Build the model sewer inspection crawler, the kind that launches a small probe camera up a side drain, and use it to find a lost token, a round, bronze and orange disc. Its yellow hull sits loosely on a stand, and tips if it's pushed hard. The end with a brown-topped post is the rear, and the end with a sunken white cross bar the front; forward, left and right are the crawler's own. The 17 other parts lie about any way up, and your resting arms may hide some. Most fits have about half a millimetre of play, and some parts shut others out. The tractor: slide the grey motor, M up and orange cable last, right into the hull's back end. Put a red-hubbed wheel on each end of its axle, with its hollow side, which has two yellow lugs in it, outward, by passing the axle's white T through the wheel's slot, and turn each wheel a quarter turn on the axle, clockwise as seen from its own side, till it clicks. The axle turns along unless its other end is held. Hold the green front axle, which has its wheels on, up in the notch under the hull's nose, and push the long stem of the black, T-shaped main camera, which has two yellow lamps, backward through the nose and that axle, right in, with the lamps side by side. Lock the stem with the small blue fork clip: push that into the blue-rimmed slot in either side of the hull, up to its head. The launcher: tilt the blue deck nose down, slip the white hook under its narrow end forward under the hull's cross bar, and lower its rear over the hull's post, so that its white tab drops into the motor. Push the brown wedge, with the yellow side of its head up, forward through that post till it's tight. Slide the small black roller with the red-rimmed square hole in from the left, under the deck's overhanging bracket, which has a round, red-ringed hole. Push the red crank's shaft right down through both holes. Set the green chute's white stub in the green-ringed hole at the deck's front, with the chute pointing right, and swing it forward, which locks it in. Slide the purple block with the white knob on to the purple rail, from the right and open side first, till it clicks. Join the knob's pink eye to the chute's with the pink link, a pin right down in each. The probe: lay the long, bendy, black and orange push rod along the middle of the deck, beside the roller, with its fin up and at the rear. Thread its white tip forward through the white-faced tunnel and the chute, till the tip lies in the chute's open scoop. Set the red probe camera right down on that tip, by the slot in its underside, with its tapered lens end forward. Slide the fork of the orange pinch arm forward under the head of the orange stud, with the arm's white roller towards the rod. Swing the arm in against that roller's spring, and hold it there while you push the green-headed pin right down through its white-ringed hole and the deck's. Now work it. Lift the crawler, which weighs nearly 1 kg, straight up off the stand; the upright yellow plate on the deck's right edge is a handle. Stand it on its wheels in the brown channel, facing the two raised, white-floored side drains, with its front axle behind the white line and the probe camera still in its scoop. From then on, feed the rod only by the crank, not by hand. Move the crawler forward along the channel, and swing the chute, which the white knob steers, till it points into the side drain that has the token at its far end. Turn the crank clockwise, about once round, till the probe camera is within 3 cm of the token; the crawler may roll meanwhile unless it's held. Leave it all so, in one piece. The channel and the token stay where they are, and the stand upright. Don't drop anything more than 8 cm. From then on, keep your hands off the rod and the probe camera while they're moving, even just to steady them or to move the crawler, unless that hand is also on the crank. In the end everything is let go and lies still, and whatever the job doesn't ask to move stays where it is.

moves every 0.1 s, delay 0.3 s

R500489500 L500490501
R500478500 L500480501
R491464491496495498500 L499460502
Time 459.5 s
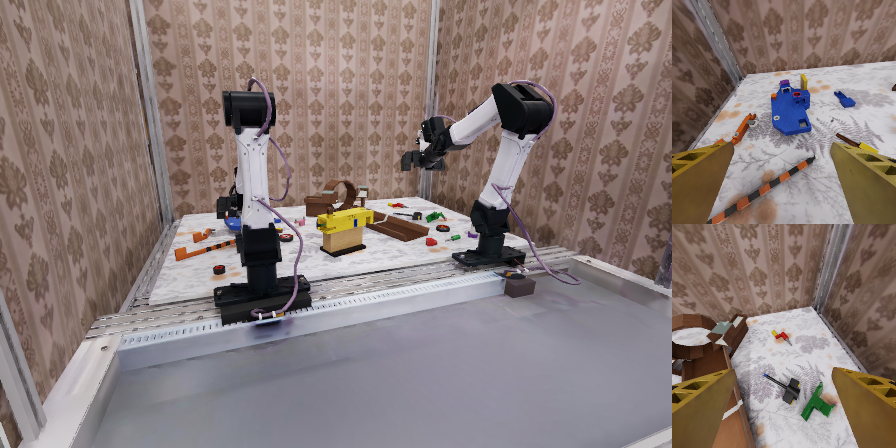C518 R577542556491544589600502509093 L423569500460537584591512539093

R481447484494490497500 L498440504503500501500
R475438467490485496500 L503428512500502499500
R475440452486482495500 L510431515493505495500
R484452437482481493500 L519438510485507492500
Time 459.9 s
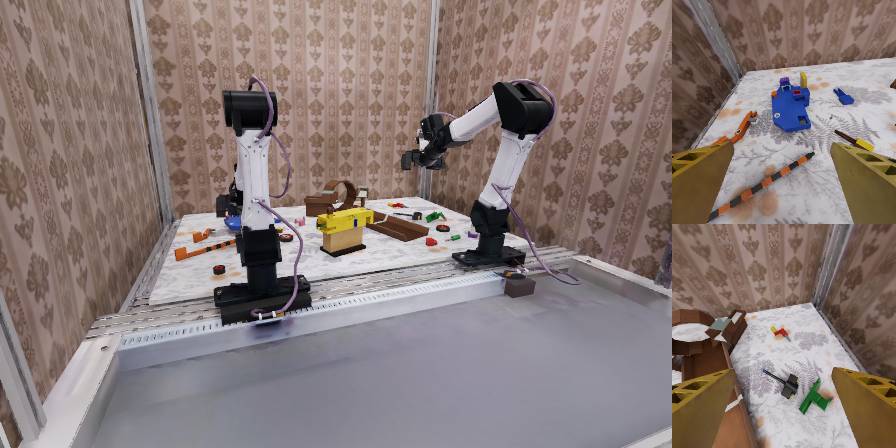C518 R576539556491549587600500510093 L424565499460539583592513538093

R491464429479482491500 L529447502479509489500
R499478430480484490500 L533461488478509488500
R504485434482486491500 L532472478479509488500
R508488439484488492500 L530479471481508489500
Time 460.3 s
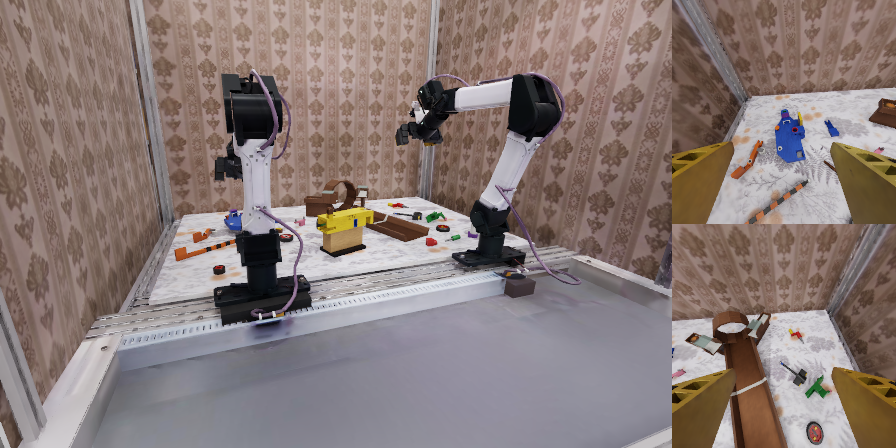C518 R568518545479556580597500526093 L424538506462539584593512536093

R508490453488491494500 L525486475485506491500
R509486454491491496500 L525480474488506492500
R511485452491491496500 L526474471490506493500
R511481447492490496500 L527465468491506493500
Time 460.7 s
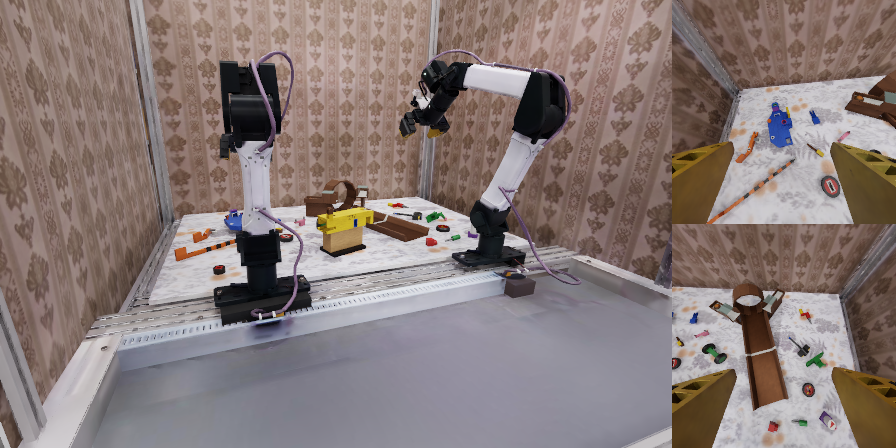C518 R567512529474570567592498538093 L431527504472556578596510528093

R509482456494491498500 L523469474494505494500
R512486457494492498500 L524471469494505494500
R514489457493493497500 L524476464492505493500
R514487454493492497500 L527471459491506493500
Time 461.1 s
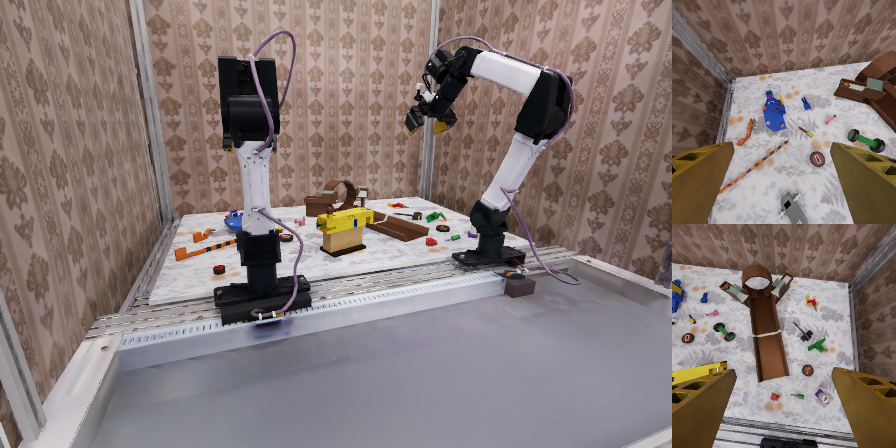C518 R569508518472576559589498546093 L436521498478565572597507523093

R511488463495493498500 L522475467495505494500
R509492473497495499500 L523478463494505494500
R507496483498497499500 L522483460493504494500
R504497488 L523479459493505494500
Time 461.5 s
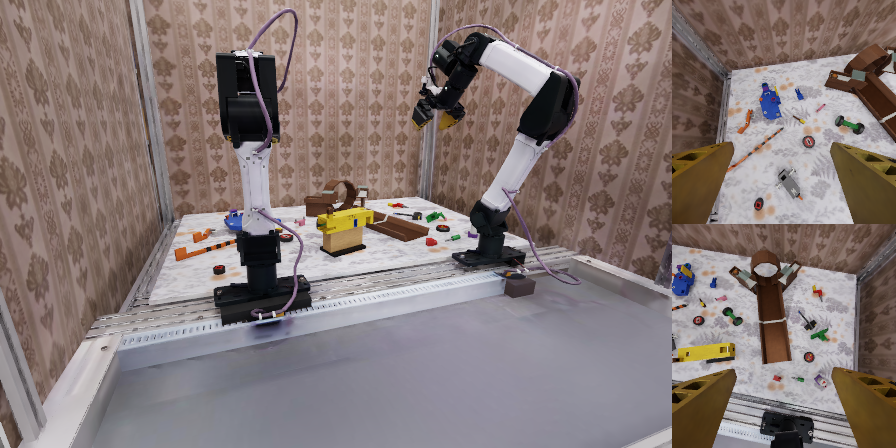C518 R572505508470580552586499551093 L441513490483571568598505520093

R503495491 L521479463495504495500
R502494492 L519484466495504495500
R502494493 L517488469496503495500
R501495495 L515490472496503496500
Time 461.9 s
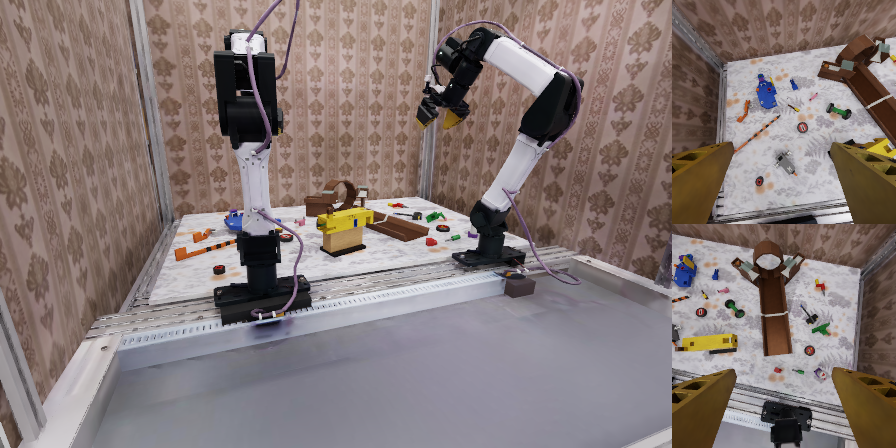C518 R573505504470582549585499552093 L445508482487576564598503517093

R501497497 L514489475498503496500
L513489478499503496500
L512489480500503497500
L512489481500503497500
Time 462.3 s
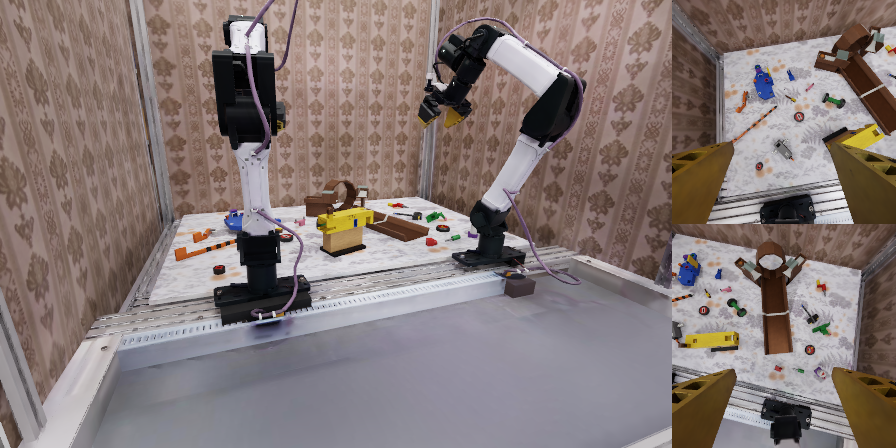C518 R574504502469581549584500554093 L448506475489580559599502516093

L511488482500502497500
L511488482501502497500
L510490485501502497500
L509492488501502497500
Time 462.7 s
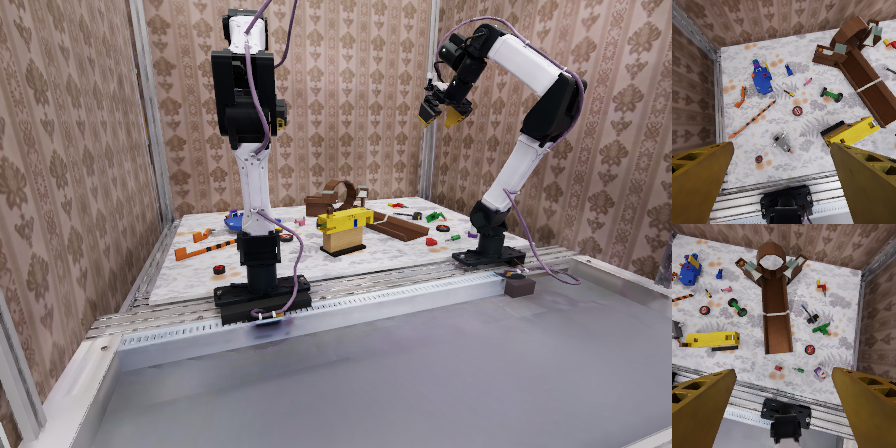C518 R574503502469581549584500554093 L449505472491581557599501515093

L509492490502502497500
L508491492502502498500
L508491492502502498500
L508491492502502498500
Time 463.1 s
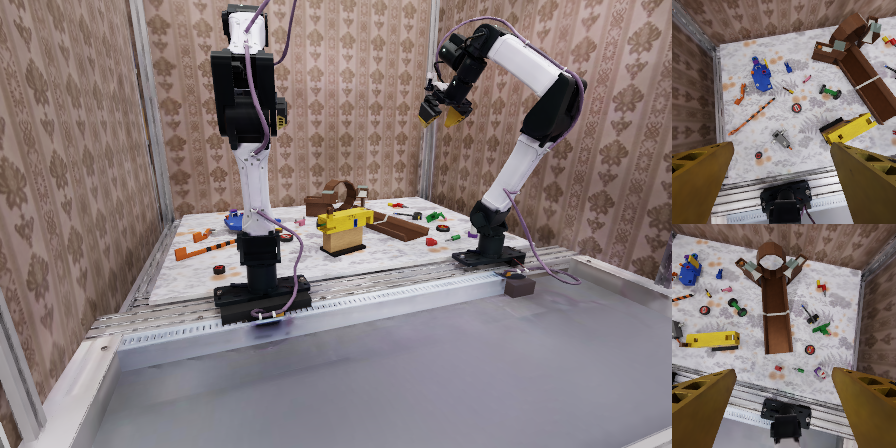C518 R574503502469581549584500554093 L450504470491582556599500515093

L506493494502502498500
L504496495
L502498497
L501499500
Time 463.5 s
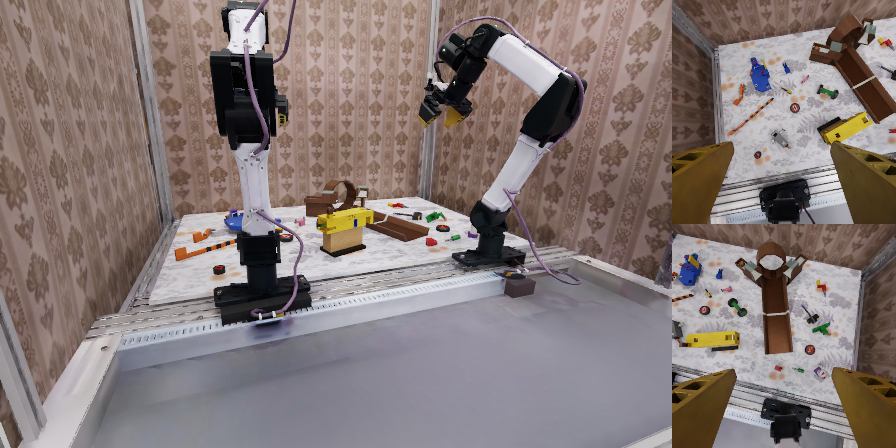C518 R574503502469581549584500554093 L451502469493582557599499514093

L499500501
hold
hold
hold
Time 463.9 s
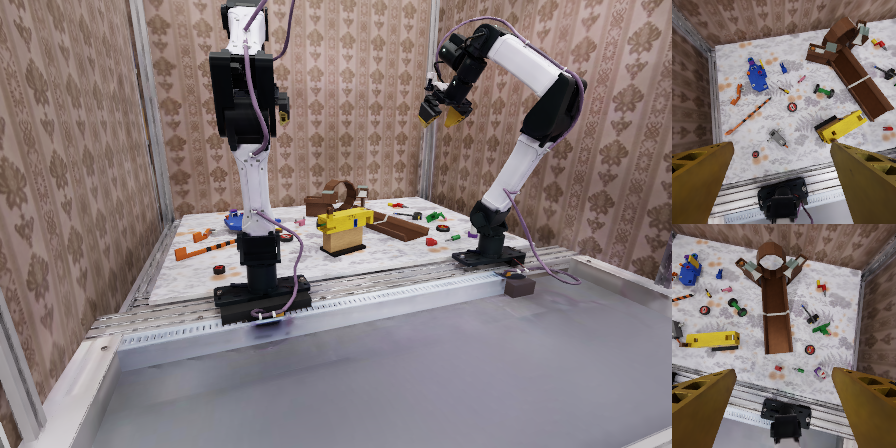C518 R574503502469581549584500554093 L452502468495581558599498513093

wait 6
L500515504497495498460
L500530507494490495460
L499532507493489494474
L498536508493486494494
L497537509495483495500
L497539509494484496500
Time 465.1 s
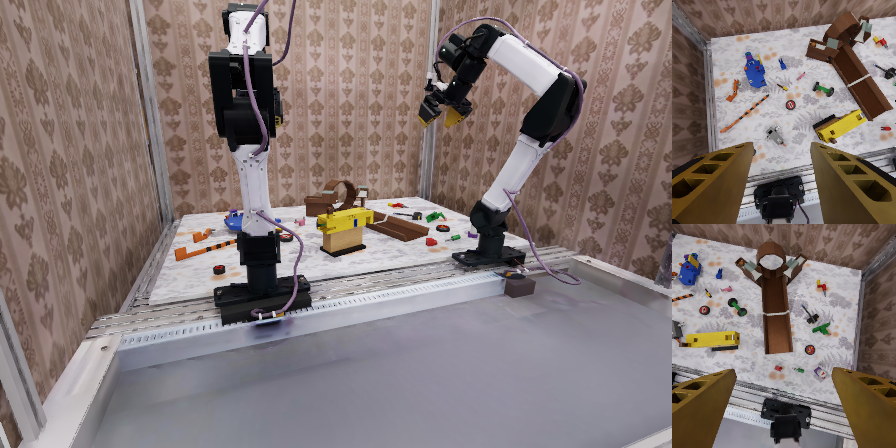C518 R574503502469582549584500554093 L453506468496584554599495515053

L496540506495482497500
L496539505496481498500
L496540503495481498500
L496541501495481499500
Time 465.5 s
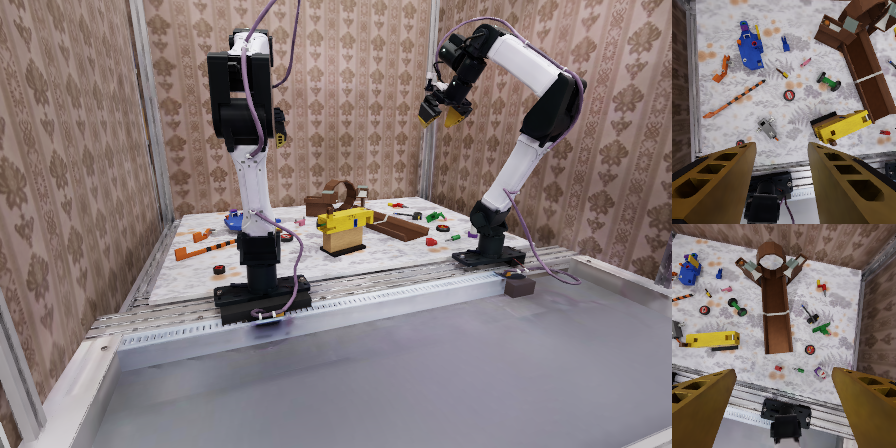C518 R574503502469582549584500554093 L454518469497589546596489527049

L495542499496480500500
L496544497495481500500
L495544494496480501500
L495544492496480502500
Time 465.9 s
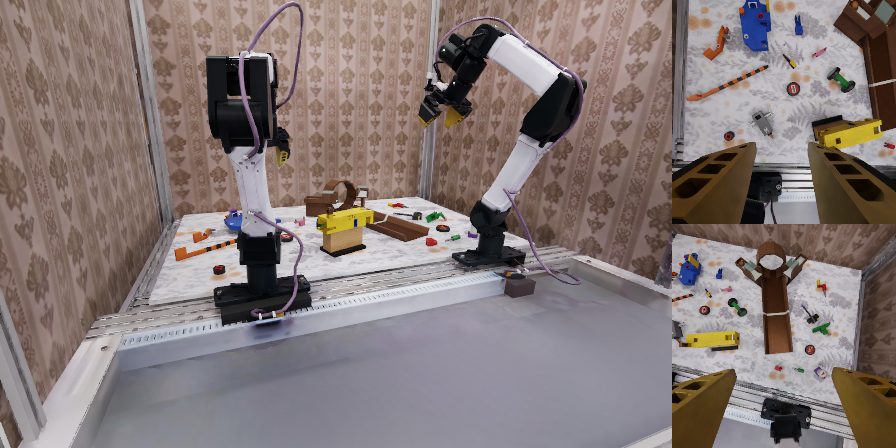C518 R574503502469582549584500554093 L455531470495592538590488541049

L495543490496481502500
L494543488496481503500
L493543487497481504500
L493543485496482504500
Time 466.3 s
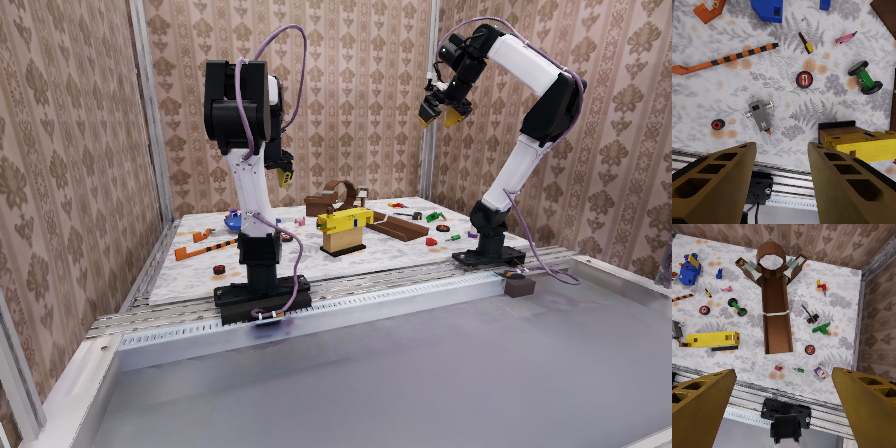C518 R574503502469582549584500554093 L456545467492595530583489555049

L493542483497482505500
L492541482497482506500
L492539481497483506500
L491526486498487506500
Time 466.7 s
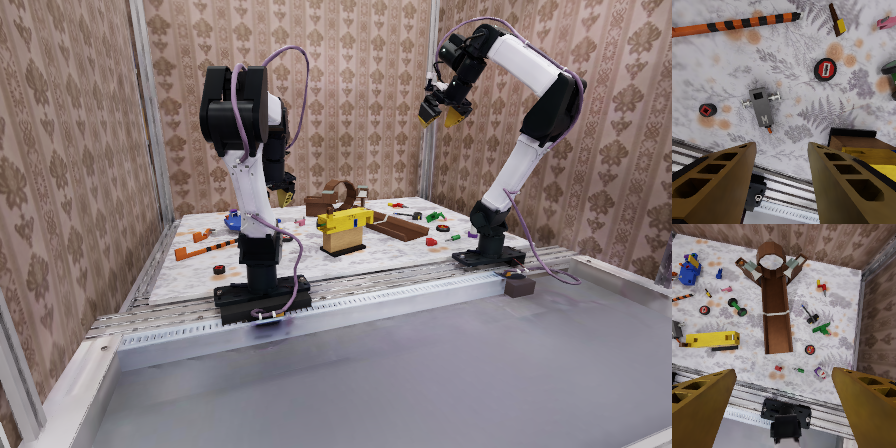C518 R574503502469582549584500554093 L457558463489597523574493567049

L490522488499489506500
L490520489499491506500
L490523486498492506500
L490521486498493506500
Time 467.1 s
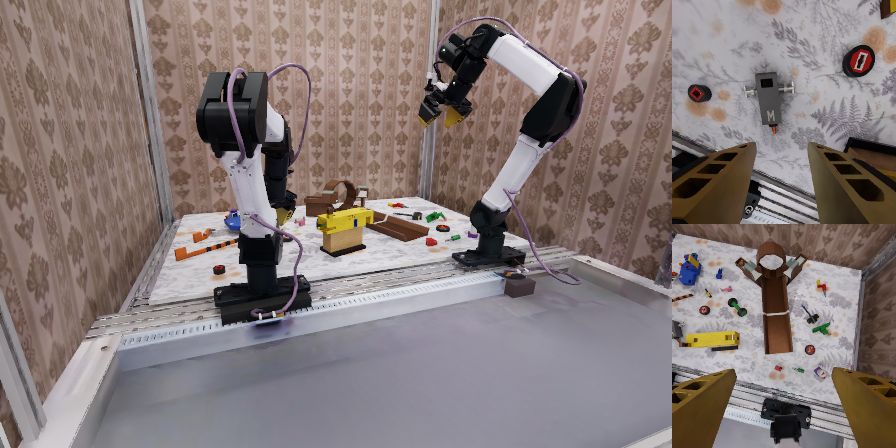C518 R574503502469582549584500554093 L457569459486597518565496576049

L491516489498494506500
L491513491498496506500
L491513493498497506500
L491516491497498506500
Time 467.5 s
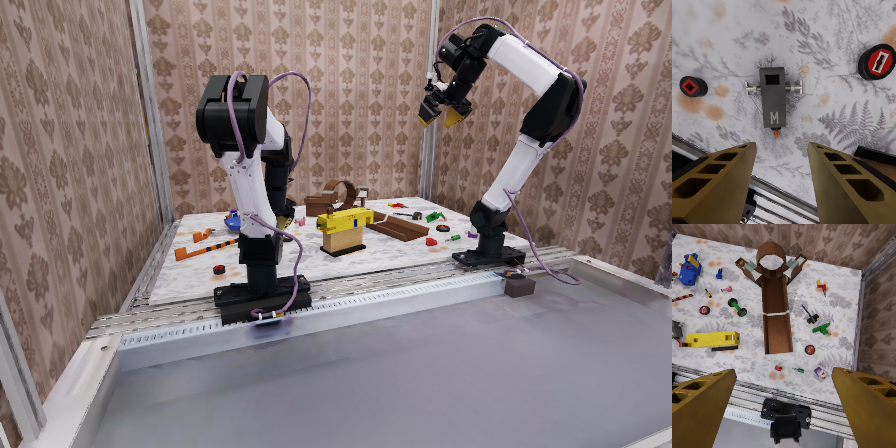C518 R574503502469582549584500554093 L456574457484597516560496580049

L491517490497498506500
L490518490496498506500
L490516490496498506500
L490514490496498506500
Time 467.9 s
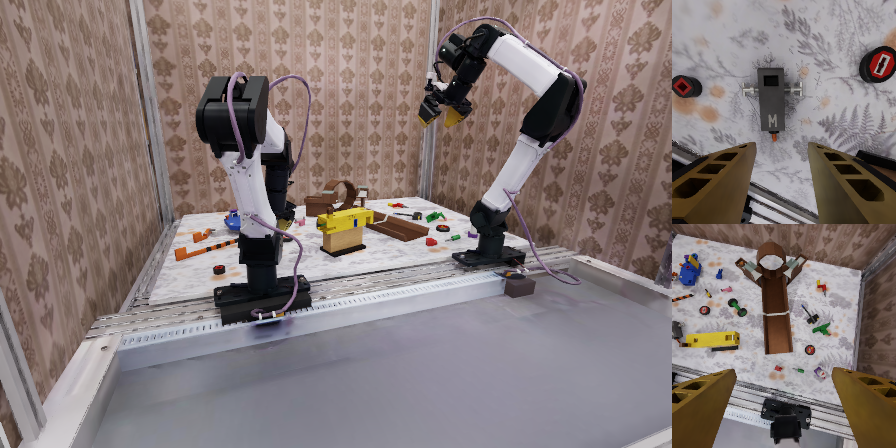C518 R574503502469581549584500554093 L456576457484597518559495580049

L491511489496498506500
L491510489495498506500
L490509488495498506500
L490509488495498506500
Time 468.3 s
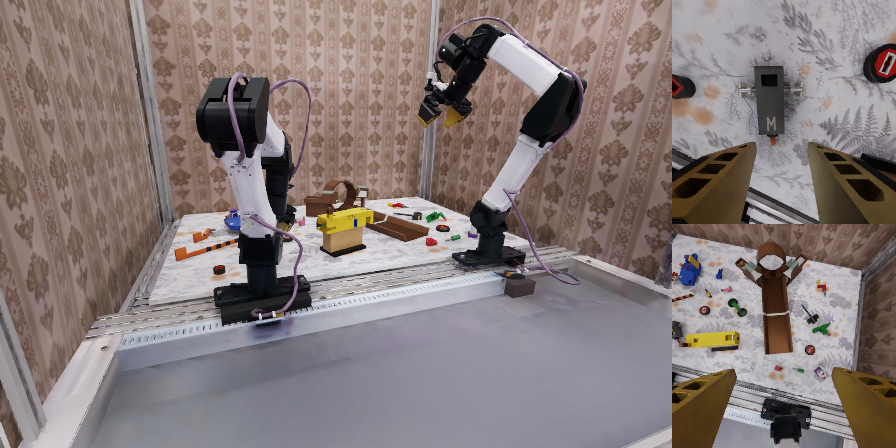C518 R574503502469581549584500554093 L456578458484597519559494580049

L490509488495498506500
L492508489496498505500
L494505492497498504500
L497502495498499502500
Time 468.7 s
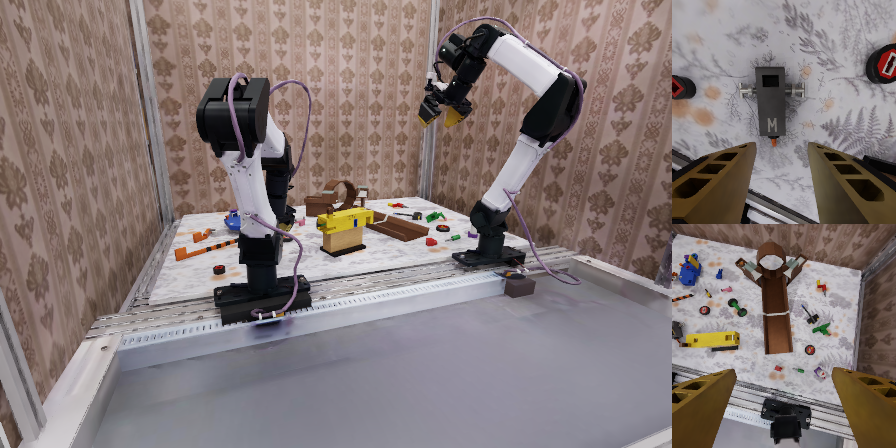C518 R574503502469581549584500554093 L456579457483597518559495580049

L499500498
hold
hold
hold
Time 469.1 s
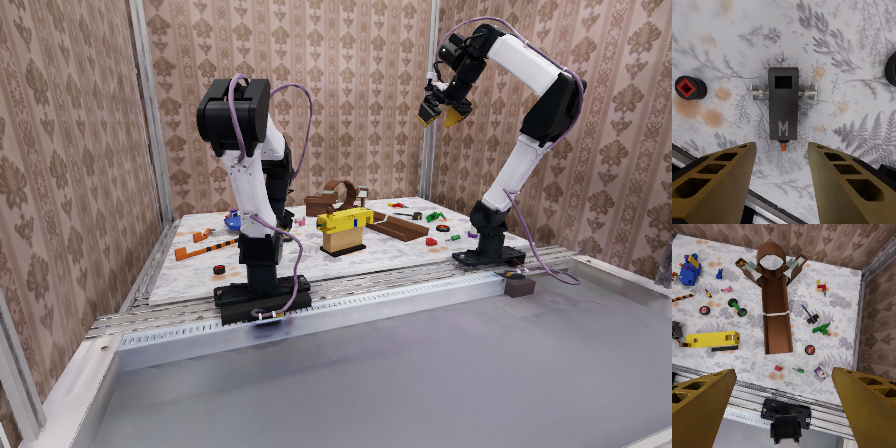C518 R574503502469581549584500554093 L454580455479596516558500581049

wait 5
L499509501
L498516502
L497519503499500499500
L497517505
L497514508
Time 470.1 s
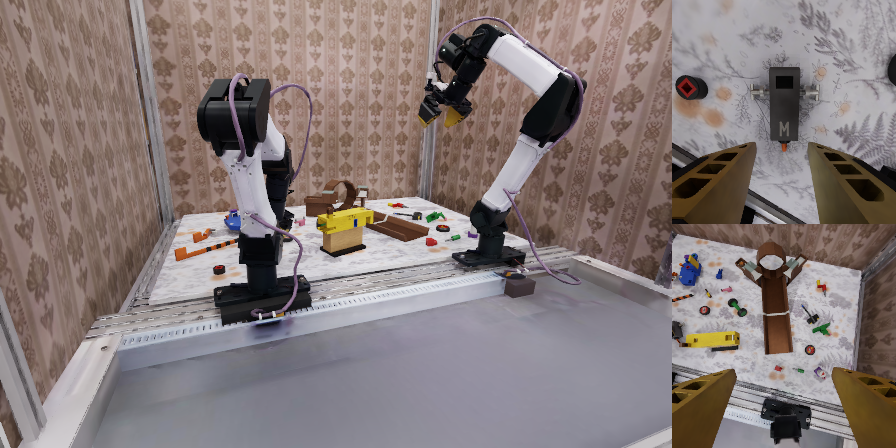C518 R574503502469581549584500554093 L454581455479597514558501581049

L498512508503501499500
L498511507503501499500
L499508506502502499500
L499508506502502499500
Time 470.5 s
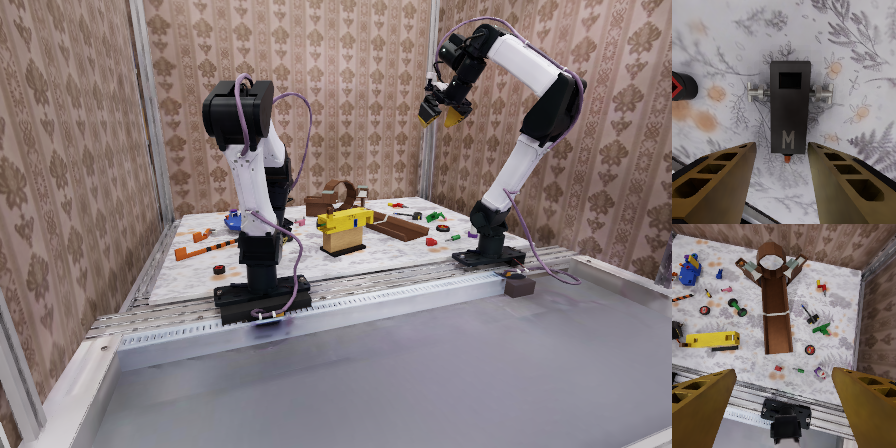C518 R574503502469581549584500554093 L453586455478597512557503582049

L499509506502502499500
L498510504
L498508503
L499505504
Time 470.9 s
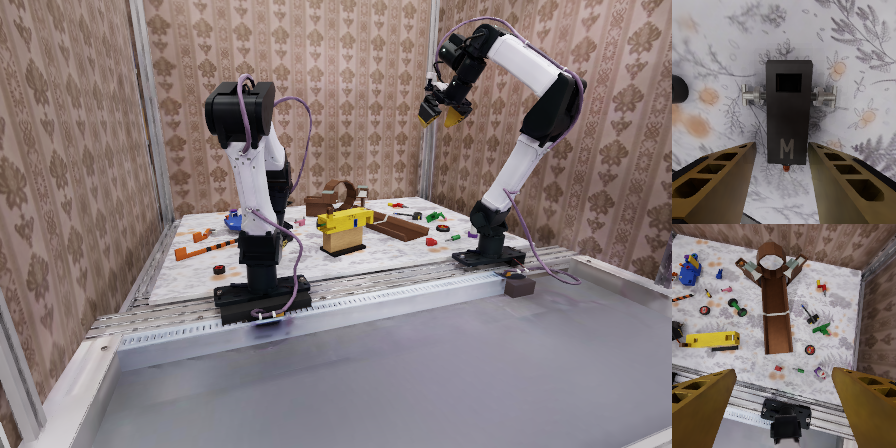C518 R574503502469581549584500554093 L453589455478597512557503582049

L500503504
L500503503
L500503502
L500503502
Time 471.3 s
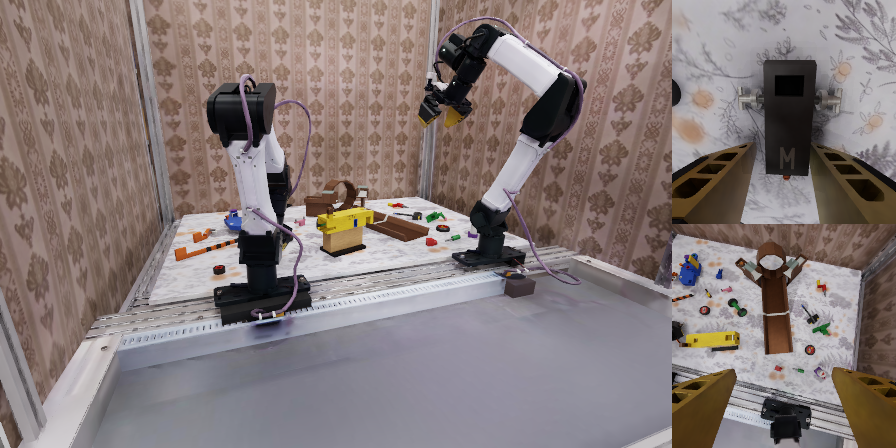C518 R574503502469581549584500554093 L452590456478597512557502582049

L501502501
L502501501
L502501501
hold
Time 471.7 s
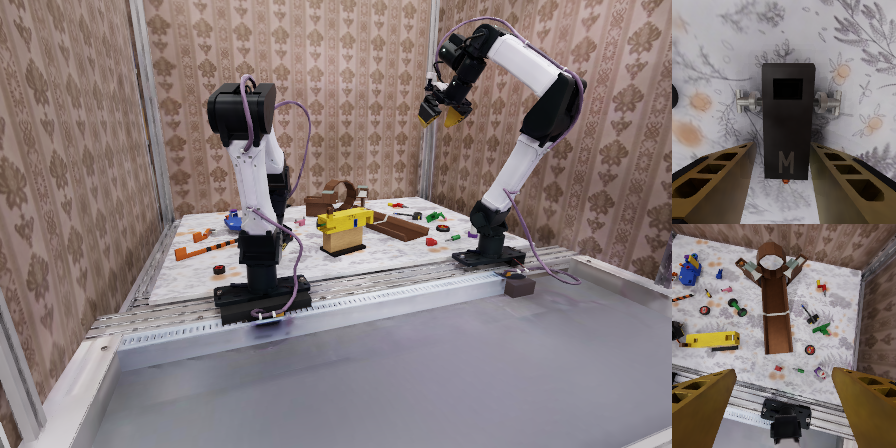C518 R574503502469581549584500554093 L452591456478597513557502582049

hold
hold
hold
hold
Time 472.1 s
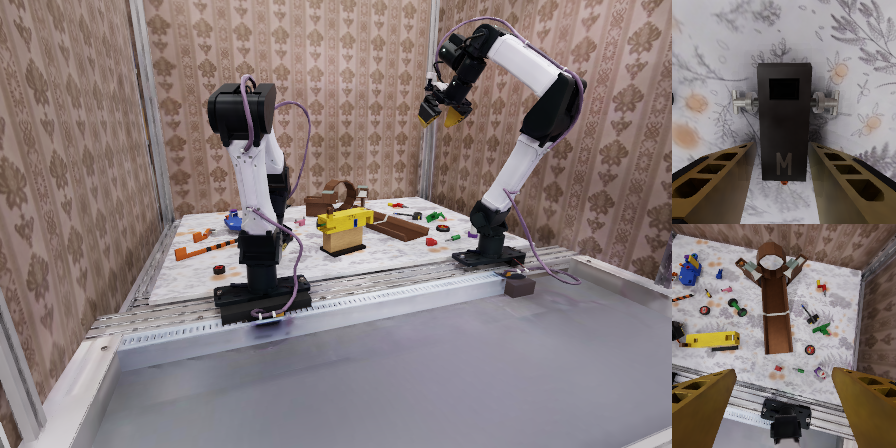C518 R574503502469581549584500554093 L452591456479597514558501581049

L500500499500500500460
L500500499500499500460
L500500499500499500468
L500500499500500500468
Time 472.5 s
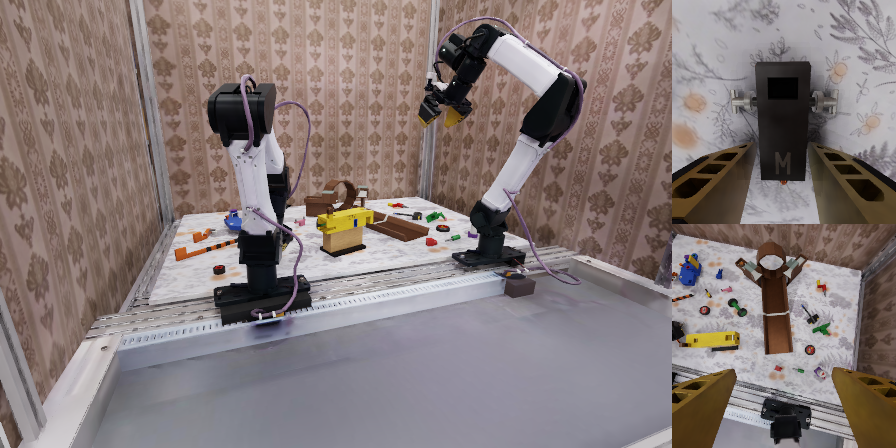C518 R574503502469581549584500554093 L452591457479597514558501581040

L500500499500500500468
hold
hold
hold
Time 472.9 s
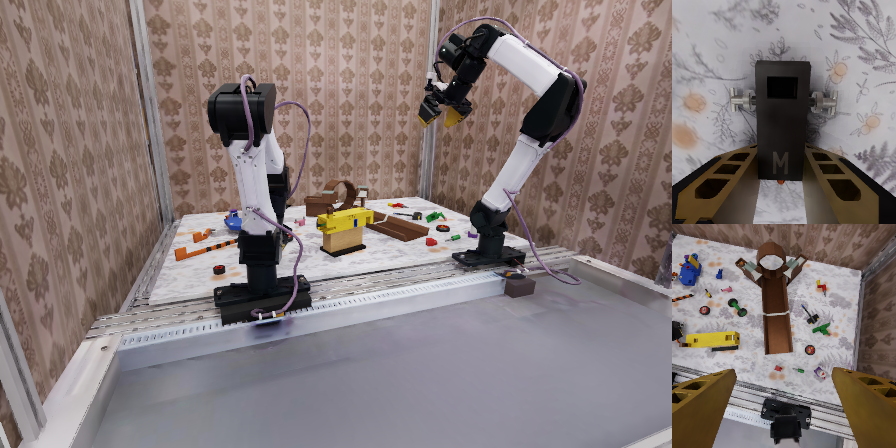C518 R574503502469581549584500554093 L452591457479597514558501581032

hold
R491504505499493499491 L500491500
R482508510498486498491 L500482500
R473513510497479498495 L502475501499506500490
R468517509497475497500 L504469502498513499490
R465519505497473498500 L506471506498520499490
R465521502497472498500 L507476505497525499490
R466520497498471499500 L508482502496528499490
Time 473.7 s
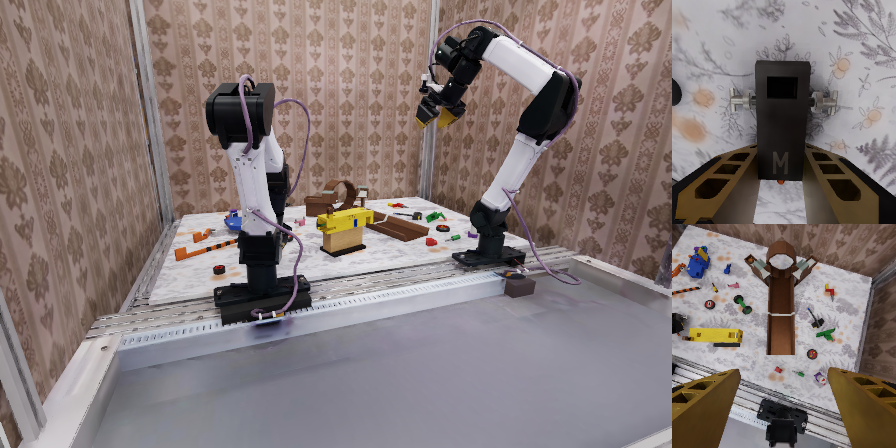C518 R569505504465583544577499564085 L453589455480597513560501580032

R465521495498471500500 L509483503497529499490
R465522493498470500500 L509482505499530498490
R465523492497470501500 L509481507500530498490
R465523490497470501500 L509481508500531498490
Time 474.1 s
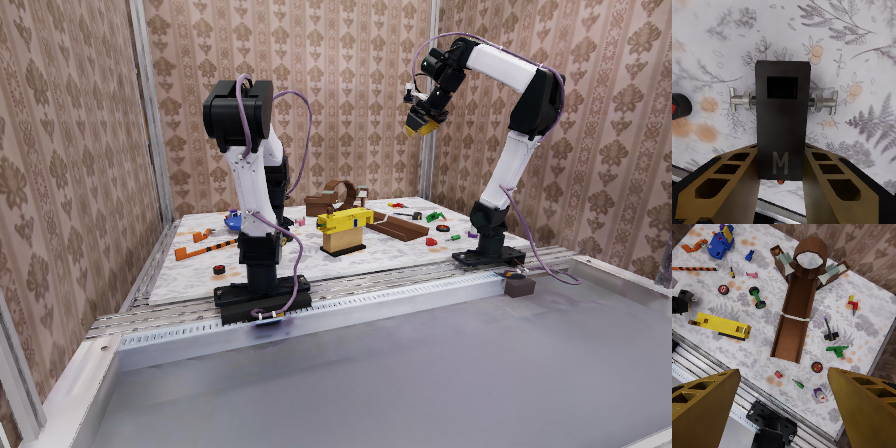C518 R560511506458585532559499581085 L455585454485598512576504565032

R466523488497471502500 L510482508500531498490
R466523485497471503500 L510482508501531498490
R468524484497471503500 L511482508502531497490
R468525483497470504500 L511481508503531497490
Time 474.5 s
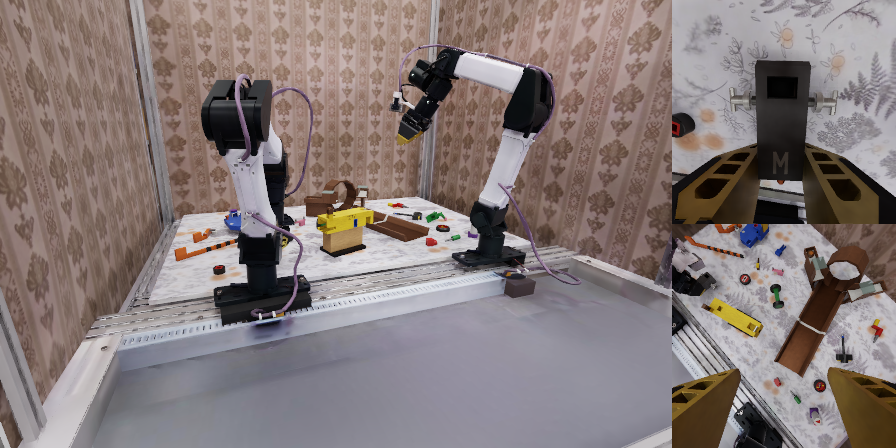C518 R550516505451585519536500593085 L457583453490599512591504542032

R469526482497470504500 L511481508504531497490
R469527481497471505500 L511481508504531497490
R469527479497471506500 L511481508505531497490
R470529478496471507500 L511481508505531497490
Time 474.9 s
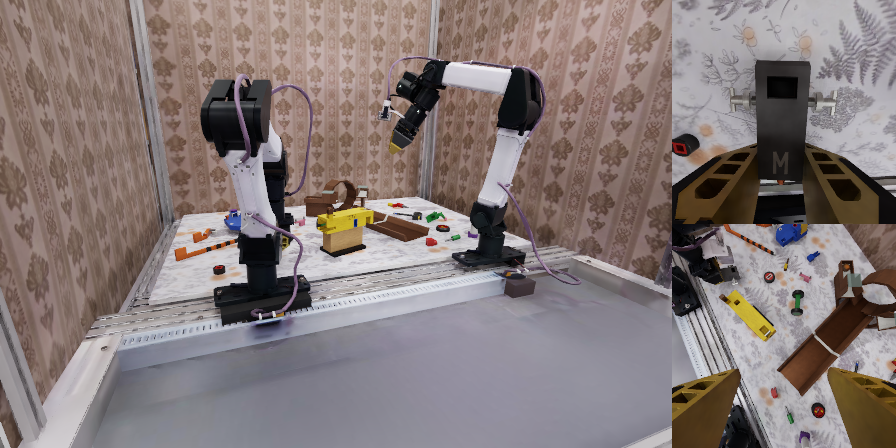C518 R541523502446584504510502600085 L459582453496599512599502514032

R471531478496471507500 L512480508506531497490
R472536478496472508500 L512480508506531497490
R472538477496472509500 L512480508506531497490
R480528481496479507500 L510481509506523497490
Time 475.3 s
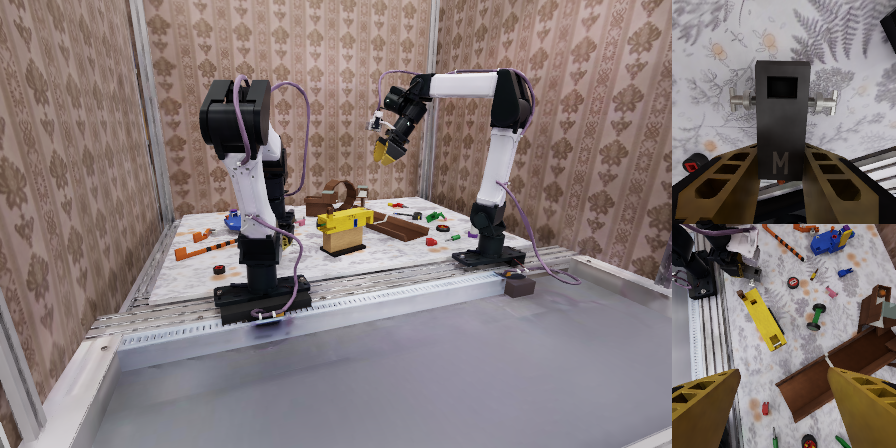C518 R532531498443582489483502599085 L461581452502599512599500486032

R482529482496481508500 L510481509506521497490
R483532482496482508500 L510481509506520496490
R484537480495482507500 L510481509506520496490
R486543482494483506500 L512481508507522496490
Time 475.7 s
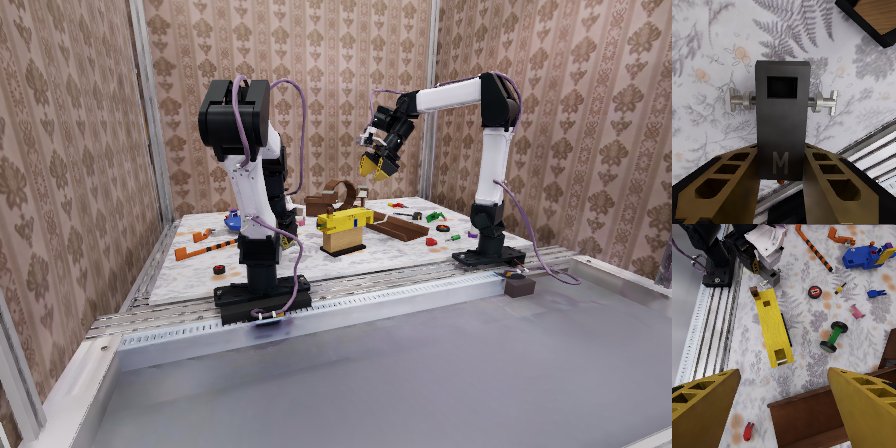C518 R524541495443578475461501592085 L463579452506599513592499462032

R489541484495486506500 L512481508507523496490
R492534486495489505500 L512481508507521496490
R495529487495492504500 L512481508507520496490
R496524488495493503500 L512481508507519496490
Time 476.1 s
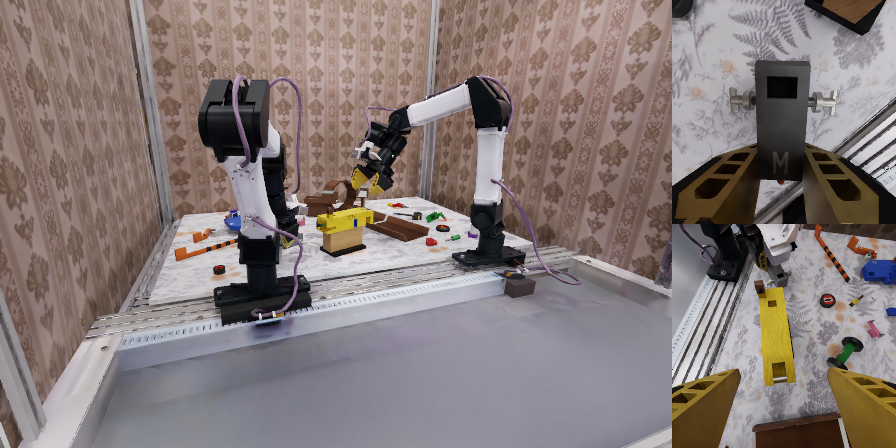C518 R520552492443575466448499586085 L465578451510599513584498446032

R499524488495495502500 L512481508507517496490
R501522488494496500500 L512481509507515496490
R502519487494496500500 L511482509506513496490
R502513487494496499500 L512483510506510496490
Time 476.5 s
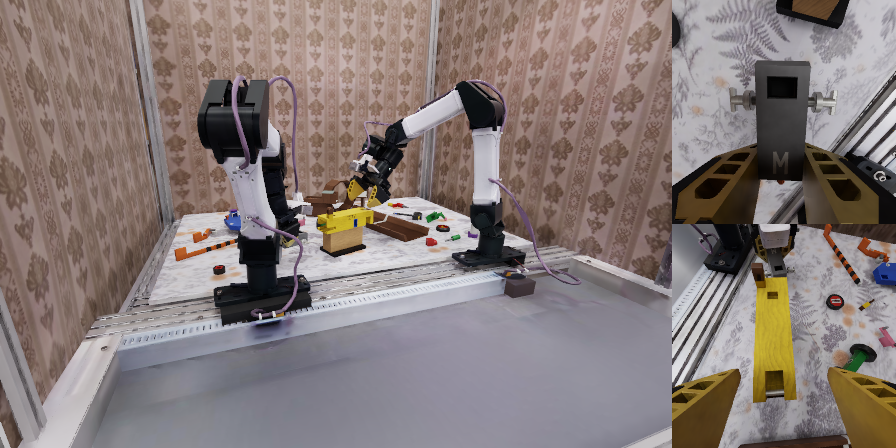C518 R518560492442573464444496582085 L466577451514598513574499433032

R503511486493497499500 L514483512505508497490
R504509486493497498500 L516483513505507497490
R505509486492497498500 L516483514505506496490
R506509485492497498500 L515485514504505496490
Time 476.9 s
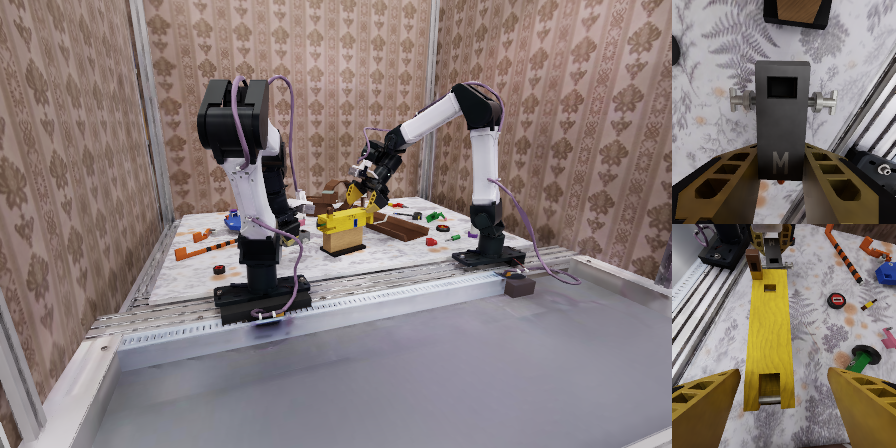C518 R517563492441572464443494582085 L467577451515598514567500426032

R506509486492497498500 L512487513504503496490
R506508487493498497500 L511486513504502496490
R504505491495499498500 L509486513505501496490
R503502493497499498500 L509486513505501496490
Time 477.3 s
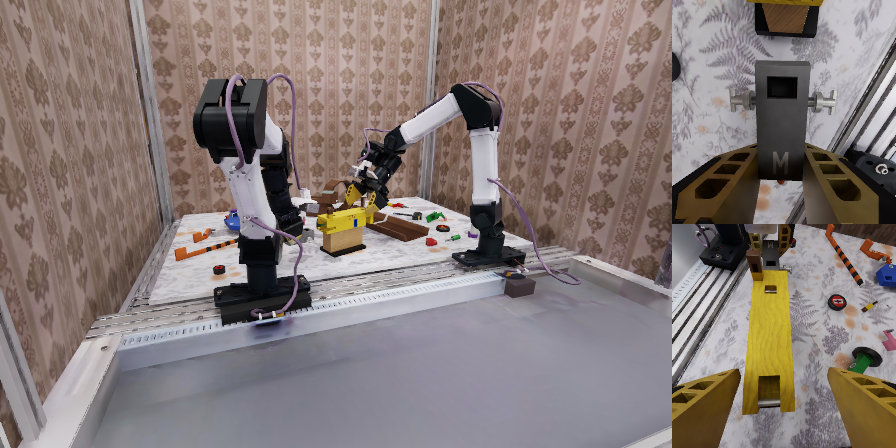C518 R517563491441571462442495581085 L470576452516598513563500422032

R503501496 L509486512504501496490
R503501498 L509486512504501496490
R503501499 L508488510503501497490
L505494505
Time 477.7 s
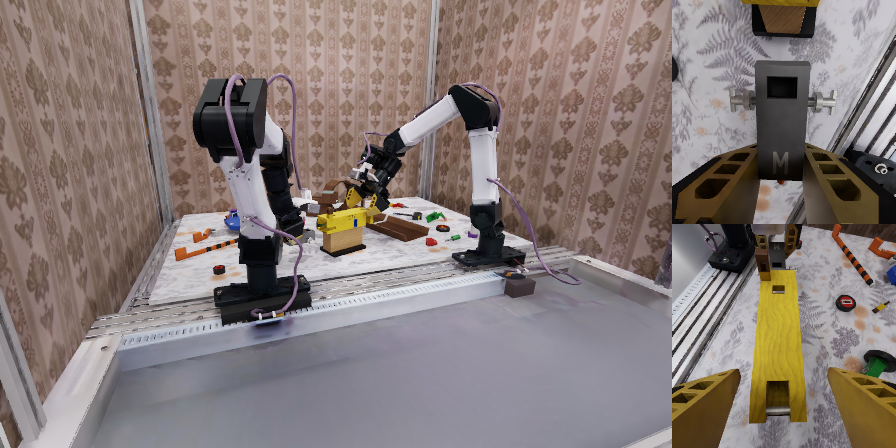C518 R517565489442570459441498580085 L470576452516598513563500422032

L503498501
hold
hold
hold
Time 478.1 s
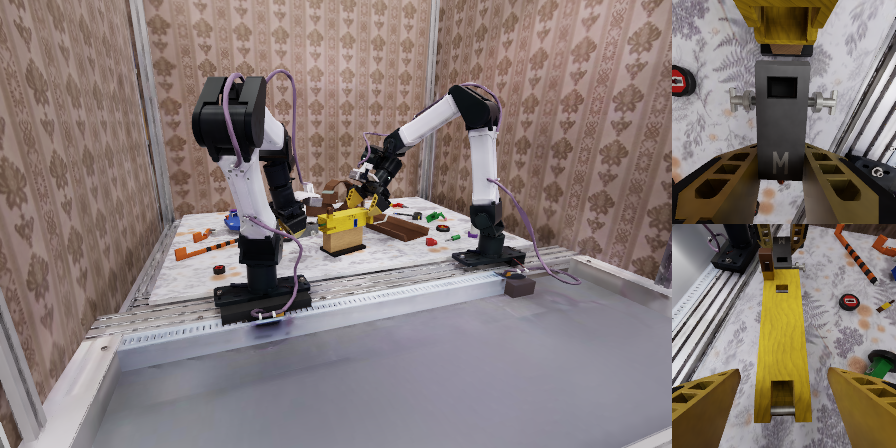C518 R518565488443570458440499580085 L472573455519597516562501421032

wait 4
R497504499
R495508497500501500500
R495508497
R494509497
R491507499
R490507500
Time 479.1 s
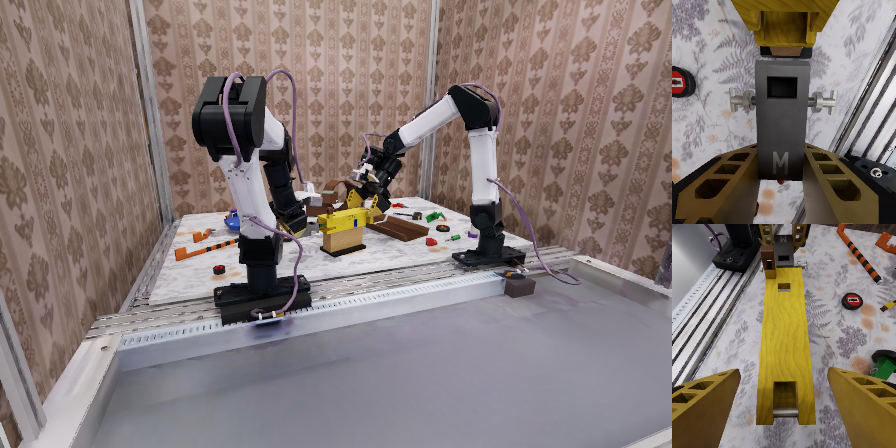C518 R518566487444571457440501580085 L473572455520597516562501422032

R491506500
R491506501
R491506501502502501500
R491507500
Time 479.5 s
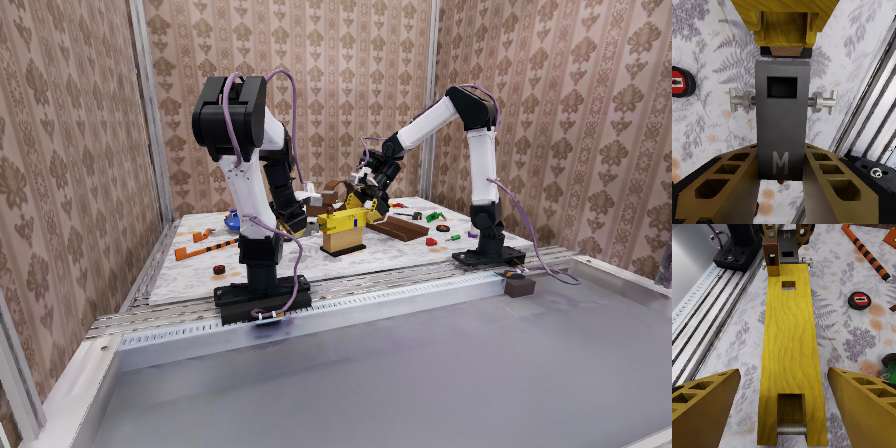C518 R517568486444570456439502580085 L473572455520597516562501422032

R493506501
R494504503502502500500
R495503504502502501500
R495502504502502501500
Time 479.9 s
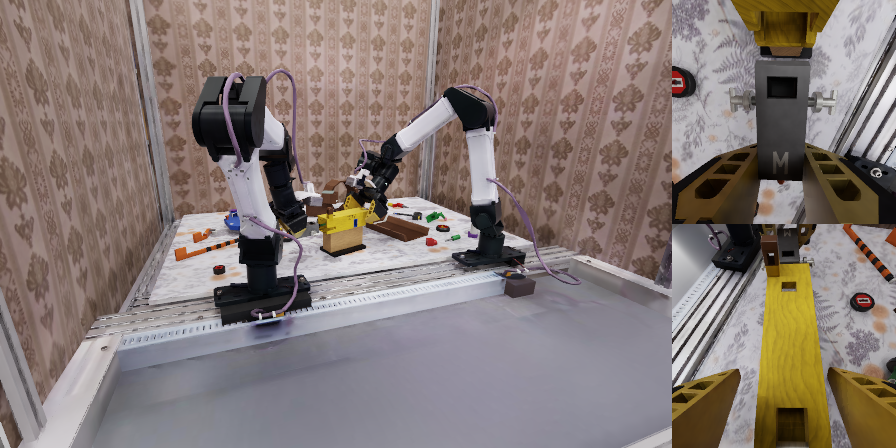C518 R516569485444570456439502579085 L473572455520597516562501422032

R495502504503502501500
R496502504502502501500
R497502504
R498501503
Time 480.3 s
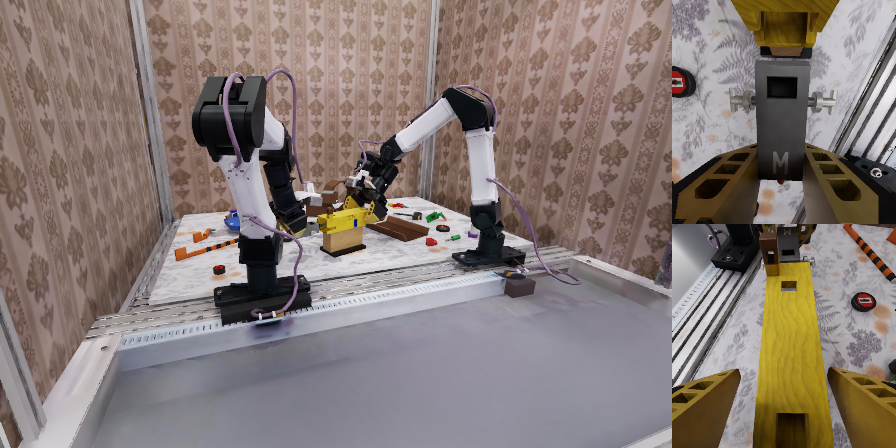C518 R515570485444570456439502580085 L473572455520597516562501422032

R499501502
hold
hold
hold
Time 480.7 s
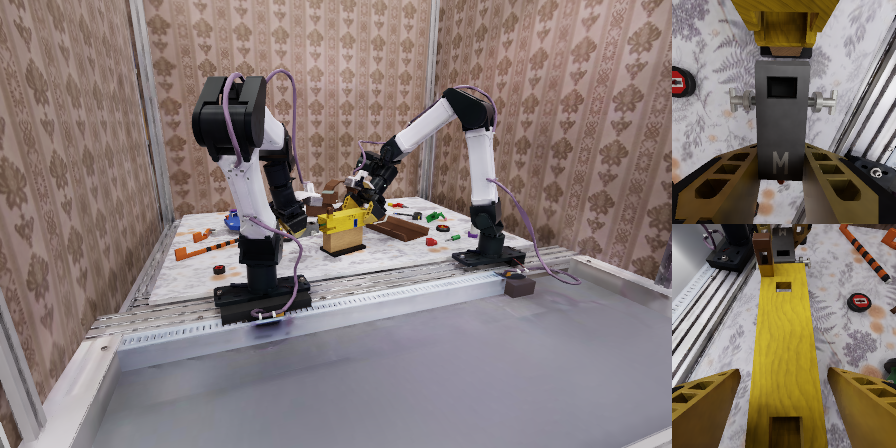C518 R514570485443570457440501580085 L473572455520597516562501422032

hold
R500500500500500500460
R500500500500500500460
R500500500500500500460
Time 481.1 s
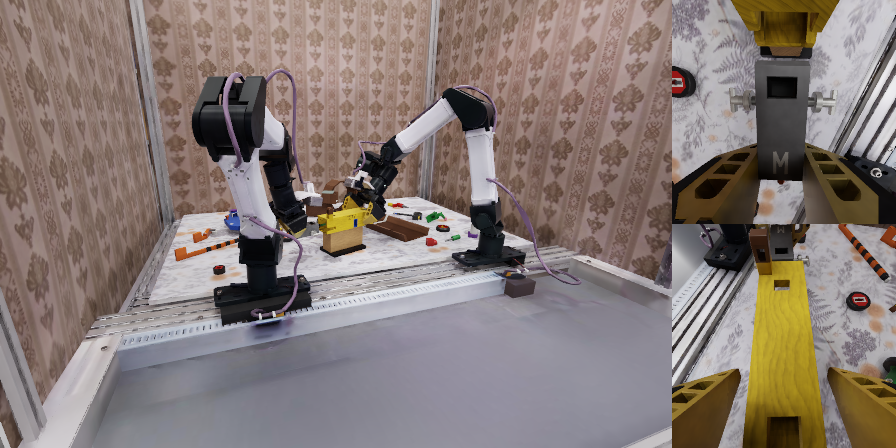C518 R514570486443570458441500581085 L473572455520597516562501422032

R500500500500500500460
R500500500500500500460
R500500500500500500460
hold
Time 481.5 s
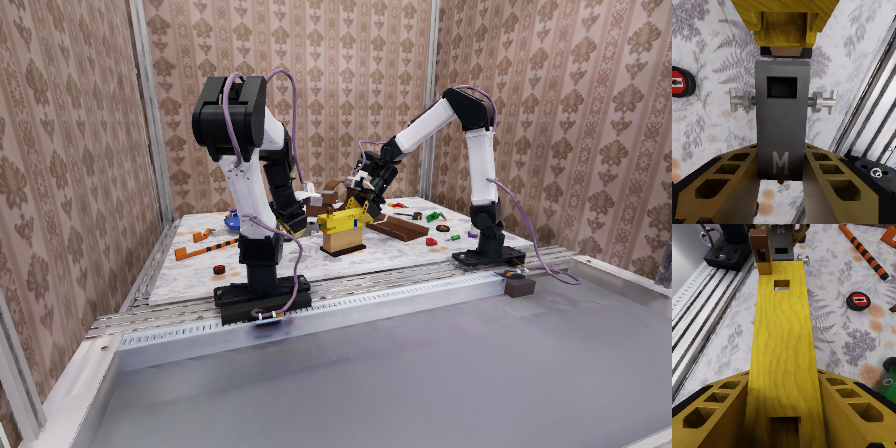C518 R514570486443570458441500581048 L473572455520597516562501422032

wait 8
L502500502
L504500504
L506500505500501499490
L506500506
L505500506
L506499507
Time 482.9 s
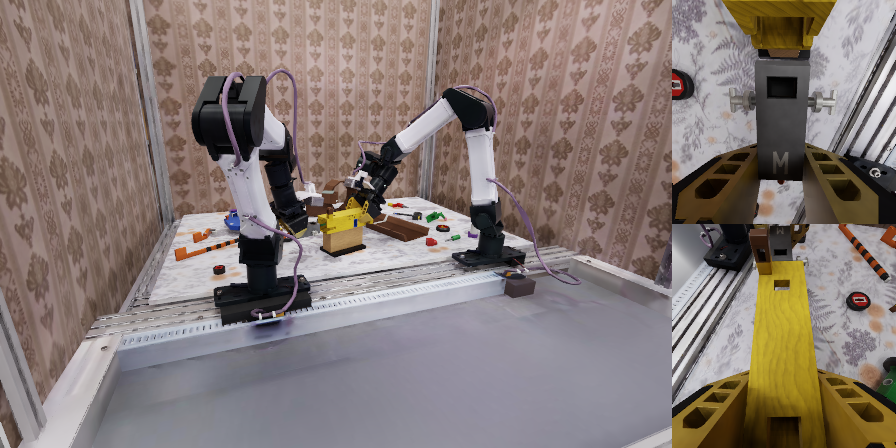C518 R514570486443570458441500581048 L473573455520597515561500421032

L506498509
L505498509
L503499508
L501499506
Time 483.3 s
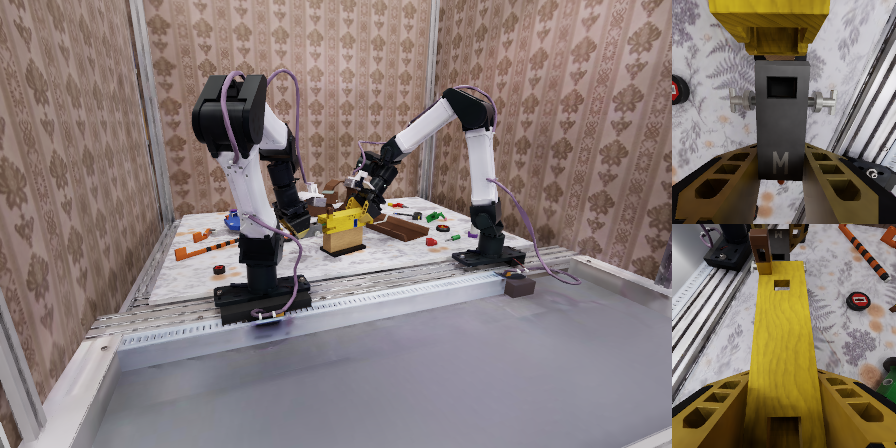C518 R514570486443570458441500581048 L475573456520597514560499420032

L500499505
L500499505
L500499505
L500499504
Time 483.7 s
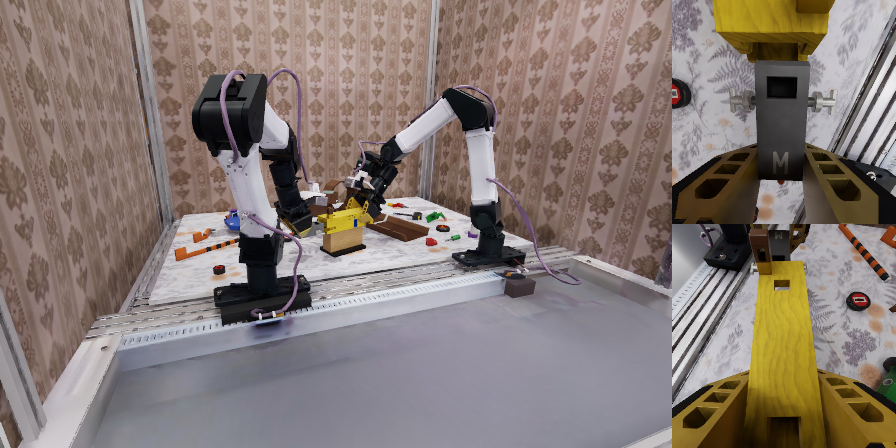C518 R514570486443570458441500581048 L476573457520597514560499420032

L500500503
hold
hold
hold
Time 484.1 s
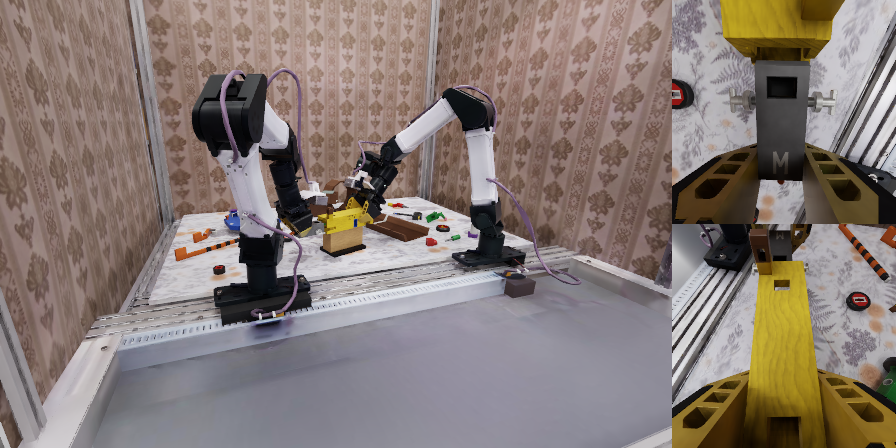C518 R514570486443570458441500581048 L476572457521597515561499421032

hold
hold
hold
hold
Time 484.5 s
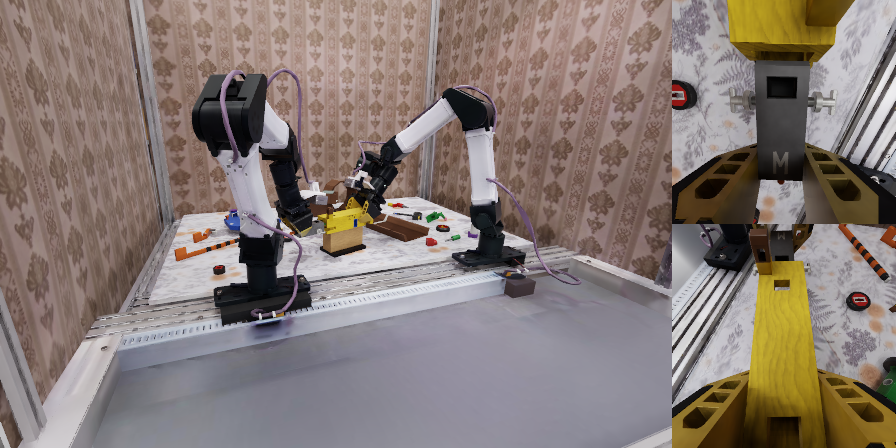C518 R514570486443570458441500581048 L476572458521597516561500421032

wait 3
L501500499
L501500500
L502500500
hold
L501500501
L501500502
L502500502
L502500502
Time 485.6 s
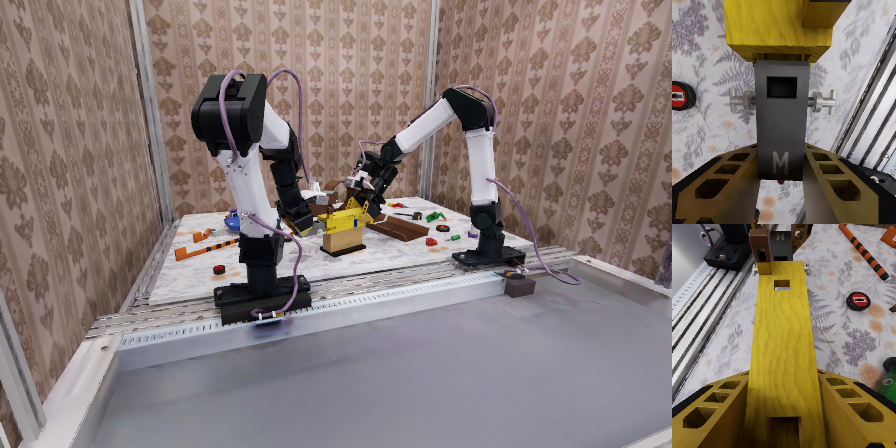C518 R514570486443570458441500581048 L476572458521597516561500421032

L501499503
L500499503
L500500503
L499499504
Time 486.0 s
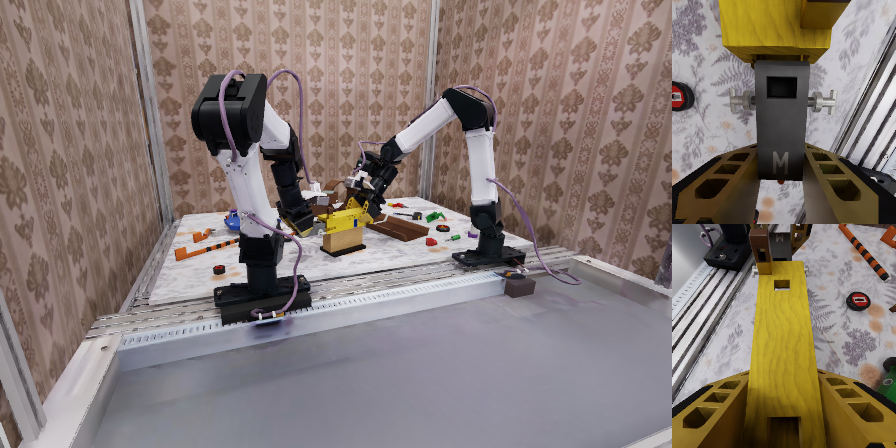C518 R514570486443570458441500581048 L477573458520597515561500421032

L499499504
L499499504
L499498503
L499498502
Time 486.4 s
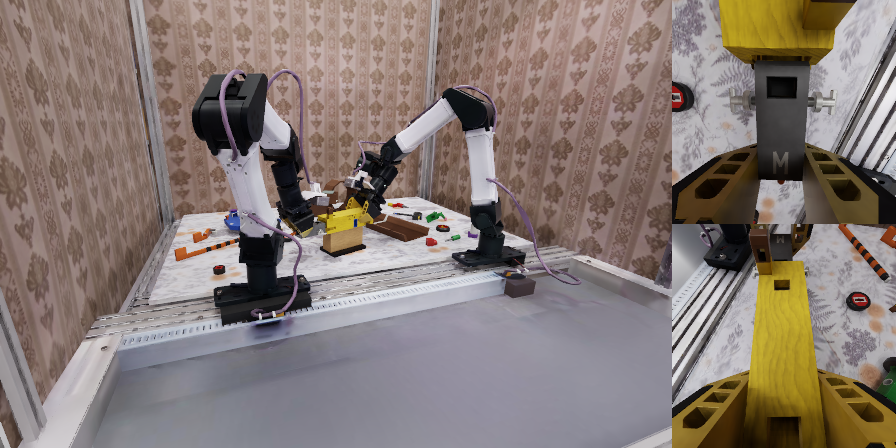C518 R514570486443570458441500581048 L477573458520597515561500421032

L499498502
L500498501
hold
L501498500
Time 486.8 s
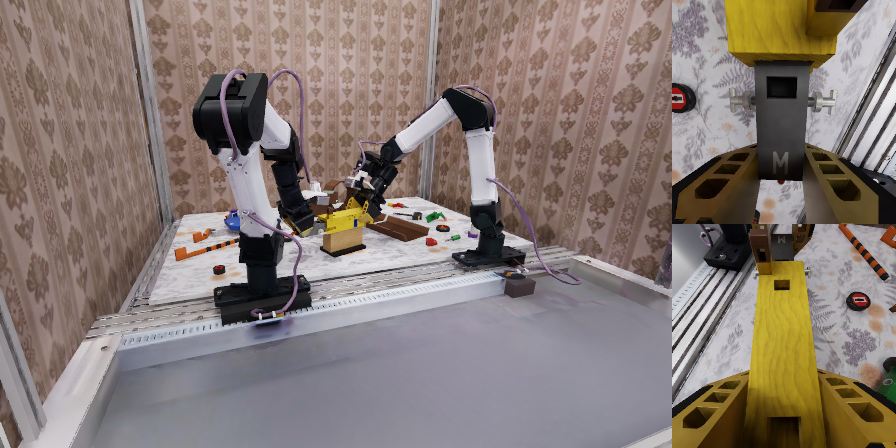C518 R514570486443570458441500581048 L477573459520597516561500421032

L501499499
L501499499
L501499499
L501500499
hold
L502500499
L502500499
L502500500
hold
L502501501
L502501501
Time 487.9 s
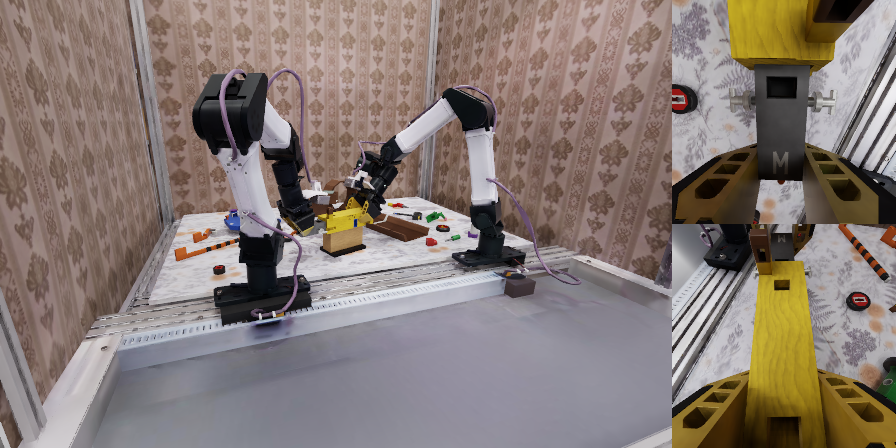C518 R514570486443570458441500581048 L477572459520597516561500421032

L503501501
L502501501
L502501501
L501501501
L501501501
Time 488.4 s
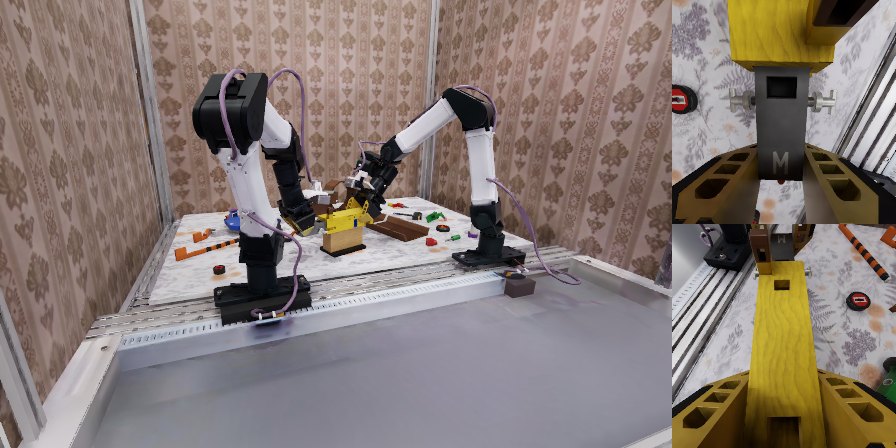C518 R514570486443570458441500581048 L478572459520597516561500421032

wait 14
L506500504
L511500508
L514500510
L512499509
L509499507
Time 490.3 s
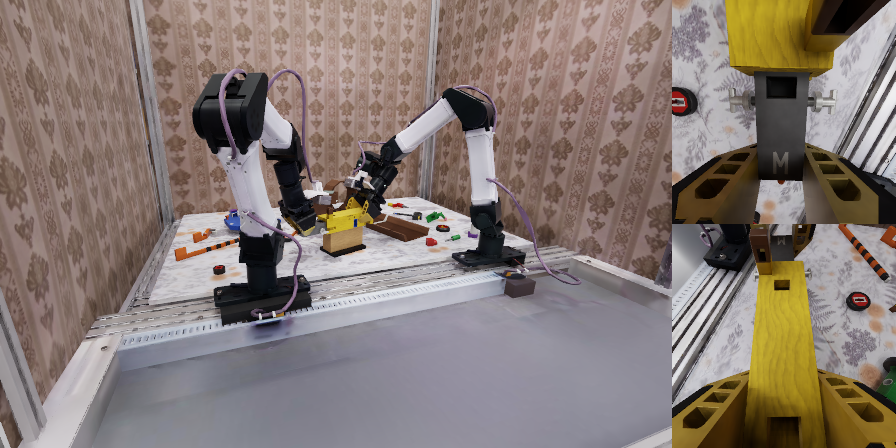C518 R514570486443570458441500581048 L479573460520597516560500420032

L510499508
L511499509
L512499509
L513499510502501498490
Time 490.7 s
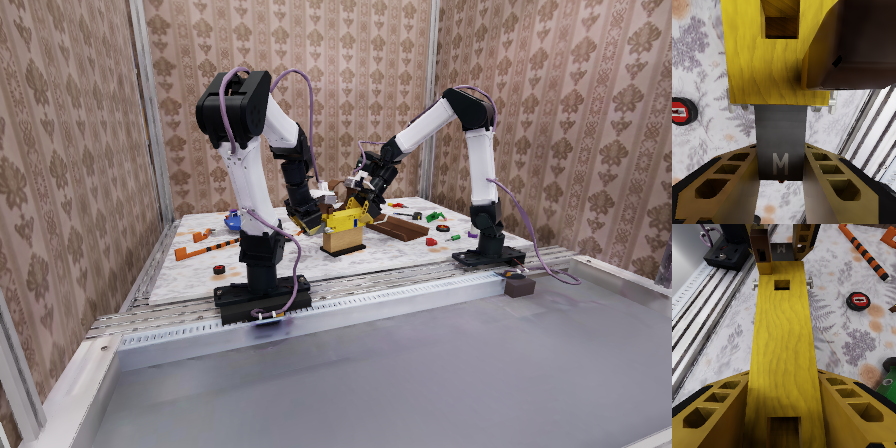C518 R514570486443570458441500581048 L482573462519597515561500421032

L515500512502501496490
L516500513503501496490
L518500514503501495490
L518500514504501495490
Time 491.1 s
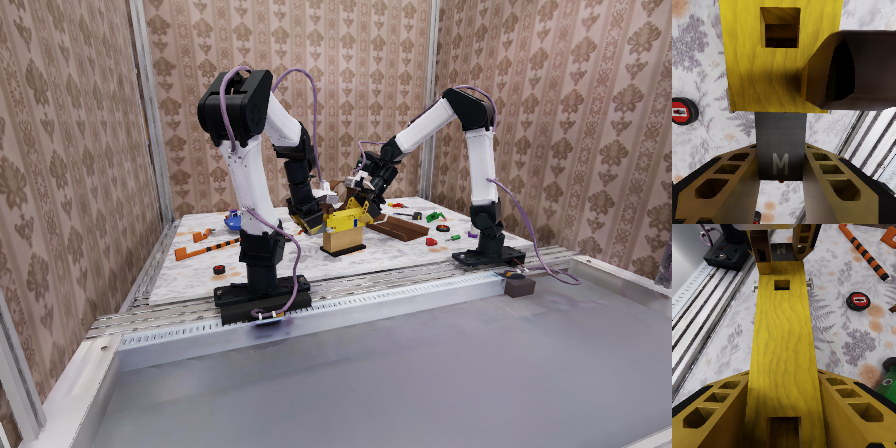C518 R514570486443570458441500581048 L482572462516598513561500421032

L518500514504501494490
L518500514505501493490
L518500514505501493490
L518500514505501493490
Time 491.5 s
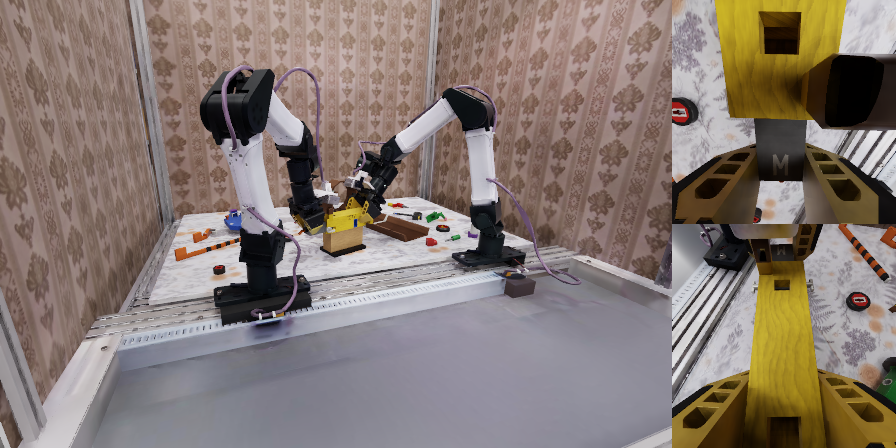C518 R514570486443570458441500581048 L483572463514598511561500421032

L518499514505501493490
L518500514505501492490
L518499514505501492490
L518500514505501492490
L518499514505501492490
L518499514505501492490
L518500514505501492490
L518500514505501492490
L518500514505501492490
L500500500500500500490
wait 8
L502500501500500500509
L503500502
L503500502
L504500503
L506500504
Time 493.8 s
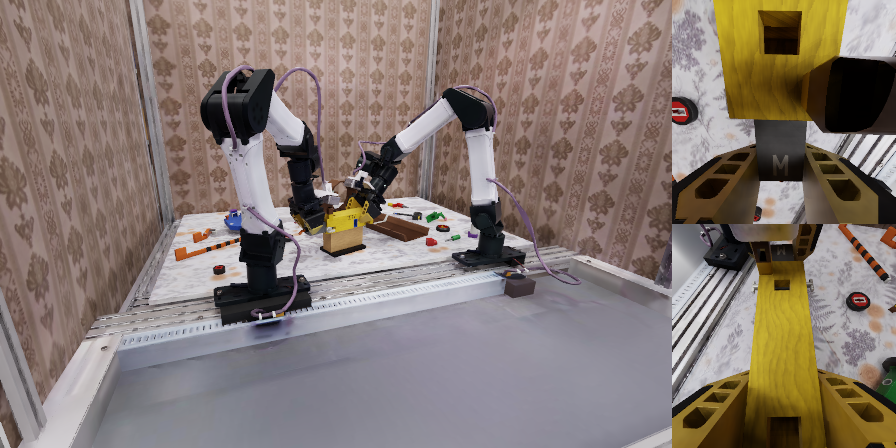C518 R514570486443570458441500580048 L483573463513598511561501421032

L507499505
L509499506
L510499507
L512499508501501497500
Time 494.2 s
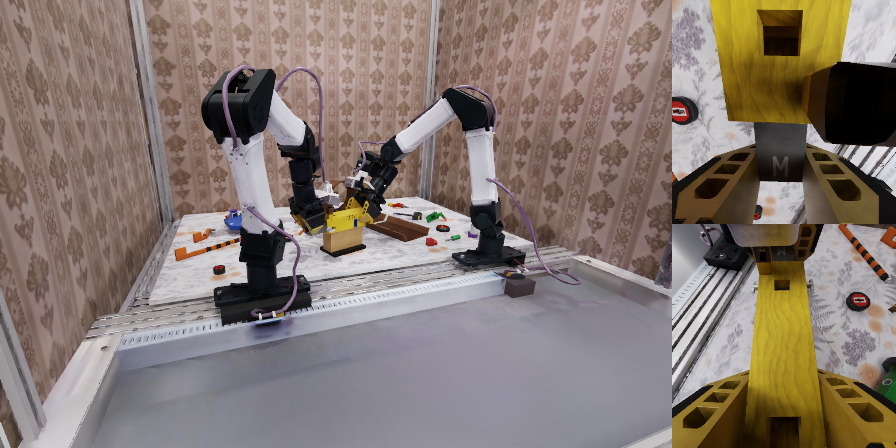C518 R514570486443570458441500580048 L483573463512599510561501421032

L513499509502501496500
L515499510502501495500
L516498512503502495500
L517498513503502494500
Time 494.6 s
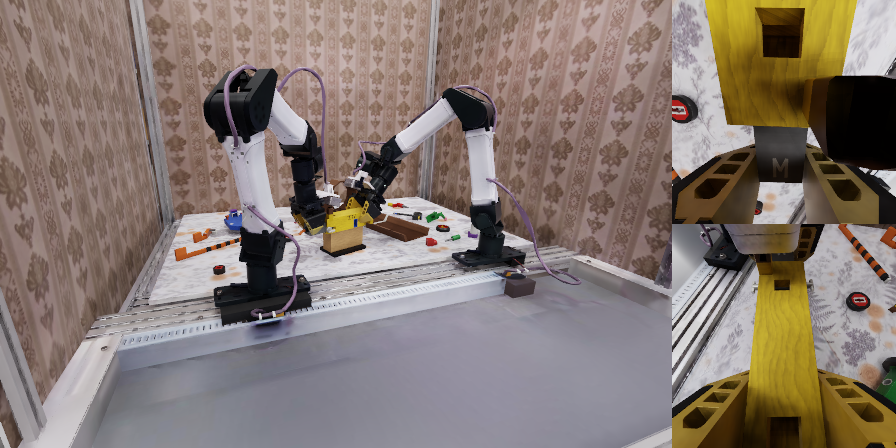C518 R514570486443570458441500580048 L483573463509599509561501421032

L519498514503502493500
L519498513504501493500
L518498513505501493500
L517497512505501492500
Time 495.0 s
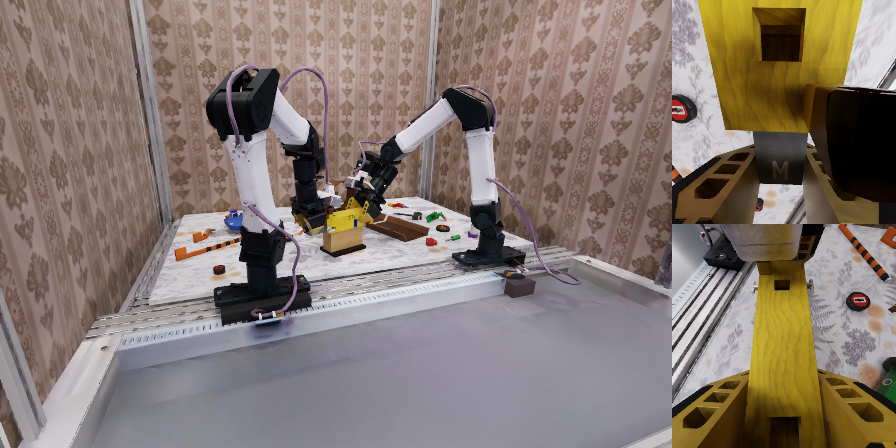C518 R514570486443570458441500581048 L483573463508599507561501421032

L517497513505502492500
L517497513505502492500
L517497512505502492500
L517497512505502492500
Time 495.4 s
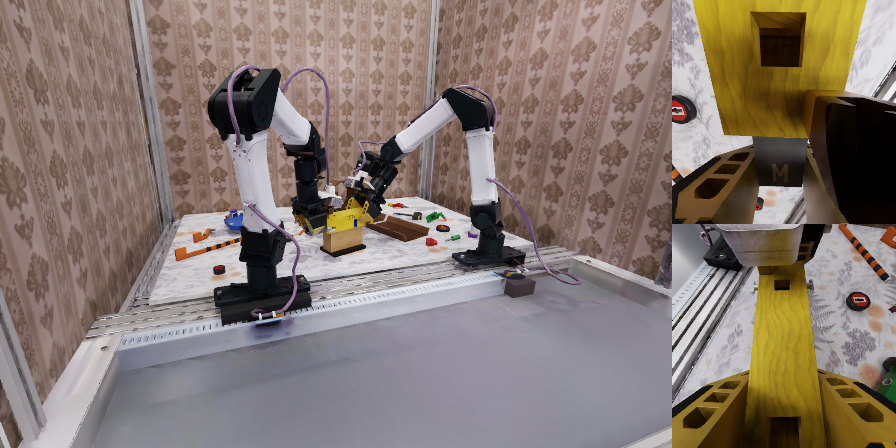C518 R514570486443570458441500581048 L483573463507600506561501421032

L517497512505502492500
L517497512505502492500
L517497513505502492500
L517497513505502492500
L517497512505502492500
L517497512505502492500
L500500500500500500500
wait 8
L501500500500500500514
L501500500500500500512
L499500498499500500506
L495500493497499501500
L495500492496499501500
L495500493497499501500
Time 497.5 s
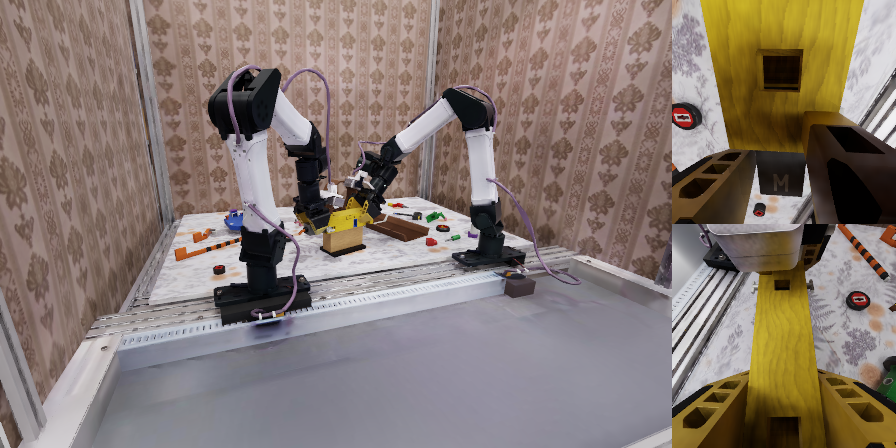C518 R514570486443570458441501581048 L485573465508599510560503420044

L496500494497499501500
L497500494497499501500
L497500494
L498499496
L499499498
hold
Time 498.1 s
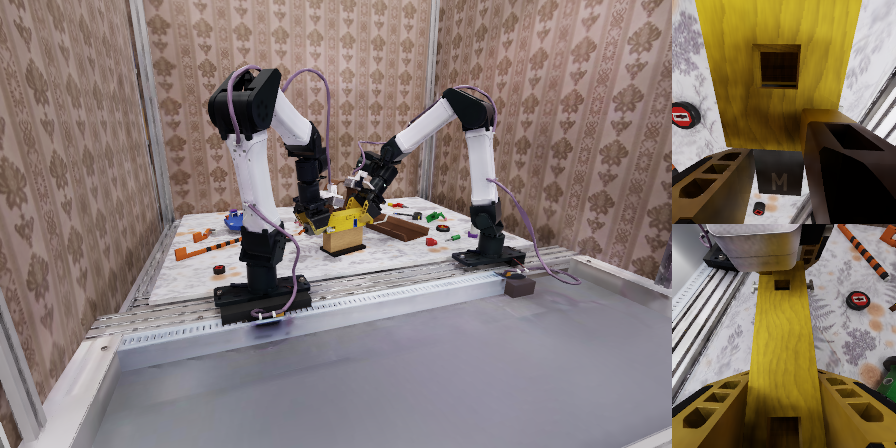C518 R514570486443570458441501581048 L484573464508599508560502420044

hold
hold
hold
hold
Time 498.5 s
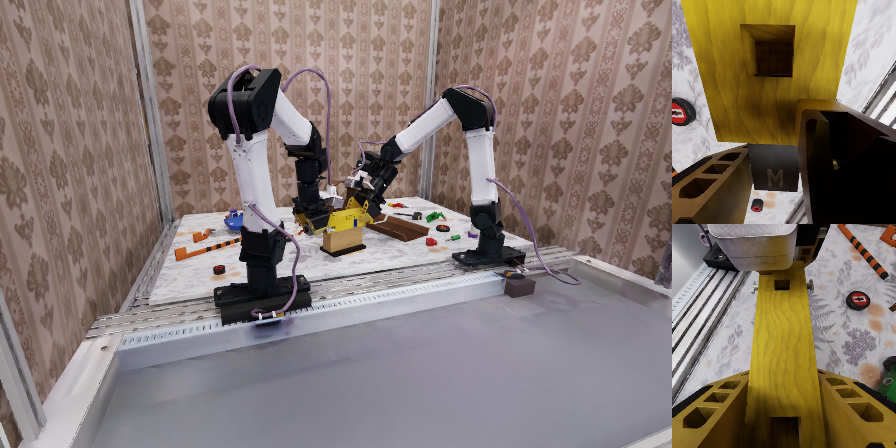C518 R514570486443570458441501581048 L484573463507600507561501421044

L500499501504501495500
L500497501507501490500
L500497500510501487500
L502500499511503485500
L505503500512505484500
L506504502513506484500
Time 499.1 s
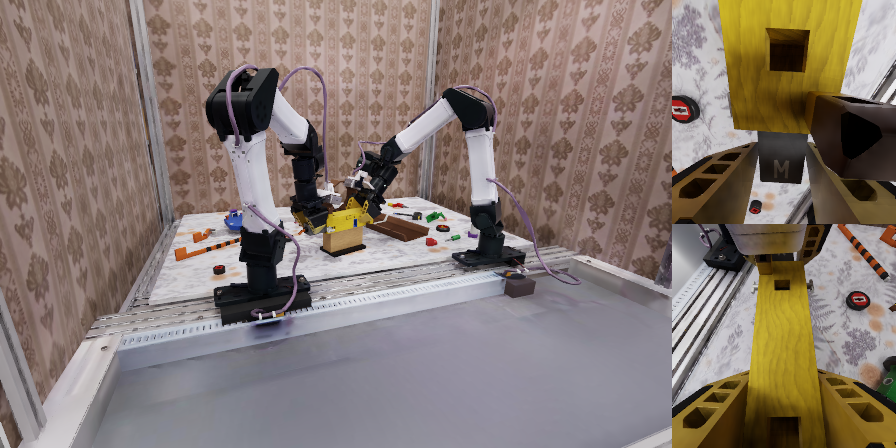C518 R514570486443570458441501581048 L483572464511599510563501423044

L507503503514507484500
L508501505515507483500
L508501505515507483500
L509501505516507483500
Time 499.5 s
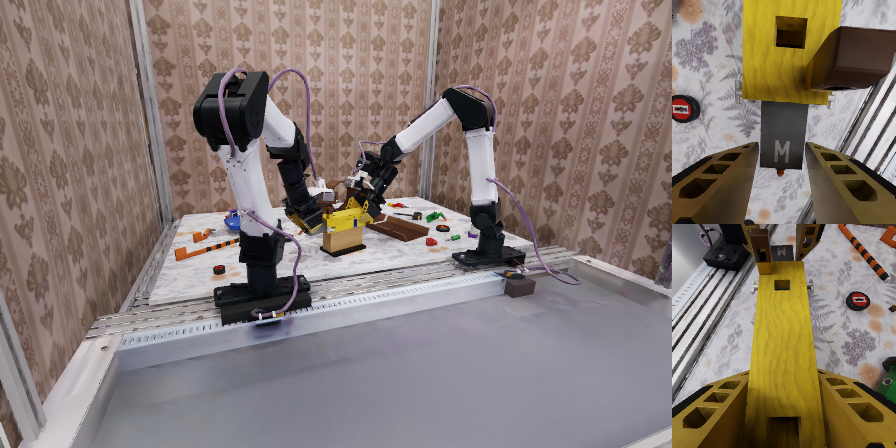C518 R514570486443570458441500581048 L482571462525595519565498424044

L509500505517507483500
L509499505517507483500
L509498506518507483500
L510497506518507484500
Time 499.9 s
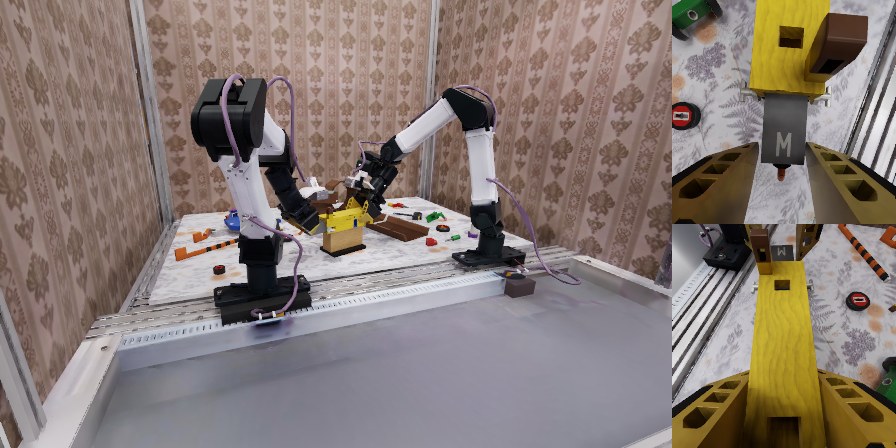C518 R514570486443570458441500581048 L481572462539587529564497423044

L510497505515507488500
L509496505512507492500
L508497505509507496500
L507499503507506498500
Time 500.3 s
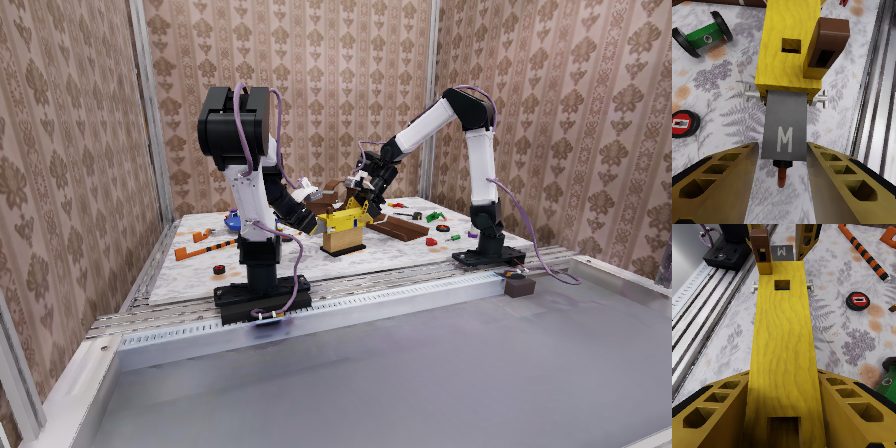C518 R514570486443570458441500581048 L481572462551577538564496423044

L506501502506505498500
L505502502505504499500
L504502501504503499500
L503501501503502499500
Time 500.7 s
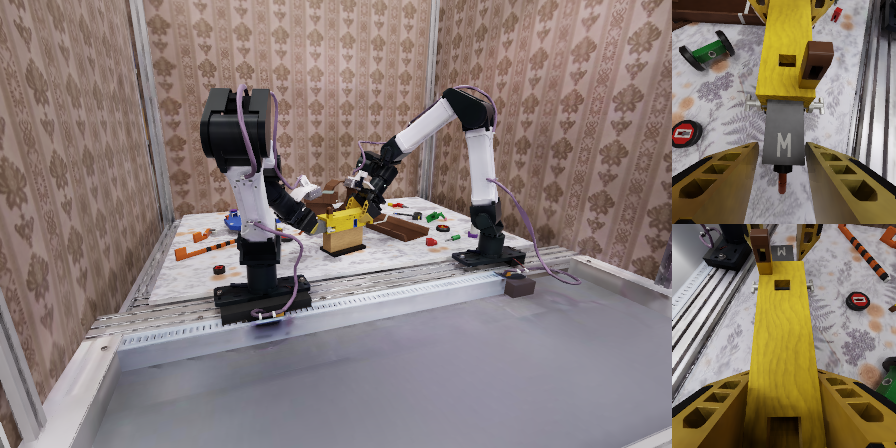C518 R514570486443570458441500581048 L483571463555573541562497421044

hold
hold
hold
hold
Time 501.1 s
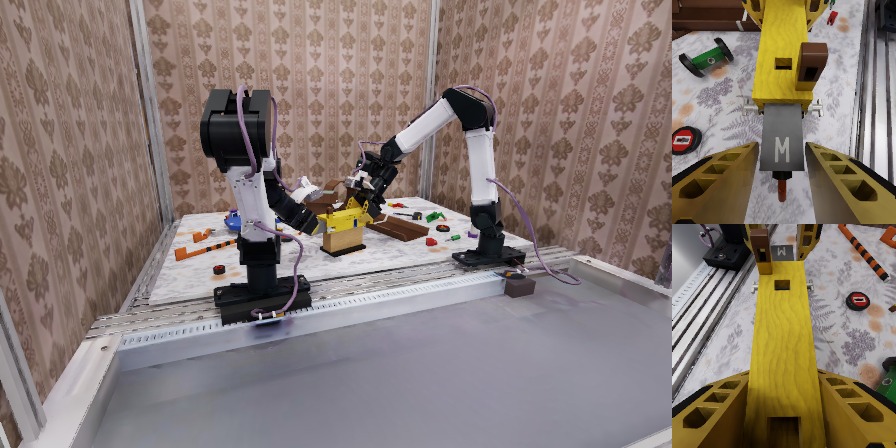C518 R514570486443570458441500581048 L483571464557571542560499420044

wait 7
L501500499500500500495
L503500499500500499495
L502500500500500499494
L502500500500500499494
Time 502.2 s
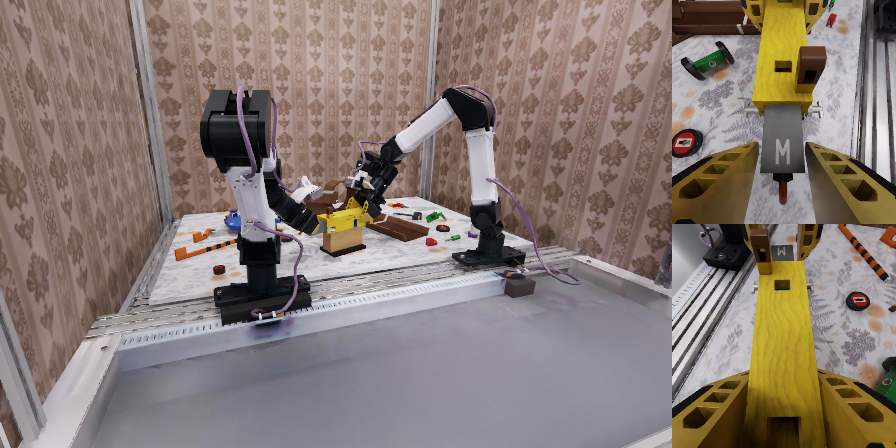C518 R514570486443570458441500581048 L484571464558570542559500419043

L502499501500500499494
L502499501500500499494
L502498501500500499494
L502499501500500500494
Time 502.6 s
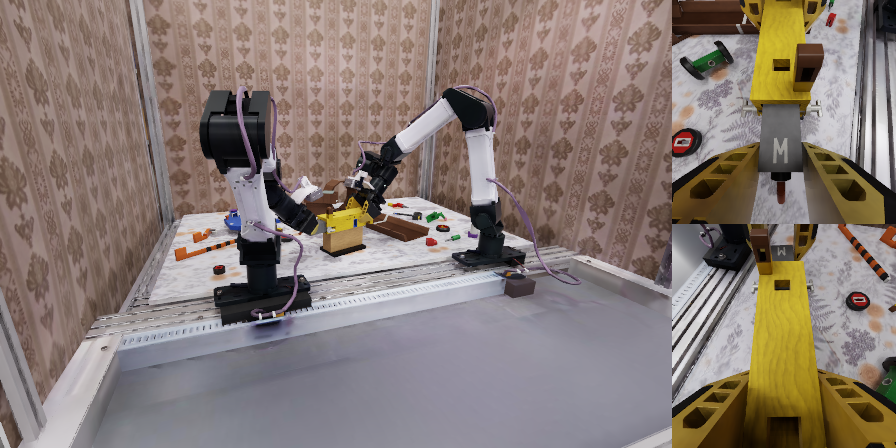C518 R514570486443570458441500581048 L484571464558570542559500419035

L502499501500500500495
L501499501500501500495
L501499501500501500507
hold
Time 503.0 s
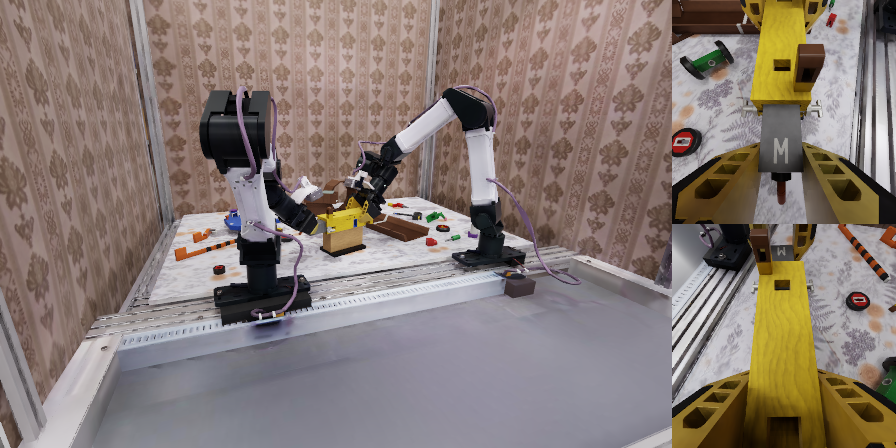C518 R514570486443570458441500581048 L484571464558570542560500420032

L502499501
L503499502
L503499502
L503499502
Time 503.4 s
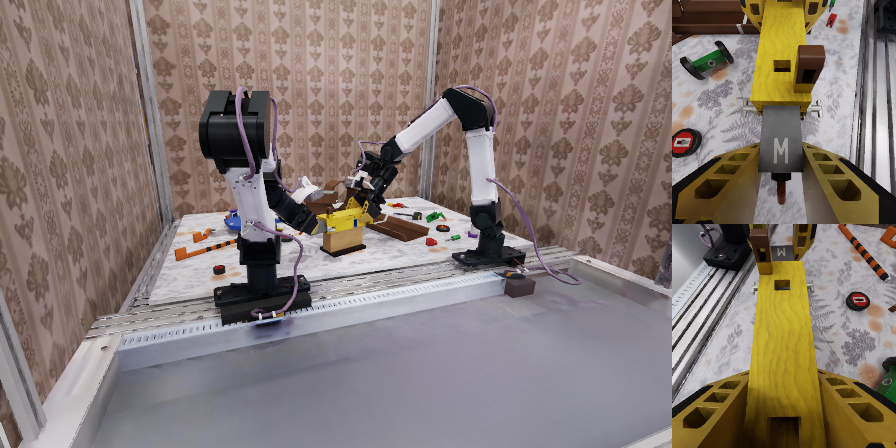C518 R514570486443570458441500581048 L484571464558570543560500420032

L505499503
L506499504
L506499505
L507499505
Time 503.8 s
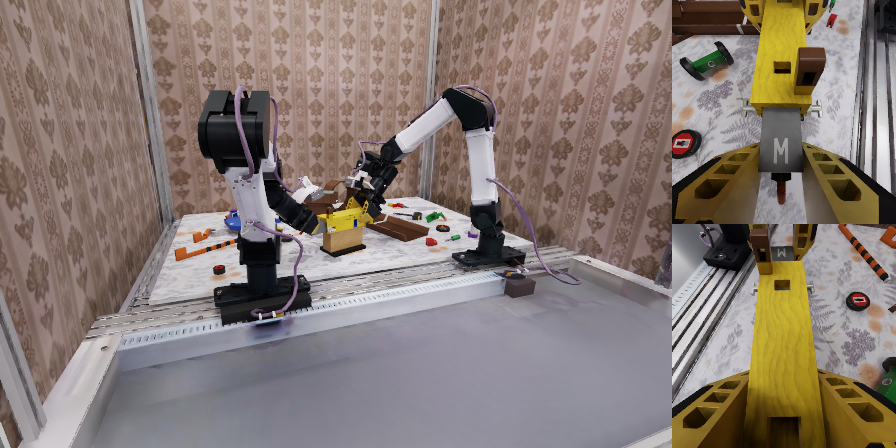C518 R514570486443570458441500581048 L484571464557570543560500420032

L508497506
L508497506
L508497506
L508497507
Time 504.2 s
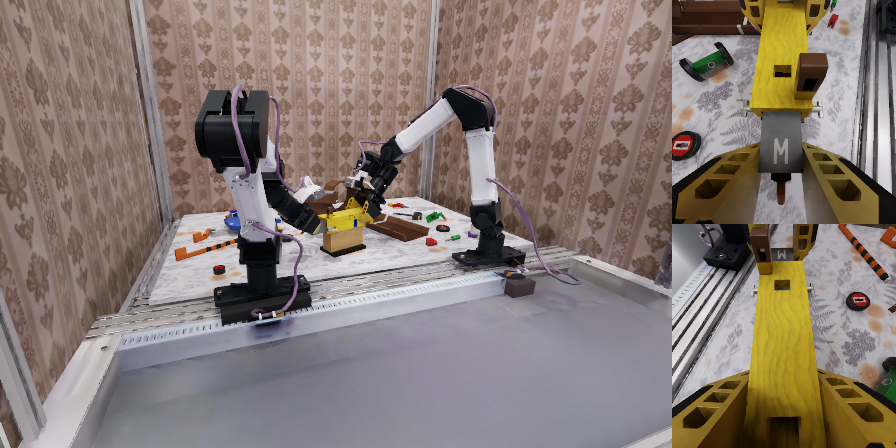C518 R514570486443570458441500581048 L485571465557570543560500420032

L509497507
L510497508
L508497507
L505497505
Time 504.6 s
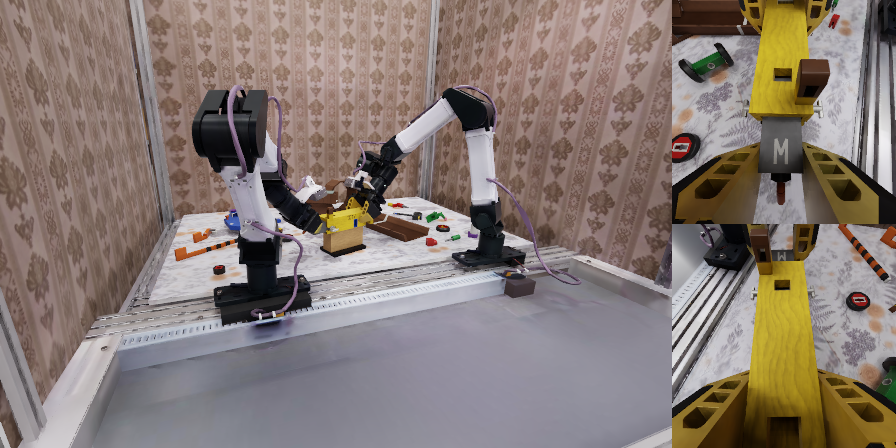C518 R514570486443570458441500580048 L486571466556571543560500420032

L503498503
L503498503
L503498503
L503499503
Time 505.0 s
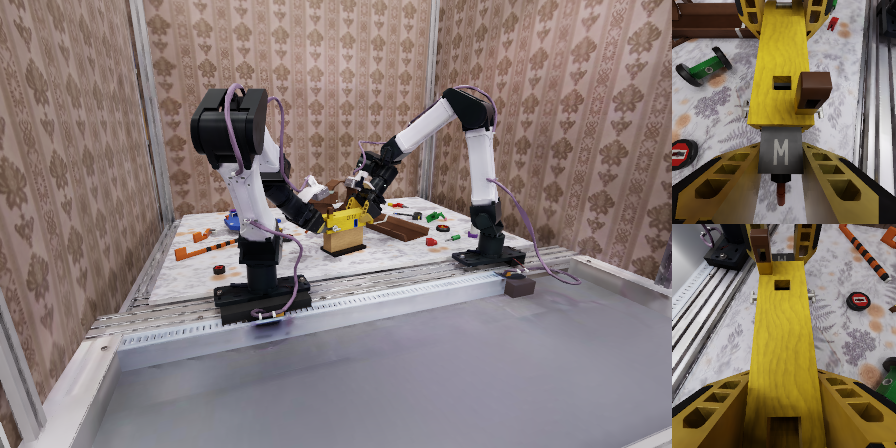C518 R514570486443570458441500580048 L488571467557570543560500420032

L502499503
L502498503
L502498503
L502498503
L502498503
L502498503
L502498503
L502499503
L502499502
L502498503
L502498502
L502499502
L503498503
L503497503
L504496504
L504495504
L503496503
L503496503
L503496503
L503496503
L503496503
L503496503
L503496503
L503496503
L503496503
L503496503
L503496503
L503496503
L503496503
L503496503
L503496503
L503496503
L503496503
L503496503
R500500500500500500519 L503497502500500499514
R499500501500500500519 L502499501500500500508
R499500501500500500518 L500498502
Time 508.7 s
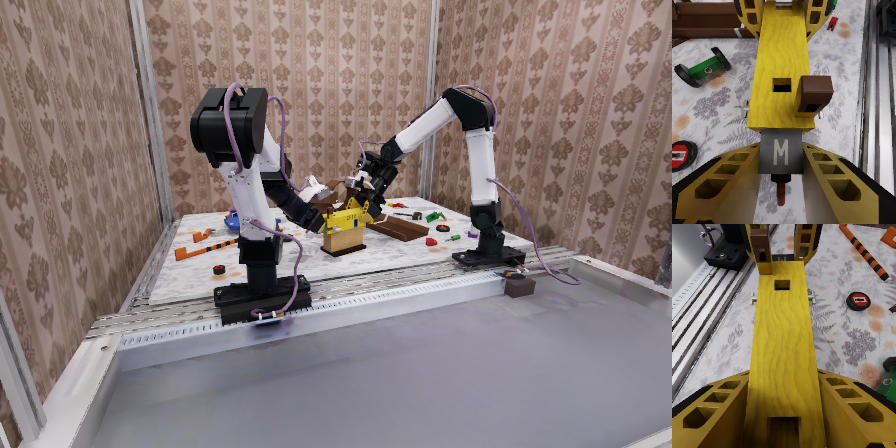C518 R514570486443570458441500580048 L488571467557570542560500420032

R500500503 L496498504
R500499504 L496498503
R500498503 L496498503
R500498503 L496498503
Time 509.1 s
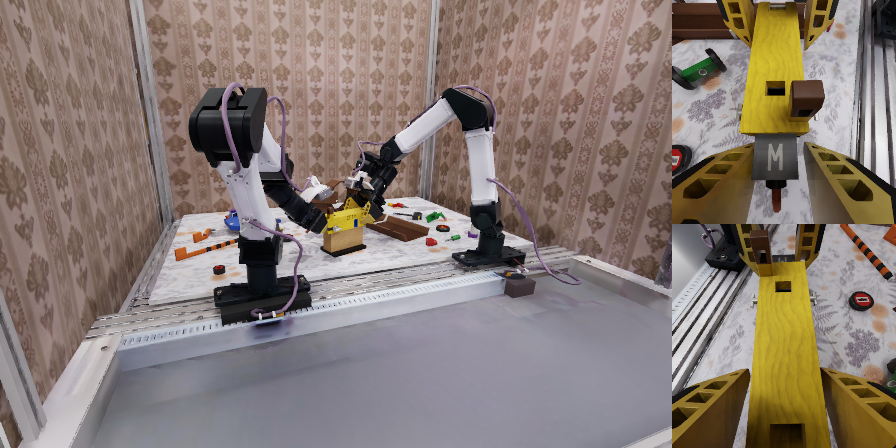C518 R514571485444571457441502581066 L490571466559570541558499419041

R500498503 L496498503
R500499502 L496498503
R500498502 L497498503
R500498502 L498498503
R500498502 L498498503
R500499502 L498498502
R500499501 L498499502
L498500501
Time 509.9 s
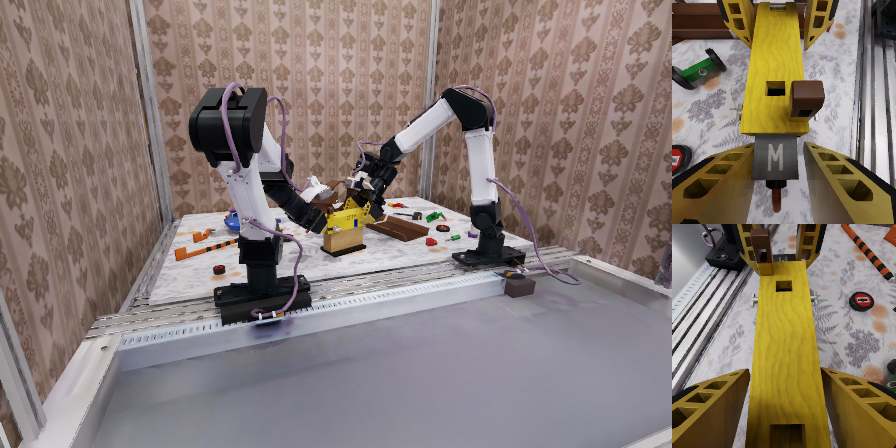C518 R514571485444571457440501580066 L490571466559570541558499419041

L498500501
L498500501
L498500501
L498501501
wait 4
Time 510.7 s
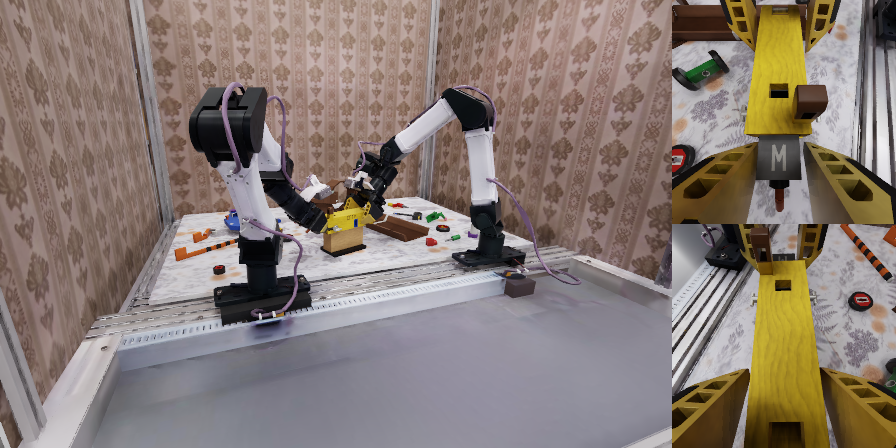C518 R514571485443571457440501580066 L489571467558570542559499419041

L501492500
L502484500500501499500
L501478501501500499500
L499477499
R503492503 L496480500501498499500
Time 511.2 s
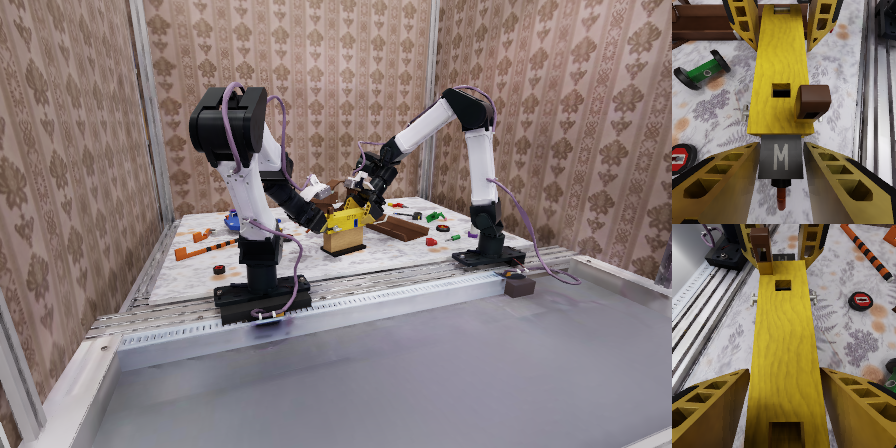C518 R514571485443571457440501580066 L489570468558570542559500419041

R505484506 L493481503502496500500
R506476507 L492483504503495500500
R507472503 L491483506504495500500
R504471495 L489483508505494500500
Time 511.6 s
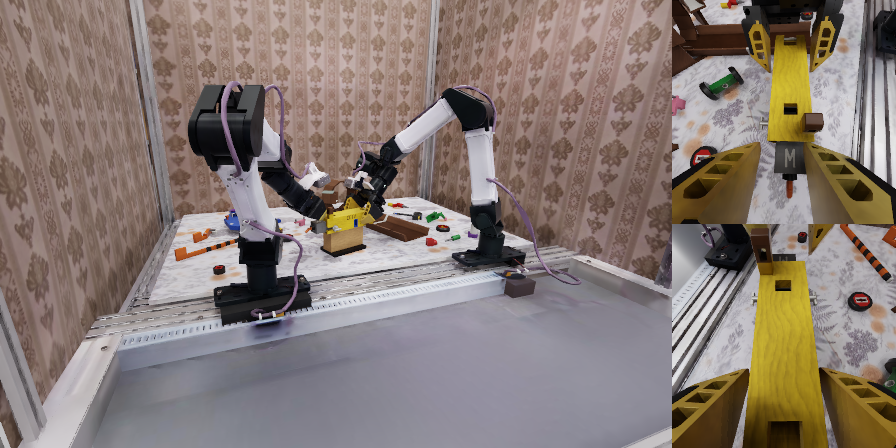C518 R514570486443571458441500580066 L488562470557568546561503421041

R501468489 L488481509506494501500
R496462485 L484474512509491501500
R493457481 L480466515512489501500
R486450476499502497500 L474456517515487502500
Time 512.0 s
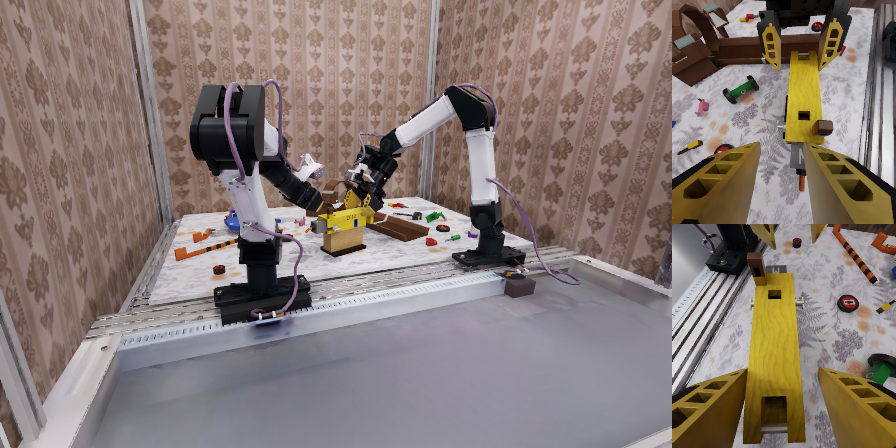C518 R514565488443571458441500581066 L485556473554565553565508424040

R483445473498506494500 L471450519518485502500
R484458479497511490500 L471450516518486503500
R488473487497515487500 L473453513517487503500
R493489495497517485500 L477457511515488502500
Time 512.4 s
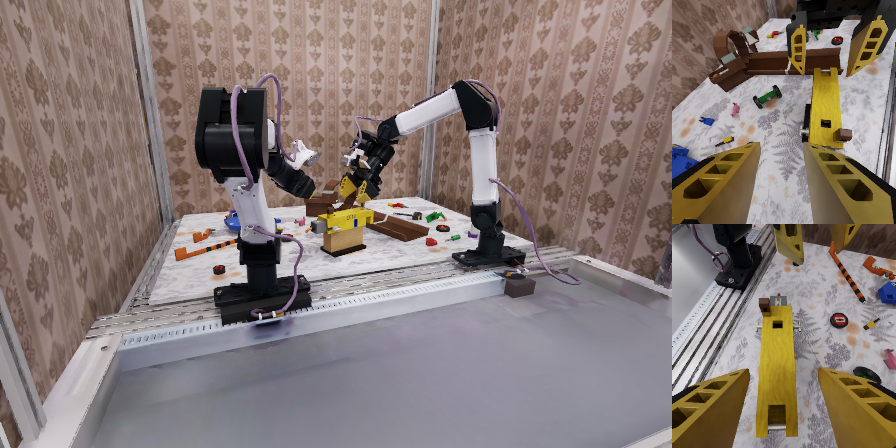C518 R509553485443571459440498580066 L478546477546559567573518434040

R492499500497518484500 L478457508516489502500
R489506502497519484500 L477455506517488503500
R488512503497518484500 L477455505517488503500
R488514504497518485500 L477451504517488503500
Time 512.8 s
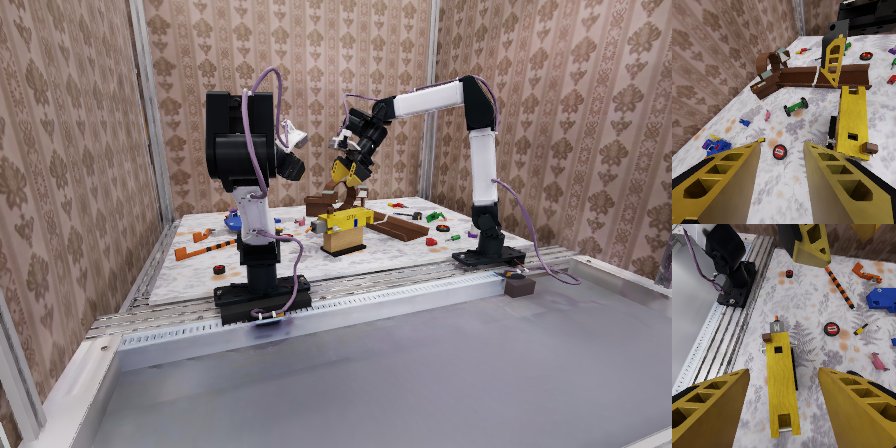C518 R504541481444575464449502586066 L470533481534549580581528448040

R487512506498519486500 L476450502517488503500
R487511506499519488500 L477452500517488503500
R486511506500519489500 L478451497518488504500
R487512506500519489500 L479450494518488504500
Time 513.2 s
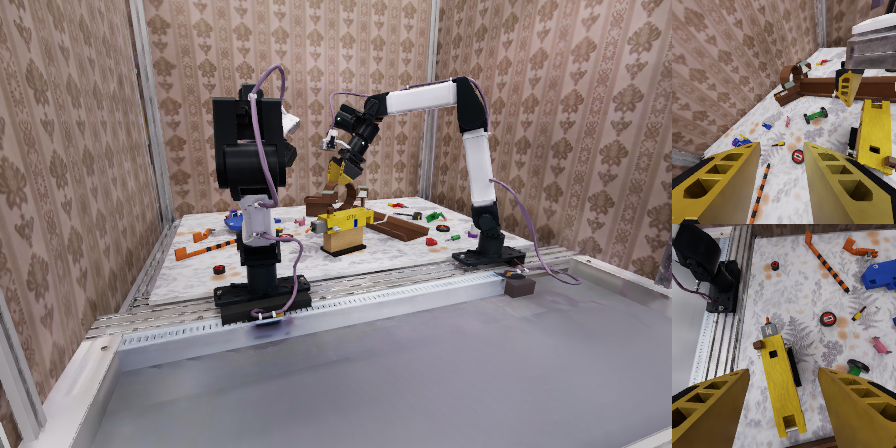C518 R499542482448581472464509593066 L463522481523539589585536462040

R486512506501519489500 L479450493518488504500
R486513507501520490500 L479448491518488504500
R487514507502520491500 L480449489518488504500
R488514507502520491500 L481450487517488504500
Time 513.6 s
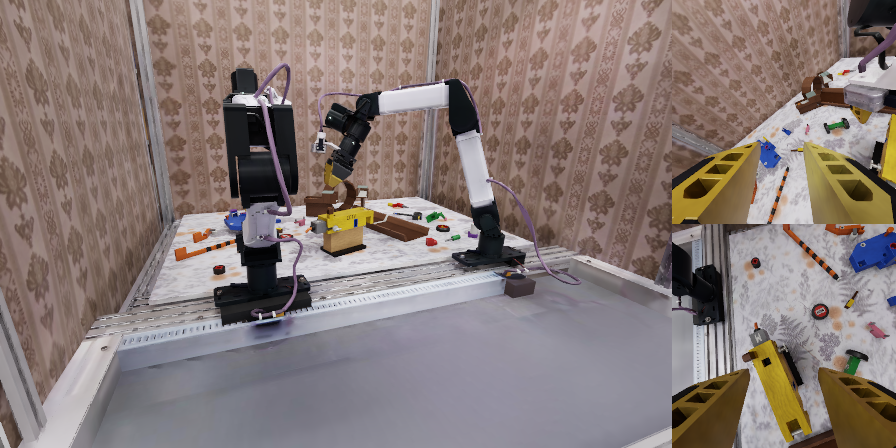C518 R494544484451585480480511597066 L456510479511527596588543478040

R487514508502520492500 L482450484518488505500
R486514509502521493500 L483449481518488505500
R487514508503521493500 L485450480518488505500
R486515509504522493500 L487450478518489505500
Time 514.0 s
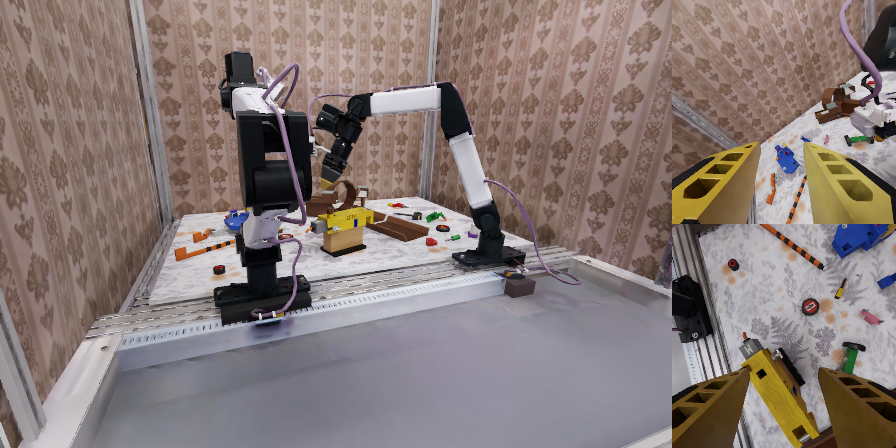C518 R490546486455589489498511599066 L451497475499513599588548495040

R485515509504523494500 L489450476518489505500
R487515508504520495500 L490455477517490504500
R487516509505523496500 L495467485513494503500
R484517509506525496500 L497480492509496502500
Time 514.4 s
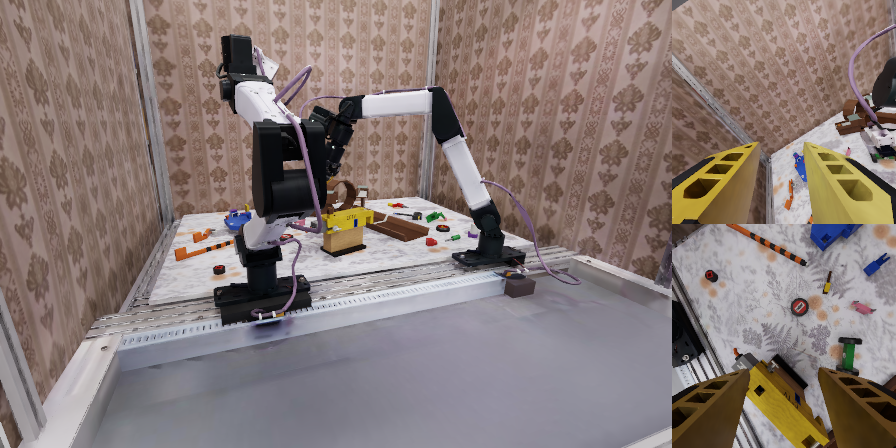C518 R485548488458591499516509598066 L446485469488498599585551512040

R481517509507528497500 L499487497506498502500
R480518509507530498500 L499489497505498502500
R482520509507531500500 L499489497505498502500
R483520510508531501500 L499490497505499502500
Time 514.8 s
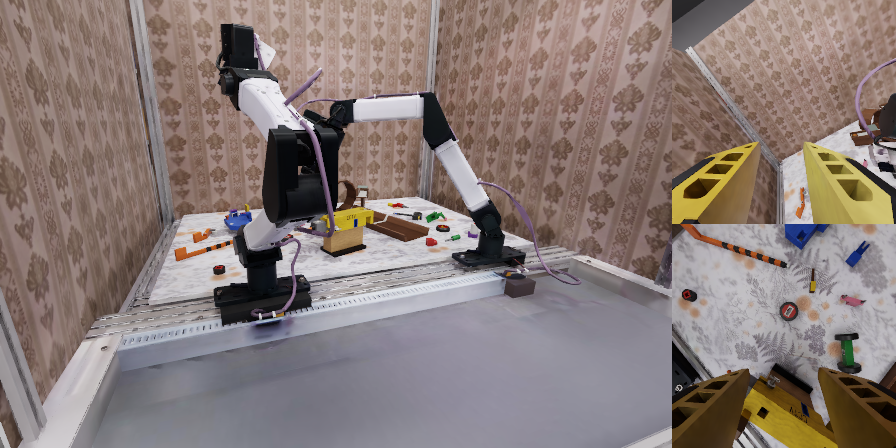C518 R480552489461592510536505593066 L445478465482490598583551521040

R483521509509531502500 L500491498504499501500
R481522509510531504500 L500494499
R481530507509527504500 L500498500
R481536507509524504500
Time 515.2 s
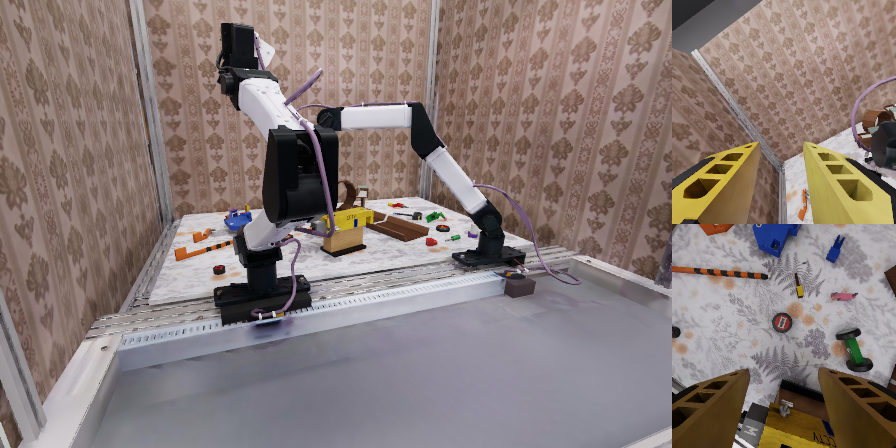C518 R473556490465591524558501581066 L444476465481487597582551523040

R484532507508518503500
R484529509507513504500
R486523510506509504500
R486519510506506505500
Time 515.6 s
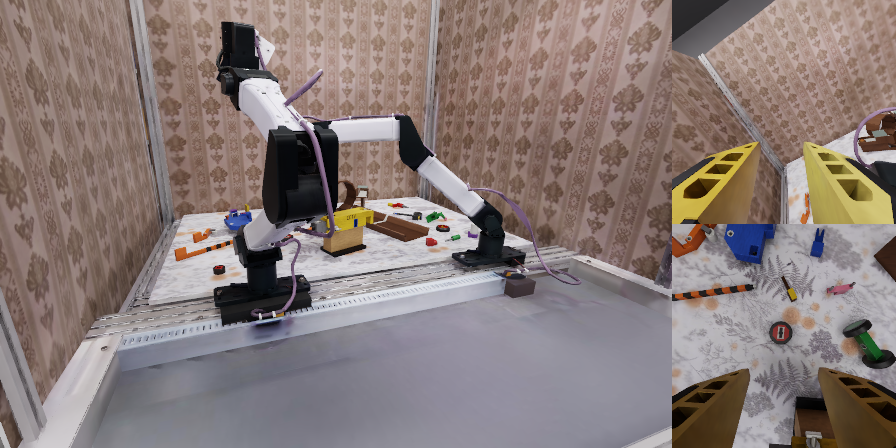C518 R468565491471589536575498566066 L444475464480485597582551525040

R488520509505504503500
R491519508505504502500
R495523508505504500500
R497524508505504500500
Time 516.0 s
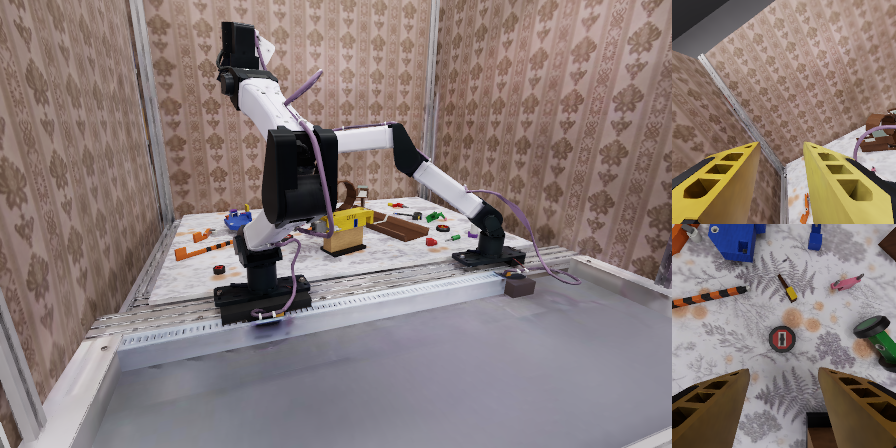C518 R465571492471587539579499561066 L444474464480485597582551525040

R498524508504503499500
R499525508504503499500
R498523507504503499500
R498524507504503499500
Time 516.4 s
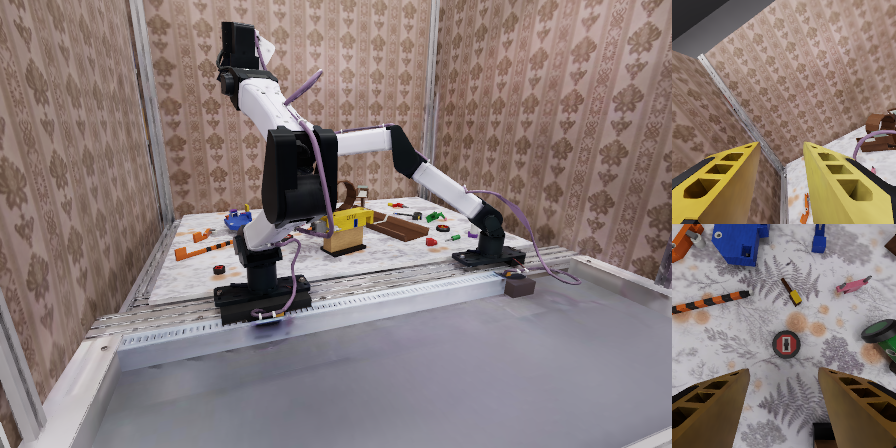C518 R463573492469586540579500561066 L444474464480485597582551525040

R499522506504503499500
R500521506504503498500
R502519506504503498500
R501517506504503498500
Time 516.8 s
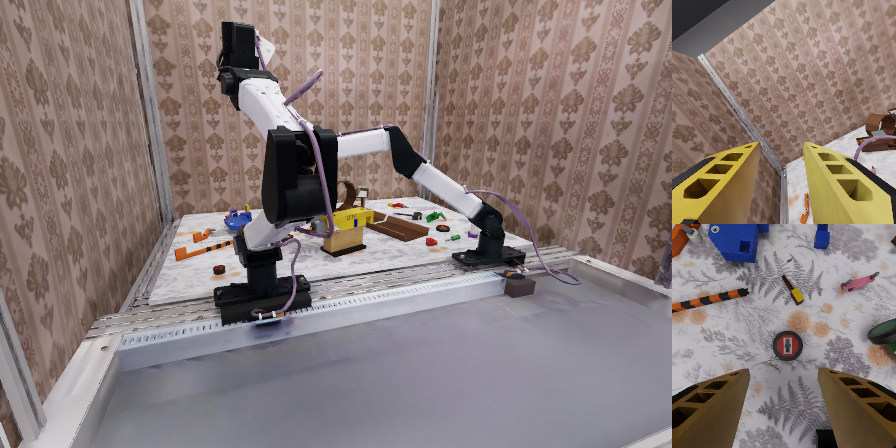C518 R462575492469586540579500561066 L444474464480485597582551525040

R501516506504503498500
R502516506504503498500
R502515505503502498500
R502511503502502499500
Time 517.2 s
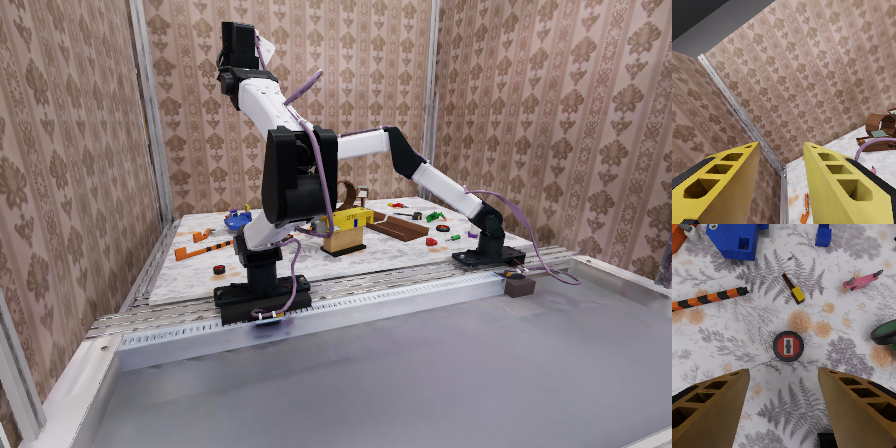C518 R462576492469586541579500561066 L444474464480485597582551525040

R500504502
hold
R499498501
hold
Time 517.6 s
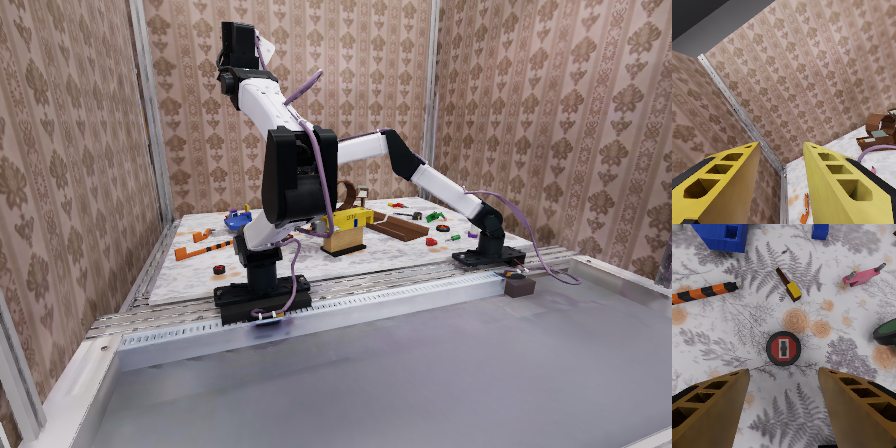C518 R463580494471586543580497559066 L444475464480485597582551525040

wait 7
R498507503499499499500
R497513506
R496516507498498499500
R494514509
R491509508498498502500
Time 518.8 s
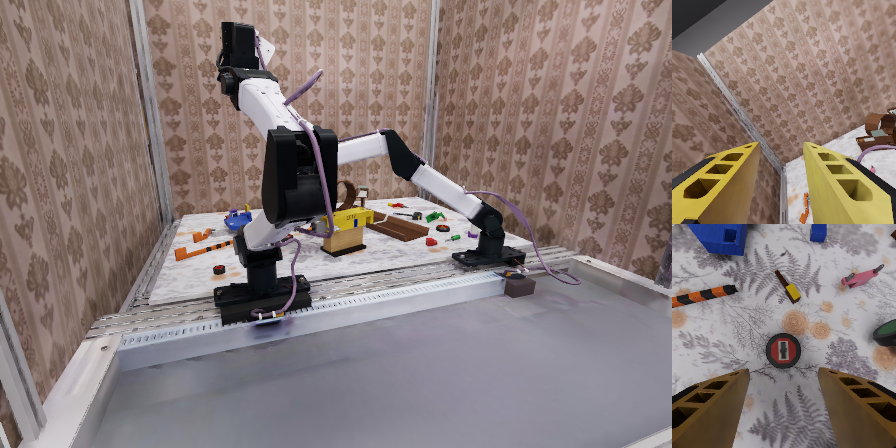C518 R462581494472585544581497559066 L444475464480485597582551525040

R489505505498497503500
R488503503498497504500
R488502502498497503500
R488502502498497503500
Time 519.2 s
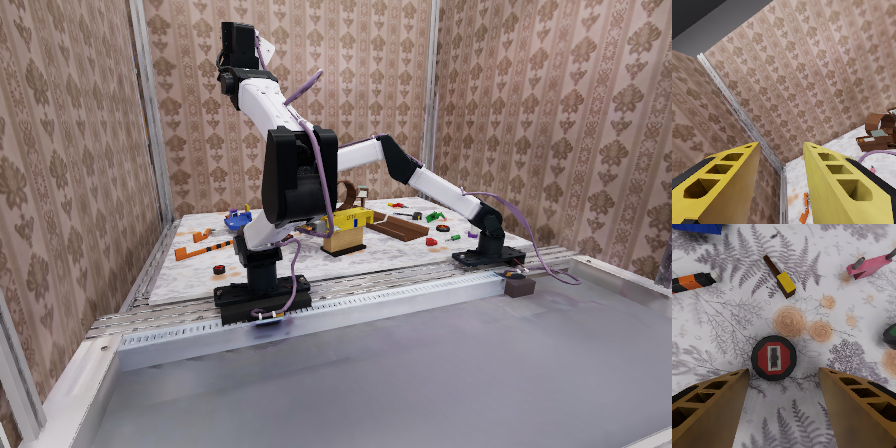C518 R463587497475586544582494558066 L444475464480485597582551525040

R488504503498497503500
R492503502498497502500
R492500501498497502500
R492496500498497503500
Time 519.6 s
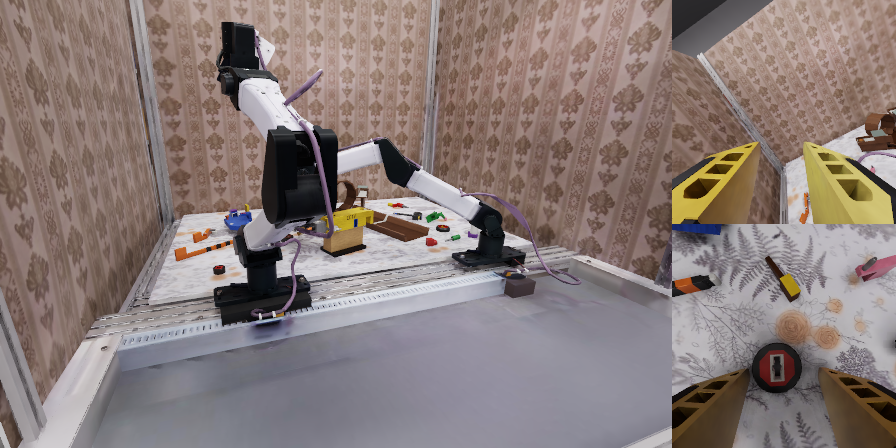C518 R462589498474586544582495558066 L444475464480485597582551525040

R492496499498497503500
R493497499498497502500
R494497499498497502500
R494497499499498502500
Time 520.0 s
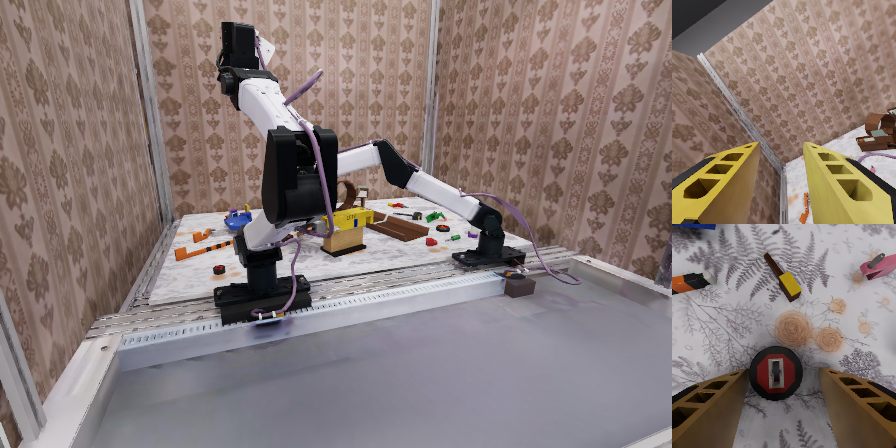C518 R461591499474586544582495558066 L444475464480485597582551525040

R496498500
R497498500
R498499500
hold
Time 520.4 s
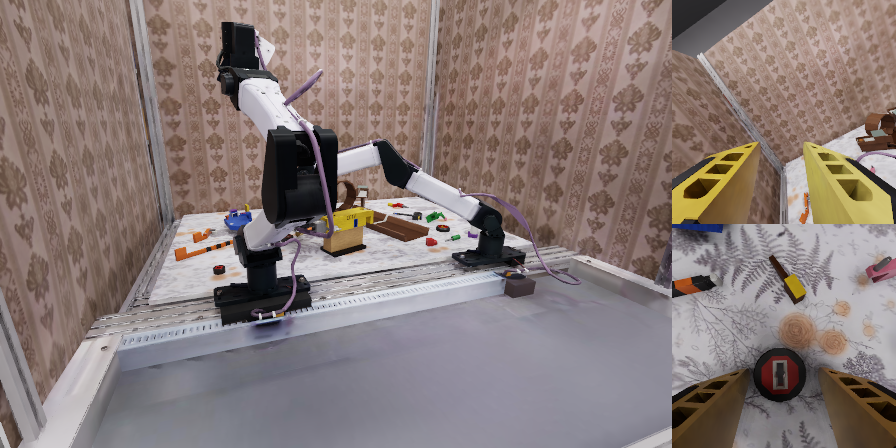C518 R460590499472586542581497559066 L444475464480485597582551525040

hold
hold
R500501500500500500460
R501501500500500500460
R501501500500500500460
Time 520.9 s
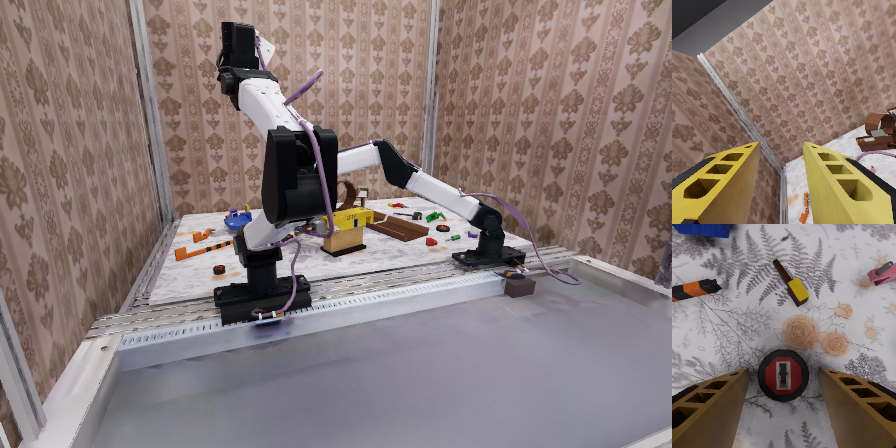C518 R459590499471586542580498560066 L444475464480485597582551525040

R501501500500500499460
R502501500500500499460
R502501500500500499460
hold
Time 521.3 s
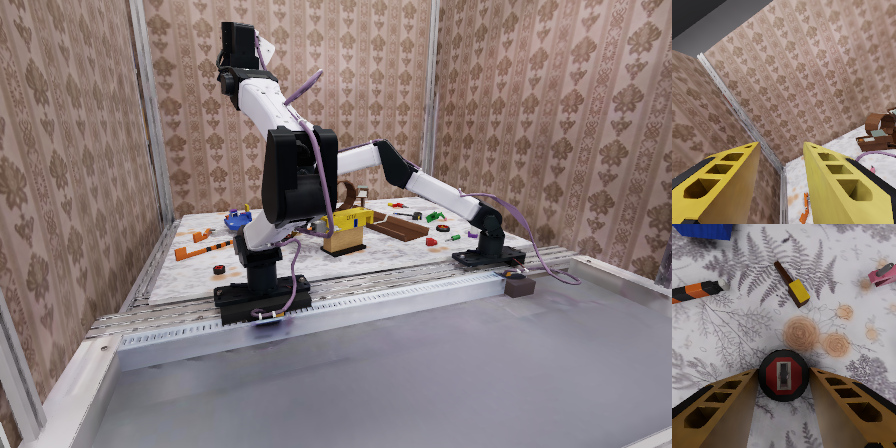C518 R459590499470586542580498560047 L444475464480485597582551525040

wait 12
R501493500 L490503511497502496523
R500485500 L480506521495504491523
R499484500 L480505522495505490513
R496475502498502506490 L486509523495508486500
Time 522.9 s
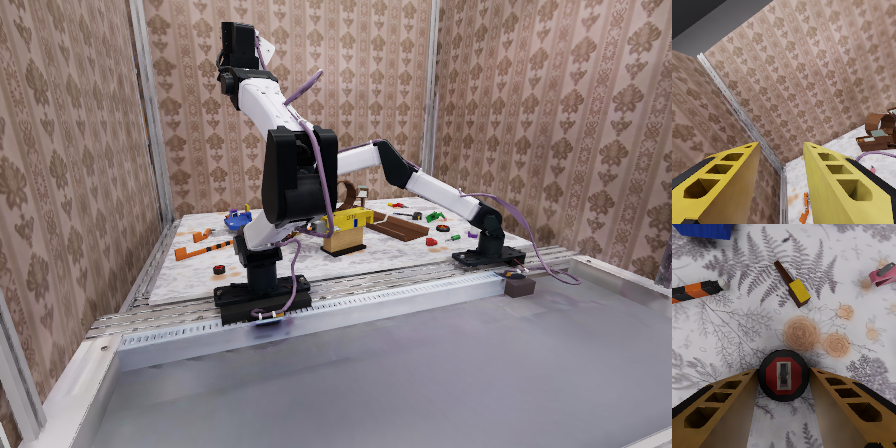C518 R459590499470586542580498560047 L444475465480485597582551525045

R496471502496504509490 L494507520496511484500
R495468504493506514490 L497506517496511481500
R490456506491508522490 L495511518494511478500
R486444506490509528490 L497519518492510475500
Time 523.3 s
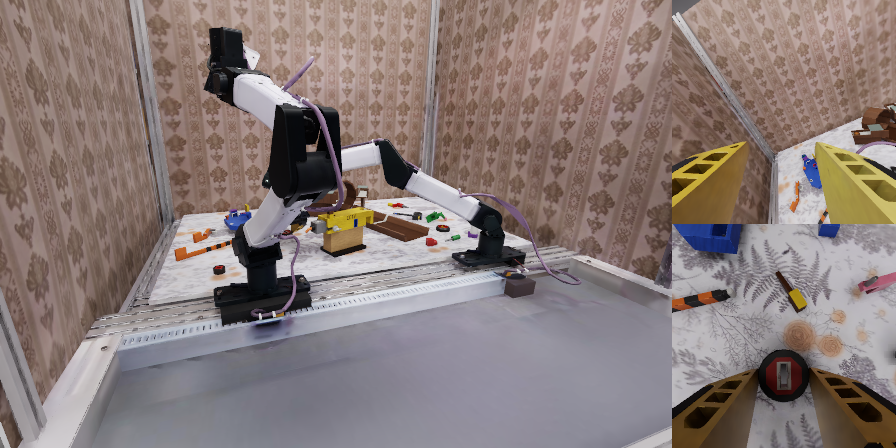C518 R459587499471586542580498560047 L435481472479498598589541520063

R480432506490510534490 L497522516491510474500
R477426505490510538490 L499523514491509474500
R478427504489509539490 L499521512491508474500
R481430502489508538490 L502522512491507473500
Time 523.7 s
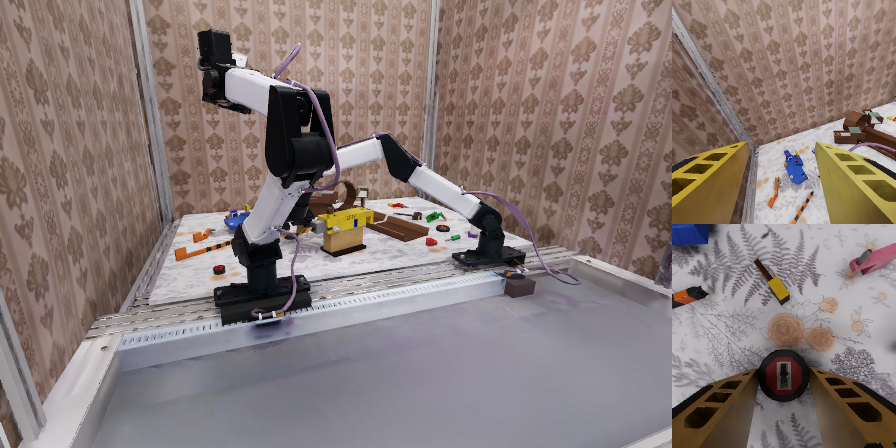C518 R463587501469588536584508553047 L431486479486509599597522511063

R484431502489508538490 L503521510491507473500
R488430501488507539490 L504520509491506473500
R491427499488506539490 L504520509491506473500
R494424498488505540490 L505521508491505473500
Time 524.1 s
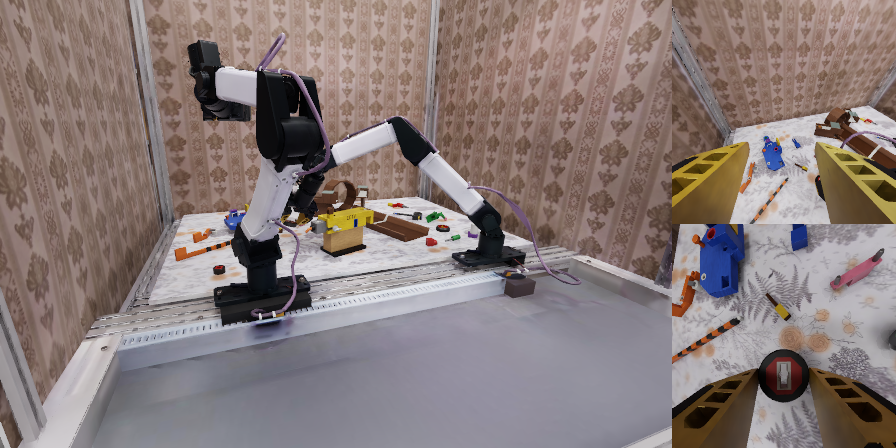C518 R463577502452582531584533542047 L428496485495523597600496506063

R496421497489504541490 L507521508490505473500
R492430497493502534490 L509519507490505473500
R487438497497500527490 L510518507490505473500
R482447497499499521490 L511519506490504472500
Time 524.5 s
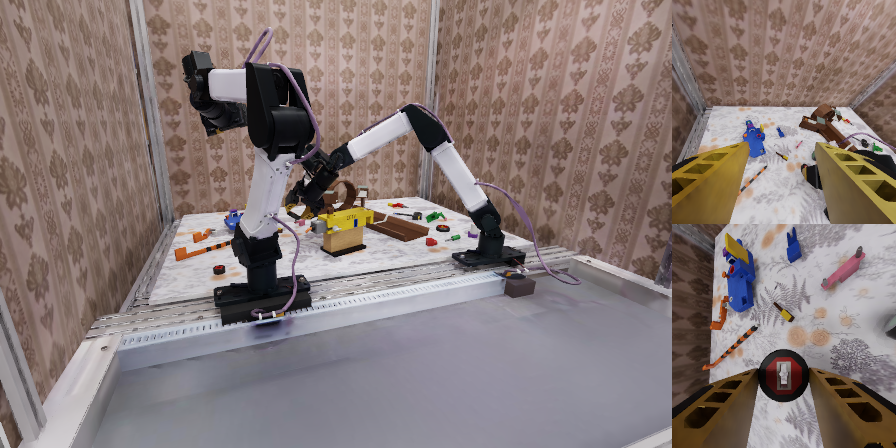C518 R467570503437574526578556530047 L428505489504533594596472506063

R487455496500499517490 L512519505489504472500
R490459496500499514490 L514518505489504472500
R491460496501499513490 L515517505489504472500
R492463497502499512490 L517516504489503472500
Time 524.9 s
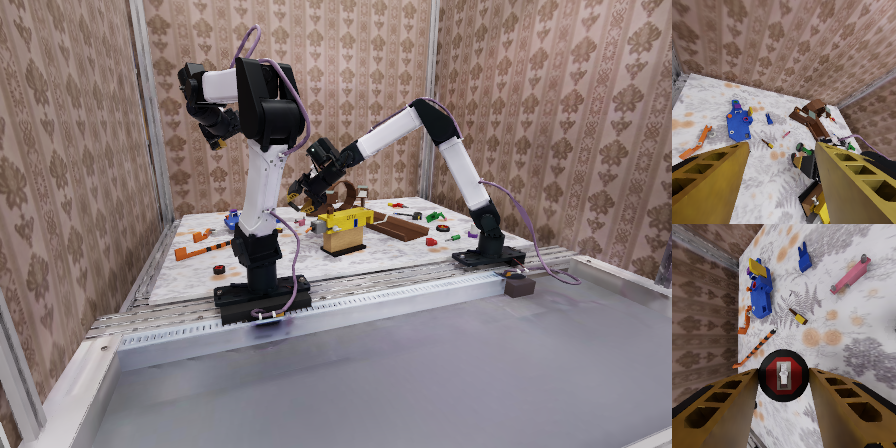C518 R466564503428565524570568524047 L428513491514542590586450511063

R493471499502499510490 L517516504488503471500
R495484500501499506490 L518515503488502471500
R498498500 L518515503487502471500
R500506499 L519514502487502471500
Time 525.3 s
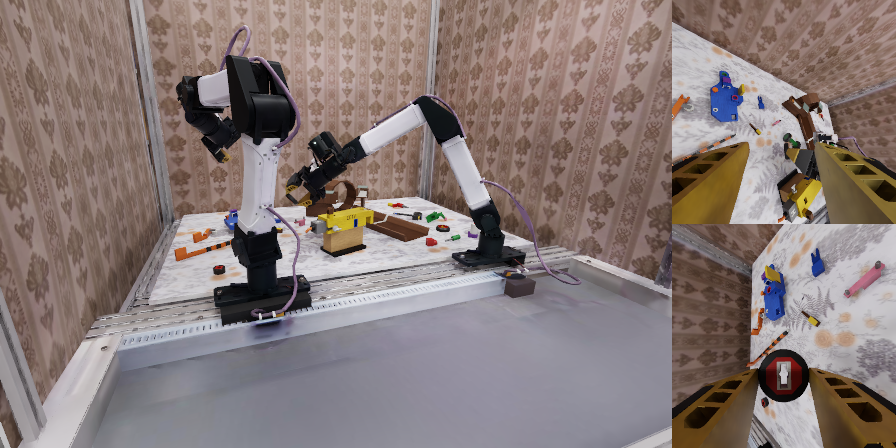C518 R465556503423559524563573524047 L429520493524549584571432519063

R501507499 L518513502487501471500
R501506500 L519513501486501471500
R500505500 L519512500486500471500
R500505500 L520511500485500471500
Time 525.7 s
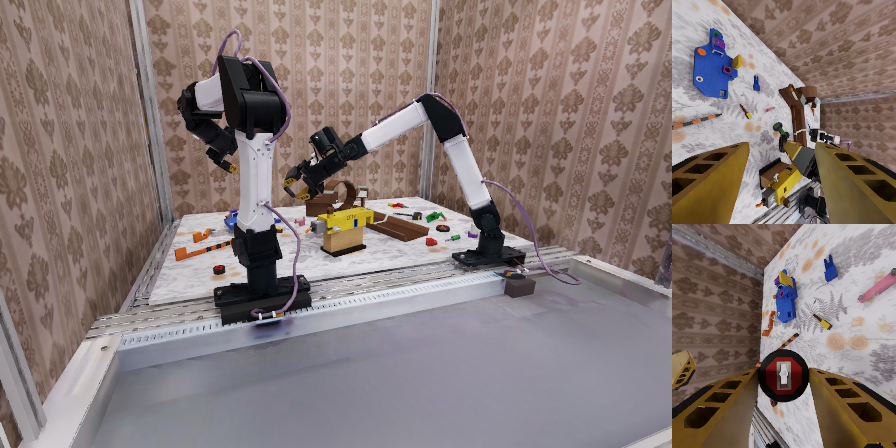C518 R464552503420555524560576525047 L432527495535553577553421531063

R500505500 L520510500485500471500
R500505500 L520509500485499471500
R500504500 L520509499484499471500
R500504500 L520508498483498470500
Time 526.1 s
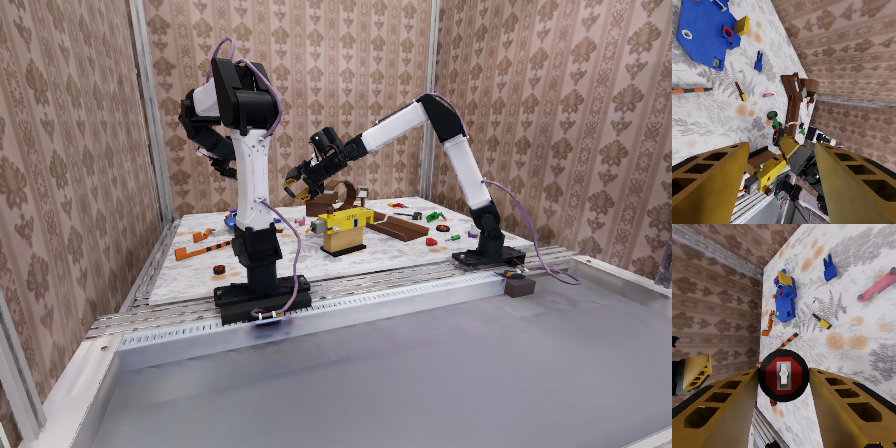C518 R464553503420555524560576525047 L435533496545556570533417545063

R500504501 L519507499483498470500
R500504501 L520506498483497470500
R500504500 L520506498482497470500
R500504500 L521504498481496471500
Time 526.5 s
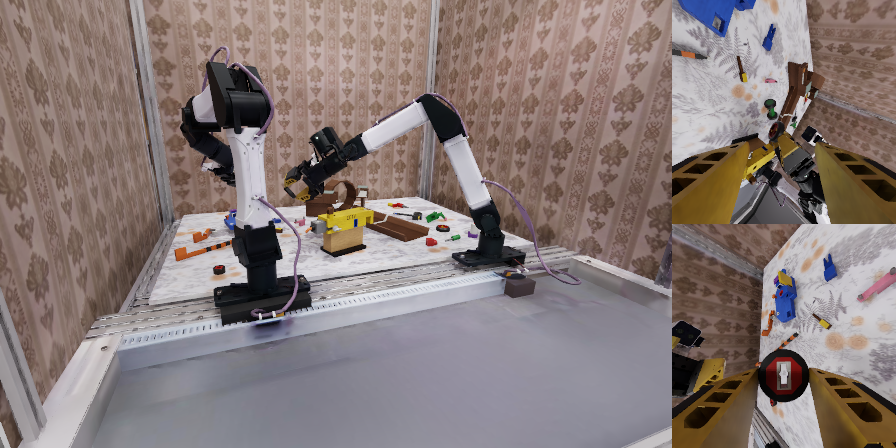C518 R464553503420555524560576525047 L438539497555556562514421559063

R500504500 L520504499481496471500
R500504501 L520503498480496471500
R500504500 L519503498480495470500
R500503500 L519502498479495470500
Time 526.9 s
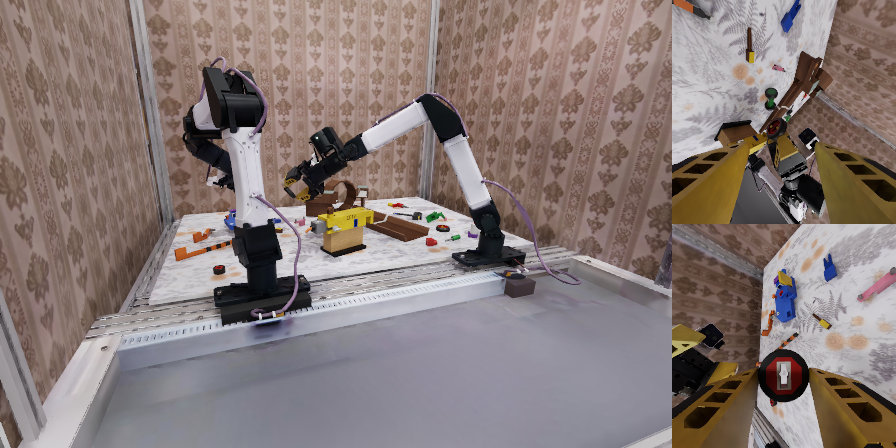C518 R464553503420555524560576525047 L441544497563554555496431572063

R500504500 L520501497478495470500
R500503500 L520500498477495471500
R500503500 L520500498477494471500
R500503500 L520499498476494471500
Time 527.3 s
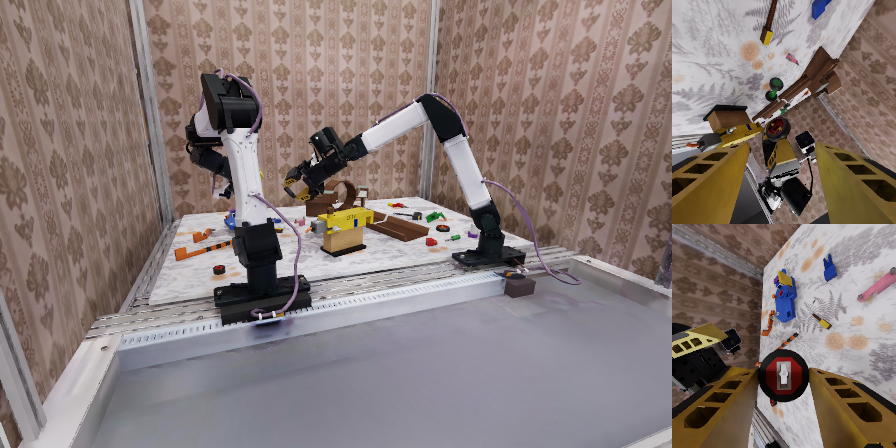C518 R464553503420555524560576525047 L444548498571551549480448583063

R500503500 L519498498477493472500
L516496498481494476500
L515493498484495479500
L515493498485495480500
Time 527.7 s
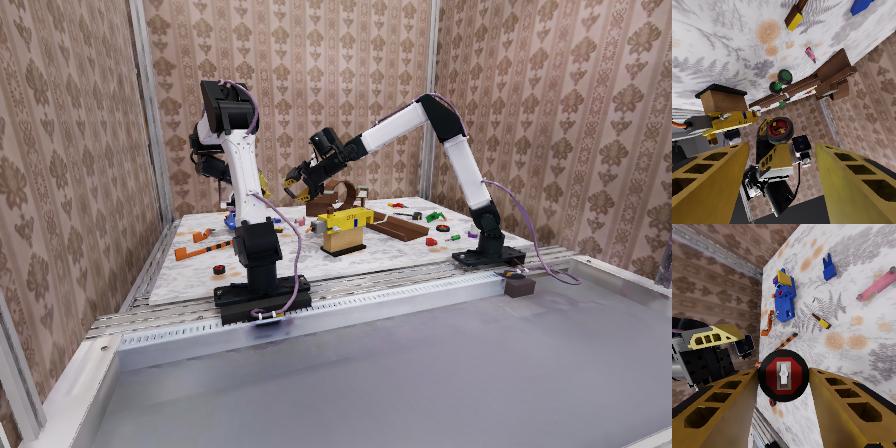C518 R464553503420555524560576525047 L448551498578546542469469590063

L515494498485496480500
L516495498485496481500
L515495498486496481500
L512493497488496483500
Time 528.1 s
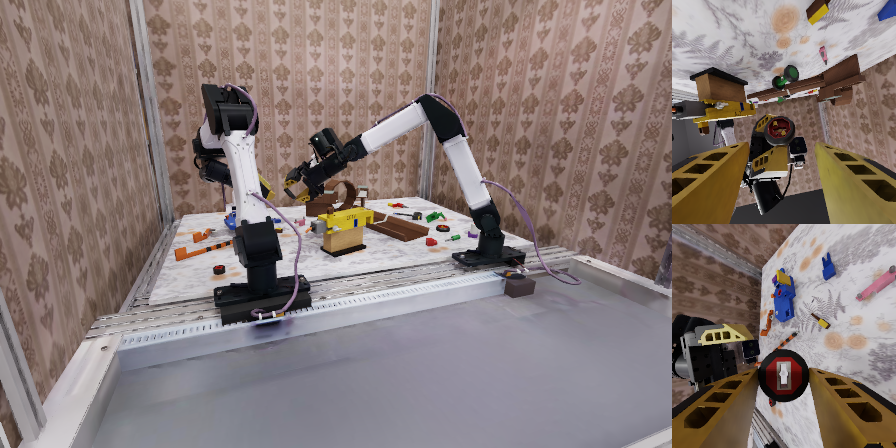C518 R464554503420555524560576525047 L451552499581543540464483592063

L510493497491496485500
L508493496492497487500
L508494496493497487500
L507494496493498488500
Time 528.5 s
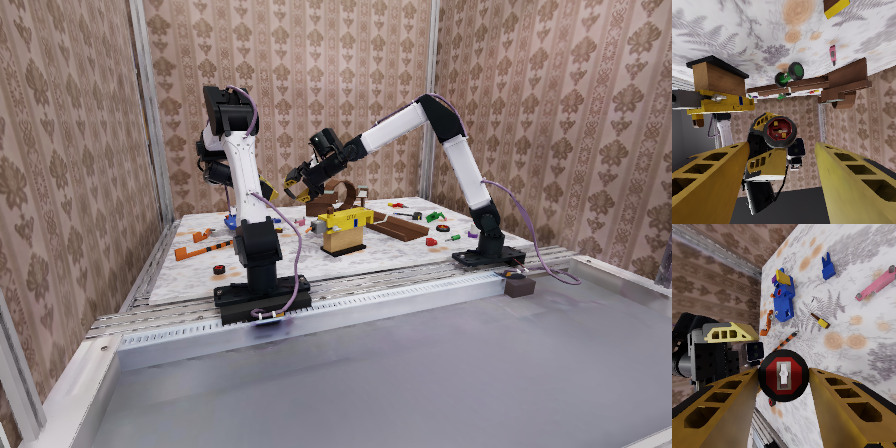C518 R464554503420556524560576525047 L453553499583541538462491592063

L507494496494498488500
L507495496494498489500
L505495496496499492500
L504496496497499495500
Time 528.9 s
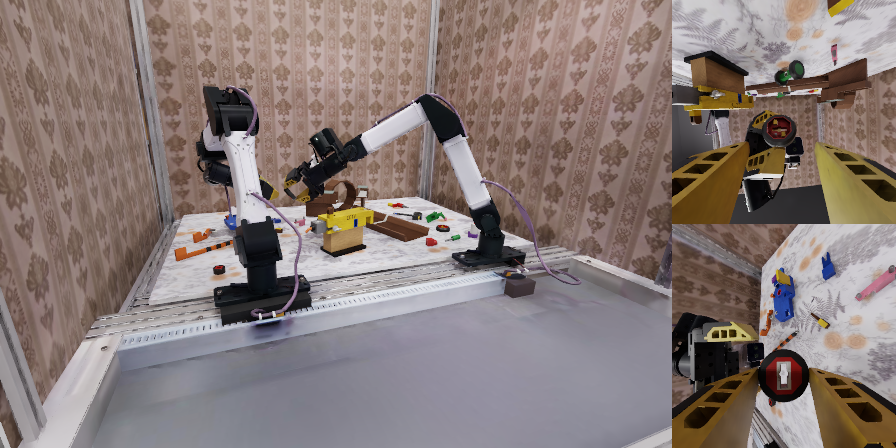C518 R464554503420556524560576525047 L453553499584539538460495592063

L503498497497500497500
L501500498
hold
hold
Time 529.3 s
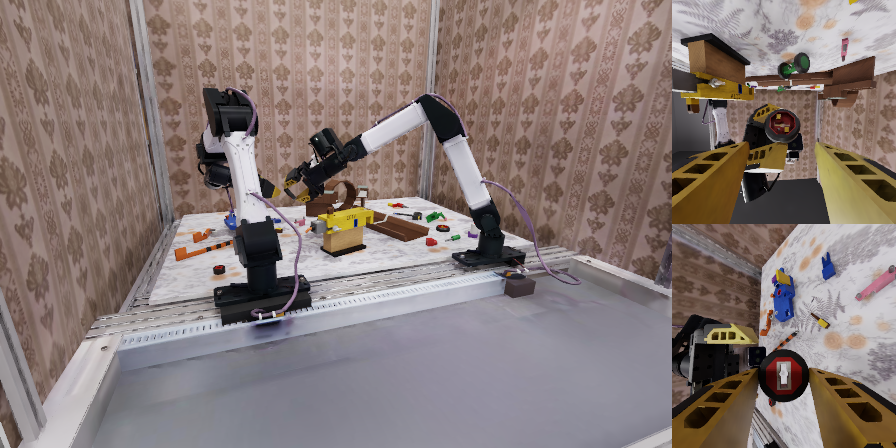C518 R464554503420556524560576525047 L455551499586534538459501591063

hold
hold
hold
hold
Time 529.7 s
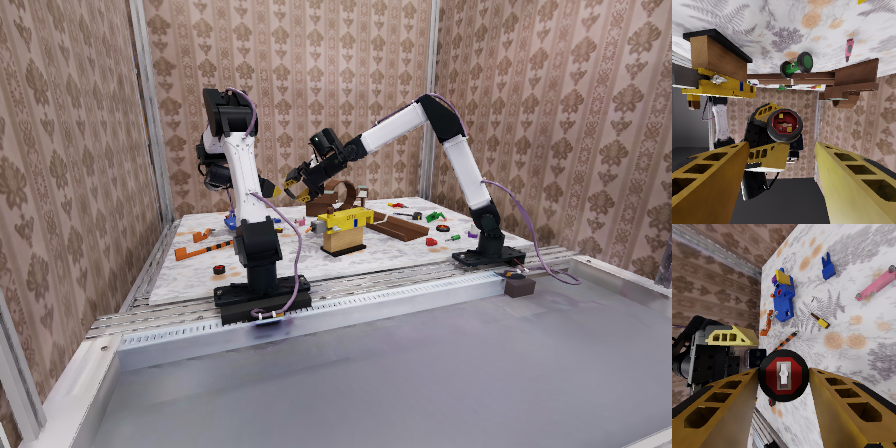C518 R464554503420556524560576525047 L455551498586533538459504591063

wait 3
L506504504502501501500
L512507507503502501500
L516509510503503501500
L516510509503502500500
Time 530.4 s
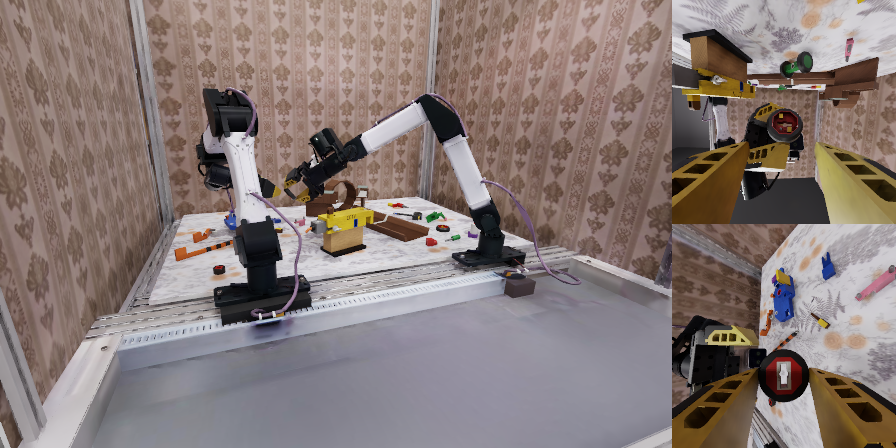C518 R464554503420556524560576525047 L455551498586533538459503591063

L511508508
L509507507
L507504507502498499500
L508502507502498499500
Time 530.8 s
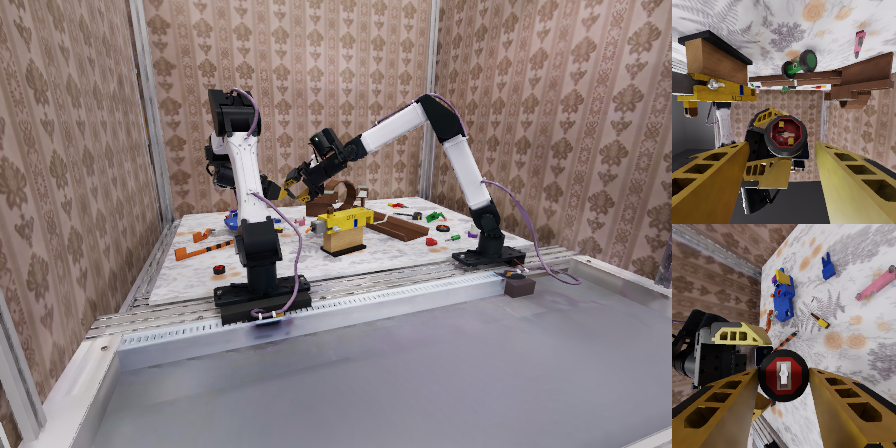C518 R464554503420556524560576525047 L460553500588534534463501593063

L507499506503498499500
L507497506503498499500
L507495506504498499500
L507493505505499499500
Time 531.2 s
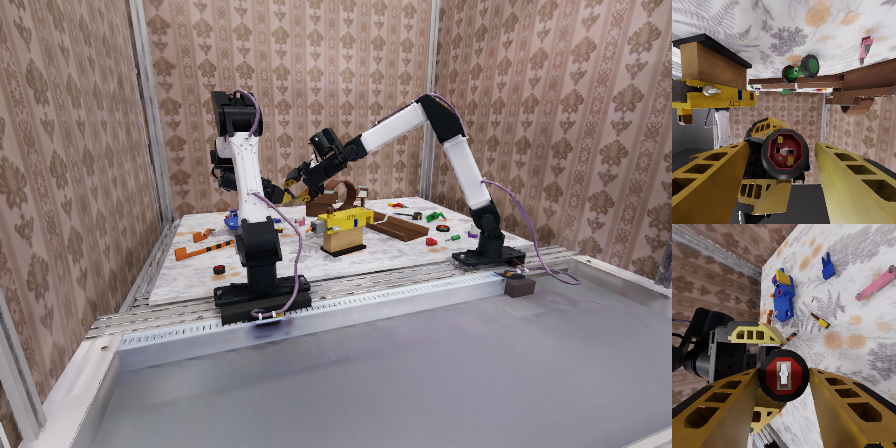C518 R464554503420556524560576525047 L463557501588534534463502593063

L505491504505499500500
L502489503505499500500
L501489502505498500500
L501489501505499500500
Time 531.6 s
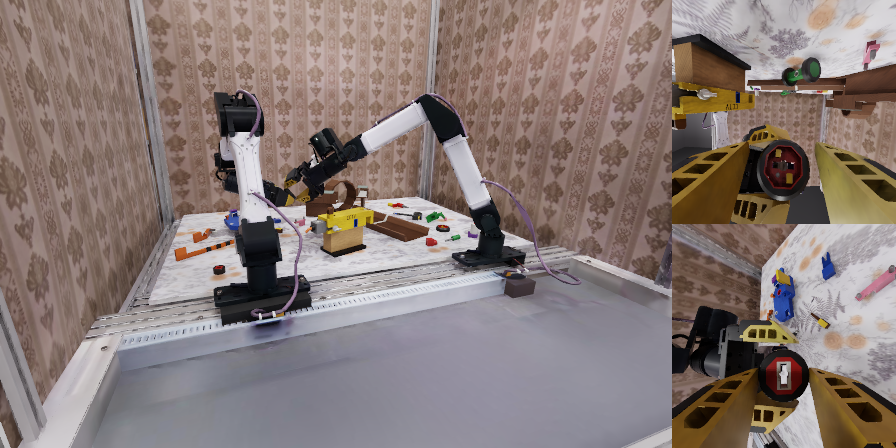C518 R464554503420556524560576525047 L465559502588534533463504593063

L501489501505499500500
L501489502505499500500
L501493501503499499500
L501498500
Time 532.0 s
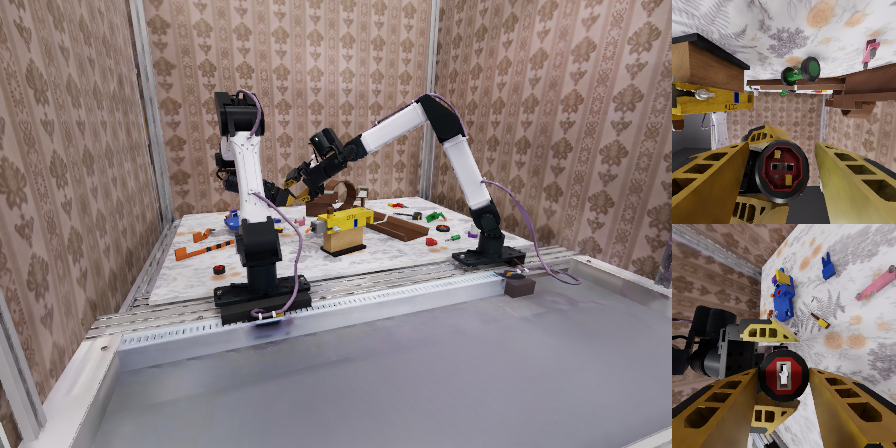C518 R464554503420556524560576525047 L465558503588534534463503593063

hold
hold
hold
L500501500500500500460
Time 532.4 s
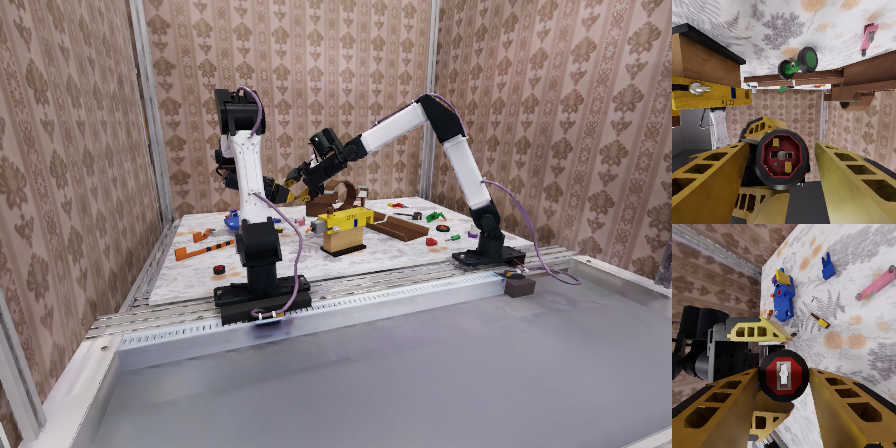C518 R464554503420556524560576525047 L465556503587532536462499592063

L500501500500500500460
L500501500500500500460
L500501500500500500460
L500501500500500500460
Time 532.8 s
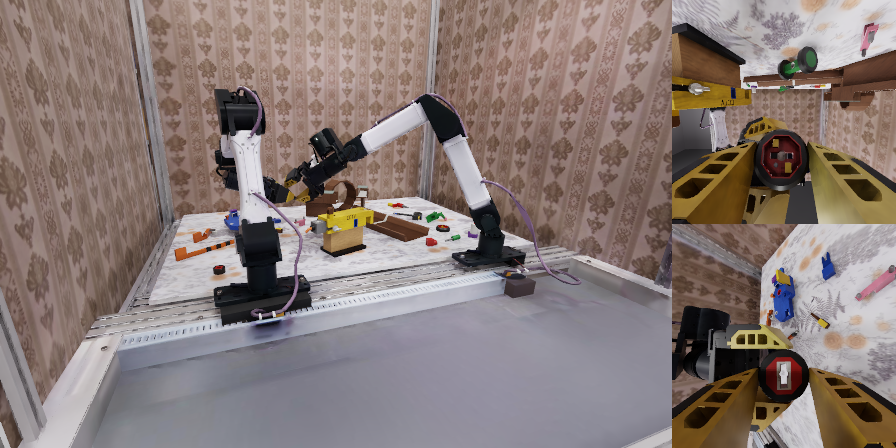C518 R464554503420556524560576525047 L465556503587532536462499592047

hold
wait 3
R500499500500500500514
R500499500500500500511
R500499500500500500510
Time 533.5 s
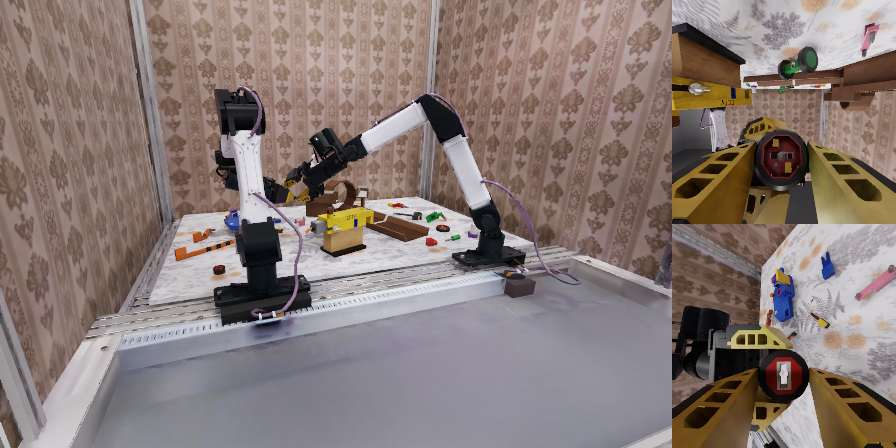C518 R464554503421556524561576525047 L465556503587532537462499592047

hold
hold
hold
hold
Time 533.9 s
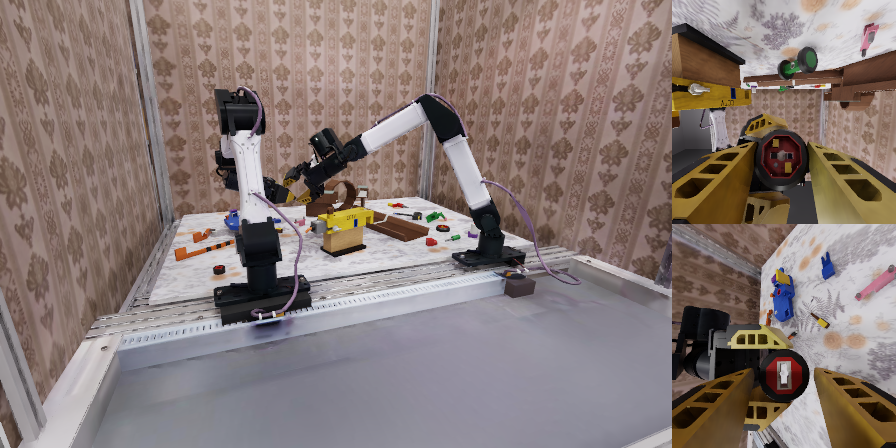C518 R464554503421556524561576525057 L465556503587532537462499592047

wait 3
R509493498
R518488494
R527483491
R534477488
R527476491
R517481494
R511492496
R510501496
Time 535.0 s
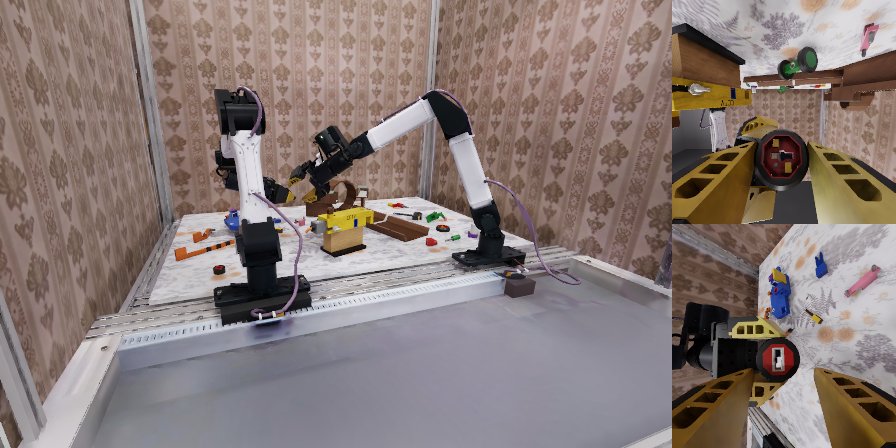C518 R469551501421557524561575525057 L465556503587532537462499592047

R510501497
R510501497
R508498497
R505493498
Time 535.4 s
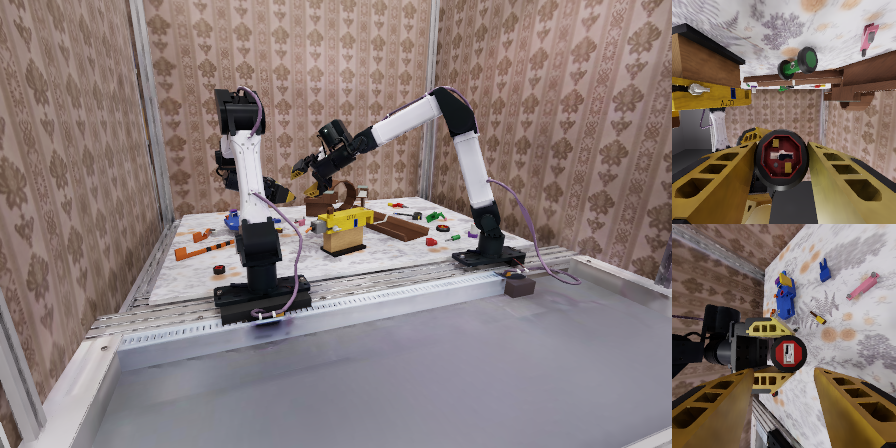C518 R470548500420555524560576525057 L465556503587532537462499592047

R502492499
R501495500
hold
R500503500
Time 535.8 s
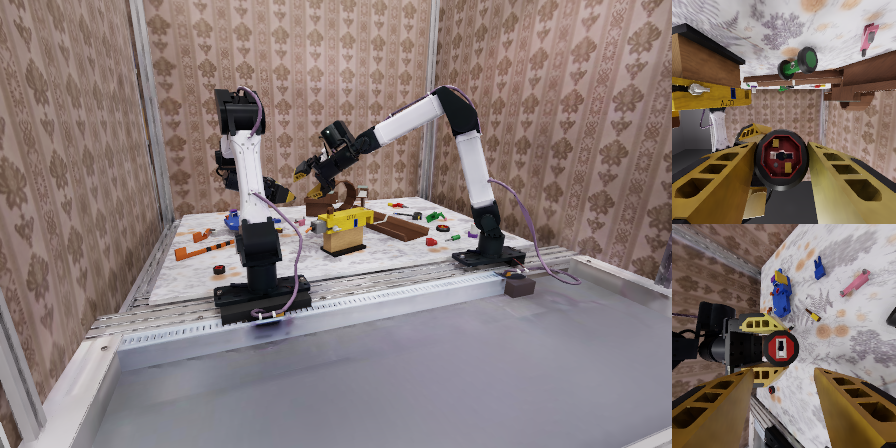C518 R473548500421556524561575525057 L465556503587532537462499592047

R500503500
R499502500
R499502500
hold
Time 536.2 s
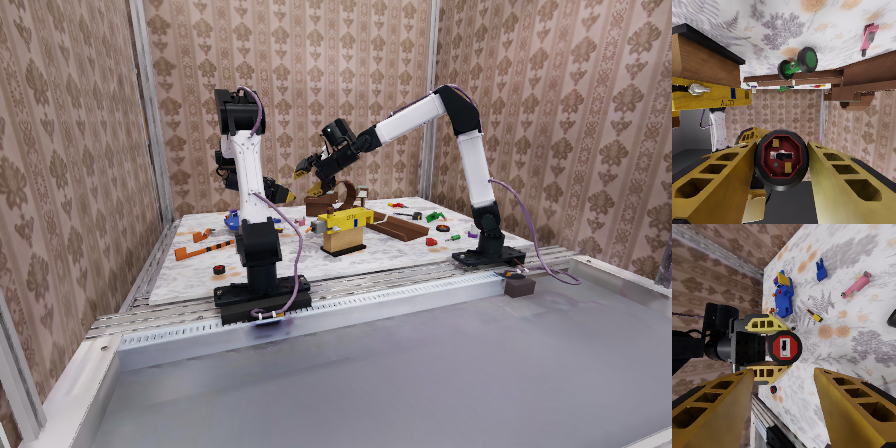C518 R473547500420556524560576525057 L465556503587532537462499592047

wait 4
R508497512502501496507
R517493524504502492507
R518491526504502491500
R522489531506502490500
R525490530507501489500
R530495531507501487500
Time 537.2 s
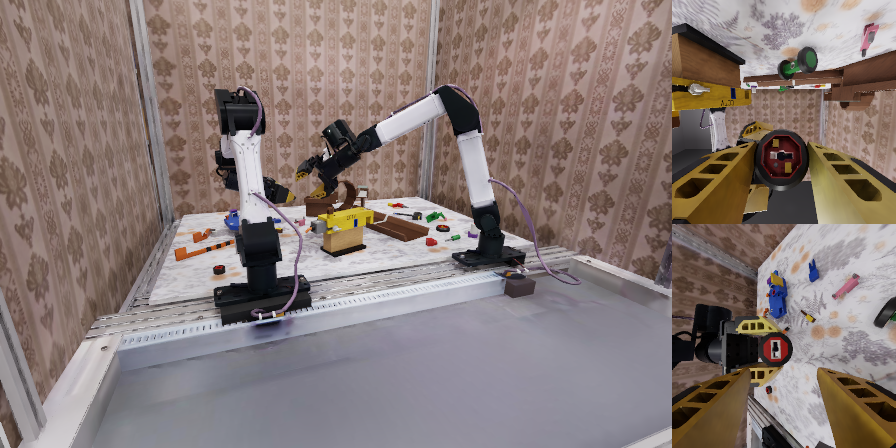C518 R476549502424560525565572524064 L465556503587532537462499592047

R524493525506500490500
R526492525506500490500
R527492525507499489500
R532493528507499488500
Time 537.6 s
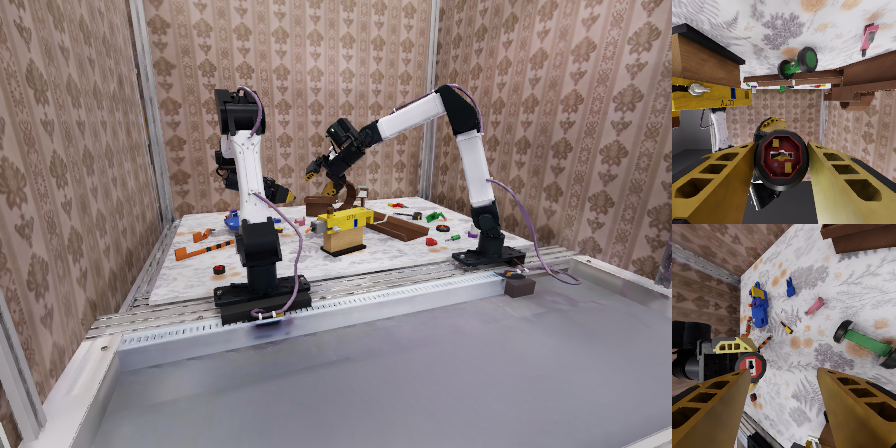C518 R483551512432568529573564524064 L465556503587532537462499592047

R526490524506500490500
R529491522506500490500
R531492522505499489500
R537495525505499487500
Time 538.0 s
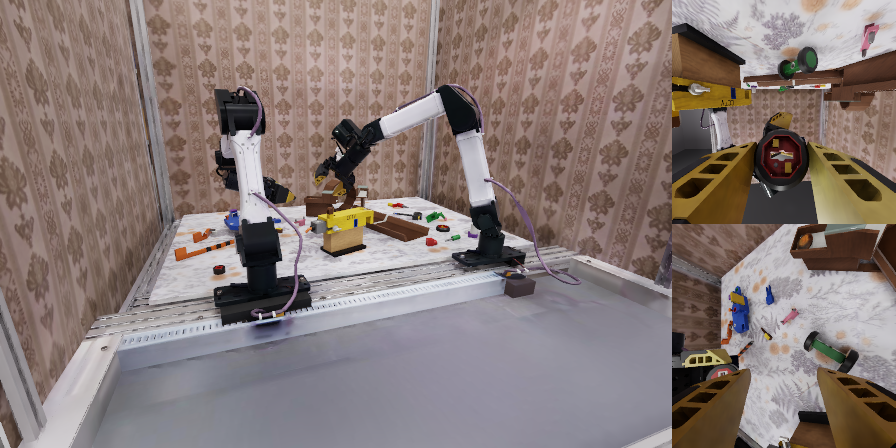C518 R492554520441574531580554525064 L465556503587532537462499592047

R531493522505499489500
R533493520504499489500
R534494517504498488500
R540496519504498486500
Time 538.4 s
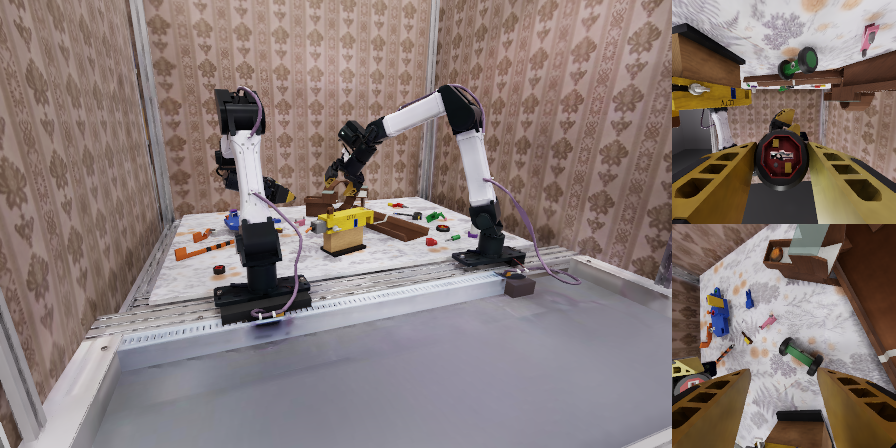C518 R501557526449580531586545525064 L465556503587532537462499592047

R533493517504499489500
R536493517503499488500
R538493515502498487500
R544494516501497485500
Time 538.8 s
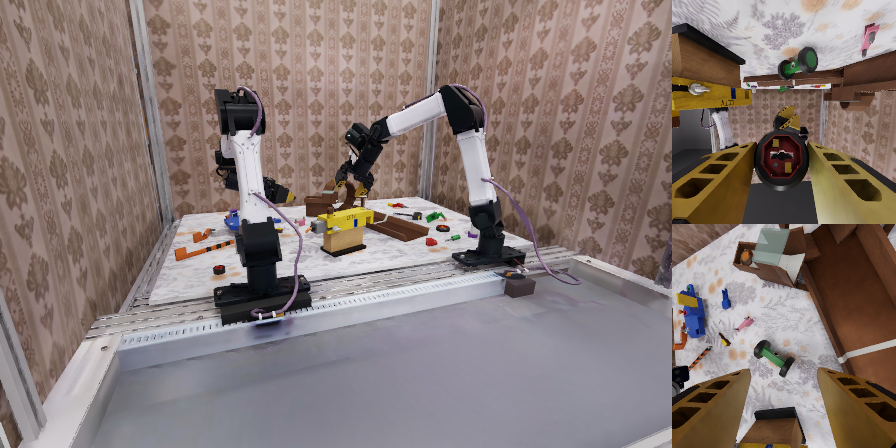C518 R511560531458585531590535525064 L465556503587532537462499592047

R537493514502498488500
R539495511501498487500
R541497508499497486500
R547498507498496485500
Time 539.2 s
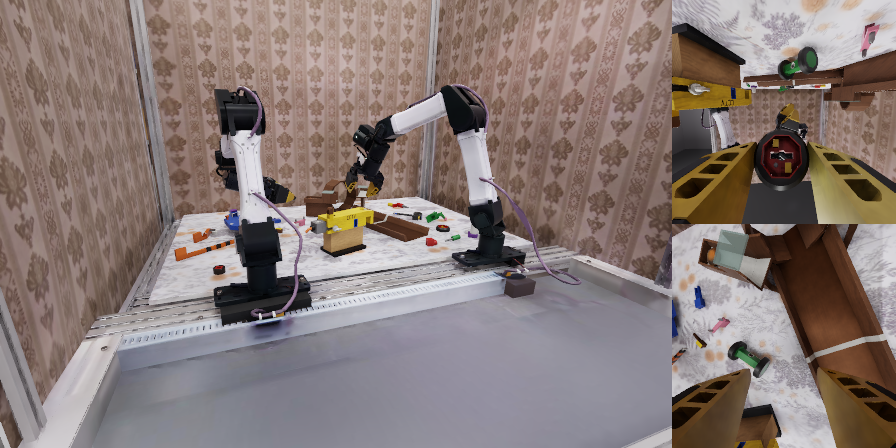C518 R522562536467590529593526525064 L465556503587532537462499592047

R539495507499497488500
R541495505498497487500
R543495502497496487500
R549496501495495485500
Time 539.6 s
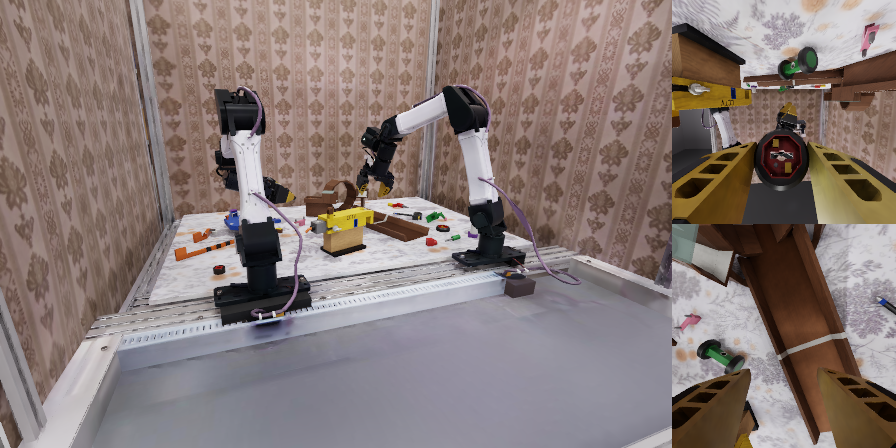C518 R533564539476594526595517526064 L465556503587532537462499592047

R541494502496496488500
R542494498495496488500
R543494495494495488500
R549495493492495486500
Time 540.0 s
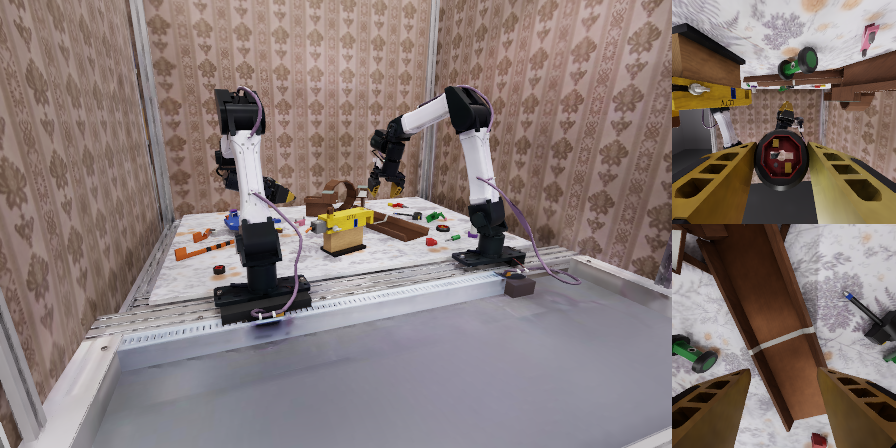C518 R544566541485597521596510527064 L465556503587532537462499592047

R542494494493496488500
R543494491492495488500
R544494488490494489500
R550494485488493488500
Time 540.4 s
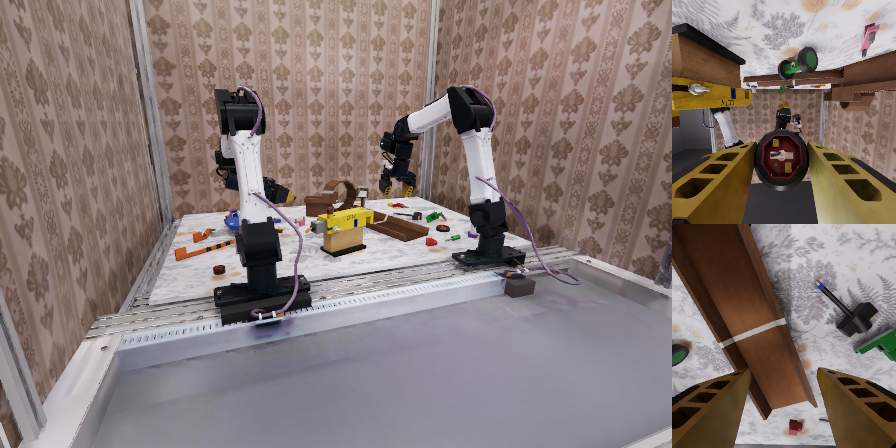C518 R556567541492599515596504528064 L465556503587532537462499592047

R542493487490495490500
R541493483489494490500
R542493479487493490500
R548493476484493490500
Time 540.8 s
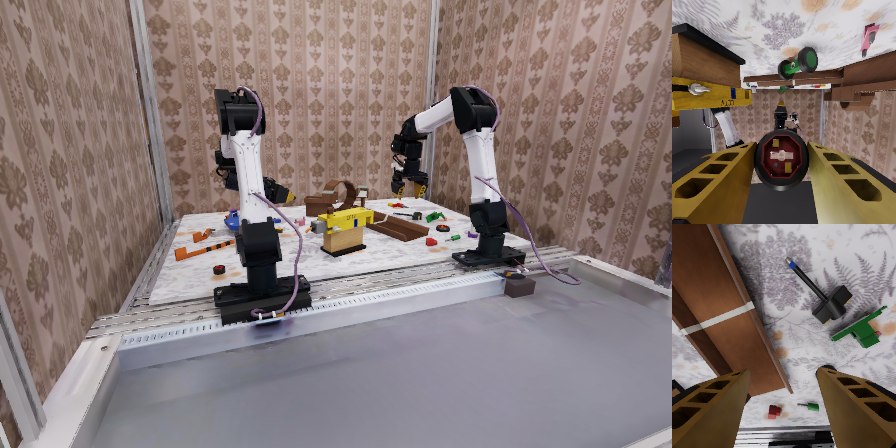C518 R568568540499600507595499530064 L465556503587532537462499592047

R542493478486494491500
R541496474484494492500
R540498470482492493500
R543501467480492493500
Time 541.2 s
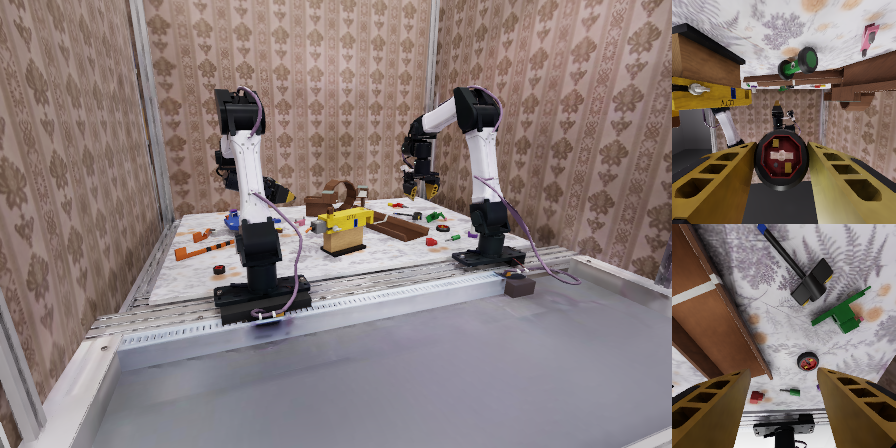C518 R579568537503600498594498533064 L465556503587532537462499592047

R536501470482494494500
R524512472485494494500
R514519475487495495500
R510524477489495495500
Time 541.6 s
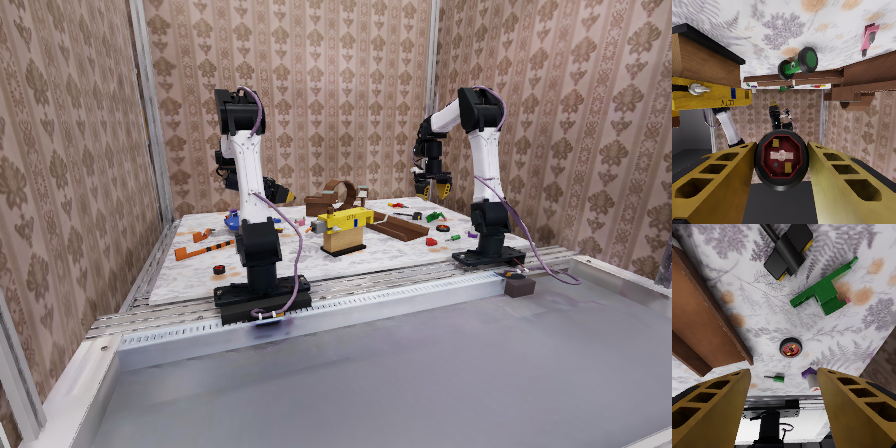C518 R589567534506599489593498536064 L465556503587532537462499592047

R508521486492496496500
R507516491494497496500
R507515493495498496500
R507516491494498496500
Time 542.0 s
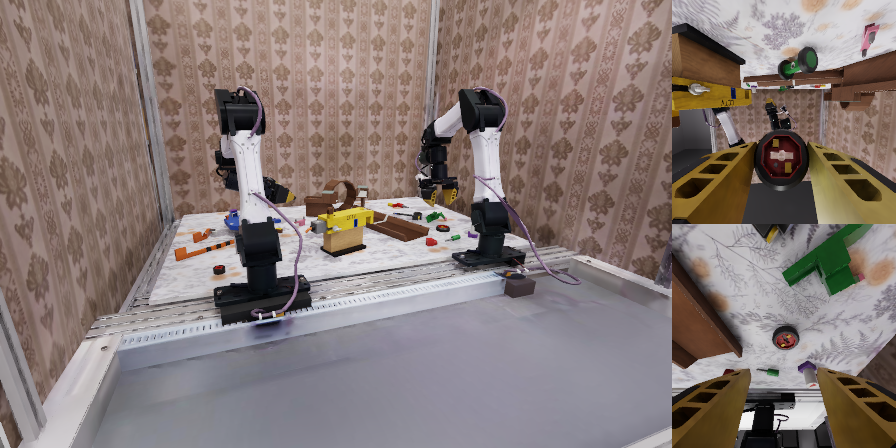C518 R593572529508598482592500538064 L465556503587532537462499592047

R507517490493498496500
R507516490493498496500
R507517490493498496500
R507518488492498496500
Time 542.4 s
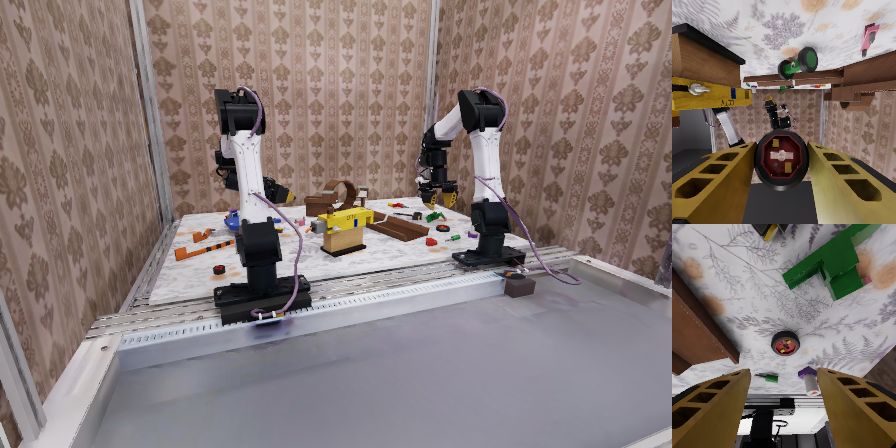C518 R593575530508598483592499539064 L465556503587532537462499592047

R507516488492497496500
R506512489492497496500
R506509489492498496500
R507509489492498496500
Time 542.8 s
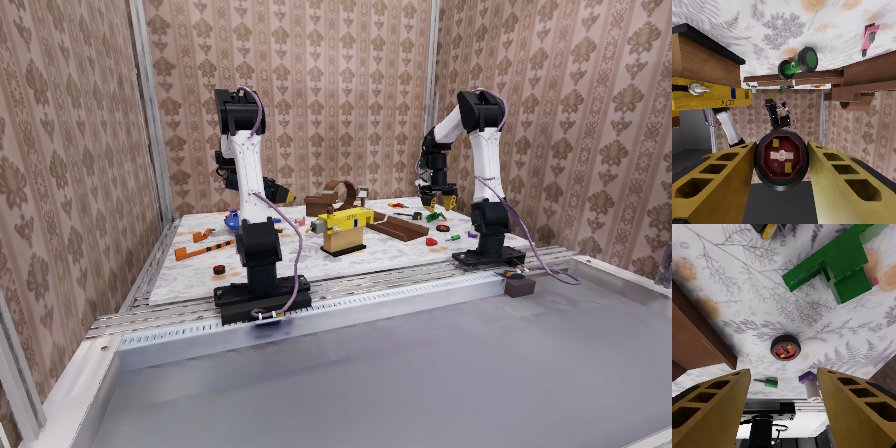C518 R593577530508598484592499539064 L465556503587532537462499592047

R507508488492498496500
R507508488492498496500
R506507489493498496500
R505503490494499497500
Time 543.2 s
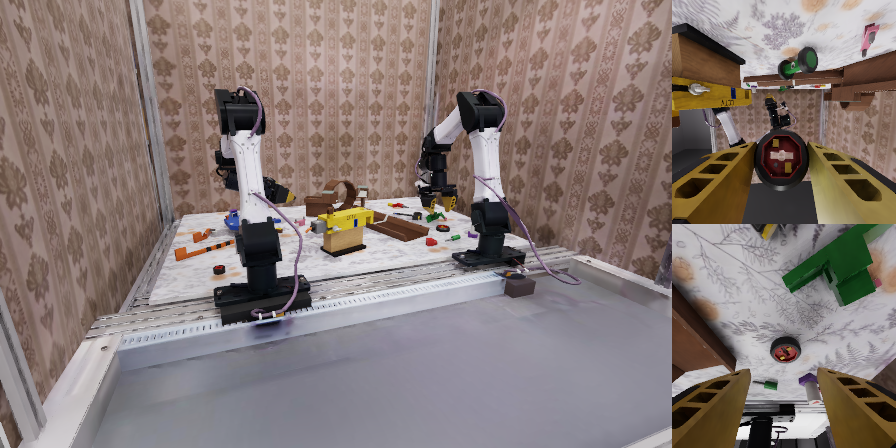C518 R593578530508598484592499539064 L465556503587532537462499592047

R503500491495499498500
R502499492496500499500
R501499494
R501499497
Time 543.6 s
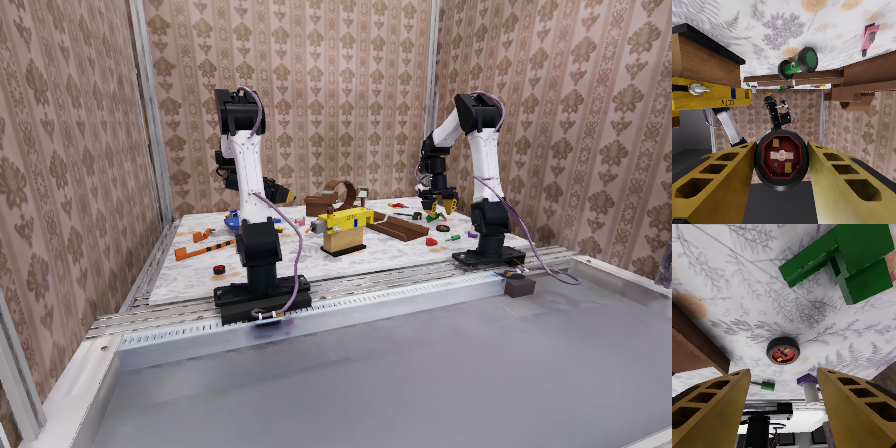C518 R594580529511597480591498540064 L465556503587532537462499592047

hold
hold
hold
hold
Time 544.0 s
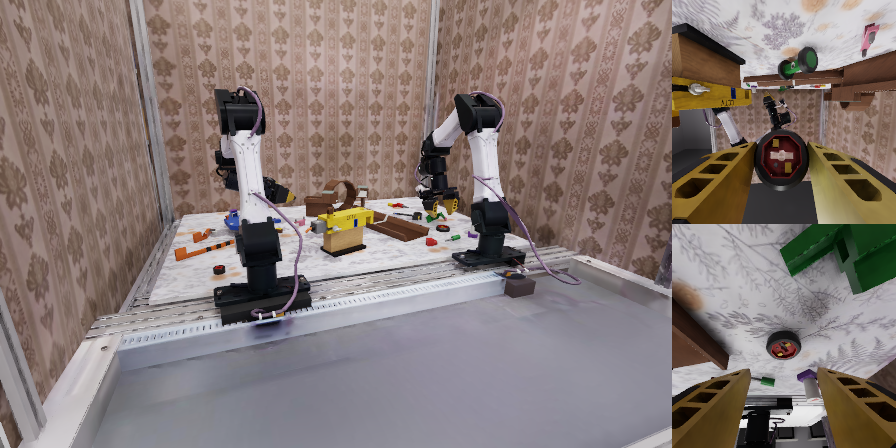C518 R595580527512597477591498541064 L465556503587532537462499592047

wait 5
R500509500501499501500
R500516499501499502500
R501520498
R500521500
R500518504503500503500
R499516506504500503500
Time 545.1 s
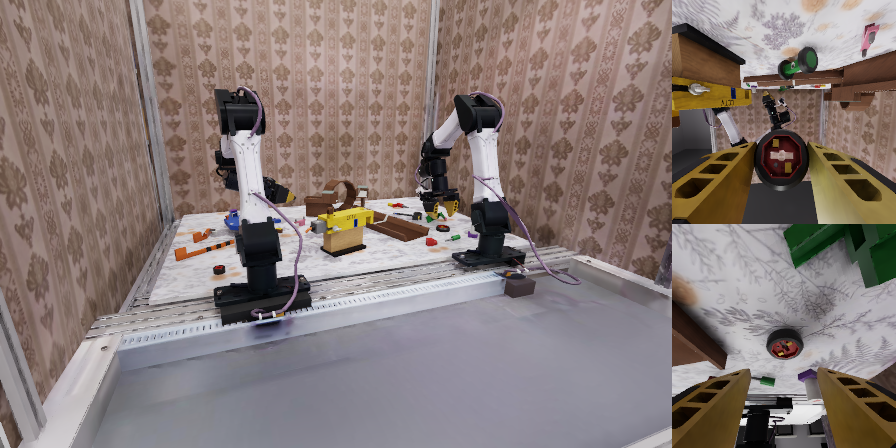C518 R595582525512596475591499541064 L465556503587532537462499592047

R499515506504500503500
R498512505503500502500
R498511505503500502500
R498512504503501502500
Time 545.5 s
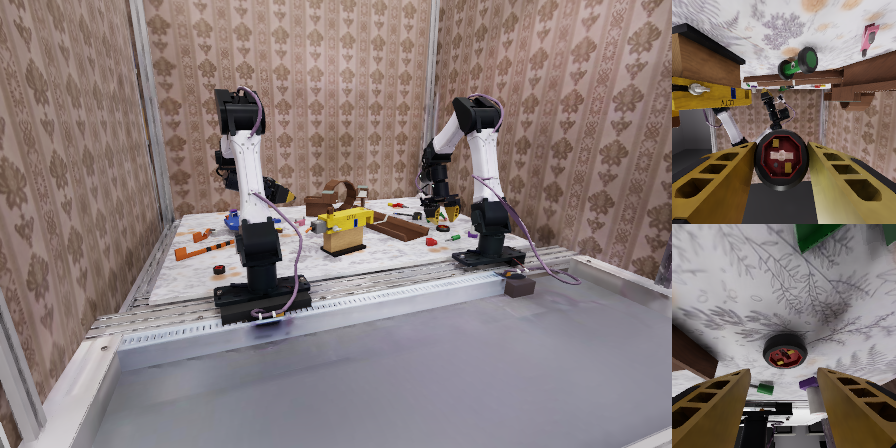C518 R596586524512596474591500542064 L465556503587532537462499592047

R498513503503501502500
R498512503503501502500
R498509504503501502500
R498506505503501502500
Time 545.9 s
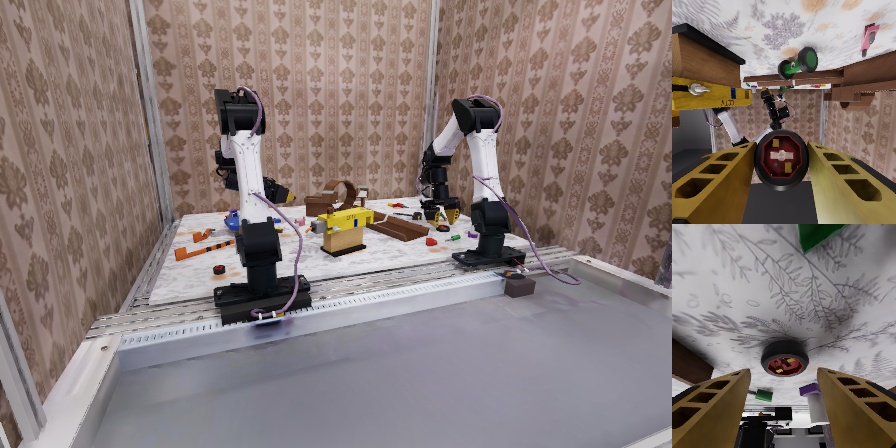C518 R596589524512596475591500542064 L465556503587532537462499592047

R498505505503501502500
R498504504503501502500
R498504504503501502500
R498504503502501502500
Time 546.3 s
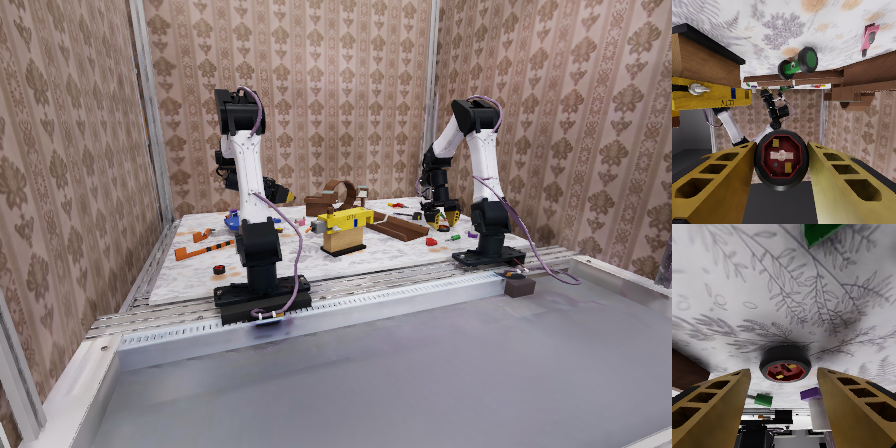C518 R596590523512596475591500542064 L465556503587532537462499592047

R498502503
R498501502
hold
hold
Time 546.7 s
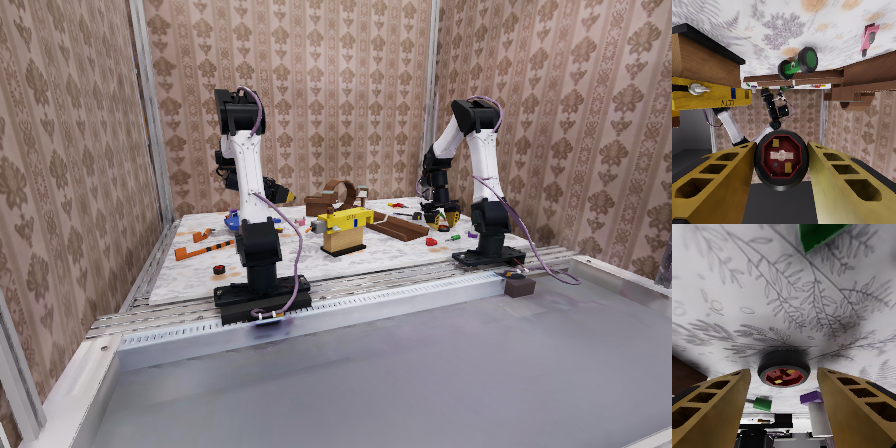C518 R596591524512596476591499542064 L465556503587532537462499592047

hold
hold
hold
hold
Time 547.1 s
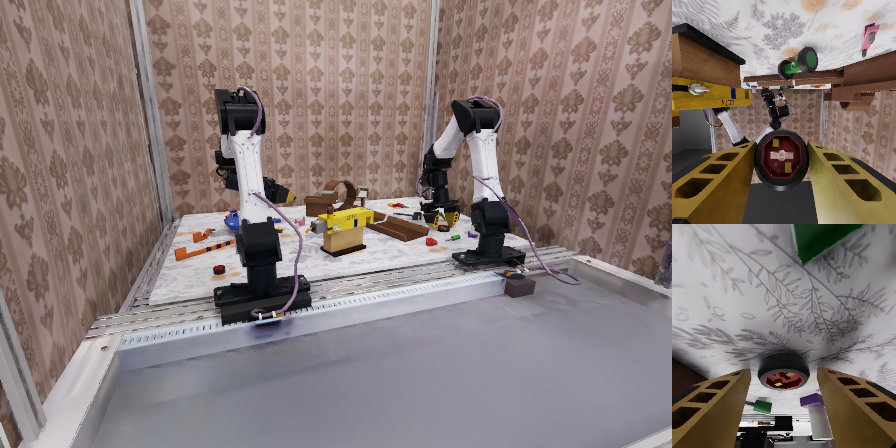C518 R596591525511597477591500542064 L465556503587532537462499592047

R500499499500500500460
R500499499500500500460
R500499500500500500460
R501499500500500500460
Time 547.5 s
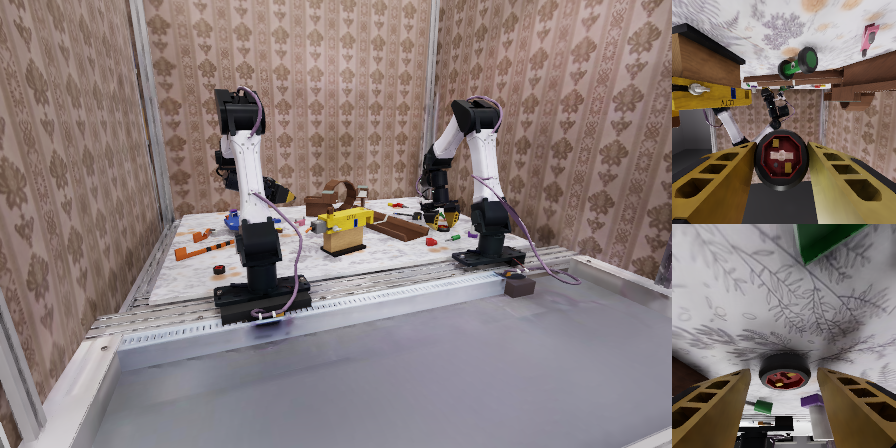C518 R596591525510597477591500542055 L465556503587532537462499592047

R500499500500500500460
hold
hold
hold
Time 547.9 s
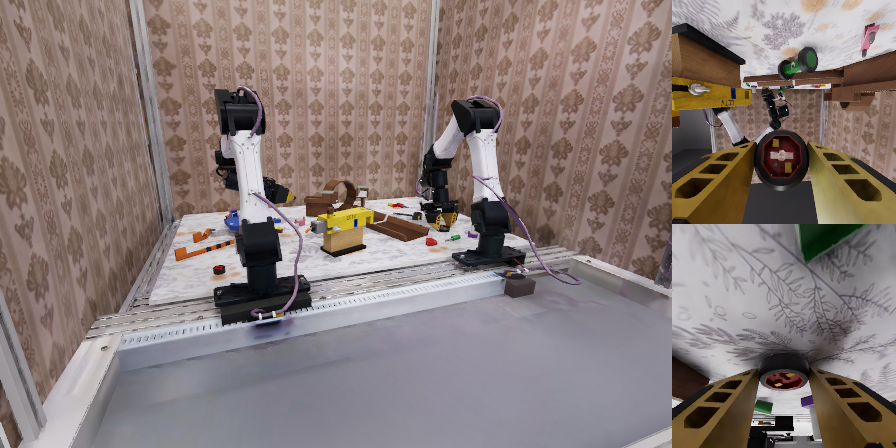C518 R596591524510597477591500542047 L465556503587532537462499592047

hold
R500490500
R499481500
R493468499
R487455498
R486455500
R479453496504498499490
R475455490503498497490
R471454488503497495490
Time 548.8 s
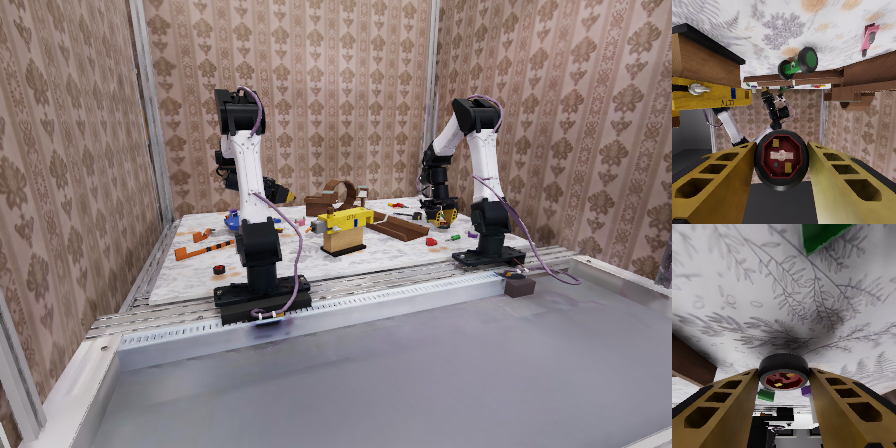C518 R595586524511596475591501542047 L465556503587532537462499592047

R469456489506494490490
R469459490509491486490
R472463492513489482490
R477465495516488481490
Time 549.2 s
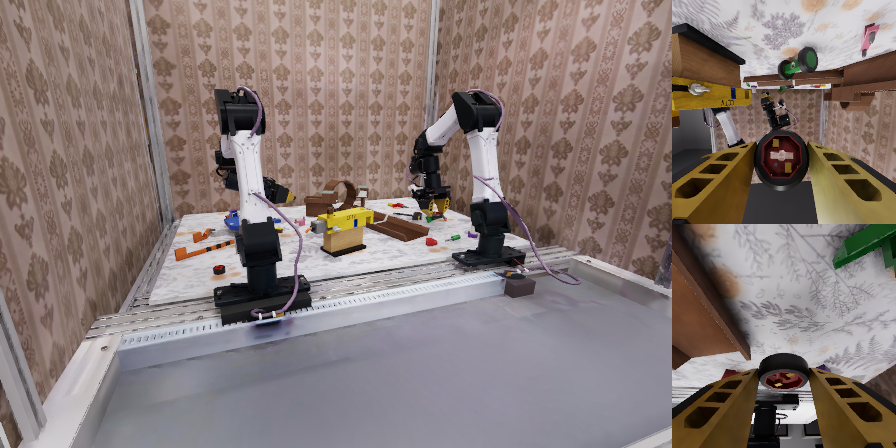C518 R586577522513597477589499546047 L465556503587532537462499592047

R480465498519488481490
R481464501521488482490
R479463502524487484490
R478463503525487486490
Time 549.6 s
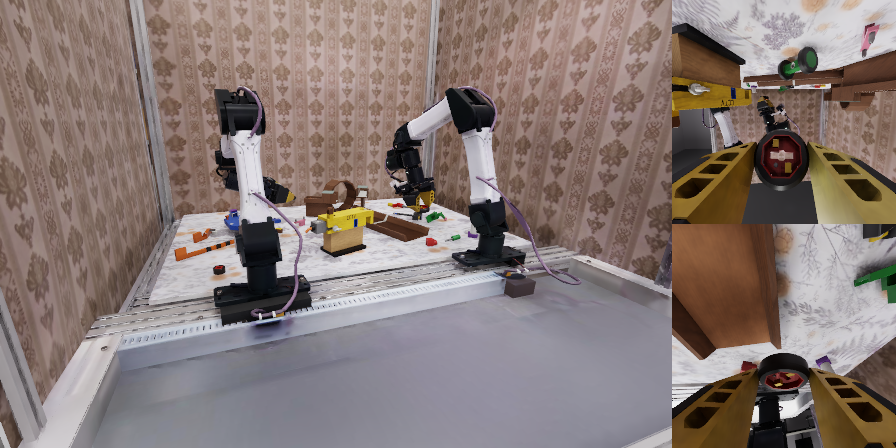C518 R573571518529595488579484559047 L465556503587532537462499592047

R477463502526487488490
R476461502527487489490
R474461501529487492490
R472460500529486493490
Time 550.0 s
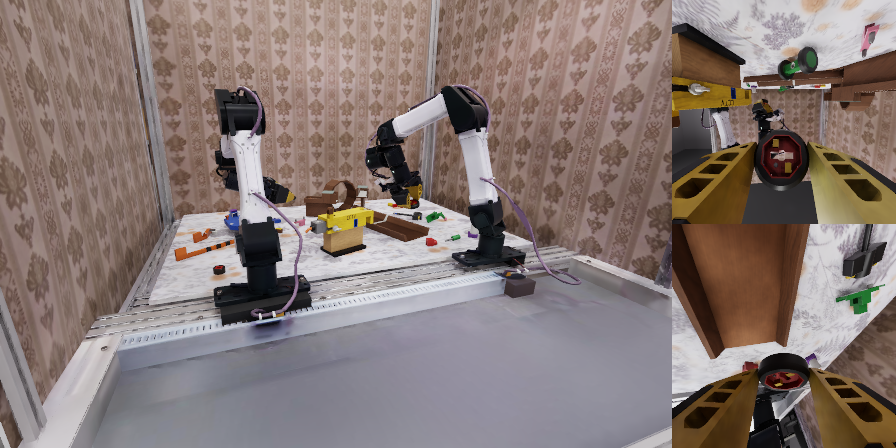C518 R564566515541591509565464567047 L465556503587532537462499592047

R471460498529486495490
R469458497530486497490
R468458495530486499490 L505497500500505506490
R467459493530485501490 L511494500501509511490
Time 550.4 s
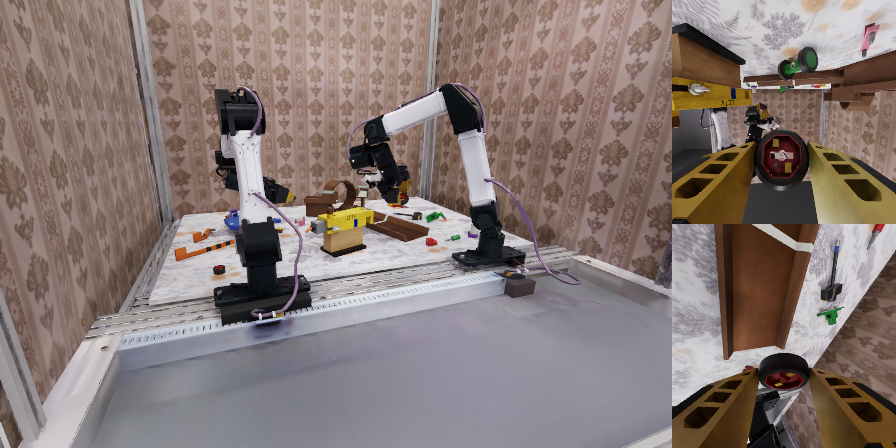C518 R553560511544583534550446568047 L465556503587532537462499592047

R478465499524490501490 L511495500501508510490
R477466497523490502490 L513504495500510511490
R474464494524489504490 L512512491499512513490
R477467495522491504490 L509511493500511512490
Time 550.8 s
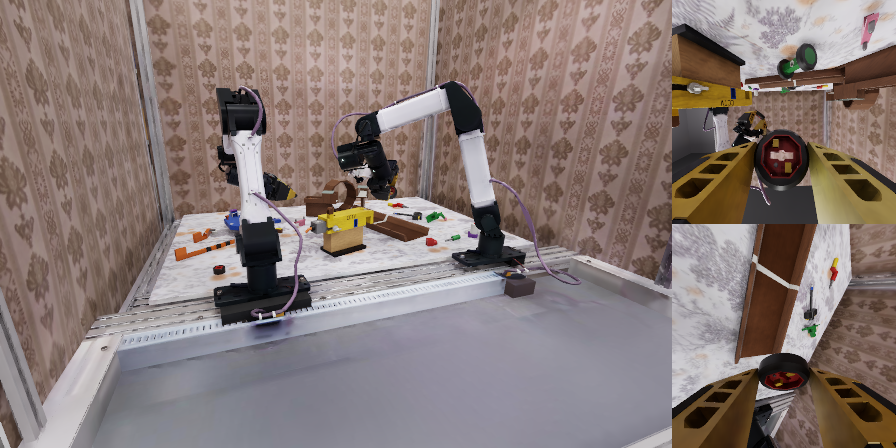C518 R543554506537574557538432563047 L467554505587536533466496594047

R473468488522489505490 L510514492500513513490
R472467487523488506490 L510517490500514514490
R475470490521490505490 L508516491500512513490
R472471485521488507490 L509516490500513513490
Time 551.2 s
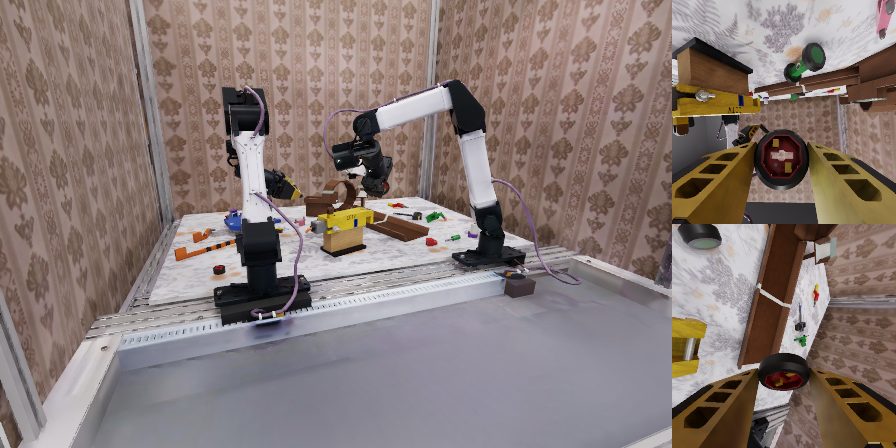C518 R536549501528566570533425557047 L471554504586545524477492597047

R470470482521488508490 L507517489501514514490
R473472484520489508490 L505515491501513512490
R471472479520488509490 L506516490501515512490
R471472477521488511490 L505517489500516512490
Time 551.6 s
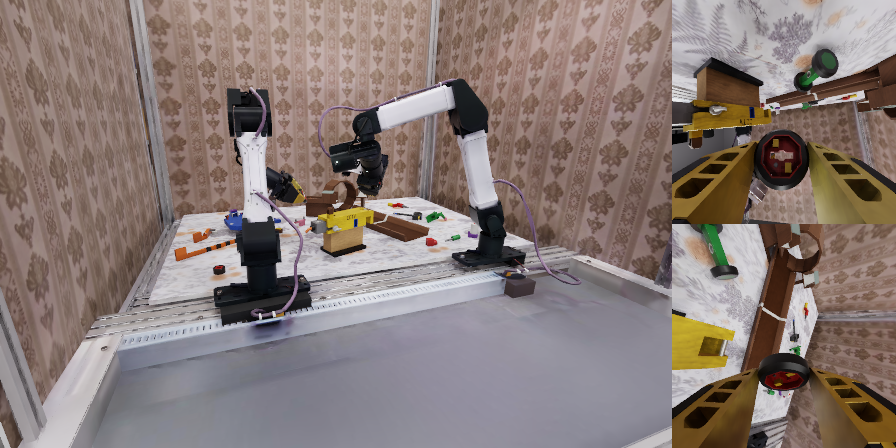C518 R529545495516557581531419551047 L475558502583554514491489599047

R473473479519488511490 L504515490500514511490
R472473474519487512490 L504515488500515512490
R472474472519487513490 L503515487500516512490
R473476473518488514490 L502514488500515511490
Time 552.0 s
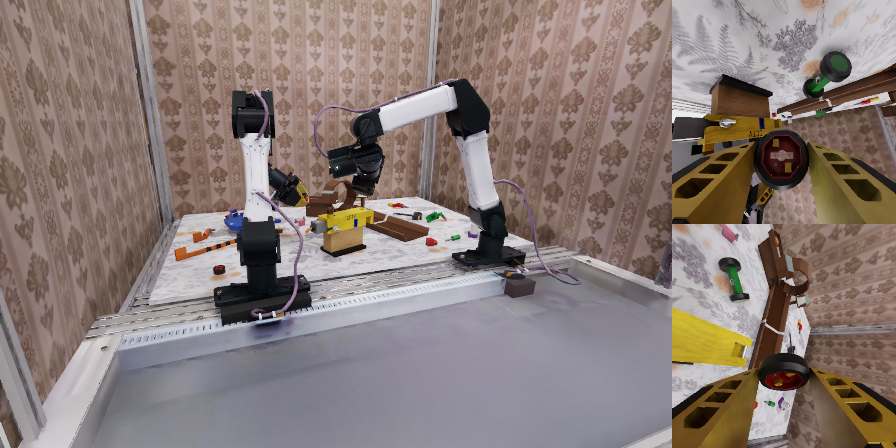C518 R522542486503548588529416545047 L478561501578563504506487599047

R472480468517487515490 L502514487500516511490
R473480466516486517490 L501514486500517511490
R474482466515487517490 L500513487500516511490
R474491464514487517490 L500513487500516510490
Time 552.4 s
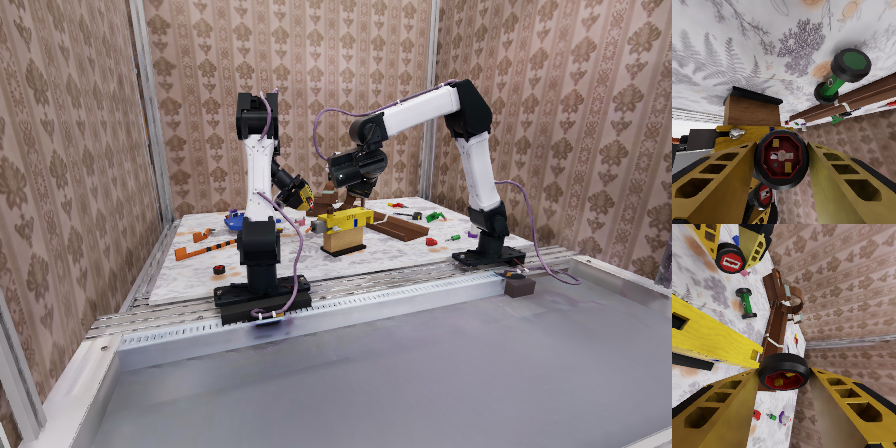C518 R517540477489538592529413540047 L480564499572570495521486597047

R475500464514487517490 L499513487499516510490
R476505462513487517490 L499512487499517510490
R481515470511489516490 L498511487499518510490
R484524478509492513490 L498510486499518510490
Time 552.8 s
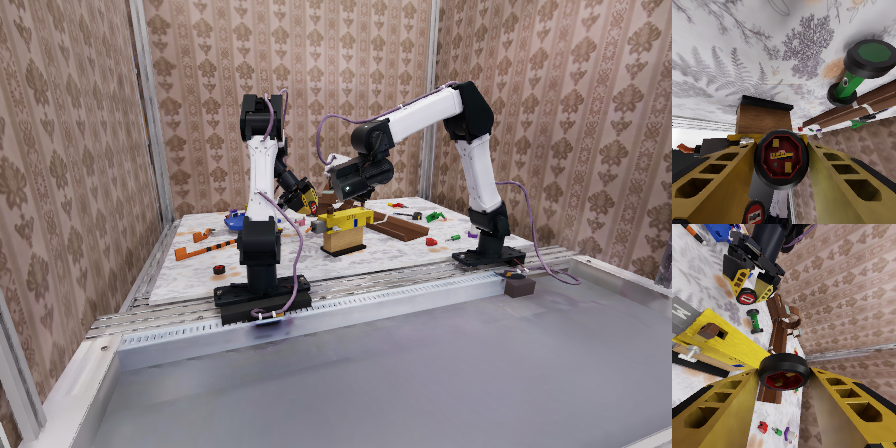C518 R512539466474528592532412536047 L482567497564575486536487592047

R487531486507494512490 L497510485498517510490
R488519490506496511490 L496508487498513508490
R491520491505496511490 L495508487498513508490
R492523491505496511490 L495508487498515509490
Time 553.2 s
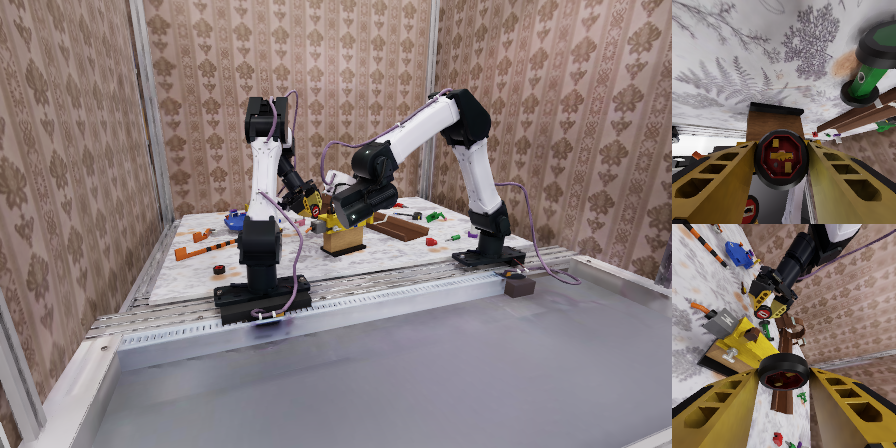C518 R509548458465521591534412534047 L484569496556580478551488585047

R494529492505496510490 L495508487498516509490
R494523493505496509490 L496507488497514508490
R494518494505496509490 L494507488497513507490
R494512495504496509490 L493507488497513507490
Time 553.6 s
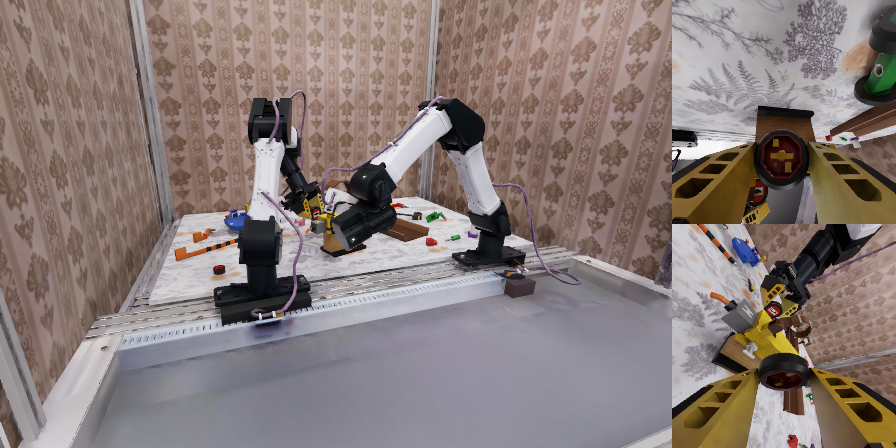C518 R508558457465520591536413533047 L484571494548583473561491579047

R494512495505496509490 L494506487497514507490
R495511496505496507490 L495505488497513507490
R494508495505496507490 L495504489497511507490
R492502498505496507490 L495504488497509506490
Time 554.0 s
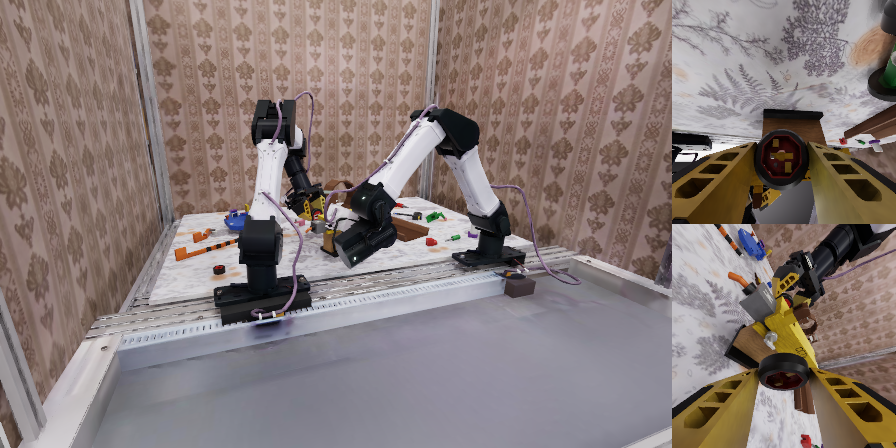C518 R509567458465520591537413533047 L485572493541586468570494571047

R490498500506496507490 L495504486497507505490
R489496503506496506490 L497504484497506505490
R488492504506497506490 L498504483496505504490
R487488505506498507490 L498504481496505504490
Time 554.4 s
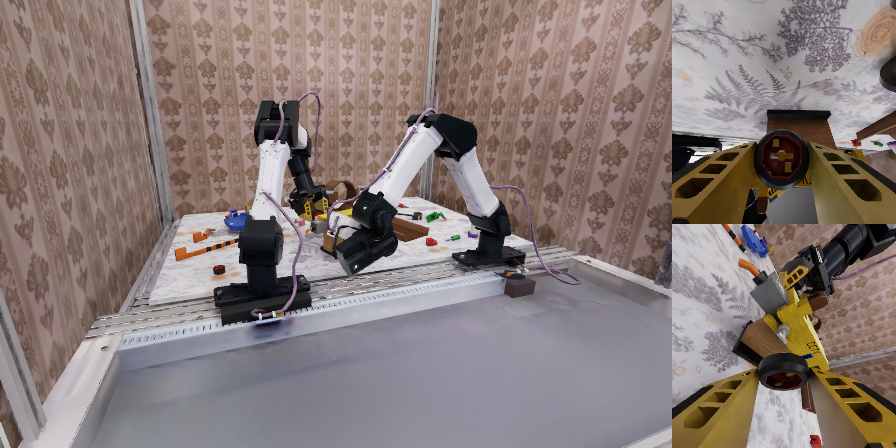C518 R510572458464520591538414534047 L486572492535587465576496565047

R486482504505498509490 L497502483497504504490
R489480501505498509490 L495501486498504504490
R491478500505498509490 L494499489499503504490
R490475498505498510490 L494498491500503503490
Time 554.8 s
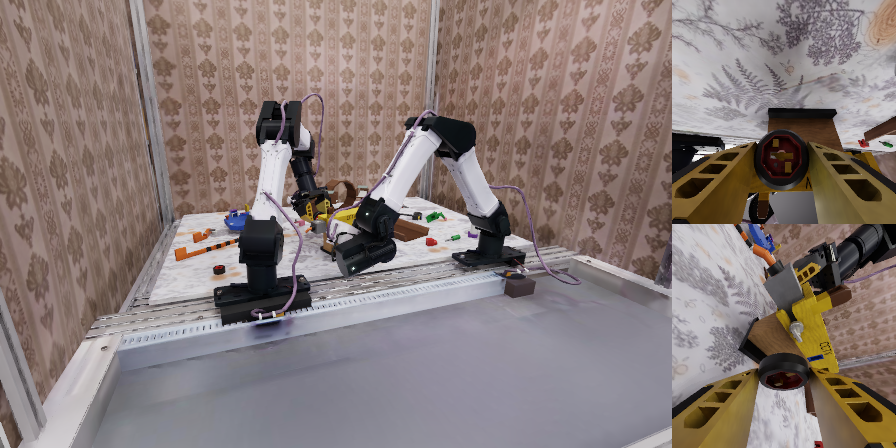C518 R509576459463520591535413534047 L487573489533586462578498563047

R492474499505499510490 L494498491500502503490
R493474499505499510490 L494498491500502503490
R493473499505499510490 L495497494501502503490
R494475499505499509490 L497495498502502502490
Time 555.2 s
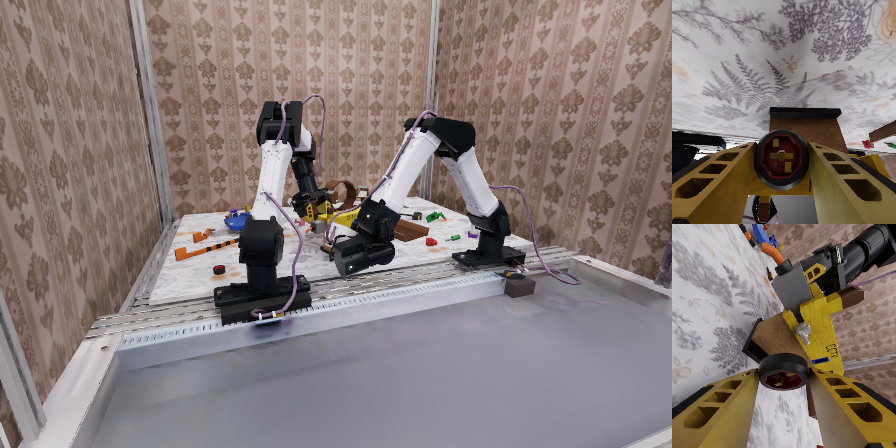C518 R508578460462521590534412534047 L487574488532586461578499562047

R495481500504499507490 L498496499
R497490500503500504490
R499497500
hold
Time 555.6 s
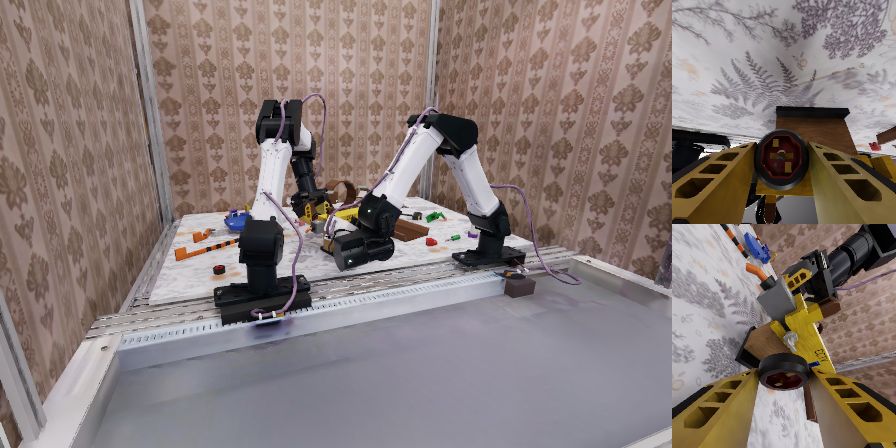C518 R507573459461516591539414533047 L486573487529587461579501561047

R501503500
R500503500
R500503500
R499503499
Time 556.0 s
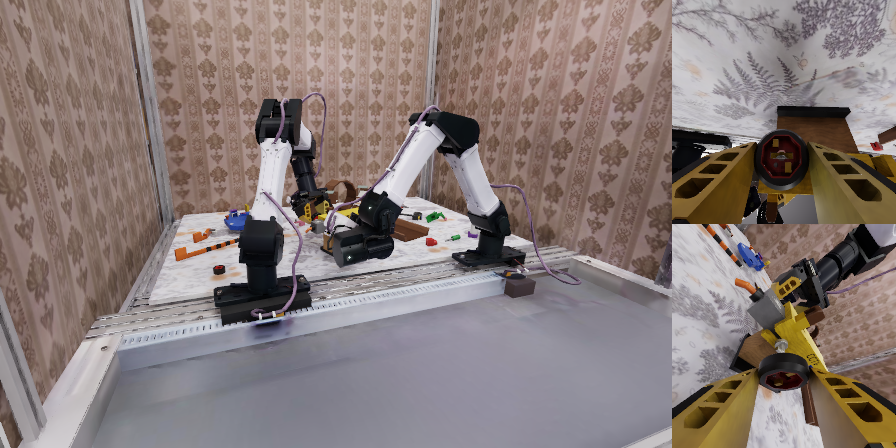C518 R506570459460513591543415531047 L486573486529587461580501560047

R499504499
R500505500
R501506500
R501506500
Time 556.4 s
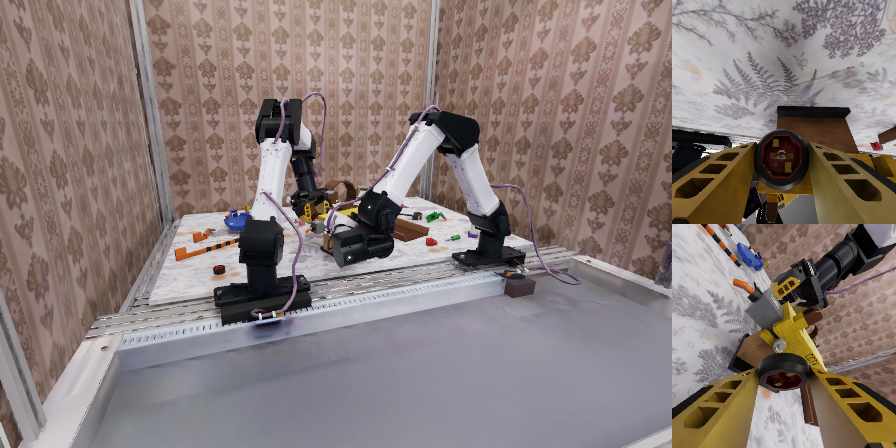C518 R506570459460513591543415531047 L486573486529587461580501560047

R501506500
R501504500
R500502500
hold
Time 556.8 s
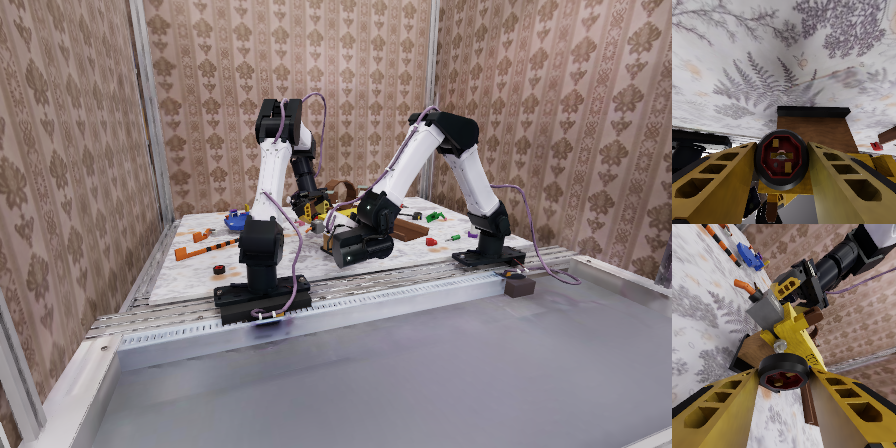C518 R506570459460513591542415531047 L486573486529587461580501560047

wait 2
R499501503
R497501506
R496501508
R496499510
R494494507
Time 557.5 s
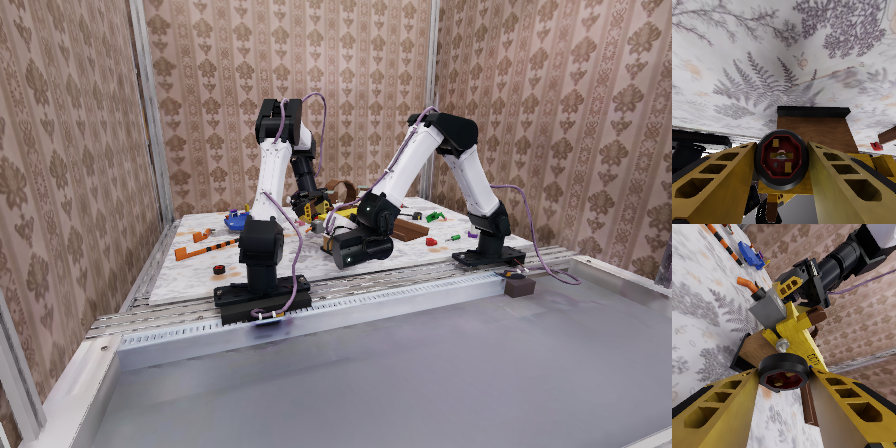C518 R506571460460513591541414530047 L486573486529587461580501560047

R493490505498499504490
R491485505497499506490
R492484504497499507490
R493484502497500507490
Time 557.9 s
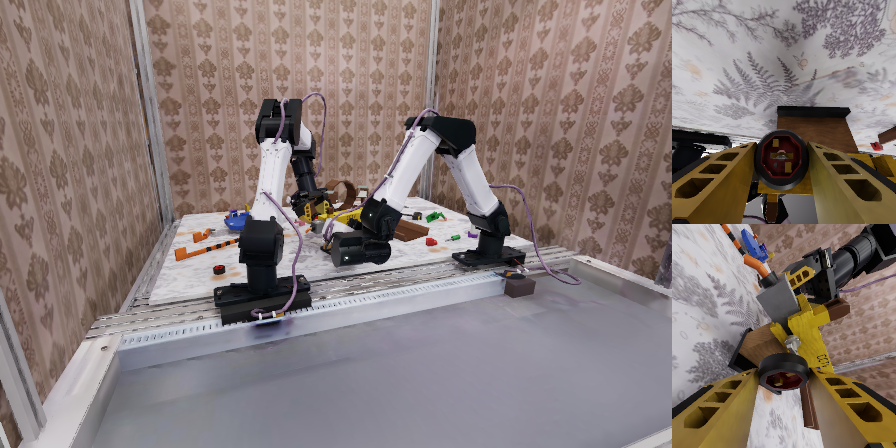C518 R506575463461513591536411528047 L486573486529587461580501560047

R495485500497500507490
R496486500497500506490
R496486500497500506490
R496486500497500506490
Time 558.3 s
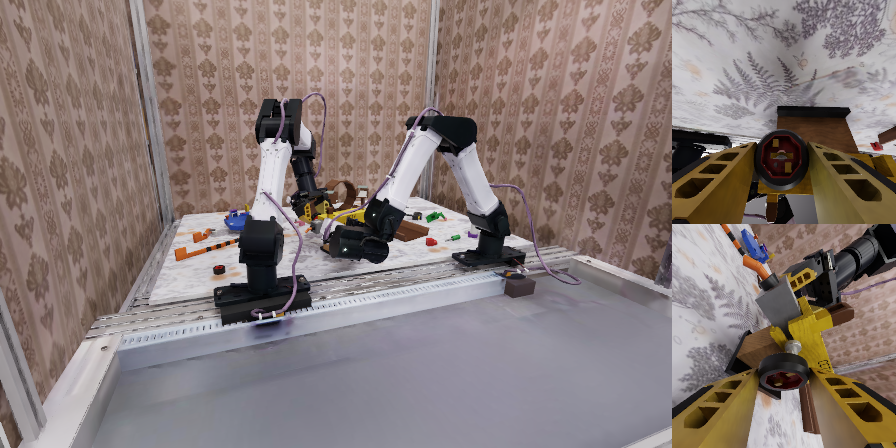C518 R505575464461513591536411528047 L486573486529587461580501560047

R497487500497500506490
R498490500497500505490
R499496501498500503490
hold
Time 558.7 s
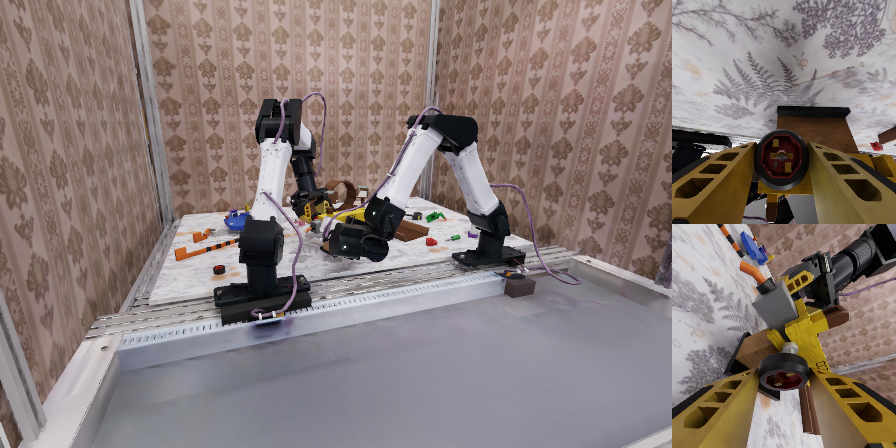C518 R504573464461513591537412528047 L486573486529587461580501560047

R501503501
R501503501
R501503501
R501503501
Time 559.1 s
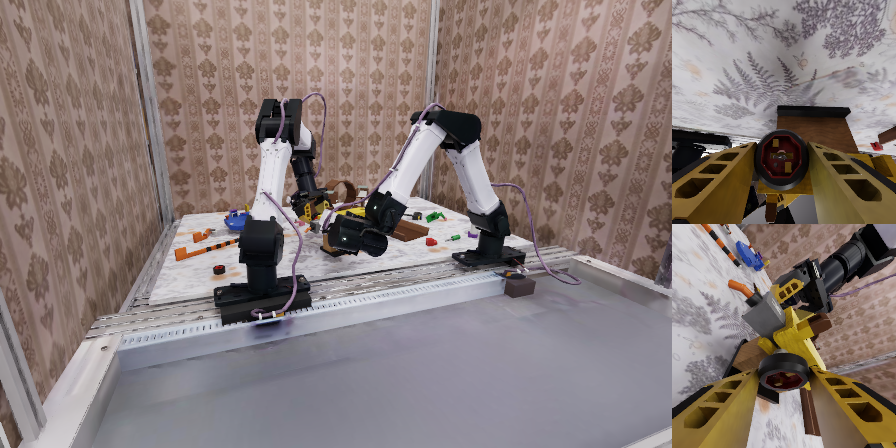C518 R503570463460513591541414530047 L486573486529587461580501560047

R501503501
R501503501
R501502501
R501502501
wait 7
R499500499
R498500498
R498500498
R498500498
R498500498
R498500498
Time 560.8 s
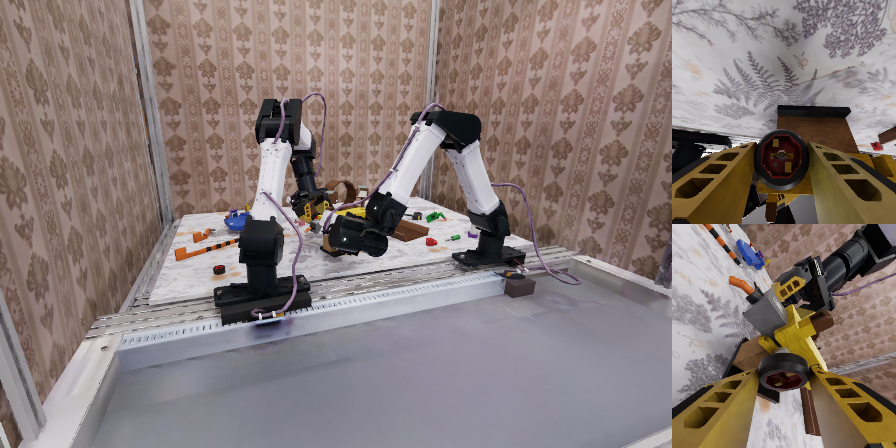C518 R503571464460513591541414531047 L486573486528587461580501560047

R498500498
R498500498
R497500498
R497500498
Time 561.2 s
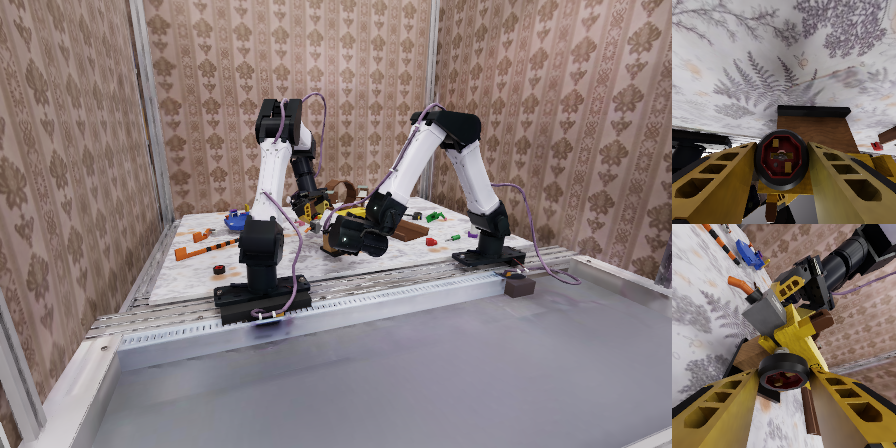C518 R504571464460513591542414531047 L486573486528587461580501560047

R498500498
R499501498
R499502499
R499502499
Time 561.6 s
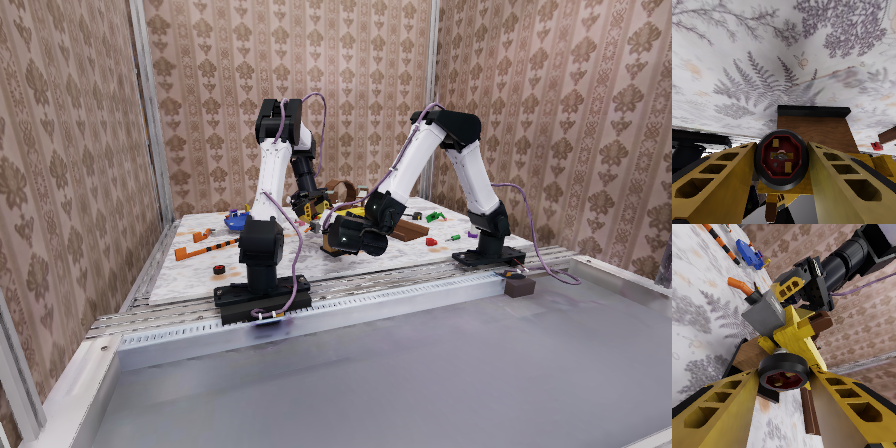C518 R503571464460514591541414531047 L486573486528587461580501560047

hold
hold
hold
hold
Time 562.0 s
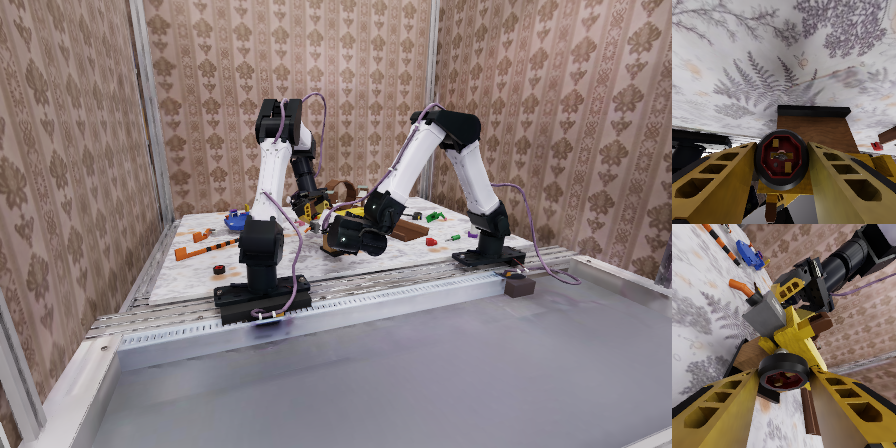C518 R503571464460514591541414531047 L486573486528587461580501560047

hold
hold
hold
hold
hold
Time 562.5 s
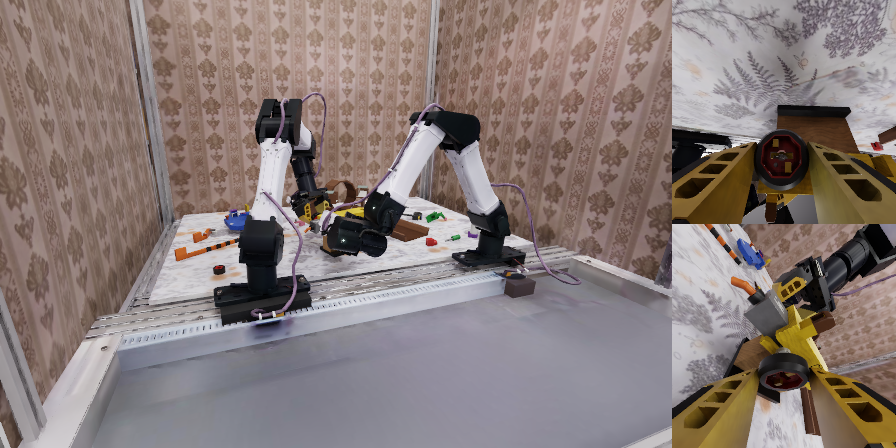C518 R503571464460514591540414531047 L486573486528587461580501560047

hold
R501500500500501501490
R500499501
R500499502
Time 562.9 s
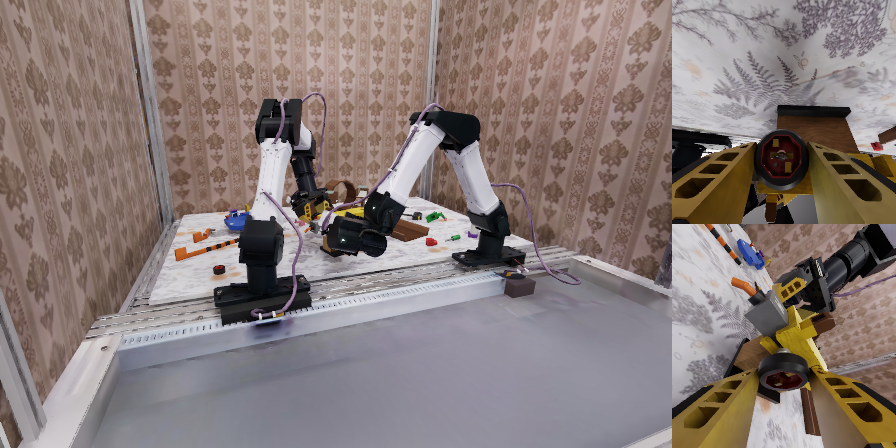C518 R503571464460514591540414531047 L486573486529587461580501560047

R501499503
R501499503
R501499503
R501499504
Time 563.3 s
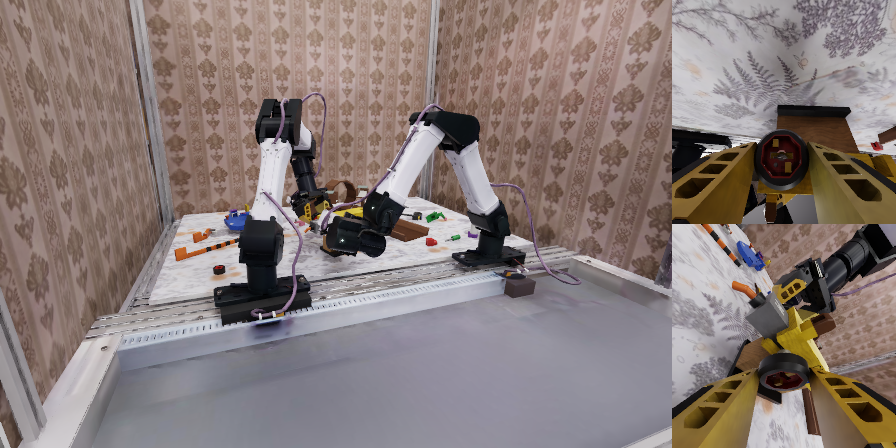C518 R502571463460514591542415531047 L486573486529587461580501560047

R502500504
R501500504
R502500505
R502501505
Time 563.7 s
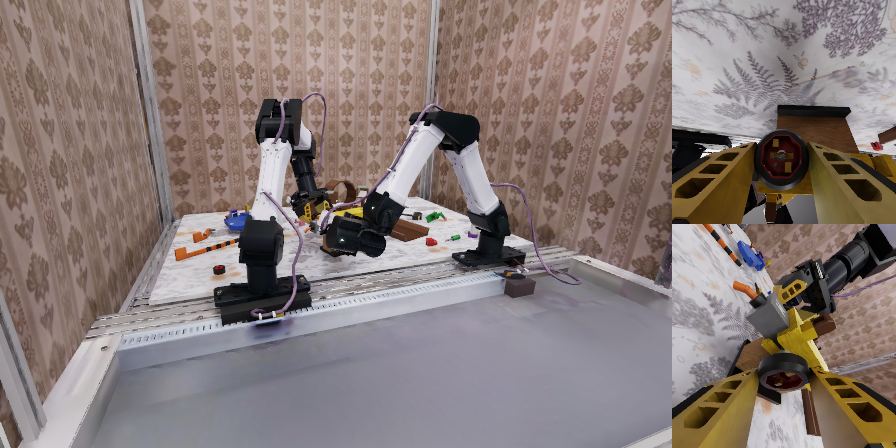C518 R502571463460514591541414531047 L486573486529587461580501560047

R502501504
R502501503
R502501501
R502500501
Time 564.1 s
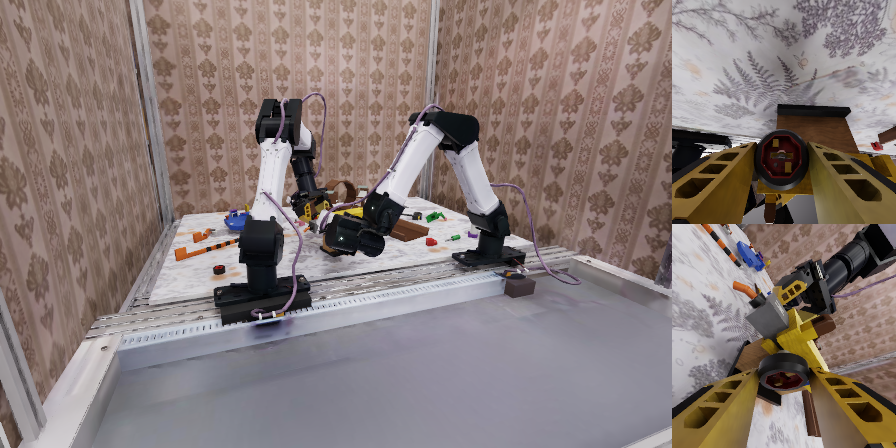C518 R502571464461513591542415531047 L486573486529587461580501560047

R502500501
R502499501
R502499501
R503499502
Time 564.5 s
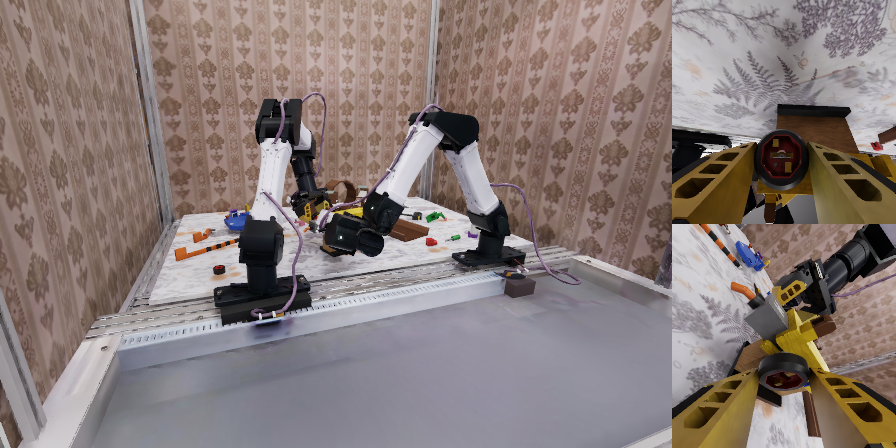C518 R501571464461513591542415531047 L486573486529587461580501560047

R503499502
R503500502
R503499502
R503499502
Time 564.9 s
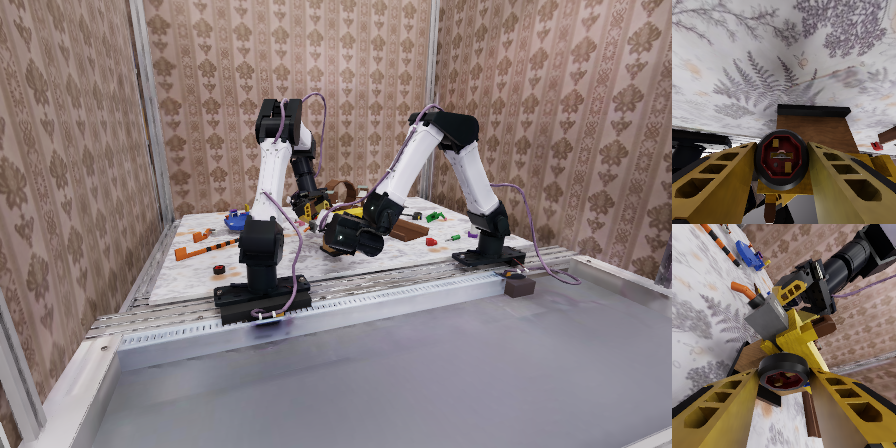C518 R501571464461513591542414531047 L486573486529587461580501560047

R502499502
R502499502
R502499502
R501499503
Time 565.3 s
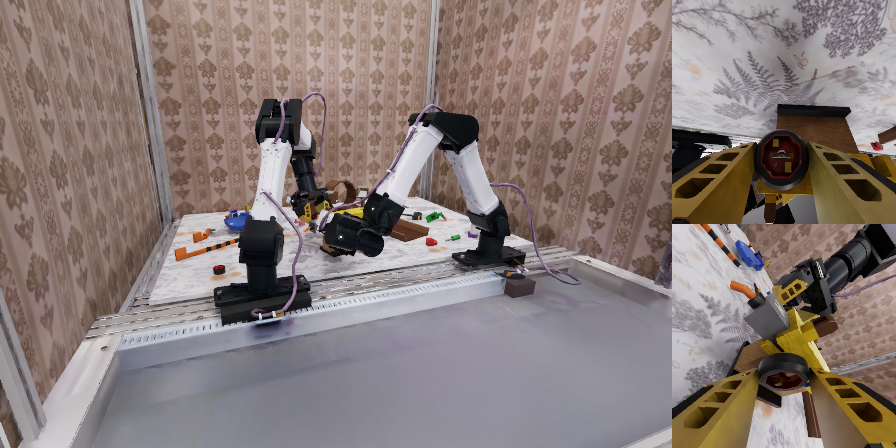C518 R501571464461513591542415530047 L486573486529587461580501560047

R501499503
R500499503
R500499503
R500499503
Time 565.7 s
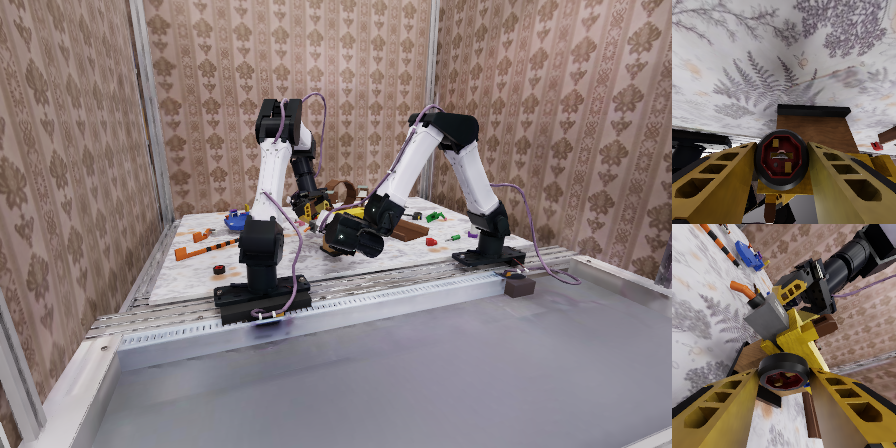C518 R501571465461512591542414530047 L486573486529587461580501560047

R500500503
R500500503
R500499502
hold
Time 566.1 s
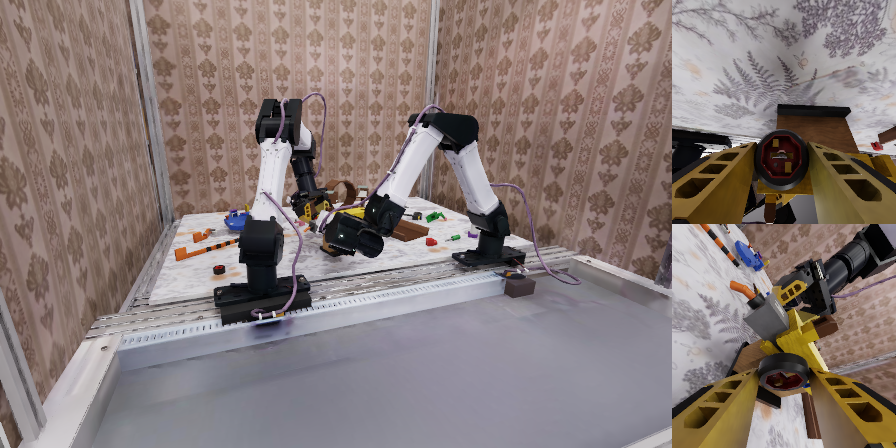C518 R501571465461512591542414530047 L486573486529587461580501560047

hold
hold
hold
hold
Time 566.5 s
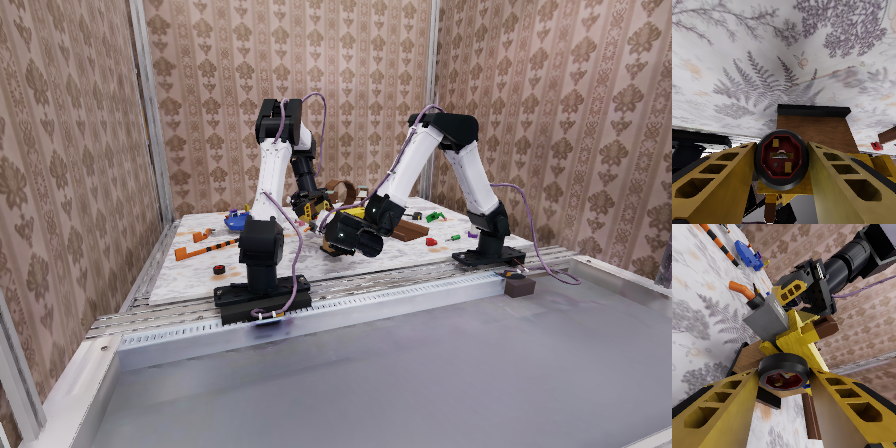C518 R501571465461512591542414530047 L486573486529587461580501560047

hold
hold
hold
R500499501500501500490
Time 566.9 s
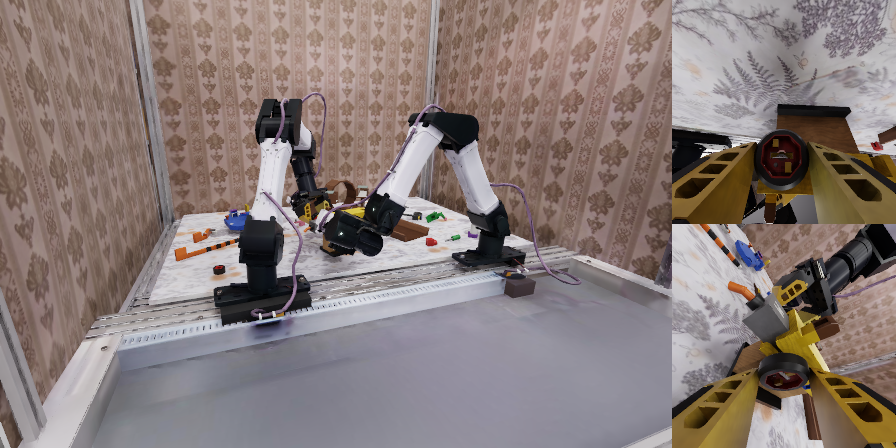C518 R501571465461513591542415531047 L486573486529587461580501560047

R499499503500502500490
R497499504500503500490
R495499504501503500490
R494500502
R495500500
R494500498502502502490
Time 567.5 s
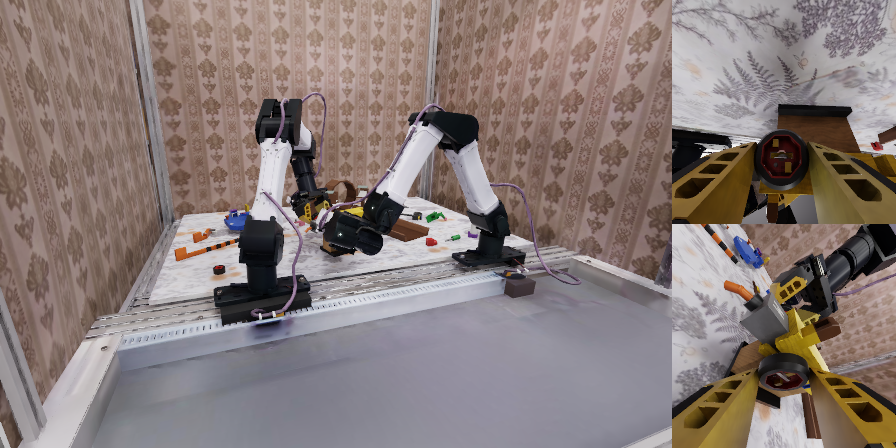C518 R502571466462514591541414531047 L486573486529587461580501560047

R494499498502502502490
R494500498502501502490
R496501498502501502490
R497500498502501502490
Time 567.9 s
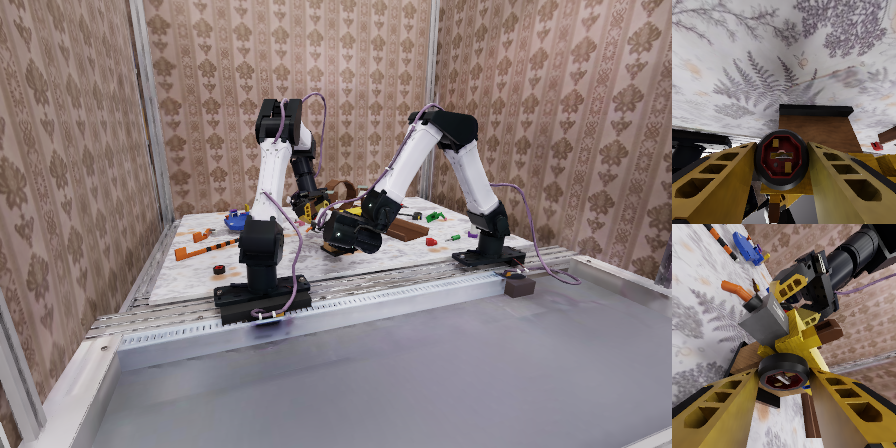C518 R501571467463515592541414531047 L486573486529587461580501560047

R497500498
R498499498
R498499498
R499499498
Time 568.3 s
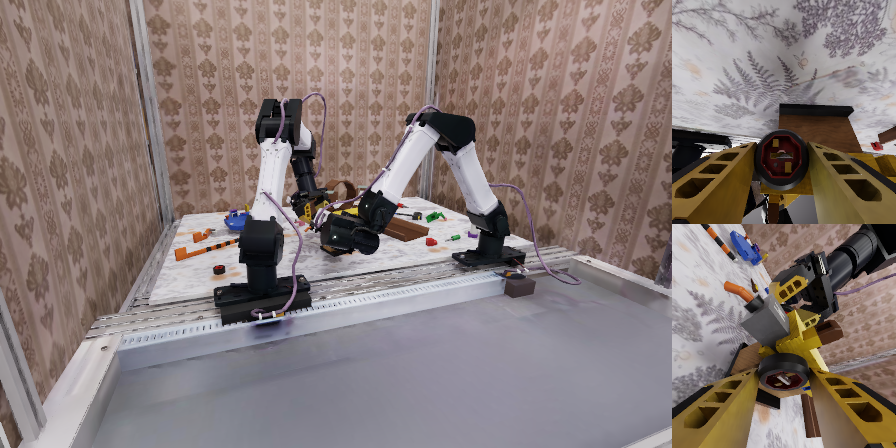C518 R501571467464514592542414529047 L486573486529587461580501560047

R499500498
hold
hold
hold
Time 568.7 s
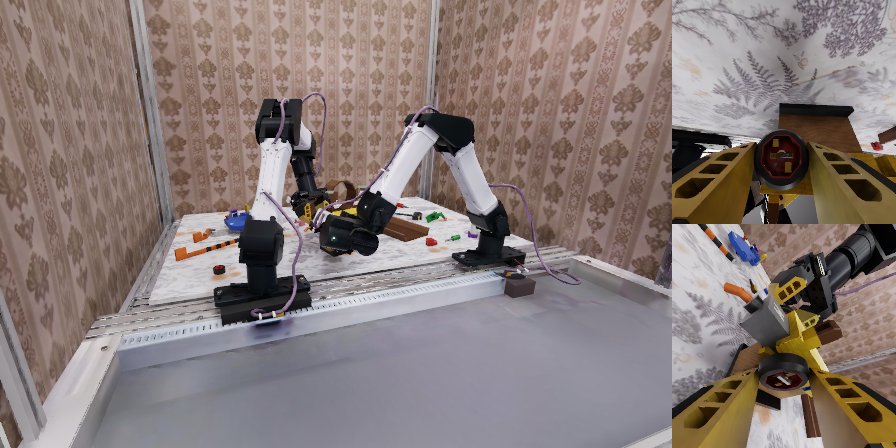C518 R500571467465513593543414528047 L486573486529587461580501560047

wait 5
L503500500499502499490
L505500499498504498490
L507500498498505498490
L509497499499506497490
L509494499501505497490
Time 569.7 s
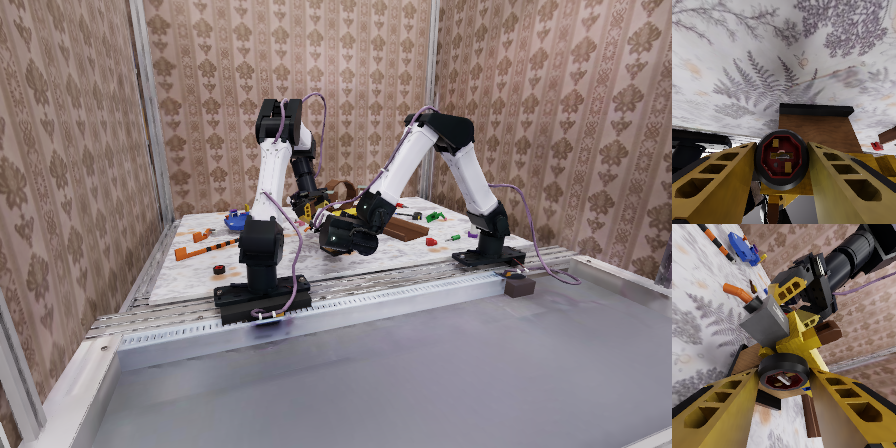C518 R500571467465513593543414528047 L486574486529587460580502560047

L508494499502504498490
L506494500502503498490
L505495501502502499490
L504495501502502499490
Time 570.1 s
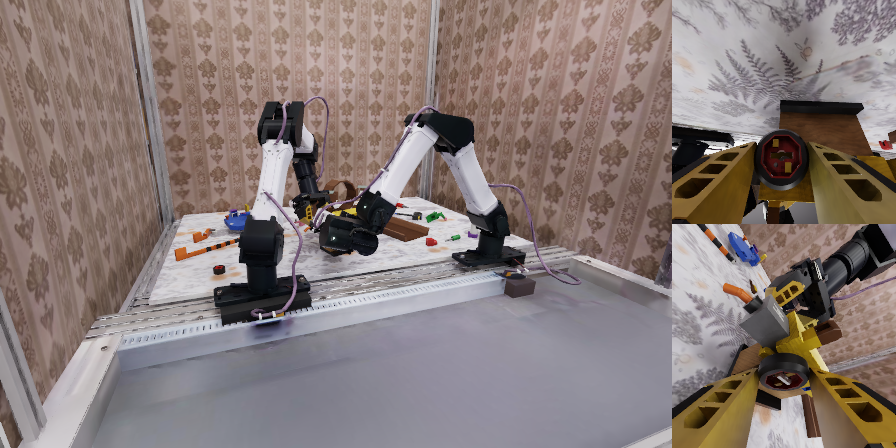C518 R500571467465513593543414528047 L487575484528585456582503558047

L503495501502502499490
L503495501502502499490
L503495501502502499490
L502495502502501499490
L502495501
L502495501
L502495502
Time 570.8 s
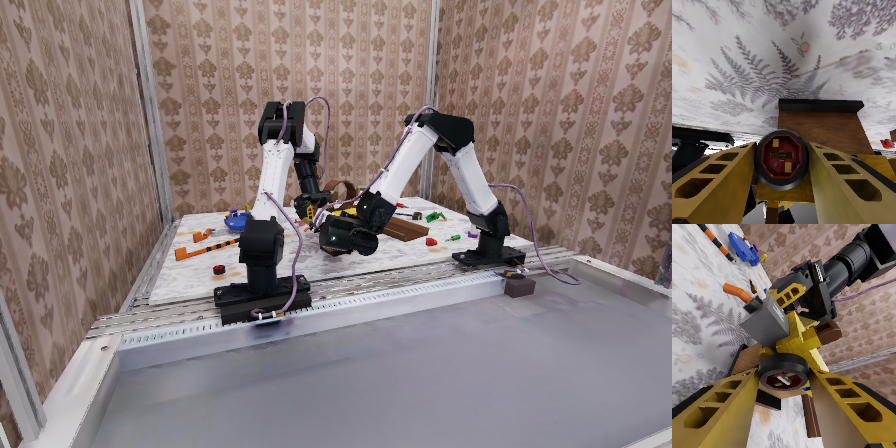C518 R500571467465513593543414528047 L488574484528585455582502557047

L502495502
L502495501
L501496500
L500497500
L500497500
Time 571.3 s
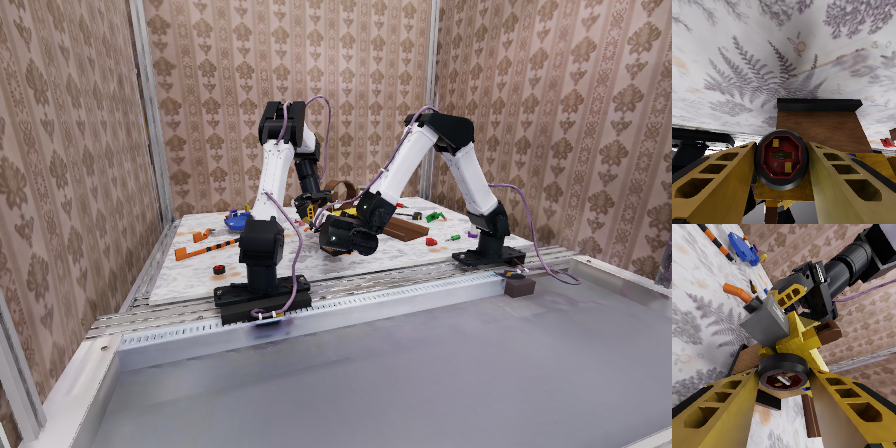C518 R500571467465513593543414528047 L489574484528585456583502556047

L500497500
L500497500
hold
hold
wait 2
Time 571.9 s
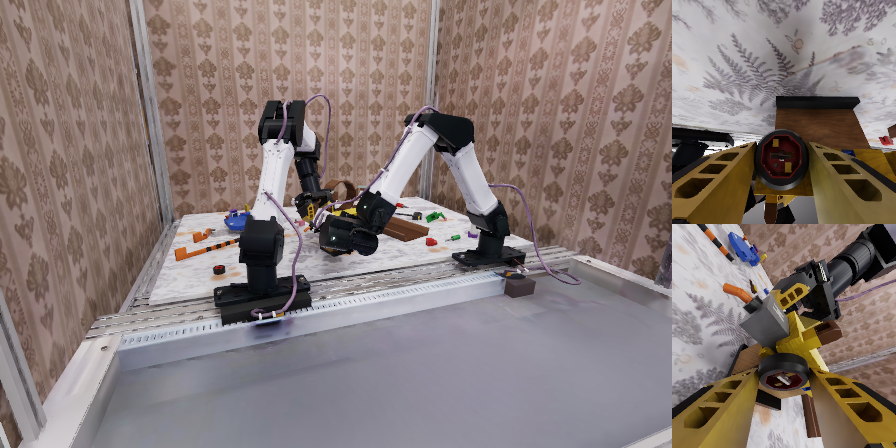C518 R500571467465513593543414528047 L489573484528585456583501556047

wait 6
L500500500
L500500499
L500500499501500500490
L500500498
L500500498
L500502497
L501503497
L501503497
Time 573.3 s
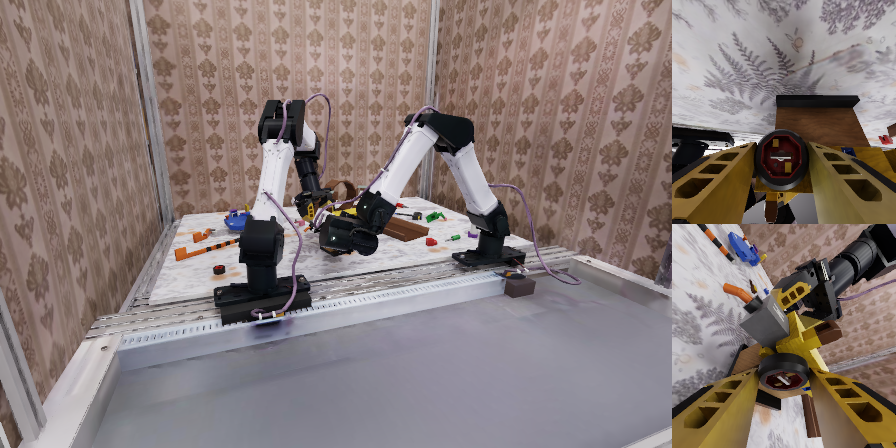C518 R500571467465513593543414528047 L489573484528586457583501556047

L501503497
L502503498
L502503498
L502502498
L502501498
L502501497
L501501497
L501501497
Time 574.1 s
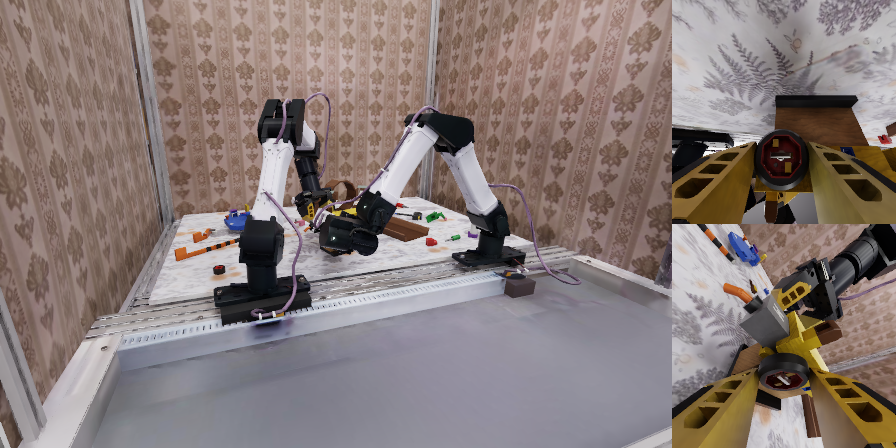C518 R500571467465513593543414528047 L489573484529586458583500556047

L500501497
L500501497
L499501497
L499501497
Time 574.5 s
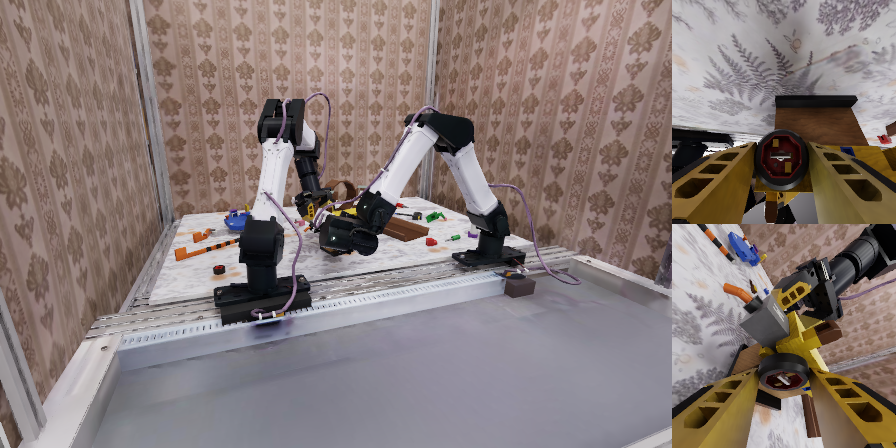C518 R500571467465513593543414528047 L489573484529586458583500556047

L499502496
L499502496
L499502496
L500502496
L500502496
L501501496
L501500498
L501500499
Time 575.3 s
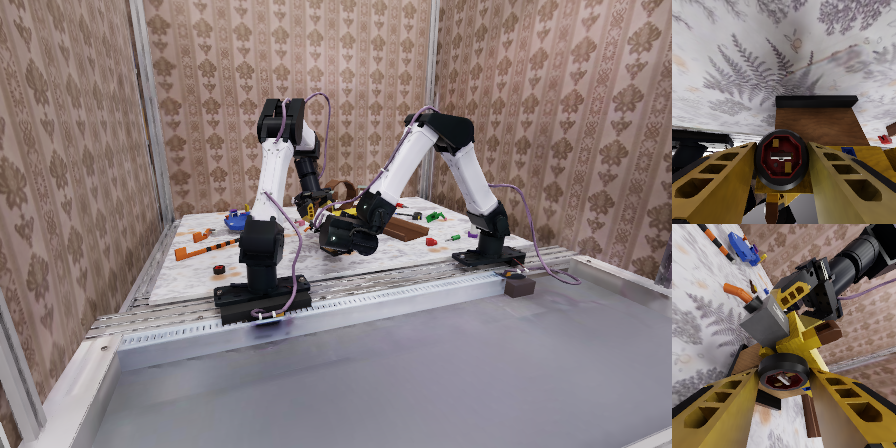C518 R500571467465513593543414528047 L489573484529586458583500556047

hold
L501500499
hold
L501500500
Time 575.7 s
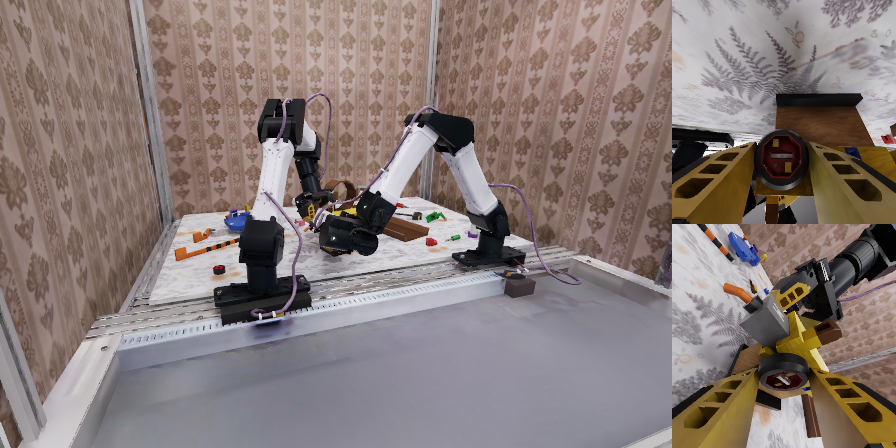C518 R500571467465513593543414528047 L489573483528586457583500555047

L501500500
hold
hold
hold
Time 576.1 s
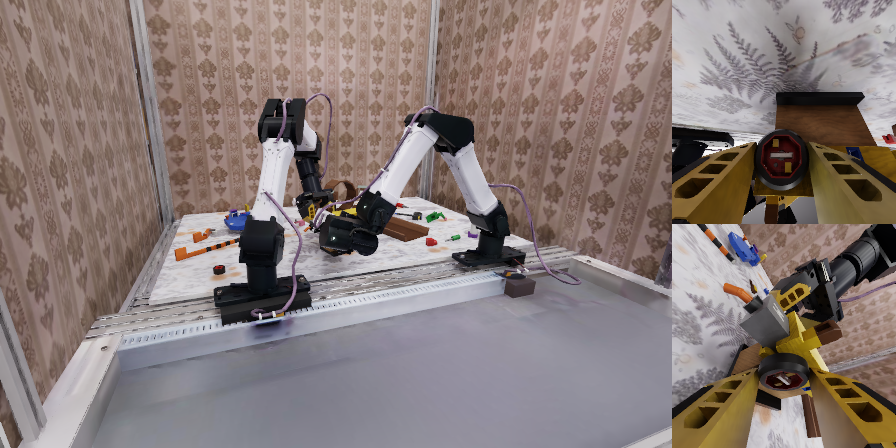C518 R500571467465513593543414528047 L490573482528586457583501555047

hold
hold
hold
hold
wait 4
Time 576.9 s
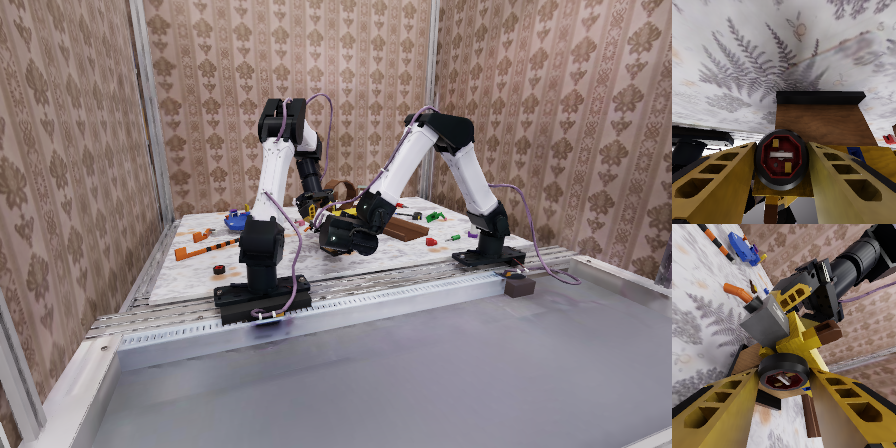C518 R500571467465513593543414528047 L490573482528585456583501556047

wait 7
L501500500
L502501499
L502501499
L502501498
L502501498
L502501498
L502501498
L502501498
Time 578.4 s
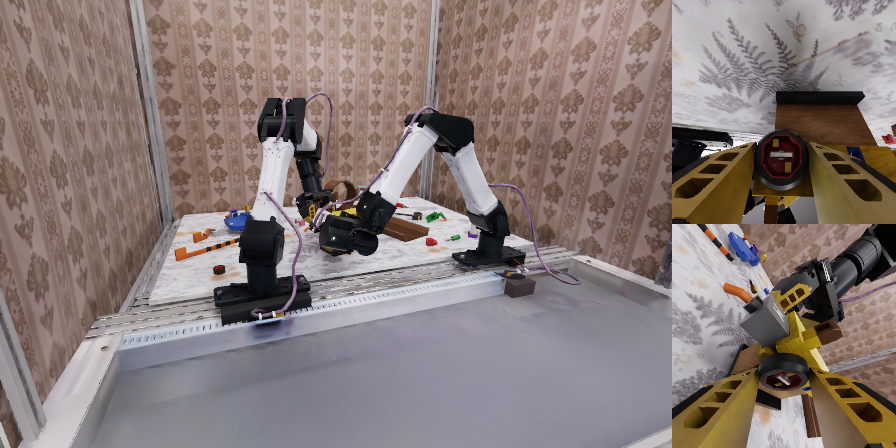C518 R500571467465513593543414528047 L490573482528586457583500556047

L502501498
L502501498
L502501498
hold
hold
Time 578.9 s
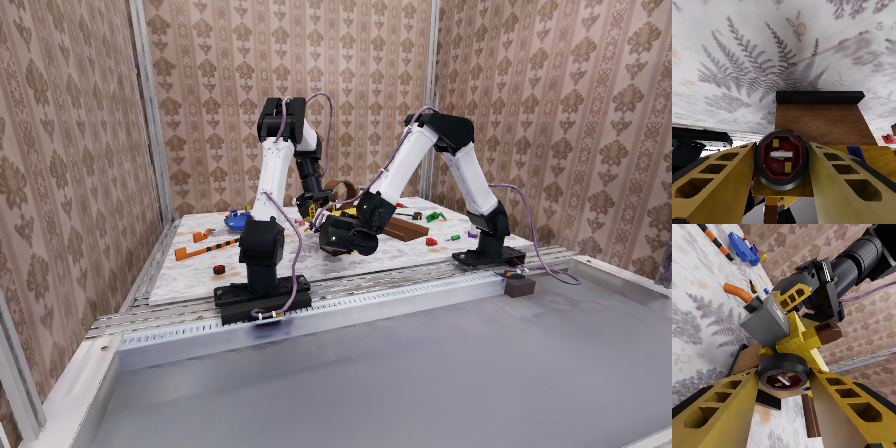C518 R500571467465513593543414528047 L490573482528586457583500556047

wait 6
R500500501495500507490 L500500501503500495490
R501500502491500514490 L499500502507500490490
R501500502487500520490 L500500502509500485490
R501500501484499524490 L500500502510501482490
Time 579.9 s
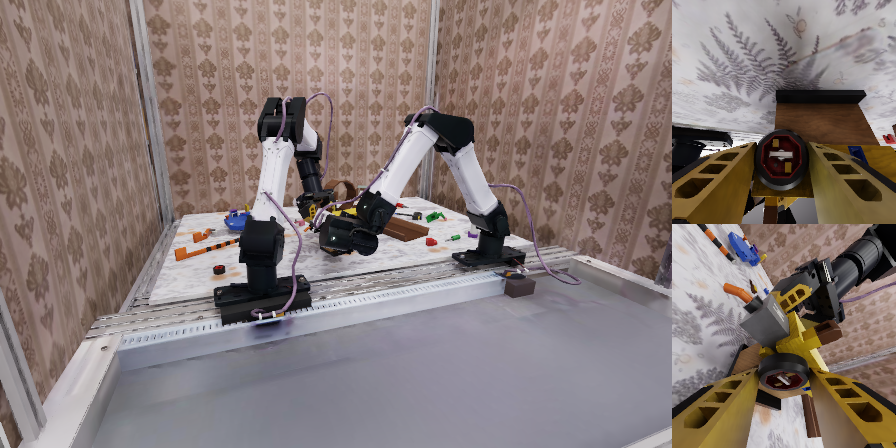C518 R500571467465513593543414528047 L490573482528586458583500556047

R501500501481498526490 L501500502511502481490
R501500501480498526490 L501500503512502480490
R500500501479498527490 L500500503512502480490
R500500501480498527490 L500500503512503480490
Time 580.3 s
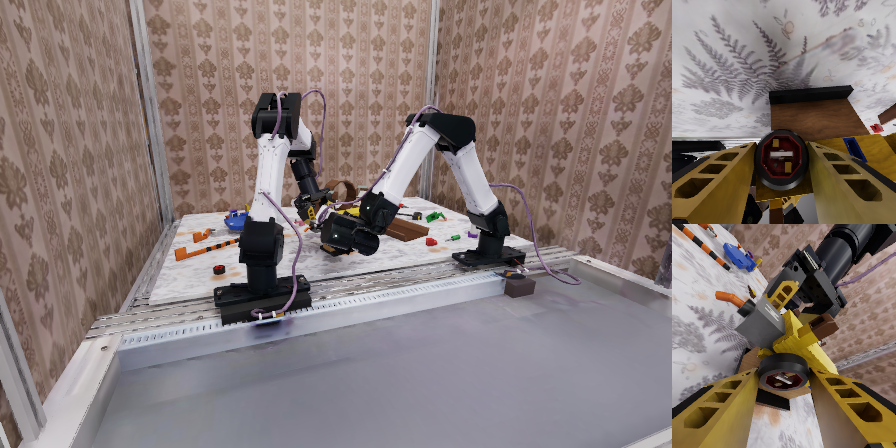C518 R500571467463514592555423534047 L491573482539585466581485557047

R500500501479498527490 L501500503513503481490
R500500501480498527490 L501499504513503481490
R499500502480498526490 L500499504514503481490
R499500502480498526490 L500499504514503481490
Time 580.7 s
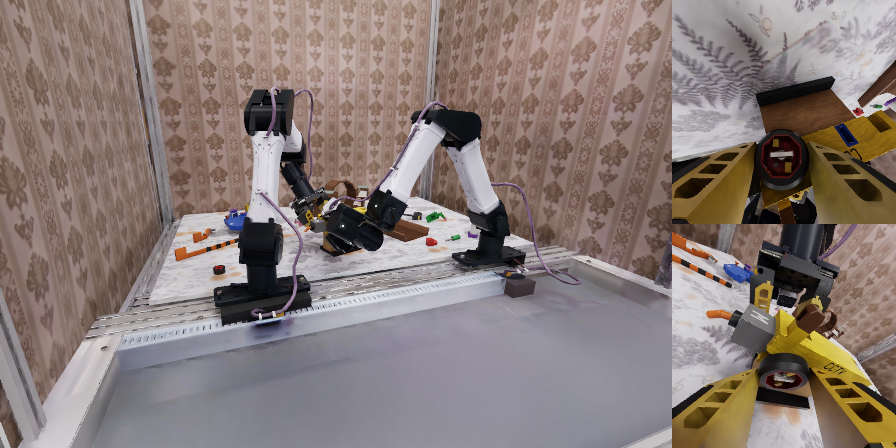C518 R501571467458518589570444544047 L491573482555580476576464554047

R499500502480498526490 L500499504515502481490
R500500502479498527490 L500499504515502481490
R500500502479498527490 L500499504515502481490
R500500502479497527490 L499499504515502481490
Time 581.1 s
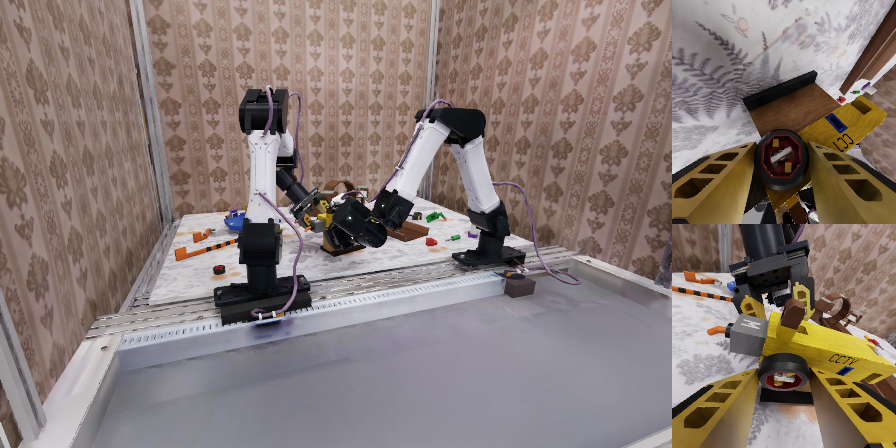C518 R501571467453521586580469551047 L491573482569571484568445549047

R500500502480497526490 L499499504515502481490
R500500502481497526490 L499499504516502481490
R500500502481498526490 L500499503515502480490
R500500502481497526490 L500499503514501479490
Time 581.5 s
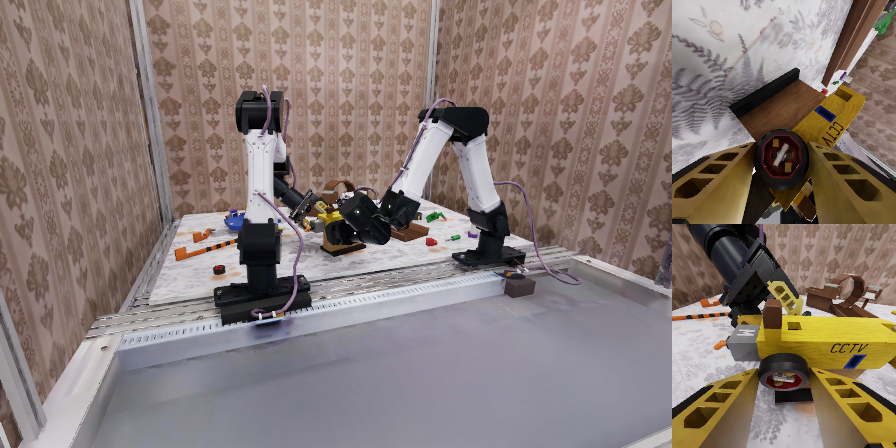C518 R500571467448523582584498554047 L492573482580559493557428541047

R500500502481497526490 L500500503513501478490
R500500502481497526490 L500500502513500478490
R500500502481497525490 L500499502513500478490
R500500501481497525490 L500499502513500478490
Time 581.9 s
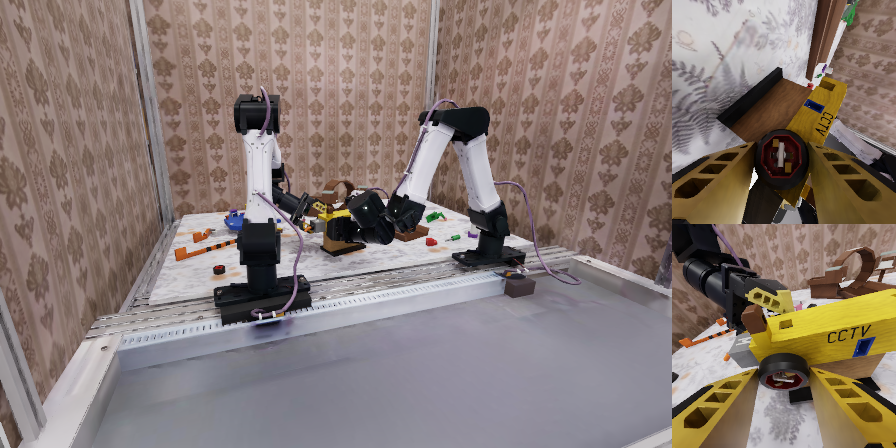C518 R500571467442522579581526552047 L492572482589546498545415528047

R500500501482497526490 L499499502513499478490
R500500501482497526490 L498498502513499479490
R500500502482497527490 L498498502510499486490
R500500502482497527490 L497499502506500492490
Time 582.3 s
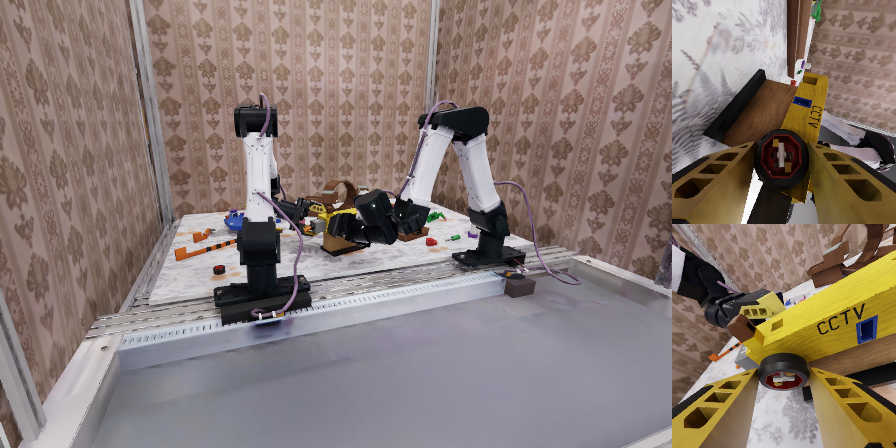C518 R500571467437521575572552547047 L492572482596527503526405517047

R499500501487497520490 L497499501504500497490
R500500501491498513490 L497500501
R500500501492498510490 L497500501
R500500501492498509490 L497500501
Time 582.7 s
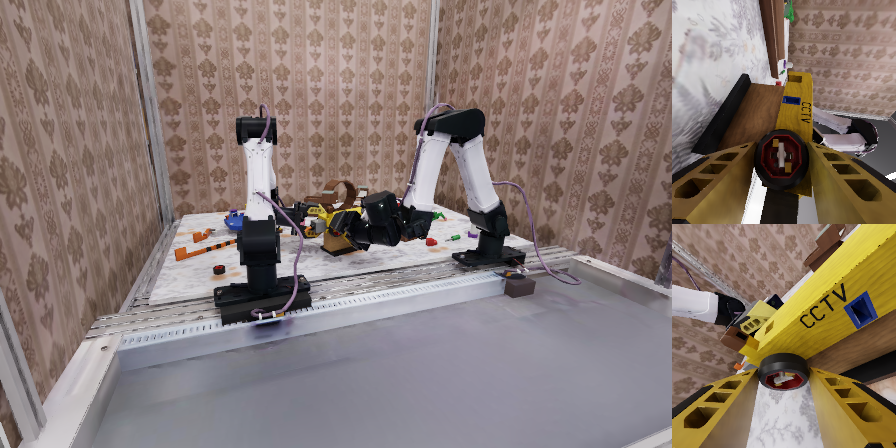C518 R500571467432516572558572538047 L493571483599514505513401508047

R500500501492498509490 L497500501
R500500501492498509490 L497500501
R500500501492498509490
R499500501493499508490
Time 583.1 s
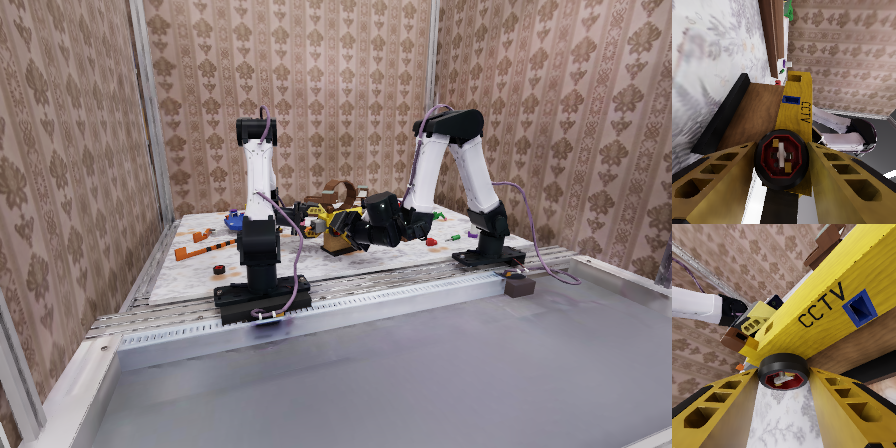C518 R500571467432516572557573538047 L493571483599513504513401508047

R499500501494499507490
R499500501495500506490
R500500501496501504490
R500500501498501503490
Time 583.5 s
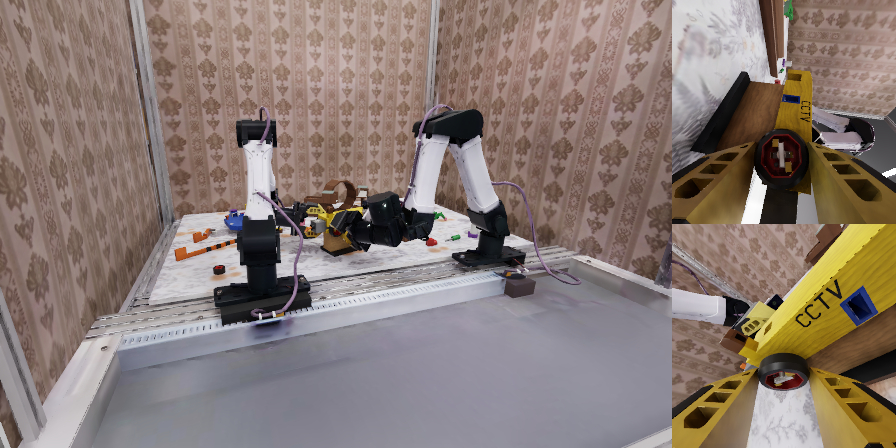C518 R500571467430515570554576537047 L492571482599512504512401509047

hold
hold
hold
hold
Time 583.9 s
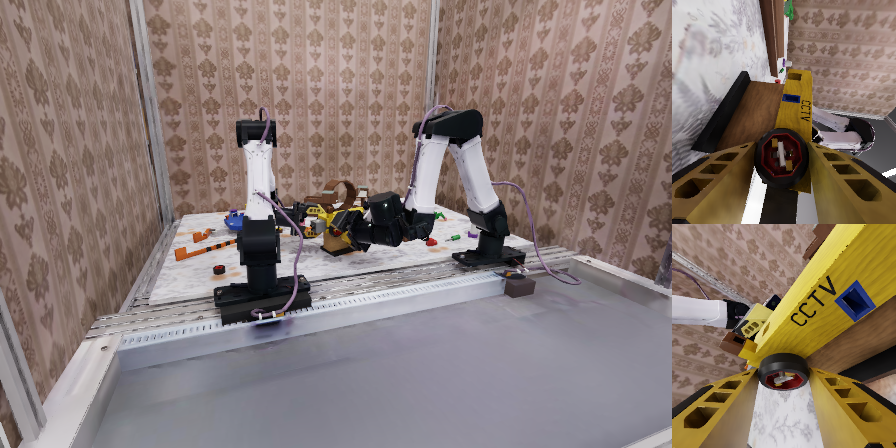C518 R500571467429515569550579534047 L492571482599512504512401509047

hold
R500500501 L501500503
R501500502 L502500503
R501500502 L502500503
R501500502 L501500503
R501500502 L501500503
R501500502 L501500503
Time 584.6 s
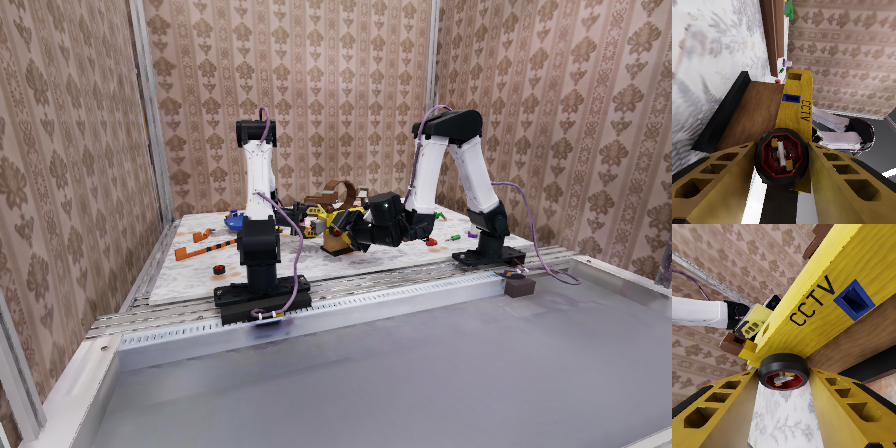C518 R500571467429515569549580534047 L492571482599512504512401509047

R501500502 L501500503
L501500503
L501500503
L501500502
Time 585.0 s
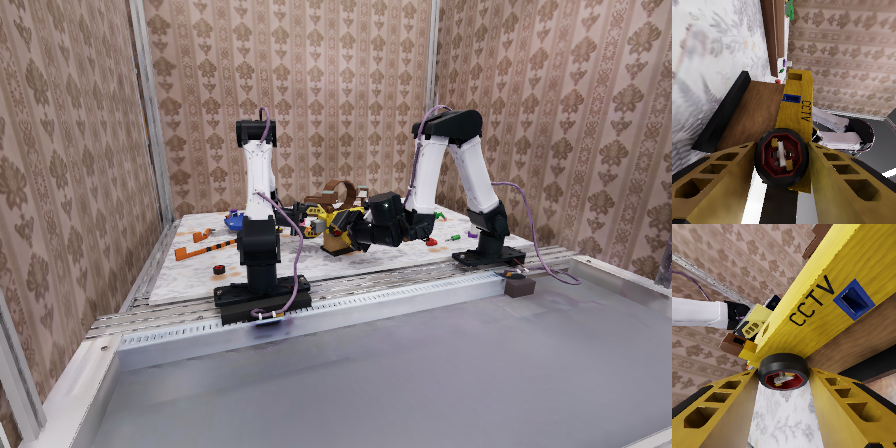C518 R500571467429515569549581533047 L492571482599513504512401510047

hold
hold
hold
hold
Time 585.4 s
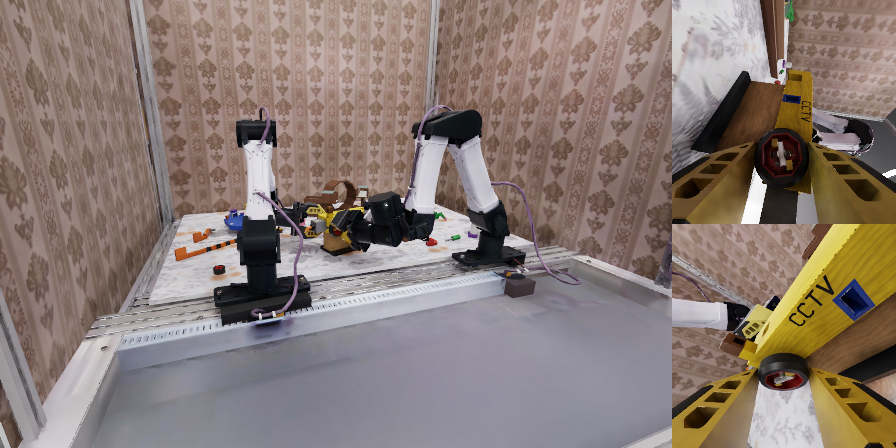C518 R500571467429515569549581533047 L492571483599512505512401510047

hold
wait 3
R501500499500500499514 L500500500501500500514
R500500500500500500511 L500500500500500500510
R500500500500500500510 L500500500500500500509
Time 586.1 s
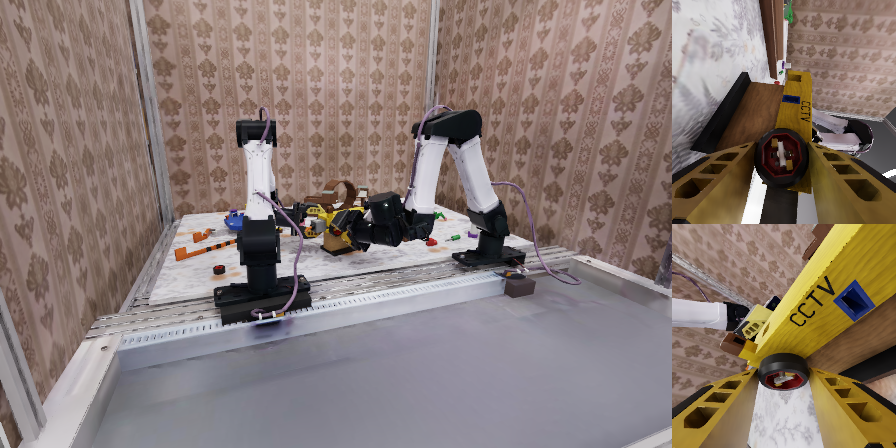C518 R501571468429515569549580534047 L492571483599512505511401510047

R500500499502499498500 L499500495494501501500
R500500498503499497500 L499501493492502502500
R500500498503499497500 L499501493492502502500
R500500498503499497500 L499501493492502502500
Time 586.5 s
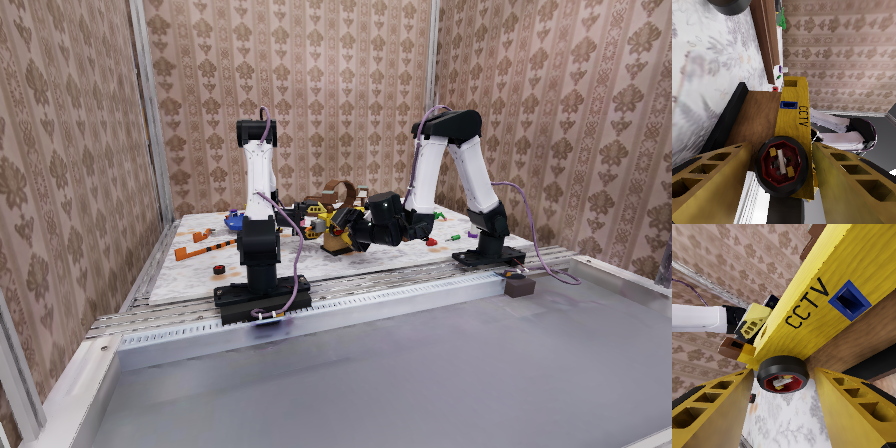C518 R501571468430515569547583531058 L492571485599510508510400502057

R500500499503499497500 L499501493492502502500
L499501494493502502500
L499501495495502501500
L500500497497501501500
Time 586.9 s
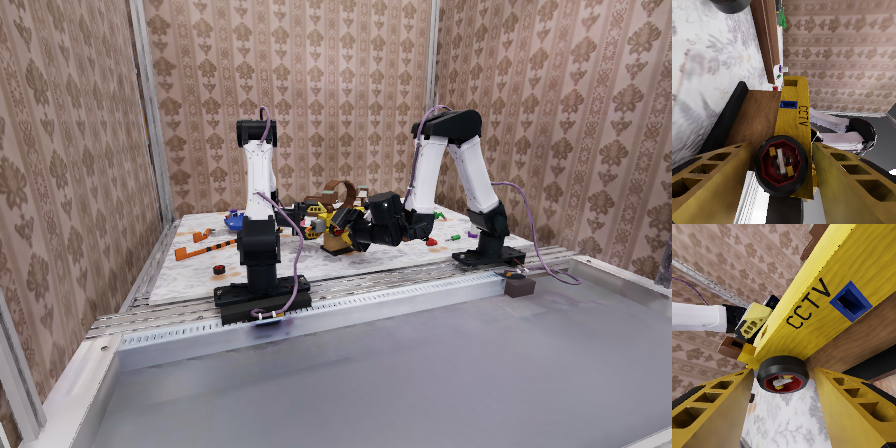C518 R501571468430515569548581532058 L492571485599510507510401503057

L500500500
hold
L499501502
L499500502
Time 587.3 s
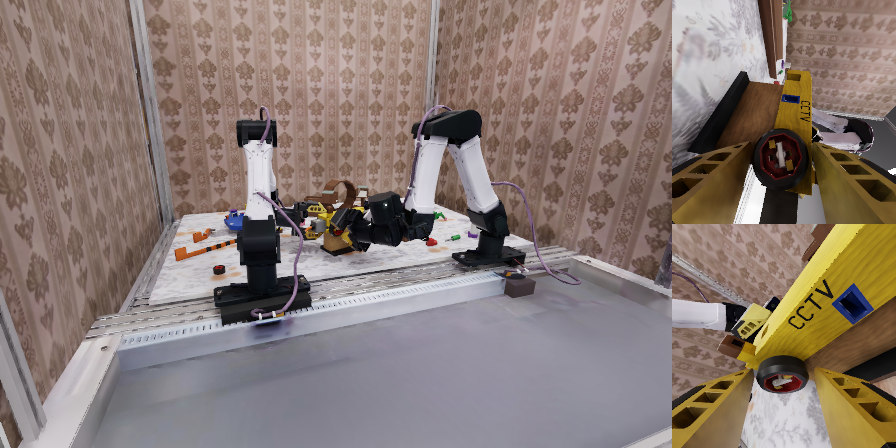C518 R501571468430515569550580534058 L493571483599511505511401509057

L500500502
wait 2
L499500502
L499500502
R505499494 L499501510
R510498489 L499502518500500500500
R514496484 L499500524
R516492483 L499501524497500499500
R514480487499501503500 L500494515492501500500
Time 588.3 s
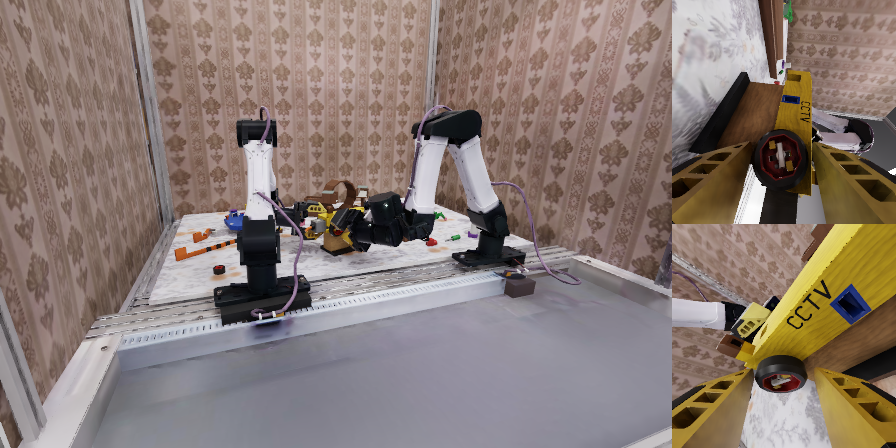C518 R501572468429515569551579534058 L492571484599512505512401508057

R509467491499501505500 L502484507488501501500
R500456491498500508500 L503486500483502504500
R494454489498498508500 L504489497480504508500
R490455486499496508500 L503492499481504510500
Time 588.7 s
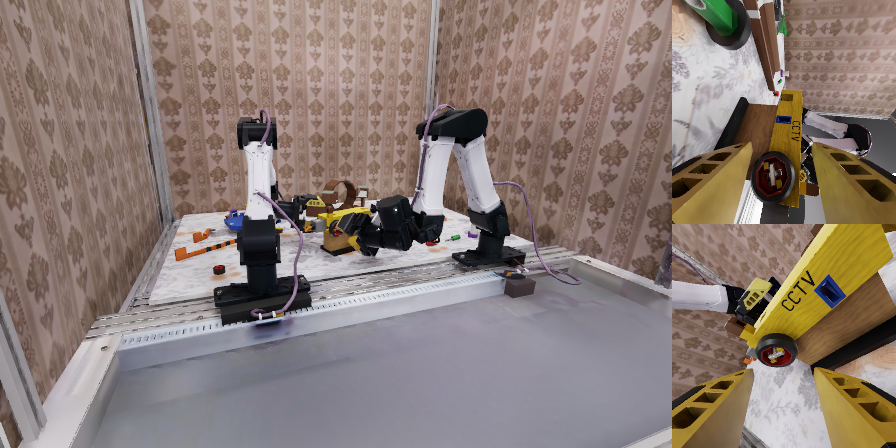C518 R505571462428515568550579536058 L491568493599513506513401503057

R486452483500495509500 L502494500481503512500
R484446482499494511500 L500498500481501512500
R484441482499493513500 L499500501482500513500
R485444484499493512500 L499501503486500512500
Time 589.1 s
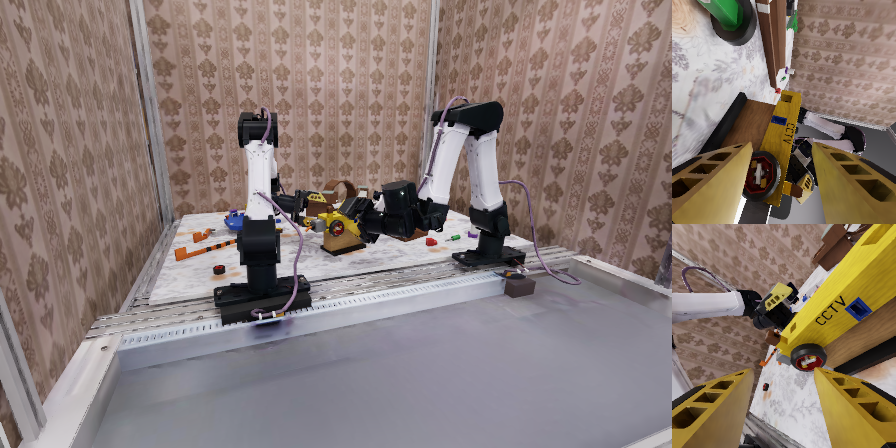C518 R505560460426511566543583535058 L491566494598521501520403516057

R485446495499493511500 L498501507486498514500
R485446506499492512500 L497502510486497516500
R487454506499493510500 L498501508490497512500
R490465503500495507500 L497501511489495514500
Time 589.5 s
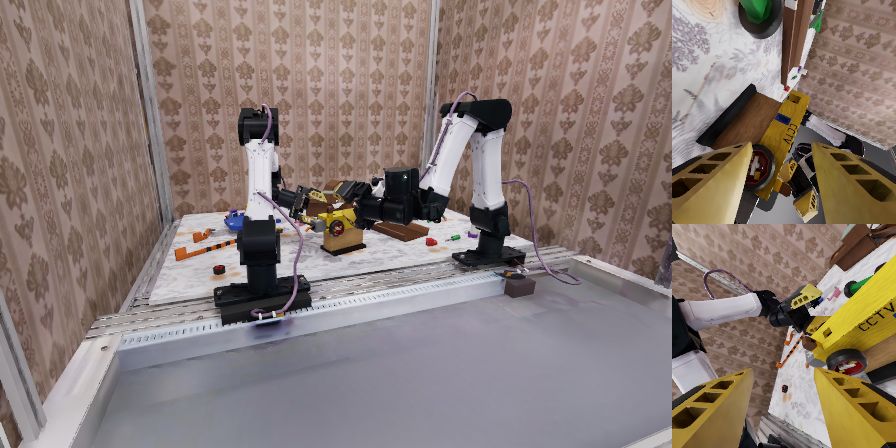C518 R502549457424504564535587536058 L491566494595532496531411533057

R491474495500494505500 L496501514488493516500
R492478492500494504500 L494500519487490519500
R493478493499495505500 L492499522488488520500
R494479494499496505500 L491499523488485520500
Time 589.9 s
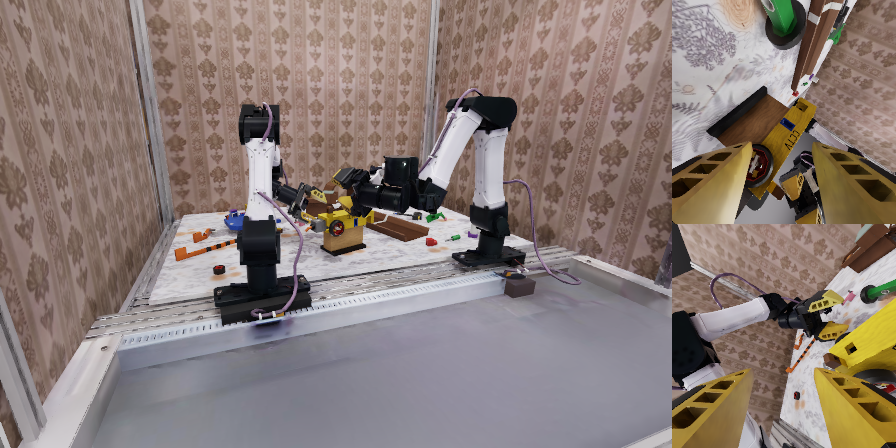C518 R500542461422500563530588536058 L490567497590543494541421545057

R495481495499497504500 L490499525488483519500
R497488497500498502500 L489498527490480518500
R498496498 L489496528491479518500
R499502499 L488493529493477517500
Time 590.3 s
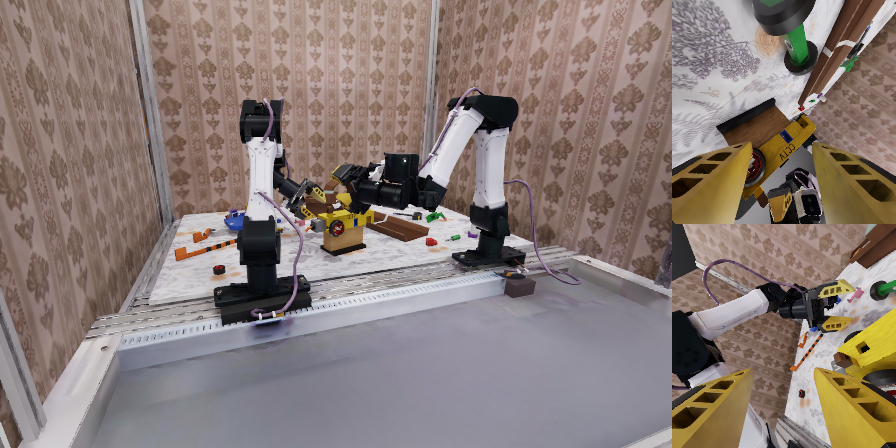C518 R499538460421498561526589536058 L487568502581558496549436559057

R499503499 L488491532495476516500
R500502500 L487490533496475515500
L487490534498474514500
L487493535499473512500
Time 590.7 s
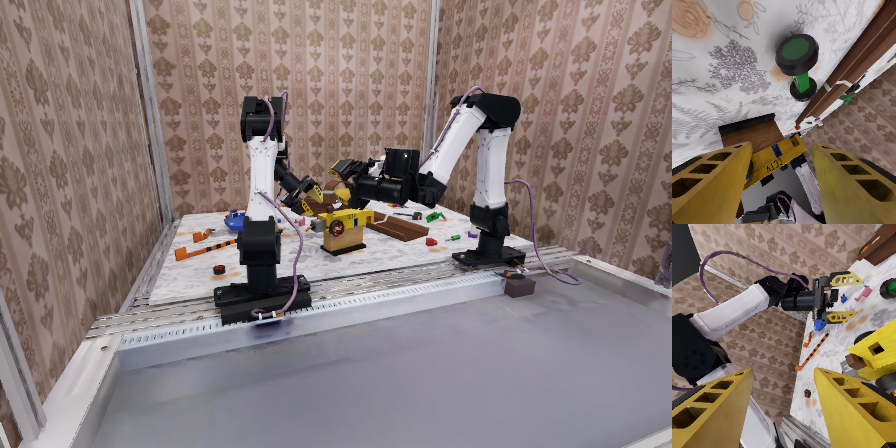C518 R498536459420497560524590537058 L484567509570571503545452575057

L487496535501472511500
L490505529502479508500
L494511523504487506500
L497516515504493504500
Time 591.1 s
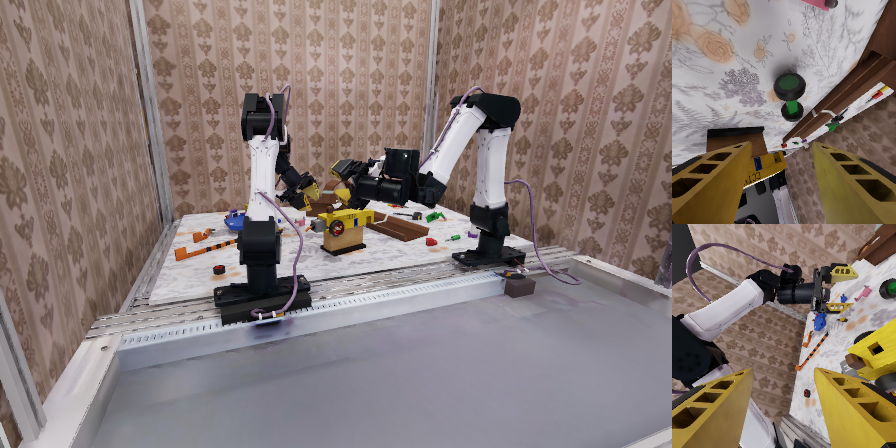C518 R498536459420497560524590537058 L481567516559580513532463587057

L499520509503496503500
L500518506502498502500
L501517507502498502500
L502516507502499502500
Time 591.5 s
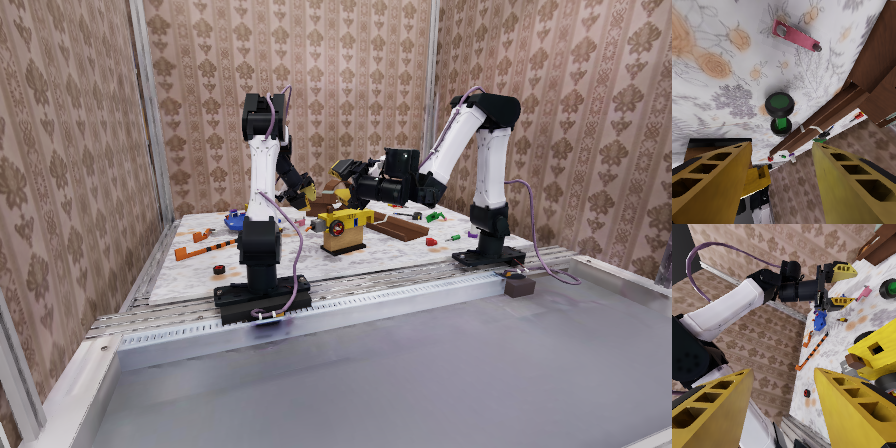C518 R498536459420497560524590537058 L479569521552583521522464591057

L502519505
L502521504
L502523504
L502524504
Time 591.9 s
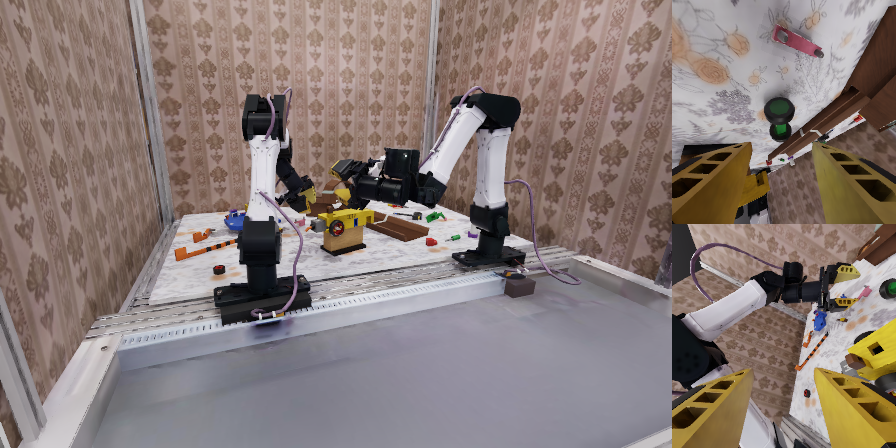C518 R498536459420497560524590537058 L479571522552582522521462590057

L502522503
L501521503
L501520502
L501520502
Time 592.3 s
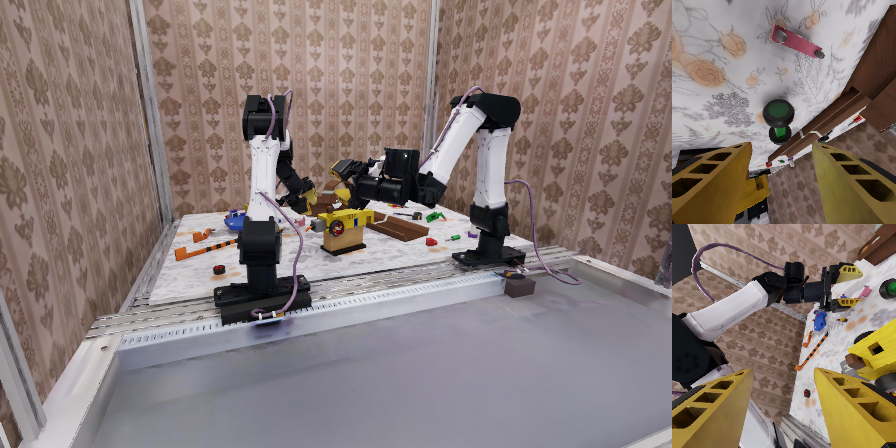C518 R498536459420497560524590537058 L480572522552582524521461590057

L501520502
L501520501
L500518500
L500512500
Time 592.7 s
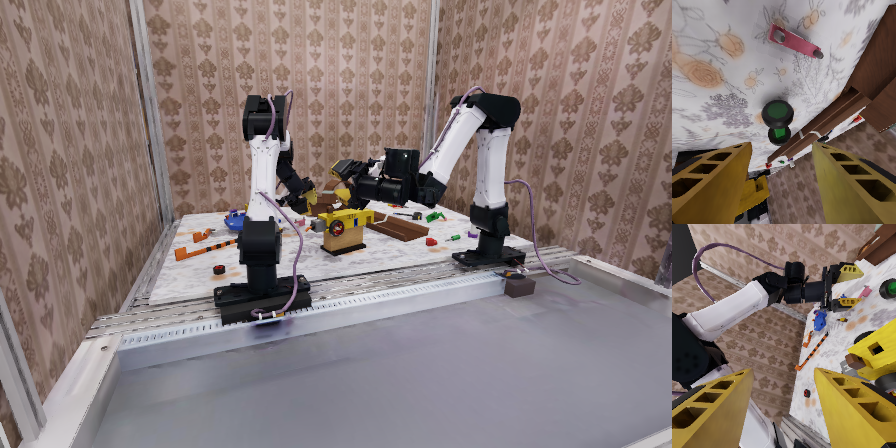C518 R498536459420497560524590537058 L480573523552582524521461590057

L499504502
L500499502
hold
hold
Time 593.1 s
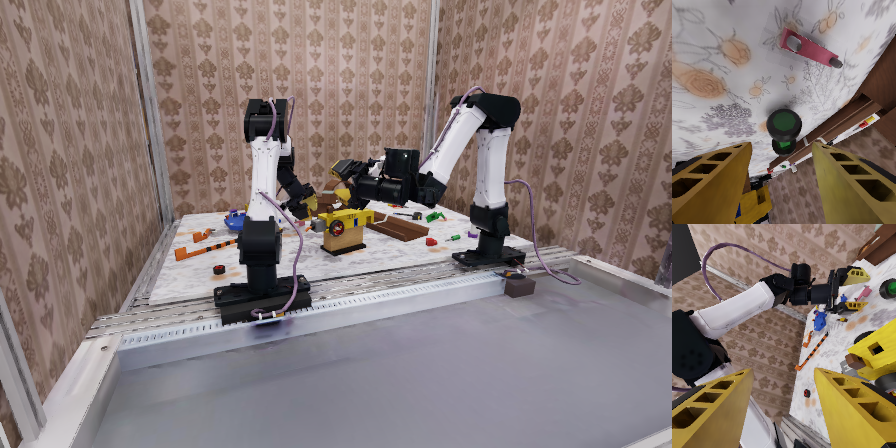C518 R498536459420497560524590537058 L480578522550583522521463591057

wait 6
L500499500500500499507
L500499500500500499507
hold
hold
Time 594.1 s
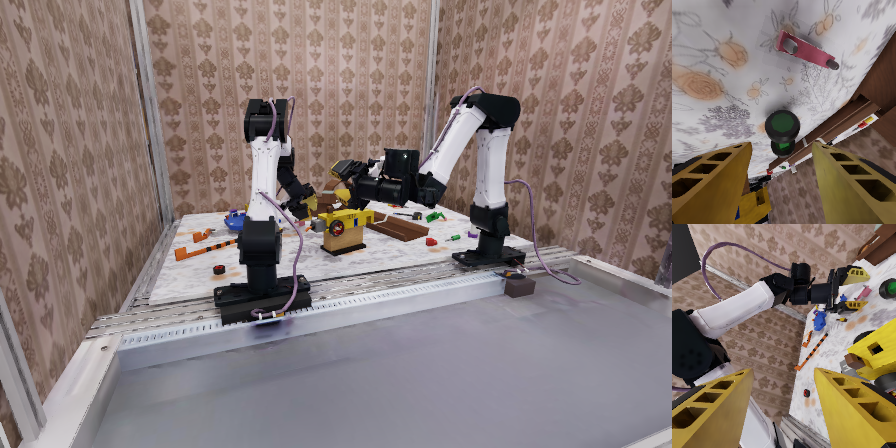C518 R498536459420497560525590537058 L480578523550583523521462590058

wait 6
L505507502
L509513503499501500500
L511516504
L512518505
L511514506
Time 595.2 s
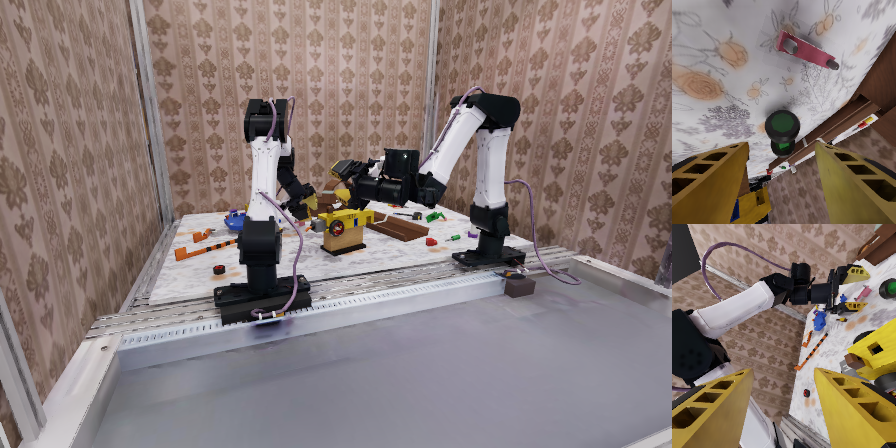C518 R498536459420497560525590537058 L480578523550583523521463590063

L508511507
L506510506
L504509504
L505510504
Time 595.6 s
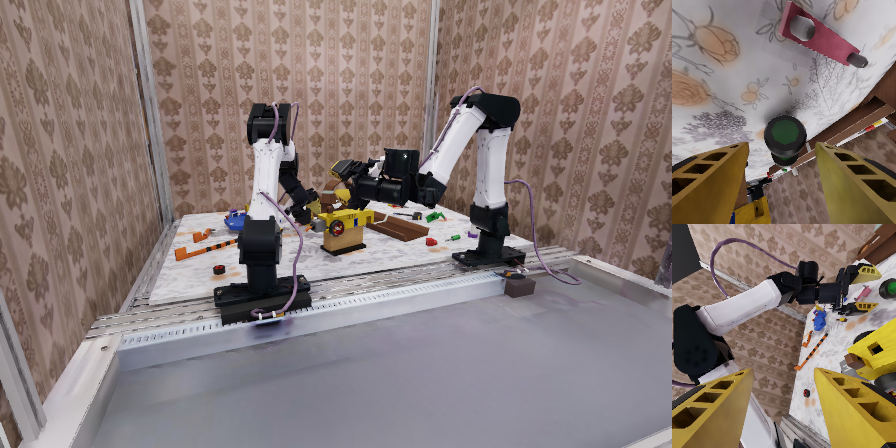C518 R498536459420497560525590537058 L483583523551584521521464591063

L505511503
L506513503
L505512502
L503510501
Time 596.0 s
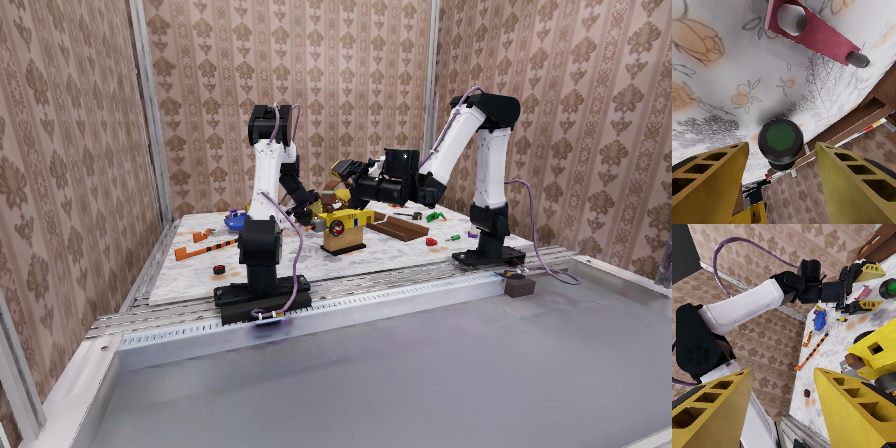C518 R498536459420497560524590537058 L484584525551583522521463591063

L502507501
L501507500
L501507500
L501507499
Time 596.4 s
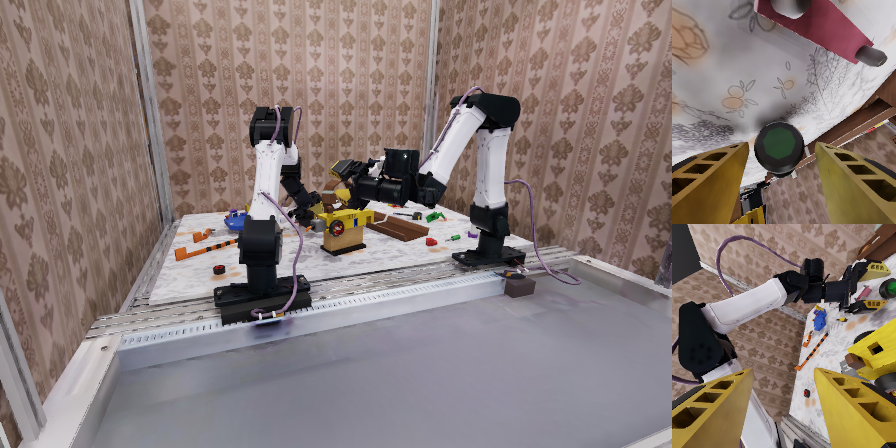C518 R498536459420497560524590537058 L486585525551583522521463591063

L501507499
L500505499
L499503500
L498501501
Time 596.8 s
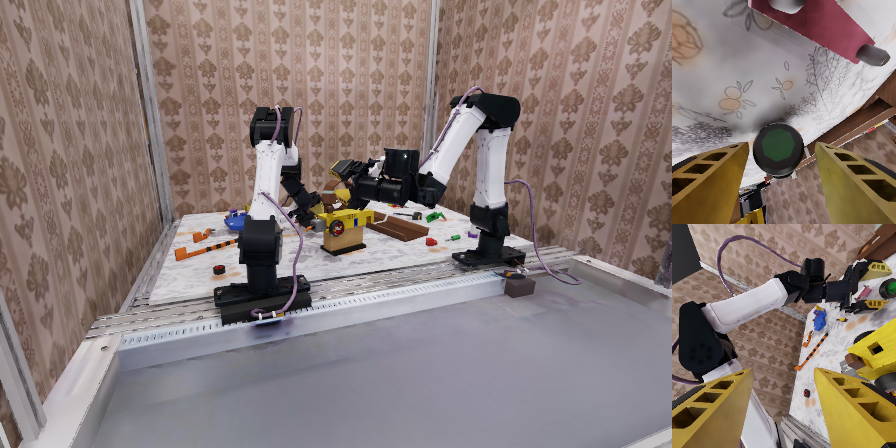C518 R498536459420497560524590537058 L486586525552583522521463590063

L498500501
hold
hold
hold
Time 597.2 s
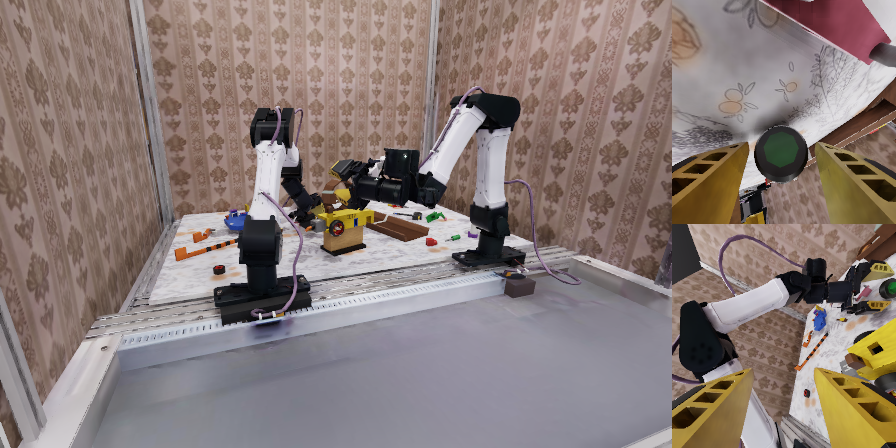C518 R498536459420497560524590537058 L486587525551583522521463590063

L500500500500500500460
L500500500500500499460
L500499500500500499460
L500499500500500499460
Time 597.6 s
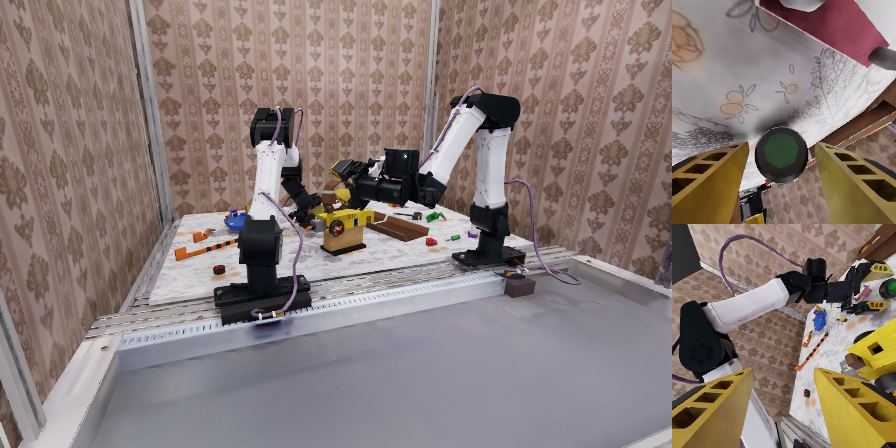C518 R498536459420497560524590537058 L486587525550584522522463590055

L500500500500500499460
hold
hold
hold
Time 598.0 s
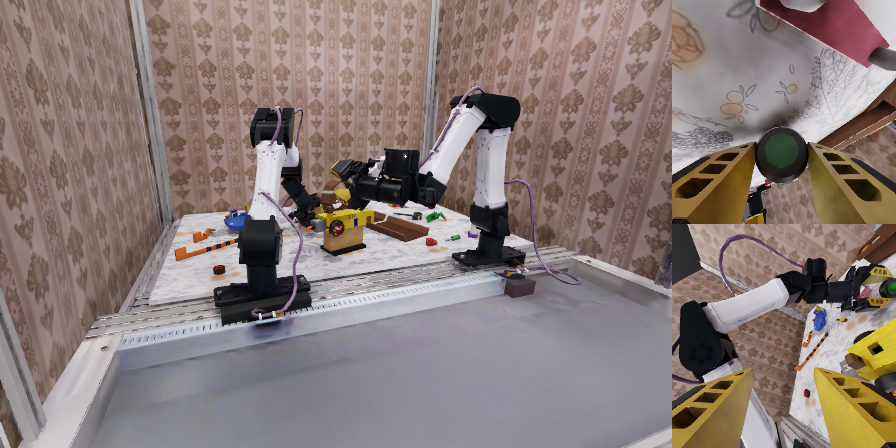C518 R498536459420497560524590537058 L486587525550584522521463591047

hold
R501487507502500498517
R502474515503501496517
R503467519504501495509
R502461528508501492500
R499464533511501487500
R498477527511500485500
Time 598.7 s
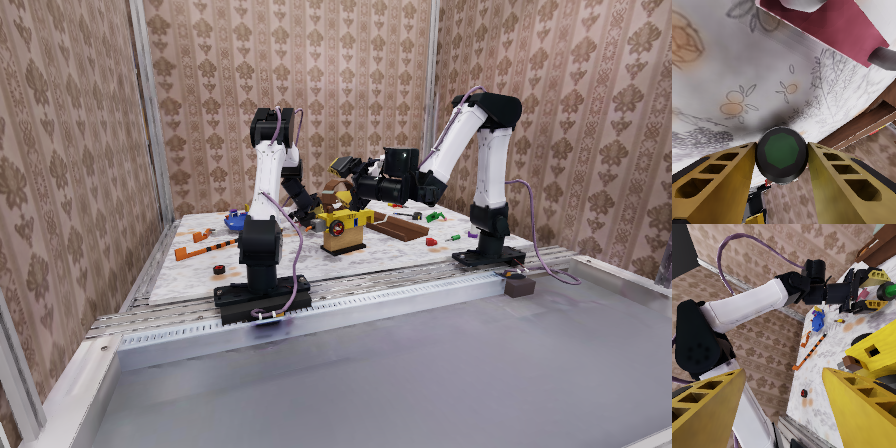C518 R499535461420499560527588538074 L486587525550584522521463591047

R497484528512499481500
R497489530514498477500
R499491536515498475500
R501491540515498475500
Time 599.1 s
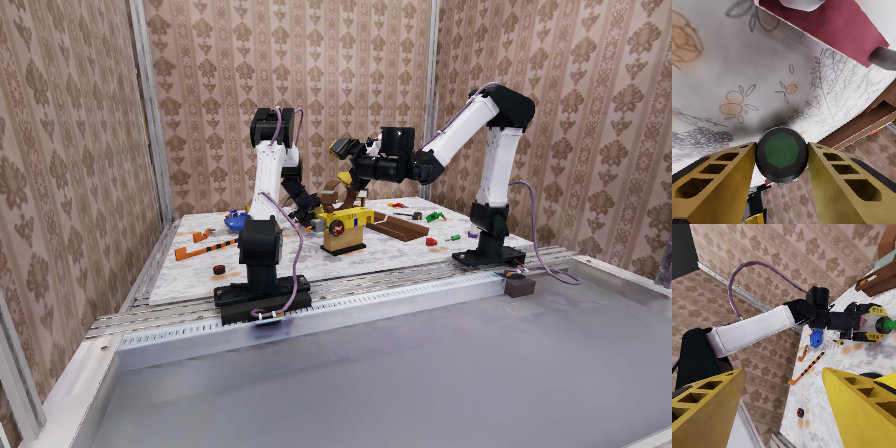C518 R499526471423500564536583543074 L486587525551583522521463590047

R503494538514496474500
R503497537513495473500
R506499537511495473500
R508500537511495474500
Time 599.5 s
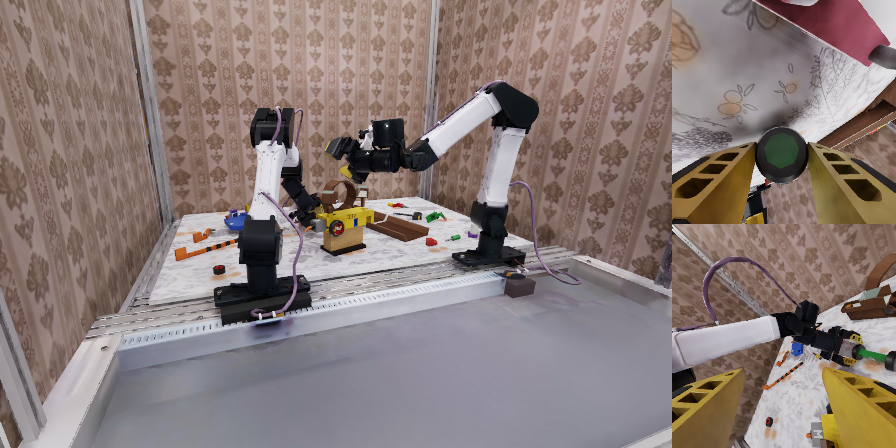C518 R498526484425510566554566552074 L486587525551583522521463590047

R507496523508495481500
R508498522507494482500
R509500527506494481500
R508496523505495485500
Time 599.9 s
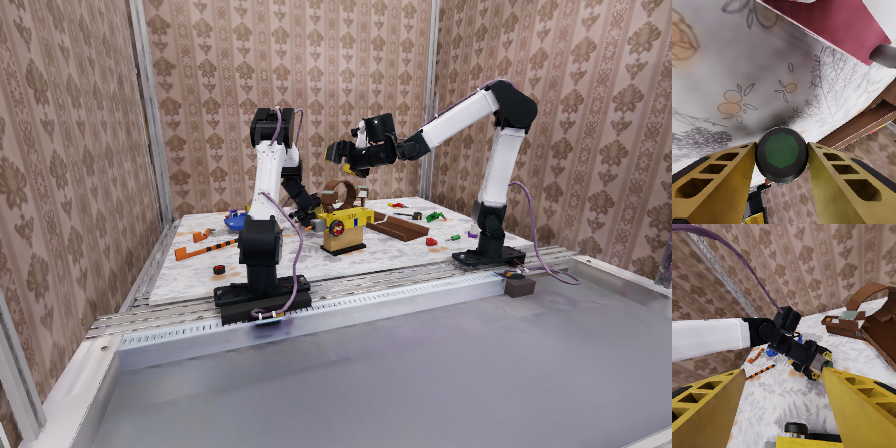C518 R499530498429523567569544558074 L486587525551583522521463590047

R511499528504495484500
R512504527504494481500
R510504523503494483500
R513508528503494482500 L499494500
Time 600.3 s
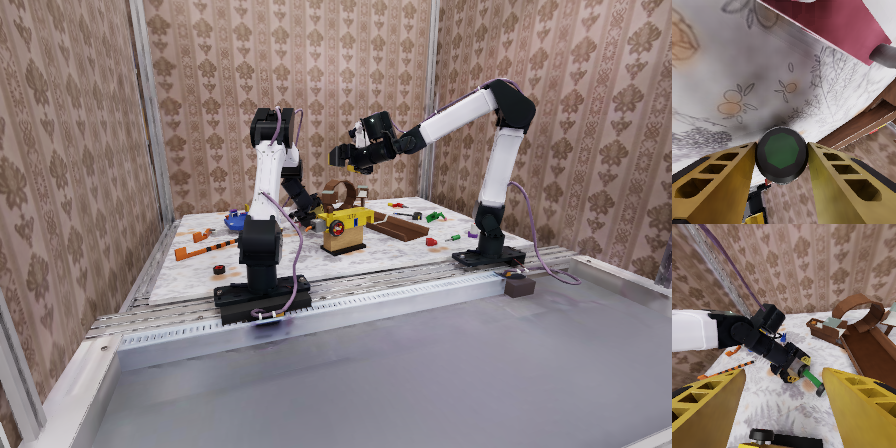C518 R503532507432532566574528562074 L486587525551583522521463590047

R514513528502493481500 L499488500
R514512526501493482500 L499485500500500501490
R518512527500493482500 L500478501
R519512526499491482500 L500472502502501501490
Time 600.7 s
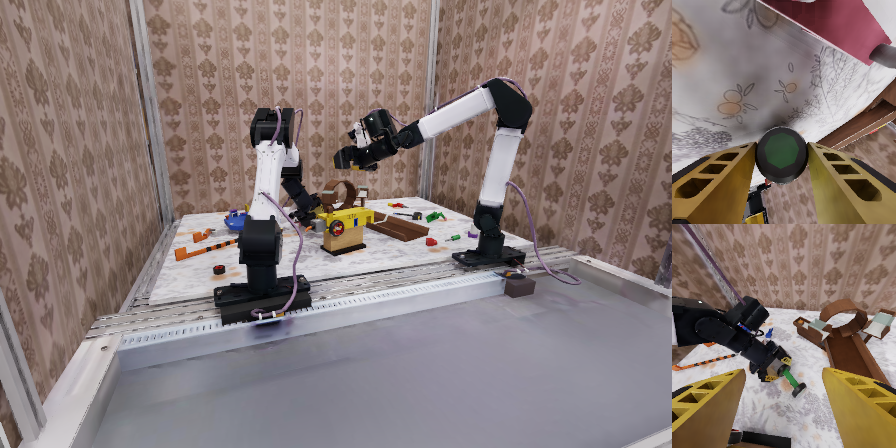C518 R507535516436541565575514565074 L486587525551583522521463590047

R519512526499491483500 L500467503504501501490
R523514526497490483500 L502457507508502500490
R524515523496489483500 L504448510513503499490
R527514523495489484500 L505438513517504499490
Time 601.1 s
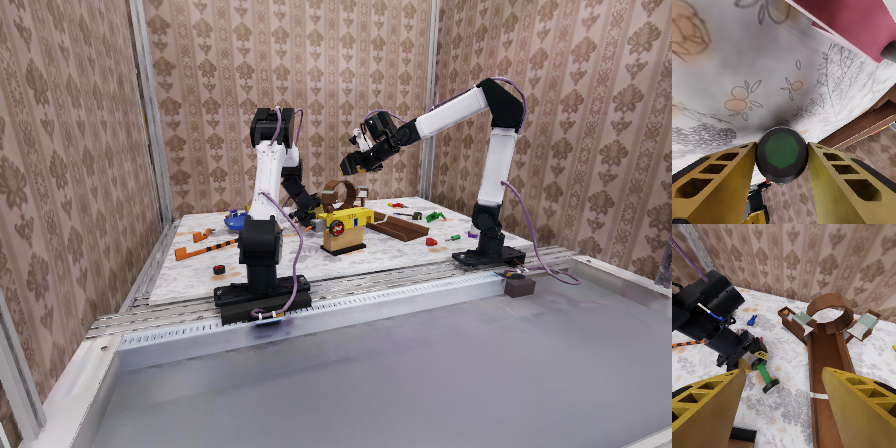C518 R513541526442552563574501568074 L486587524551584520521465591047

R518508515497491488500 L505441513516504499490
R520509512496490490500 L507440512518506499490
R524509513495490490500 L508442511518507499490
R529511518493489490500 L510437511520507498490
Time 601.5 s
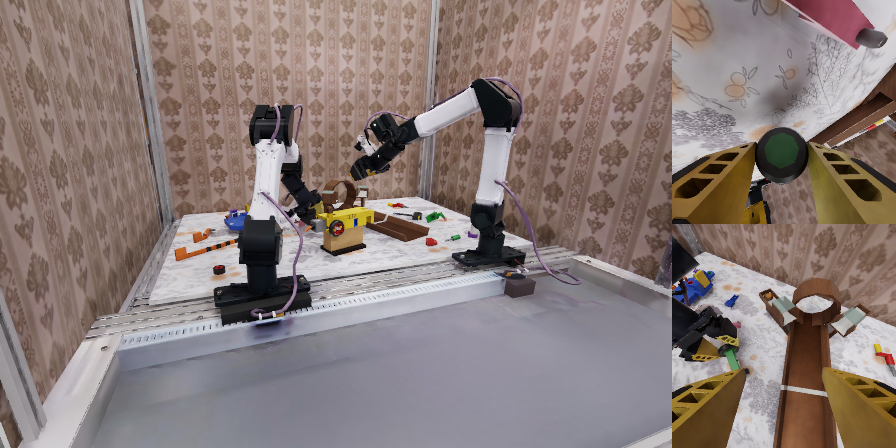C518 R522547536448563558569491572074 L486582524552583522522462590047

R524506515495492492500 L509442510519507498490
R524507511494490493500 L510440509520507498490
R526508508493489493500 L510441509521507499490
R531509511492488494500 L511439508522507499490
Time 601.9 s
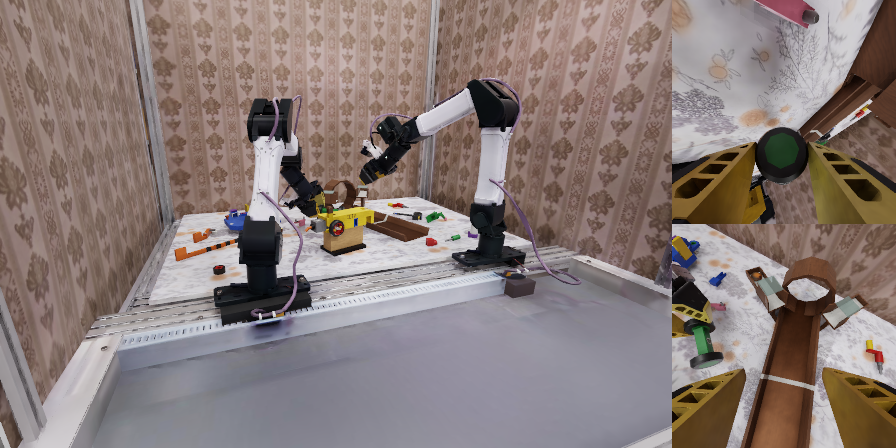C518 R531551542452571552564488576074 L487574525554580527524455586047

R527506509493491495500 L509445508520506499490
R527506505492490497500 L507455507517505499490
R529505503492489498500 L505466505513504500490
R533506504491488499500 L504472505511503500490
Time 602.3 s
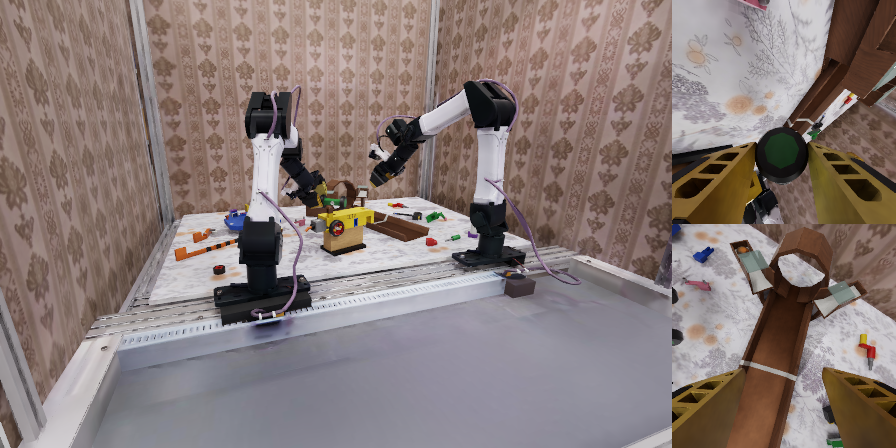C518 R541555548454577545558487581074 L489565526556576533526446580047

R529504503492491499500 L504472504511503500490
R527504500492490501500 L504472504511503500490
R528504497492490503500 L503474504510503500490
R534504498491489504500 L503481503507502500490
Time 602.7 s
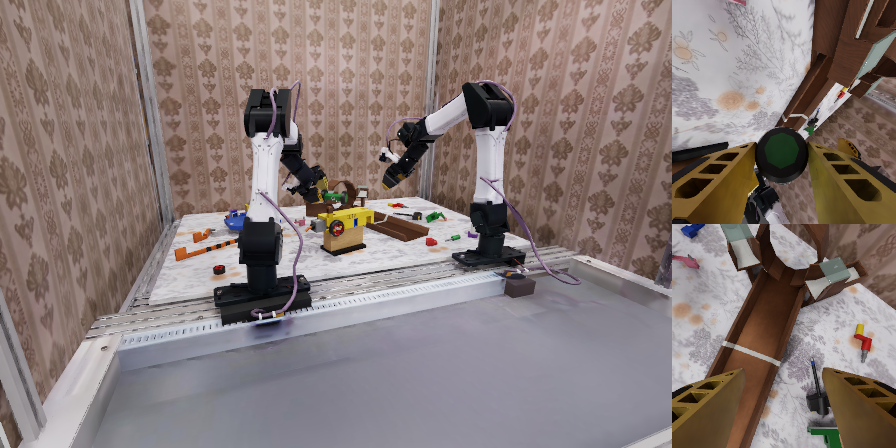C518 R551558552455581537553490584074 L490562527557574535527443578047

R529502498492492504500 L501491503504501500490
R527502496493492506500 L501499502
R527503494494491507500 L500501502
R532504495493491509500
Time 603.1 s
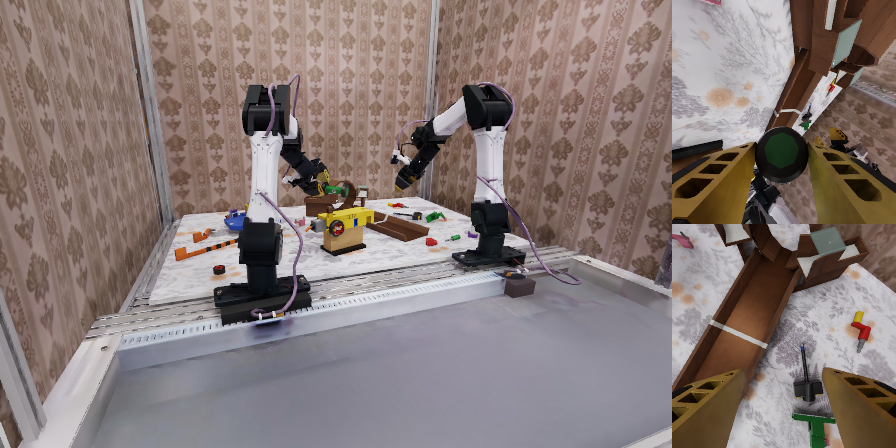C518 R563561555453583530548495588074 L491556527558571539529437572047

R526502496494493507500
R523507495495494507500
R520512494496494507500
R522517495496495507500
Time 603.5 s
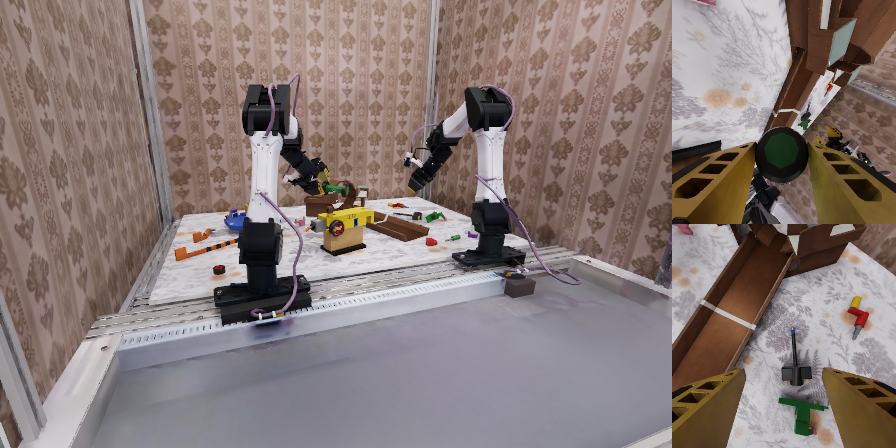C518 R574564557449582526544500590074 L491555528558571540529436571047

R519514494496497506500
R513515493496497505500
R505515491496496505500
R503519490495497505500
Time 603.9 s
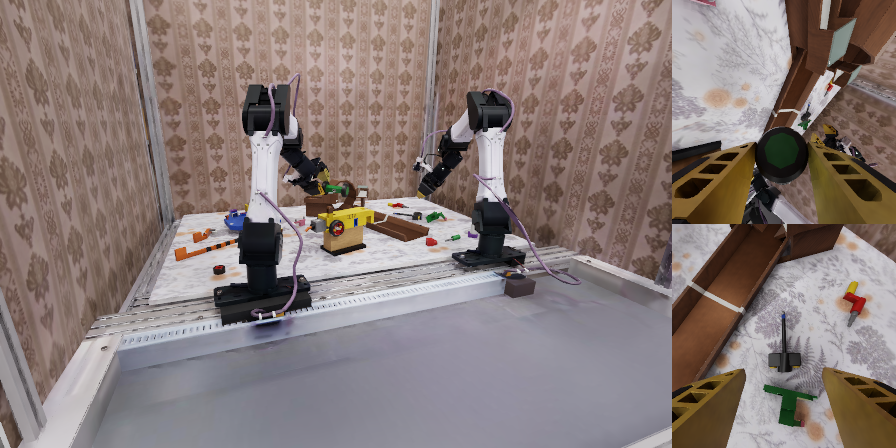C518 R583569559447581524542501591074 L491555528558571540529436571047

R504519491495498505500
R503513491496499505500
R500510492497499505500
R496509492497499505500
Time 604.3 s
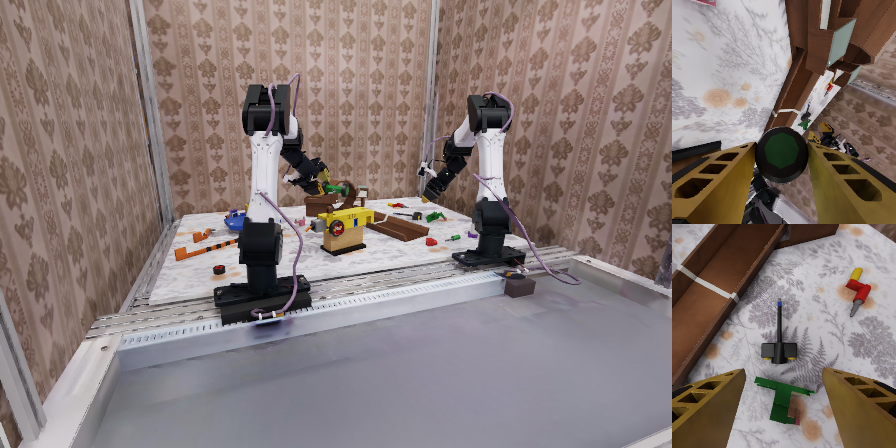C518 R586574559446581522540502592074 L491555528558571540529436571047

R494511492496499506500
R494512492496499506500
R493513491496499505500
R493512491496500505500
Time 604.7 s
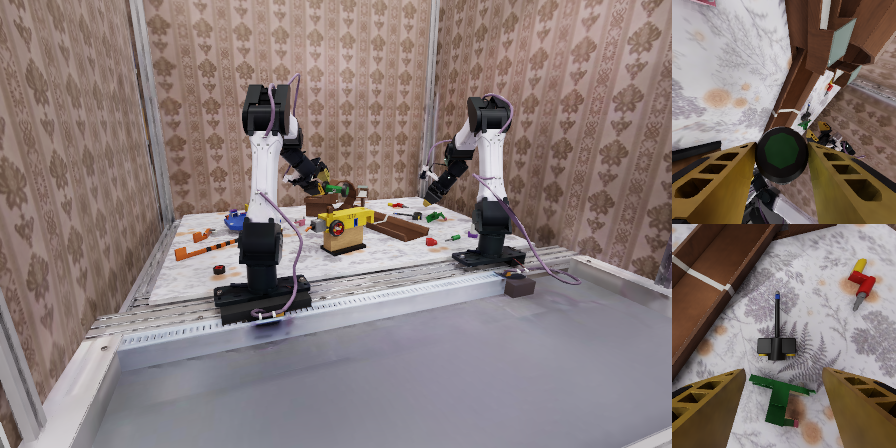C518 R588577559446581522539501592074 L491555528558571540529436571047

R493509491496500505500
R495506492496500505500
R495504491495500505500
R495503491495500505500
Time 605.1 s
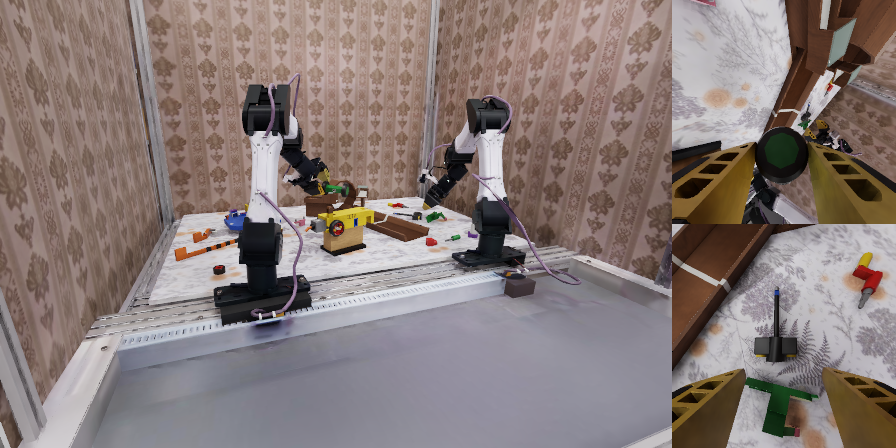C518 R588580559446581522539501592074 L491555528558571540529436571047

R494503490495500505500
R494503490495500505500
R495503490495500504500
R497503492495500503500
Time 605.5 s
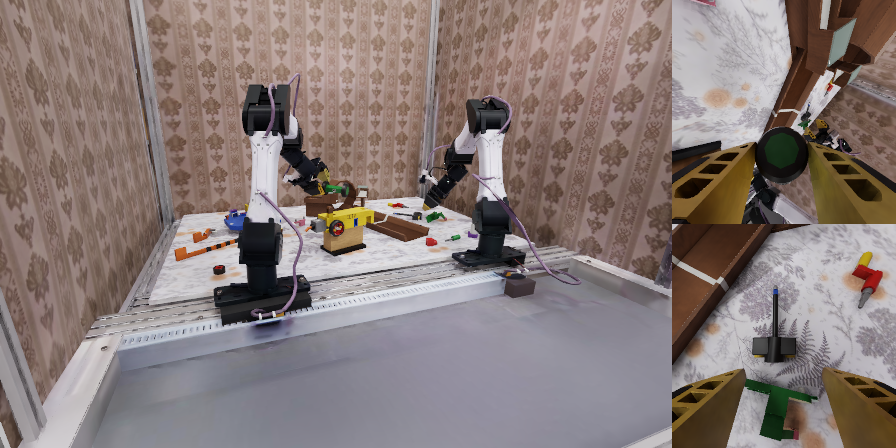C518 R587580559446581523539501592074 L491555528558571540529436571047

R498501494496500502500
R499501496497500501500
R500499496
R500499498
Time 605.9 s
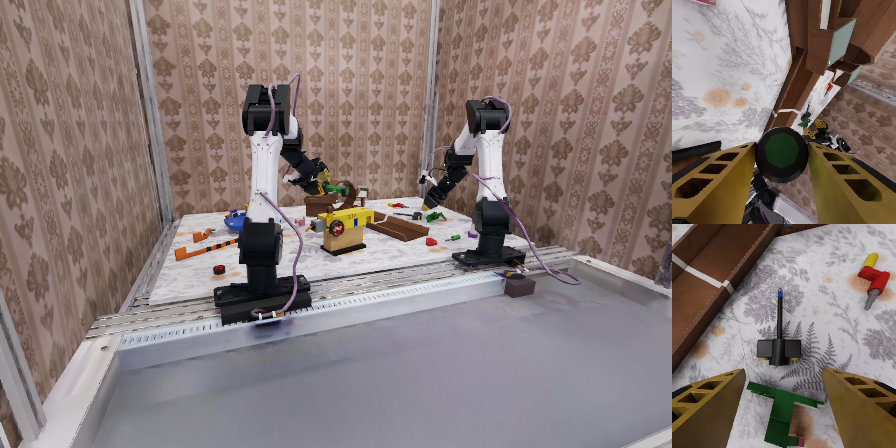C518 R586581558443579521539503592074 L491555528558571540529436571047

hold
hold
R501499501
R501499502
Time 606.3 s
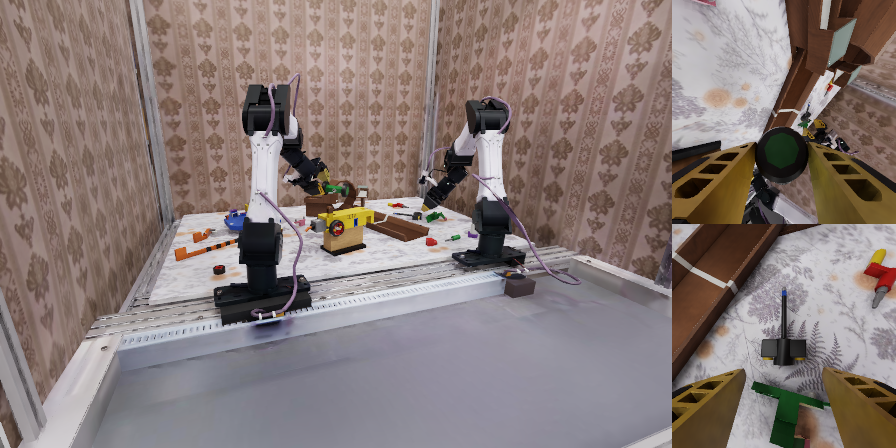C518 R586581557442579519538506592074 L491555528558571540529436571047

R501499502
R501499502
R500498502
R500499502
R501499502
R501499502
R501499502
R500499502
R500499502
R501499502
R496506503502501500500
R491512504503501500500
R489515504503501500500
R488519502
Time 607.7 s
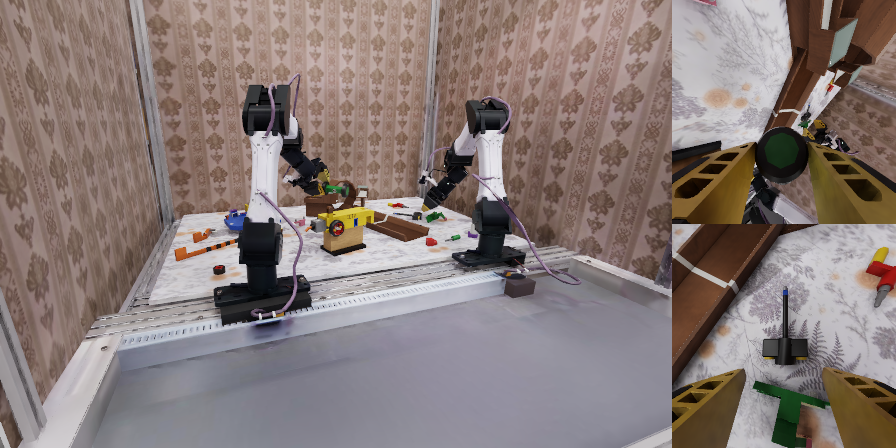C518 R586581557442579519539506592074 L491556528558571540529436571047

R489520501
R492518502
R493517501
R495514500
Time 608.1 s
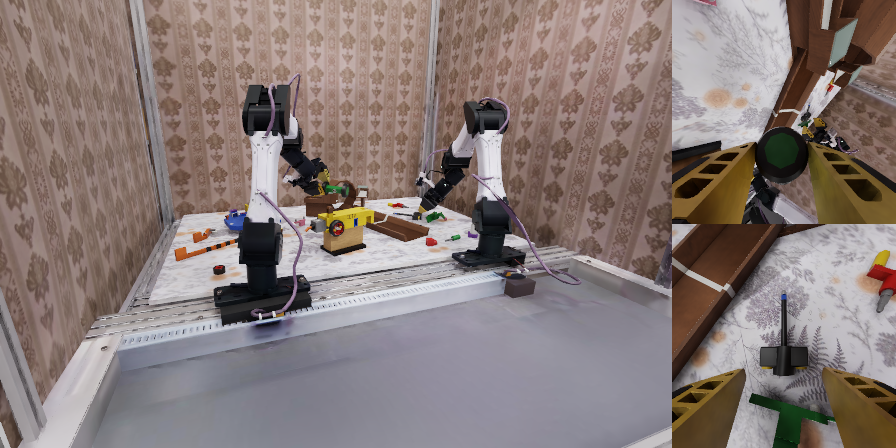C518 R583583558442579520539505592074 L491556528558571540529436571047

R495514499
R495515498
R494516498
R495516497
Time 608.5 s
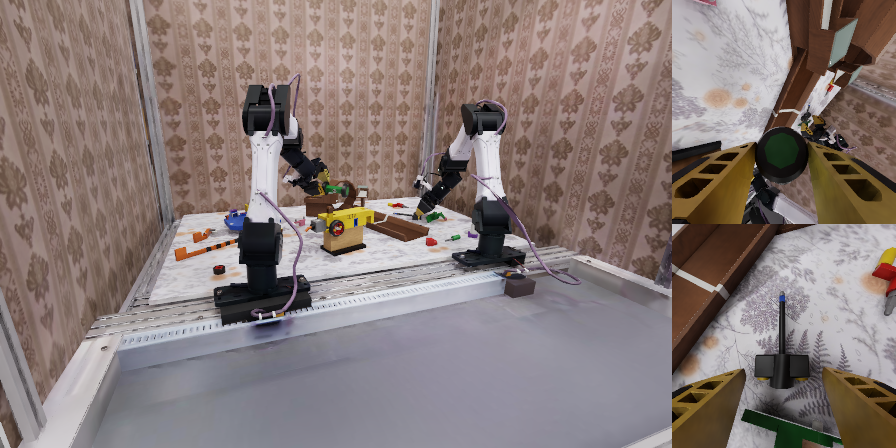C518 R581586559441578521540505592074 L491556528558571540529436571047

R497513497
R498511497
R499510497
R499510496
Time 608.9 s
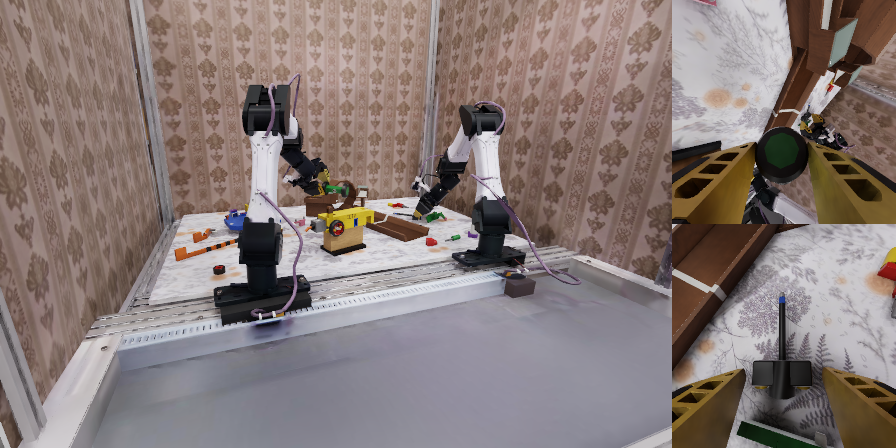C518 R580587560441578521539505592074 L491556528558571540529436571047

R499510496
R500509496
R501505499
R501502501
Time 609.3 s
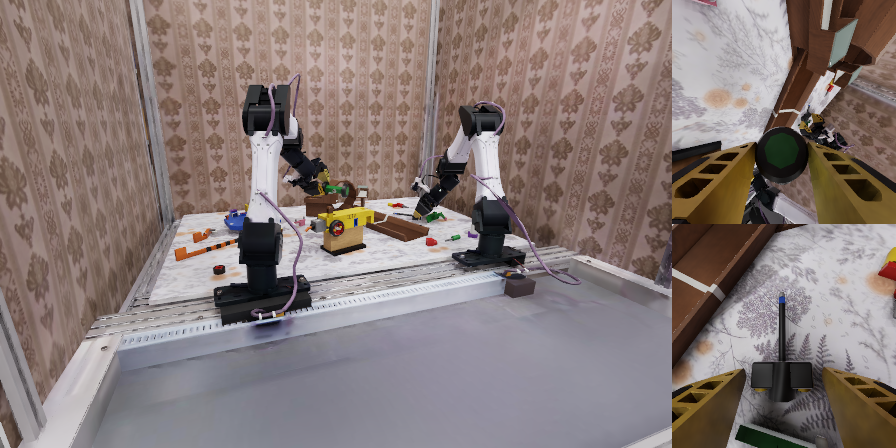C518 R580588560441578521540505592074 L491556528558571540529436571047

hold
hold
hold
hold
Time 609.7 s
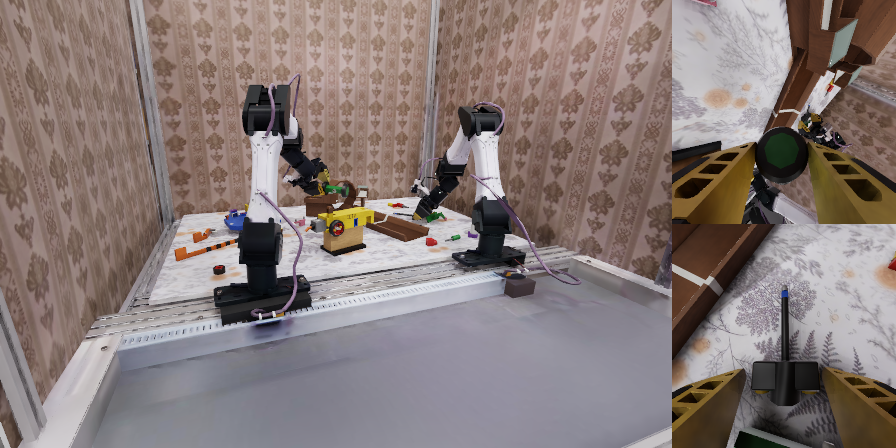C518 R580590559442579521540504592074 L491556528558571540529436571047

R500500499500500500460
R500500499500500500460
R500500499500500500460
R500500499500500500460
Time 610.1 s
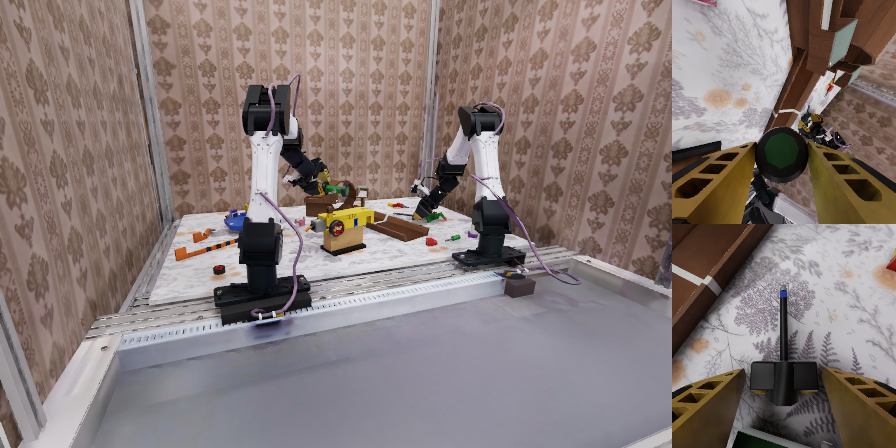C518 R580590559442579521540504592066 L491556528558571540529436571047

R500500499500500500460
hold
hold
hold
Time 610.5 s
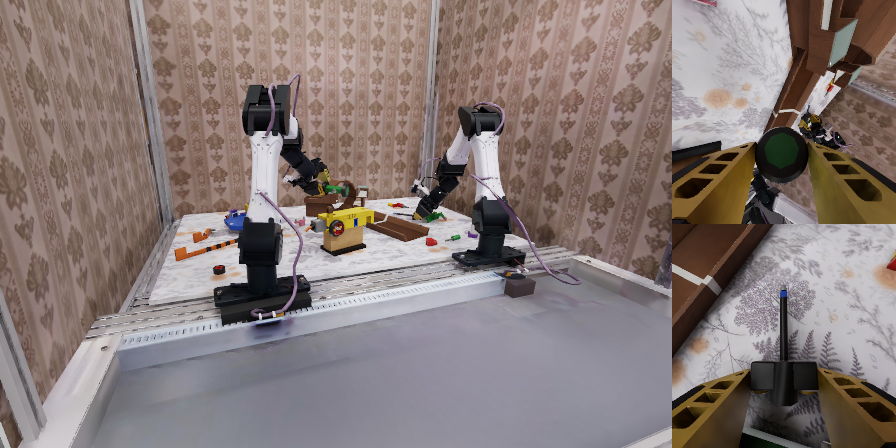C518 R580590559442579522540504592057 L491556528558571540529436571047

hold
L503485504499502501490
L506471508498503501490
L507470507498504501490
L519489495493509503490
L530514484486514506490
L529525482485514506490
R500494499 L528534477485514506490
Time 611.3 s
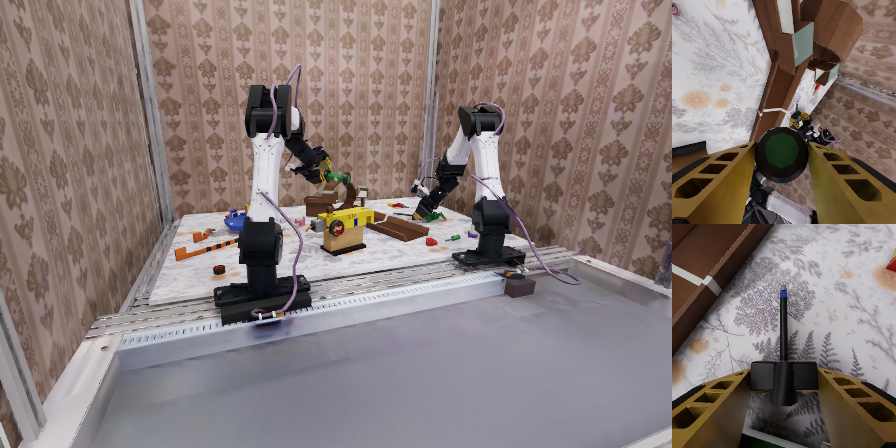C518 R580590559442579522540504592057 L493545534559569543530432567047

R500489500 L522535475486514506490
R500484501 L523533478488514506490
R502473502 L524536479489515506490
R504463503 L526538475489515506490
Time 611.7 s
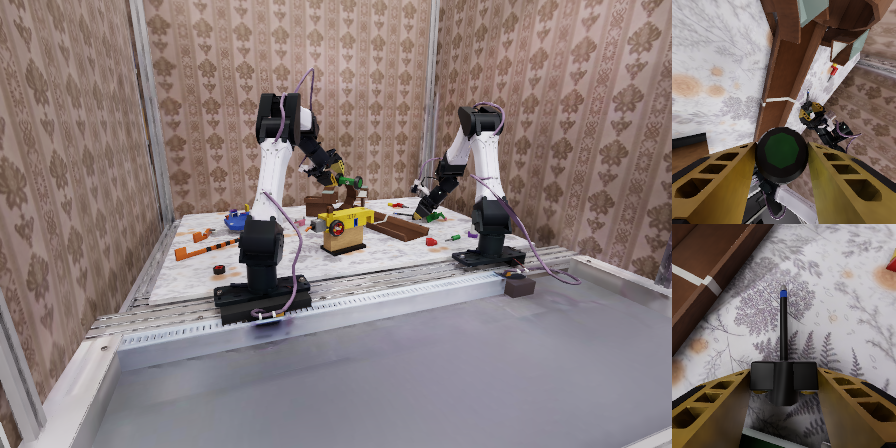C518 R580590559442579522540504592057 L504550533561574528542440568047

R505457504502500500490 L521534476490513505490
R507444505505499500490 L517531476491512505490
R508433504506498500490 L514528478492511505490
R509430503506497500490 L513525479492511505490
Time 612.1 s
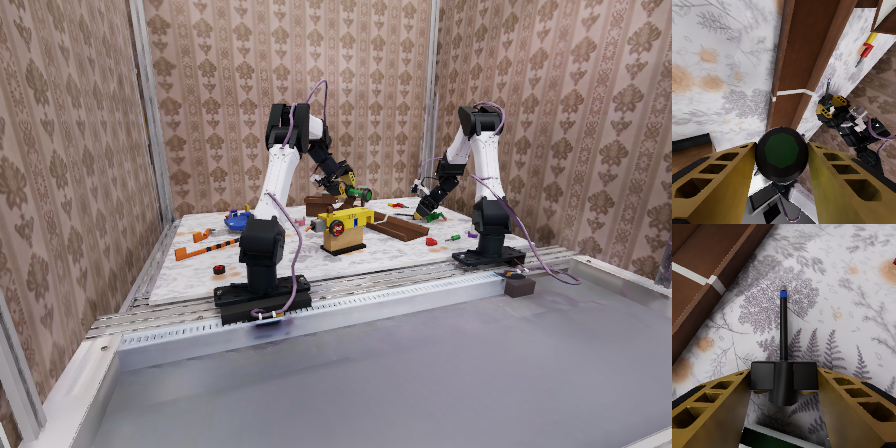C518 R580589558443580519540507591057 L513560529560579514554447566047

R501438491506491499490 L514527476492511505490
R492449477504486498490 L515529473491512505490
R487459471503484498490 L511527472490511504490
R483465467503481498490 L511529469490511505490
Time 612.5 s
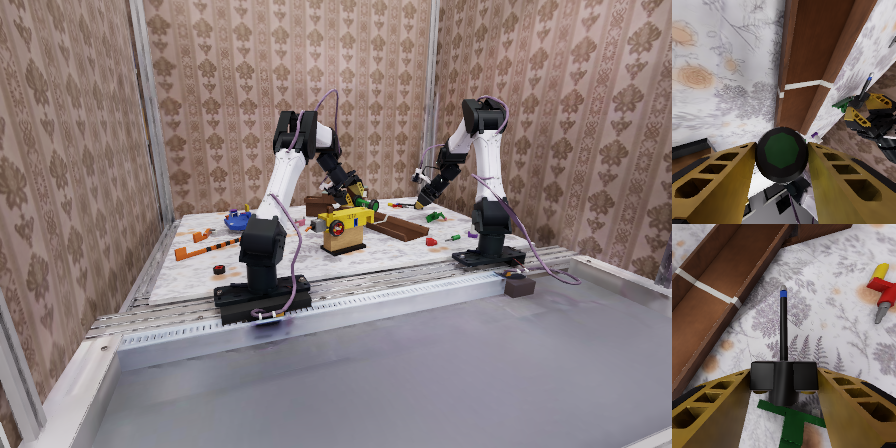C518 R580578558443580519538506592057 L519568526559581505562451562047

R479468464504478498490 L511530467489512505490
R484472469504481498490 L508524470491510504490
R484475465504480498490 L503521465490509504490
R485480460503479498490 L497516461491507504490
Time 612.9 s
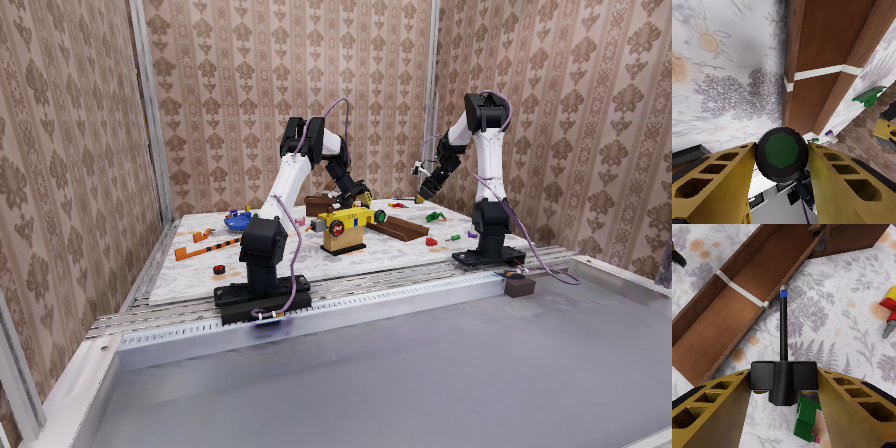C518 R577571550442581511525505597057 L525575521556582496569455557047

R488483464502482499490 L493514463491505504490
R488483460502480499490 L487504467494504503490
R488484458502478499490 L484487476
R491484463502482500490 L484481482
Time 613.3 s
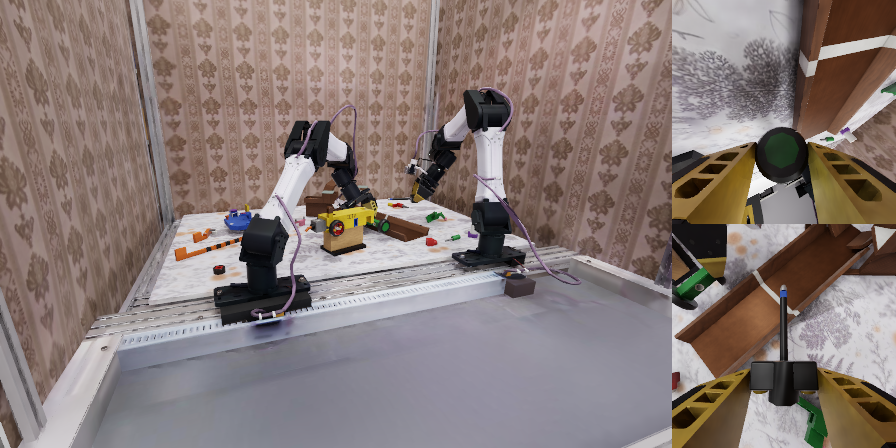C518 R571568541443582501506503600057 L528583514553584487574461554047

R490484459501480500490 L482480483
R490485457501479500490 L479484483
R493485463500482500490 L478489483
R492485459500480501490 L482489487
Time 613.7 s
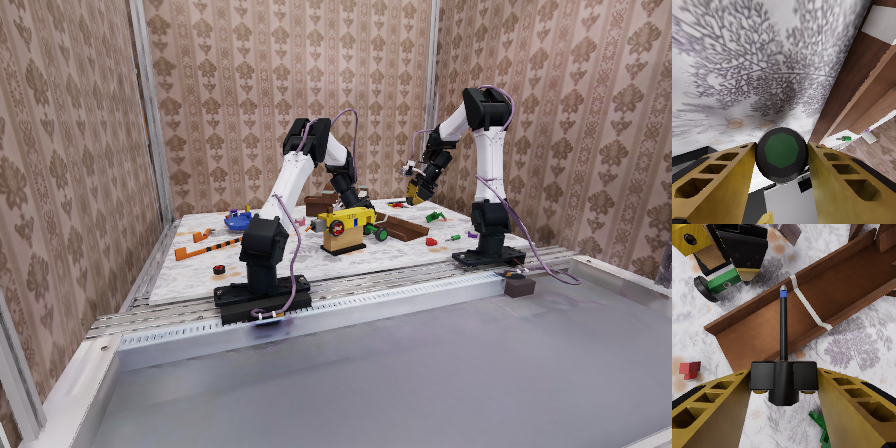C518 R567568531445583491488503599057 L526585508551584483577464553047

R493486456500478501490 L488489490
R496486463500482501490 L491488490
R494487460499481501490 L491488489
R494489462500480502490 L491488488
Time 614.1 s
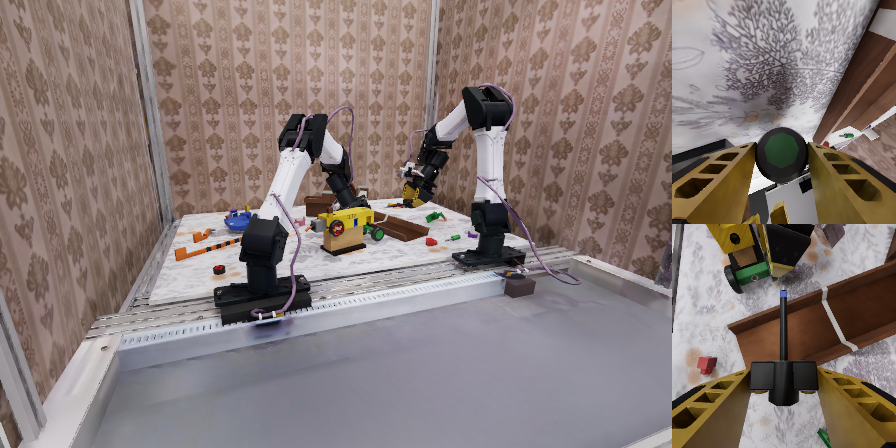C518 R563568522448583481470503595057 L523584506552584484577463553047

R495489465499483501490 L492489490
R491493475499487501490 L494493492
R490495487499492501490 L495499492496499501490
R489498492499494501490 L497503493496499501490
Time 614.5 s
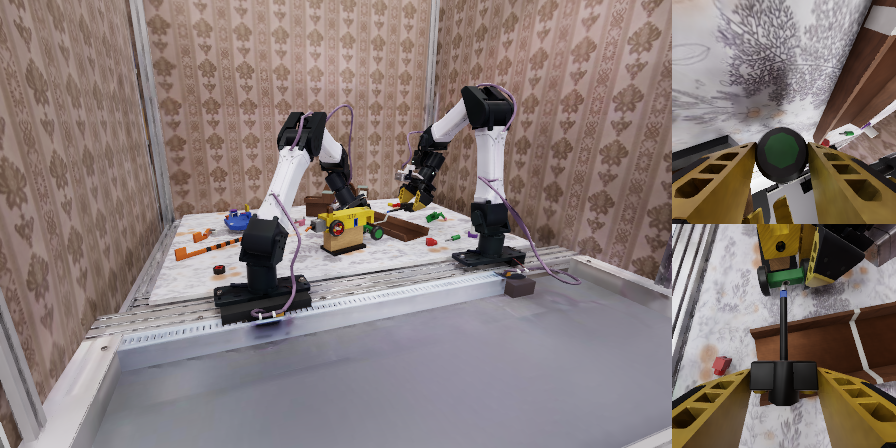C518 R560569512452583471452503588057 L522583506552584485577462552047

R490500495499495501490 L499503494496500501490
R493501498499497501490 L500501498
R493501499
R492499499 L502500502
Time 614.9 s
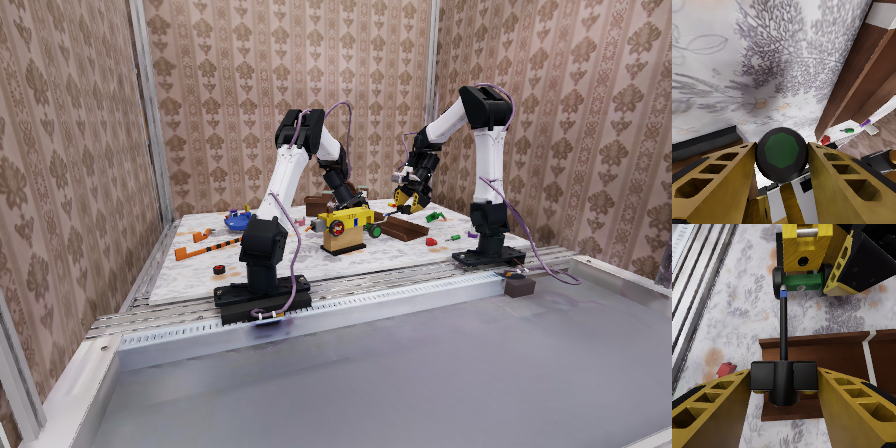C518 R557570508454583467444502583057 L521581504551584483577463552047

R491500498 L502500503
R491500498 L502500503
R491500498 L502500503
R493499498 L502500503
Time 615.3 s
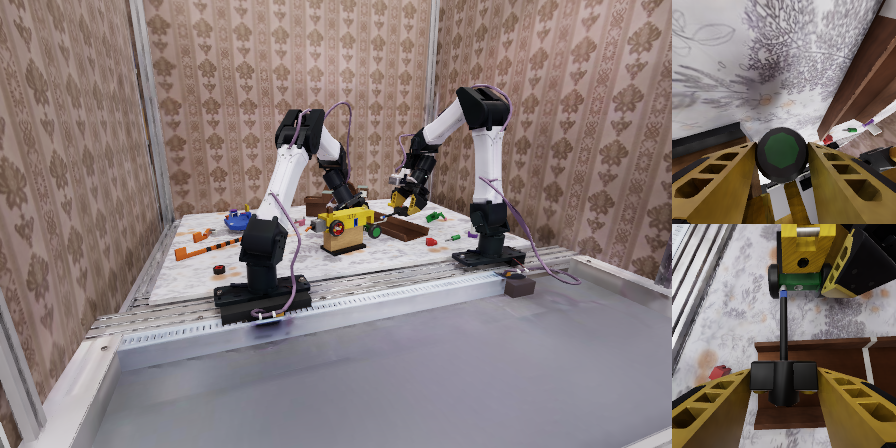C518 R554571508455583467442501582057 L520581503551584482577465553047

R495498498 L502501502
R498497498 L501502501
R499497497 L501503500
R499496497 L501503500
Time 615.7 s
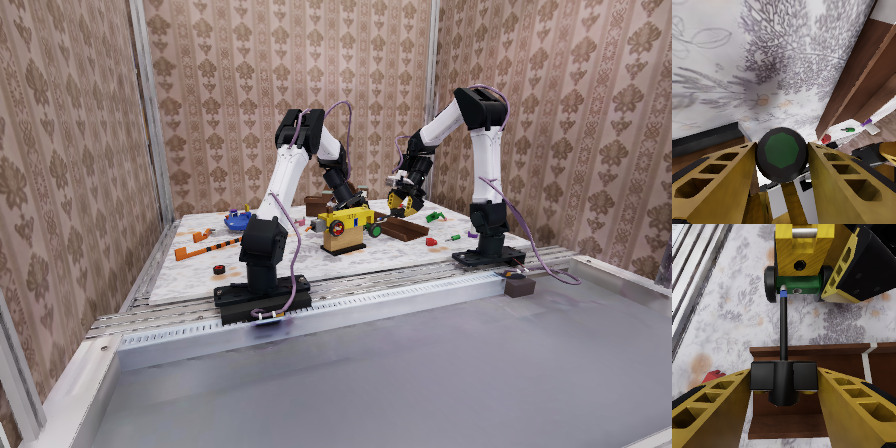C518 R552572508455583467442501581057 L521581504551584483577464553047

R499496497 L500504499
R499496497 L500504498
R499496497 L500504498
R499496497 L500504498
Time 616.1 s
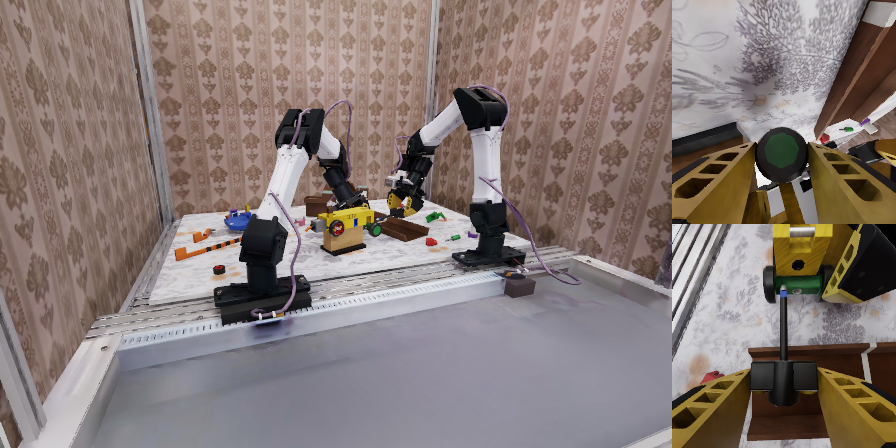C518 R552573508455583467442501582057 L521580504551584483577463552047

R499495497 L500503499
R499496498 L500502499
R499496499
R498496501
R498497502
R499498502
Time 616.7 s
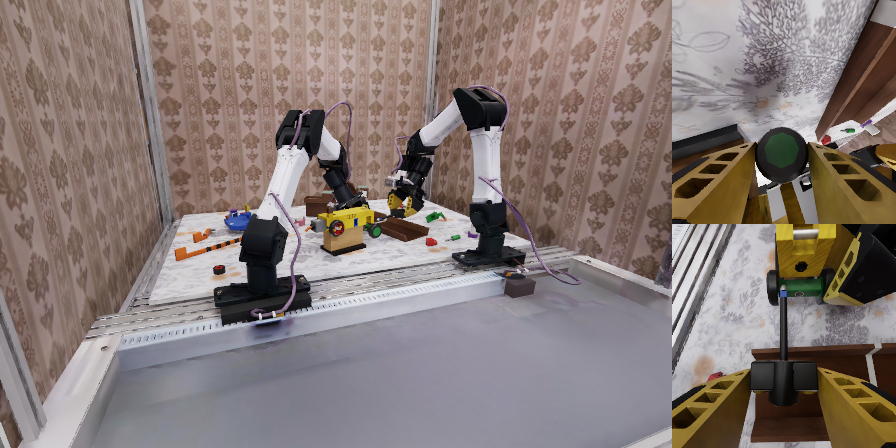C518 R552573507455582465442503582057 L521581504551584482577464553047

hold
hold
hold
hold
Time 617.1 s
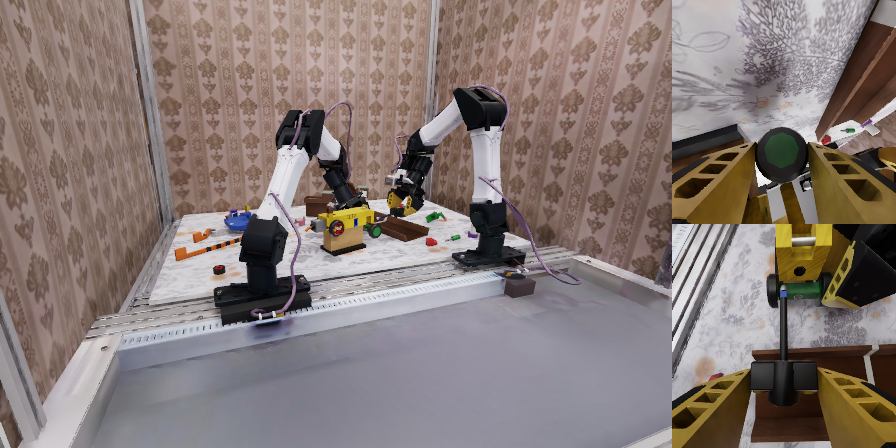C518 R552572507455582465443503582057 L521581504551584482577464553047

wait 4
L498500497
L495500496501499499490
L492500494
L490498495
L491490500505500498490
L493486503507500497490
L496483504508501497490
L498480505508501497490
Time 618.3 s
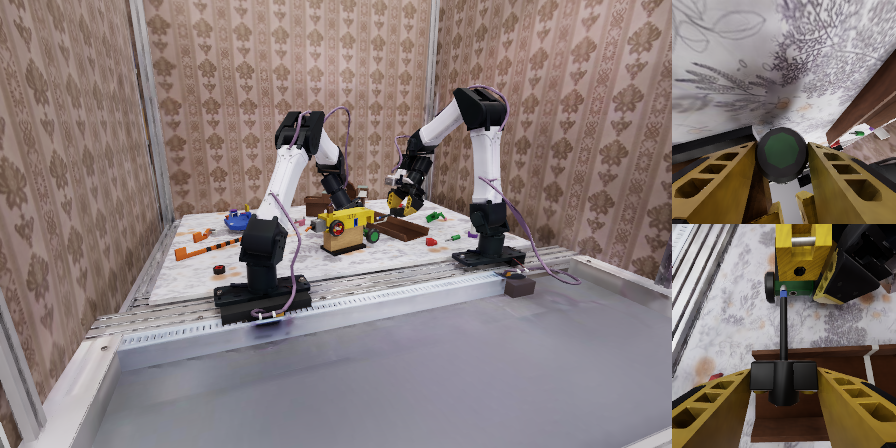C518 R552572507455582465443503582057 L518585500550584478577469556047

L499478505508501497490
L500477505507501497490
L500475504507500498490
L500477504506500498490
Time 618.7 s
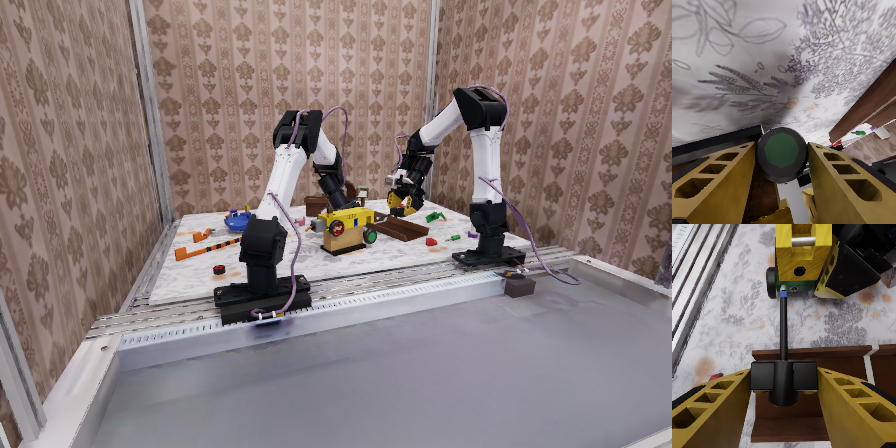C518 R552572507455582465443503582057 L516585500551583478577468556047

L500479503506500498490
L499481503505500498490
L499482503505500498490
L499482503505500499490
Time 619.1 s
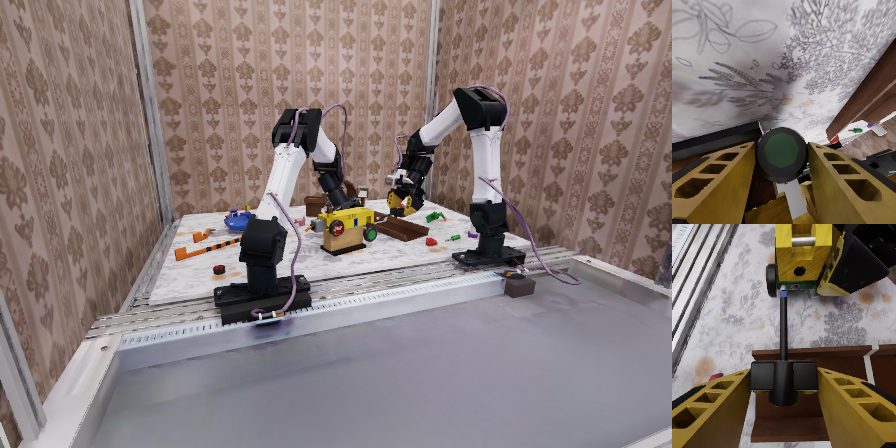C518 R552572507455582465443503582057 L516583500551583479576467555047

L499482502505500499490
L500484502505500499490
L499491501
hold
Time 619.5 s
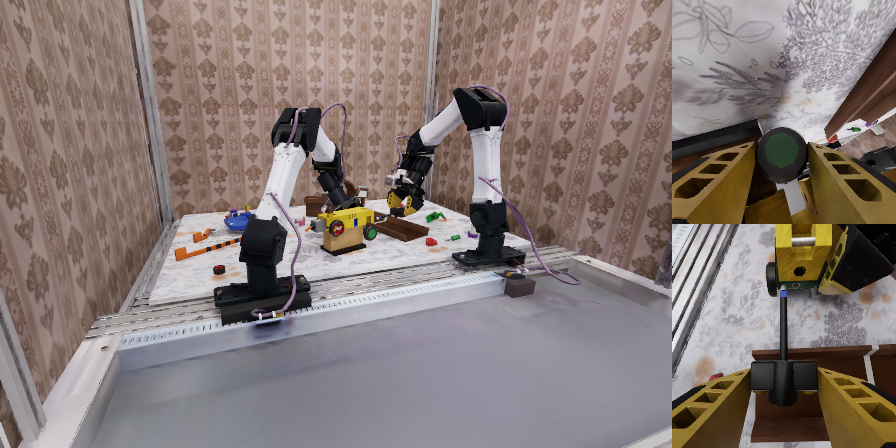C518 R552572507455582465443503582057 L516582500552583481576465555047

L499506498
L499505499
L500504500
L500503501
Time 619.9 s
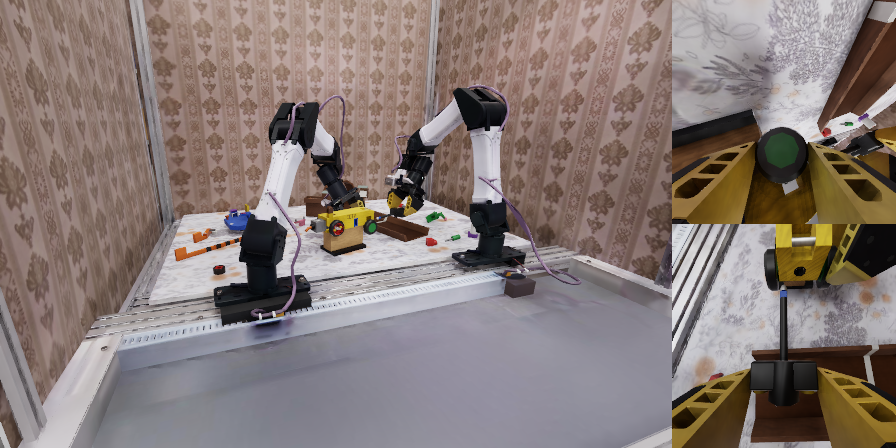C518 R552572507455582465443503582057 L516577501553583484576462553047

L500502502
L500502502
L501502502
L500502502
L500502502
L500502502
L500502501
L500502501
L500502501
L500502500
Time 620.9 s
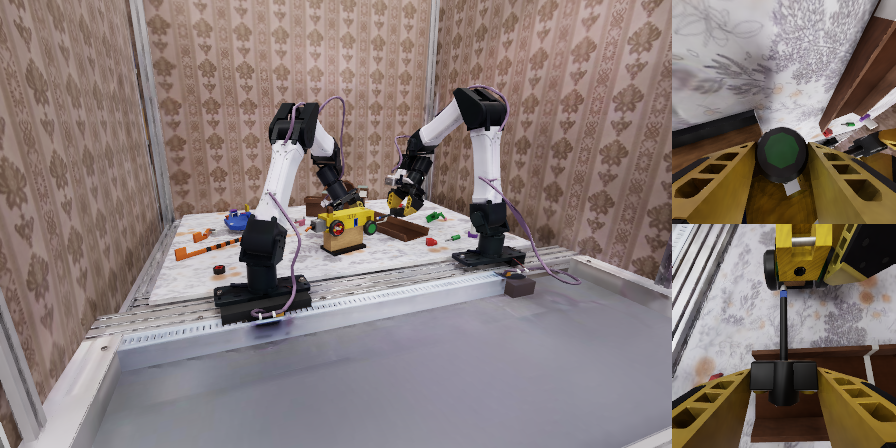C518 R552572507455582465443503582057 L516578501553583484576463553047

L500502500
L502502499
L504503497499501501490
L504503497
L502503498
L502503498
L502503498
L502503498
L502503498
L502503498
L502503498
L501502499
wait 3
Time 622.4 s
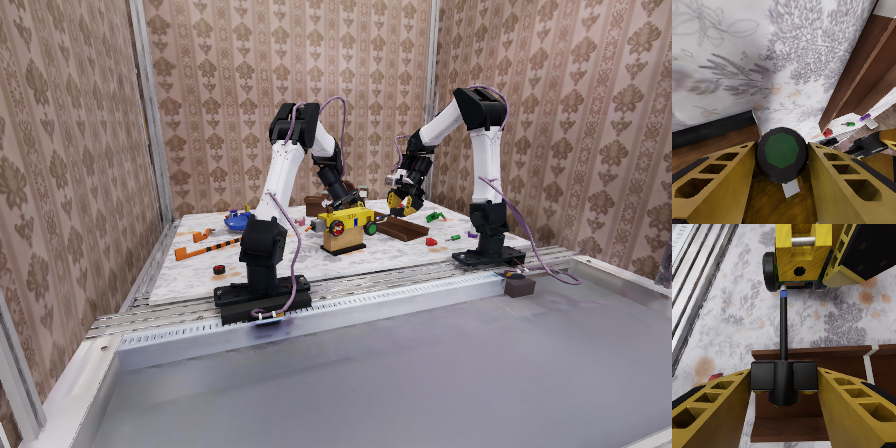C518 R551572507455582465443503582057 L517578501553583484576462553047

hold
hold
hold
hold
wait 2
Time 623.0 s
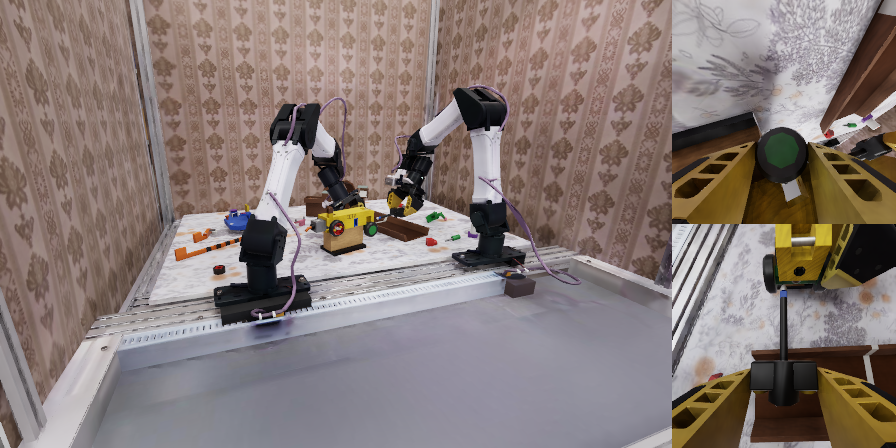C518 R551572507455582465443503582057 L517579501552584483576463553047

hold
hold
hold
hold
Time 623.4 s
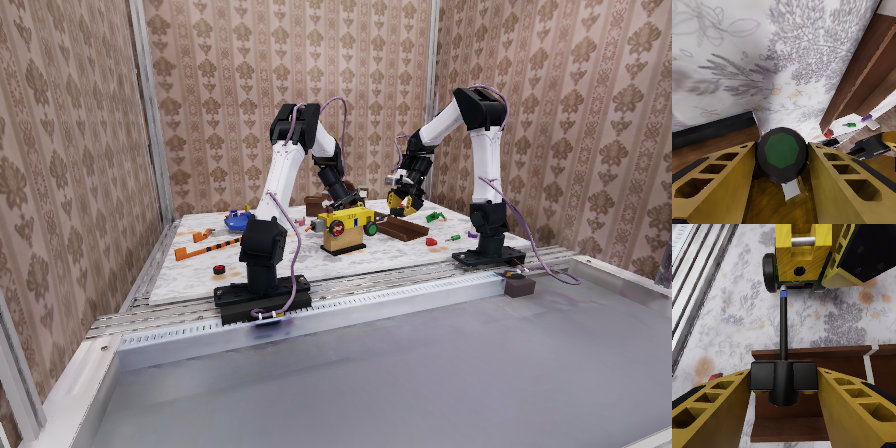C518 R551572507455582465443503582057 L517578501552584483576463553047

hold
L500499500
L499498500
L499498500
L499498501
L499497501
L499497501
L499498500
L499498500
L499497500
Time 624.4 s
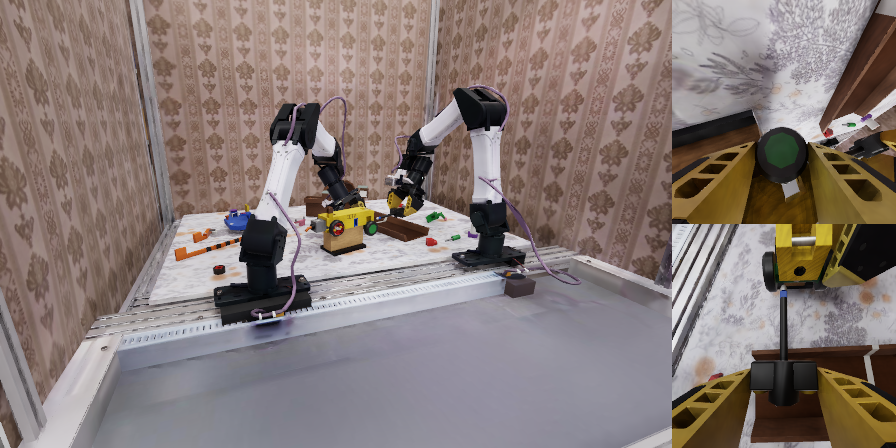C518 R552572507455582465443503582057 L517578501552584483576463553047

L499496500
L499496500
L499496500
L499495501
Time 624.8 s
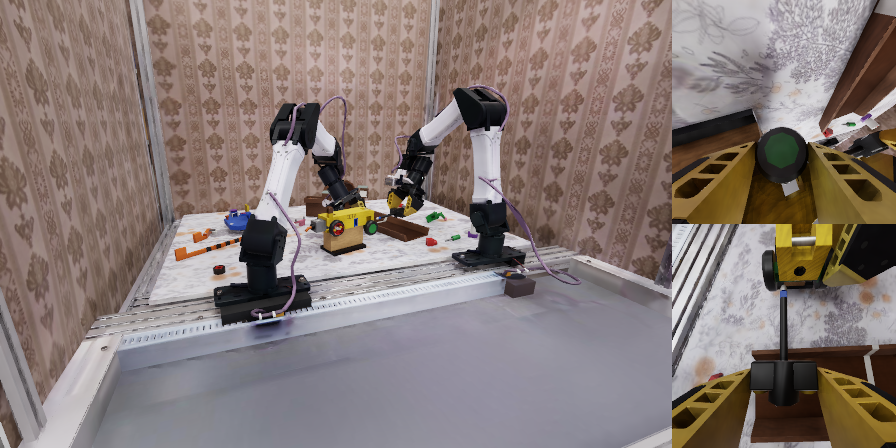C518 R552572507455582465443503582057 L517578501552584483576464553047

L499494501
L499494501
L499494500500499499490
L499494500
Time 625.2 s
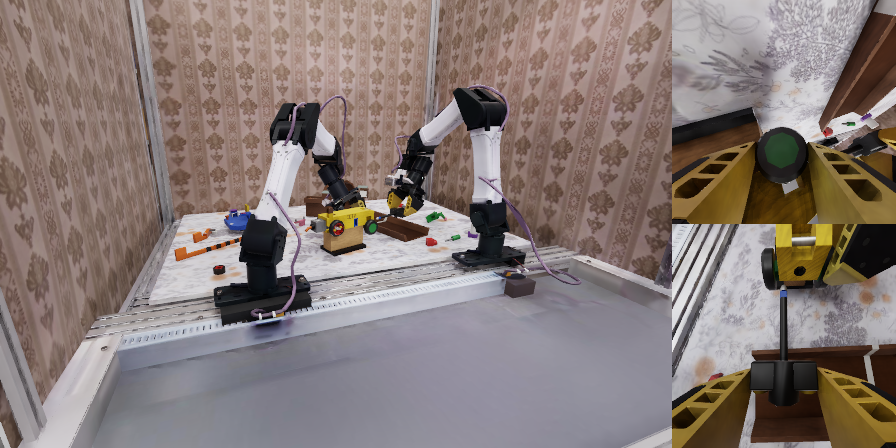C518 R552572507455582465443503582057 L517577501552584483577464553047

L499493501
L499493501
L499493501
L499495500
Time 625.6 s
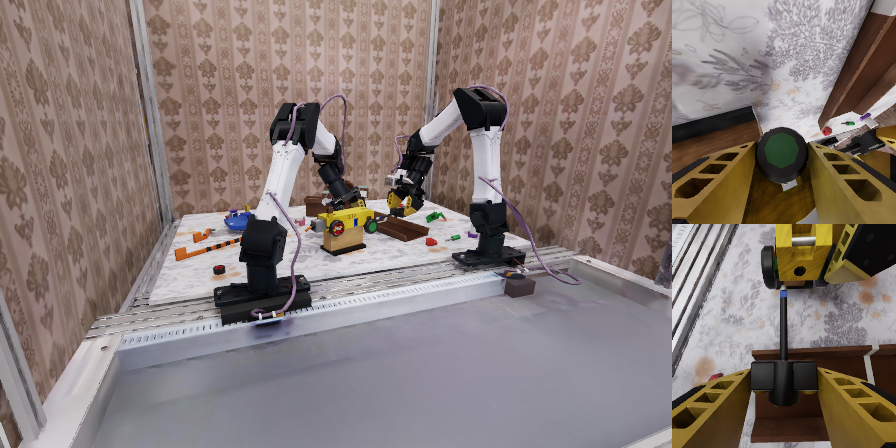C518 R552572507455582465443503582057 L517576500552584482577464553047

L499495501
L499495501
L499495501
L499495501
L499495501
L499495501
L500495501
L500495501
L500496500
L500496500
L500496500
L500496500
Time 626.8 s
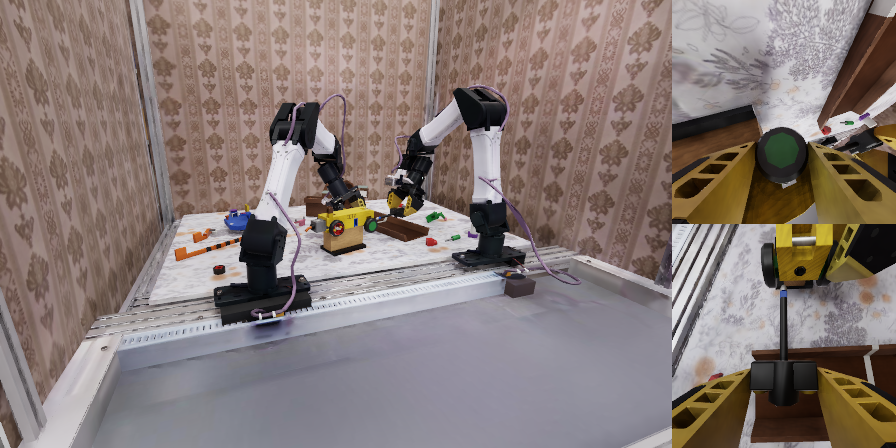C518 R552572507455582465443503582057 L517576501552584482576464554047

L500497500
L500497500
L500497500
hold
L501501499
L502502499
L502502498
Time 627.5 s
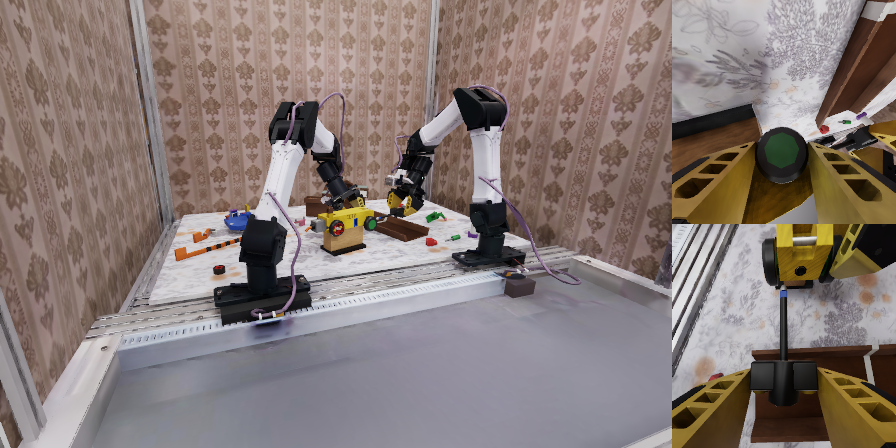C518 R552572507455582465443503582057 L516575501553583483576463554047

L501502499
L501502499
L501502499
L501502499
L501501499
L501502499
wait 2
R498500503500500501490 L500500500503500497490
R496500505499500502490 L500499499505501494490
R494500507498500503490 L501499499507501491490
R492500508498500503490 L501497501509501489490
R490501510497500504490 L500497503510501488490
R489501512497500505490 L500496503511501487490
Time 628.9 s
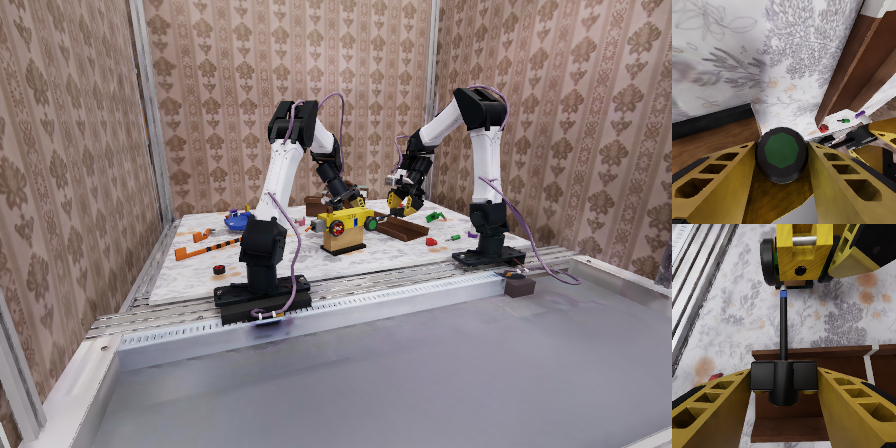C518 R552572507455582465443503582057 L517575500555582485575460553047

R488500510497500505490 L500495503511502487490
R488499508497500505490 L500495503511502487490
R487499505498500504490 L501494503511502487490
R486499503498500503490 L501494503511502486490
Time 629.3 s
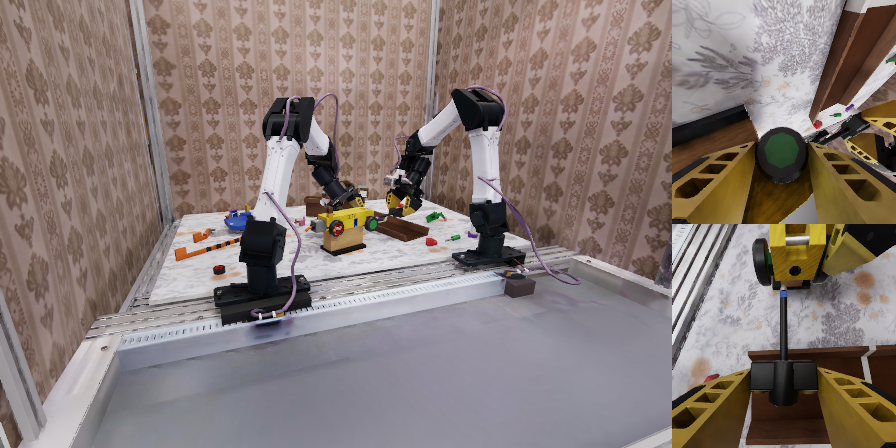C518 R550572508454581464442503582057 L517574500563577491570449551047

R488500503498500503490 L501492503510502489490
R489500503498500503490 L501491503508502491490
R490500503498500503490 L500491503507502494490
R491500504498500503490 L500492503506502495490
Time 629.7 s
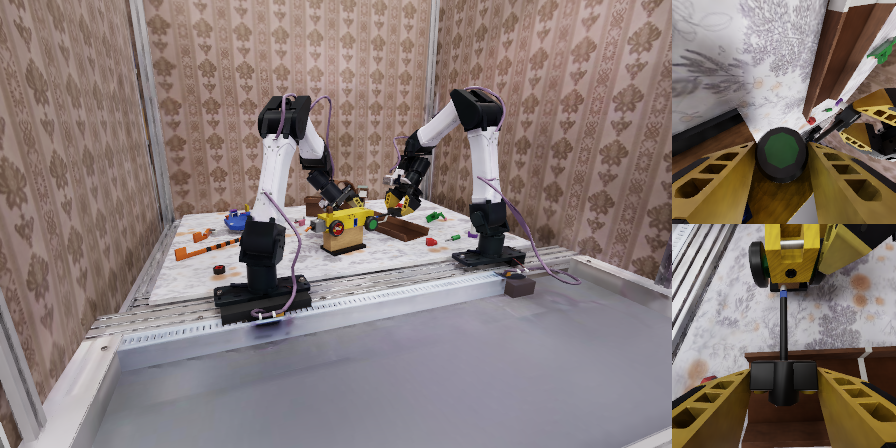C518 R549572509453581464442502582057 L517574500571571496564439547047

R491500503498500503490 L500495502505501496490
R491500503497500502490 L500496502505501497490
R492500503 L500497502505501497490
R495500502 L500497502504501497490
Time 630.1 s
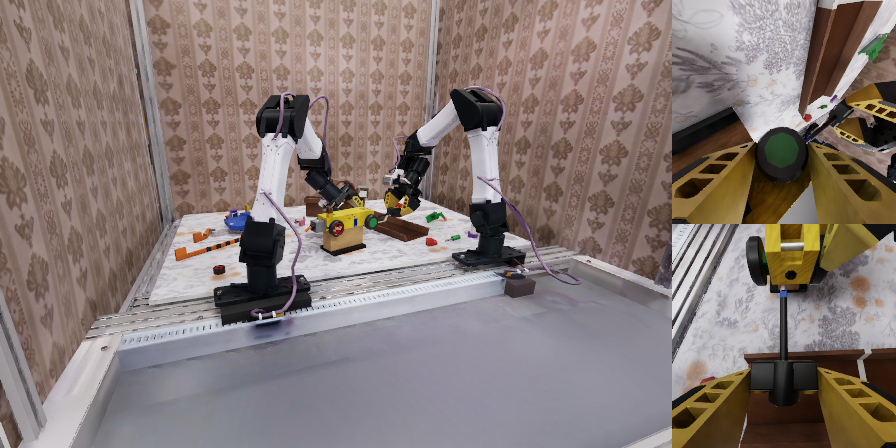C518 R549572509452580464442502582057 L517573500573568497562436546047

L500497502504501498490
L500497502503501498490
L500498502
L500499502
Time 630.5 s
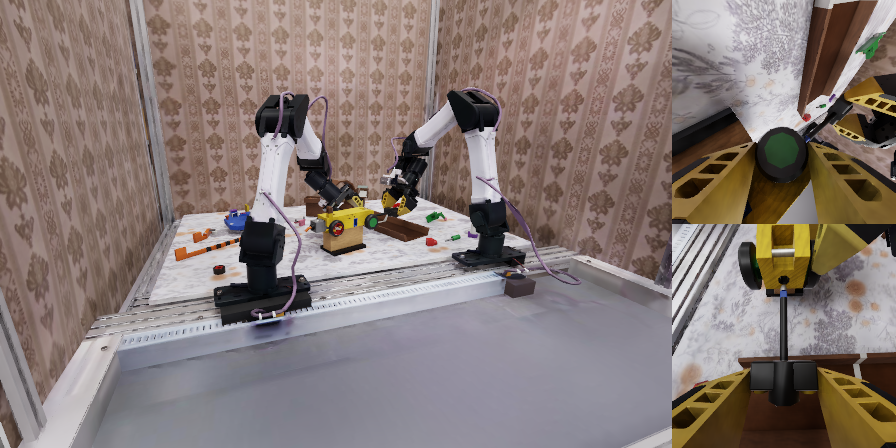C518 R547572510451579463442502581057 L517573500574567498561434544047

hold
hold
hold
hold
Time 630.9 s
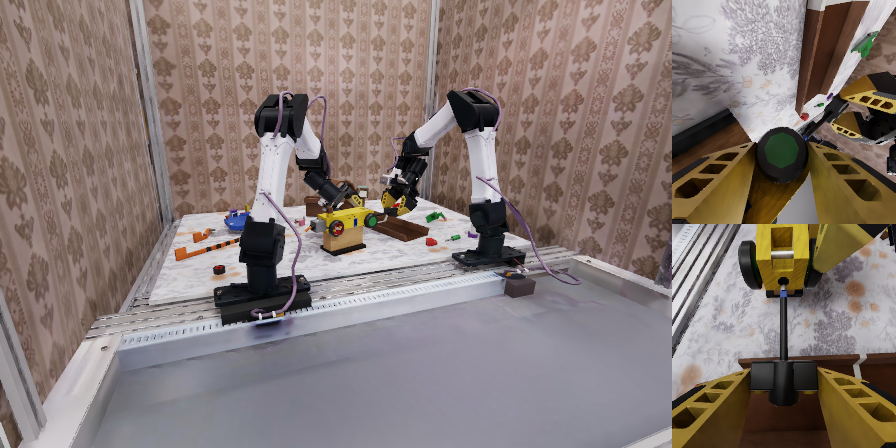C518 R547572510451579463442502581057 L517572500575566499560432542047

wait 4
R500500499
R499500499
R498500498
R497500498
R497500498
R496499498
R496499498501499501490
R495499498
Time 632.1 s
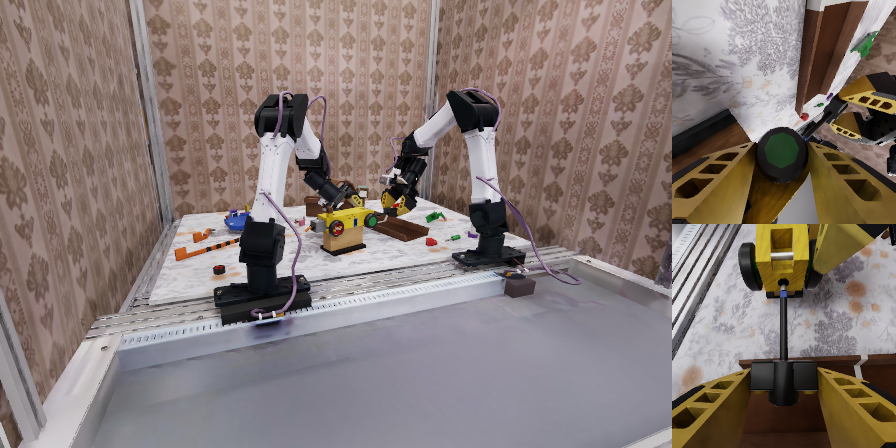C518 R546572509451579462442503581057 L517572501575566499560432542047

R494499498
R494499498
R494499498
R493499497
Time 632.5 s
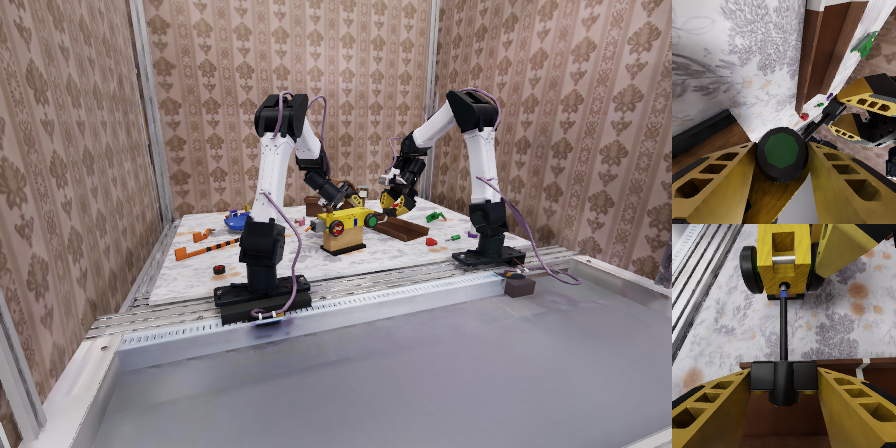C518 R545572509452579461442504581057 L517572501575566499560432542047

R492499497
R492499497
R492499496502499502490
R493499497503499502490
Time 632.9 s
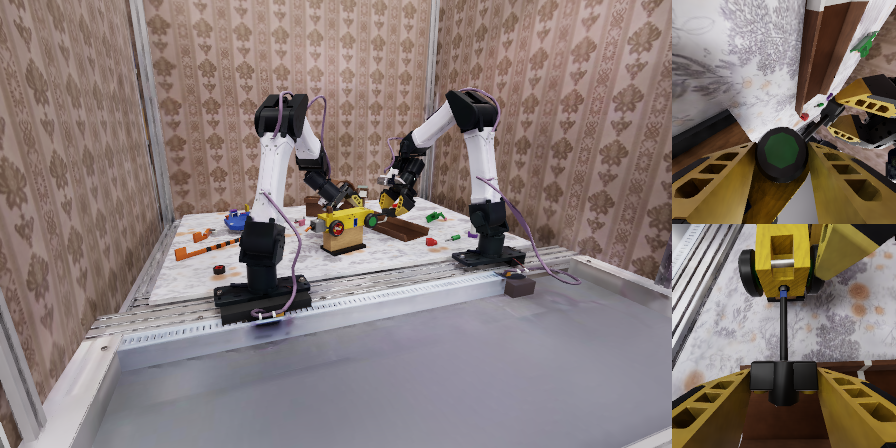C518 R544572508452579461442505582057 L517572501575566499560432542047

R493499497503499502490
R493499497503500502490
R495499498503500502490
R497499499503500502490
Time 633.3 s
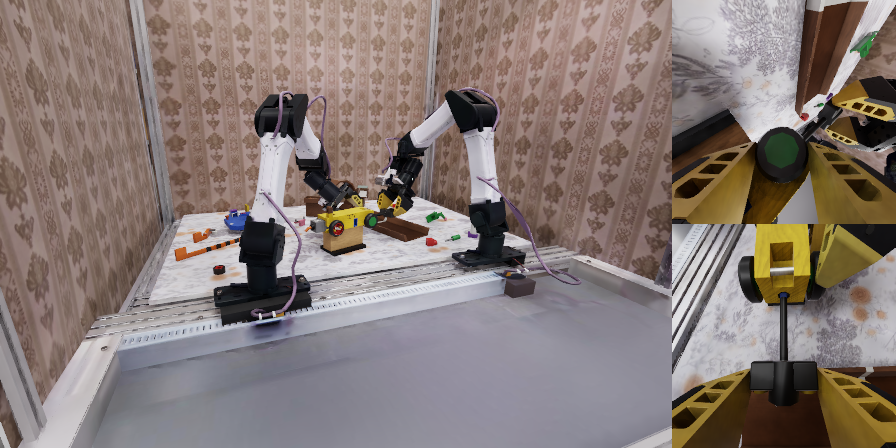C518 R543572507452578461442505581057 L517572501575566499560432542047

R498499500503500502490
R499499500503500502490
R499499500503499502490
R499499500503499502490
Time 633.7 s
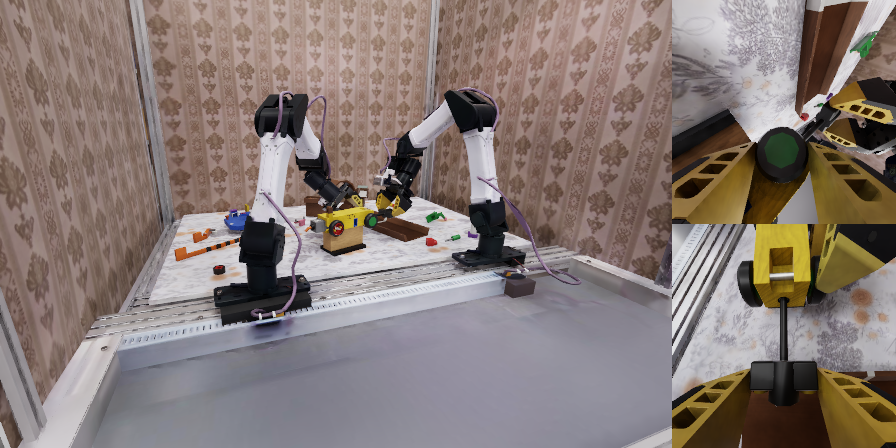C518 R542572506452578460442506581057 L517572501575566499560432542047

R499499501503499502490
R499499501503500501490
hold
hold
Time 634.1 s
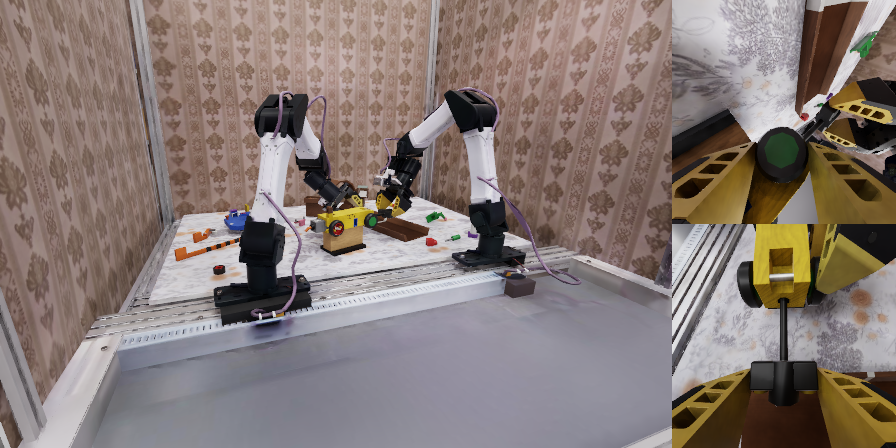C518 R541572506452578461442505581057 L517572501575566499560432542047

hold
hold
hold
R499499500
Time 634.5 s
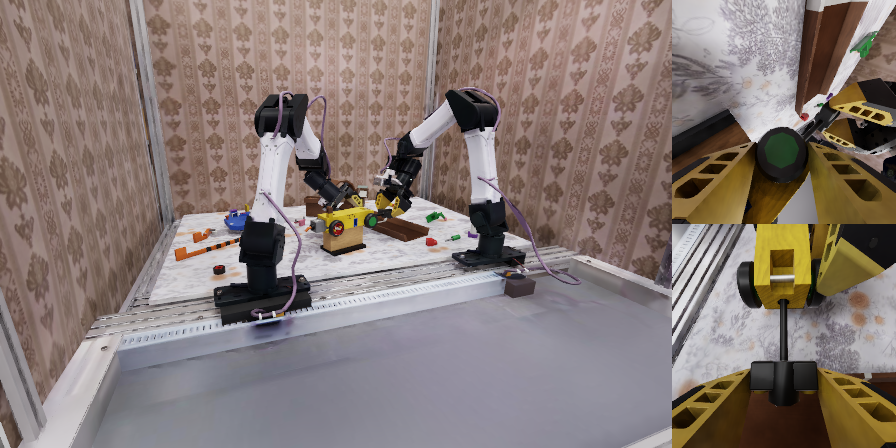C518 R541572506451578462442503581057 L517572501575566499560432542047

R498499499
R496499498500500501490
R496500497
R495500497
R495500496
R495500496
R495500496
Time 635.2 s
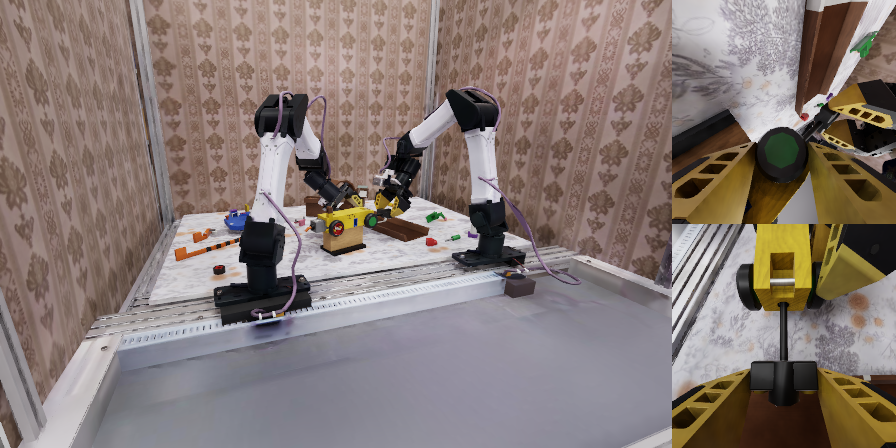C518 R540572505451579462441502581057 L517572501575566499560432542047

R495500496
R495500496498501502490
R496500497
R497500498
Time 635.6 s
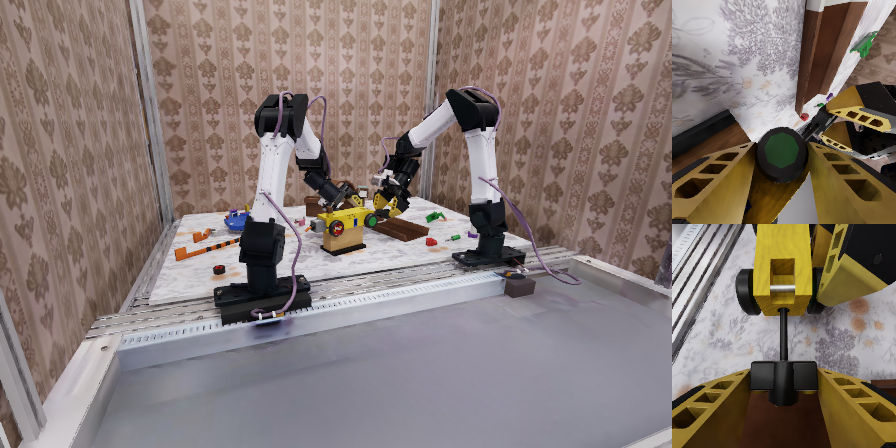C518 R539572504451579463441502581057 L517572501575566499560432542047

R498499498
R498499498
R498499498
R498499499
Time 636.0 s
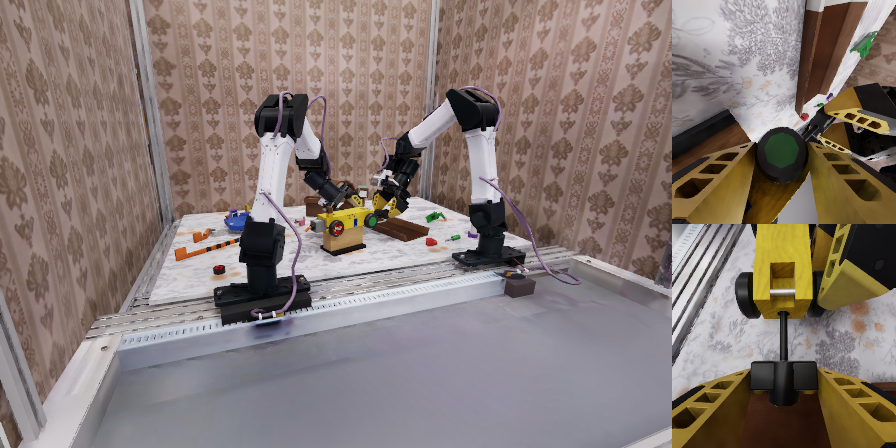C518 R538572504451579463441502581057 L517572501575566499560432542047

R498499499
R498499499
R498499499
R498499499
R498499499
R498499499
R498499499
R498499499
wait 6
R497499498
R495499497
R494499496
R494500496
R494500496
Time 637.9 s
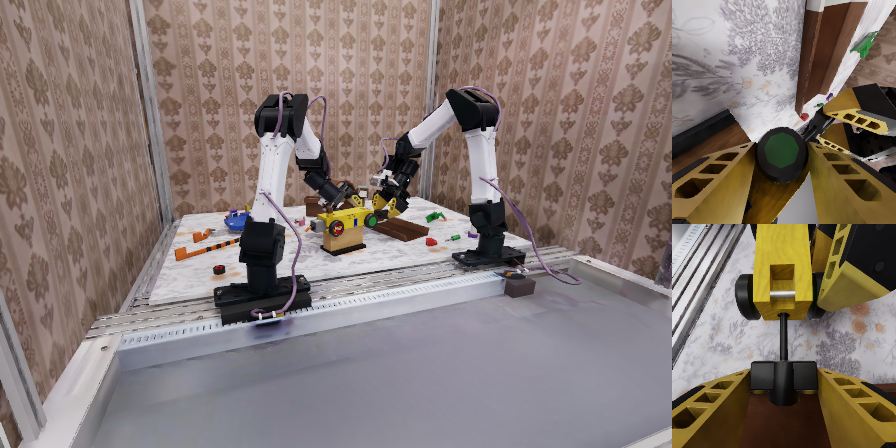C518 R538572503450578462442502581057 L517572501575566499560432542047

R495500496
R495500496
R495499496
R494500496
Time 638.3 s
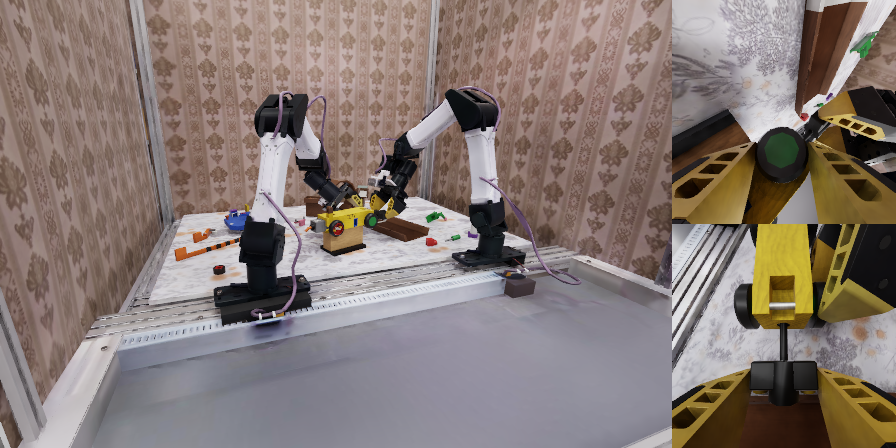C518 R536572502450577461442502581057 L517572501575566499560432542047

R493500495
R494500495
R495500495
R495500496
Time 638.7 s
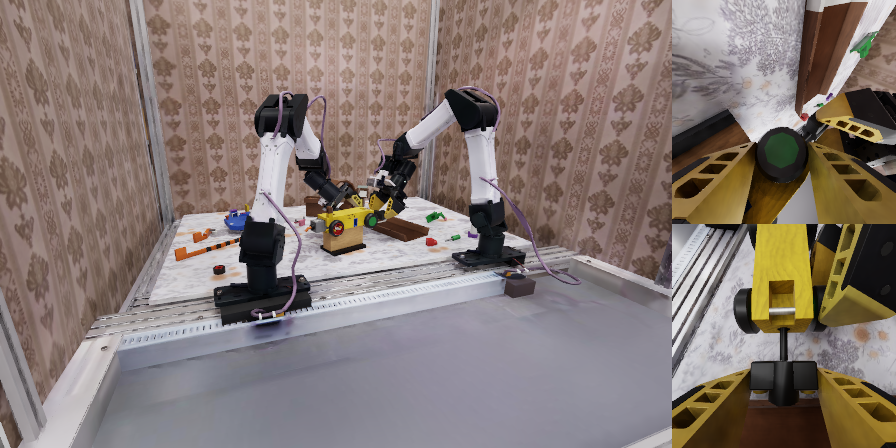C518 R535572501450577461442504582057 L517572501575566499560432542047

R496500496
R496500497
R497500497
R497500497
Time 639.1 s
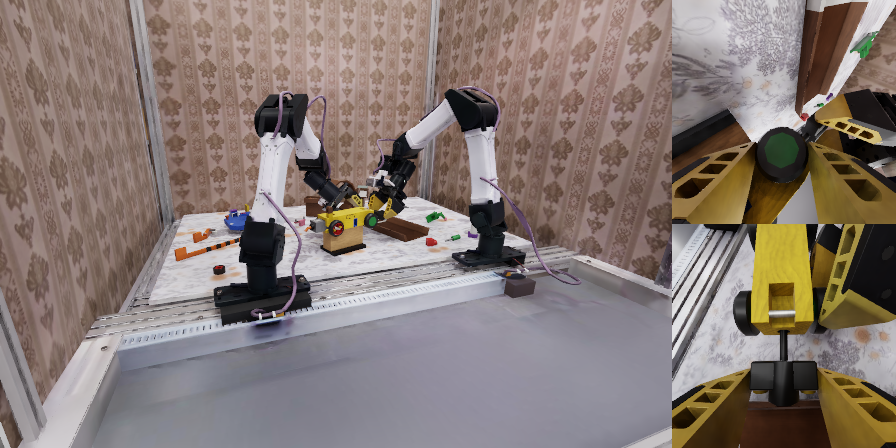C518 R534572501450577461443504582057 L517572501575566499560432542047

hold
hold
hold
hold
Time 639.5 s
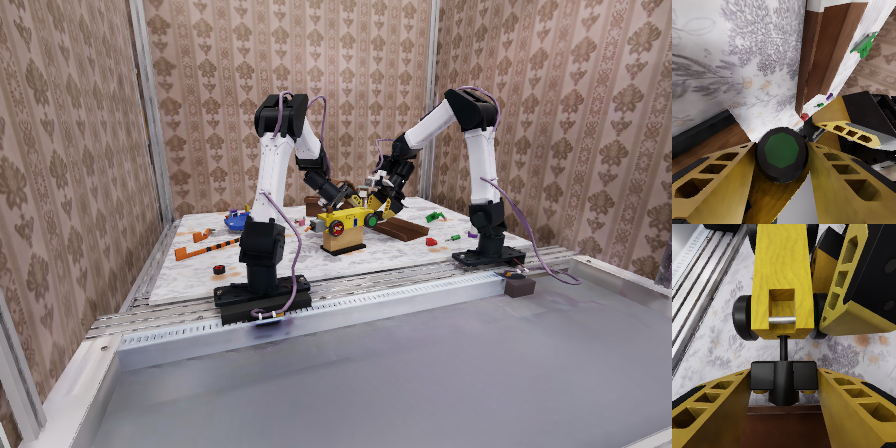C518 R533572500449577461442503582057 L517572501575566499560432542047

R502500501
R503500502
R503500502
R503500502
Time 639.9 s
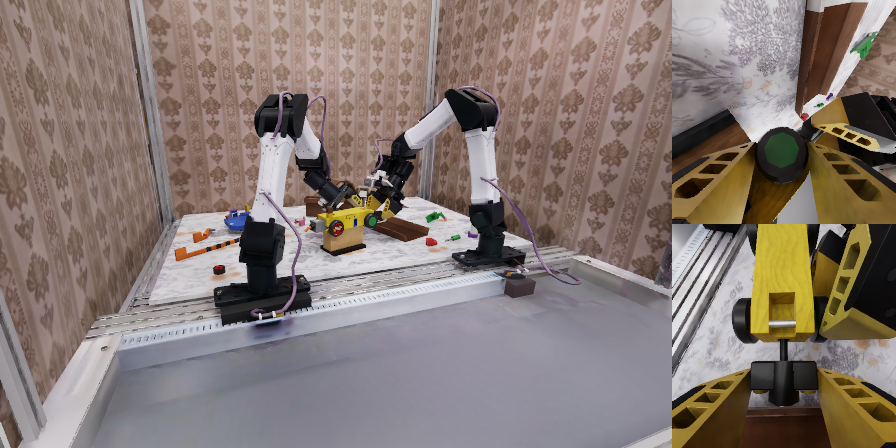C518 R532572500449577461442503581057 L517572501575566499560432542047

R501500500
R499500499
R497500497
R495500496
R494500496
R494500496
R494500496
R494500496
R494500496
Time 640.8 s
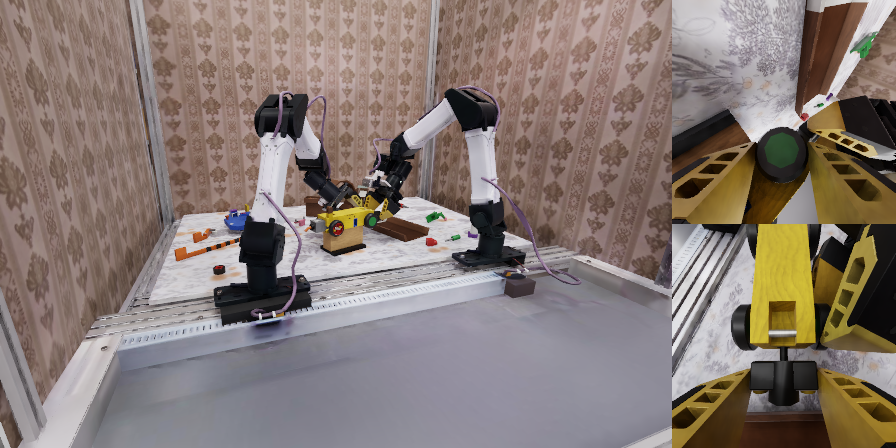C518 R531572499449577462441502581057 L517572501575566499560432542047

R495500496
R497500498
hold
hold
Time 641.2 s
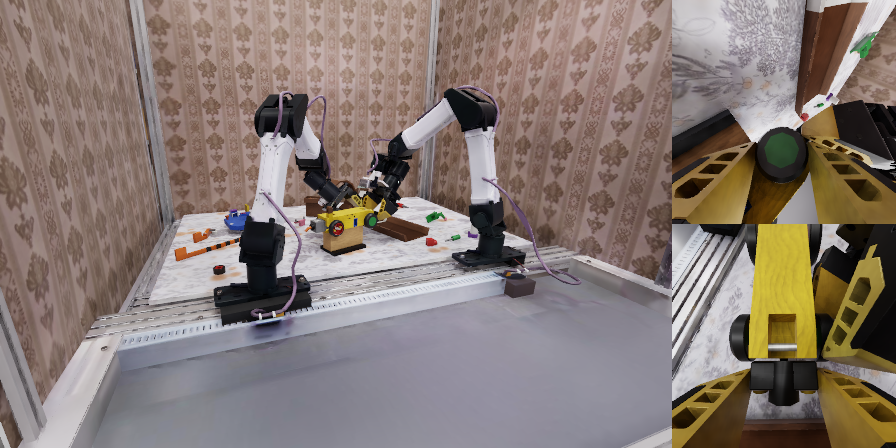C518 R529572497450577461441502581057 L517572501575566499560432542047

hold
hold
hold
hold
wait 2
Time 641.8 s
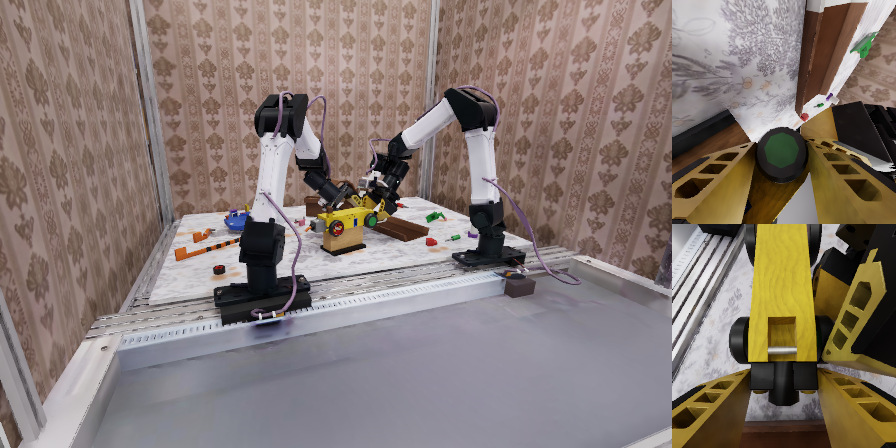C518 R528572497450577462442502581057 L517572501575566499560432542047

hold
R499500500500500500514 L499500500500500500514
R500500500500500500510 L500500500500500500509
R500500500500500500509 L500500500500500500508
R502500502
R502501502
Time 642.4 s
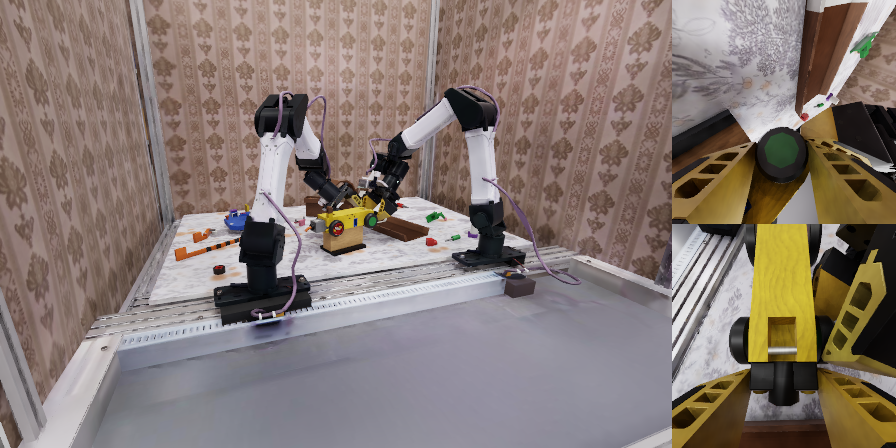C518 R528572497450578462442503581063 L517572501575566499560432542052

R502501502
R502501502
R502500502
R502500502
R502500502
R502500502
R502500501
R501501501
hold
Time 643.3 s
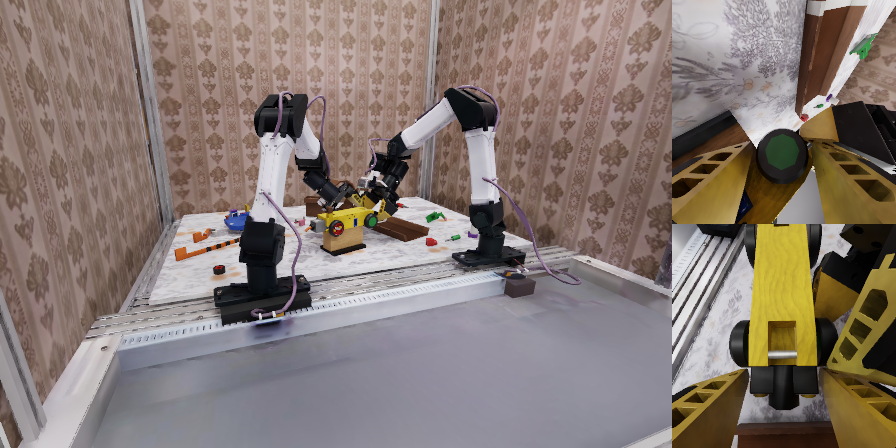C518 R528572497450577462442502581067 L516572501575566500560432543056

hold
R505495504 L494495500
R508489507 L488490500
R511483509501501500500 L482484500
R512479511 L479478501
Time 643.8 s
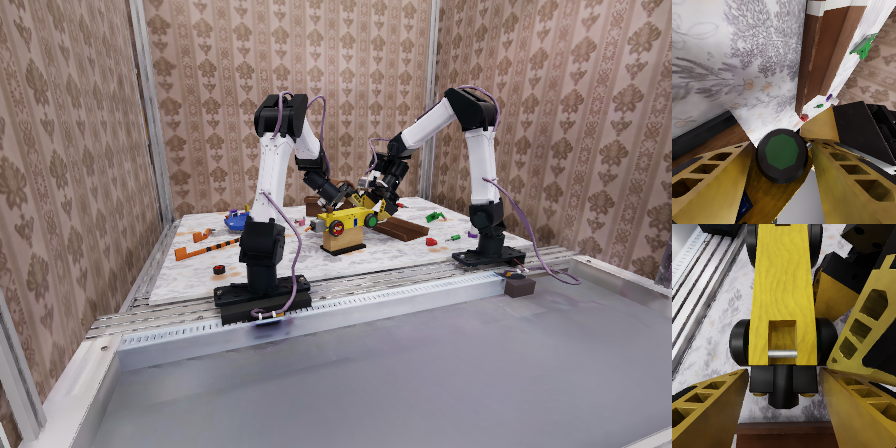C518 R528572497450577462441502581067 L516572501575566500560432542056

R509476512505503500500 L479470503
R506476511507504499500 L484463503
R504478510508505499500 L482465511500500503500
R502479512509507499500 L478472517500499507500
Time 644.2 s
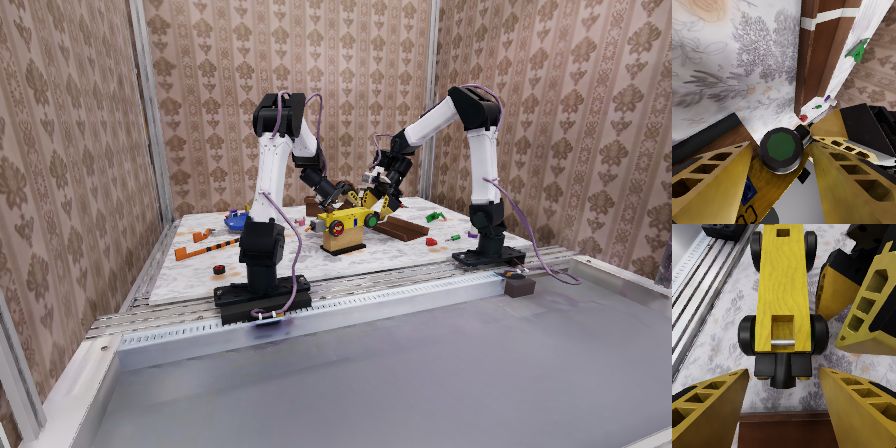C518 R530568499447576463441499581067 L513569503575566501560431541056

R502485513509507498500 L476485516499498509500
R501485516511510498500 L468501517499496514500
R499484519512511499500 L463511516498495518500
R499484520513512499500 L461512519500495519500
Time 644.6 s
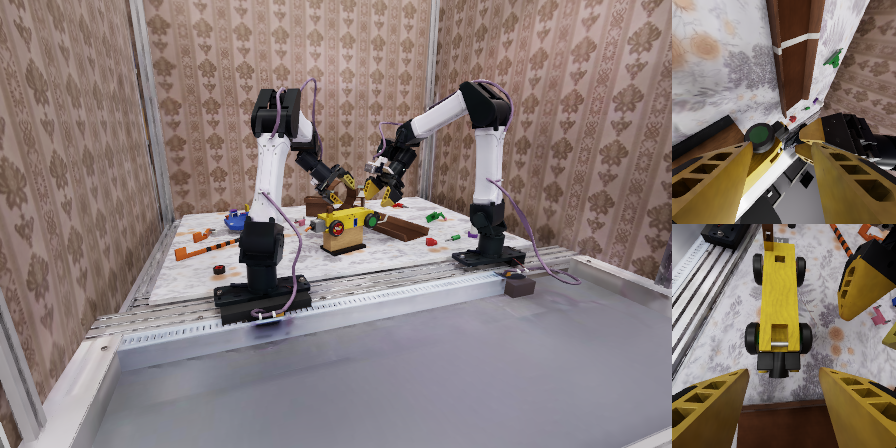C518 R530560499443576469443491581067 L509557511574567507560429536056

R499492517510510498500 L457512522502495521500
R500500514507509496500 L455512522502494521500
R500507512504507495500 L455512520502494521500
R501509511503506495500 L452513520501494521500
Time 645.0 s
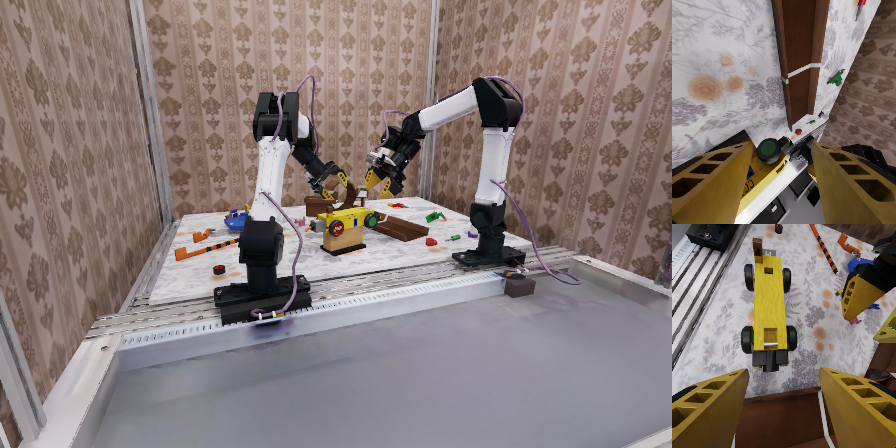C518 R530553502438576479448481583067 L502558520565575512567435536056

R501509510503505495500 L450513519501494522500
R501509510503505495500 L451512518501494522500
R501508508502504496500 L449512516501494522500
R501507506501503497500 L447511515501494523500
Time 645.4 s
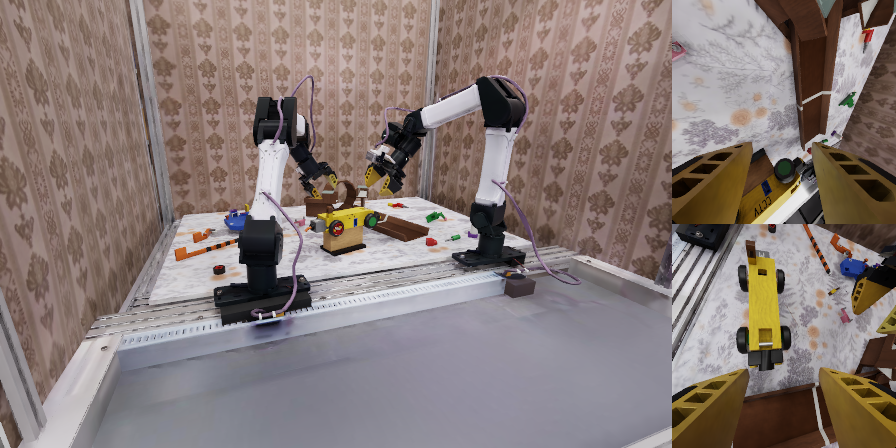C518 R530552503437576482450479584067 L492560529551583520575445536056

R501506504500502498500 L447510514500494522500
R500505502 L445510513500493523500
R500504501 L443509512500493523500
R500503500 L445509509499493522500
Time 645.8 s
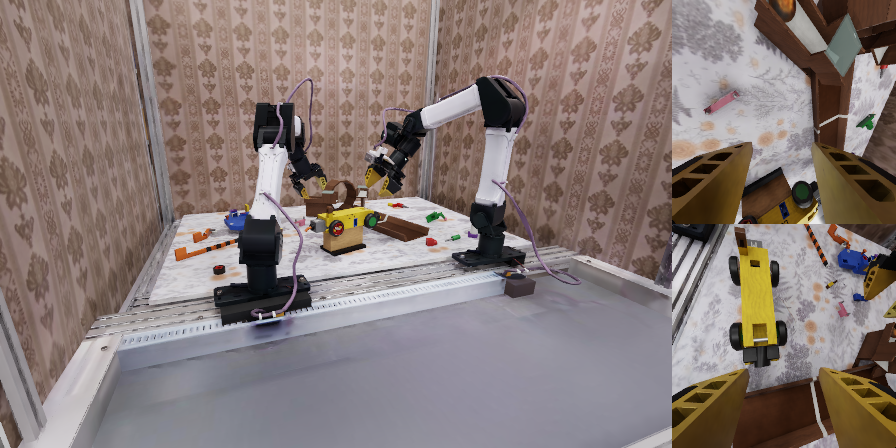C518 R530553505439578486453478585067 L480562537535590527582457537056

R500503500 L443507509499493523500
R500503500 L441507508499492523500
R500502499 L442507506498492523500
L441508505498492523500
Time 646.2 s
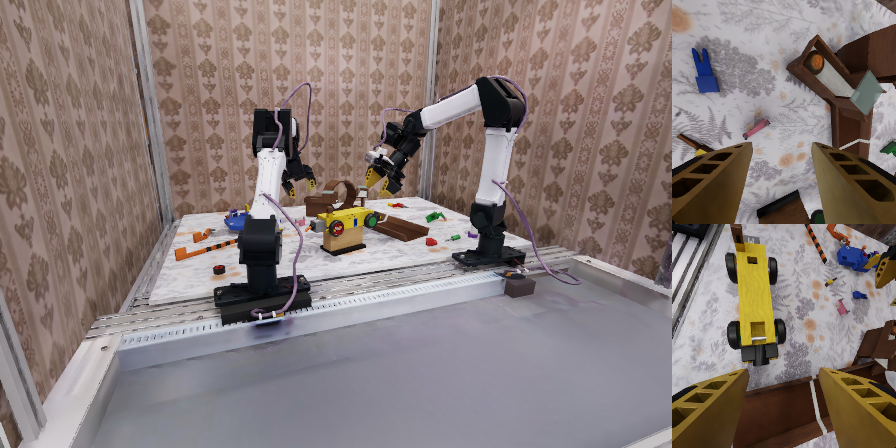C518 R530553505439578487453478586067 L468564543519593532586469540056

L440510505497492523500
L442510504497492523500
L453517502497493518500
L466521499496495513500
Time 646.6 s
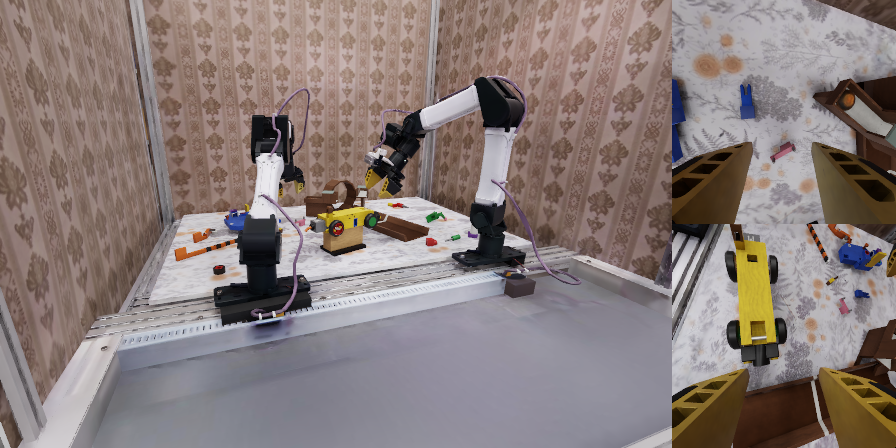C518 R530554505440579487453479586067 L455566548501594535588483544056

L475522500497496510500
L480524500497497508500
L482523497497497507500
L483520497497497506500
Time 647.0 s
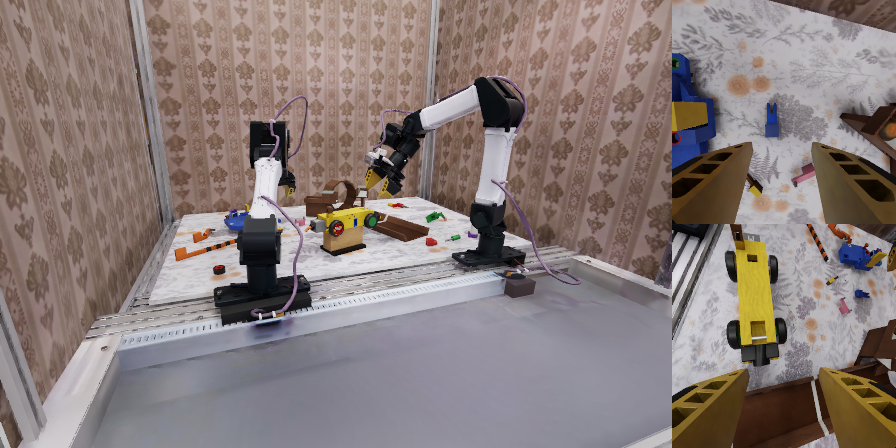C518 R530554505440579487453479586067 L445570550488593535587493548056

L483517497498497506500
L483514498499497506500
L483516497498497506500
L483514496498497506500
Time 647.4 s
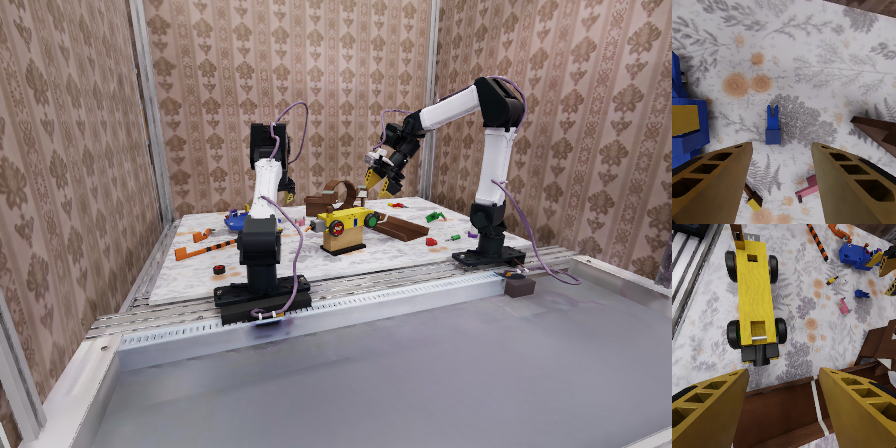C518 R530554505440579486453479586067 L445575551487593534587495548056

L482512498499497506500
L483512496498497505500
L483509495497497505500
L483507495497497505500
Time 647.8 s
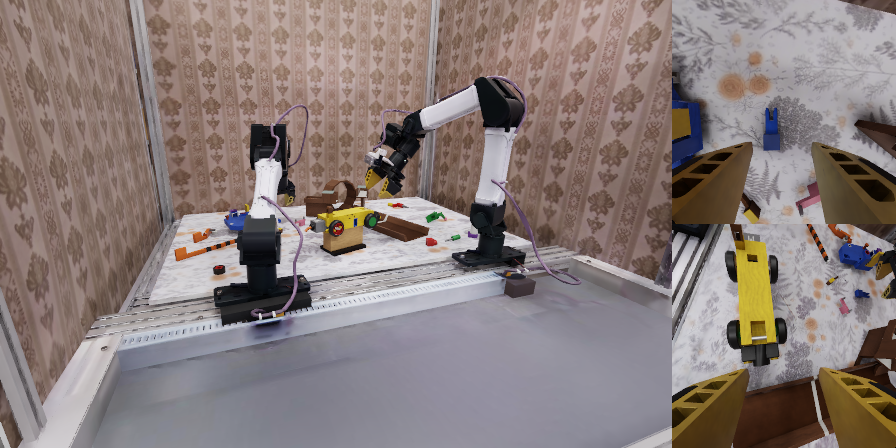C518 R530554505440579486453479586067 L445578552486593534588495548056

L484507494497497505500
L484506494497497505500
L484505495497497505500
L486505495498497505500
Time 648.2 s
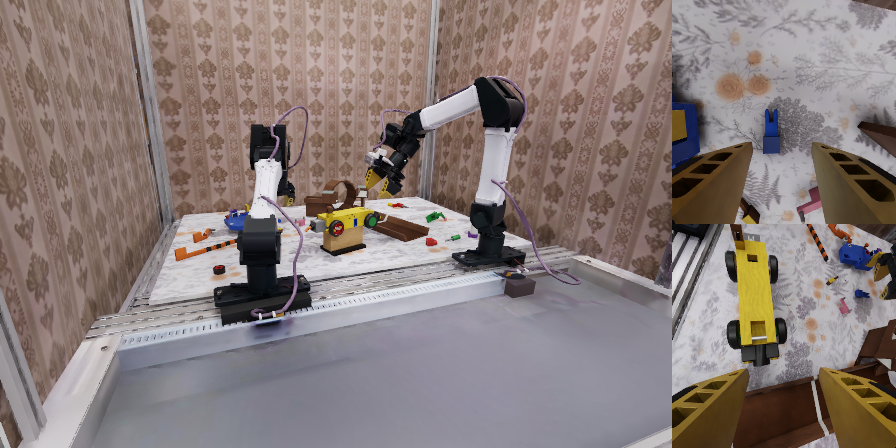C518 R530554505440579486453479586067 L444579552486593534588495548056

L490505496498498504500
L496503497
L500501498
L501502498
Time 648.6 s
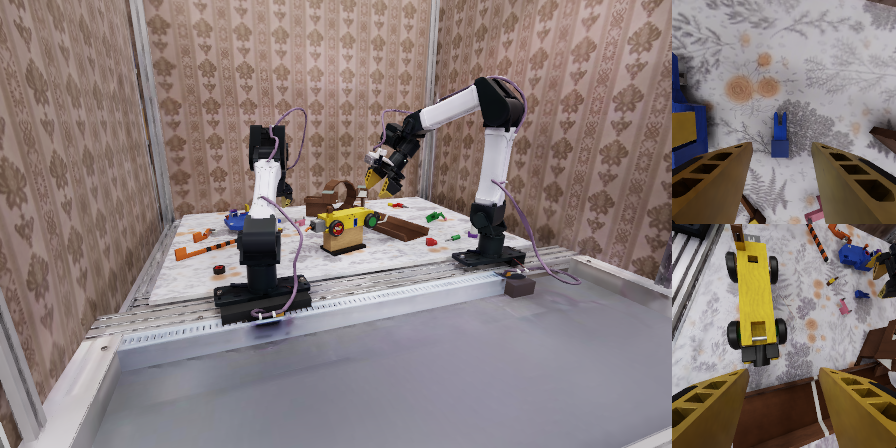C518 R530554505440579486453479586067 L441580551482593533587499550056

L502502498
L502500500
L502497502
L502496502
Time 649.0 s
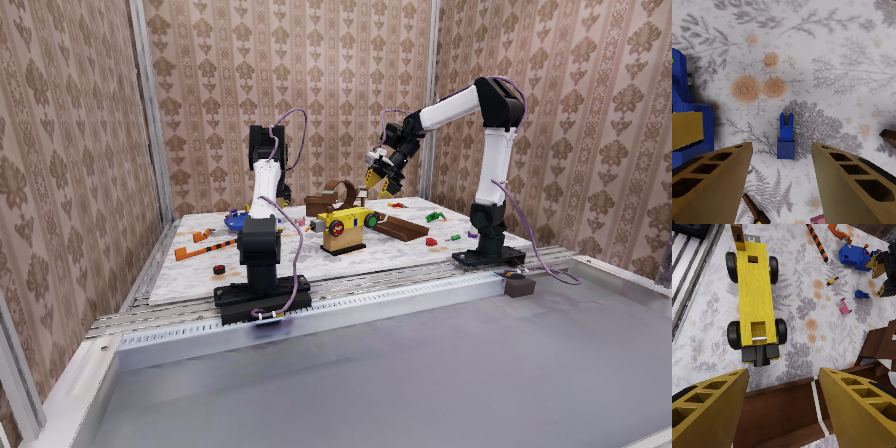C518 R530554505440578486453479586067 L440581550480593532586501551056

L502496502
L502496502
L501496502
L501496501
L501496501
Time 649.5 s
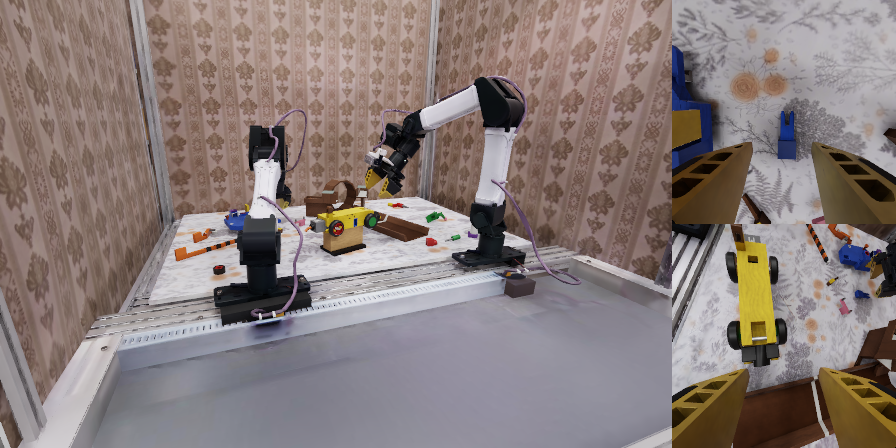C518 R530554505440578486453479586067 L440581550480593531586501551056

L501496501
L500497501
L500497501
L501497501
L501497501501500499477
L500497501501500499477
L500497501501500499488
L502497501
L502497501
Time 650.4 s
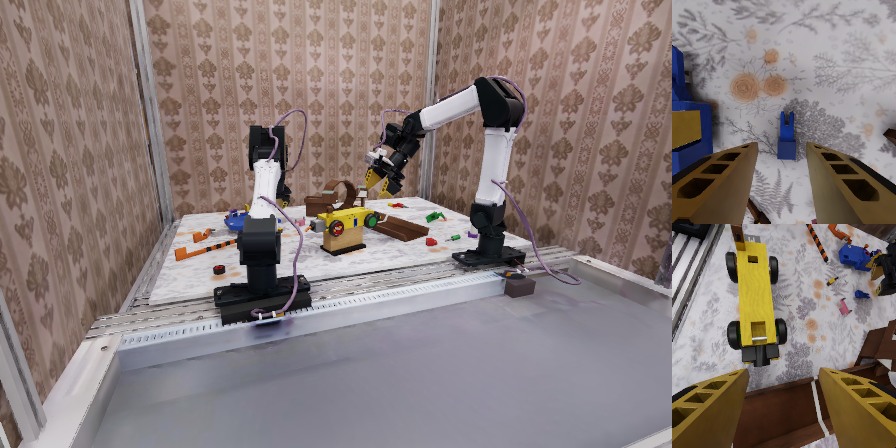C518 R530554505440578486453479586067 L440581550480593531586501551040

L501497500
L501497500
L501497500
L501498500
L501498500
L501498500
L501498500
L500498500
L500498500
L500498500
L500498500
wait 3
L501507503
L501514506
L501518508
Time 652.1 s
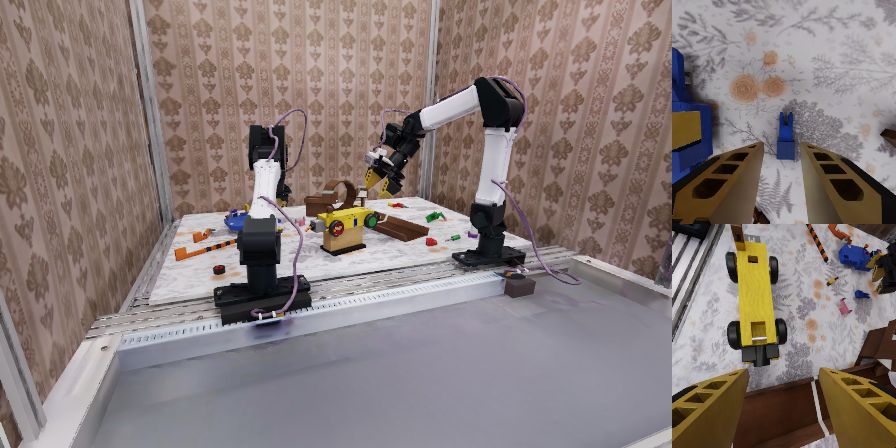C518 R530554505440578486453479586067 L440581550481593532586501551034

L499522508
L498526509
L497529508
L497532508
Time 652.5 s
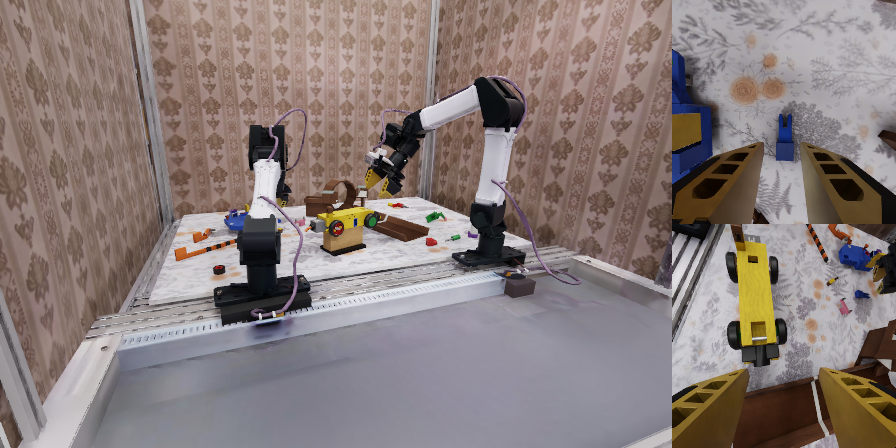C518 R530554505440578486453479586067 L440580551481592533586500551034

L498531506
L498531506
L497530506
L496531506
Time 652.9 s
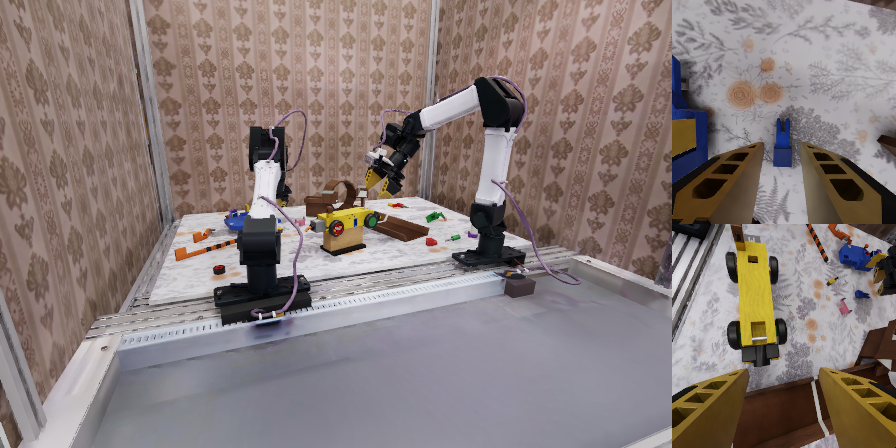C518 R530554505440578486453479586067 L440582553480592534586499551034

L496530505
L497529504
L497526503
L497524503
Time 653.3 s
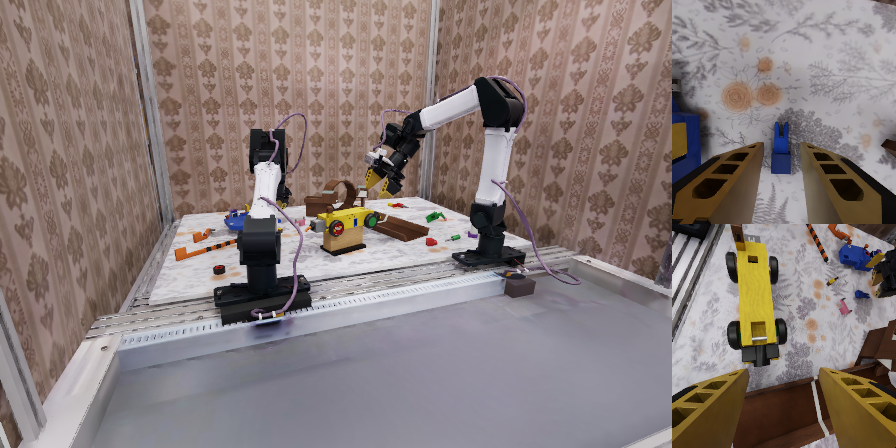C518 R530554505440578486453479586067 L440584554481592534586499551034

L497524503
L497524503
L497523501497500500500
L497518498497500500500
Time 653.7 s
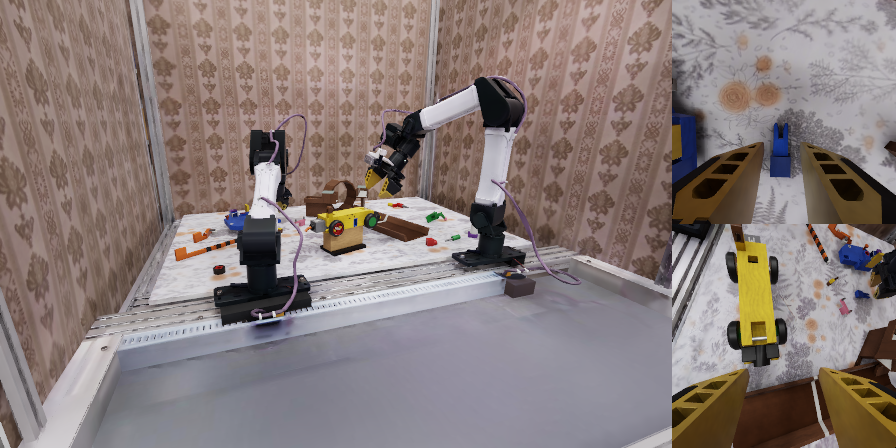C518 R530554505440578486453479586067 L440585554481592534586499551034

L497509498
L498501500
hold
hold
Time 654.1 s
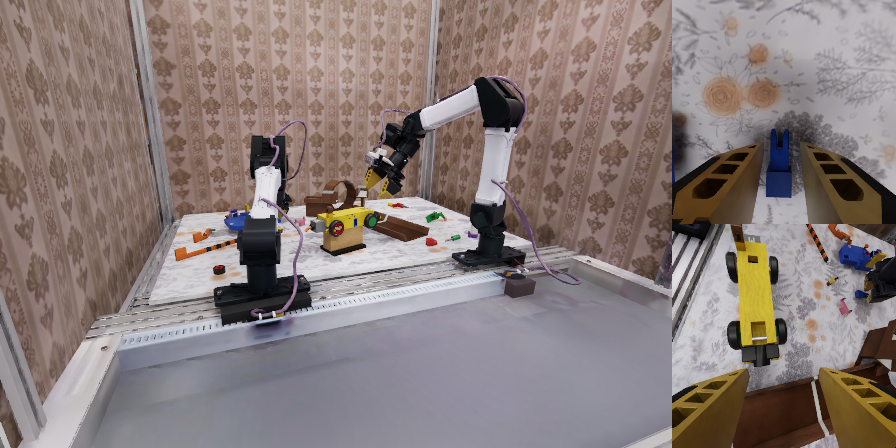C518 R530554505440578486453479586067 L439590554481593532586500551034

hold
L501500500500501500466
L501500500500500500466
L501500500500500500483
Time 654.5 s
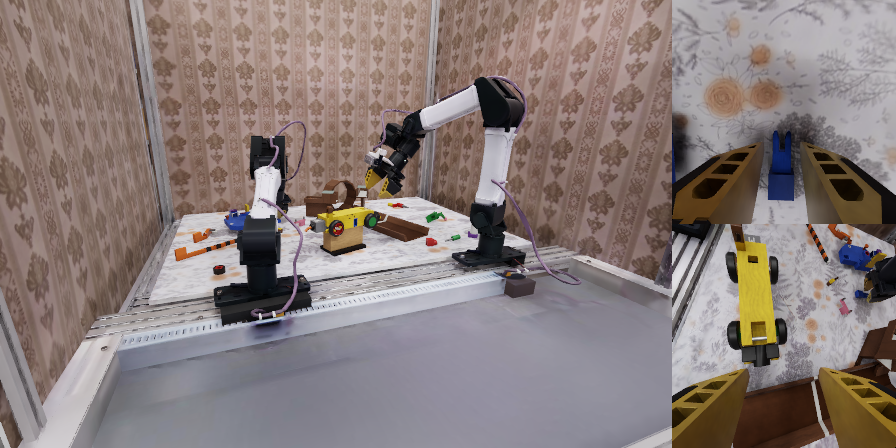C518 R530554505440578486453479586067 L439591554481593532586500551034

L501500499500500500483
L501500499500500500483
hold
hold
hold
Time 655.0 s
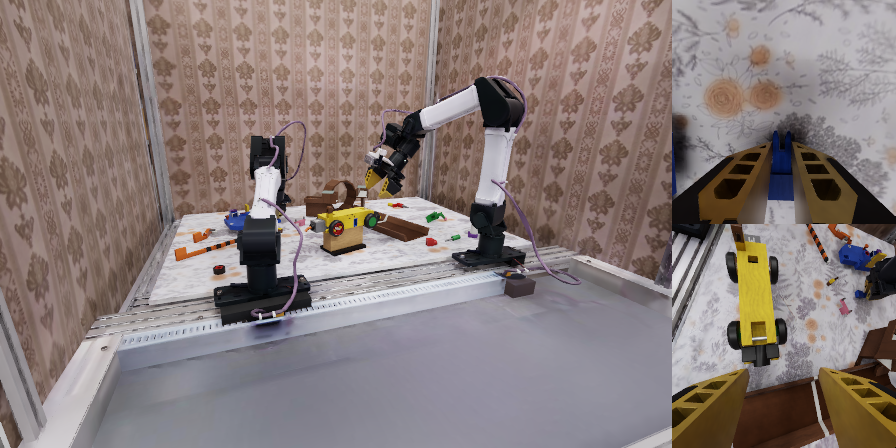C518 R530554505440578486453479586067 L439590554481593533586500551017

hold
hold
hold
hold
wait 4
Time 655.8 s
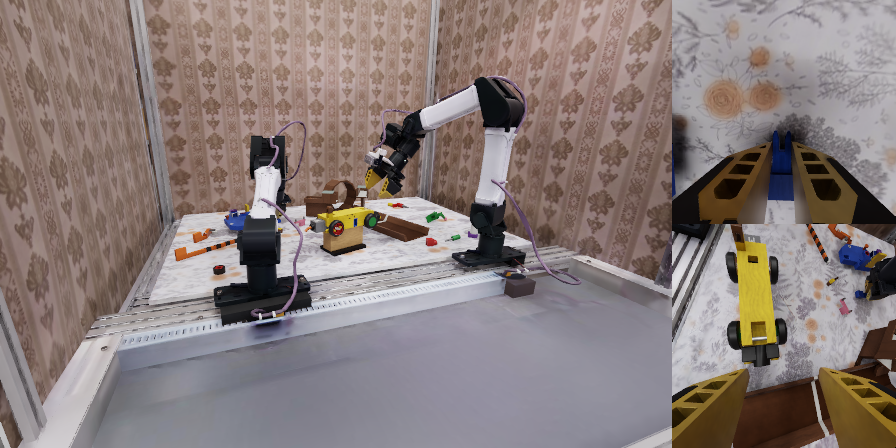C518 R530554505440578486453479586067 L439590555481592533586500551017

hold
hold
R496493507501507499460
R492486513502513498460
R488486520503520498476
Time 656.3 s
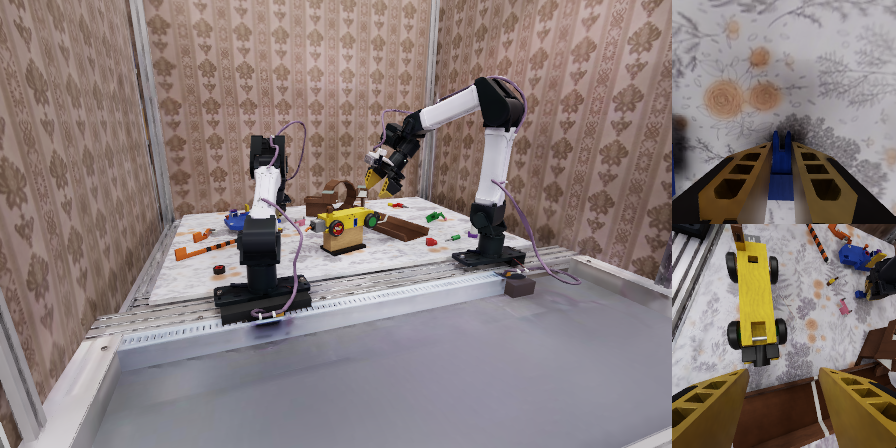C518 R530554505440578486453479586067 L439590555481592533586500551017

R485485528506525499500
R482485535508529501500
R481484539509531503500
R481484540510532506500
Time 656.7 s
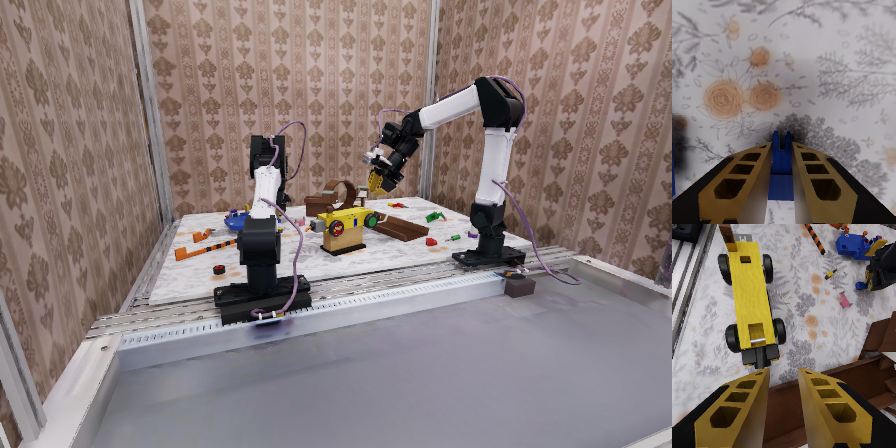C518 R529554505442580489461483590025 L439590555481592533586500551017

R481484540510533508500
R482484538509533510500
R484485536508533512500
R485482535508532514500
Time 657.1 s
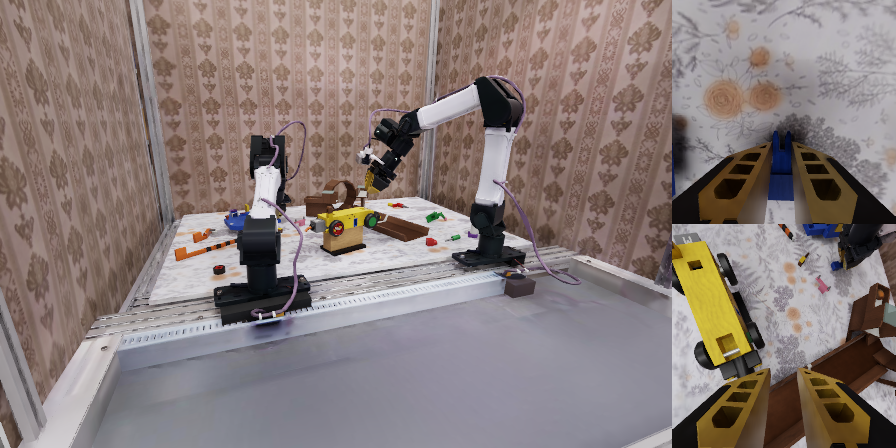C518 R525554512442581506484481597025 L439590555481592533586500551017

R485479535509532515500
R485475534509531517500
R485472533509531519500
R487471532509531521500
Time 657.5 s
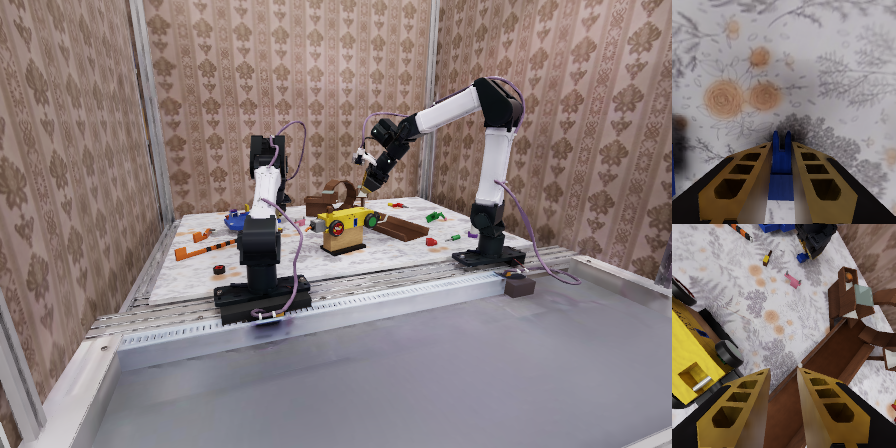C518 R522555517442579523511480597025 L439590555481592533586500551017

R488469531509531522500
R489467529508530524500
R490465528508529525500
R491464526508528527500
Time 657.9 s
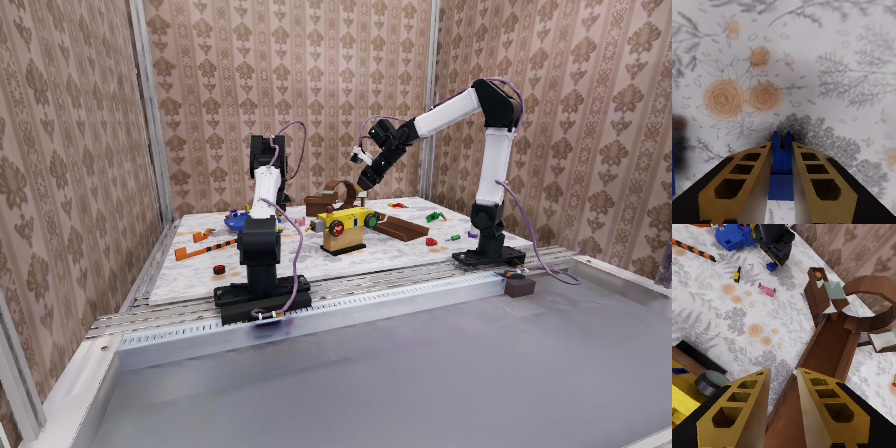C518 R519554522442572538536481591025 L439590555481592533586500551017

R492462525508528528500
R493461523508527529500 L500492501
R494459522508527530500 L500483502501500500490
R496458521507526531500 L499469498
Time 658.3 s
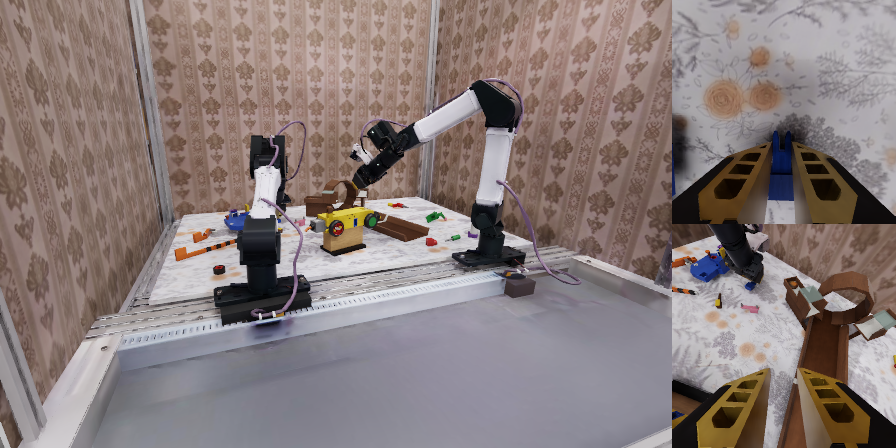C518 R517552526443564551558488580025 L439590555481592533586500551017

R498458519507525531500 L497455497
R499460517507521526500 L497455501504500501490
R500462515507519525500 L504444502509501500490
R501462514507518524500 L511436502512502498490
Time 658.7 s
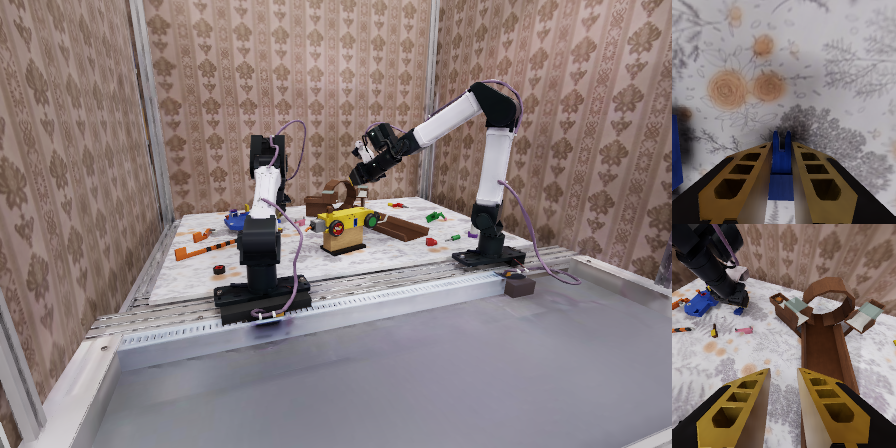C518 R516550528443554563574500567025 L439590551481594528586502550017

R502465513506517524500 L517435499513502497490
R502465512506517524500 L526439506515503495490
R503465511506517525500 L536450511515504493490
R503465510506517525500 L543459515515505491490
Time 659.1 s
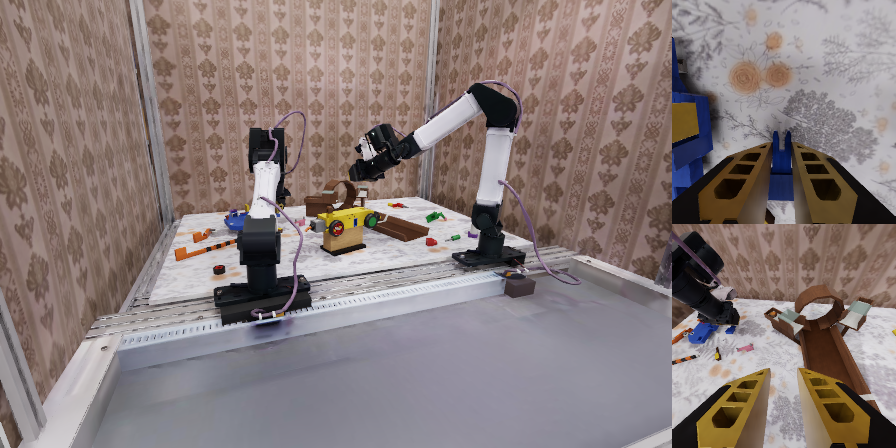C518 R515547530445545570582512556025 L440581547482595527586502550017

R503468509506514522500 L535468516513504493490
R504468509506514522500 L534465517514503492490
R505469509506514522500 L534460518516503491490
R506470508505515524500 L539454517518503490490
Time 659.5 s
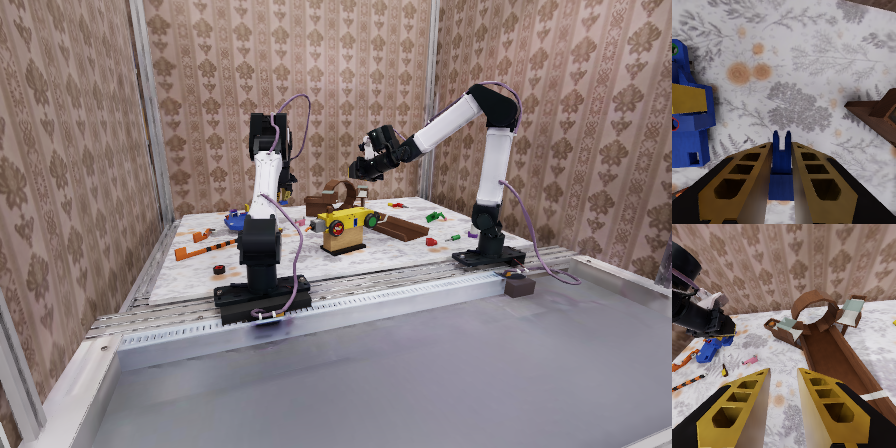C518 R515545531446539575584524548025 L449570545489594533588494547017

R505471507506513521500 L534456518517503492490
R506471507505513521500 L536454518517504491490
R507472506505514522500 L538455518517504490490
R507473506505514524500 L542454516517504489490
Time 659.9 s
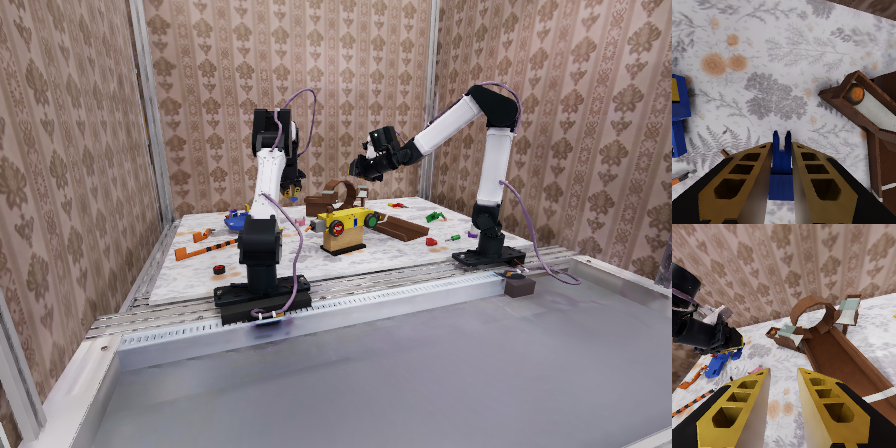C518 R516543531448532579584535541025 L459566545496593537589486544017

R507474506505513521500 L535458515516504490490
R508475506504513522500 L538456515516504490490
R508476505504513522500 L539455514516504489490
R509479504503513523500 L544453513516505488490
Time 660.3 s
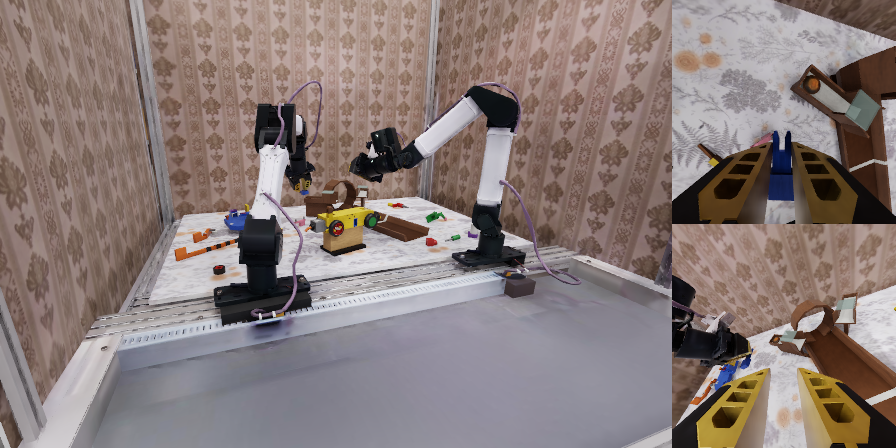C518 R516541531450526582582546535025 L469560546504590543589477539017

R508480504504512520500 L538456513515505489490
R509481504503512521500 L539455512515505489490
R510483504503512522500 L540454512515505488490
R510486503503513523500 L545450511516505487490
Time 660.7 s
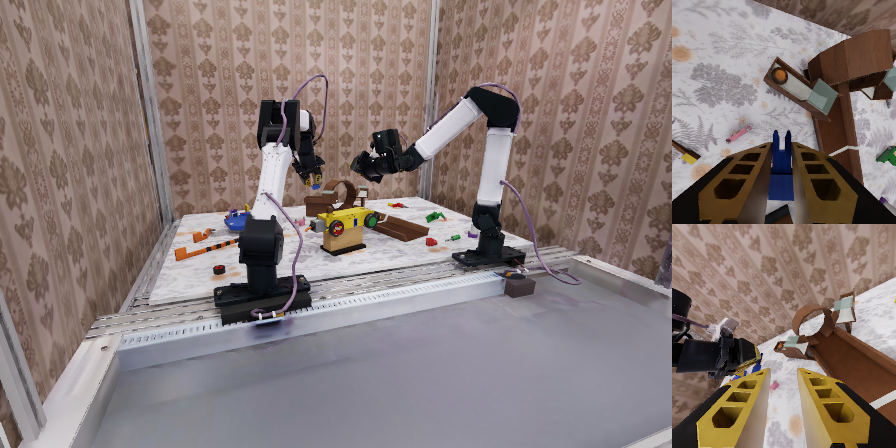C518 R517539531452521585577556529025 L480555545513588546589469534017

R509487503503511520500 L539451512516505489490
R509492503502511520500 L541449513517505489490
R510498503502511520500 L542450514517504488490
R510502502502511519500 L543449515517504488490
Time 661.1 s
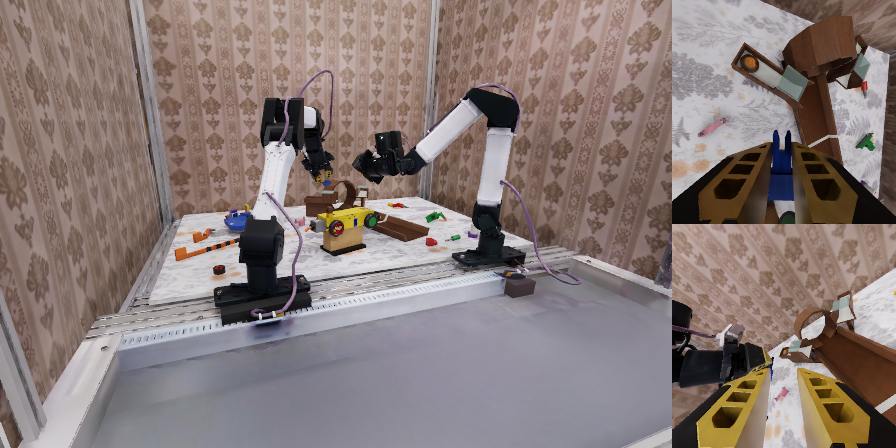C518 R519537531455514588570567525025 L490551544522585547587461530017

R510502502502510518500 L541448516517505488490
R508495503502509515500 L537450519516504489490
R507490504503508513500 L531455522516502490490
R505489503503507510500 L527465522514502492490
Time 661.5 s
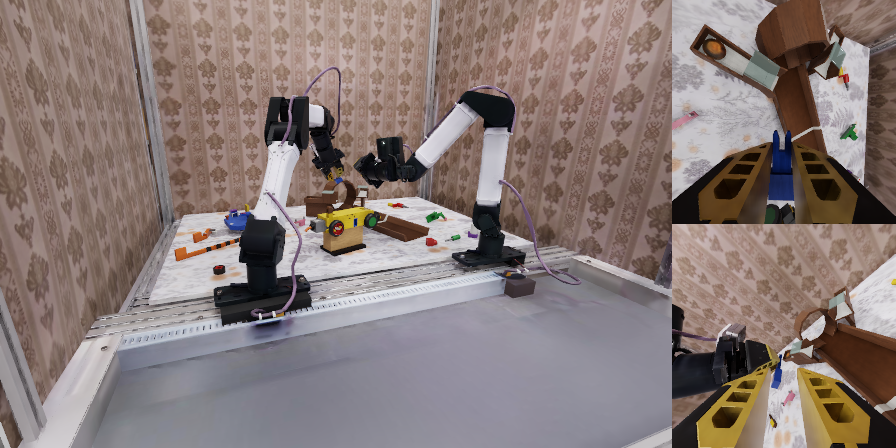C518 R520540530458511590563575521025 L501548543529583548586456526017

R505491503503506508500 L525478520511502493490
R505493503503506506500 L523483521510502494490
R505494503502506506500 L521486521509501494490
R504495502502505505500 L521487521509501495490
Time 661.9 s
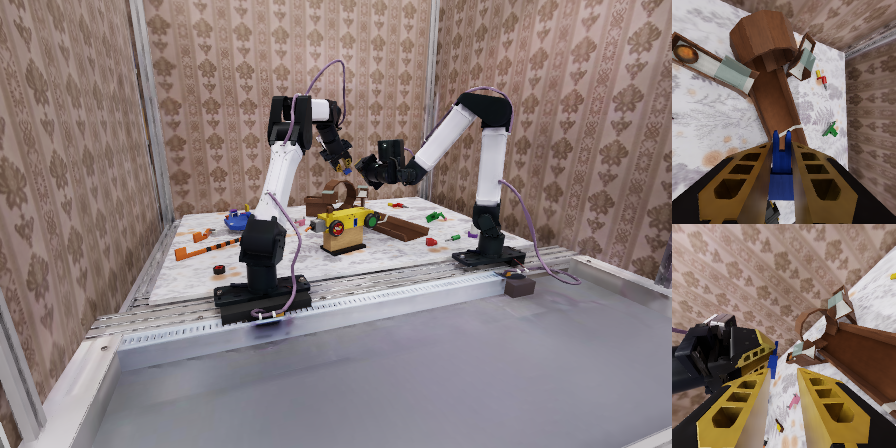C518 R521539530459508591558579519025 L508540544534578553584449521017

R503495502502504504500 L520487520509501495490
R502496501501502503500 L520486520509502495490
R501497501 L517486519509501495490
L514486518509501496490
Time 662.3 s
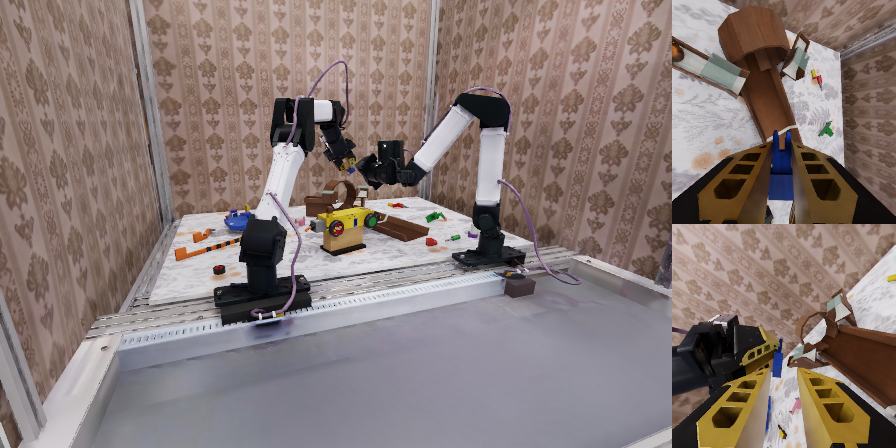C518 R522539531462505593556581518025 L511540545535577553583448520017

L512487517508501496490
L511487517508501496490
L511487517508501496490
L510488515508501496490
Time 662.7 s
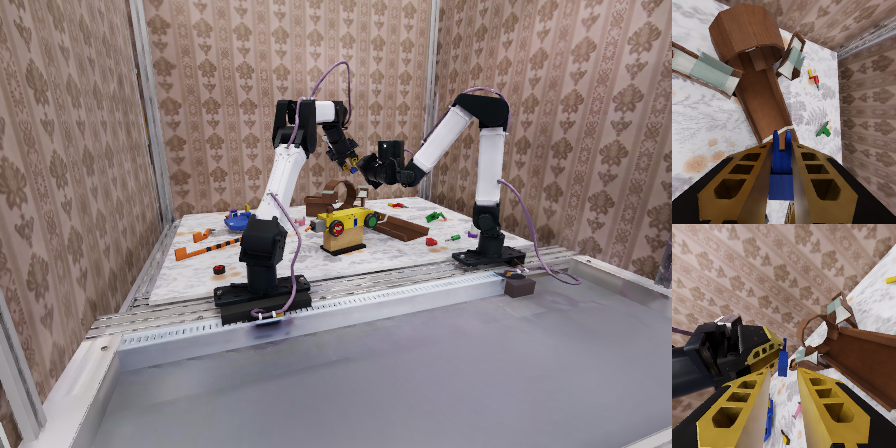C518 R522538531464504593555582518025 L513540546536576554583447519017

L509490513507501497490
L508491510506501497490
L506492508504501498490
L503495505503500498490
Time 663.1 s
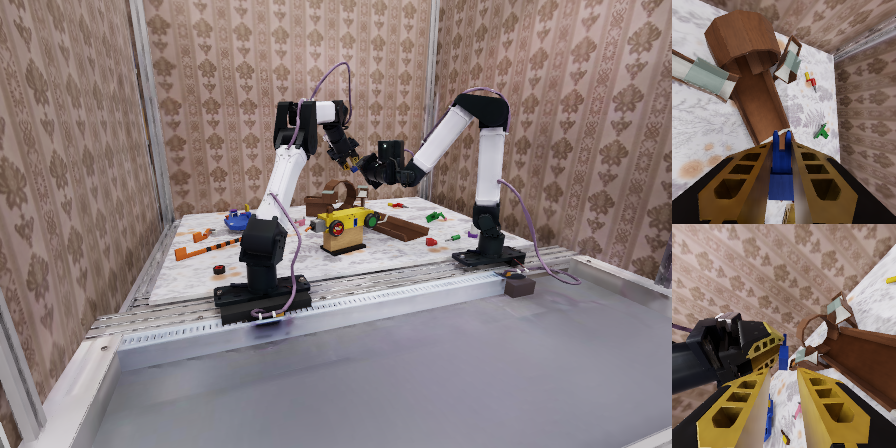C518 R522538531464504593555582518025 L514539548537574556582446518017

L500497502
hold
L498502497
L498503496
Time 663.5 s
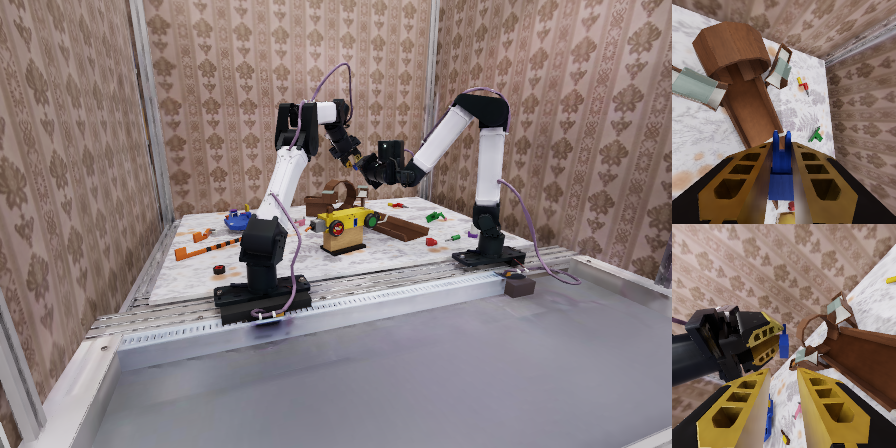C518 R522538531464504593555582518025 L516537551539571559581443515017

L498501497
L498498497
L498495498
L498495498
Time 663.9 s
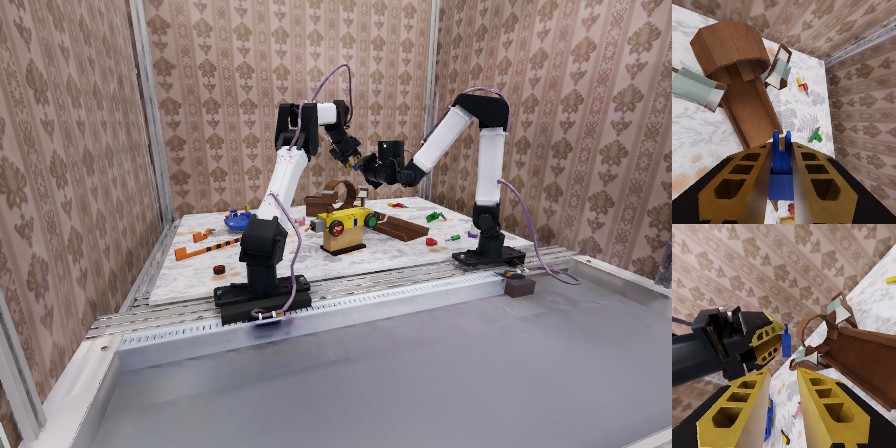C518 R522538531464504593555582518025 L516538551539571559581443515017

L498493498
L498493498
L499493499
L499493499
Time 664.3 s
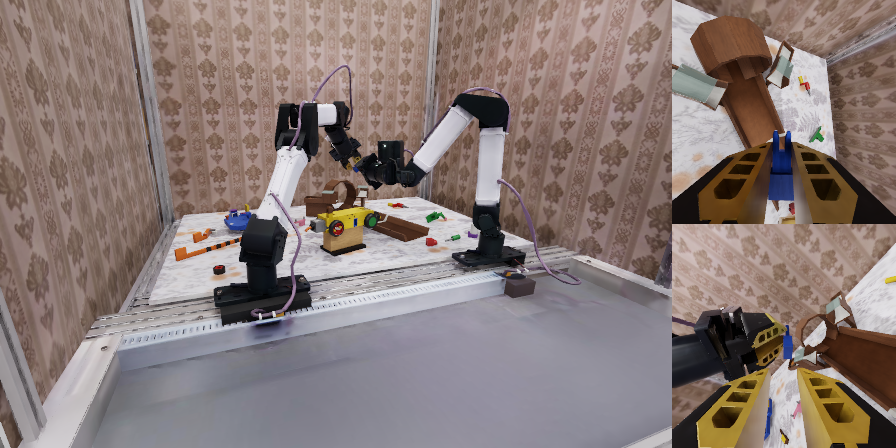C518 R522538531464504593555581517025 L516539551539571558581443515017

R500498500 L499494499
L499495499
L499496500
hold
hold
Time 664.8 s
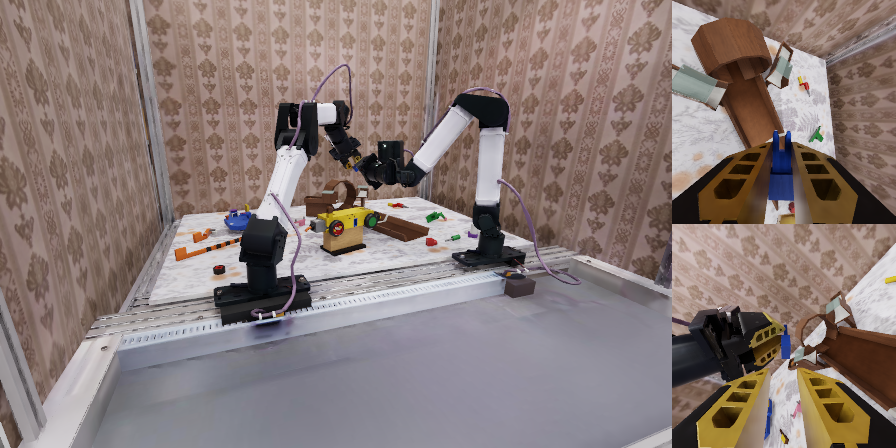C518 R522538531464504593555581517025 L516538551539571558581443515017

hold
R497500509
R496501516500501501500
R494502517
R492505518
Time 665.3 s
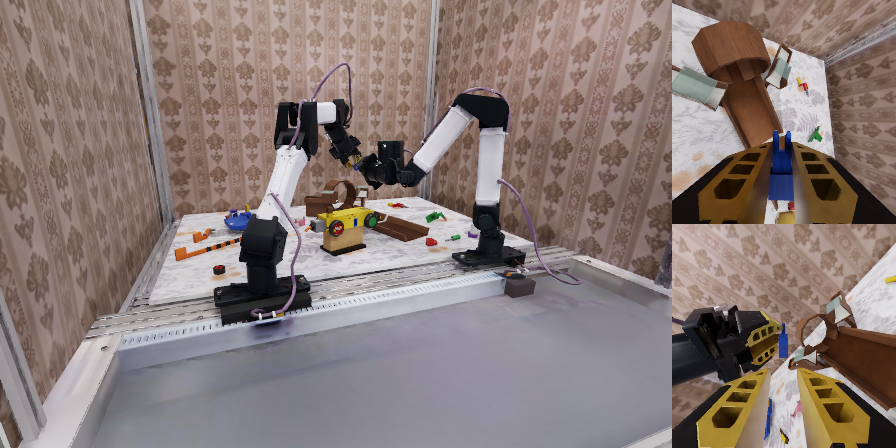C518 R522538531464504593555581518025 L516537550539571559581443515017

R491510516
R492509515 L500502500
R492508514 L500503500
R493508511 L500503500
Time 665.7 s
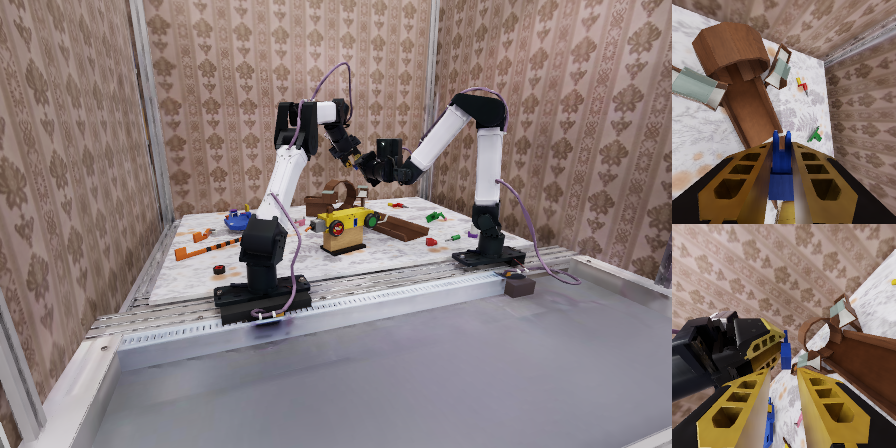C518 R521537535465503593554582518025 L516537550539570559580443515017

R493509510 L500503500
R494510511 L500503500
R493511512 L500503500
R494511511 L500503500
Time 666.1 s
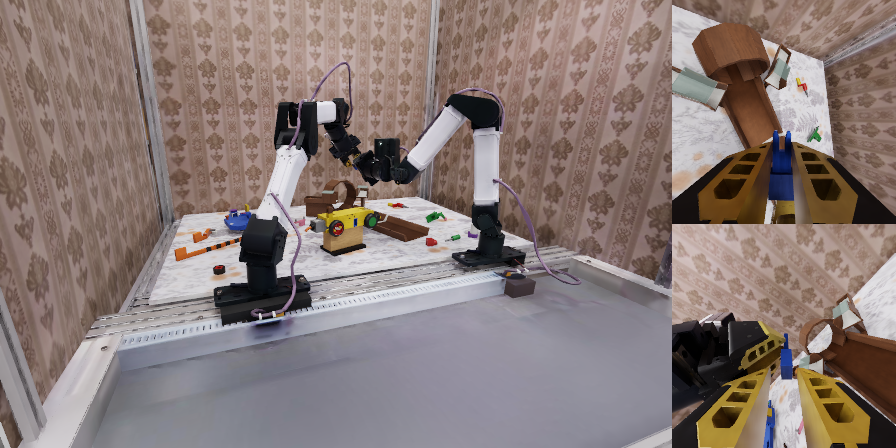C518 R520536538464503593553583518025 L516536550539570559580442515017

R494511508 L500503500
R495510506 L499503500
R496510505 L500503500
R497511505 L500503500
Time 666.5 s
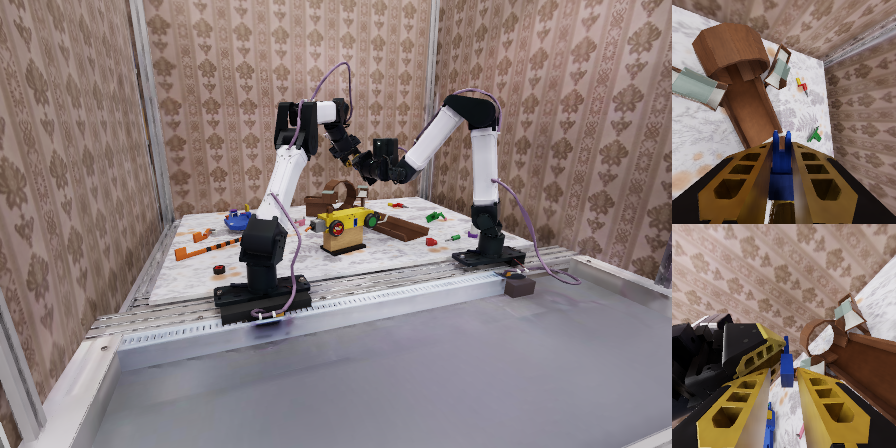C518 R519536540464503593553583518025 L516536550539570559580442515017

R497511505 L500503500
R497511505 L499503500
R497509504 L500503500
R498505502 L500503500
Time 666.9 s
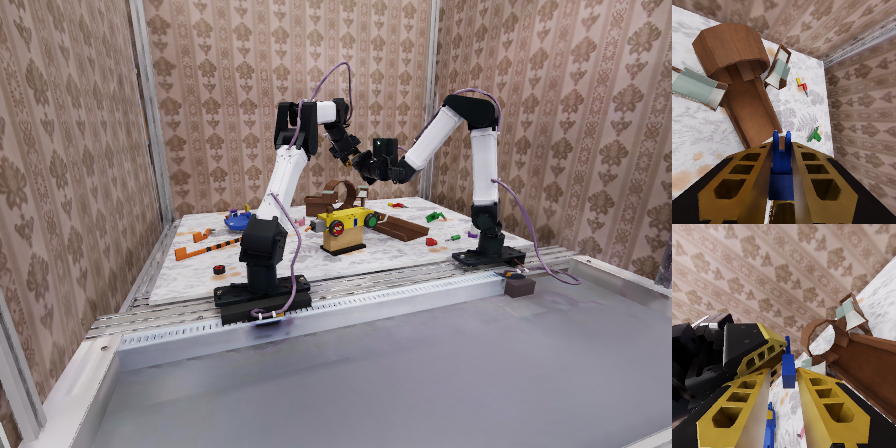C518 R519536541464503593553583518025 L516536550539570559580442515017

L500503500
L500502500
hold
hold
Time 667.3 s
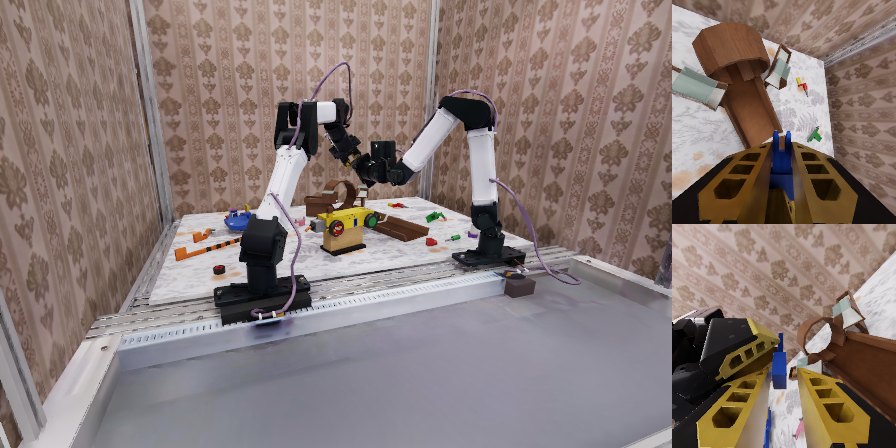C518 R518539542464504593555582517025 L516537550539571559581443515017

hold
R501501500500500500476
R501500500500500500476
R501501500500500500490
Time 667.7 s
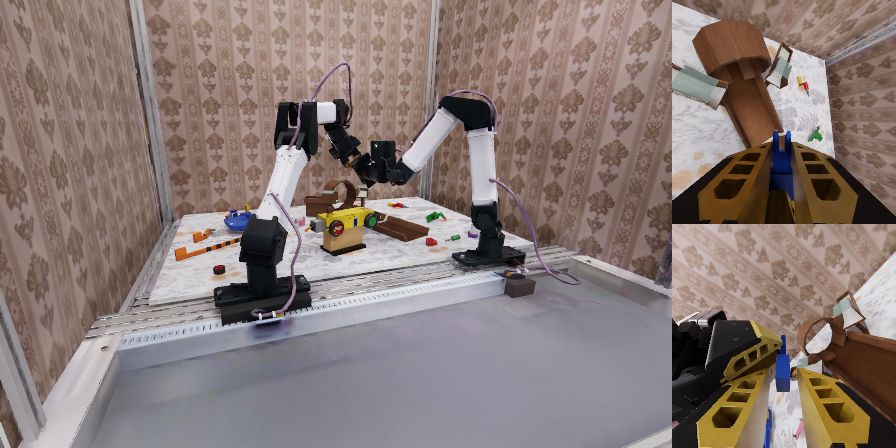C518 R518539542464504593555582517025 L516537550539571558581443515017

R501501500500501500490
R501501500500501500490
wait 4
L500499501500500500514
L500499501500500500510
L500499501500500500508
hold
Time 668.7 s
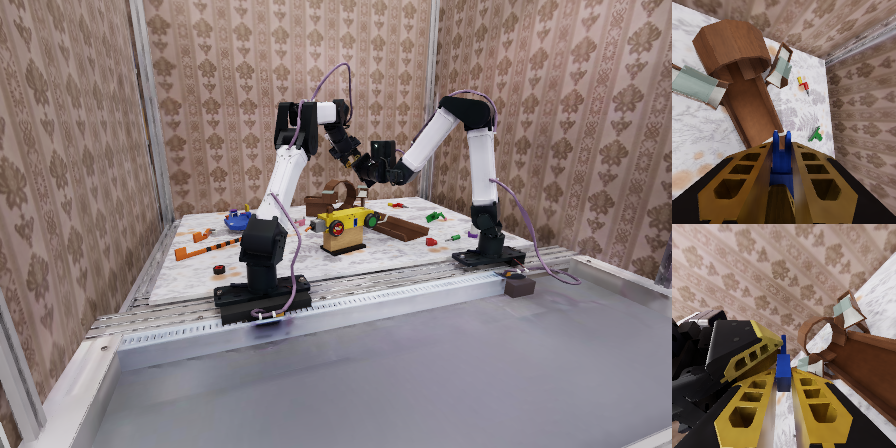C518 R518539542464504593554582517011 L516537550539571558581443515017

R501497500
R501497500
R501497500
R501497500
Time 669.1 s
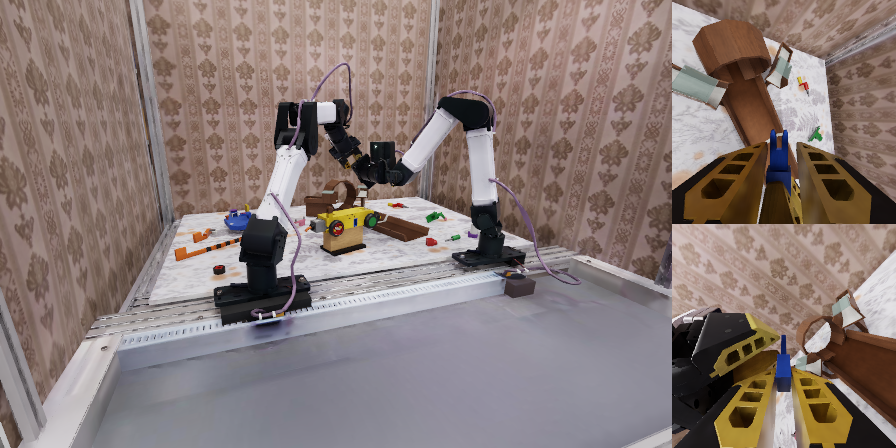C518 R518540542464505593555582517011 L516537550539571559581443515027

R501497500 L500505499
R501497500 L500506499
R501497500 L499506499
R501497500 L499506499
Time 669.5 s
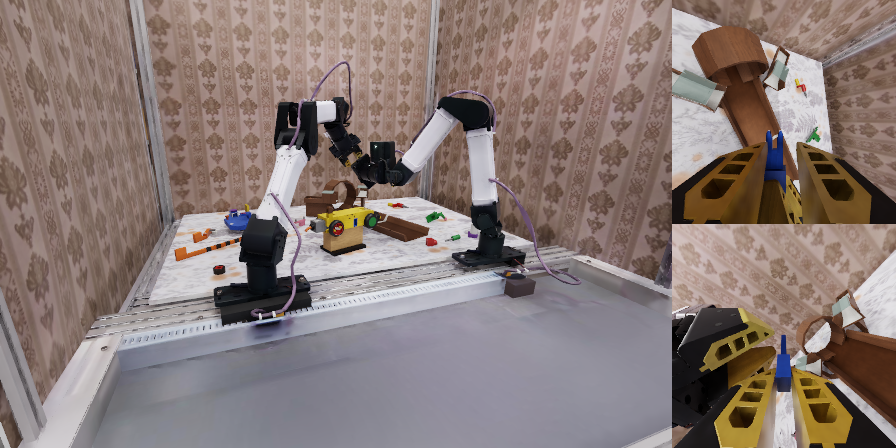C518 R518540542464505593555582517011 L516535551540570560580442514027

R501497500 L500506500
R501497500 L500505500
R500497500 L500504500
R500497500 L500504500
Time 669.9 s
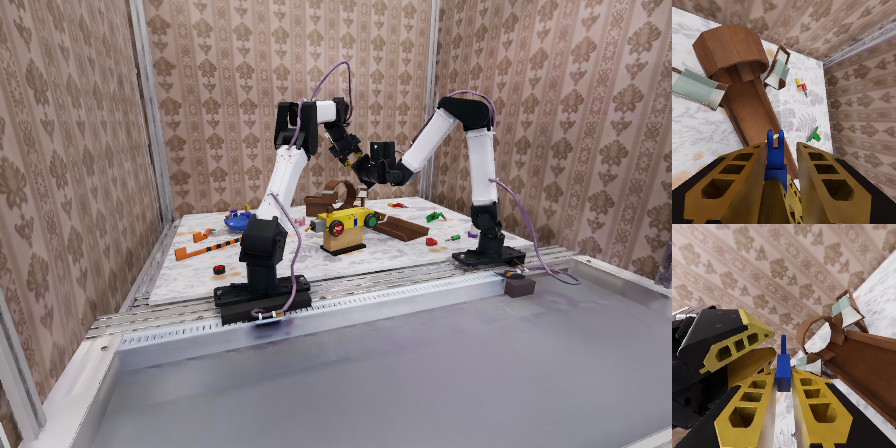C518 R518540542464505593555582517011 L516536550540570559580442515027

R500497500 L501502500
R500497499
R500497500
R500497500
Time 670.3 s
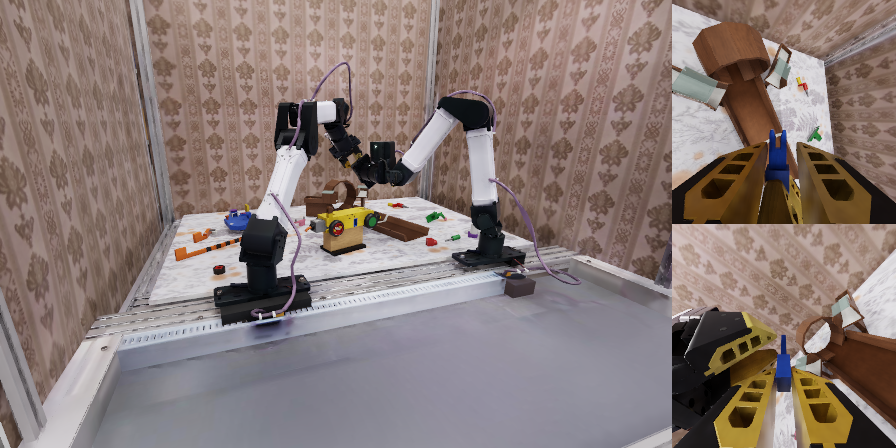C518 R518540542464505593555582517011 L516537550539571559581443515027

R500497500
R500497499
R500498500 L495491494
R500498500 L489484487
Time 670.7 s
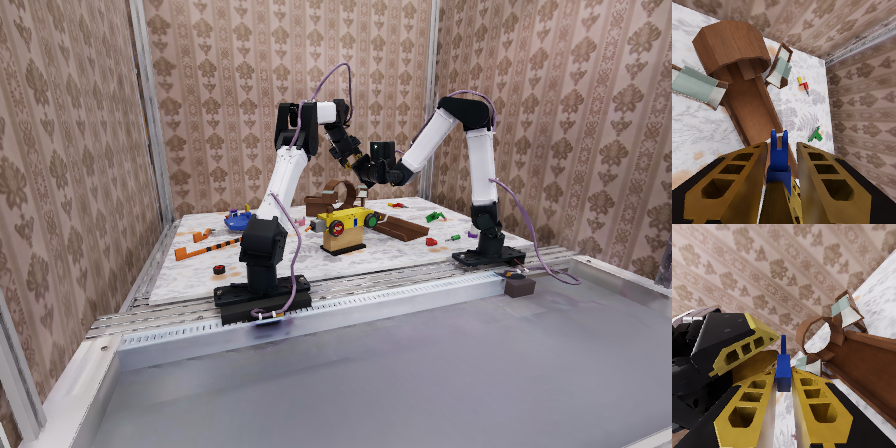C518 R518540542465505593555582517011 L516537550539571558581443515027

R500498500 L485477481
R500498500 L482469475
R500498500 L484465479
R500498500 L489467484504501499500
R500498499 L494477488503501500500
R500498500 L496487490
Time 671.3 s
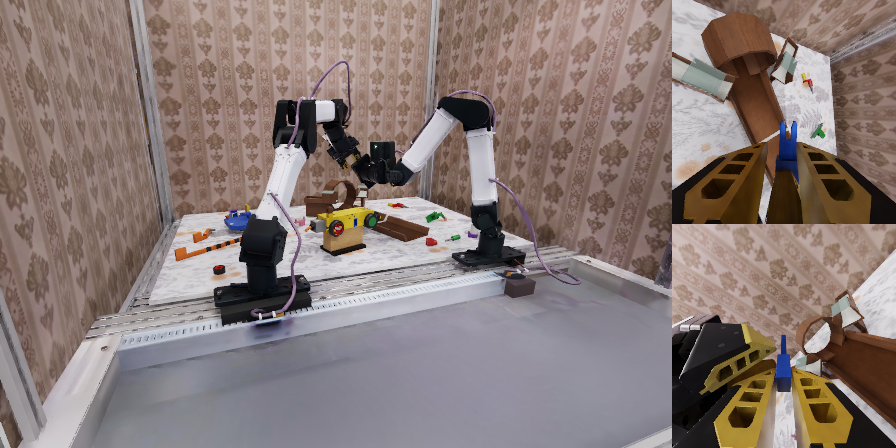C518 R518540542465505593555582517011 L514537547538573557581444518027

R500498500 L497490490
L497488491
R500498500 L497488492
L498487495
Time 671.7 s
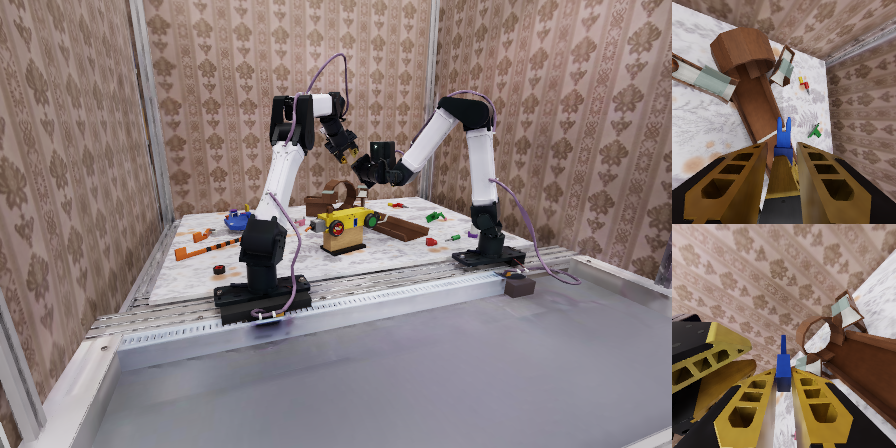C518 R518540542465505593555582517011 L512532546538572558581443517027

L499491497
L500498499
L500503501
L500504502
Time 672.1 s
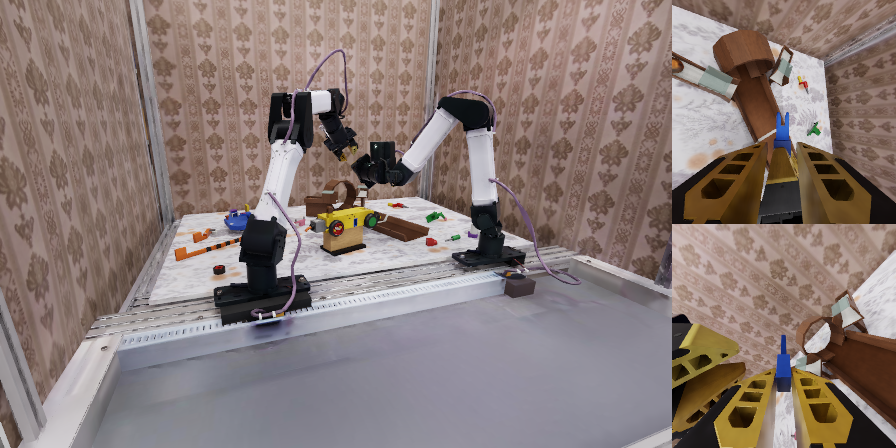C518 R518540542465505593555582517011 L512529544538571559581443516027

L500504502
L500503502
L500503502
L500503502
L500503502
L500503502
L500503502
R505503496500497494490 L500503501499500500540
R511507492500495489490 L500503501500500500540
R505509478501493483490 L501503501500500500540
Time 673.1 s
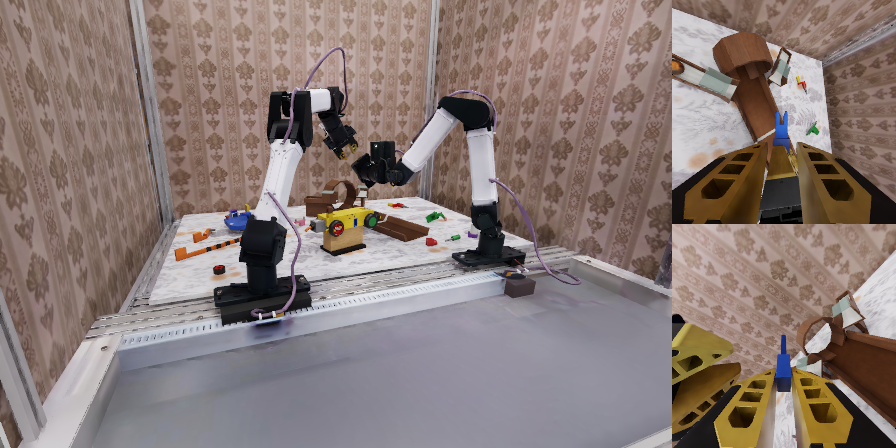C518 R518539542465504593555582517011 L512528543539571559581443515027

R497520465499492477490 L501503501500500500527
R490528462498492474490 L501503501500500500517
R486532455497492472490 L501503501
R492533456498494471490 L501503501
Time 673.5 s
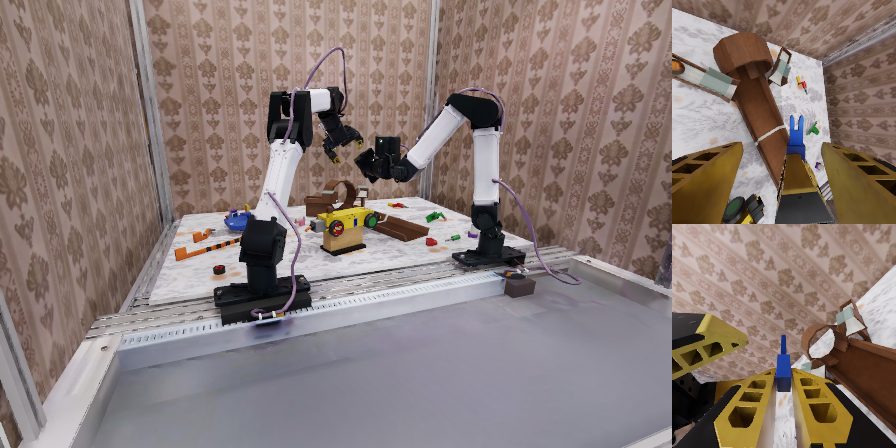C518 R520534540463501593556580521011 L511528543539571559581443515081

R496531457499496471490 L501503501
R499530457501496471490 L500503501
R502530456502497470490 L501501502
R504530458502497470490 L501499502
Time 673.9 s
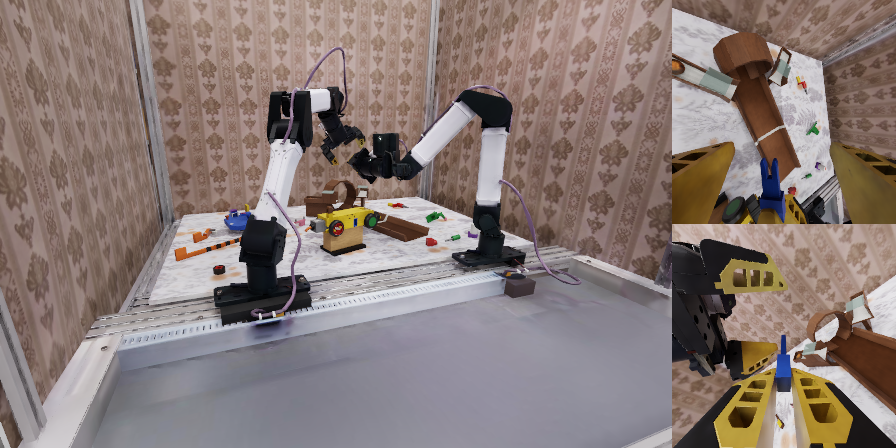C518 R514534526454506589565570529011 L511529543539571559581443515091

R506530458504497470490 L508498491500503502500
R509529458505497470490 L515499480499507504500
R511530460505498471490 L518499473499509506500
R513532460506498471490 L522497462498512507500
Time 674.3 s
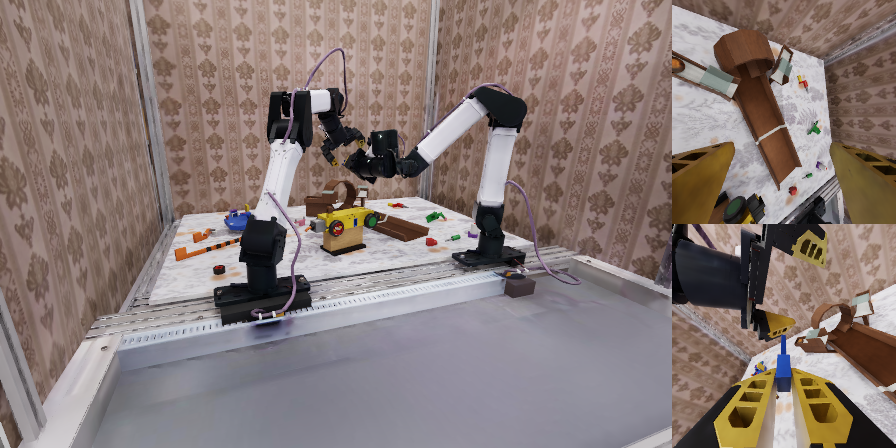C518 R510533511449510585573557537011 L511530543539572558581444516091

R515533461508498470490 L522490453499513508500
R517534462508498470490 L519483449499513508500
R519537462509498471490 L515481447500514509500
R522539463510498472490 L511484448499514509500
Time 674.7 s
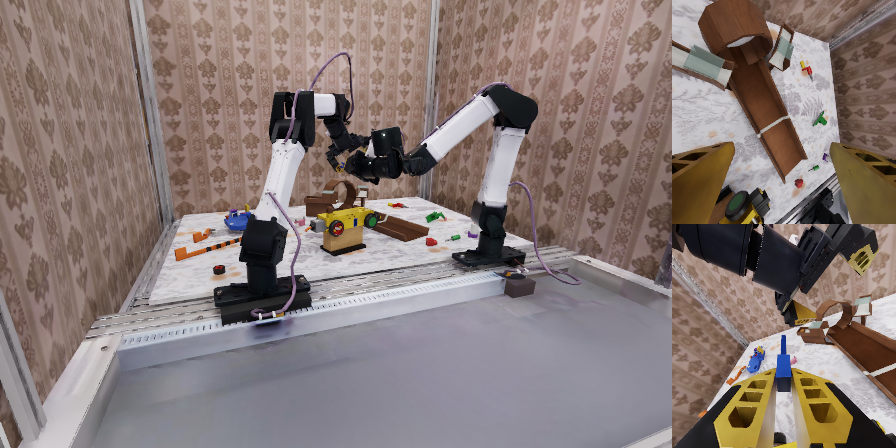C518 R510533497445513583578543545011 L517536538540576551585448511091

R524541463511498472490 L508491446498513510500
R522536477510500476490 L503492459498509508500
R522539482509501479490 L502493458498510509500
R524545482509501481490 L501492457499510509500
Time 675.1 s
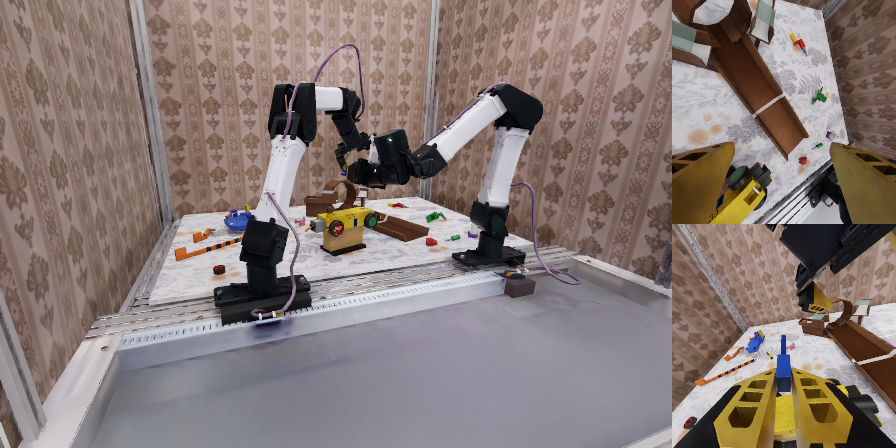C518 R511537482442517580580527553011 L524534525542579544589454499091

R525552475510500480490 L501494449498512511500
R521547482509501482490 L499491458499509509500
R520548491508503484490 L497490457499510509500
R521549497507504487490 L494494454499511510500
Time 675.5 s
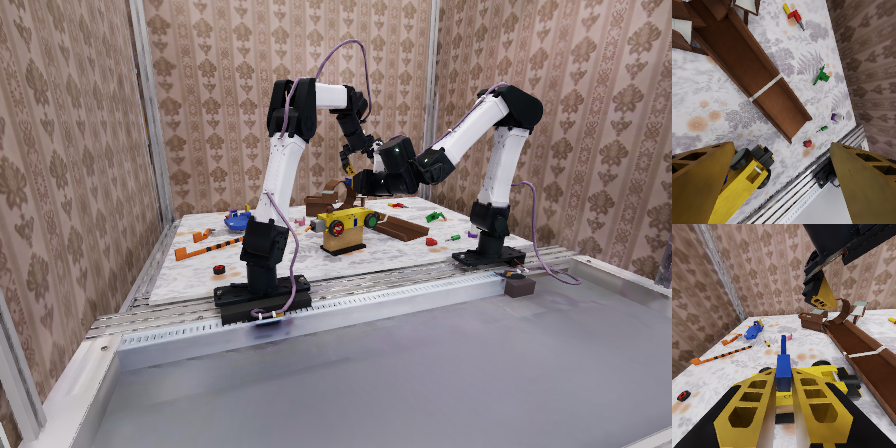C518 R514542473441518578580516557011 L528536515542583536590459490091

R522551495507503487490 L493497449498512511500
R522551494507503488490 L494496444498514511500
R522547496506503491490 L492495444498515511500
R523544498506503491490 L490496448498514511500
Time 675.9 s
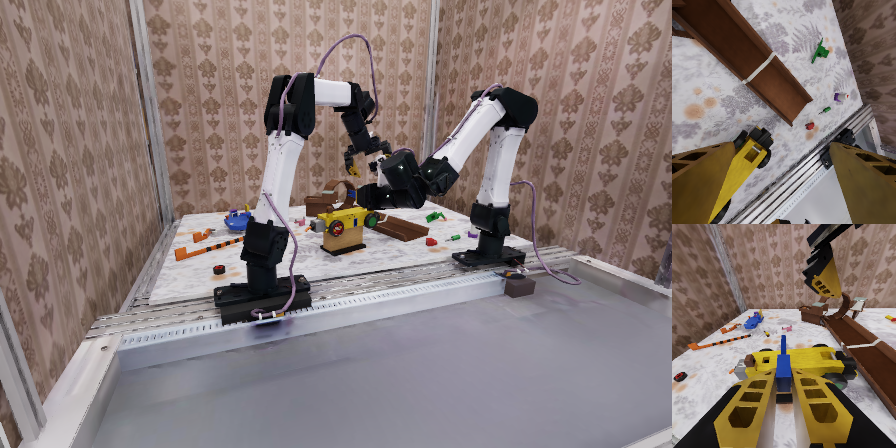C518 R517550467441519578580510559011 L530537504541586529591463481091

R524542500507503492490 L488497453498513511500
R524538501507503493490 L486497458499511510500
R523536502507503493490 L485498463499509510500
R522532503507503494490 L484496467499507509500
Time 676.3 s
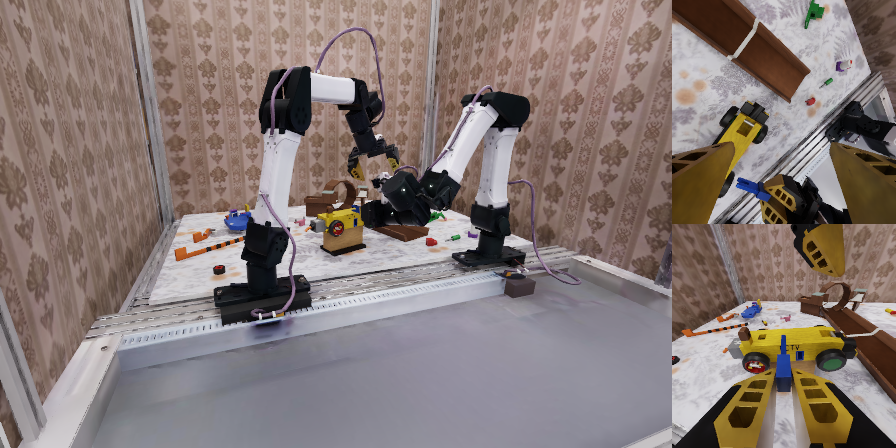C518 R519559464441520578580507559011 L532538490539590520589469468091

R521528504507503494490 L485494472500506507500
R520524506507503494490 L485494477500504507500
R517521510507503493490 L486493482500503506500
R515519513508503493490 L487492485500502505500
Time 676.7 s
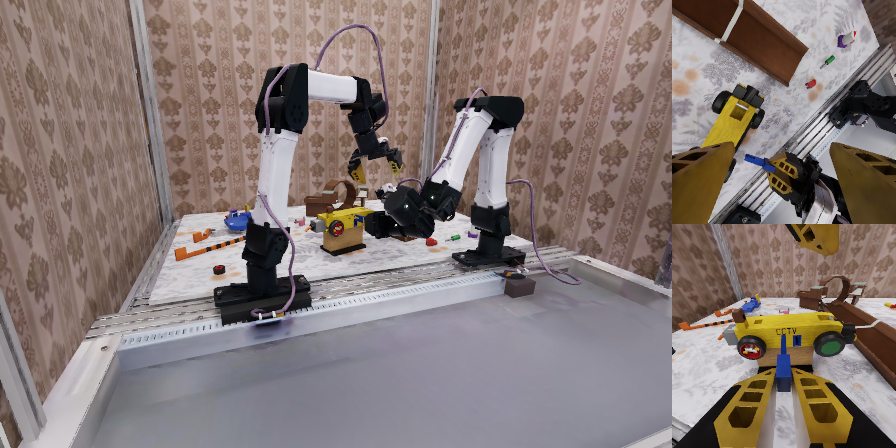C518 R522565462441520578580507559011 L532540482536592515587472460091

R514519515508502492490 L487492487501501505500
R513519516509502491490 L488492487501501504500
R512519517508503490490 L488492487501500504500
R511518513508502490490 L489493489500500504500
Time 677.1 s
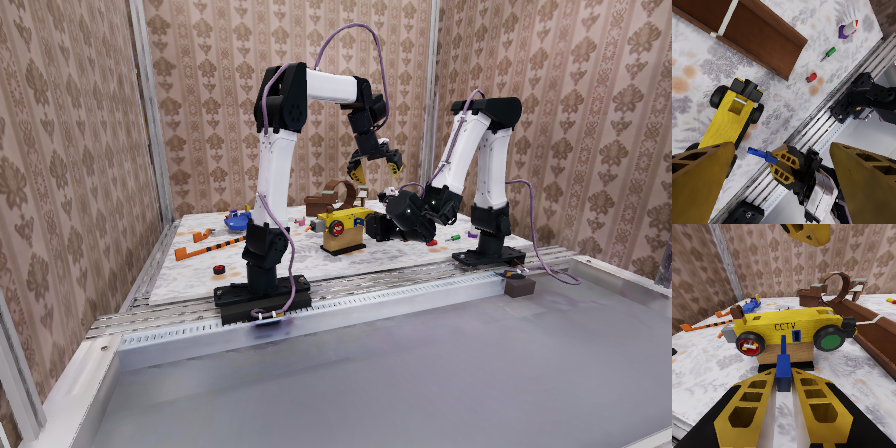C518 R522567462440519578580510559011 L531540480535593514587474457091

R512518510507501490490 L492496493
R513519509507501489490 L495501496
R514520509507501489490
R514520508507501488490
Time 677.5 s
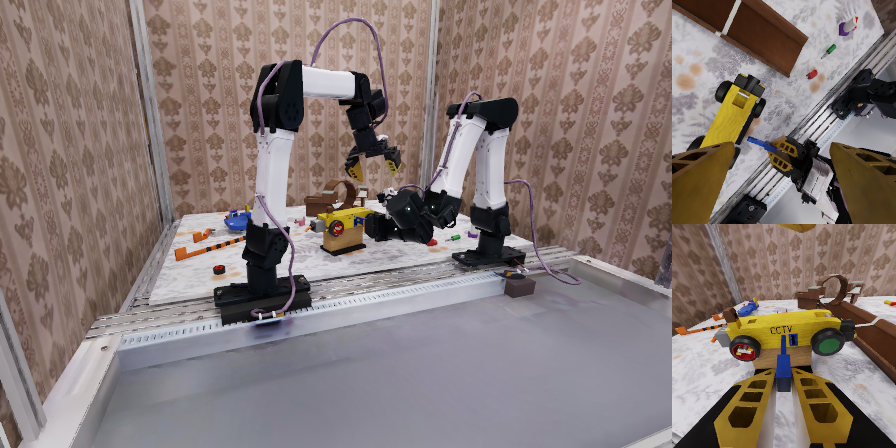C518 R522567465441517579581510558011 L529538478533593515587476457091

R515521508507501488490 L502499501
R512517507505501490490 L502499502
R508510505504502493490 L502499502
R505504503502501496490 L502499502
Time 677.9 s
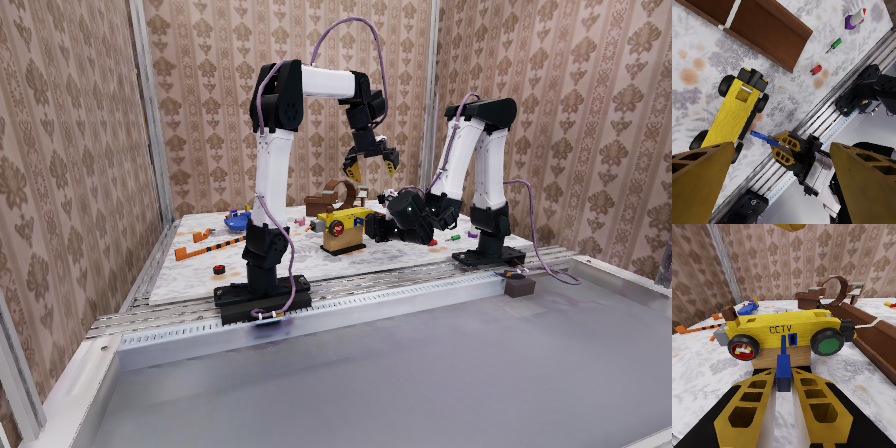C518 R522569465441516579581507558011 L528538477531594514588478457091

R504502502502501497490 L502499502
R503501502 L502499502
R502500501 L502499502
L502499502
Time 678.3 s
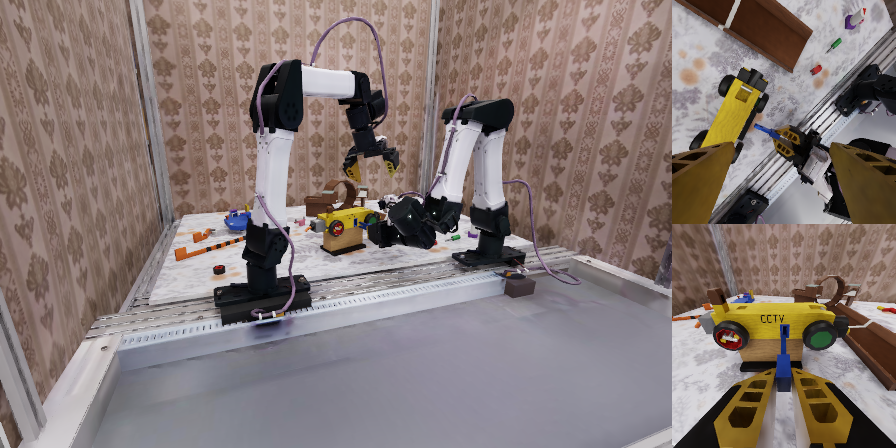C518 R524572466443518580581500558011 L528538477531594514588478457091

L502499502
hold
hold
L500502501
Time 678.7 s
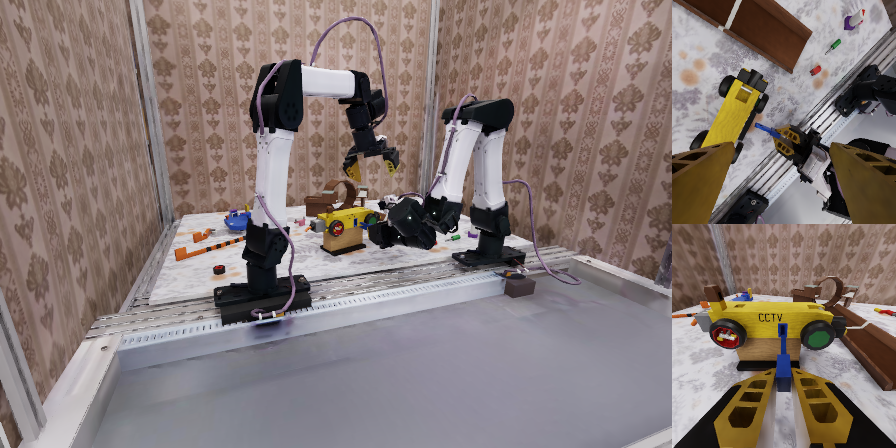C518 R525572467443518581581498558011 L528538477531594514587478457091

L500502501
L500502501
R498499502 L500502501
R496499505 L500502501
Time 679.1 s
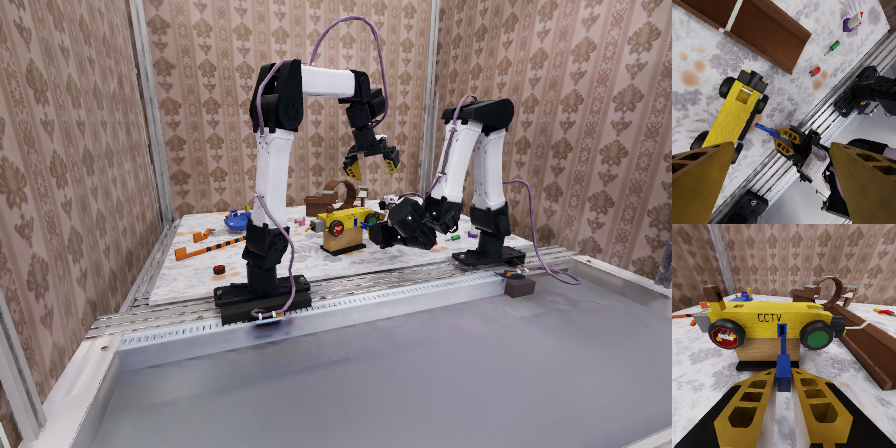C518 R525572467444517581582498558011 L528537477531594515587478457091

R496499504
R494500504
R492500503
R493500503
R492499503
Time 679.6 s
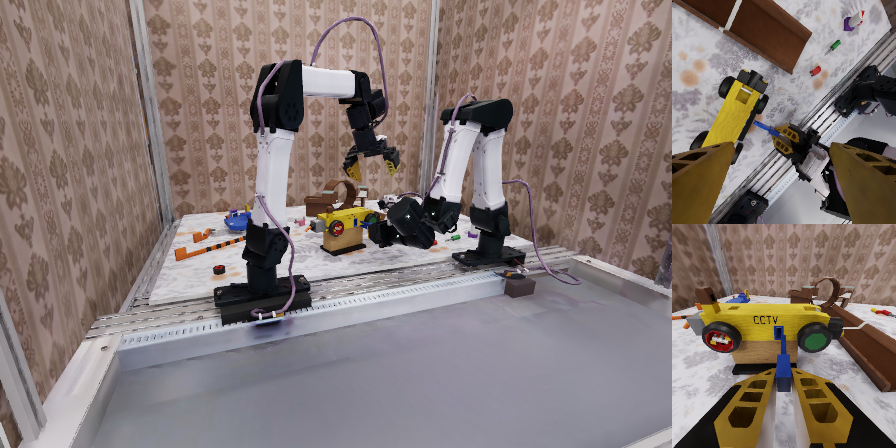C518 R525572468445517582583498556011 L528538477531594514587478457091

R491499502498497501490
R491500500498497501490
R492501498498496501490
R492501496498496501490
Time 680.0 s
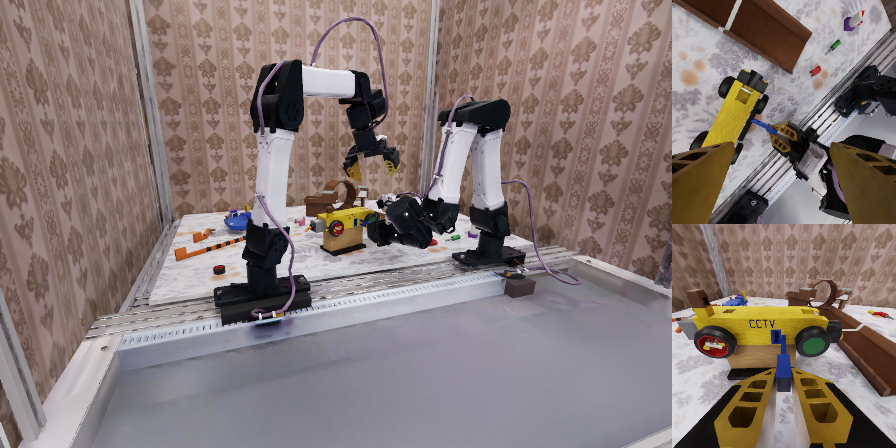C518 R525571471447516583584497555011 L528538477531594514587478457091

R492501496498496501490
R493502497498496500490
R493501497498496500490
R494501497498496501490
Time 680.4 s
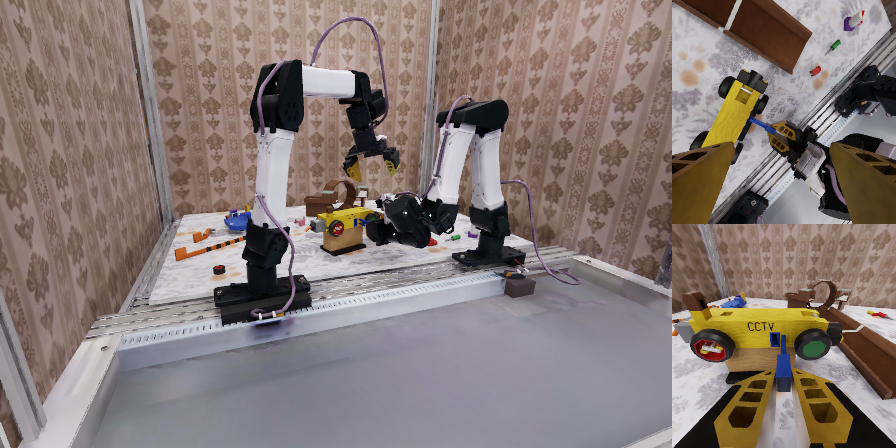C518 R524571471447515583584497554011 L528538477531594514587478457091

R496501497498497500490
R498501498
hold
hold
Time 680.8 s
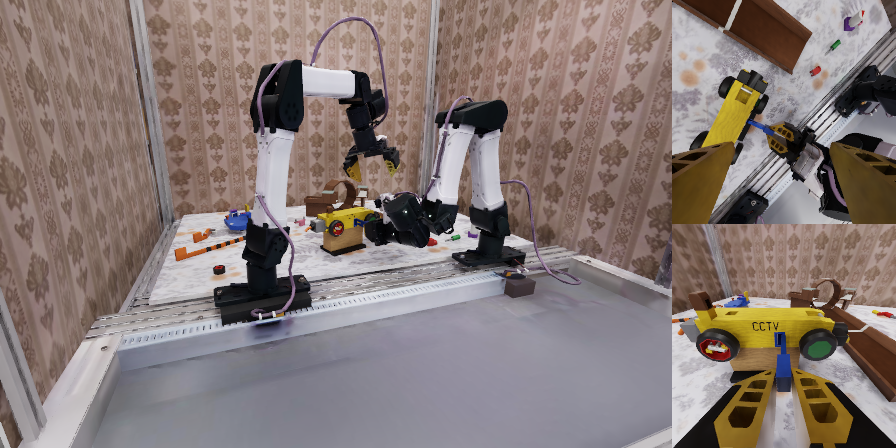C518 R523571471445516582583498556011 L528538477531594514587478457091

hold
hold
hold
hold
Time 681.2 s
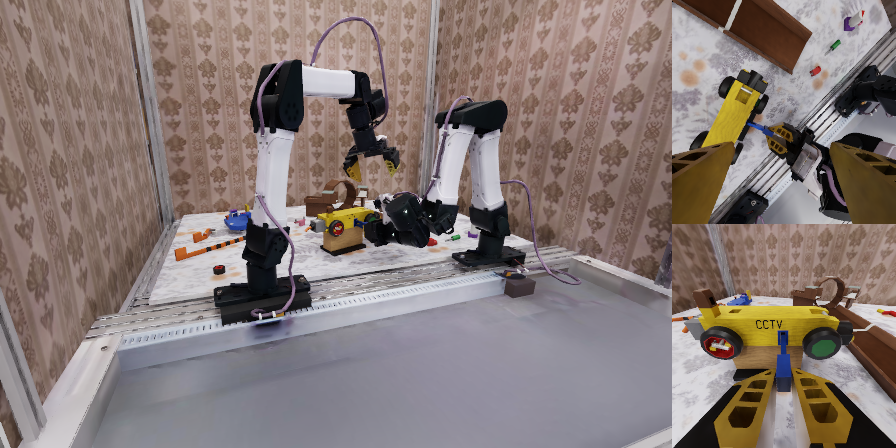C518 R522572470443517581582499558011 L528538477531594514587478457091

hold
R500498500
R500497500
R499497500
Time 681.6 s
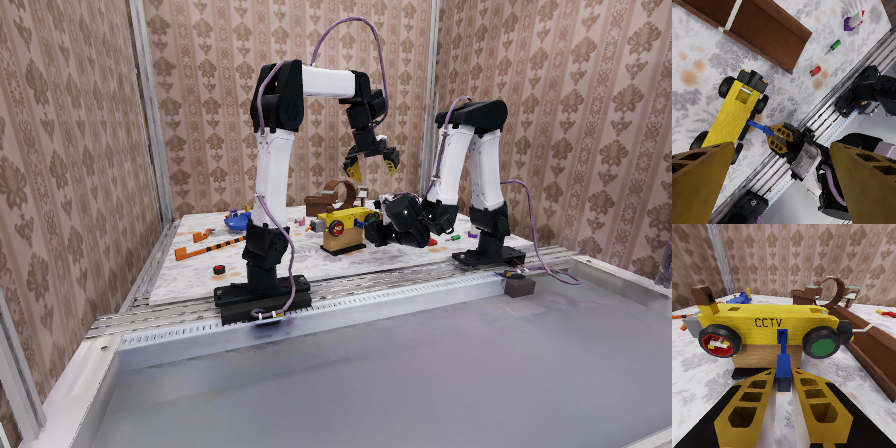C518 R523572470444518581582497558011 L528538477531594514587478457091

R499497500
R499497500
R499497500
R499498500
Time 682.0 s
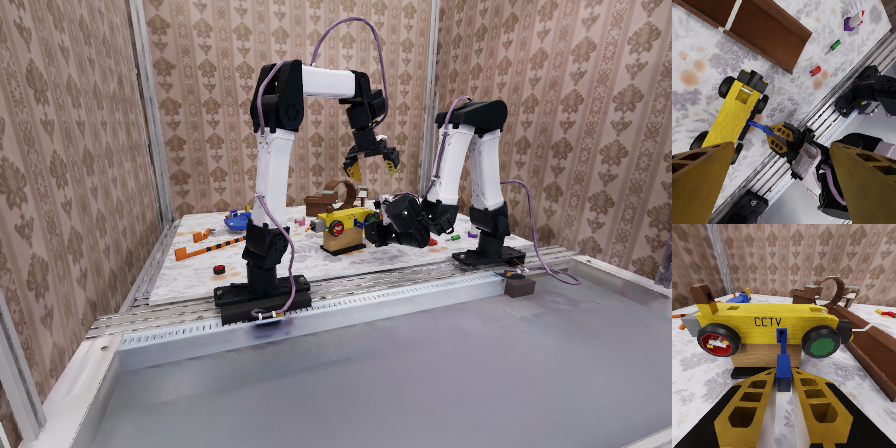C518 R523572470444518581582497557011 L528538477531594514587478457091

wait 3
R499499498500500502490
R499498496
R499498497
R499498498
R499498498
R499498498
R499498498
R499498498
R499498498
R499498498
R499498498
hold
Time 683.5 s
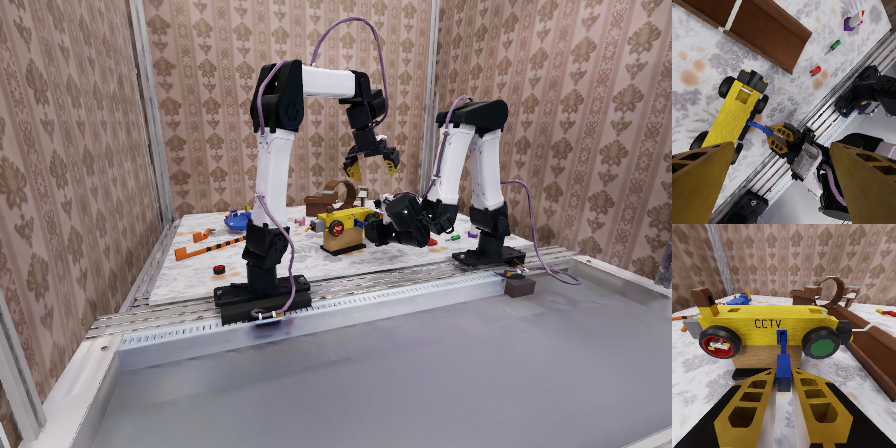C518 R523572470444517581582498557011 L528538477531594514587478457091

hold
hold
hold
hold
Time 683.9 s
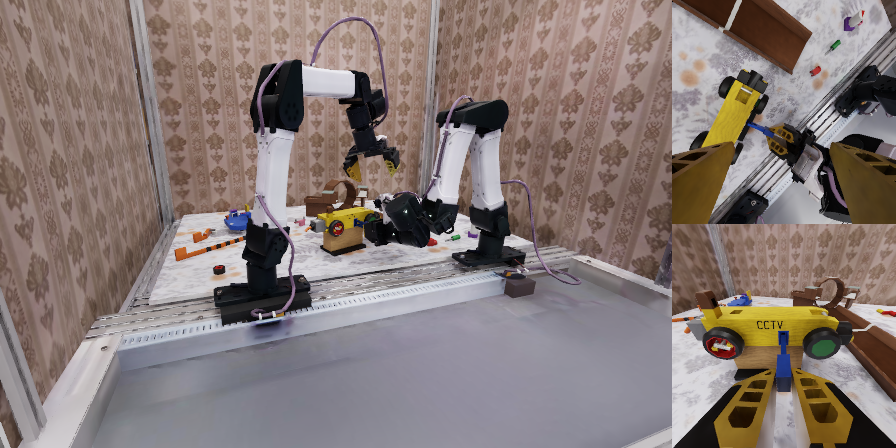C518 R522571470444517581582499557011 L528538477531594514587478457091

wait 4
R500502502
R501503503
R501503503
R502504503
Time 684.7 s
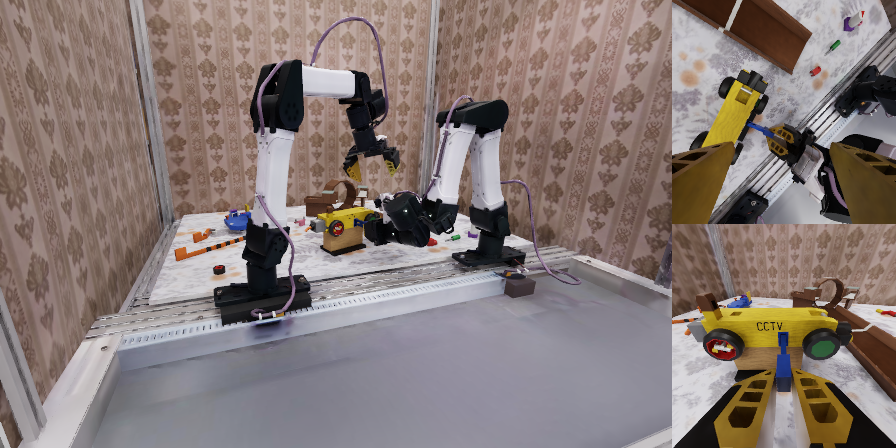C518 R522571470444516581582500557011 L528538477531594514587478457091

R502505503501500496490
R503506503501500496490
R503506503502500495490
R503506503502500495490
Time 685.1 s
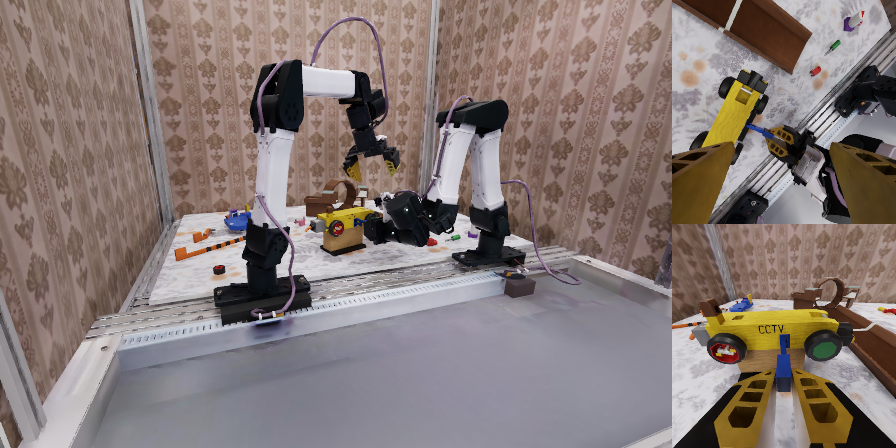C518 R522570470443516581582503557011 L528538477531594514587478457091

R502505502501500496490
R502504502501499496490
R502504502501499497490
R502503501
R501503500
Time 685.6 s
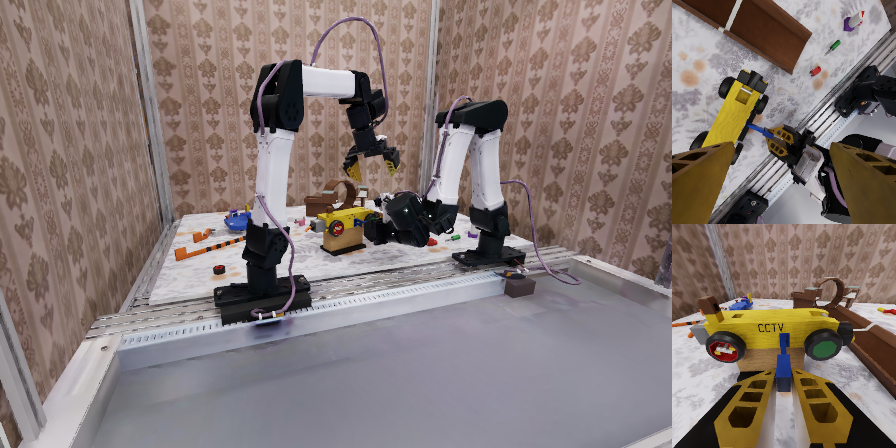C518 R522571470444516581582501557011 L528538477531594514587478457091

R501502500
hold
hold
hold
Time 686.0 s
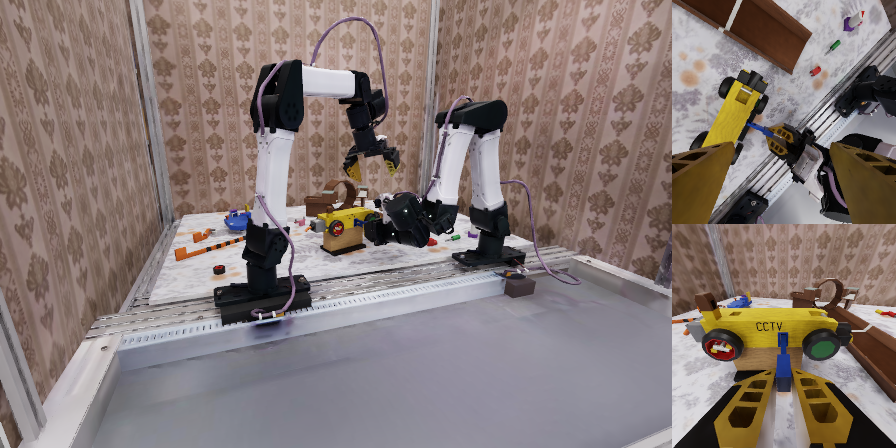C518 R522571470444516581582499557011 L528538477531594514587478457091

hold
hold
hold
hold
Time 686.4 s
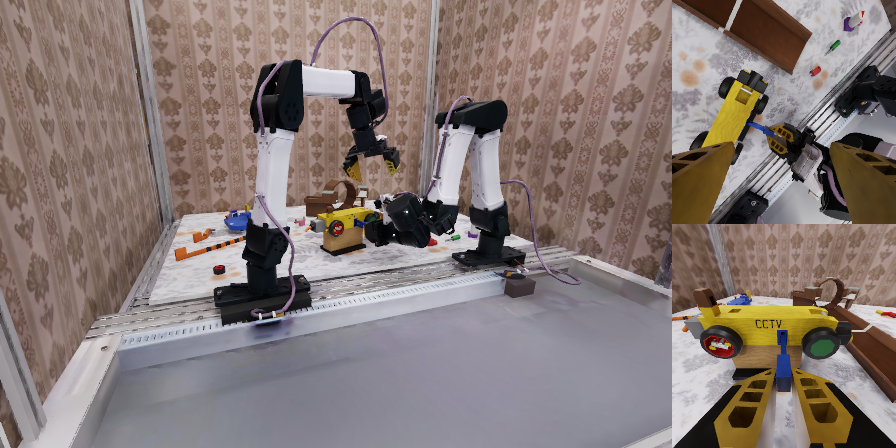C518 R523572470443517581582498558011 L528538477531594514587478457091

hold
R499500501
R499500502
R499500502
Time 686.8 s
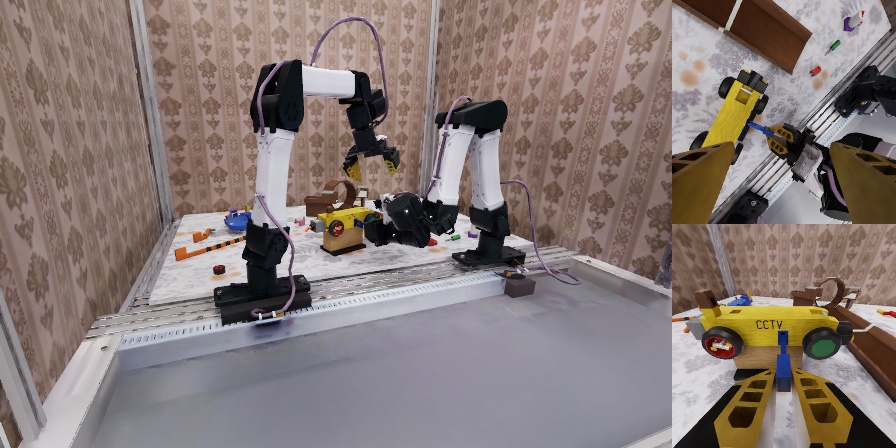C518 R522572470443517581582499558011 L528538477531594514587478457091

R499500502
hold
hold
R499500501
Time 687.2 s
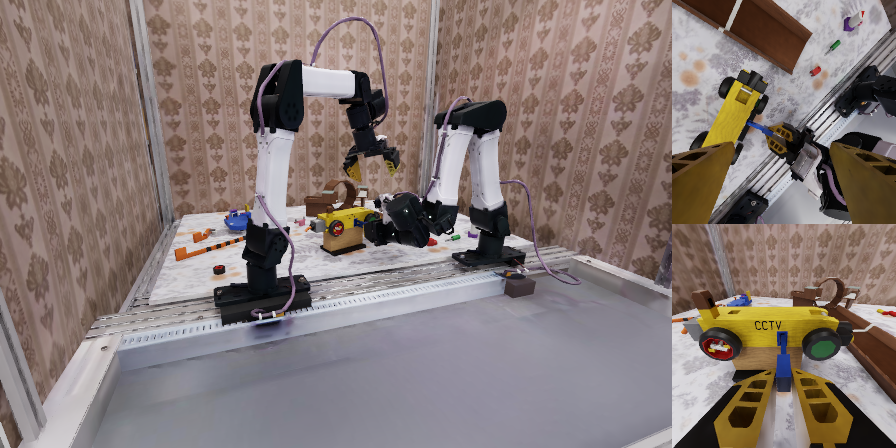C518 R522572471443517581582499557011 L528538477531594514587478457091

R499501501
hold
R498501500
R498500500
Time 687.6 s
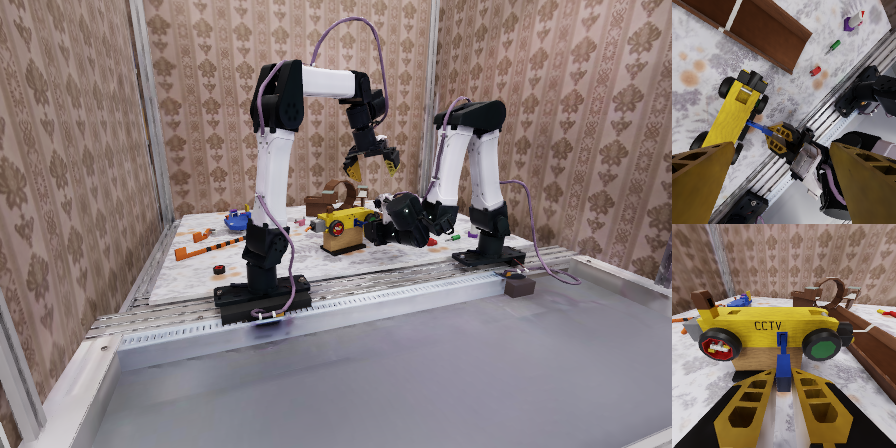C518 R522572471443516581582499558011 L528538477531594514587478457091

R498499500
R498498500
R499497500
R499497500
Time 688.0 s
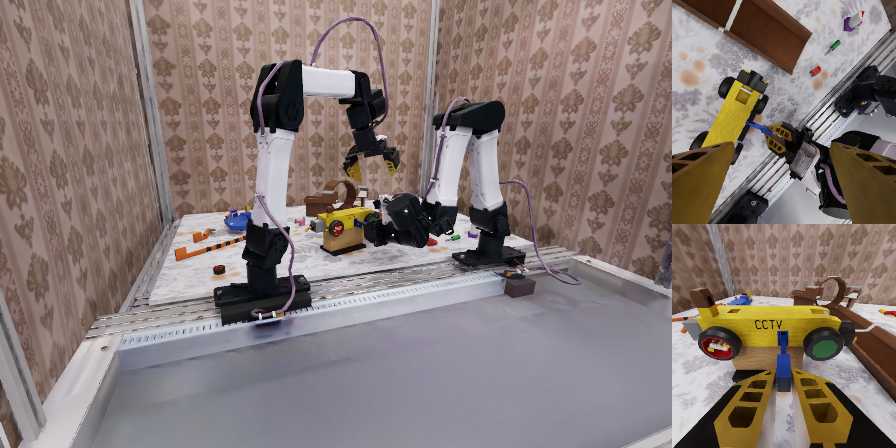C518 R522572471443517580581499558011 L528538477531594514587478457091

R499497500
R500497501
R500497501
R500498501
R500498502
R499498502
R499498502
R498498502
R498498503
R498498503
R497498502
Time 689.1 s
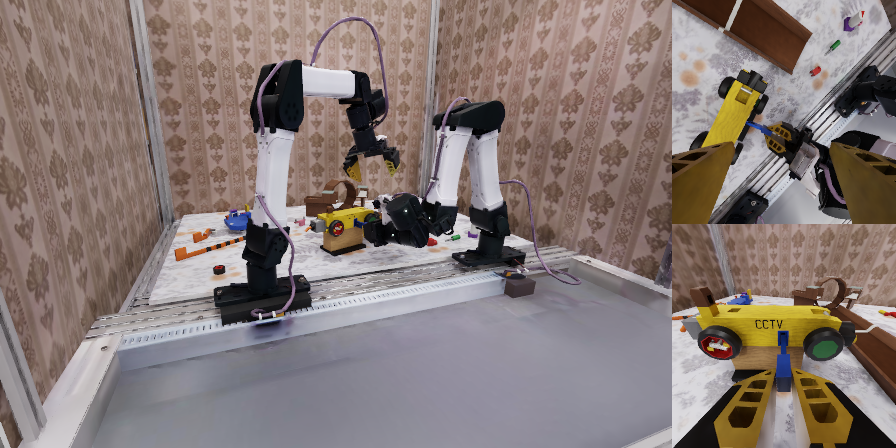C518 R522572471443517580581498558011 L528538477531594514587478457092

R497499502
R497499502
R497499501
R498499501
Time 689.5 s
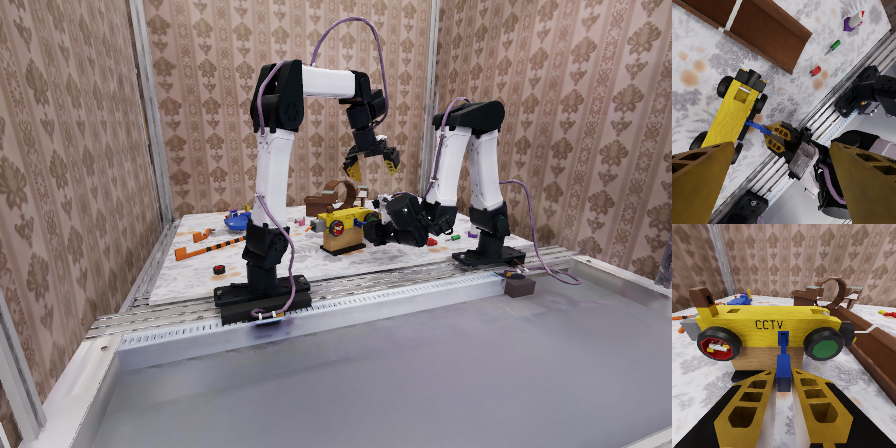C518 R522572472443517580581498558011 L528538477531594514587478457092

R498499500
hold
hold
hold
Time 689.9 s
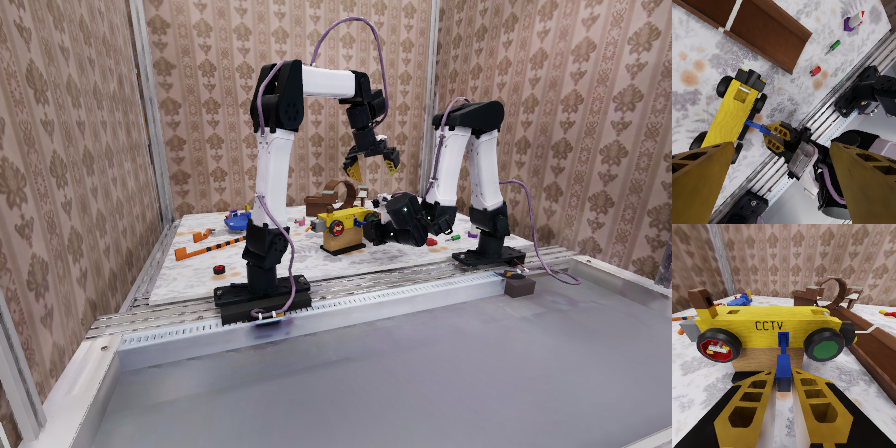C518 R521572472443517580581498558011 L528538477531594514587478457092

hold
hold
hold
hold
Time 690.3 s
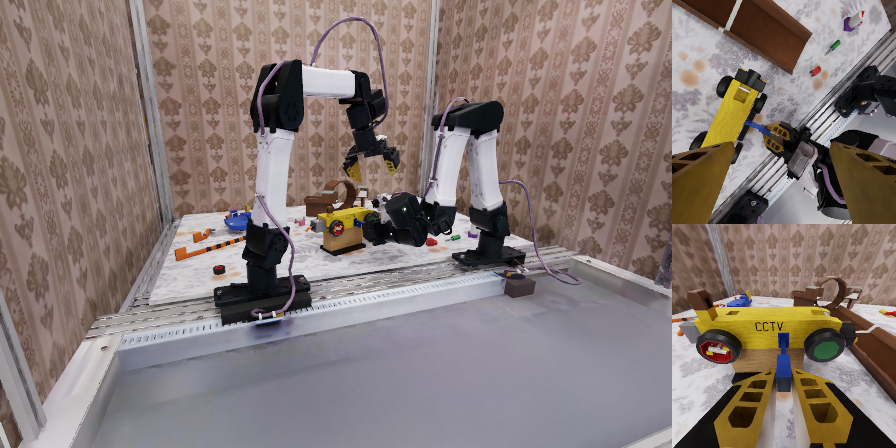C518 R521572472443517580582499558011 L528538477531594514587478457092

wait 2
R498500502
R497499504
R496499506
R496500506
R496500506
R495500507500498500490
R495499508
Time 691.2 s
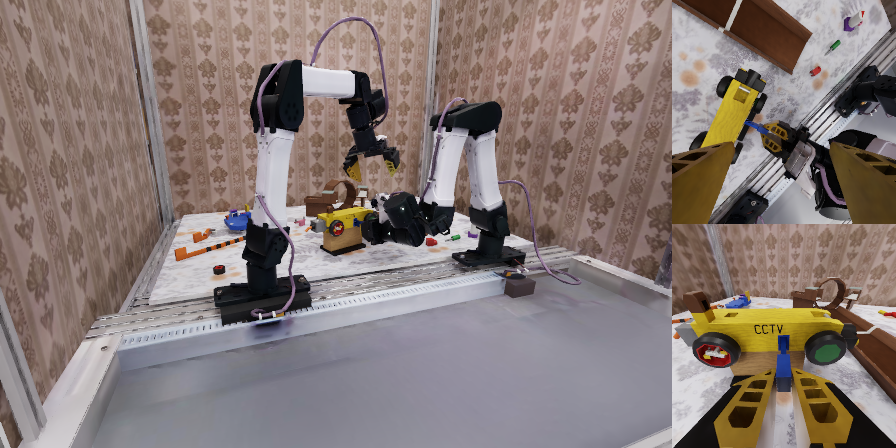C518 R520572473444516581582499557011 L528538477531594514587478457092

R495499508
R495500508500497499490
R495500507501497499490
R496500505
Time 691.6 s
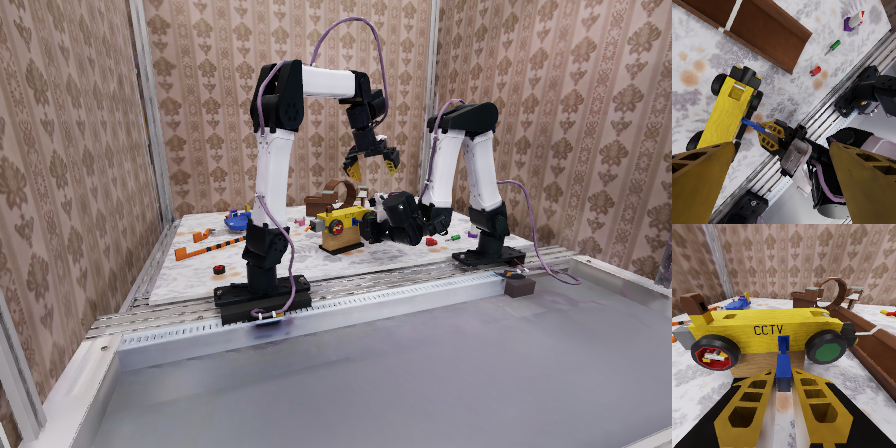C518 R519572475444516581582500557011 L528538477531594514587478457092

R498500503
hold
hold
hold
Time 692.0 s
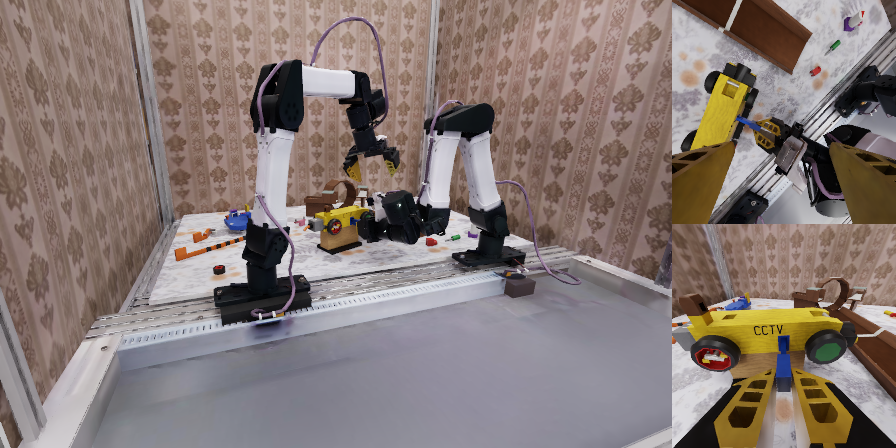C518 R518572477443516581582500558011 L528538477531594514587478457092

hold
hold
hold
hold
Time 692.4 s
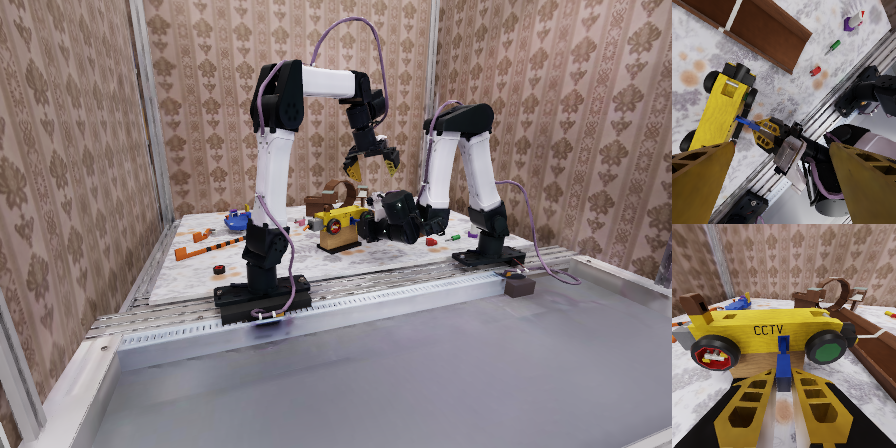C518 R517572477443516580581500558011 L528538477531594514587478457092

hold
hold
hold
hold
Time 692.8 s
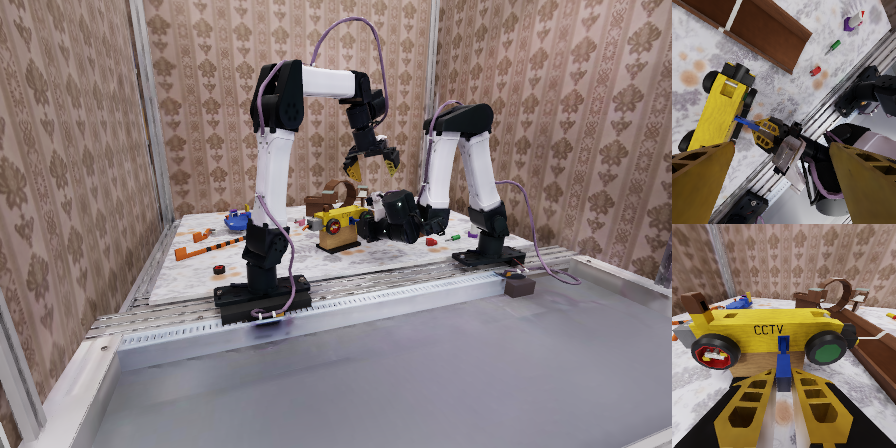C518 R517572477442516580581499559011 L528538477531594514587478457092

hold
L495489499504505499472
L490477498508511499472
L478471501513516499485
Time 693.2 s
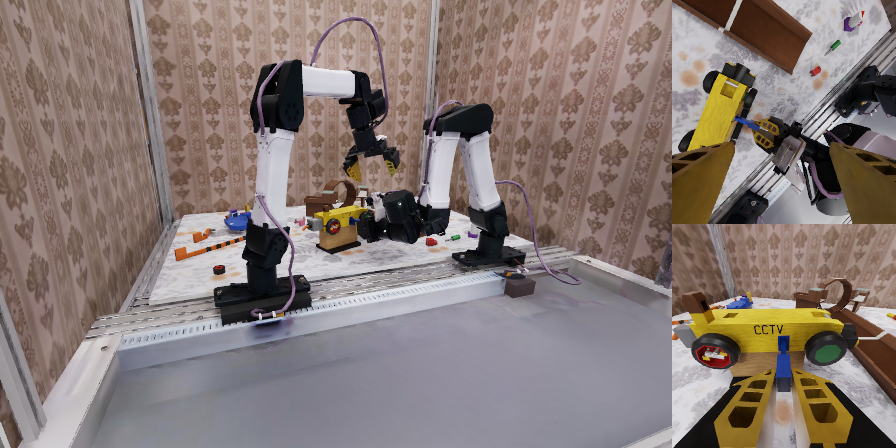C518 R517572477441516579580499559011 L528538477531594514587478457092

L465466504516518499500
L466468502514515498500
L464481500513517500500
L463496499512520502500
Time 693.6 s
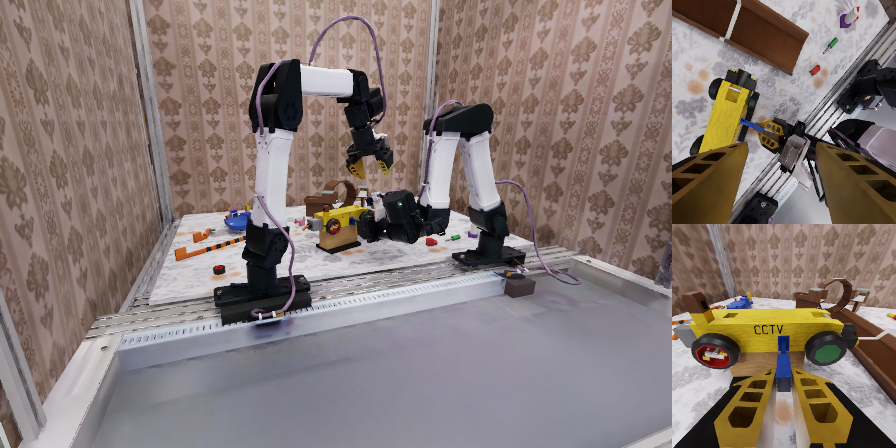C518 R517572477441516579580499559011 L526535479532593517583481448065

L471502500510518502500
L477508504511516499500
L485513505512515497500
L484522506511515497500
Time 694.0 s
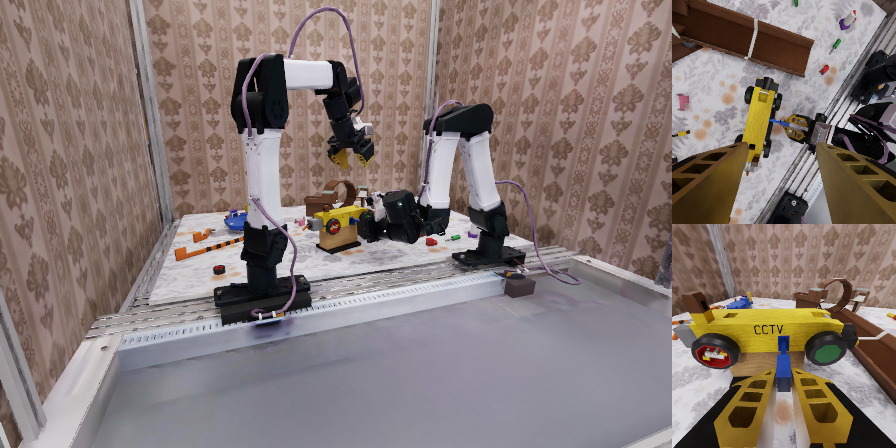C518 R517572477441516579580499559011 L512531481532591525577490437065

L490511507510511496500
L495512507510510495500
L498515505510509494500
L494523503509508495500
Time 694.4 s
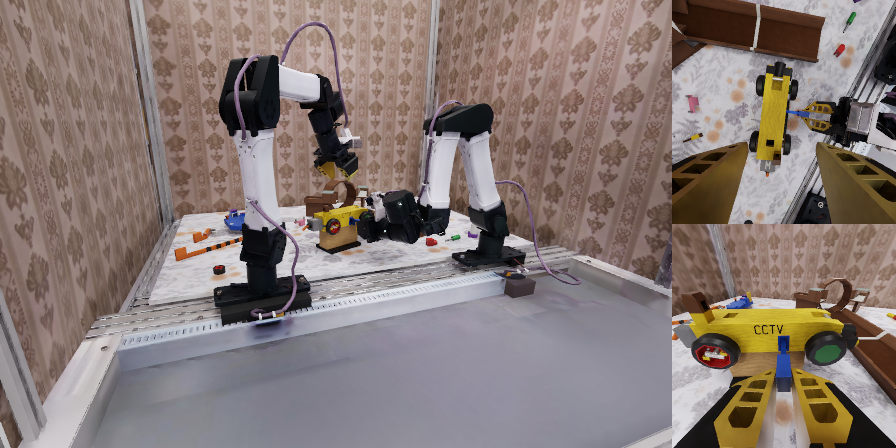C518 R517572477441516579580499559011 L503540482532591526570496429065

L496516504508506495500
L499511504508506494500
L502507504508505494500
L501507501507504494500
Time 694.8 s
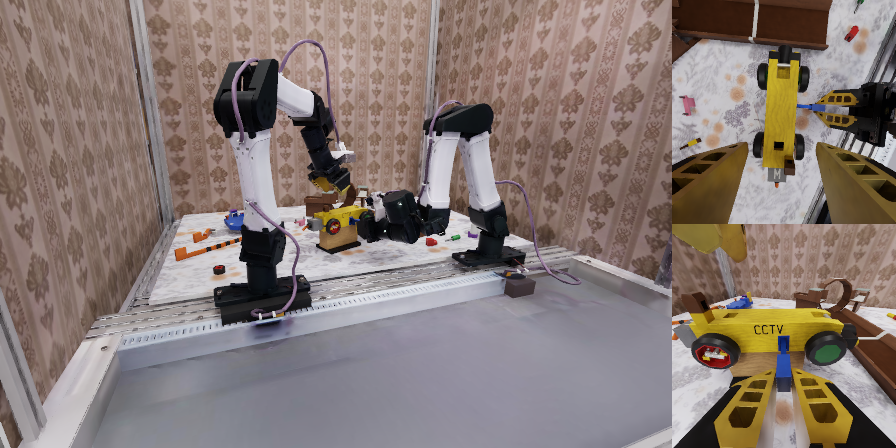C518 R517572477441516579580499560011 L499551482532591527566498425065

L502506501506504494500
L502501501505503494500
L503498501505503494500
L504497500505503495500
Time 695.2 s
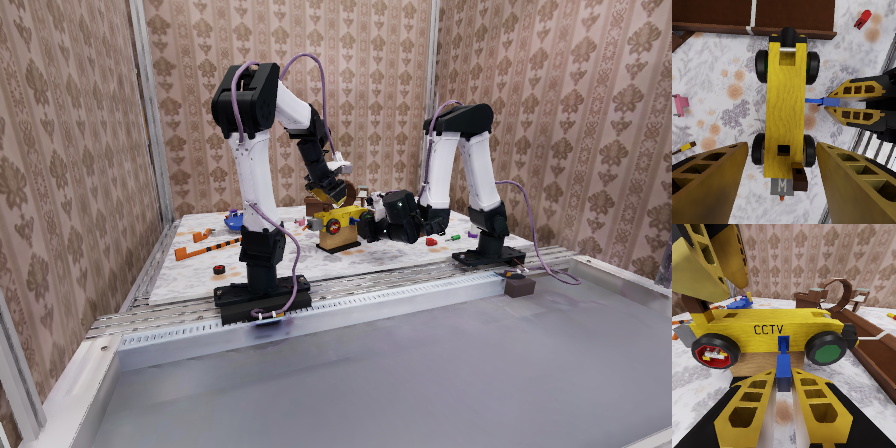C518 R517572477441516579580499560011 L497557482533590528565500424065

L504498498504503495500
L503499498503503495500
L502499498503503495500
L502499498503503495500
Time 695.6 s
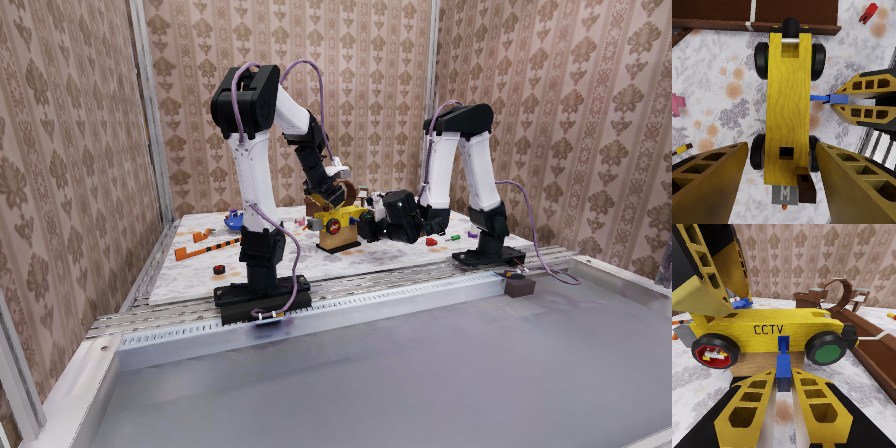C518 R517572477441516579580499560011 L496561482534589530564501424065

L504497498503503495500
L505494499503503495500
L505491499503502495500
L505491499503502495500
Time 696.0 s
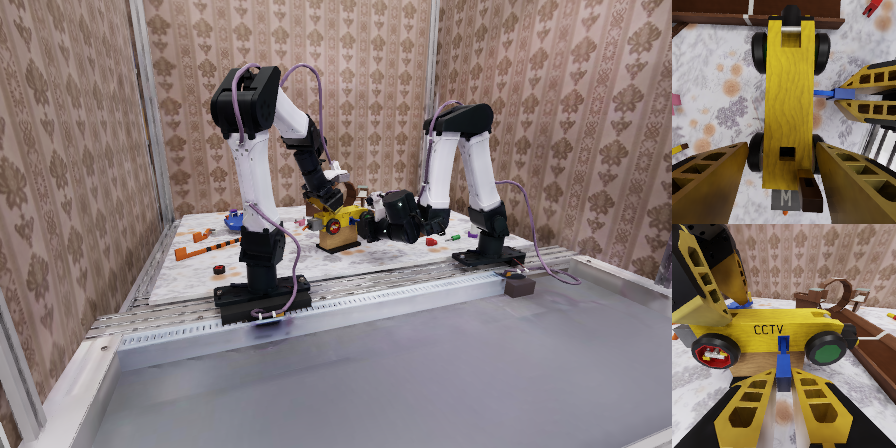C518 R517572477441516579580499560011 L495563482534589529564501423065

L505491498503502495500
L505492498503502495500
L504493499502502496500
L503496499501501497500
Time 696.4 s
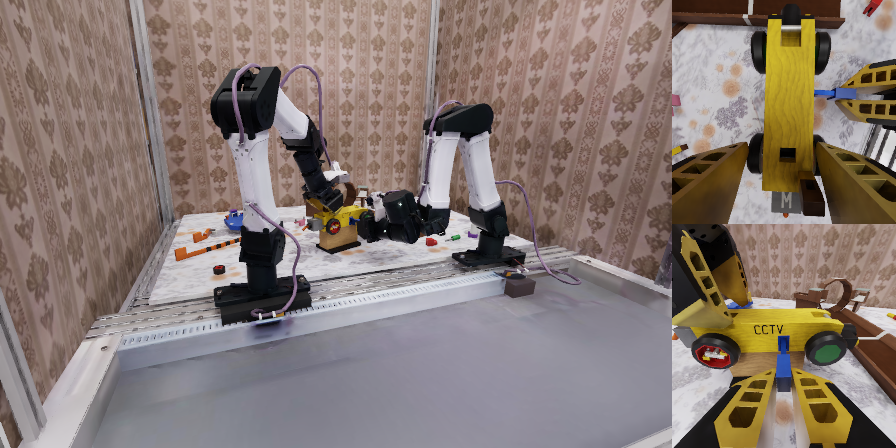C518 R517572477441516579580499560011 L495563482535589530564501423065

L502499500
hold
hold
hold
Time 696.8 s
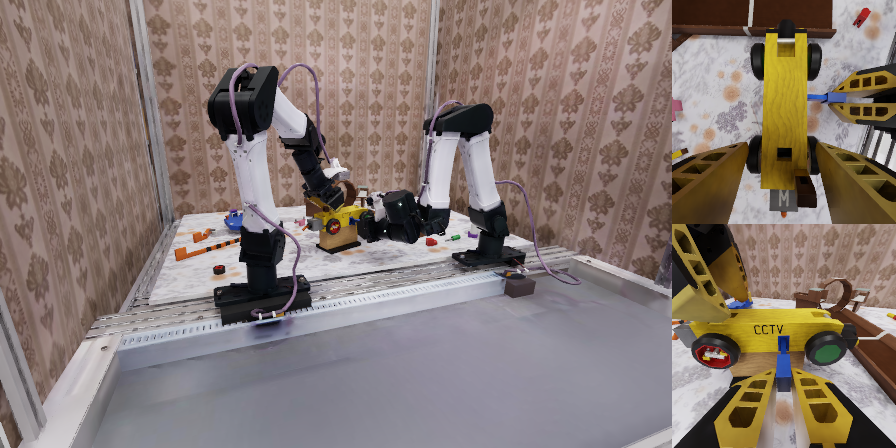C518 R517572477441516579580499560011 L496561482538587531563500422065

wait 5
L503504501
L506508502
L506508501
L506510503
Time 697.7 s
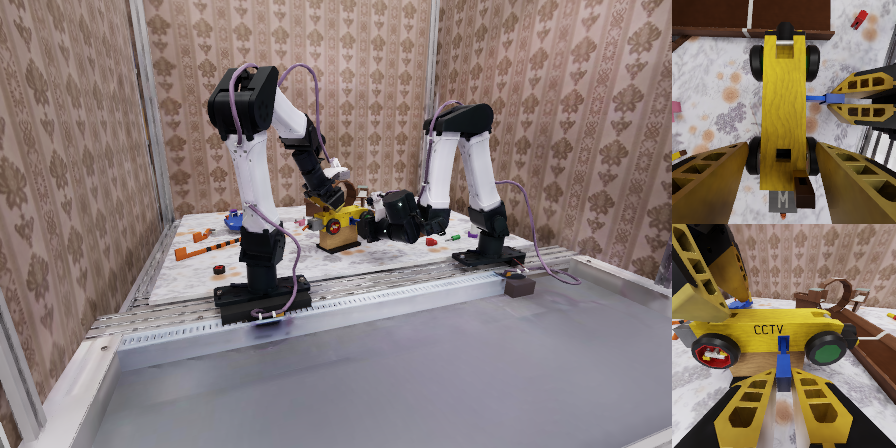C518 R517572477441516579580499560011 L497561482539587531563500422065

L507511504
L507513504
L506514503
L505515503
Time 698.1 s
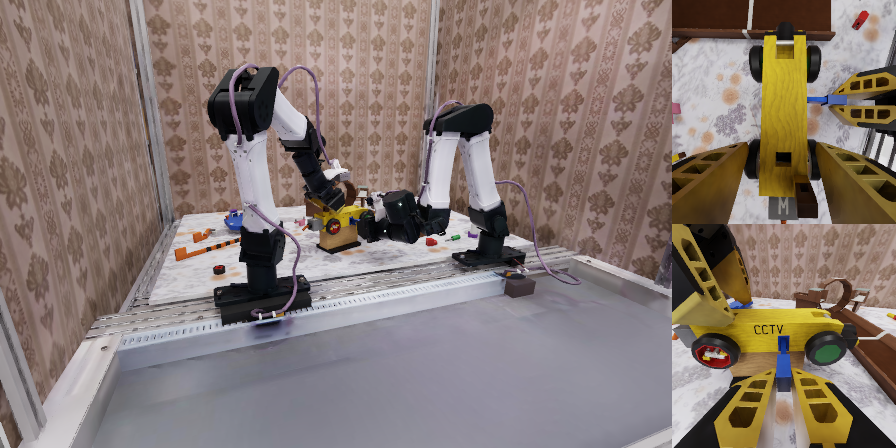C518 R517572477441516579580499560011 L497562482540586533562501422065

L505515503
L505515504
L504513503
L503511502
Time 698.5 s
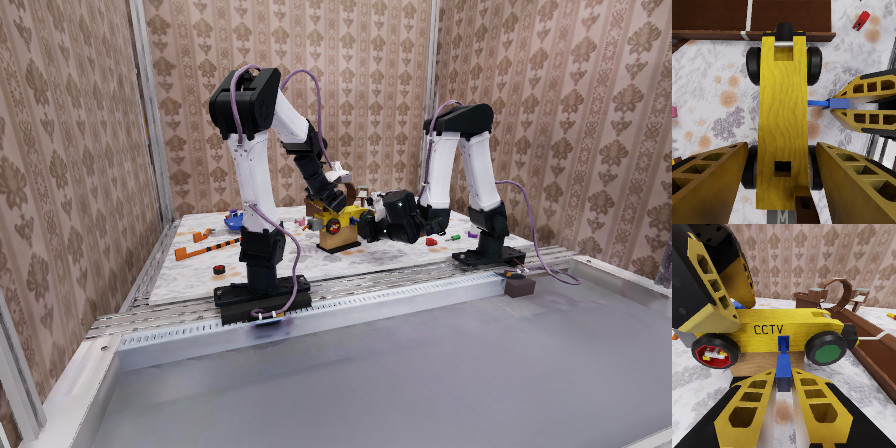C518 R517572477441516579580499560011 L498564483540585533562501422065

L503509501
L502509500497499501500
L502509500497499502500
L502509500497499502500
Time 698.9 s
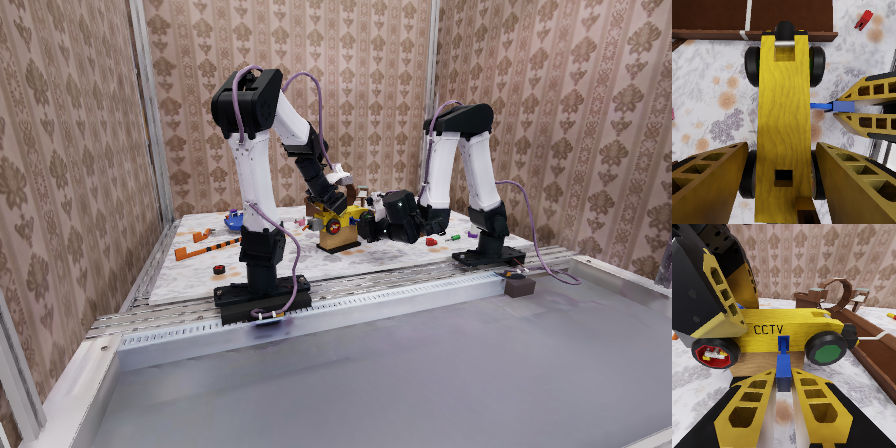C518 R517572477441516579580499560011 L499565484540585533562501422065

L502508500
L500504501
L499501502
L498500501
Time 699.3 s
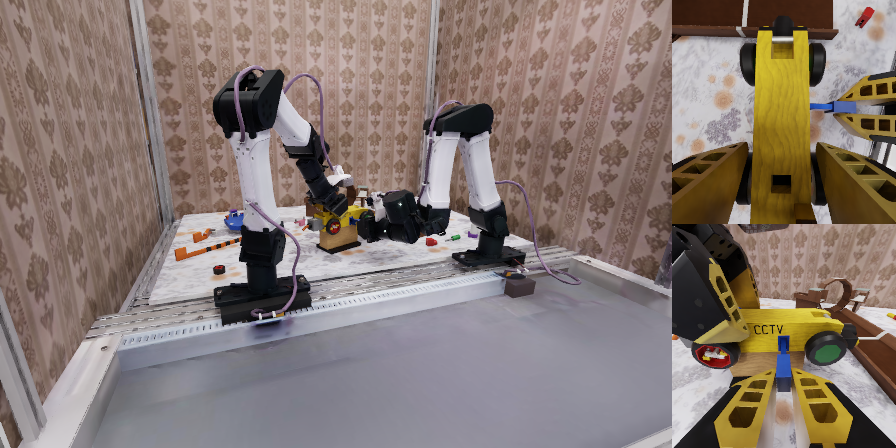C518 R517572477441516579580499560011 L500567484540586531562499422065

hold
hold
L500500500500500500460
L500500500500500500460
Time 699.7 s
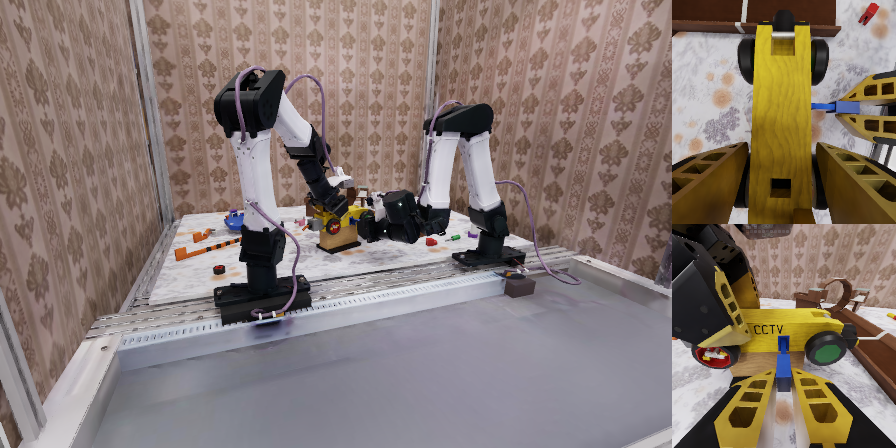C518 R517572477441516579580499560011 L500568484539587531563500422065

L500499500500500500460
L500499500500500500460
L500499500500500500460
hold
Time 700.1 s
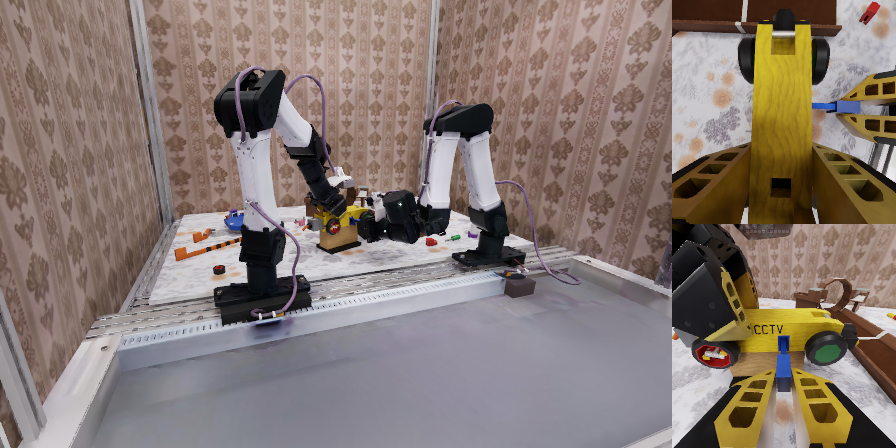C518 R518572477441516579580499559011 L500568484539587531563500422048

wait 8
R500500500499499500490
R501499501499498500490
R501500501499497500490
R501500501499496501490
R500500502500497501490
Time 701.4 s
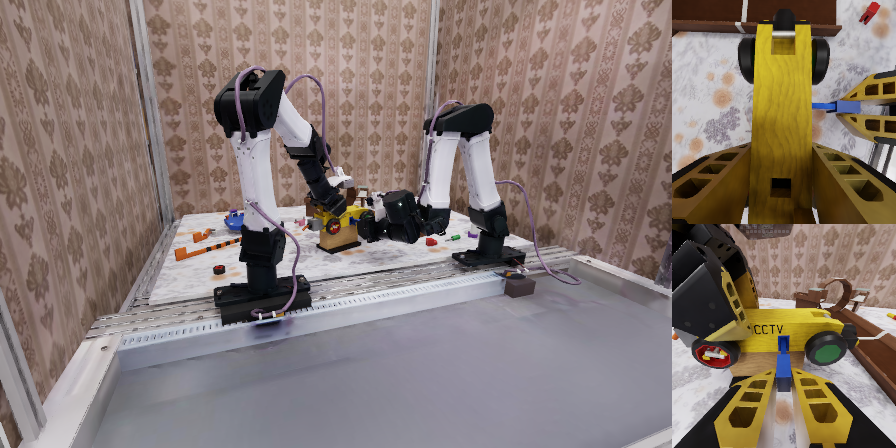C518 R518572477441517579580498560011 L500568484539587531563500422048

R500500503
R499500503
R498500503
R497501503
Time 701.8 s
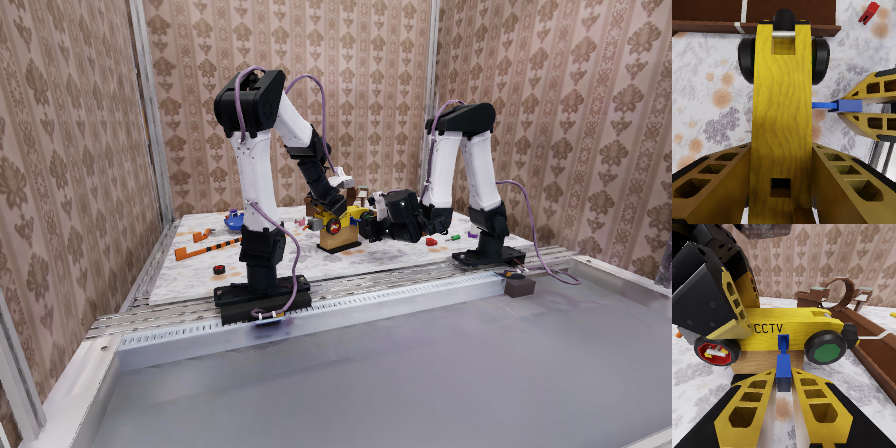C518 R518572477440517578579499561011 L500568484539587531563500422048

R497501503
R496500503
R495500503
R495499503
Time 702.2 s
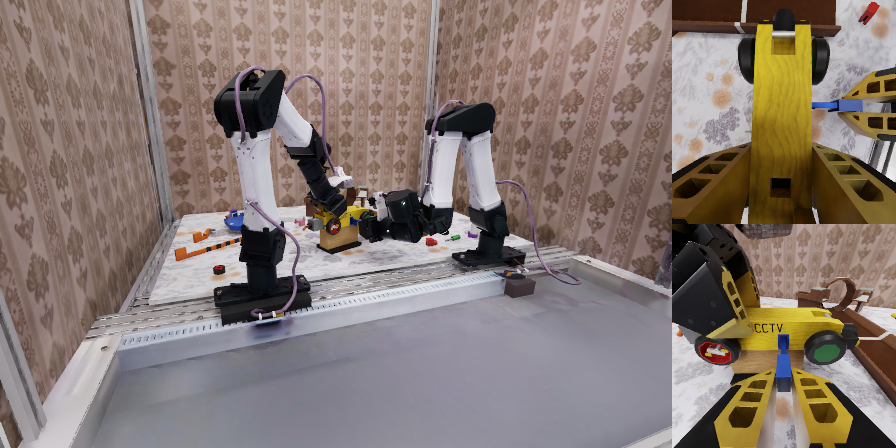C518 R518572477439517577578499562011 L500568484539587531563500422048

R495499503
R495498504
R495498504
R495498504
R496498505
R496498505
R497499505
R497499504
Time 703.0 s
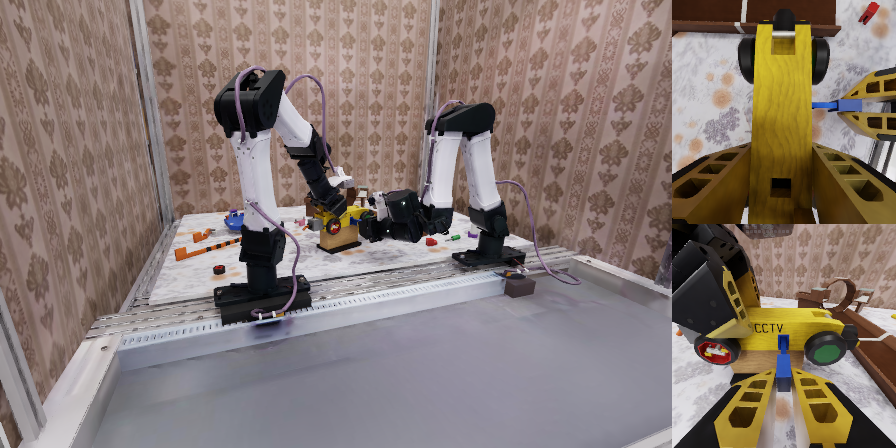C518 R518572477439517577578498562011 L500568484539587531563500422048

R497499504
R496499503
R496499503
R496499503
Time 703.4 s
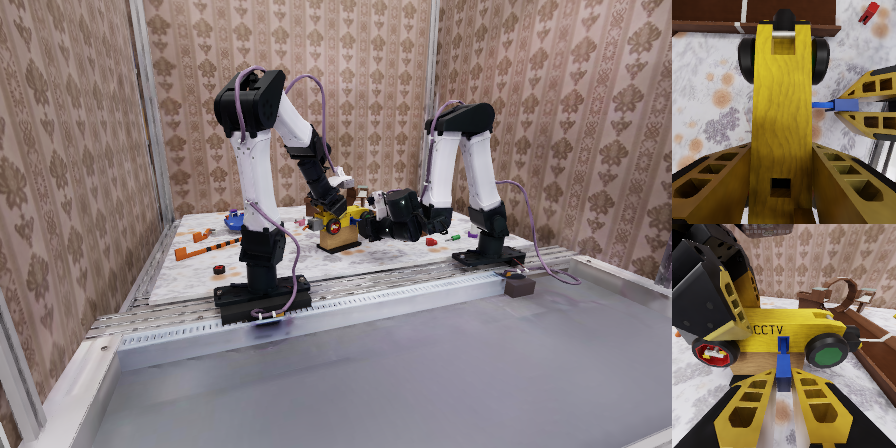C518 R518572478438517577578498563011 L500568484539587531563500422048

R496499503
R496499503
R496499503
R497499502
R497499501
R498499501
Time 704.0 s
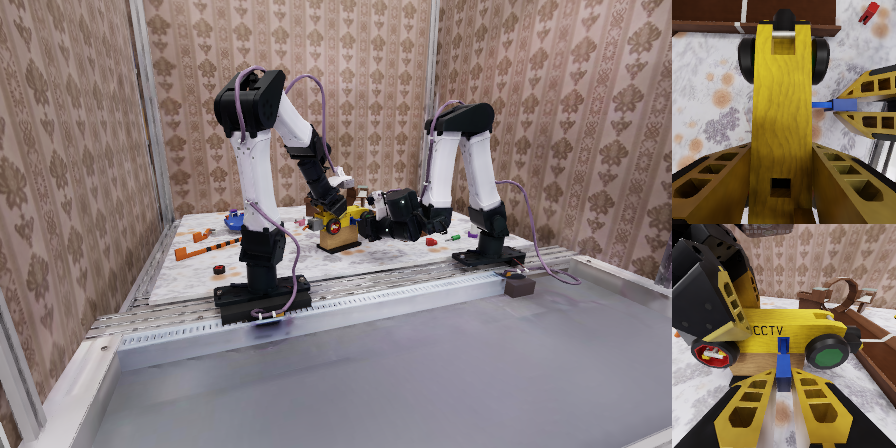C518 R518572478438517577578498563011 L500568484539587531563500422048

hold
hold
hold
hold
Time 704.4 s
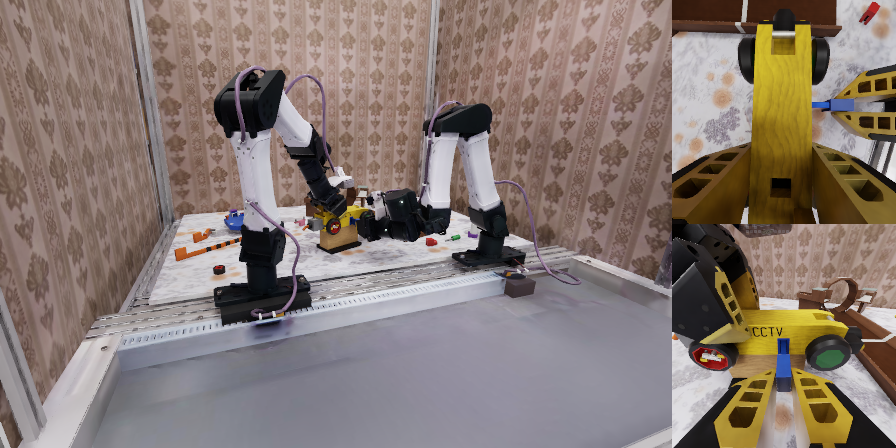C518 R517572479438517577578499563011 L500568484539587531563500422048

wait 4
R499499500
R498499501
R497499502
R497500503
R497500503
R497500504
R497500504
R497500504
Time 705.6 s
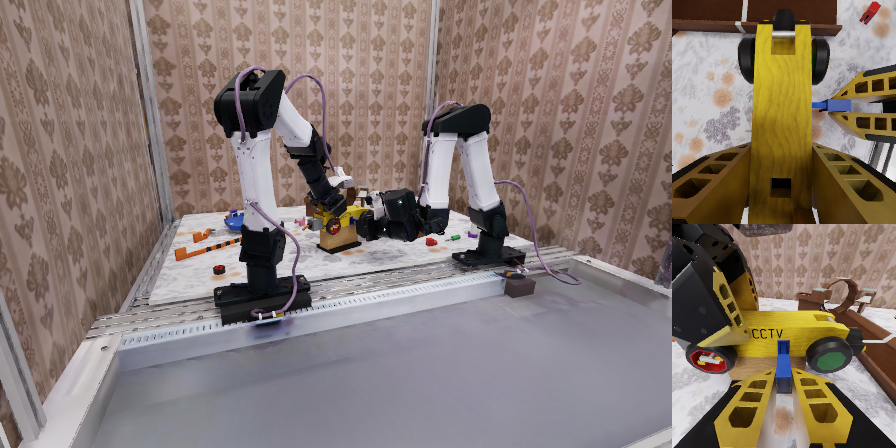C518 R516572479439517577578499562011 L500568484538587531563500422048

R497500504
R497500504
R498500503
R499500502
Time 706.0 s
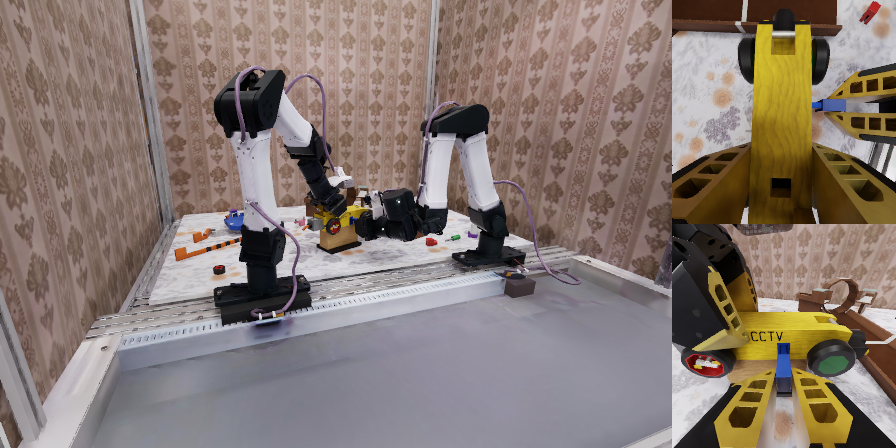C518 R516572480439517577578499562011 L500568484538587531563500422048

hold
hold
hold
hold
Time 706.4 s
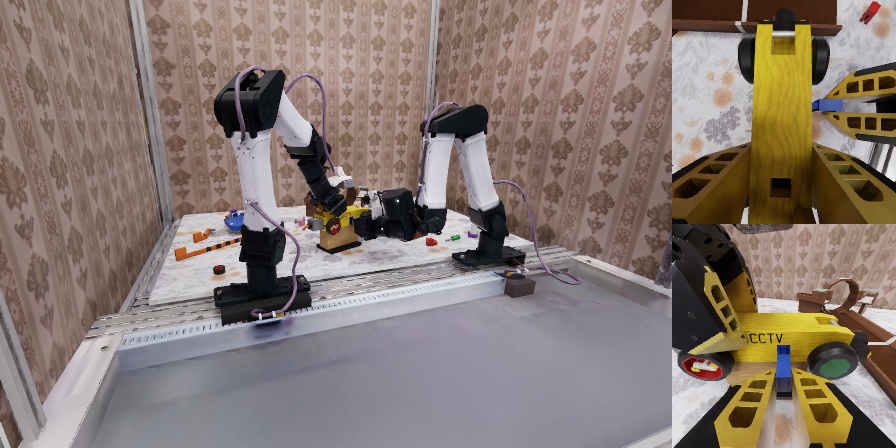C518 R515572481439517577578499562011 L500568484538587531563500422048

hold
hold
hold
hold
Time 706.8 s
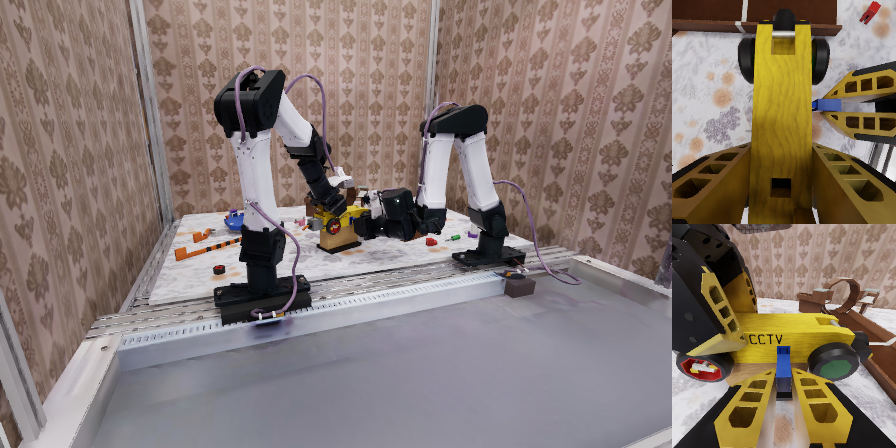C518 R515572481439517577578499562011 L500568484538587531563500422048

R499500500
R498500501
R498500502
R497500503
R497500503
R496500503
R497500503
R496499504
R496499504
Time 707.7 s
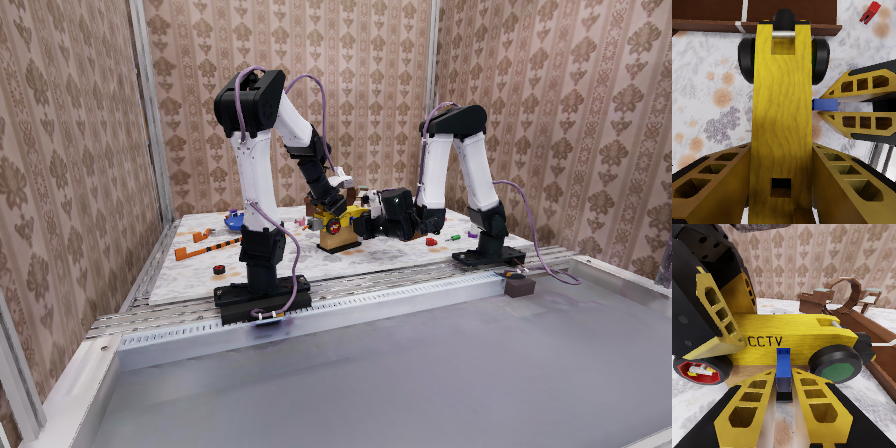C518 R514572482438517577578500563011 L500568484538587531563500422048

R496500504
R497500502
R498500501
hold
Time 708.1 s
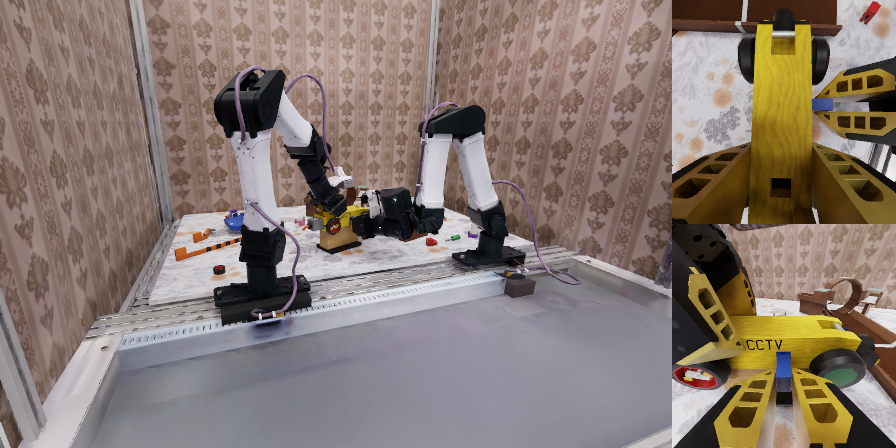C518 R514572483438517577578500563011 L500568484538587531563500422048

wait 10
R500500500500500500514
R500500500500500500510
R500500500500500500508
R499502496
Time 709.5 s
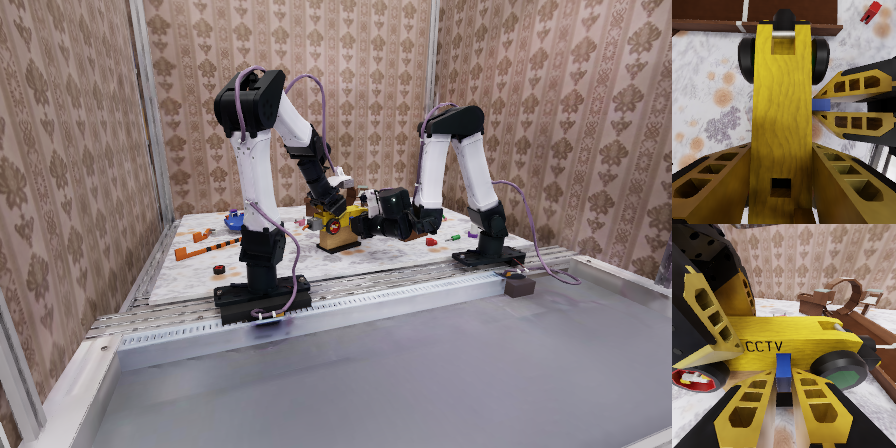C518 R513572484439517577578499562012 L500568484538587531563500423048

R500502496
R500502496
R500502496
R500502496
R500502496
R500502497
R500502498
R500502498
R500502498
R500502498
R500502498
R500501498
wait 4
R502499496
R505497492
R508495489 L501501498499500499490
R509491490 L501502496498501499490
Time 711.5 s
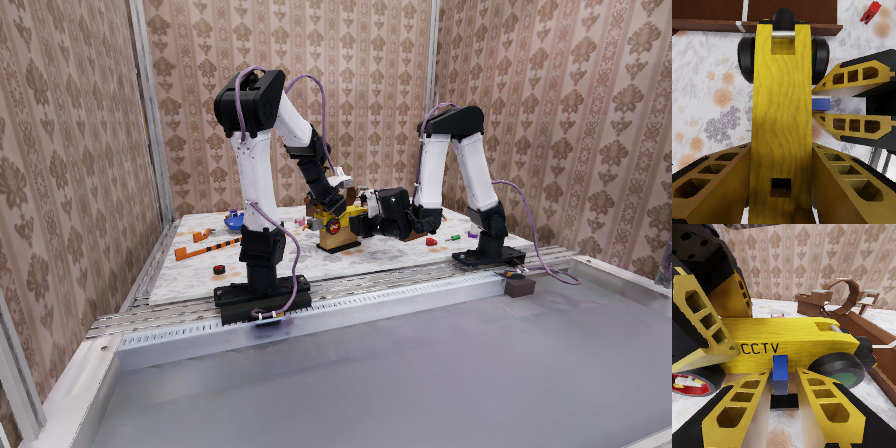C518 R513572484440516578579499561021 L500568484538587531563500422048

R510486492499503504500 L501503494497501499490
R509482493499503506500 L501504491496501499490
R510483493499504506500 L502505490495500499490
R511484493499504505500 L502506487494501499490
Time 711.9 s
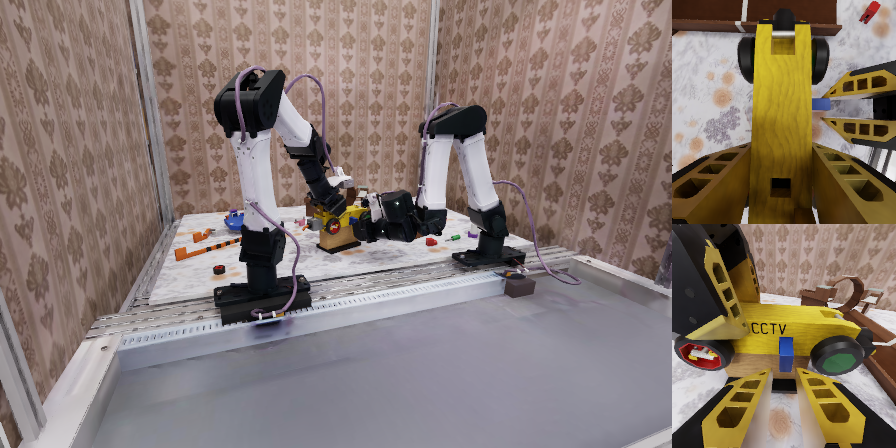C518 R515574480438519576577495564021 L500568484539587531563500422048

R512485493499504505500 L502507485493501499490
R512485493499504505500 L502508483492501499490
R509487497499504504500 L503507481492501499490
R506489501499504504500 L504507480493501499490
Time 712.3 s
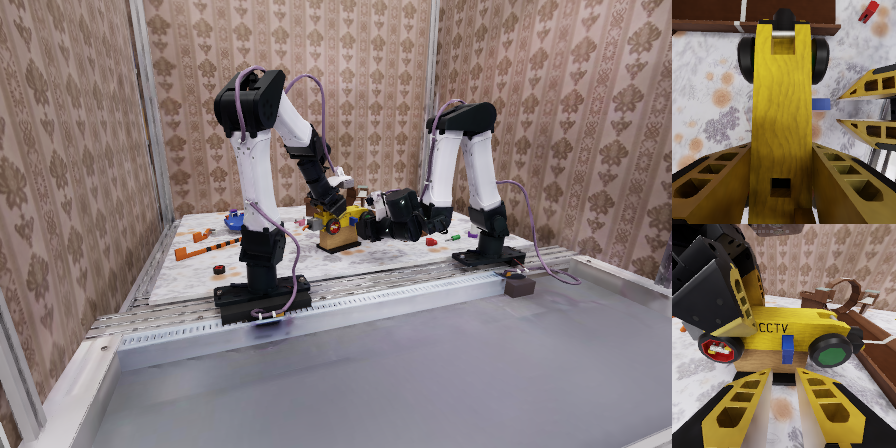C518 R517572476437518576576496564021 L500568483539587531562500422048

R505490504499504504500 L505507479493500499490
R504491504499504504500 L506507477493500499490
R503490503499504504500 L505508476493500500490
R502489503499503505500 L504508477493499500490
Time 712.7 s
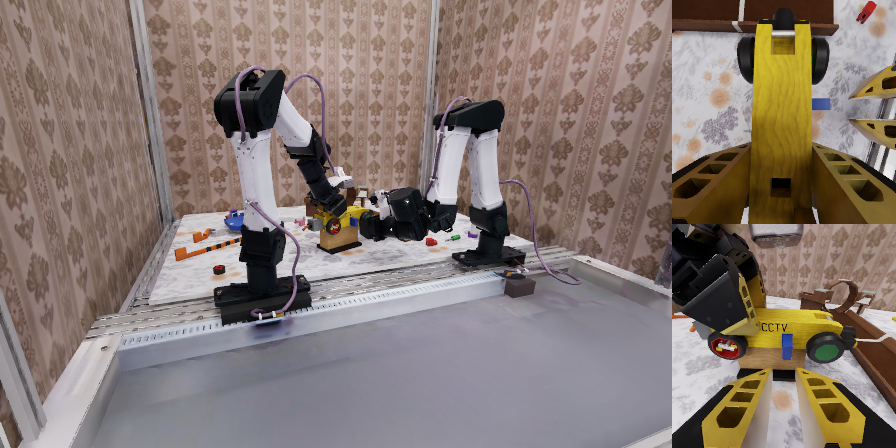C518 R519570474437518576577496564021 L500568483539587530562499422048

R501490502500503505500 L503508478494499500490
R500494501500502503500 L502508479494498500490
R500496501 L502508479494498500490
R499497500 L501508480495497500490
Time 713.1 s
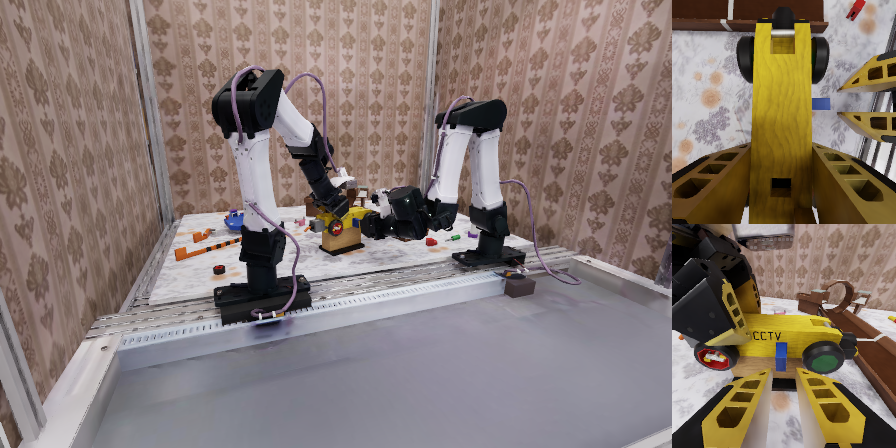C518 R520569475439517577578497562021 L502568480540587528560498420048

R498497499 L500507485496497500490
R498497500 L498507489497497501490
R498497501 L498506493498497501490
R499498501 L498505496499497501490
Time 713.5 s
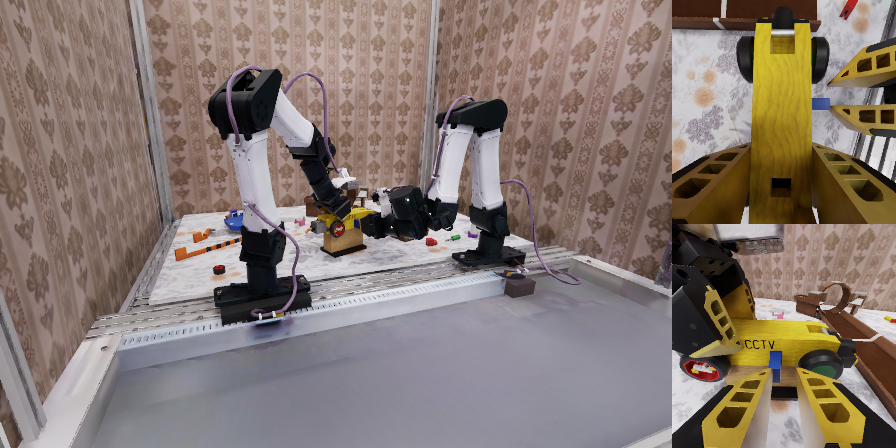C518 R521569475440517578579498562021 L503568477541587527560497420048

R498498501 L497504498500496501490
R498498500 L497503500501496501490
R498498500 L496502502502496502490
R499499500 L496501505503496502490
L496501505503496502490
L496501505503495502490
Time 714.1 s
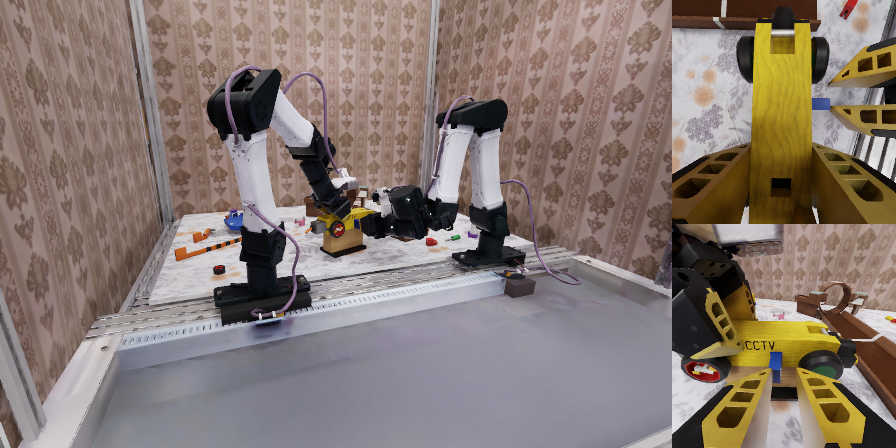C518 R520568475439516578579498562021 L503568477541587527560497420048

L496501505503495502490
L496501505503495502490
L496501505503496502490
L496501505503496502490
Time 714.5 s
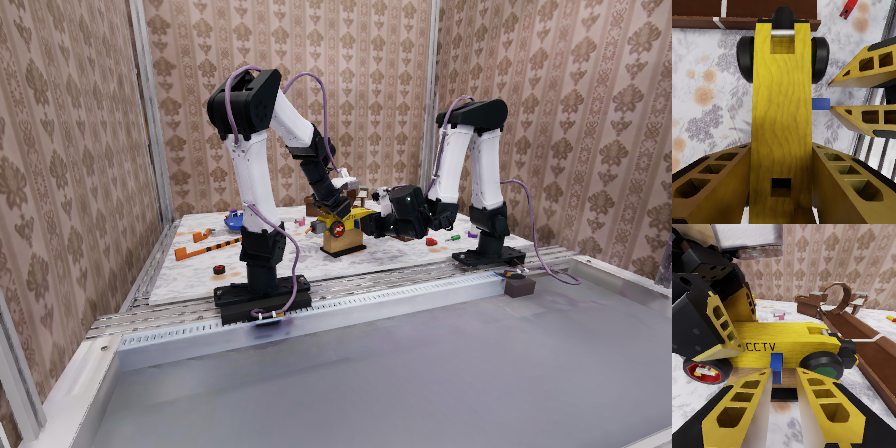C518 R520568474439516578579499562021 L503568477541587527560497420048

L496501504503496501490
L496501504503496501490
L496501504502496501490
L496501504501497501490
L496501504
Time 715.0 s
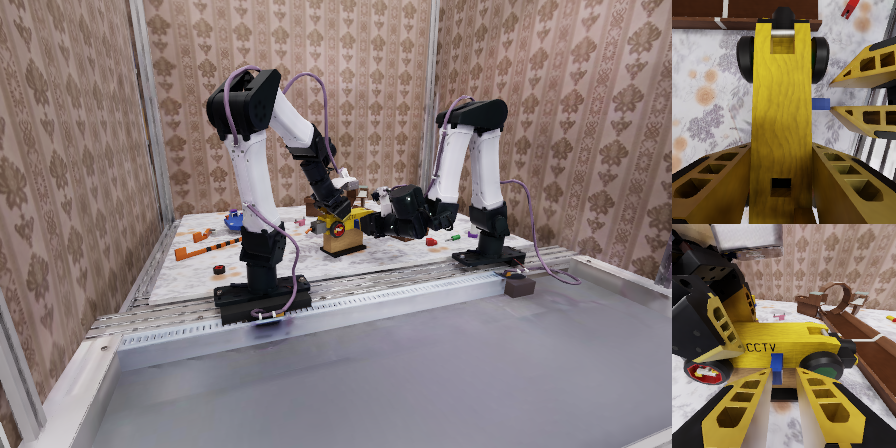C518 R520568474439516578579500562021 L503568477540587529561498421048

L497501504
L498501503
L498501503
L499501502
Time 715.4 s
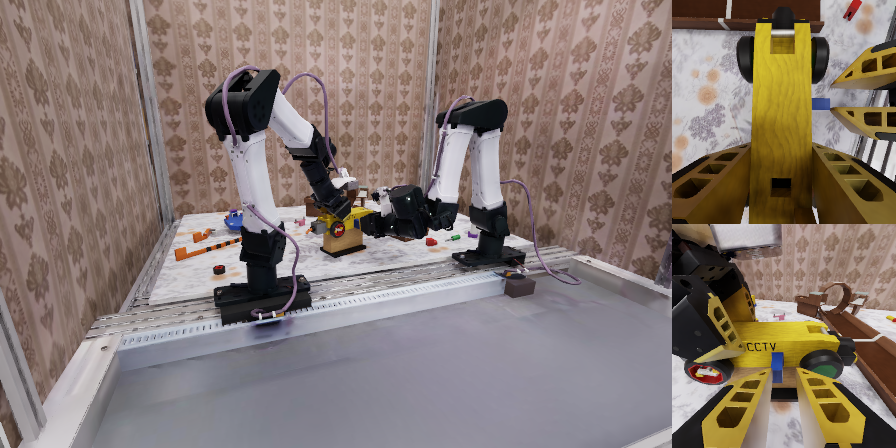C518 R520568474439516578579500562021 L503568477540587530562499421048

L499501502
L499501502
L499501502
L499501502
hold
L499501502
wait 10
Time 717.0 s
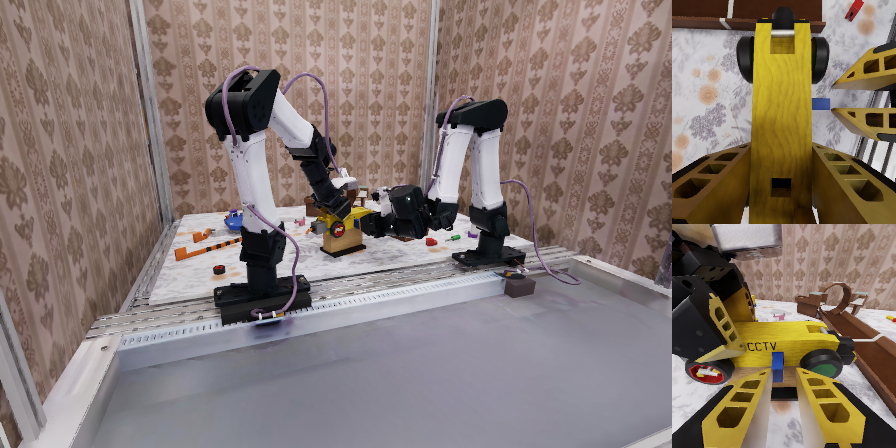C518 R520568475439516578579500562021 L503568477539587530563499422048

hold
L500500500500500500516
L500500500500500500516
L500500500500500500515
L502502494
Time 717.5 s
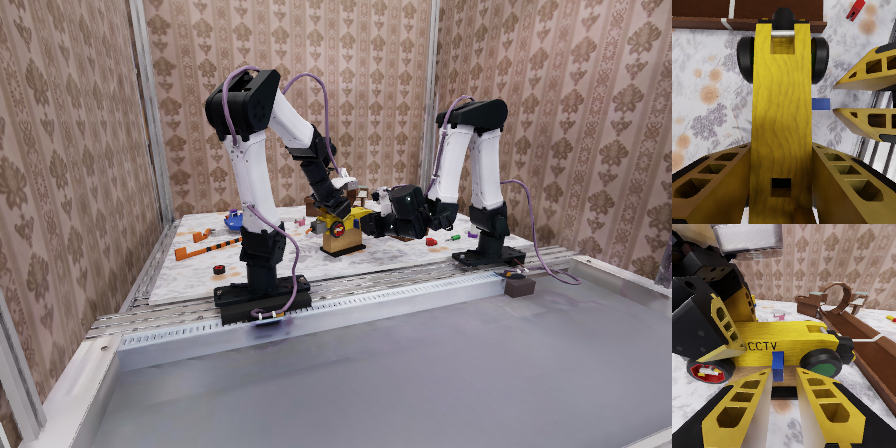C518 R520568475439516578579500562021 L503568477539587531563500422048

L502501493
L502502493
L501502494
L501502494
L501502494
L501502494
L501502494
L500502495
L500502495
L500501495
L500501495
L501501496
L501500498
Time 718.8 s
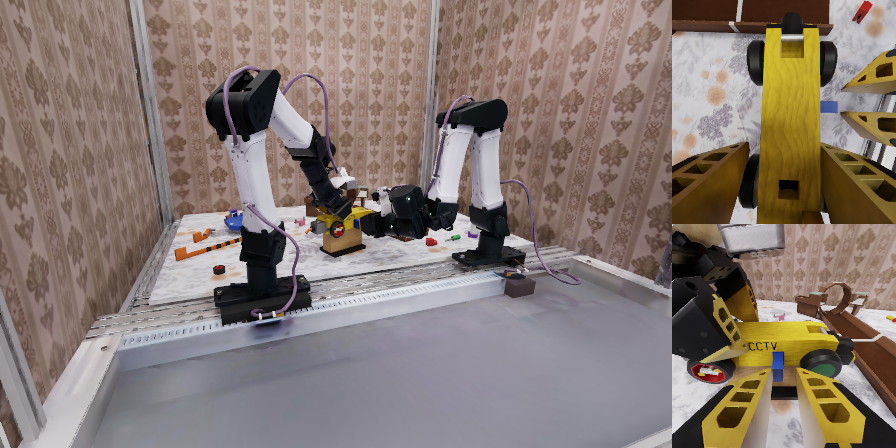C518 R520568475439516578579500562021 L502568479538586533564502423063

L501499499
L502499499
L502499500
L502499500
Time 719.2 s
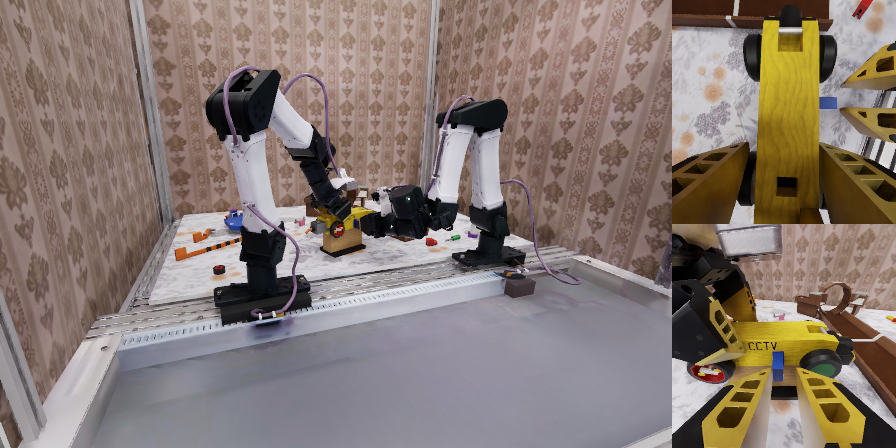C518 R520568475439516578579500562021 L501568478537587532564501423063

hold
L500491500
L499483501
L499475501
L499468502
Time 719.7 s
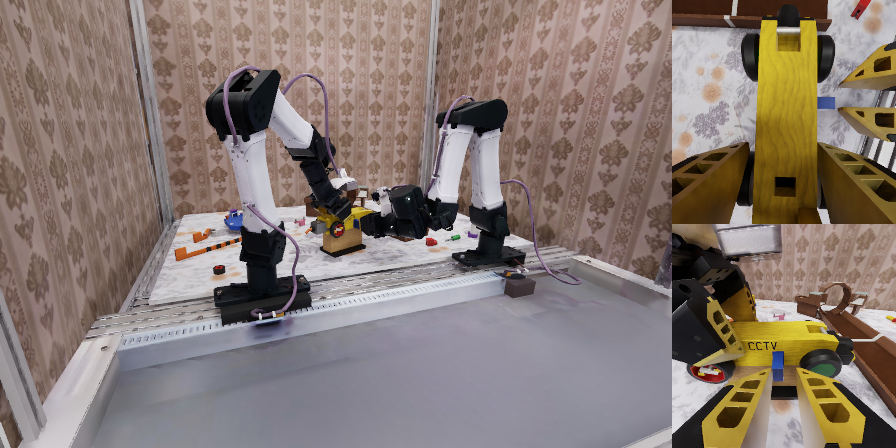C518 R520568475439516578579499562021 L502568478538587531564500423063

R506499491 L499461505503499500500
R512497483 L499457507503498500500
R505488478498496503500 L491462519502492500500
R497477478496493507500 L484469530501486501500
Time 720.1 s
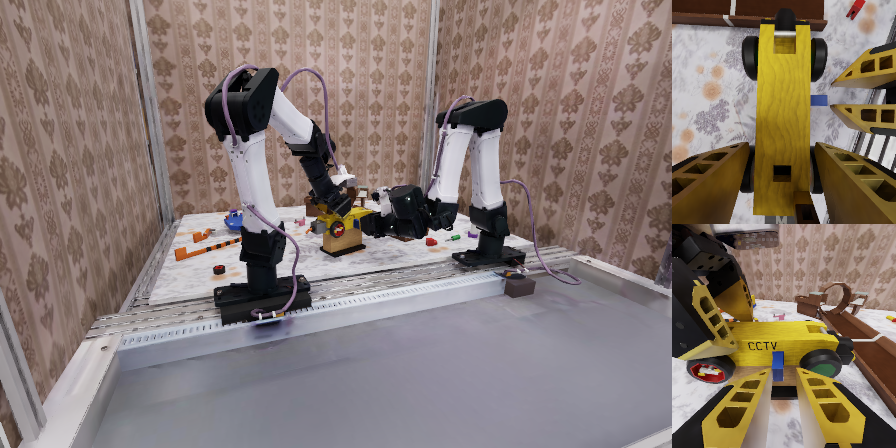C518 R520568475439516578579499562021 L501564477537588529563499423063

R494477487496495507500 L482479531500485501500
R485473488496492508500 L476489536499481502500
R476470486496487509500 L472493538499479503500
R475470487497486509500 L472492538500479503500
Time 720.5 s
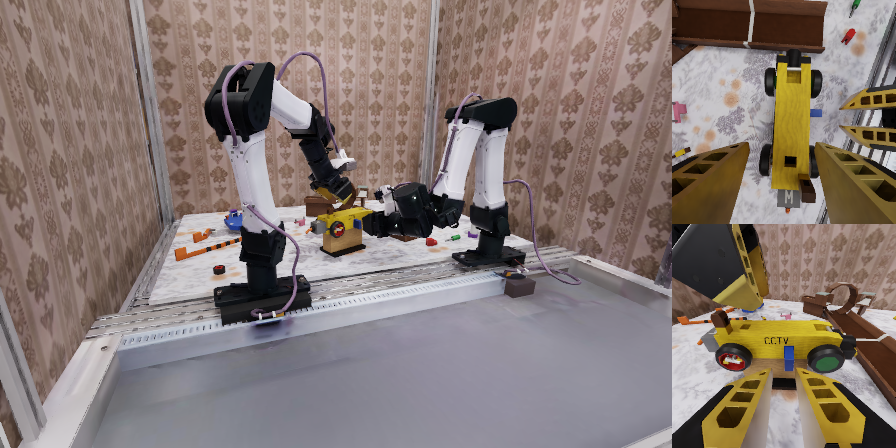C518 R521565469435516574576501565021 L501554482538587533567499425063

R481476489498489508500 L469491542501478503500
R488482493498493507500 L466491543502477503500
R493485494499495506500 L467492541502478503500
R495486496498497506500 L465494540502478503500
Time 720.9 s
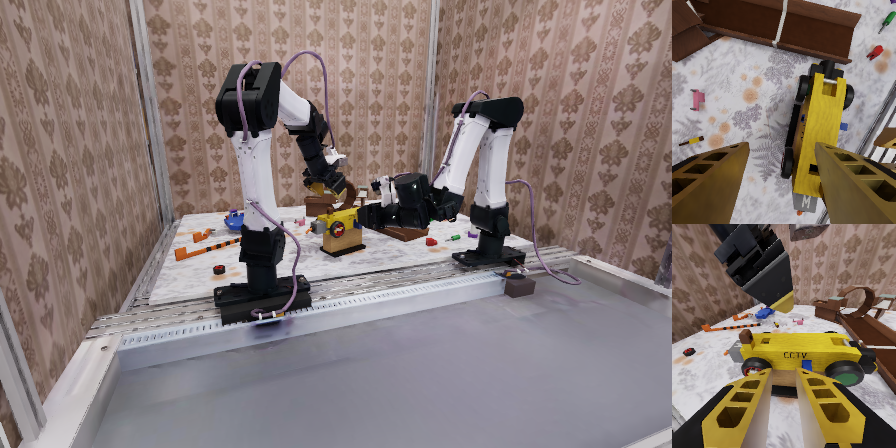C518 R515559466428515568569507572021 L495553490532588535578497437063

R496486497498498506500 L463494541502478503500
R496486497498498506500 L463494540502479503500
R497487498498498506500 L460495540503478504500
R498491498499499504500 L458496539503477504500
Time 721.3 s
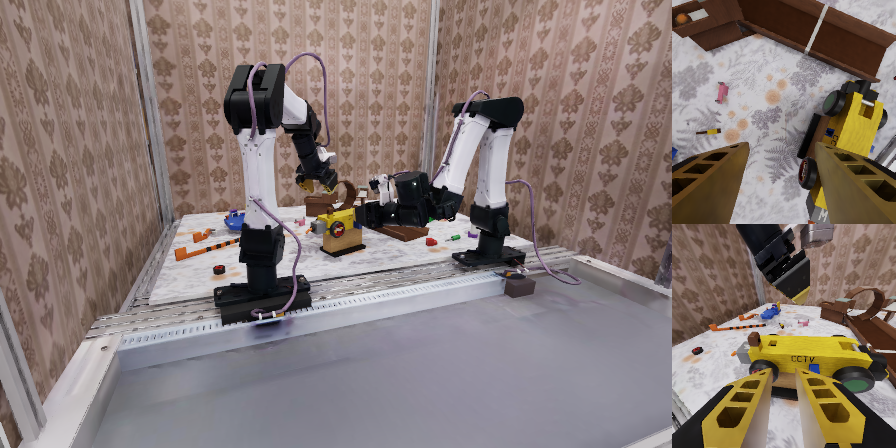C518 R514559465426515565567507574021 L488553500525589539588497452063

R499496499 L459496537503478504500
L456497538503477504500
L454497538503477504500
L454497536504478504500
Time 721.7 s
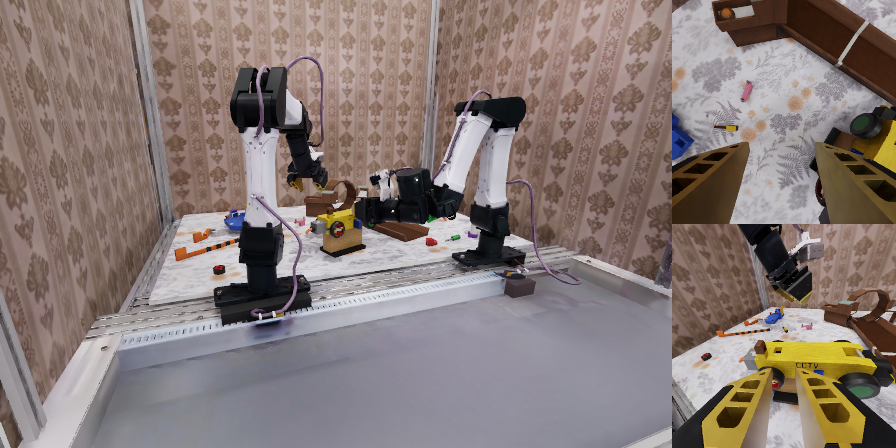C518 R513555464424512564565512575021 L479553509517589542595497468063

L452498534504477504500
L450499533504477504500
L451498534504478504500
L448499533505477504500
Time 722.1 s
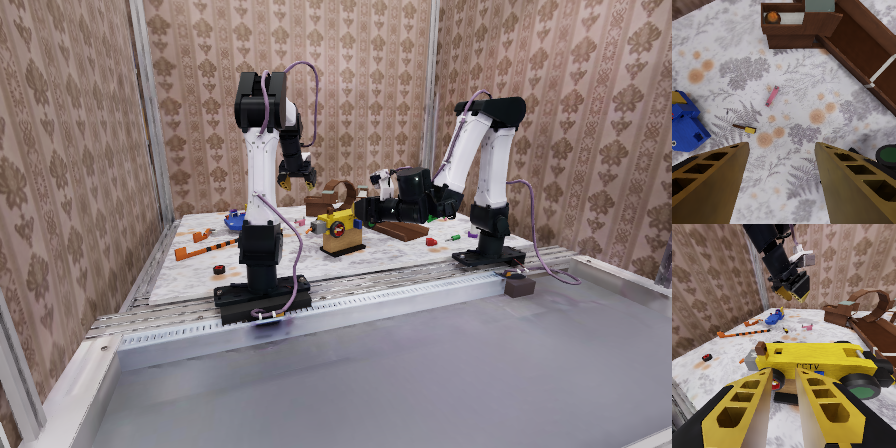C518 R513555464424512564565512575021 L468555518509589544599497485063

L447500531505477504500
L446501529505478504500
L444501530505477504500
L443501529506477505500
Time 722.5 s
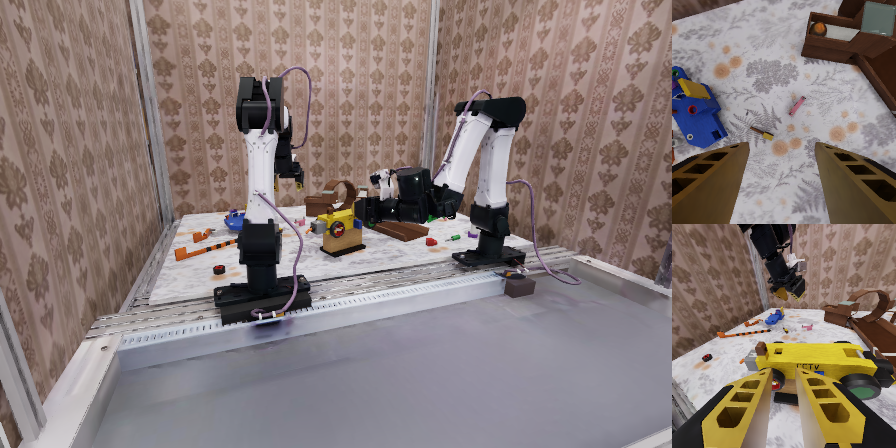C518 R513555464424512564565512575021 L457557524501590544600497503063

L443501528506477505500
L442503525506477505500
L441504524506477505500
L443504521506478505500
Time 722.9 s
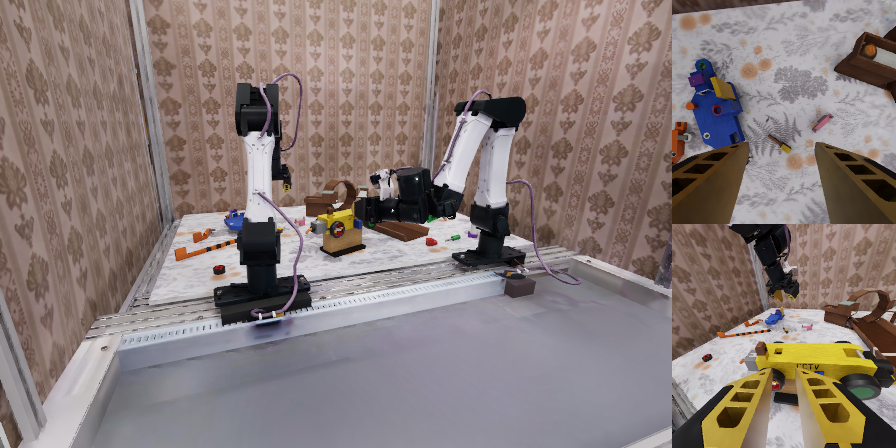C518 R513555464424512564565512575021 L444560530493590543598497521063

L455500518505483506500
L460501516505486506500
L464501515505487506500
L463503515505487506500
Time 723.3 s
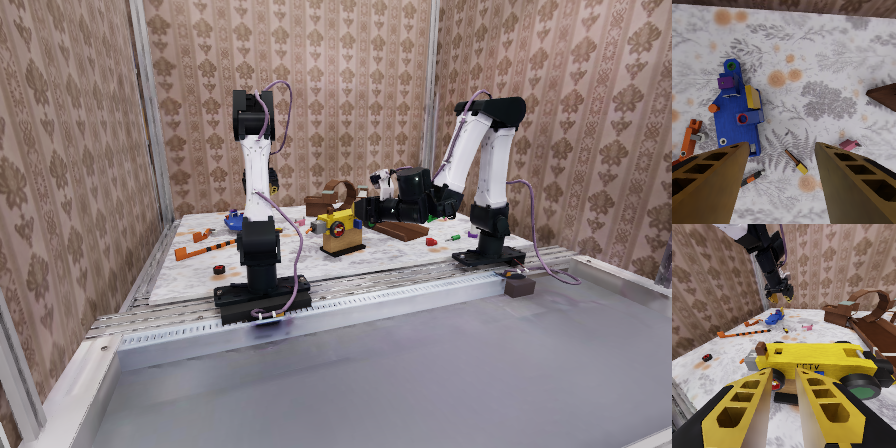C518 R513555464424512564565512575021 L432563533486590542592497538063

L463503514505487506500
L468500513505490506500
L473500513505492506500
L477500513505493506500
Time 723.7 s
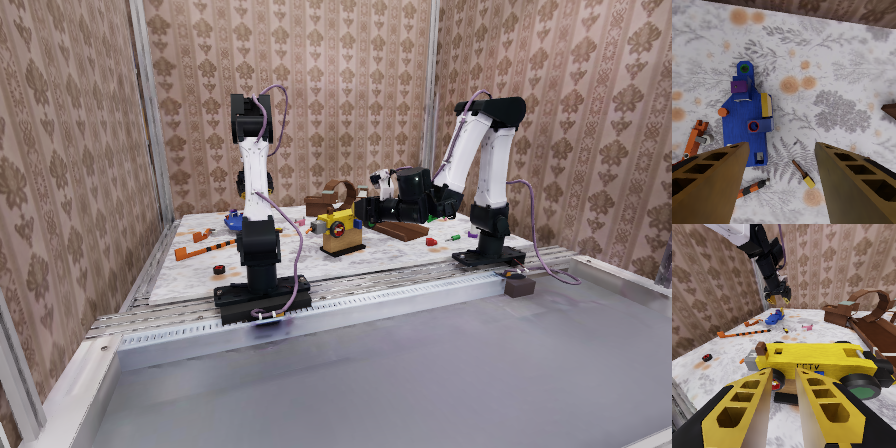C518 R513555464424512564565512575021 L426566535482589541589497545063

L478503513505494506500
L478505512504494506500
L479508510503494506500
L479510509502494506500
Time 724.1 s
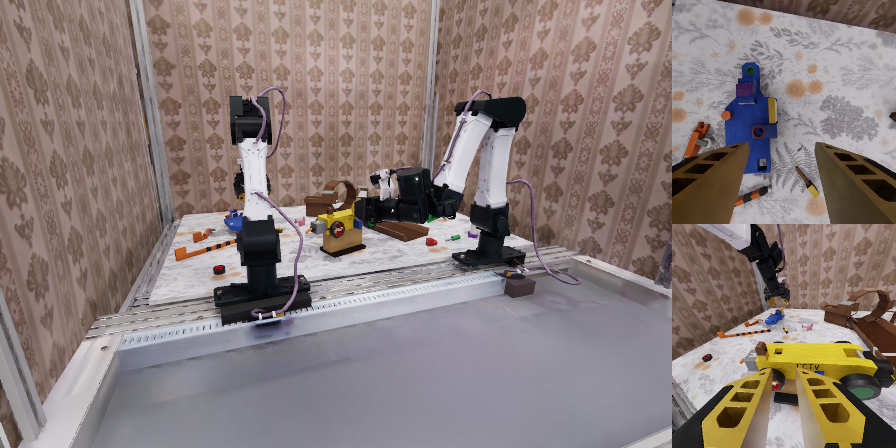C518 R513555464424512564565512575021 L424567536481589541588497547063

L479509507502494506500
L480508506502494506500
L480506505502494505500
L481507503501494505500
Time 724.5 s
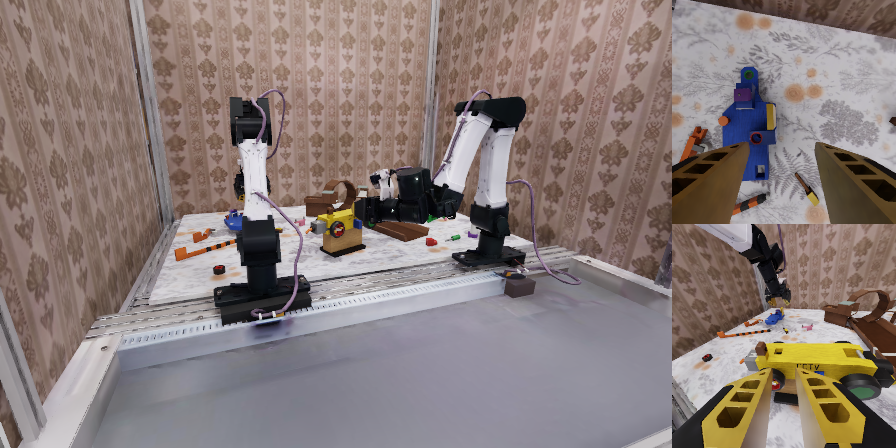C518 R513555464424512564565512575021 L424568537480588543588497547063

L481507502500494505500
L481507502500494505500
L484507502500495504500
L488503502501496503500
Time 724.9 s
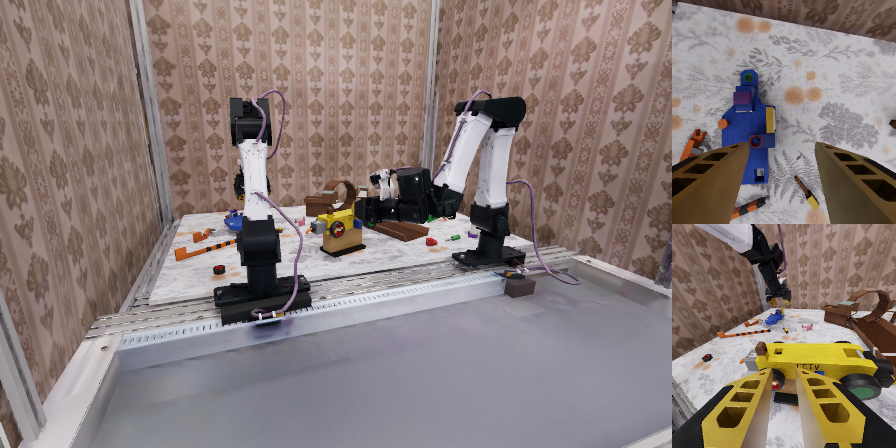C518 R513555464424512564565512575021 L423568538479587544588497547063

L494498502501498502500
L499497502
L501497501
L501498501
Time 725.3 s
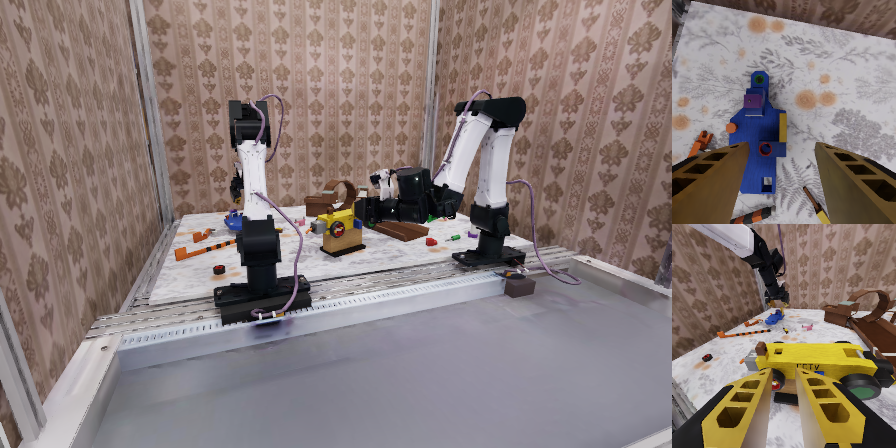C518 R513555464424512564565512575021 L419571538475587542586500551063

L502498501
L502498501
L502498501
L501498501
L502498501
L501498501
L501498501
L501498501
L501498501
L501498501
L501498501
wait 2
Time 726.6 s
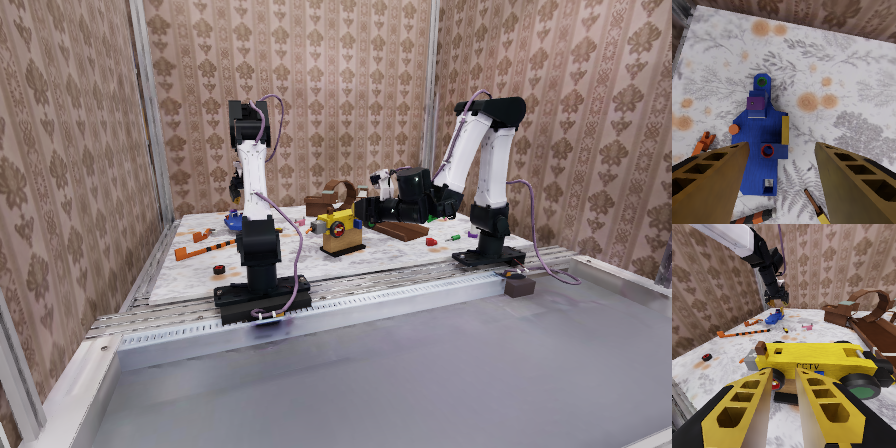C518 R513555464424512564565512575021 L418570538473587543585501552063

L501502499
L501502499
L501502499500500500461
L501502499500500500461
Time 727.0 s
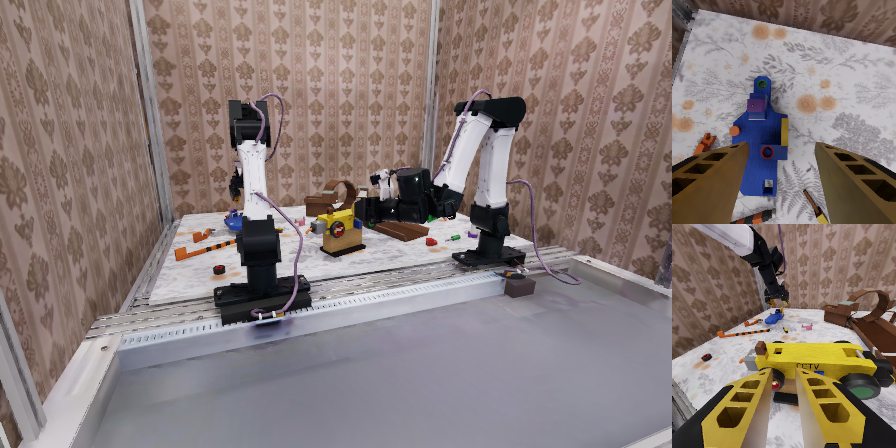C518 R513555464424512564565512575021 L418570539473586543585500552063

L501502499500500500479
L501502499
L500502498
L500502498
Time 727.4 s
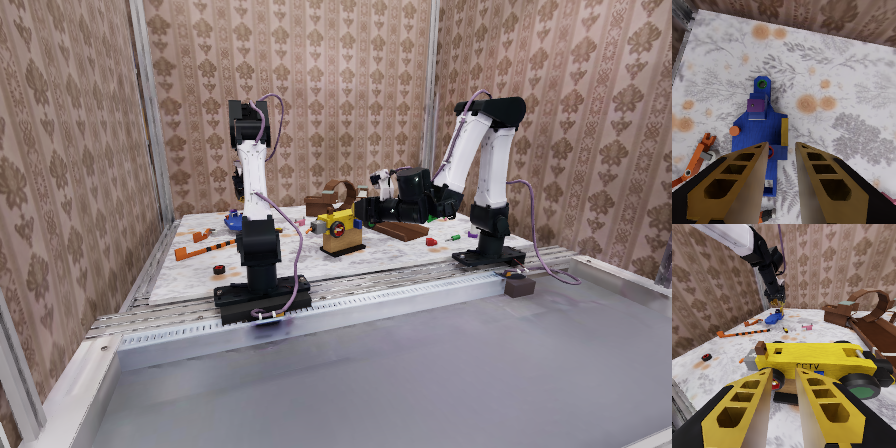C518 R513555464424512564565512575021 L418570539473586543585500552025

L500502498
L501502499
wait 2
L499498500
L500498501
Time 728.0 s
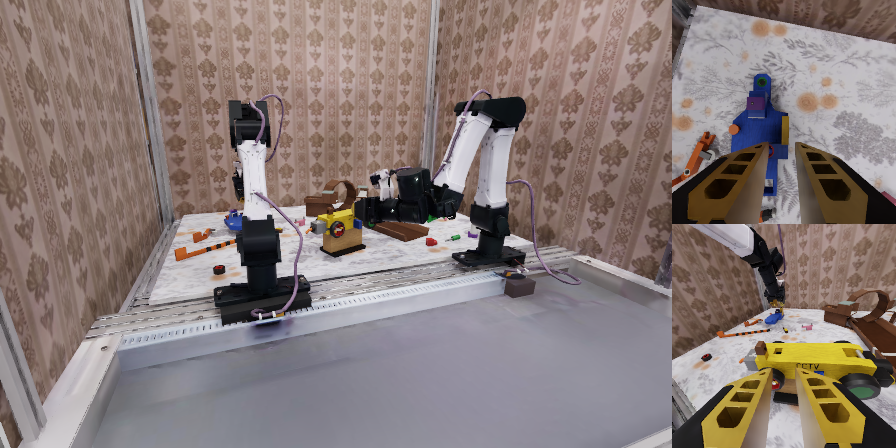C518 R513555464424512564565512575021 L418570538473587542585501552024

L500497501
L500497501
L500497500
L500497500
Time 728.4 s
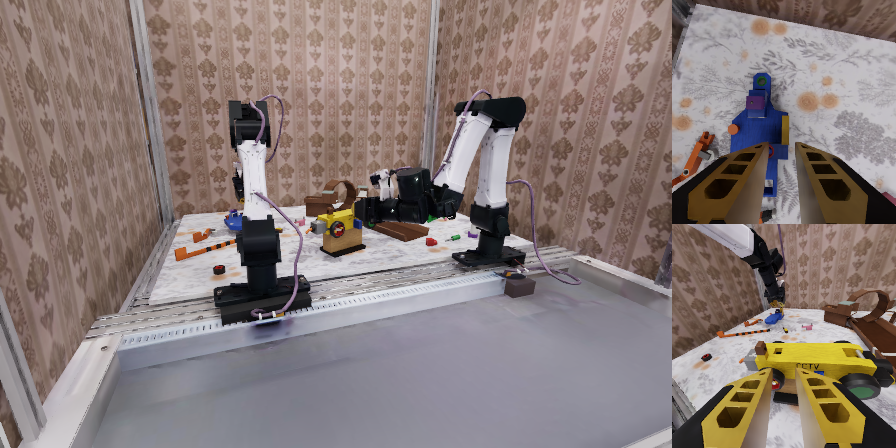C518 R513555464424512564565512575021 L418571538473586543585501552024

L500497500
L500497500
L500497500
L498505504
L497512507500500499500
L496515509
L496520510
L496523511
L496521511
L495517512
L495511511
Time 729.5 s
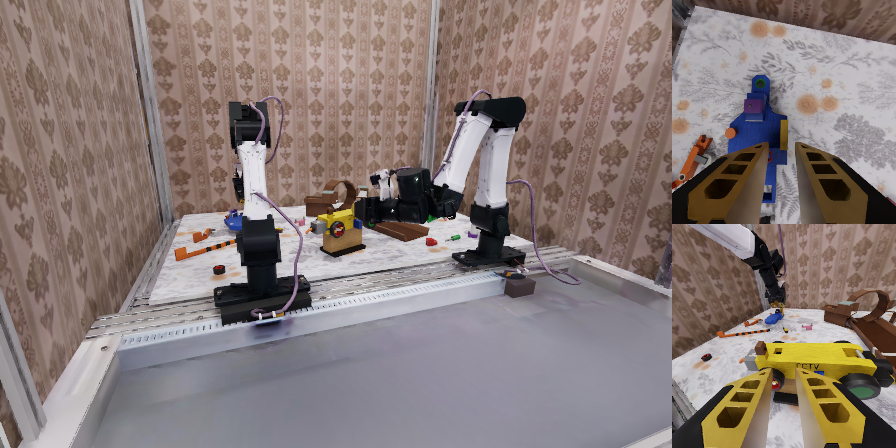C518 R513555464424512564565512575021 L418573540473586543585500552024

L494509512
L494510512
L493513512
L494513510
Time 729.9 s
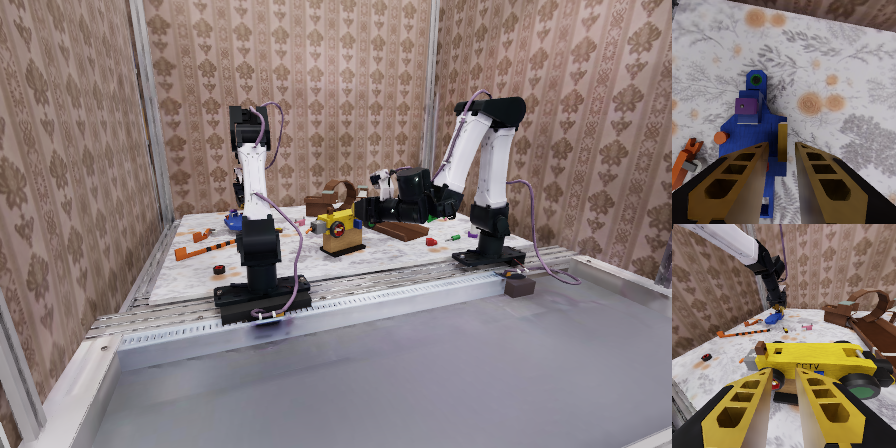C518 R513555464424512564565512575021 L418576540474587542585501552024

L494511508
L495508507
L495506507
L495506507
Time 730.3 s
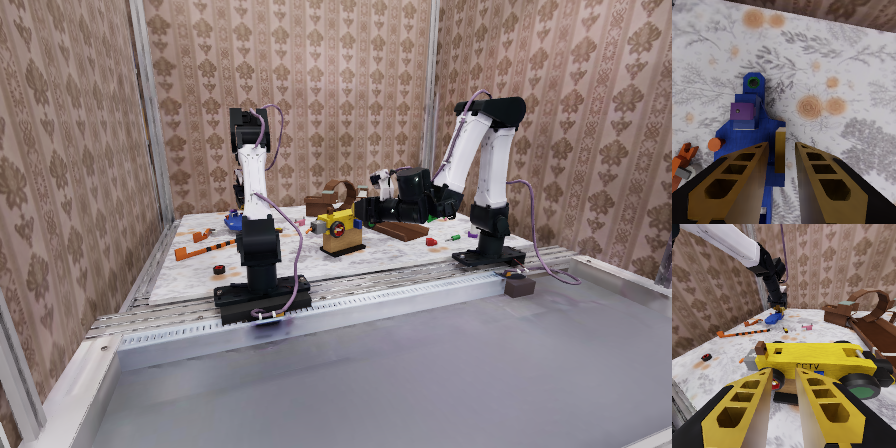C518 R513555464424512564565512575021 L417578542474587542585501552024

L495506506
L495506504
L497505502
L499502502
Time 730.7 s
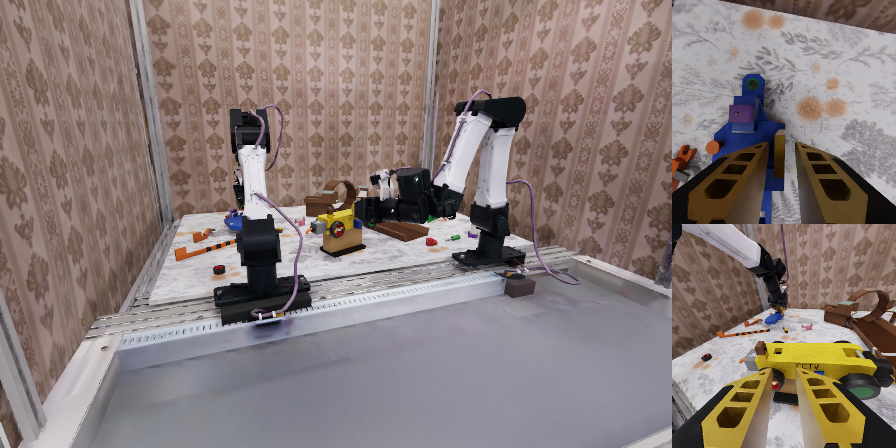C518 R513555464424512564565512575021 L417578543473586543585500552024

L501500502
L502499501
hold
hold
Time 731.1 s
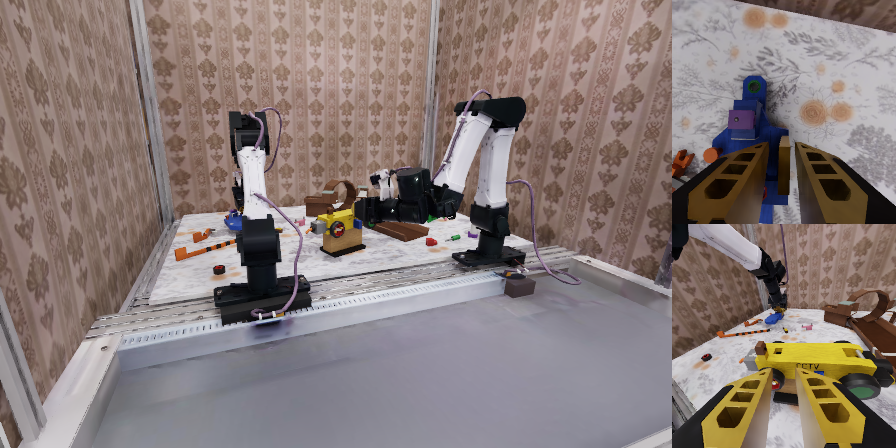C518 R513555464424512564565512575021 L415580543473586543585500553024

hold
L501500499500501500475
L501500499500501500475
L501500499500500500492
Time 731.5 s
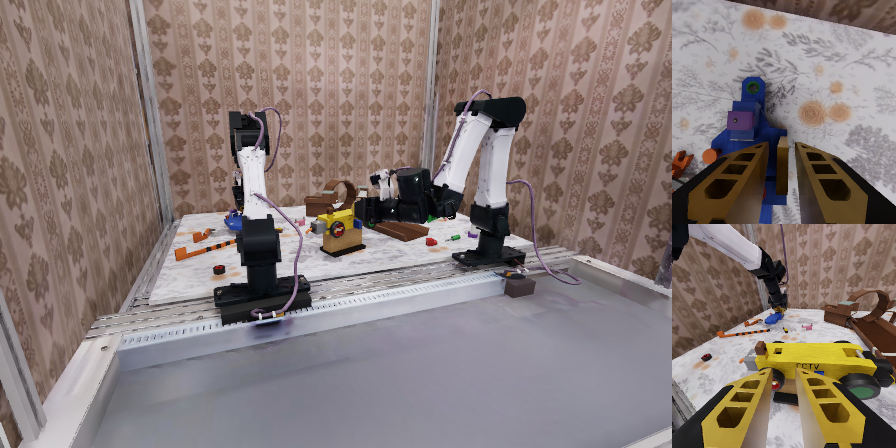C518 R513555464424512564565512575021 L416580544474586543585500553024

L500500499500500500493
L500500499500500500493
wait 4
R503499503505499495540 L500494499
R507498505511498489540 L500487500
R510497506516496484540 L504479500500501500493
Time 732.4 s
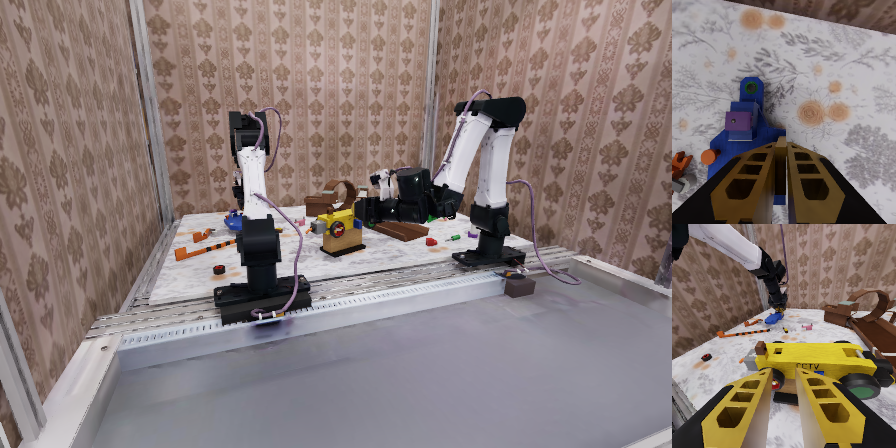C518 R513555464424512564565512575021 L416580544474586543585500552008

R513495507518495481534 L509470501500502500492
R515496506518493481524 L522465501500506500492
R515500504518492479508 L533461502500509501492
R512504502515492482500 L535463502500510501492
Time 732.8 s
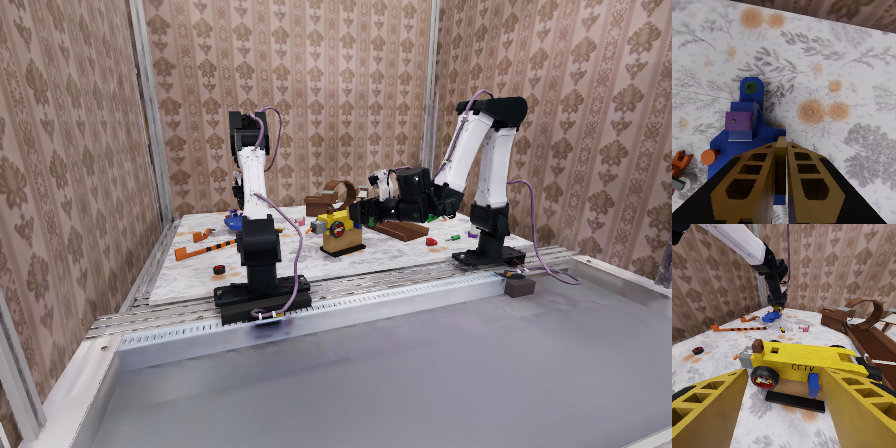C518 R514555465425513565565499576077 L416580543475587542586500552008

R511506501514492483500 L541457502501511501492
R511507501514492483500 L542450501503512501492
R511505501513493484500 L536450499503511501492
R511504502513492485500 L539449497504512501492
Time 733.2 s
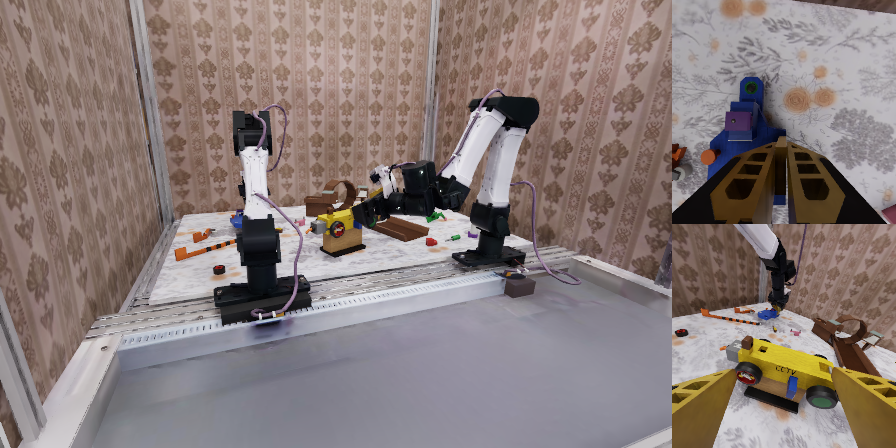C518 R517553467425514564561477576092 L423579543478589540589501546008

R512504502513492484500 L541451495503512501492
R512506502512492485500 L537455494502511501492
R512506501513492485500 L541458490501512501492
R512507501513491484500 L542460488501513501492
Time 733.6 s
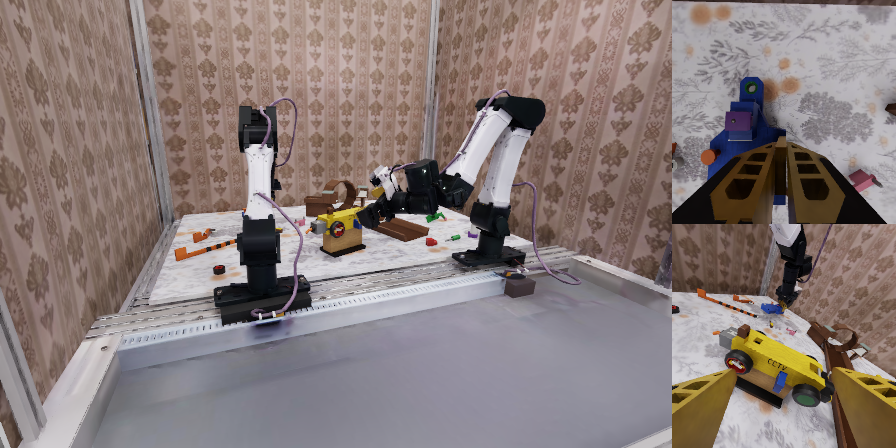C518 R520553468424517563553460574092 L435573543483590541594501535008

R512508501512492485500 L537460488501511501492
R512507501513492485500 L539459486501512501492
R512508500513491484500 L540462483500513501492
R512509500512492485500 L536464483500512501492
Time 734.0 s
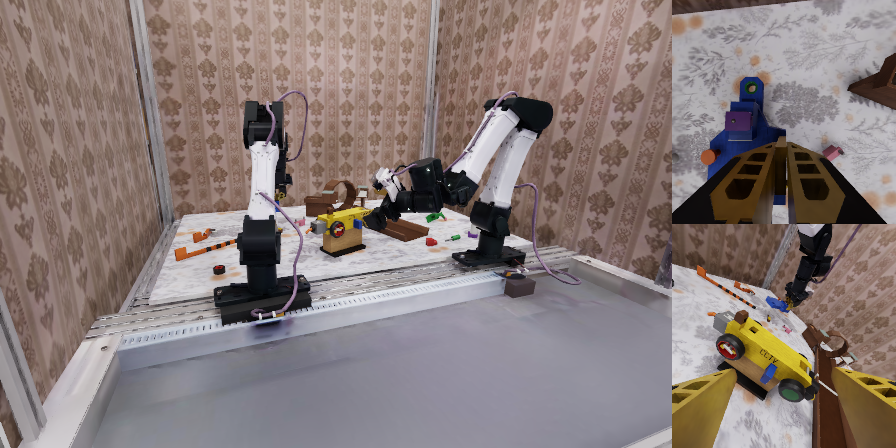C518 R523553469424519562543444571092 L447568542488590541597502523008

R512509501513492485500 L538463480500512500492
R513510500513491485500 L539463478500513500492
R512510500512491486500 L535464478500512500492
R512509500512491486500 L537465475500513500492
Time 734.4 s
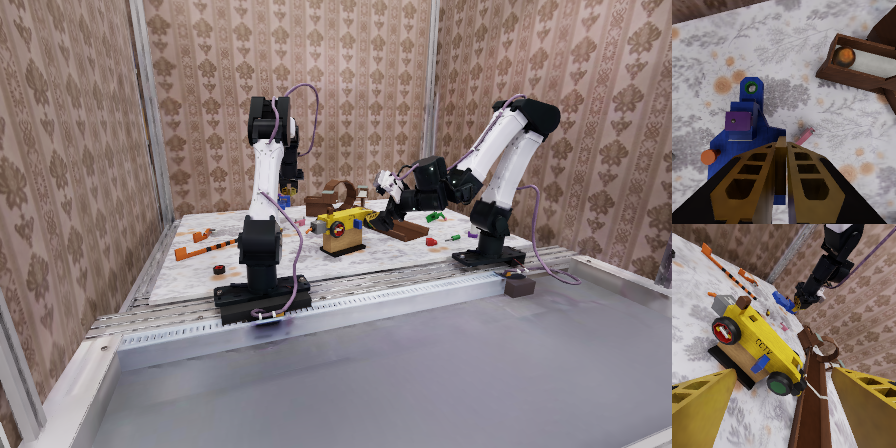C518 R526554470423521561532431565092 L459564539493591541599503511008

R512510500513491485500 L538467472499513501492
R512511500512491486500 L534469473499512501492
R512512500512491485500 L534471469499513501492
R512512500513491485500 L534472467498513500492
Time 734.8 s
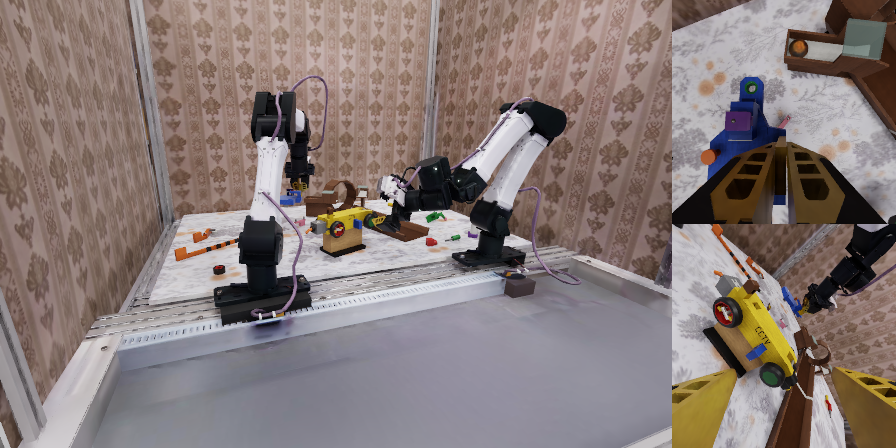C518 R529555471423524559519420557092 L470558535498592540600503499008

R511512500512491486500 L530473467498512500492
R512513500512491486500 L531473465498513500492
R513513500513490485500 L532474463498514501492
R511512499511490486500 L528476464497513501492
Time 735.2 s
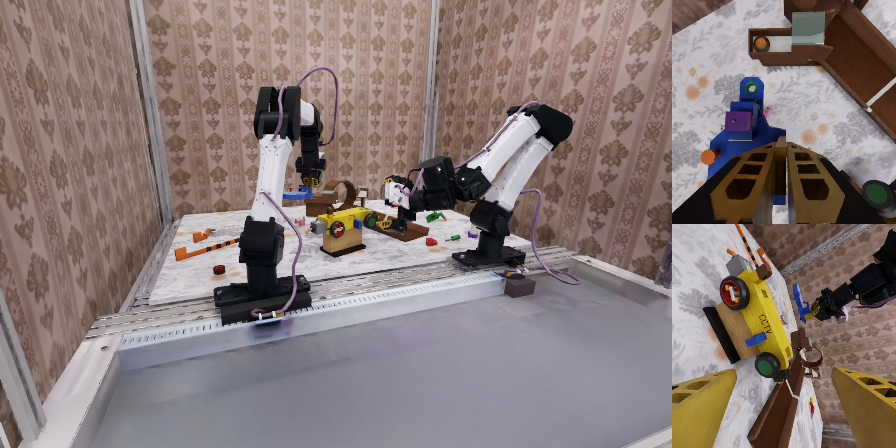C518 R532556472423526558505412547092 L481554530503592539599503486008

R512514499512490486500 L529475462497514501492
R512516498513490485500 L528475459497514501492
R511516498512490486500 L524475461498513500492
R511515498512490486500 L525474458498514500492
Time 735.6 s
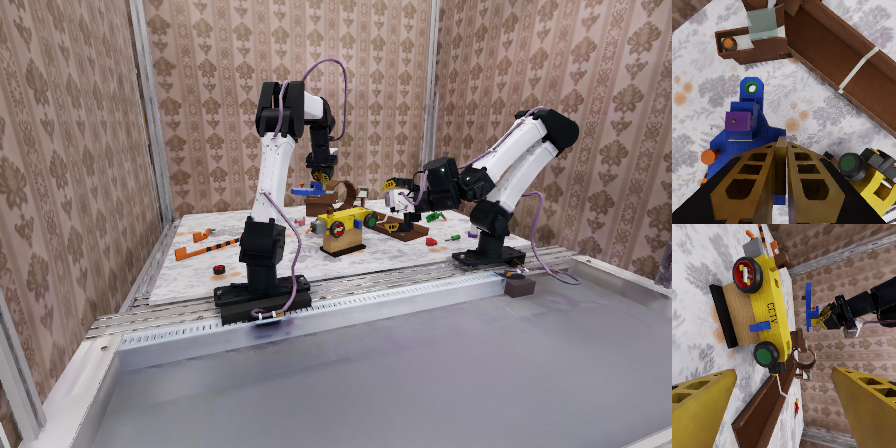C518 R535558472423528557492407535092 L491550523508593536596503472008

R511515498512490486500 L524475456497514500492
R511515498511490487500 L521479458497513501492
R508514498507492490500 L521480454497514501492
R505511498504494493500 L521480452497515501492
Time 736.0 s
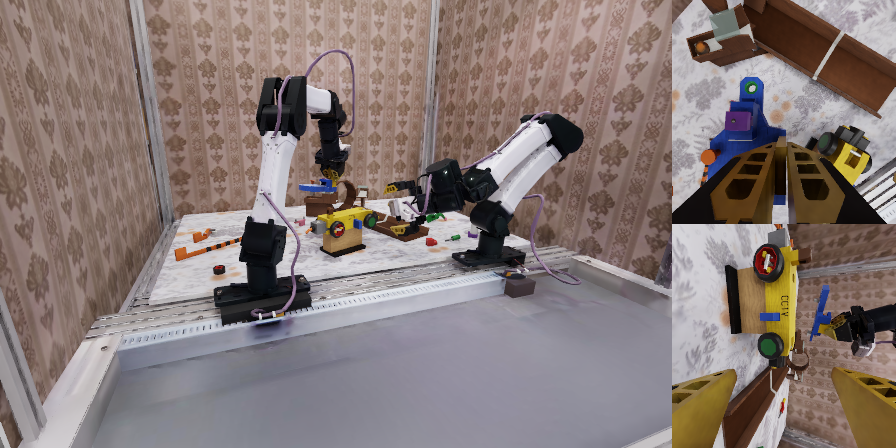C518 R537560473423531555478405522092 L500546514512593534591503460008

R503509497501496496500 L517480454497514501492
R502508497500496498500 L517480453497514501492
R502506497499497499500 L515481450496515501492
R501506497499497499500 L512483452496514502492
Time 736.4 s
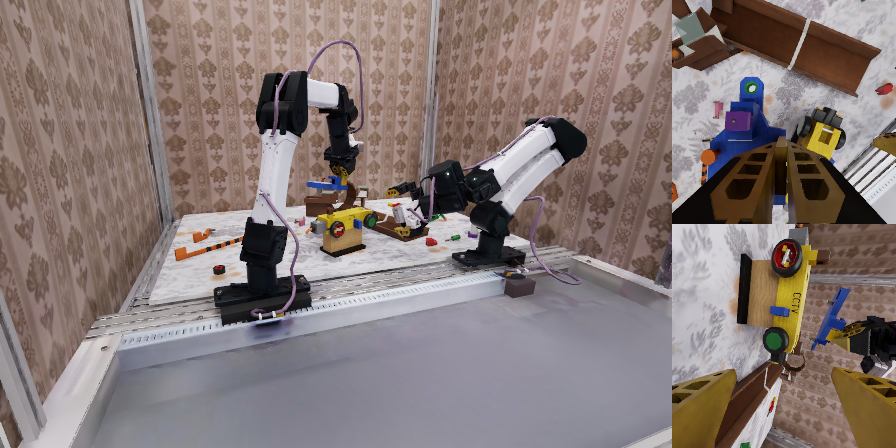C518 R539562473423533555469406514092 L508542505516594530585503447008

R501505497 L512484449496515501492
R501503498 L509485450496515501492
L508486450496514502492
L503488462497510501492
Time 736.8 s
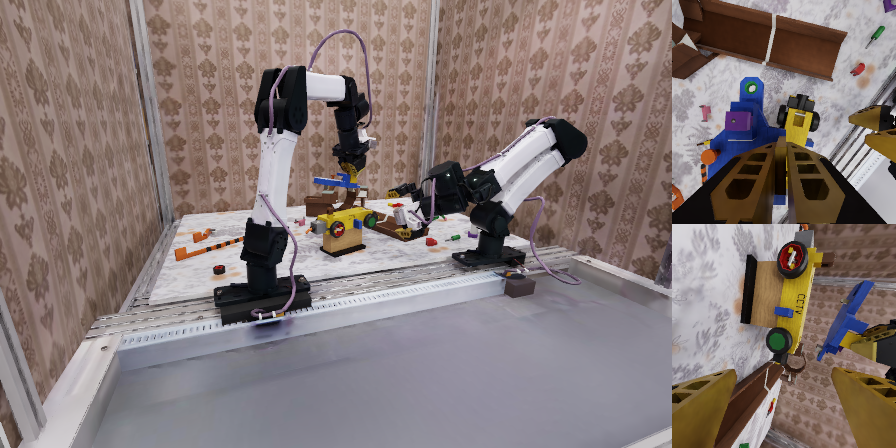C518 R540563473423535553467406513092 L515539494519595525576502435008

L500497469497508501492
L496504473497506501492
L497506475498506501492
L501501480500505499492
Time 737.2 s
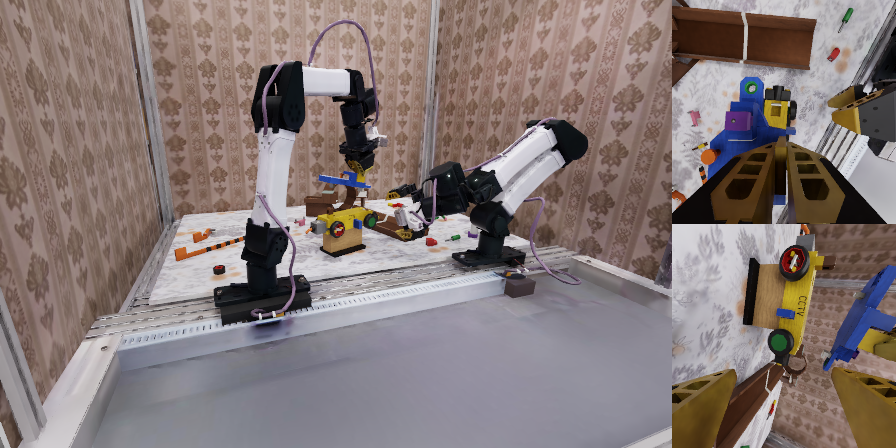C518 R540563472422535552467407513092 L520537484522595521567501426008

L503497487502504497492
L502495492503502497492
L501496493502502497492
L501497493502501498492
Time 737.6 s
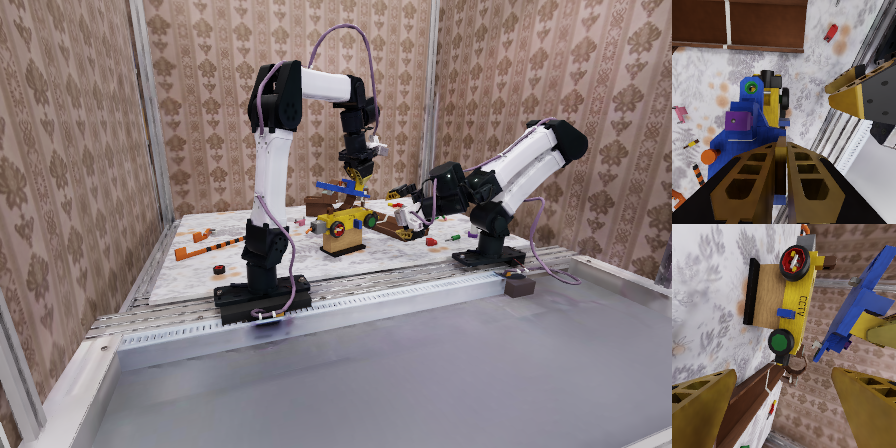C518 R540563472422535552467407513092 L519542479519597516564500423008

L500498493502501498492
L500498492502501498492
L500494493502501497492
L500490493503501497492
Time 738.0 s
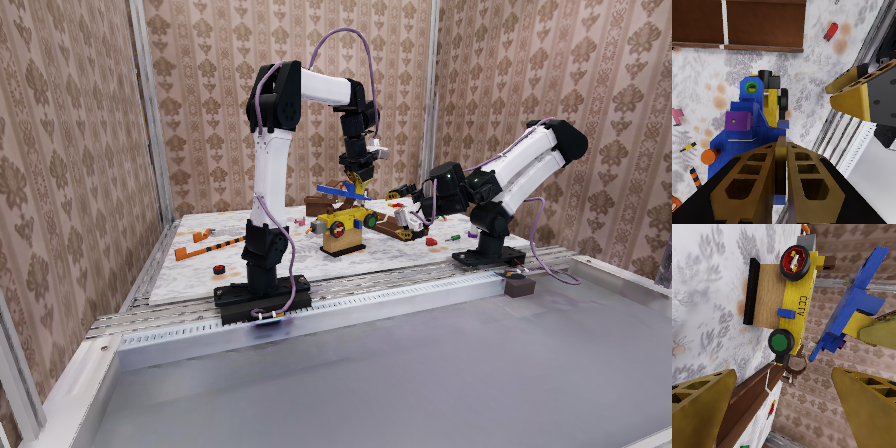C518 R540564472422535552467407513092 L519545479519597516563500423008

L501488494503501497492
L500488493502501498492
L500489492
L499489492
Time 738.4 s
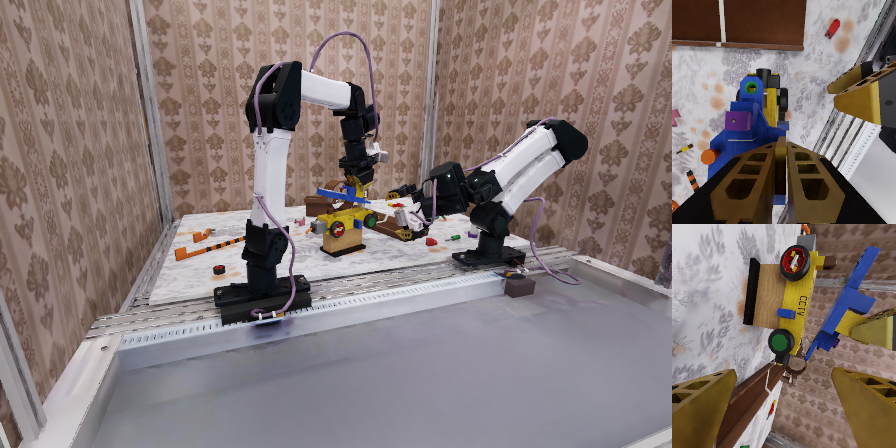C518 R540564472422535552467407513092 L519547479520597516563500423008

L499490493
L498494494
L498499496
L498502496
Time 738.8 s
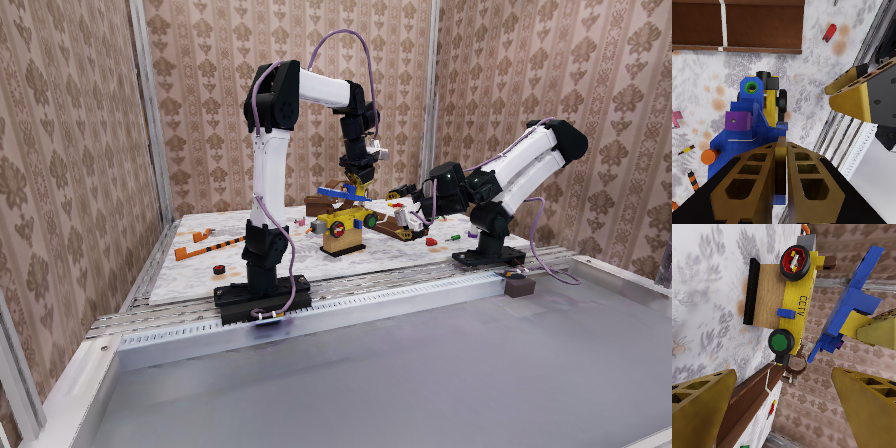C518 R540564472422535552467407513092 L519545478521596518563501422008

L498503497
L499502498
L500502499
hold
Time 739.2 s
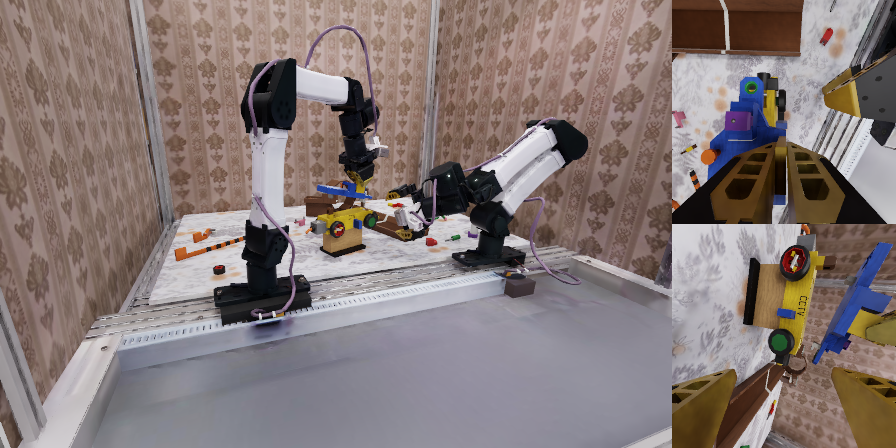C518 R540564472422535552467407513092 L519543478522596519562501422008

hold
hold
hold
hold
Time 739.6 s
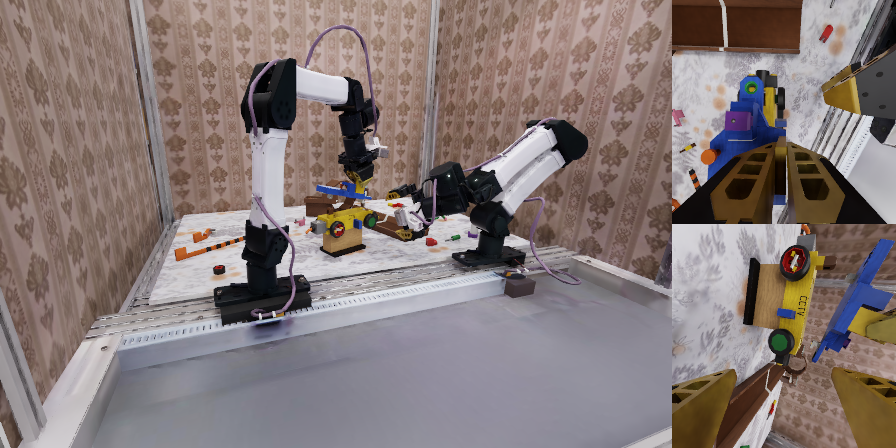C518 R540564472422535552467407513092 L519543477522596518562500422008

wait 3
L500504501
L500506501
L500509502
L500511502500499500492
L501512503
L502511505
L503506505502499498492
L503502506503499498492
L503501506503499497492
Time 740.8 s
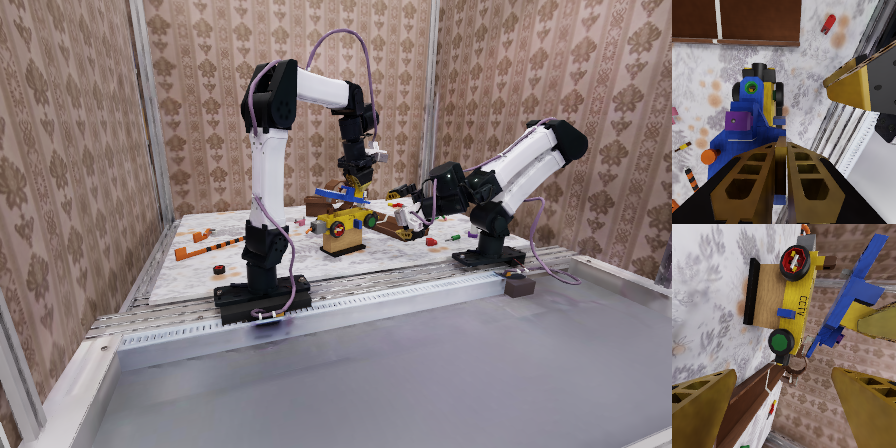C518 R540564472422535552467407513092 L518547476520597515562500422008

L503501506503499497492
L502500505503499498492
L502500505502499498492
L502500505
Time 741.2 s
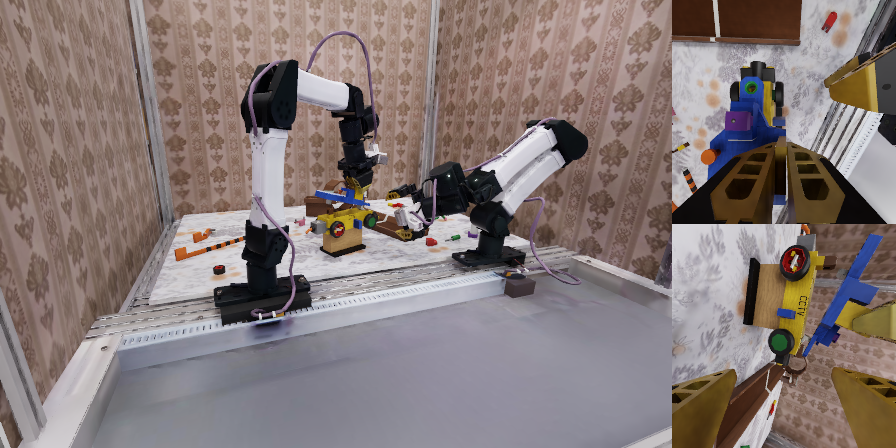C518 R540564472422535552467407513092 L518548476520597515562500422008

L501500504
L500500502
hold
hold
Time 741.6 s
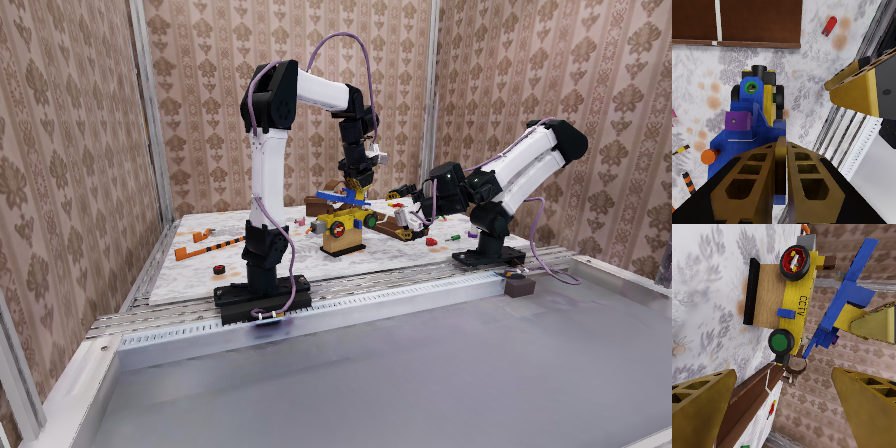C518 R540564472422535552467407513092 L519548477521596517562500422008

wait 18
L499498500
hold
hold
hold
hold
hold
hold
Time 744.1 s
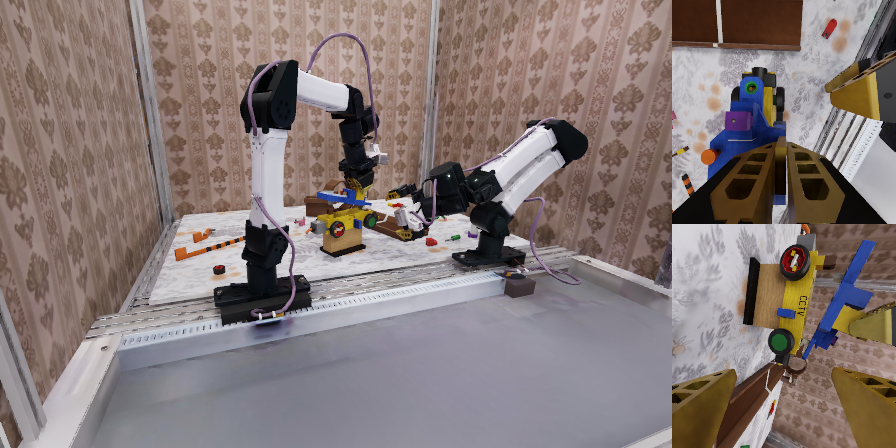C518 R540564472422535552467407513092 L519548477522596517563500422008

hold
hold
hold
hold
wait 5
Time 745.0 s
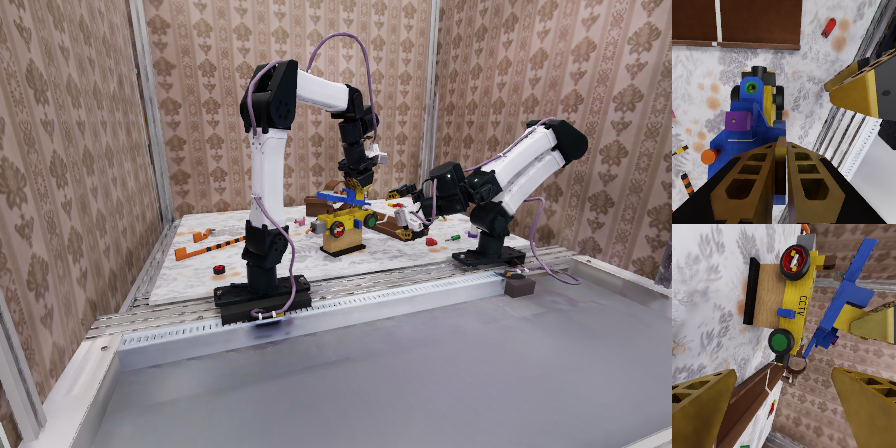C518 R540564472422535552467407513092 L519548477522596517563500422008

L500499502
L501499502
L501499502
hold
L500502501
L500502501
hold
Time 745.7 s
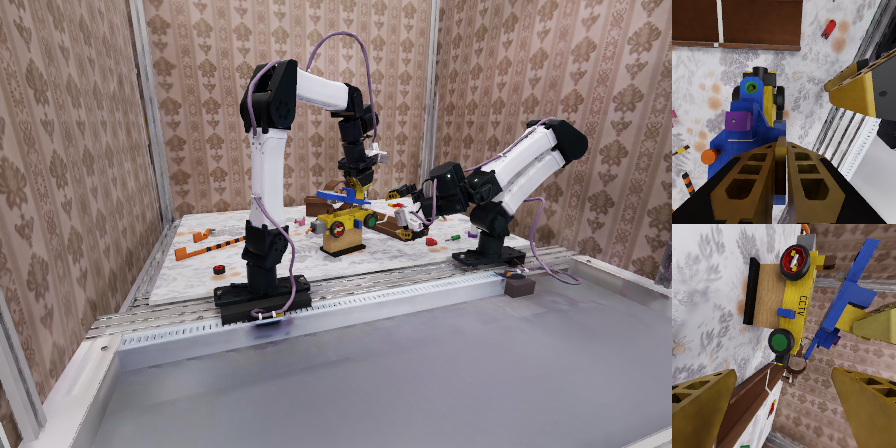C518 R540564472422535552467407513092 L519547477522596517563500422008

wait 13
L501502501
L501502501
L501503501
L501503501
L501504500
L501505500
L501506499
L500507499
L500509498
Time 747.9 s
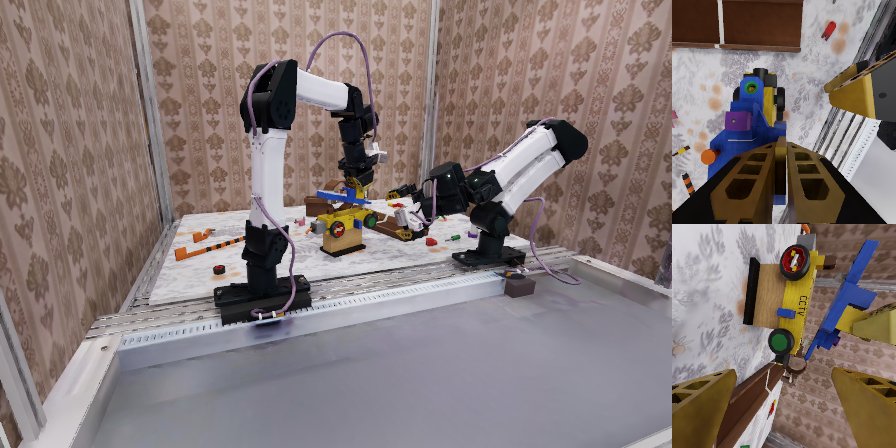C518 R540564472422535552467407513092 L519547477522596518563500422008

L500511498
L499511498
L500510498
L500510498
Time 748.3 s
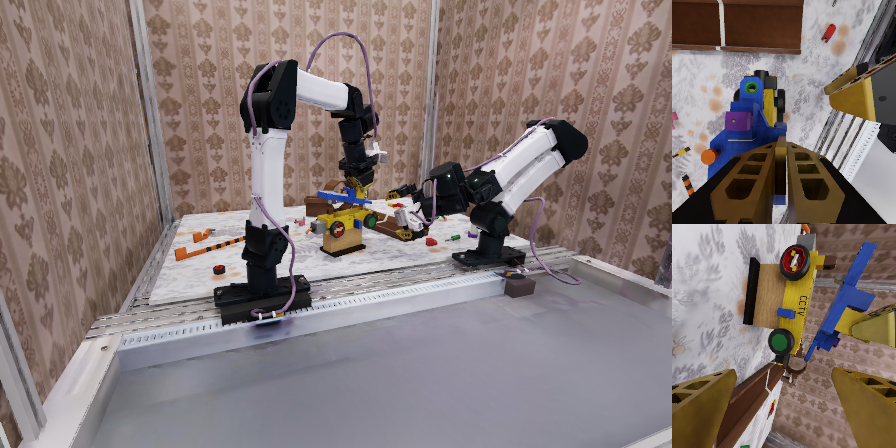C518 R540564472422535552467407513093 L519547478523596518563500422008

L500511498
L499511498
L499510497
L499508497
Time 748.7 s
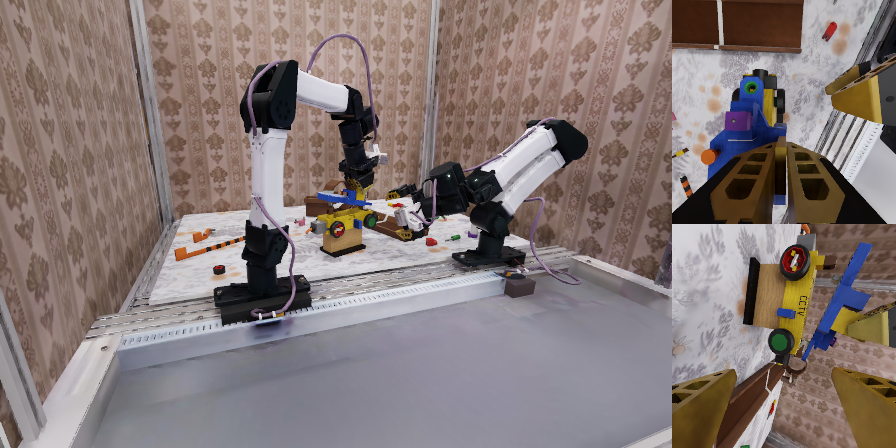C518 R540564472422535552467407513093 L519548478523596518563500422008

L499506498
L499506498
L499506498
L499505498
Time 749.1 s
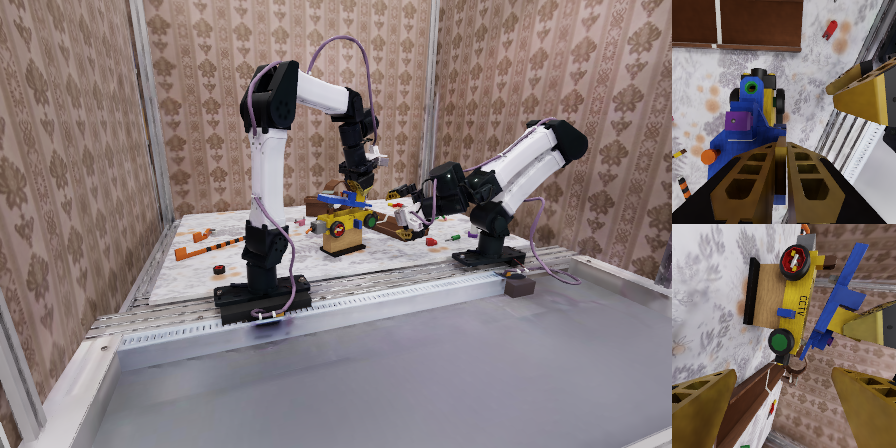C518 R540564472422535552467407513093 L519550478523596518563500422008

L500504498
L500503499
L500502499
hold
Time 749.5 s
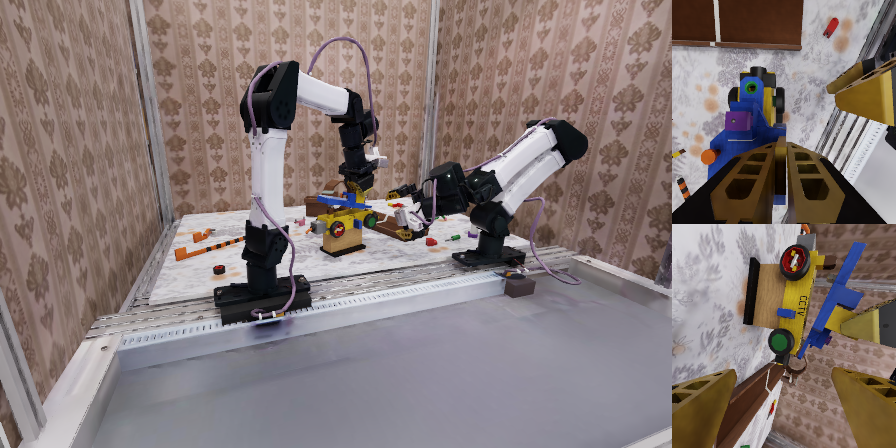C518 R540564472422535552467407513093 L519550477522596517563500422008

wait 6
L501501500
L502501501
L503501502
L504500503
L504500504
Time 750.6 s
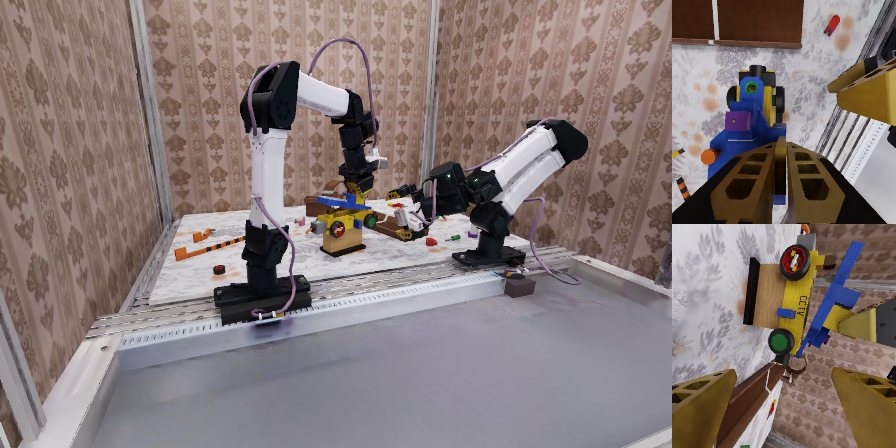C518 R540564472422535552467407513093 L519551477522596517563500422008

L505500504
L506500504
L507501505
L505501505501500499492
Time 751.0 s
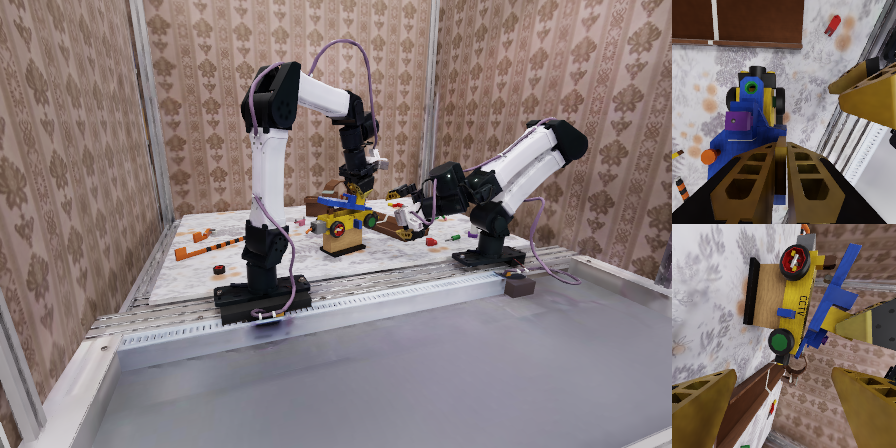C518 R540564472422535552467407513093 L519552478522596517563500422008

L503501504502500498492
L503501503
L502501503
L502501503
L503501503
L503501503
L503501503
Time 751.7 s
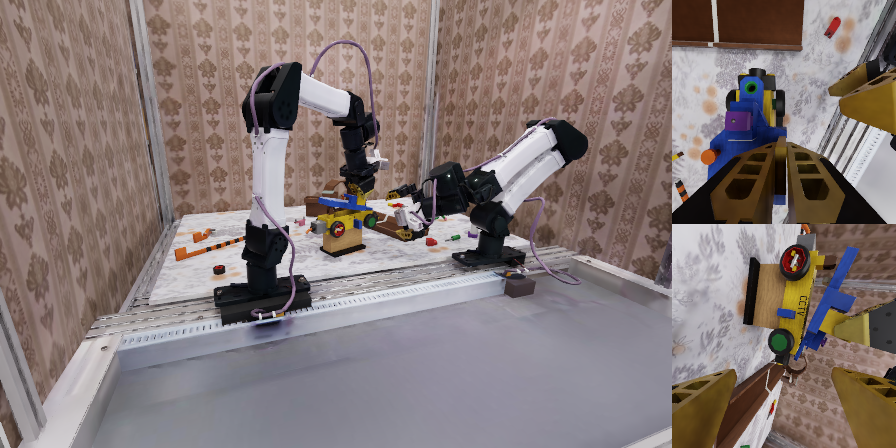C518 R540564472422535552467407513093 L520552478522596517563500422008

L502500503
L502500503
L502500503
L502500503
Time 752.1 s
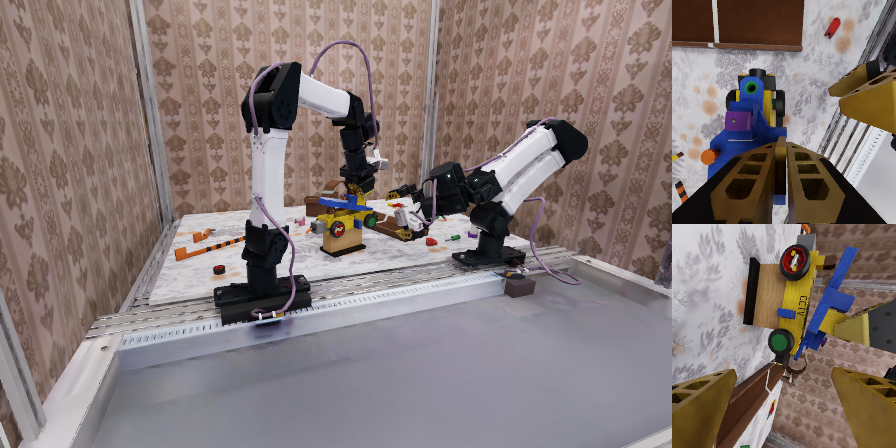C518 R540564472422535552467407513093 L520552478523596518563500422008

L502500503
L502500503
L502500503
L503500503
L503500503
L502500503
L502500503
L502500503
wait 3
L499500500
L498500499500499500492
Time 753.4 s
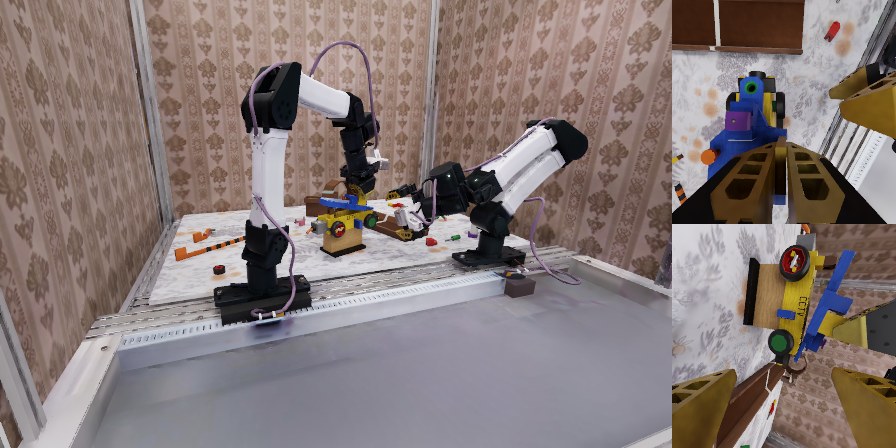C518 R540564472422535552467407513093 L521552479523595519563500422008

L498501498
L497501497
L498501498
L500501499
L501501499
L502501500
L502500501
L503500502
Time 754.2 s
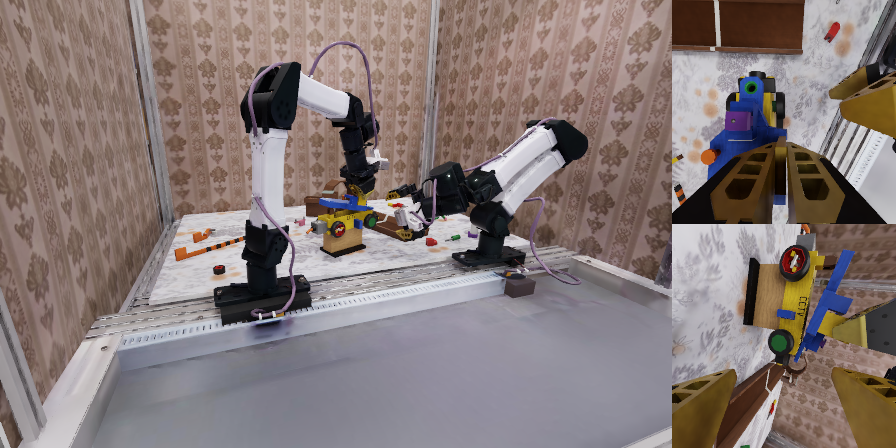C518 R540564472422535552467407513093 L521552479524595519563500422008

L503500502
L503499502
L503499502
L503499502
L503499502
L503500502
L503500501
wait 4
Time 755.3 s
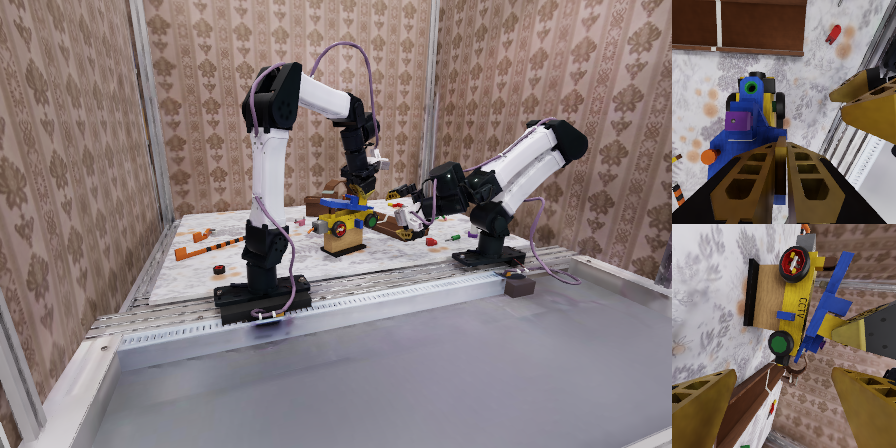C518 R540564472422535552467407513093 L521552480524595519564500423008

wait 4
L501499500500499500492
L502499500499498500492
L502499500
hold
hold
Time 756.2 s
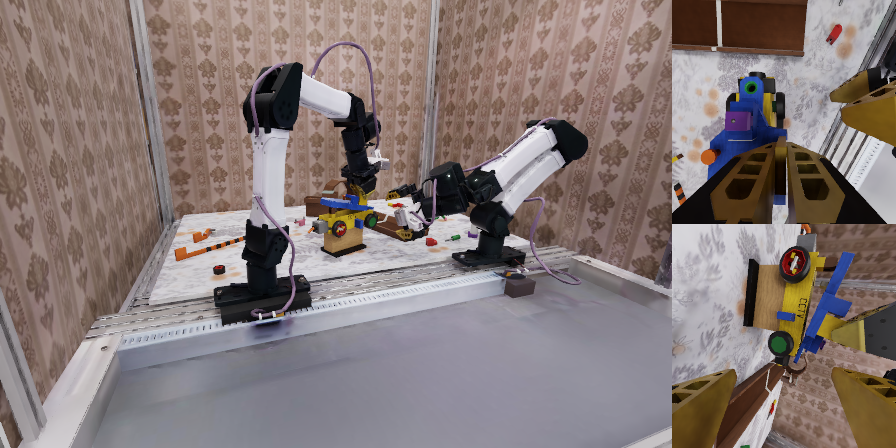C518 R540564472422535552467407513093 L521552480523595520564500423008

hold
hold
hold
hold
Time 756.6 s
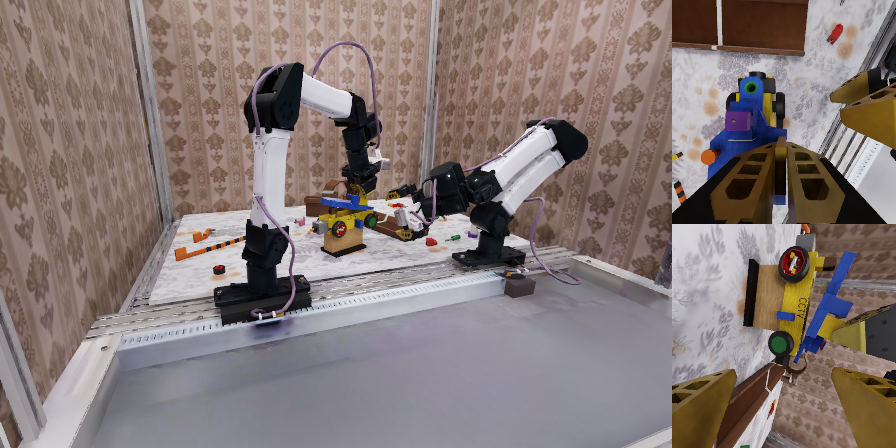C518 R540564472422535552467407513093 L521552480522596519565500424008

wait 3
L501500500501500499492
L500501500
L500501500501499498492
L499501500502499497492
L499501500502499497492
L498501500503500496492
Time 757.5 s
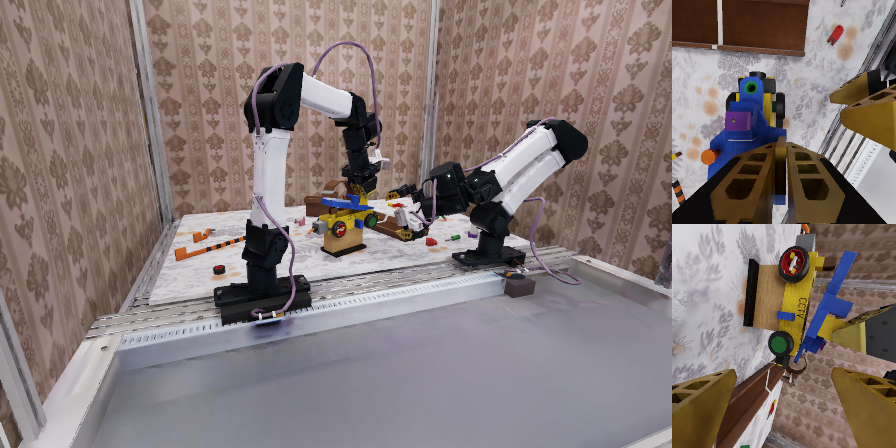C518 R540564472422535552467407513093 L522552480522596519566500424008

L497501499503500496492
L497501499503500496492
L496501499503500495492
L496501499504501495492
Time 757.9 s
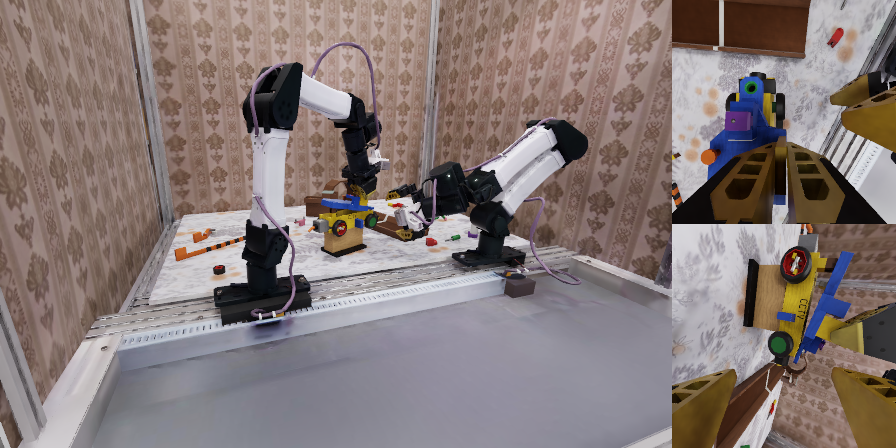C518 R540564472422535552467407513093 L522553480524595521566500425008

L497501499503501495492
L498500499502501496492
hold
hold
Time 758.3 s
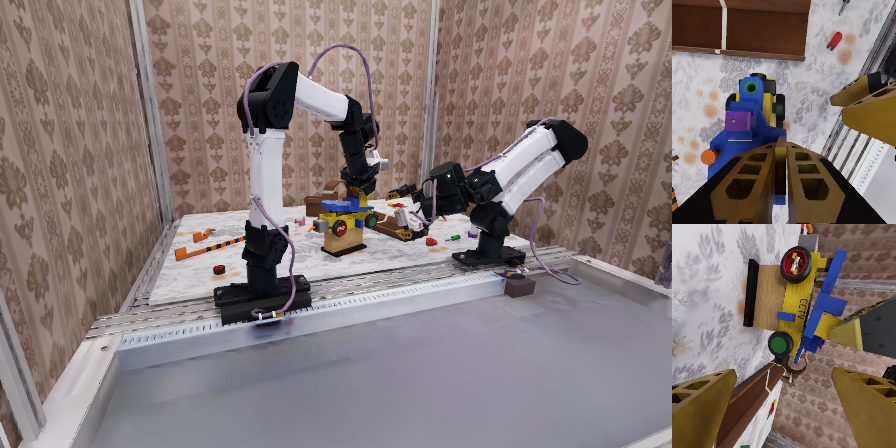C518 R540564472422535552467407513093 L521553479526593524566501425008

L498499499
L498499499
hold
hold
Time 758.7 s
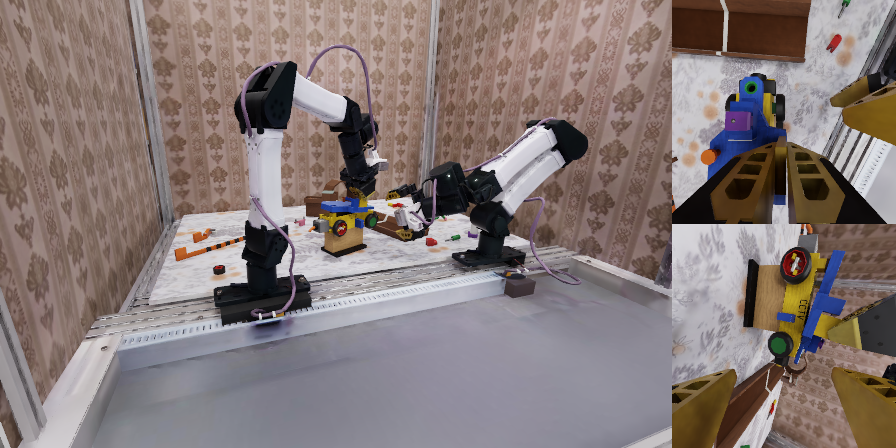C518 R540564472422535552467407513093 L521554479528593525566501425008

hold
hold
hold
hold
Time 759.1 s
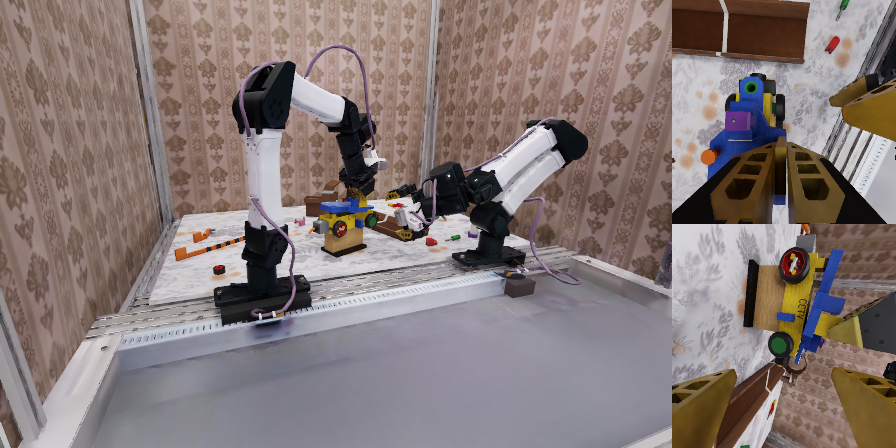C518 R540564472422535552467407513093 L521553479529592525566500425008

hold
hold
L500500499501500499492
L499501499502500498492
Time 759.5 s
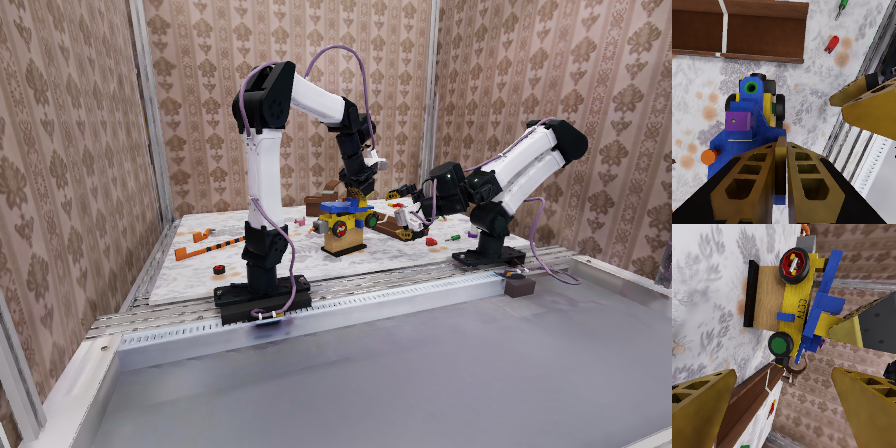C518 R540564472422535552467407513093 L521553479529592525565500424008

L499501499503500496492
L499502500503500496492
L499502499503500496492
L499503499504500496492
L499503499504500495492
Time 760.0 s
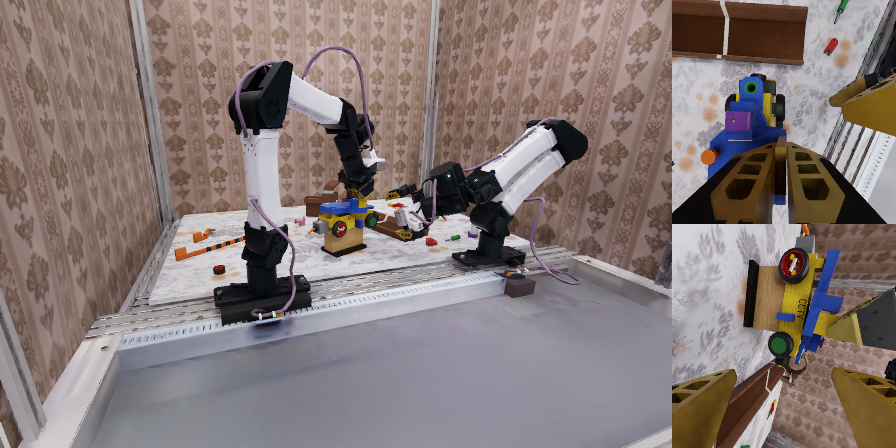C518 R540564472422535552467407513093 L521554479532591527565500424008

L499504499504500495492
L499503500502500497492
L500502500
hold
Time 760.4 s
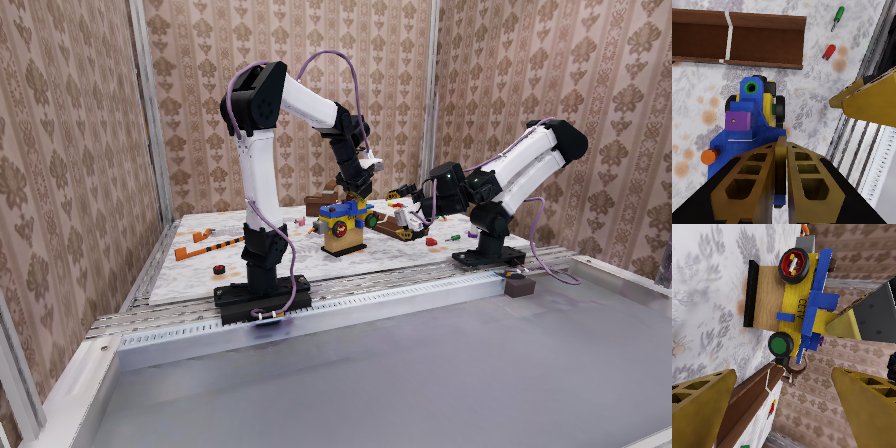C518 R540564472422535552467407513093 L520555478537588532565500424008

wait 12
L500501500500500500514
L501501500500500500508
L500501500500500500506
L498499499
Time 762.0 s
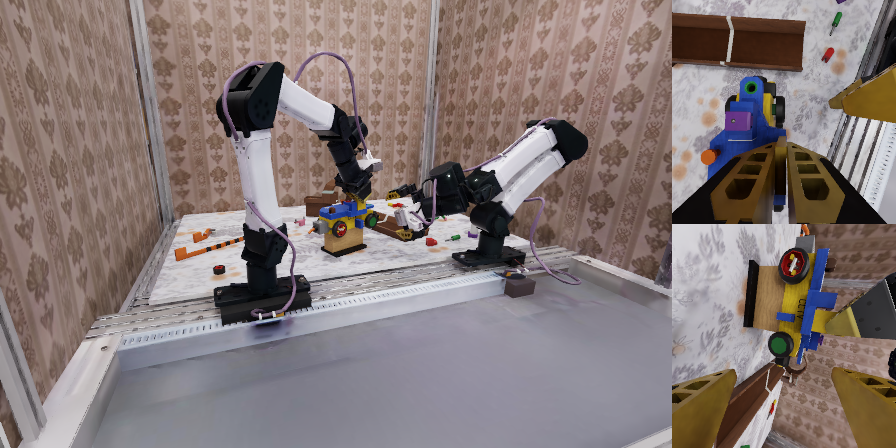C518 R540564472422535552467407513093 L520555478538586533565500424008

L497498498
L496498498
L496498497
L497498497
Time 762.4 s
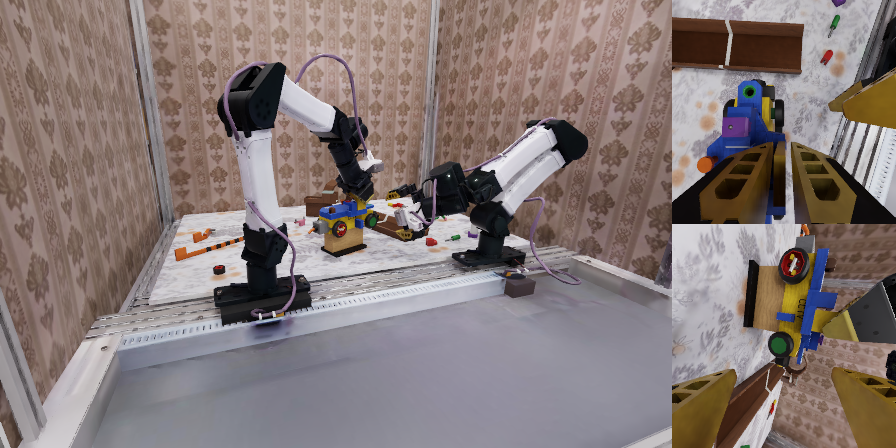C518 R540564472422535552467407513093 L521555479540586533564500423016

L497499498
L497498498
L498497499
L499497500
L499496501
L500495502
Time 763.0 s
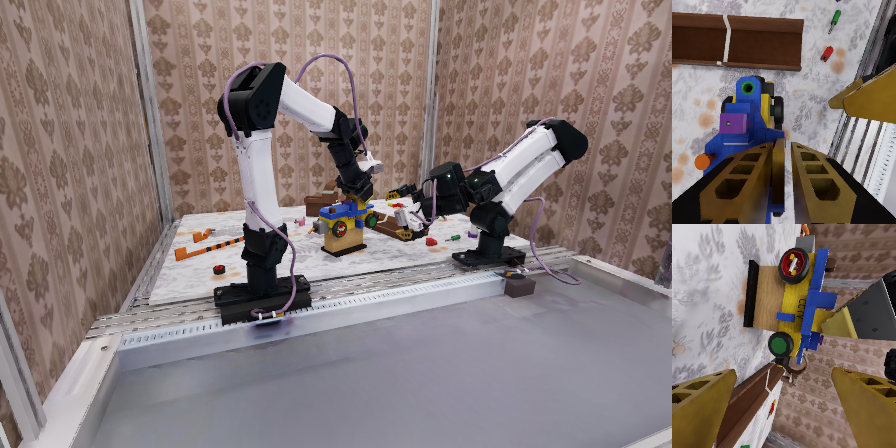C518 R540564472422535552467407513093 L520556478539587532564499424016

L500495502
L497490499501499500512
L494486495500500500512
L491478493500500500507
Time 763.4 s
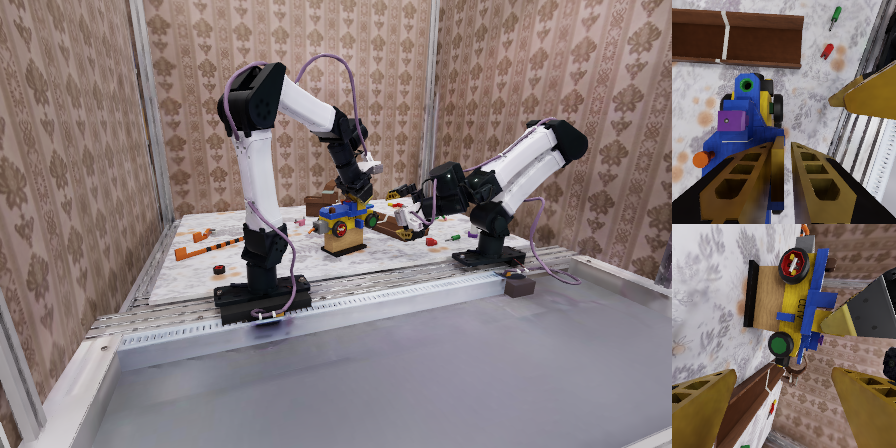C518 R540564472422535552467407513093 L520556478538587531564499424016

L490474492
L490471493
L491470493
L486469496498496502500
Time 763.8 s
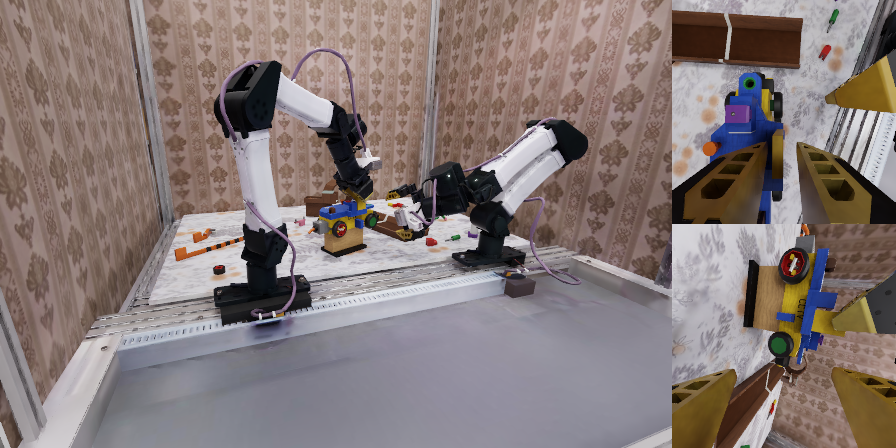C518 R540564472422535552467407513093 L519552476538587531565499424027

L481467499497491502500
L475476505496484503500
L471487511495478504500
L469500514495475506500
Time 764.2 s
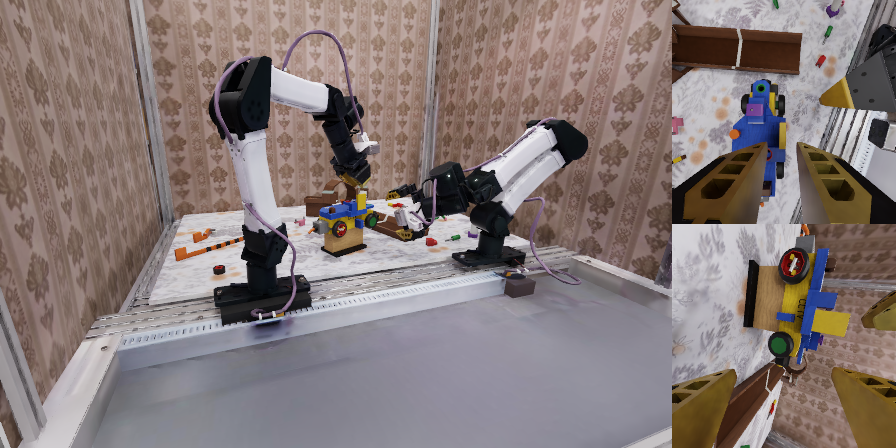C518 R540564472422535552467407513093 L516541476538586533566499425027

L469505517495473506500
L470509519495472506500
L471510521495471505500
L470510522496471505500
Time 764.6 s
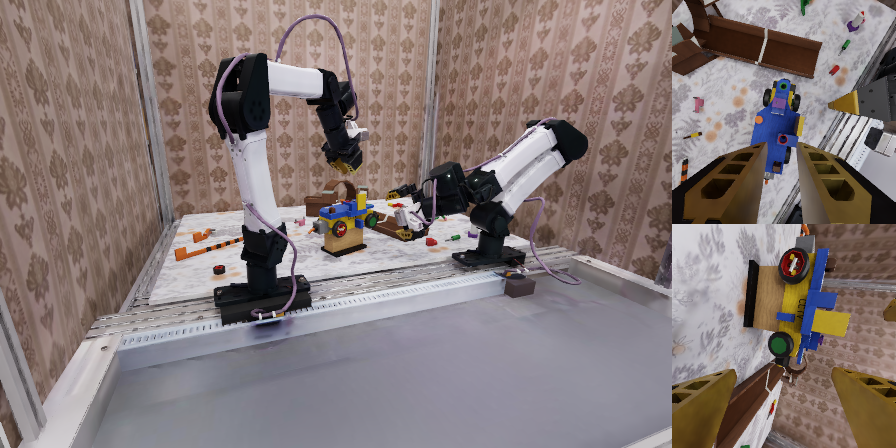C518 R540564472422535552467407513093 L509534479531587538579498439027

L470509522497470505500
L469509521498470505500
L469509520499471505500
L467509520500471505500
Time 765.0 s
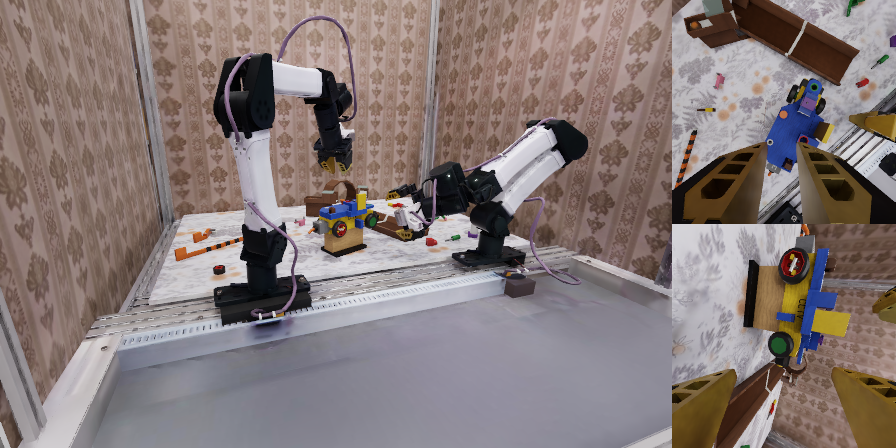C518 R540564472422535552467407513093 L501535484517589541593499463027

L467509519500470505500
L466509519501470505500
L466509518501470505500
L465509517502470506500
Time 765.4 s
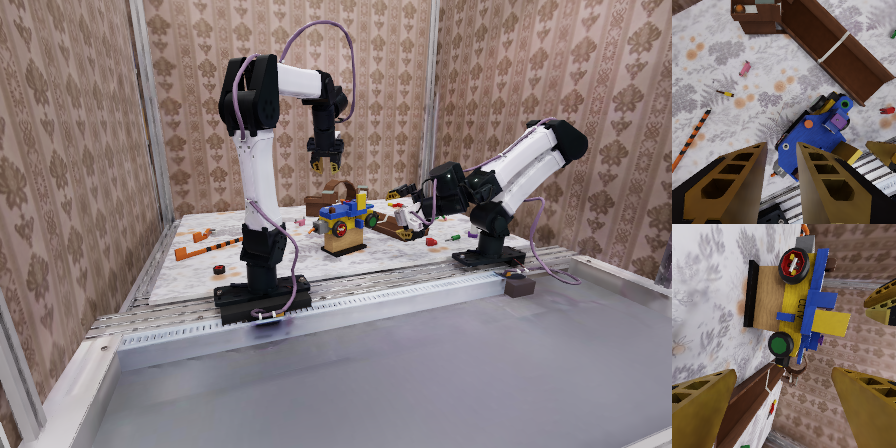C518 R540564472422535552467407513093 L492536489503590544599502490027

L465508517502471506500
L464508516503471506500
L464508515503471506500
L464508514504471507500
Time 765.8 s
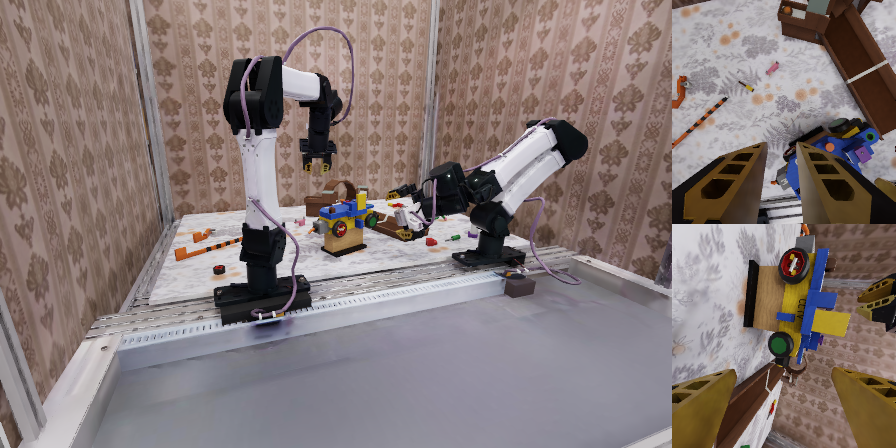C518 R540564472422535552467407513093 L484537494489589545598504518027

L464508514505471507500
L463509513505471508500
L463509513506471508500
L464510513507471508500
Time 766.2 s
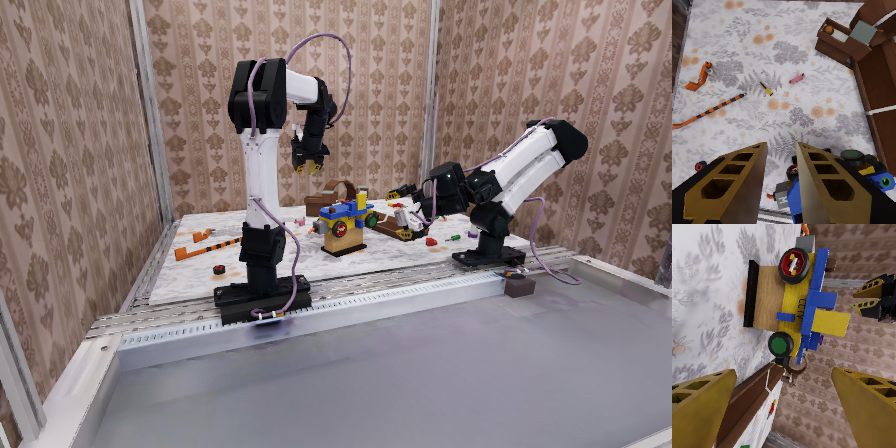C518 R540564472422535552467407513093 L475538498474586543590504544027

L464511513507471508500
L465513514508471509500
L466515516509472509500
L469522517510473510500
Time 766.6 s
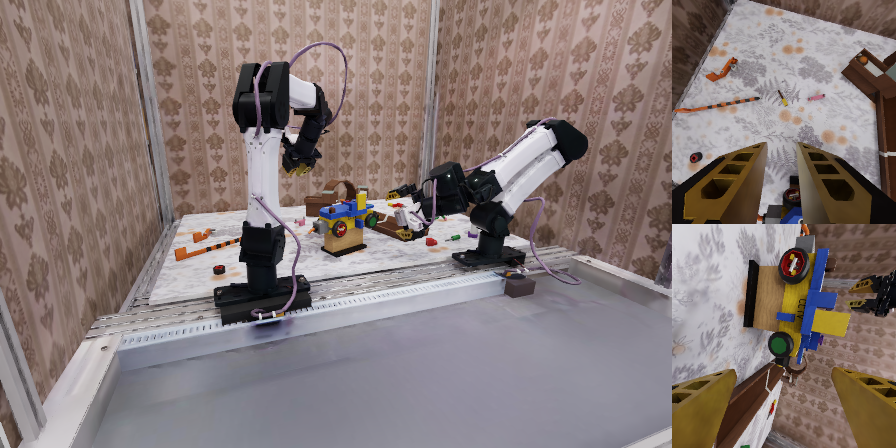C518 R540564472422535552467407513093 L465540501460583539574504567027

L471527520512473510500
L482535521510479509500
L492543519507485508500
L499548517505489507500
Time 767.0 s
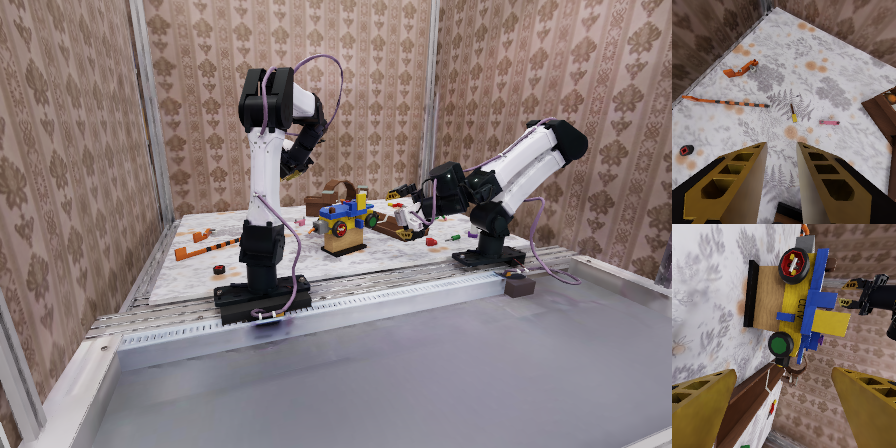C518 R540564472422535552467407513093 L457545505447578533554502584027

L499540510502493507500
L502542507500495507500
L506545505500498506500
L508551504498499506500
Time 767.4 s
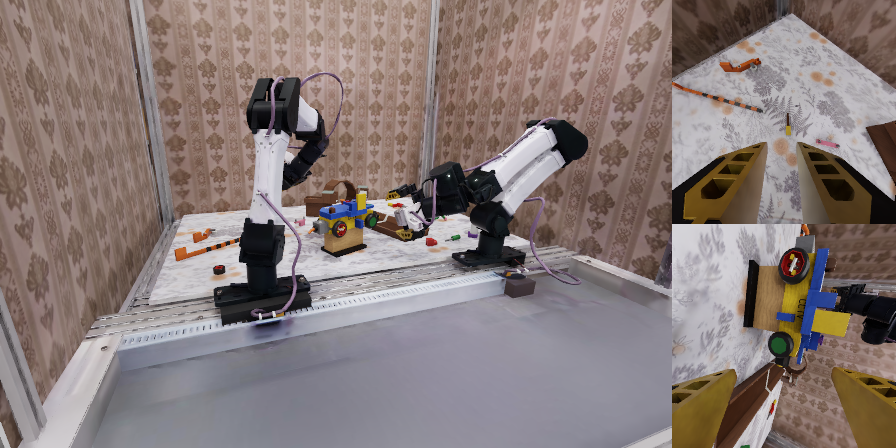C518 R540564472422535552467407513093 L455554511440574530540496591027

L505545501497499506500
L503540501497499506500
L500535500498499506500
L499536498498499507500
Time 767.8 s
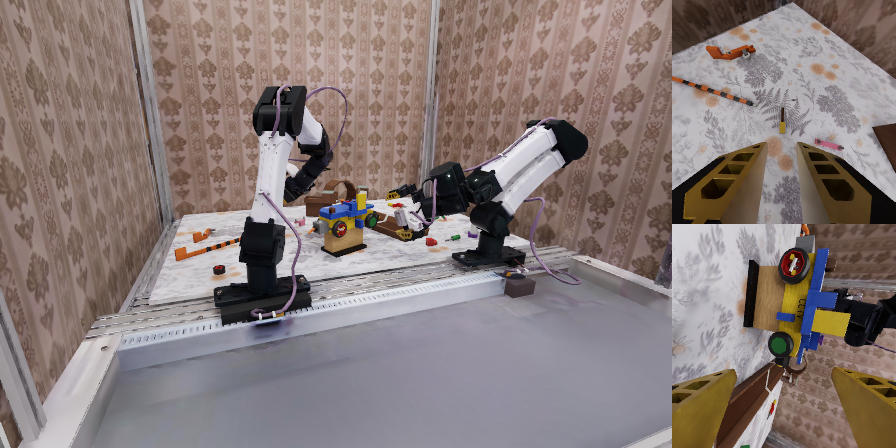C518 R540564472422535552467407513093 L458565514439573530538494592027

L498536496496500507500
L498530494496500507500
L496526494496500507500
L494524494496500507500
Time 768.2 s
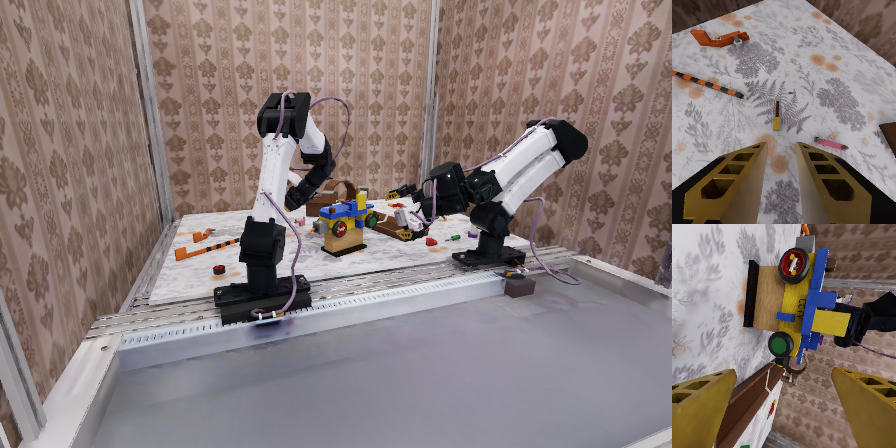C518 R540564472422535552467407513093 L459572516439573531537492592027

L493525494496500507500
L492527493495500507500
L491527492494500507500
L491527492494500507500
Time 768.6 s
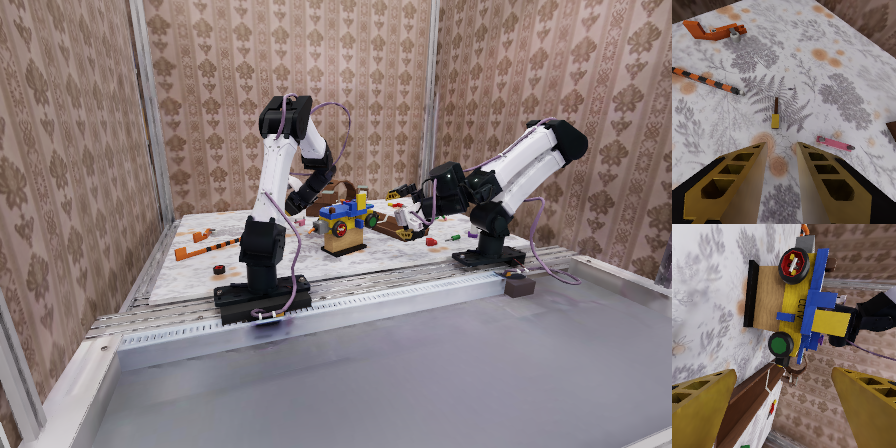C518 R540564472422535552467407513093 L460575516439572531537492592027

L491524491494500507500
L492521491494500507500
L492519490494500507500
L492518490494500507500
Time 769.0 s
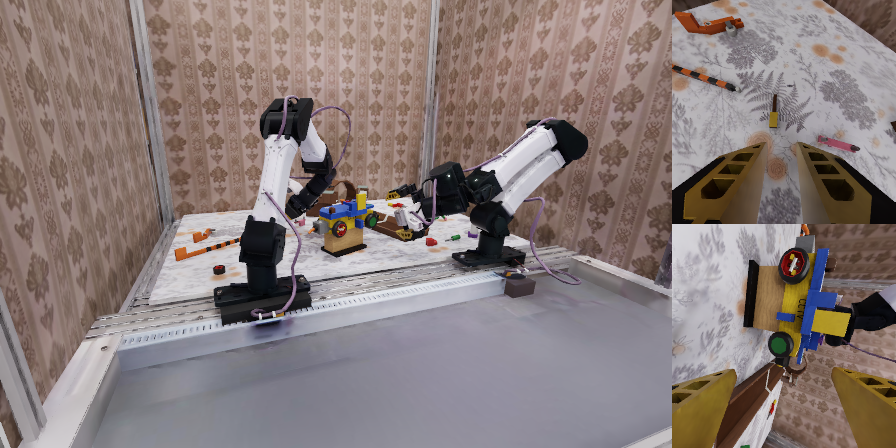C518 R540564472422535552467407513093 L460578517439572532537491592027

L491518490494500507500
L491518489493500507500
L493515491494500506500
L495508494496501505500
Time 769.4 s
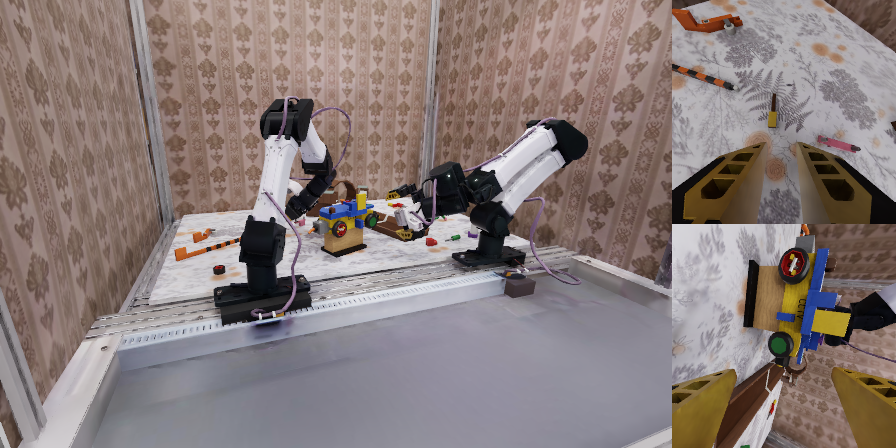C518 R540564472422535552467407513093 L460578517439572532537490592027

L497501497498501503500
L499499500
L500498501
hold
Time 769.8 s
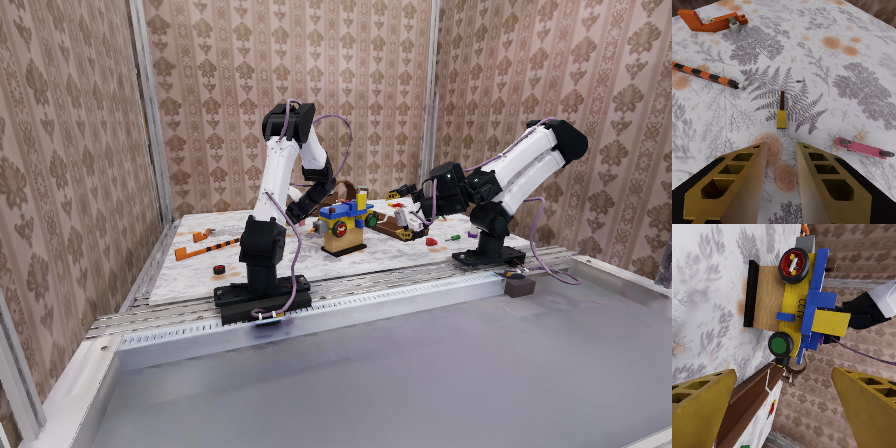C518 R540564472422535552467407513093 L458583515435570529538497593027

hold
hold
hold
hold
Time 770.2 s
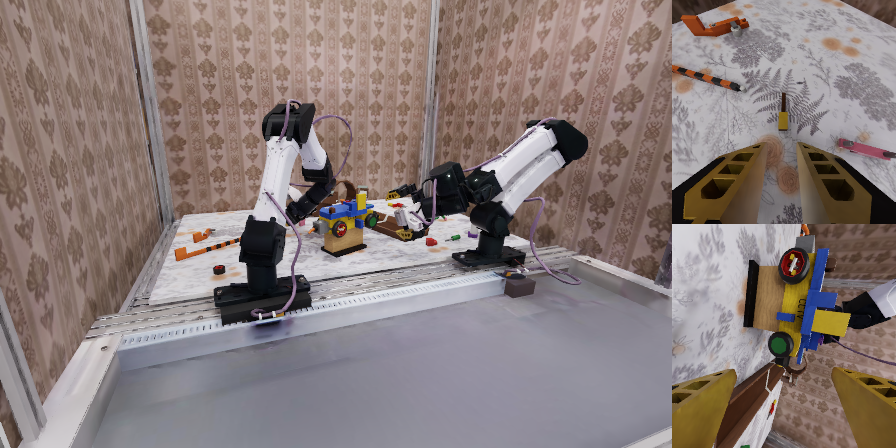C518 R540564472422535552467407513093 L458583514434570529538498592027

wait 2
L495505503
L490511505
L488513506500500500500
L487517504
L489518502
L491516502
L492514502
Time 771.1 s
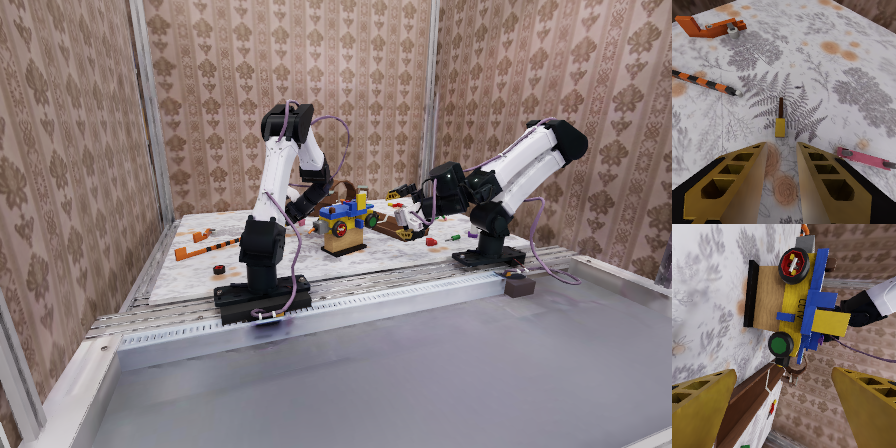C518 R540564472422535552467407513093 L455584516434569530538497592027

L493513502
L493514501
L493515501
L494514500
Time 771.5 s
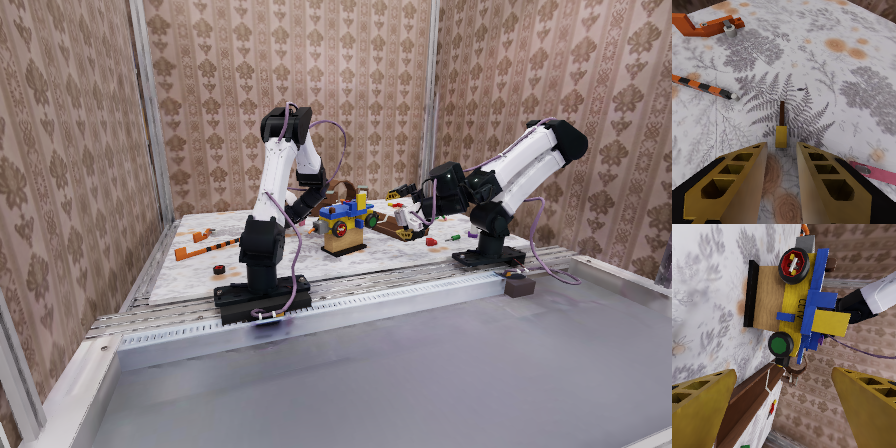C518 R540564472422535552467407513093 L453586517434569529538498592027

L496511499
L498509498
L500508498
L500508498
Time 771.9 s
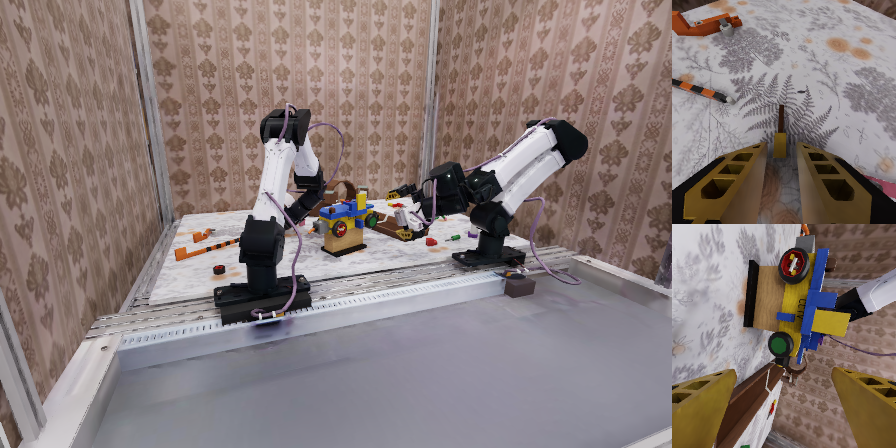C518 R540564472422535552467407513093 L451588518433569529538498592027

L499509497
L499508497
L500506498
L501503500
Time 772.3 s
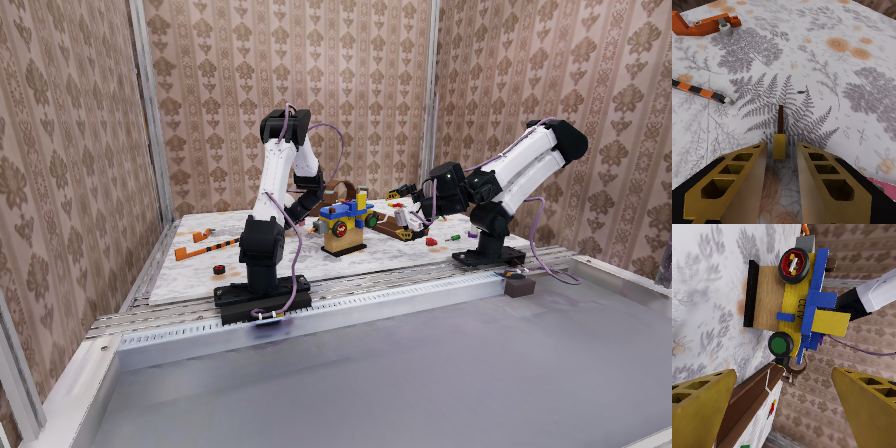C518 R540564472422535552467407513093 L451589518433569529539498592027

L502502501
L502501501
hold
hold
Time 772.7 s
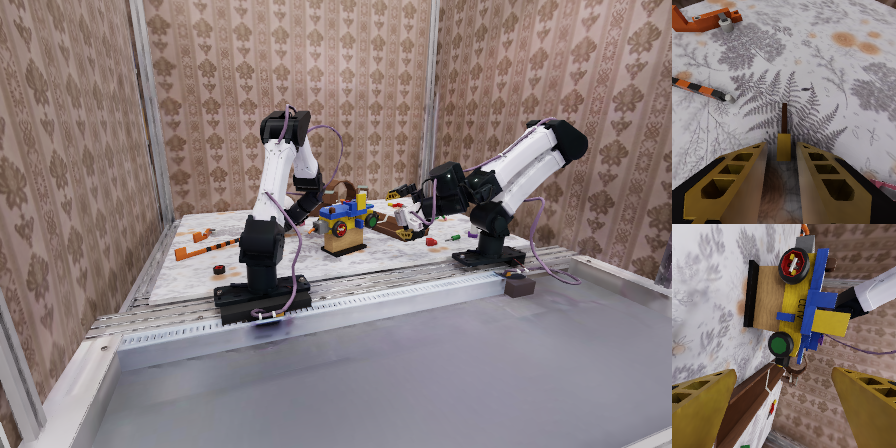C518 R540564472422535552467407513093 L450590517434569528538499592027

hold
hold
L500499500501500501472
L500499500501500501472
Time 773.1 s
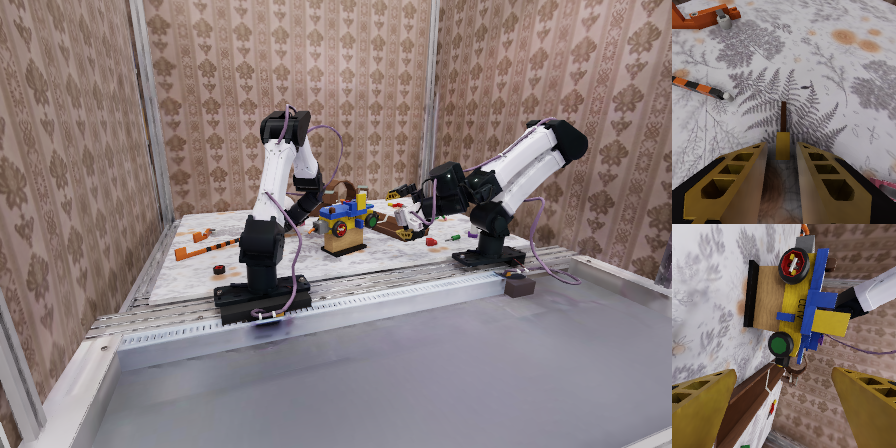C518 R540564472422535552467407513093 L450591517434570528538499592027

L500499500500500501489
L500499500500500501490
L500500499500500501490
hold
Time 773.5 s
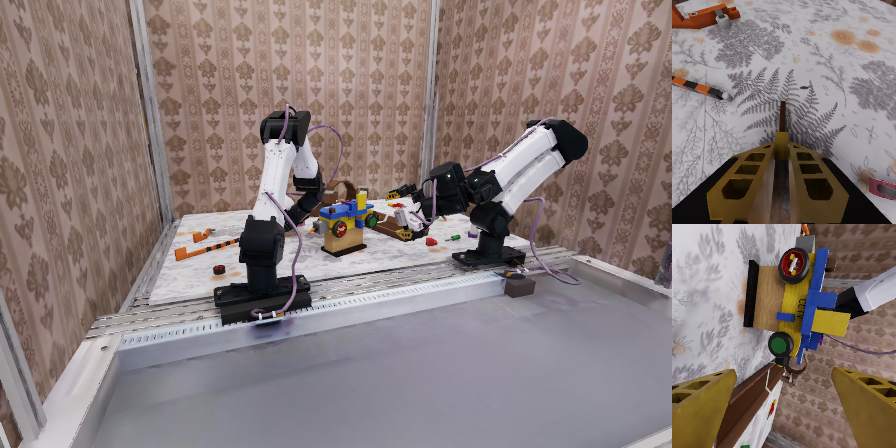C518 R540564472422535552467407513093 L450591518434570529538498592011

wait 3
R495486497500498500500 L500493500
R491472493499497500500 L500486500
R488465491499496500500 L500482501
R475458482497493501500 L500465502
R466462474496489499500 L500448502501500500490
R460474468495487498500 L501441500500503498490
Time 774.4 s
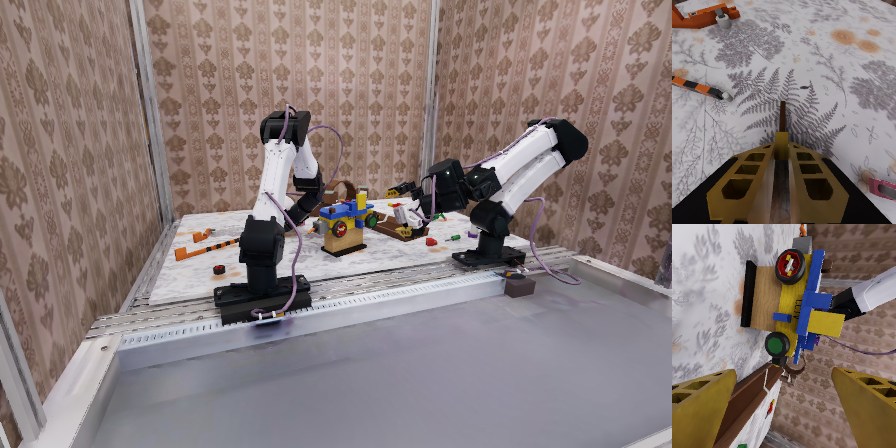C518 R539560472422535552467406513093 L450591518434570528538499592011

R458487466495486497500 L502438497499507496490
R460496466495487498500 L503444493496510494490
R471494474495490501500 L504460494496509494490
R473500476494491504500 L504468489493511493490
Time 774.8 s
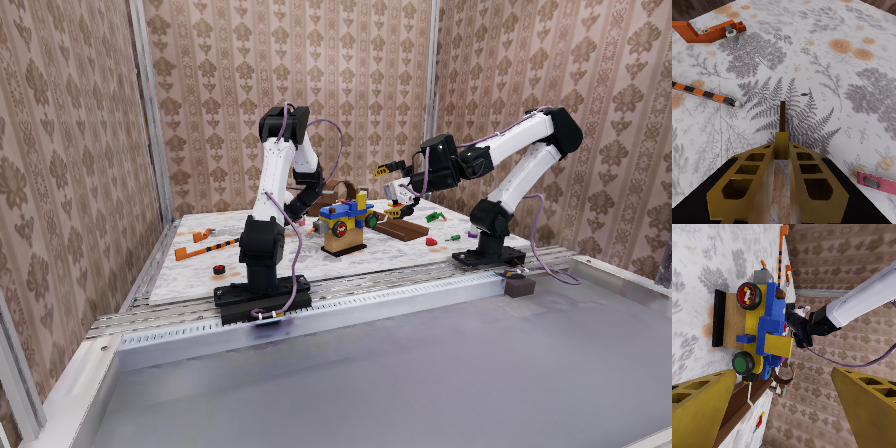C518 R529547467418535546468406514093 L450584517434570527539502592011

R474509478494492506500 L505470485491515491490
R476513480495493505500 L505471485492514491490
R484507484495494505500 L506470480491517491490
R491499488496496506500 L508473476489520490490
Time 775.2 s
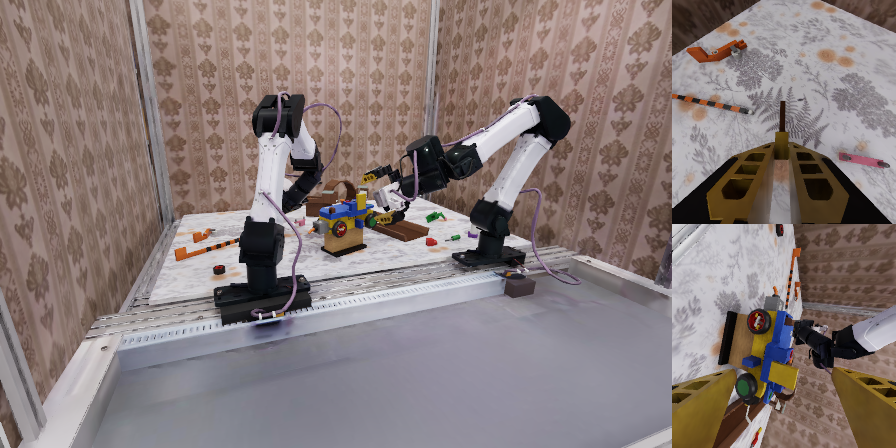C518 R521551461417540539461409512093 L451575515439574529548505588011

R495498491496496505500 L511476471488523489490
R497502492497497503500 L512475470489525489490
R499505493498497501500 L514475469490527489490
R499505493498497500500 L516476469491528489490
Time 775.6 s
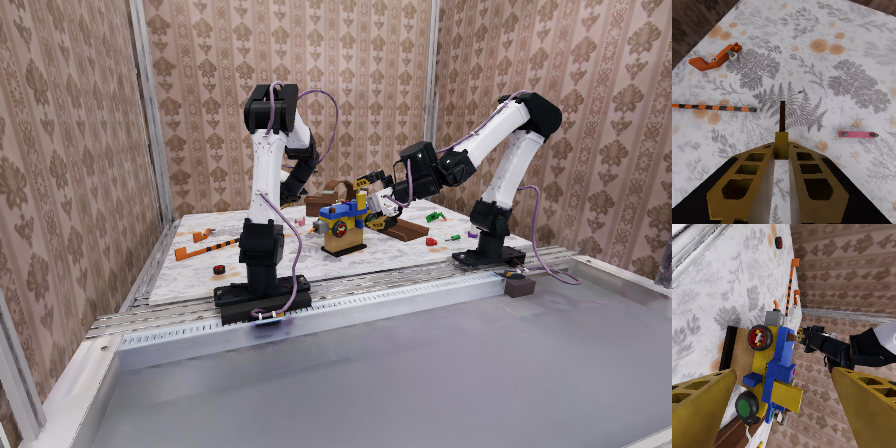C518 R516553458415539536464408513093 L452568510449580531561508579011

R499505494498497500500 L517478469492529489490
R499503496 L518479469494530489490
R500502498 L520480468495530489490
L521481468496531489490
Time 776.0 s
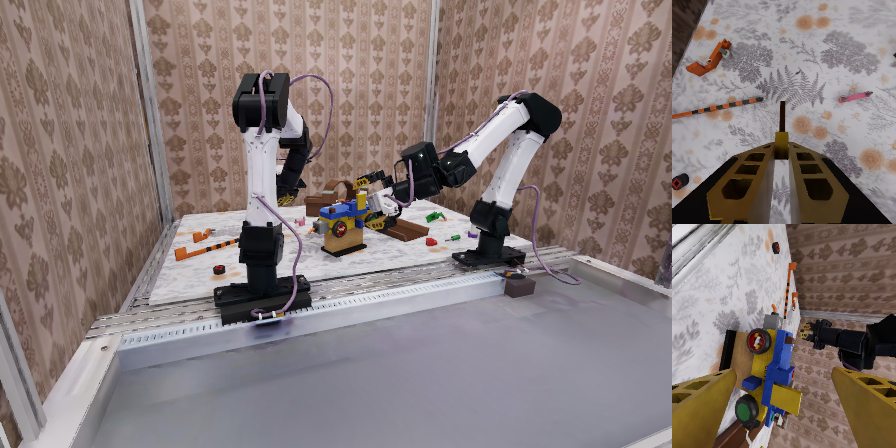C518 R516553457414538534465407514093 L455562502463587533578510561011

L522481469498531489490
L523481469499531489490
L524482469501531489490
L525482469502531489490
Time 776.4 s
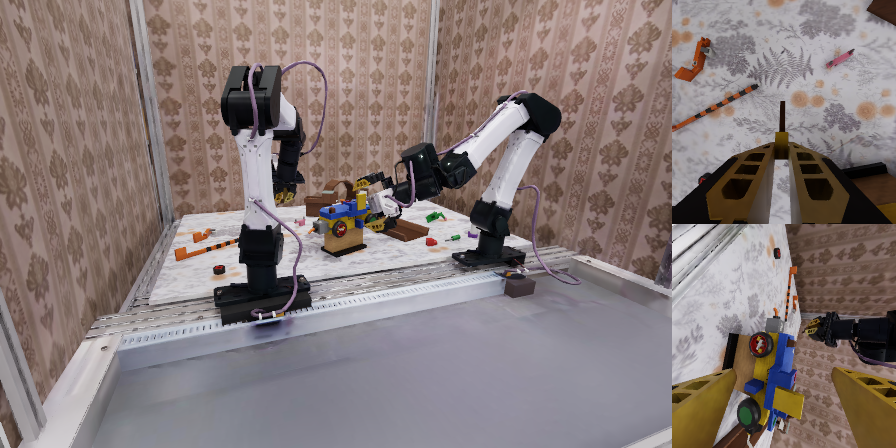C518 R516553456413538532465408515093 L458558492478591535592507538011

L526483469504532489490
L527483469505532490490
L527483469506532490490
L528483469507532490490
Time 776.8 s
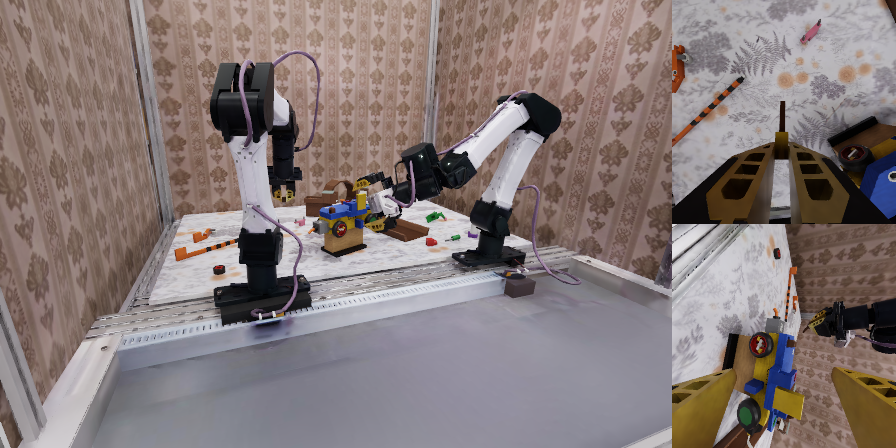C518 R516553456413538532465408515093 L462555484494593537599502512011

L528484470509532490490
L529485469510532490490
L529486469511531490490
L530486470512531491490
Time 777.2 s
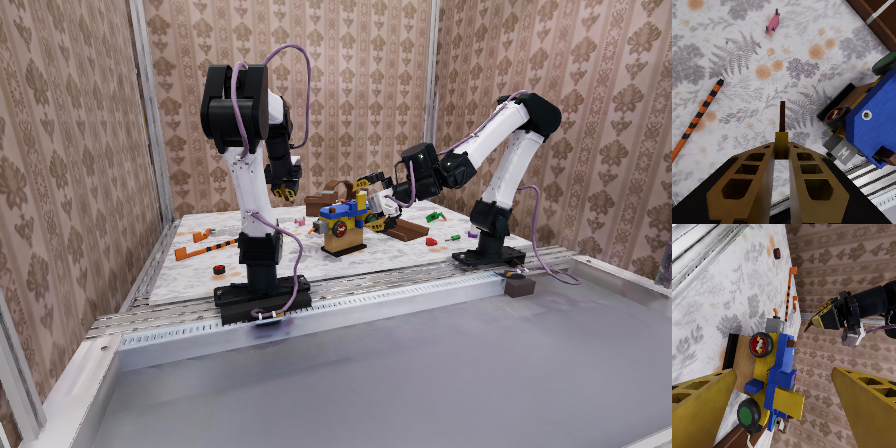C518 R516553456413538532465408515093 L467553475509591540599496485011

L530486470513531491490
L530487471514531491490
L529488471515530491490
L530490471516530491490
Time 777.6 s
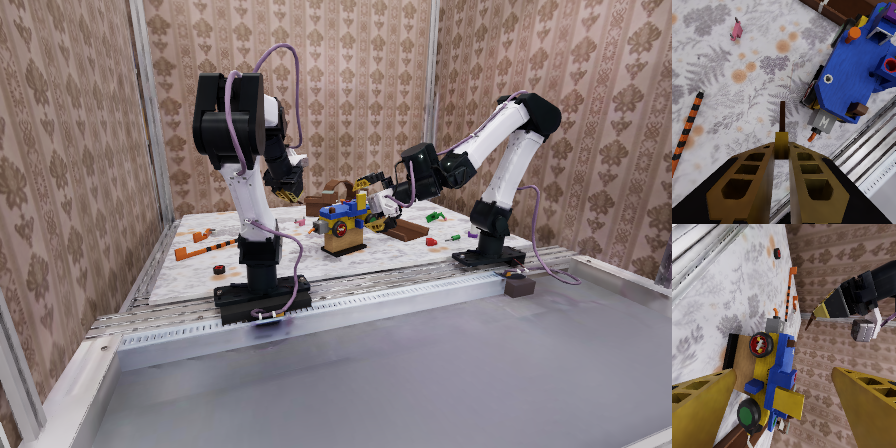C518 R516553456413538532465408515093 L472551466524587543591495459011

L527496476514526491490
L524501482512521491490
L521502487510517492490
L518498492510513492490
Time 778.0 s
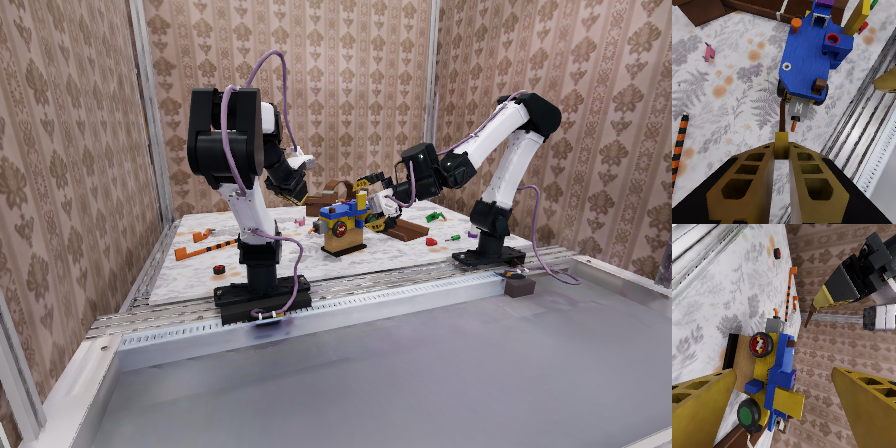C518 R516553456413538532465408515093 L477552459537582544578498438011

L517492500510510492490
L516490505510508492490
L516490507509506493490
L516491507508505493490
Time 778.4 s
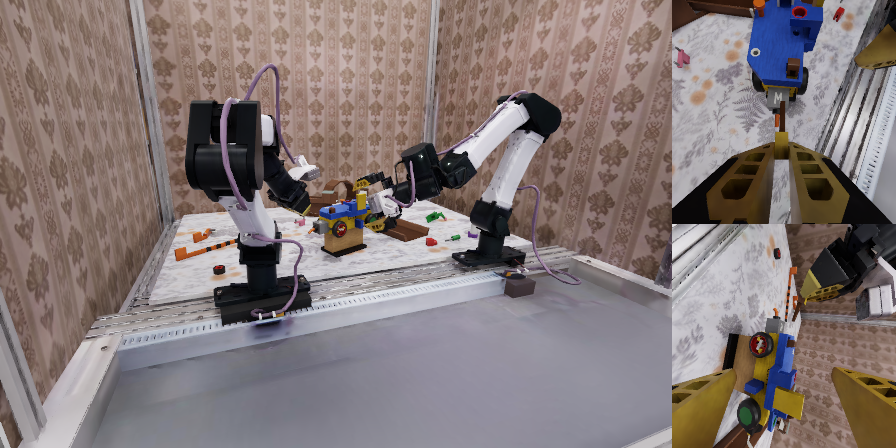C518 R516553456413538532465408515093 L480557453544580541570498429011

L517492506508505493490
L515492507507503493490
L512490506506502493490
L510487506507502494490
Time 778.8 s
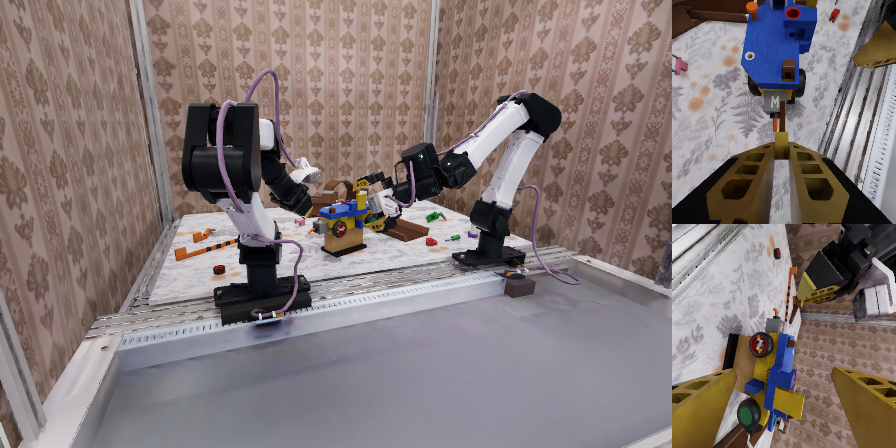C518 R516553456413538532465408515093 L481558454546578542568500426011

L509486505506502494490
L509487504506502494490
L508487503505502494490
L509487503505502494490
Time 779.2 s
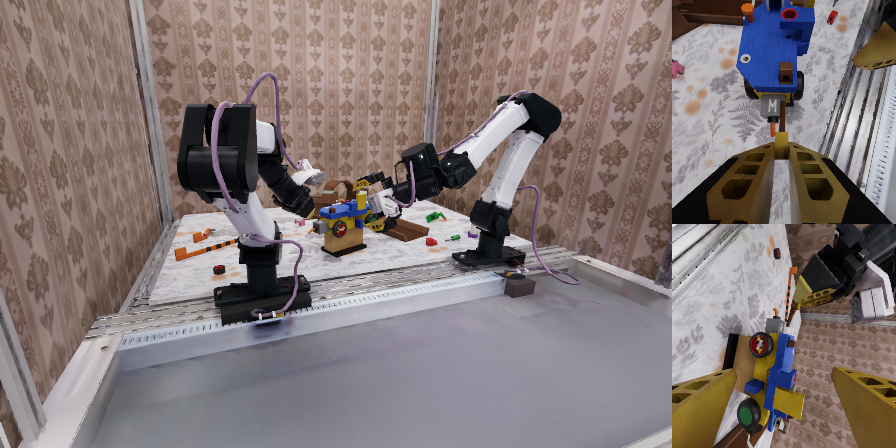C518 R516553456413538532465408515093 L482559455547578542567500426011

L508489502505502494490
L507490502504502495490
L506493501503502496490
L504496500
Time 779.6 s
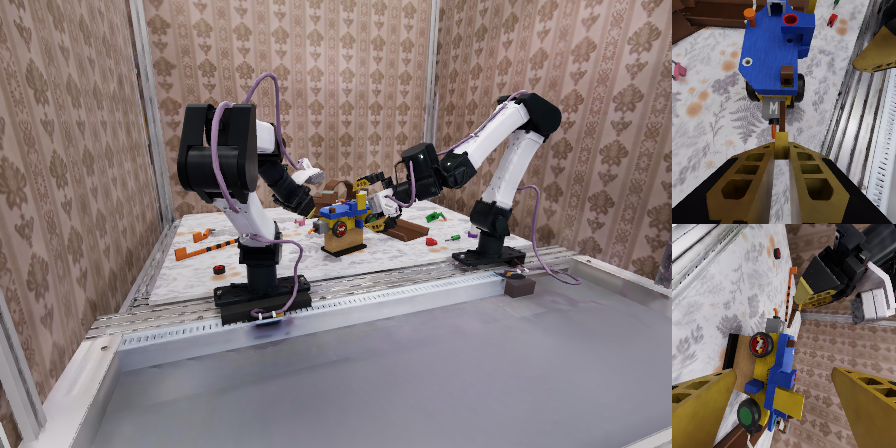C518 R516553456413538532465408515093 L483559455548576543567500426011

L502498500
hold
hold
hold
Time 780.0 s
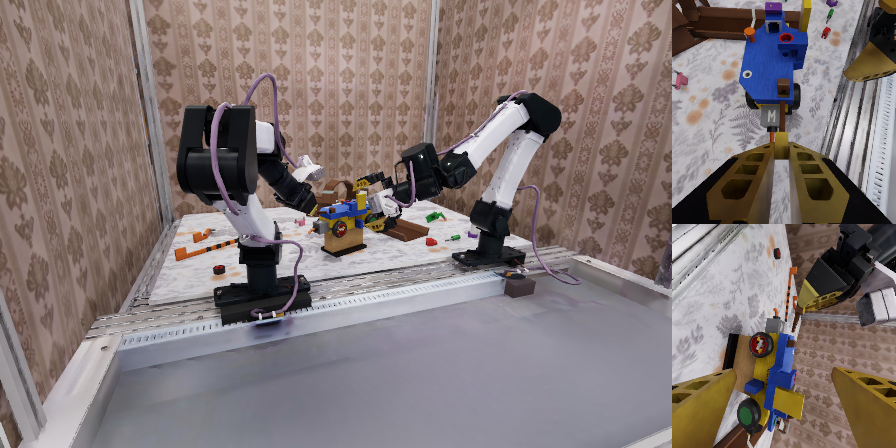C518 R516553456413538532465408515093 L484557456552573545566499425011

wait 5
L502501501499500501490
L504502503498499502490
L505502505
L502502508499497502490
L497502509499496503490
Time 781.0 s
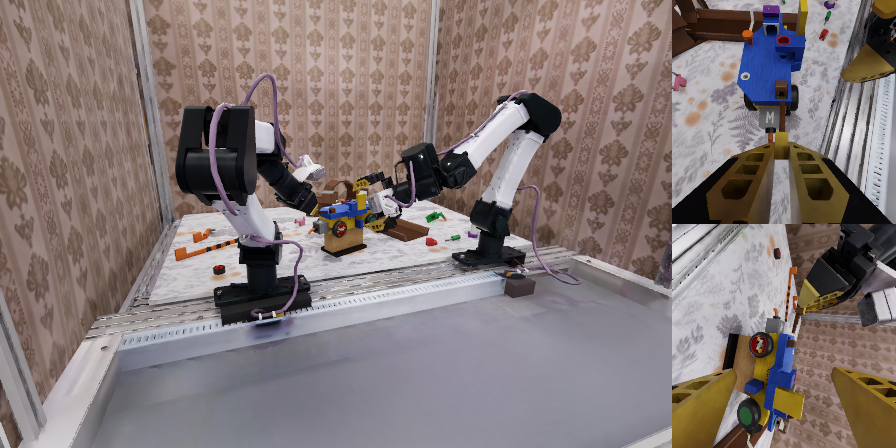C518 R516553456413538532465408515093 L486556455553573544565499424011

L495502508499496503490
L495501506500496503490
L495500506501497503490
L495500505501497503490
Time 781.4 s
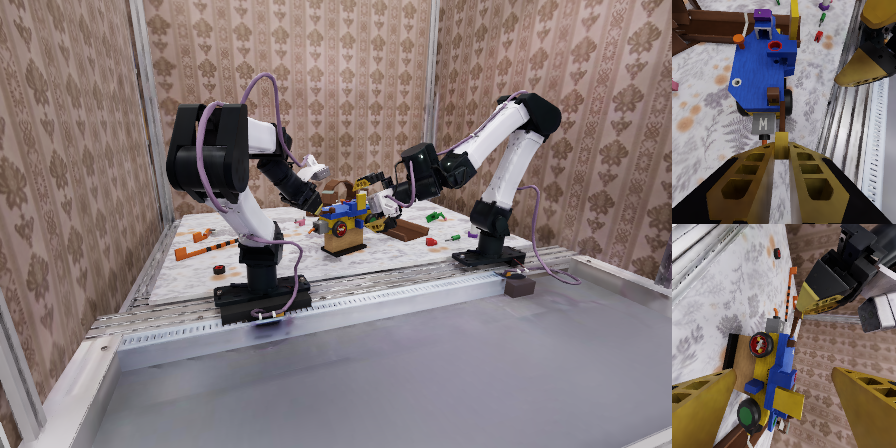C518 R516553456413538532465408515093 L488557456554573542564497423011

L495500505501497503490
L496500504500498502490
L497499504
L498499503
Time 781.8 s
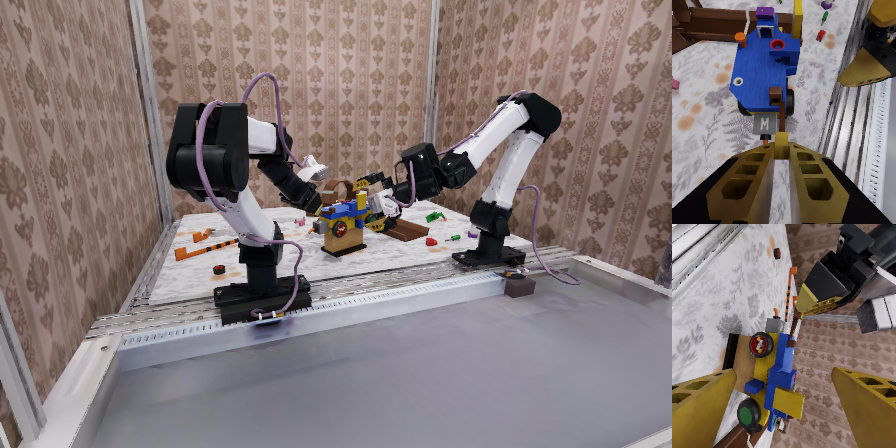C518 R516553456413538532465408515093 L488557456553573543565498424011

L498498502
L499498501
L499498500
L499498500
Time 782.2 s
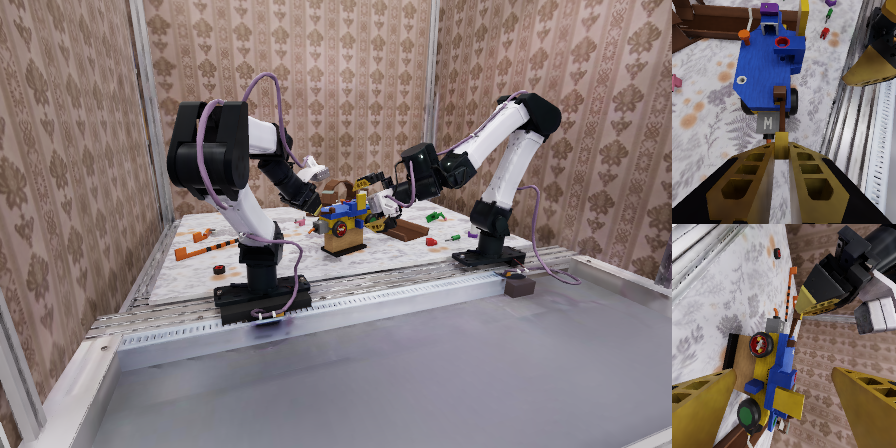C518 R516553456413538532465408515093 L487557457552574543566498425011

hold
hold
hold
hold
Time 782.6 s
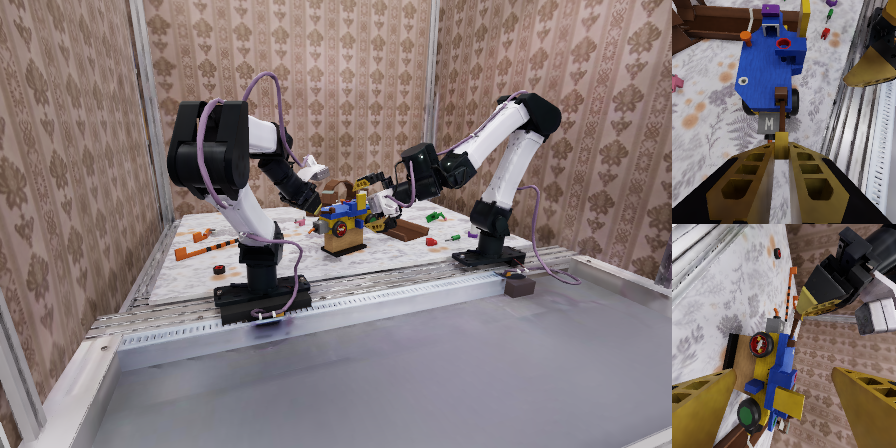C518 R516553456413538532465408515093 L487557457551574543566499425011

L500501498
L501501498
L501500498
hold
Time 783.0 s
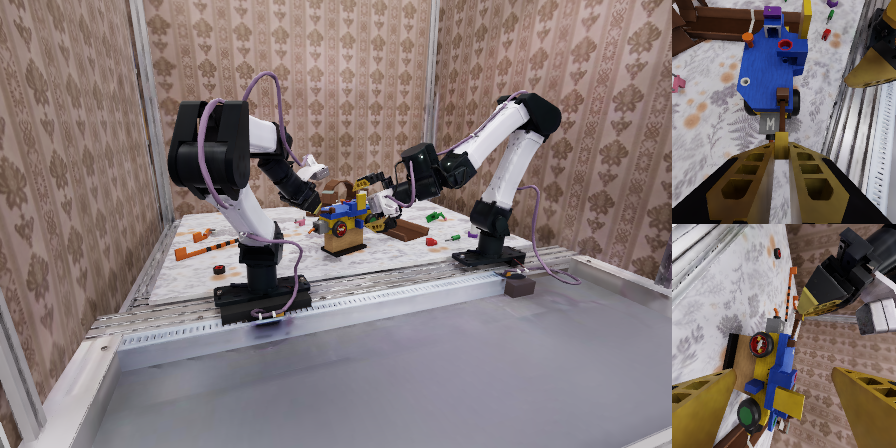C518 R516553456413538532465408515093 L487557458551574544566499425011

hold
hold
hold
L500500500501500499490
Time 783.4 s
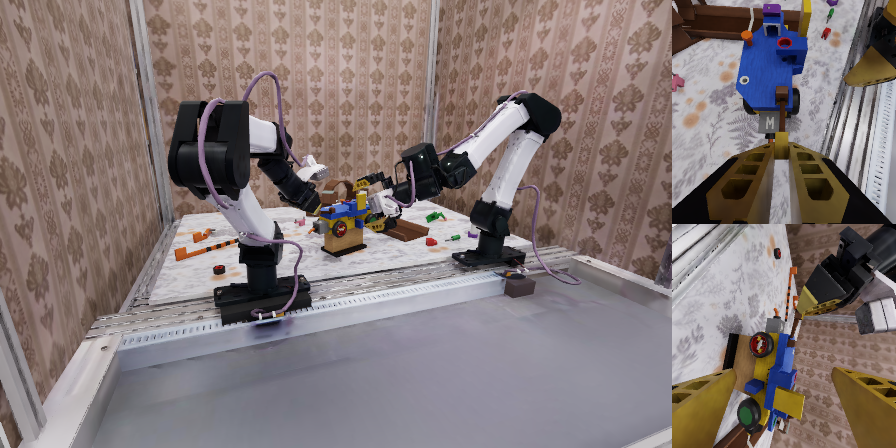C518 R516553456413538532465408515093 L487557457551574543566499425011

L498501501501499498490
L499502501
L500503501
L502503500
L502503500
L502502500
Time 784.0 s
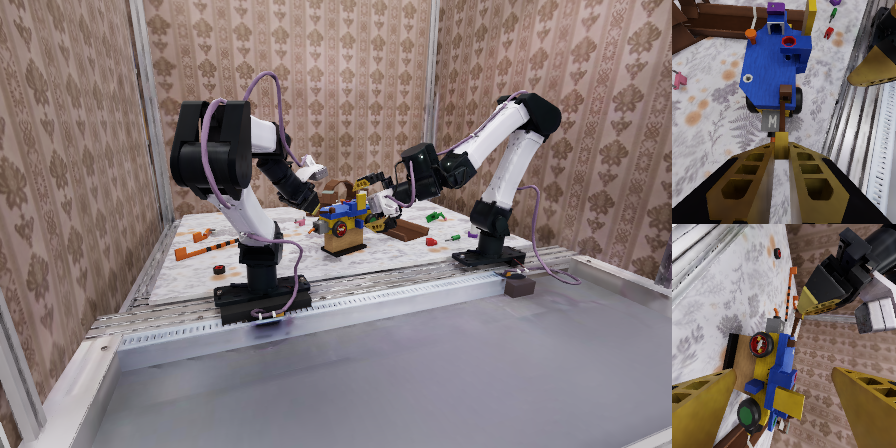C518 R516553456413538532465408515093 L486557458550575544567499426011

L502502500
L502502499
L502503499
L501503500
L500504500
L500503500
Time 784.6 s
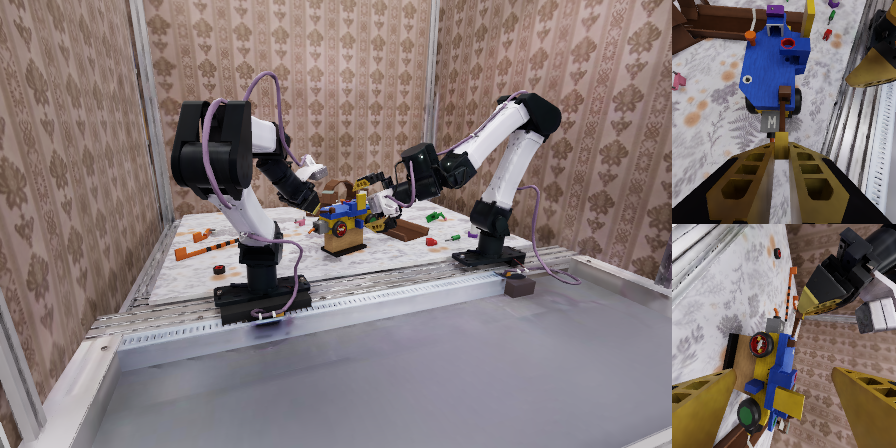C518 R516553456413538532465408515093 L486557458551574544567498426011

hold
hold
hold
hold
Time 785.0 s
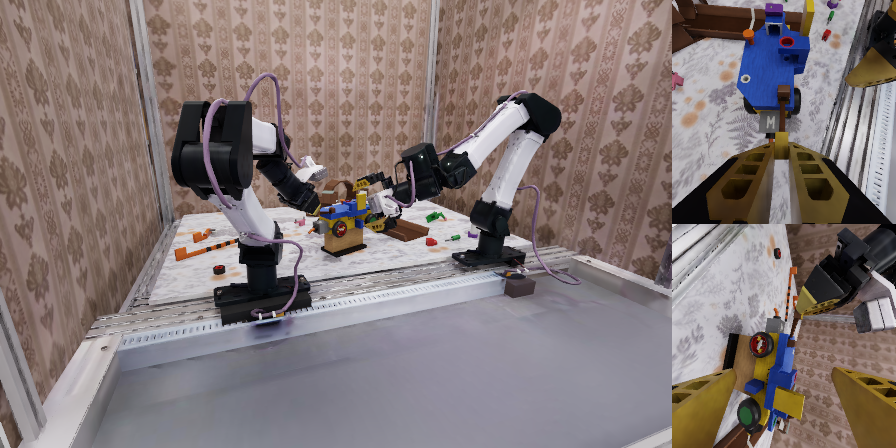C518 R516553456413538532465408515093 L486557458552574544567497425011

hold
hold
hold
hold
L500500499
L500500499500500499490
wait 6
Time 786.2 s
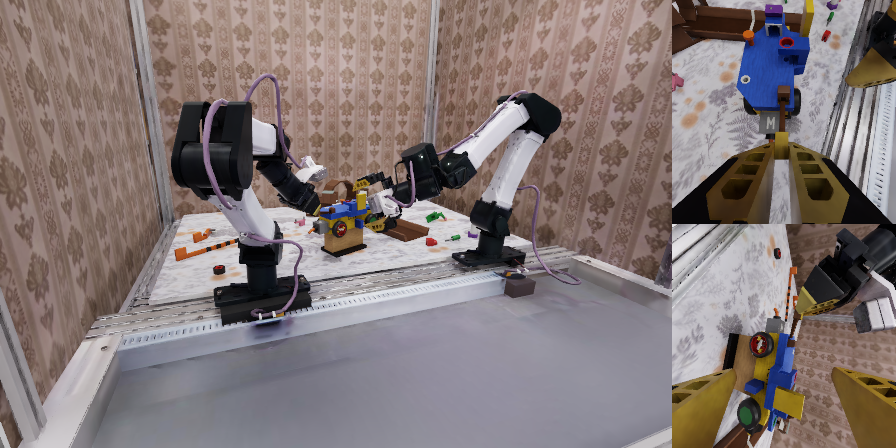C518 R516553456413538532465408515093 L486557458552573544566497425011

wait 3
L501499500
L502500500
L502500500
L502500501
L502500501
L503500502
L504500502
L504500503500500499490
L503500505
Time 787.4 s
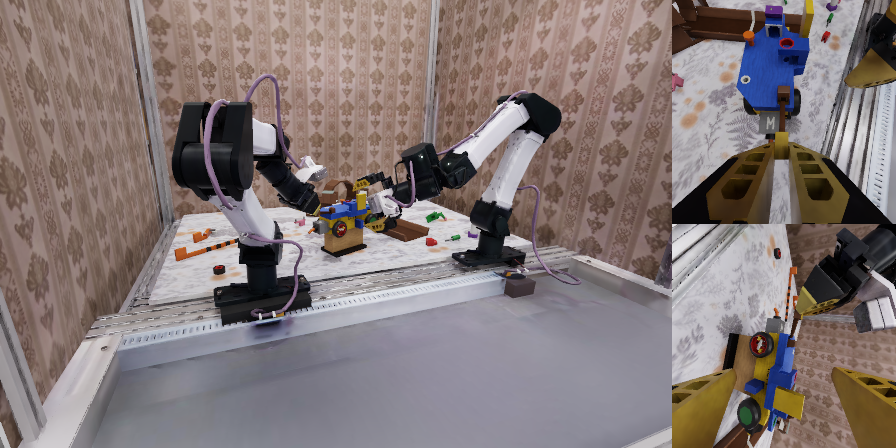C518 R516553456413538532465408515093 L486557458553573544566497425011

L503500506
L504499507
L505498507
L505499507
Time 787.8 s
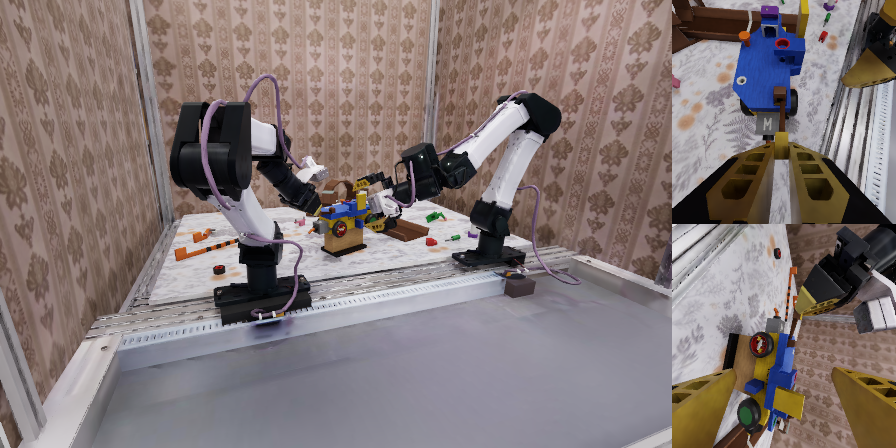C518 R516553456413538532465408515093 L487557457553573543566497425011

L504499507
L503498508
L503498508
L503498508
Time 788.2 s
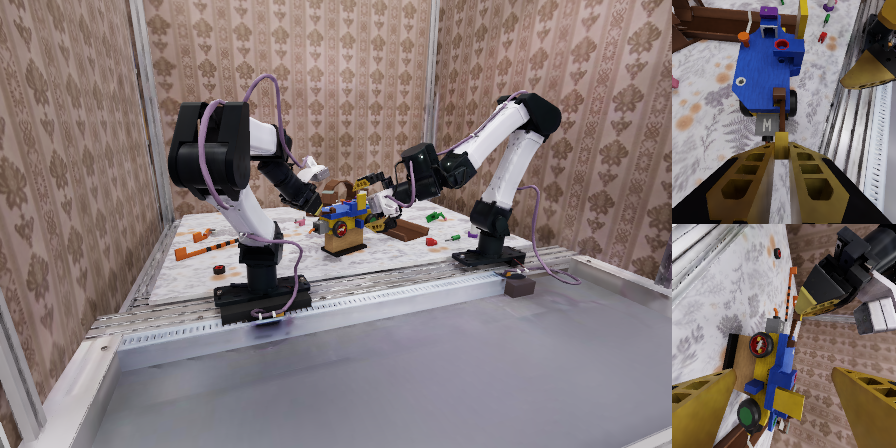C518 R516553456413538532465408515093 L488557457554573543566496425011

L503498508
L502498508
L500498507503498500490
L499498506503498501490
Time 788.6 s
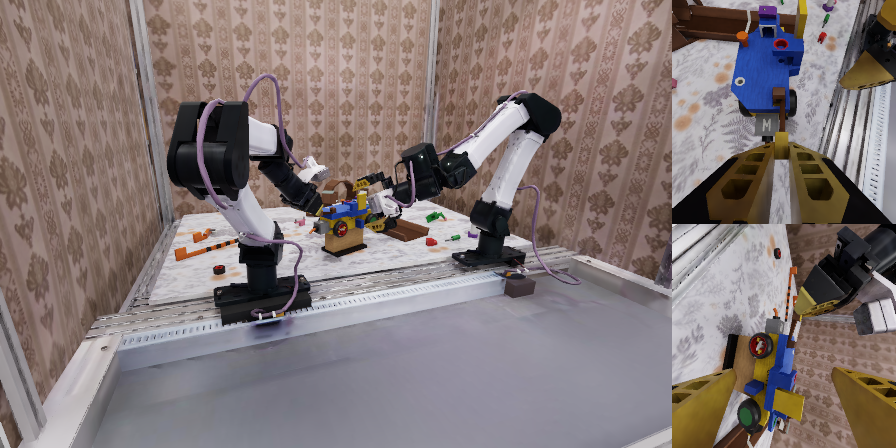C518 R516553456413538532465408515093 L488558457554573542565495425011

L498498505
L498498504
L498498503
L498498503
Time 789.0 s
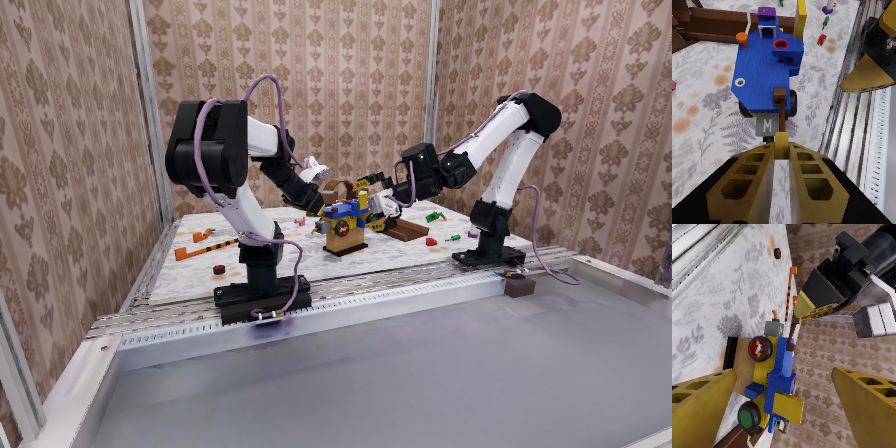C518 R516553456413538532465408515093 L489558458554572543566495425011

L498498502
hold
hold
hold
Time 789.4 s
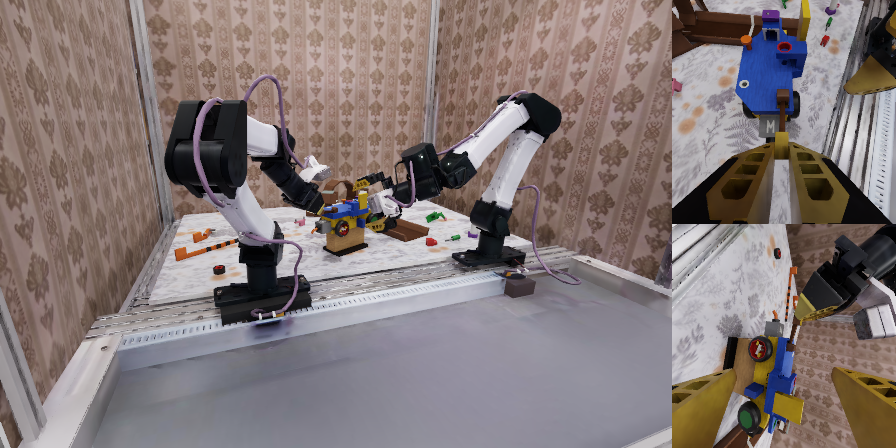C518 R516553456413538532465408515093 L489557459553572545566497425011

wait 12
R487488493500499500460
R475475487499498499460
R462458480496494499476
R455447474493490499500
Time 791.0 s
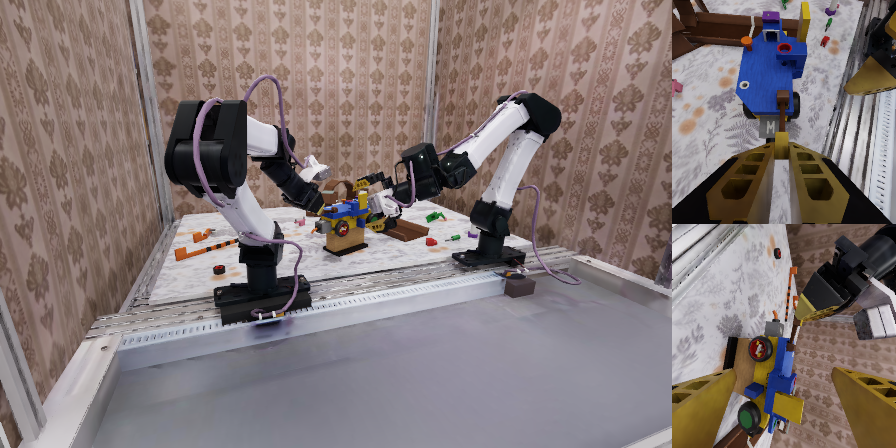C518 R516553456413538532465408515083 L489557459553572545566497425011

R464450470489484496500
R474460469487479492500
R488470471486476490500
R496476471485475489500
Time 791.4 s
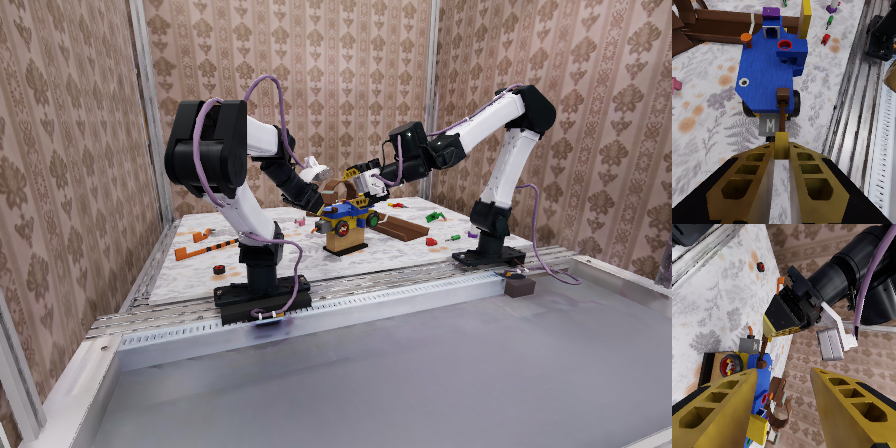C518 R505538451411537528466407516051 L489558459553572544567497425011

R506478470484473488500
R513474470482473489500
R518472474481474490500
R523471478479474490500
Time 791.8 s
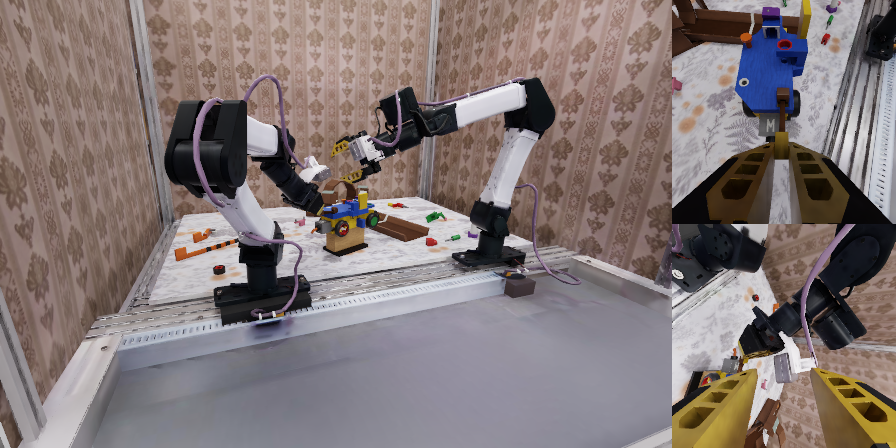C518 R500525446410543507459411520051 L489558459553572544566497425011

R525474486478477488500
R525478491476479487500
R521487497476483485500
R517498502475486482500
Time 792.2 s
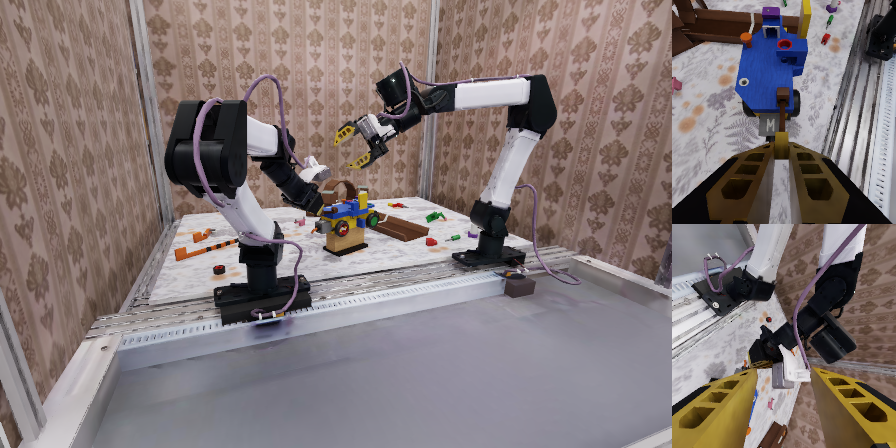C518 R504518443416551483446419524051 L489558459553573544567497425011

R511511509474490479500
R507518515474493478500
R506520519474496480500
R505517520474499482500
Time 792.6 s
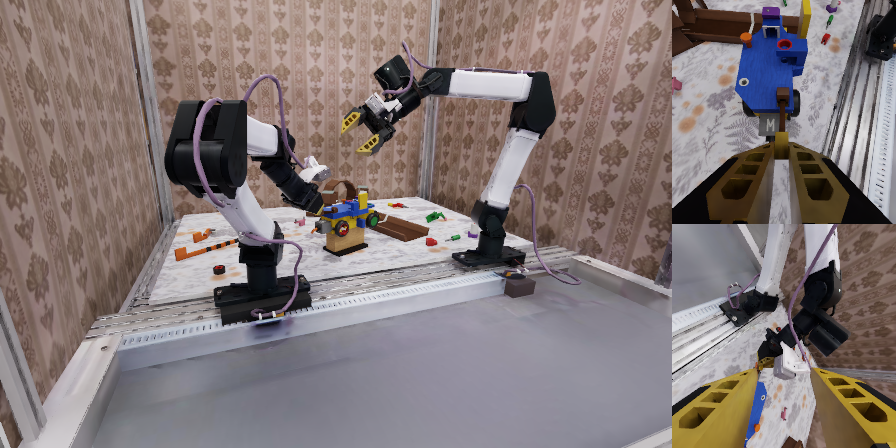C518 R508512449423555467436431534051 L489558459553573544567497425011

R505510510479498488500
R504509511480498490500
R503510515479500491500
R502509516480500492500
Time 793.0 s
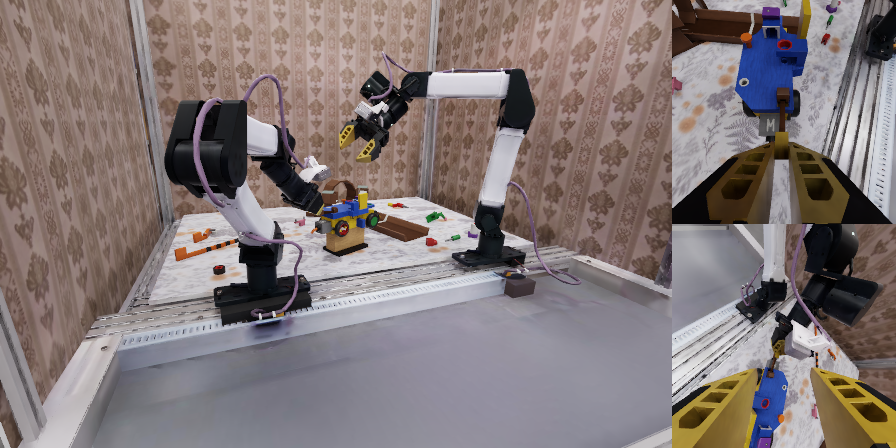C518 R508520461433562459427453549051 L489558459553573544567497425011

R503513521481501492500
R505514520480501493500
R506514522480501494500
R508517523480501495500
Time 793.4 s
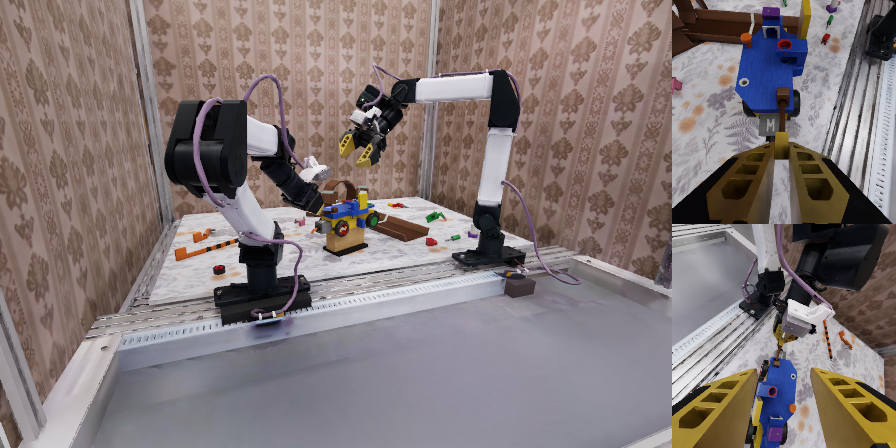C518 R509525469436562455426468559051 L489557459553573544567497425011

R509518521480501496500
R510519521481501497500
R507511510484499499500
R509515508484499500500
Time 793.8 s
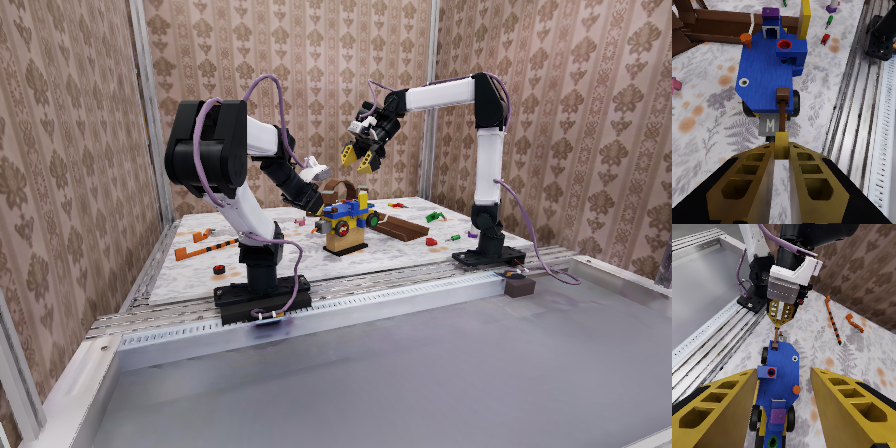C518 R511532480437561452429480568051 L489557459553572544566497425011

R512519508484499500500
R513522508483500500500
R516528509483500499500
R514526503484499499500
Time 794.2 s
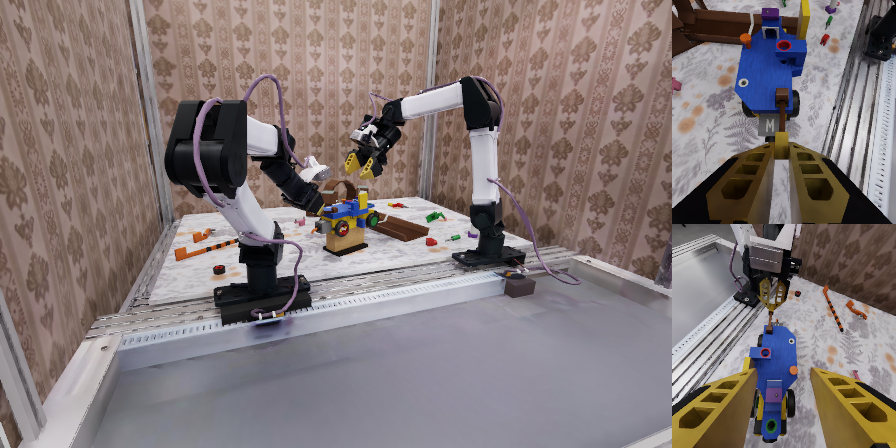C518 R514538489437559450431486571051 L489557459553572544566497425011

R512521499485498500500
R510515496486499501500
R509513494487499501500
R508511493487499501500
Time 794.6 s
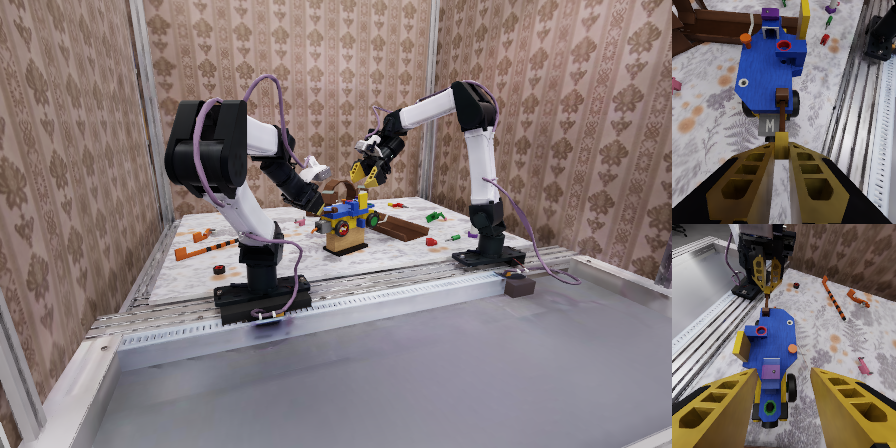C518 R518546495436558449433491574051 L489557459553572544566497425011

R507510493487499502500
R506510493487499502500
R506510493487499501500
R505509493487499501500
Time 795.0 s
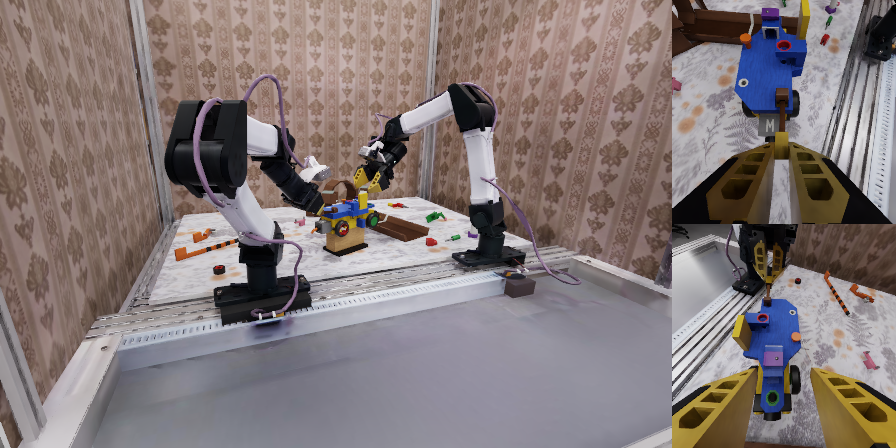C518 R521550497436558449433492574051 L489557459553572544566497425011

R505508493487500501500
R505507492487500501500
R503504491487500501500
R501502491487500501500
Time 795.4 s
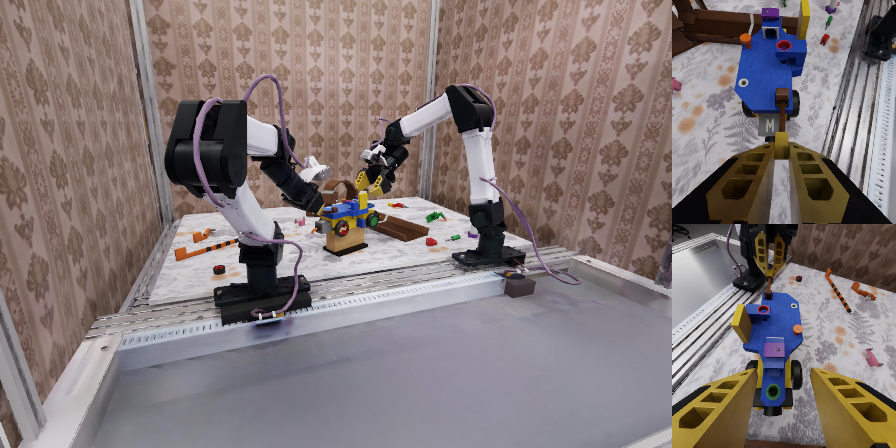C518 R522552498437557448432492573051 L489557459553572544566497425011

R501501490487500501500
R501501490487500501500
R501501490487500501500
R501501491488500501500
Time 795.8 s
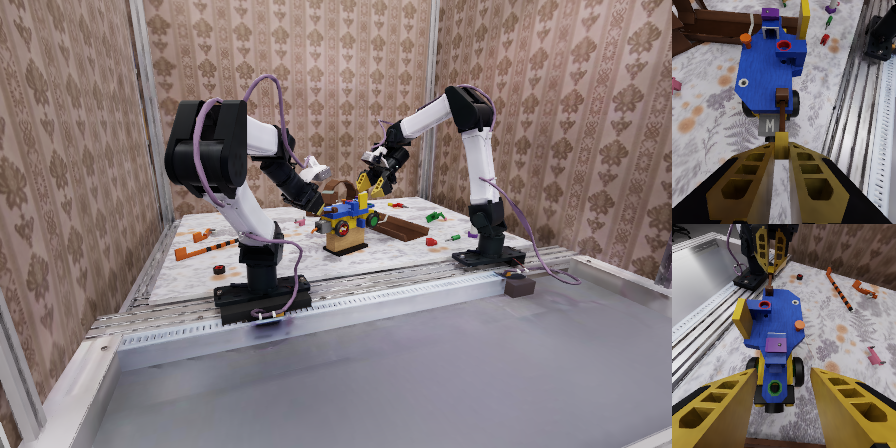C518 R523553498437557448432492573051 L489557459553572544566497425011

R501498492491500501500
R501496495495500501500
R500496497
R500498499
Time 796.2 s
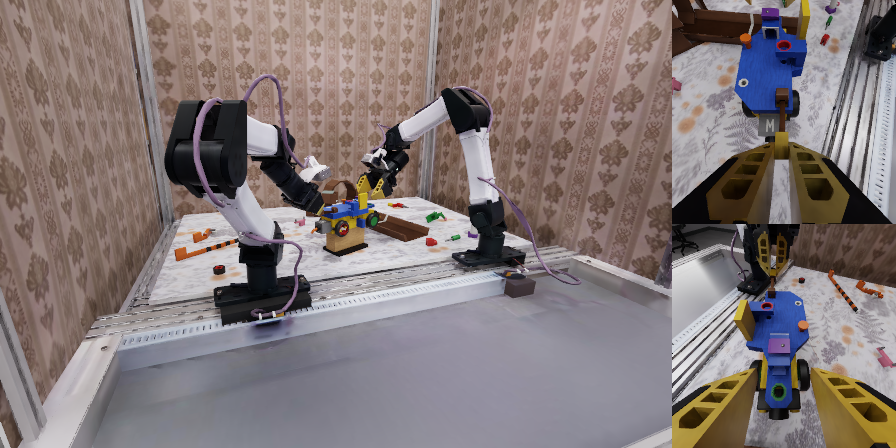C518 R523555496437553444432497574051 L489557459553572544566497425011

hold
hold
hold
hold
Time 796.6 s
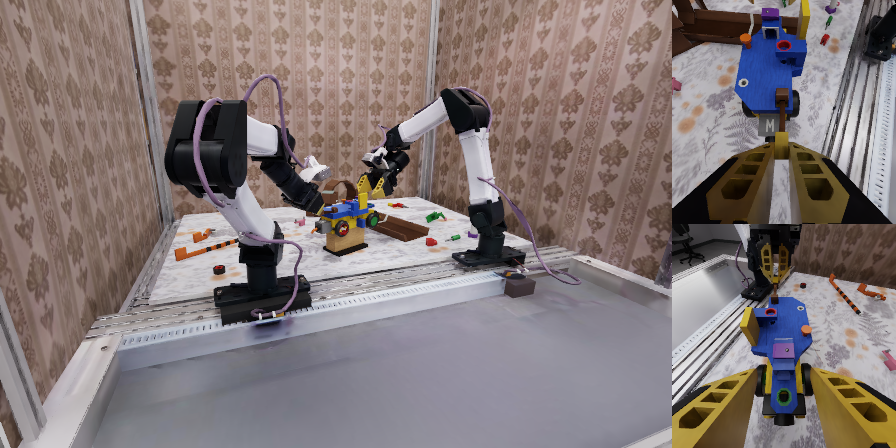C518 R523554495436550441432500574051 L489557459553572544566497425011

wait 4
R496503497
R493505493500500500500
R493505494
R491504493
R489502494
R489503494
R489501495502500502500
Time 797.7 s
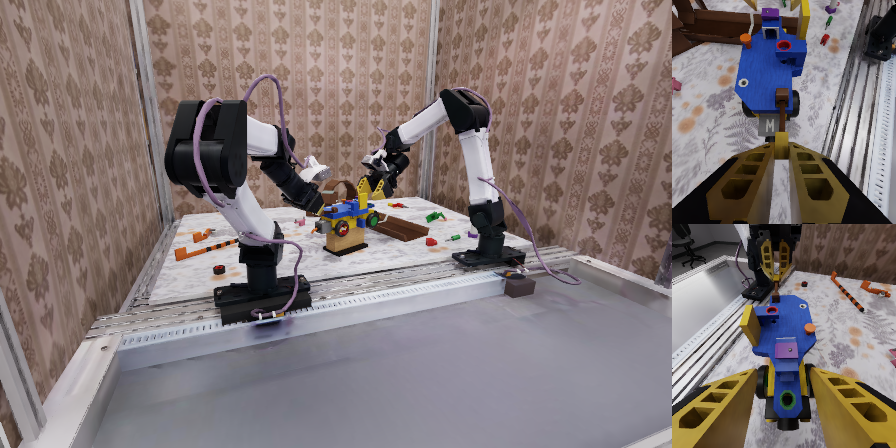C518 R523555494437550441433502574051 L489557459553572544566497425011

R489500496503500503500
R489500496503500503500
R489500495503500503500
R491498497503500503500
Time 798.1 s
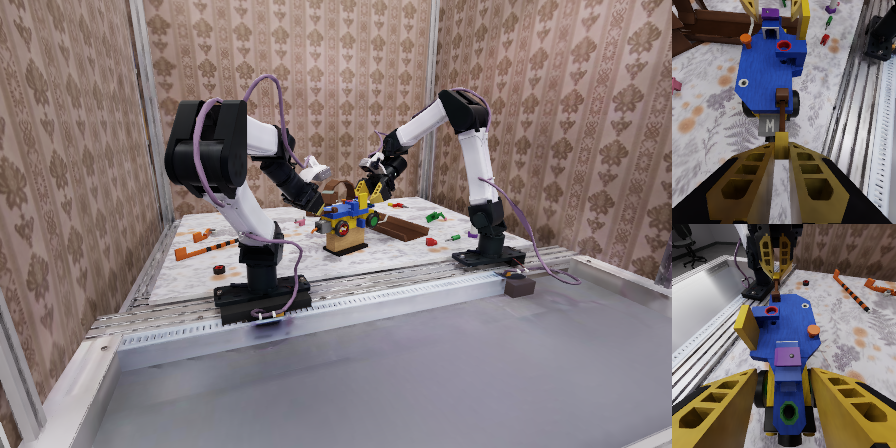C518 R521557492437550440432503574051 L489557459553572544566497425011

R492496498503500503500
R494494500503500503500
R495494499503500503500
R495494499503500503500
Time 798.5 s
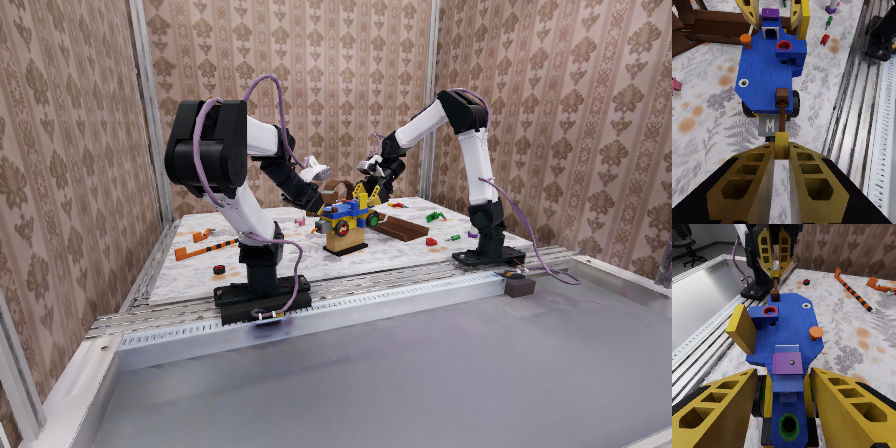C518 R520559491437550440432503574051 L489557459553572544566497425011

R495494499503500503500
R496494499503500503500
R497494499502500502500
R499495500
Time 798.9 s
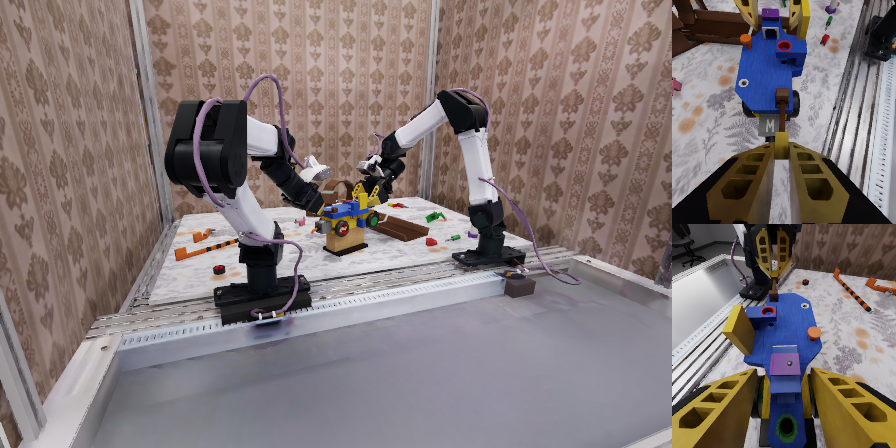C518 R519559491437550441433503574051 L489557459553572544566497425011

R499497500
hold
hold
R500500500500500500460
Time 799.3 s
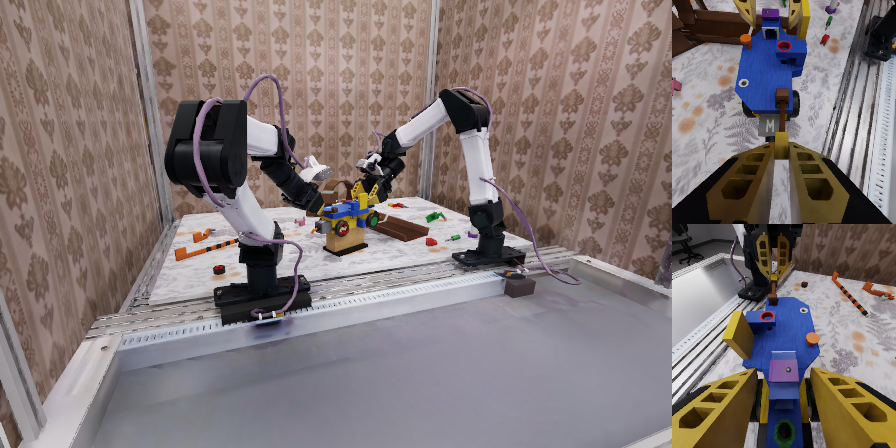C518 R519558491436550442433500574051 L489557459553572544566497425011

R500499500500500500460
R500500500500500500469
R500500500500500500478
R500500500500500500477
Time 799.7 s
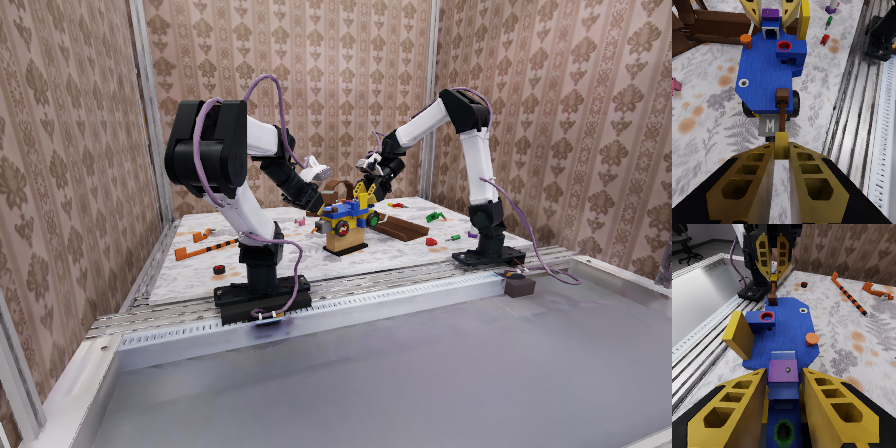C518 R518558491436550442433500574027 L489557459553572544566497425011

R500500500500500500477
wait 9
L501501499
L501501499500498499490
L501502499
L501502499500497499490
L501503499
L501504500
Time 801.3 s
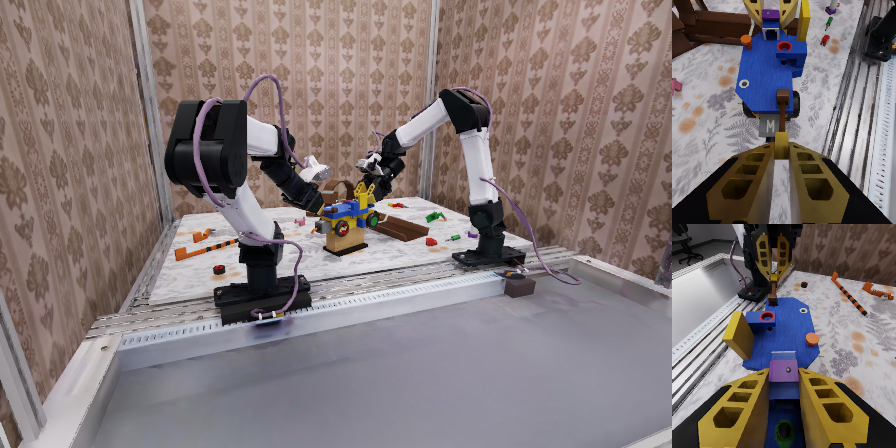C518 R518558491436550442433500574024 L489557459553572545567497425011

L502504500
L502504500
L501504500
L500504501
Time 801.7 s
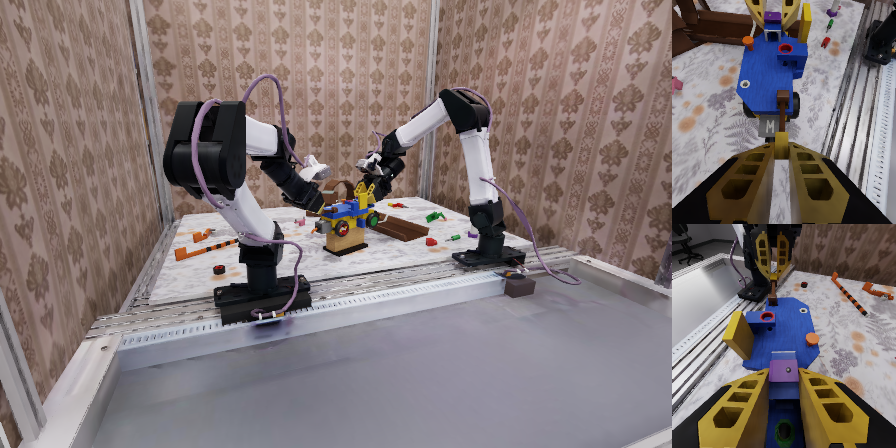C518 R518558491436550442433500574024 L489557459553572545568496427011

L500504501
L499504501
L499504501
L498503501
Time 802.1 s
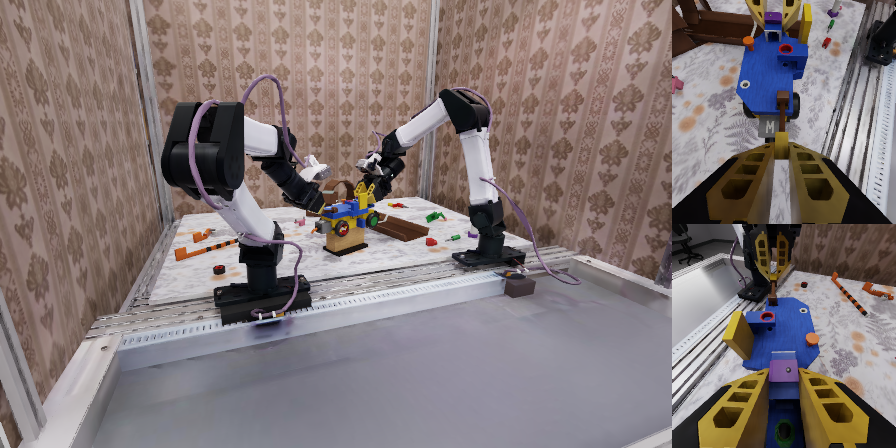C518 R518558491436550442433500574024 L489557459553572546568497427011

L499503501
L499503501
L500503500
L501503500
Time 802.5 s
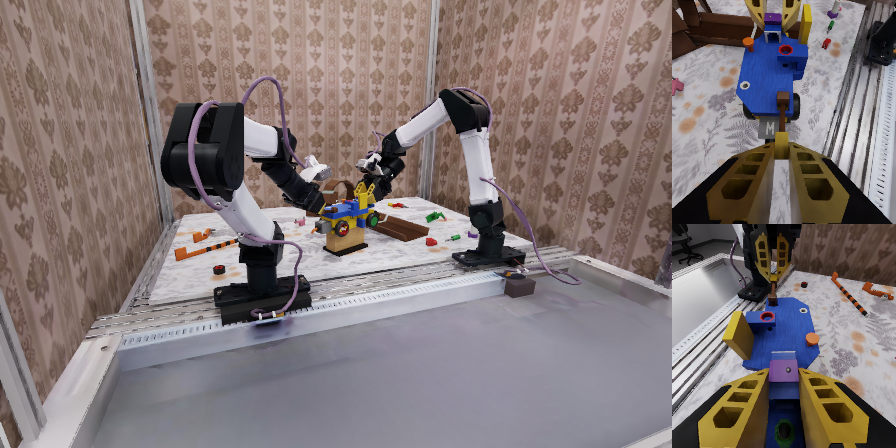C518 R518558491436550442433500574024 L489557459553571546568497427011

L501503500
L501503500
L500503500
L501503501
L501503501
L501502501
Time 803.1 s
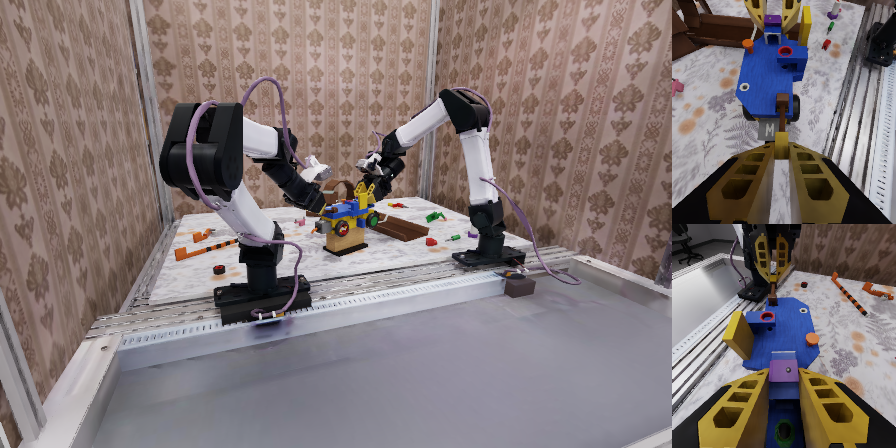C518 R518558491436550442433500574024 L490557460553571547568497427011

hold
hold
hold
hold
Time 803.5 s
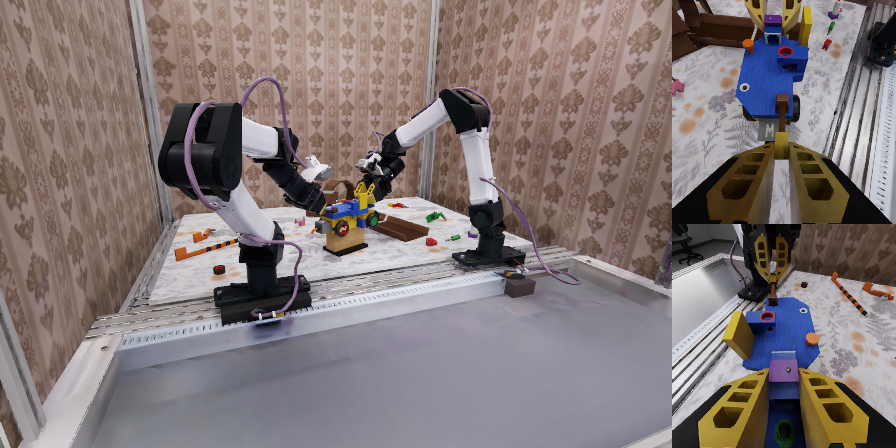C518 R518558491436550442433500574024 L490557460553571547568497427011

hold
hold
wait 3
L501501501500500500509
L501501501
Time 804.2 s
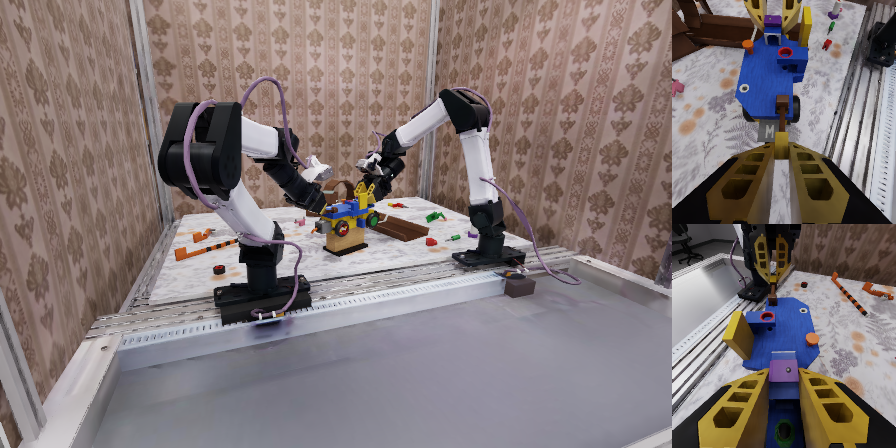C518 R518558491436550442433500574024 L490557460553571547568498427011

L502501502
L503501502
L504502503
L504502503
L504501503
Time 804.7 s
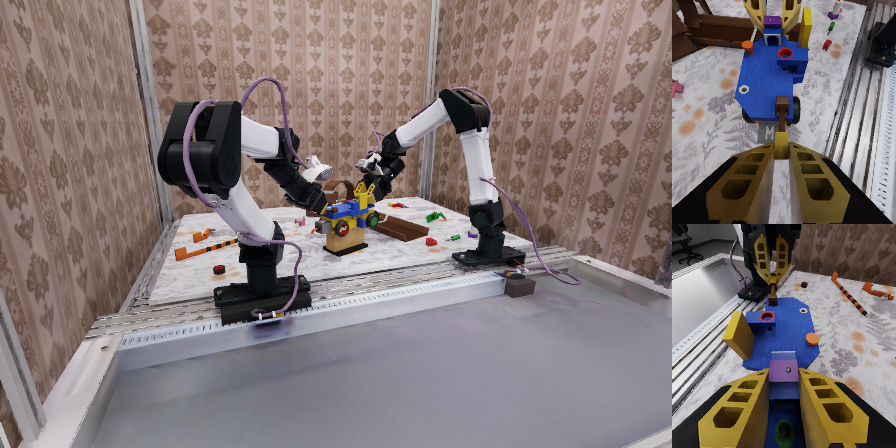C518 R518558491436550442433500574024 L491557460553571547568498427012

L504501503
L504501503
L504500504
L504500504
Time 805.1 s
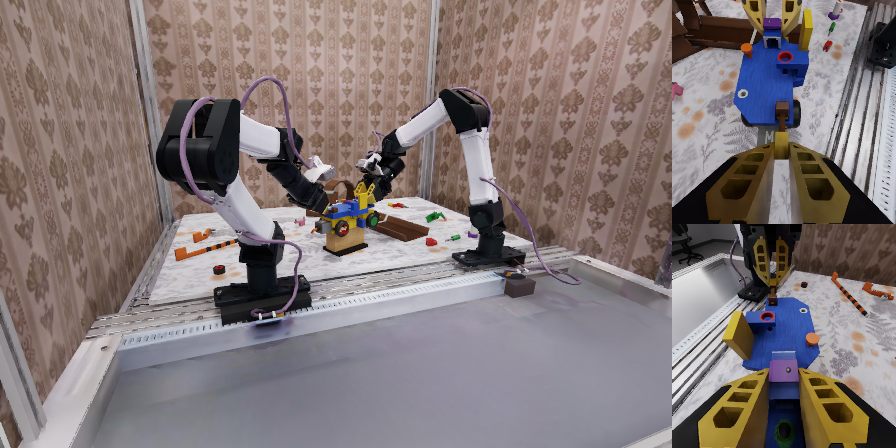C518 R518558491436550442433500574024 L492558462553571547568498427012

L504499503
L503499502
L502499502
L502499501
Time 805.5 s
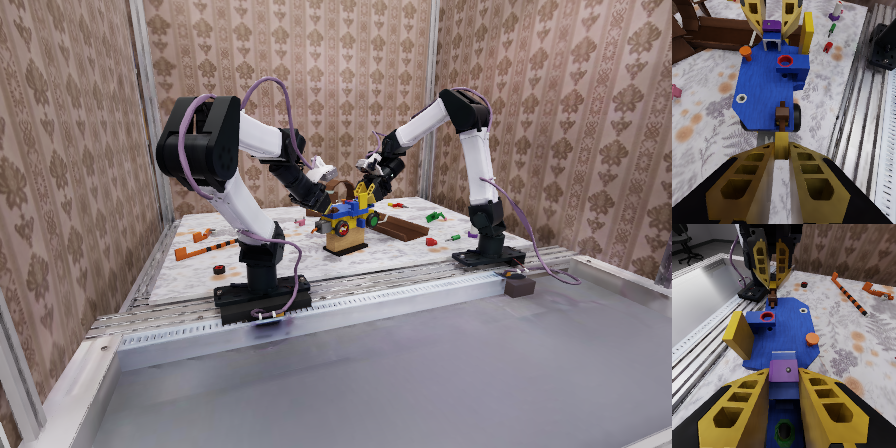C518 R518558491436550442433500574024 L493558463553571547568498427012

L501498501
L501498501
L501498501
L501498501
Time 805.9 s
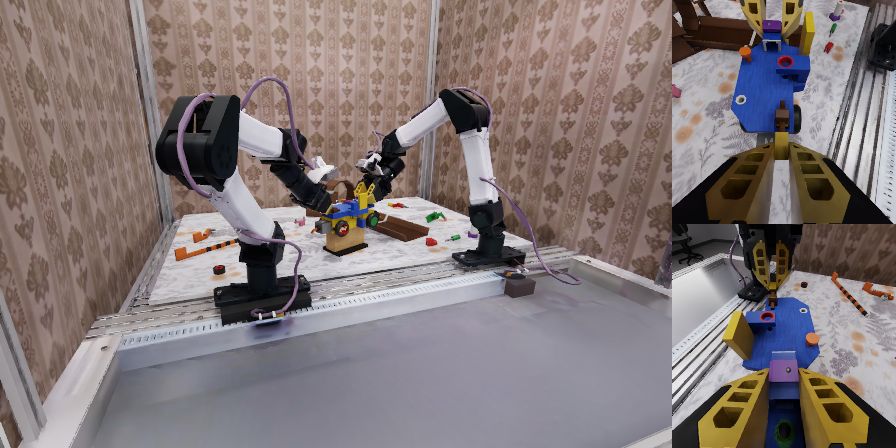C518 R518558491436550442433500574024 L494558463552571547568498427012

hold
L500498500
L500498500
hold
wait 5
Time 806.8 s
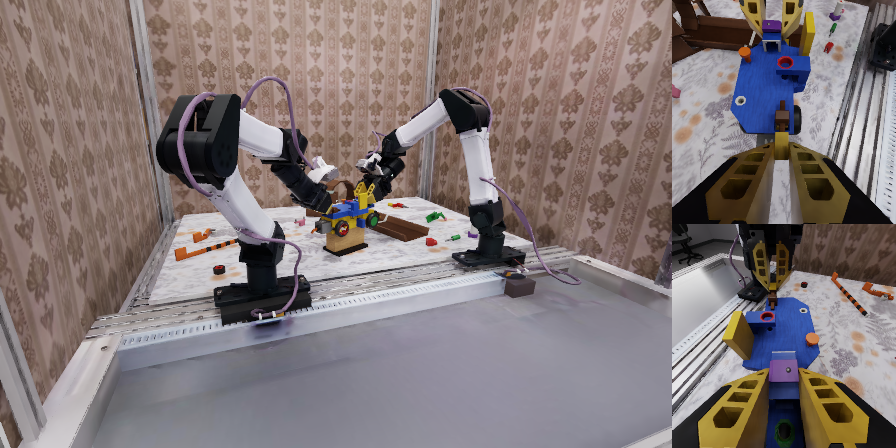C518 R518558491436550442433500574024 L494558463552571547568498427012

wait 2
R499498498500499501490 L503495503502501499500
R497497496499499502490 L505491507505501498500
R496495494498498502490 L508485511508502496500
R495494492497498503490 L510480514511502495500
R495494492497498503490 L510480514511502495500
R495494492497498503490 L510480514511502495500
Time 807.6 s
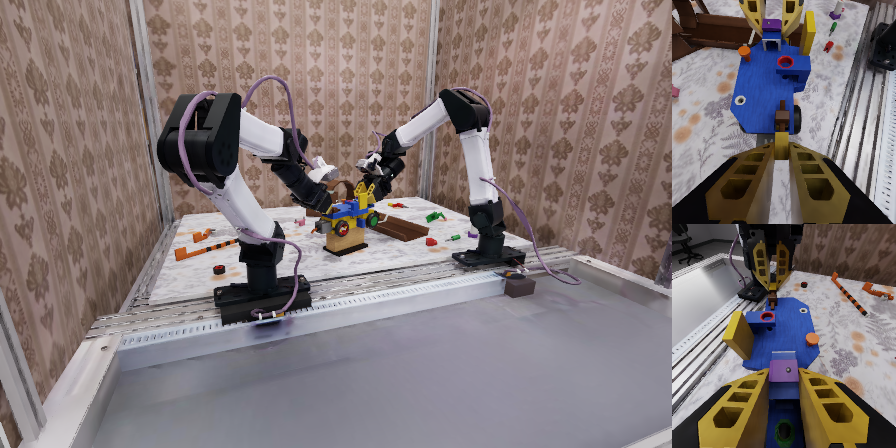C518 R518558491436550442433500574024 L494558463552572546568497427012

R494494490497498503490 L507483512509502496500
R492493489497497504490 L504485510509502497500
R492494489497498503490 L502487507507501497500
R491494489497498503490 L500490505506501498500
R490495489498498503490 L498491502505501498500
R490495489498498503490 L498493500504501499500
R491496489498498503490 L498494500504502499500
R494497493499499502490 L499495500504502499500
R497498496500500501490 L500496500503502499500
R498499499 L500497500503502499500
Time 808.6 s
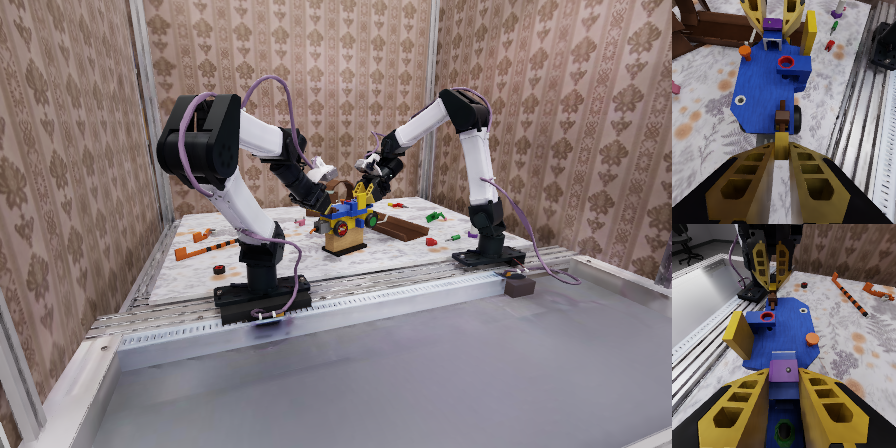C518 R517558490436550441433500574024 L493558463552572546569497428012

R498499499 L500497500503502499500
R498499498 L500497500503502499500
R498499498 L500497500503502499500
R498499498 L500497500503502499500
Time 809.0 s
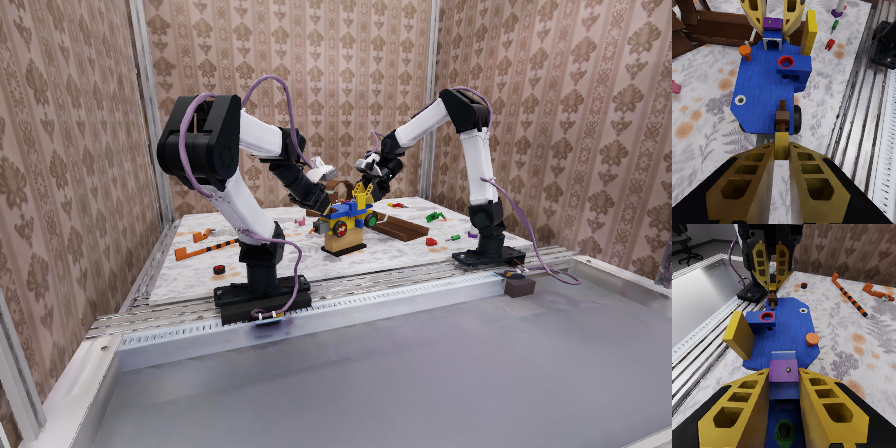C518 R517558490436550442433500574024 L493558462551572546569497428012

R498499498 L500497500503502499500
R498499499 L501497500503501499500
L501497500
L501497500
L502498501
L502498502
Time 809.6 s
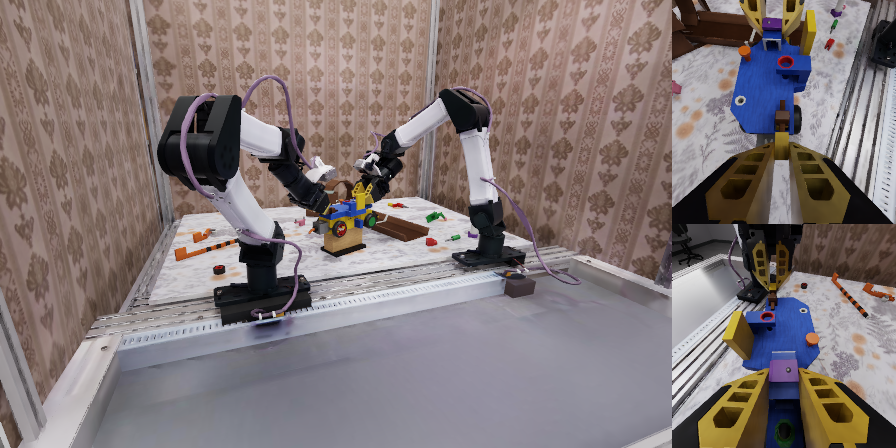C518 R517558490436550441433500574024 L492558462552572546569497427012

L502498502
L502498502
L502498502
L502498502
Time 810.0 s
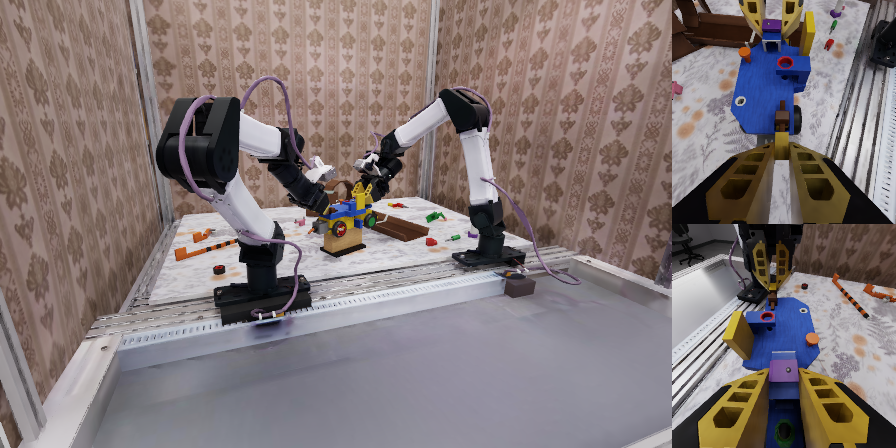C518 R516558489436550441432500574024 L492558462552572547568498427012

L502498502
L501498503
L501498503
L501498503
R500500500500500500519 L501499502500500499514
R500500500500500500519 L501500501500500500508
R500500500500500500517 L499503498
R501503501 L495510493494498503500
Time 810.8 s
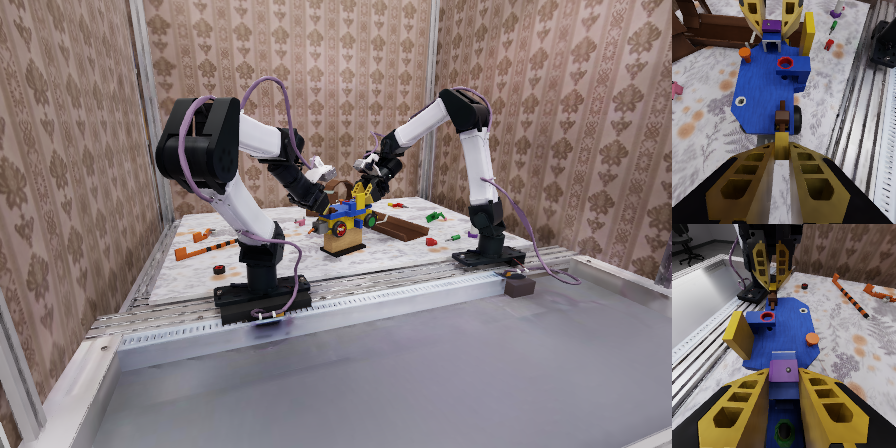C518 R516558489436550441432500574024 L492557462552571547568498427014

R502504502 L492513491492498504500
R502504502 L492514490492497505500
R502503502 L492515489491498505500
R502503502 L492515490491497505500
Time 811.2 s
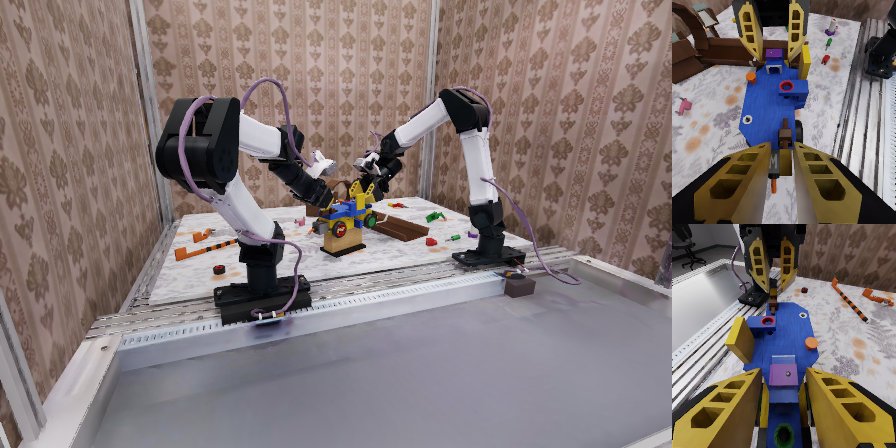C518 R516557489435548440432500573041 L494554465556565551567501426020

R501503502 L491515490492497505500
R502503502 L492514491492498505500
R501503501 L493511493494498504500
R501502501 L495508494495499503500
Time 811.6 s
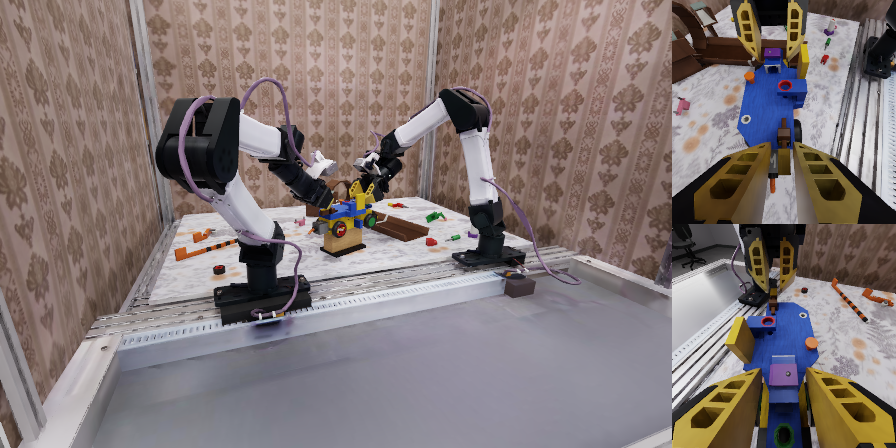C518 R516557489435548440432500573041 L494555464556566550567500426020

L497505497497499502500
L499502499
hold
hold
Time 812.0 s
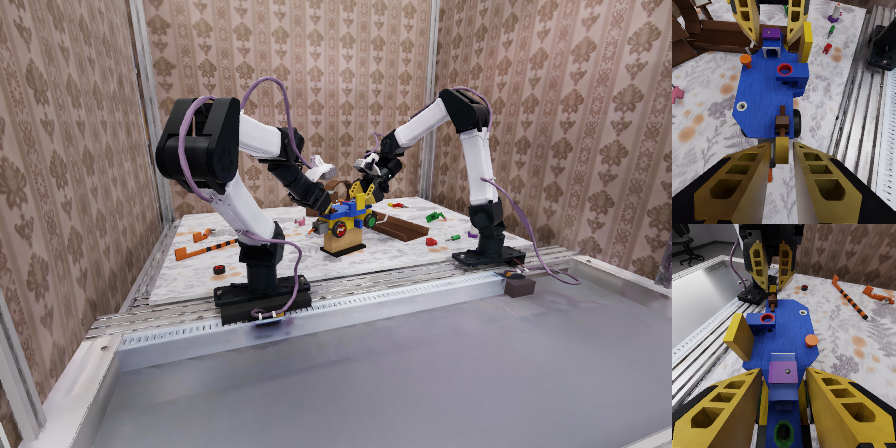C518 R516557489436549441432500573041 L493557462553571547568498427020

L501498501
L501498501
L501498501
L501498501
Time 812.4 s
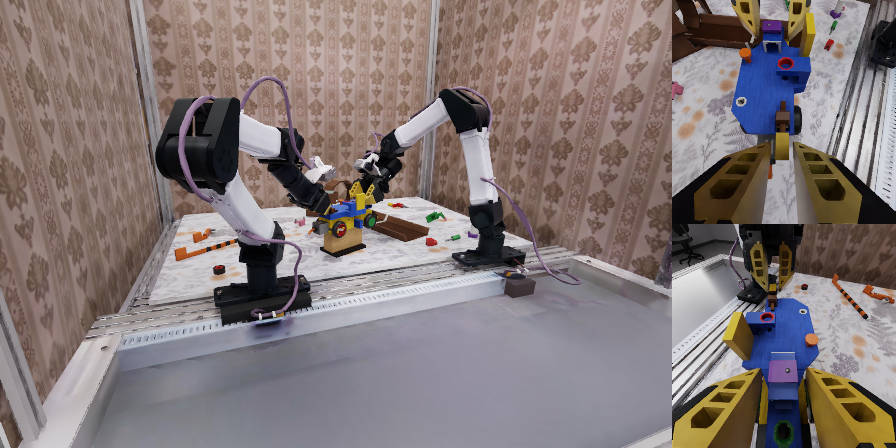C518 R516558489436550441432500573041 L492558462552572547569498427020

L501498501
L501498501
L500498502
R503494503 L497490498501500500526
R505489506 L494481495500500500526
R507483508501500501500 L492469492500500500514
R508481510 L492462490
R508481507503502501500 L486475493494496501500
R507480505505502501500 L480491497488490501500
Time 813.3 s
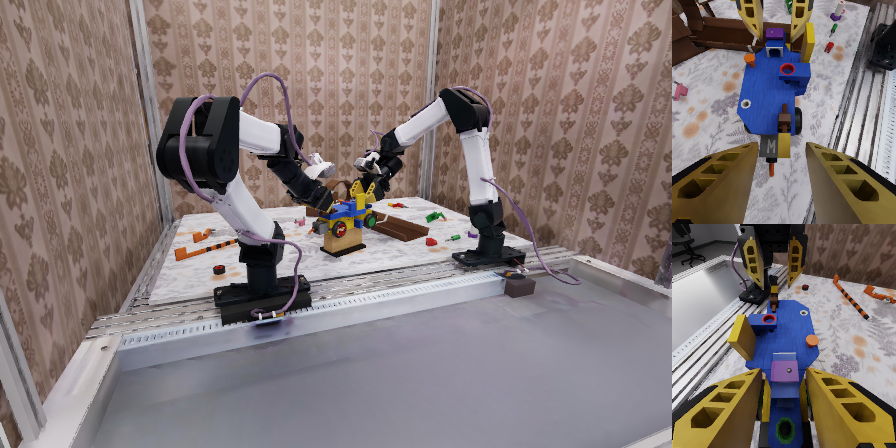C518 R517556490436550441432500573041 L491554462551571548569499428045

R506477504509504502500 L474509500483485501500
R504474505512505503500 L471518502481483501500
R503471508516508504500 L469520502481481501500
R501473510517510505500 L467518502483480502500
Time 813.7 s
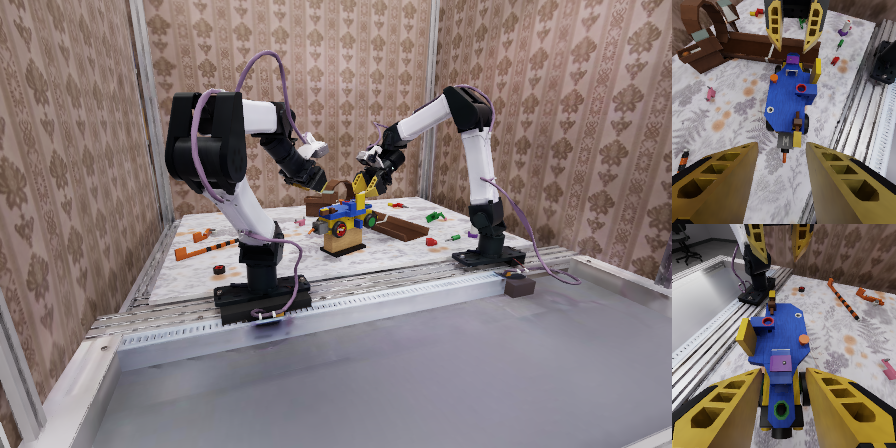C518 R519551492435551443433498574041 L486544464546572552575500434045

R499484509513508504500 L466517501483479502500
R498496508507506502500 L465516499484479502500
R497505508503504500500 L464517497483478501500
R497508506502503499500 L465518495483478501500
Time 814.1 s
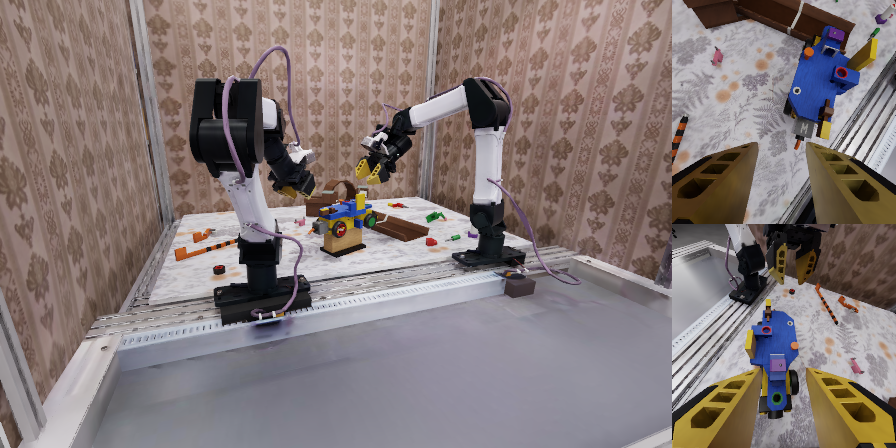C518 R520541493430555455438484577041 L476549467535582546586490451045

R497507505 L465518492482478500500
R497507504 L466517490482478500500
R498505503 L466517488482478500500
R498502502 L467517485482478500500
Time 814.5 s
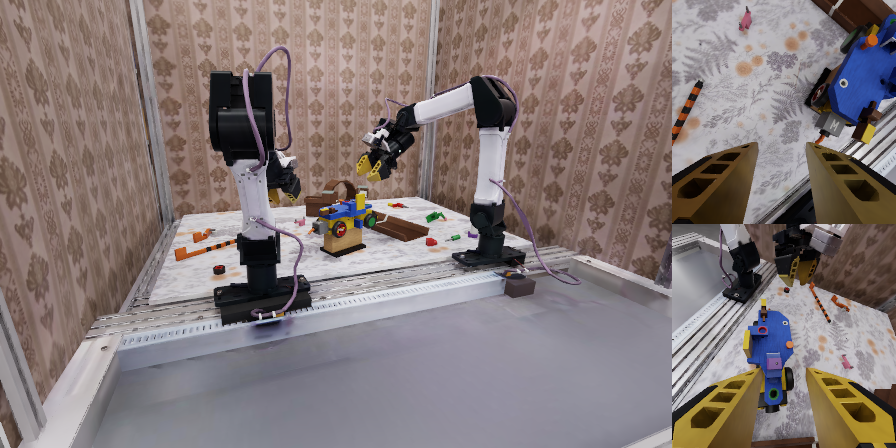C518 R520540494428556459440481578041 L465554468524588540595486473045

R498500501 L467518482482478499500
L467518480482478499500
L468517478481479498500
L470516476481479498500
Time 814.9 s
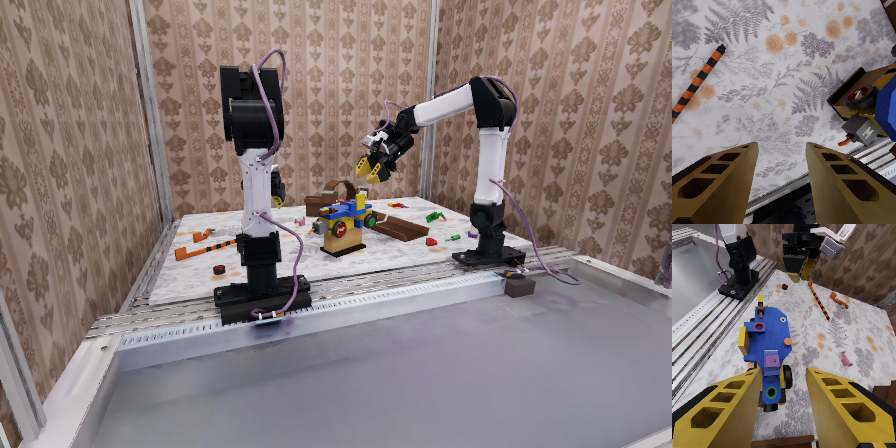C518 R520541495428557461441480579041 L453558467516594531599484497045

L472516473481479497500
L474516470481479497500
L475516468480478496500
L477516466479479496500
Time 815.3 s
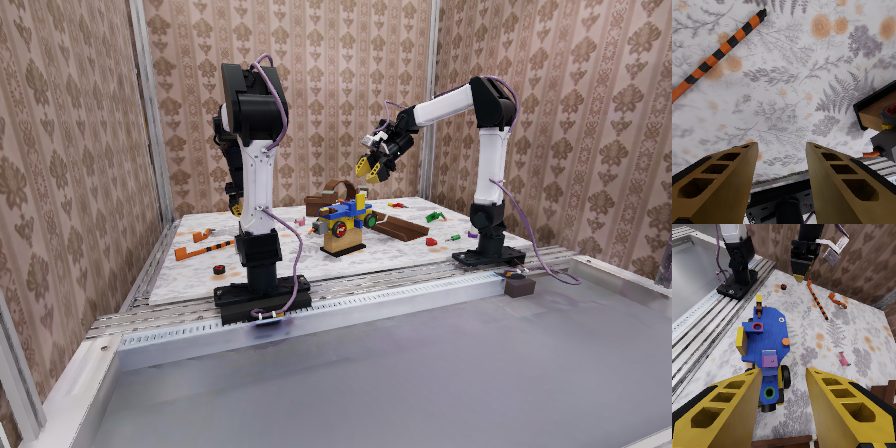C518 R520541495427557461442480579041 L442563464511597521596485521045

L479515464479479495500
L481514462479479494500
L483514460479479493500
L486513459479480493500
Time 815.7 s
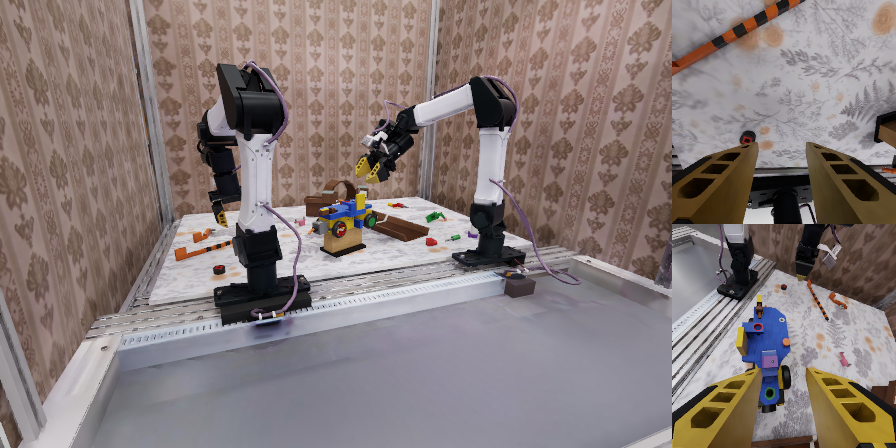C518 R520541495428557461441480578041 L432567458510599509589487544045

L495509466483486494500
L499509469485488494500
L502509472486490494500
L502511471486490493500
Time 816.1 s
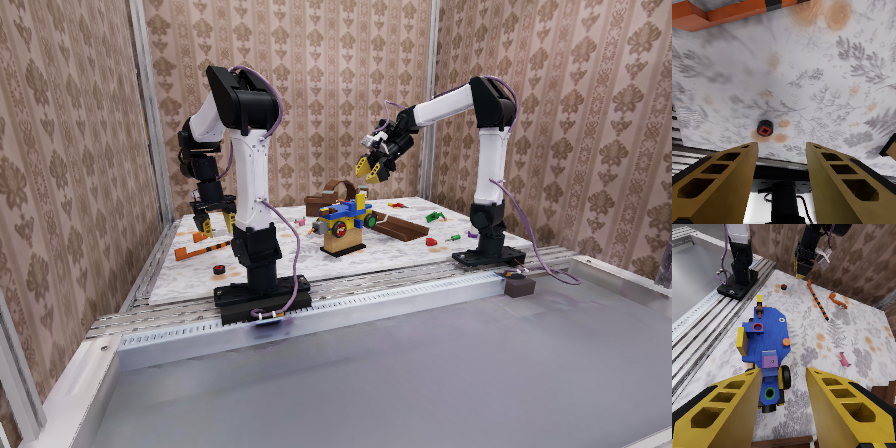C518 R520541495428557461441480578041 L424572451513599497577492564045

L504510473487491493500
L507510478489494494500
L510510481491497494500
L512511484492498494500
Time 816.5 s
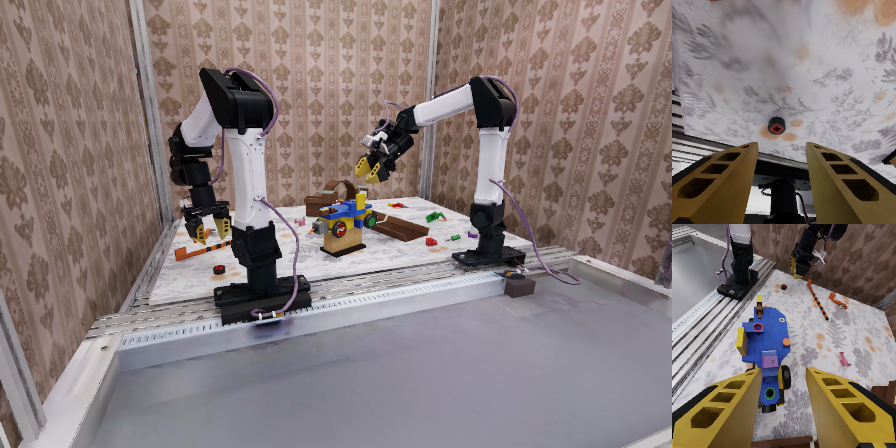C518 R520541495428557461441480578041 L421575446515599492570495571045

L512513484493499495500
L512515484493499495500
L513517483493499495500
L513514483493499494500
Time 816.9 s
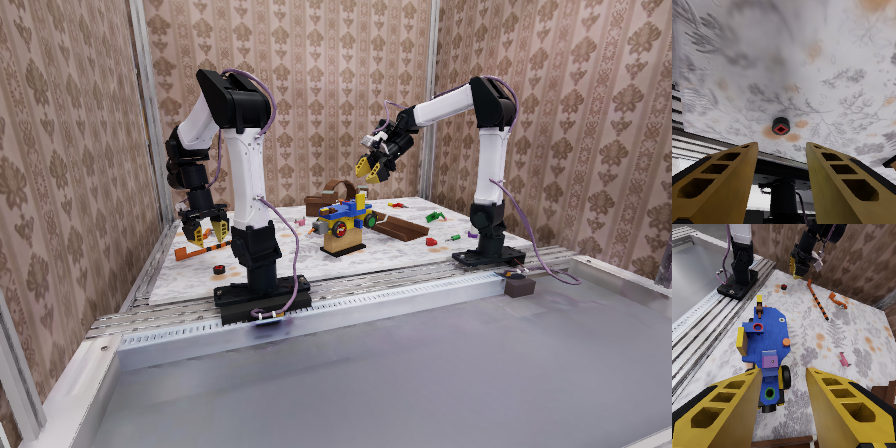C518 R520541495428557461441480578042 L420576445516598490568496573045

L512511484493499494500
L512509484493499495500
L513508484493499495500
L513507484493499494500
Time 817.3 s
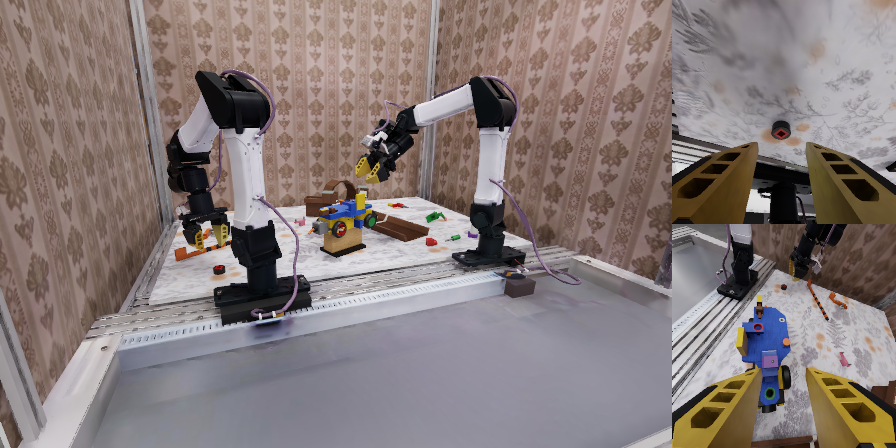C518 R520541495428557461441480578042 L420578445516598490568496573045

L513507483492499494500
L512506485493499495500
L510503488494499496500
L508500491496499497500
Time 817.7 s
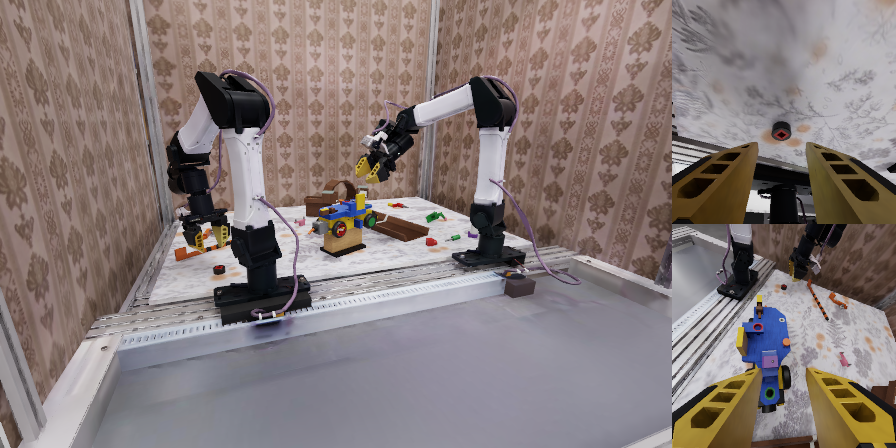C518 R520541495428557461441480578042 L420579444516598489568497573045

L505499495498499498500
L503499497
L502499498
hold
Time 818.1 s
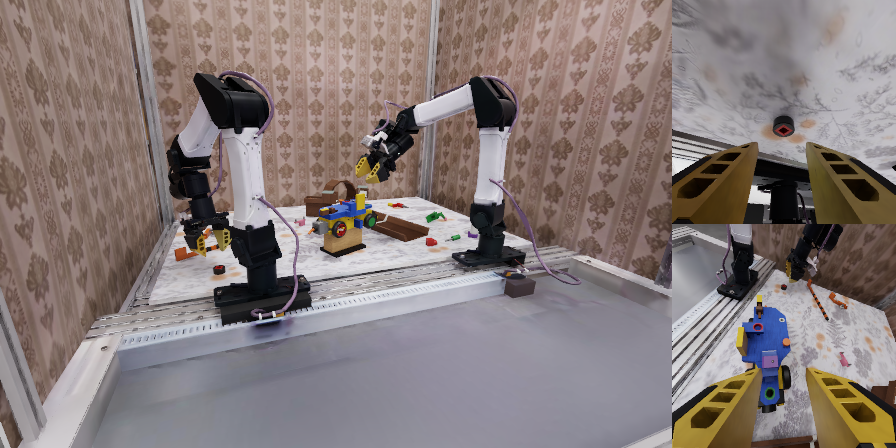C518 R520541495428557461441480578042 L422581442519597485567498574045

hold
hold
hold
hold
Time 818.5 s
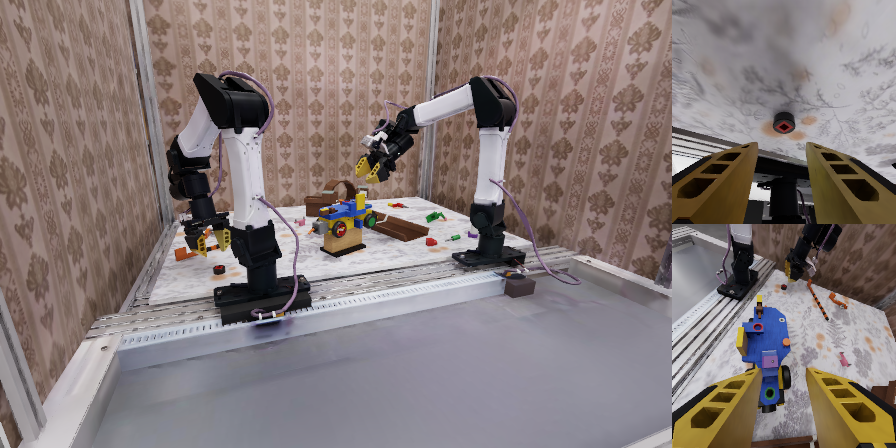C518 R520541495428557461441480578042 L423580441520597484567498574045

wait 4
L503509500
L505516499500501501500
L505518500
L499517505502501503500
L495516508503501504500
L495516508503501504500
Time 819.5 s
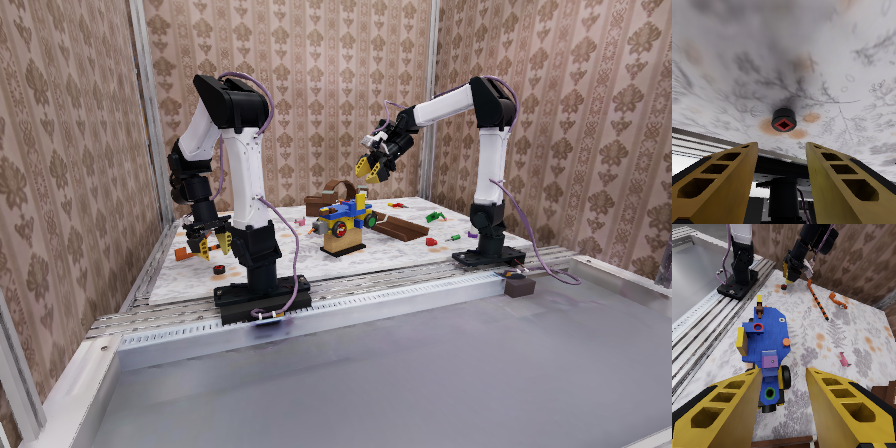C518 R520541495428557461441480578042 L426583439523596482566498575045

L496515507503501504500
L495512507502502503500
L495511507502502503500
L495512507502502503500
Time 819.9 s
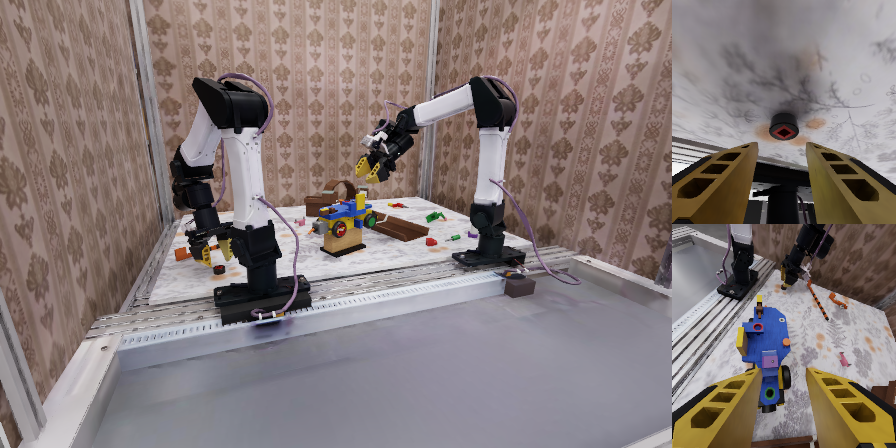C518 R520541495428557461441480578042 L426586438522596482566498575045

L497513506502502503500
L497511506502502503500
L496508507502502503500
L495506507502502503500
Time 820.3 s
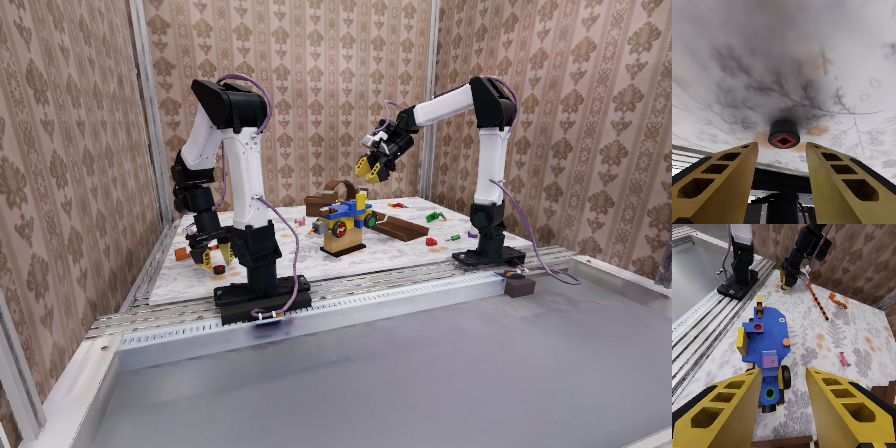C518 R520541495428557461441480578042 L426589438522596483566498575045

L495505507502502503500
L496505506501502502500
L496505506
L497504505
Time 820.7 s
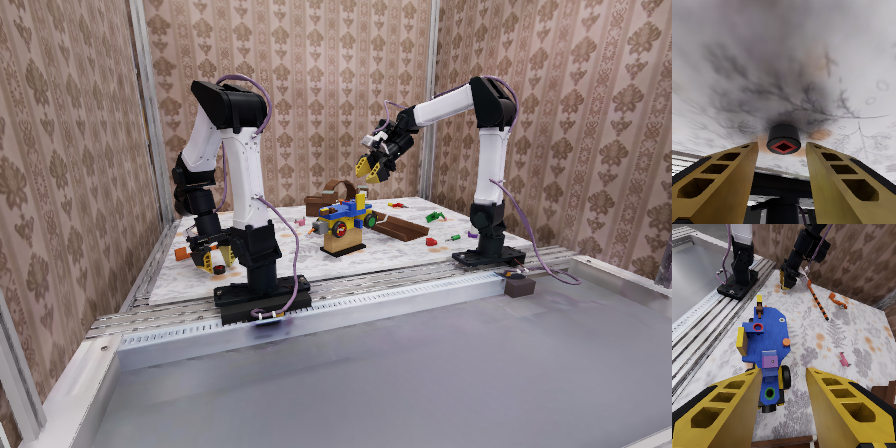C518 R520541495428557461441480578042 L427590438521596483566498575045

L497502504
L498500502
hold
hold
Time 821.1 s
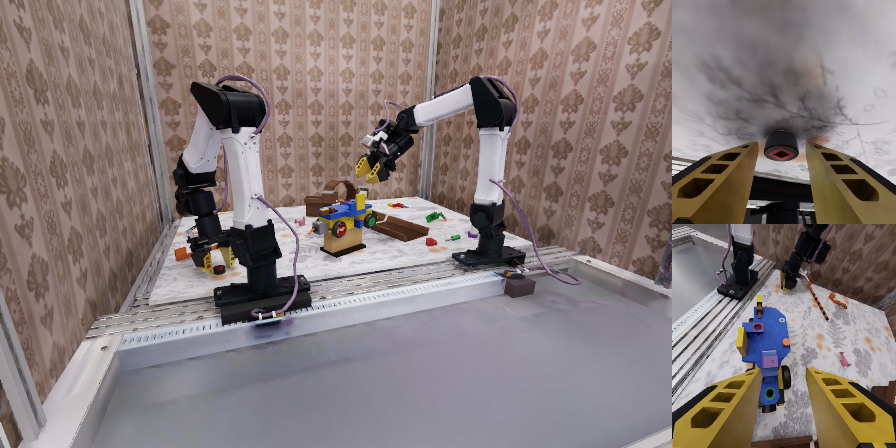C518 R520541495428557461441480578042 L426591439520597484567499574045

hold
L500500500500500500460
L500499500500500500460
L500499500500500500472
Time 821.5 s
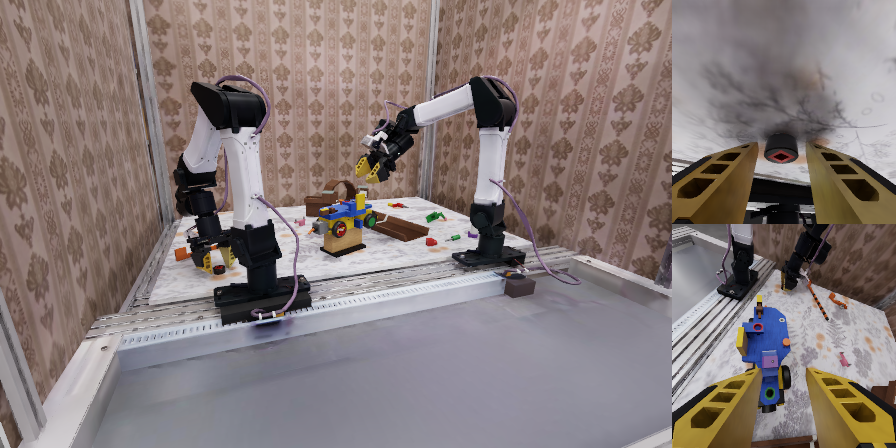C518 R520541495428557461441480578042 L426591439519597484567499574045

L500500500500500500471
L500500500500500500471
hold
hold
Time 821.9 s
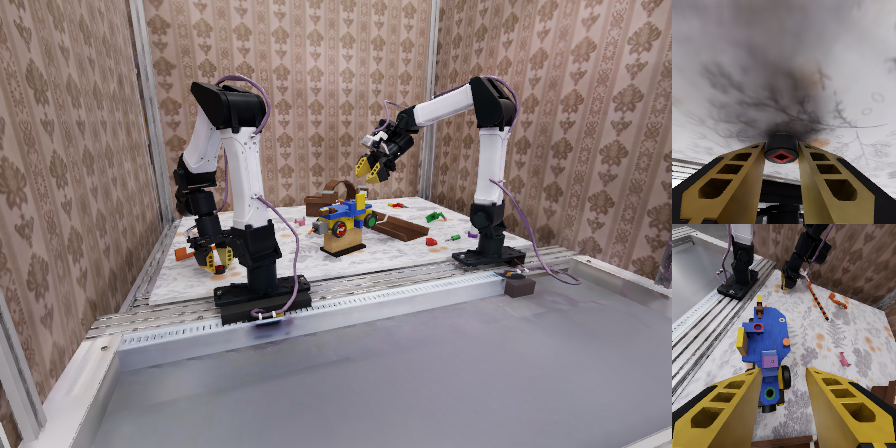C518 R520541495428557461441480578042 L426591439519597484567499574029

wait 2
R512500501506504502540 L500491500
R524500502512508503540 L500482500
R528510505516510504532 L500468501
R523518513517511505513 L499454502
R512520518513509503507 L499457501
R502515519509507501500 L505460509500500500490
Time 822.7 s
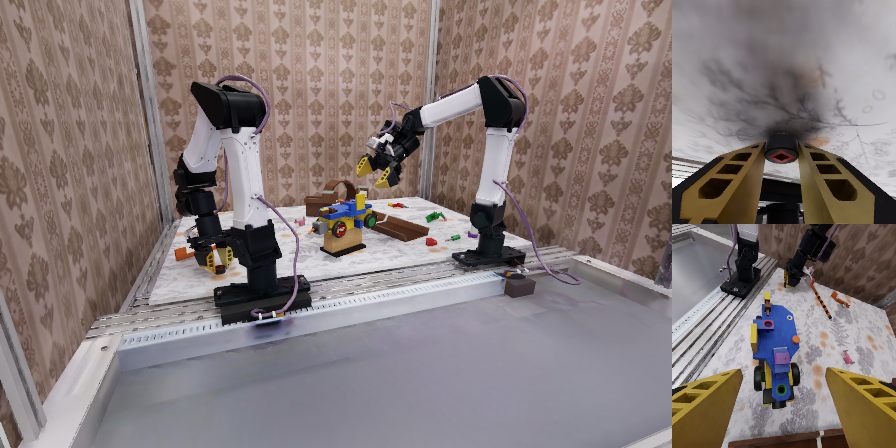C518 R525542491426558464443476579084 L426590439520597483567499574029

R496503519507505502500 L511464516500500499490
R496499517506504502500 L511464523
R498500513504503501500 L512466529502499500490
R499501512503503500500 L515469531
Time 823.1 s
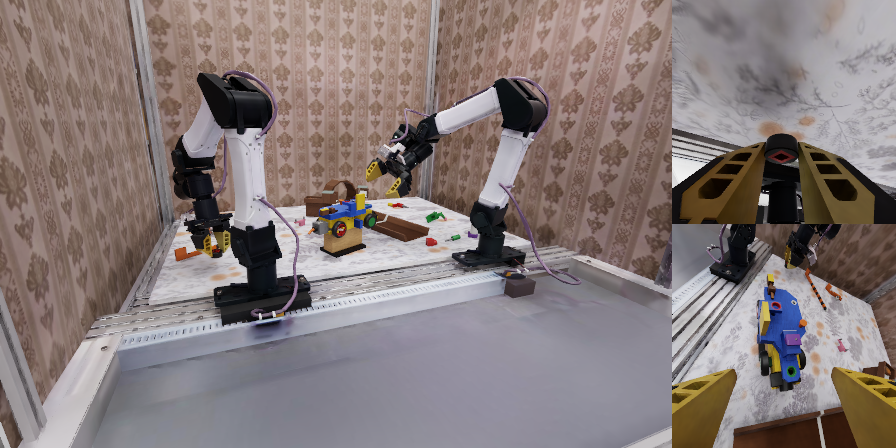C518 R530547492423559474448467579092 L425580442517597485568499573029

R499501512502504500500 L519473534502497499490
R499501510502503500500 L523476535502497497490
R499501507 L526479535502496496490
R499502504 L528479535502496496490
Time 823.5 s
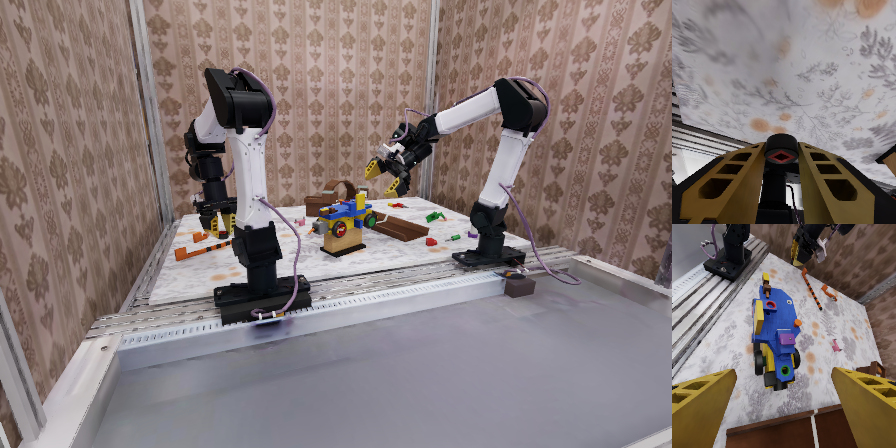C518 R530547493422558476449464578092 L426571452512598486571501570029

R499502502 L530480534502496496490
R499502501 L533480532502496495490
R500502500 L534480531502496495490
R500502500 L536481528502496495490
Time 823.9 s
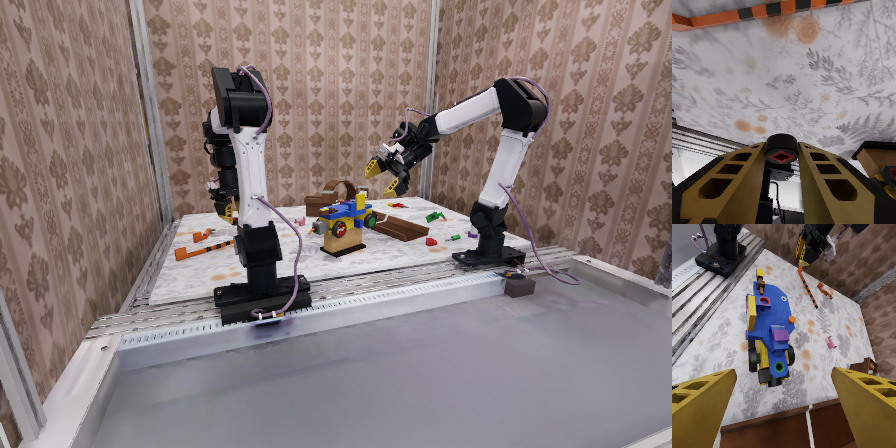C518 R530547495422558479451462579092 L433566464510599488572501569029

R500502500 L538482527501496495490
L539482525501496494490
L540483524501496494490
L542483521501496494490
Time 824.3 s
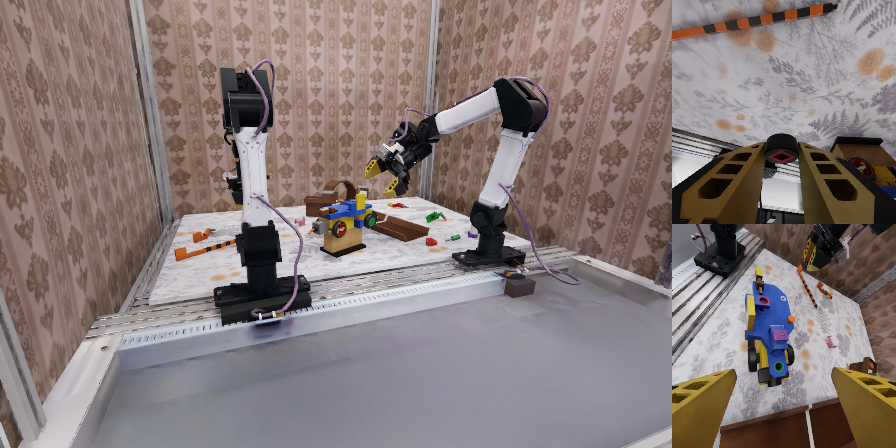C518 R530547495422558479451463579092 L442561475510599491573499569029

L543483519501497494490
L545483517500497494490
L545484515500497493490
L546485513499497493490
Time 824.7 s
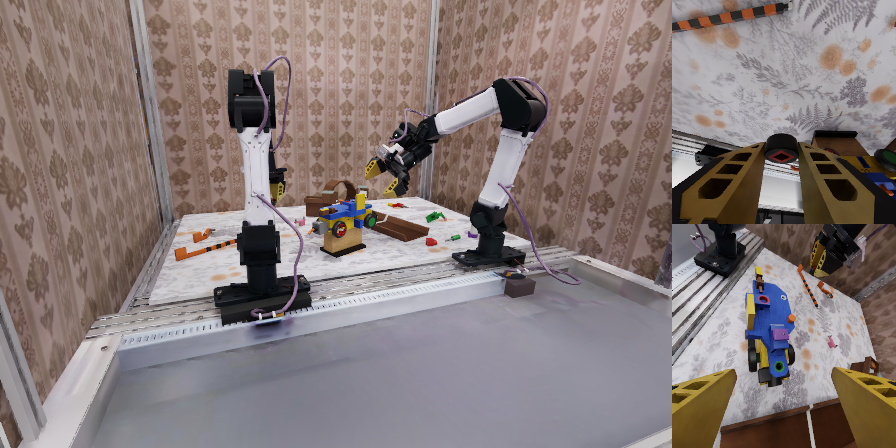C518 R530547495422559479451463579092 L454557483511599493573497568029

L546485509499497493490
L547486507498497493490
L548486505498497494490
L548487502498497494490
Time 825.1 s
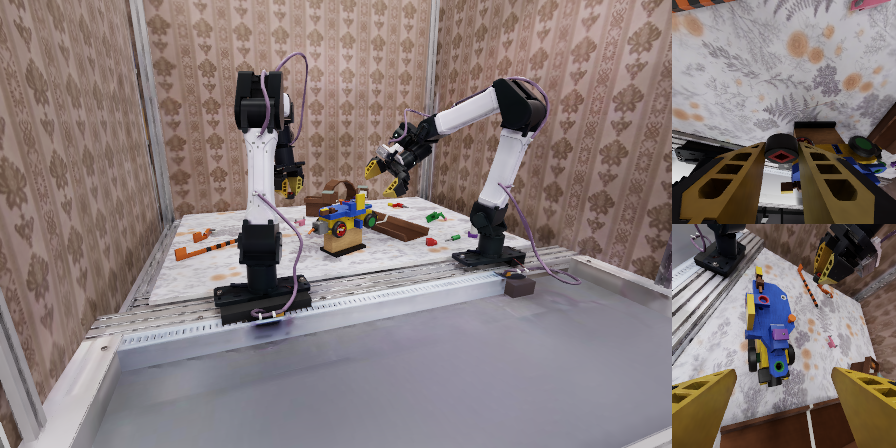C518 R530547495422559479451463579092 L467553489513599494574494567029

L549487499497497494490
L548488497497497493490
L548490494496497493490
L546492491495497494490
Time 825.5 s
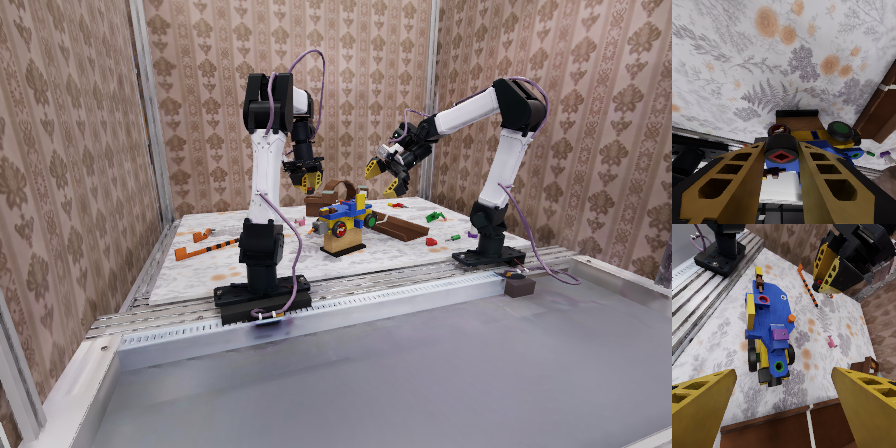C518 R530547495422559479451463579092 L482550491515599494575493566029

L542493490494497495490
L531494493495497495490
L519501490494497496490
L510506487493497497490
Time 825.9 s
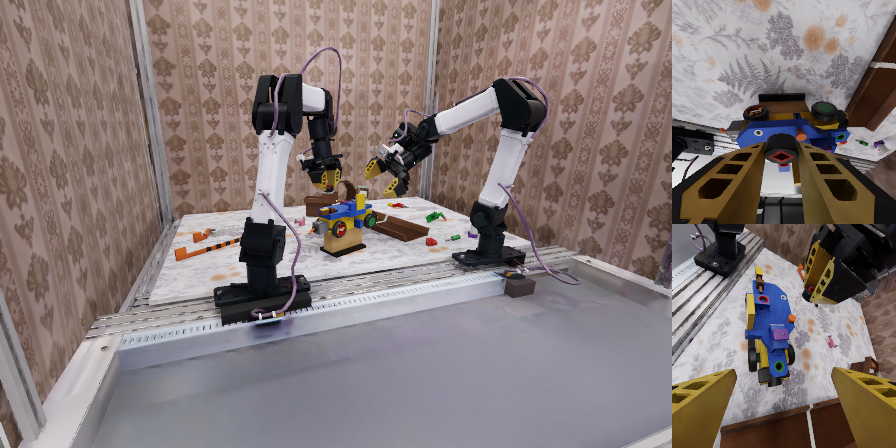C518 R530547495422559479451463579092 L496548490517598493575492566029

L508509485492498498490
L508511484492499498490
L508509487494499498490
L506508490495499497490
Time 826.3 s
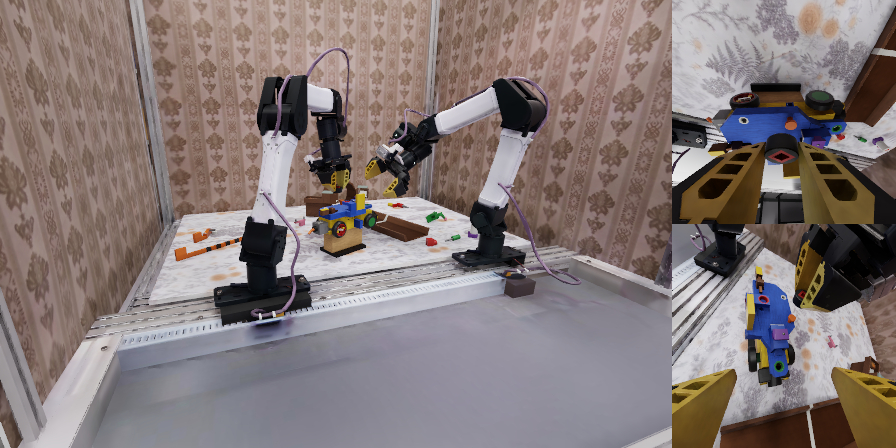C518 R530547495422559479451463579092 L501549488517598490574494567029

L506507493496499497490
L506507495498499496490
L506507496498499496490
L506506496499499496490
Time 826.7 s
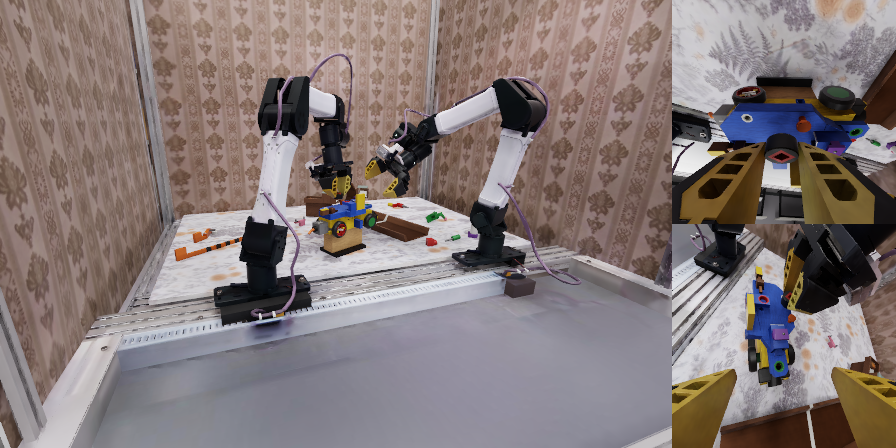C518 R530547495422559479451463579092 L502553484515598484574500567029

L507500498500499495490
L507498499500499495490
L507496499501499495490
L507496499501500495490
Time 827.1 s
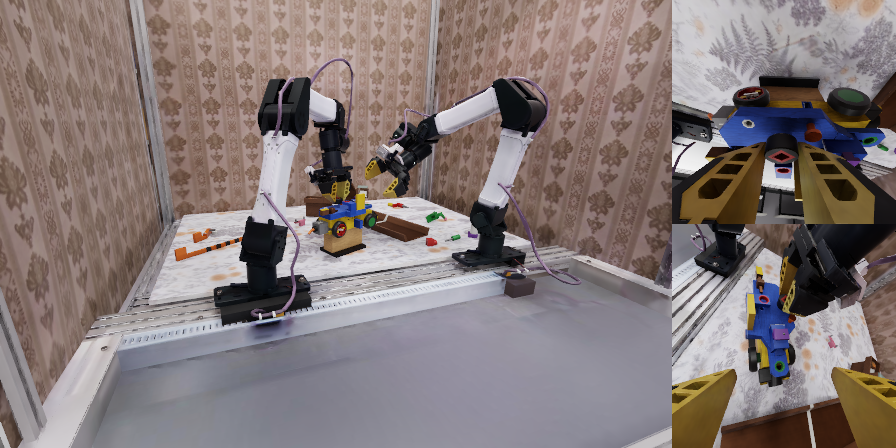C518 R530547495422559479451463579092 L501556483514597481574502568029

L507496499501500495490
L506495500501500496490
L504495500501500497490
L502495500
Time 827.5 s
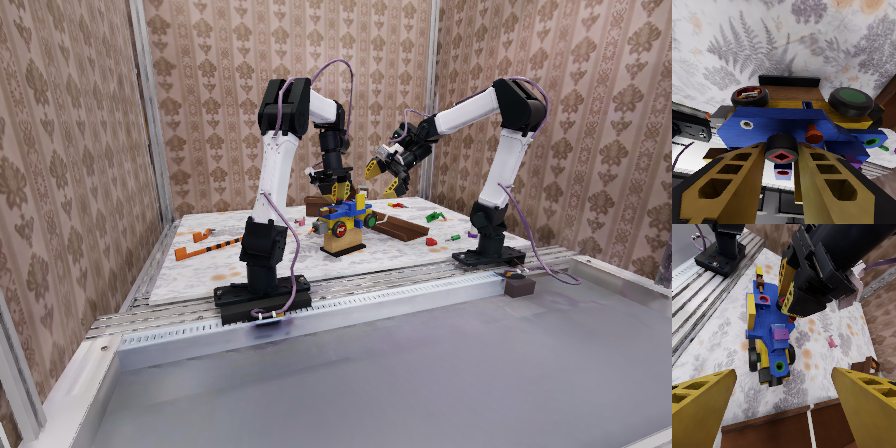C518 R530547495422559479451463579092 L502557482515597481573502568029

L501495499
L500496500
L500497500
hold
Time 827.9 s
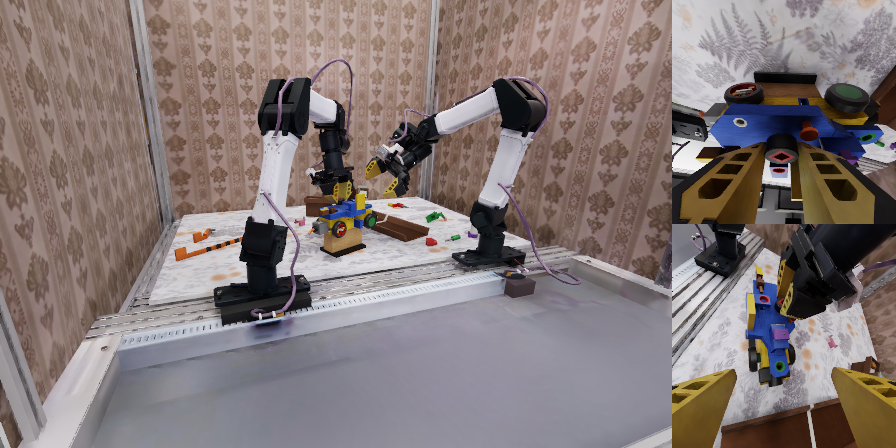C518 R530547495422559479451463579092 L503556482518597481573500568029

hold
hold
hold
hold
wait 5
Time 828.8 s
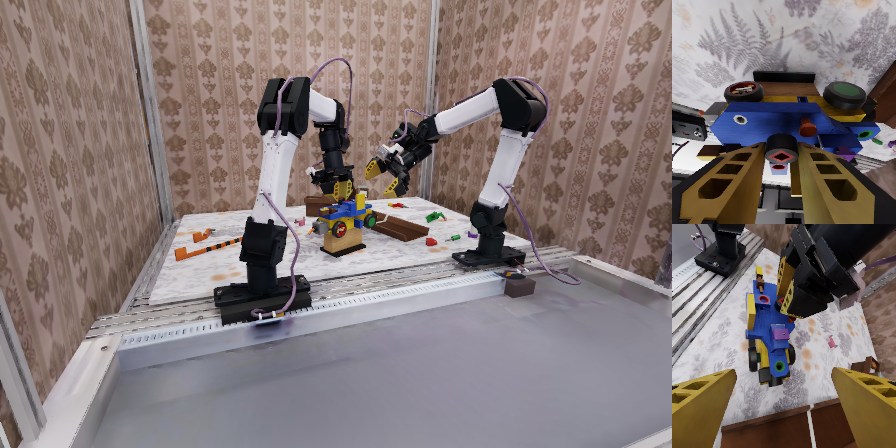C518 R530547495422559479451463579092 L503556482518597482573499568029

L499501499
hold
L499503497
L500505496
L500507495
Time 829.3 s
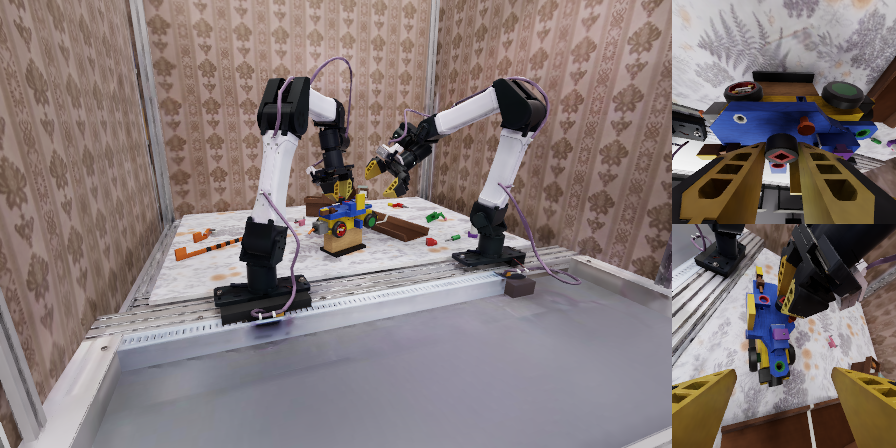C518 R530547495422559479451463579092 L503555483519597482573499568029

L500509495
L500511495
L501512498
L501510500
L501507502
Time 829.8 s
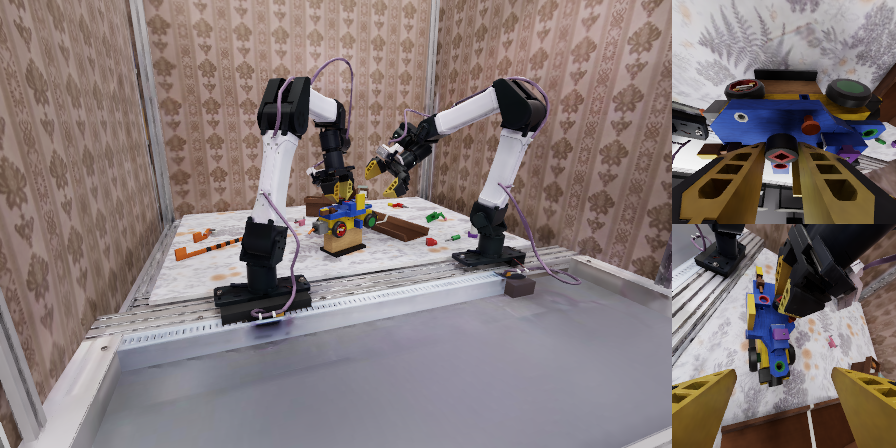C518 R530547495422559479451463579092 L503556481518596480574500567029

L501505502
L501505502
L500505501
L500505501
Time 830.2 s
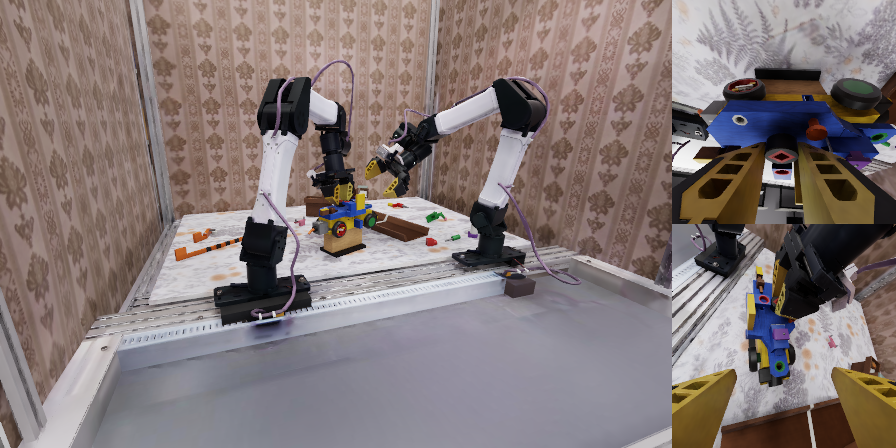C518 R530547495422559479451463579092 L504557480517596480574501567029

L500504501
L500502502
hold
hold
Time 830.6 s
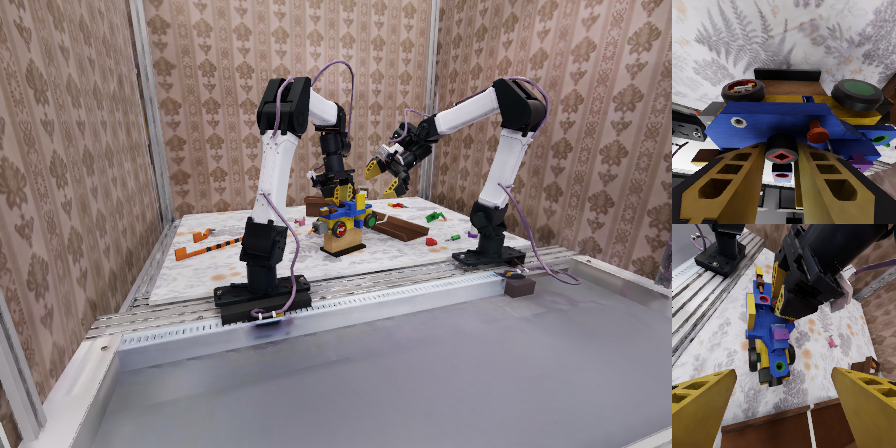C518 R530547495422559479451463579092 L504558480518596480574500568029

hold
hold
hold
hold
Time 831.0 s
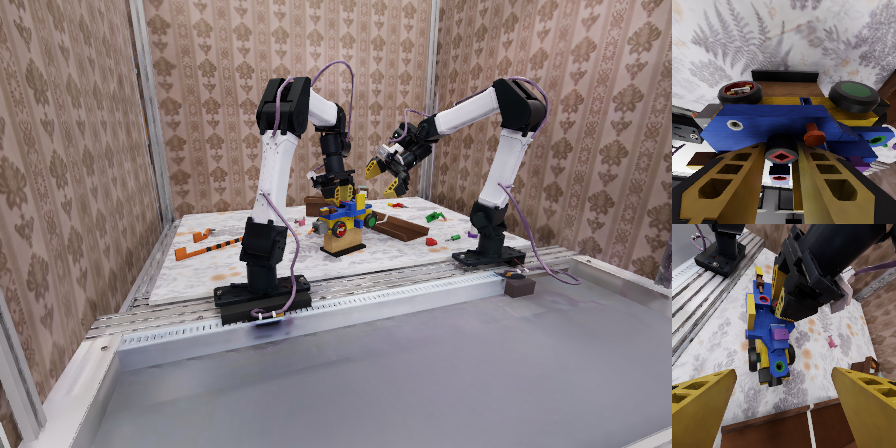C518 R530547495422559479451463579092 L504559481518597482574499568029

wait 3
L500500499
hold
L500500498
L501500498
L501500497
L502500497499500499490
L503500497
L504500497
L505500497
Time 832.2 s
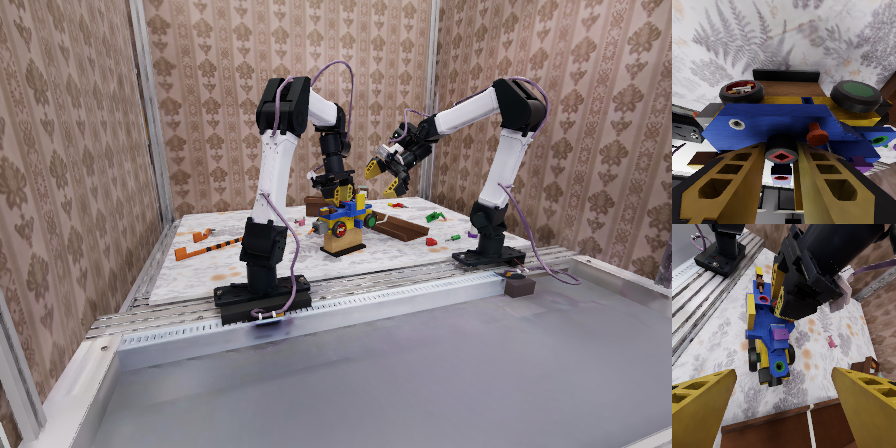C518 R530547495422559479451463579092 L504559480518597481573499568029

L505500496
L506500496
L507500496
L506500497
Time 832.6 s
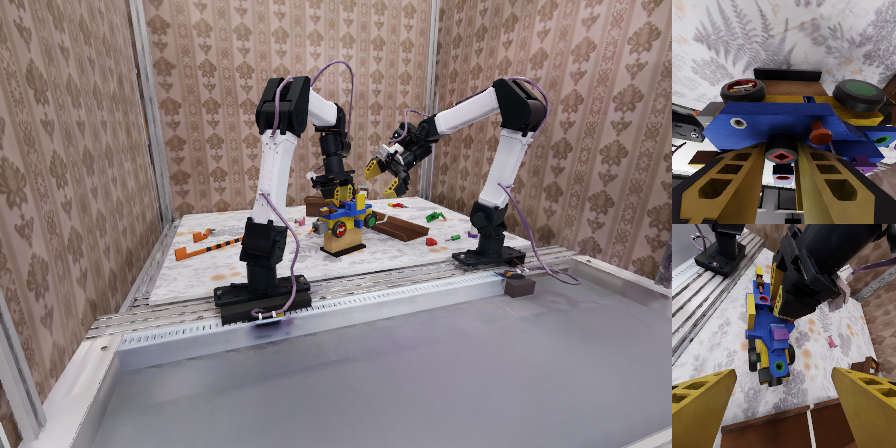C518 R530547495422559479451463579092 L504559480518597481573500568029

L505500498
L504500500
L504500500
L504500500
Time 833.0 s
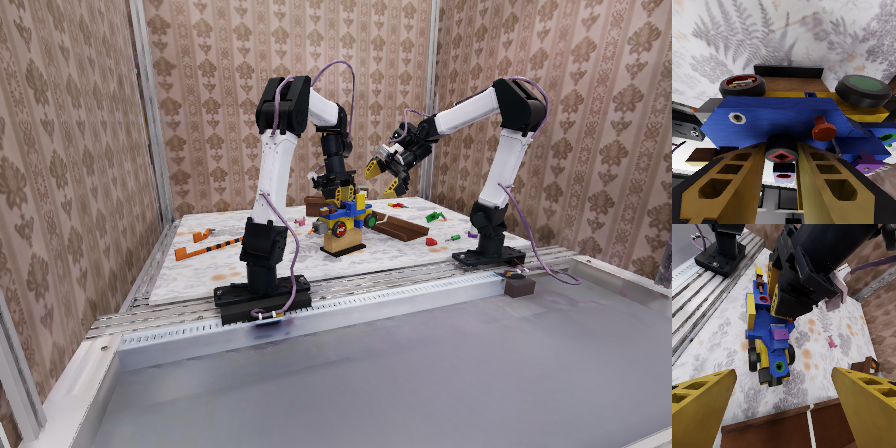C518 R530547495422559479451463579092 L504559479518597481573500568029

L504500500
L504500500
L504500500
L503500500
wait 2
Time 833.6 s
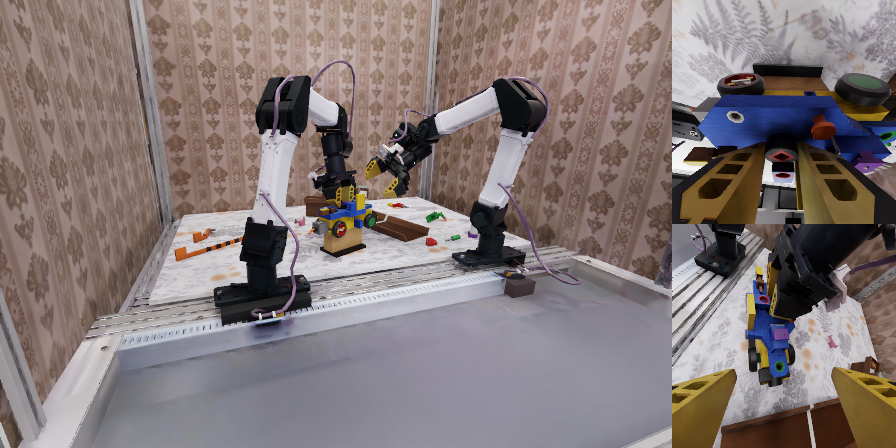C518 R530547495422559479451463579092 L505559479518596481573500568029

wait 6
L502500499
L503500497
L505500496
L505500494
L504500493
L503500493
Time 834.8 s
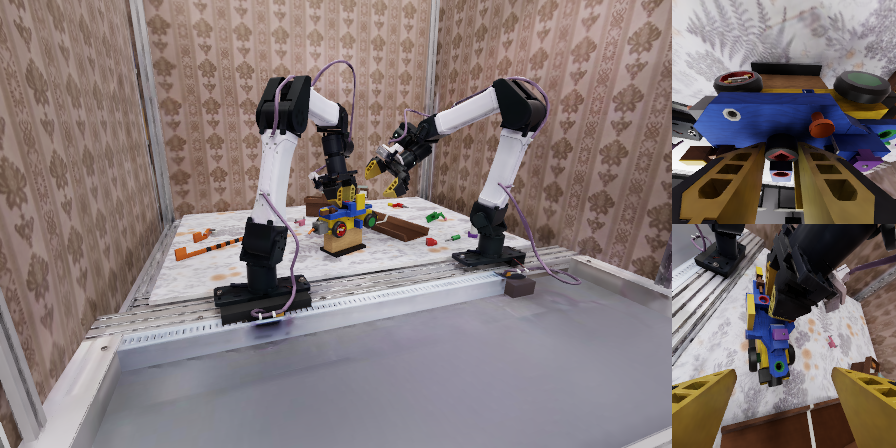C518 R530547495422559479451463579092 L506559478519596481573499568029

L503500493
L504500493
L502500494
L500500495
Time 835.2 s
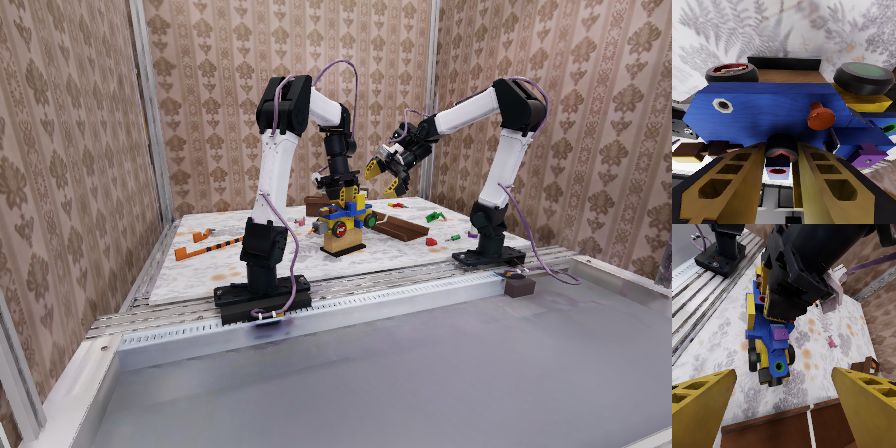C518 R530547495422559479451463579092 L508559477519596481573499568029

L499500496
L499500497
L498500497
L498500497
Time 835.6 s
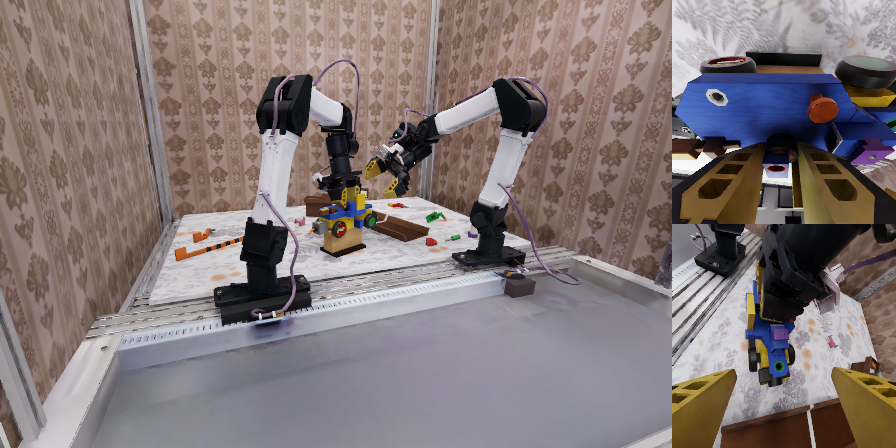C518 R530547495422559479451463579092 L509559476519596481573499568029

L498500497
L498500497
L498500497
L498500497
L498501497
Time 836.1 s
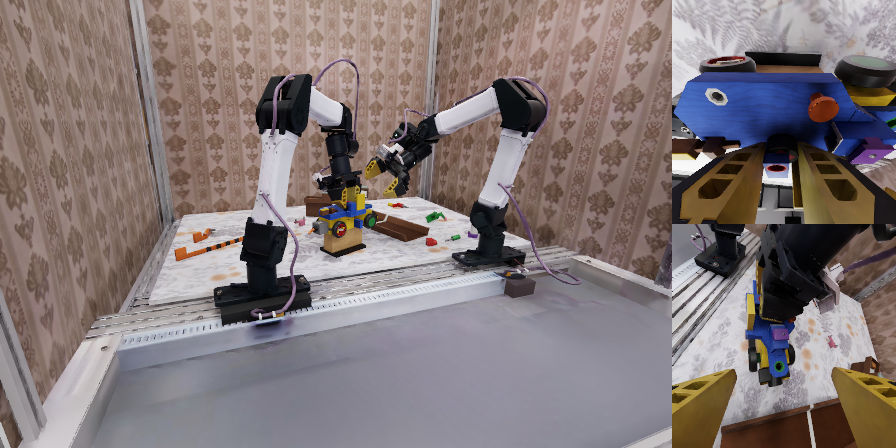C518 R530547495422559479451463579092 L509559476520596482573498568029

L498500497
L498500497
L498500497
L498500497
L498500497
L499500497
L499500498
L498500498
L497500498
L497500498
L496500498
L497500498
L497500497
L498500497
L498500497
L498500497
L498500497
L498500498
L499500498
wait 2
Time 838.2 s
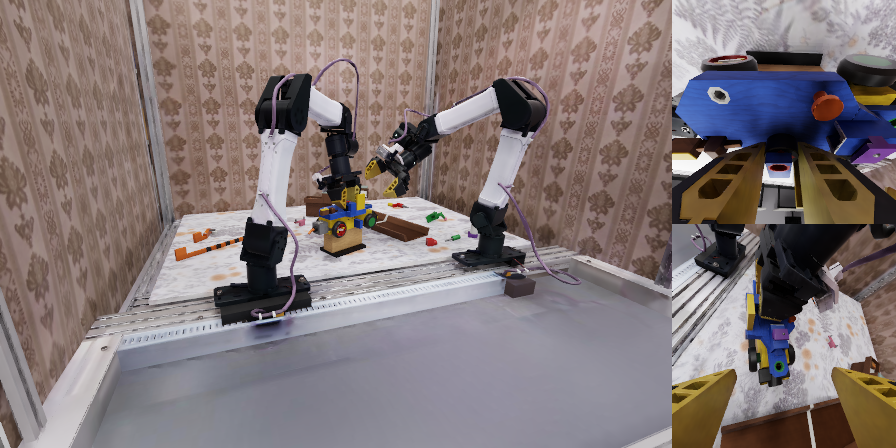C518 R530547495422559479451463579092 L509559476520596481573498568029

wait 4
L500500501501500500514
L500500501500500500512
L500500501500500500511
L501500504
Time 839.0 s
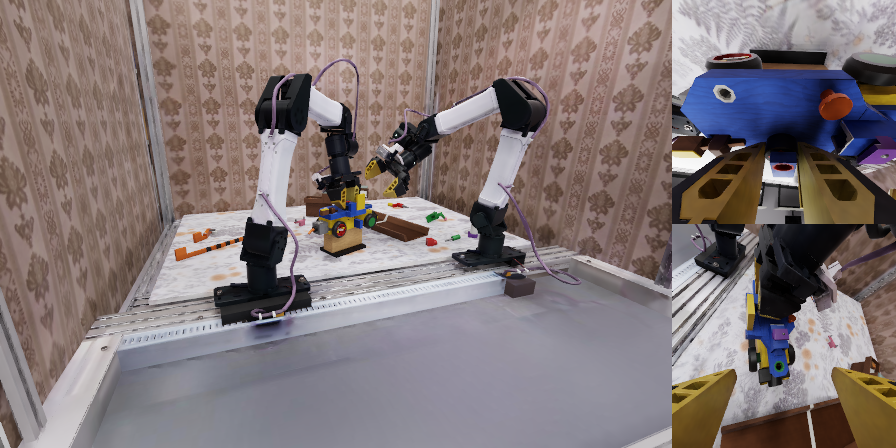C518 R530547495422559479451463579093 L508559475519596480573500568029

L502500506
L502500506
L502500506
L502500506
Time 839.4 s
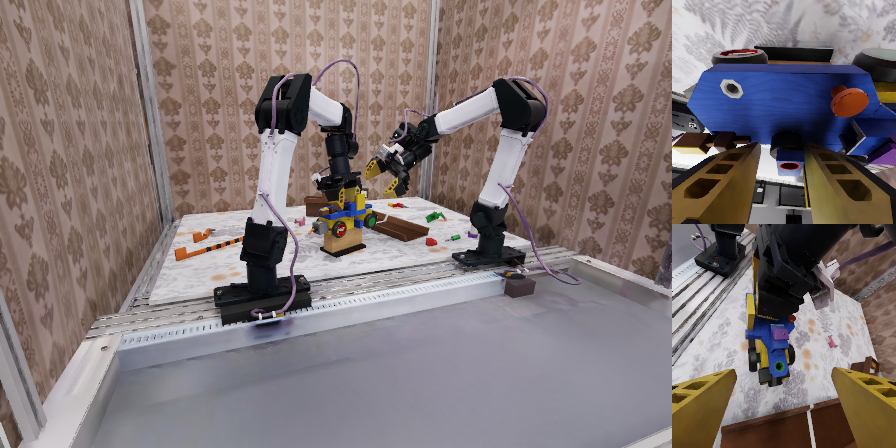C518 R530547495422559479451463579093 L508559473518596478573502568040

L502500506
L502500506
L502500506
L502500505
L501500504
L501500503
L501499502
hold
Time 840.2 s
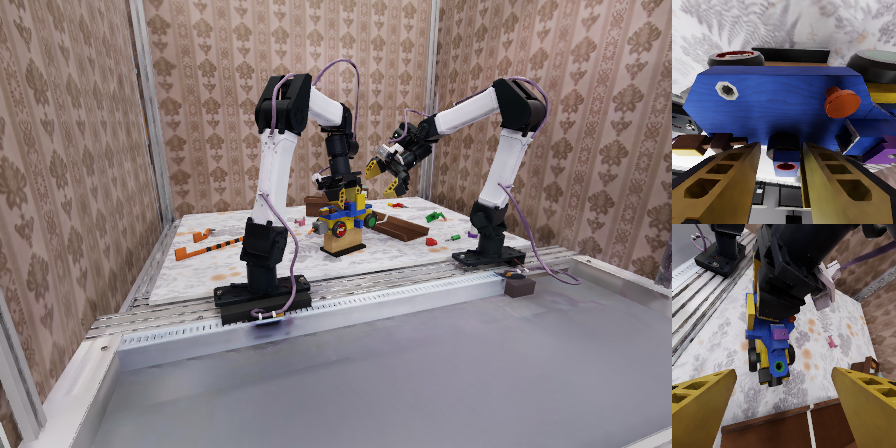C518 R530547495422559479451463579093 L508559474518596480573500568040

hold
hold
hold
hold
hold
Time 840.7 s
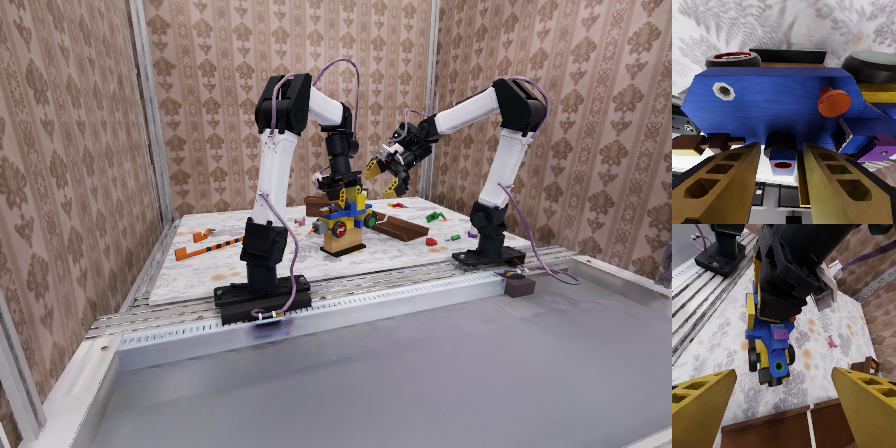C518 R530547495422559479451463579093 L508558475519596480573499568040

R500500500500500500460 L497494501
R500500500500500500460 L494487502
R500500500500500500460 L494480501500500500500
R500500500500500500481 L492479497499501500500
R500500500500500500490 L495479492501503498500
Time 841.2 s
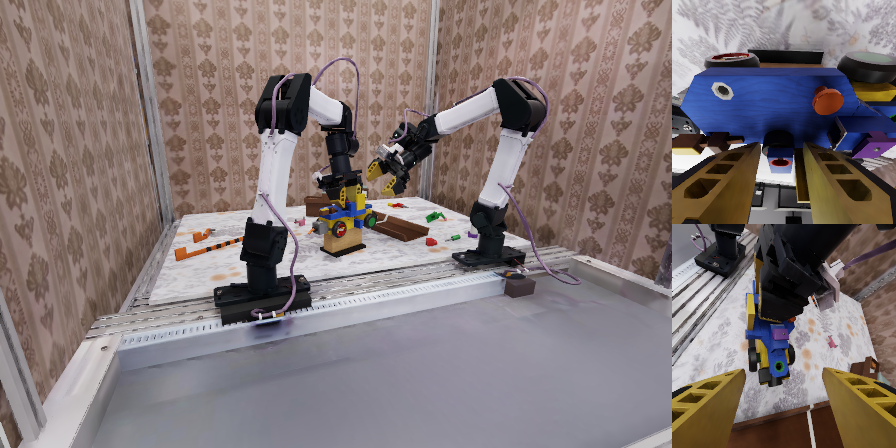C518 R530547495422559479451463579064 L509557476520596482573498568040

L498478489503504495500
L501475487506505492500
L504469485509506489500
R499494514499505499500 L507468483512508487500
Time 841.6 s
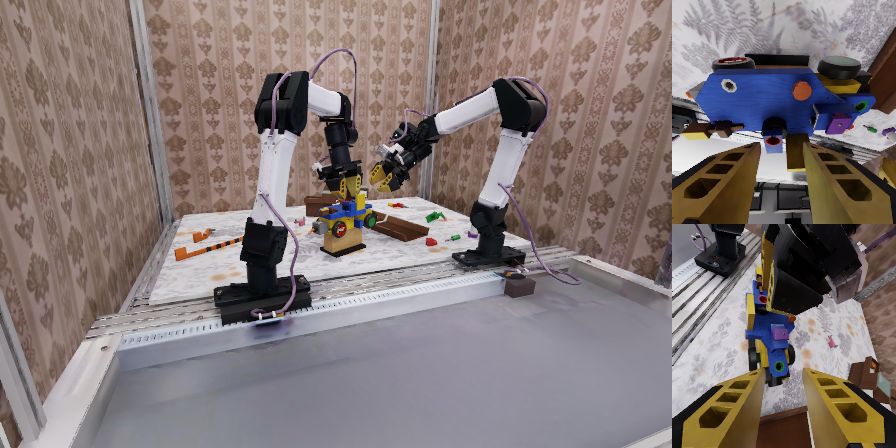C518 R530547495422559479451463579035 L509551478522597485573494568040

R499488528497510497500 L509472482513509486500
R499488530497511497500 L509482486510508488500
R501495534496514496500 L509491491507506491500
R504505536494517494500 L508498495503505494500
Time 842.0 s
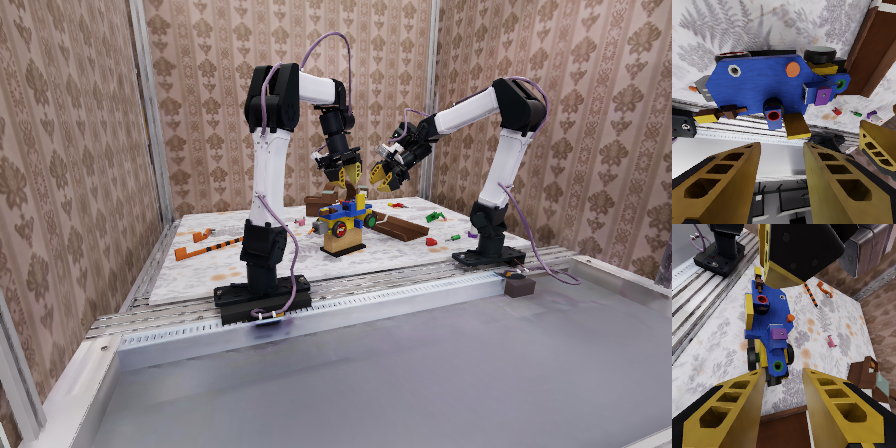C518 R529546497421559480452463580035 L509542475530595495575480564040

R505509539493518493500 L507502497501504496500
R506510545494520493500 L506502496501504497500
R506509548496520494500 L505502496501503497500
R506508547497520495500 L505502496501503497500
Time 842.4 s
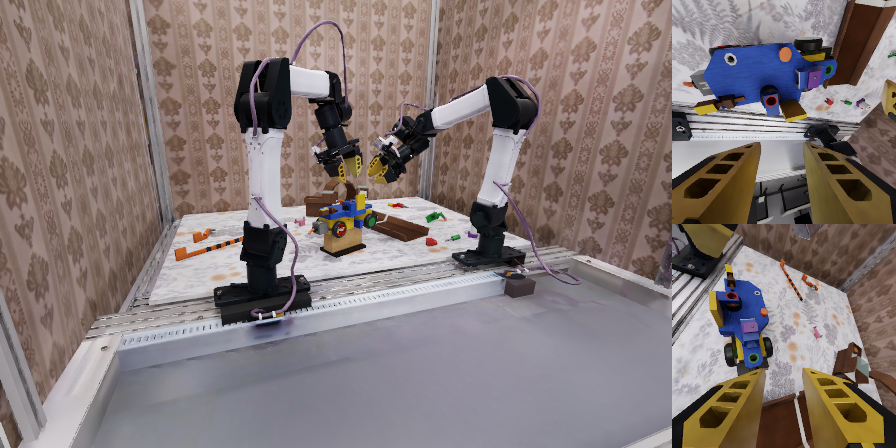C518 R529543507420559487461467586035 L510538473535594499575472560040

R507508549498520495500 L504501497501503498500
R508508551498521496500 L503498498502502498500
R509508551499520496500 L501497499
R511510552499521497500 L500498499
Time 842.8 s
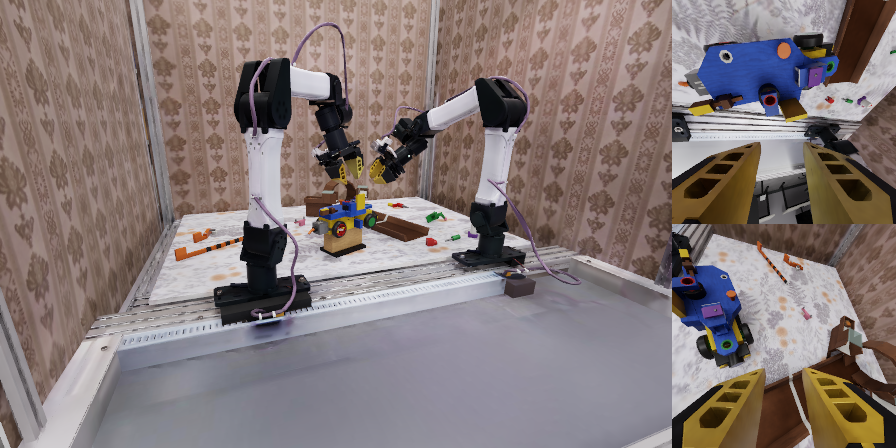C518 R531546519422562496475475594035 L511539473536593498576471559040

R513510552499521497500
R513510552500521497500
R515510553500521497500
R516510552500521498500
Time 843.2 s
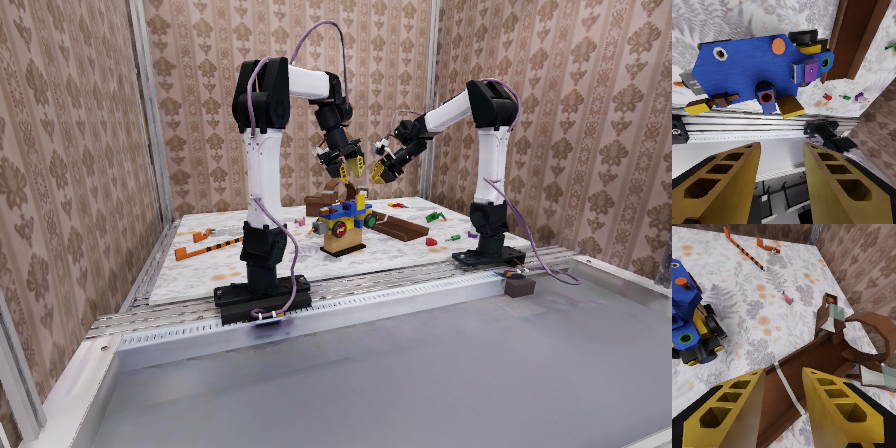C518 R533549532424565506491481598035 L511538472538592500576469557040

R517511551500521498500
R519512551500521498500
R520512551500522498500
R521511551501521498500
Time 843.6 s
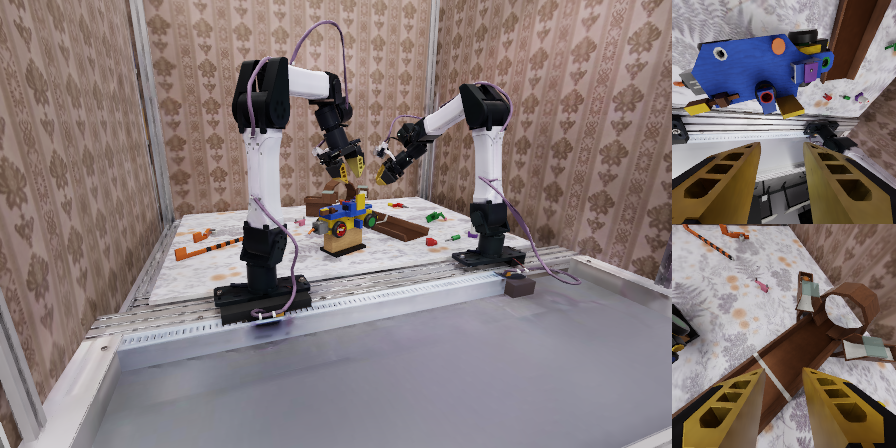C518 R538553545427567516508485599035 L511538472538592500576469557040

R524512550501522499500
R526512550501522499500
R527512549501522499500
R528512550501522499500
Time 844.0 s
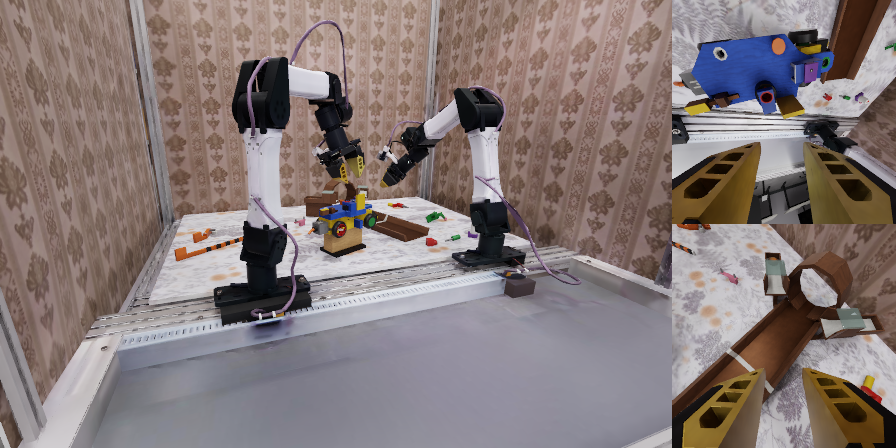C518 R544558557432569526525489596035 L511538472538592500576469557040

R529513549501522499500
R530513548502522499500
R532514546502522499500
R533514545502522500500
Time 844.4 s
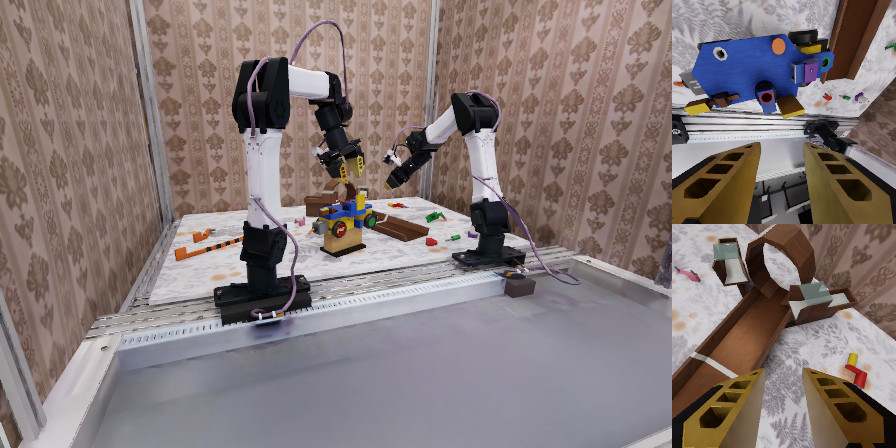C518 R551562569438570535542493590035 L511538472538592500576469557040

R534514545502522500500
R536514544502522500500
R537515543503522500500
R535514540503521500500
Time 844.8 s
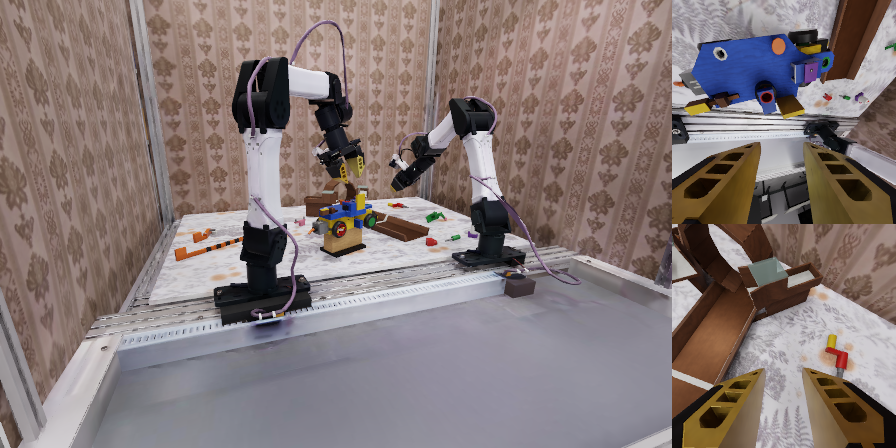C518 R560568579444571543558496581035 L511538472538592500576469557040

R526509532503516499500
R522508529504514499500
R519508526504513499500
R519509526504513499500
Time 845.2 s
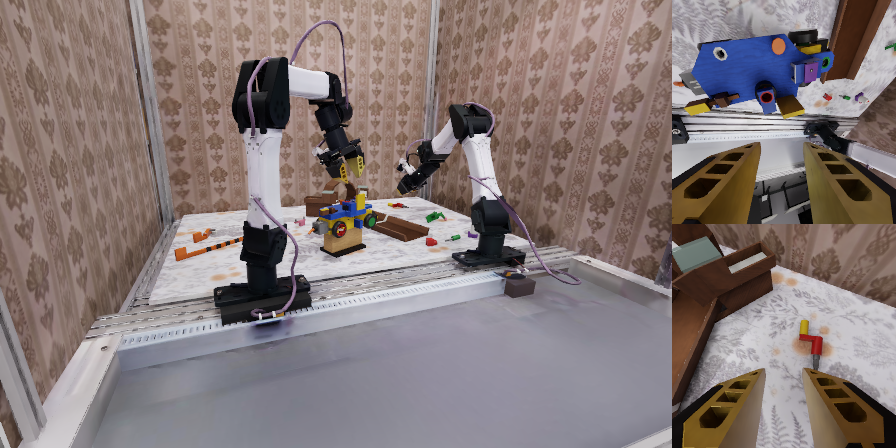C518 R570574588451572550571499570035 L511538472538592500576469557040

R520511524504512498500
R516507521504510498500
R511505518505508498500
R507505517505506498500
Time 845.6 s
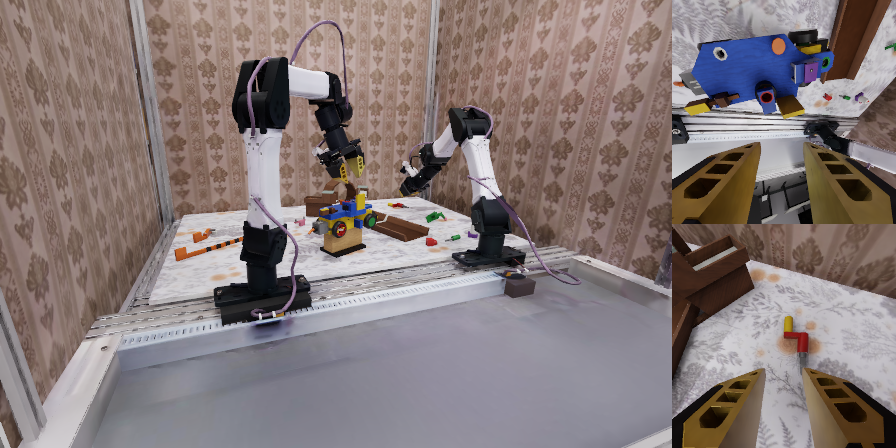C518 R574577592455572553577501564035 L511538472538592500576469557040

R505506516505505498500
R504509515505505497500
R504510515505505497500
R503509515505505497500
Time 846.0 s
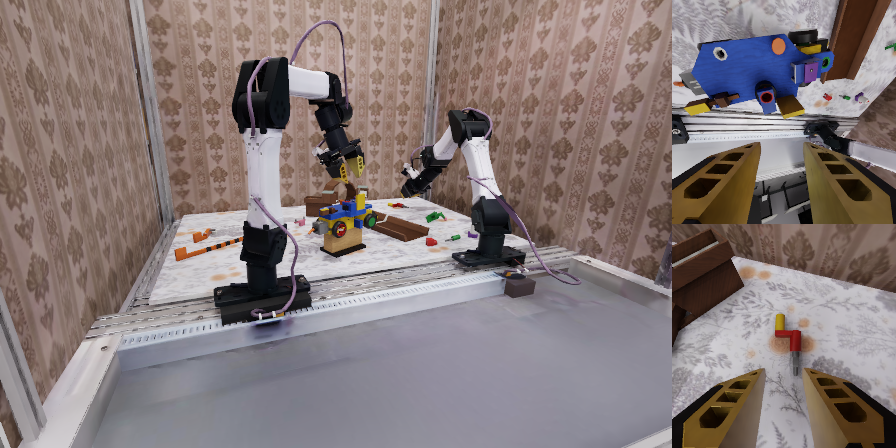C518 R575579594456572554579501562035 L511538472538592500576469557040

R504507513504505498500
R504505512504505498500
R504502512504505497500
R504502511505504497500
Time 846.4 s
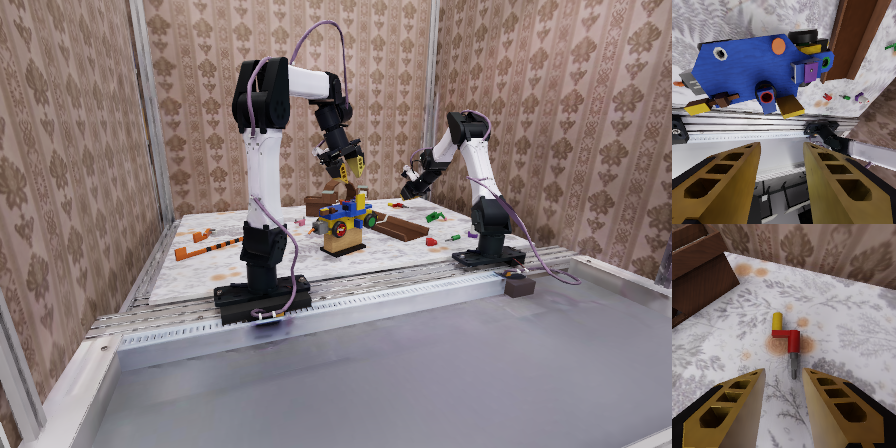C518 R575581595457572555579501561035 L511538472538592500576469557040

R505502511504504497500
R504502511504504497500
R504502509503504498500
R502501507503503499500
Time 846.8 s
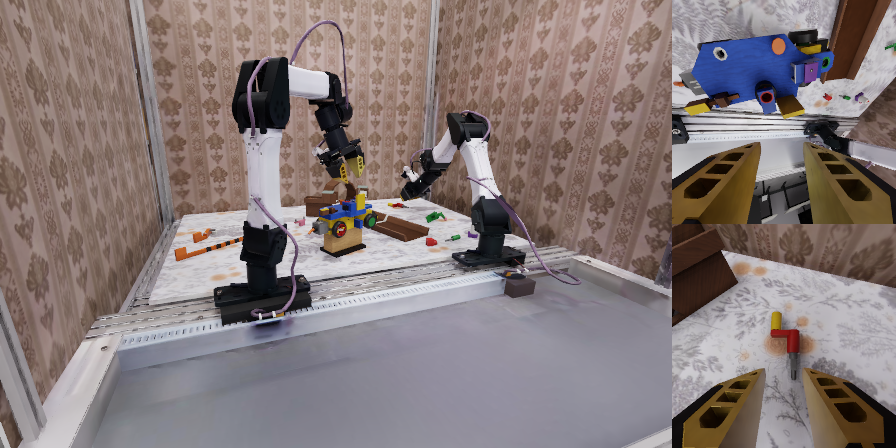C518 R576582596457571555579500561035 L511538472538592500576469557040

R500498505
R499498502
R498500500
R498501498
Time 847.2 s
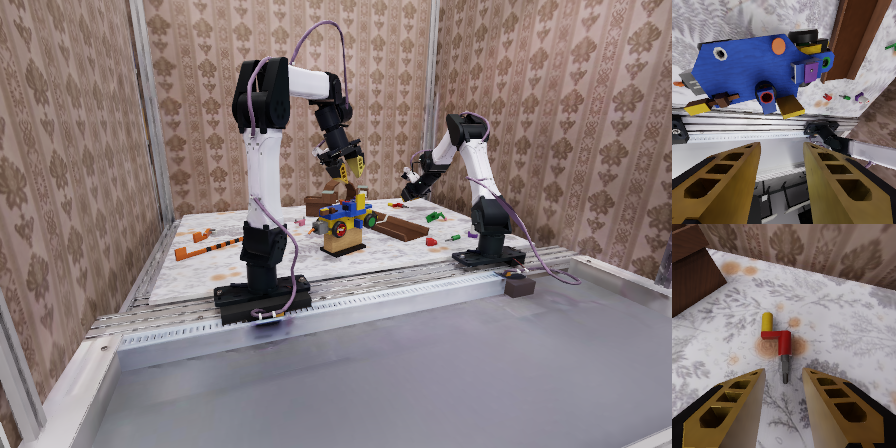C518 R577583598461571559581497558035 L511538472538592500576469557040

R498501497
R498501498
R499501498
R499502498
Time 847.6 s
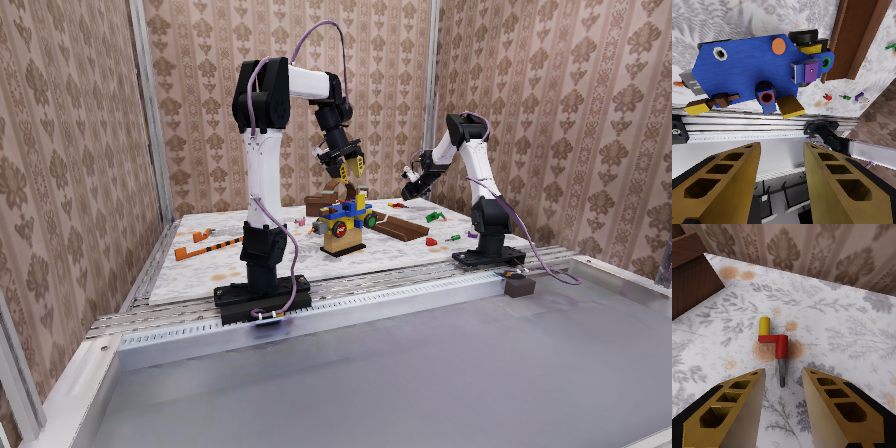C518 R577582599461570560582496557035 L511538472538592500576469557040

R500501498
R500501498
R500501498
R500502498
R500501498
R500501498
R500501498
R500501498
R496508503
R492513506499499500500
R490515509
R490513513
R492505515
R495499516503500500500
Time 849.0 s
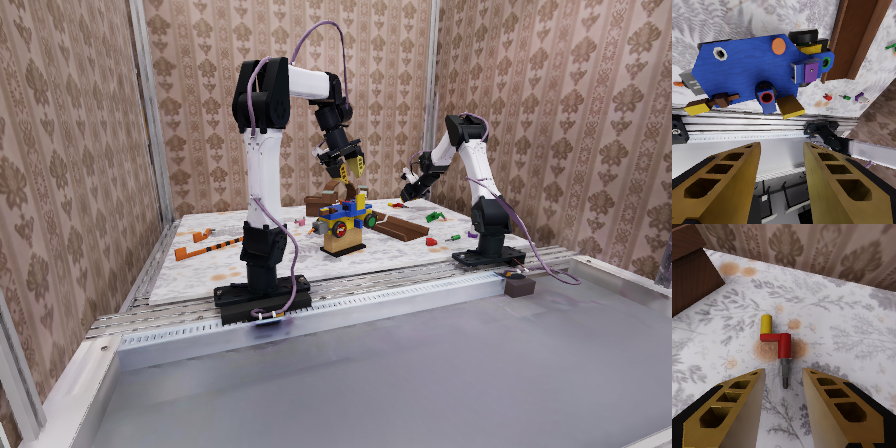C518 R576585598461571558581497558035 L511538472538592500576469557040

R496498516503501500500
R498497514503501499500
R497500512
R497501511
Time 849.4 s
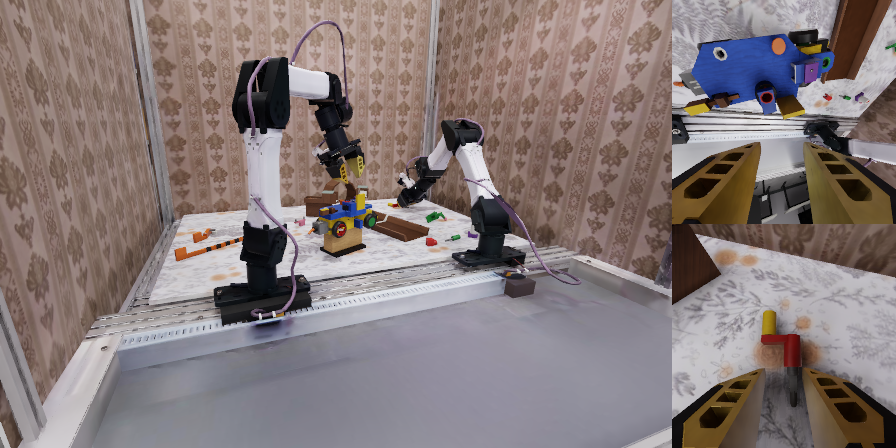C518 R573589600460572557581498559035 L511538472538592500576469557040

R497502512
R498501511
R500499510
R501497509
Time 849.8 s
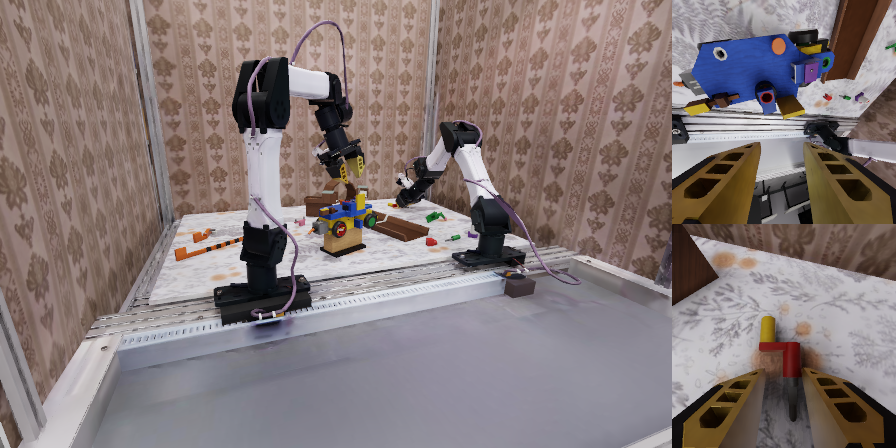C518 R572590602460572557580498559035 L511538472538592500576469557040

R501496509
R501497509
R501498507
R500499504
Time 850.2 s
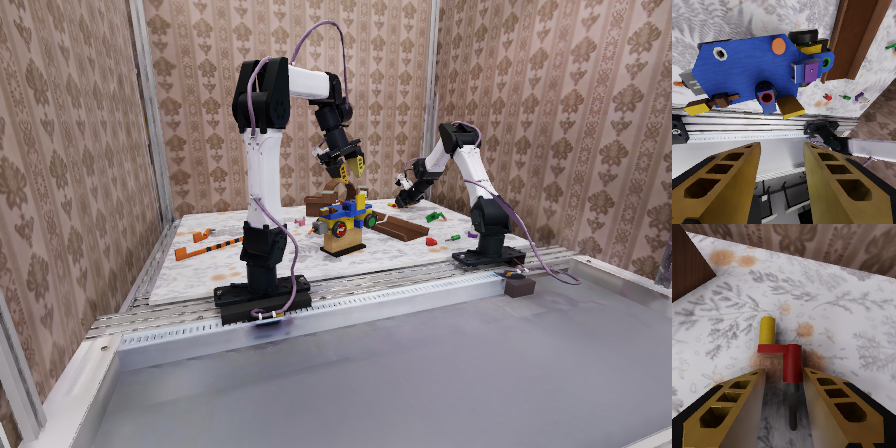C518 R572591603460572557581498559035 L511538472538592500576469557040

hold
hold
hold
hold
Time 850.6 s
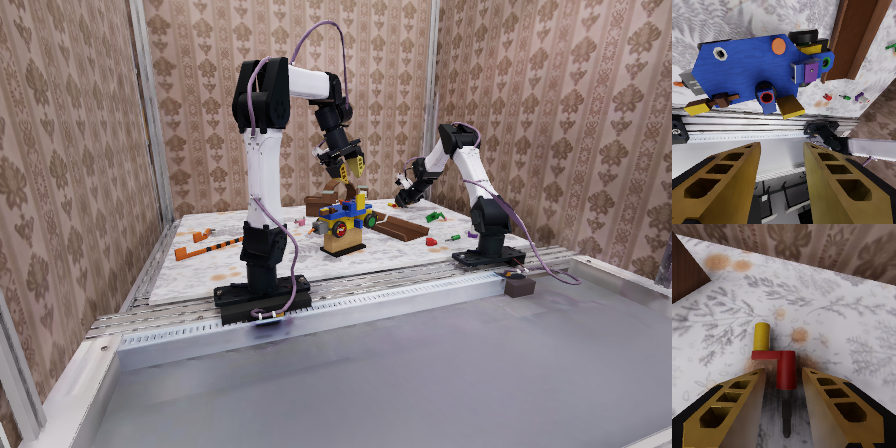C518 R572591604461571559581496558035 L511538472538592500576469557040

hold
R500499500501500501466
R500500500501500501466
R500500500500500500484
R500501499500499500484
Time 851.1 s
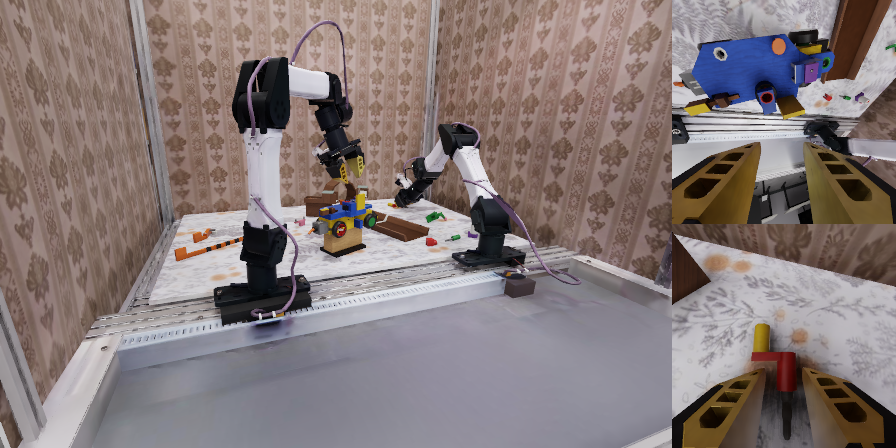C518 R572591605461571559581496558026 L511538472538592500576469557040

R500501499500499500484
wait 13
R500492499 L500500500500500500493
R500484500 L500500500500500500493
R503470500
R506456501500501500490
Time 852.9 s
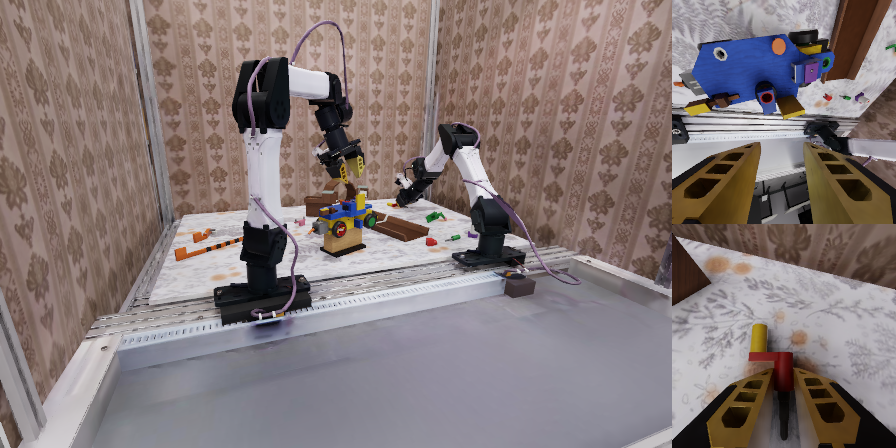C518 R572590605461571559581496558017 L511538472538592500576469557039

R506454502
R499442499503498502490
R492432494504496504490
R487425491505494505490
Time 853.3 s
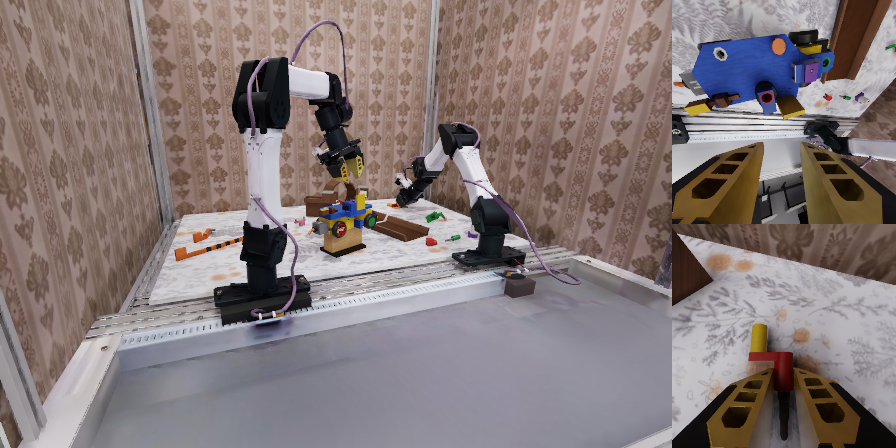C518 R572590604461572557581497559017 L511538472538592500576469557034

R489430495506495505490
R483434491506493507490
R475441484505491508490
R468442477504489510490
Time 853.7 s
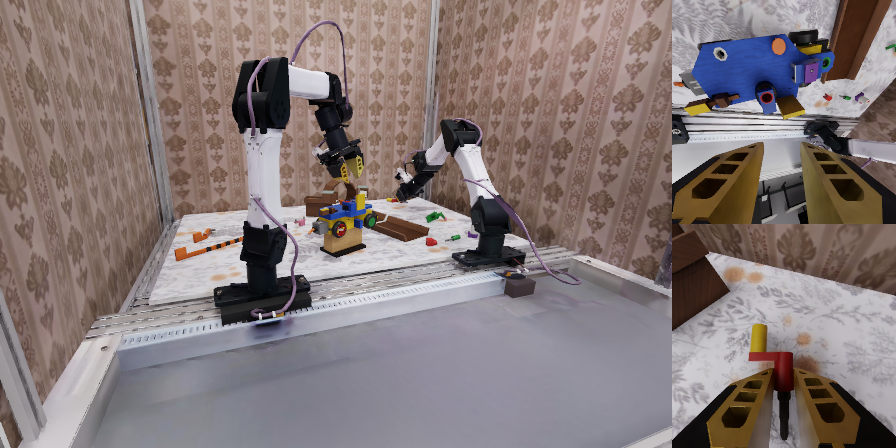C518 R570583603457572555579500561017 L511538472538592500576469557034

R472449478504491508490
R469452472503489509490
R469455469503489510490
R467454466503488511490
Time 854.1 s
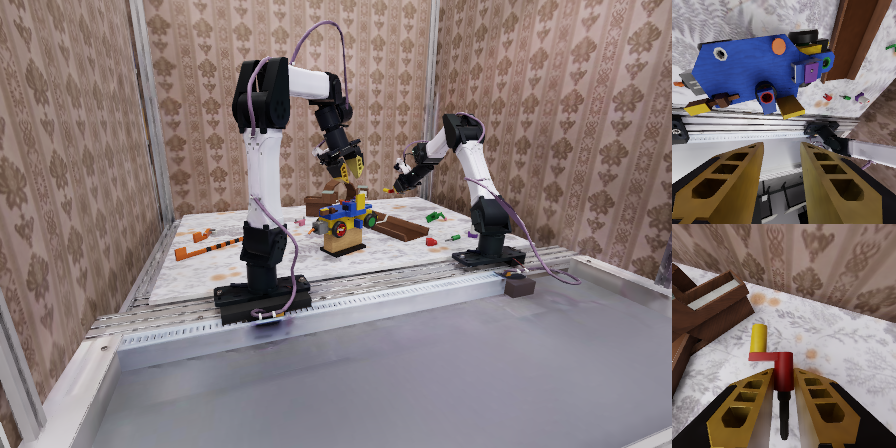C518 R565572601449566554574503567017 L511538472538592500576469557034

R473456474504490509490
R472451475505490510490
R472449472506489511490
R469449465505487512490
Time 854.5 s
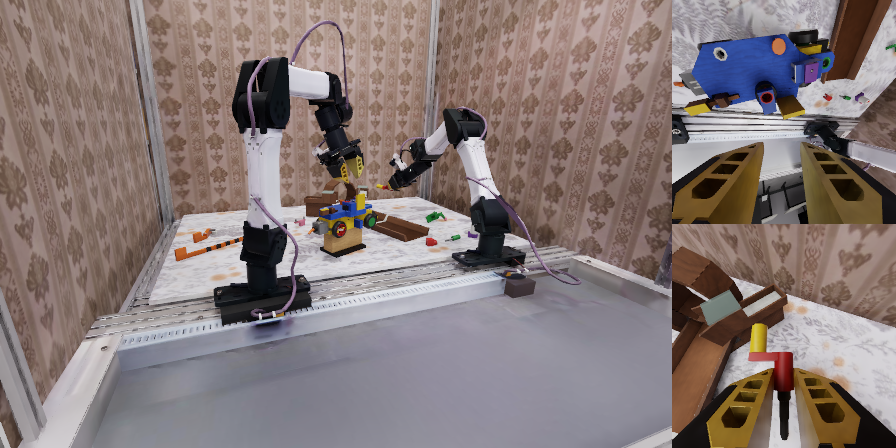C518 R557568593438563547566509574017 L511538472538592500576469557034

R474453472505490510490
R474453470505489511490 L497497510502499498500
R475454466504489511490 L495493521505499497500
R473453460503487512490 L494490529507499496500
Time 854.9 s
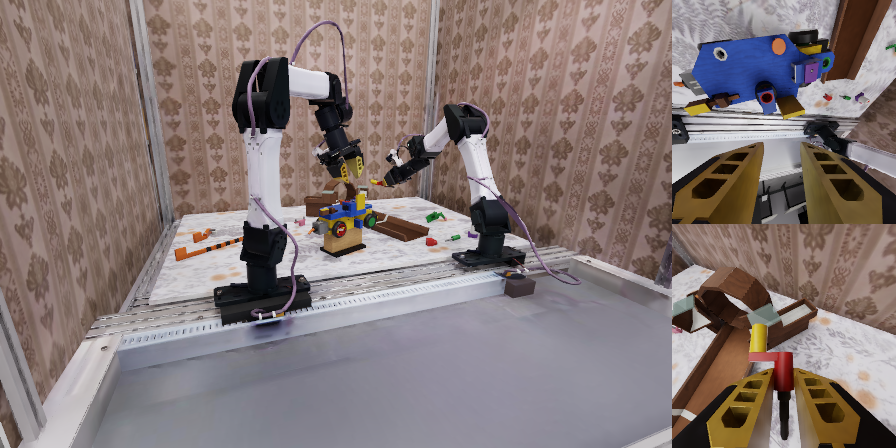C518 R549562585429557541557513581017 L511538472538592500576469557034

R478456468504490510490 L496487528508500495500
R477455466504489511490 L501483532512501492500
R479456462504488511490 L505481536515502491500
R477456455503486512490 L508479543517501489500
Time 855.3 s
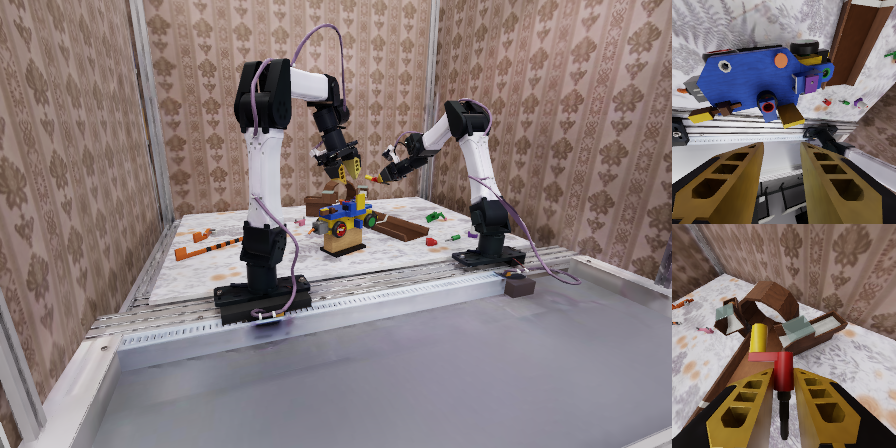C518 R542557577421551533547517587017 L509539476538593501575469559034

R481459464503489510490 L509481536515502490500
R482459462503488511490 L510479536516502489500
R483460459503487511490 L510477538517502488500
R483461451502485512490 L511475544519502487500
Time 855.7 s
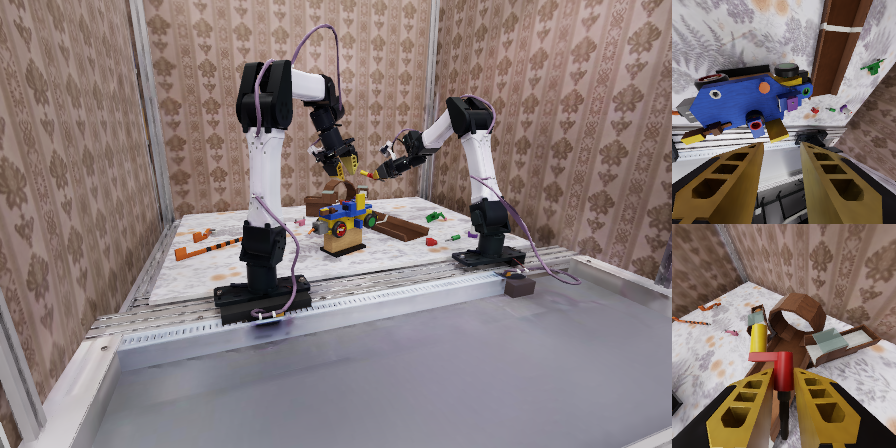C518 R536551568414544525536519591017 L509538485541591510572462557034

R486463461503488510490 L510478536516502489500
R487463459503488510490 L511475537517503489500
R488465456503487510490 L511473538519503488500
R487467449502485511490 L510471543521503488500
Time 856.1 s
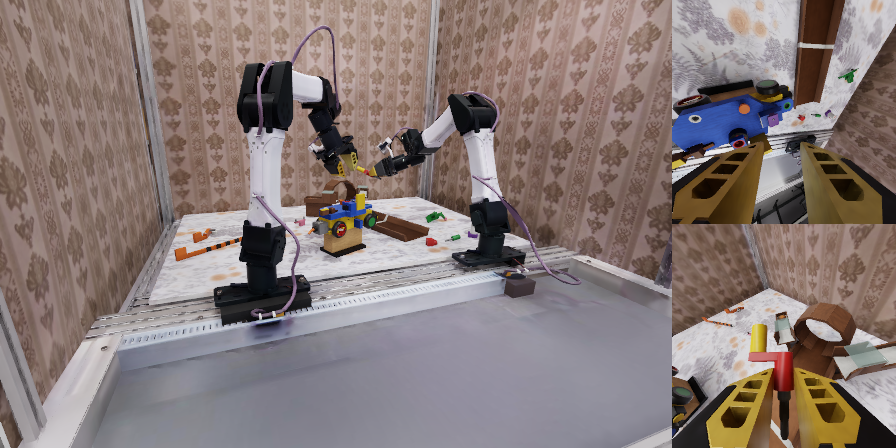C518 R531547558408536514523522595017 L509537493546587519569452554034

R487468444502483512490 L509471546523503488500
R489470446502483512490 L510473545522503488500
R492472450501484511490 L509474541521503489500
R495474460502487509490 L508477534519503490500
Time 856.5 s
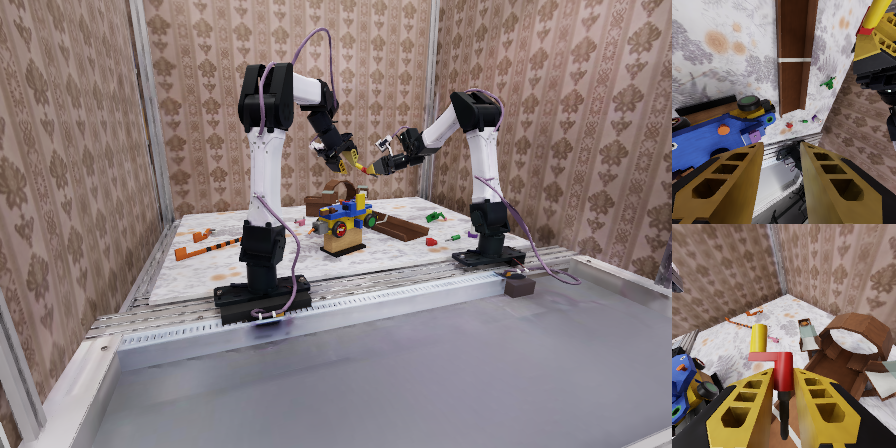C518 R528543547404529503510523597017 L511535502551581529566442548034

R497479466502490507490 L509484528516504492500
R498484471502492506490 L509490523514504493500
R498488474501493505490 L509494520512504494500
R499488477501494505490 L508495517511504494500
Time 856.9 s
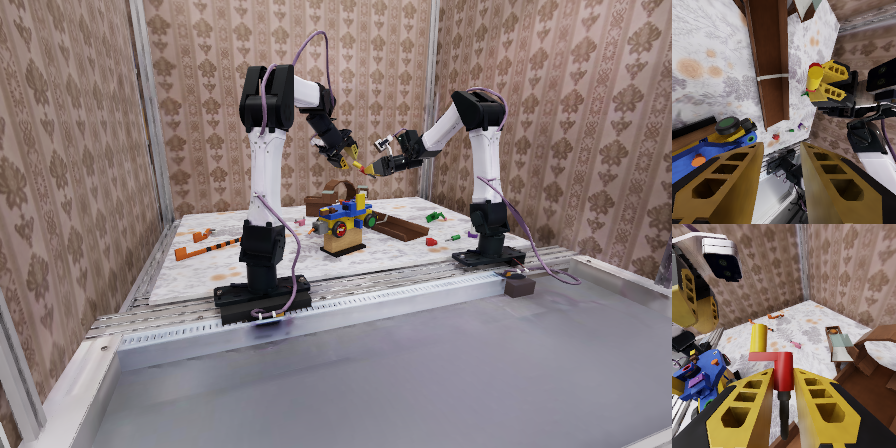C518 R525541536403521490494523597017 L512531511555573541561431539034

R499487480501495504490 L508493516510504495500
R500488481501495504490 L507492515510504495500
R499488482501495503490 L507492514510504495500
R499489482501496503490 L507493513509504495500
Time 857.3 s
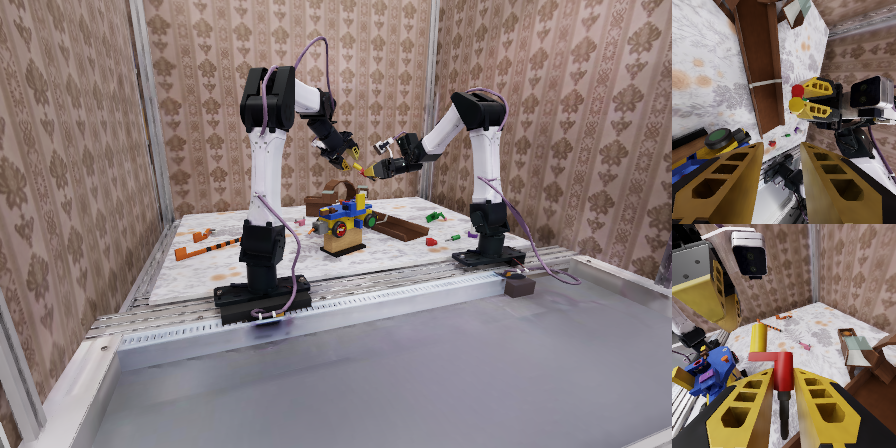C518 R524543531403517484488523597017 L513533515557569544560428535034

R499489482500496503490 L507493512509503495500
R501489485500497502490 L506491511508503496500
R501487488500498502490 L505490509507503496500
R501486490 L505488508507503496500
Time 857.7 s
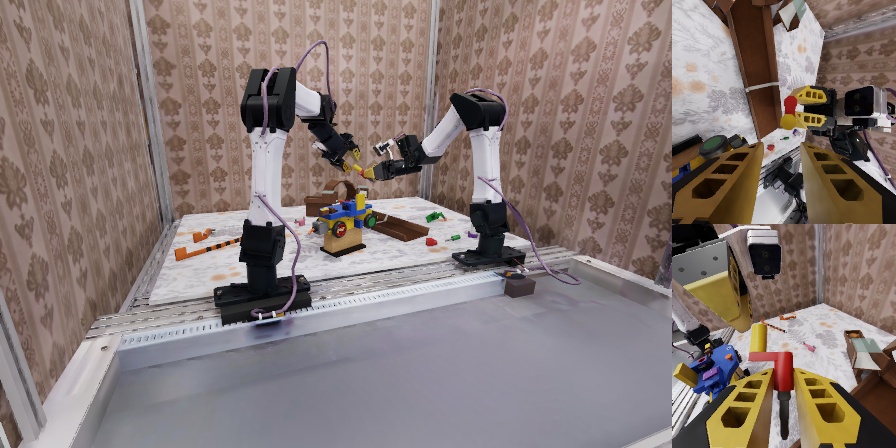C518 R523544528403516481485522596017 L514534517558567546559426533034

R501486490 L505489507507503496500
R501486490 L505489507506503496500
R501487490 L504491505505503497500
R501488491 L502493504504503498500
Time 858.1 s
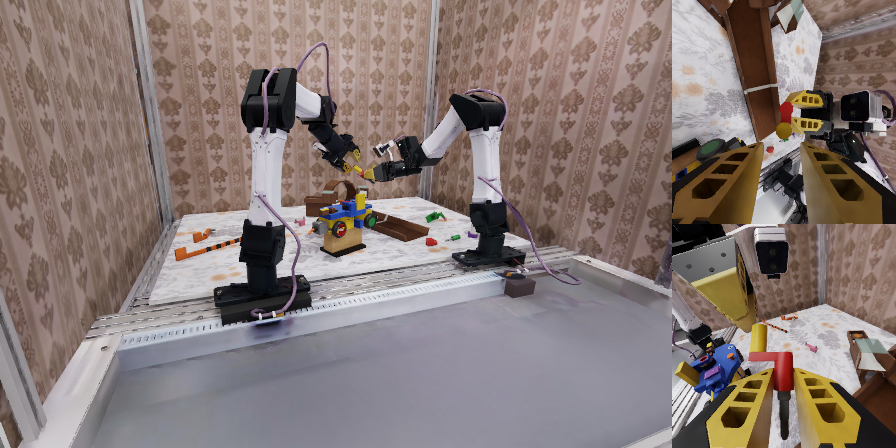C518 R523544527403515481484521596017 L515534518559566548558425531034

R501492494 L500496503503502499500
R501497496 L499498502
R500502499
R500503499
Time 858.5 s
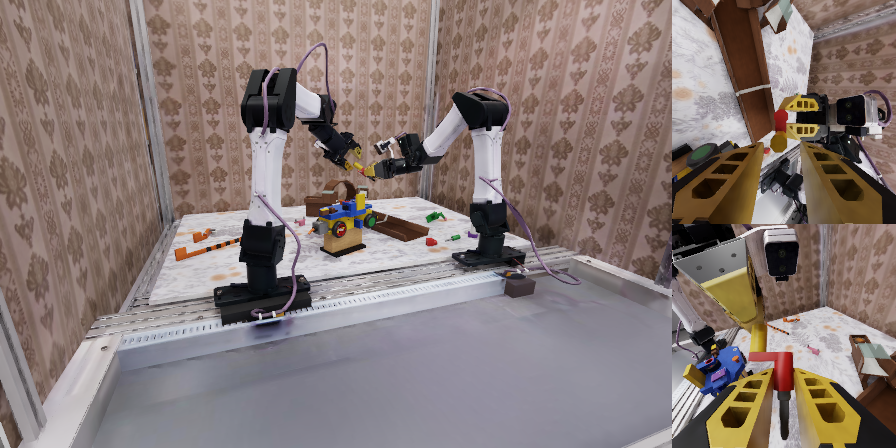C518 R523541525403514480483520596017 L516532519562562549557422527034

R500502500
hold
hold
hold
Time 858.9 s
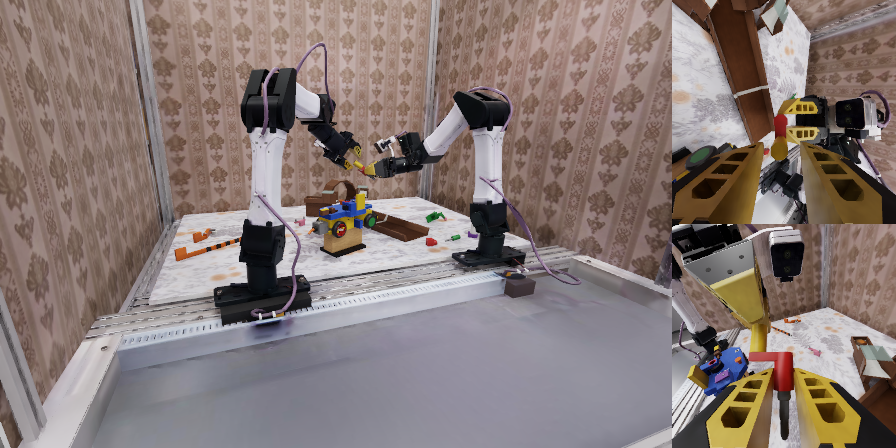C518 R524540525403513479482521596017 L516531520562561549557421525034

hold
hold
hold
hold
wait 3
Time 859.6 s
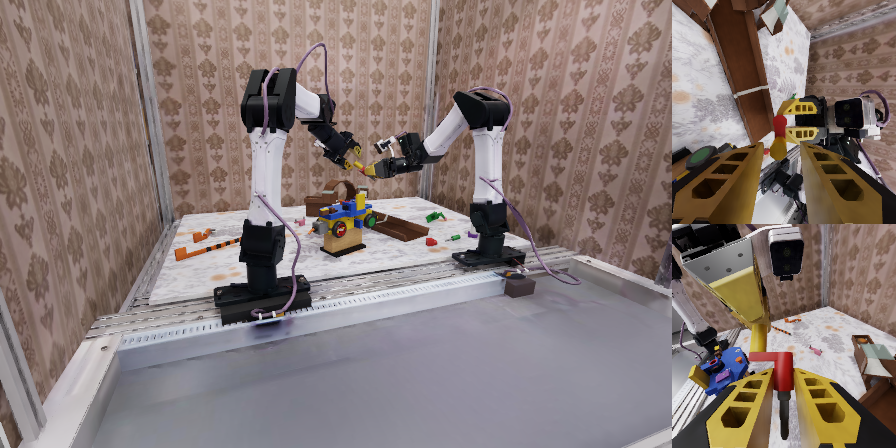C518 R524540525403513479482521596017 L516531520562561549557422525034

L505507503499499500500
L509511506498498499500
L511512507
L511510509
L513506508
L513504507
L512502508
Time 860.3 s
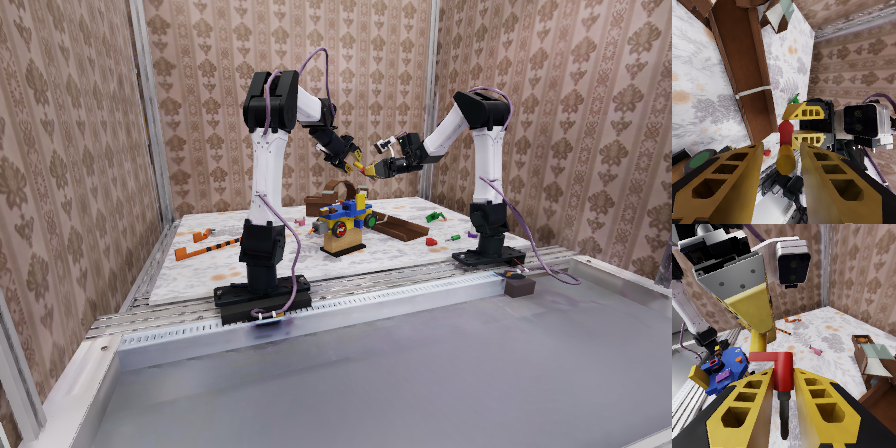C518 R524540525403513479482522596017 L517535521562562548556422527034

L508499507502498500500
L507499507502498500500
L508498508503497500500
L510499509503498500500
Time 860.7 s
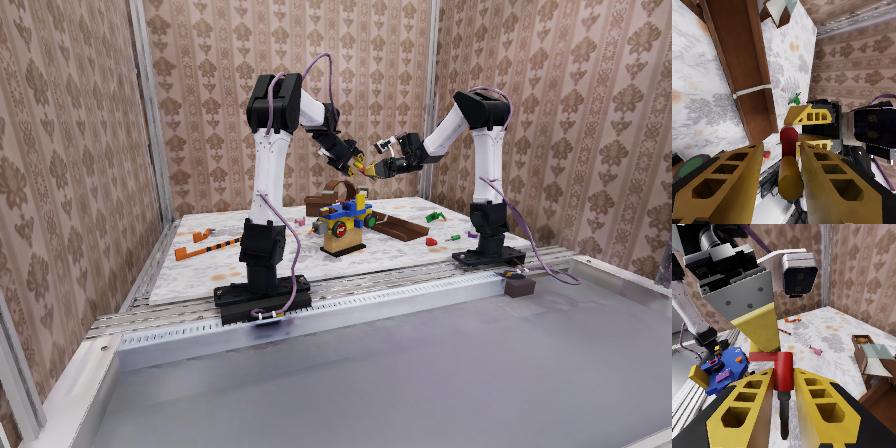C518 R524540525403513479482522596017 L519538522563562547556422528034

L510498508503498500500
L507496506502498500500
L505494505502497500500
L504493504502497500500
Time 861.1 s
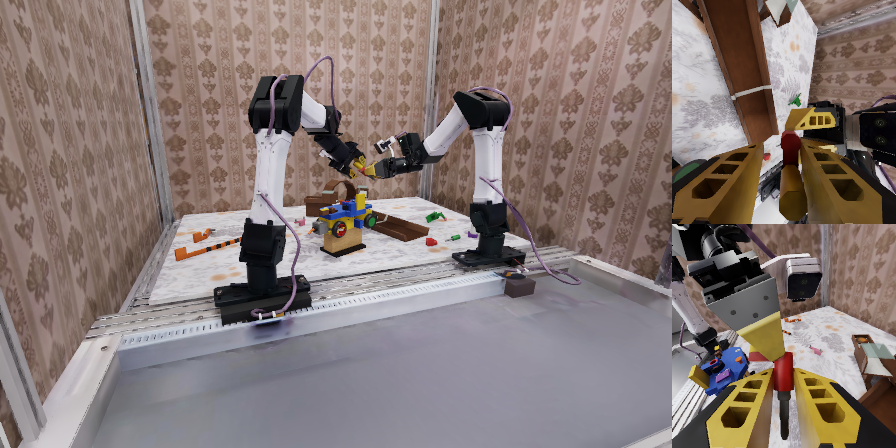C518 R524540525403514479483522596017 L520540524563562547556422528034

L504493504502497500500
L504493504502497500500
L504493504502498500500
L503493504
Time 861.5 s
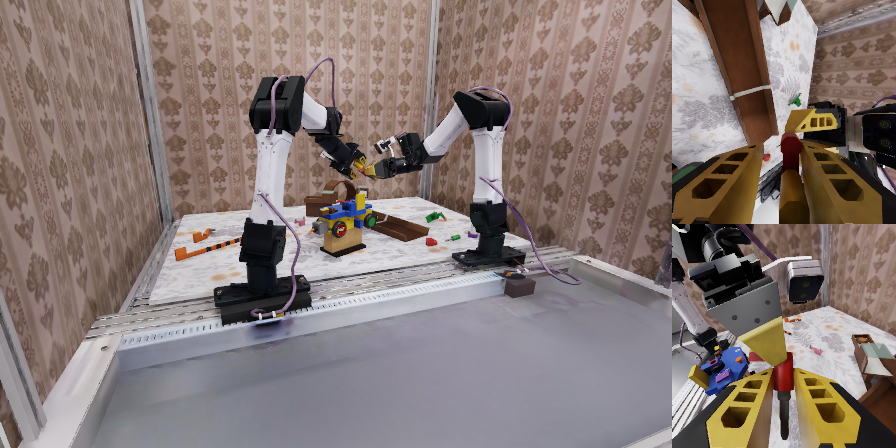C518 R524540525403514479483522596017 L521540524563562547556422528034

L501493504
L500494503
L500496501
L500498500
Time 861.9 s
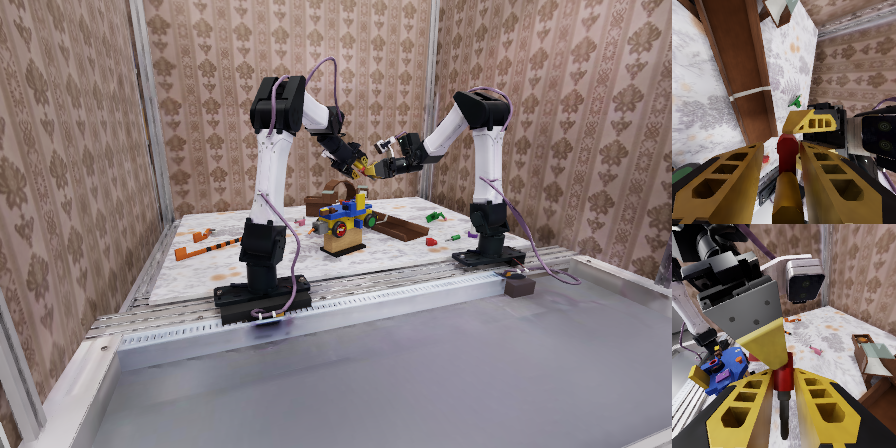C518 R524540525403514479483522596017 L522540524562562548556422528034

hold
hold
L500500500500500500466
L500500500500500500466
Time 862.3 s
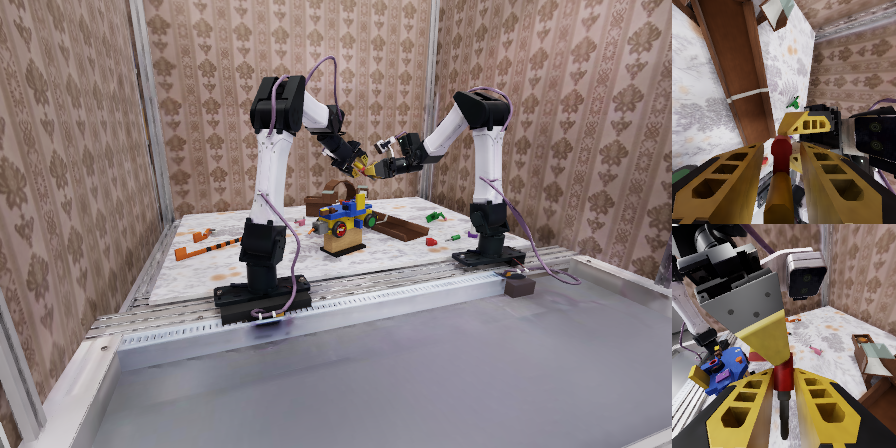C518 R524540525403514479483522596017 L522539525562561549556422528034

L500500500500500500483
L500500500500500500483
L500500500500500500483
hold
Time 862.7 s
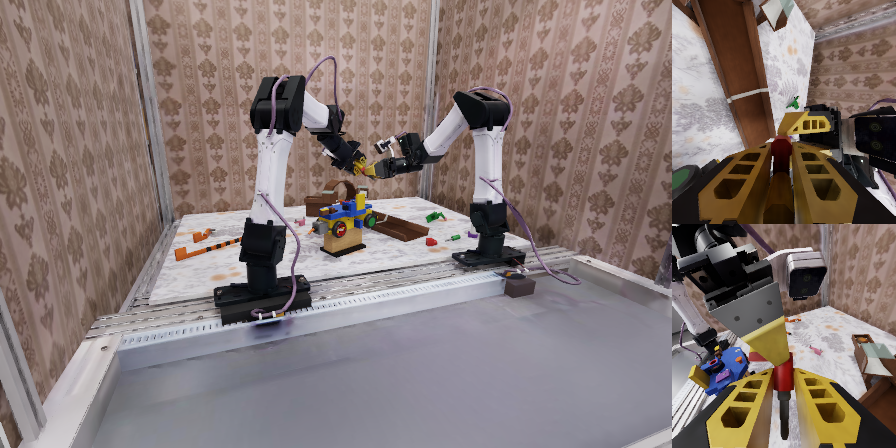C518 R524540525403514479483522596017 L522539525562561549556422528017

hold
hold
hold
R500500500501500500514
R500500500501500500511
R500500500501500500509
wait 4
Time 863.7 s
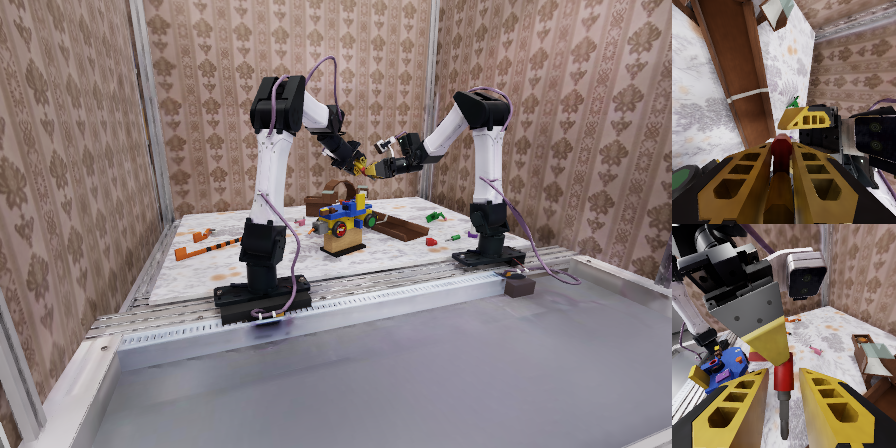C518 R524540525403514479483522596028 L522539525562561549556422528017

hold
hold
hold
R509499502
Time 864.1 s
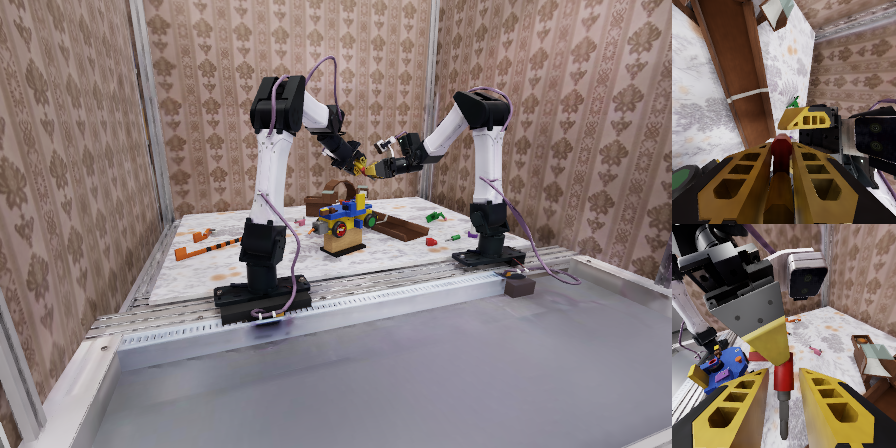C518 R524540525403514479482521596028 L522539525562561549556422528017

R516498504
R521497504
R518494503
R515491500
R513489498
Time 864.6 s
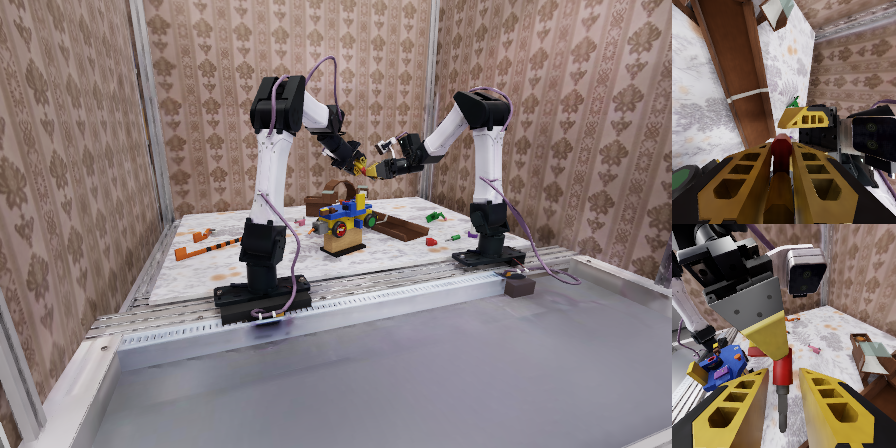C518 R525542525403515480483520596028 L522539525562561549556422528017

R514489498500498502500
R514488498499498502500
R514488497499498502500
R513487497499497503500
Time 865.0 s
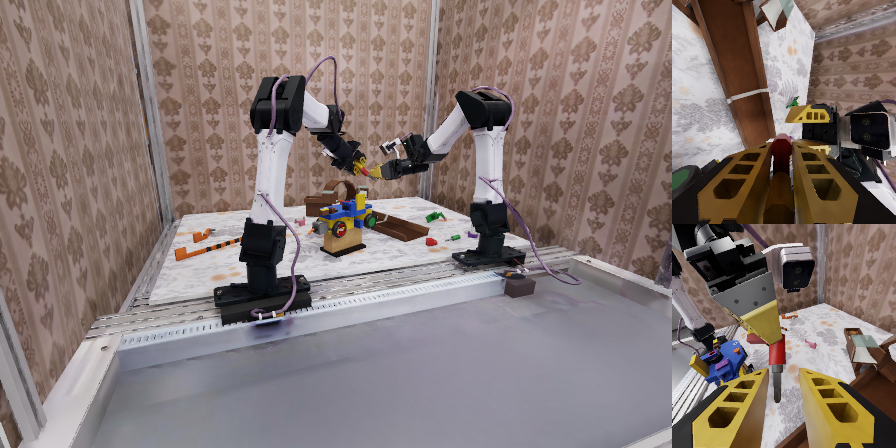C518 R529542527403516481485521597028 L522539525562561549556422528017

R513488497499497503500
R510489496499498503500
R507490495499498502500
R505491495498498502500
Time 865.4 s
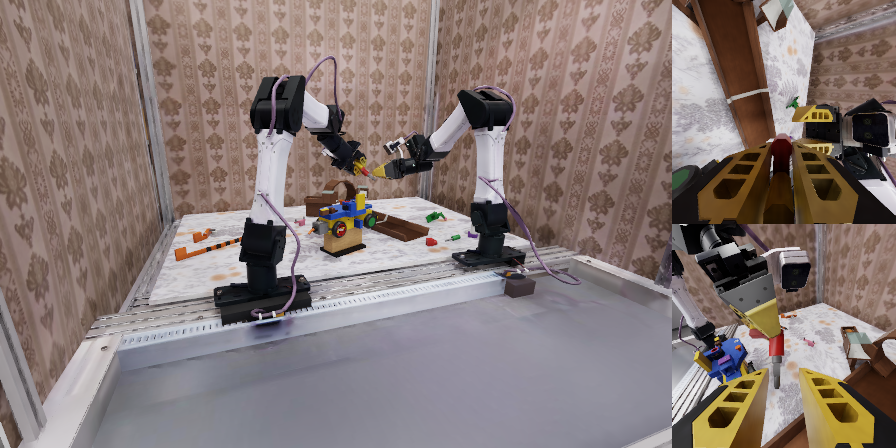C518 R533542528403516482485520597028 L522539525562561549556422528017

R504490495498498502500
R504489496498498503500
R504488496498498503500
R503489497499498502500
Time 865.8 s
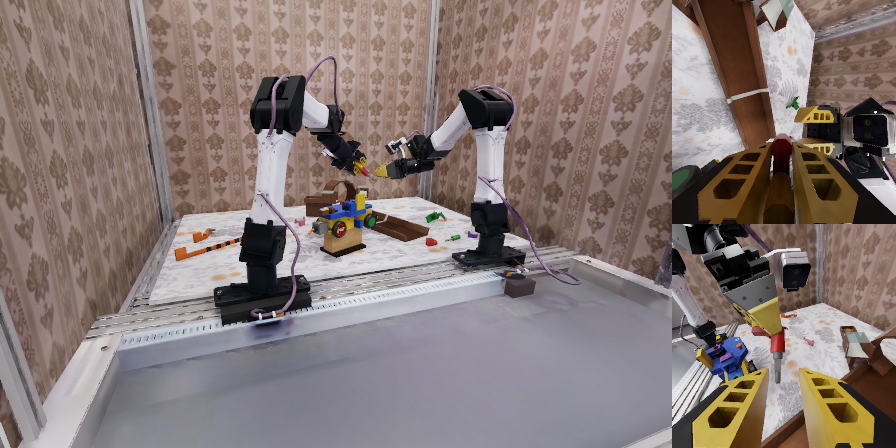C518 R534542528403516481485520597028 L522539525562561549556422528017

R502492498
R501496499
R501501498
R500503499
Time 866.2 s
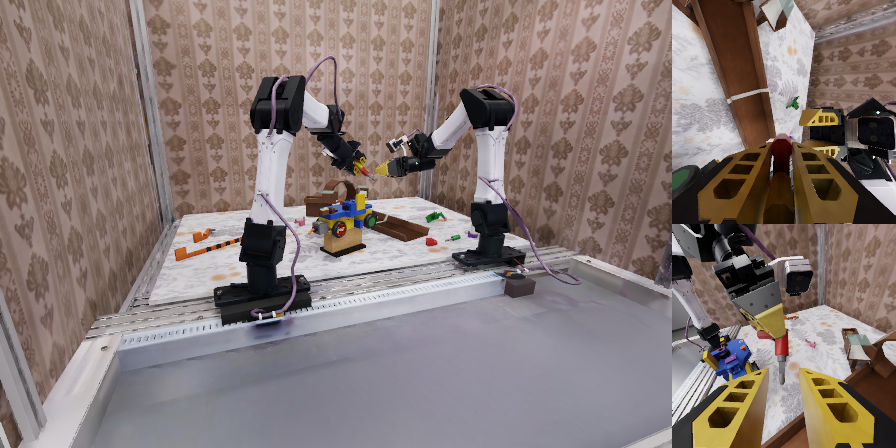C518 R534539527403514480483520597028 L522539525562561549556422528017

R500502500
R500502500
R500502500
hold
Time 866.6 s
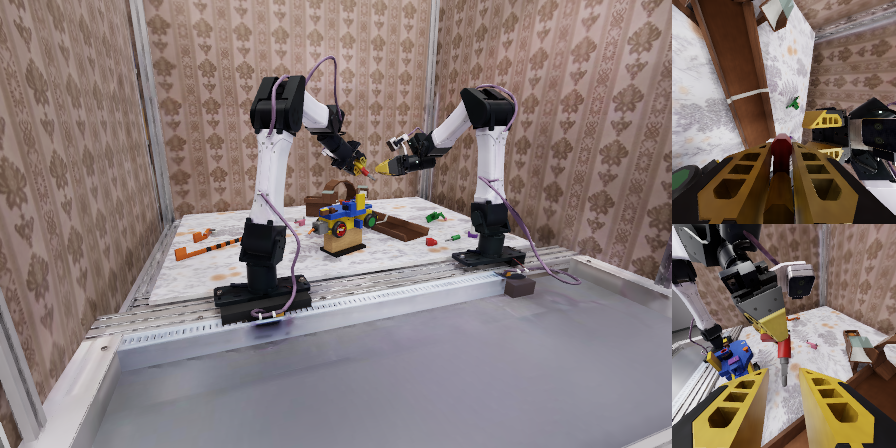C518 R535539527403514479482521596028 L522539525562561549556422528017

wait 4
R504486497497501498540 L502486490500501505490
R509469493494501496540 L504471480501501510490
R509466486489501494540 L504470467501503517490
R508470478486501491527 L500476455501504522490
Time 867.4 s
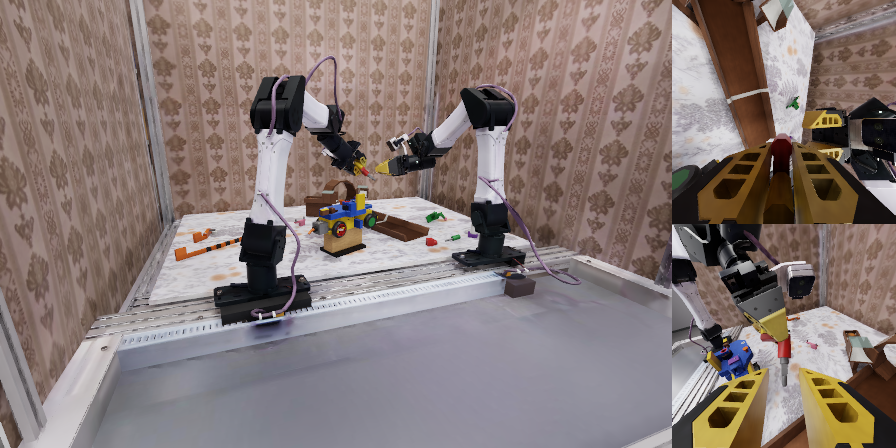C518 R535539527403514479482521596037 L522539525561562549556422528017

R506489476484501491517 L492486458500502521490
R506503475480502488500 L484489455501502523490
R505510476479502485500 L480488455503502525490
R504508481484502487500 L481490463503502521490
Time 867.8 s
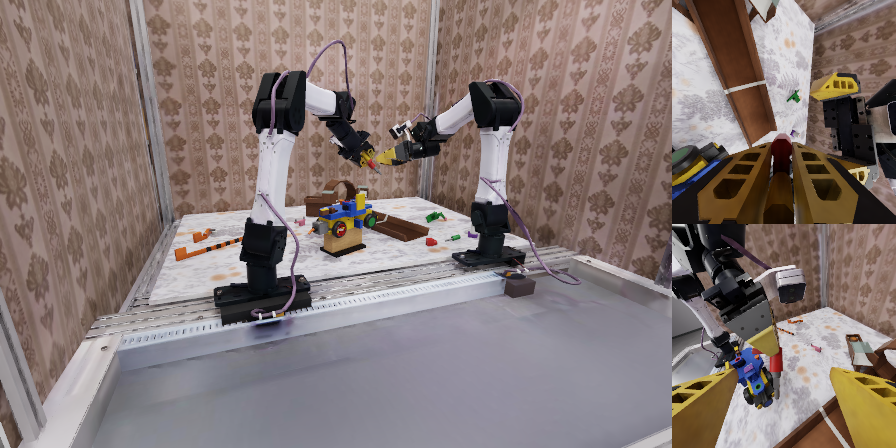C518 R537528524404515479483527595091 L527531518556568547566429524017

R503509478483502486500 L479488460504504522490
R503510475483502486500 L475488459505504524490
R502509479486502488500 L476490466504503520490
R503515476483502486500 L474488462504505522490
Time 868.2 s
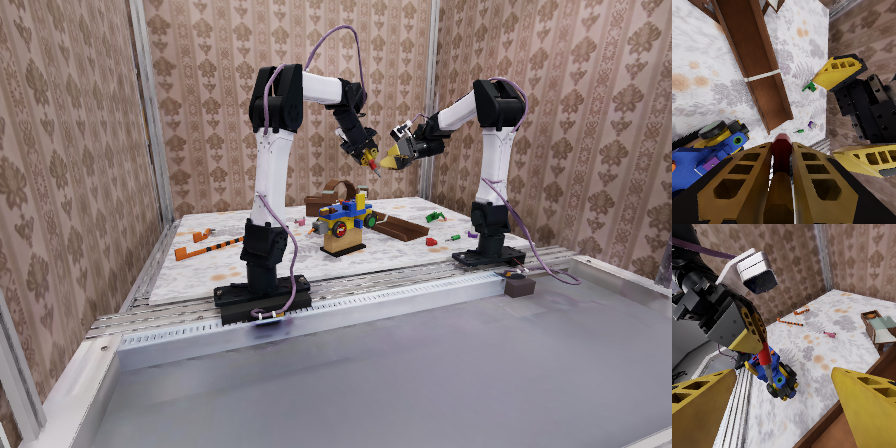C518 R539529518405521477488545588092 L527530506545578545579443520017

R504523473479503484500 L469489461504505524490
R504524477480502485500 L472491468504504521490
R505525474479503484500 L470489464505505522490
R506525473479503483500 L465489463506506524490
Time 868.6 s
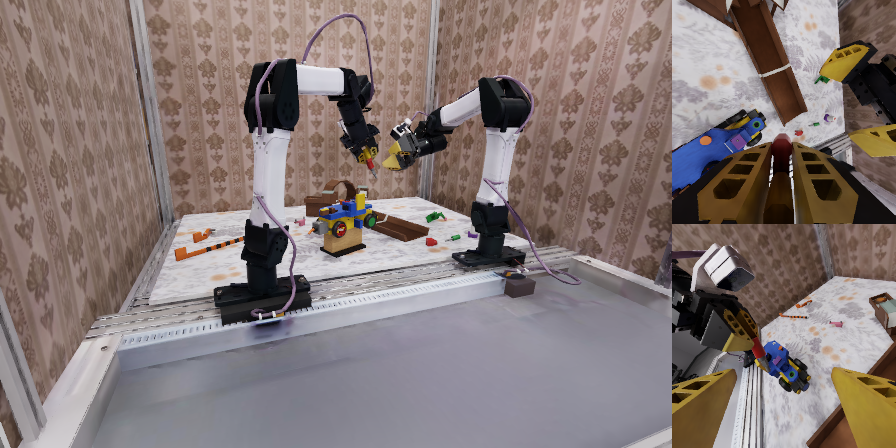C518 R540528512406526476494554584092 L524528496533583545589457514017

R507529467476503481500 L460491458506508528490
R507530466475503479500 L456494456506509530490
R508533466475504478500 L457513465504506527490
R508535467475504478500 L460531474502504524490
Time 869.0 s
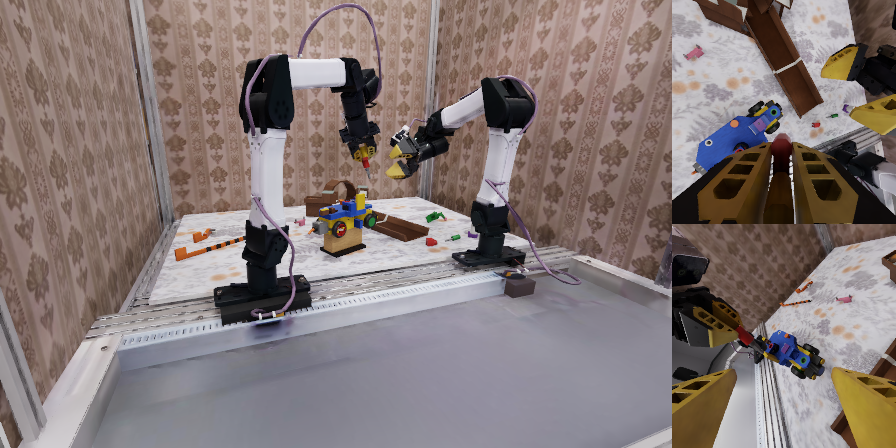C518 R541533505409533473502568574092 L520525487522586547596473505017

R507536469476504478500 L468539485500501518490
R504535474478504479500 L478533493501500512490
R503531479482504481500 L487519499504500506490
R500527486487504485500 L490507501505500503490
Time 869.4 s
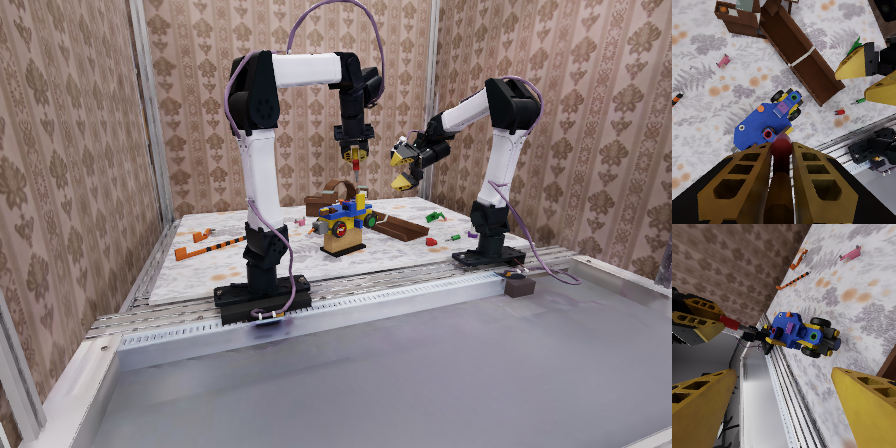C518 R543540496415541467516580558092 L512528476508587548600492497017

R497524493491503488500 L491500500505500503490
R495522497494502491500 L490498499504500503490
R494521499496502493500 L489499498504500504490
R495521500496502493500 L488500497503500504490
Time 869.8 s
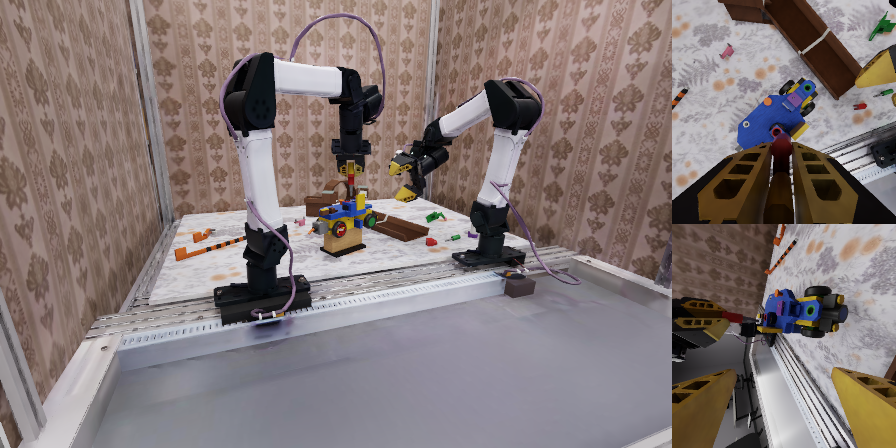C518 R543547490420547462529585543092 L511535476504588547600497496017

R495522500496502493500 L488500497503500504490
R495522500496501493500 L490500497502500504490
R495523500495501493500 L493501499501500503490
R496522500495501493500 L496502499
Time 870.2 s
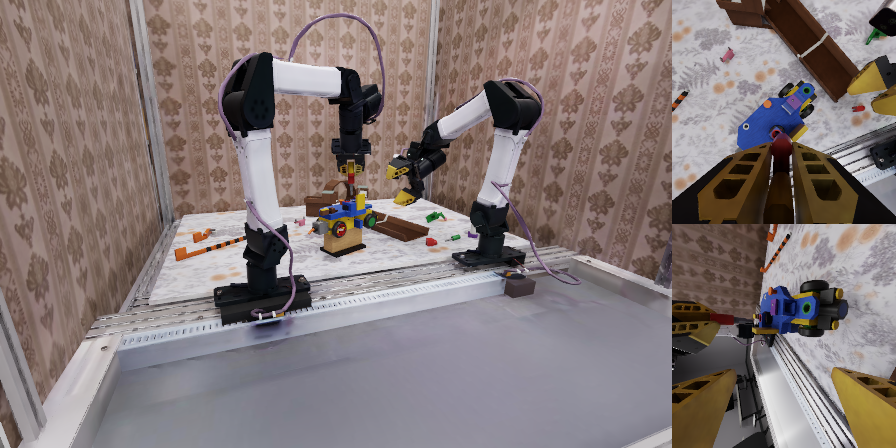C518 R541549490421548461533585540092 L510535476504587549600497496017

R498520500496501494500 L498503499
R499518499497501494500 L499501499
R500517499497500495500
R500516499497500495500
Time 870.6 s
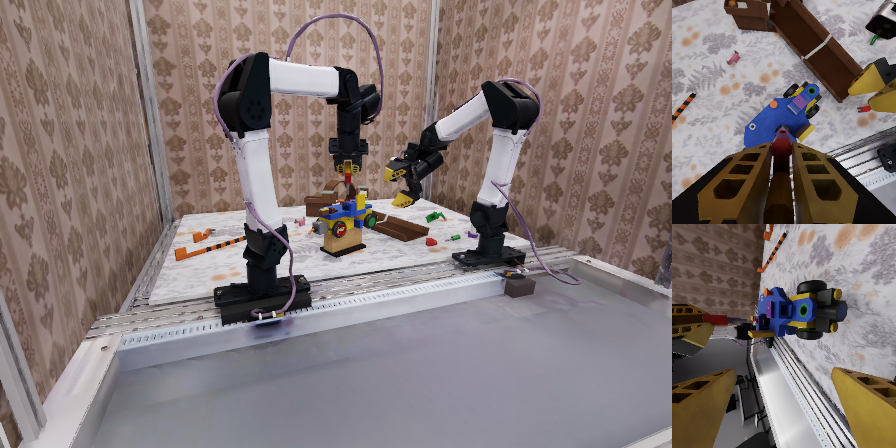C518 R540551490422549461534586539092 L508535476502586550600500496017

R500516498498500495500
R500514498498500495500
R501508499499500497500
R500504501
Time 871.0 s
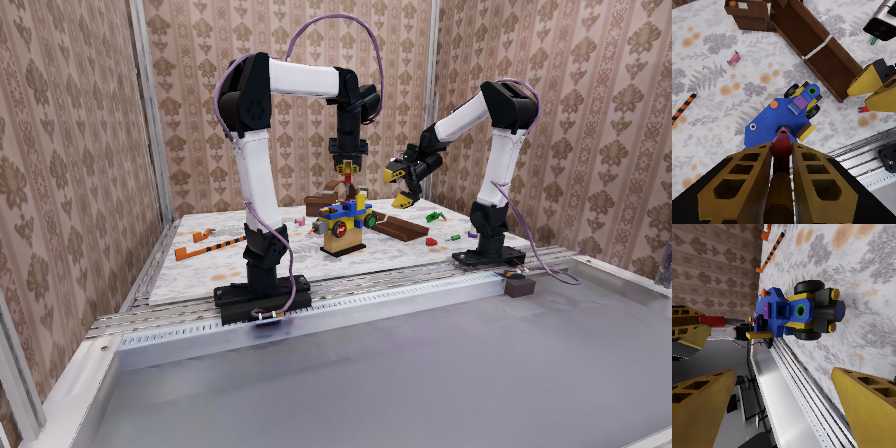C518 R540552490423550461536586538092 L508535476502586550600500496017

hold
hold
hold
hold
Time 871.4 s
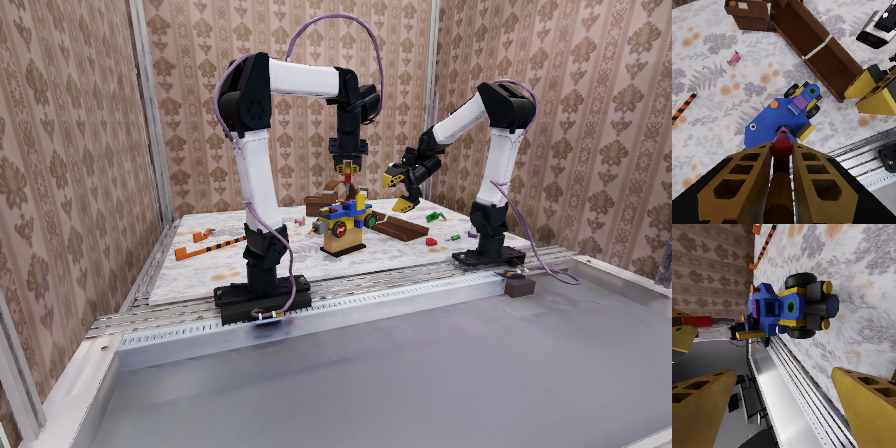C518 R540555489424552460538585537092 L508535476502586550600500496017

hold
hold
hold
hold
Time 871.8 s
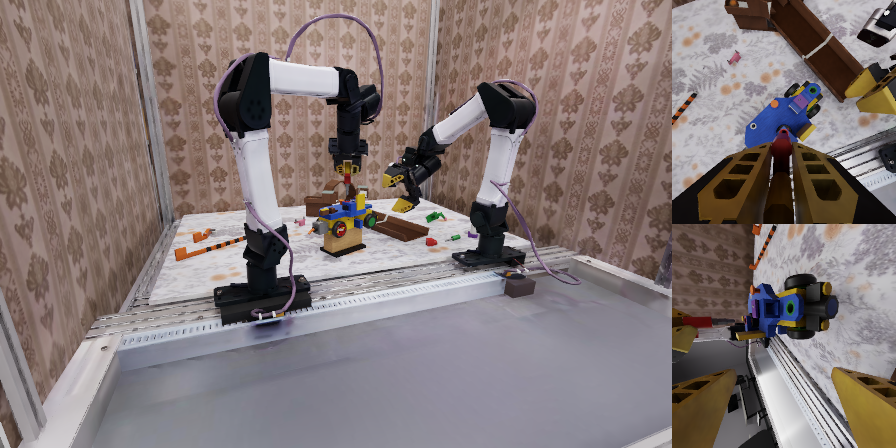C518 R540555489424552460538585537092 L508535476502587550600501496017

hold
L500503500
L500506501
L500509501500499499490
L500510502
L502505504502499497490
L504503505503499496490
L505502505503499496490
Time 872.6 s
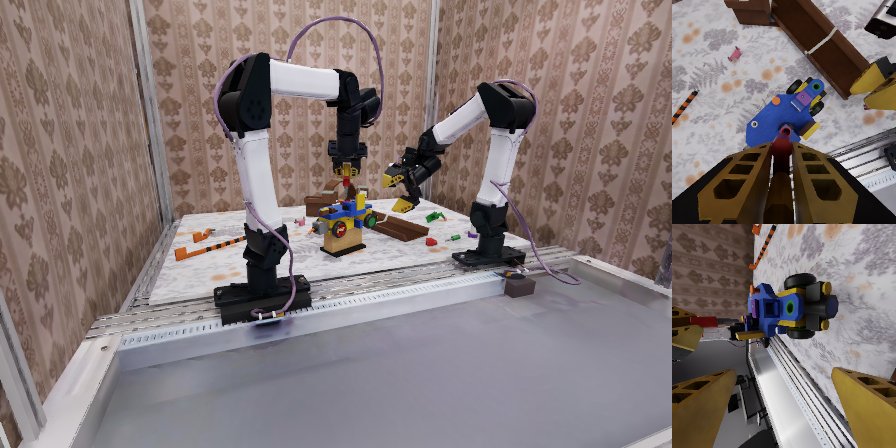C518 R540555489424552460539585537092 L507537475500588548600503496017

L504501505503499496490
L504503505503498496490
L504506504503498497490
L504505504502498497490
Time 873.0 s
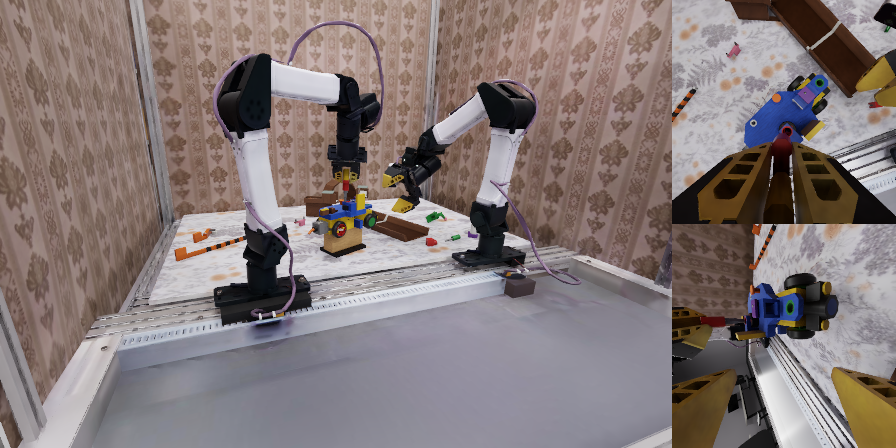C518 R540555489424552460539585537092 L507540475500588548600503496017

L504505504502499498490
L504505504
L504505504
L503505503
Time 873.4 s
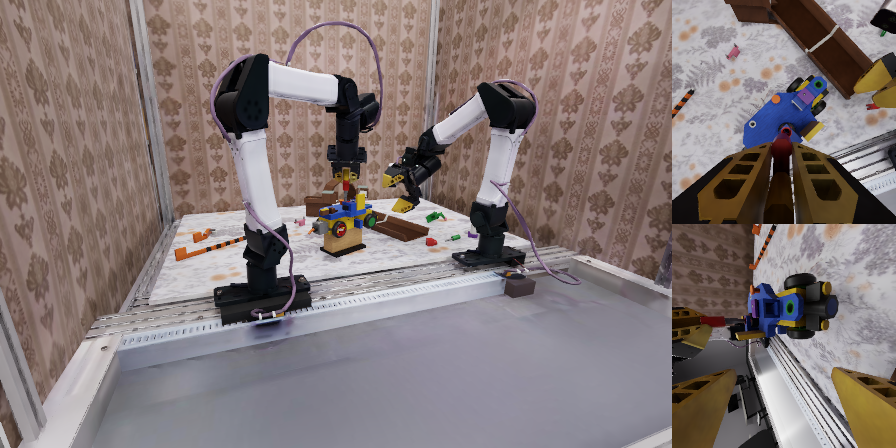C518 R540555489424552460539585537092 L507540475501587549600502496017

L503505503
L502504502
L501501501
hold
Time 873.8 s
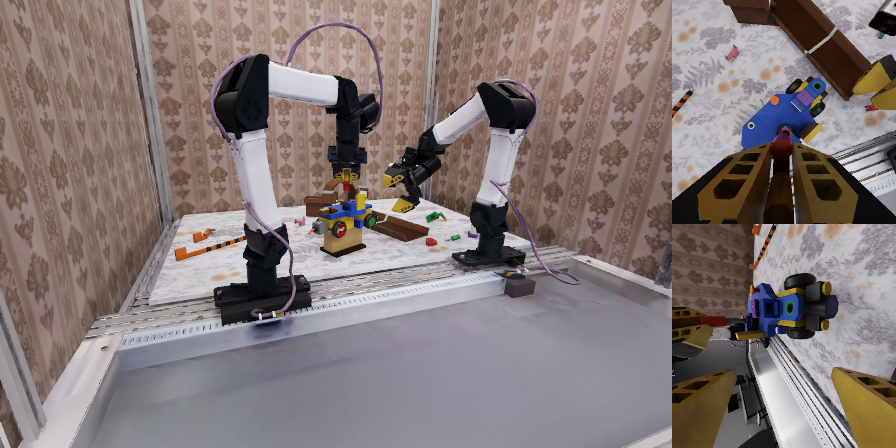C518 R540555489424552460539585537092 L507540475501586550600501496017

hold
hold
hold
hold
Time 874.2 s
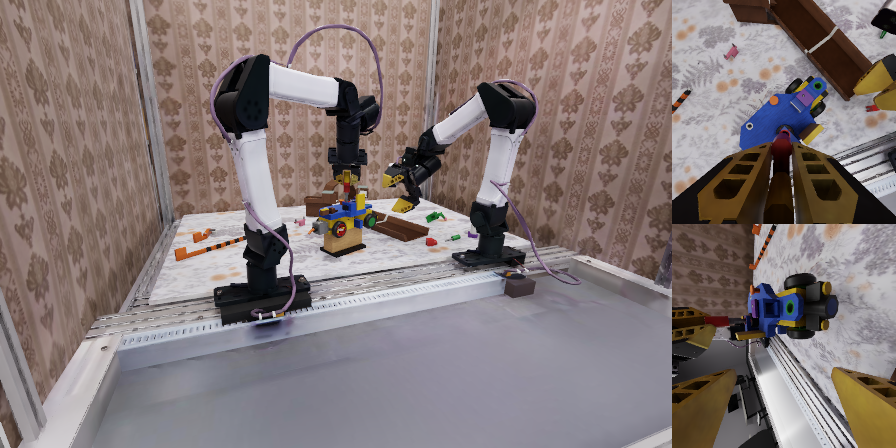C518 R540555489424552460539585537092 L508541475501586550600501496017

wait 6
L501501501
hold
L500502501
L500502501
L499503501499501500490
L499504501
L499505501499502501490
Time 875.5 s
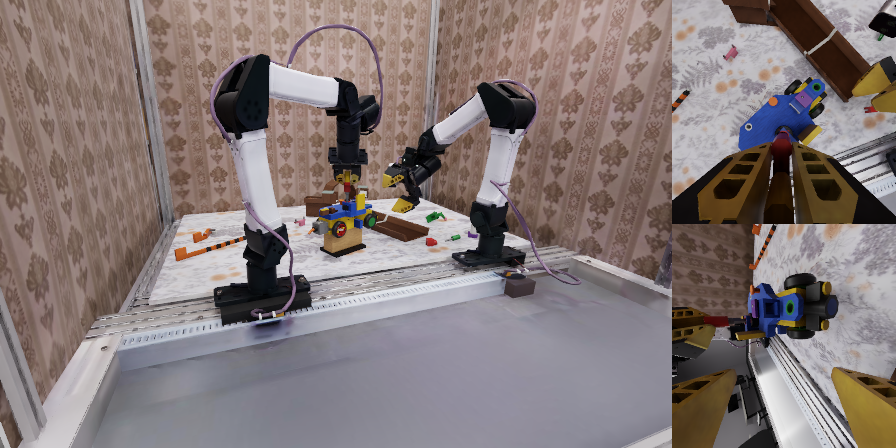C518 R540555489424552460539585537092 L508541476502586551600500497017

L499506500
L499507500
L499507500
L499507500
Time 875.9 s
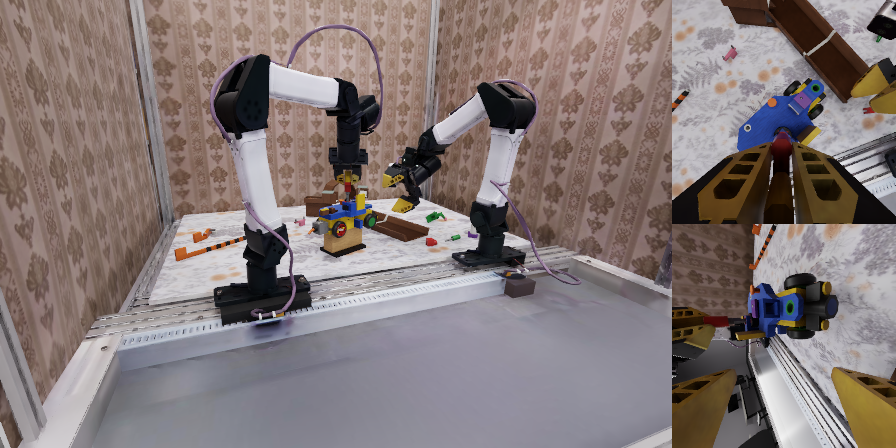C518 R540555489424552460539585537092 L508541476502586551600499497017

L499507500
L499506500
L499504500
L499503500
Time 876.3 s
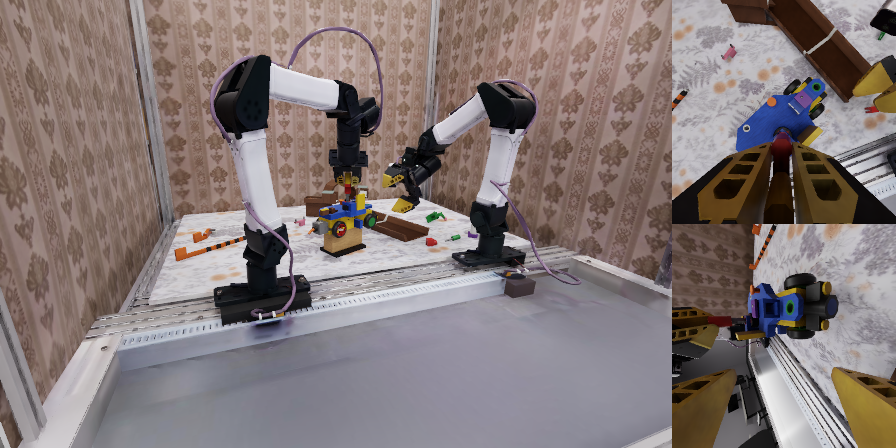C518 R540555489424552460539585537092 L508542476502586551600500496017

L499503500
L499503500
hold
hold
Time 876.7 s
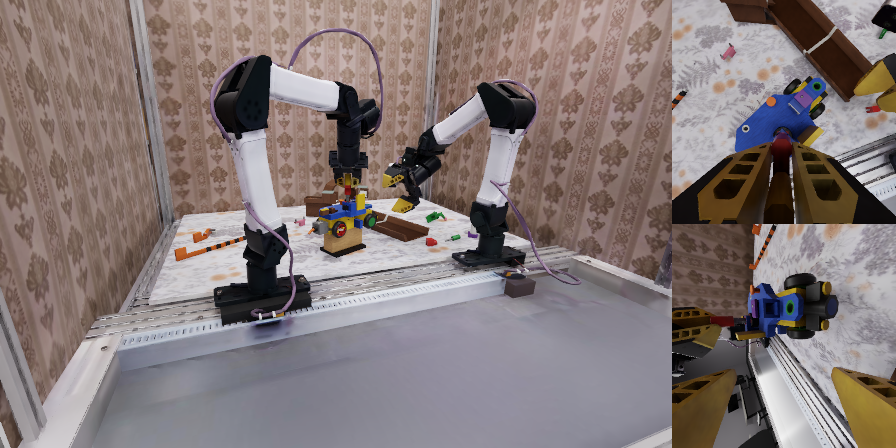C518 R540555489424552460539585537092 L508543476502586551600500496017

hold
hold
hold
hold
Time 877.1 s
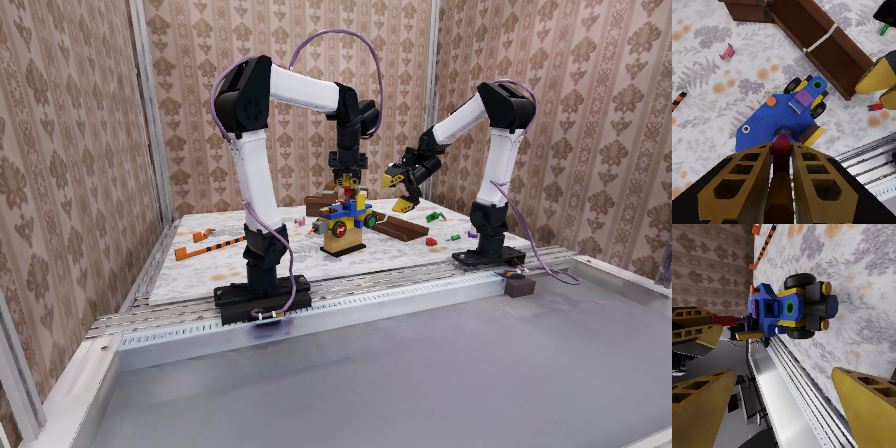C518 R540555489424552460539585537092 L508544476502586551600501494017

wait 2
L500501500
L500503499
L500504499500501499490
L500503500
L500501500
L501499500
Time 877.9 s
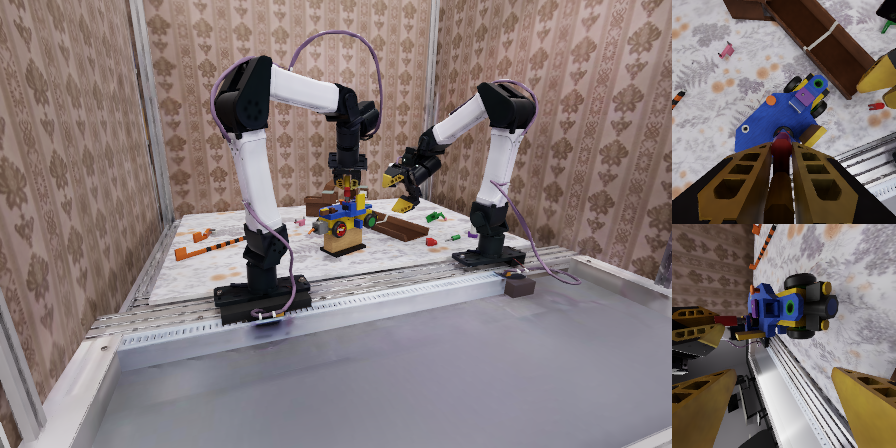C518 R540555489424552460539585537092 L508545476502587550600501494017

L500499499
L500499500
L500499500
L500499500
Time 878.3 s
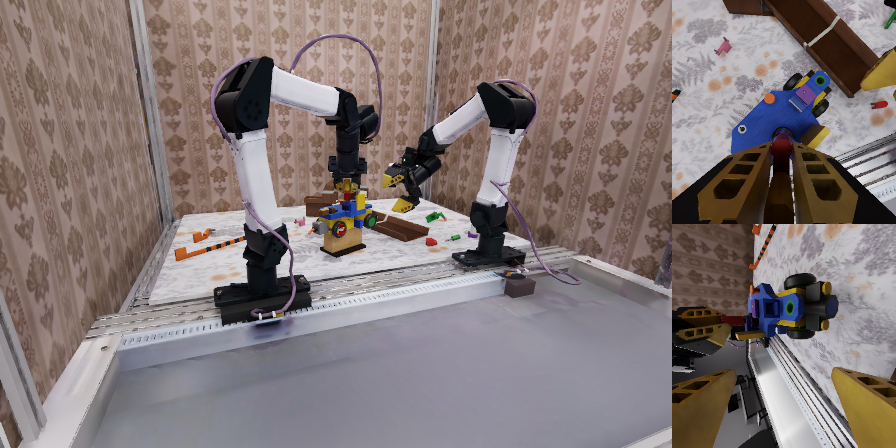C518 R540555489424552460539585537092 L508547476503587549600500494017

L500499500
L500499500
L500500500
L500502500
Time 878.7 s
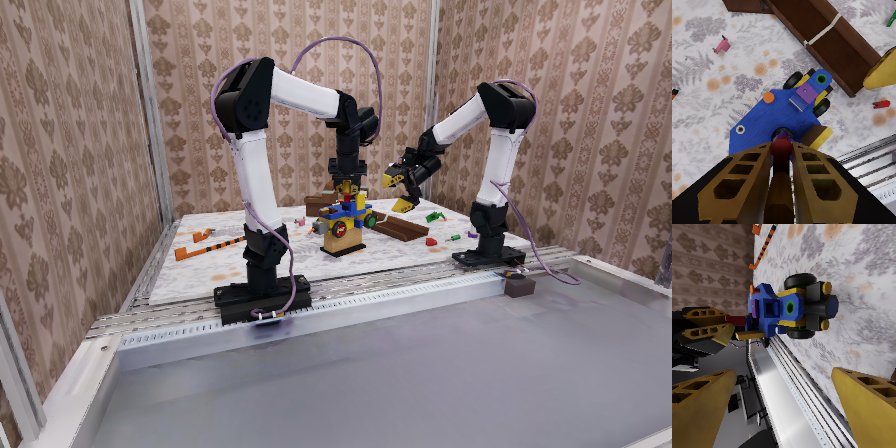C518 R540555489424552460538585537092 L508548476503587549600500494017

hold
hold
hold
hold
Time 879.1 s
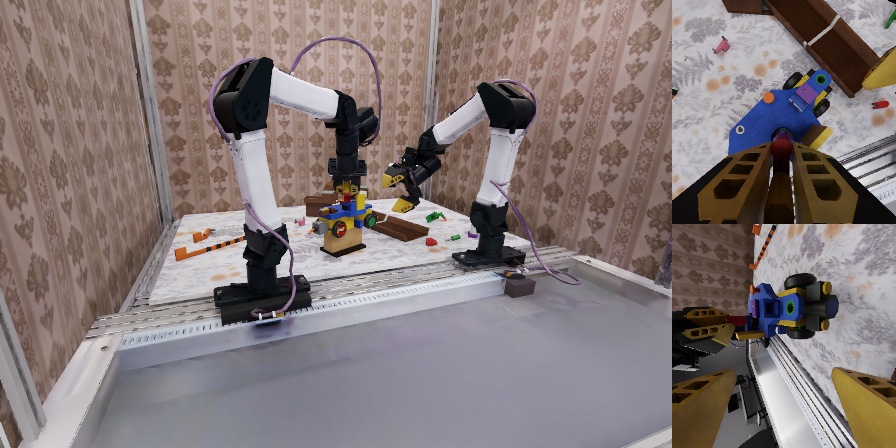C518 R540555489424552460538585537092 L508548476503587550600500494017

hold
hold
hold
hold
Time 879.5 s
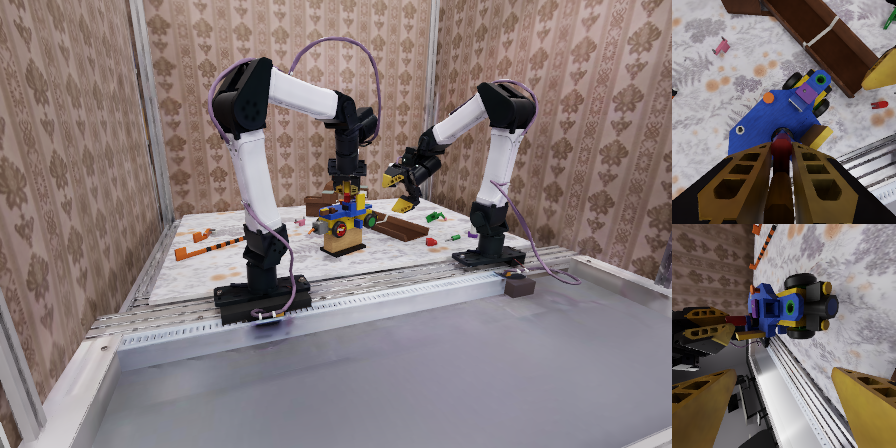C518 R540555489424552460538585537092 L508548476504586550600499493017

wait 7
L500501500500500501514
L500500500500500500511
L500500500500500500509
L500497500
L501496501
L500496500
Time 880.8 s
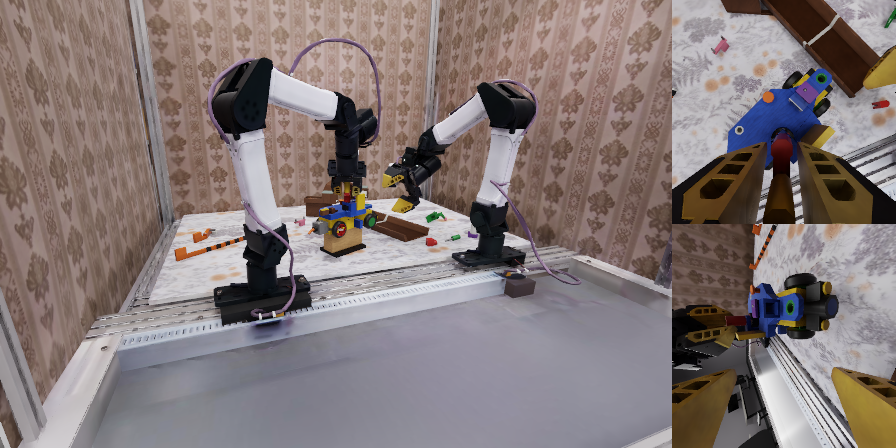C518 R540555489424552460538585537092 L508549476504587550600500493028

L500496500
L500496500
L500496500
L500496500
L500496500
L500496500
L500496500
L500497500
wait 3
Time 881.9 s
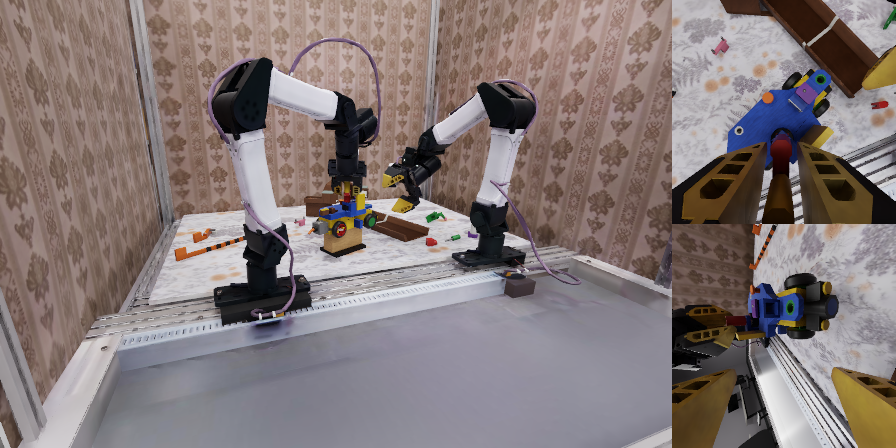C518 R540555489424552460538585537092 L508549476504586550600499493028

hold
hold
hold
R505495514506502500460 L501494496
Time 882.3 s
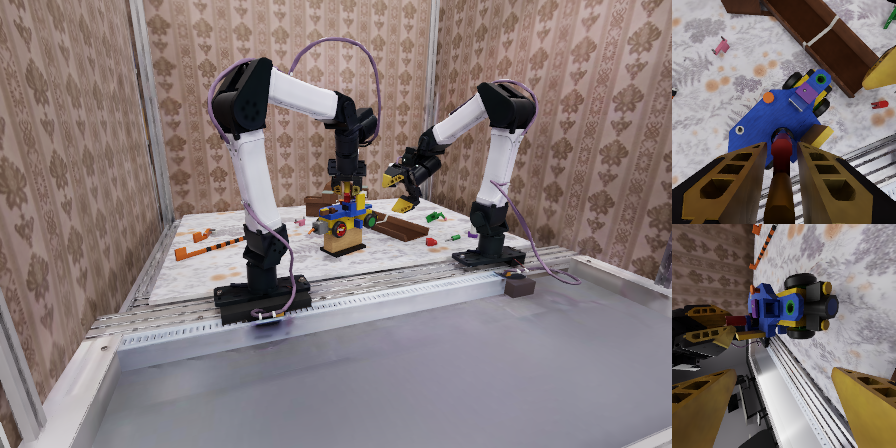C518 R540555489424552460538585537092 L508548476504586550600499493028

R510490528512503500460 L501488493
R509489529513503500465 L501488492
R512492535516503498485 L500487491
R516499536518502496492 L499486489
R518503535517503495500 L498485489
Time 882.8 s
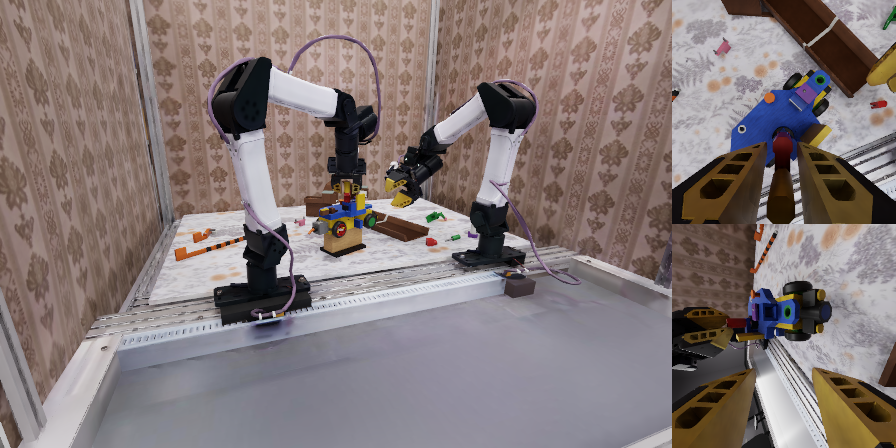C518 R541554493423552464538584540050 L508547475504587550600500493028

R522506538519503494500 L498482491
R524507539520502493500 L497481492502499499500
R523506541520502492500 L497481494502499498500
R525507542521502492500 L498481496503499498500
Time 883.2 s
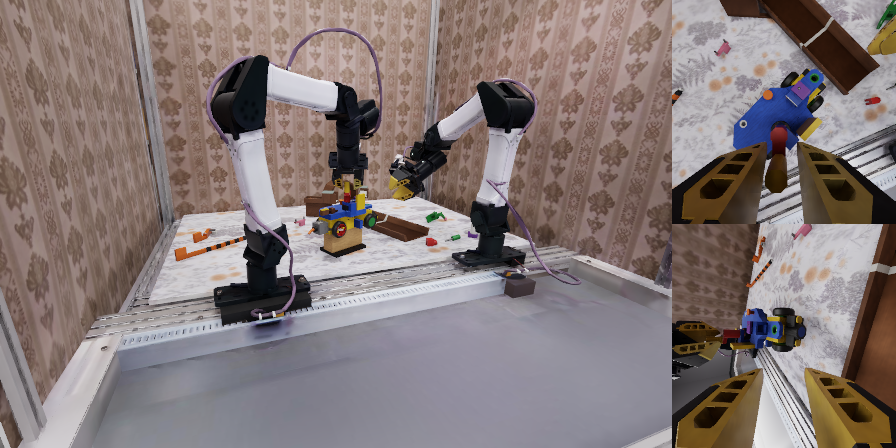C518 R545554503421556475539578550039 L509543473504587549600500492028

R527507542522501491500 L499480497503499497500
R529507542522501491500 L501480499504500497500
R531507544523501490500 L503482500504501496500
R533507544523501489500 L504484500505502495500
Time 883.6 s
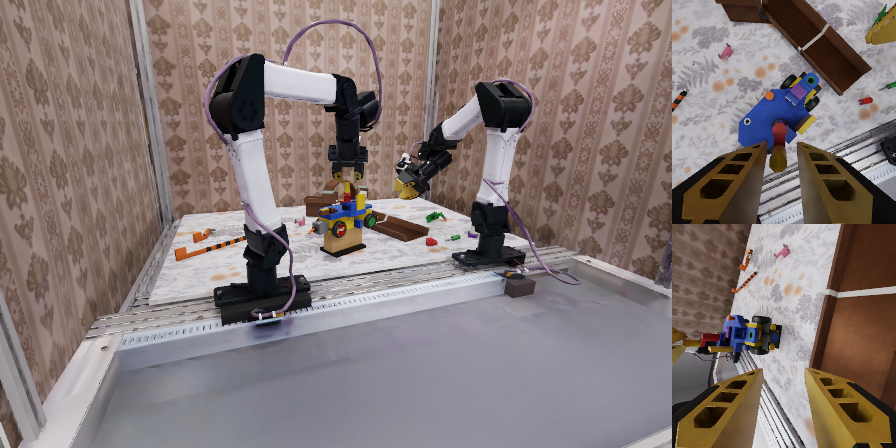C518 R552557512423562486544568559039 L509539473505587550600499492028

R535507544523501488500 L505485500505502494500
R537507543522501487500 L507484502506503493500
R539507543521501486500 L510483503507504492500
R541507542521501486500 L513483505507505491500
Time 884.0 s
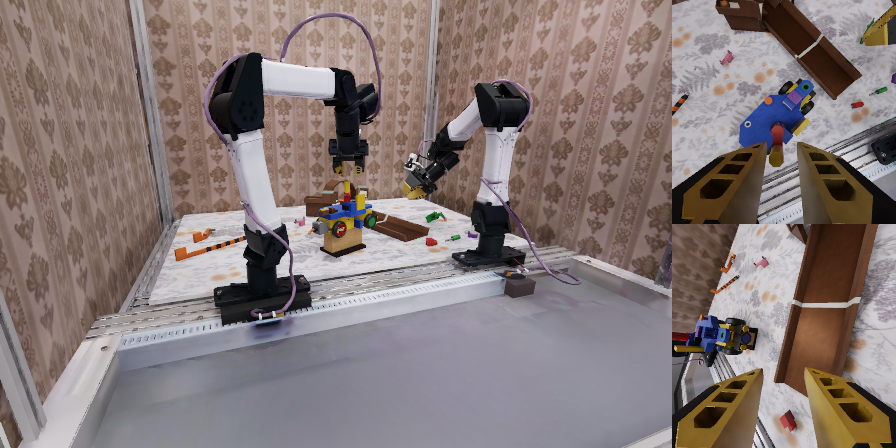C518 R561561522426568498549555568039 L509535473507585552600496492028

R531504534517500488500 L512485505507504491500
R532503531516500487500 L514482506508505490500
R535503532516500486500 L517479507510506488500
R543504535517501485500 L519476508511507487500
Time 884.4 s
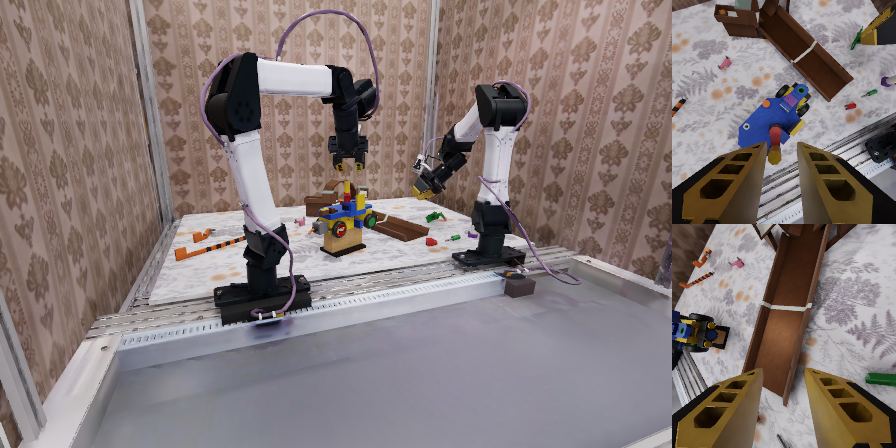C518 R571564531432573510554540574039 L510532474511583554599493489028

R536503531514501487500 L516480507510506489500
R537503529513500486500 L516480507510506488500
R539503529513500485500 L517479508511507488500
R544503530514501484500 L517477508512507487500
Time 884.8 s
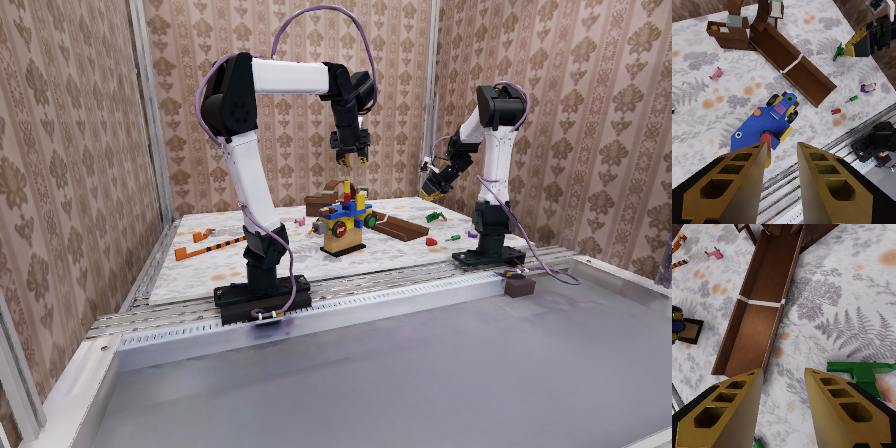C518 R581567537438577518557527577039 L513528475520579558598487484028

R537502525512501486500 L514483507510506489500
R532503523510501487500 L510490505507504492500
R528504521509500488500 L508495503505503494500
R528504521508501489500 L506498502504502496500
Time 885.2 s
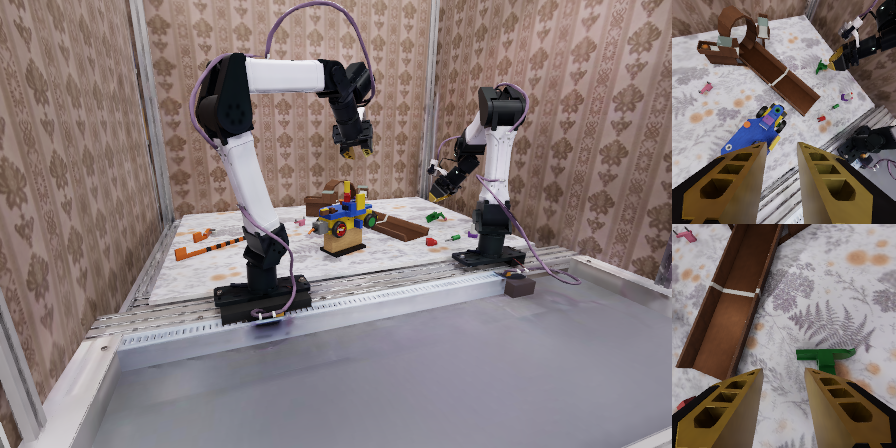C518 R590570542445580525559516579039 L517522477530571564595480478028

R528503520508502489500 L505499502503502496500
R522500517507501490500 L504498501503502496500
R515502515506501492500 L504497501503501497500
R511504513504501493500 L503496502502501497500
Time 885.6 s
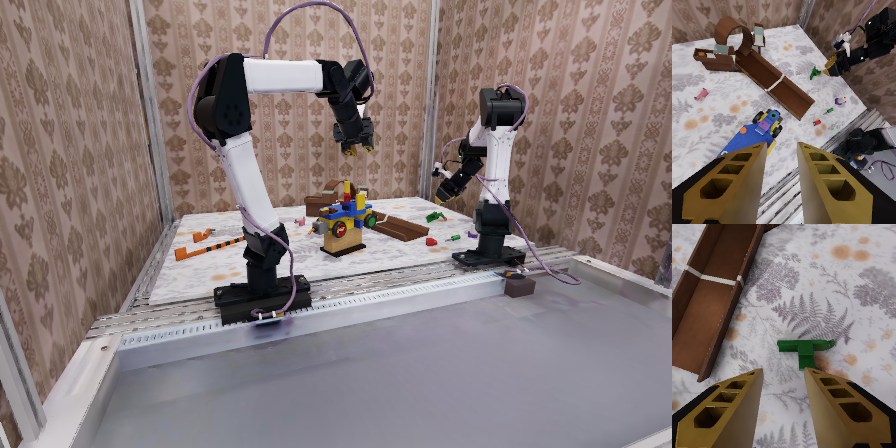C518 R596573545450582529559508580039 L518520478533569565595478476028

R509507512503502494500 L502497502
R508509510502502495500
R507510509502502495500
R506511507501502495500
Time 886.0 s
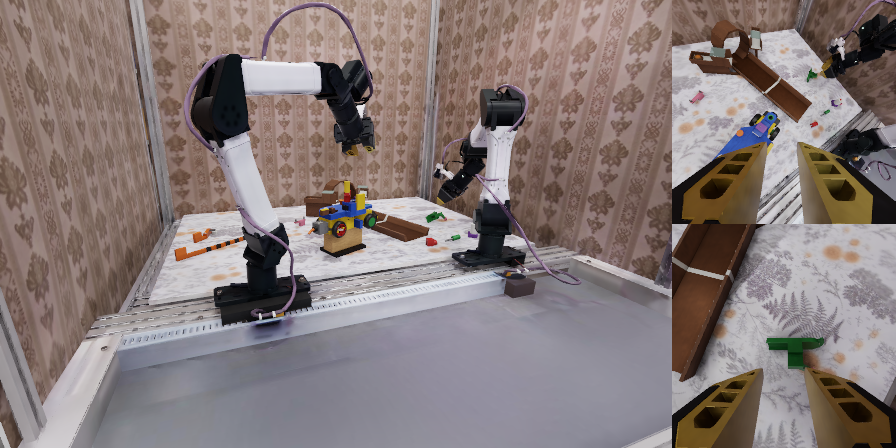C518 R598573547452582532559503581039 L519520478535566566594476474028

R506510505500502495500
R506507504500503496500
R506505503500502496500
R506505503500502496500
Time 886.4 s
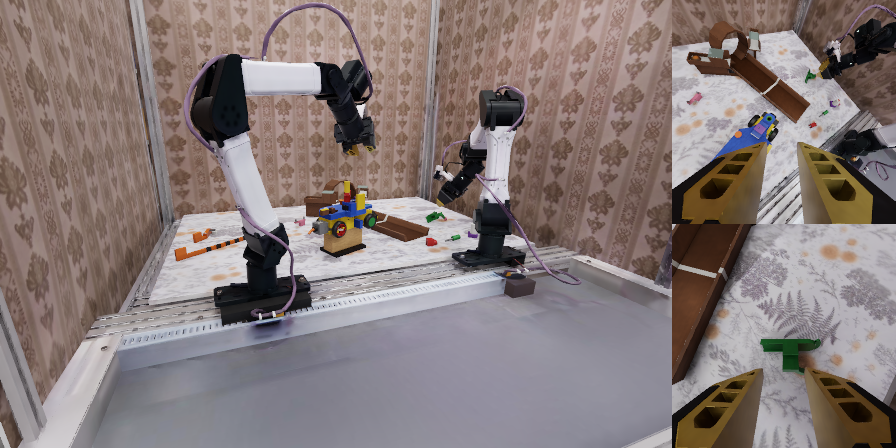C518 R599575549453582533559501581039 L519520478536566566593475474028

R506504503500502496500
R506505503500502496500
R505504502500502496500
R503503501499502497500
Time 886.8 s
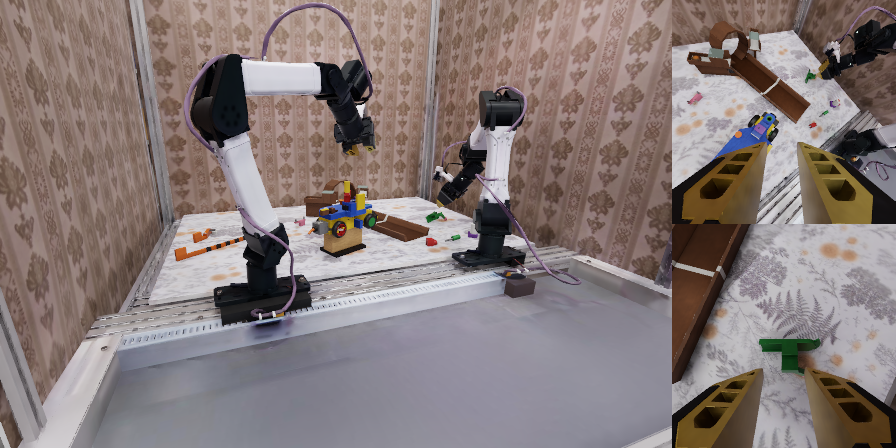C518 R599576549453582533559501581039 L519520478536566566593475474028

R502502501
hold
hold
hold
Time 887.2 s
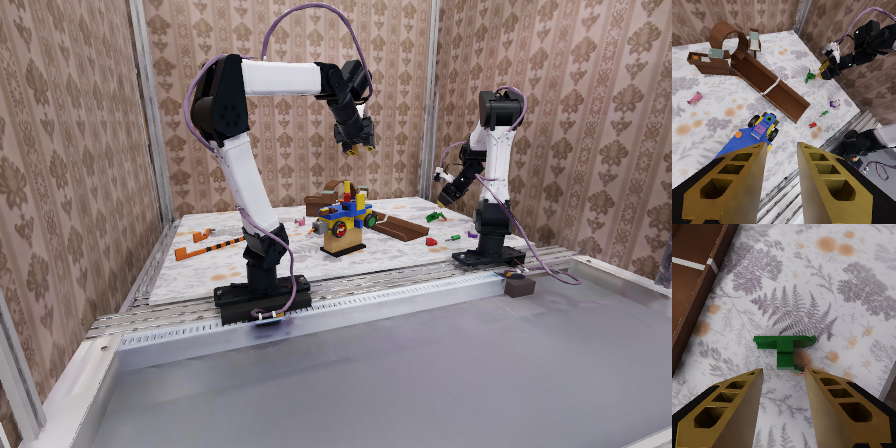C518 R600577549456583534560498580039 L519520478536566566593475474028

R499498501
R499498501
R499498501
R500498501
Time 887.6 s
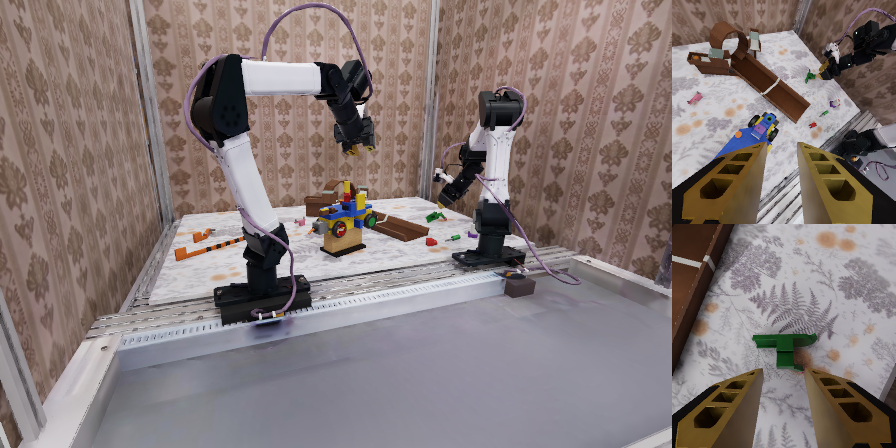C518 R600577549457584534560499580039 L519520478536566566593475474028

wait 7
R496506504
R493512507
R491515508
R491517507
R493515506
R495514505
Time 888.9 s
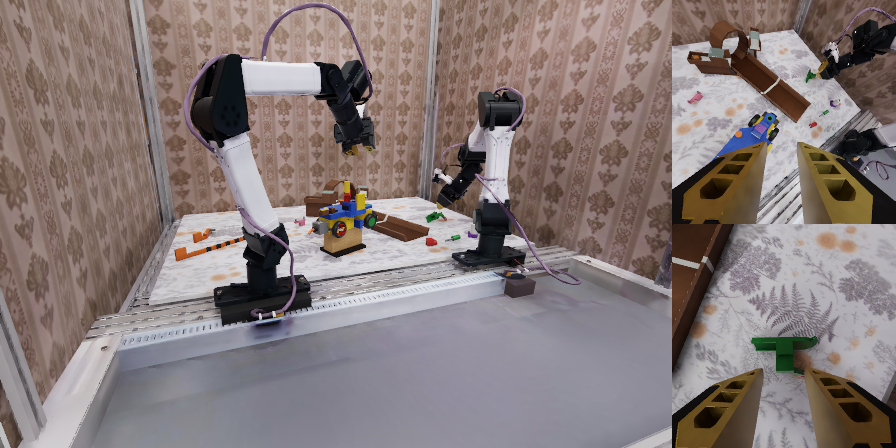C518 R599579550457584534560499580039 L519520478536566566593475474028

R496515502
R498513500
R497513499
R497514498
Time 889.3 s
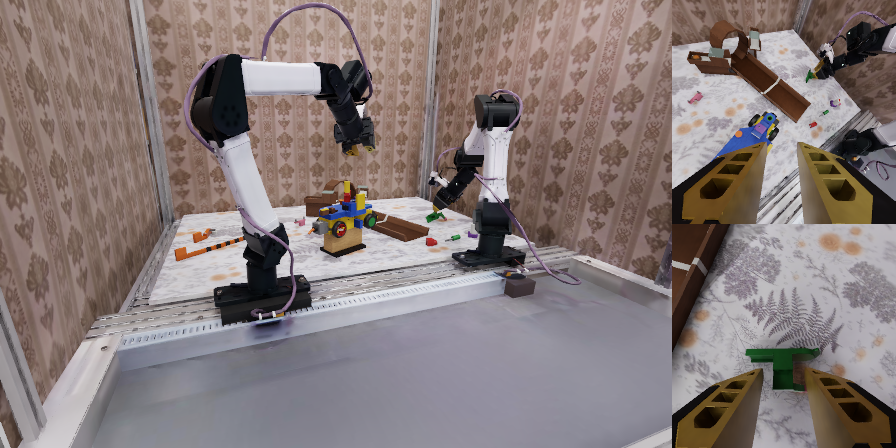C518 R597581553456583534560498580039 L519520478536566566593475474028

R496516498
R496515497
R498513496
R499511495
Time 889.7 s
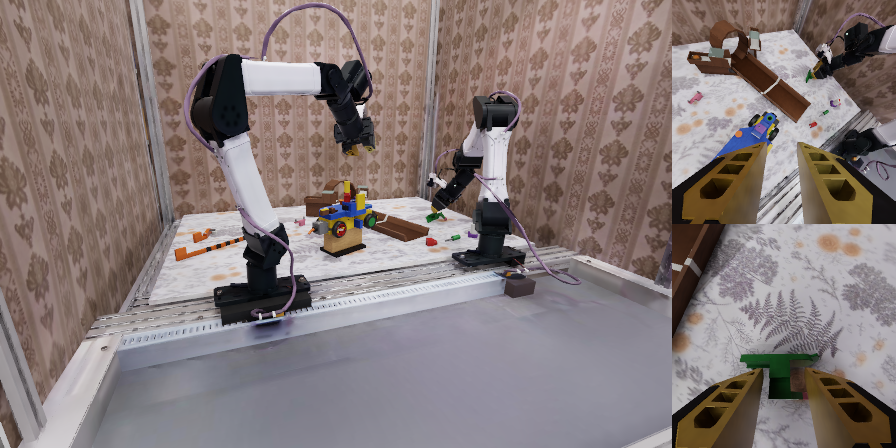C518 R596583555456583535560498580039 L519520478536566566593475474028

R500510495
R499510494
R499510494
R499508495
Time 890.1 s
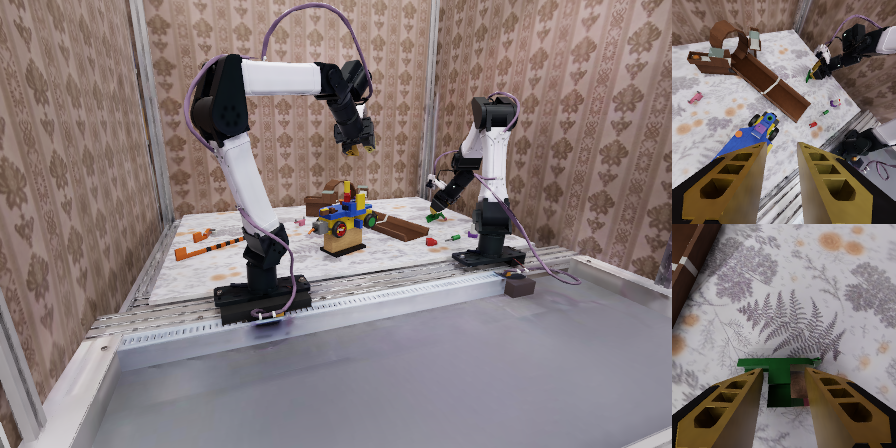C518 R595584555456583535560498580039 L519520478536566566593475474028

R500505497
hold
hold
hold
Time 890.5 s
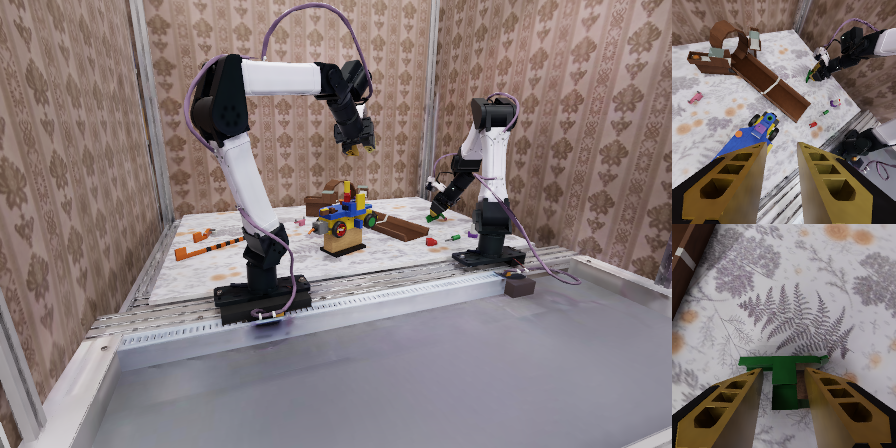C518 R595586554457584534560499580039 L519520478536566566593475474028

hold
R500500500500500500461
R500500500500500500461
R500500500500500500480
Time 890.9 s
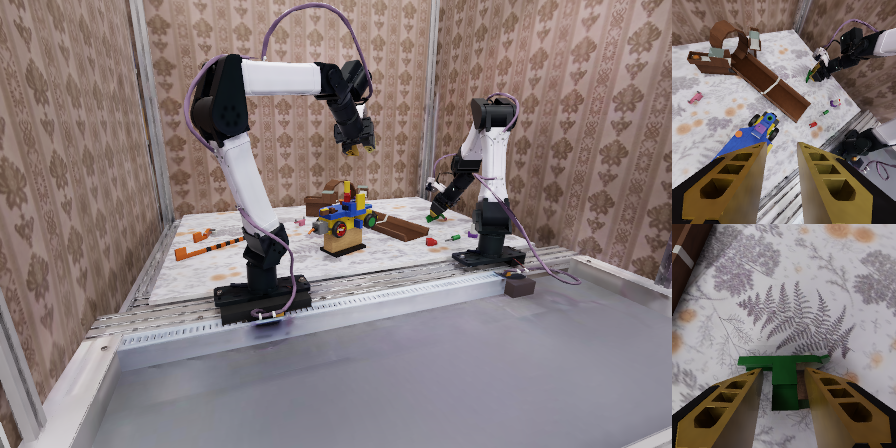C518 R595586554457584534561499580039 L519520478536566566593475474028

R500499500500500500480
R500499500500500501480
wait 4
R500491500
R500482501
R499479499497500497490
R497475498495500494490
R498479497493500491490
R497484495492500489490
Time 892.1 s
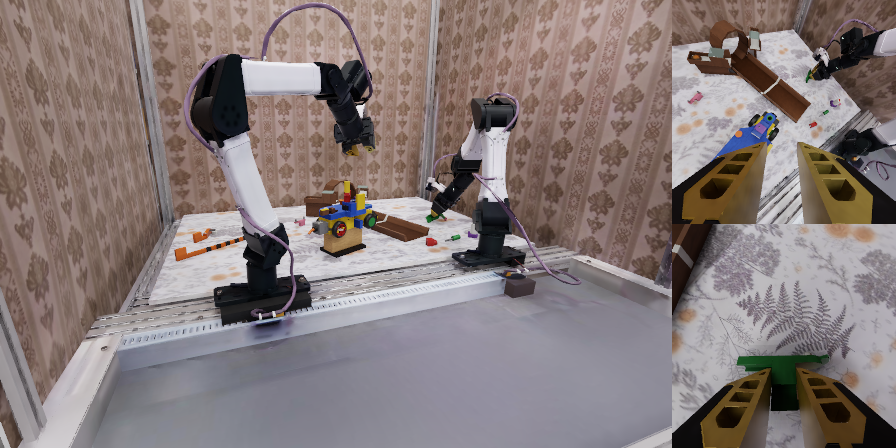C518 R595586553457584533561499580021 L519520478536566566593475474028

R500490493492500488490
R502494491491501487490
R504496492491501487490
R504496493491501487490
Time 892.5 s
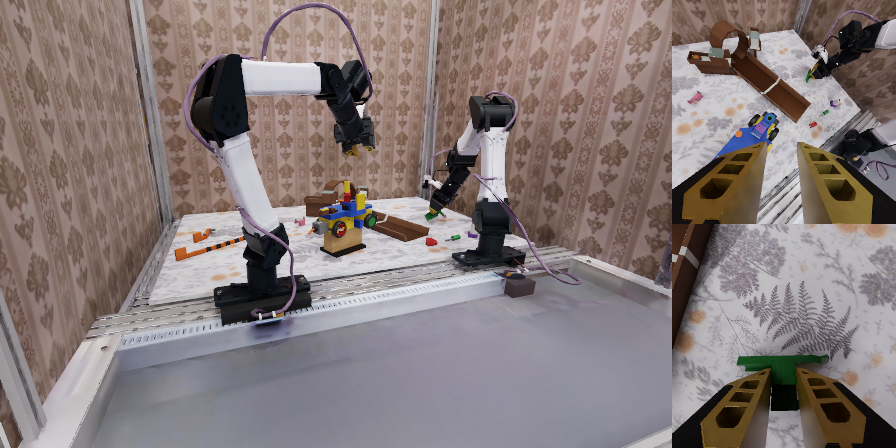C518 R594584553463589527560501580021 L519520478536566566593475474028

R505498494492500488490
R505500493492500488490
R505500492492500489490
R504499492492500489490
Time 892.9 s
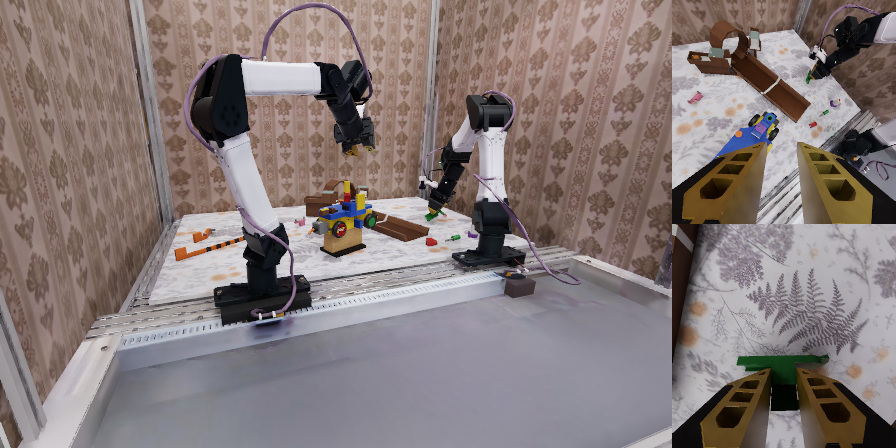C518 R593584551472594520559500580021 L519520478536566566593475474028

R504497494493500489490
R505497494493500489490
R505497493493499489490
R506497493493499489490
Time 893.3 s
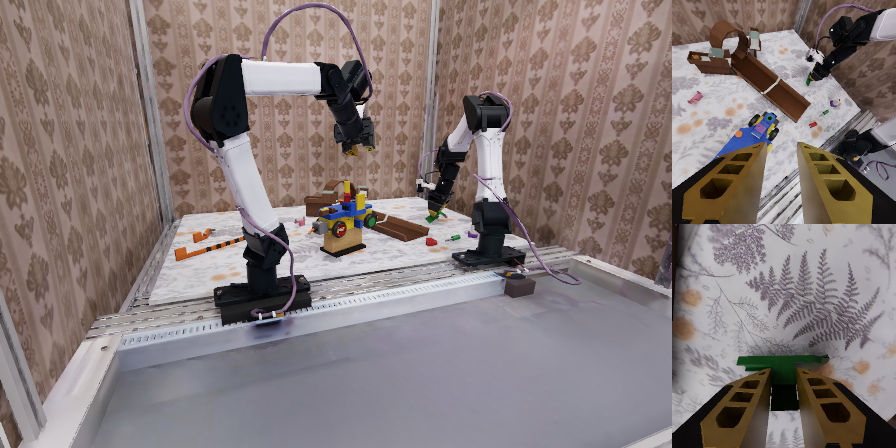C518 R593585549480597514559500581021 L519520478536566566593475474028

R506496492493499488490
R506496492493499488490
R506495492493499488490
R507495493493499488490
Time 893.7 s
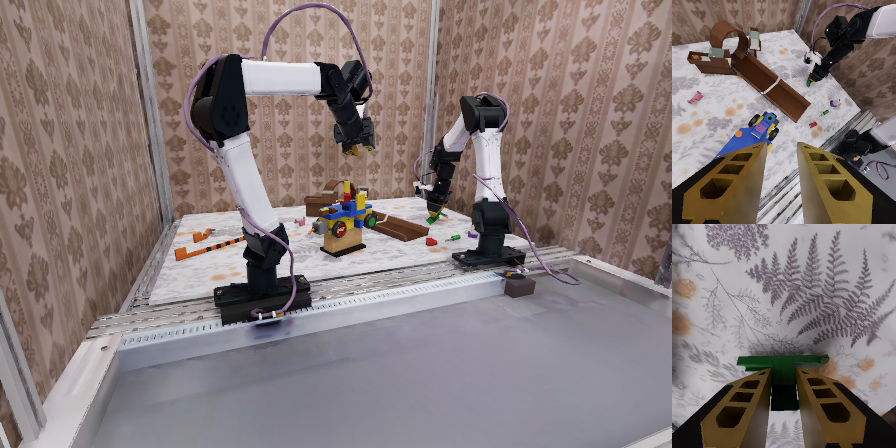C518 R593586547488599509558500582021 L519520478536566566593475474028

R507494492493499488490
R507494492493499487490
R507493491493498487490
R508493491493498487490
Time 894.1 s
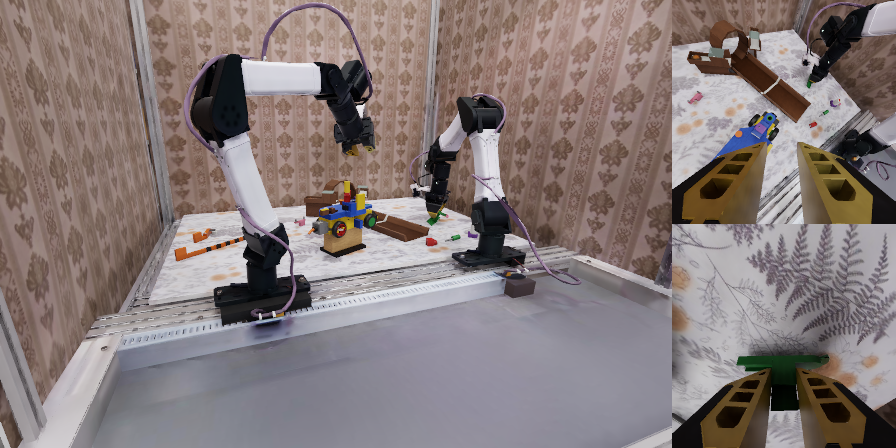C518 R594586546496600504556499583021 L519520478536566566593475474028

R509492491493498487490
R509492491493498486490
R509491491493497485490
R509491490493497485490
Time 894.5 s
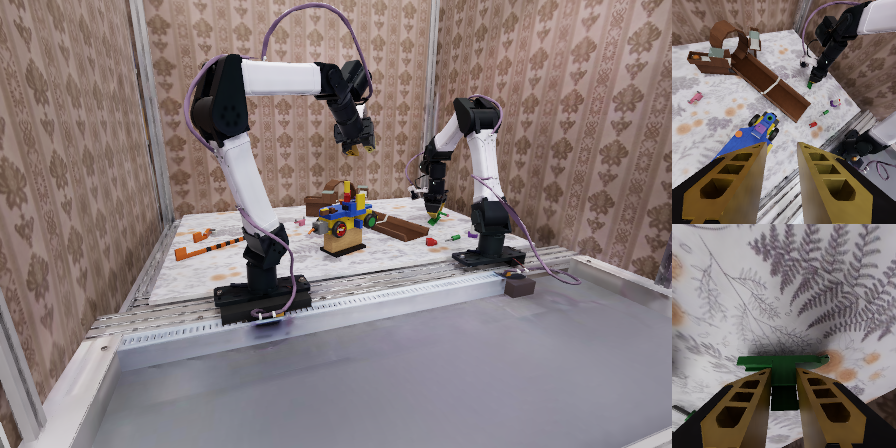C518 R594586545505600500554497584021 L519520478536566566593475474028

R510490490493497484490
R511489490493497484490
R511487490493496483490
R511486490492495482490
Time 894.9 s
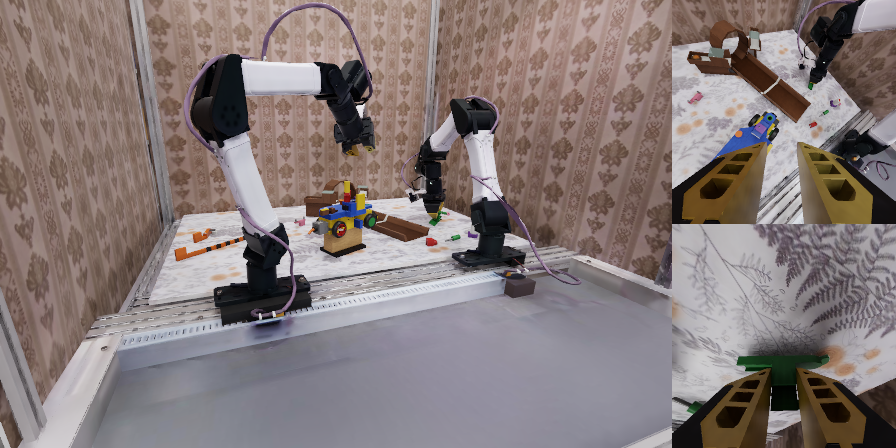C518 R594586543514599497552495586021 L519520478536566566593475474028

R511485490492494480490
R512484490492494478490
R512489490492493478490
R513493491493493477490
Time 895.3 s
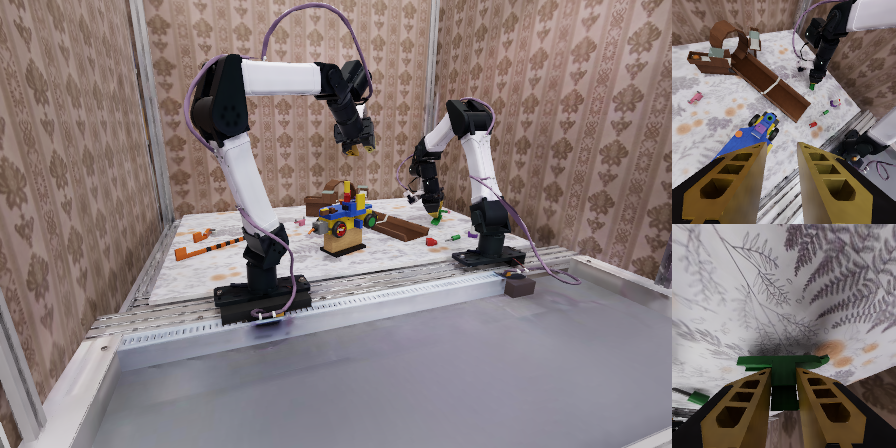C518 R595585542526596494547493588021 L519520478536566566593475474028

R513497493494495482490
R513497494495497486490
R512497496496498490490
R511497496497499492490
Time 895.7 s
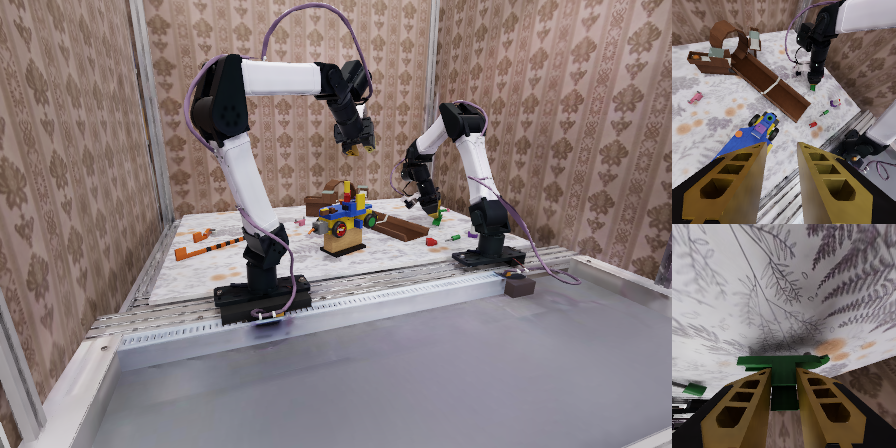C518 R595585541540591492540490591021 L519520478536566566593475474028

R510499496497499493490
R509501496497499493490
R509500496497499493490
R509499496498499493490
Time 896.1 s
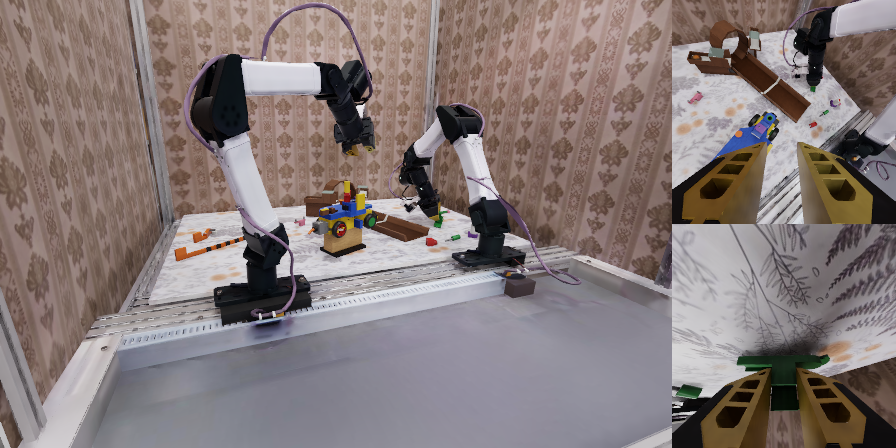C518 R595587541544589492539489591021 L519520478536566566593475474028

R509499496498499494490
R509499496498499494490
R509499496497499494490
R509499496497499494490
R508499496498499494490
R506499496498499496490
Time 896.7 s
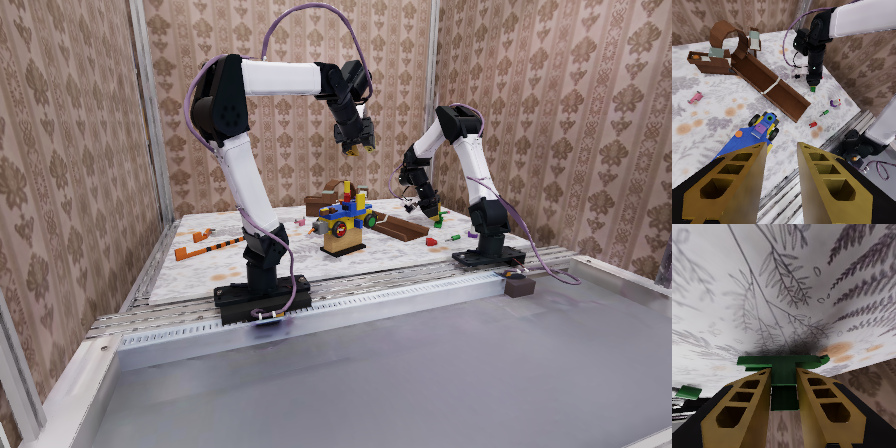C518 R596587541545589491539489591021 L519520478536566566593475474028

R504499495497499497490
R502499495497500498490
R501499495
R500499496
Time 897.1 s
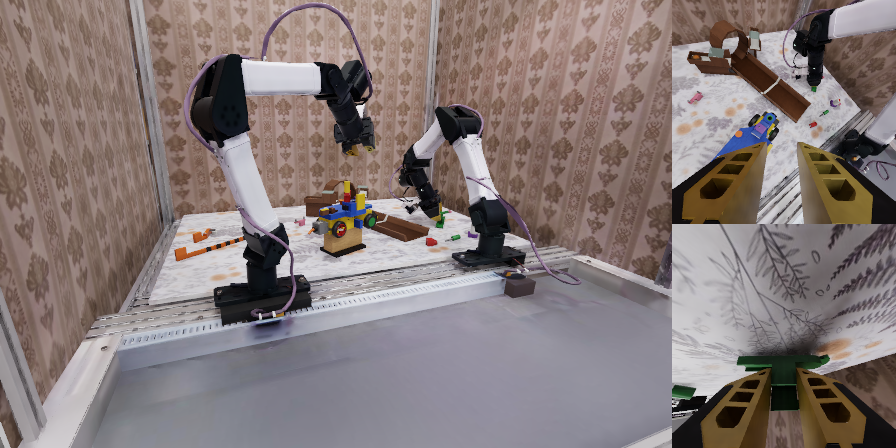C518 R597587541549587492538488592021 L519520478536566566593475474028

R499498498
R499498499
R498498500
R498498501
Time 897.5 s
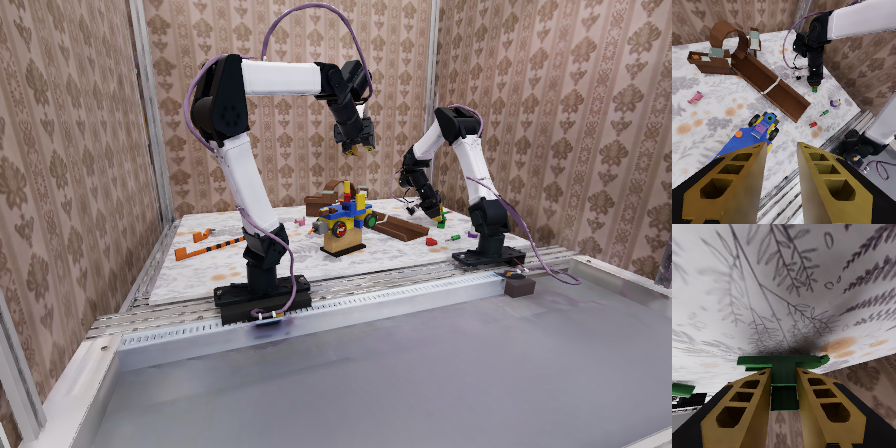C518 R598587540550586490537489592021 L519520478536566566593475474028

R498498501
R498499502
R498499502
R498499502
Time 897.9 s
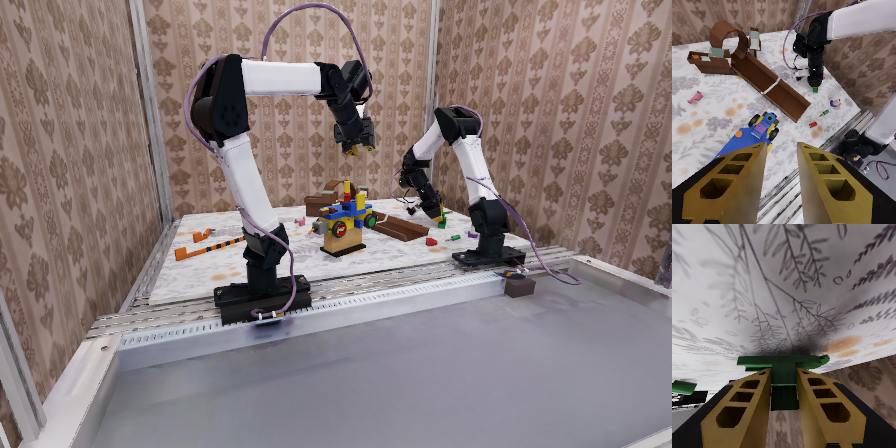C518 R598587539551585489537490592021 L519520478536566566593475474028

R498499502
R498499502501500501518
R498499502501500501518
R498499502501500501515
R498499502
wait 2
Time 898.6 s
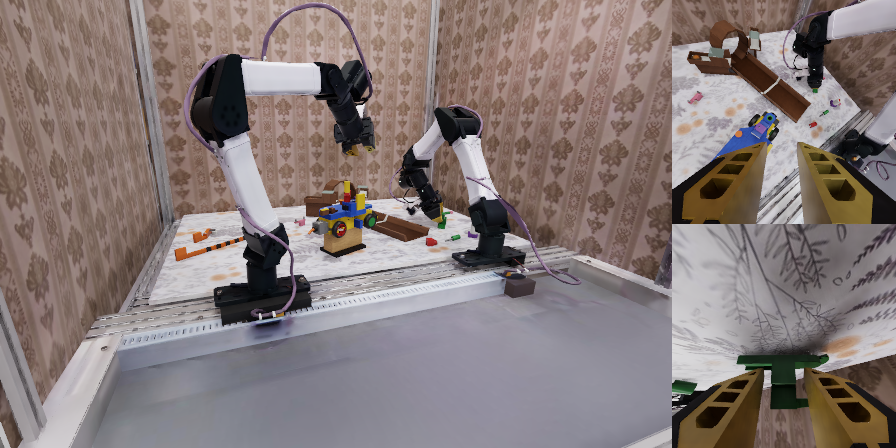C518 R598587540551586489537490592038 L519520478536566566593475474028

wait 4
R496493501
R492485502
R490480502502503500500
R491478499503505501500
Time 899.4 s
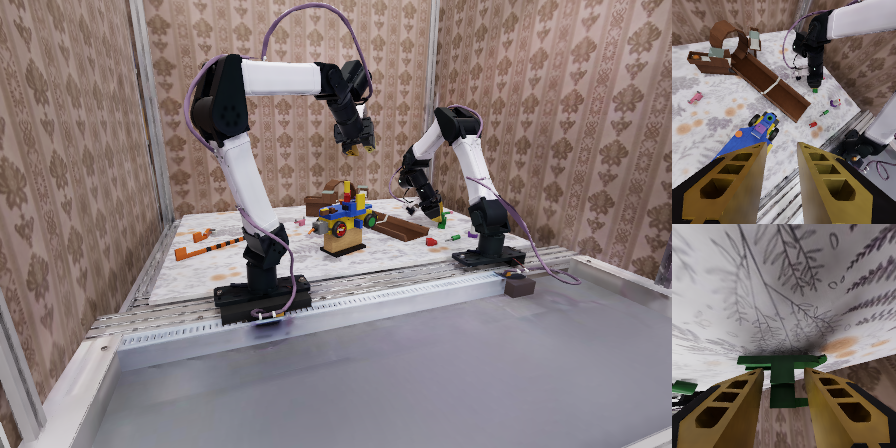C518 R598587540550586490537489592038 L519520478536566566593475474028

R497482495507512502500
R502484493511517503500
R503484494515520505500
R504483494518521506500
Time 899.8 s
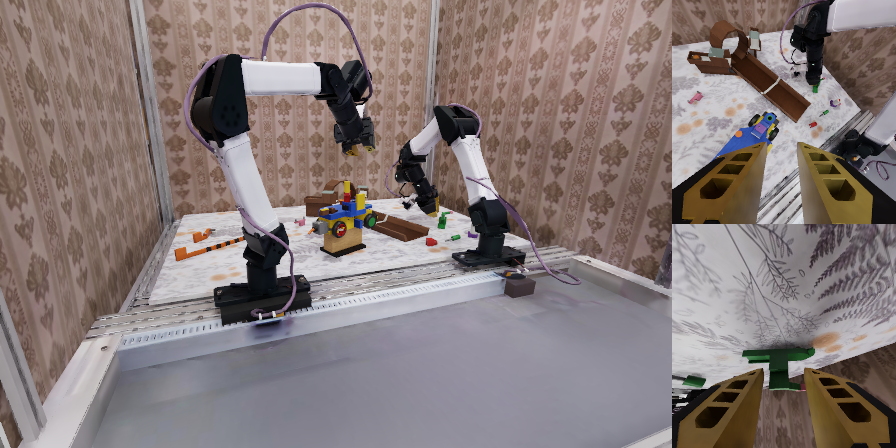C518 R594583542549587491539487591038 L519520478536566566593475474028

R504487495519522506500
R505491499520524507500
R505494501521525508500
R505494502521525508500
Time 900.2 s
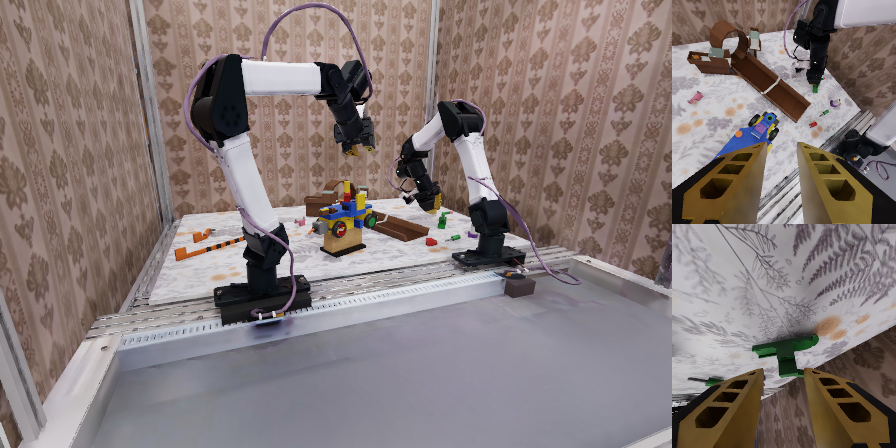C518 R593579539545589493554479582038 L519520478536566566593475474028

R504493503522524508500
R503492504522524509500
R503493504522525509500
R503493505522525510500
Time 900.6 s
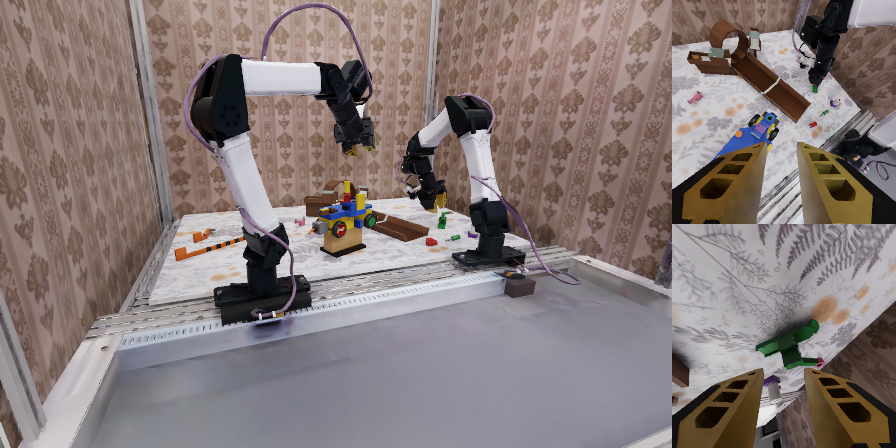C518 R595578537539592497571472564038 L519520478536566566593475474028

R503494505522525510500
R503494505522525511500
R503493506522525511500
R503493507522525511500
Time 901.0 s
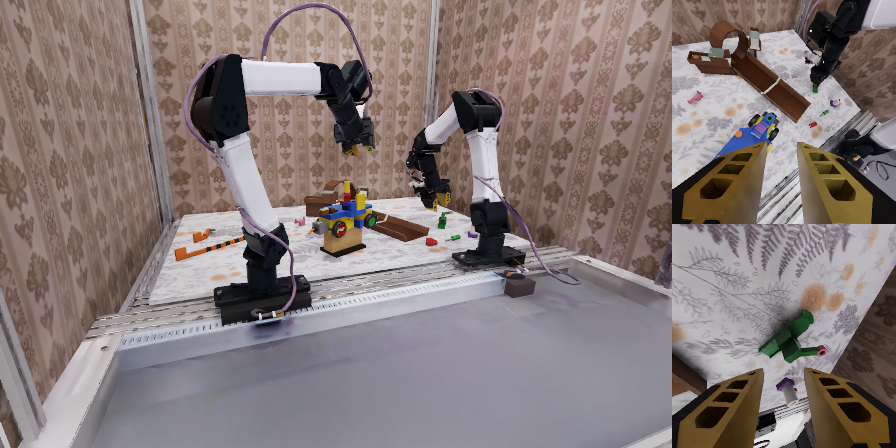C518 R595576536533594503585469542038 L519520478536566566593475474028

R502493507522525512500
R502494507522525512500
R502494507521525512500
R502494508521525513500
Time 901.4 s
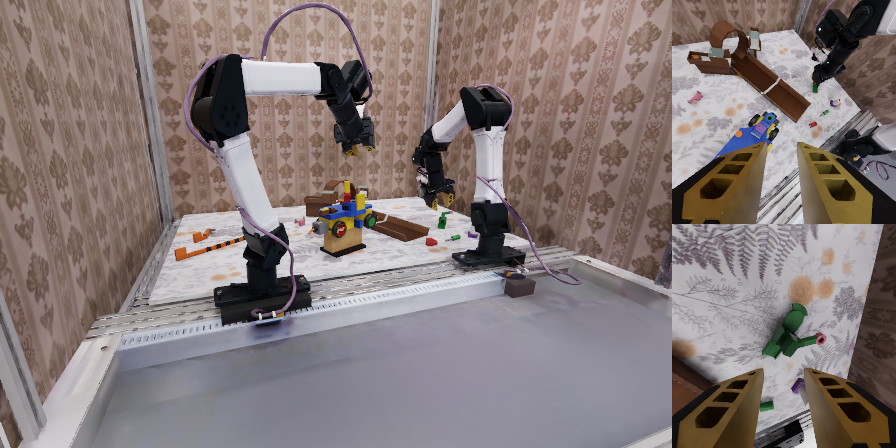C518 R596575534527596510594471517038 L519520478536566566593475474028

R502494509522525513500
R503494509522525514500
R502497510521523514500
R502500512520522513500
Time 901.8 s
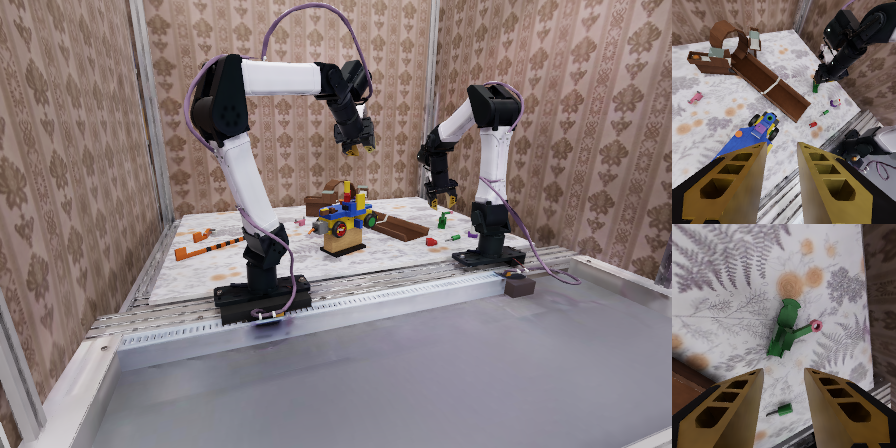C518 R596575533522596517598480492038 L519520478536566566593475474028

R502503513517516510500
R501504514514510507500
R501503516512506505500
R502502516511504503500
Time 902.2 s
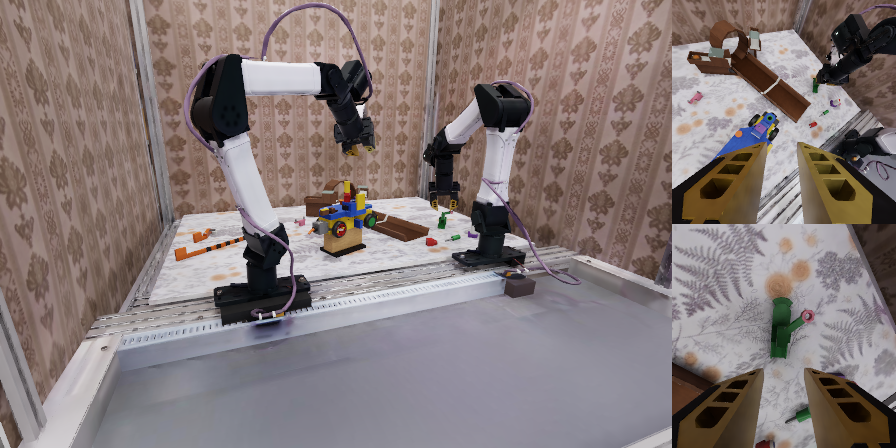C518 R597576531516596524595491470038 L519520478536566566593475474028

R502503514510503502500
R503506512508502502500
R503505511507502501500
R503503511507502501500
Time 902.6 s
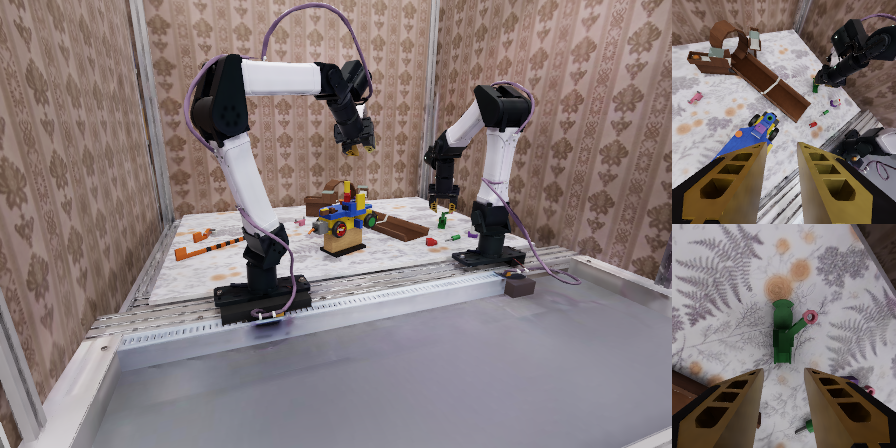C518 R596578532514595527593496465038 L519520478536566566593475474028

R503503510506502501500
R504503509506502501500
R504503508505502501500
R504503508505502501500
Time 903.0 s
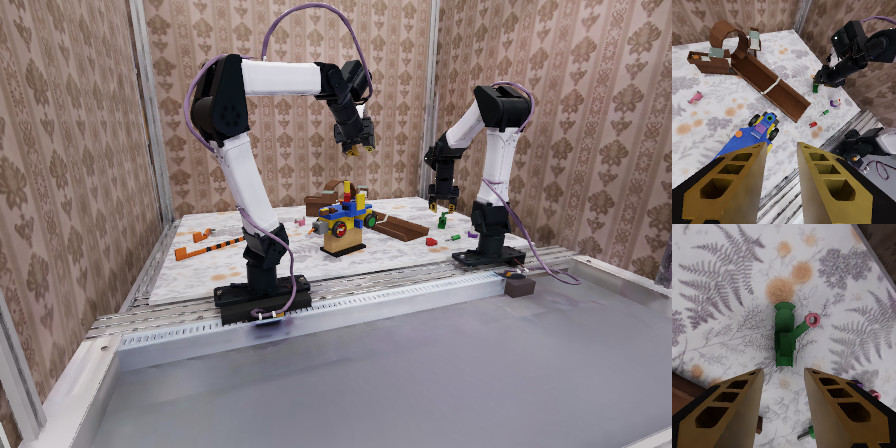C518 R596578533514595529593497464038 L519520478536566566593475474028

R503502507505501501500
R501500507505500501500
R499499506504500500500
R499497505
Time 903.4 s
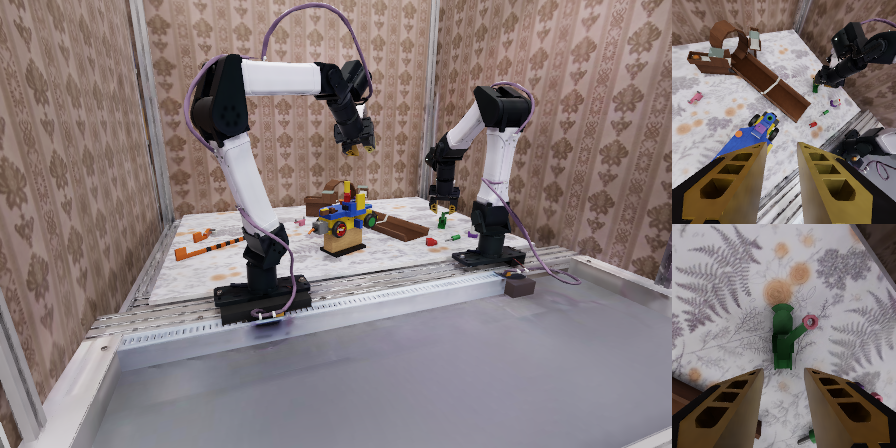C518 R597579533514594530593498463038 L519520478536566566593475474028

R499497503
R500498501
hold
hold
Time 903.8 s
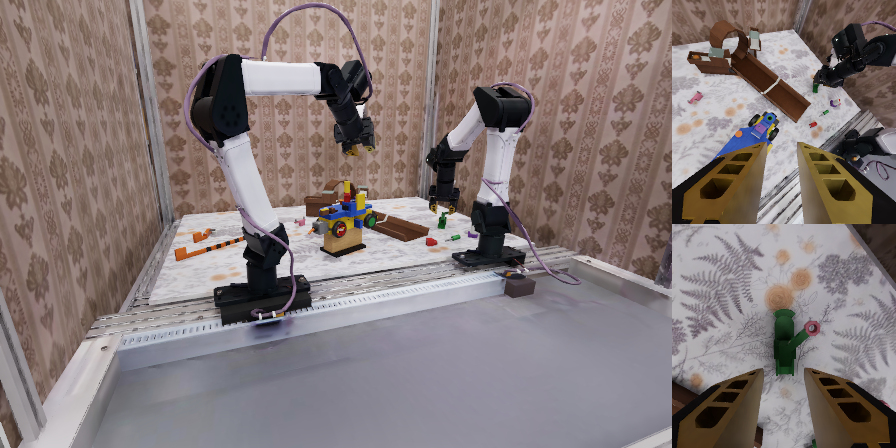C518 R597580535514593533593500463038 L519520478536566566593475474028

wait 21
R501508502
R503515504
R503518505
R503522507
R503523508
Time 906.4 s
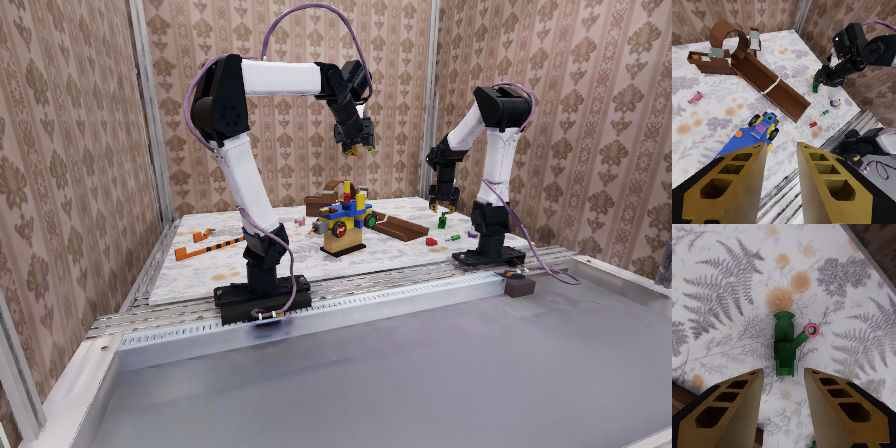C518 R597580535514593534593500462038 L519520478536566566593475474028

R502522508
R501520508
R500516507
R501516506
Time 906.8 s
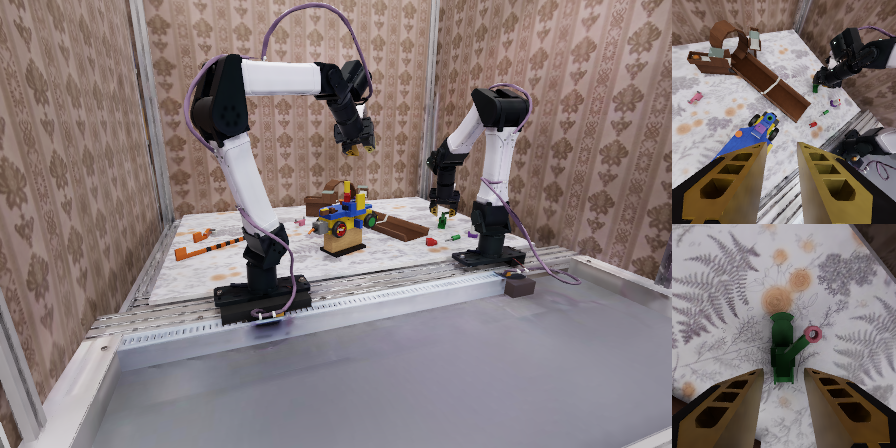C518 R598583536514593534592500462038 L519520478536566566593475474028

R501517505
R502519505
R501518504
R500515503
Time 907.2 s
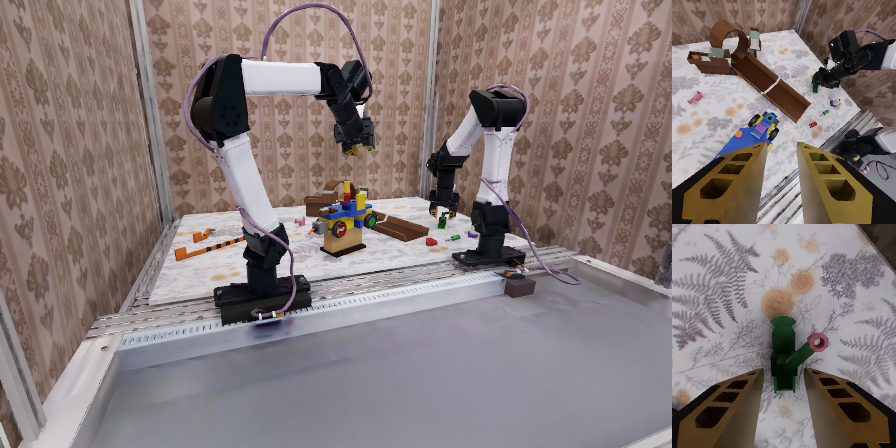C518 R599585538514593535592500462038 L519520478536566566593475474028

R500513503
R499512502
R500512501
R500512501
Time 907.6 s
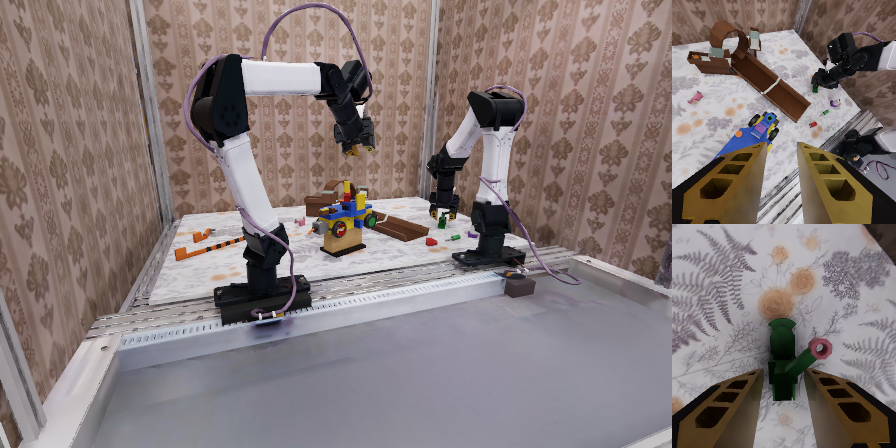C518 R599587538515593535592500462038 L519520478536566566593475474028

R500511500
R499506501
R498502501
R498500501
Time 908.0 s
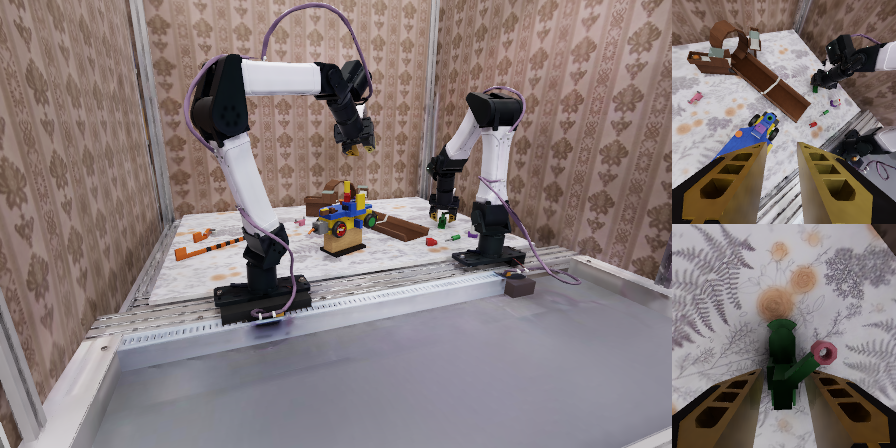C518 R599589538515593534592499462038 L519520478536566566593475474028

R498500500
hold
hold
hold
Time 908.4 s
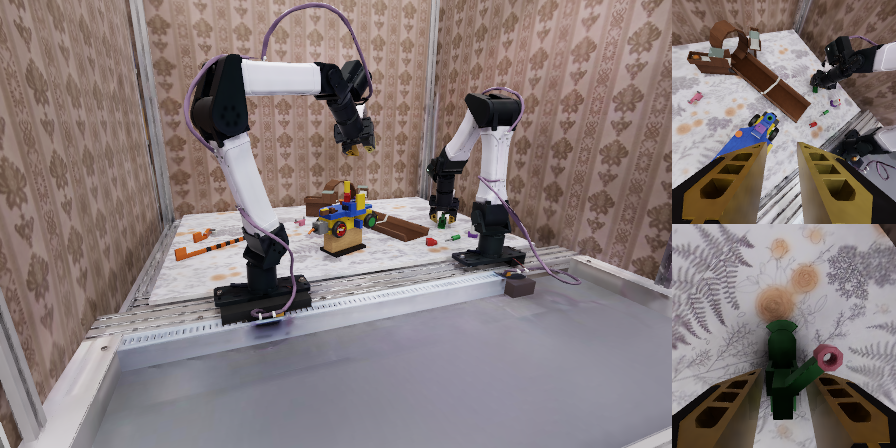C518 R599590539515593534593499462038 L519520478536566566593475474028

hold
hold
hold
R500500499499500500462
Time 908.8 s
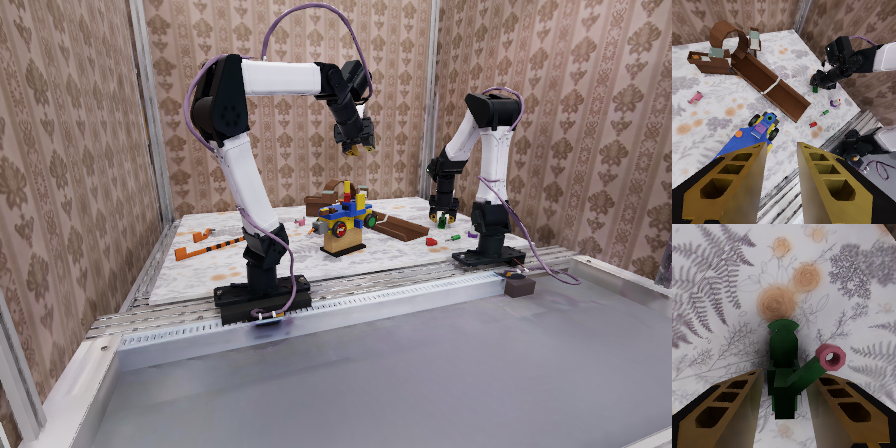C518 R599590539514593534593500463038 L519520478536566566593475474028

R500500500499500500462
R500500500500500500476
R500500500500500500476
R500500500500500500476
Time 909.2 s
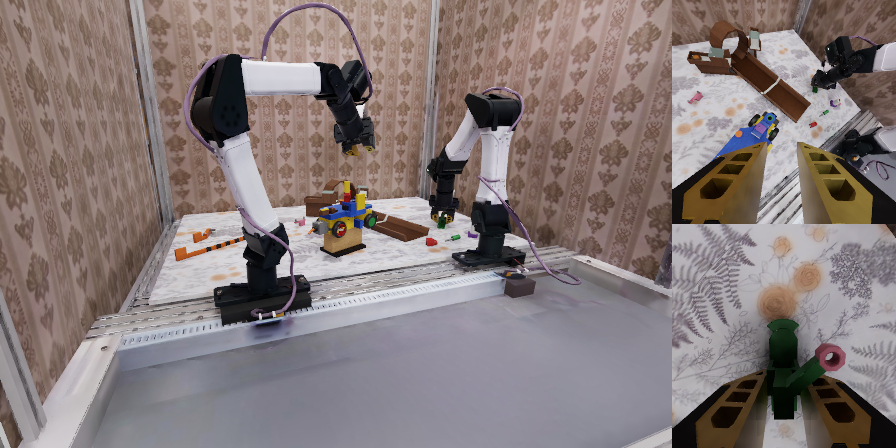C518 R599590539514593534593500463025 L519520478536566566593475474028

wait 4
R500493500 L511491504500500500540
R500486500 L522482509500499500540
R500483500 L527478511499499499540
R499472501 L530480515499499499526
R499461503 L525484519497497501516
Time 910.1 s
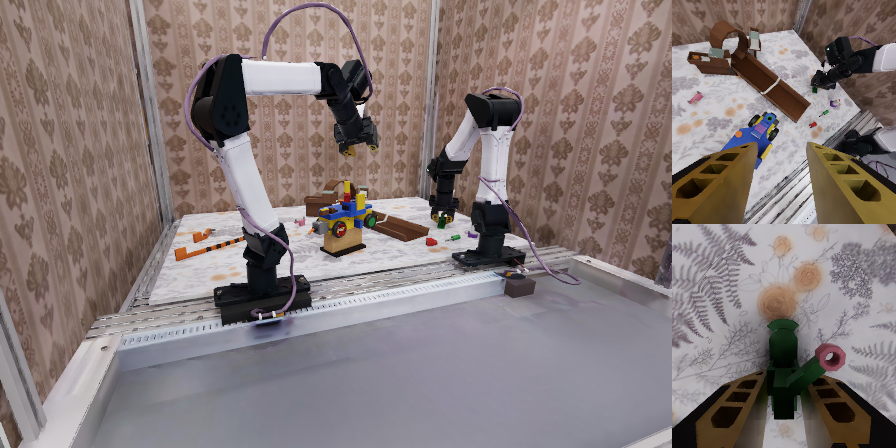C518 R599590539514593534593500463025 L520518479536566566593475474056

R498452505503500501490 L526484523497496501500
R485451505504494501490 L518489530496496500500
R472457502503489501490 L507495534495496500500
R463463497501486500490 L499499537494496499500
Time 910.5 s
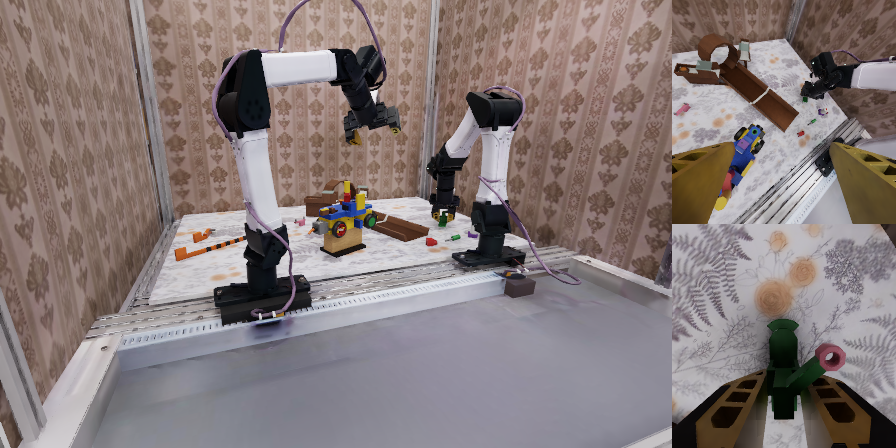C518 R599586537514594530593498463025 L530510485539564566592472473091

R457468494500483501490 L489502538494497498500
R458468493501483501490 L484506535494499497500
R459468492501483501490 L480508532494500497500
R471472495502488501490 L489506521496502498500
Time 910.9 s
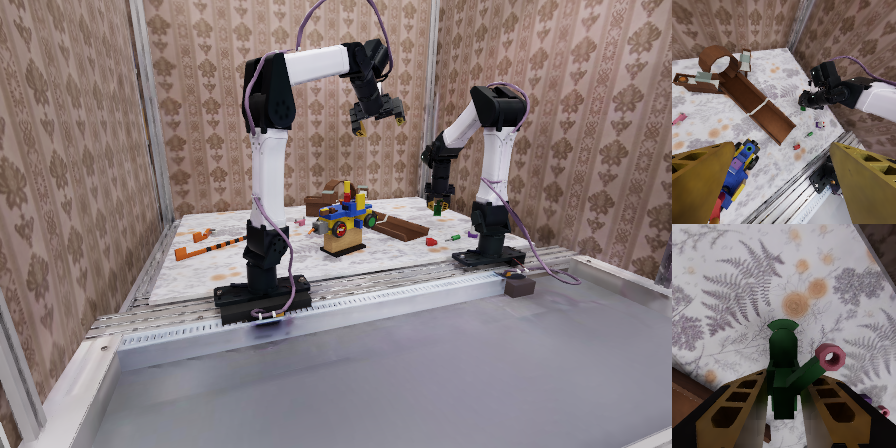C518 R592577538511594532596499472025 L532505497537564568593469479091

R470472494503488501490 L489510519495504498500
R469472491502487501490 L486513520495505498500
R461470488502484501490 L480517526494505497500
R470472492503488502490 L486514521495504498500
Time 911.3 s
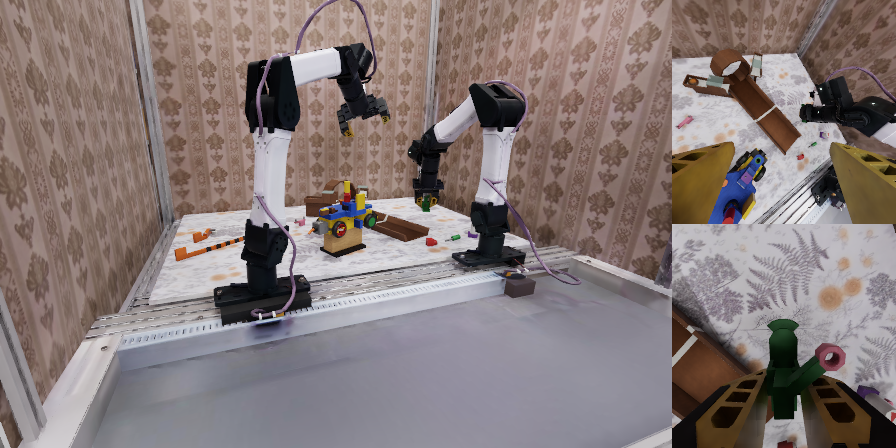C518 R580573536506595531599498487025 L524505507536565567592464485091

R471473491503488502490 L490520517494507498500
R470473487503487502490 L491525515492509497500
R463470484502484502490 L486531517491510496500
R471472488503488503490 L488528514492508497500
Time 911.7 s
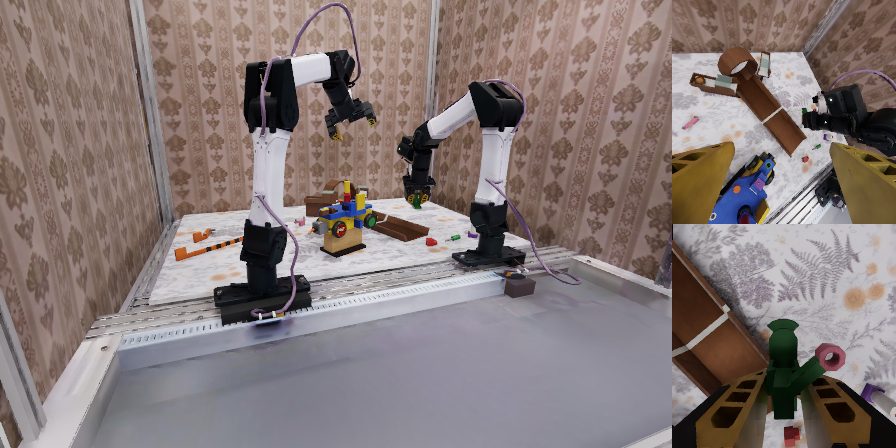C518 R571570533502595530600498501025 L515508514537567564591460488091

R473472487503488503490 L492537508490510497500
R472473483502487502490 L495544503487512495500
R465471478502484502490 L492552503485513494500
R462468474502482503490 L489555502483512493500
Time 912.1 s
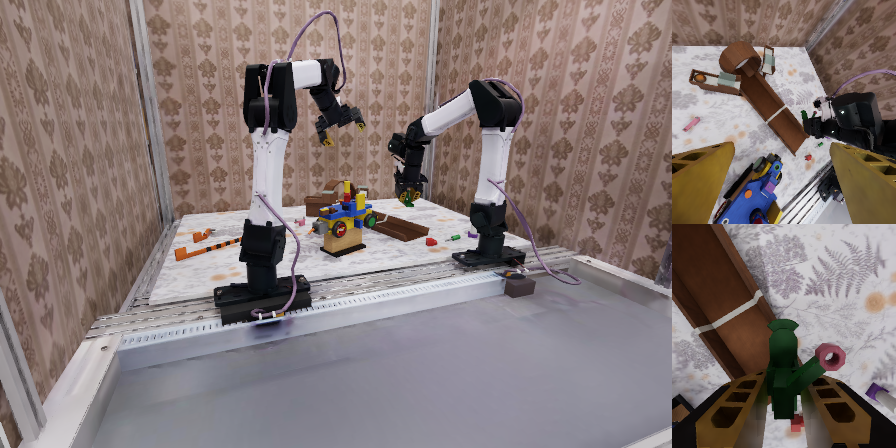C518 R562567528498596529599498514025 L508513519542569559589456488091

R464470472502482503490 L492555497483512492500
R469472471501483502490 L497550492484513491500
R470471469501483502490 L499547487483513489500
R471470467501482502490 L499546484483512487500
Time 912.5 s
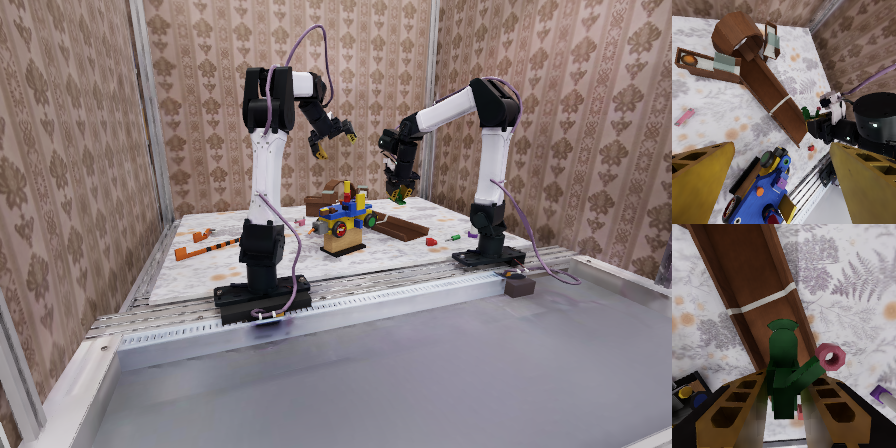C518 R552564522493596528595498530025 L503524520550573548585450488091

R473471468501483502490 L499545482483511487500
R475472465500483502490 L500544479482510486500
R476472463500483502490 L502541478482510485500
R479474464500483502490 L502537478483509485500
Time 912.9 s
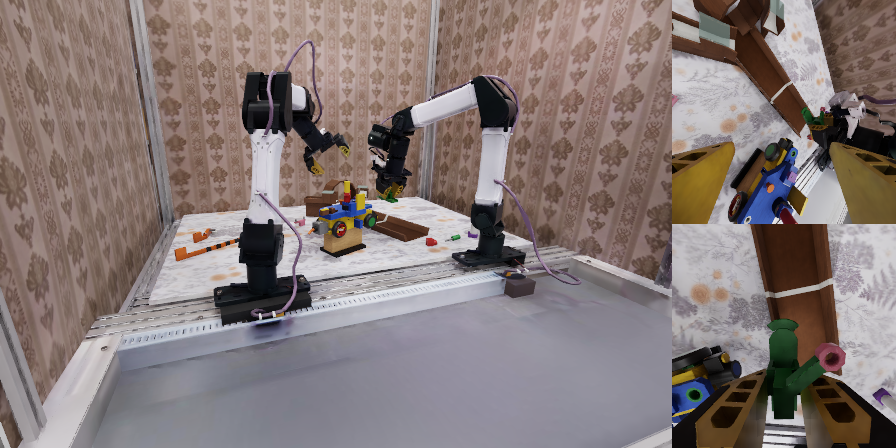C518 R542560512489596525588498547025 L499535519559572535580440488091

R480475462500483502490 L502538474482508482500
R482475461500483502490 L501538471480507479500
R487484469500486502490 L502537470480506476500
R491493478500490503490 L503534471480504474500
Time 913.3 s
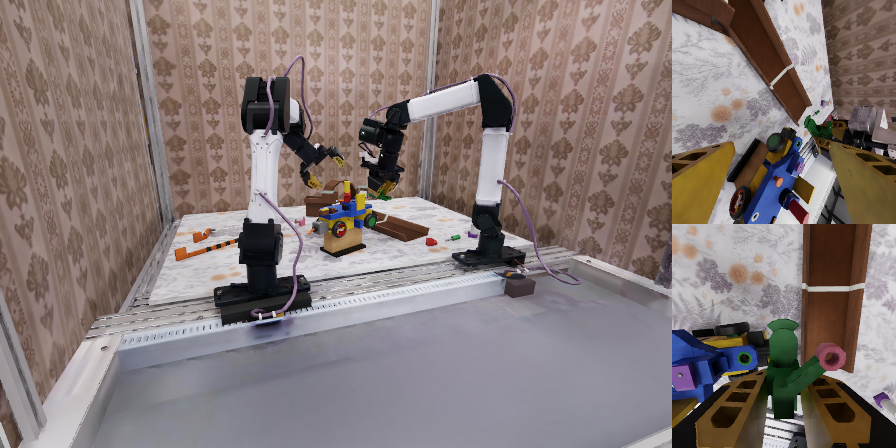C518 R534556501485597521579499562025 L497544515569569523572431492091

R497496489500495503490 L508530469482502472500
R500495493501497502490 L512524472484501472500
R500494494501498502490 L512515480489500477500
R499492495501498503490 L515508486492500481500
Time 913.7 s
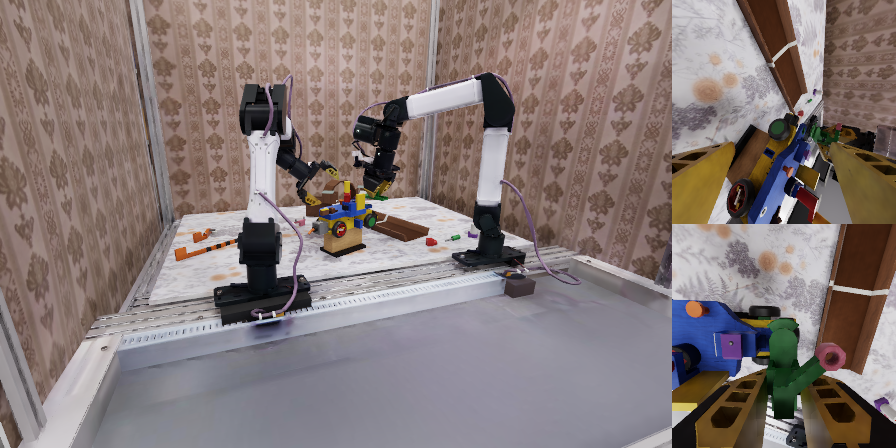C518 R530554493483597518570499571026 L495555508581558511558418504091

R500492495501498503490 L516505488494500485500
R499492495501498503490 L516505487493500487500
R500493496501498503490 L515502487494500489500
R500493497 L516498488495501490500
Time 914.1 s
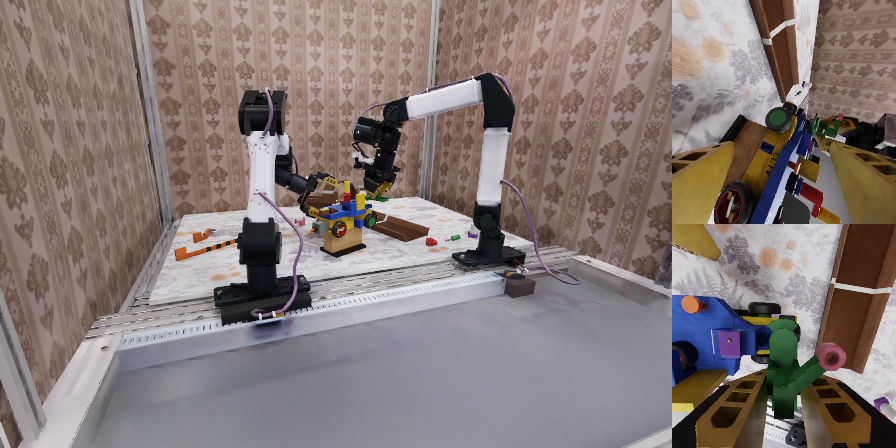C518 R530555493483597518570499572026 L497561502589544508543411511091

R500496499 L516495488496502491500
L516493488496502491500
L515493487496502491500
L514493486496502492500
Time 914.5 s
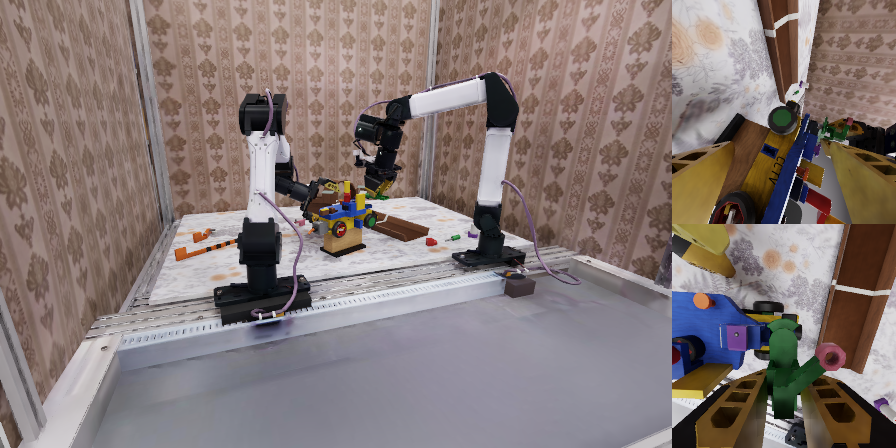C518 R530553492481597518568500573026 L499564500591540508538409515091

L511492488497502493500
L509491490497502493500
L508491491497502494500
L507492490497502494500
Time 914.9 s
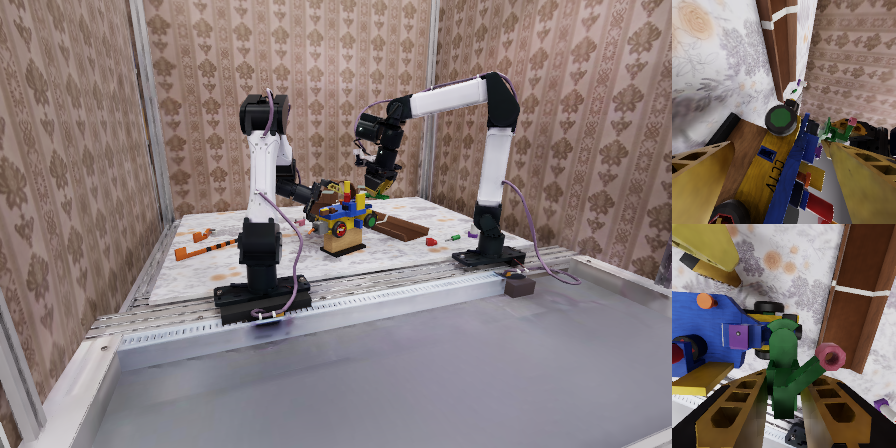C518 R530553491481596518568500573026 L502565499592537508536408516091

L507493489497502494500
L507493489497502494500
L506493491497502495500
L504495495498501497500
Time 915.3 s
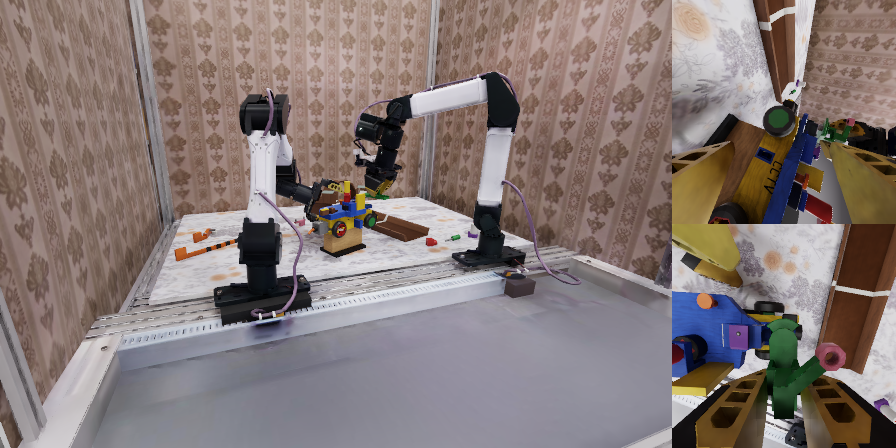C518 R530553492480596518568500573026 L502564499593536508535408516091

L502497497
L501499497
L500501498
hold
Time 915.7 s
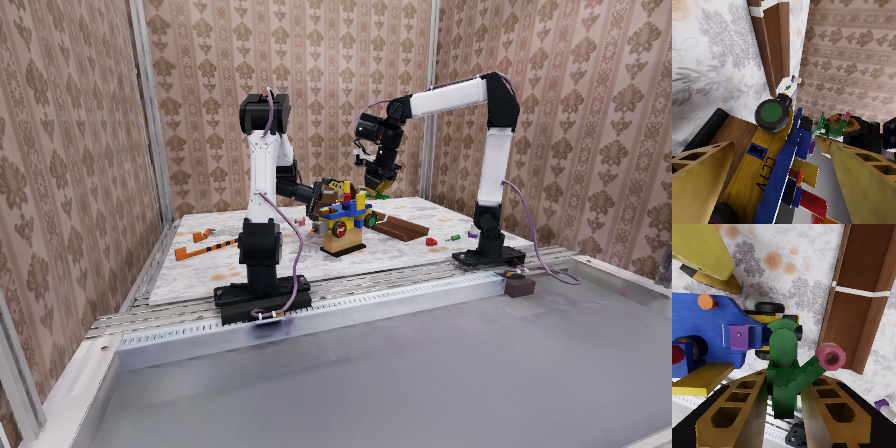C518 R530553492480596518568500573026 L504563497594532506531406517091

hold
hold
hold
hold
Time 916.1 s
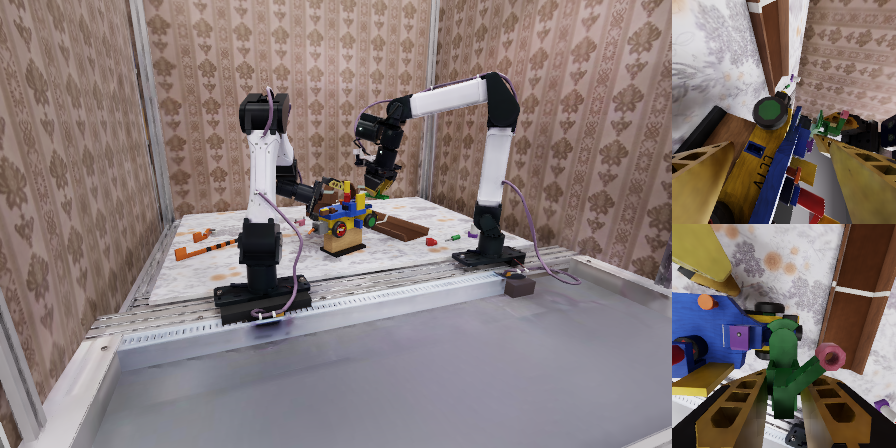C518 R530553492480596518568500573026 L504562497595532506530406518091

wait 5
R500504500
R500507500
R500506500
R499505501
R498505501501501501490
R499508501
R500509501
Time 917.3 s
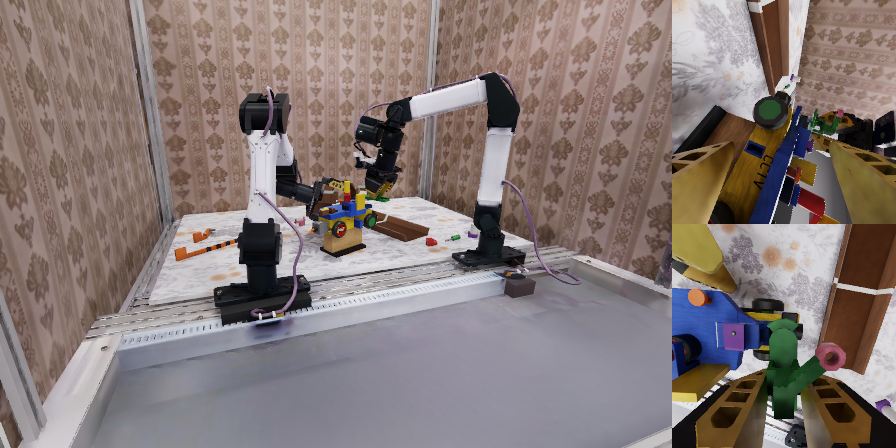C518 R531555491481597518568500573026 L504562496595532506530406518091

R499504502
R498500502
R498497503
R499498502
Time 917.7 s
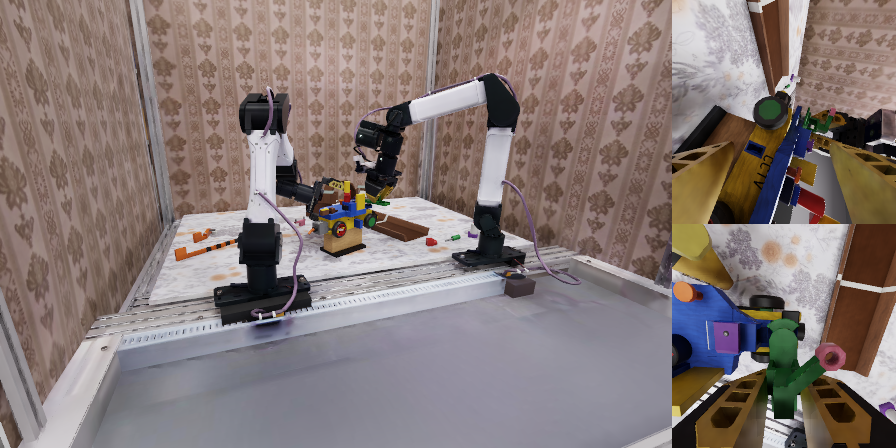C518 R531558491482597517568500573026 L504562496595532506530406518091

R499498502
R500498502
R500498502
R500498502
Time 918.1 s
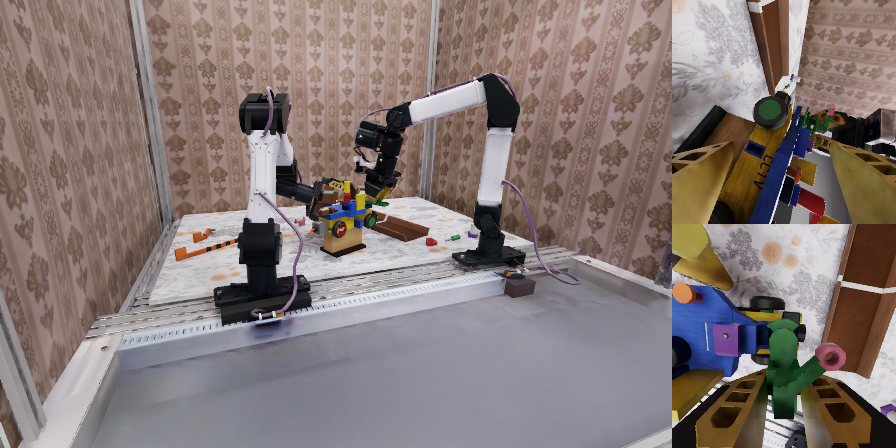C518 R530558491481597518568500573026 L504562496595532506530406518091

R500498501
R500498501
R500498501
R500498501
R500498501
R500498501
R500498501
R500498501
R500499501
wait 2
R500498502
R500498502
R500498502
R500498502
R500498502
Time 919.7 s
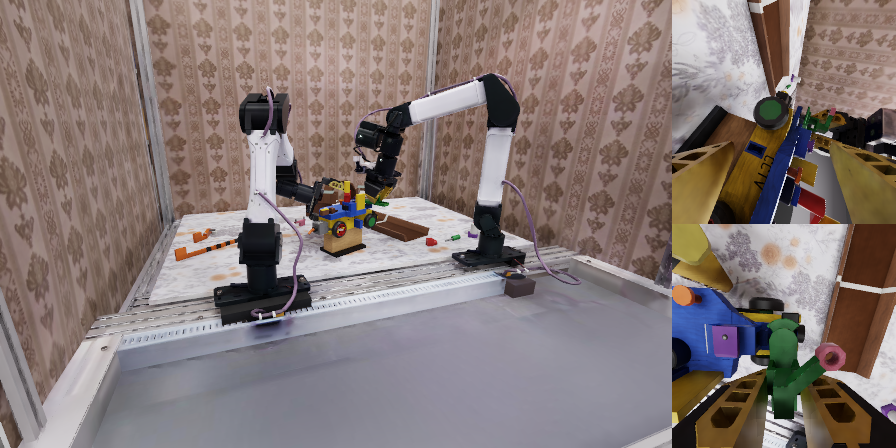C518 R530558491481596518569500573026 L504562497595532506531407518091

R500498502
R500498502
R500498501
R499498501
R499498501
R499498501
R499498501
R499498500
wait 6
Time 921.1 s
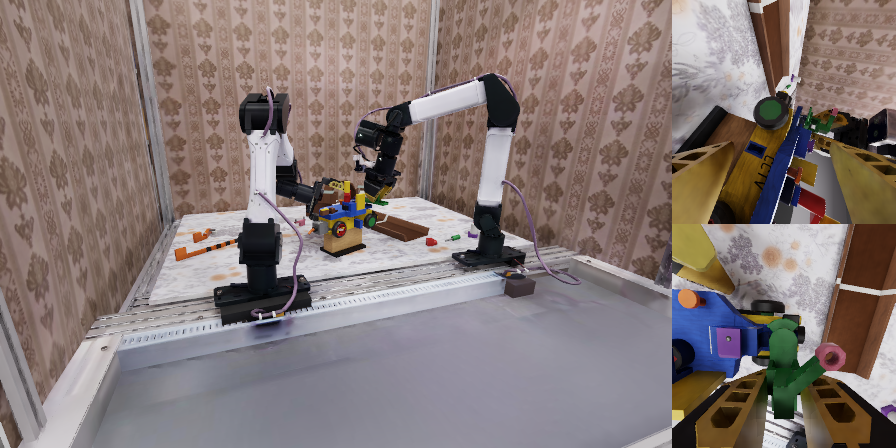C518 R530557492480596519568500573026 L504562497595532506531407518091

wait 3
R501501500
hold
R501502500
R501502500
R501503500
R501504500
R501505500
R502506501
R501507501
R501508500
R501510500
R501511500
R501511500
R502512499
R502511499
R503511499
R503511499
R502511499
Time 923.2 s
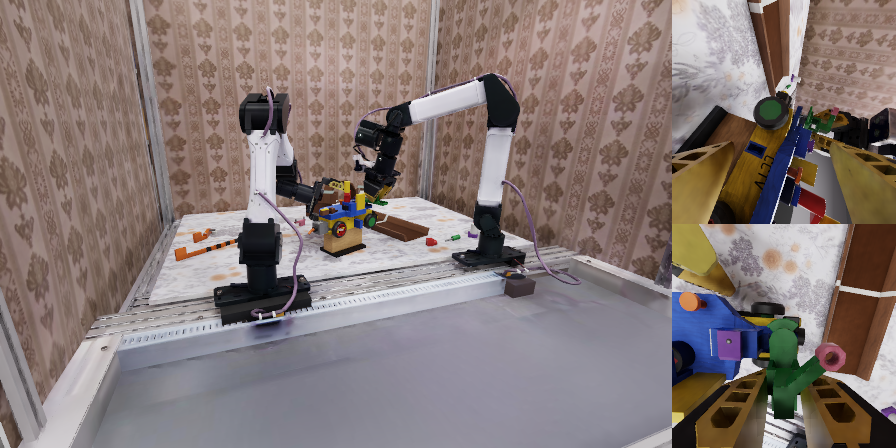C518 R530557492479596519568500573026 L504562497595532506531407518092

R502509499
R500504500
R500503500
hold
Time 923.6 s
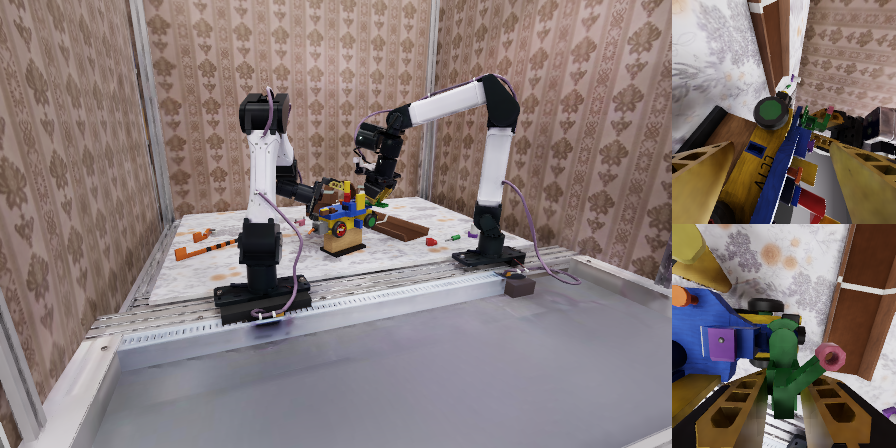C518 R530559492480596519568500573026 L504562497595532506531407518092

hold
hold
hold
hold
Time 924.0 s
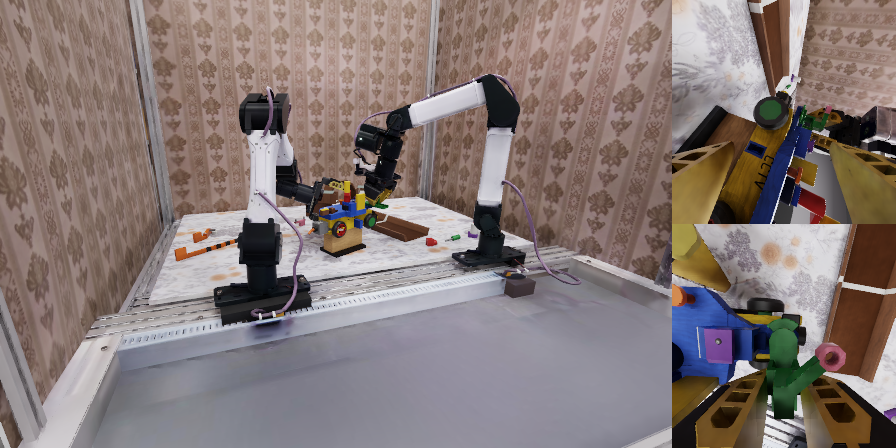C518 R530560492480596519568500573026 L504562497595532506531407518092

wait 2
R501501501500494500490
R502501502500488500490
R503501503499482500490
R503500503499479500490
R503500504500477499490
R503500504501476499490
R502500504501476500490
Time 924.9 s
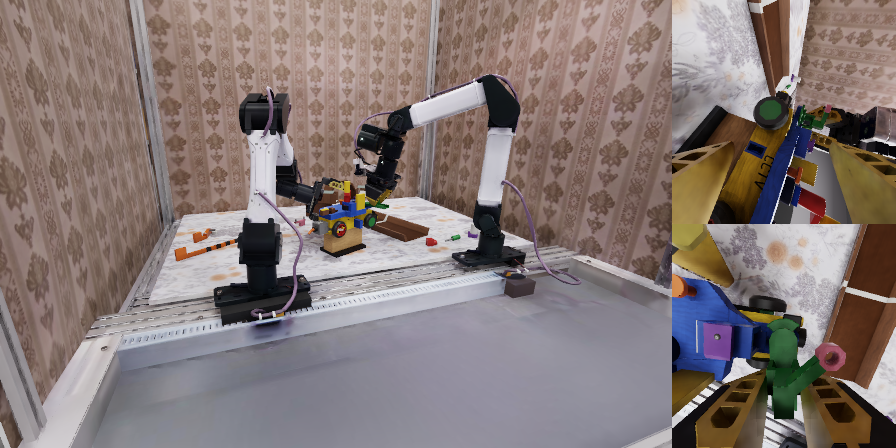C518 R531560492478596516560501580026 L504562497595532506531407518092

R502500504500476500490
R502500502500482500490
R501500501500489500490
R500500500500494500490
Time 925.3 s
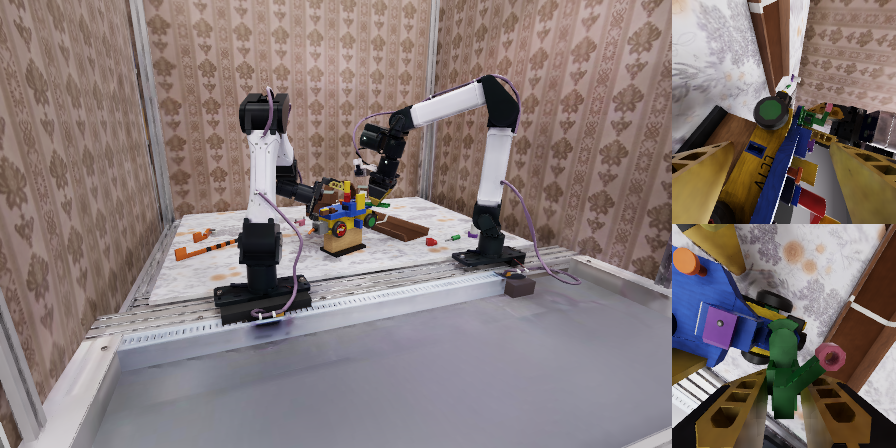C518 R532560494475596511542501591026 L504562497595532506531407518092

R500500499500497500490
hold
hold
hold
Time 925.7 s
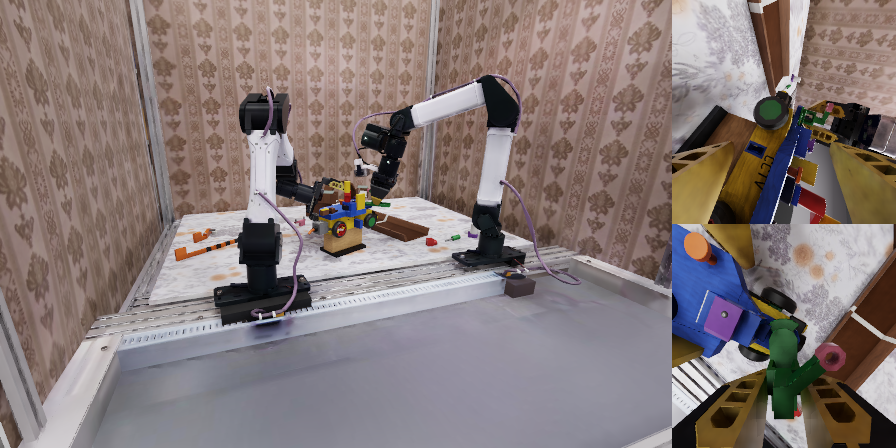C518 R532560495474596509531500595026 L504562497595532506531407518092

hold
hold
hold
R500500501499492500490
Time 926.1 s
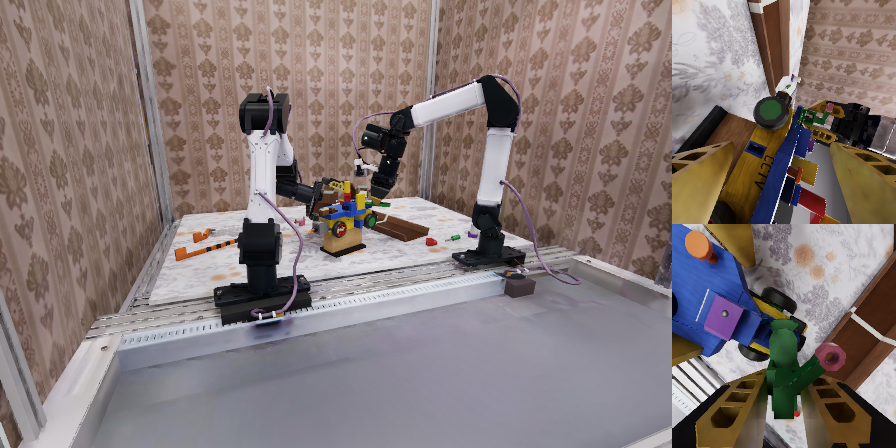C518 R532560495474596509530499595026 L504562497595532506531407518092

R501500503499485500490
R501500505500479500490
R500500505500475499490
R499500506500473499490
R499500506500473498490
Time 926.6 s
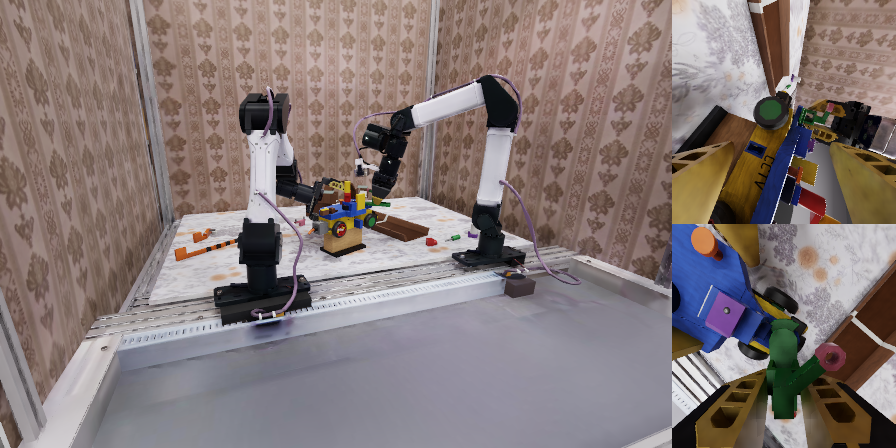C518 R532560495473596506523500597026 L504562497595532506531407518092

R498499506500472498490
R498499506501472498490
R498499506501472498490
R498499506500473498490
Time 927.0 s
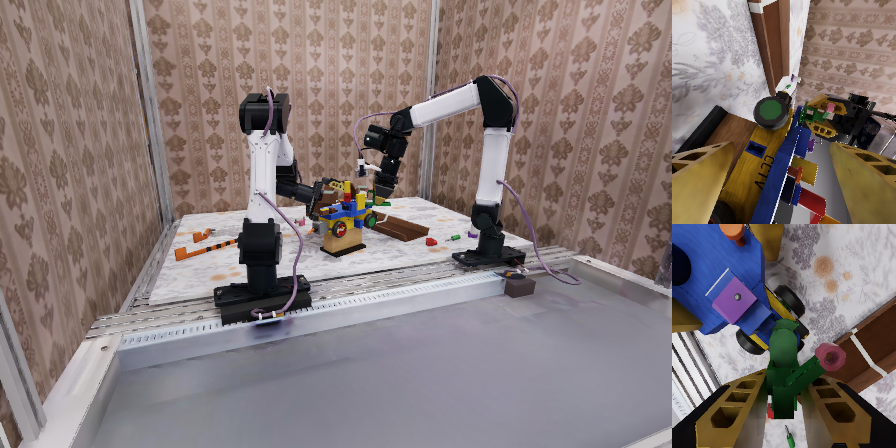C518 R532560497471596499499500600026 L504562497595532506531407518092

R497499506500473498490
R497500506500473498490
R497499505500472498490
R497499505500472498490
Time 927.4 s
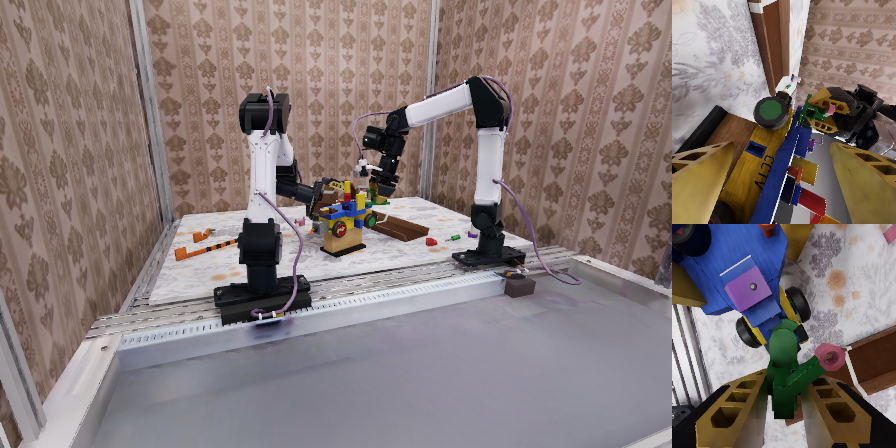C518 R532560499473596493473499596026 L504562497595532506531407518092

R496499505499472498490
R496500505499473498490
R496499503499480499490
R498500502499488499490
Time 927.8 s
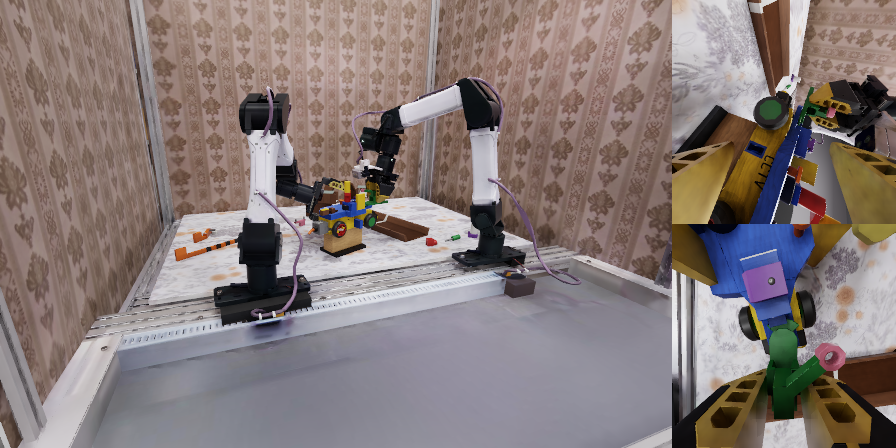C518 R531560501476596487448499586026 L504562497595532506531407518092

R498500501499494500490
R498500500498497499490
hold
hold
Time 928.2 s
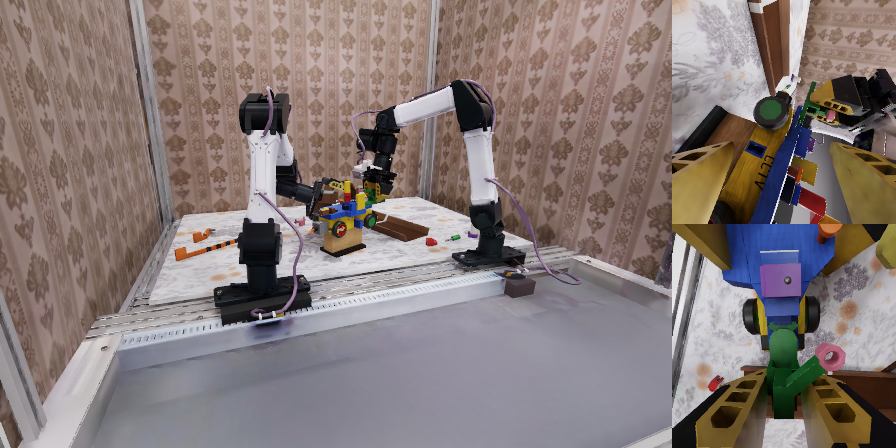C518 R531560502479596484434498575026 L504562497595532506531407518092

hold
hold
hold
hold
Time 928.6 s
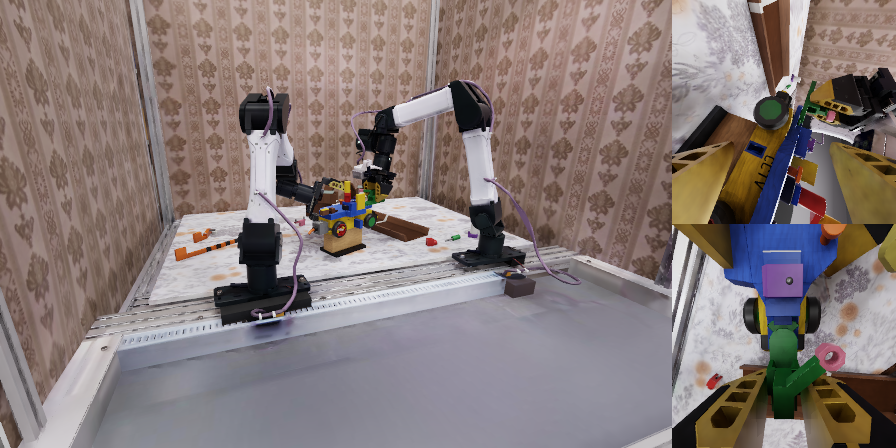C518 R530560502480596483432499573026 L504562497595532506531407518092

hold
hold
R500500500500500500514
R500500500500500500510
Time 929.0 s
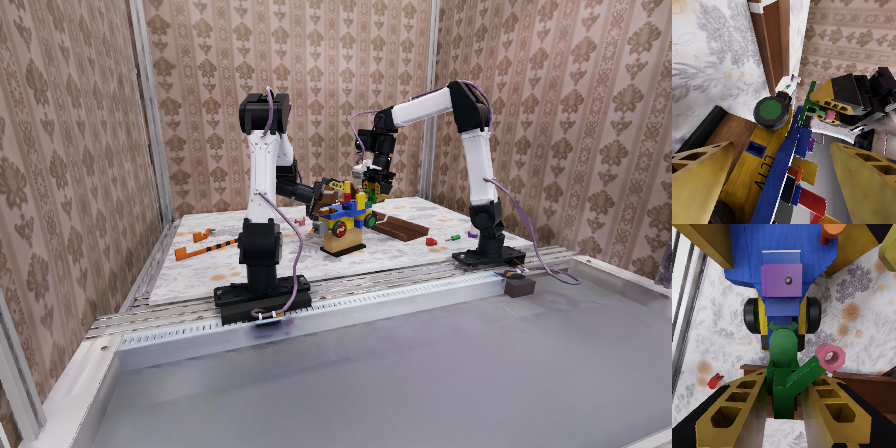C518 R530560502480596482432500573026 L504562497595532506531407518092

R500500500500500500508
hold
hold
hold
R505496504500500500506
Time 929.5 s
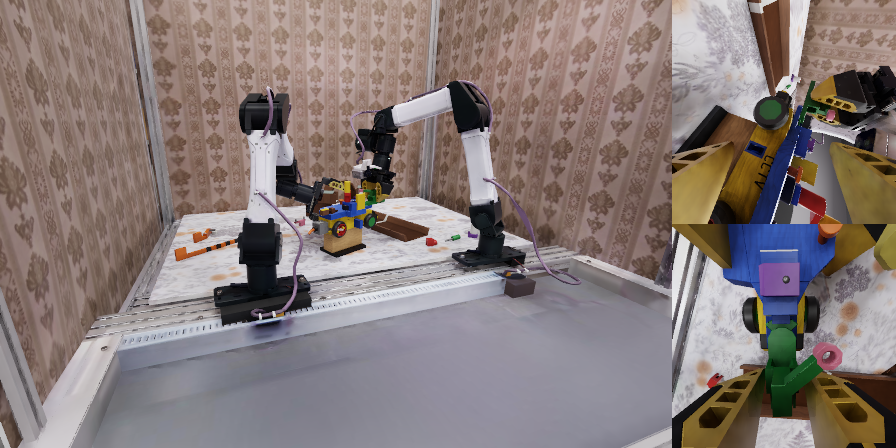C518 R530560503480596482432499573035 L504562497595532506531407518092

R510492509500500500506
R515489513500501500500
R519488512499502499500
R525491509499507497500
R529492508498513496500
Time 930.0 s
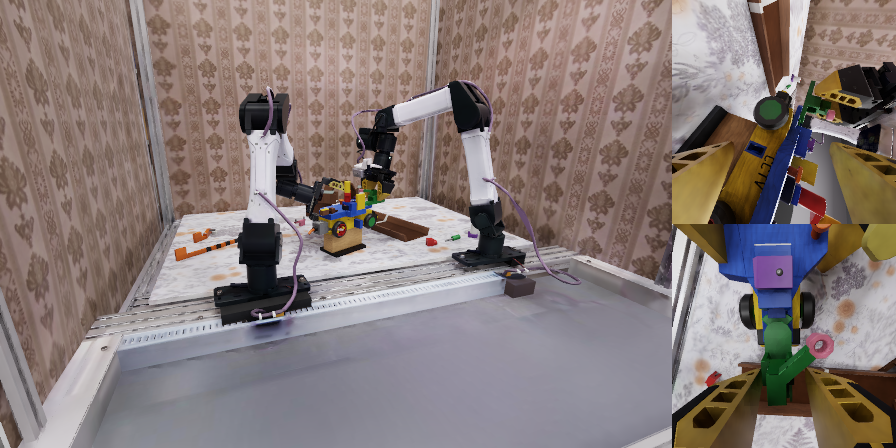C518 R531559505479596484433498574040 L504562497595532506531407518092

R533492508499519496500
R536491507499523495500
R539490504500526495500
R540490503500527495500
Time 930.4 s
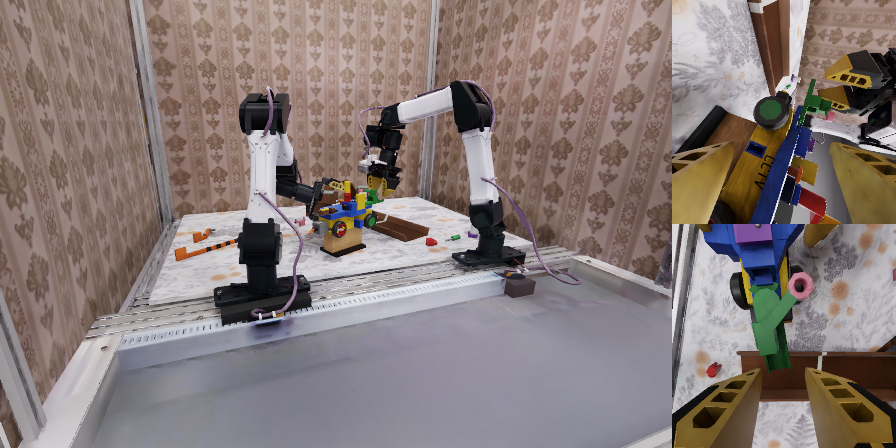C518 R536557511478596485440499580040 L504562497595532506531407518092

R541493502500528494500
R540494503501528494500
R539496502501528494500
R539496502501528494500
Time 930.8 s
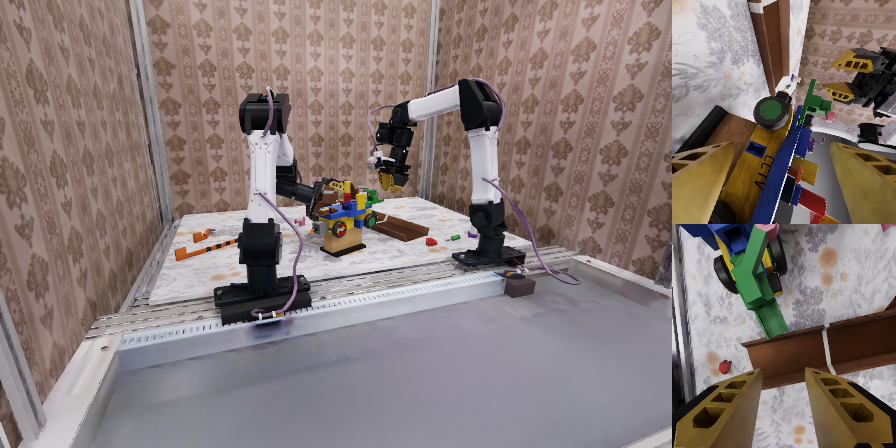C518 R545555516476597489461501592040 L504562497595532506531407518092

R538496502502529495500
R538497502502529495500
R537497500502529495500
R535497501503528496500
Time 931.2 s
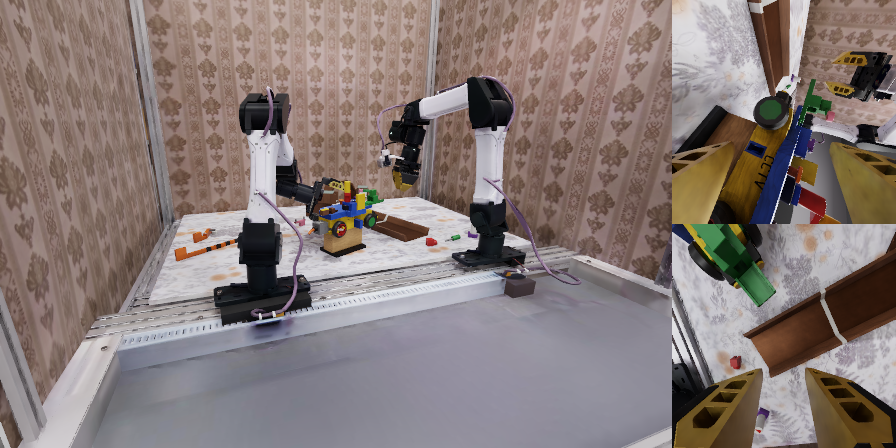C518 R555554518478597494488504599040 L504562497595532506531407518092

R535498501504528496500
R535498501504529496500
R534498501504529496500
R534499500504529496500
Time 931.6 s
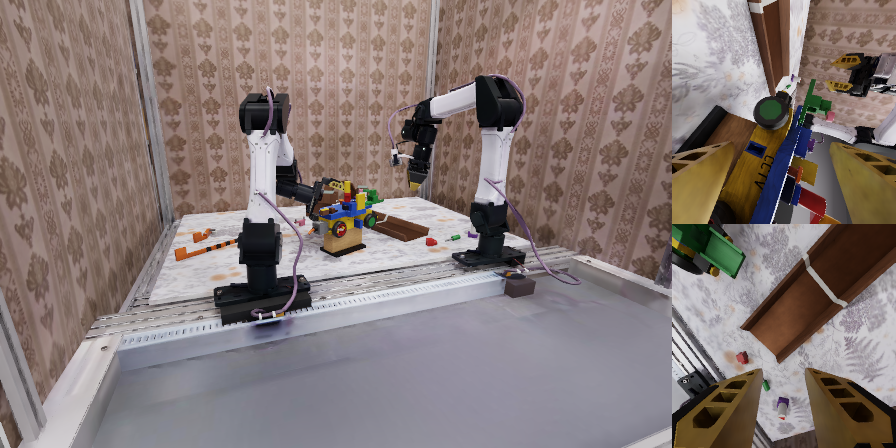C518 R565554519480598498516505599040 L504562497595532506531407518092

R533500498504529496500
R533501498505529496500
R533500498505529496500
R533501498505529496500
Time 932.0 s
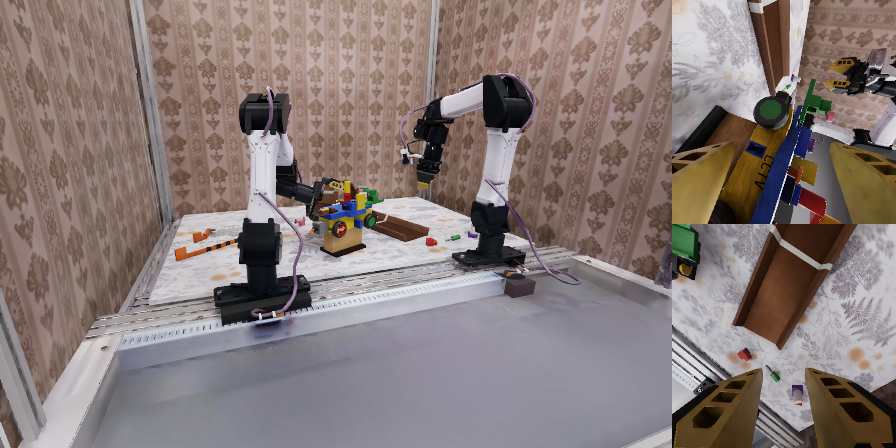C518 R575554519482598503542505590040 L504562497595532506531407518092

R533501497505529496500
R532502496505529496500
R532502495505529496500
R532502495506529496500
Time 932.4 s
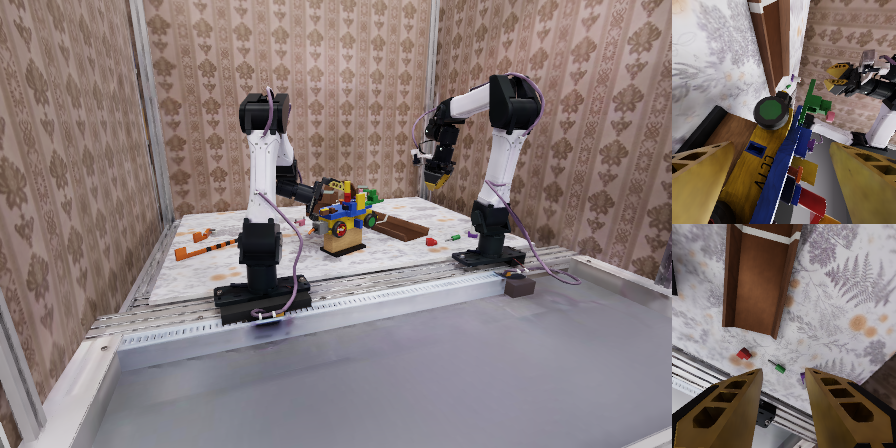C518 R583554518485599507565504575040 L504562497595532506531407518092

R531503494506529496500
R531504493506529496500
R530504493506529496500
R531504493506529496500
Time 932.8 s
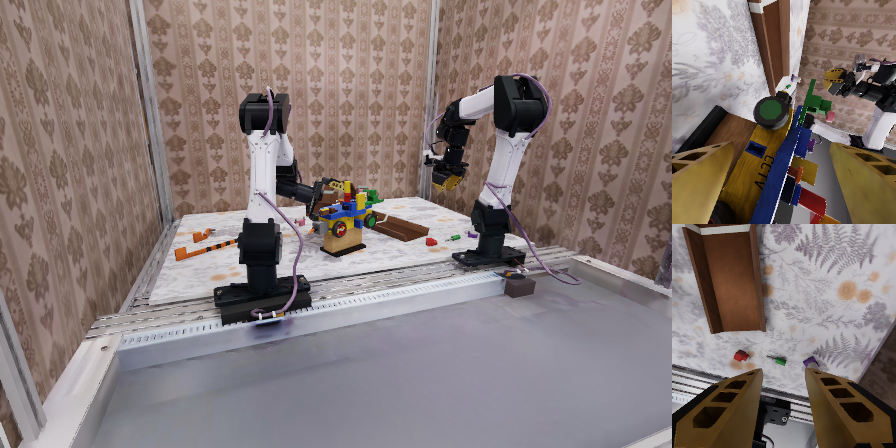C518 R591555516489599511584503555040 L504562497595532506531407518092

R530505493506529496500
R530506492506529496500
R529506491506529496500
R529506490507530496500
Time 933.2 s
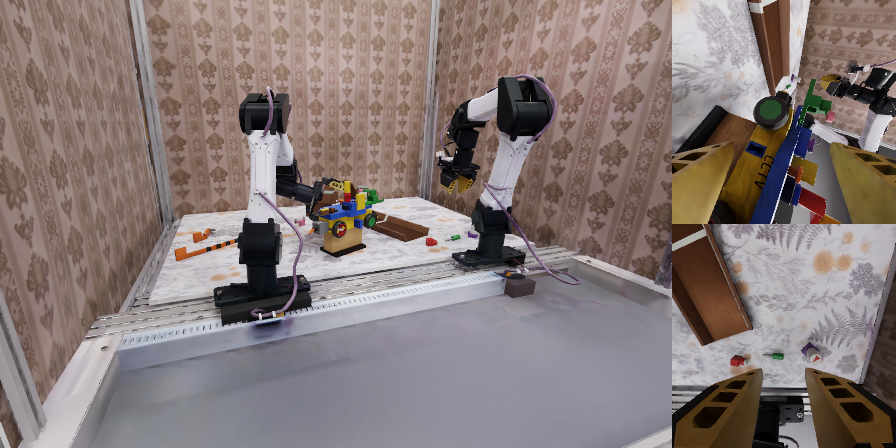C518 R599556513493599515595502530040 L504562497595532506531407518092

R528507490507530495500
R528508490507530495500
R528511490507529495500
R528513490507530495500
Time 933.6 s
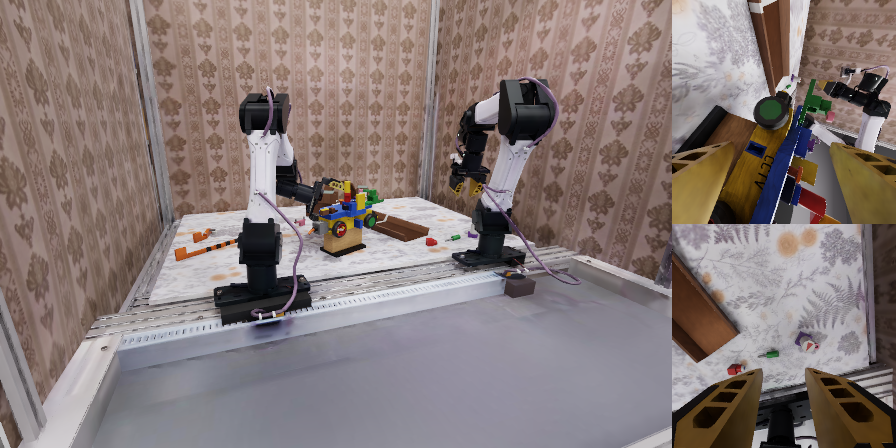C518 R606558510498598518600502502040 L504562497595532506531407518092

R522519493506522495500
R516521498505514495500
R512521502505508495500
R511518504506506494500
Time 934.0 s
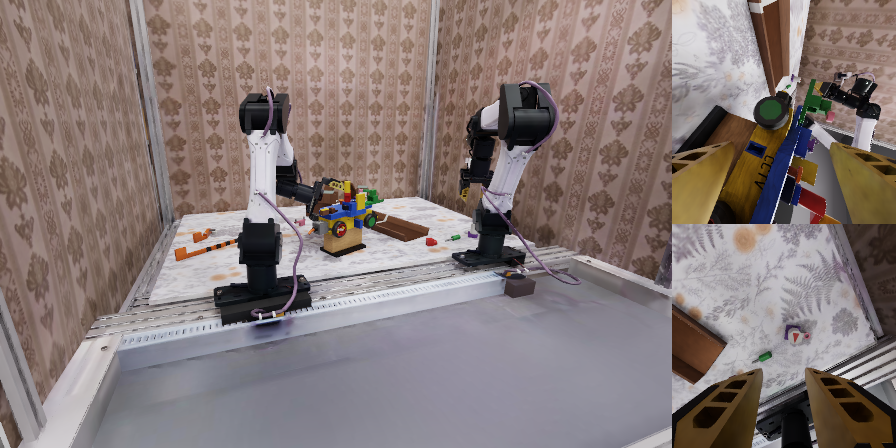C518 R612562506503598520597502476040 L504562497595532506531407518092

R511512505506505494500
R511510505505504494500
R510508505505503494500
R510511503504503494500
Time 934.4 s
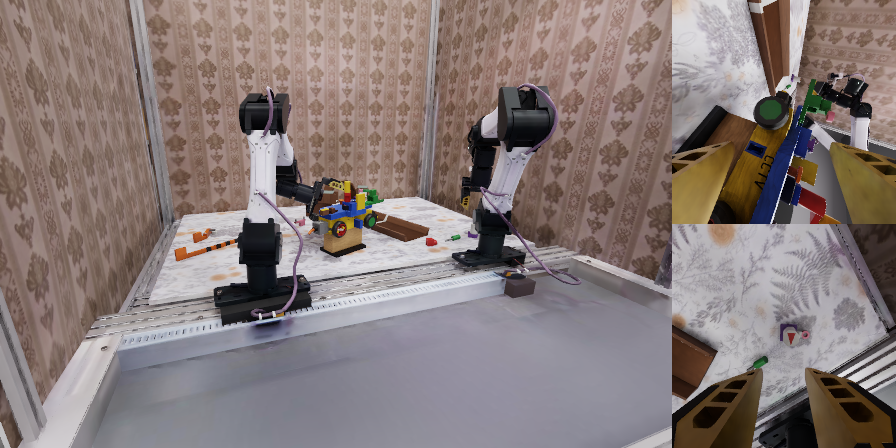C518 R613569505504598519595502469040 L504562497595532506531407518092

R510512502503503494500
R510512501503503494500
R510512502503503494500
R510510502502503494500
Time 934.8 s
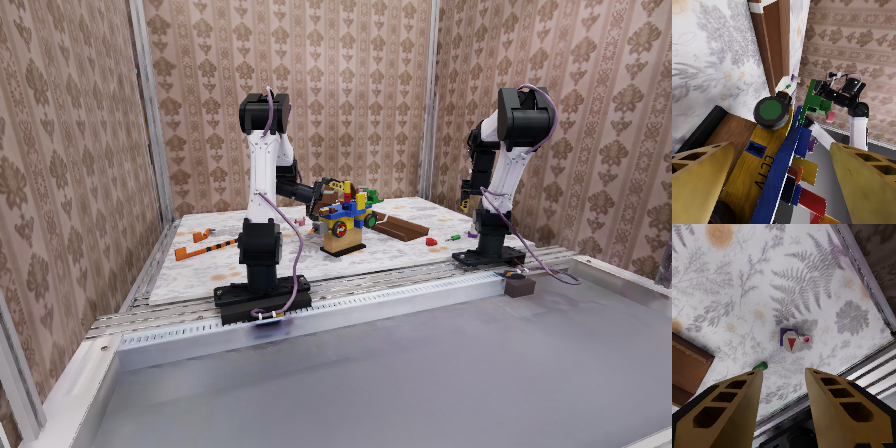C518 R613571506504598521595503468040 L504562497594532506531407518092

R509507501502503494500
R509505501502503495500
R509504500502503495500
R509504499502502495500
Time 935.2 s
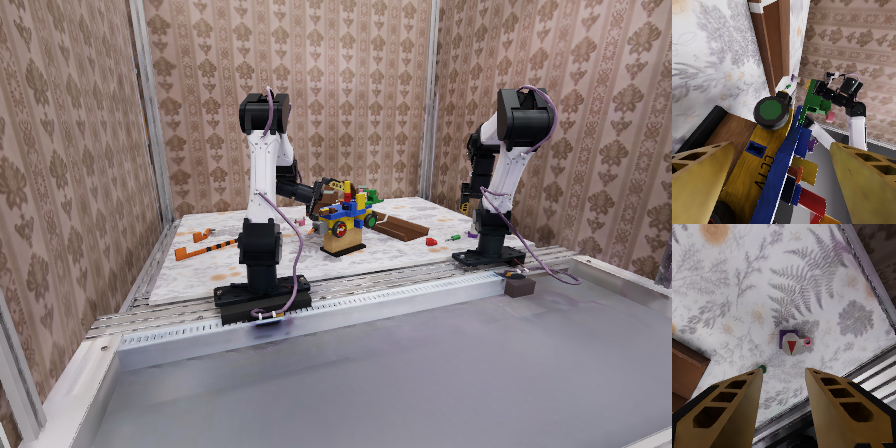C518 R613573506505598522595502468040 L504562497594532506531407518092

R508504499502502495500
R507503499502502495500
R506500501502502496500
R504498502502501498500
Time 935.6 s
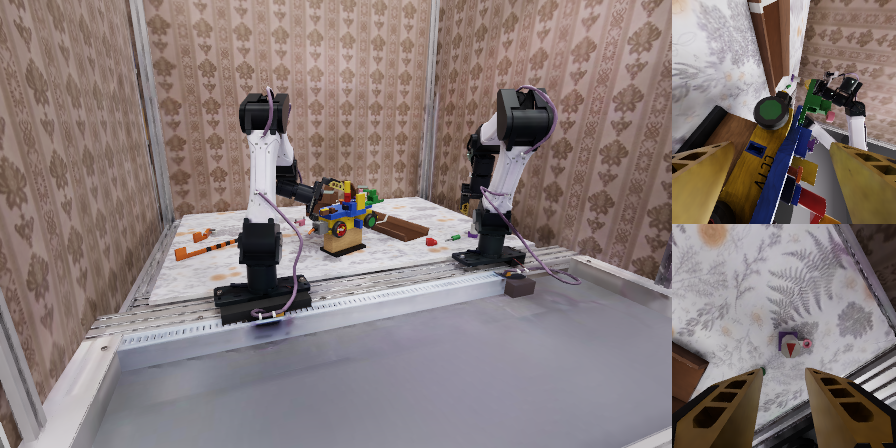C518 R614574506506597522595502467040 L504562497595532506531407518092

R501498502
R500499500
hold
hold
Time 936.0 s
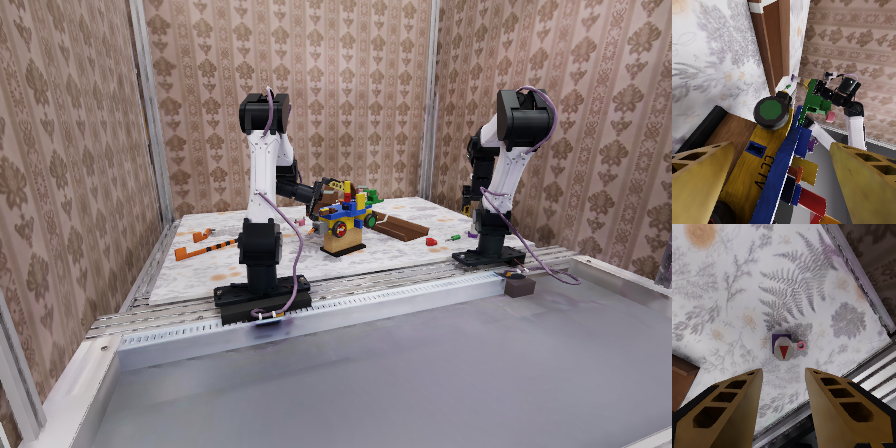C518 R615575506510597523594499466040 L504562497595532506531407518092

hold
hold
hold
hold
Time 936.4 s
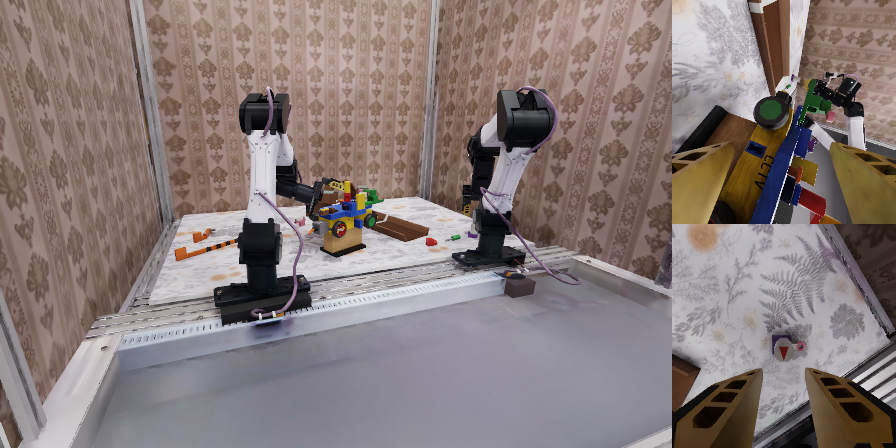C518 R616574507510597523594499466040 L504562497594532506531407518092

hold
R500509502500501501500
R500516504
R501519505501502502500
R501518507
R501515509
R499513509
R499512508
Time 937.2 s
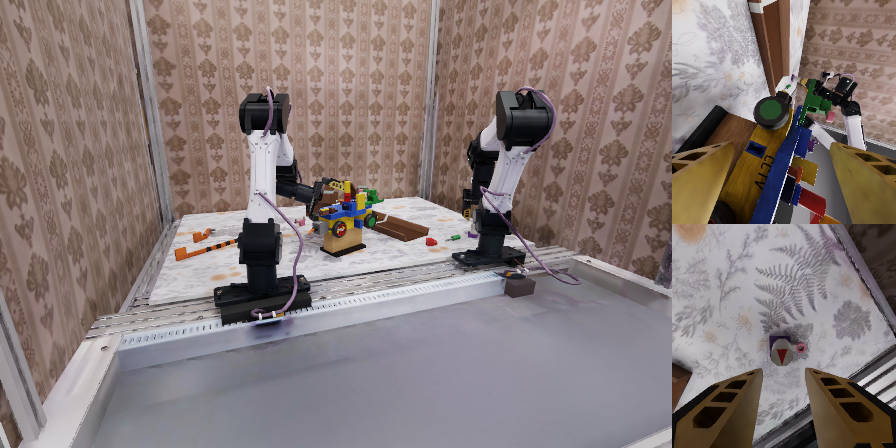C518 R616578506510597523594498465040 L504562497594532506531407518092

R498508506
R498508506
R498509506
R498512505
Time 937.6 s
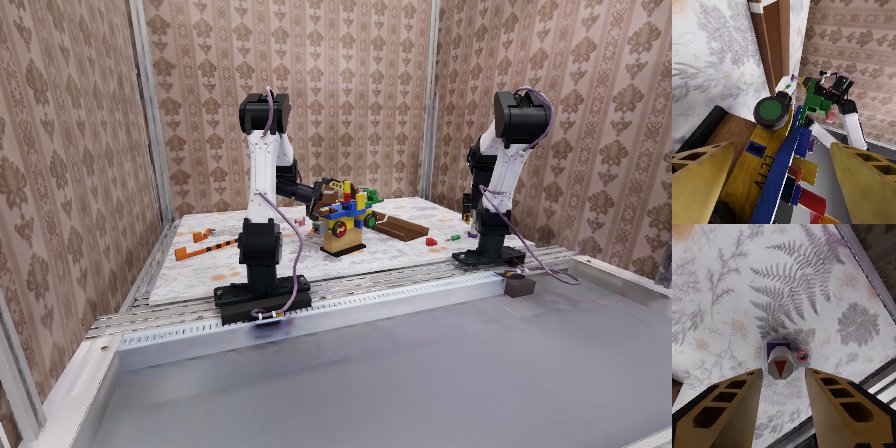C518 R617582507510597524593499464040 L504562497594532506531407518092

R498511504
R498507503
R498504503
R497503502
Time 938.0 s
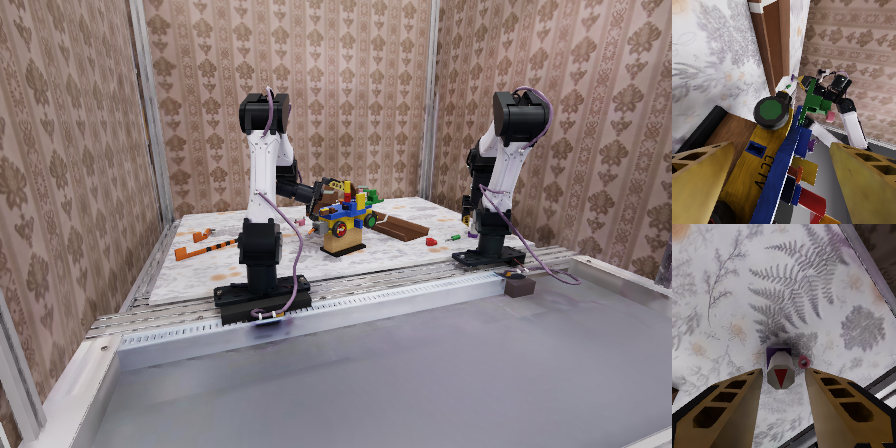C518 R617584508511597524593499464040 L504562497594532506531407518092

R497504502
R497504501
R497504501
R497502500
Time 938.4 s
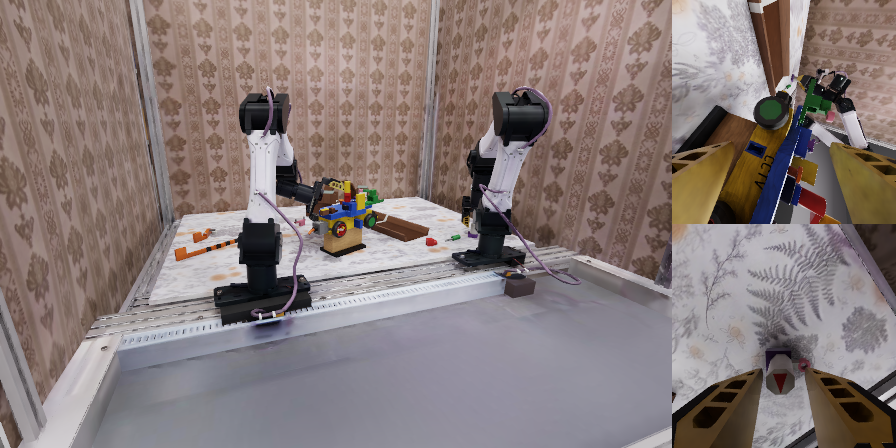C518 R617584509511596525593499464040 L504562497594532506531407518092

R498501500
hold
hold
hold
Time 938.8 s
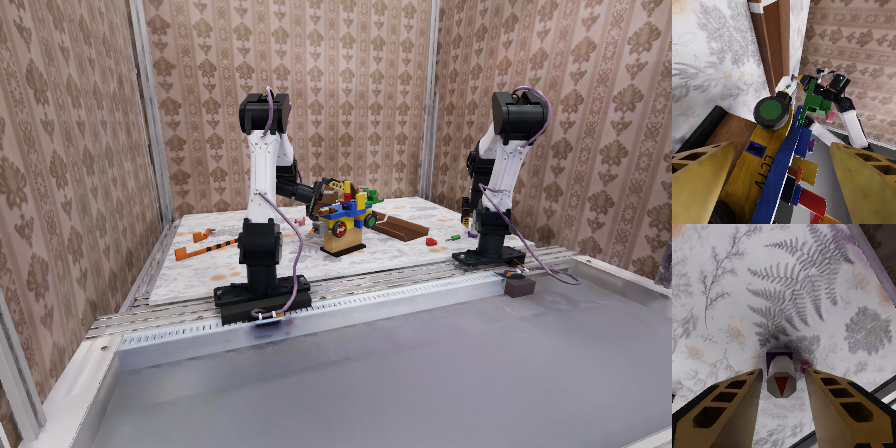C518 R617585509510597524593499464040 L504562497594532506531407518092

hold
R500500500499500500460
R500500500499500500460
R500500500500500500478
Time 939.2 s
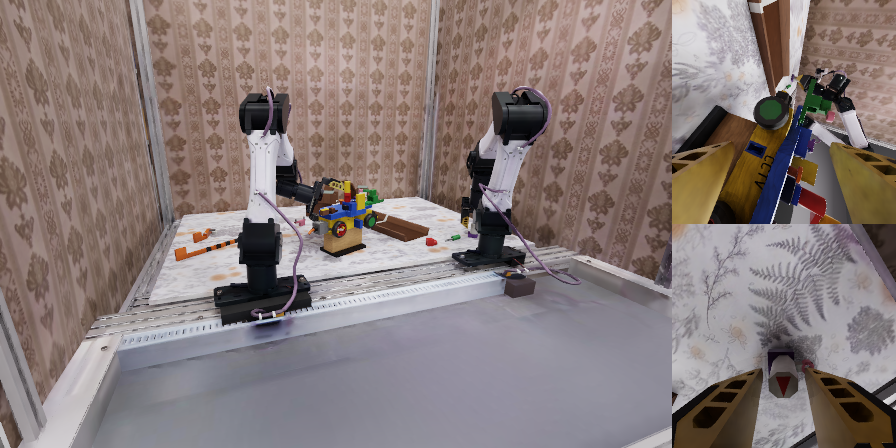C518 R617585509509597524593500464040 L504562497594532506531407518092

R500500500500500499478
R500500500500500500478
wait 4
R500490500 L499487504502500501500
R500481500 L497474508505500502500
R504464505 L496461508511501504500
R508447512 L494452505516501506500
R501445518502491499490 L493449496521502508500
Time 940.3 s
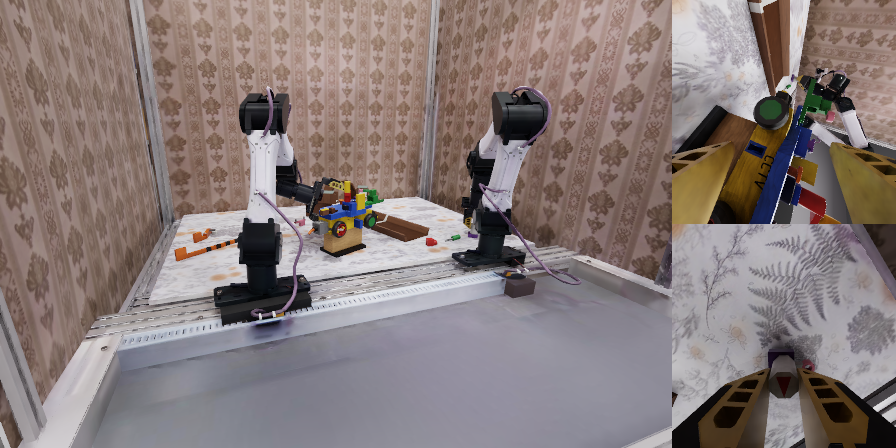C518 R617585509509597524593500464023 L504562497594532506531407518092

R490453516500482499490 L491448491524502510500
R478467508497474500490 L489452488526501511500
R470475504495471500490 L487457487527501512500
R468478503495470500490 L487463484527501513500
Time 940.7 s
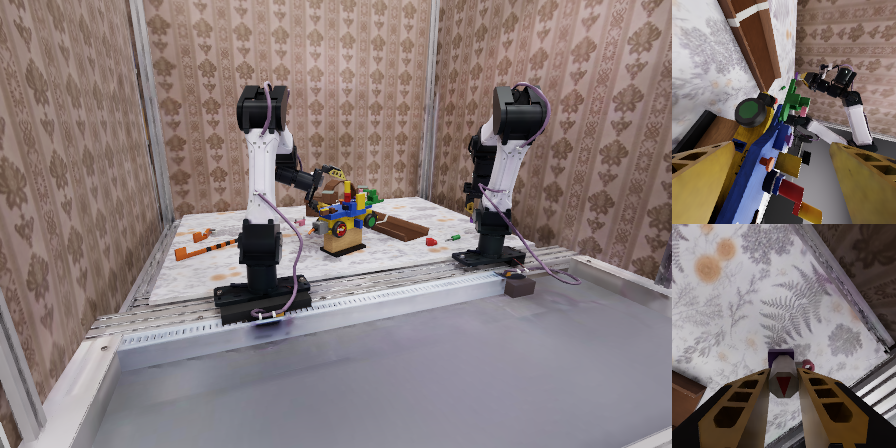C518 R619572515510596527593501464023 L503552498593535508534406506092

R467476504497469499490 L487468482526501513500
R468476503498469499490 L487474480526501514500
R467476502499469499490 L487479479525501514500
R467477500499470499490 L487484478524501514500
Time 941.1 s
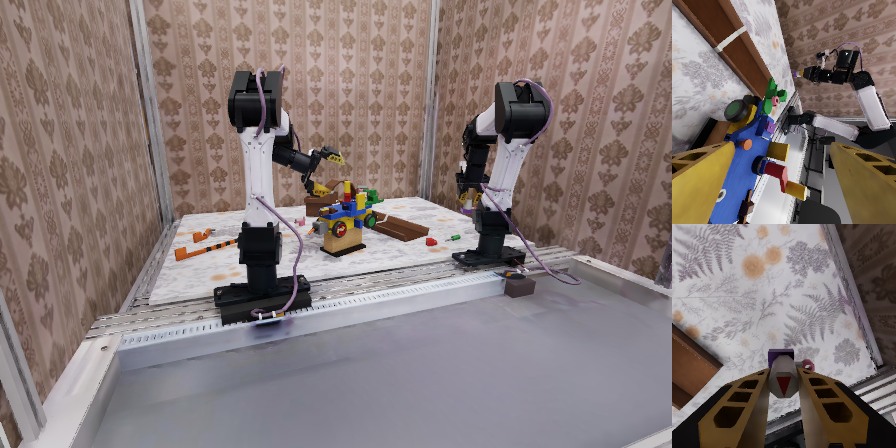C518 R611565518503597526599500490023 L501539494590540516543411481092

R466477499499470499490 L486486478524501515500
R466477497499470499490 L486488478524500515500
R467477496499469499490 L486490478524500516500
R467478493499469499490 L487493479524500516500
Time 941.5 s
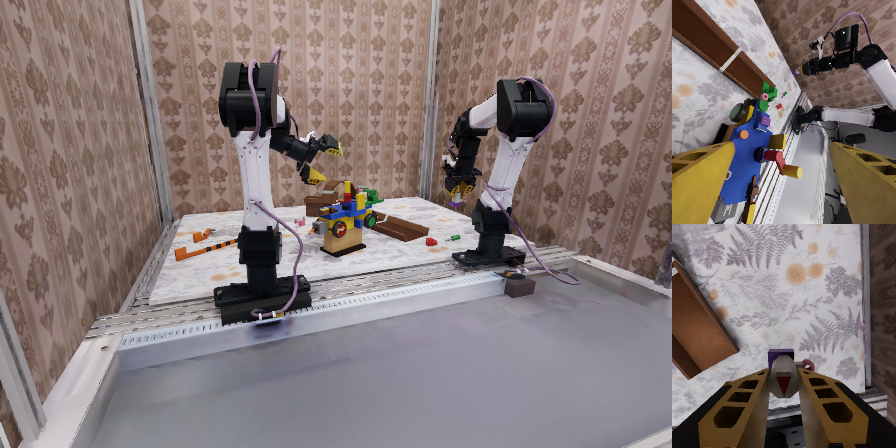C518 R601560520497597525598498519023 L498531487586545524551424460092

R467478492500469499490 L487496481524500516500
R466478490500470500490 L488501482524500517500
R467478488500470500490 L488504484525500517500
R467478487500470500490 L489509488526500518500
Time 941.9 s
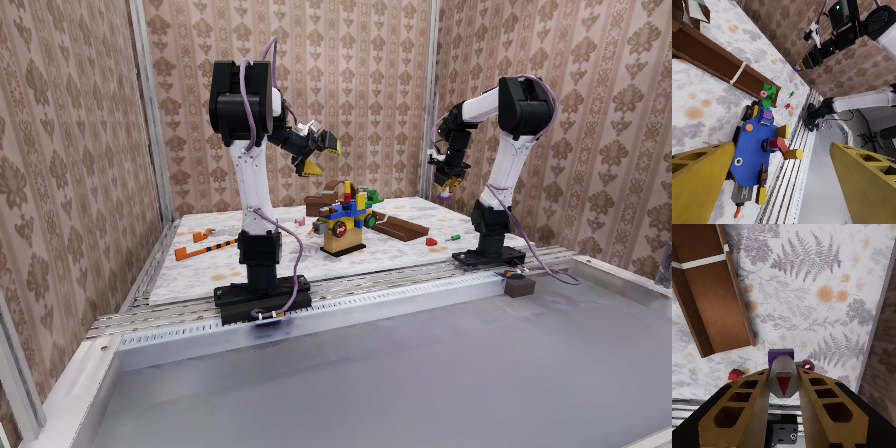C518 R591555520491597524589497546023 L496528480581548533558442443092

R468478485500469500490 L490512493528500518500
R468478483500470500490 L491522498528500518500
R469479482500470500490 L494529502529500517500
R479483485500478500490 L495520506524500513500
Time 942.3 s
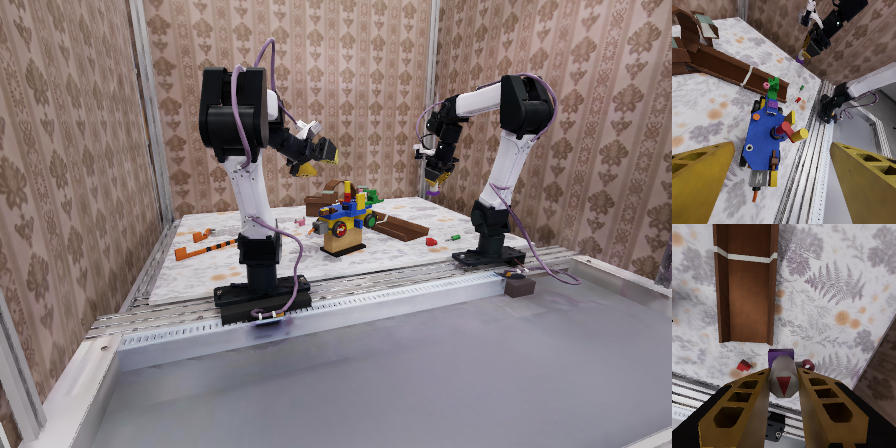C518 R581550518485597521572496569023 L493531473575552541564462433092

R480484484499478500490 L496519511521498511500
R479483482500477500490 L498518514521498509500
R480484484500479501490 L499515512517498507500
R479482482500478501490 L499514511515497505500
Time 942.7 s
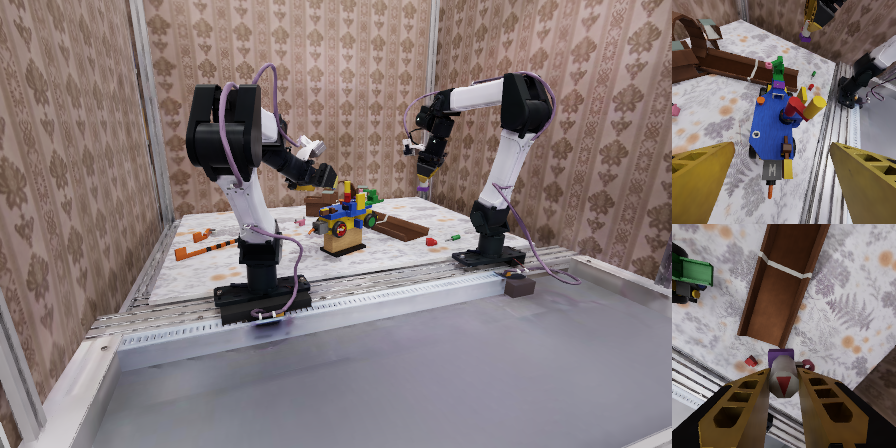C518 R572546514481596518553495585023 L493543469569555548566481427092

R478482480500476501490 L500510513516497504500
R474480476500472501490 L501514510514497503500
R473479473500470501490 L501514508513497502500
R475480472500470501490 L499501511512497501500
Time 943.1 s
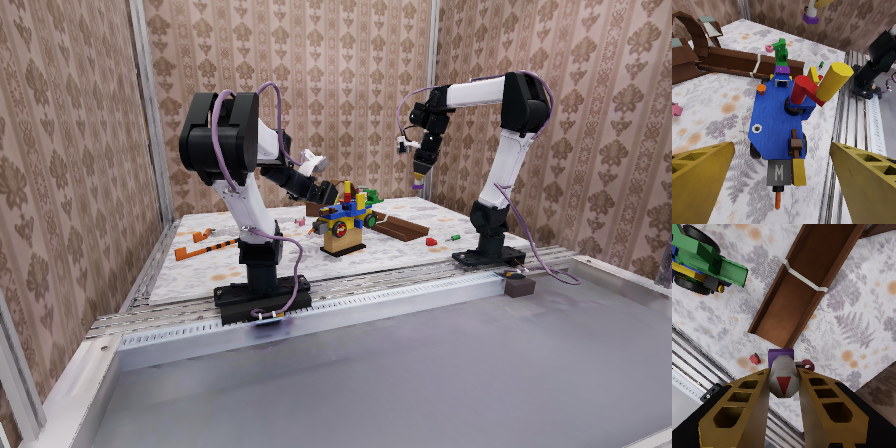C518 R566544511478596514535494593023 L493553469566555551566489426092

R476481471500469501490 L499491512512496500500
R477482469500469501490 L498484513512496500500
R478481468500469501490 L498486511510497500500
R479482467499469501490 L498489509508497500500
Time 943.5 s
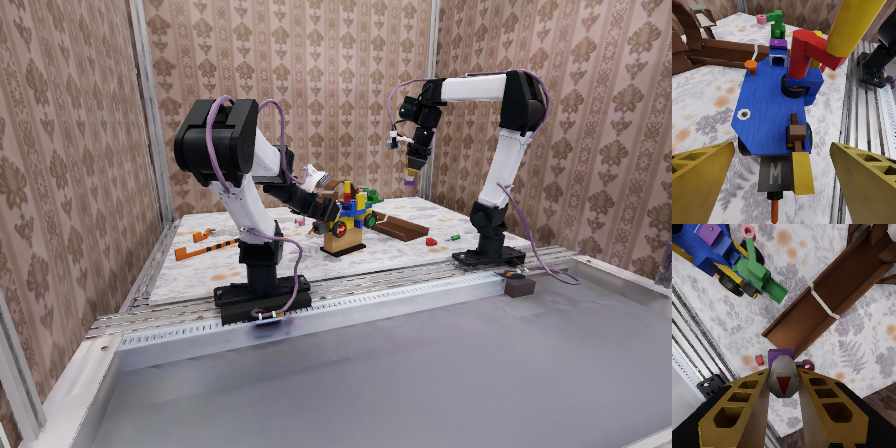C518 R557539505474596509508493599023 L494562468565555552566493425092

R480482467499470501490 L498490508507497500500
R481484467499470501490 L498492507506497500500
R482485466499470501490 L499494505504498500500
R482487465498469501490 L499497503
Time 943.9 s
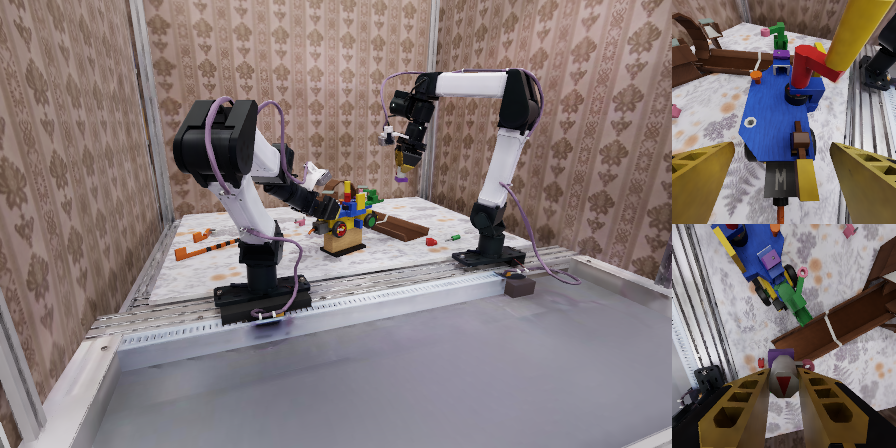C518 R549536497472596503479491597023 L494560469565552555566496425092

R481488465498469501490
R476499472497473499490
R473508479496476497490
R479509486496483497490
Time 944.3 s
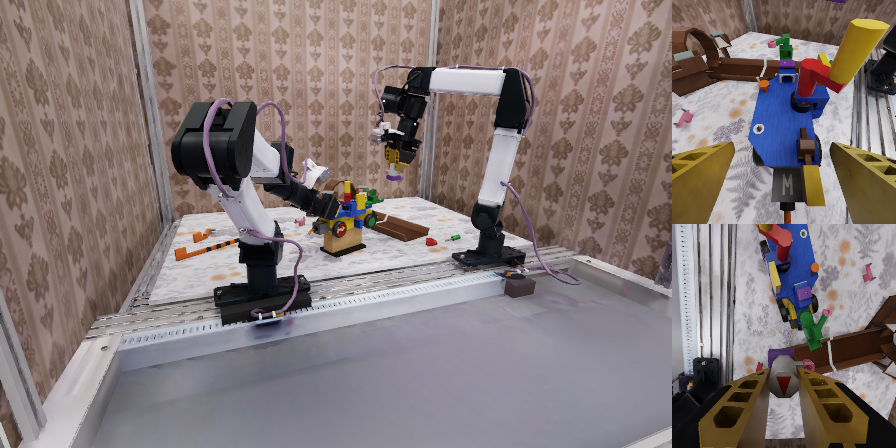C518 R542533489472596495453490588023 L494558471564550559568500426092

R483510494496489498490
R486507498497494500490
R485506500497496501490
R484506500498496502490
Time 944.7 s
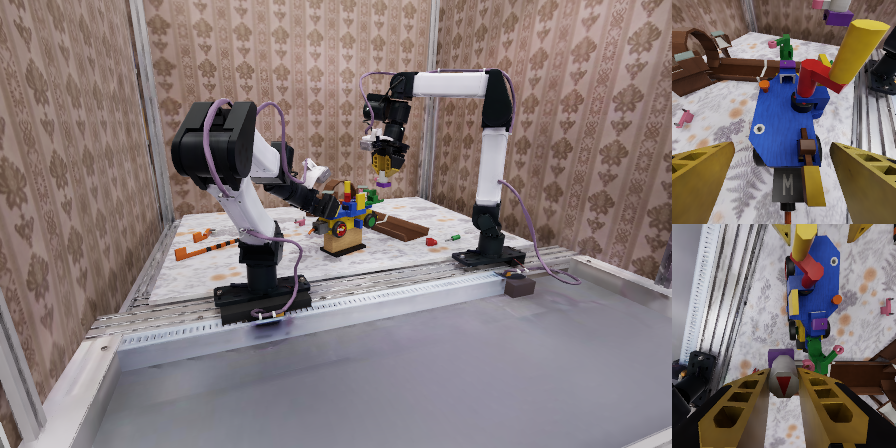C518 R535538484479597487436496577023 L493558471564550559568500427092

R486502499498496503490
R487500498499496503490
R488499496499497503490
R488500496498497503490
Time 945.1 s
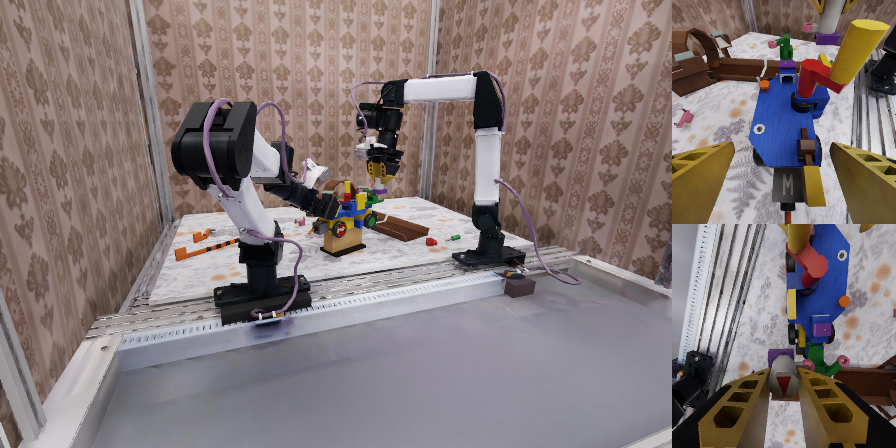C518 R532543485483597485435500576023 L493558471564550559568500427092

R488501496498497503490
R489502496498497502490
R489502495498497502490
R491501494498497502490
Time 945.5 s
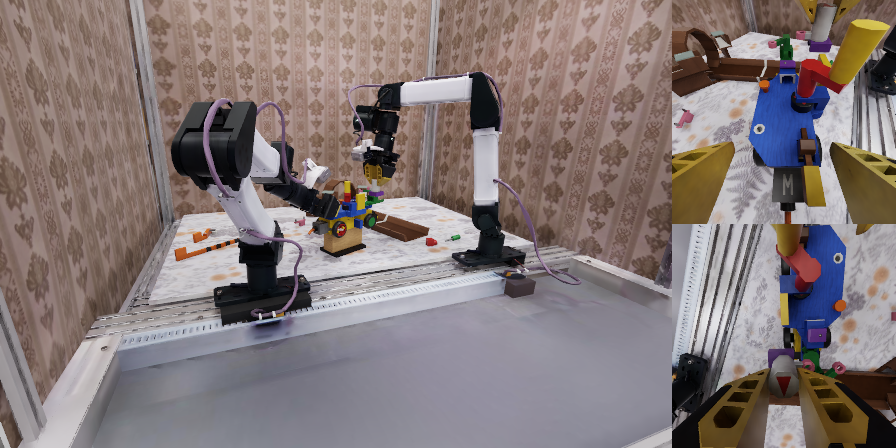C518 R529545486482597485434499575023 L493558471564550559568500427092

R493498494498497502490
R495497494498498502490
R496497493498498501490
R496497493498498501490
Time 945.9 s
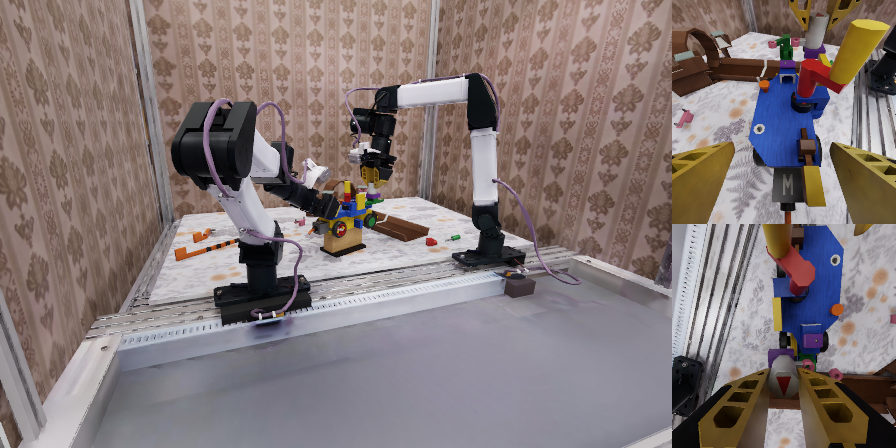C518 R527546487482597485434499575023 L493558471564550559568500427092

R497497493498498501490
R497497494
R498497497
R499497498
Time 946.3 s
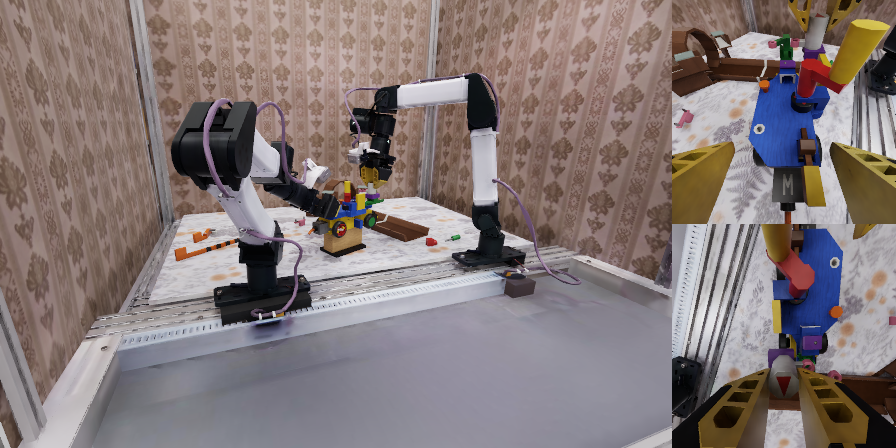C518 R527546486481597485433499574023 L493558471564550559568500427092

R500497499
R501497499
R501499499
R502499499
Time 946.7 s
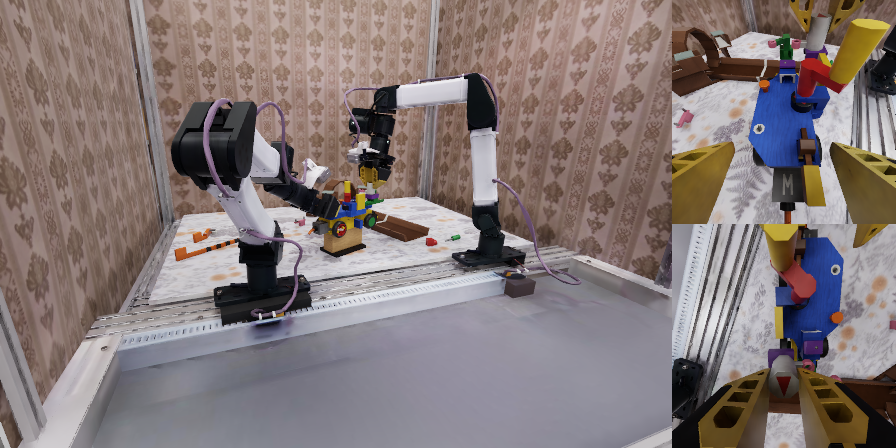C518 R526546485480597483433499574023 L493558471564550559568500427092

R502500499
R502500500
R502500500
R502500500
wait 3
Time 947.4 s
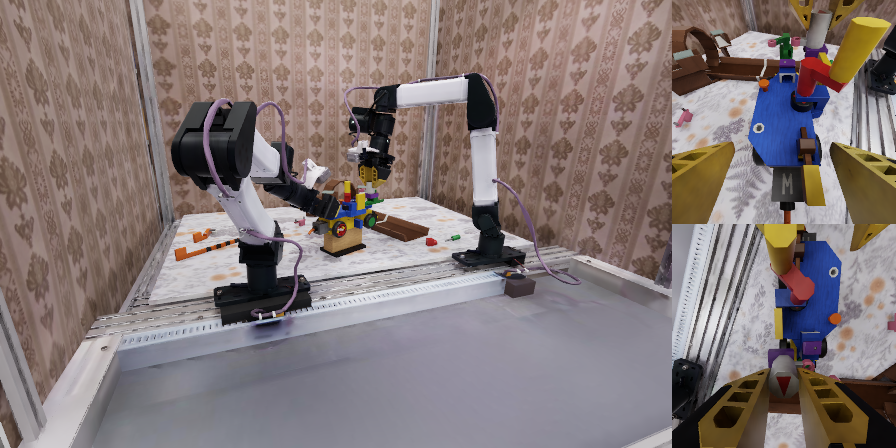C518 R526545485480597483432499574023 L493558471564550559568500427092

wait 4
L504502503
L507504507500499500500
L506503507
L505501510503498500500
L503500512504497500500
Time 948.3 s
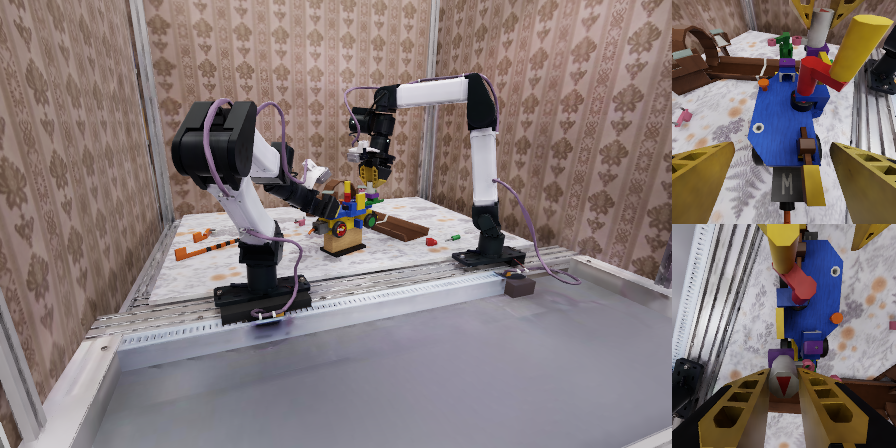C518 R526545485481597483432499574023 L494559471564550558567499426092

L504500512504497500500
L502501511504497500500
L502501511504496501500
L502502511504497501500
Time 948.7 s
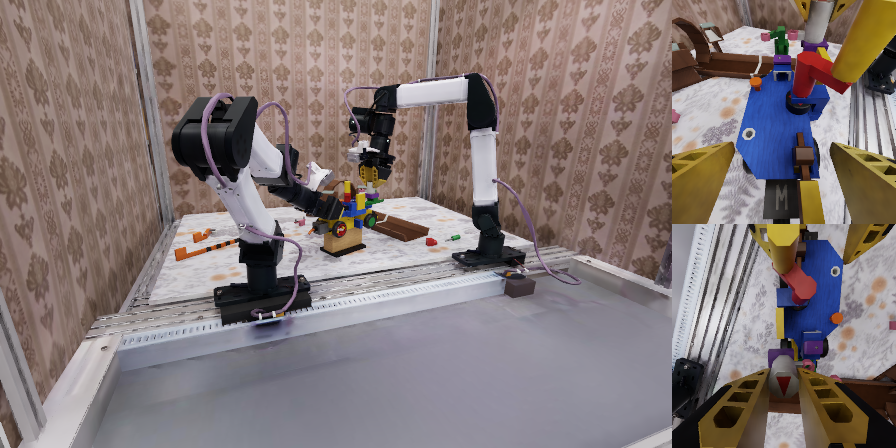C518 R526545485481597483432499574023 L497561472565551556566497425092

L503503510503497501500
L500502508503497501500
L499500507504497500500
L498499506504497500500
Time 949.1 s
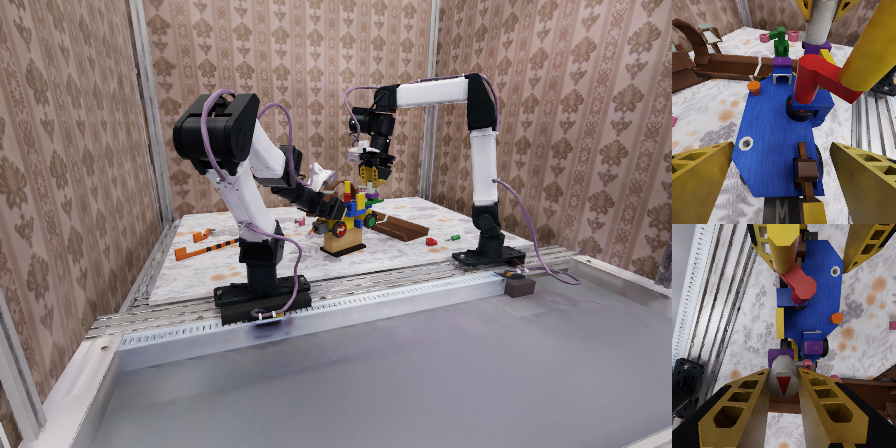C518 R526545485481597483432500574023 L498561473565551556566497425092

L498500505503497501500
L498501504502497501500
L498502503502497501500
L498502503502497501500
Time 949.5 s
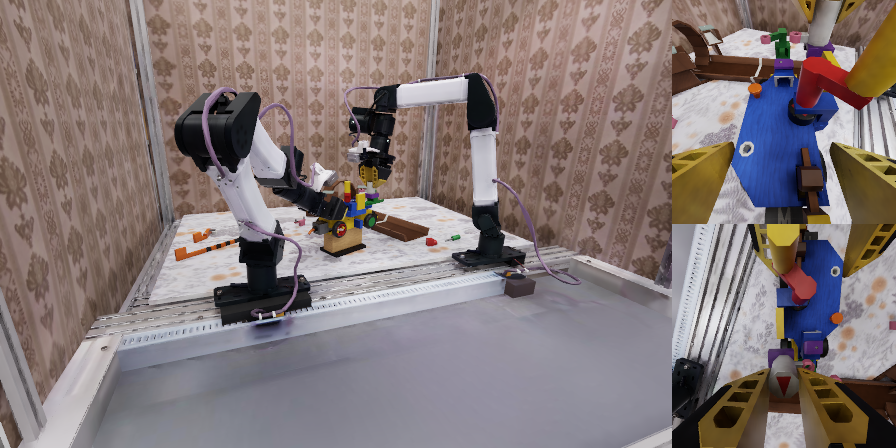C518 R526545485481597483432499574023 L499561474565550556566498425092

L498502502
hold
hold
hold
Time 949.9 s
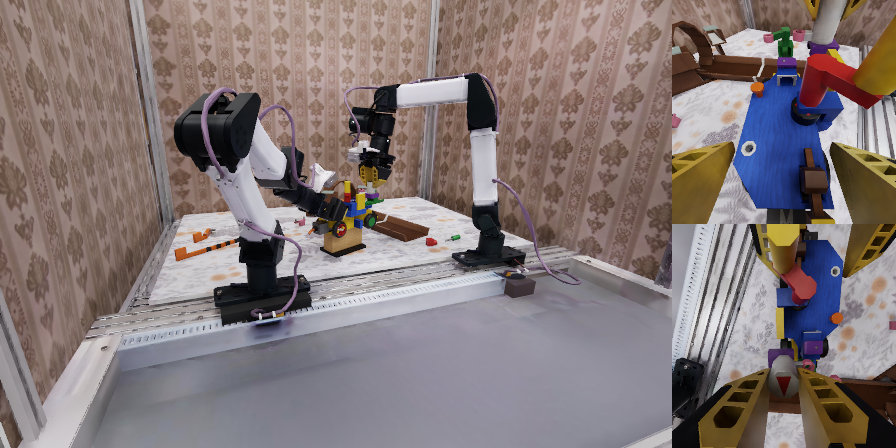C518 R526545485481597483432499574023 L498562475564550558568499427092

hold
hold
L501500499500501500460
L501499499500501500460
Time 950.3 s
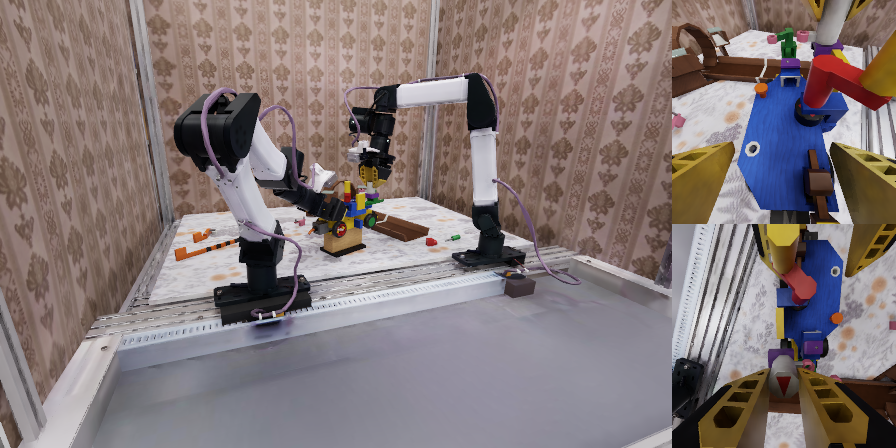C518 R526545485481597483432499574023 L498562476563550560569500427092

L501500499500501500460
L500500499500500500460
L500500499500500500460
L500500499500500500460
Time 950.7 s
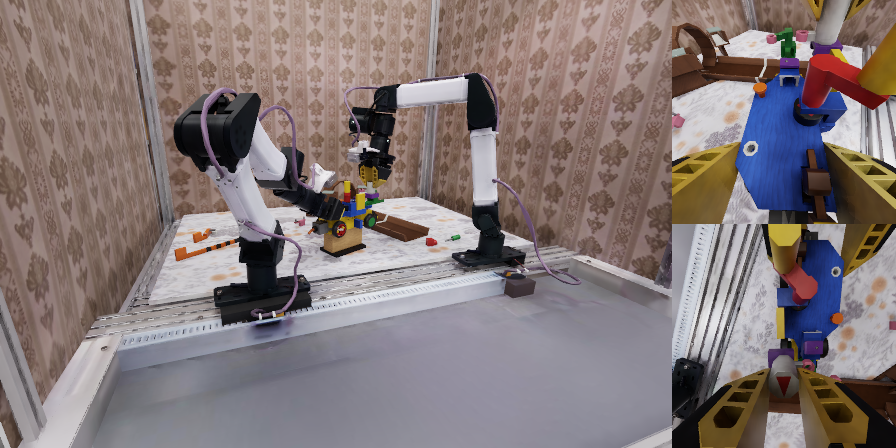C518 R526545485481597483432500574023 L498562475563550559569500427073

hold
hold
hold
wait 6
R498502500
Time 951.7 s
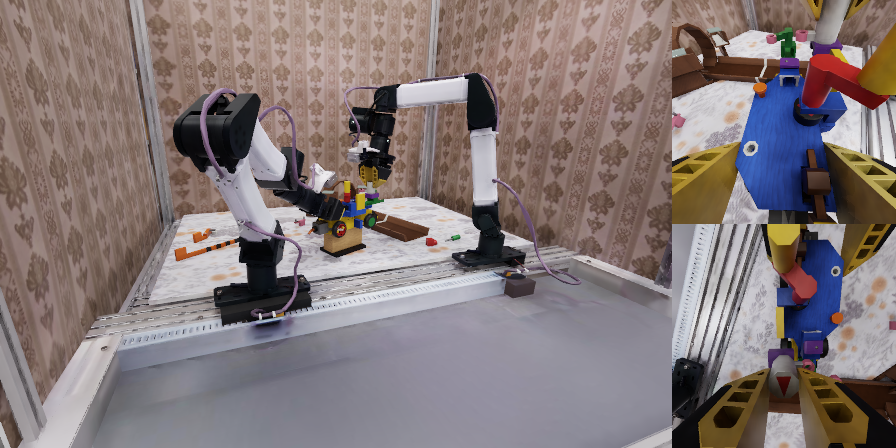C518 R526546485481597483432500574023 L498562475563550560569500427073

R496504500
R494507500
R492509501
R490509501
R487509500
R488506500
R486505500
R485503500
R486502501
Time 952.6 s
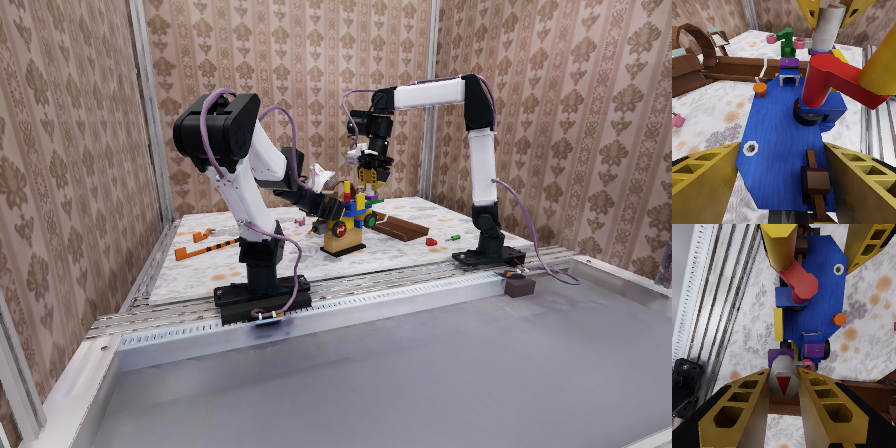C518 R525547485482597482432501573023 L498562475563550560569500427073

R488502501
R491502502
R492501502
R492501502
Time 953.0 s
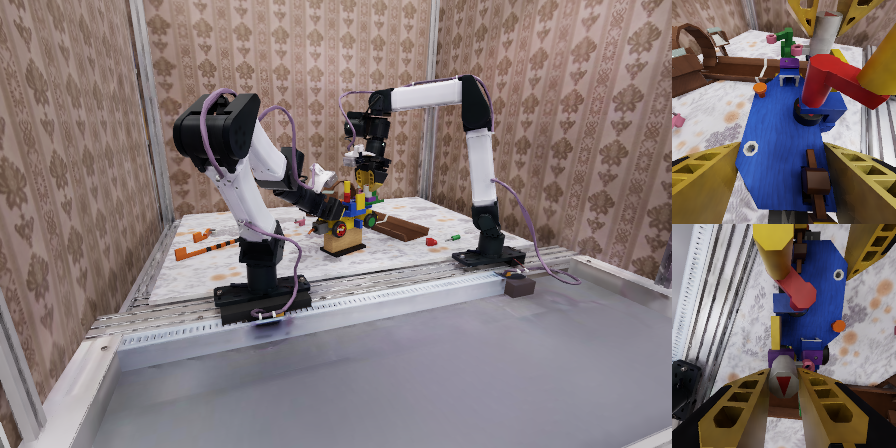C518 R524548484483597482431501573023 L498562475563550560569500427073

R492501502
R493501501
R495501501
R497501501
hold
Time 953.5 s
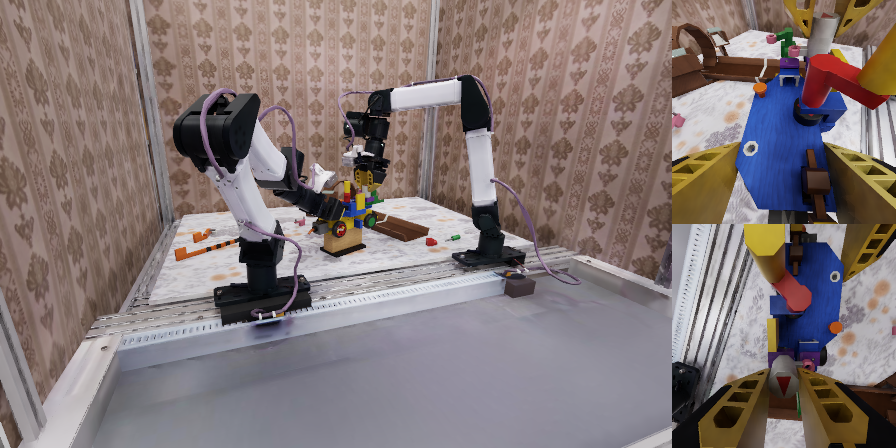C518 R522548484482597482432500573023 L498562475563550560569500427073

hold
hold
hold
hold
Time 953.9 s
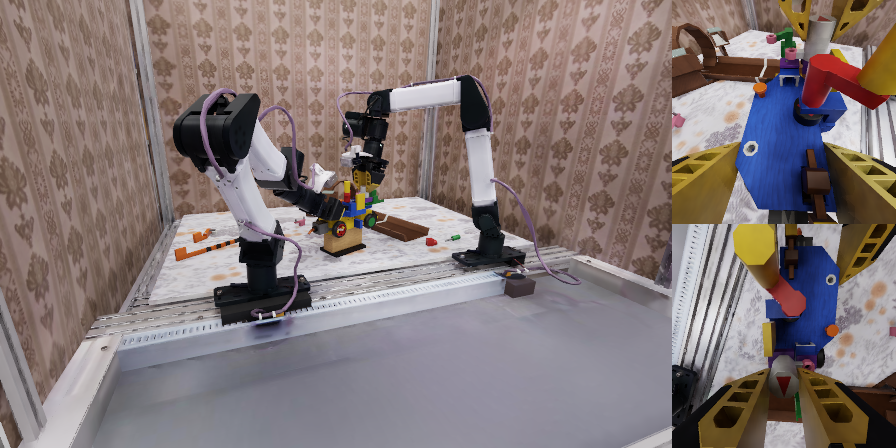C518 R521549485481597483432500574023 L498562475563550560569500427073

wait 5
R500500501
hold
R499500502
R499500502
R499500502
R500500502
R500500502
R500499503
R500499503
R500500503
R501500503
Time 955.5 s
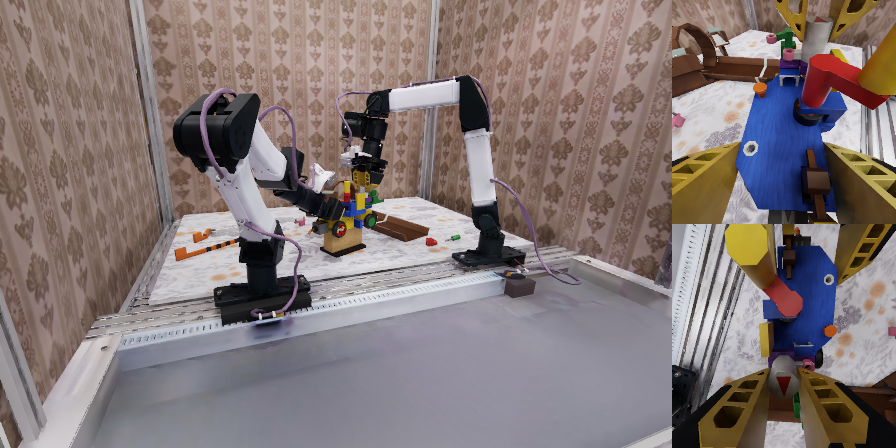C518 R521549485481597483432500574023 L498562475563550560569500427073

R501500502
R500500502
R500499502
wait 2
R500499501
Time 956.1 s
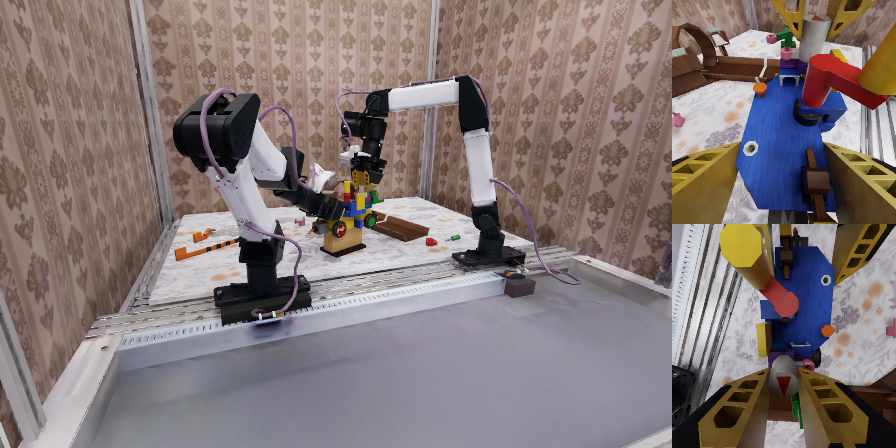C518 R520548485481597483432499574023 L498562475563550560569500427073

hold
R500500501
hold
R500500501
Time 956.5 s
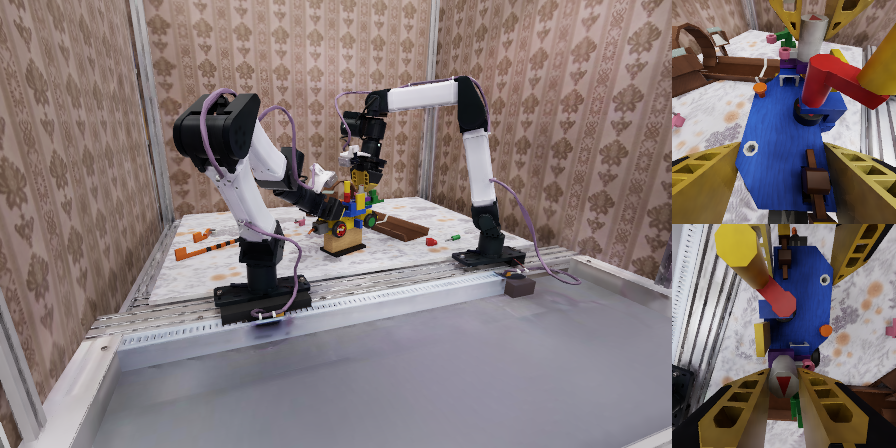C518 R520548486481597484432499574023 L498562475563550560569500427073

hold
hold
hold
hold
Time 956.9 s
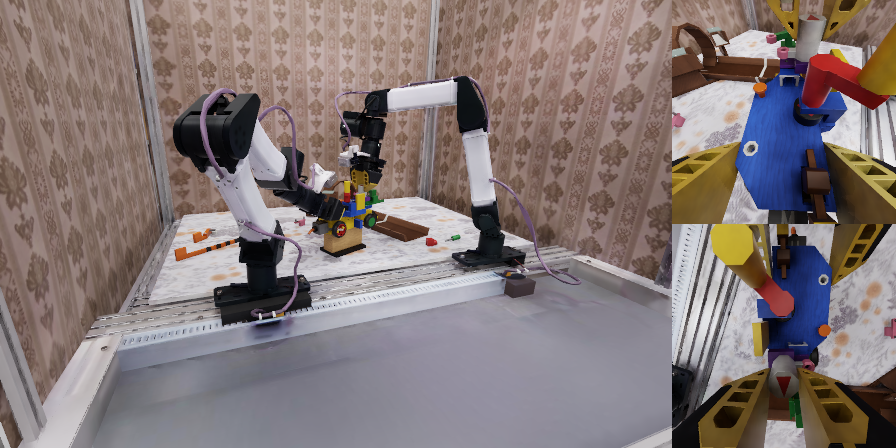C518 R520548486481597484432499573023 L498562475563550560569500427073

hold
hold
hold
hold
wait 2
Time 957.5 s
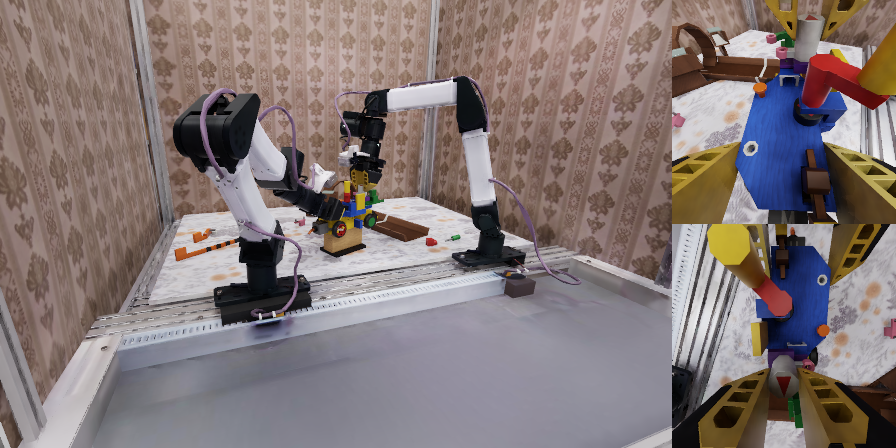C518 R520548486480597483432499573023 L498562475563550560569500427073

hold
R499500501
R498500503
R497500504
R497500503
R497500502
R497500503
R496500505
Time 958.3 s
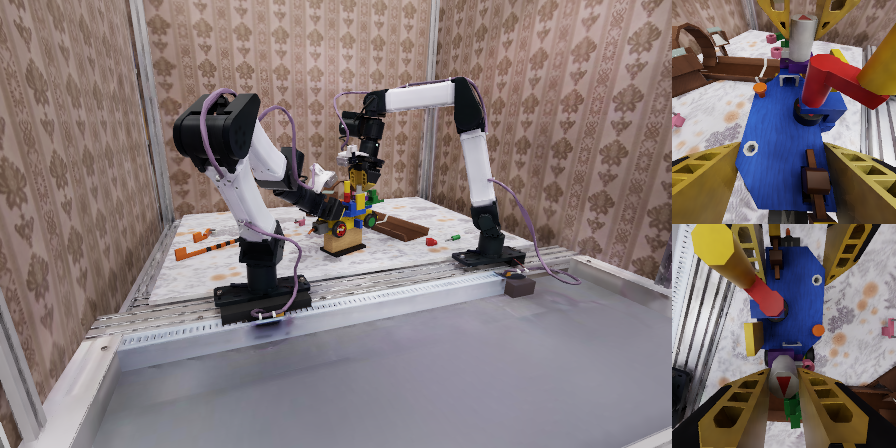C518 R519548488480597483432499574023 L498562475563550560569500427073

R494500506
R493500507
R492499508
R493499508502500502490
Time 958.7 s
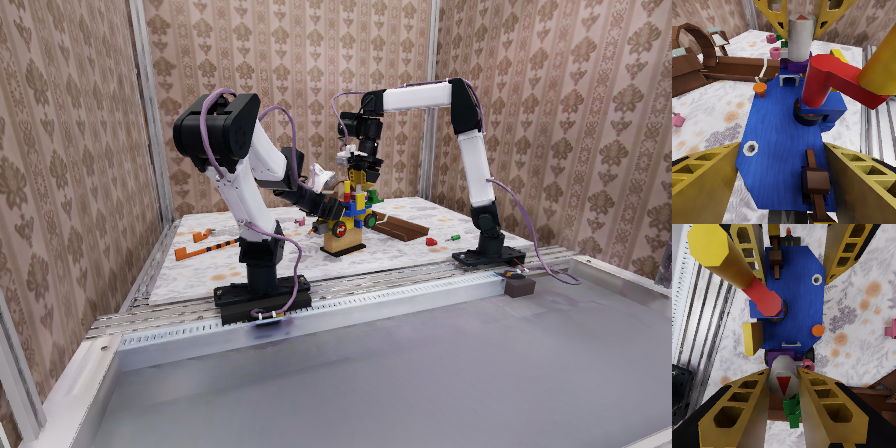C518 R518548488482597482432501574023 L498562475563550560569500427073

R493499507503500502490
R494500507503500503490
R494500507504500503490
R494500507504500503490
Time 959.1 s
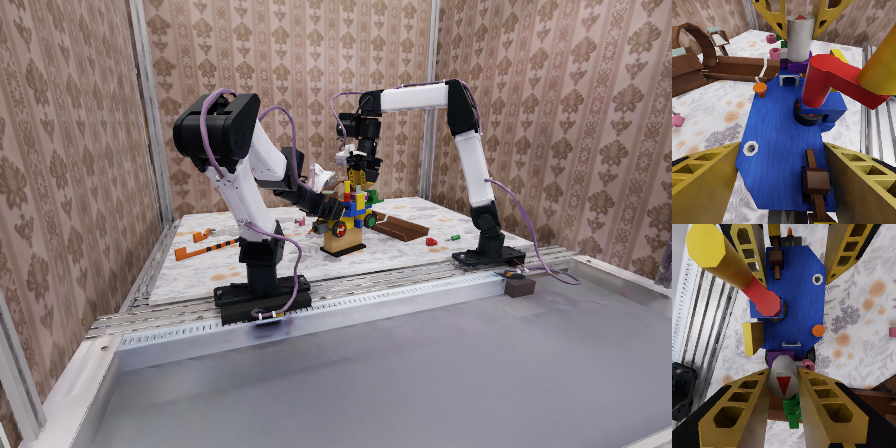C518 R518548488484597480432504573023 L498562475563550560569500428073

R494500507504500503490
R494500507503500503490
R494500507503500503490
R494500507503500503490
R494500506503500502490
R494500506503500502490
R494499506503500503490
R494500506503500502490
R495500505502500502490
R498500502
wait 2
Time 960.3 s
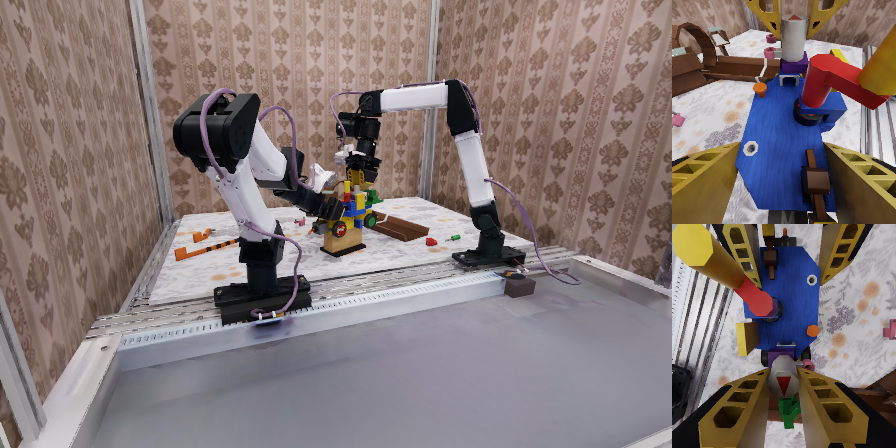C518 R517548489482597482432501573023 L498562475563550560569500428073

hold
hold
hold
hold
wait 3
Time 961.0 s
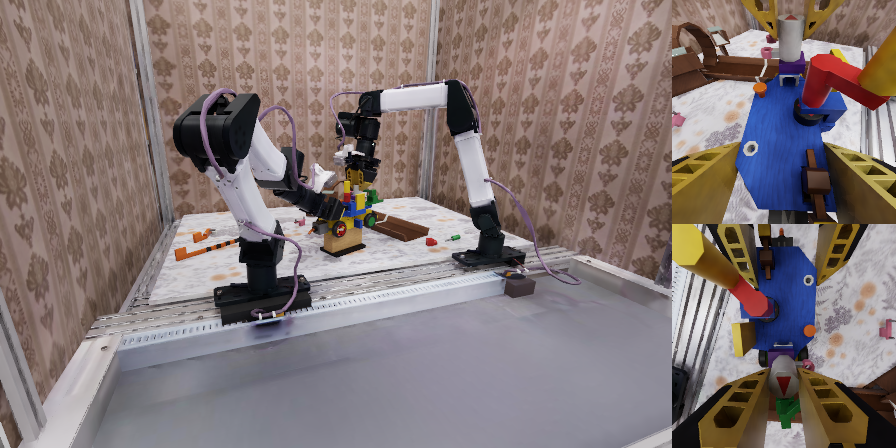C518 R517548490481597482432500573023 L498562475563550560569500428073

hold
R501500500500500500514 L501500500500501500519
R500500500500500500510 L500500500500500500519
R500500500500500500508 L500500500500500500517
R504501496 L499498503
R504501496 L499496505
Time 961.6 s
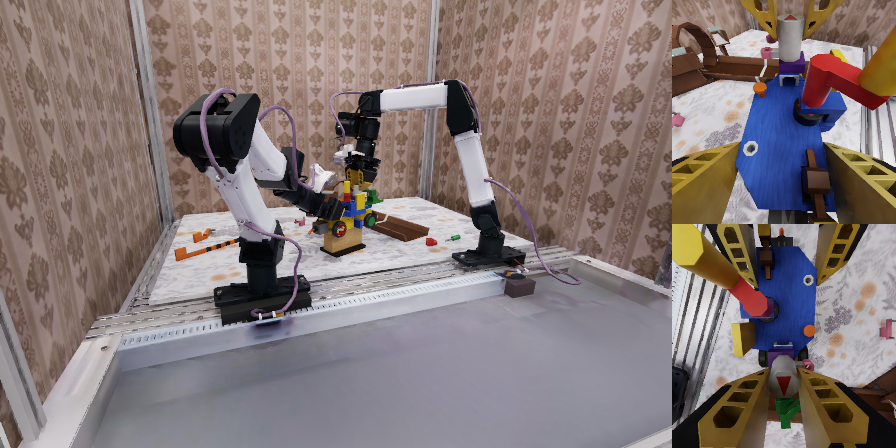C518 R516548490480597483432499573029 L498562475563550559569499427082

R504501496 L499496505
R504501496 L499496505
R504501496 L499496504
R504501496 L499496504
R503501496 L499497504
R503501497 L499497504
R503501498 L499498503
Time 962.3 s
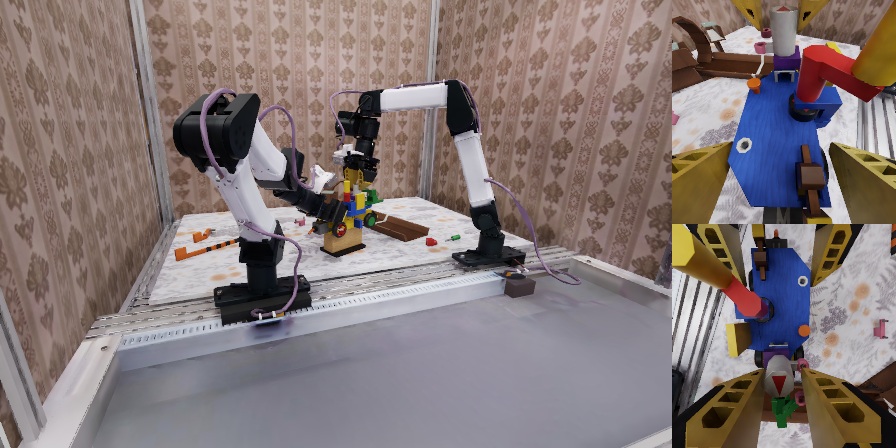C518 R516548491480596484432498573033 L498563474564551558568498427090

R503501498 L499500502
R502501498
R502501498
R502501498
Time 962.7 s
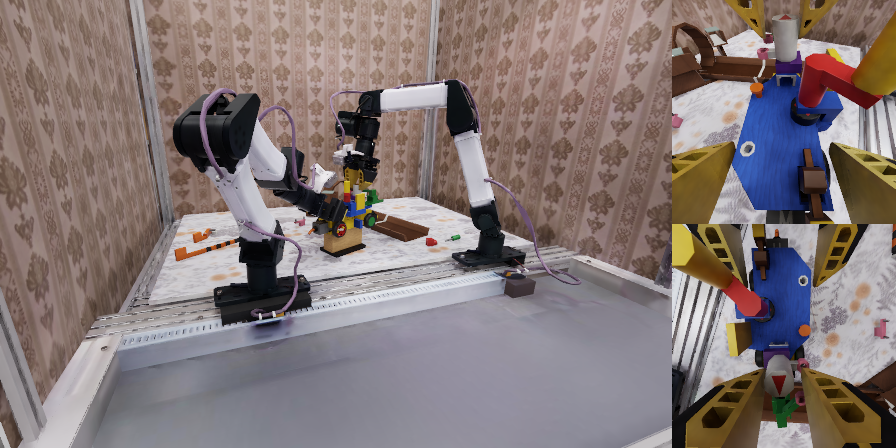C518 R516548491480597483432498573033 L498562475563550559568500427090

R502501498
R502501498
R502501499
R502501499
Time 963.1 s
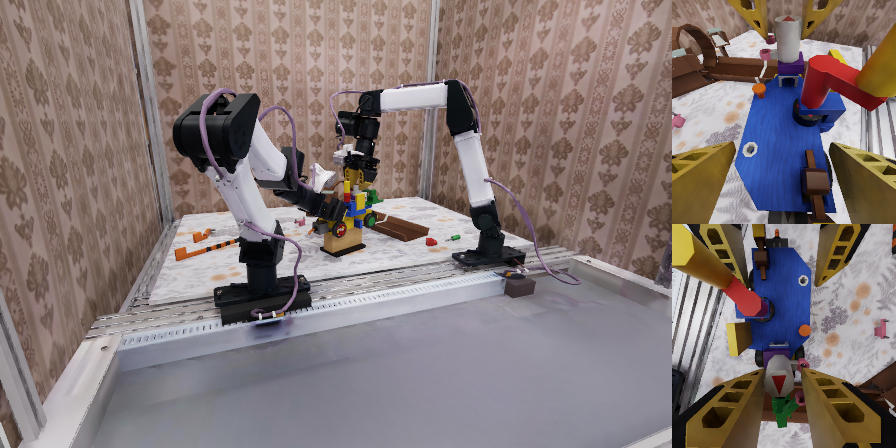C518 R516548491480597483432499573033 L498562475563550560569500428090

R502501499
R502501498
R502501498
R502494500 L496493497
R503486503 L492486495
R504478504501500501500 L488478494
R503473506502501502500 L487474493500501501500
R506473507503502503500 L486478494498503502500
R508473508505503504500 L486484494496504503500
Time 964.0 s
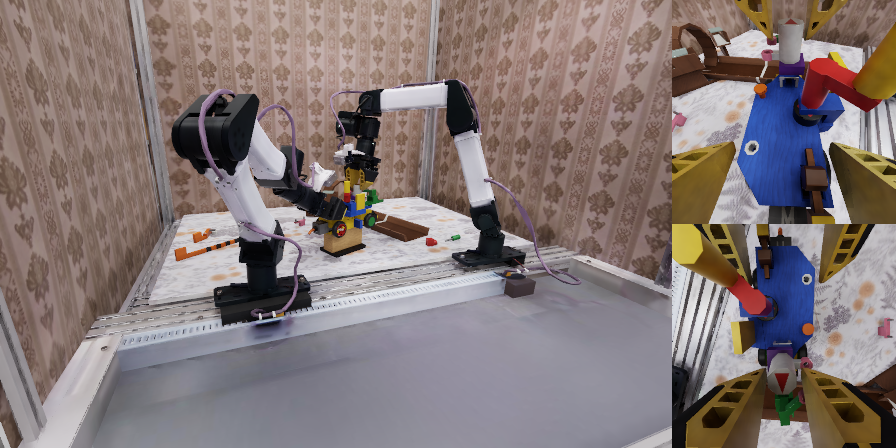C518 R517547490481597483432500573033 L497560475562550561570500428090

R510469510508506507500 L480484498495505503500
R512460512512508511500 L477481501495506502500
R513455512515510514500 L474481504495506501500
R513456513515511516500 L475482504496507499500
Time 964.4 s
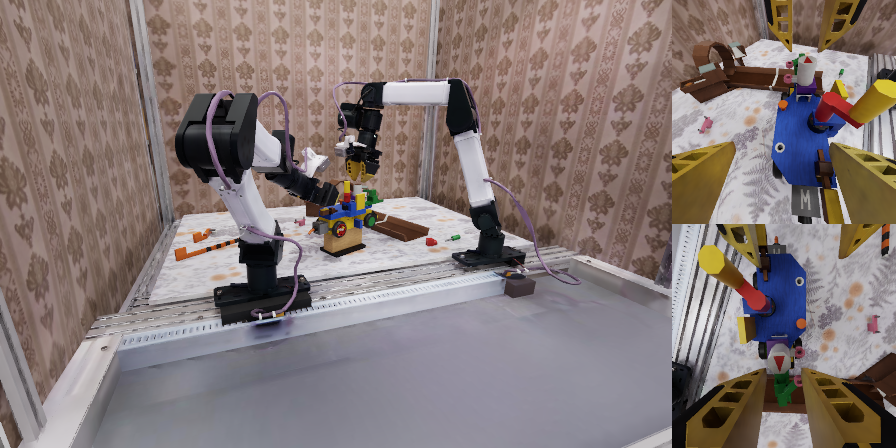C518 R517542492479597484433498574033 L491550478559549564572503431090

R509463514514511515500 L477483504496508498500
R502475514511509512500 L479491509496507497500
R497483513508506509500 L481496515497506497500
R495488510506504507500 L481502519498505496500
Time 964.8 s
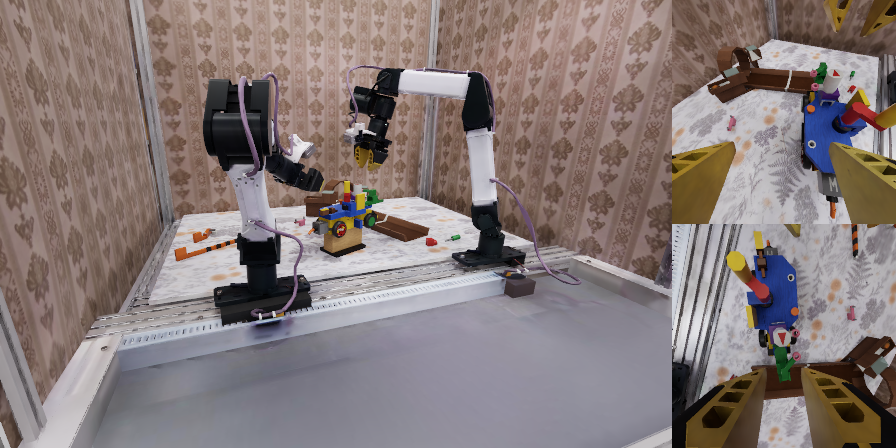C518 R523532493470595495439485578033 L480543484556551565574504433090

R495488509505504506500 L489501511499504496500
R496488508505503506500 L490505513500503496500
R496488508505503506500 L490507519501503496500
R497489506504503505500 L484511529502501497500
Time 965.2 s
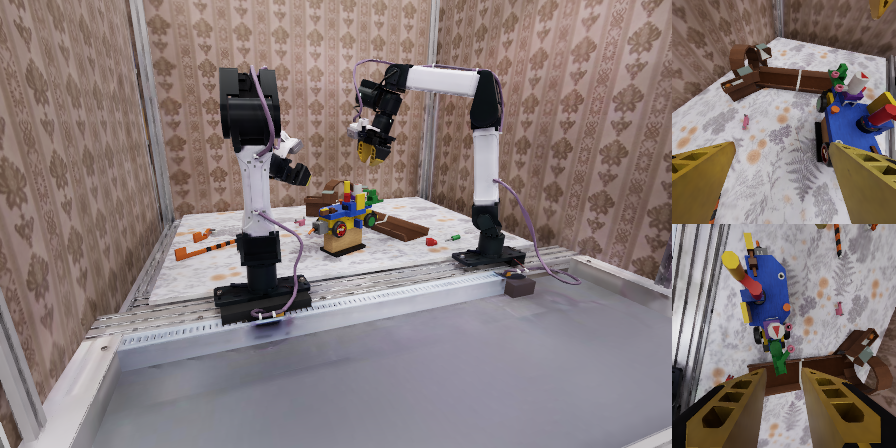C518 R524530495467594500442479579033 L471542492556553564574502433090

R498491504503502504500 L487506523503501497500
R499494502502501503500 L489507522504501498500
R499497501 L490509524505501498500
L487517530504500498500
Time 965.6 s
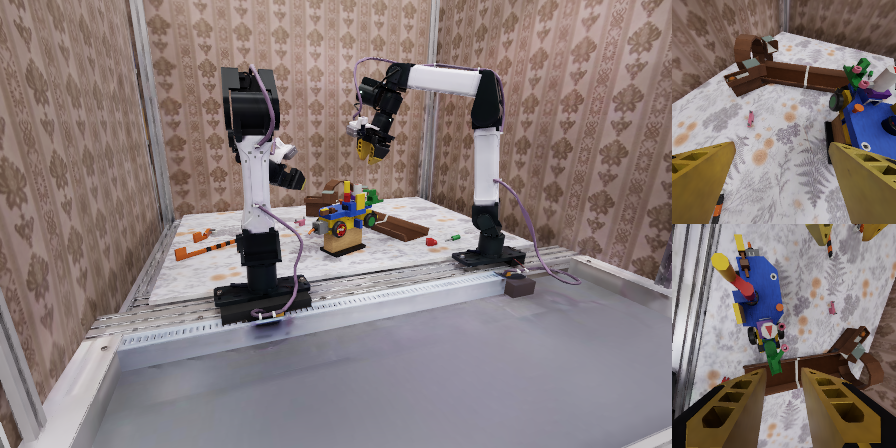C518 R523528496464593504445475580033 L467548499556554563575498434090

L490514522503500497500
L489514522503499498500
L488515524504498498500
L486523529503497498500
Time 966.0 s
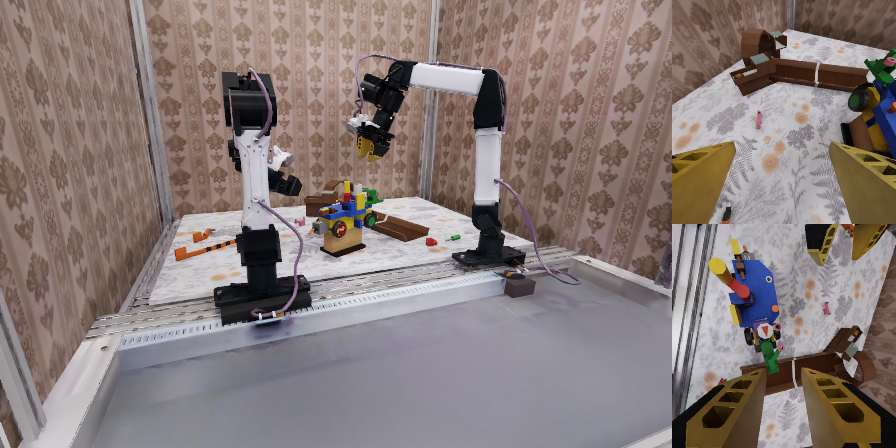C518 R523527497461592506446472580033 L463554506556553564576499435090

L488519521501497498500
L489520521502497498500
L489521523503497499500
L489528525502496499500
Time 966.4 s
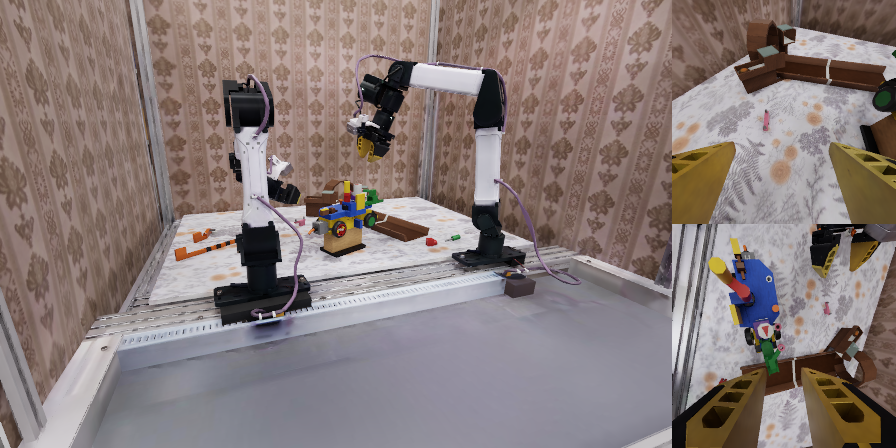C518 R523527497461592506446473580033 L461562513555552565577499436090

L492524518501497499500
L496518515
L499514514503498500500
L502516514
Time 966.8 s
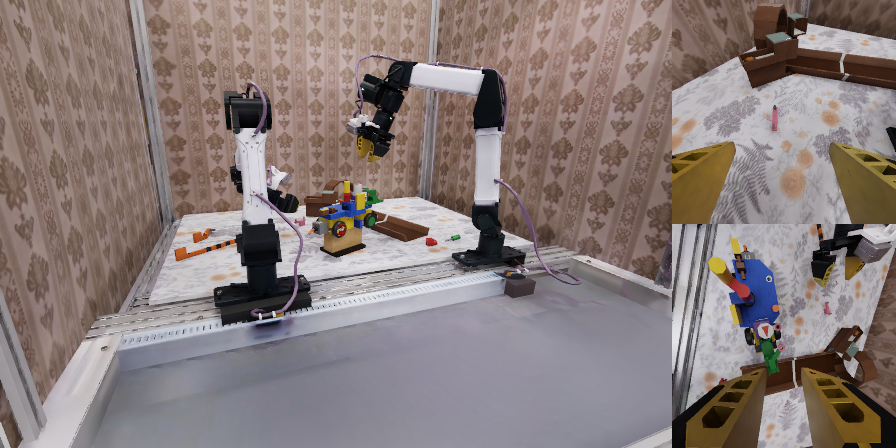C518 R523527497461592506446473580032 L459571519554551567579499438090

L504517511
L503512507
L501510506
L500509505
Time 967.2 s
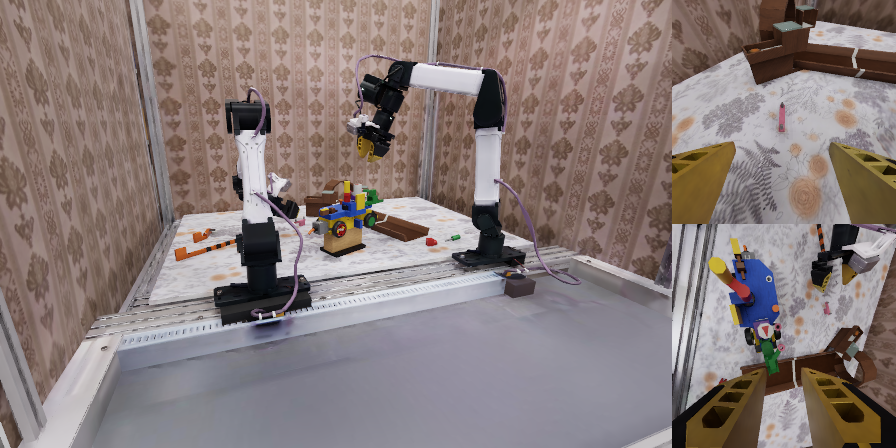C518 R523527497461592506446473580032 L458576523552550569580500440090

L501512504
L502513503
L502512503
L502512503
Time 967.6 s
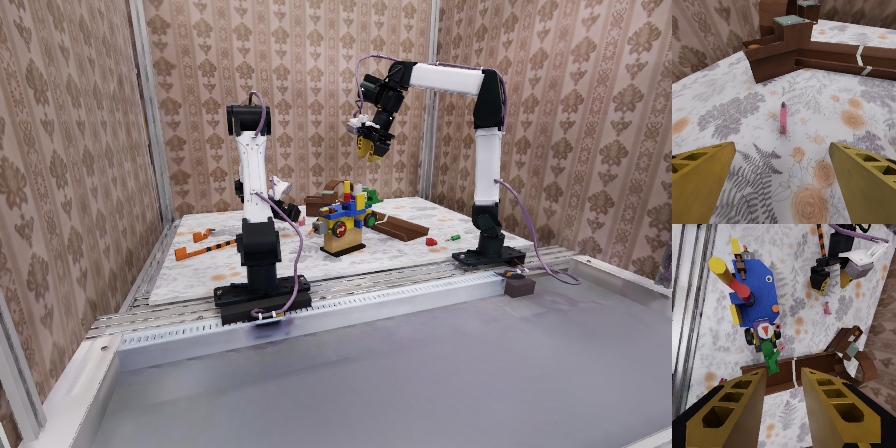C518 R523527497461592506446473580032 L459579525552550570580501440090

L501510502
L501507501
L500505500
L501504500
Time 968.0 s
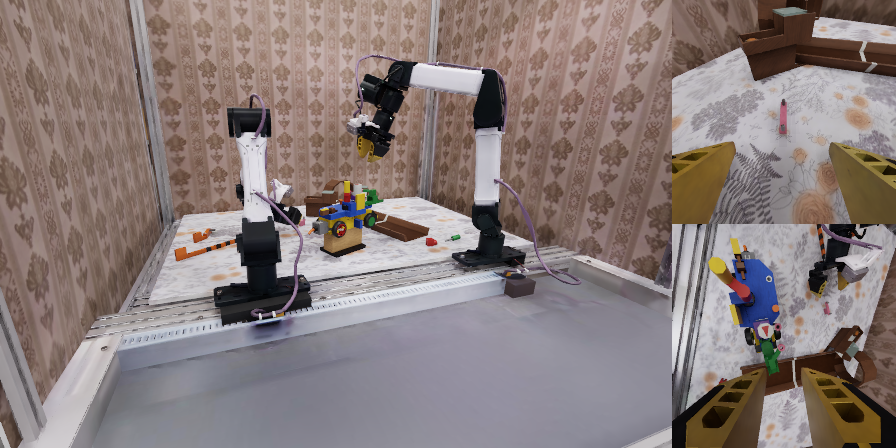C518 R523527497461592506446473580032 L460581526552550570580501440090

L501505500
L501505499
L501504499
L501503499
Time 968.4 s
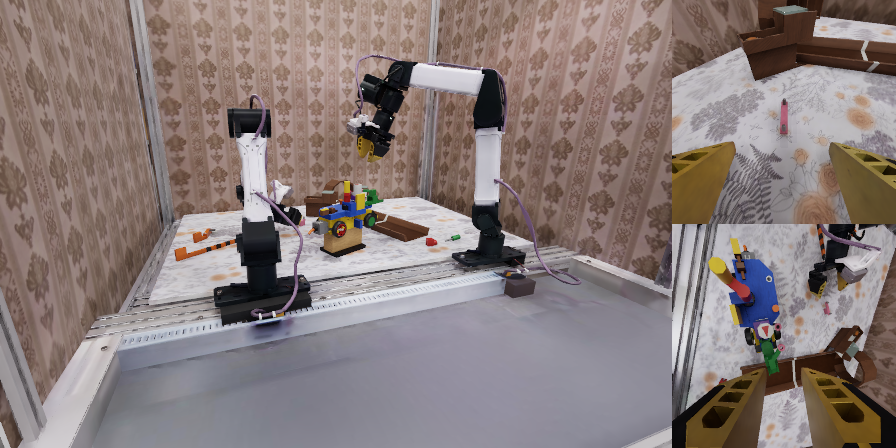C518 R523527497461592506446473580032 L459582526551549570580501440090

hold
hold
hold
hold
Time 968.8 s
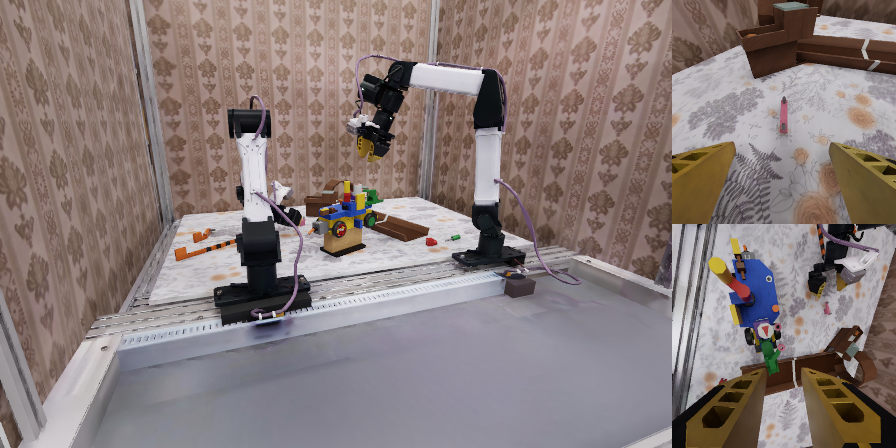C518 R523527497461592506446473580032 L459582526551550570580501440090

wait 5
L501501499499500499460
L501501499499500499460
L500501499499500499460
L501501499499500500474
L500500499499501500484
hold
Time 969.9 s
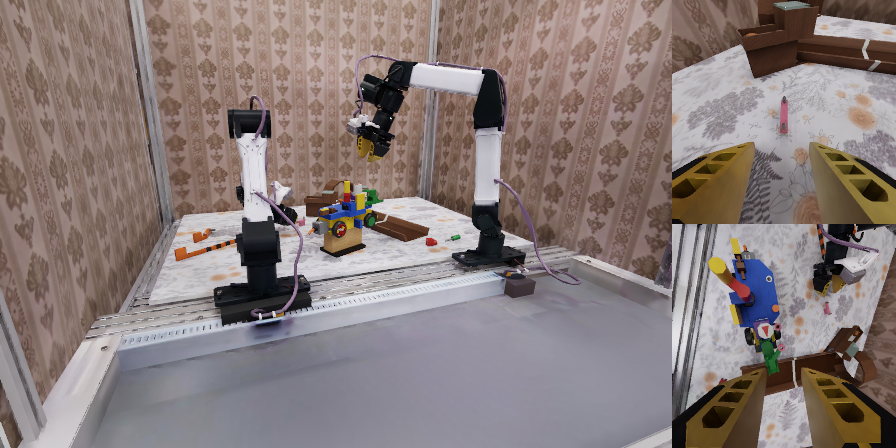C518 R523527497461592506446473580032 L460583526552550570580500440047

hold
hold
hold
hold
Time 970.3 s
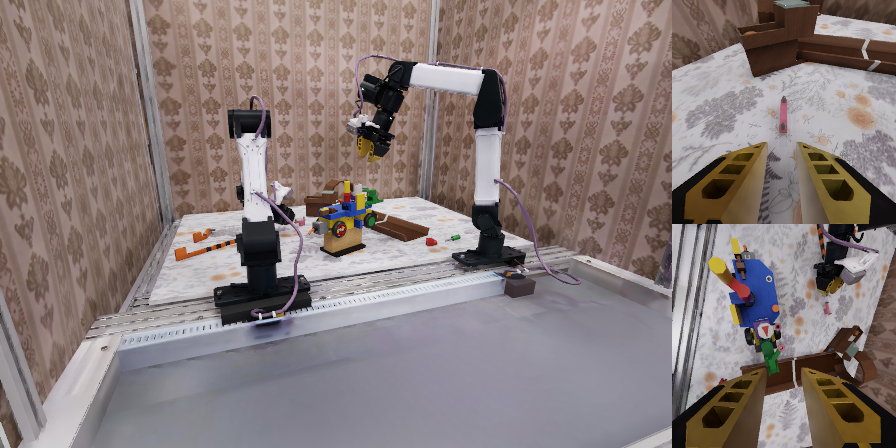C518 R523527497461592506446473580032 L460583526552550569580499440027

hold
hold
hold
L506504506
L511507511
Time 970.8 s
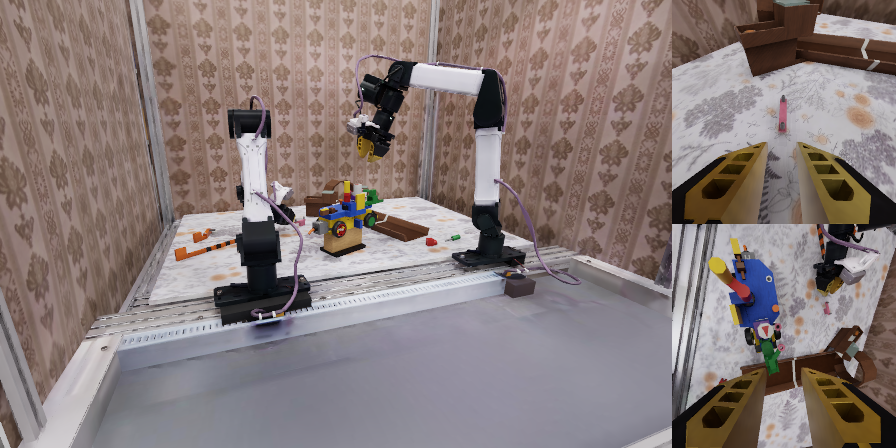C518 R523527497461592506446473580032 L460583526552551569580499440027

L512509513
L511507515
L506504516502497500500
L502501517503496500500
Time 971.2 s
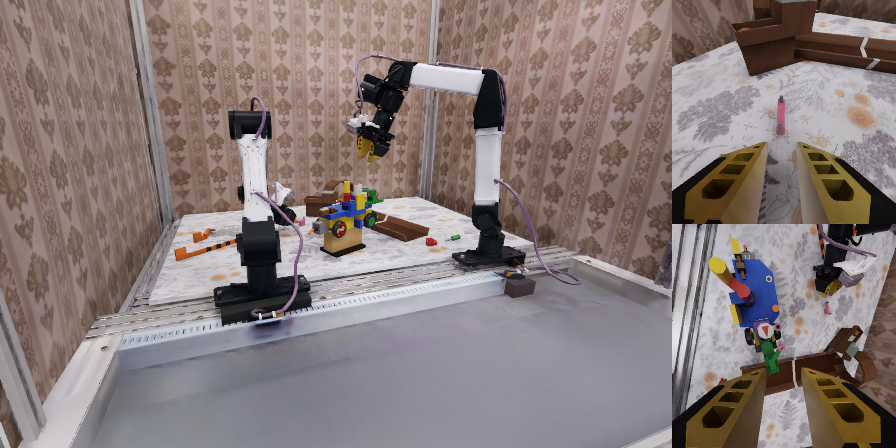C518 R523527497461592506446473580032 L462585527554551567579498439027

L500502516503496501500
L499501513502496501500
L499501512502496502500
L500501513502495502500
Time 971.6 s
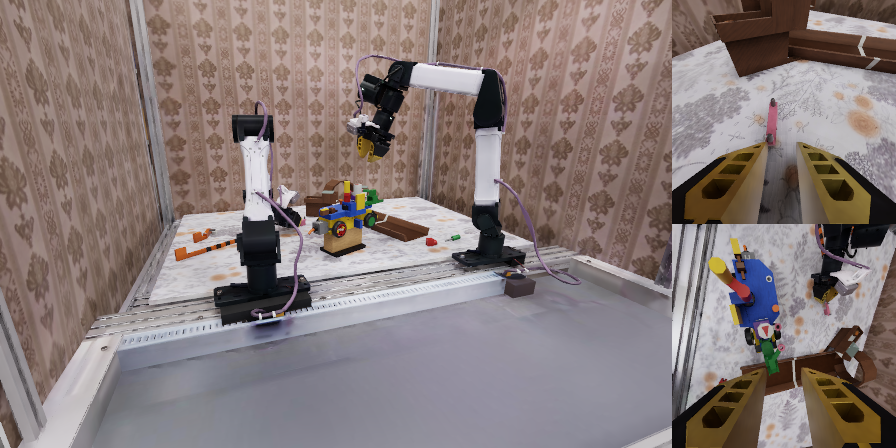C518 R523527497461592506446473580032 L465587529556551566577497437027

L501503514502495502500
L500503512502495502500
L497502510502495502500
L495499509502495502500
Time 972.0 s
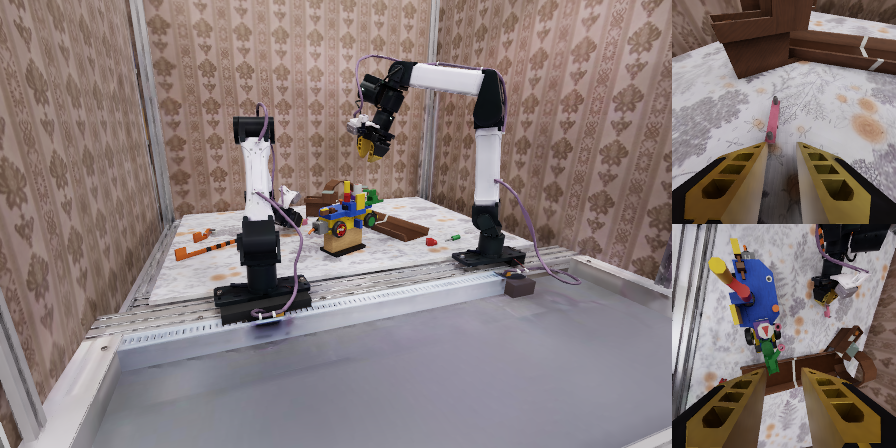C518 R523527497461592506446473580032 L467588531556550566577497437027

L495499509502496502500
L495499508502496502500
L495500508502496502500
L496500506501496501500
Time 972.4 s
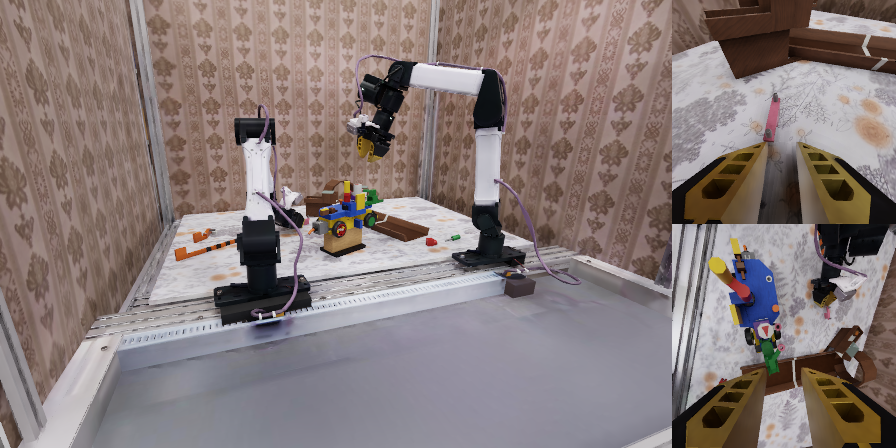C518 R523527497461592506446473580032 L467588532556550566578497437027

L498500504501497501500
L499499502
hold
hold
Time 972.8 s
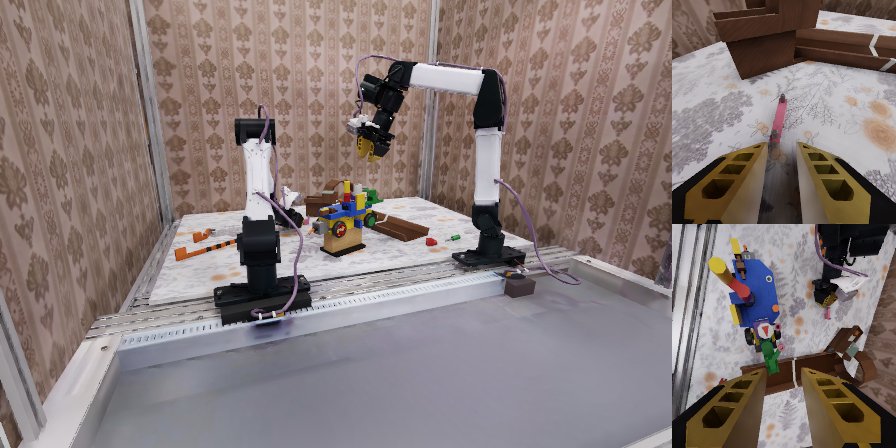C518 R523527497461592506446473580032 L466589533553550568579498439027

hold
hold
hold
hold
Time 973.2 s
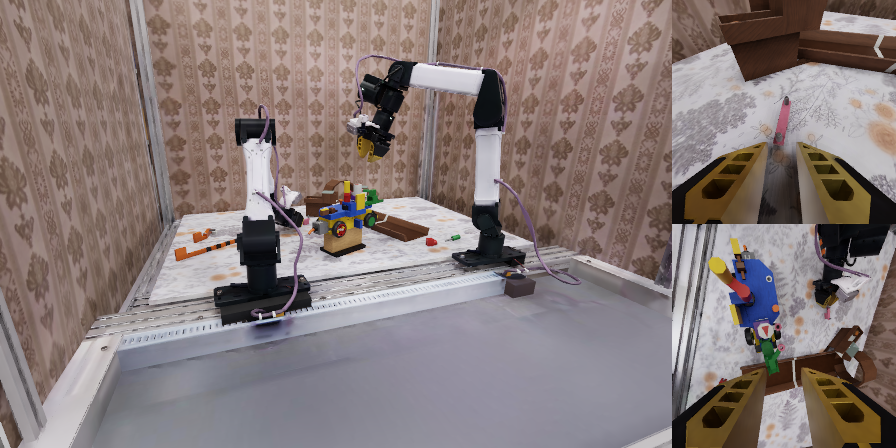C518 R523527497461592506446473580032 L466588534552550569580499440027

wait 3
L501501499500501500473
L501501499500500500473
L501501499500500500491
L501501499500501500492
L500501499500500500492
hold
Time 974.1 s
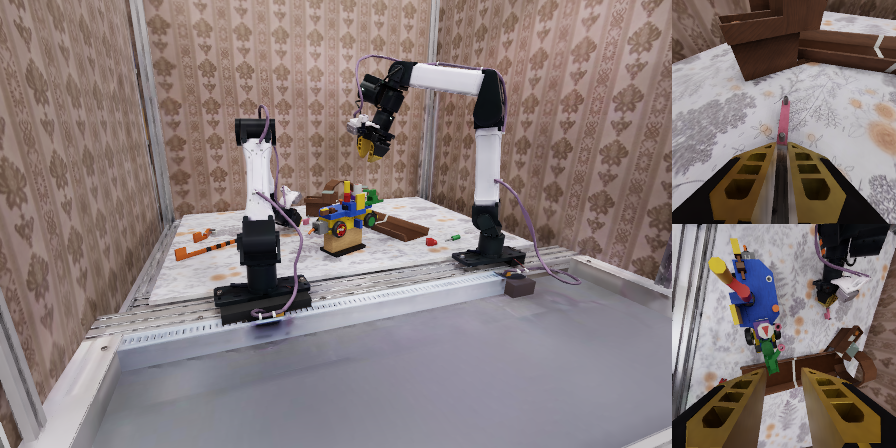C518 R523527497461592506446473580032 L466588534552550569580499440009

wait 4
R486501506499496505494 L500493499
R472501512498492511494 L500485500
R470501513498492512500 L500484500
R460502517499489515500 L501472501499498495492
R453500518499486519500 L502461503498496490492
R460498515500488517500 L502461503498496490492
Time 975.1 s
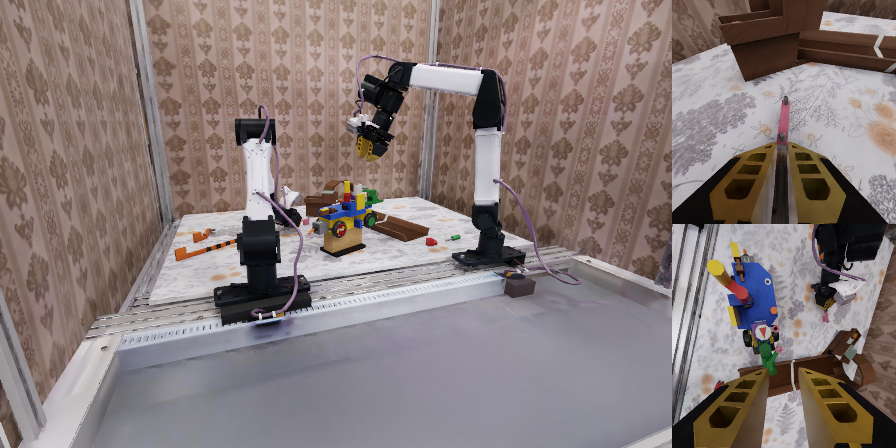C518 R521527498458591504445472579027 L466588534552550569580500440009

R458495518501487519500 L504458505497495486492
R456492520502485521500 L506459505496494481492
R453491524503483524500 L508457506494493476492
R452490528504483526500 L509452507495493474492
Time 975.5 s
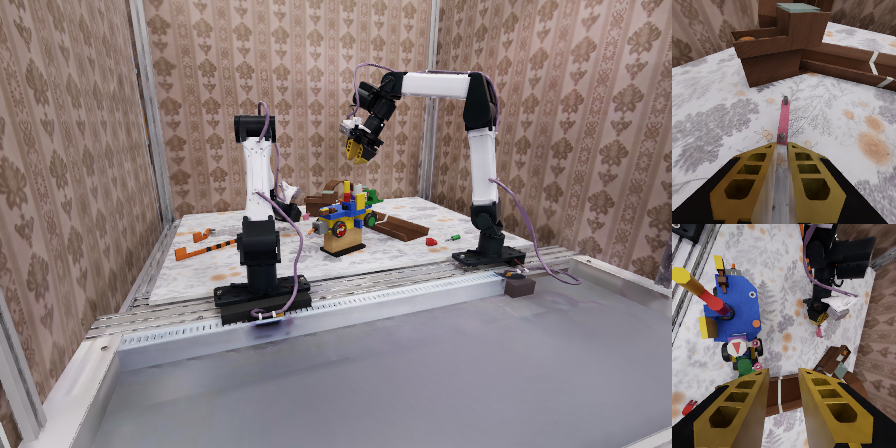C518 R512529503448585497442467575027 L466583535552548571582494444009

R454485527506482528500 L509447508496494473492
R456480526508481529500 L510443508497494473492
R459478526509481529500 L510442508498495472492
R462478527510481529500 L510441508498496472492
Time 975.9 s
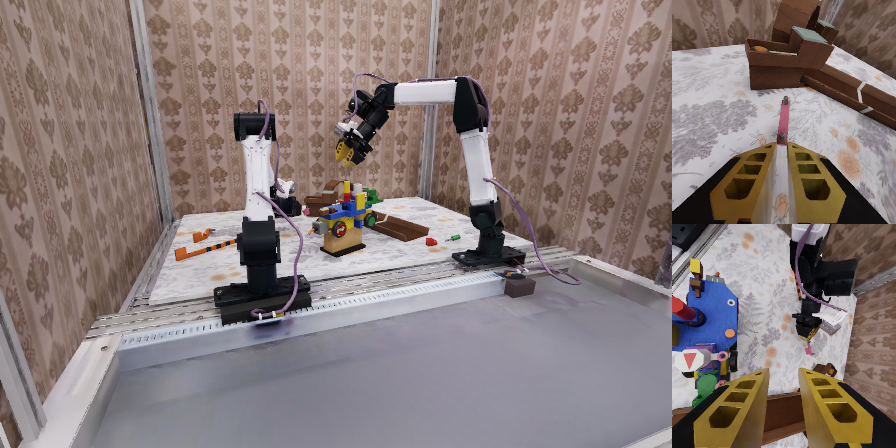C518 R503532510436576490440458568027 L467579535554545571584472454009

R468480526511482529500 L510442506497497472492
R472481525512482529500 L510442505496497473492
R476482524513482528500 L510441504496498473492
R479484523513482527500 L510440503497499473492
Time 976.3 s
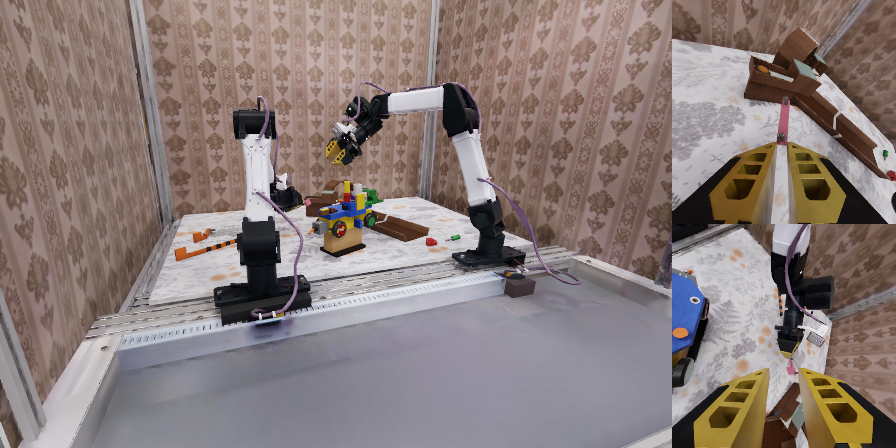C518 R494530518422561483442442557027 L469571536558537573577447465009

R483487523514482527500 L510440502497500474492
R486485522515482527500 L510441501496500474492
R490485521516482527500 L510440499496501474492
R493485520517483527500 L510440498495502474492
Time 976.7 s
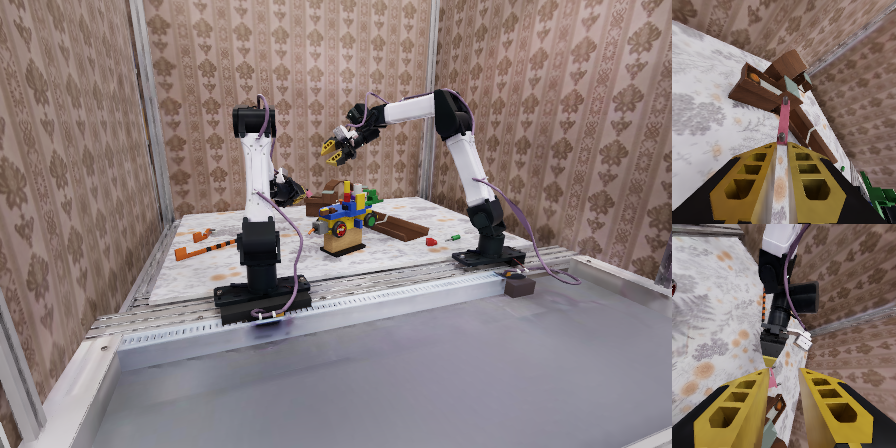C518 R489530526414545476450426544027 L471563537562528573562425476009

R497488519518483526500 L510441496495503474492
R500490518518483526500 L510442495494504475492
R504493518518483525500 L510442494494504475492
R506495516518484525500 L511442493493505476492
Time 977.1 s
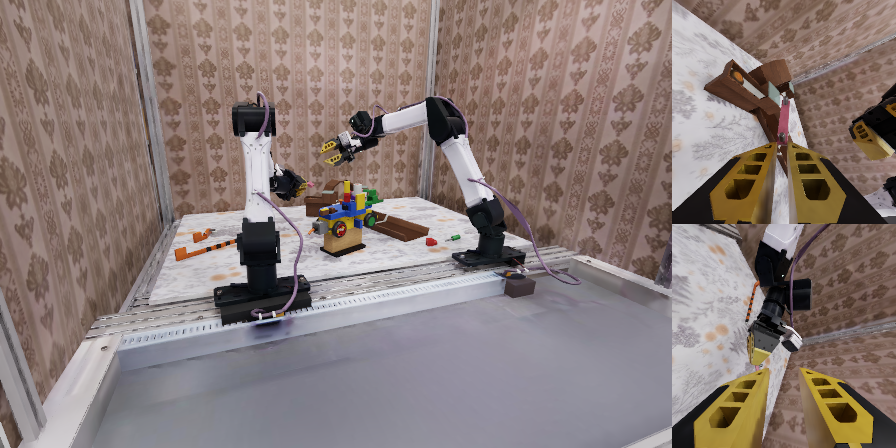C518 R488529533409529469462412529027 L473554536566520572541410487009

R504494510514487519500 L509450494497504483492
R501494503510491513500 L508452494498505485492
R498495499506493508500 L507454494498505486492
R497496499505495506500 L506455493498504486492
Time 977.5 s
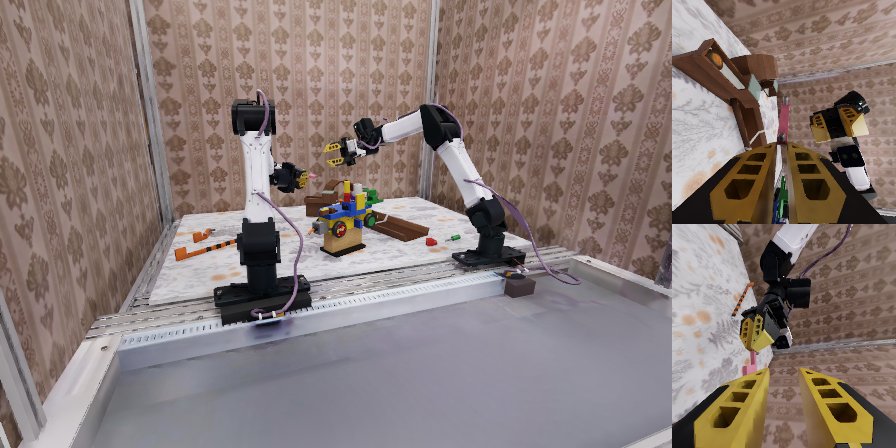C518 R490529540409515461479403513027 L475546535571512570518402499009

R497498499503496504500 L505458495501504490492
R496499500502497503500 L505458495503503492492
R497500501501498502500 L505460494503504493492
R498501501 L505460494502504493492
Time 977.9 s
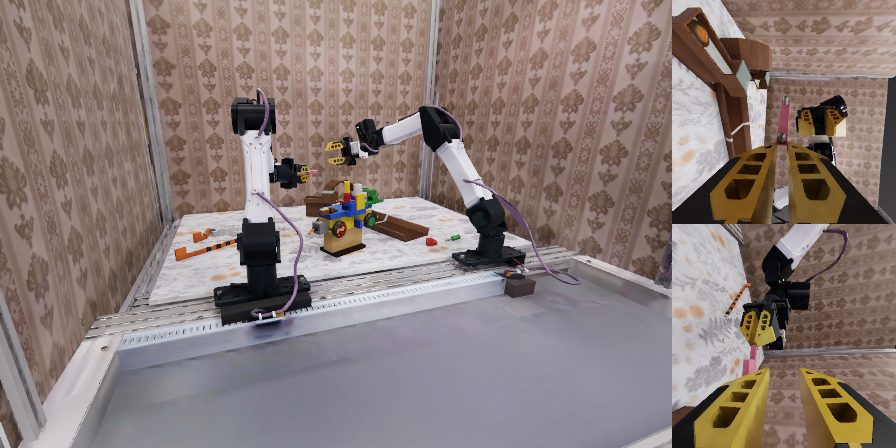C518 R491528540410511458485401507027 L477542534573508568503400508009

L505460493502504493492
L505460493502504493492
L504462494504503495492
L504465495505503497492
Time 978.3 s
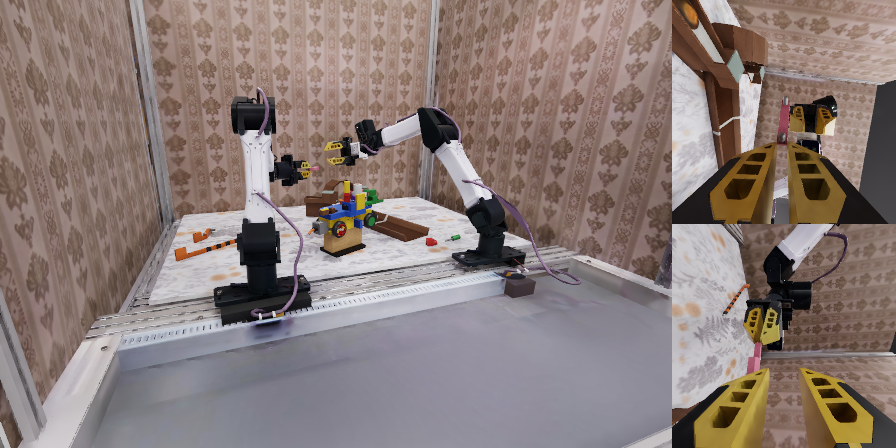C518 R491528540411509456488401505027 L477539533575505566495401514009

L503468496506502499492
L503470497507502500492
L502470497508502501492
L502470497508502501492
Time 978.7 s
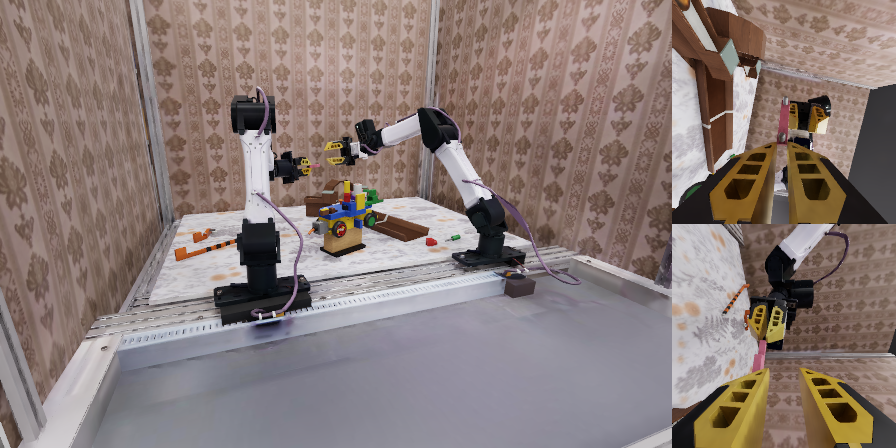C518 R491527540411509456488401504027 L478537533576503565489402518009

L502472498508501501492
L501479499506501501492
L501491500503500500492
hold
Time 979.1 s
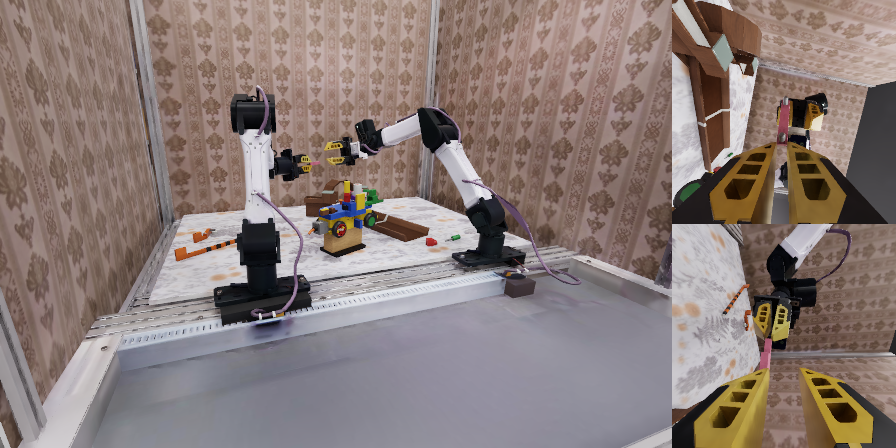C518 R491527540411509456488401505027 L478533532576501564489402515009

L500505501
L499505501
L499505501
L499505501
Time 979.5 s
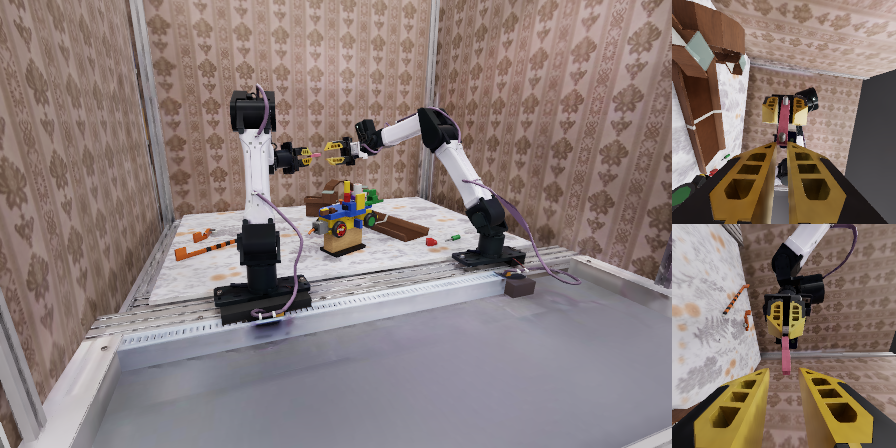C518 R491527540411509456488401505027 L479528532577498564489401510009

L499505501
L499505501
L499505501
L499505501
L499505501
L499505501
L499505501
L499504501
L499504501
L499504501
R492500495 L499504501
R486499491501501499500 L499504500
R484499490 L499504500
R482500490 L500504500
R485500494 L500504500
R487500497 L500503500
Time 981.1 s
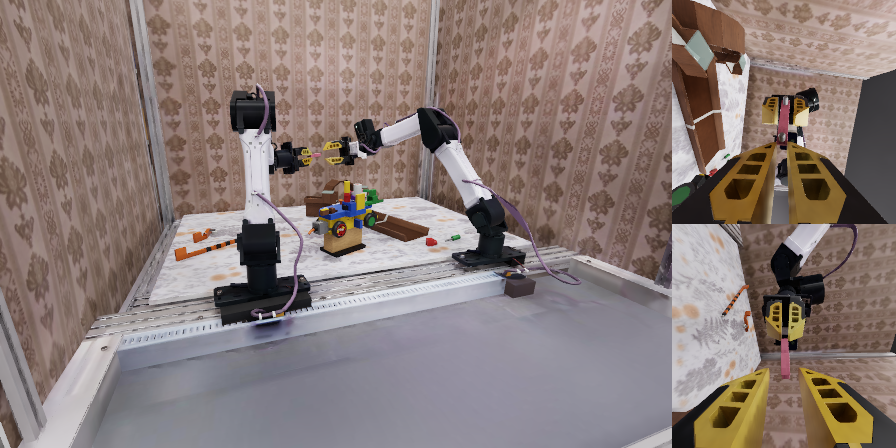C518 R489527539411509456487401505027 L479528532577498564489401510009

R488501499
R491502500
R491503500
R490503499
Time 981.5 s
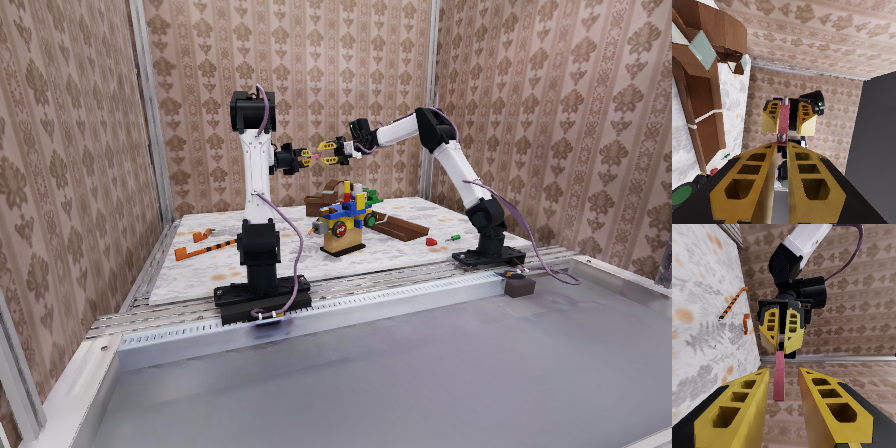C518 R485527536411510455487401505027 L479529532577499564489401511009

R489503499
R489503499
R492502500
R494501502
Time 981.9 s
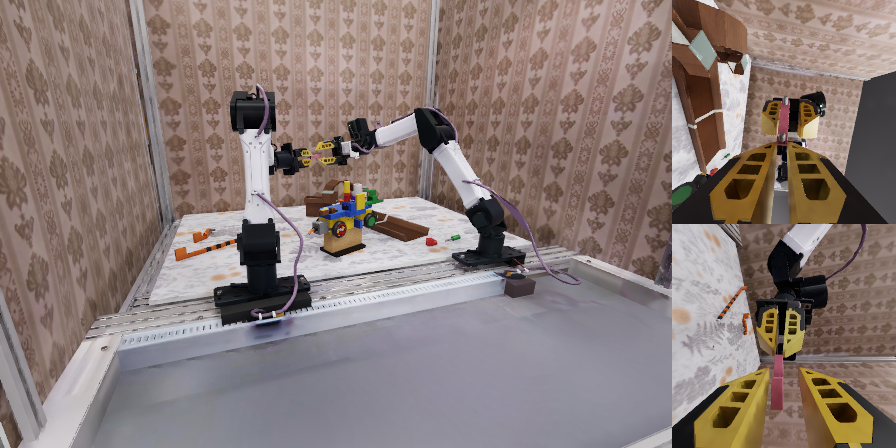C518 R483527535411510455486401505027 L479529532577499564489401511009

R496499503
R496499502
R496499502
R497499502
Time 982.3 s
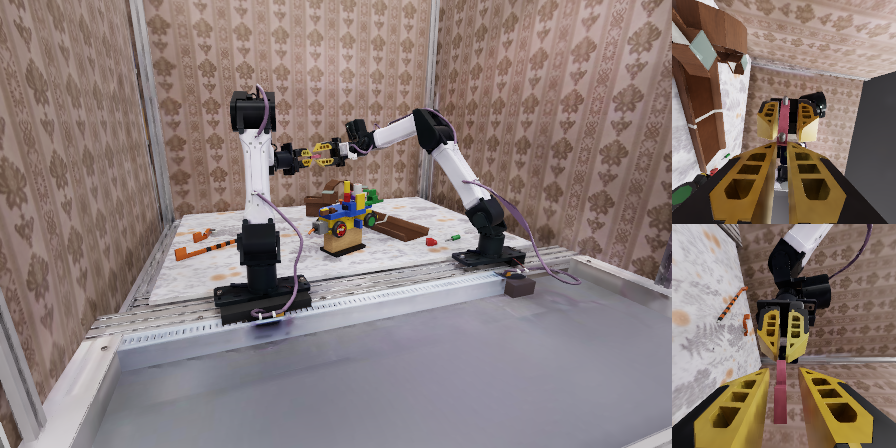C518 R481528534411510455486401506027 L479529532577499564489401511009

R497500502
R498500501
hold
hold
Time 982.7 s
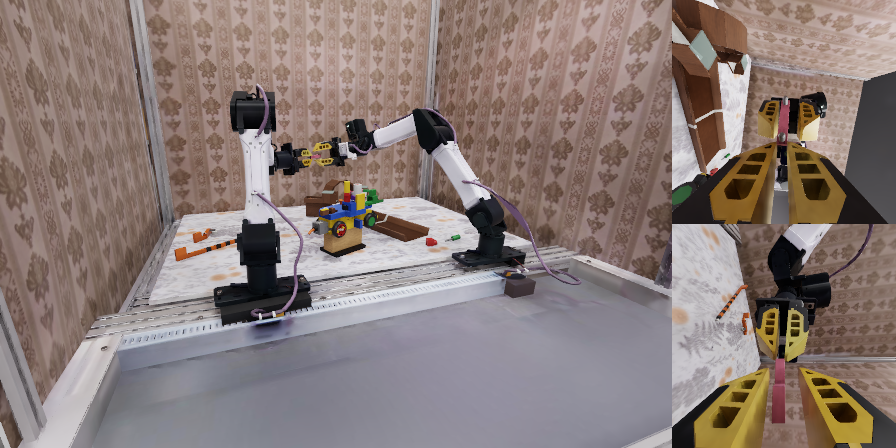C518 R481528534411510456486401505027 L479529532577499564489401511009

hold
R500499500500500500473
R500500500500500500473
R500498499500500500491
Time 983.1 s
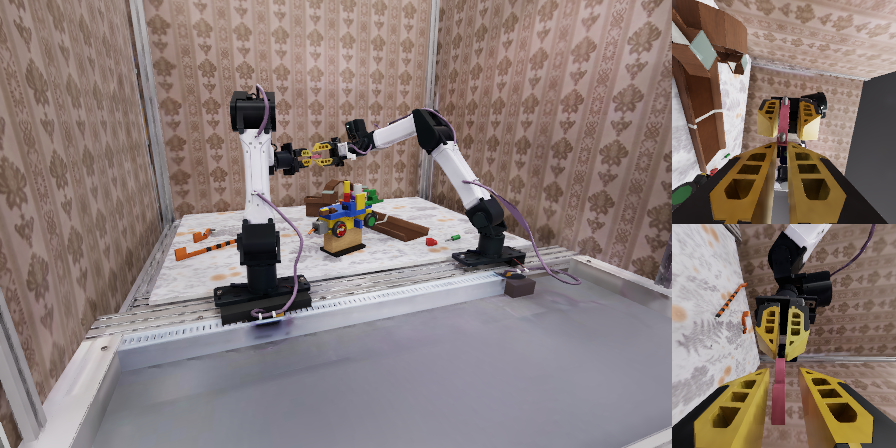C518 R480528535410510457487401504027 L479529532577499564489401511009

R501498499501500500492
R500498499501500500492
R501498499500500500492
R501498499
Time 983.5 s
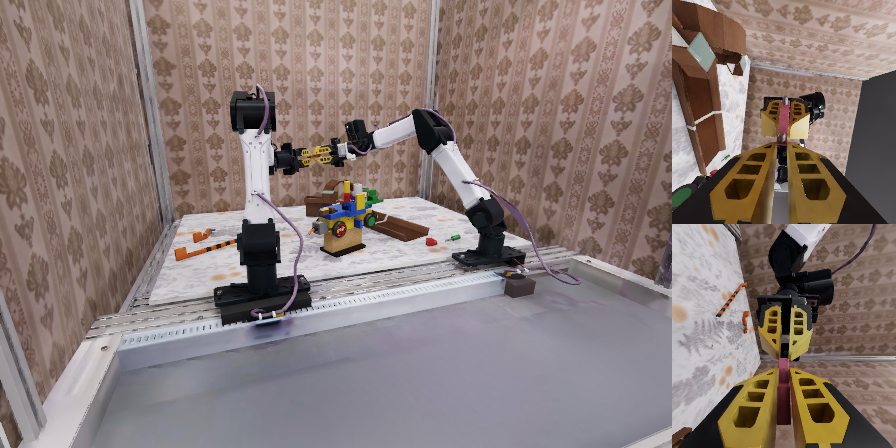C518 R480529535410511457486401505009 L479529532577498564489401510009

R500498499
R500498499
R500498499
R501498499
R500498499
R501498499
R501498499
R500498499
hold
R501498500
R500498499
R500498499
R500498500 L500501500500500500514
R500498499 L500500500500500500511
R500497499 L500500500500500501508
R501497500 L500496500
R501497500 L500496500503500501500
R501497500 L500496500503500501500
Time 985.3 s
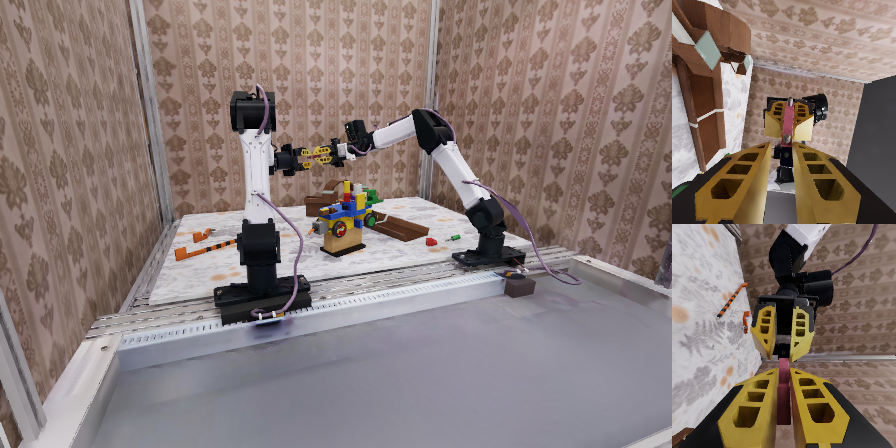C518 R480529535410511457485401505009 L479530532577500564489402513019

R501498500 L500496500503500501500
R501497500 L500496500503500501500
R501498500 L500496500
R501498500 L500496500
R501498500 L500496500
R501498500 L500496500
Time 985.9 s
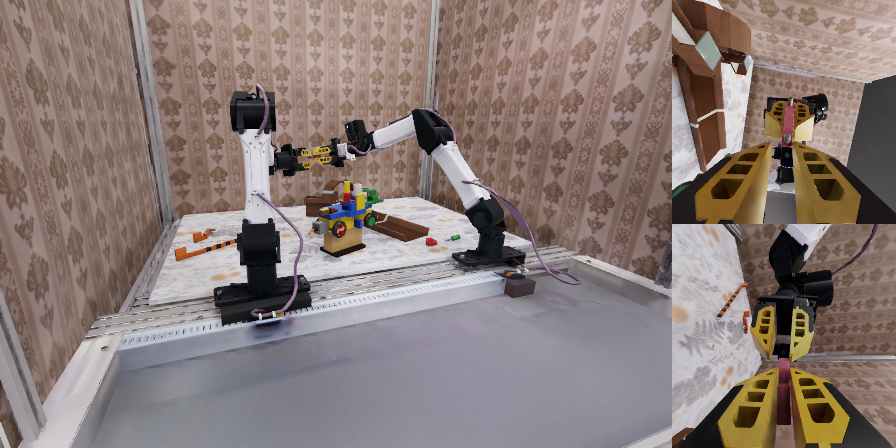C518 R480529535410511457485401505009 L479530532577500564489401513019

R501498500 L500496500
R501498500 L500496500
R501498500 L500496500
R501498500 L500496500
R501498500 L500497500
L500497500
L500498500
hold
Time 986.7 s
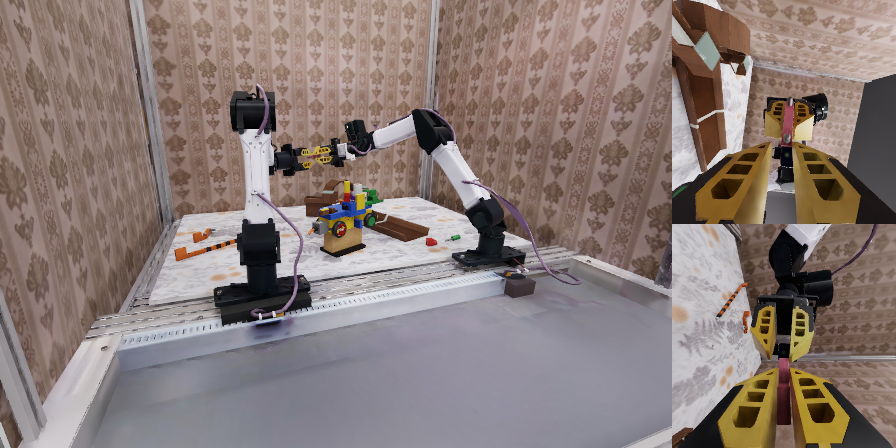C518 R480529535410511457486401505009 L479530532577500564489401512019

hold
hold
L492500494
L487500490
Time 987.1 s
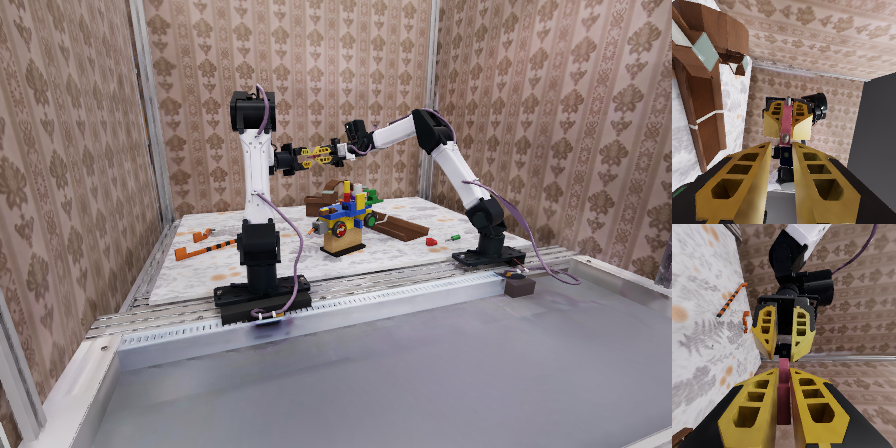C518 R480529535410511457486401505009 L479529532577499564489401511019

L485501486
L486502486
L489500485
L492498485
L492498484
L491499485
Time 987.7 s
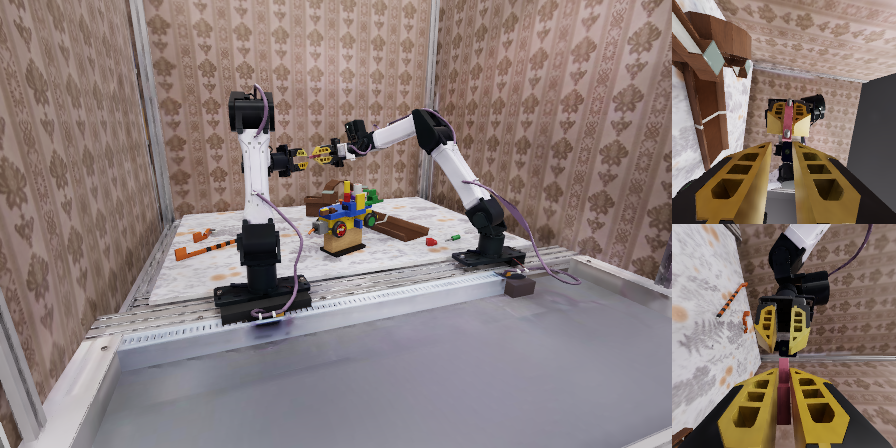C518 R480529535410511457486401505009 L475530530576499565489401511019

L491500486
L492500486
L492500486
L494499488
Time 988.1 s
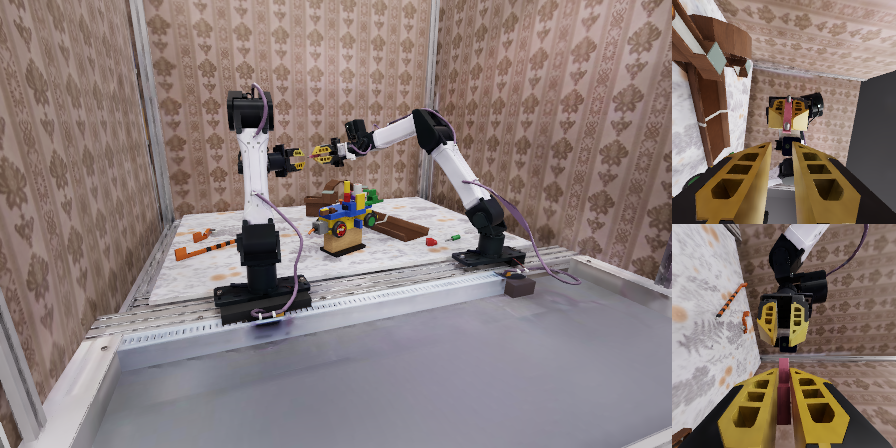C518 R480528535410511457486401505009 L472530528576499565490401510019

L497499490
L499499491
L499500492
L499500492
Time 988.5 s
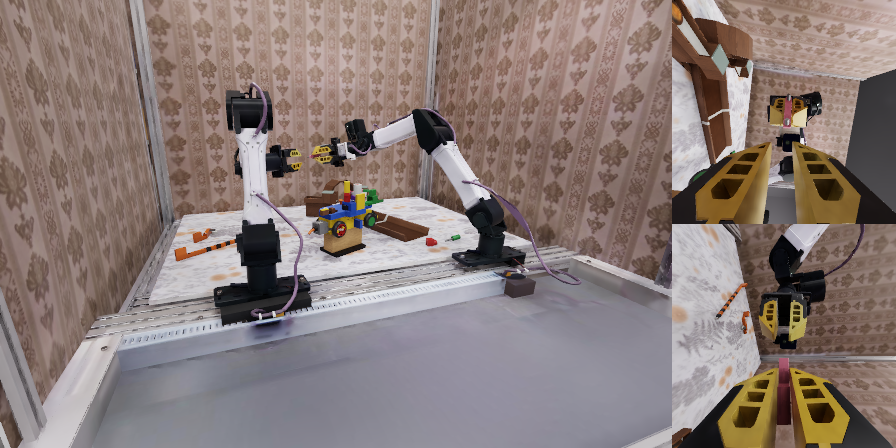C518 R480528535410511457486401505009 L470530527576499565490401509019

L499500492497501499500
L499500494
L499500496
L499503498497500499500
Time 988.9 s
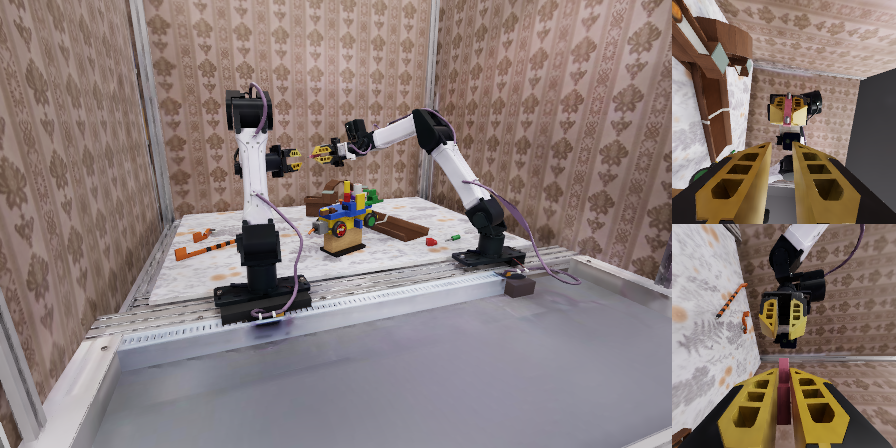C518 R480528535410511457486401505009 L470530526577499564490401510019

L499506500496500499500
L499505501497500499500
L500503501
L500502501
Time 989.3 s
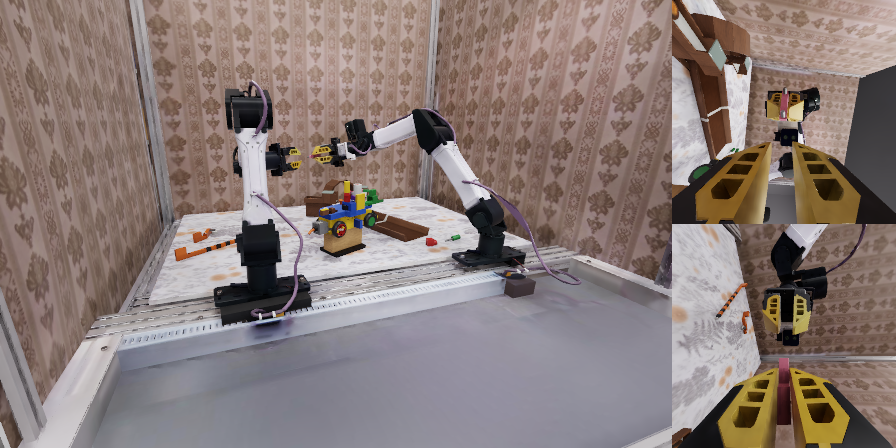C518 R480528535410511457486401505009 L470529524577498564490401509019

hold
hold
hold
R503503497494501495492 L500501501500500500540
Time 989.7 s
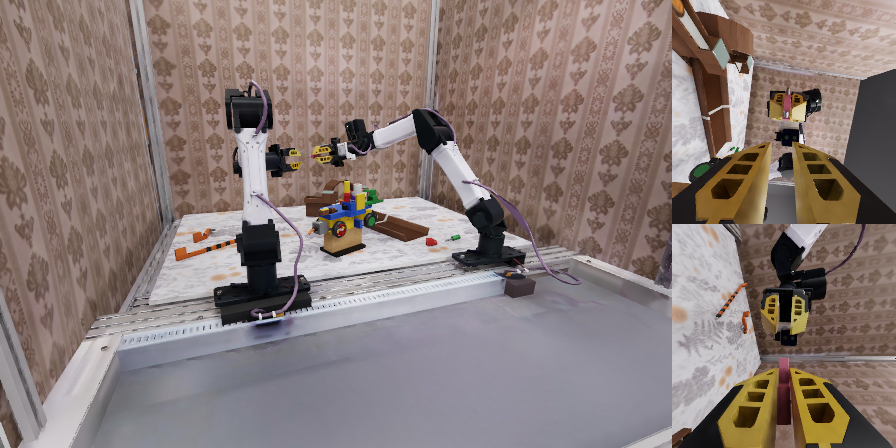C518 R480528535410511457486401505009 L470529524577499564490401511019

R506505494488503489492 L500501501500500500540
R510509490483504484492 L500501501500500500540
R513512489479506480492 L500501501500500500535
R513518489478507479492 L508510492500502502525
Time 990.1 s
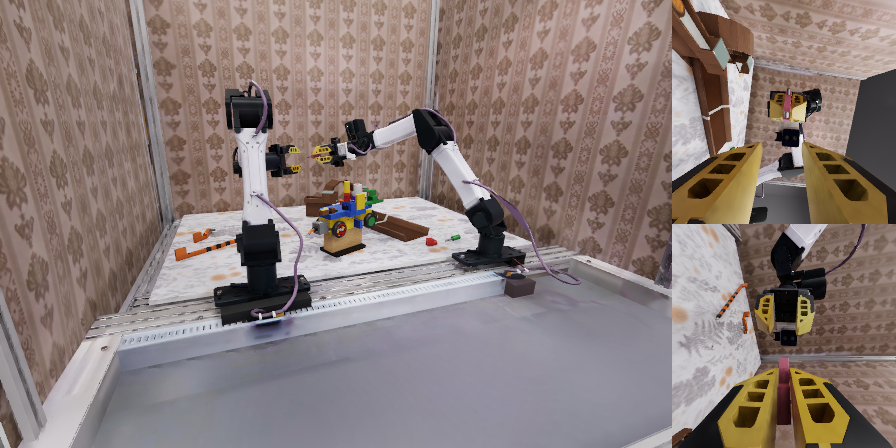C518 R480528534410511457485401506009 L470529524577499564489401511048

R513524489478507478492 L517518483500504504508
R511529491480507479492 L521523478500506505500
R511531491480507479492 L524521473502507507500
R512530490481507479492 L527517470505508508500
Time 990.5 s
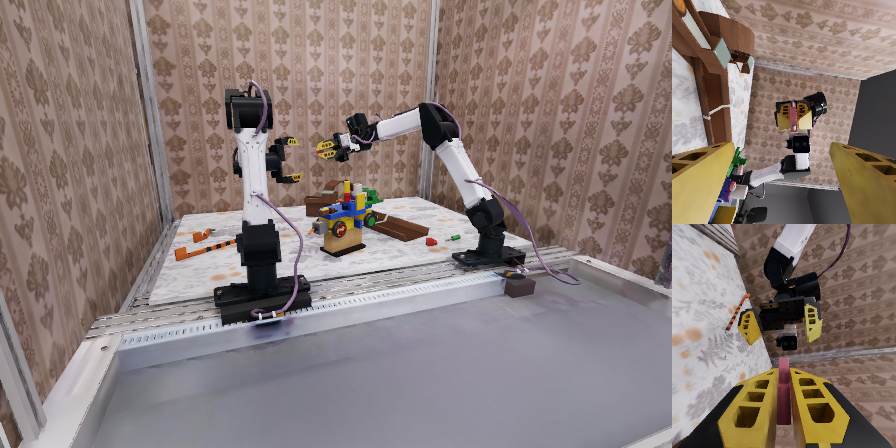C518 R484525530411516457474405519009 L470531524577500564489401513091

R513527489481506480492 L527519467505509509500
R510523491485505483492 L521514476505508507500
R511523490485505483492 L520515475505508507500
R513524488485505482492 L521518471505508507500
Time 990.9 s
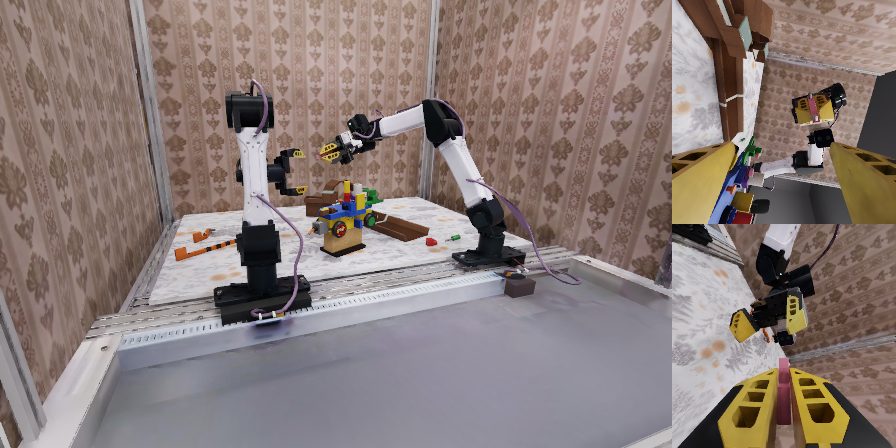C518 R487528528412522458462414533009 L476540516580505560494402517092

R515524485484505481492 L525522464505510507500
R512522488486504484492 L520514473505508506500
R514522485485504483492 L519513473505509505500
R517524483483505481492 L519514470506509506500
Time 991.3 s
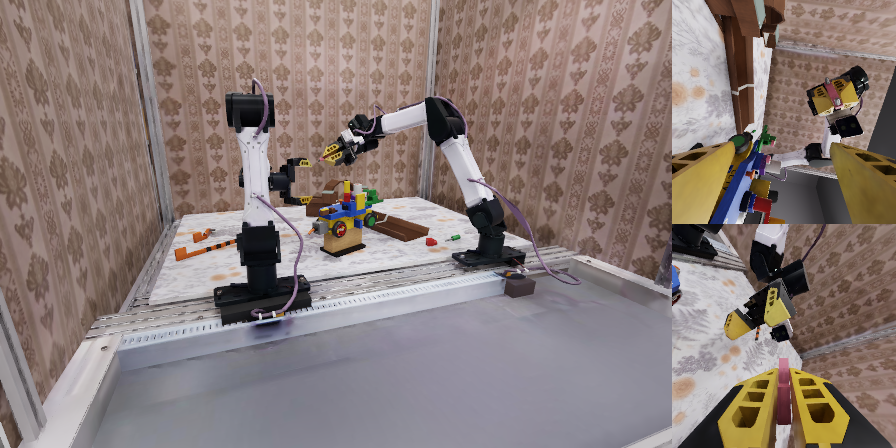C518 R490529525414528458454422542009 L481547508583509555500401516092

R518524482483505480492 L520516468505509505500
R522522478481505478492 L516509477504508504500
R525522474479505476492 L510502487504505503500
R529523470477505473492 L506498493505504502500
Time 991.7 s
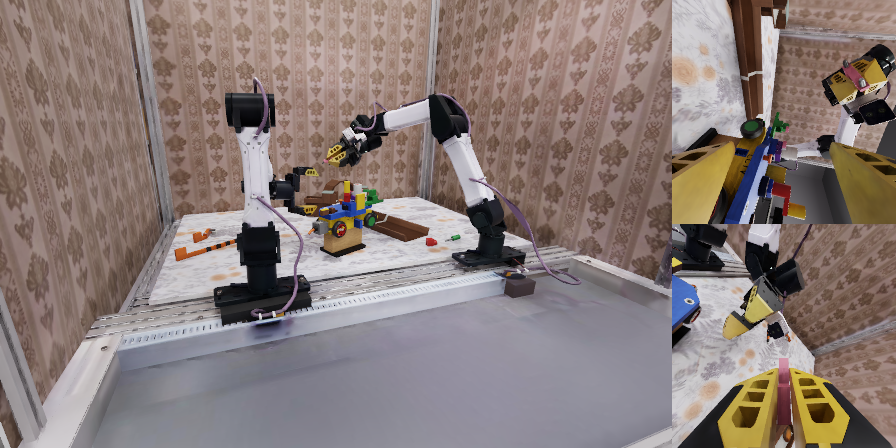C518 R494531522416533457448432551009 L486552499586513550506401515092

R532524466476505471492 L505497494504504501500
R534523464476505470492 L505498495503504501500
R535523463476504471492 L505498495503503501500
R528521470480503476492 L505498495502503500500
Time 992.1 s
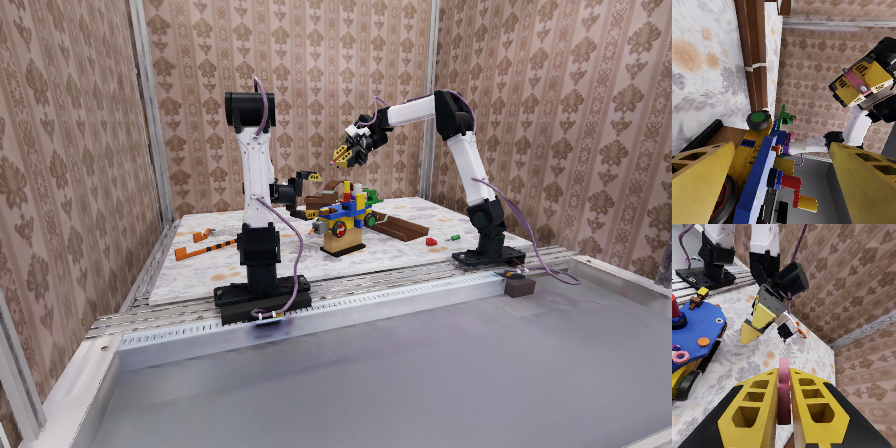C518 R500531516420540455440448561009 L488554496587514548508401514092

R525519472482502478492 L504498497
R523519475483502479492 L502499498
R523518475484502480492
R521516476486502482492
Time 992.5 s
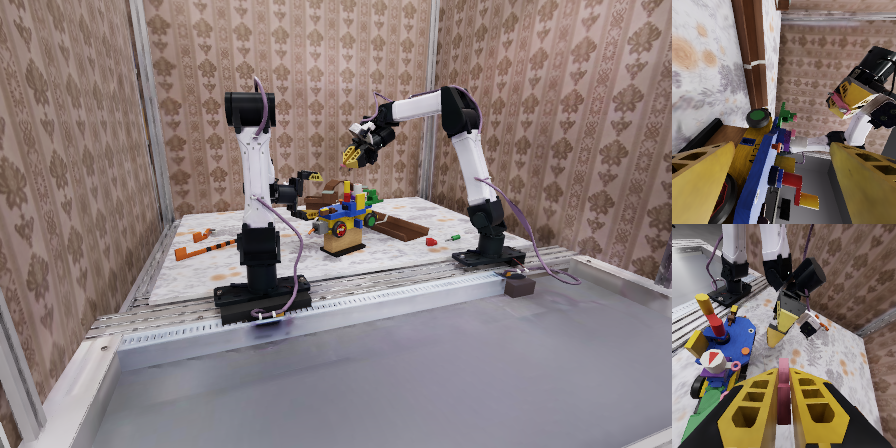C518 R508532508426547452435470570009 L489554495588514546509401512092

R518515479488501484492
R514517483489501487492
R512520485490500488492
R511523486490500489492
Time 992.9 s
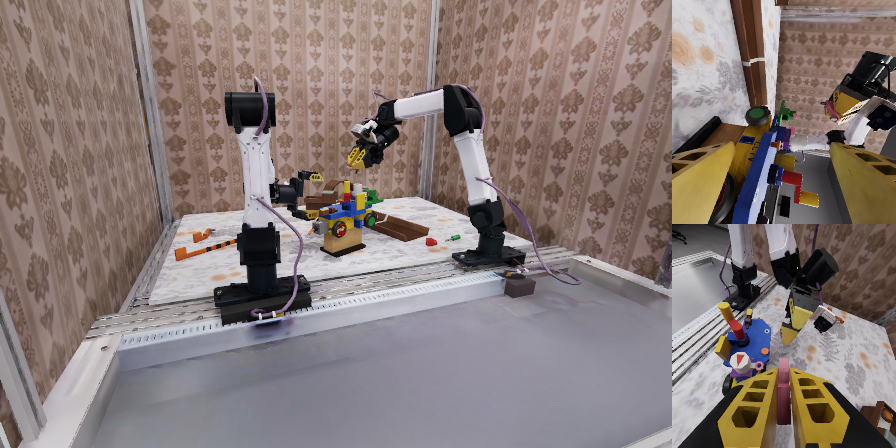C518 R512533504431551449434483573009 L489554495588513545509401512092

R510522487491500489492
R510522487492500489492
R509519488493500490492
R508516489493500491492
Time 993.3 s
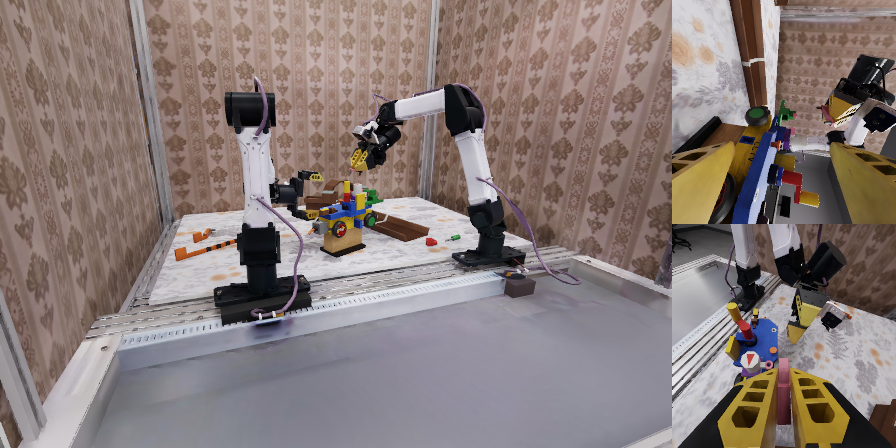C518 R514535502433552447433489574009 L489554495588513545509401512092

R507514490494500492492
R506513490494500493492
R506512490494500493492
R506512491494500493492
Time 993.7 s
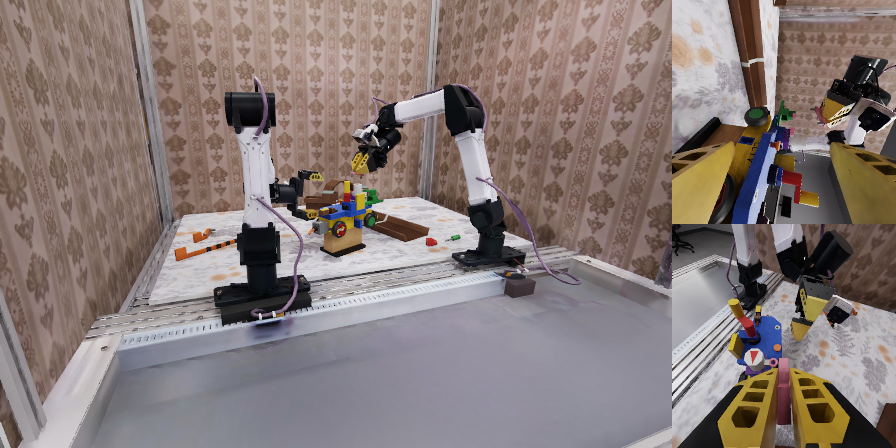C518 R515537501434552446433492574009 L489554495588513545509401511092

R505510493495500494492
R504508495496500495492
R503506496497500497492
R501504498
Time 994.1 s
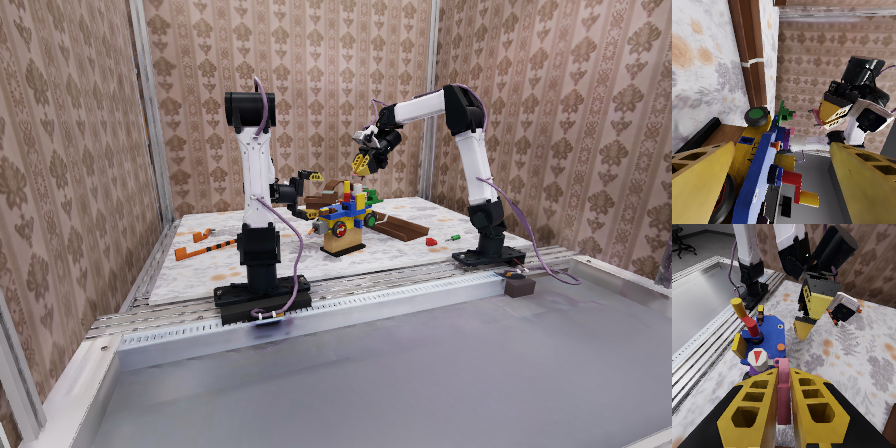C518 R516538500435553445433495574009 L489554495588513545509401511092

R500503499
hold
hold
hold
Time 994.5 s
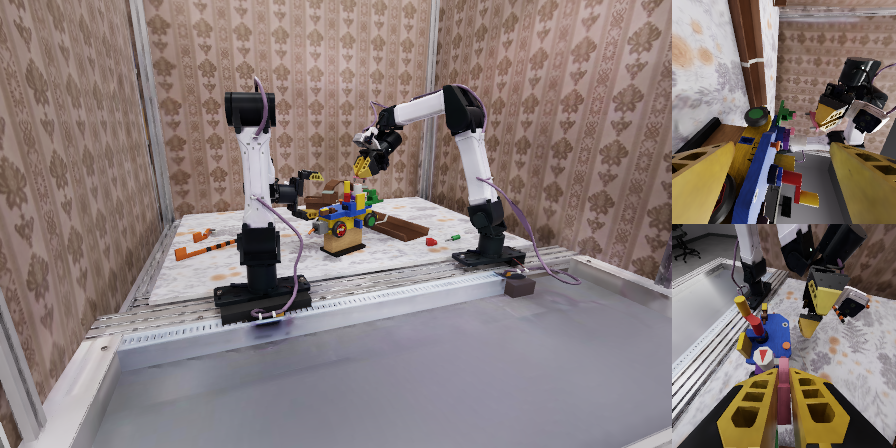C518 R517539499437554444433500574009 L489554495588513545509401511092

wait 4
R498503499501500499492
R496505497502500498492
R494506496503499497492
R493507498505500497492
R492506500506500498492
R492506502507501499492
R494503503506501500492
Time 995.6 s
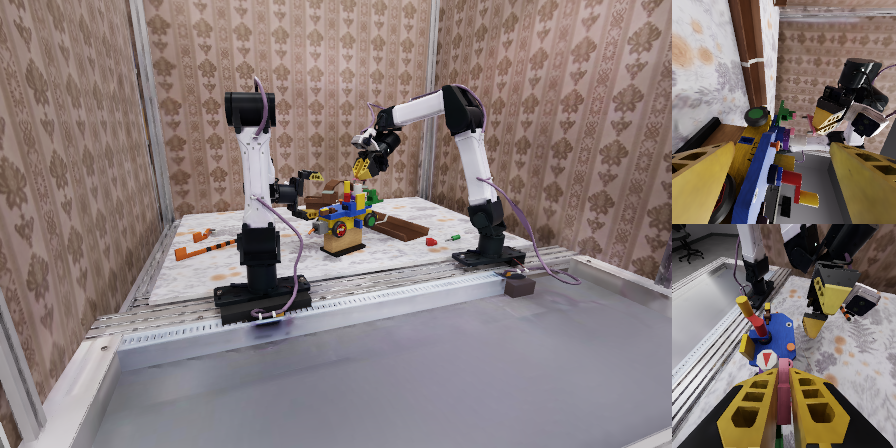C518 R516541496440555442432503574009 L489554495588513545509401511092

R495504505506501501492
R496503506505501503492
R497502506505501503492
R497499506505500503492
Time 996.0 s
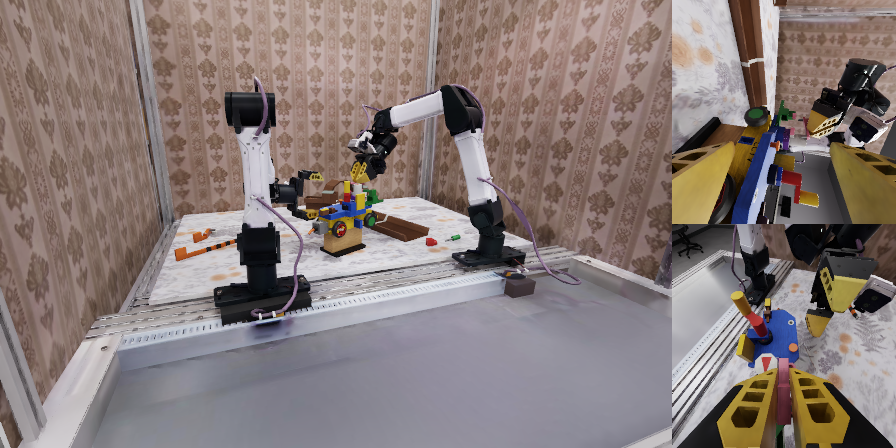C518 R515543495442559443432505573009 L489554495588513545509401511092

R496496506505500504492
R496496506505500504492
R496496506505500504492
R496496506505500504492
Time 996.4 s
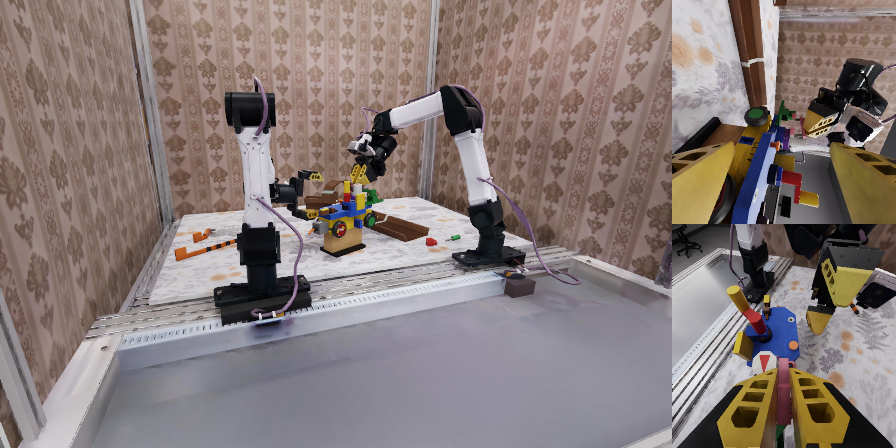C518 R515545495443559443433506574009 L489554495588513545509401511092

R497496506505500504492
R497496505505500503492
R498496505504500503492
R498496504504500503492
R498497503503500502492
R501498500
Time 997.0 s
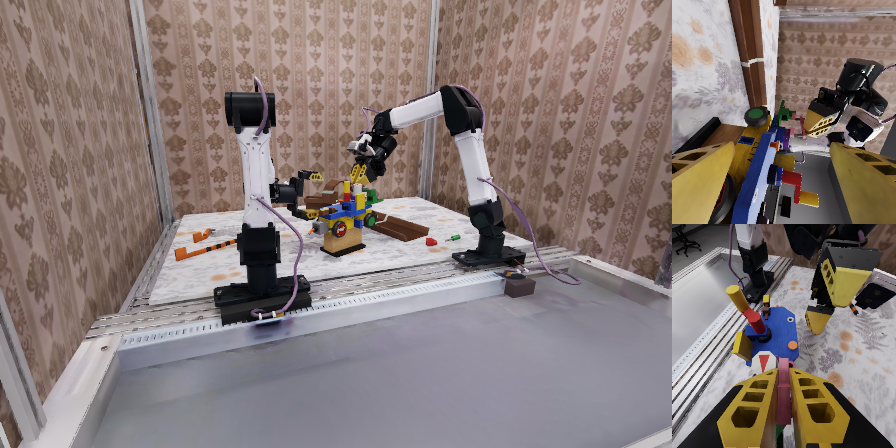C518 R515545495442559444433504574009 L489554495588513545509401511092

R502498498
R502499498
R502499498
R502499498
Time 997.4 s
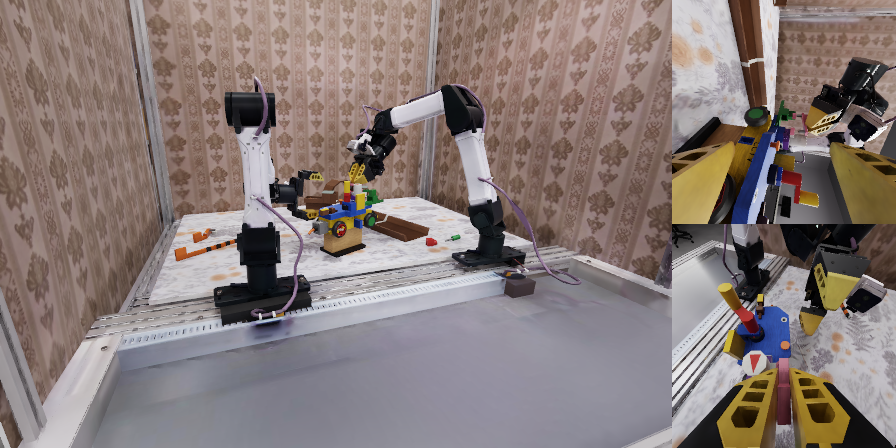C518 R514545497440560447433498574009 L489554495588513545509401511092

R502499498
R502499498
R502499498
R502499498
R501499498
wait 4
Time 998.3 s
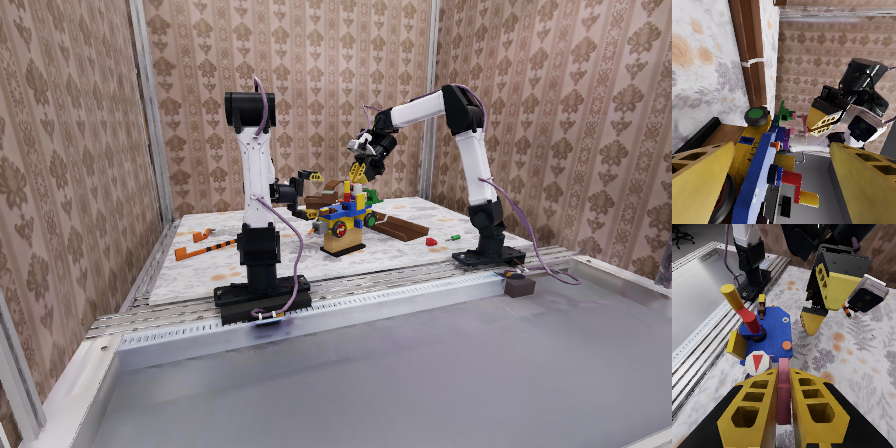C518 R514544496441560446433500574009 L489554495588513545509401511092

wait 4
R500501501
R500502501
R501503502
R501504502
R501506502
R501507502
R501507502
R501507502
R501507502
R501507502
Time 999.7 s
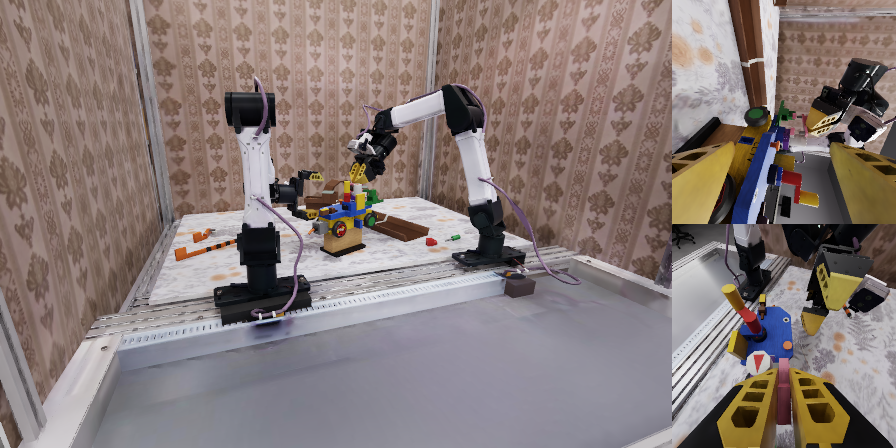C518 R514544496441560446432500574009 L489554495588513545509401511092

R501507501
R500506501
R499504501
R499503501
R499502501
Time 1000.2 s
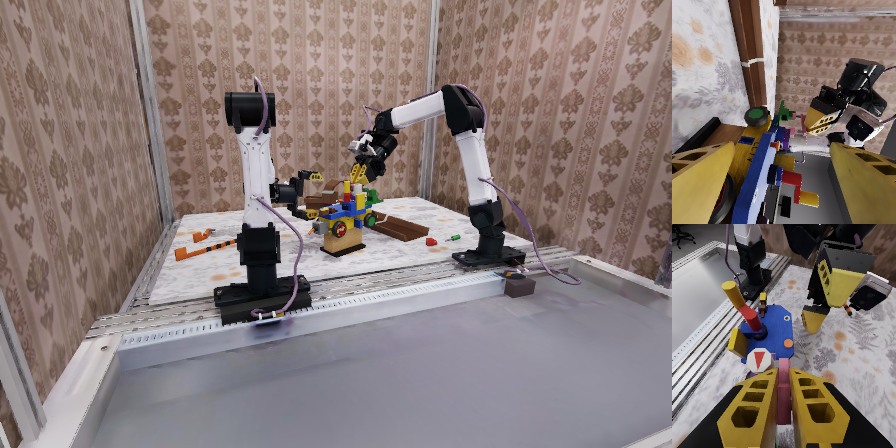C518 R515545496441560446432500574009 L489554495588513545509401511092

R499502501
R499502501
hold
hold
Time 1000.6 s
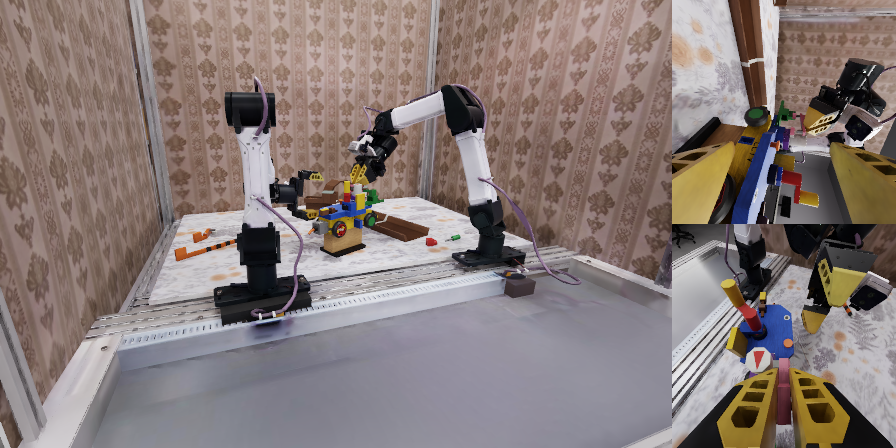C518 R515546497441560446432499573009 L489554495588513545509401511092

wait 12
R500500499501500499492
R499501499502500497492
R499501499503500496492
R499502499504500495492
R499503500505500494492
R499503499506500493492
R498502499506500493492
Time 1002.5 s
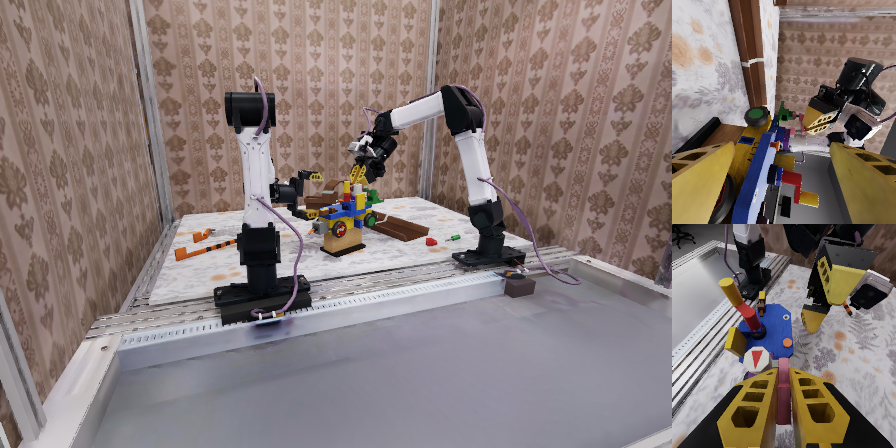C518 R515546497441560446432500574009 L489554495588513545509401511092

R498501500507500493492
R498501500507500493492
R498501500507500493492
R498500500506500494492
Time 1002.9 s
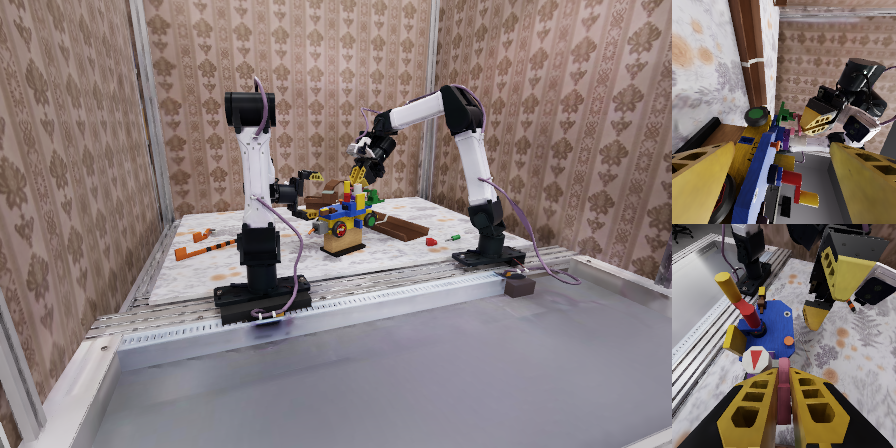C518 R514547496443563447432501574009 L489554495588513545509401511092

R499498500505500495492
R499498501504500496492
R499497501504500497492
R499497500503500497492
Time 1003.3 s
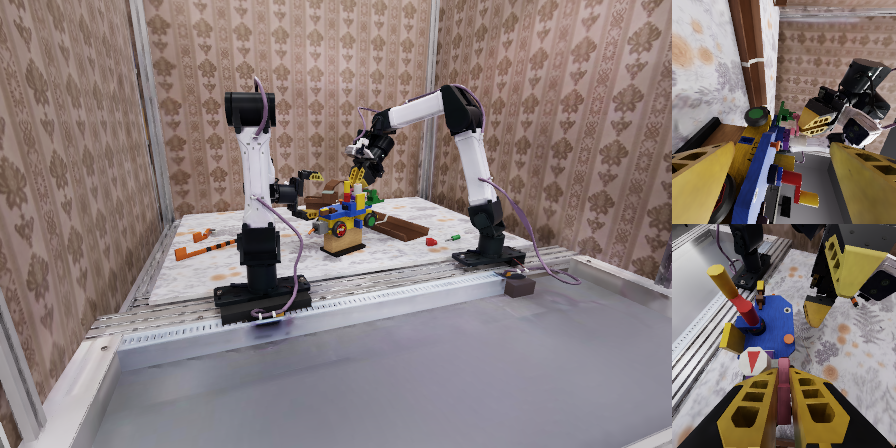C518 R514548496446567449432501574009 L489554495588513545509401511092

R500497500503500498492
R500498500
R500498500
hold
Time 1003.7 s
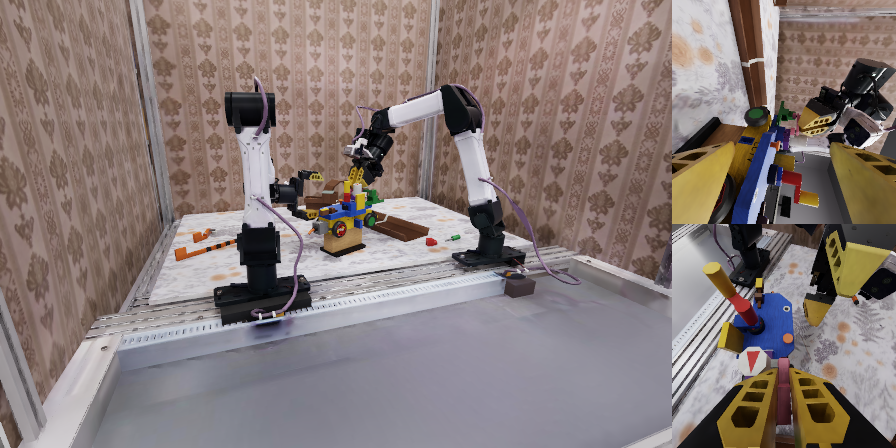C518 R514548496448570451432501573009 L489554495588513545509401511092

hold
hold
hold
hold
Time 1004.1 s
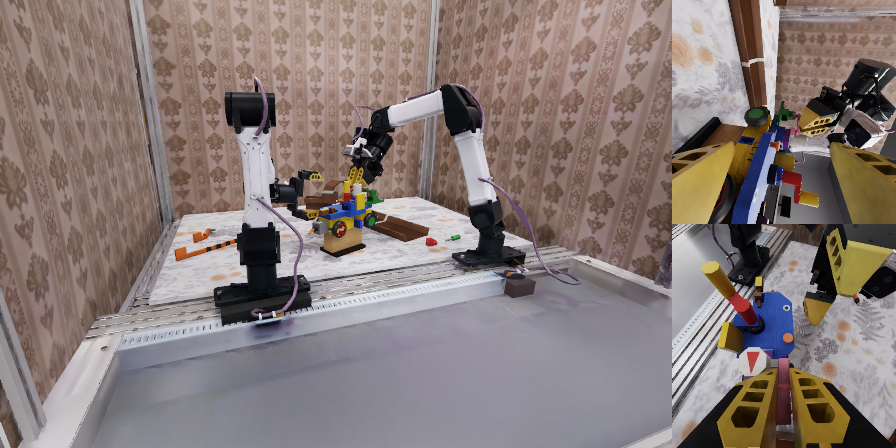C518 R514548496448571452432501574009 L489554495588513545509401511092

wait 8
R500500500
R501501500501500499492
R501503501
R501504501502500499492
R501504501
R501504501
R501504501
R501504501
R501504501
R501504500
R501504500
R502504500
R502504500
R501504500
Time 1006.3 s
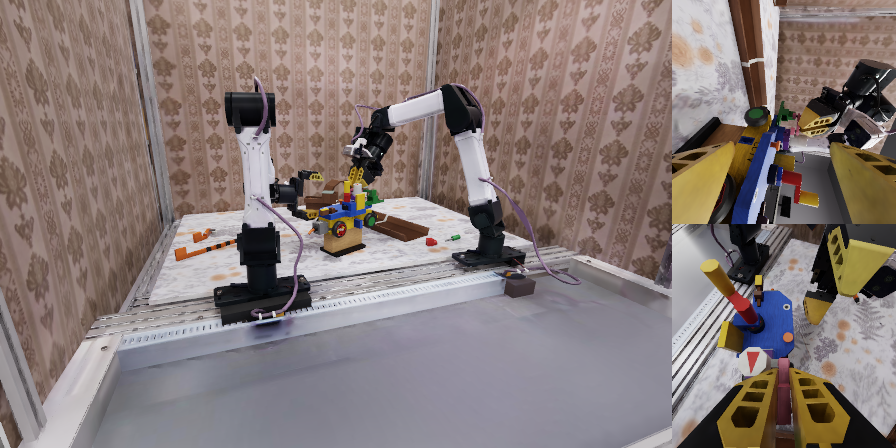C518 R514548496449571452432500573009 L489554495588513545509401511092

R501504500
R501504500
R501504500
R501503500
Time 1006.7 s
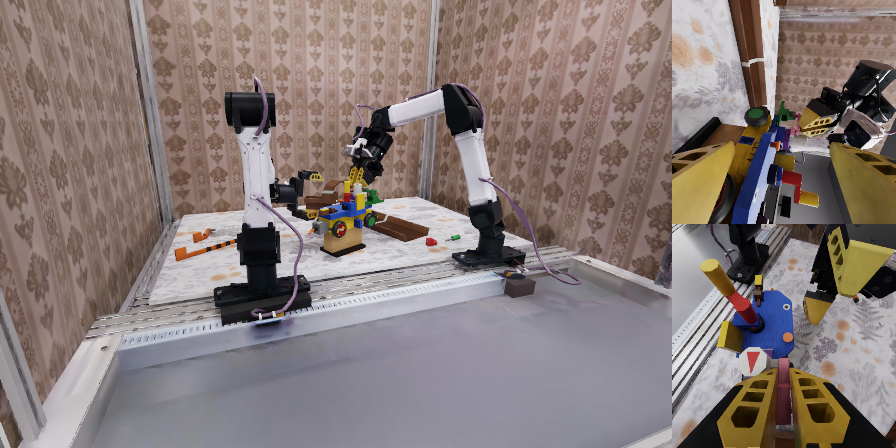C518 R514548496448571453432500574009 L489554495588513545509401511092

R501503500
R501503500
R501503500
R501503500
R502502502500500499514
R503501503500500500506
R504499505
R503494503
R503491503497500503500
R504491504497500503500
R505491504496500503500
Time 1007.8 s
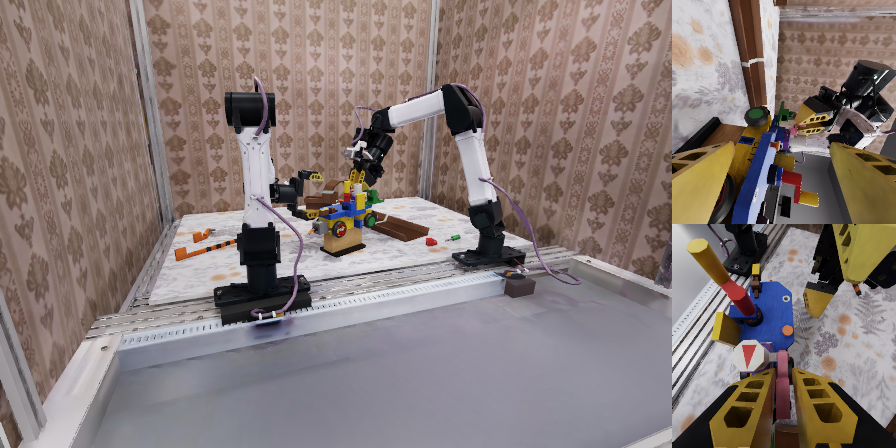C518 R515550497450574455432499574015 L489554495588513545509401511092

R505491503496499503500
R504490501496499503500
R502490499495499503500
R501490498495500502500
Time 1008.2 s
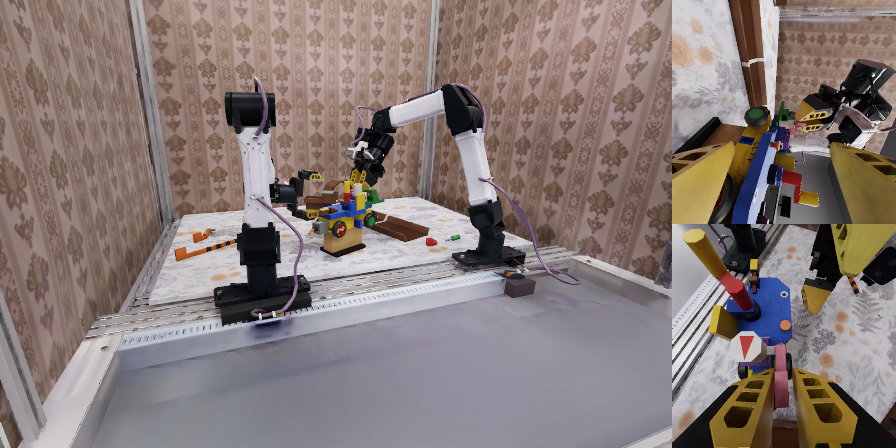C518 R516551499450575456433498574015 L489554495588513545509401511092

R500490498495500502500
R500490498495500502500
R500490498495500502500
R499490498496500503500
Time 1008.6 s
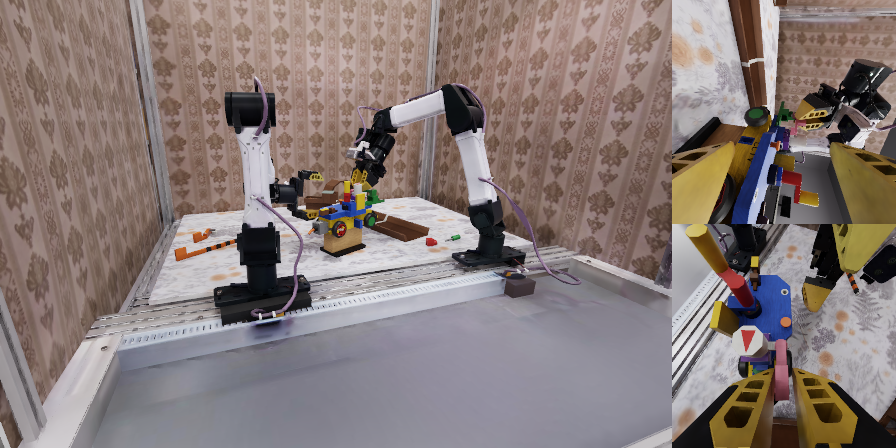C518 R517551500450575456432498574015 L489554495588513545509401511092

R497491498496500504500
R496494498497499503500
R497496498498499502500
R498498499
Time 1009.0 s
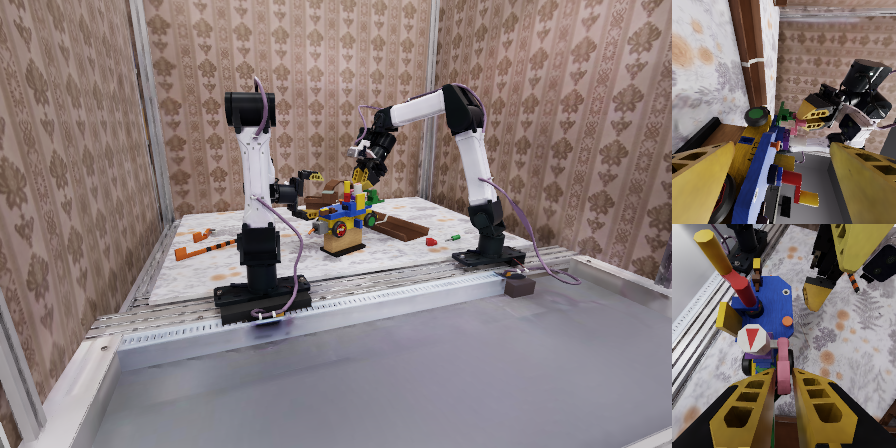C518 R518549500450574455433499574015 L489554495588513545509401511092

hold
hold
hold
hold
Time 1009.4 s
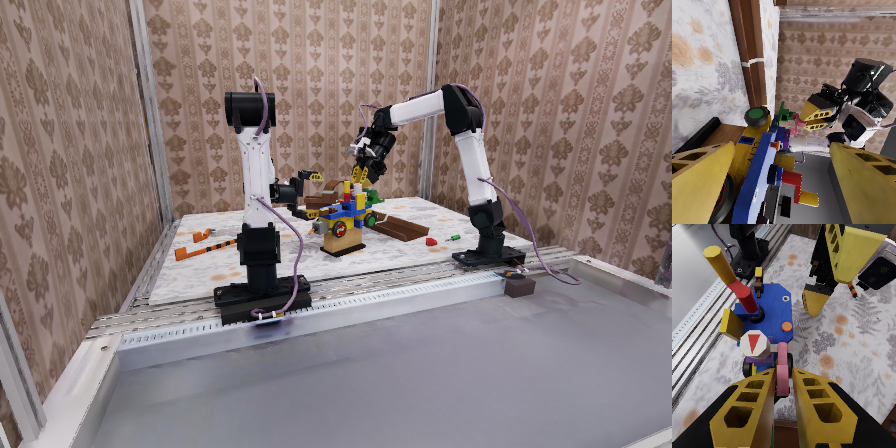C518 R517548499449572453432499573015 L489554495588513545509401511092

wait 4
R503496503 L487502507502493504460
R507491507 L473504515503487507460
R506490507 L475504514503488507473
R508488509 L467503517505485510493
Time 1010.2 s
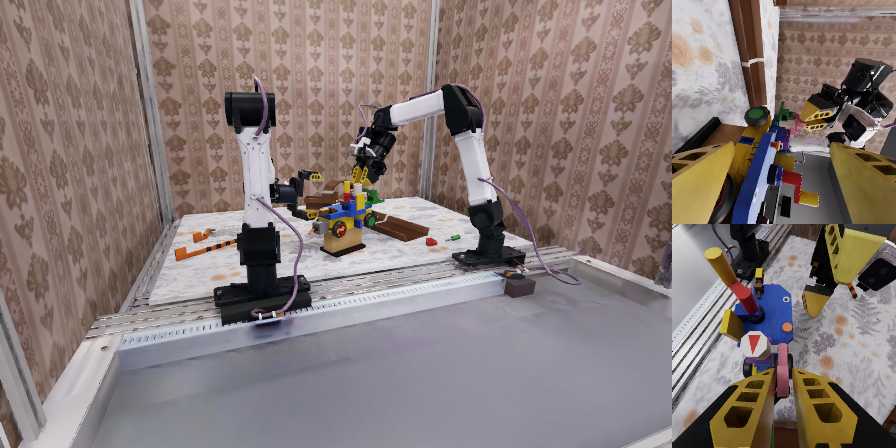C518 R517548499449572453432499573015 L489554495588513545509401511082

R509488508 L463501518506483513500
R507491506 L468498516506486512500
R505492510500502501500 L463495516507484514500
R502493513500503503500 L460493517508484516500
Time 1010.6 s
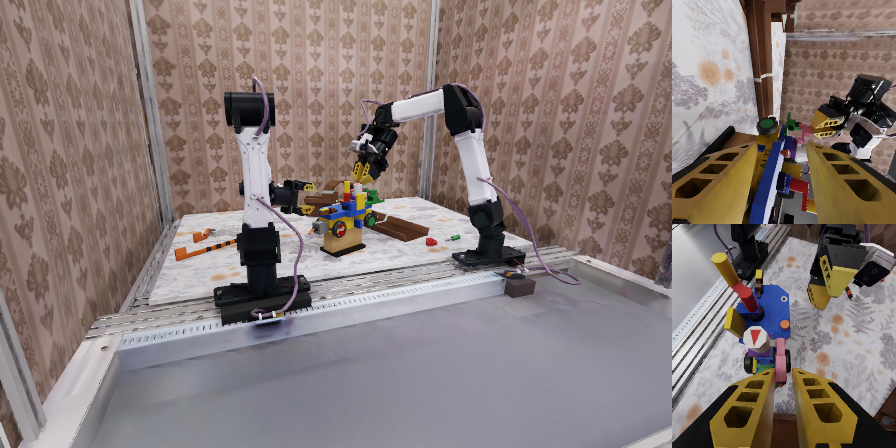C518 R519545502448572454432499574015 L482558498582518555513402514047

R501494511501503503500 L465490516508486514500
R497493515502503504500 L461490515507486516500
R494492518502504506500 L457491513506485518500
R493492517502504506500 L461489511506487516500
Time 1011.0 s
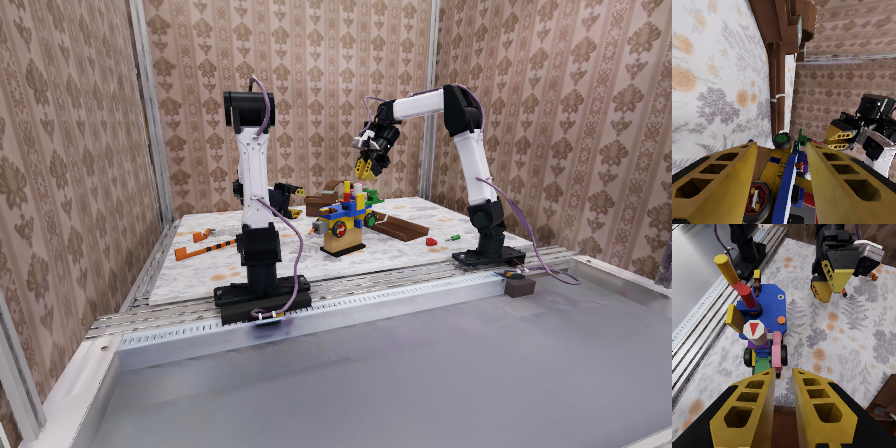C518 R520543505447572455434498575015 L473561500570527566521404516047

R491492527504506508500 L458490509505487517500
R487490536506508511500 L456492507504487519500
R486491534506507511500 L461490507504488517500
R488492525505506508500 L458489504503488518500
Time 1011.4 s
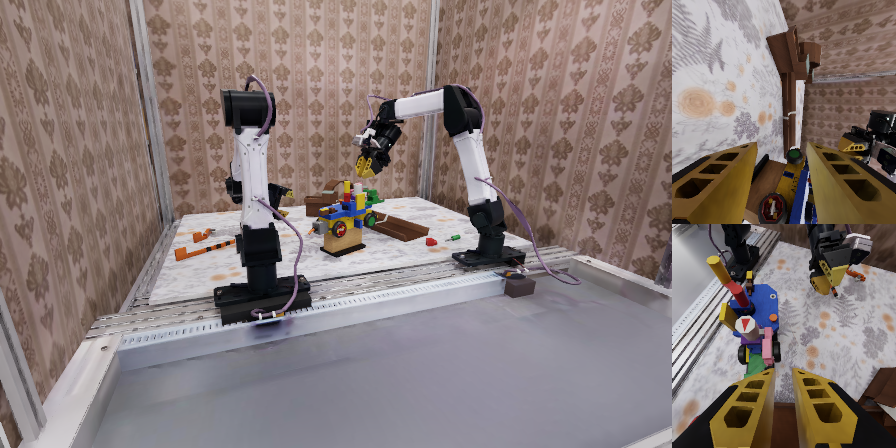C518 R520542509443570457436495577015 L462563502557535574531407520047

R490494514503503506500 L455490501502488520500
R491494508503502504500 L459488502503489518500
R492495507502501504500 L457489499501489519500
R493495507502501503500 L455491496500489520500
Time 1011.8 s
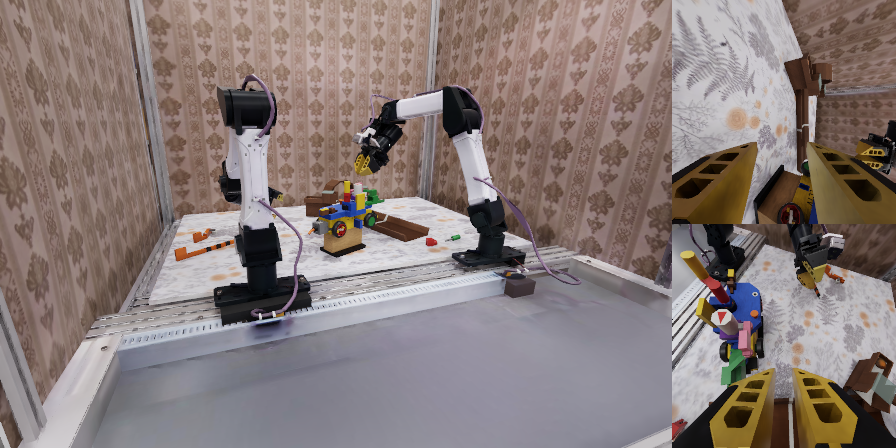C518 R519541516437568463441489580015 L452566502544543579540412526047

R493495507502502503500 L459488496500490518500
R495496505502501502500 L457488493499490520500
R497498503 L456489490497490521500
R498499502 L459488491498491519500
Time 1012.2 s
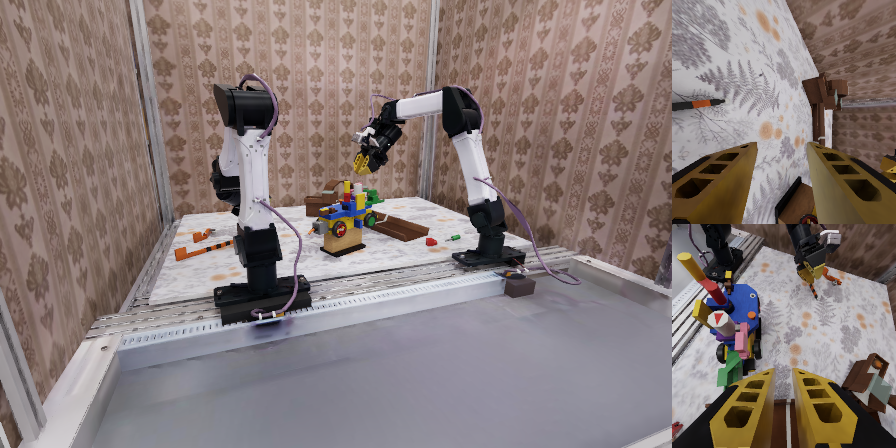C518 R518540517435567464442487580015 L441569499529552581549420534047

R499499501 L457488488496491519500
L456489484494492520500
L460487486495493518500
L460487482494493519500
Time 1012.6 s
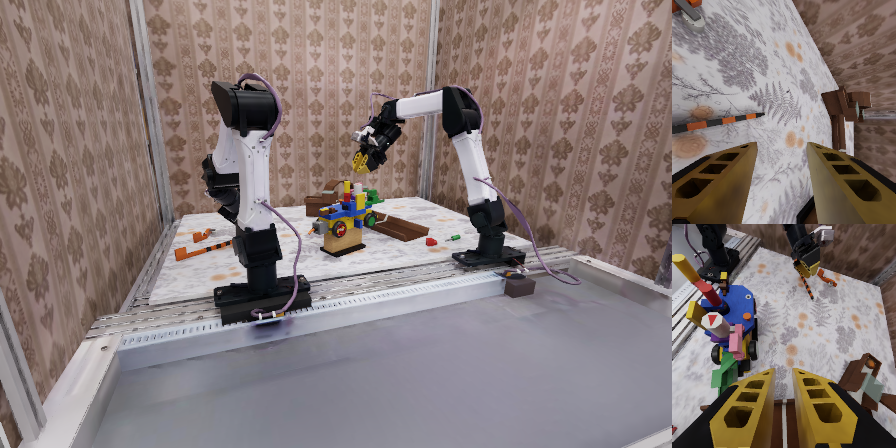C518 R517539518434567465443486581015 L431571495514560579556430544047

L460488478492493519500
L463487480493493518500
L462486477492493518500
L463487473490494518500
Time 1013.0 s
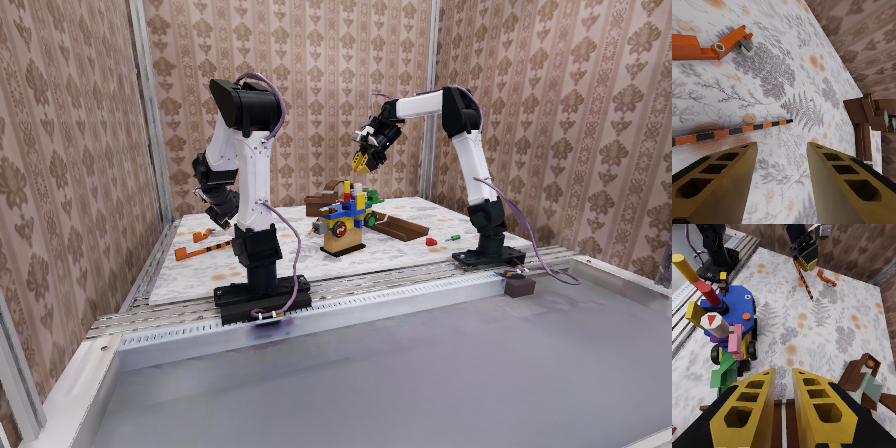C518 R517539518434567465443486581015 L421573489501568573561442554047

L465486475491494517500
L466485472489495517500
L466486468487495517500
L469485471488496515500
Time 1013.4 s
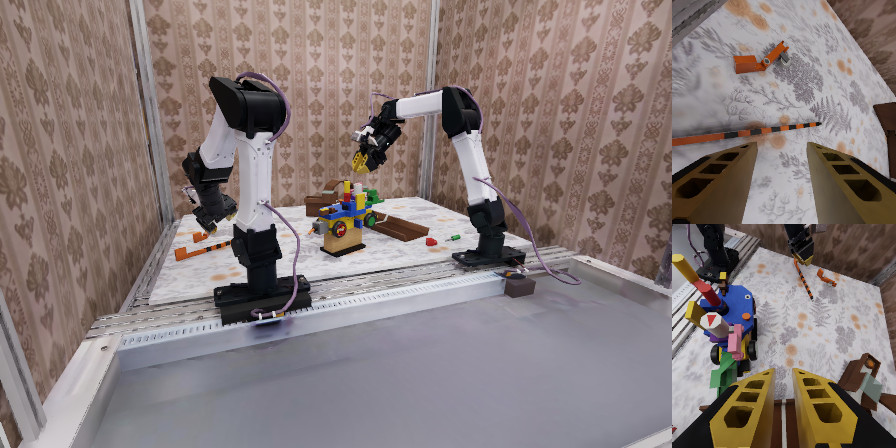C518 R517539518434567465443486581015 L413574481488576564563456564047

L469485467487496515500
L472485465486496515500
L474485466486496514500
L476485469487497513500
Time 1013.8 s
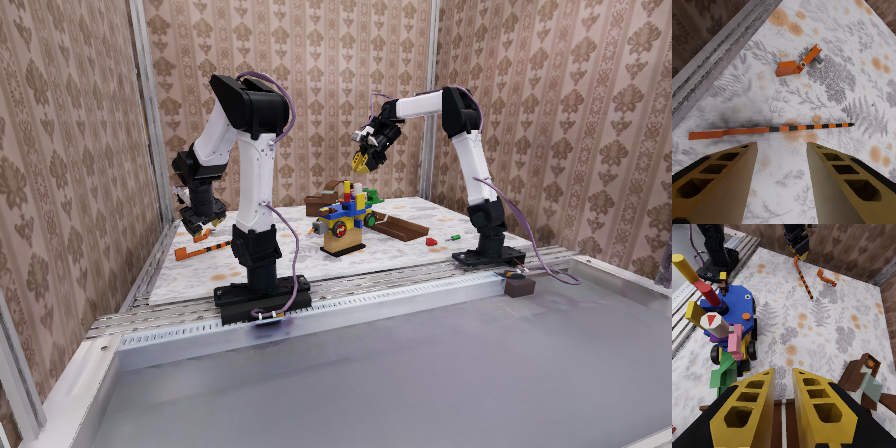C518 R517539518434567465443486581015 L406575471477582553564472571047

L478487473489498511500
L480487476490498510500
L482486480492498509500
L485484487495498508500
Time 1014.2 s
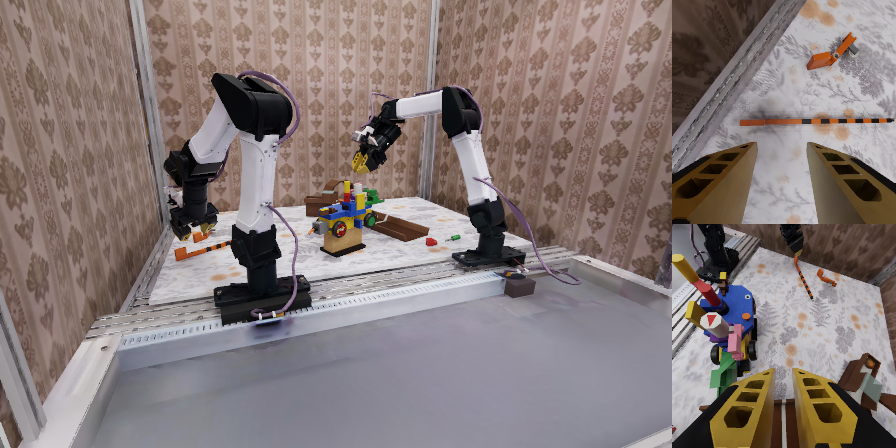C518 R517539518434567465443486581015 L401576462470586541564487575047

L486486493498499508500
L486488498499499507500
L487491500500499507500
L486494500501498507500
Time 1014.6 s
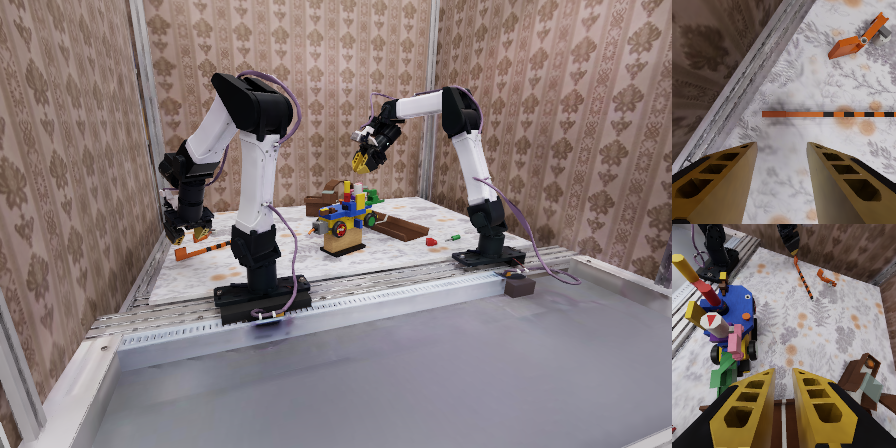C518 R517539518434567465443486581015 L399577456468589533564495576047

L487497501501498506500
L487500501501498506500
L489501500501498505500
L491499499500498504500
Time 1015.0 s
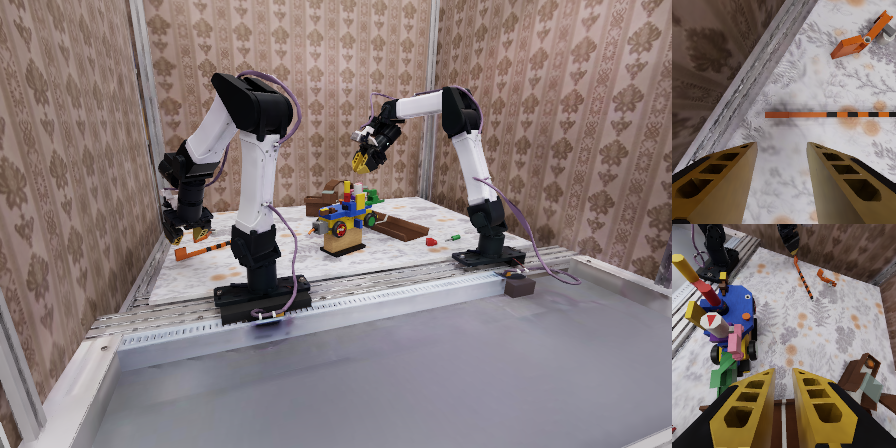C518 R517539518434567465443486581015 L398577456466588532565497576047

L492497499500498504500
L491496499501498504500
L491496499501499504500
L492496499501499504500
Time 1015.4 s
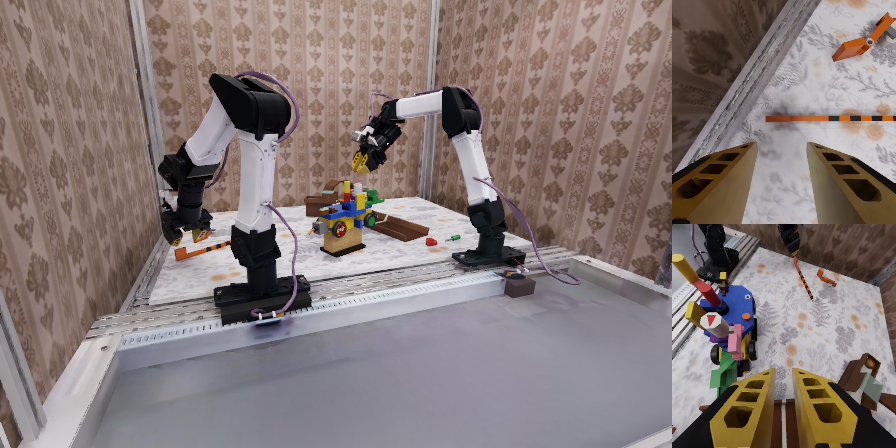C518 R517539518434567465443486581015 L398578456465588532565497576047

L493497499500499503500
L495498499
L497499499
L498499499
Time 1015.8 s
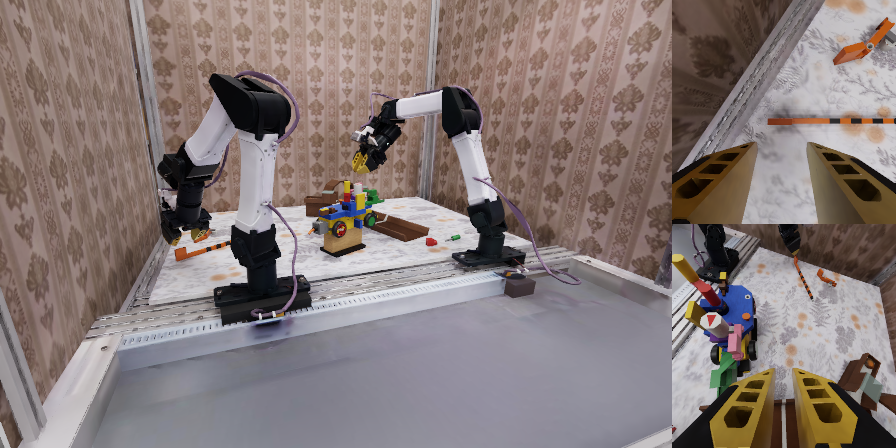C518 R517539518434567465443486581015 L396578456464587533564498577047

hold
hold
hold
hold
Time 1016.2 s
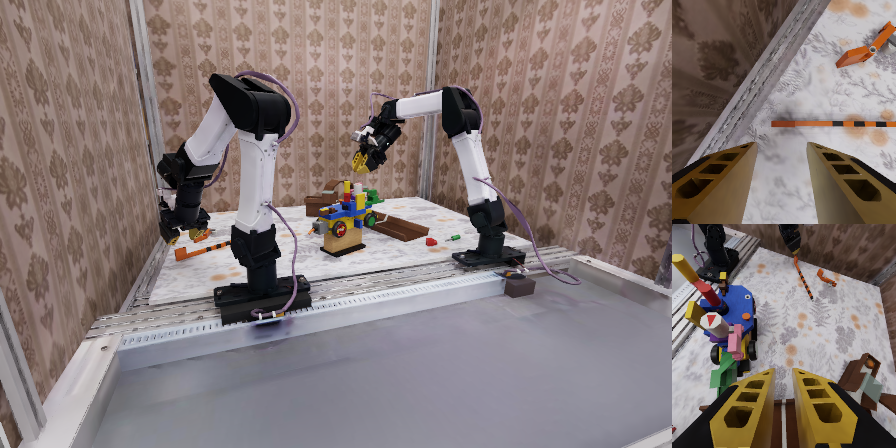C518 R517539518434567465443486581015 L396577456462587532564499577047

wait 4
L497507504
L495514507
L494515509500500499500
L494513509
L494509509
L493506509
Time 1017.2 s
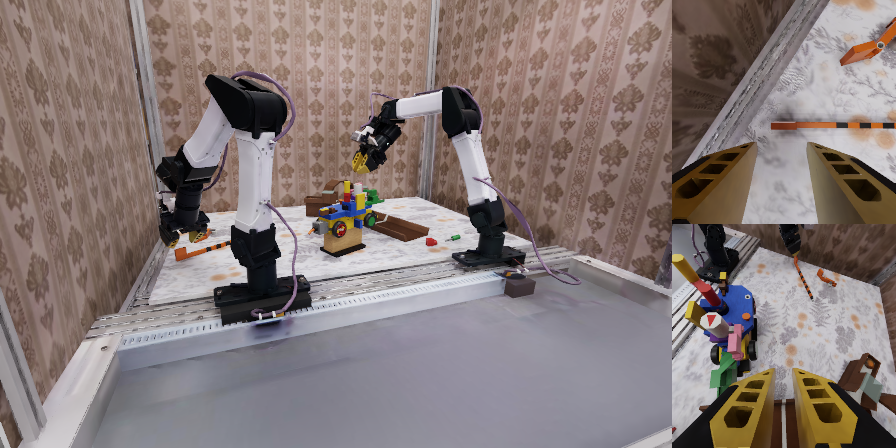C518 R517539518434567465443486581015 L395580456464588531564499577047

L494506508
L496503507
L497503507
L497504507
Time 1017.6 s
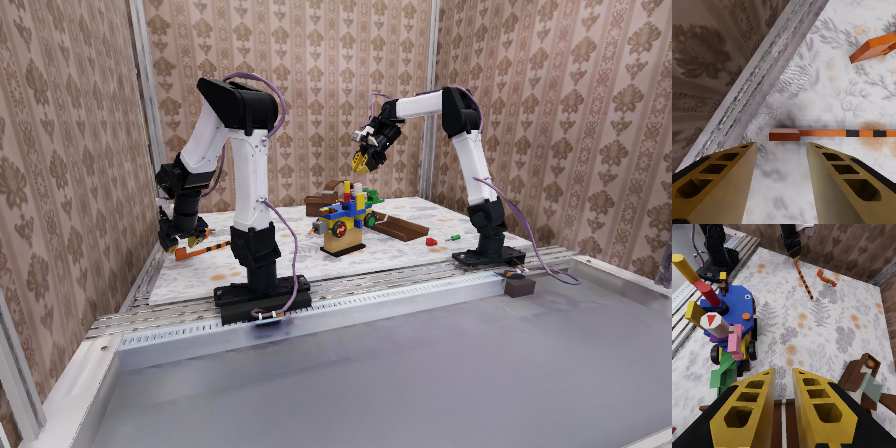C518 R517539518434567465443486581015 L393584458464588531564499577047

L497506507
L498505506
L499502506
L500500505
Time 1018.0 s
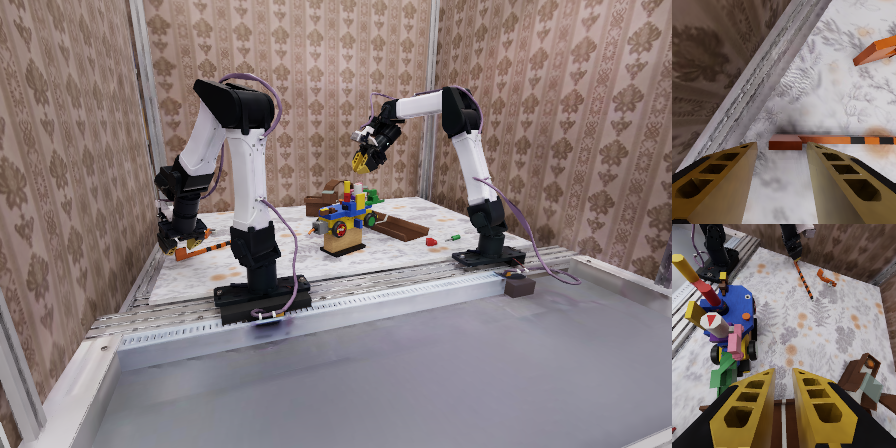C518 R517539518434567465443486581015 L392586458464588531564499577047

L501500504
L501500504
L502500504
L502501503
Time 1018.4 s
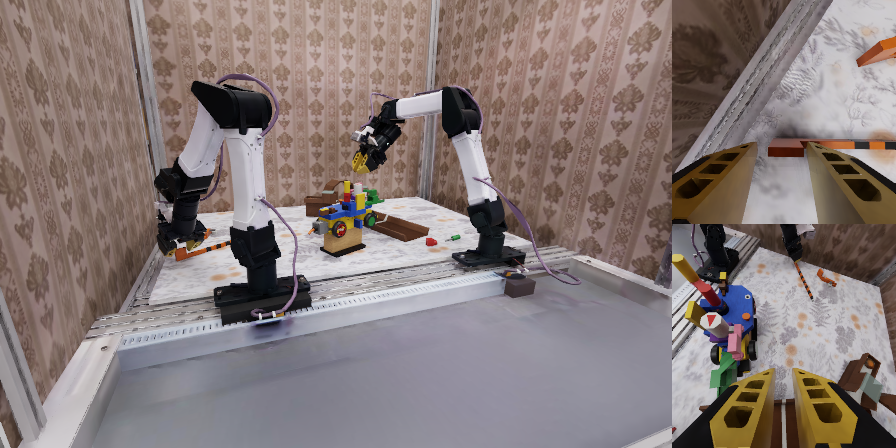C518 R517539518434567465443486581015 L391587459463588531564499577047

L502501502
hold
hold
hold
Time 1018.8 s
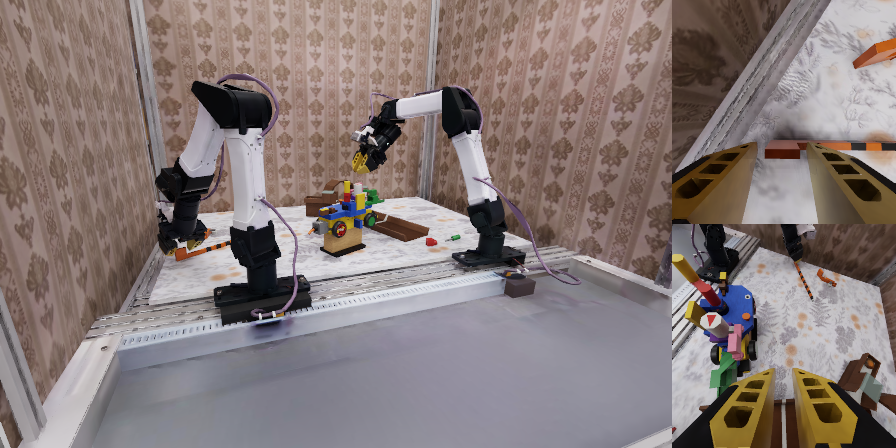C518 R517539518434567465443486581015 L391587460463587532564499577047

hold
L501501499499500500460
L501501499499500500460
L501501499500500500471
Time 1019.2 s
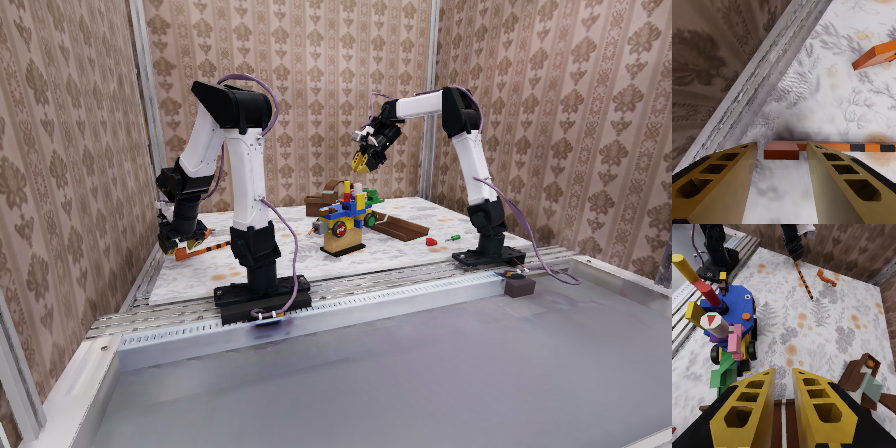C518 R517539518434567465443486581015 L391587460463587532564499577047

L501501499500500500471
L501501499500500500471
L501501499
L501501499
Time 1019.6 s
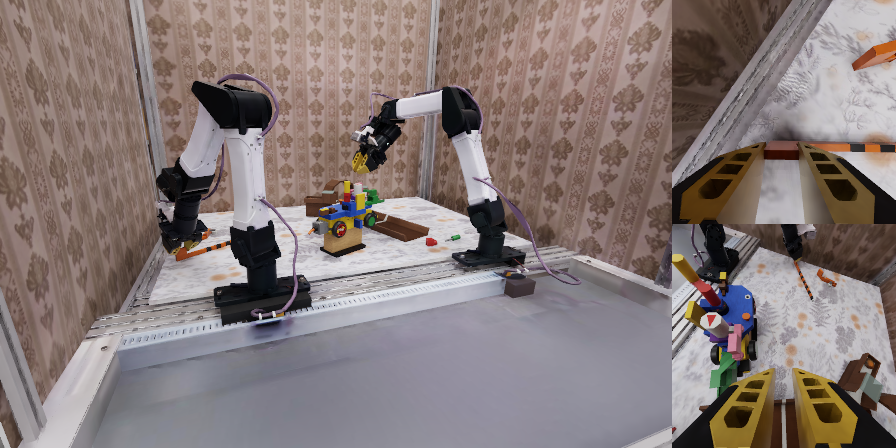C518 R517539518434567465443486581015 L391587460462587532563499577029

L501501499
L501501499
L501501499
L501501499
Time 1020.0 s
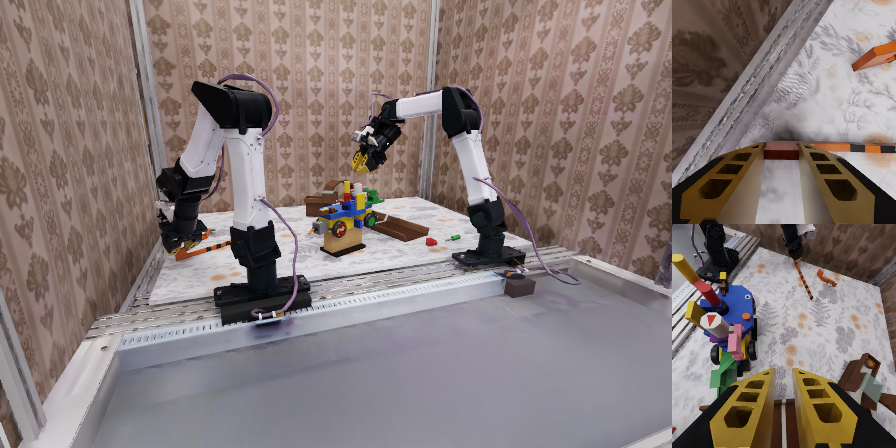C518 R517539518434567465443486581015 L391587460462587532563499577029

L501501499
L501501499
L501501499
L501501499
L501501499
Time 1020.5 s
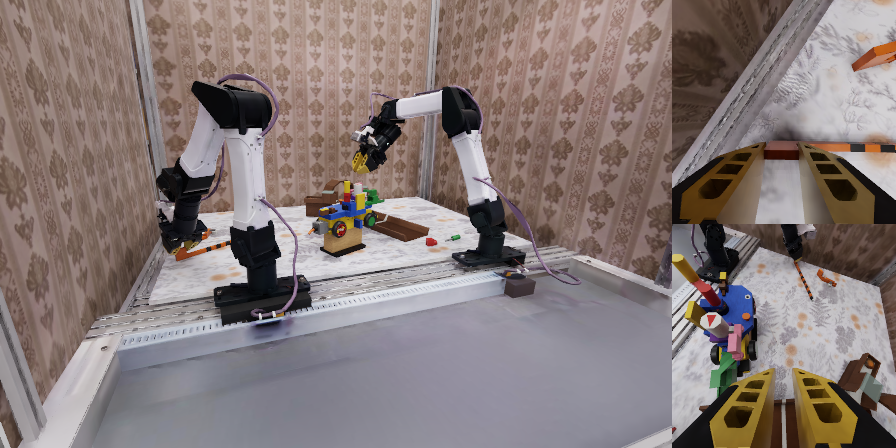C518 R517539518434567465443486581015 L391587460462587532563499577029

L501501499
L501501499
R499487495500501498540 L501495499
R497474490500501496540 L500489500
R499468480501503491540 L500482500
R502473468499505484540 L501474501
R508487460497507479530 L507468507
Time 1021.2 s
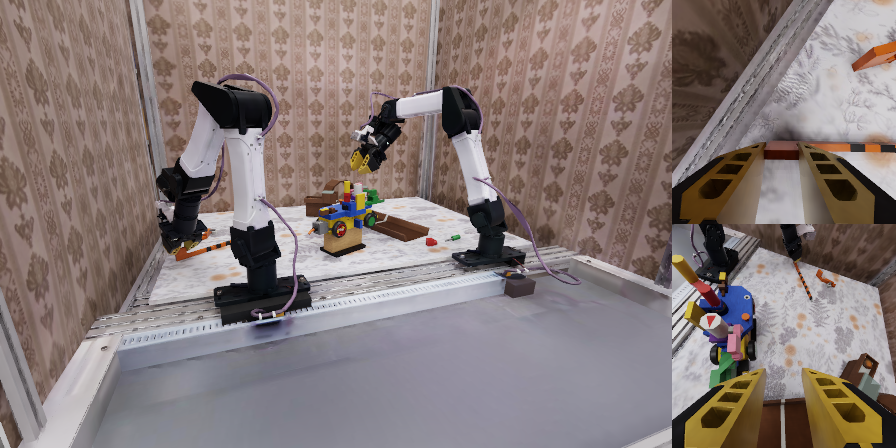C518 R516537518433567466443484581044 L391587460462587532563499577029

R514488460499510478511 L511462515502501501490
R518488464502512480500 L518458522503501502490
R521484467505514482500 L523457523503500501490
R520484476505512487500 L517463518503498501490
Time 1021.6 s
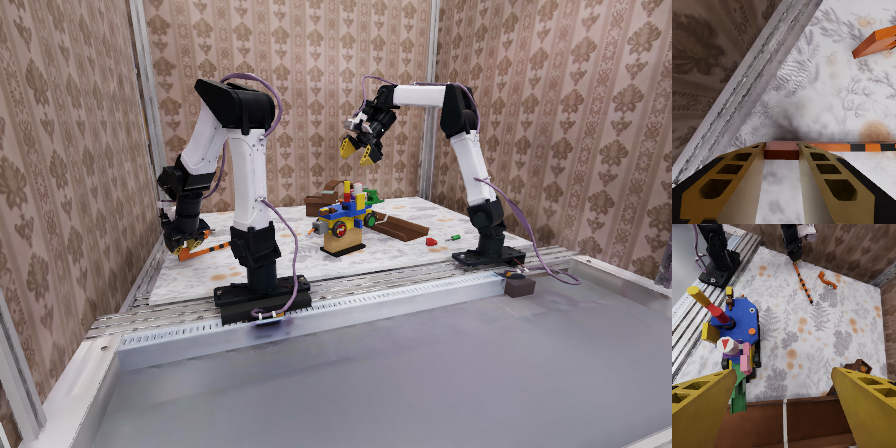C518 R513530511440573468442488581092 L395585459466589529564499577029

R521492477505512487500 L520465515503497500490
R522502478505513486500 L523465513502497500490
R520505481504512487500 L520466513503498501490
R517513484505511490500 L521463512504498501490
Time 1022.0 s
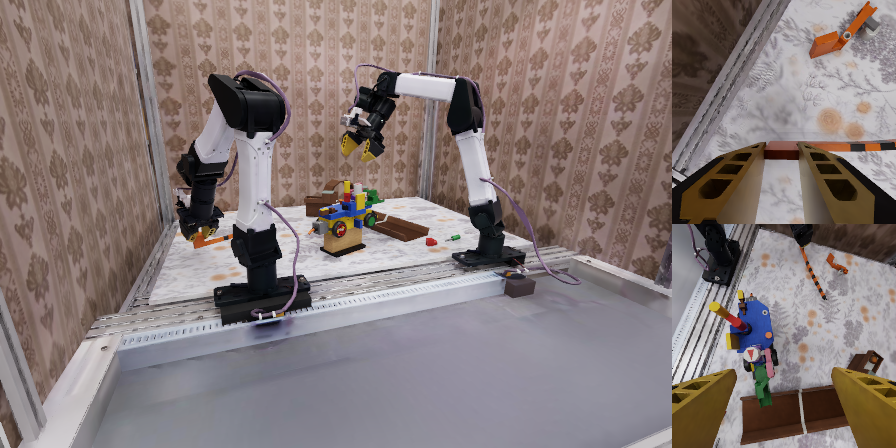C518 R514526502448582476447491585092 L404579464468590530567499575029

R517520490506511493500 L524463509503497501490
R514520494506509495500 L521466509503497501490
R507508499506506499500 L524464507503497501490
R501496504507505502500 L526464503503497501490
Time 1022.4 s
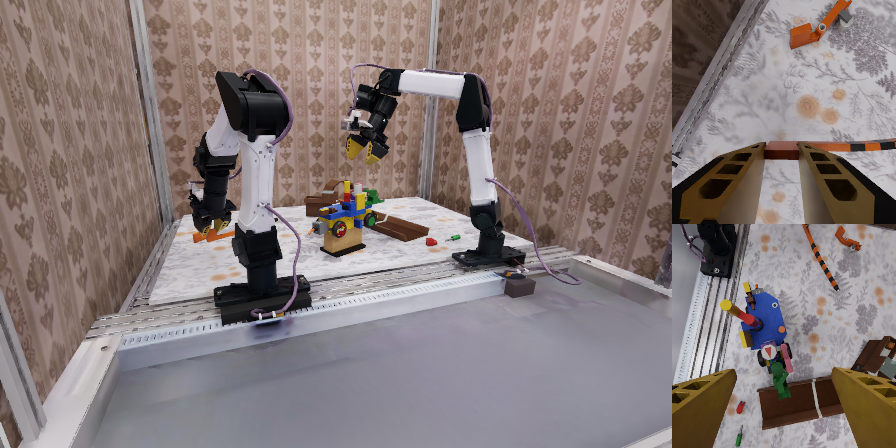C518 R518530495457588480453497588092 L413574466471591528567499574029

R502493504506503502500 L522466503503497502490
R504494501505503501500 L524464500504497502490
R505494500504502501500 L526464497503497502490
R505494500504502501500 L522466497503497502490
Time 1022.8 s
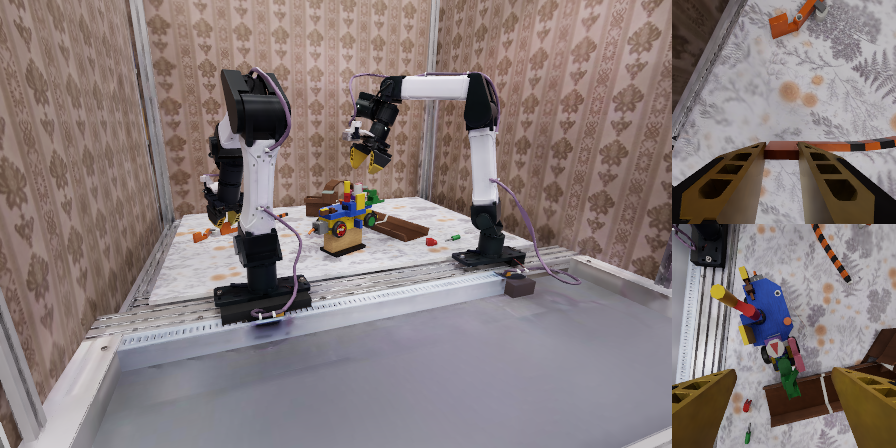C518 R520535494460590484457497590092 L423569467472592527569499573029

R504495499503501501500 L523465494504497502490
R502497499 L524465489503496502490
L521468490503497502490
R500502501 L521466486504497503490
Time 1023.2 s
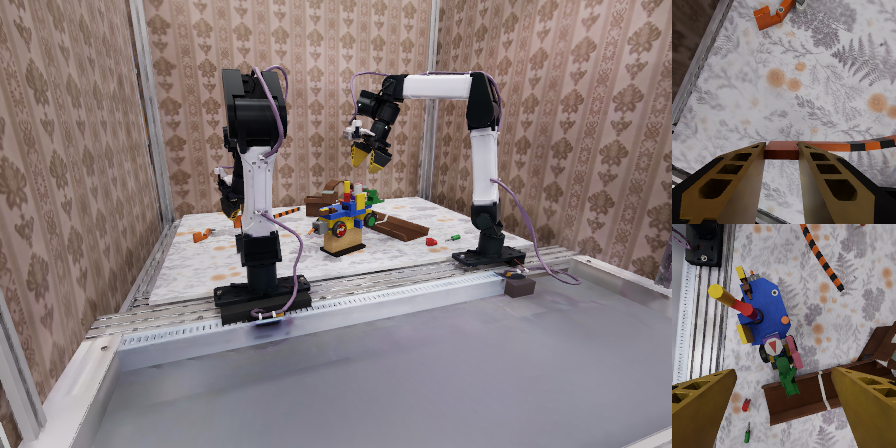C518 R520534495459590487459495591092 L432564466473592527570500572029

R500502501 L521466481504497503490
L519468483504497503490
L517466479505497503490
L516467474504496503490
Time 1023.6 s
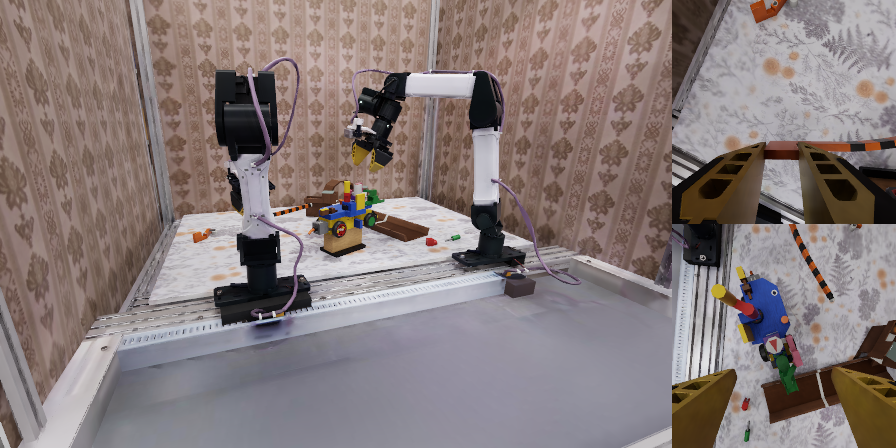C518 R521533494458590488459493591092 L441559463472592527571501571029

L513470477504497503490
L510469471505497503490
L508470466505497504490
L505473472505497503490
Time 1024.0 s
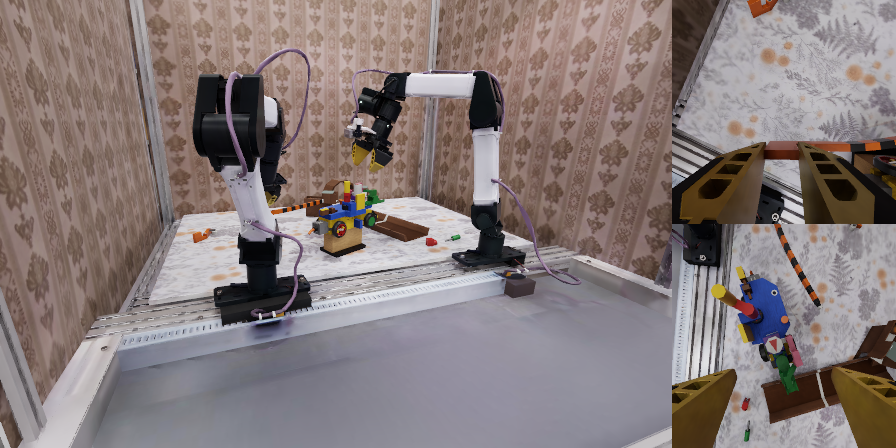C518 R521533494458590488459493591092 L449554457471591529573501568029

L499477469506497504490
L495482468505496504490
L496484473506497504490
L496493480504496503490
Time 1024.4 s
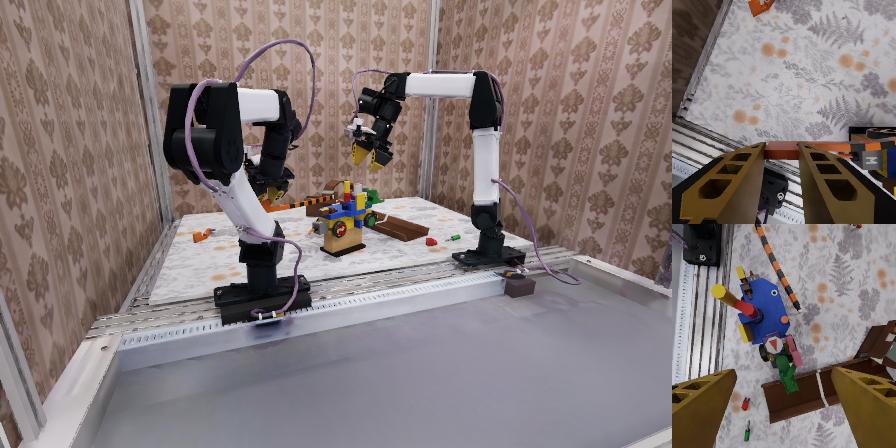C518 R521533494458590488459493591092 L454549449471590532575501566029

L495501489503494503490
L497506494502495503490
L497506497502495502490
L499501499503496502490
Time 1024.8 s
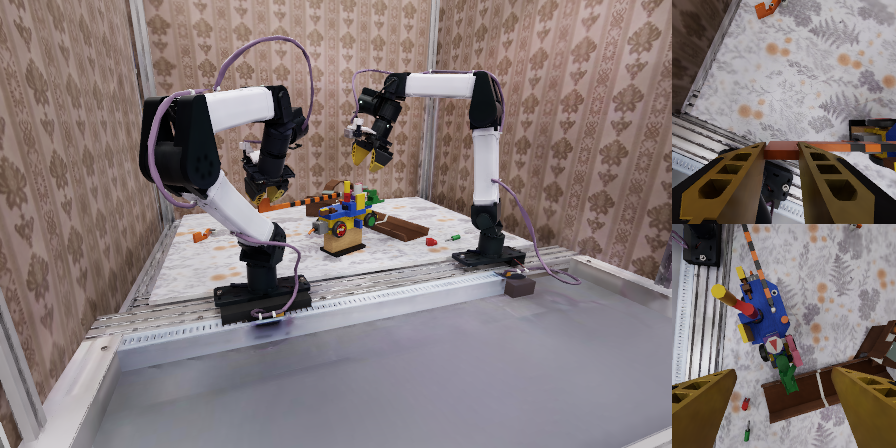C518 R521533494458590488459493591092 L455547442470588537576499565029

L501498501504496501490
L503497503503497501490
L503498503503497502490
L503498503503497502490
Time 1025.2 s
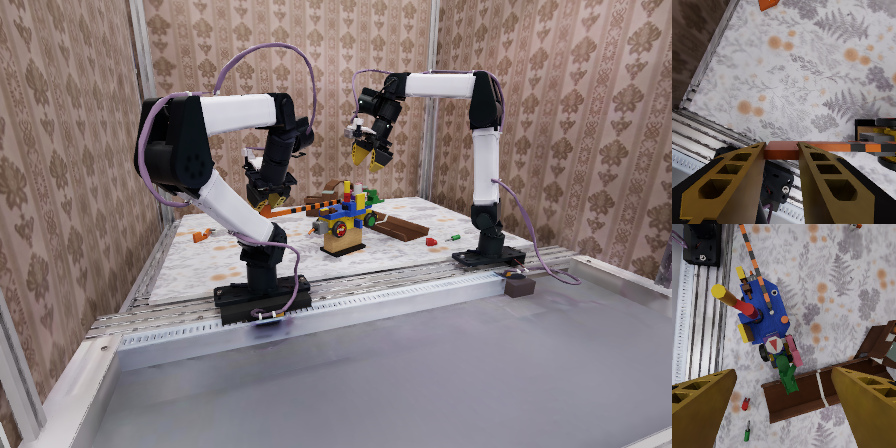C518 R521533494458590488459493591092 L457551441469588535575500567029

L501497502503497502490
L497495502503497502490
L495494502503497502490
L495494501503498502490
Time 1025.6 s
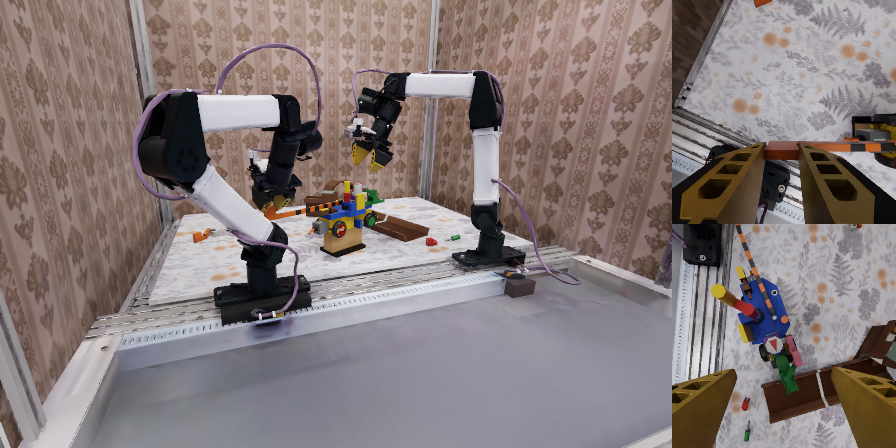C518 R521533494458590488459493591092 L459552442469588535575500566029

L495494501503498502490
L495494501503498502490
L496494501503499502490
L497495500
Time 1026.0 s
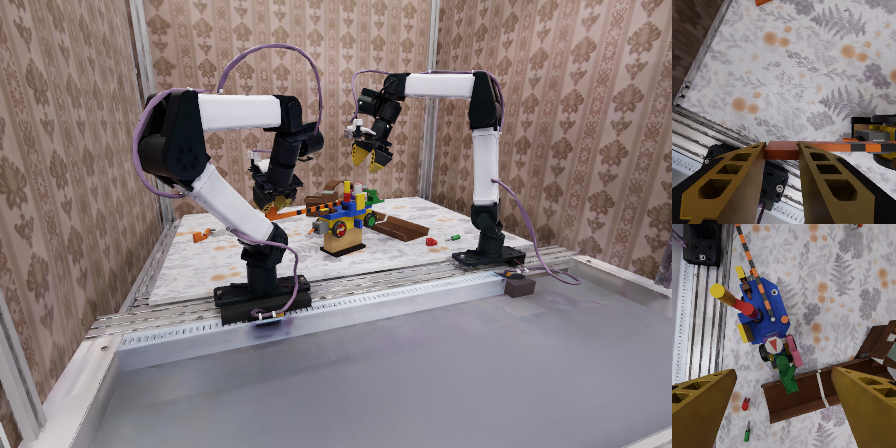C518 R521533494458590488459493591092 L460552442469588535574500567029

L498496500
L498496499
L499497499
L499497499
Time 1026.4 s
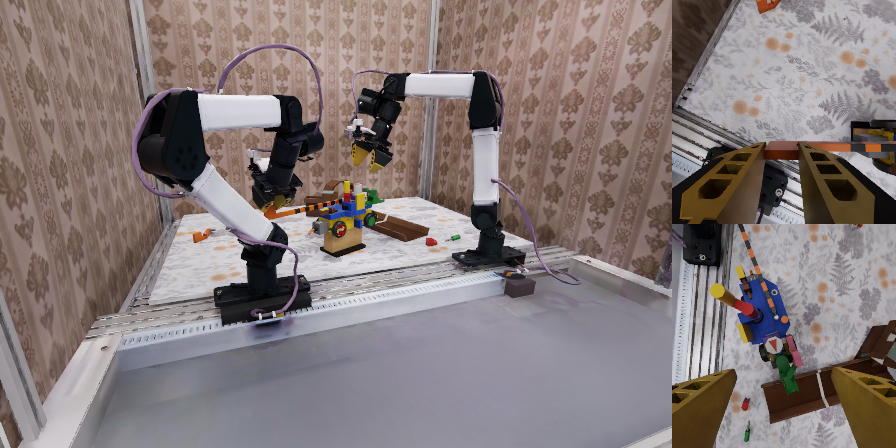C518 R521533494458590488459493591092 L459551443467587537573499568029

L500497499
L501497500
L501498501
L501499501
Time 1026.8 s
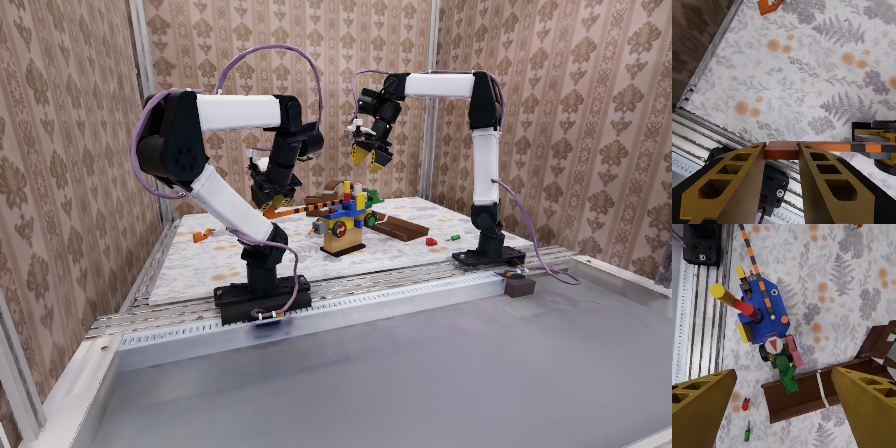C518 R521533494458590488459493591092 L458551442466587537573500568029

hold
hold
hold
hold
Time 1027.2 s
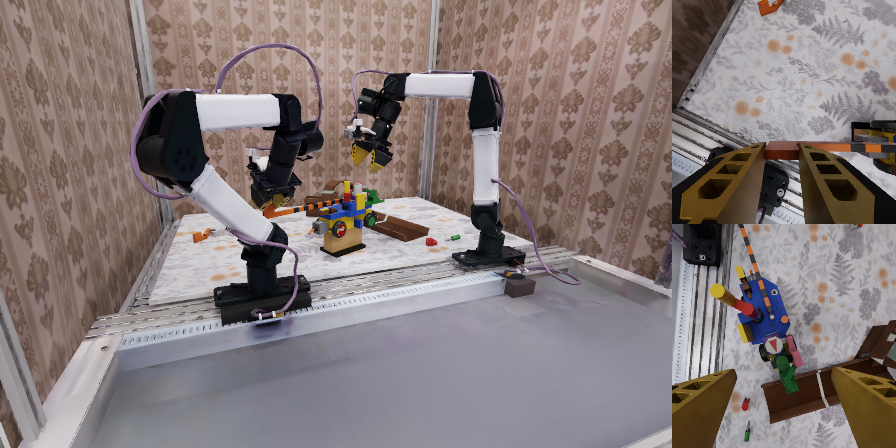C518 R521533494458590488459493591092 L458551442466587537573499568029

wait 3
L504501501
L507502502
L509503503
L510504503
L507504503
L506504503
L506504502
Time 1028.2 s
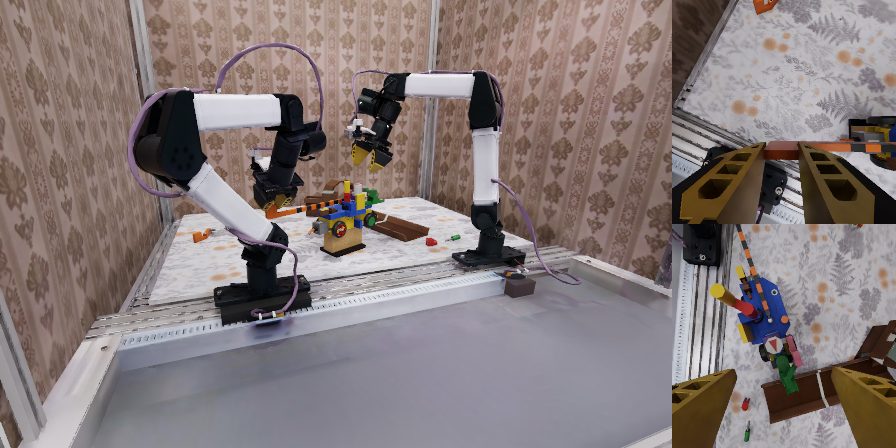C518 R521533494458590488459493591092 L460551442467587538574499567029

L505504502
L506505502
L505507501
L505507501
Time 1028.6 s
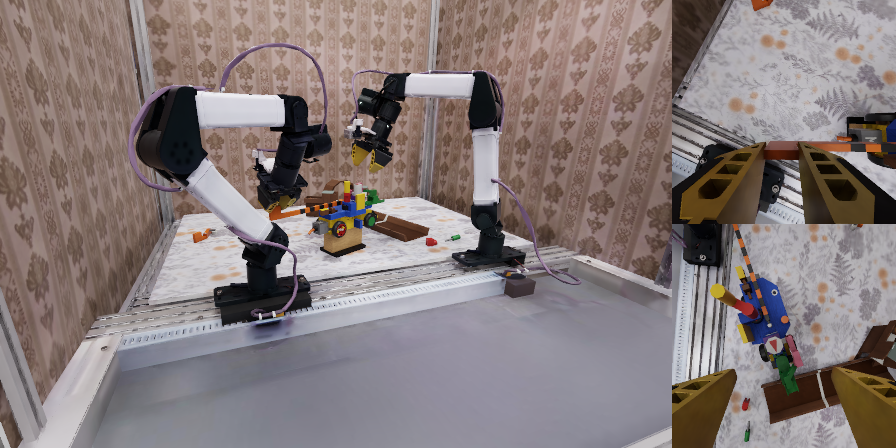C518 R521533494458590488459493591092 L462552443468587537574499567029

L502506501
L500506501
L500505501
L500505501
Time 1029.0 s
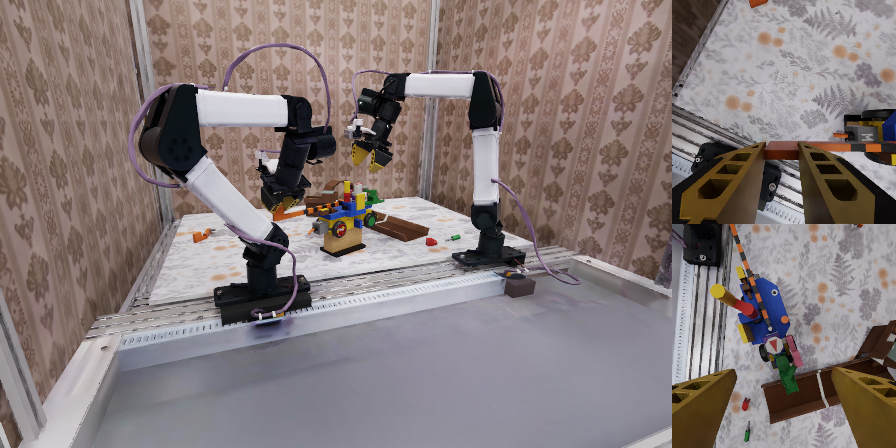C518 R521533494458590488459493591092 L464552443468587538574498567029

L500506501
L499505501
L499505500
L499504499
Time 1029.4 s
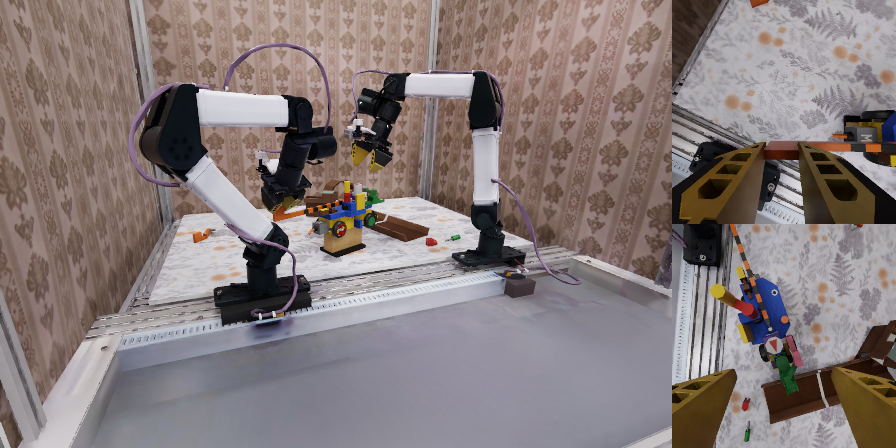C518 R521533494458590488459493591092 L464552443468587538573498568029

L499503499
hold
hold
hold
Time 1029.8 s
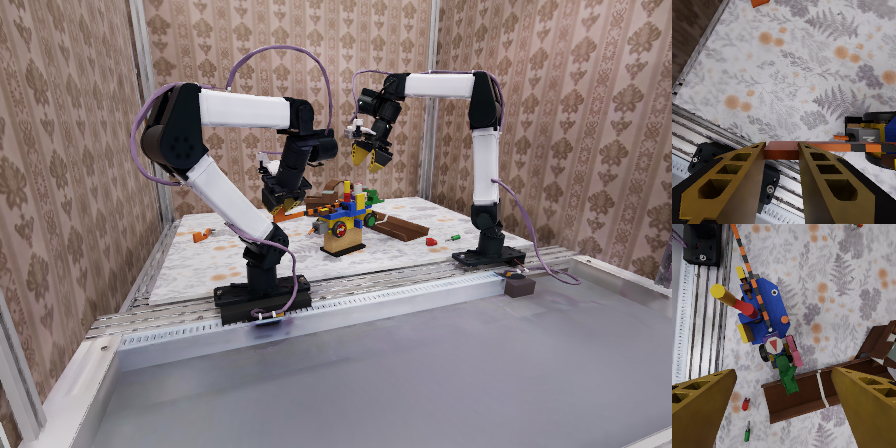C518 R521533494458590488459493591092 L464553443467587537573499568029

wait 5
L500500500499500501490
L501500501499500502490
hold
hold
hold
L499499498
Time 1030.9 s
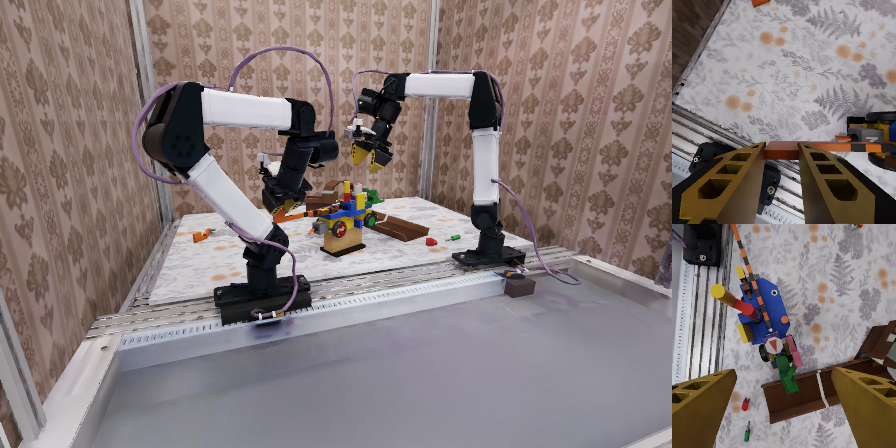C518 R521533494458590488459493591092 L464554443466586537573500568029

L499499499
L499499499
L499499499
L499499499
hold
L499499499
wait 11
L501500500
L502500501
L503500502
L503501503
L505501504
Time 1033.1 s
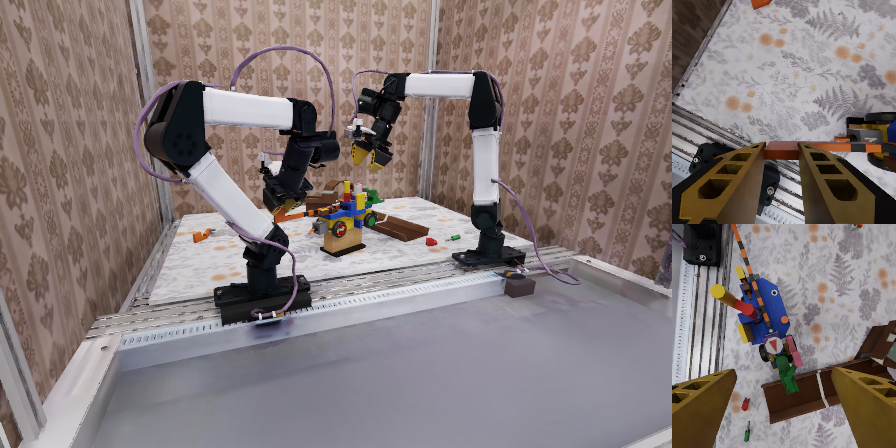C518 R521533494458590488459493591092 L465553444465586537573500568030

L506501504
L507502506
L507502506
L508503506
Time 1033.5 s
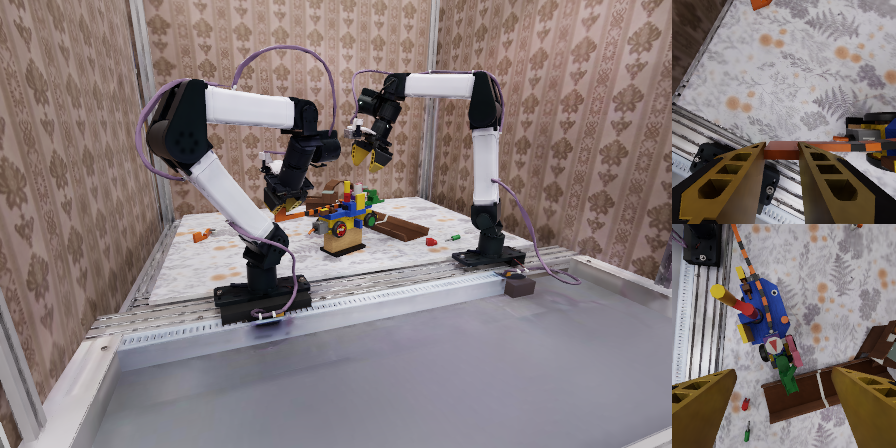C518 R521533494458590488459493591092 L465553444465586536573501568030

L508503506
L509503507
L509503507
L507503505
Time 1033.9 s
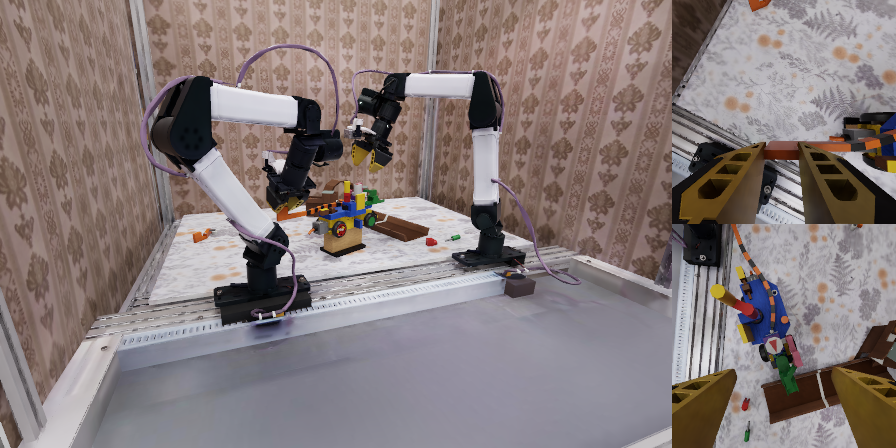C518 R521533494458590488459493591092 L466553445464586536573502568030

L505503504
L504503502
L504503502
L504503502
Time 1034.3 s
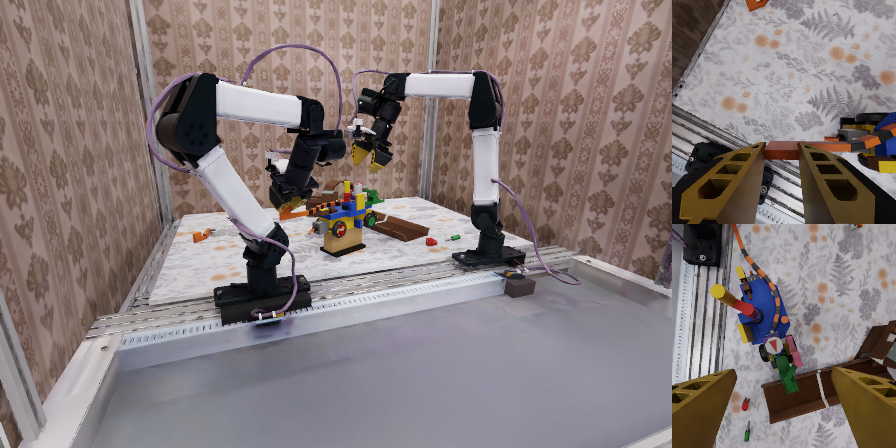C518 R521533494458590488459493591092 L468553447464586536573502568030

L504503502
L504503502
L503503501
L502502501
L501502500
L500502500
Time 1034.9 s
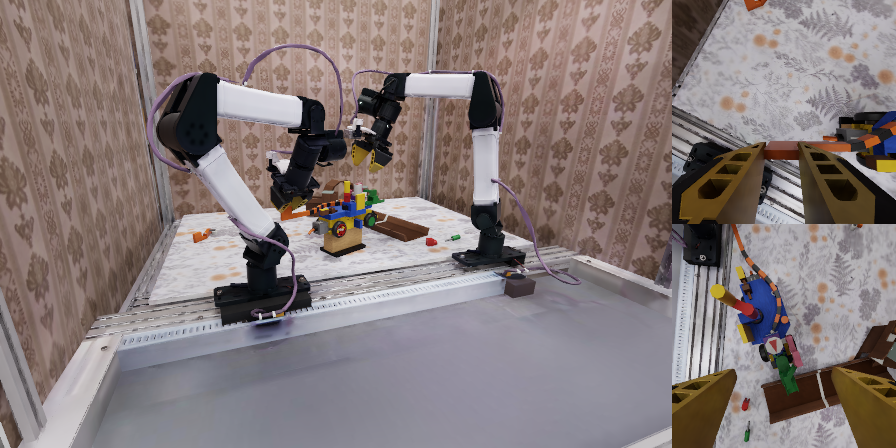C518 R521533494458590488459493591092 L468553447464586536573502568030

L500502500
L500502500
L500502500
hold
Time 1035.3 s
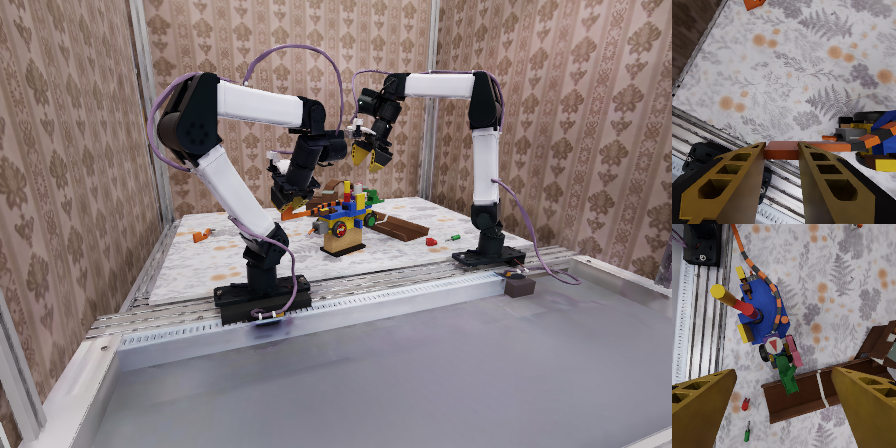C518 R521533494458590488459493591092 L469553447465586536573501568030

hold
hold
hold
hold
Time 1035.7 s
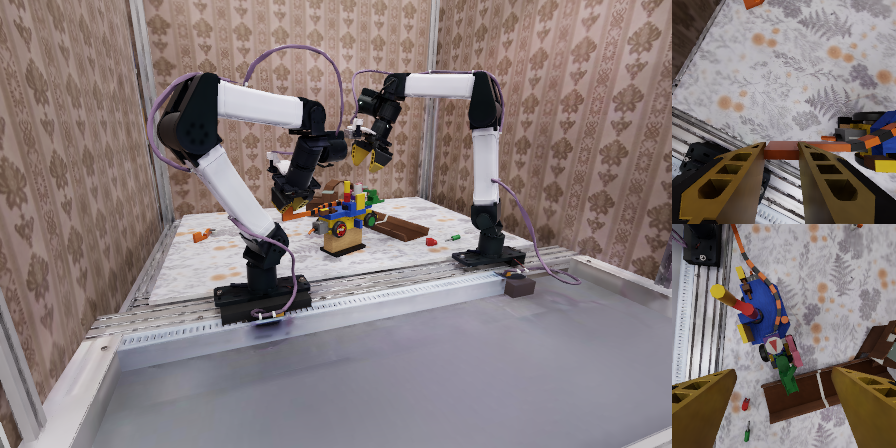C518 R521533494458590488459493591092 L469553447465586537573501568030

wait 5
L498500499
L498500499
L498500498499500501490
L499501498
L498501498
L497500498
L497500498
L498500498
L498501498
L498500498
L498500498
L498500498
L498500498
L498500498
L498501498
L498500498
L498500498
L498501498
L498500498
L498500498
L498501498
L498500498
L498501498
L498500498
L498501498
L499500499
hold
hold
hold
hold
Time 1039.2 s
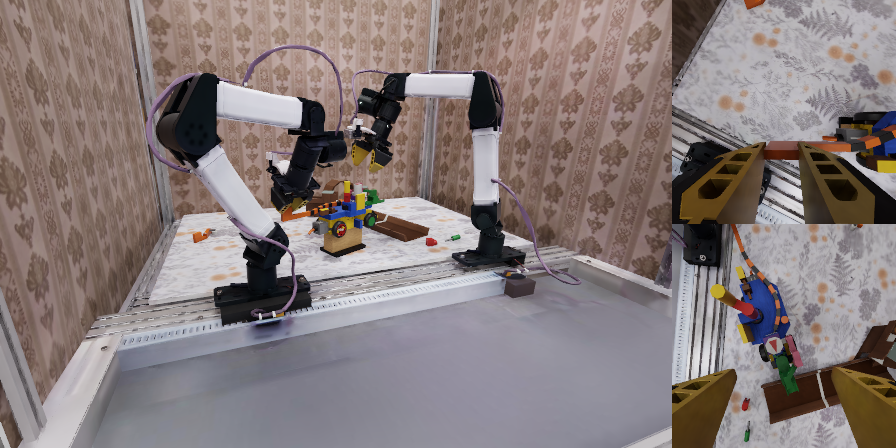C518 R521533494458590488459493591093 L468553447465586537573501569029

L500500500
hold
L500500499
hold
L499500499
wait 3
L500500500
L499500500501500499490
hold
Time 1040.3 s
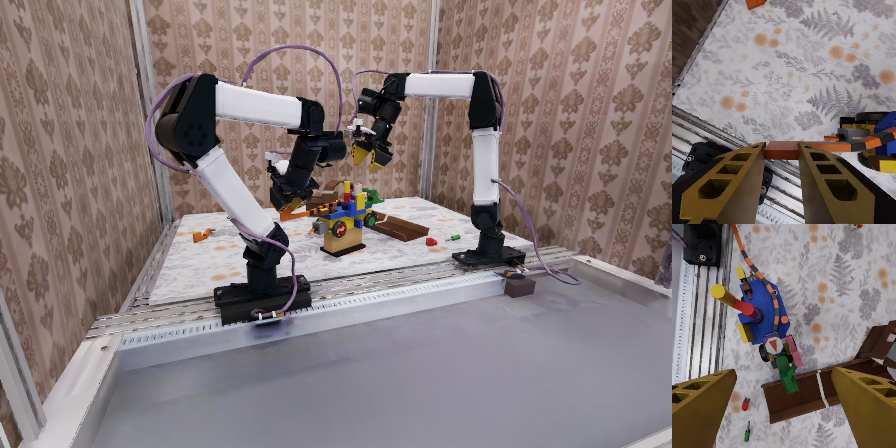C518 R521533494458590488459493591093 L468553446465586536573501569029

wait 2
L502500501
L502500501
L502500501
L501500501
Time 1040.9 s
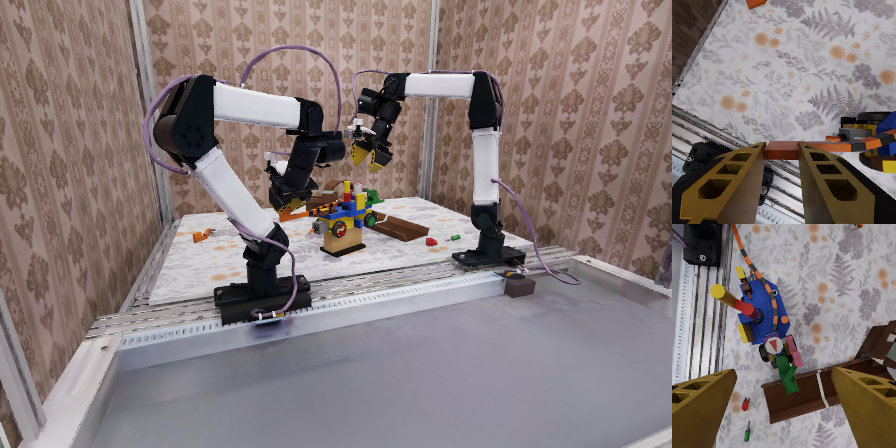C518 R521533494458590488459493591093 L467553446465586537573501569029

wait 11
L501499501500500499509
L501499501
L501500501
L502499501
L502499501
L502499501
L502499501
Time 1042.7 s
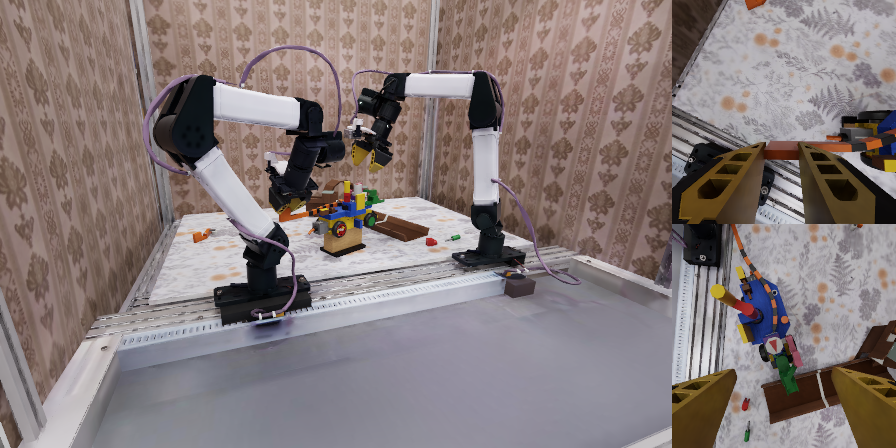C518 R521533494458590488459493591093 L467554446465586536574502568030

L502499501
L502499501
L502499501
L502499501
L502499502
L501499502
L501499502
L502499502
L502499502
L502499502
L502499502
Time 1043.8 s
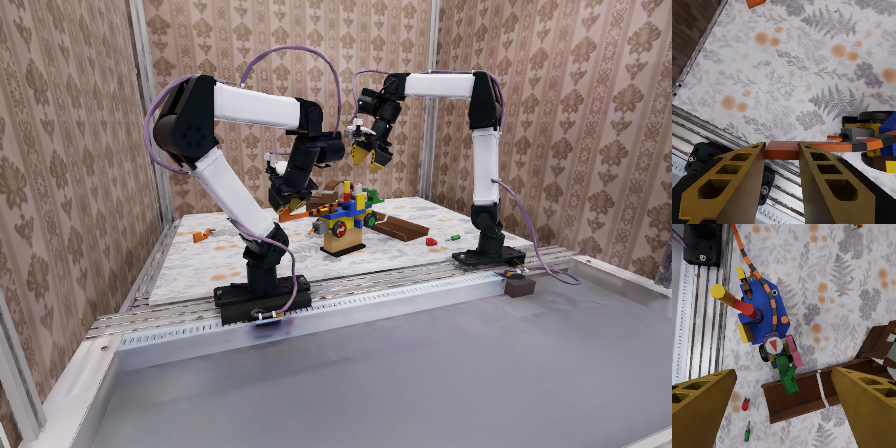C518 R521533494458590488459493591093 L467554446465586536573502568030

L502499502
L501499501
L500498501502501500500
L499499500
L498499500502502501500
L497499500502503501500
L496499499502503501500
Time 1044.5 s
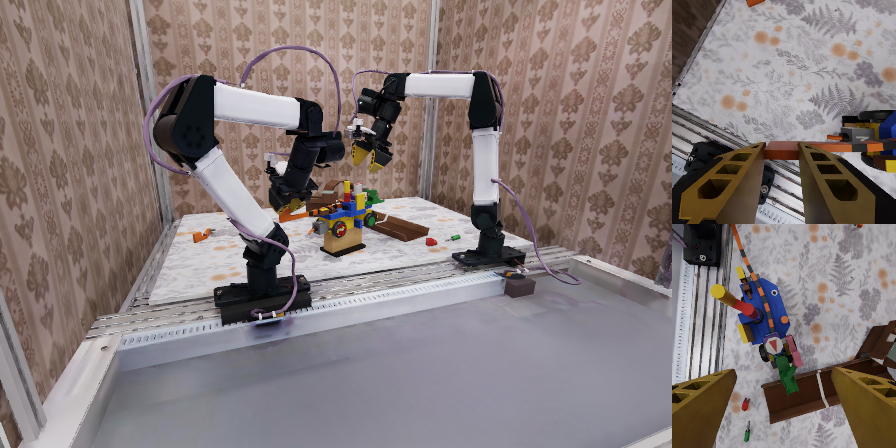C518 R521533494458590488459493591093 L467554446465587536573502568030

L496500499502503501500
L495501499502503502500
L495501499501502502500
L495502499501502502500
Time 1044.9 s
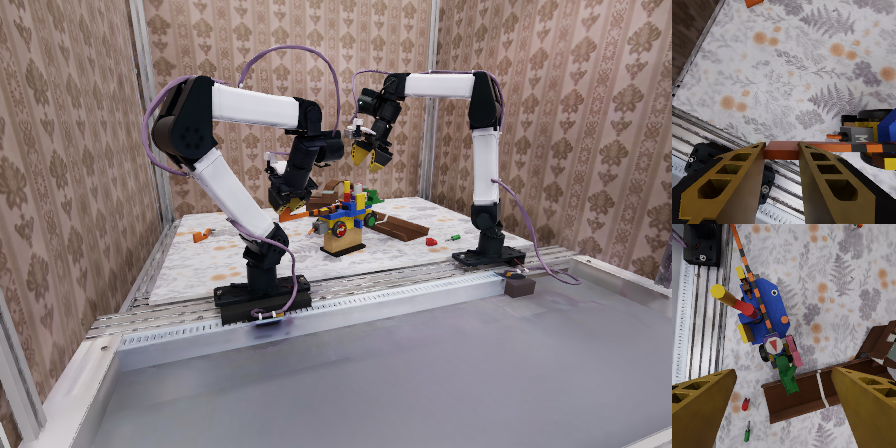C518 R521533494458590488459493591093 L467553446466587537574501567030

L496502499
L496502499
L496502499
L496502499
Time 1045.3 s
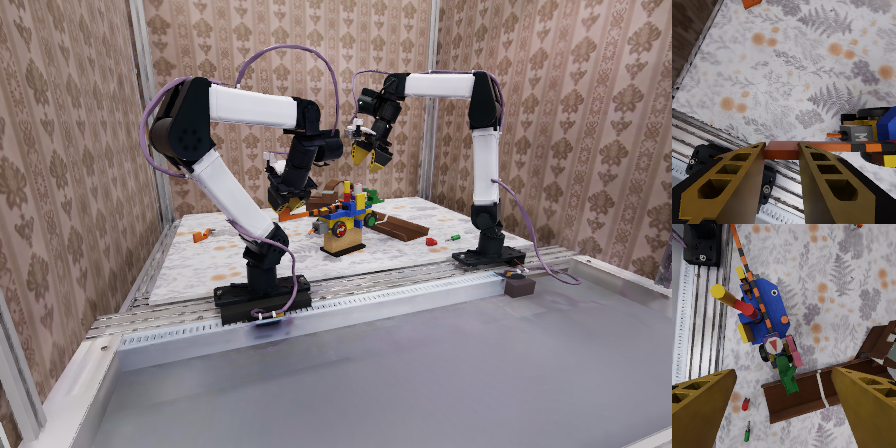C518 R521533494458590488459493591093 L467553446467587537576501566030

L497501500
L497501501
L498500501
L498500501
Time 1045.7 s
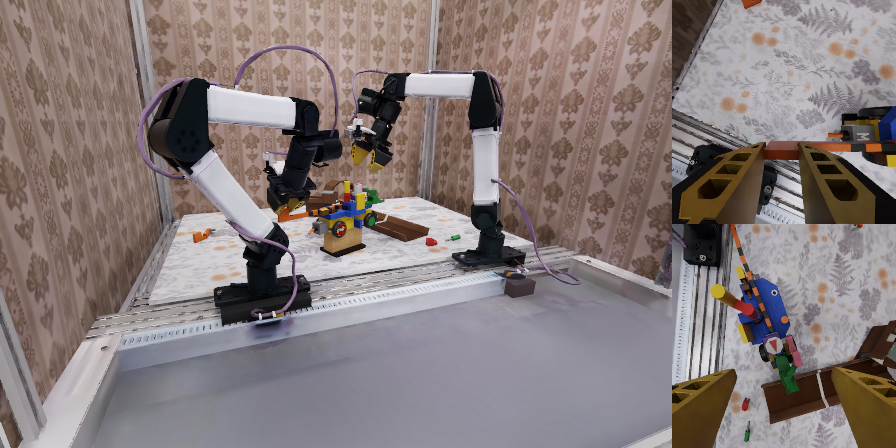C518 R521533494458590488459493591093 L467554445467587538576501565030

hold
hold
hold
hold
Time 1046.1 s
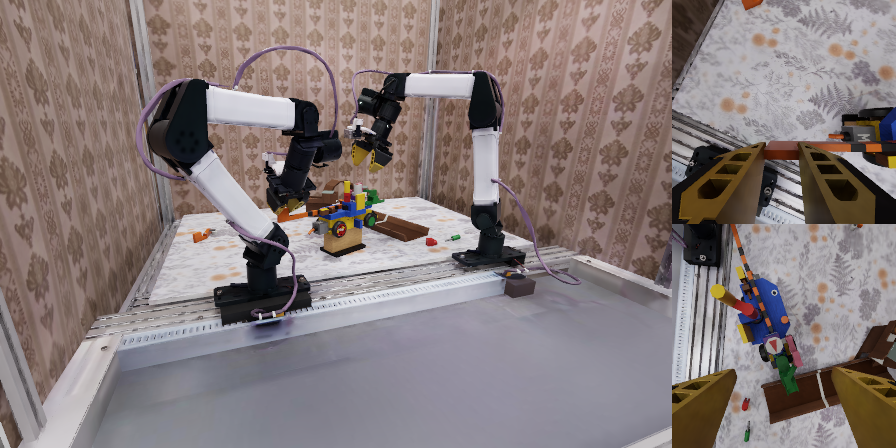C518 R521533494458590488459493591093 L466554445467586538576500565030

hold
hold
hold
L500500500
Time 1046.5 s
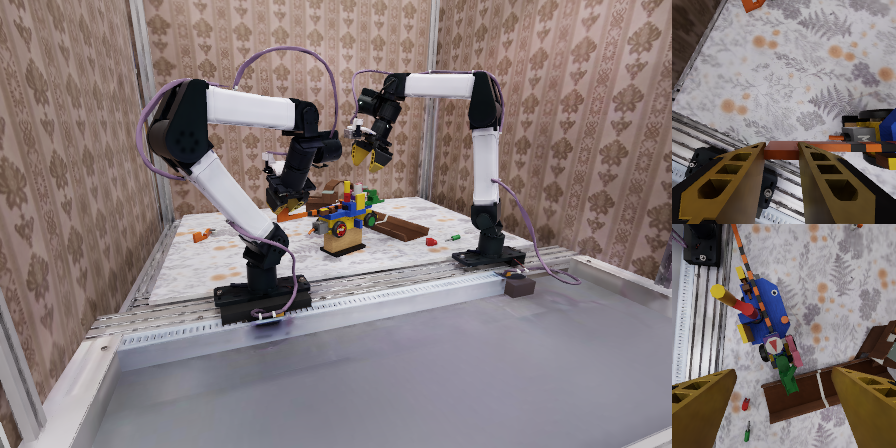C518 R521533494458590488459493591093 L466554446466586539576501565030

L501500500500502500500
L501500501
L503500502
L504501503
L505501504
L506500505
L507500506
L508500507
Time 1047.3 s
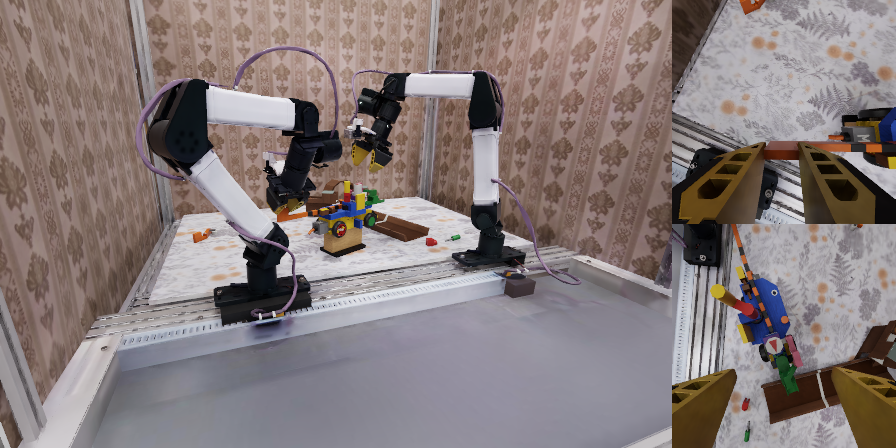C518 R521533494458590488459493591093 L466553446466585539577501564030

L508499507
L508498507
L510498507
L511498508
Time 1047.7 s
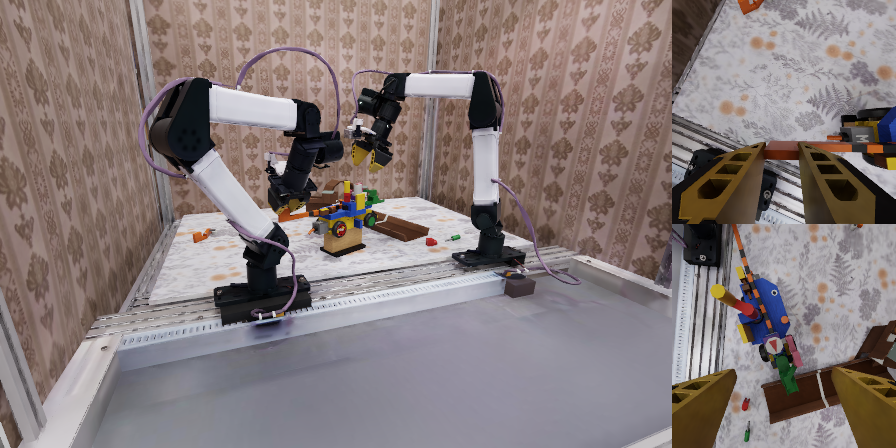C518 R521533494458590488459493591093 L467554447465585539577502564030

L513498508500500497500
L513498507500500496500
L512498506501500495500
L512498505501500495500
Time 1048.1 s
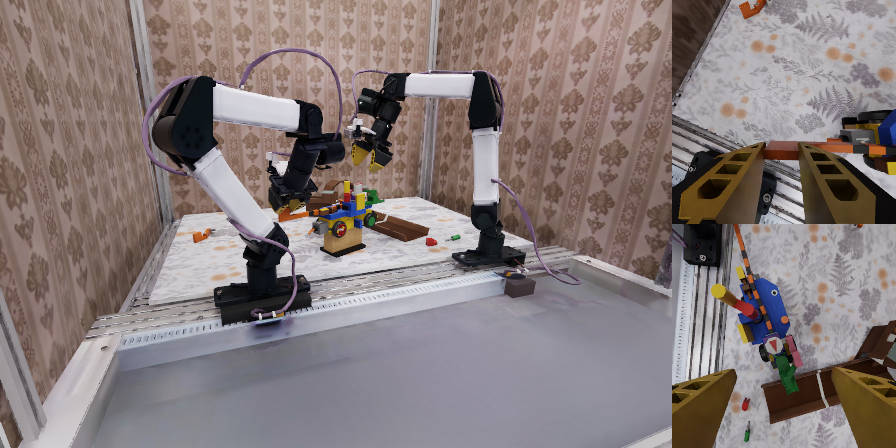C518 R521533494458590488459493591093 L467554447463584539577503564030

L511498505501500494500
L511498505501500494500
L511498505501500494500
L511498505501500494500
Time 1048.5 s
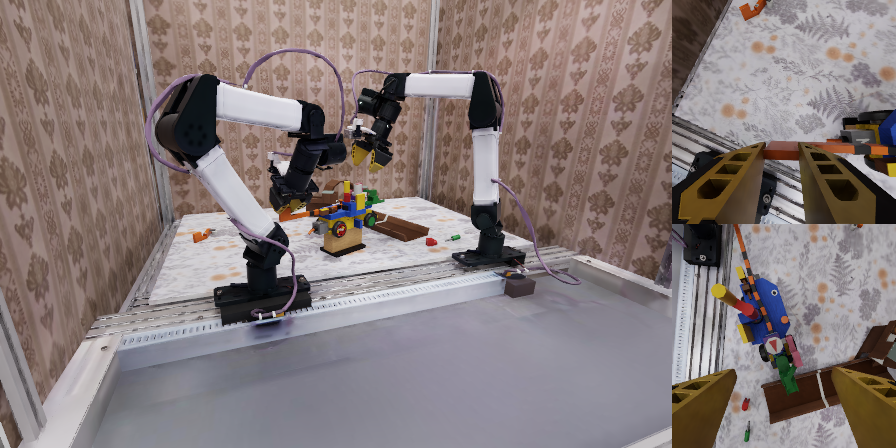C518 R521533494458590488459493591093 L467554448462584539577505564030

L510498504501500495500
L507498503501499496500
L503498501
hold
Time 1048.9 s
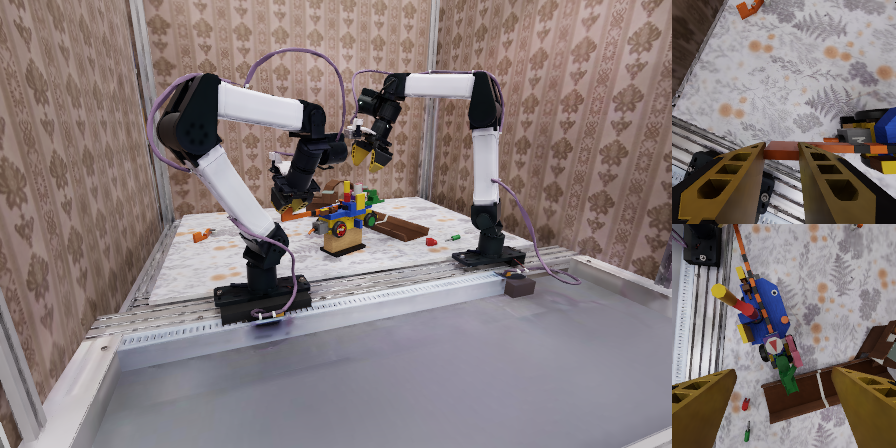C518 R521533494458590488459493591093 L469554449464585539577504563030

hold
L499498500
L498499500
L498499500
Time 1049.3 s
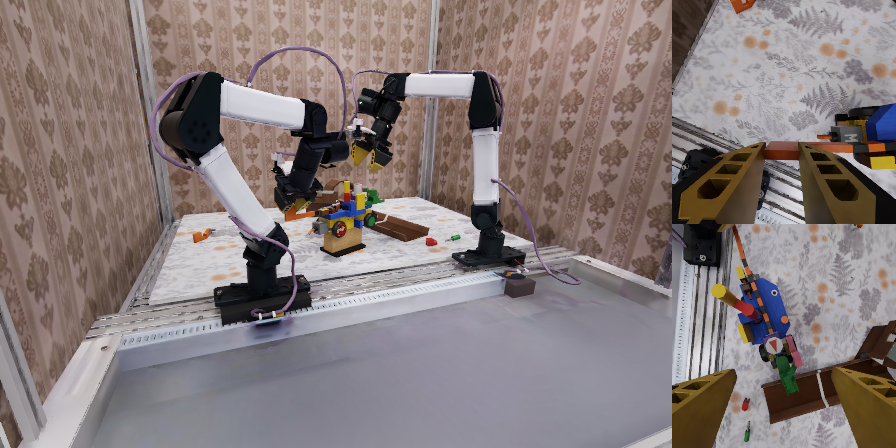C518 R521533494458590488459493591093 L470554449466586538577502563030

L498499500
L498499500
L498499500
L498499500
L498499500
L498499500
L498499500
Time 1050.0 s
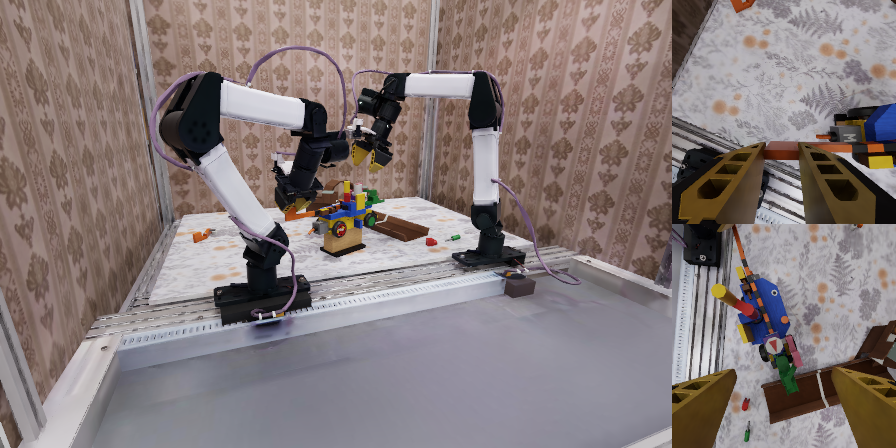C518 R521533494458590488459493591093 L471554449466586539577502564030

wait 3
L501499502500500500514
L503500504
L506500505500500500496
L508502506500499501490
L509502508500499501495
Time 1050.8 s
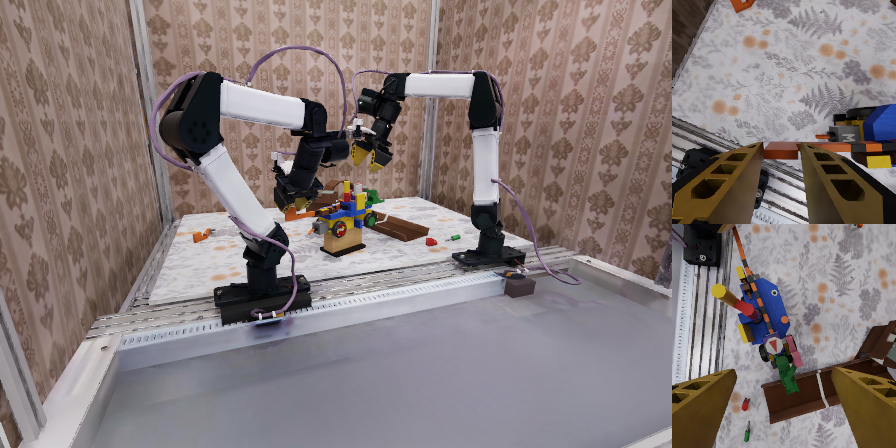C518 R521533494458590488459493591093 L471554449467586539577501564039

L509502509
L510501510501499499500
L511501510
L512501511
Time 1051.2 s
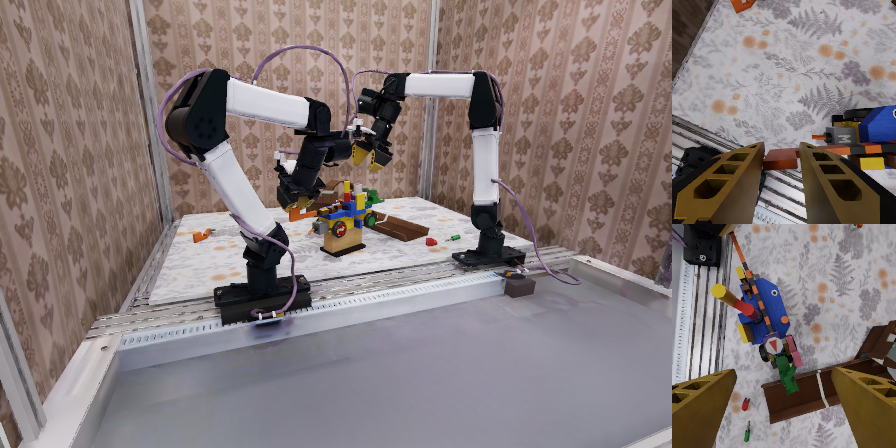C518 R521533494458590488459493591093 L472554451465586537576503565033

L512502510501499499500
L512502510
L512502510501499499500
L512502510
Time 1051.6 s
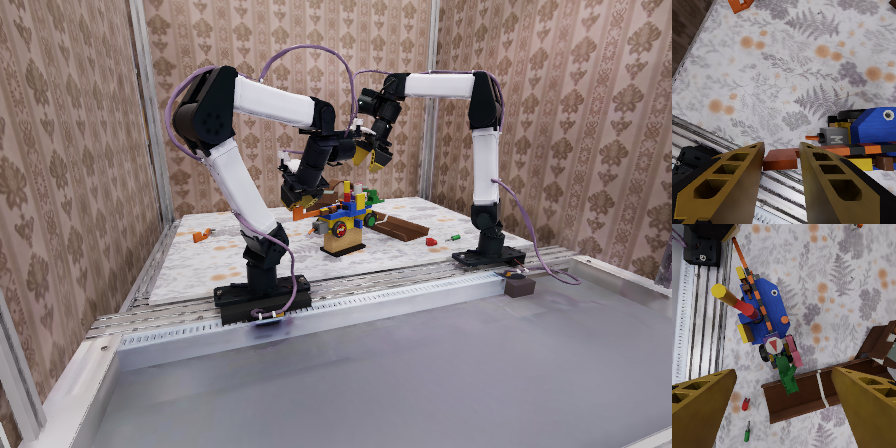C518 R521533494458590488459493591093 L474553453465586537575503566033

L513502510501499498500
L510503508
L510503508
L510503508
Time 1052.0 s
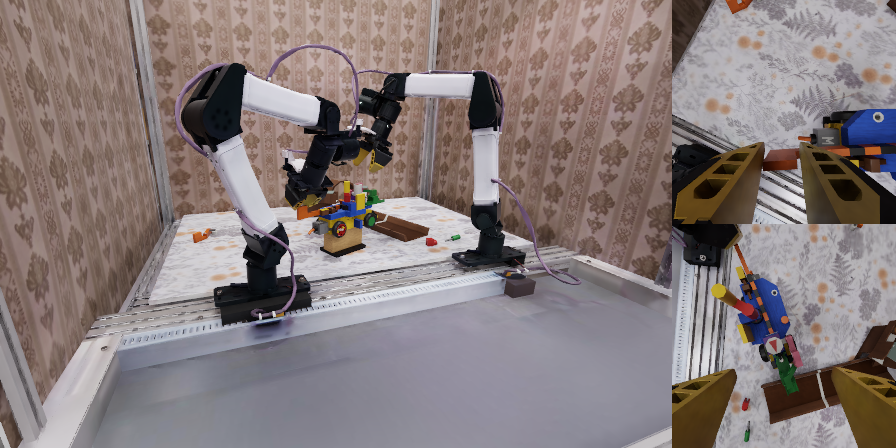C518 R521533494458590488459493591093 L476553455464586536574503567033

L510503507
L510503507501499499500
L510504507
L509504506
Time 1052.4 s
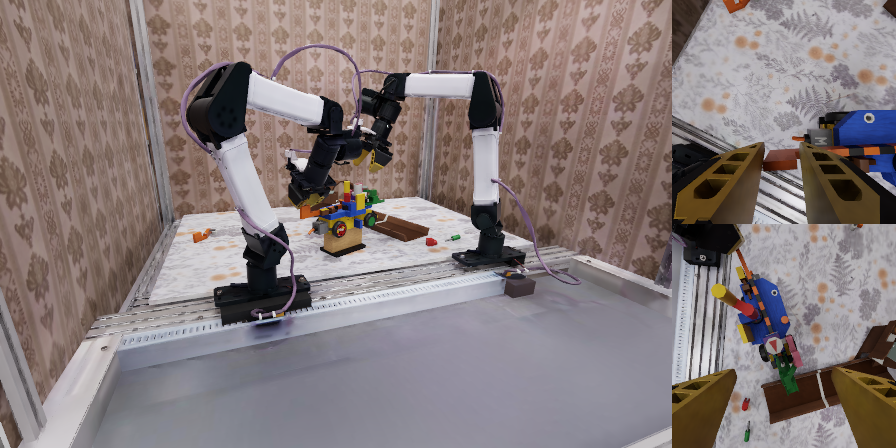C518 R521533494458590488459493591093 L478553457464586536574502567033

L508503505
L506503504
L506503503
L505503503
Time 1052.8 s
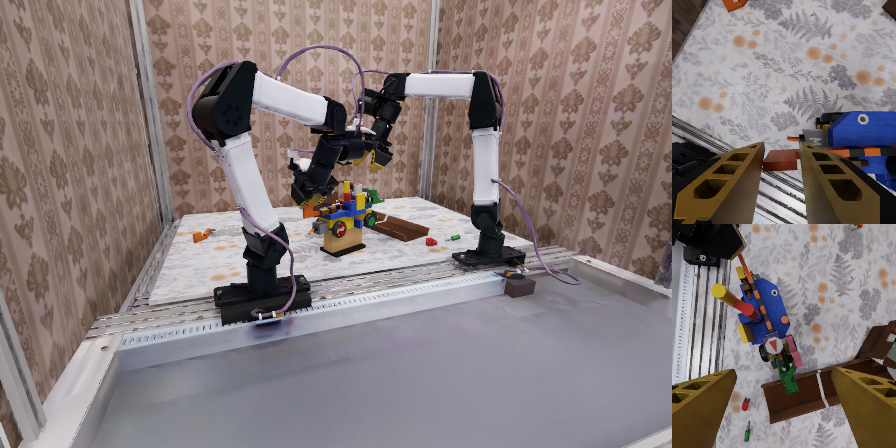C518 R521533494458590488459493591093 L479553458464586536573502568033

L505503503
L504503502
L503502502
L502501501
hold
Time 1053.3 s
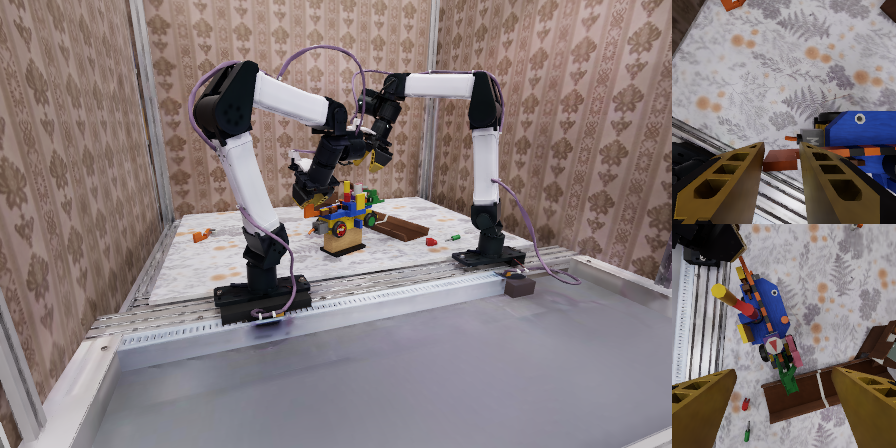C518 R521533494458590488459493591093 L480553458464586536573501568033

hold
hold
hold
hold
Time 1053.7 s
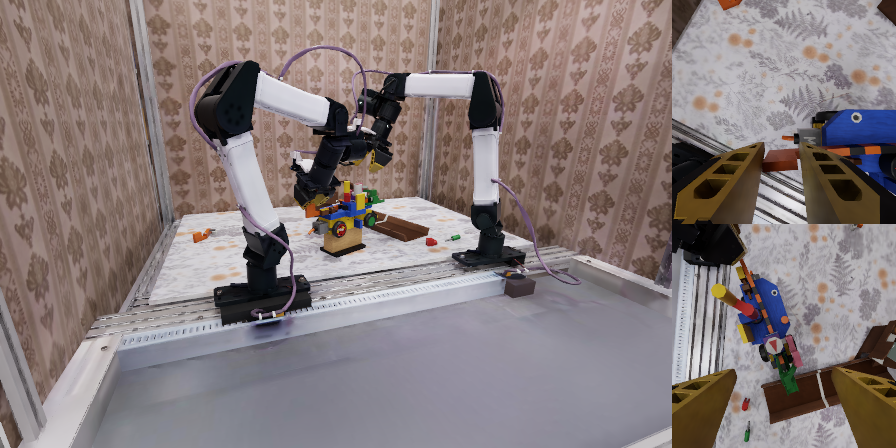C518 R521533494458590488459493591093 L481554459465586537573501568033

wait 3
L500500500499500500495
L500500500500500500495
L501500501500500500495
L501500501500500500495
L502500502500500500495
L502500503500500500495
L502500504500500500509
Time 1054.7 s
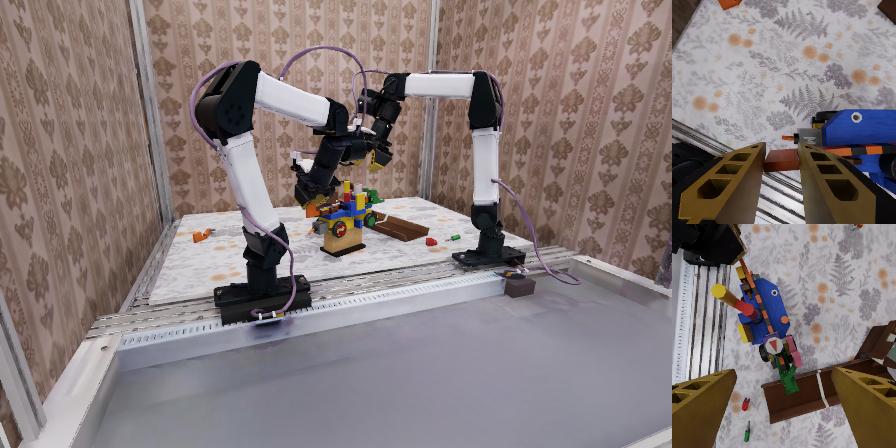C518 R521533494458590488459493591093 L481554459465586537573501568030

L502500505
L502500506
L502500507
L502500508
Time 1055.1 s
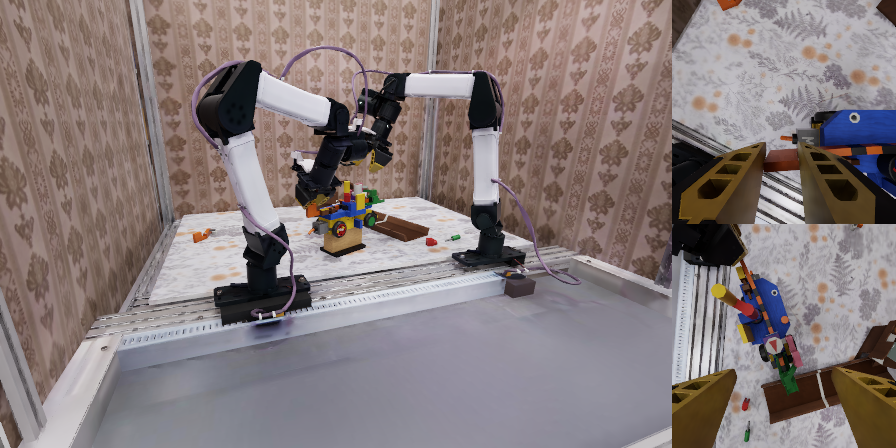C518 R521533494458590488459493591093 L482554459464586537573501568030

L502500509
L503500511
L504500511
L505500511
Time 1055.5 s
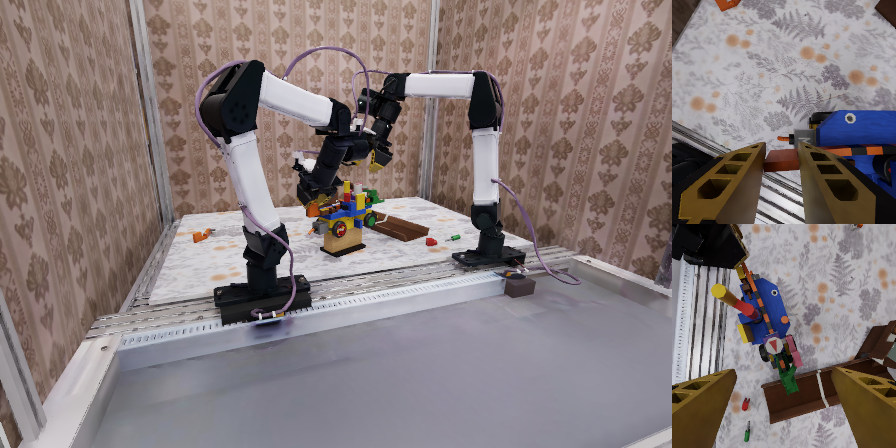C518 R521533494458590488459493591093 L482554461464586537573501568030

L506500511
L506500511
L506500510
L504500508
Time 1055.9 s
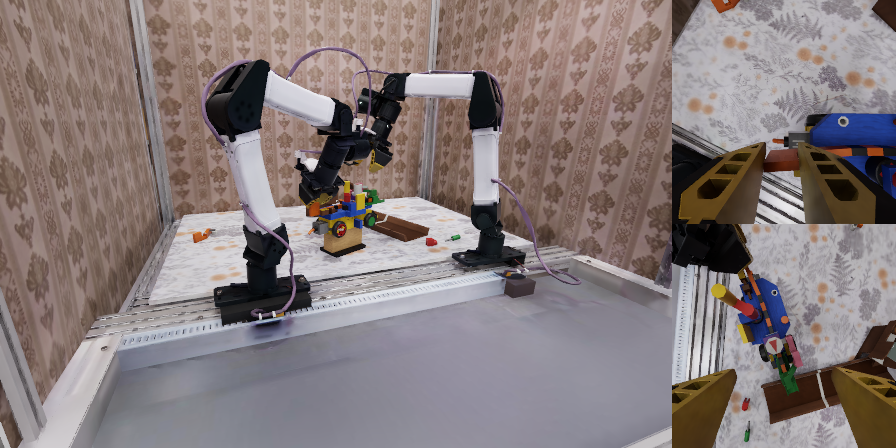C518 R521533494458590488459493591093 L484554463464586537573501568030

L502500506
L501500505
L501500504
L501500504
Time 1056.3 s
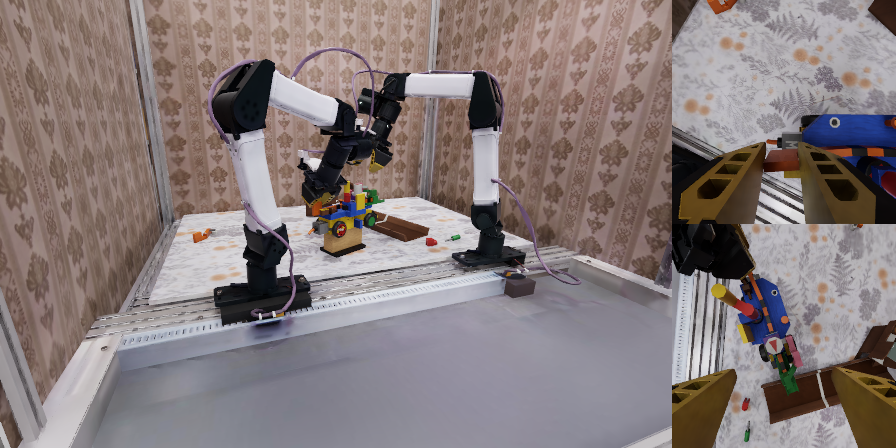C518 R521533494458590488459493591093 L485554465464586537573502568030

L500500504
L501500503
L501500502
hold
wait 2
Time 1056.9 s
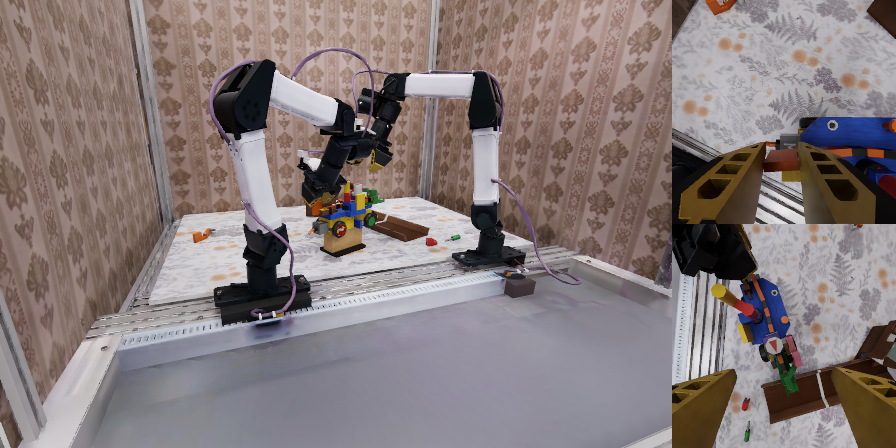C518 R521533494458590488459493591093 L485554466464586537573501568030

hold
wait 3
L500500498500500499522
L498500497500500500522
L498500497500500500512
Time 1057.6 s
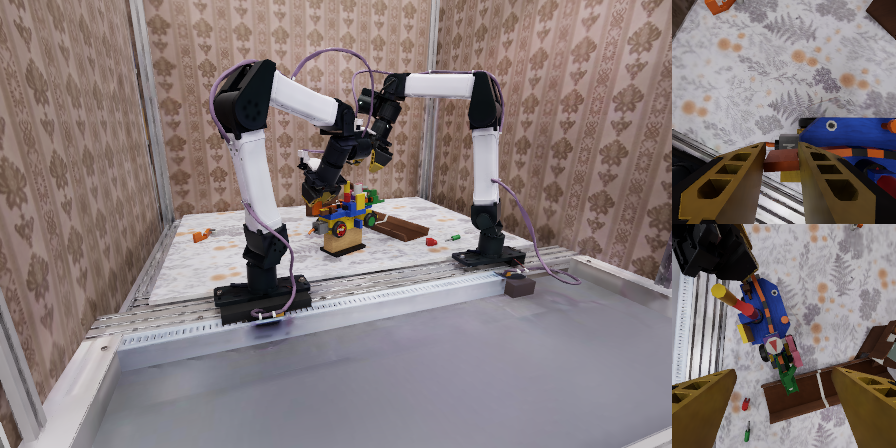C518 R521533494458590488459493591093 L485554466464586537574501568030

L497500497
L497500496
L497500496
L497500496
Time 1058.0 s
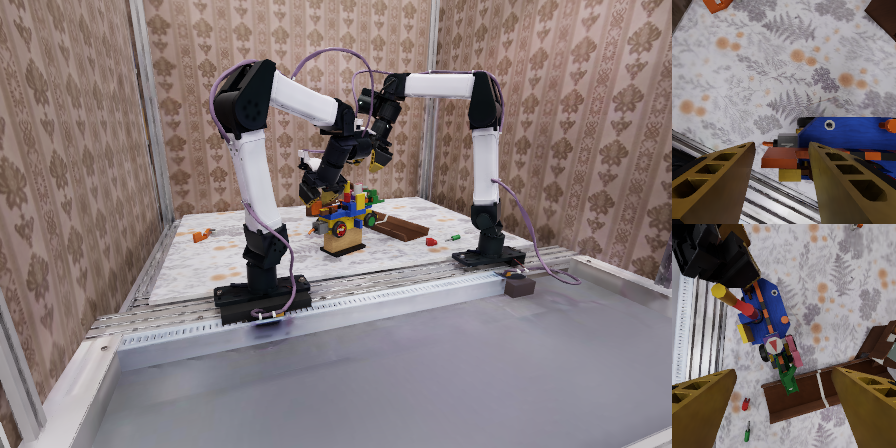C518 R521533494458590488459493591093 L485554466465586538574500568051

L497500496
L497500496
L497500496
L497501496
L497502497
L496503497
L496503497
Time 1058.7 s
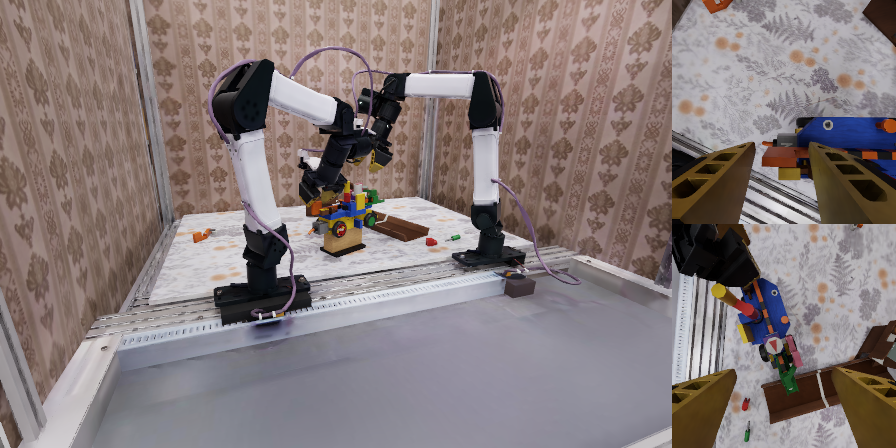C518 R521533494458590488459493591093 L485553466466586538574499568051

L497502497
L498501498
hold
hold
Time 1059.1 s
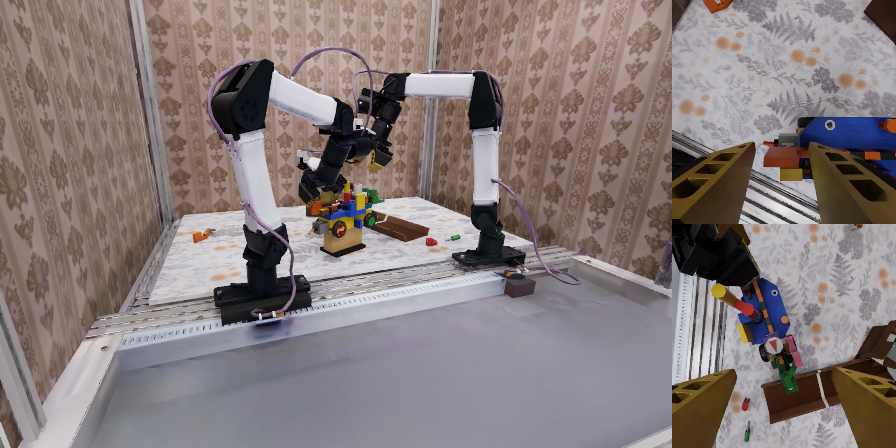C518 R521533494458590488459493591093 L485554466465586538574500568051

hold
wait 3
R505505513501502499460 L501492501
R510509527501503498460 L501483501
R511510528501503497460 L502481502
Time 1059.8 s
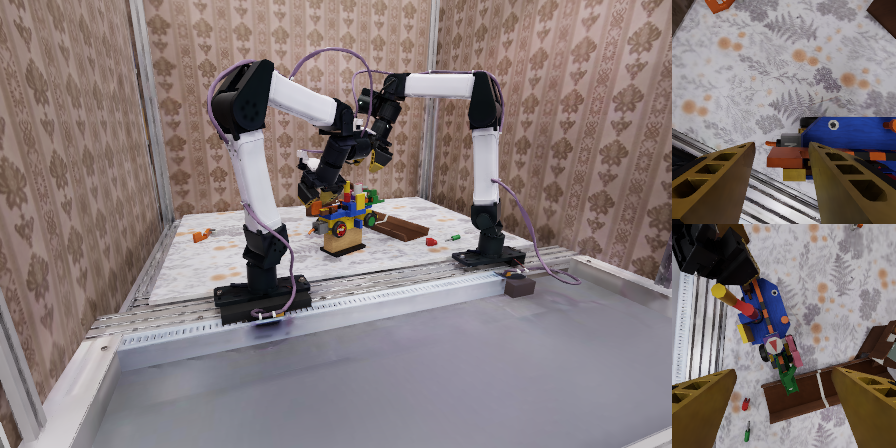C518 R521533494458590488459493591093 L485554465465586537574501568051

R519513527501503496481 L504476504503500498500
R526513521502503496490 L504476504503500497500
R534514520502503496500 L503474504503499497500
R542515517502504495500 L504470506506499496500
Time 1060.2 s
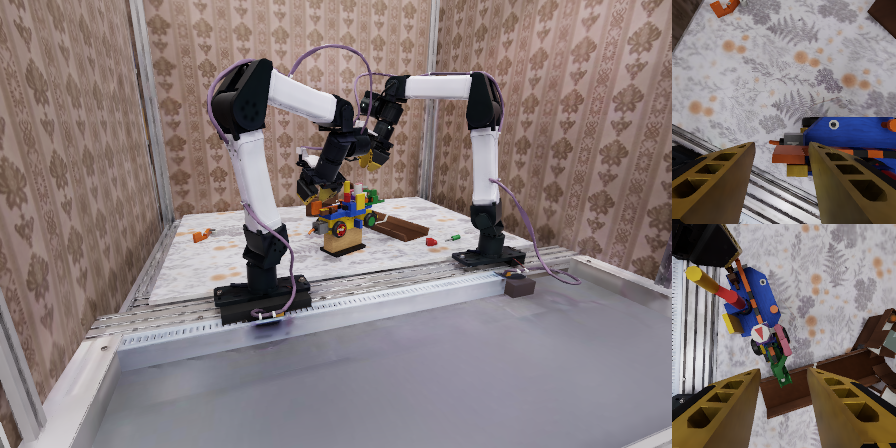C518 R524535501459591490463493593040 L484551465464586536574502568051

R545509514504504497500 L504469507508499494500
R545504511506503498500 L504469507509498494500
R545505508506503498500 L504467509512497492500
R545508506506503497500 L505466511514497491500
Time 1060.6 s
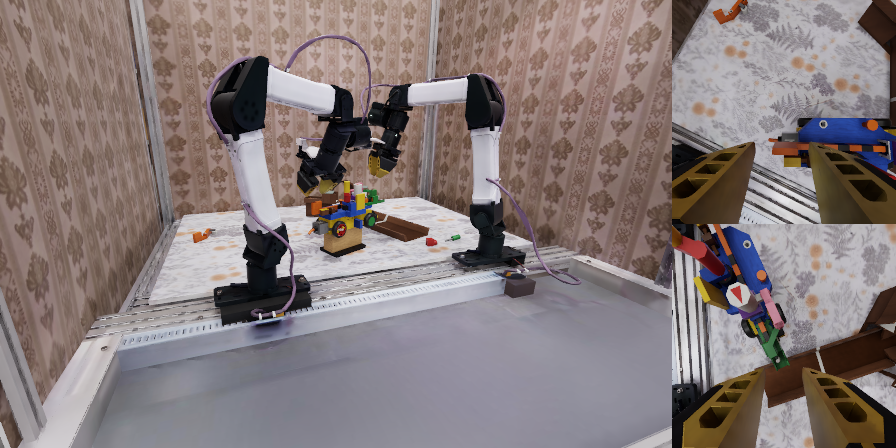C518 R533542508464593489468498595035 L485545465466586538573499568051

R545511504505503496500 L505465512516497490500
R545513502505503496500 L505463513518496489500
R544513500505503496500 L505461515520496488500
R544514497505502496500 L506460517521496488500
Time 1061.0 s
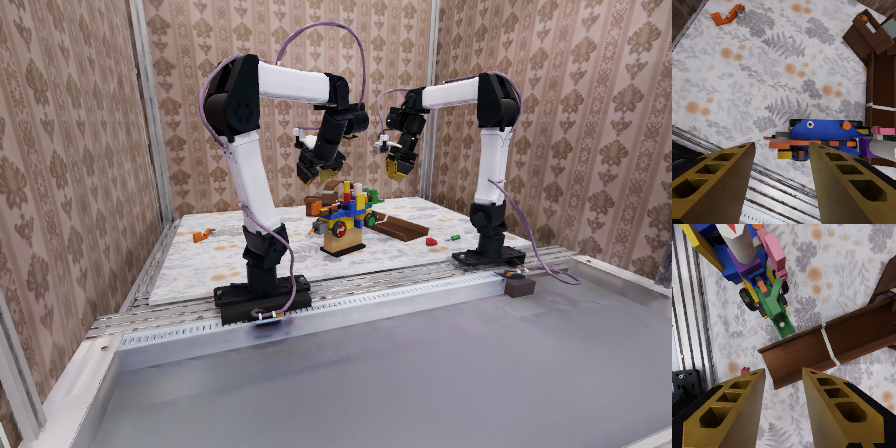C518 R548545509466594491474499596035 L485538466471585544572489569051

R542516494505502496500 L508467516518497490500
R540517491504502496500 L509474516514497493500
R539519489504502496500 L509481515511498495500
R535521485504503496500 L509483514510498496500
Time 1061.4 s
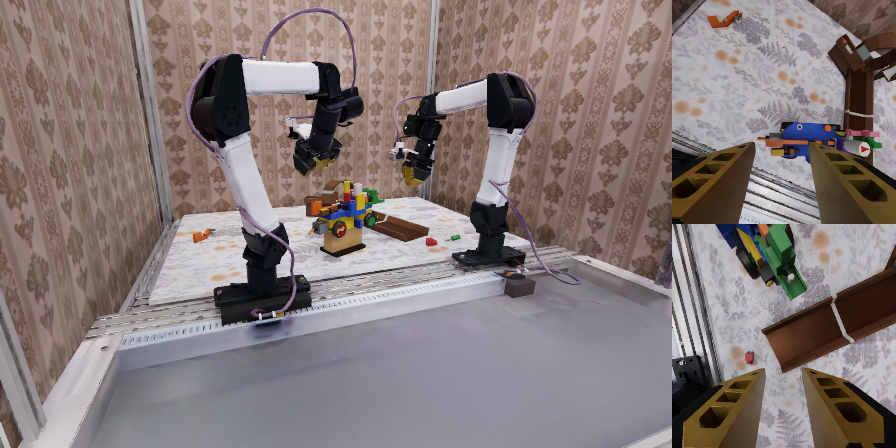C518 R562550508469595493479500598035 L484531466476582552569476569051

R533524481503503496500 L509484514509499496500
R530525479503503496500 L509485514509499496500
R518527478503502496500 L507487512507499496500
R507528476504501497500 L505493509505499498500
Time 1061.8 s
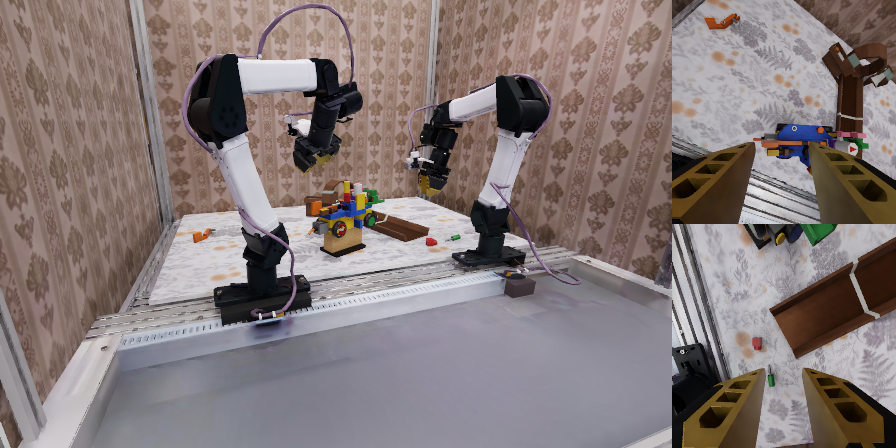C518 R573557503472596493485502599035 L484529467477580555567472568051

R500527477504500497500 L503497505
R499517487504501498500 L502500502
R498516494504502499500
R497517497504503499500
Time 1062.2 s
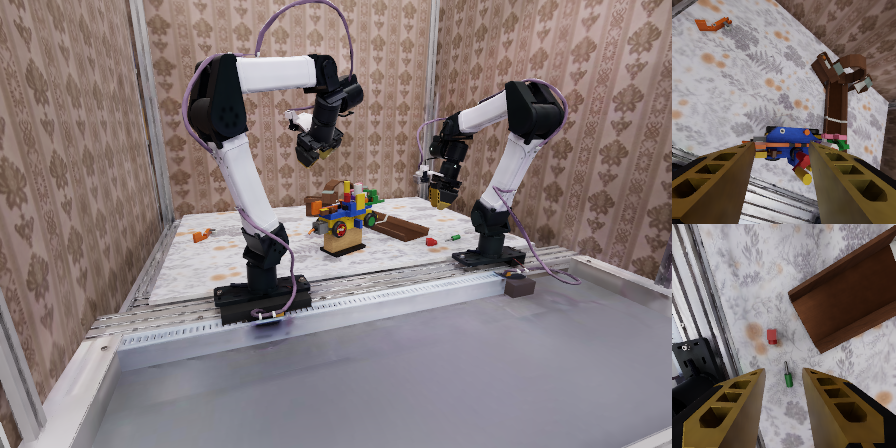C518 R579565494474596493486504599035 L486526470480577561566465567051

R496519494503502499500
R496516495504502499500
R498510500504503499500
R500510502504503499500
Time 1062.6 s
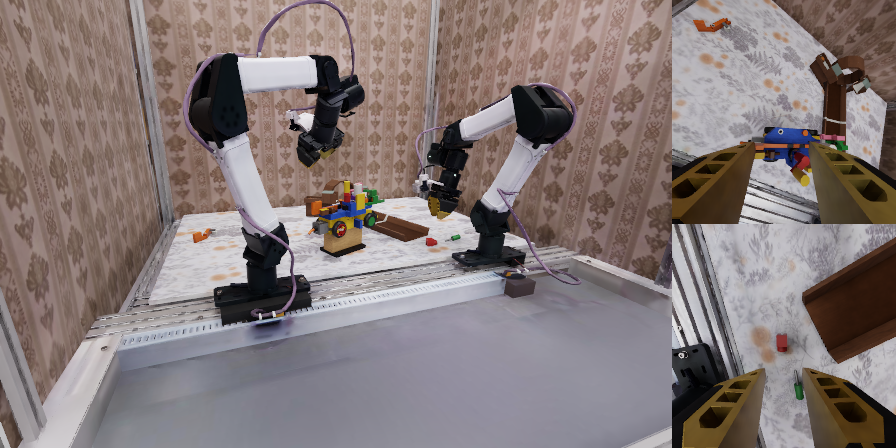C518 R577571489474596492485504599035 L486526470479577561565464567051

R501510504504502499500
R501512503504502498500
R501512503504501498500
R501512503503501498500
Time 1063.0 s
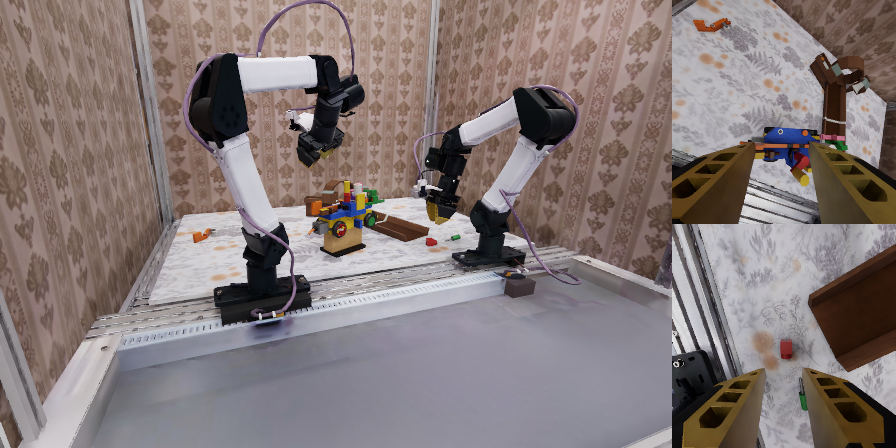C518 R576574488474596493486503599035 L486526470479576561565464567051

R502512503503501499500
R502509503503501499500
R502507502
R502505502
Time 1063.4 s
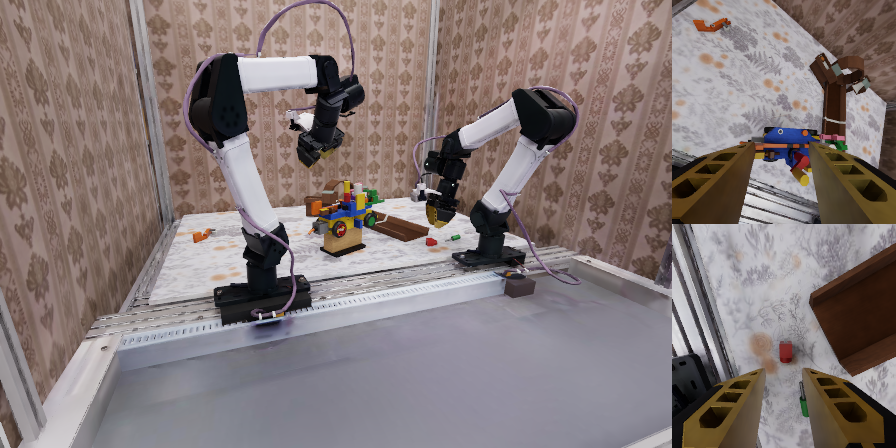C518 R576577488474596494487502599035 L486526470480576561565464567051

R502504502
R503504501
R503504501
R503504500
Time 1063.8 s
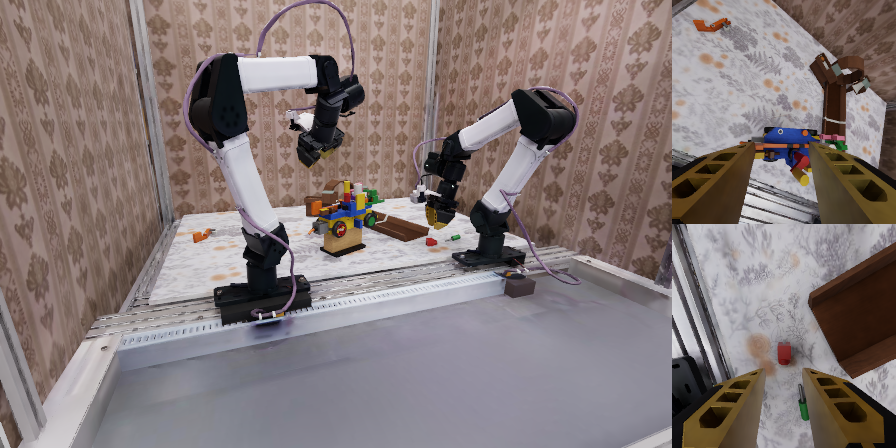C518 R576578488473596495487501599035 L486526470480576561565464567051

R502502501
hold
hold
hold
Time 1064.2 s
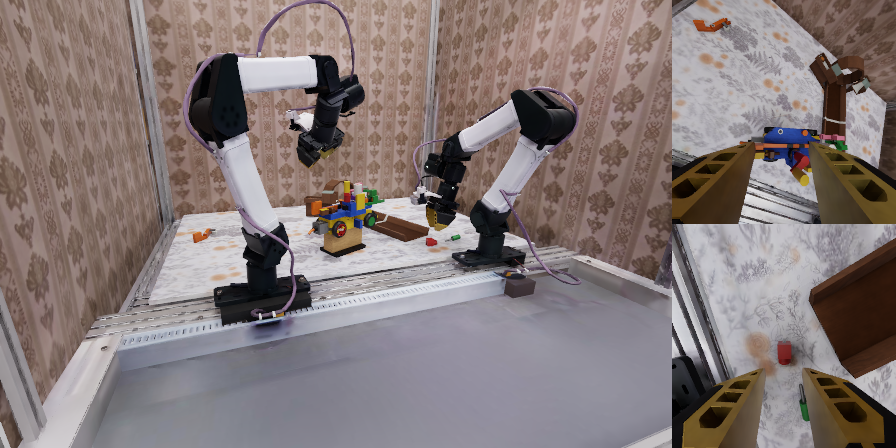C518 R576579488475597496487501599035 L486526470480576561565464567051

hold
hold
hold
hold
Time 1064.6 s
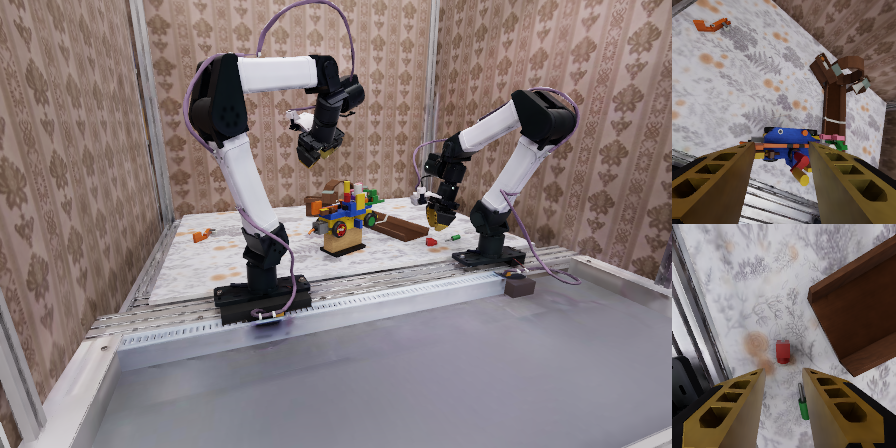C518 R576579488475597497488500599035 L486526470480576561565464567051

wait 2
R497509499
R496516499
R495518499
R495517501
R495514503
R495513504
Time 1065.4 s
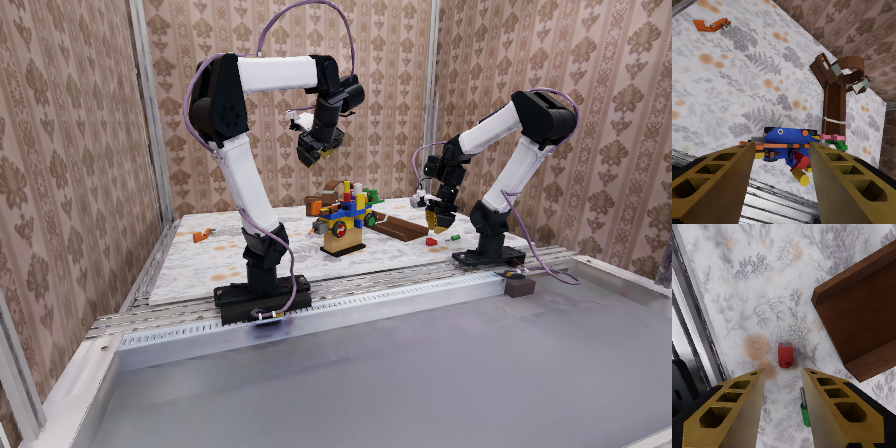C518 R576581487475597496487500599035 L486526470480576561565464567051

R496512504
R497509503
R498509502
R498509502
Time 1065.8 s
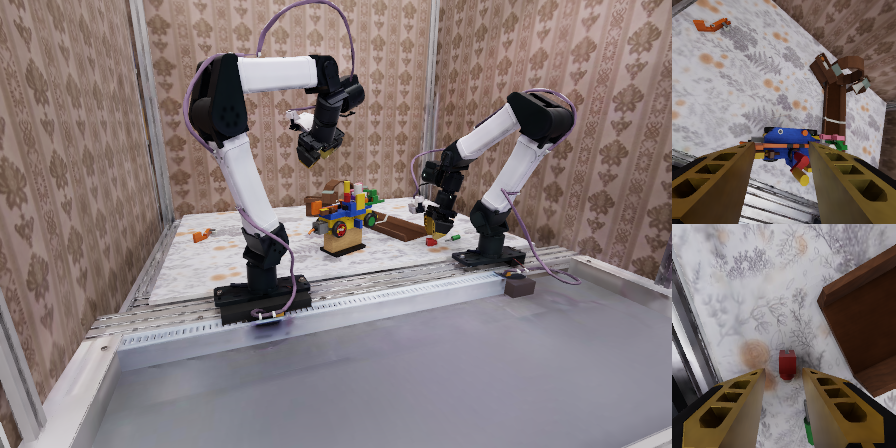C518 R575585487475597496487500599035 L486526470480576561565464567051

R498511501499500500500
R498510501
R499507501
R499504501
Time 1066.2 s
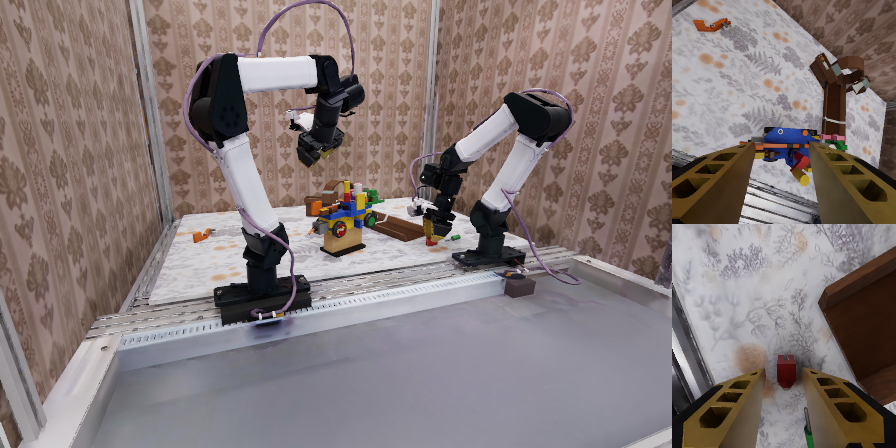C518 R574587487474597497487500599035 L486526470480576561565464567051

R499503500
R500503499
R500503499
R500503499
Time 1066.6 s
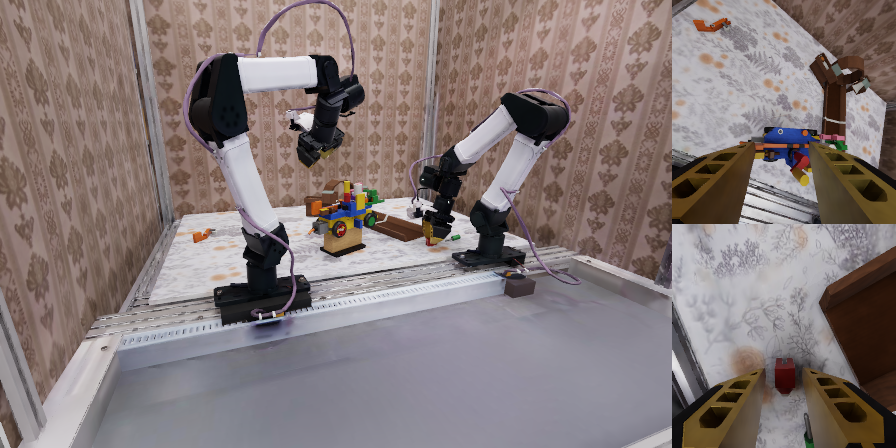C518 R574589488474597497487499599035 L486526470480576561565464567051

R500502499
hold
hold
hold
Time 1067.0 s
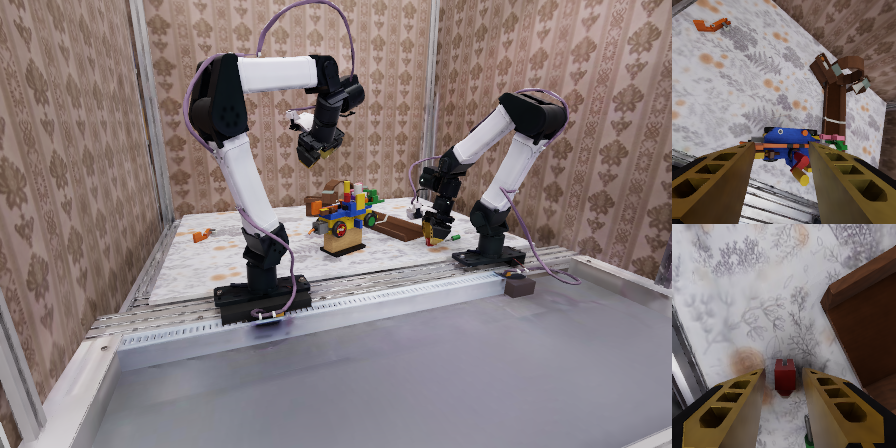C518 R574589487475597496487500599035 L486526470480576561565464567051

R500500499500500500466
R500500499500500500466
R500500499500500500484
R500499500500500500484
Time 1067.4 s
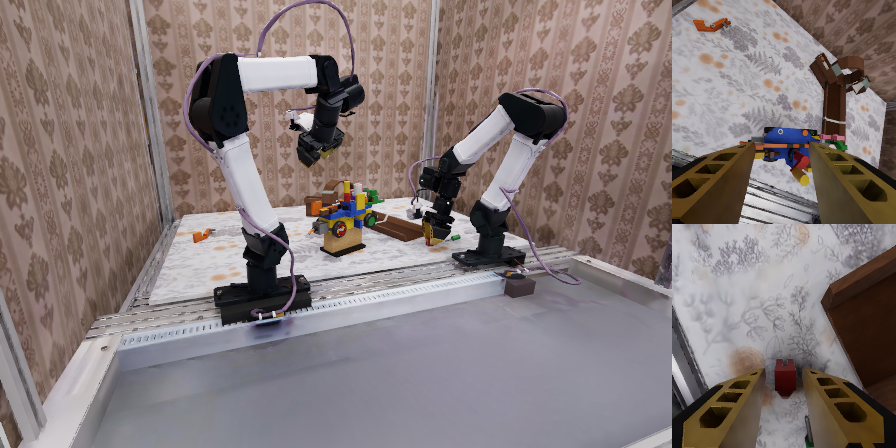C518 R574590487475597496487500599026 L486526470480576561565464567051

R500499500500500500484
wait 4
L491492508498501500540
L481483516496501500540
L477480519495502500522
L480484522490510500500
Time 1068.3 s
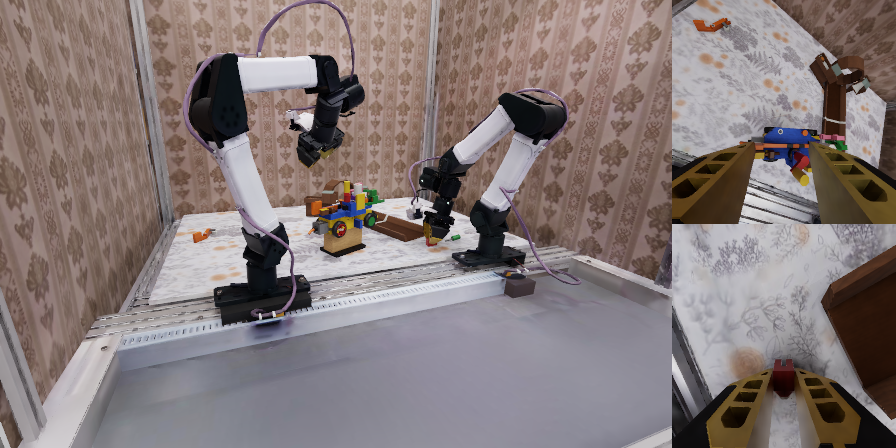C518 R574590487475597496487500599017 L486525470480577561565464567060

L486492523484519499500
L496501524482524497500
L507508522482529495500
L518515516484531493500
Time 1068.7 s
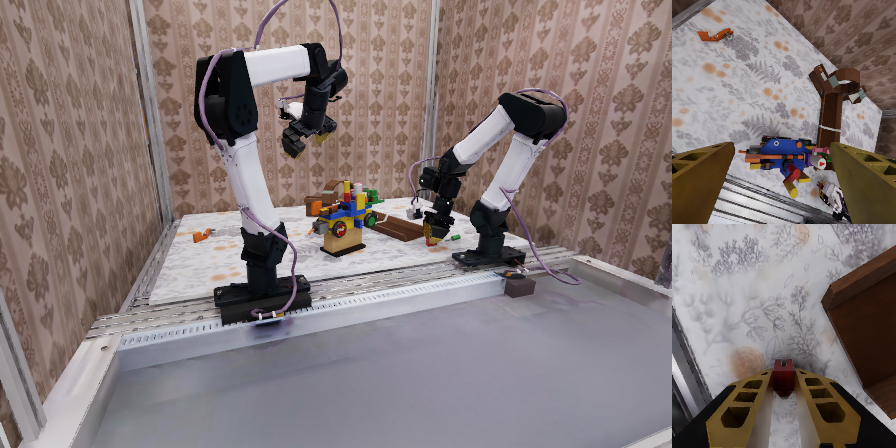C518 R574590487475597496487500599017 L479518478481579558563465569091

L522516515485531490500
L524516514487530488500
L525515515489529486500
L528516513490528485500
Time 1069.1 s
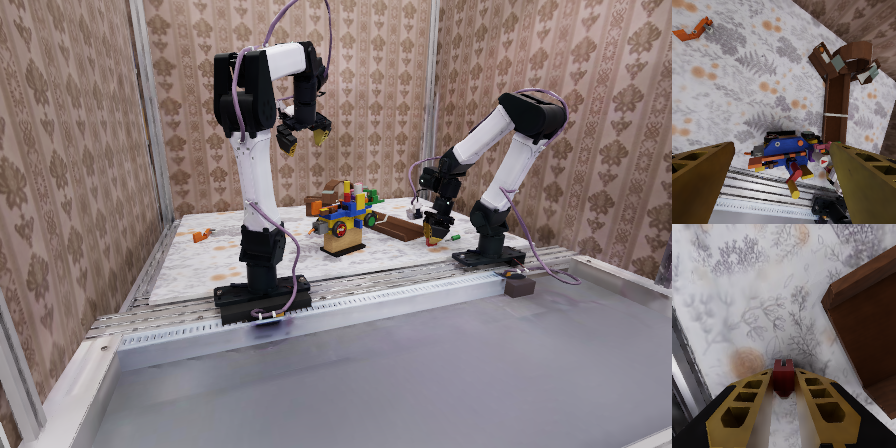C518 R574590487475597496487500599018 L478520486495589546574472561091

L529516512491528483500
R499491500 L530516512492527482500
R500482500 L530516511492526480500
R503470507 L531514510493524479500
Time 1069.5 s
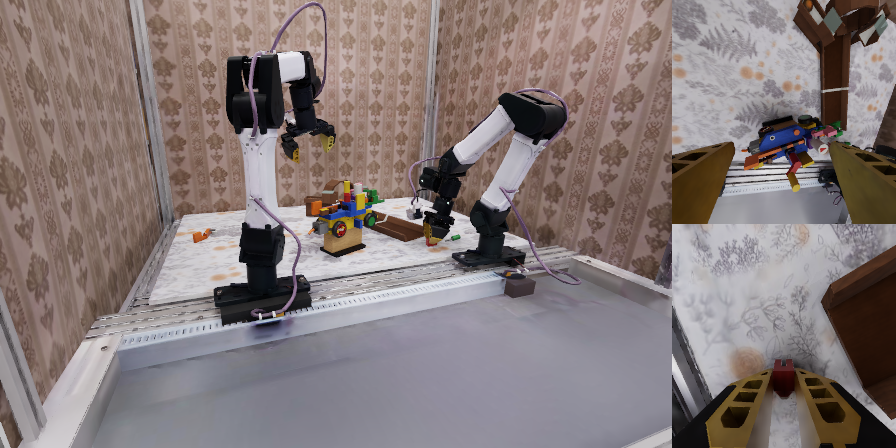C518 R574590487475597496487500599018 L483525492514593533584471546091

R506461514 L531513509494523478500
R508469511 L524507505496518482500
R505472511497496498490 L521504505498515482500
R500475510495491497490 L519502505499514482500
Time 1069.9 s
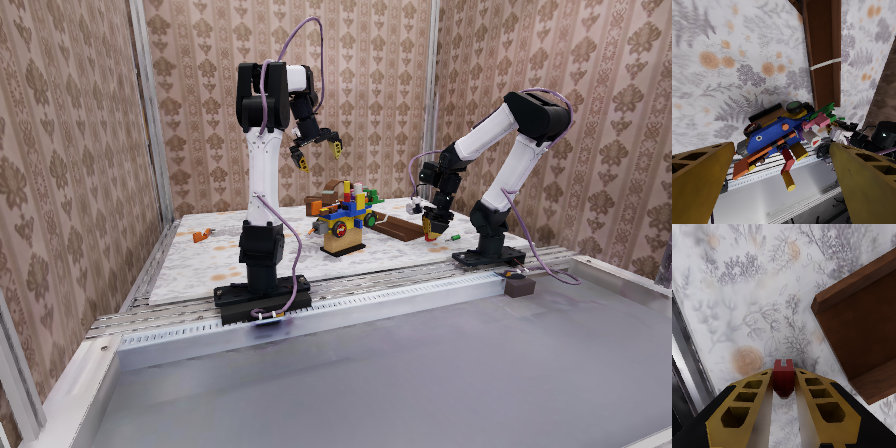C518 R573584490473596499487497599017 L491532496535592519587461531091

R496471517495489498490 L520503508498514481500
R491468520496488499490 L519505509498513480500
R488469516496487499490 L519506509498513480500
R485470512495486499490 L518504508499512479500
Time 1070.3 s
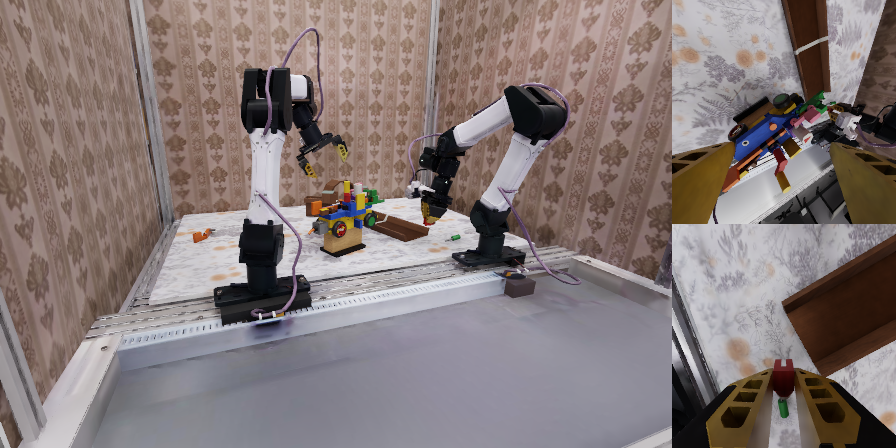C518 R572574497473596500485495599017 L496535498549587510584450522091

R490480504494489499490 L515500506500509483500
R486481502494487499490 L514499507500509482500
R483479501494486498490 L514498509501508480500
R476474506494484499490 L514501511501509478500
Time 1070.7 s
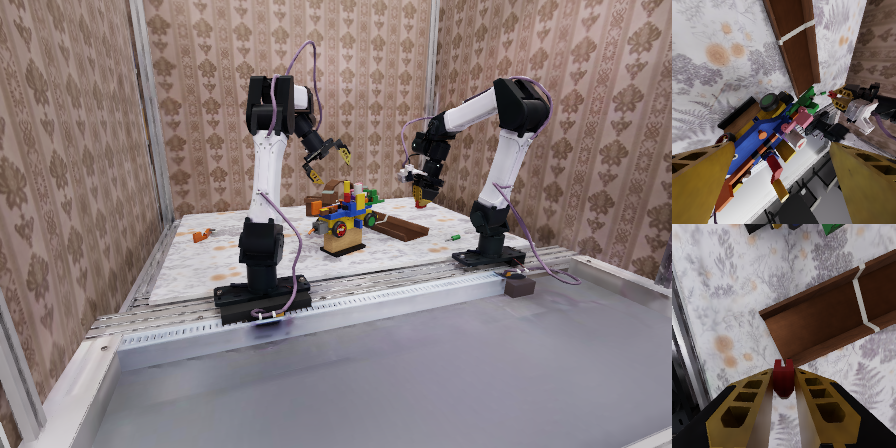C518 R567563507473596500475493597017 L501539501560580502579440515091

R483481503495488499490 L511501508500507482500
R483483500494487499490 L511500510501506481500
R481482497493486498490 L512497512502506479500
R472477501494483499490 L512498514503506477500
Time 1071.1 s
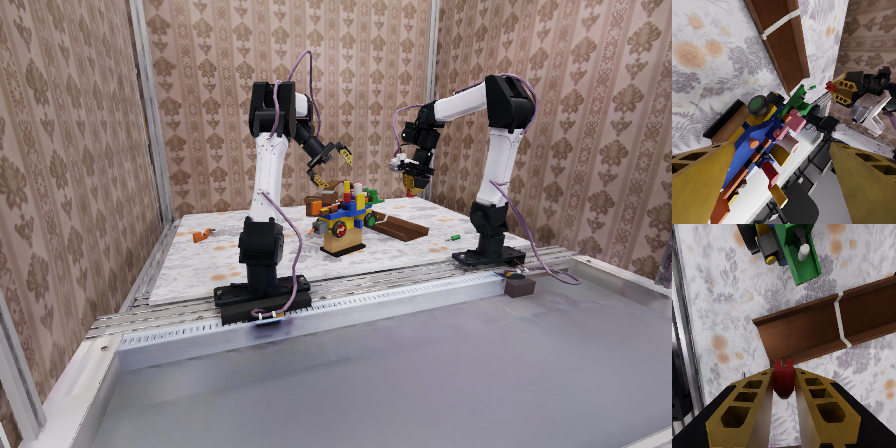C518 R560555512474596498464492593018 L504541503570572497571431511091

R480484499494487499490 L509498512503505480500
R480487494493486499490 L511501513503504480500
R478488491492485497490 L513500516504504479500
R471486493493483498490 L514502518504504478500
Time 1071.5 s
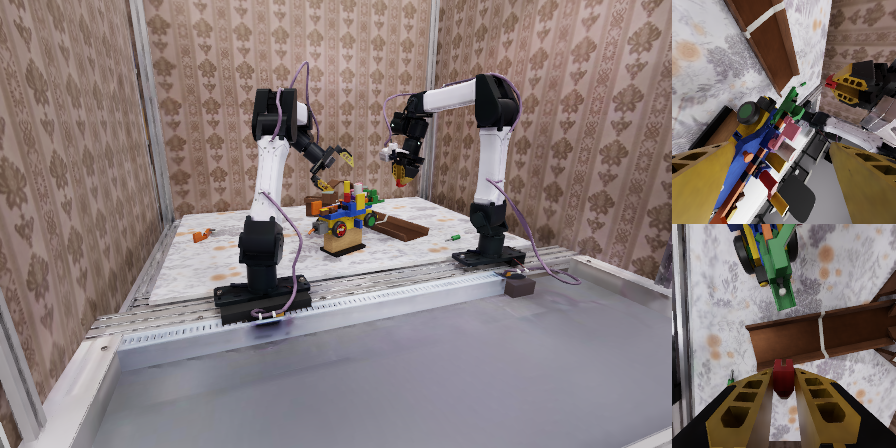C518 R552547515474596496452491587018 L506543506578562493563423509091

R479492492493486498490 L511501515503503481500
R488504484491490497490 L507497510503502485500
R494513480490493495490 L504491507504501488500
R492516479490494495490 L503489506504500490500
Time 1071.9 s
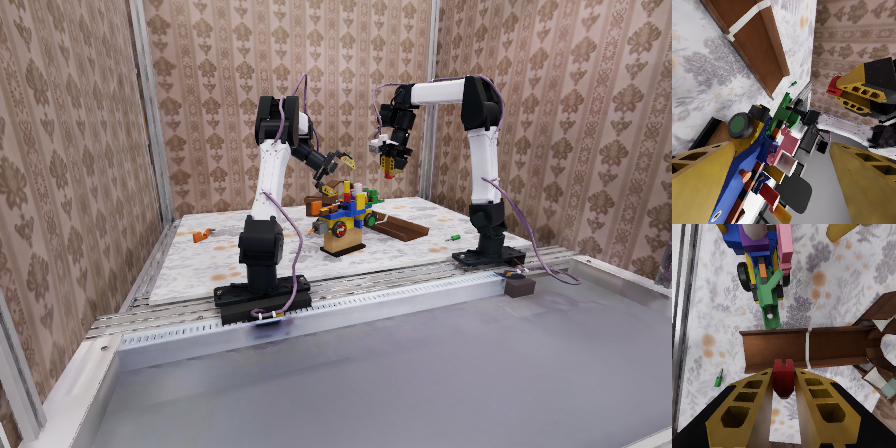C518 R542541517474596493440490580018 L509547509585552490553416506091

R492517482491495496490 L502491505503500491500
R494517485492497496490 L502492504502500491500
R497518487492499496490 L501492503502500492500
R497519488492500497490 L501494503502500493500
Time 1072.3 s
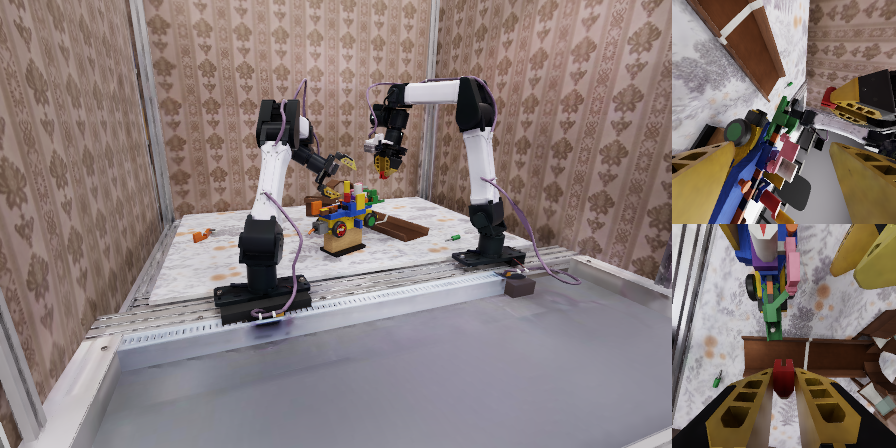C518 R539542513477597489435493575018 L510547511587549490550413505091

R497519490493501497490 L500496503501500494500
R495518492494501498490 L500498501500500496500
R494517492495501499490
R495514494495500499490 L501502500
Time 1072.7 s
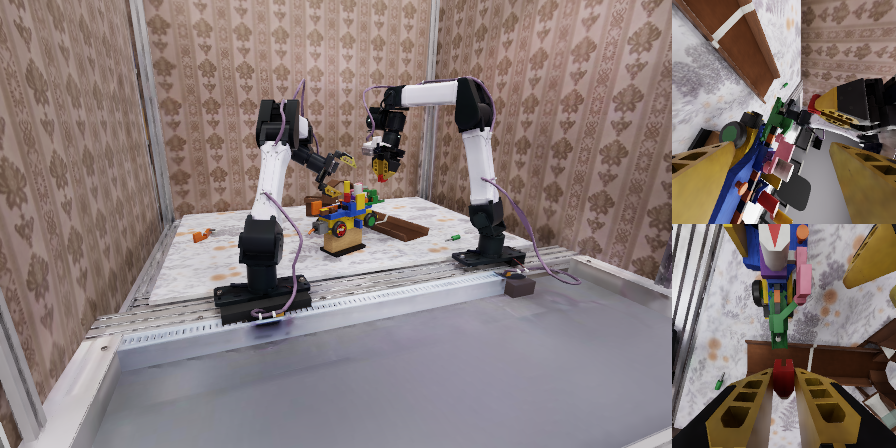C518 R537544510479597486433496574018 L511545511589545491545411503091

R497512495495501499490 L500502500
R498509497496501500490 L500503499
R498509497496501499490
R498509496496500499490
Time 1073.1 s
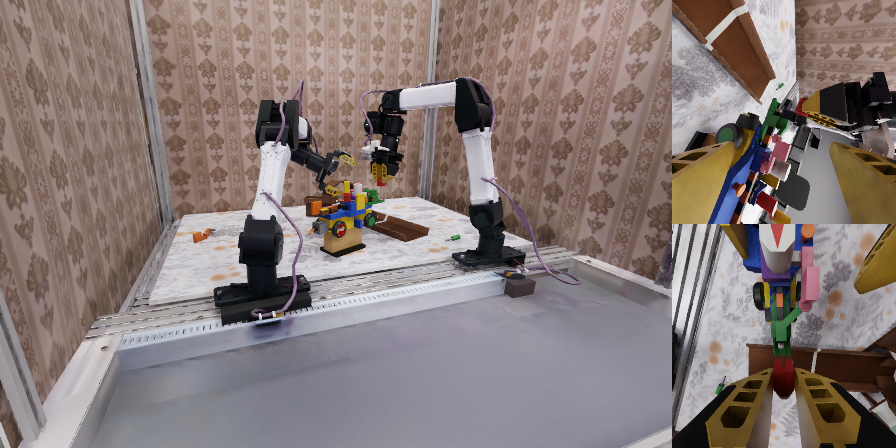C518 R536546509480597485433498574018 L511544512590542491542409503091

R499508496495500499490
R499508496496500499490
R500507497496500499490
R500506498
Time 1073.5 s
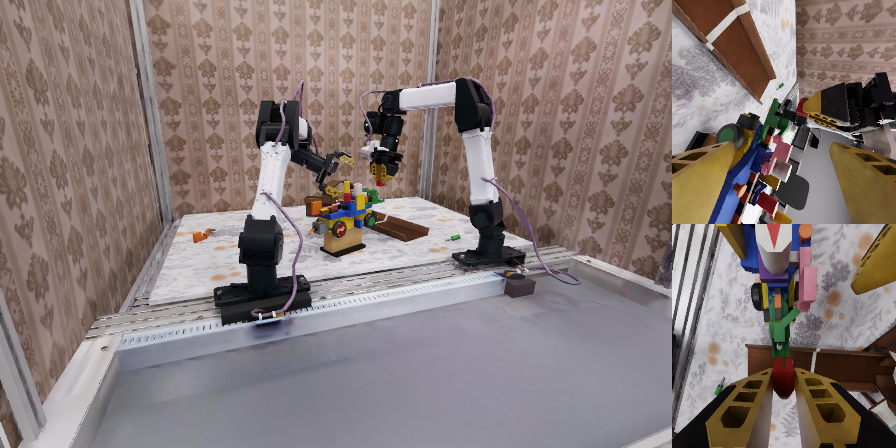C518 R536547509479597485433497574018 L511545512590542491542409503091

R500503500
hold
hold
hold
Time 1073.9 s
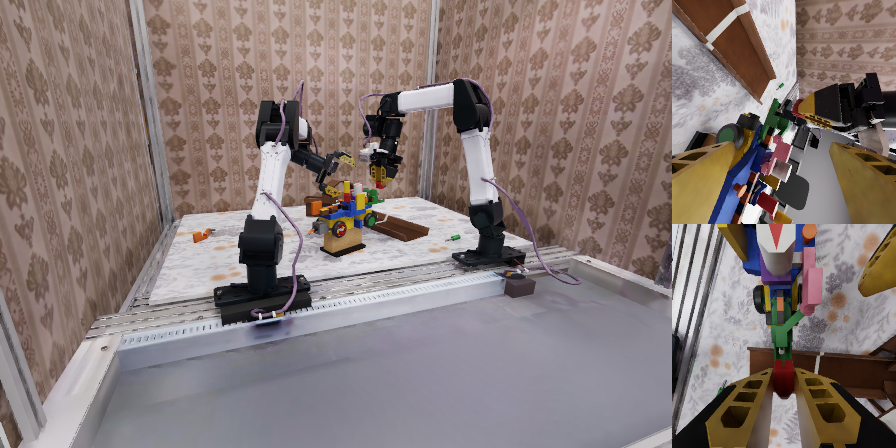C518 R536549508480596481433500574018 L511545512590542491542409503091

hold
hold
hold
hold
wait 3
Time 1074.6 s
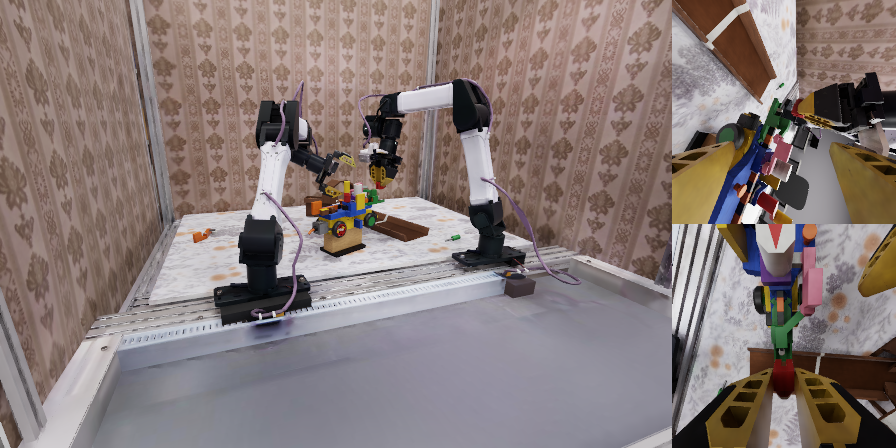C518 R536549508480596481433501574018 L511545512590542490542409503091

R499502498
R498505496
R497507496
R495508496
R493504497
R494504498
R495505499502500501490
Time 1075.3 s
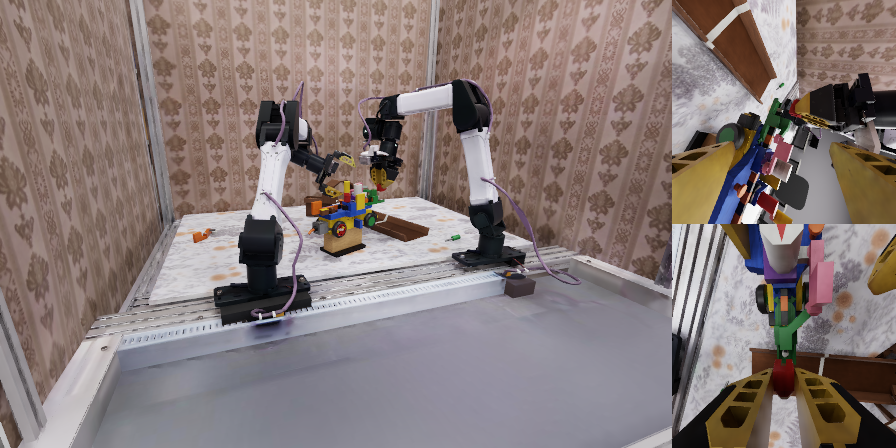C518 R536551507481596480433503574018 L511545512590542490542409503091

R496504500
R496501500
R496499501
R496498501
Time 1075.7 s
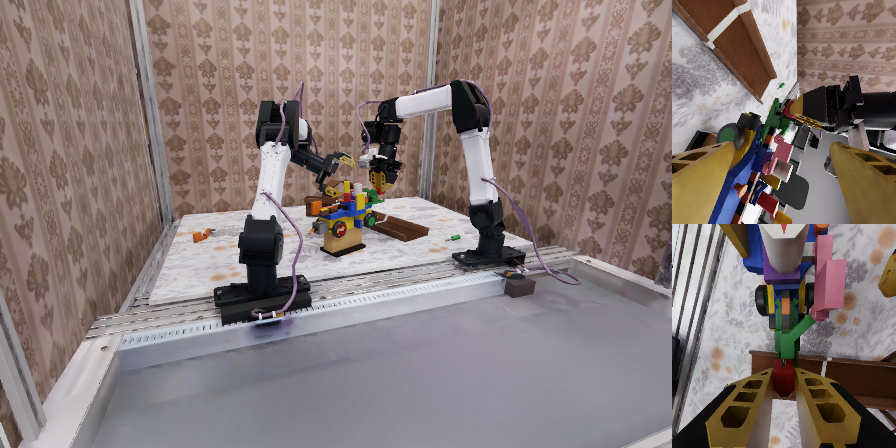C518 R536553506482596479433504574018 L511545512590542490543410503091

R497498500
R497498500
R498498500
R499498501
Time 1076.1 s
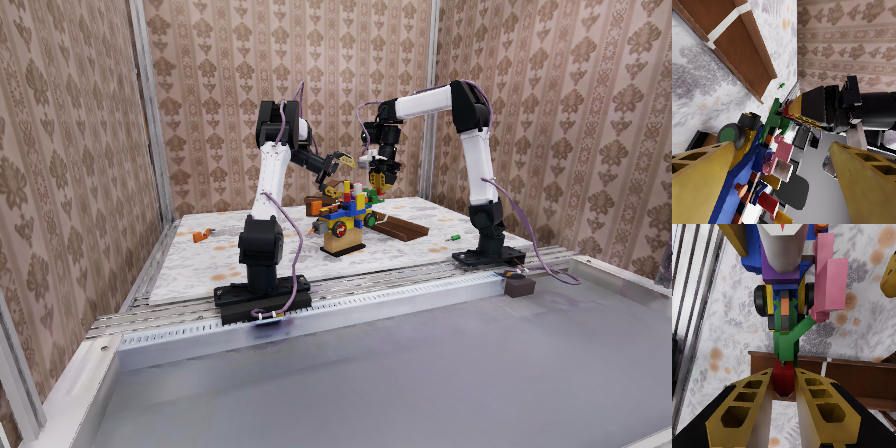C518 R535553506482596479433503574018 L511545512590542490543410503091

R500498501
R500498501
R501498500
R501498500
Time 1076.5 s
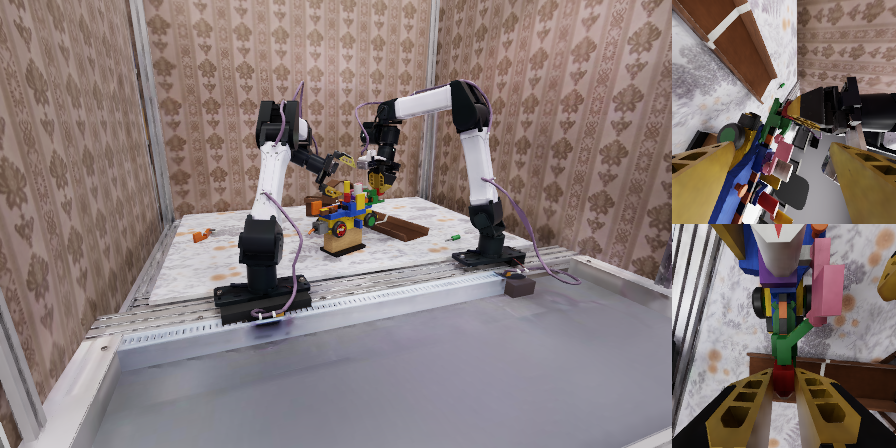C518 R534554506481596480433502574018 L511545512590542490543410503091

R501498500
R501497500
R501497500
R501497501
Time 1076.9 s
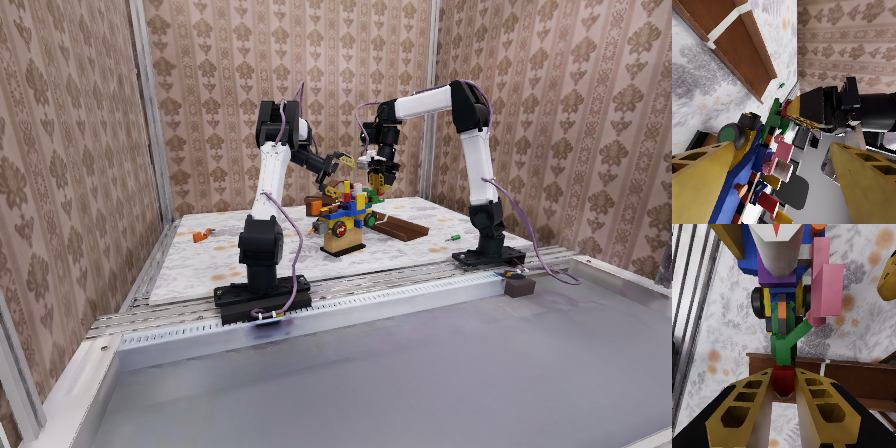C518 R534554506481596480433502574018 L511545512590542490543410504091

R501497501
R501497501
R501498500
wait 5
R501500501
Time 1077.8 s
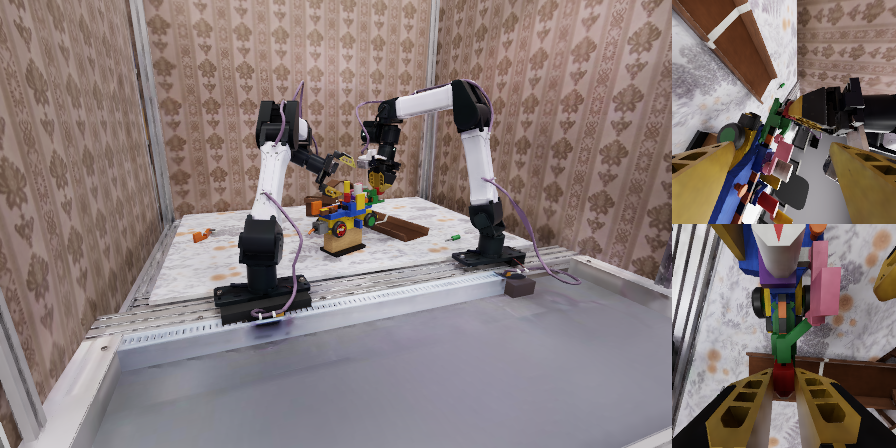C518 R535553506481596481433501574018 L511545512590542490543410504091

R502499502
R502499502
R502499502
R502499502
R502499502
R502499502
R502499502
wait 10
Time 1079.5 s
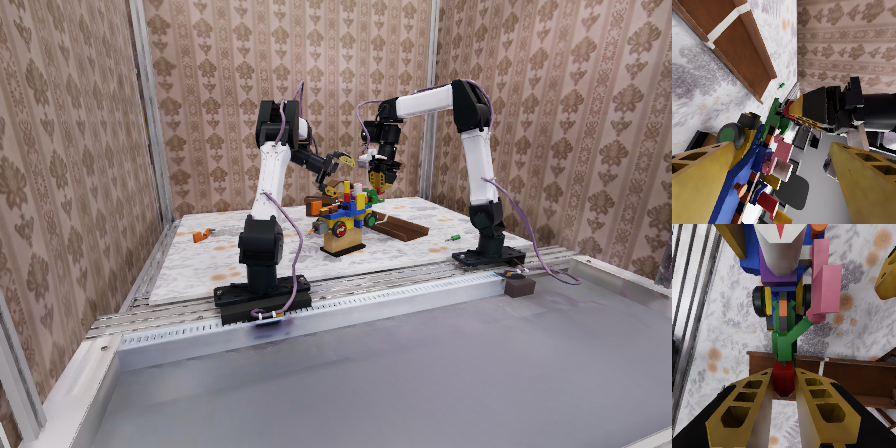C518 R535553506481596481433501574018 L511545512590542491543410503091

hold
R499502500
R500502500
R500503500
R500503500
R500504500
R500505500
R500506500
R500507500
R500508500
R500510500
R500511500
R500513500
R499512501
R499510501
R498509502
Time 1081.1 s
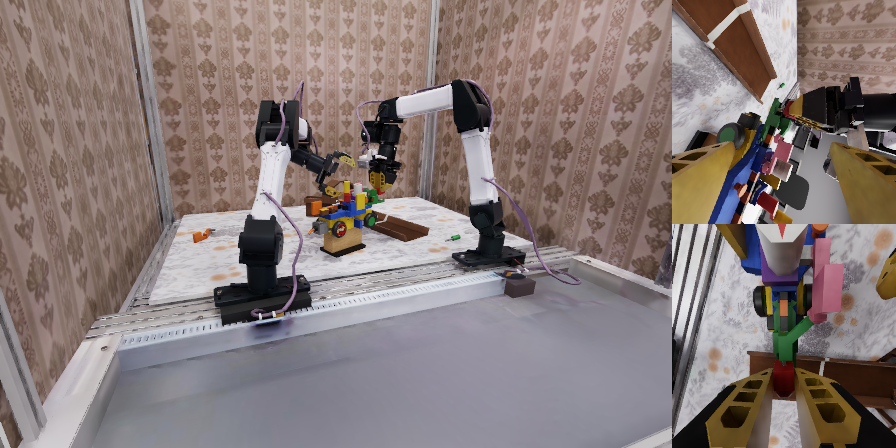C518 R535553506481596481433502574018 L511545512590542491543410503091

R499509501
R499509501
R499509501
R499506501
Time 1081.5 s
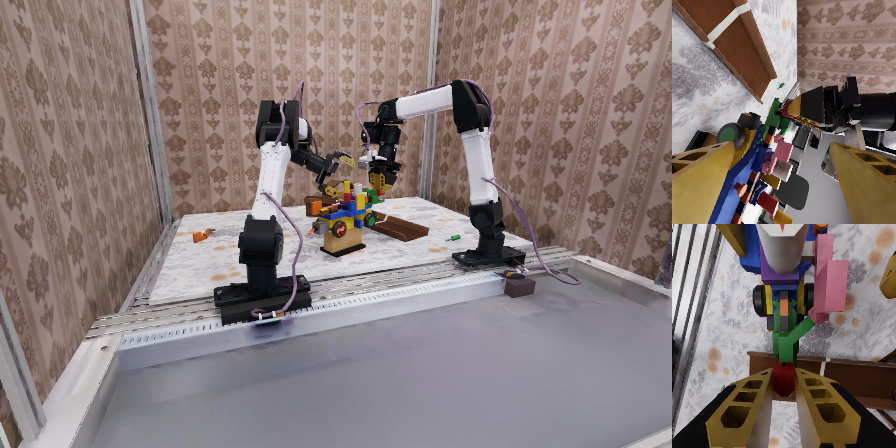C518 R535554506481596481433502574018 L511545512590542491543410503091

R499503501
R499502501
hold
hold
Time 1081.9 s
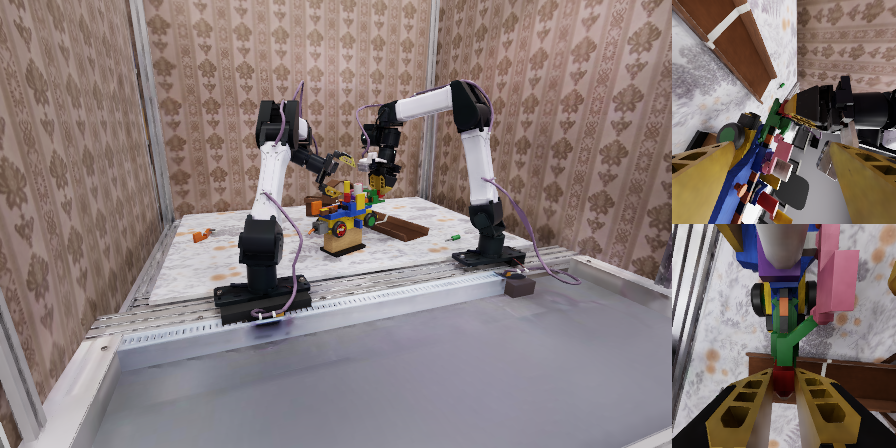C518 R535555506481596481433502574018 L511545512590542491543410503091

hold
hold
hold
hold
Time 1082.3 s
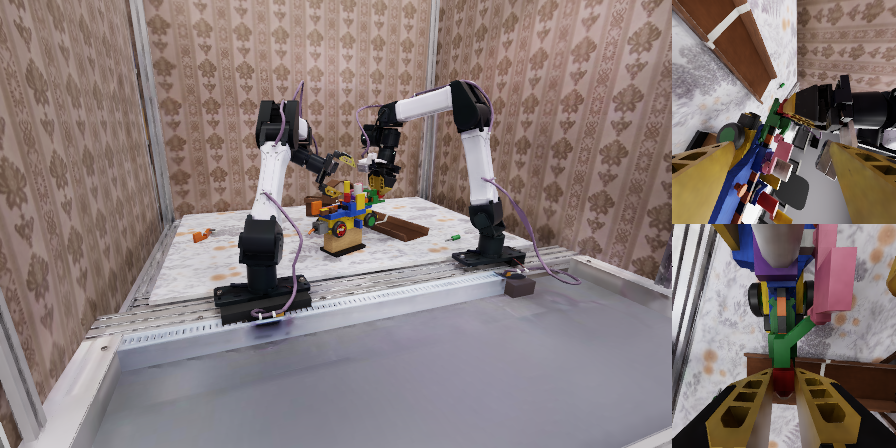C518 R535556506481596481433501574018 L511545512590542491543410503091

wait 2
R500501499
R500502499
R500503500
R500503500
R499503501
R499504501
R498503501
R498503501
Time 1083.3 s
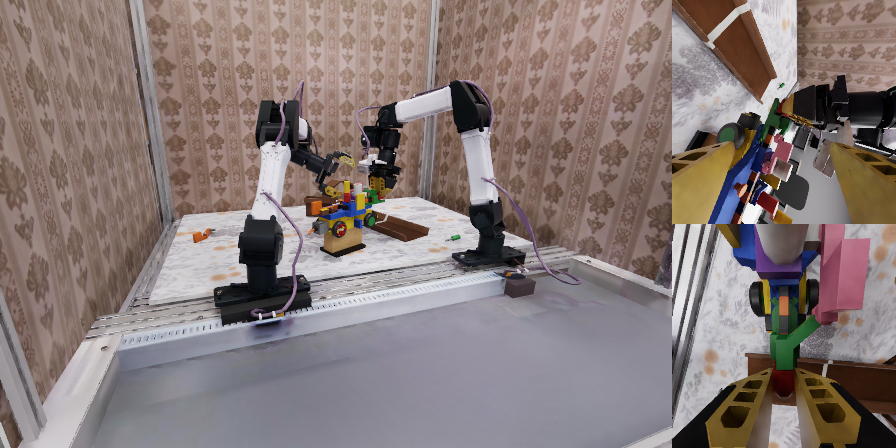C518 R535557506481596480433502574018 L511545512590542491543410503091

R498502501
R498501501
hold
hold
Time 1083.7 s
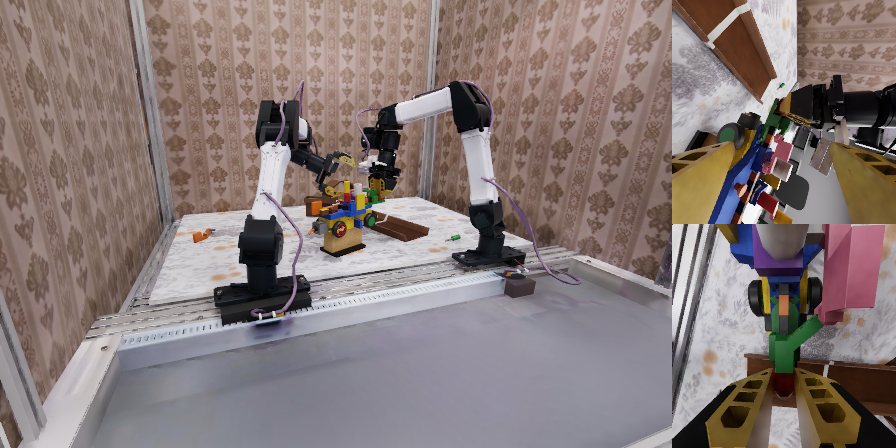C518 R535558506481596480433502574018 L511545512590542491543410503091

hold
hold
hold
hold
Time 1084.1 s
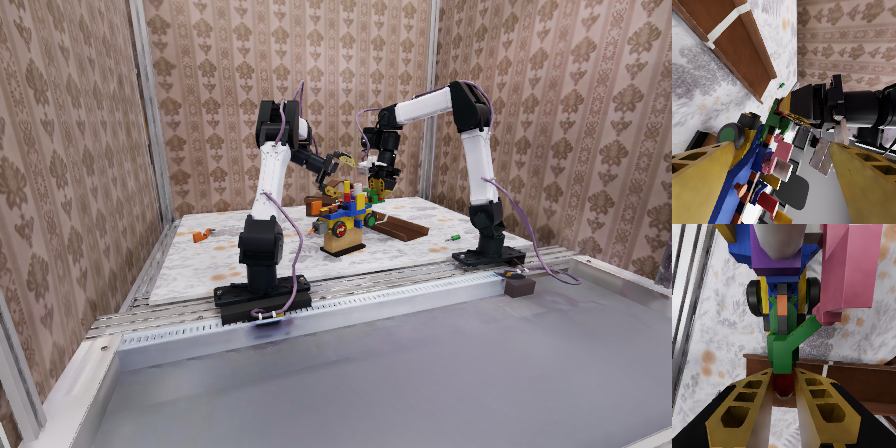C518 R535558506481596481433502574018 L511545512590542491543410503091

hold
hold
R500500500500500500514
R500500500500500500510
R500500500500500500508
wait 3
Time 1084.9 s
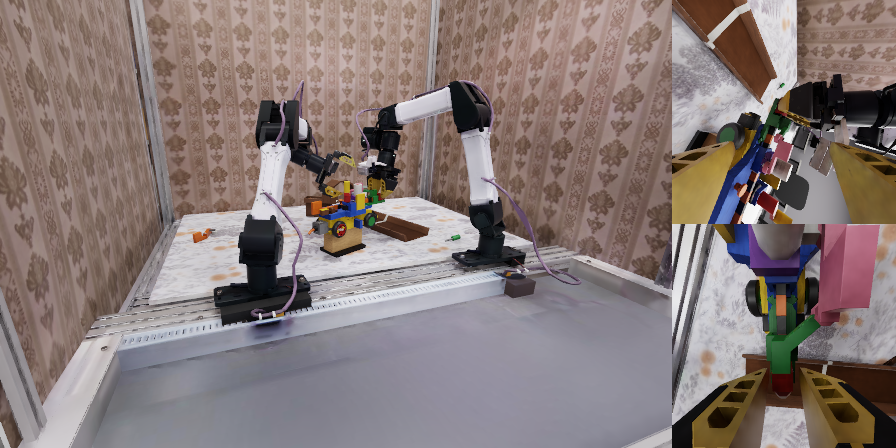C518 R535558506481596481433501574028 L511545512590542491543410503091

R501494501 L487506506503498504460
R501487502 L474511511506496507460
R501484502 L469513513508495509460
R502480504 L461516515509495511475
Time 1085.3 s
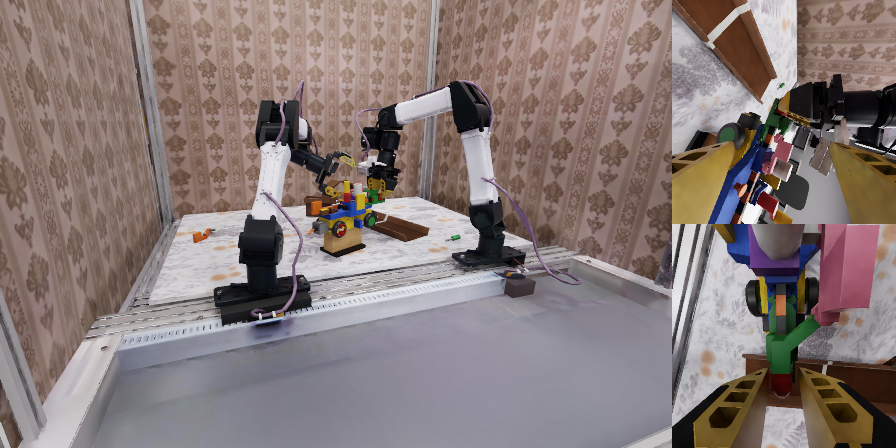C518 R535558506481596481433501574027 L511545512590542491543410503082

R503480506500501501500 L459516515511496512484
R504481506 L458516515512496513500
R502485512500503502500 L455517514512496514500
R500489517500504504500 L454517513512496515500
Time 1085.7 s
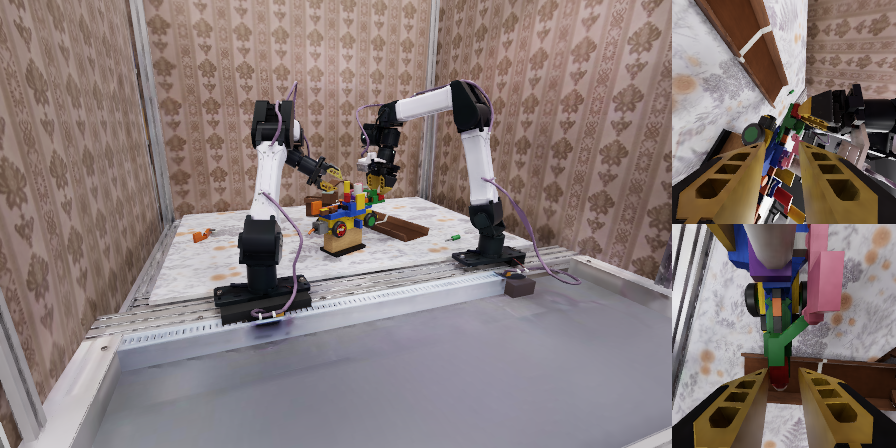C518 R534555507479596482433499574027 L502549515587549497549413503030

R498493521500505505500 L453516512512497516500
R495495527500505507500 L453515511511497516500
R491496532502505510500 L452515510510497516500
R488495535503505512500 L452515509510497516500
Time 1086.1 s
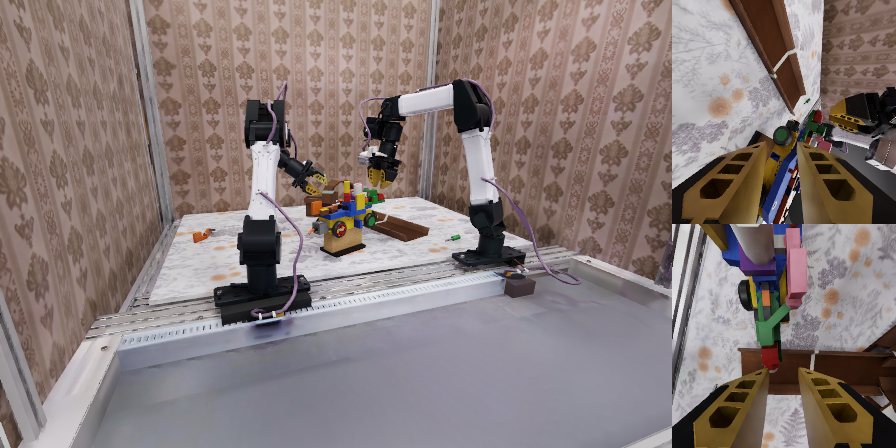C518 R535551512477596485436496577027 L489554519581559507559419500028

R488495526503503511500 L451515507509497517500
R487494516502501509500 L450514506508497517500
R487493508501499507500 L450512506508497517500
R489494505500499505500 L449512504507497517500
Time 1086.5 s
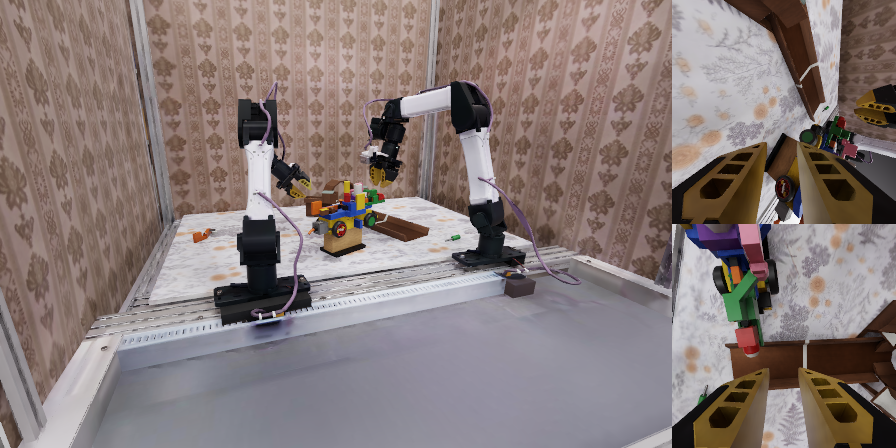C518 R536552520471595489442492581027 L475559521572568515569428497028

R490494505500499505500 L449512502507497517500
R490494505500499504500 L449512501506497517500
R492495503500499504500 L448511499506497518500
R495497502 L448510499505498518500
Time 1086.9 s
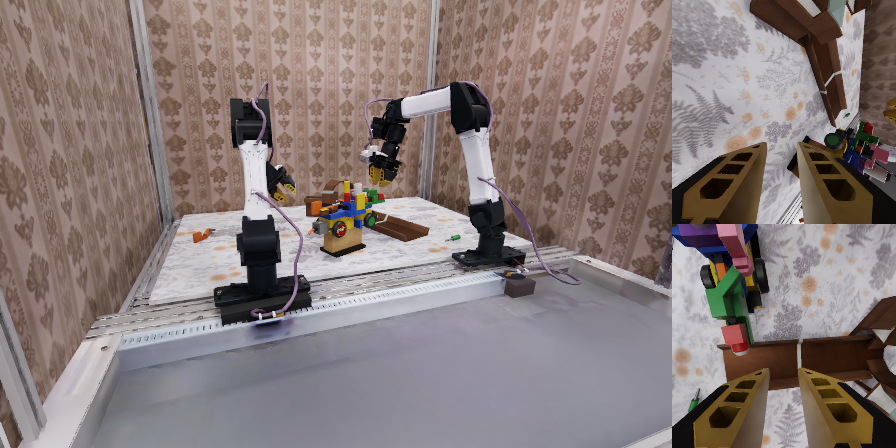C518 R535551522468594490443490582027 L460562522561576522578438498028

R498499500 L448509498504498518500
L447508496504498518500
L447508495503497518500
L447508493503497518500
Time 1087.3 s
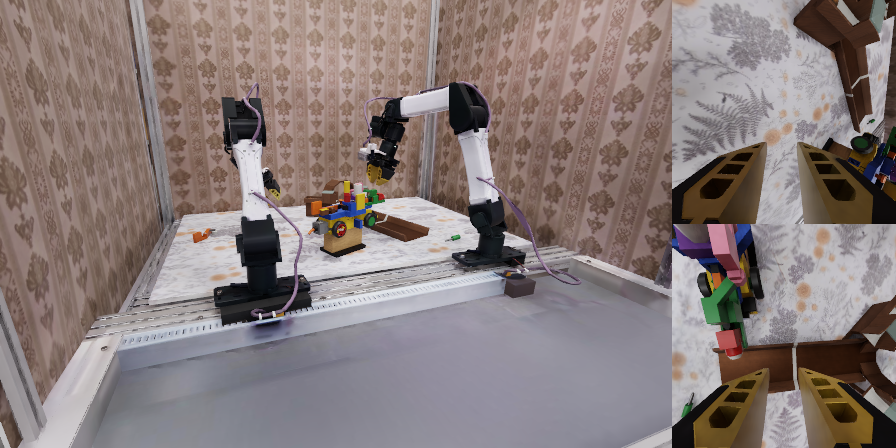C518 R533550523465593489443488581027 L446566521550583526586448501028

L447508491502497518500
L447507490501497518500
L446506489501497518500
L447505488500497518500
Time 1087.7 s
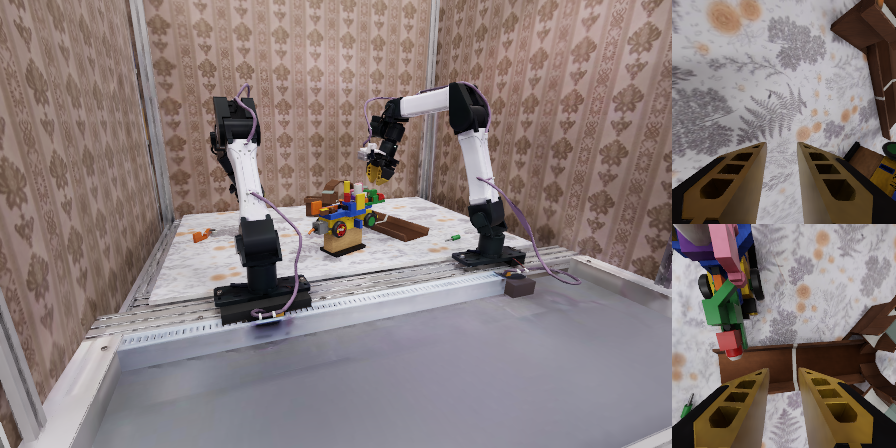C518 R533550523465593489443488581027 L432569519537588529592460504028

L447505485499497518500
L447504485499497518500
L448504482498497518500
L449503481498497518500
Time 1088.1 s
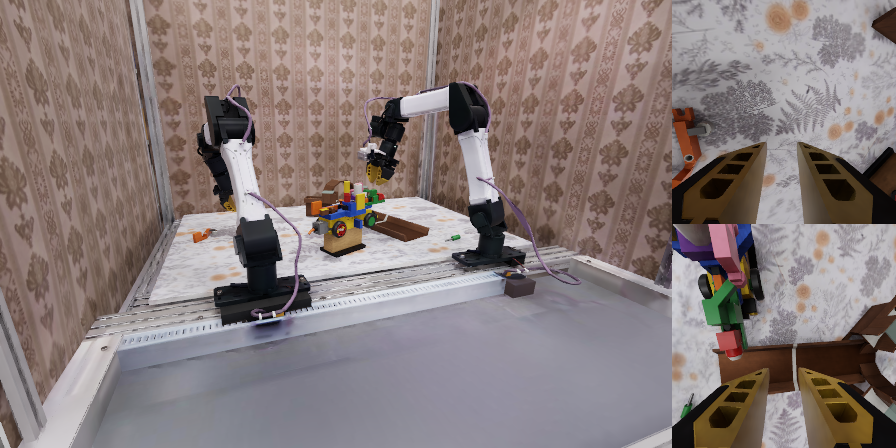C518 R533550523465593489443488581027 L418571515524592530596472509028

L452502482498498517500
L463500488499499514500
L468501490499499513500
L472503491498499512500
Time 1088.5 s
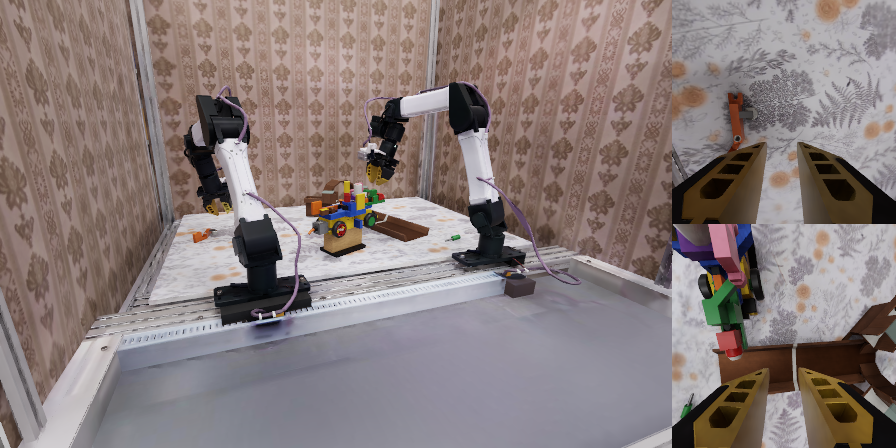C518 R533550523465593489443488581027 L404574509512595528598484513028

L473503491498499511500
L474502492499499510500
L479505494499499508500
L485507497499500507500
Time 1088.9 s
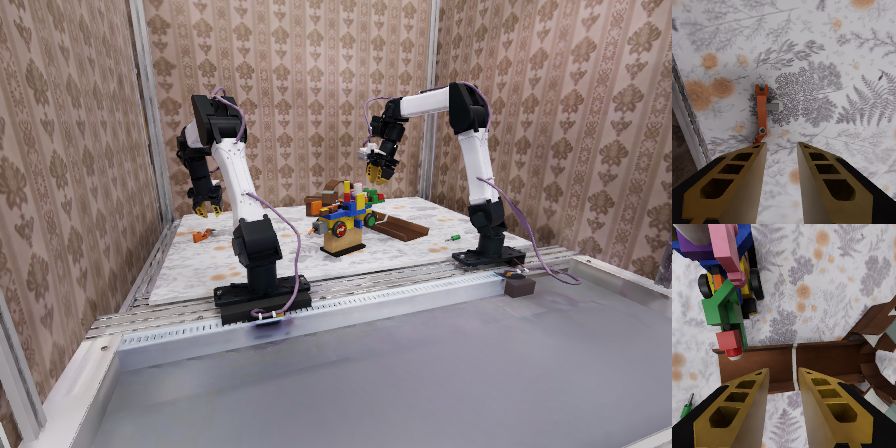C518 R533550523465593489443488581027 L397575505504596526599492515028

L488508500499500506500
L490509501500500506500
L491511502500500505500
L492512501499500505500
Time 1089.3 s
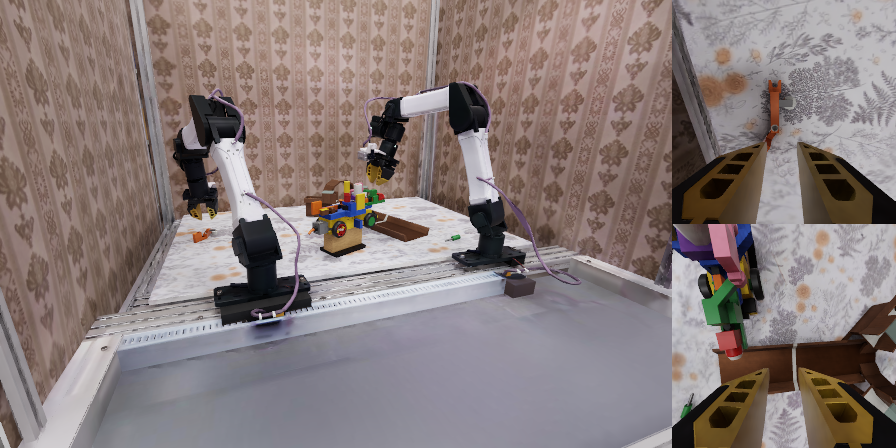C518 R533550523465593489443488581027 L394576504500597526599496516028

L491507502500500505500
L491506502499500504500
L492506501499500504500
L492505501499500504500
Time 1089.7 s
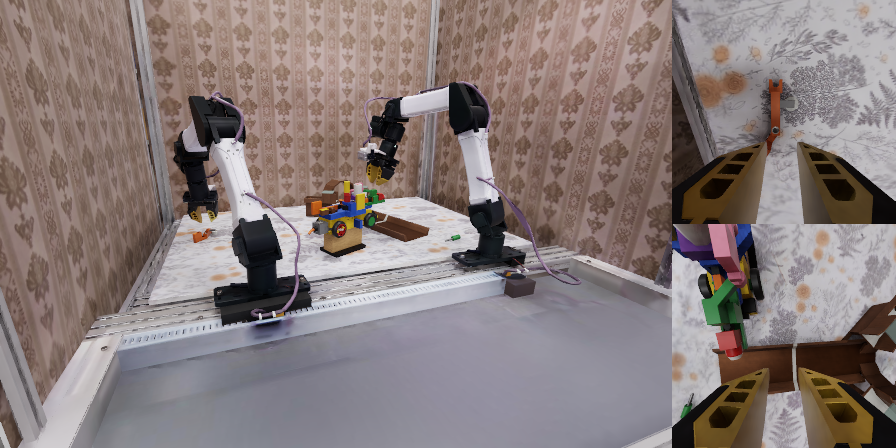C518 R533550523465593489443488581027 L394578504499597526599497516028

L492505501499500504500
L493505501499500504500
L494505500499500503500
L496506500
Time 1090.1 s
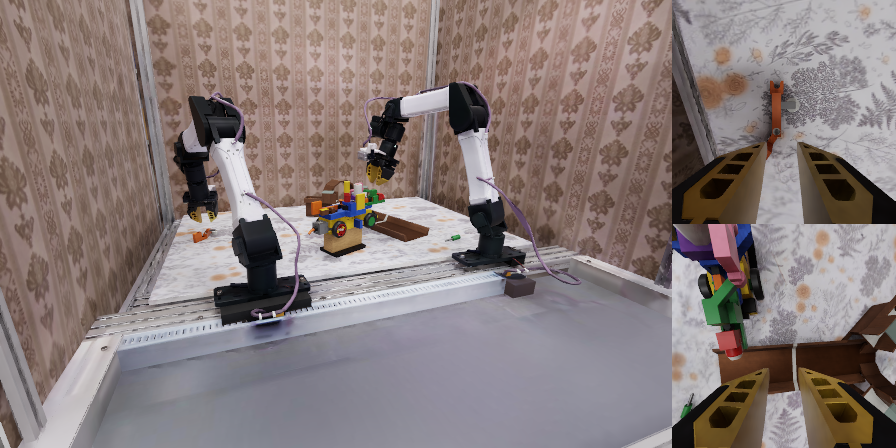C518 R533550523465593489443488581027 L393578504498596527599497516028

L498506499
L500506499
L501506499
L501505499
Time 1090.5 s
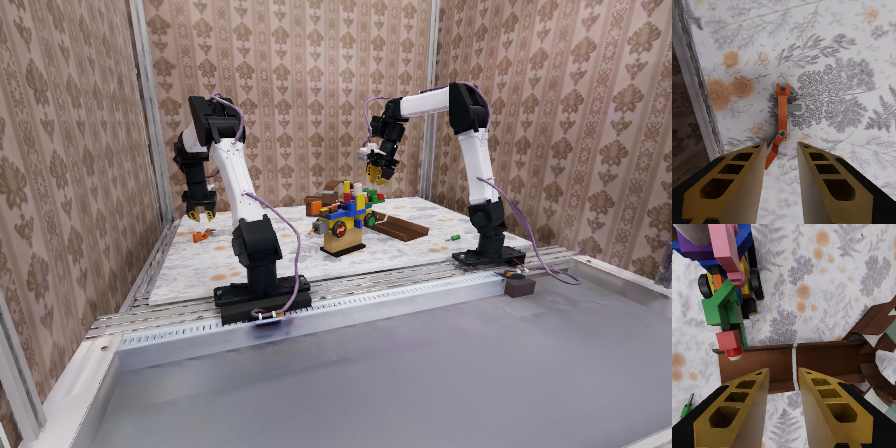C518 R533550523465593489443488581027 L392578505495596527599501516028

L501504499
L501504500
L501503500
hold
hold
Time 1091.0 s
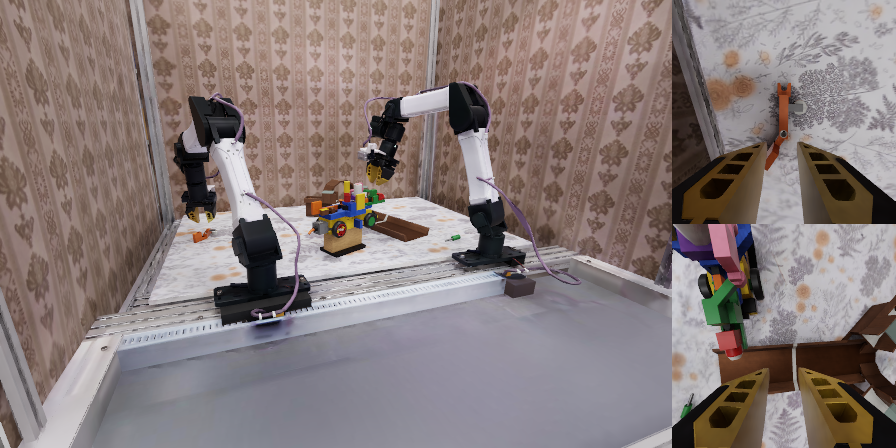C518 R533550523465593489443488581027 L392579504495596526599501516028

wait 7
L500508502
L500515504500501499500
L500518505
L499520506
L499516506
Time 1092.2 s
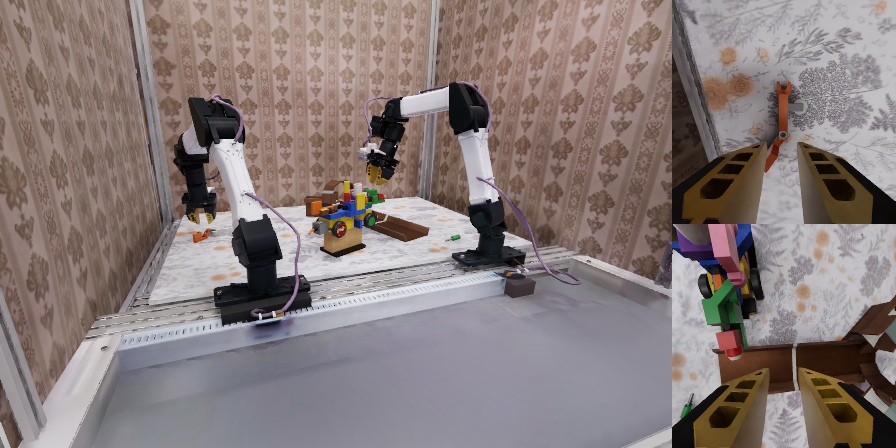C518 R533550523465593489443488581027 L392580504495597525599501516028

L499513507
L500512506
L501510505
L502510504
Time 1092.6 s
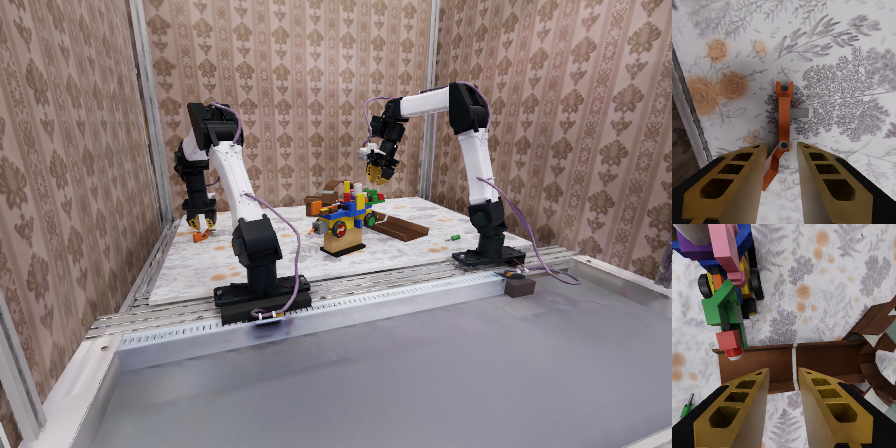C518 R533550523465593489443488581027 L391586505496597524599500516028

L503511504
L503512505
L504512504
L504509504
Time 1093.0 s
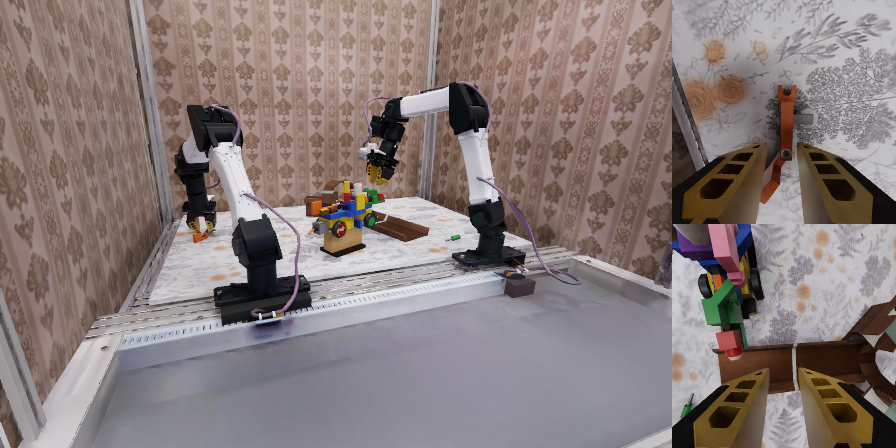C518 R533550523465593489443488581027 L390588506496597525599500516028

L504506503
L503504503
L503504502
L503504502
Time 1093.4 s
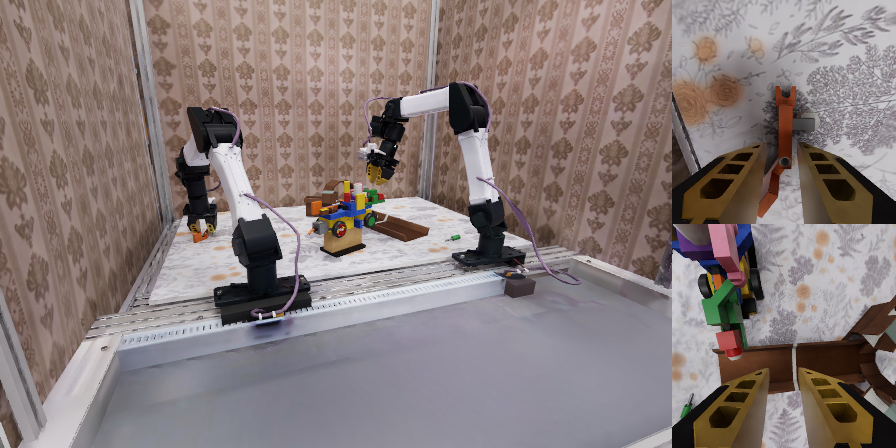C518 R533550523465593489443488581027 L391590506496597525599500516028

L503504502
L503504501
L502503501
L501502501
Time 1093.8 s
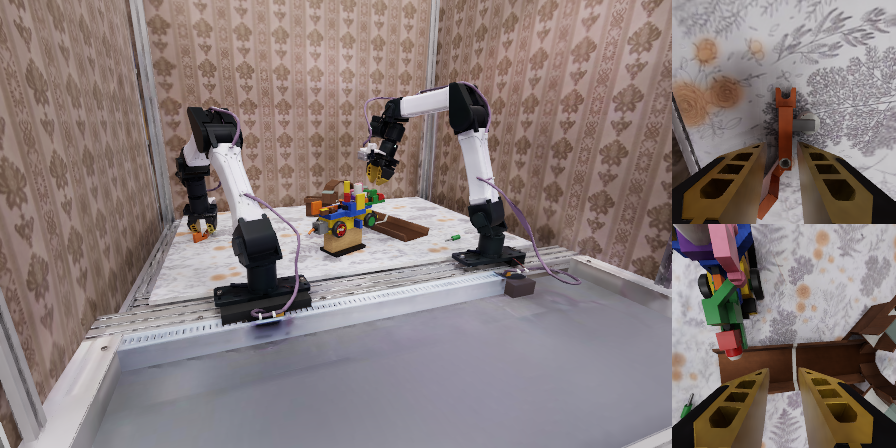C518 R533550523465593489443488581027 L391590507496597525599500515028

hold
hold
hold
hold
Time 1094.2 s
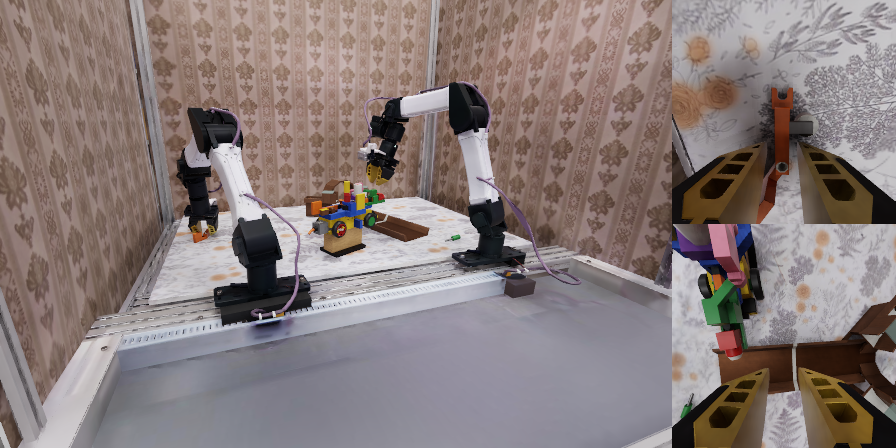C518 R533550523465593489443488581027 L391591507496597525599500515028

L501499500501499499472
L500499500500499499472
L501499500500500499489
L500499500500500500489
L500499500500500500489
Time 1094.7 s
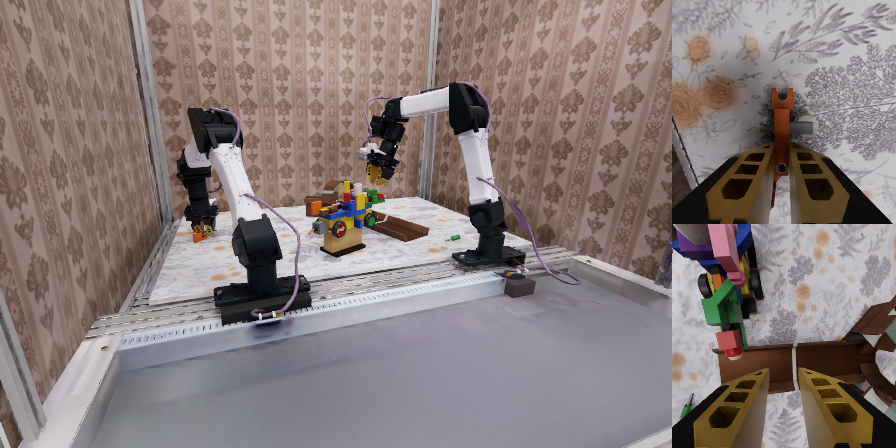C518 R533550523465593489443488581027 L391591507496597525599500516011

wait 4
R499499499496506501540 L500490500
R498498497491513502540 L500481500
R496497495486518503540 L511471503500504500490
R494495493483521505528 L520461507501507501490
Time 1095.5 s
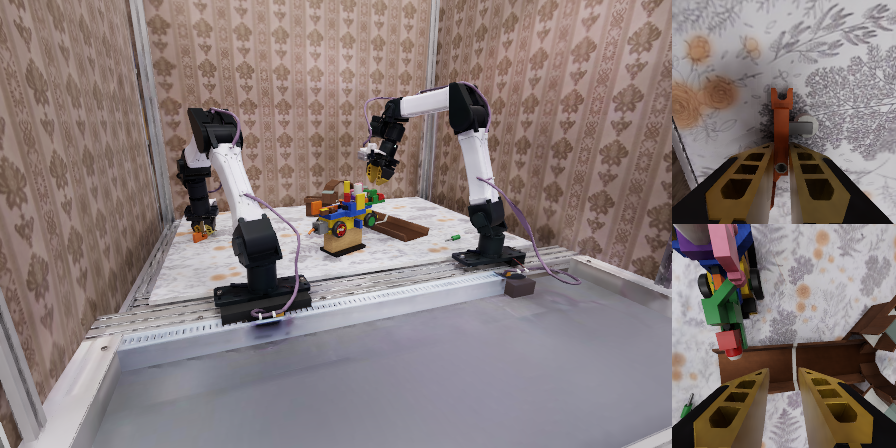C518 R533550523465593489443488581036 L391591507496597525599500516012

R494495492485516505518 L520463508502507501490
R494494491486515505505 L526459509503510502490
R493494490485514505500 L529455509504512503490
R493494490484515505500 L535453509504515504490
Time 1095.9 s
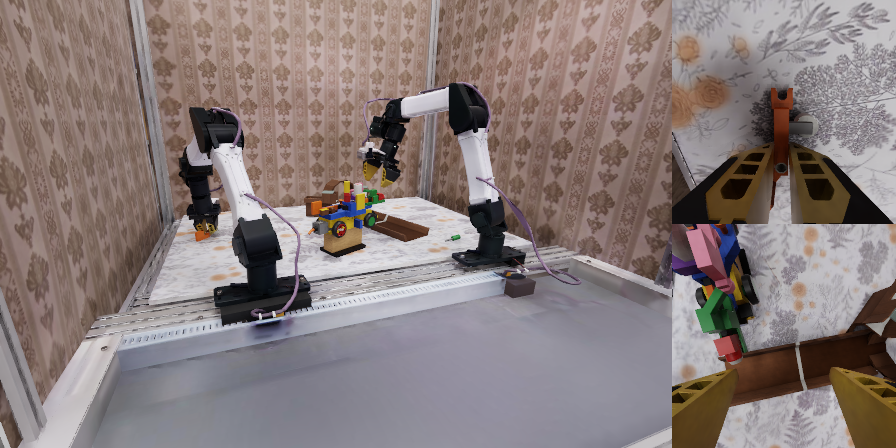C518 R533550524462592488456494590090 L395590507499597523599498513012

R494495490487511504500 L528459507504512503490
R495495490486511504500 L531464502503513502490
R495494490486512504500 L533469498502513501490
R495494489484514504500 L539469496501515501490
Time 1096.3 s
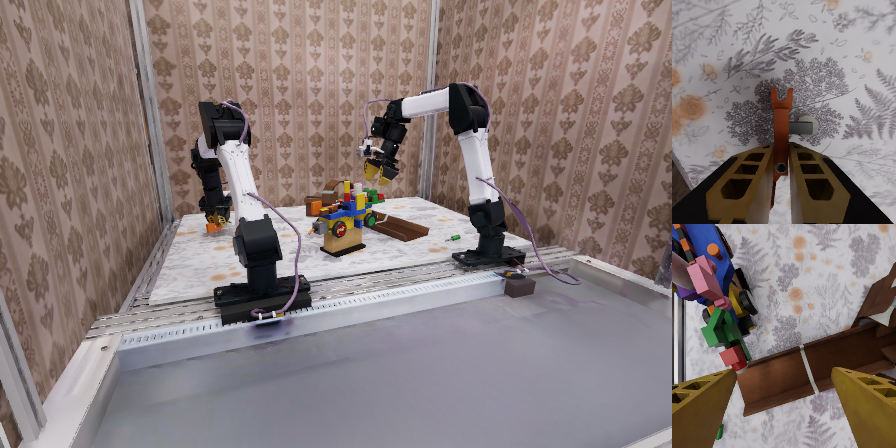C518 R532549523458590484468502595092 L404583511500597524600499503012

R496495490486511503500 L532471496501512501490
R495494489485511503500 L535471495501514501490
R495494489484512503500 L536472492501514501490
R496494488483513504500 L541470490501516501490
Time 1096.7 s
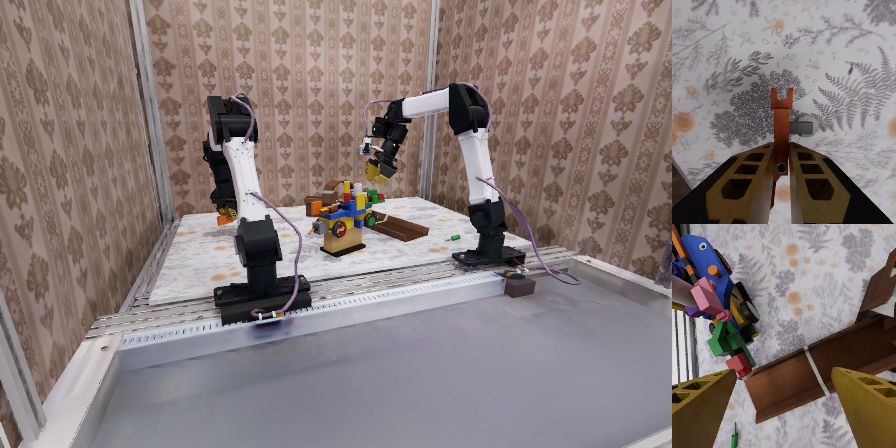C518 R531548523455587482479509597092 L414578513503597525600499491012

R497494489485511503500 L533473491502513501490
R497493488484511503500 L534472490502514501490
R496494487483511503500 L535474487502514501490
R496493487482513503500 L540473485501516501490
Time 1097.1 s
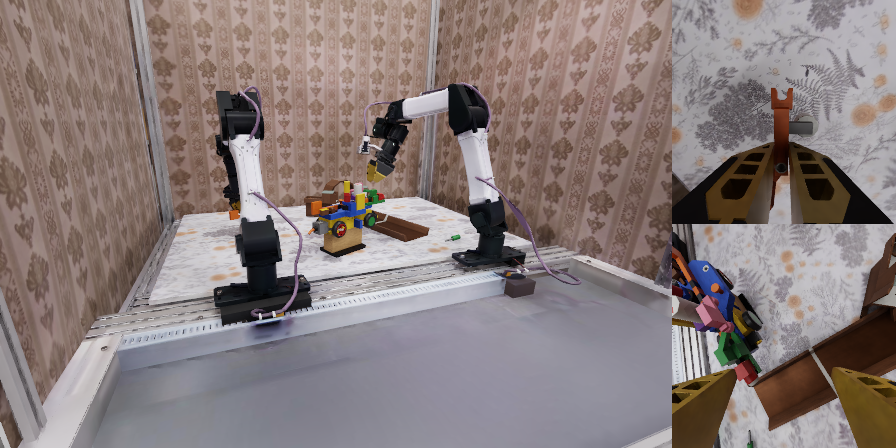C518 R531548522452585480489518598092 L426574513506597524598499478012

R497494488484510503500 L533475487501513501490
R497495488483510502500 L533475486502514501490
R497495487482511502500 L533476482501514501490
R497495487481512502500 L539475478501516501490
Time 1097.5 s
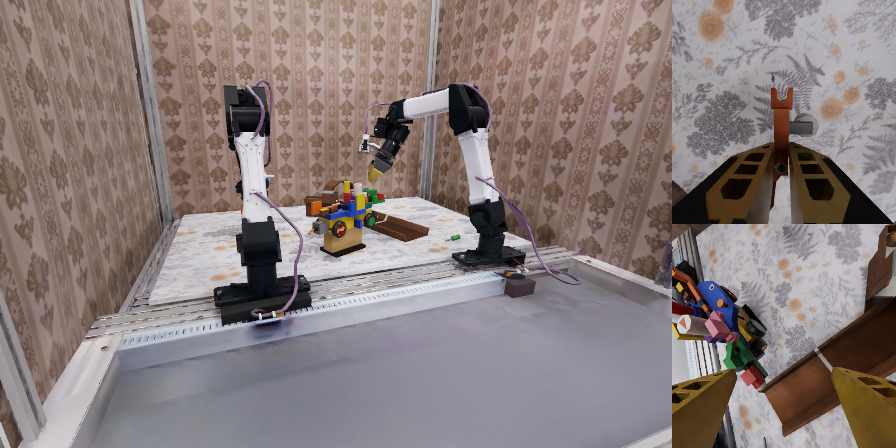C518 R530547522448582477499526597092 L437570512509597523594499466012

R498494487484510502500 L531476482501514501490
R498494487483510502500 L531477480501514501490
R498494487481511502500 L531478478501515500490
R498494487480512503500 L536478473501517500490
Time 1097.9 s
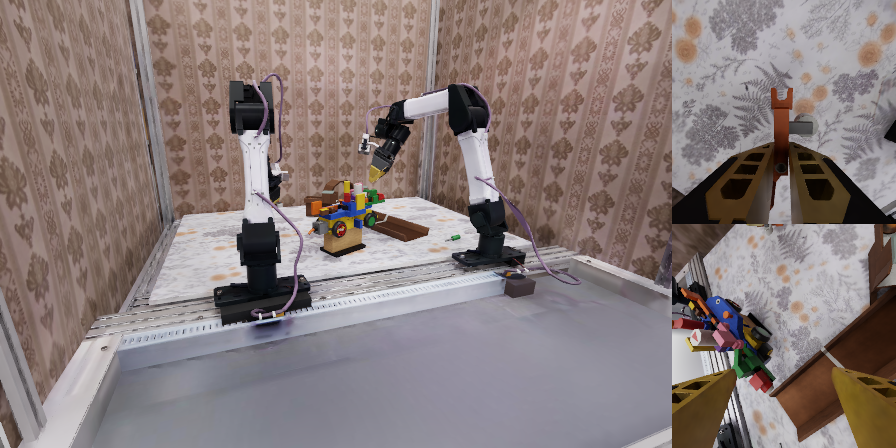C518 R529546521445580475509535593092 L448566509512597522589500453012

R498496487482509502500 L529479477501514500490
R498496487482509502500 L529479476502515500490
R498497486480510502500 L529480473501515500490
R498497486478512502500 L534480468501518500490
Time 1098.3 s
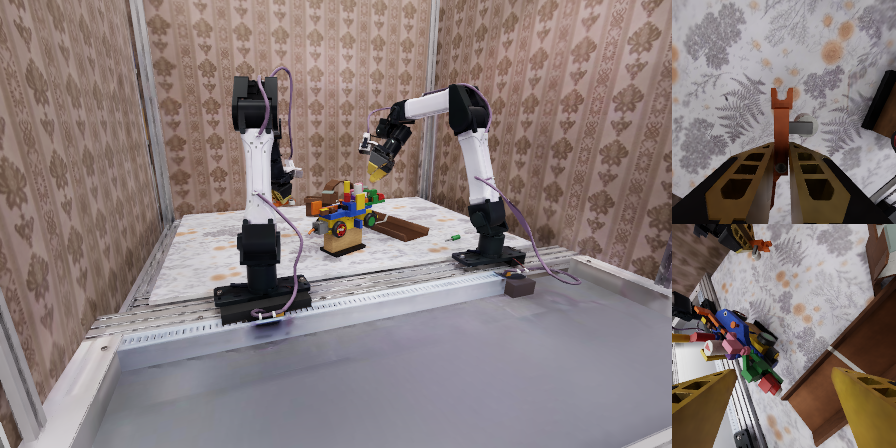C518 R529544521441576473518544588092 L458562505515597520581500442012

R499498487481509501500 L527481474501514500490
R499499486481509501500 L525482472501514500490
R498499486479510501500 L525483469501515500490
R498499487478511501500 L527484465500517500490
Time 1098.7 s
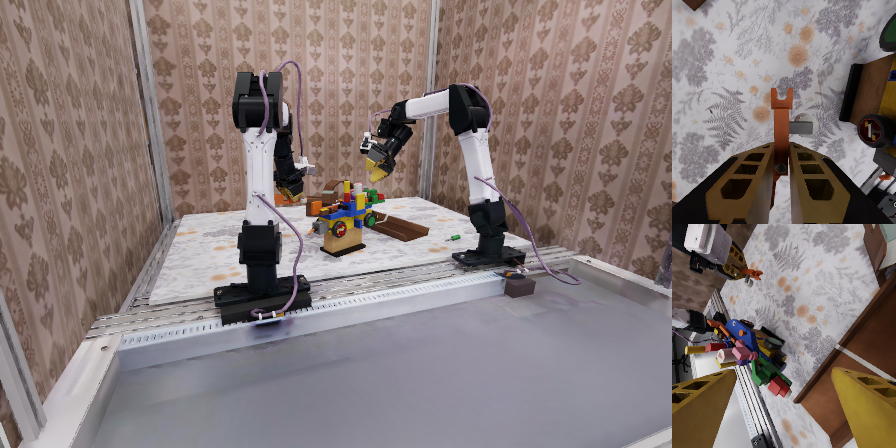C518 R528543521438573471525553581092 L468559500518597518572500430012

R499500488481508501500 L521484471501514500490
R499501488481508501500 L516485474501512500490
R499501488481508501500 L513488475501511500490
R499501487480508501500 L514489474500511500490
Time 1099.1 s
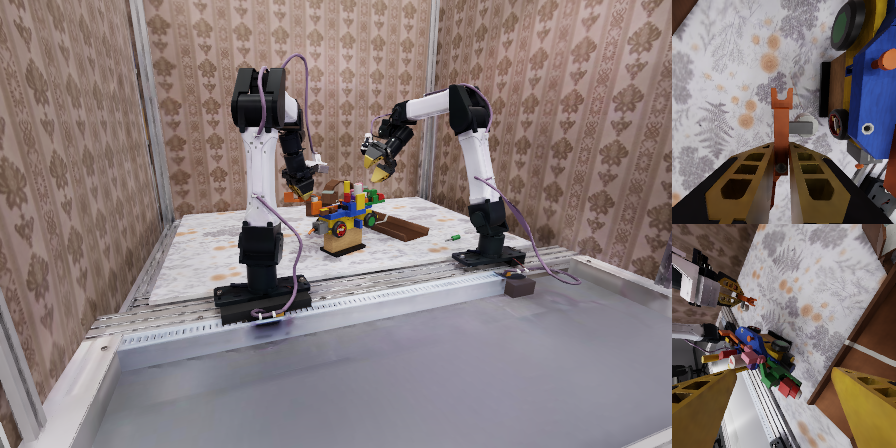C518 R528542521435570469532562572092 L477556494520597516562500421012

R499501488482507502500 L513489475501510500490
R499502489484506502500 L508489479501508500490
R499503489484506502500 L506492482501506500490
R498504490485506502500 L505494485501505500490
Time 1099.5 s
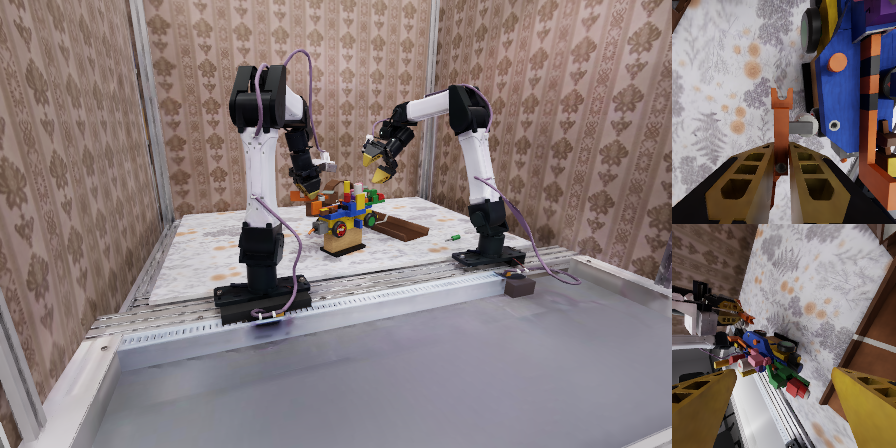C518 R528542520433566467537569562092 L482555489521597514554500416012

R497504491485506502500 L506497485501504500490
R497504492486506503500 L506497486501504500490
R497503493486506503500 L505496488502503499490
R498503493487505503500 L504494492503502499490
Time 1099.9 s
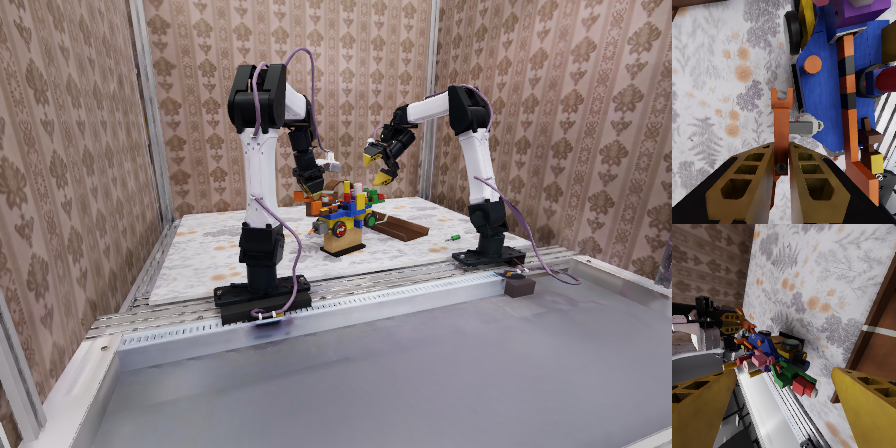C518 R528543519432564464542574553092 L485555486522597512550500413012

R497501494490503503500 L502493494503501499490
R497501494492502503500 L501491495504501499490
R498501493493501503500 L500491496504501499490
R498501493493501503500 L500491496504501499490
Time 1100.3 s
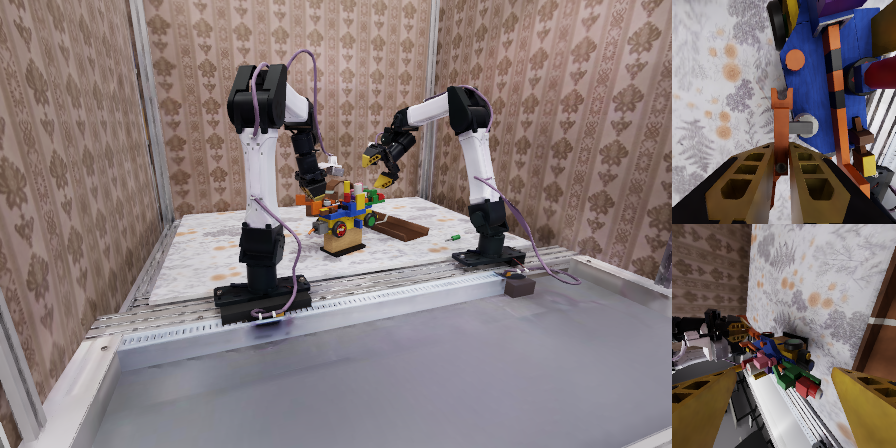C518 R528544519430561463545578544092 L486557483522597509548498412012

R498501493494501503500 L500490497504501499490
R499500494495500503500 L500491498503501499490
R499499496497500502500 L501495499
R499498498
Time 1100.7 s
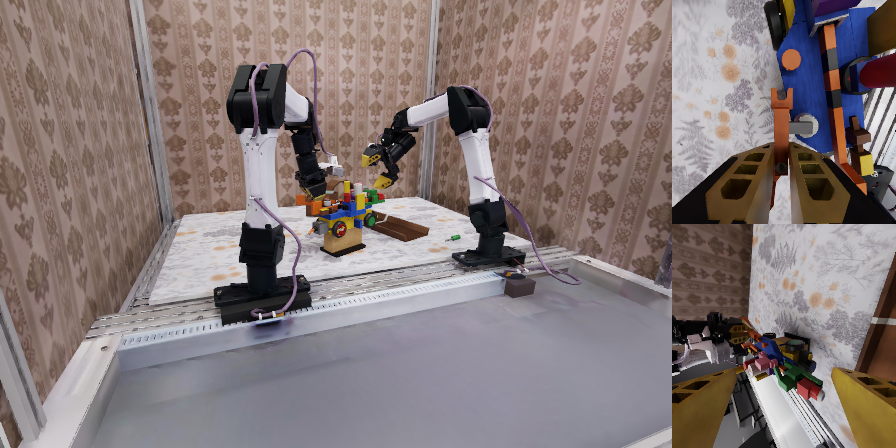C518 R527544518429560463545579542092 L486556482522597510547498412012

hold
hold
hold
hold
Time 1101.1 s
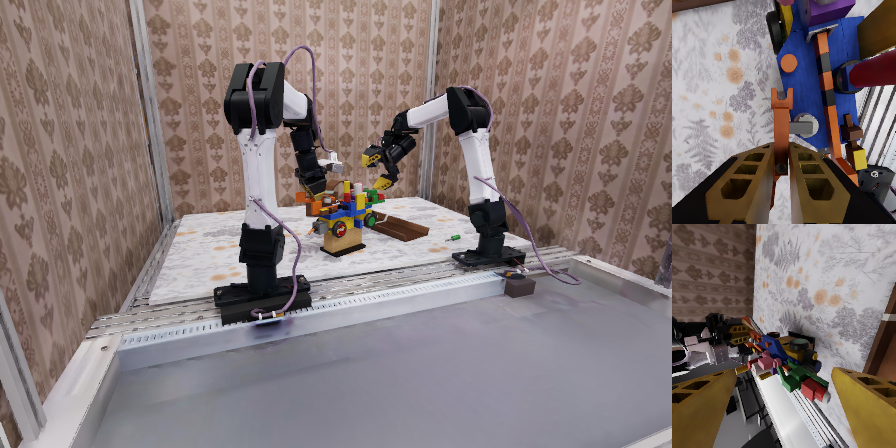C518 R527544517428557461543581539092 L487554482522597512547500412012

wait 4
L502503499
L504506498
L503506498
L503507500
L504505503
L504505503
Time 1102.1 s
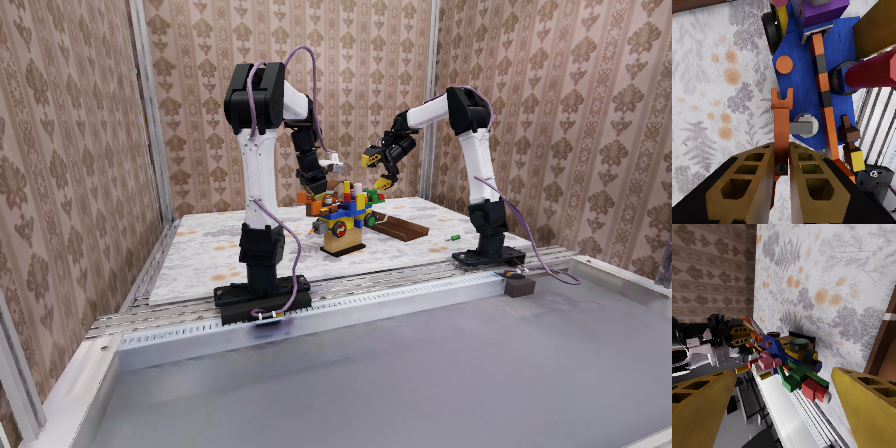C518 R527544517428557460543582539092 L487555481523597511546499411012

L504506504
L504507505501497500490
L503506506501497500490
L502506505500497500490
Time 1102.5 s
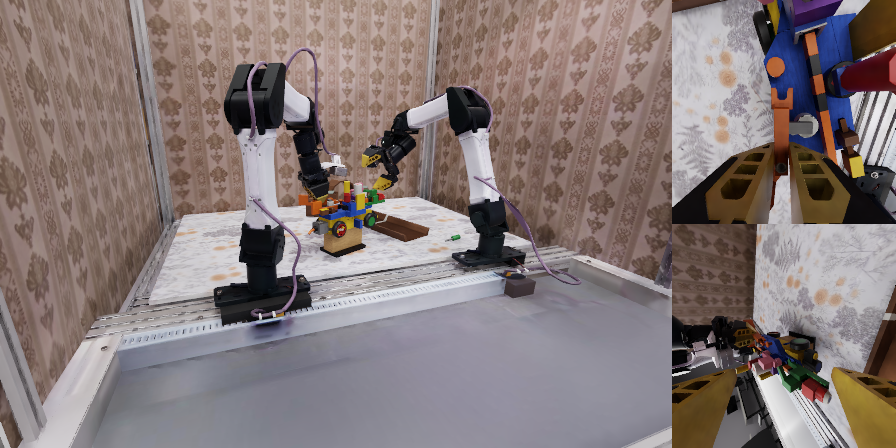C518 R527544517428557460543582539092 L489556481523597511544499410012

L500505505500496500490
L499505504499496501490
L499505503499497501490
L499505503499497501490
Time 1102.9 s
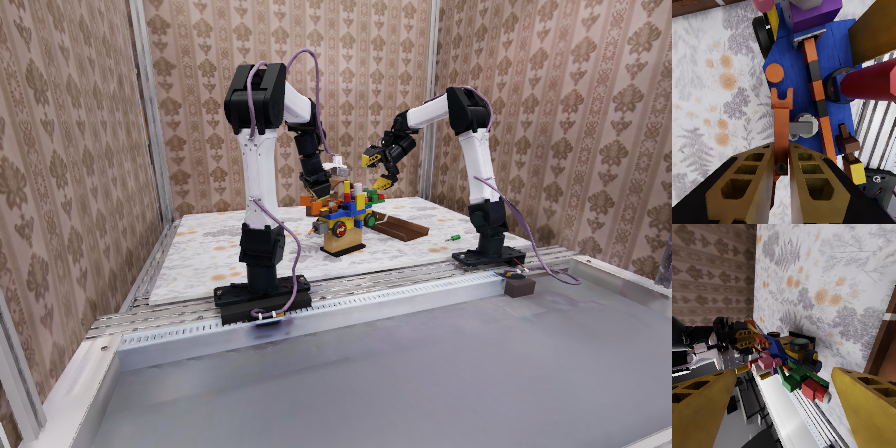C518 R527544517428557460543582539092 L490557481523597512544500410012

L499505503
L499505502
L499503501
L498502501
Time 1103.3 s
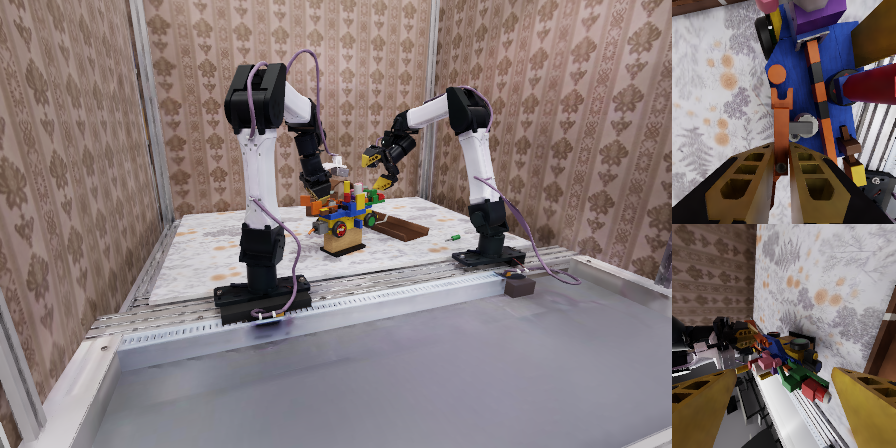C518 R527544517428557460543582539092 L490557482523596512546500411012

L498501501
L498501501
L498500500
hold
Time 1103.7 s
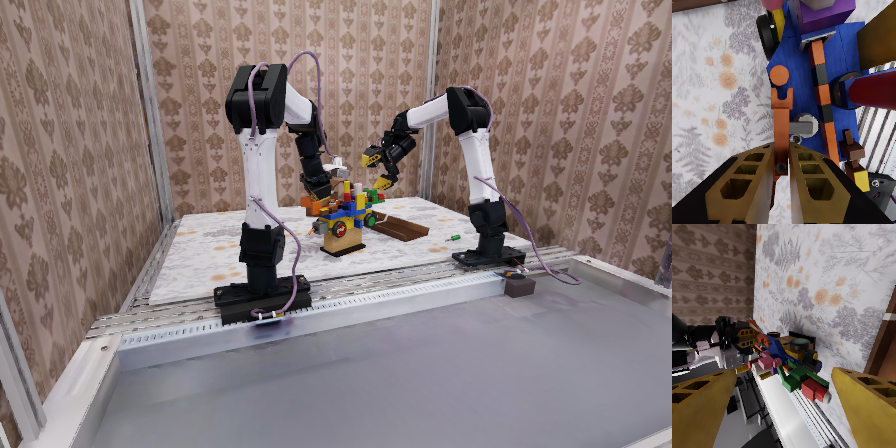C518 R527544517428557460543582539092 L490558482523597511547499412012

hold
hold
hold
hold
hold
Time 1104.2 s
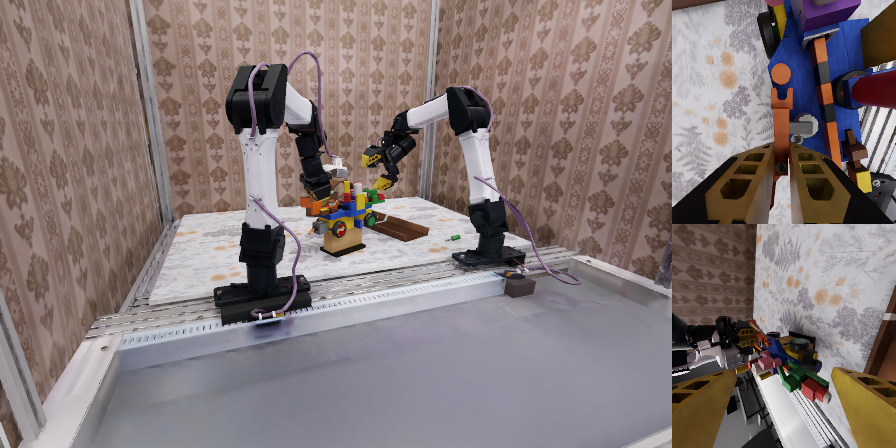C518 R527544517428557461543582539092 L490558482523597512547500412012

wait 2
L500500500
L501500500
L501500501
L502500501
L503500502
L503500502
L503500503
L503500503
L504500504
L505500505
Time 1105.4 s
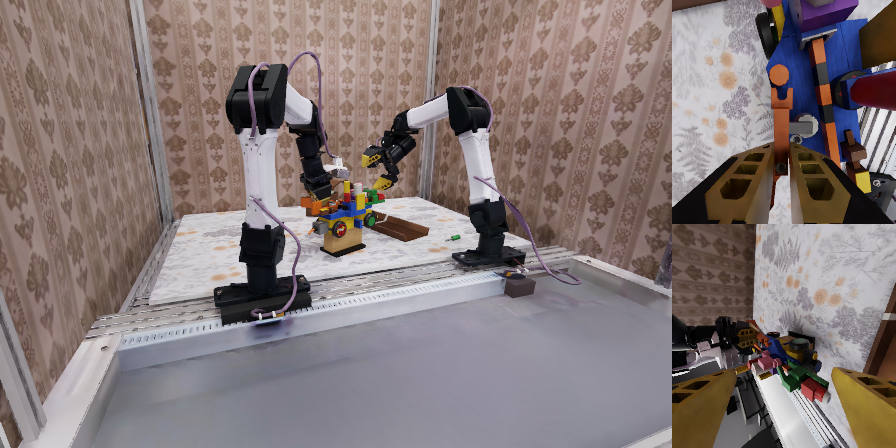C518 R527544517428557461543581539092 L490558482522597512547500411012

L506500505
L506500506
L505500505
L504500505
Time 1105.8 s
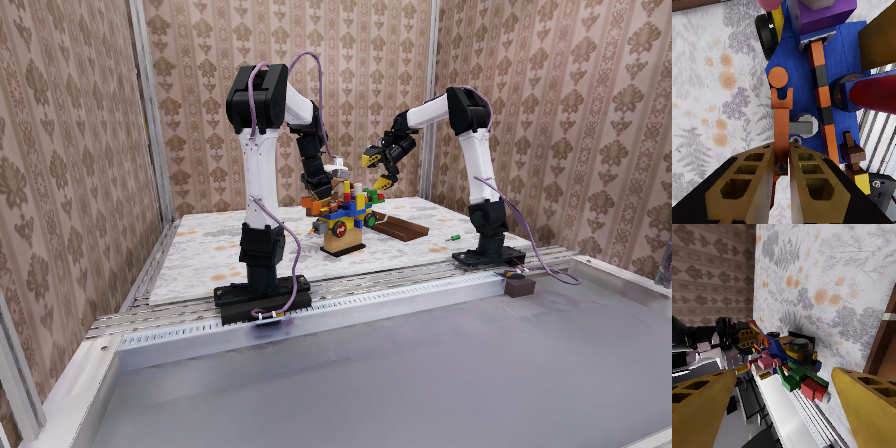C518 R527544517428557461543581539092 L491558482522597512547500412012

L503500505
L503500505
L503500505
L502500504
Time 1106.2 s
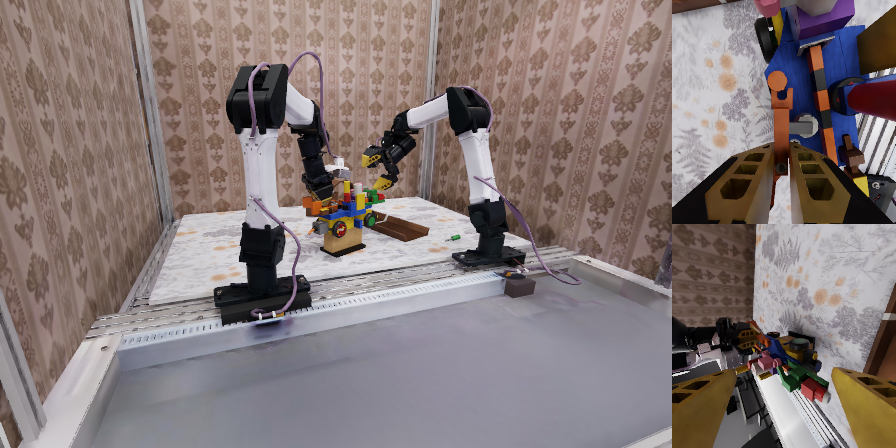C518 R527544517428557461543581539092 L491558482523597512547500412012

L501500502
hold
hold
hold
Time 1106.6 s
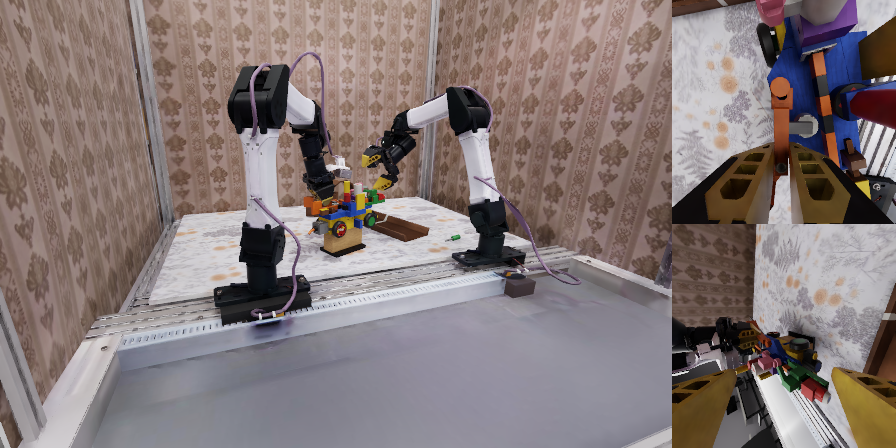C518 R527544517428557461543581539092 L492558483522597512547500412012

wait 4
L501500501
L503500502
L504500501500498500490
L504500500500497500490
L504500498500494500490
L504500497500491500490
L503500496500489500490
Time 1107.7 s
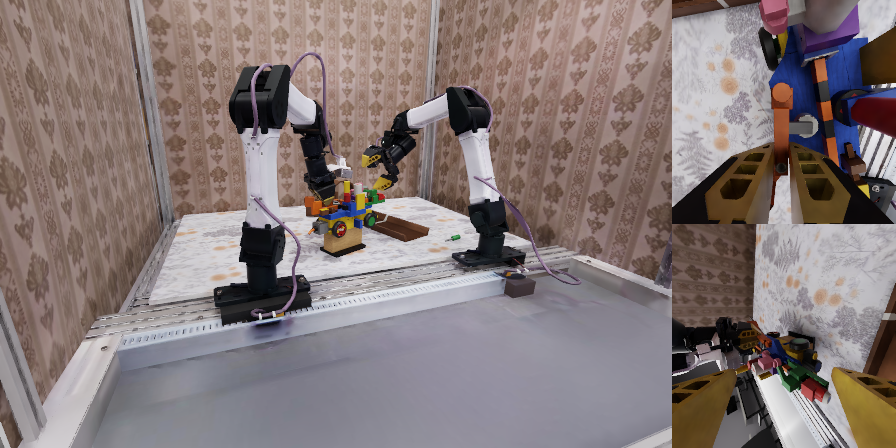C518 R527544517428557461543581539092 L493558484522597512548500412012

L503500495501487499490
L504501495501486499490
L504501494502486499490
L503501496502490499490
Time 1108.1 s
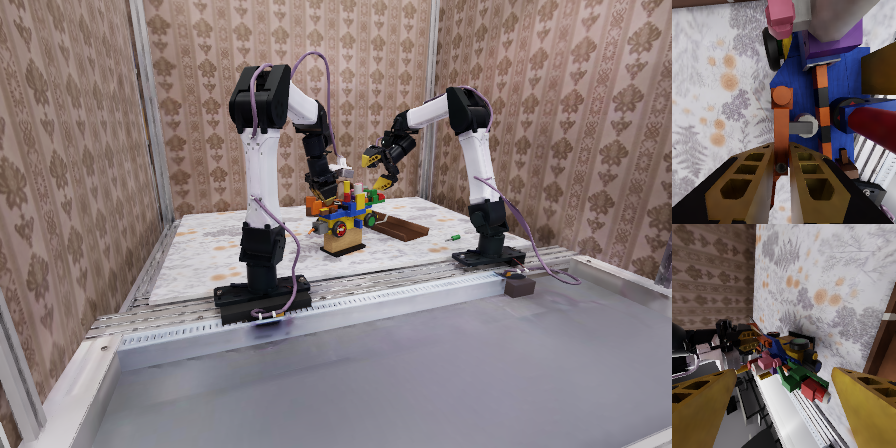C518 R527544517428557461543581539092 L494558484521597512555499416012

L502501497502494498490
L501501498502497498490
hold
hold
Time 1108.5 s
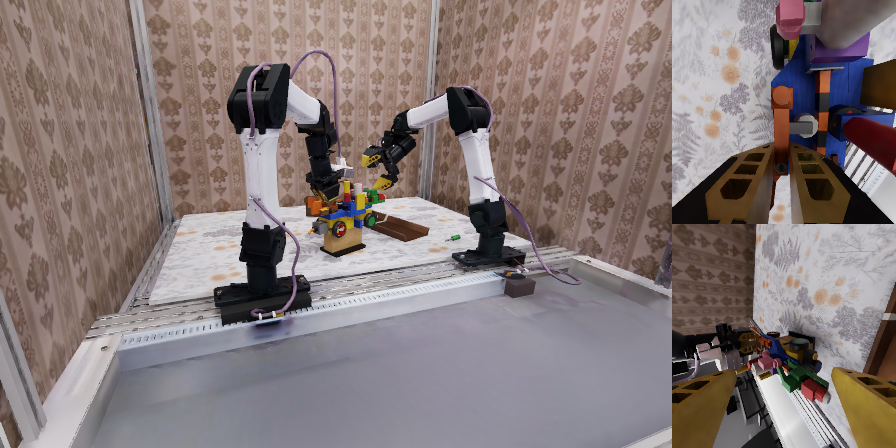C518 R527544517428557461543581539092 L495558482518597515564500423012

hold
hold
hold
hold
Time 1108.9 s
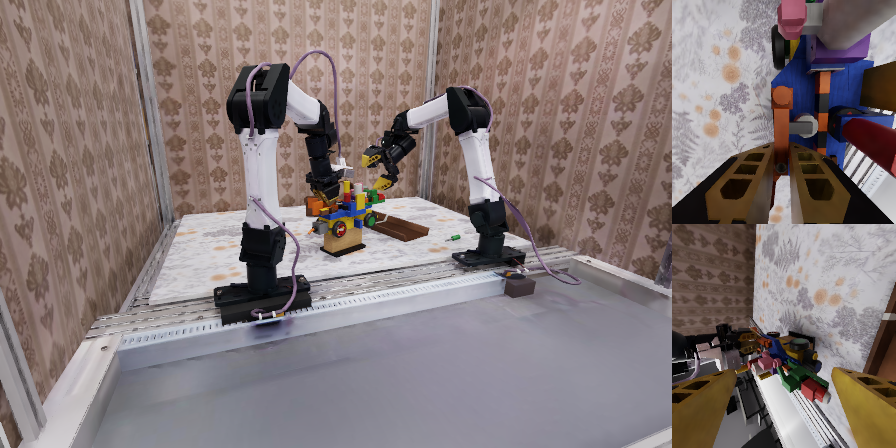C518 R527544517428557461543581539092 L495558482519597516565500424012

hold
hold
hold
hold
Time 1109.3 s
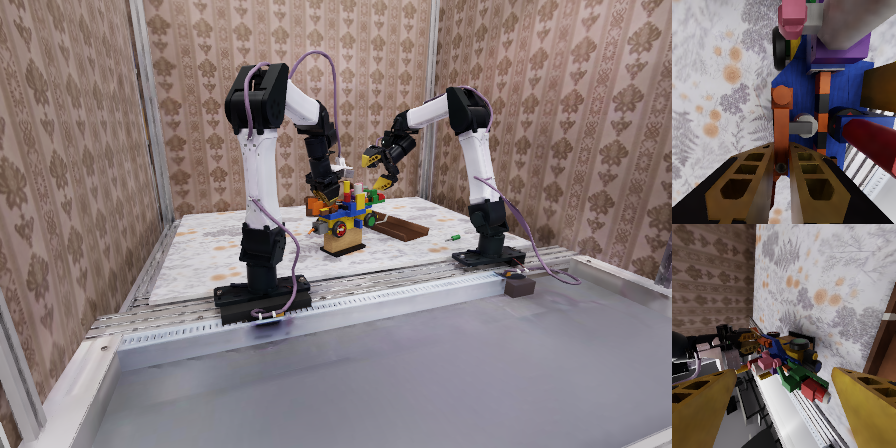C518 R527544517428557461543581539092 L495558482519597517566500425012

L500500500499500500514
L500500500500500500509
L500500500500500500507
hold
L500498501
L500498501
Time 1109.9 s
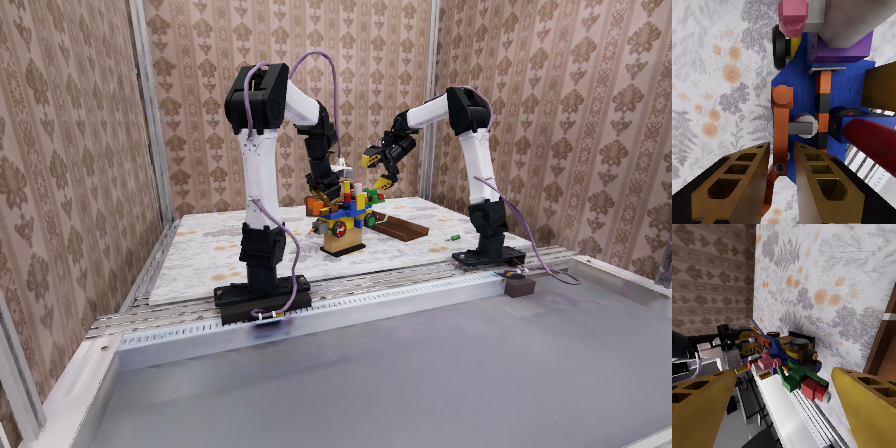C518 R527544517428557461543581539092 L495559482519597517566500425022

L501498501
L501498501
L500498501
L500498501
L500498501
L500498501
L500498501
L500498501
L500498501
R513505506498505497460 L499491500
R526509512496510494460 L497485499
R529510513496511493460 L496483499
R534509514495514491477 L497480498500499499500
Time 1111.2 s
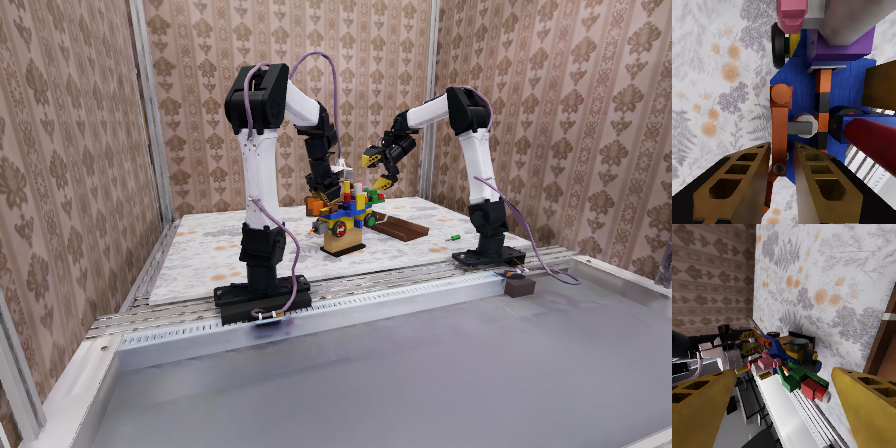C518 R527544517428557461543581538083 L495559482519597517566500425021

R536509511494515490487 L497478496500499498500
R532508508494513491500 L497479495500498497500
R535510508493515491500 L498477496502497495500
R538511506492516490500 L499475496503496493500
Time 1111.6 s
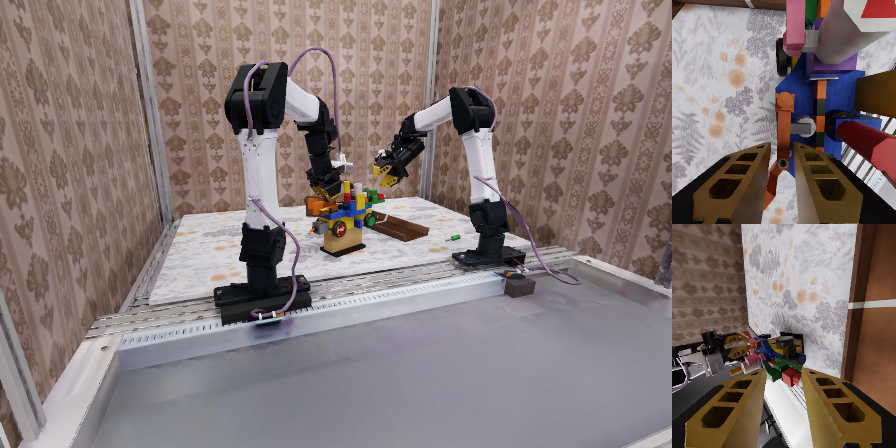C518 R536548522427560466552580529032 L495555483520596519566501425021

R533510503492514491500 L500476497502496493500
R535510504492515491500 L502472499504496490500
R537511502491515490500 L504469501505495487500
R532510500492513491500 L503473500505495488500
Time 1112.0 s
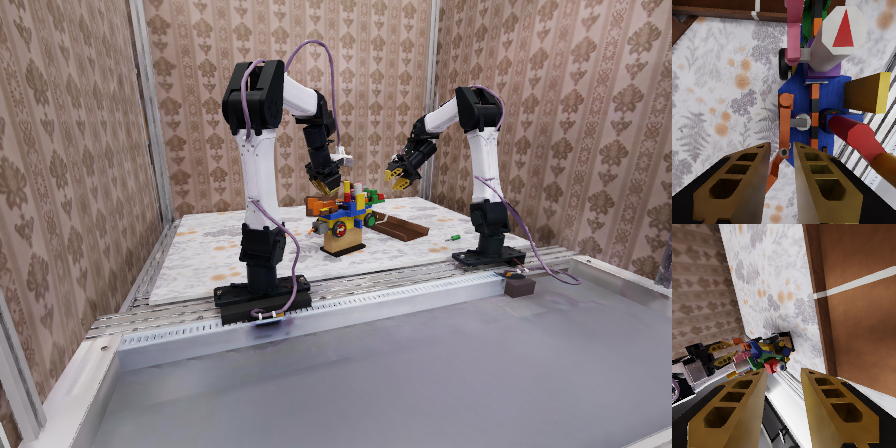C518 R547552525428564473562577516031 L495550483522595522566502425021

R536510498491515491500 L505466502508495485500
R538511494489516490500 L507461504510495483500
R532509493490514492500 L507464506510495484500
R534510493489515491500 L506473506507496488500
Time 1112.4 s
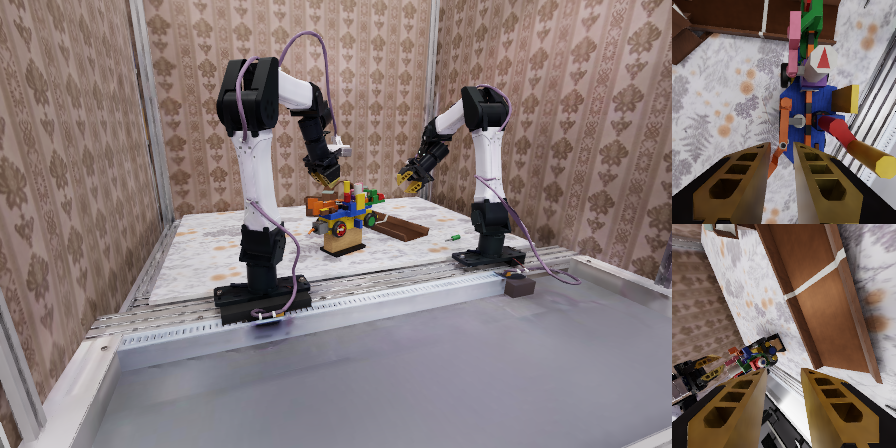C518 R558555527430568480569572502031 L495544483528592526569500427021

R536512489488516491500 L506483506505498492500
R530510489489513492500 L504488506503498494500
R533510487488515492500 L503489505503498495500
R535511485487516491500 L503490505503498495500
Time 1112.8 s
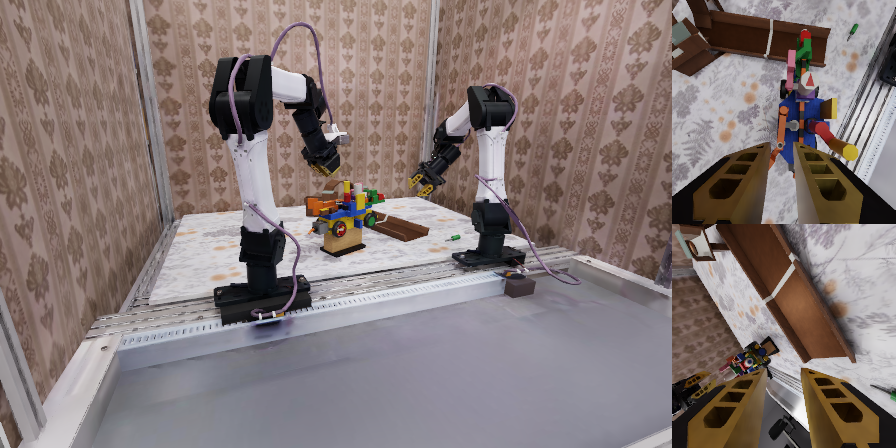C518 R568559526432572485573567486031 L496537483536587533571498430021

R527509484488513493500 L503490505503498495500
R531510482487515492500 L502490505503499496500
R532511479486516492500 L501492503502499497500
R525508480487513494500 L501494502
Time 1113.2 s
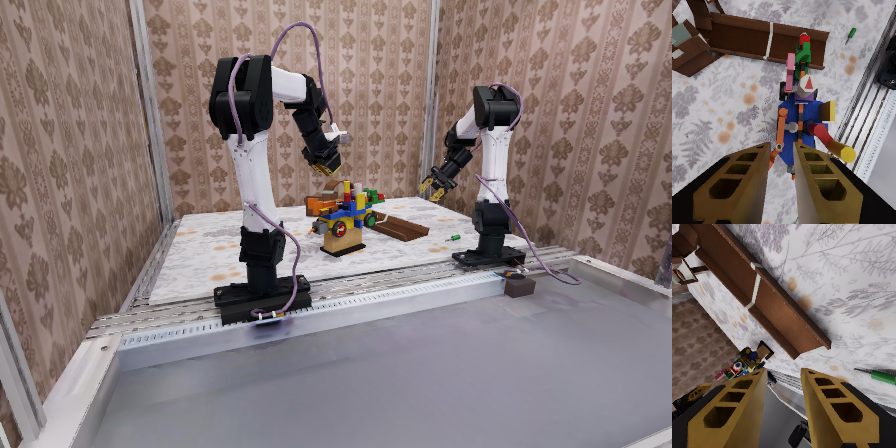C518 R578562524435575489574560469031 L497536483537586534572496430021

R528509478486515493500 L500497500
R529510474485517493500
R521508476486513494500
R524509474485515494500
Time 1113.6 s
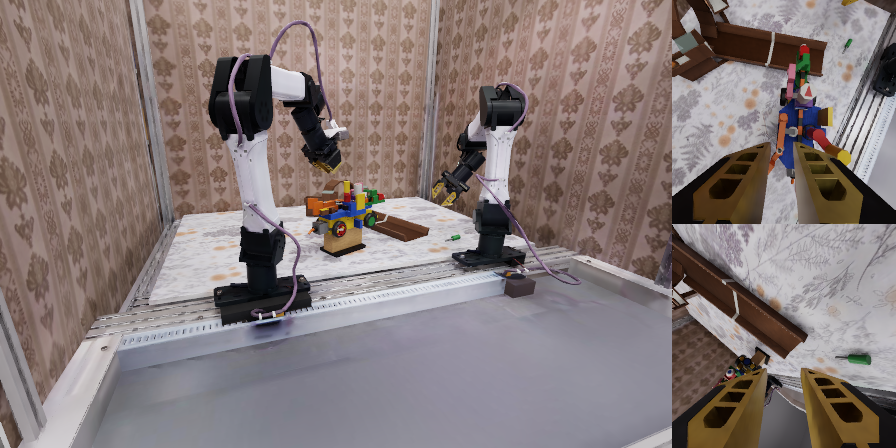C518 R588566521438578492571553454031 L497534484540584536572496431021

R525510472484516494500
R527513463481520494500
R527513463481520494500
R518509470485515495500
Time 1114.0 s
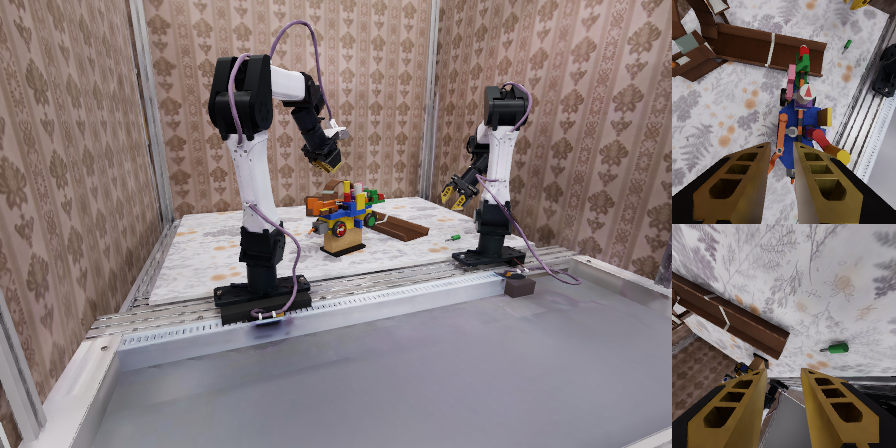C518 R595569516440580493566544439031 L497534485540584536572495431021

R512509473486512496500
R509509475487510497500
R508509477488510497500
R508508481490508497500
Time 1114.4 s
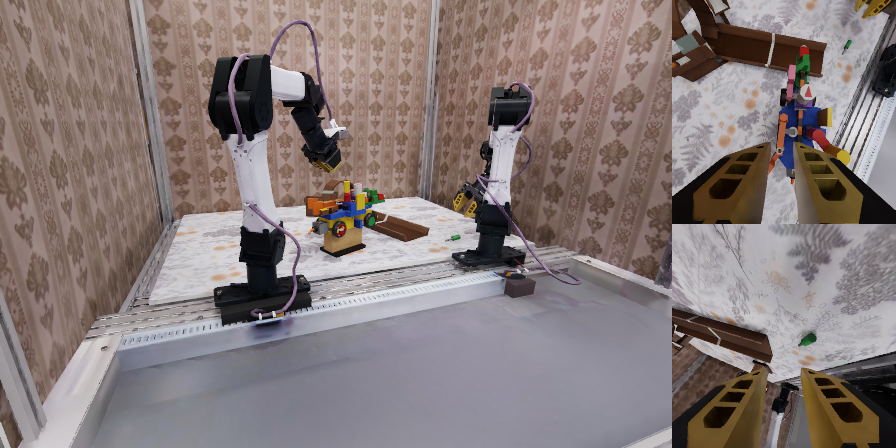C518 R603573508443582494555533423031 L497534485540584536572495431021

R504508487492506497500
R502509491494504498500
R501510493495502498500
R500510494496502498500
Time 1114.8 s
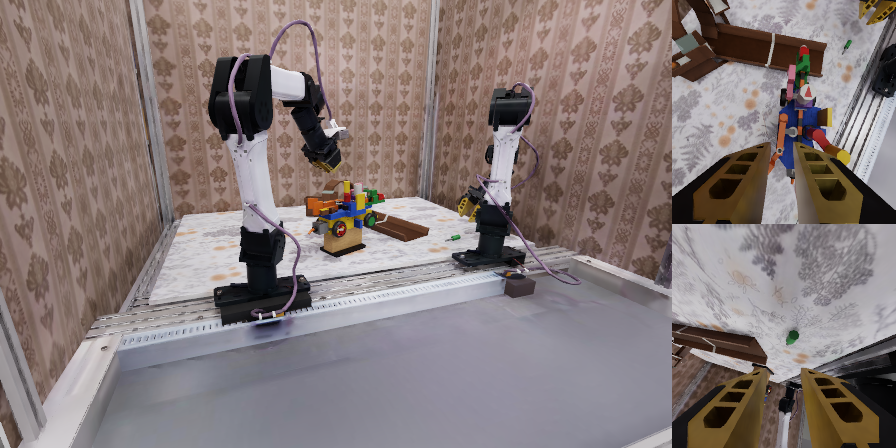C518 R605575502443582492549526417031 L497534485540584536572495431021

R500511495496501499500
R499511495496501499500
R500508495496501499500
R500506495495501500500
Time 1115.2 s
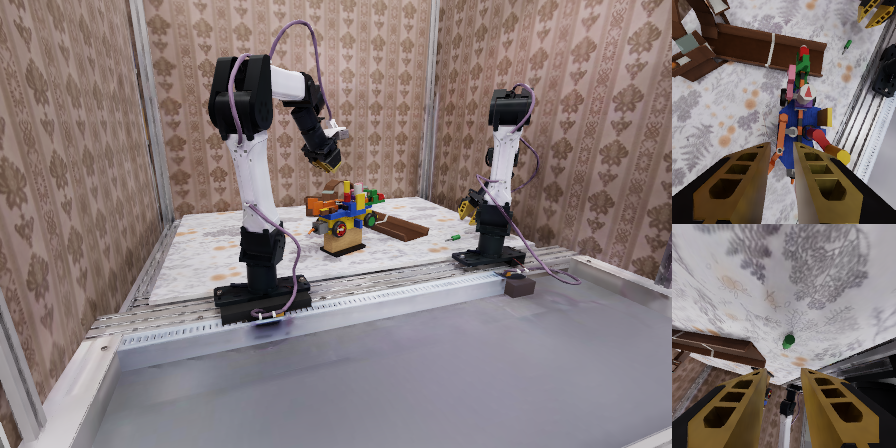C518 R605578502444582492548525416031 L497534485540584536572495431021

R500505495495501500500
R499504494494501500500
R499504494494501500500
R499504493494501500500
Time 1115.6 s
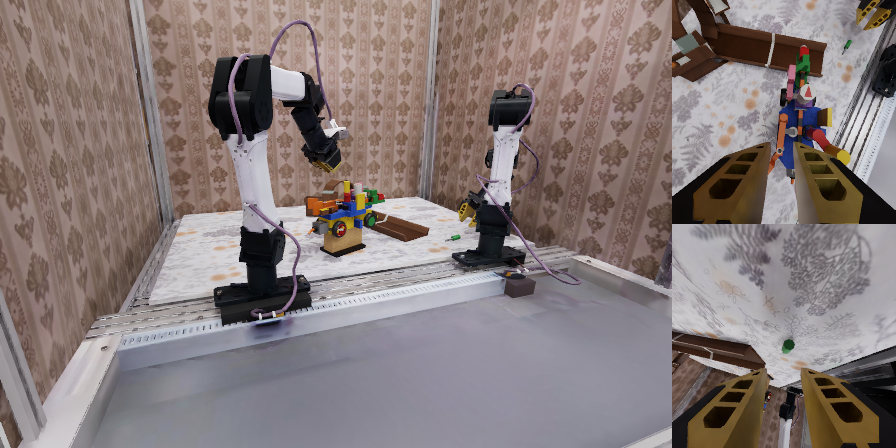C518 R605579502445583494548526416031 L497534485540584536572495431021

R499504493494501500500
R498503494495501500500
R499501496496500501500
R499500497
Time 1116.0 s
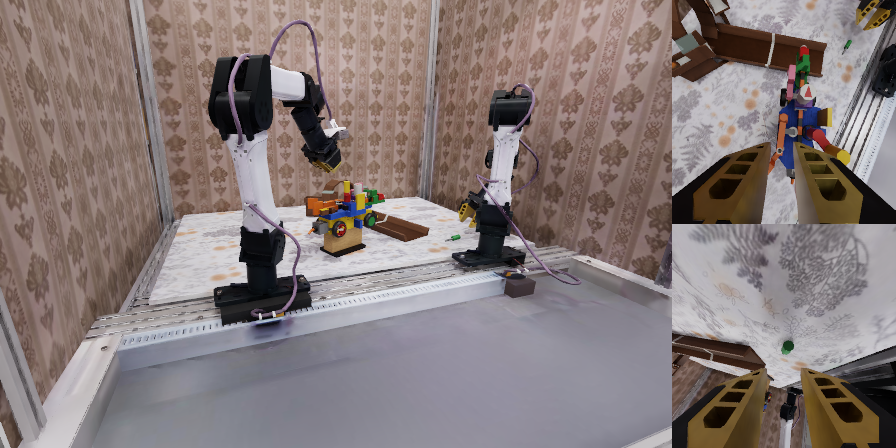C518 R605580502445583493547524415031 L497534485540584536572495431021

R499499498
R499498499
R499498499
R499498499
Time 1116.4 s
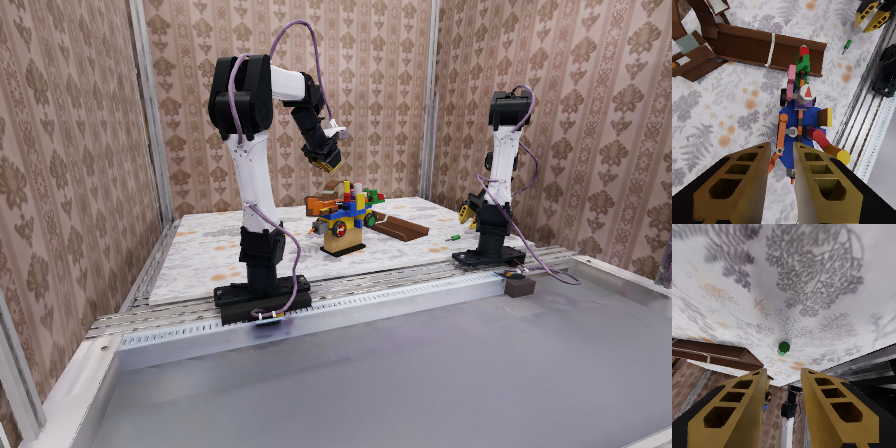C518 R605581501445583490547521414031 L497534485540584536572495431021

R499498499
R499498499
hold
hold
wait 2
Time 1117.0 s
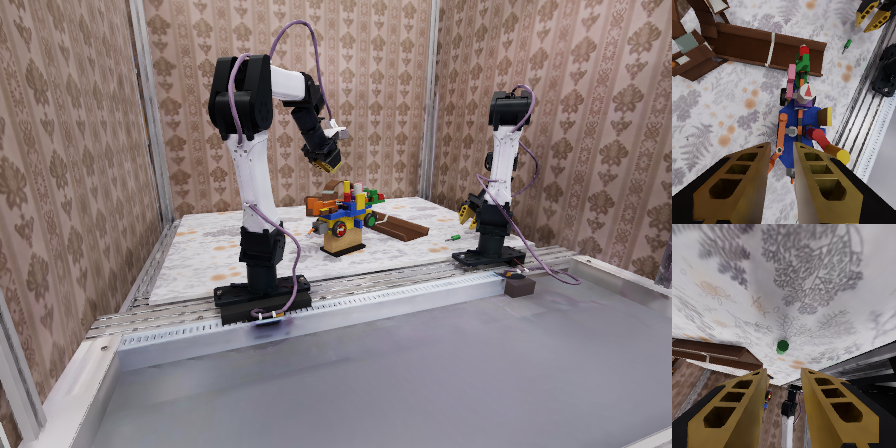C518 R605581500444582490547521414031 L497534484540584536572495431021

R501499502
R501499502
R501499502
R501499502
R501499502
R502493503495505499500
R503486505488510498500
R503485506483514497500
R502488503480516496500
R500498497483513498500
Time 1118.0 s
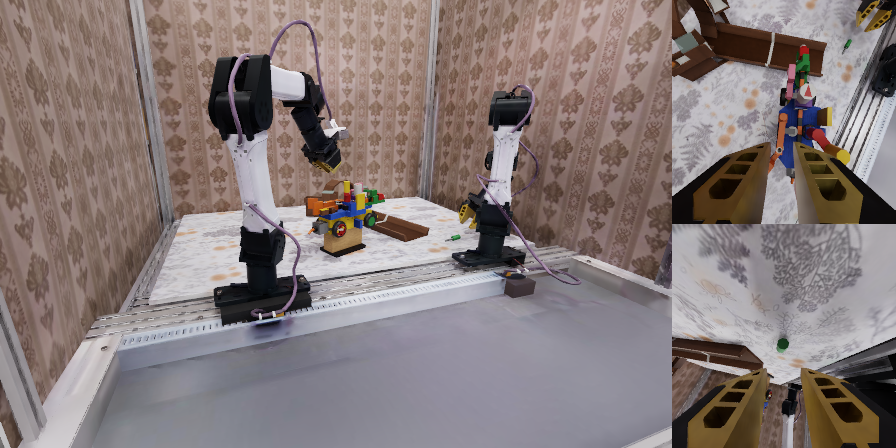C518 R605579501444582489545519413031 L497534484540584536572495431021

R499505494487509498500
R498509494491506499500
R498511495494503499500
R498513495496502499500
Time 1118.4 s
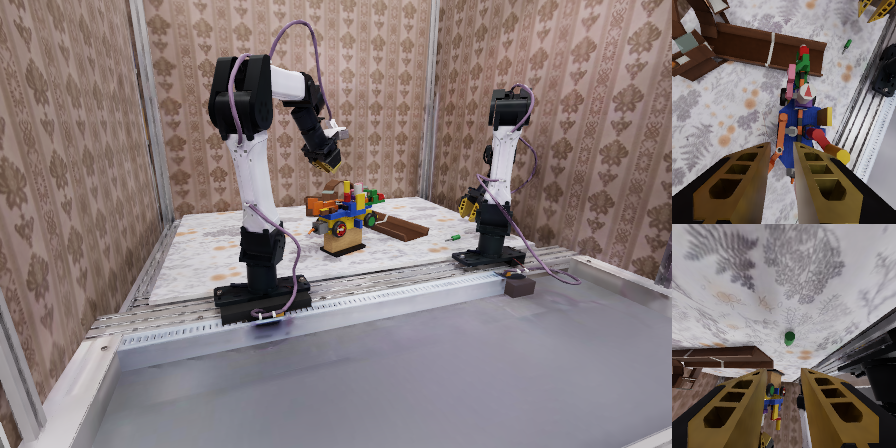C518 R606576503445582485536507407031 L497534484540584536572495431021

R498516495496502499500
R499515495497502499500
R500514497498502499500
R500511498
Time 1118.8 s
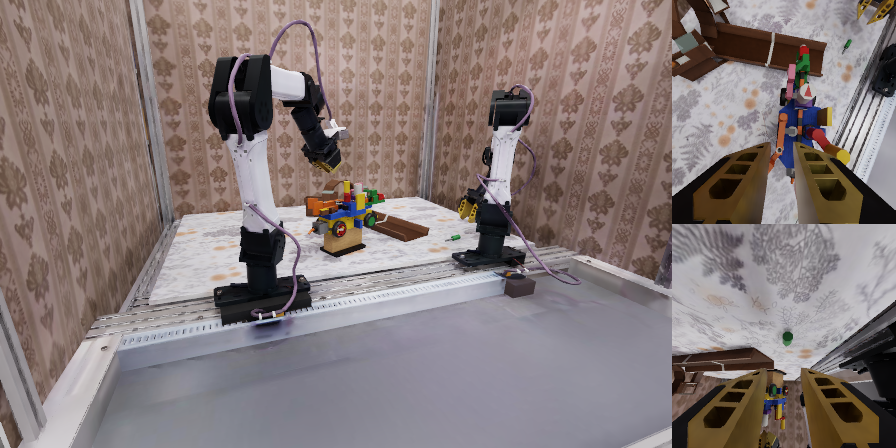C518 R605577503445582483534503406031 L497534484540584536572495431021

R500510498
R500510498
R500510497
R500508498
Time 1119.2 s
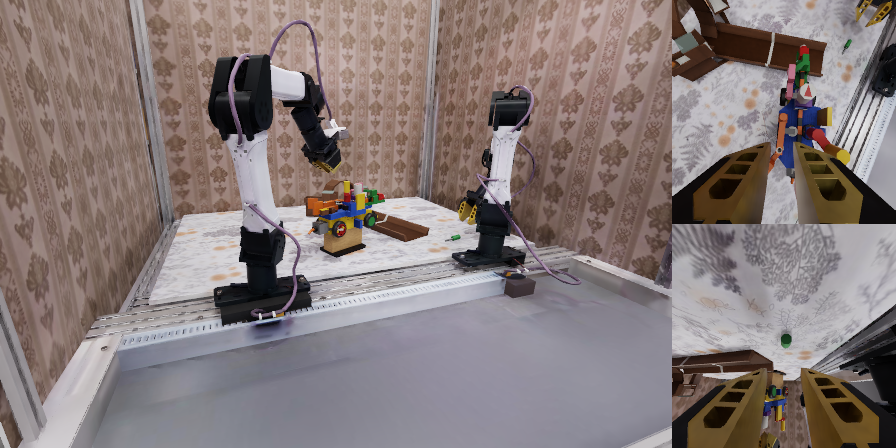C518 R605578503445581483534503406031 L497534484540584536572495431021

R501505499
R501502501
hold
hold
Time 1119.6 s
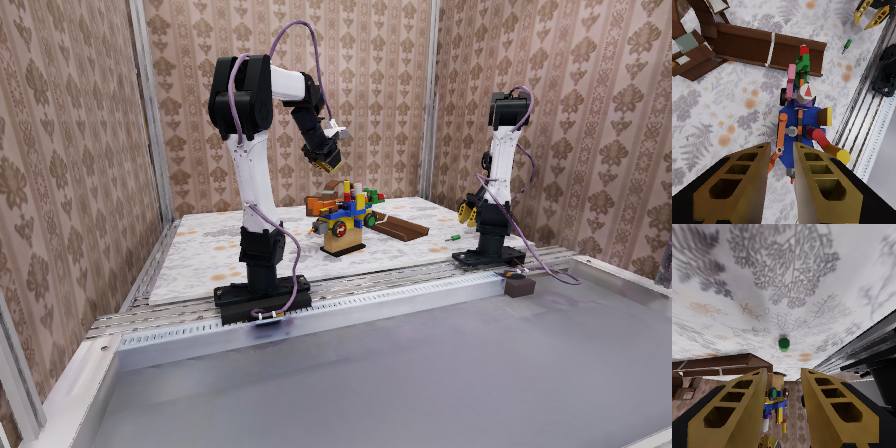C518 R605580502445581482532501405031 L497534484540584536572495431021

hold
hold
hold
hold
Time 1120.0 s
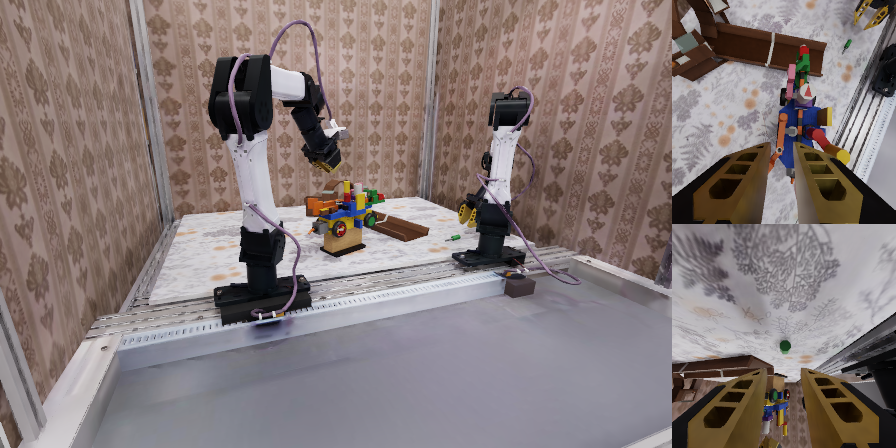C518 R605580502445582483532501405031 L497534484540584536572495431021

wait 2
R495507497
R492514496
R491516497
R493514502
R495512505
R495510506502502500500
R495509505
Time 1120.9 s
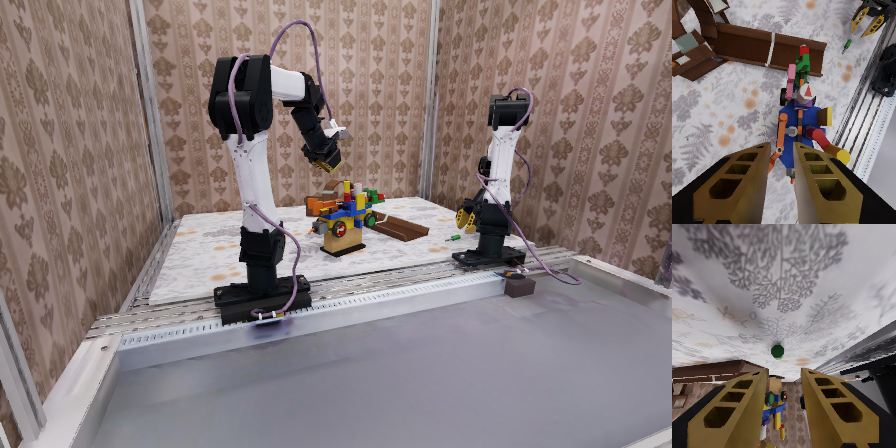C518 R602584499445581479533499406031 L497534484540584536572495431021

R495508505502502501500
R494507504503502501500
R494507505503502501500
R495505506503502501500
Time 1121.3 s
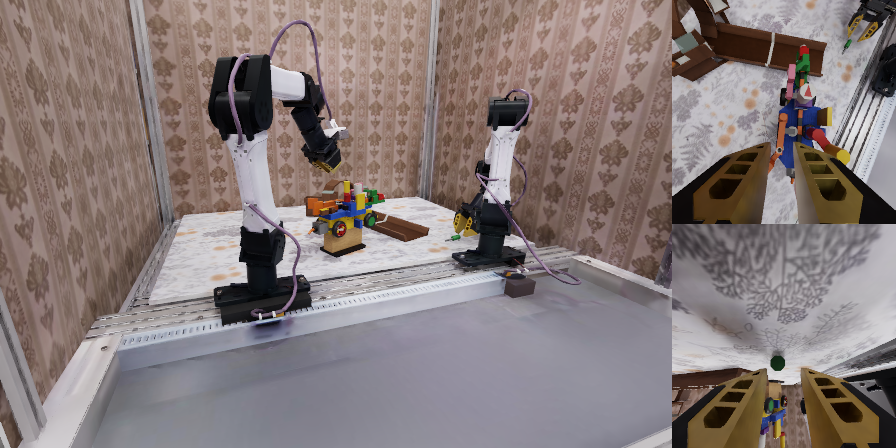C518 R601587499446582479534498406031 L497534484540584536572495431021

R496502507503502502500
R497500507503502502500
R497499506502502502500
R497499505502502502500
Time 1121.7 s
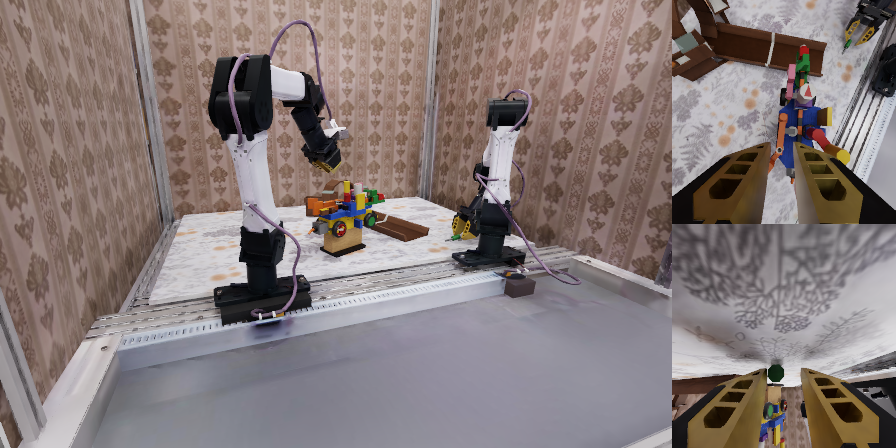C518 R600590498447582479534498406031 L497534484540584536572495431021

R497498505502502503500
R497498504502502503500
R497499503
R499499502
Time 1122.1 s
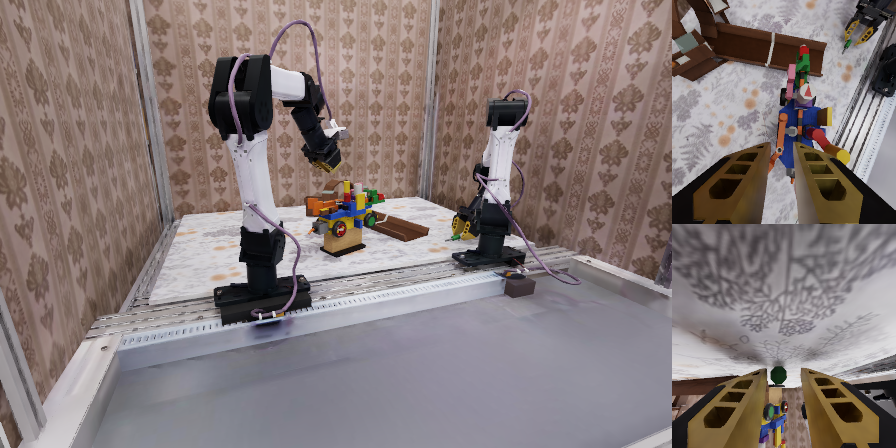C518 R600590499447582480533498406031 L497534484540584536572495431021

hold
hold
hold
hold
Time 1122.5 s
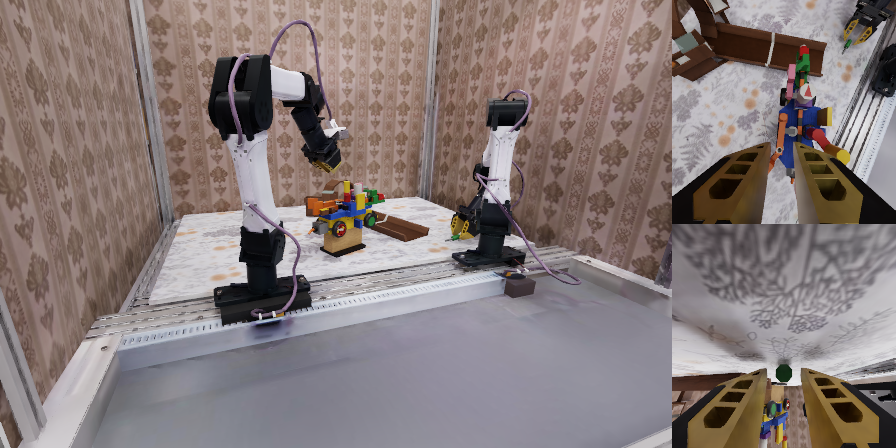C518 R599590500445582482532501405031 L497534484540584536572495431021

R500500500500500499469
R500500499500500499469
R500500500500500500488
R501500500500500499488
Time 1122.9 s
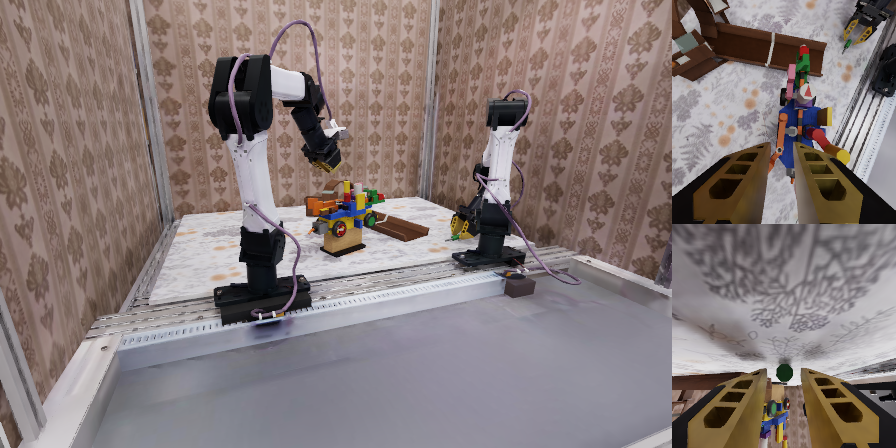C518 R599590500445581482532501405022 L497534484540584536572495431021

R501500500500500499487
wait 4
R501491500 L504487499499500504540
R500482501 L507474498498499508540
R502468507502500499490 L509477489497497514540
R504456513503500499490 L509493475495495518533
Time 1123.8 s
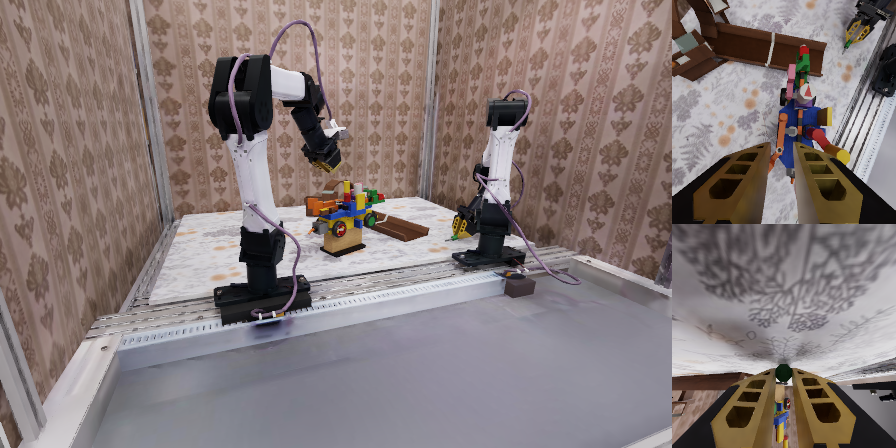C518 R599590500445581482532500405014 L497534484539584536572496431030

R504458514504500499490 L501511471492494518523
R503457514504500499490 L494514473493492518507
R502456512503500499490 L492509477498491518500
R502452517505500499490 L493506476501492518500
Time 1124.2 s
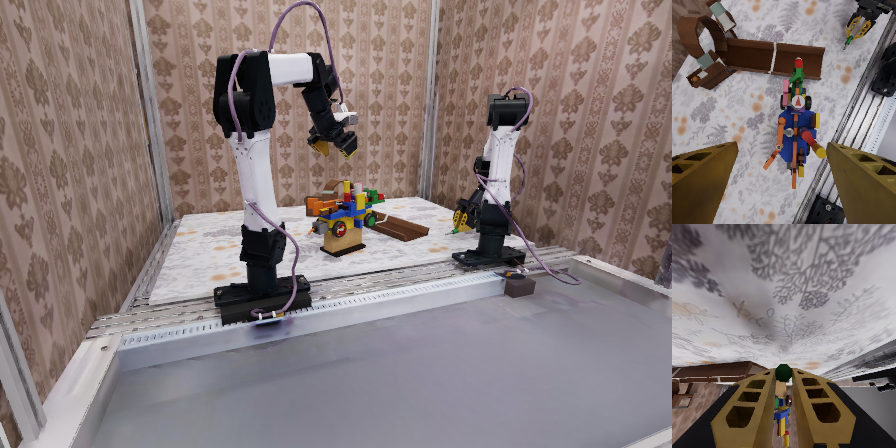C518 R600583503446583486531504405014 L502524482531587538571505430088

R501460514505499499490 L494504482501493514500
R498459510505498499490 L490501483504493513500
R496456509506497499490 L488499482506493514500
R497448513508497498490 L490498477508494515500
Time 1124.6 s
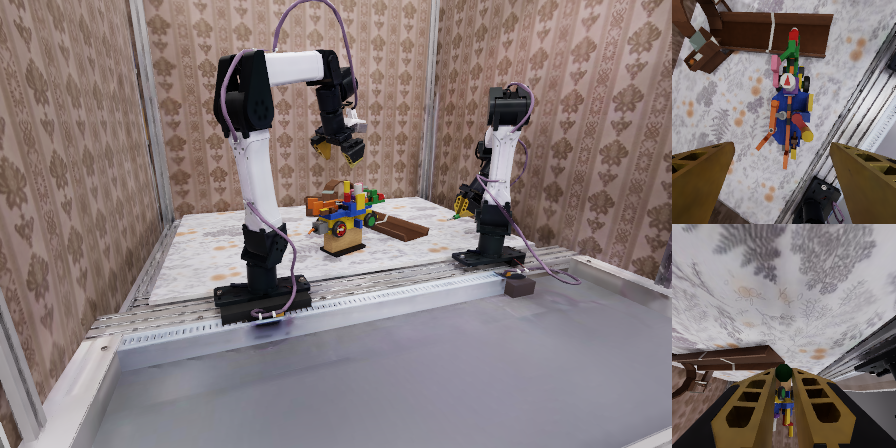C518 R602573509448585491531509405014 L503527474516592537571515431091

R497456510508498499490 L489500482506494512500
R491458509509493500490 L485502482509494513500
R486458508510488500490 L483503481512494516500
R485461510510487500490 L485503481511496515500
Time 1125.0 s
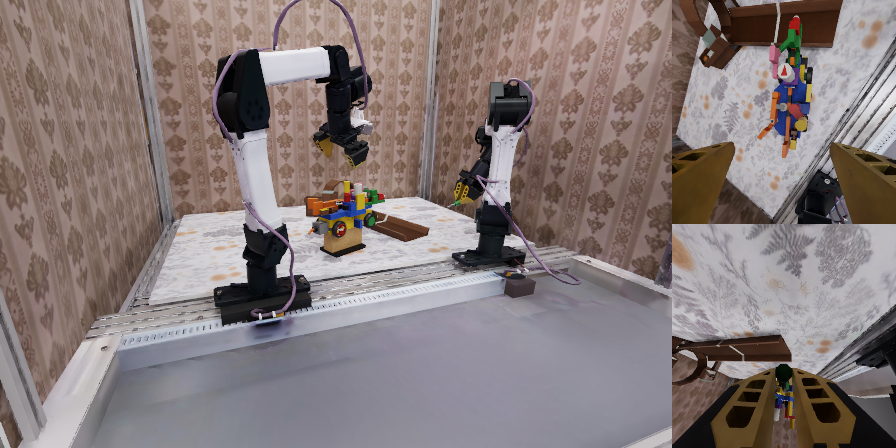C518 R603562514450587497533515407014 L504525469505590543570528434091

R483461511513484501490 L484501484515496515500
R480464509514481502490 L483501487518495515500
R476464510515477502490 L485503487522498516500
R474464511517475502490 L487503489525499515500
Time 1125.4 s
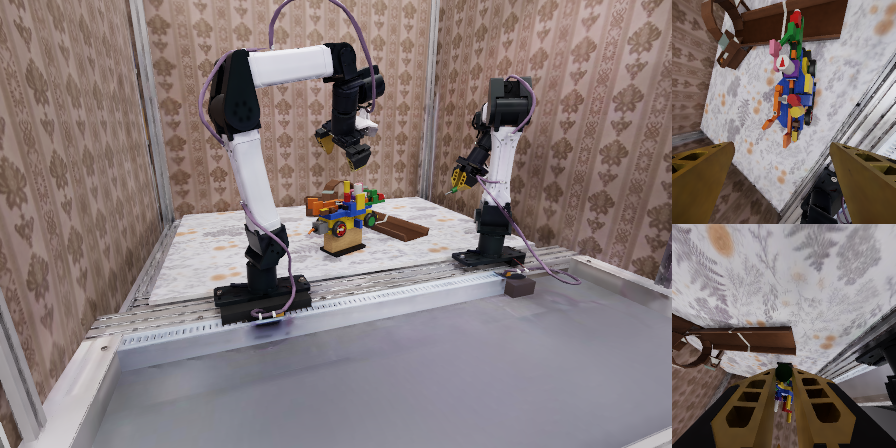C518 R600553518452588500541522411014 L503524463496585552566541437091

R473468510516474503490 L489510494527500514500
R473472509515474503490 L493515497528501512500
R475477508513476504490 L494526501525501510500
R476481508512478504490 L497531504522501507500
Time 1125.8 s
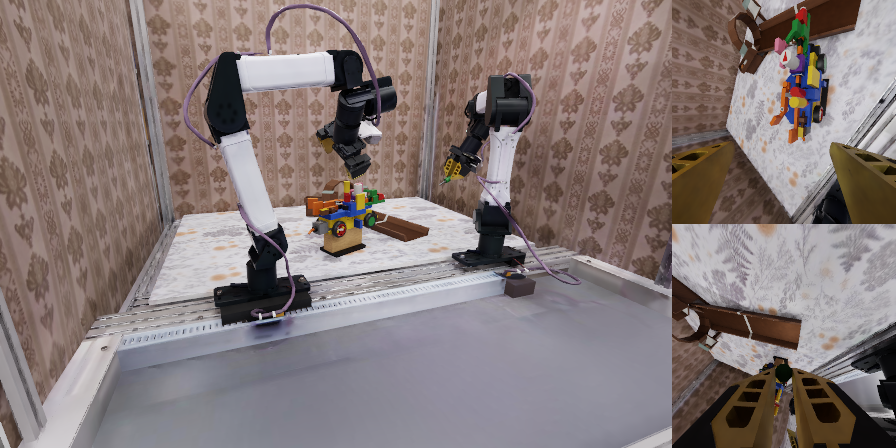C518 R594544521452588502558533425014 L502526458488574567557560444091

R478484507511480504490 L498533505519501505500
R477483507511479503490 L496534506515501504500
R476482508512478503490 L494535506512500503500
R478483508511481504490 L493529505509500502500
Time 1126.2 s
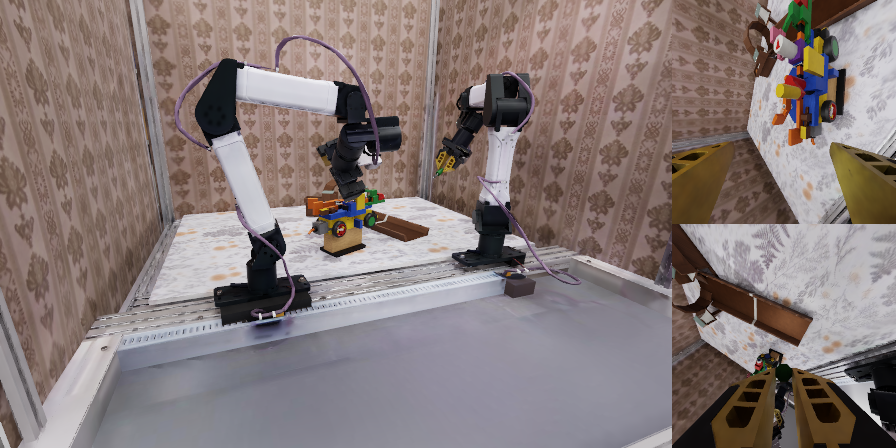C518 R587539523451587501572541444014 L500537456482559579544577453091

R476484507511479504490 L495516504508500501500
R474484506512477504490 L497504504507500500500
R469482506514474505490 L497499503506500501500
R467482505515473506490 L495499502505500502500
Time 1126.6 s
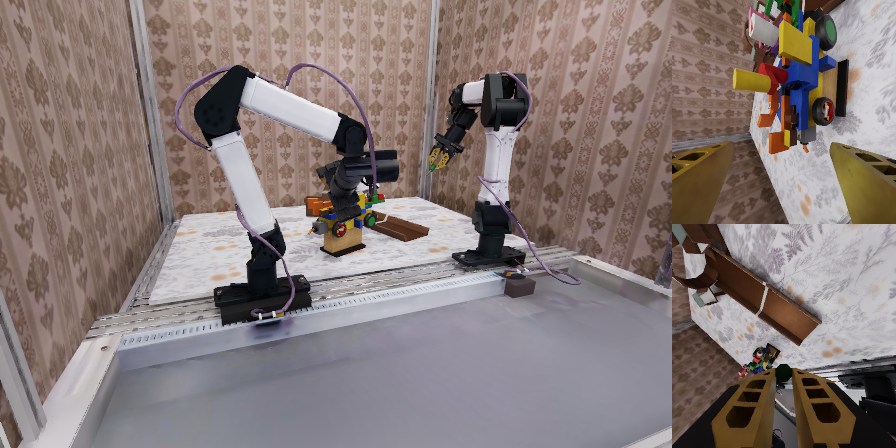C518 R581536525450587500580546461014 L499549457481553583541581458091

R467483504515473506490 L494500502505500503500
R467483504515473506490 L493500502505500504500
R466484503514472506490 L494500501504500503500
R465484502514472507490 L496499501503500502500
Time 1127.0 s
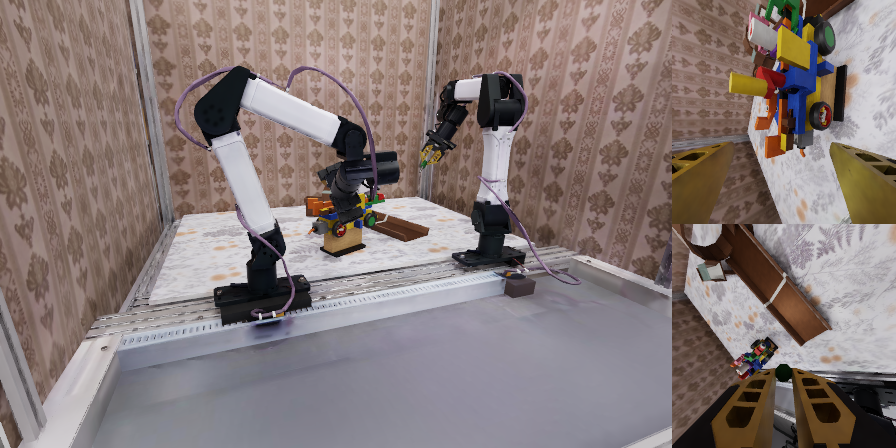C518 R573533525448586497585551485014 L500549457482552584543581459091

R465485500514472507490 L498499500
R465486498514472507490
R465486497515472508490
R464486497515472508490
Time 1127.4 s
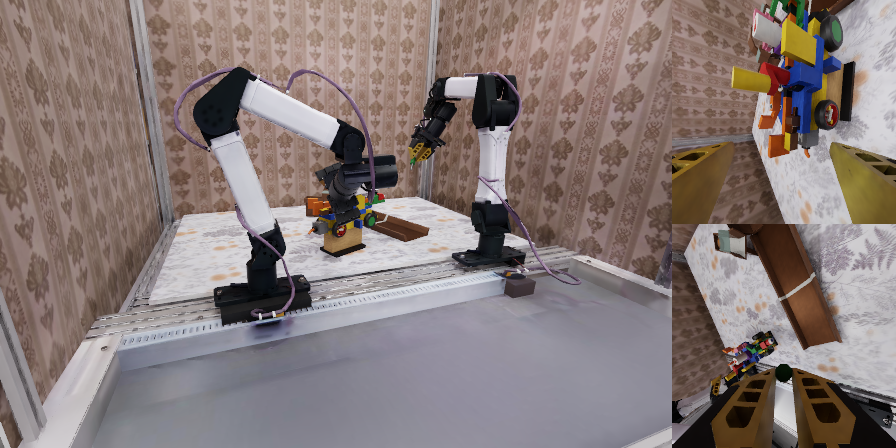C518 R564530525447585493584553513014 L498549458481548585541583463091

R464486496515473509490
R463486496515473509490
R463486495514472510490
R462486495515472510490
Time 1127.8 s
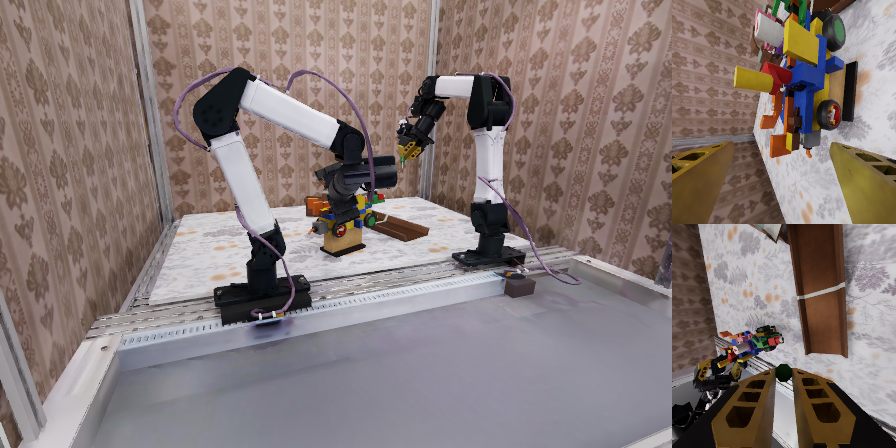C518 R554528523446583488575554540014 L498549458480547586541584463091

R462487492514472511490
R463488489514472511490
R462487489514472511490
R462487489514473512490
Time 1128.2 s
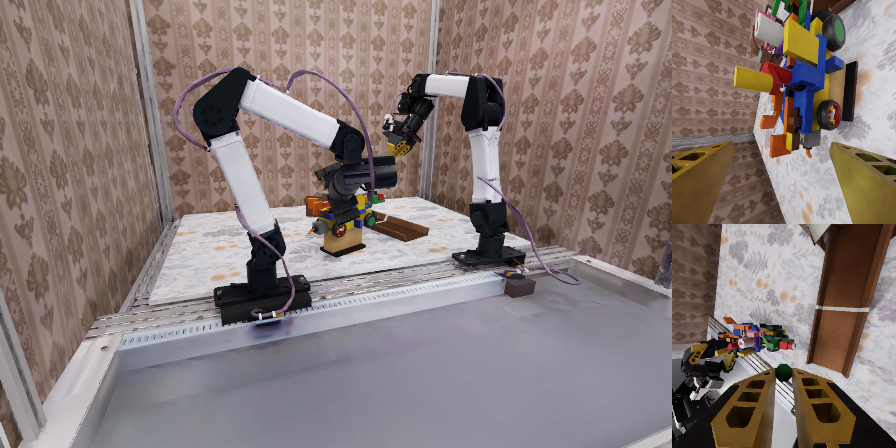C518 R544526520445582484559551563014 L498549458480547586541584463091

R462488487514473512490
R463489485513473512490
R462488485514472513490
R461488484514472514490
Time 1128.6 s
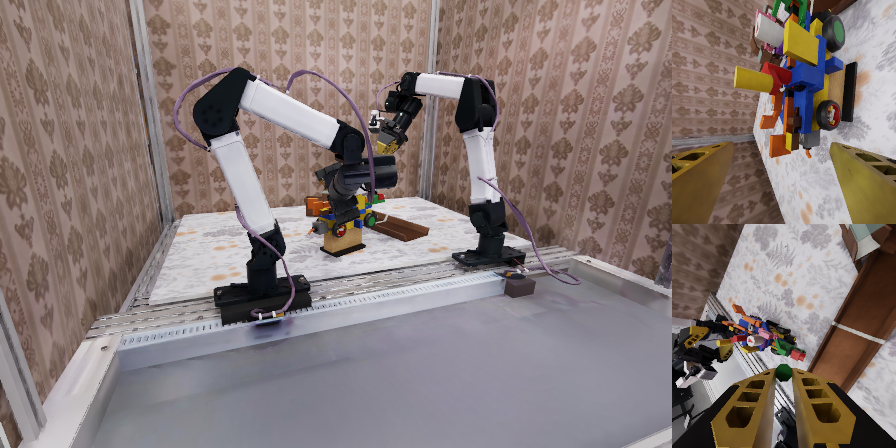C518 R535525515445581478537547580014 L498549458481547586541583463091

R462489482513472515490
R462489481513472515490
R462489480513473516490
R461489479513473516490
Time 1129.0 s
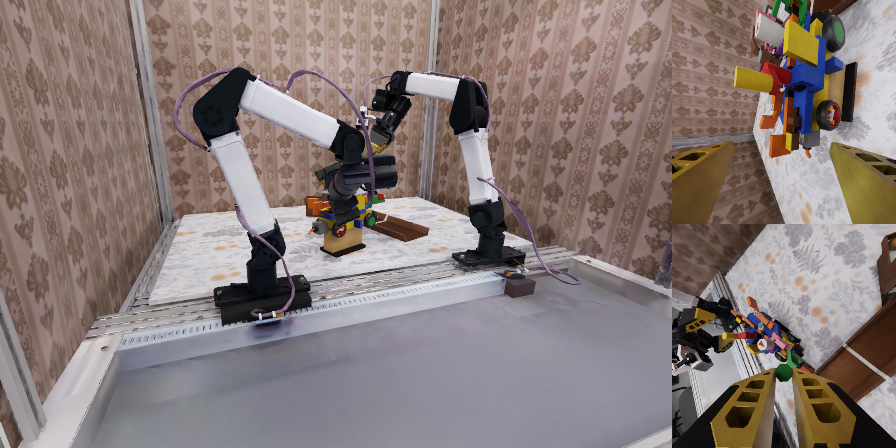C518 R525524509446580472512540591014 L498549458481547586541583463091

R462489477513473517490
R460489478513473518490
R461491477513473518490
R460491476513473519490
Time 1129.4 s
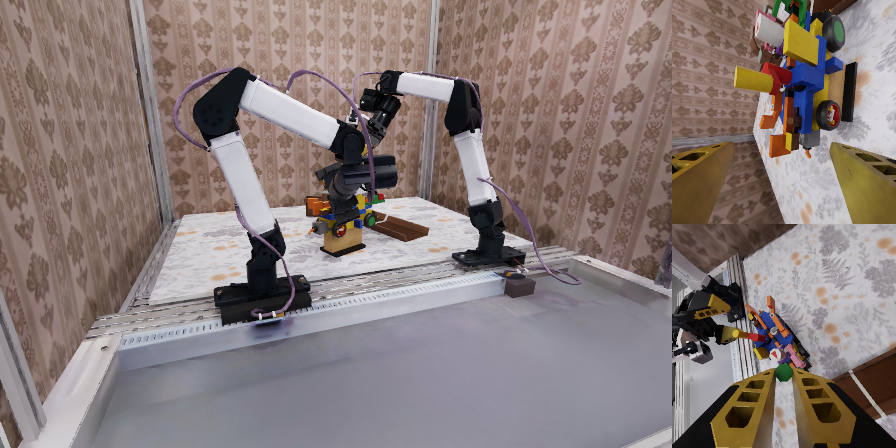C518 R517524501448578465486532594014 L498549458481547586541583463091

R460492474512473519490
R459493472512472520490
R458499472511474520490
R459505474509476519490
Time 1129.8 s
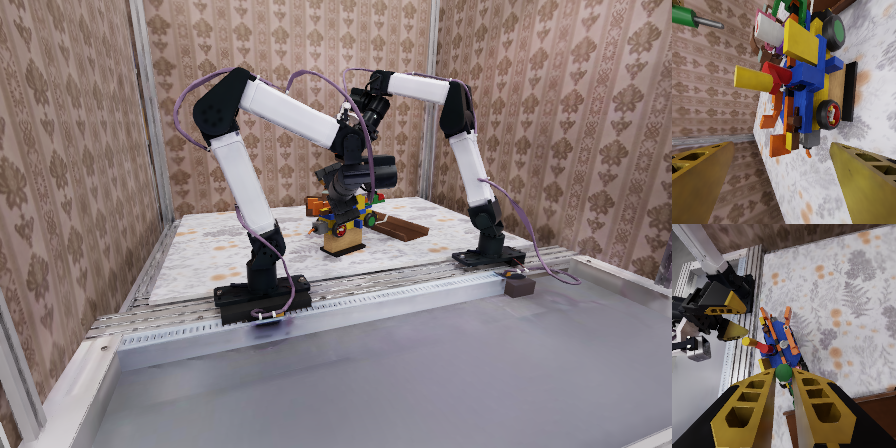C518 R509524492451577459461522589014 L498549458480547586541583463091

R466505482507482517490
R472514490504488513490
R477519496502493510490
R478518498502495509490
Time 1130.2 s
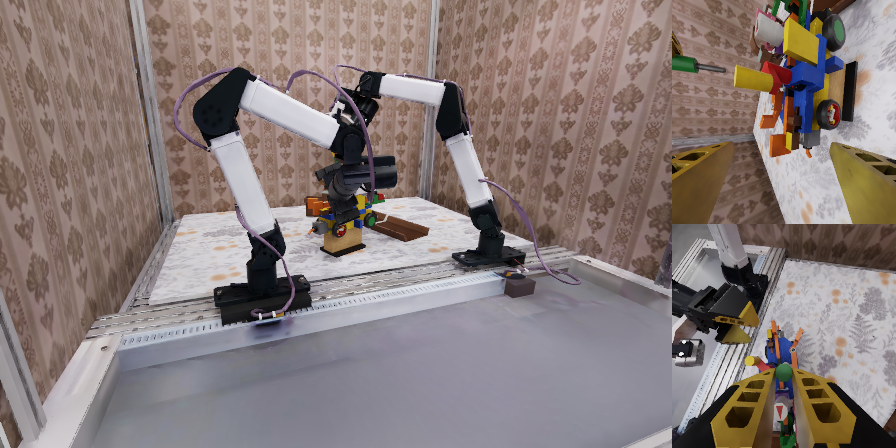C518 R501525482452575455439508579014 L498549458480547586541583463091

R479510497502496510490
R481500497503496511490
R484499498502496510490
R486497498502497510490
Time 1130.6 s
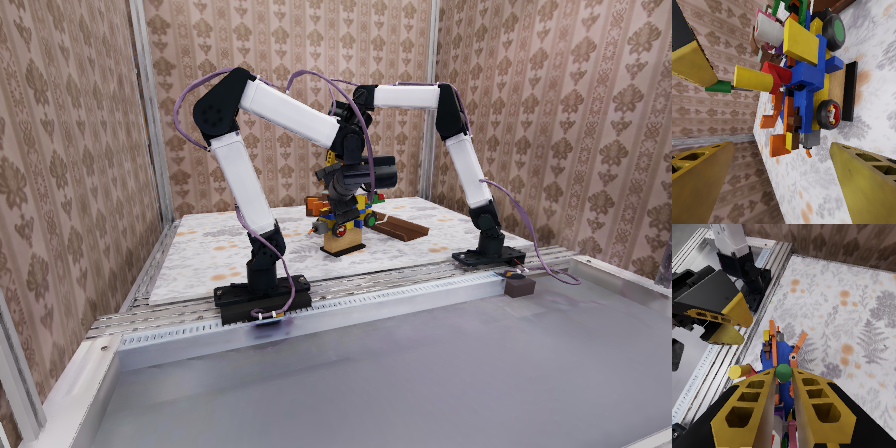C518 R497534480454575452435508576014 L498549458480547586541583463091

R487497498502497509490
R489497497502497509490
R488494497502497510490
R489495497502497510490
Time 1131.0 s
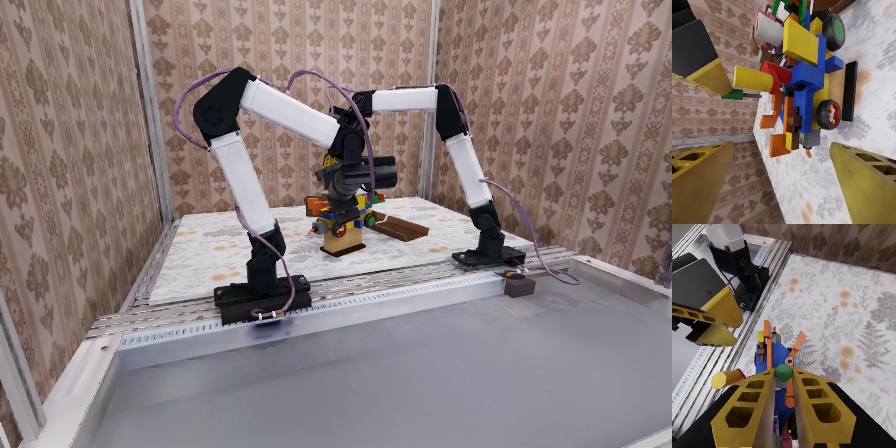C518 R496538480453575452435507575014 L498549458480547586541584463091

R490490497502497510490
R490485497502497510490
R490482497502497510490
R491481496502497510490
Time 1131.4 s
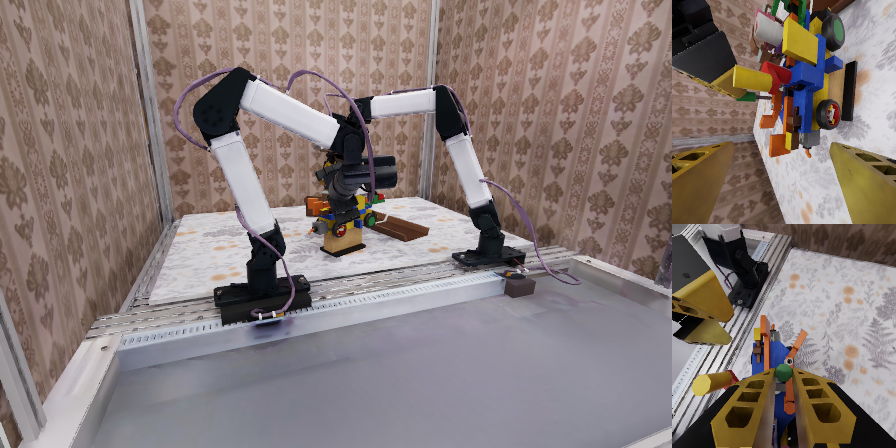C518 R495543480454575452435508575014 L498549458480548586541583463091

R491481496502497510490
R491482496502497510490
R492482496502497509490
R495485497501498507490
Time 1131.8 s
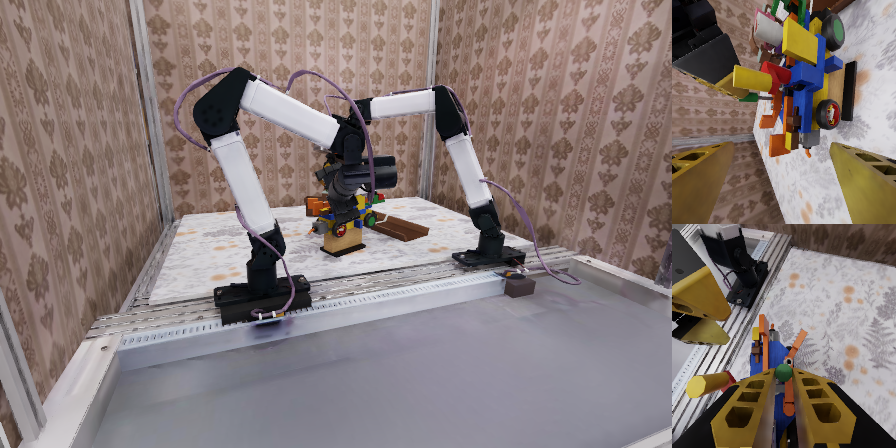C518 R495543481453575452434507575014 L498549458480548586541583463091

R497489499501498505490
R498494500501499503490
R499498501
R499499501
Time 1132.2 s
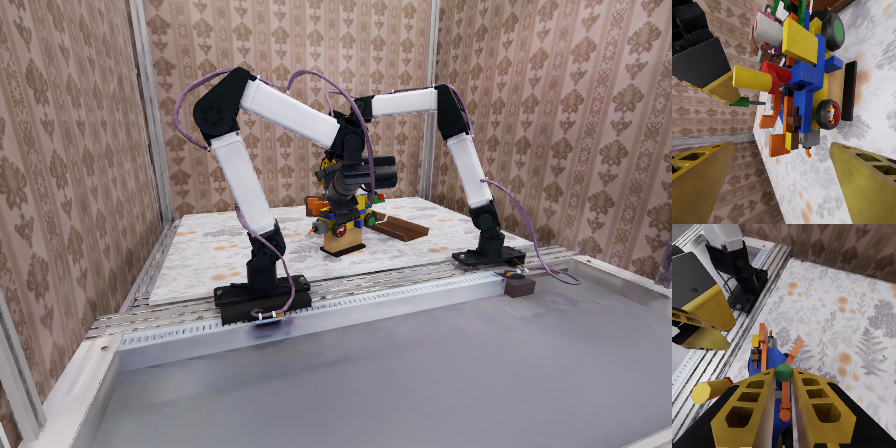C518 R493540480450572452433502574014 L498549458480548586541583463091

hold
hold
hold
hold
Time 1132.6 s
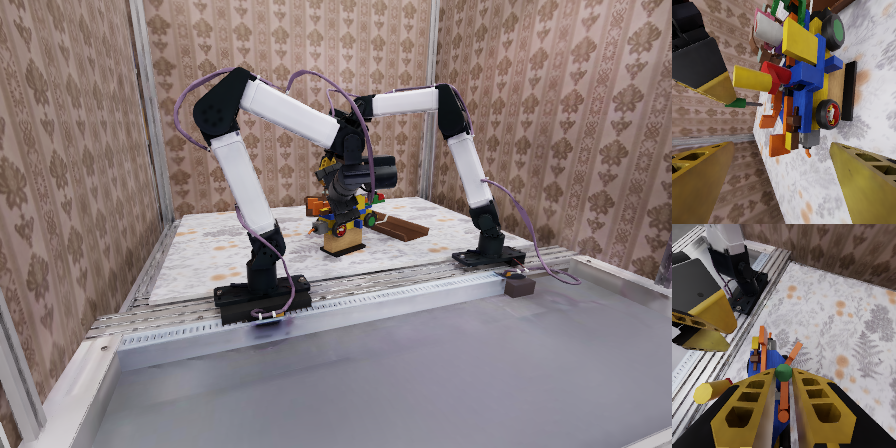C518 R493539480449571452432501574014 L498549458480548586541583463091

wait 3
R500502501
R500505502
R500507502
R501510502
R502513502500501500490
R503516502
R503514502
R502511502
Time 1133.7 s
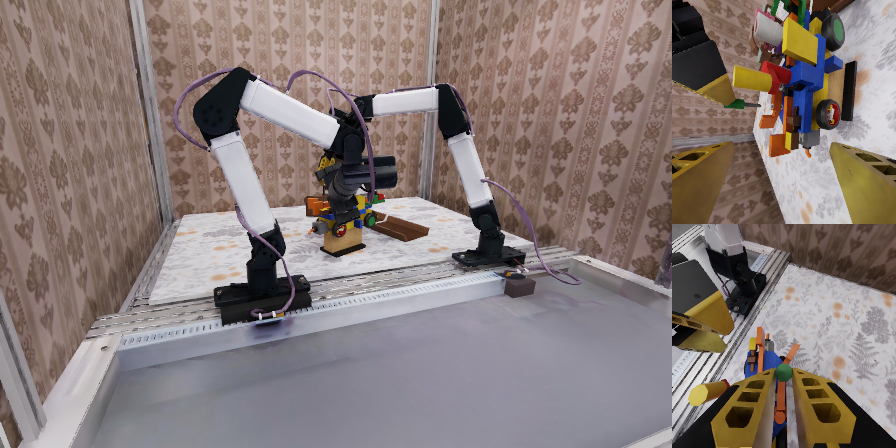C518 R492539480447571453432499573014 L498549458480548586541583463091

R502509502
R503509502
R504508501498501497490
R504509501498501497490
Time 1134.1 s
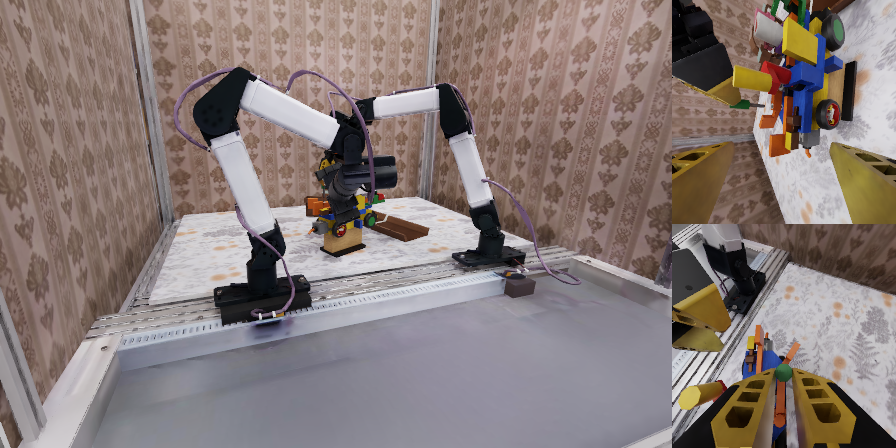C518 R492541480447570453432497573014 L498549458480548586541583463091

R504508501499501497490
R503506500
R501503500
hold
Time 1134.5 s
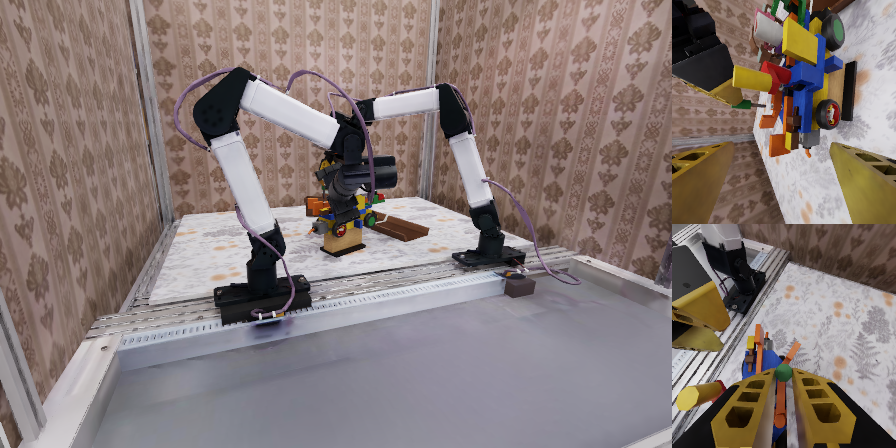C518 R492542480447570453432498573014 L498549458480548586541583463091

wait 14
R501502501
R501502501
R501503501
R501503501
R501504501
R500504501
R500505501
R500505502
R499506501
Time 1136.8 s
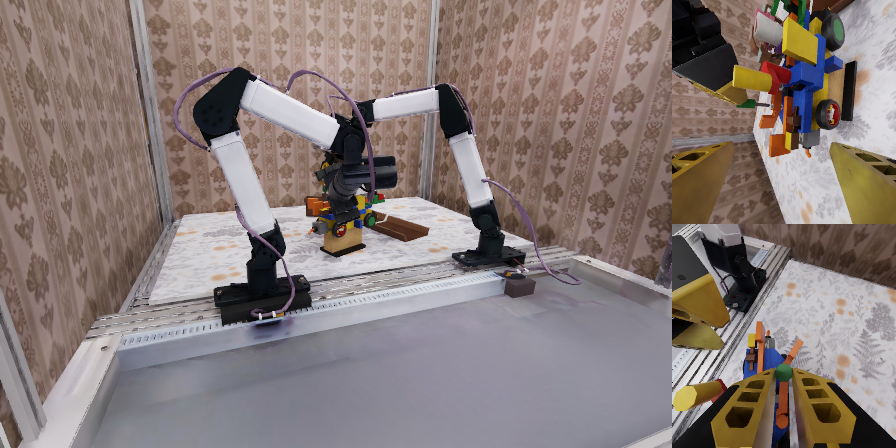C518 R493543480448571453432499574014 L498549458480548586541583463091

R498505501
R498506501
R498507501
R499506501
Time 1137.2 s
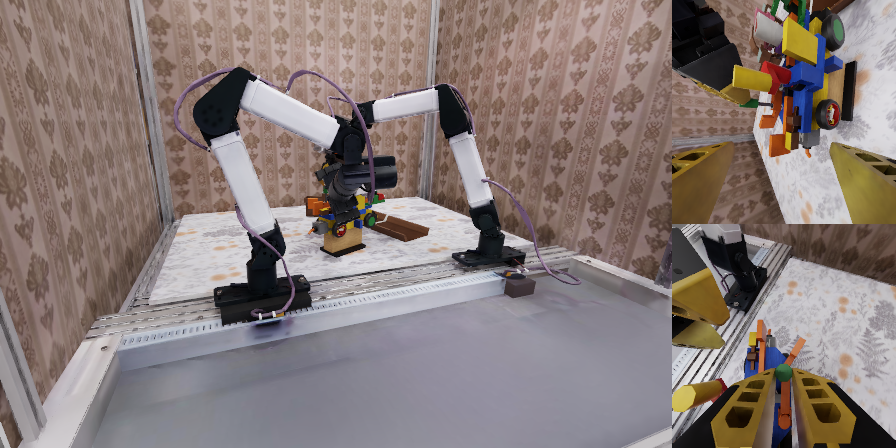C518 R493544479449571452432500574014 L498549458480548586541583463091

R500504500
R500503500
R500502500
R500502500
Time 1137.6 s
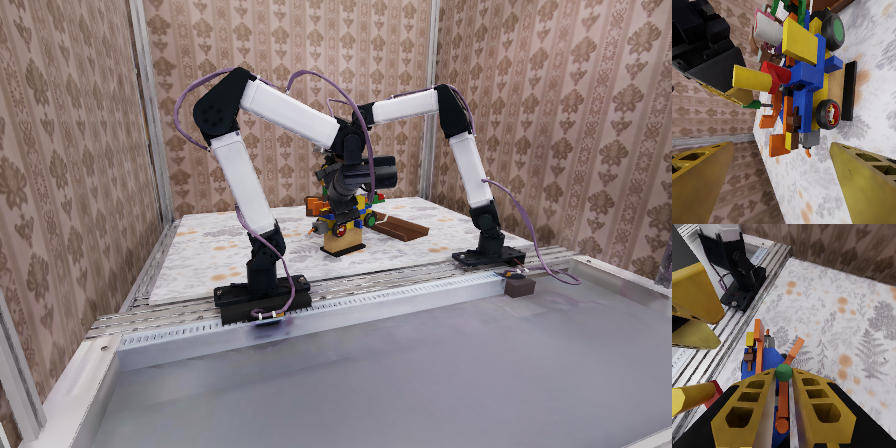C518 R493545480448571453432500574014 L498549458480548586541583463091

hold
hold
hold
hold
hold
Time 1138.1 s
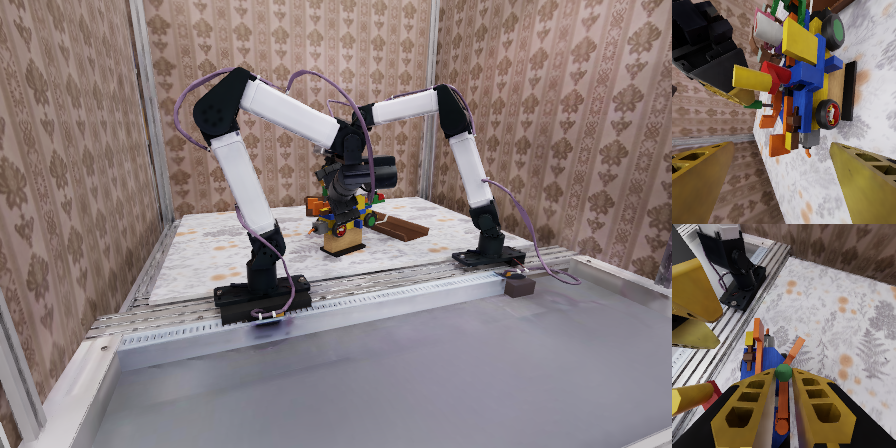C518 R493546480448571453432500574014 L498549458480548586541583463091

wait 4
R500500501499500500490
R500501501498500499490
R500502500497500498490
R500503501497500498490
R500504501496500497490
R499504501495500497490
R499505501495500496490
R499505501495500496490
R499506500495500496490
R499508500495500496490
R499509499495500496490
R499510498495500496490
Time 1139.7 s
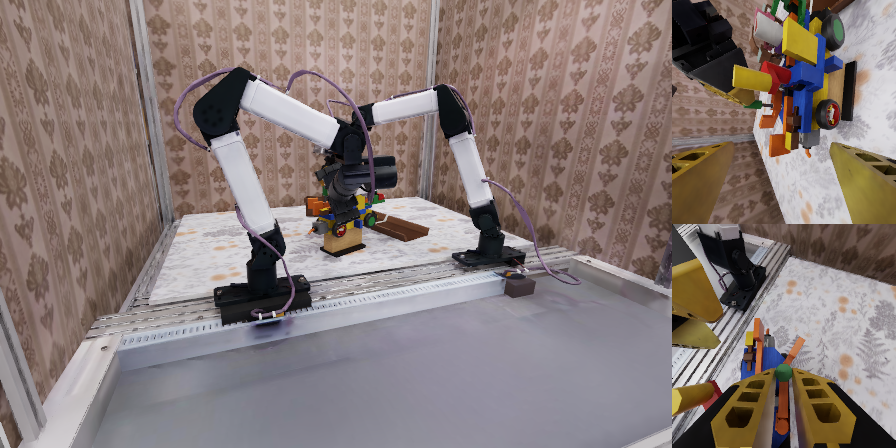C518 R493545480448571452432500574014 L498549458480548586541583463091

R500510498495499496490
R500511497495499497490
R500511497495499497490
R500512497496499497490
R501513496497499498490
R501514496497499498490
R501514496498499499490
R500509497
R501507497
R502508498499500499490
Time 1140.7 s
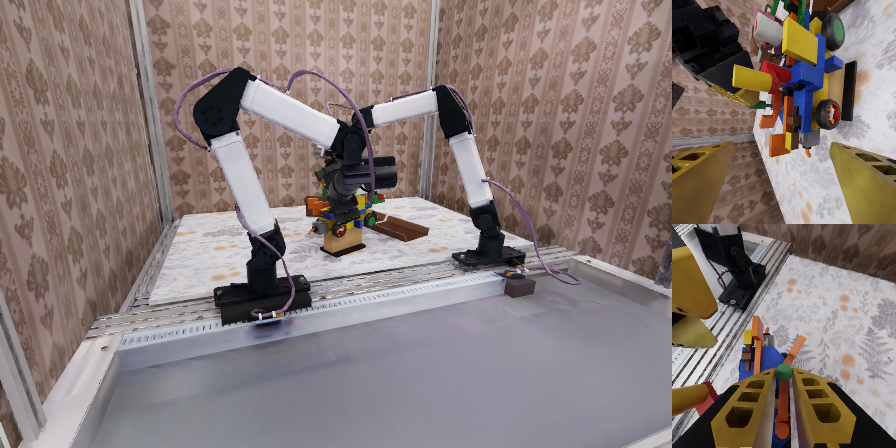C518 R493548480448571452432500574014 L498549458480548586541583463091

R502509498
R501510498499500499490
R501511498499500499490
R501512498
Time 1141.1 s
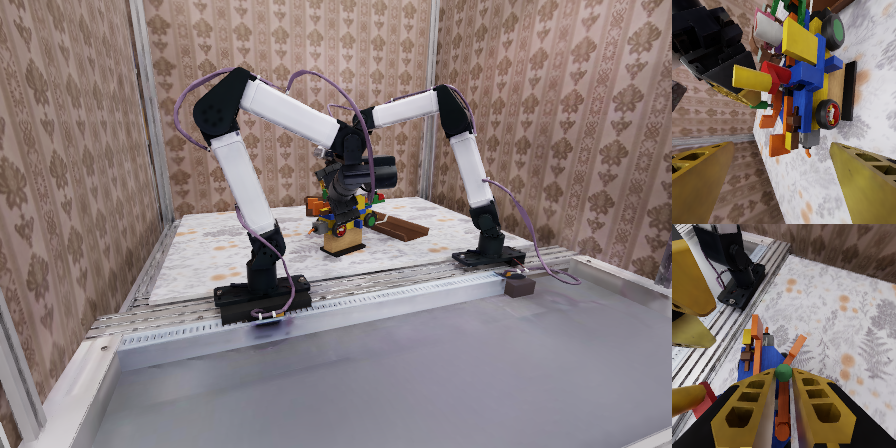C518 R493548480447571453433499574014 L498549458480548586541583463091

R501512498
R501512498
R501512498
R501512498
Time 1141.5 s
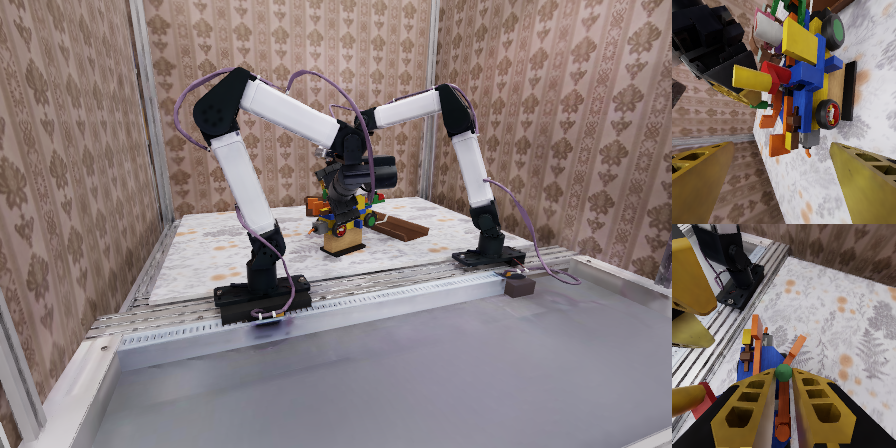C518 R493548479446570454433497574014 L498549458480548586541583463091

R501512498
R501512498
R501511498
R501511499
R501511499
R501511499
R501511498
R501511499
R501511499
R501511498
R501511498
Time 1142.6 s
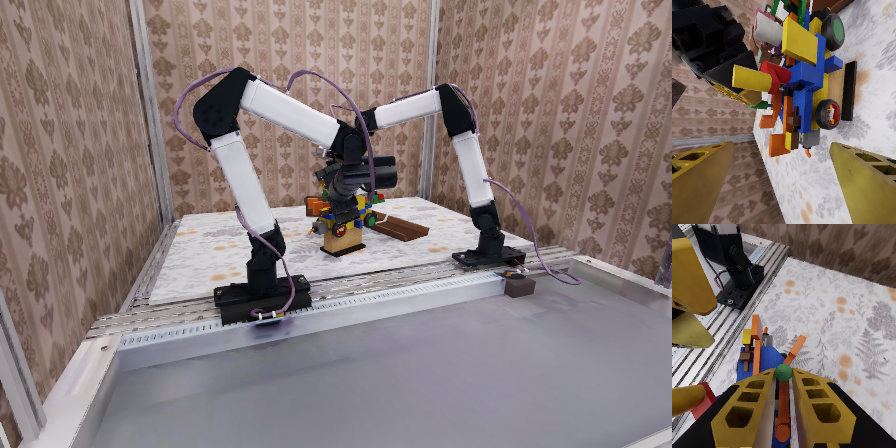C518 R493548480445570454433497574014 L498549458480548586541583463091

R501511498
R501511498
R501511499
R501511498
R501511498
R501509498500499497490
R501508498499499497490
R501506498499499497490
R501505498499499497490
R501503497499499497490
R500501498499499497490
R500500497499498497490
R500498497499498497490
R501499496499498497490
R502499495498499496490
R503500494498499496490
R504500493497498495490
R505502493497498495490
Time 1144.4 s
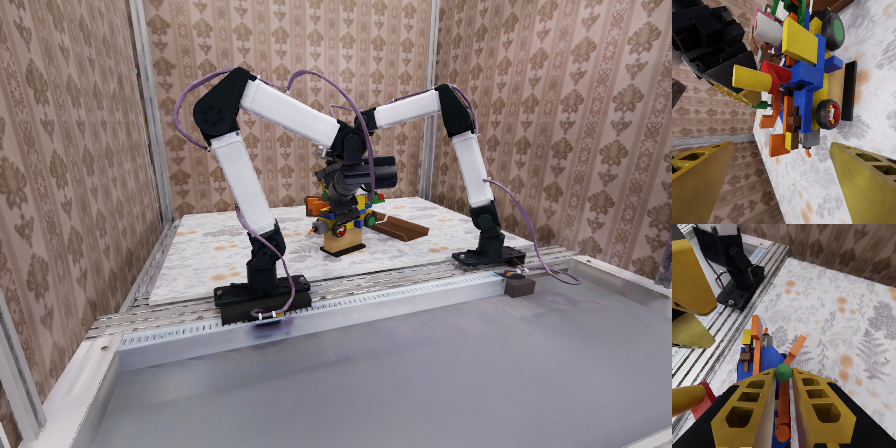C518 R493548480446570453433498574014 L498549458480548586541583463092

R505503493497498495490
R505504493497499494490
R506506493497499494490
R506506493497499494490
R506506493497499494490
R506506493497499494490
R506506493497499494490
R506506493497499494490
R506506494497499494490
R506505494497499494490
R506505494498499495490
R506505494498499495490
R506505494498499496490
R505504495499499496490
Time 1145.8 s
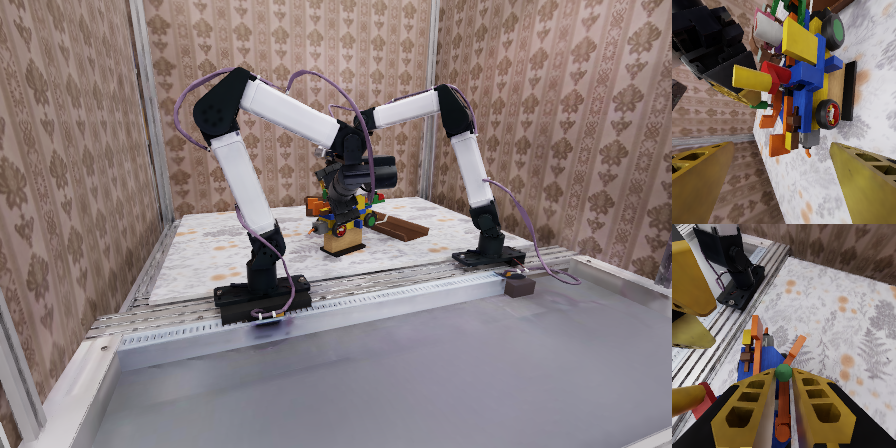C518 R493548480446570453433499574014 L498549458480548586541583463092

R503496499
R503494500
R503494501
R502495501
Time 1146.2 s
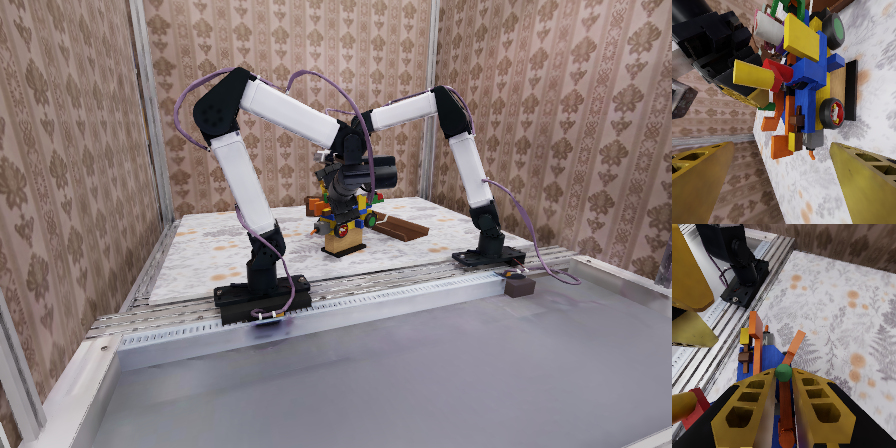C518 R494551478450571451432503573014 L498549458480548586541583463092

R502495501
R501495501
R501495501
R501495501
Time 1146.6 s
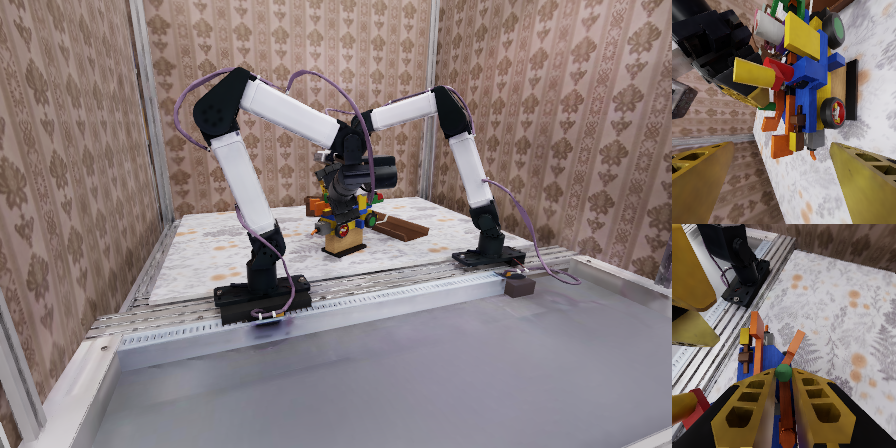C518 R494551478451572451432503573014 L498549458480548586541583463092

R501495502
R500495502
R500495501
R500495501
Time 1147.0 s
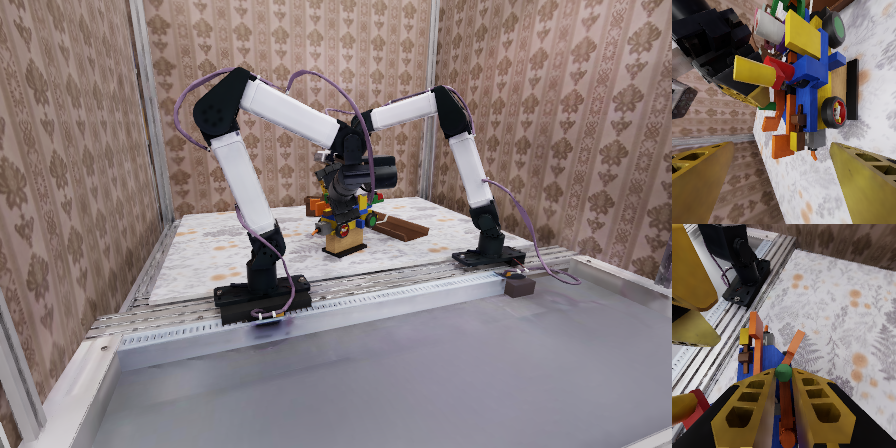C518 R494551477451572450432504573014 L498549458480548586541583463092

R499495502
R499496502
R498496502
R498496502
R498496502
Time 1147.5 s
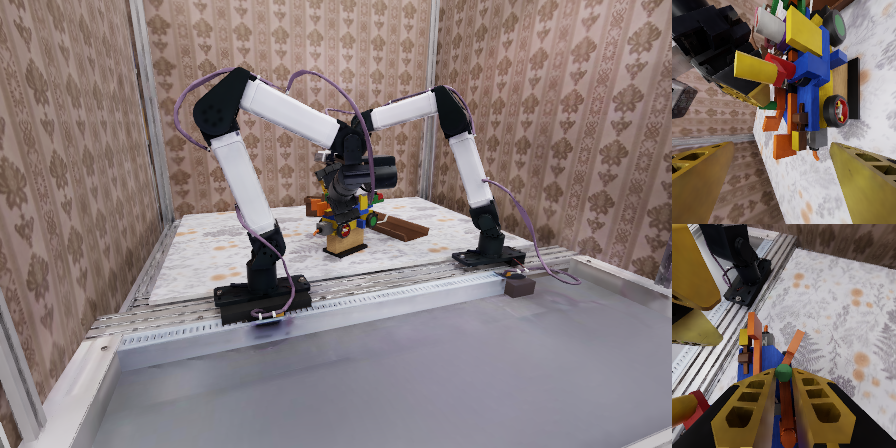C518 R495551477452572450432505573014 L498549458480548586541583463092

R498497502501500504490
R498498501502500504490
R498499500502500505490
R496500500503500506490
R493501501502500507490
R490501502502500506490
R488501502502500506490
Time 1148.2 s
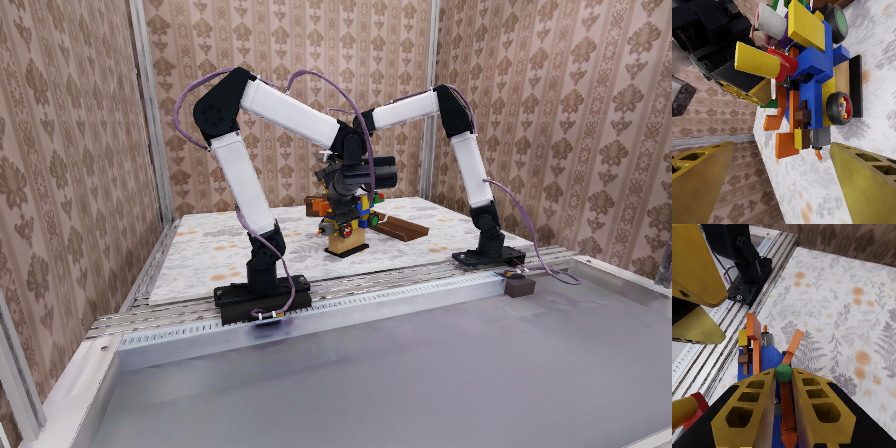C518 R496551477452572451432505573014 L498549458480548586541583463092

R487501502502499506490
R486501501502499506490
R485501501502499506490
R485501501502499506490
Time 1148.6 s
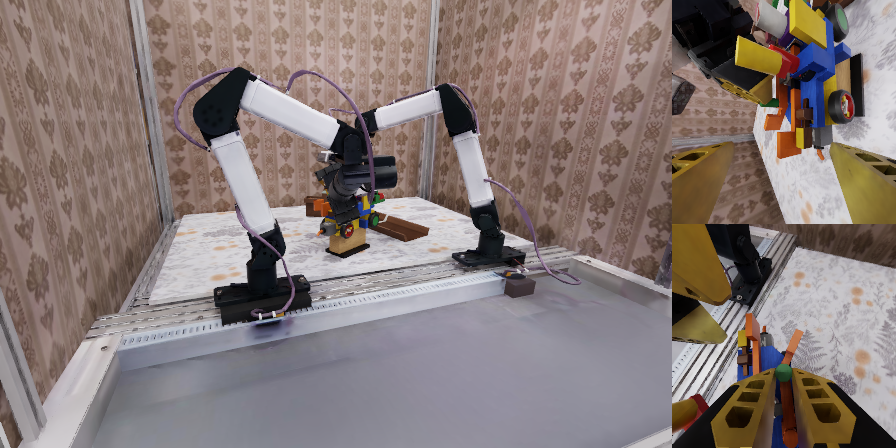C518 R497551477451572451433504574014 L498549458480548586541583463092

R485501501502499506490
R485500501502499506490
R485501501502499506490
R485500501502498506490
R487501501502498506490
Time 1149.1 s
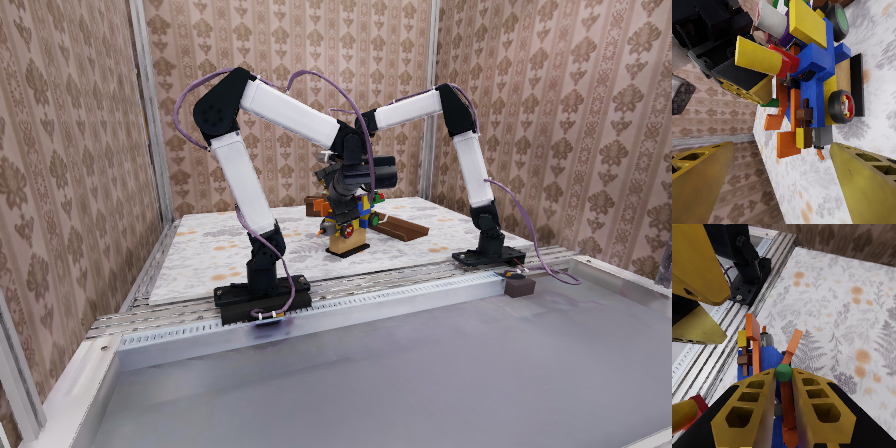C518 R497551477451572451433504574014 L498549458480548586541583463092

R487501501502498506490
R487500501502498506490
R488500502502499505490
R489500502501499505490
R490500503501499505490
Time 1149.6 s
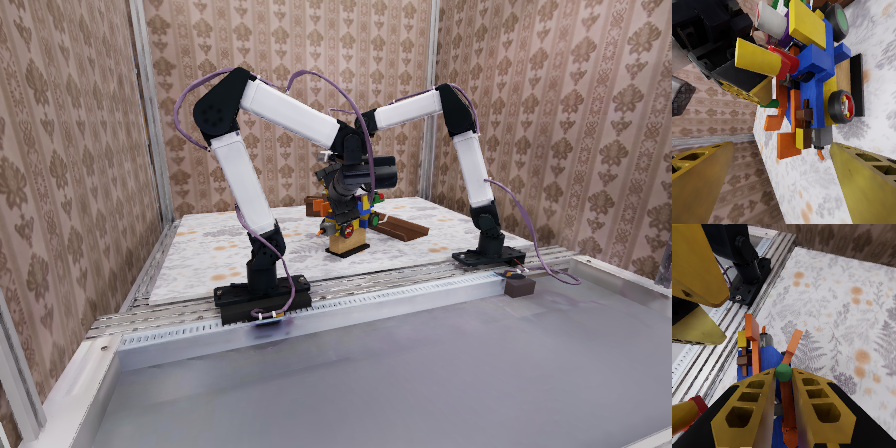C518 R496551476451572452433504574014 L498549458480548586541583463092

R491501503501499504490
R493500503500499504490
R495500503
R497500503
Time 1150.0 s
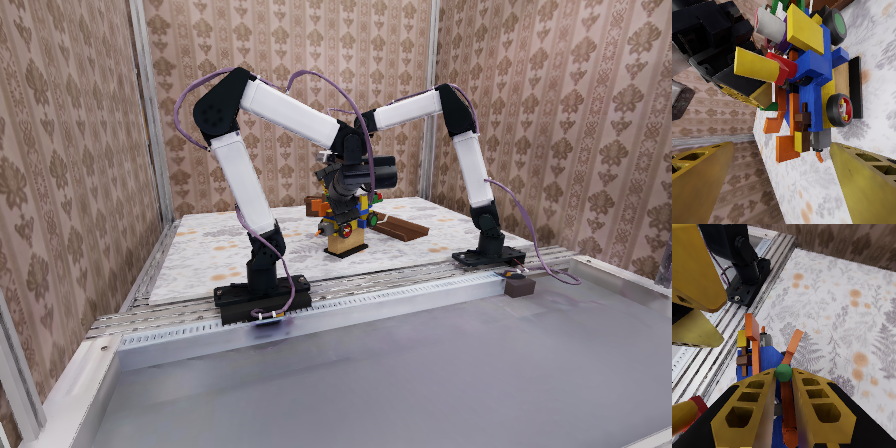C518 R495551476450572452432502574014 L498549458480548586541583463092

R499500502
R501500502
R501500502
R501500502
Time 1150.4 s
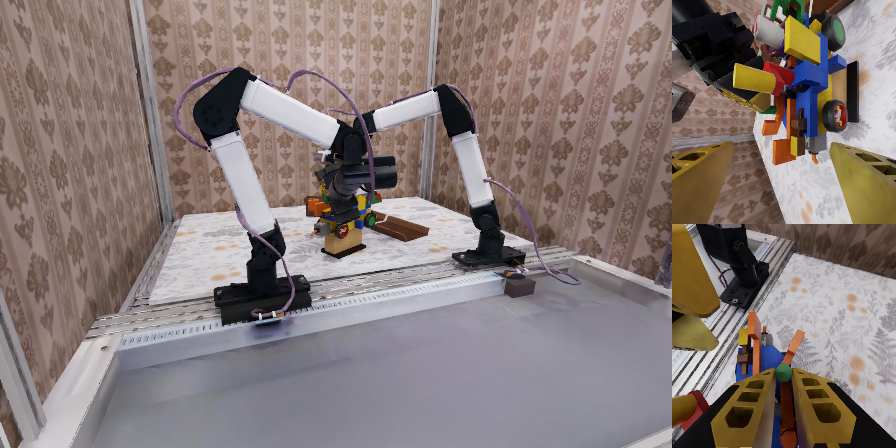C518 R493551476448571452432500573014 L498549458480548586541583463092

R501501502
R501501502
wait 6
R501500500500500499514
R500500500500500500510
R501500500500500500508
R506499498499501497500
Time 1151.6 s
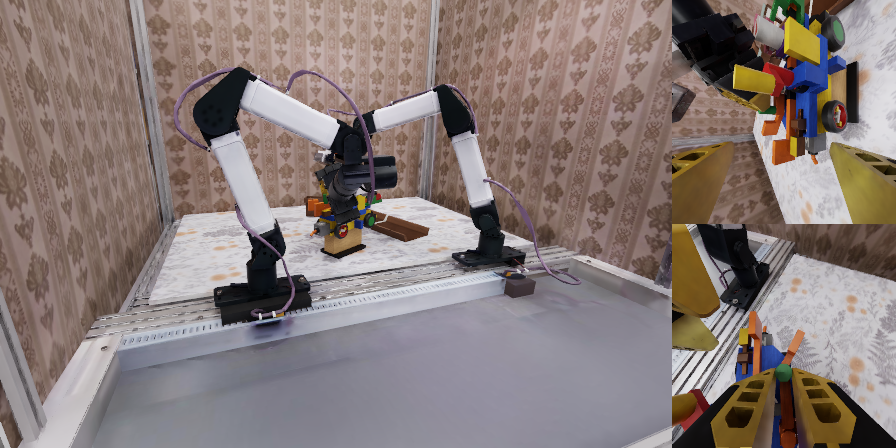C518 R493551476448570451431500573014 L498549458480548586541583463092

R506499498499501497500
R506499498499501497500
R506499498499501497500
R506499498499501497500
R506499498499501497500
R505499498499501497500
R505499499
R503498500
R502497500
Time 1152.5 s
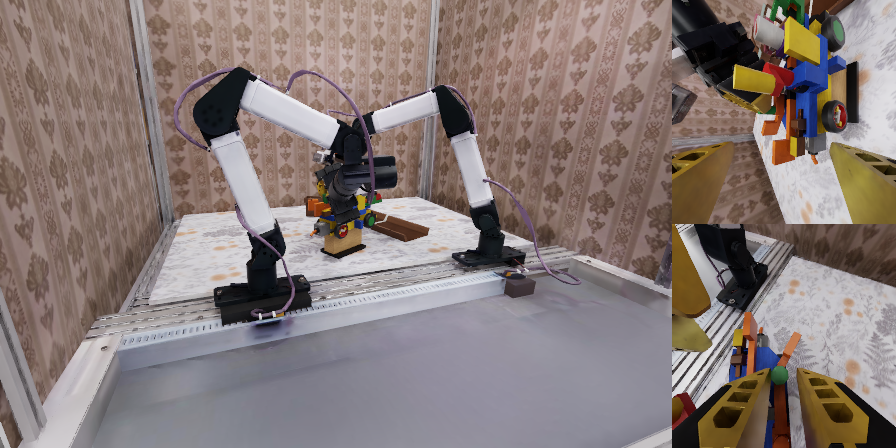C518 R492551477447570451431498572024 L498549458480548586541583463092

R501497500
R500497501
R500497501
R500497501
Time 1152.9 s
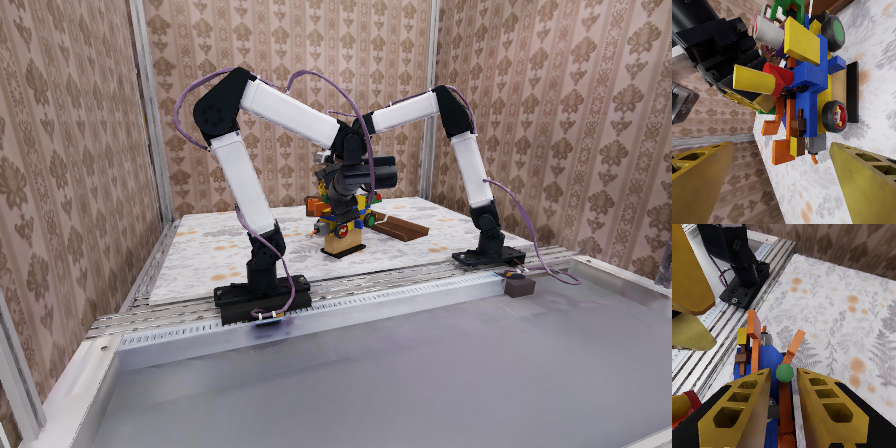C518 R493552476449570451431500572024 L498549458480548586541583463092

R499497501
R499497501
R499496501
R499496500
R500490500 L497486496499499495500
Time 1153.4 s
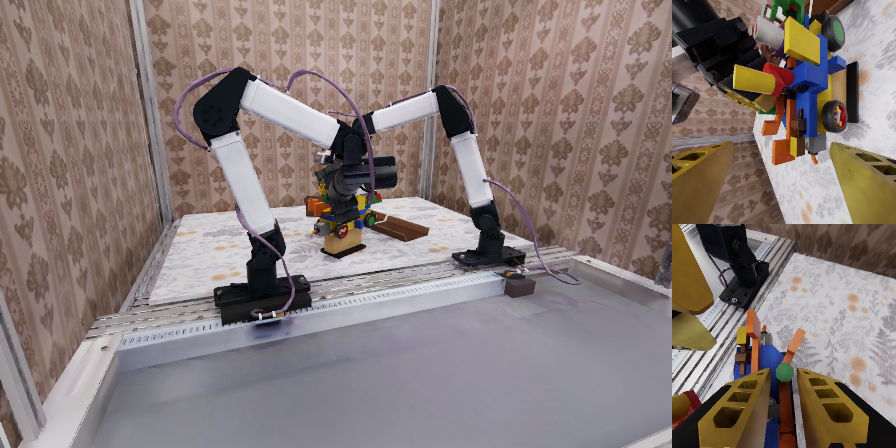C518 R493552476449571451431501573024 L498549458480548586541583463092

R500484501 L495472491499499490500
R500483501 L494466489499498487500
R500478503 L487463488496495482500
R502477505 L477468488491492482500
R505475513499502498500 L472477489486490481500
R509477520498503496500 L472483489484489481500
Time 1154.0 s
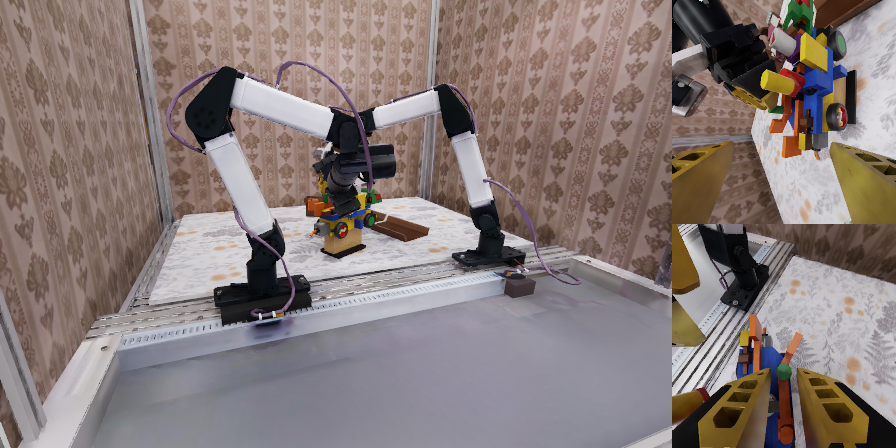C518 R493548477448570452432500573024 L498542456484549586548580463092

R511488517494508490500 L475493491482490482500
R512501510490512485500 L482499491480491482500
R510514501487515480500 L489502493480493480500
R508517498486518478500 L496502495481496478500
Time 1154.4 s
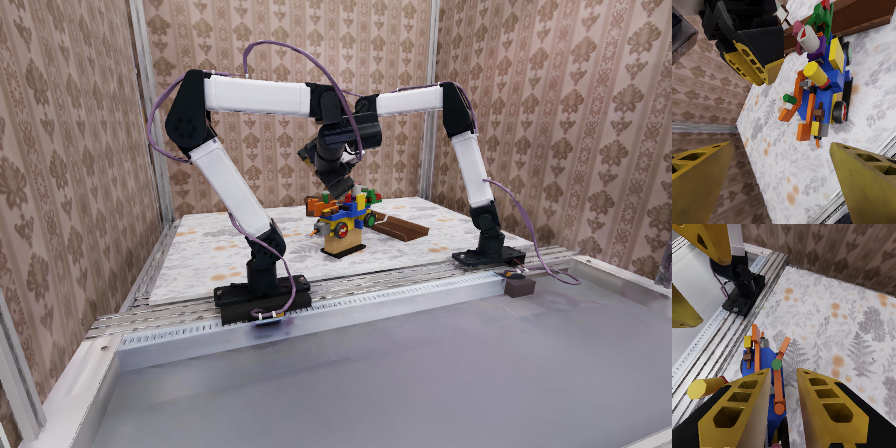C518 R494536481445570454434497575024 L491534454487560579565565461092

R506514500486520478500 L505500499484500475500
R504513500486521479500 L513496504487503472500
R503513499487521479500 L520488511493506469500
R503515498487522479500 L524480516497509467500
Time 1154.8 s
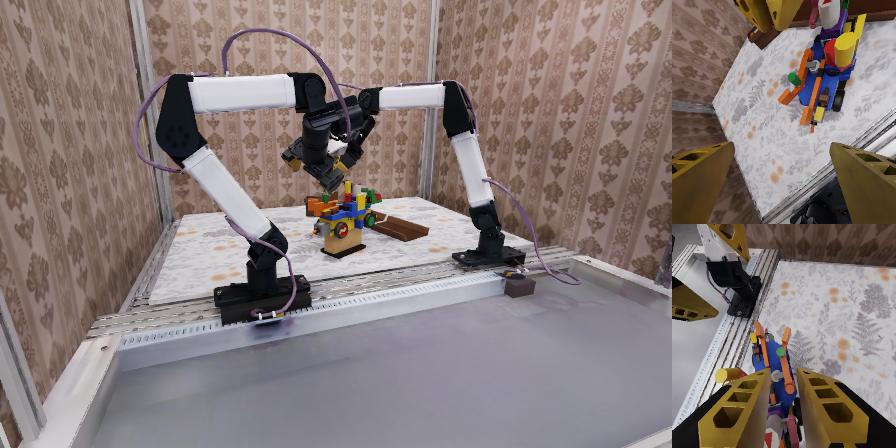C518 R497534483448573456447513584024 L484536453489575565579546461092

R503515497488522480500 L522469518504513467500
R503515497488522480500 L520460520510515467500
R503513497489522481500 L514450515517518471500
R503511497490521482500 L509443510522519474500
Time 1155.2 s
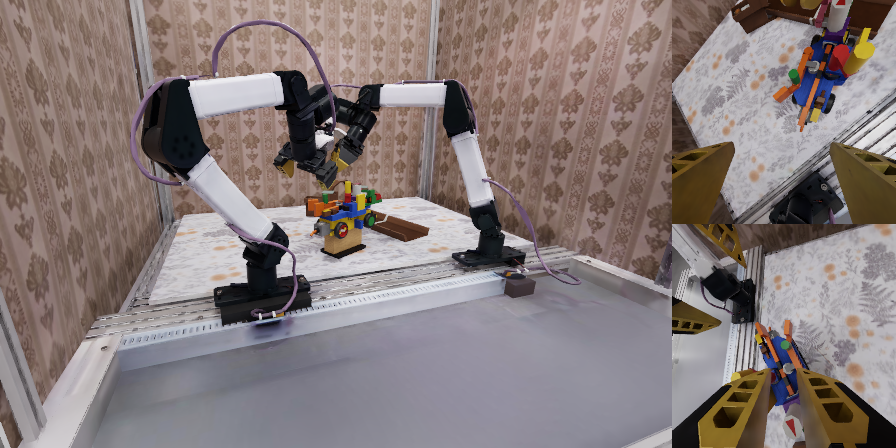C518 R500534483451577459469529591024 L482536455504583556590522462092

R501509498492516486500 L511447506521519481500
R501507498493516487500 L510449493521518486500
R501507498493517487500 L509451482521518489500
R501508498494515488500 L505458480518514491500
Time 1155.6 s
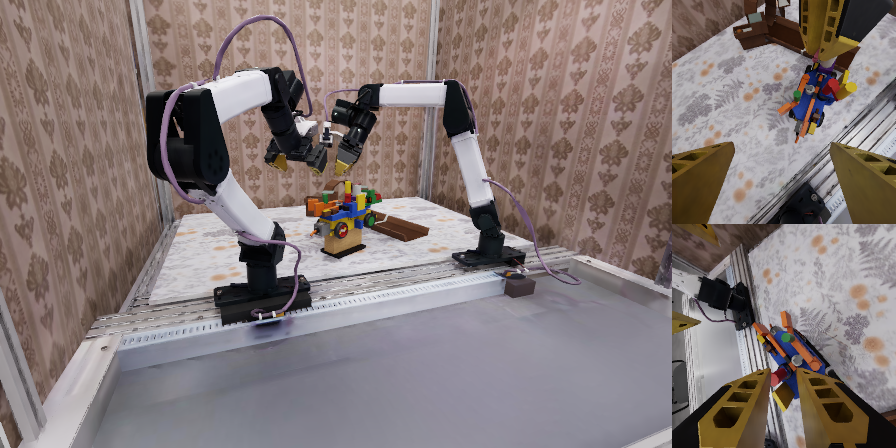C518 R501536482455580461494541591024 L478529459523575561592503462092

R502507498494517488500 L509469484513513494500
R502505498493519487500 L517476489510514496500
R503504497493521486500 L517484495507513497500
R505503497493523485500 L513484498507509497500
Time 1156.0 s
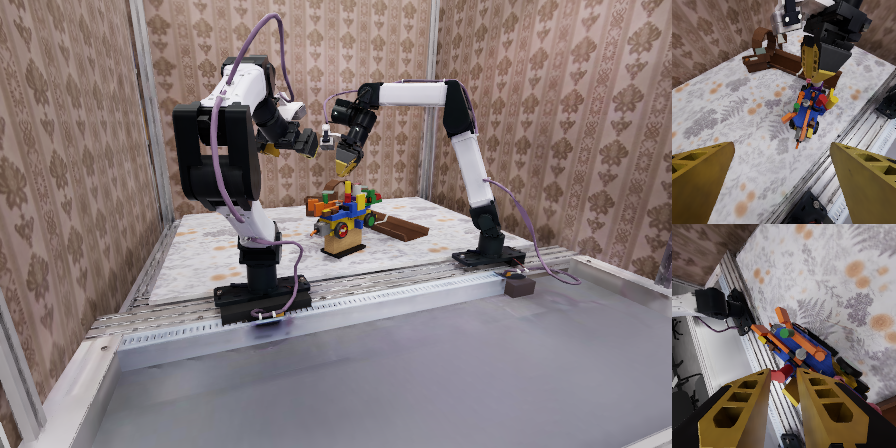C518 R503536481458583462513547587024 L474519455532564570591501458092

R505502497493524485500 L511484499507508497500
R506501497494525486500 L510483500507506497500
R506500498494525486500 L508485500507505497500
R506499497495525487500 L506488501505504498500
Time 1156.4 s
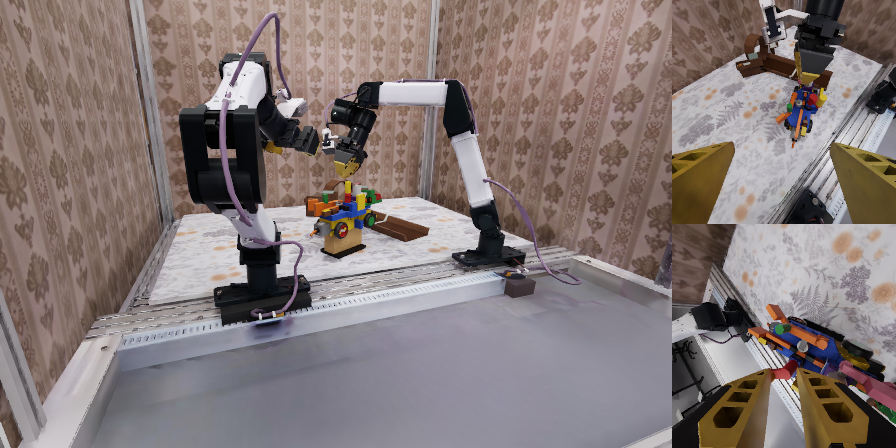C518 R504537481461585465537549579024 L476518453537562569588501452092

R507499498495525487500 L503492502504502498500
R507499498495526487500 L501493502504501499500
R507499498495526487500 L499496503
R507499498496526487500 L499497502
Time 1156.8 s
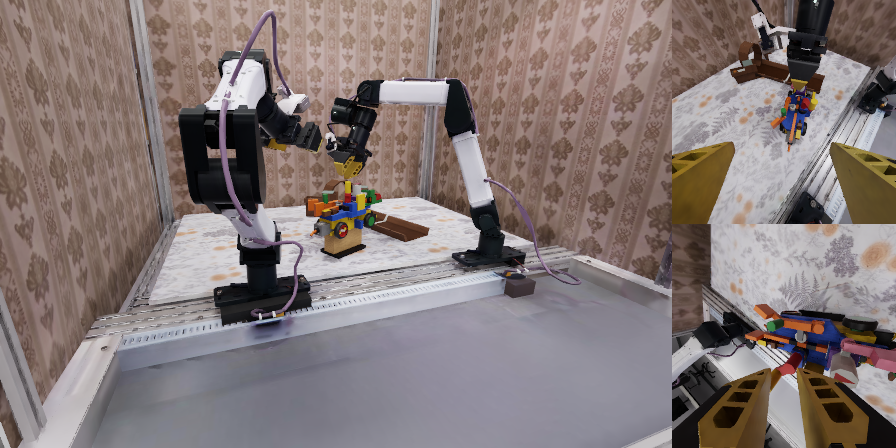C518 R506537480465588468561548563024 L479516453542559569585500448092

R507499498496526487500
R508498498497526488500
R509498499497527488500
R509498499498527488500 L499502500
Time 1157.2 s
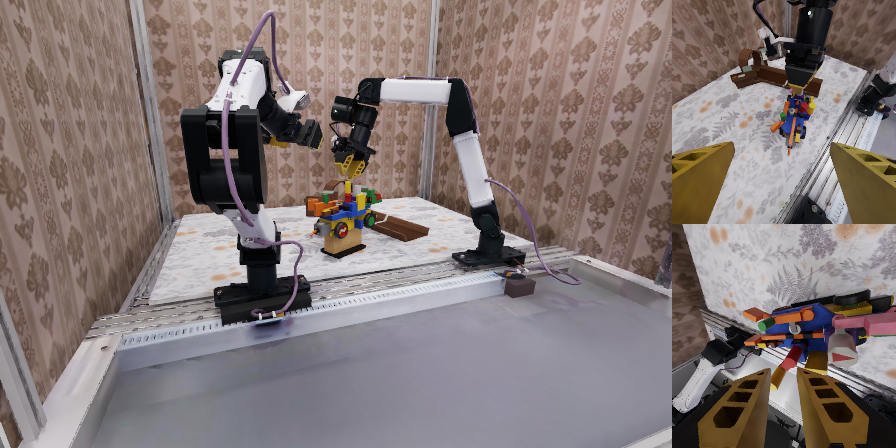C518 R507537479468590471580542543024 L479514453543557570585501447092

R509499499498527488500 L499502500
R509500499498527488500 L498502500
R509500499498528489500 L498502500
R510499500498528489500 L499502500
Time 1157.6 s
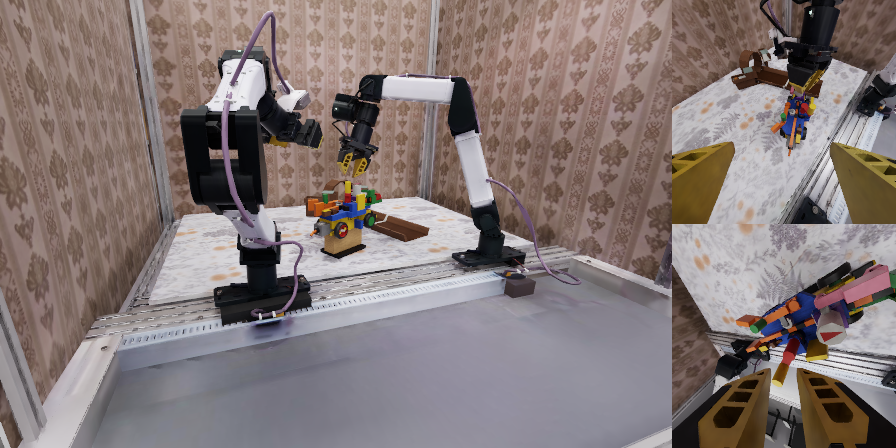C518 R509536479471592475592534519024 L479514453543556571585502447092

R510499500499528489500 L499502500
R511501500499528488500 L499502500
R511502499499528488500 L498502500
R511501499500528489500 L499502500
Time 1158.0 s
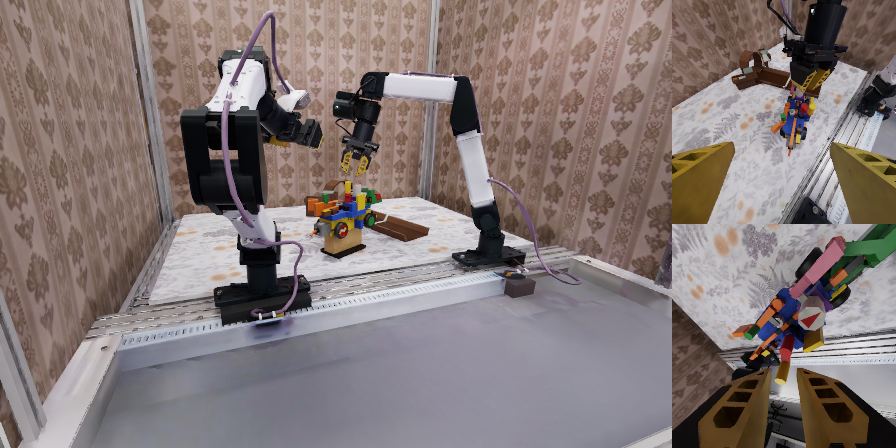C518 R511535478474594479597525493024 L479514453543556571585502447092

R511500500500529490500 L499502500
R512500500501529490500 L499502500
R513503499501529489500 L499502500
R513507498501529487500
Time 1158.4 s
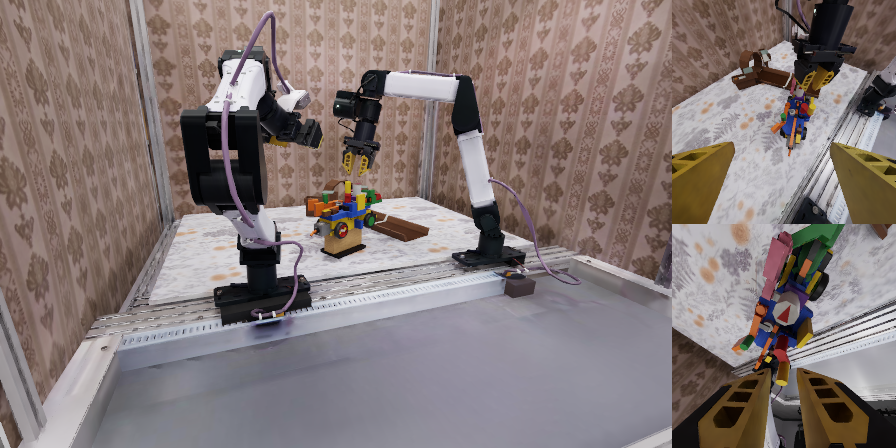C518 R513536478478596483593516467024 L479514453543556571585502447092

R513516495500522487500
R512522494500515488500
R511526494500509488500
R507522496501505490500
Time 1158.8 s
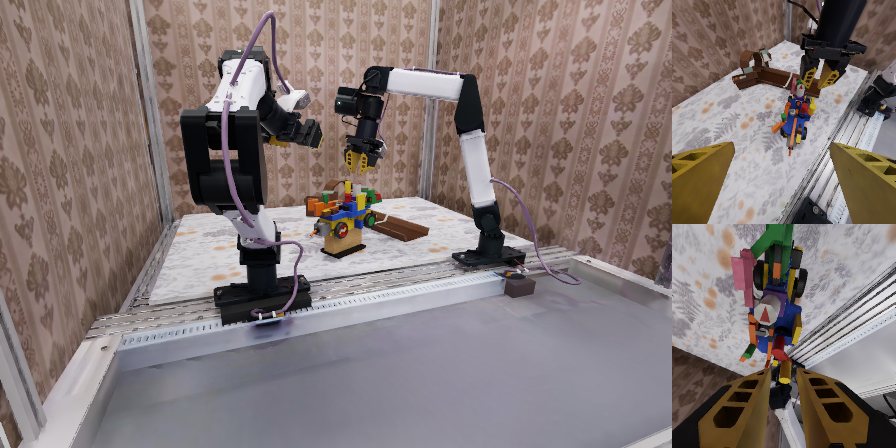C518 R515535477480597488582510443024 L479514453543556571585502447092

R503519499502504494500
R502520501502503495500
R502521502502502495500
R500518502502502497500
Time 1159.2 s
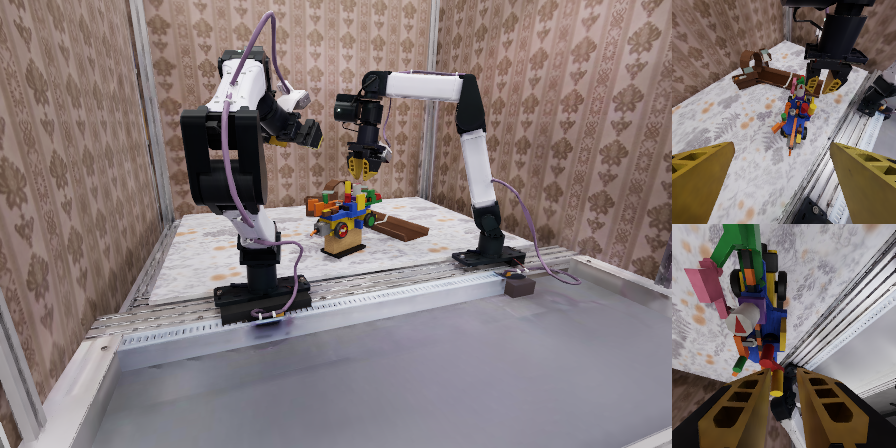C518 R518538474487598488576502435024 L479514453543556571585502447092

R499517502503501498500
R500517502503501498500
R499514502503501498500
R499511502503500498500
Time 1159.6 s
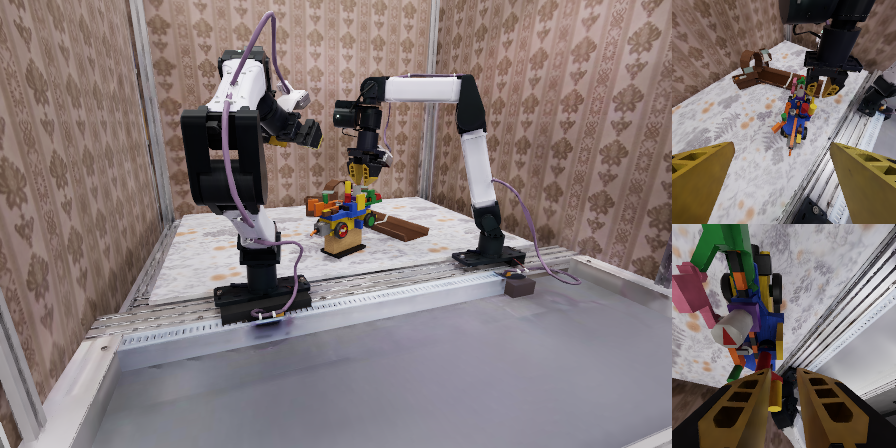C518 R519542474489599487574500433024 L479514453543556571585502447092

R500509502502500498500
R501509502502500498500
R502509502502499497500
R502509501502499497500
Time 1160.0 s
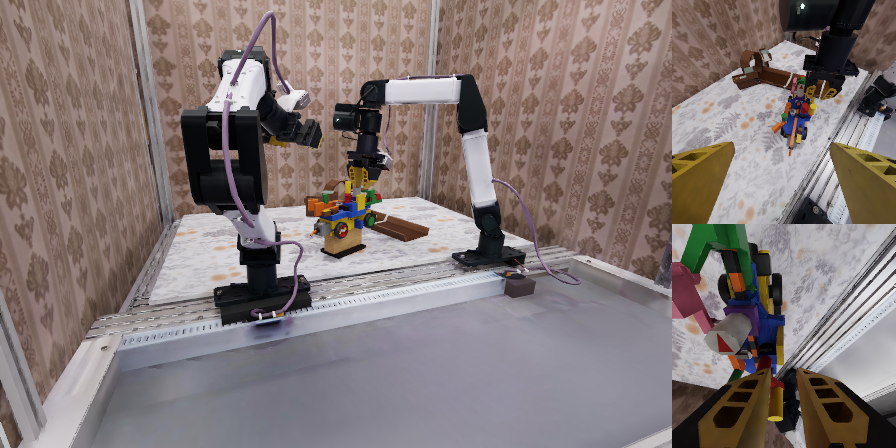C518 R518544474488599488573500432024 L479514453542556571585502448092

R501508501502499498500
R500506501
R500504501
hold
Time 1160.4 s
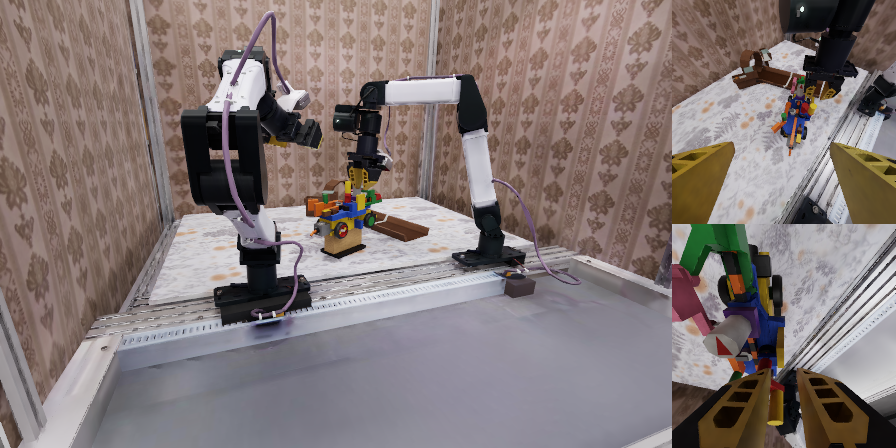C518 R518545474489599489573500432024 L479514453542557571585502448092

hold
hold
hold
hold
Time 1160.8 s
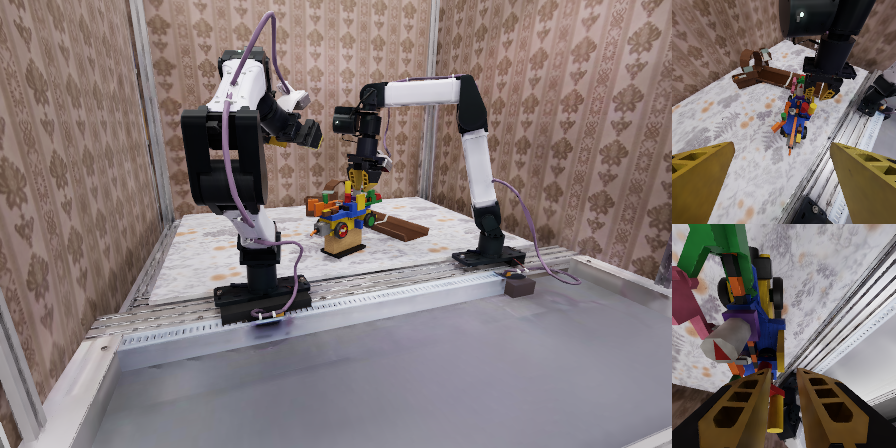C518 R518546475490599490574501432024 L479514453542557571585502448092

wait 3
R500503499
R499504499
R499507499
R497508499
R497510500
R496509500
R497506500
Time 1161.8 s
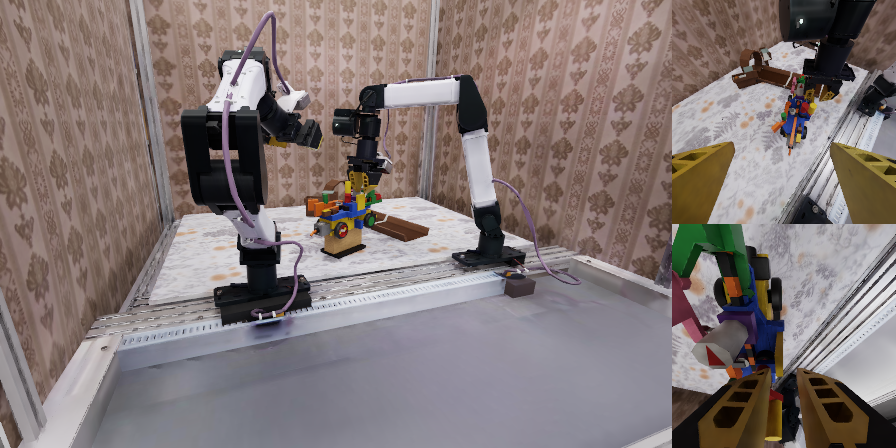C518 R519548474491599490574500432024 L479514453542557570585501448092

R497506500
R497506500
R497506500
R497505499
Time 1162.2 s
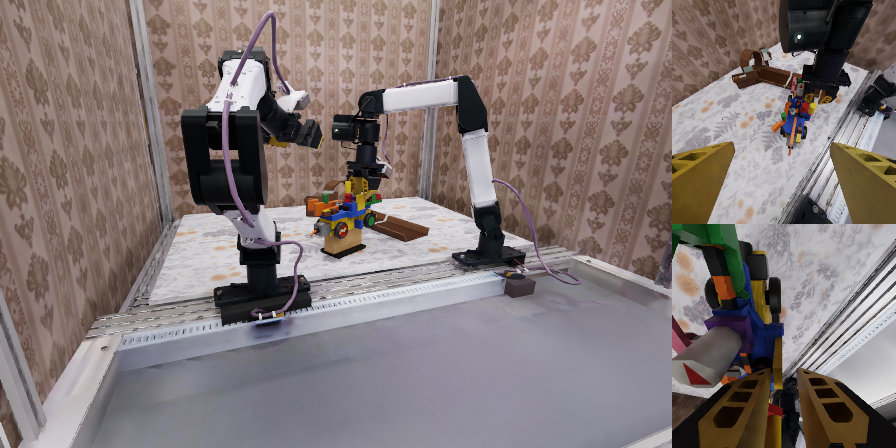C518 R519551474491599489574499433024 L479514453542557570585501448092

R496505499
R497504500
R497501501
R498500502
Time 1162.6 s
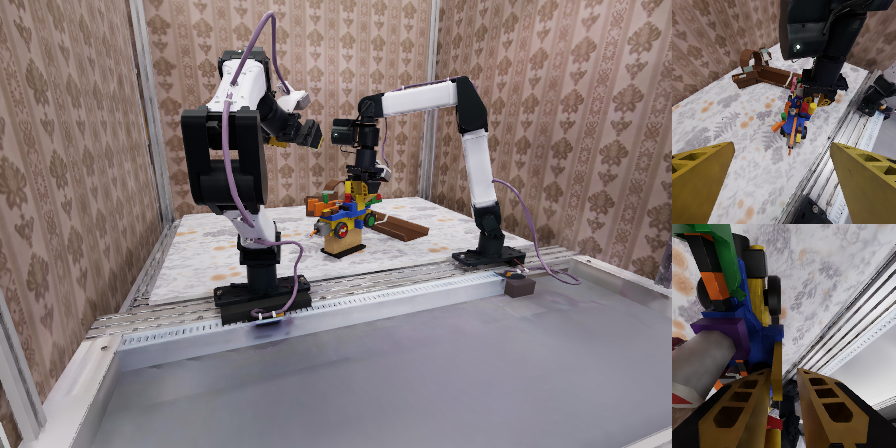C518 R518554474492599489574499433024 L479514453542557570585501448092

R498500501
R498500501
R498500501
R498500501
R498499501
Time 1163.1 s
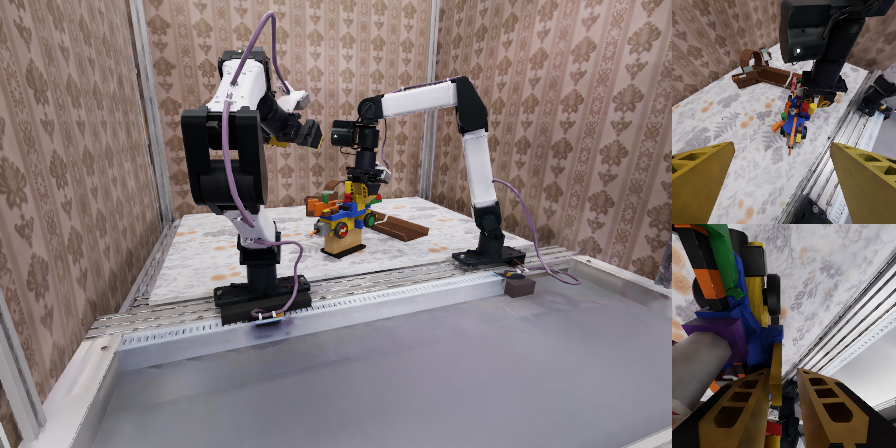C518 R518555473492599489575499433024 L479514453542557570585501448092

R498499501
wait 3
R498500503500500500477
R497499505499500500477
R499499503498500499493
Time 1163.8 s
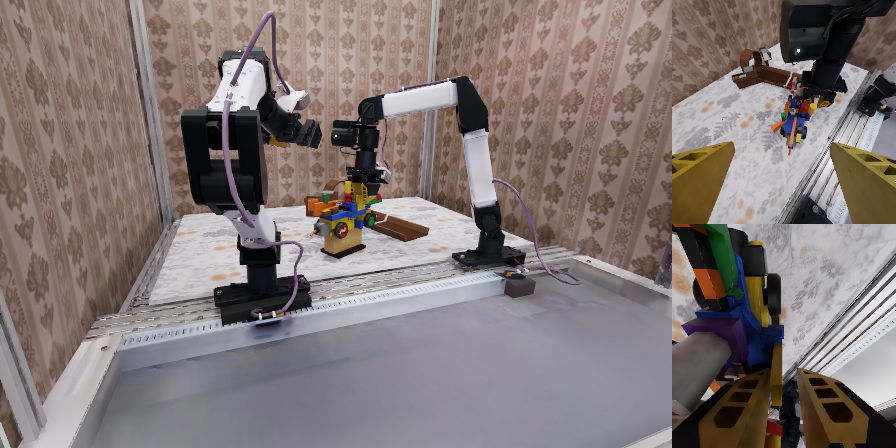C518 R518555474491599490574500433023 L479514453542557570585501448092

R500499500498499499494
R499499500498499499493
hold
hold
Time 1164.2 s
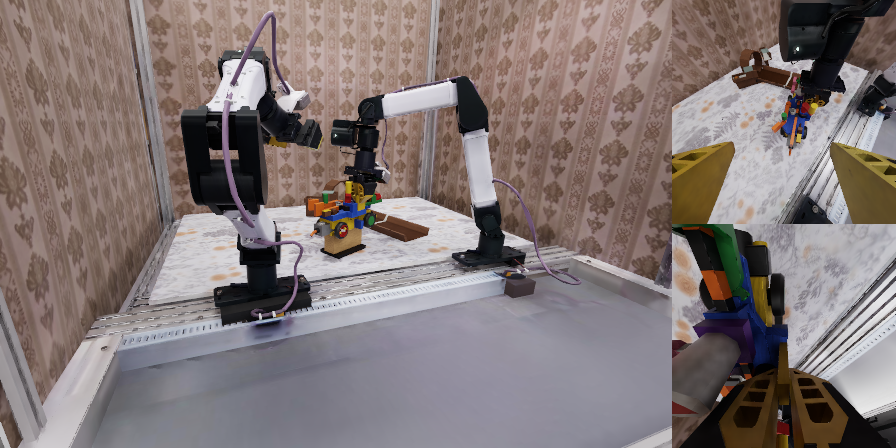C518 R517555474490599491573501432008 L479514453542557570585501448092

hold
hold
hold
hold
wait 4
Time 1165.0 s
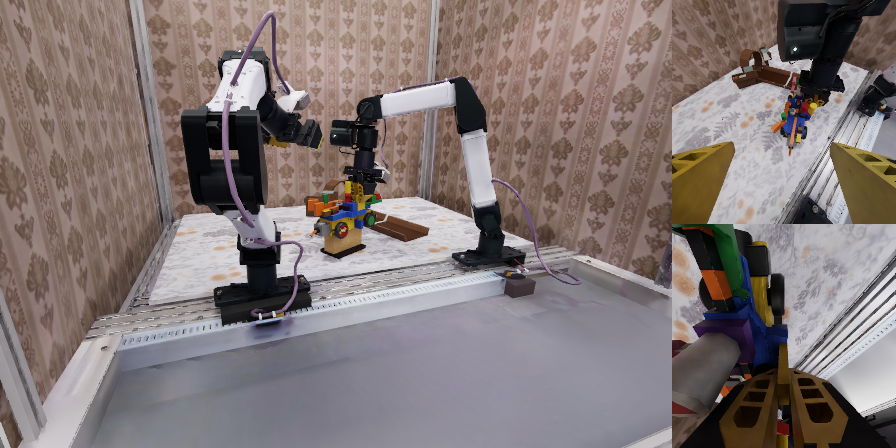C518 R517554474491599490573500432008 L479514453542557570585501448092

R498498500501499502493
R496496501501499504493
R494494501501499505493
R492492501502499507493
R492490501502500507493
R491488501502500507493
R492485501502500507493
R492482501502500507493
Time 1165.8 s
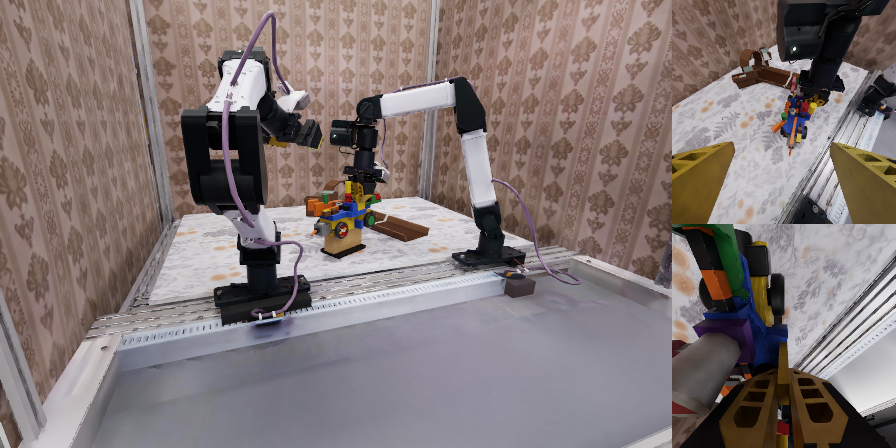C518 R517554475491599489574500432008 L479514453542557570585501448092

R492479501502500507493
R492477501502500507493
R493475500502500507493
R495473500502500506493
R496471499502500506493
R497469499502500505493
R498470498502500505493
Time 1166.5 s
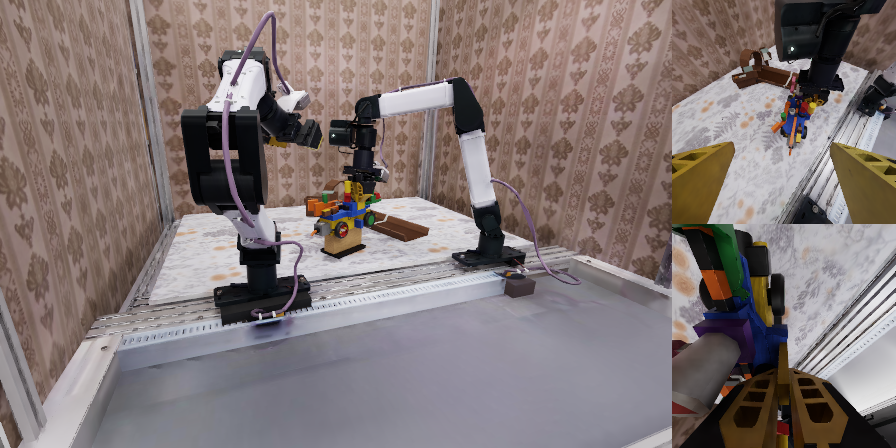C518 R517554475492599489574498433008 L479514453542557570585501448092

R499471498502500505493
R500472498502500504493
R500473498502501504493
R498475499503501505493
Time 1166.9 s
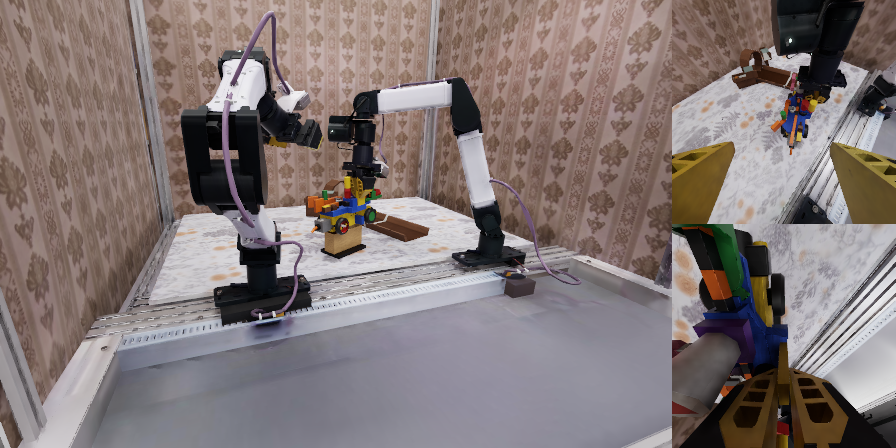C518 R517551475494599488574497433008 L479514453542557570585501448092

R497478499503501507493
R496480499503501507493
R495480500503501507493
R495480499503501507493
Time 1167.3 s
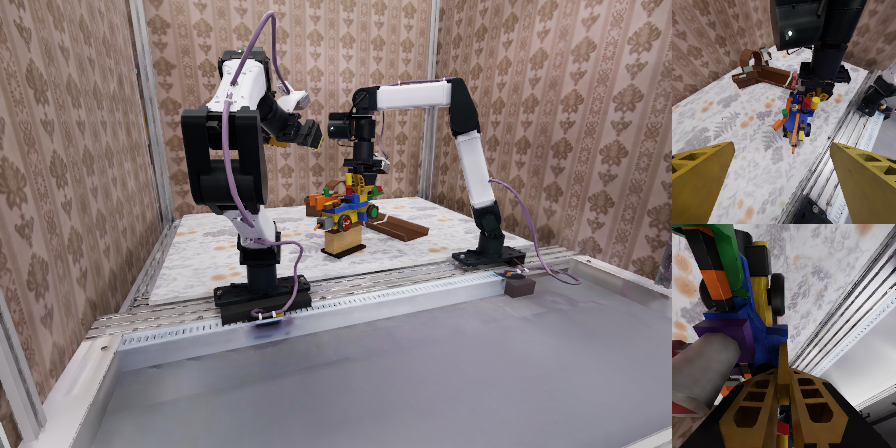C518 R518548474497599488574494433008 L479514453542557570585501448092

R495480500503501508493
R495482500503501507493
R496485500503501506493
R497486500502501506493
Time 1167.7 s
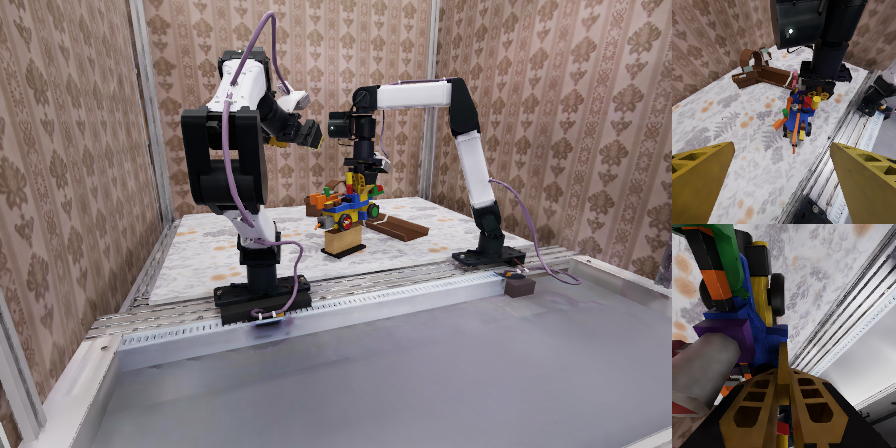C518 R518548474497599488574494433008 L479514453542557570585501448092

R498488500502500505493
R500490500502500504493
R500492500502500504493
R499494500501500503493
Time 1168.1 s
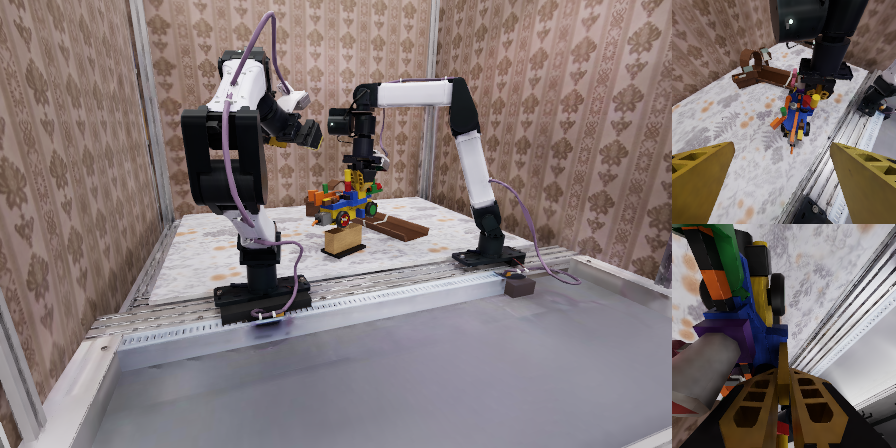C518 R517546475495599489573496432008 L479514453542557570585501448092

R499498500
R499502500
R499504501
R499504500
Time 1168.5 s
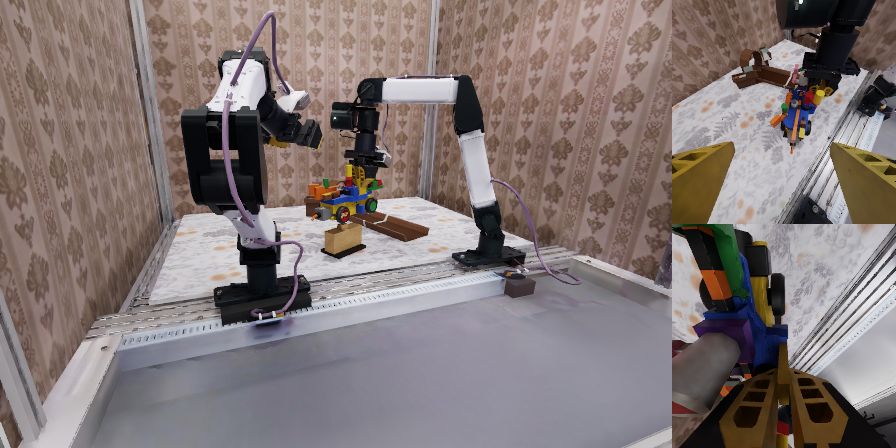C518 R518543474491599490573500432008 L479514453542557570585501448092

R499504500
R499504501
R499504500
R499504500
R499503500
R499503500
R499503500
R499503500
R499503501
R499503500
R499503500
R503502504500497501493
R507501509500493502493
R516501515501487502493
R525499519501482503493
R532495522502477504493
R536489522502473505493
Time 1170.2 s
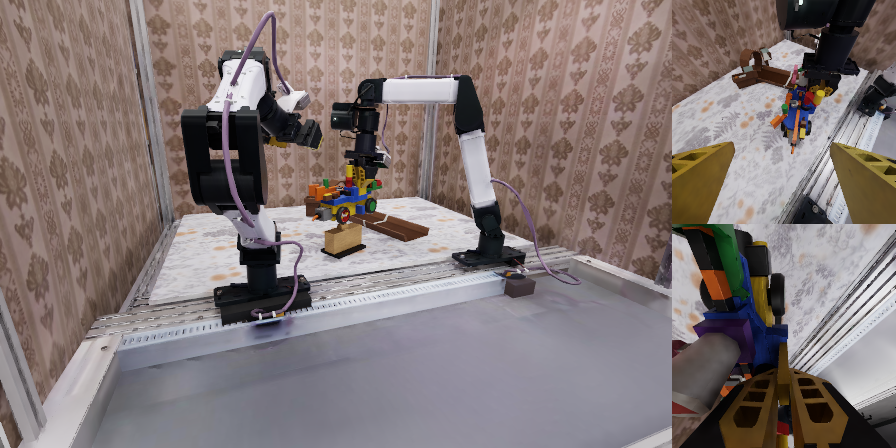C518 R518544475491599490576500435008 L479514453542557570585501448092

R536487521502470506493
R536488520502468505493
R537492518502467502493
R537495517502467501493
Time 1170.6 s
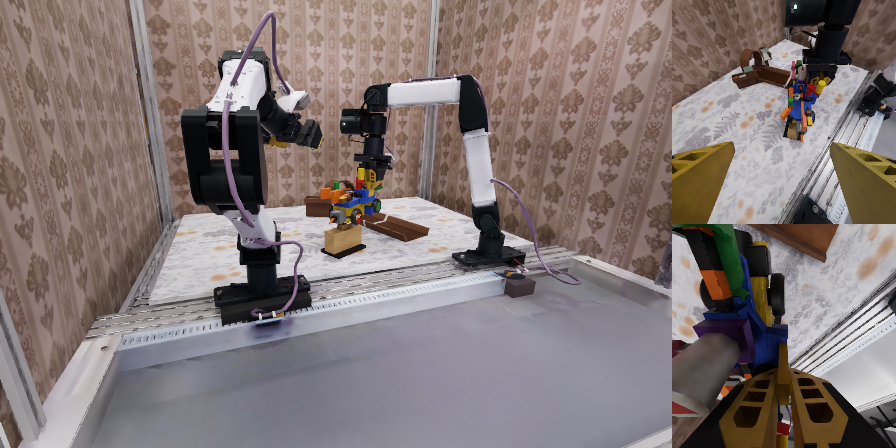C518 R526546484493599490586501449008 L479514453542557570585501448092

R538497518501466499493
R539498519501467499493
R538498521501467498493
R537499521500468497493
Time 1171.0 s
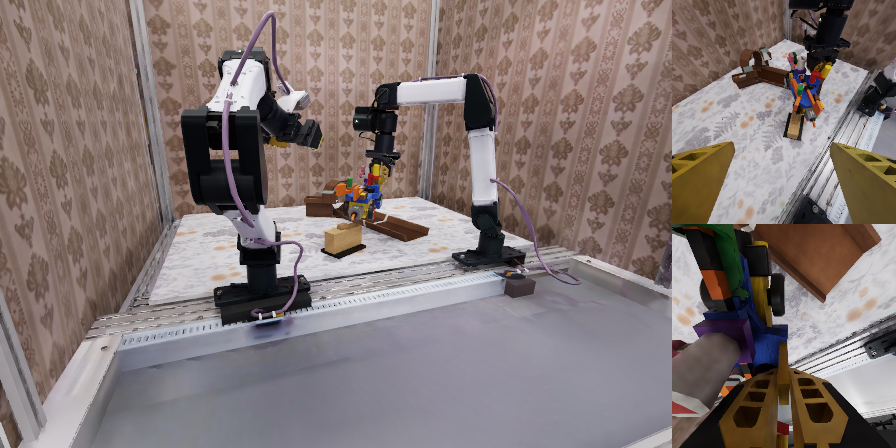C518 R534545493492599492596506474008 L479514453542557570585501448092

R535501521499468497493
R533503521497469496493
R530506522496470495493
R527508523495471494493
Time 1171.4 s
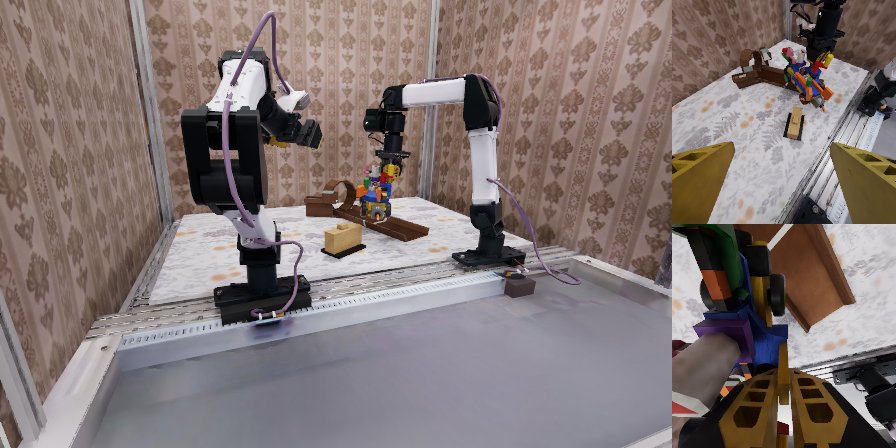C518 R543546504494600495600506501008 L479514453542557570585501448092

R523511525494472494493
R521512527493473495493
R520514525492475495493
R518514520492478496493
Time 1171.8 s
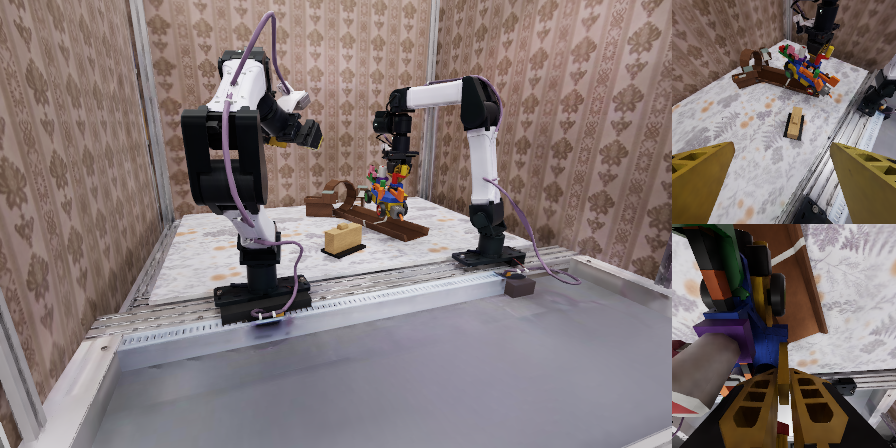C518 R552547515499600497596502526008 L479514453542557570585501448092

R515513513492482496493
R511512507492485497493
R509511503492488498493
R507511501492490498493
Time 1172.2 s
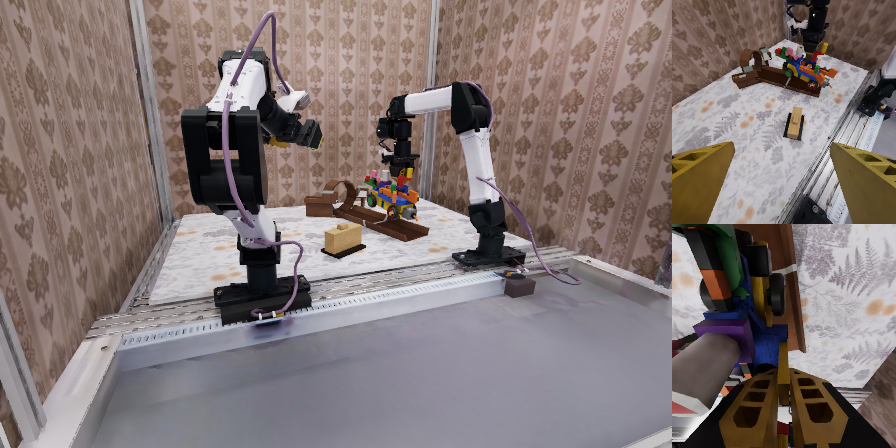C518 R557552526504600496589498546008 L479514453542557570585501448092

R508511500492492498493
R508509497492495497493
R508509495491496497493
R507510493491497497493
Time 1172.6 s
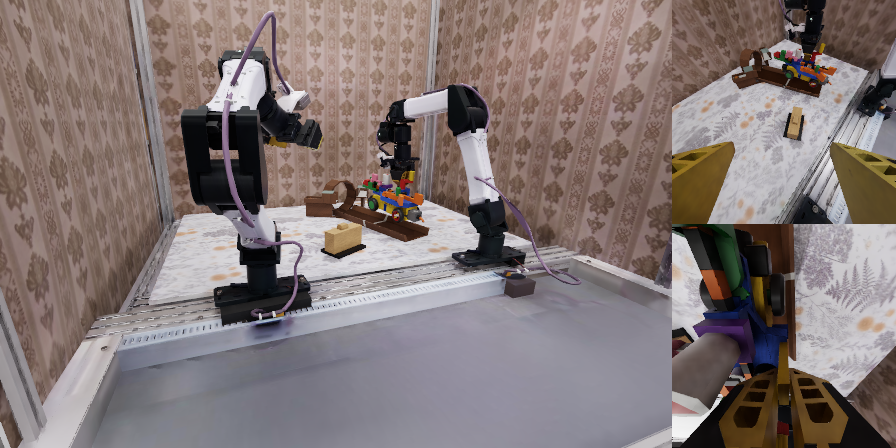C518 R558555530505600497583498555008 L479514453542557570585501448092

R507511492491498498493
R508512492491498498493
R508511491491499497493
R509511488490499497493
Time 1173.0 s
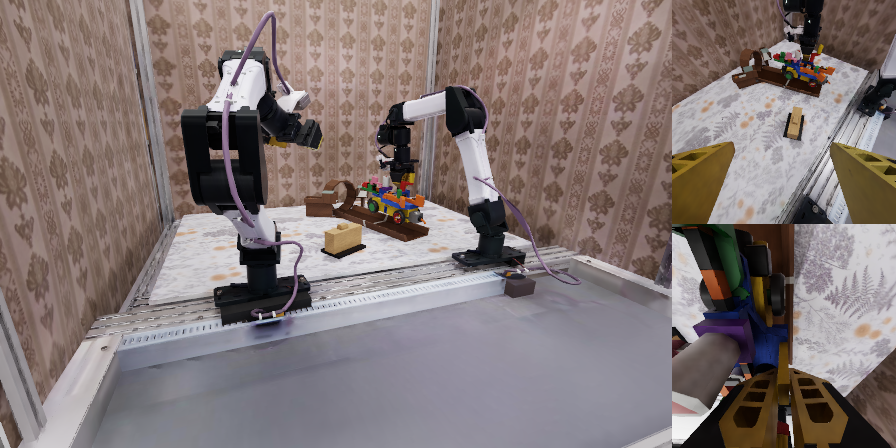C518 R558557532506600497581497558008 L479514453542557570585501448092

R509511486489500496493
R509510485489500496493
R509510484489500496493
R510510484489500496493
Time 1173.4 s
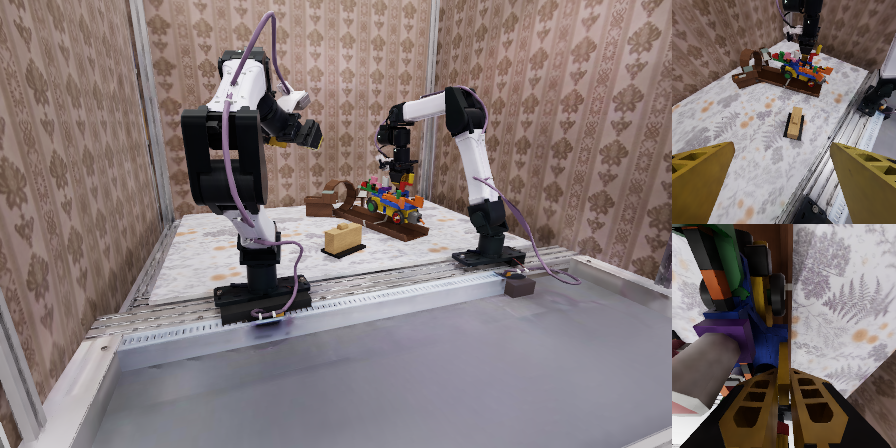C518 R558557533505600499580497559008 L479514453542557570585501448092

R509508484490500497493
R509505484491500497493
R507503484492500498493
R505501485493500498493
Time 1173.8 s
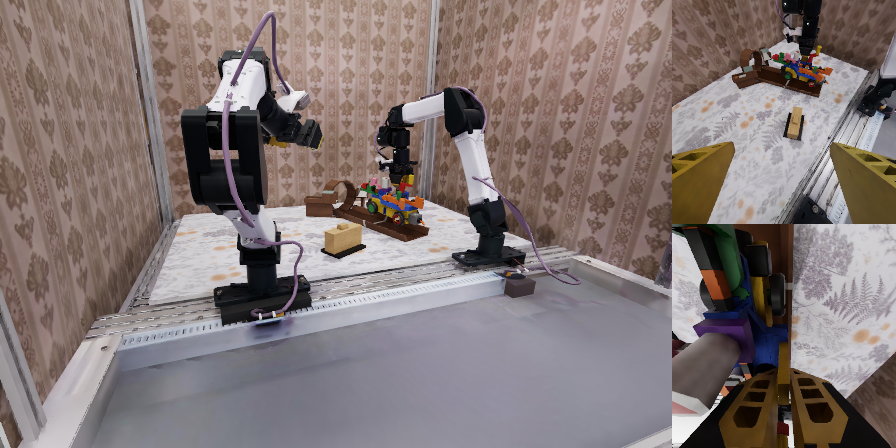C518 R558558534506600497580497559008 L479514453542557570585501448092

R503501489494500499493
R501500492496500500493
R500500496
R499500498
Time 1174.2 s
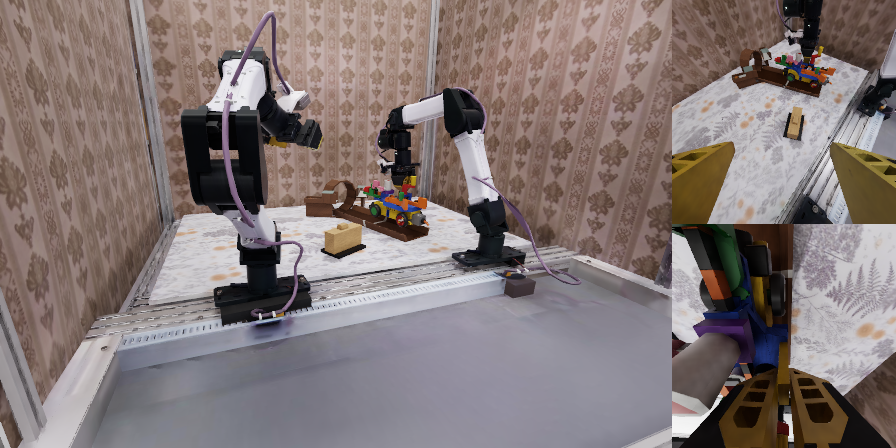C518 R560559531508599492580498559008 L479514453542557570585501448092

hold
hold
hold
hold
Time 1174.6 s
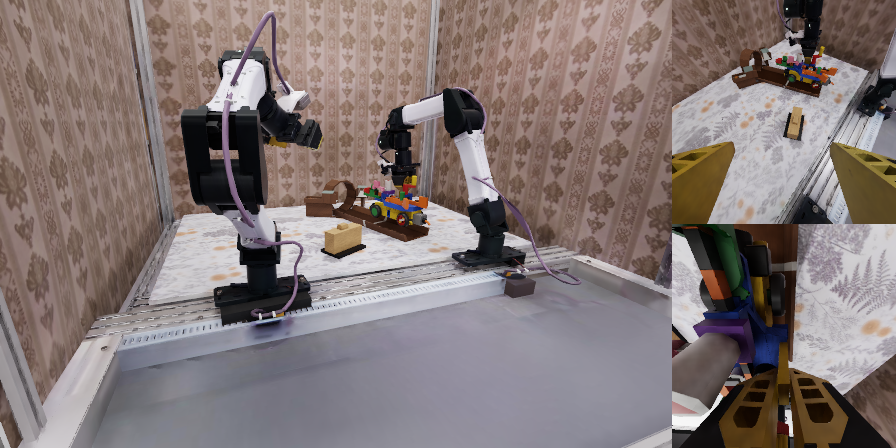C518 R560559530508599490580500559008 L479514453542557570585501448092

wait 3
R500503499
R500507498
R500510498
R499511500500500501493
R496510505502500503493
R494510508504500503493
R494512508504500503493
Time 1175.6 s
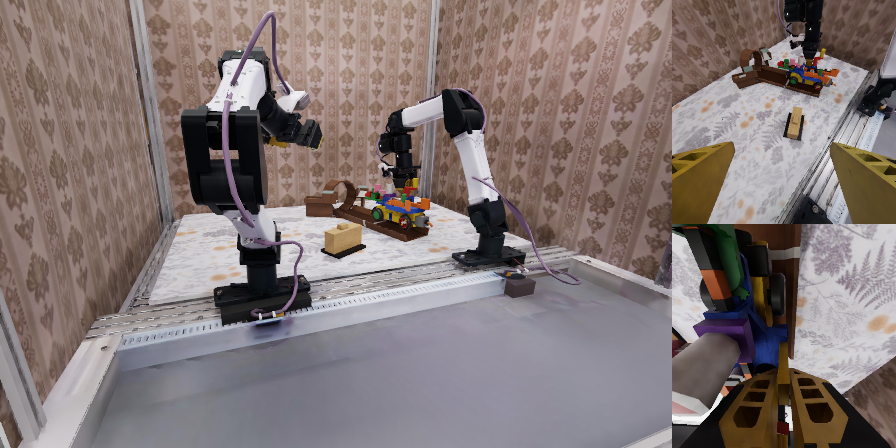C518 R562562527510599486580500559008 L479514453542557570585501448092

R496512507504500503493
R496508507504500502493
R496507507504500502493
R496506508504500502493
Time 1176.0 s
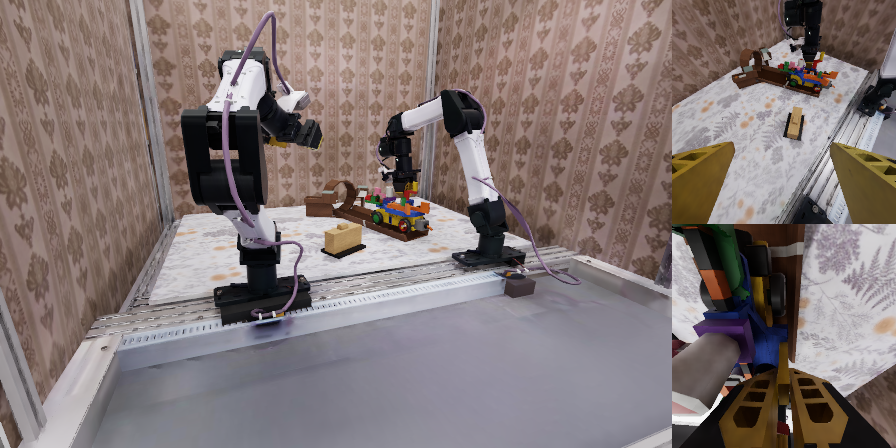C518 R561565527509599486581501559008 L479514453542557570585501448092

R496507507504500502493
R496508506503500502493
R496508506503500502493
R496506506503500502493
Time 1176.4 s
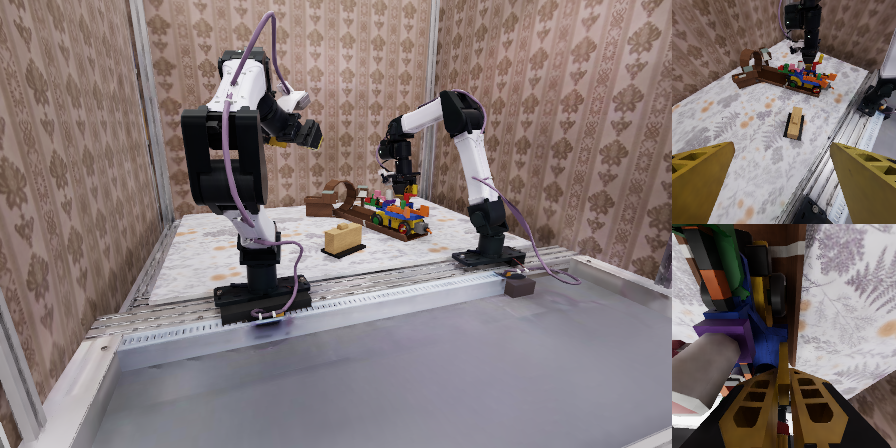C518 R561567528509599486581501559008 L479514453542557570585501448092

R497505506503500502493
R497505505
R498505504
R498504504
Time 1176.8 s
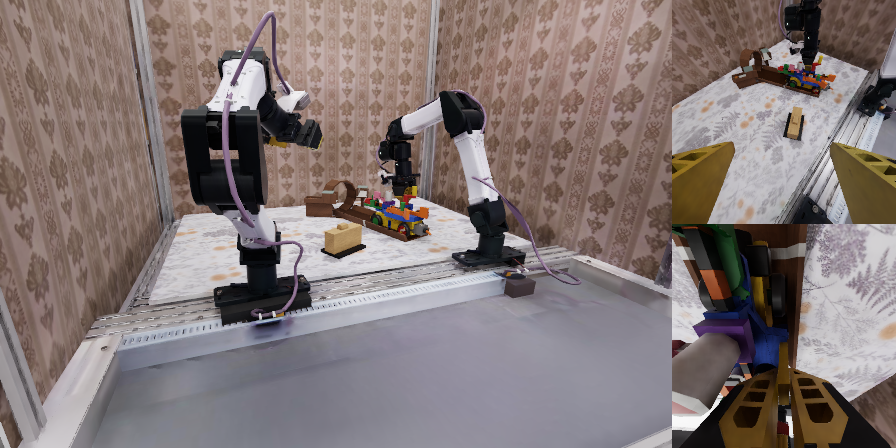C518 R561568528508599487581501559008 L479514453542557570585501448092

R498504504
R498504503
R499504502
R499503501
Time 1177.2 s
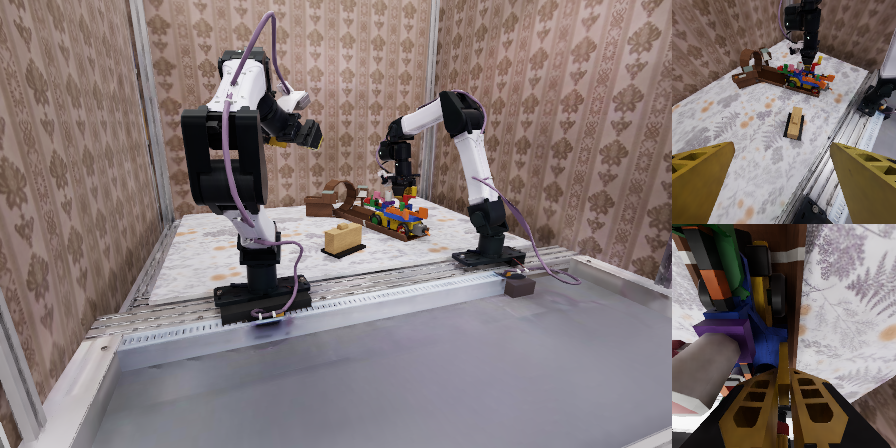C518 R561568528507599488581501559008 L479514453542557570585501448092

R499503502
R499503503
R499503503
R499503503
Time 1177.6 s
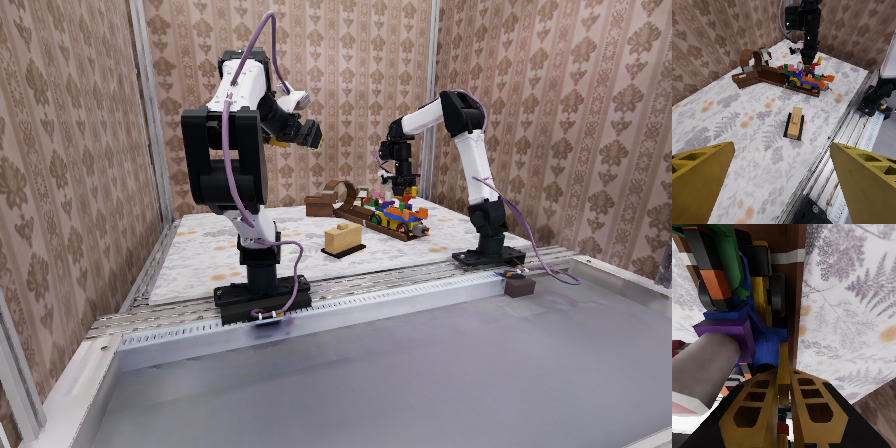C518 R561568528507599488581502559008 L479514453542557570585501448092

R499503503
R500503503
R499503503
R499503503
R499503503
R499503503
R499503502
R499503502
R500502502500500500514
R501502503500500500508
R501501503500500500506
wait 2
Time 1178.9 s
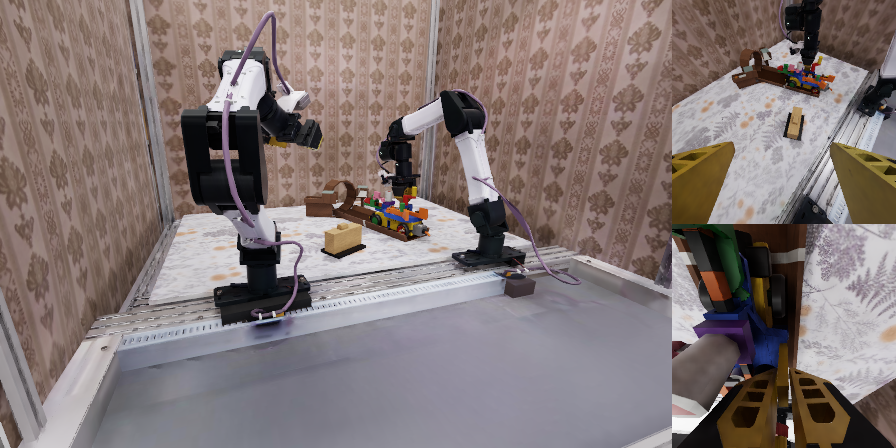C518 R561569528506599488581502559013 L479514453542557570585501448092

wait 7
R500492501
R499485502
R498478502501500500500
R498475501
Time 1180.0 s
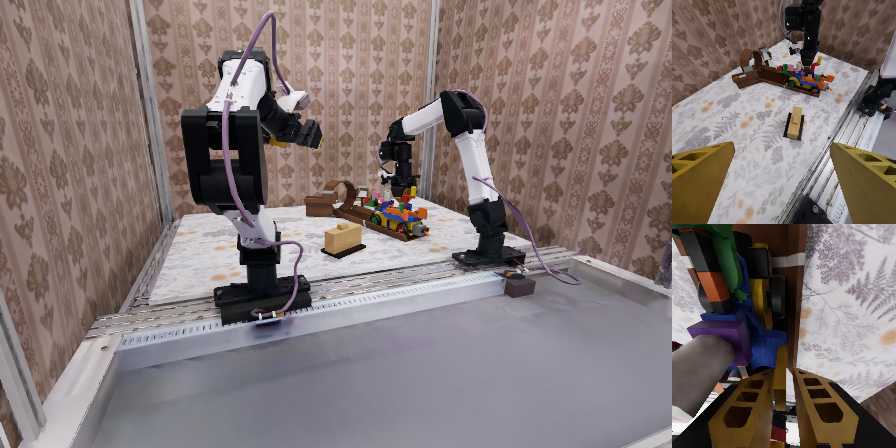C518 R560569529506599489580502559016 L479514453542557570585501448092

R497476498503500500500
R496476496504500501500
R494478495506500502500
R491474495509500503500
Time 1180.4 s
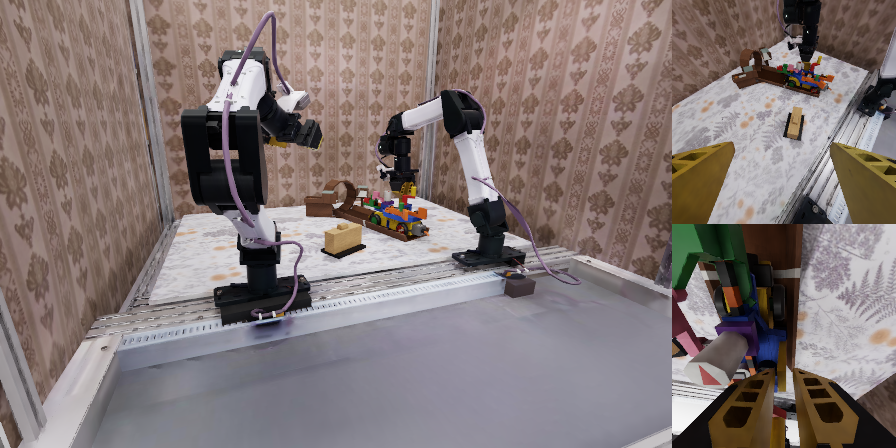C518 R559564531504599491580502559016 L479514453542557570585501448092

R487469496514501506500
R485463497517501508500
R484461499520502510500
R483465499520503511500
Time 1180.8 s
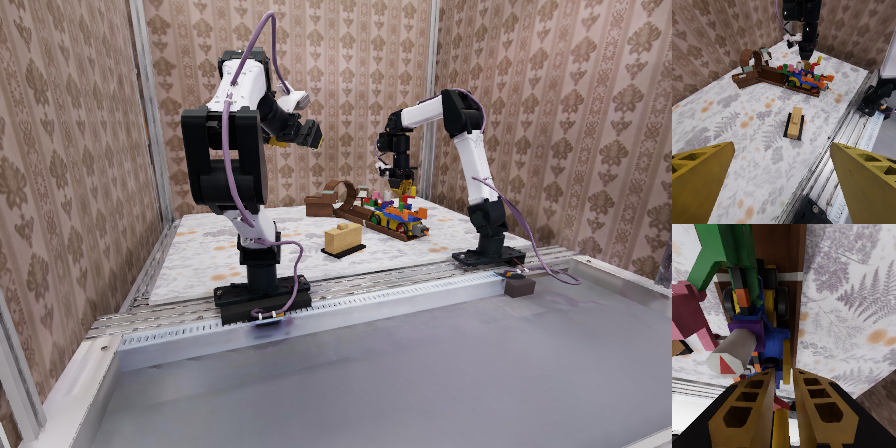C518 R557562531504600492580502560016 L479514453542557570585501448092

R480470498521503512500
R478471499523504514500
R482484502521504512500
R487494507518504509500
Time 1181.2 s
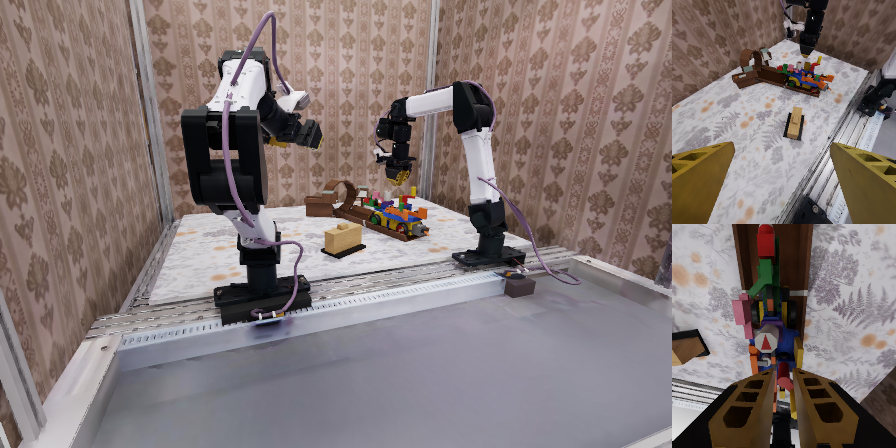C518 R552552529495600505579501561016 L479514453542557570585501448092

R492502511514504507500
R493502513512504505500
R494498512511503505500
R494494511511503505500
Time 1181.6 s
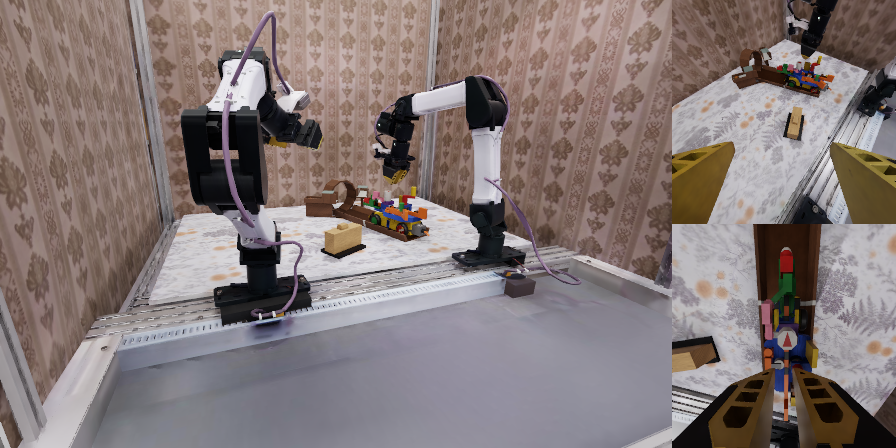C518 R548552525487598515579501561016 L479514453542557570585501448092

R496496510510503504500
R497497508510503503500
R497496508509502503500
R497495508509502503500
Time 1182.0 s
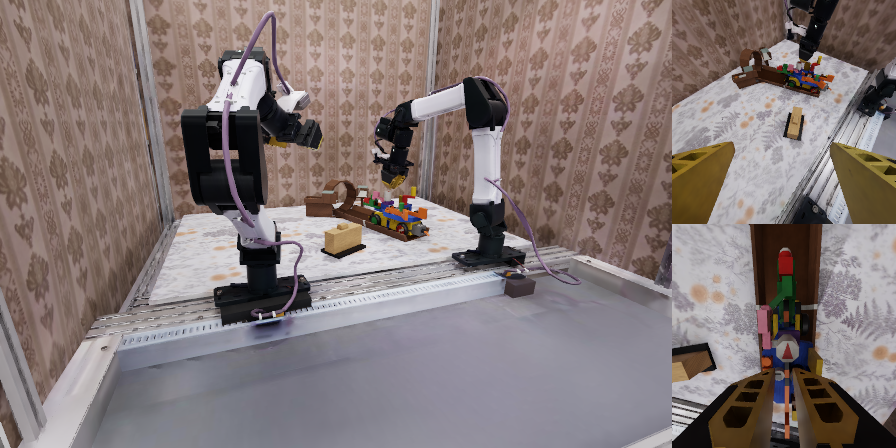C518 R547555527486597517580501560016 L479514453542557570585501448092

R497492508509502503500
R497491507509502503500
R498491507509502503500
R498490506508502502500
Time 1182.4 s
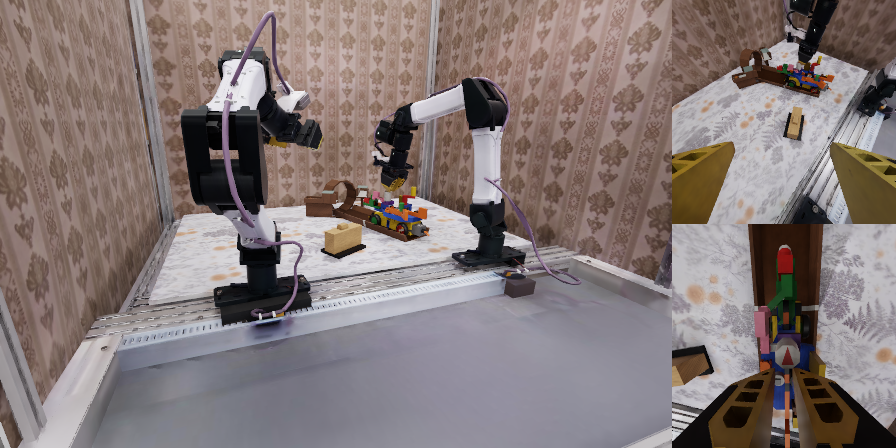C518 R547558527485597518580501560016 L479514453542557570585501448092

R498490506508502502500
R499490506508502502500
R499490505507502502500
R499491504506502502500
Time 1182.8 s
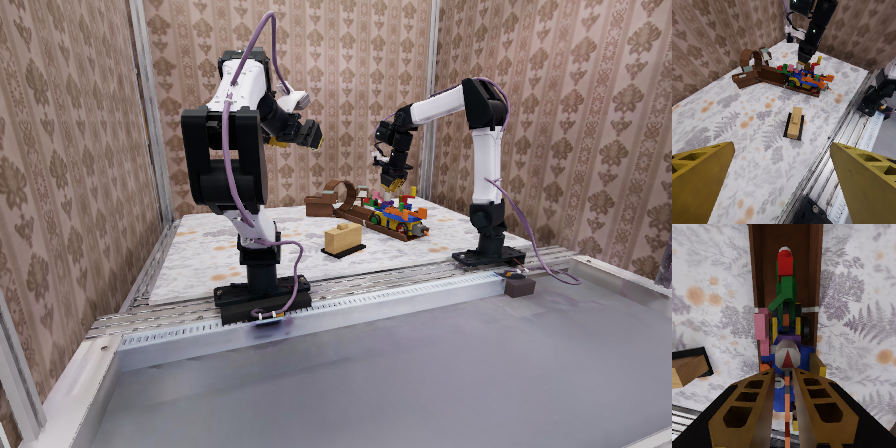C518 R547558528485597519580501560016 L479514453542557570585501448092

R499494503504501501500
hold
hold
R500502499
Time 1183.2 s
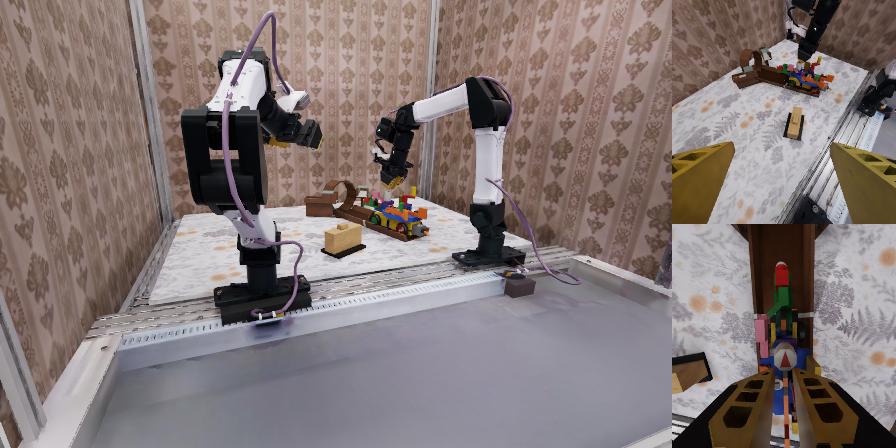C518 R547555529483595525581499559016 L479514453542557570585501448092

R500502499
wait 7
R500502500499500500521
R500503501499500501521
R500506503499500501511
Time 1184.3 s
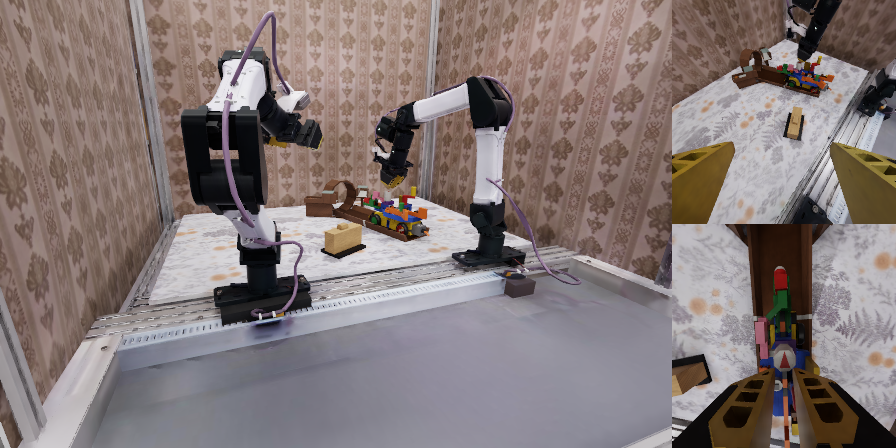C518 R547555529484595526581498558016 L479514453542557570585501448092

R500507504
R499509505
R497511506
R497510505
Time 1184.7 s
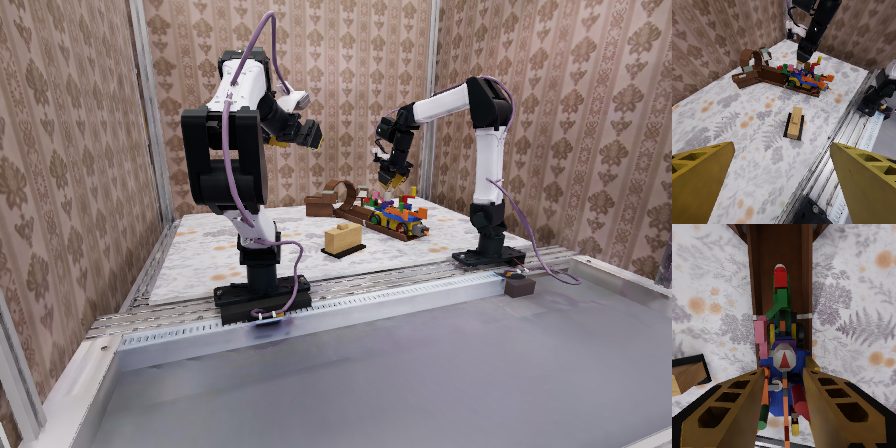C518 R547556529484595526581498558036 L479514453542557570585501448092

R497511506
R497513506
R497515506
R497516506
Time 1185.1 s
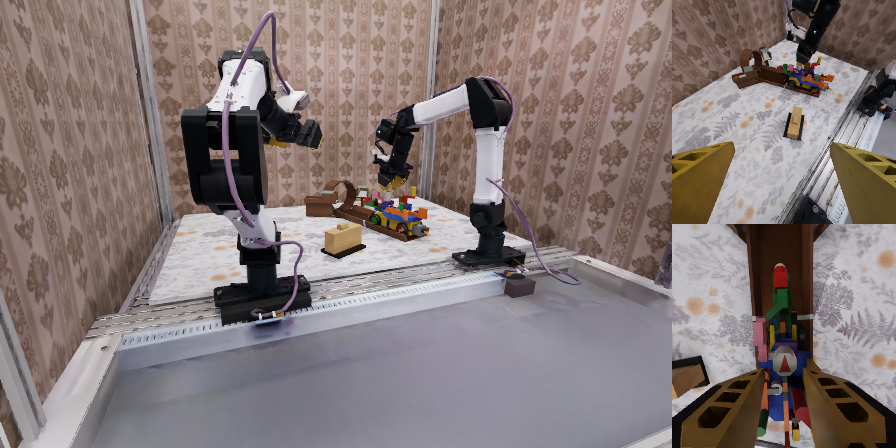C518 R546557529483595527581498558036 L479514453542557570585501448092

R497516506
R497514505
R498512505
R498509504
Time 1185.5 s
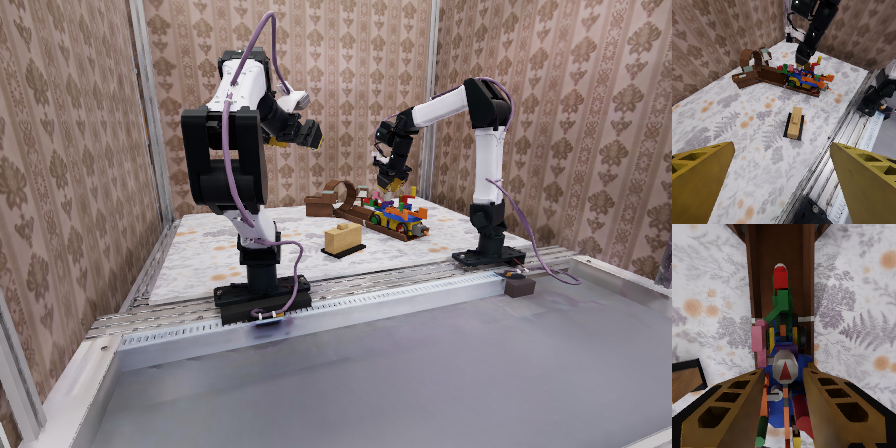C518 R546559530483595527581498558036 L479514453542557570585501448092

R499508504
R499508503
R499508503497500501500
R500507502
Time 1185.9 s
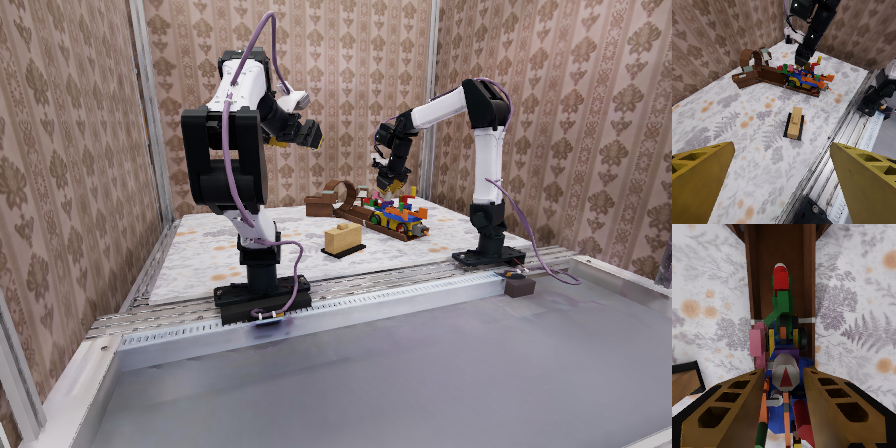C518 R545560530483595527581498558036 L479514453542557570585501448092

R500504502
hold
R498500499
hold
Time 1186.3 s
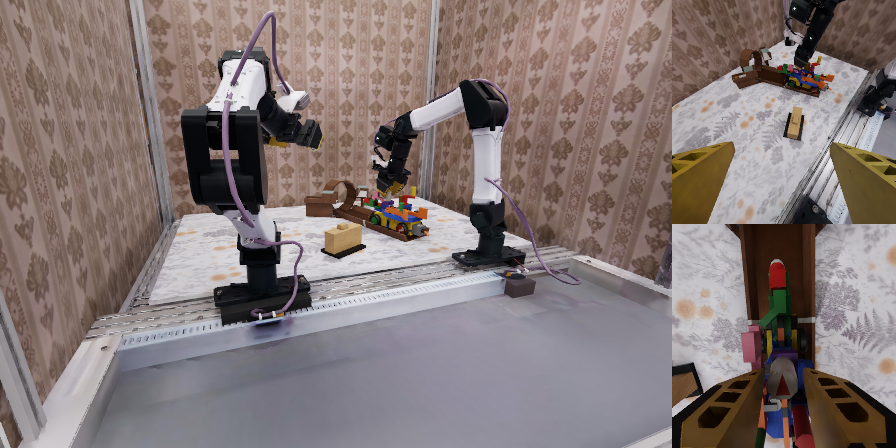C518 R546562531483595526582499557036 L479514453542557570585501448092

hold
hold
R500500500500499500495
R500500500500499500495
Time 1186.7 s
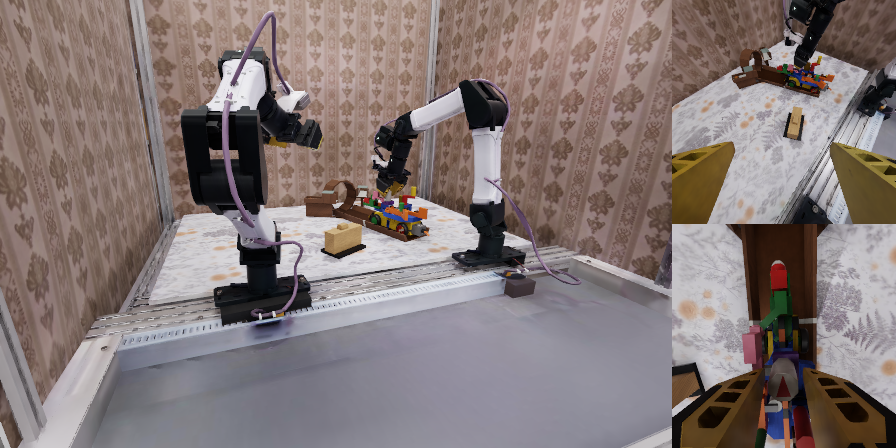C518 R545562531482595525582500558036 L479514453542557570585501448092

R500500500500500499490
R500500500500500500490
R501500500500500500490
R500499500500500500490
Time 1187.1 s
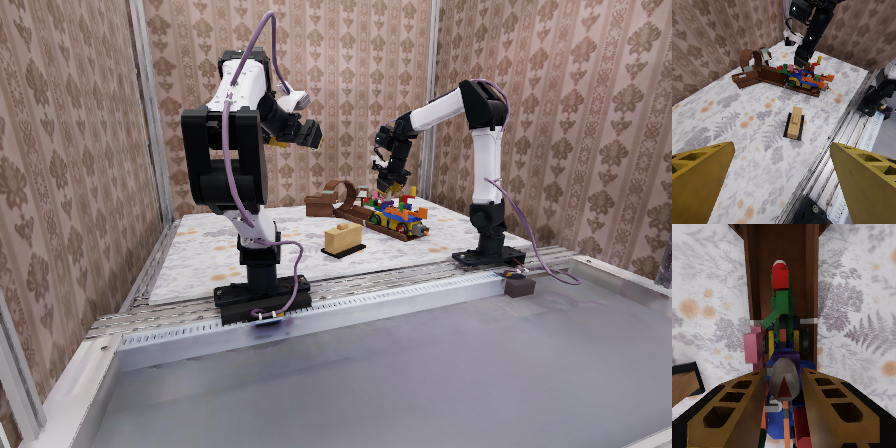C518 R545563531482595525581500558030 L479514453542557570585501448092

R500499500500500500495
R500499500500500500495
R500499500500500500495
R500499500500500500505
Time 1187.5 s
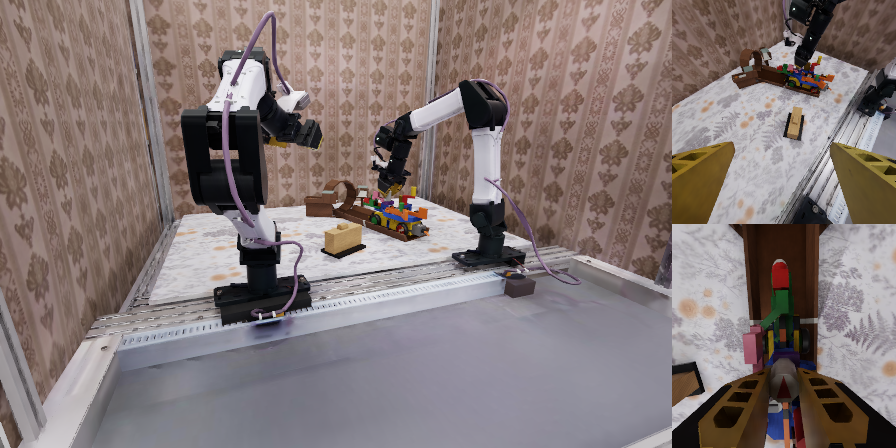C518 R545563531482595525581500559023 L479514453542557570585501448092

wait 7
R499499502
R498499504
R496499507
R494499509
R492499512
R490499514
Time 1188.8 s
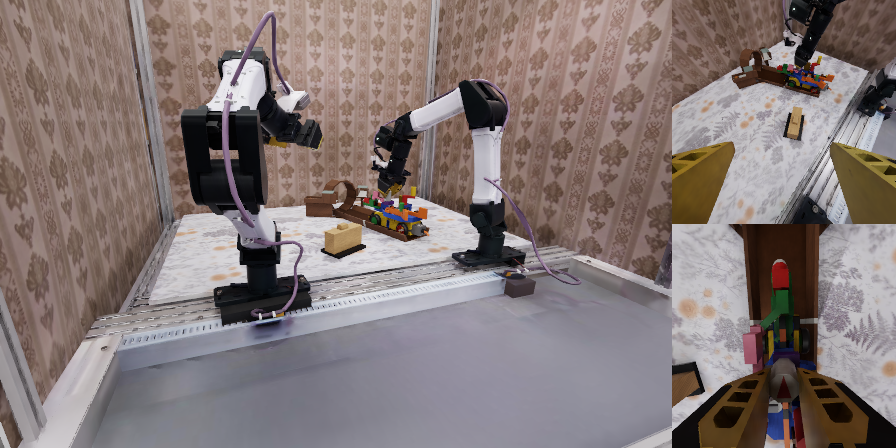C518 R545563531482595525581500559023 L479514453542557570585501448092

R490499515
R489499515
R490499515
R490499514
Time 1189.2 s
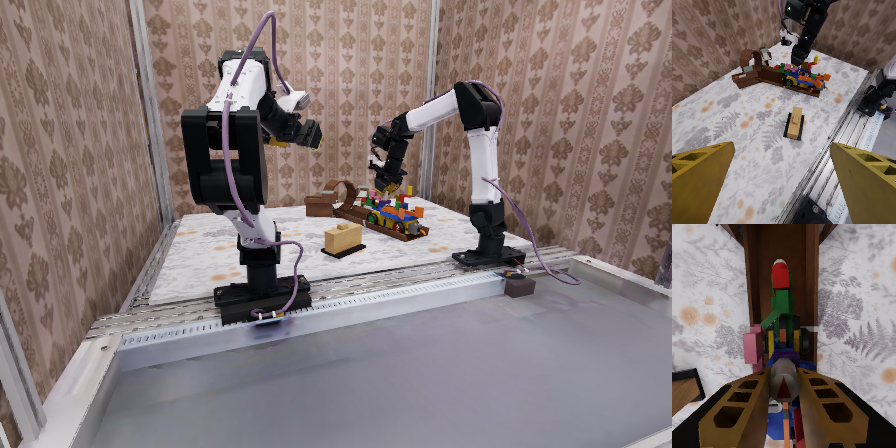C518 R543563535482595525581500559023 L479514453542557570585501448092

R490499514
R490499514
R490499514
R490499514
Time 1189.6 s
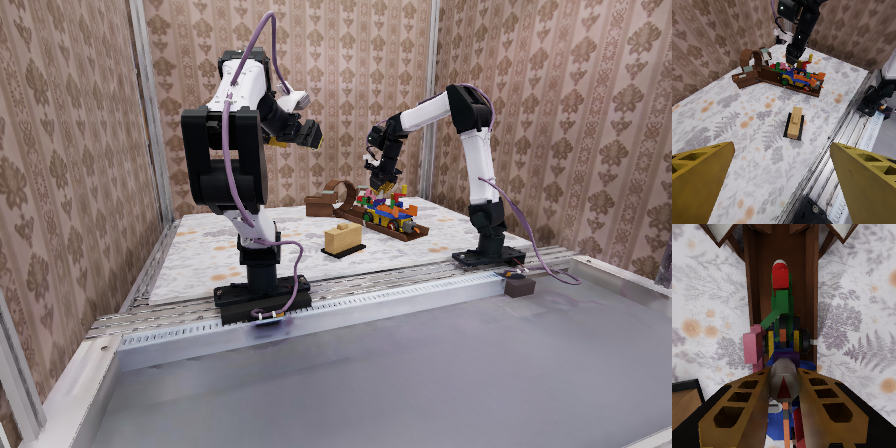C518 R539563540482595525581500559023 L479514453542557570585501448092

R491499514
R492499513
R493499510
R495499508
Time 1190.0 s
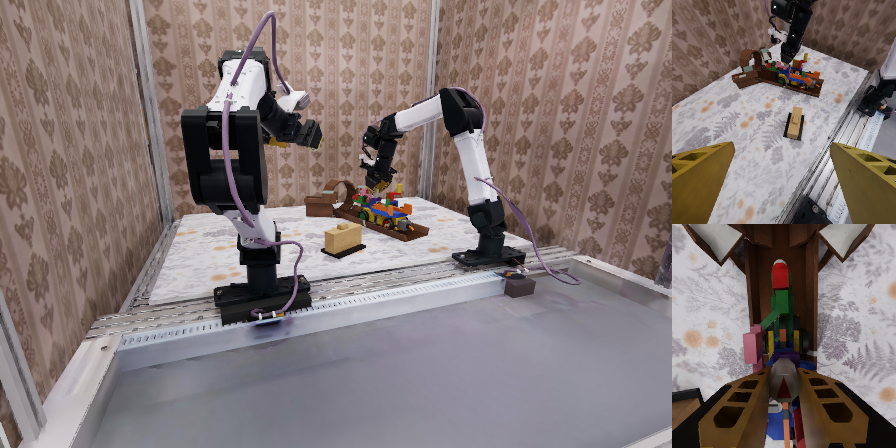C518 R535563545482595525581500559023 L479514453542557570585501448092

R495500507
R495500507
R496499506
R496499506
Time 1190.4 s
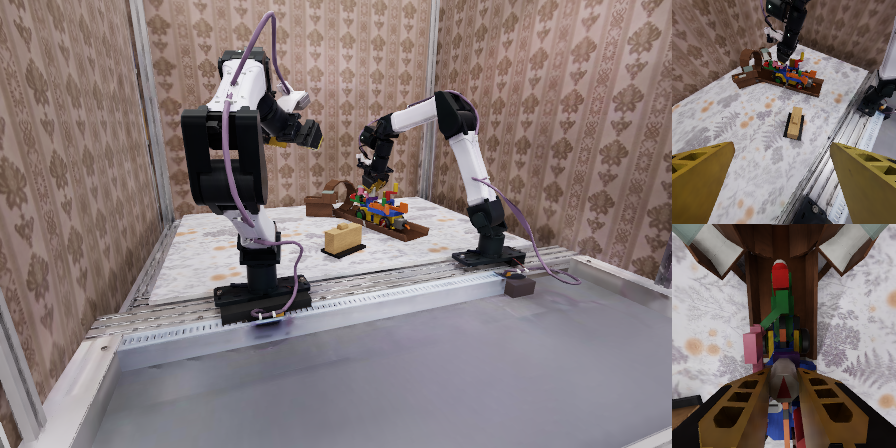C518 R533563548482595525581500559023 L479514453542557570585501448092

R496499506
R497499505
R497500504
R498499503
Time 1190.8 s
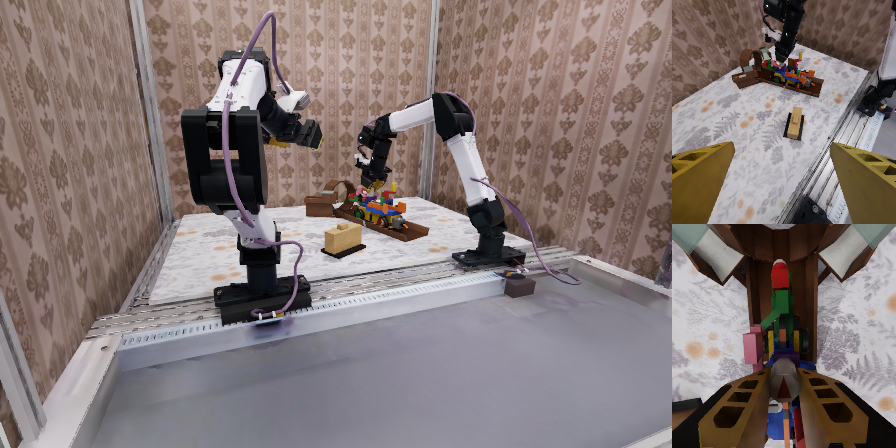C518 R532563549482595525581500559023 L479514453542557570585501448092

R499500502
R499500502
R499500502
hold
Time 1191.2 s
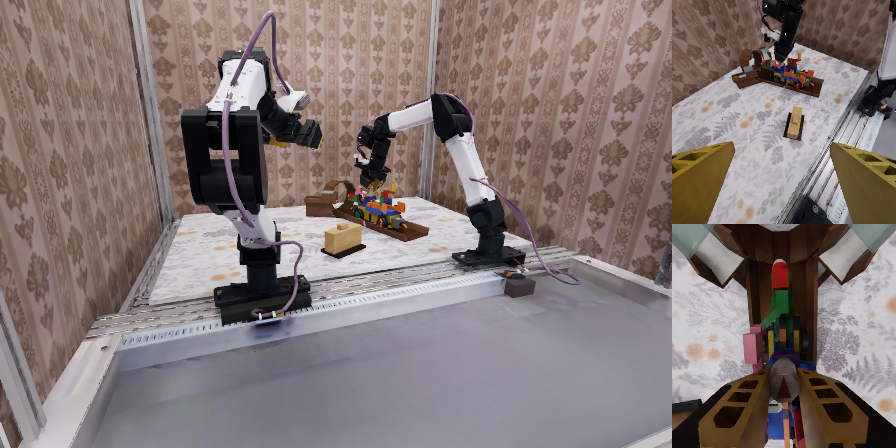C518 R531563550482595525581500559023 L479514453542557570585501448092

hold
hold
hold
hold
hold
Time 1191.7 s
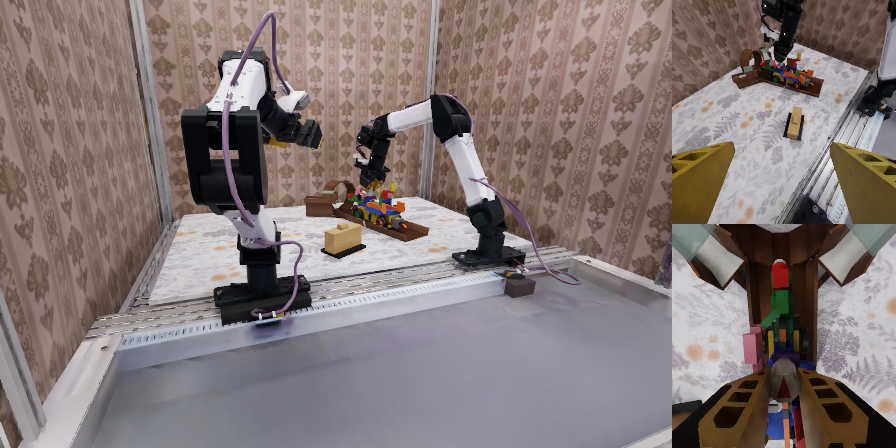C518 R531563551482595525581500559023 L479514453542557570585501448092

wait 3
R500500500500496500500
R500501500500492500500
R499501500500488500500
R499501500500486500500
R499501500500485499500
R499501500501484499500
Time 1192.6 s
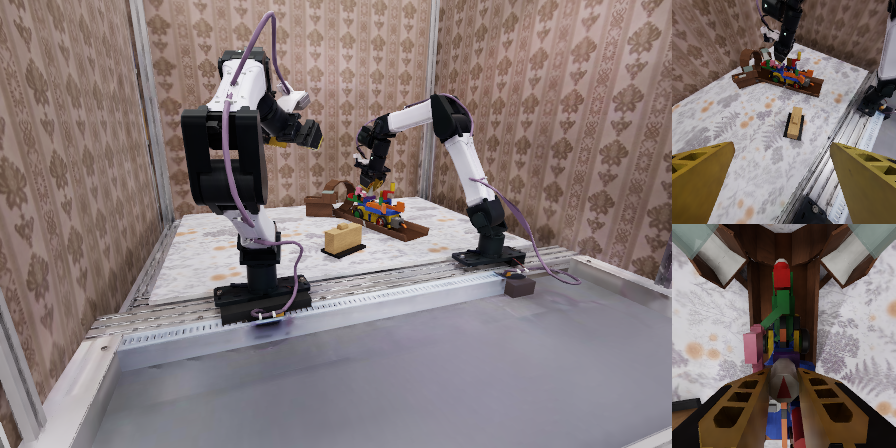C518 R531563551481595524579500562023 L479514453542557570585501448092

R499501499501484499500
R500501499501483499500
R500501499500483499500
R500501499500483499500
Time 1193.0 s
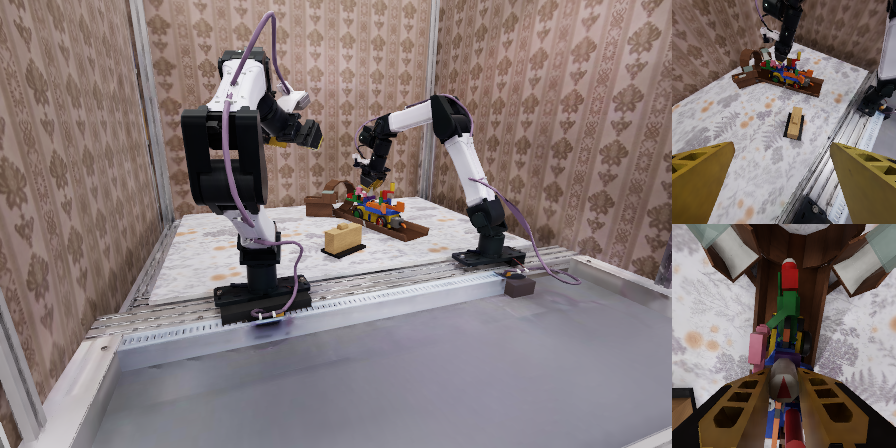C518 R531563551478595521570501571023 L479514453542557570585501448092

R500501499500483499500
R500501498501483499500
R500501498500484499500
R500501498500484499500
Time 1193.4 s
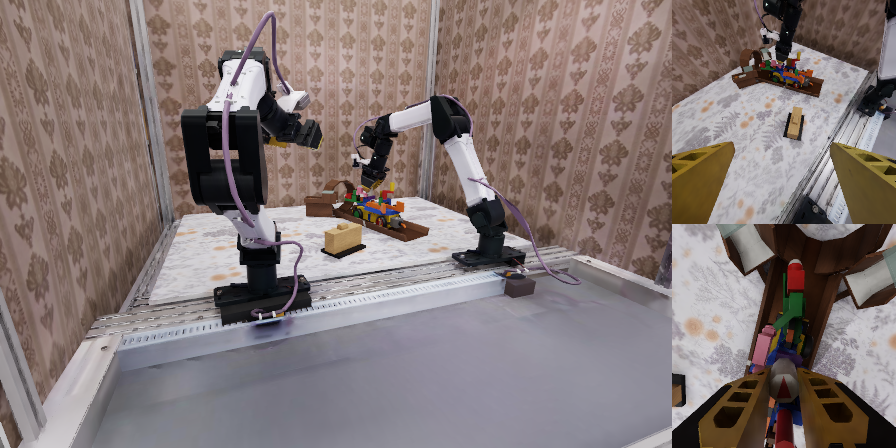C518 R531563551475595518558500581023 L479514453542557570585501448092

R501500498500483500500
R501500497500483500500
R501500497500483500500
R501500497500483499500
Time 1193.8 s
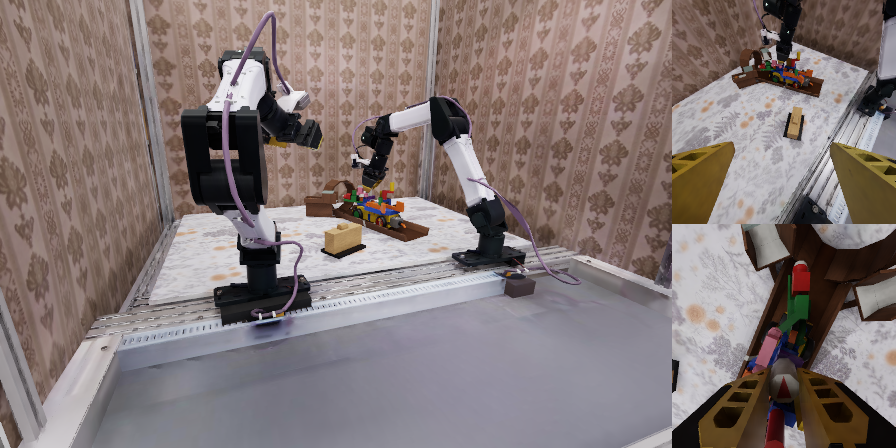C518 R531563551473595514546500589023 L479514453542557570585501448092

R501500497500483499500
R501500497500483499500
R501500497500483499500
R501500497500484500500
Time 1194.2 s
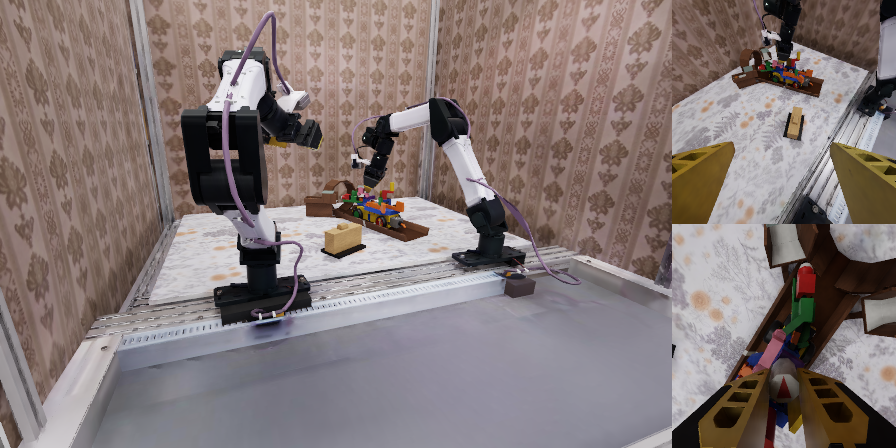C518 R531563551471595510532500595023 L479514453542557570585501448092

R501500497500488500500
R502500497500492500500
R501500497500495500500
R501500498500497500500
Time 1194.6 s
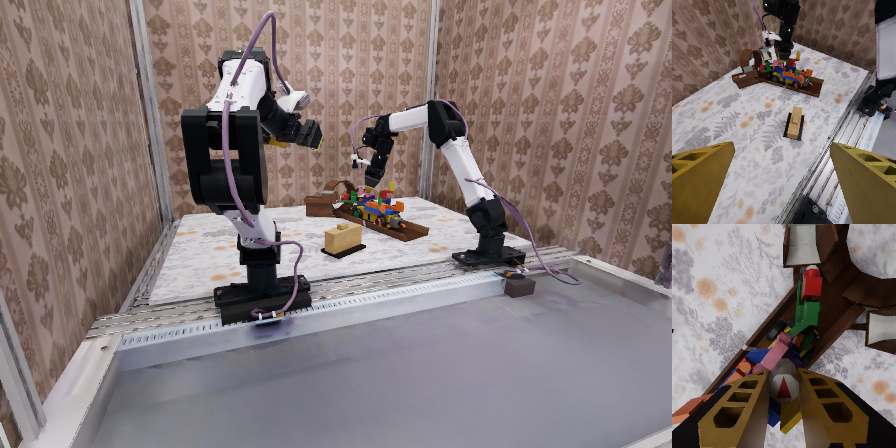C518 R530563551470595506518500598024 L479514453542557570585501448092

R501500498
R501500498
R501500498
R501500498
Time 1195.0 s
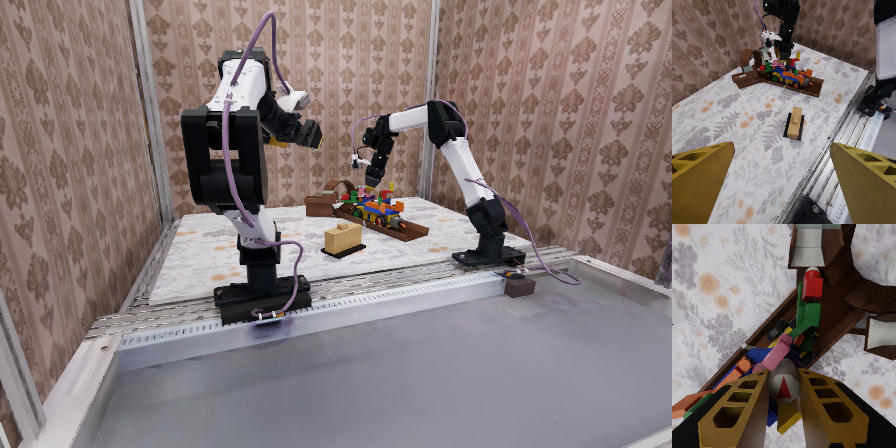C518 R530563551469595505514499599024 L479514453542557570585501448092

R501500498
R501500498
hold
hold
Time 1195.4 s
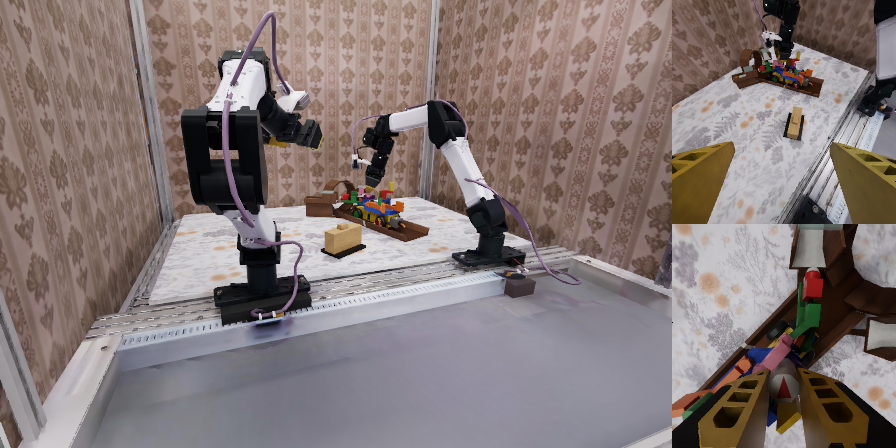C518 R530563551469595505512499599024 L479514453542557570585501448092

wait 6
R500499499499500500514
R500498500500500500508
R500498500
R498498502
R497498502
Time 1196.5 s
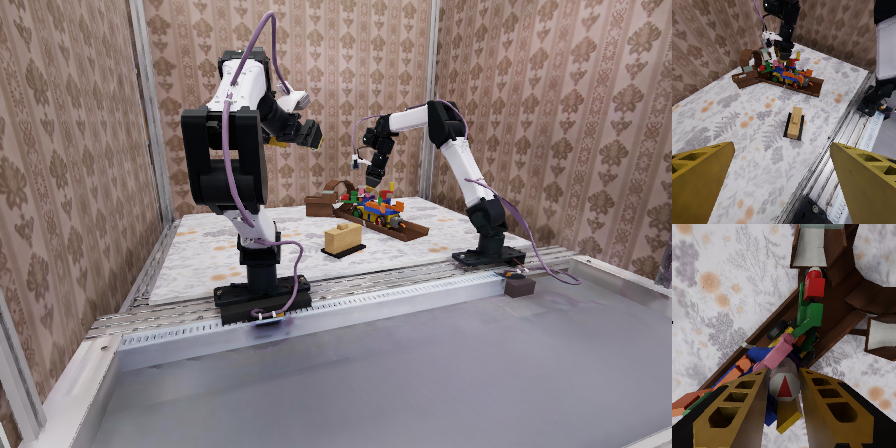C518 R531563551469595504512499599031 L479514453542557570585501448092

R498498502
R497497502
R498498502
R498498502
R498498502
R498498502
R498498502
R498498502
R498498502
R498498501
R498498501
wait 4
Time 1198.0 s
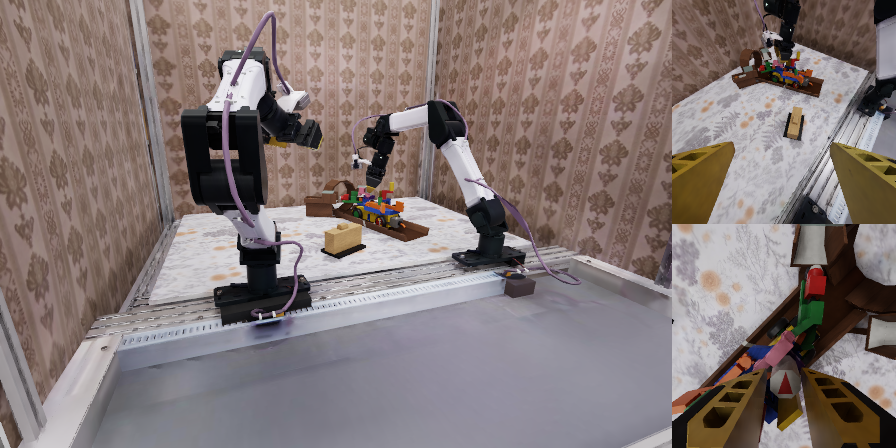C518 R531562551469595504512499599032 L479514453542557570585501448092

hold
R506498499 L509492510499499501460
R512496499 L518485519498499502460
R514495498 L519480524499497503460
R516492496 L513477535502488502473
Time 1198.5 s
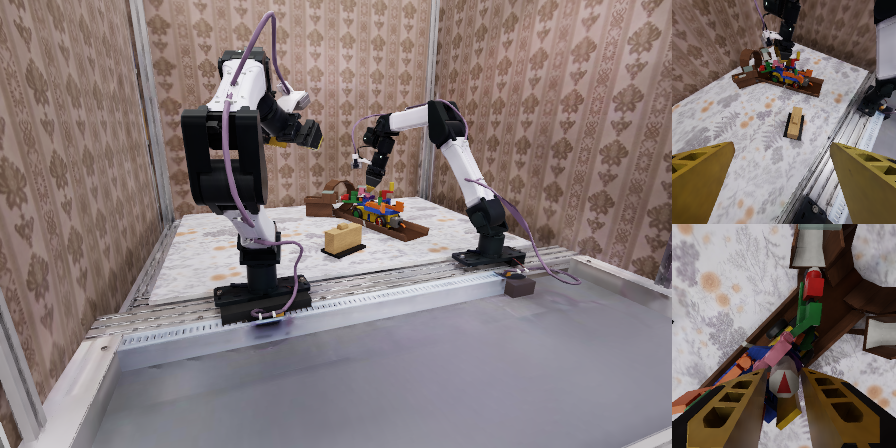C518 R531562551469595505512499599032 L479514453543557570585501447082

R516489493 L511477540505484501482
R517486491 L516476542507484500495
R516486491 L509477534508485499500
R513483488 L511479534509485498500
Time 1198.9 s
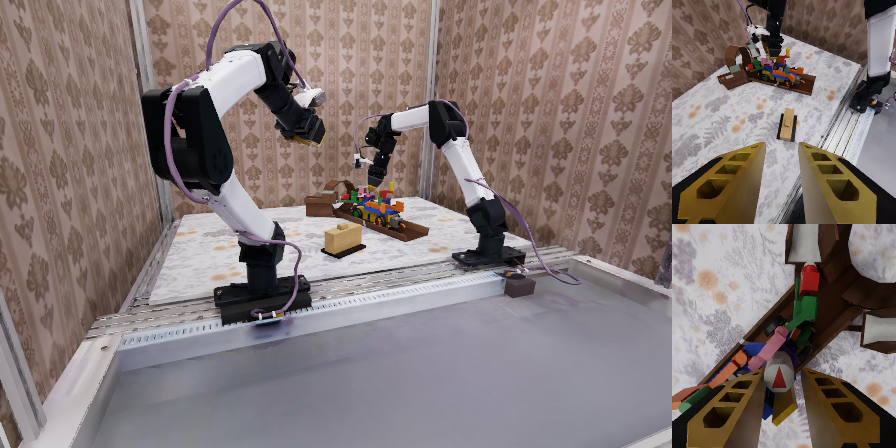C518 R533562552469595505513499599032 L488513458544563564582500442029

R511481485 L515481534510485498500
R510480481 L524479536511486497500
R509483482 L517479530511487497500
R507481479 L518481531511486496500
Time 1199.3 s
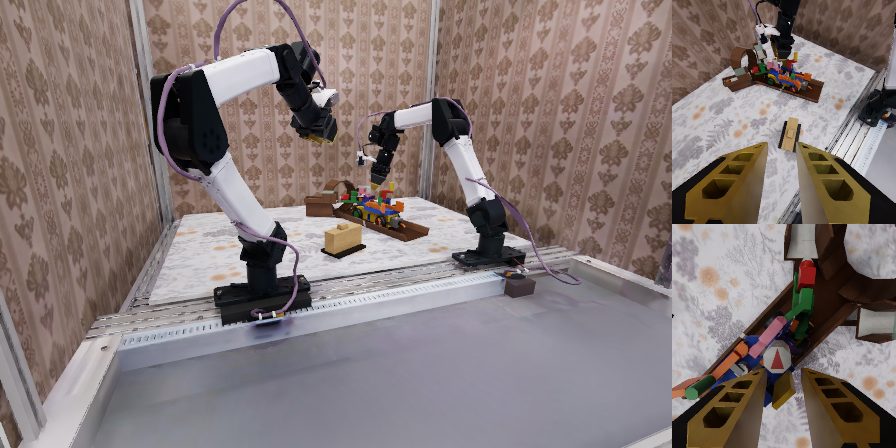C518 R535560552469595506513499599032 L495512467538565566586503449026

R506479475 L520483530512485495500
R506475472 L528485533512485495500
R504478474 L520486528511487495500
R506475470498500498500 L520488528511486495500
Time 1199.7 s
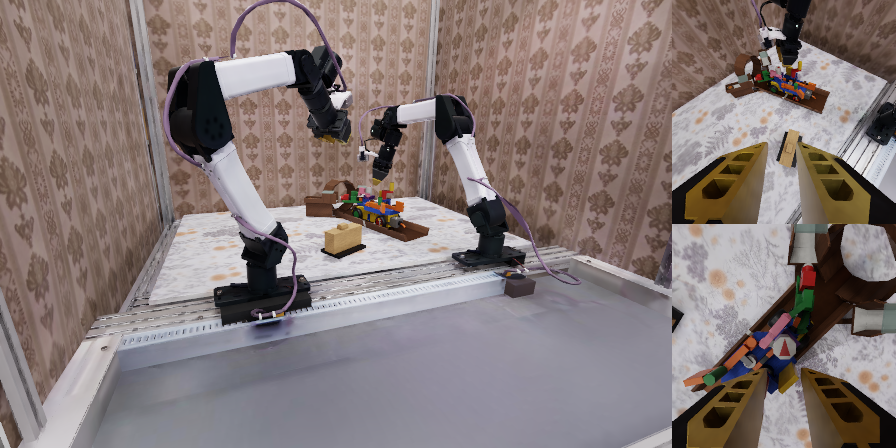C518 R536555550468595506513498599032 L503513475532563571589505455026

R509471467498501497500 L522488527513485494500
R512466464498502497500 L530495529512485495500
R511469471499502497500 L522495524510487495500
R520471478500503497500 L520498523511486495500
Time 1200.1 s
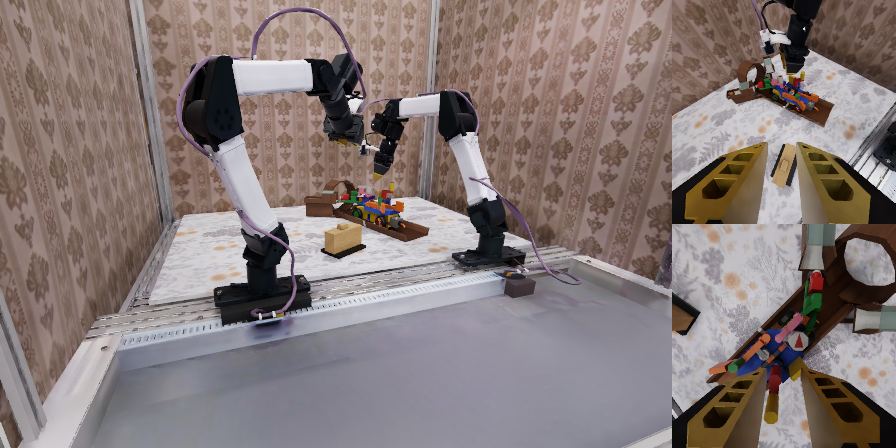C518 R537549544468595505512499599032 L512514482526559577593507463026

R528475484500504497500 L520499522513485494500
R535477485500504496500 L528507523513484494500
R531481488500503496500 L520509518510486496500
R530491495501502496500 L518515516509486496500
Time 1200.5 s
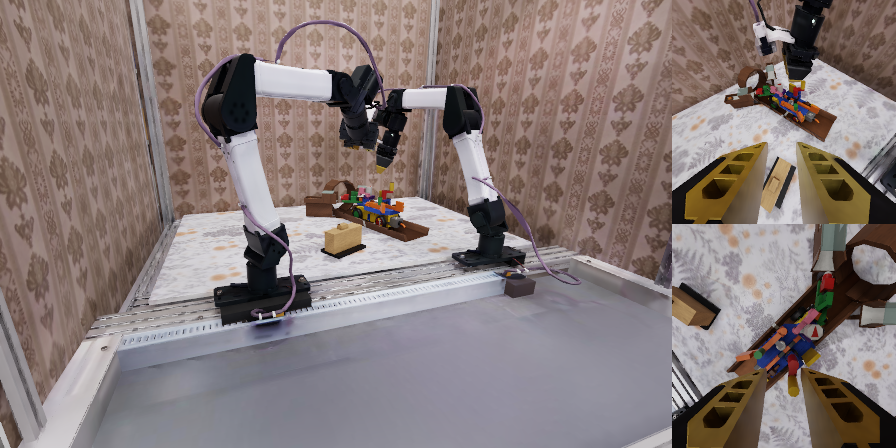C518 R538542537469595503512501599032 L520518488520554582595508471026

R529501501501500496500 L517516515510486496500
R531507506501500497500 L523522516511485496500
R526506503501500497500 L517519513509488497500
R517507500 L514522512509488497500
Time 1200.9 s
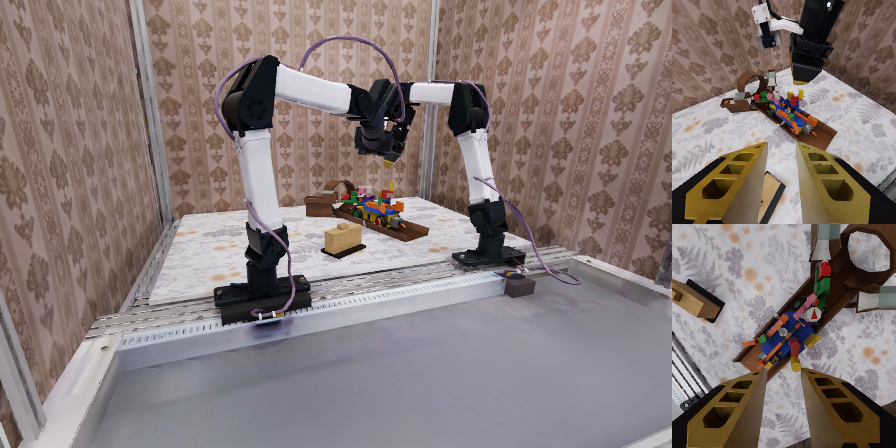C518 R545538536470595503515501599032 L529522493514547587598507480026

R509508497503498499500 L512521512511487495500
R507512497503498499500 L517527513511487495500
R505507500504498499500 L513524509509489497500
R503501501504498500500 L508525510508490497500
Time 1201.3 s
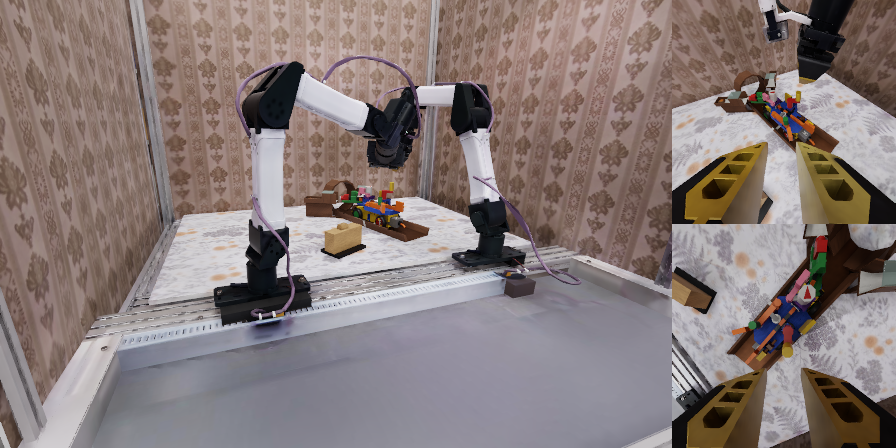C518 R552542538472596502517503598032 L536531497508542590599506488026

R503497501504499500500 L504525512509489496500
R504497500504499500500 L505532515510489496500
R504497499503499500500 L503529511507490498500
R504498499503499500500 L498530512507491498500
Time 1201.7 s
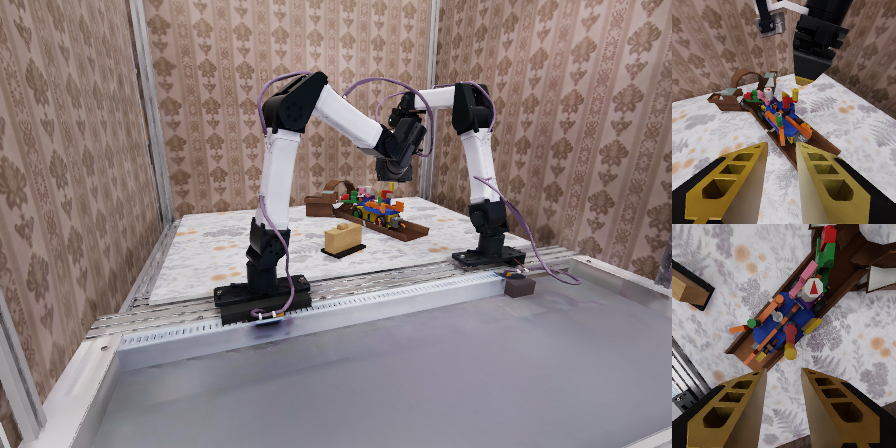C518 R552545538473596501516504599032 L541540500503536593600504495026

R504497499 L495527515507492497500
R504498499 L494532517507492497500
R503499501 L493529515505492500500
R502501501 L489525514505493501500
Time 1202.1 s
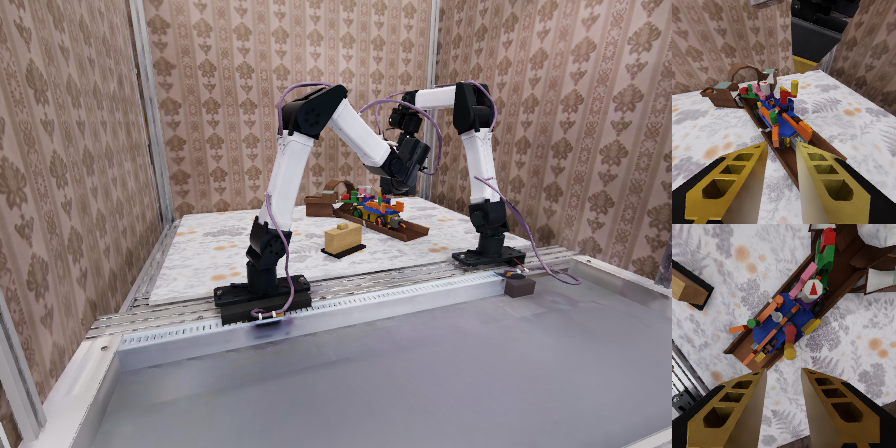C518 R552545537472596502515502599032 L545550503500532595600501500026

R501502501 L488518513505494501500
R501502500 L487517513504494501500
L488519511503495502500
L489517508502496503500
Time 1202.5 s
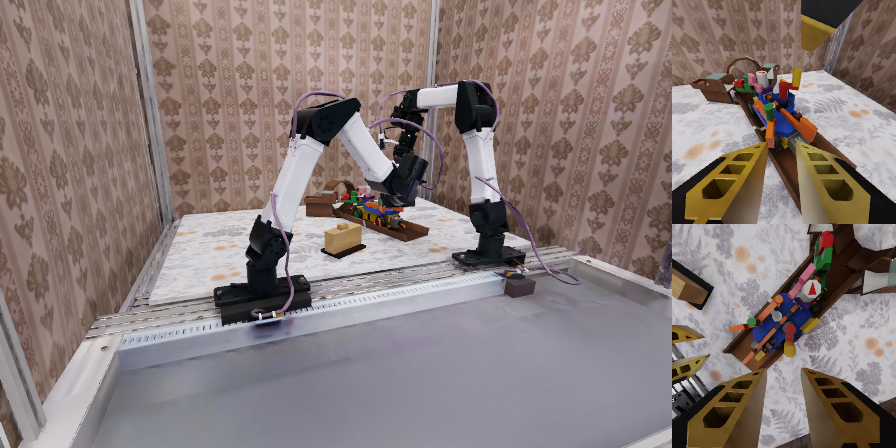C518 R553544537472596504514501599032 L545559508498529596600498503026

L490516505502497503500
L491515505501497503500
L491516505501497504500
L491517505500498504500
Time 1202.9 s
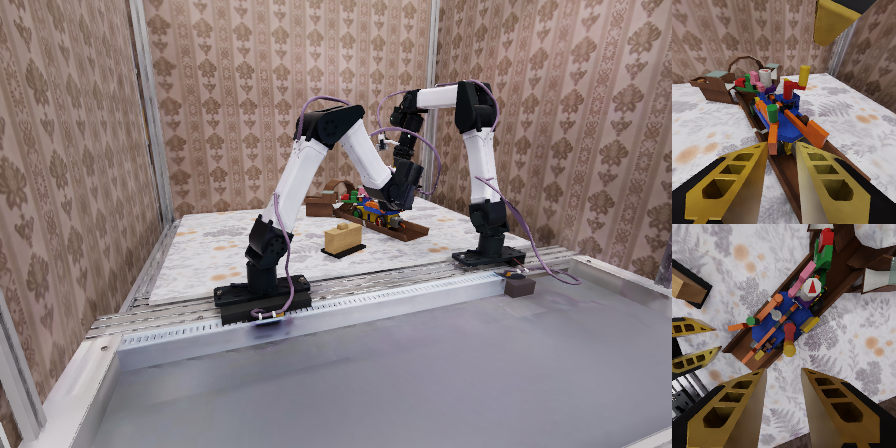C518 R553544537472596504515501599032 L543562511496527596600497505026

L491517505500498504500
L492516504500498504500
L493514502500499503500
L495513501500499503500
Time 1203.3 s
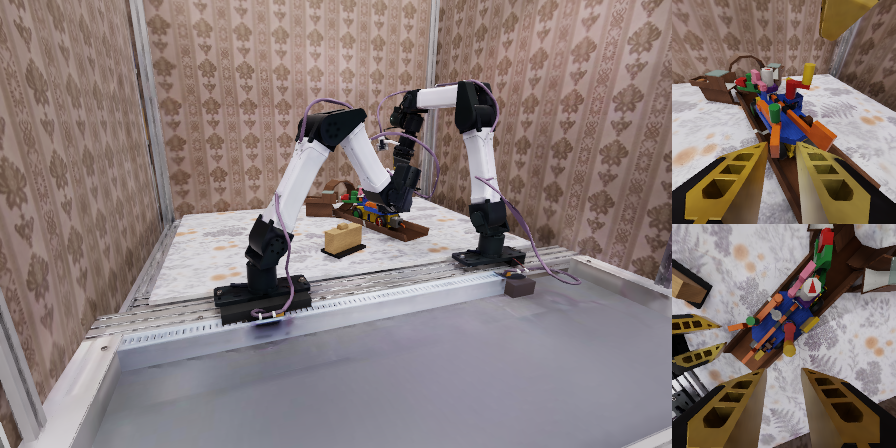C518 R553544537472596504515500599032 L542564513495526597600497506026

L495511500499499503500
L496511500499499504500
L496512500499499504500
L495512500499499504500
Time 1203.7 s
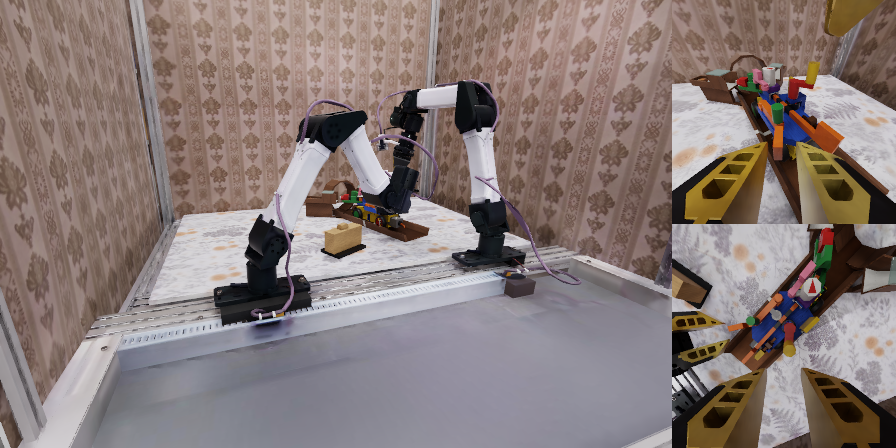C518 R553544537472596504515500599032 L541565514495525597600496507026

L495510500499499503500
L496506499
L498502500
hold
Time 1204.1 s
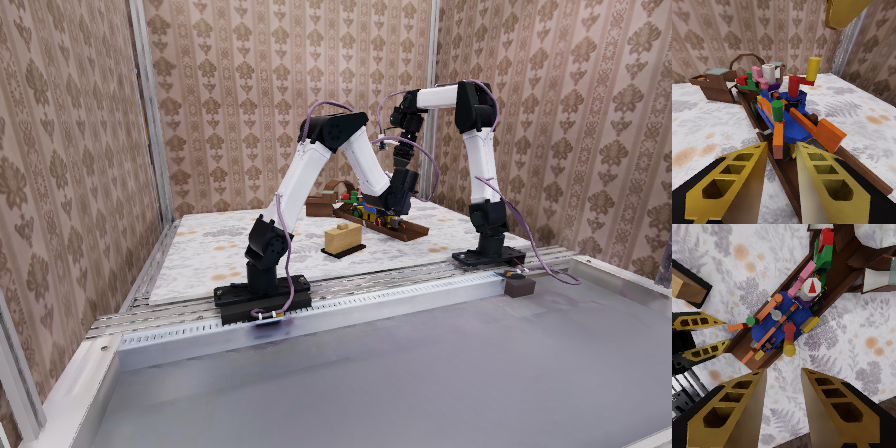C518 R553544537472596504515500599032 L541566514494525597600498506026

hold
hold
hold
hold
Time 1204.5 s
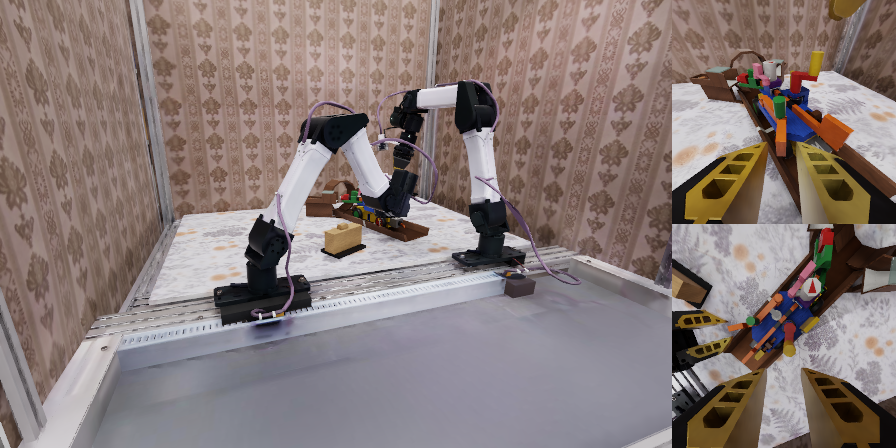C518 R553544537472596504515500599032 L540567514494526596600499507026

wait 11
L499501506
L497502510
L497501511
L500499513
L504496513
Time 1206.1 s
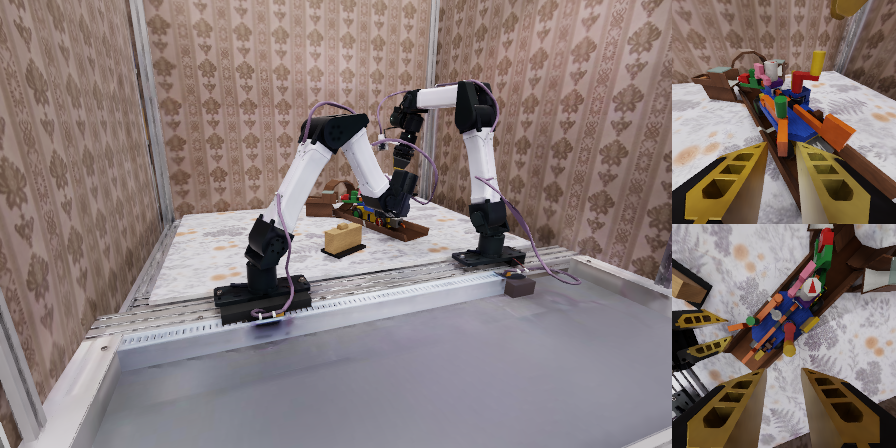C518 R553544537472596504515500599032 L540568514493525596600500508026

L506496514
L506495514
L507493514
L508493514501502498500
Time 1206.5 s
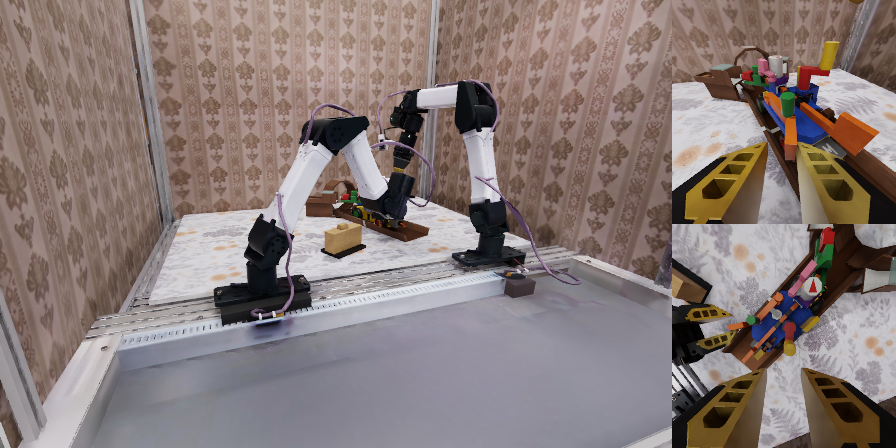C518 R553544537472596504515500599032 L537570516491526596600501509026

L508493514501502498500
L508493511501503498500
L509492508501503498500
L509492507501503498500
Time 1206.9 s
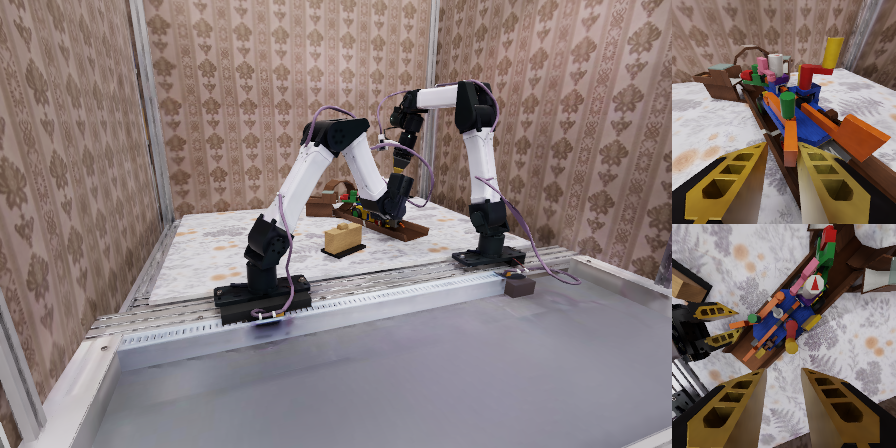C518 R553544537472596504515500599032 L537571519489526596599502511026

L509492506501503498500
L509491506501503498500
L509491506501503497500
L508492505501503498500
L505496503
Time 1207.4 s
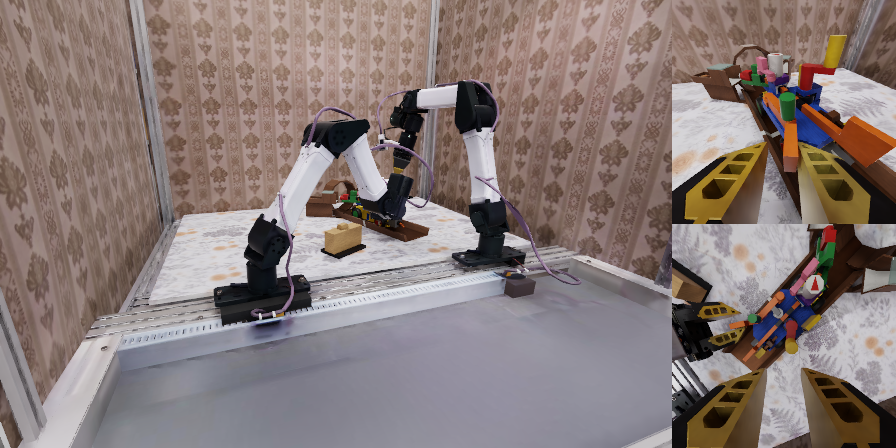C518 R553544537472596504515500599032 L537571520489526596599502511026

L503499501
hold
hold
hold
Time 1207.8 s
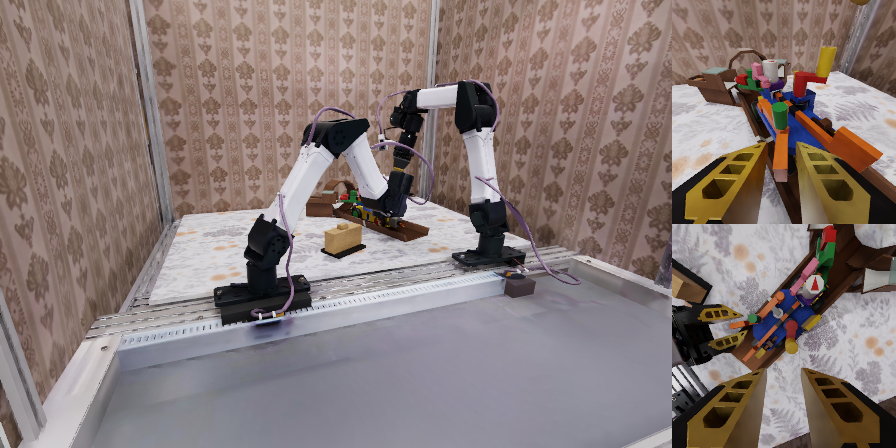C518 R553544537472596504515500599032 L539569521492525596600500509026

L500499500500500499474
L500499500500500499474
L500499500500500499491
L499499500500500500491
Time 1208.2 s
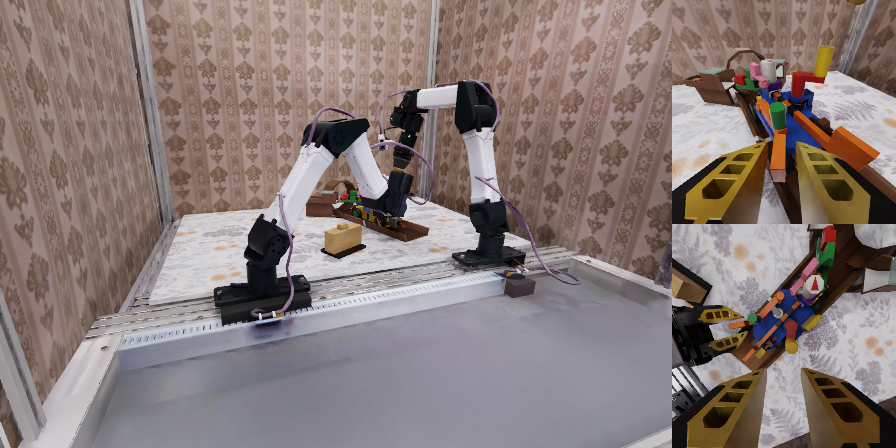C518 R553544537472596504515500599032 L539569521492525596600500508018

L499499500500500499491
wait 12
L502500496
L505500494
L505500494
L506500492
L507500491
L508500490
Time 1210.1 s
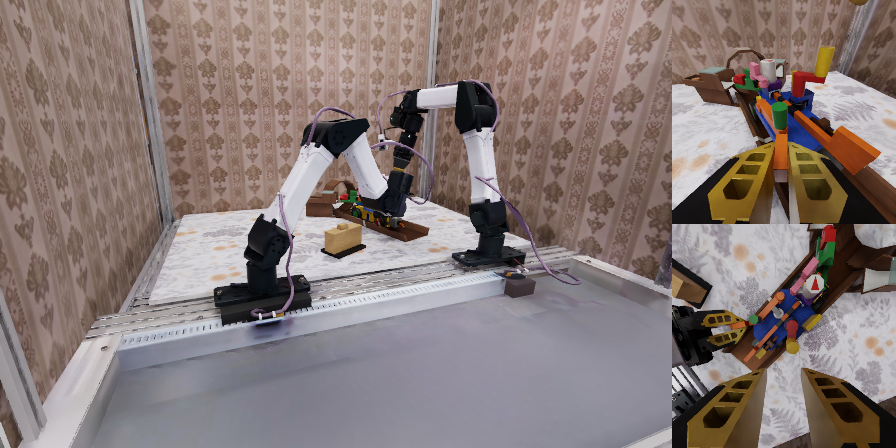C518 R553544537472596504515500599032 L539569521493525596600499508010

L509500488
L510500487
L509500488
L508500490
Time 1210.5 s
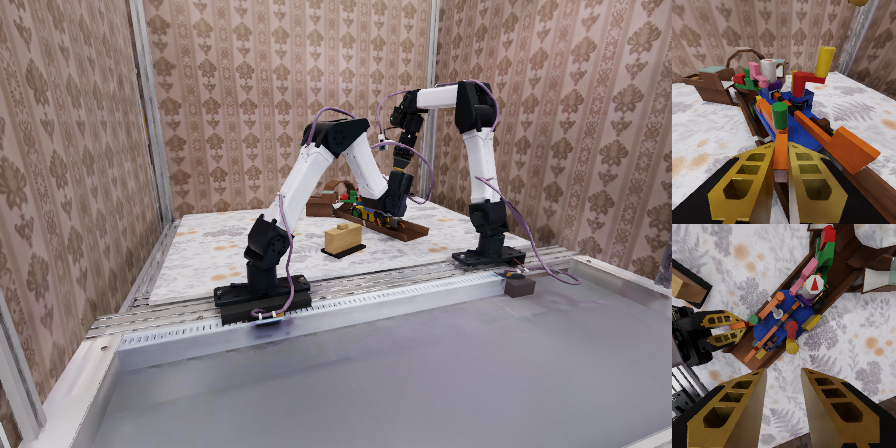C518 R553544537472596504515500599032 L539569521493525596600499508010

L506500492
L506500492
L506500492
L506500492
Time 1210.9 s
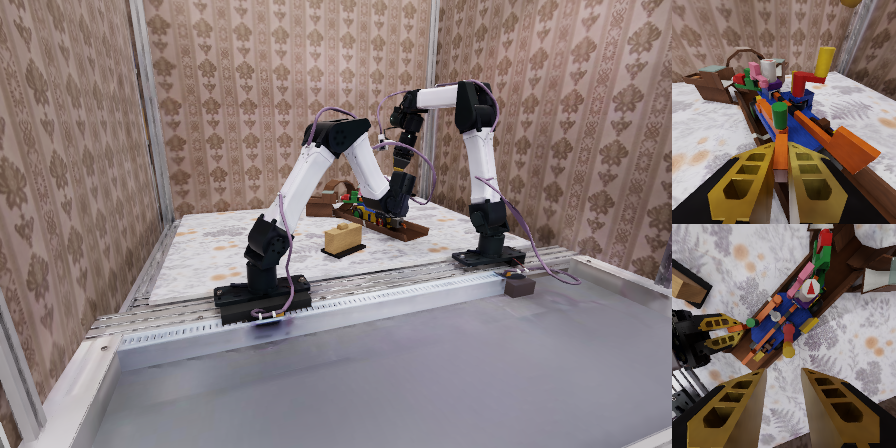C518 R553544537472596504515500599032 L540569520493525596600499508010

L505500493
L503500496
hold
hold
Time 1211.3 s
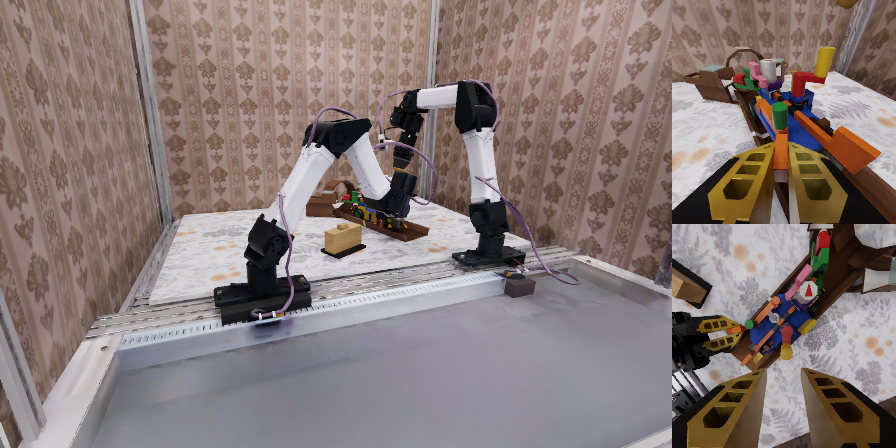C518 R553544537472596504515500599032 L541569518492525597600499508010

hold
hold
hold
hold
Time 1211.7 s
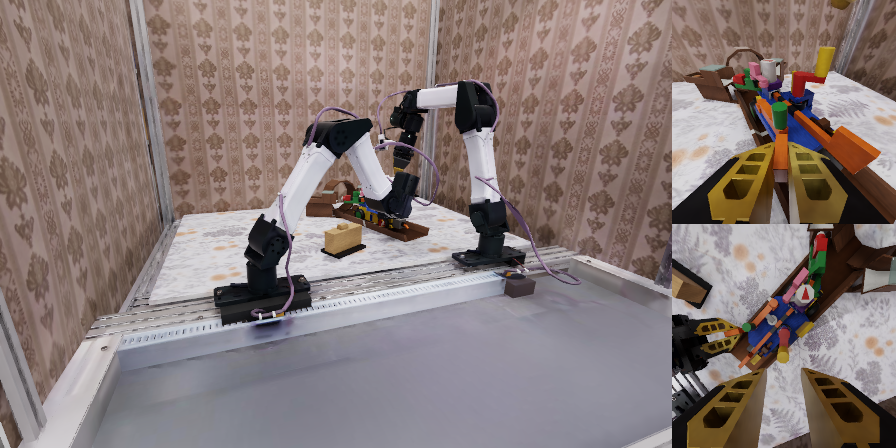C518 R553544537472596504515500599032 L542569518492525597600499508010

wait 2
R500505500
R500510500
R499514500501499500500
R498513502
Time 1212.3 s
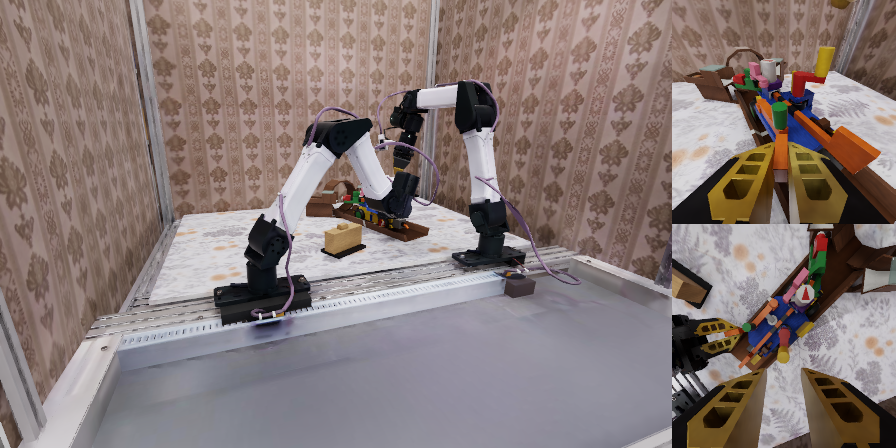C518 R553544537473596503515501599032 L542569518492525596600499508010

R497510504504499501500
R497507505505499501500
R497501505505499502500
R496500505505499502500
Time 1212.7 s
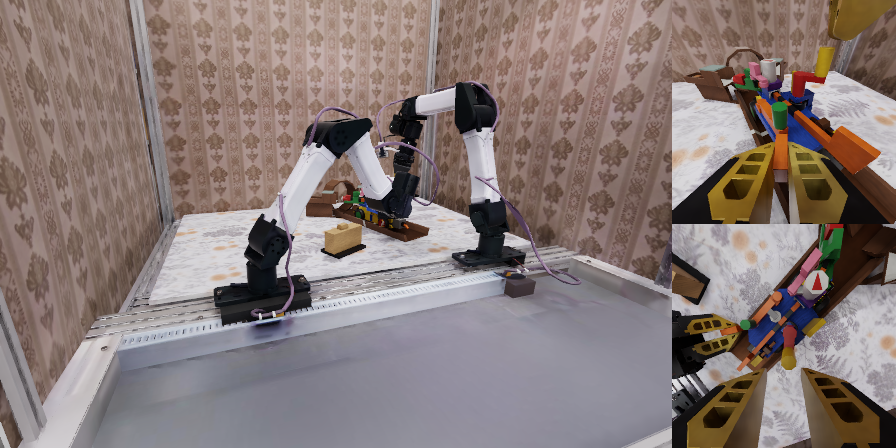C518 R554551536474597500515504599032 L542569518492525596600499508010

R495500505505499502500
R495502504504499501500
R495500503504499501500
R495500503504499501500
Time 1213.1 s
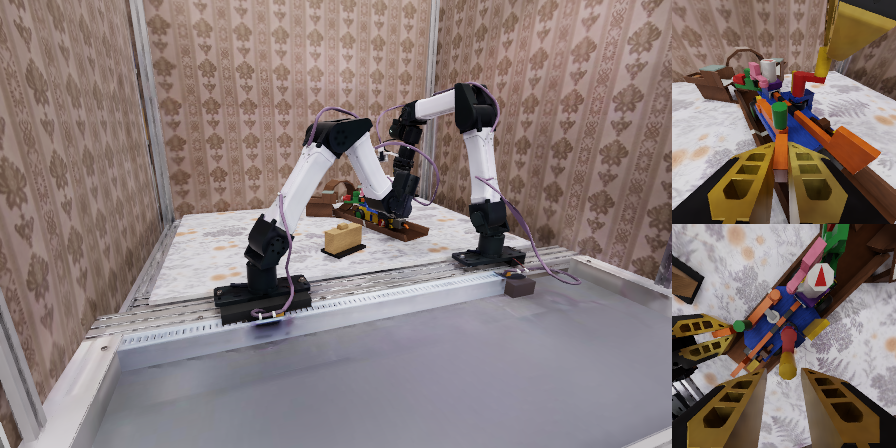C518 R554554536474597500515504599032 L542569518492525596600499508010

R495502503503499501500
R495502502503499501500
R495500502503499501500
R495499502503499501500
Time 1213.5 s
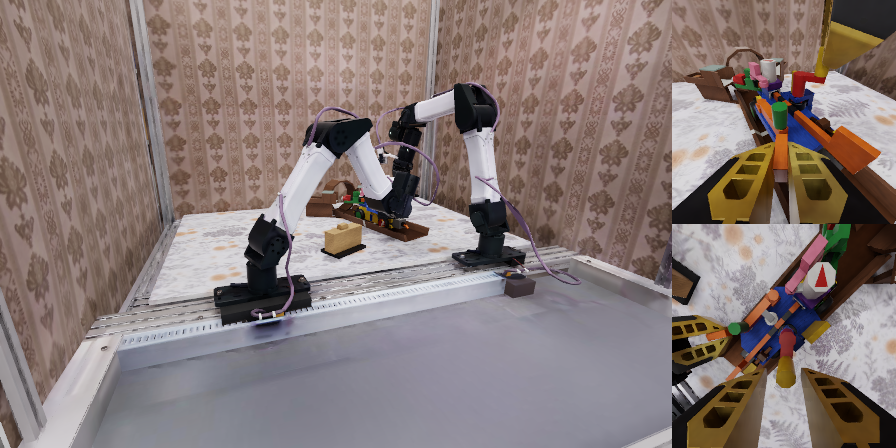C518 R553556537474596501514503599032 L542569518492525596600499508010

R496497502503499501500
R496496502503500501500
R497496501
R497496501
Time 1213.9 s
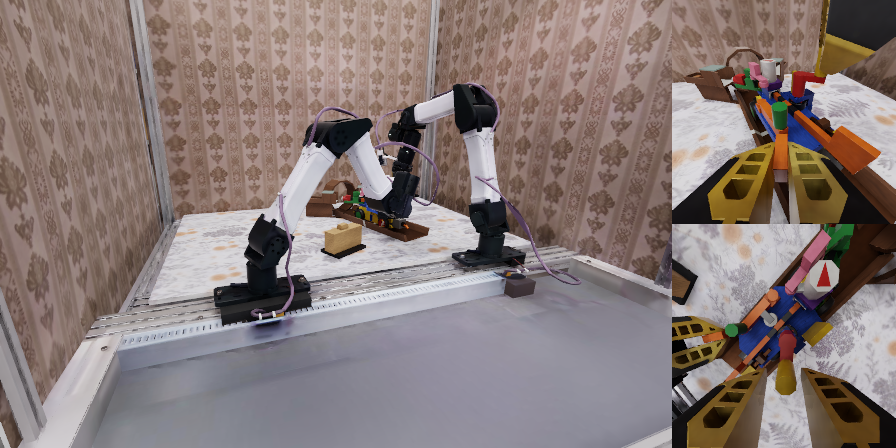C518 R553557537474596501514502599032 L542569518492525596600499508010

R497496501
R499496501
R500497501
hold
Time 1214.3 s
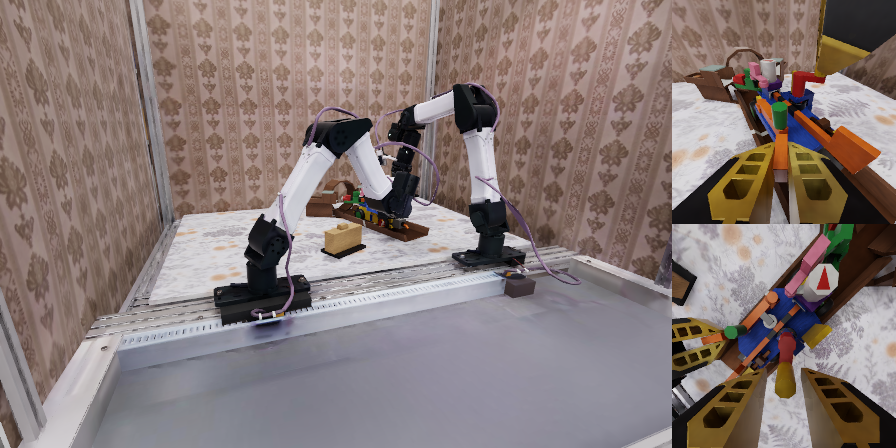C518 R552557537473596502513502599032 L542569518492525596600499508010

hold
hold
R501501500500500499495
R500501500500500499495
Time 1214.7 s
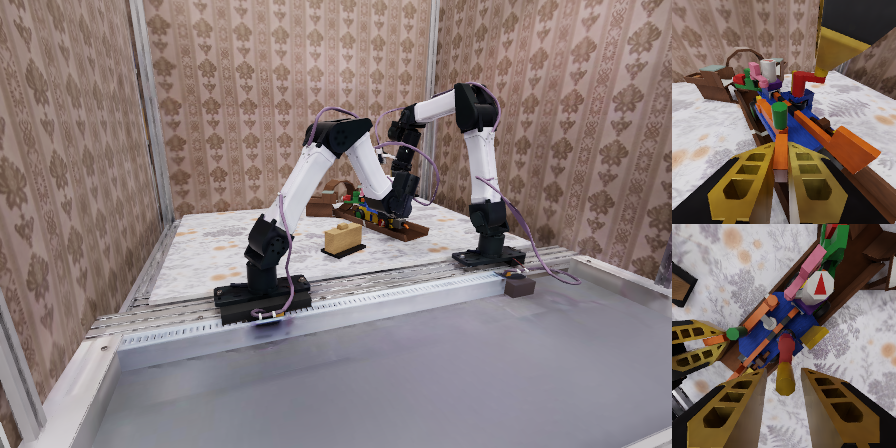C518 R552556537472596504513500599032 L542569518492525596600499508010

R500501500500500500495
R500501500500500500495
R500500500500500500495
R500500500500500500495
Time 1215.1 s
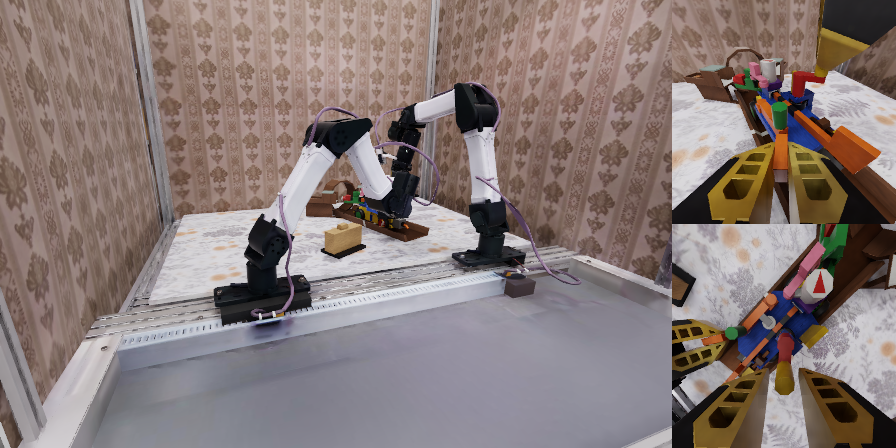C518 R552556537473596504514500599027 L542569518492525596600499508010

R500500500500500500495
R500500500500500500495
R500500500500500500495
R500500500500500500495
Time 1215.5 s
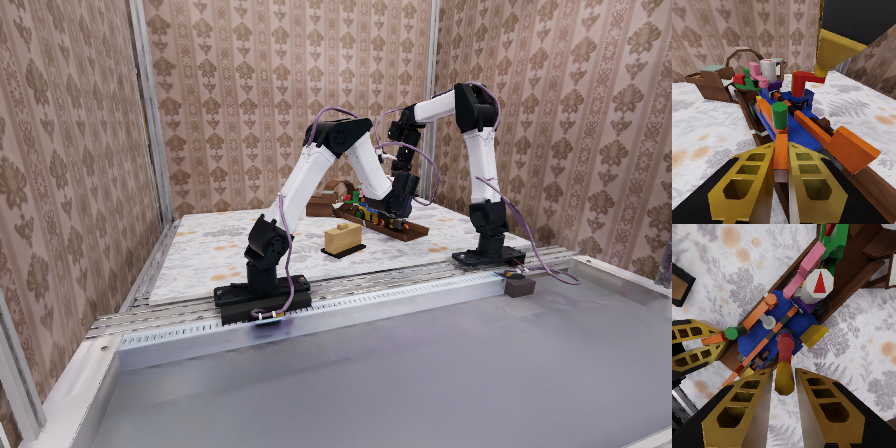C518 R552556537473596504514500599020 L542569518492525596600499508010

R500500500499500500495
R500500500499500500495
R500500499499500500495
R500500499499500500508
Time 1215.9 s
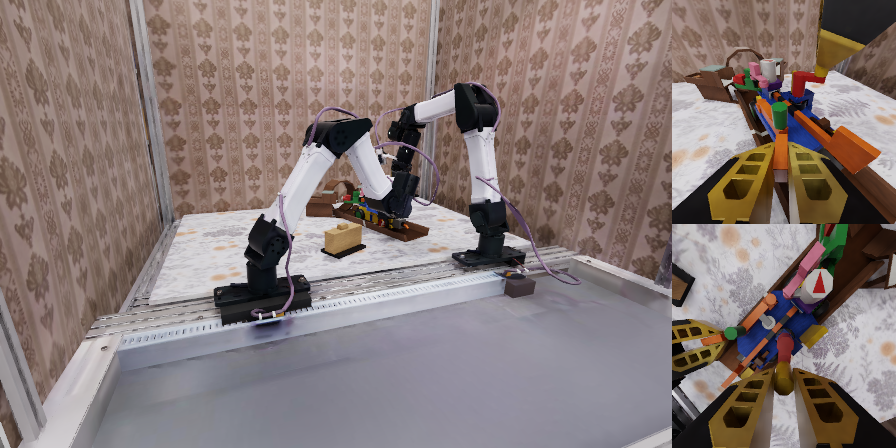C518 R552556537473596504514500599015 L542569518492525596600499508010

hold
hold
hold
R499501499
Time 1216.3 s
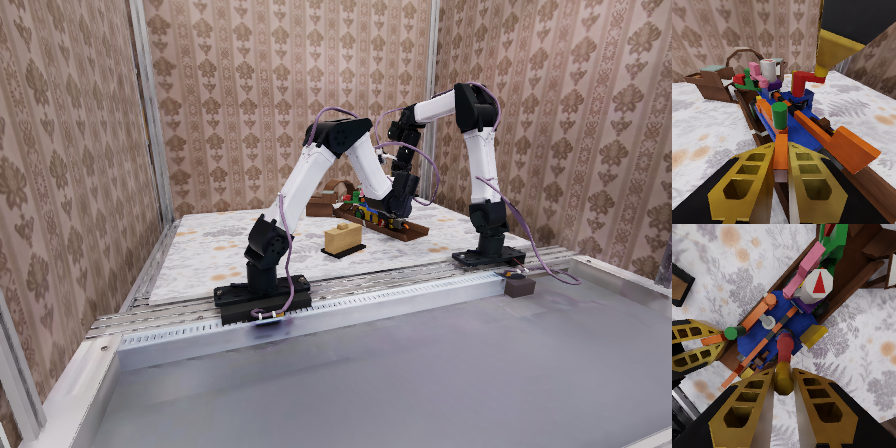C518 R552556537473596504514500599015 L542569518492525596600499508010

R499502497
R498502495
R498502492
R497502490
R496502489
R494502489
R493502488
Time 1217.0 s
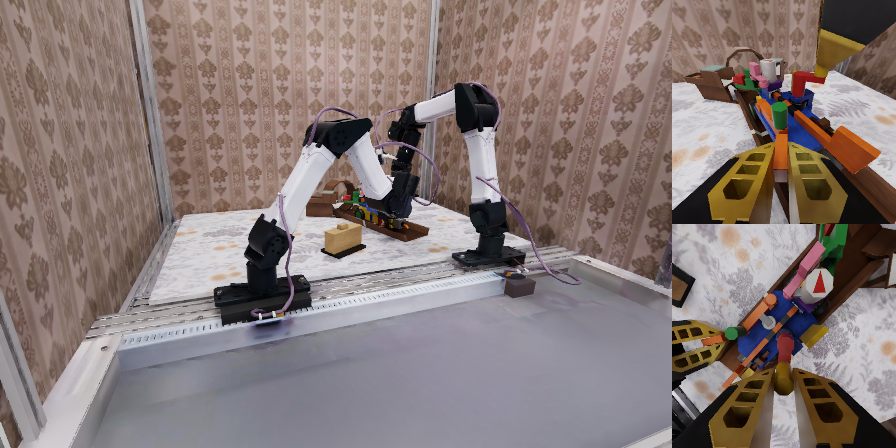C518 R552556537473596505515499599016 L542569518492525596600499508010

R492502489
R492502490
R492502491
R492502492
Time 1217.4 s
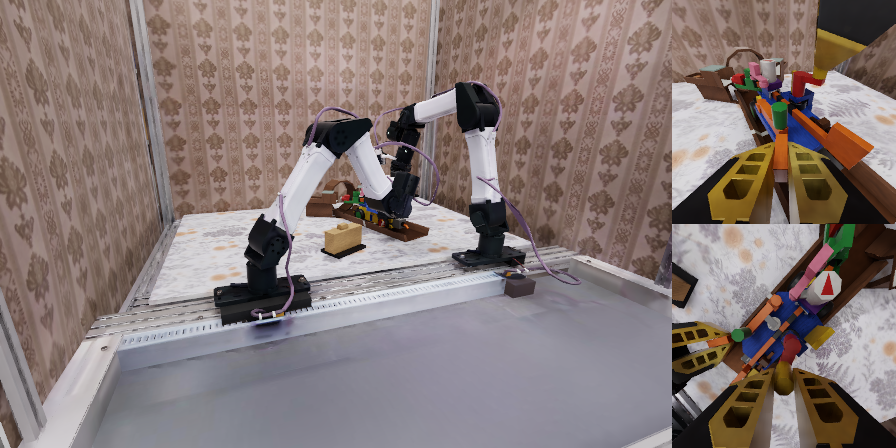C518 R551556535474596504515499599016 L542569518492525596600499508010

R491502493
R492502494
R492502495
R492502496
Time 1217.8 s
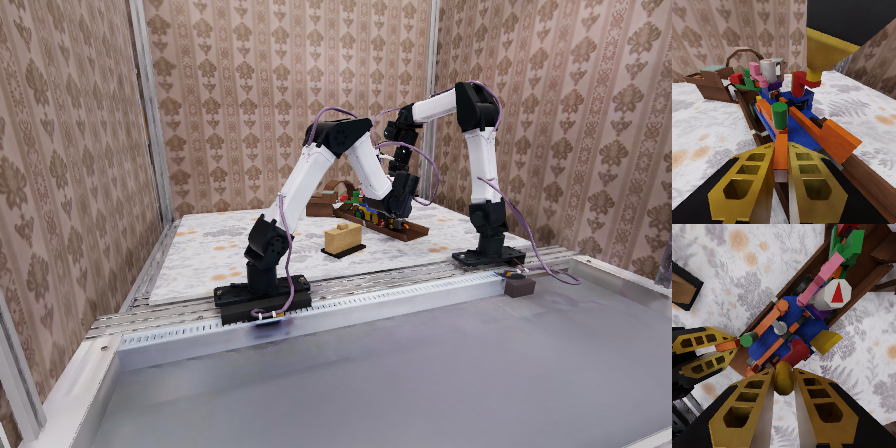C518 R549556533474596504514500599016 L542569518492525596600499508010

R491502497
R491502498
R490502499
R489502499
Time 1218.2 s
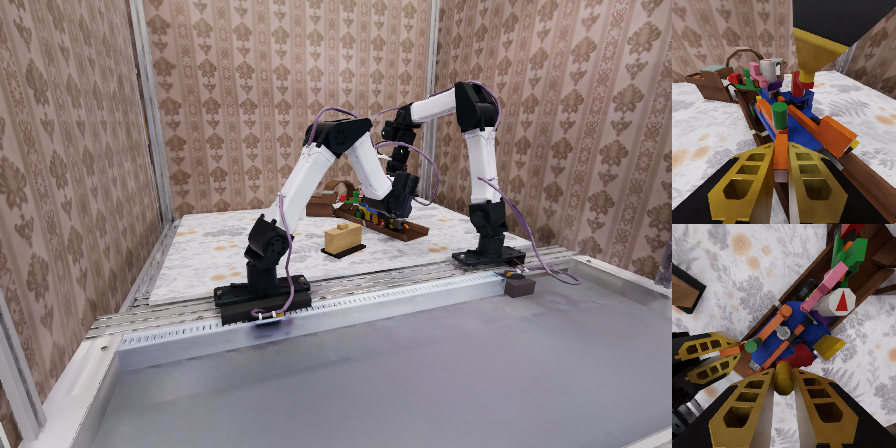C518 R547556532474596504514500599016 L542569518492525596600500508010

R488502501
R487502502
R486502504
R486502505
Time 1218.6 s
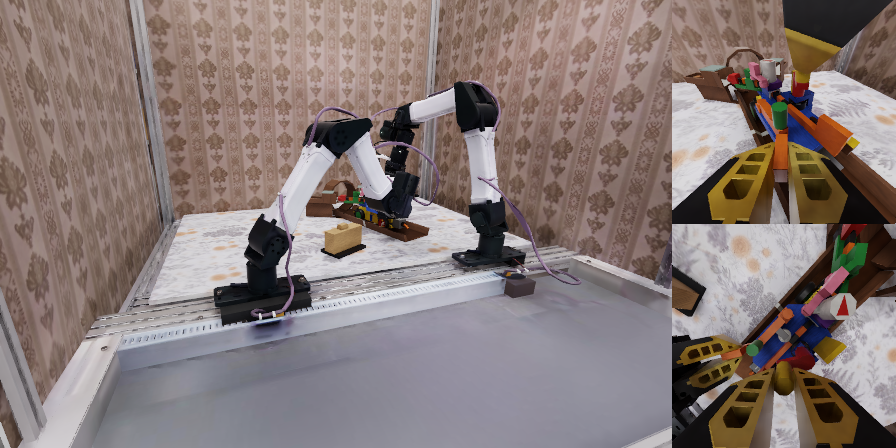C518 R546556532474596505515499599016 L542569518492525596600500508010

R488502505
R491502504
R492502503
R493502503
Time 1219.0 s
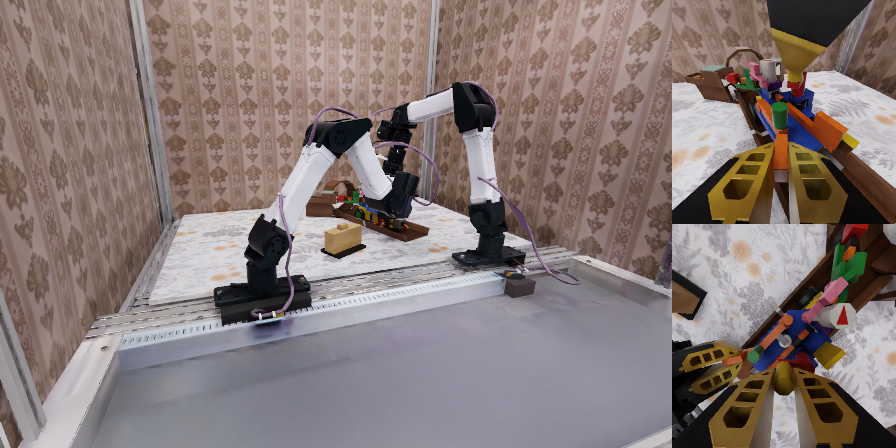C518 R544556532474596505515499599016 L542569518492525596600500508010

R493502503
R494502502
R496502501
R497502500
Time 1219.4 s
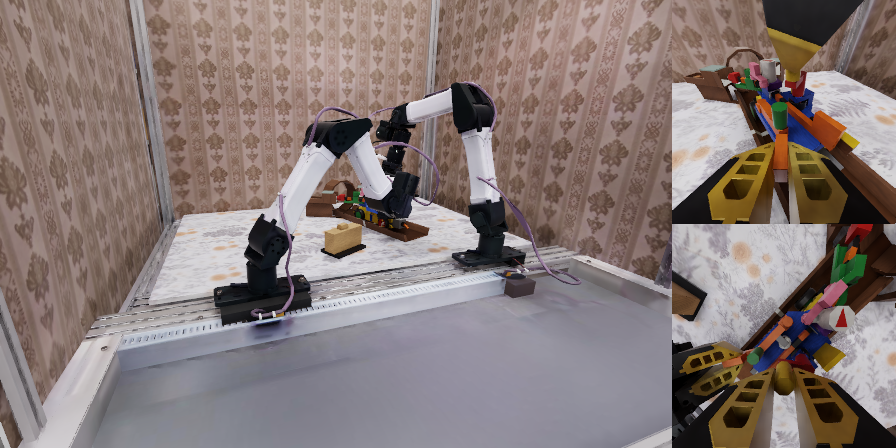C518 R543556533474597504515499599016 L542569518492525596600500508010

R498502500
R498502500
R499502500
R499502500
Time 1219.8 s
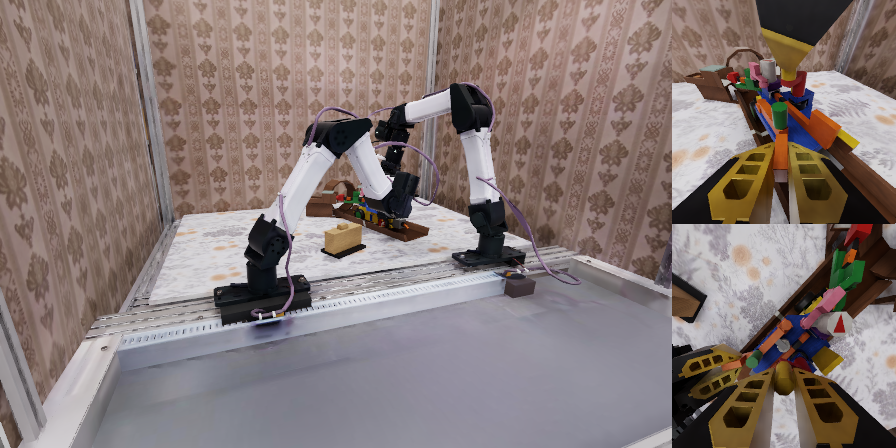C518 R542556533474596504514499599016 L542569518492525596600500508010

R499502499
R499502499
R499502499
R499502499
R499502499
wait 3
R500502499
R501502499
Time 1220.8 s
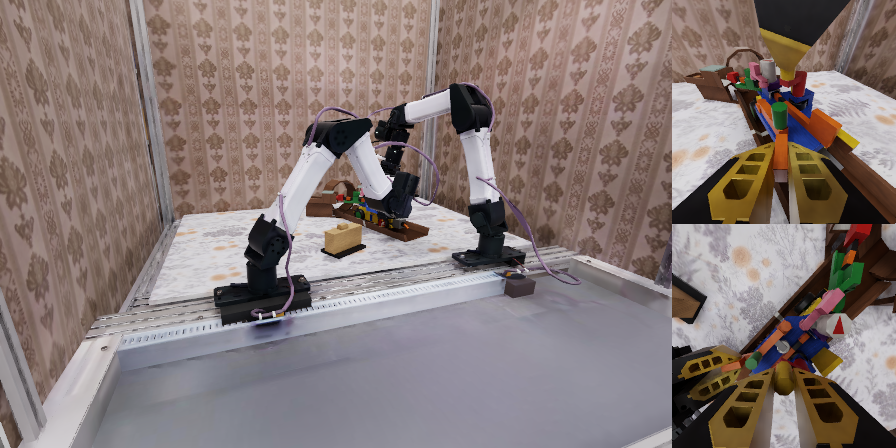C518 R542556534473596504514499599016 L542569518492525596600500508010

R501502499
R500502499
R499502500
R497502502
R496501504
R495501505
R496501506
R498501506
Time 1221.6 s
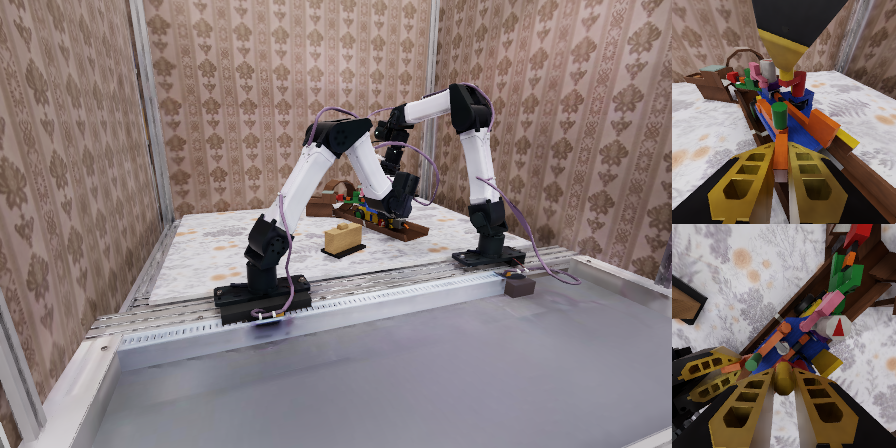C518 R541556534473596504514500599016 L542569518492525596600500508010

R499501507
R500501507
R501501508
R501500509
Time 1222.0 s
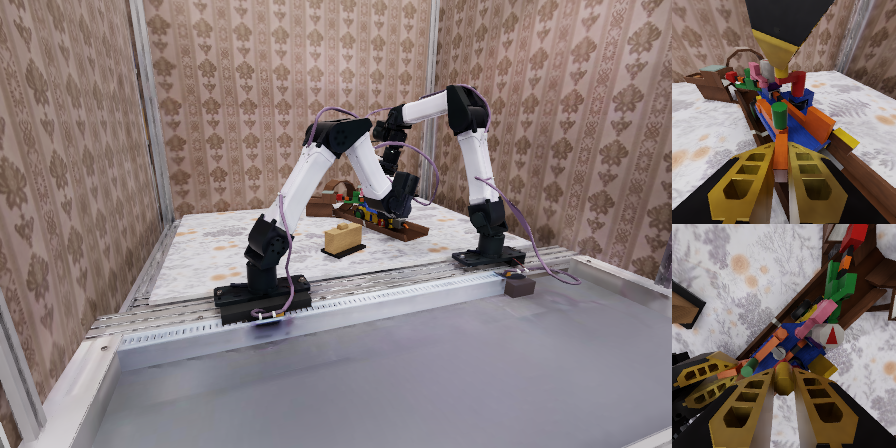C518 R539557536472596504514500599015 L542569518492525596600499508010

R502500510
R503500511
R504500513
R505500514 L502500498
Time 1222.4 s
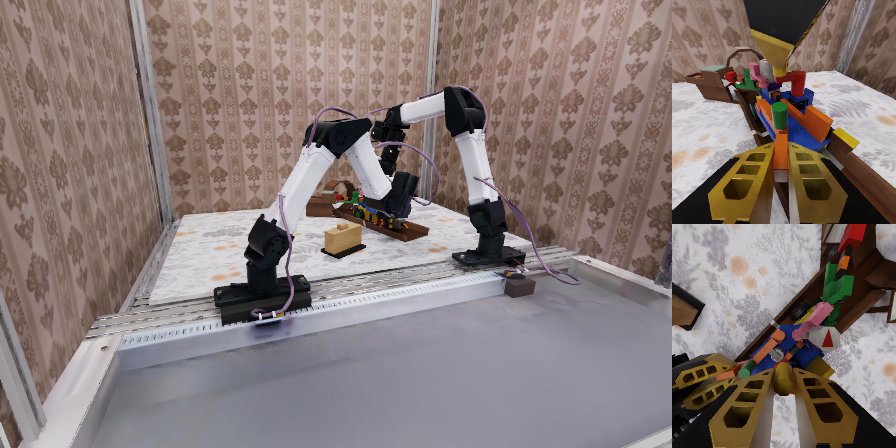C518 R538557537472596503514501599015 L541569518492525596600499508010

R506500513 L501500498
R507500513 L501500498
R507500514
R508500516
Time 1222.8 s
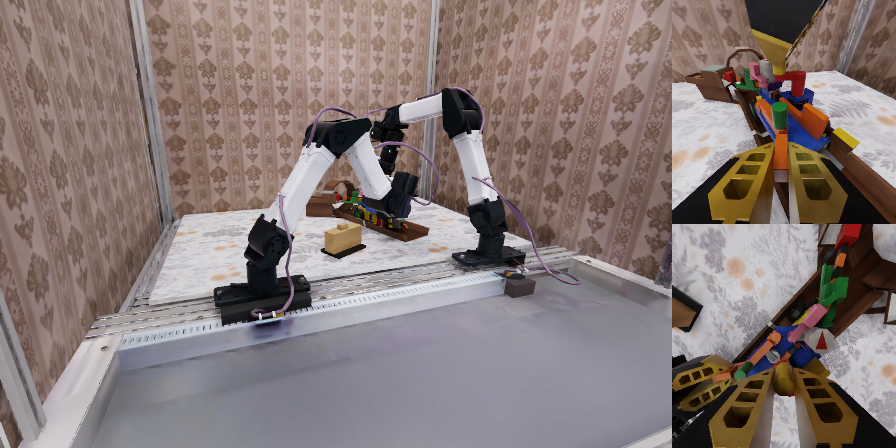C518 R538557539472596502514502599015 L541569518492525596600499509010

R509500517503500499500
R511500516503500499500
R512500515503500499500
R513500515503500498500
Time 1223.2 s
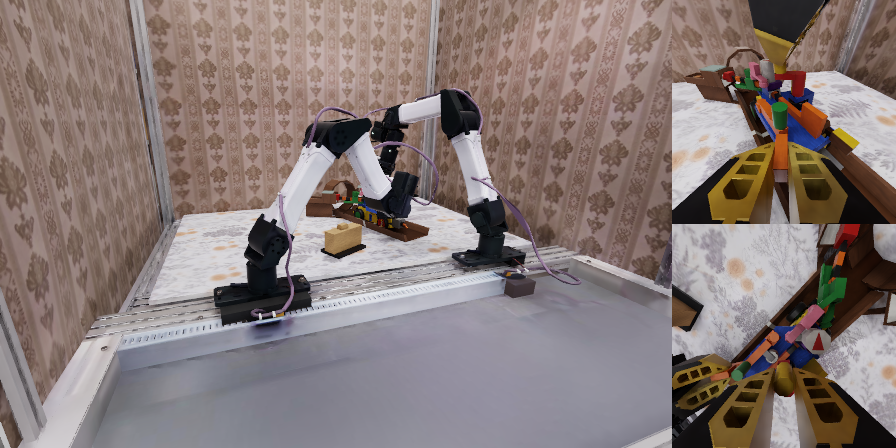C518 R538557540472596501514503599015 L541569518492525596600499508010

R514500516504500497500
R516500516504501497500
R518500515504501497500
R519500515504501496500
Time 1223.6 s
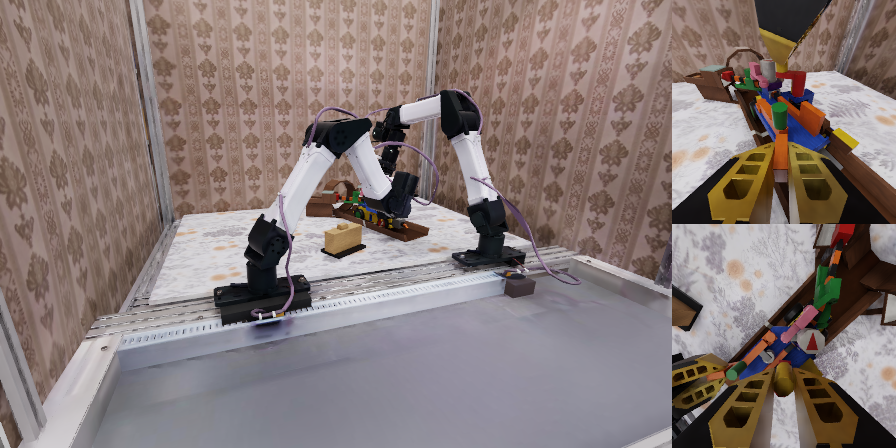C518 R539557541470595500513504599015 L542569518492525596600499508010

R520500514504501496500
R520500513504501496500
R521500512503501496500 L499500502
R522500511503501496500 L498500502
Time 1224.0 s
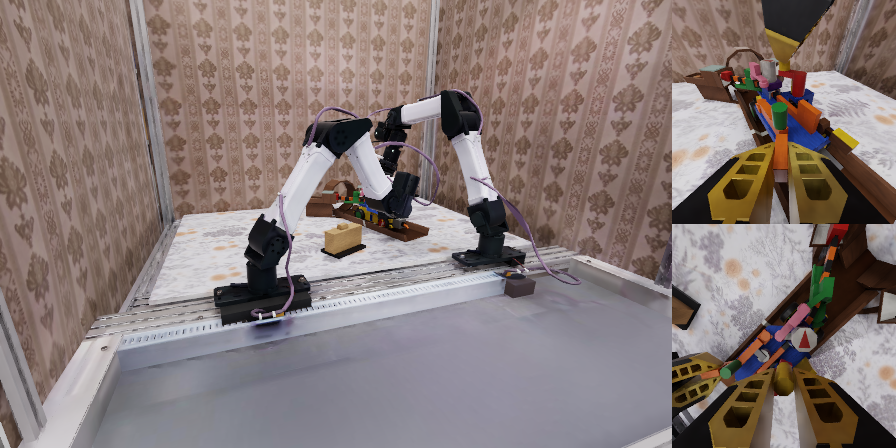C518 R540557542469595501513504599015 L542569518492525596600499508010

R522500509503501496500 L498500502
R522501506503501495500 L499500502
R522501504503501495500 L499500502
R523501502503501495500 L499500502
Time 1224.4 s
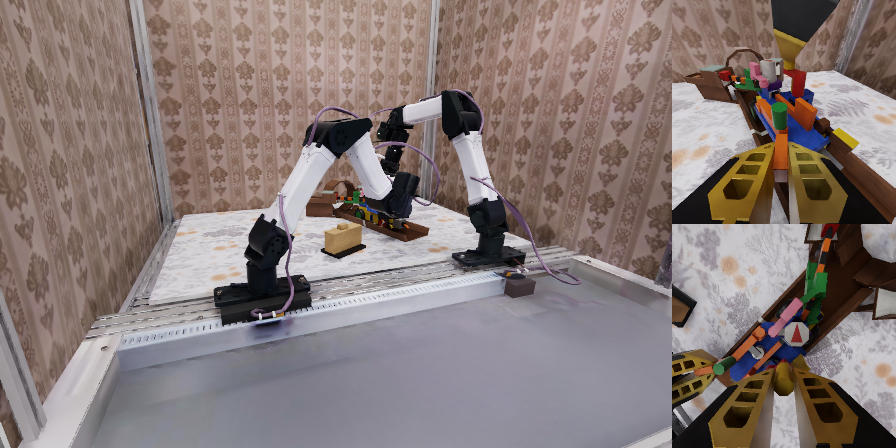C518 R542557544469595501513503599015 L542569517492525596600499508010

R525501501502501495500 L499500502
R527501499502501494500 L499500502
R528500498502502493500
R529501497502502492500
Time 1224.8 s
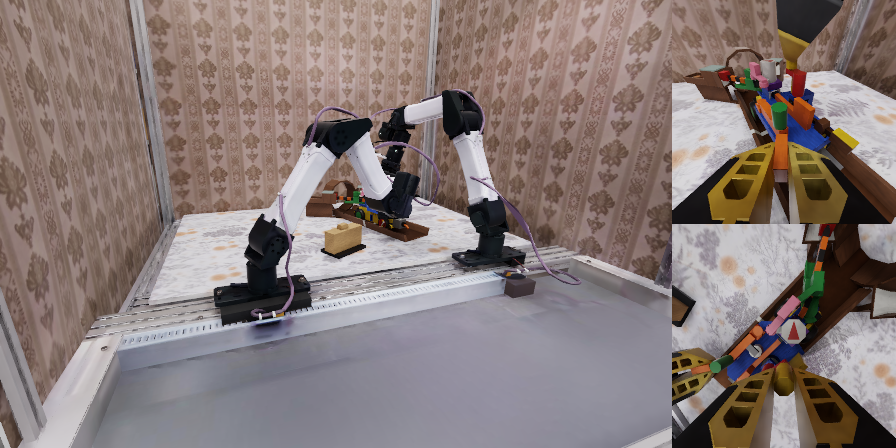C518 R543557544467594502512503599015 L542569517492525596600499508010

R530501495502502492500
R531501493501502492500
R529501493501502491500
R528501494500502491500
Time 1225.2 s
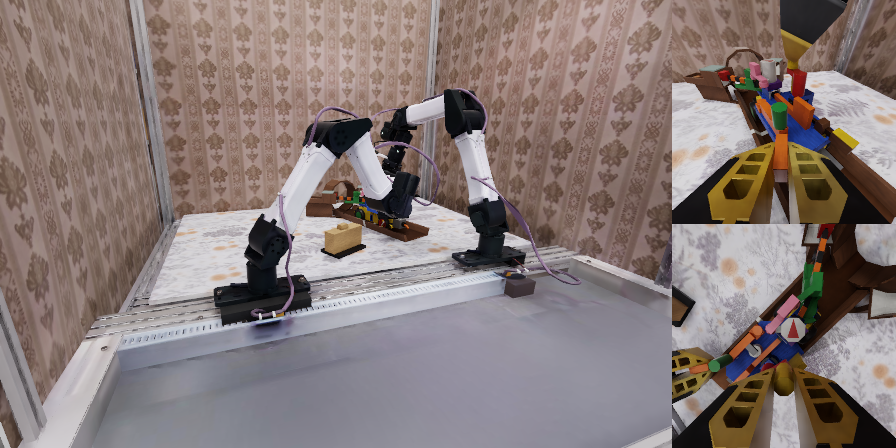C518 R543557545465594503512501599015 L542569517492525596600499508010

R528501494499502491500
R528501494499502490500
R528501494499502490500
R527501493499502491500
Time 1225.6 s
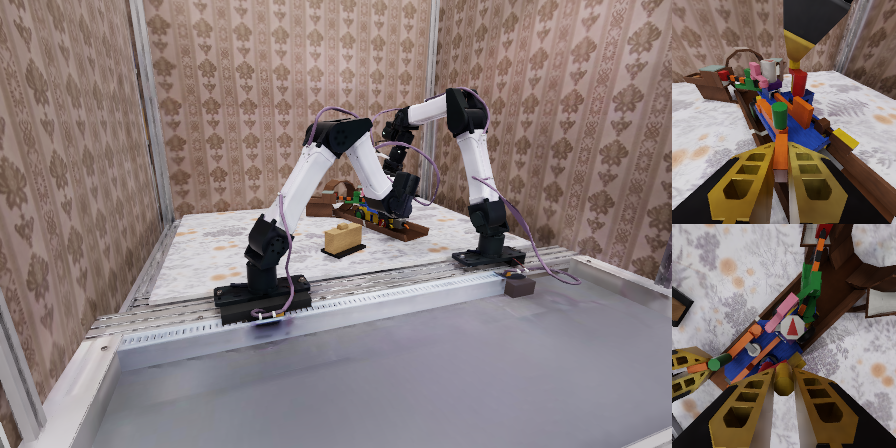C518 R544556544464593504512500599015 L542569517493525596600499508010

R525501493499501491500
R520501492499501492500
R513501493499500493500
R507501495500500495500
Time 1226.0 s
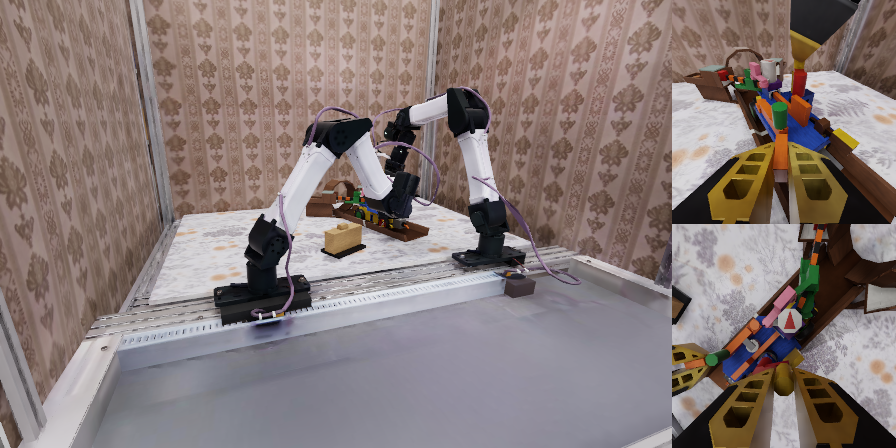C518 R546557545465594505513500599015 L542569517492525596600499508010

R503500498
hold
hold
hold
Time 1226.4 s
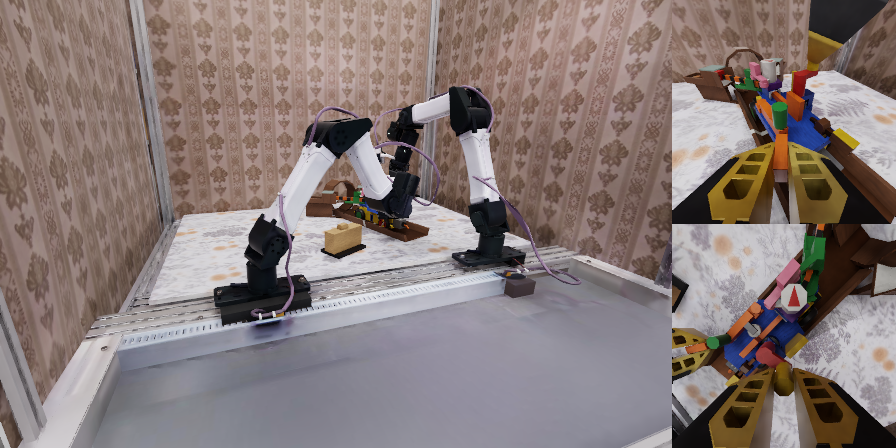C518 R551557543471596504514500599015 L542569517492525596600499508010

R500500502
R500500502
R499500502
R499500502
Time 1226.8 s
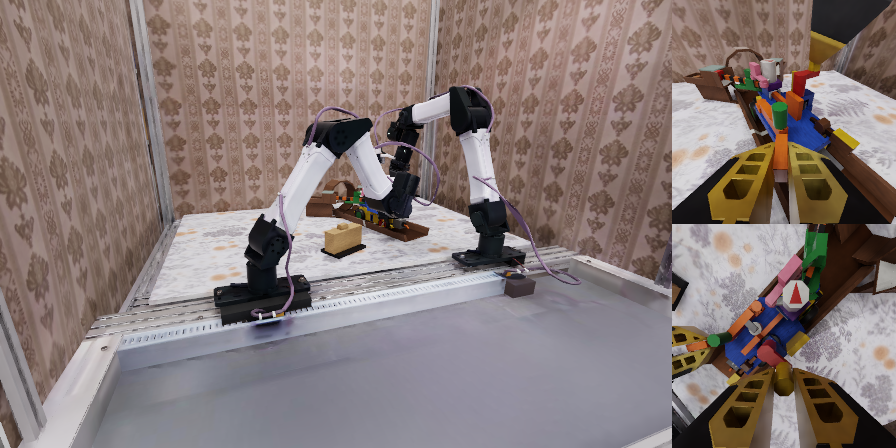C518 R551557543472596504513500599015 L542569517492525596600499508010

R499500502
R499500502
R499500502
R499500502
R499500502
R499500502
R499500502
R498500502
R500500500500501500500
R503501498
R503501496 L499500501
R502501494
R501501493
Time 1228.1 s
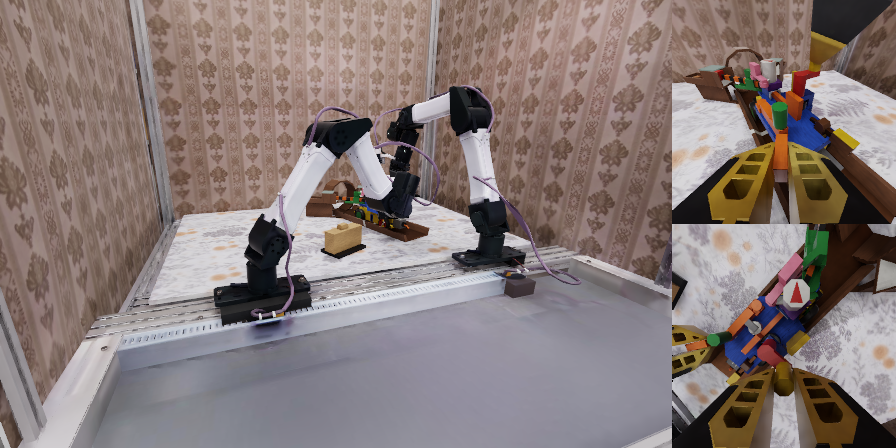C518 R551557542472596504513500599015 L542569517492525596600500508010

R500501492
R500501491 L498500502
R500501490 L498500502
R499501490 L498500502
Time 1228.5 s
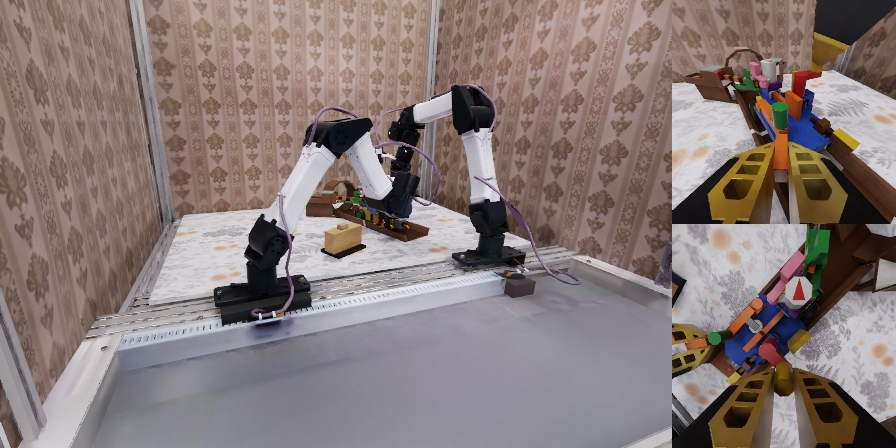C518 R552557542472596506514498599015 L542569517493525596600500508010

R498501488497500500500 L498500502
R497501487497499500500 L497500502
R496501485496499501500 L497500503
R495501484496499501500 L497500503
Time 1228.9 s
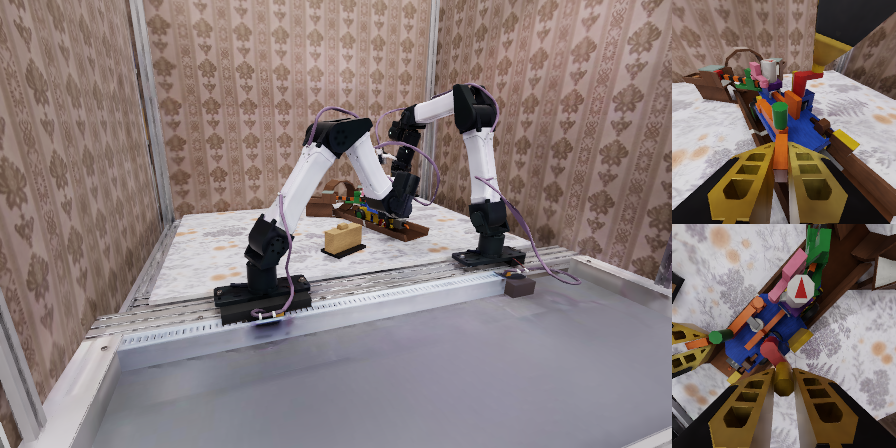C518 R552557541472596507515497599015 L542569517493525596600499508010

R493501483495499501500 L497500503
R492501481495498501500 L497500503
R491501480494498501500 L497500503
R489501479494498502500 L497500502
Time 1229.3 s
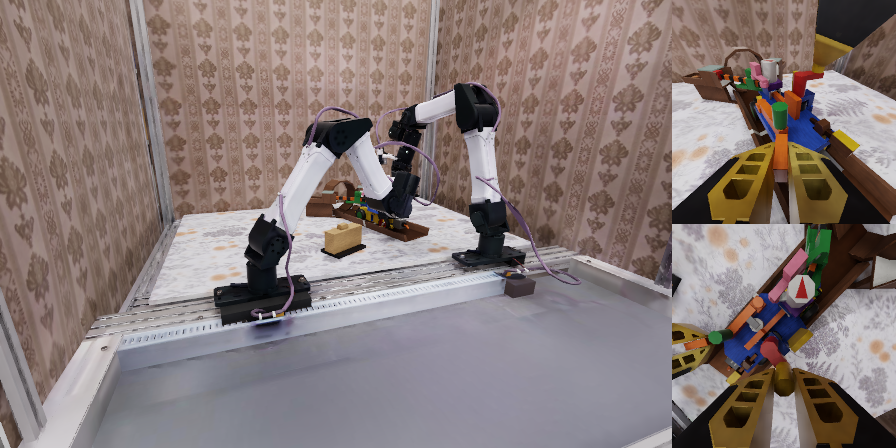C518 R553557541473596509516495599015 L542569517493525596600499507010

R488501481494498502500 L499500500
R488501482494499502500 L501500498
R487501483494499502500 L502501497
R486501483494499503500 L501500497
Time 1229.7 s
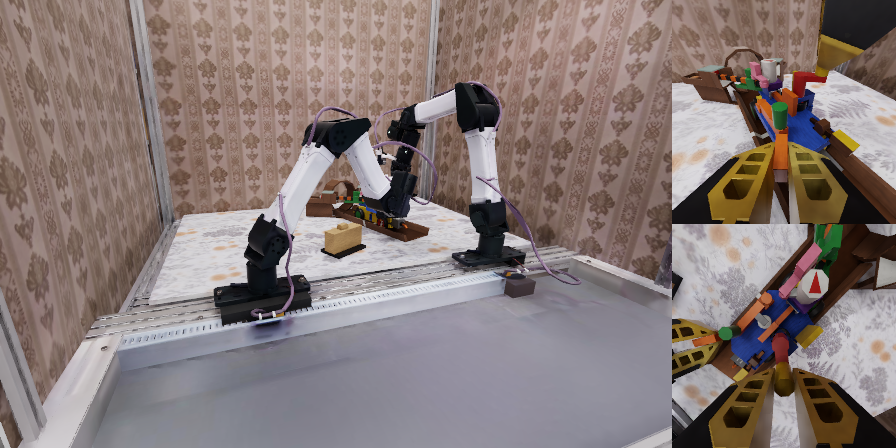C518 R552557539474596509515494599016 L541569519493526596600499507010

R485501483494498503500 L501500498
R485501484493498504500 L501500498
R486501484493497504500 L501500498
R486501485494497504500 L501500498
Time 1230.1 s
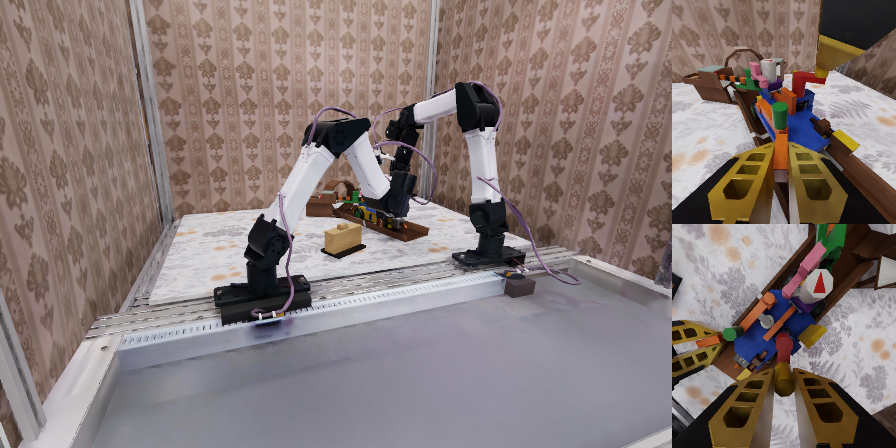C518 R551557538476596510516494598016 L541569519493526596600499507010

R486501486494497504500
R486501486494497504500
R486501486494497505500
R487501487494497505500
R488501490495498505500
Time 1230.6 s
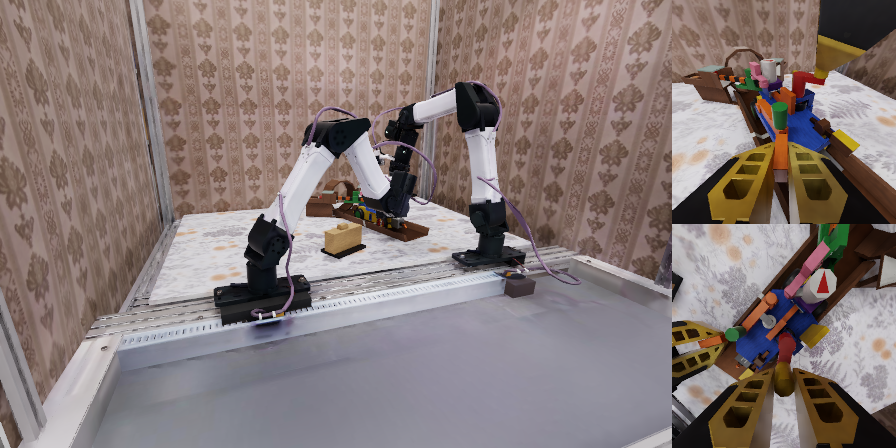C518 R551557537477597510516494598016 L541569519493526596600499508010

R488501491495498505500
R489501492495499505500
R491500495496499505500
R496500499497500503500
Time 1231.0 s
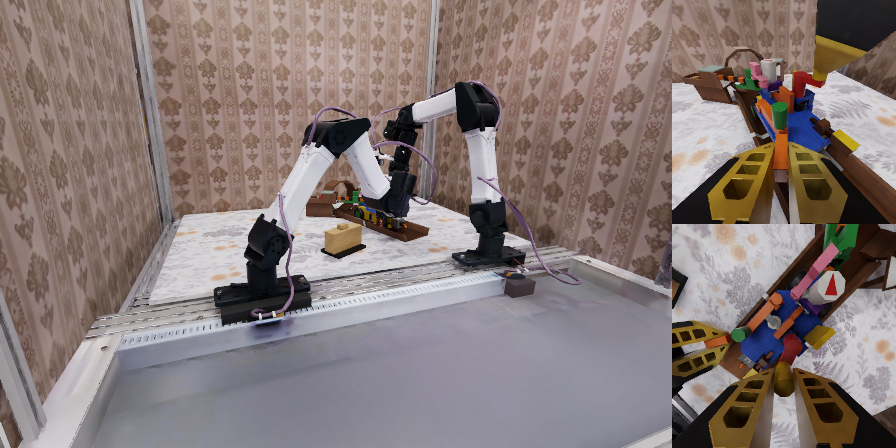C518 R550557536477597508515495599016 L541569519493526596600499508010

R497500500498501502500
hold
hold
hold
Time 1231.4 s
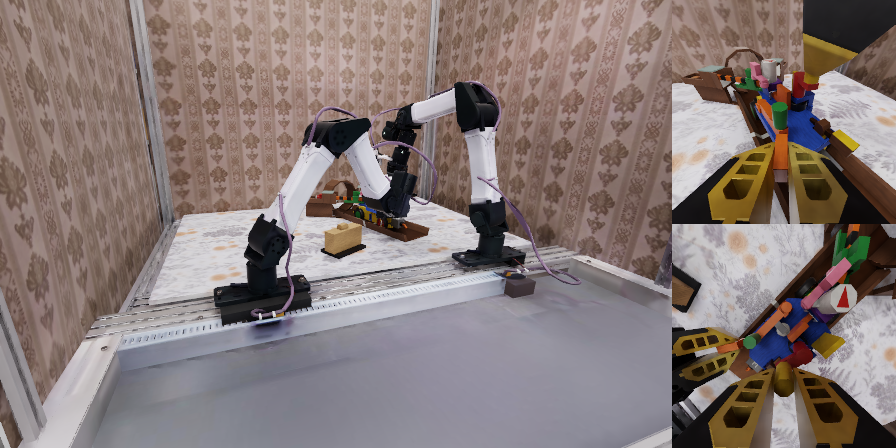C518 R548557534473596505513499599015 L541569519493526596600499508010

R500500502
R501500502
R501500502
R501500502
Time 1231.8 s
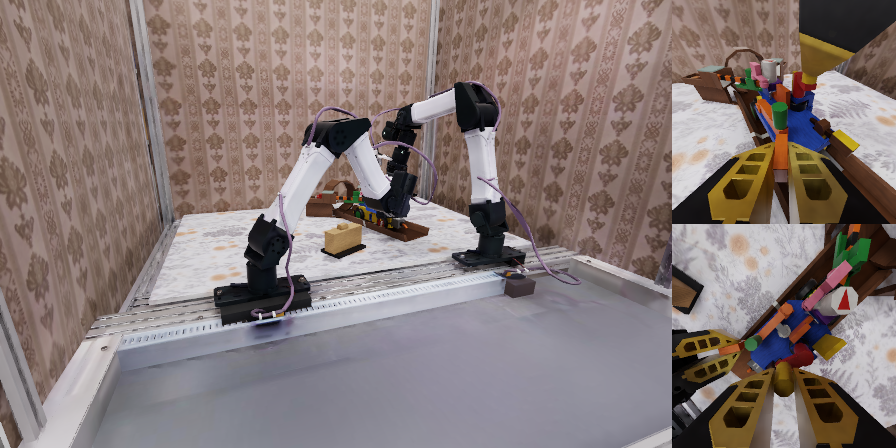C518 R547557533473596504514499599015 L541569519493526596600499507010

hold
hold
hold
hold
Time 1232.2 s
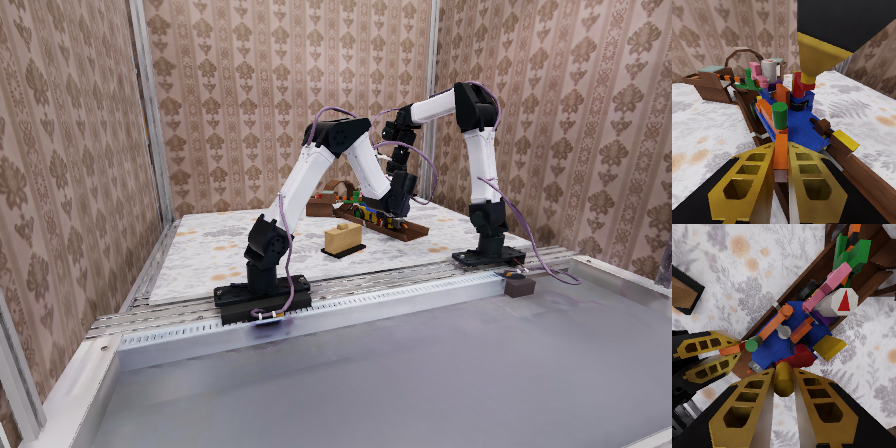C518 R547557533472596504514500599015 L541569519493526596600499507010

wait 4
R500500502 L498500501
R500500502 L498500502
R499500503 L498500502
R499500504 L499500502
R498500504 L498500503
R498500505 L498500503
R498500505 L498500503
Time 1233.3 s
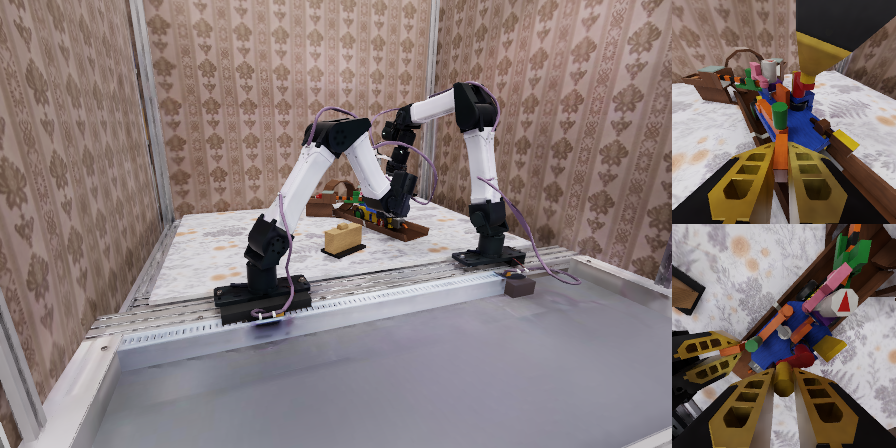C518 R547557533473596503514501599015 L541569519493526596600499507010

R499500505 L498500503
R499500505 L498500503
R499500505 L498500503
R499500505 L498500503
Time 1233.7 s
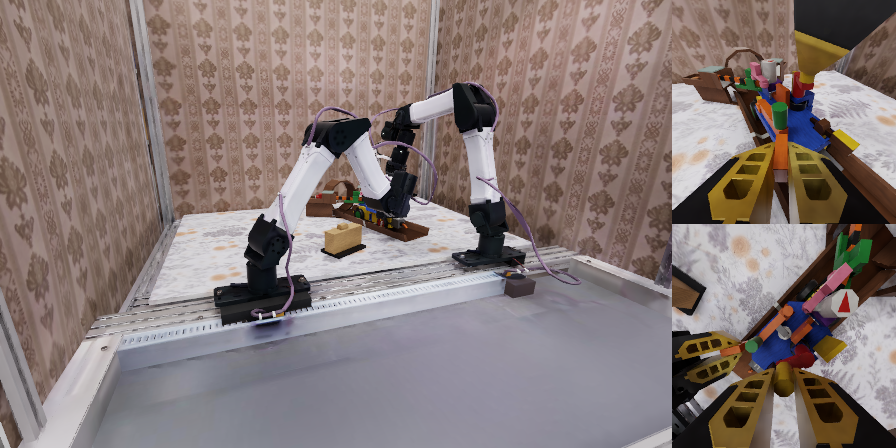C518 R547557534473596503514501599016 L541569519493526596600500507010

R499500504 L498500503
R499500504 L499500502
R500500503
R500500503
hold
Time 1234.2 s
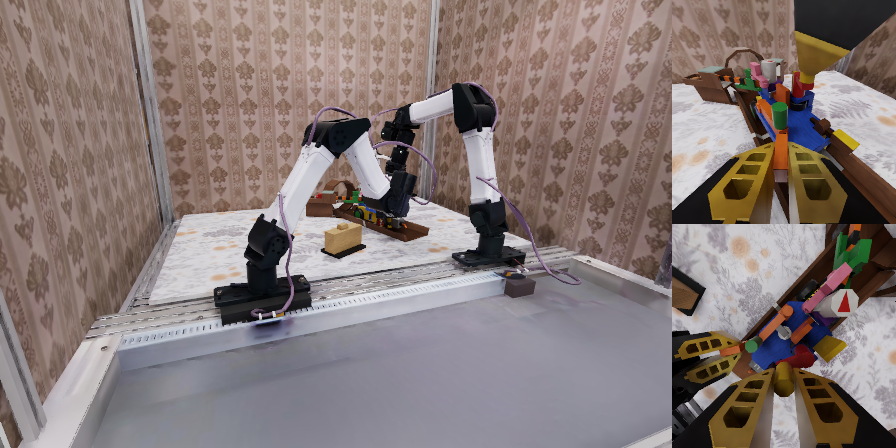C518 R546557534473596503514501599016 L541569519493526596600500507010

hold
R501500501500500500514 L500500500500500500517
R501501500500500500512 L500500500500500500517
R501500500500500500507 L501500500500501500514
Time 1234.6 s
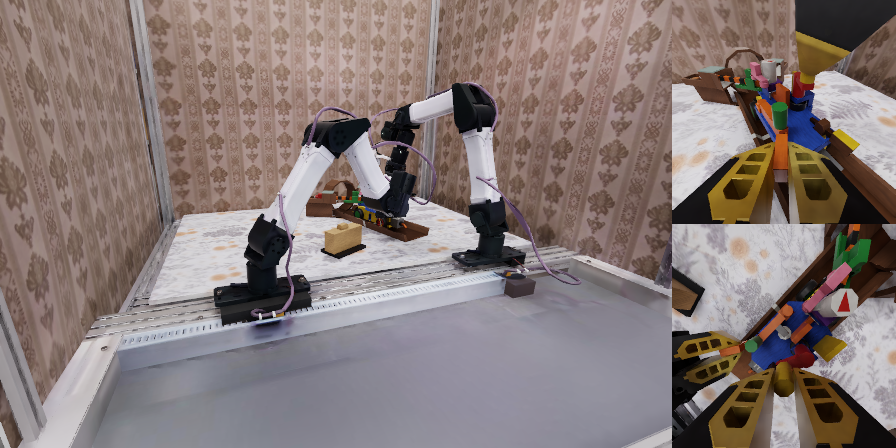C518 R546557534473596503514501599016 L541569520493526596600500507010

R500496499 L505503497498502501500
R500496499 L506505496498503502500
R501496499 L506505496498503502500
R501496500 L504505497498503502500
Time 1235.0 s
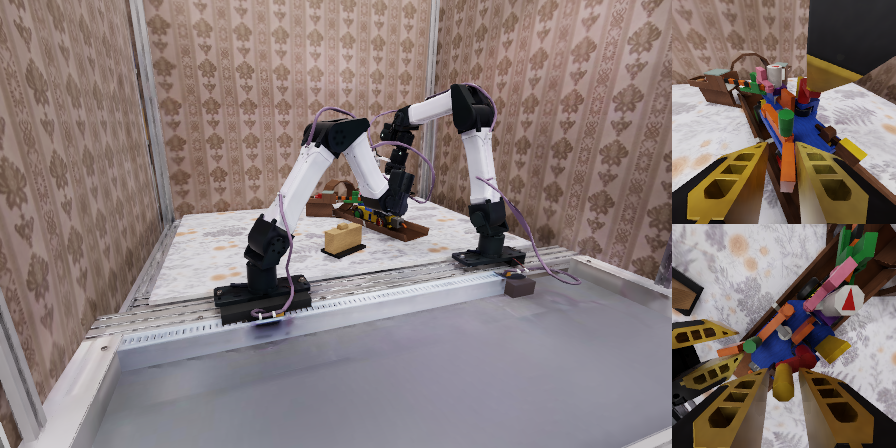C518 R546558534473596502514502599028 L539568521491524597599498510025

R500496499 L504505497498503502500
R500496499 L504505497498502502500
R500496500 L504505497498502502500
R500496500 L504504497498502502500
R500496500 L504504498498502501500
R500496500 L502503499
R500496500
R500497500
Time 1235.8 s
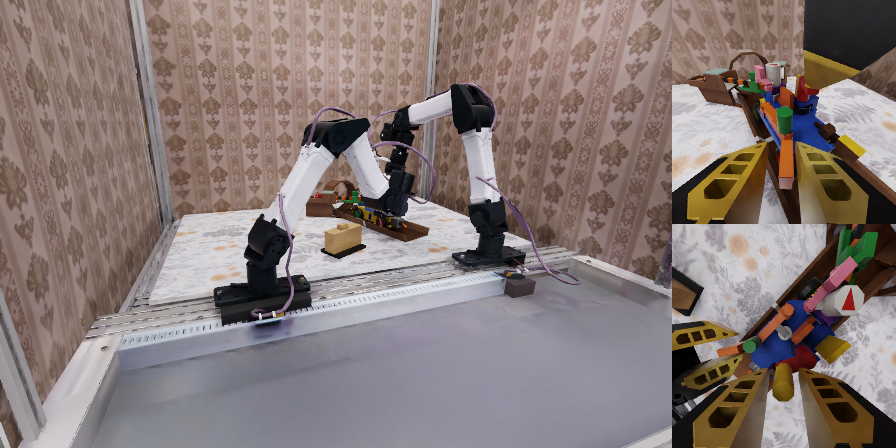C518 R546558534473596502514502599028 L539569520491525597600499509025

R500497500
R500497500
hold
hold
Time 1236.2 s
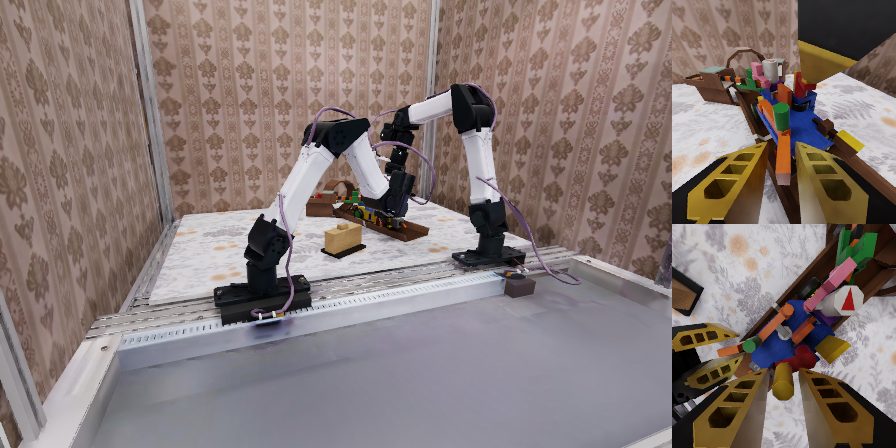C518 R546558534473596502514502599028 L540569520492526596600500508025

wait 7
R507497500 L501498492
R515493499 L503497485
R521488498501501501500 L503494477
R525485495500501501500 L500491473
R526482491501506505500 L494478479
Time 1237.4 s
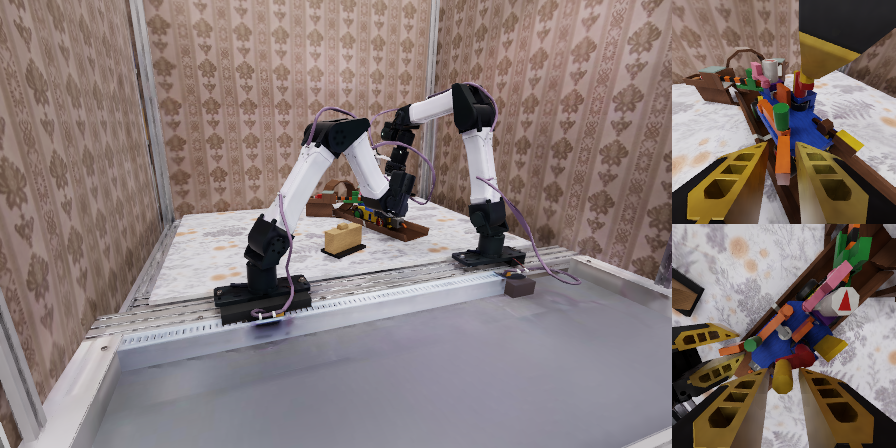C518 R547557535473596503515501599028 L540570520493526596600500508025

R526479490502510508500 L490465488502496499500
R526477487503514512500 L483460499502497498500
R523473490505517516500 L477463505501499499500
R520474491506518519500 L469471510498502500500
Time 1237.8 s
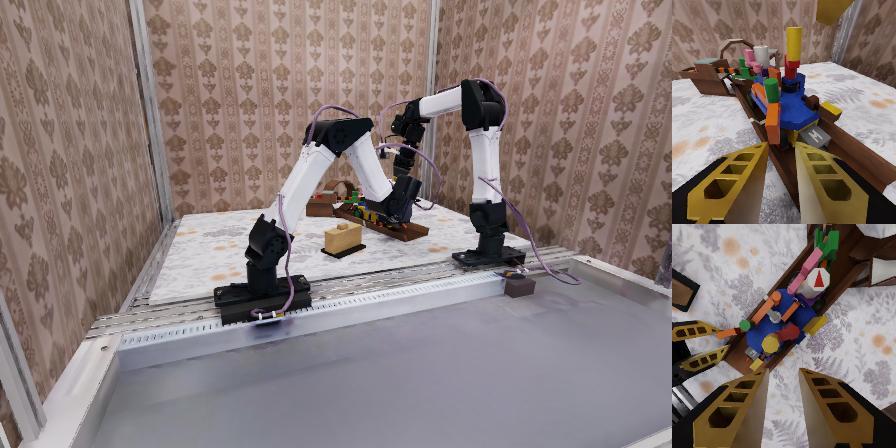C518 R555551535471595509520497598028 L543571513496529596600502504025

R517474493507519520500 L464478514496505501500
R513477494507518520500 L459479515495509502500
R511478494508516520500 L460479512496512501500
R505484498506512517500 L472481507497512501500
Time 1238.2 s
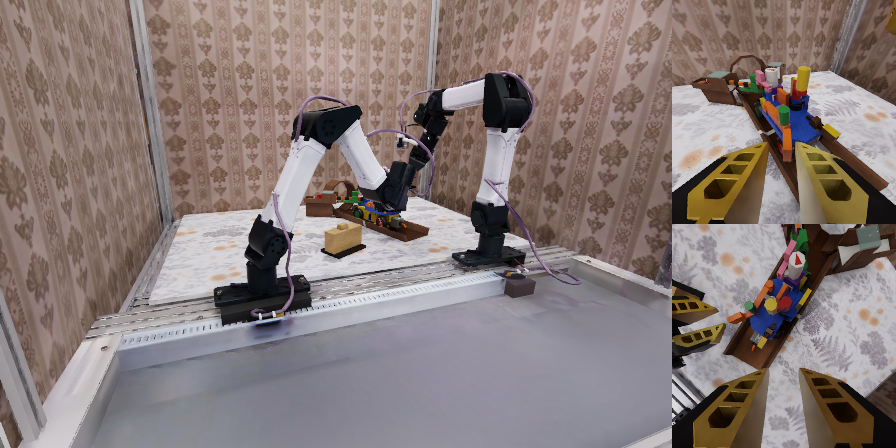C518 R566542530463591521539494592028 L538563514496529596600499504025

R503486499506510516500 L474481503498514501500
R502486500506509515500 L472481499499516501500
R505487498507510516500 L465481497499518501500
R502488500506507513500 L474480499500513500500
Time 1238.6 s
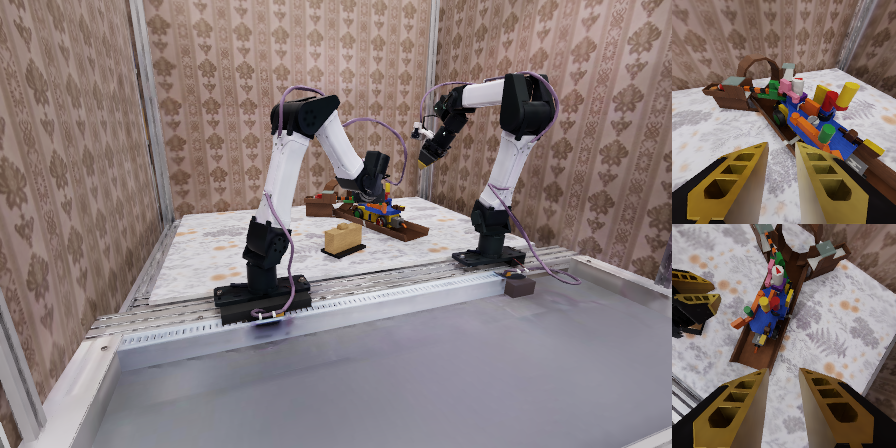C518 R573536526456583535555494583028 L524559519501534594600500499025

R501487500507506513500 L477478494502515500500
R501488500507506513500 L479481487503518500500
R504490498507507513500 L475484483503519501500
R502488499507506512500 L475480489504515500500
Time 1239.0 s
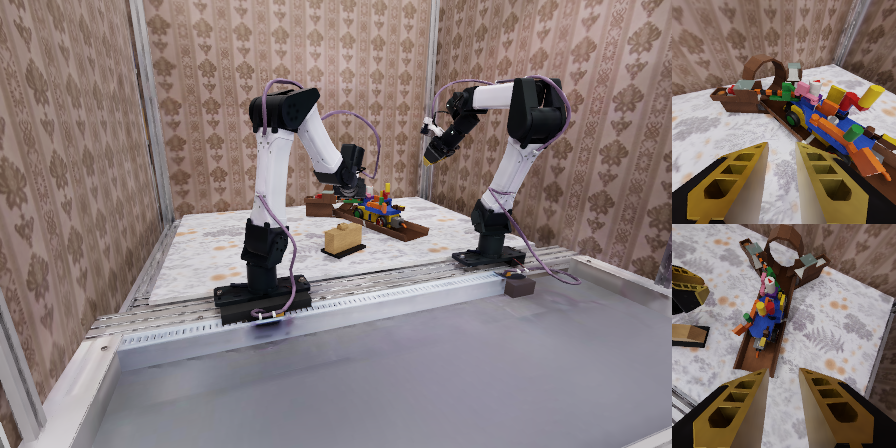C518 R576533523452576544565496576028 L512556520511537592599499488025

R498490503506503509500 L485479488505515499500
R495493507504500507500 L492482485505515500500
R494496509502499505500 L492486484505513500500
R495497509502499505500 L493487487505511501500
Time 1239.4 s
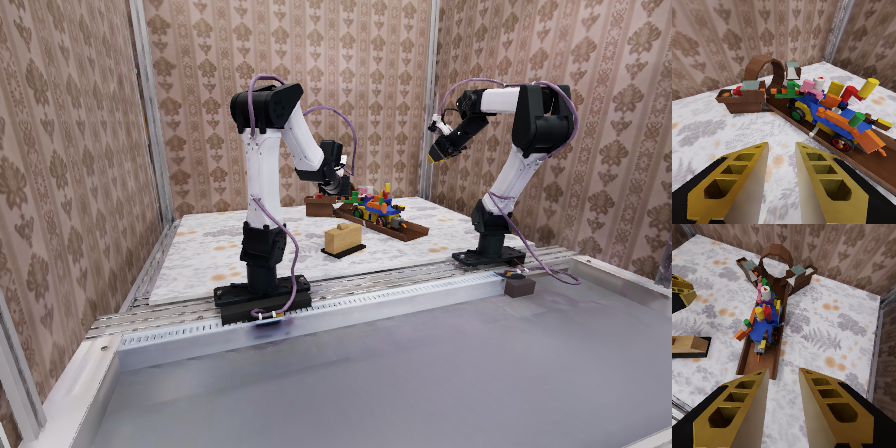C518 R579531520450569553571498570028 L503553516523538590597498476025

R495497508502498504500 L494487489505509500500
R495498508502498504500 L495487490506508500500
R496499507502498503500 L494487490506507500500
R497501506 L494486491506507500500
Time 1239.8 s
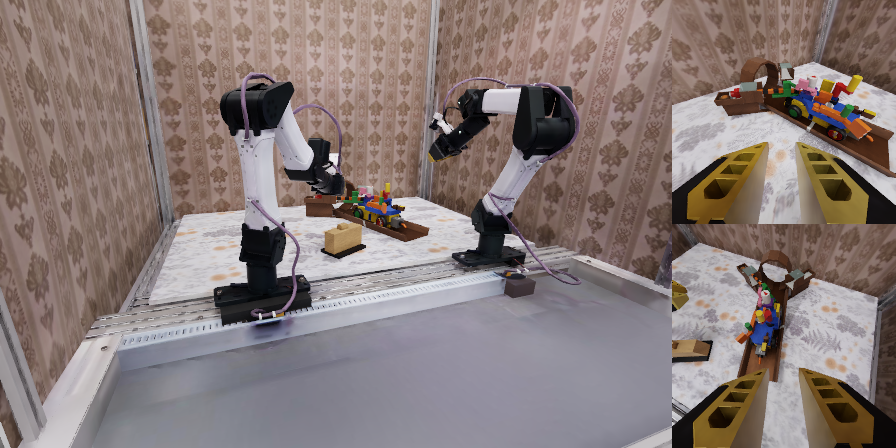C518 R579530520449567554572499569028 L500552513531537587594498467025

R498501504 L494483492507506500500
L496483494506505500500
L498485495506504500500
L499488496505503500500
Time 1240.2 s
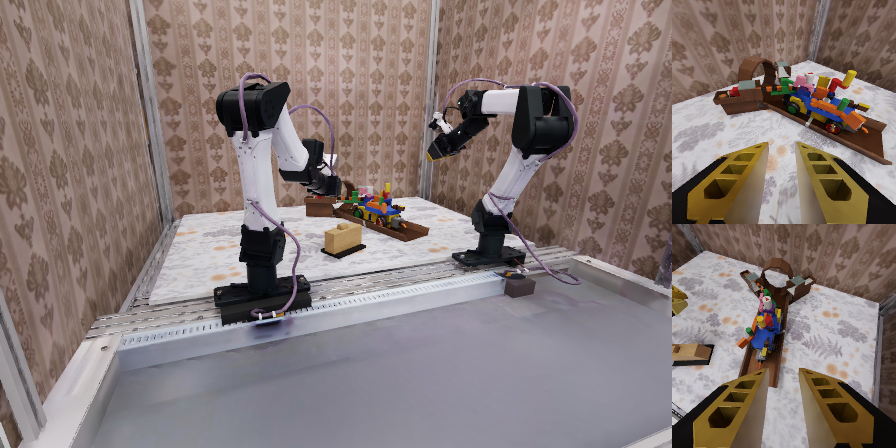C518 R578530522446565554571500570028 L498552511536537586593498463025

L499489497505503500500
L498489497505502500500
L498489497505502500500
L499489498505501500500
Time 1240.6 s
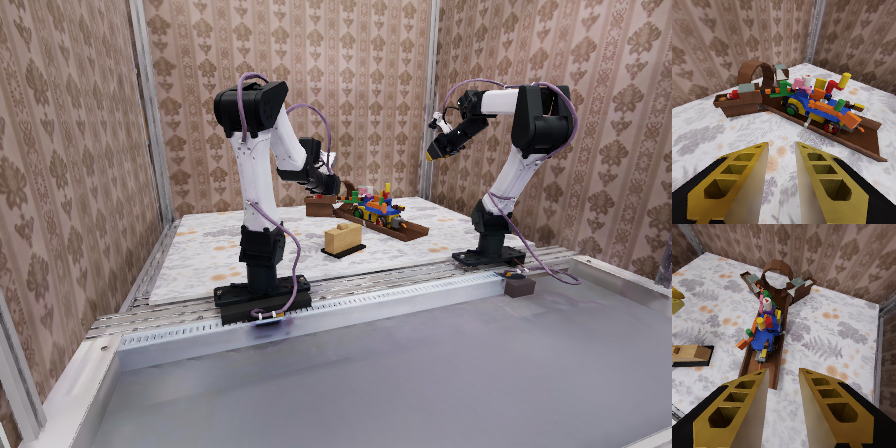C518 R578530522446564554571500571028 L497551510538535586592498460025

L500490500504501500500
L500492501503501500500
L500495501
L500496501
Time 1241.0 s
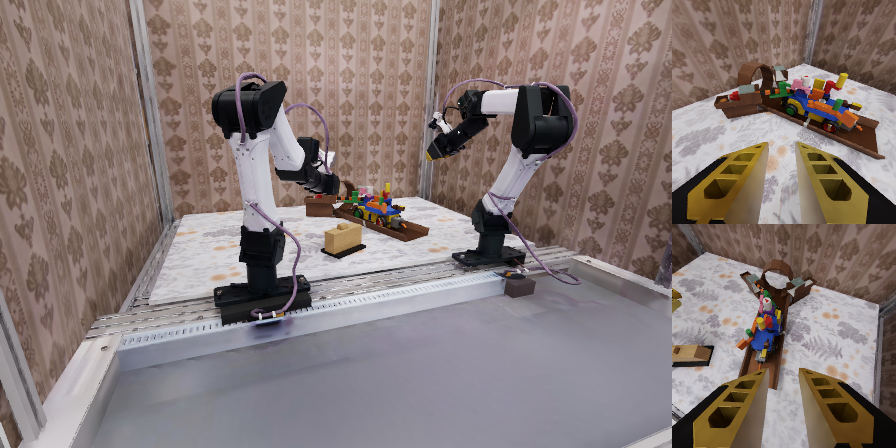C518 R578530522446564554571500571028 L497550509539534586591499459025

L500497501
L500498501
hold
hold
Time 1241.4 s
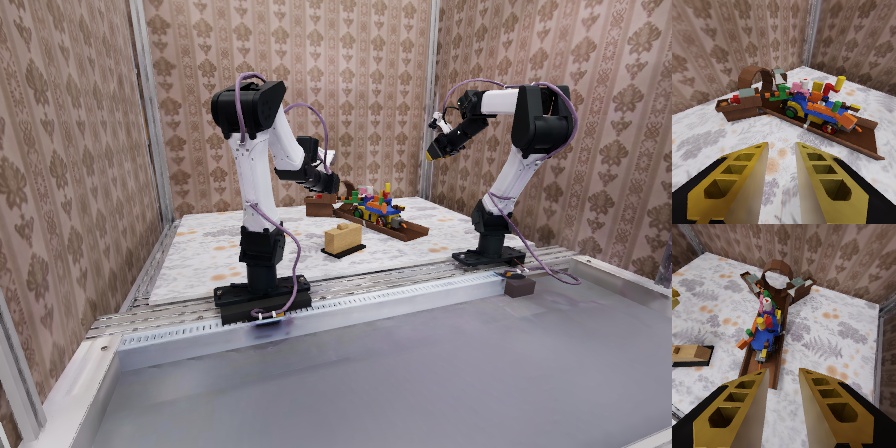C518 R578530522446564554571500571028 L497549509540533586591500458025

hold
hold
hold
hold
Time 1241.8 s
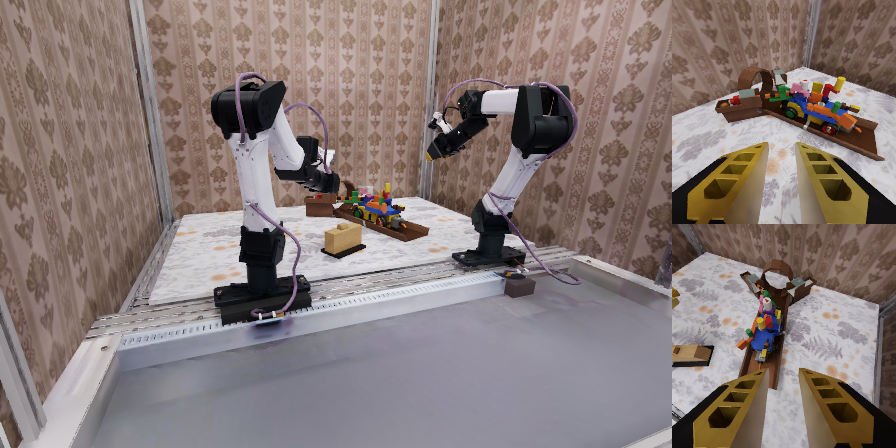C518 R578530522446564554571500571028 L497549509540532586591500458025

hold
hold
hold
hold
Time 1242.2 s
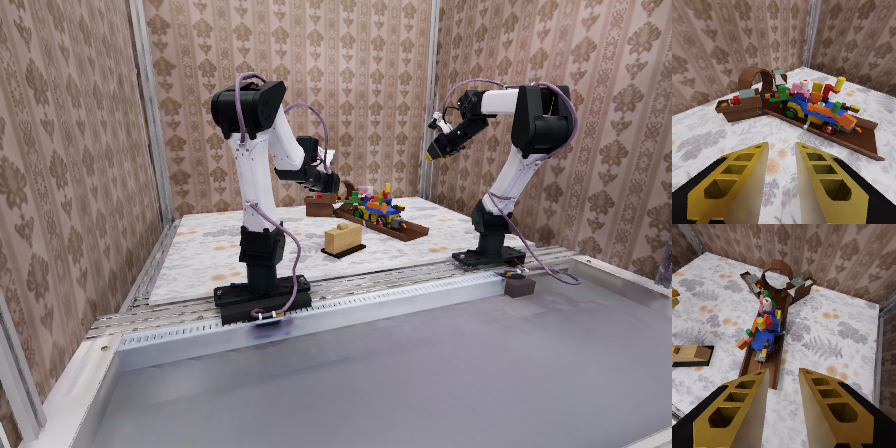C518 R578530522446564554571500571028 L497549509540532586591500458025

hold
hold
hold
hold
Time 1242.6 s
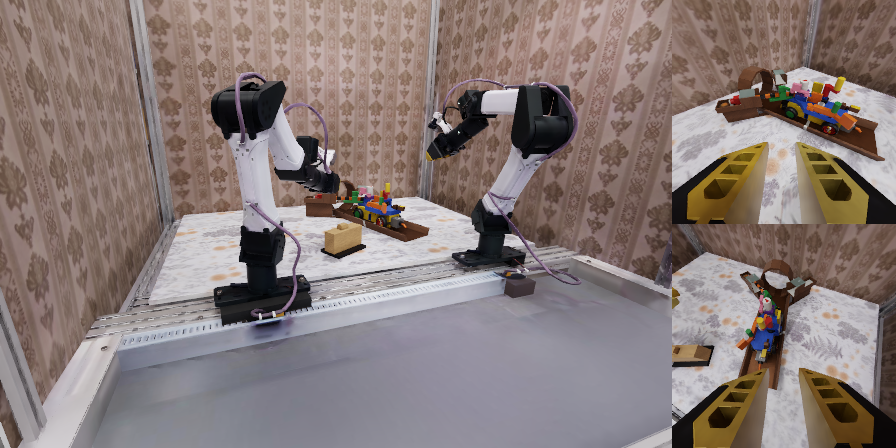C518 R578530522446564554571500571028 L497549509540532586591500458025

done
